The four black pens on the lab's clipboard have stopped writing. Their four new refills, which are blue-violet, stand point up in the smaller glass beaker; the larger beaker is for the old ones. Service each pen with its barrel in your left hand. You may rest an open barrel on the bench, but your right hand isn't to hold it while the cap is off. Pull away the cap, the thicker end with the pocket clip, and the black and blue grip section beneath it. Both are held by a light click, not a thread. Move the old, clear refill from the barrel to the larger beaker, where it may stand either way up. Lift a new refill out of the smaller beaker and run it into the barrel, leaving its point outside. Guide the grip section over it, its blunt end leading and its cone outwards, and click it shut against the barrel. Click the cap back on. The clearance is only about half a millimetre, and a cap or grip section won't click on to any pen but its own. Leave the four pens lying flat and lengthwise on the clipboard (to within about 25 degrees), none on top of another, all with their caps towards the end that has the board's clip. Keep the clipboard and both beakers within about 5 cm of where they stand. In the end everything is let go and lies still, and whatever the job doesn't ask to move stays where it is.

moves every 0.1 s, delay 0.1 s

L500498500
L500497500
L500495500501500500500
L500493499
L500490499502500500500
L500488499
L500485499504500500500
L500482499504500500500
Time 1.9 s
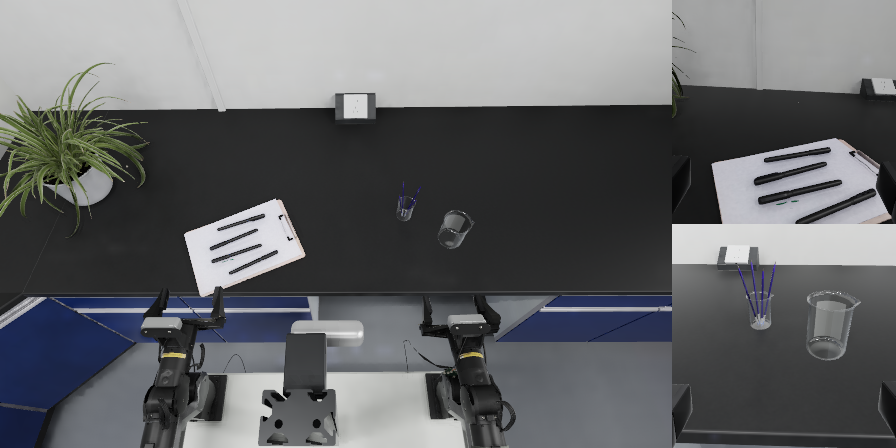C558 R559703325497524597600496504099 L412692327501502600600498499099

L500479498505500500500
L500476498506500500500
L500473497507500500500
L500470497508500500500
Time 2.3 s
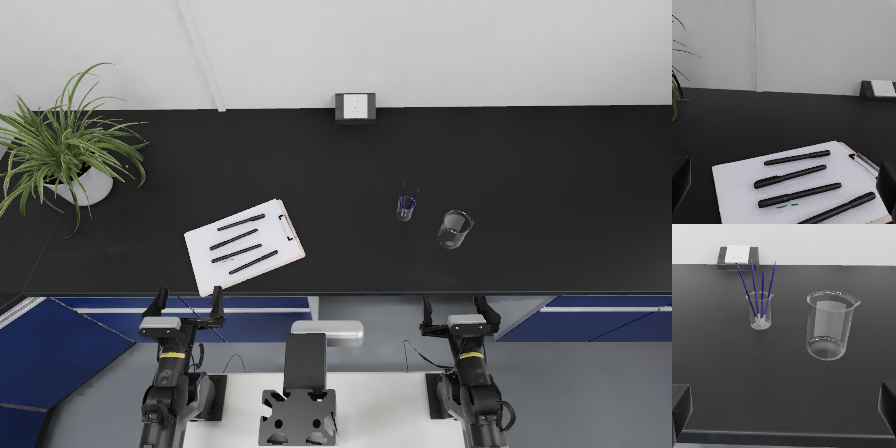C558 R559703325497524597600496504099 L412691327501501600600498499099

L500466496509500500500
L500463495510500500500
L500458494510500500500
L501455492510500500500
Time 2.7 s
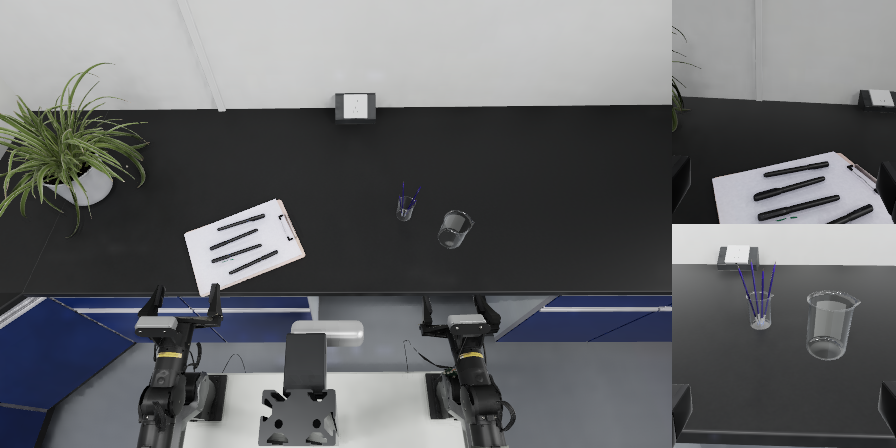C558 R559703325497524597600496504099 L412685326501498600600498499099

L502463500502501504460
L504474508494502507460
L506483515488503510460
L507488517486504512468
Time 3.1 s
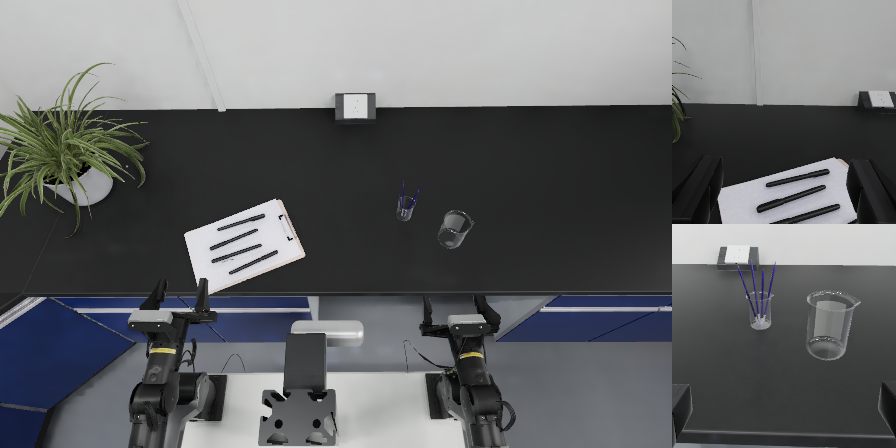C558 R559703325497524597600496504099 L413679327502503600600503498058

L508490519486505512481
L508490520486506512494
L509491521486507512500
L510492522486507512500
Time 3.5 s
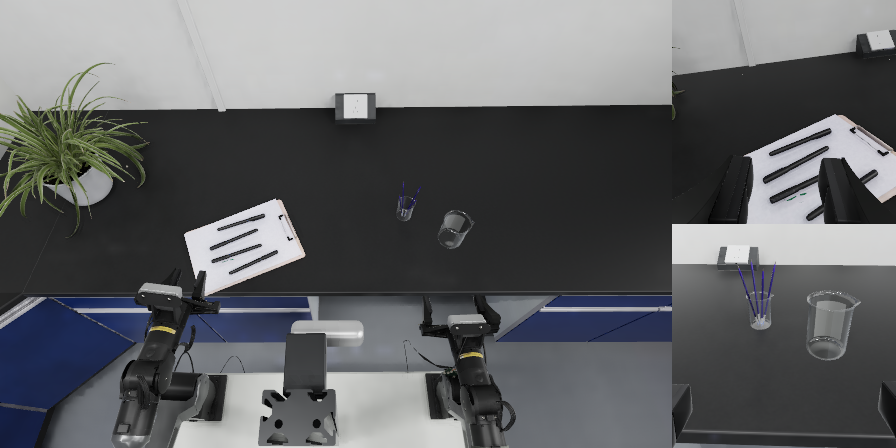C558 R559703325497524597600496504099 L415681332505526596598515490033

L511495522487509511500
L511497523487509511500
L512498523487510510500
L512499523487510508500
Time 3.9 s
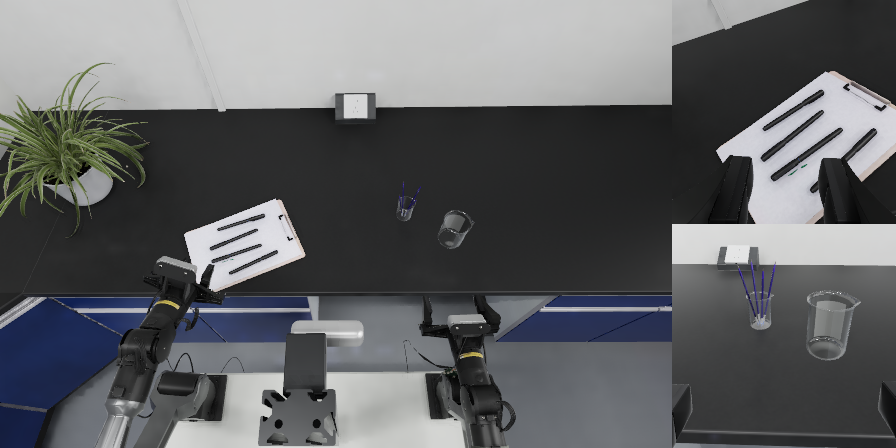C558 R559703325497524597600496504099 L417684338509548587594526476033

L513501523487511507500
L514503523487511507500
L514505522487511506500
L514507521487511505500
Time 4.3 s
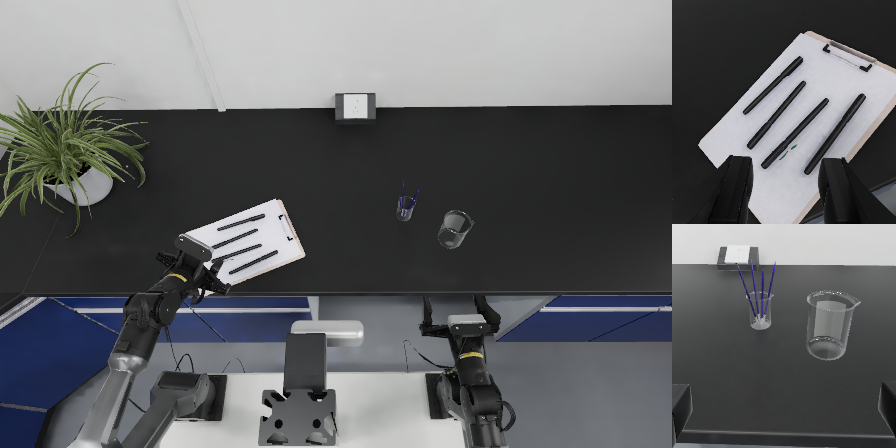C558 R559703325497524597600496504099 L421689345512567573586529459033

L516508520487513505500
L518509519487514504500
L519511517487514503500
L519513515486514503500
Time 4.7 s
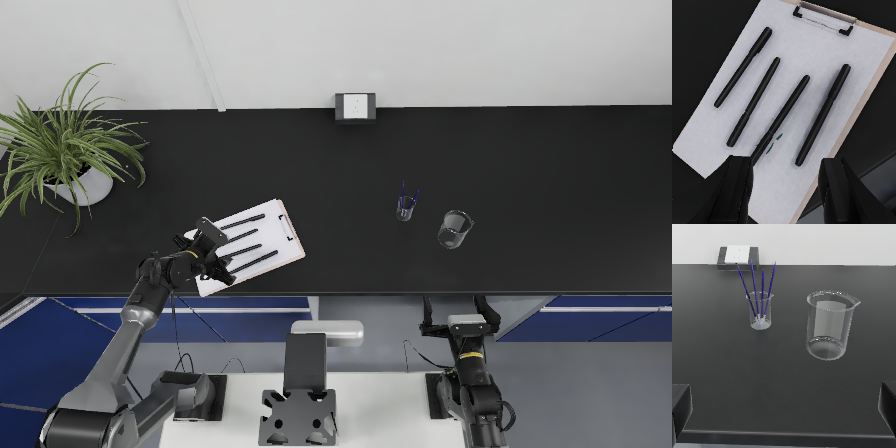C558 R559703325497524597600496504099 L424697351515582556577526441033

L520514513486514502500
L520515512486514501500
L520514509487514500500
L518511506489513499500
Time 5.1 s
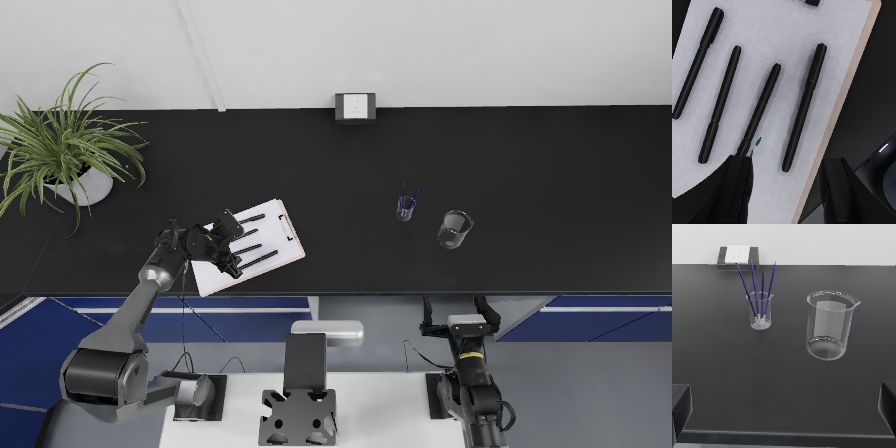C558 R559703325497524597600496504099 L427706356517592536565517426033

L517507503491511499500
L514498500495507498500
L513495499496505497500
L512494498496504497500
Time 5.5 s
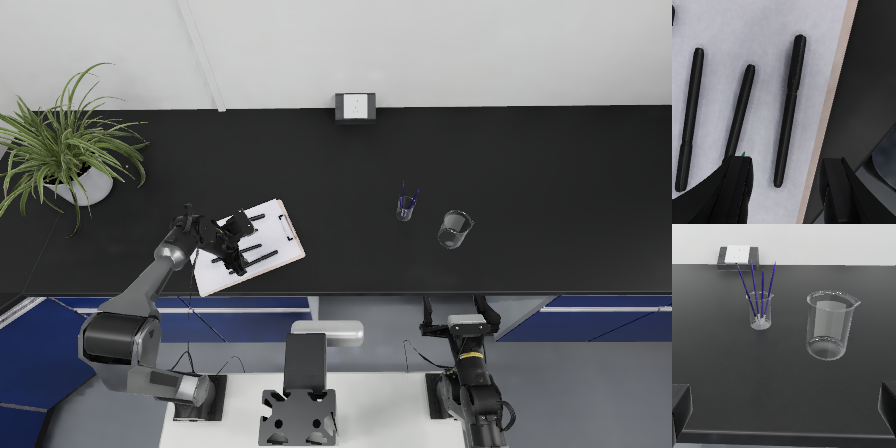C558 R559703325497524597600496504099 L430713358518596523556509418033

L512494497496505496500
L512493497497504496500
L512492496497504496500
L512492496497504497500
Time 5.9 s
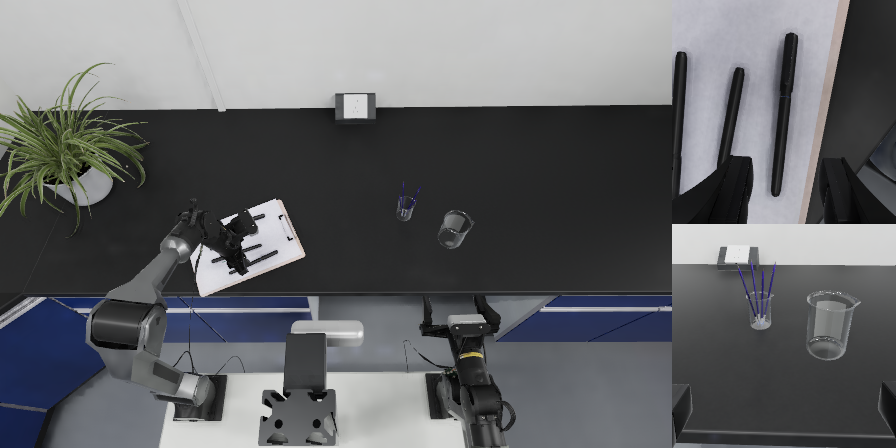C558 R559703325497524597600496504099 L431716359518597517552505415033

L512491496497504497500
L512489495498503496500
L510486495499502496500
L509484494500501496500
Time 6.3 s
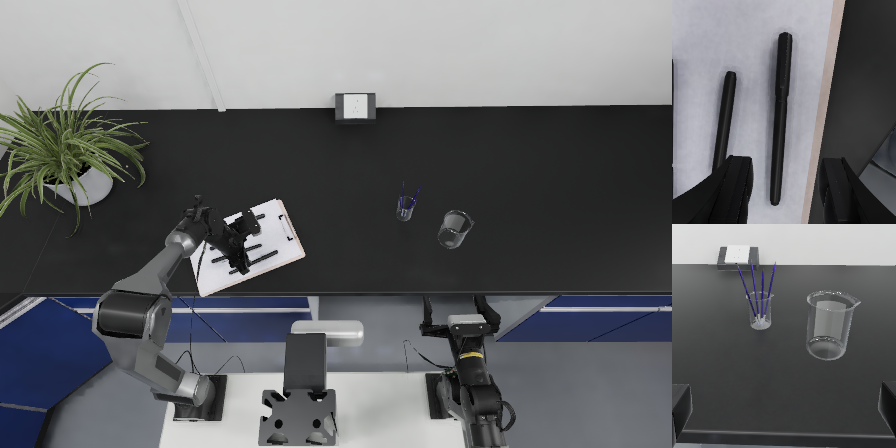C558 R559703325497524597600496504099 L432719360518598512549502413033

L509483494500500496500
L509483494501500496500
L509483494501500496500
L508484495501500497500
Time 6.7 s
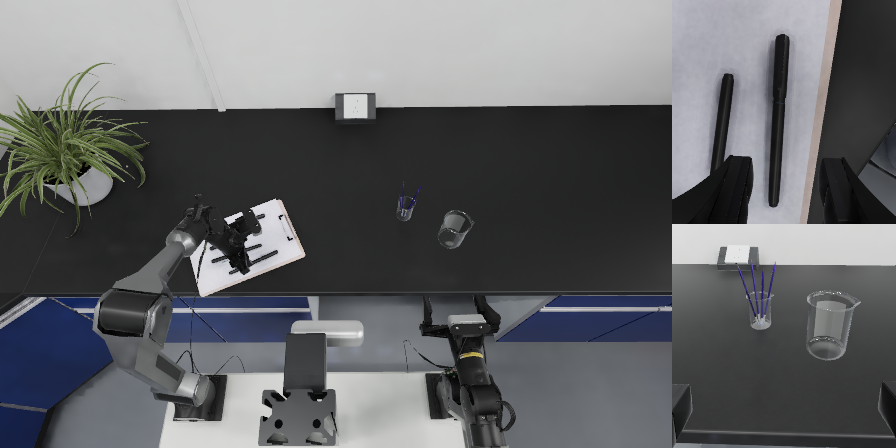C558 R559703325497524597600496504099 L433718360519597511549500413033

L505488497
L503494498
L501498499
hold
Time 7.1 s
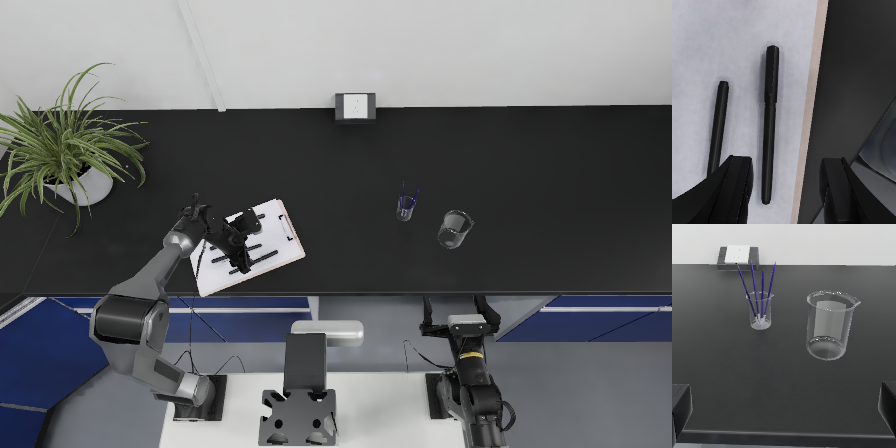C558 R559703325497524597600496504099 L434715359521597512548500412033

hold
hold
L500515505499500502493
L501528510497501505493
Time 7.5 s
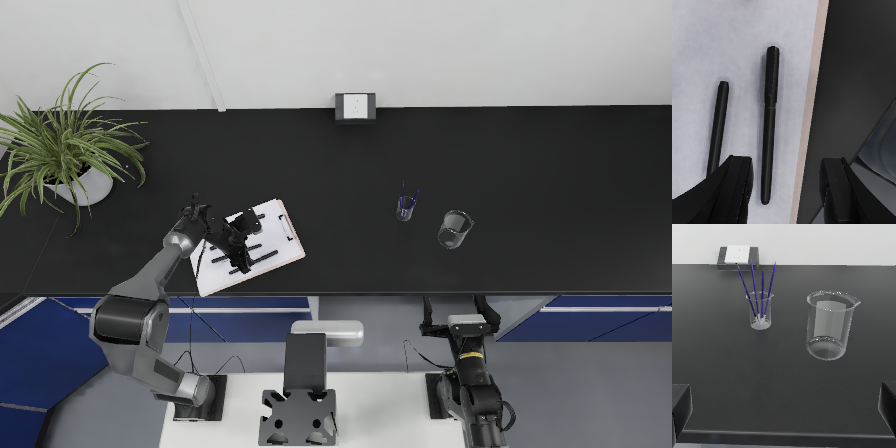C558 R559703325497524597600496504099 L434715359521597512549500413031

L501535513497501506500
L500541516497501507500
L498541517499501507500
L498529513500501506500
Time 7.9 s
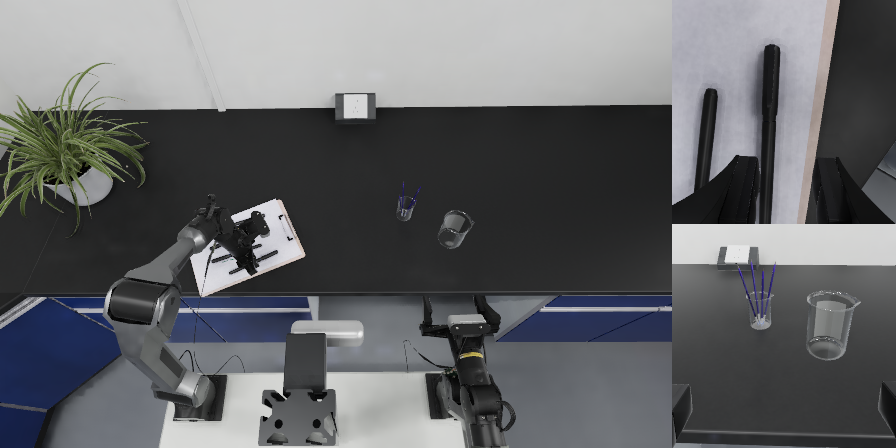C558 R559703325497524597600496504099 L436726361517598507548497412027

L497524510501501505500
L497523509501501504500
L497517507501501503500
L496513505501501503500
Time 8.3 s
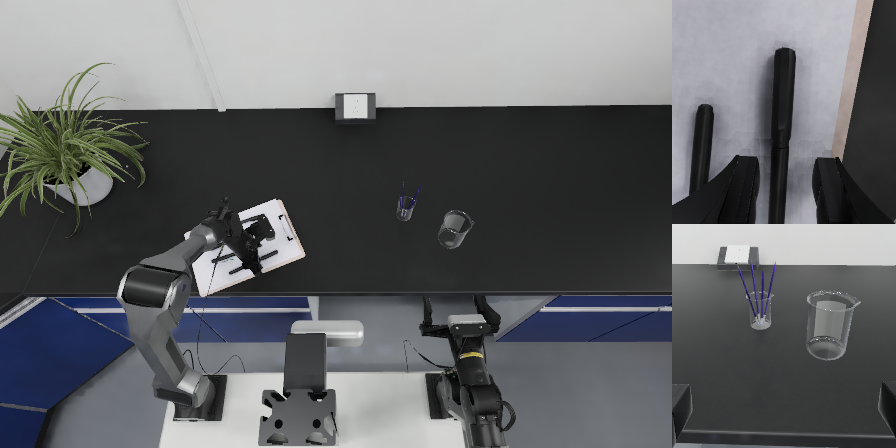C558 R559703325497524597600496504099 L436734363514599505548498413027

L496510503501502502500
L496507502501502502500
L496506501501502502500
L496505501501502502500
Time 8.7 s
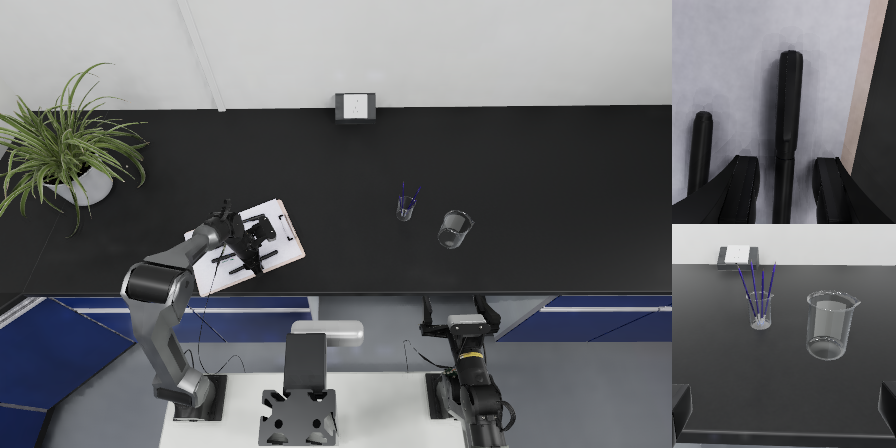C558 R559703325497524597600496504099 L436736364514599505549498413027

L496506501
L496505502501502502474
L496505501501502502474
L496505501501502502488
L496505501501501502492
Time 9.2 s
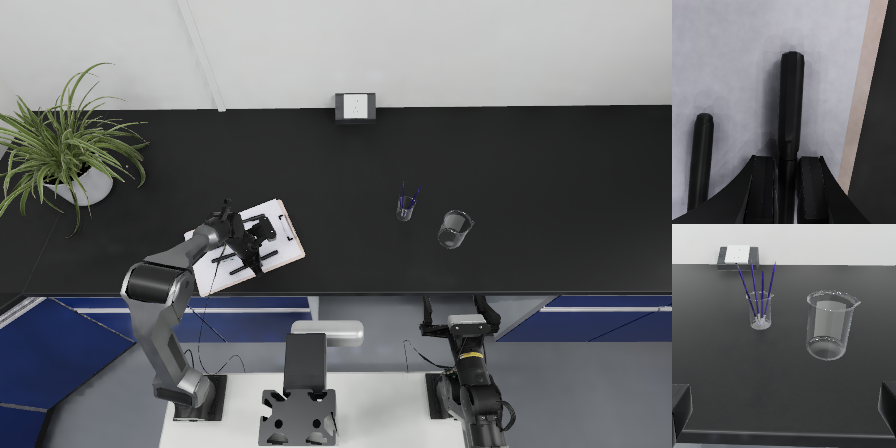C558 R559703325497524597600496504099 L436736364514599506548498412009

L496505501501501502492
L496505501500501502492
L496490500
L496474500
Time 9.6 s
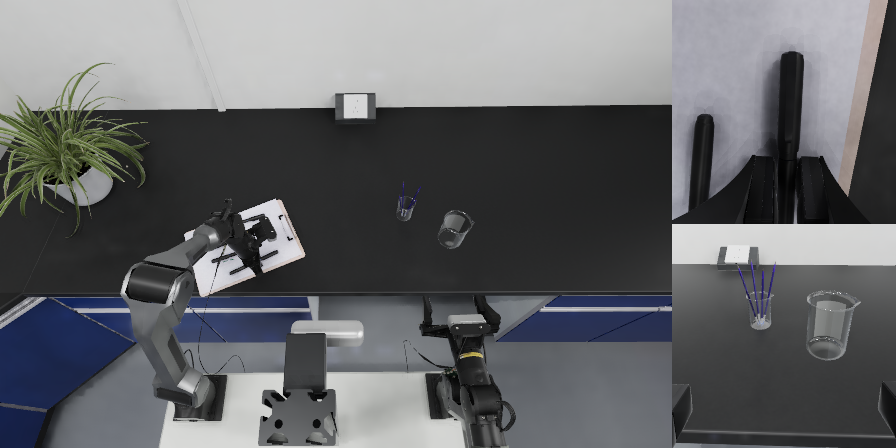C558 R559703325497524597600496504099 L436736364513599506548499412009

L496476499
L498480498
L498488498
L499491499
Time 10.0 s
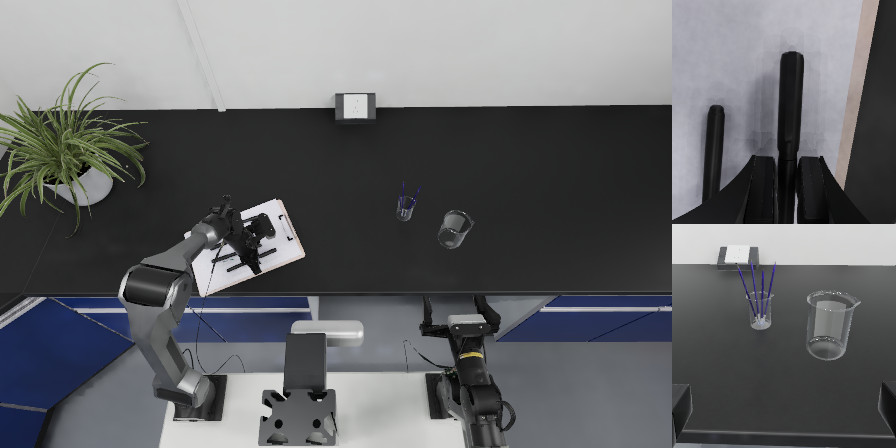C558 R559703325497524597600496504099 L435732364512599505546500411009

L499491500
L499493500
L499496500
L499498500
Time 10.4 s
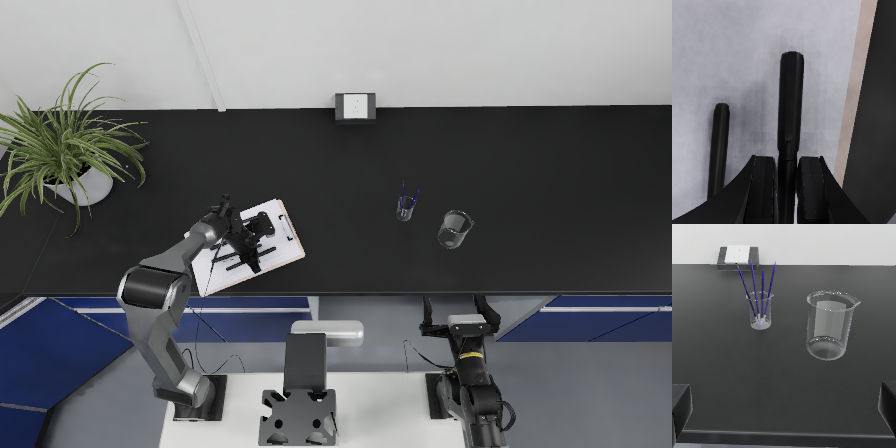C558 R559703325497524597600496504099 L435730365512599506547500412009

hold
hold
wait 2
L496500511506500502492
L493499523512500504492
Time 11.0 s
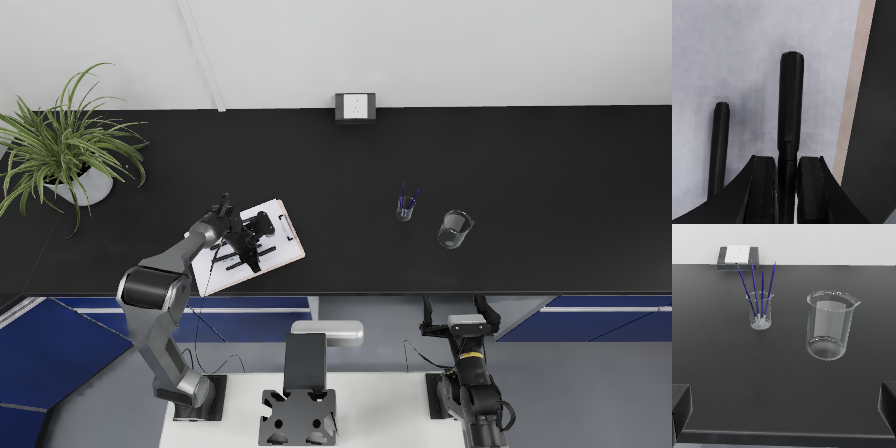C558 R559703325497524597600496504099 L435730365511599506547500412009

L491497535519500505492
L490495544524500506492
R500498500 L492492547526501506492
R500497500 L495490547526503505492
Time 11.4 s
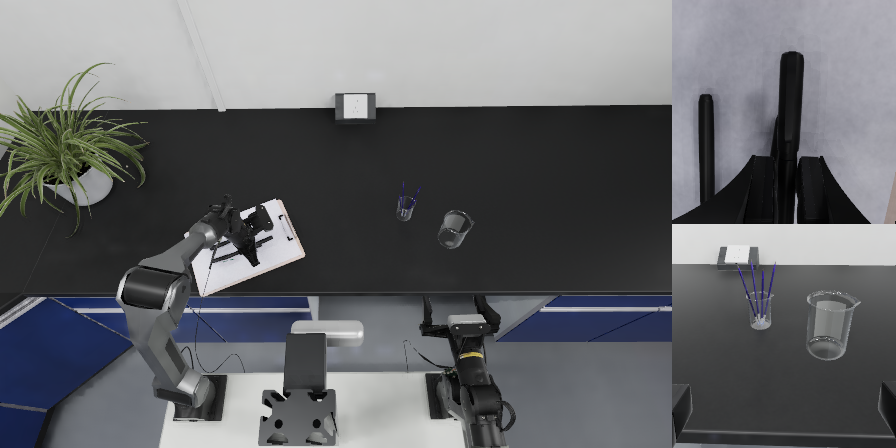C558 R559703325497524597600496504099 L432729374506597524546519413009

R500495500501500500500 L501487546527505504492
R500493500 L506485546527507503492
R500490500503500500500 L512483544527509502492
R500488500503500500500 L516480543527510500492
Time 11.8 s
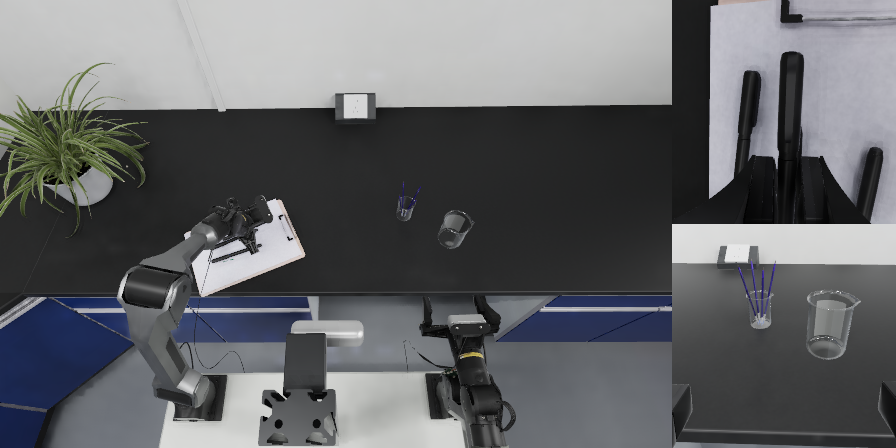C558 R559703325497524597600496504099 L431725388502588548541542419009

R500482500504500500500 L523477540527512498492
R500476499506500500500 L528474537528514497492
R500470497506500500500 L534472532527516496492
R499467496506500500500 L539470528527518495492
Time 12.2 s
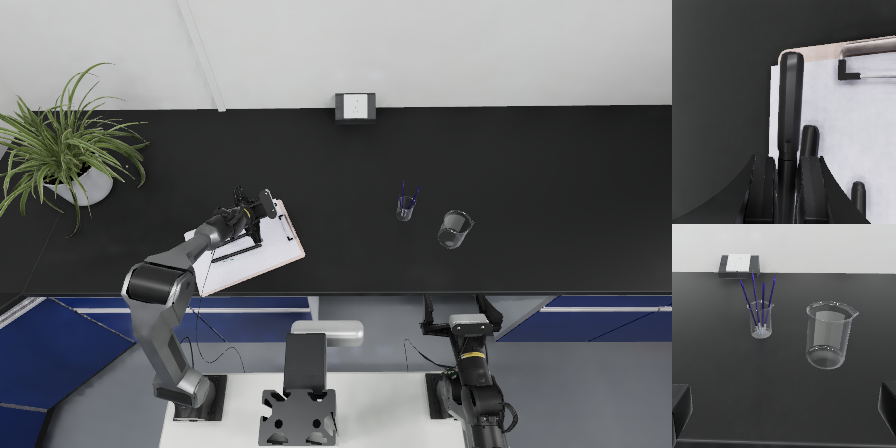C558 R559698324497521598600496504099 L435721399509575566534560428009

R492464502499496500460 L542470522525519493492
R485462509491492500460 L544470516523520492492
R485470511489492499460 L539474510517517492492
R482475516486491499464 L541475505515517491492
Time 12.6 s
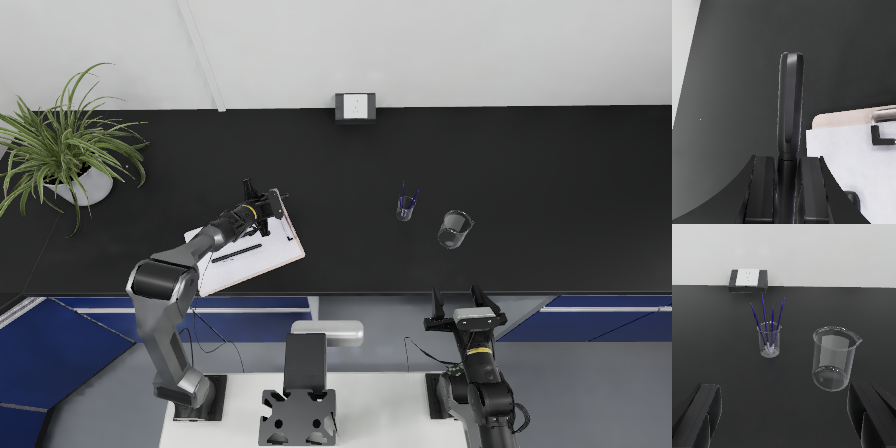C558 R556686325493521597600497508059 L444716405522560577524573436009

R479478521484491498477 L543476501515518489492
R480481520485492498492 L542476500514517489492
R477483523486491497500 L543476496513518489492
R475486527485491497500 L543477492512519489492
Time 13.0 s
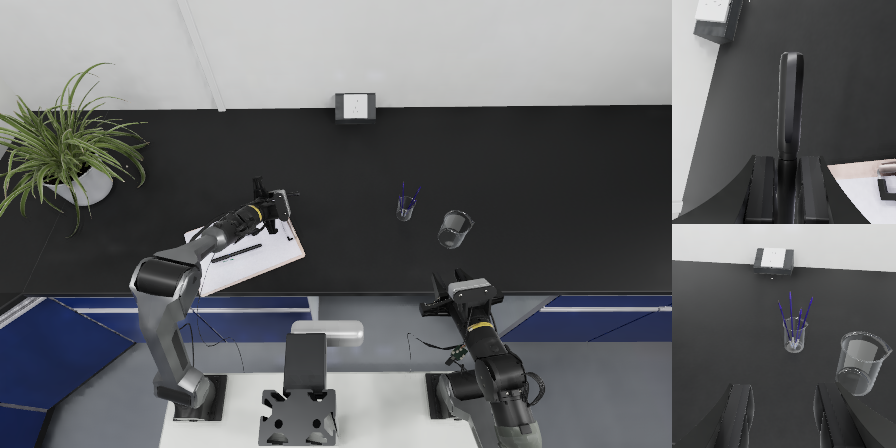C558 R550678329483535592598497519031 L453713406536550578520578441009

R476487527485492497500 L542477490512519488492
R474490529486493496500 L542478487510519487492
R471493530486492495500 L542478484509520487492
R469495530486492495500 L542478482508520487492
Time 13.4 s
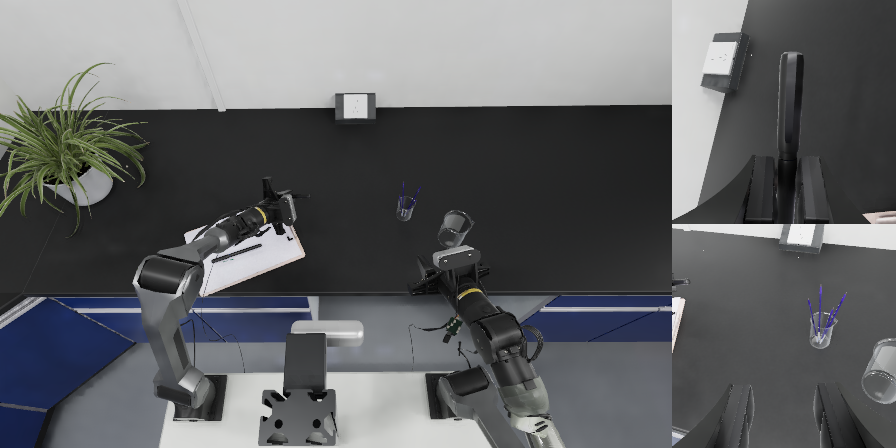C558 R542673338475550583596499529031 L462711404552542574515581443009

R469499530487492495500 L541479478507520487492
R468502529487492495500 L539479476506520486492
R466504528487492495500 L538479475506520485492
R476503518491494496500 L529481480504515487492
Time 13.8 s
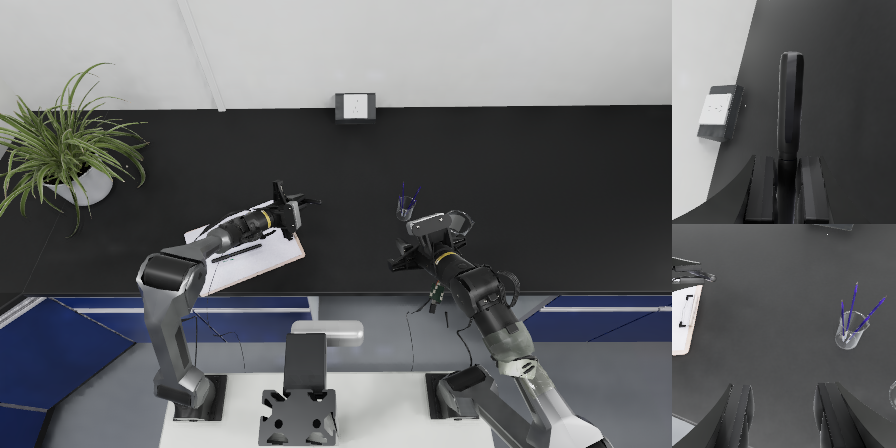C558 R531672348471562573593499538031 L471710399567536565511582444009

R475506516492494496500 L528482478503515487492
R472508516491494495500 L528483475502516487492
R466509519490493495500 L531483471502518486492
R476507513492495496500 L525483476502514487492
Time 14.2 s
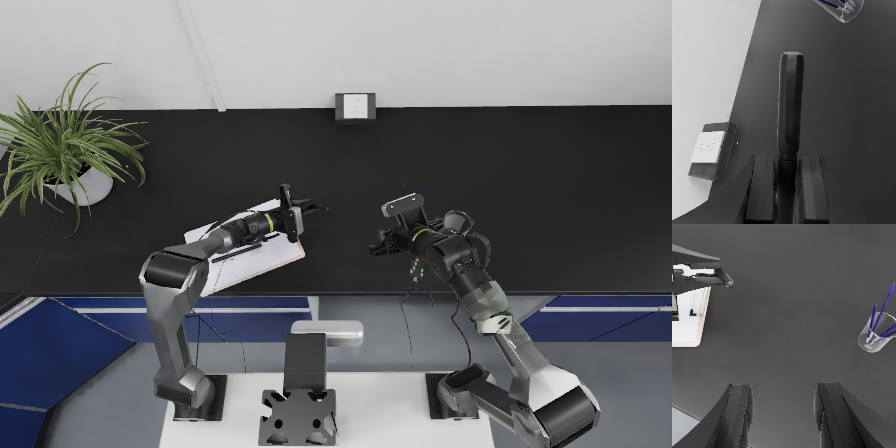C558 R522675355469571563590499544031 L477709394577531556508582444009

R477509511493495496500 L524482474501515487492
R474511511492494496500 L523482472500516486492
R470512512492494495500 L525483469499517486492
R477509507494495496500 L521483474499514487492
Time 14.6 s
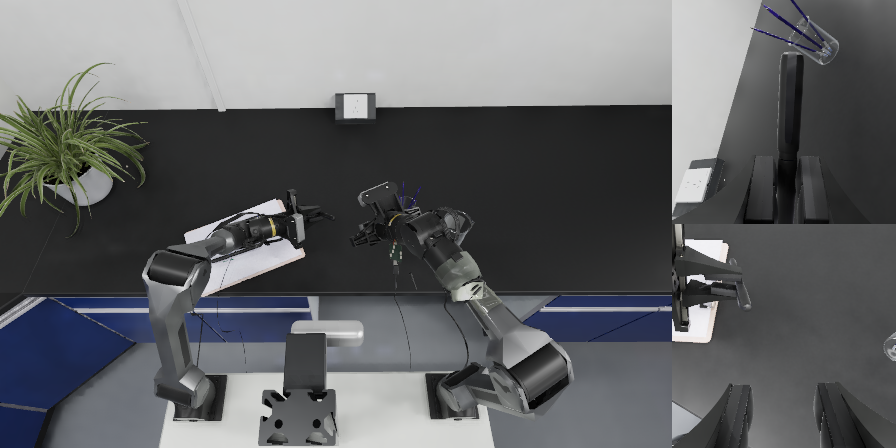C558 R512680361470578554587499550031 L483709388585527545504582442009

R482507503495496497500 L516483480499510488492
R485505502495496497500 L512482486500507489492
R486503501496497498500 L510482489500505490492
R489502499496497498500 L509483490500505490492
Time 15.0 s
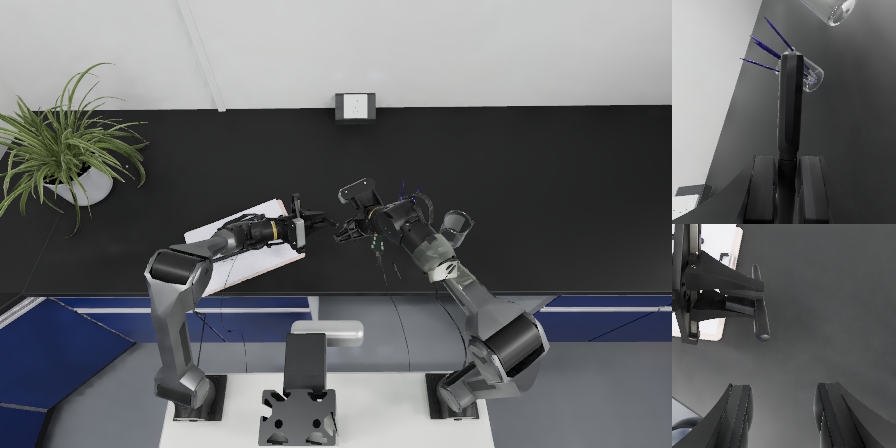C558 R504685365470583547584499554031 L485709384589525538502581441009

R492500498497498498500 L509483490500505490492
R494497497498498499500 L509482490500504490492
R495496496498498499500 L508482491500504490492
R496495496 L508482491500504490492
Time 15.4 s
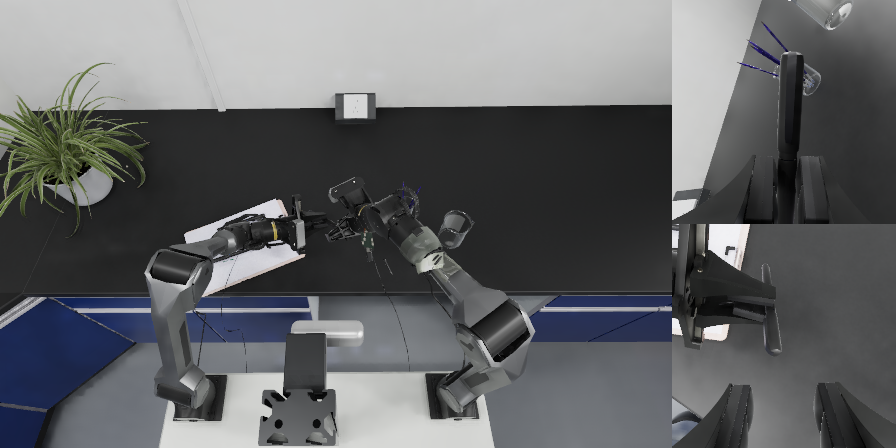C558 R500688366471585544583500556031 L486709383590525537501581441009

R496495495498498499500 L508482491500504490492
R496495495 L508483491500504490492
R499493494 L508483492500504490492
R502492494 L507485493500503491492
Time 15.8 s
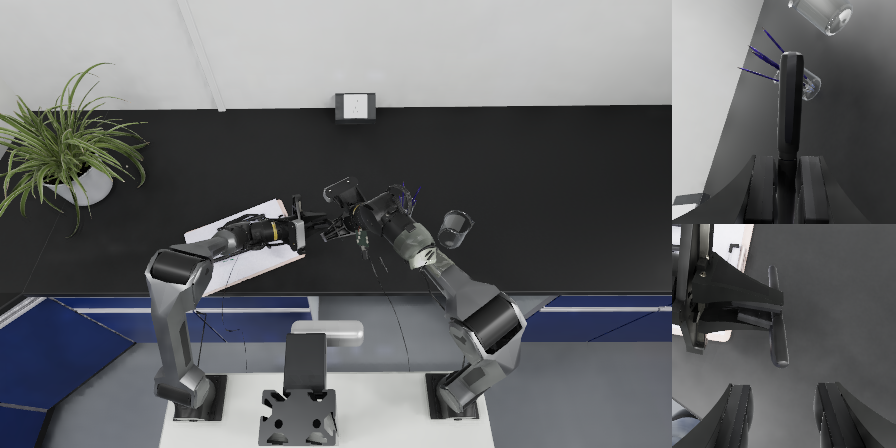C558 R498689367471586542582500557031 L487708382591523535502581441009

R503490493 L504488496499502493492
R504489493 L502493498499501496492
R504489493 L501496499
R504489493
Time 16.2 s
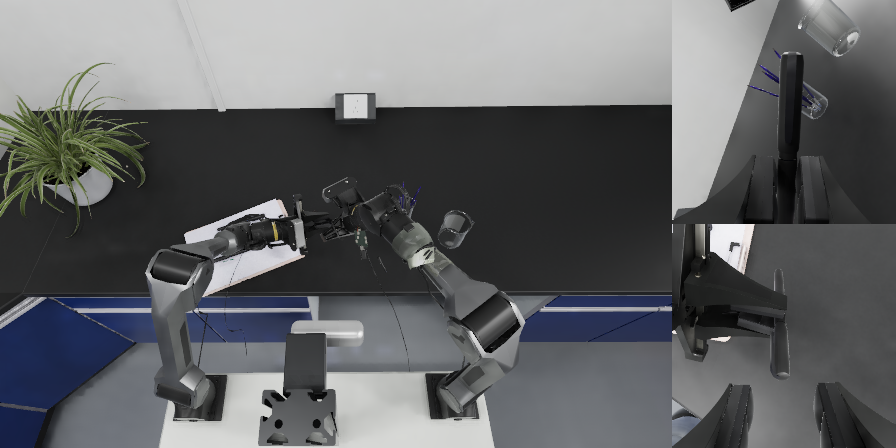C558 R498690367471586542582500557031 L488705381593518533506580440009

R503490494
R502490496
R501492497
R501496499
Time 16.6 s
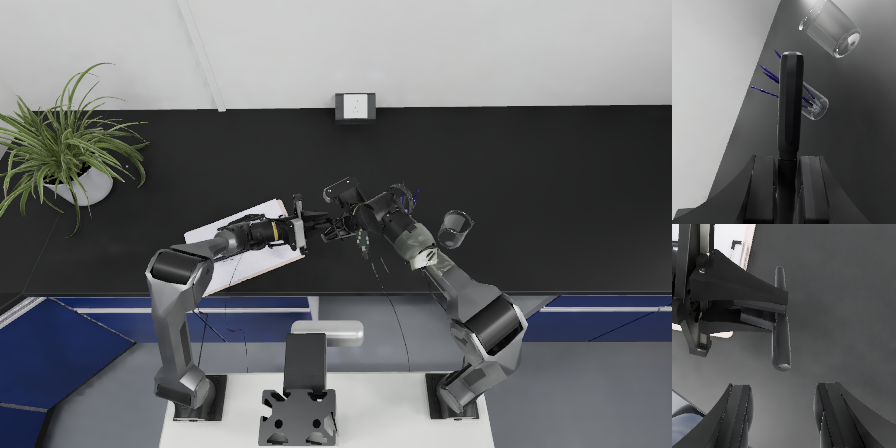C558 R498688366471586542582500557031 L488705381593518533506580440009

hold
hold
hold
R495513507497499498495
R490525514494498496495
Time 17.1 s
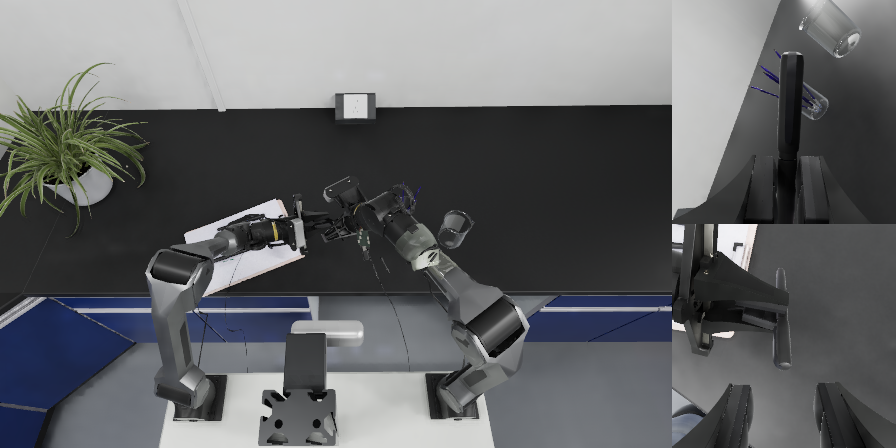C558 R498687365471586542582500558030 L488705381593518533506580440009

R491526513494499496500
R493528511494499495500
R494525510495500496500
R495520509497500497500
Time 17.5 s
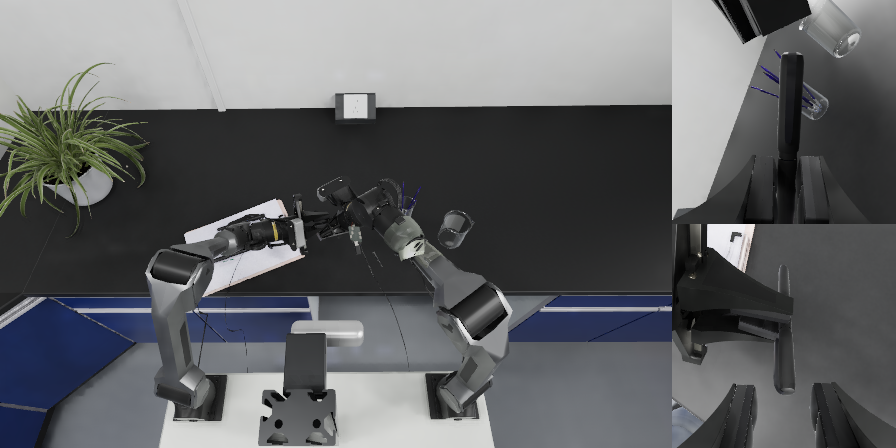C558 R495694369473589537581500559027 L488705381593518533506580440009

R496517507
R498511504
R499505503
R499502502
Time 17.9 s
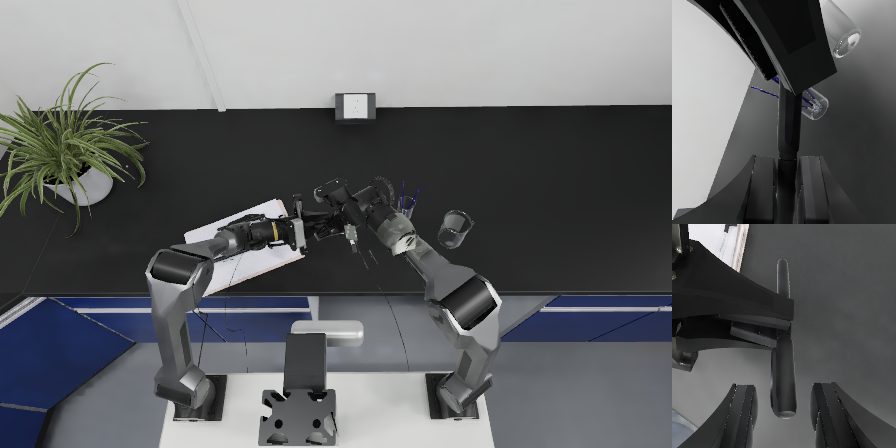C558 R494698371475590534581500559027 L488705381593518533506580440009

R499502502
R499502502500500500474
R499502502500500500474
R499502501500500500487
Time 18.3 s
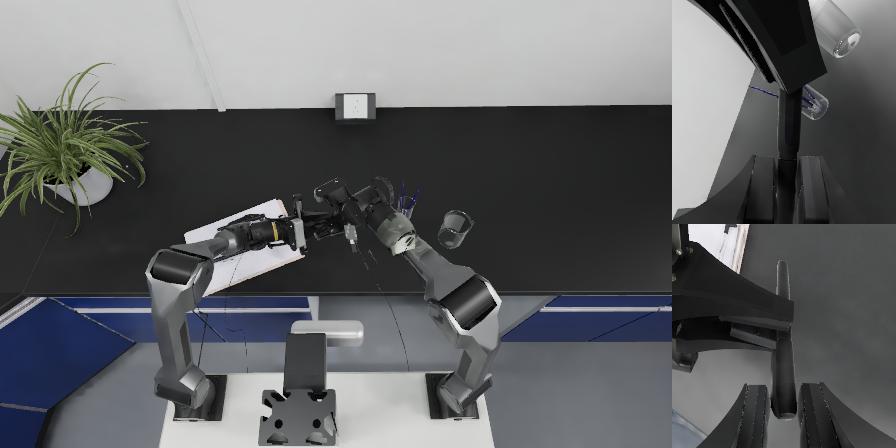C558 R494698371475590534581500559014 L488705381593518533506580440009

R500502501500500500487
R500502501500500500487
R501501500
R502500498
R503498496
R504497495
R505496493
R507495492
R508494490
R509492489
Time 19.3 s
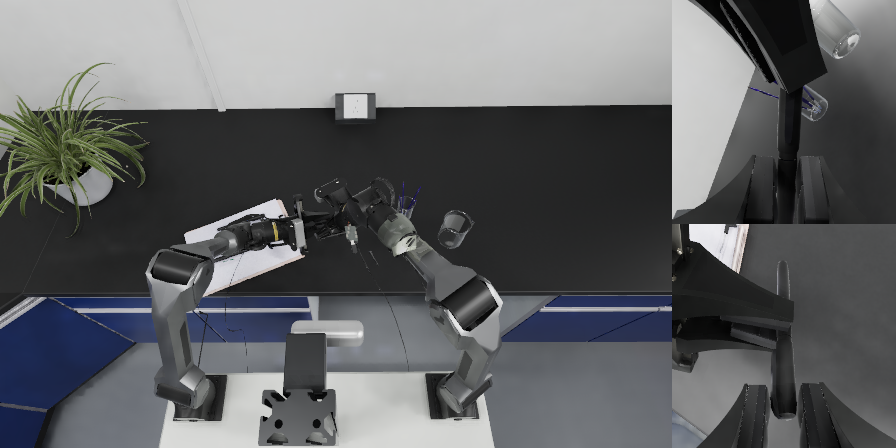C558 R495698370474590535581500559013 L489705380593517532506580440009

R511490486 L498501502
R513488483 L497502503
R516485478 L497503503
R519483475 L497503503
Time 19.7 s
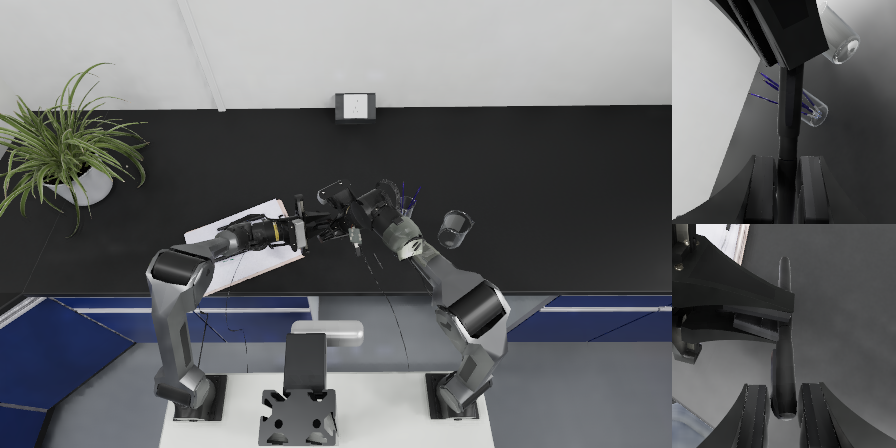C558 R497695368474590535581500559013 L489704380593517532506580440009

R515488481 L499502502
R510494488
R507500493
R506502495
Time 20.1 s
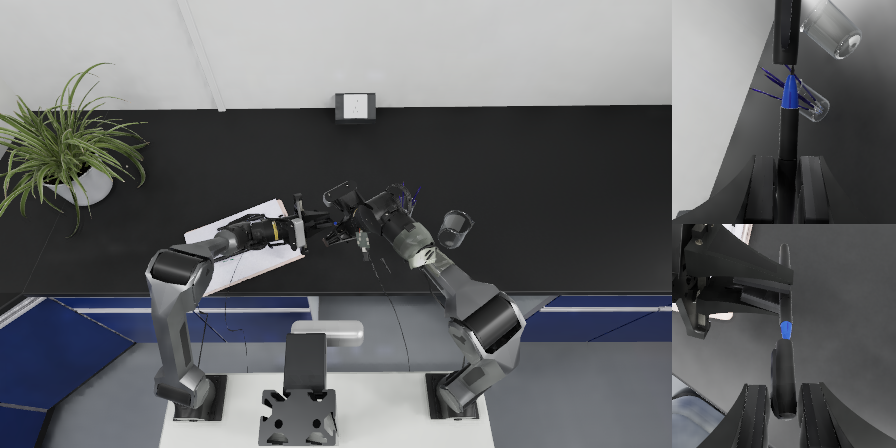C558 R499691363474589536581500559013 L488704380593517533506580440009

R506502495
R505500496
R503500498
hold
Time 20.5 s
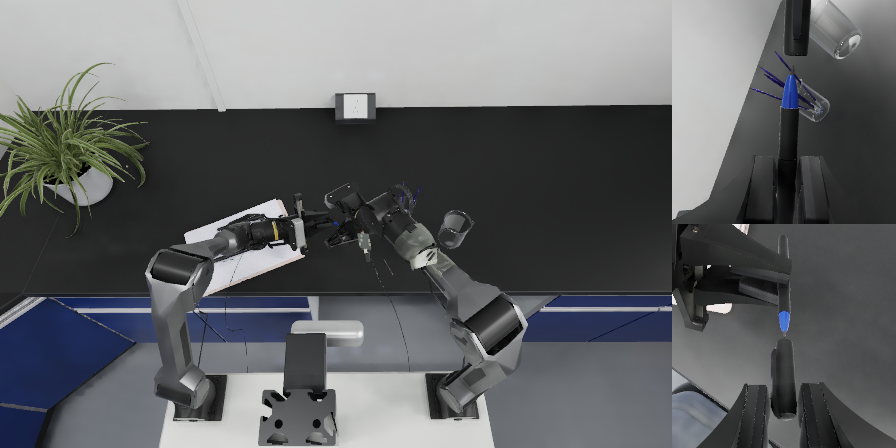C558 R501691362474590535581500559013 L488705381593517533506580440009

hold
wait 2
R503511503502501501490
R506522507504503502490
R509532512507504504490
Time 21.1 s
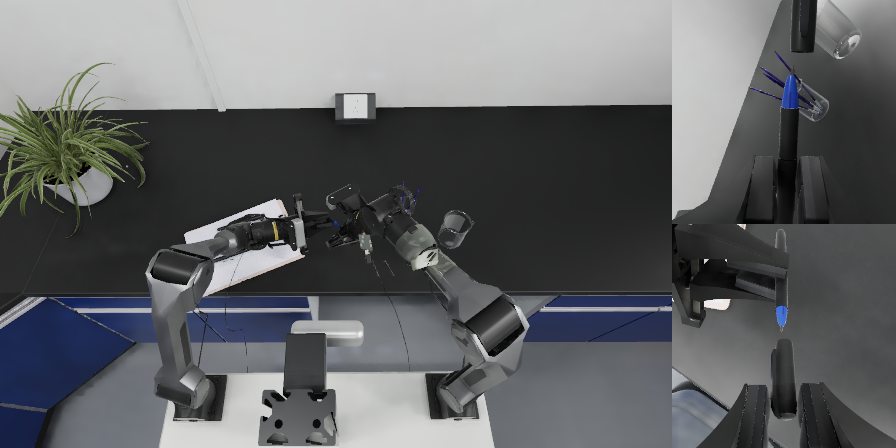C558 R502693362475590535581500558013 L488705381593517533506580440009

R510536516510505506490
R511536517512506507490
R507524515510504506490
R507523515512504506490
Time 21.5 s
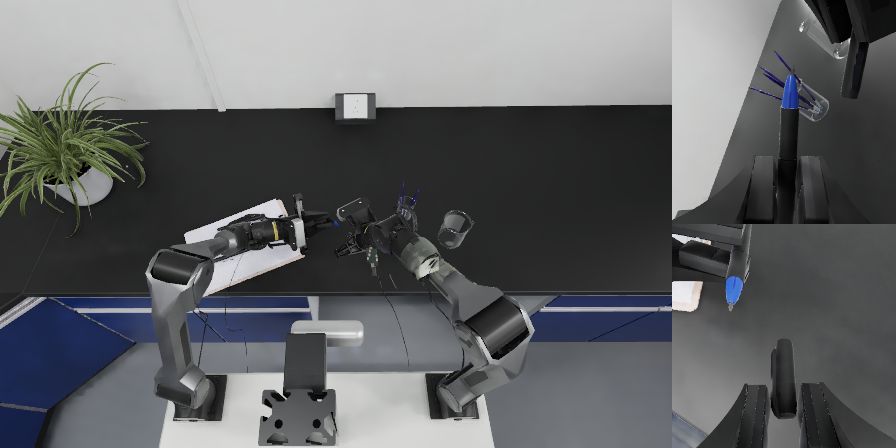C558 R506707364474587542584499554013 L488705381593517533506580440009

R508526517514505507490
R510531517515506508490
R512533519517506510490
R511533520519505510490
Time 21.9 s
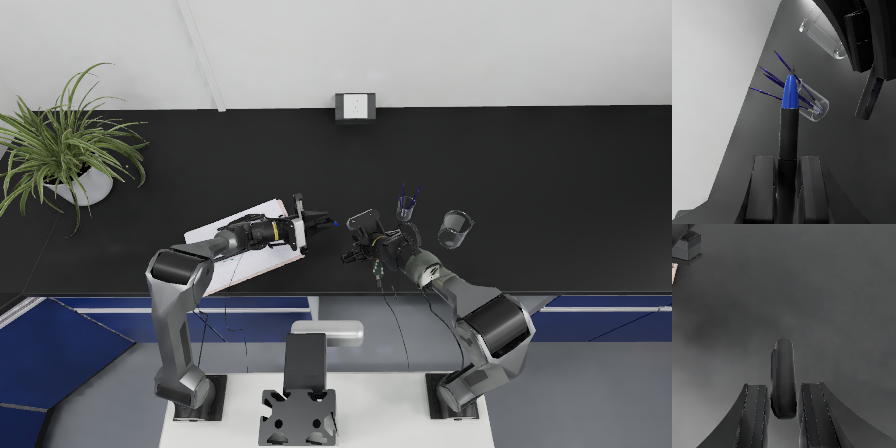C558 R510717367471579554587499549014 L488705381593517533506580440009

R509526519517504509490
R506520518517503509490
R503515517517502509490
R502512516516502509490
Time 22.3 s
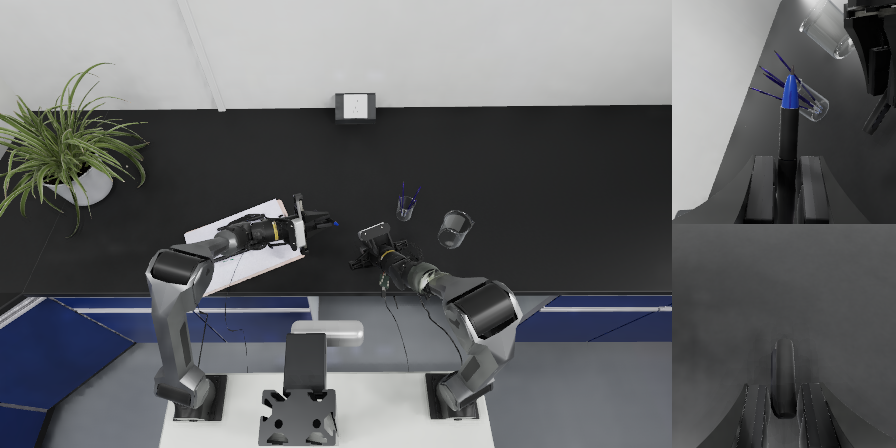C558 R515727371469567567590499543014 L488705381593517533506580440009

R500506512512501507490
R498503510511500506490
R497503509510500505490
R497504508509500505490
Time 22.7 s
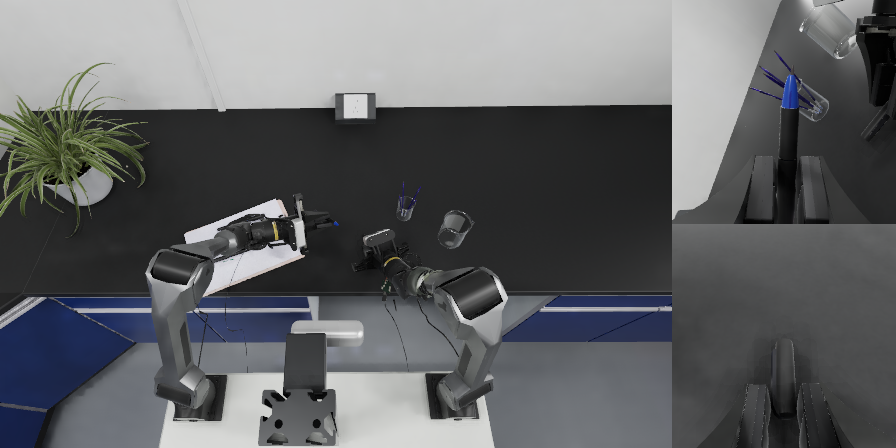C558 R516732374467558574591499541014 L488705381593517533506580440009

R497503508508500505490
R498502508508500505490
R497501508508500505490
R497500506507499504490
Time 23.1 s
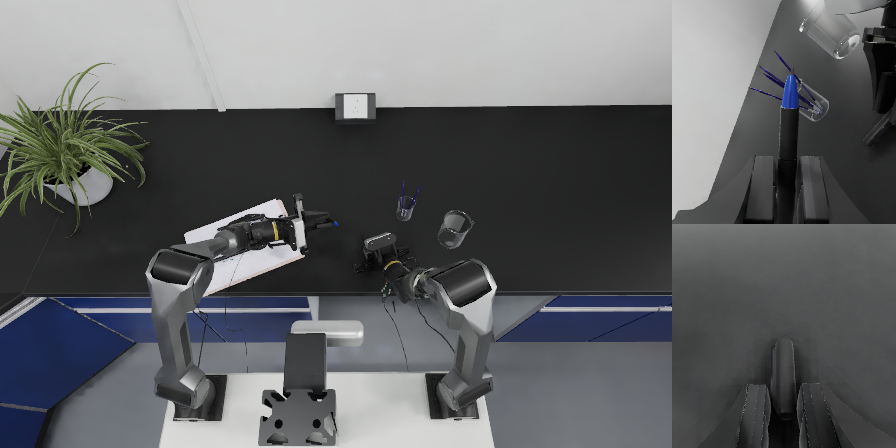C558 R517735375467554577592499540014 L488705381593517533506580440009

R496499505506499503490
R496497504504499503490
R495497502503499502490
R496497502503499502490
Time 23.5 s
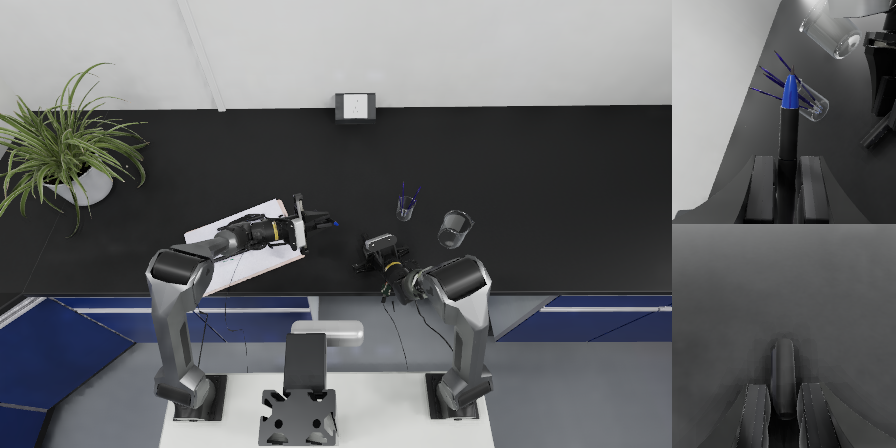C558 R517735376466551579592499540014 L488705381593517533506580440009

R496498502503499502490
R496498502503499502490
R496497502502499502490
R497498501
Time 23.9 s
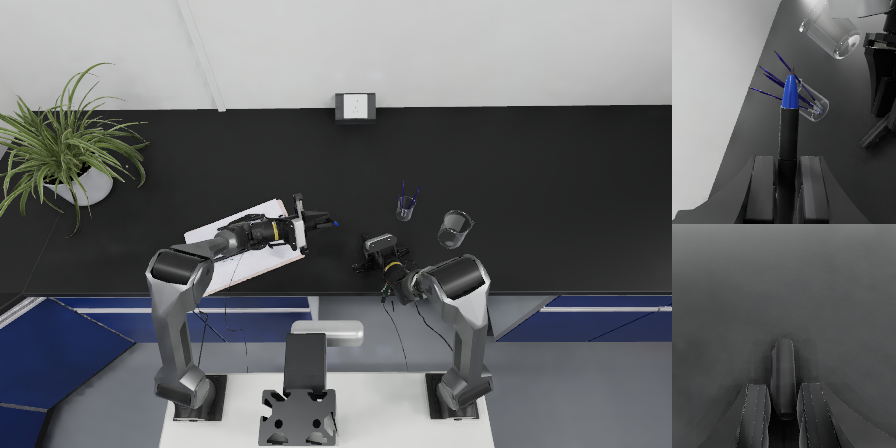C558 R517735376466550580592499540014 L488705381593517533506580440009

R497498500
R498498501
R499498501
hold
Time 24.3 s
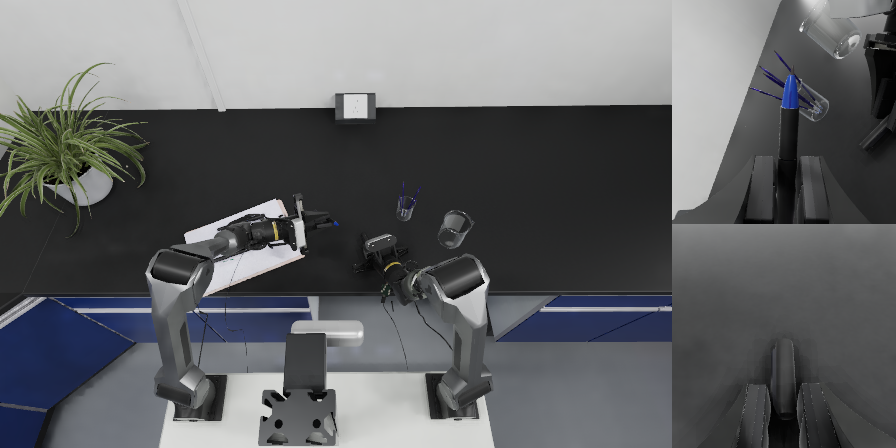C558 R516735376465549579591500541014 L488705381593517533506580440009

hold
hold
R500499501501500500514
R500499501501500500511
R500499500501500500508
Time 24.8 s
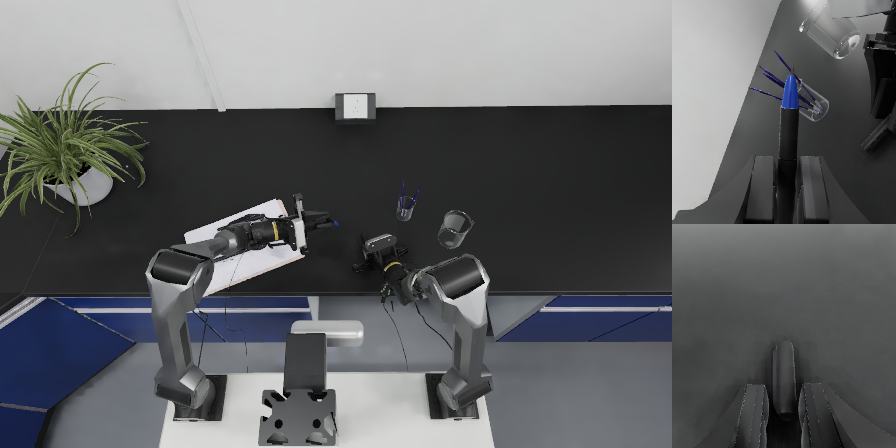C558 R516735376464549580591500541019 L488705381593517533506580440009

hold
hold
hold
R497491497495499497500
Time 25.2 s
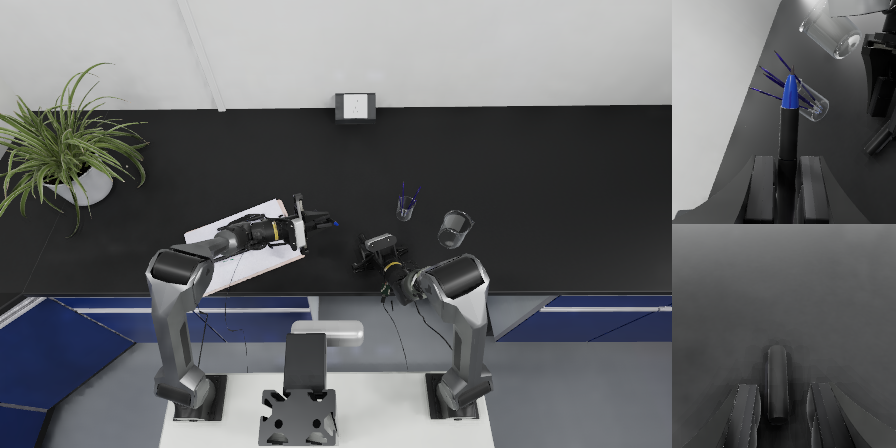C558 R516735377464548580591500541024 L488705381593517533506580440009

R494481494490498494500
R490473492484497491500
R486469491482496490500
R484467488480495488500
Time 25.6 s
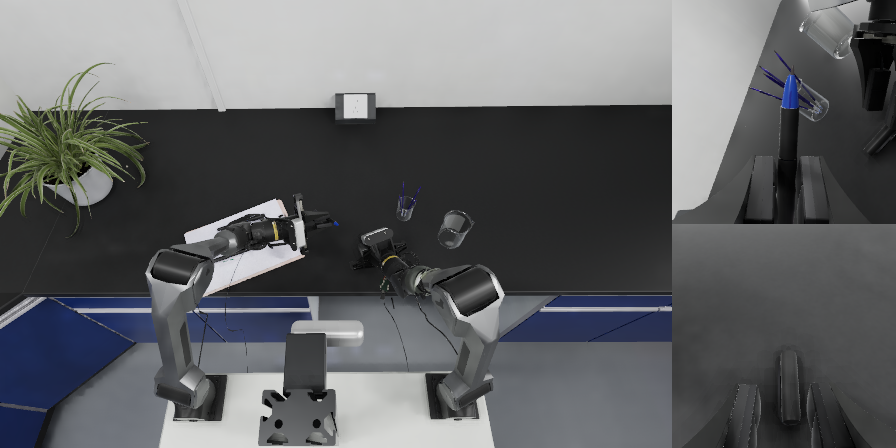C558 R514729375466559573590500543024 L488705381593517533506580440009

R482465485479494488500
R480458482478493487500
R479452479478492488500
R479449477480492489500
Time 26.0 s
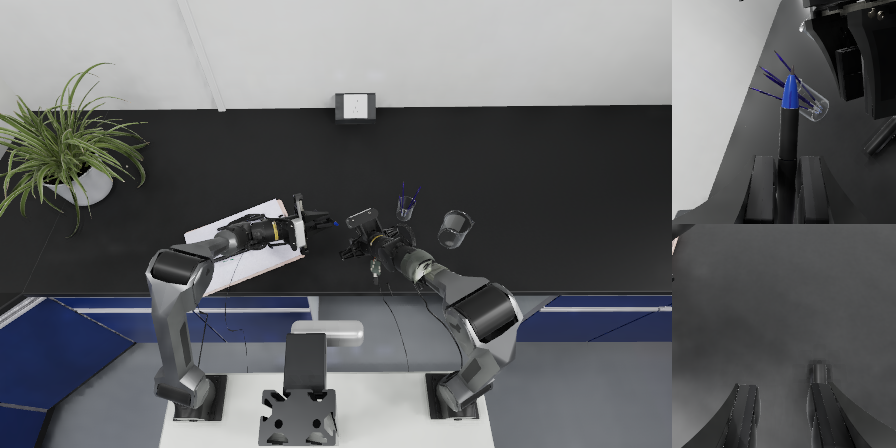C558 R507717373470577557587498549024 L488705381593517533506580440009

R479449477481491490500
R479463484484493492500
R480477492487494493500
R487495494489496494500
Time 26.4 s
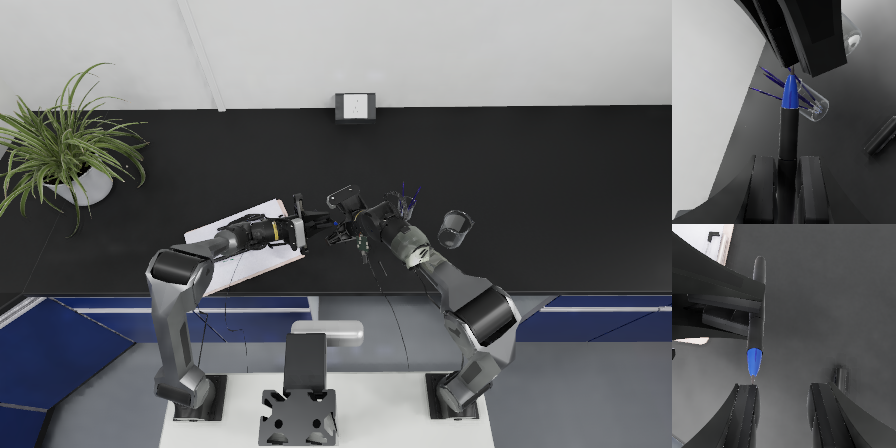C558 R499700371472586543583499556024 L488705381593517533506580440009

R490505497492497496500
R492508499494498497500
R493509500495499498500
R494508499495499498500
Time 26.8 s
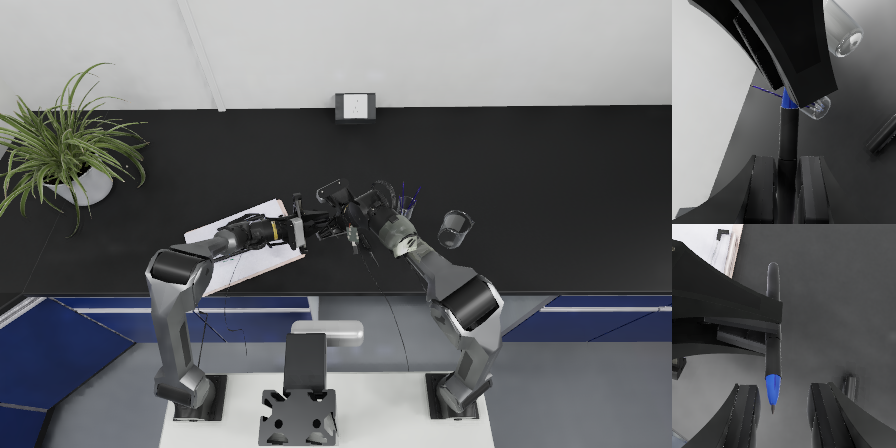C558 R495700373474589538581499558024 L488705381593517533507580440009

R496506498496499498500
R496504497496499498500
R497503497496499498500
R497502497496499499500
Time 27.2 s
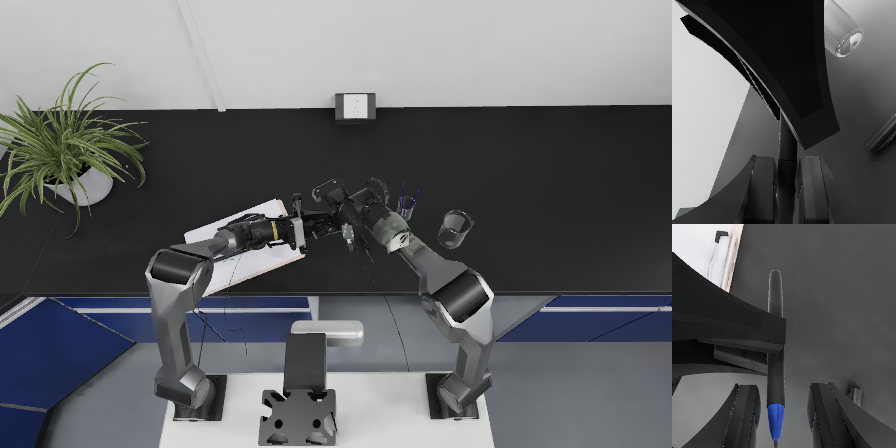C558 R492703376474589537581499559024 L488705381593517533507580440009

R498502496496499498500
R500501494496499498500
R501499492496499499500
R502498491497499499500
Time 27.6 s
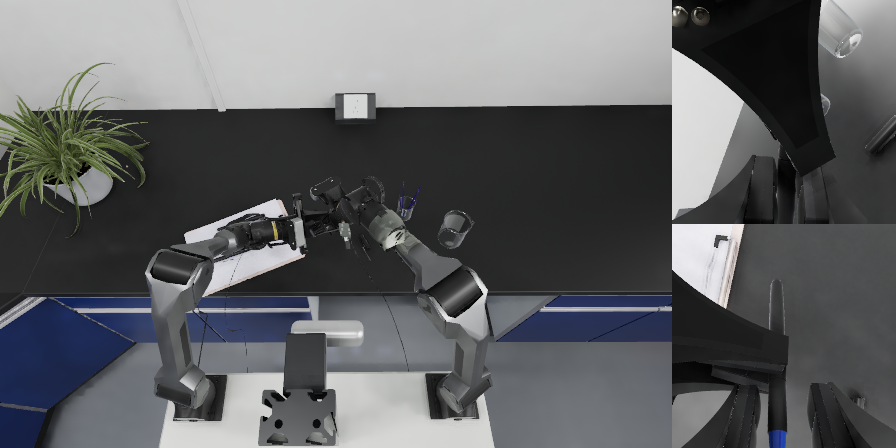C558 R491704377474589537581499559024 L488705381593517533506580440009

R502498491497499499500
R502498491497499499500
R502498491497499499500
R502498491497499499500
R502497493
R501496496
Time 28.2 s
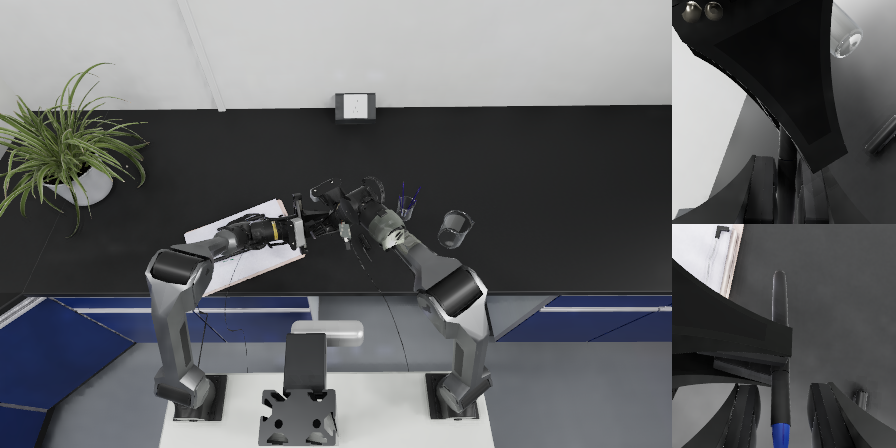C558 R491705376475591534581500559024 L488705381593517533506580440009

R500496498
R500498499
hold
hold
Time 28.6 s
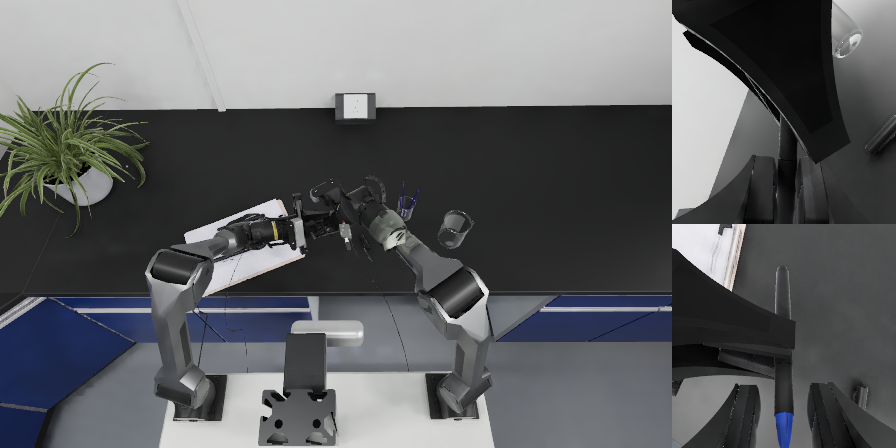C558 R492704375475591534580500559024 L488705381593517533506580440009

hold
hold
R500500500500500500476
R500500500500500500476
R500500500500500500490
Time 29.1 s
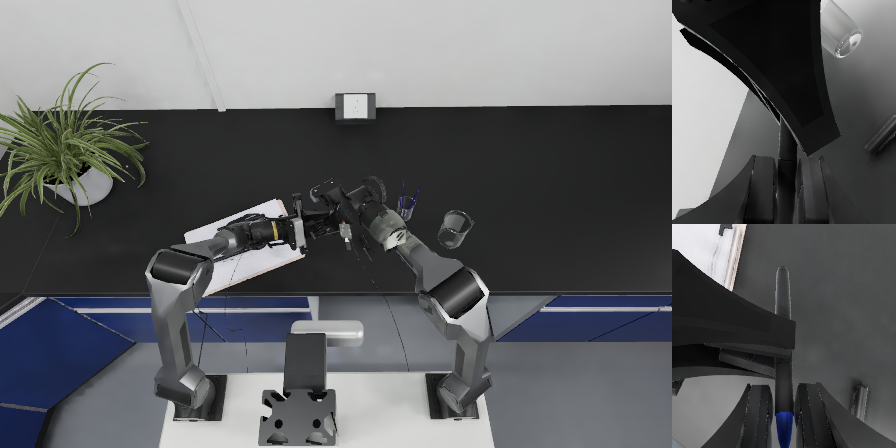C558 R492704375475591534580500559009 L488705381593517533506580440009

R500500500500500500493
R500500500500500500493
R500500500500500500493
R501499499
R502498498
R503496496
R504495494
R506493492
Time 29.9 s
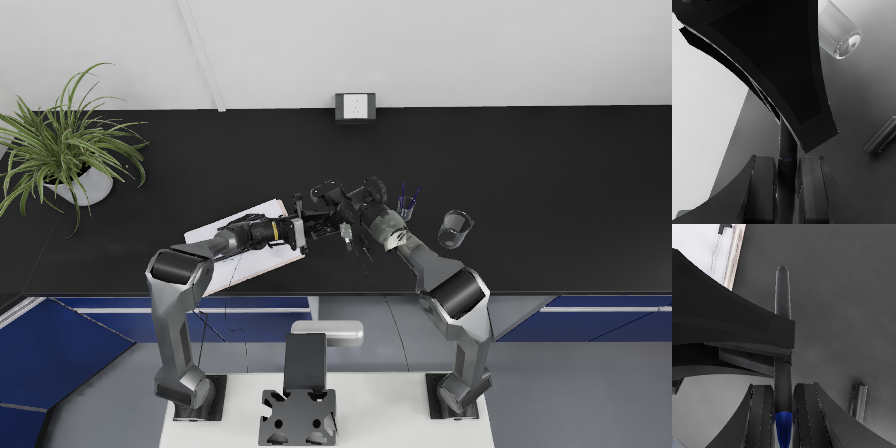C558 R492704374475591534580500559008 L488705380593517532506580440009

R507492490 L498501501
R508490489 L497502502
R509490488 L498501502
R510491487
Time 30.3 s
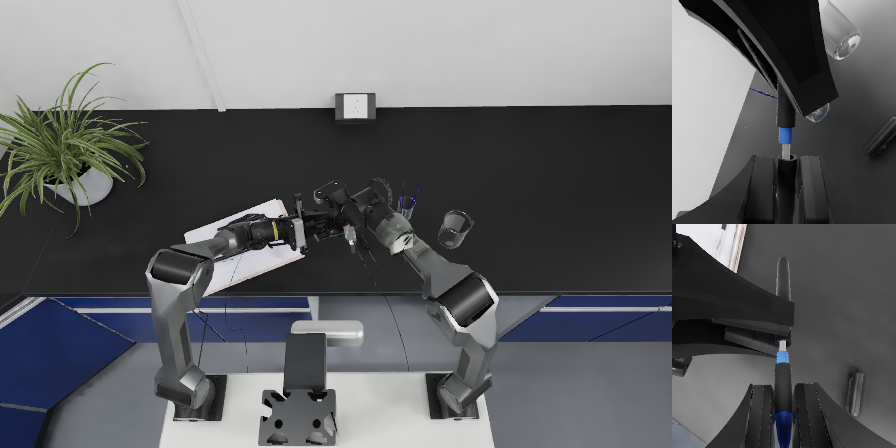C558 R494700371475591534580500559008 L488705381593517532506580440009

R511491486
R512490485
R513491485
R509495490
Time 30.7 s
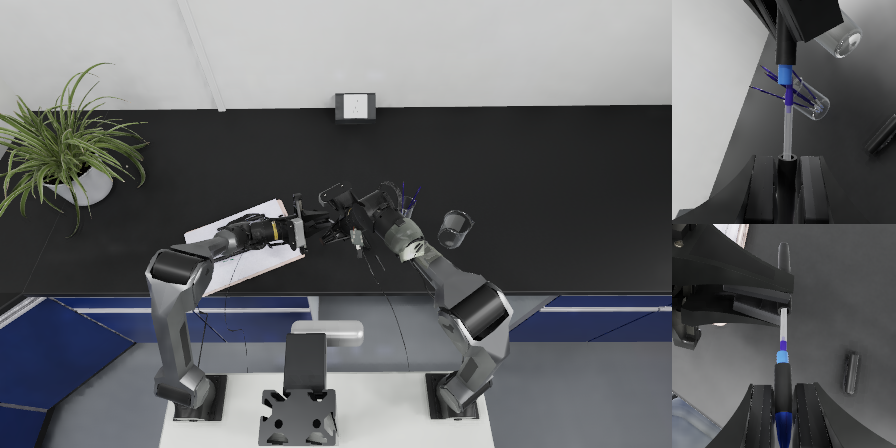C558 R497696366474590535580500560008 L488705381593517533506580440009

R506501496
R503506500
R503508501498501498493
R503507501498501498493
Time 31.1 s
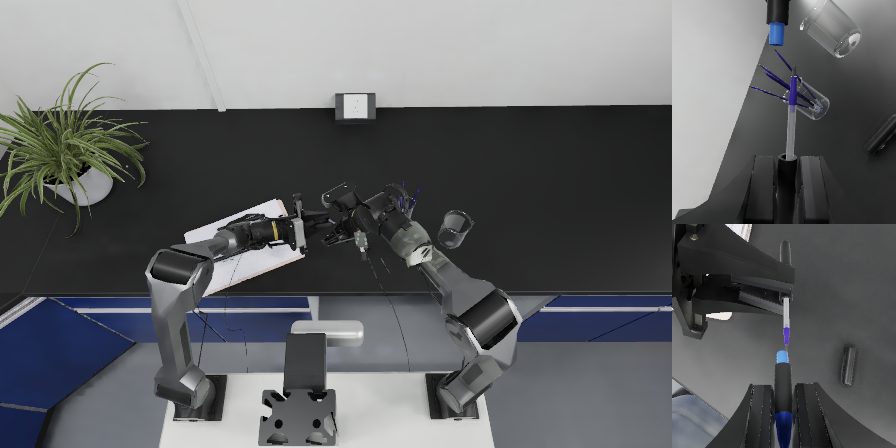C558 R499693364474590535580500560008 L488705381593517533506580440009

R502507501
R502506502
R501506502
R501505502
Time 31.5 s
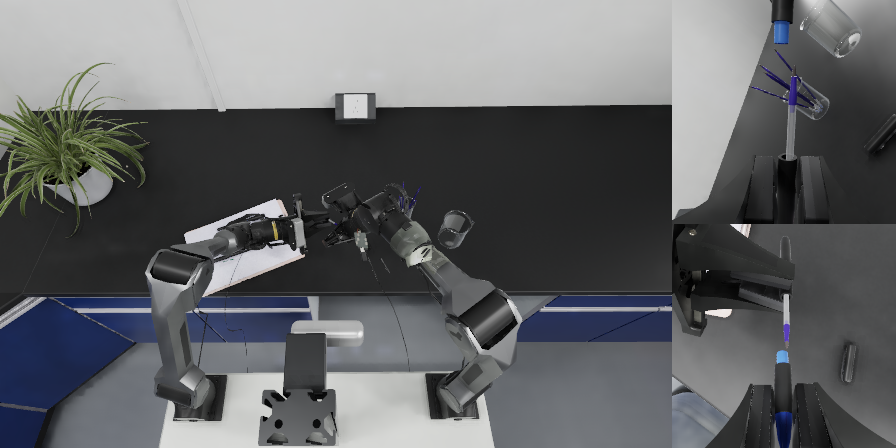C558 R499694364474590534580500560008 L488705381593517533506580440009

R501503501
R501501501
hold
hold
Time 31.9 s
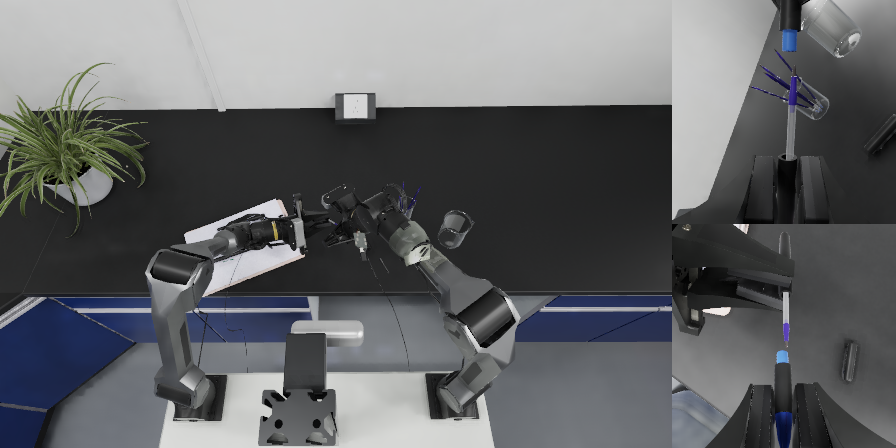C558 R499695364475591534580500560008 L488705381593518533506580440009

R504514502503502502493
R506529503506503503493
R508539504509503505493
R506526505509502505493
R505522507511502507493
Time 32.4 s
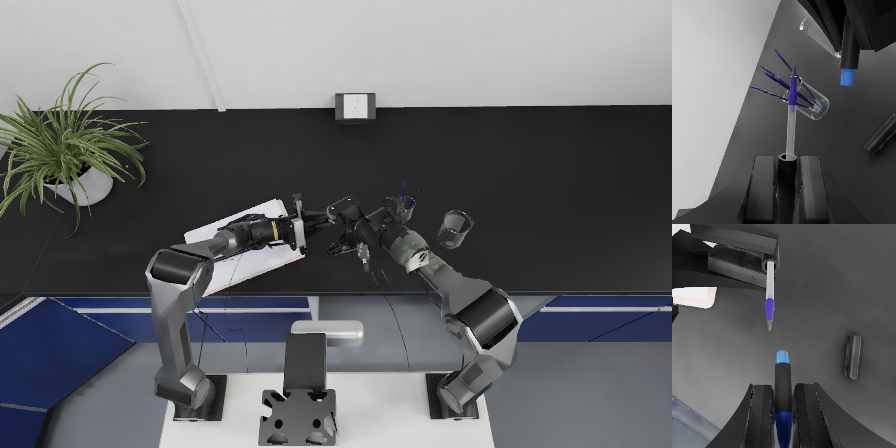C558 R501707364475590536582500557008 L488705381593518533506580440009

R505524508514502508493
R505530508515503509493
R502519507512502507493
R501518509514502508493
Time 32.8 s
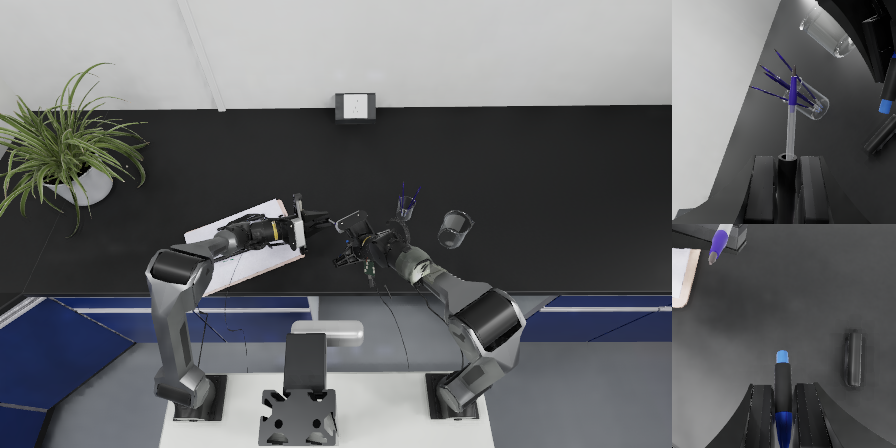C558 R504717364471584546584499554008 L488705381593518533506580440009

R501523511516502510493
R501525510516501509493
R499523510516501510493
R497516511516500510493
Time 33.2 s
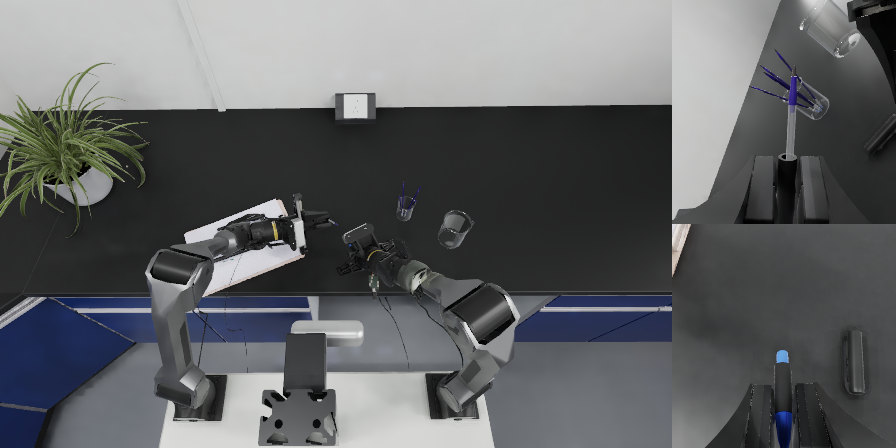C558 R506728366465573558585499552008 L488705381593518533506580440009

R496511512515500510493
R496505510512500508493
R495502509510500507493
R495501507509500506493
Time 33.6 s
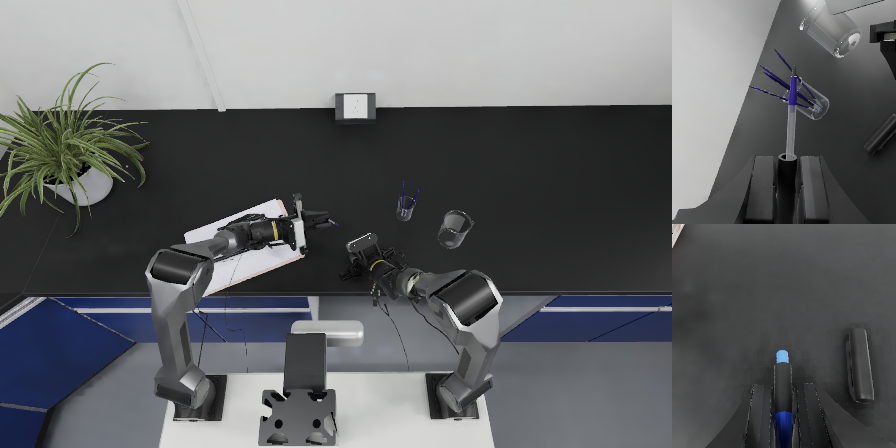C558 R506733368462565565586499551008 L488705381593518533506580440009

R496501506508500505493
R496501506508500505493
R496500506508500505493
R497501506507500505493
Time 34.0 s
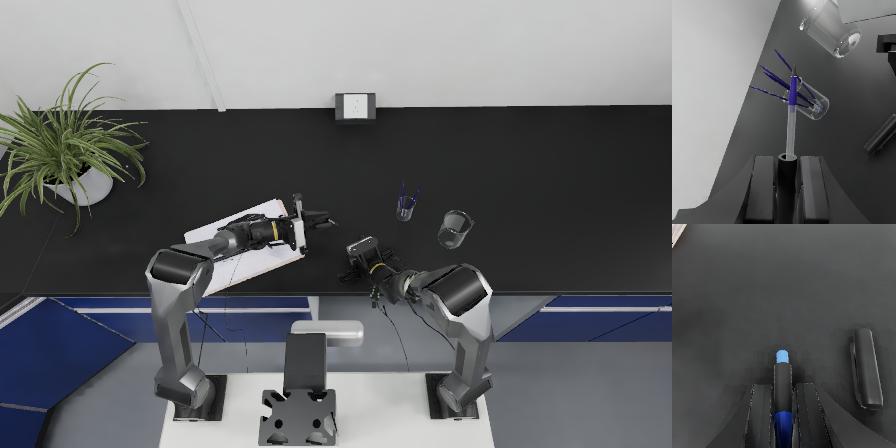C558 R505735369459560569586499551008 L488705381593518533506580440009

R498503504506500504493
R499503502504500503493
R500502500
R501503498
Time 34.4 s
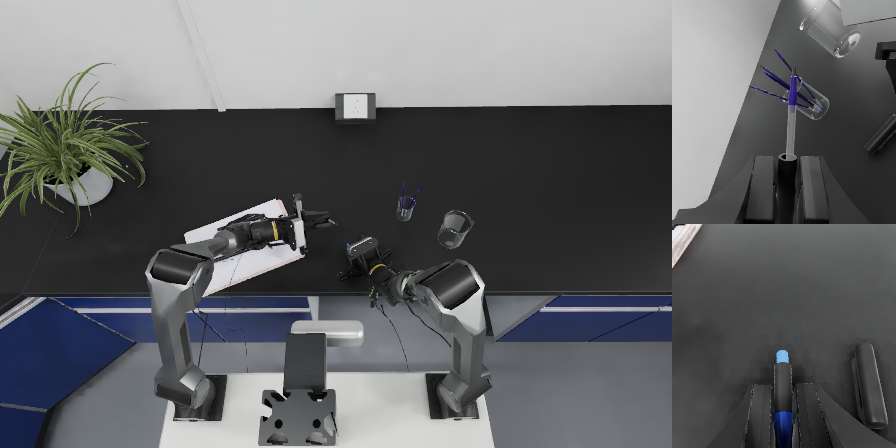C558 R504735371457555572586500551008 L488705381593518533506580440009

R501503498
R501503498
R501503498
R501503498
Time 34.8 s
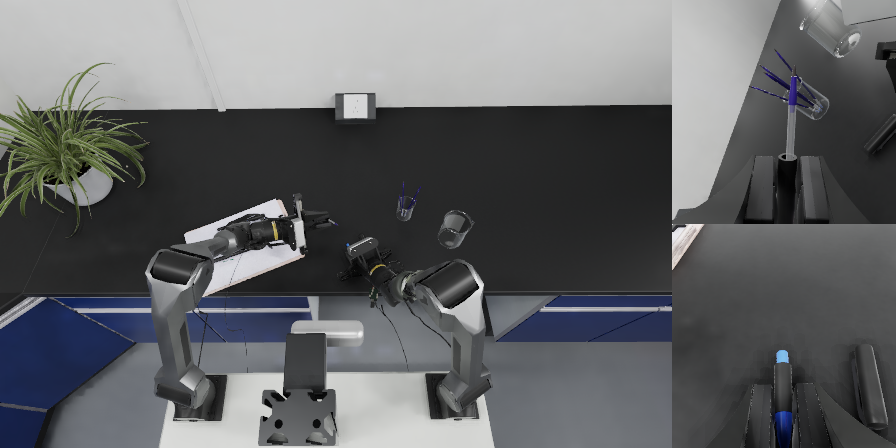C558 R504735371457554572586500551008 L488705381593518533506580440009

R501502498
R501502498
R501502498
R501502499
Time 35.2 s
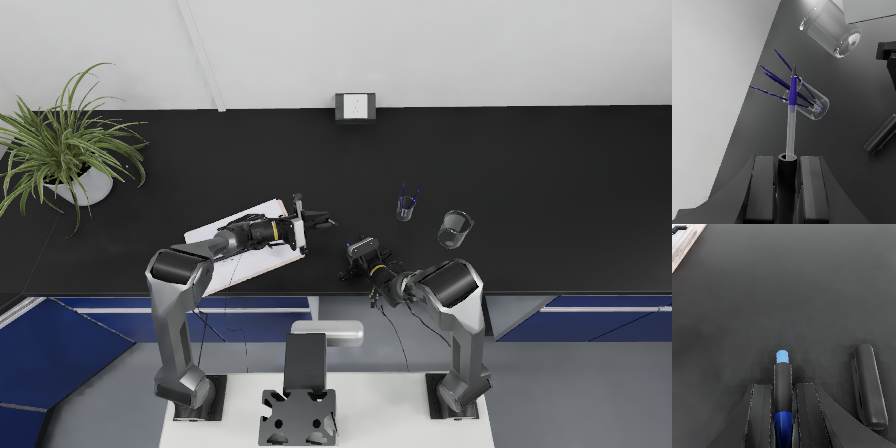C558 R504735371457553573586500551008 L488705381593518533506580440009

R500502499
R500502499
R500502499
R500502499
R500502499
R500502499
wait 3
R500501499499500499517
R500501499499500499517
R501501499499500499513
R502501501
R503501501
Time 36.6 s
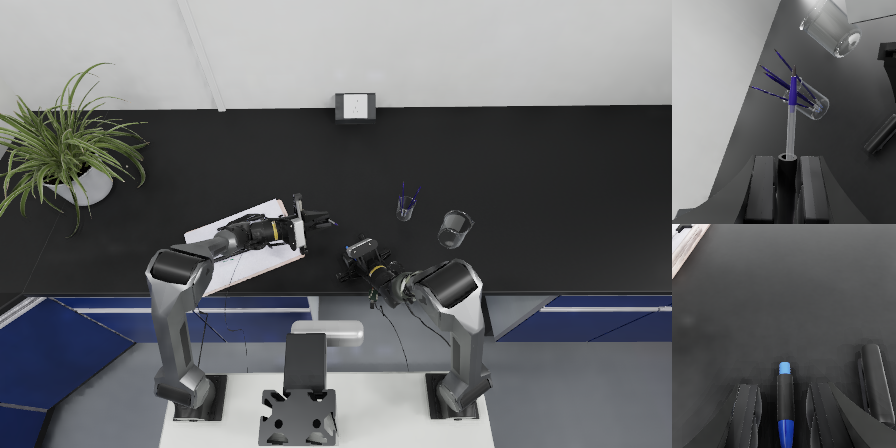C558 R503735370456553572585500552023 L488705381593518533506580440009

R503501501
R503501501
R503481496502500502500
R503461492504499503500
R501443489508498506500
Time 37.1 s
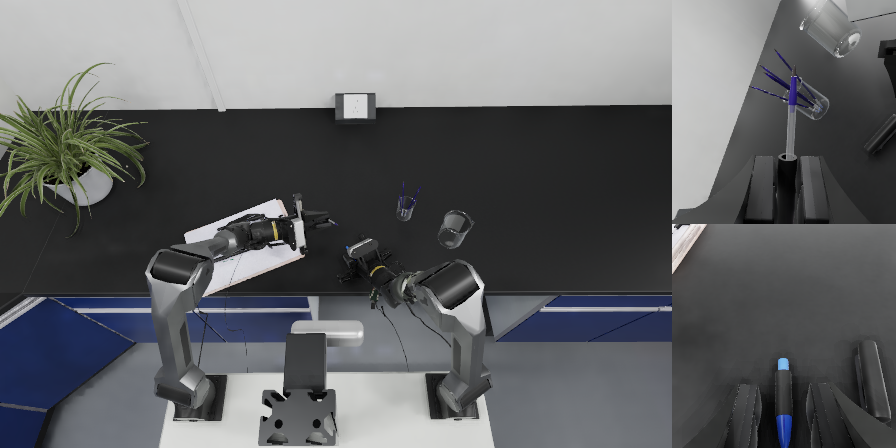C558 R505735369457556571586500552023 L488705381593517533506580440009

R493426492515496509500
R486415497520495512500
R483414498521495513500
R479420501520494513500
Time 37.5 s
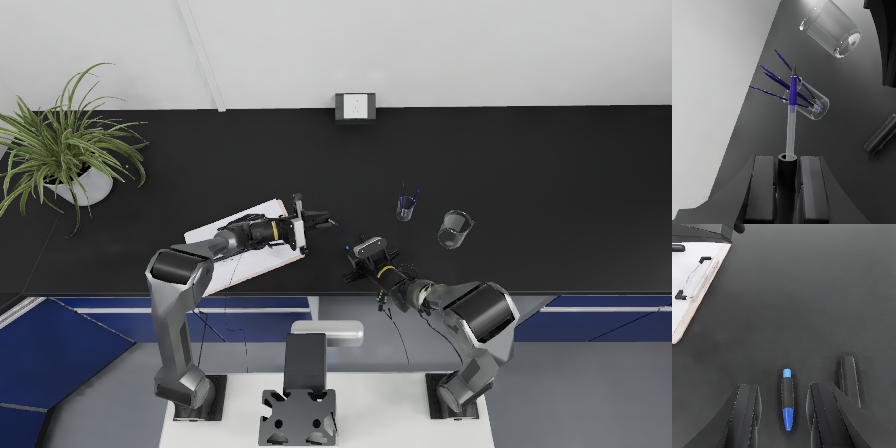C558 R506720365454549574585501553023 L488705381593517533506580440009

R477426504520494513500
R473439512518495511500
R471447517517495511500
R475454516515496510500
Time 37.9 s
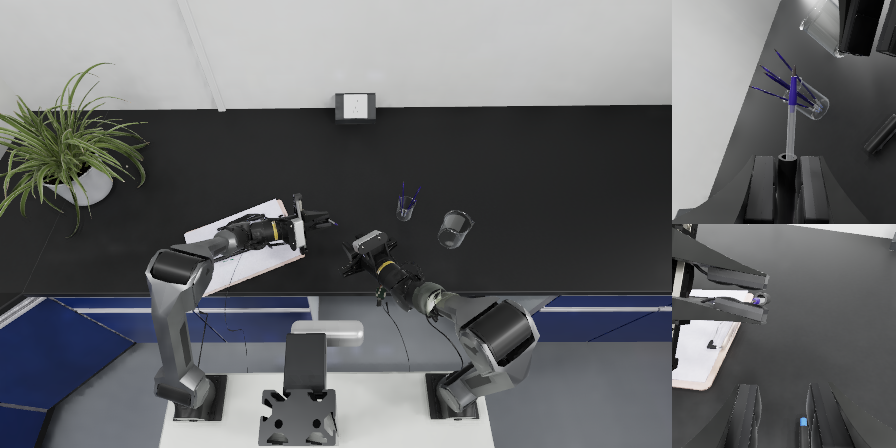C558 R502707365448538577583501556023 L488705381593517533506580440009

R478466516513497508500
R480474515512497507500
R480476515511497507500
R482474514511498507500
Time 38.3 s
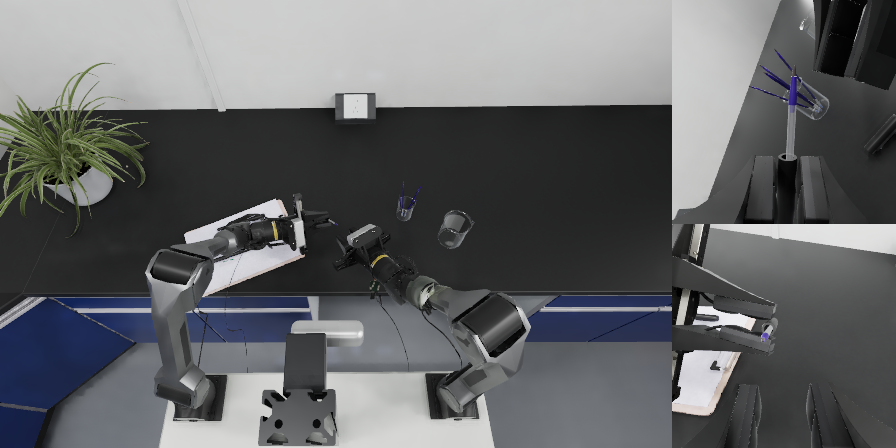C558 R499706369447535577583501556023 L488705381593517533506580440009

R482472513511498507500
R483471512512498507500
R483471512512498507500
R484470512512498507500
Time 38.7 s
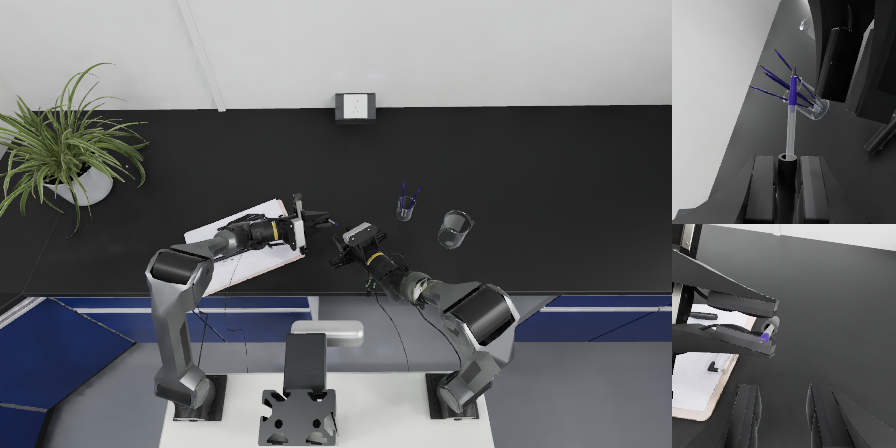C558 R496709371446536577582501557023 L488705381593517533506580440009

R485469511512498507500
R487467509512498507500
R488466507512498507500
R488465507512498507500
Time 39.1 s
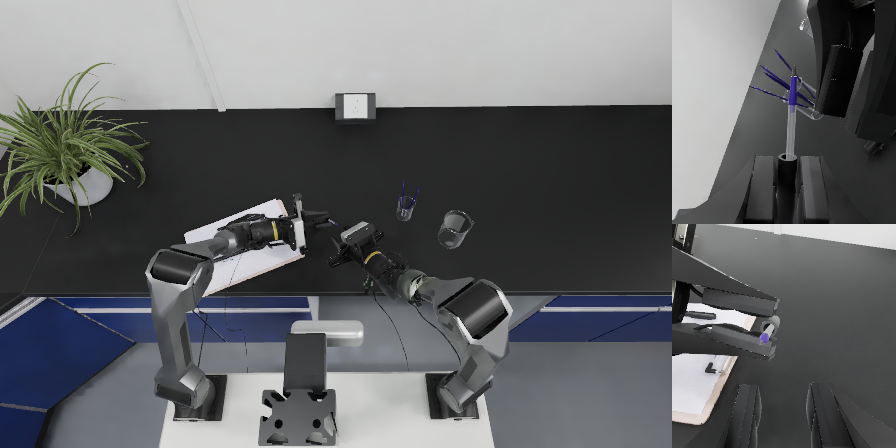C558 R495710373446536577582501557023 L488705381593517533506580440009

R488464506512498507500
R489464506512498507500
R491469505510498506500
R494477503507499505500
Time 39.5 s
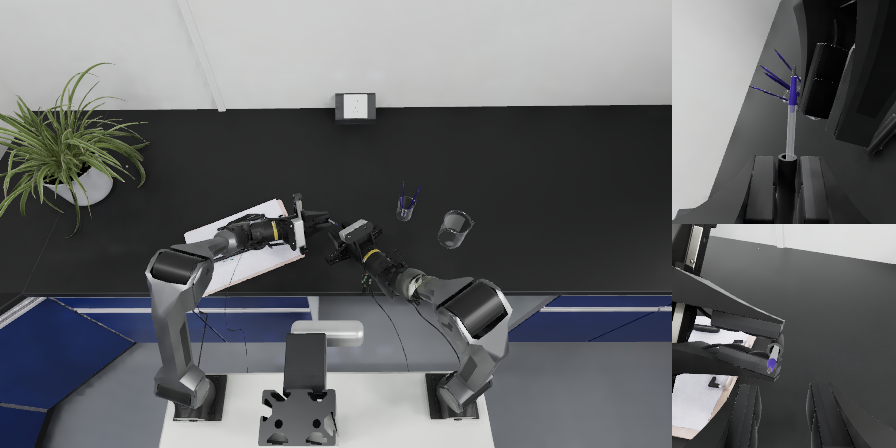C558 R494706374445530578582500558023 L488705381593517533506580440009

R497484501505500503500
R498491500503500502500
R500496500
hold
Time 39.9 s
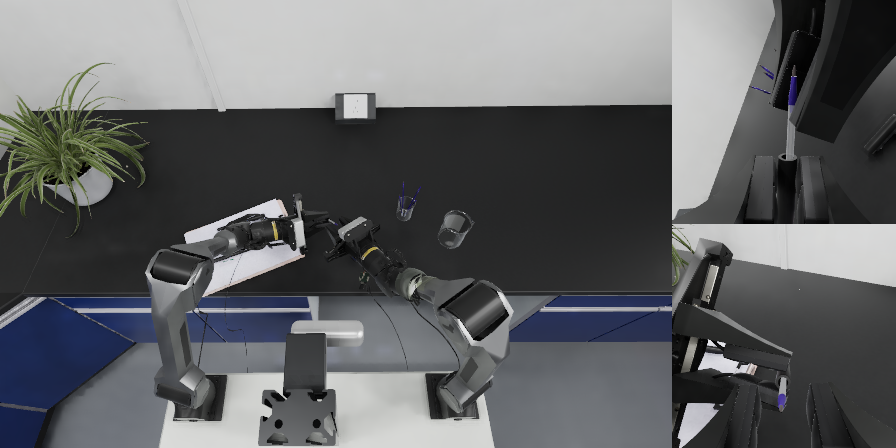C558 R492702375443524579581500559023 L488705381593517533506580440009

hold
hold
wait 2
R501500500499500500477
R501500500499500500477
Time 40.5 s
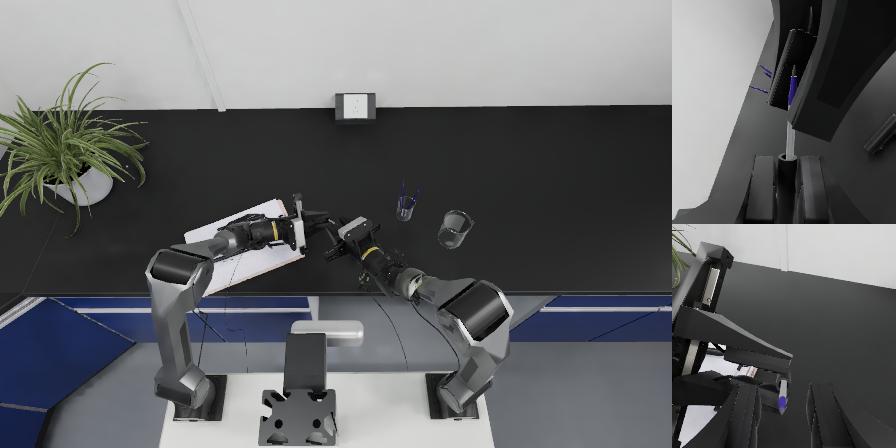C558 R492701375443524579581499559017 L488705381593517533506580440009

R501501500499500500490
R501502500
R501502500
R501502500
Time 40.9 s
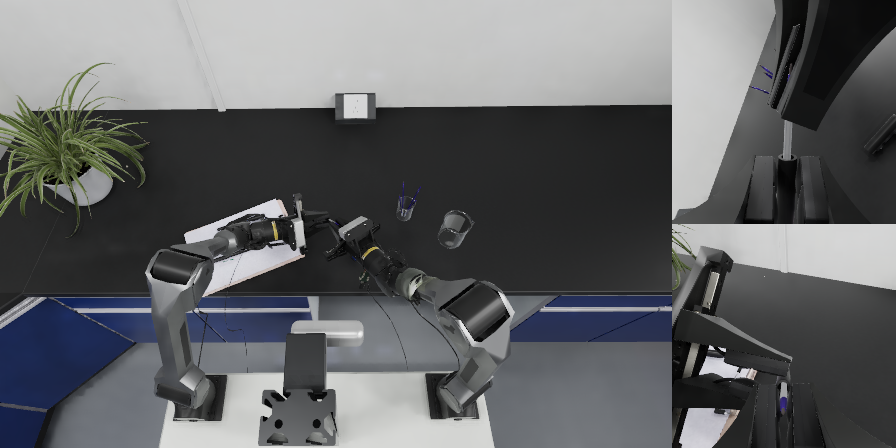C558 R492701375443524579581500559003 L488705381593517533506580440009

R503498496
R506495492
R517485478
R526475465
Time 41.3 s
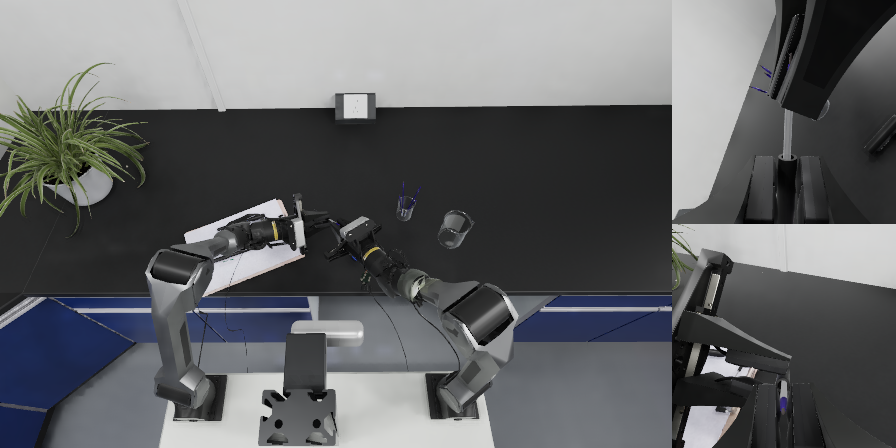C558 R493699373443524579581500558003 L488705381593517533506580440009

R532470463499501499498
R533470467499502498498
R535474486497506497498
R538477502495510496498
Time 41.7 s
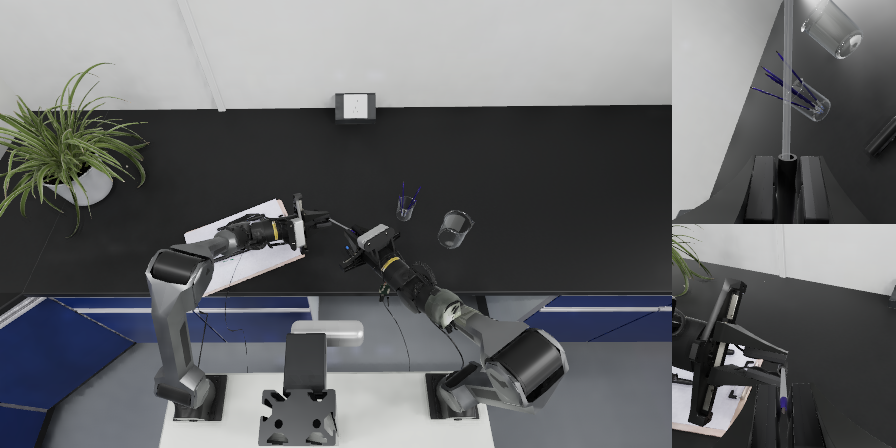C558 R503688362444524579582500557003 L488704381593517533507580440009

R537485519493513495498
R533493526491513494498
R531497530491513494498
R520502521493508496498
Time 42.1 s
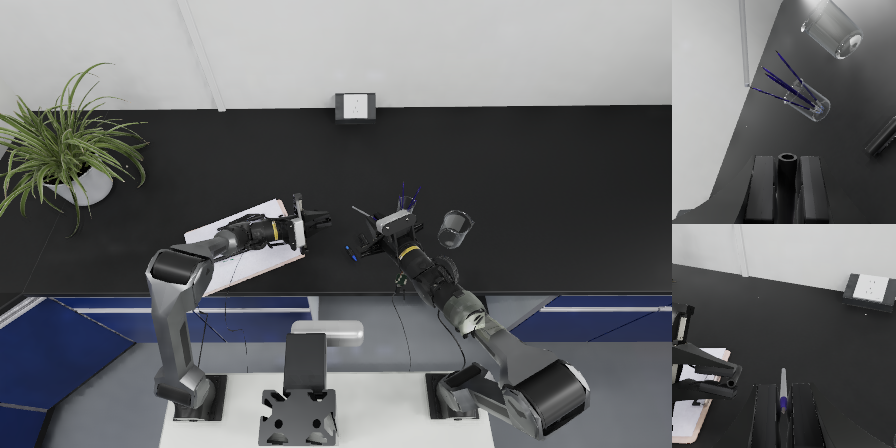C558 R516680366457530585589500545003 L488705381593517533507580440009

R521504521492508495498
R526507523490510495498
R533507528488512494498
R536508526486513495498
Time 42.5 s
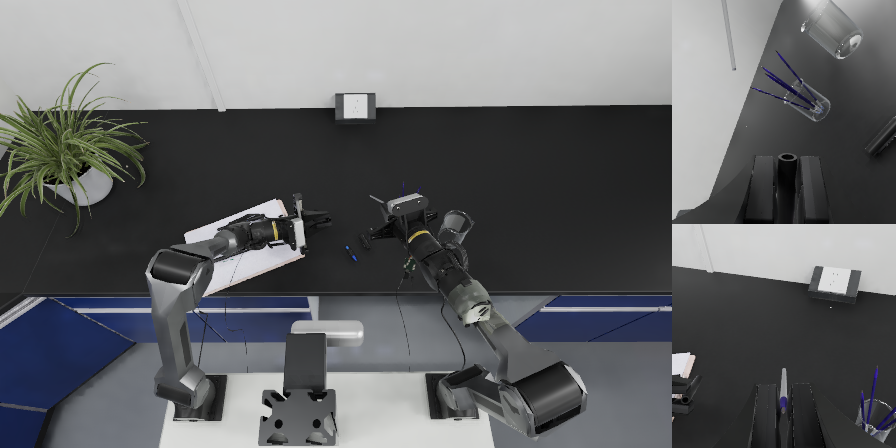C558 R525676373468536588594500534003 L488705381593517533507580440009

R538509524485512495498
R536510521485511496498
R537512518485511496498
R539513515484512496498
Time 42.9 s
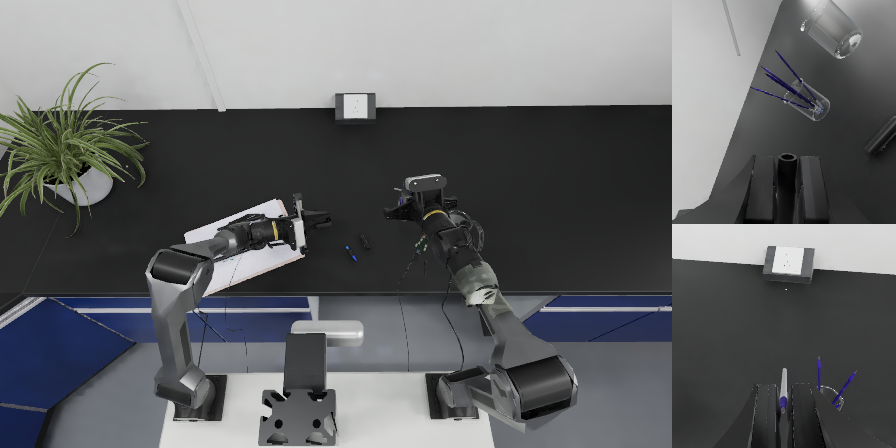C558 R537674380482548586598500520003 L488705381593517533506580440009

R537514513484511497498
R539515509483511497498
R541516507482511498498
R536517505483510498498
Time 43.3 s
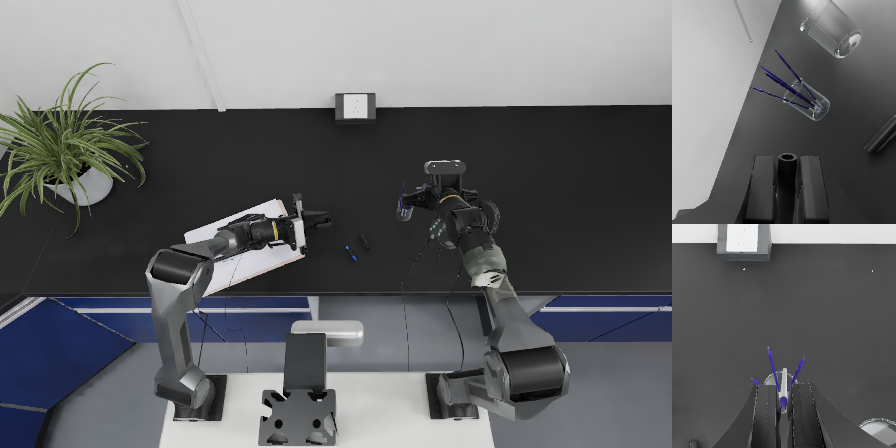C558 R550674383495559580600500506003 L488705381593517533506580440009

R536518501482509499498
R534519499482509500498
R533519497482508500498
R520517498487505500498
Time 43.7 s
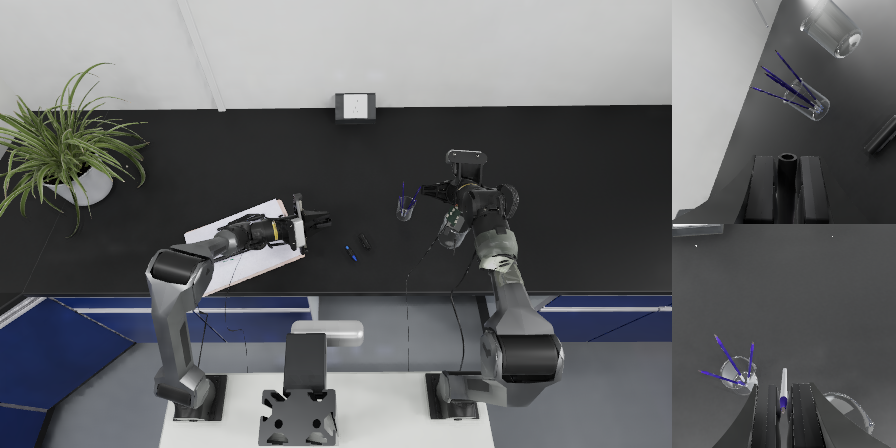C558 R563675384504570571600500494003 L488705381593517533506580440009

R515517496488503501498
R513517496488503501498
R515517495488503501498
R510516496490502501498
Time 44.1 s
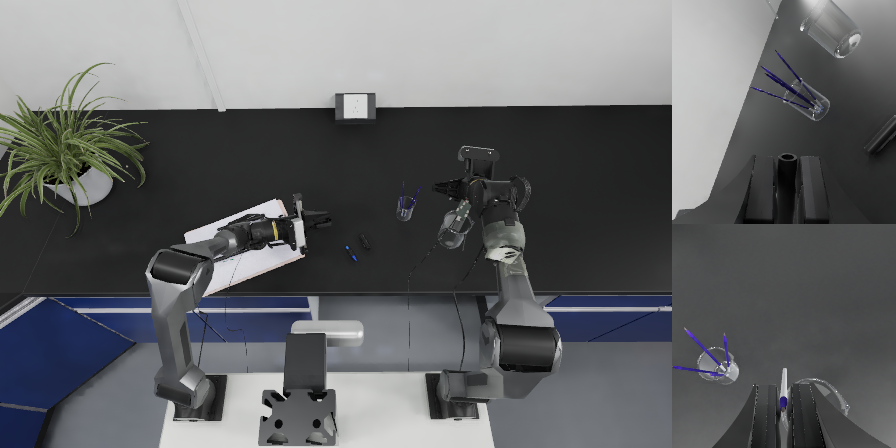C558 R569676383507576565599500488003 L488705381593517533506580440009

R508516496490501501498
R506515497491501501498
R507515496491501500498
R507516496491501500498
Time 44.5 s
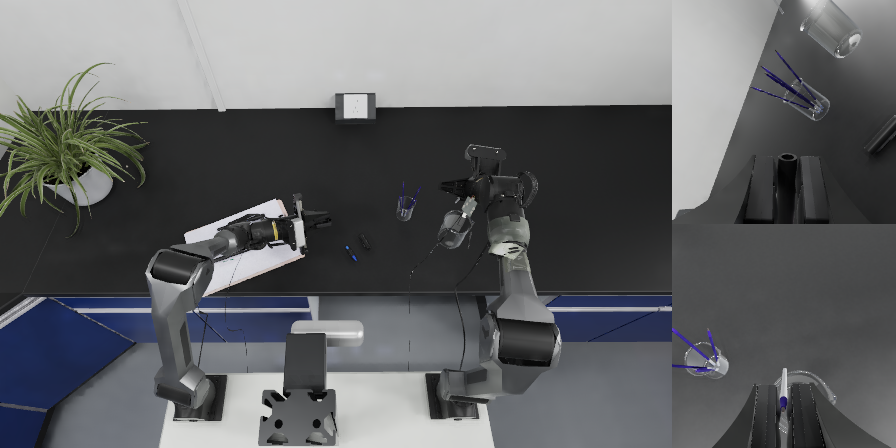C558 R572677382509579561599501485003 L488705381593517533506580440009

R508516496490501501498
R508516496490502501498
R505515496491501501498
R501514496493500501498
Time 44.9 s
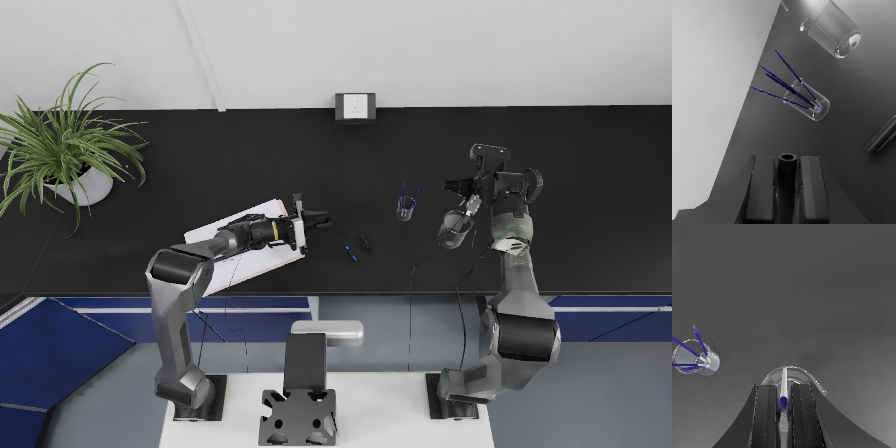C558 R575678382510581558599500483003 L488705381593517533506580440009

R499513497494499501498
R499513497494499500498
R499513497494499500498
R498513497494499500498
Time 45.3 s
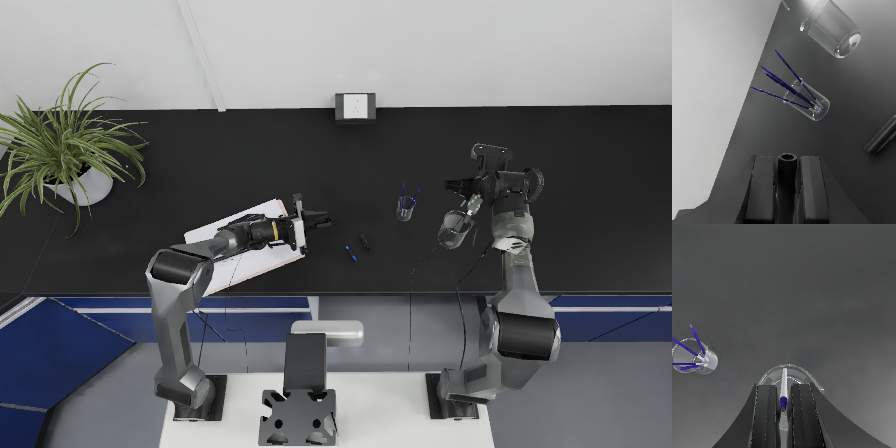C558 R576678382510582557598500482003 L488705381593517533506580440009

R498511497495499500498
R499507498497499500498
R498504499
R499502499
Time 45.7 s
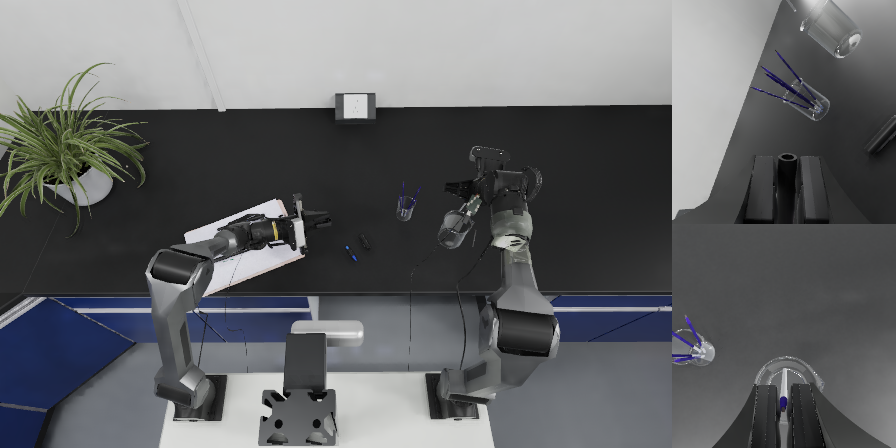C558 R576680381509584554599500483003 L488705381593517533506580440009

R499502499
hold
hold
hold
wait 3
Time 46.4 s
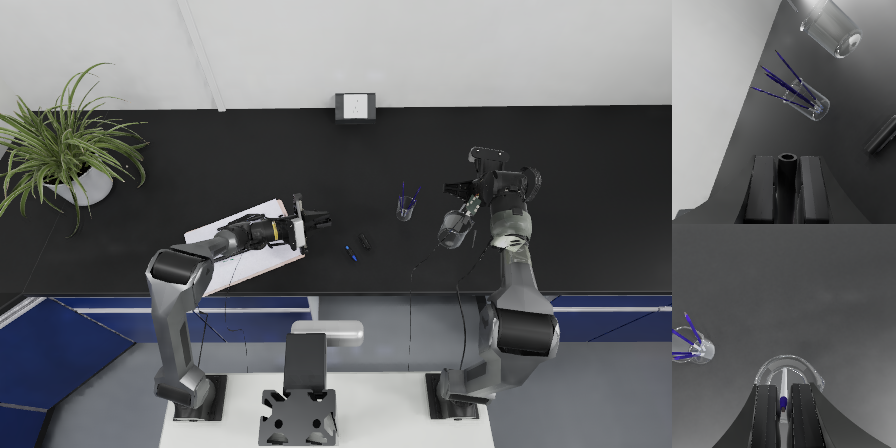C558 R575681381509584553599500483003 L488705381593517533506580440009

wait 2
R499514501
R499529502499500500498
R499532503
R498534505500500501498
R499533506
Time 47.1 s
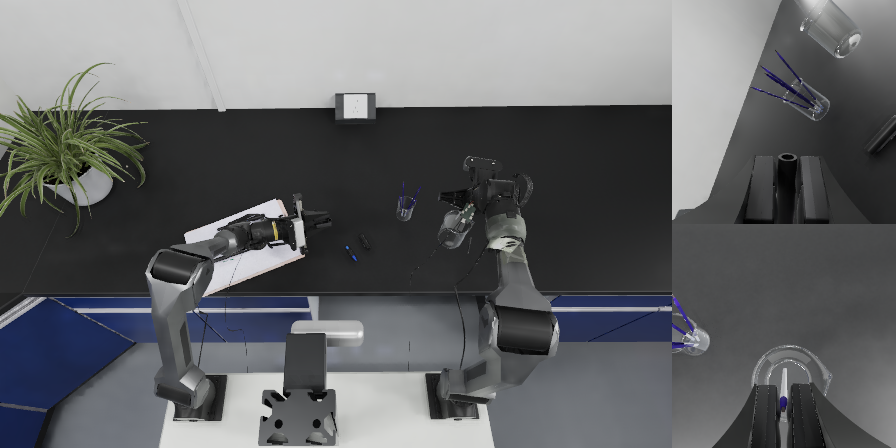C558 R575690380509586551599500484003 L488705381593517533506580440009

R499532506500500500498
R499520505
R499516504
R500513503
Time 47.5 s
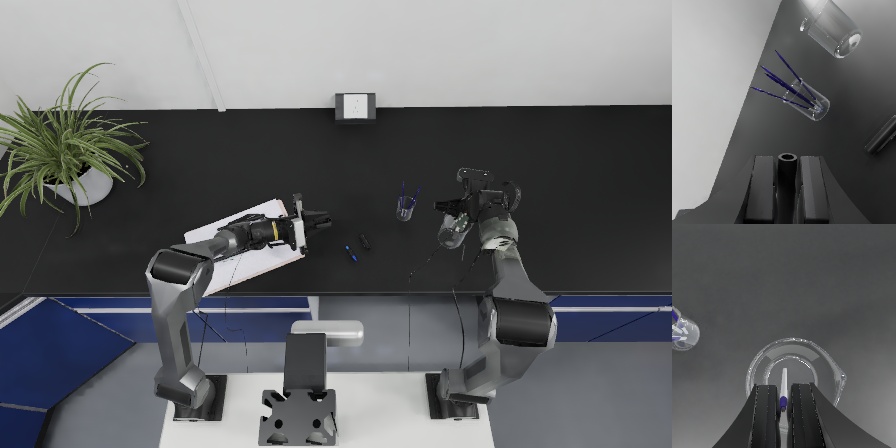C558 R574700381508587549599500485003 L488705381593517533506580440009

R501514503
R501513503501500500498
R501511503
R501508503
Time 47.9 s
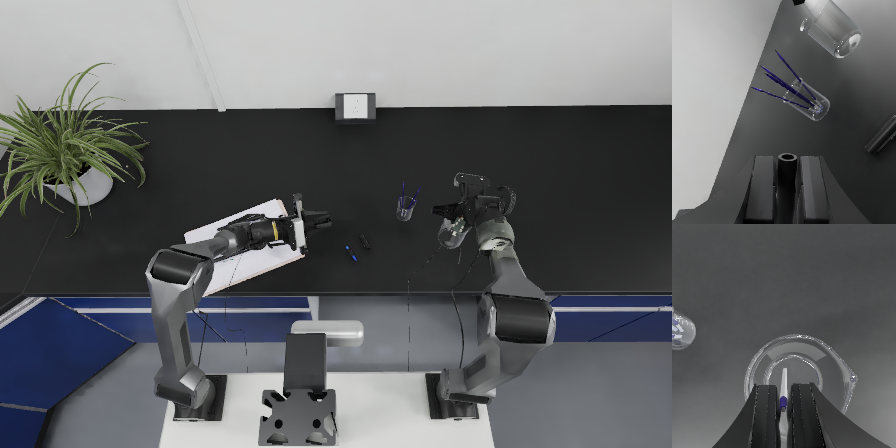C558 R574705381508587549599500484003 L488705381593517533506580440009

R501508503
R501507503
R500508503
R500505502
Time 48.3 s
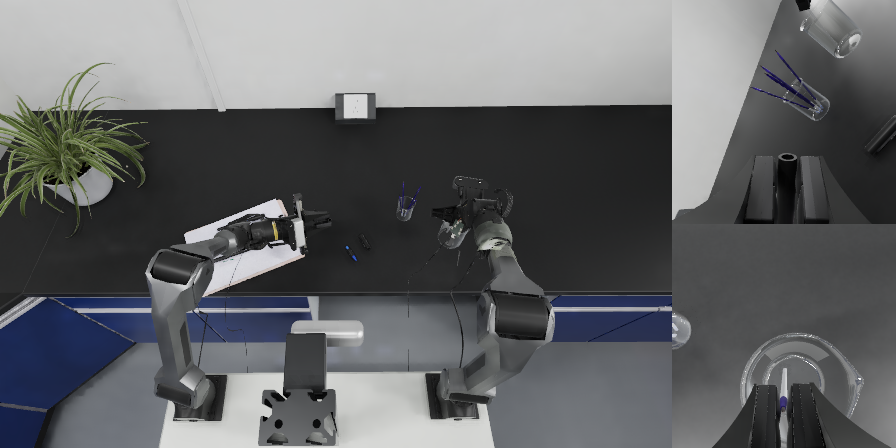C558 R574708381508587550599500485003 L488705381593517533506580440009

R500502502
R501499502
R501498502
R501498502
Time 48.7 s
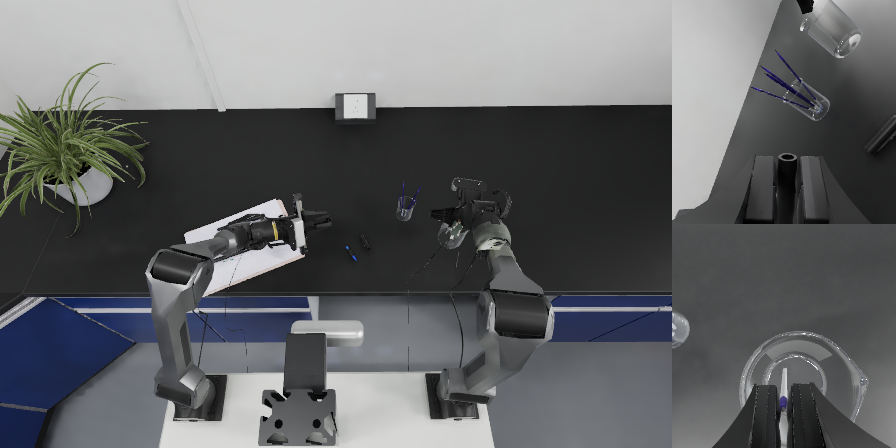C558 R573709382508587550599500485003 L488705381593517533506580440009

R501499501
hold
hold
hold
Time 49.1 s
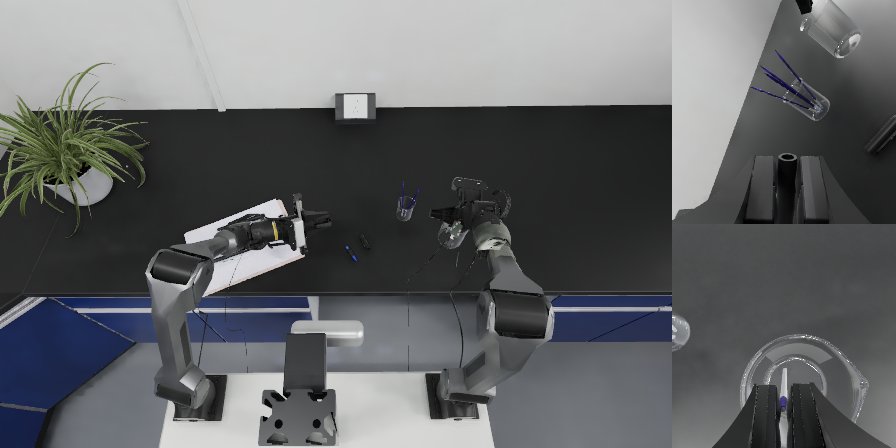C558 R573709382508586550599500485003 L488705381593517533506580440009

hold
R501500500499500500514
R501499500499500500514
R501499500499500500510
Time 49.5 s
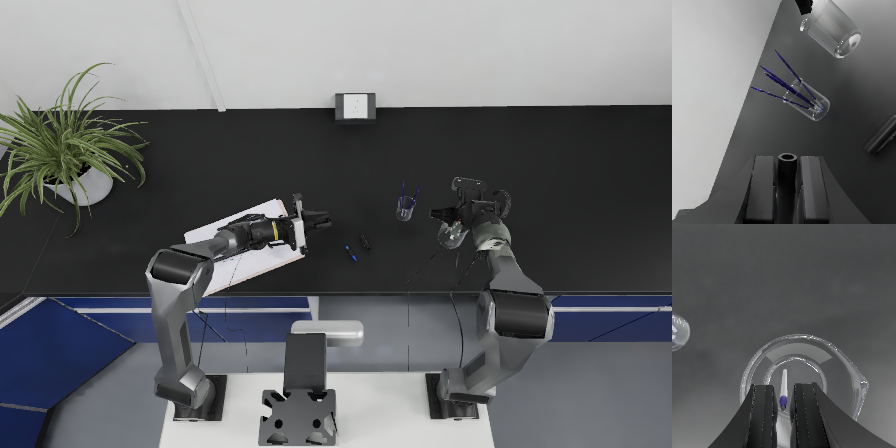C558 R573709382508586550599500485010 L488705381593517533506580440009

hold
hold
hold
R496482502500498500500
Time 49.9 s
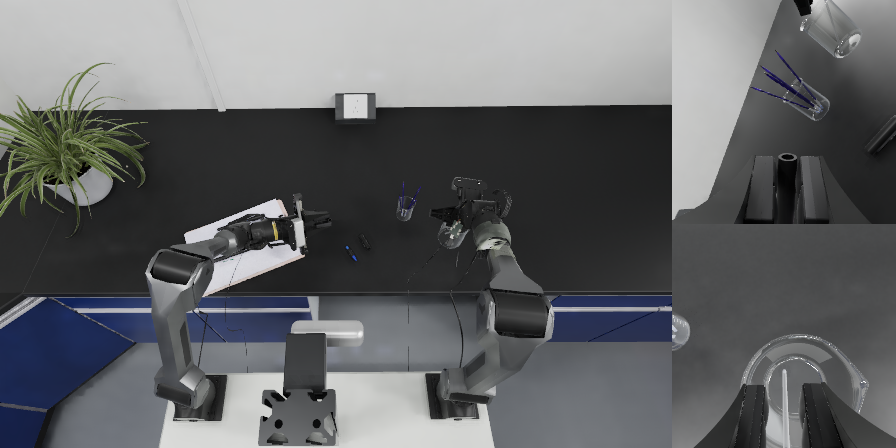C558 R573709382508586550599500485015 L488705381593517533506580440009

R491465504500497500500
R478459509500493500515
R466460512499490500515
R457470513498488500507
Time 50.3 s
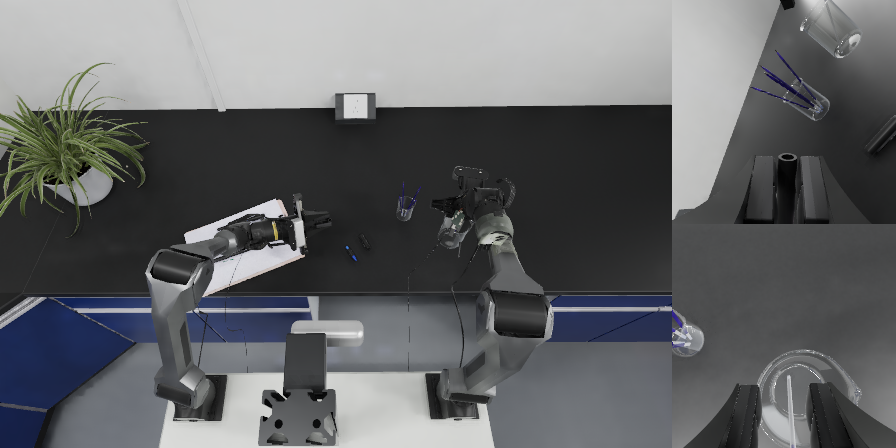C558 R571700385506587550599500487026 L488705381593517533506580440009

R457482512497488500500
R461491510496489501500
R473496506497492501500
R477497503497493501500
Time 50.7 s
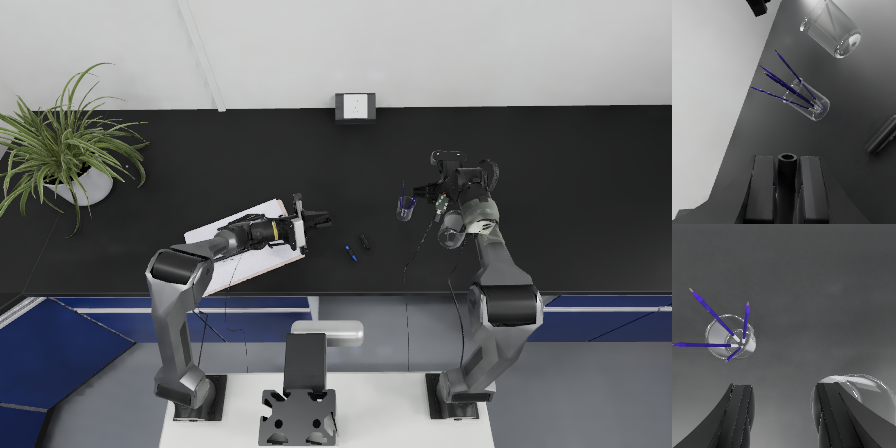C558 R559693389501588548600499500029 L488705381593517533506580440009

R478497502497494501500
R477497502498494501500
R479497502498494501500
R482498501498495501500
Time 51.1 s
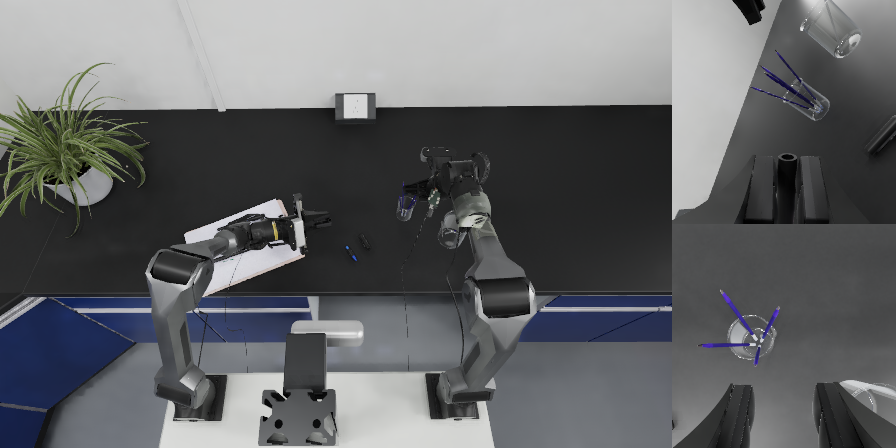C558 R553693391498589545600499505029 L488705381593517533506580440009

R484498500498496501500
R486497499499496501500
R486497499499496501500
R487496499499496501500
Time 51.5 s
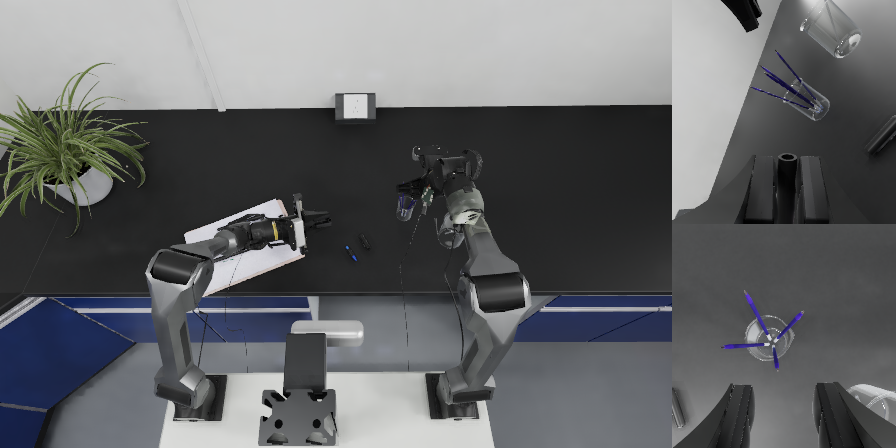C558 R549693392497590543600499509029 L488705381593517533506580440009

R488496499499497501500
R490497498
R493497497
R494497497
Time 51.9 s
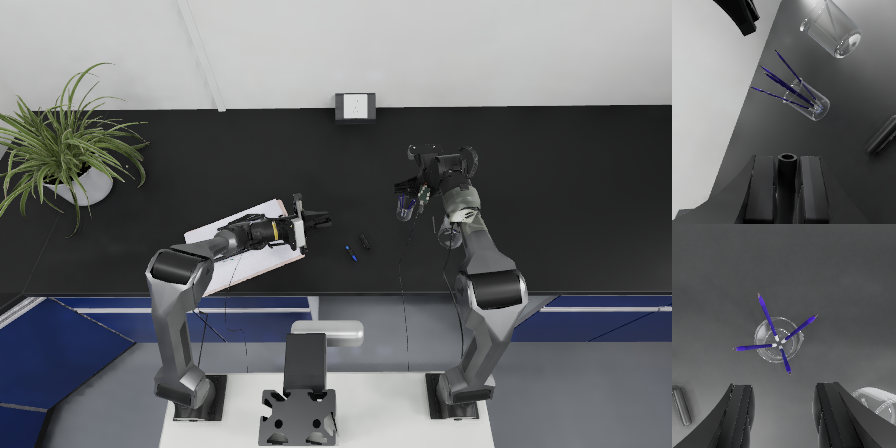C558 R547693393496590542599499511029 L488705381593517533506580440009

R495496497
R495496497
R496496498
R497496498
R499497499
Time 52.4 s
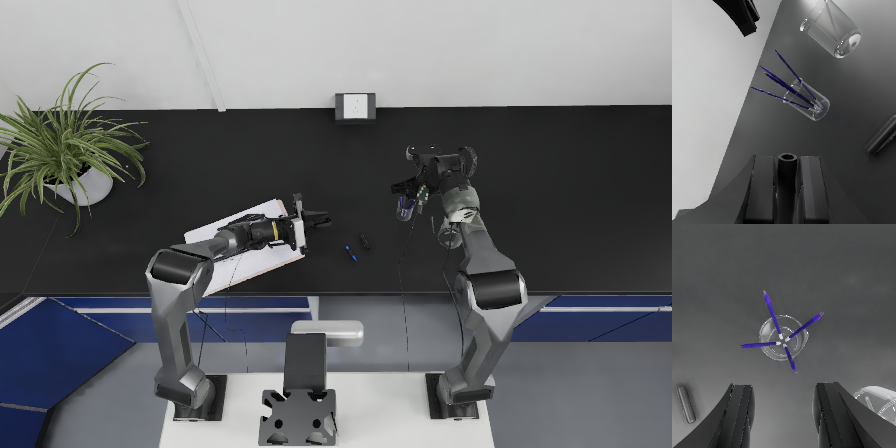C558 R546693392495591542599500512029 L488705381593517533506580440009

R499497499
R500497499
R500498499
R500498500
hold
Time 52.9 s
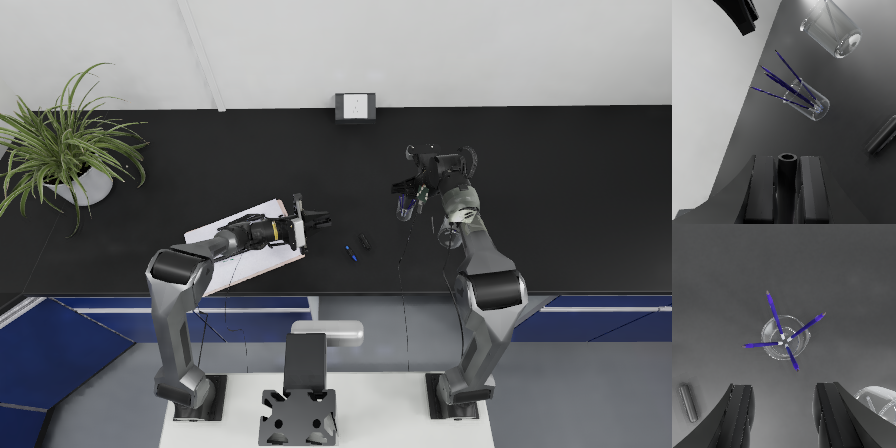C558 R546693392495591542599500512029 L488705381593517533506580440009

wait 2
R502514504501500502493
R504527507502501504493
R506534510503501505495
R507528509502502504500
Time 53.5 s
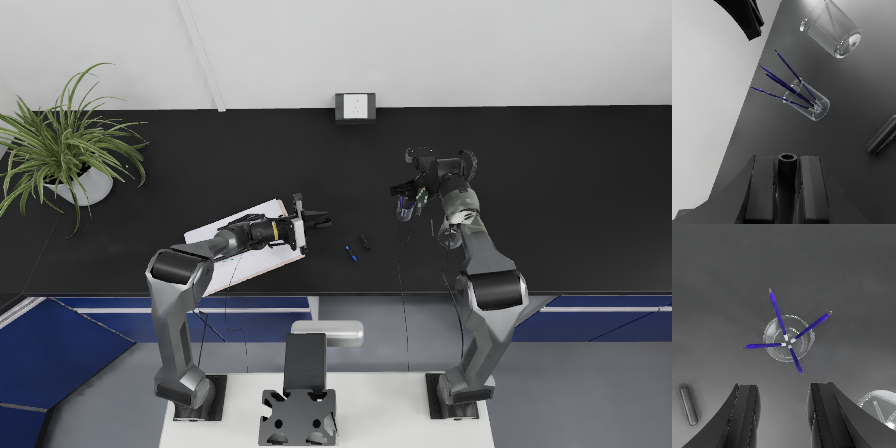C558 R546697392492590543599502513023 L488705381593517533506580440009

R506525509502502503500
R504524508
R503525508
R503523507
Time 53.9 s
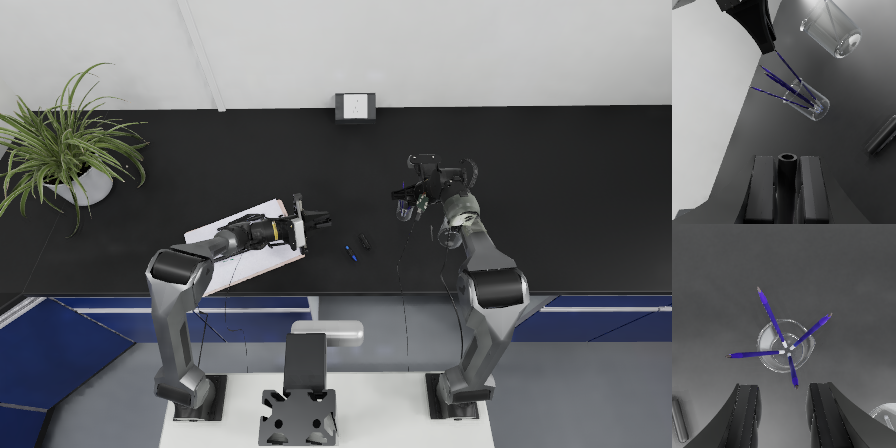C558 R546703394490589545599505512022 L488705381593517533506580440009

R504520506
R504517505
R504516504500501502500
R503516504
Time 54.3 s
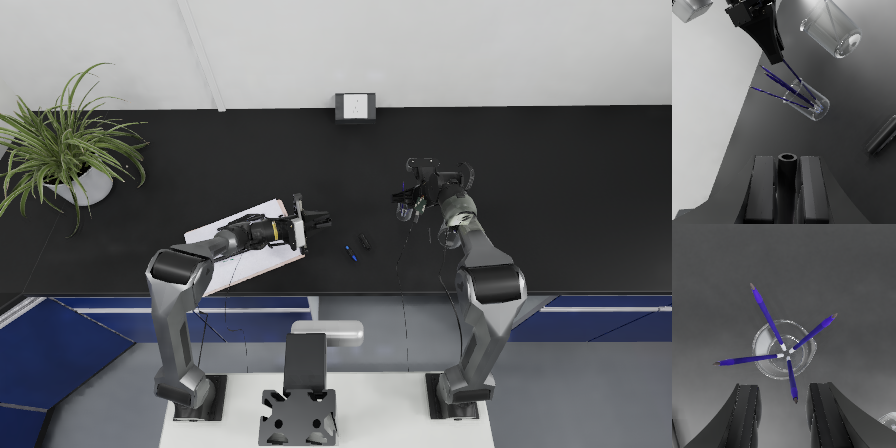C558 R546708395490589545599505512022 L488705381593517533506580440009

R503516504
R503514504
R504511503
R504509502
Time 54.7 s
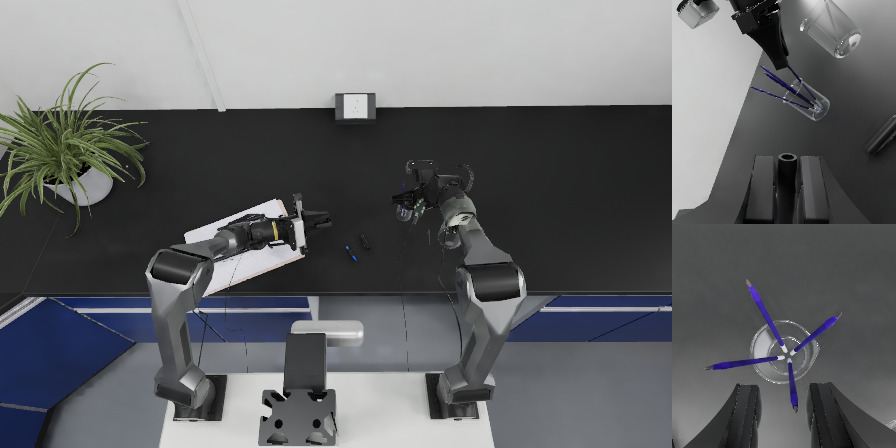C558 R546710396489588545599506512022 L488705381593517533506580440009

R504508502
R504508502
R504507502
R503506501
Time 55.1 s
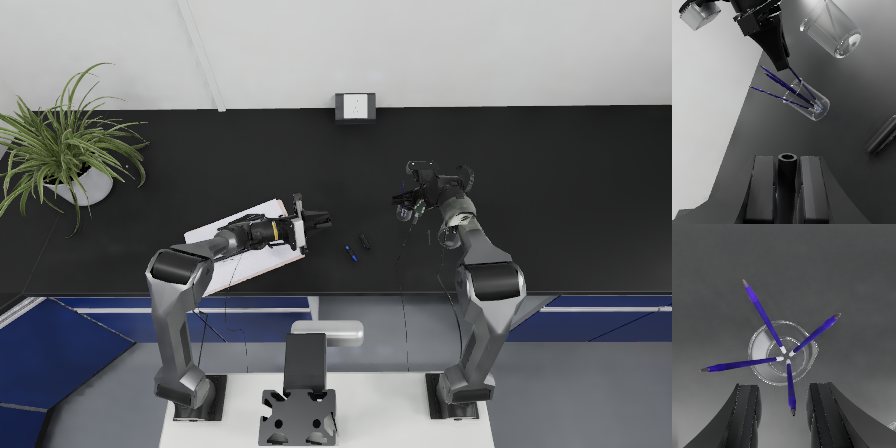C558 R547711396489588545599506512022 L488705381593517533506580440009

R502504501
hold
hold
hold
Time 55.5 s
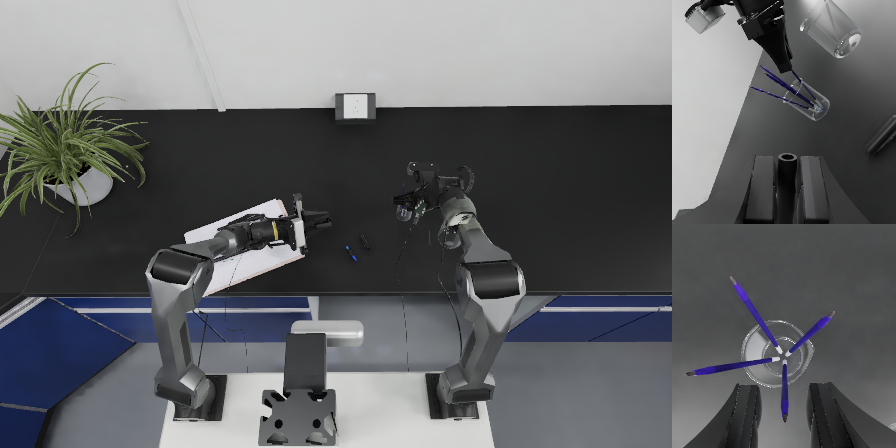C558 R547712396489589545599507511022 L488705381593517533506580440009

hold
R500500500500501500478
R500500500500501500478
R500500500500501500491
hold
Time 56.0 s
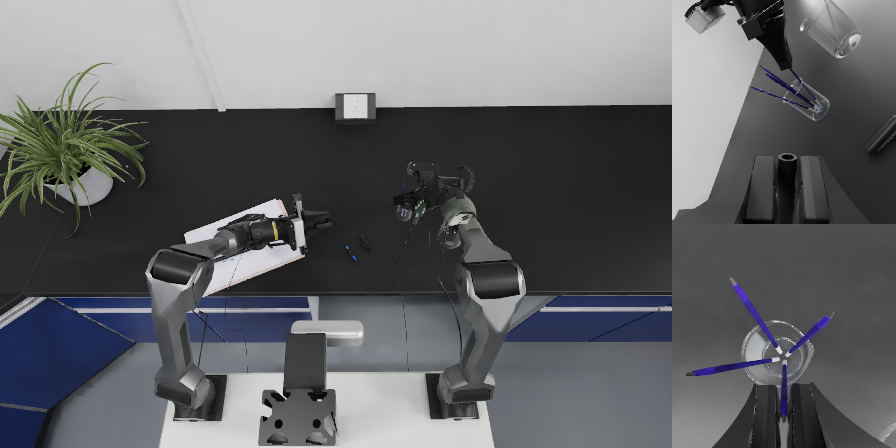C558 R547712396489588545599507511003 L488705381593517533506580440009

hold
hold
R498481501
R496462503501499499498
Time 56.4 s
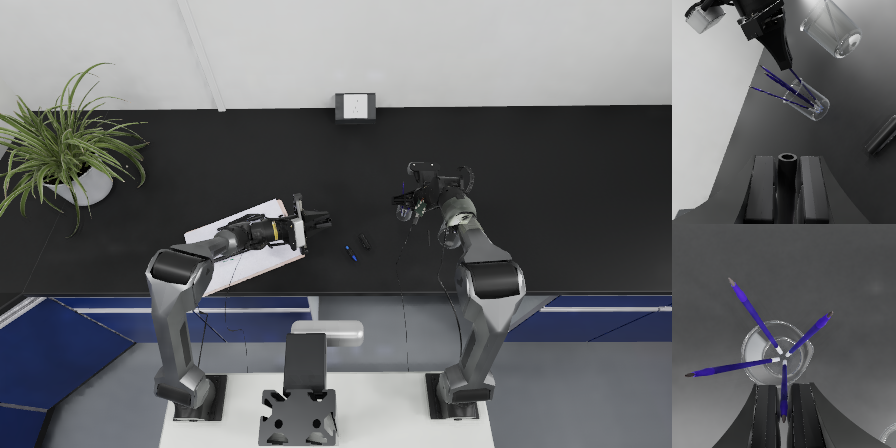C558 R547712396489588545599507510003 L488705381593517533506580440009

R494444501502499497498
R494435498502498496498
R492436492505498496498
R489439488507497496498
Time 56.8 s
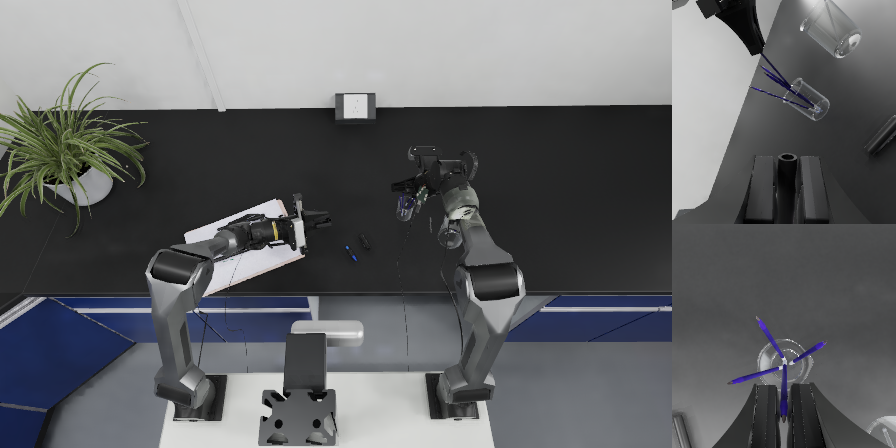C558 R546697398491588546599505511003 L488705381593517533506580440009

R483451484511496496498
R478459483515495497498
R472472480518493499498
R468482480521492501498
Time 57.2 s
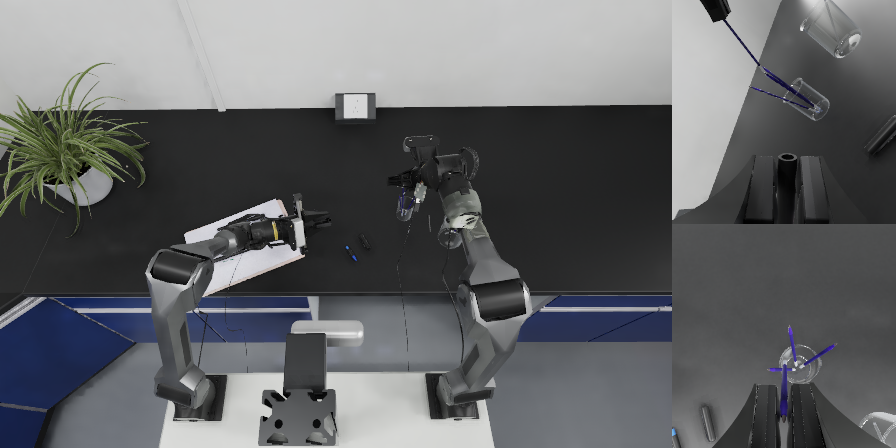C558 R541683393491583556599501515003 L488705381593517533506580440009

R465489479522490502498
R465491478523490503498
R476491486518493503498
R476491485517492504498
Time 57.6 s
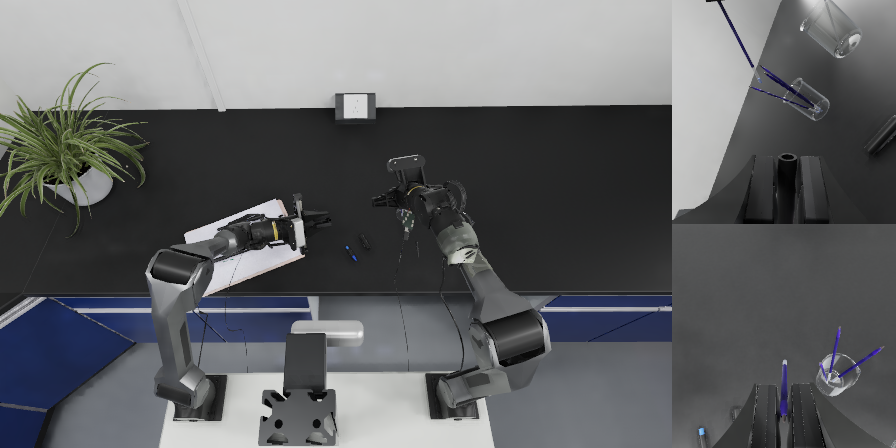C558 R530682384483570569597499525003 L488705381593517533506580440009

R474493481517491504498
R477494483515491503498
R475495481515490505498
R474495478516489506498
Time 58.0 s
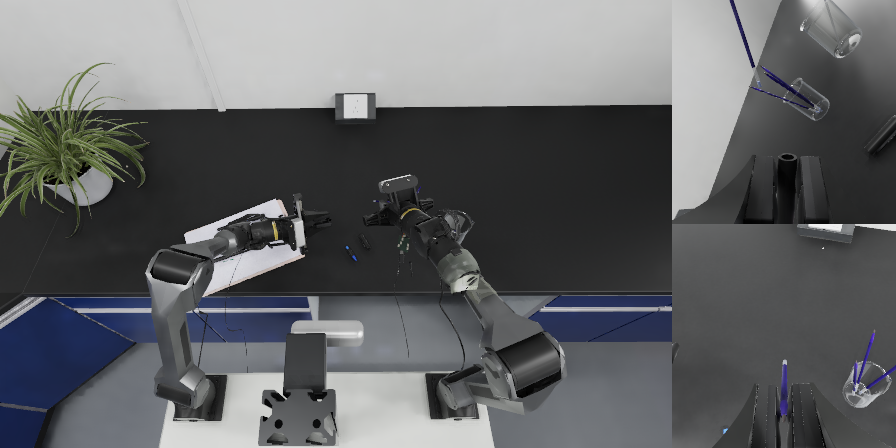C558 R523682377474559576594499533003 L488705381593517533506580440009

R476496479515490505498
R475496477514490506498
R475497475514489507498
R476497476513489507498
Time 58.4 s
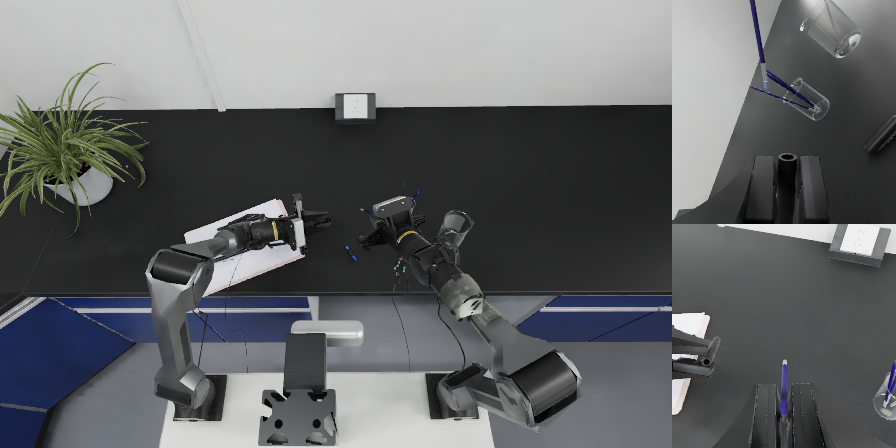C558 R516684367463548579590499543003 L488705381593517533506580440009

R478498479512490507498
R480498484510491506498
R481498487509492505498
R483497490508493505498
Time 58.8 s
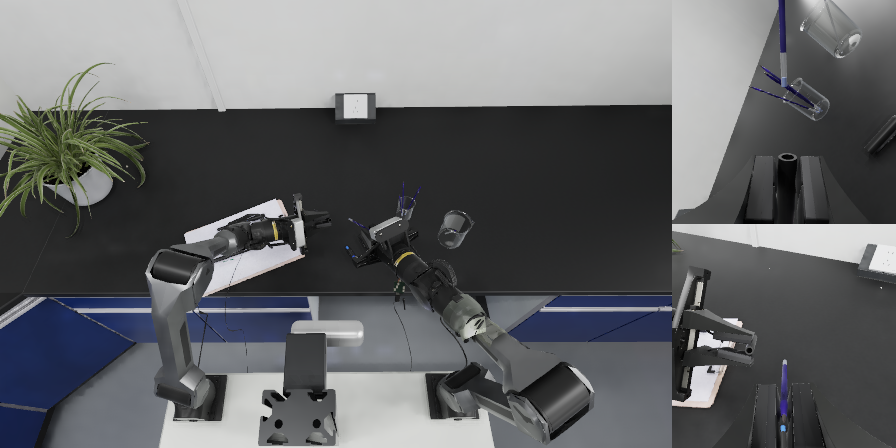C558 R511686360453539579586500551003 L488705381593517533506580440009

R486496494507494504498
R488497499506496504498
R488498502505496503498
R487499503504497503498
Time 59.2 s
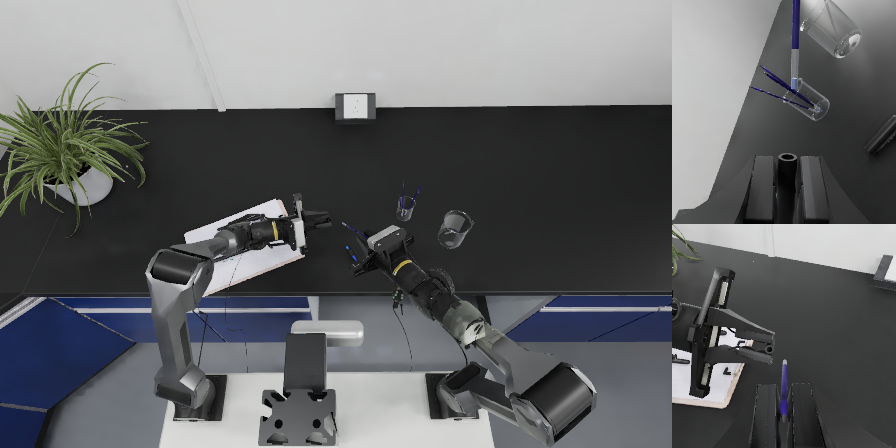C558 R509686357448533579584500555003 L488705381593517533506580440009

R487503504503497502498
R486506504503497502498
R488506505503497502498
R491503505503498502498
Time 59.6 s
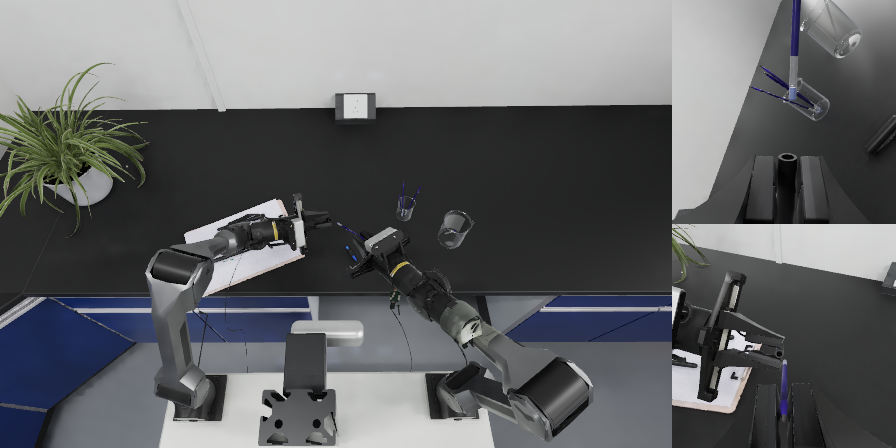C558 R506687356446531578582500557003 L488705381593517533506580440009

R493500505
R494499504
R494500504
R494500504
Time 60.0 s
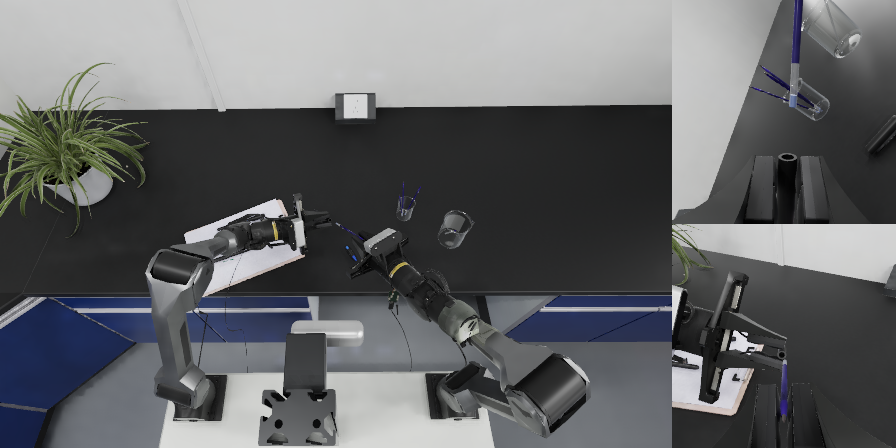C558 R506687357445530578582501557003 L488705381593517533506580440009

R495499503
R496498502
R498498501
R499498501
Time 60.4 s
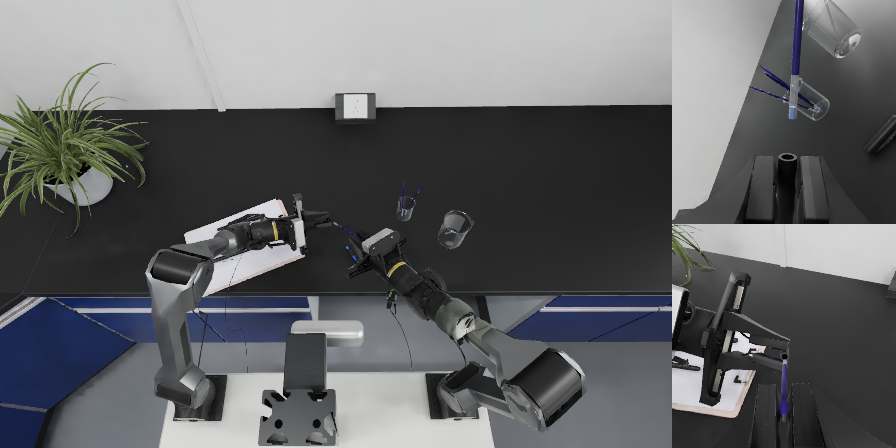C558 R504688357444529578581501558003 L488705381593517533506580440009

R500497501
R500498501
hold
hold
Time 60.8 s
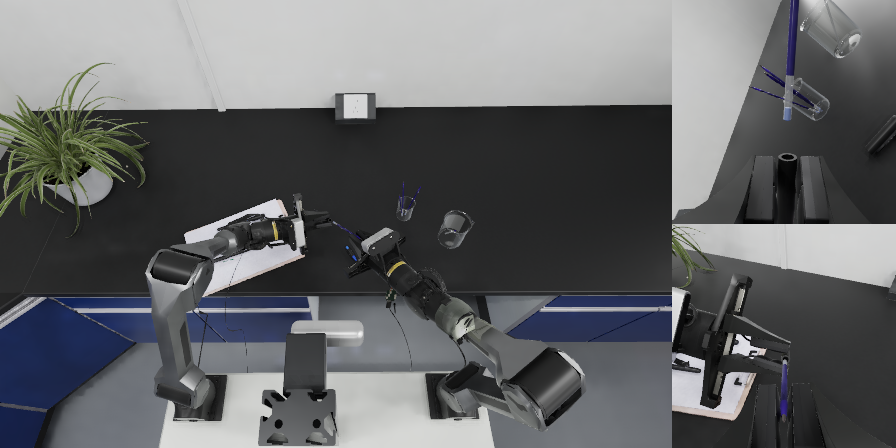C558 R504688357444528578581500558003 L488705381593517533506580440009

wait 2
R499502501
R498503502
R498503503
R497502503
R497501502
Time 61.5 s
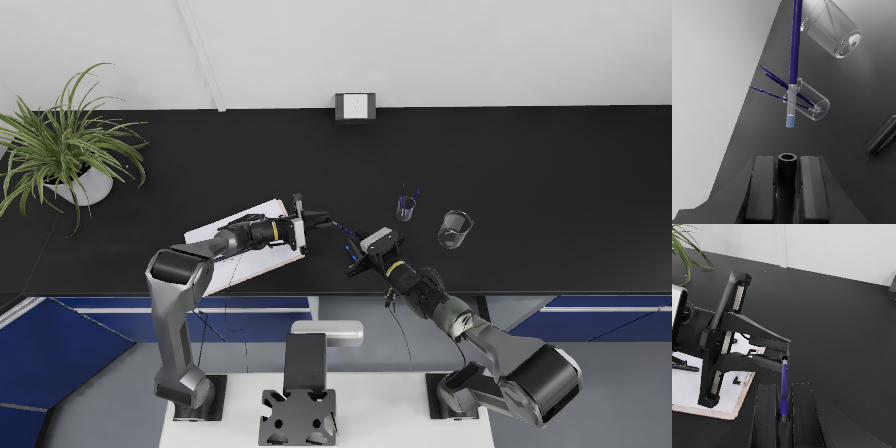C558 R504689358444529578581500558003 L488705381593517533506580440009

R498501502
R498501502
R498501502
R498501502
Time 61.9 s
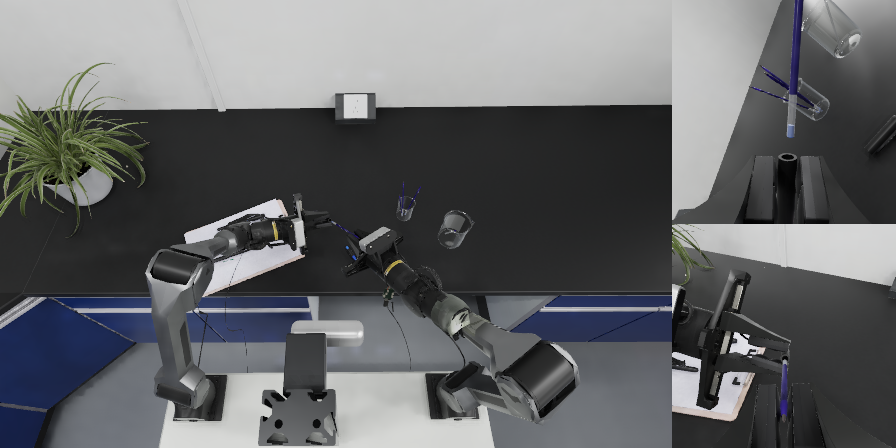C558 R503689359444529578581500558003 L488705381593517533506580440009

R498500502
R498500502
R498500502
hold
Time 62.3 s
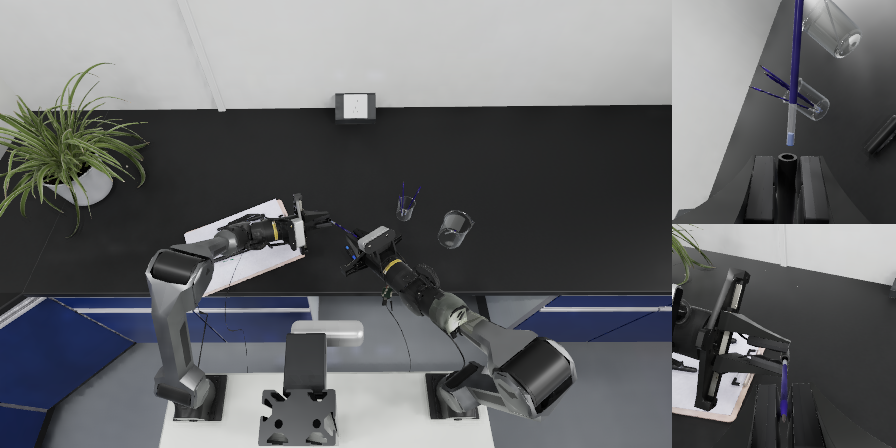C558 R503690360444529578581500558003 L488705381593517533506580440009

hold
hold
hold
hold
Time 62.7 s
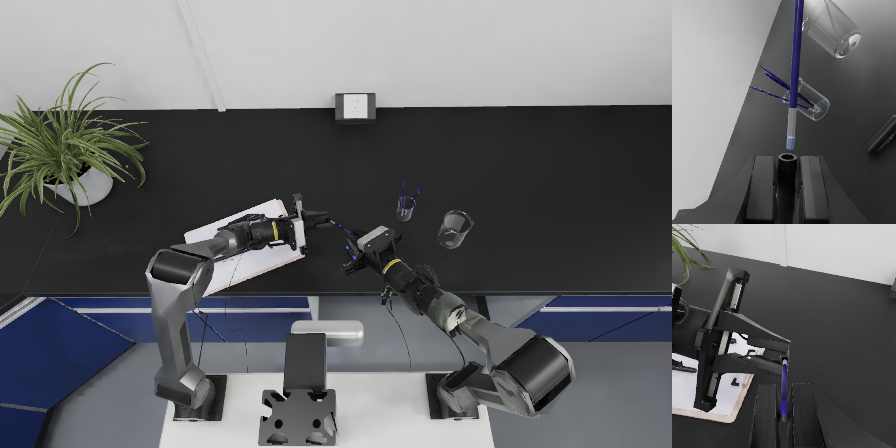C558 R502690360444529578581500558003 L488705381593517533506580440009

R499499501
hold
R499500501
R499501501
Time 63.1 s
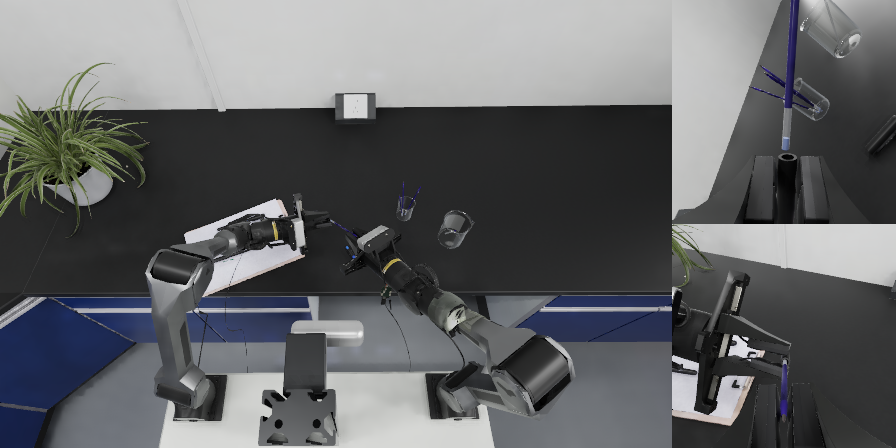C558 R502690360444528578581500558003 L488705381593517533506580440009

R499502501
R499502501
R499501501
R499501501
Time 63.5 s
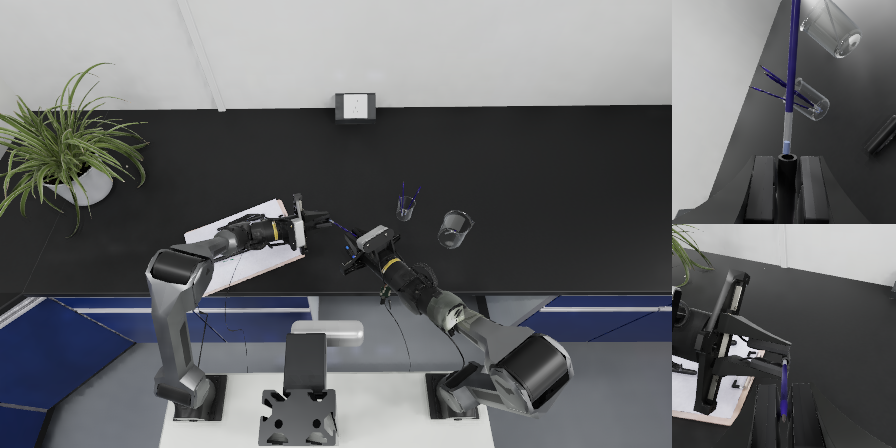C558 R502690360444528578581500558003 L488705381593517533506580440009

R499501501
R500501501
R500501501
R499501501
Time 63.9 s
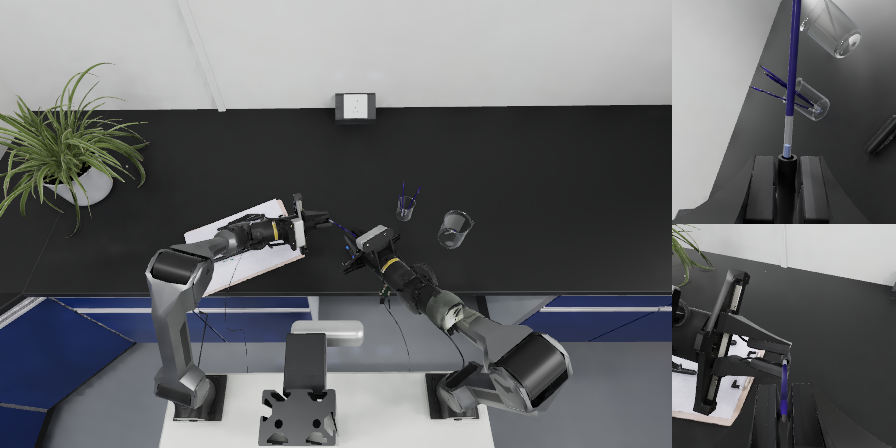C558 R502690361444528578581500558003 L488705381593517533506580440009

R499501502
R499501502
hold
R500501501
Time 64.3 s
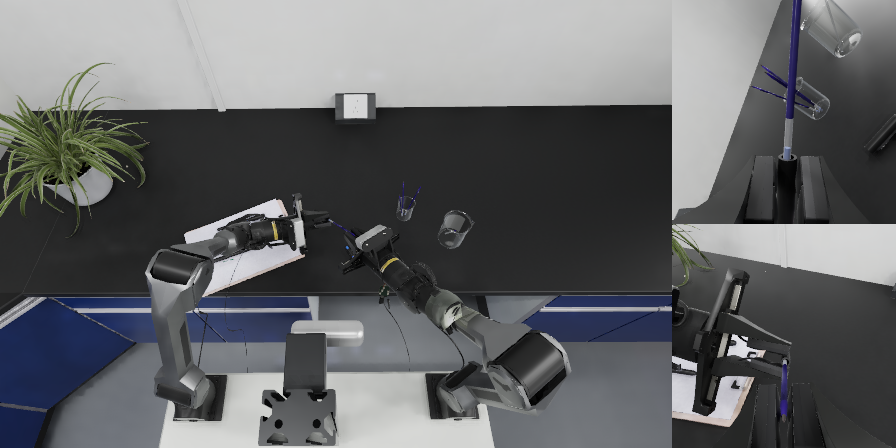C558 R501691361444528578581500558003 L488705381593517533506580440009

R500501501
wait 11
R501499499
hold
R501500500
hold
hold
hold
R502500500
hold
R502501500
hold
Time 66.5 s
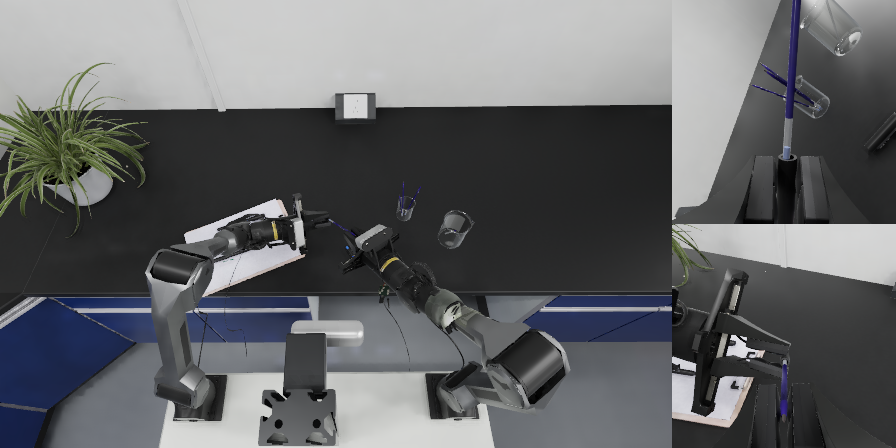C558 R501691361444528578581500558003 L488705381593518533506580440009

hold
hold
R499501500
L498500501
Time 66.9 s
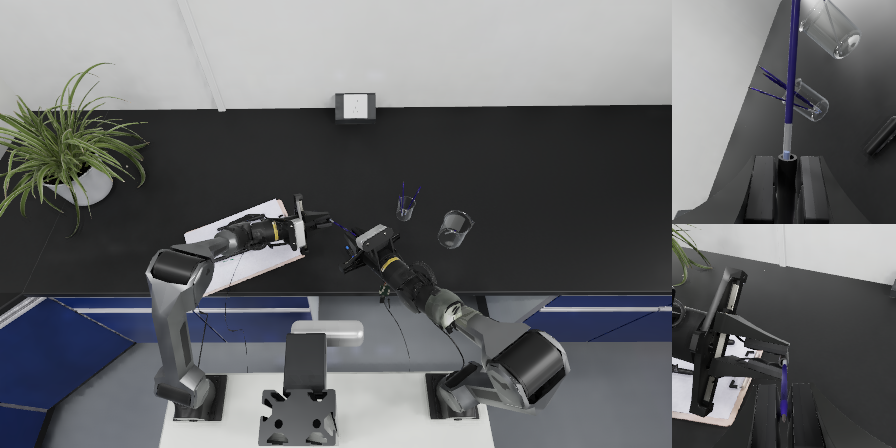C558 R502691362444529578581500558003 L488705381593517533506580440009

R498501501 L498500501
R498501501 L498500501
R498501501
hold
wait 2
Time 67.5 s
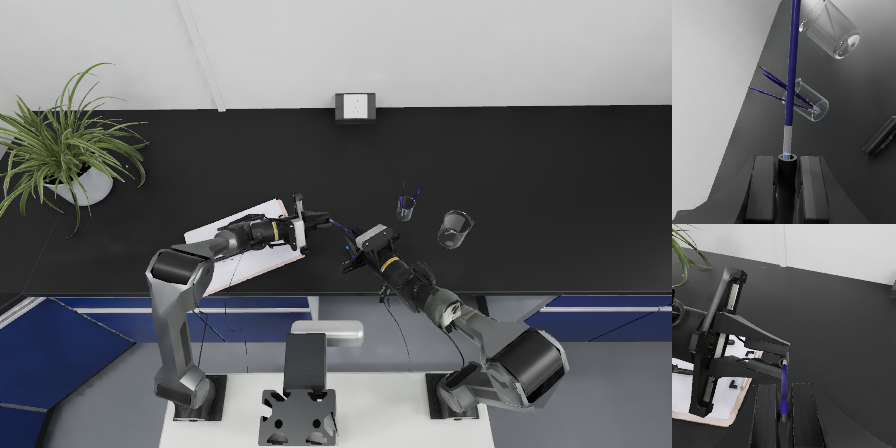C558 R502691362444528578581500558003 L488705381593517533506580440009

hold
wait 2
R494504506499500499498
R490508512
R485513518
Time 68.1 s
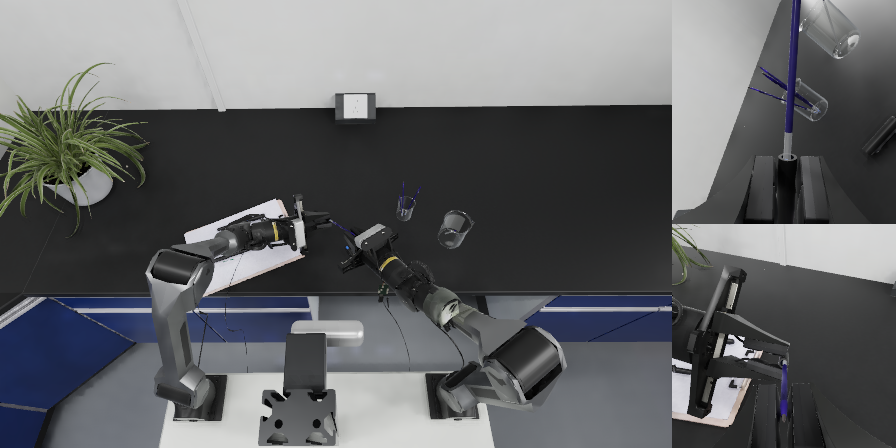C558 R501692363444529578581500558003 L488705380593517532506580440009

R485514519
R487511516
R489509513
R491507511
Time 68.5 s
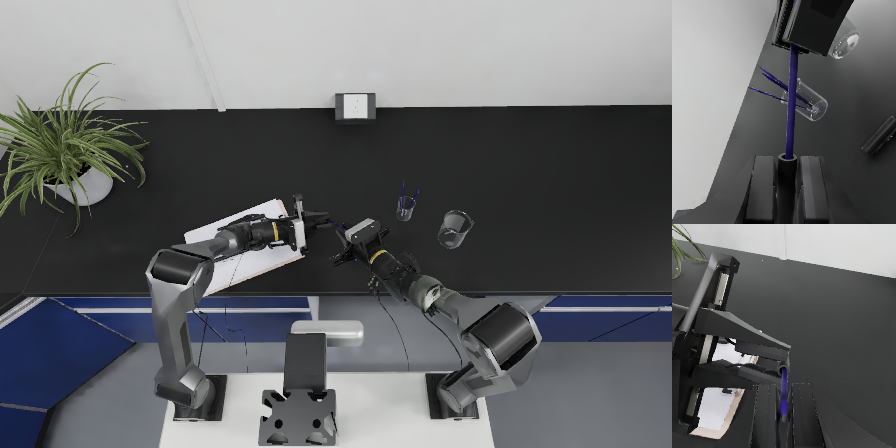C558 R496698369444530577581500558003 L488705380593518532506580440009

R492505509
R494504507
R495502505
R496502505
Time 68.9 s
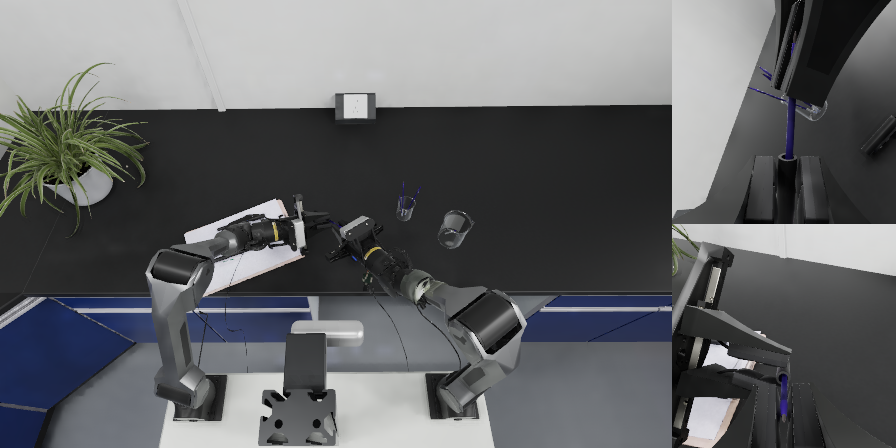C558 R494700372444530577581500558003 L488705380593518532506580440009

R496502505
R496502504
R497500503
R499498501
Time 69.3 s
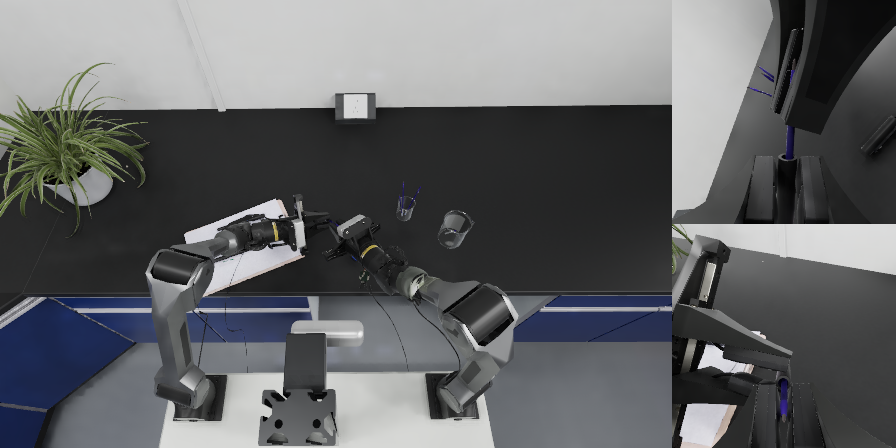C558 R492702374444530577581500558003 L488705380593518532506580440009

R500497499
R500497498
R501497498
R501497499
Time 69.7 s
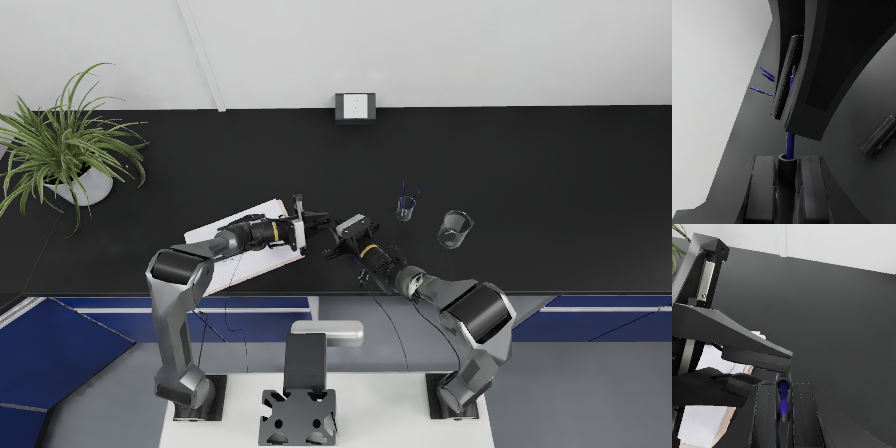C558 R492702375444530577581500558003 L488705380593518532506580440009

R501497499
R500497499
R500497499
R500498499
R500498499
R500498499
R500498499
hold
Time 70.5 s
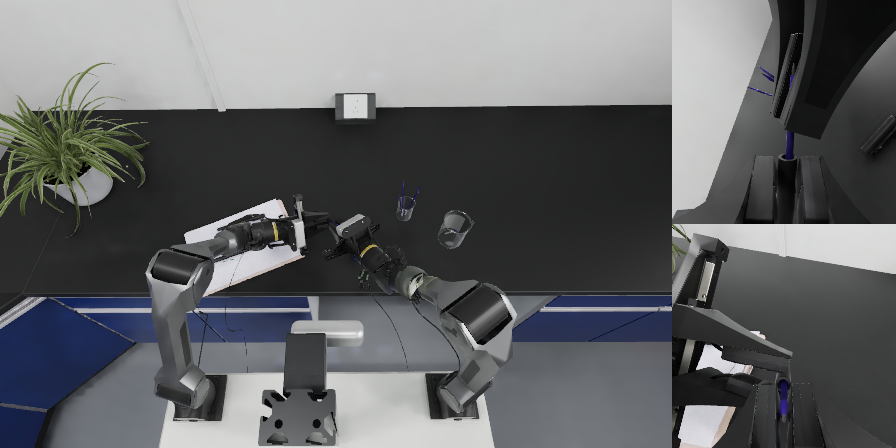C558 R492702375445530578581500558003 L488705380593518532506580440009

hold
hold
hold
R500500500500500500516
R500500500500500500516
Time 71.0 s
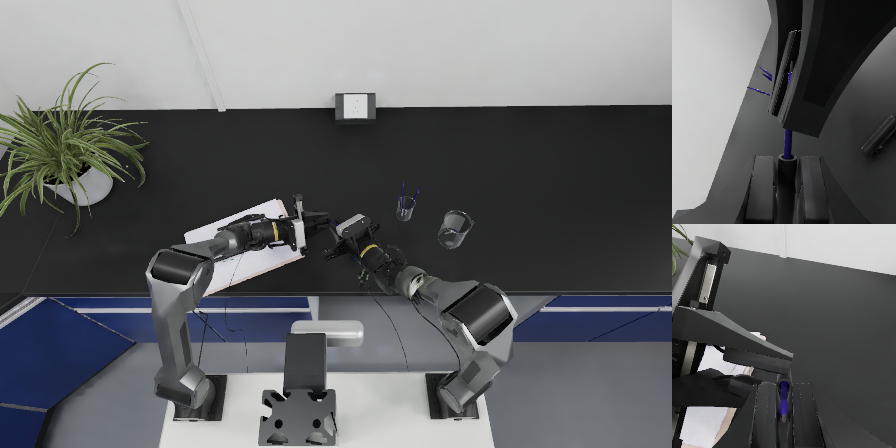C558 R492702375444530578581500558005 L488705380593518532506580440009

R500500500500500500511
hold
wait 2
R508493489
R516486479499500499500
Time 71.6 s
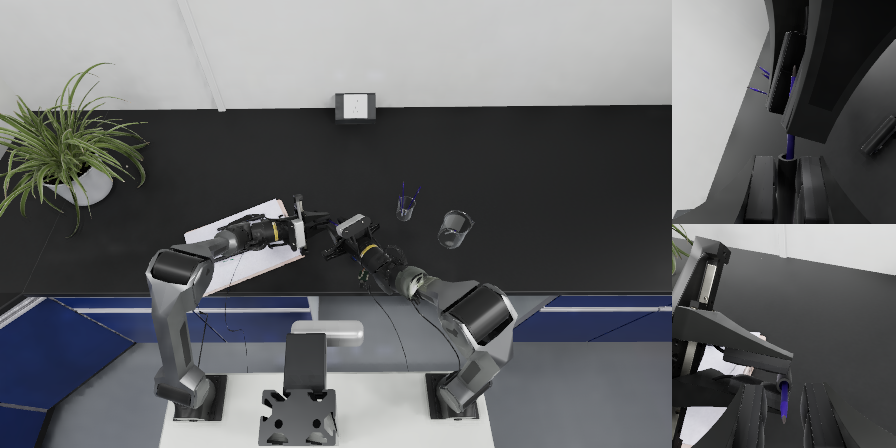C558 R492701374444530578581500558017 L488705380593518532506580440009

R515488481
R516500483497500498500
R519513483495501497500
R520529486493502496513
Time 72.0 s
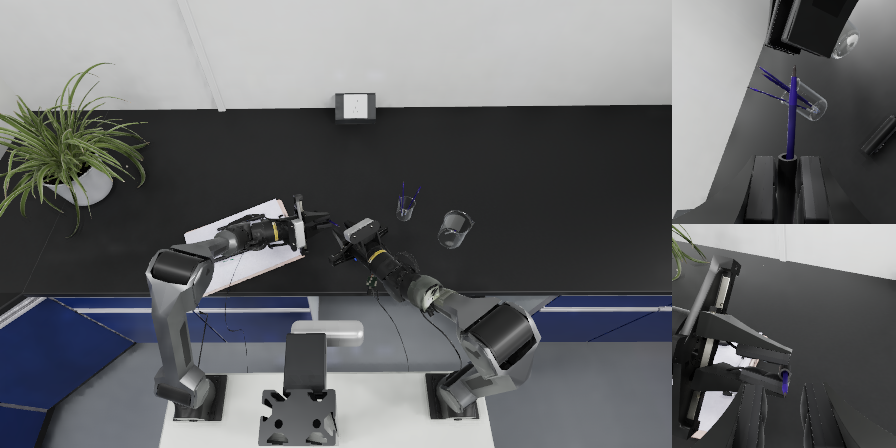C558 R497697368445531578581500558017 L488705380593518532506580440009

R519540491491503495513
R514537496493502495507
R511540501493503495500
R510545505492503495500
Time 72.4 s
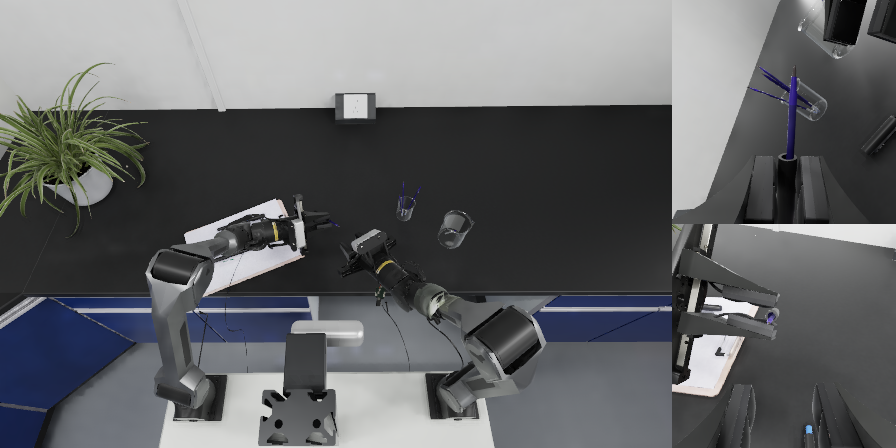C558 R502706364448538576583500556029 L488705380593518532506580440009

R509547506492503495500
R508537505494503496500
R506532505495502497500
R506529506496502497500
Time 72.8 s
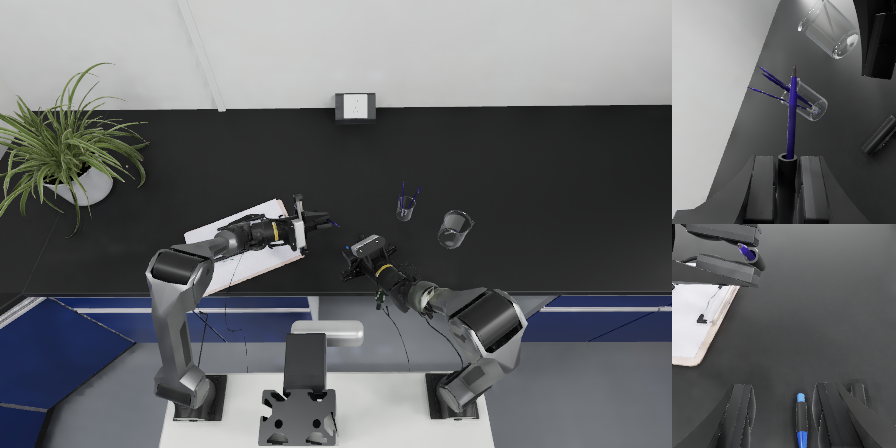C558 R504717365451546574584500555029 L488705380593518532506580440009

R505528507496502497500
R504525506496502497500
R504521506497502498500
R503516507497502499500
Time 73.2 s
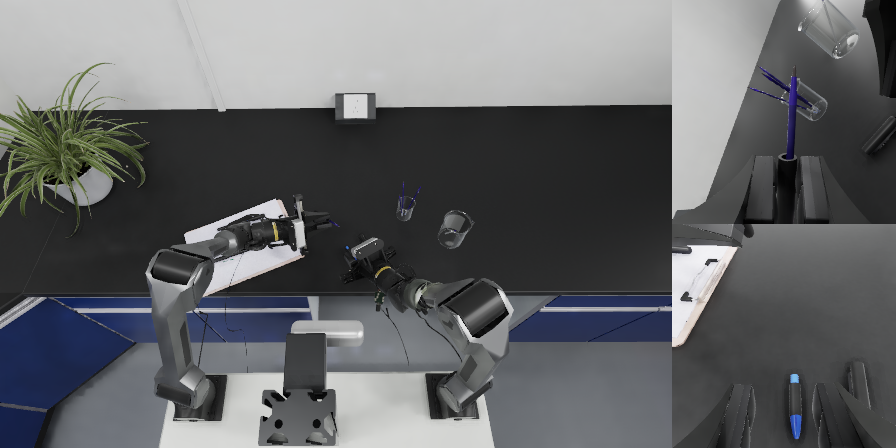C558 R505724365453550573584500554029 L488705380593518532506580440009

R503514507
R503514506498501499500
R503515505
R502514505498501499500
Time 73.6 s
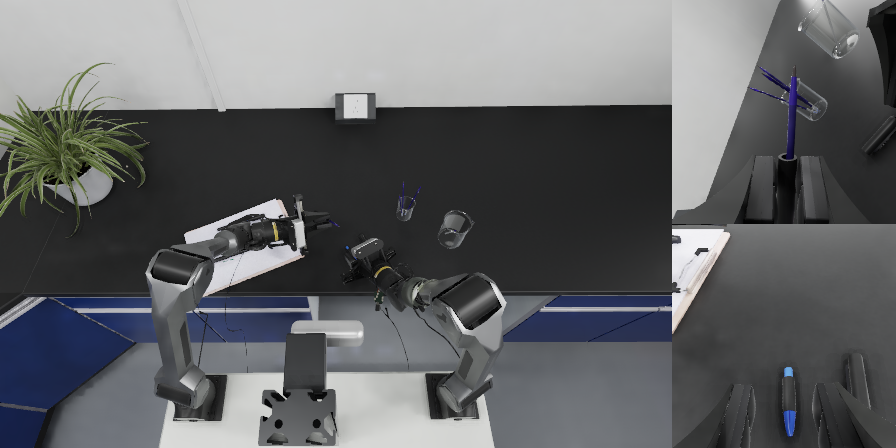C558 R505727367455551573585500553029 L488705380593518532506580440009

R502510504
R501507503
R501506503
R502506503
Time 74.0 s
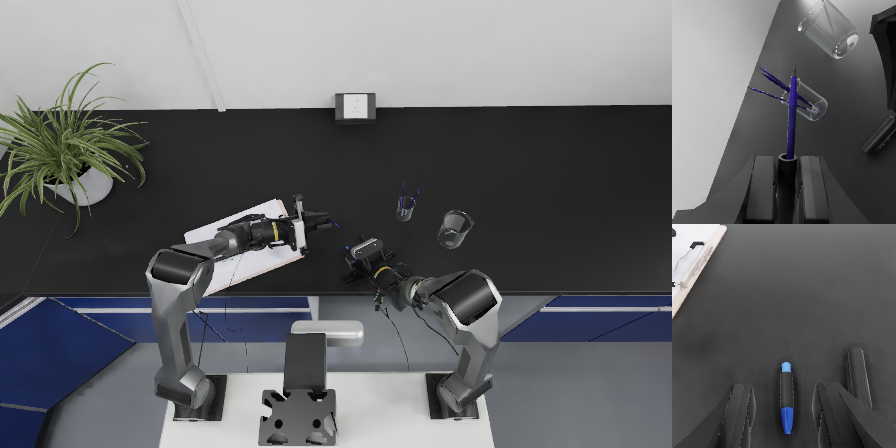C558 R505729367455552573585500552029 L488705380593518532506580440009

R502506503
R502506502
R501504502
R500502501
hold
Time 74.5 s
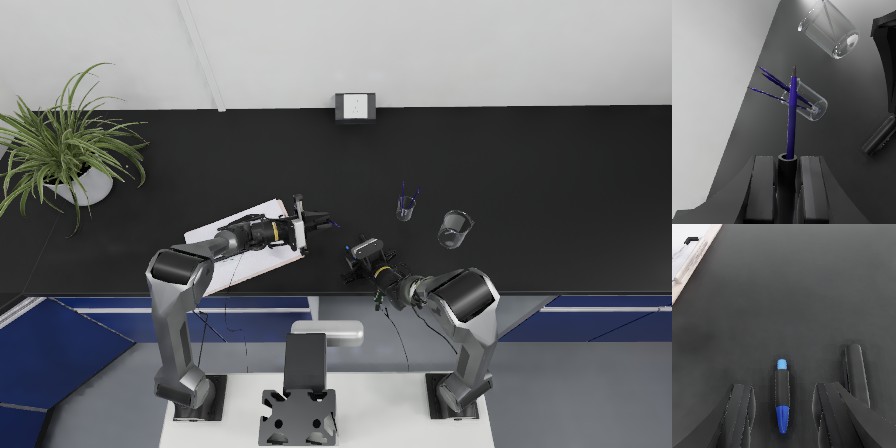C558 R506730368456553573586500552029 L488705380593518532506580440009

hold
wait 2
R497509504500500500494
R494517508500500500494
R493519508
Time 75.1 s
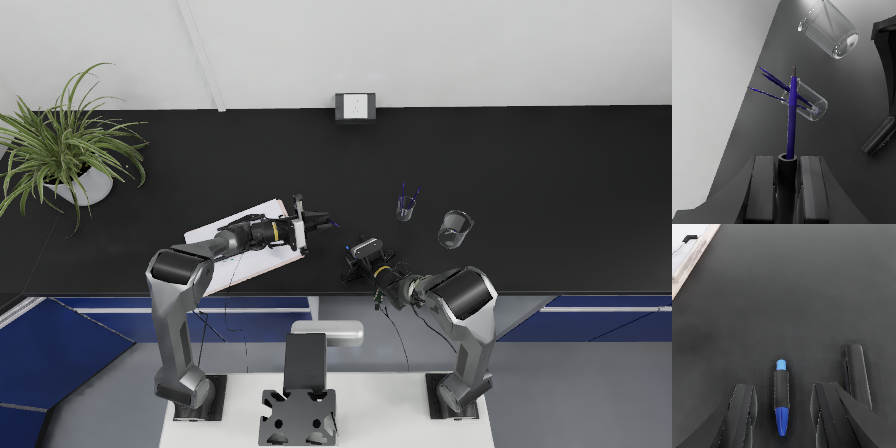C558 R506732368456553572586500552026 L488705380593518532506580440009

R494515507
R495509505
R496508503
R498508499
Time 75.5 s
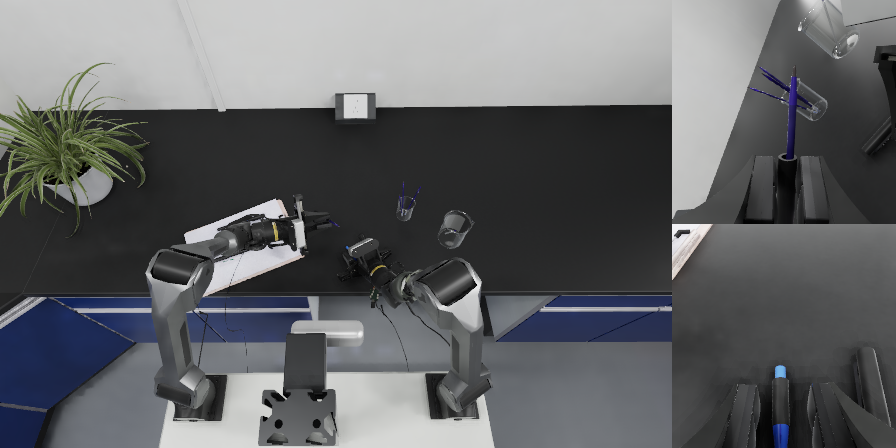C558 R504735372455551573585500552024 L488705380593518532506580440009

R500508497
R501508495497500498476
R501508495497500498476
R501508495497500498489
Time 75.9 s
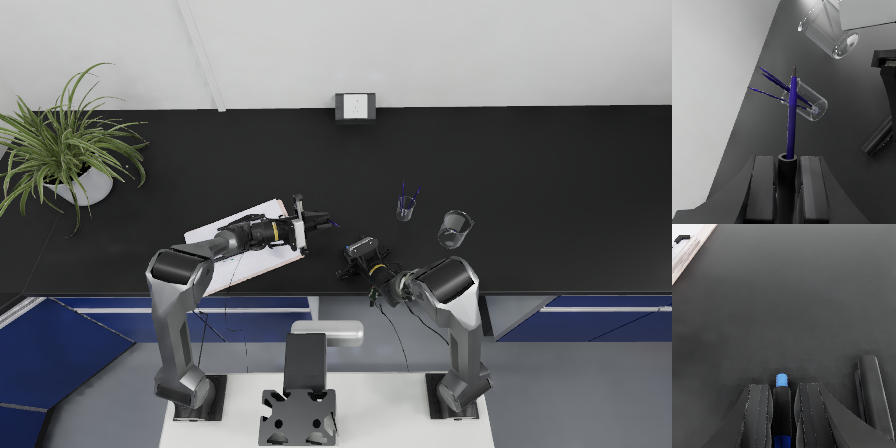C558 R503735373455550574585500552009 L488705380593518532506580440009

R501508494497500498494
R501508494497500498494
R501507495497500498494
R502496494493500495494
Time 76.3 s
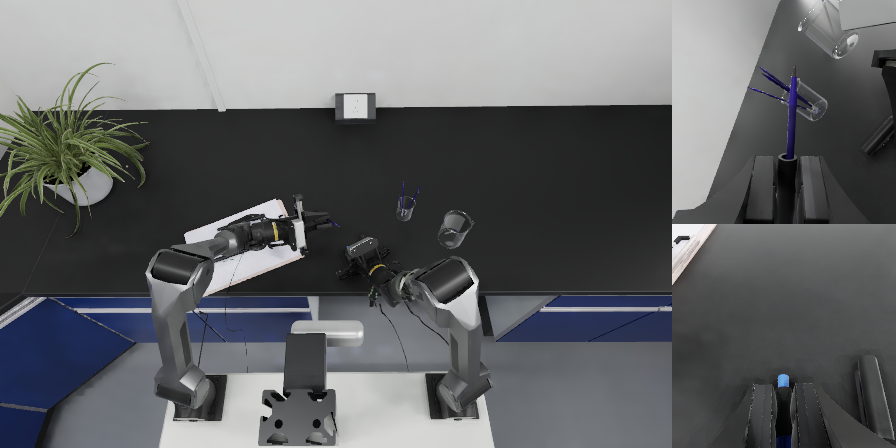C558 R503735373455550574586500552007 L488705380593518532506580440009

R503484493490500493494
R503473491486500490494
R501462492485499489494
R496448496485499489494
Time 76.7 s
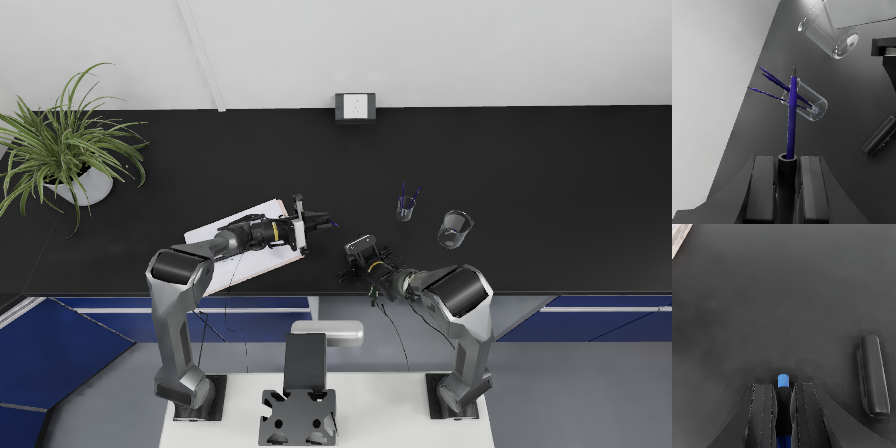C558 R504734369460565565585500552007 L488705380593518532506580440009

R494439497486498490494
R493433495486497490494
R493430492486496491494
R493431491487496492494
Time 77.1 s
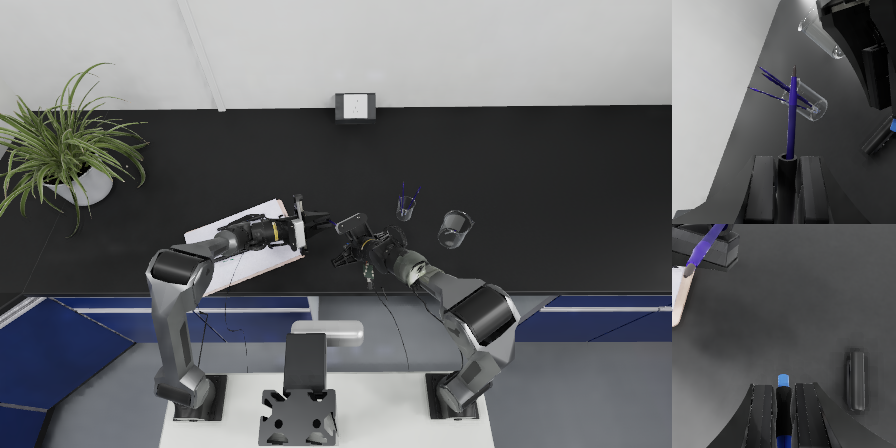C558 R502717367469581550584499554007 L488705380593518532506580440009

R493433490489496493494
R493446494491497495494
R492459499493497496494
R495478500496498497494
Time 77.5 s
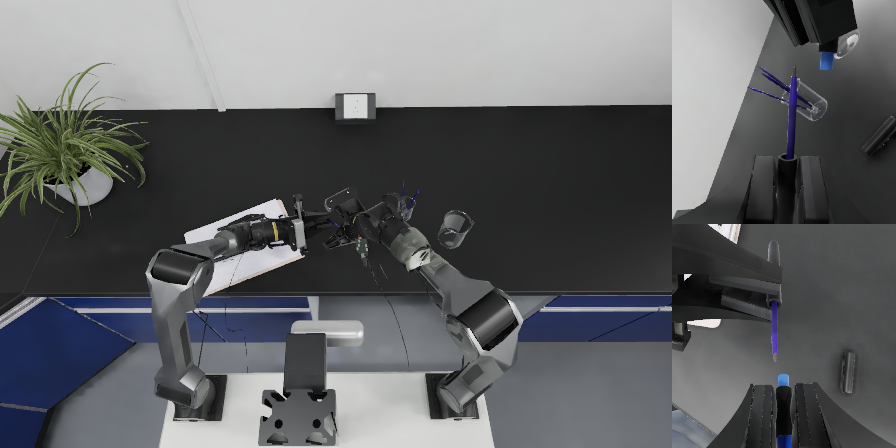C558 R499698366473588539582500557007 L488705380593518532506580440009

R498490499498499498494
R500495498
R501494500
R501493500
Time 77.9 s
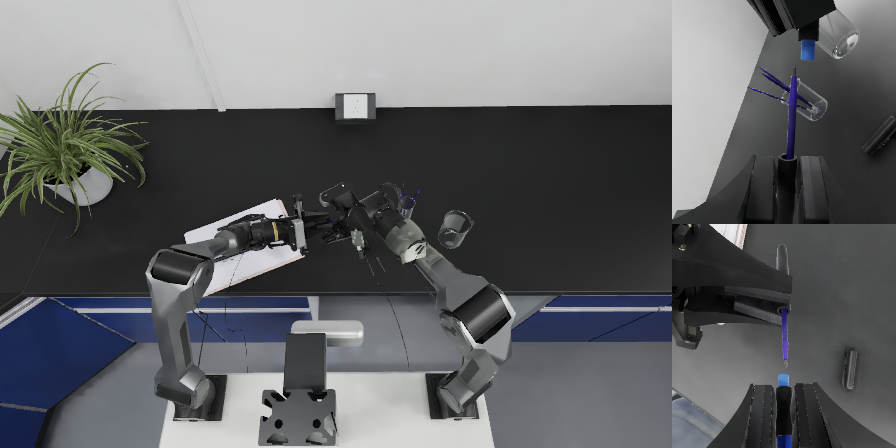C558 R497696366475590535581500558007 L488705380593518532506580440009

R501492501
R501493500
R501494500
R501496500
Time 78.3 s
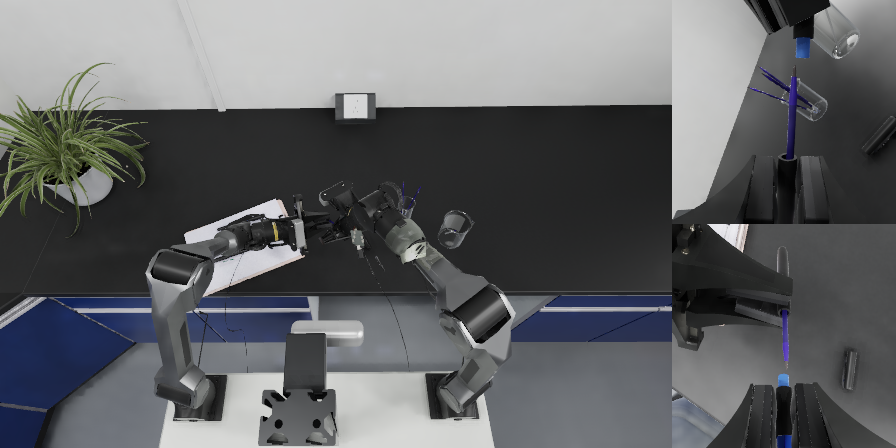C558 R497695366475590535581500558007 L488705380593518532506580440009

R501496500
R501497500
R501497500
R501498500
hold
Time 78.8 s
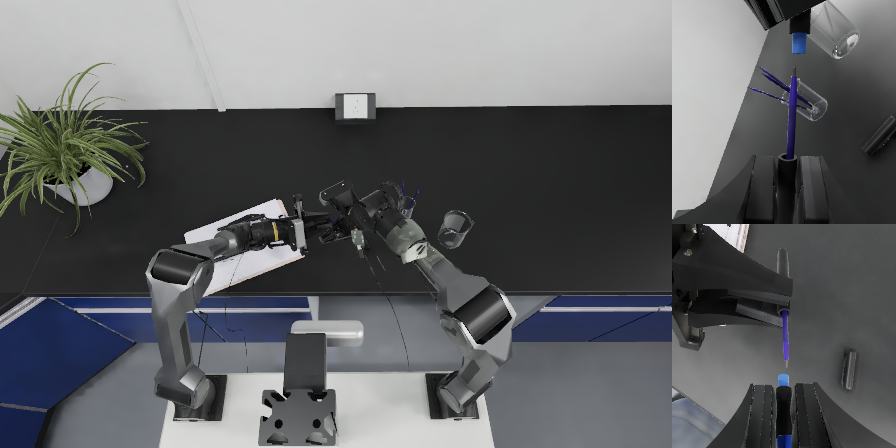C558 R497694366475590536581500558007 L488705380593518532506580440009

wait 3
R500502503
R499503505
R499504505
R498505506
R497506506
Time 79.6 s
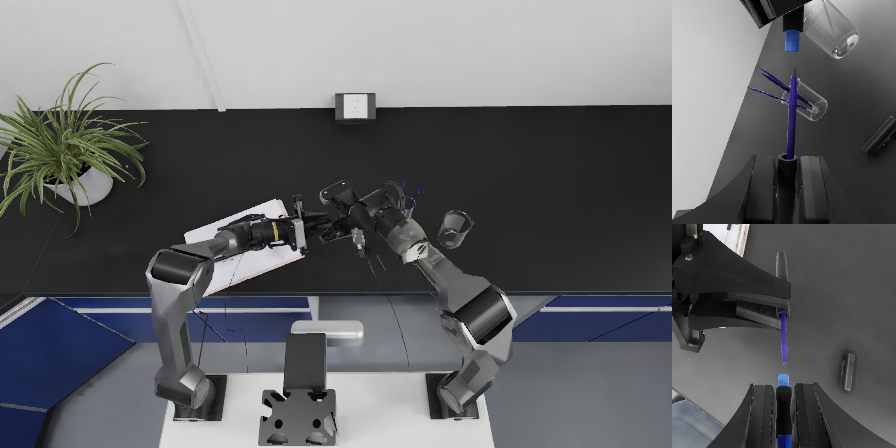C558 R497693366474590536581500558007 L488705380593518532506580440009

R497507506
R497507505
R498507505
R498506505
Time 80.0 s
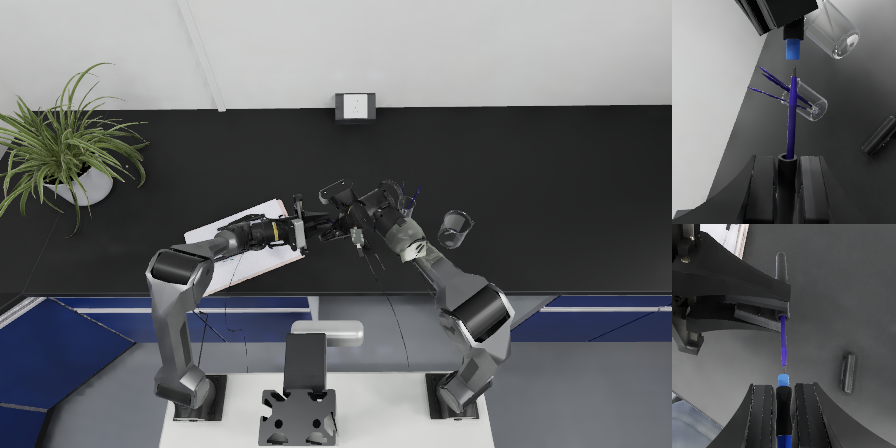C558 R497694367475590536581500558007 L488705380593518532506580440009

R498505505
R498504504
R498504504
R498503503
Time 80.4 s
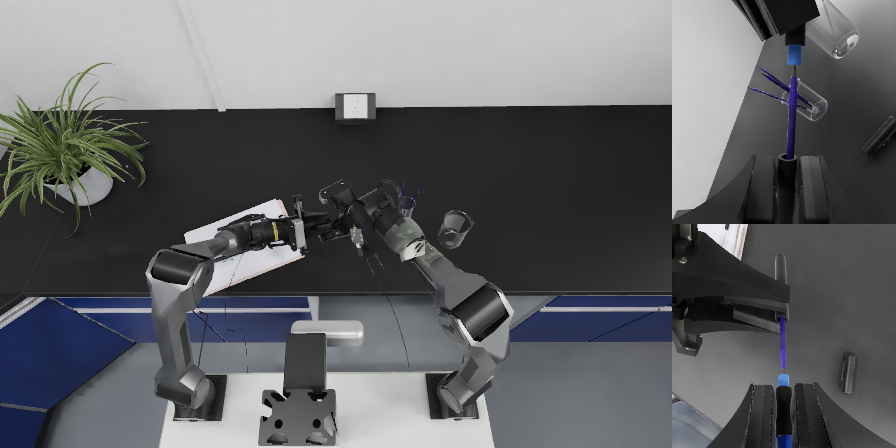C558 R497695368475590536581500558007 L488705380593518532506580440009

R499502502
hold
hold
hold
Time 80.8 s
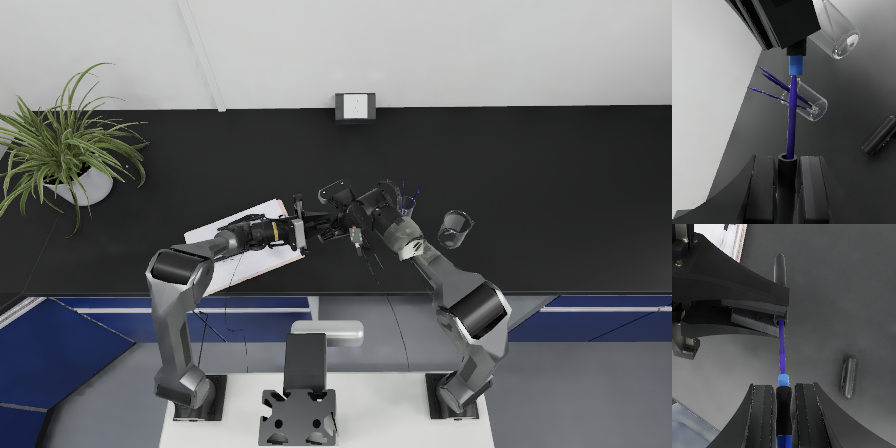C558 R497695368475590536581500558007 L488705380593518532506580440009

hold
R499500500
R498501501
R498501501
R498501501
hold
R499501500
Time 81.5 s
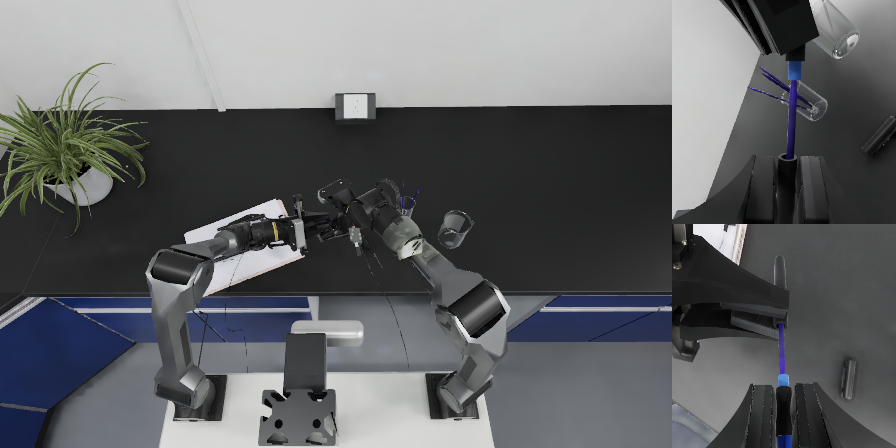C558 R496696369475590536581500558007 L488705380593518532506580440009

R499501500
hold
R499502500
R498501501
R498501501
R498501501
R498501501
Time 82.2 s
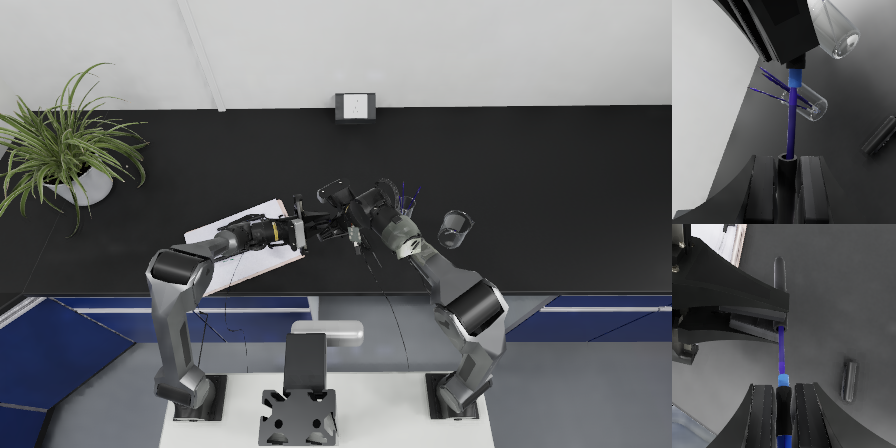C558 R496696369475590536581500558007 L488705380593518532506580440009

R498501502
R497502502
R497502502
R498501502
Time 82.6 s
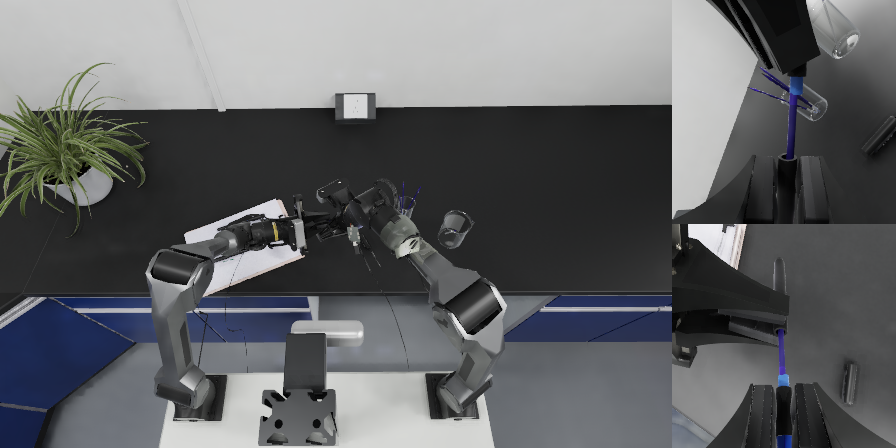C558 R496697370475590536581500558007 L488705380593518532506580440009

hold
hold
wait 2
R495502505
R491506510
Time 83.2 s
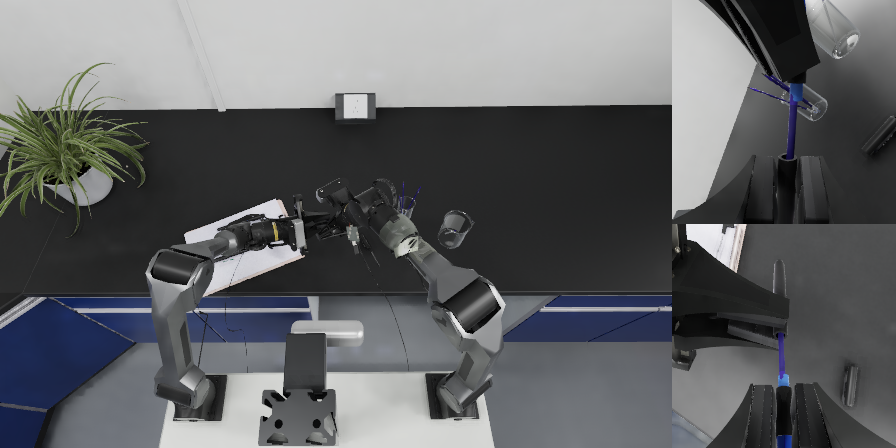C558 R495697371475590536581500558007 L488705380593518532506580440009

R492506509
R492507508
R492506508
R493505507500501500494
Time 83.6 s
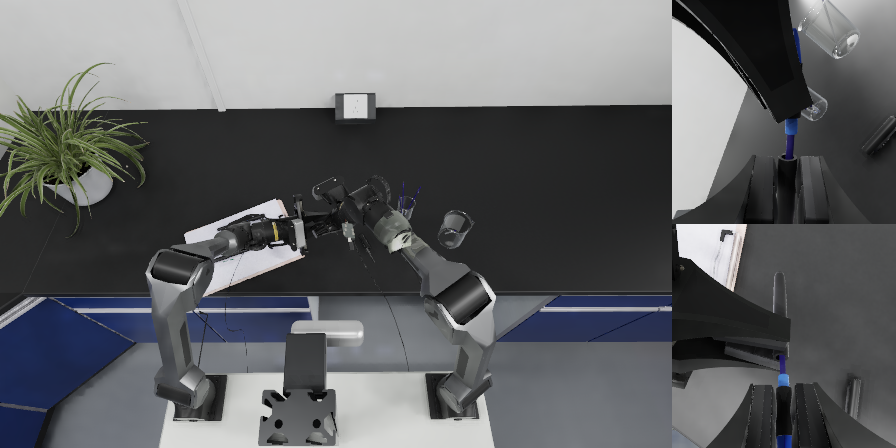C558 R493700374475590536581500558007 L488705380593518532506580440009

R494504506
R495503505
R496503505
R496503505
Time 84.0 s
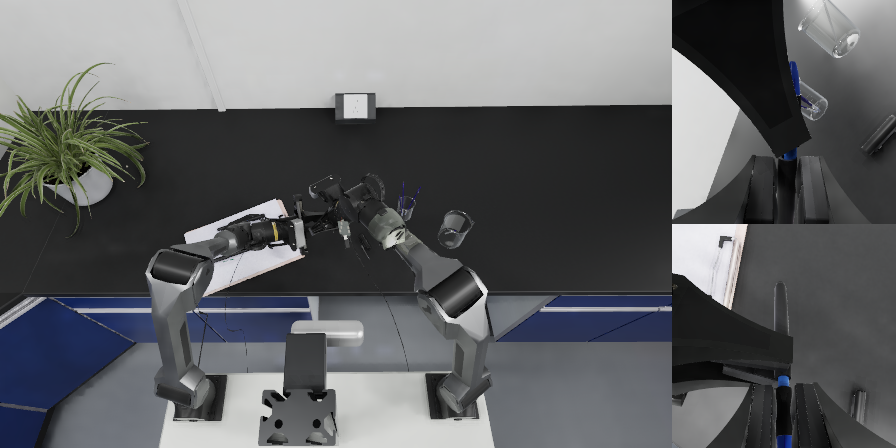C558 R491702376475590535582500558007 L488705381593518533506580440009

R496504506
R496504505 L502500499
R498503503 L503499498
R500503502 L504498497
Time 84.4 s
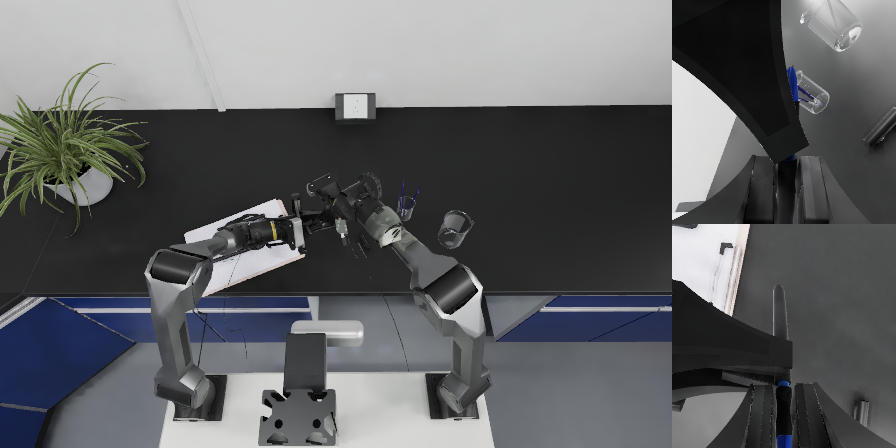C558 R489702378474590536582500558007 L487706381592518534506580440009

L503499498
L503499498
L503499498
L502498498
L502499498
L502499498
L502499498
L502499498
L501499498
L501499498
L501499498
L501499499
L501499499
hold
L501499499
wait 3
R500500500500500500520
R500500500500500500520
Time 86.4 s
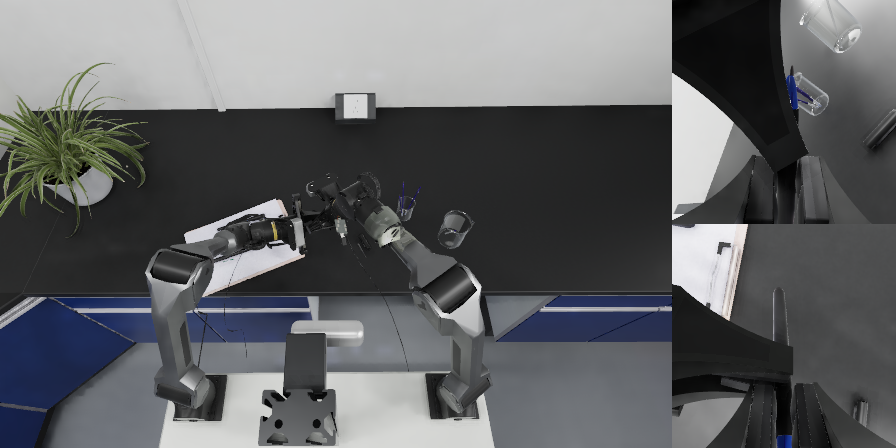C558 R489703378475590536582500558009 L488706381592518534506580440009

R500500500500500501514
hold
R499499499
hold
hold
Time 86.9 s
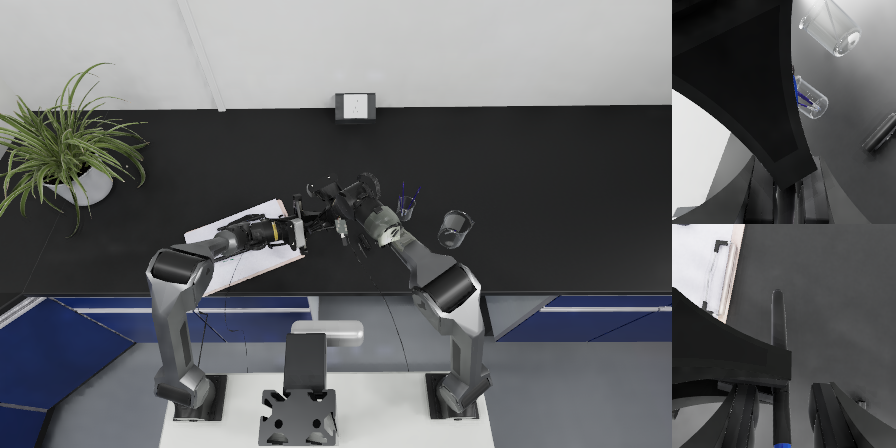C558 R490703378476590536582499558025 L488705381593518533506579440009

R508491489
R516484479501501501500
R517482479 L498500501
R521488483504502502500 L494505506500497502492
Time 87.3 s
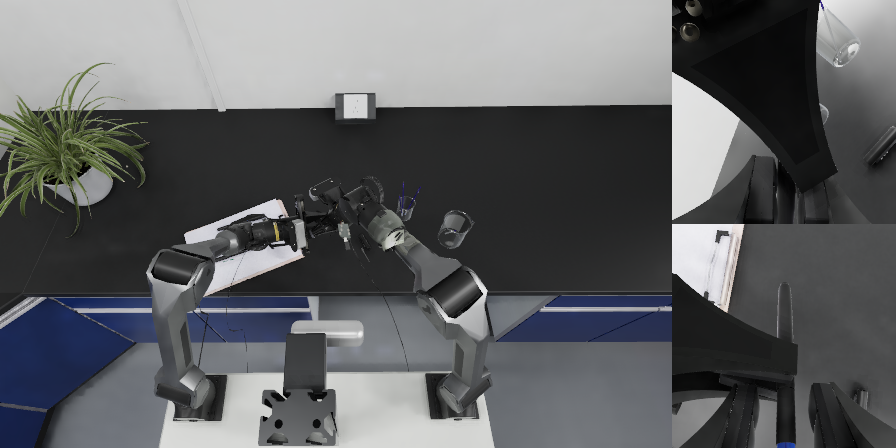C558 R492703375475590536582500557025 L490703379594515530506580440009

R525498488506503503500 L492508508499496503492
R528514495508505504505 L493508507499496502492
R526524502510505505505 L494507506498497502492
R522526507510505505500 L496506504499498501492
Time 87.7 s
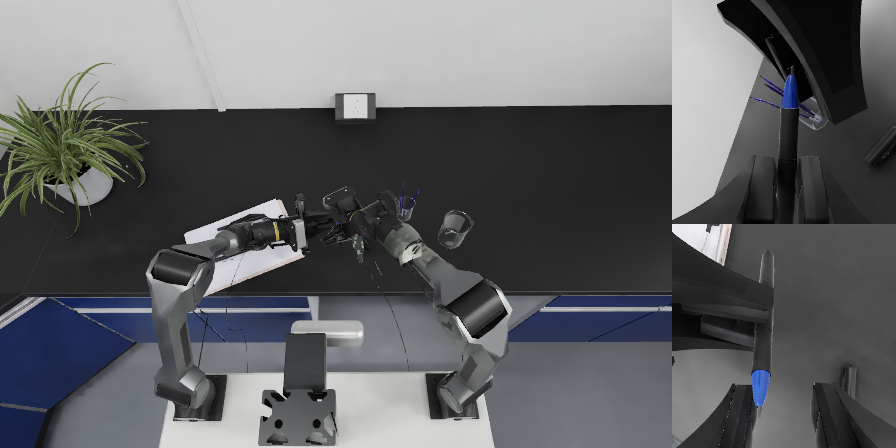C558 R499705371473587542584500555028 L489704380594516531506581441009

R521528509512505506500 L497505503
R521528510514505506500 L499504501
R520527510515505507500 L500503500
R518523508515504507500 L500503500
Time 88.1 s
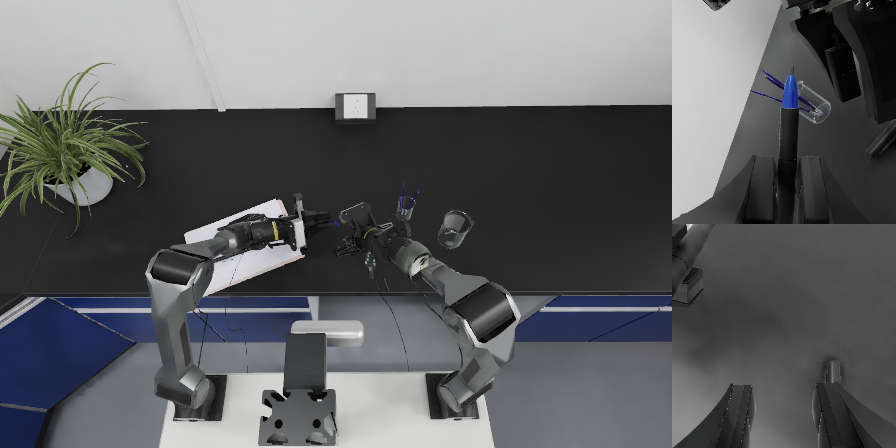C558 R506717372471580553587499549029 L489704380593517532506581441009

R516518508515503507500
R513516507513502506500
R511514506511502505500
R506509505507501503500
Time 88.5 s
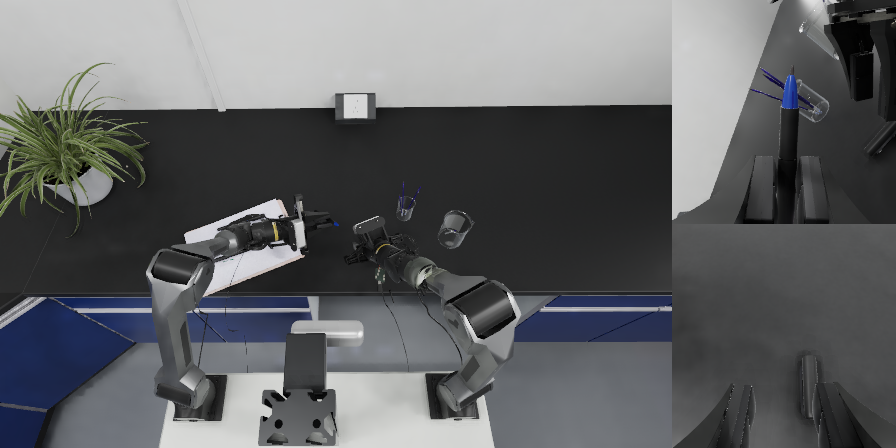C558 R512724373468568565589499545029 L489705380593517532506580441009

R505506504507500503500
R505506504507500504500
R505506503508500504500
R505507503507500504500
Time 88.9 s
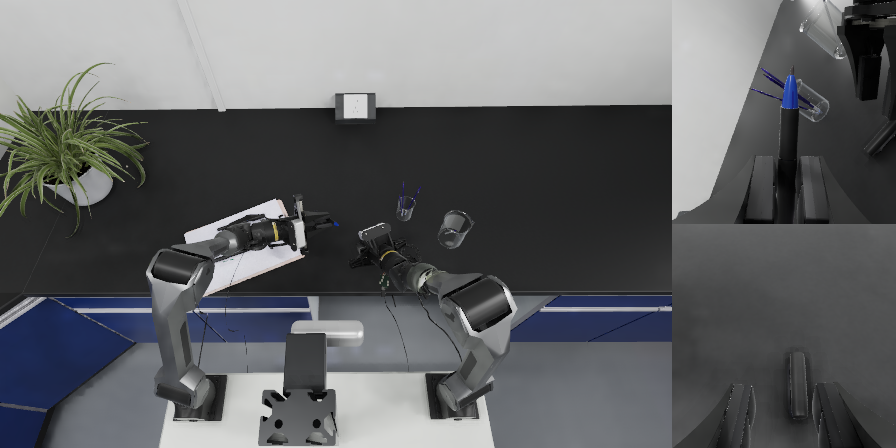C558 R514727373466562571590499543029 L488705380593517533506580441009

R504506503507501504500
R504505504507501504500
R503504503507500503500
R502502504505500502500
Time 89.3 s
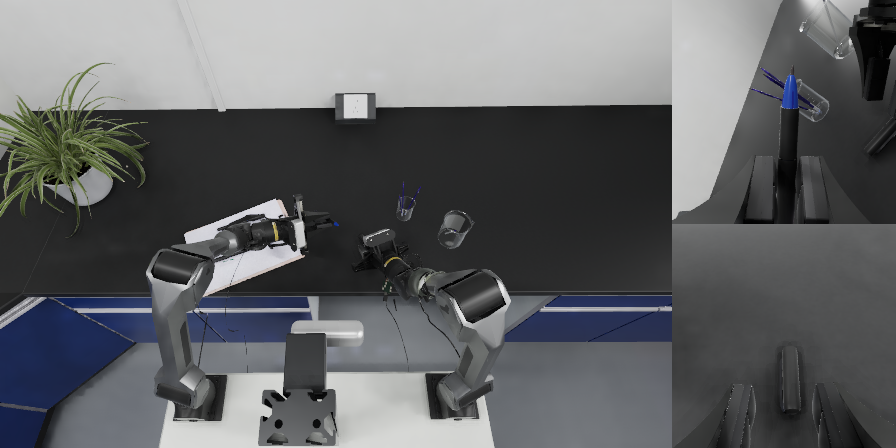C558 R516729373465556575590500543029 L488705380593517533506580441009

R501500504503500501500
R500499503
R500499503
R500499503
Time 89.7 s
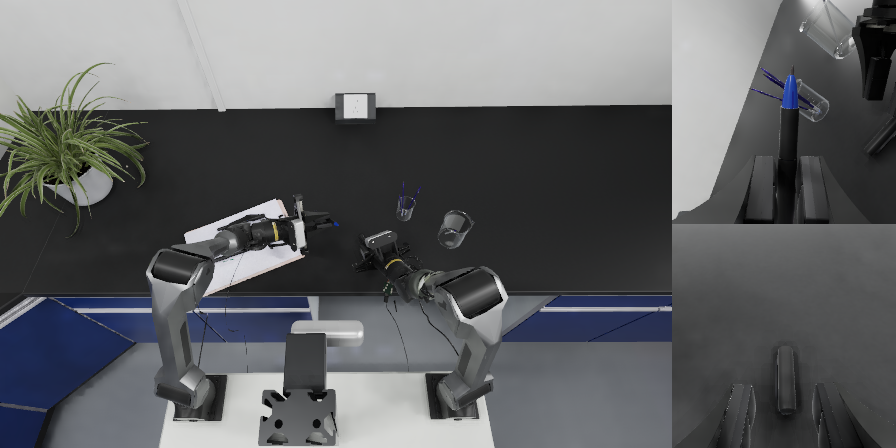C558 R516730374464554576591500542029 L488705380593517533506580441009

R499499503
R499499503
R499499502
R499499502
R499499502
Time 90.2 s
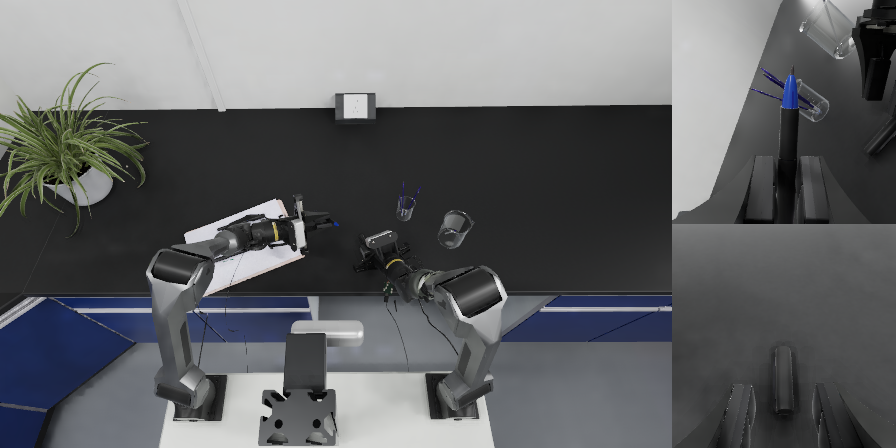C558 R517730374465554577591500542029 L488705380593517533506580441009

R499499501
R499498501
hold
R498509505500500500495
R496519509500500500495
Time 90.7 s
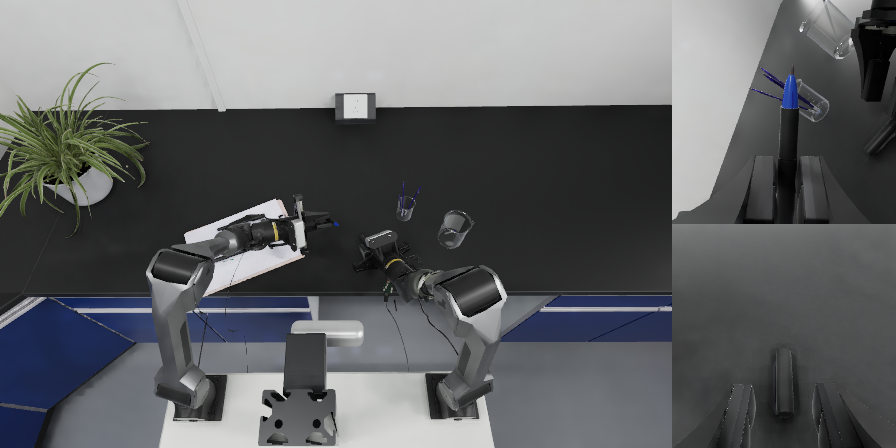C558 R516730374464553577591500542029 L488705380593517533506580441009

R496521509
R497517507
R498510505
R499509503
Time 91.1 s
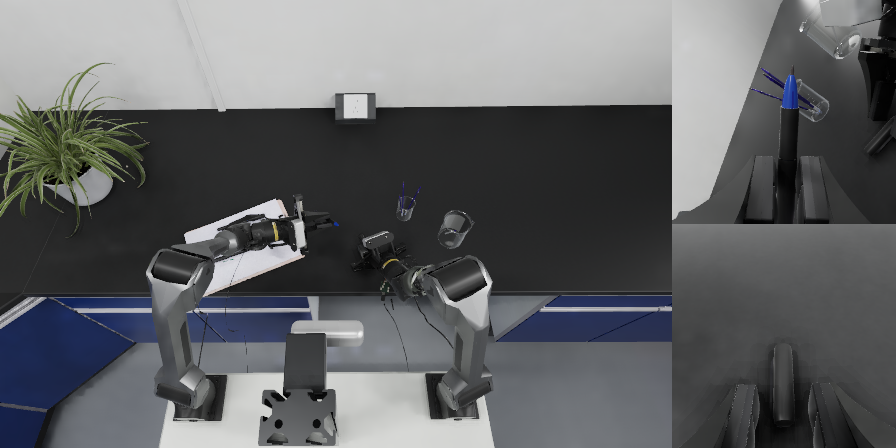C558 R515735377464553577590500543025 L488705380593517533506580441009

R501509500
R502508498
R502508496497501499475
R503508496497501499475
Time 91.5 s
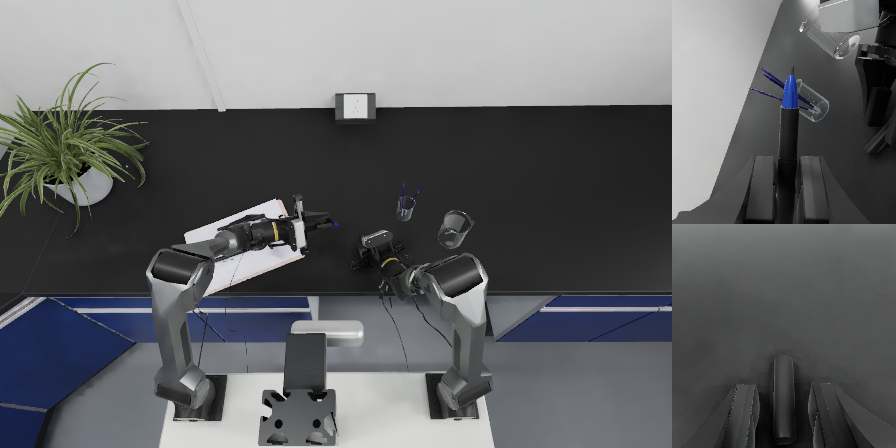C558 R514735379463550578590500543019 L488705380593517533506580441009

R502509495497501499487
R502509495497501499488
R502508495497500499488
R500495492493500497490
R498482489489499494490
R495471484484498491490
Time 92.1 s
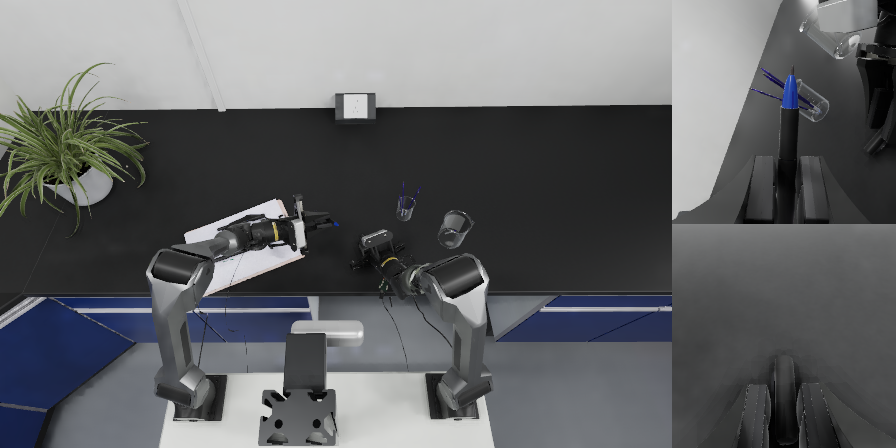C558 R514735378464554576590499543013 L488705380593517533506580441009

R491459483482497490490
R485446484483496490490
R483439483483496491490
R481434480484494491490
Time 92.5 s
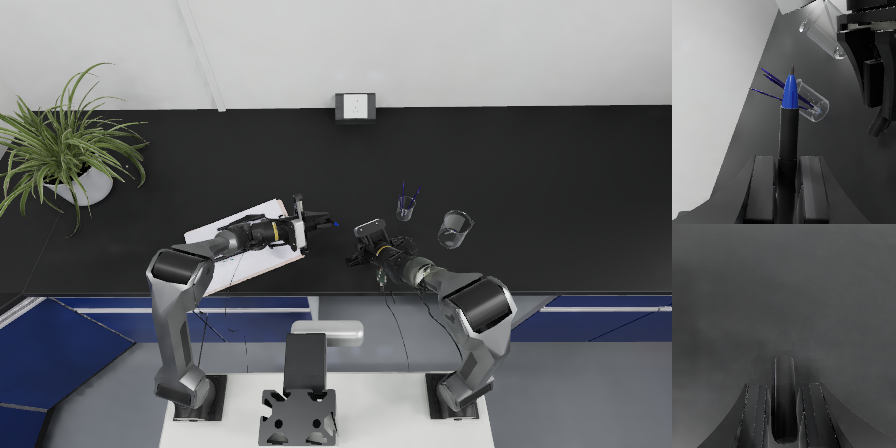C558 R512725372470573561589498546013 L488705380593517533506580441009

R481432477484493492490
R482434476485493493490
R483437476487493493490
R484450482490493494490
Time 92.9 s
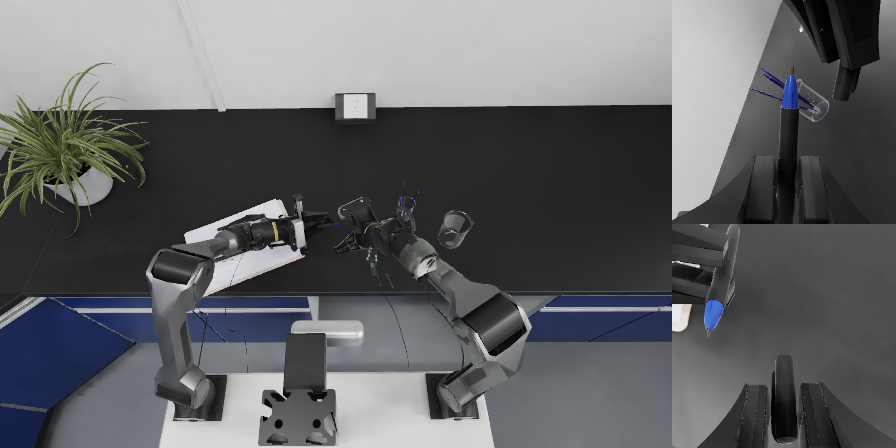C558 R505705367473585545585499552013 L488705380593517533506580441009

R485461487492494496490
R491479492495496497490
R496492493496498498490
R500497495
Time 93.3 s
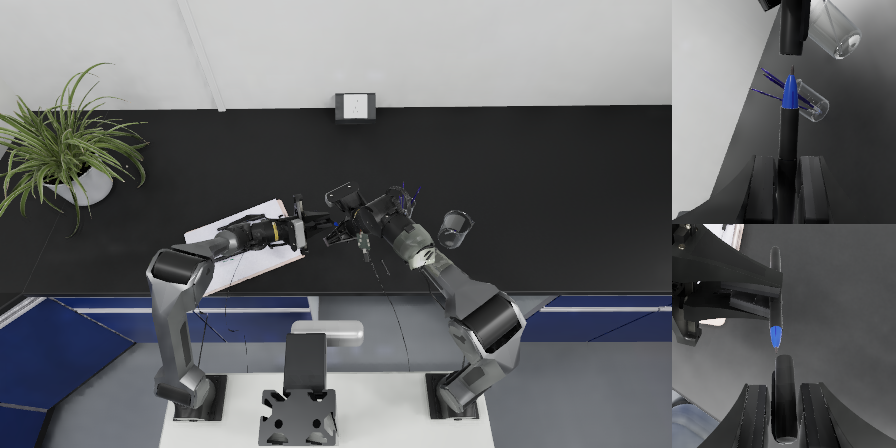C558 R500693365474589538582500557013 L488705380593517533506580441009

R501497496
R500495496
R500495496
R500495497
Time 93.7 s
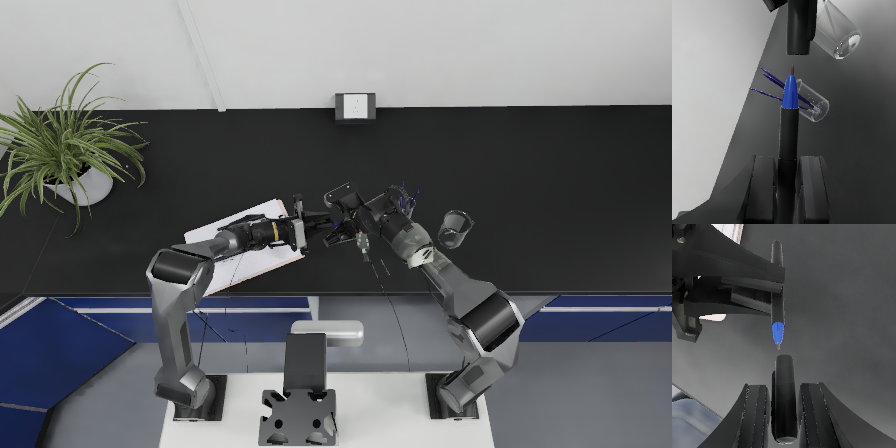C558 R500693364475590536582500557013 L488705380593517533506580441009

R500496497
R500497498
R500498499
R500498499
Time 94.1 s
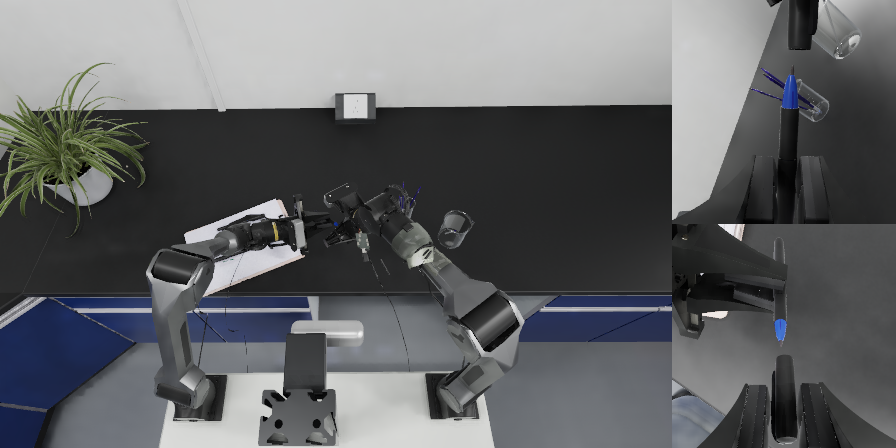C558 R500693364475590536582500557013 L488705380593517533506580441009

R501498500
R501498500
hold
hold
hold
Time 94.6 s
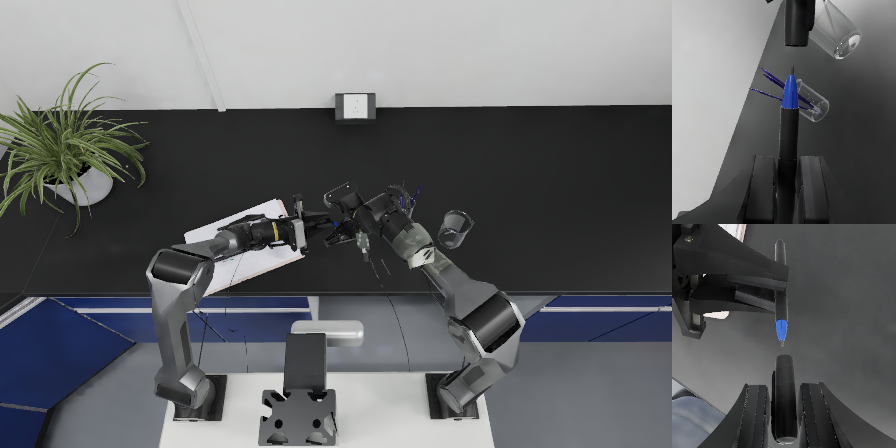C558 R500693364475590536582500558013 L488705380593517533506580441009

hold
R498501502
R496502504
R496502504
R496504504
R496507504
R496508504
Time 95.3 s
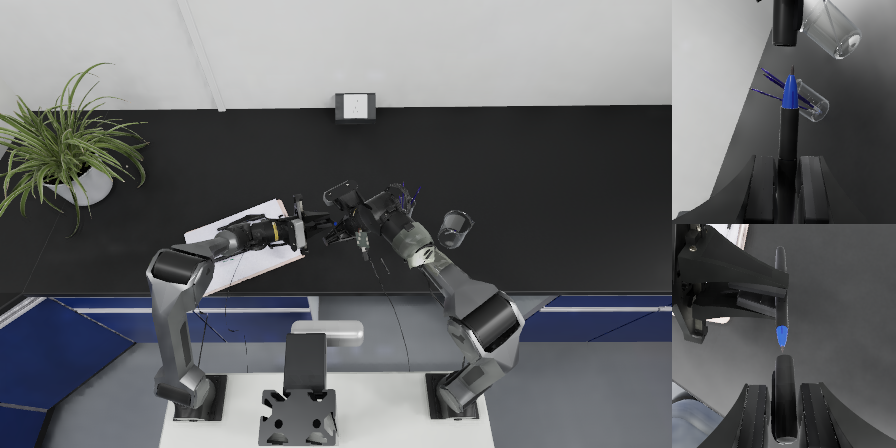C558 R499692364474589537582500558013 L488705380593517533506580441009

R495508504
R496507504
R496506504
R497505504
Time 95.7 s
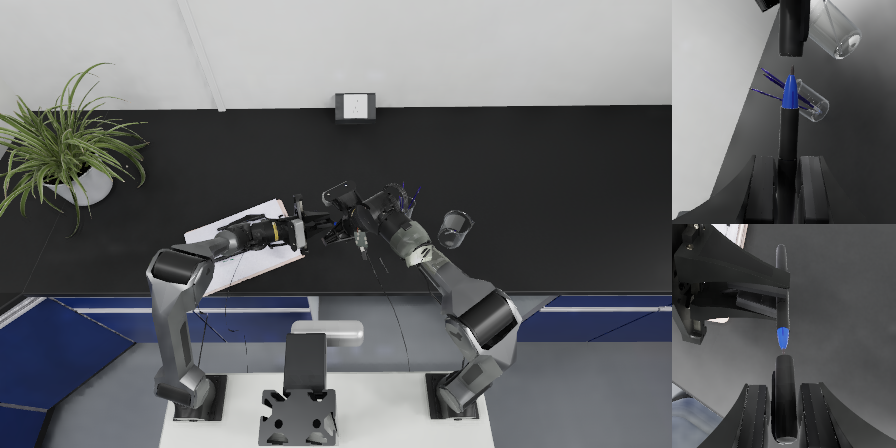C558 R499693365475590536582500558013 L488705380593517533506580441009

R497504504
R497504503
R497504503
R497503503
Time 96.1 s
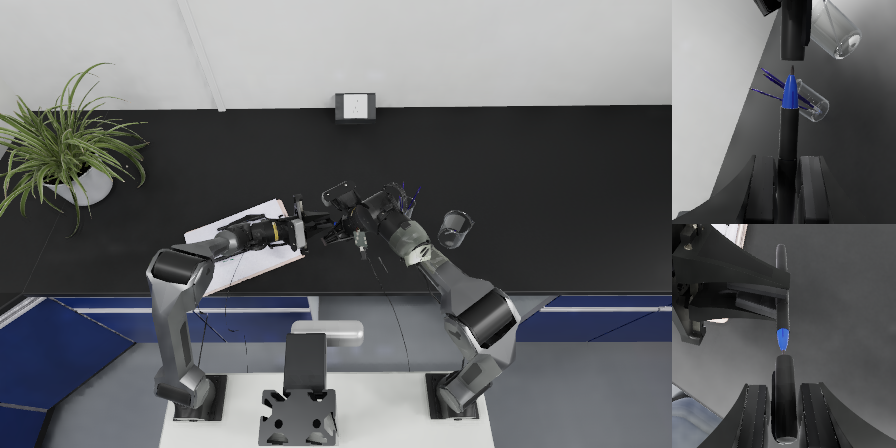C558 R499693365475590536582500558013 L488705380593517533506580441009

R498501502
hold
hold
hold
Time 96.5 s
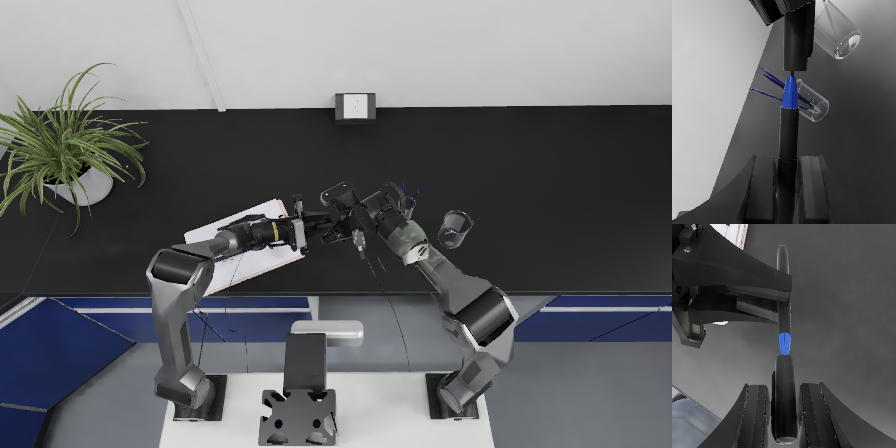C558 R498694366475590536582500558013 L488705380593517533506580441009

hold
R500500501
R500499503
R499501503
R499502503
R500503503
R499502503
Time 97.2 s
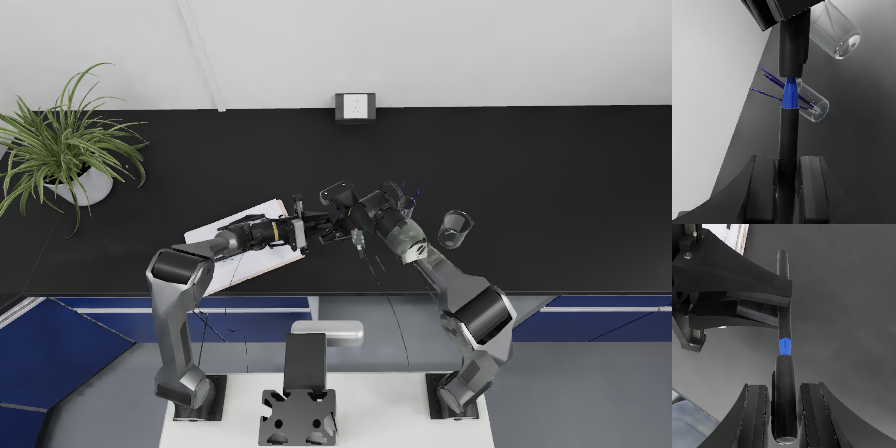C558 R497694366474590536582500558013 L488705380593517533506580441009

R499502503
R499502503
R499503504
R498504505
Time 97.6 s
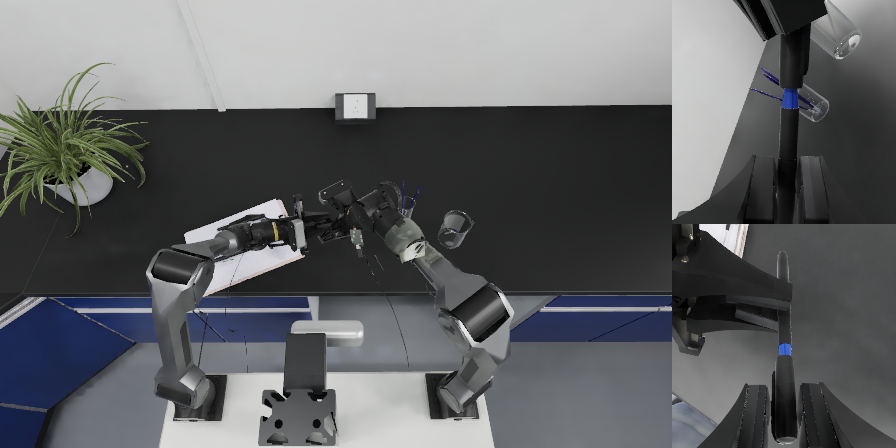C558 R497695367475590536582500558013 L488705380593517533506580441009

R495506508501500501490
R494507510502500502490
R496505508
R496505507
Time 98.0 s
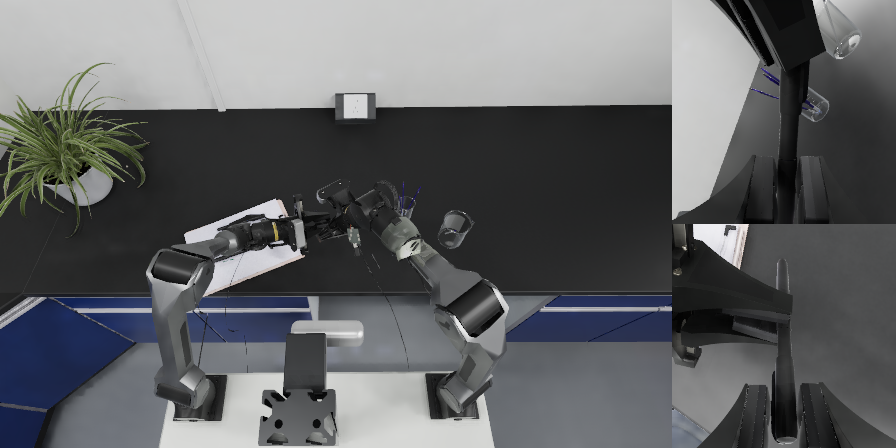C558 R495697370474589537582500558013 L488705380593517533506580441009

R497505506501500501490
R497503505
R498503505
R497503505
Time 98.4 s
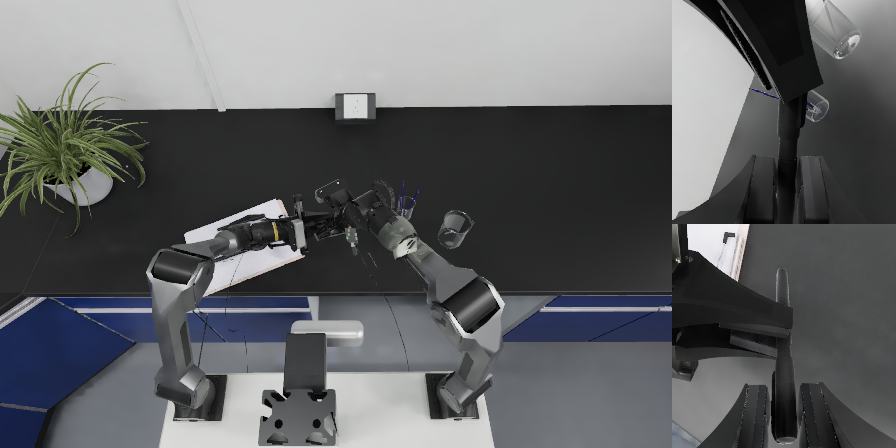C558 R494699372473588538582500558013 L488705380593517533506580441009

R498503504
R498503505
R498504506
R498504505 L501498499
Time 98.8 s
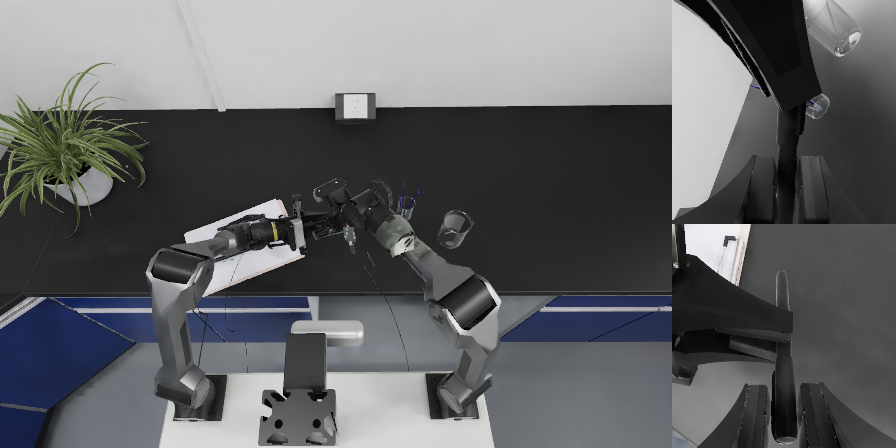C558 R493699373473588538582500558013 L488705381593517533507580440009

R500502503 L502498498
L502498498
L502498498
L502498498
L502498498
L501498499
L501498499
L501498499
L501498499
L501498499
L501498499
L501498499
L501498499
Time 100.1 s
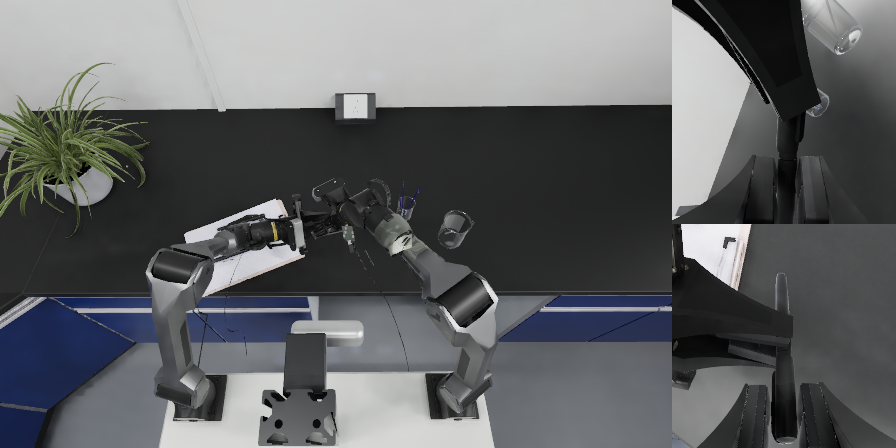C558 R492700374473588538582500558013 L488706381593517534507580440009

L501499499
L501499499
R501500501501500500514
R500501501501500500514
R500501501500500500511
R500500498 L497504503
R500500497 L494507506499497502492
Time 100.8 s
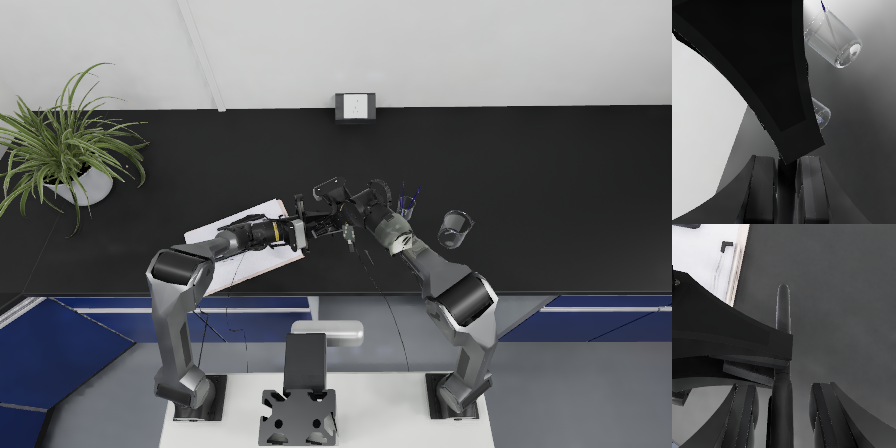C558 R492701375472588539582500557025 L490703379594515531507581441009

R500499497 L494506506499497502492
R506489490 L495506505499497502492
R511479483500499500500 L496506504499498502492
R515471478 L497505503
R517466476502500501500 L499503502
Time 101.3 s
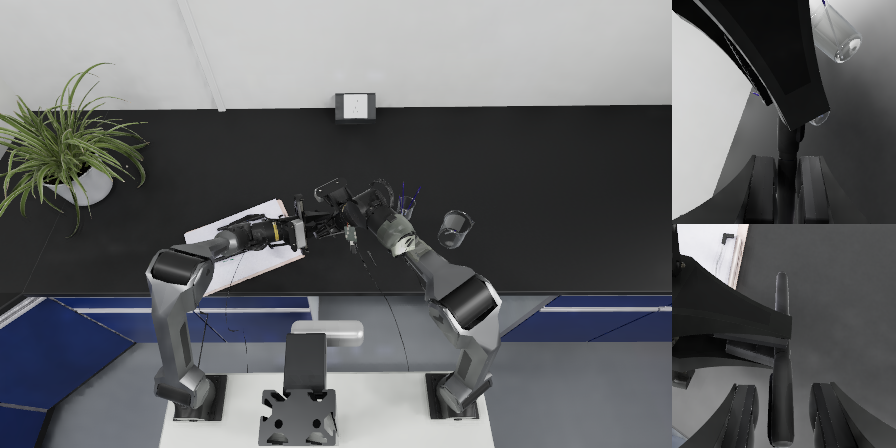C558 R494698372473588538582500558025 L489704380593516532506580441009

R512477483 L499502502499499501492
R507489490 L498502503500498501492
R503498496 L491500516501491503492
R502501497 L483498528502484506492
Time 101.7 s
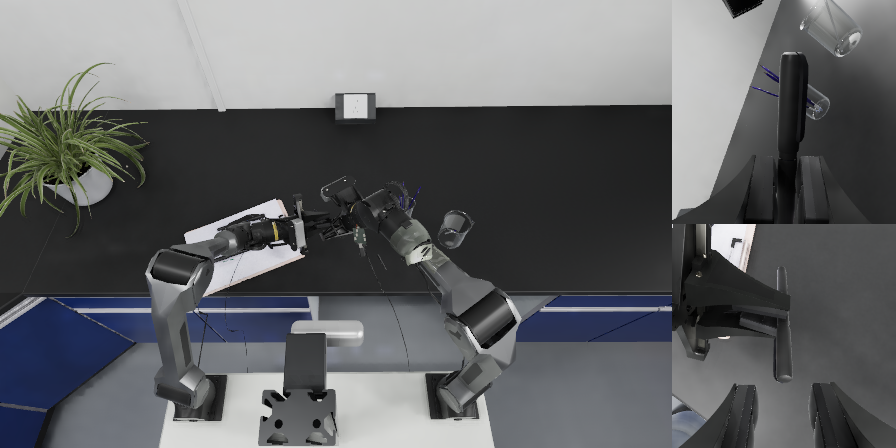C558 R497690367472587540581500558025 L488705381592518534506580441009

R501500498 L485497526502486505492
R501500498 L480495528502484506492
L477494530503482506492
L482493524503486505492
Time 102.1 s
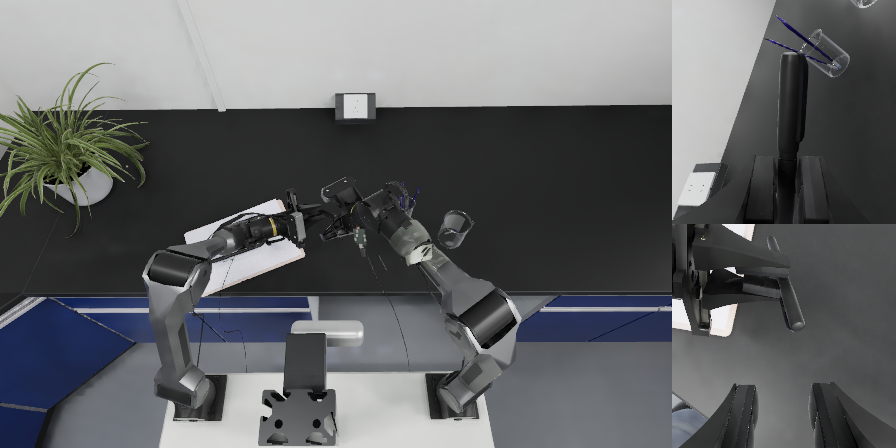C558 R497691367472588539581500558025 L482707389584524549511581442009

L478494524502484506492
L473494526501482507492
L479493520502486506492
L475495519500485507492
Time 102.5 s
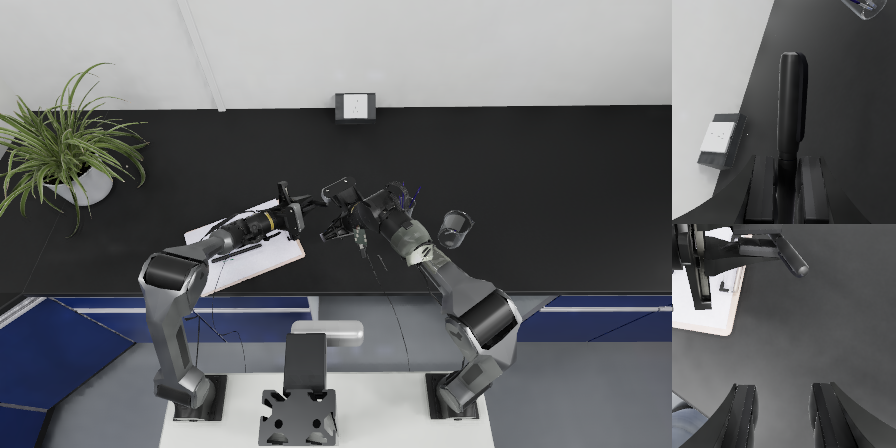C558 R498690367472588539581500558025 L474707398571530564516582444009

L471496520499484508492
L463498520496481509492
L460500519495480509492
L459500514493480509492
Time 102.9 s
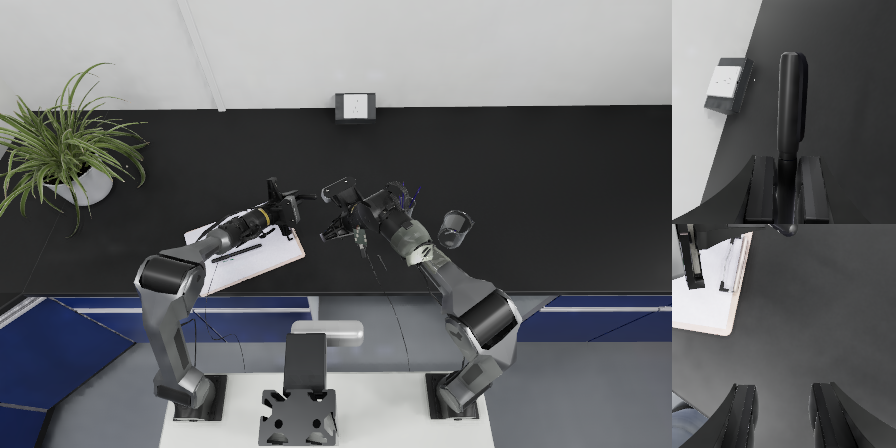C558 R498690367472588539582500558025 L462710404551541576520579443009

L460501511492480509492
L461503505490482509492
L462505501489483509492
L465507494487485509492
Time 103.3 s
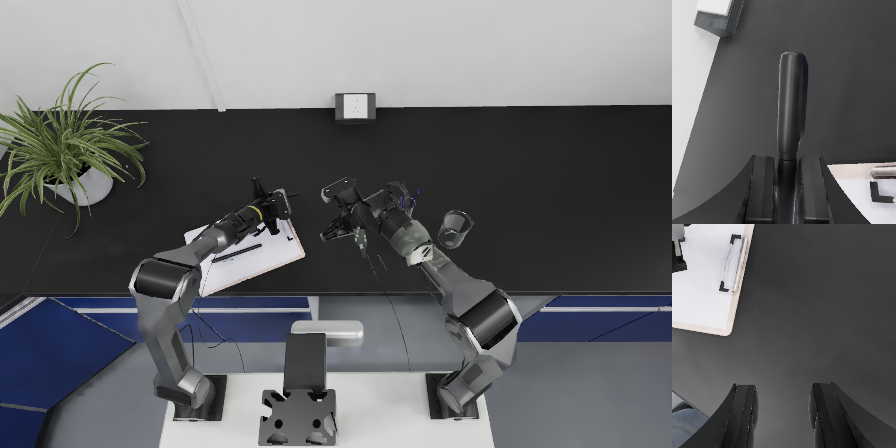C558 R498690367472588539582500558025 L450714405531554578527574438009

L467509490486485508492
L471510485484487507492
L473511481482488505492
L478512476480492505492
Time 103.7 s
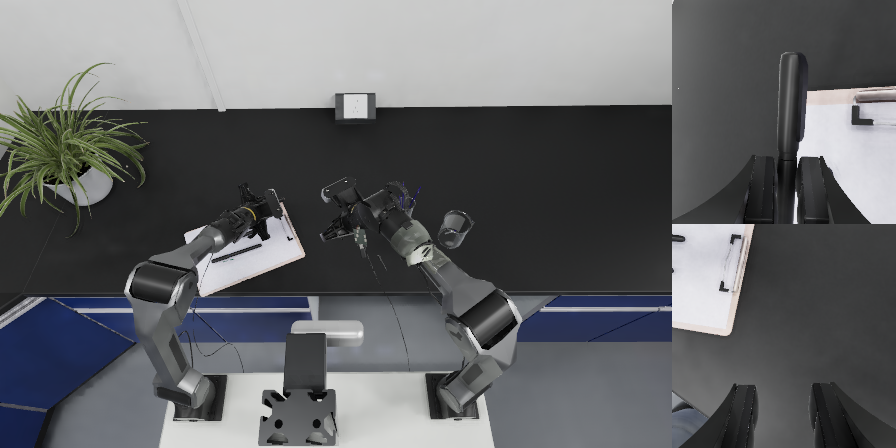C558 R498690367472588539582500558025 L438720399511572569536561430009

L482513472479493504492
L486513468478495504492
L489513465478496503492
L493511462477498502492
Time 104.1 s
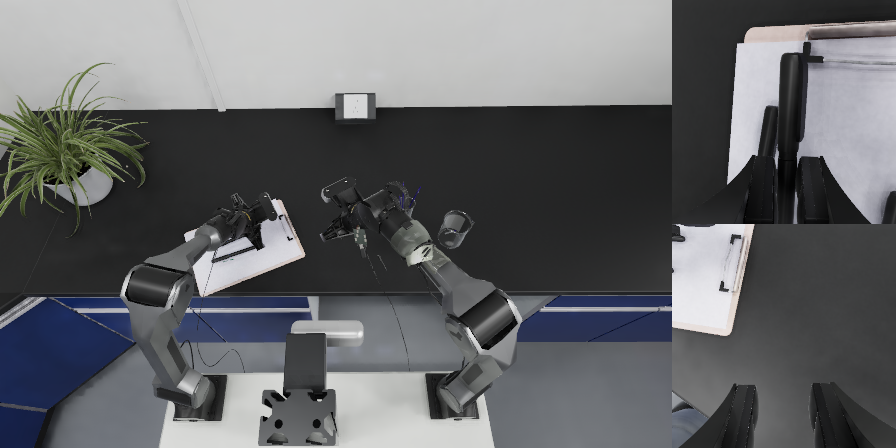C558 R498690367472588539582500558025 L434725390506585552544544422009

L497510460477500501492
L500509458476501499492
L502507460478503499492
L501505468482503500492
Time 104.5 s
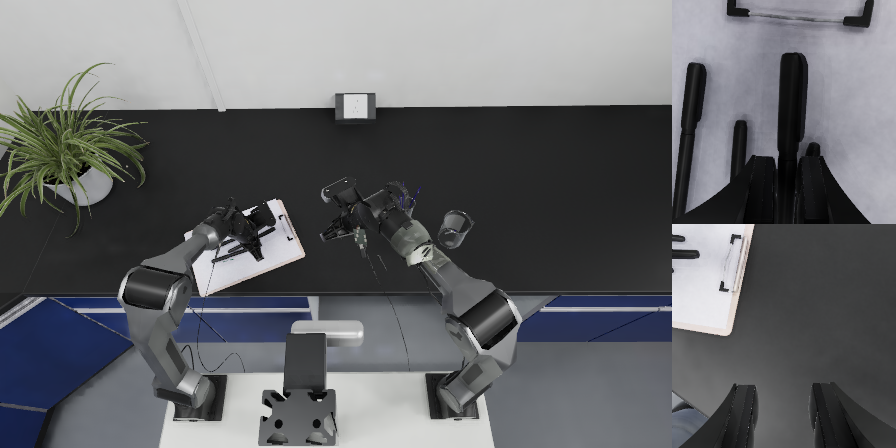C558 R498690367472588539582500558025 L435728377508595530549522416009

L500506473485504501492
L499508476487504501492
L499509477487504501492
L498509479489504502492
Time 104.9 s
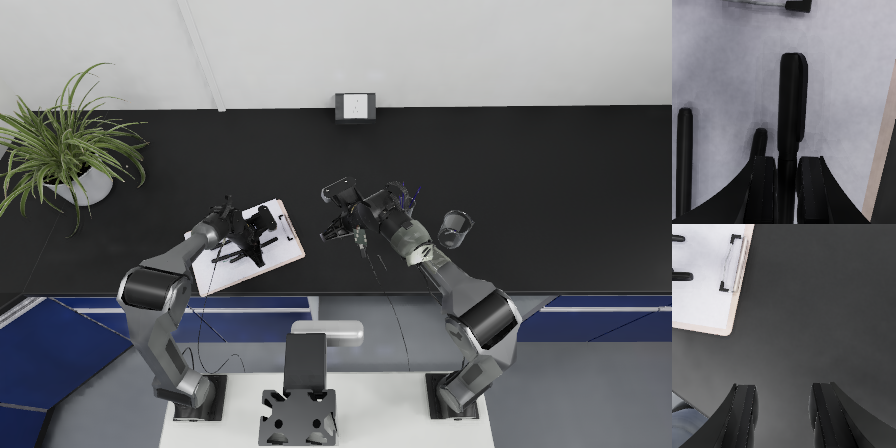C558 R498690367472588539582500558025 L437729371512598518550509414009

L496511482490504503492
L495514485492505503492
L495516485492505504492
L494518485492505504492
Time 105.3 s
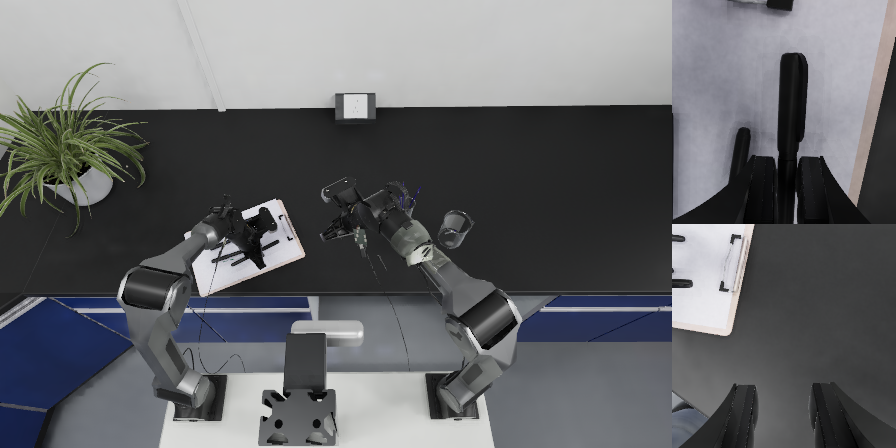C558 R498690367472588539582500558025 L438730369514598514550505414009

L494518486492504504492
L494517487493504503492
L494514488494504503492
L494512489494504504492
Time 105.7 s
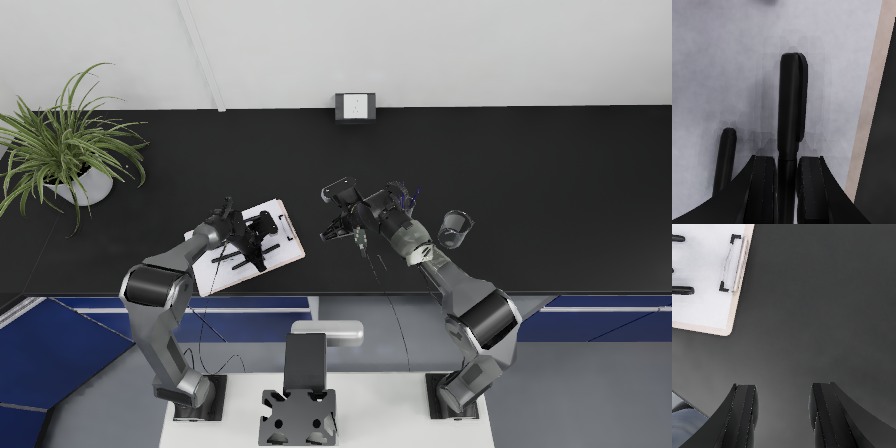C558 R498690367472588539582500558025 L438732367515598512550503413009

L494510489494504504492
L494509489494504504492
L494509490494504504492
L494508490495504504492
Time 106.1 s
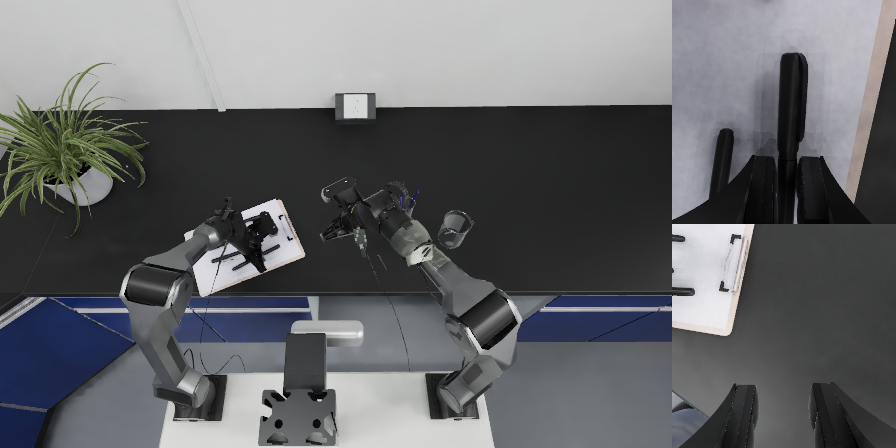C558 R498690367472588539582500558025 L438733367515598511550503413009

L494507490495504504492
L495504492496503503492
L496503494497502502492
L498502497
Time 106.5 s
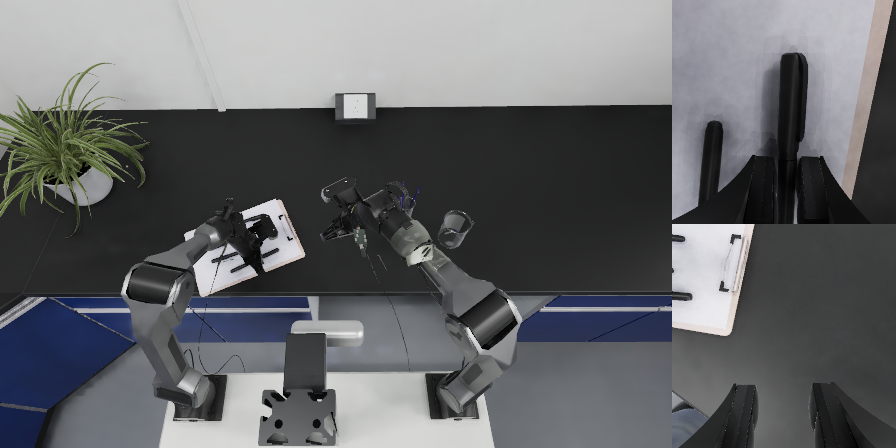C558 R498690367472588539582500558025 L437735365513599508548501412009

hold
hold
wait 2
L500500500500500500514
L500500500500500500514
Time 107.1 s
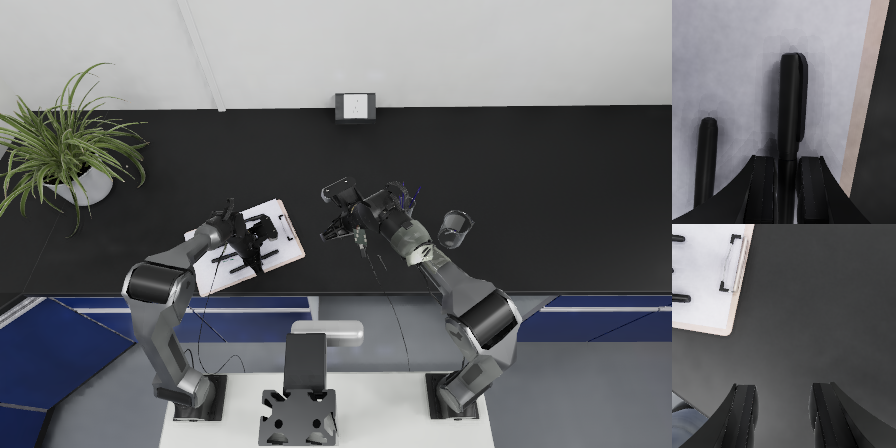C558 R498690367472588539582500558025 L437735365512599507547500412010

L500500500500500500511
hold
hold
hold
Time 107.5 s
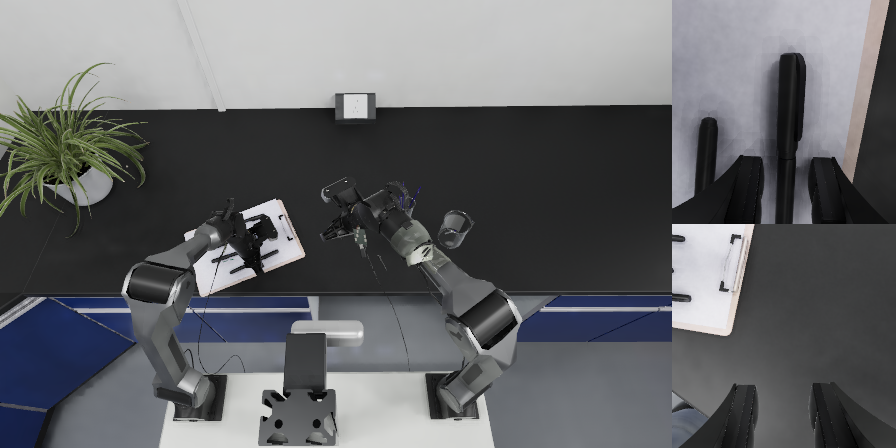C558 R498690367472588539582500558025 L437735365512599507547500412022

L494489502499498502500
L488478504499496504500
L479475508497492507510
L475477511497490508510
L475482511498490508505
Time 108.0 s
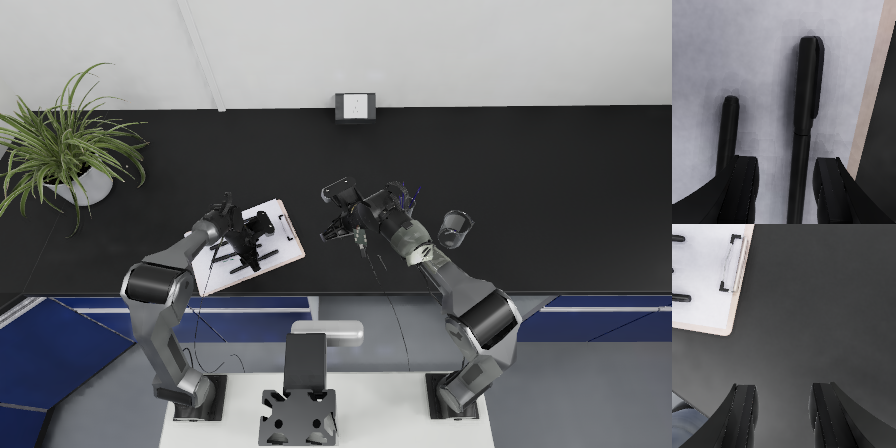C558 R498690367472588539582500558025 L432730366507600504550500414029

L478490508498491508500
L481496506497492507500
L484498505497493506500
L487497505498494505500
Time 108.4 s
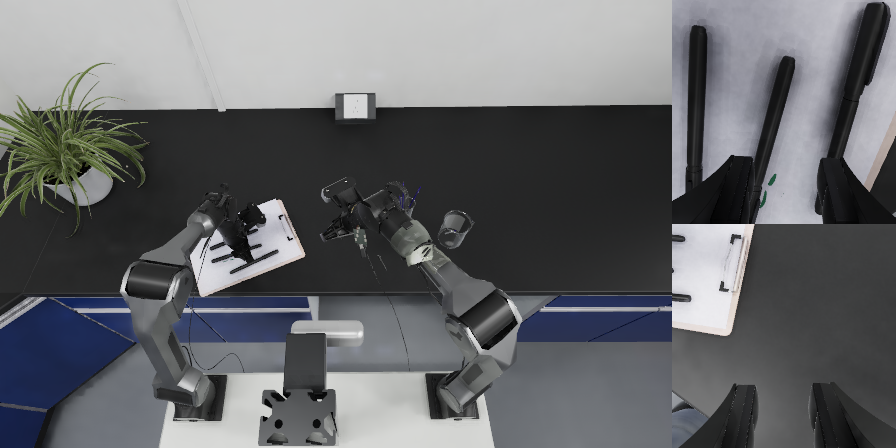C558 R498690367472588539582500558025 L425728369498600501558502418032

L489497504499495504500
L489497504499496504500
L489497504499496504500
L489496504499496504500
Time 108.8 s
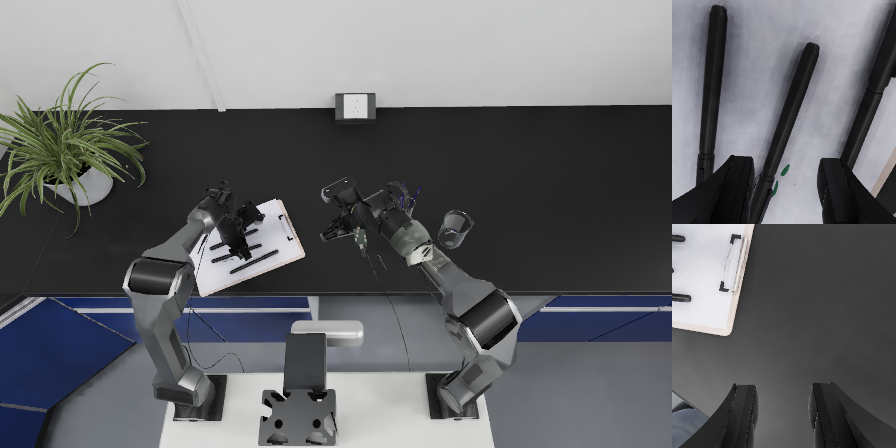C558 R498690367472588539582500558025 L423728370494600499561503421032

L491496503499496503500
L494496502501475502500
L496497501503454501500
L497497501505438501500
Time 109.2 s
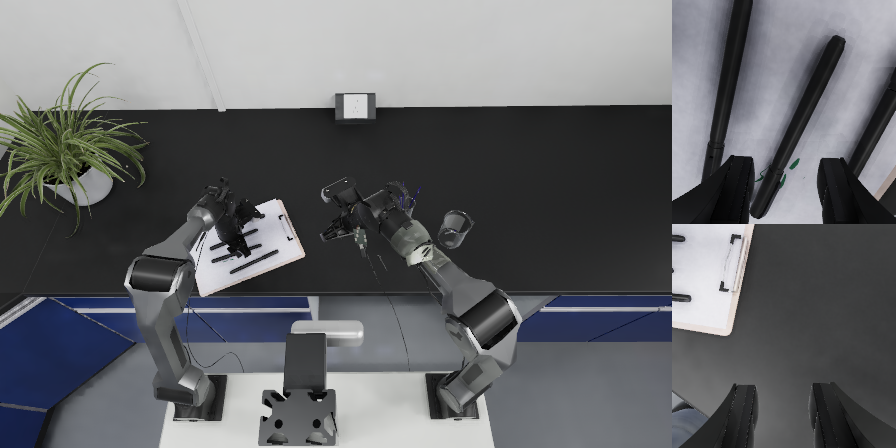C558 R498690367472588539582500558025 L421728370493600498572504430032

L497496501505432501500
L497496501506431501500
L497496501506431501500
L497496501506430501500
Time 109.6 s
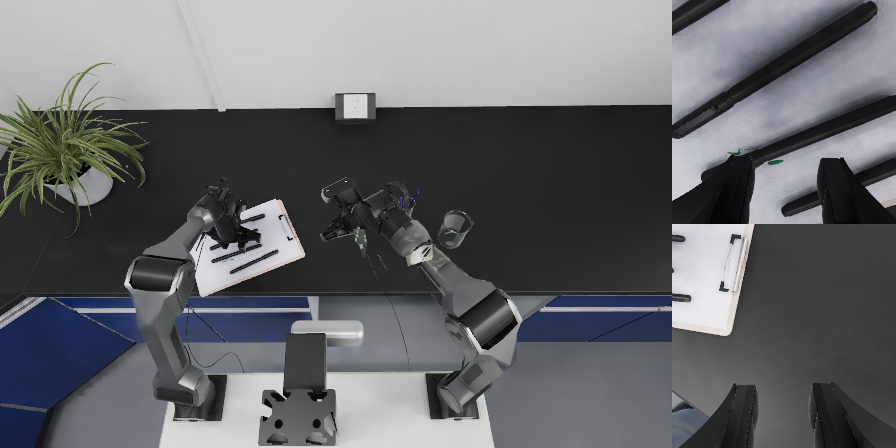C558 R498690367472588539582500558025 L421728370493600497600507496032

L497496501506430500500
L497496501506430500500
L497496501506431501500
L497496501506431501500
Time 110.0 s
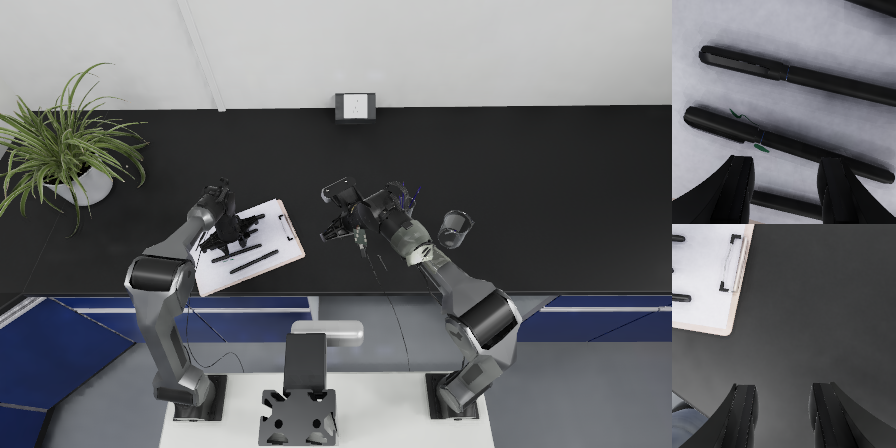C558 R498690367472588539582500558025 L421728370493600497573507568032

L497496501506431501500
L497496501506431500500
L497496501506430500500
L497496501504453501500
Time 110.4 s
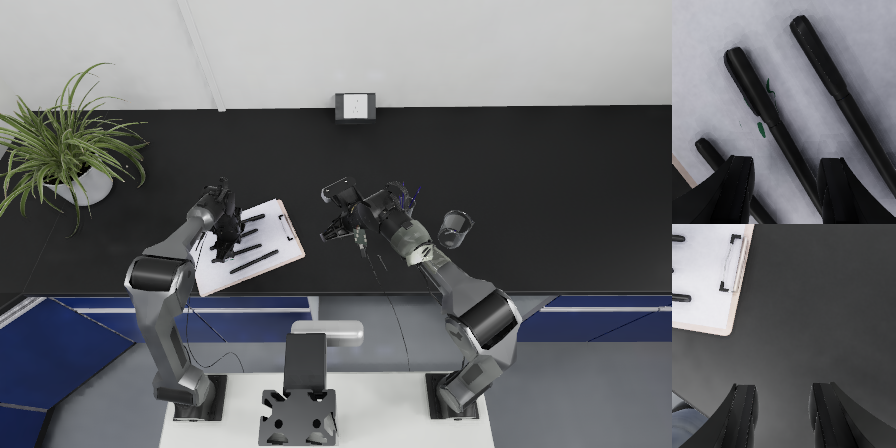C558 R498690367472588539582500558025 L422728370493600498505503600032

L497496501503475501500
L497496501501492501500
L497496501501497501500
L497496501
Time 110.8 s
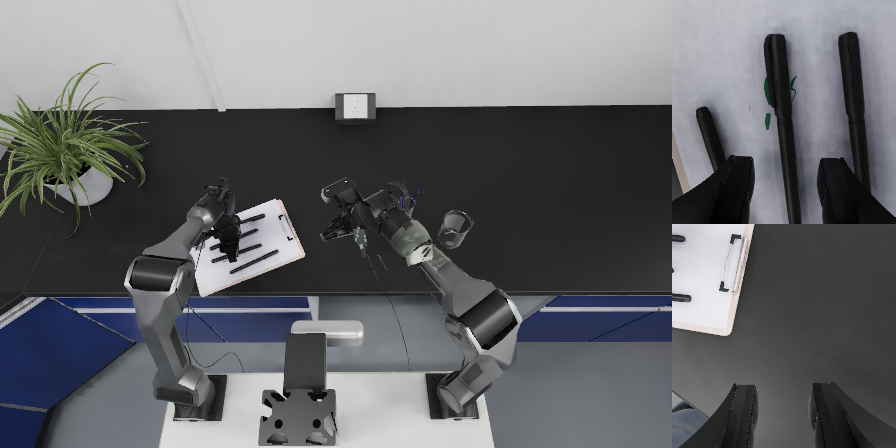C558 R498690367472588539582500558025 L422728370493600498475501597032

L498496501
L498496501
L498497500
L498497500
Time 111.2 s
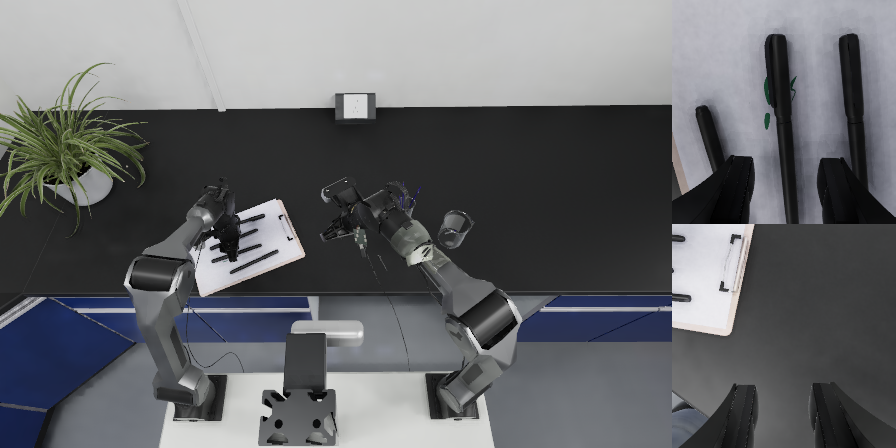C558 R498690367472588539582500558025 L421728371493600498474500597032

L499498500
hold
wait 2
L499512499500499501495
L499524499500497501495
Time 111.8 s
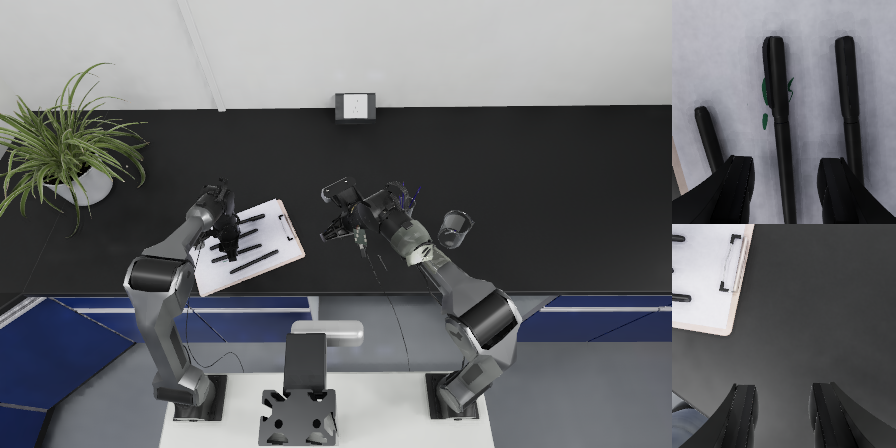C558 R498690367472588539582500558025 L421727371492600499474499596031

L499528500500496500500
L499529500499497500500
L500523500
L500518499
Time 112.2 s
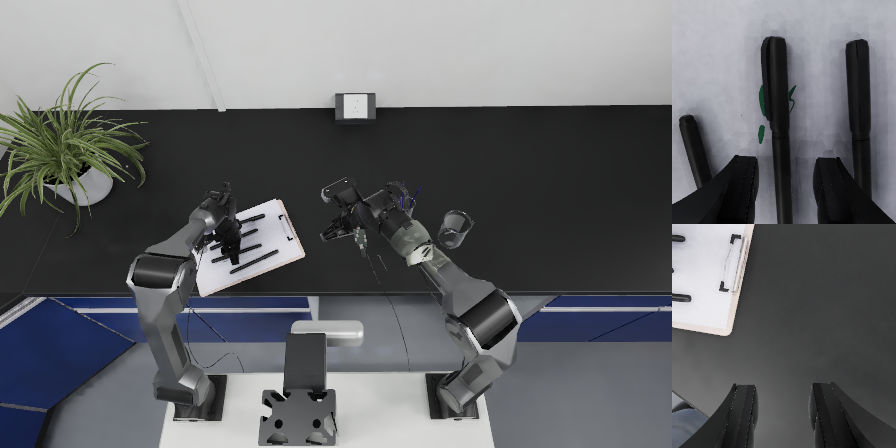C558 R498690367472588539582500558025 L421733371492600499470499596027

L500513499
L500510499
L500508498
L500508498
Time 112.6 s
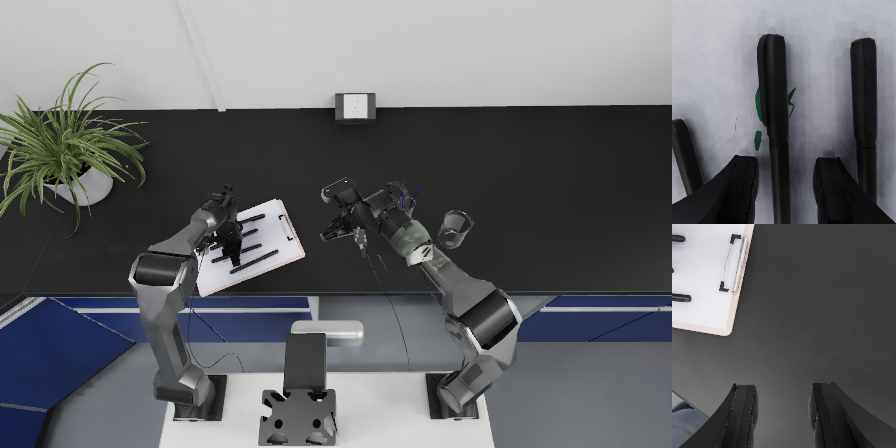C558 R498690367472588539582500558025 L421735371492600499470499595027

L500507498499500500473
L500507498499500500473
L500506498499500500488
L500505499499500500492
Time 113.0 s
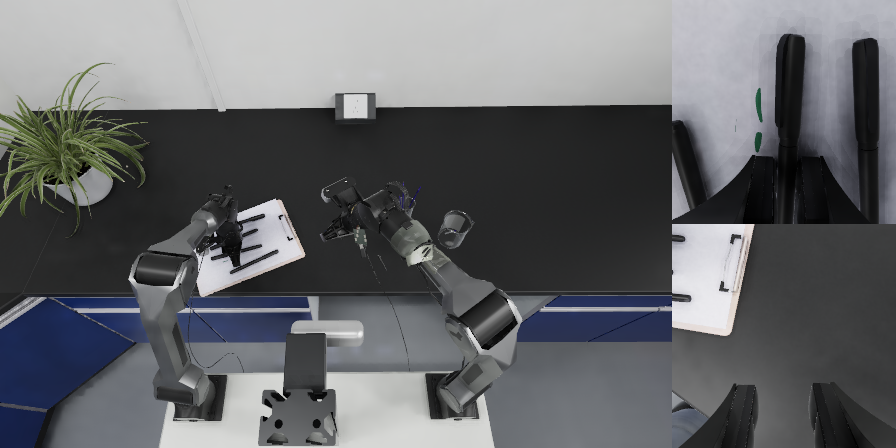C558 R498690367472588539582500558025 L421735371492600499470499595009

L500505499499500500492
L500505498499500500492
L500493498499504500492
L500481497499508500492
L500471497498512500492
L500462498499514500492
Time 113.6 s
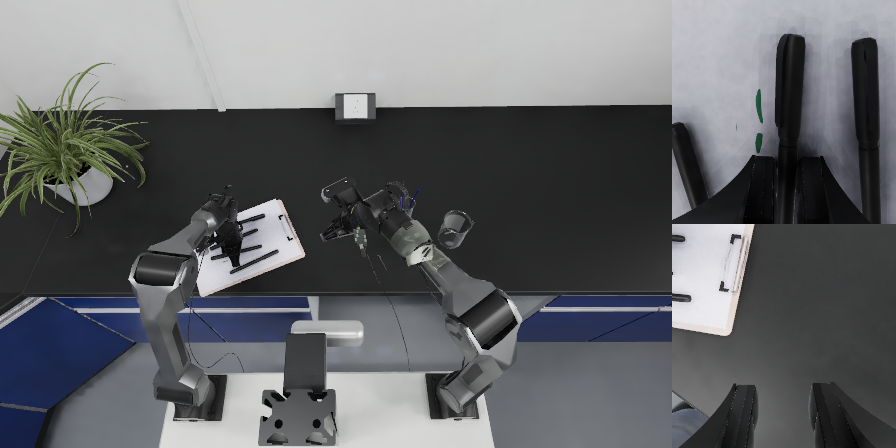C558 R498690367472588539582500558025 L421735370492600498473500596009

L500465501500509500492
L500474502501505500492
L501483501
L501486501
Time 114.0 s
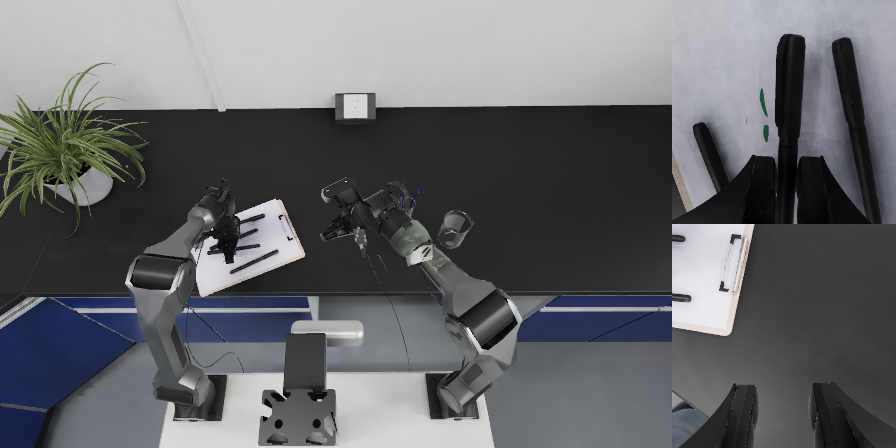C558 R498690367472588539582500558025 L420729370491600496482502598009

L501486502
L501486502
L501488502
L500493501
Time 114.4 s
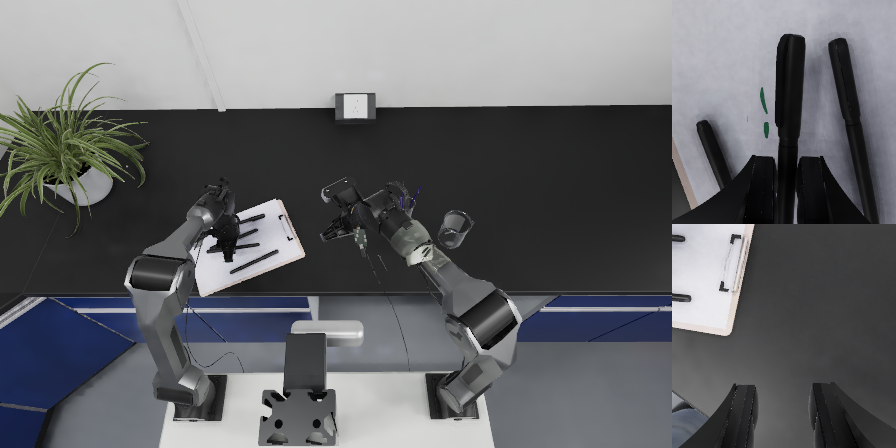C558 R498690367472588539582500558025 L420727370491600497483502599009

L500497500
hold
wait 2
L500500500499522500492
L500500500497543500492
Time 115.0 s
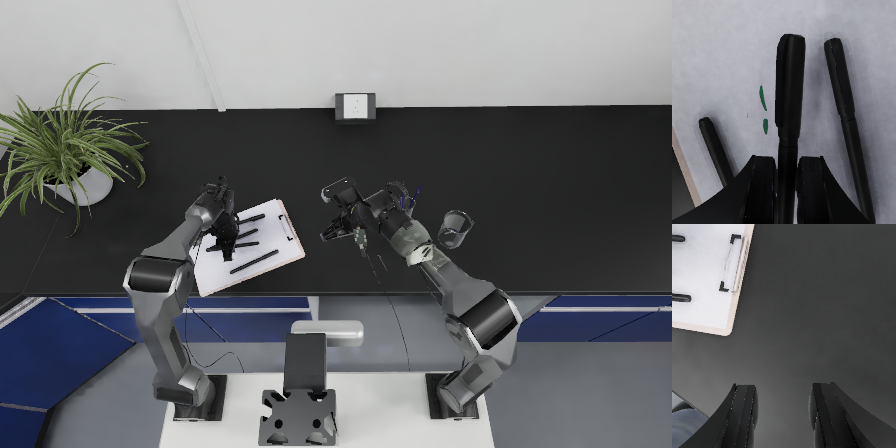C558 R498690367472588539582500558026 L420726370491600498485501599009

L500501500495560500492
L500501500495565500492
L500501500495566500492
L501501500495567500492
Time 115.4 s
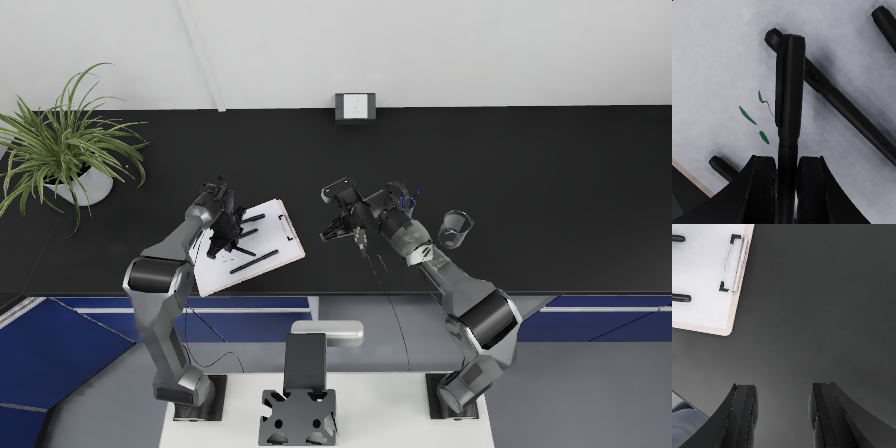C558 R498690367472588539582500558026 L420725370491600498546506588009

L501501500495567500492
L501502500495567501492
L501501500495566501492
L501501500495566500492
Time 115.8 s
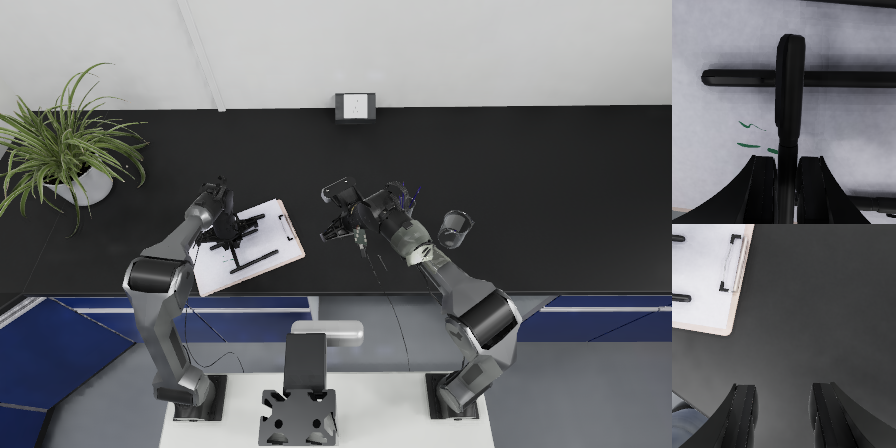C558 R498690367472588539582500558026 L419725370491600498594509533009

L500502505499546502492
L499502510503527502492
L498502523511514504492
L498501533517513505492
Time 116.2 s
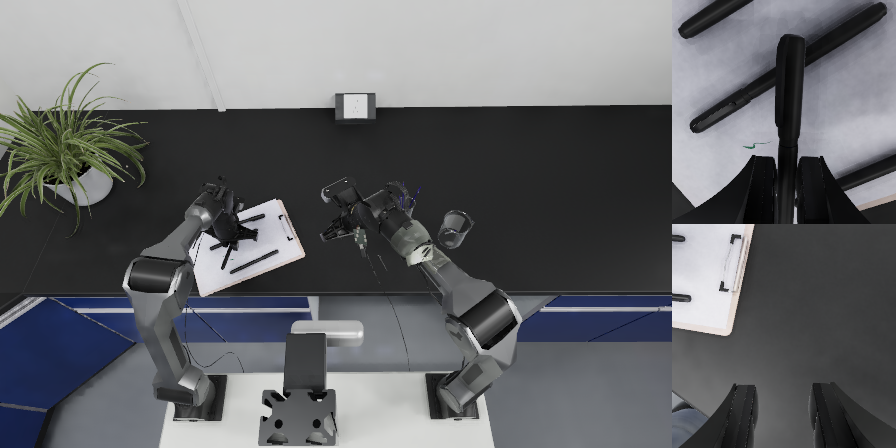C558 R498690367472588539582500558026 L419725371490599499598510484009

L499500540521514506492
L501498542523515506492
L505495543523516506492
L508492543524517505492
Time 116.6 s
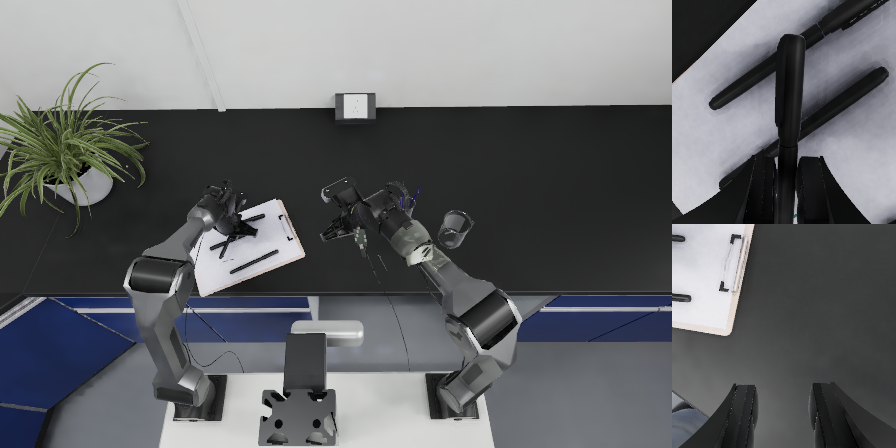C558 R498690367472588539582500558026 L417726381485597518594519474009

L512488543524518505492
L515486542524519504492
L519483541524520504492
L523481539524521503492
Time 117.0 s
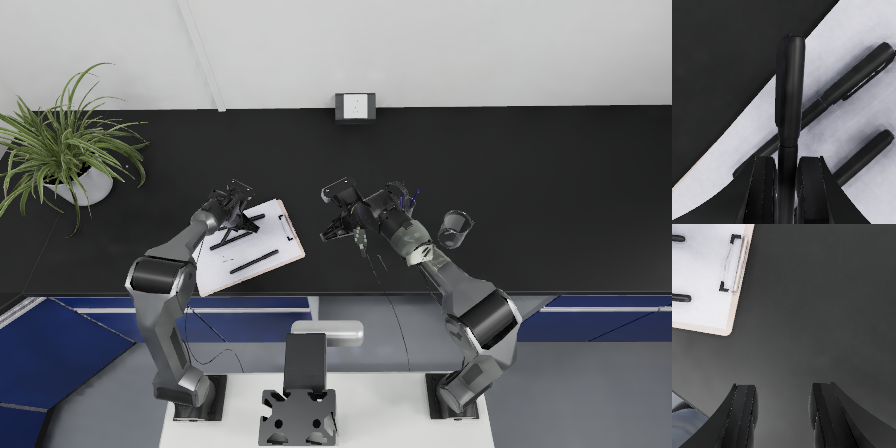C558 R498690367472588539582500558026 L419725392485591540587531463009

L527480537524522502492
L531478535524523502492
L535476533524523501492
L539475530523524500492
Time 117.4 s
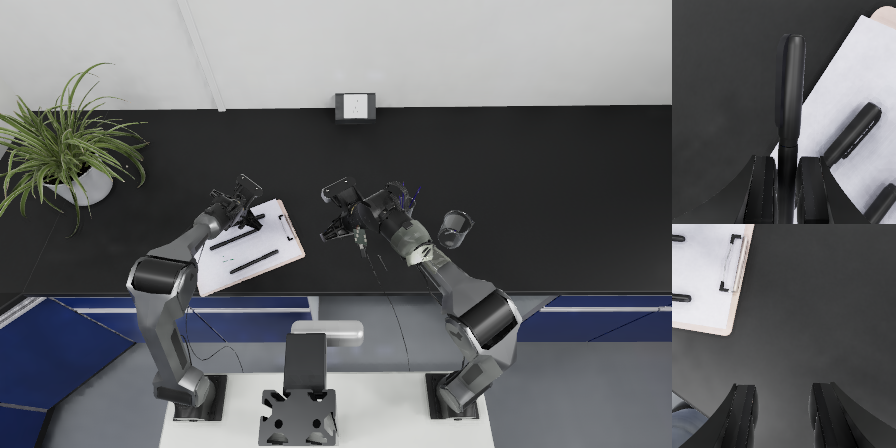C558 R498690367472588539582500558026 L424722401491581558577542452009

L543475526523525499492
L545475523522525499492
L548475519522525498492
L551475515522526497492
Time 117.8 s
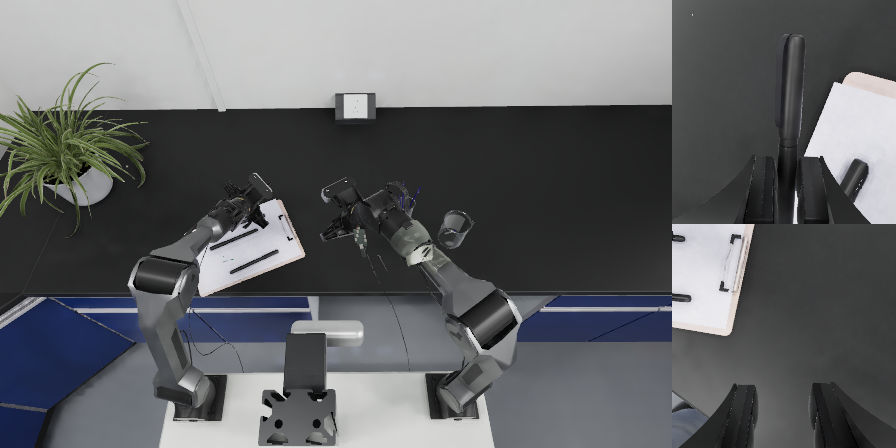C558 R498690367472588539582500558026 L432719407504570571563553444009

L554474510521526496492
L556473507521527495492
L557473501519527493492
L558474496518528491492
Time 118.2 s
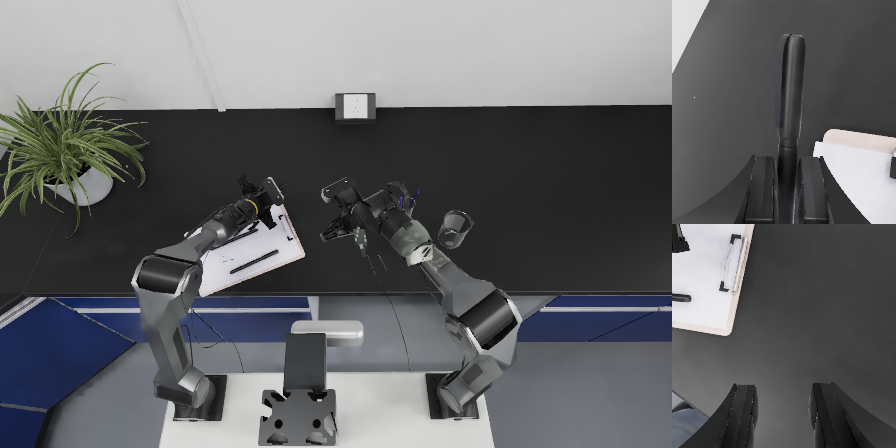C558 R498690367472588539582500558026 L444716409521559578546564439009

L559475490517528490492
L560475486516528489492
L560475480515528488492
L559474476515529488492
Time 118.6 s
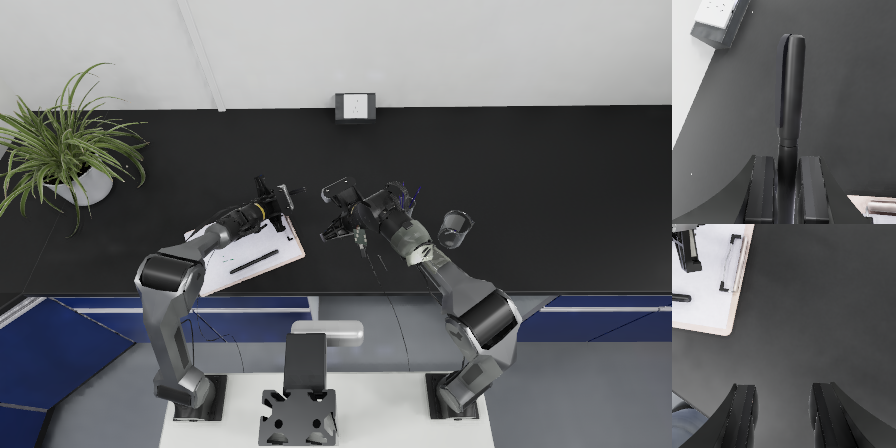C558 R498690367472588539582500558026 L457714407543549576531571436009

L556475471514529488492
L554475468513529487492
L541477475509521487492
L539477472508520486492
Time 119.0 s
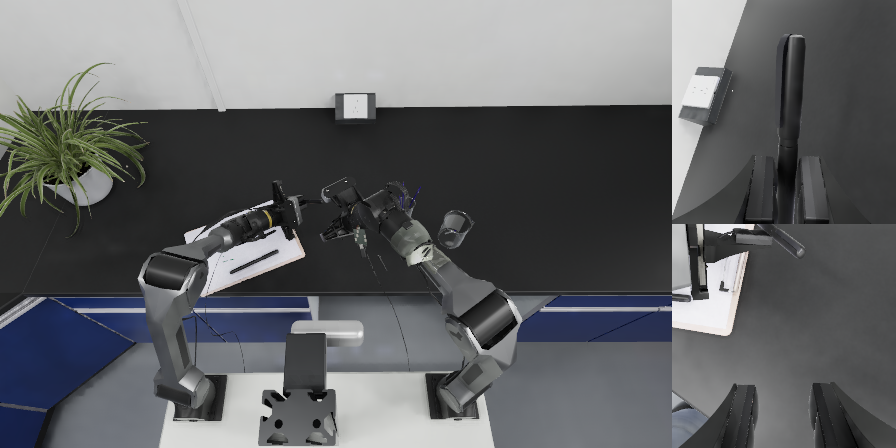C558 R498690367472588539582500558026 L471712400564541565516576437009

L537477470507520486492
L534477472506519486492
L531477473506518486492
L527478474504516486492
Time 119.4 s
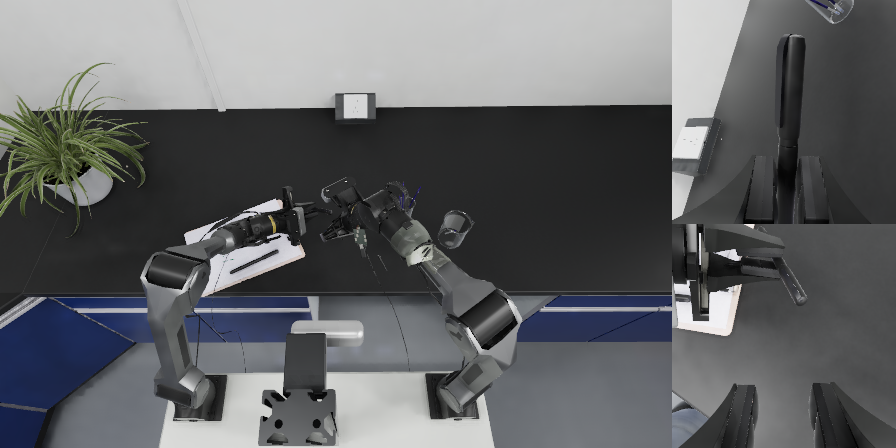C558 R498690367472588539582500558026 L478711393576535555508578438009

L525478476504514486492
L523479478503512486492
L520479481502511487492
L518479483502509487492
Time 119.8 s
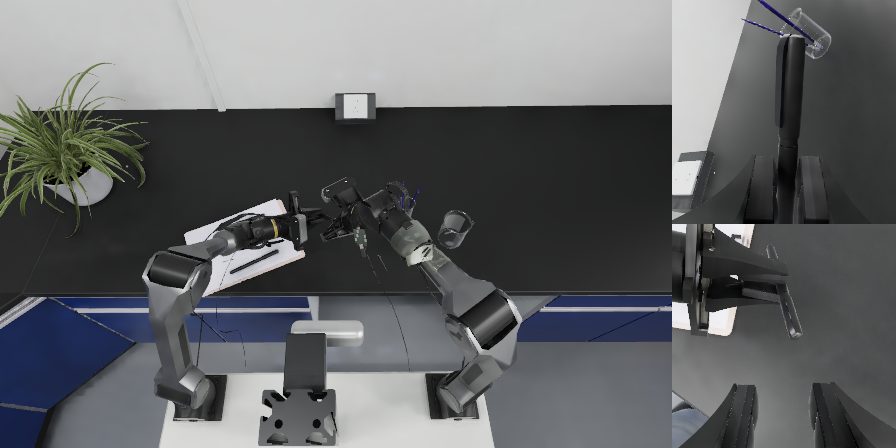C558 R498690367472588539582500558026 L483711388583532547503580440009

L516479485501508487492
L515478486501508487492
L515479485501508487492
L515479485501508487492
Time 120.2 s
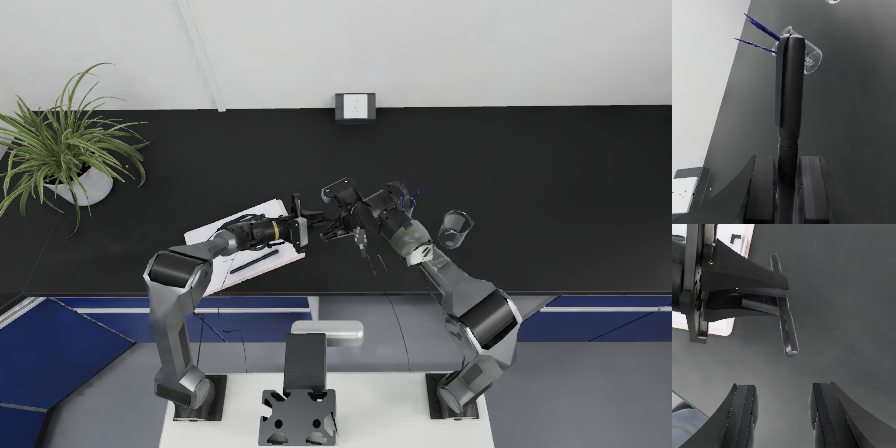C558 R498690367472588539582500558026 L485711385585531542501580440009

L514479487501506487492
L512479489500505487492
L511479491500504488492
L510479493500504487492
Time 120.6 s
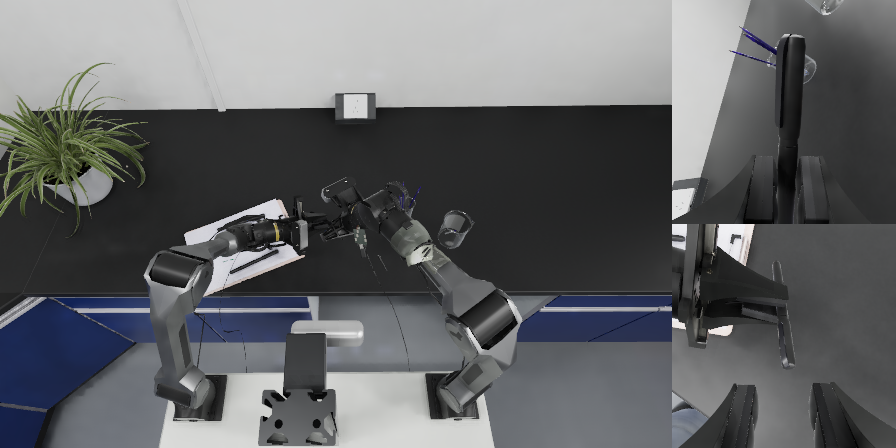C558 R498690367472588539582500558026 L486711383587530540499581441009

L510479493500504488492
L510479493500504488492
L509480494500503489492
L507483495500502491492
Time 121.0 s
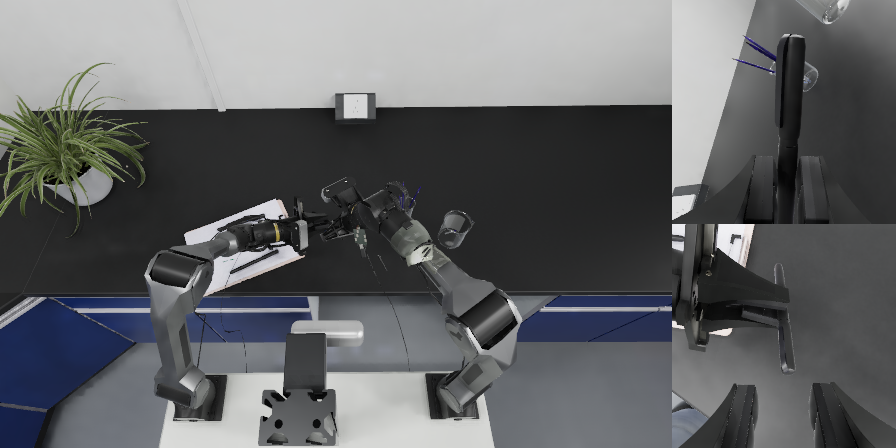C558 R498690367472588539582500558026 L487709382589526538502581441009

L505488497500502493492
L502493498500501496492
L501496498
hold
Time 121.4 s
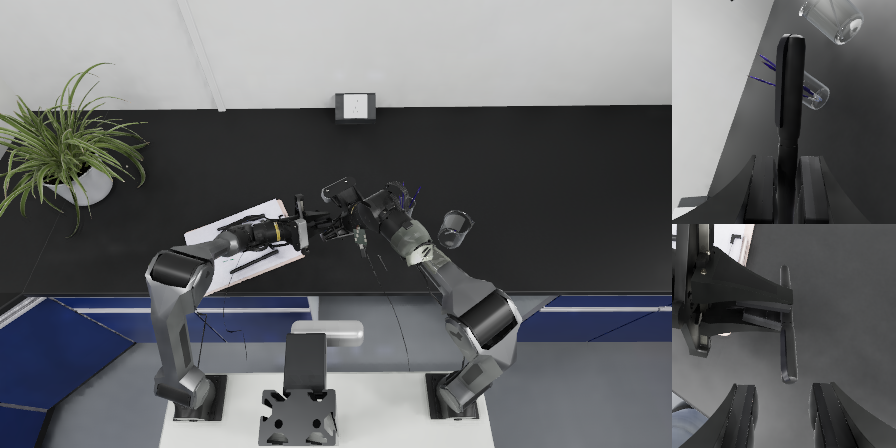C558 R498690367472588539582500558026 L488706382591521537506580441009

hold
hold
R497512506497500498500
R494523511495500496500
R493526513494499496500
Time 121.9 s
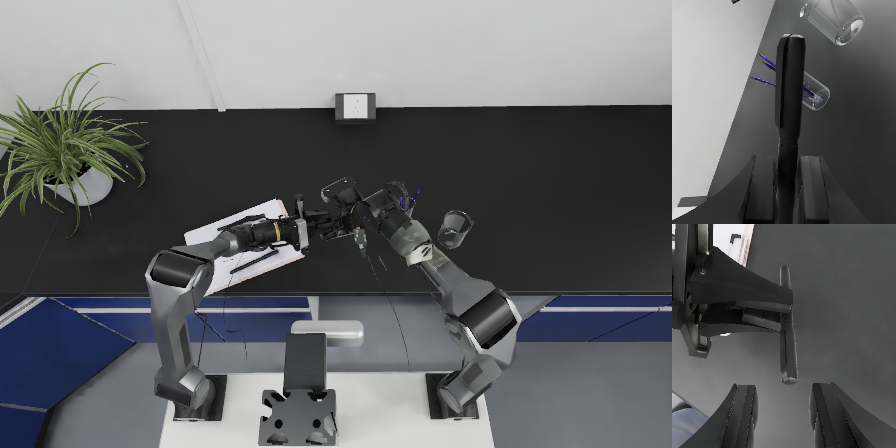C558 R497691367472588539582500558026 L488706381591521537506580441009

R495526512495500496500
R497518509497500498500
R498511508
R499505506
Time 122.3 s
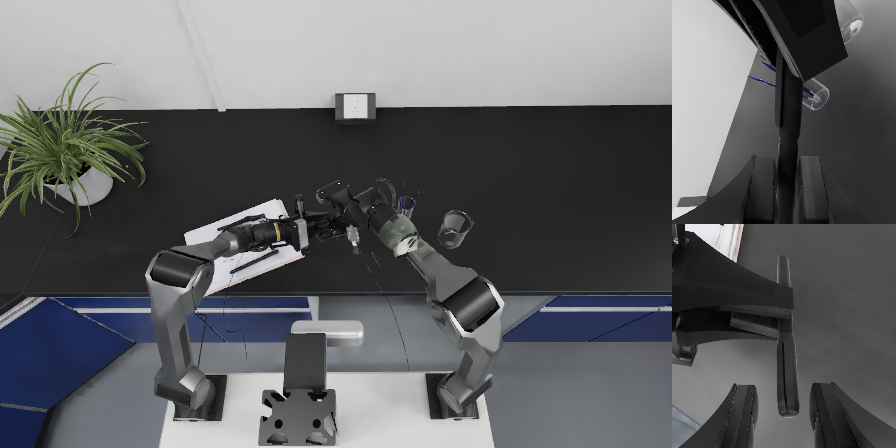C558 R496699370476591533582500558026 L488706381591521537506580440009

R499502506
R500500505
R500500505
R500500504501500500474
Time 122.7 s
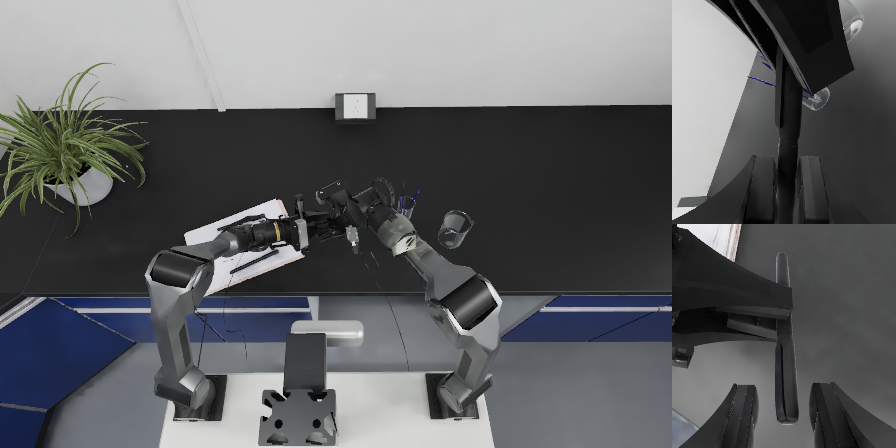C558 R496700370476591533582500558026 L488706381591521537506580441009

R499500504501499500474
R499500503501499500488
R499500503501500500490
R499500502500500500490
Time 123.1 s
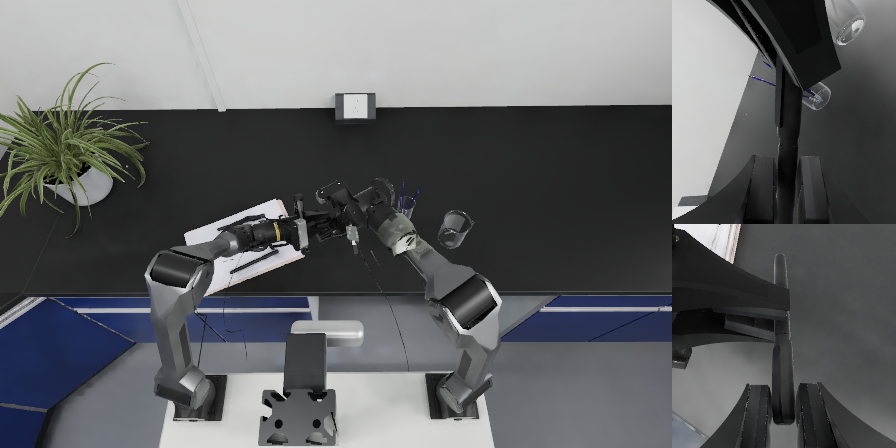C558 R496700371476591534581500558011 L488706382590521537506580440009

R499500502500500500490
R501499500
R502498497
R504497496 L502500499
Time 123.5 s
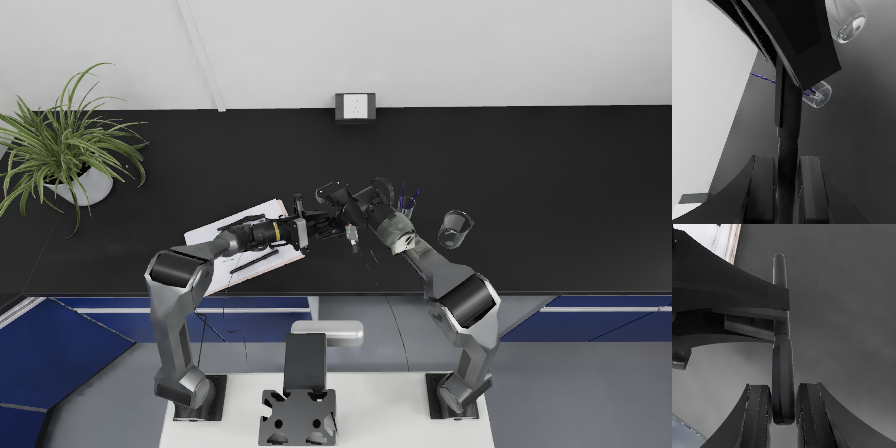C558 R495700371476591534581500558011 L488706382590521538507580440009

R505496494
R506494493
R506493492
R507492490
R508491489
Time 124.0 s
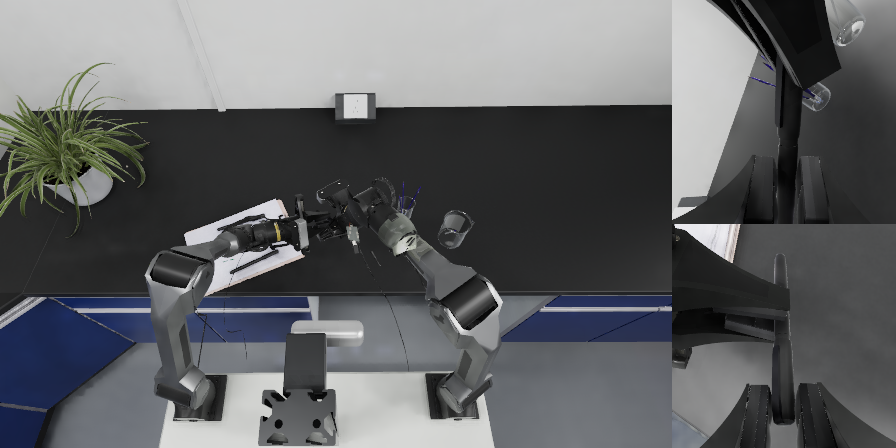C558 R496700370476591534581500558011 L489705381591520537506580440009

R510489486 L498501502
R512486484 L497502503
R515483479 L496503504
R517480476 L497503504
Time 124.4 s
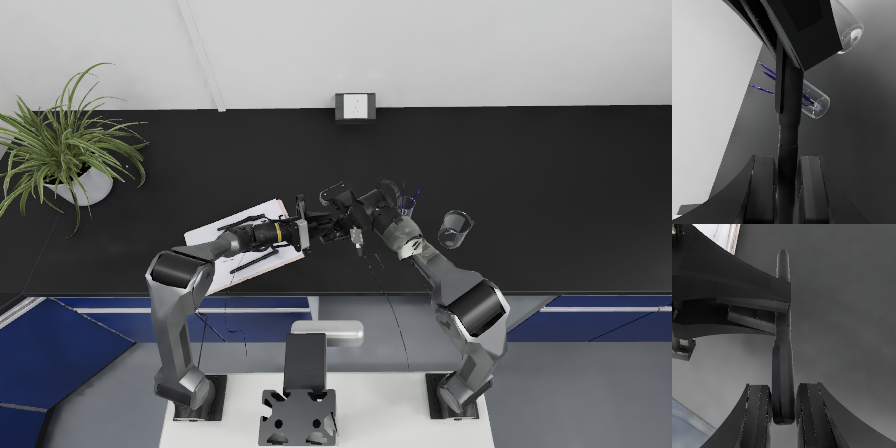C558 R498697367476591534581500558011 L490705380591519536506580441009

R513485481 L497503503
R509492488 L498502502
R505498492
R504501494
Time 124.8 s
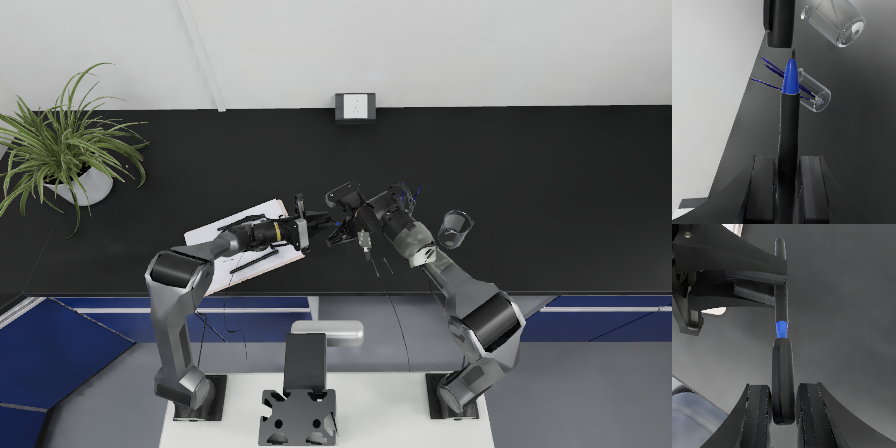C558 R501692364475590535581500558011 L489705381591520537506580441009

R504502494
R504502494
R503501495
R502501496
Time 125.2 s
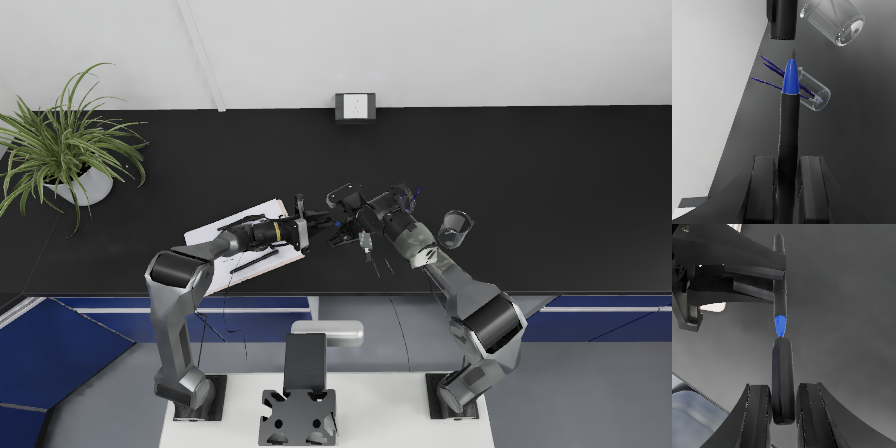C558 R502692363476591535581500558011 L489705381591521537506580441009

R501501498
hold
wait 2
R503511503502502501490
R506522507504503503490
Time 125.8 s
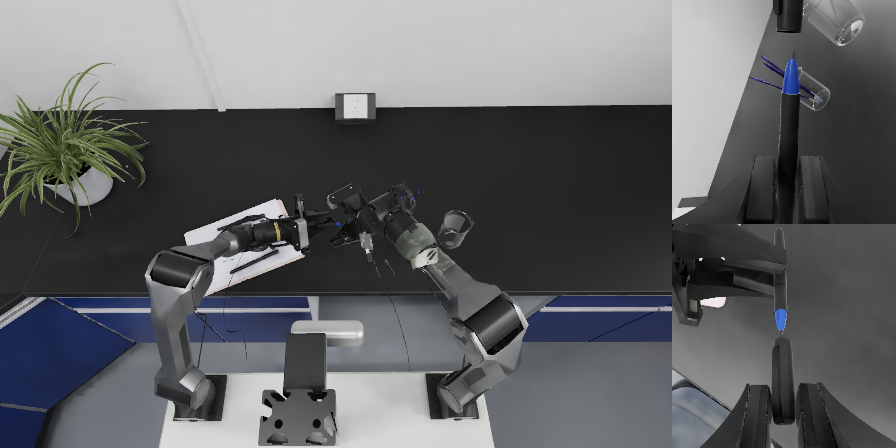C558 R502693362476591534581500558011 L489706381591521537506580441009

R509532511507505505490
R510536515510506506490
R510536517512506507490
R507524515510505506490
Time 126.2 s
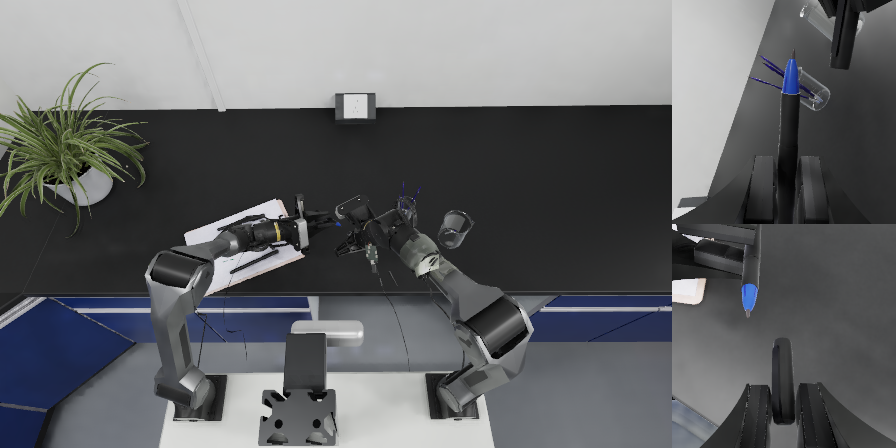C558 R506705363475589539584499555011 L489706381591521537506580441009

R507523516512505506490
R508526517513505507490
R510531518515505508490
R511534520518505509490
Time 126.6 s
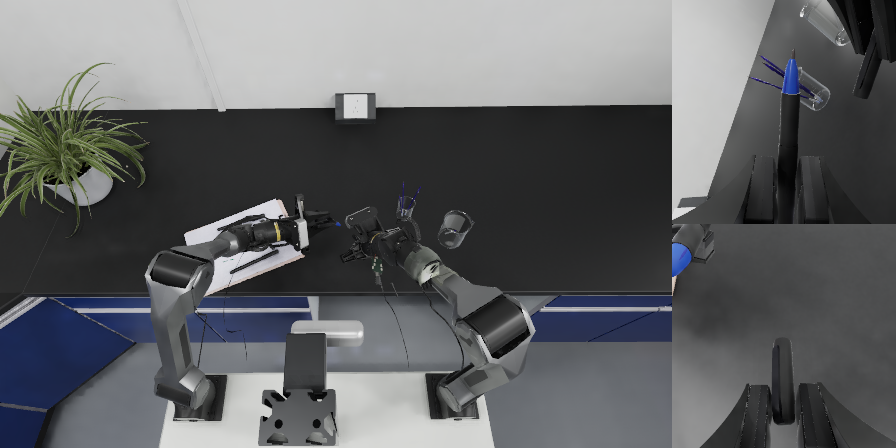C558 R510715366472582550587499550011 L489706381591521537506580441009

R510534521519505509490
R507527519517504509490
R505520519516504509490
R502514518516503509490
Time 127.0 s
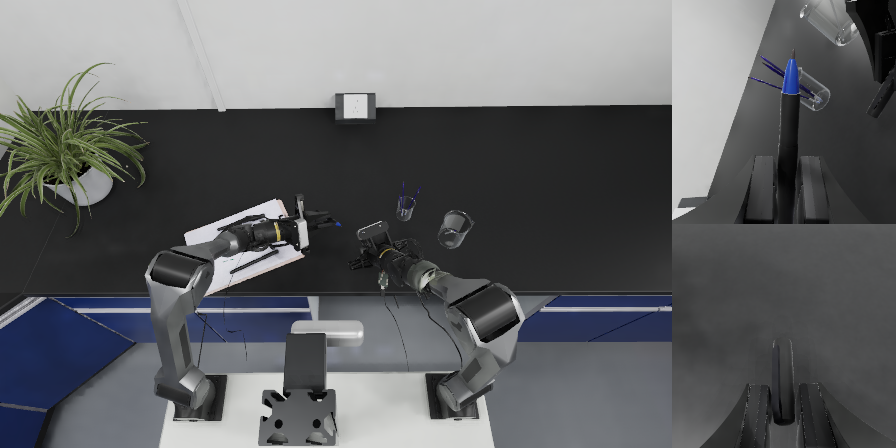C558 R515728371470570565590499543011 L489706381591521537506580441009

R501512516515502508490
R499507513513501507490
R498505511511500506490
R497503510509500505490
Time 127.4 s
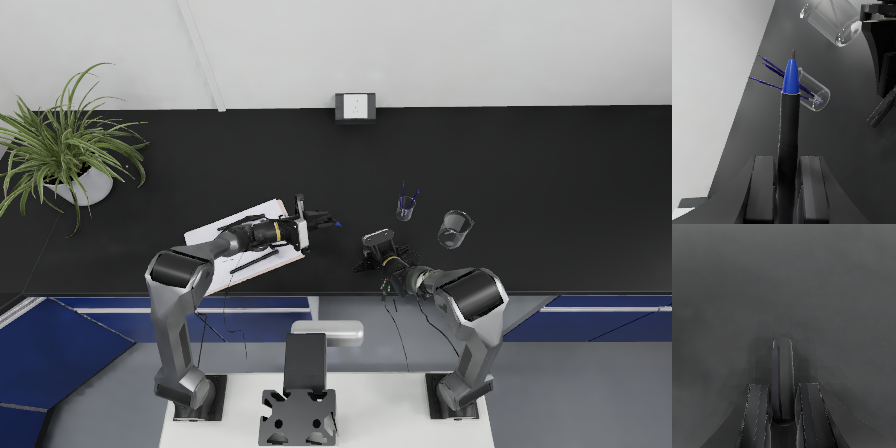C558 R516732373468562572591499541011 L489706381591521537506580441009

R496503509508500505490
R496503508508499504490
R497503508508499504490
R497502508508499505490
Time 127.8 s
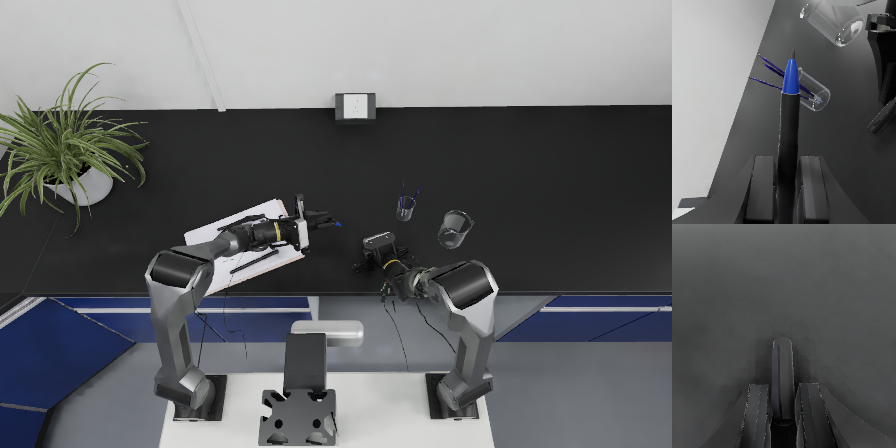C558 R517735375467557575592499540011 L489706381591521537506580441009

R496501506506499504490
R496501504504499503490
R497502502502499502490
R497501501
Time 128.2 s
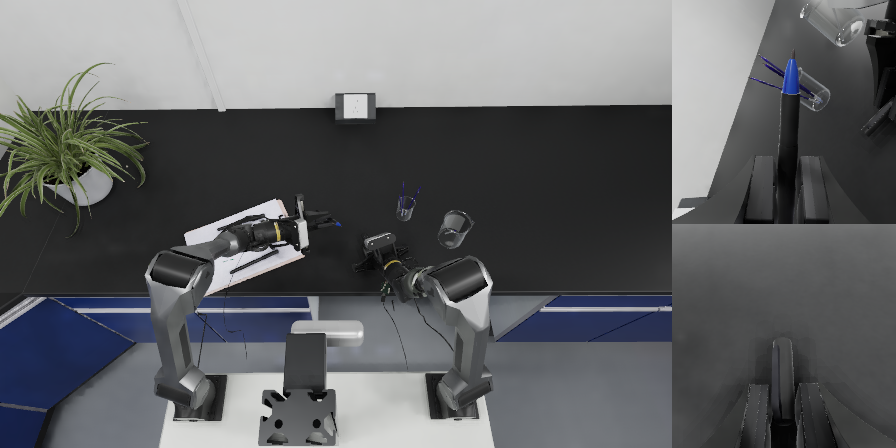C558 R517735376466553578592499540011 L489706381591521537506580441009

R497501501
R497502501
R497502501
R497501500
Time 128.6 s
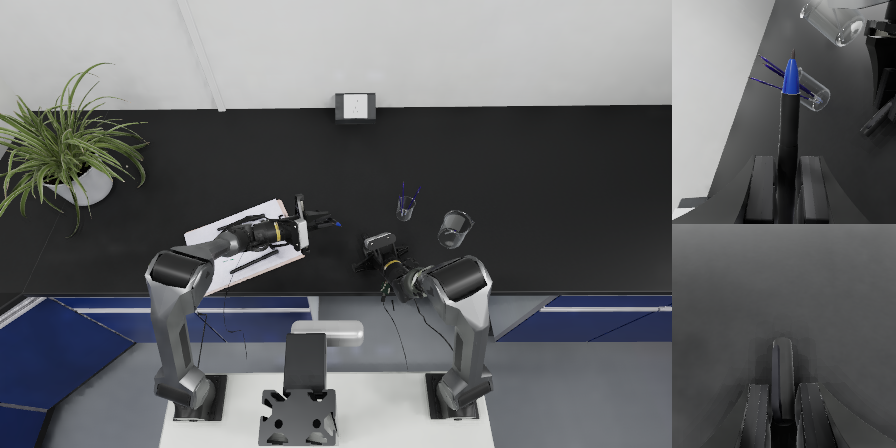C558 R517735377466552578592499540011 L489706381591521537506580441009

R498501500
R499502499
R499502499
hold
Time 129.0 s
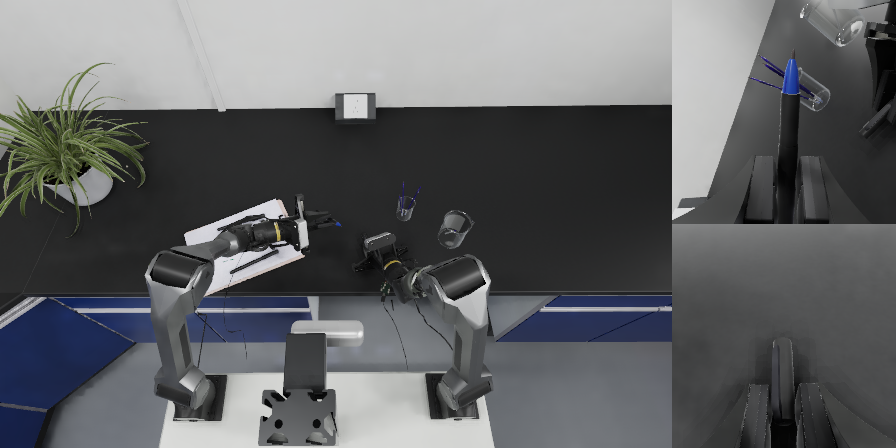C558 R516735377465551579591500541011 L489706381591521537506580441009

hold
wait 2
R500501499500500500514
R500501499500500500513
R500501499500500500510
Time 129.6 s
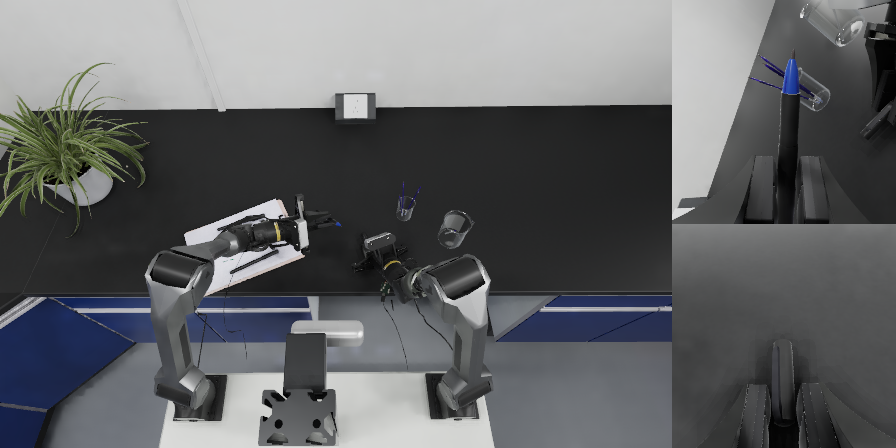C558 R516735377465551579591500541018 L489706381591521537506580441009

hold
hold
hold
R499490497495500497505
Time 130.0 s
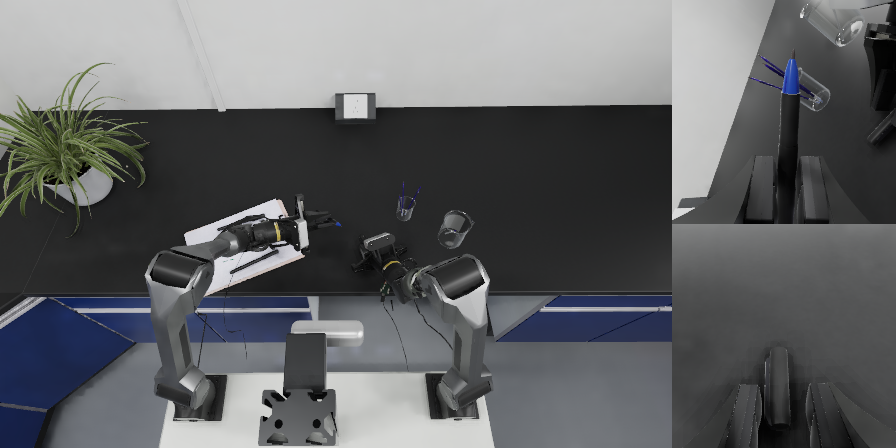C558 R516735377464550579591500541023 L489706381591521537506580441009

R496479494490499494505
R491471491484498491500
R486462493484496491500
R481452494485495491500
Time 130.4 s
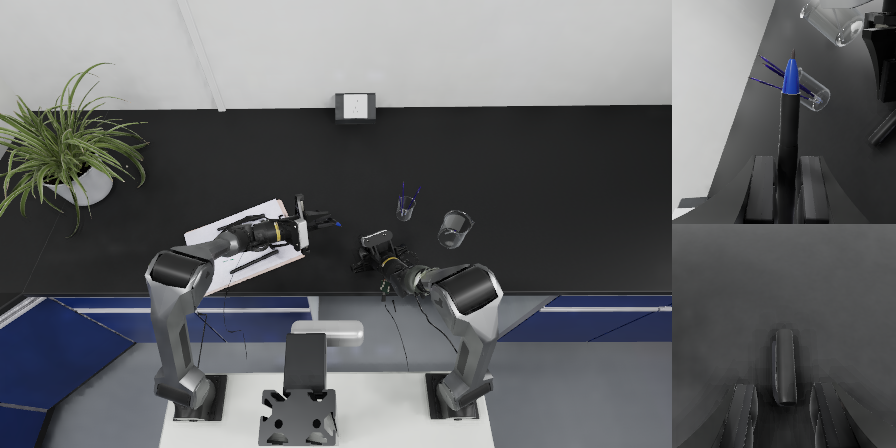C558 R515733373468565569591500542027 L489706381591521537506580441009

R479446493485494491500
R477439489484492490500
R476434486484491491500
R475433486486491492500
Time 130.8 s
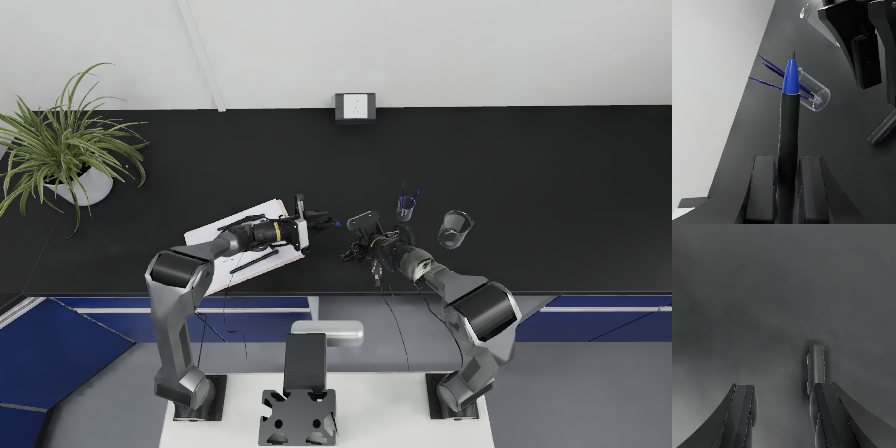C558 R509720370473581552588499548027 L489706381591521537506580441009

R476435485487491493500
R476449493490492494500
R477465499492494496500
R484482500495496497500
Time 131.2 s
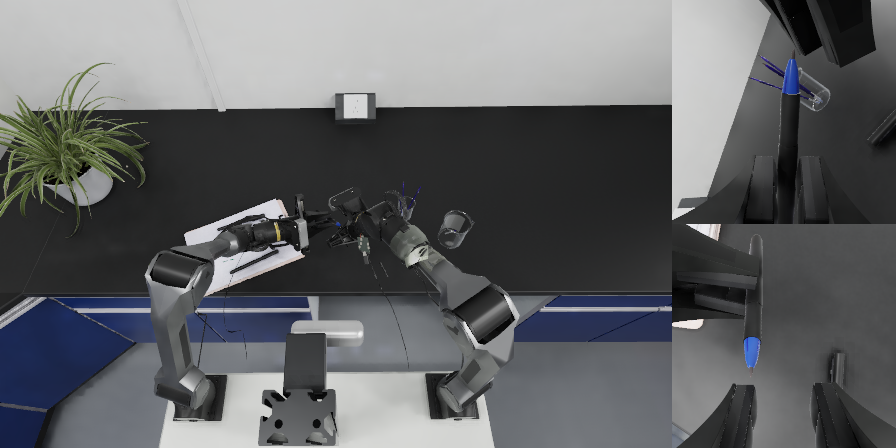C558 R501702369476589538584499555027 L489706381591521537506580441009

R488493503497497498500
R490496505
R490496507
R491495506
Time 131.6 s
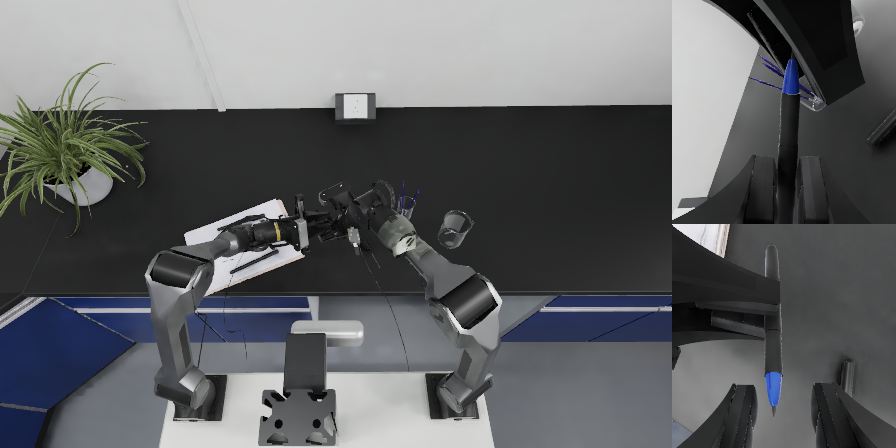C558 R497703371478592533583500556027 L489706381591521537506580441009

R492492505
R493490504
R493489504
R493489504
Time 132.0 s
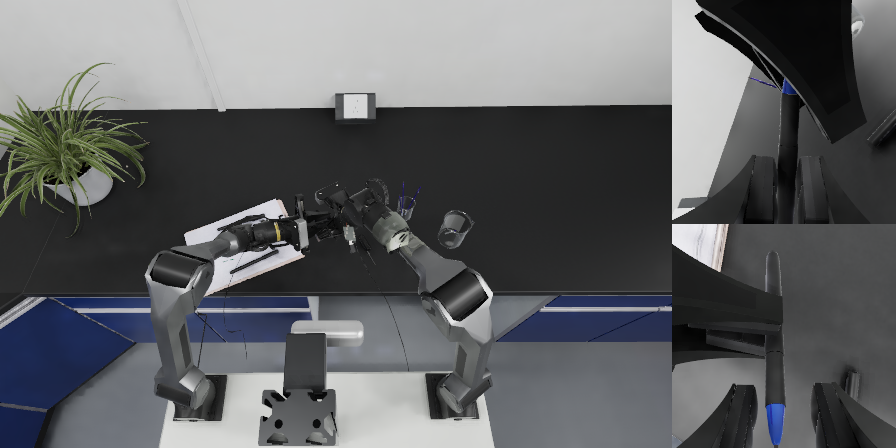C558 R495706374478592532582500557027 L489706381591521537506580441009

R493489504502498502500
R494487502502498502500
R496485501502498502500
R496483500502498502500
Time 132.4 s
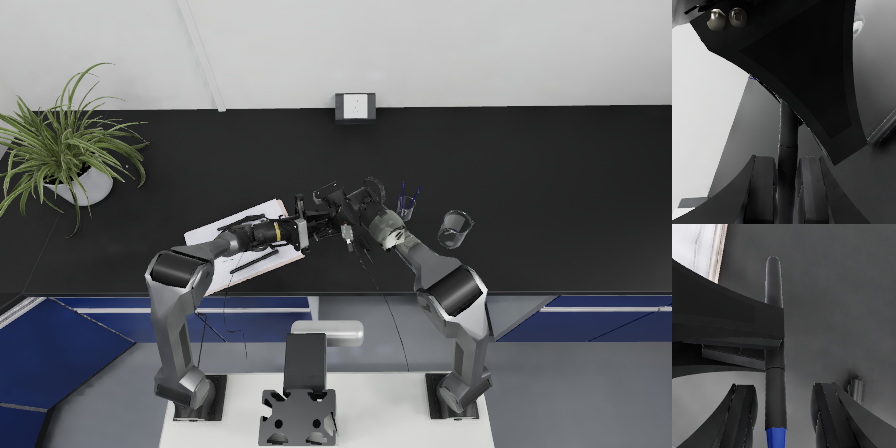C558 R494707375478592532582500557027 L489706381591521537506580441009

R497483499503498502500
R498483499502499502500
R498484498
R499485498
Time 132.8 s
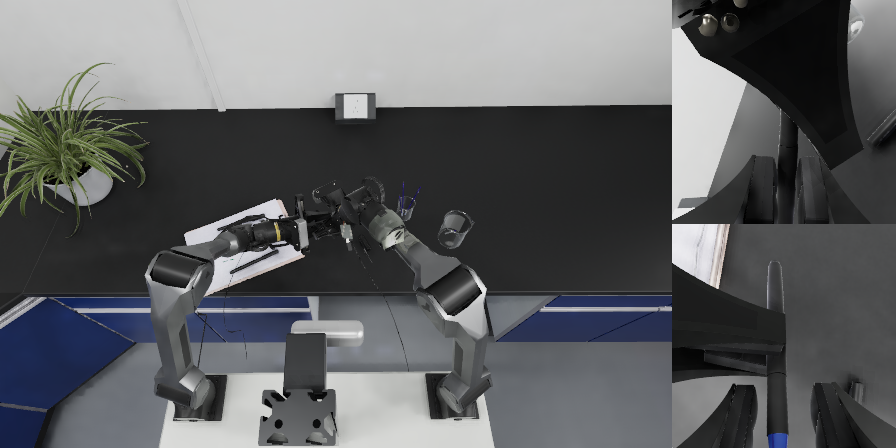C558 R493707375478592532582500557027 L489706381591521537506580441009

R499488498
R500491498
R500495499
hold
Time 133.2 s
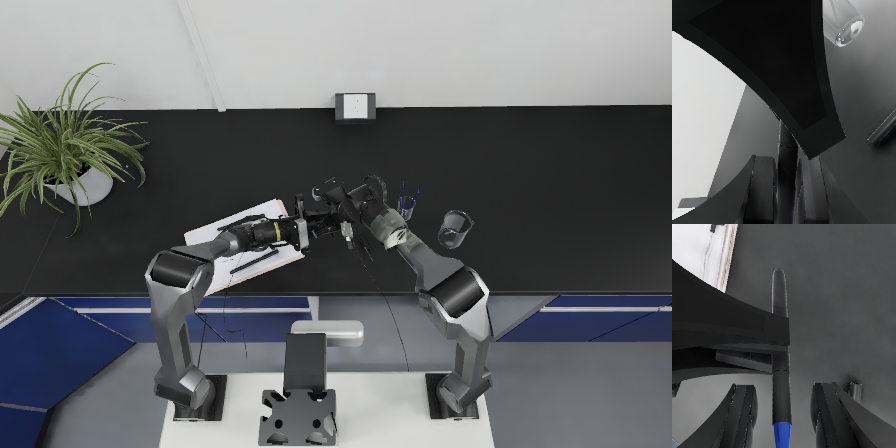C558 R493704375476591533582500558027 L489706381591521537506580441009

hold
hold
hold
R500500500500500500473
R500500500500500500473
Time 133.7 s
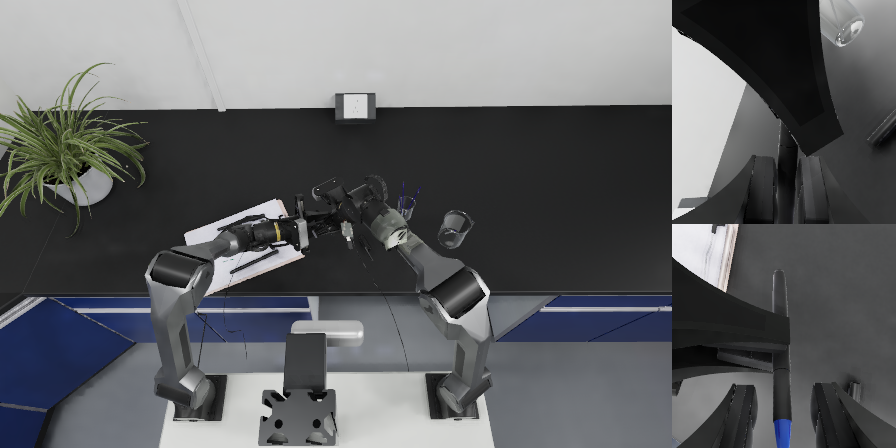C558 R493703375476591533582500558020 L489706381591521537506580441009

R500500500500500500487
R500500500500500500493
R500500500500500500493
R500500500500500499493
R501499499
R502498498
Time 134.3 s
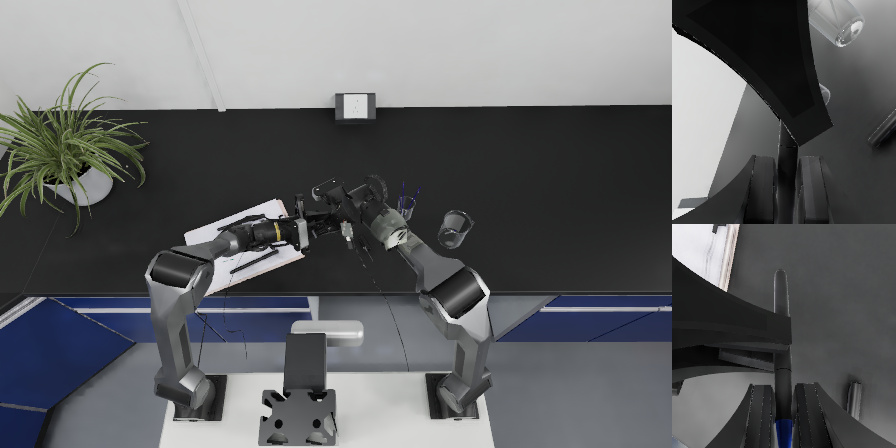C558 R493703375476591533582500558008 L489705381591520537506580441009

R503497496
R504496494
R506495491
R507493490 L500502501
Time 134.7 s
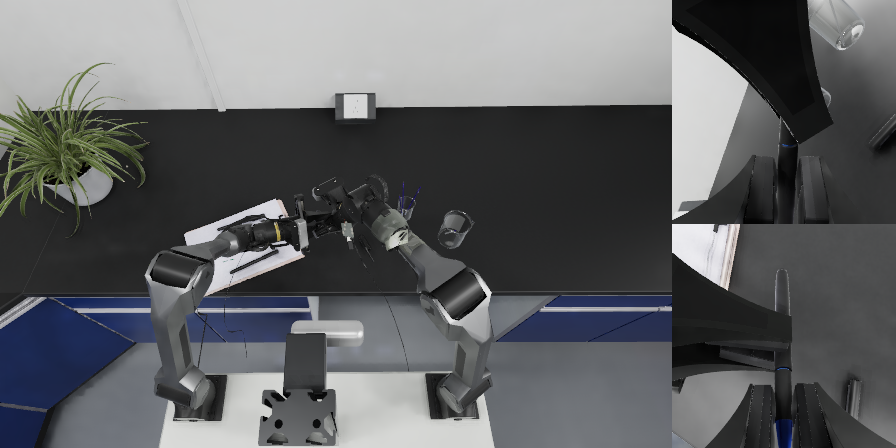C558 R493702374476591533582500558008 L489705381591519536506580441009

R509492488 L499503502
R509492487 L499502501
R510492486
R511492485
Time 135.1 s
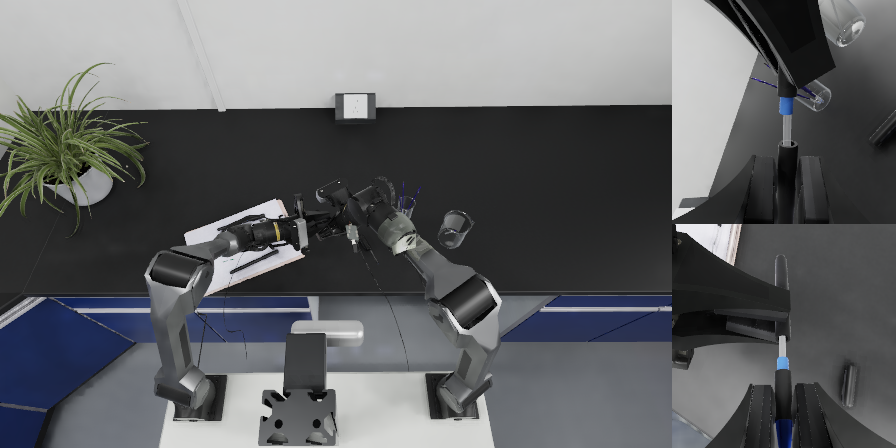C558 R496699370476591533582500558008 L488705382591520537506580441009

R512492485
R513492484
R509496489
R506502494
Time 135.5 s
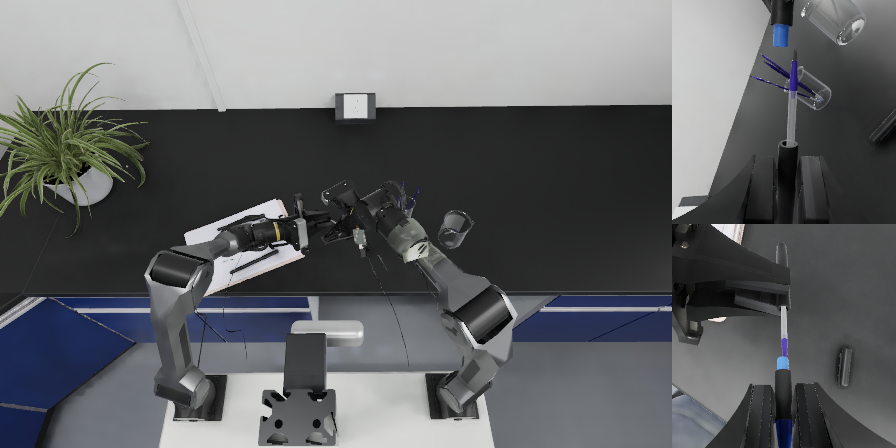C558 R499694365475591534582500558008 L488705382591520537506580441009

R503507499
R503509500
R502509500
R502509500
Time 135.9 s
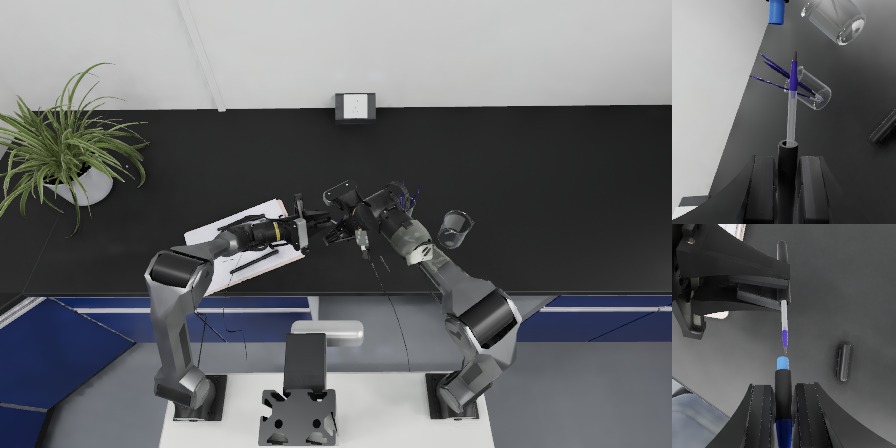C558 R500693364475590535582500558008 L488705382591520537506580441009

R502507501
R501506501
R501505501
R501504501
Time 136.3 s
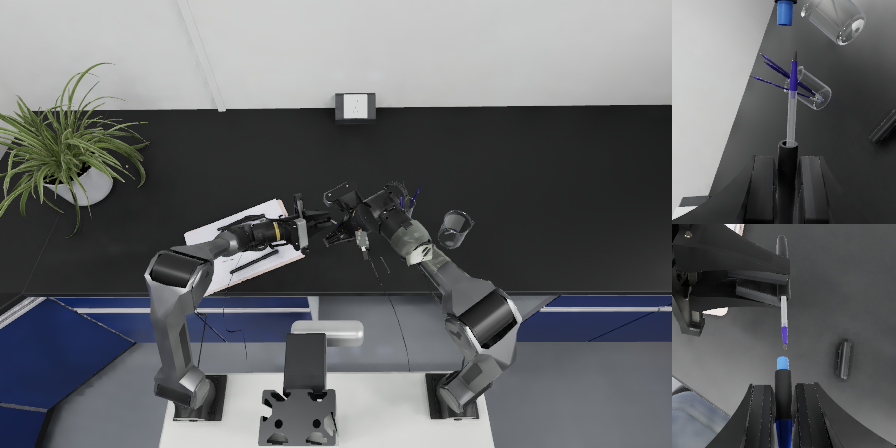C558 R500693364476591534582500558008 L488705382591520537506580441009

R501503501
R501502501
hold
hold
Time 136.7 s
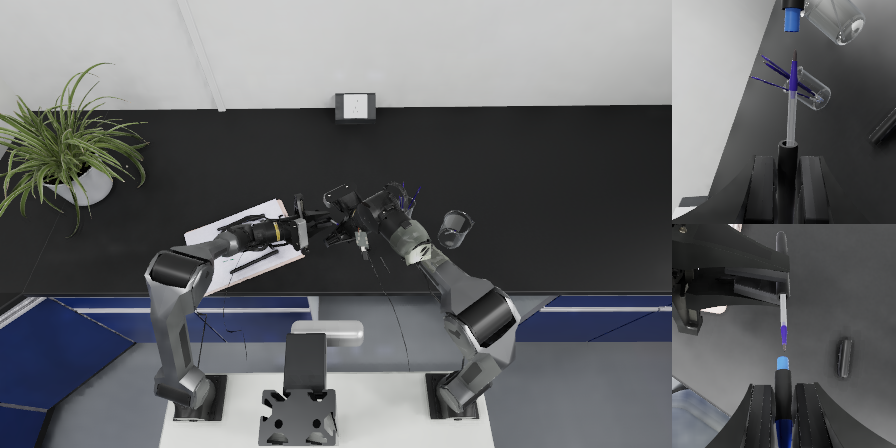C558 R500694364476591533582500558008 L488706382591521537506580441009

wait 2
R502514502503501502493
R505529503506502504493
R506533504508502505493
R505531505511502506493
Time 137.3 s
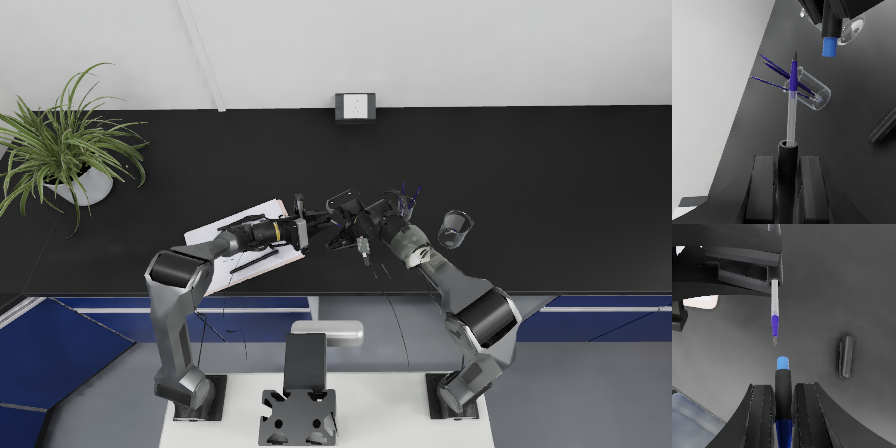C558 R502703364476591534582500557008 L488706382591521537506580441009

R504528507513503508493
R503524507513503508493
R503525509515503509493
R503527510517502510493
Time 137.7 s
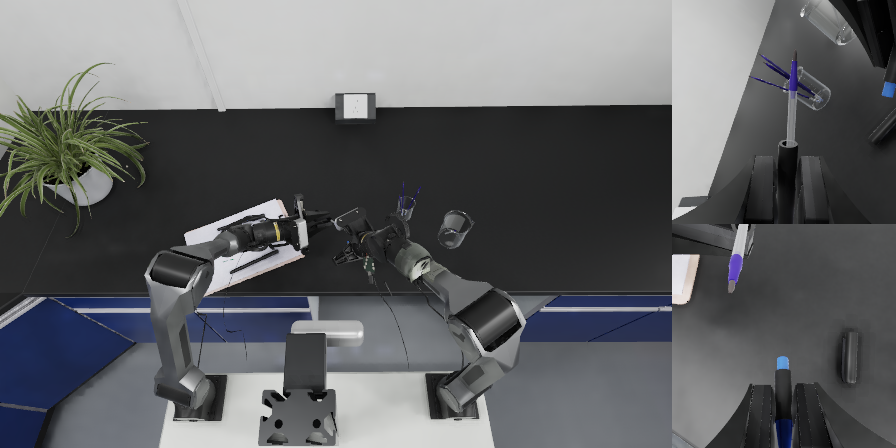C558 R504716364473586543584499555008 L488706382591521537506580441009

R501518510515502509493
R499518511516502510493
R497518512516502511493
R496514511514501510493
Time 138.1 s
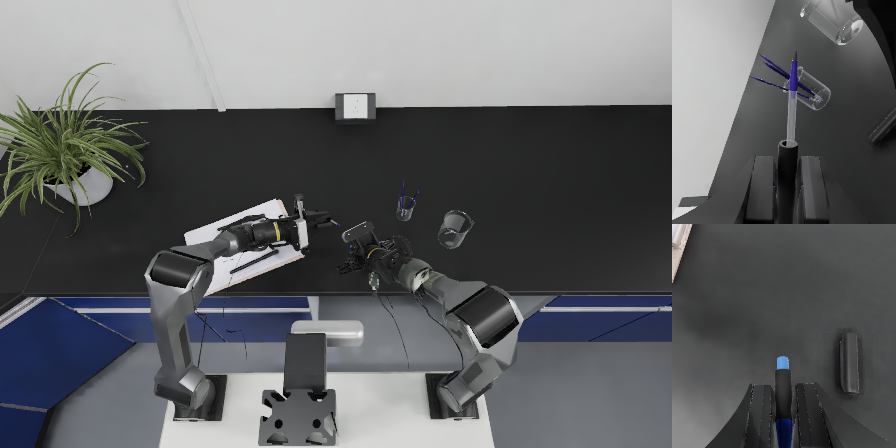C558 R506725365467576556585498553008 L488706382591521537506580441009

R495511512513501510493
R494508512513500510493
R494506512513500509493
R494502509510500508493
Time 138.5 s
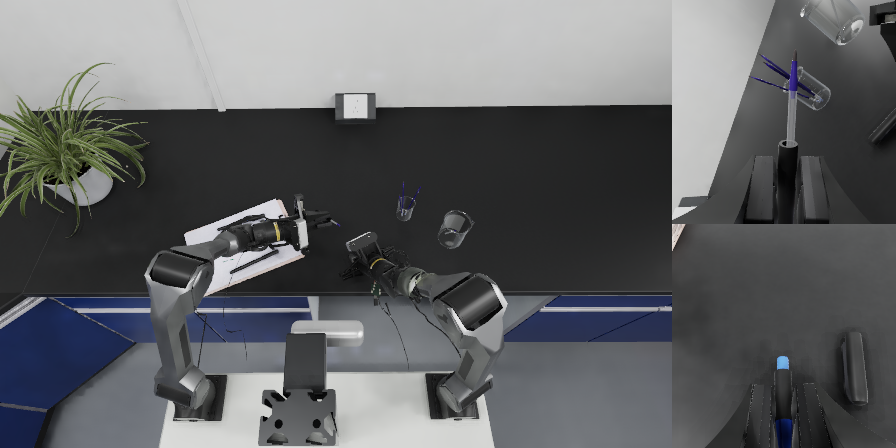C558 R506732367462567564586499552008 L488706382591521537506580441009

R494499508508500506493
R494498508507500506493
R494499507507500505493
R495500507507500505493
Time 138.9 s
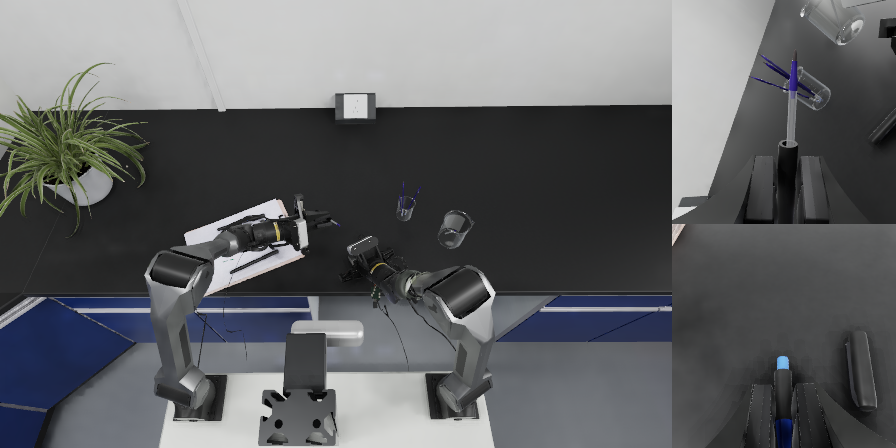C558 R506735368460562568586499552008 L488706382591521537506580441009

R495500506506500505493
R496501505505500505493
R497501503503501504493
R498501501502501502493
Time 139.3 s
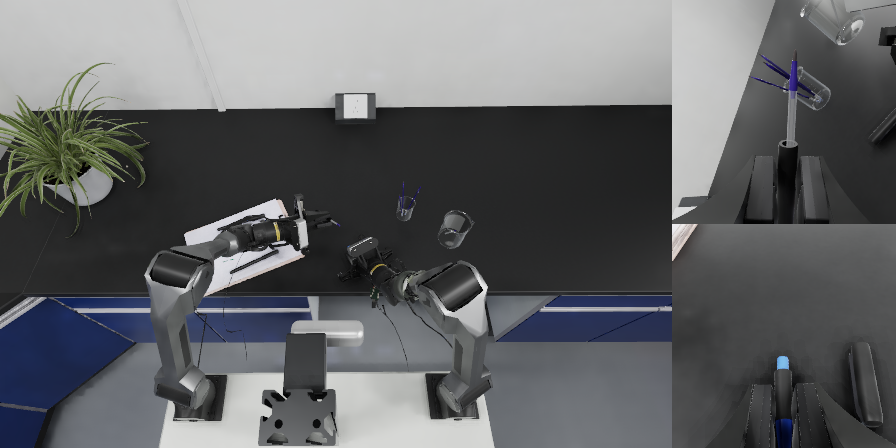C558 R505735370458556571585499552008 L488706382591521537506580441009

hold
hold
hold
hold
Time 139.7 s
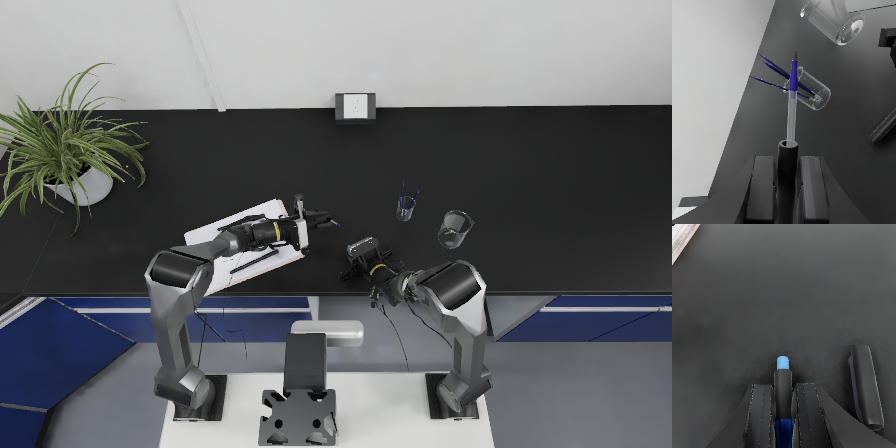C558 R504735371457556571586499552008 L488706382591521537506580441009

hold
hold
hold
hold
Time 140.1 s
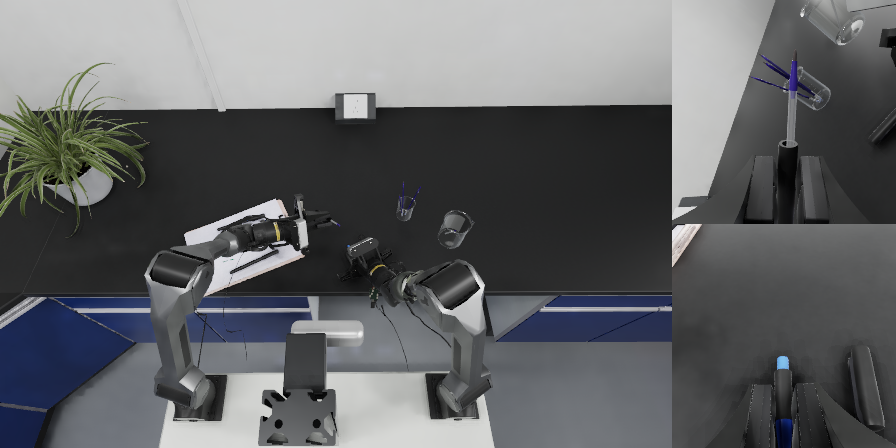C558 R504735371457555572586499551008 L488706382591521537506580441009

hold
R500501500500499500517
R500501500500499500517
R500501500499500500513
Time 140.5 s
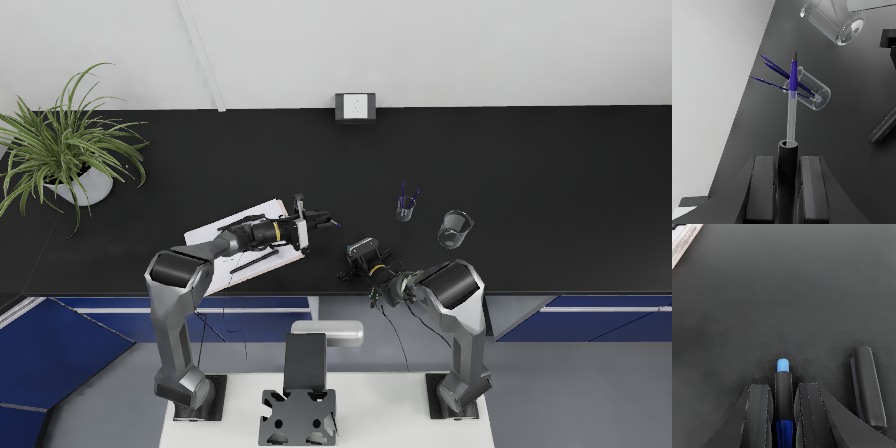C558 R504735371457554572586499551016 L488706382591521537506580441009

hold
hold
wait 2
R502481496502500502500
R503461491504499503500
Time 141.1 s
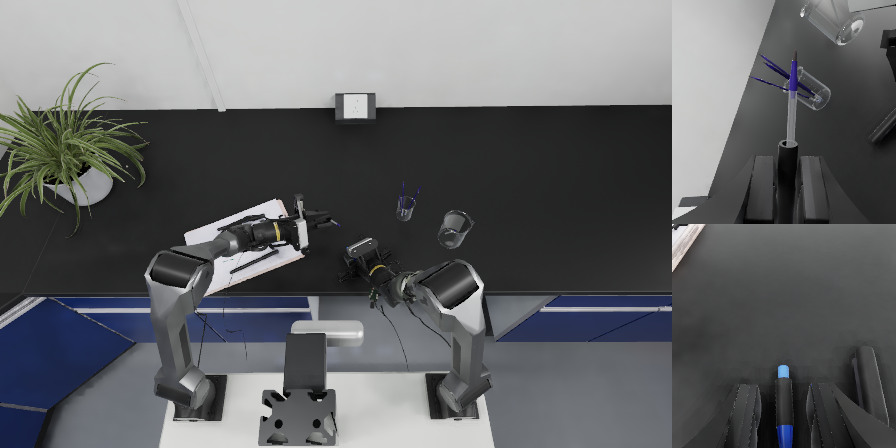C558 R504735370457555572586500552023 L488706382591521537506580441009

R502443488508498506500
R498428490514497508500
R494423493517497510500
R492423494518496511500
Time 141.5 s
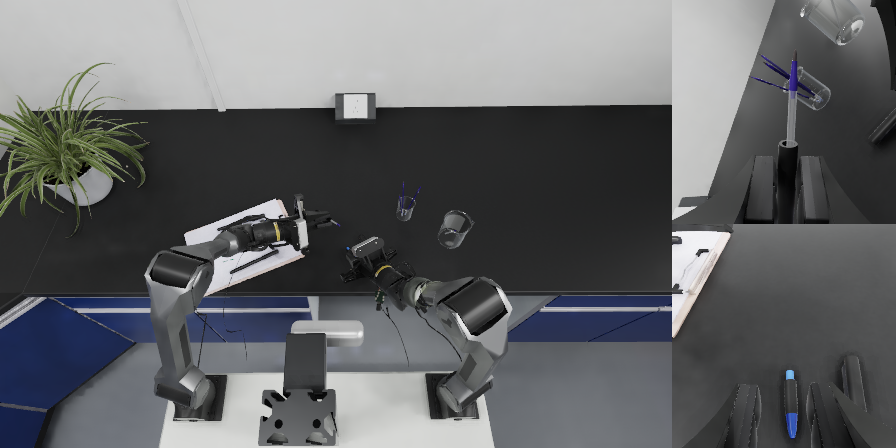C558 R506723366454551573585501552023 L488706382591521537506580441009

R487429498518496511500
R484434501517495510500
R480448509515496509500
R477457516514497509500
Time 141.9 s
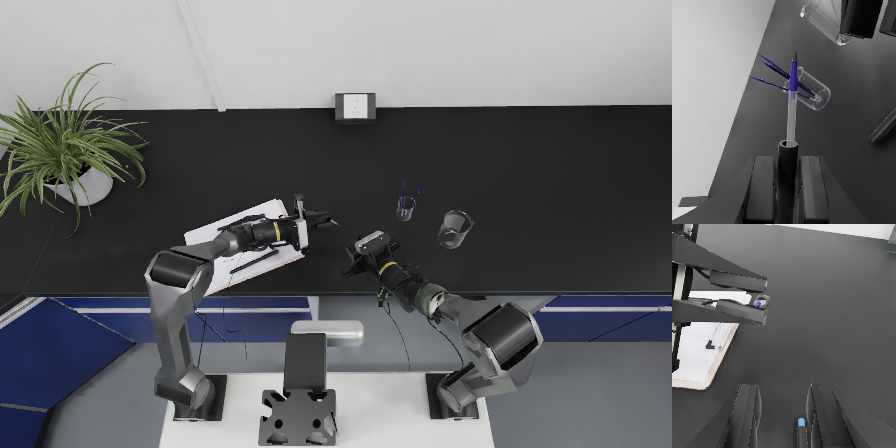C558 R504706364449538577583501555023 L488706382591521537506580441009

R480466514512497507500
R483477515510498506500
R485484514508499505500
R485486514508499505500
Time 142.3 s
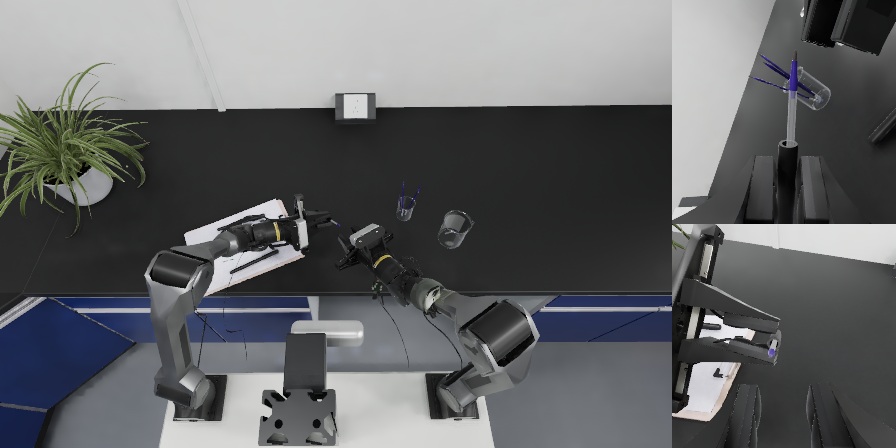C558 R500702368446533578583501556023 L488706381591521537506580441009

R486484513508499505500
R487482512509499505500
R488481512509499505500
R489480511509499505500
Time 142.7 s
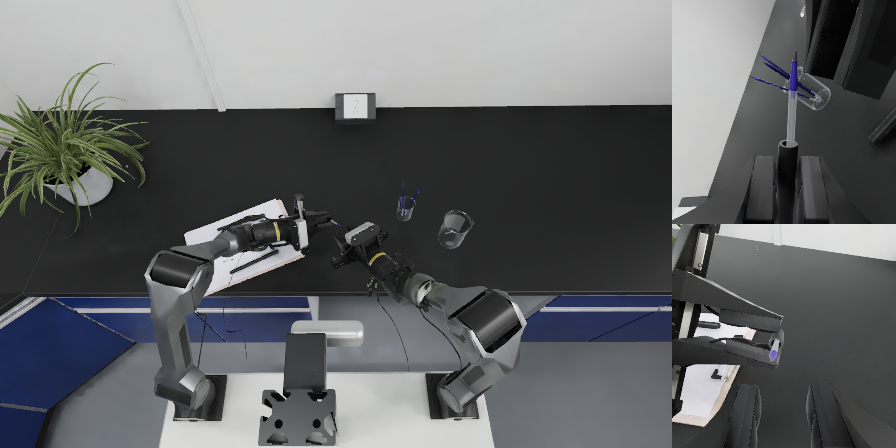C558 R497705371446533577582501557023 L488706381591521537506580441009

R489480511509499505500
R490479510509499505500
R491478508509499505500
R492476507508500505500
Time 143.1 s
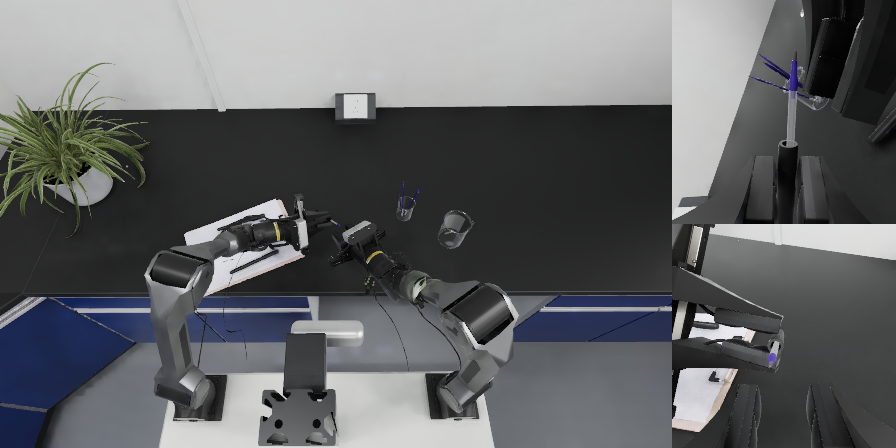C558 R496707372446533577582501557023 L488706381591521537506580441009

R493475506508500505500
R493475505509499504500
R494477505508499504500
R494477505508500504500
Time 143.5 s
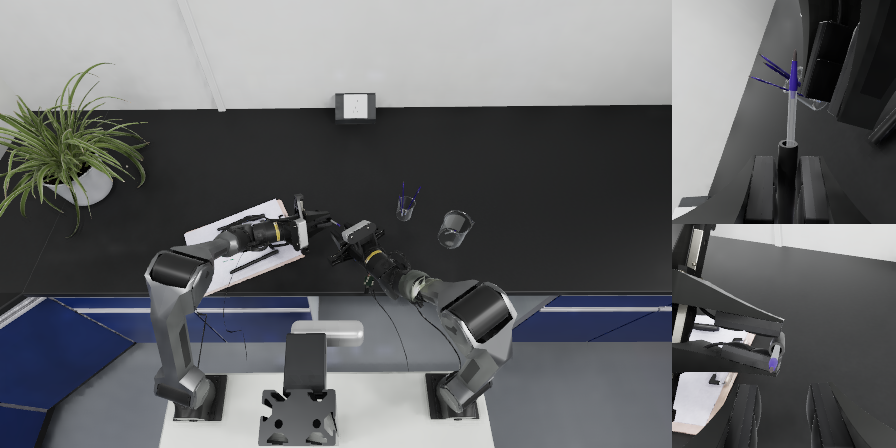C558 R495706373445532577582501557023 L488706381591521537506580441009

R495480504507500504500
R497485502505500503500
R499490501503500502500
R500494500
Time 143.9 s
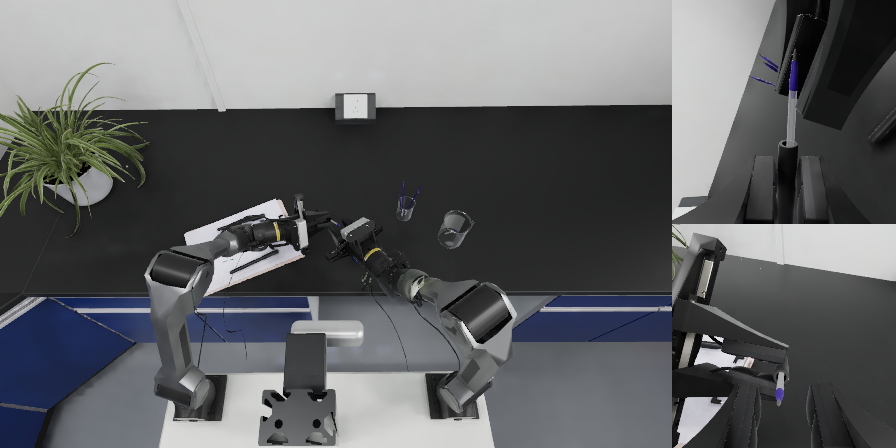C558 R494702374444526579582500558023 L488706381591521537506580441009

R500496500
R500497500
R500498500
hold
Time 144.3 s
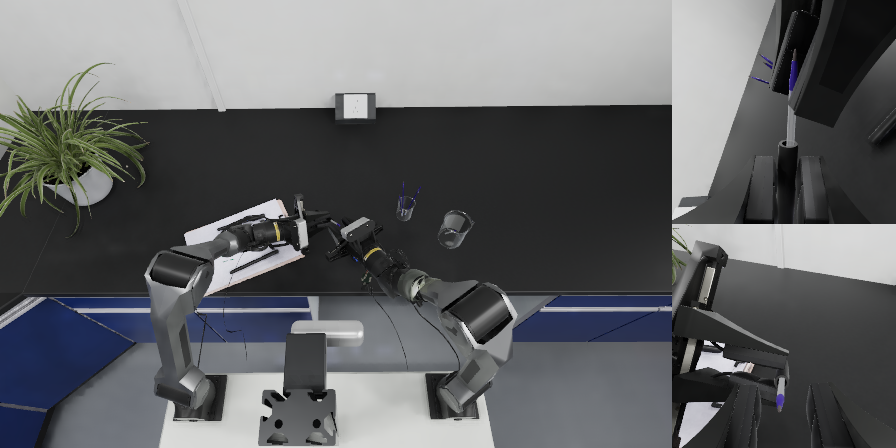C558 R494701374444525579582500558023 L488706381591521537506580441009

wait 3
R499499500
R498497501
R498498500
hold
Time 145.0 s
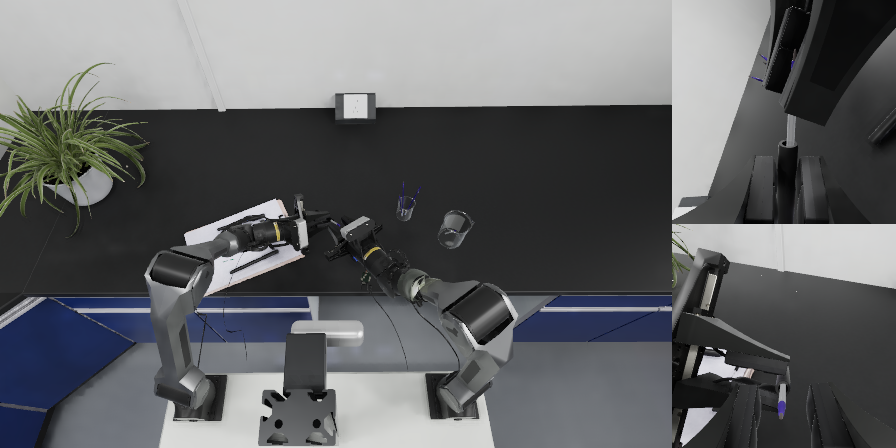C558 R493700374444524579582500558023 L488706381591521537506580441009

R500502499499500499477
R500503500499500499477
R500503500499500499490
R500503500
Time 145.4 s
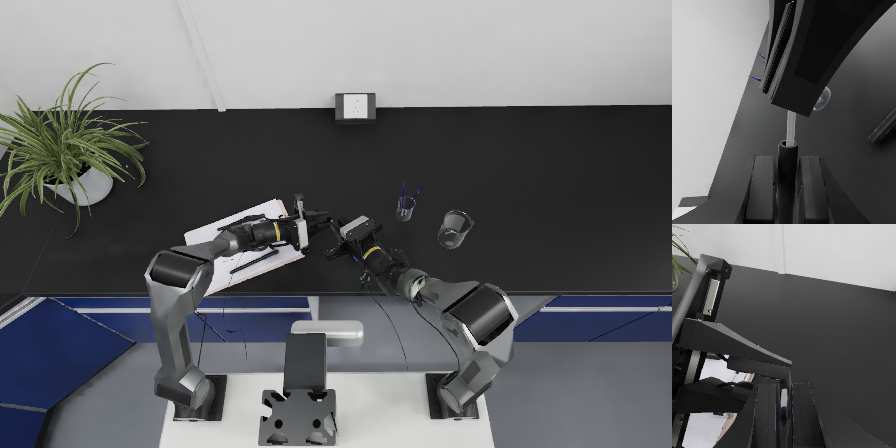C558 R493700374444524579582500558003 L488706381591521537506580441009

R501503500
R501502500
R503499496
R506496492
R515486479
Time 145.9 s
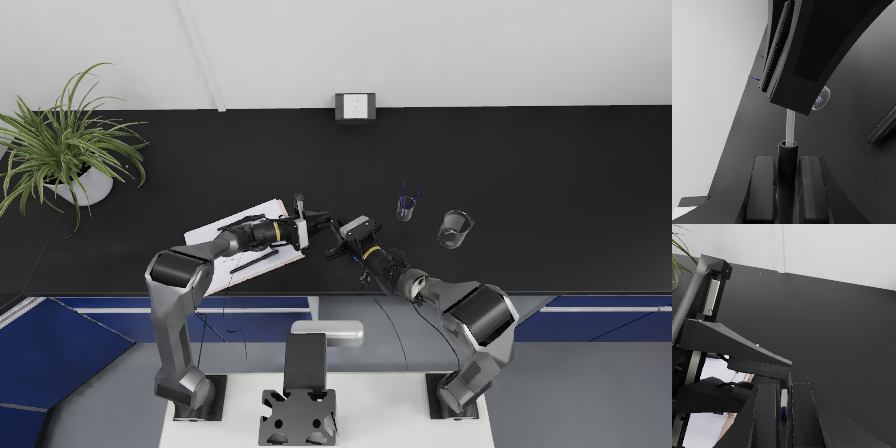C558 R493699374444524579582500558003 L488706381591521537506580441009

R523478468
R530472464499501499498
R532470465
R535473481497505498498
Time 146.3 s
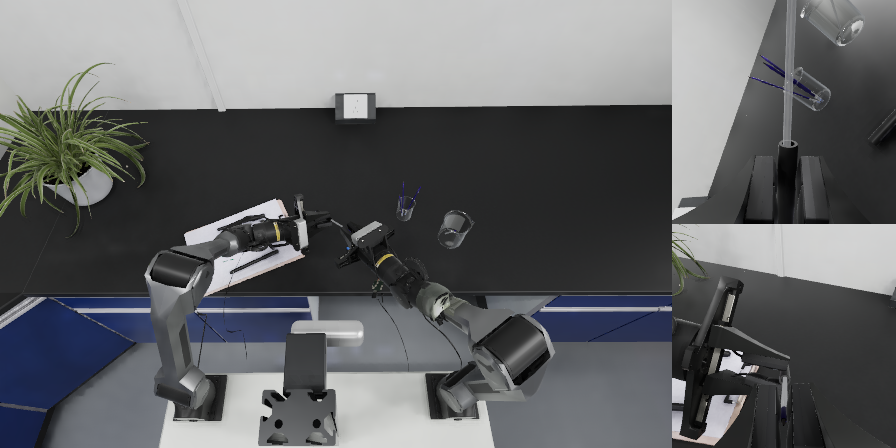C558 R500690364445524580582500557003 L488705381591520537506580441009

R538476497495509497498
R539483515494512496498
R537491525492513495498
R534496530491513494498
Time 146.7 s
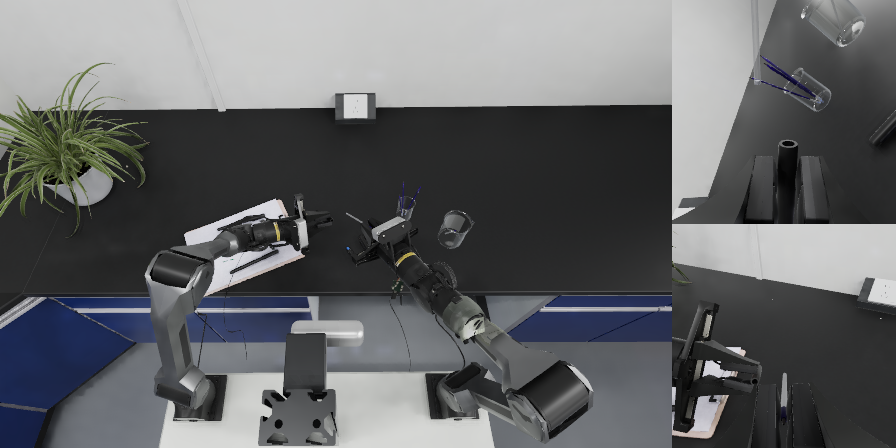C558 R512680363453528584587500549003 L488705381591520537506580441009

R535499530490513494498
R536501530490513495498
R538505530488513495498
R527510522490509496498
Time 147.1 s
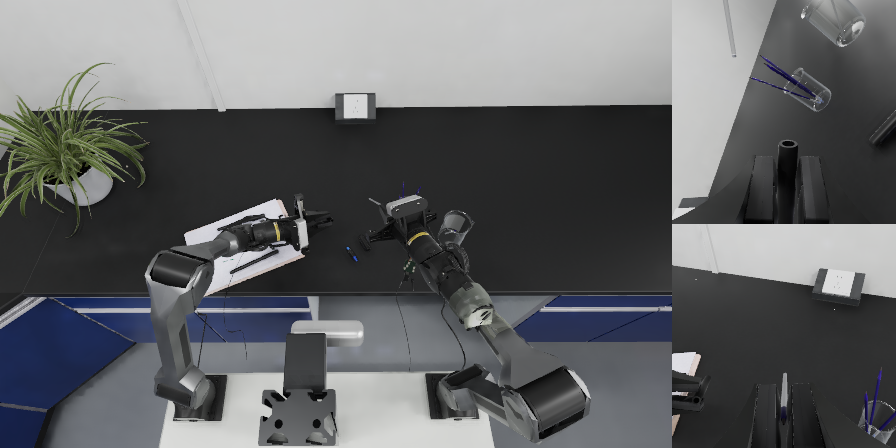C558 R524675371467536587593499536003 L488705381591520537506580441009

R528511519489509496498
R533511520488510496498
R539509522487512496498
R543510520486513496498
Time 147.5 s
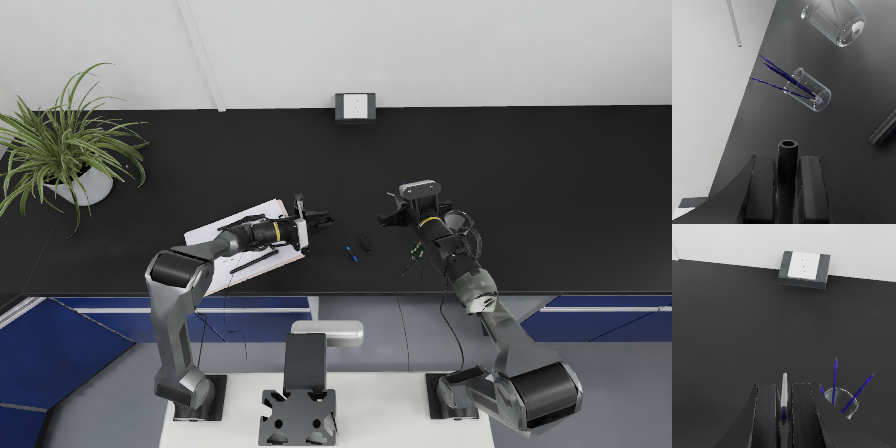C558 R534674377478545587597499525003 L488705381591520537506580441009

R544512517485513497498
R543514515485512497498
R544515511484512498498
R545516508482512498498
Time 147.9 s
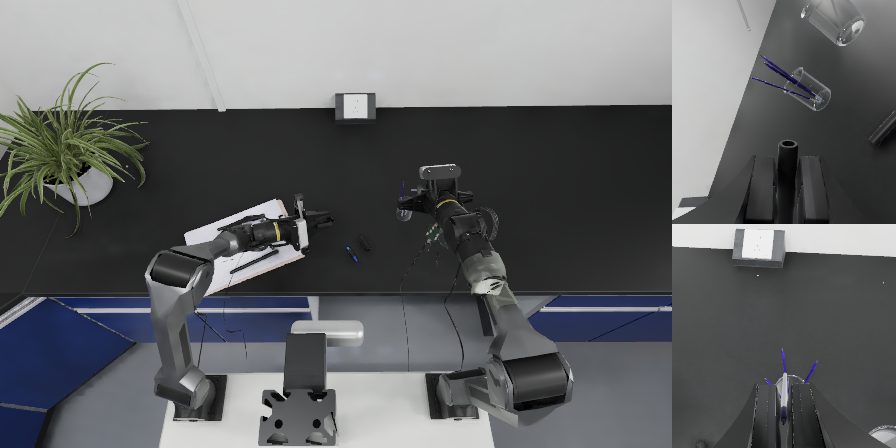C558 R547673382491556583599498512003 L488705381591520537506580441009

R542516506483511499498
R542518502482511500498
R541519500482510501498
R539520498482510501498
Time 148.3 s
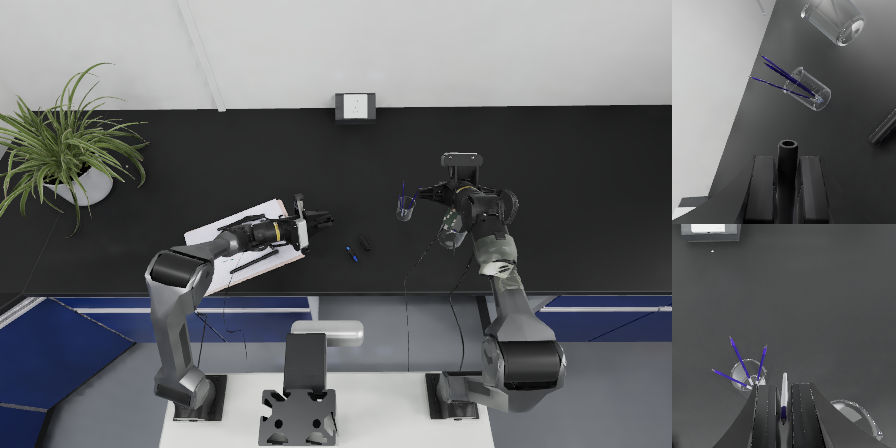C558 R560674383501567574600499500003 L488705381591520537506580441009

R526518498487506501498
R521517496488505501498
R519517495489505501498
R520517495488505501498
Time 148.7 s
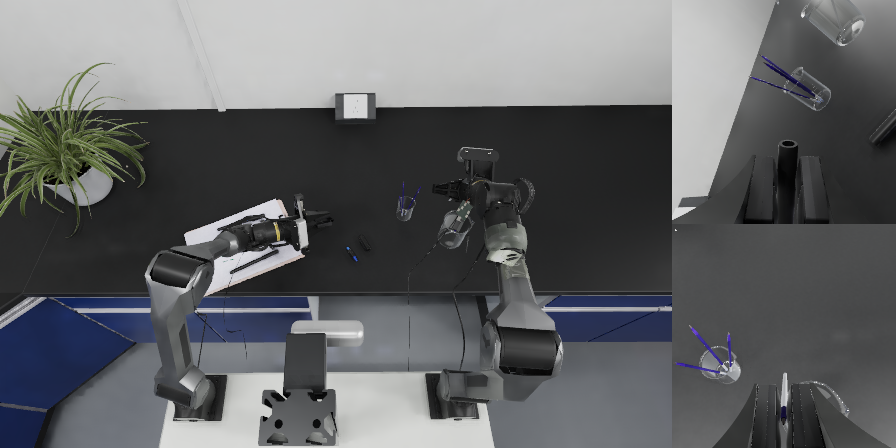C558 R569676383505575566600499493003 L488705381591520537506580441009

R515516496490504501498
R513515496491503501498
R511515496492503501498
R512515496491503501498
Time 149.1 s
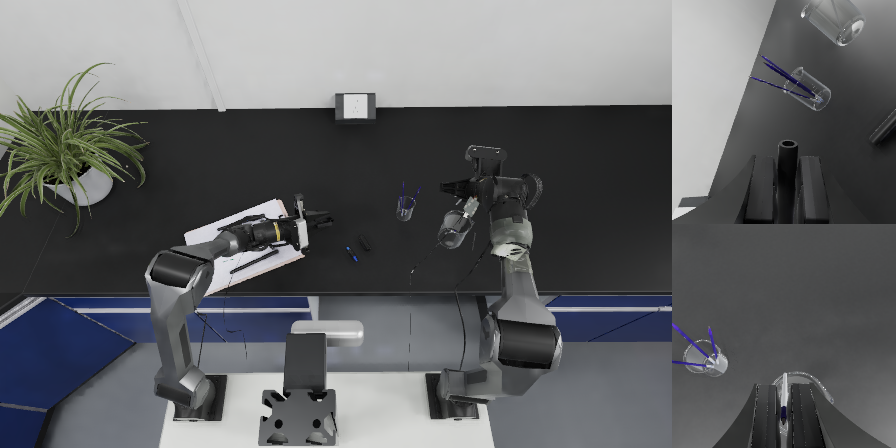C558 R573677382507578562599499489003 L488705381591520537506580441009

R512515495491503502498
R512515495491503502498
R512515495491503502498
R509514495492502501498
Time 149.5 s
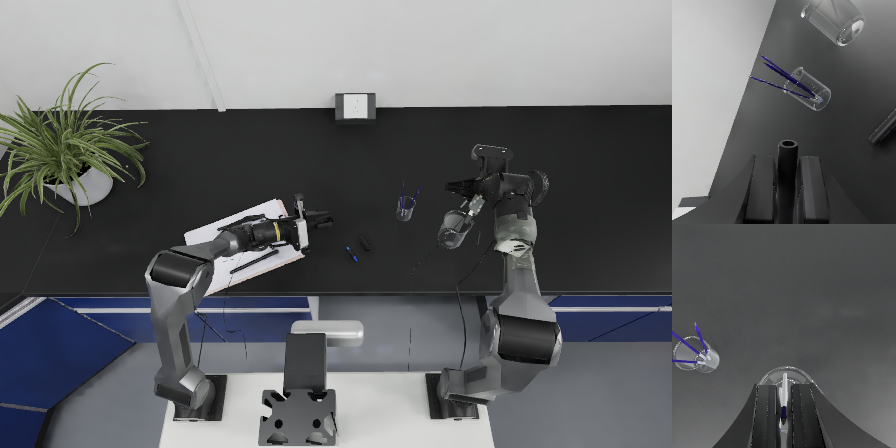C558 R576677381508581558599500487003 L488705381591520537506580441009

R506514496493501501498
R503513496494501501498
R503513497494501501498
R503513497494501501498
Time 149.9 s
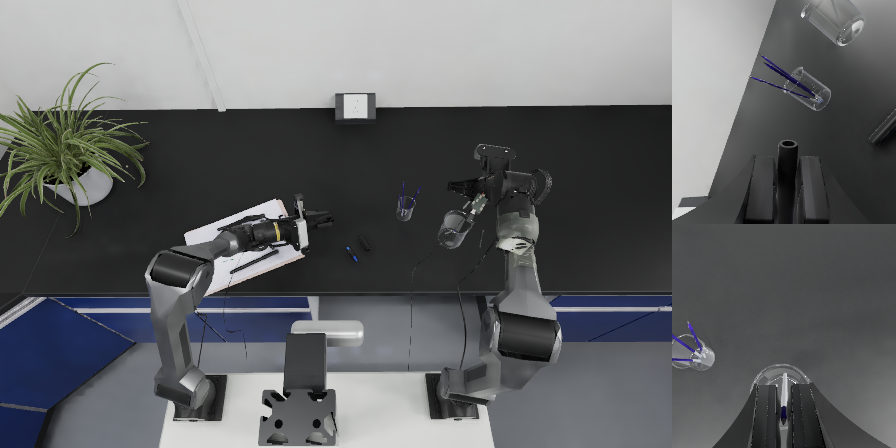C558 R577677381508582557599500486003 L488705381591520537506580441009

R503513497495501501498
R502511497496501501498
R501507497497501500498
R500506497
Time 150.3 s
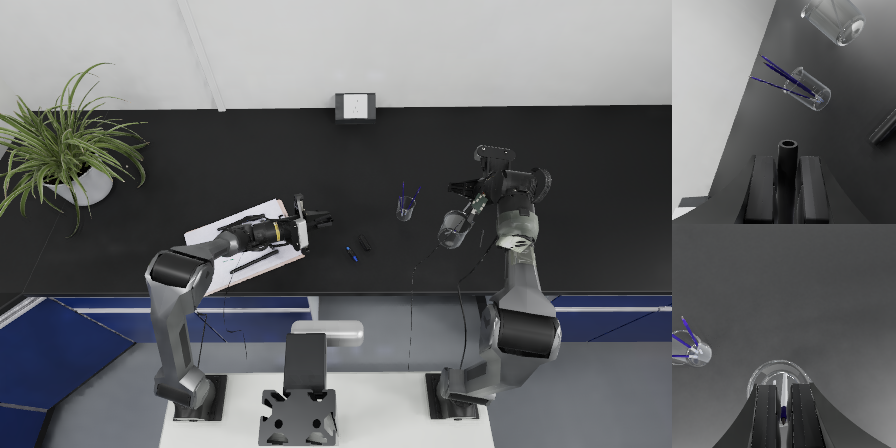C558 R578679381508583555599500485003 L488705381591520537506580441009

R500504498
R500503499
hold
hold
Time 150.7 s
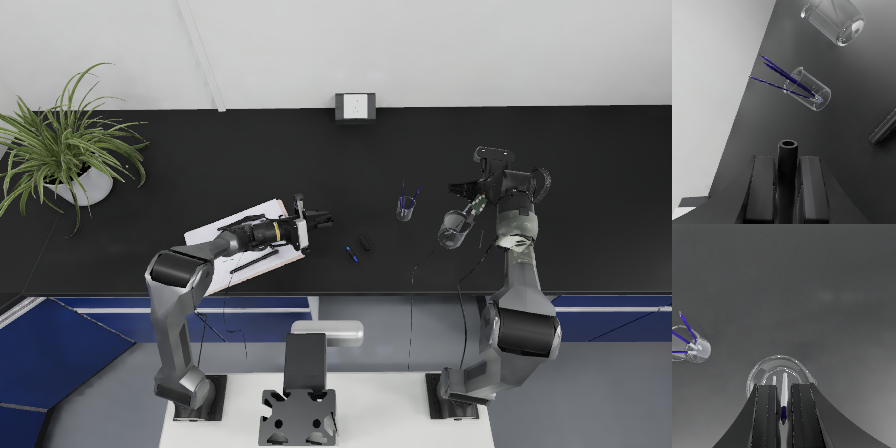C558 R578680380508584553599500485003 L488705381591520537506580441009

hold
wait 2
R500514501
R500529502499499500498
R500532504
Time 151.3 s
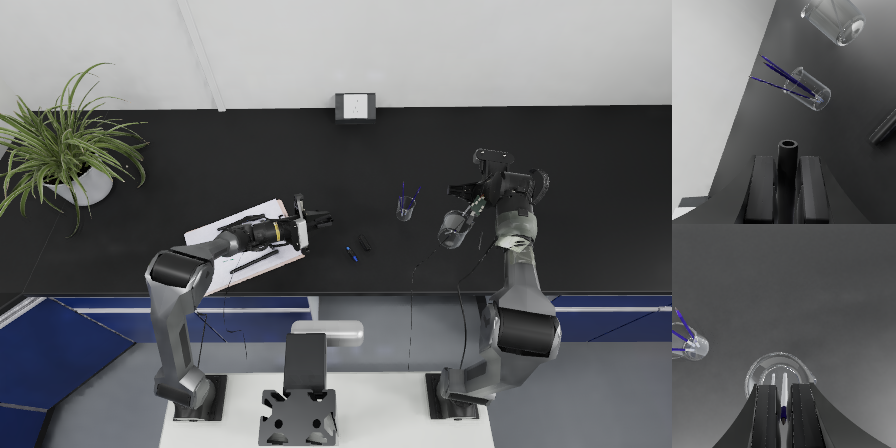C558 R578683380508585552599500485003 L488705381591520537506580441009

R501534506
R501533506501500500498
R501531506
R501519505
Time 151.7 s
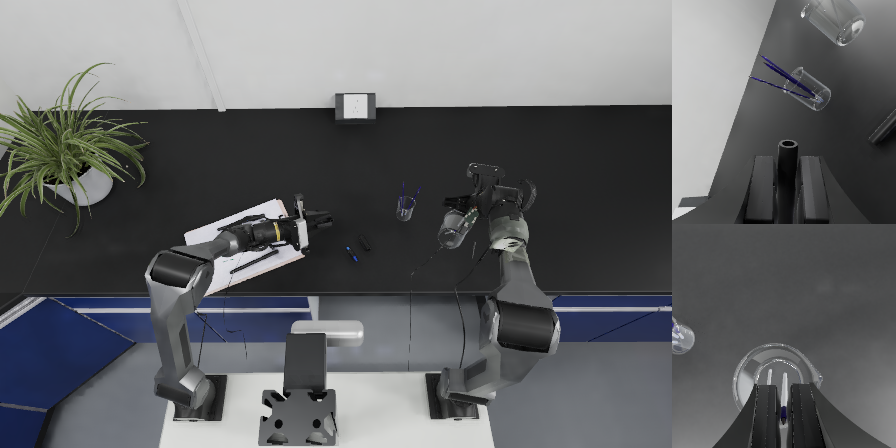C558 R578696380508586550599500484003 L488706381591520537506580441009

R500515505
R500513505501500500498
R500513504
R500512503
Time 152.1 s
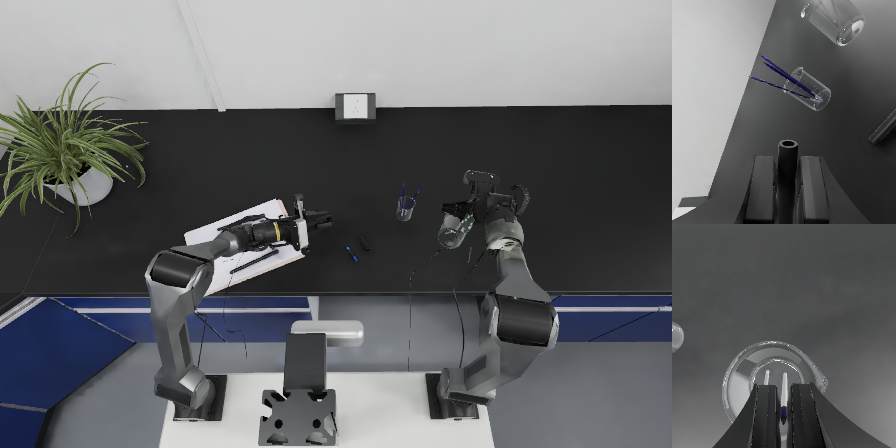C558 R578702381508586550599500484003 L488706381591520537506580441009

R500509503
R500508503
R500507503
R500507503
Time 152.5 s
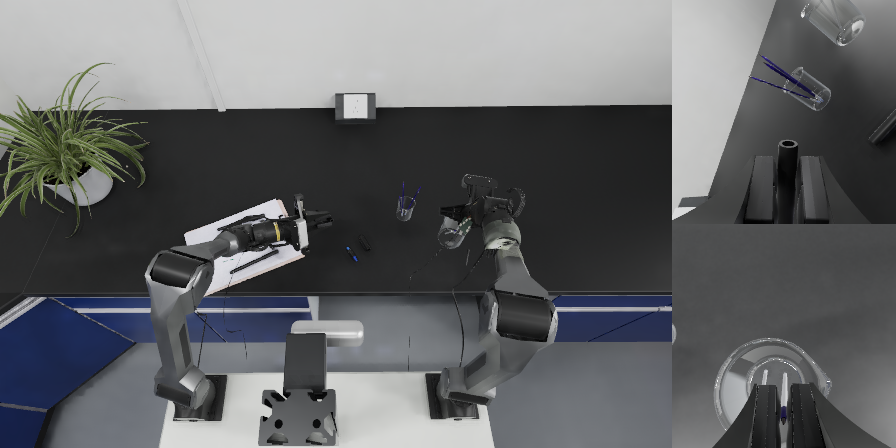C558 R579706381508587549599500484003 L488706381591520537506580441009

R500507503
R500504503
R500501502
R500498502
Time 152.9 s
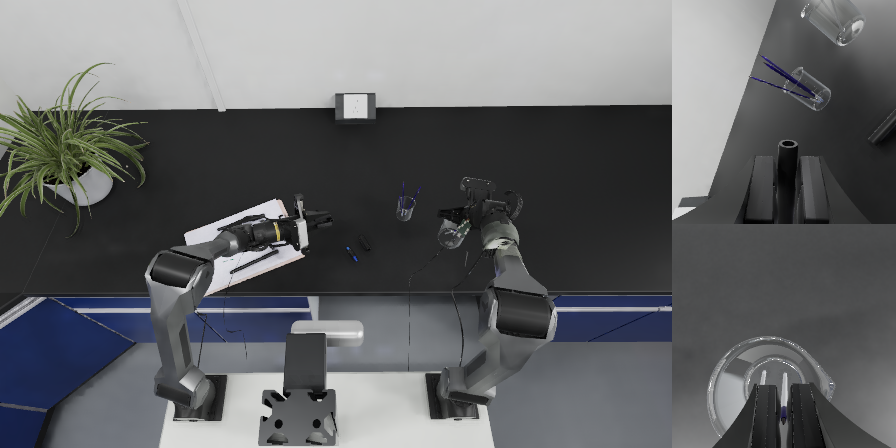C558 R579709381508587549599500484003 L488706381591520537506580441009

R499497502
R499497502
R500497502
R500498502
R499498501
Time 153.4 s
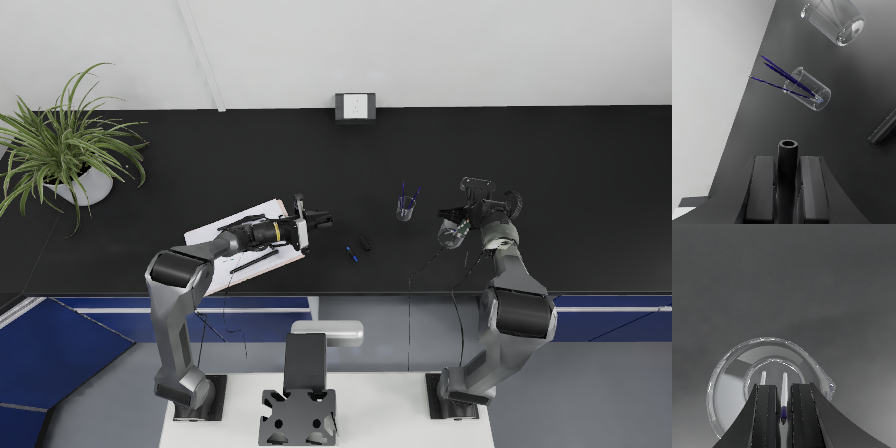C558 R579709382508586550599500484003 L488706381591520537506580441009

hold
hold
hold
R500499500500500500514
R500499500500500500514
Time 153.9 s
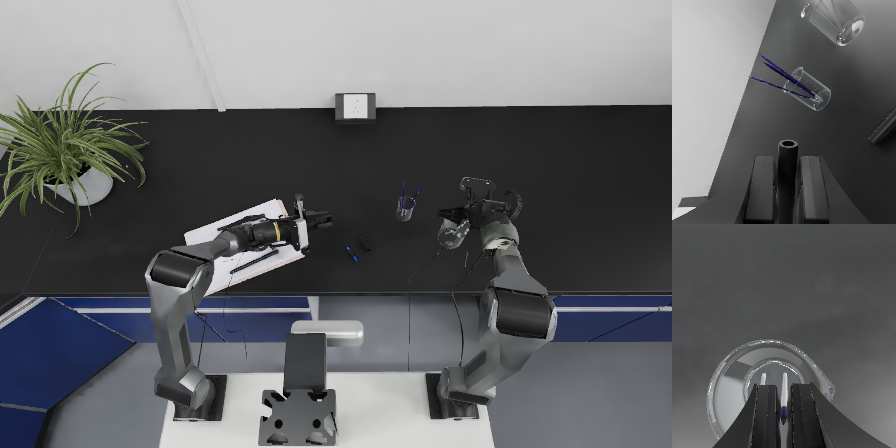C558 R579709382508586550599500484004 L488706381591520537506580441009

R500499500500500500510
hold
hold
hold
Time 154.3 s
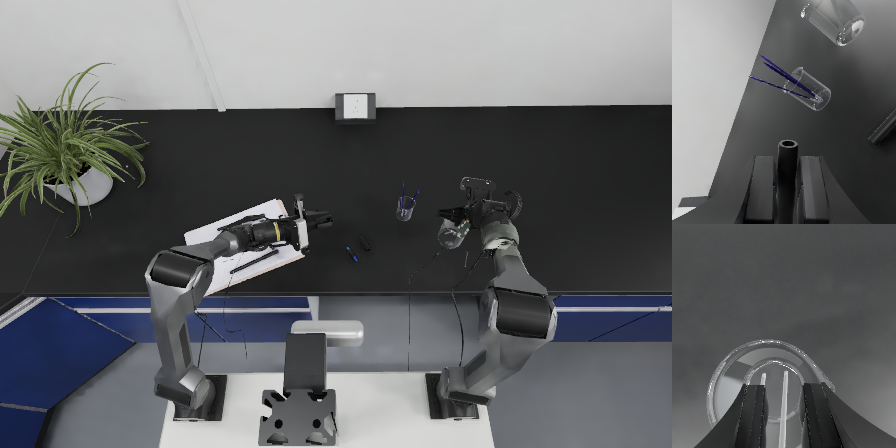C558 R579709382508586550599500484015 L488706381591520537506580441009

R493481503500498500500
R486463506500496500500
R472456512499493500515
R461457515499490501515
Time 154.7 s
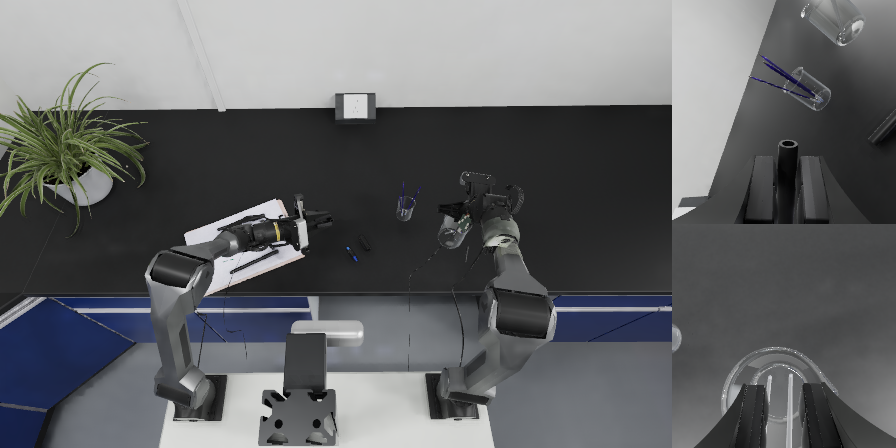C558 R576703384507586550599500487019 L488706381591520537506580441009

R456471514497489501508
R457485512495490501500
R460496510494491500500
R472500507495494500500
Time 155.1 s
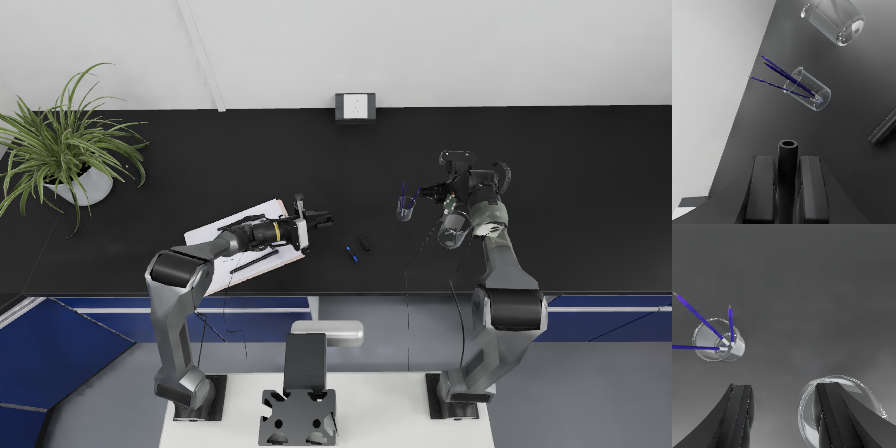C558 R562692389500587550600500500029 L488706381591520537506580441009

R477500505496496500500
R480500503497497500500
R481500503497497500500
R483501502497497500500
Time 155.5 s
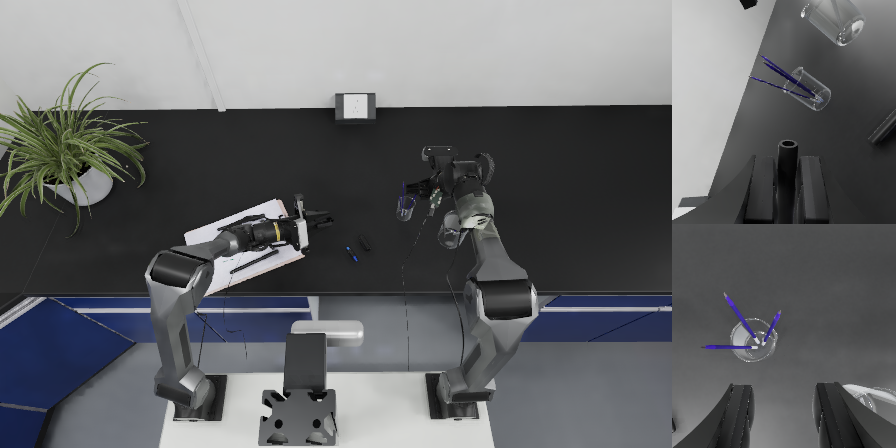C558 R553692391496588547600500507029 L488706381591520537506580441009

R487500502497498500500
R490500501497498500500
R492500500
R492500500498499500500
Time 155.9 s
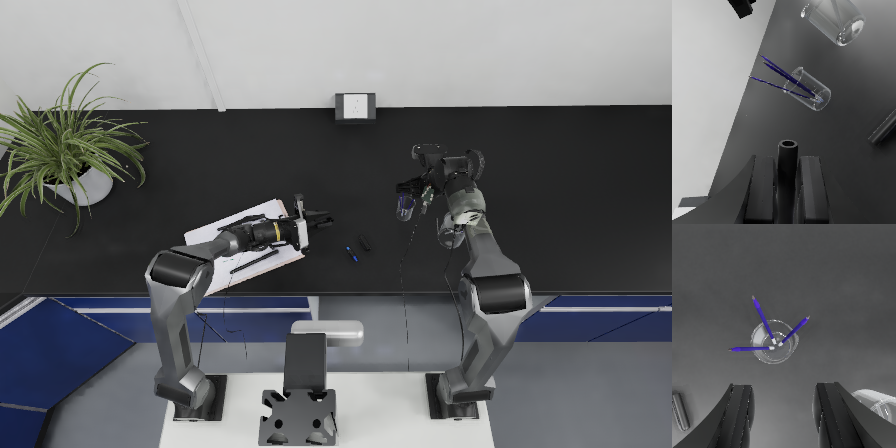C558 R548692392495589545599500511029 L488706381591520537506580441009

R492500500498499500500
R492500500498499500500
R495500500
R498500499
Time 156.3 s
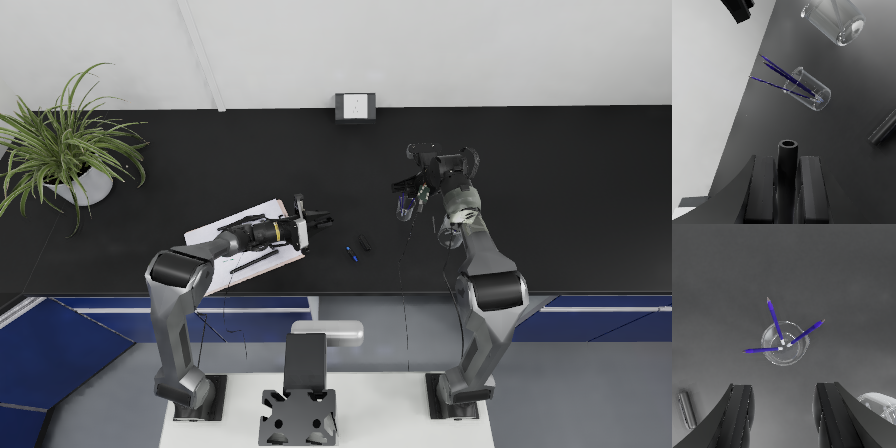C558 R546692393494590544599500513029 L488706381591520537506580441009

hold
hold
R500499498
R500499498
hold
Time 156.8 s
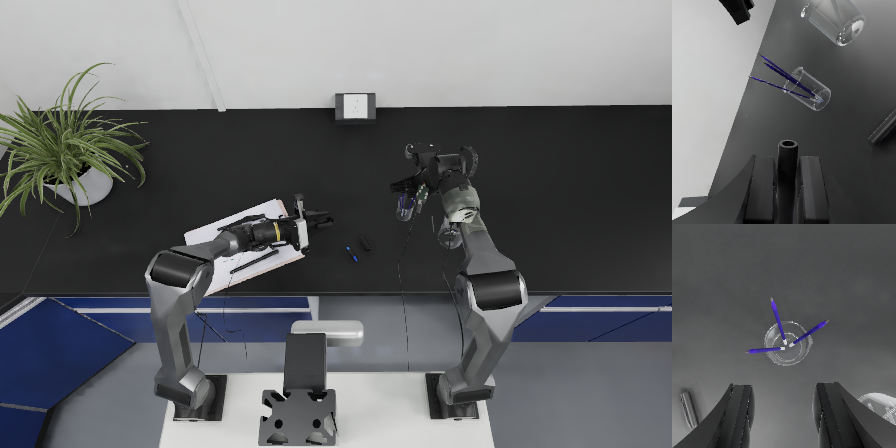C558 R545692393494590543599500513029 L488706381591520537506580441009

hold
hold
hold
hold
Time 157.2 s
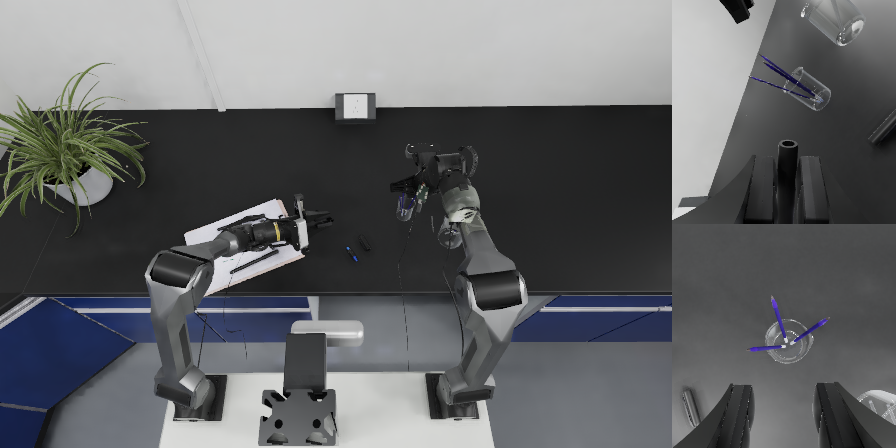C558 R545692393494590543599501513029 L488706381591520537506580441009

R492510507498499493492
R483520513497498487492
R484519512497498488495
R488523510496498489500
R493521509497499490500
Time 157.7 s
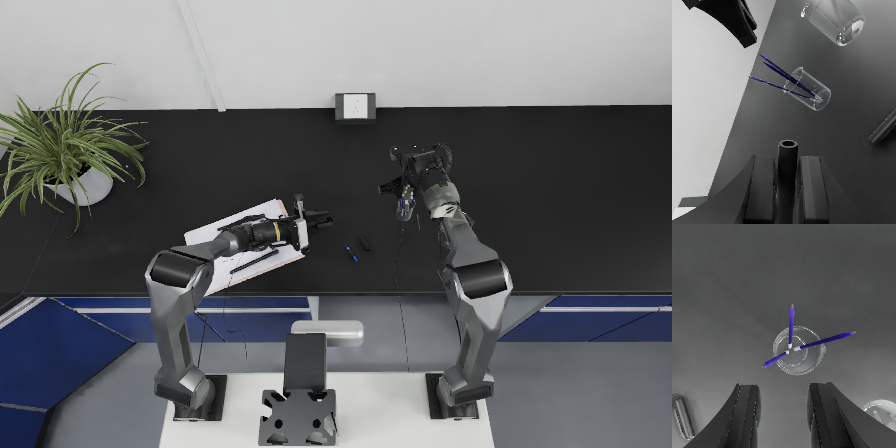C558 R540698396502592540598491516022 L488706381591520537506580441009

R497520509498500491500
R500518506499500493500
R503515503499500495500
R505511503500500497500
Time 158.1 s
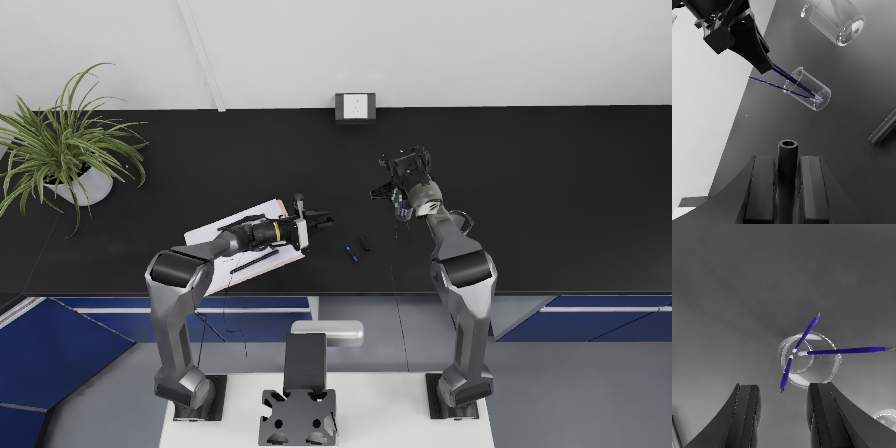C558 R537706398508593536597484517022 L488706381591520537506580441009

R505509502
R505509501
R505508501500500497500
R506507501500500497500
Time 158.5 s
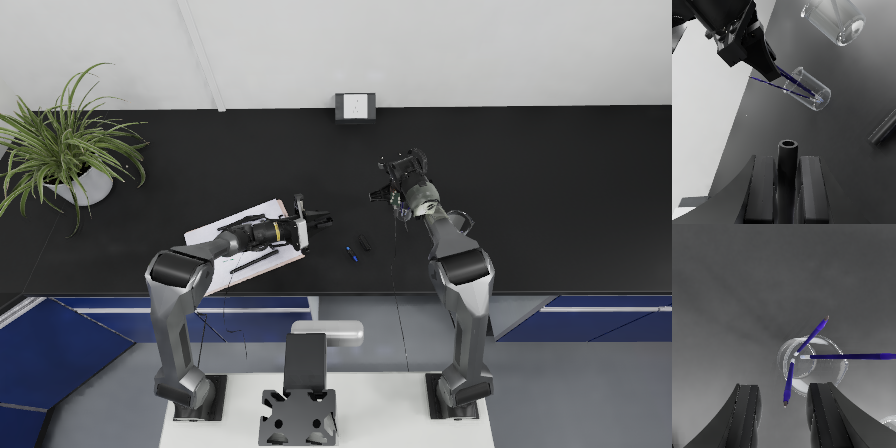C558 R537709399509593536597484517022 L488706381591520537506580441009

R506507501500500497500
R505505501501500497500
R505502500
R505500499
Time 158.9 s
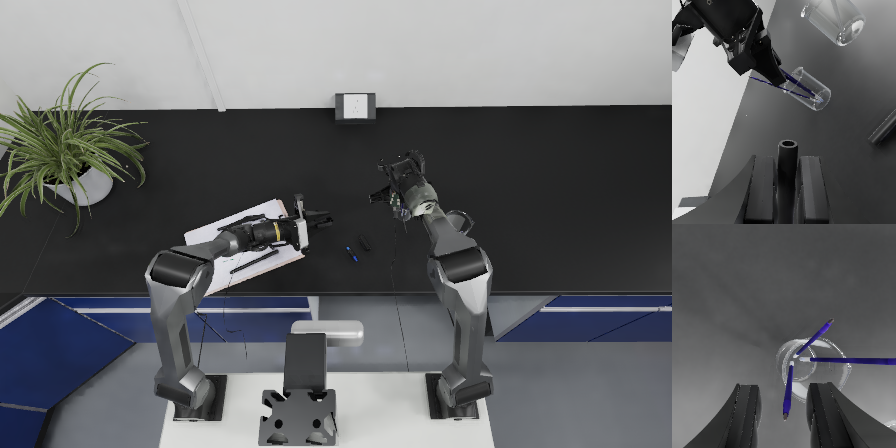C558 R538712400510593536597483517022 L488706381591520537506580441009

R504499499
R504498499
R504498499
R504498499
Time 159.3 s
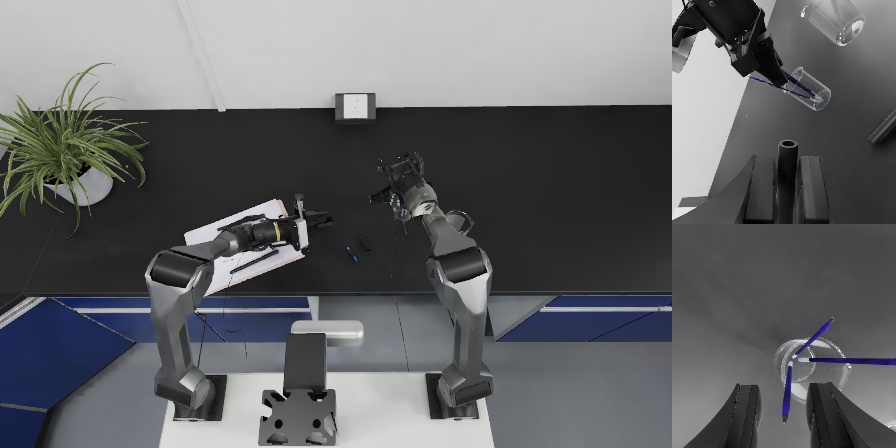C558 R538712400511593536597482517022 L488706381591520537506580441009

R502497500
R501496500
R501496500
R500496500
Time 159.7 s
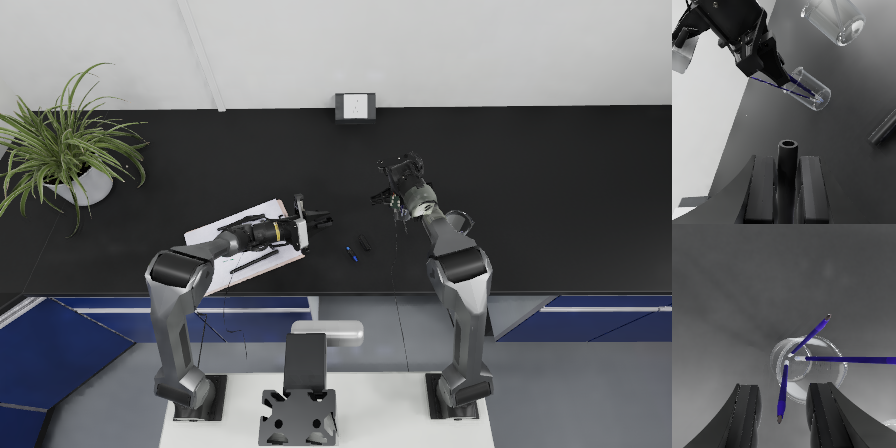C558 R539713399512593536597481517022 L488706381591520537506580441009

R500497500
hold
hold
hold
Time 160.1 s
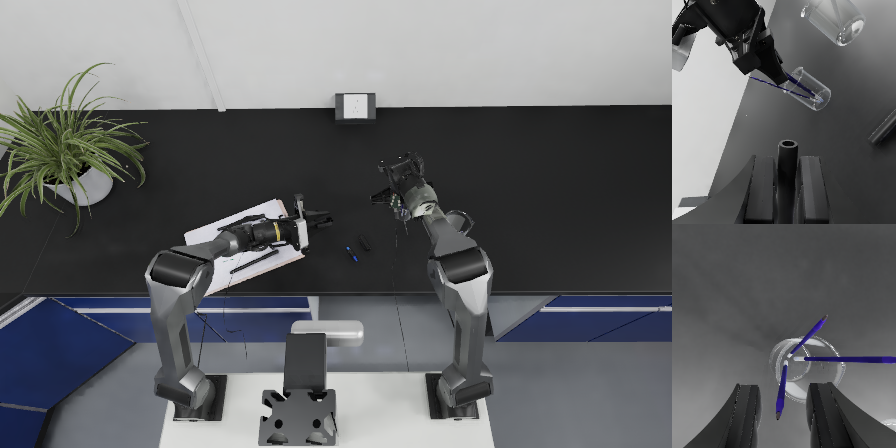C558 R539712399512592536597481517022 L488706381591520537506580441009

hold
R500500500500500500478
R500500500500500500478
R500500500500500500491
hold
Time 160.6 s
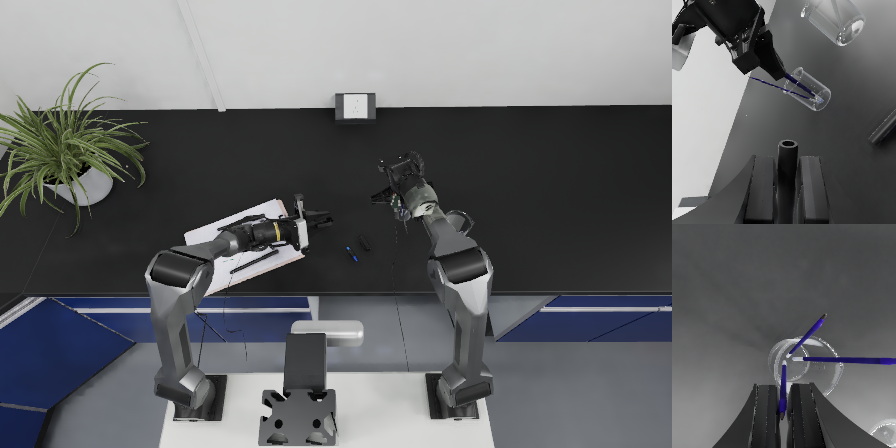C558 R539712399512592536597481517003 L488706381591520537506580441009

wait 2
R502493500
R504486500
R508465498503500504498
R512447496506500507498
R513436491509501512498
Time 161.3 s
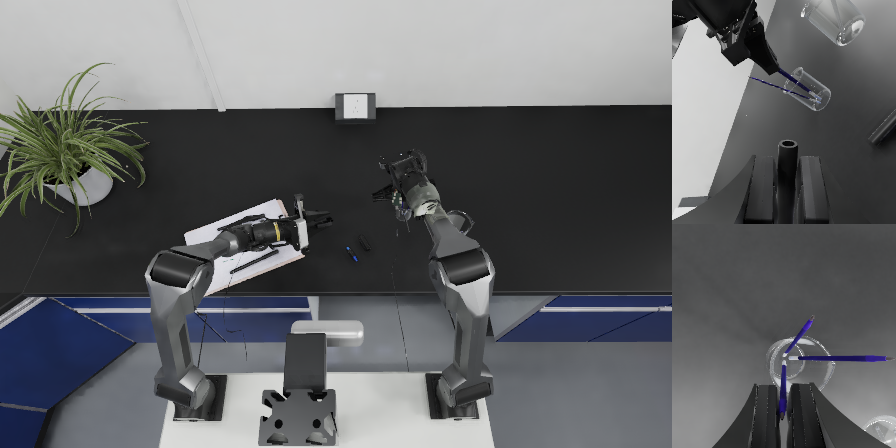C558 R540706399511592538597482517003 L488706381591520537506580441009

R511434488511501515498
R502444485514499515498
R493455483516497514498
R479472481519494511498
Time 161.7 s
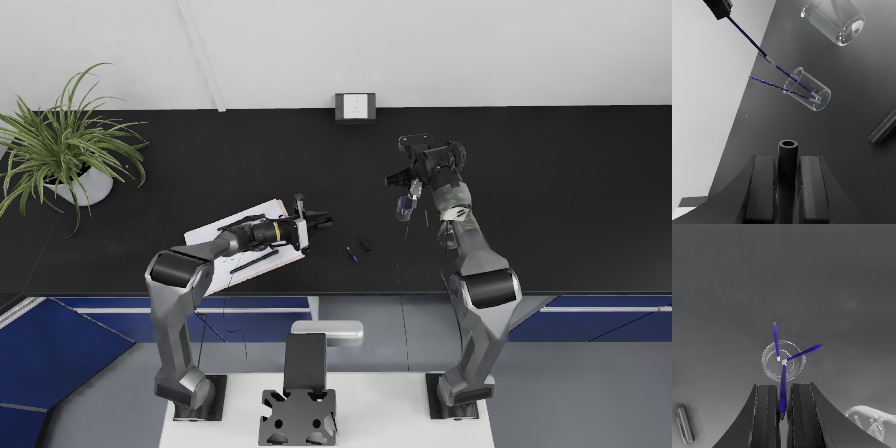C558 R543685395499586551599493514003 L488706381591520537506580441009

R469482482521492508498
R463491481522490507498
R459495480522489507498
R470497488517492506498
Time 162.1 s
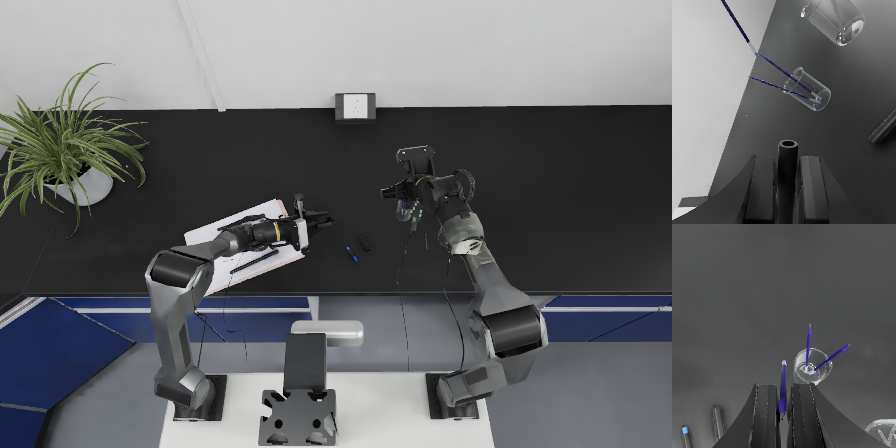C558 R535679385488574566598497521003 L488706381591520537506580441009

R472498487516492506498
R471499484516491506498
R472501485515492506498
R471501483515490507498
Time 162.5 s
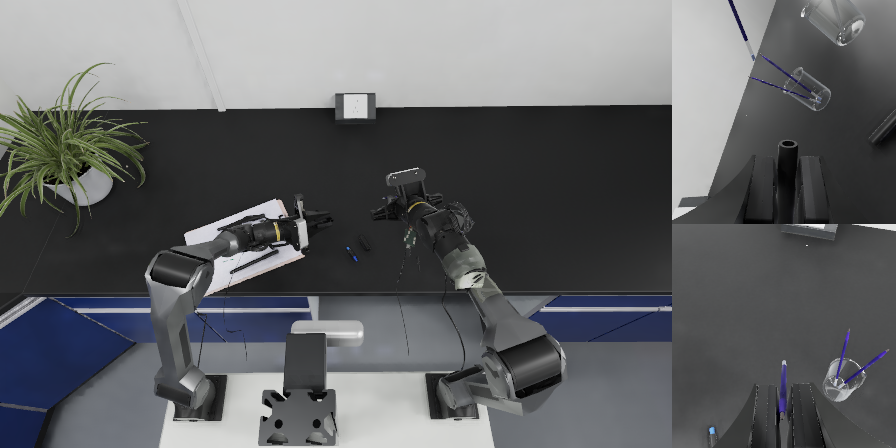C558 R527679377478562576595497530003 L488706381591520537506580441009

R470502480515489508498
R472503481514489508498
R471504479513489509498
R472504478512489510498
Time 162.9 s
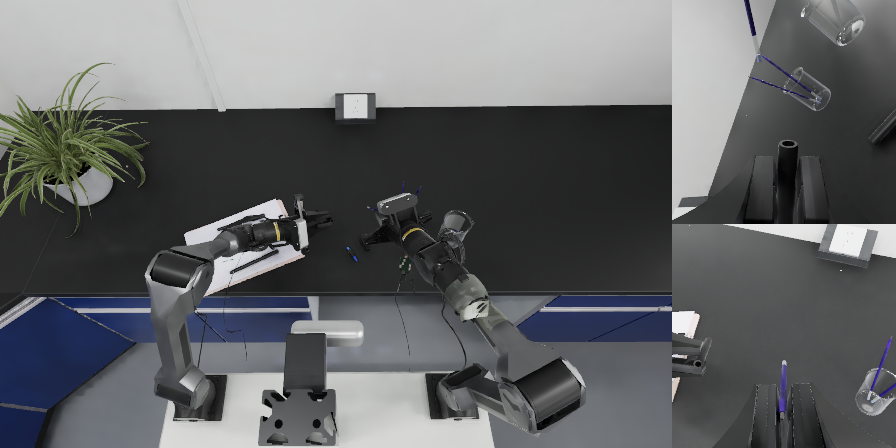C558 R520681367466550580591496541003 L488706381591520537506580441009

R474503478511490510498
R481501488508493508498
R483501493507494507498
R483503495506494507498
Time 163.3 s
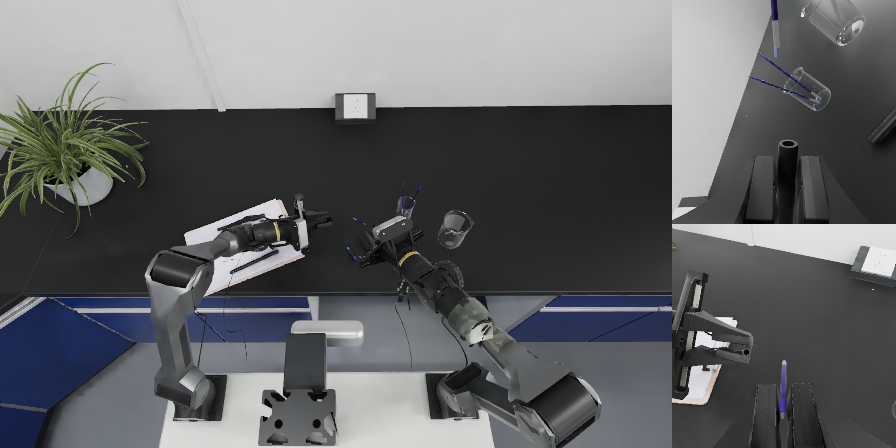C558 R514683359455540580587498550003 L488706381591520537506580441009

R482504494505493507498
R483504495505494507498
R484502497504495506498
R487501501503497505498
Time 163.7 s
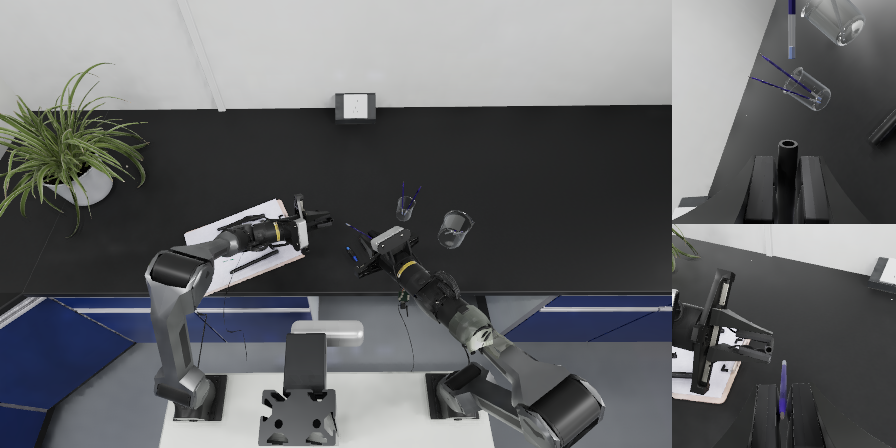C558 R511685355449534579583498555003 L488706381591520537506580441009

R489501506502499505498
R490502509502499504498
R489505511501499504498
R488508512500500504498
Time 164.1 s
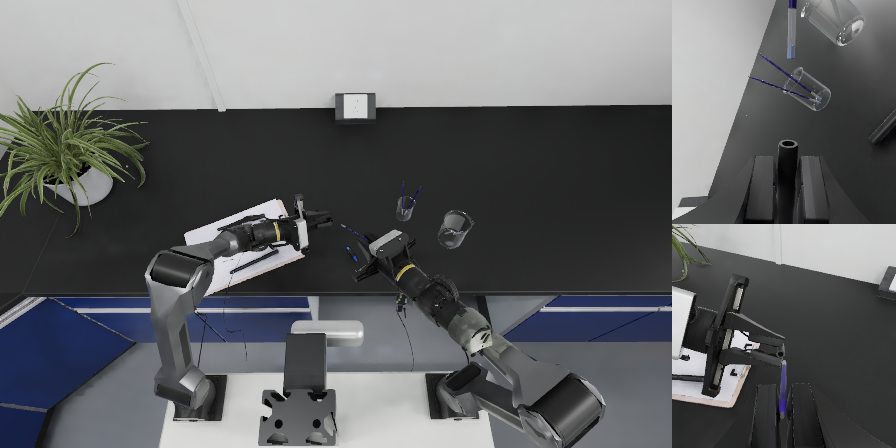C558 R509684354446531578582498557003 L488706381591520537506580441009

R489510512500500503498
R491508511
R494506510
R494505509
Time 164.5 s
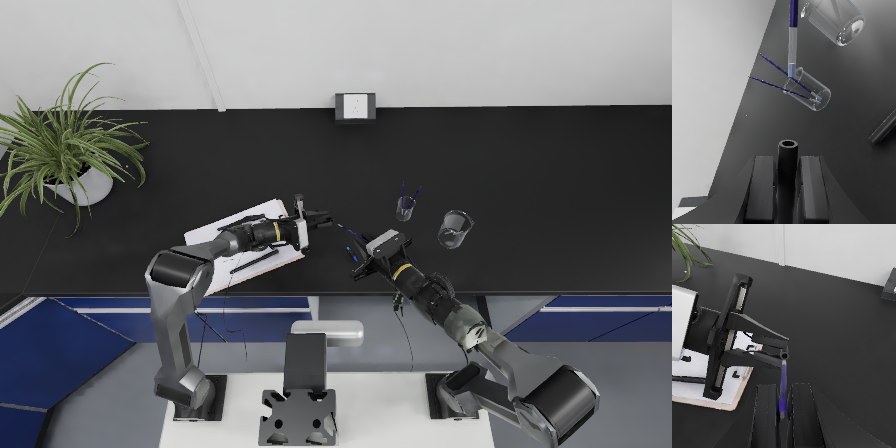C558 R507685355445530578581498558003 L488706381591520537506580441009

R495504509499501503498
R495505509
R495503508
R497499506
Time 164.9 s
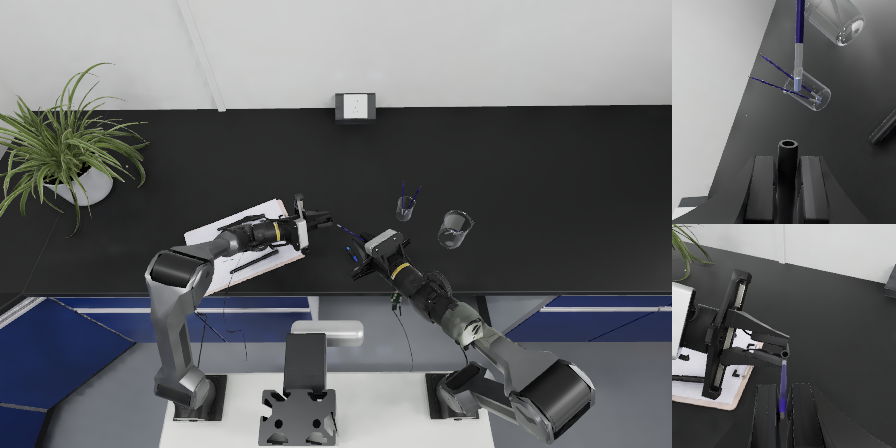C558 R506687356445531578581499558003 L488706381591520537506580441009

R498497503
R499496502
R499497501
hold
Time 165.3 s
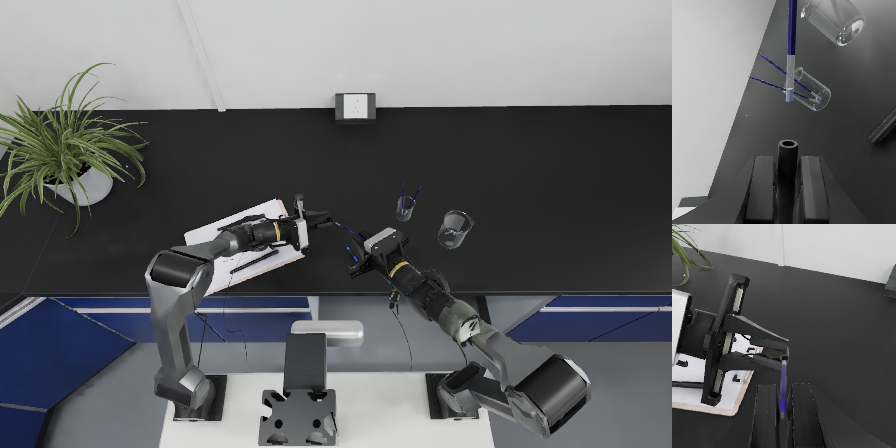C558 R506687357445530578582501557003 L488706381591520537506580441009

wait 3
R499503501
R498505503
R498505502
R499503502
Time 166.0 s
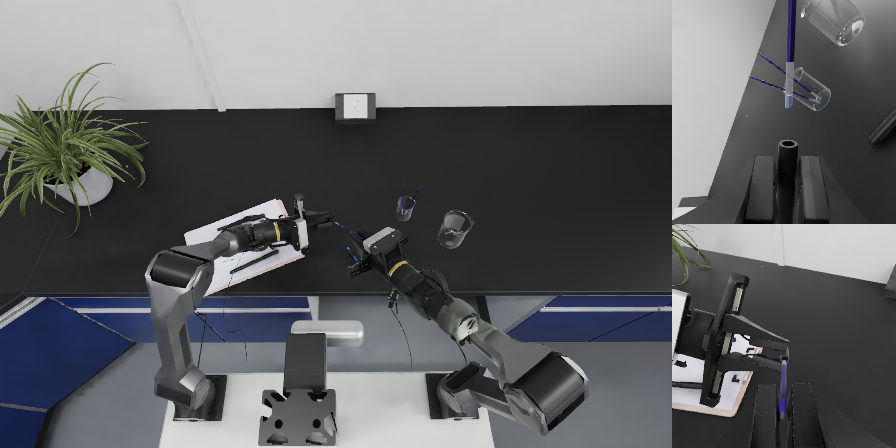C558 R505688357445530578582501558003 L488706381591520537506580441009

R499502501
R499502502
R499502502
R499502502
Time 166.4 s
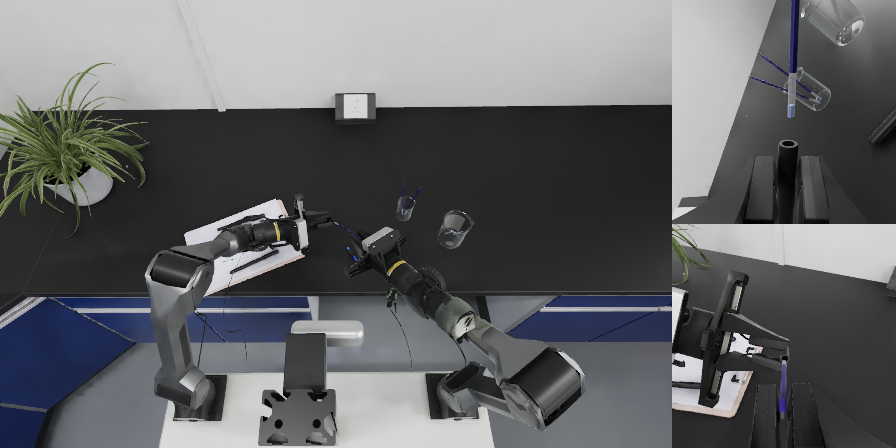C558 R505688358445530578582501558003 L488706381591520537506580441009

R498501502
R498500502
R498500502
R499500502
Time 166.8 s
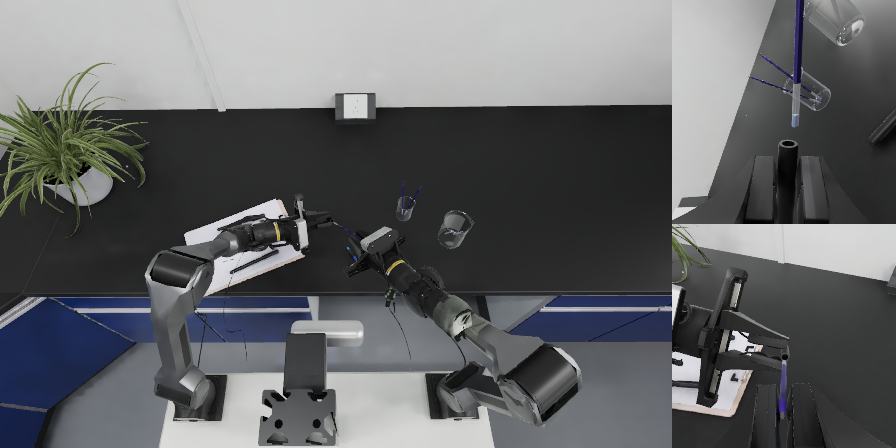C558 R504689359445530578582501558003 L488706381591520537506580441009

R498500502
R499499502
R499498501
R500498500
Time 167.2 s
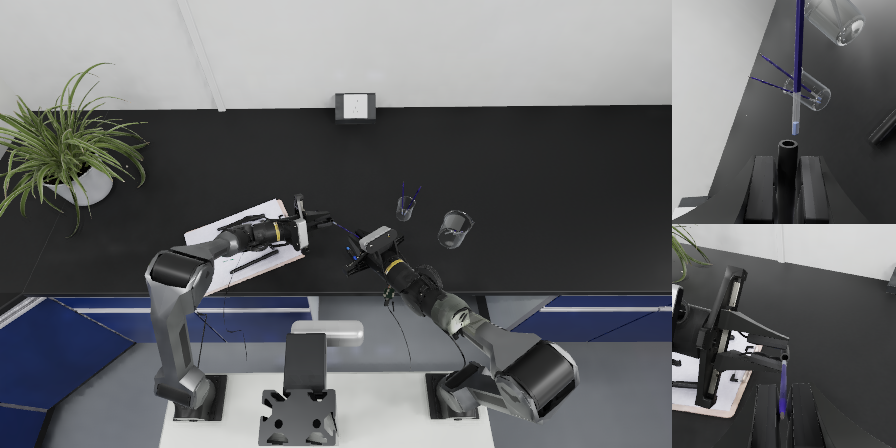C558 R504690359445530578582501558003 L488706381591520537506580441009

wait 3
R500499501
R500499502
R500499502
R500500502
R500501502
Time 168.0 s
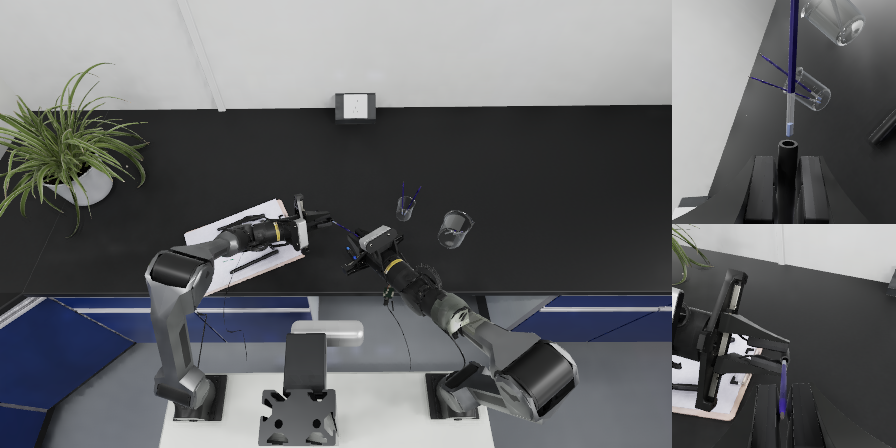C558 R504689360445530578582501558003 L488706381591520537506580441009

R500501502
R500501502
R500500502
R500500502
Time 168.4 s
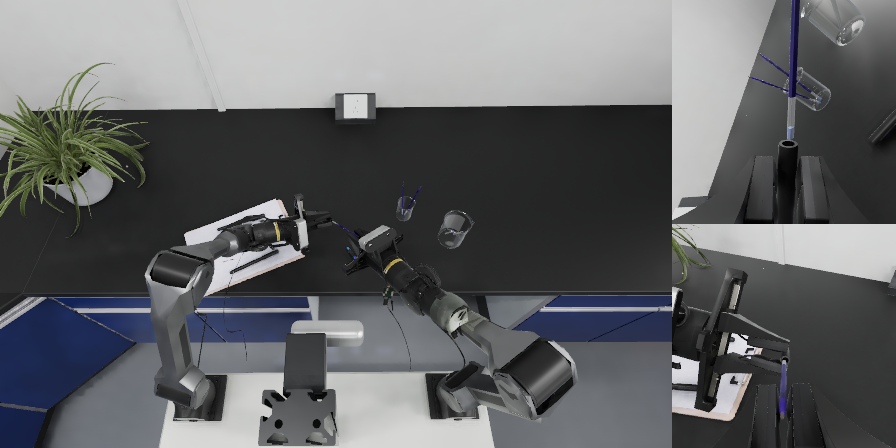C558 R503690360445530578582501558003 L488706381591520537506580441009

R500500502
R500501502
R500501502
hold
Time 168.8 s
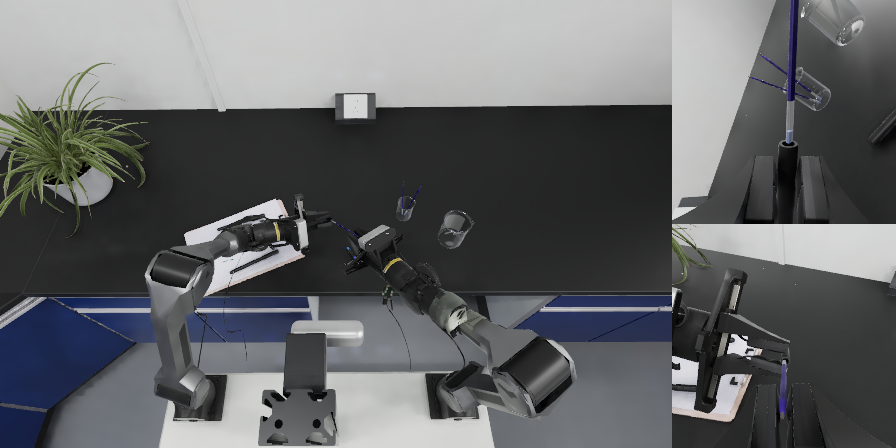C558 R503690360445530578582501558003 L488706381591520537506580441009

R500500502
hold
R500501502
R500501502
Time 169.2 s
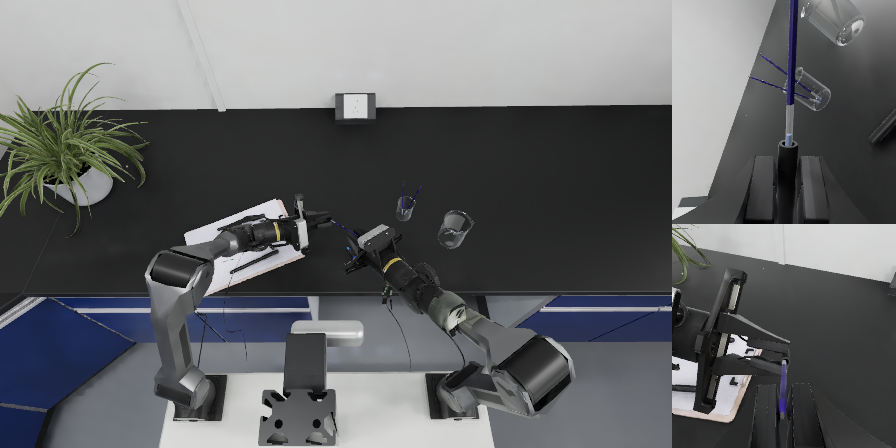C558 R503690361445530578582501558003 L488706381591520537506580441009

R500501502
hold
hold
hold
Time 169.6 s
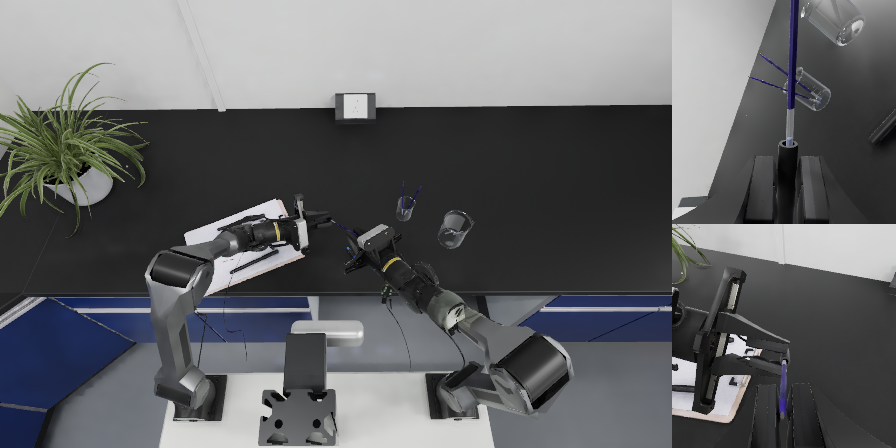C558 R503691361445530578582501558003 L488706381591520537506580441009

hold
R496505506
R492510512501500500498
R487515518
R486516519
R488513516
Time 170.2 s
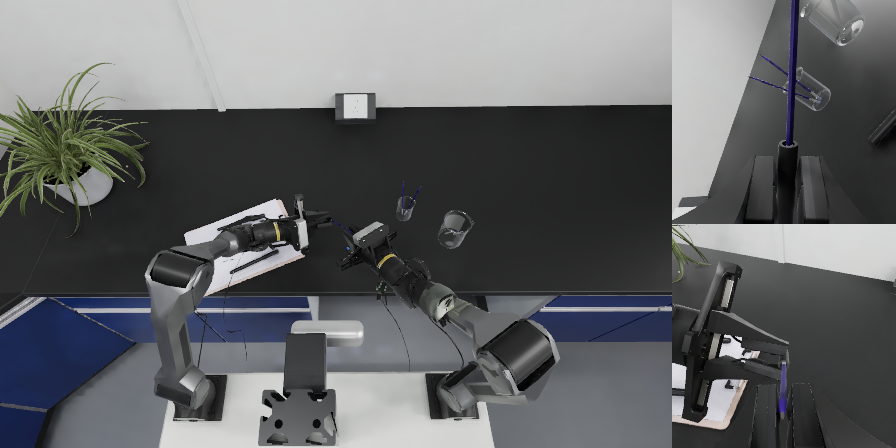C558 R500694365445530578582500558003 L488706381591520537506580441009

R490510513
R491508510
R493507509
R494505507
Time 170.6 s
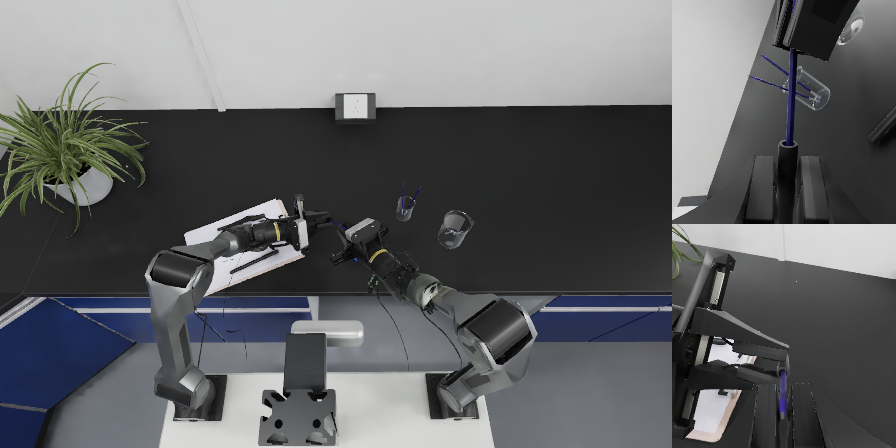C558 R496699370445529578582500558003 L488706382590521537506580441009

R495504505
R496503505
R496503504
R496503504
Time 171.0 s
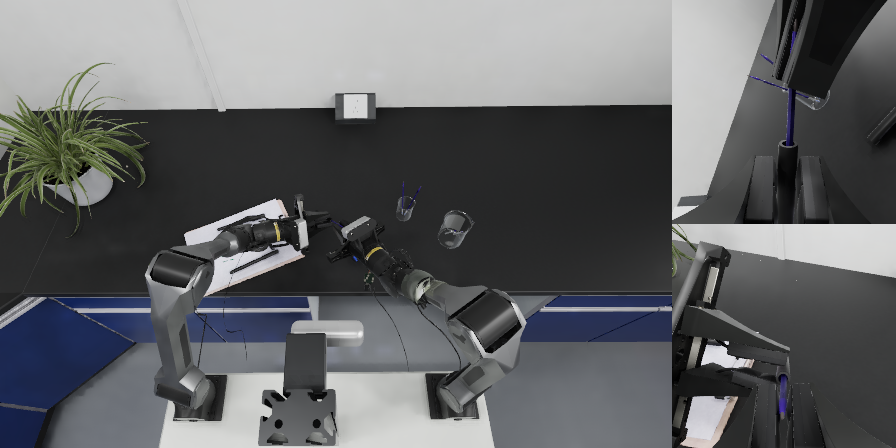C558 R494701373445529578581500558003 L488706382590521537506580440009

R497502503
hold
hold
R501498498
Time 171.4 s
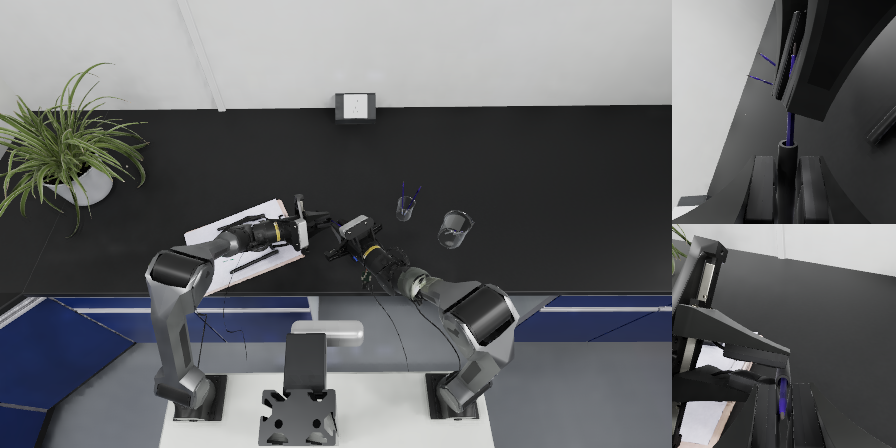C558 R493702374444529578581500558003 L488706381590521537506580440009

R501497498
R501498498
R501498498
R501498498
R501498498
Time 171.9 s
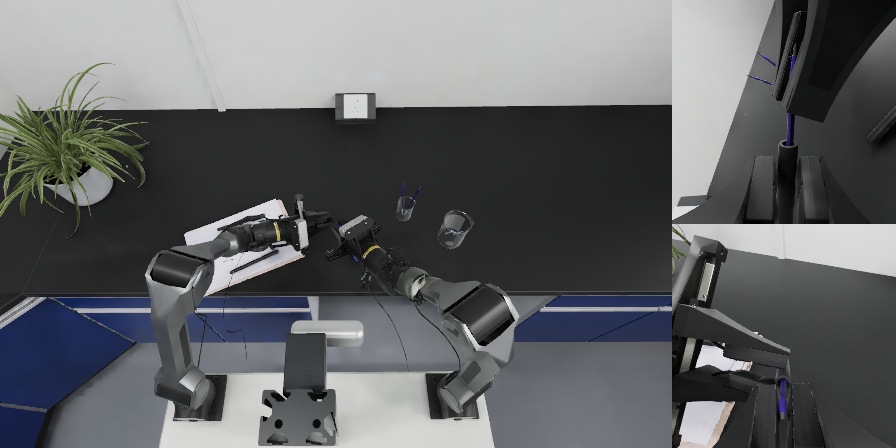C558 R493702374445529578582500558003 L488706381590521537506580440009

R501499499
R500499499
hold
hold
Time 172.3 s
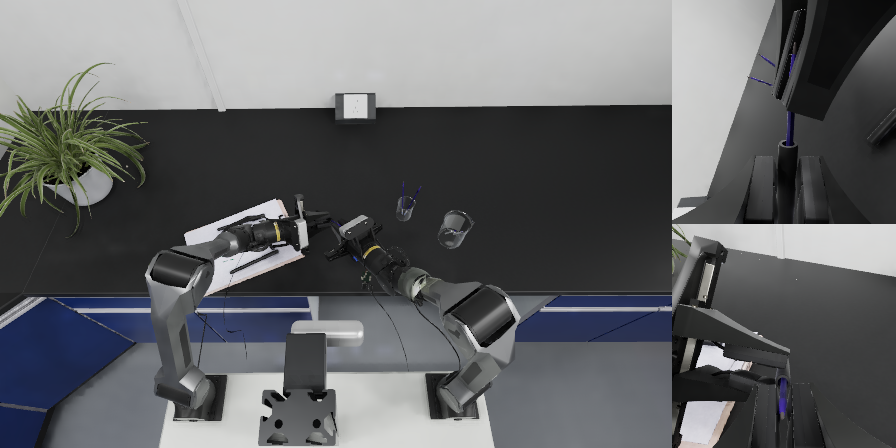C558 R494702374445530578582500558003 L488706381591520537506580441009

R500500500501500501516
R500500500501500501516
R500499500501500501511
hold
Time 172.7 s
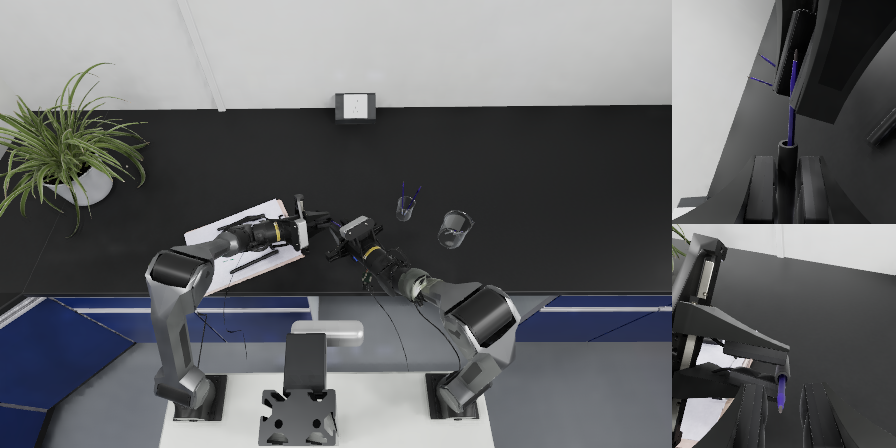C558 R494702374445530578582500558017 L488706381591520537506580441009

hold
hold
R507493490
R515486479
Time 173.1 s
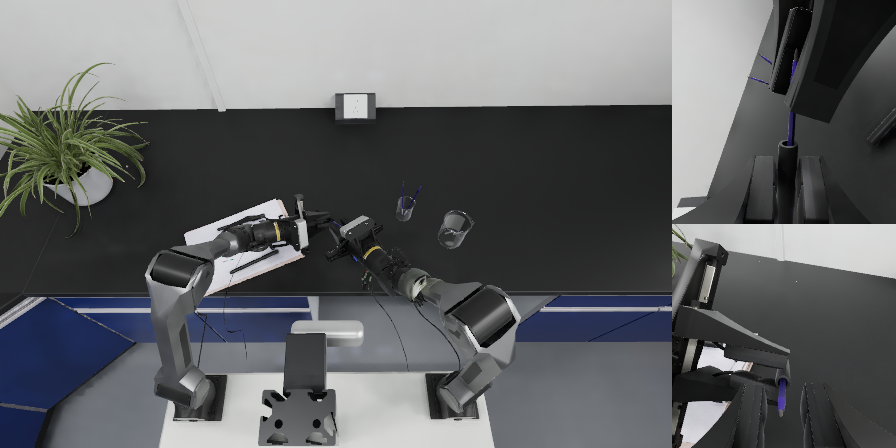C558 R494701374445529578582500558017 L488706381591520537506580441009

R514487481
R515499482497500498500
R518511483494501496500
R519528485491502494513
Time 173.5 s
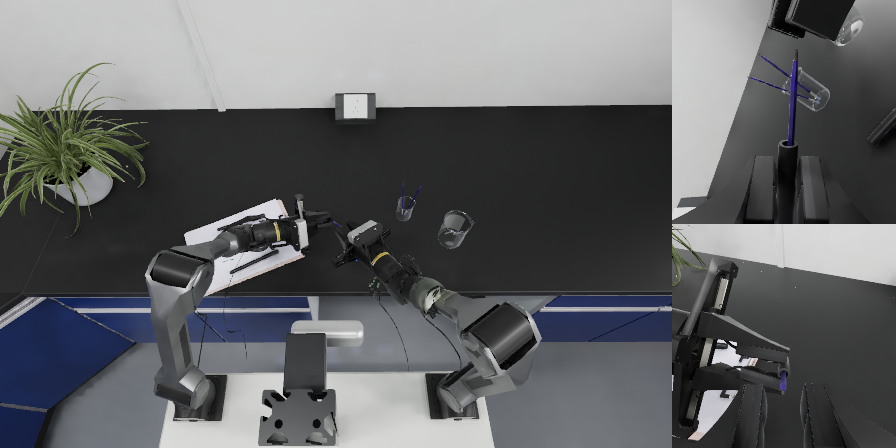C558 R498697368445528579582500557017 L488706381591520537506580441009

R518539489490502493513
R513537494491502494507
R510541499491502494500
R508546503491503494500
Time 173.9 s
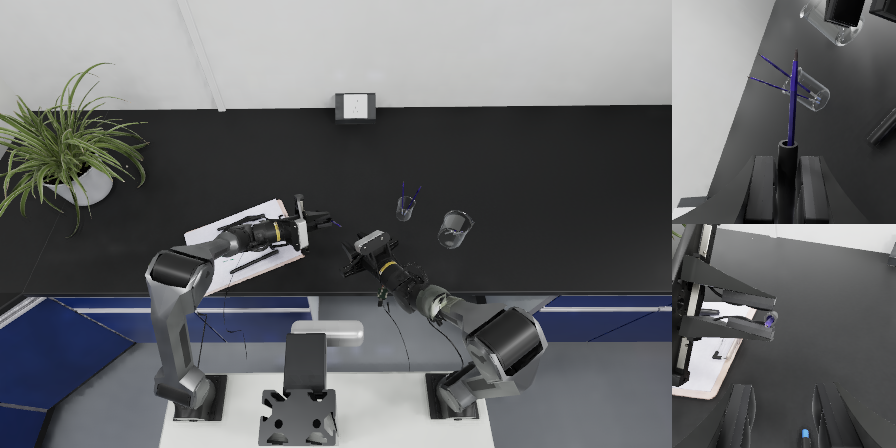C558 R503705364448537577583501556029 L488706381591520537506580441009

R508548504491503494500
R507537503493502495500
R505531504494502496500
R504528505495502497500
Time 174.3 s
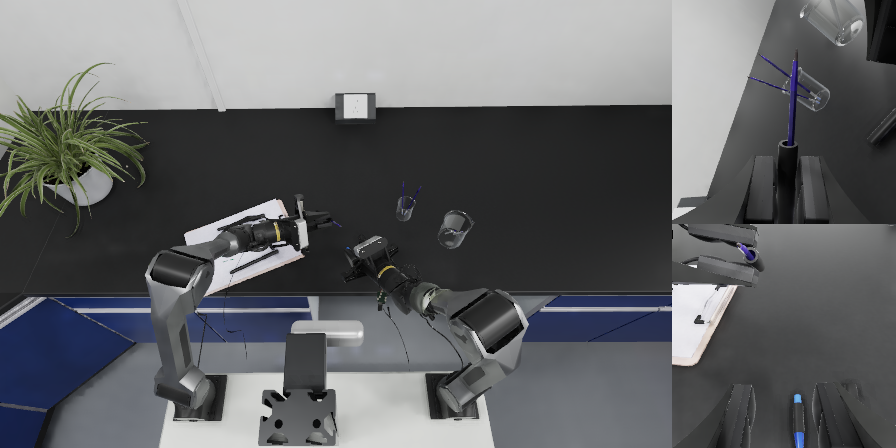C558 R505717364451545575584501554029 L488706381591520537506580441009

R503527506495501497500
R503523506496501497500
R501519506497501497500
R500516505497501498500
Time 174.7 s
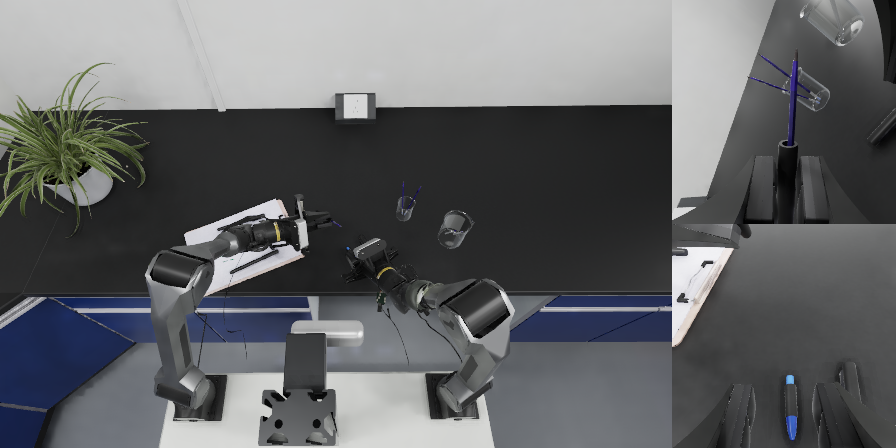C558 R506724365454549574585501553029 L488706381591520537506580441009

R501514504497501498500
R501513504497501498500
R501513504498501498500
R501513504
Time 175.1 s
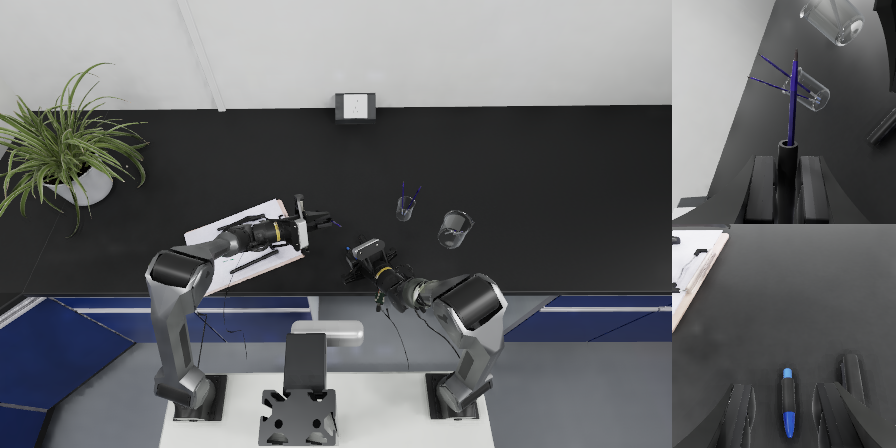C558 R506727366455551573585500552029 L488706381591520537506580441009

R501510503
R500507502
R500505502
R500505501
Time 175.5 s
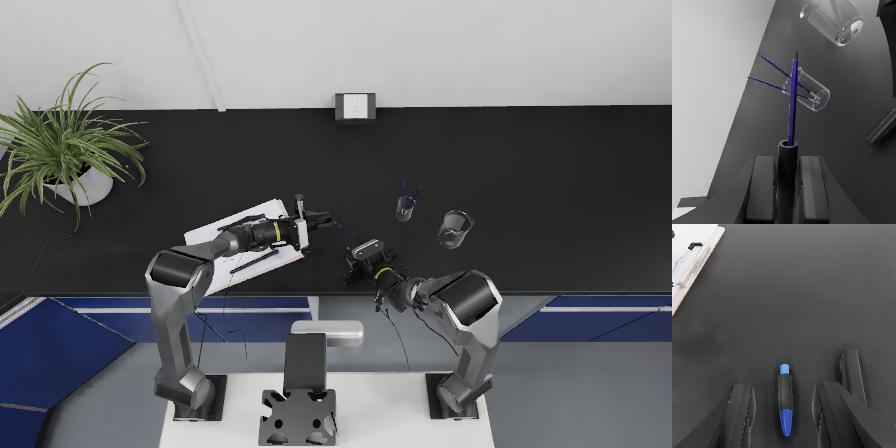C558 R506729367456551573586500552029 L488706381591520537506580441009

R500505501
R500505501
R500504501
R500503500
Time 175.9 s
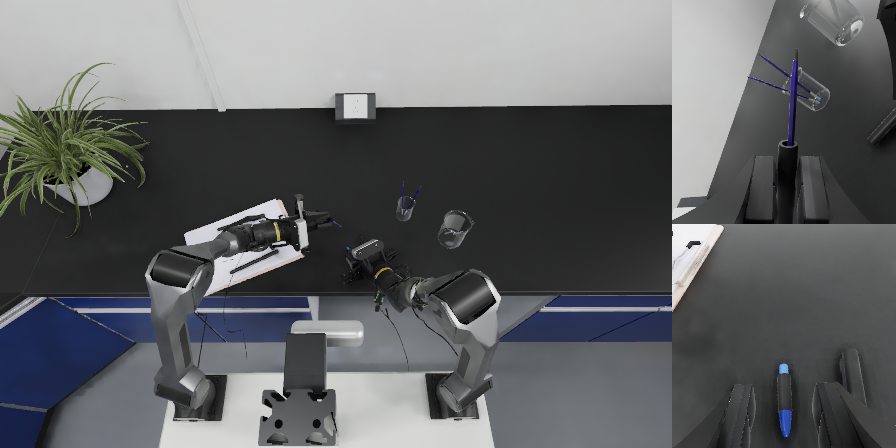C558 R506729367456552573586500552029 L488706381591520537506580441009

hold
hold
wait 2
R498510504499499500494
R495520508499499500494
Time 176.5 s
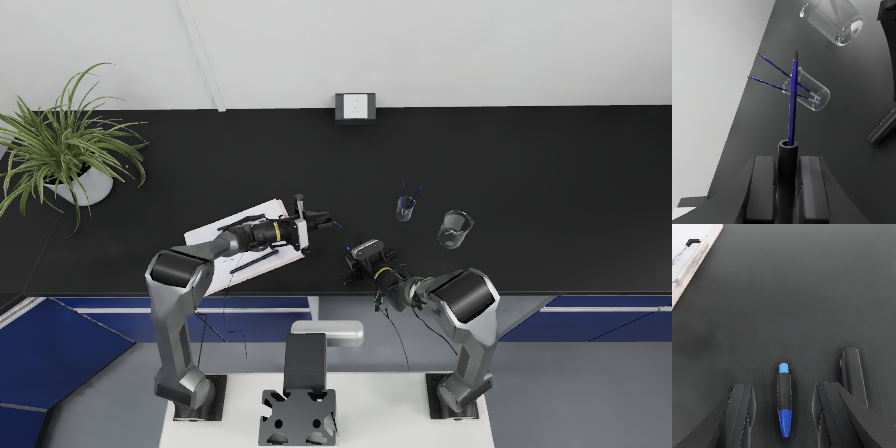C558 R506730367456552573586500552028 L488706381591521537506580441009

R495520509
R495515508
R495507506
R497508503
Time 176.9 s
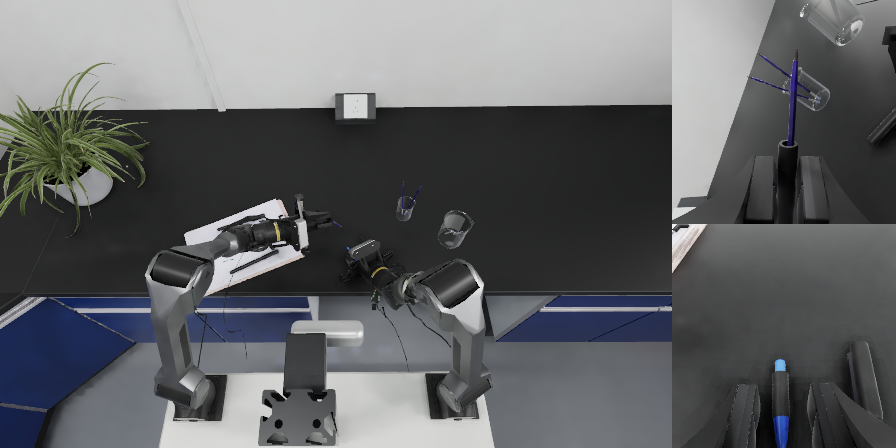C558 R505735370456552573586500552024 L488706381591521537506580441009

R499508499
R500508497
R501508496497500499476
R501508496497500499476
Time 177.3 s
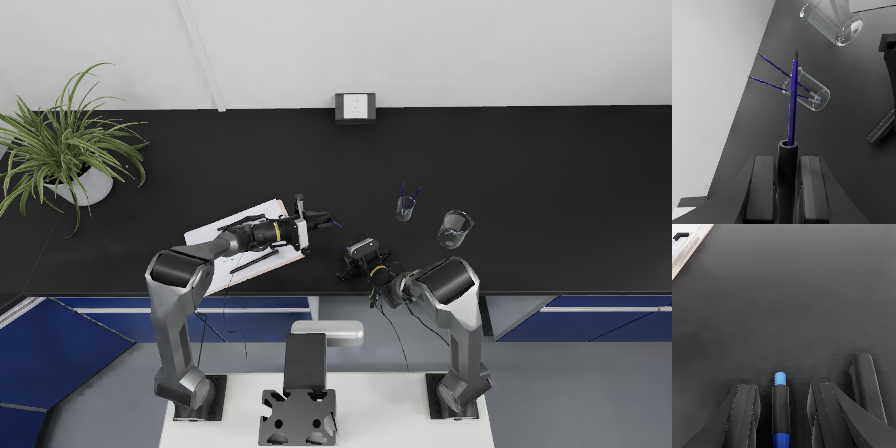C558 R504735372455550574586500552018 L488706381591521537506580441009

R502509495497499498489
R502509494497499498494
R502508495497500499494
R502508495497500499494
R502496494493500496494
R503484493490500493494
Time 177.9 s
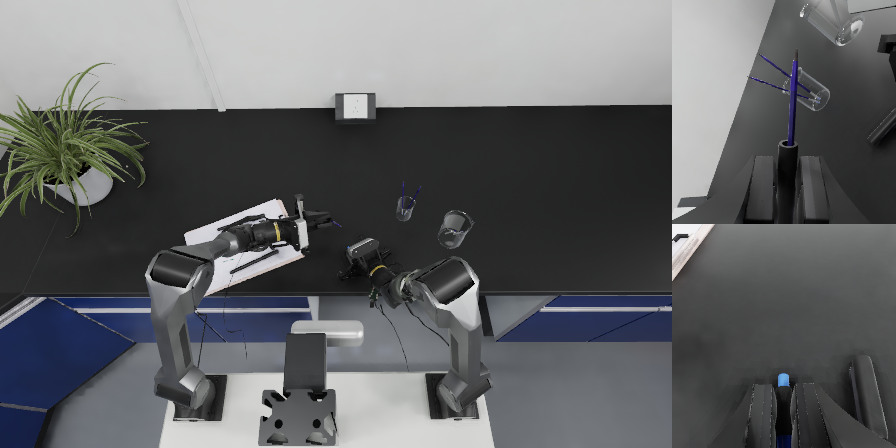C558 R504735372456550574586500552007 L488706381591521537506580441009

R503473491485500490494
R501462492484499489494
R496447495485498489494
R493436497486498490494
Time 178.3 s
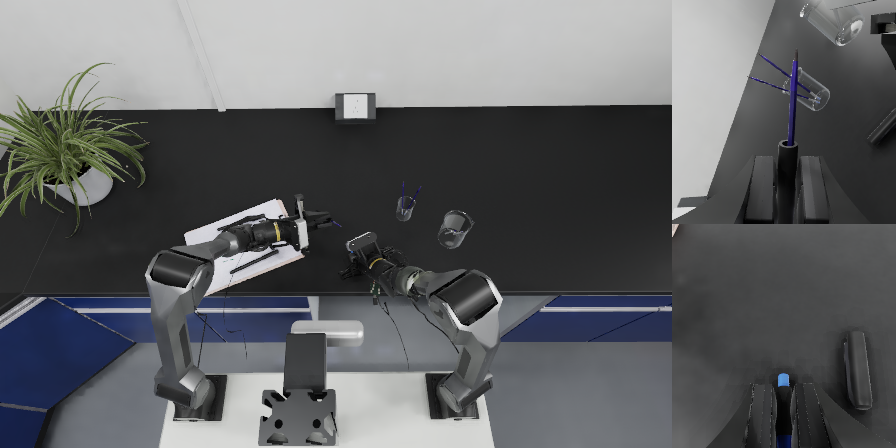C558 R506731368464570561586499552007 L488706381591521537506580441009

R492429495486497491494
R491426491486496492494
R490427489487496493494
R490430488488496494494
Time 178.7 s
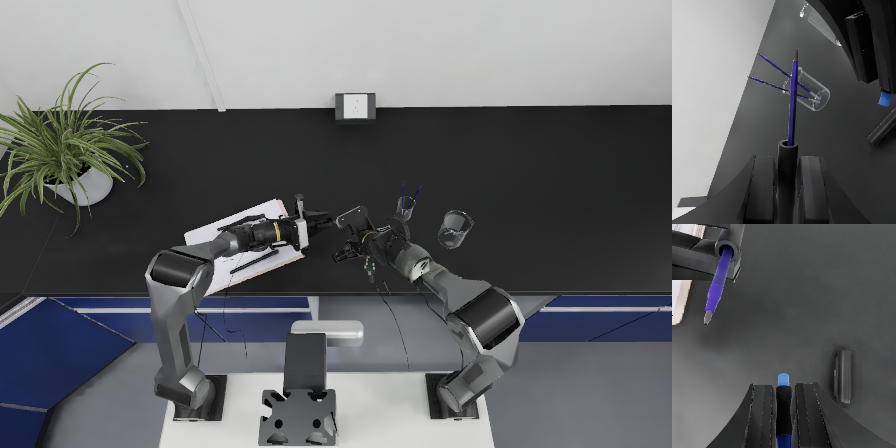C558 R503712367472584547584499554007 L488706381591521537506580441009

R490443492491496496494
R489456496493496497494
R492475497496497498494
R494487496498497500494
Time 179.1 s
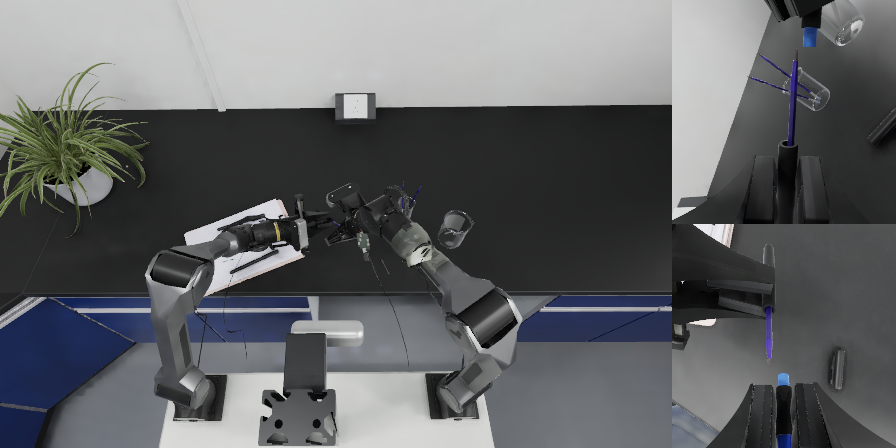C558 R500696367476590537583499556007 L488706381591521537506580441009

R496491495
R497491496
R497490497
R497490497
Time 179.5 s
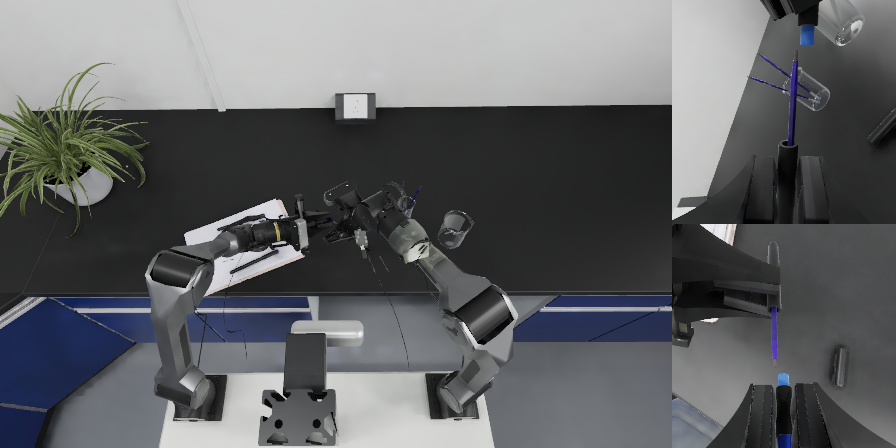C558 R500696367476590535582499557007 L488706381591521537506580441009

R498490497
R498492498
R499493498
R499495499
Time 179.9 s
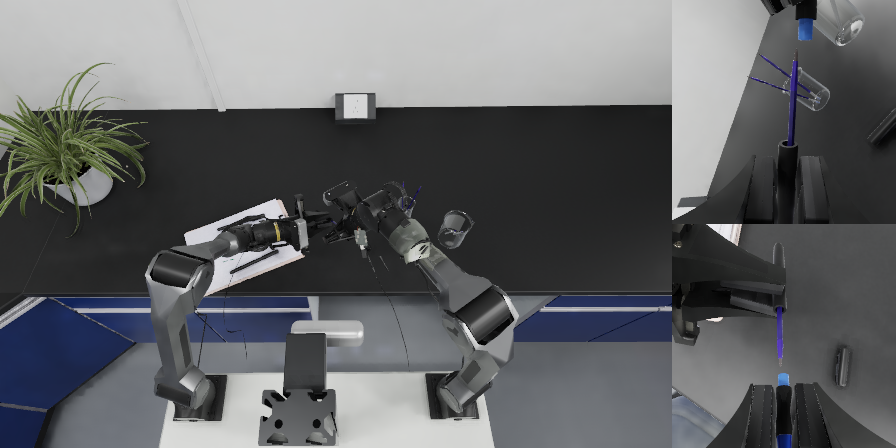C558 R499695366475590535582500558007 L488706381591521537506580441009

R500497499
hold
hold
hold
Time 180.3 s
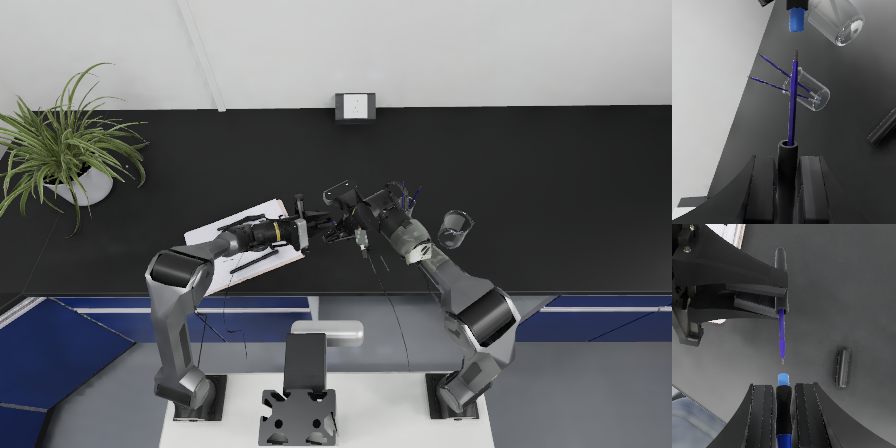C558 R499693366474590536581500558007 L488706381591521537506580441009

hold
R498502502
R496503504
R496504505
R496505505
R497508506
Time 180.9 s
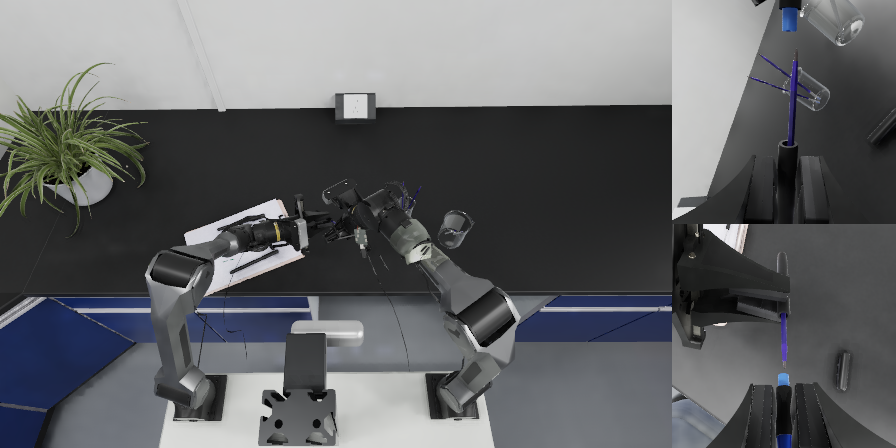C558 R499693366474589536581500558007 L488706381591521537506580441009

R497508506
R497507506
R497505505
R498504505
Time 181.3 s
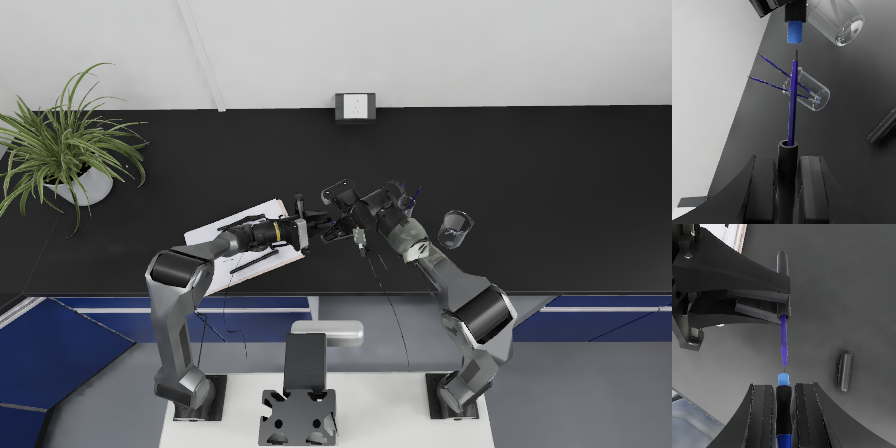C558 R498694367474590535581500558007 L488706381591521537506580441009

R498504504
R498504504
R498504504
R498504503
R499502502
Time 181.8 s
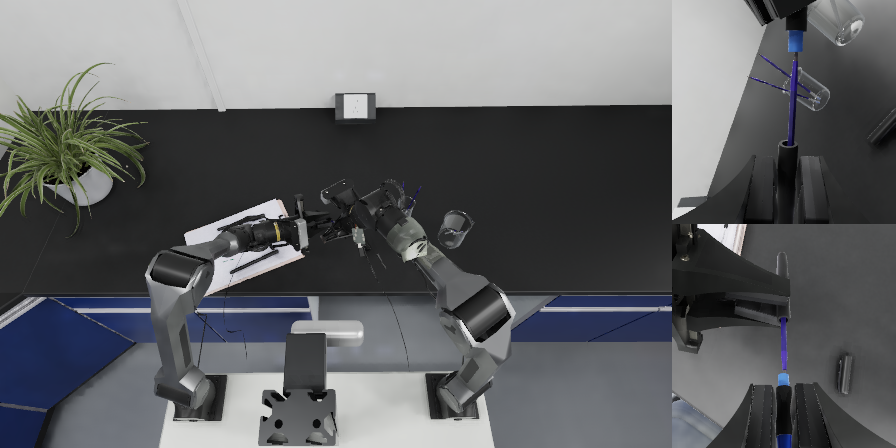C558 R498695367474590535581500558007 L488706381591521537506580441009

hold
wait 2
R500500501
R500501502
R500501502
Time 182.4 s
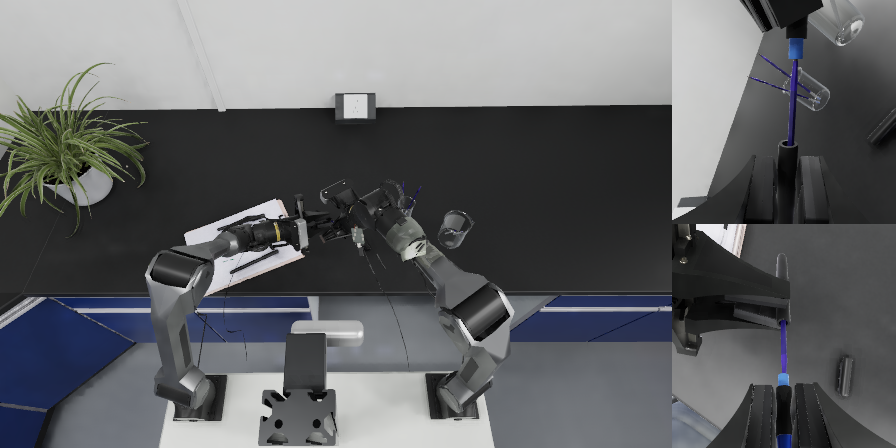C558 R498695368474590536581500558007 L488706381591521537506580441009

R500501502
hold
R500500502
R499500502
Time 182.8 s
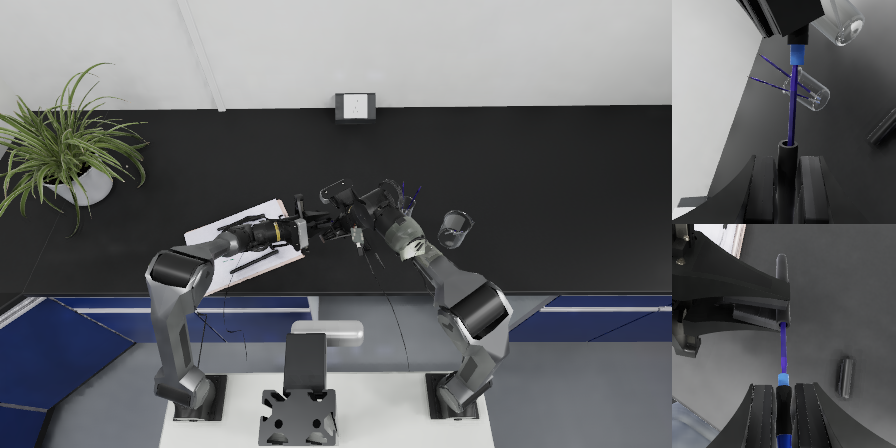C558 R497696368474590535581500558007 L488706381591521537506580441009

hold
R500500501
R500500501
R500500501
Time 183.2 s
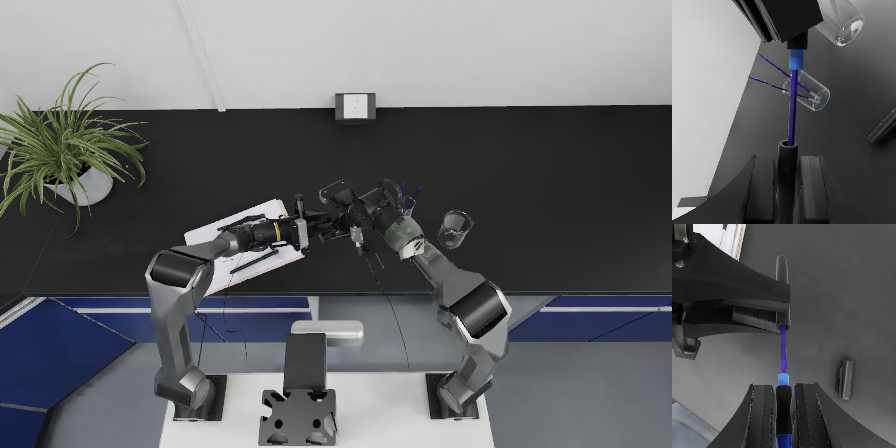C558 R497696369474590535581500558007 L488706381591521537506580441009

R499501501
R499501502
R498502503
R498502503
R498502503
R499501502
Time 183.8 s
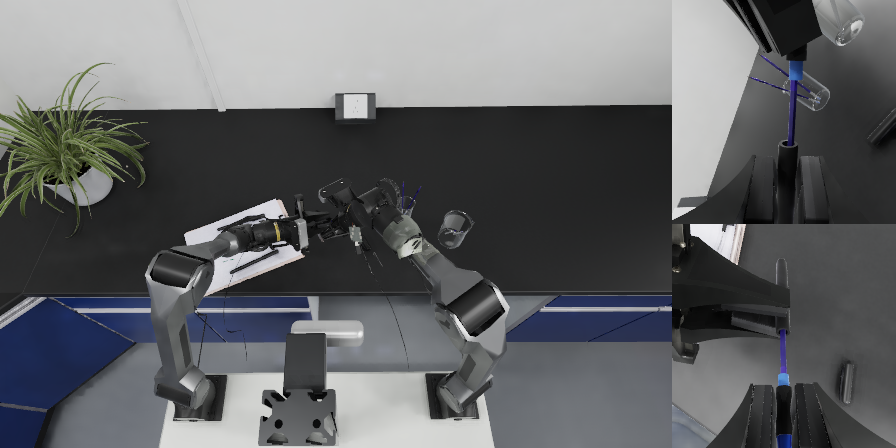C558 R496697370474590535581500558007 L488706381591521537506580441009

hold
hold
hold
R496503506
R492507511
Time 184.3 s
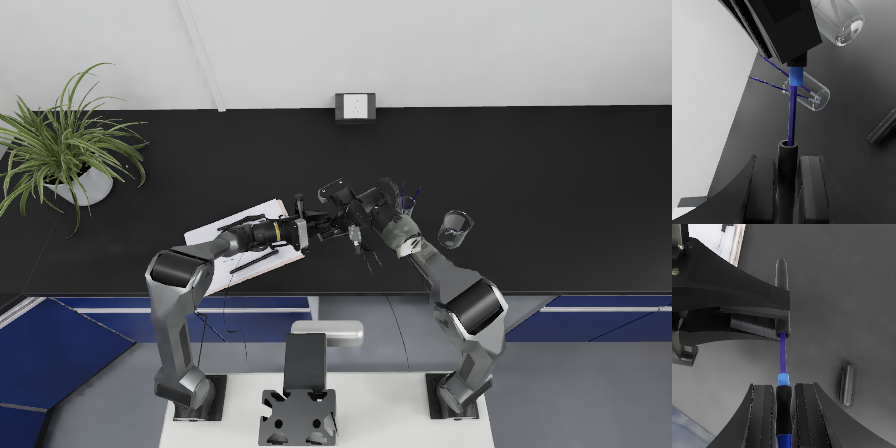C558 R496697370474590535581500558007 L488706381591521537506580441009

R493507510
R493507509
R494506509501500500494
R494504507
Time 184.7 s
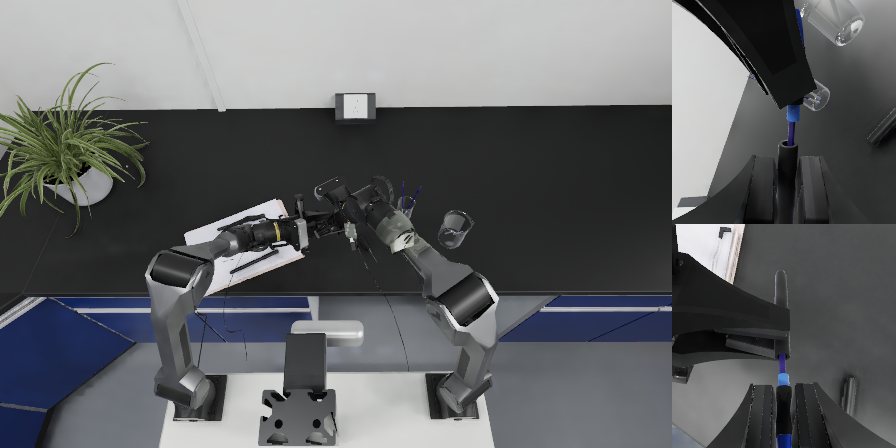C558 R494700374474590535581500558007 L488706381591521537506580441009

R495504506
R495503506
R495503506
R496503506
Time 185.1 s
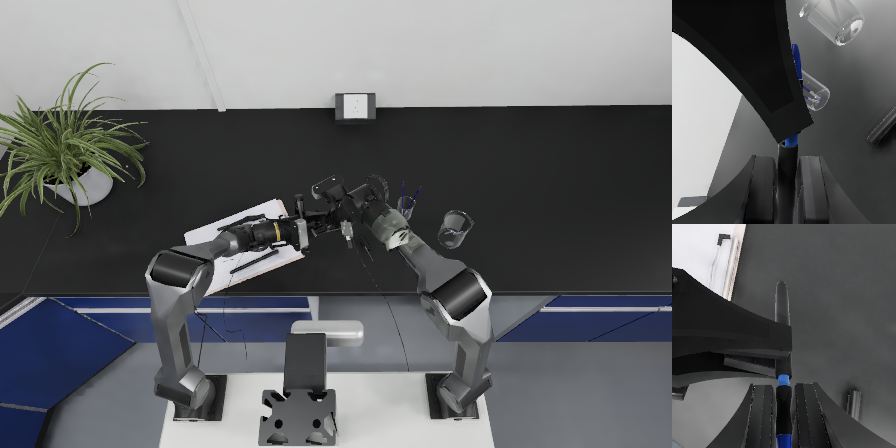C558 R492701376474590536581500558007 L488706382590521537506580440009

R496503505
R496503505 L503498498
R497502503 L504498497
R499502501 L504498497
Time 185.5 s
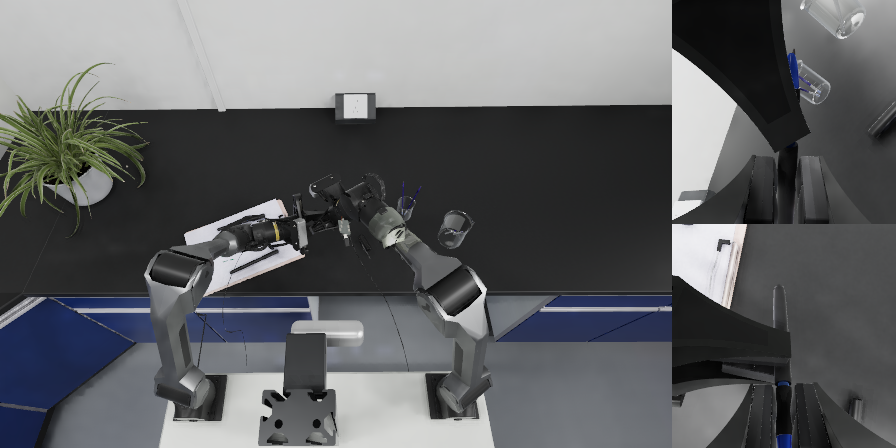C558 R491703378474590536581500558007 L487706382590522538506580440009

L503498497
L503498497
L503498497
L503498497
L503498498
L502498498
L502498498
L502498498
L502498498
L502498498
L502498498
L502498498
L502498499
L501498499
L501498499
L501498499
L501498499
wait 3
R500500501500500500520
R500500501500500500520
R500500501500500500514
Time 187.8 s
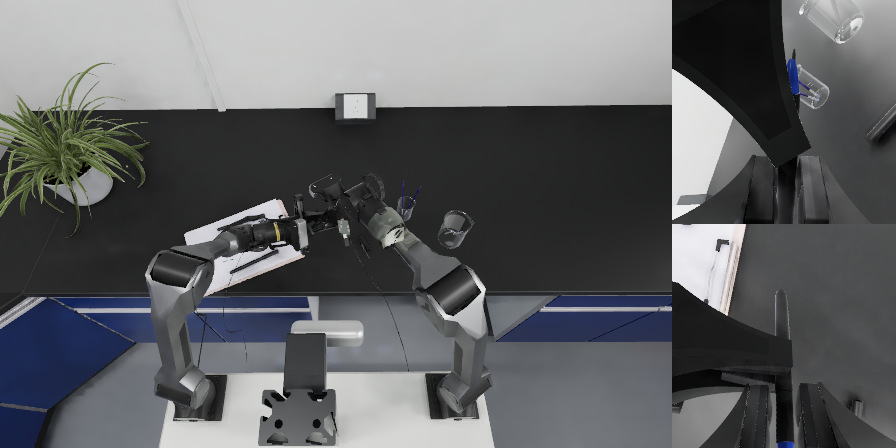C558 R491703378474590536581500558018 L489706381591520537506580440009

L495504505
L495504505
L495504505
L496504504
R508493489 L496504504
R516486479500501500500 L496504504
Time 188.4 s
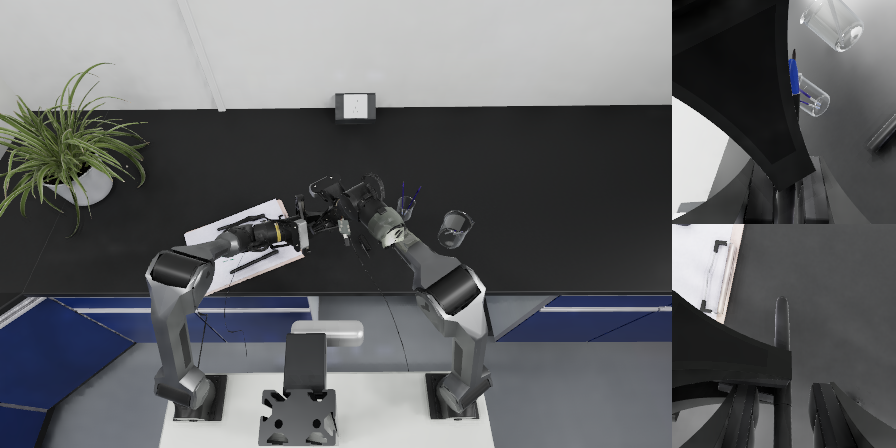C558 R491703378475590536581499558025 L489705381591519536506580441009

R518485478 L496504504
R522490482504502502500 L495505505
R525499487506504503500 L495505505
R528516495508505504505 L495505505
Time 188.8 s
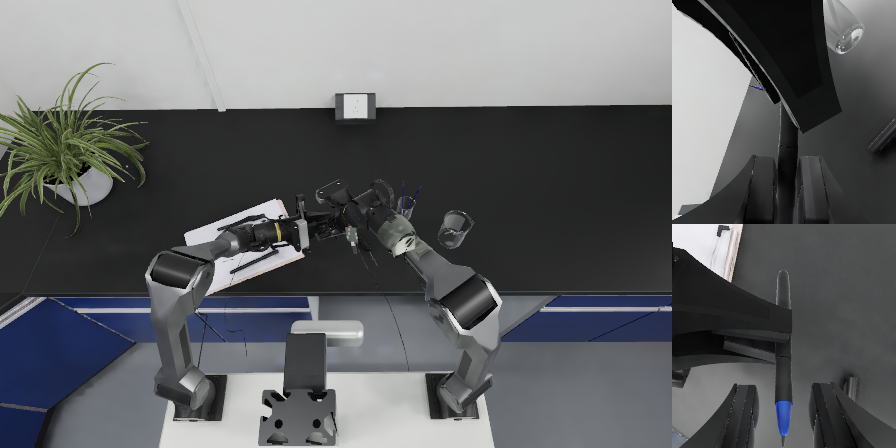C558 R495701372474589538582499558025 L490704380591519536506580441009

R528526504510506505505 L496505504
R525529510511506505500 L497504503
R523530511512506506500 L499504501
R523530511514506507500 L500503500
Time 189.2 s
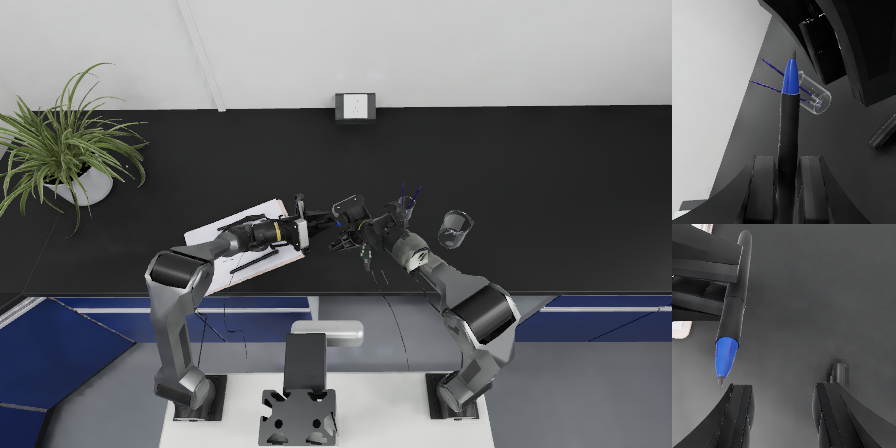C558 R503711371472584547585499553029 L489705381591520537506580441009

R523529511515505507500 L500502500
R521525509516505507500
R518520508515504507500
R515517507513503507500
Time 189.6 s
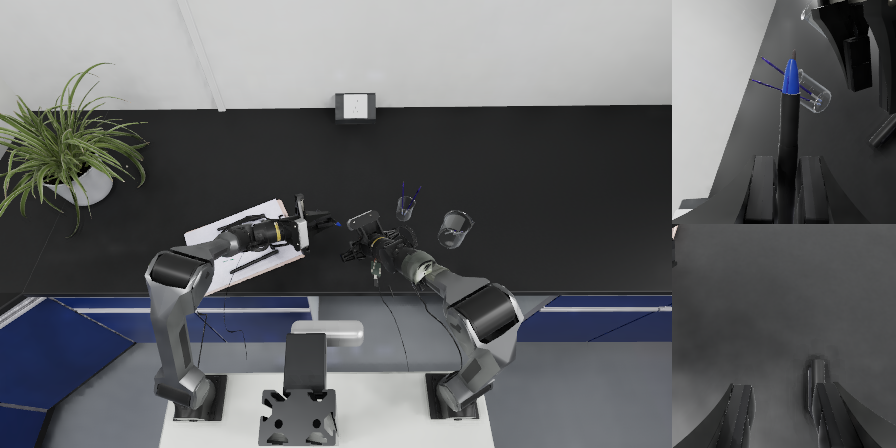C558 R510721372469574560588498548029 L489705381591520537506580441009

R513515506510503506500
R509510505507501504500
R508508504507501504500
R507507504508501505500
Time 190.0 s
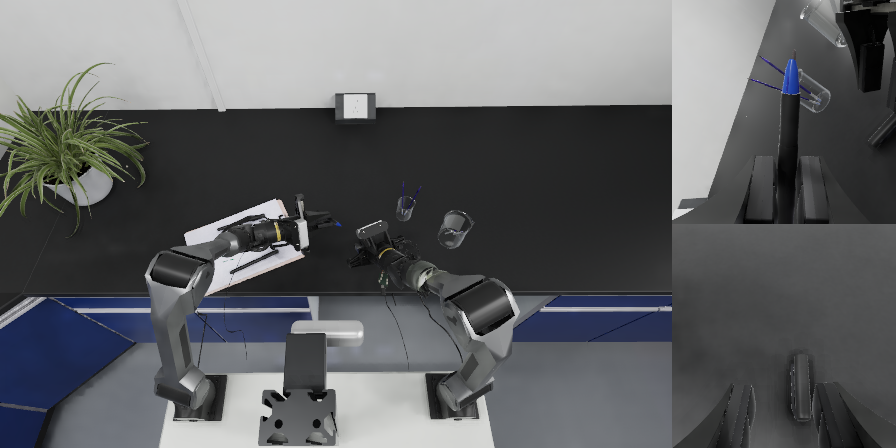C558 R513726373467566568589498545029 L489705381591520537506580441009

R507508503508501505500
R507507503508501504500
R507506503507501504500
R507506503507501504500
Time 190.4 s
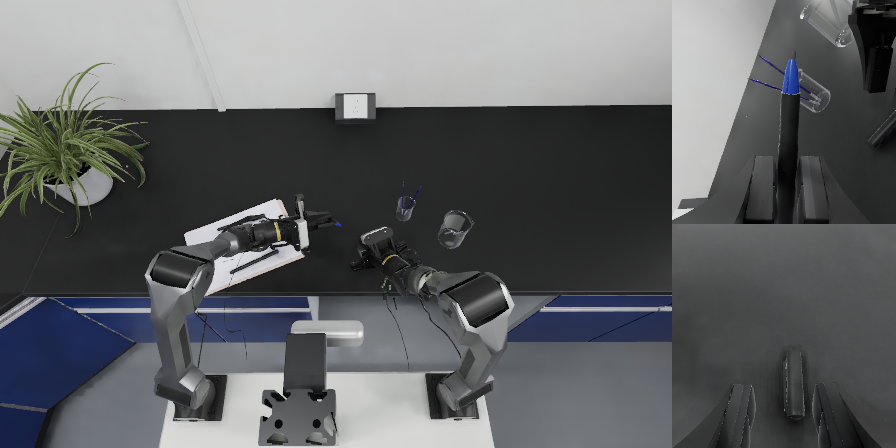C558 R515728373464559572590500544029 L489705381591520537506580441009

R507504503506501504500
R505502502505501503500
R503500502503500502500
R502500503
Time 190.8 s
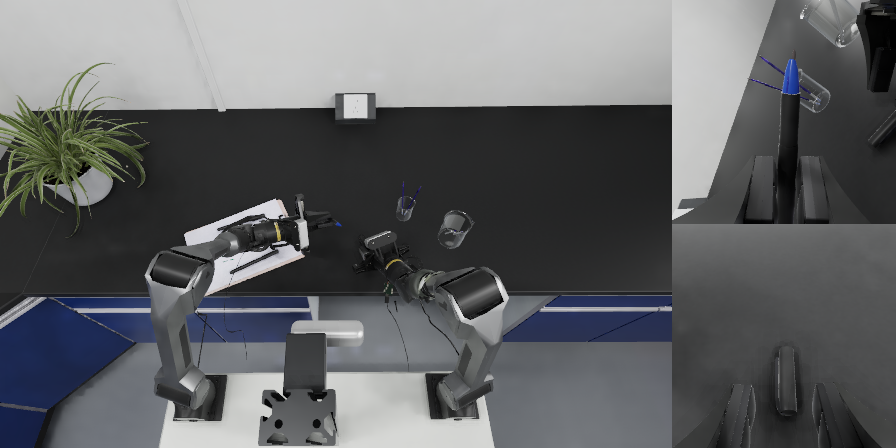C558 R516730373463554575590500544029 L489705381591520537506580441009

R502500503
R502500503
R502499503
R502499502
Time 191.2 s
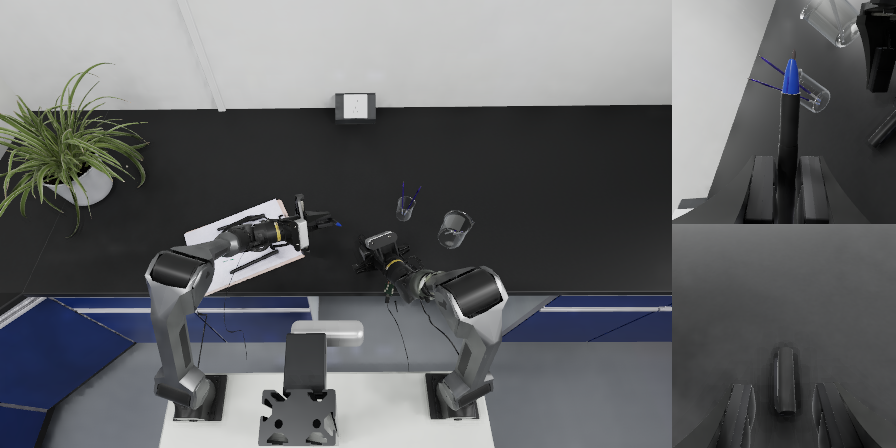C558 R516730373463554576590500544029 L489705381591520537506580441009

hold
hold
hold
hold
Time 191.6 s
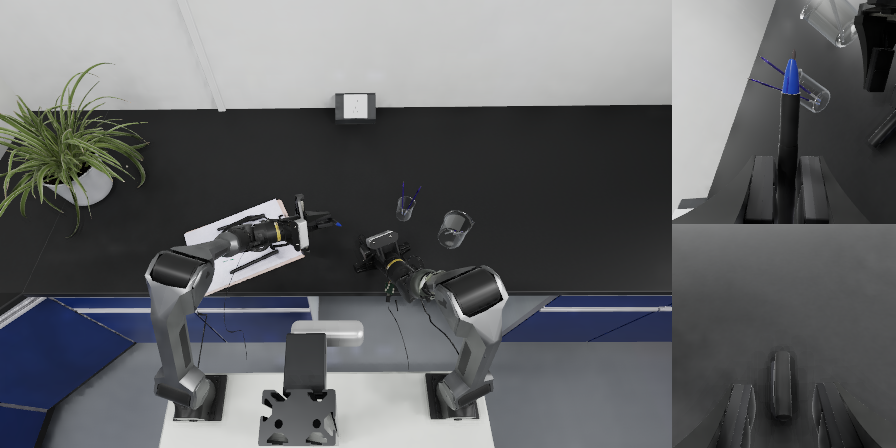C558 R516730374463553576590500544029 L489705381591520537506580441009

R497510504500501500494
R495519509500501500494
R494520511
R493513512
R493507509
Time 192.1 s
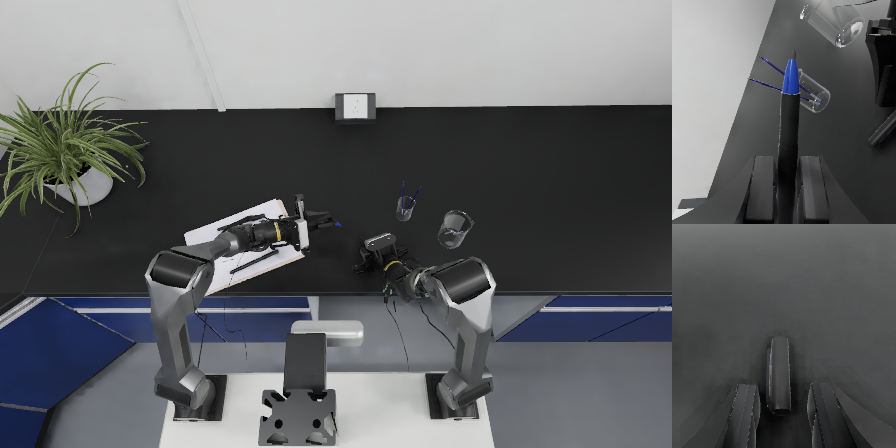C558 R516735376463553576590501543024 L489705381591520537506580441009

R495509505
R497508501
R498508499
R499508498497500498476
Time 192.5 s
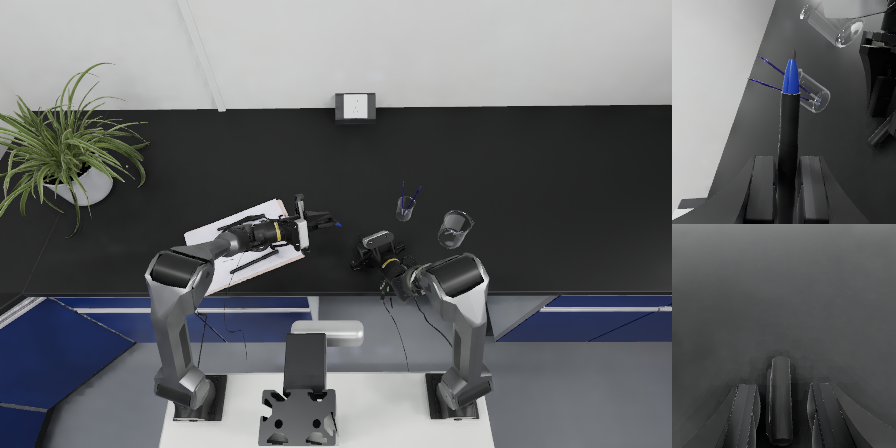C558 R514735378462550578590501543024 L489705381591520537506580441009

R499508498497500498476
R499509497497500498488
R499509496497500498488
R500508497497500498488
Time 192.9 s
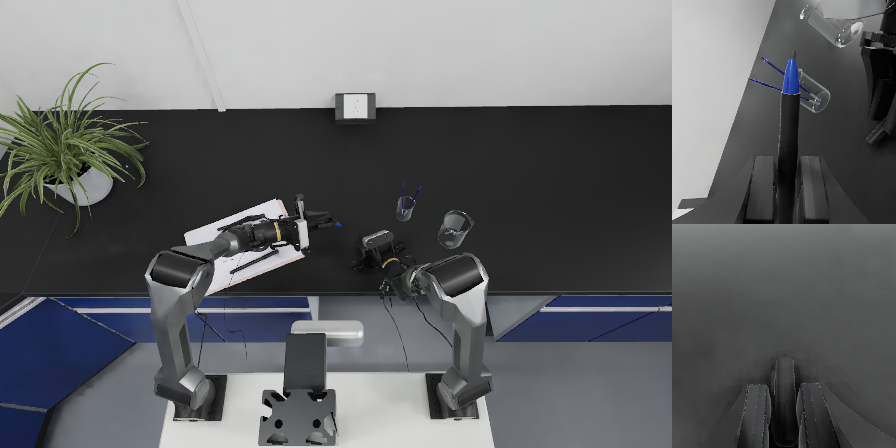C558 R514735379462550578590501543013 L489705381591520537506580441009

R500495494493500495490
R499482491489499493490
R497469485484498490490
R494458483483497489490
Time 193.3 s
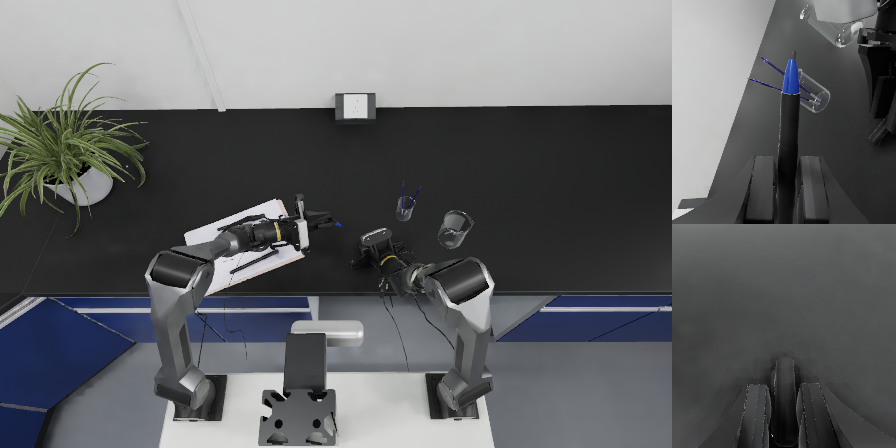C558 R514734377466559573590499543013 L489705381591520537506580441009

R489443484484496490490
R486434484485495491490
R484430481485494492490
R483428478485493493490
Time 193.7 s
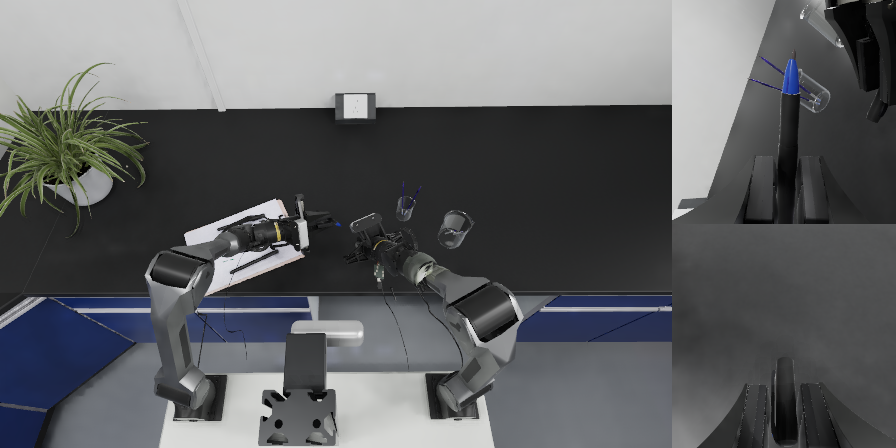C558 R510720371471578556588498548013 L489705381591520537506580441009

R484430477487493494490
R485434477489493494490
R486447483492494496490
R487459489493495497490
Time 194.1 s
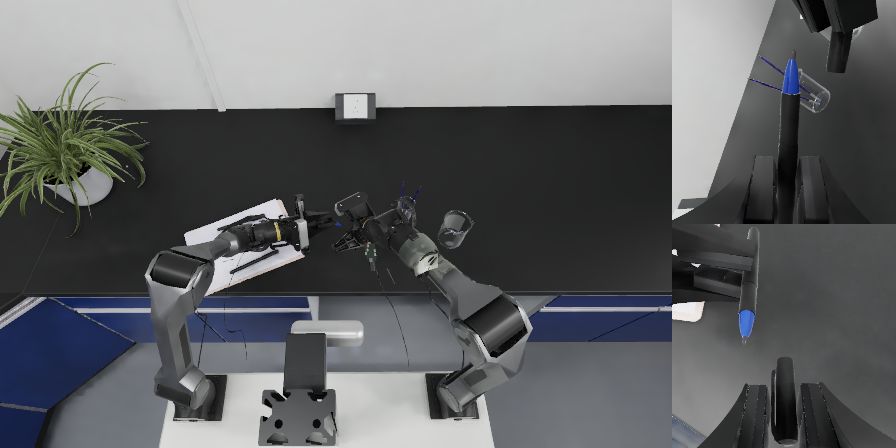C558 R504700365474587541583499555013 L489705381591520537506580441009

R493476494496497498490
R497489496498498499490
R500495497
R501495498
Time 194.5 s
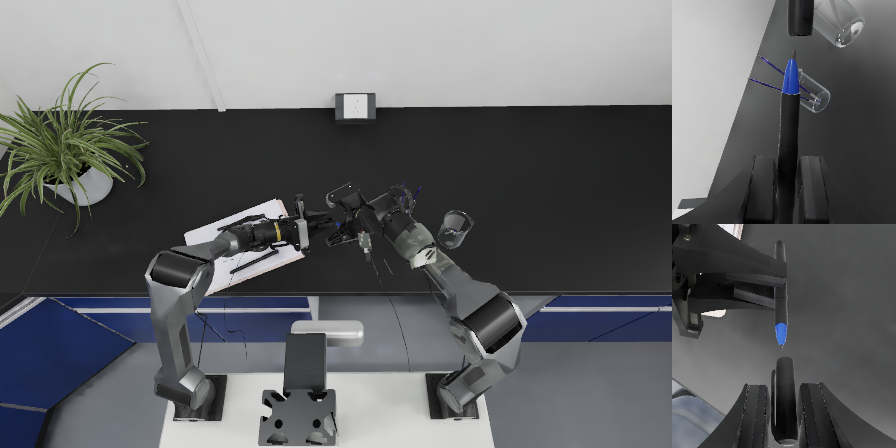C558 R501693364475590536581500558013 L489705381591520537506580441009

R501494498
R501493498
R501494499
R501494499
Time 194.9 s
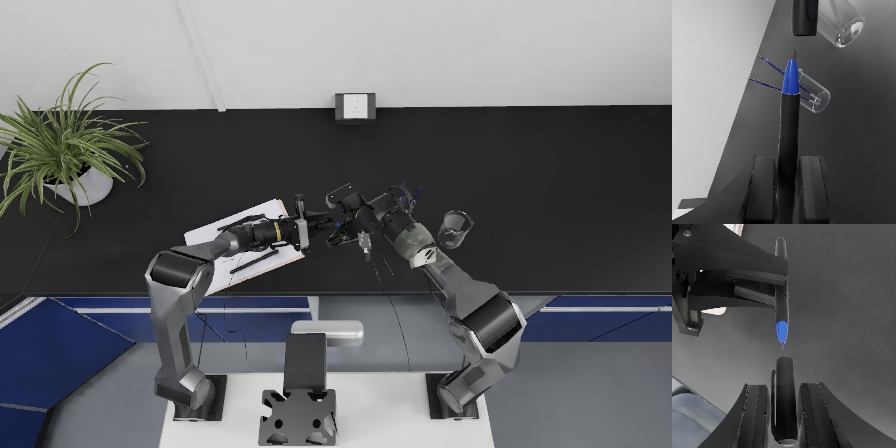C558 R501693364475590535581500558013 L489705381591520537506580441009

R501495500
R501495500
R501496500
R501498500
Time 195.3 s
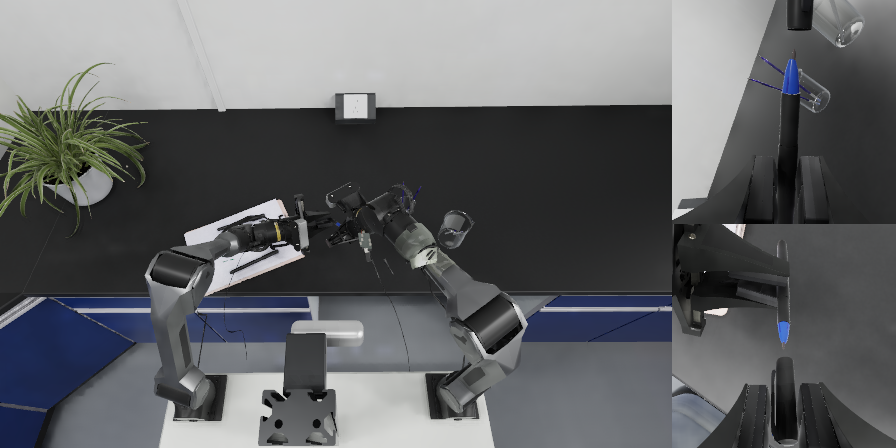C558 R501692363474590536581500559013 L489705381591520537506580441009

hold
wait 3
R499501503
R497502505
R496503505
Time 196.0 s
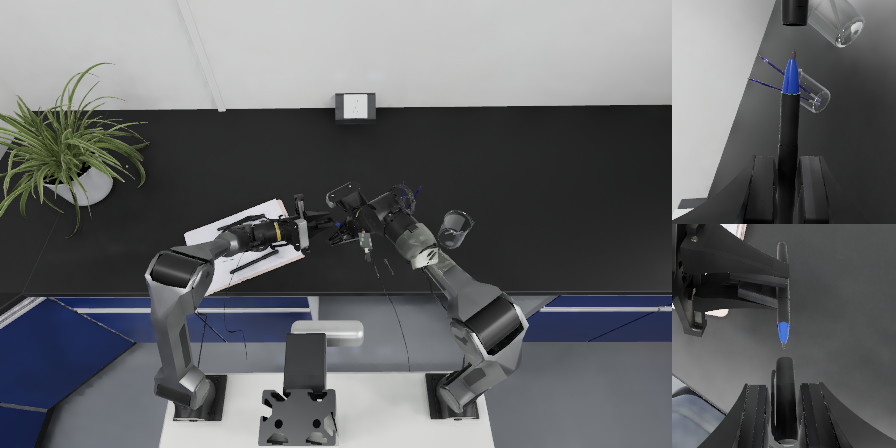C558 R501691363474589536581500559013 L489705381591520537506580441009

R496505505
R496508505
R496508505
R497507504
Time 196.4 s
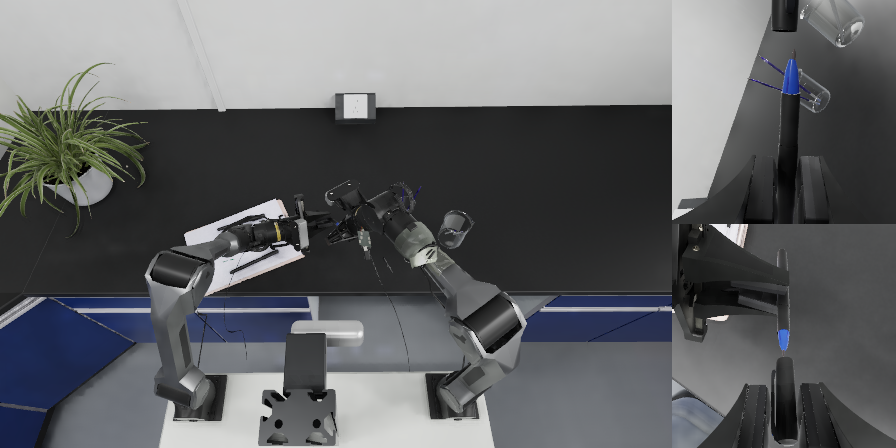C558 R500691364474589537581500559013 L489705381591520537506580441009

R497506504
R497506503
R497505503
R497505503
R497505503
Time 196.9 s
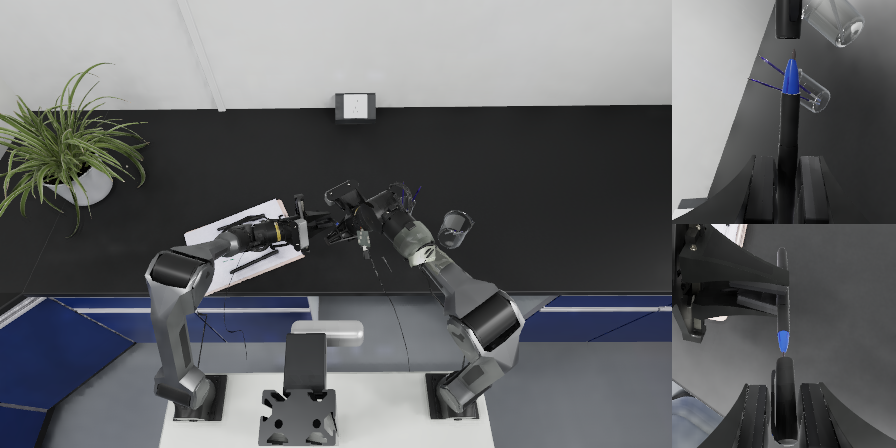C558 R500692365474590536581500559013 L489705381591520537506580441009

R498504503
R498502501
hold
hold
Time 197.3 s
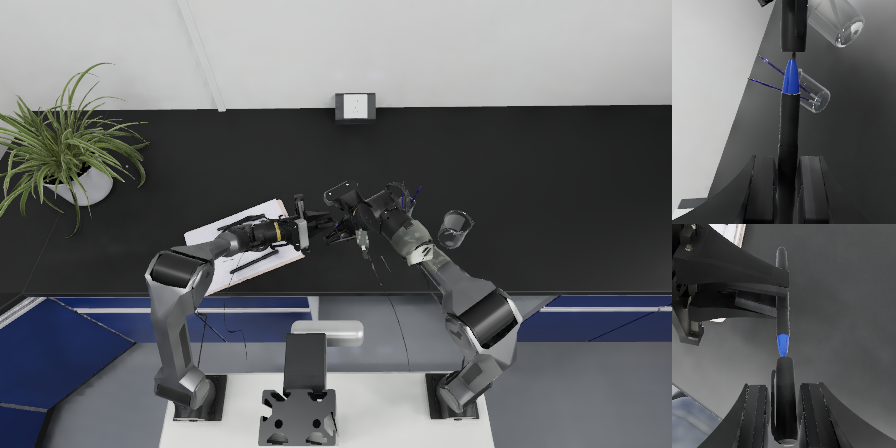C558 R500693365474590536581500559013 L489705381591520537506580441009

hold
R499500501
R498501502
R498502502
R498502502
R498502502
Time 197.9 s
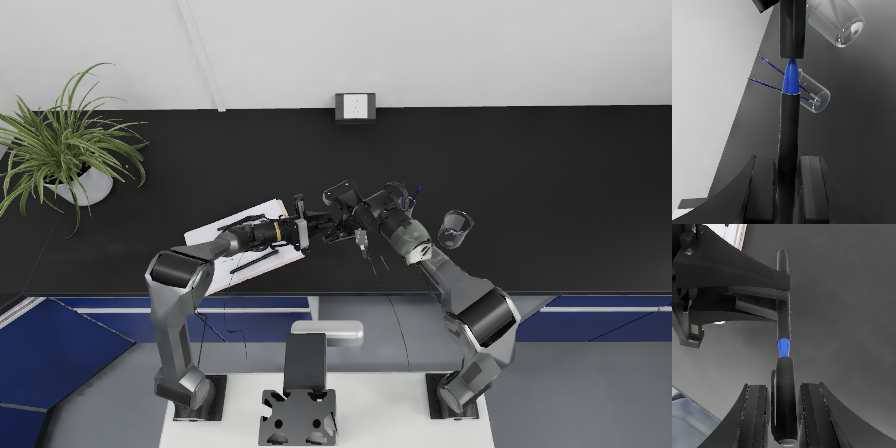C558 R499693366474590536581500559013 L489705381591520537506580441009

R498502503
R498502503
R498501502
R498502503
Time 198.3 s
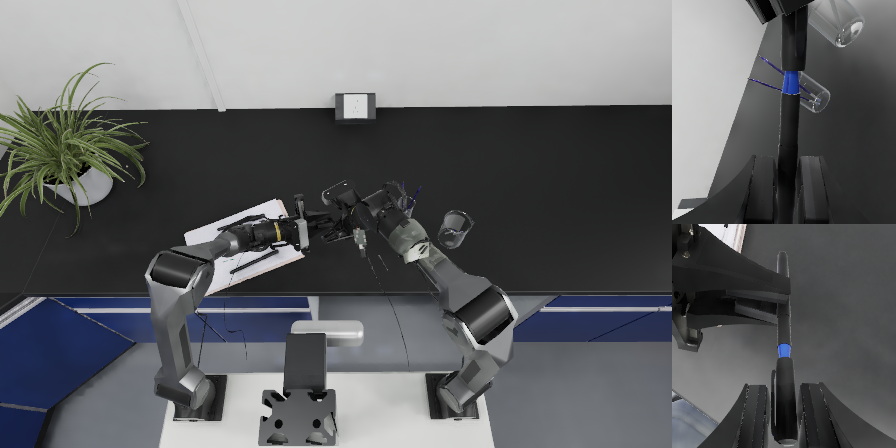C558 R498694367474590536581500559013 L489705381591520537506580441009

R497503505
R495505508502500501490
R493507510504501503490
R495505507504500503490
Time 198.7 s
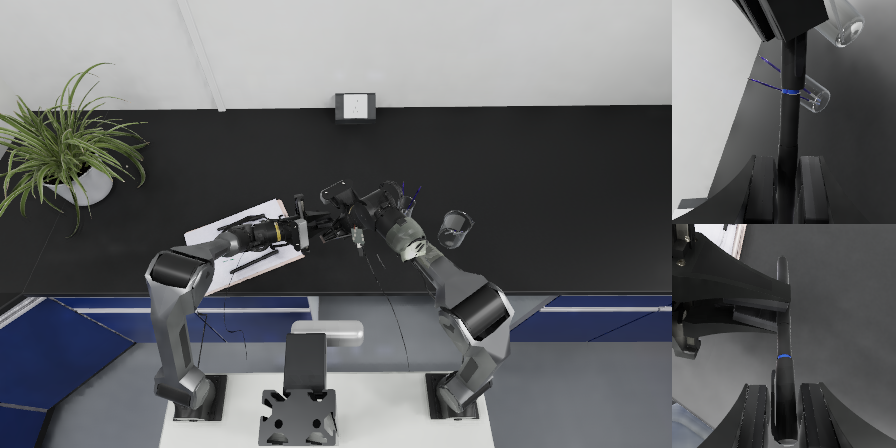C558 R497696369474589537581500558013 L489705381591520537506580441009

R496506506503500502490
R497506506
R497505504
R497505504501500501490
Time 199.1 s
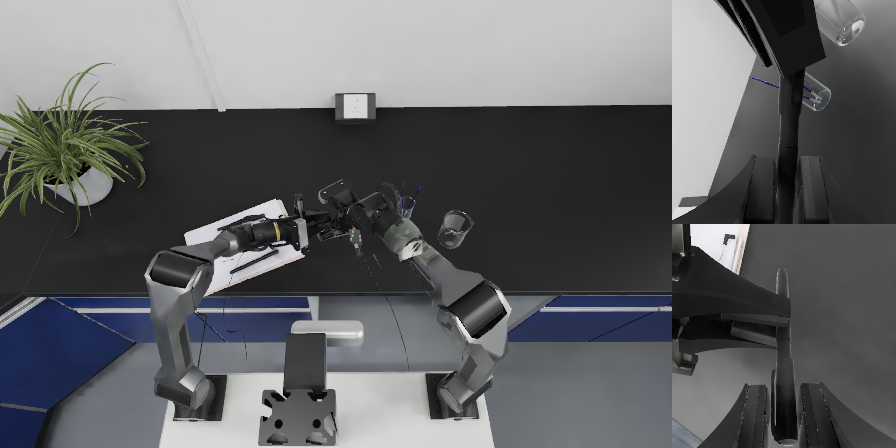C558 R495698371472587540581500558013 L488706382591520537506580441009

R497504505
R498503504
R498504504
R497504506 L501497499
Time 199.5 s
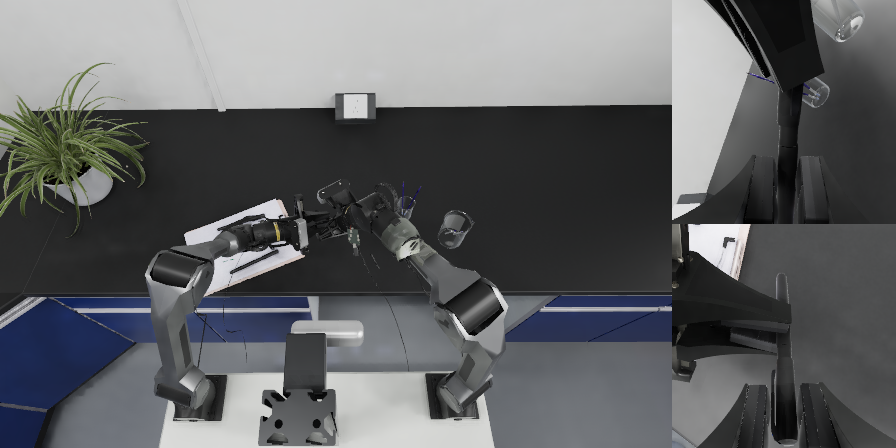C558 R494699372471587540581500558013 L488706382590521538506580440009

R497503505 L502497498
R498502504 L502497497
R500501502 L503496497
L503497497
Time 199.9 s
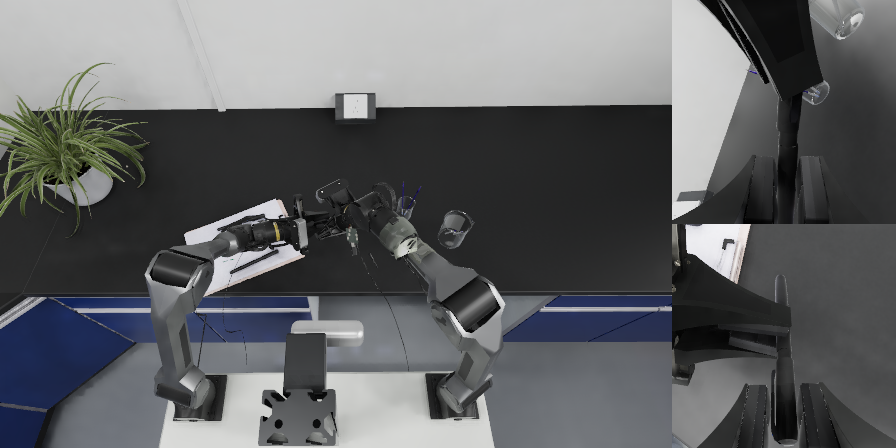C558 R494700373471587540581500558013 L488707382590522538506580440009

L502497498
L502497498
L502497498
L502497498
L502498498
L502498498
hold
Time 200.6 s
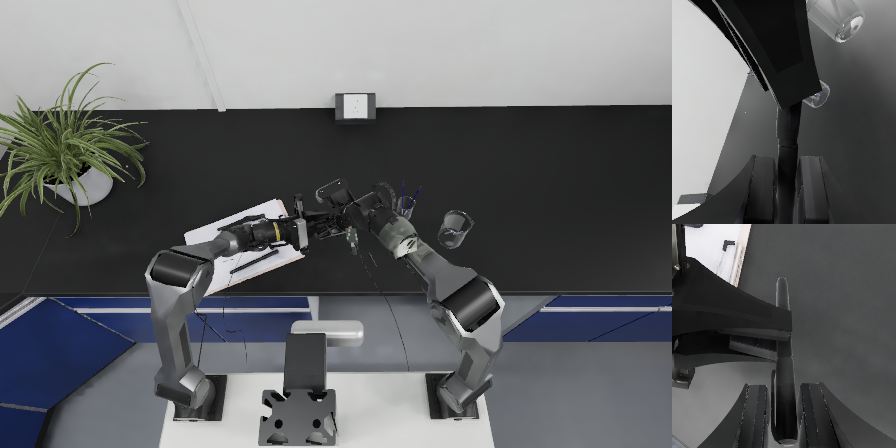C558 R494700373471587540581500558013 L488706382590521538506580440009

hold
R501500500500501500514
R501500500500501500514
R501500500500501500511
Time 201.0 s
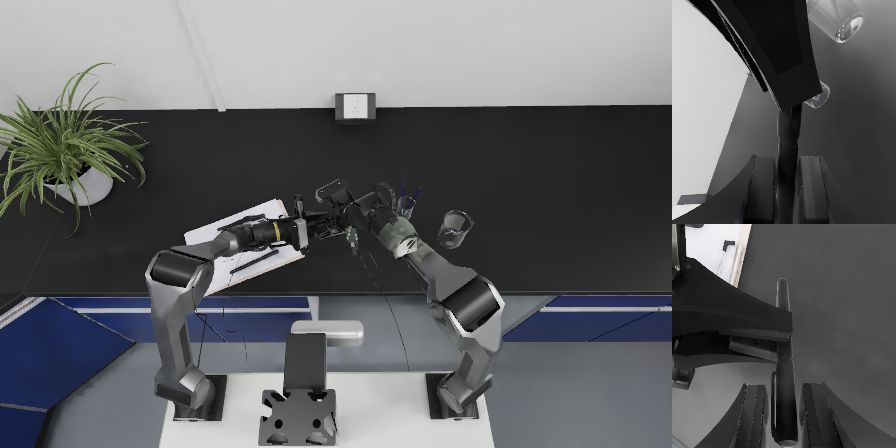C558 R493700374471587540581500558020 L489706381591520537506580441009

R501500499 L496504504
R501499498 L493507507498497502492
R501499498 L493507507498497502492
R507490491 L494507506498497502492
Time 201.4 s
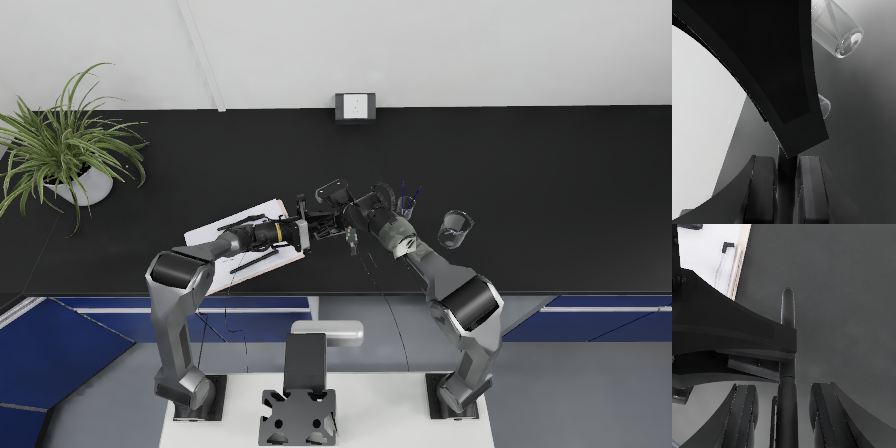C558 R493700374471587541581500558025 L490704380592518535506581441009

R512480483 L496506505
R517472477499499499500 L498505503
R518467476 L499503501
R513477483 L491502513501494503492
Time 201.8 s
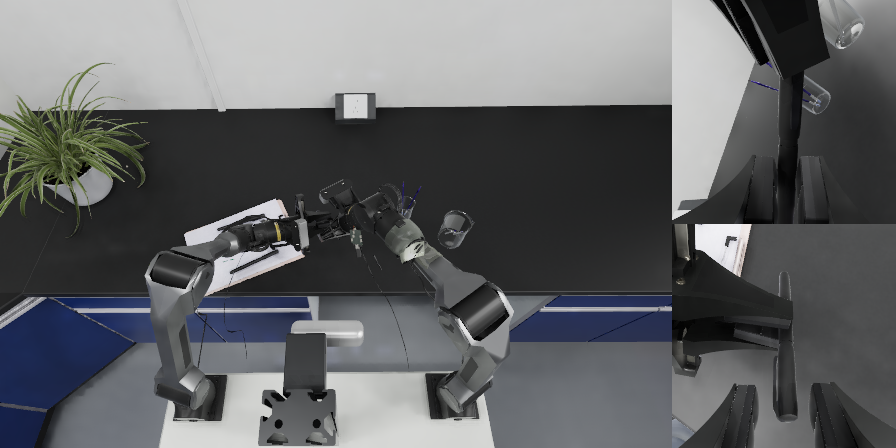C558 R496695369471587540582501558025 L489705381591520537506580441009

R507489490 L482501526502487505492
R503498495 L481500527503487505492
R502500497 L477496530504484506492
R502500498 L474493532505483507492
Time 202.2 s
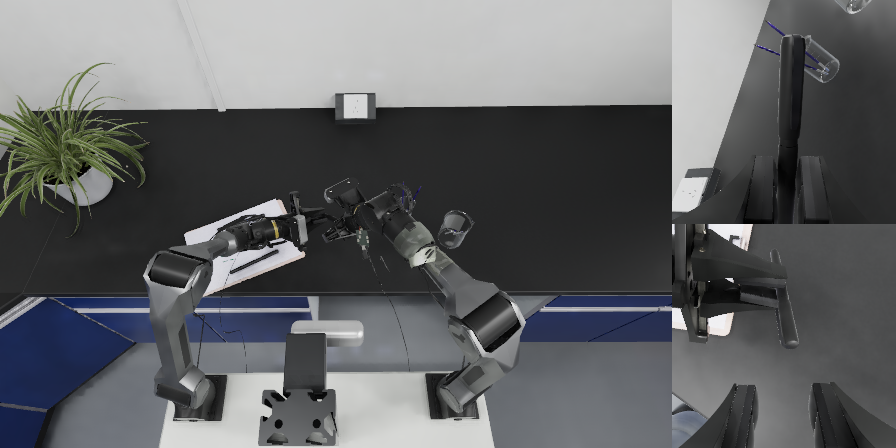C558 R499691366471587540582501558025 L484708387585525547508580441009

R501498499 L478492527505486507492
L475492527504485507492
L471492528504484508492
L474491524504486507492
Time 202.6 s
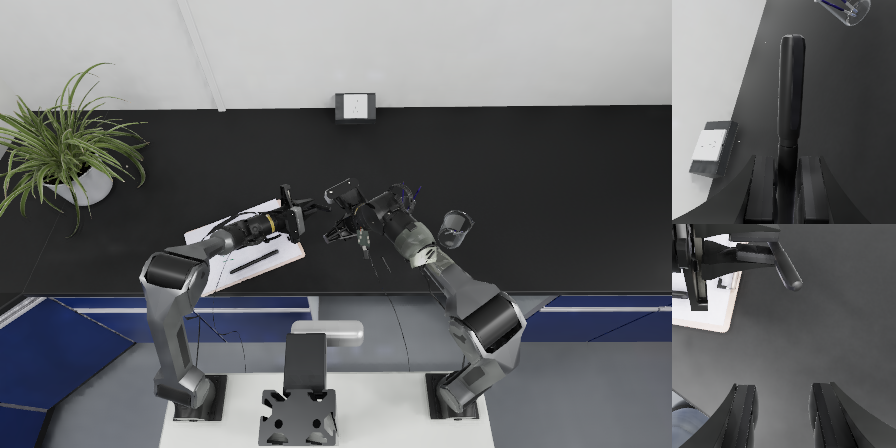C558 R499691366471587540581500558025 L476709396573531561512582444009

L471492523502486508492
L467492523501485508492
L472492519501487508492
L468493517500486508492
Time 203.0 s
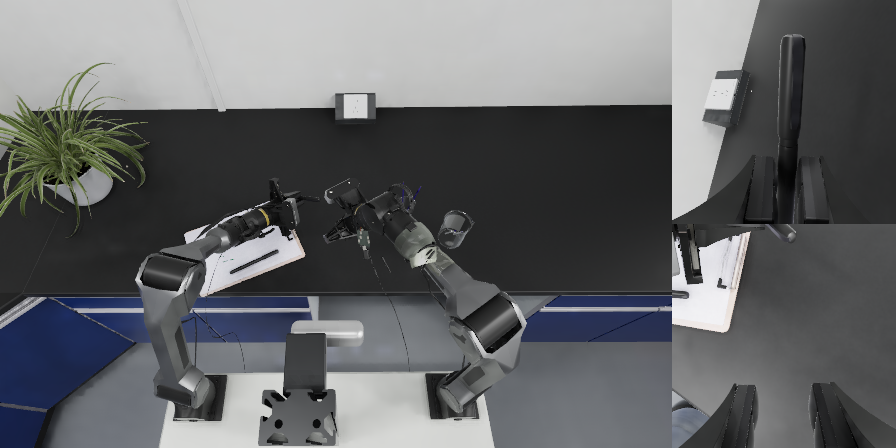C558 R499691366471587540581500558025 L466710403558538572514582445009

L465495517499485509492
L470494514500488508492
L468495511498487509492
L464497510496486509492
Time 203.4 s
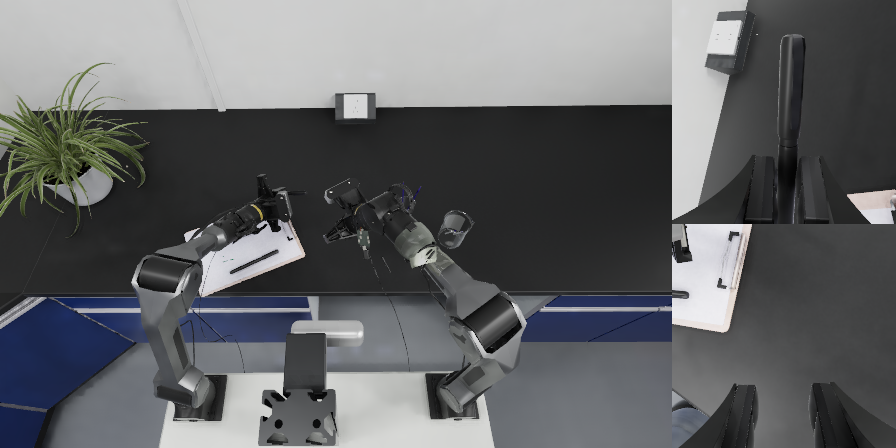C558 R499691366471587540581500558025 L455712407542545578517581444009

L470495507497489508492
L468497504495489509492
L465500502493488509492
L472498501495490508492
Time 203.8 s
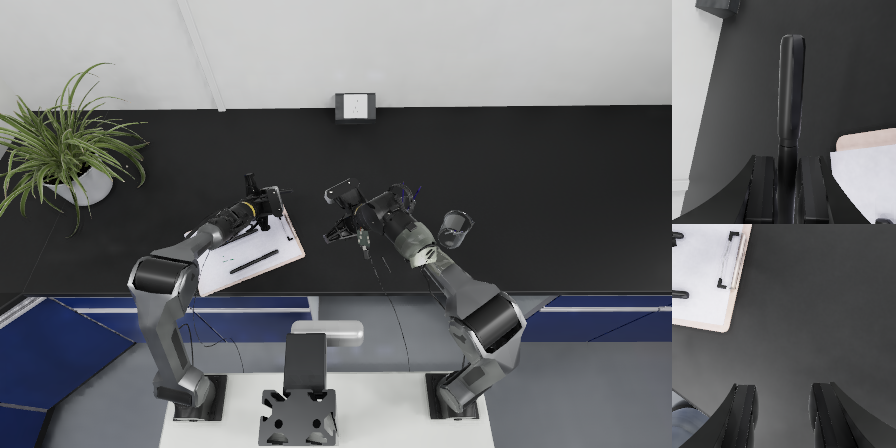C558 R499691366471587540581500558025 L443714409526555580521577440009

L470501497493490508492
L467503494490489509492
L474500495492492508492
L473503490489493507492
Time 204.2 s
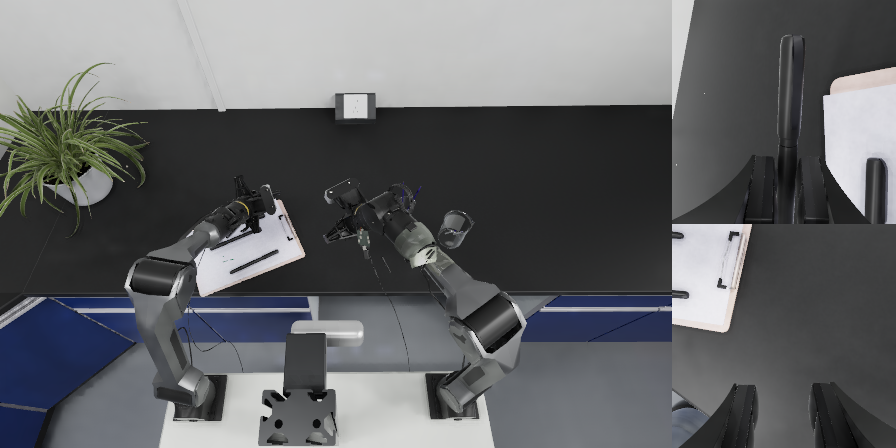C558 R499691366471587540581500558025 L434718407511565576526572435009

L472506486486493507492
L471509479482492506492
L471511474480492506492
L476511470479494505492
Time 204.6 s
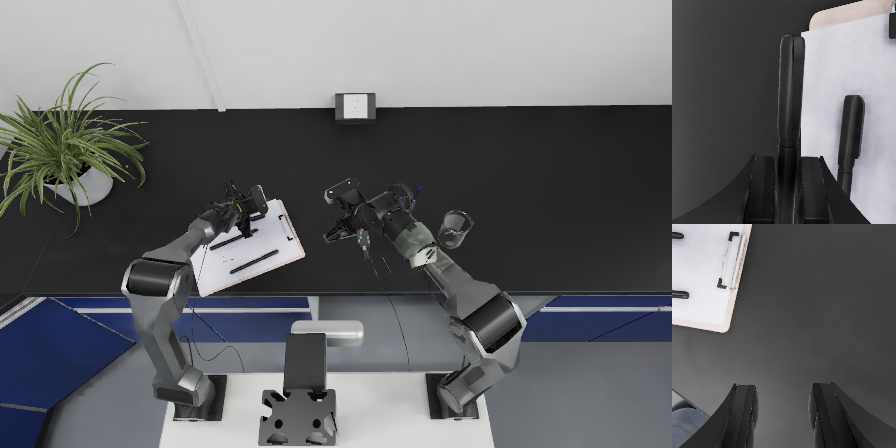C558 R499691366471587540581500558025 L425722401501578563532559426009

L480512467478495504492
L485511464477497502492
L488511461476498501492
L493509458475500499492
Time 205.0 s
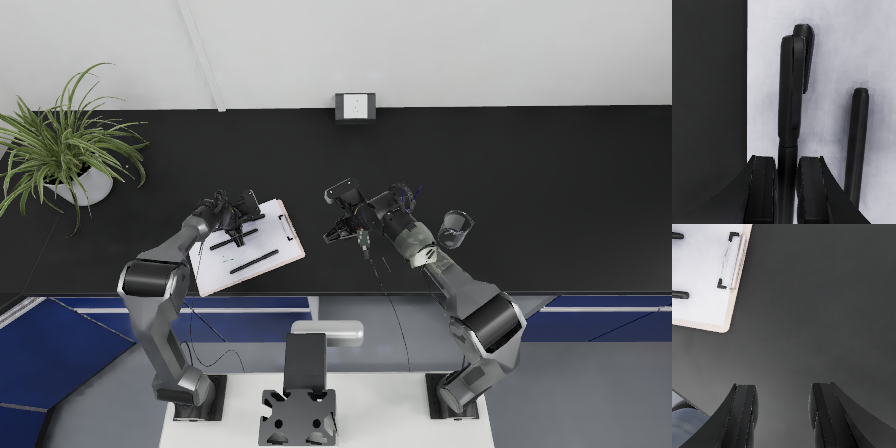C558 R499691366471587540581500558025 L419727391497591542541540418009

L497507457476501498492
L498504468482503499492
L499504471484504499492
L499505472485504499492
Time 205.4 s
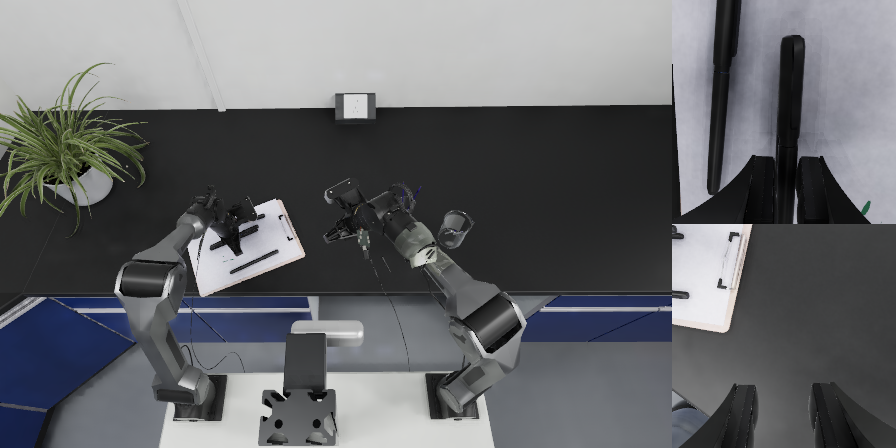C558 R499691366471587540581500558025 L420729381502597523545520413009

L499506471484504499492
L499509474486505500492
L498511478488505501492
L497513481489505501492
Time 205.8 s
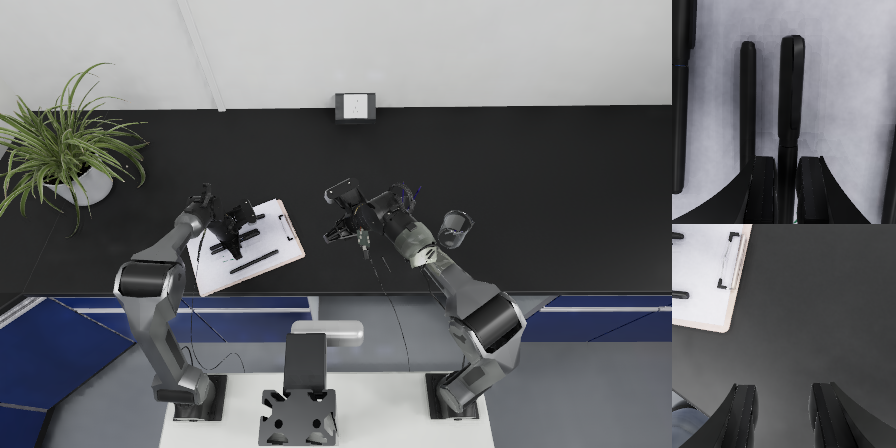C558 R499691366471587540581500558025 L421729376507599514546509412009

L497514480489505501492
L497515480489505502492
L496515481490504502492
L496516482491504503492
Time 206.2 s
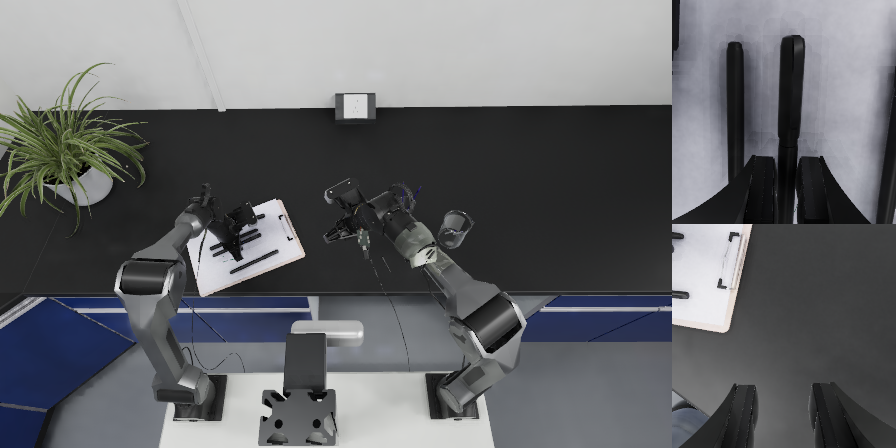C558 R499691366471587540581500558025 L422731375509599511546506411009

L495515482492504503492
L495512484492505503492
L495510486493505503492
L495508486493505503492
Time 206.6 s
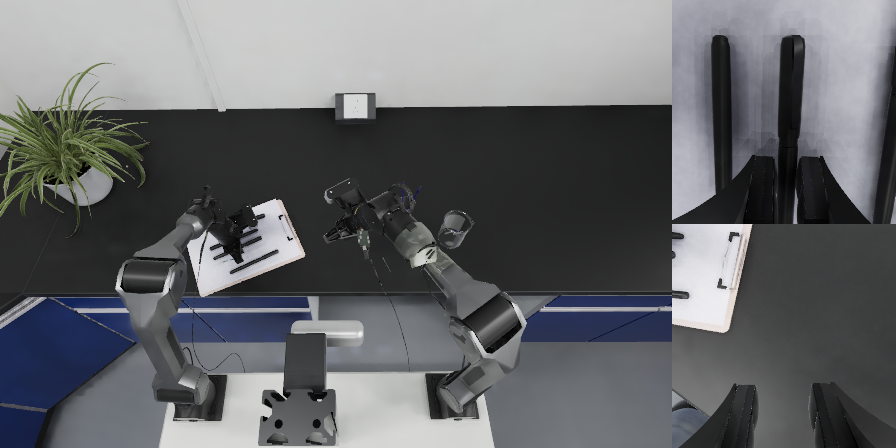C558 R499691366471587540581500558025 L422733374509599509546504411009

L495507486493504503492
L495507486494504503492
L496506487494504503492
L496505490495503503492
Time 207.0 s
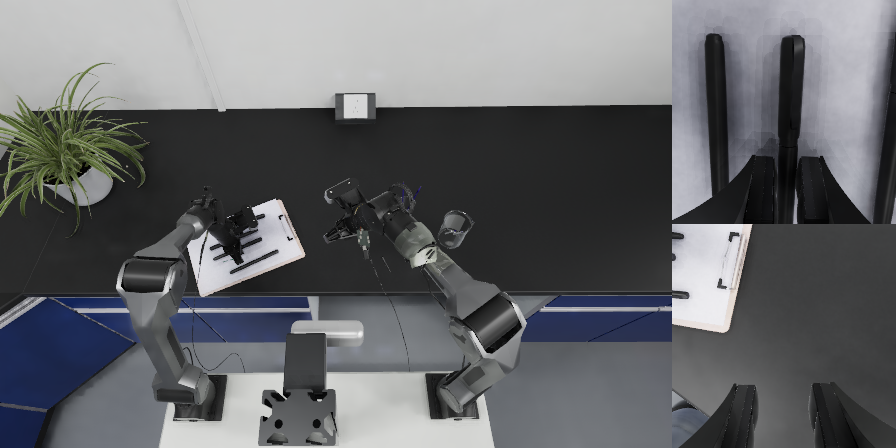C558 R499691366471587540581500558025 L422734373509599508544503410009

L497503493496502502492
L498502496
hold
hold
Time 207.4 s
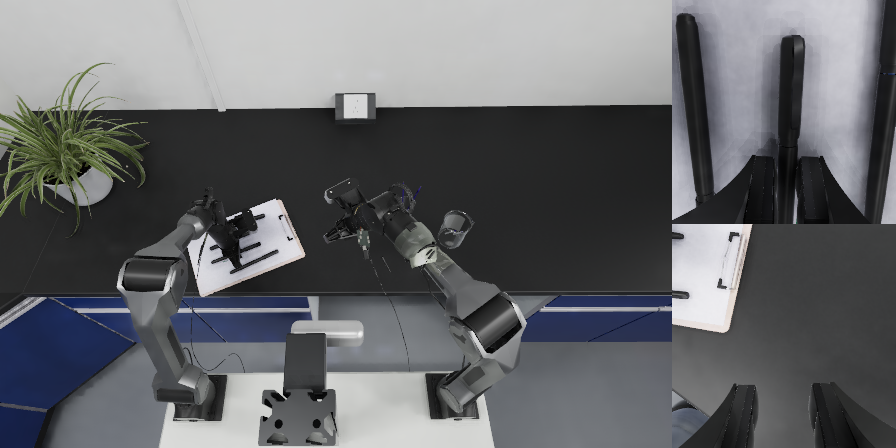C558 R499691366471587540581500558025 L421735371507600504542500409009

hold
L500500500500500500514
L500500500500500500514
L500500500500500500511
hold
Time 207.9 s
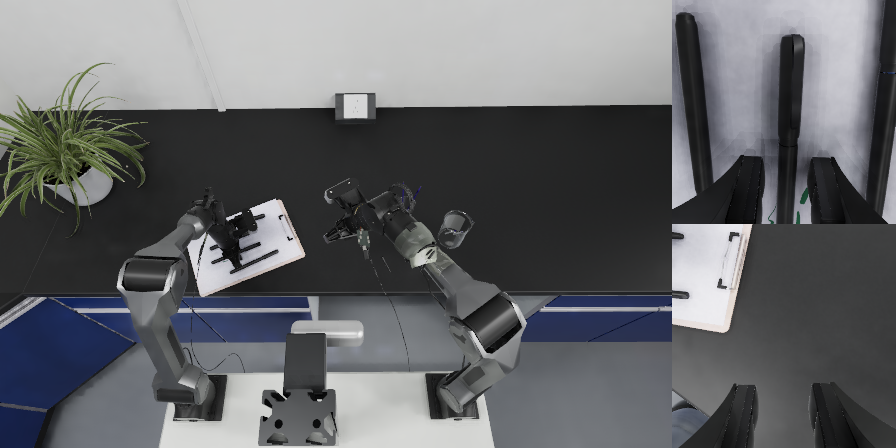C558 R499691366471587540581500558025 L421735371507600504542500409022

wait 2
L499489503500499501500
L497479506500498502500
L493475514501495505510
L490474521501492507510
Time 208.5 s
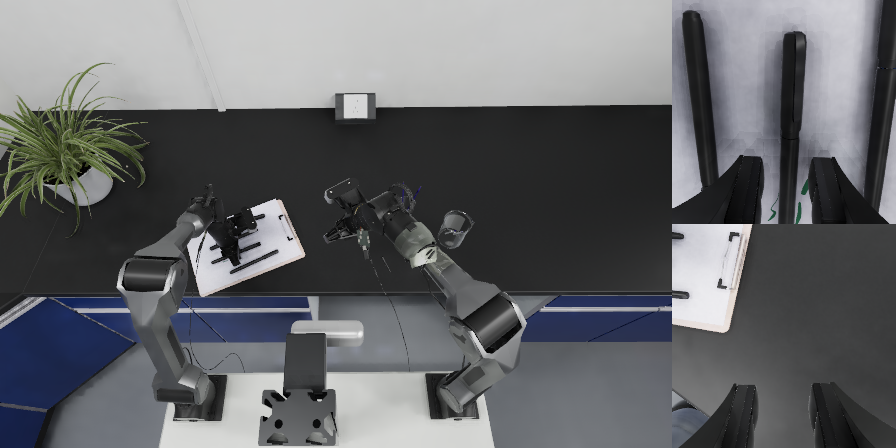C558 R499691366471587540581500558025 L420732371505600502543500410025

L490482520501491507505
L493491516500492506500
L495496511500494505500
L497497510500496505500
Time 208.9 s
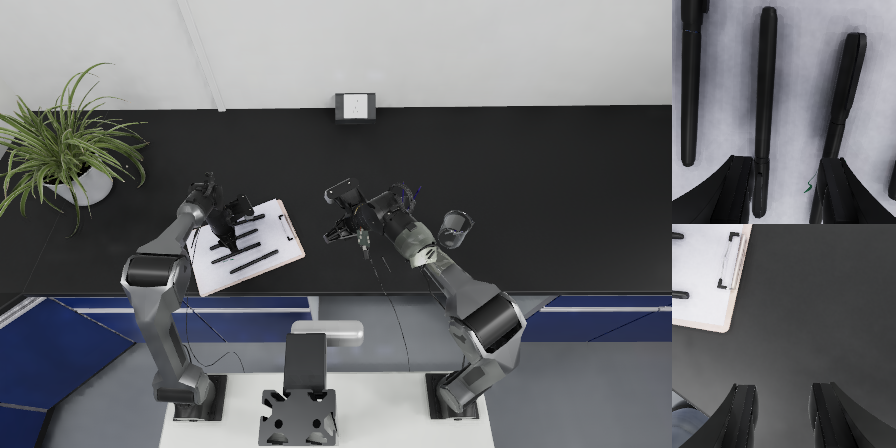C558 R499691366471587540581500558025 L416728377498600503550503413032

L497496510501496504500
L497495511501496504500
L497494511501496504500
L498494508501497503500
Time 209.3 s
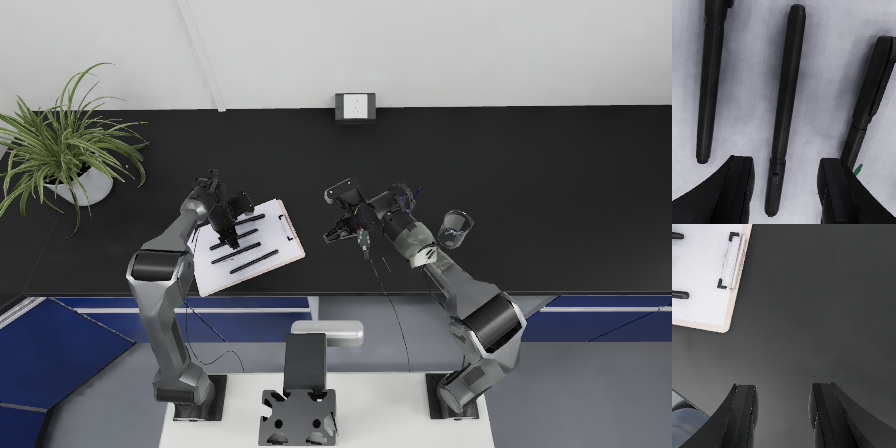C558 R499691366471587540581500558025 L415728380494600501553505415032

L499495505503478501500
L500495503505458499500
L501495503506443498500
L501495503506437498500
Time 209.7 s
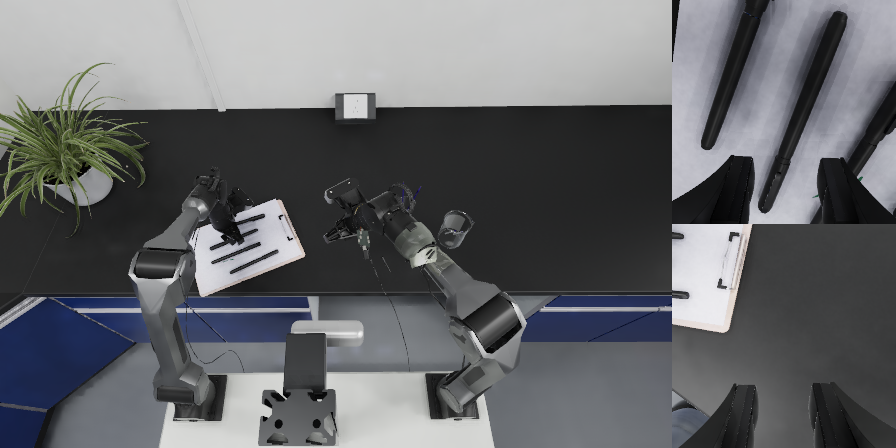C558 R499691366471587540581500558025 L415728380492600501574506433032

L501495503506436498500
L501495503507436498500
L501494503507436498500
L501494503507436498500
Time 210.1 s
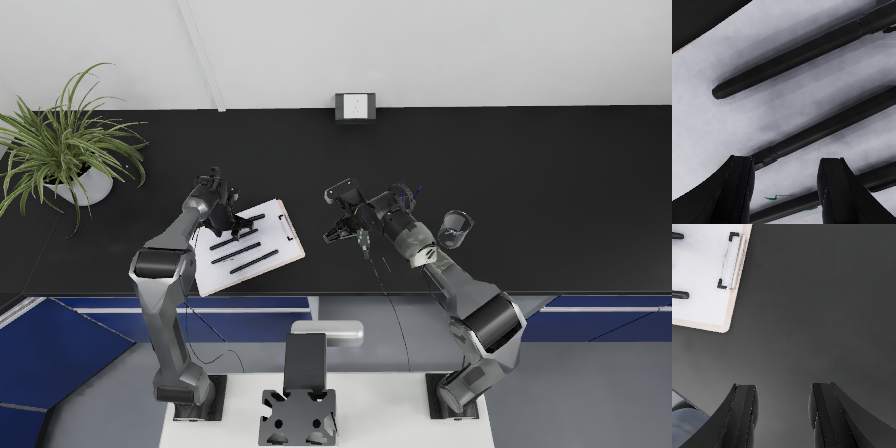C558 R499691366471587540581500558025 L415728380493600500600507499032

L500494503507436498500
L500494503507436498500
L500494504507436498500
L501494504507436497500
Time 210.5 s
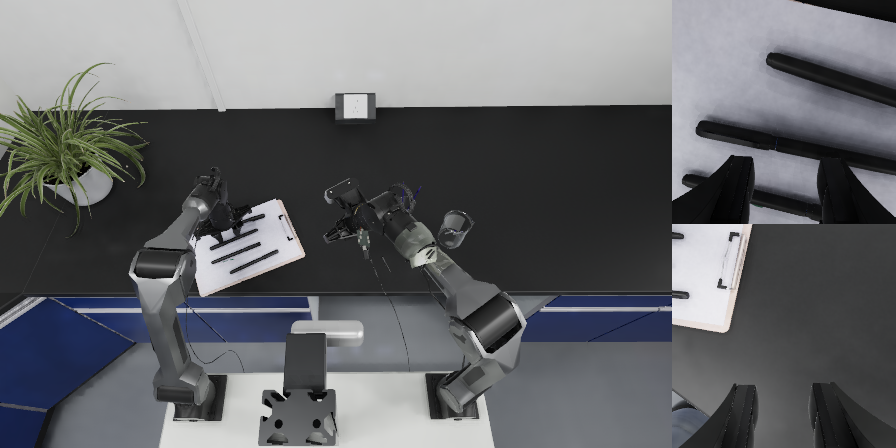C558 R499691366471587540581500558025 L415728380493600500576505565032

L500494504507435497500
L500494504507435498500
L500494504507435498500
L500494503507435498500
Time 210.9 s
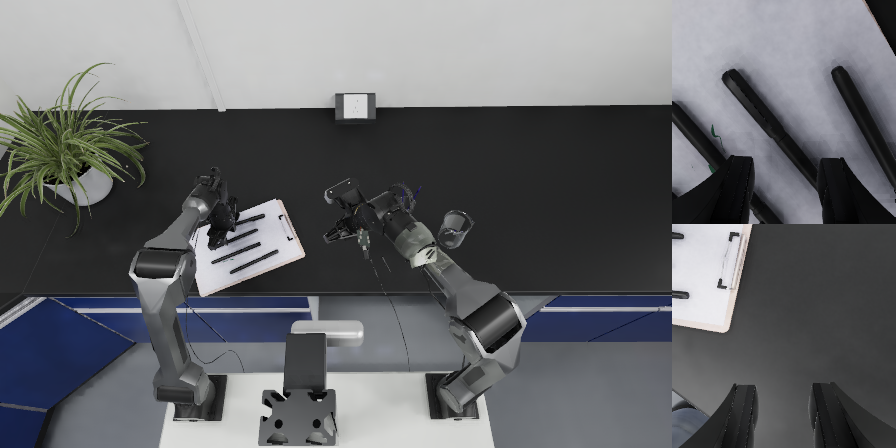C558 R499691366471587540581500558025 L416728380493600501504500600032

L499494503505456499500
L499494503504477500500
L500494503503494501500
L499494503
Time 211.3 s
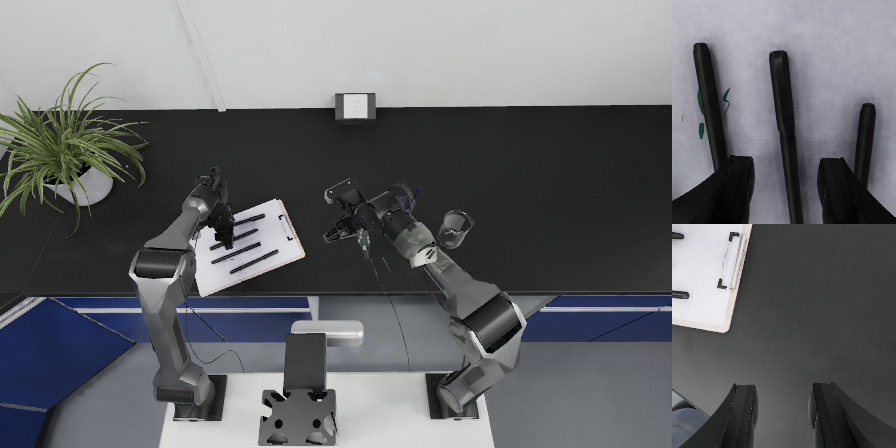C558 R499691366471587540581500558025 L416728380493600501468497595032

L500494503
L500494503
L500495503
L500495503
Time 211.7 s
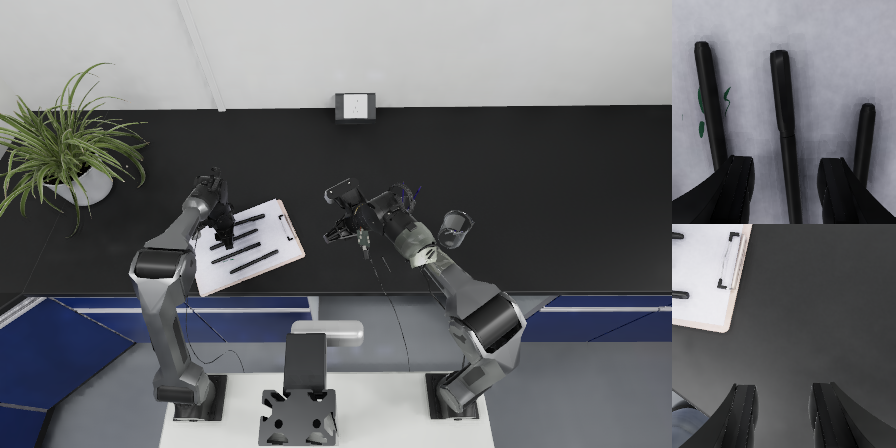C558 R499691366471587540581500558025 L416728380493600501467497594032

L500496502
L500498502
hold
hold
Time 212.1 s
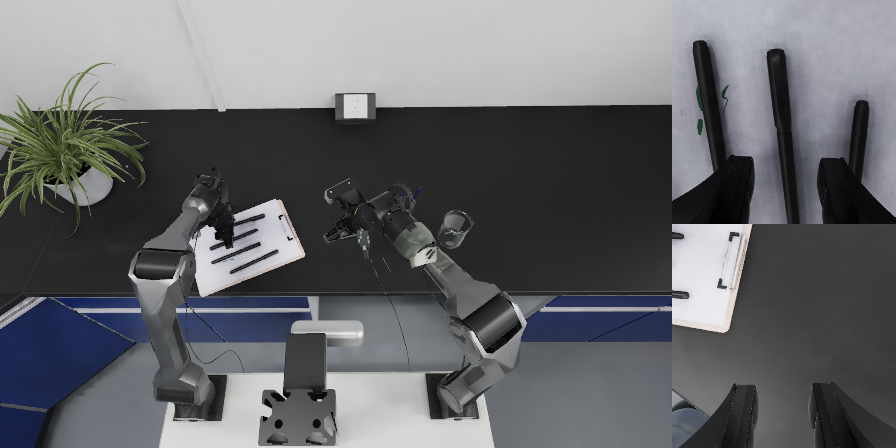C558 R499691366471587540581500558025 L416727381492600502467495594032

hold
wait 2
L501512501497498500495
L502524502495497500495
L502528501495497500500
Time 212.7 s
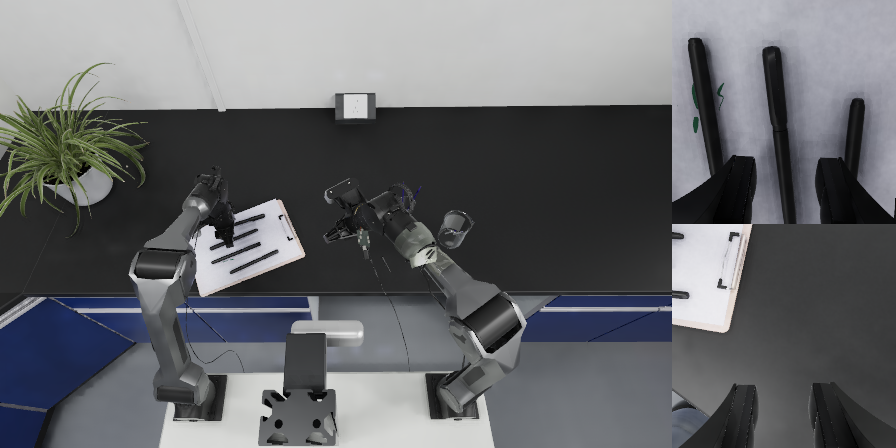C558 R499691366471587540581500558025 L416728382492600502467495594029

L502527499495497500500
L501519500497498500500
L501514499
L501509499
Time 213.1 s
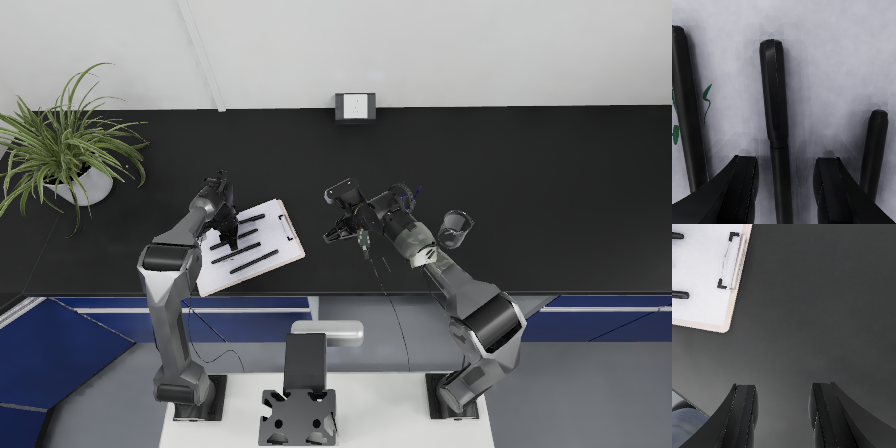C558 R499691366471587540581500558025 L417735382492600499464498593027

L501506498
L500505497
L500504497
L500504497498500500473
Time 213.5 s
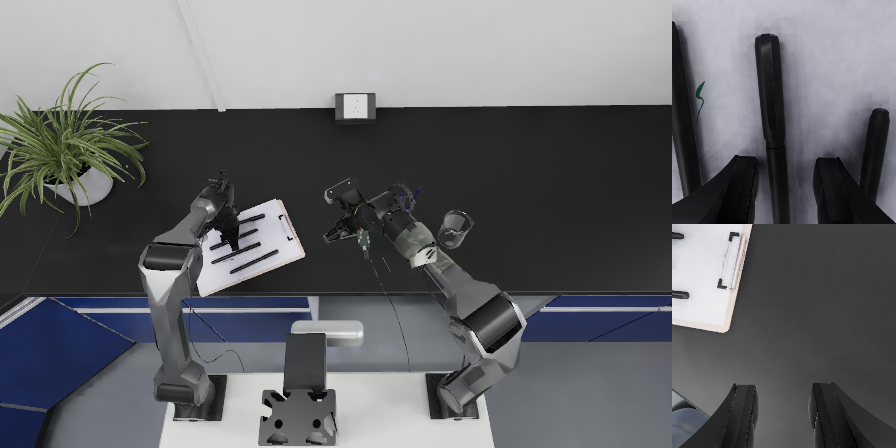C558 R499691366471587540581500558025 L417736383492600499464498593027

L500504497498500500473
L500504496498500500488
L500504496498500500492
L500504497498500500492
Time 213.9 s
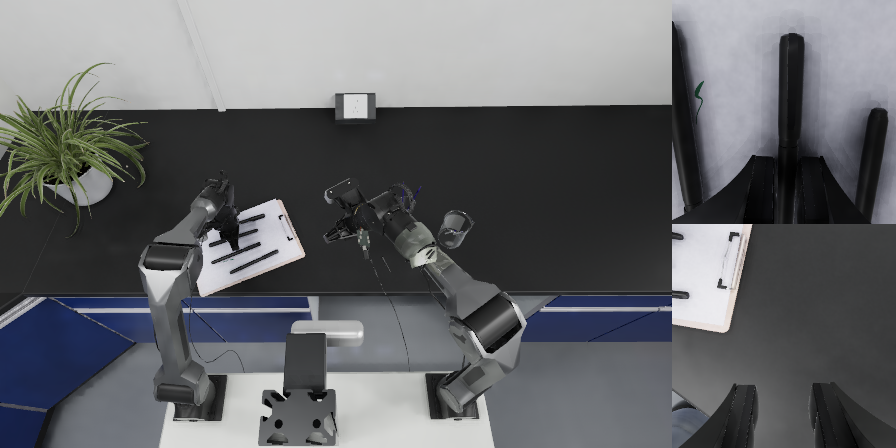C558 R499691366471587540581500558025 L417736383492600499464498593009

L500504497498500500492
L499492497500504500492
L499481497502508500492
L499471497503512500492
L499462499505513500492
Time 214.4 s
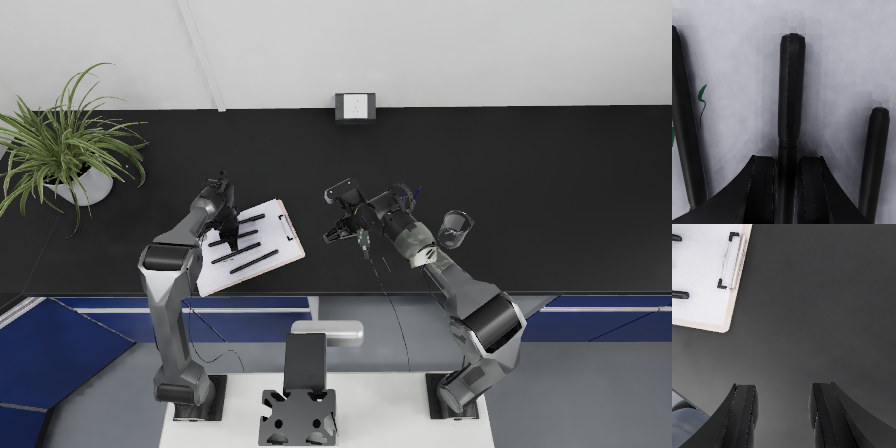C558 R499691366471587540581500558025 L417734382492600499468498595009

L499468500505509500492
L500479500504505500492
L499488501502502500492
L499491501
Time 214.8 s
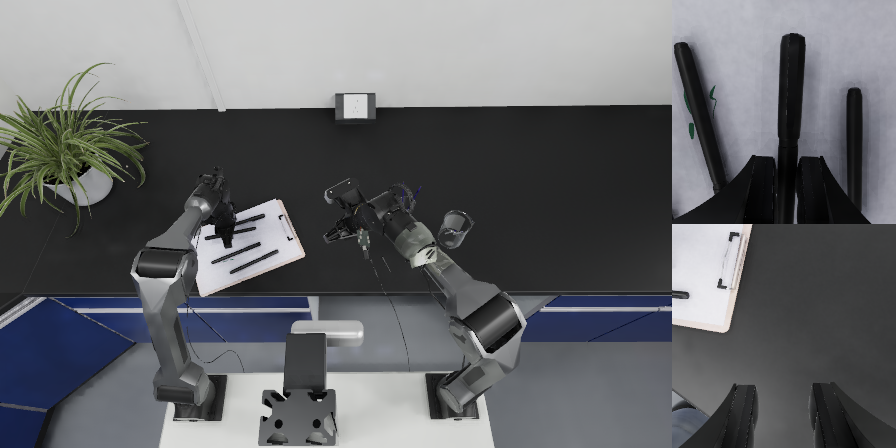C558 R499691366471587540581500558025 L417728382492600503477495597009

L499492501
L500492501
L500492502
L500493502
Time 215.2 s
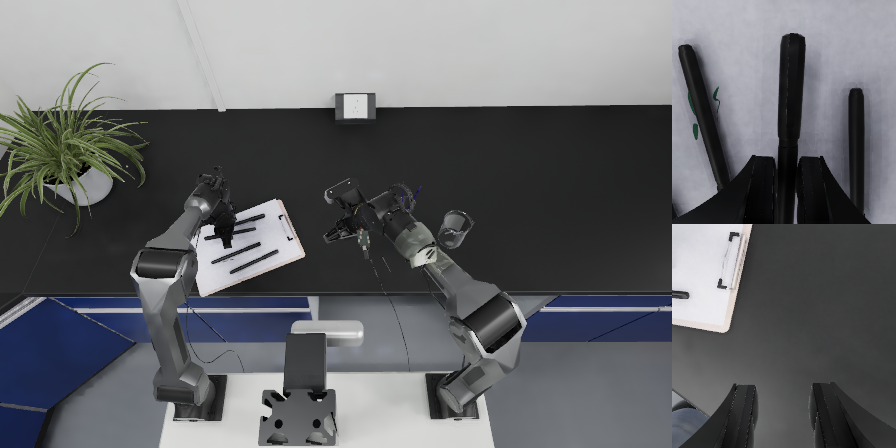C558 R499691366471587540581500558025 L417727382492600503477495597009

L500496502
L500498501
hold
hold
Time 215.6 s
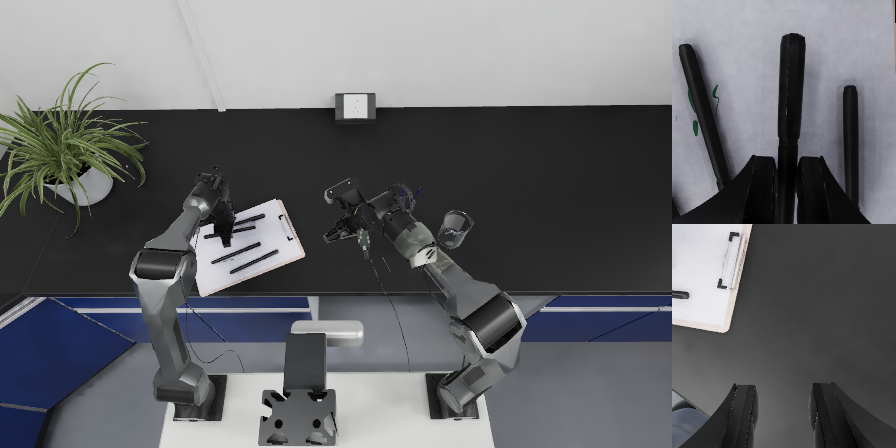C558 R499691366471587540581500558025 L417726382492600504478495597009

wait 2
L500500501499521502492
L500500501497543503492
L500500500496560504492
L500500501495566505492
L500500501495567505492
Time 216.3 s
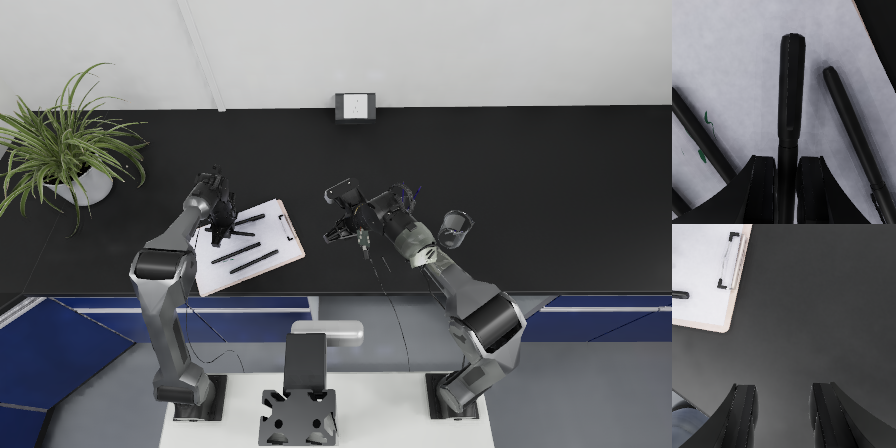C558 R499691366471587540581500558025 L417726382492600504522498597009

L500500501495567505492
L500501500495567505492
L500501501495567505492
L500501501495567505492
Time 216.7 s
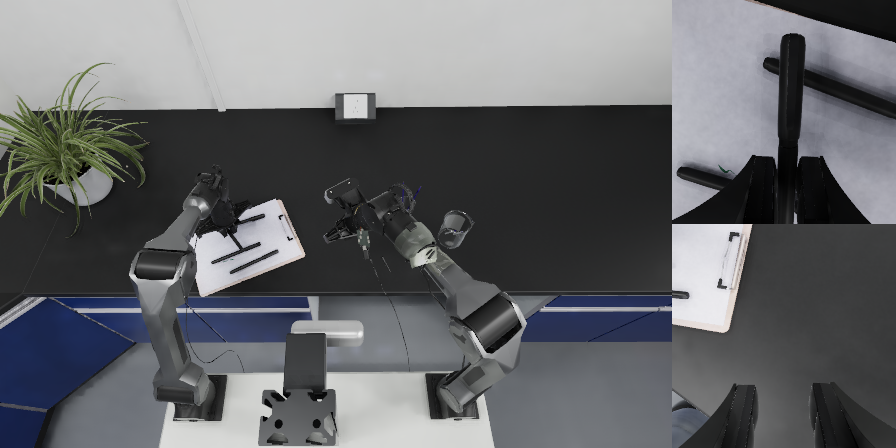C558 R499691366471587540581500558025 L416725382492600504583505555009

L501501501495567505492
L500501504499547504492
L500501507502526503492
L499500518509514505492
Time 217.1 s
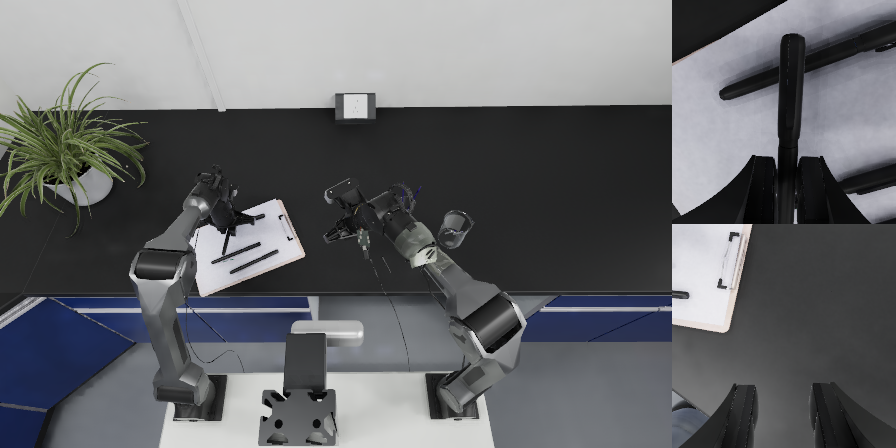C558 R499691366471587540581500558025 L416725382492600503599509493009

L498499528516512507492
L499497535520514508492
L501495538522515508492
L504492539523516507492
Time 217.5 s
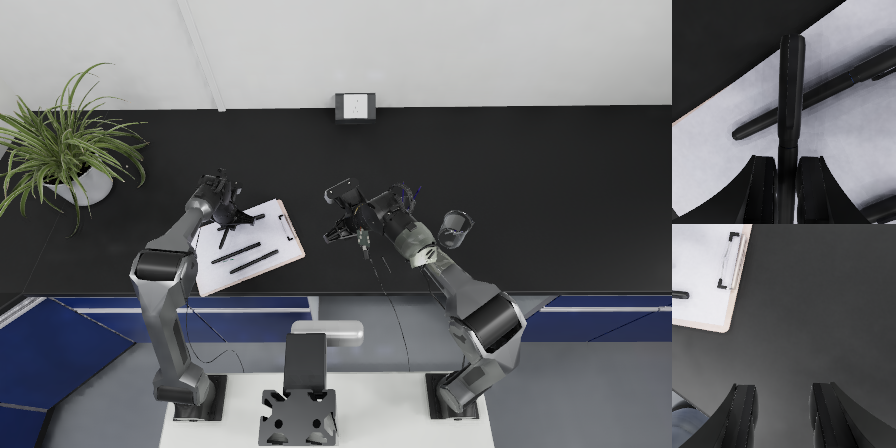C558 R499691366471587540581500558025 L415726388486598517597517481009

L507490539523516507492
L511487538523518506492
L514484538523519506492
L518482536523520506492
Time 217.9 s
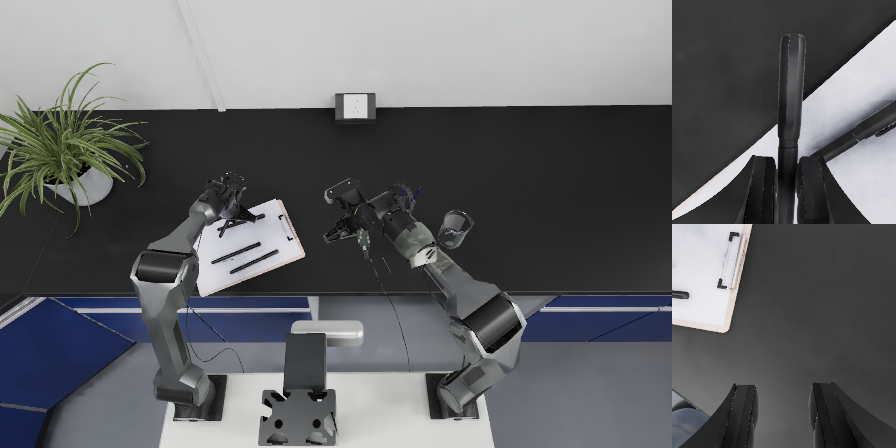C558 R499691366471587540581500558025 L415725398484591538591528470009

L521480535523520505492
L526478533523521504492
L530476532523522504492
L534475529523523503492
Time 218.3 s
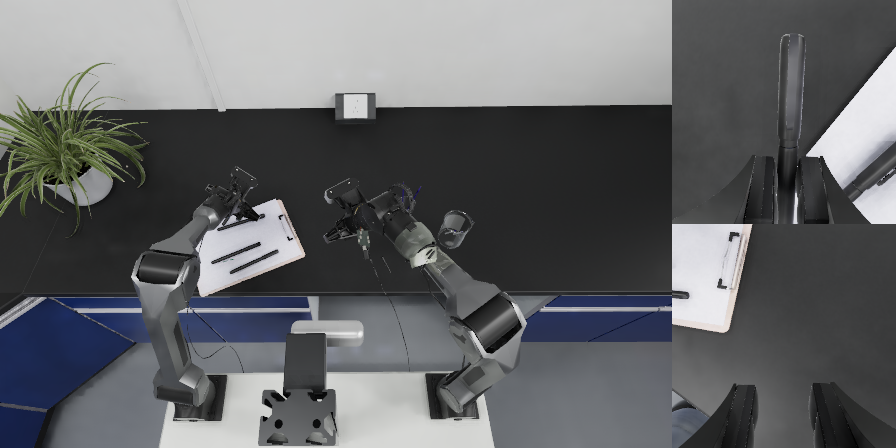C558 R499691366471587540581500558025 L420723406488582556582540458009

L538474526523523502492
L542473522523524501492
L545472519523525500492
L548471514522526499492
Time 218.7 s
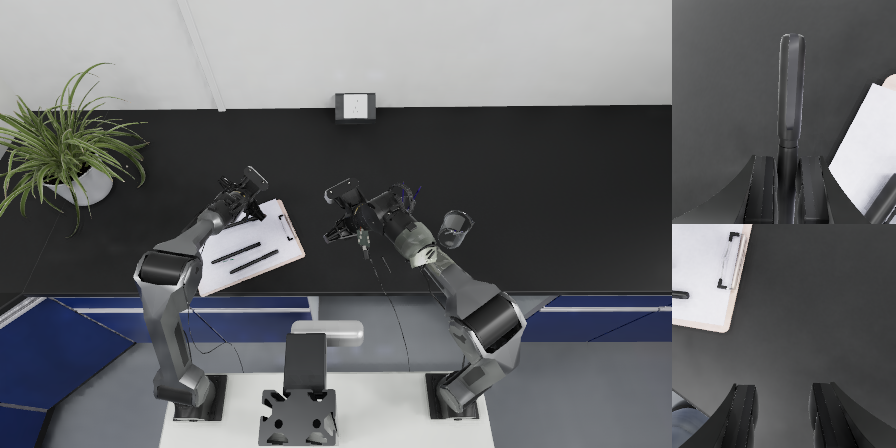C558 R499691366471587540581500558025 L428720412499571570569552449009

L550470511521526498492
L553470506521526497492
L555470502520527496492
L557471497519527495492
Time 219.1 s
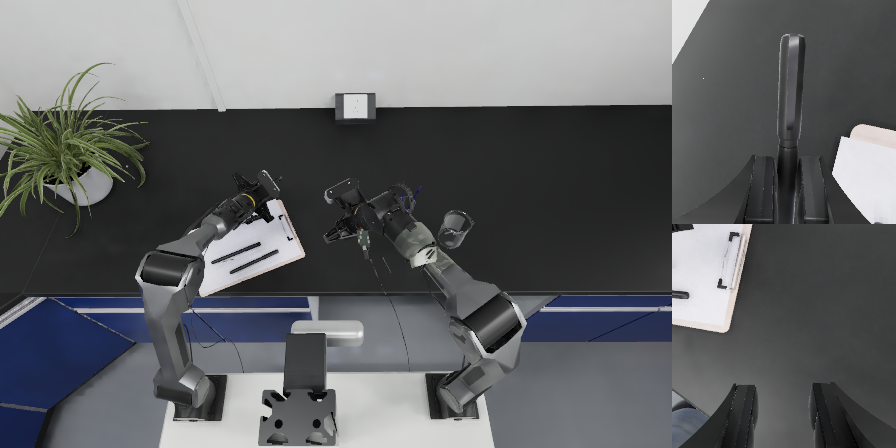C558 R499691366471587540581500558025 L439717414516560578553562442009

L558471492518528493492
L558473487517528492492
L558473483516528491492
L544476486513520491492
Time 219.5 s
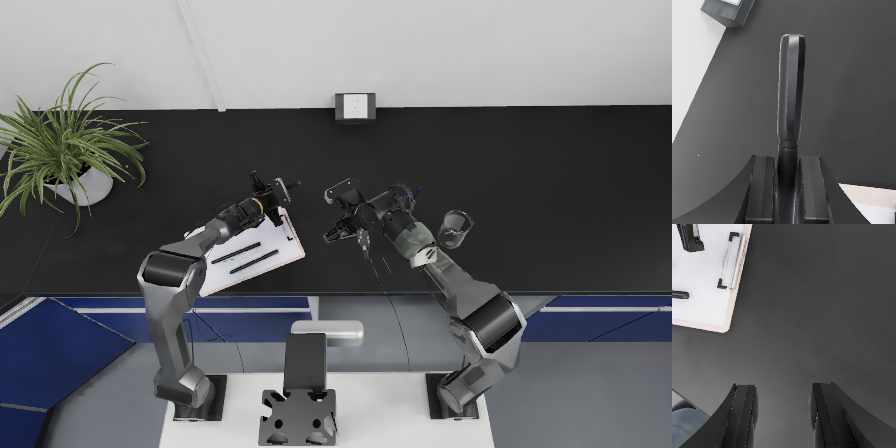C558 R499691366471587540581500558026 L453714412537550578536570438009

L543477483512520490492
L544477479511521490492
L538478482510518490492
L541478477509520489492
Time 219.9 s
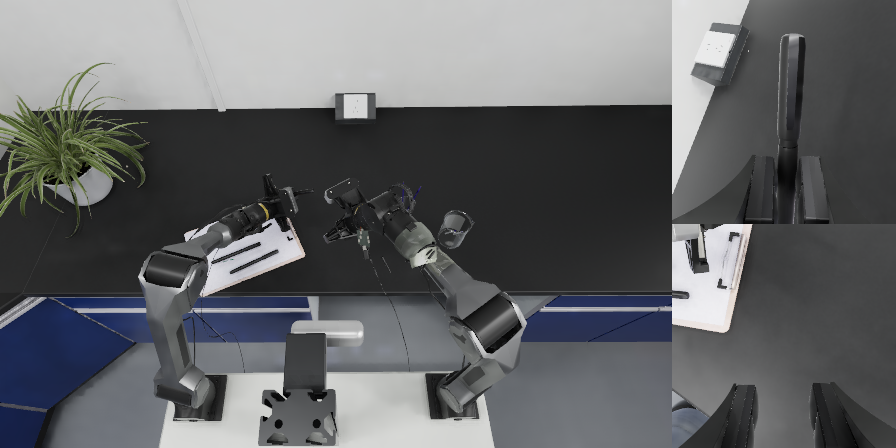C558 R499691366471587540581500558026 L463713407553544573525574438009

L542478472509522488492
L537479475508519488492
L538480471507520488492
L537480468507520487492
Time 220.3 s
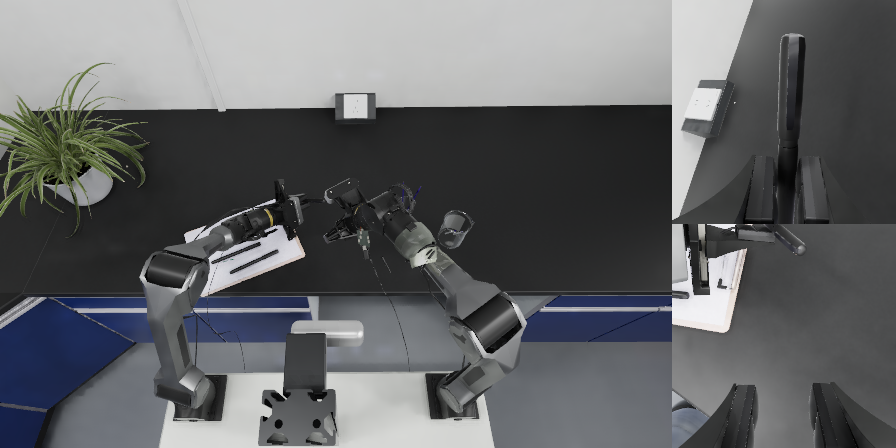C558 R499691366471587540581500558026 L472711400567538564516577438009

L533481470506519487492
L530481471505517487492
L526482474504515487492
L524483475502514487492
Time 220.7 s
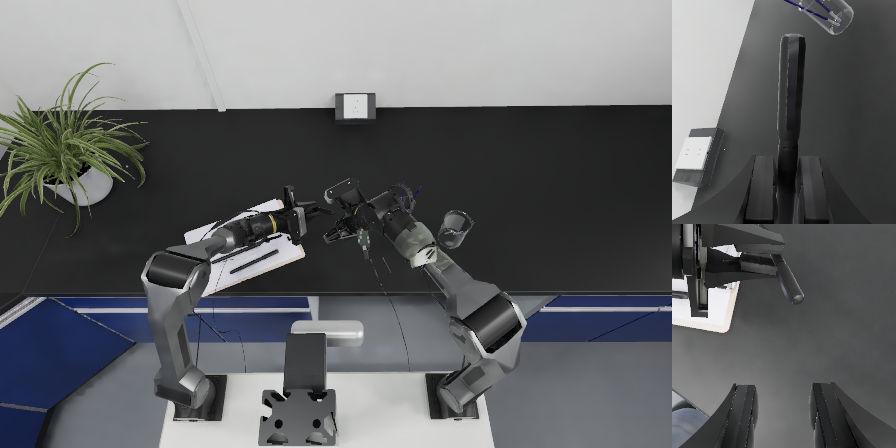C558 R499691366471587540581500558026 L480710391579533552507580440009

L522483478502512487492
L519483480501511487492
L516484483501509488492
L514484485500508488492
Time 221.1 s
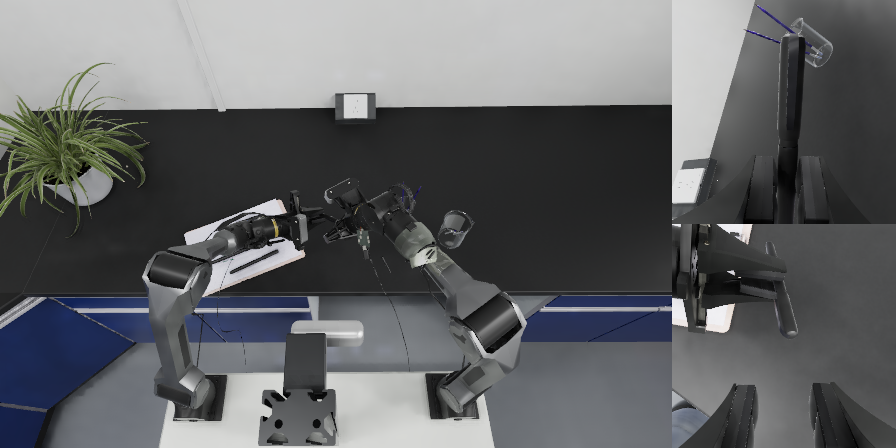C558 R499691366471587540581500558026 L484709387584530545503580441009

L514484486500507488492
L514484486500507488492
L513485486500507488492
L512485488499506488492
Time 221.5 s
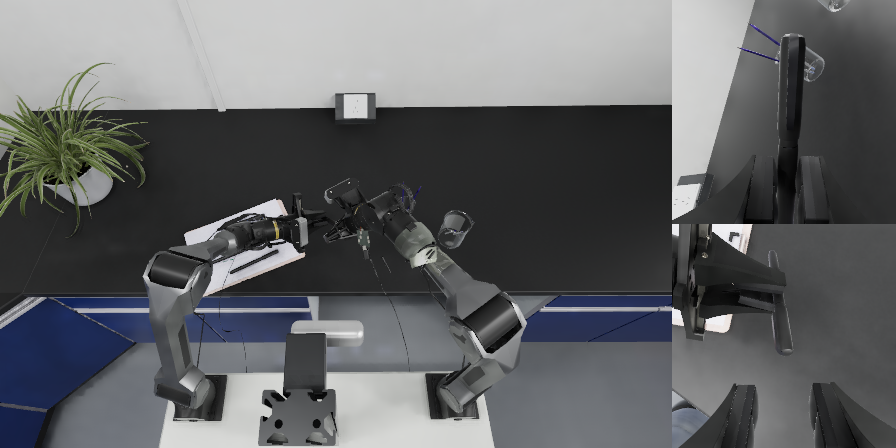C558 R499691366471587540581500558026 L485709384586529541501581441009

L510485490499505488492
L509484492499504489492
L508484493499503489492
L508485494499502489492
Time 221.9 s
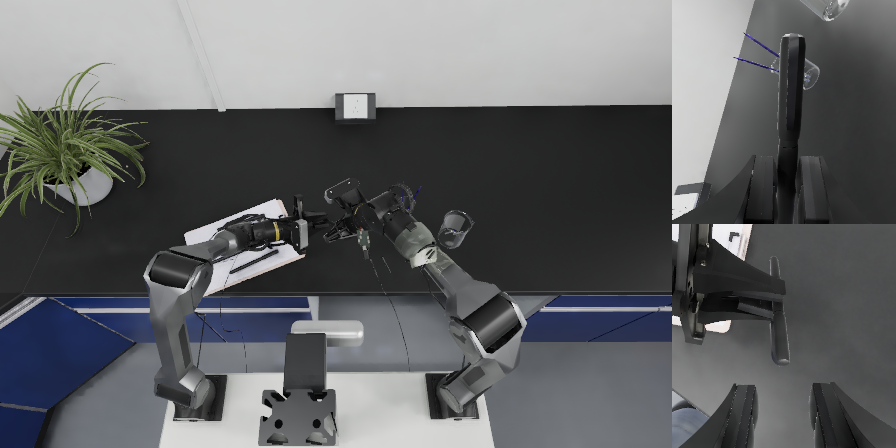C558 R499691366471587540581500558026 L486709383588529539500581442009

L508484494499502489492
L508484495499502489492
L507484496499502489492
L505487497499502491492
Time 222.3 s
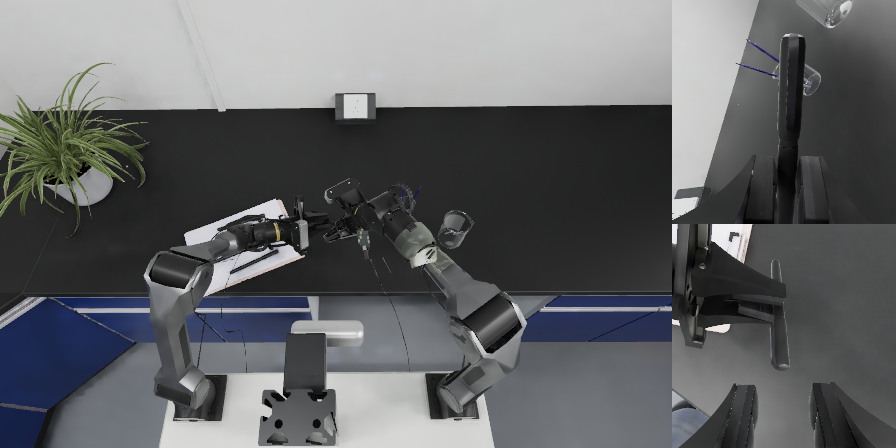C558 R499691366471587540581500558026 L487708382589526538502581441009

L503492498499501494492
L502495498499501497492
L501498499
hold
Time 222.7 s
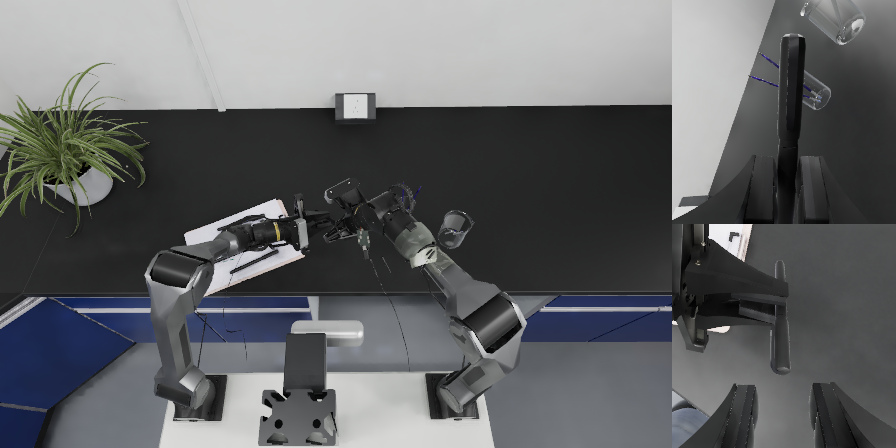C558 R499691366471587540581500558026 L488706382590521537506580441009

hold
hold
hold
R495512506497500497500
R490523512494500495500
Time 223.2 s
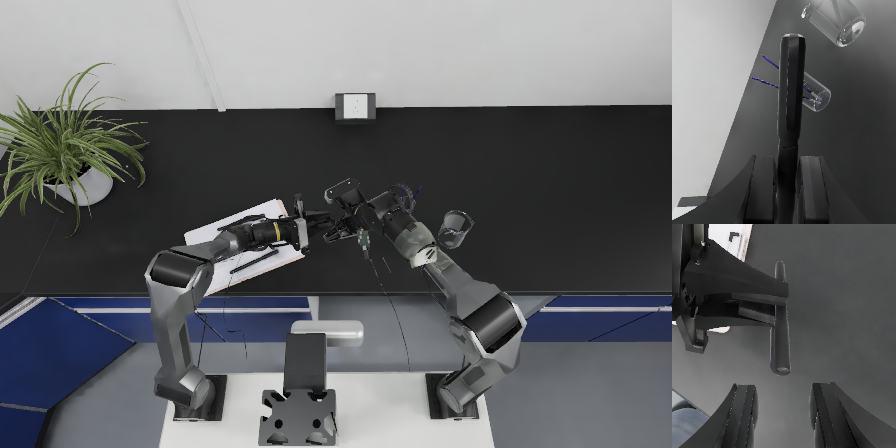C558 R499690366471587540581500558026 L488705382591520537507580440009

R489527514493499495500
R490529511493499495500
R493521506495499496500
R495514504497500498500
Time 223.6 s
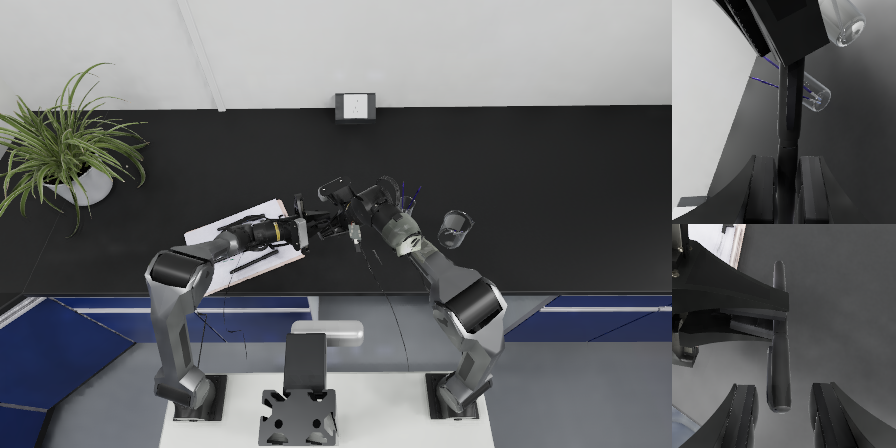C558 R496697371475590534581500558026 L488705382591520537507580440009

R497509500
R498506499
R498504498
R498504498
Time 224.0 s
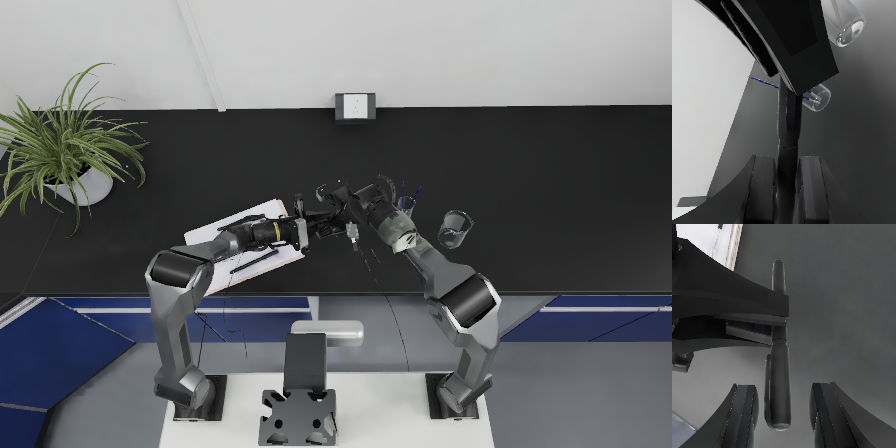C558 R495699372475591533581501558026 L488706381591520537506580440009

R498504498499499499474
R498504499499499499474
R500504500500500499487
R500503500500500499487
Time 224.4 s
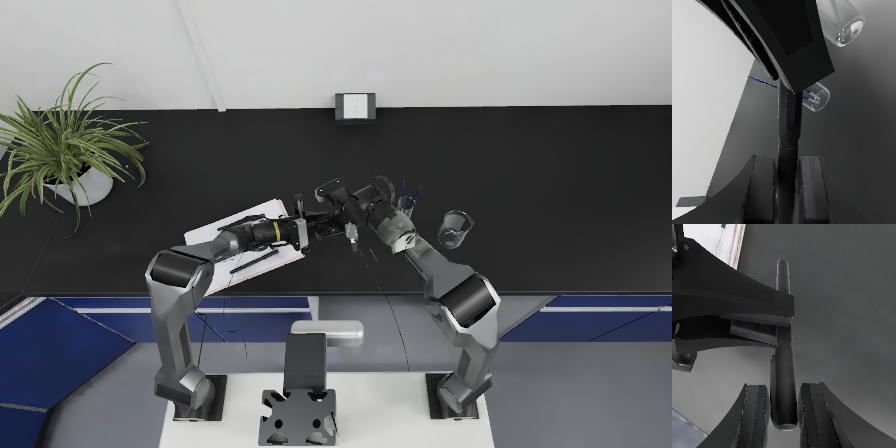C558 R495699371475591533581501559014 L488706381591521537506580440009

R500502500500500499487
R501501498
R502500497
R503499496
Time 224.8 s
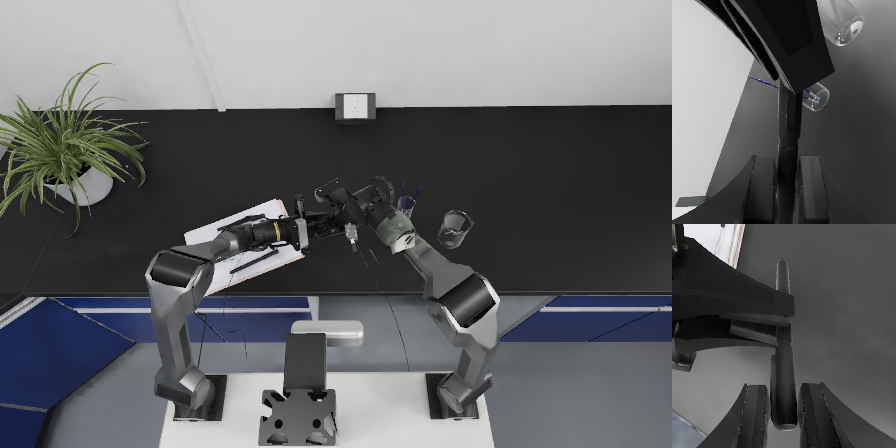C558 R495699371476591533581500559014 L488706381591521537506580440009

R505498494
R506496492
R507495492
R507493491 L499498502
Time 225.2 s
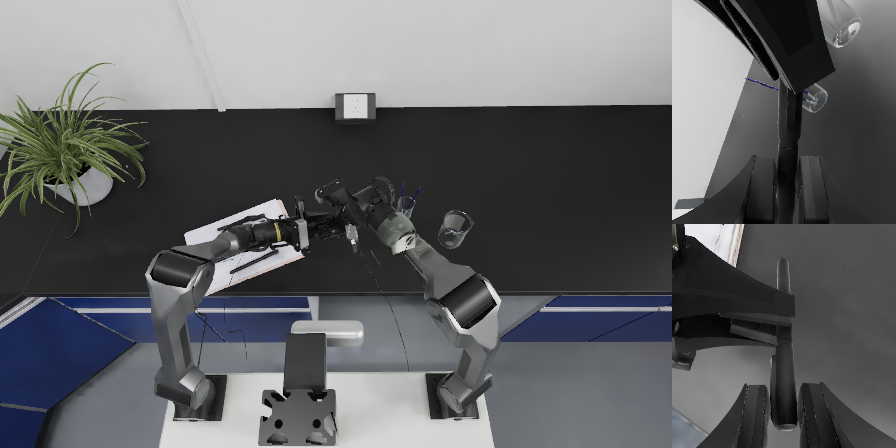C558 R495699370476591533581500559014 L489706381591521536506580440009

R508492489 L498499502
R510489486 L498499502
R512487484 L498500503
R515484480 L498500503
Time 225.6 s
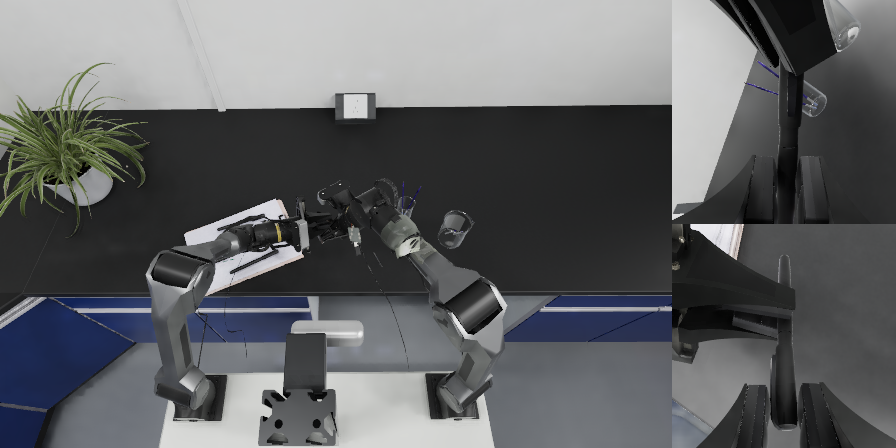C558 R497698368476591533581500559014 L489706380591520535506580440009

R517482478 L499500502
R513486483
R509492490
R505497496
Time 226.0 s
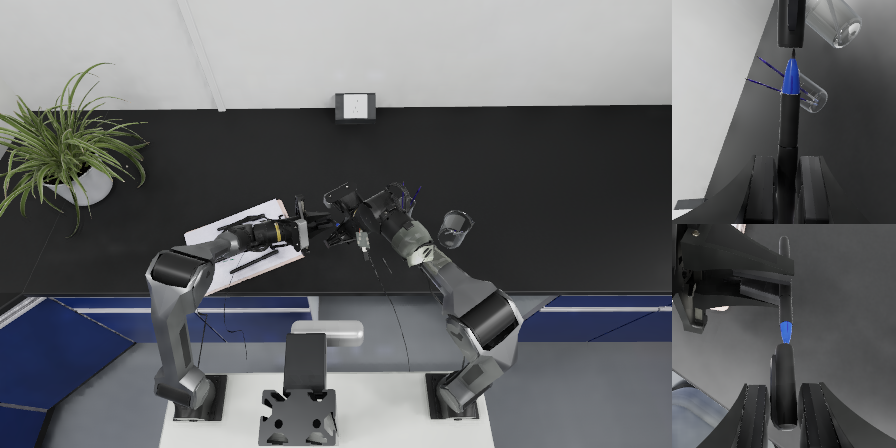C558 R500693363476591533581500559014 L489706381591521536506580440009

R504500497
R504500497
R504500498
R503499498
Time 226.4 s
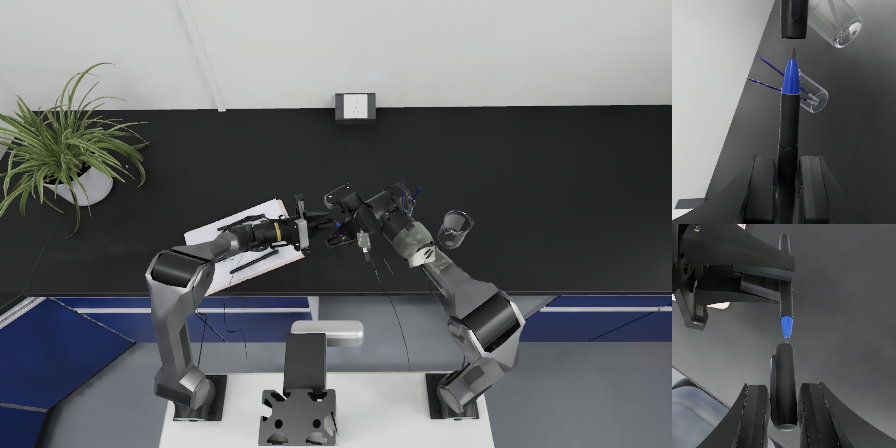C558 R501693362476591533581500559014 L489706381591521536506580440009

R502499499
hold
hold
hold
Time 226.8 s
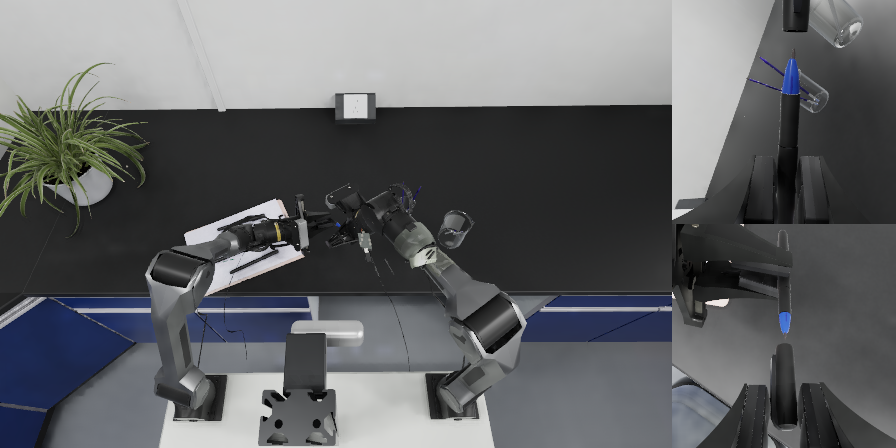C558 R501692362476591533581500559014 L489706381591521536506580440009

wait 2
R504514505502502501490
R508528509505504503490
R508529511506504504490
R508530514509504505490
R508530516511505506490
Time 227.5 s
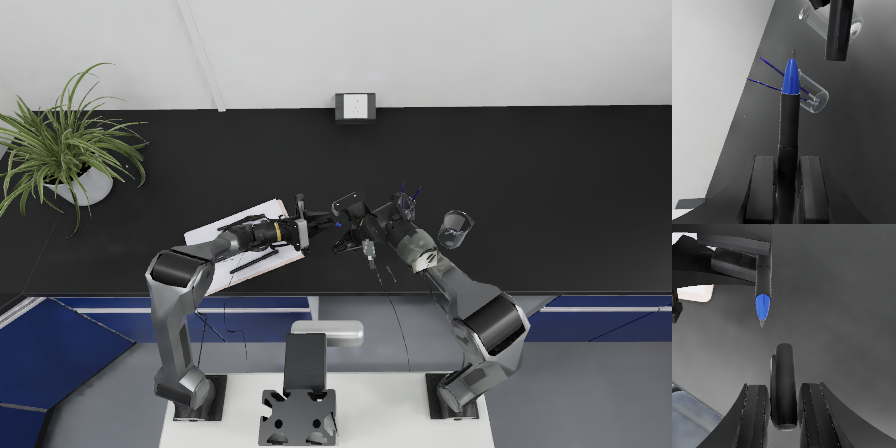C558 R505701363476590536583500556014 L489706381591521536506580440009

R509533517513506507490
R507524514510504506490
R507523515512504506490
R508526517515504507490
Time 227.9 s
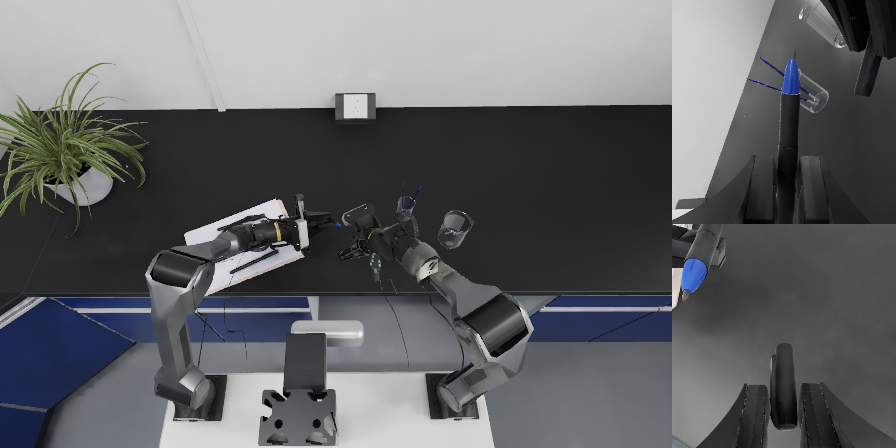C558 R509712365474585545586500551014 L489706381591521536506580440009

R509530518516504508490
R510532520518505509490
R509531520519504510490
R506523518517504509490
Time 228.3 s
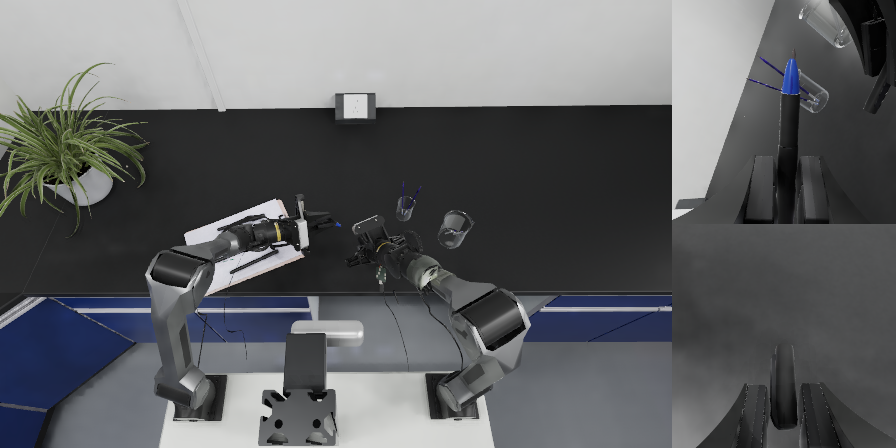C558 R513723369471576559589498546014 L489706381591521536506580440009

R503517517516503509490
R500512517516502508490
R500510516515501508490
R500506513513501507490
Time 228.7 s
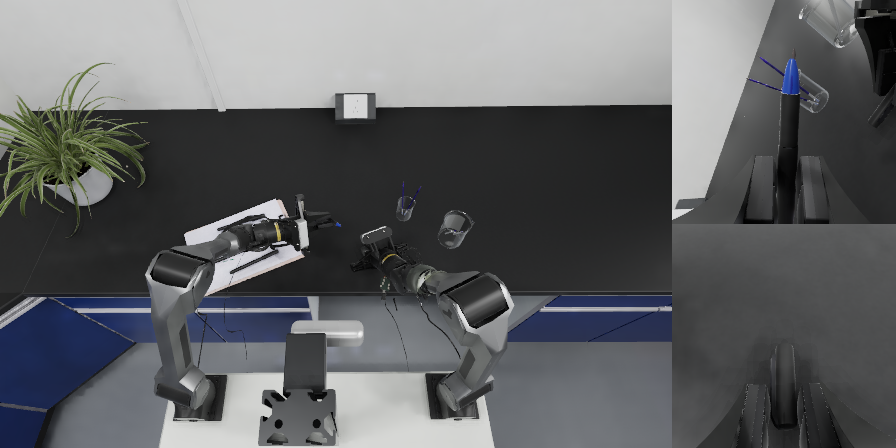C558 R516731372468565570591499542014 L489706381591521536506580440009

R499504511510501506490
R497503509509500505490
R497503508508500504490
R497503508508499504490
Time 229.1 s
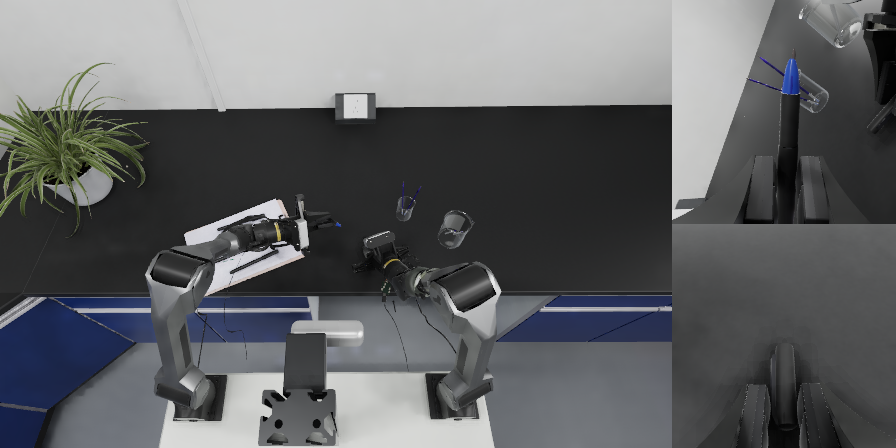C558 R517735374467558575591500540014 L489706381591521536506580440009

R497502508508499504490
R497502507507499503490
R497502504504500502490
R497502502503500502490
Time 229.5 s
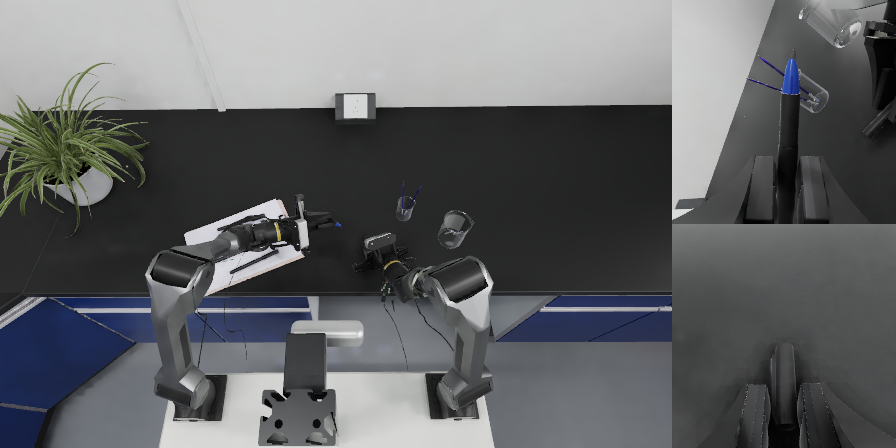C558 R517735376466553578592500540014 L489706381591521536506580440009

R498502501
R497502501
R497502500
R497502500
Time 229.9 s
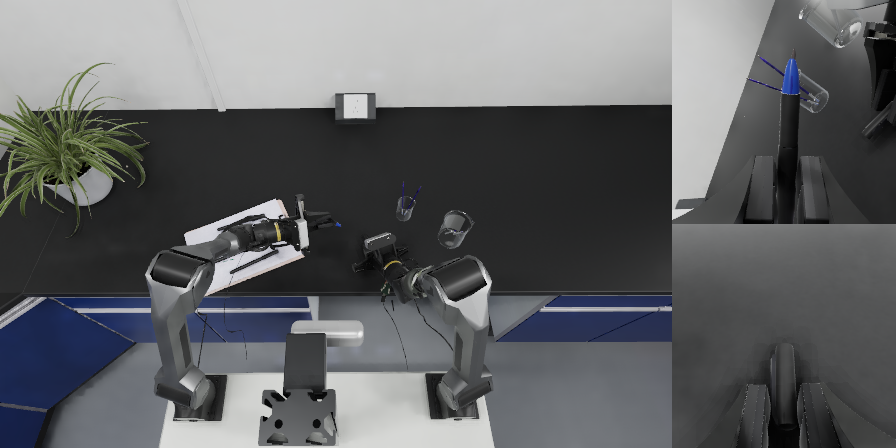C558 R516735377466552578591500540014 L489706381591521536506580440009

R498502500
R498502499
R498502499
R499502499
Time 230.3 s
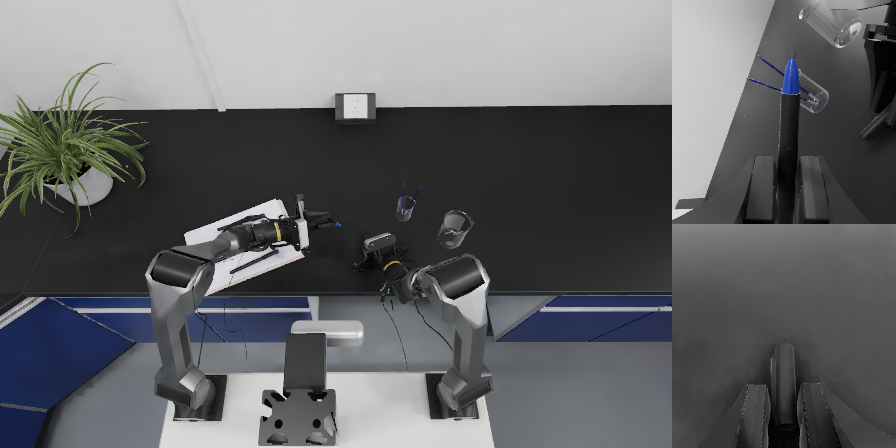C558 R516735377465550579591500540014 L489706381591521536506580440009

hold
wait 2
R500501499499500500514
R500501499499500500511
R500501499499500499508
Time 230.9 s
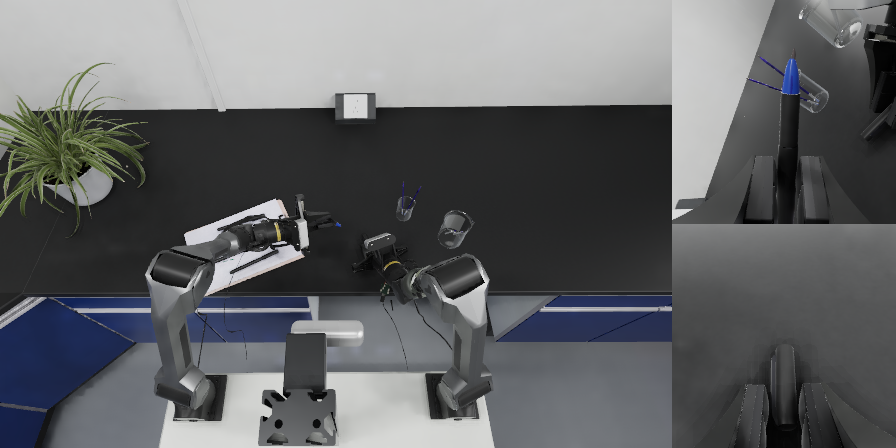C558 R516735377465550579591500541020 L489706381591521536506580440009

R502501500
R502501500
R502501500
R500490498494499496500
R497479495490498494500
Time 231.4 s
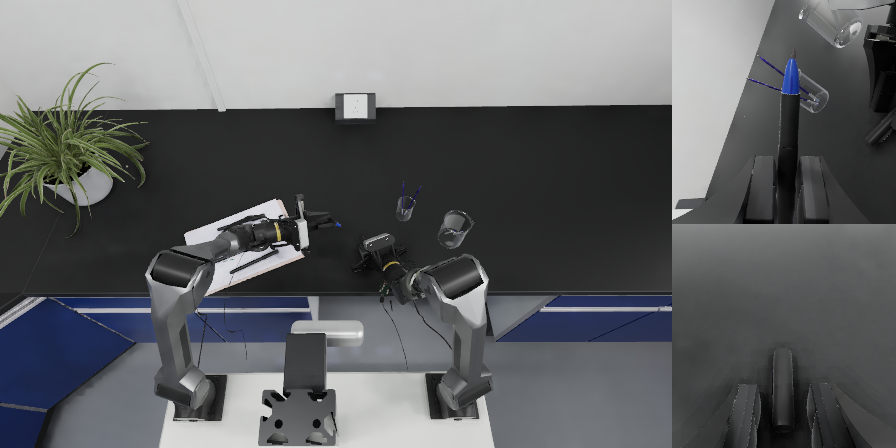C558 R515735376465552578591500541024 L489706381591521536506580440009

R493472492485497491500
R487463493485496491500
R480452494486494491500
R477446493486493491500
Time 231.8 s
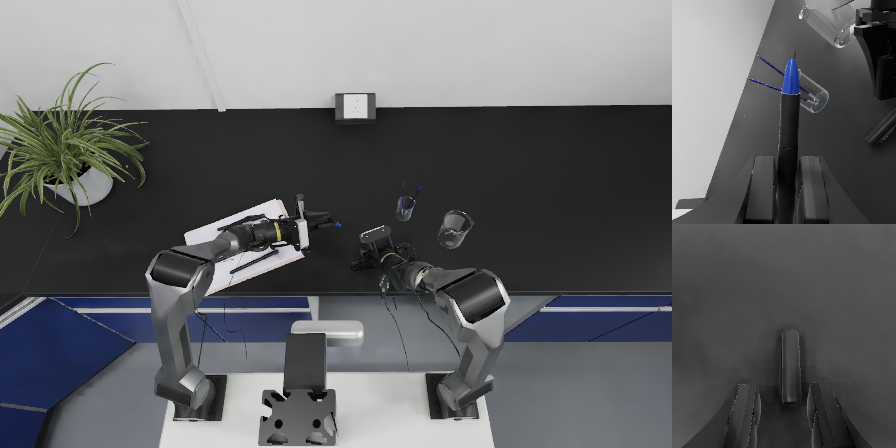C558 R515731372470570564590499543024 L489706381591521536506580440009

R476439490485491491500
R476435488485491491500
R475434487487490492500
R475436486488490493500
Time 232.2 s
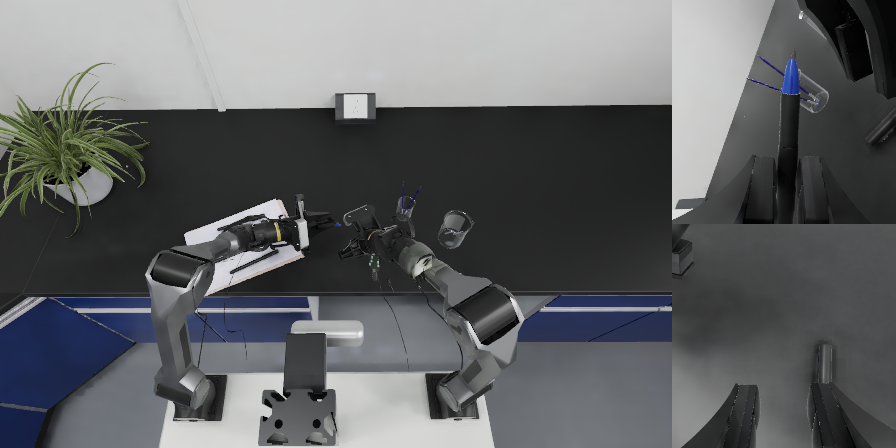C558 R507715369474585546586499550024 L489706381591521536506580440009

R475450494491492495500
R476466501493493496500
R482483503496495497500
R486495506498497499500
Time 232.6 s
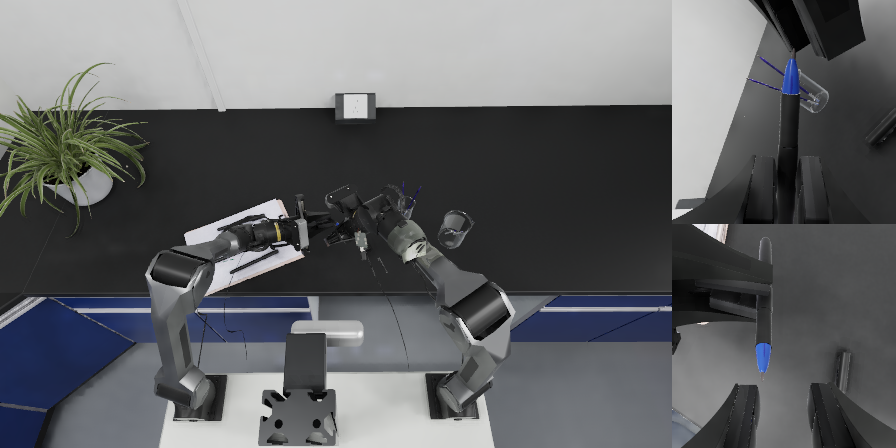C558 R500701368476591534582500557024 L489706381591521536506580440009

R488499508
R489498510
R489496509502498501500
R490494508503498501500
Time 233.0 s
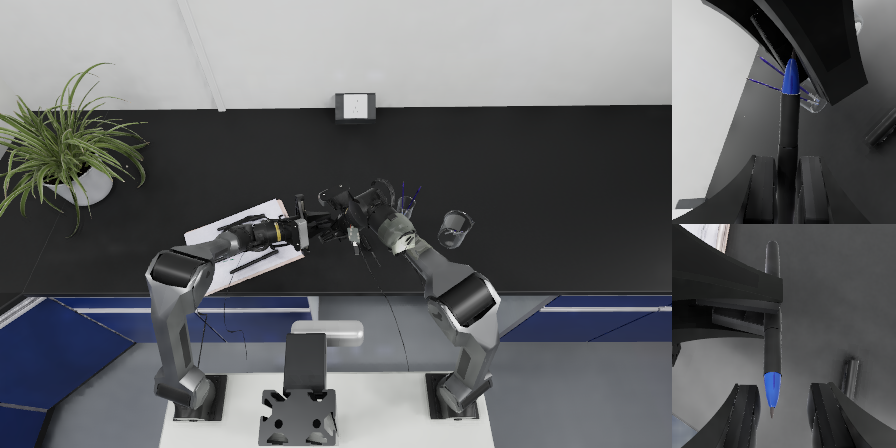C558 R497704371478592531582500557024 L489706381591521536506580440009

R491493507503498501500
R491492507503498502500
R491491507503498502500
R492491507503498502500
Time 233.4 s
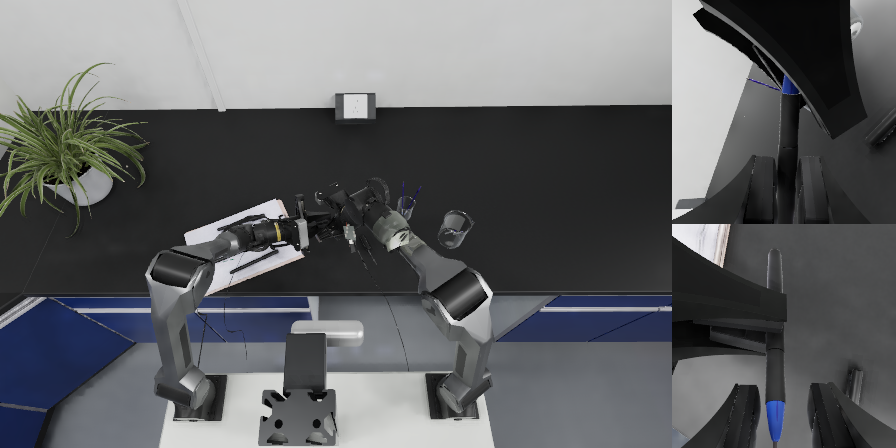C558 R495706373478593531582500558024 L489706381591521536506580440009

R493489505503498502500
R495488503504498502500
R496486502504498502500
R496486501504499502500
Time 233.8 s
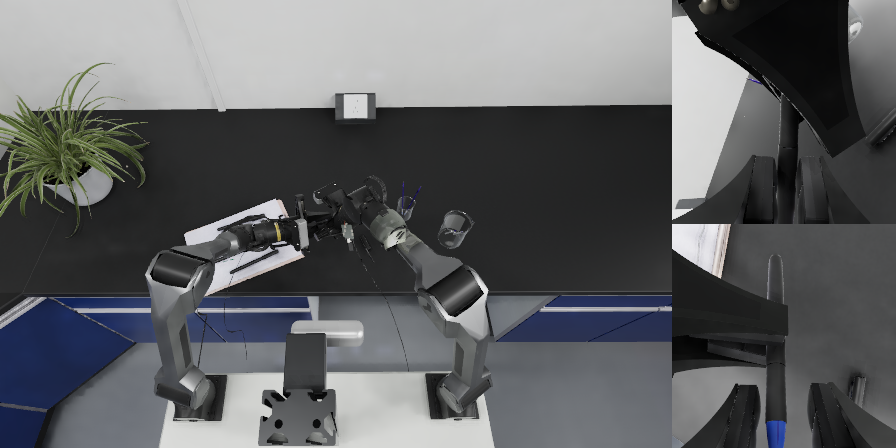C558 R494707374478593530581501558024 L489706381591521536506580440009

R496486501504499502500
R496486501504499502500
R497487502503499502500
R498488502503499501500
R499490501
R500495500
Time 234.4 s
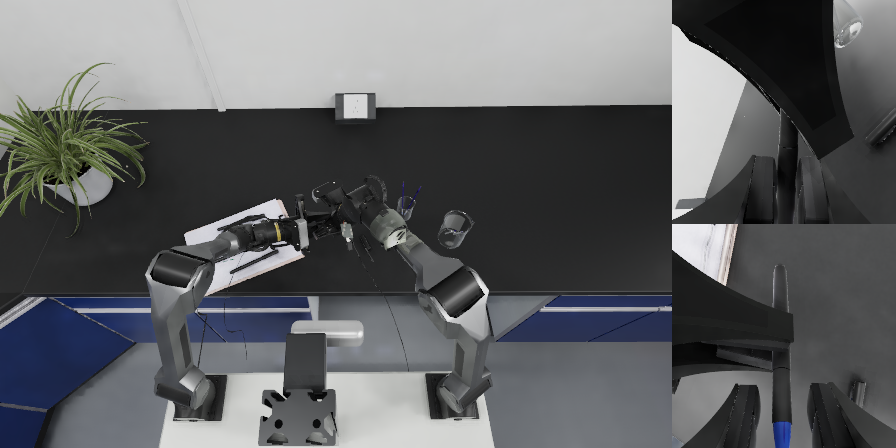C558 R493704374477592532581500559024 L489706381591521536506580440009

hold
hold
hold
R500501500500500500476
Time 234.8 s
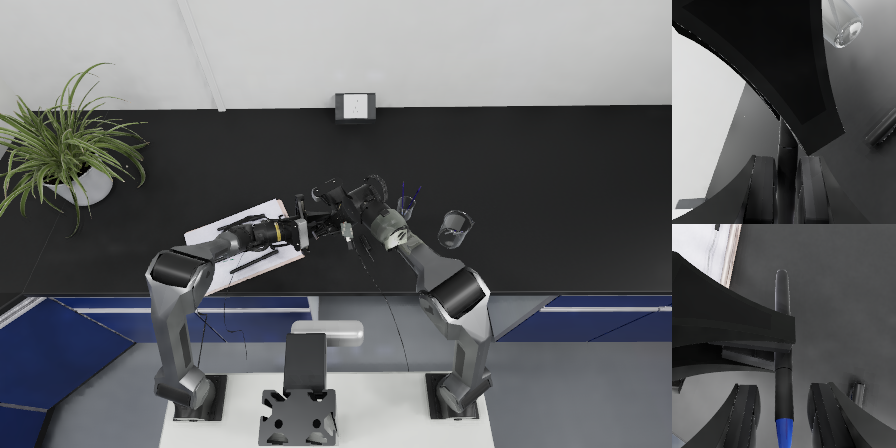C558 R493703374476591533581500559024 L489706381591521536506580440009

R500500500500500500476
R500500500500500500490
R500501500500500500493
R500500500500500500493
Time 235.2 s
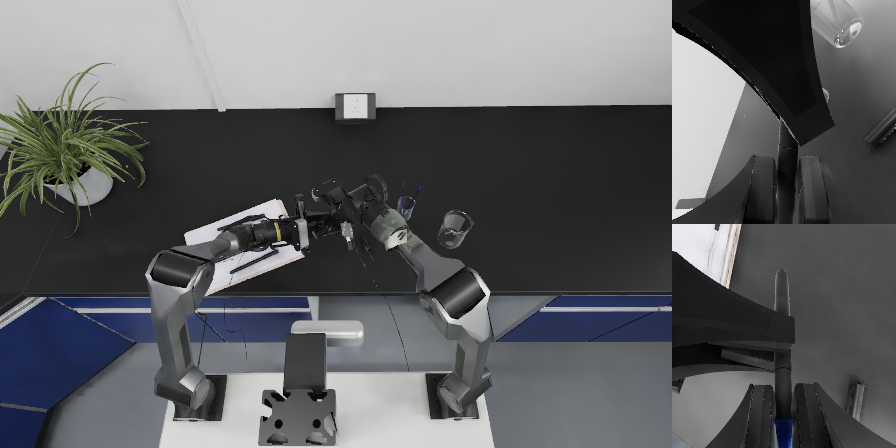C558 R493703374476591533581500559008 L489706381591520536506580440009

R500500500500500500493
R501499498
R502498497
R504497495
R505496493
R506495491
R507494490 L499503501
R509493488 L499503501
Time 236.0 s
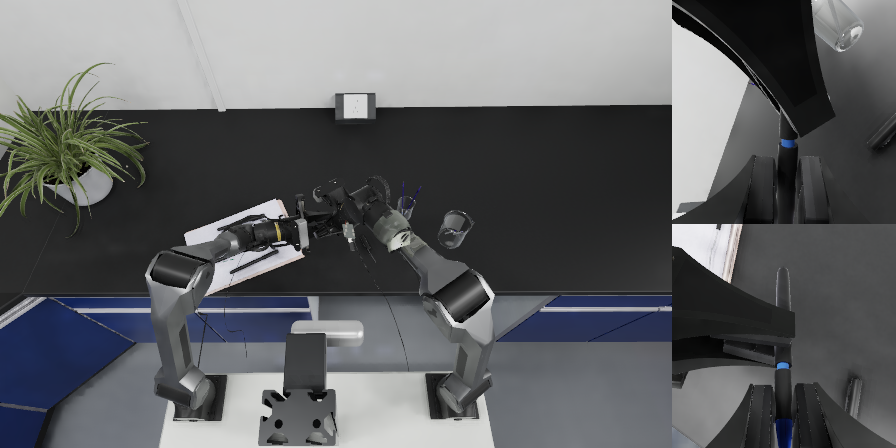C558 R494701373476591533581500559008 L489705381591520536506580440009

R510494487
R511493485 L500502500
R513493484
R514492484
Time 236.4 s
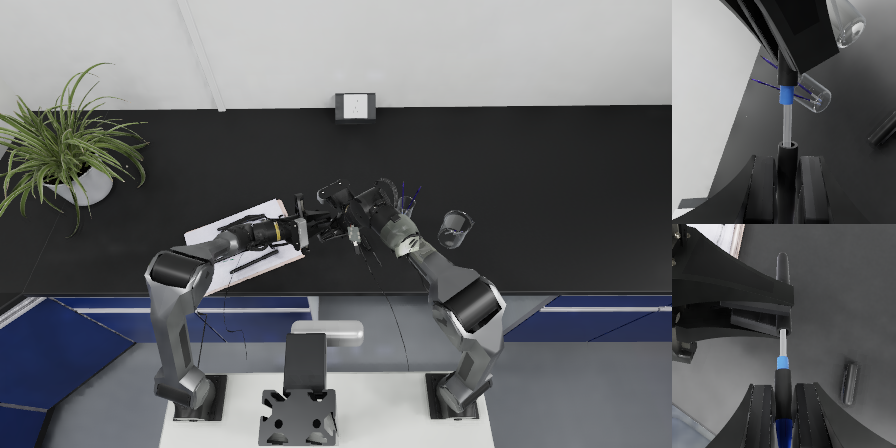C558 R497698369475591534581500559008 L489705381591520537506580440009

R514492483
R510497489
R507503494497501499493
R505507498497501498493
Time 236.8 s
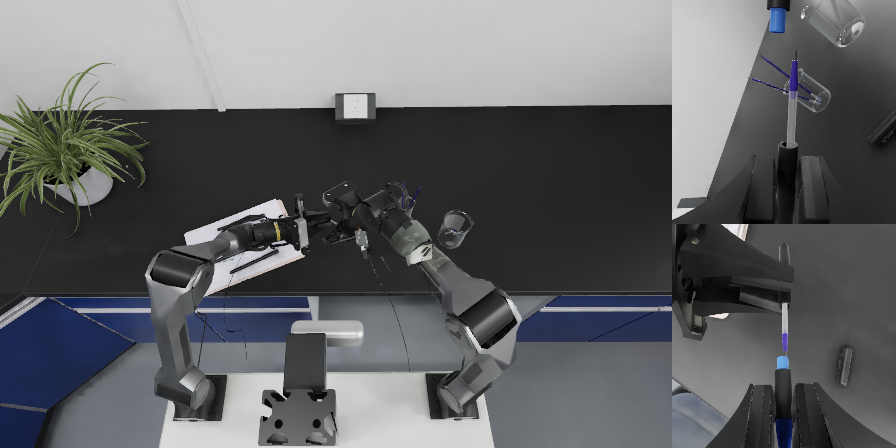C558 R499693365475590535580500560008 L489705381591520537506580440009

R504509499497501498493
R504508500497501499493
R503508500
R503507500
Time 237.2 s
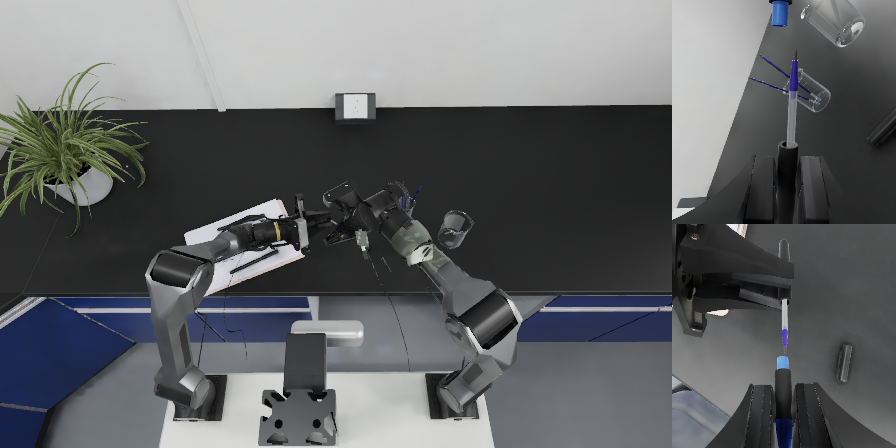C558 R500693364475591534580500559008 L489705381591520537506580440009

R502507500
R500505500
R500505500
R500503500
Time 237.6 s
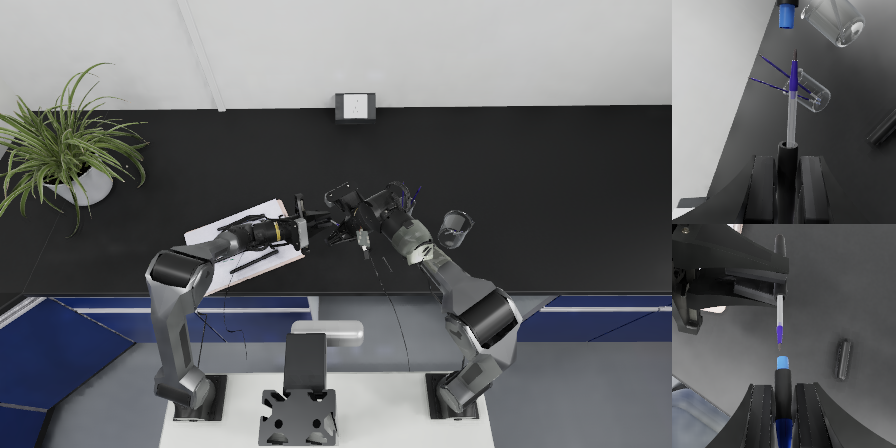C558 R501694364476591533581500559008 L489705381591520537506580440009

hold
hold
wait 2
R502515502503501501493
R505529503506502503493
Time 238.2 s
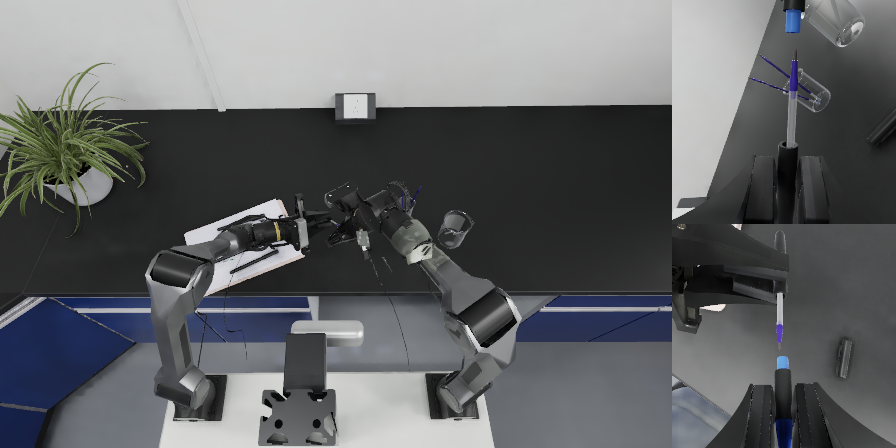C558 R501695364476591533581500559008 L489705381591520537506580440009

R506534504508503504493
R506531507512504506493
R505529509514504508493
R504524510514503508493
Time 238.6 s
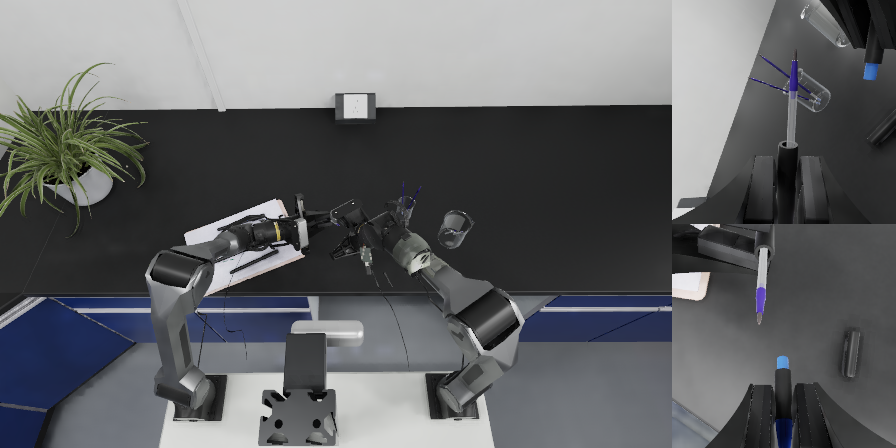C558 R503710363475589537582500557008 L489705381591520537506580440009

R504525511516503509493
R503527512518503510493
R501519511516502509493
R499518512517502510493
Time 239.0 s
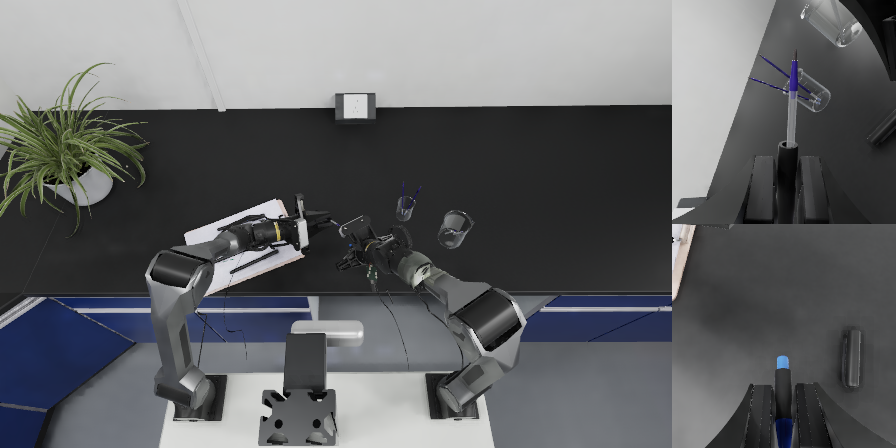C558 R506721364470582549584499553008 L489705381591520537506580440009

R497517513517501511493
R496513512515501510493
R494510512514500510493
R493507512514499509493
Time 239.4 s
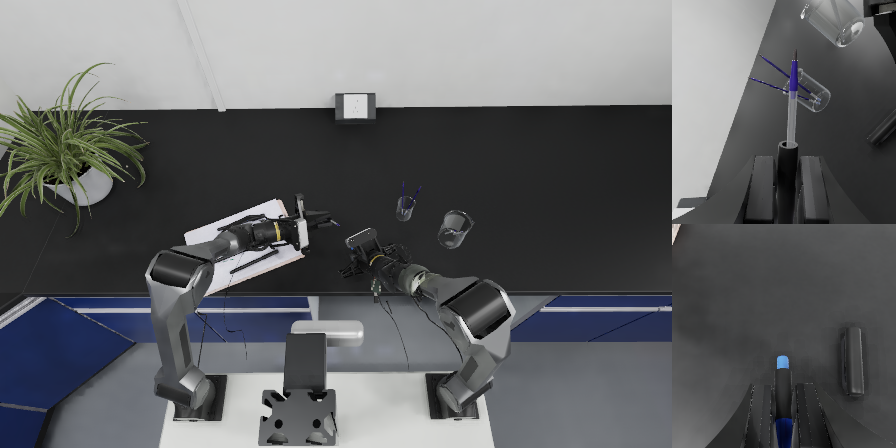C558 R507730366465572560586499551008 L489705381591520537506580440009

R492505512514499509493
R493501510511499507493
R493498509509499506493
R493497508508499506493
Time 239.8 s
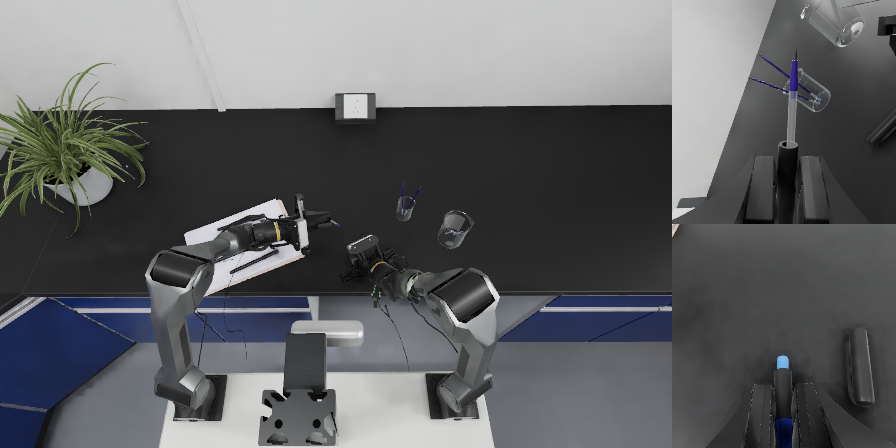C558 R506734368462565566586499551008 L489705381591520537506580440009

R493498507508499506493
R493498506508499506493
R494500505507499505493
R495501504505499504493
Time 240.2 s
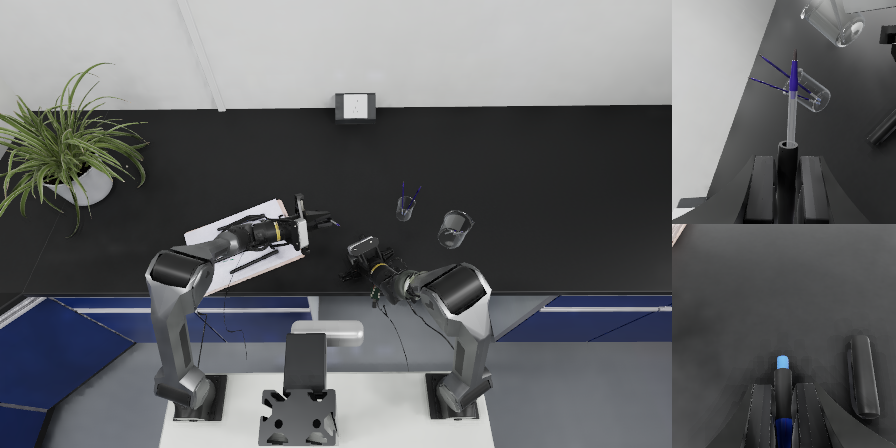C558 R505735370459559570586499551008 L489705381591520537506580440009

R496501502504499503493
R497501500502499502493
R497501499
R498501499
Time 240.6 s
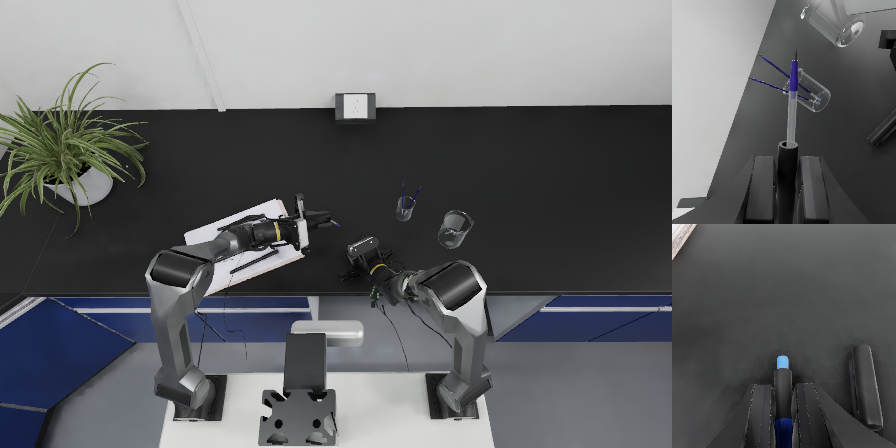C558 R505735371458556571586499551008 L489705381591520537506580440009

R498501499
R498501499
R498501499
R498501499
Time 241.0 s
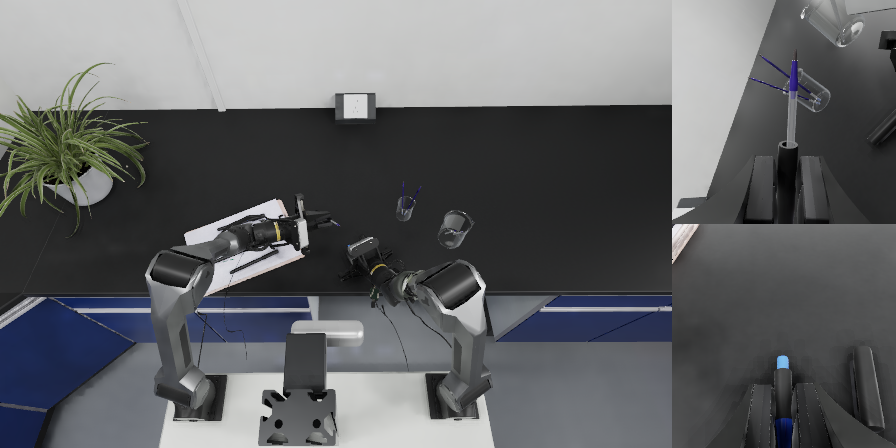C558 R505735371458555572586500551008 L489705381591520537506580440009

R499501499
hold
hold
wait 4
R500501499500500500517
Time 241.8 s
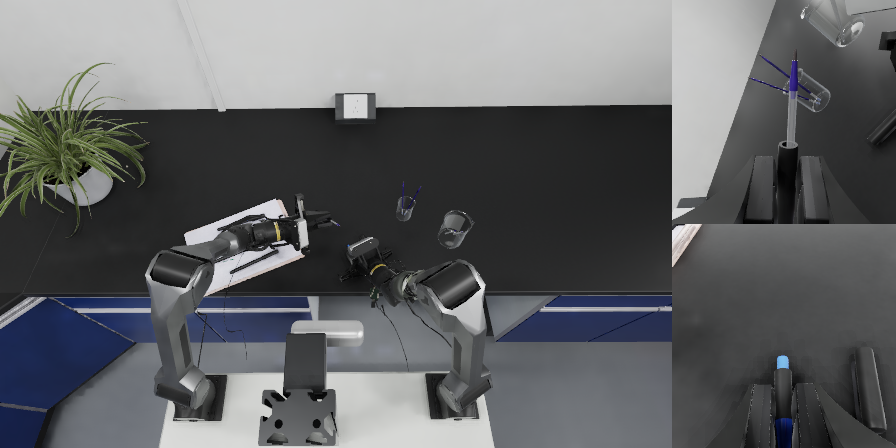C558 R504735371457555572586500551008 L489705381591520537506580440009

R500501499500500500517
R500501499500500500513
R502501501
R502501501
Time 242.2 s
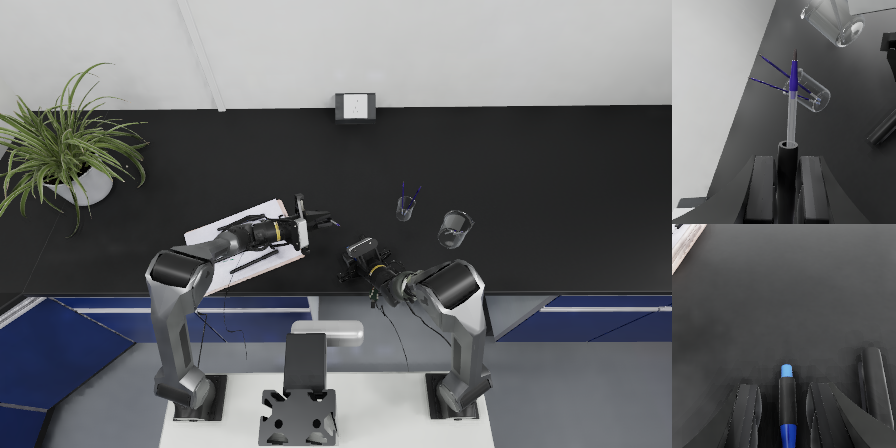C558 R504735370456555571585500552023 L489705381591520537506580440009

R502500501
R502500501
R502480496502500501500
R502460492504499503500
R501443488508498506500
R496427491513497509500
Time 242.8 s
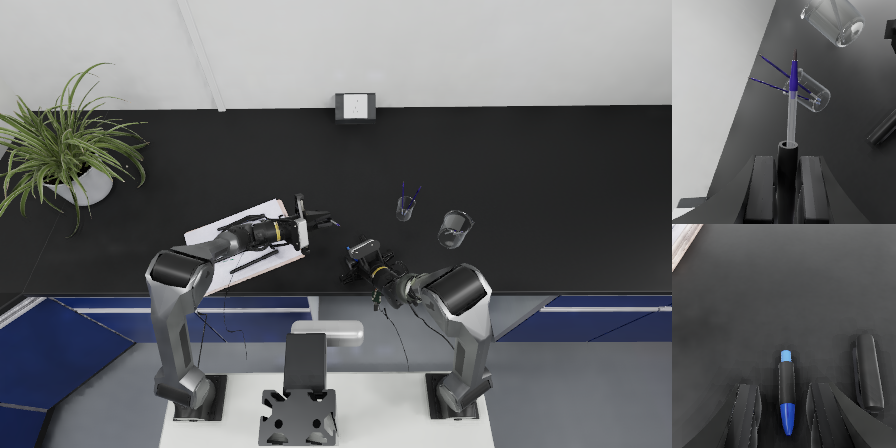C558 R506733367457557570585500552023 L489705381591520537506580440009

R492420494517496511500
R489420494518495511500
R485427498517495510500
R482432501517494510500
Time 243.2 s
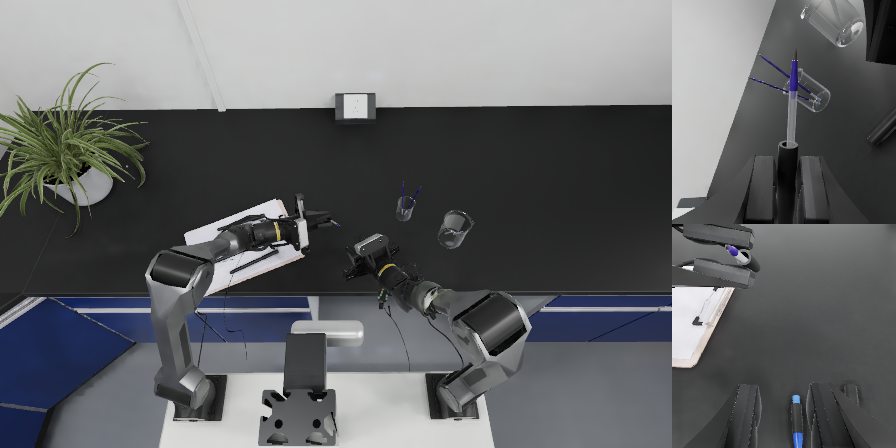C558 R505713364451544575584502554023 L489705381591520537506580440009

R478445509515495509500
R475454515514496508500
R479463513512496507500
R482474514510497506500
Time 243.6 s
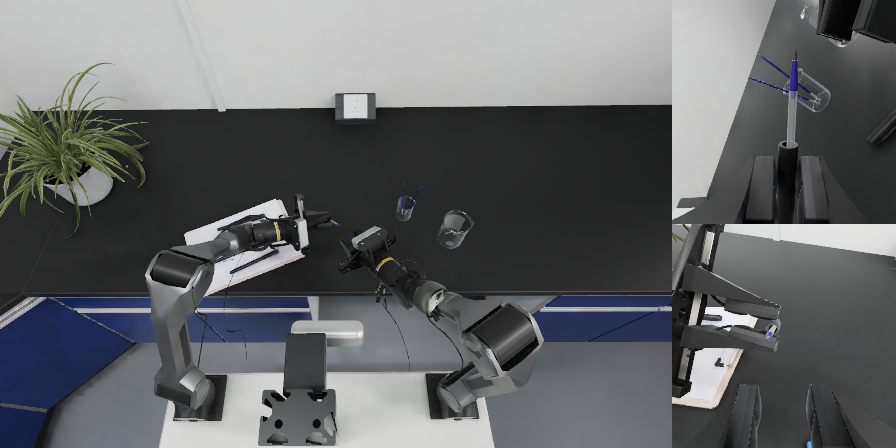C558 R501703366446534577582501557023 L489705381591520537506580440009

R484482514509498505500
R484484514508498504500
R485482513508498504500
R486480512508498504500
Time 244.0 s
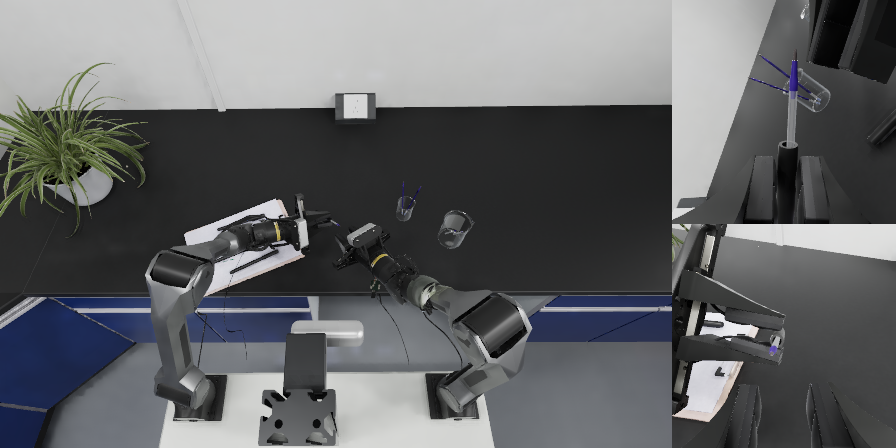C558 R498704369445533577582502558023 L489705381591520537506580440009

R486479511509499505500
R486479511509499505500
R486478511509499505500
R488477510509499505500
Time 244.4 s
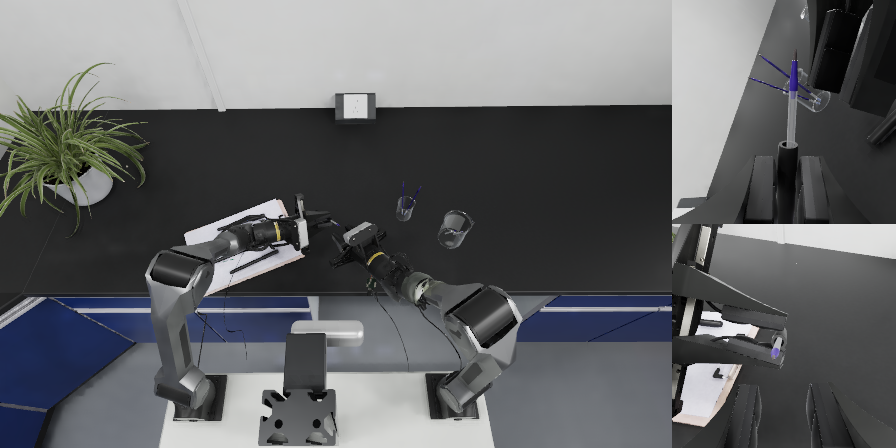C558 R496706371445533577581501558023 L489705381591520537506580440009

R490475508508499505500
R492474506508499504500
R492473506508499504500
R492474505508499504500
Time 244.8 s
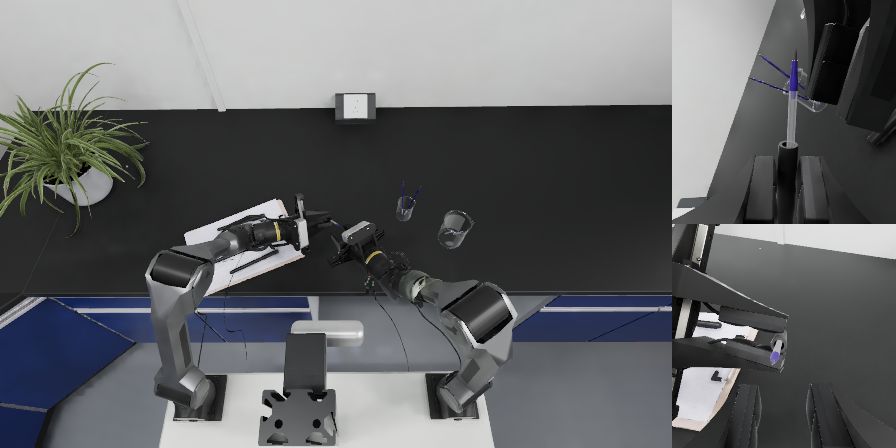C558 R495707372445533577581501558023 L489705381591520537506580440009

R492474505508499504500
R494477504507499504500
R496483502505499503500
R498488501503499502500
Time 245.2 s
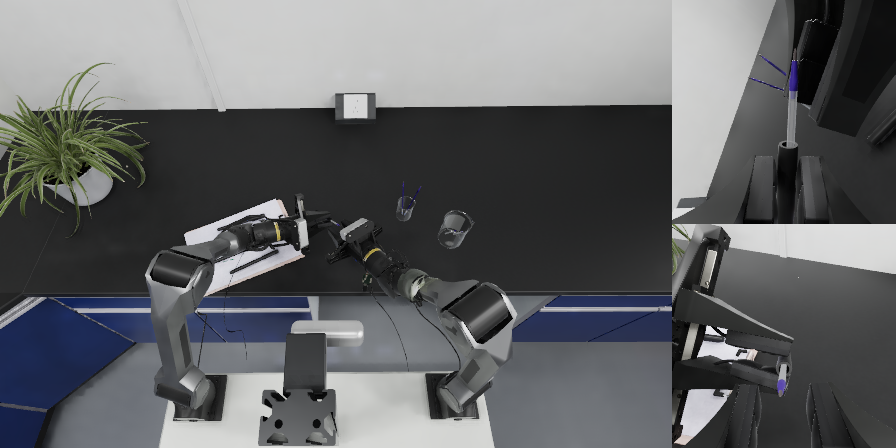C558 R493703374444528578581500559023 L489705381591520537506580440009

R499493500
R500496500
hold
hold
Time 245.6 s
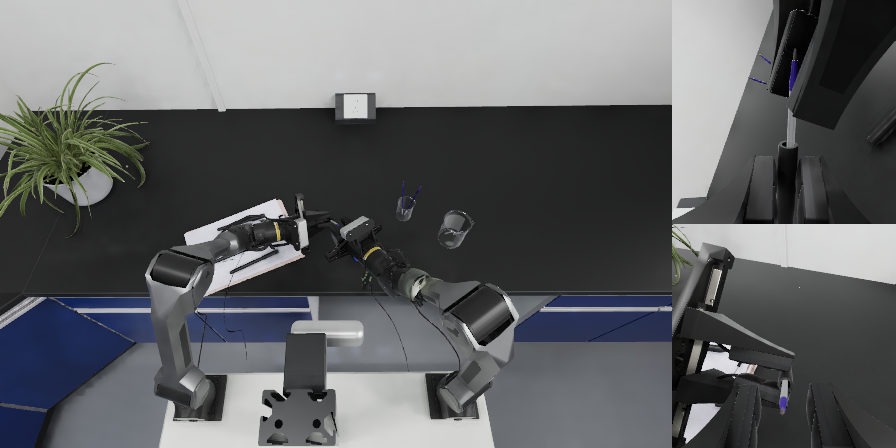C558 R493701374443526578581500559023 L489705381591520537506580440009

hold
hold
hold
R501500501500501500477
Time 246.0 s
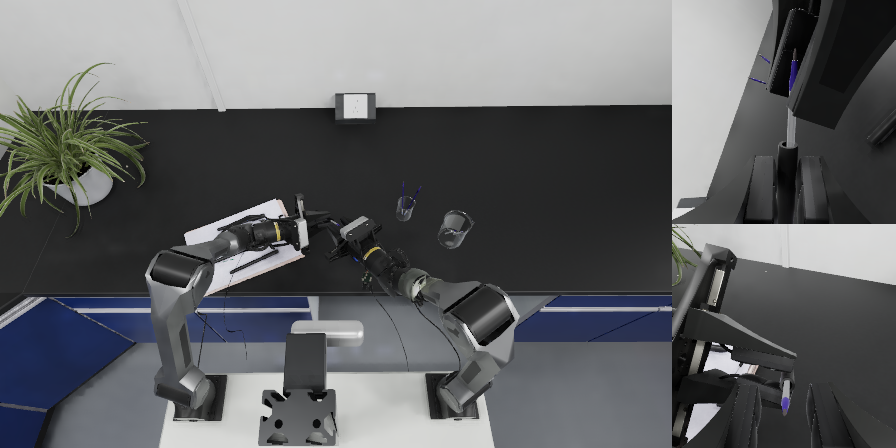C558 R493701374443526578581500559023 L489705381591520537506580440009

R500500500500501500477
R500500500500500500490
hold
hold
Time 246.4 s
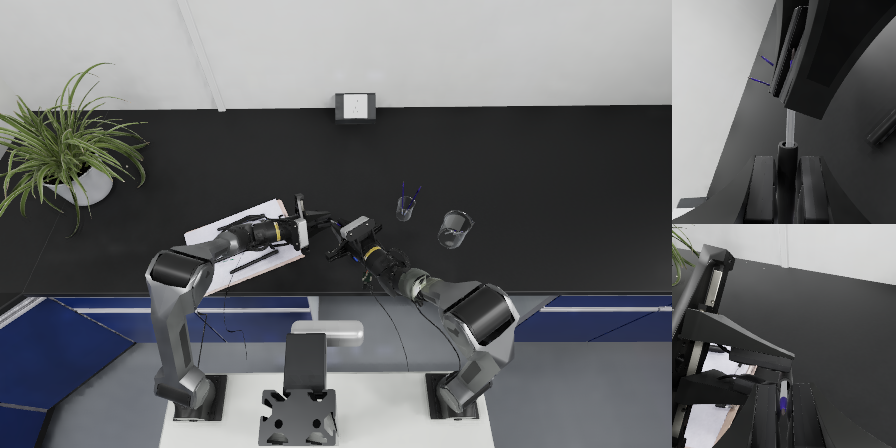C558 R493701374443526578581500559003 L489705381591520537506580440009

hold
R503497496
R506494492
R516484477
R525475465
R531470463499501499498
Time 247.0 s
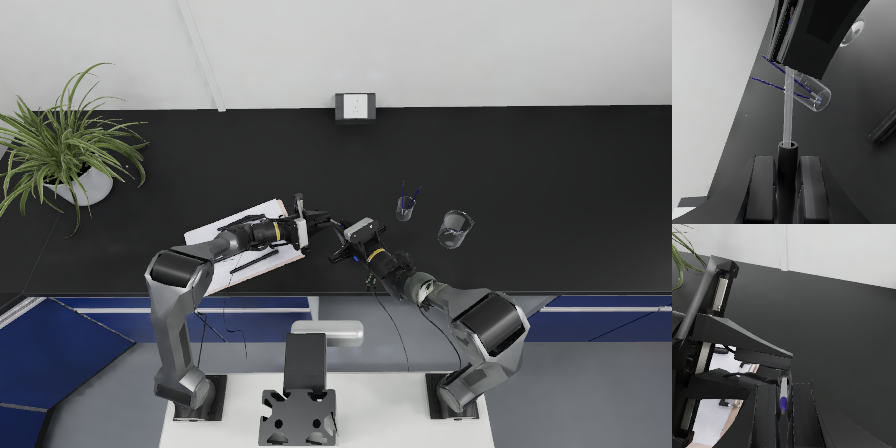C558 R496697370443525578581500559003 L488705382591520537506580440009

R533470467498502499498
R536474485497506497498
R539478502495510496498
R539488518492513494498
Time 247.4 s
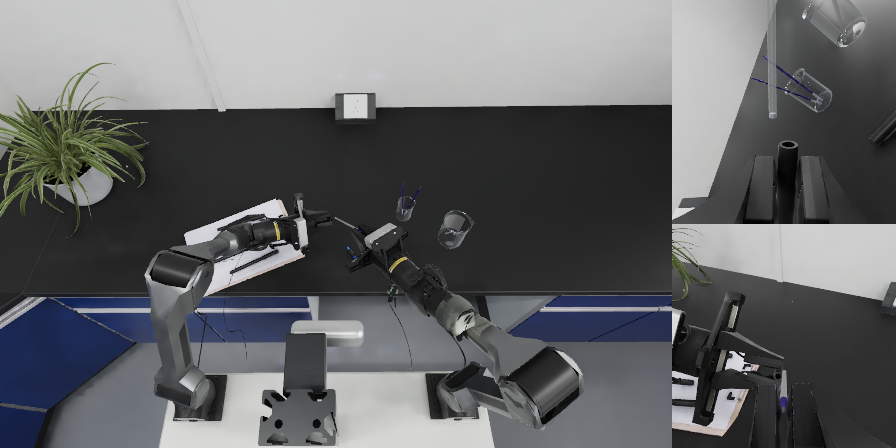C558 R507683360446524580583500556003 L488705382591520537507580440009

R536496526490515494498
R535501531489515493498
R524506522492510495498
R525509521490510495498
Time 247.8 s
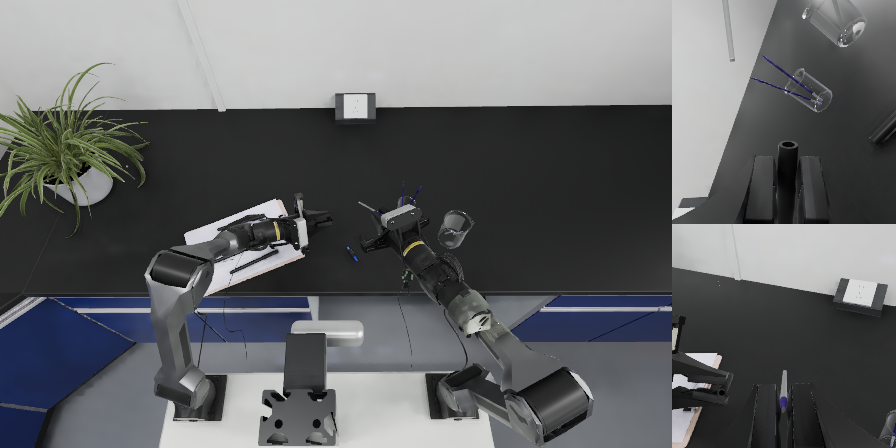C558 R518676367459530586590499543003 L488705382591520537507580440009

R529513524488511495498
R536512528486514494498
R540512527485514494498
R541513524484514495498
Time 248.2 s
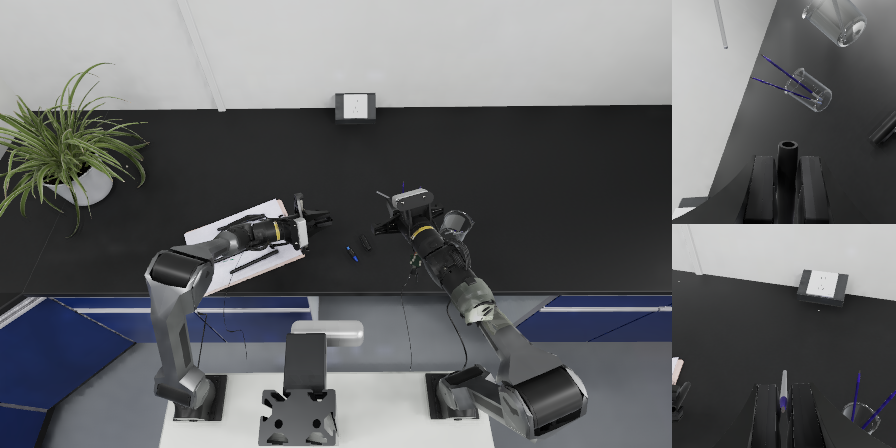C558 R528673374472537589595498531003 L488705382591520537507580440009

R539515521484513495498
R540516518483513496498
R543517516482513496498
R540518513482512497498
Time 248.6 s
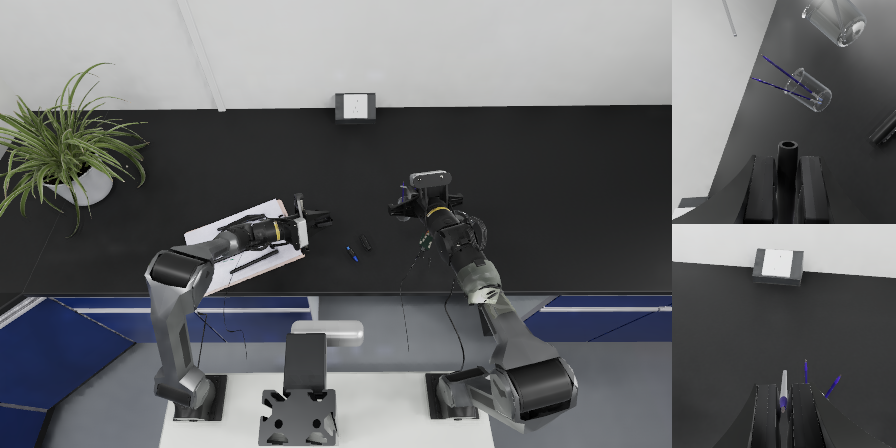C558 R541672380486548587599498517003 L488705382591520537506580440009

R540520509481511498498
R542521506480512499498
R537521504481510499498
R538522501480510500498
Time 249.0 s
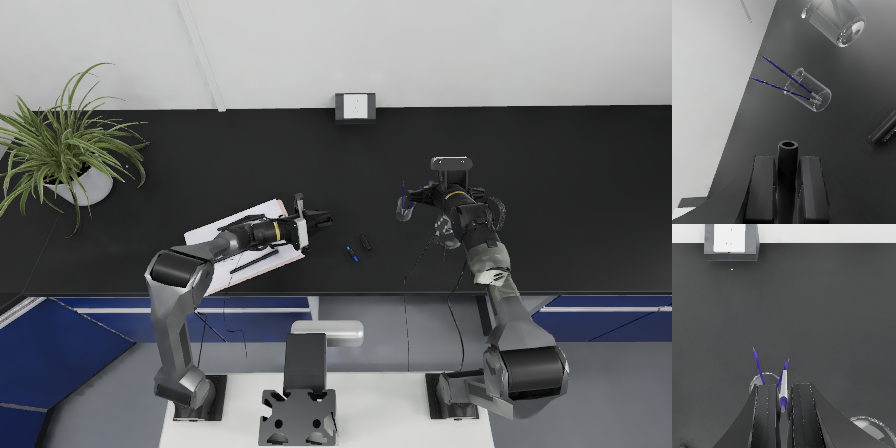C558 R554673384498560580600499504003 L488705382591520537506580440009

R536523498480509500498
R534523496480509501498
R522521496485505501498
R518521495486504501498
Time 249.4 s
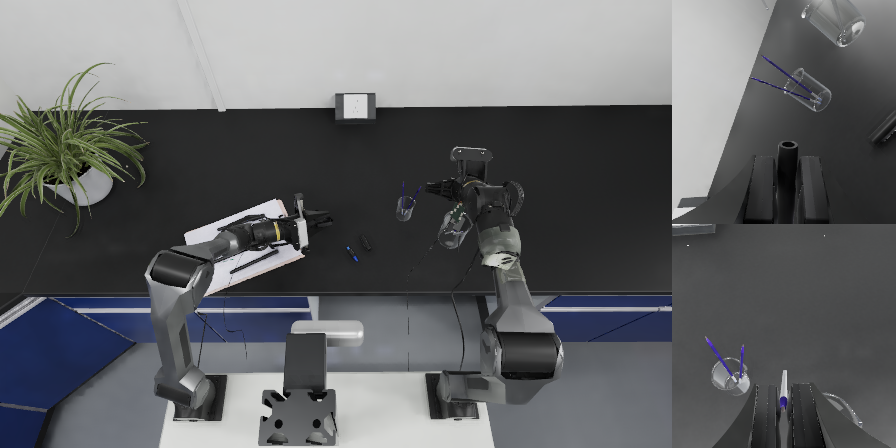C558 R565674384505571570600499493003 L488705382591520537506580440009

R516520494486504501498
R516520493486504501498
R511519493488503501498
R510519494489502502498
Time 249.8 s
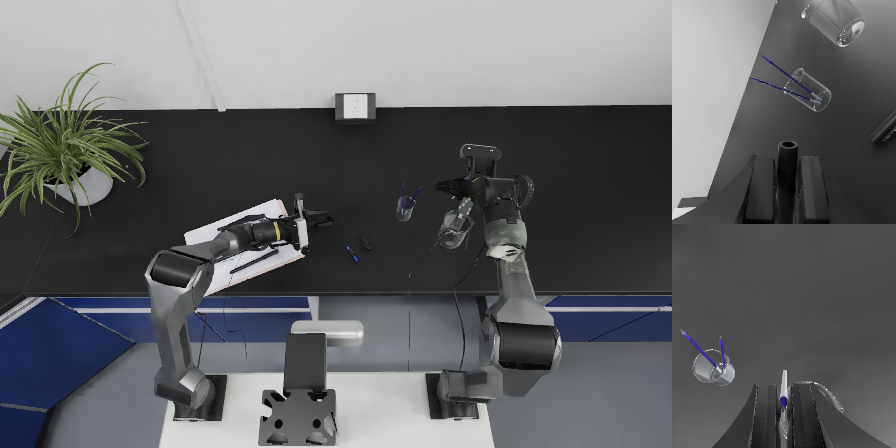C558 R570675383508576565599499489003 L488705382591520537506580440009

R509519494489502502498
R510519494489502502498
R509518493489502501498
R509518493489502501498
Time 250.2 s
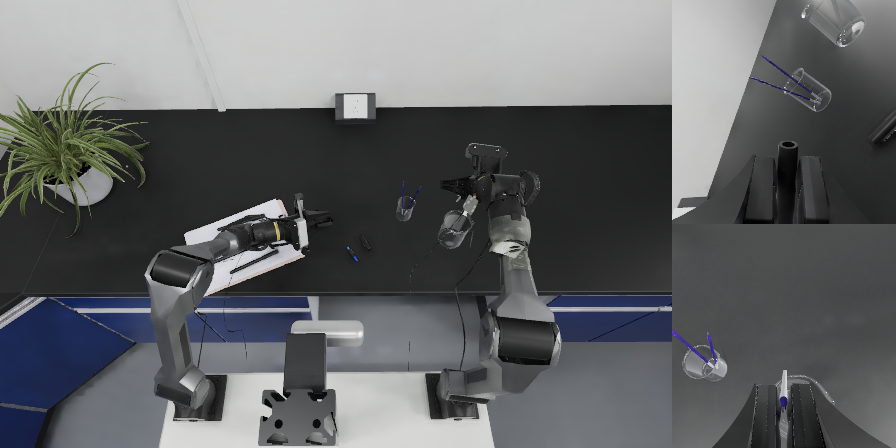C558 R573676383508578561599500487003 L488705382591520537506580440009

R508518493489502501498
R506518493490501501498
R504517493491501501498
R502516494492500501498
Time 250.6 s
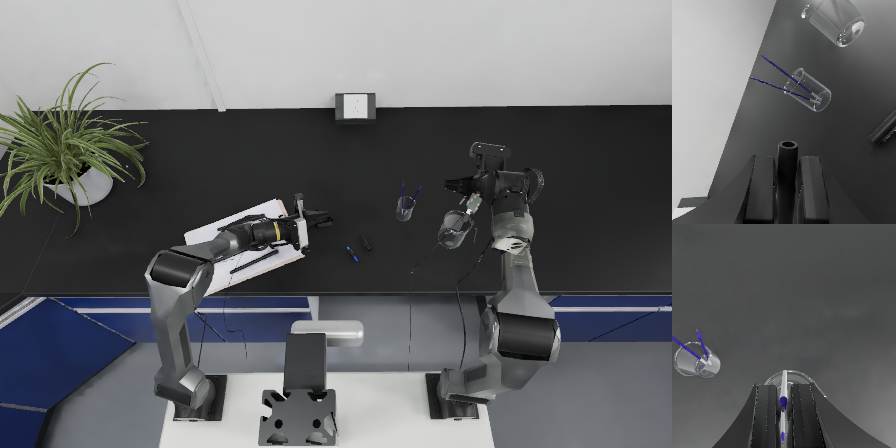C558 R575677383509580559599500485003 L488705382591520537506580440009

R501515494492500501498
R501515494492500501498
R501516494492500501498
R500513495494500501498
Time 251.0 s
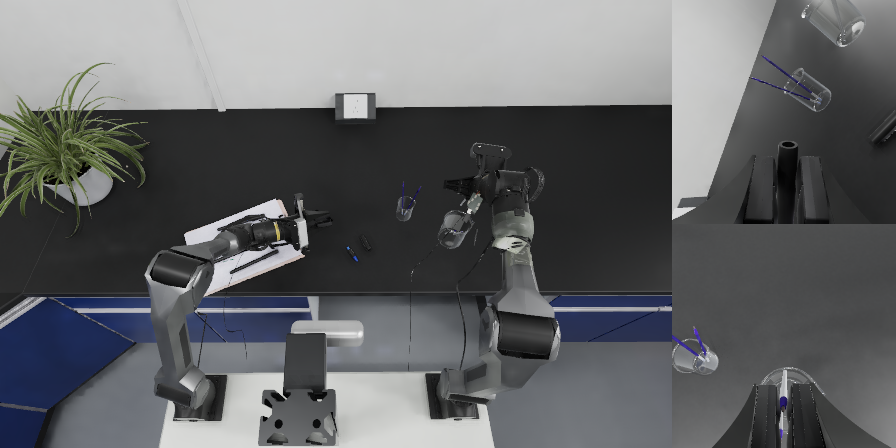C558 R575678382509582557599500485003 L488705382591520537506580440009

R500508497496500501498
R500504498
R500503499
hold
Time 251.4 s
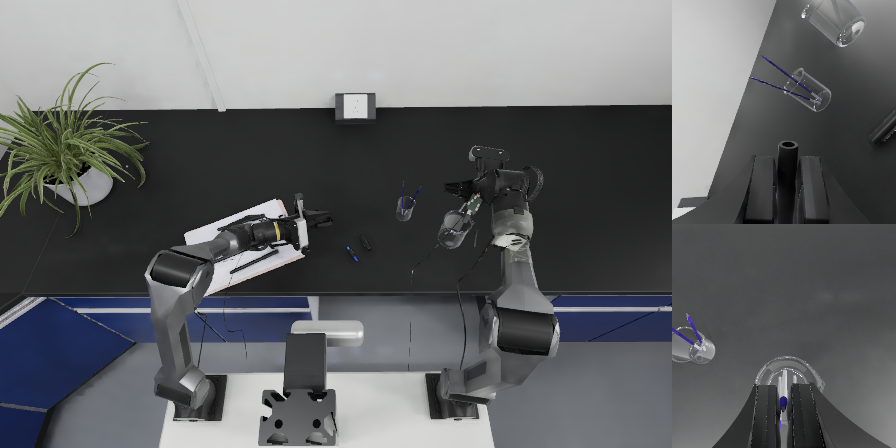C558 R576681381508584553599500485003 L488705382591520537506580440009

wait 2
R499515501
R499530501499500500498
R500534502
R499537503
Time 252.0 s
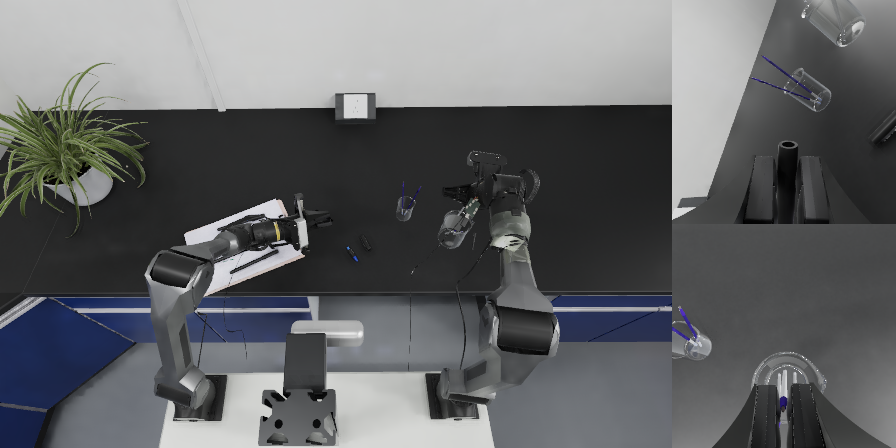C558 R576686381508585552599500485003 L488705382591520537506580440009

R499535504500500500498
R499534504
R499523503
R499518503
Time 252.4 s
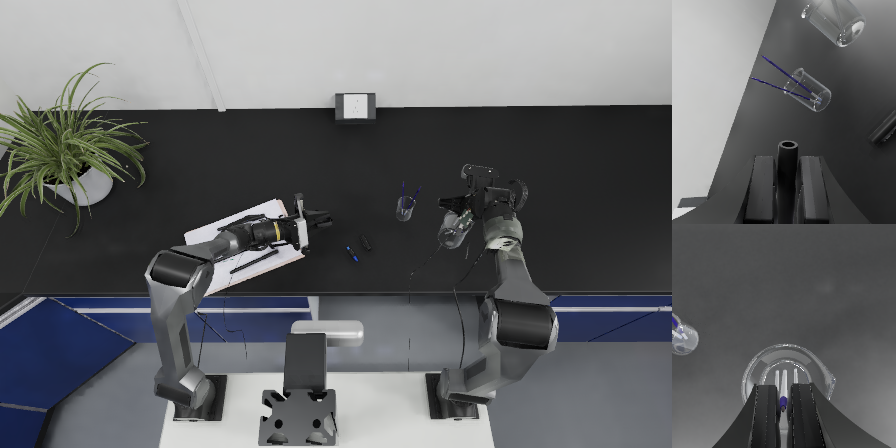C558 R576698381508586550599500484003 L488705382591520537506580440009

R498516502500500500498
R498516502
R498516501
R498513501
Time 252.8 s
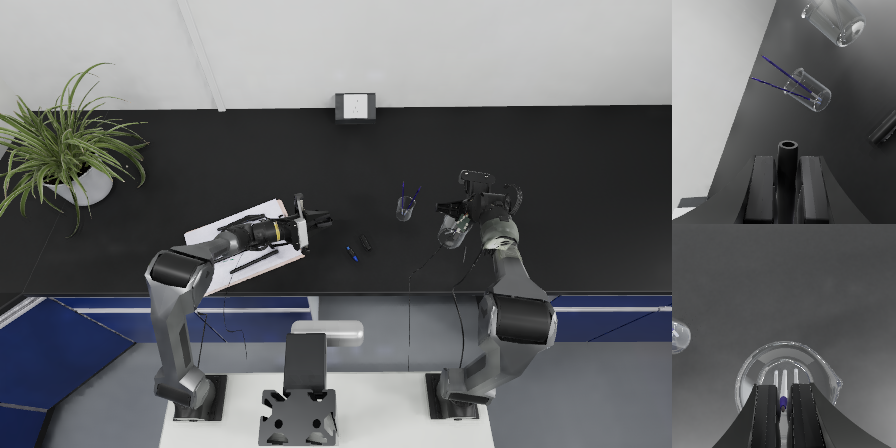C558 R576703382508586550599500484003 L488705382591520537506580440009

R498511501
R498510501
R498510501
R498510501
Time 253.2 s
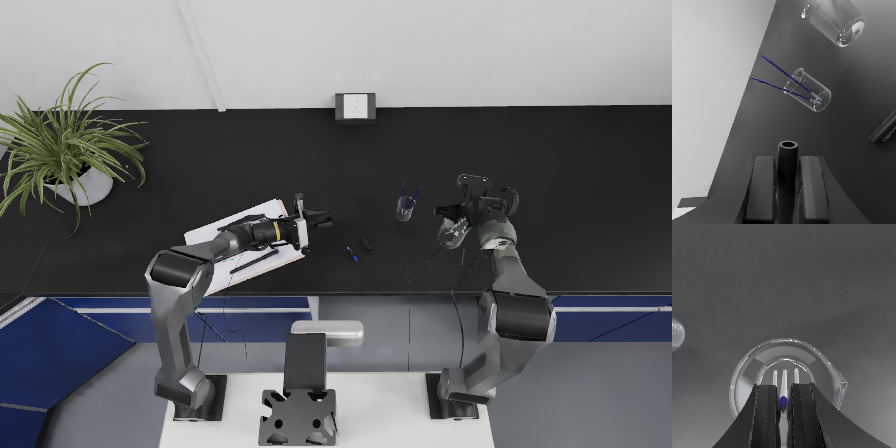C558 R576706382508586550599500484003 L488705382591520537506580440009

R498507501
R498504501
R498502500
R498501500
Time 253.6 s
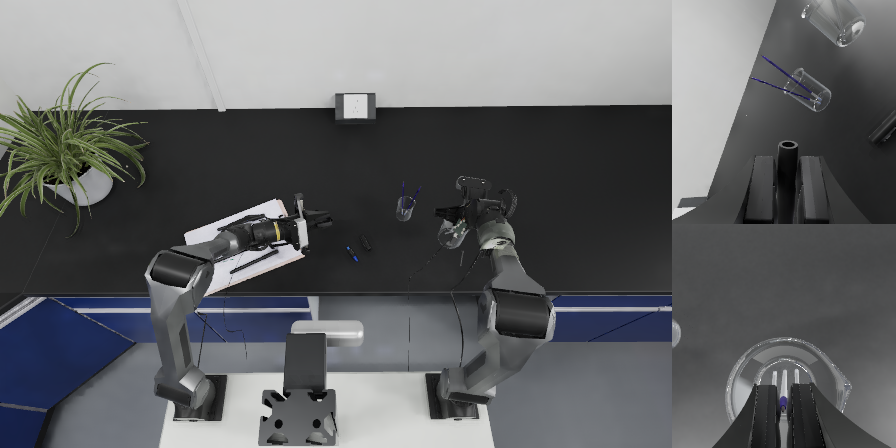C558 R576708382508586550599500484003 L488705382591520537506580440009

R497501500
R498500500
hold
hold
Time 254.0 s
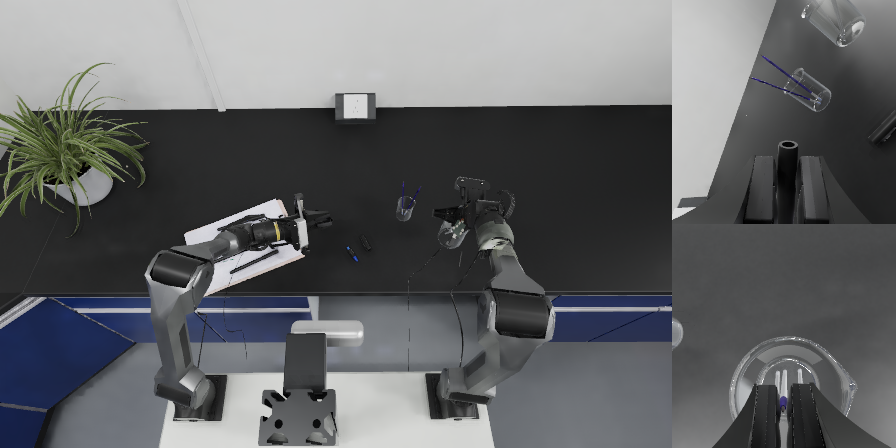C558 R575709382508586550599500485003 L488705382591520537506580440009

hold
hold
R500499500500499500514
R500499500500499500514
R500499500500500500510
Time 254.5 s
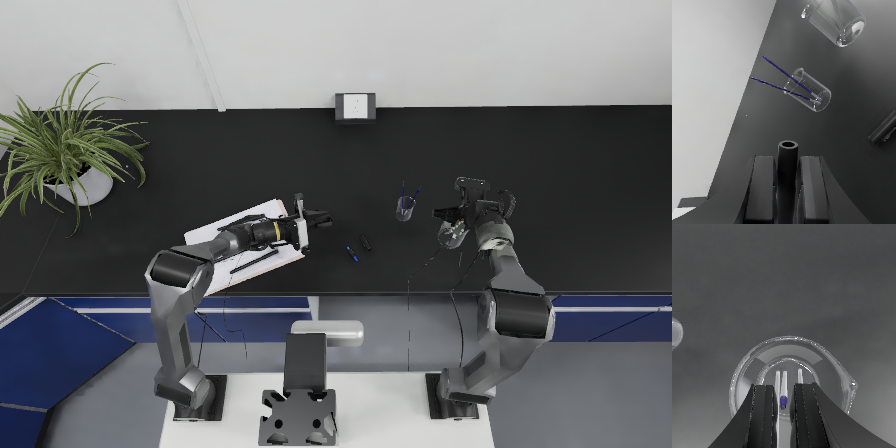C558 R575709382508586550599500485010 L488705382591520537506580440009

hold
hold
hold
R495481503500498500500
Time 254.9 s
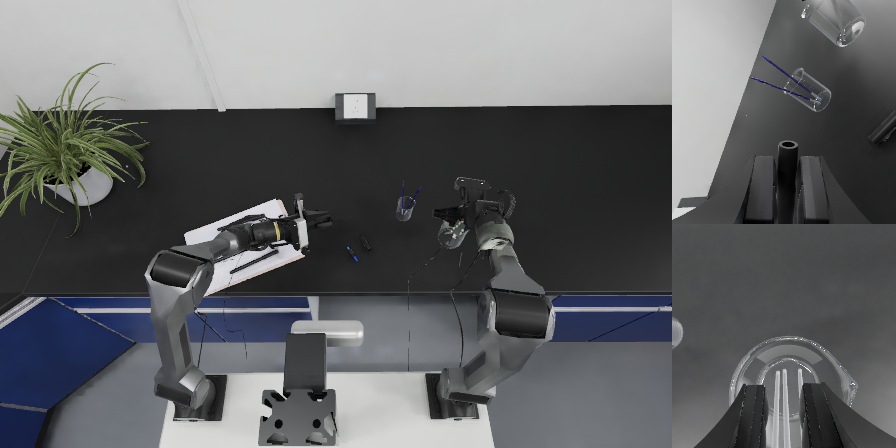C558 R575709382508586550599500485015 L488705382591520537506580440009

R490464505500497500500
R477457510499493500515
R466458513499490500515
R459470514497489500507
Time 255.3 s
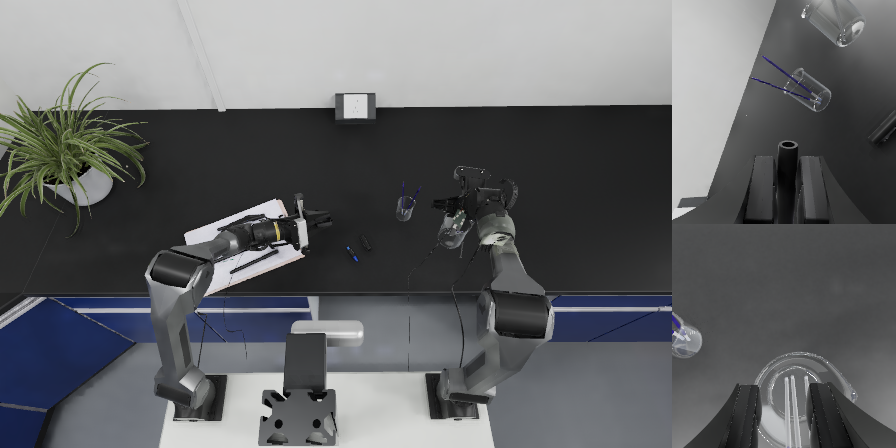C558 R572699385506586550599500488026 L488705382591520537506580440009

R458483513496489500500
R462493511495490500500
R474498506496493500500
R479499504496494500500
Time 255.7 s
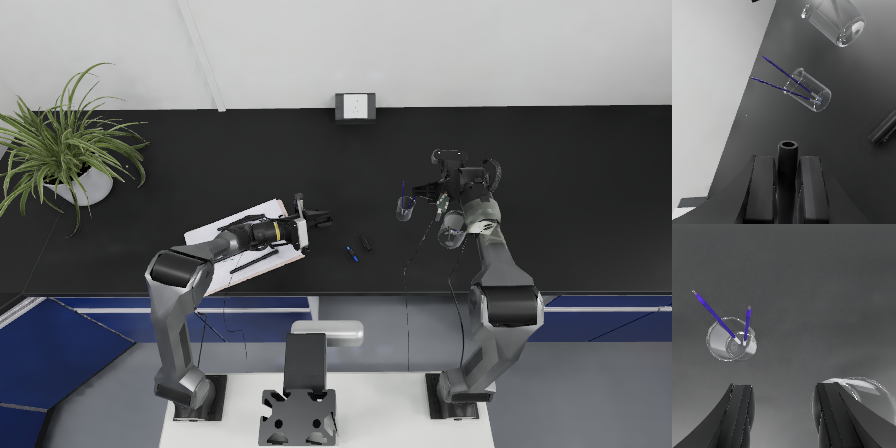C558 R558692390500587549600500501029 L488705382591520537506580440009

R481499504496495500500
R480499504497495500500
R482499502497495500500
R485499501497496500500
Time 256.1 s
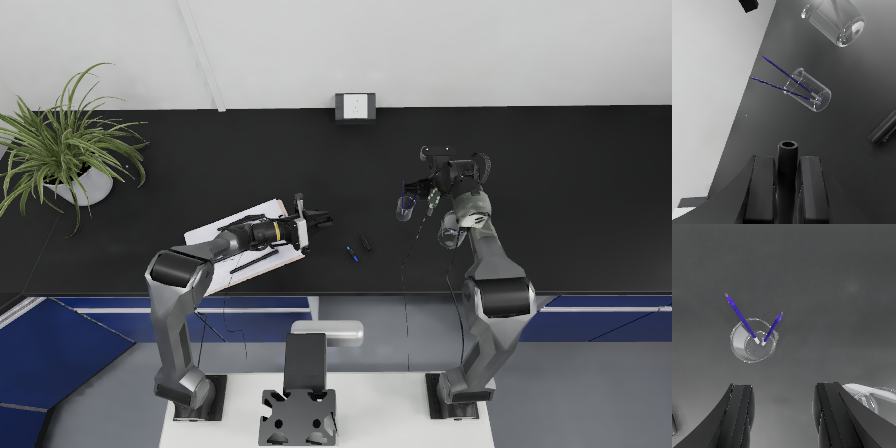C558 R553692392498589546600500506029 L488705382591520537506580440009

R488499501498497500500
R489499500498497500500
R490499500498497500500
R490498500498497500500
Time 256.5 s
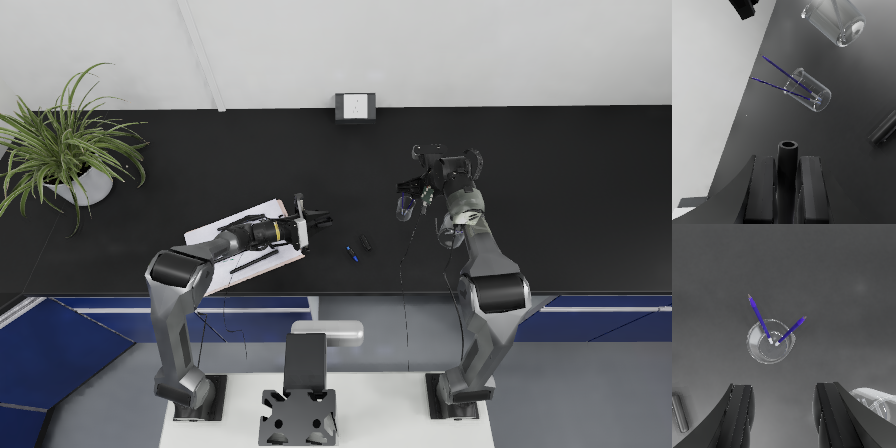C558 R549693392496589545600500509029 L488705382591520537506580440009

R491498500498497500500
R493498499
R496498498
R497498498
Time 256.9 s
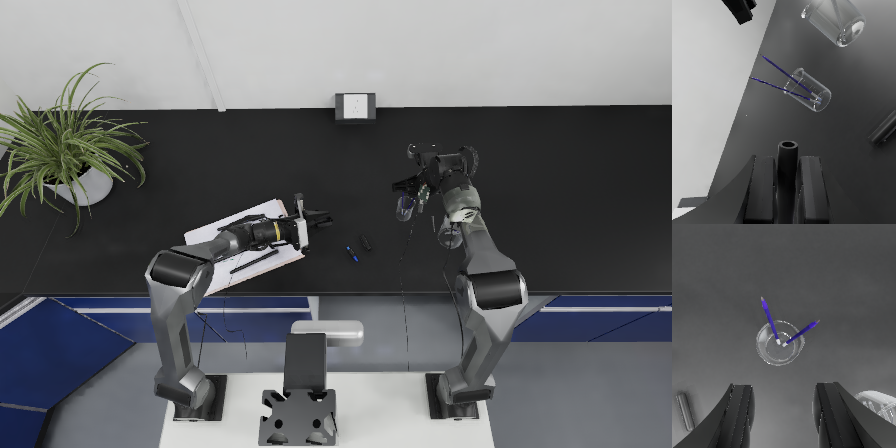C558 R547693393495590543599500511029 L488705382591520537506580440009

R498498498
R498498498
R498498498
R498499498
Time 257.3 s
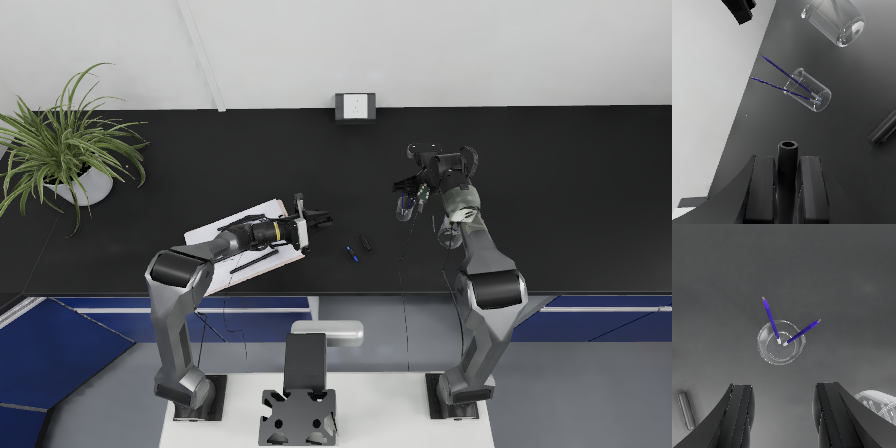C558 R546692393495590543599500512029 L488705382591520537506580440009

hold
hold
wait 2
R506507511498501505493
R511514523497502509493
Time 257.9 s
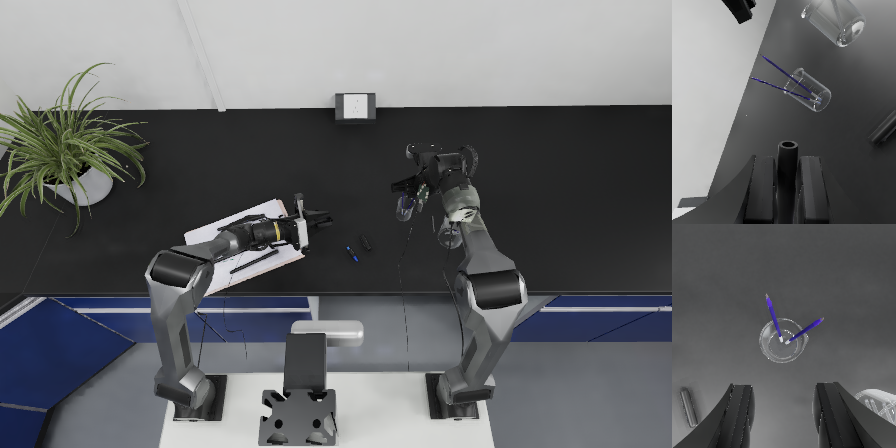C558 R546692393494590543599500512028 L488705382591520537506580440009

R515518529496503512495
R516524527495503511500
R512524522494502510500
R508521518495502509500
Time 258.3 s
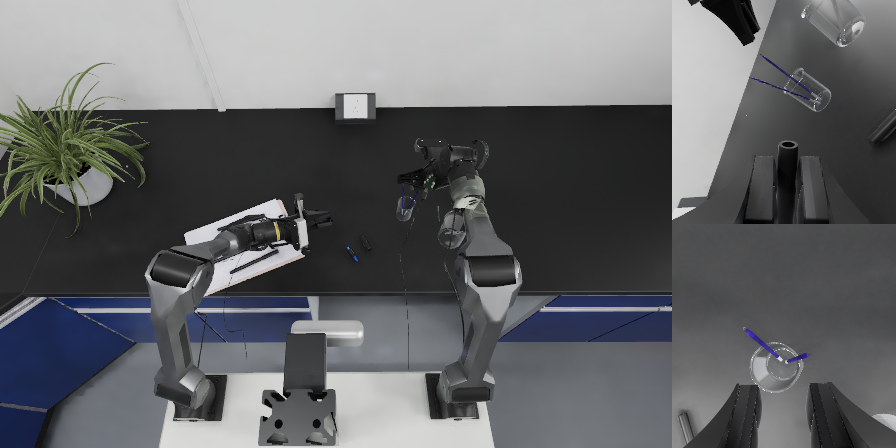C558 R550699402486591538599512510022 L488705382591520537506580440009

R505513510497501507500
R502510505497501505500
R500508502497500503500
R499507501497500503500
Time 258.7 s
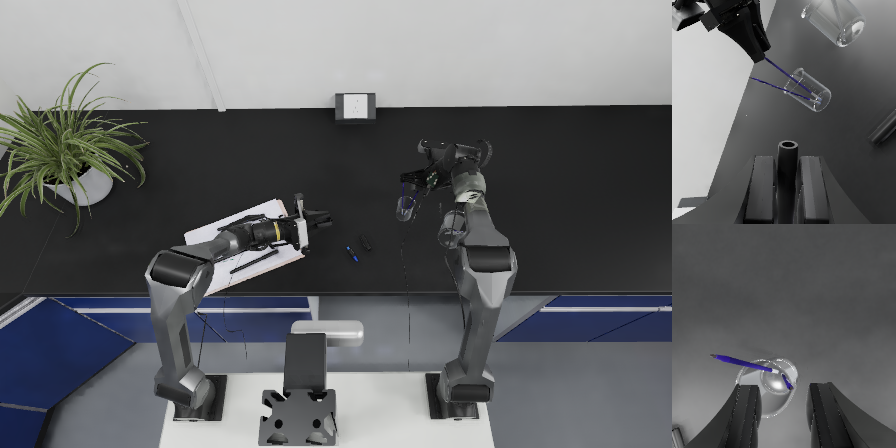C558 R551706406481592534598518508022 L488705382591520537506580440009

R499507499497500503500
R499505499498500503500
R500504499498500502500
R500503499
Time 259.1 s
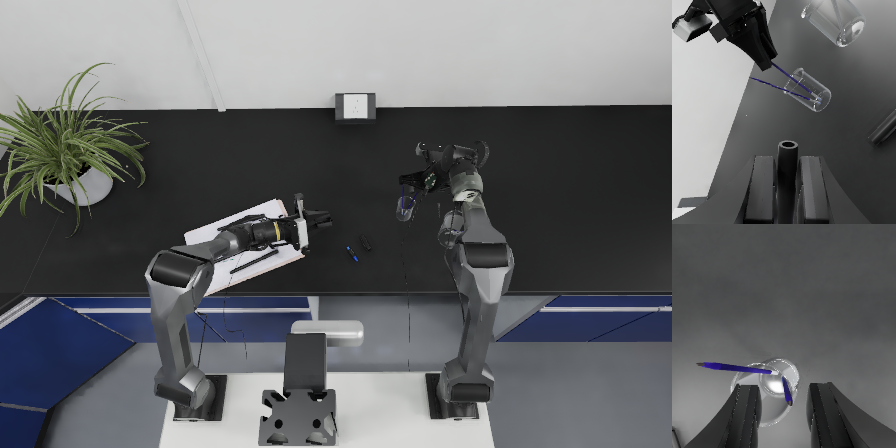C558 R551710406480593531598519508022 L488705382591520537506580440009

R500503499498501502500
R500501498
R500499498
R500496498
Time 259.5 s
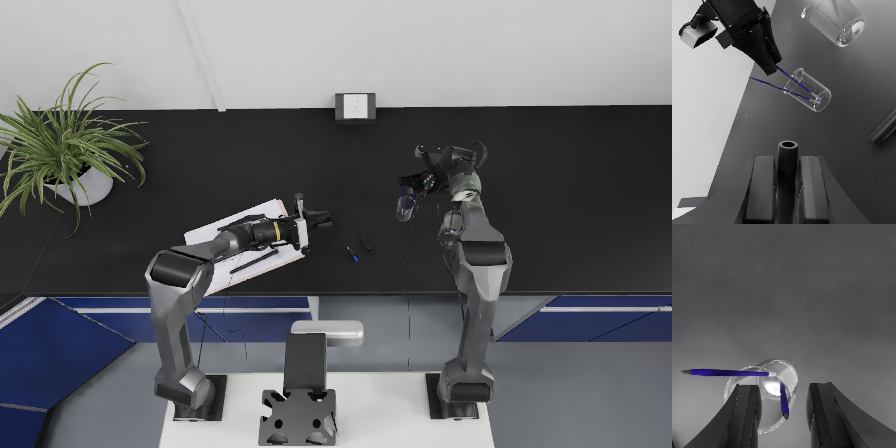C558 R551713406479593529598519508022 L488705382591520537506580440009

R500495498
R500495498
R500495498
R500495498
R500495498
R501496499
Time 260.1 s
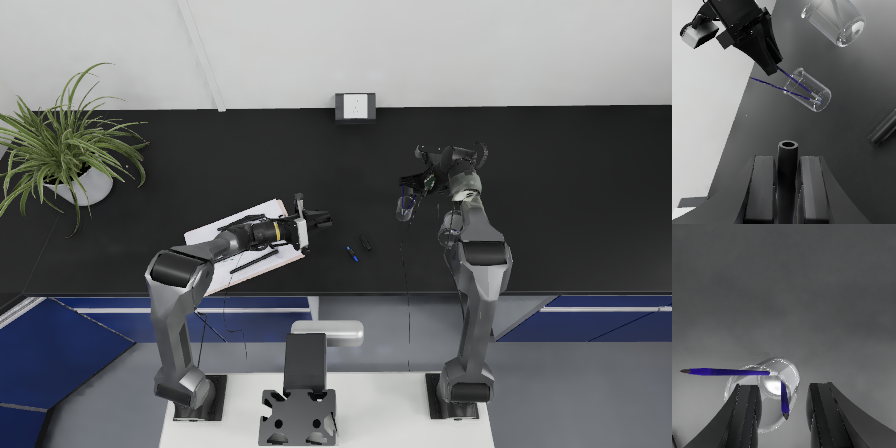C558 R551713406479593529598520507022 L488705382591520537506580440009

R500496499
R500496499
R500497500
hold
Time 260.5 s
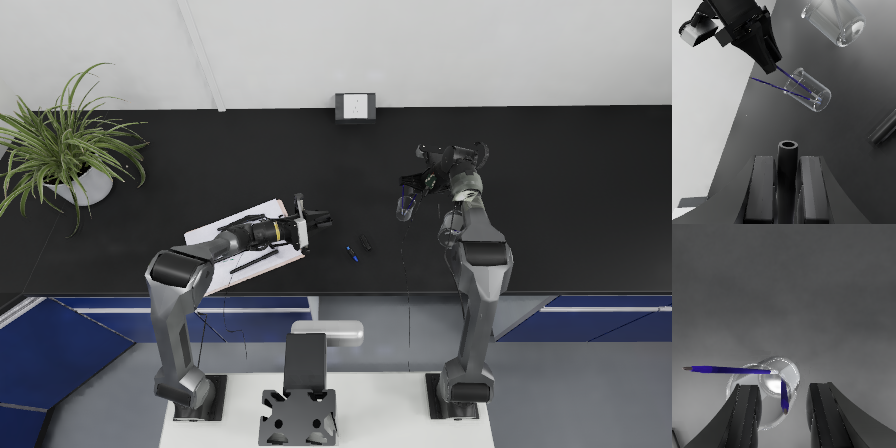C558 R551712406478593529598521507022 L488705382591520537506580440009

hold
hold
R500500500500500500478
R500500500500500500478
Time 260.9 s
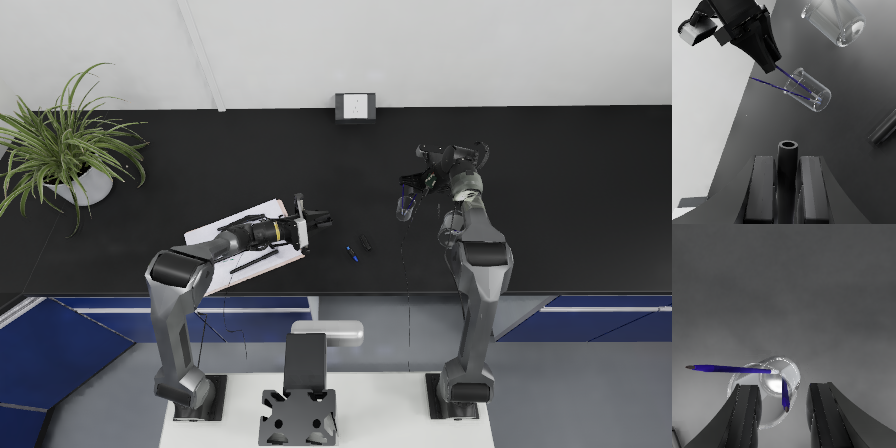C558 R551712406478593529598521507016 L488705382591520537506580440009

R500500500500500500491
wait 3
R499496499
R498491497501500500498
R495471493505500498498
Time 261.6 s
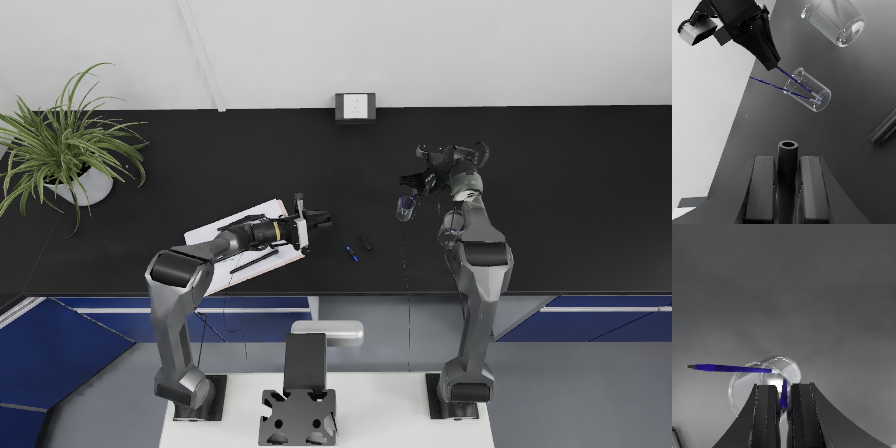C558 R551712406478593529598521507003 L488705382591520537506580440009

R492452489510500496498
R488440485513499491498
R487438485515498487498
R483446486518497486498
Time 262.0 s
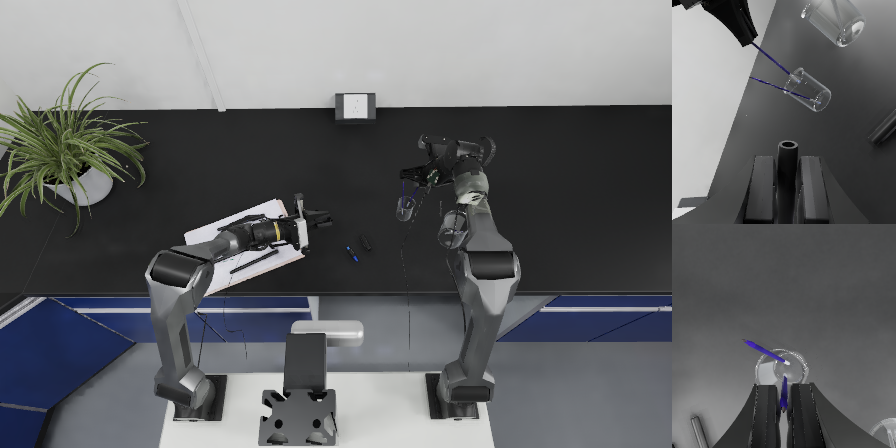C558 R549695402482591539598516508003 L488705382591520537506580440009

R482455488519497487498
R478470490522496491498
R476479492524495494498
R472489490526494497498
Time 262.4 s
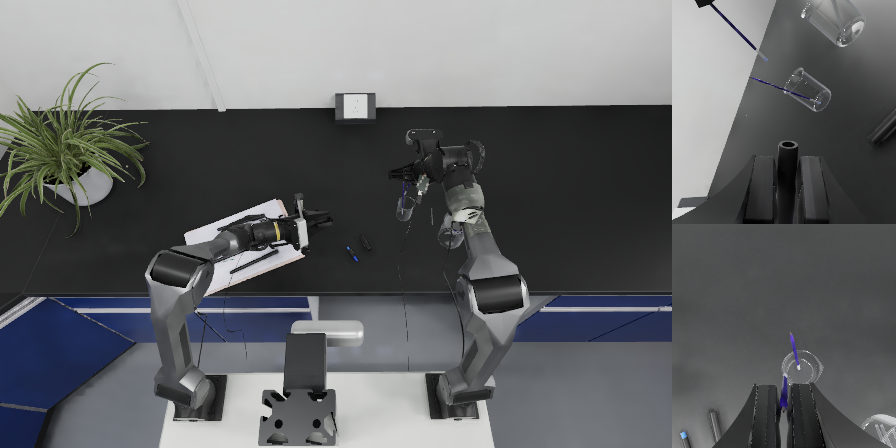C558 R541680395489583555599504515003 L488705382591520537506580440009

R469494489527492499498
R467497486527490501498
R466498484526489502498
R475497491520491501498
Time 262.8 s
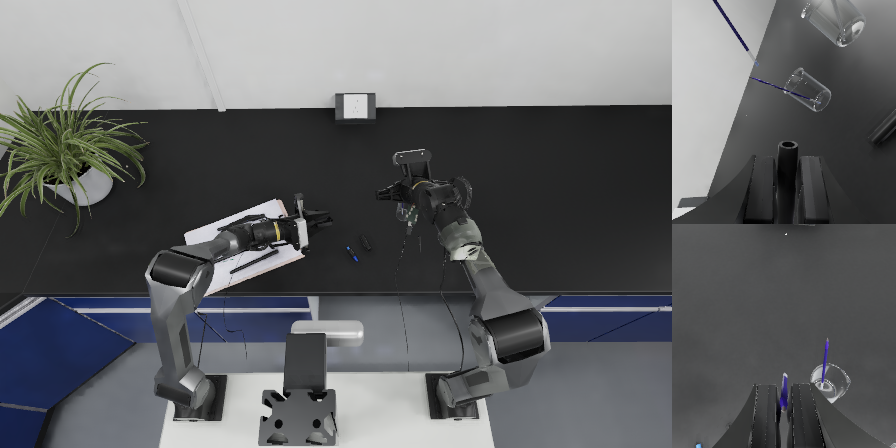C558 R532679387483567572597500523003 L488705382591520537506580440009

R475498489519491502498
R473499485519489503498
R473500486518489503498
R473500483518488503498
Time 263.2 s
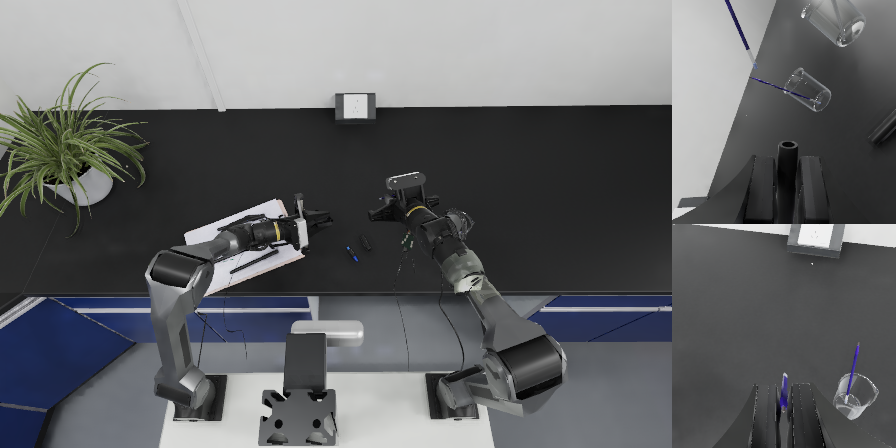C558 R526680379474554580595500531003 L488705382591520537506580440009

R471501479518488505498
R473501478517488505498
R473502476516487506498
R473502475515486507498
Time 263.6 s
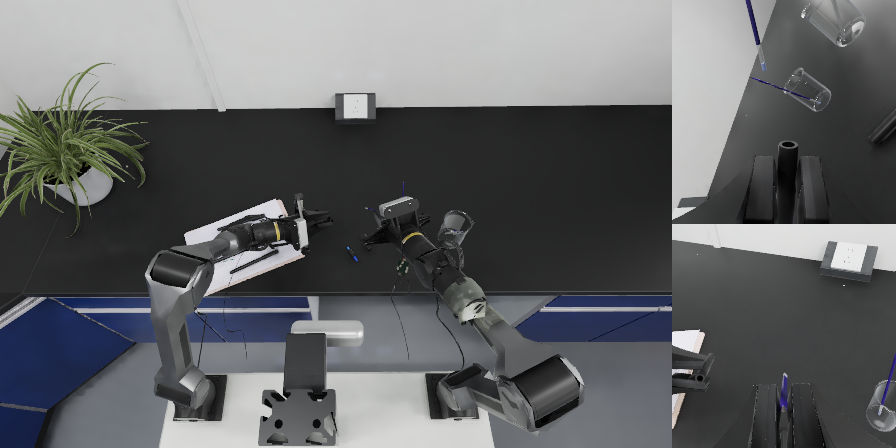C558 R519682369463541583592500540003 L488705382591520537506580440009

R472502474514485506498
R476500483511488504498
R477501487510490504498
R478502489509490504498
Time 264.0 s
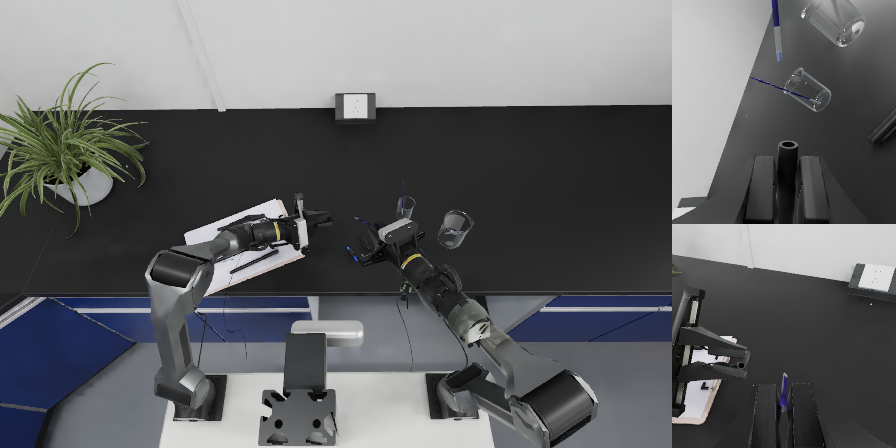C558 R515683360453531583587501549003 L488705382591520537506580440009

R478504489508491504498
R480503491507492504498
R482502493507492503498
R485500497506494503498
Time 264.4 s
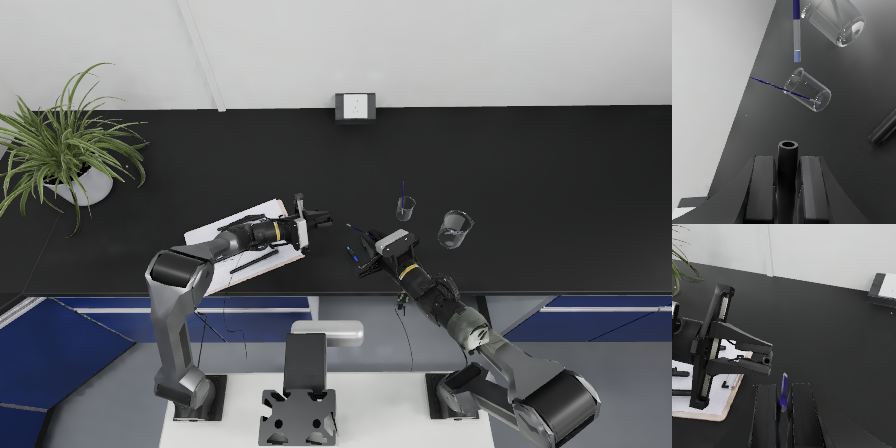C558 R511685356447525581584501554003 L488705382591520537506580440009

R485501501505495502498
R484503504505495502498
R484505507504496501498
R484508508503496501498
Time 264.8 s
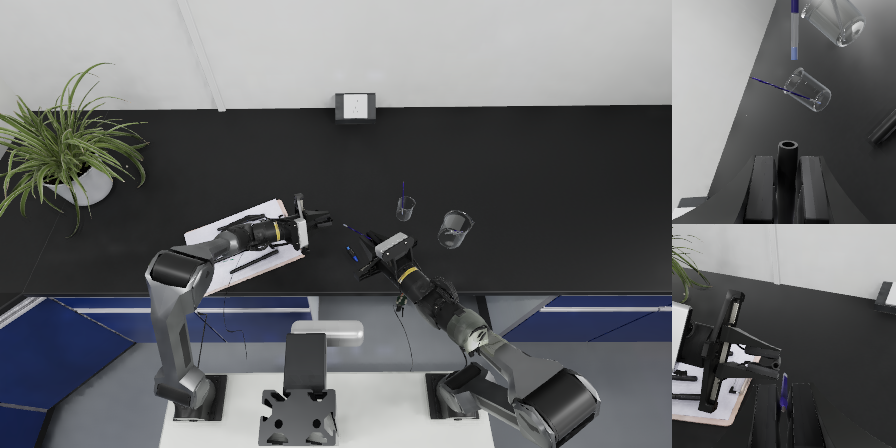C558 R510684355445522581583501556003 L488705382591520537506580440009

R485509508502496500498
R487506506503496500498
R488503505503497500498
R488502505503497501498
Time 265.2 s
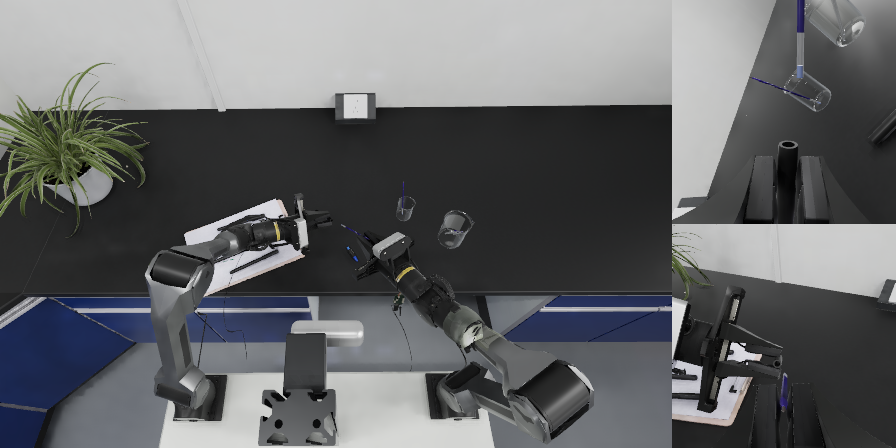C558 R509686356445522580582502557003 L488705382591520537506580440009

R489503505503497500498
R489502505503497500498
R490500504503497501498
R493497502503497501498
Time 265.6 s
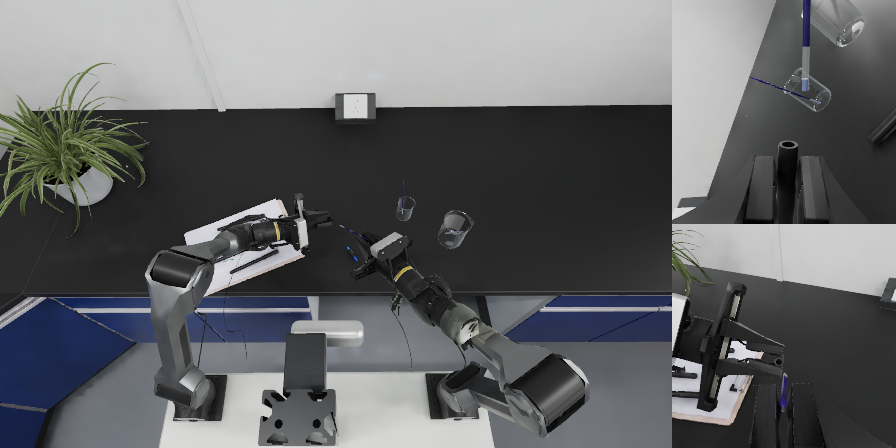C558 R508687357444522580582501557003 L488705382591520537506580440009

R496496501503498501498
R498497500
hold
hold
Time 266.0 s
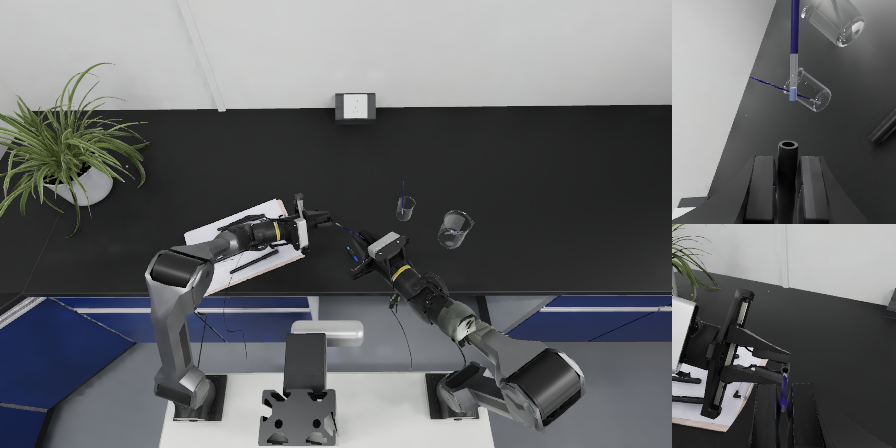C558 R506686357442520579581500559003 L488705382591520537506580440009

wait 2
R499502503
R497503504
R497502504
R498501503
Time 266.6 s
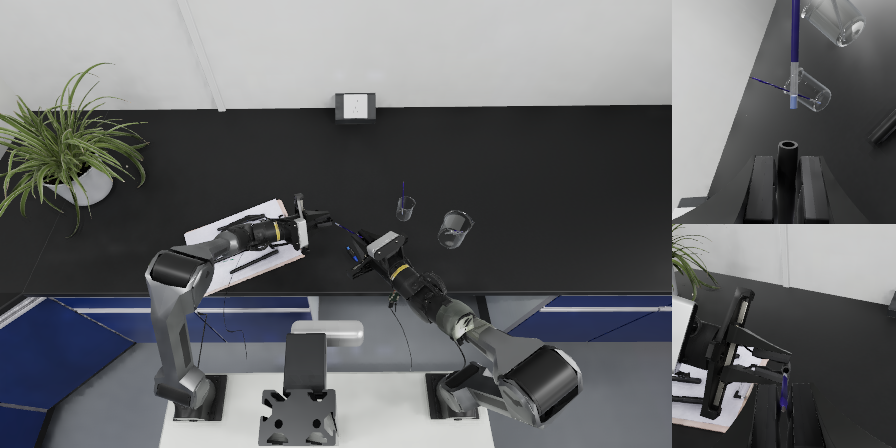C558 R505687358442520579580500559003 L488705382591520537506580440009

R498501502
R498501502
R498501502
R498500502
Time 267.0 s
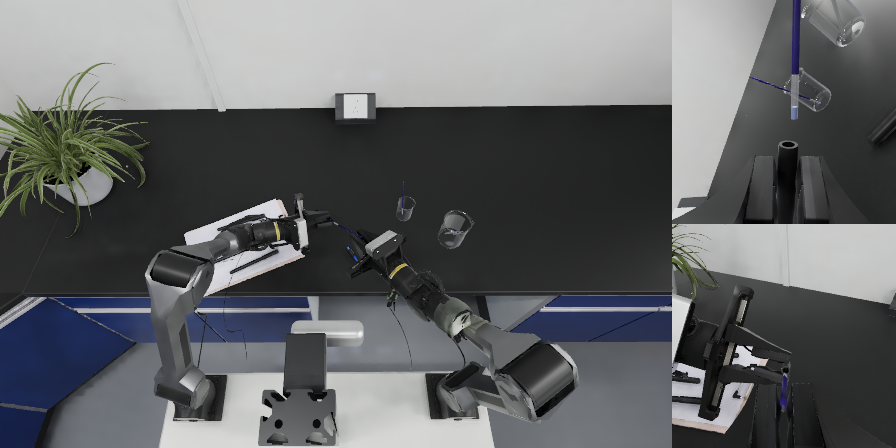C558 R505688358442520579580500559003 L488705382591520537506580440009

R498500502
R498500502
R498500502
R498501501
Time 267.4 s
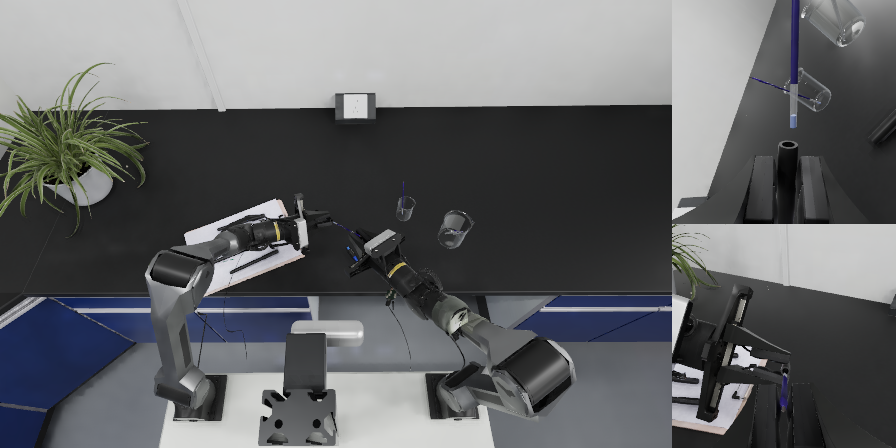C558 R504688359442520579580500559003 L488705382591520537506580440009

R498501501
hold
hold
R499498500
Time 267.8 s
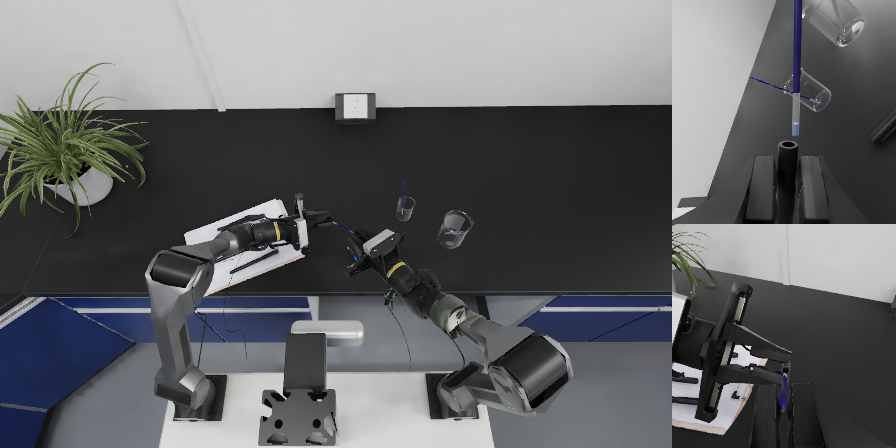C558 R504689360442520579580500559003 L488705382591520537506580440009

R499498500
hold
hold
hold
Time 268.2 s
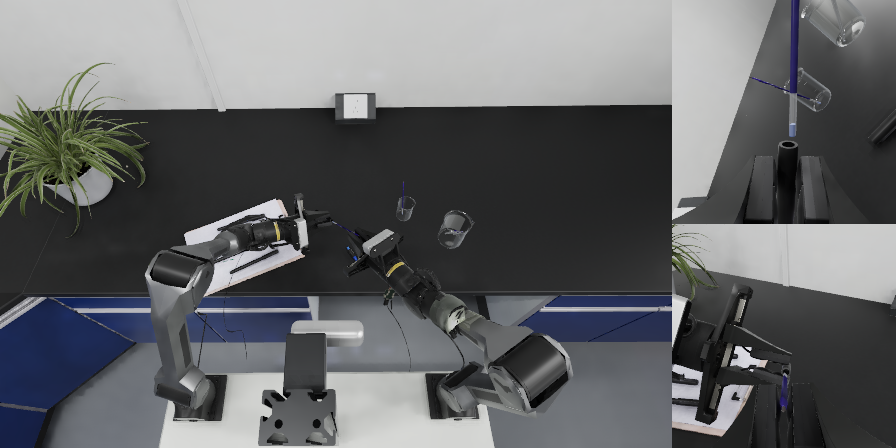C558 R503689360442520579581500559003 L488705382591520537506580440009

hold
R500499501
hold
R499500502
hold
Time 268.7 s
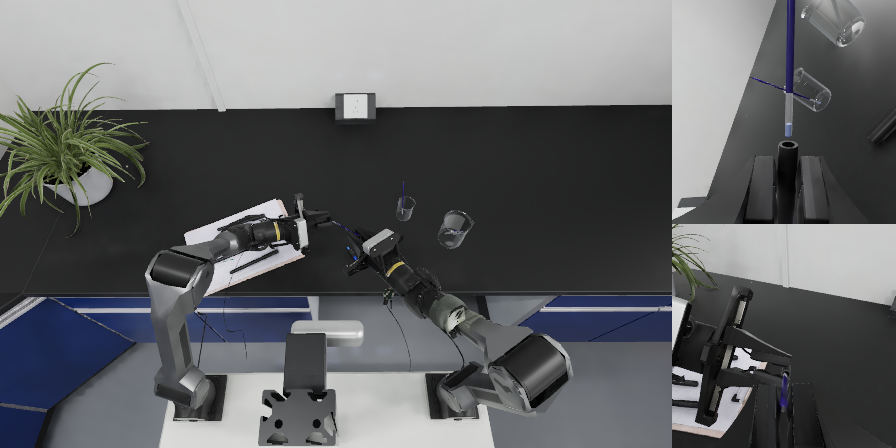C558 R503688360442519579581500559003 L488705382591520537506580440009

R500502501
R500501501
R500501501
R500501502
R500502502
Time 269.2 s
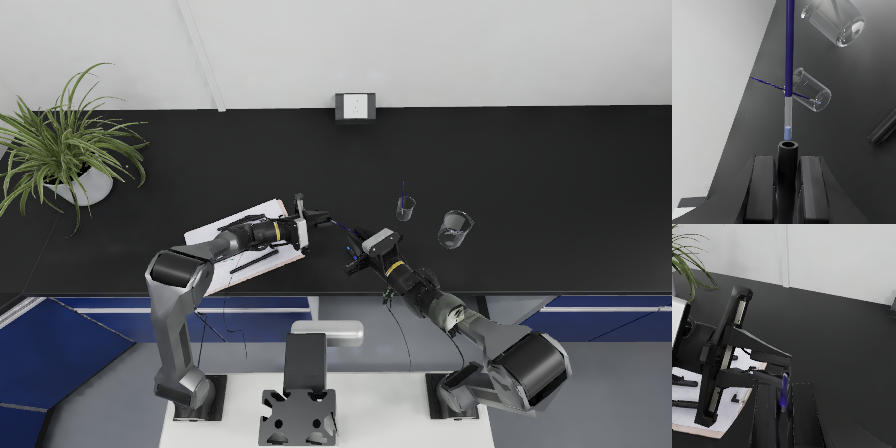C558 R503689360442520579581500559003 L488705382591520537506580440009

R499501501
R500501501
R500501501
R499501501
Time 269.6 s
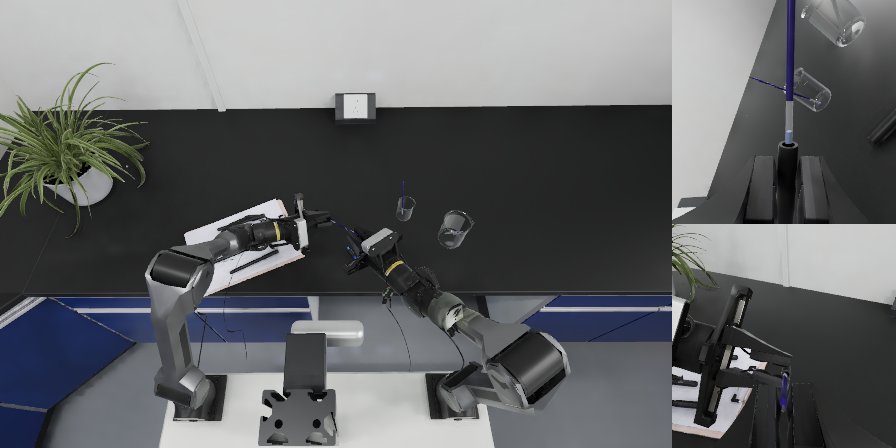C558 R503689361442520579581500559003 L488705382591520537506580440009

R499501502
hold
R500501501
R499501501
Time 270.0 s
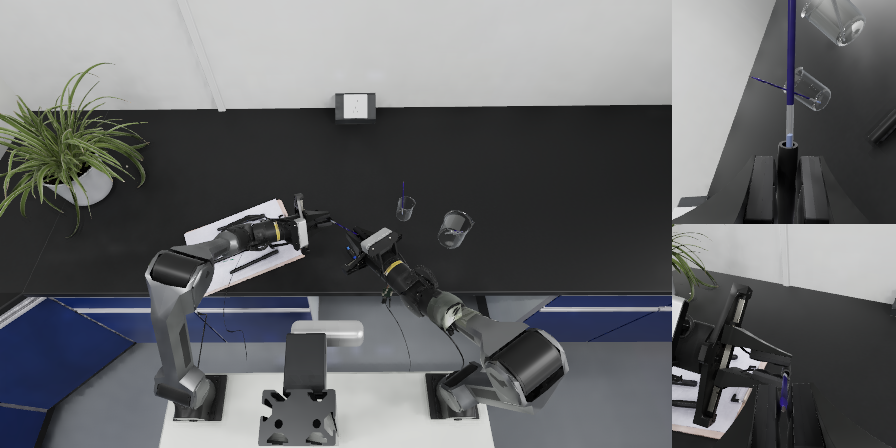C558 R503690361442520579580500559003 L488705382591520537506580440009

R499501502
hold
hold
L501499499
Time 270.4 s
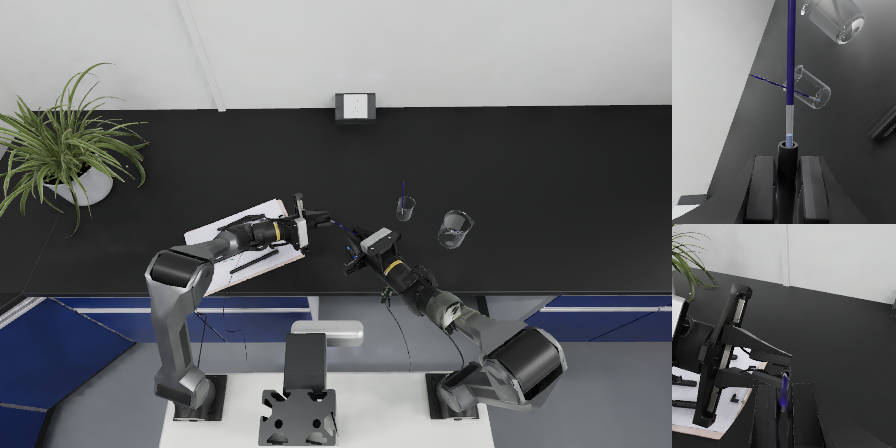C558 R502690361442520579580500559003 L488706382590521537506580440009

L501499498
L501499498
hold
hold
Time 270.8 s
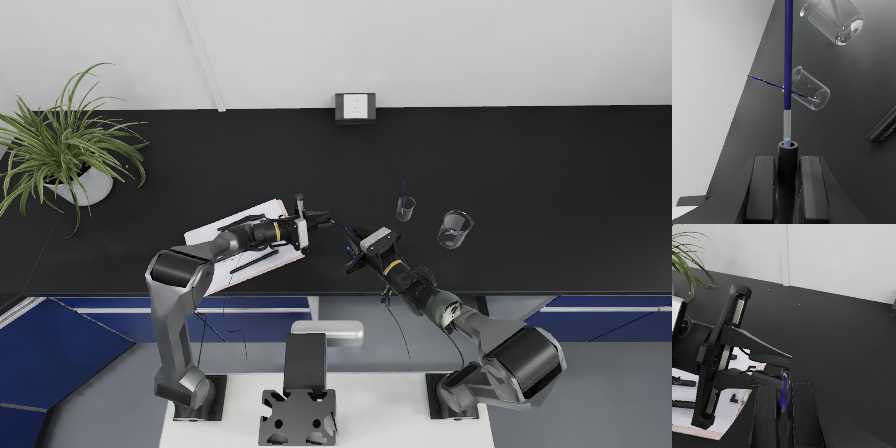C558 R502690362442520579580500559003 L488706382591521537506580440009

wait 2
R498503502
R496507505501500501498
R491512510502500502498
R488515514
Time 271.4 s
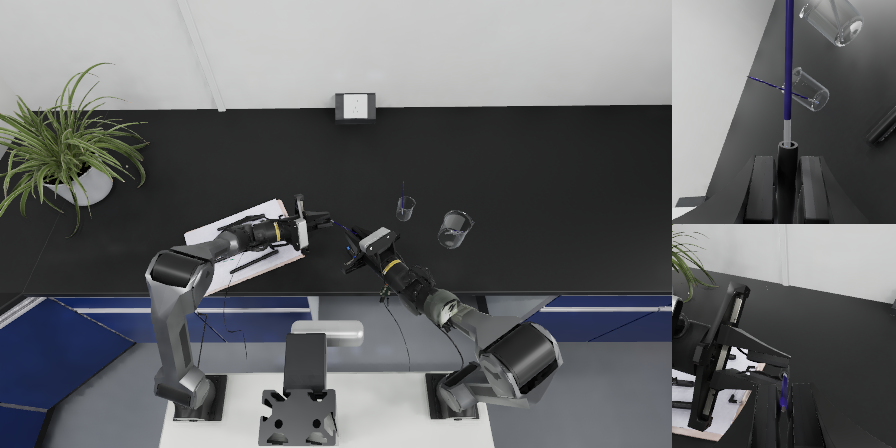C558 R502692363442519579581500559003 L488706381591521537506580440009

R486514516
R487513516
R489511514
R490508511
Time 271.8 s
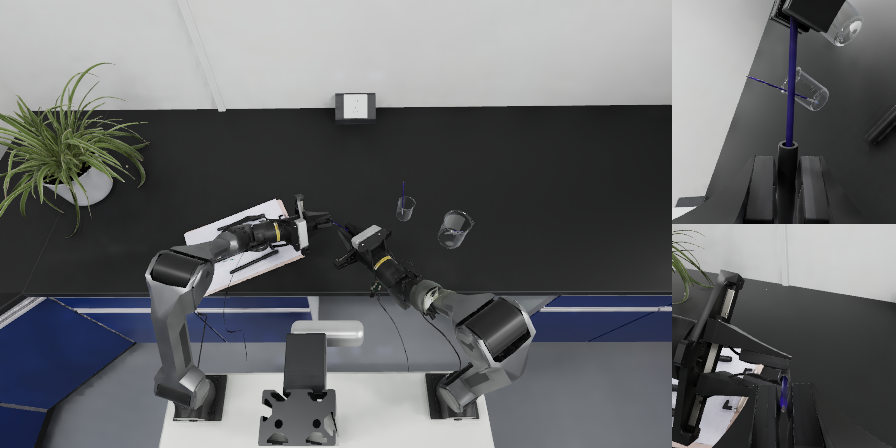C558 R497697368442518579581501559003 L488706381591521537506580440009

R492506508
R494505506
R495503505
R495503504
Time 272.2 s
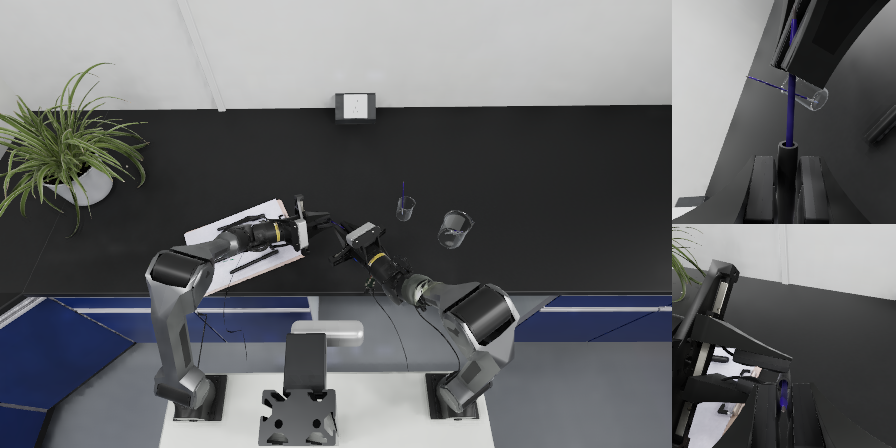C558 R495700372442518579581501559003 L488706381591521537506580440009

R495503504
R495502504
R497501503
hold
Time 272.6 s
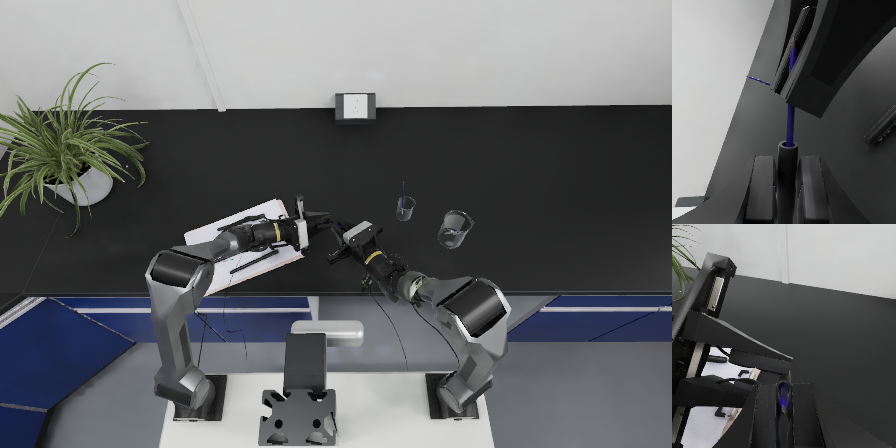C558 R493702374442518579581501559003 L488706381591521537506580440009

R500498499
R500498498
R500498498
R500498498
R500498498
R500498498
R500498498
R500498499
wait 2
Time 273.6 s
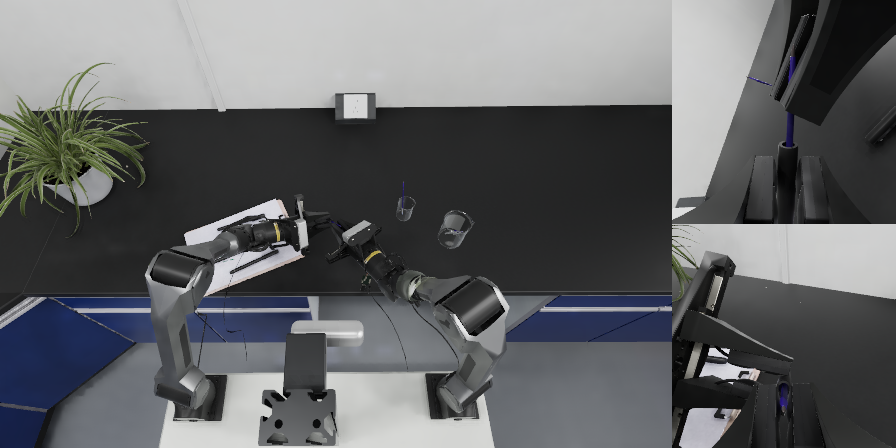C558 R493702374442518579581501559003 L488706381591521537506580440009

hold
hold
hold
R500500500501500500516
R500500500501500500516
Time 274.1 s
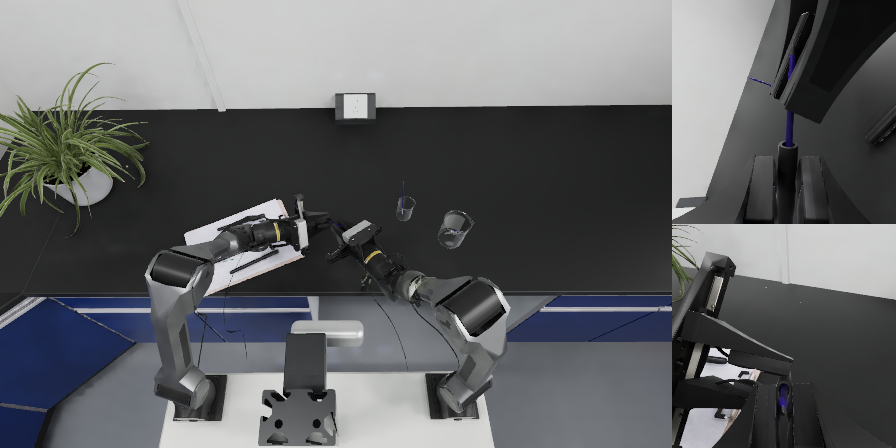C558 R493701374442518579581501559005 L488706381591521537506580440009

R500500500501500500511
hold
hold
hold
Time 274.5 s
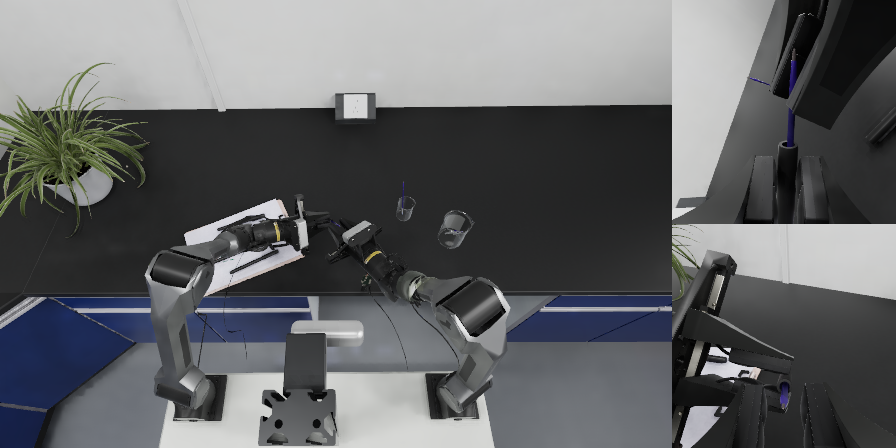C558 R493701374442518579581500559017 L488706381591521537506580440009

R508493490
R516487479499501500500
R515488481
R516498483496501498500
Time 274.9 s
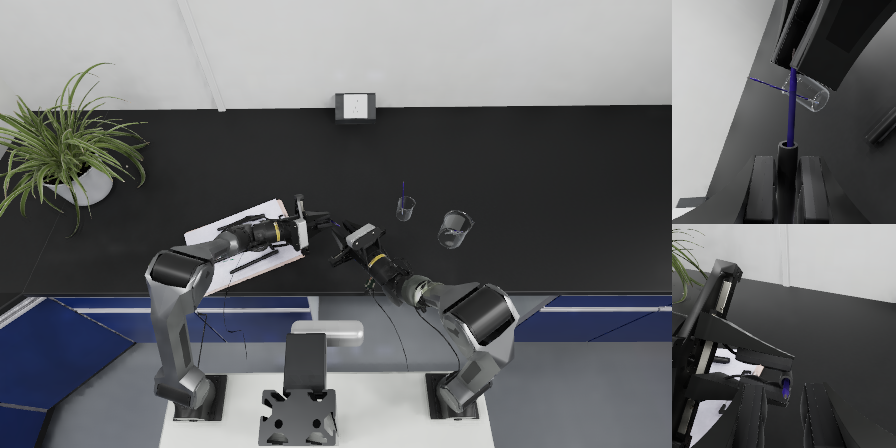C558 R496698370442516580581500559017 L488706381591521537506580440009

R518510484493502496500
R520527487489503493513
R520539492487504492513
R516538497488504493507
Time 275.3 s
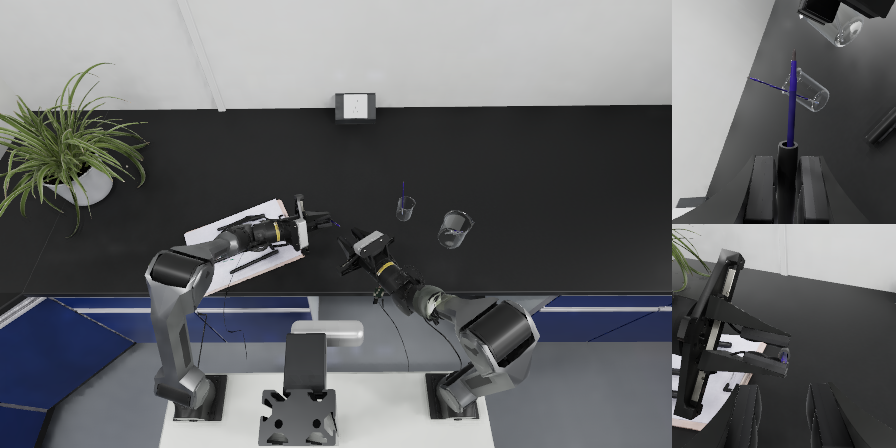C558 R500700364443523579581500558026 L488706381591521537506580440009

R513541501488504493500
R511547505487504492500
R511551506486505491500
R509540505489504493500
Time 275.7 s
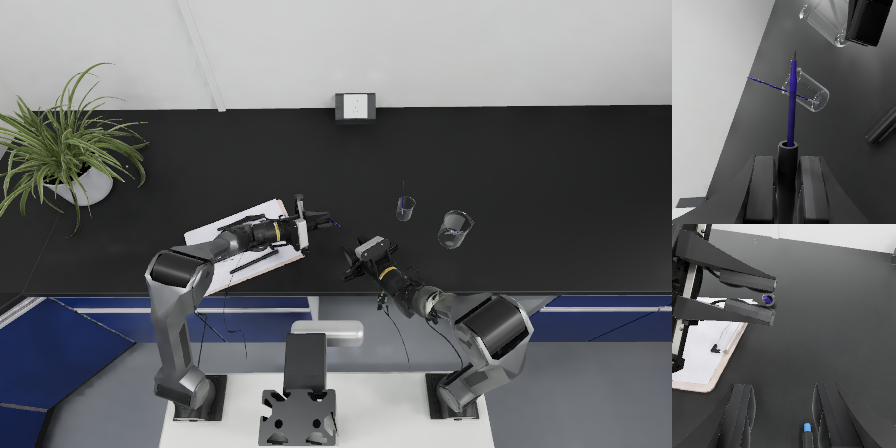C558 R504711363447535577583500556029 L488706381591521537506580440009

R507533506491503494500
R505528508492503495500
R504527508493503496500
R504526507493503496500
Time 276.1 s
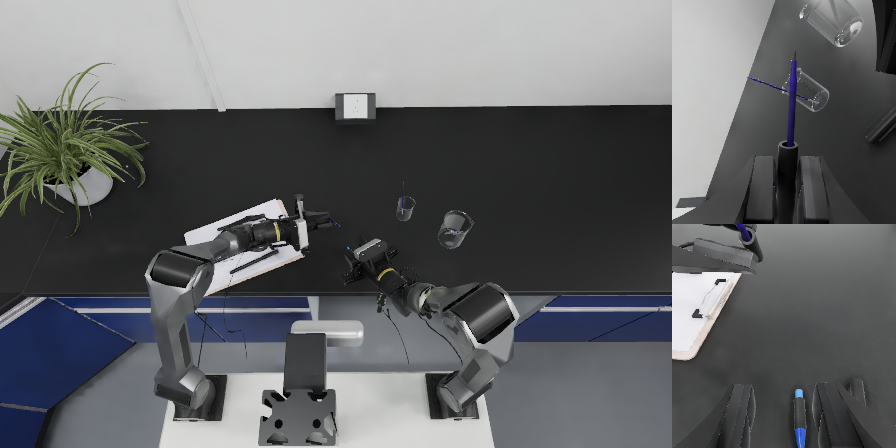C558 R505720364451544575584500554029 L488706381591521537506580440009

R504522506494502496500
R504519506495502497500
R504517506495502497500
R504517505495502497500
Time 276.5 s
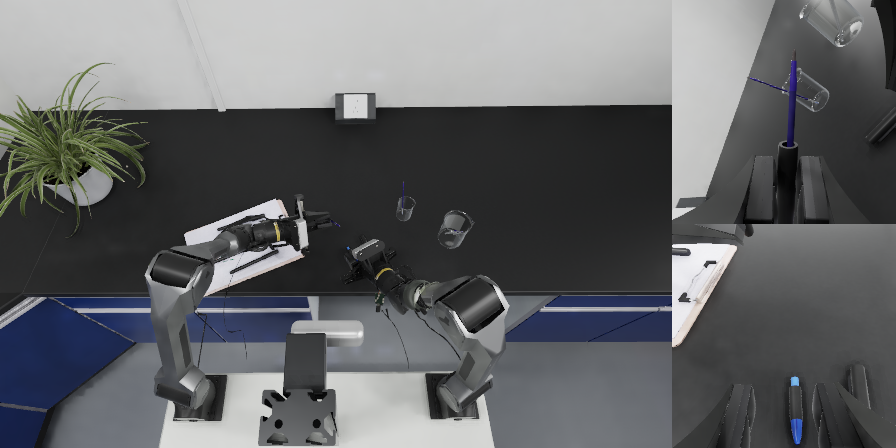C558 R505725366453548574585500553029 L488706381591521537506580440009

R504516505495502497500
R505516504495502497500
R505514503496502497500
R505511503497502498500
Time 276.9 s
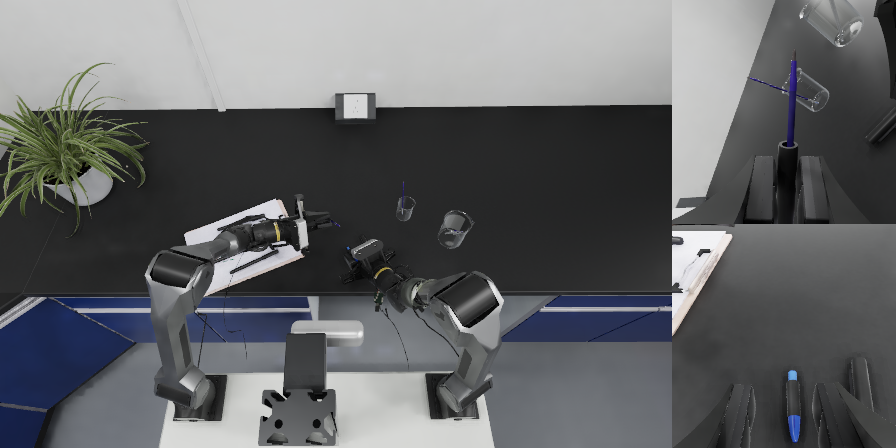C558 R505727366454550573585500553029 L488706381591521537506580440009

R504509502497502498500
R504507502497501499500
R503507502
R503507502497501499500
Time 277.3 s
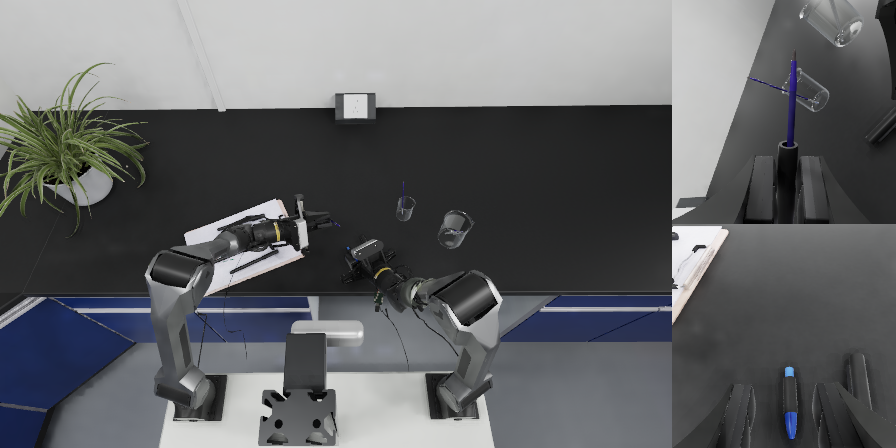C558 R506728367455551573585500552029 L488706381591521537506580440009

R502506501
R501504500
R501502500
hold
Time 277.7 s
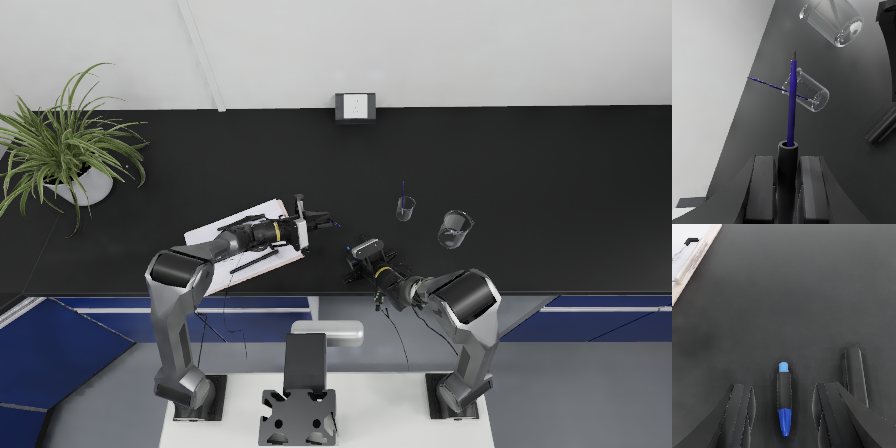C558 R506730367456553573586500551029 L488706381591521537506580440009

hold
hold
hold
R497510504501500500494
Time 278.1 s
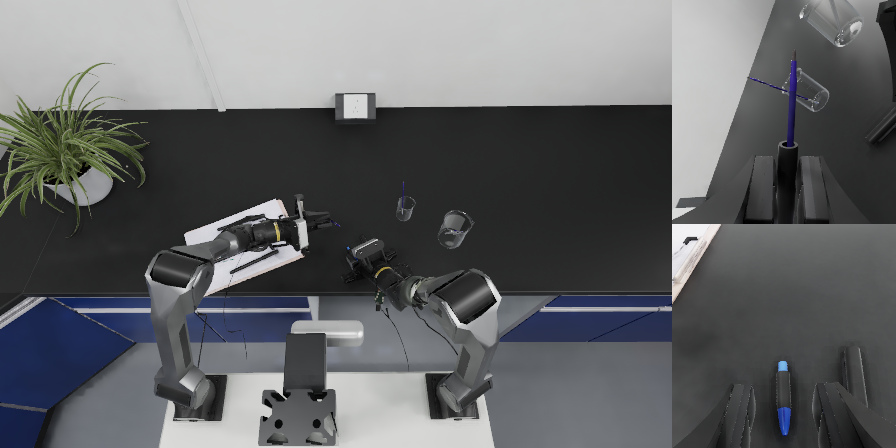C558 R506730367456553573586501551029 L488706381591521537506580440009

R495519508501499500494
R494519509
R494513509
R495507507
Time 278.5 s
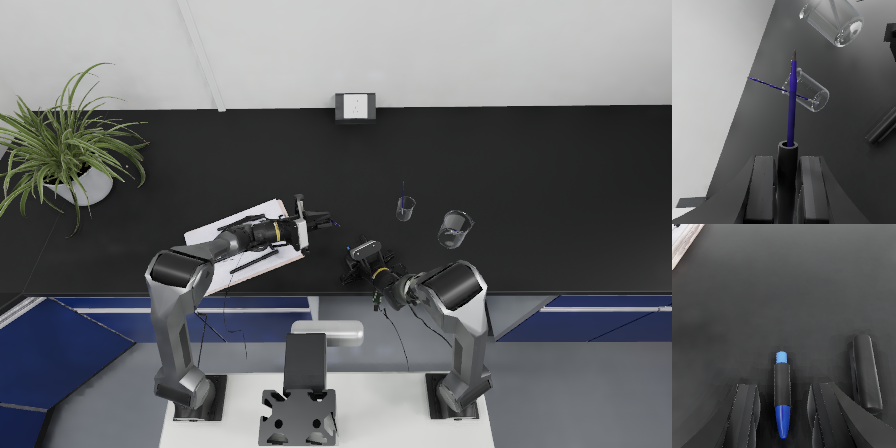C558 R505735369456553572586500552024 L488706381591521537506580440009

R497509503
R500509499
R501508497
R502508496497500498476
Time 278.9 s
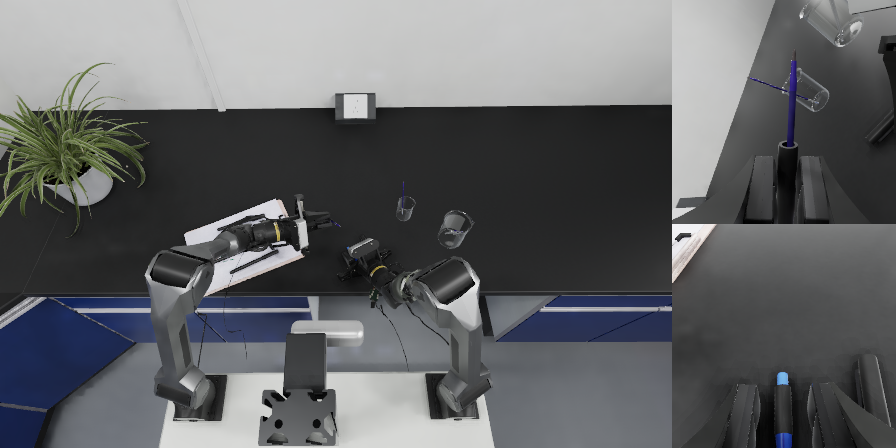C558 R504735372455550574585500552024 L488706381591521537506580440009

R502509496497500498476
R502509495497500498489
R502509494497500498494
R502508495497500498494
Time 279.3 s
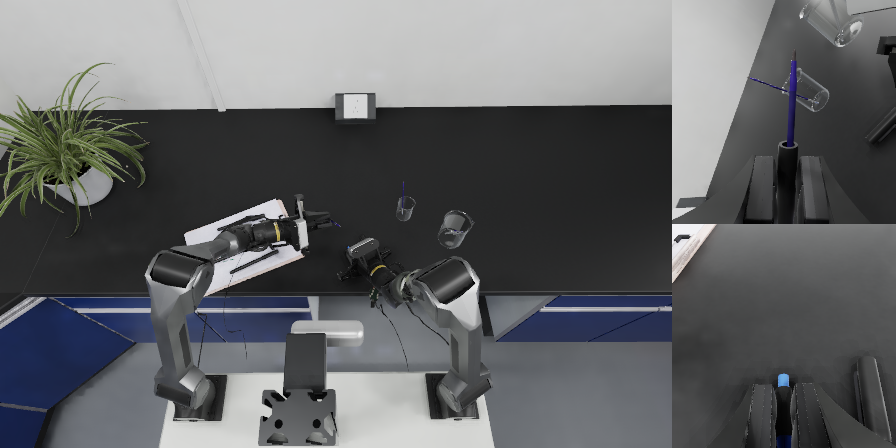C558 R504735372455550574585500552007 L488706381591521537506580440009

R502508495497500498494
R503496494494500495494
R503484493490500492494
R504473492485500489494
R502462493484500488494
R498447496485499489494
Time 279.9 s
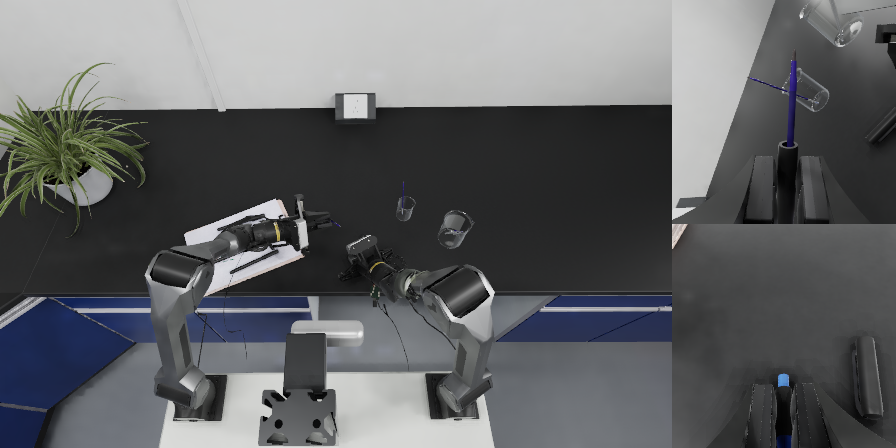C558 R505734368461566565585499552007 L488706381591521537506580440009

R494435498487498491494
R492428496487498492494
R491425493487497492494
R491426491488496493494
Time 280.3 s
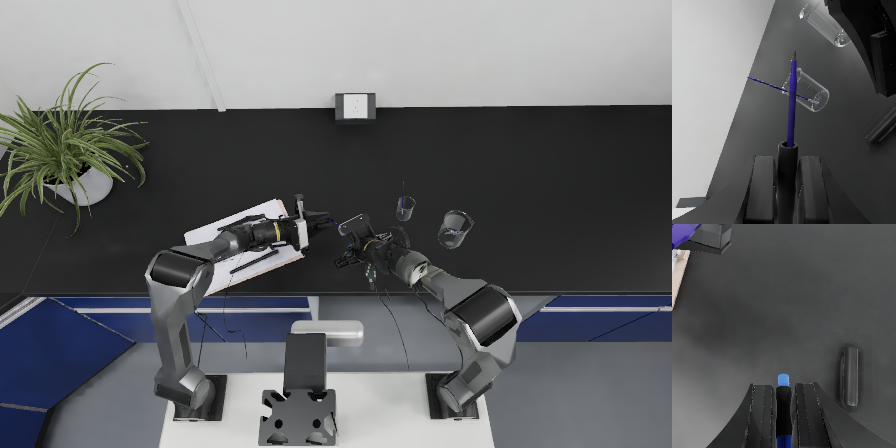C558 R504718367470582549584498554007 L488706381591521537506580440009

R492428491489496494494
R491442494492496496494
R489454498494496497494
R492474499496497499494
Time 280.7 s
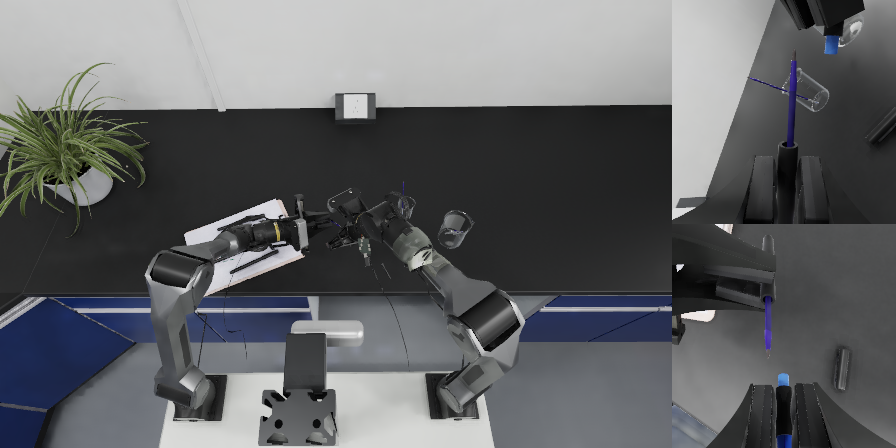C558 R501698366475589538582499557007 L488706381591521537506580440009

R496486498
R498491498
R498490499
R498489500
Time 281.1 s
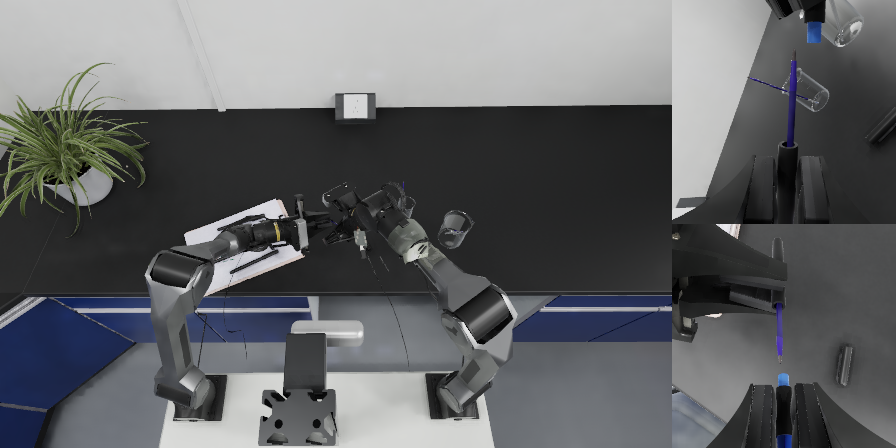C558 R500696366476591534581500558007 L488706381591521537506580440009

R498489499502499502494
R499490499
R500492499
R500492499
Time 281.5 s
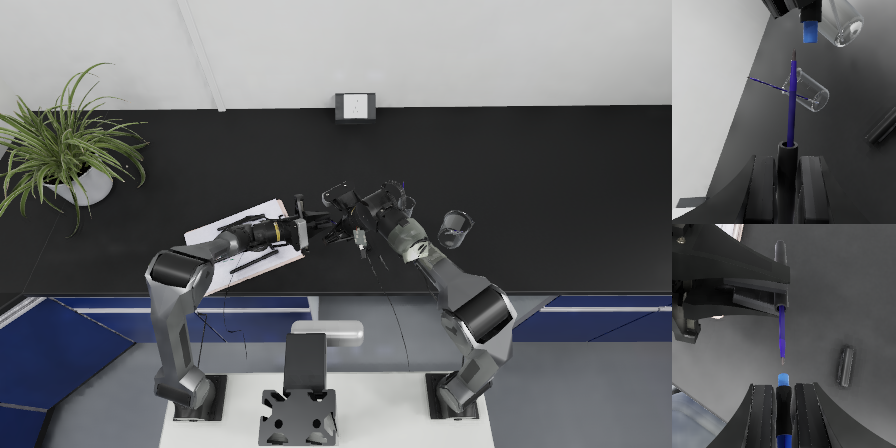C558 R499695366475591534581500559007 L488706381591521537506580440009

R500494500
R500497500
hold
hold
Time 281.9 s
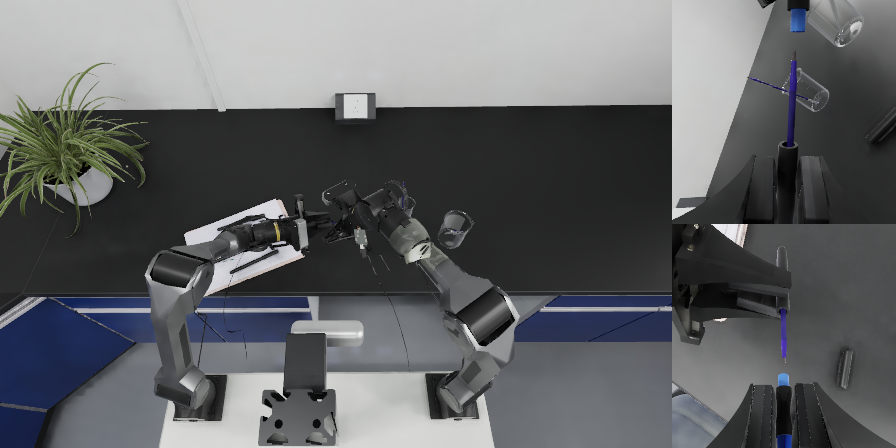C558 R499693366474590535581500559007 L488706381591521537506580440009

hold
R499502502
R497503505
R497503505
R497504505
R497507504
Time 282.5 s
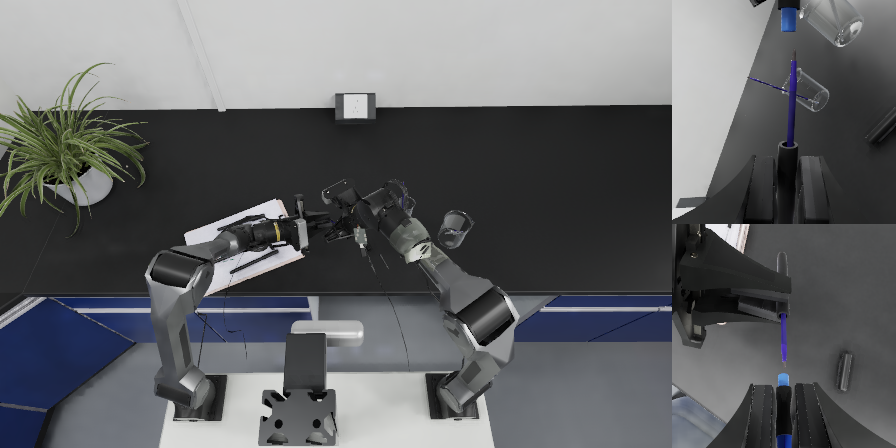C558 R499692366474590536581500559007 L488706381591521537506580440009

R497508505
R497508505
R497507505
R497507505
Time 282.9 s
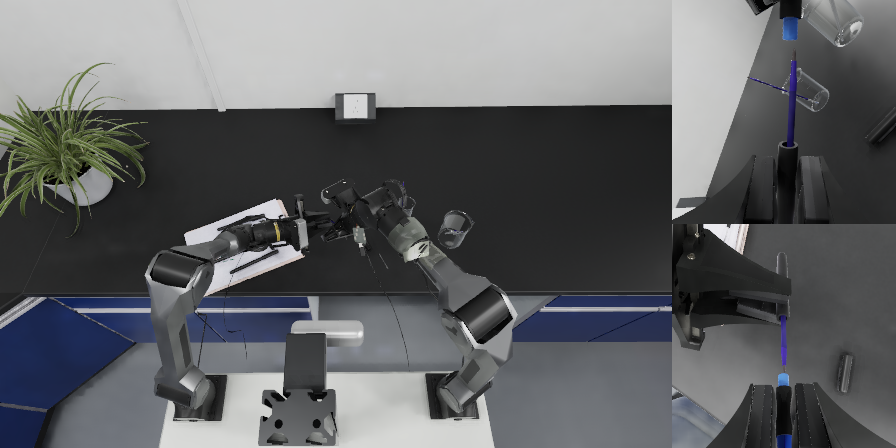C558 R498693367474590535581500559007 L488706381591521537506580440009

R497506504
R498505504
R498505504
R498505503
R498505503
R498504503
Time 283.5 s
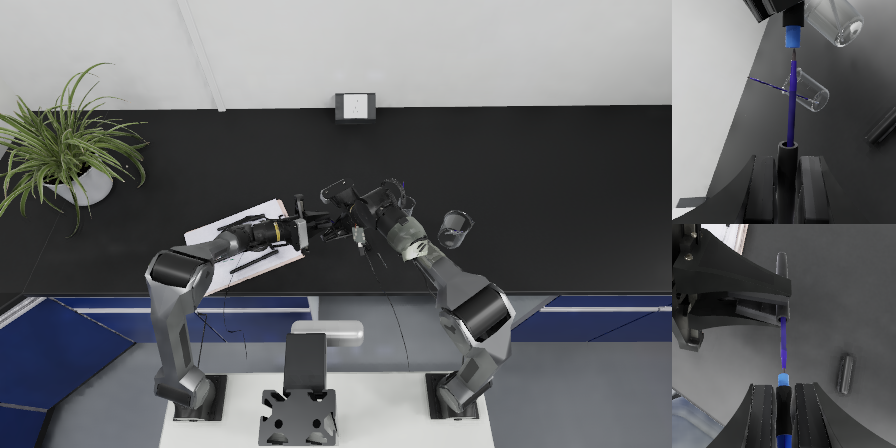C558 R498694367474590535581500559007 L488706381591521537506580440009

R499502502
hold
hold
hold
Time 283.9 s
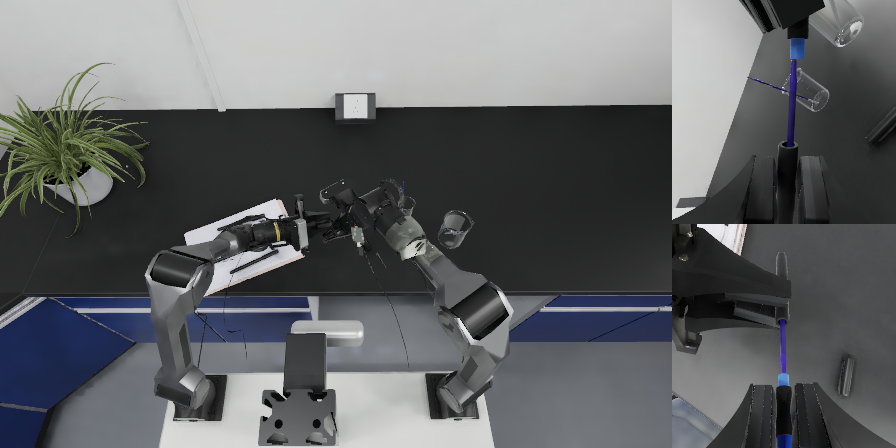C558 R498695368475590535581500559007 L488706381591521537506580440009

R499500501
hold
R499500501
R499501501
hold
R499501501
hold
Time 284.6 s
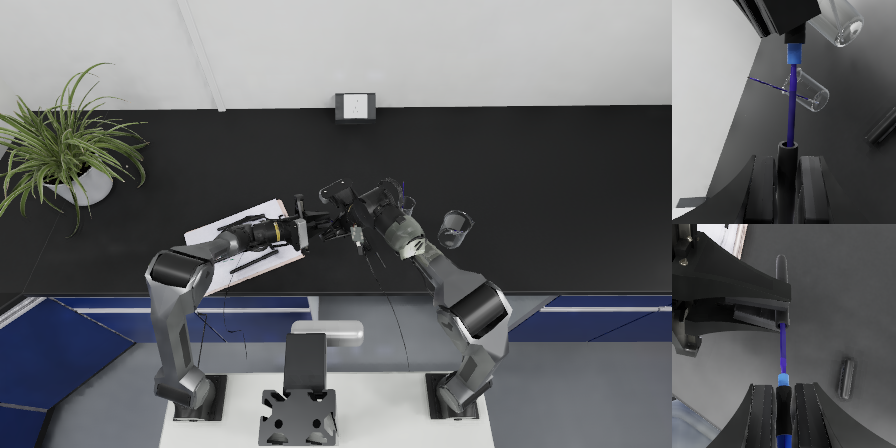C558 R497695368474590535581500559007 L488706381591521537506580440009

R499501501
hold
R499501501
hold
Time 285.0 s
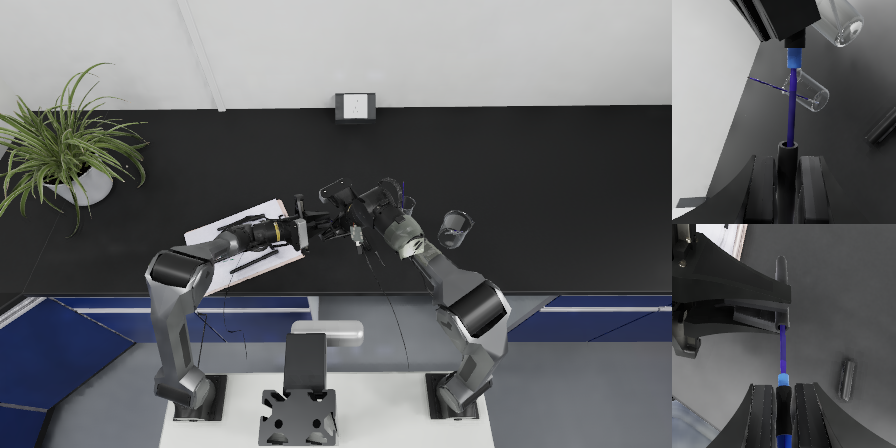C558 R497695369474590535581500559007 L488706381591521537506580440009

R499501501
R498502502
R498502502
R498502502
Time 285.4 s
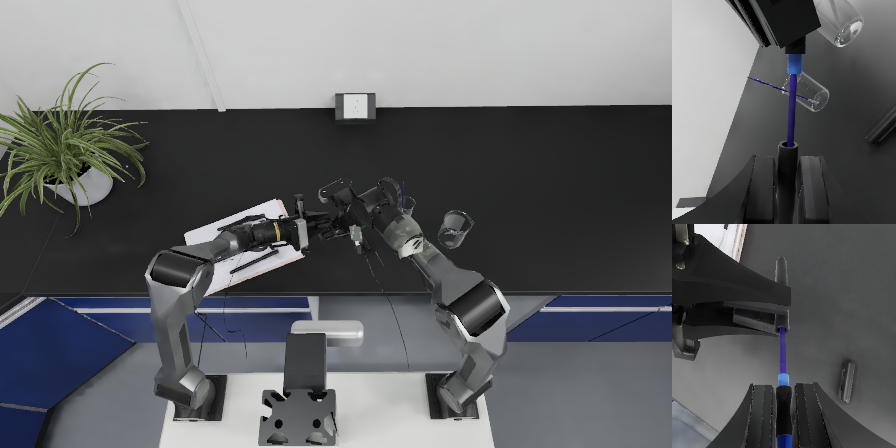C558 R497696369475590535581500559007 L488706381591521537506580440009

R498502502
R498501502
hold
hold
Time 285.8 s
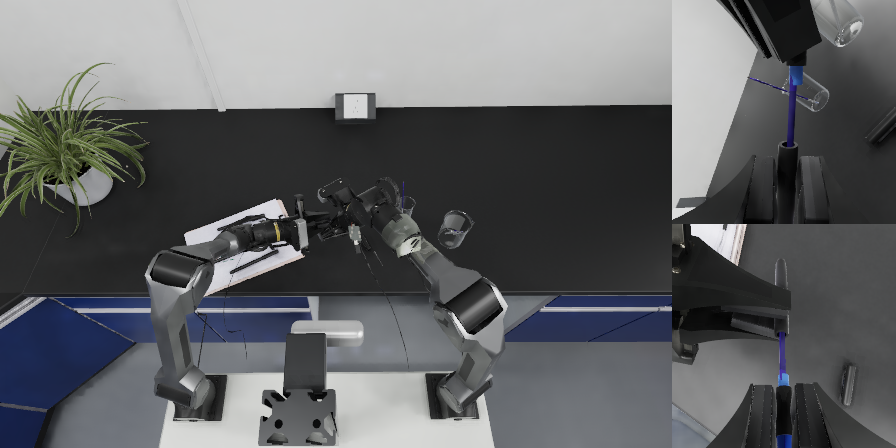C558 R496697370475590535581500559007 L488706381591521537506580440009

hold
hold
R496503505501501500494
R492507510
R493506509
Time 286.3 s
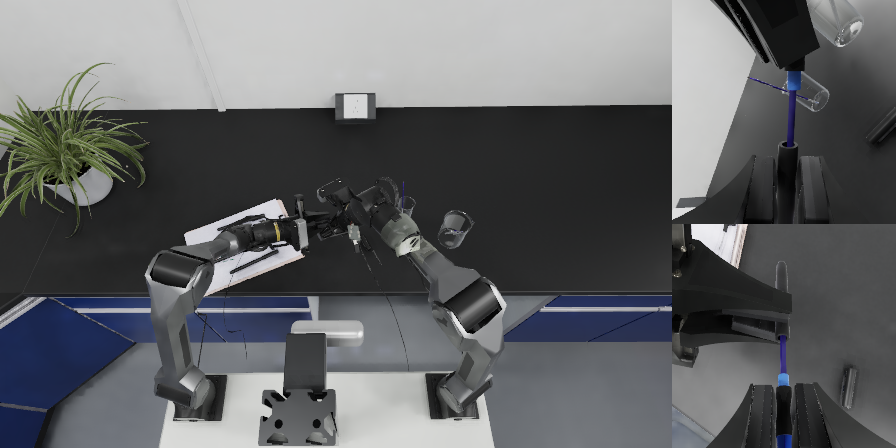C558 R495697371474590535581500559007 L488706381591521537506580440009

R493507509
R494506509501501500494
R495505508
R495505507
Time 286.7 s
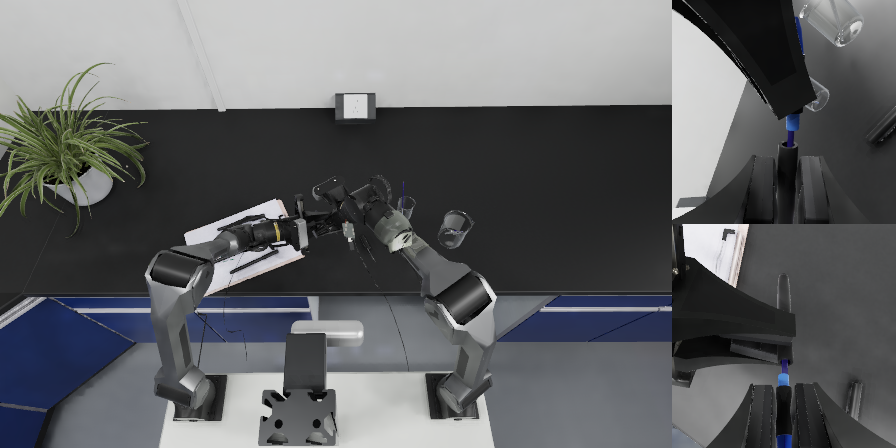C558 R493700374474590535581500559007 L488706381591521537506580440009

R496504506
R496504506
R497504506
R496504506
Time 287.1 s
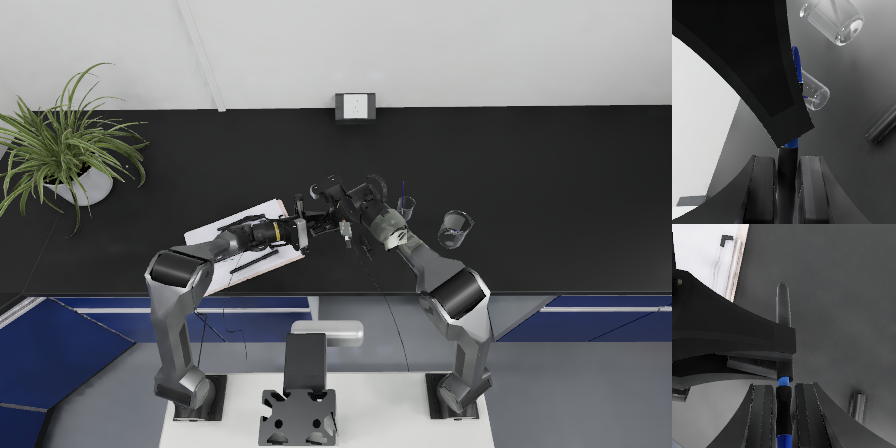C558 R491702376474590536581500559007 L488706382590521537506580440009

R497504506 L502499499
R498503504 L503498498
R499502502 L504497497
L504497497
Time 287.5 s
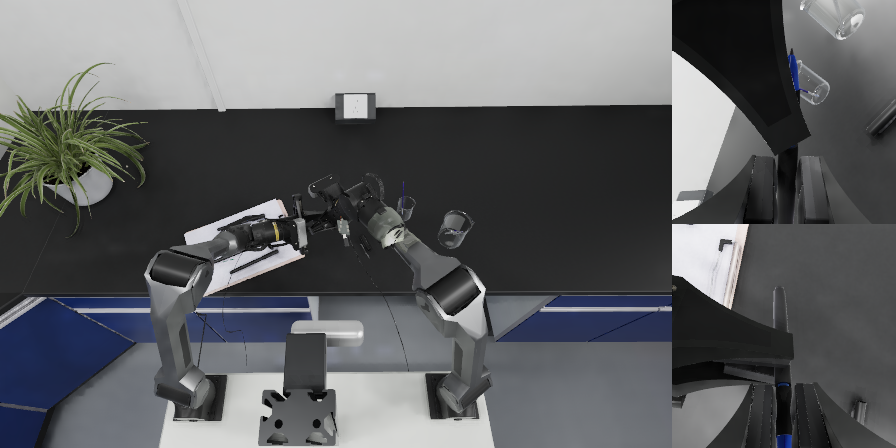C558 R490703378474590536581500559007 L487707382590522538506580440009

L503497498
L503497498
L503497498
L503497498
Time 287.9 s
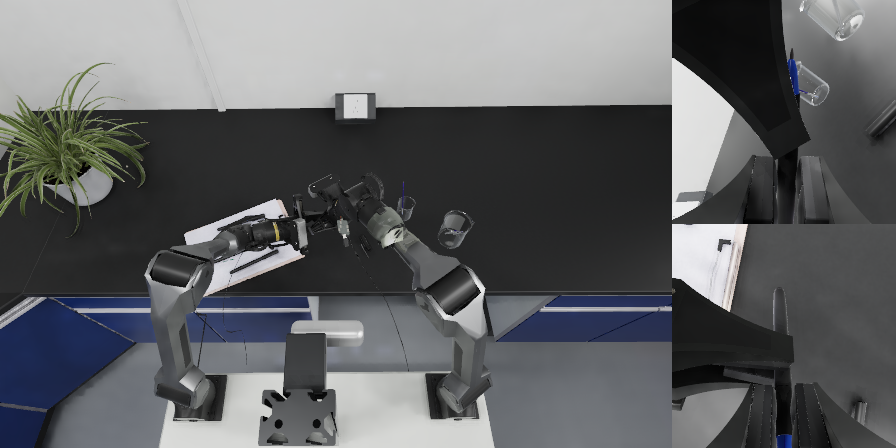C558 R490703378474590536581500558007 L488707382590522538506580440009

L502497498
L502498498
L502498498
L502498498
L502498498
L502498498
L502498498
L501498499
L501498499
L501498499
L501499499
L501499499
L501499499
L501499499
L501499499
hold
R500500500501501500520
R500500500501501500520
R500500500500500500514
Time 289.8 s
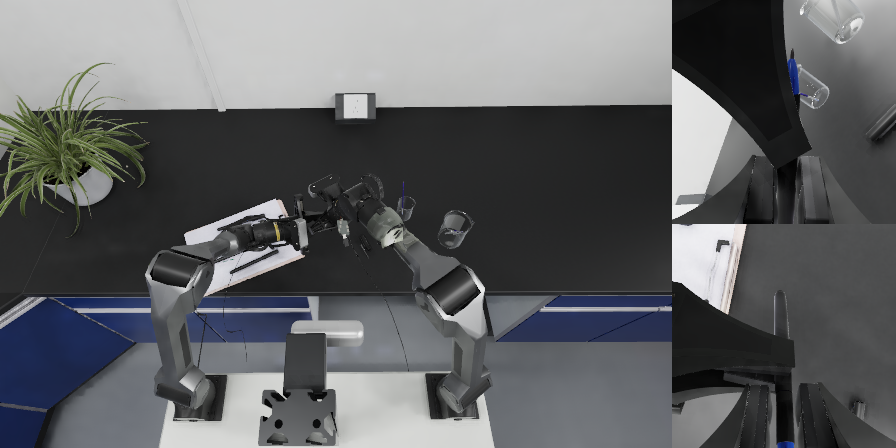C558 R490703378475590537582499558018 L489706381591520536506580440009

L495504504
L495504504
L495505504
L495504504
R508493489500500501500 L495504504
R517486479 L495504503
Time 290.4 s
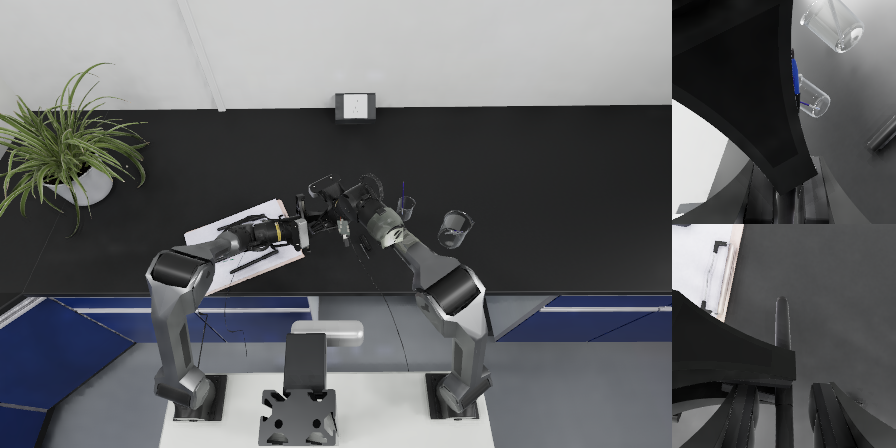C558 R491703378475590537582499558025 L490705381591519536506580440009

R518484478 L496504503
R521490483504502502500 L496506503
R525501488506504503500 L496506503
R527518496508505505505 L496506503
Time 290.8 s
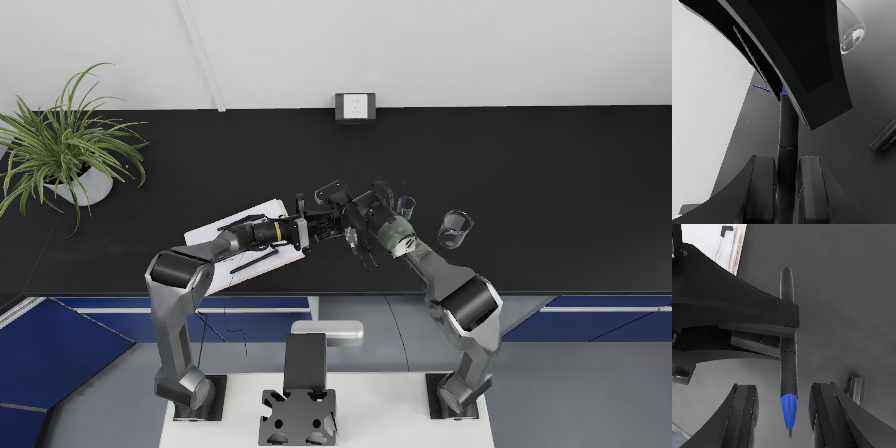C558 R495701371474589538582500558025 L489704381591519536507580441009

R526528504510507506505 L497505503
R523529509511507506500 L498505502
R521530511512506507500 L499504501
R522530512514506508500 L499503500
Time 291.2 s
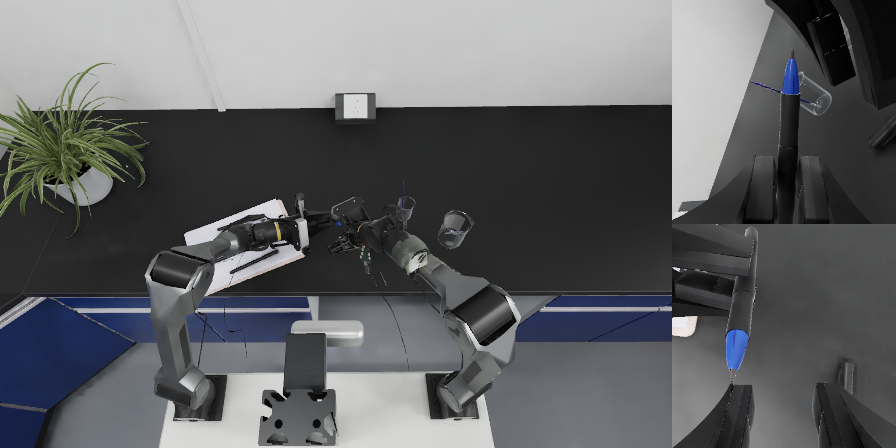C558 R502711370471584547585500553029 L489705381591520536506580441009

R522529512515506508500 L499503500
R521525510515506508500 L500502500
R518520509515505508500
R516518509513505507500
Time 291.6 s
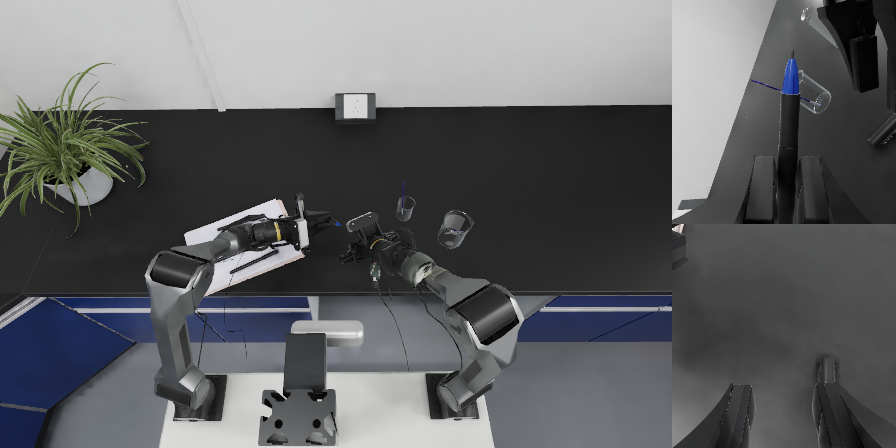C558 R509721371468574560588499548029 L489705381591520537506580440009

R514516508511504506500
R512512507510503505500
R511509506510503505500
R509507505509502504500
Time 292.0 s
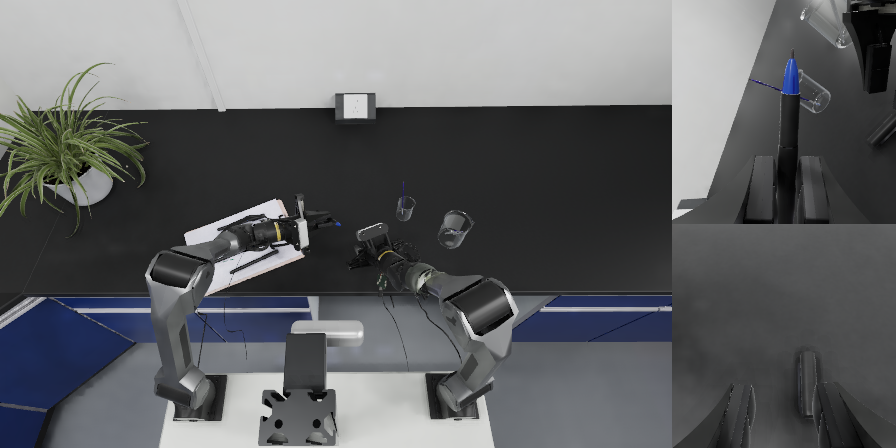C558 R513726372467564569590500544029 L489705381591520537506580440009

R508506505508502504500
R508505505508502504500
R509505504508502504500
R508505504507502504500
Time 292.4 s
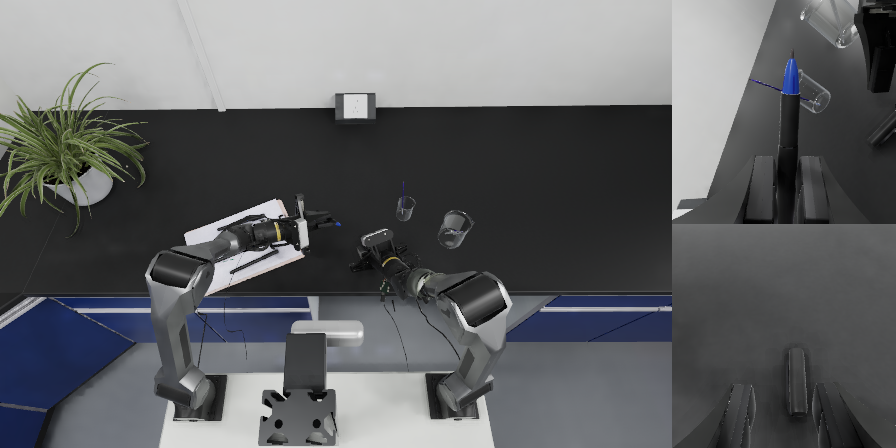C558 R515729372466558574591500542029 L489705381591520537506580440009

R506503504505501503500
R503500504504500502500
R502499503
R502500503
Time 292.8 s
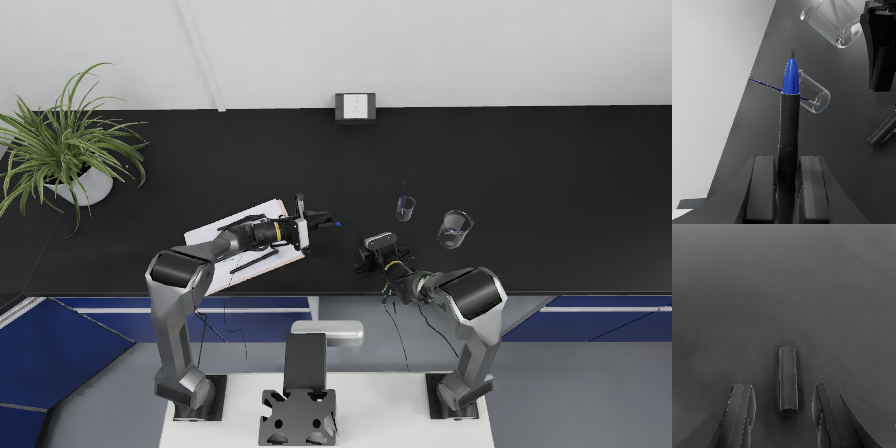C558 R516730373465554577591500541029 L489705381591520537506580440009

R502500503
R502500503
R501500502
hold
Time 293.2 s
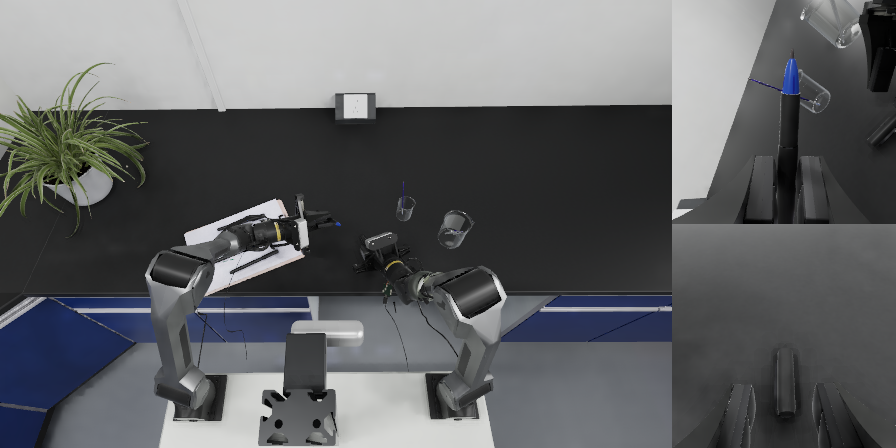C558 R516730373465553577591500541029 L489705381591520537506580440009

hold
hold
hold
R498509505499501500494
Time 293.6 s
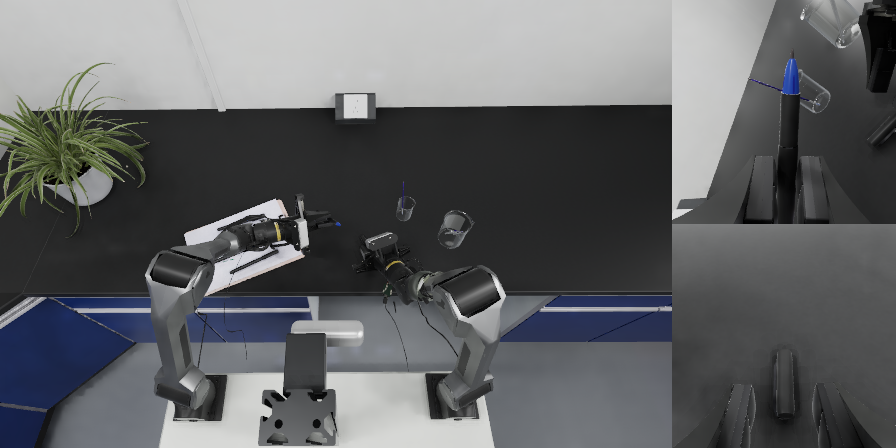C558 R517730373465552578591500541029 L489705381591520537506580440009

R496518509499501500494
R494519511
R494513512
R494507510
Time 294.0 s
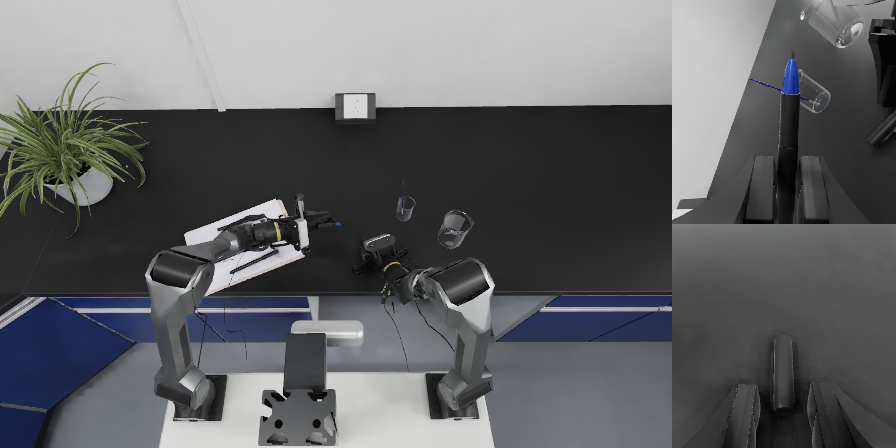C558 R516735375465554577591500541024 L489705381591520537506580440009

R496509506
R498509502
R499508499
R500508498497500499476
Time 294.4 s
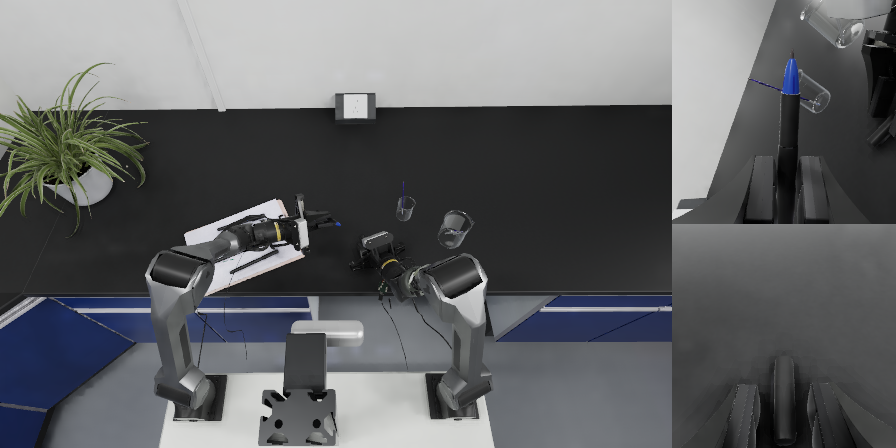C558 R514735378464550579591500541024 L489705381591520537506580440009

R500508497497500498476
R500509497497501498488
R500509497497501498488
R500508497497500499488
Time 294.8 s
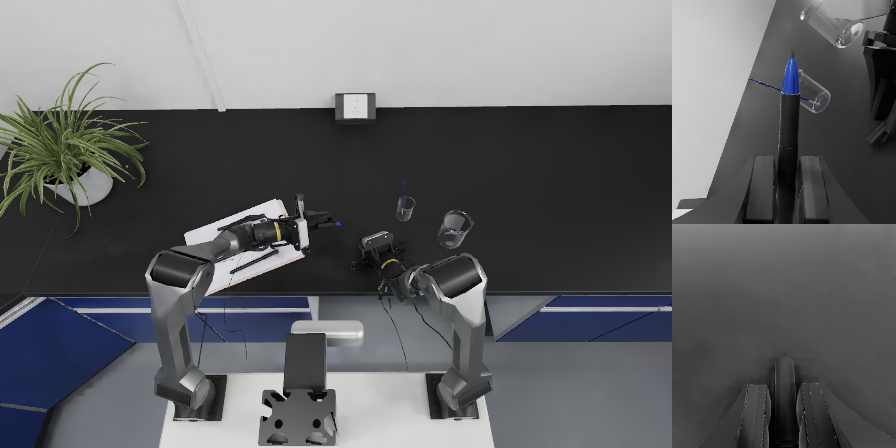C558 R514735378465550579591500541013 L489705381591520537506580440009

R498495493493499497490
R496482489488498494490
R493470484483497491490
R490459482482495490490
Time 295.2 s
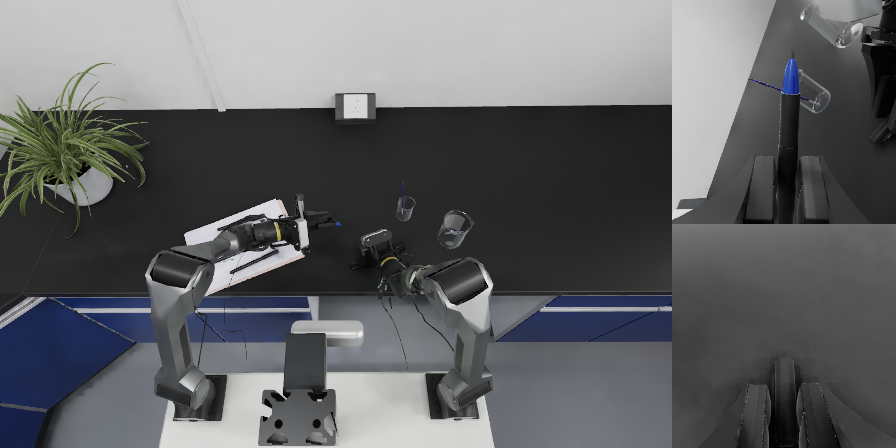C558 R514734376467559574591500541013 L489705381591520537506580440009

R485445483483494490490
R483437483484493491490
R484432480484492491490
R484430477485491491490
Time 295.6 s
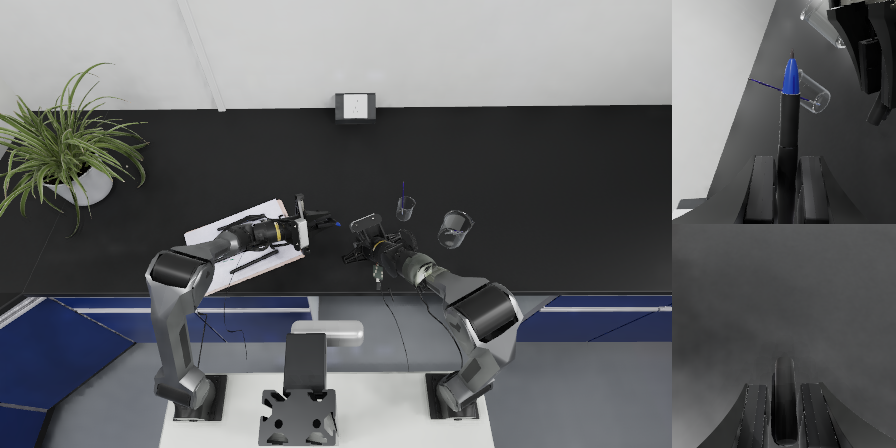C558 R510720371470577557588499547013 L489705381591520537506580440009

R485432476486491492490
R486435476488492493490
R487448482490493494490
R487459487492494495490
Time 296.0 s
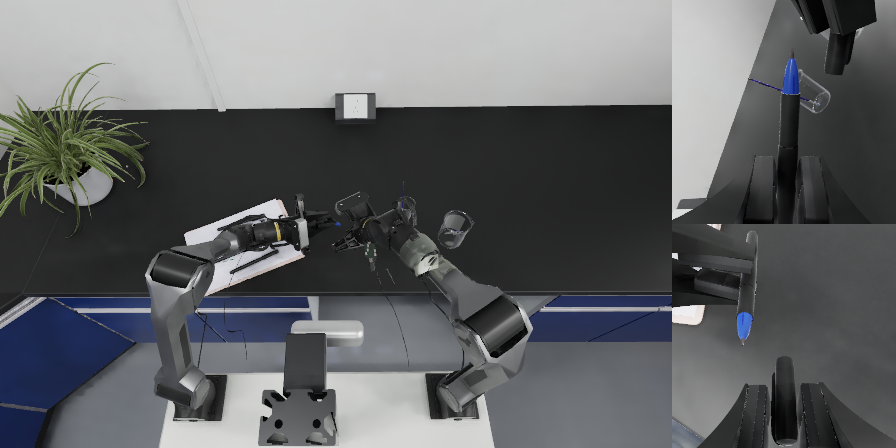C558 R504699366473587542584499555013 L489705381591520537506580440009

R492476492495496497490
R497490493497497498490
R500497494
R500497495
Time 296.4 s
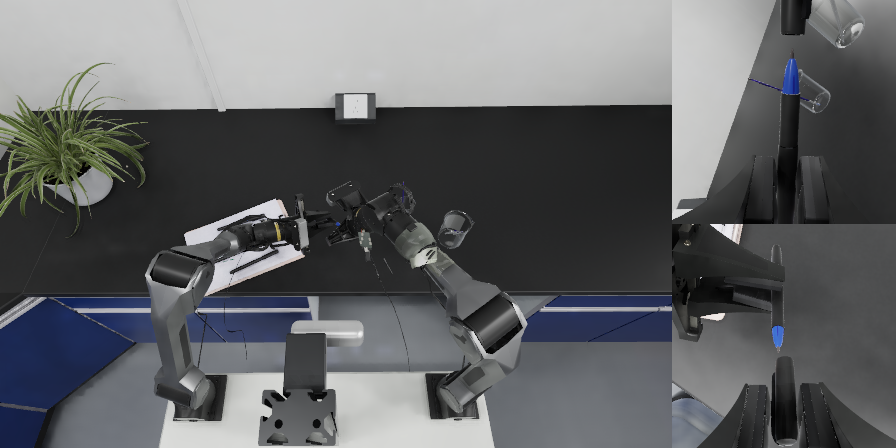C558 R501692364475589537582500557013 L489705381591520537506580440009

R500496496
R500496496
R500496496
R500496497
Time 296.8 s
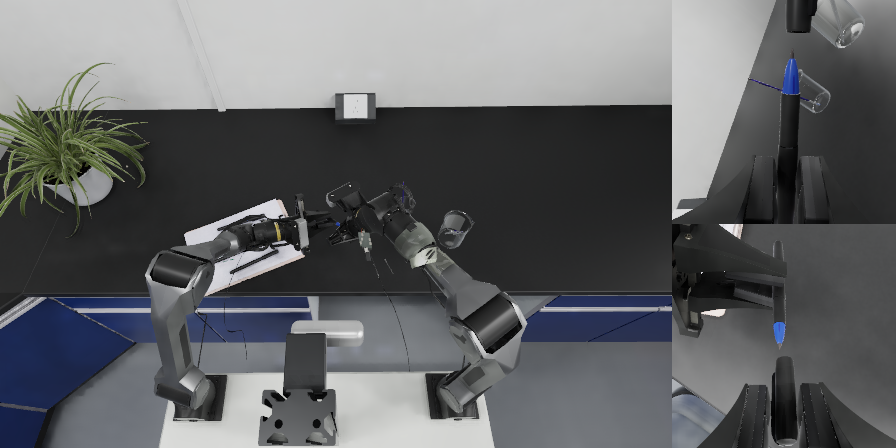C558 R501692364475590536581500558013 L489705381591520537506580440009

R500497498
R500497499
R500497500
R500497500
R500498500
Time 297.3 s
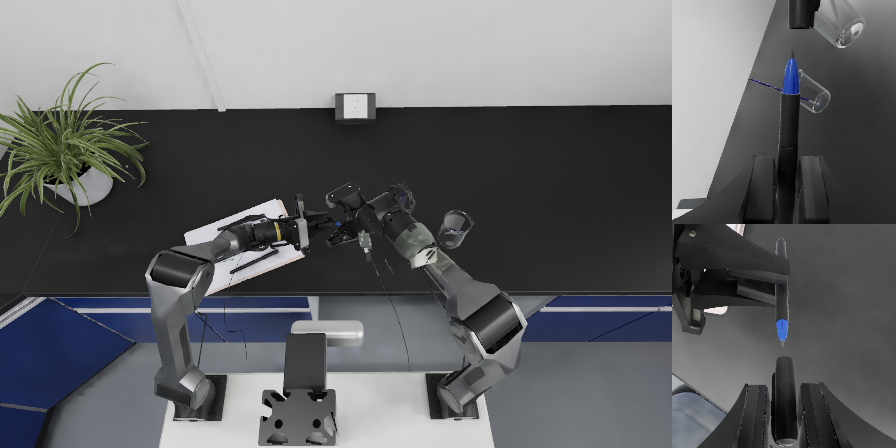C558 R501692363475590535581500559013 L489705381591520537506580440009

hold
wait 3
R498501502
R496502504
R496502505
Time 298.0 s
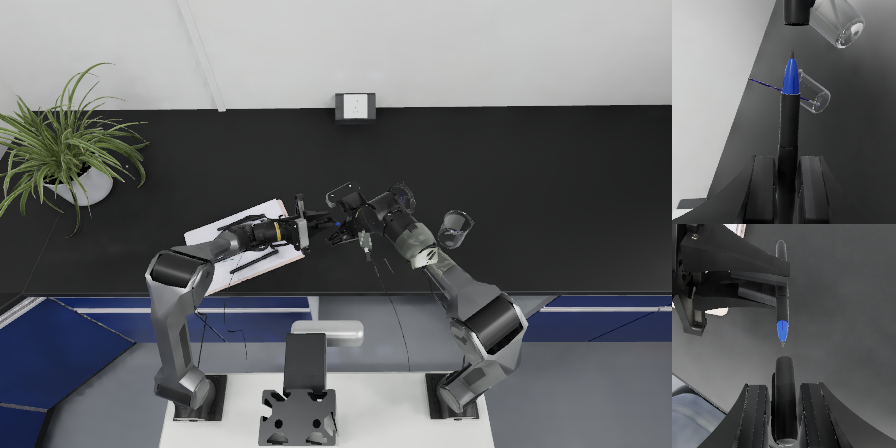C558 R501691363474590536581500559013 L489705381591520537506580440009

R496505504
R497508504
R497509504
R497508505
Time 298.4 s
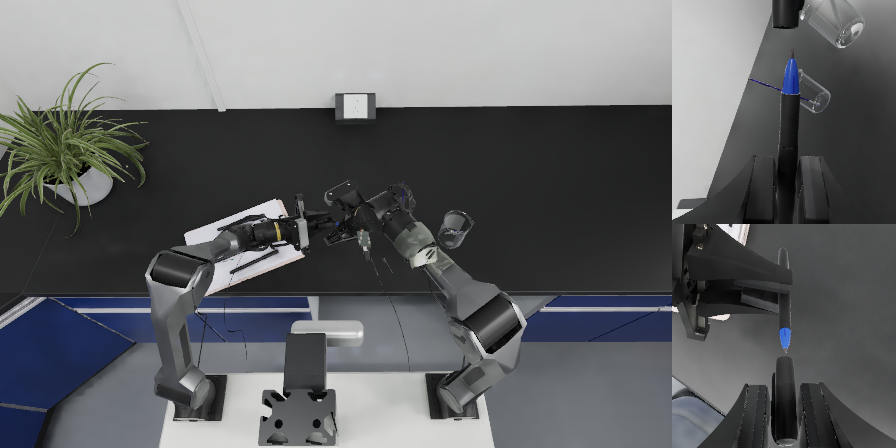C558 R500691364474589536581500559013 L489705381591520537506580440009

R497507505
R497507505
R498506504
R498506503
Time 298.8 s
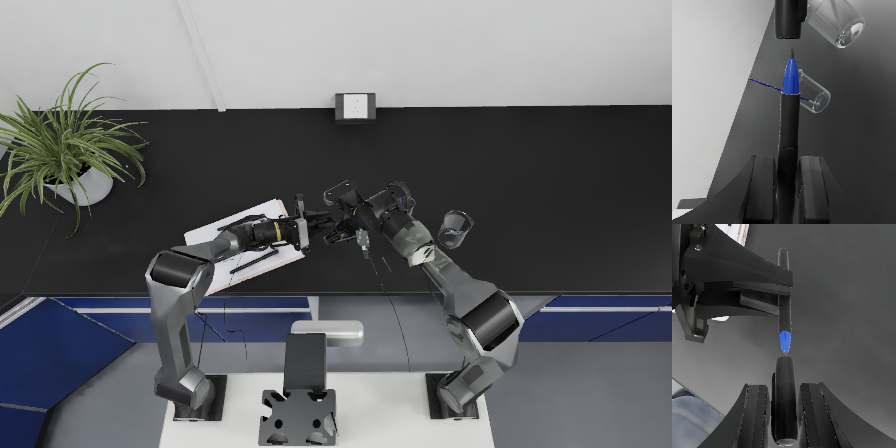C558 R500692365474590536581500559013 L489705381591520537506580440009

R498505503
R498505503
R499504503
R499502502
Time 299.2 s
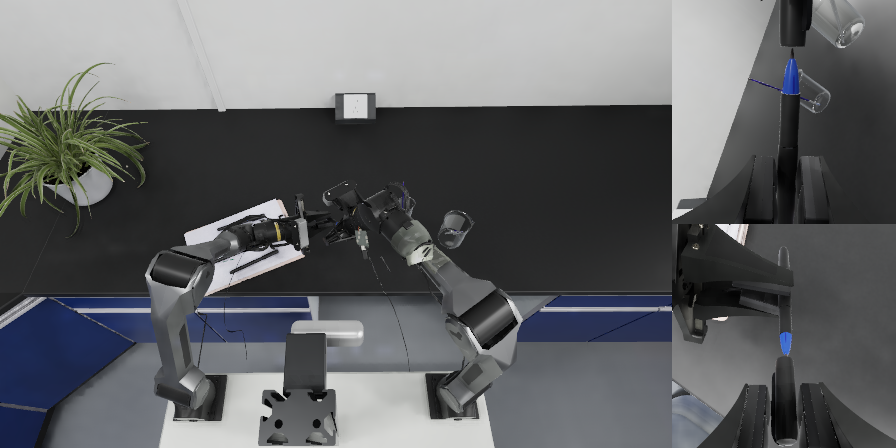C558 R499693365474590536581500559013 L489705381591520537506580440009

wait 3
R500501501
R500501502
R499502503
R499502503
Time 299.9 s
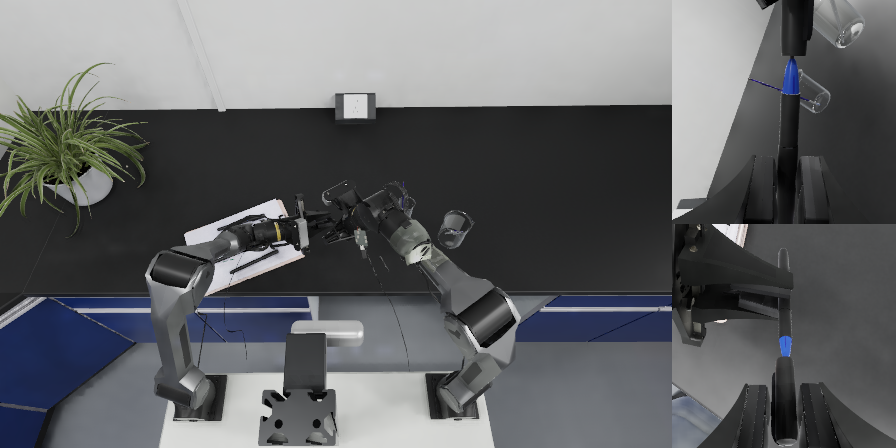C558 R499693366474590536581500559013 L489705381591520537506580440009

R499502503
R499502503
R499501503
R499501503
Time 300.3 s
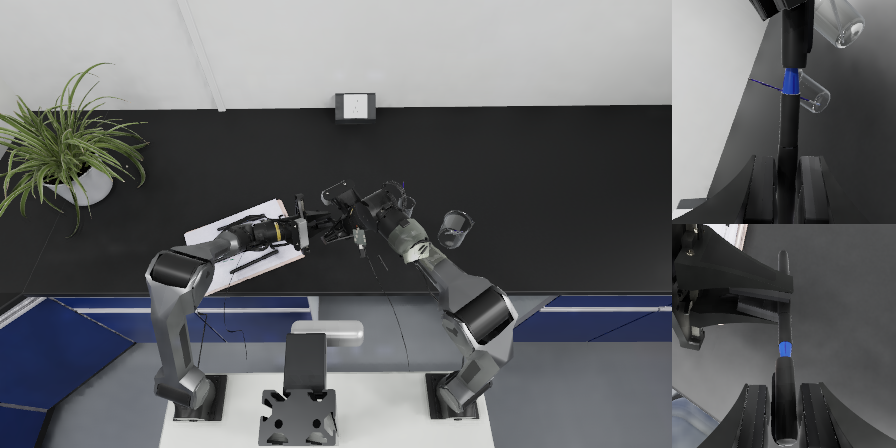C558 R498694366474590536581500559013 L489705381591520537506580440009

R498502504
R497503505
R496506508501500501490
R494507509503500503490
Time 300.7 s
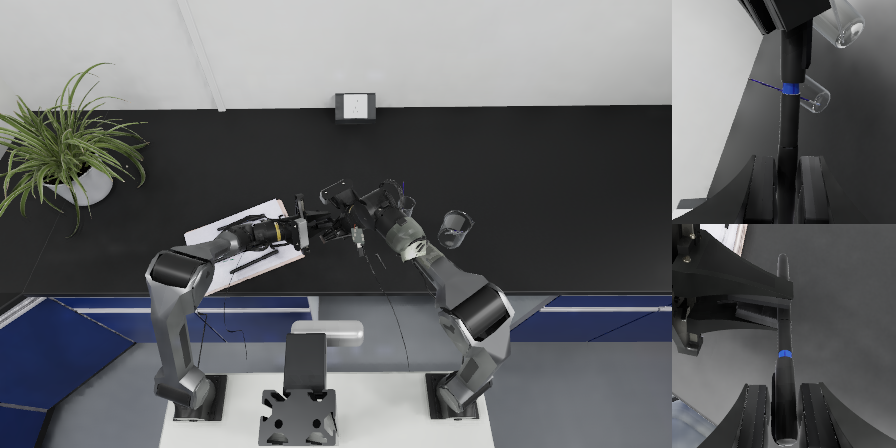C558 R497695368474590536581500559013 L489705381591520537506580440009

R496505507503500502490
R496506506
R496506505501500502490
R497505504
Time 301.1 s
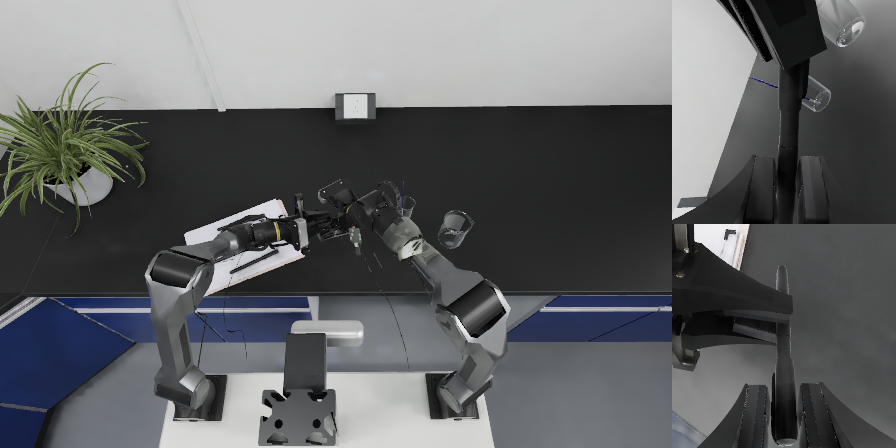C558 R496697371473588538581500559013 L489705382591520537506580440009

R498504504
R498504504
R499504503
R498504504
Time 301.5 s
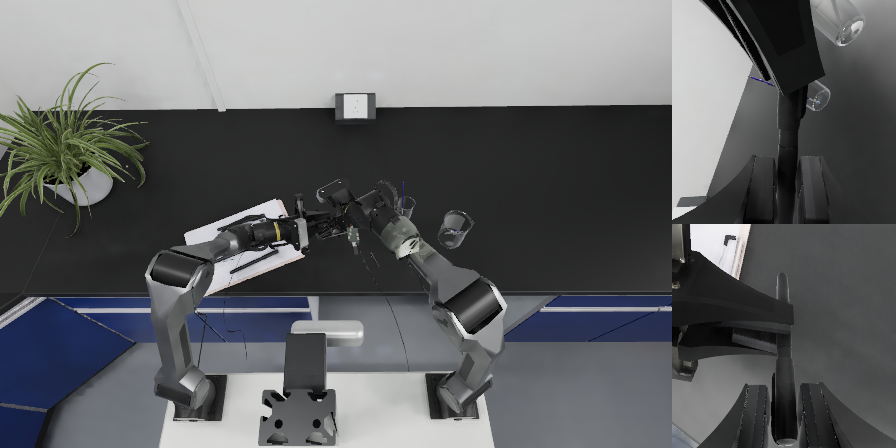C558 R494698372472588539581500558013 L488706382591521537506580440009

R497504505
R498503504 L501498499
R499502503 L501497498
L502497498
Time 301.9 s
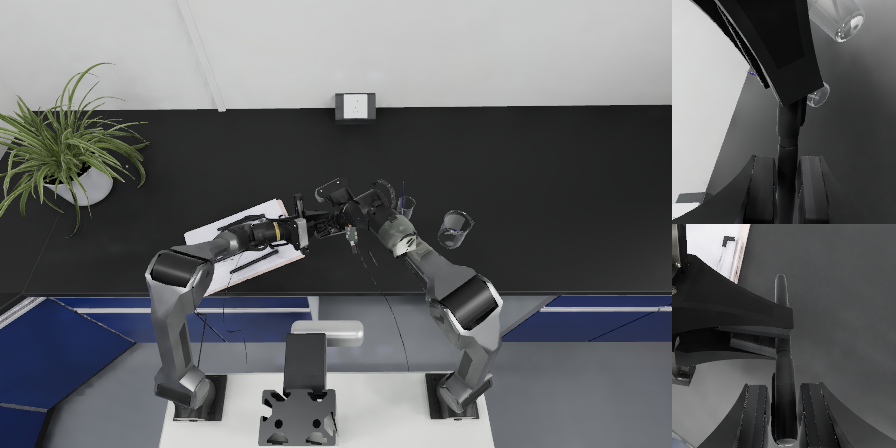C558 R494700373472588538581500558013 L488706382590522538506580440009

L502497498
L501497498
L501498498
L501498498
L501498498
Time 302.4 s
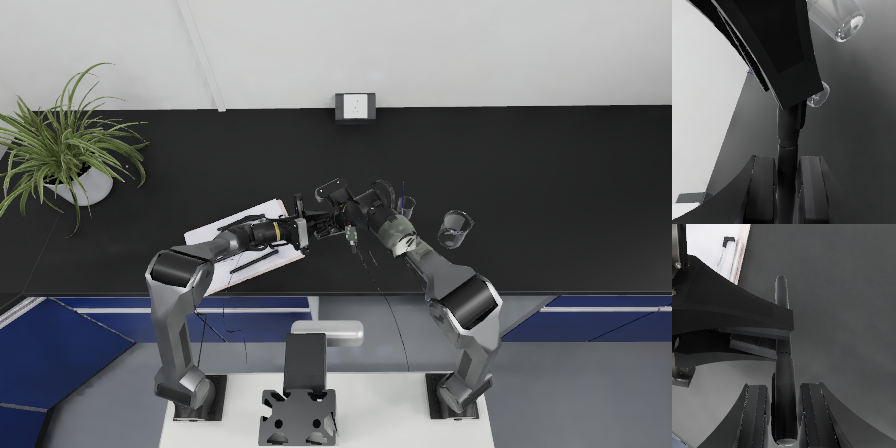C558 R493700373472588538581500559013 L488706382590522538506580440009

L501498498
L501498498
L501498499
L501498499
L501498499
L501498499
L501498499
L501498499
L501499499
L501499499
R500500500500500500514
R500500500500500500514
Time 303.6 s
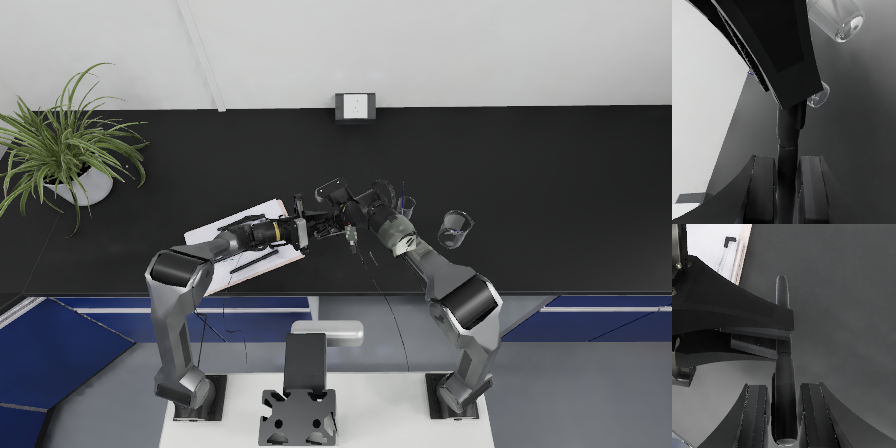C558 R493700373471588538581501559014 L488706382590521537506580440009

R500500500500500500511
L497505504500498502492
R500498498 L494508507499496503492
R500498498 L494508507499497503492
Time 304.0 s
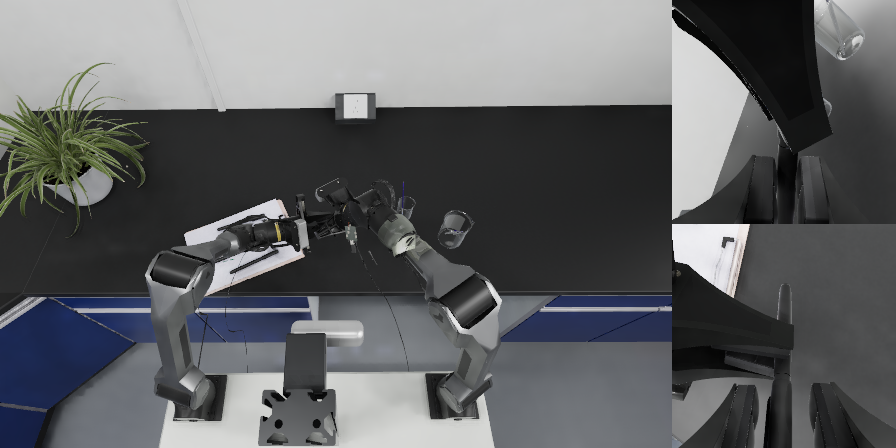C558 R494700374471588538581501559025 L490704380592518534507580441009

R505488491 L495507506499497503492
R511479483 L496505505499498502492
R516471477 L498504503
R518468474500500499500 L499502502
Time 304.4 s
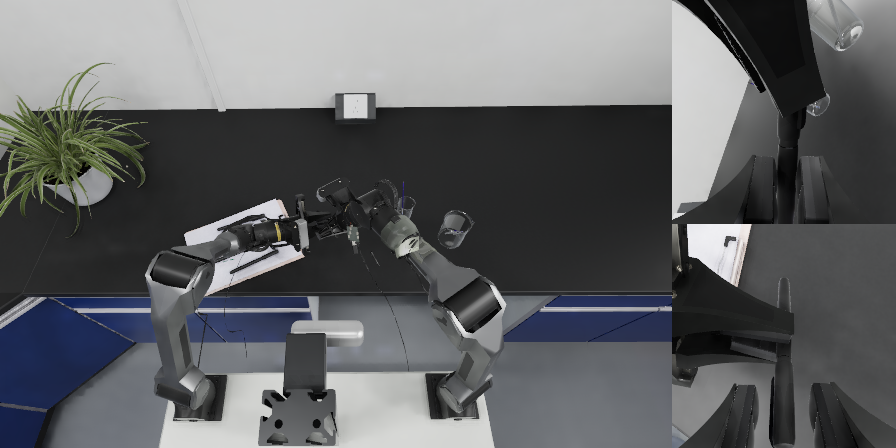C558 R496695371471588539581501559025 L489705381591520536506580441009

R513479482 L491501514501493503492
R509491489 L483501527502487505492
R505499495 L481500530503486505492
R503502497 L477496533504485506492
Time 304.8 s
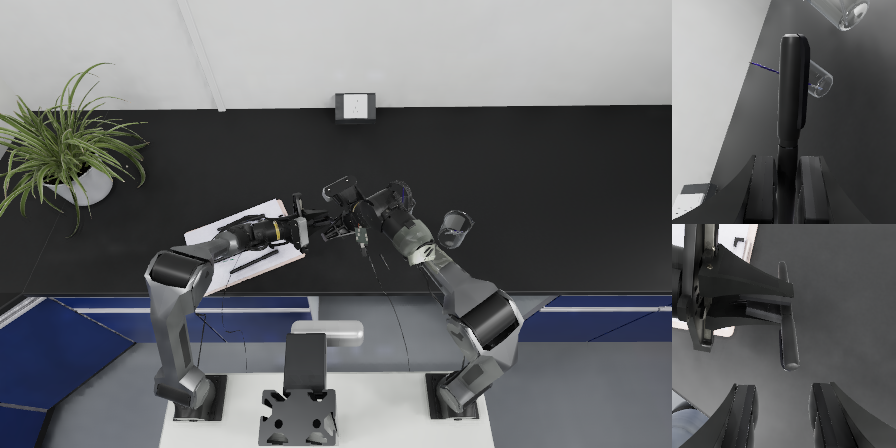C558 R498689367470587539581501559025 L486707385587524543507580441009

R503501497 L475494535504484506492
R503501498 L478493531504485506492
R502501498 L475492531504484506492
R502501499 L471492531504483507492
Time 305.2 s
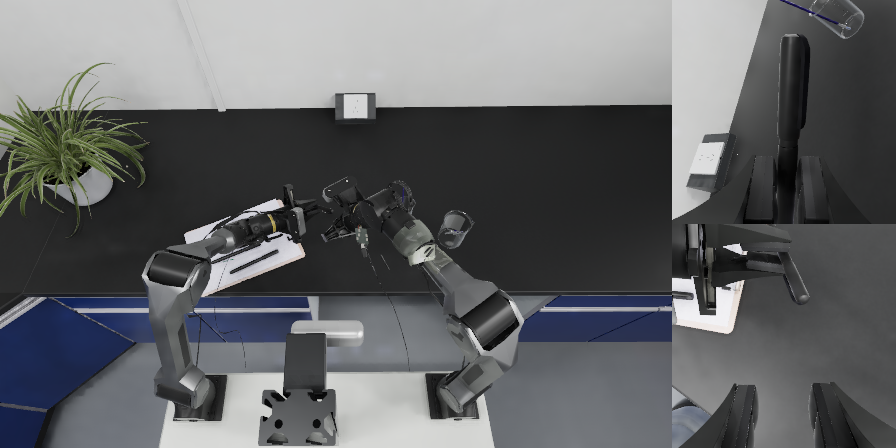C558 R498690366471588538581501559025 L478709395576529557510582444009

L473491528503485506492
L471492527502485507492
L467492527501484507492
L470492523501486507492
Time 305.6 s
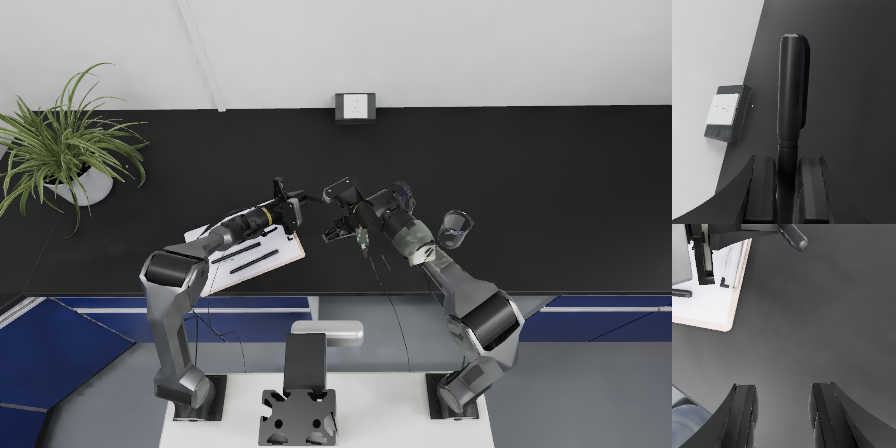C558 R499690366472588538581500559025 L469710404563535570513583446009

L467492522500486507492
L465493521500485508492
L469492518500487507492
L466494516498486507492
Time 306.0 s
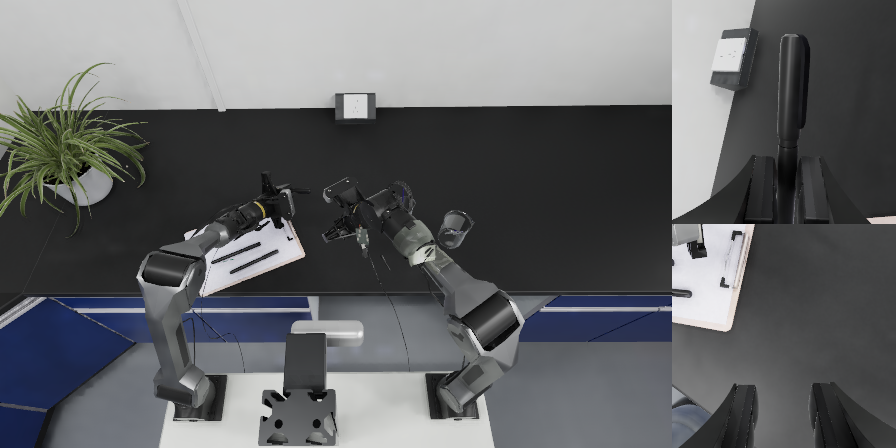C558 R499690366472588538581500559025 L458711410547542578515583446009

L463495515497485508492
L469494512497488507492
L466496509496487508492
L463497507494486508492
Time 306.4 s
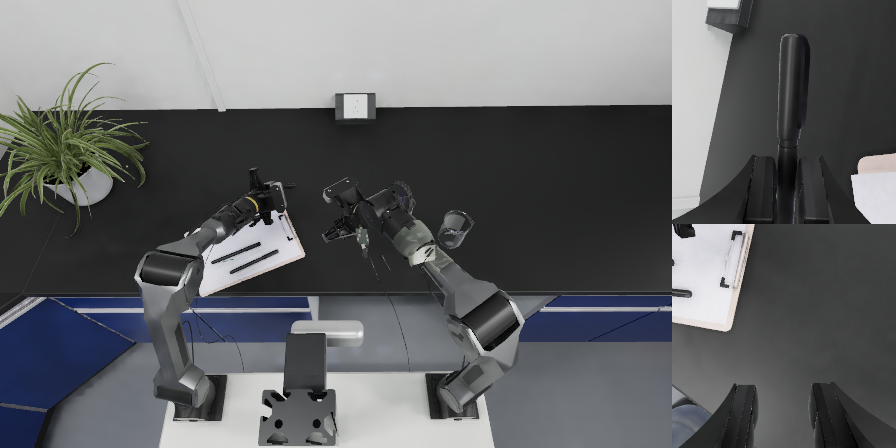C558 R499690366472588538581500559025 L446714414530550581518581444009

L469496505495489507492
L468498502493489507492
L464500499491488507492
L472497499493491506492
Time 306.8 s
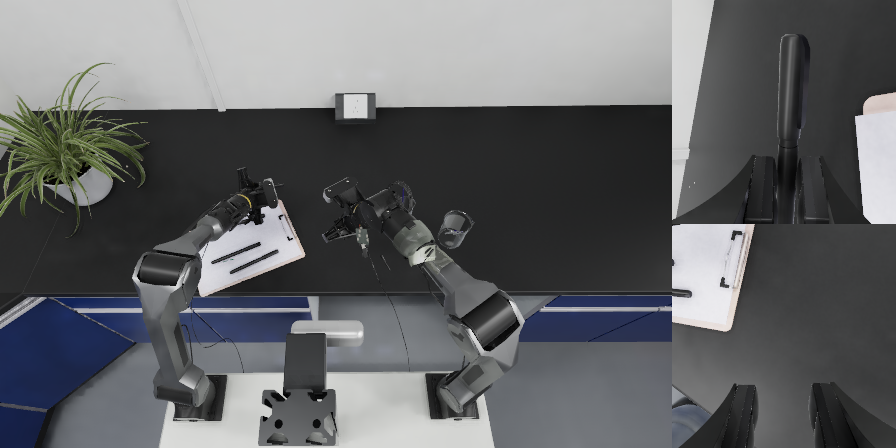C558 R499690366472588538581500559025 L435717415514559579522576439009

L471500495490491505492
L469503491487490506492
L467507485483490505492
L468509480481490505492
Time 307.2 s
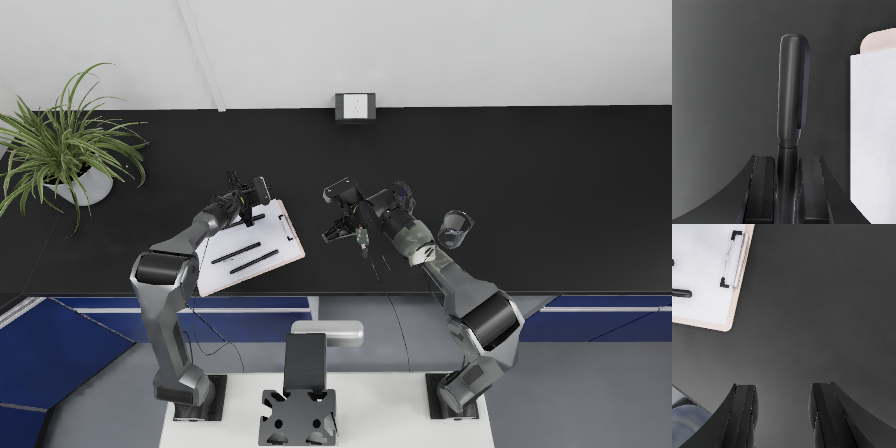C558 R499690366472588538581500559025 L425721412502571570529567432009

L472511476479492503492
L476511473478493502492
L482511469477495501492
L486513466476497500492
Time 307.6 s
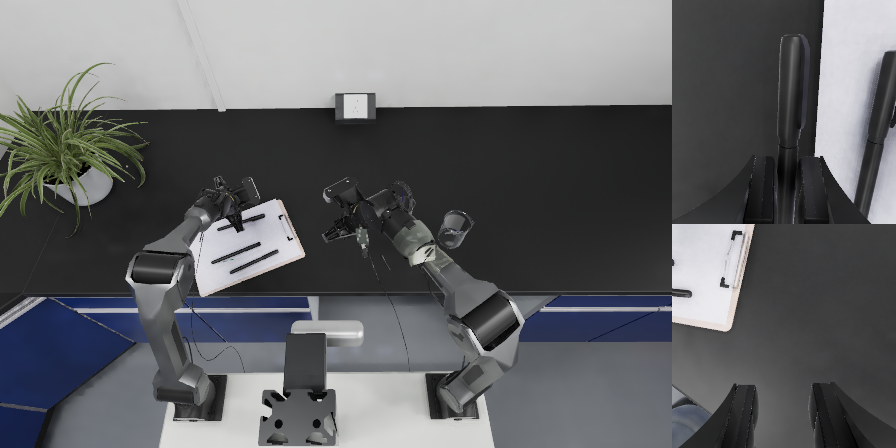C558 R499690366472588538581500559025 L417725404495585552539550422009

L492513463475499498492
L495513461474500497492
L499511461475502496492
L501509463477503495492
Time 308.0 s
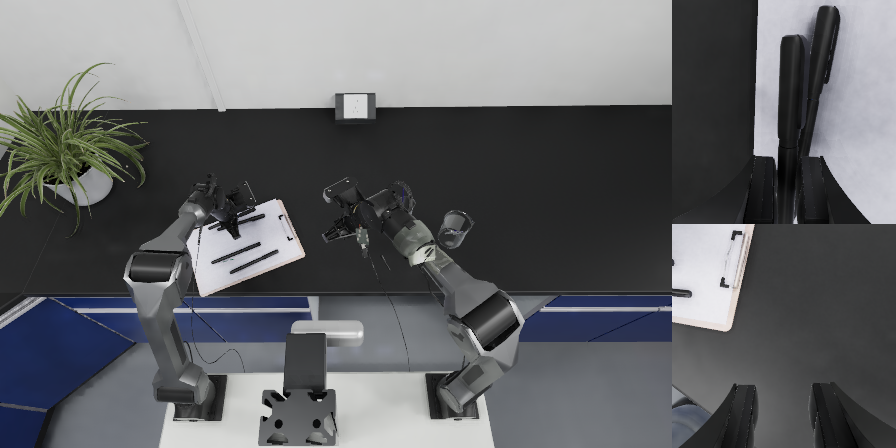C558 R499690366472588538581500559025 L416728394499595530545527415009

L500507470482503497492
L500509474484504498492
L499511477486504499492
L499512477487504499492
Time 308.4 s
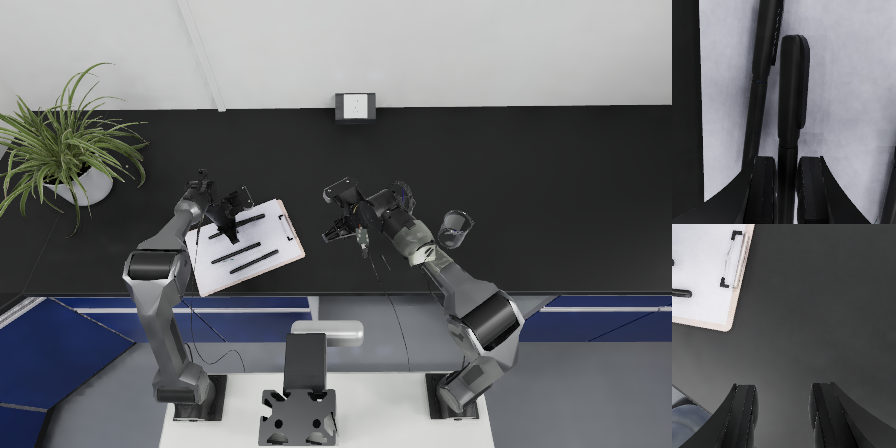C558 R499690366472588538581500559025 L417729388506599515546511412009

L499510479488503500492
L498510482490503501492
L497511484492503502492
L496512486493503502492
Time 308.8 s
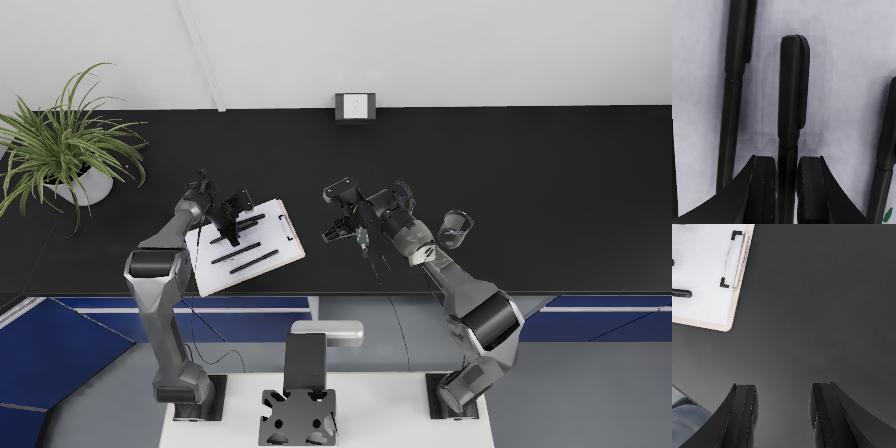C558 R499690366472588538581500559025 L418731385509599510546505411009

L496513486493503502492
L496514487493503502492
L496511487494503502492
L496508487494503502492
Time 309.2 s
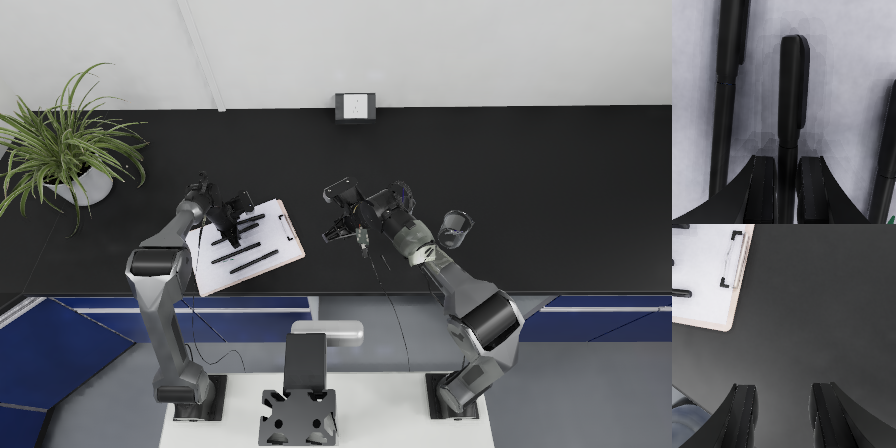C558 R499690366472588538581500559025 L419734385510599509546504411009

L496506487494503503492
L496506487494503503492
L496506487494503503492
L495506487494503503492
L495505488494503503492
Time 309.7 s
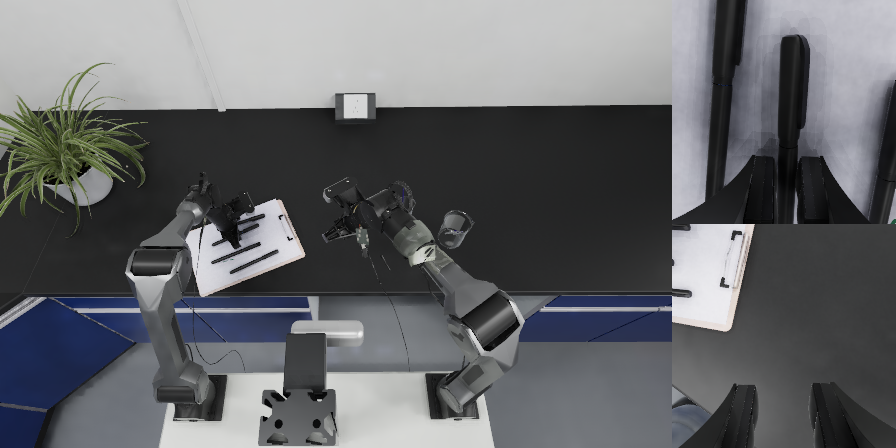C558 R499690366472588538581500559025 L419734385510599509545504411009

L496504490495502502492
L497502493496502501492
L499501496
hold
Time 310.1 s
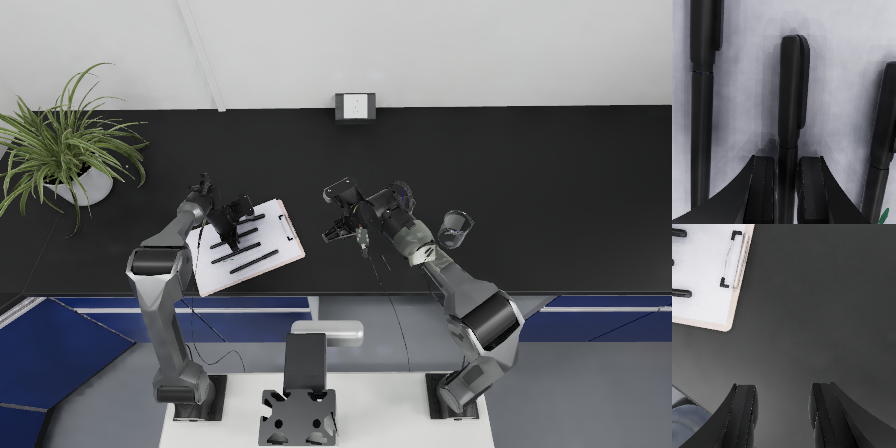C558 R499690366472588538581500559025 L418735383508600505543501410009

hold
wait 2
L500500501501500500514
L500499501501500500514
L500499501501500500511
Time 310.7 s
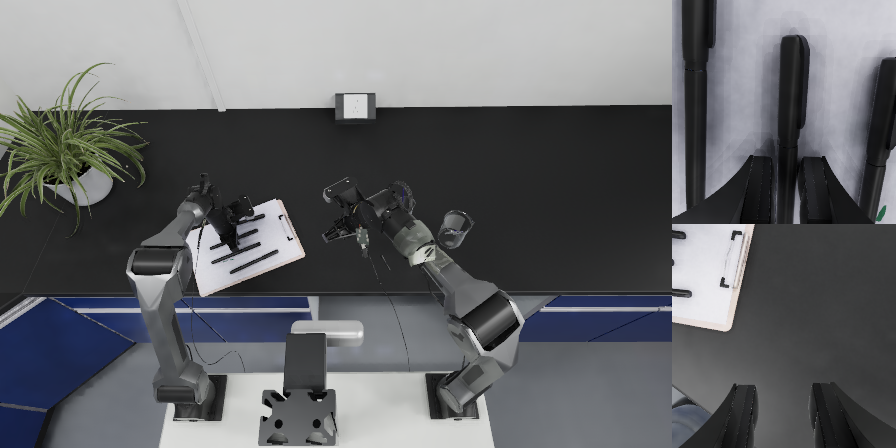C558 R499690366472588538581500559025 L418735382508600504543500410016

hold
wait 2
L501490503
L502480506501501500500
L504474517504502499510
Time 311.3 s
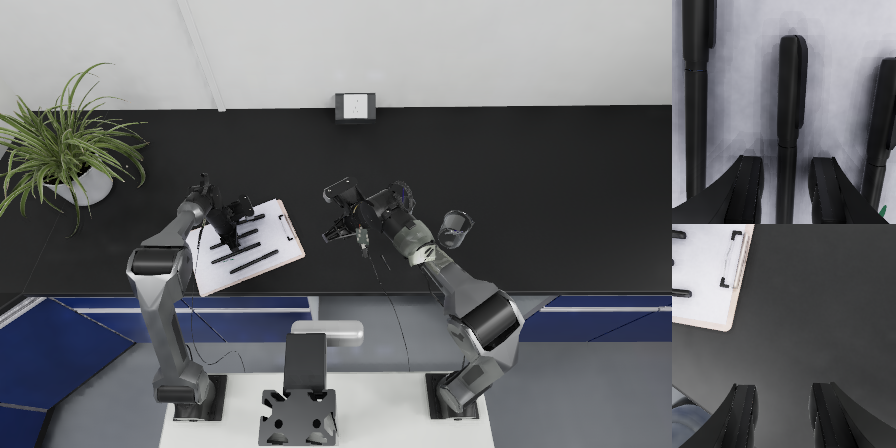C558 R499690366472588538581500559025 L418735383508600504543500410022

L507473525506503498510
L508480526506503498505
L509490522504503497500
L509496516502503497500
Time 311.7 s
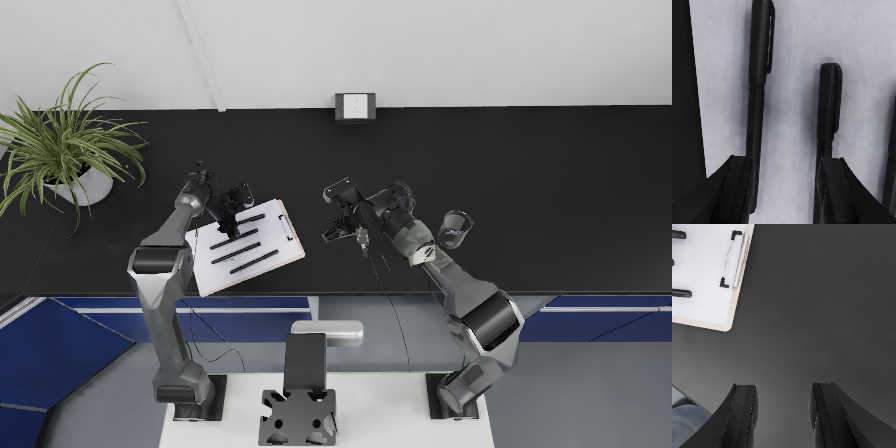C558 R499690366472588538581500559025 L418728390509599510540505409032

L510497513502502497500
L509496512502502497500
L509495512502501497500
L509495512502502497500
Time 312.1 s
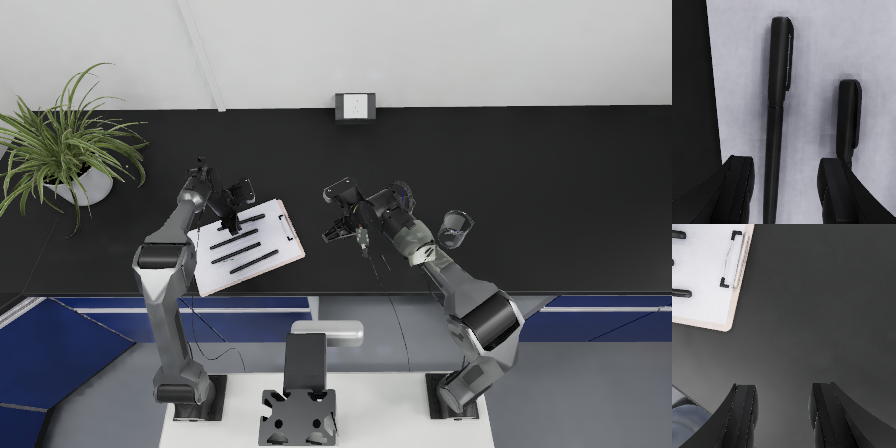C558 R499690366472588538581500559025 L419728394510599510538506408032

L509494511503502498500
L509494509503501498500
L509494507502501498500
L508495505
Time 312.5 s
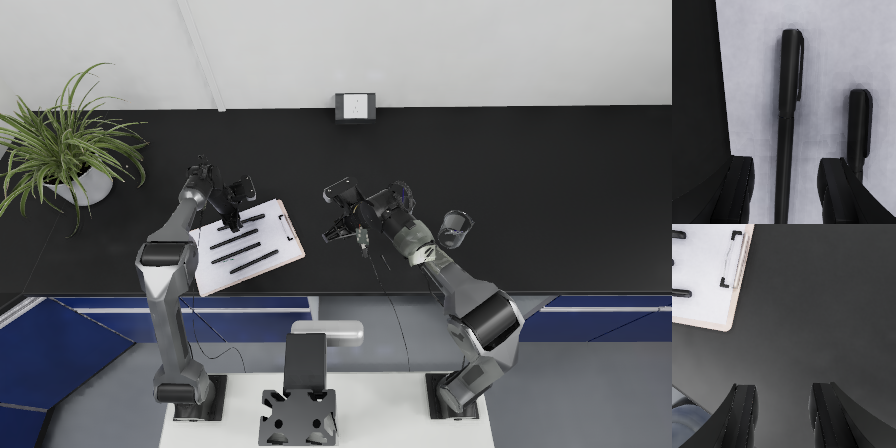C558 R499690366472588538581500559025 L420728396511599511537506407032

L507495504
L507495503
L507494503
L507494503
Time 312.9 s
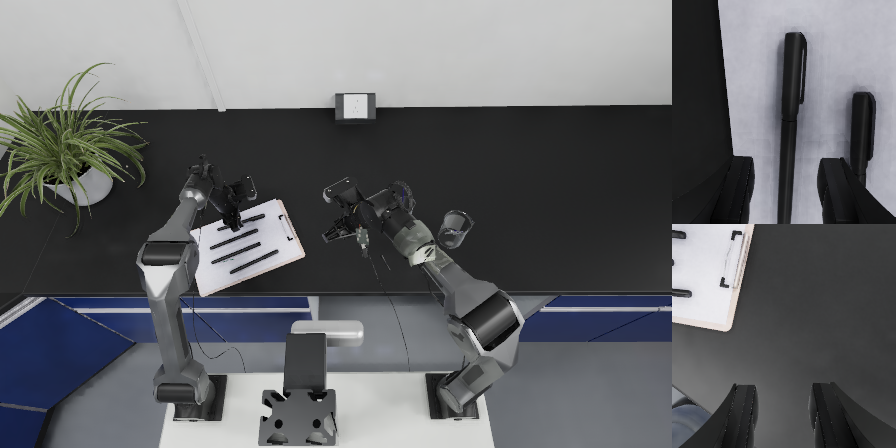C558 R499690366472588538581500559025 L420728396511599511536506407032

L506495503
L504497502
L502498501
hold
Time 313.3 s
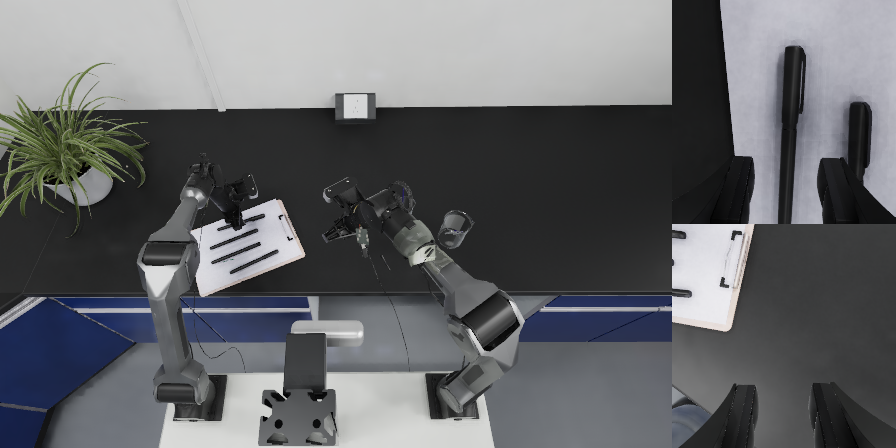C558 R499690366472588538581500559025 L421727397513599511536506407032

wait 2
L499511501497500500495
L499523502495500500495
L499521501495500500500
L498520500495500501500
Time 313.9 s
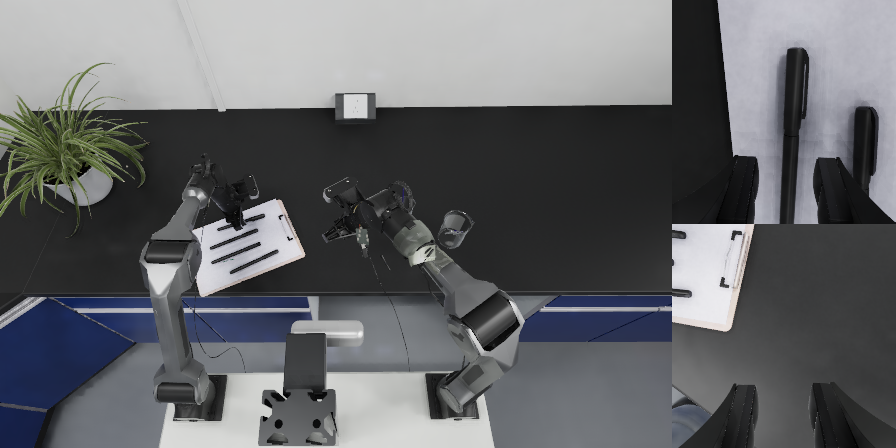C558 R499690366472588538581500559025 L422730397513599509536504407028

L498516500496500501500
L498513501
L498511500
L498507499
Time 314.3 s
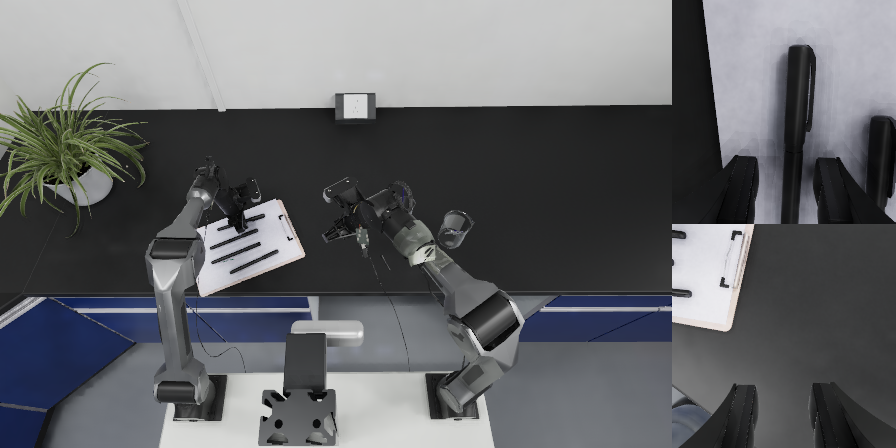C558 R499690366472588538581500559025 L422735398513599506536501407027

L498505499
L498505498
L498505498
L498505498499500500473
L498505498499500500473
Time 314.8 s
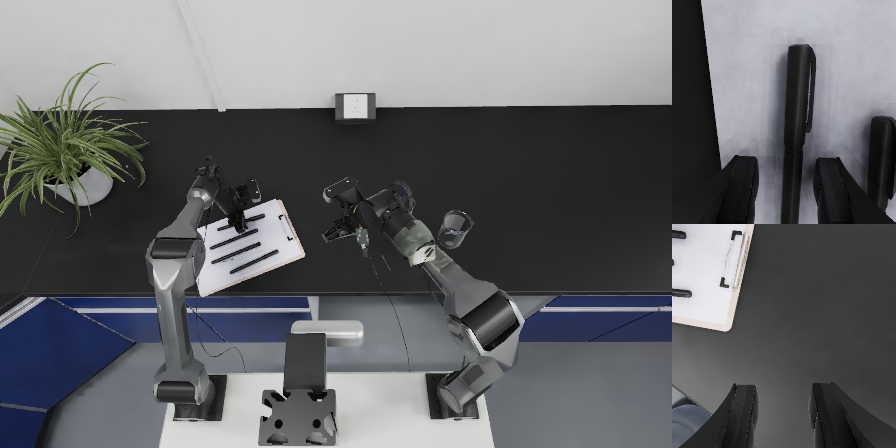C558 R499690366472588538581500559025 L422735398513599506536501407020

L498504499499500500488
L498504499499500501492
L498504499500500500492
L499504499500500500492
L499489499503500500492
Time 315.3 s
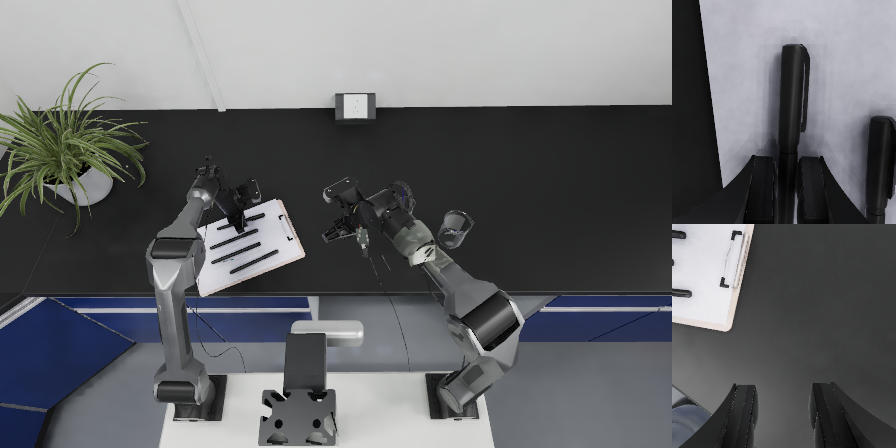C558 R499690366472588538581500559025 L422735398513599506536501407009

L499473499505500500492
L499475499505500500492
L499477501504500500492
L499482502504500500492
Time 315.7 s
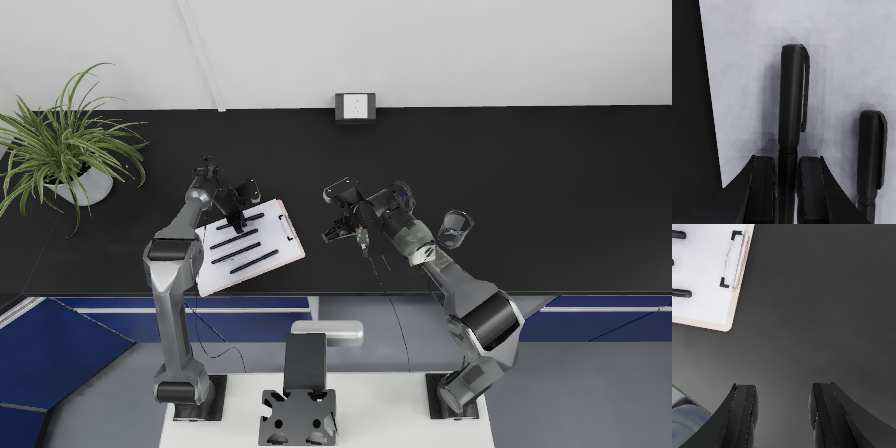C558 R499690366472588538581500559025 L422733397513599507536502407009

L499486502
L500487502
L500487503
L500489503
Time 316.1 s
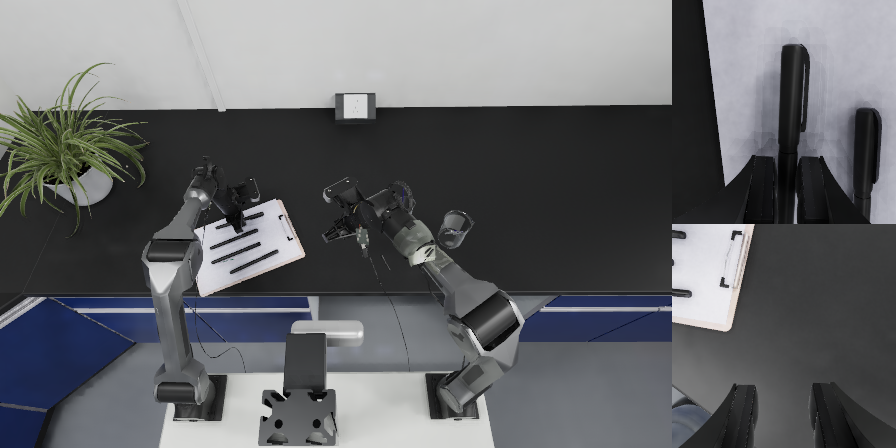C558 R499690366472588538581500559025 L422732397513599508536503407009

L500493502
L500496501
L500498501
hold
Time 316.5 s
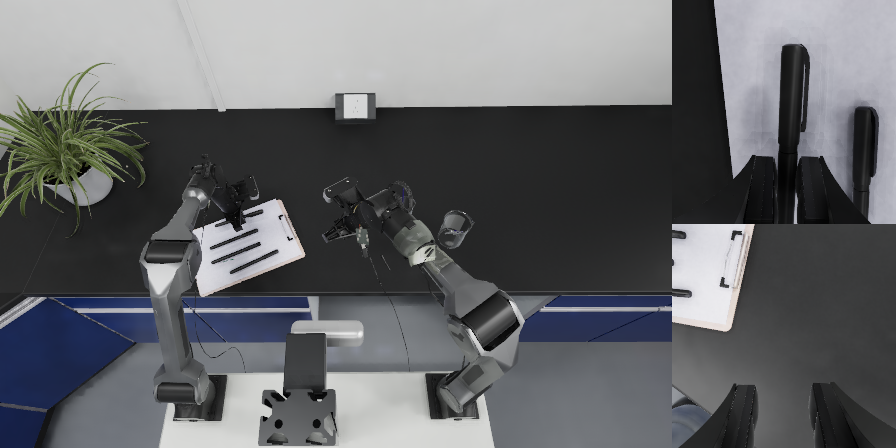C558 R499690366472588538581500559025 L422730397513599510536505407009

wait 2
L497500506503499502492
L494500511506498504492
L490498521513496508492
L488497528518495510492
L491494532522496510492
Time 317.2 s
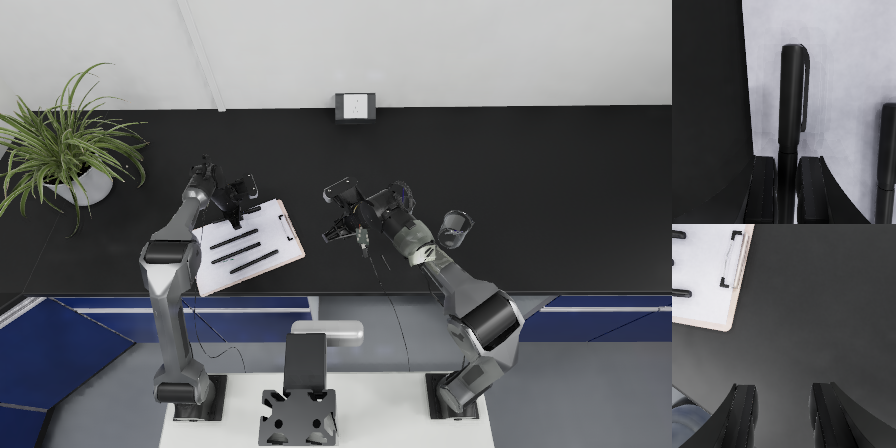C558 R499690366472588538581500559025 L419729401507598518537514408009

L494491534524497510492
L499486535526499509492
L502483535527500508492
L508479534528503506492
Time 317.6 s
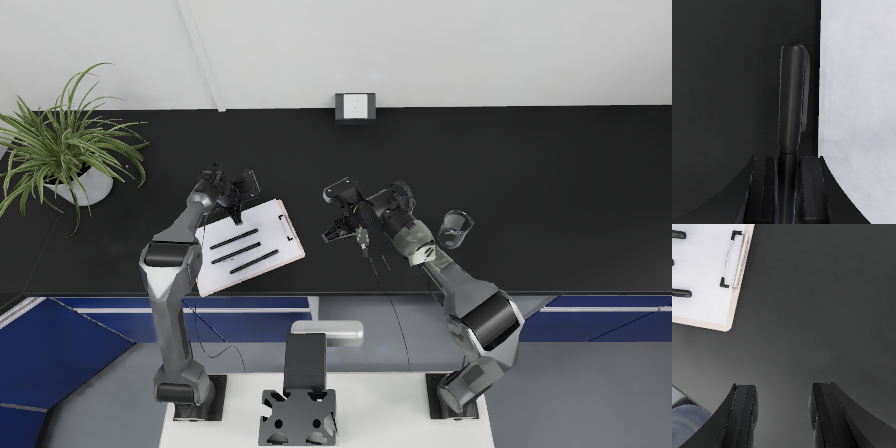C558 R499690366472588538581500559025 L417728410496592540536538415009

L513475534528505505492
L521472532528508503492
L527469530528511501492
L535468525528514498492
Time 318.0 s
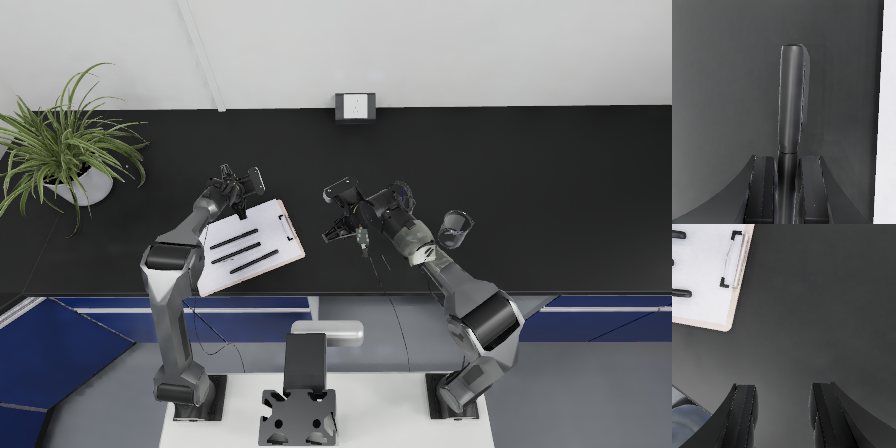C558 R499690366472588538581500559025 L420724418494579561529560425009

L540467521528516496492
L546467515526517495492
L551466511525519494492
L540471508519515495492
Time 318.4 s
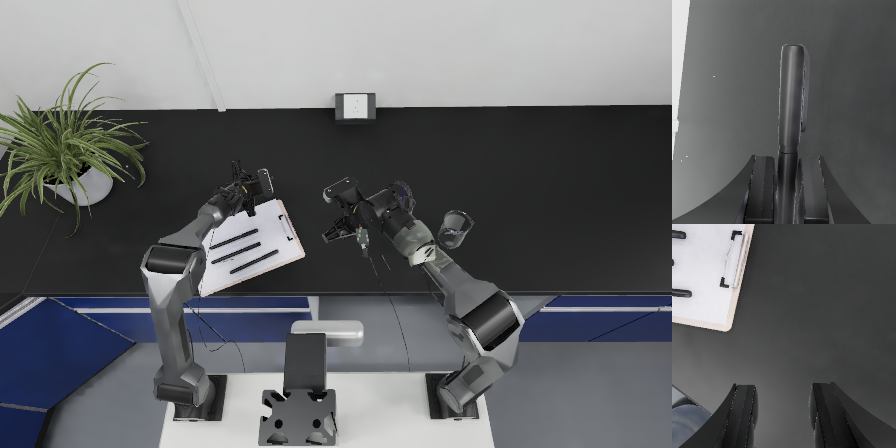C558 R499690366472588538581500559025 L430719423506564577521574437009

L542472504517516493492
L545472499516518491492
L543475497514516491492
L548476492513518490492
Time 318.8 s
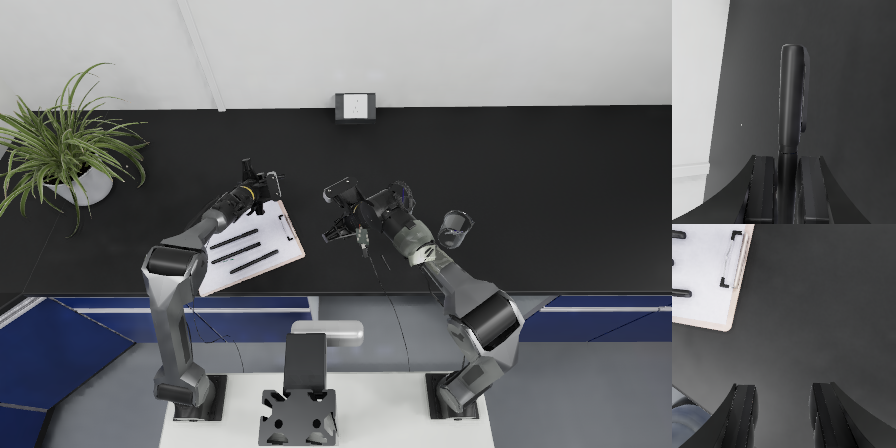C558 R499690366472588538581500559025 L439715423519552583515582445009

L550477488512519489492
L545478488511518489492
L547478484510519488492
L549479479509520487492
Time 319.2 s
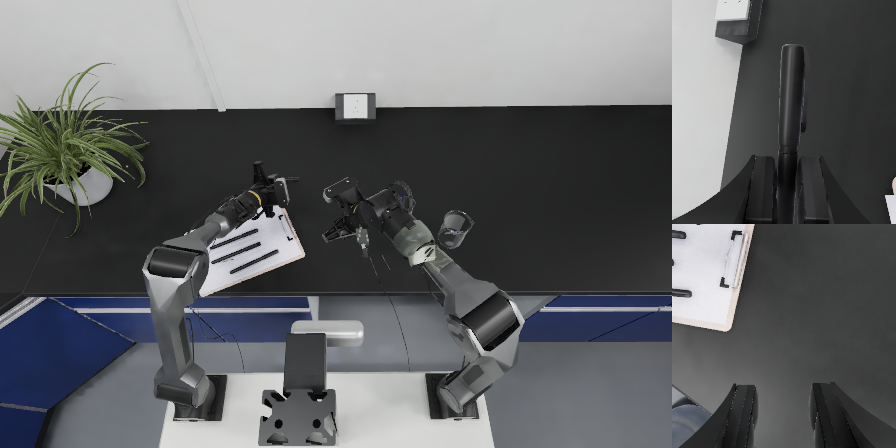C558 R499690366472588538581500559025 L450713420535544582512585449009

L545480479507518488492
L546481475506519487492
L546482472505520486492
L543482473504519486492
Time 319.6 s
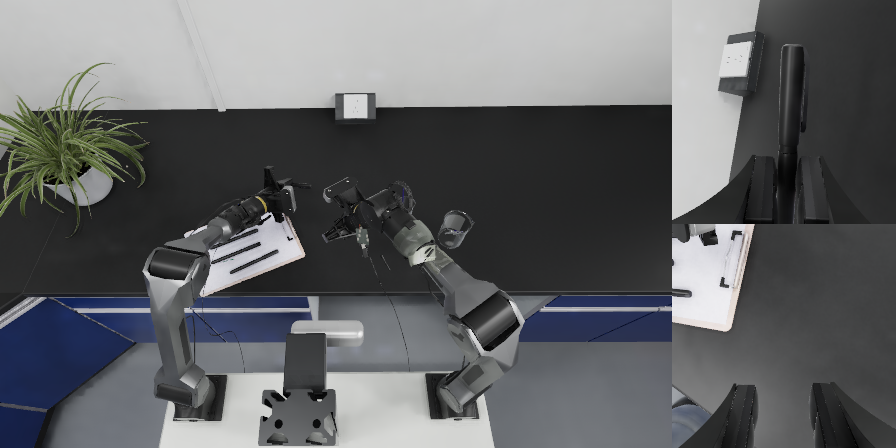C558 R499690366472588538581500559025 L461711414552538577510586450009

L542483469503519486492
L541484465502520486492
L538485466501519486492
L537485464499519485492
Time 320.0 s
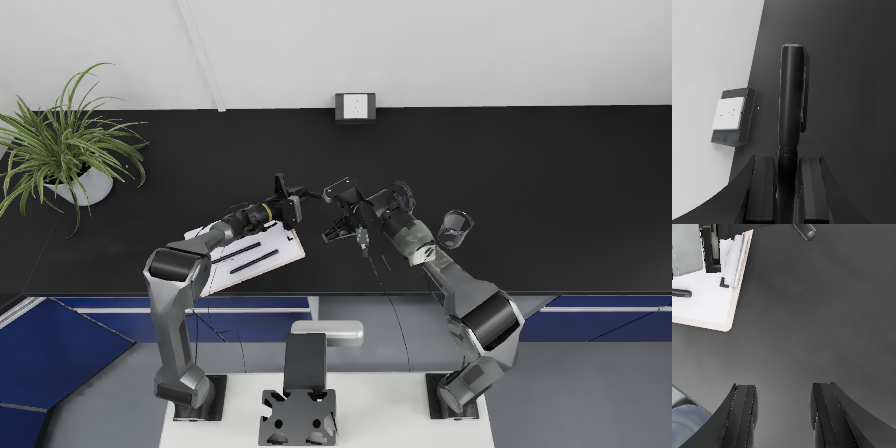C558 R499690366472588538581500559025 L471710405567533566508586450009

L536485461498519485492
L532486462498518486492
L529486464497517486492
L524487468497515487492
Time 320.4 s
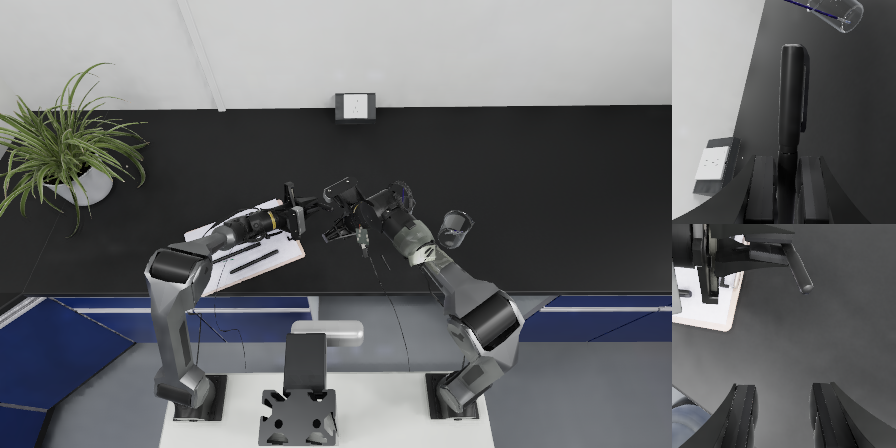C558 R499690366472588538581500559025 L480709395580528553505584447009

L521487472497513488492
L518488475497511488492
L516488478497509489492
L515488481497508489492
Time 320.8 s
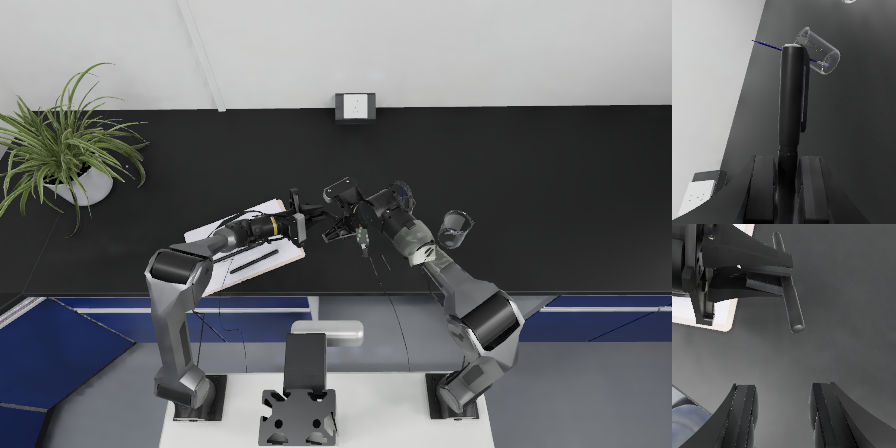C558 R499690366472588538581500559026 L484708388586525543503583444009

L513488485497507490492
L512489486497507490492
L511490486497506491492
L511490485496506491492
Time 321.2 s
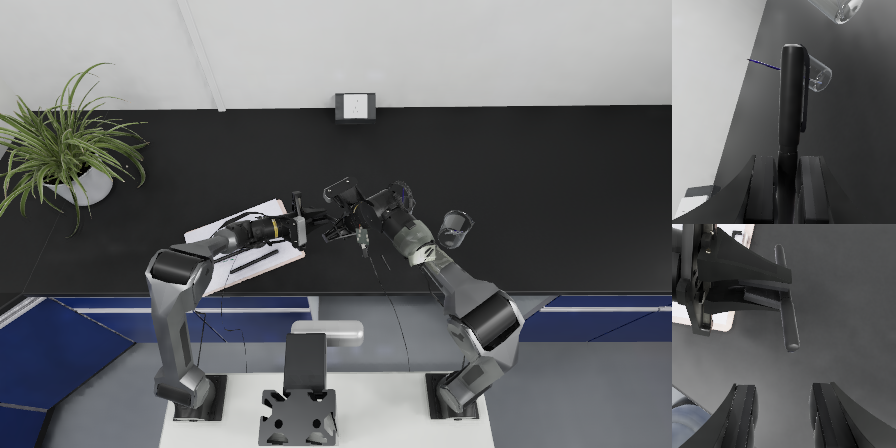C558 R499690366472588538581500559026 L486708385589524539503582443009

L511490485496506491492
L509490488497505491492
L508489490497504491492
L507490492497503491492
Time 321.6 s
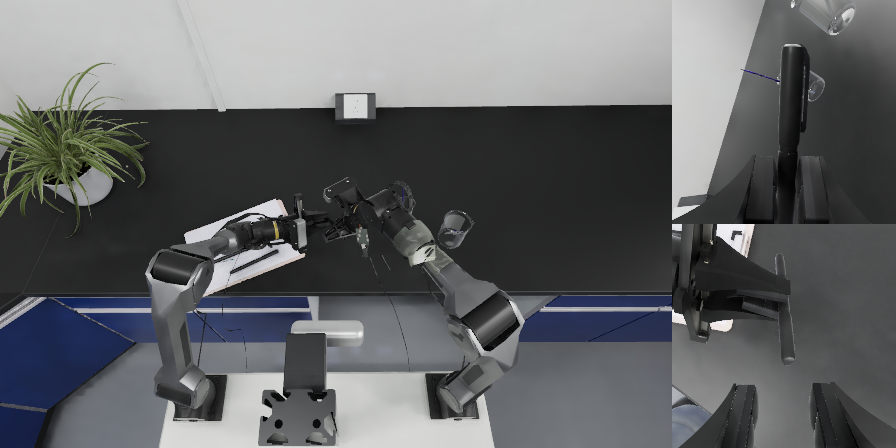C558 R499690366472588538581500559026 L487708383590524536502582442009

L507490493498503491492
L507490493498503492492
L507490494498503492492
L506492495498502493492
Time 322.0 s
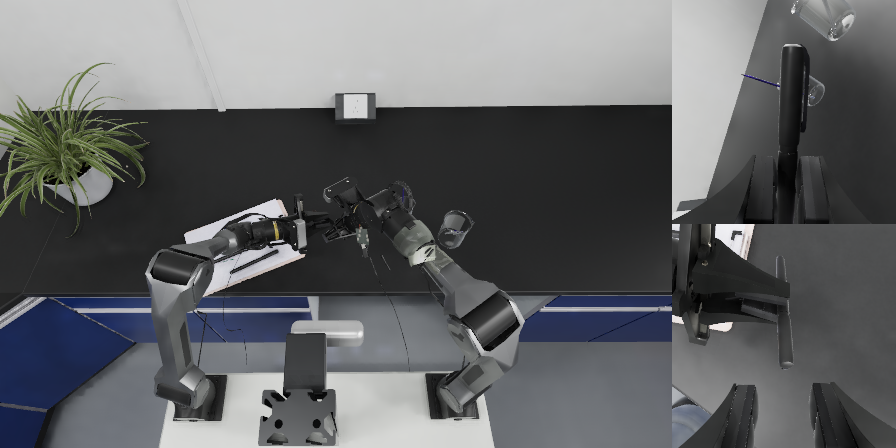C558 R499690366472588538581500559026 L488707382591522535502581442009

L504494497498501494492
L501498499498500497492
L500501500
L500502501
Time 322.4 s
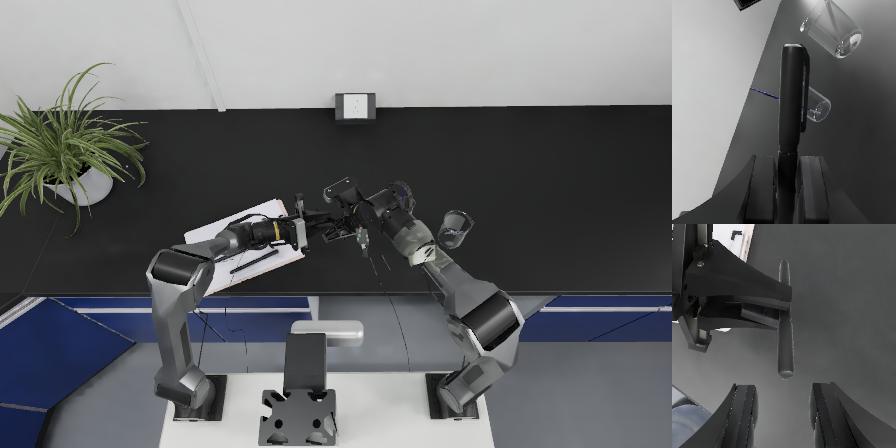C558 R499690366472588538581500559026 L489704381593517533506580441009

hold
hold
hold
hold
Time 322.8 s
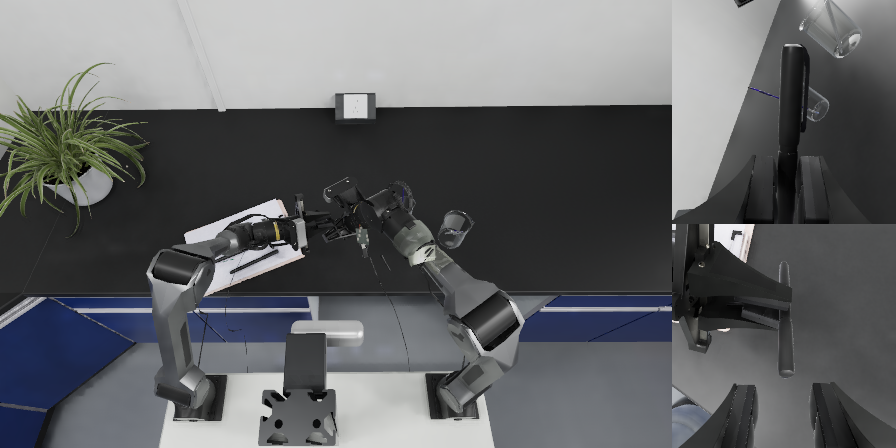C558 R499690366472588538581500559026 L489705381593518533506580440009

R496512506497501498500
R492523512495502496500
R491527514494502496500
R492527512494501496500
R493519508497500497500
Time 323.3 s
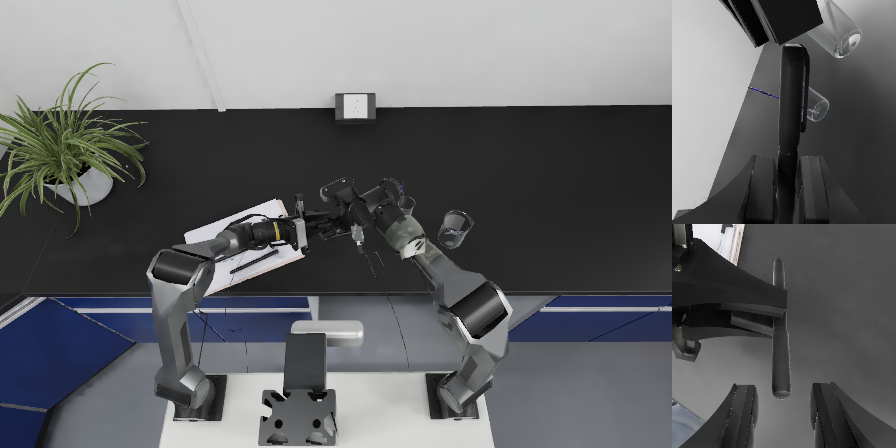C558 R497696369475590535582501557026 L489705381593518533506580440009

R494511506
R496505503
R495501502
R495500501
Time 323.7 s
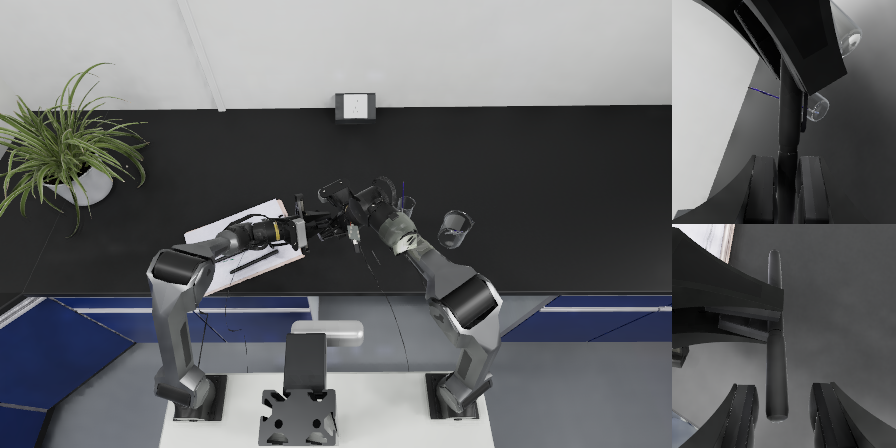C558 R497700371477592533582500557026 L489705381593518533506580440009

R495500501
R496500501500500500474
R496500501500499500474
R497500501500500500488
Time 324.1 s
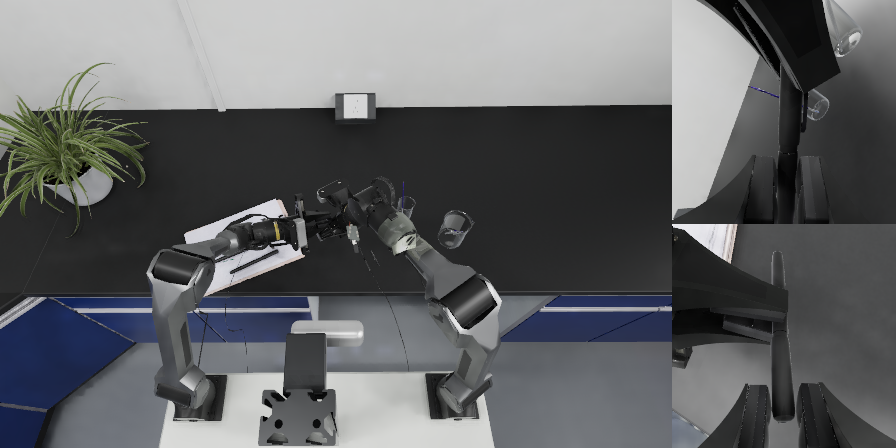C558 R496700371477592533582500557012 L489705381593518533506580440009

R499500501500500500489
R499500501500500500489
R499500500500500500489 L501499498
R500499499
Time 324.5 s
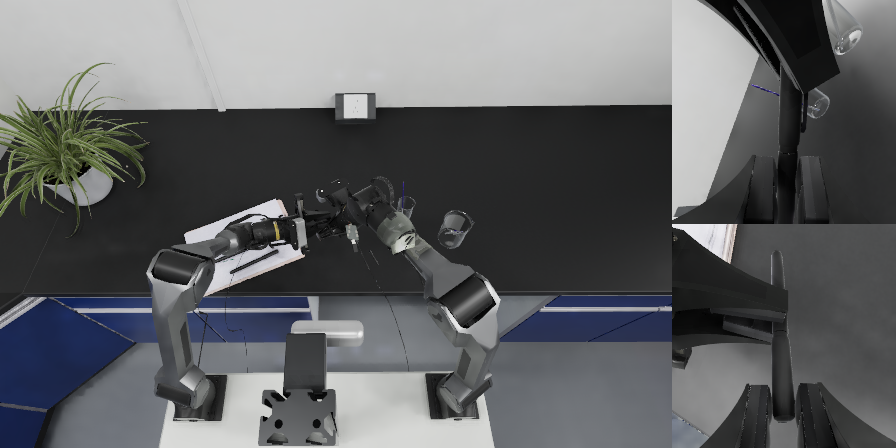C558 R496700371477592533582500557011 L489705381592518534506580440009

R501498497
R502496496
R504495494
R505494493
R506493491
R506492490
R507491489
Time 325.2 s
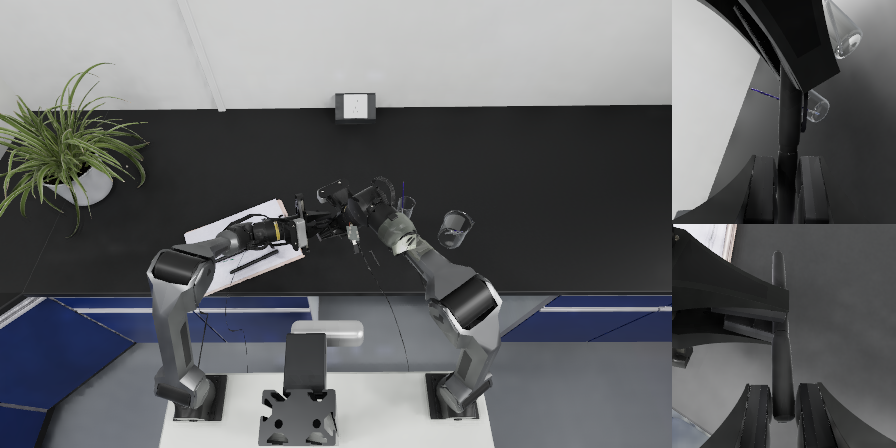C558 R496699370477592533582500557011 L489705381593517533506580440009

R509489486 L498502502
R511487483 L497502503
R514483479 L496503504
R516482477 L497503503
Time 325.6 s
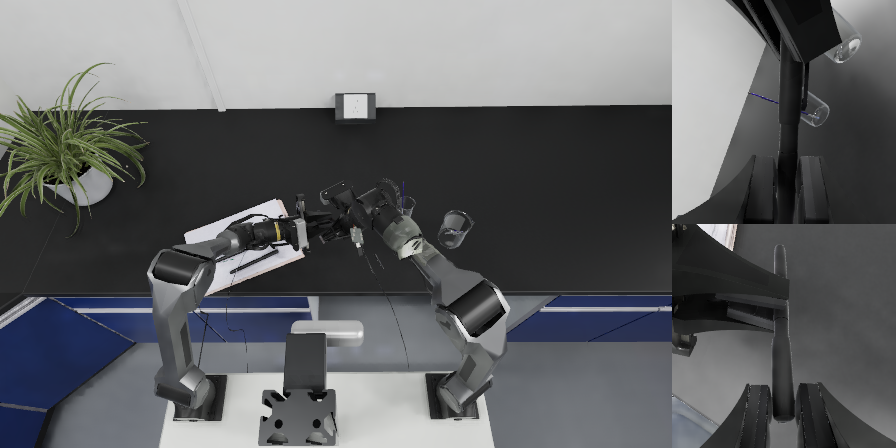C558 R499697367477592533582500557011 L490704380593517532506580440009

R512487482 L498502502
R508494489
R505500494
R504503495
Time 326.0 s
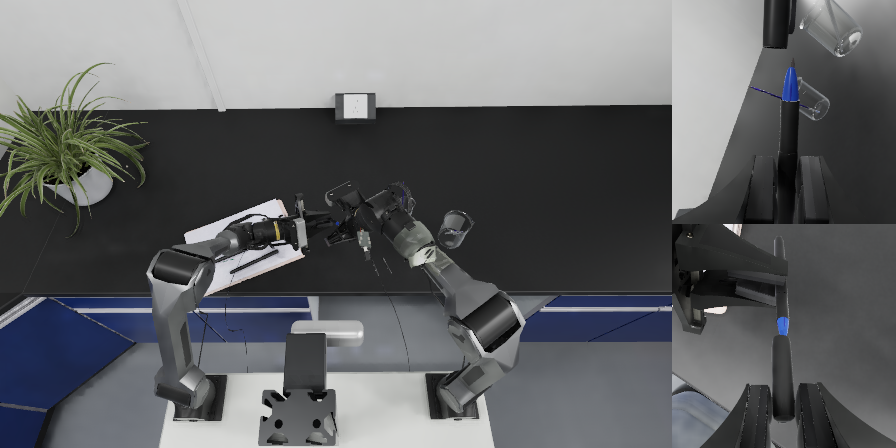C558 R501691363476591535582500557011 L489705381593518533506580440009

R504504495
R504503495
R503502496
R502501498
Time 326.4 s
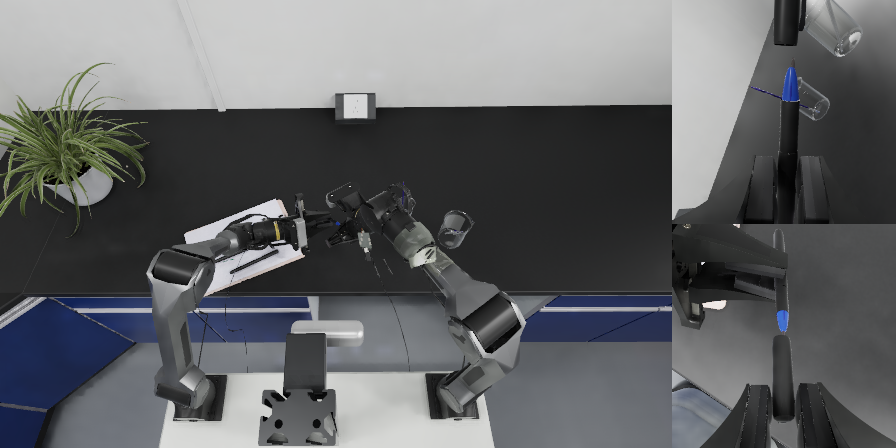C558 R502692362477591534582500557011 L489705381593518533506580440009

hold
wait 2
R505514504503502502490
R509528508506503503490
R510536513508504505490
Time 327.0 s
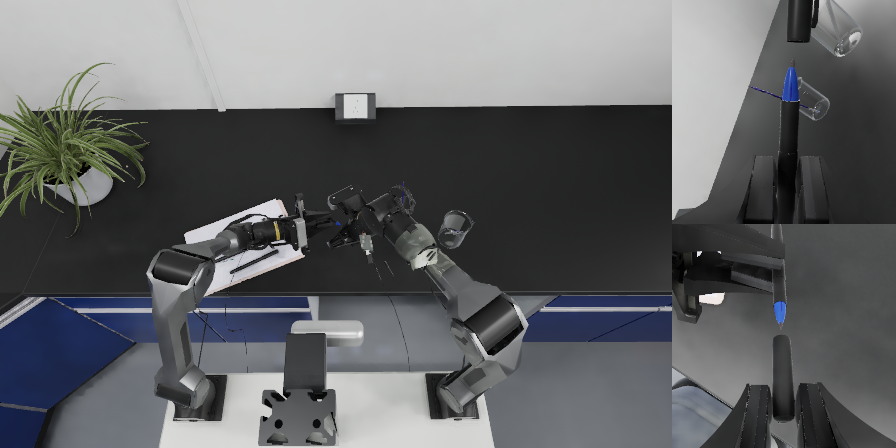C558 R503695362477591534583500556011 L489705381593518533506580440009

R510537516510505506490
R510536518512505507490
R509533517513505507490
R510533518515505508490
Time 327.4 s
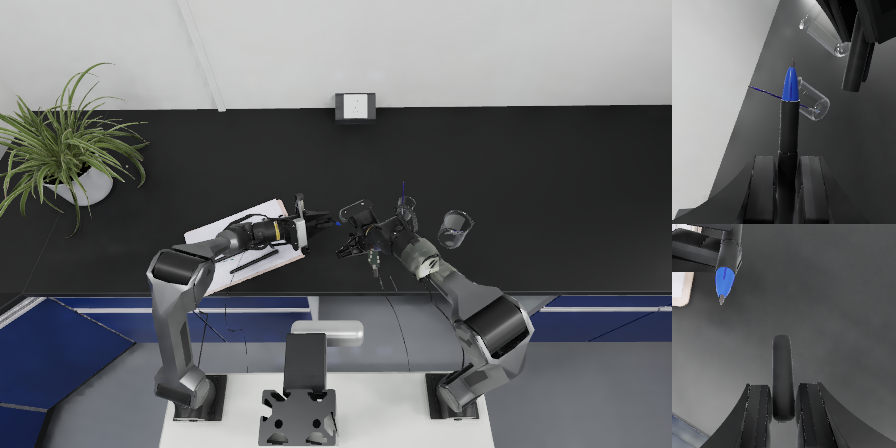C558 R508709364475587542586500552011 L489705381593518533506580440009

R510533519516505509490
R509529519515504508490
R508529521517504508490
R507528521518504509490
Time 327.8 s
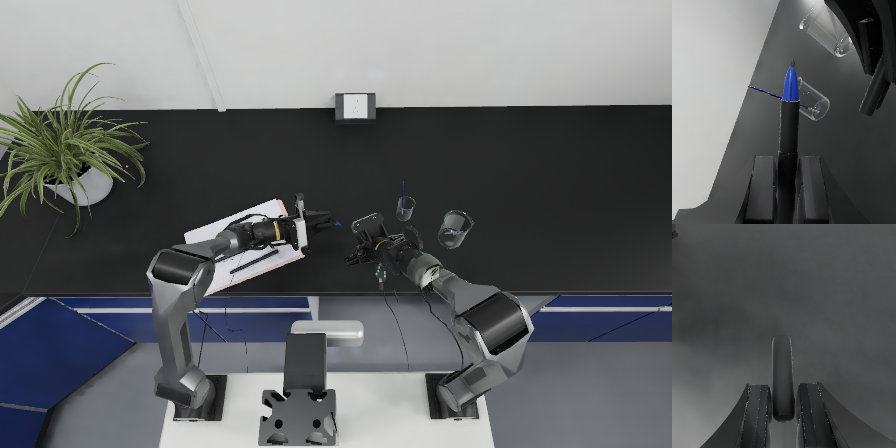C558 R512720367472578555588499547011 L489705381593518533506580440009

R505522518516503508490
R503517517515502508490
R501512517515501507490
R500511516514501507490
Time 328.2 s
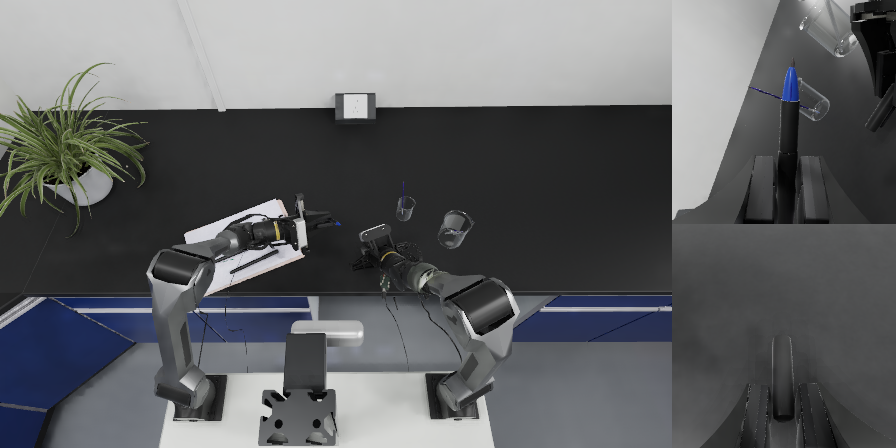C558 R515729371469568566591500542011 L489705381593518533506580440009

R499507513512501506490
R498504511510500505490
R498503510509500504490
R498503509508500504490
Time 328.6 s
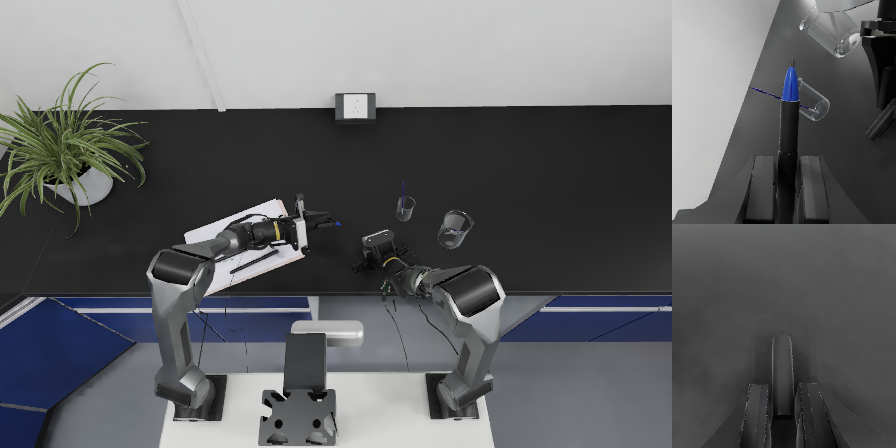C558 R516733374468561573591500541011 L489705381593518533506580440009

R498503508507500504490
R498503508507500504490
R497503508507500504490
R497502506506500503490
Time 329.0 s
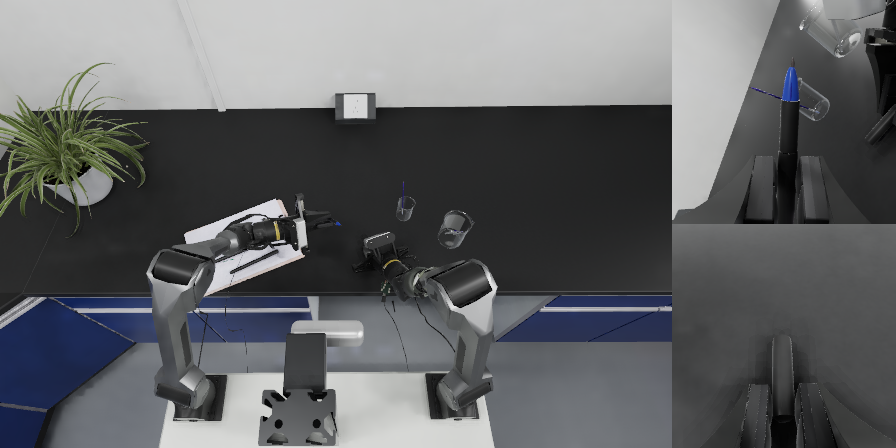C558 R517735375467556576592500540011 L489705381593518533506580440009

R498502504504499502490
R499502502
R499502502
R499502501
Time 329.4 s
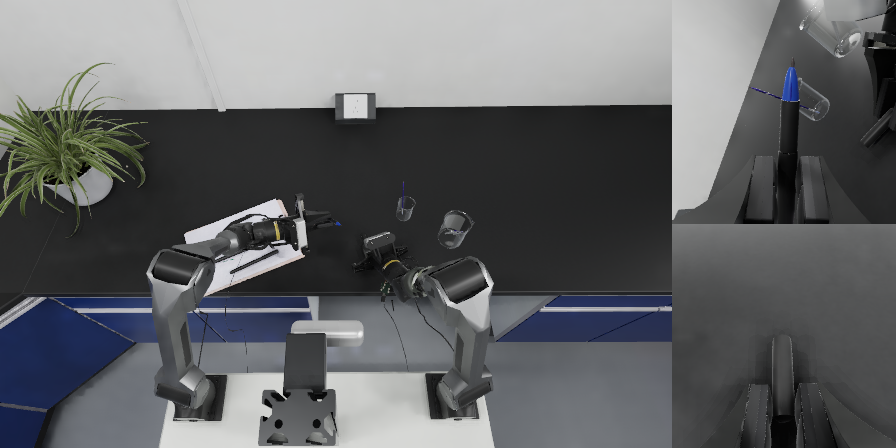C558 R516735376466554577591500541011 L489705381593518533506580440009

R499502501
R499502501
R499502500
R499502500
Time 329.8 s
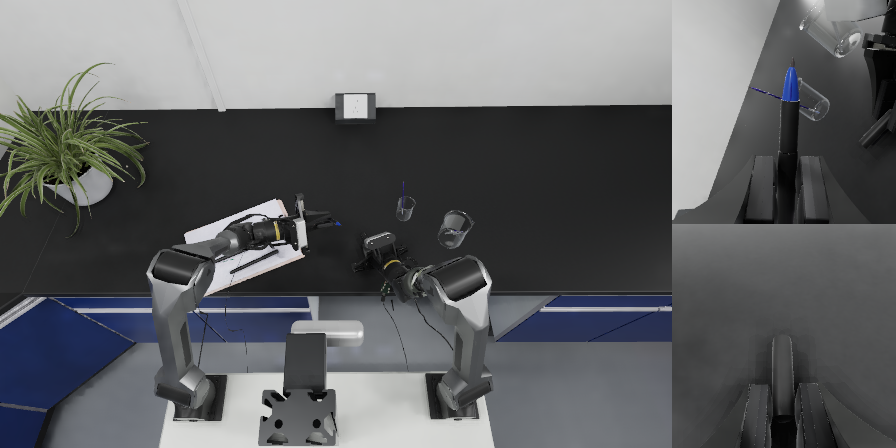C558 R516735377465552578591500541011 L489705381593518533506580440009

R500502499
R500502499
hold
R500502499
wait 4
R500501499500500499514
R500501499500500500513
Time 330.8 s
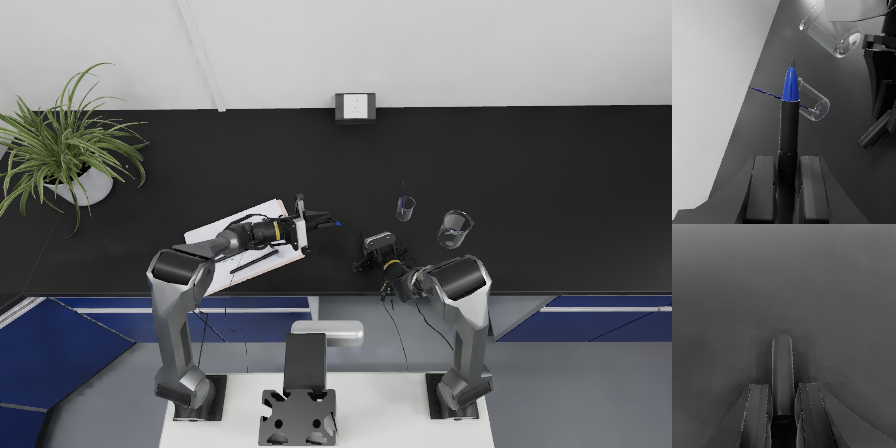C558 R516735377465552578591500541012 L489705381593518533506580440009

R500501499500500499511
hold
hold
hold
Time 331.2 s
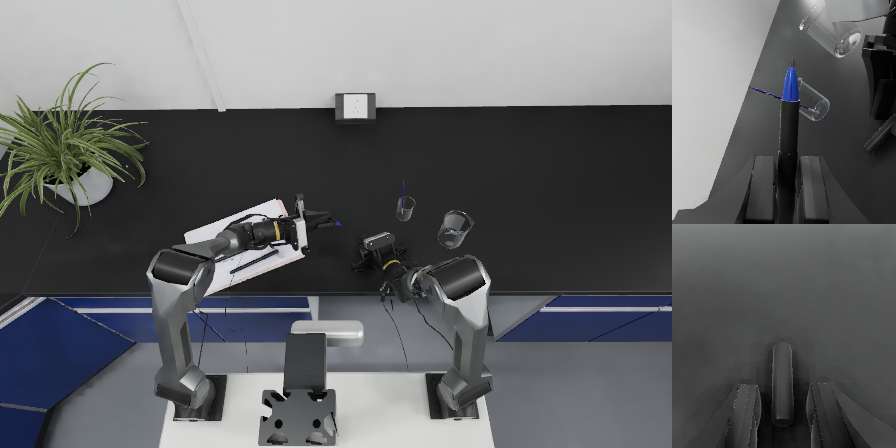C558 R516735377464552578591500541023 L489705381593518533506580440009

R498490497494500497505
R496479494490499495500
R491470491484498492500
R486461492484496491500
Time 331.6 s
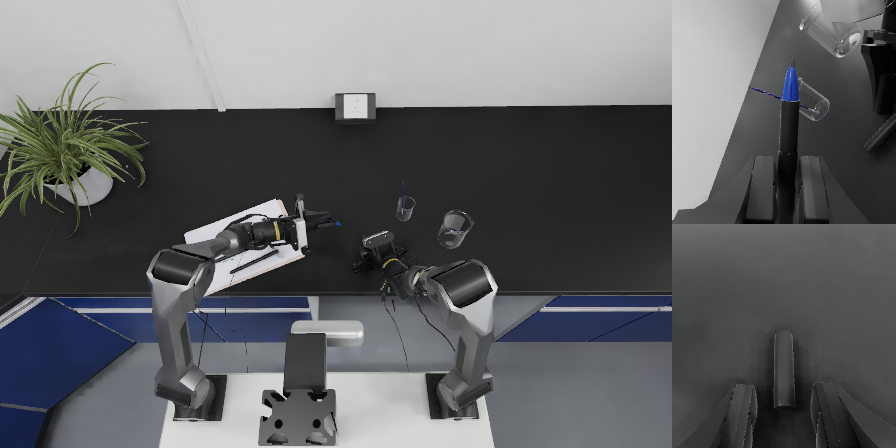C558 R516735374467561572591499542028 L489705381593518533506580440009

R480449494485495492500
R477443493485494492500
R476436490485493492500
R475432487485493492500
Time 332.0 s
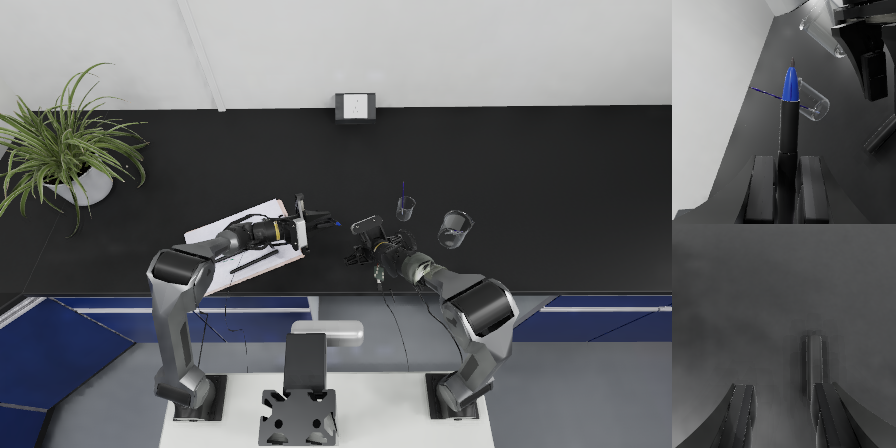C558 R511724371472579555589499546028 L489705381593518533506580440009

R475432487487492493500
R476434487488492494500
R477449495491494495500
R477465501493495496500
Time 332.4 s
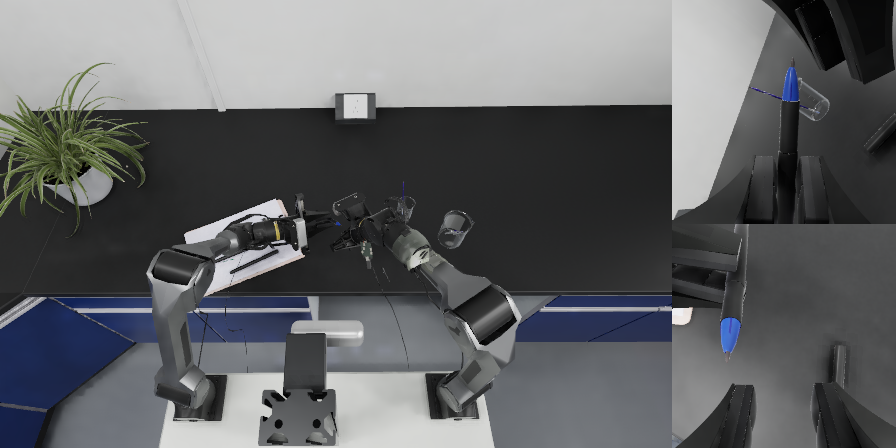C558 R503705368476589539585500553028 L489705381593518533506580440009

R484481502496496497500
R488492505498498499500
R490495507
R490495509
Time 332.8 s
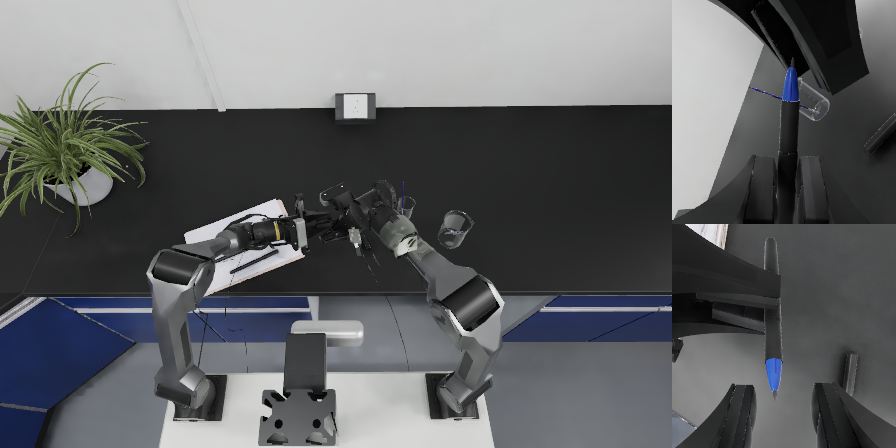C558 R498702370478592532583500556028 L489705381593518533506580440009

R491493508
R492490506502499502500
R492489506503499502500
R492488506503499502500
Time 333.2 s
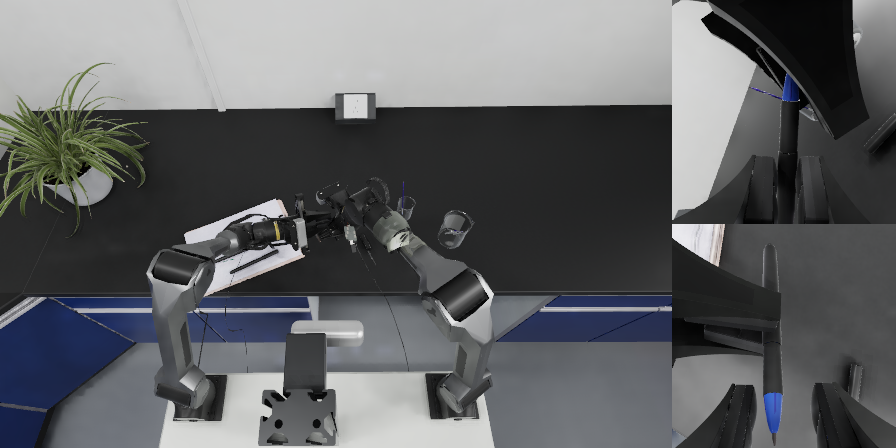C558 R496705373479593531583500556028 L489705381593518533506580440009

R491488506503499502500
R492487506503499502500
R494485503503499502500
R496484501503499502500
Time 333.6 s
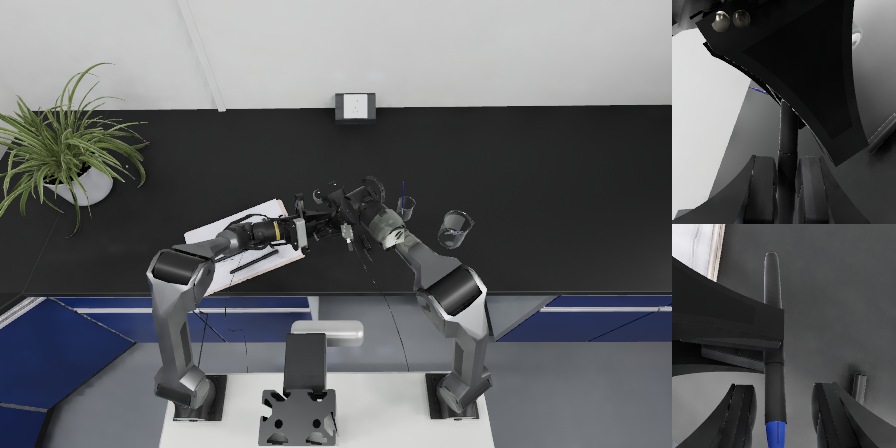C558 R494707375479593531583500556028 L489705381593518533506580440009

R496482500503499502500
R497482500503499502500
R497482500503499502500
R497483499503499502500
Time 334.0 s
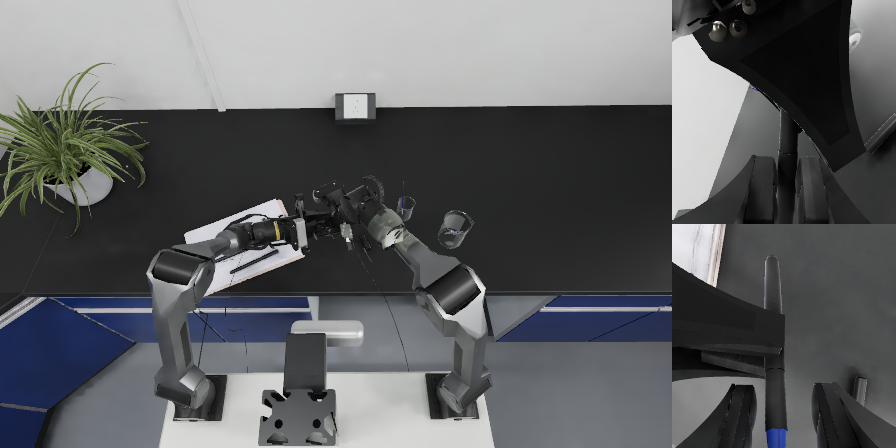C558 R494707375479593531583500556028 L489705381593518533506580440009

R498485499503499502500
R499487499
R500490499
R500494499
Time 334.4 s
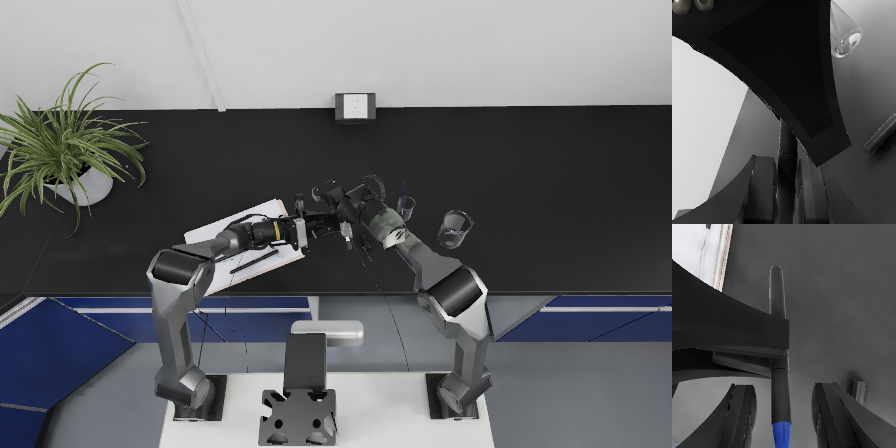C558 R493704375478592533582500557028 L489705381593518533506580440009

hold
hold
hold
hold
R500501500500500500472
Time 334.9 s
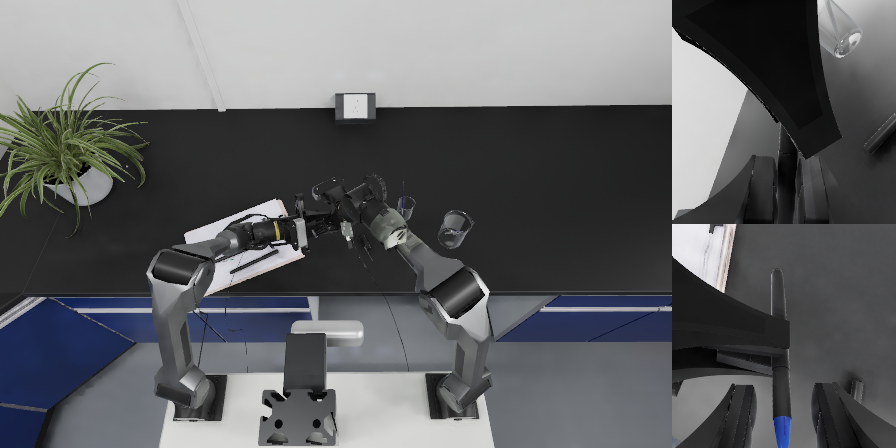C558 R493703375477591533582500557028 L489705381593518533506580440009

R500501500500500500472
R500501500500500500486
R500501501500500500493
R501501501500500500493
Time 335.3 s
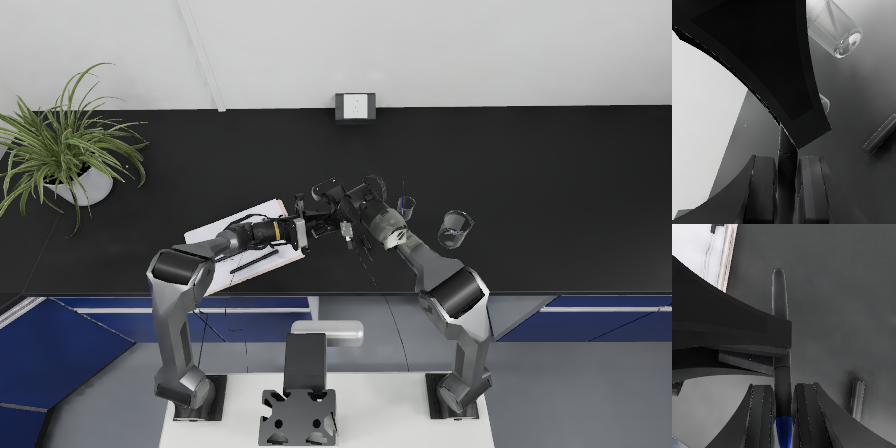C558 R493703375477591533582500557008 L489705381593518533506580440009

R500501501500500500493
R501500499
R502499498
R504497496
R505496494
R506495492
R507493491 L499501501
R508491489 L498502503
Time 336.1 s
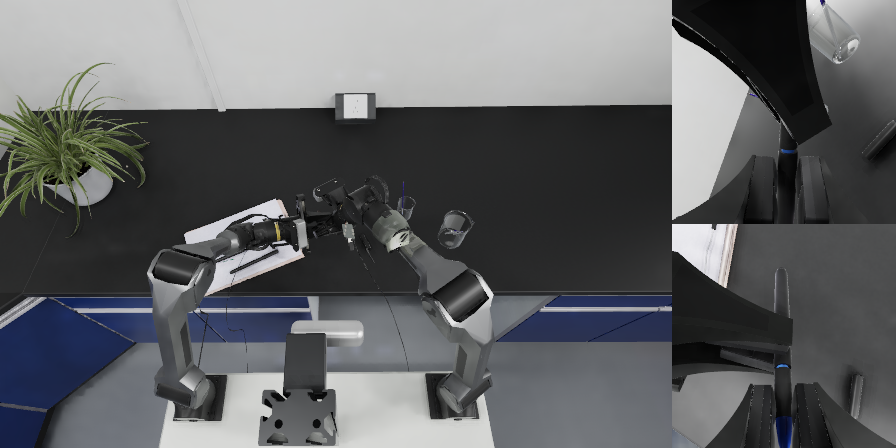C558 R494702373477591533582500557008 L490704380593517532506580440009

R509490488 L499501502
R511491486 L500501501
R511491485
R512490485
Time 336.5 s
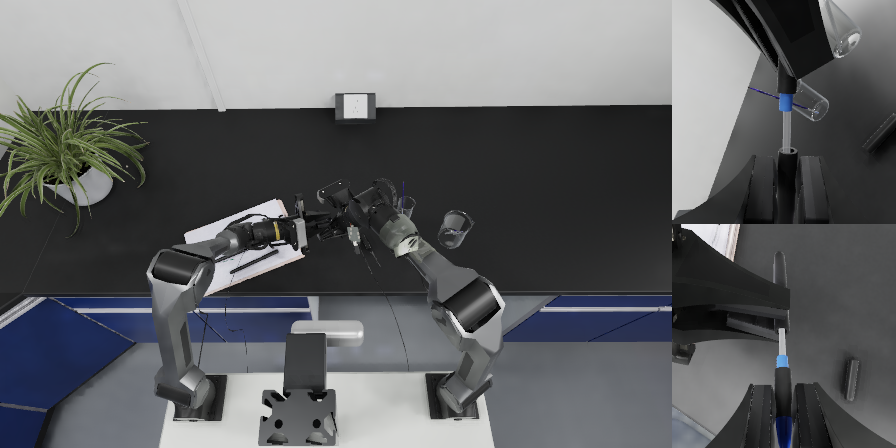C558 R497698369476591534582500557008 L489705381593518533506580440009

R513490484
R509495489
R506500495
R503504499
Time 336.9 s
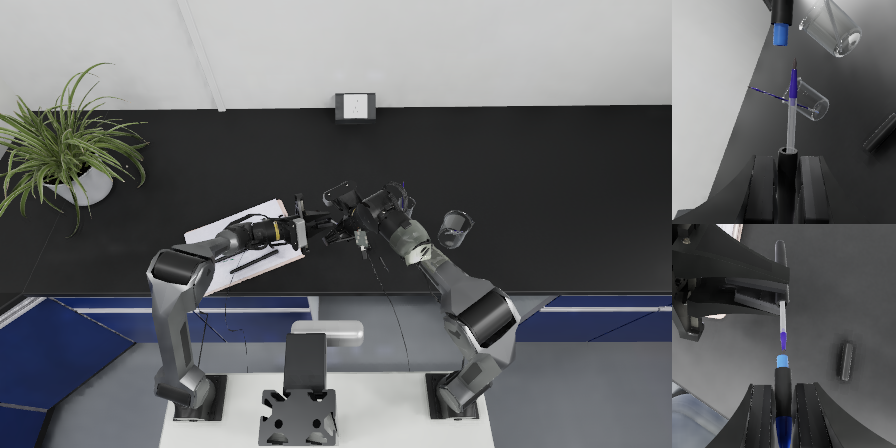C558 R500693365476591535582500557008 L489705381593518533506580440009

R502506500497501498493
R502506500497501498493
R502506501
R501505502
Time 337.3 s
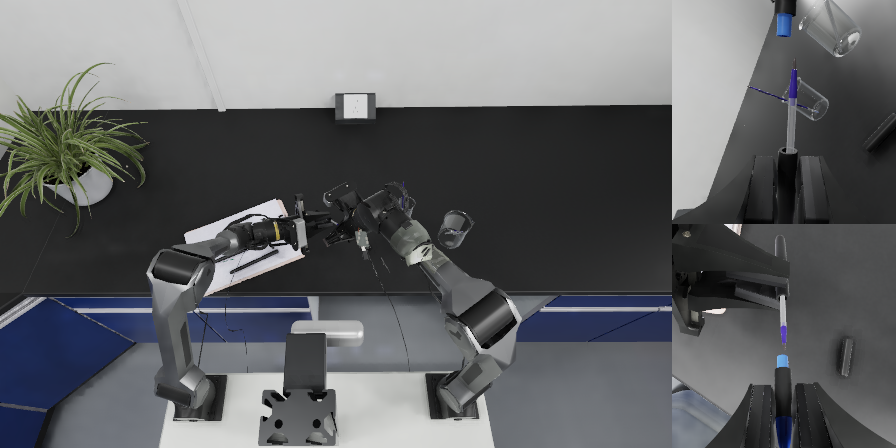C558 R500693364477591534582500557008 L489705381593518533506580440009

R500504503
R500503502
R500502501
hold
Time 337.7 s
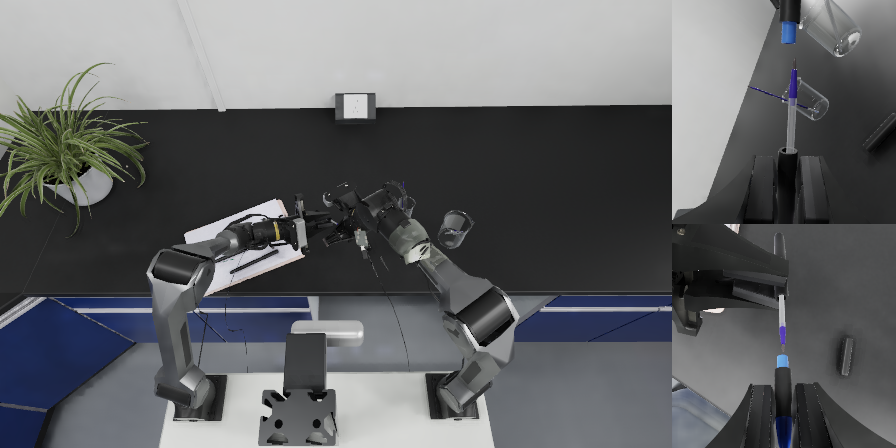C558 R500694364477592533582500557008 L489705381593518533506580440009

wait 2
R503515502503501502493
R505529503506502504493
R506536504508502505493
R506535505511502507493
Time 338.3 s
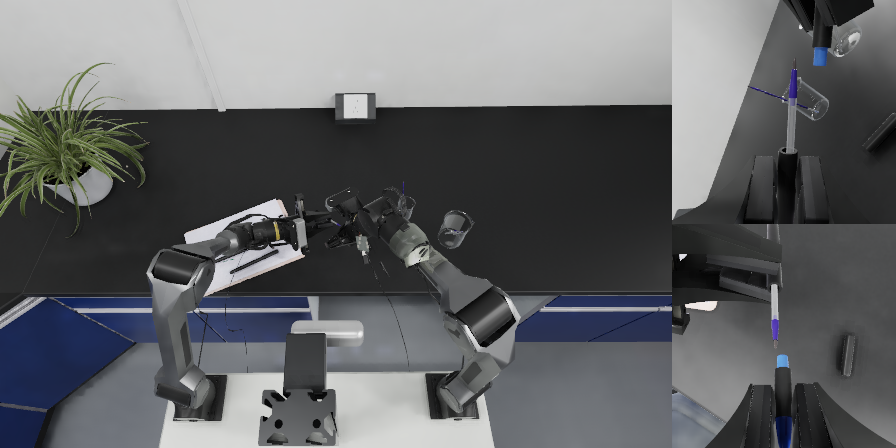C558 R501701364477591534583500556008 L489705381593518533506580440009

R505533506514502508493
R504529506514502508493
R503529507515502509493
R503530509517501510493
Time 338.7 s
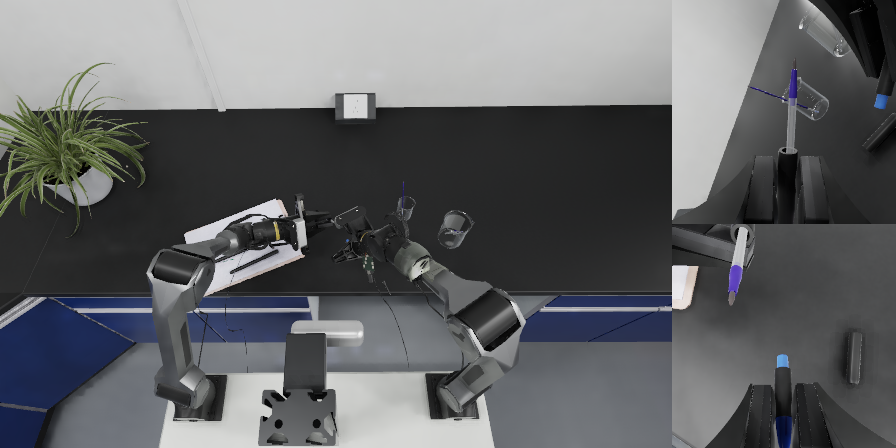C558 R504715364472586544585500553008 L489705381593518533506580440009

R502522509515501508493
R500522510516500509493
R498522510517500510493
R498517508515500509493
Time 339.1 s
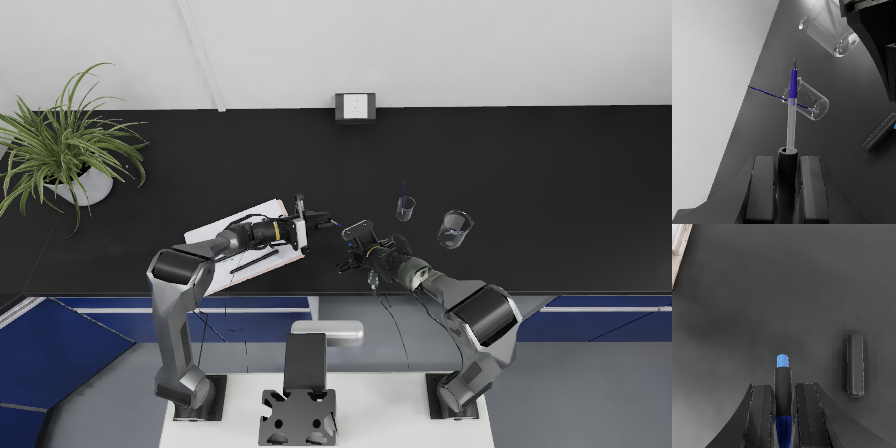C558 R506725366467576556586500551008 L489705381593518533506580440009

R497513508514499508493
R496509509514499508493
R495508509514499508493
R496503507511499506493
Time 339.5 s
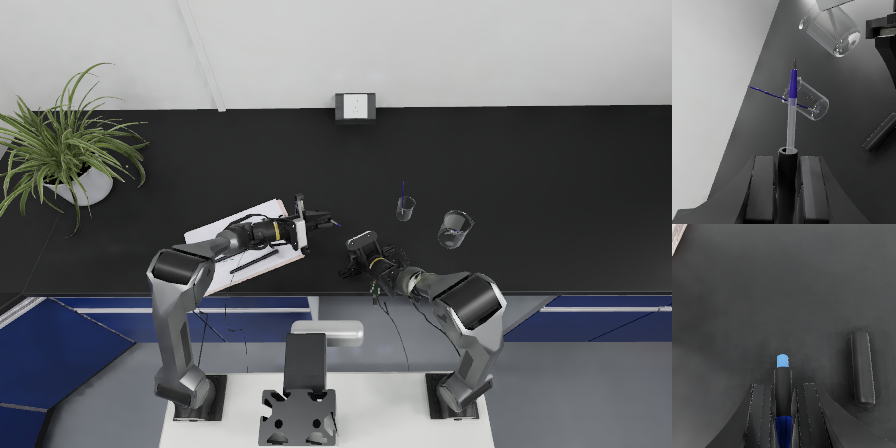C558 R506732368462566564586500551008 L489705381593518533506580440009

R496501506509499505493
R496500505508499505493
R496501504508499504493
R497501504507499504493
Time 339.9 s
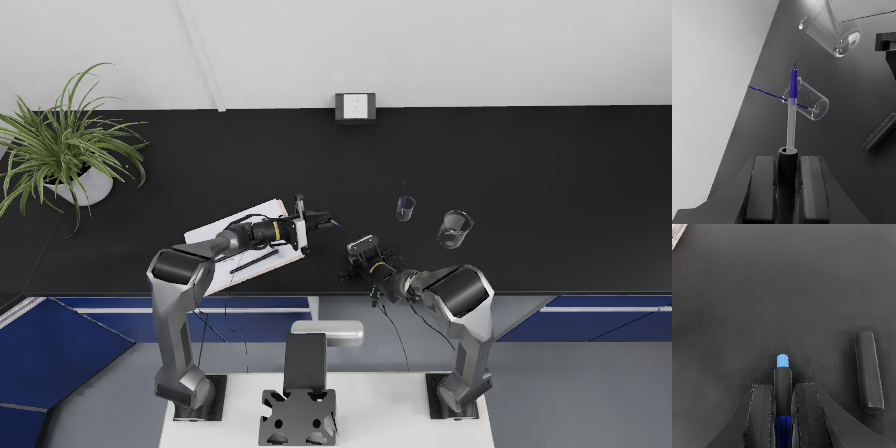C558 R505735369460561568586500551008 L489705381593518533506580440009

R496501504507499504493
R497502502506499503493
R498502500504499502493
R500502498503499501493
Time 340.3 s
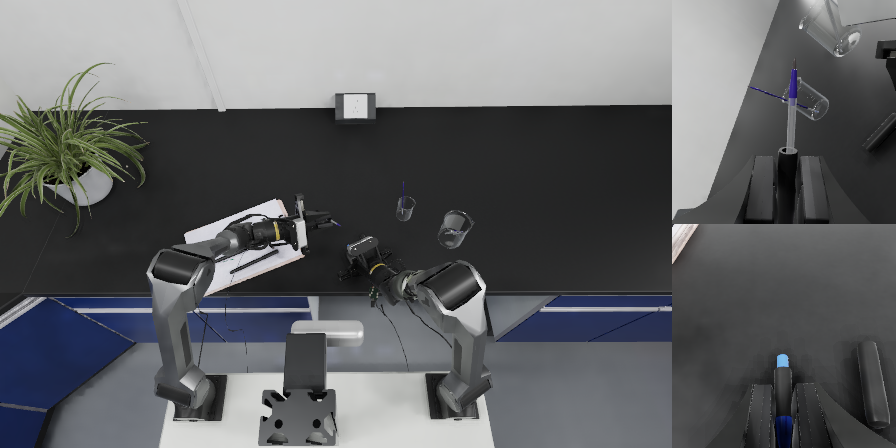C558 R504735371458556571586500551008 L489705381593518533506580440009

R500502497
R500502497
R500502497
R500502497
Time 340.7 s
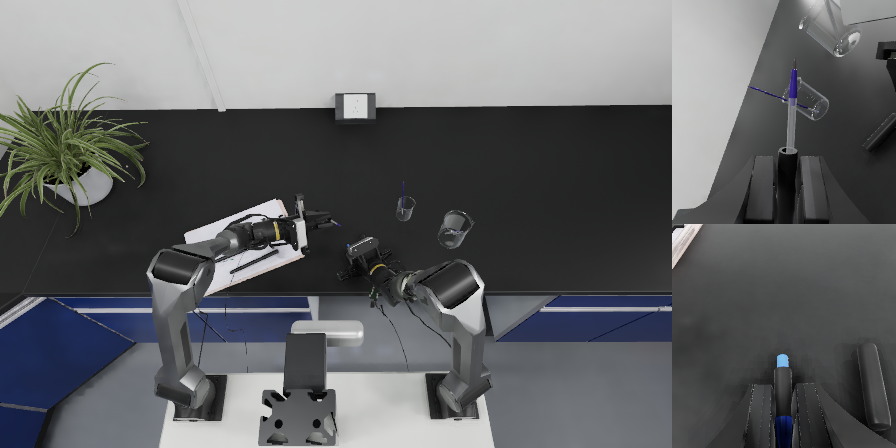C558 R504735371457554572586500551008 L489705381593518533506580440009

R500502498
R500502498
R500502498
R500502498
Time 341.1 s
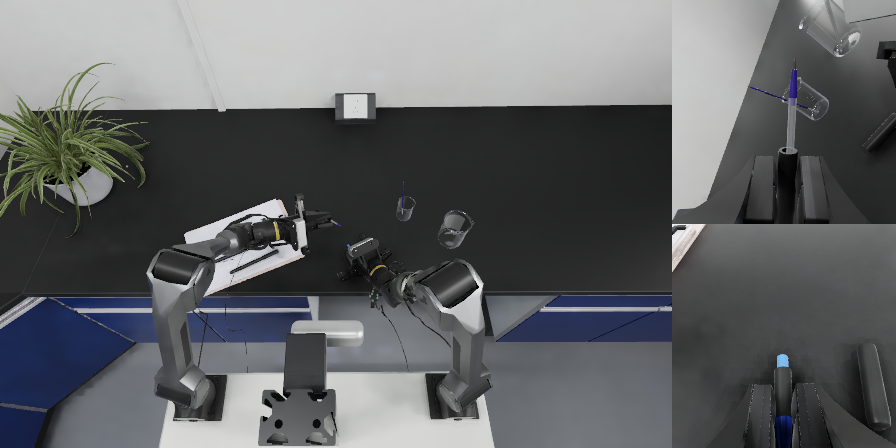C558 R504735371457553573586500551008 L489705381593518533506580440009

R500502498
R500502499
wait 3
R500501499499500500517
R500501499499500500517
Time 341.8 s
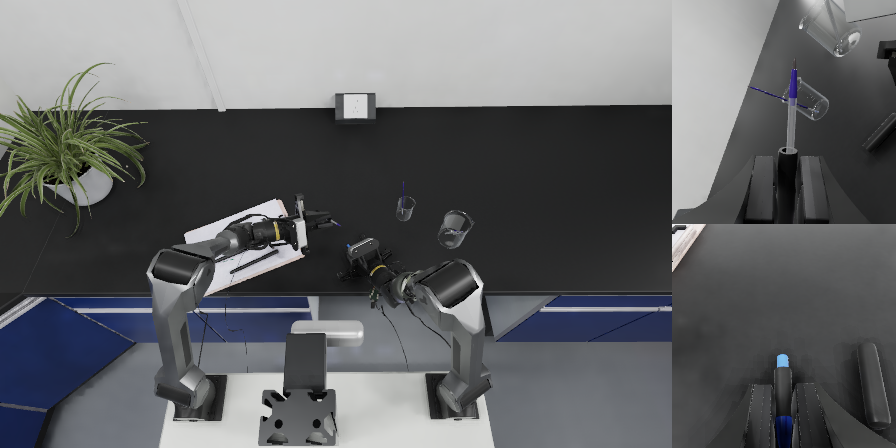C558 R504735371457553573586500551009 L489705381593518533506580440009

R500501499499500500513
R502501501
R503501501
R502501501
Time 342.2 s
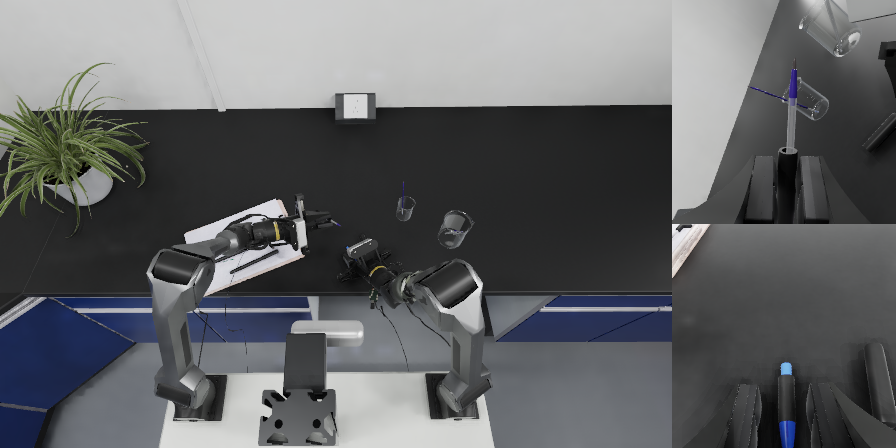C558 R503735370456553572585500552023 L489705381593518533506580440009

R502501501
R503480496502500501500
R503460492504500503500
R501443489508499505500
R494425492514498509500
R489418495517497511500
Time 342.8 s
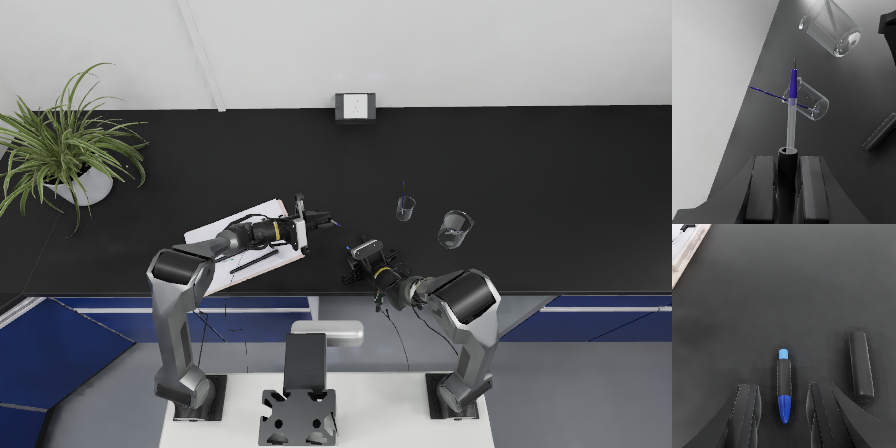C558 R507729366457555572586500552023 L489705381593518533506580440009

R487418495518496511500
R484425499518496511500
R481430502518496511500
R477444510516496510500
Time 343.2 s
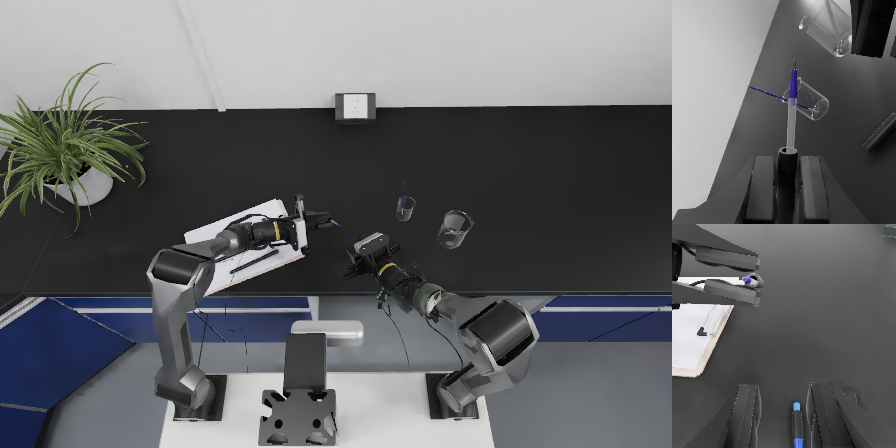C558 R505710364451542577584501553023 L489705381593518533506580440009

R475452516515496509500
R479461516513497508500
R480472515511498507500
R481480514510498506500
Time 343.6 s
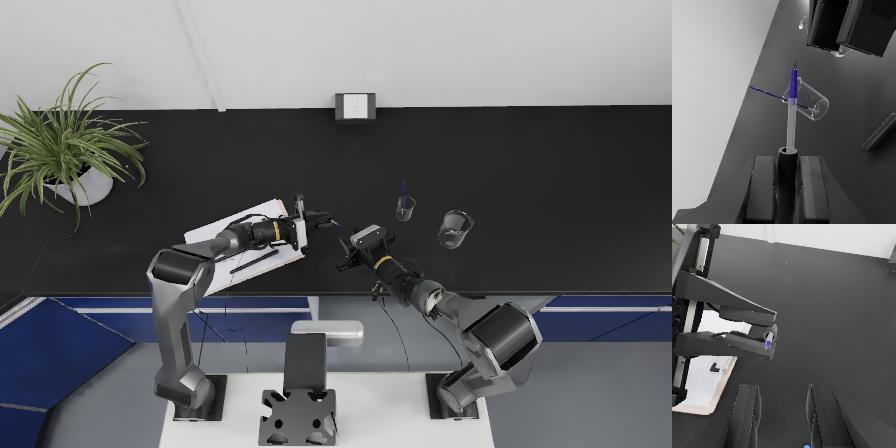C558 R501703367448535578584501555023 L489705381593518533506580440009

R482482514509498505500
R484480514509498505500
R484478513510498506500
R485476512510498506500
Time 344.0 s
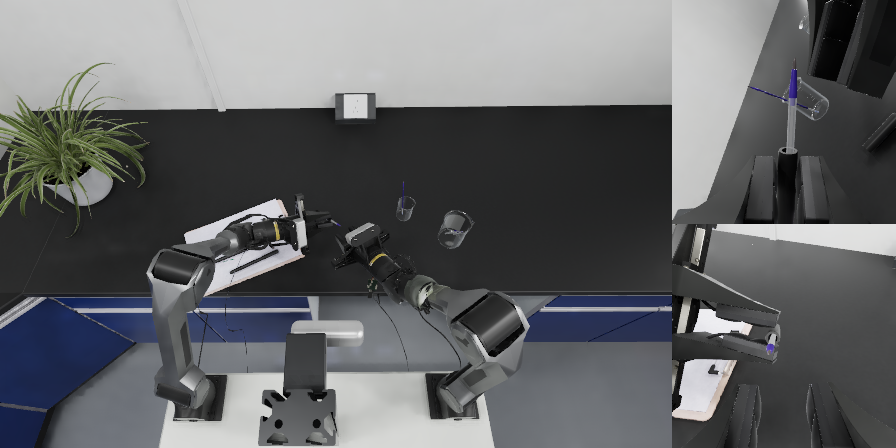C558 R498705370448535578583501555023 L489705381593518533506580440009

R485476512510498506500
R486476512510498506500
R487475510510499506500
R488473508510498506500
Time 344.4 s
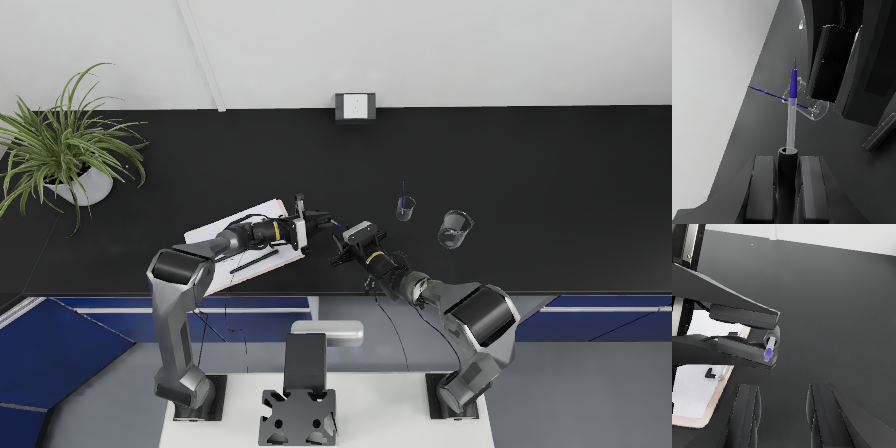C558 R497707372448535578583501555023 L489705381593518533506580440009

R489471507510498505500
R489471506510498506500
R490471506510499505500
R490472505509499505500
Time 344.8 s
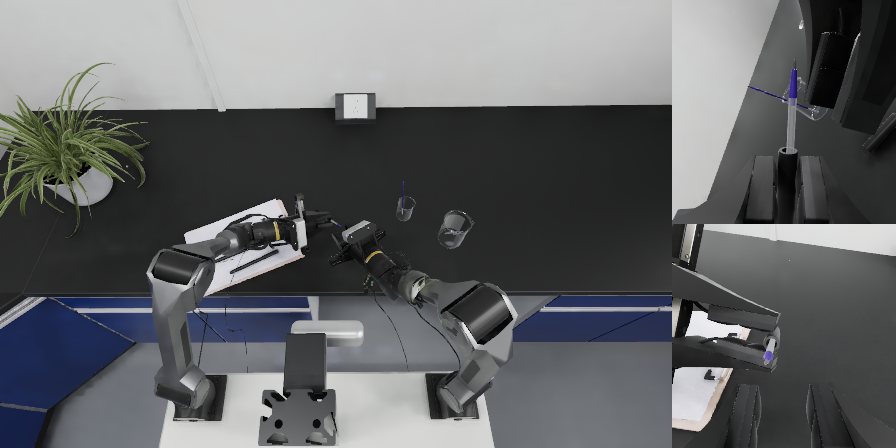C558 R496707373447534578583501556023 L489705381593518533506580440009

R492476504508499505500
R495482502506499503500
R498489501503500502500
R499493500
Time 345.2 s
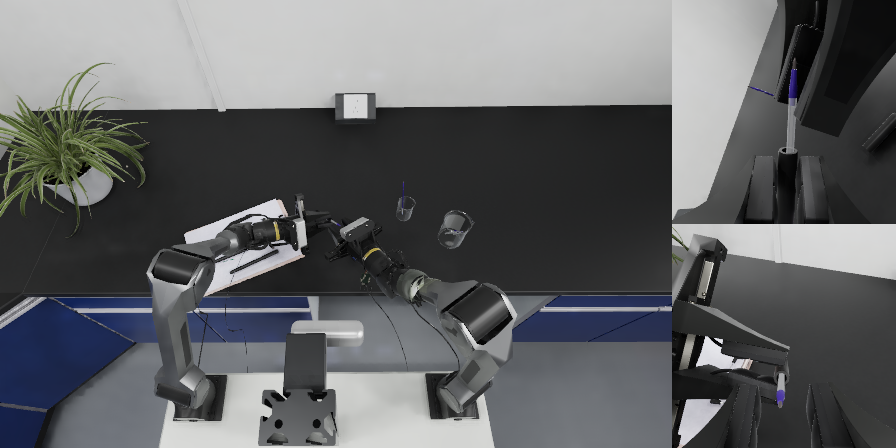C558 R494702374445527579582500557023 L489705381593518533506580440009

R500495500
R501497500
hold
hold
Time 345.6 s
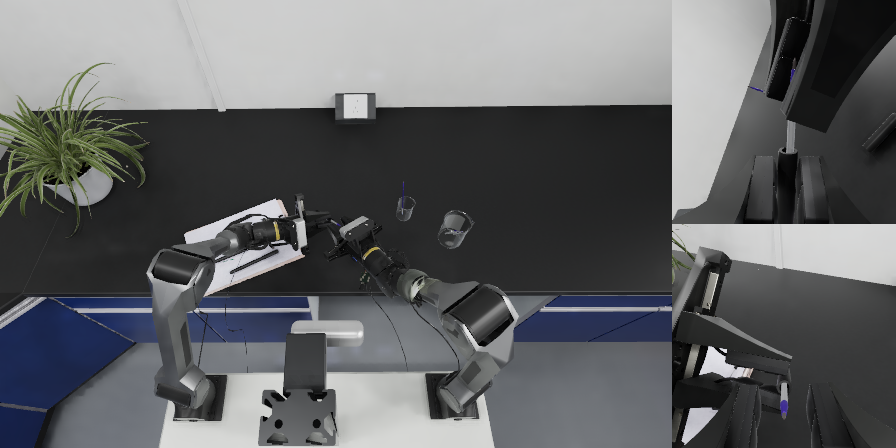C558 R493701374445525580582500557023 L489705381593518533506580440009

hold
hold
R501502500500500500477
R500502500500500500477
R501501500500500500490
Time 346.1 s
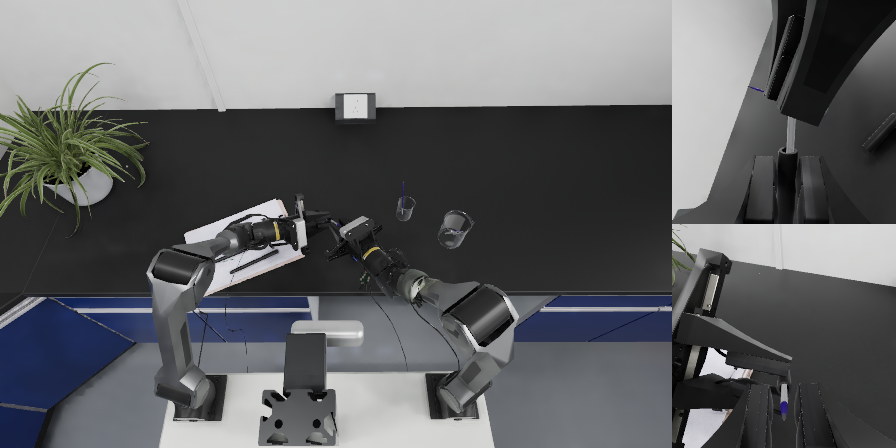C558 R493700374445525580582500557007 L489705381593518533506580440009

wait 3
R503498496
R506495492
R514486481
R519480473
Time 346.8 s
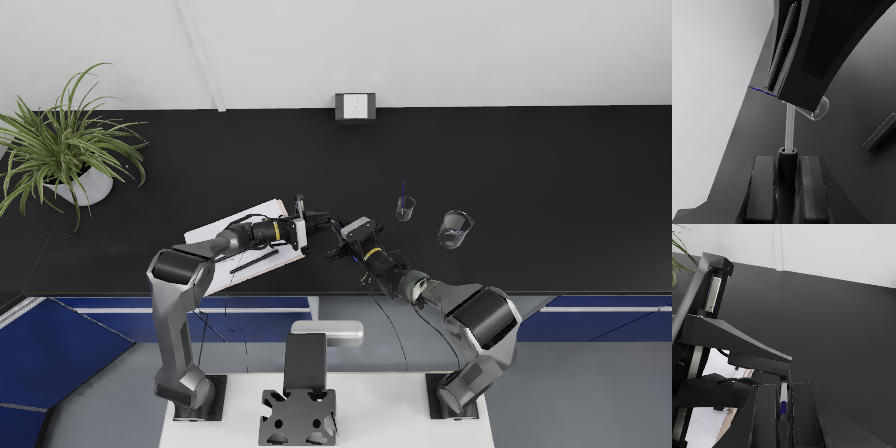C558 R494699372445525580582500557003 L489705381593518533506580440009

R526474467
R530470465498501499498
R533471478497504497498
R535474492495507496498
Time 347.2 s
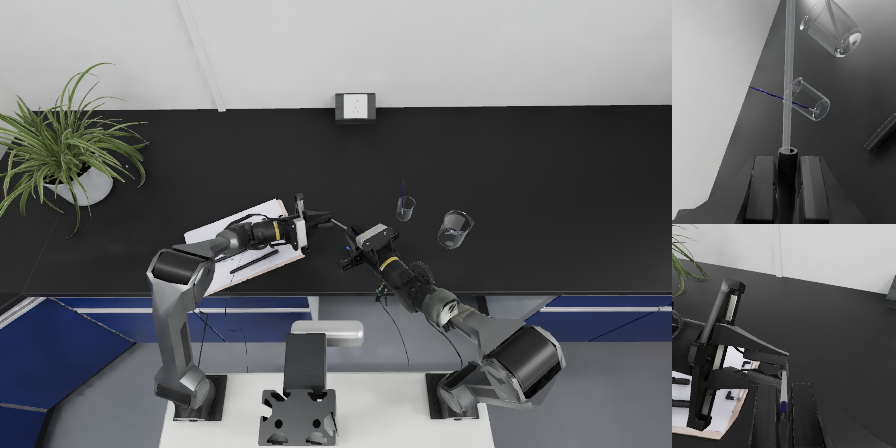C558 R503689362445525580583501556003 L489705381593518533506580440009

R537481511494511495498
R534488522492512495498
R531494527491512494498
R532498528489512494498
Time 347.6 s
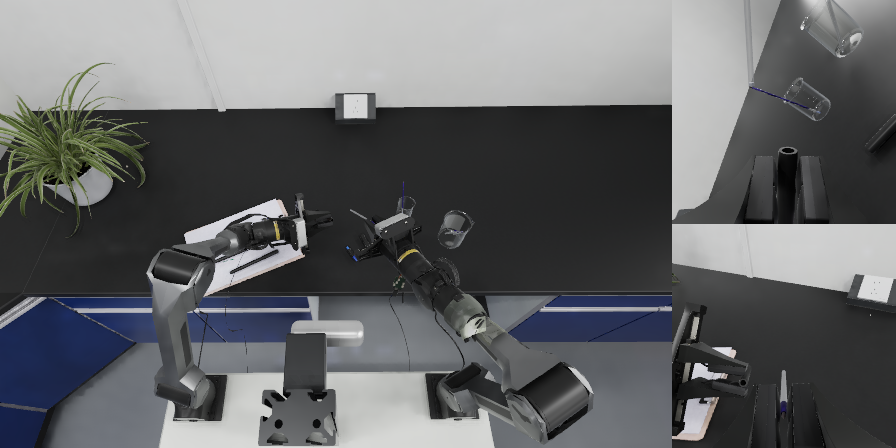C558 R515680364456530585589500546003 L489705381593518533506580440009

R533500528489512494498
R535503529488512494498
R524508521489508495498
R526510519488508495498
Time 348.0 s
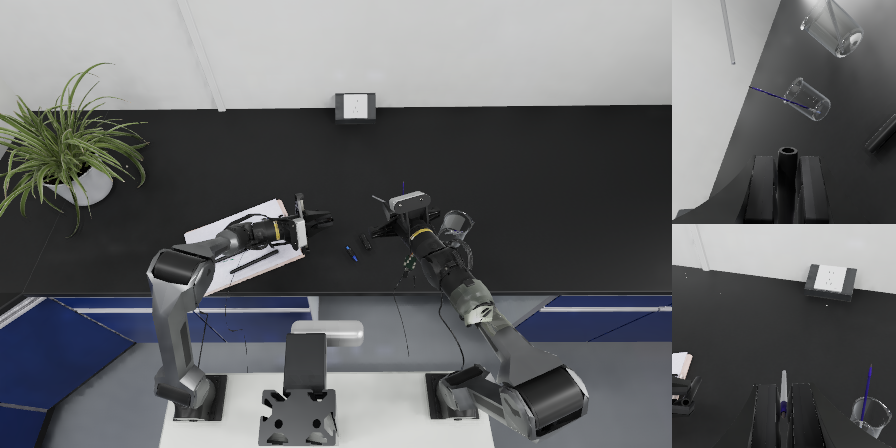C558 R525675372469538587594499534003 L489705381593518533506580440009

R530510519487510496498
R536509521486511496498
R540511519485512496498
R542512517484512496498
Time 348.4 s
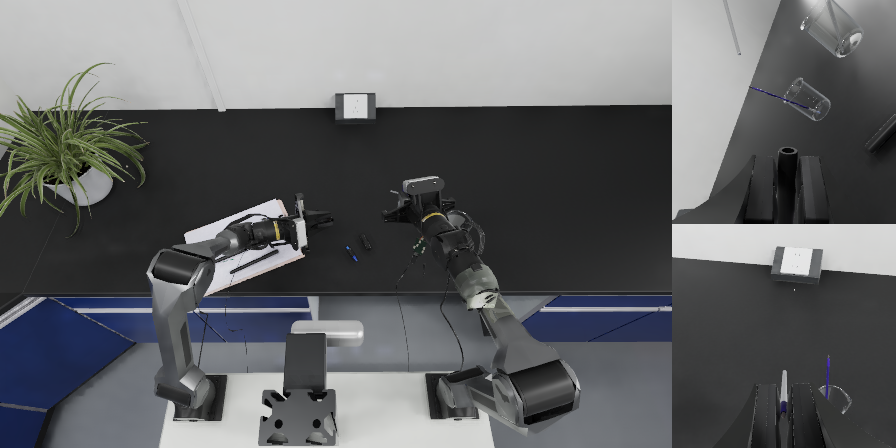C558 R536674378480547586597500523003 L489705381593518533506580440009

R540513514483511496498
R542514510482511497498
R543516507482511498498
R540517505483510498498
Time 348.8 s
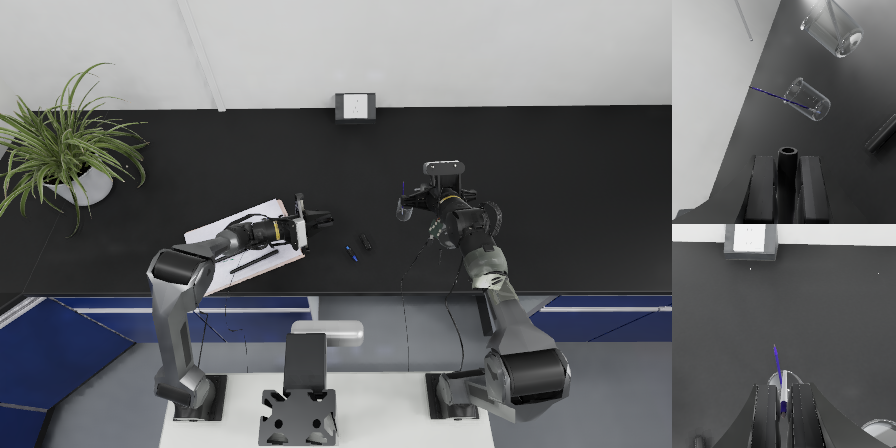C558 R549674382493559580600500509003 L489705381593518533506580440009

R539518501482510499498
R538518499481510500498
R536518497482509501498
R523517496486506501498
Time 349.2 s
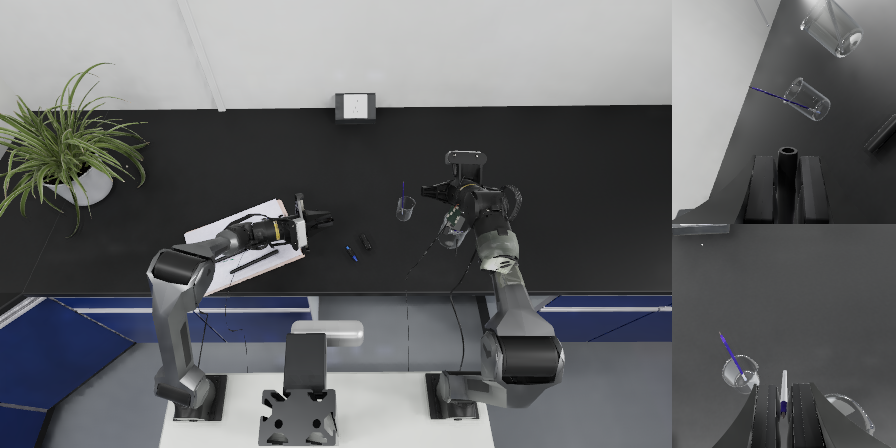C558 R563675383502570571600500497003 L489705381593518533506580440009

R518517495487504501498
R516516494488504501498
R517516494488504501498
R512515494490503501498
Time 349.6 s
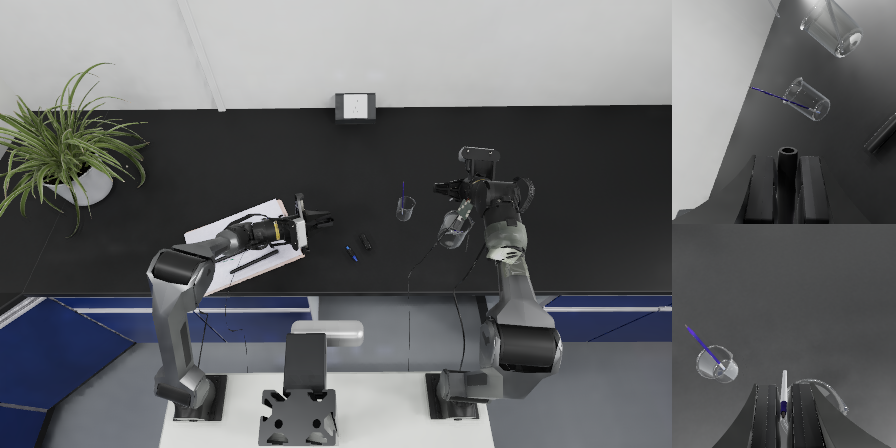C558 R570677383506576565600500491003 L489705381593518533506580440009

R510514494490502501498
R508514495490502501498
R509514495490502501498
R508514494491502501498
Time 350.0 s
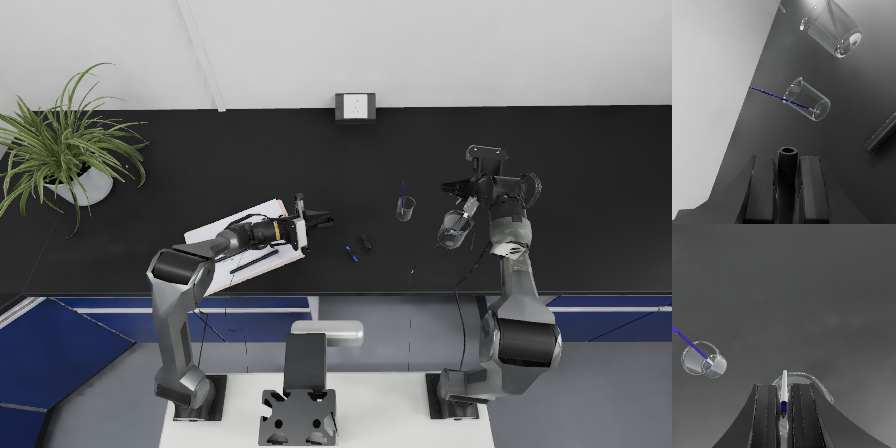C558 R573677382508579561599500488003 L489705381593518533506580440009

R509514493491502501498
R509513493490502501498
R507513494491501501498
R503513495492500501498
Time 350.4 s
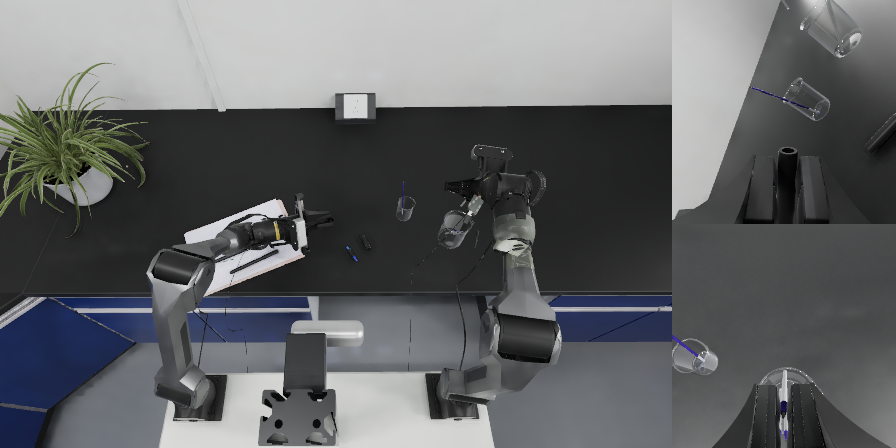C558 R576678382509581558599500485003 L489705381593518533506580440009

R501513495493500501498
R499512495493500501498
R499511495494500501498
R499511495494500501498
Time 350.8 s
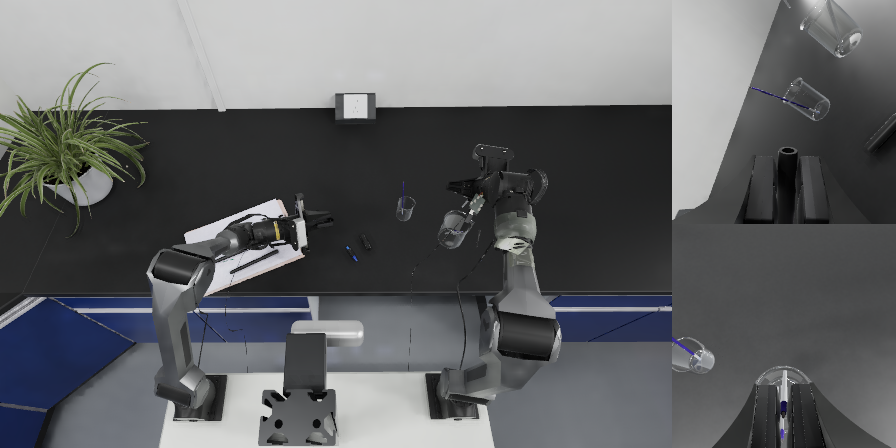C558 R577678382509582557599500485003 L489705381593518533506580440009

R499510496495500501498
R500507497496500501498
R500503498
hold
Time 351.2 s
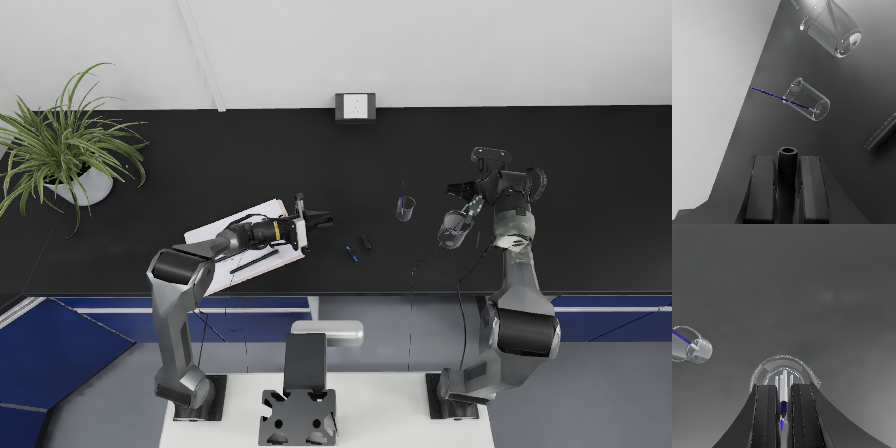C558 R577681381508584553599500485003 L489705381593518533506580440009

hold
hold
hold
R500515501
R500530502
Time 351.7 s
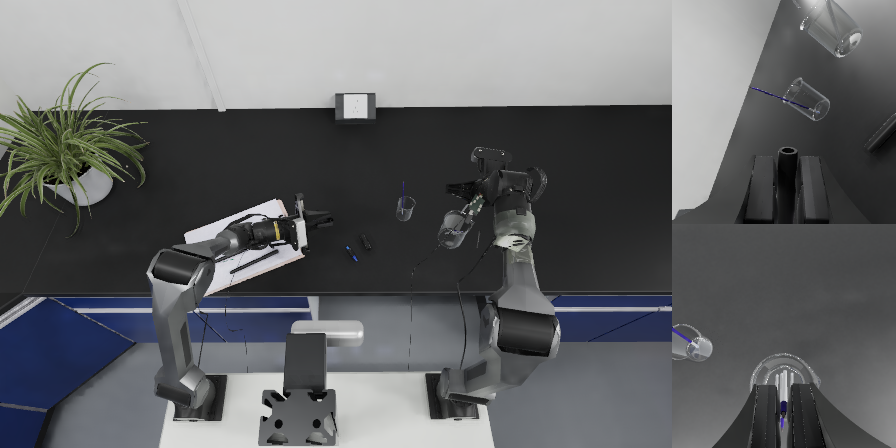C558 R577681380508585553599500485003 L489705381593518533506580440009

R500534503
R500537504499499500498
R500536504
R500536504
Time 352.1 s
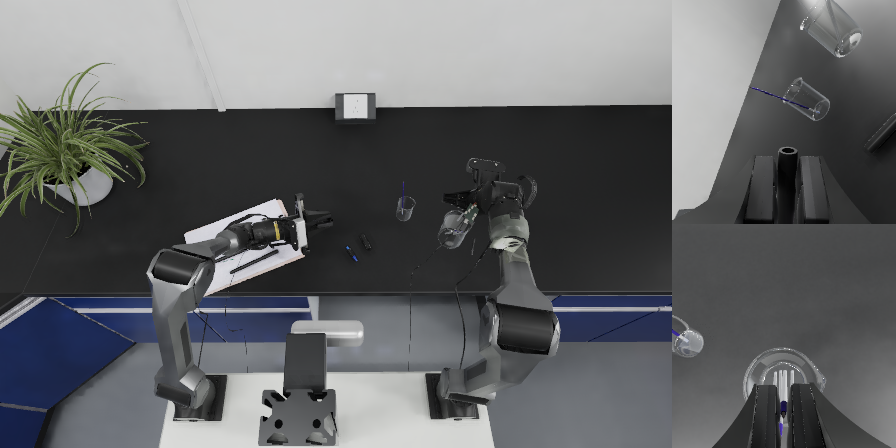C558 R577692381508585551599500485003 L489705381593518533506580440009

R500525503
R500520503
R500517502500500500498
R500517502
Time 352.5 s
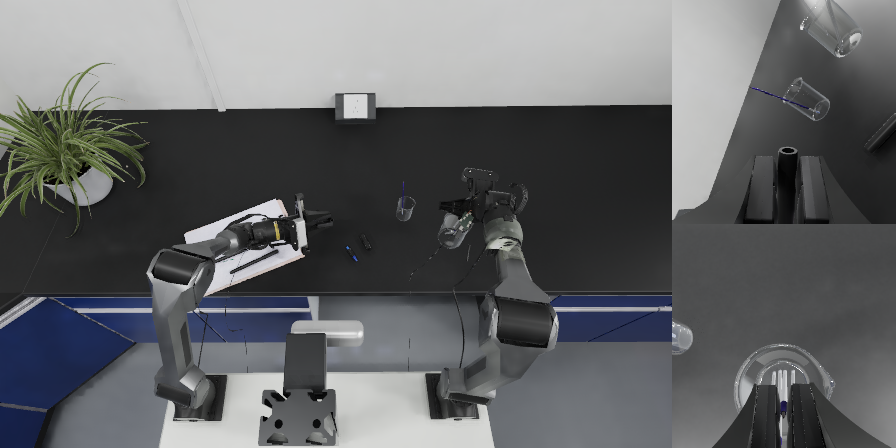C558 R577700381508586551599500485003 L489705381593518533506580440009

R499517501
R499514501
R499512501
R499511501
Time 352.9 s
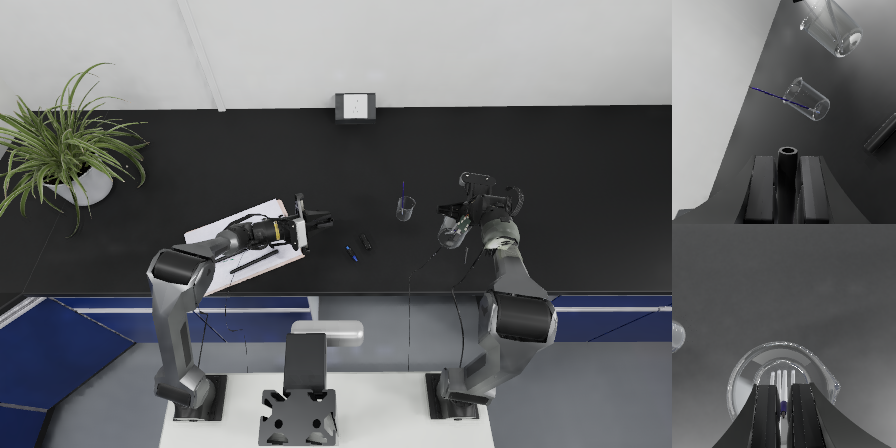C558 R577705382508586550599500485003 L489705381593518533506580440009

R499511500
R499511500
R499508500
R499505500
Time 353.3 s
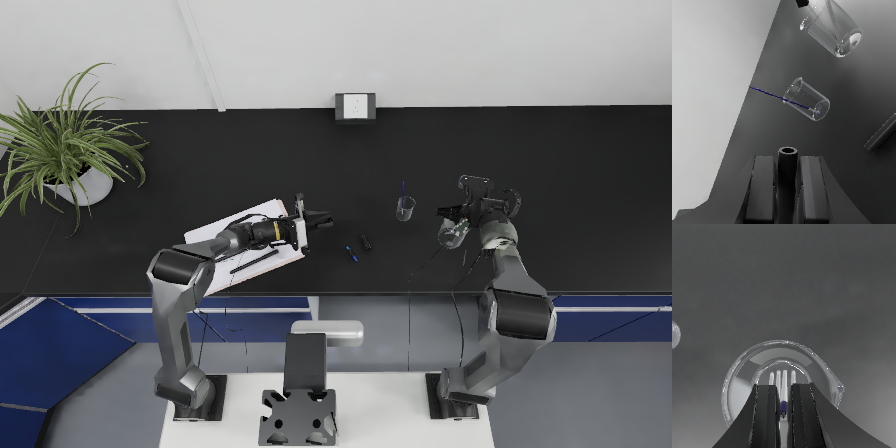C558 R577708382508586550599500485003 L489705381593518533506580440009

R499503500
R499503499
R499502499
hold
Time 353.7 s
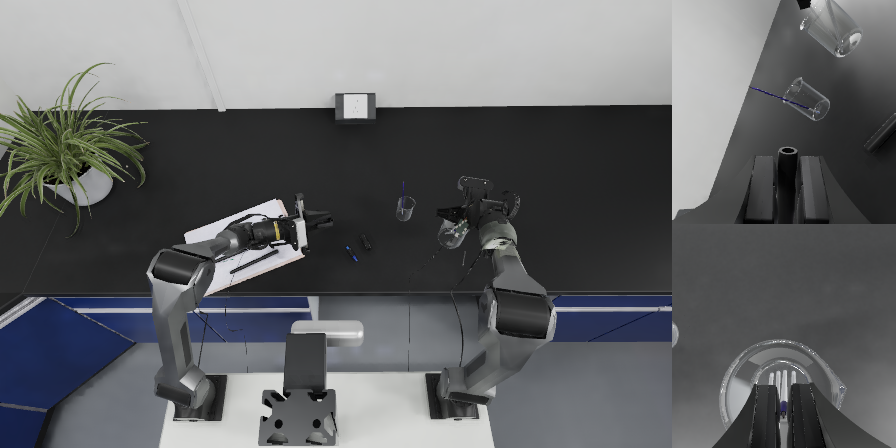C558 R577709382508586550599500485003 L489705381593518533506580440009

hold
hold
hold
R499500500499500500514
R499499500499500500514
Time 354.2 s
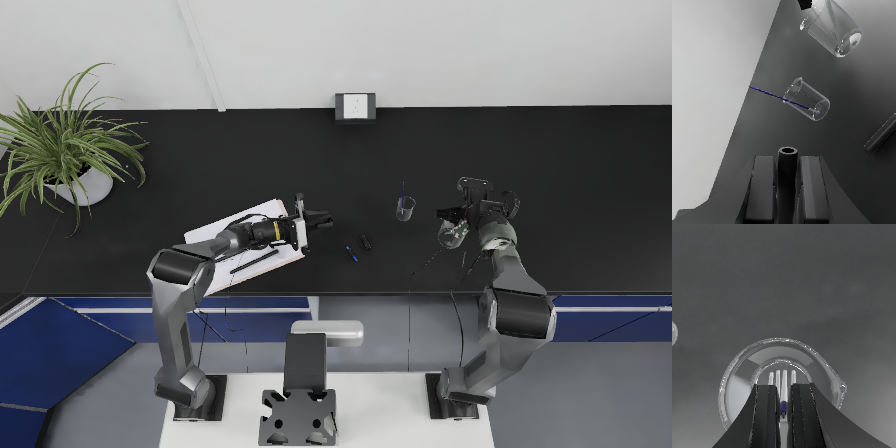C558 R577709382508586550599500485004 L489705381593518533506580440009

R499499500500500500510
hold
hold
hold
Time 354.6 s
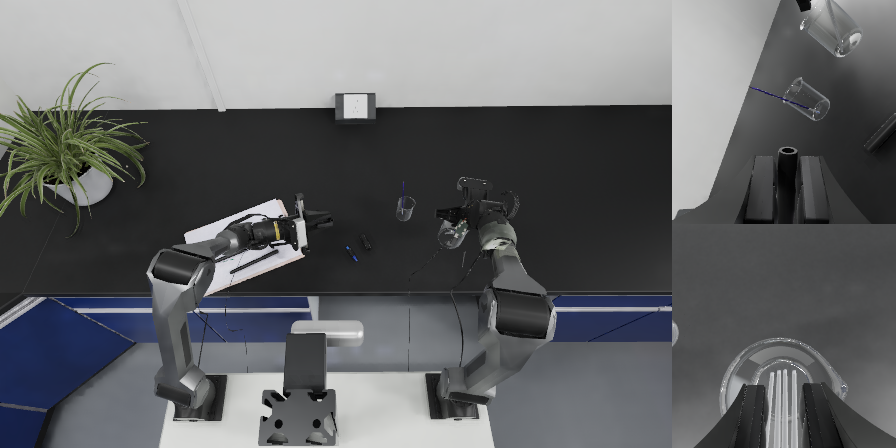C558 R577709382507586550599500485015 L489705381593518533506580440009

R494482503500499500500
R488464505499497500500
R476457511499494500515
R466459513499491500515
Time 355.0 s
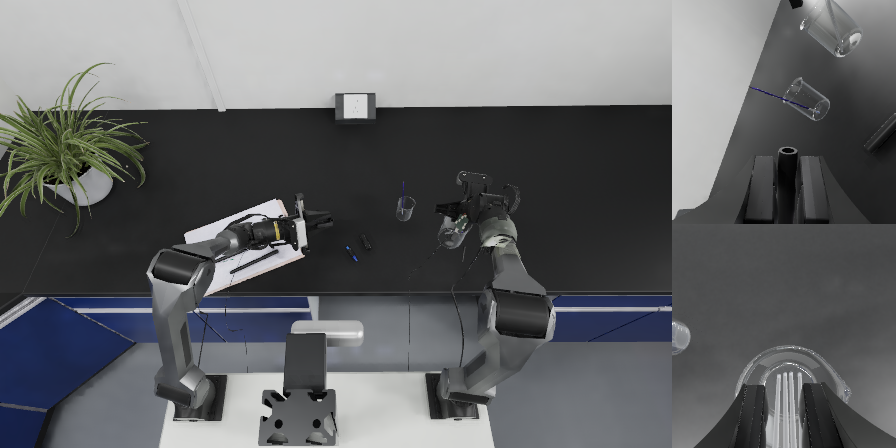C558 R574703384506586550599501487019 L489705381593518533506580440009

R460471513498489499507
R460484512496489499500
R463493510495491499500
R476497507496494499500
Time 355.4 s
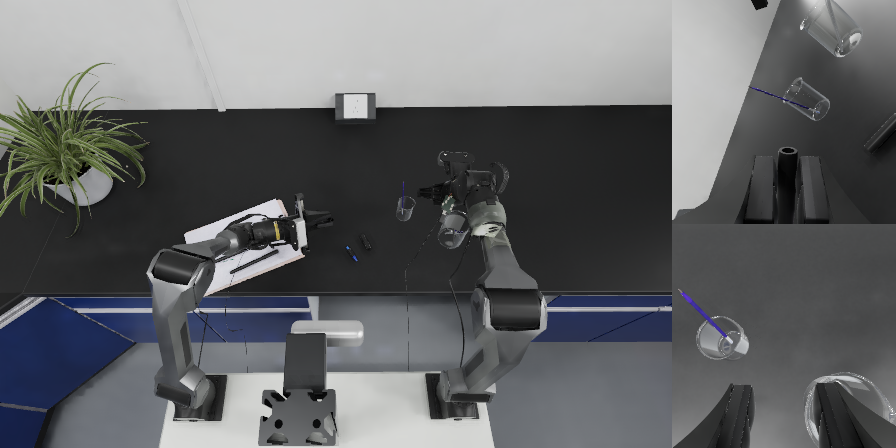C558 R561693389500587549600501500029 L489705381593518533506580440009

R481499504497495499500
R484499503497496499500
R483499503498496499500
R485499503498496499500
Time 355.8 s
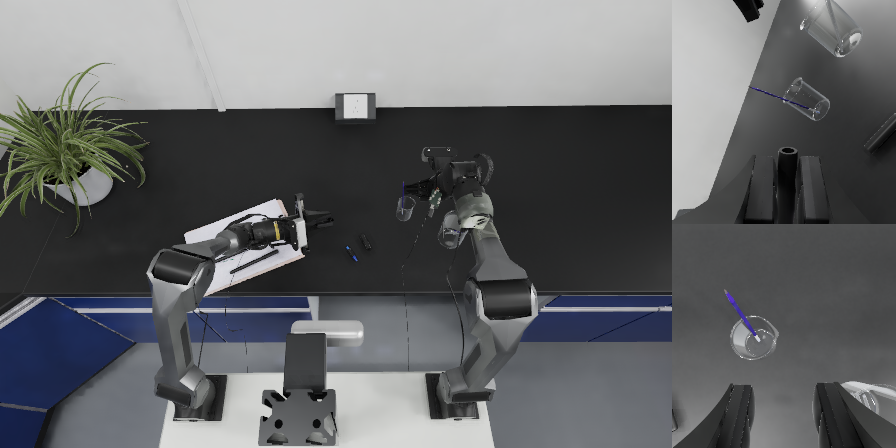C558 R553693391497589546600501506029 L489705381593518533506580440009

R489499502498497499500
R492498501498498499500
R493498500499498499500
R493498500499498499500
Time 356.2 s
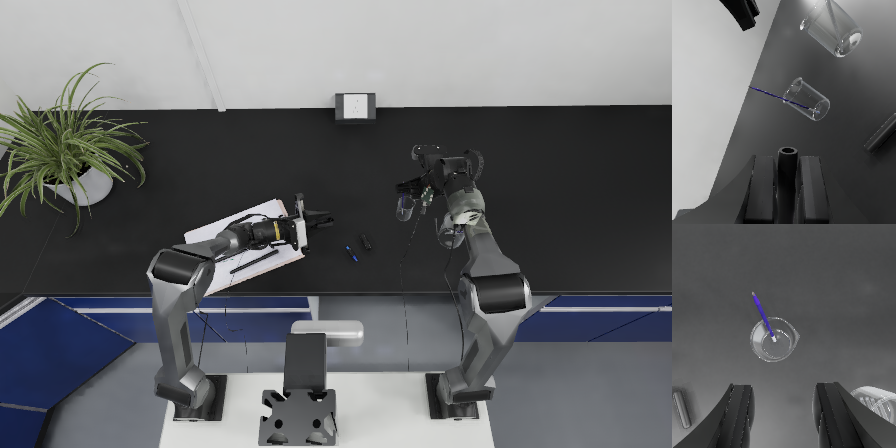C558 R548693392495590544600501510029 L489705381593518533506580440009

R493498501499498499500
R494498501
R497498500
R500498499
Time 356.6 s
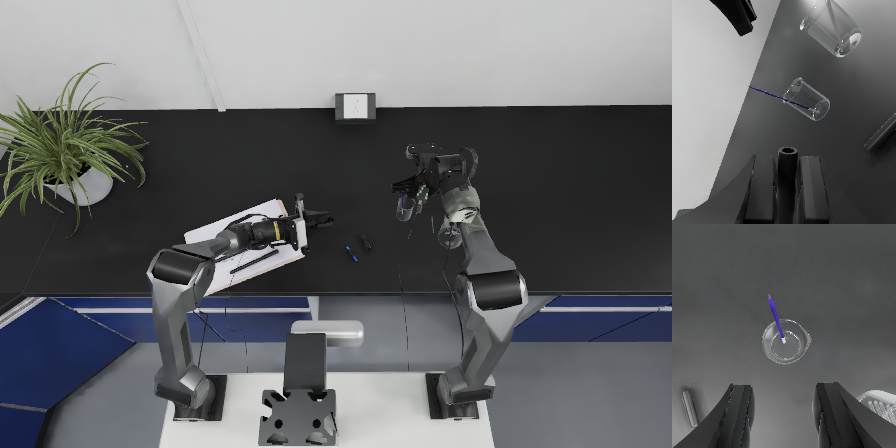C558 R545693393494590543599501512029 L489705381593518533506580440009

R502497498
R503497498
R503497498
R502497498
R502497499
R501497499
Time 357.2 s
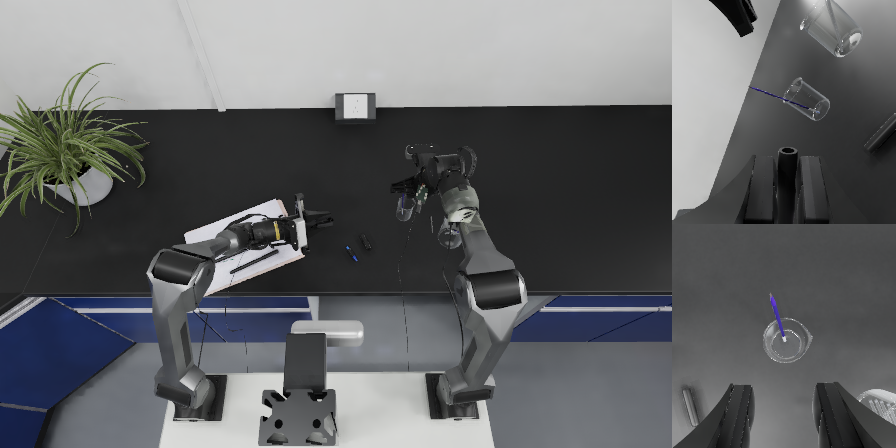C558 R545693393494590543599500512029 L489705381593518533506580440009

R501497500
R501498500
R500498500
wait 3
R497505513500499499493
R493511526500499498493
R491518536499499497495
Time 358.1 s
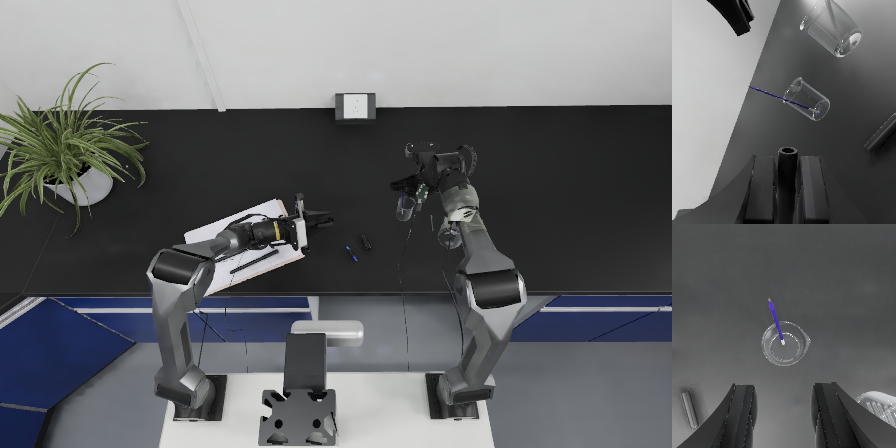C558 R545692395495590544599500512025 L489705381593518533506580440009

R491529534496499496500
R492531528495499496500
R494528522495499497500
R496518514497500498500
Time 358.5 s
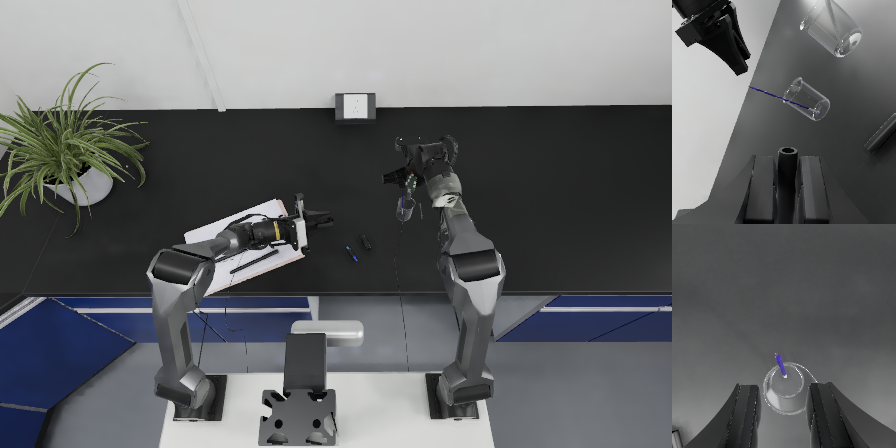C558 R542700406498591541599496514022 L489705381593518533506580440009

R499516507497500498500
R500514502496500498500
R500514501496500499500
R500513500496500499500
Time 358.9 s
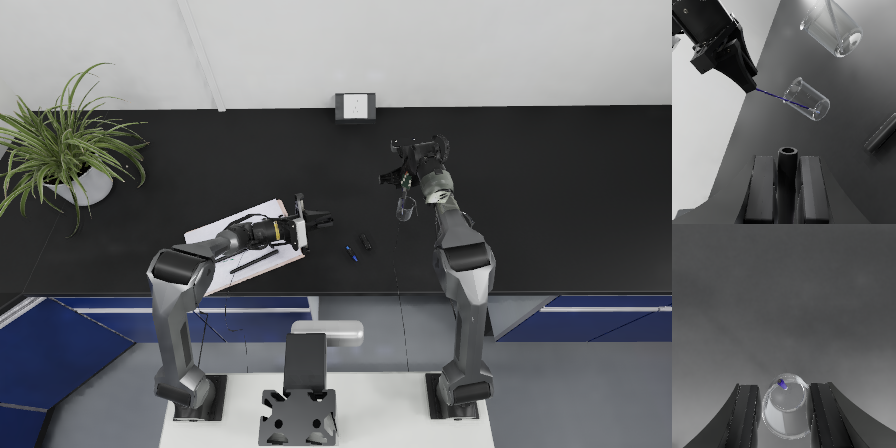C558 R542706409499593538599495514022 L489705381593518533506580440009

R500511500497500499500
R500510499497500499500
R500509499497500499500
R500509499497500499500
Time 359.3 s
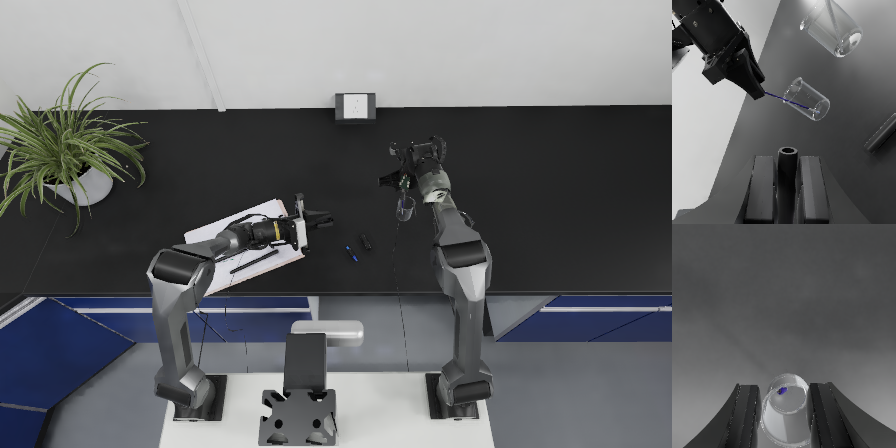C558 R542709409500594535599495514022 L489705381593518533506580440009

R501507499
R501505498
R501502498
R501501498
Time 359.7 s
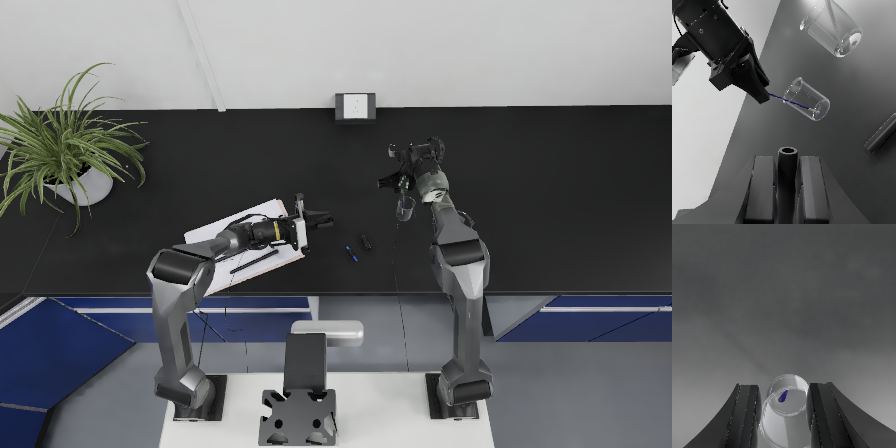C558 R542712409500594533599495514022 L489705381593518533506580440009

R501500498
R501500498
R501500498
R500501498
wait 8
R500499500500500500478
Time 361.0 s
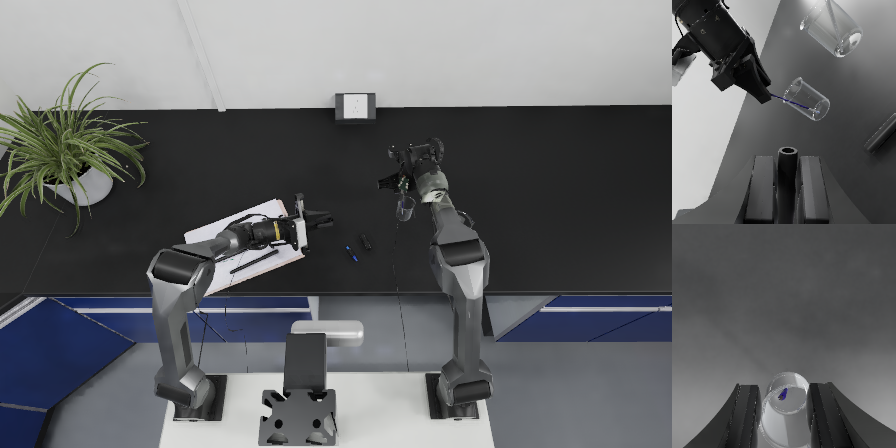C558 R542712409500595532599495514022 L489705381593518533506580440009

R500499500500500500478
R501499500500500500491
hold
hold
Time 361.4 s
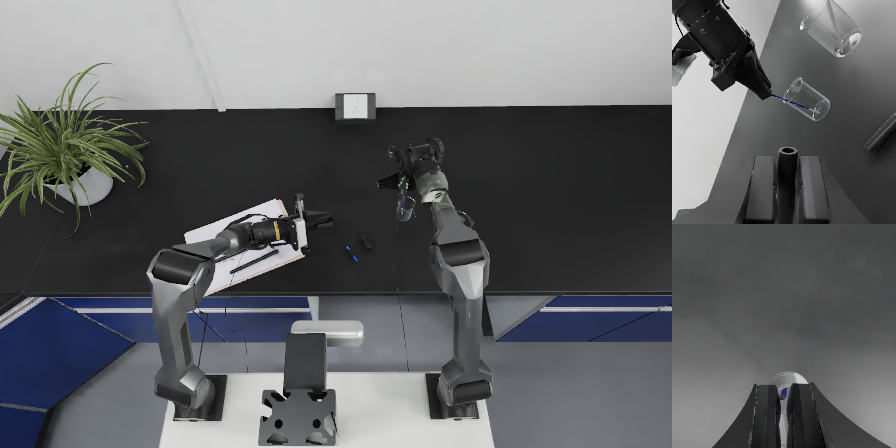C558 R542712409500595532599495514003 L489705381593518533506580440009

hold
R502484495502500500498
R503470490505500501498
R505451487509500503498
R506438486513500504498
R504436489516500506498
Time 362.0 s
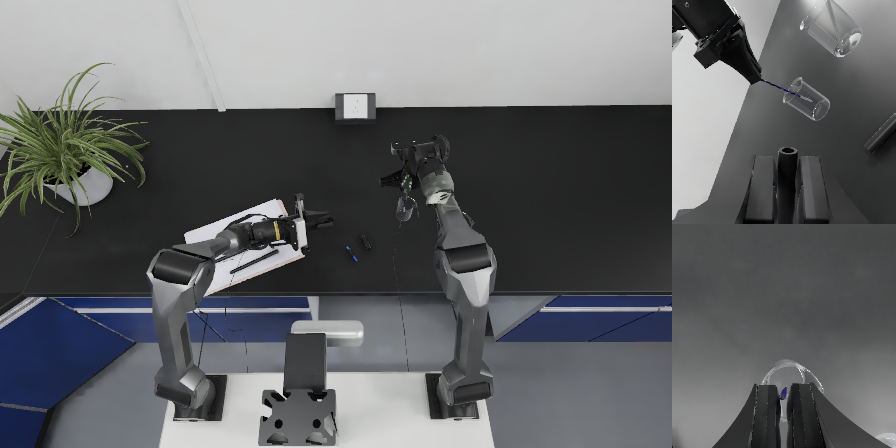C558 R542702405500593537599495514003 L489705381593518533506580440009

R499440491518499507498
R488455493520497508498
R479467495521495507498
R468482495523492507498
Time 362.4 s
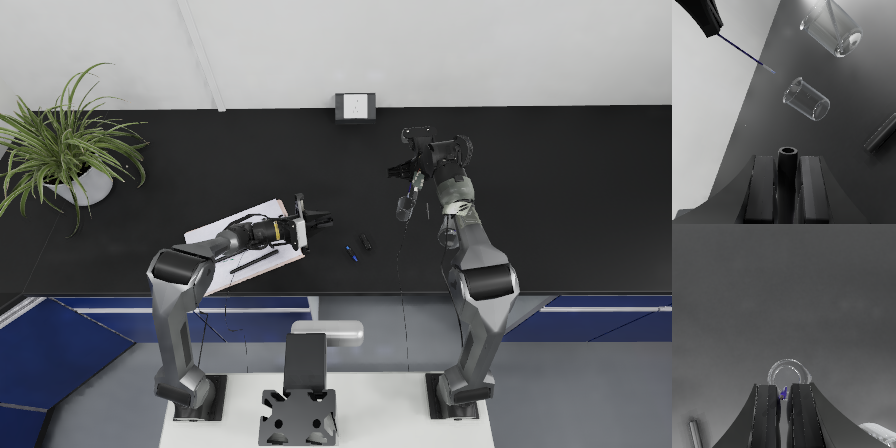C558 R543683400495585553599498514003 L489705381593518533506580440009

R460491494525490506498
R455497490526489507498
R456498488526489508498
R469496494520493507498
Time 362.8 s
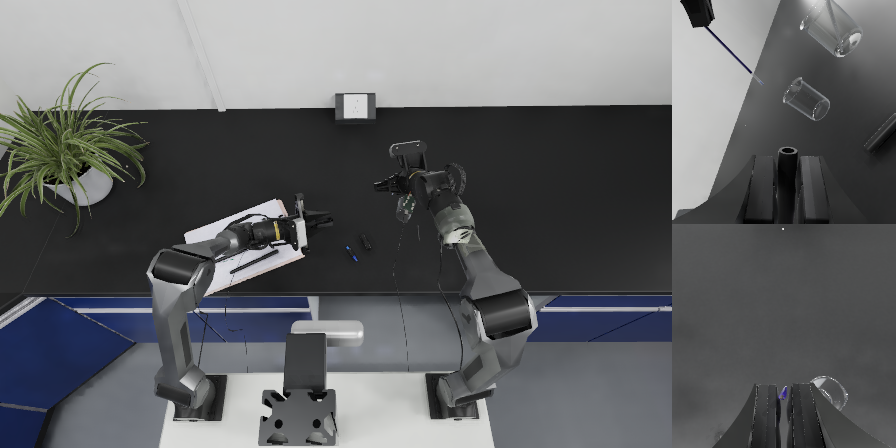C558 R531682393484571569597498524003 L489705381593518533506580440009

R473495491519493507498
R472496486520493508498
R474496487518493507498
R475497484518493508498
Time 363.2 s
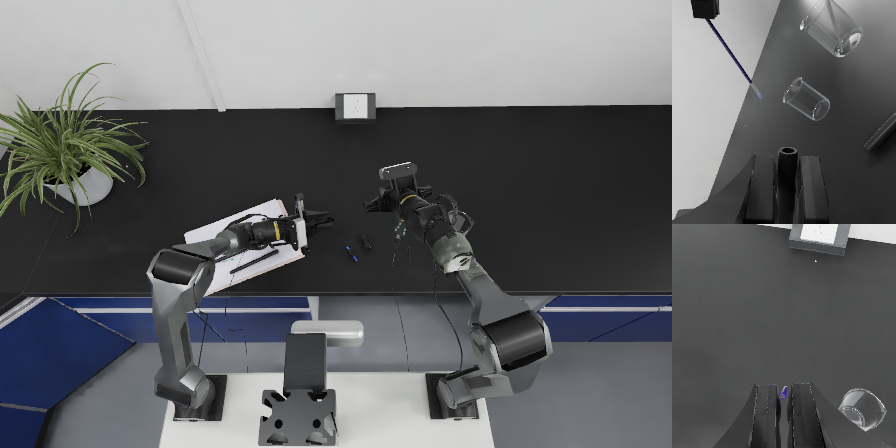C558 R523683386474557578595499532003 L489705381593518533506580440009

R475496479519492509498
R478497480518493509498
R479497477518492510498
R480496474518492510498
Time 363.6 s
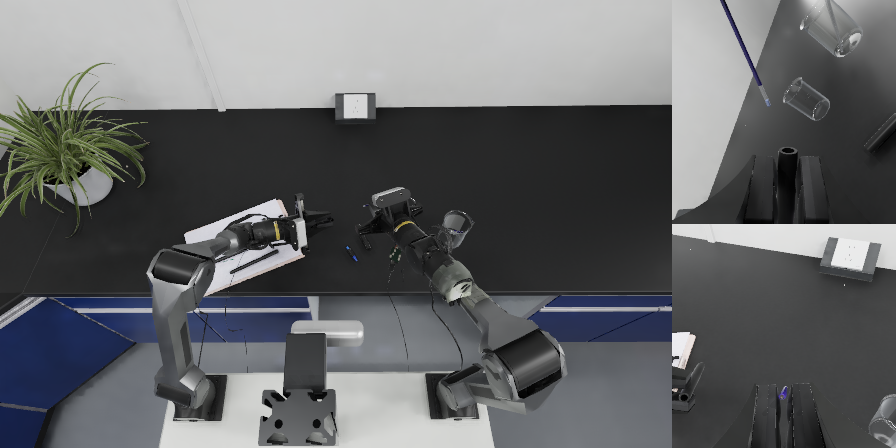C558 R517685377464543583592499540003 L489705381593518533506580440009

R481496471518491510498
R483496471517491510498
R486496474515492510498
R488496477514494510498
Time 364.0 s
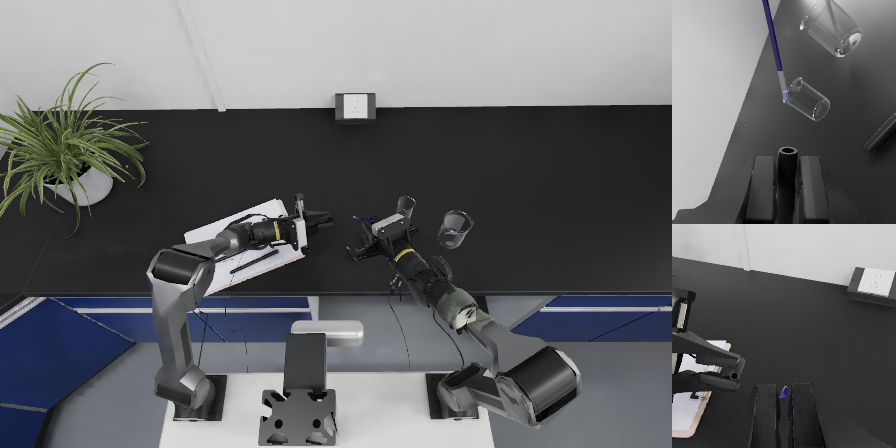C558 R512686365454528584587499549003 L489705381593518533506580440009

R489496482512495509498
R490497488510496508498
R492498493509497507498
R492499496508498507498
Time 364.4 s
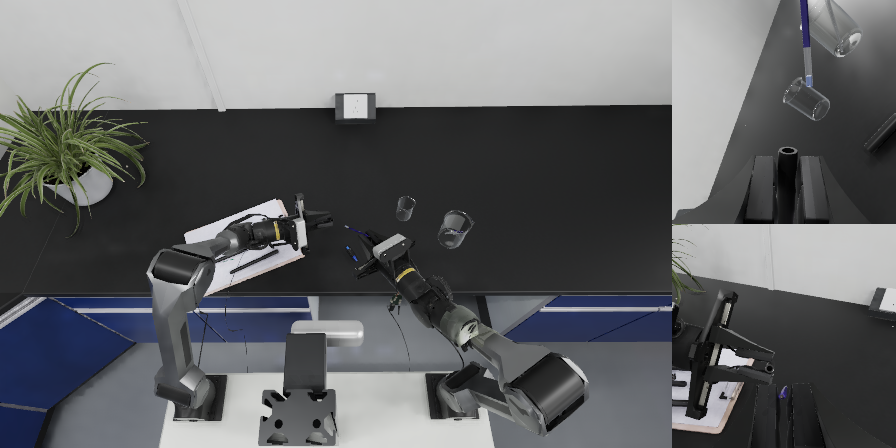C558 R509686357446518582584500555003 L489705381593518533506580440009

R493499498507498506498
R494501499506499505498
R495503502504499504498
R495505506503500503498
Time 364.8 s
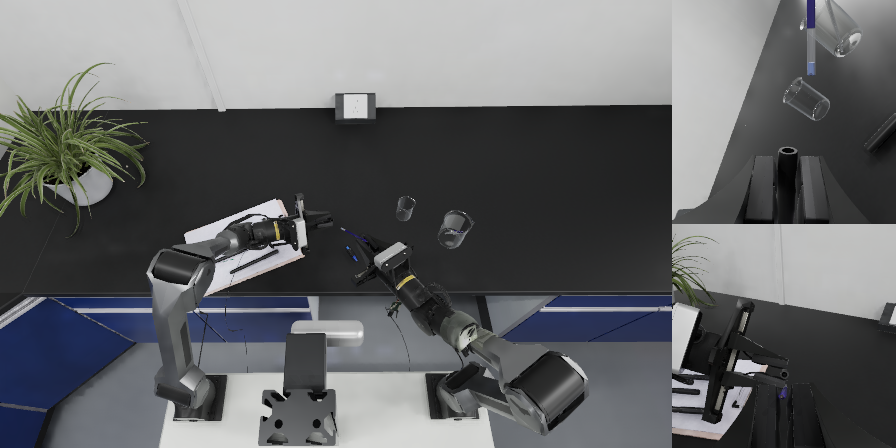C558 R508686353443511581582500557003 L489705381593518533506580440009

R494506511502501503498
R494506512502501503498
R495504510502501502498
R496501509503501503498
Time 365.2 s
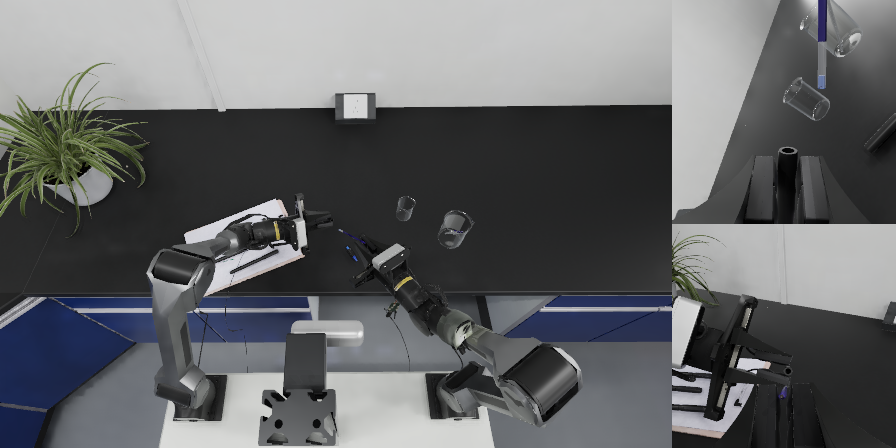C558 R507688354442511581581500558003 L489705381593518533506580440009

R497499509503501503498
R497499509503501503498
R497499508502501503498
R498500508502501503498
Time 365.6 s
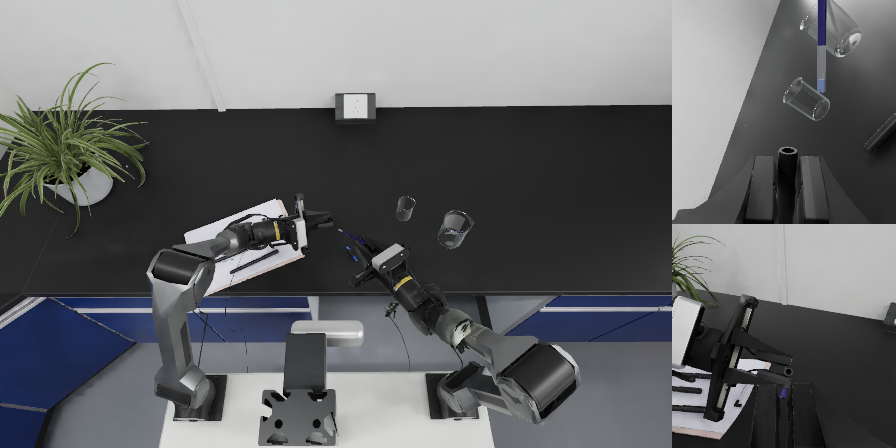C558 R507688354442510581581500558003 L489705381593518533506580440009

R498498507502501502498
R499495505503501502498
R500495504502501502498
R501497502
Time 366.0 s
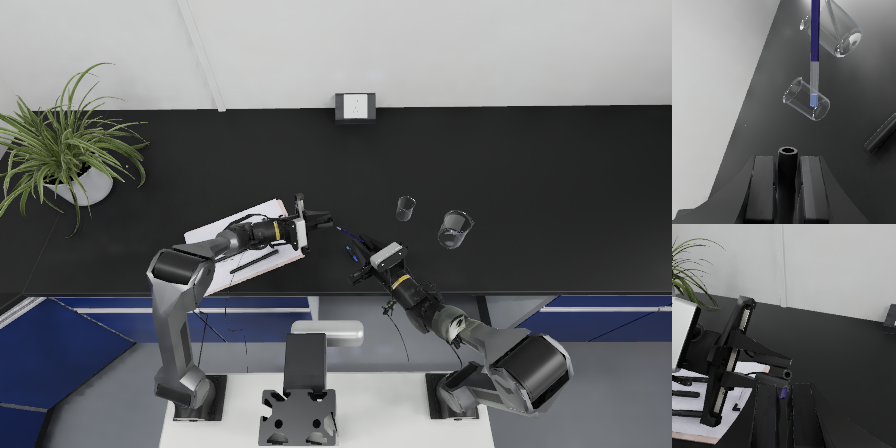C558 R506688356443508581582500558003 L489705381593518533506580440009

hold
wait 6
R496500502
R494499505
R492499506
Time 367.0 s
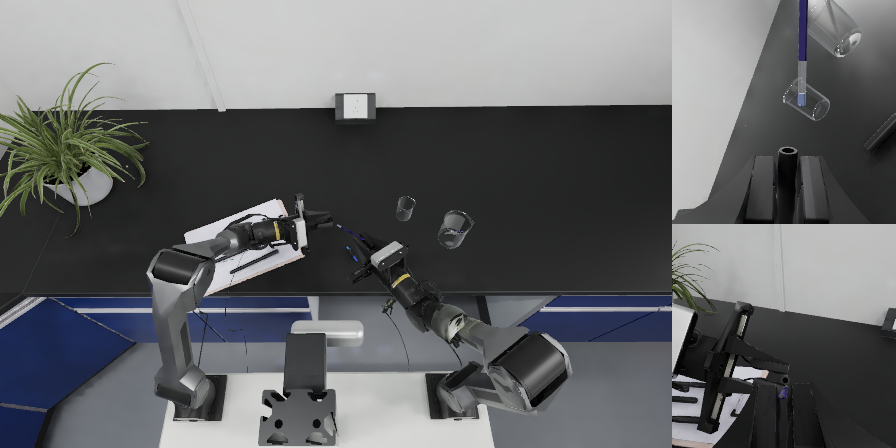C558 R506687357443507582582501557003 L489705381593518533506580440009

R493499504
R495501502
R496503501
R496503501
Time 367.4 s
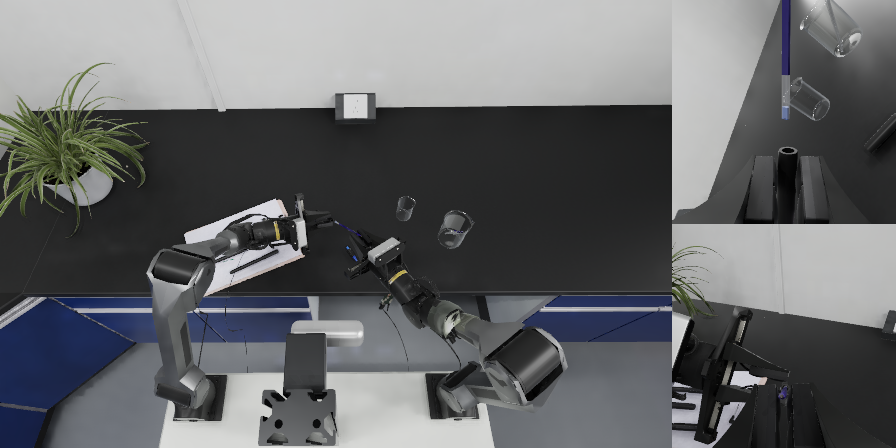C558 R505687358443507582582501557003 L489705381593518533506580440009

R496502501
R496501501
R496500501
R496500501
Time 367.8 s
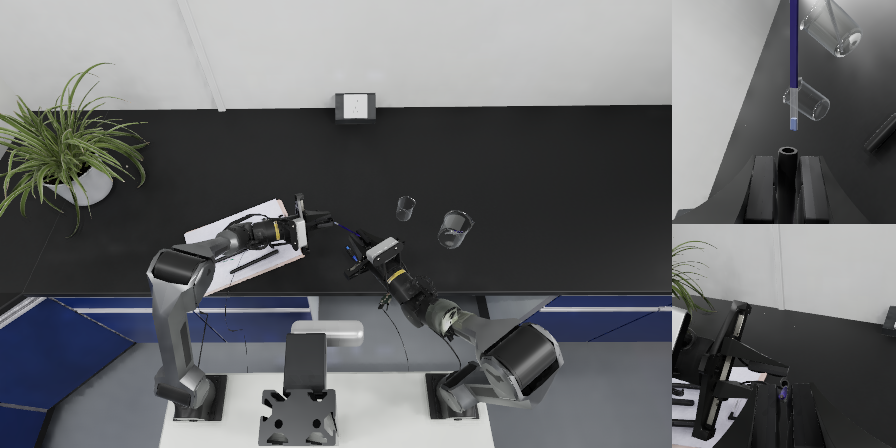C558 R504689359443508582582501557003 L489705381593518533506580440009

R496499501
R496499501
R496499501
R497499500
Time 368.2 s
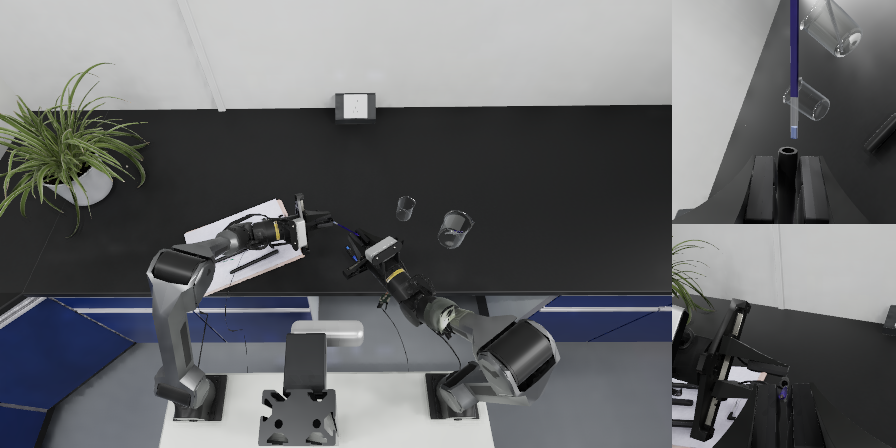C558 R504689360443508582582501557003 L489705381593518533506580440009

R497498499
R497498499
R497498499
R498498498
R498497499
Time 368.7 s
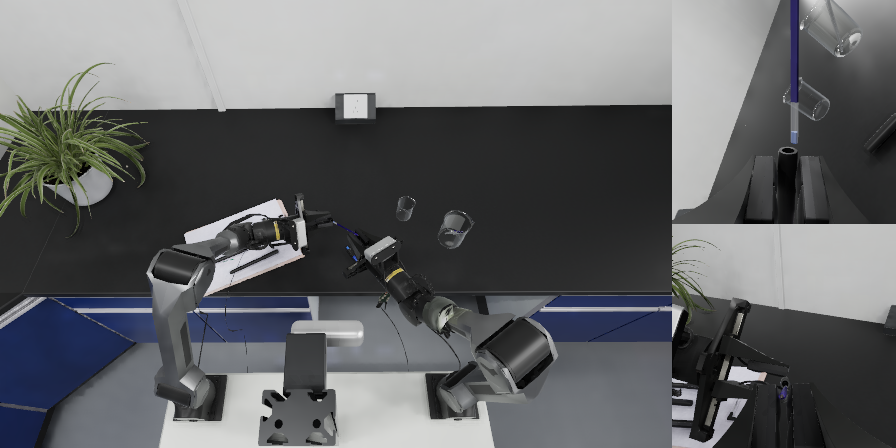C558 R503689360443508582582501557003 L489705381593518533506580440009

R499498499
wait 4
R501499501
hold
R501498502
R501499502
R501500502
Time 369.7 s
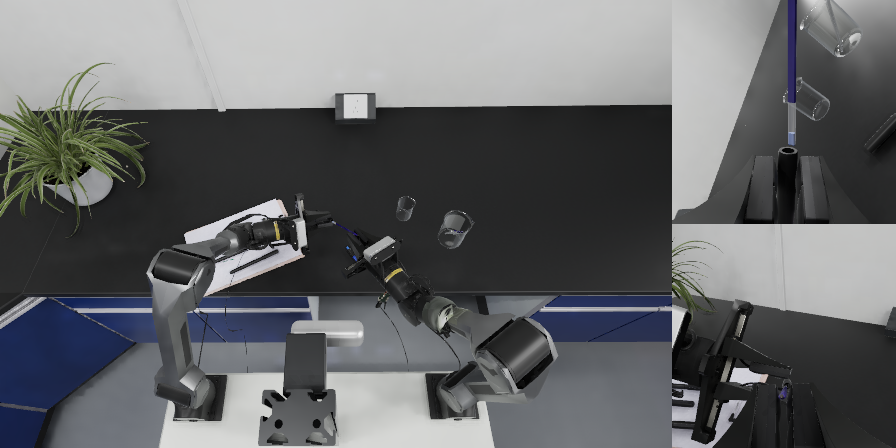C558 R503689360443507582582500557003 L489705381593518533506580440009

R500501502
R500501502
R500501502
R500502502
R500503502
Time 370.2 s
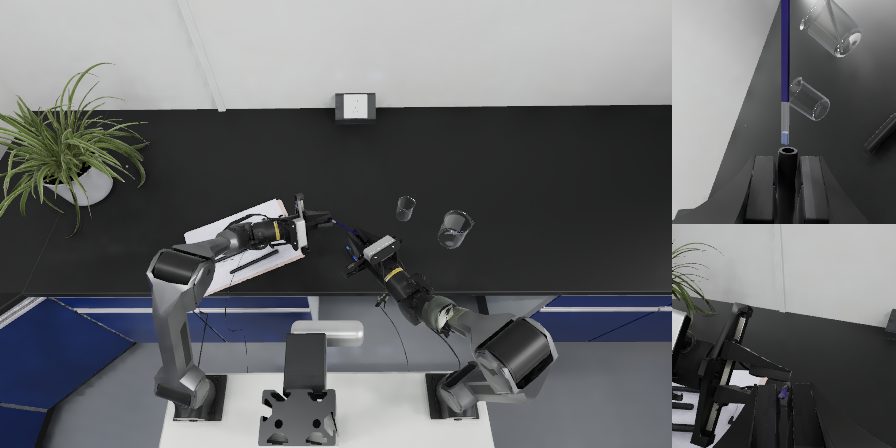C558 R503689360443507582582500557003 L489705381593518533506580440009

R500503502
R499502502
R499501502
hold
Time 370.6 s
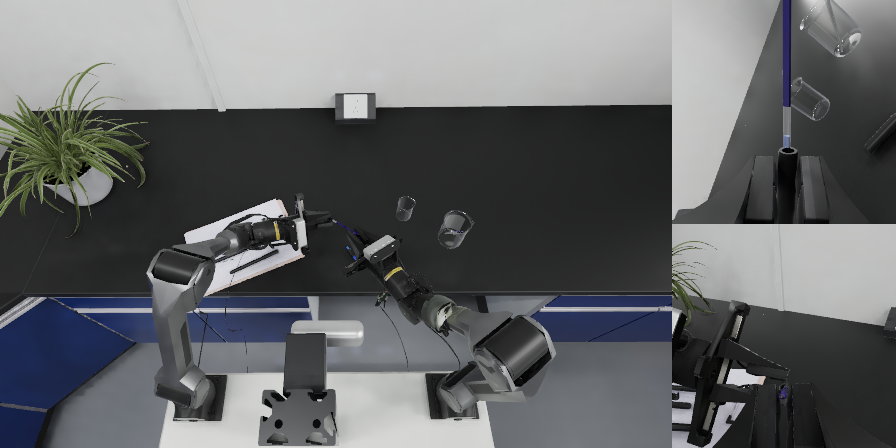C558 R503689361443507582582500557003 L489705381593518533506580440009

R499501501
hold
R499501501
R499501501
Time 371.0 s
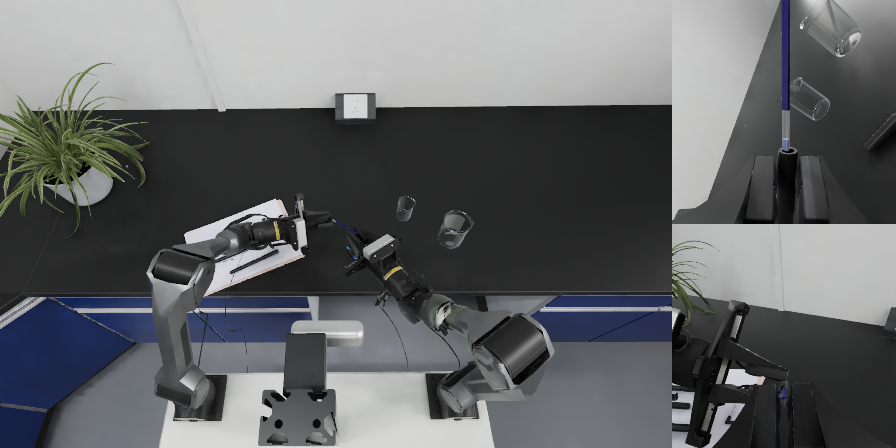C558 R503690361443507582582500557003 L489705381593518533506580440009

R498501501
hold
hold
hold
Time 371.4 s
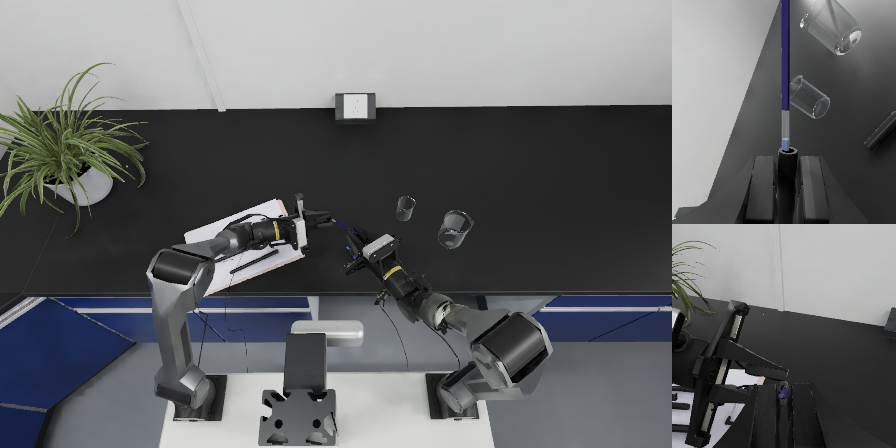C558 R503690362443507582582500557003 L489705381592518534506580440009

L501499499
L501499499
hold
L501499499
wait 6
R500500499
R501500498
hold
hold
hold
R500500498
R500500498
R501501498
R500501498
R500501498
R500501498
R500501498
R500500500 L498500502
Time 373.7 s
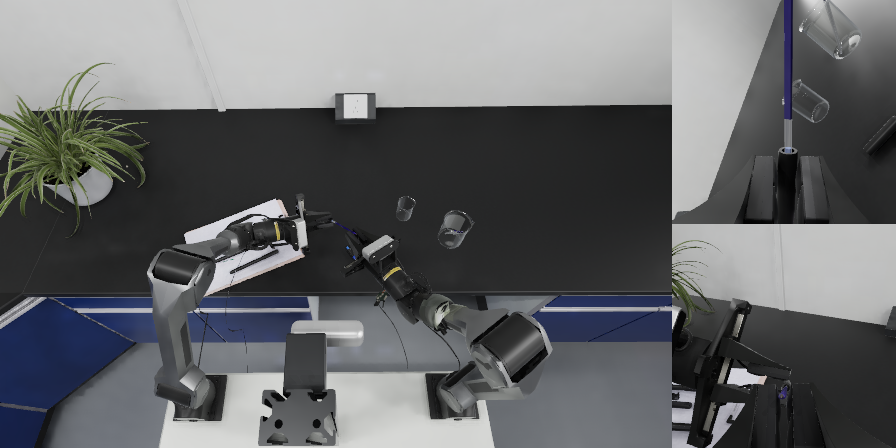C558 R502690361443508582582501557003 L490705380593517533506580440009

R500500501 L497501503
R500500501 L497501503
R499501502 L497501502
R499501502 L497501502
L498501502
L498500502
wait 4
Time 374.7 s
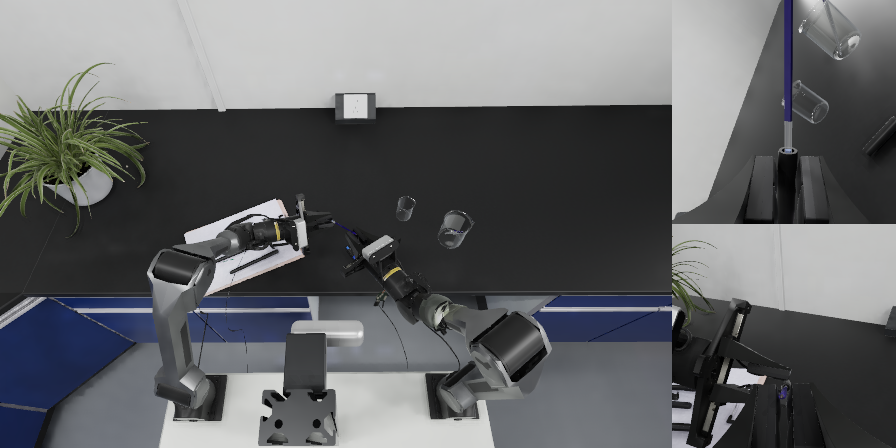C558 R502690361443507582582501557003 L490705380593517533506580440009

hold
hold
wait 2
R497506505502500501498
R494512509503500502498
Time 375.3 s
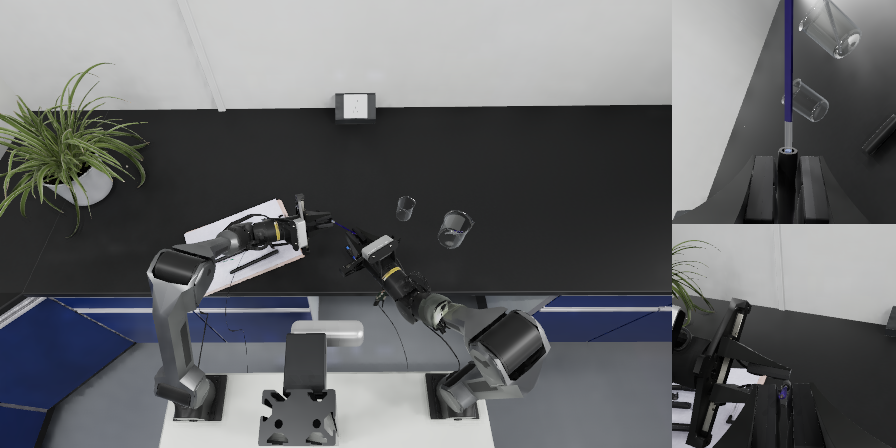C558 R502691362443507582582501557003 L489705381593518533506580440009

R490516515503500502498
R488516518
R490513516
R492511513
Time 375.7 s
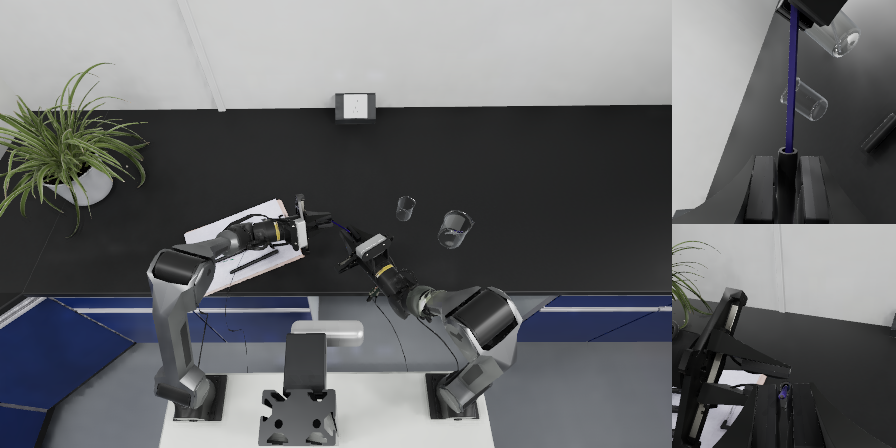C558 R498696367443505582582501557003 L489705381593518533506580440009

R493508511
R494506510
R495505508
R497503506
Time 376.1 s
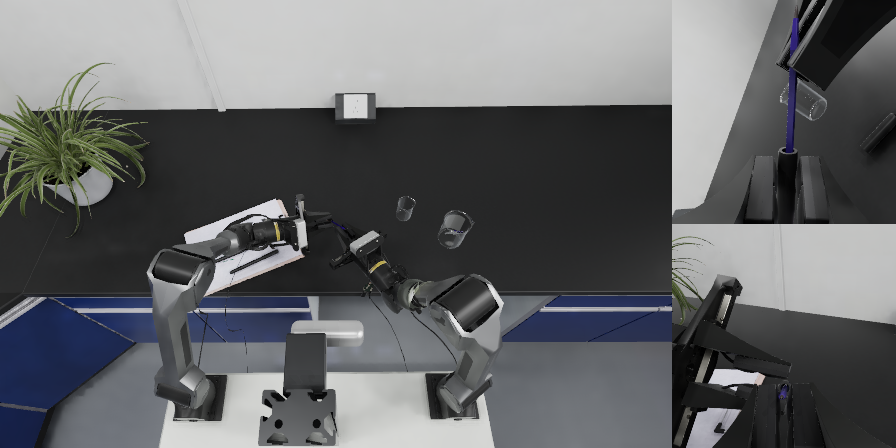C558 R495700371443504582582501557003 L489706381593519533505580440009

R497502505
R497502505
R497502505
R498501504
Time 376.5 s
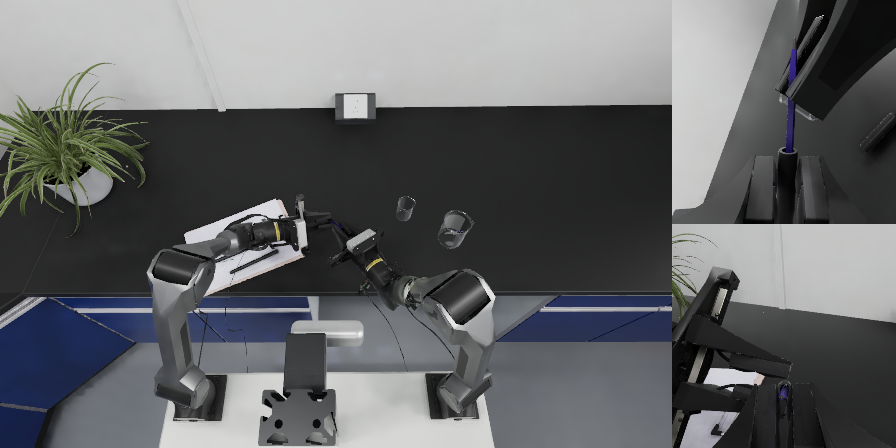C558 R494702373443505582582501557003 L489706381593519533505580440009

hold
R501498500
R502497499
R502497499
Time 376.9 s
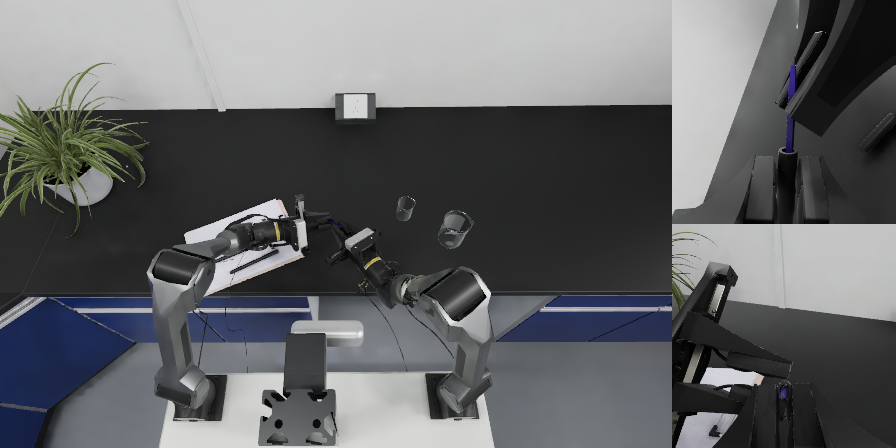C558 R493702374443505582582500557003 L489706380593518533505580440009

R502497499
R502497499
R502497499
R502497499
R502497499
R501497499
R501498499
R501498499
R501498499
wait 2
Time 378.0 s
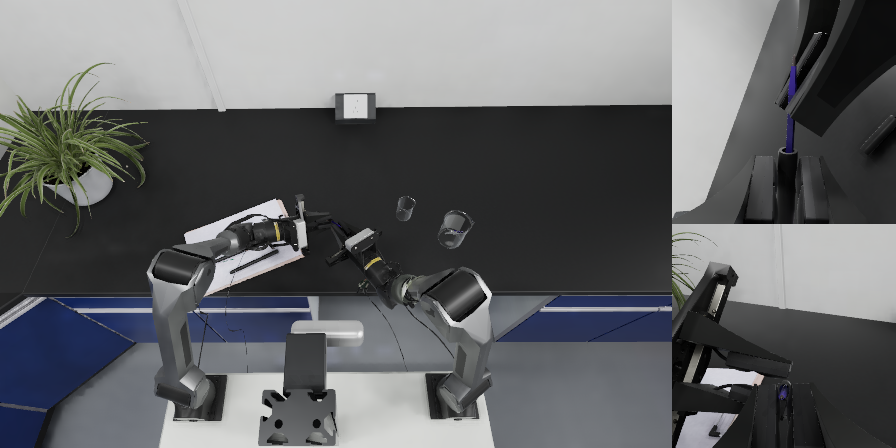C558 R493702374443504582582500557003 L489705380593518532506580440009

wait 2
R500499500500500500516
R500500500500500500516
R500500500500500500511
R499497501 L500504499
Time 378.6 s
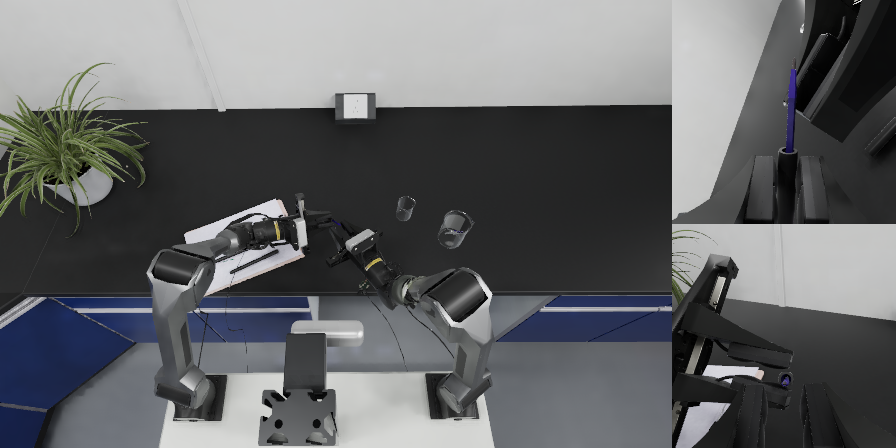C558 R494703373443505582582500557017 L490704381593517533506580441009

R499497501 L500504499
R499497501 L500504499
R507490491 L499504499
R514482481 L499504499
R519488476497501498500 L499504499
R520500478494501496500 L500503499
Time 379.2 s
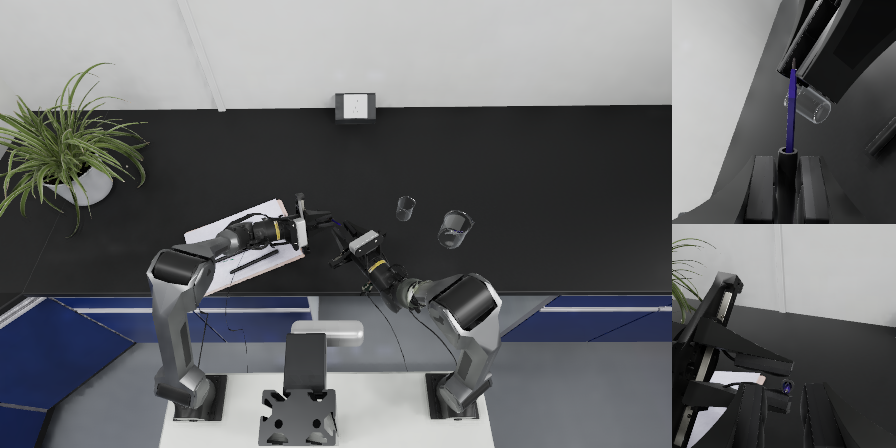C558 R496698370443503582582500557017 L490704381593517533506580441009

R518521484488502492513 L500502499
R517536489485502490513
R516548495482503488507
R514554499480503487500
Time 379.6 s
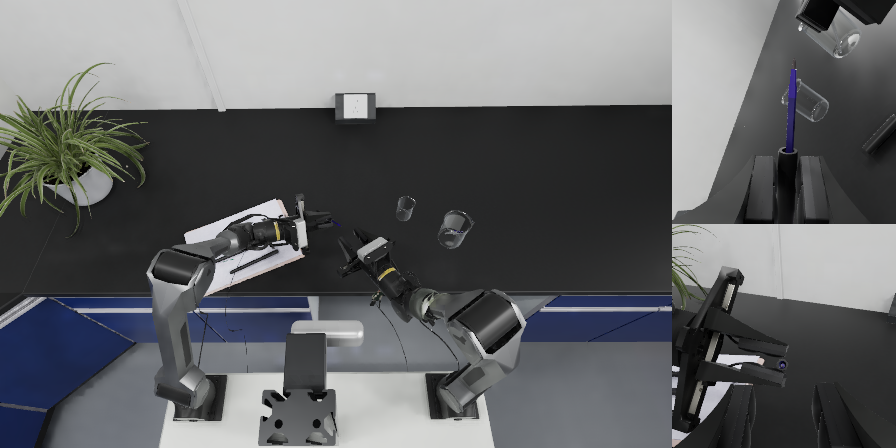C558 R501700364444512582583500556029 L489705381593518533506580440009

R510545500484503490500
R508547502483502490500
R507548504483502490500
R507548505483502489500
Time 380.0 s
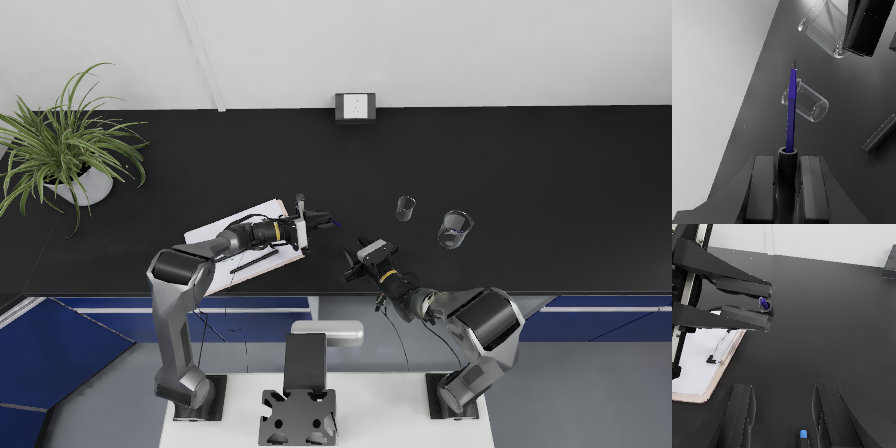C558 R504710364448528581584500554029 L489705381593518533506580440009

R505543505486502491500
R503538505488502492500
R503533504489501493500
R503529504490501494500
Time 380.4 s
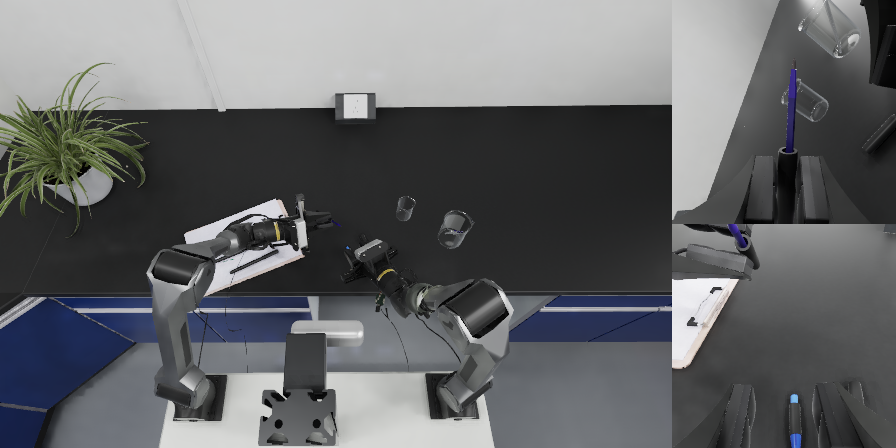C558 R505720366451540578585500553029 L489705381593518533506580440009

R504526503491501495500
R504524502492501495500
R503524501492501495500
R503523501492501495500
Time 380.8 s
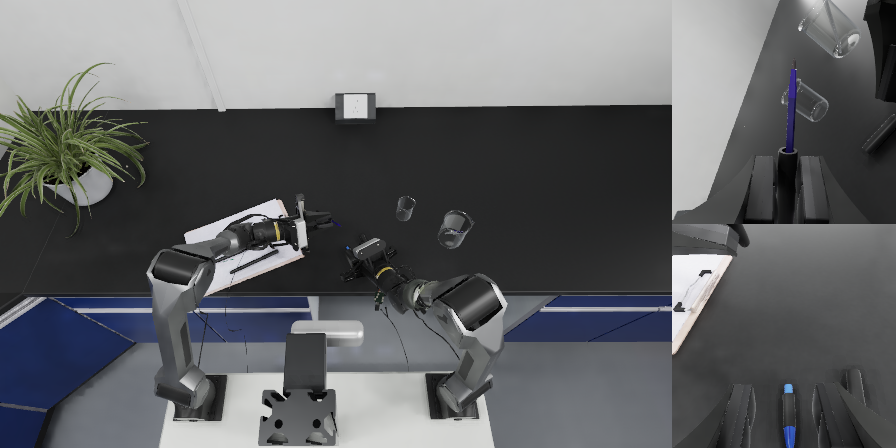C558 R505724367454545576585500552029 L489705381593518533506580440009

R503523501492501495500
R504520500493501496500
R504518499494501496500
R504515498494501497500
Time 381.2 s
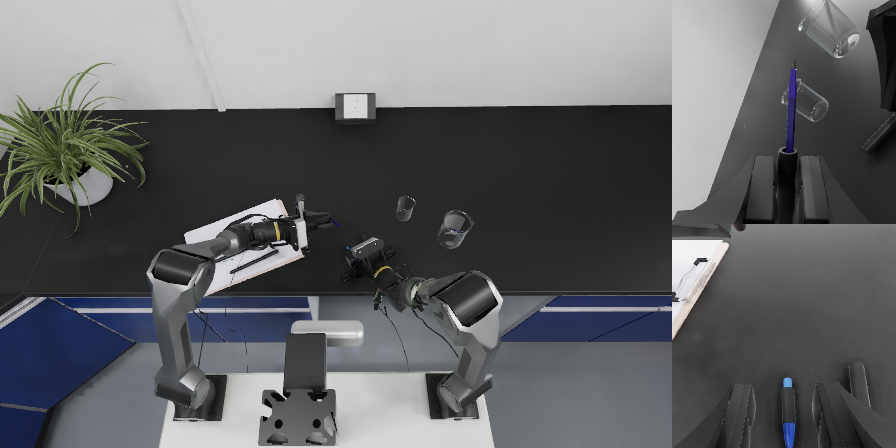C558 R505726368454548575585500552029 L489705381593518533506580440009

R504514498494501497500
R504514498495500497500
R504513499495501497500
R503511499496501498500
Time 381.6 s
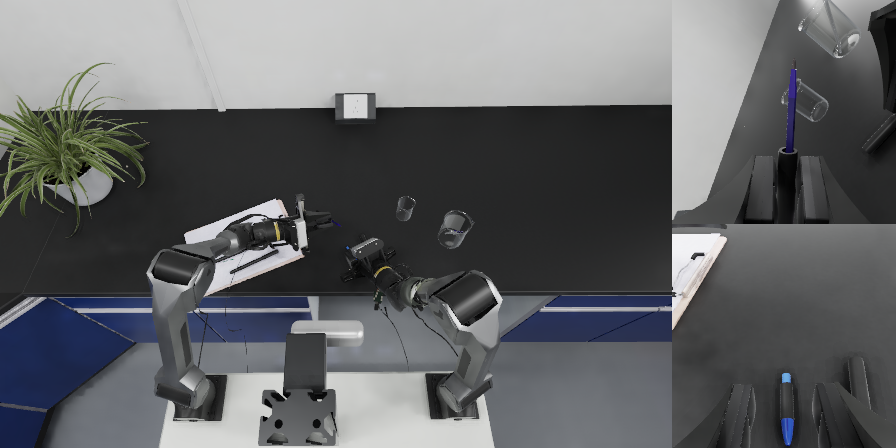C558 R506727368455550574586500552029 L489705381593518533506580440009

R502508499497500498500
R501504499
hold
hold
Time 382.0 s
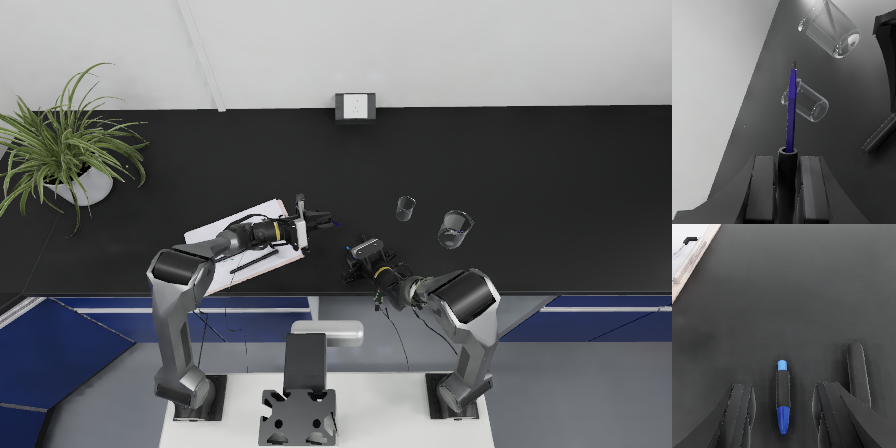C558 R506730367457553573586500551029 L489705381593518533506580440009

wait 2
R497509504500500500494
R494519509500500500494
R493520509
R494514508
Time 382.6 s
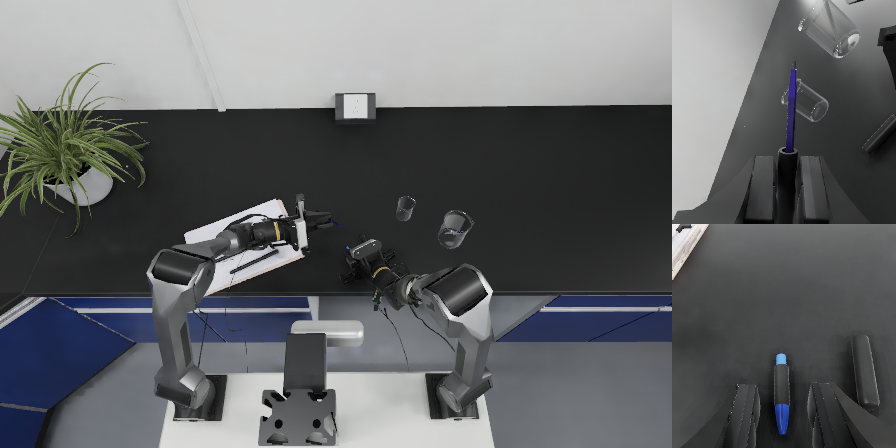C558 R505734369457555572586500551024 L489705381593518533506580440009

R495507506
R497509503
R499508500
R500508497
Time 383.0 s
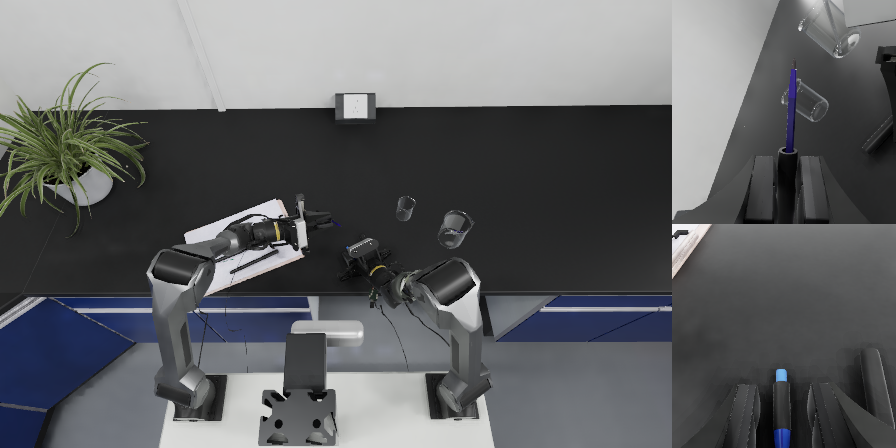C558 R503735372456551574586500551024 L489705381593518533506580440009

R501508495498500499476
R502508495498500499476
R501509495497500499489
R502509494497500499494
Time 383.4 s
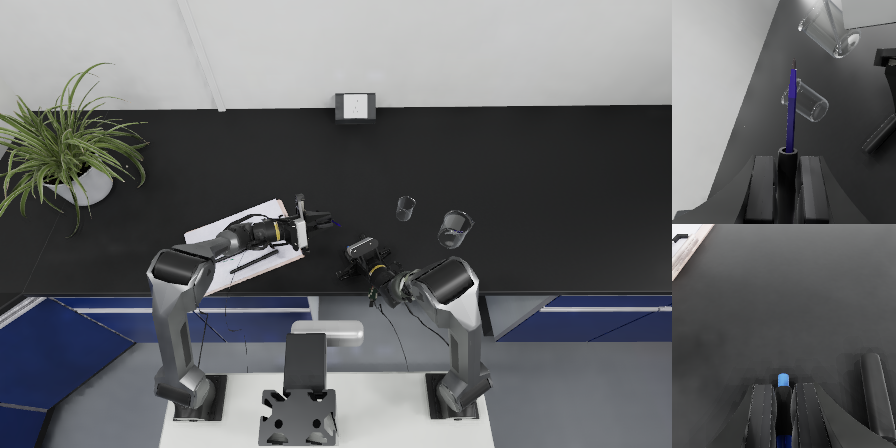C558 R503735372456550574586500551007 L489705381593518533506580440009

R502508494497500499494
R502508495497500499494
R502496493494500496494
R502484492490500493494
R502473490485499490494
R501463492483499489494
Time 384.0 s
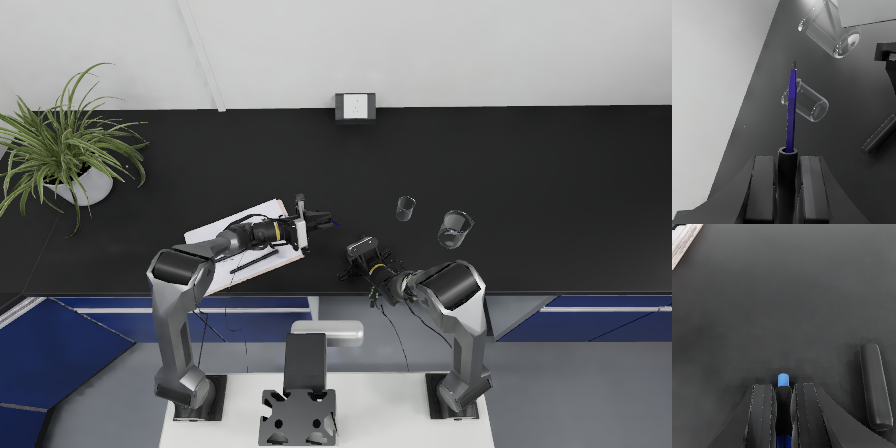C558 R504735370458559570586500551007 L489705381593518533506580440009

R497448495484499489494
R494437497486498490494
R493428495487497490494
R494425492487496491494
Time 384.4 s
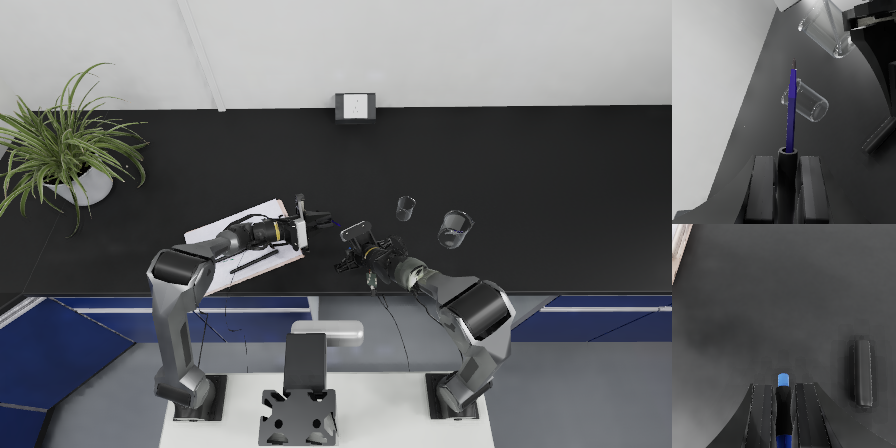C558 R504723367468578554585500552007 L489705381593518533506580440009

R494425491488496492494
R494428490489496493494
R493441494491496495494
R492454498494496496494
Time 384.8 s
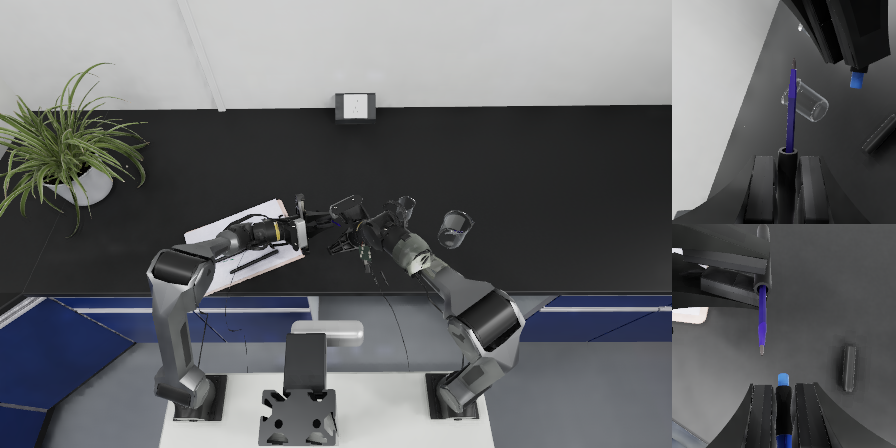C558 R501700366474588539584500555007 L489705381593518533506580440009

R495473499496497498494
R498486498
R500490497
R500490498
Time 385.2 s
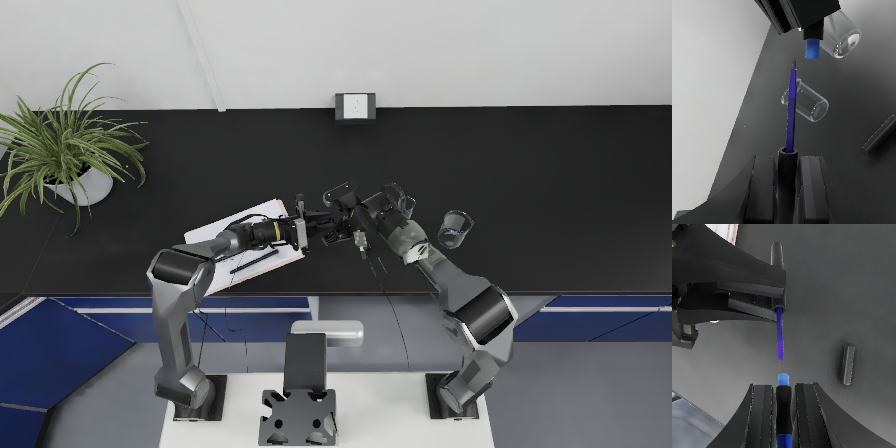C558 R499696366476591535583500556007 L489705381593518533506580440009

R500488499
R500488499
R500489499
R501492499
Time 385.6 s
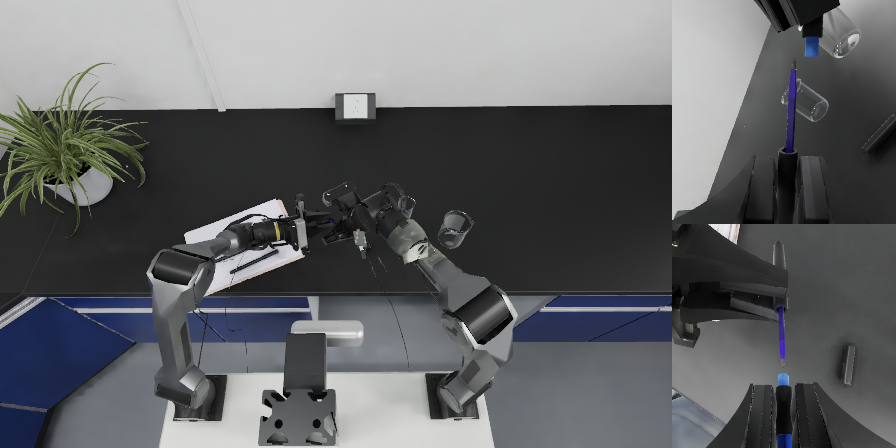C558 R499696366476591534582500557007 L489705381593518533506580440009

R501493499
R501495499
R501497500
hold
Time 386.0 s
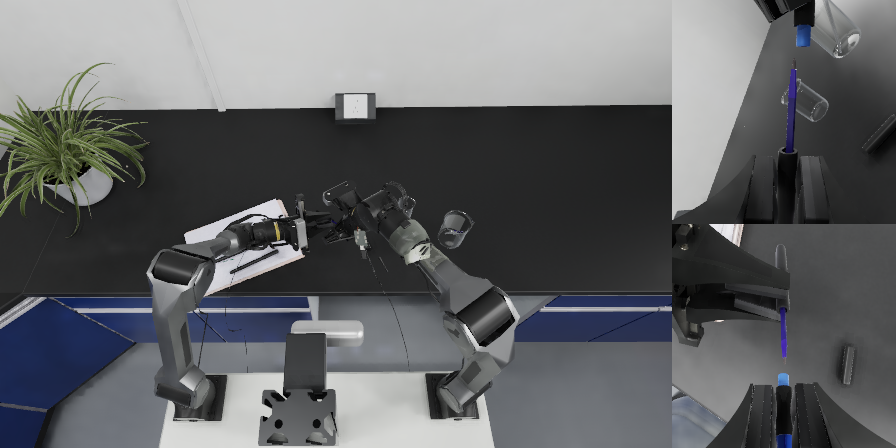C558 R499694365475590535582500557007 L489705381593518533506580440009

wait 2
R499500503
R497500506
R497501506
R497505505
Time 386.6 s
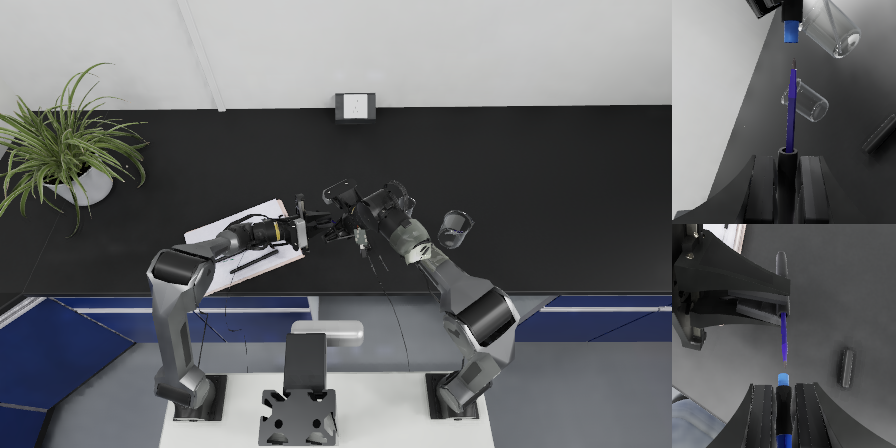C558 R499692366474590536582500557007 L489705381593518533506580440009

R498509504
R498509505
R498508504
R498507504
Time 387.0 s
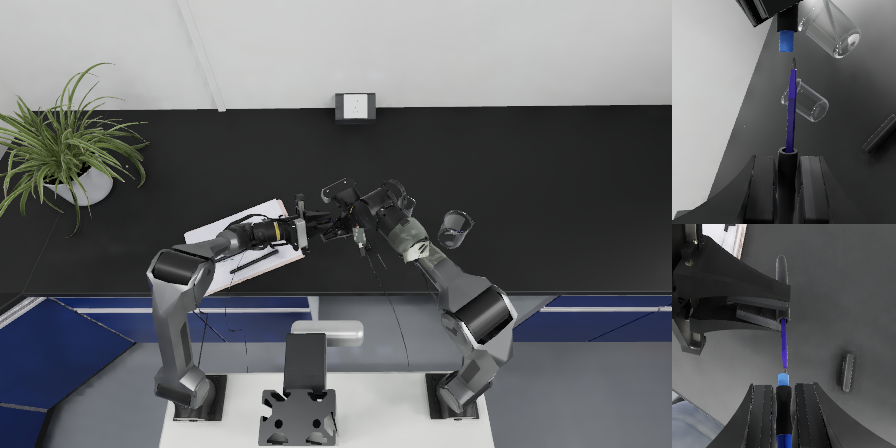C558 R498693367474590536582500557007 L489705381593518533506580440009

R499506503
R499505503
R499505503
R499505503
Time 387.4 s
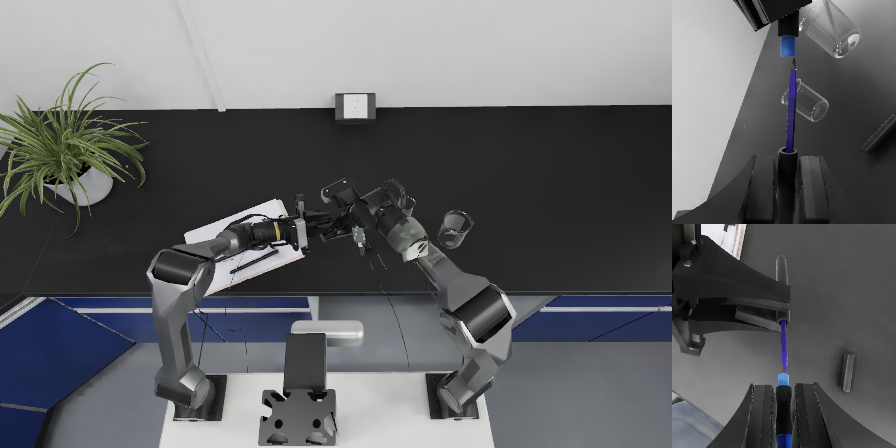C558 R498693367475590536582500557007 L489705381593518533506580440009

R499505502
R499503501
R500500501
hold
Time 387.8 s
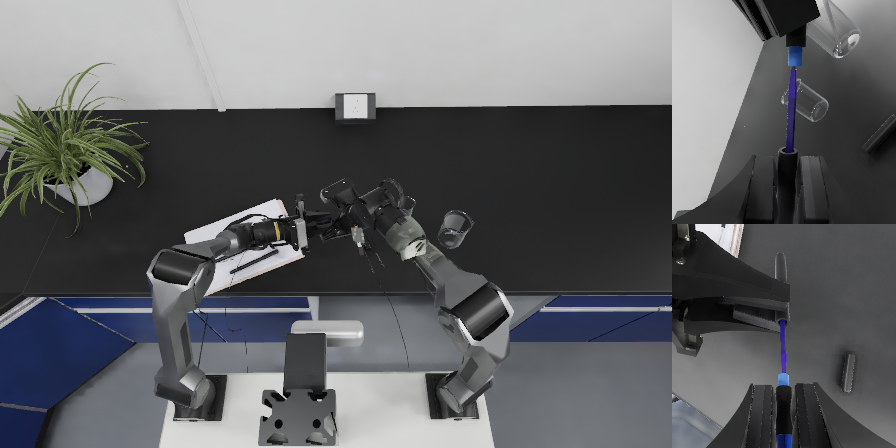C558 R498695368475590535582500557007 L489705381593518533506580440009

hold
R499500501
R499500502
R499500502
R499501502
hold
R499501501
hold
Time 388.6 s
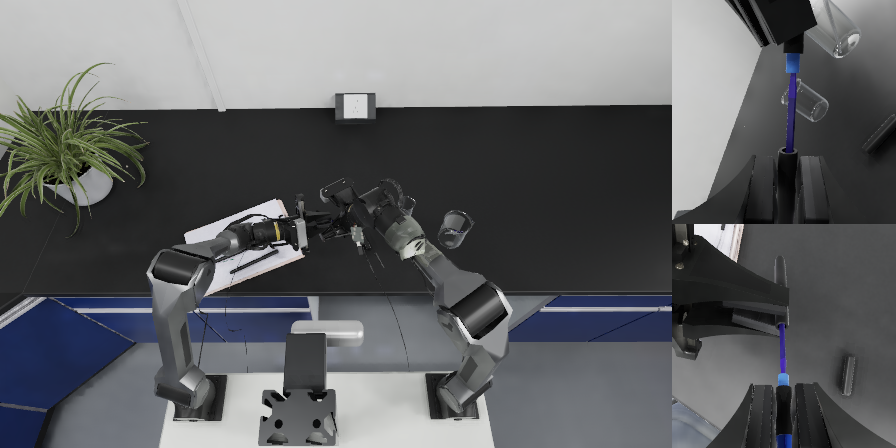C558 R498695368475590535582500557007 L489705381593518533506580440009

R499500501
R499500501
R499500501
R499501501
R499501501
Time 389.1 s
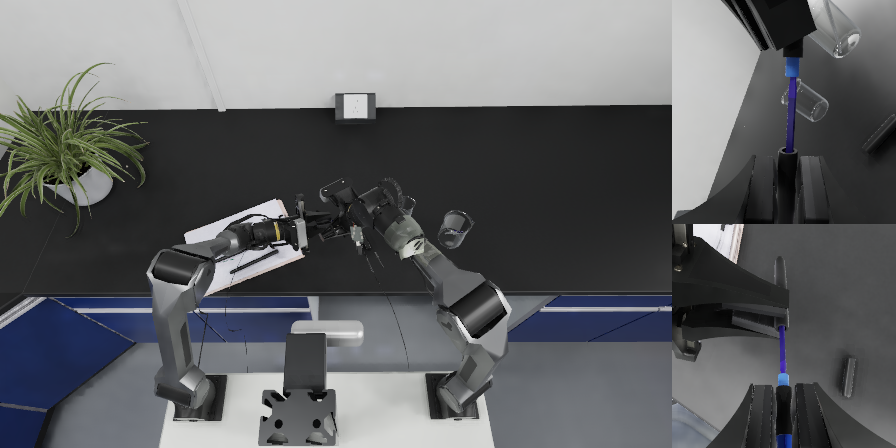C558 R497695369475590535582500557007 L489705381593518533506580440009

R498501502
R498502502
R498502503
R498502503
R498501502
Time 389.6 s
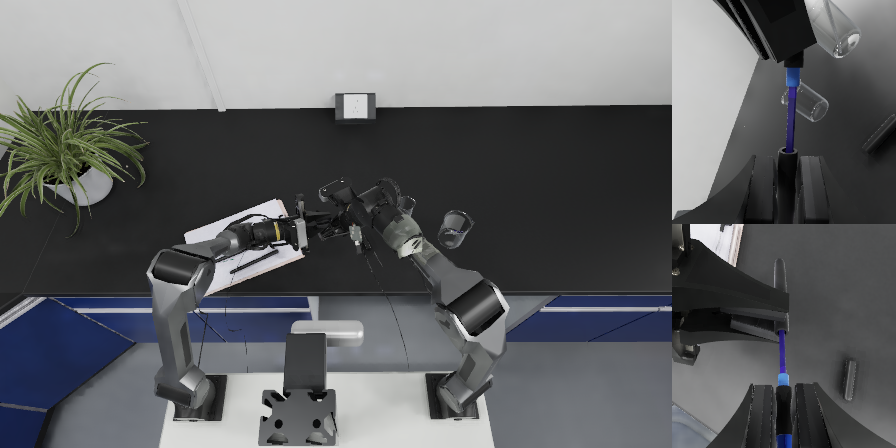C558 R497696370475590535582500557007 L489705381593518533506580440009

hold
hold
hold
R496504505
R492508511501500500494
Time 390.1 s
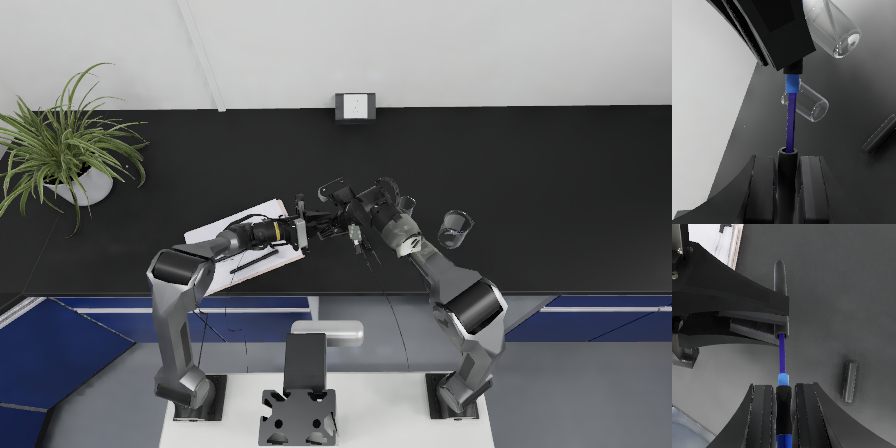C558 R496696370475590535582500557007 L489705381593518533506580440009

R493507509
R493507509
R493506508
R494505507
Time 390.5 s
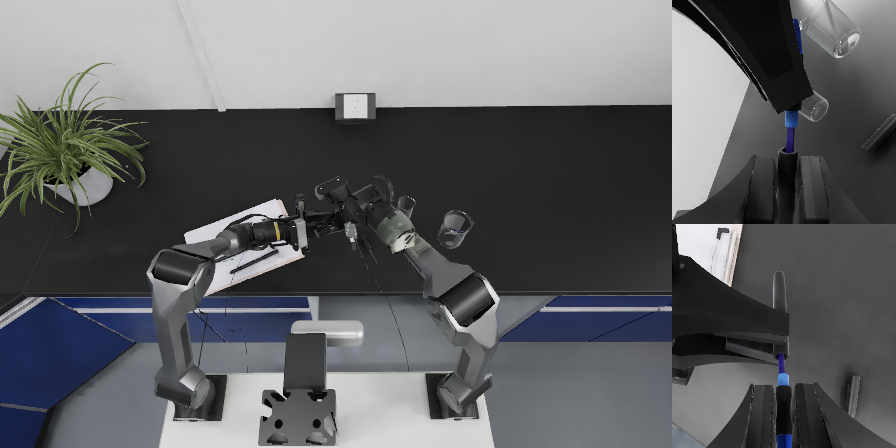C558 R494699373475590535582500557007 L489705381593518533506580440009

R494504506501499500494
R495504505
R495504505
R495503505
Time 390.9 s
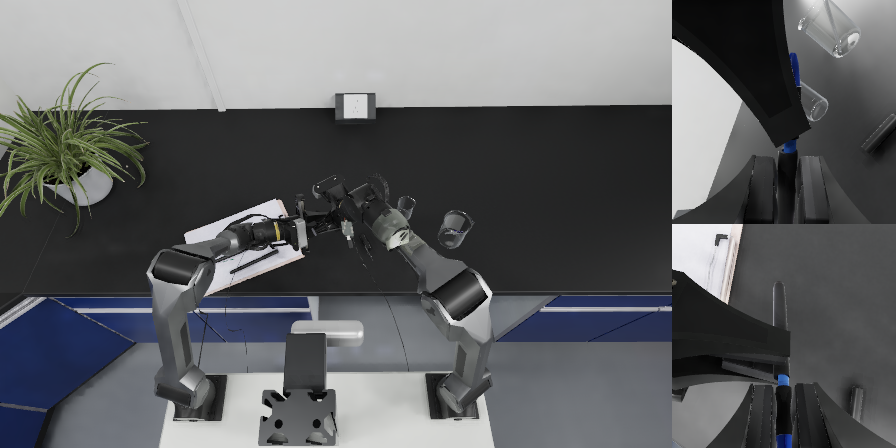C558 R492701376475590536582500557007 L489705381593518533506580440009

R495504505
R496504505 L501499499
R498503503 L503498498
R499502502 L504498496
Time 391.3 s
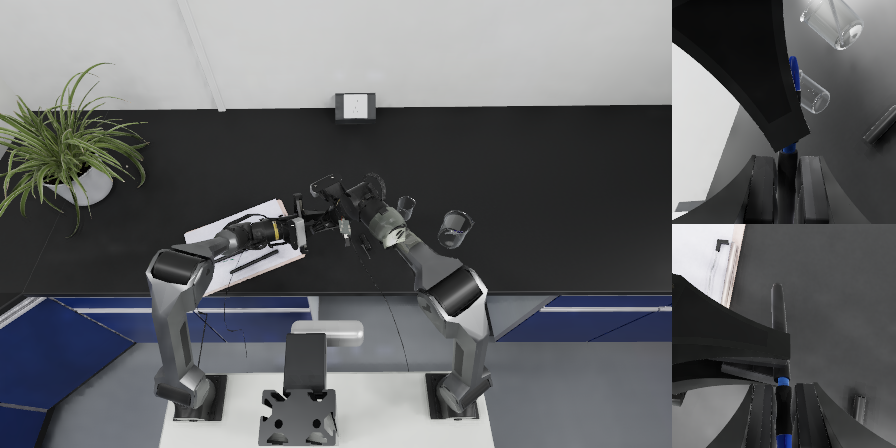C558 R491702377474590536582500558007 L488706382592519535506580440009

R500502501 L504498496
R500502501 L504497496
R500502501 L504497496
L504497496
L504498496
L503498497
hold
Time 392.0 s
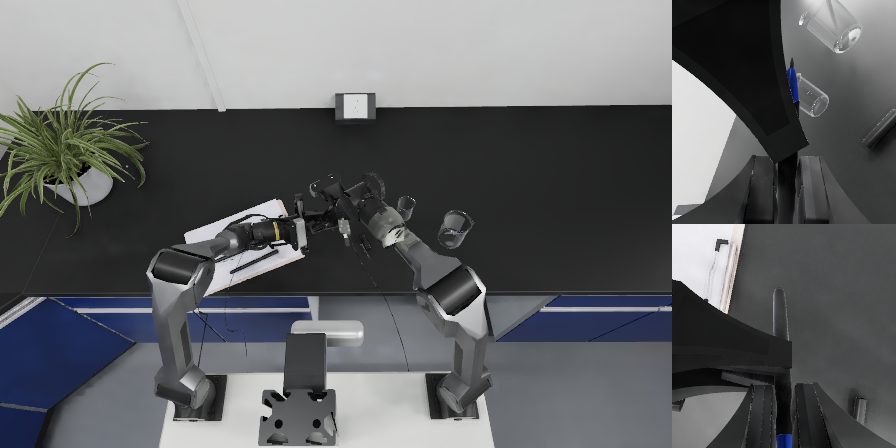C558 R491702378474590536582500558007 L489706381592519534506580440009

hold
R499500500500500500520
R499500500501500500520
R500500500501500500514
R500498499 L497501503
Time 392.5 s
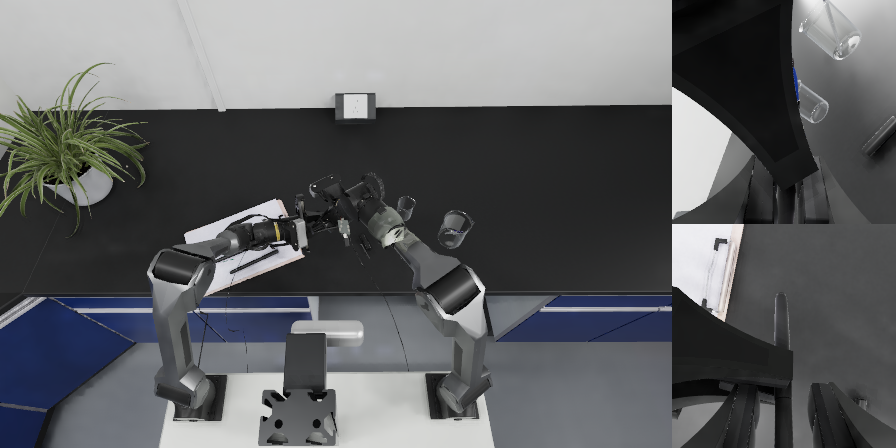C558 R491703378475590536582500558025 L489705380593517533506580440009

R500498499 L498501503
R500498498 L498501502
R500499498 L498501502
R509491488 L498501502
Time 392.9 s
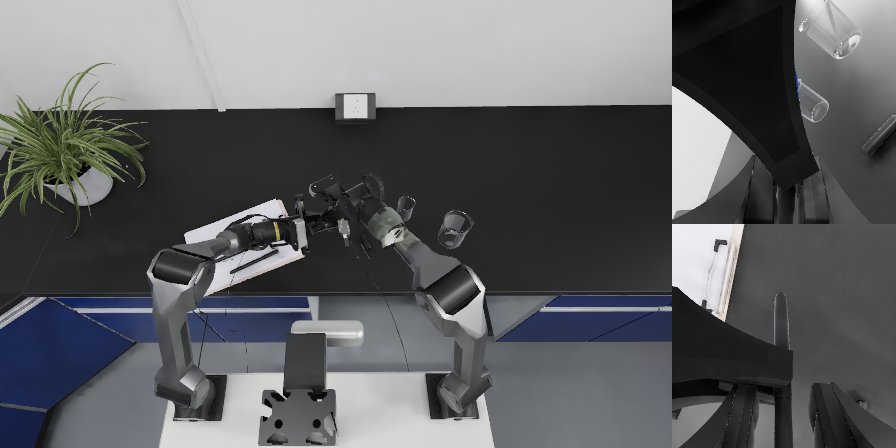C558 R491703378474590536582500558025 L489705381593517533506580440009

R517484478 L499501502
R518482479 L498501502
R520491484503502502500 L497502503
R524504488505504503500 L497503503
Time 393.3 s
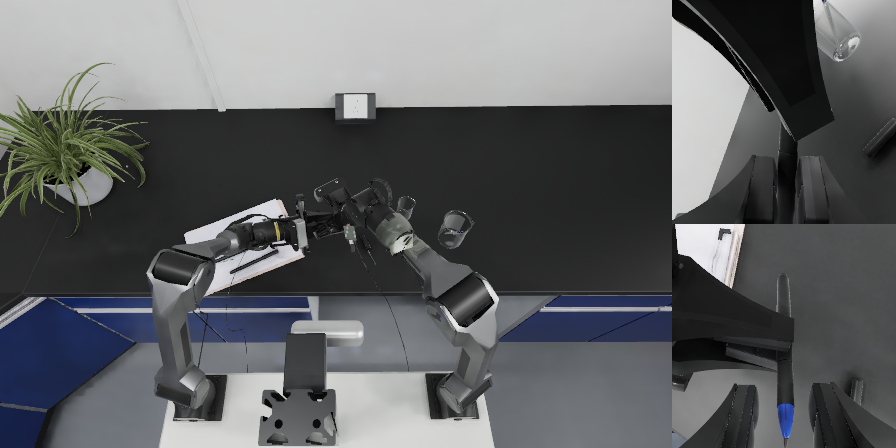C558 R494700373474589537582500558025 L490705380593517532506580440009

R525521495507505504505 L498502503
R523530504509506506505 L498502503
R520532509510506506500 L498502503
R519533511511507507500 L498502503
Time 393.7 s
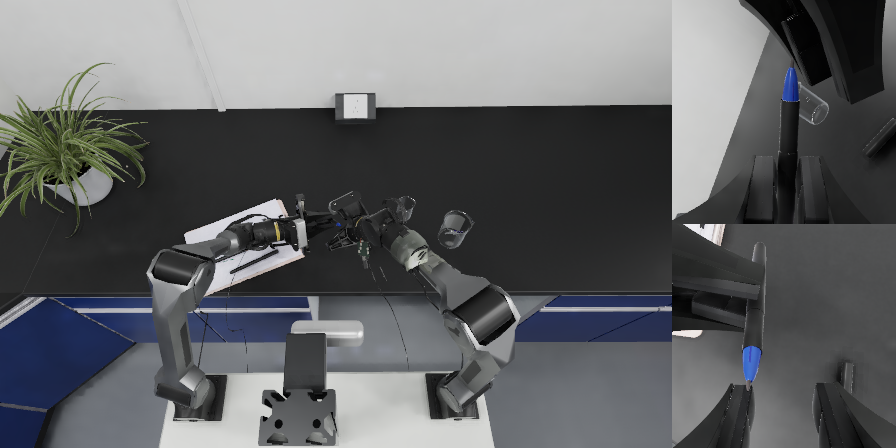C558 R501707370472585545584499554029 L490705380593517532506580440009

R519533511513507508500 L499502502
R518530512513507508500 L499502501
R518526511514506508500
R516522510514505508500
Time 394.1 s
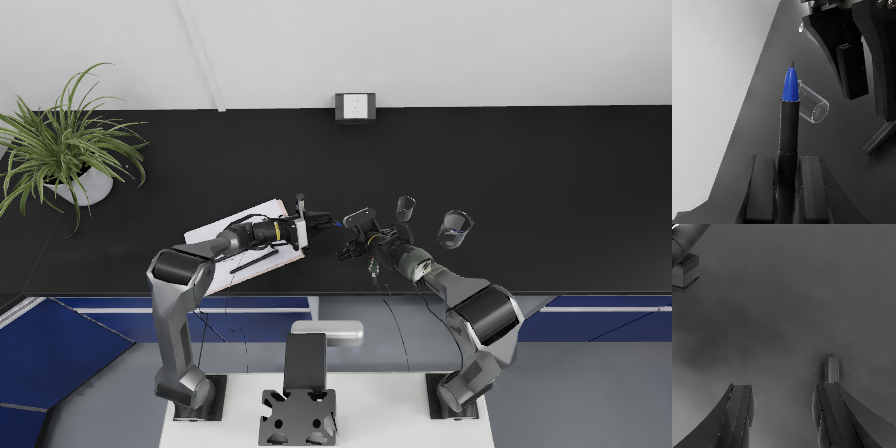C558 R508719372469575559588499548029 L490705380593518533506580440009

R515521509513505507500
R513519508510504506500
R512515508509504505500
R510511508509504505500
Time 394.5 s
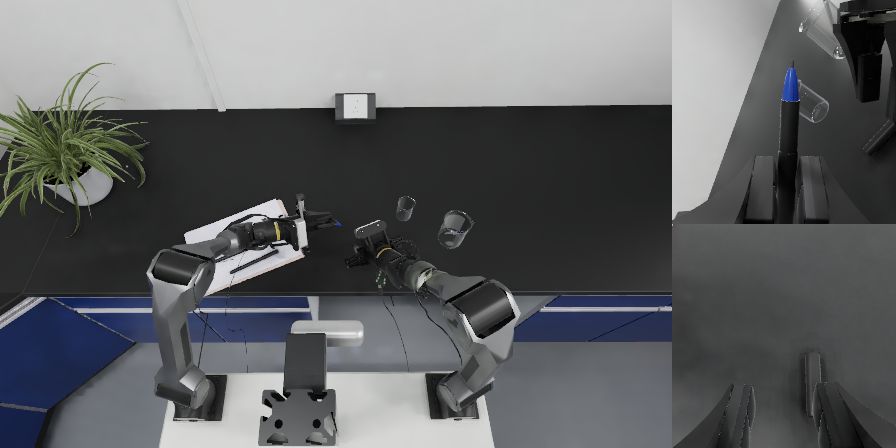C558 R512725372467566568589499545029 L490705380593518533506580440009

R508509507508503504500
R508508507507503504500
R509508506507503504500
R509508506507504504500
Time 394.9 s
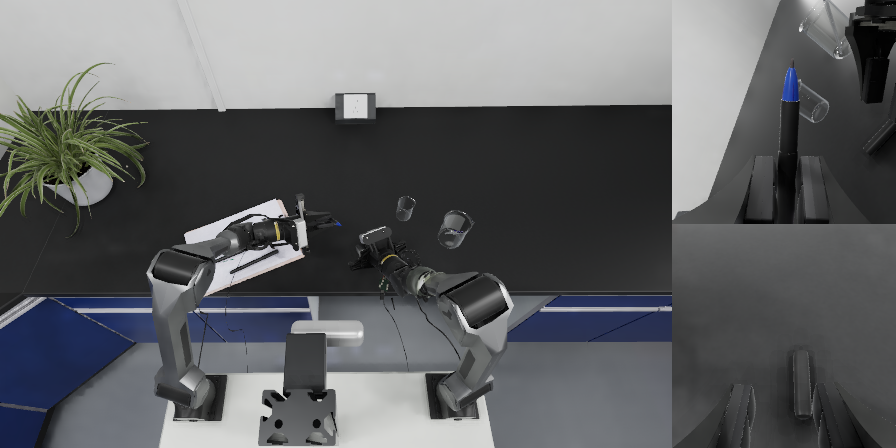C558 R514728373466559573590499543029 L489705381593518533506580440009

R509507505506503504500
R506504506504503503500
R505502506503502502500
R503502505
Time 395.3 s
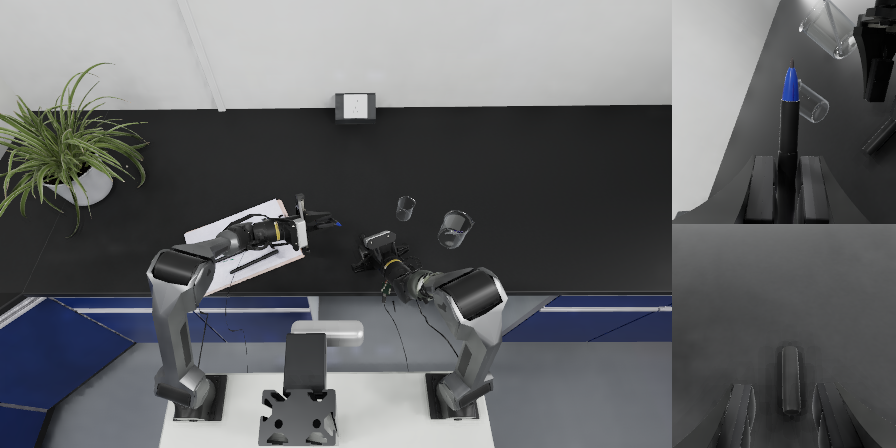C558 R516729373465554577591500541029 L489705381593518533506580440009

R503502504
R503503504
R503503504
R502502504
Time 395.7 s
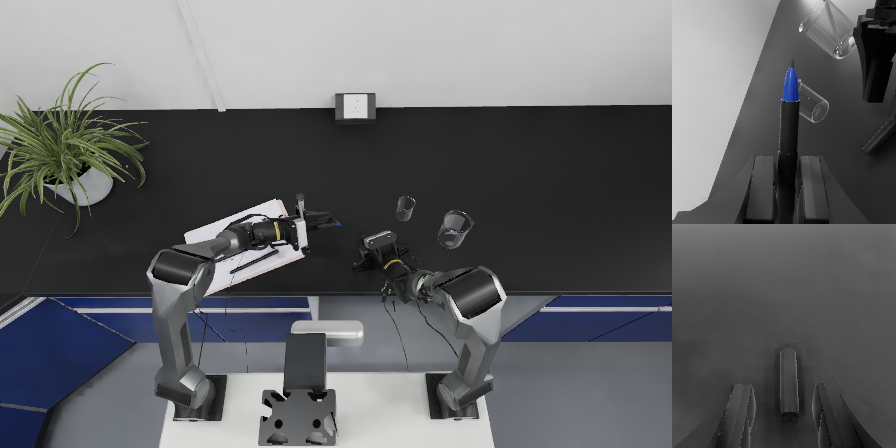C558 R516730374465553577591500541029 L489705381593518533506580440009

R501500503
hold
R500498501
R499499501
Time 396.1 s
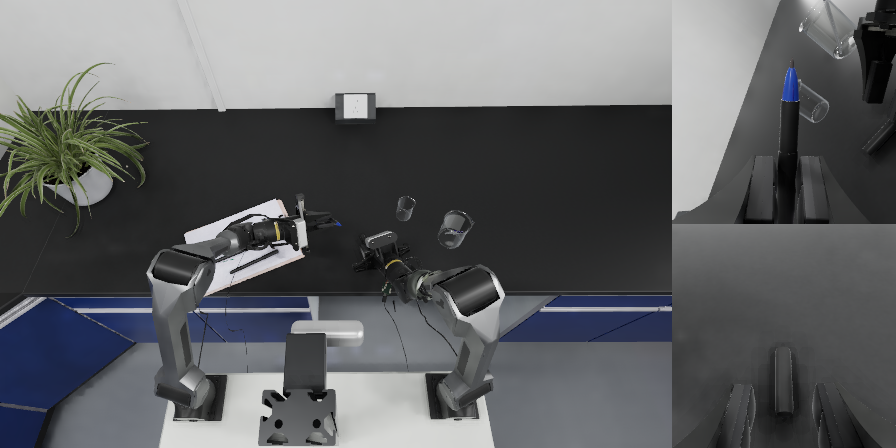C558 R517730374466553578592500540029 L489705381593518533506580440009

hold
R498508504500500500494
R497518508500500500494
R496519508
R497516507
R497509505
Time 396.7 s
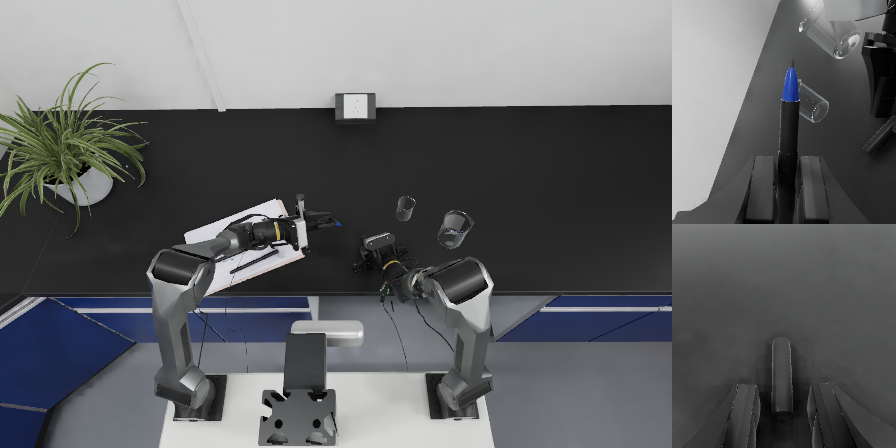C558 R516735376466553578592500540024 L489705381593518533506580440009

R498509503
R500509500
R501509498
R501509496497500499476
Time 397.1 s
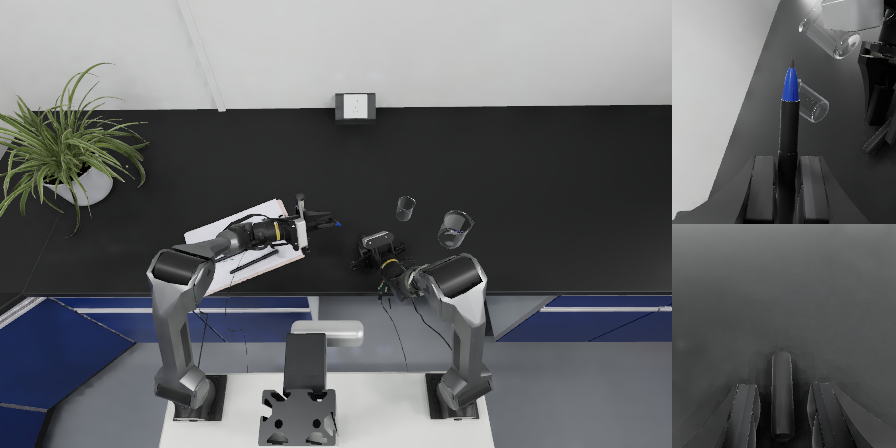C558 R515735378465550579592500540024 L489705381593518533506580440009

R502509496496500499476
R501509495496500498489
R501509495496500498490
R501508495497500498490
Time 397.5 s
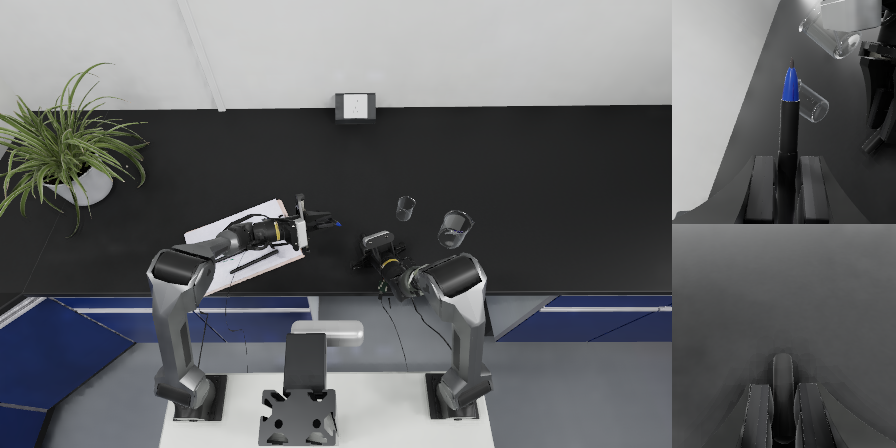C558 R515735379465549580592500540010 L489705381593518533506580440009

R501508496497500498490
R499495492493499496490
R497482488488498494490
R494470483484496491490
R490459482483495491490
R485444484485494491490
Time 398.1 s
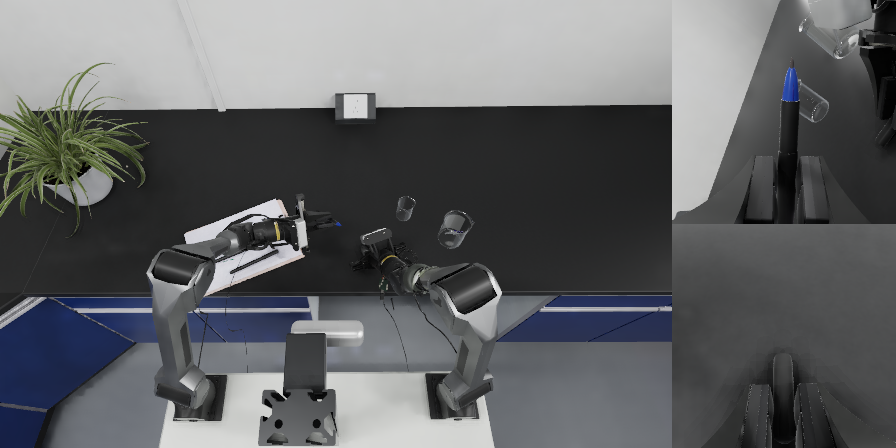C558 R515733373469566568591500542010 L489705381593518533506580440009

R481433486487493492490
R481427485487492493490
R481426482487492493490
R482428481489492494490
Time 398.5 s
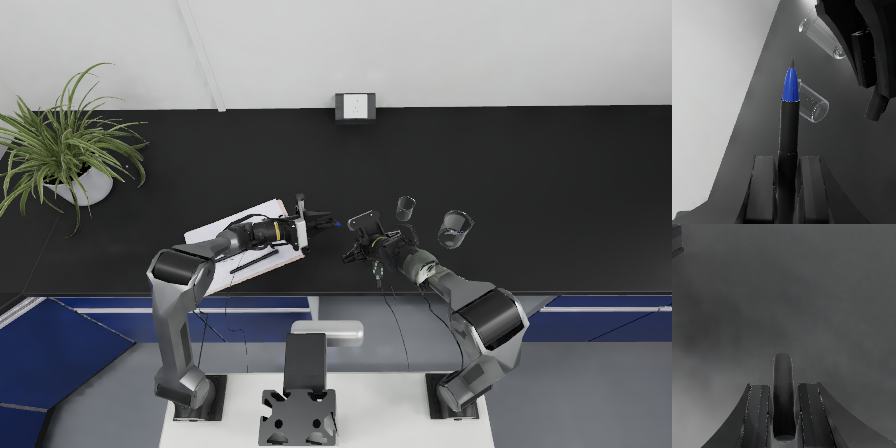C558 R509716368472582551587499549010 L489705381593518533506580440009

R483431481491492495490
R484444488493493496490
R485456493495494497490
R490473497498496499490
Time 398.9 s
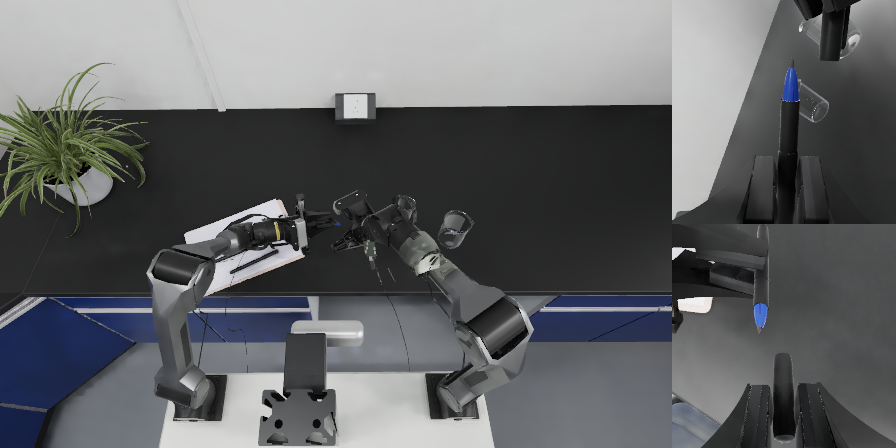C558 R504697363475589538583500556010 L489705381593518533506580440009

R494487499
R497493500
R497493501
R497492501502498502490
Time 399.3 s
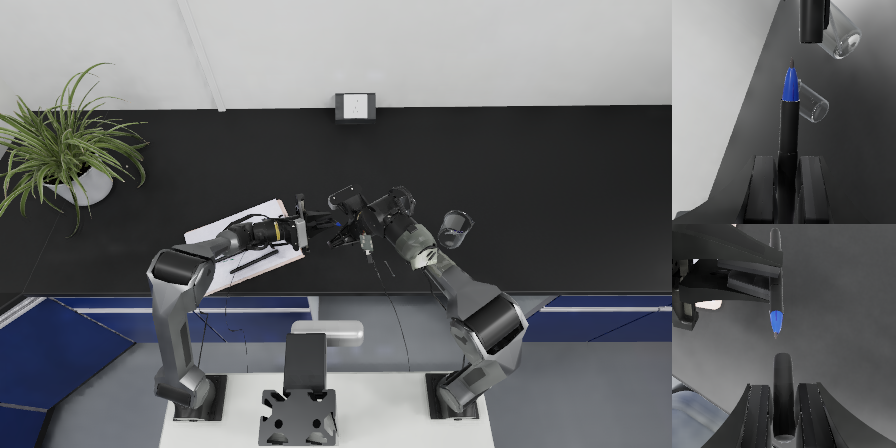C558 R502694363476591535582500557010 L489705381593518533506580440009

R497491501502499502490
R497492501
R499494500
R499496500
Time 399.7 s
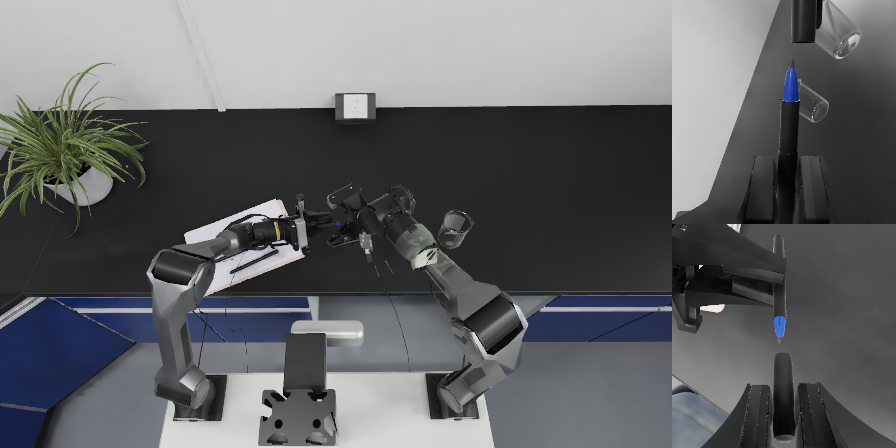C558 R502693363475590535581500558010 L489705381593518533506580440009

R500497500
R500497500
R500497500
R500498500
R500498500
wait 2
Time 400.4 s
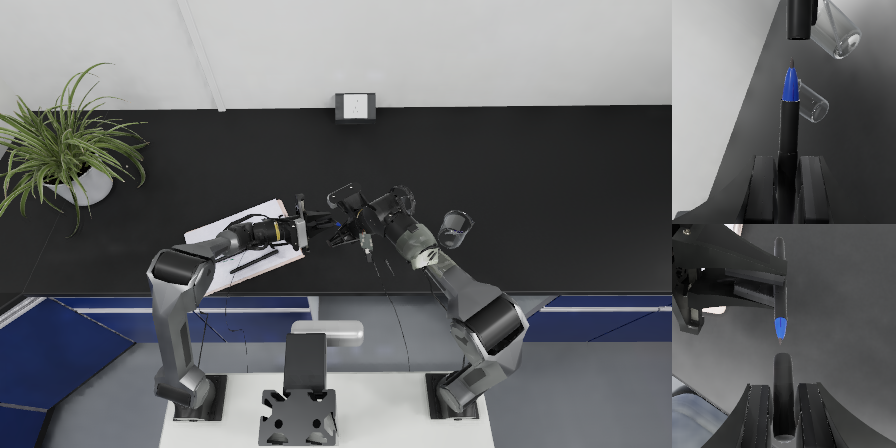C558 R502692363475590536582500558010 L489705381593518533506580440009

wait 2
R498501502
R497501504
R496502505
R496505504
R497509504
R497510504
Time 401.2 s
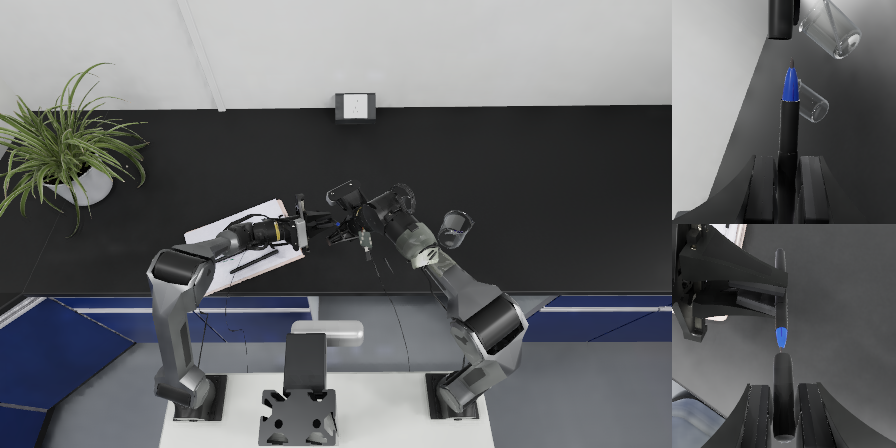C558 R501691364474589537581500558010 L489705381593518533506580440009

R497509504
R497507504
R498506503
R498506502
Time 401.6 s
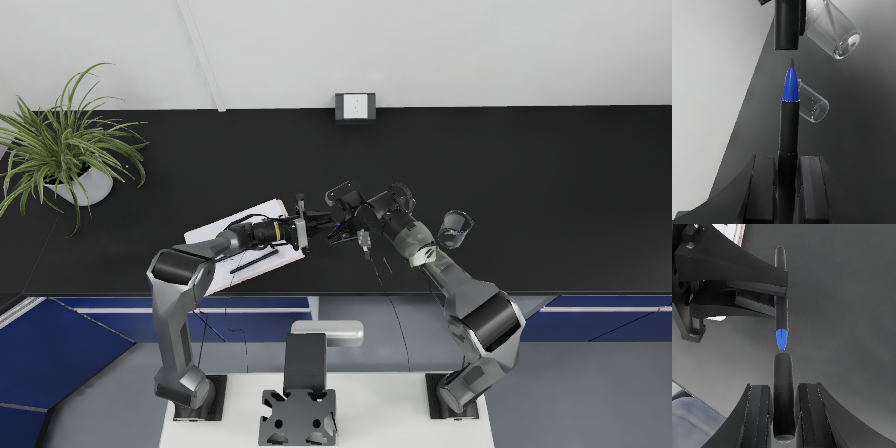C558 R500692365474589536581500558010 L489705381593518533506580440009

R498506502
R498506502
R499505502
R499503502
hold
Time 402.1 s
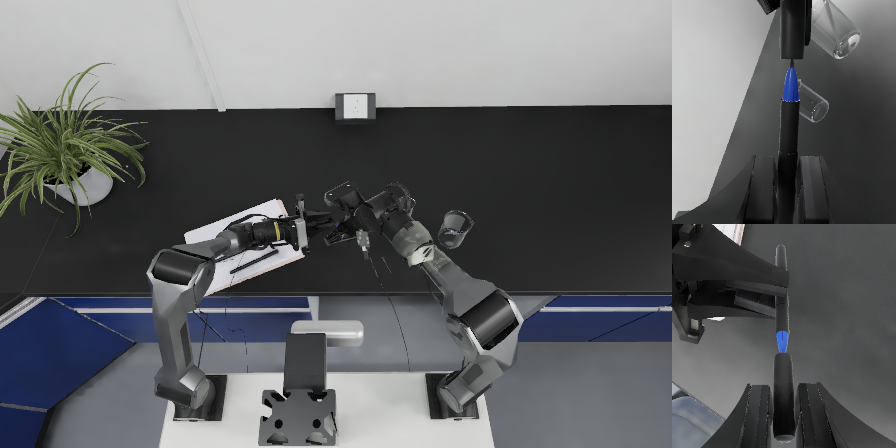C558 R500693365474590536581500558010 L489705381593518533506580440009

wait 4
R500500501
R499501502
R499501503
R498501503
R498501503
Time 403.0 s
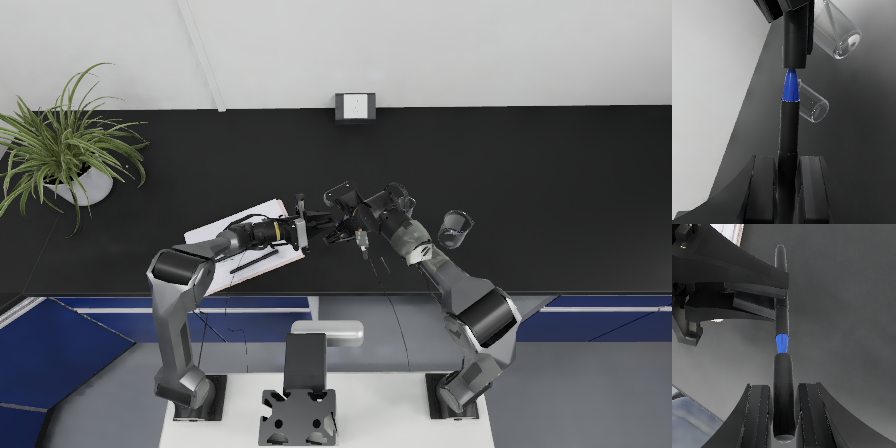C558 R500694366475590536581500558010 L489705381593518533506580440009

R498501503
R498501503
R497502504
R496503505
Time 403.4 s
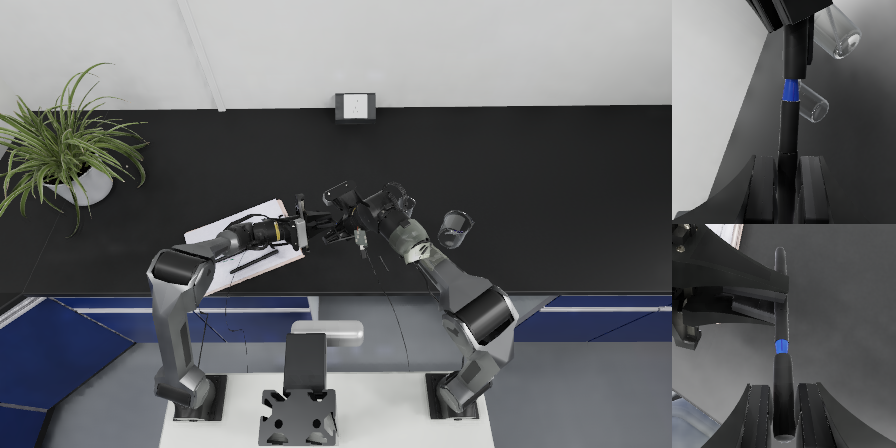C558 R499695367475590536581500558010 L489705381593518533506580440009

R494505508
R493506510502500501490
R495504508
R496504507
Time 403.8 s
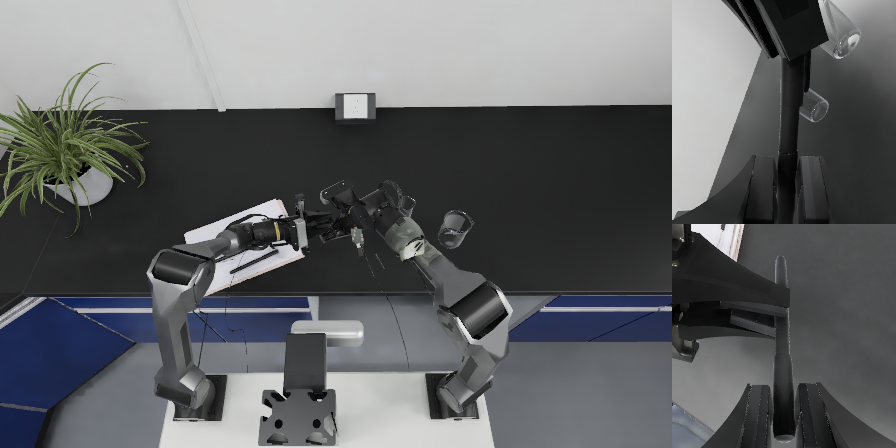C558 R497697369474589536581500558010 L489705380593518533506580440009

R496504506
R497503505
R497503505
R497502505
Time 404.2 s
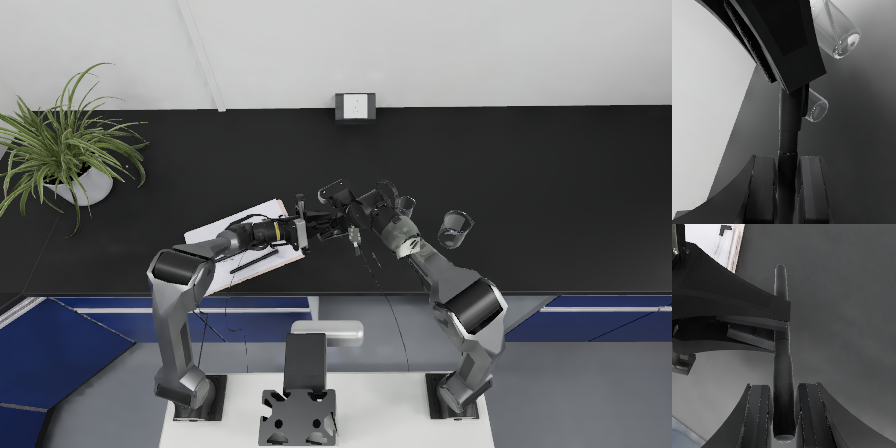C558 R496699371474589537581500558010 L489705381593518533506580440009

R497502504
R497502504
R497503505 L501498500
R498502504 L502498499
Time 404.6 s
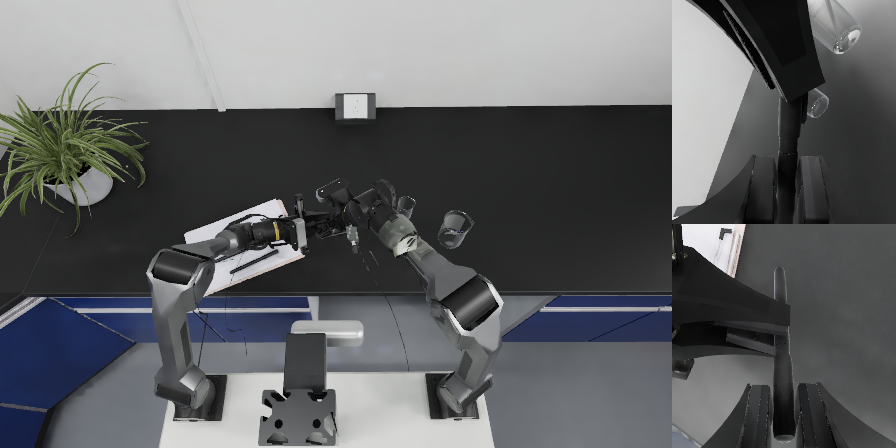C558 R495700372474589537581500558010 L489706381592519534506580440009

R499501502 L502497498
L502497498
L502497498
L502497498
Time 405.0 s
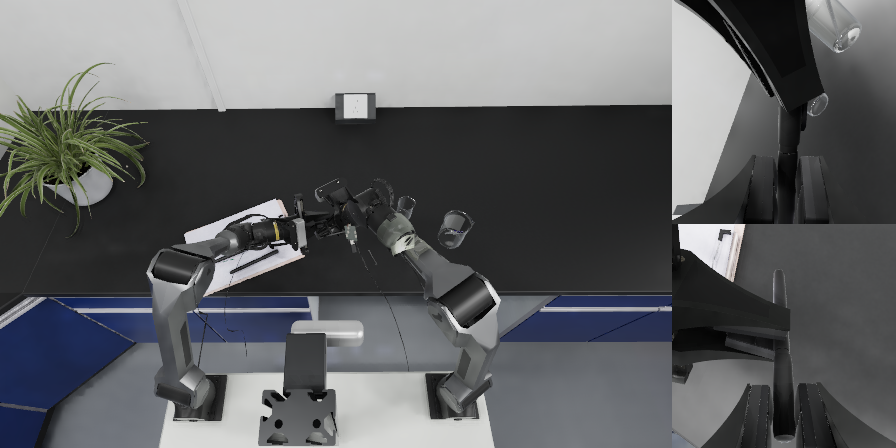C558 R494700373474589537581500558010 L489706381592519534506580440009

L502497498
L502497498
L502498498
L501498499
L501498499
L501498499
L501498499
L501498499
L501498499
L501498499
L501498499
L501498499
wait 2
R500500501501501500516
R500500501501501500516
R500500501501501500513
L496505505
L494508507499497502492
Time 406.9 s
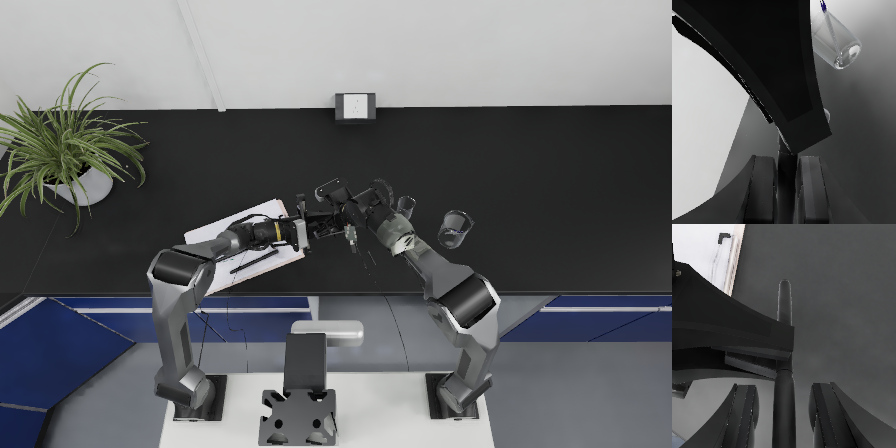C558 R494700373474589538582500557025 L491703379594515531506580441009

L494508507499497502492
L495507506499497502492
R505490492 L496507505499498502492
R511480485501499501500 L497505504
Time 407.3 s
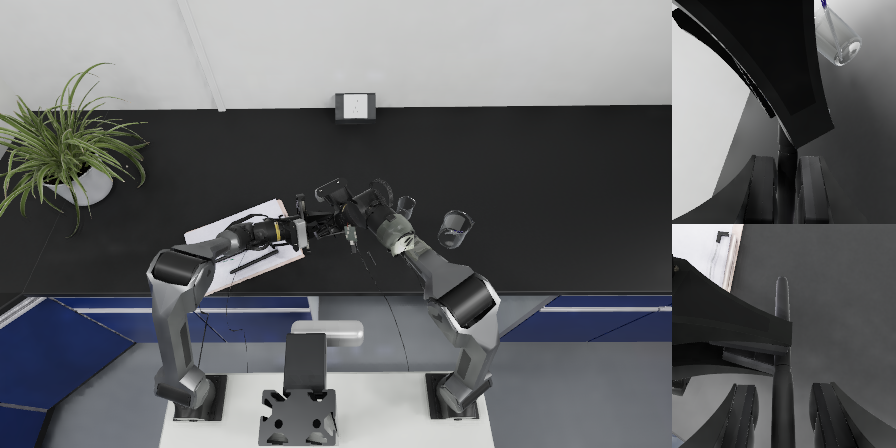C558 R494700373474589538582500557026 L490704380593516532506580441009

R515472479 L499504502
R517468477501499502500
R512479484 L499500504501498501492
R508491491 L496499509502496501492
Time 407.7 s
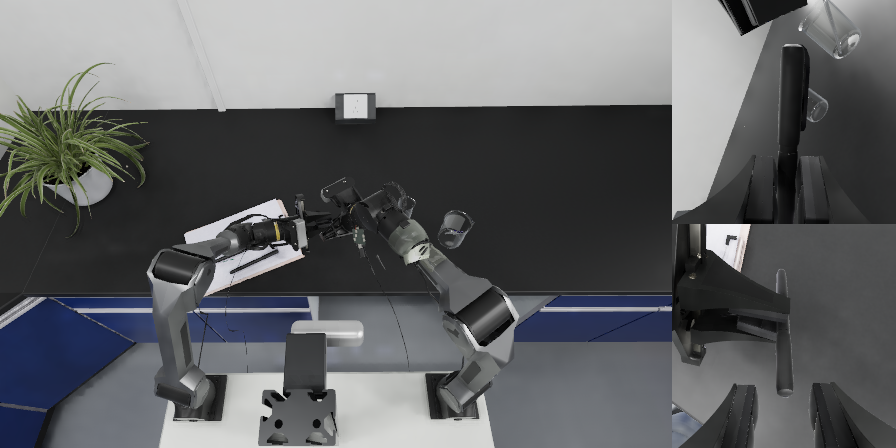C558 R498691368472587540582499558026 L489705381593518533506580440009

R504501496 L489499522503491503492
R503504498 L484497533504486505492
R502503499 L482498534504485505492
R502502499 L479498536504484506492
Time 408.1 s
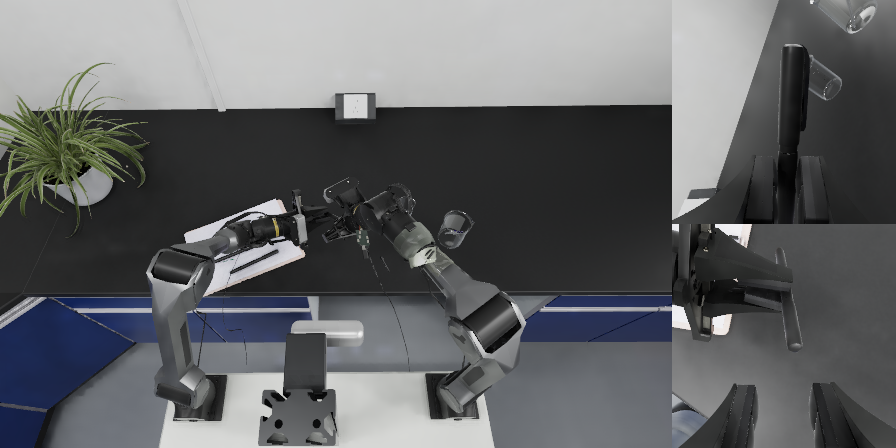C558 R499690366472587541582499558026 L486706387588521542508582443009

R501502499 L477497537504484506492
L479497533504485506492
L476497533503484506492
L473498533502484507492
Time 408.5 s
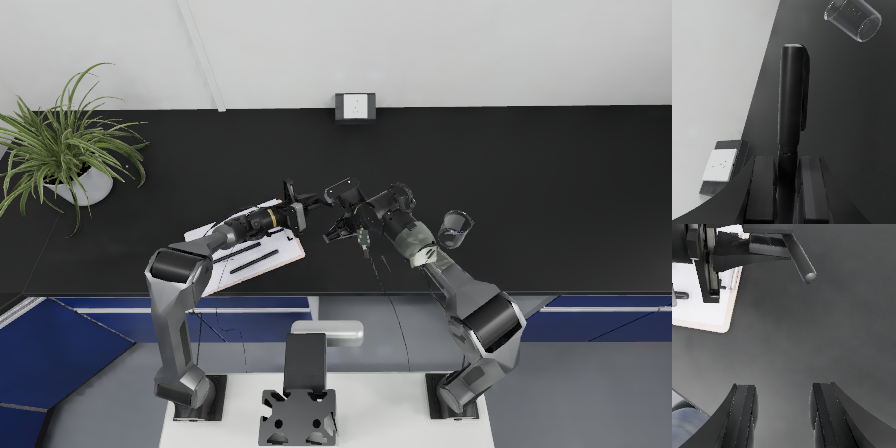C558 R499690366472587539582500558026 L479706399578525557512584448009

L475497530502485506492
L472497529501485507492
L469497530501484507492
L471496526500485507492
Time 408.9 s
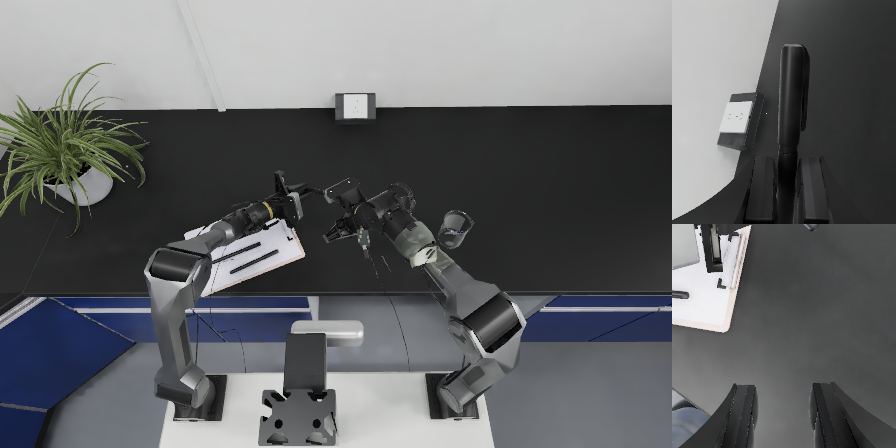C558 R499690366472588539582500558026 L470707408565530570514586450009

L468497525499485507492
L466497524499484507492
L470497520499486507492
L467498519497485507492
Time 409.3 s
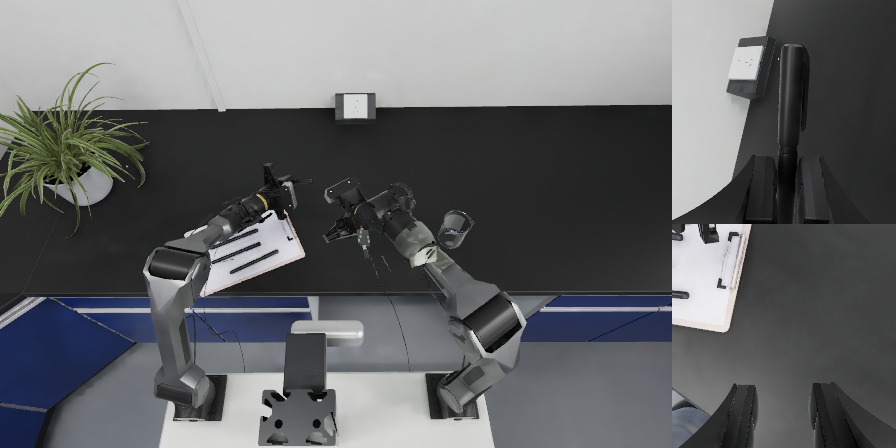C558 R499690366472588539582500558026 L459709417548536580517585451009

L464499518496485508492
L469498515497487507492
L466499512495487507492
L463501511493486508492
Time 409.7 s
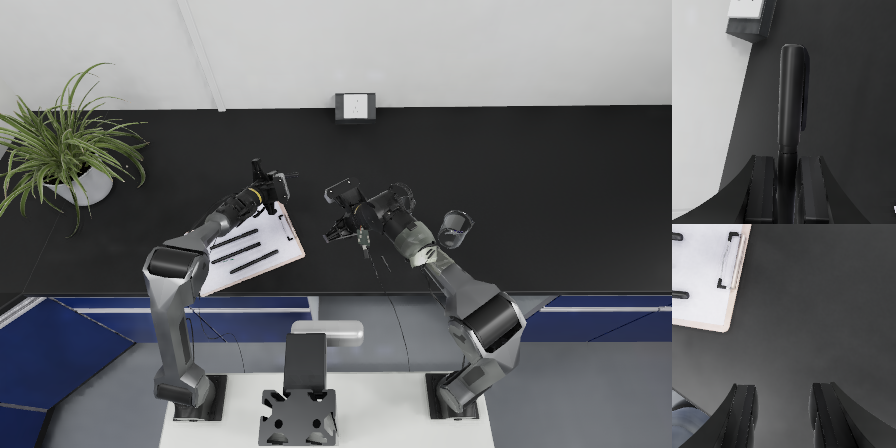C558 R499690366472588539582500558026 L448711422531544584520583449009

L470499508494489507492
L468501505492488507492
L465504502490487507492
L473501501492491506492
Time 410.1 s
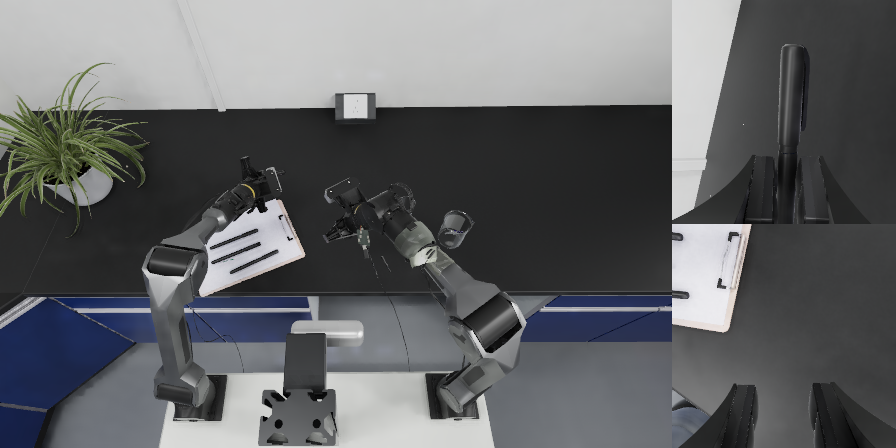C558 R499690366472588539582500558026 L436715424513555582525579443009

L472504497489491506492
L470506495486491506492
L468510489482490505492
L469512485481490504492
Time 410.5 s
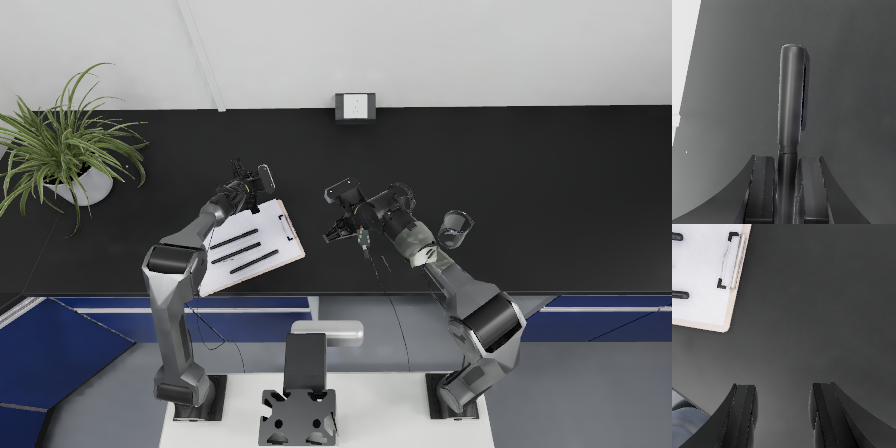C558 R499690366472588539582500558026 L428719423503567575530571436009

L474513480479492503492
L479513477478494502492
L485512474477497500492
L489511471477499499492
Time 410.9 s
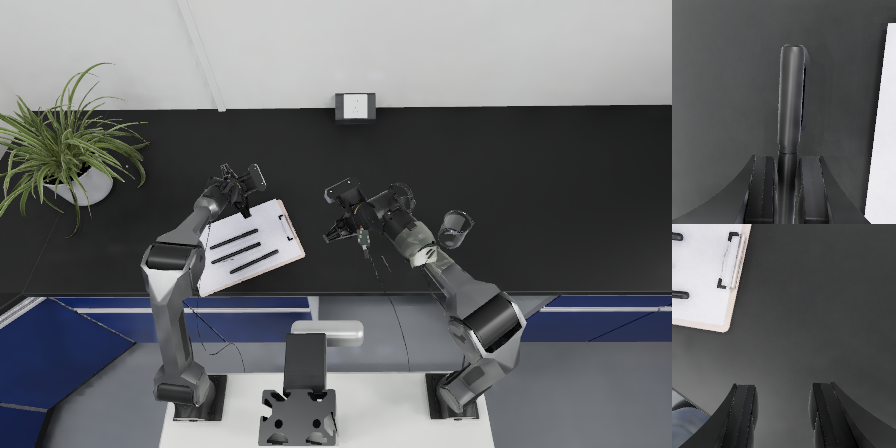C558 R499690366472588539582500558026 L420725417496583556540553425009

L494509468477501497492
L497509466476502496492
L501507464476504495492
L504506464477505495492
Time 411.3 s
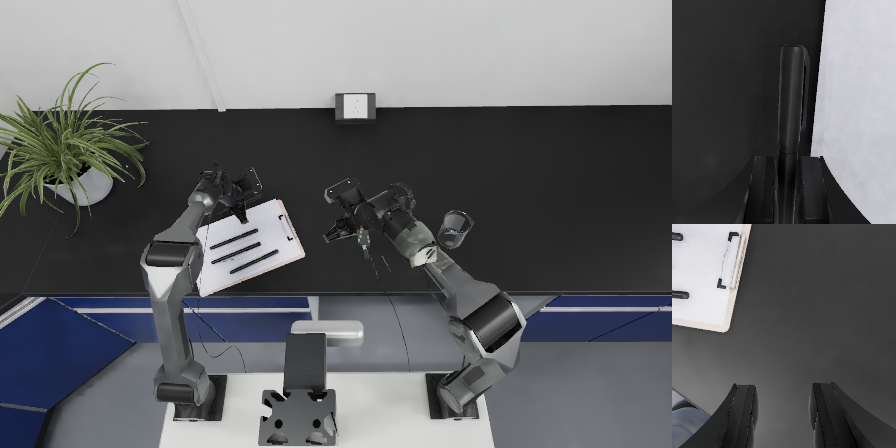C558 R499690366472588539582500558026 L420728408503594535545530416009

L502503471483505497492
L501504475485505498492
L501506478487505499492
L501507478487505499492
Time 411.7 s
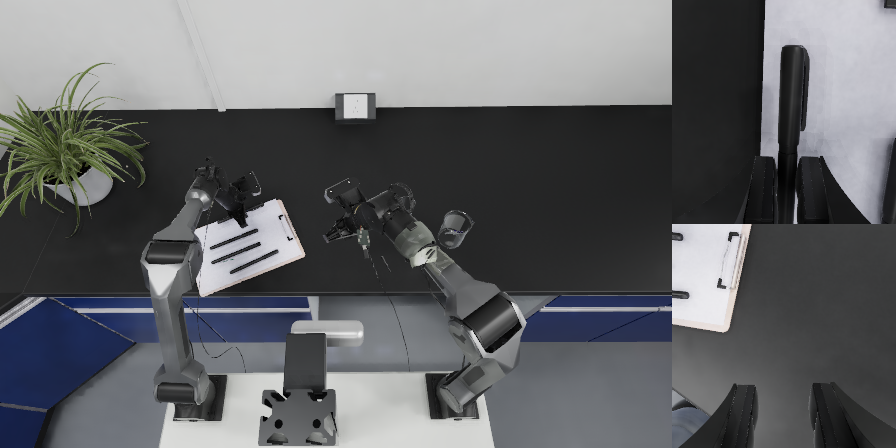C558 R499690366472588539582500558026 L422730402511597520545513411009

L500505480489504500492
L498505483491504501492
L497505485492504502492
L496506486493503502492
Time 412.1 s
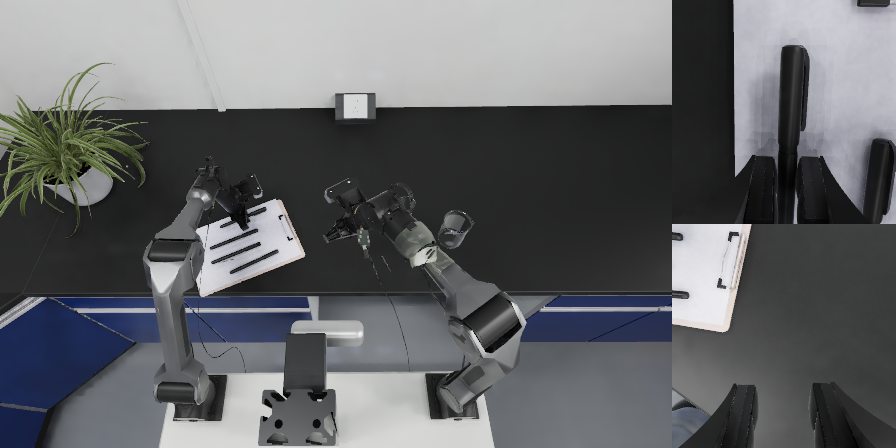C558 R499690366472588539582500558026 L424733400514598513543506410009

L496507486493503503492
L496508487493503503492
L496506487493503503492
L495503487494503503492
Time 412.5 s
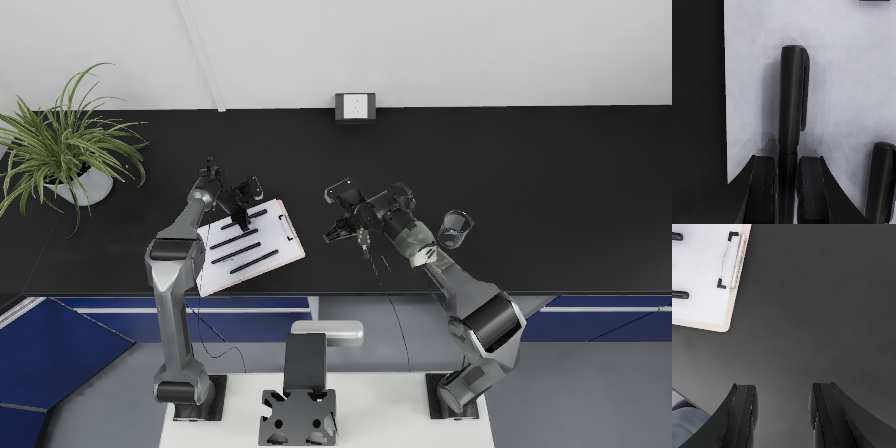C558 R499690366472588539582500558026 L424734400514598512543504410009

L495503487494503503492
L495503487494503503492
L495503487494503503492
L495503487494503503492
L495502488495503502492
L496502490496502502492
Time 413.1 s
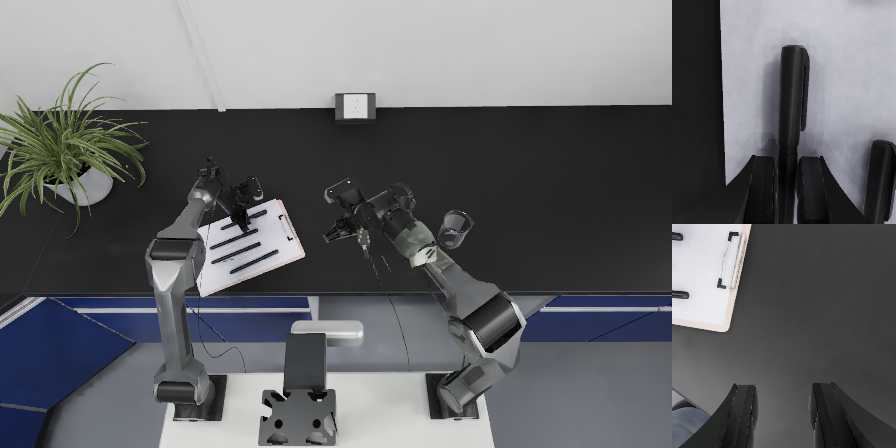C558 R499690366472588539582500558026 L424735399514599510542503409009

L497501494497501502492
L498501496
L499500498
hold
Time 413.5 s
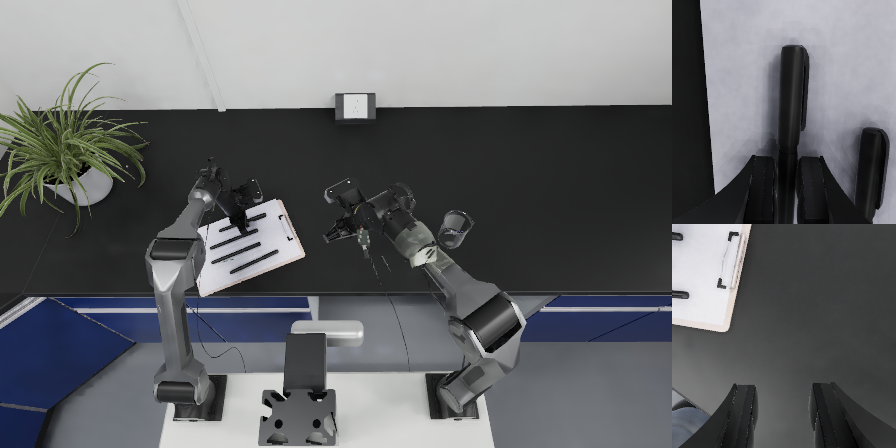C558 R499690366472588539582500558026 L423735397513599507541501409009

hold
L499500499500499500514
L499500499500500500514
L499500500500500500511
hold
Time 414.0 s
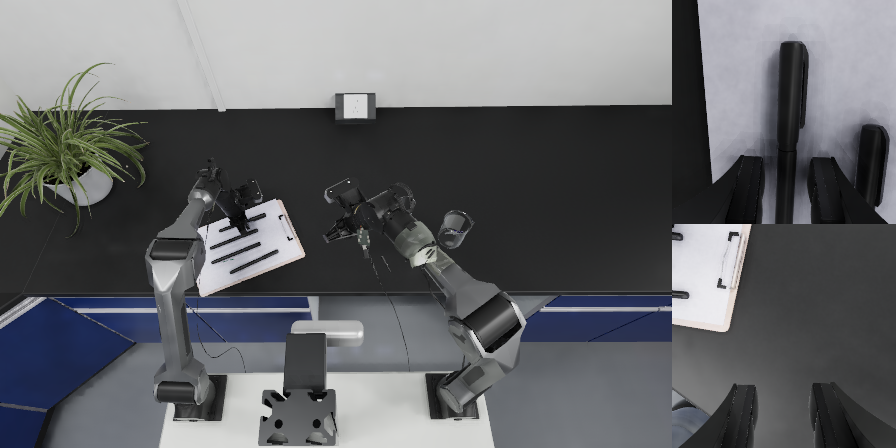C558 R499690366472588539582500558026 L423735397512599506541501409022

hold
hold
L500484498503497498500
L499470495506495497500
L497458489508491494540
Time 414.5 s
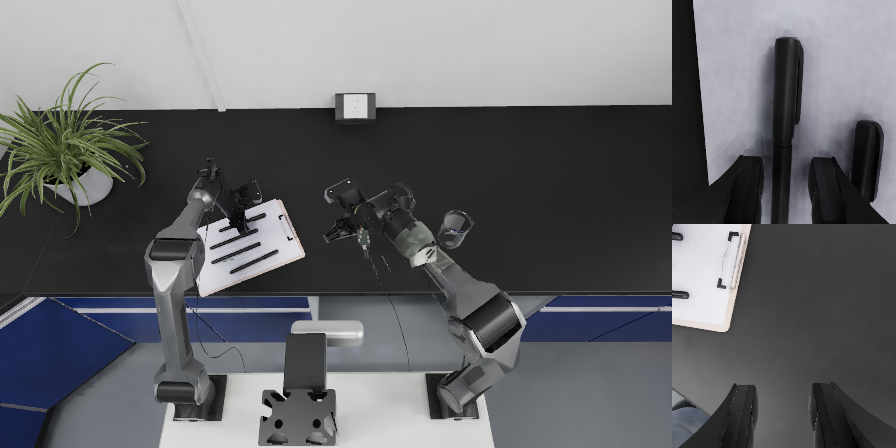C558 R499690366472588539582500558026 L422734395512599506541500409022

L497453487510487492540
L496456483511483489540
L495460480511481488528
L495465478511480488516
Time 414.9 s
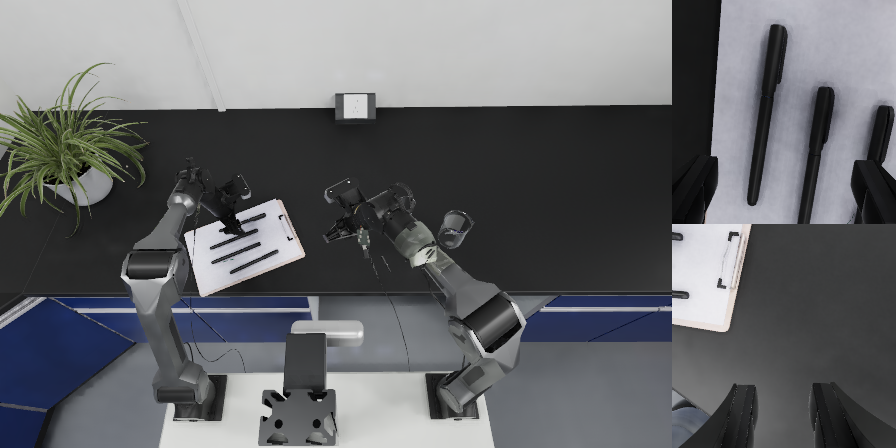C558 R499690366472588539582500558026 L420720388518597516553504415075

L496468477511479488505
L496472477511478488500
L496475476511478488500
L496480478511480488500
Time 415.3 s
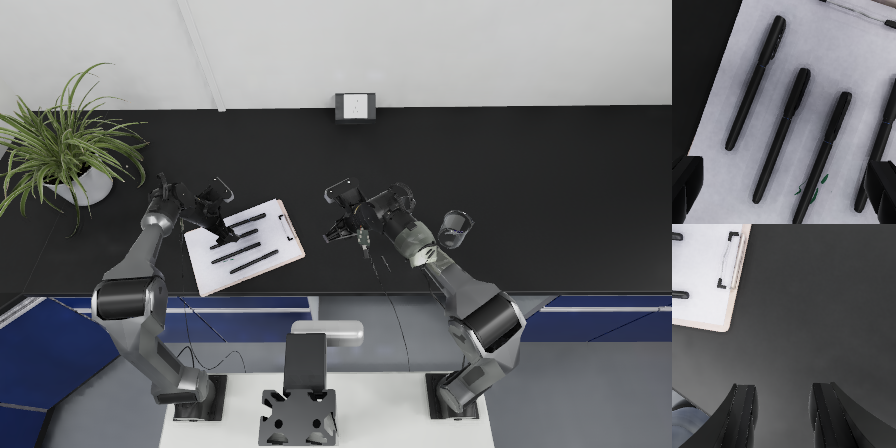C558 R499690366472588539582500558026 L418709377523593529571505430085

L496485483510482490500
L496490488508484491500
L497495497506488493500
L498498500505490494500
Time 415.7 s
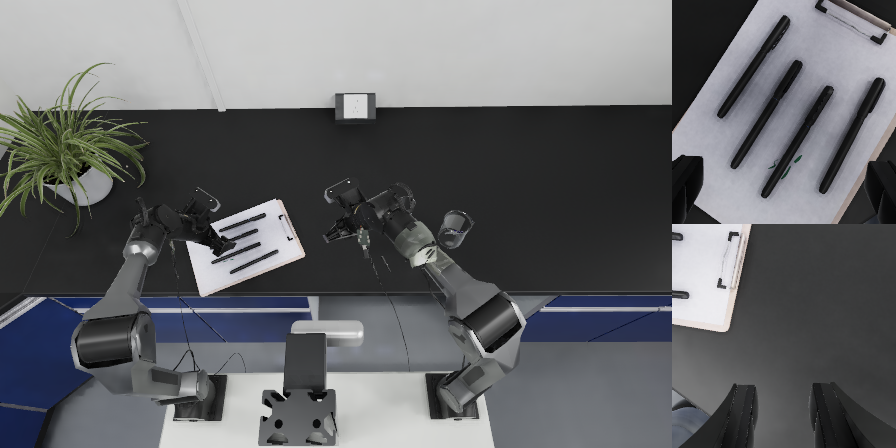C558 R499690366472588539582500558026 L416703367524588542583503444085

L498499501505491495500
L498499501504491495500
L498499502504492495500
L497500503504492495500
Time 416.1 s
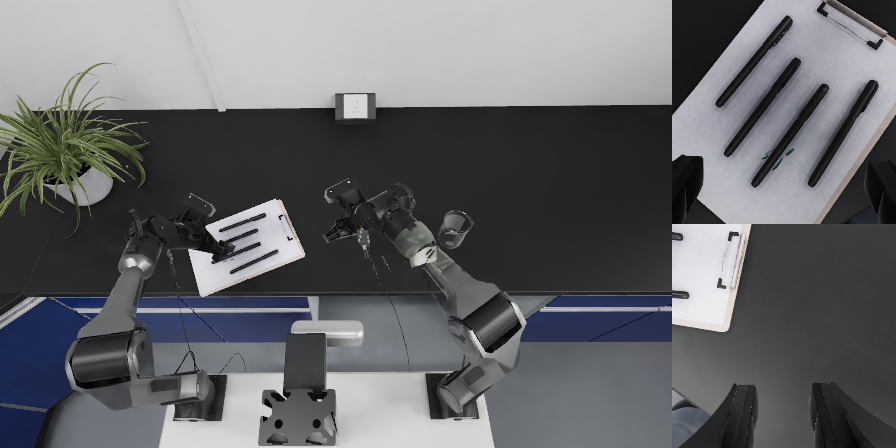C558 R499690366472588539582500558026 L416702364525586545586502449085

L497500504504492496500
L497500504504492496500
L497501506503493496500
L498502508503494497500
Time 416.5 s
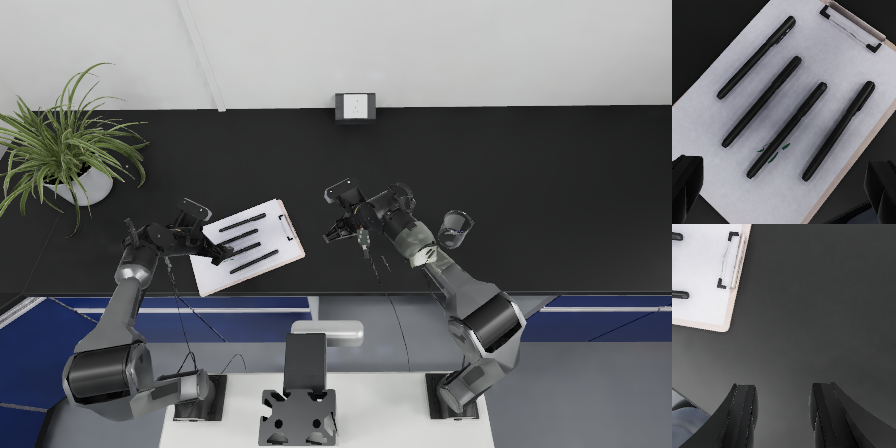C558 R499690366472588539582500558026 L416701361524584548589501454085

L498503511502495497500
L498503512502496498500
L498503512502497498500
L498503512502497498500
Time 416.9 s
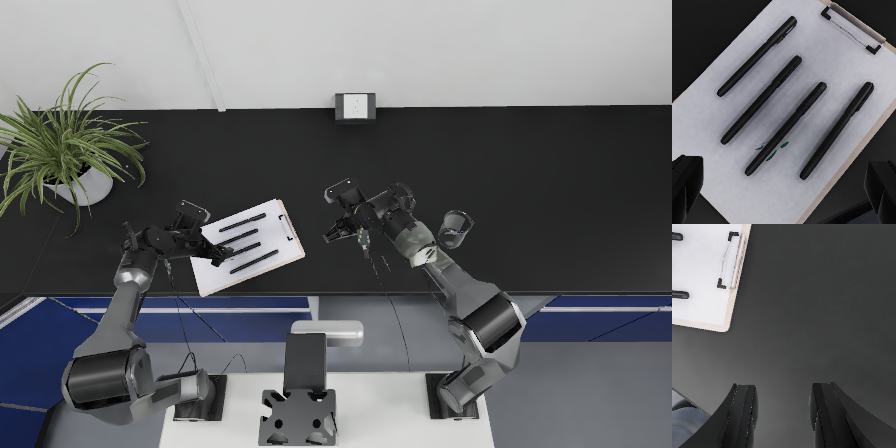C558 R499690366472588539582500558026 L416700361524583550589501455085

L498504510501497498500
L499503507
L500502504
L500500502
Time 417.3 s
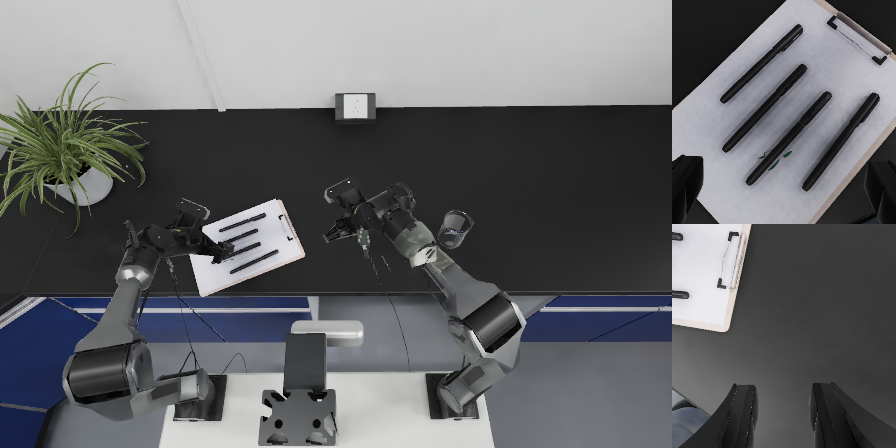C558 R499690366472588539582500558026 L415701363524582551591500458085

hold
hold
hold
hold
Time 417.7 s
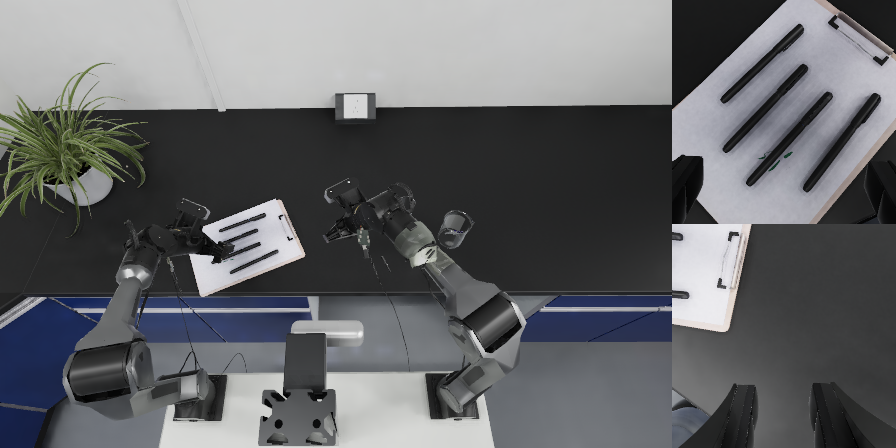C558 R499690366472588539582500558026 L415702363524583551591500458085

hold
hold
hold
hold
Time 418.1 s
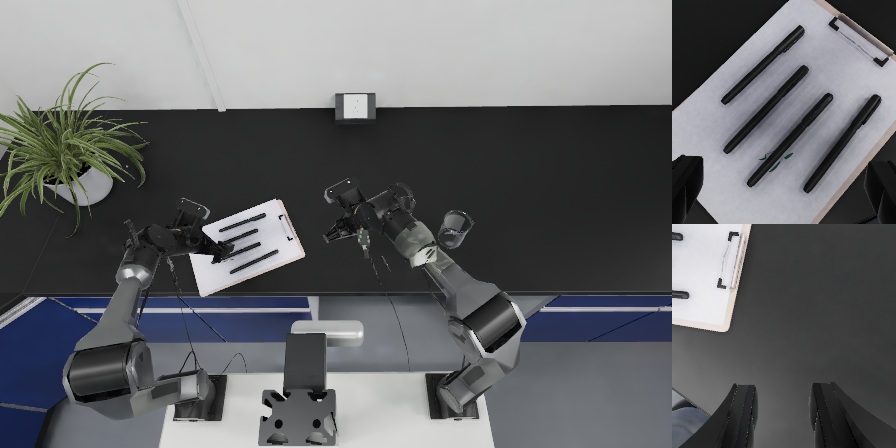C558 R499690366472588539582500558026 L415701363524582551591500458085

hold
hold
hold
hold
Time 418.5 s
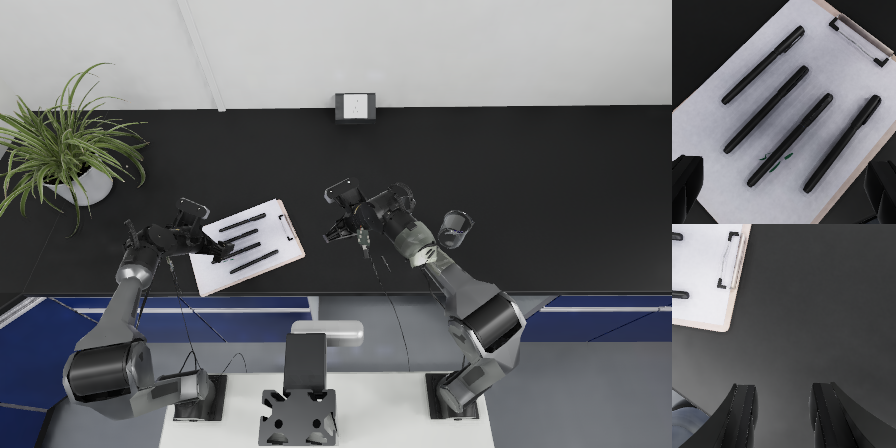C558 R499690366472588539582500558026 L415701363524582551591500458085

done
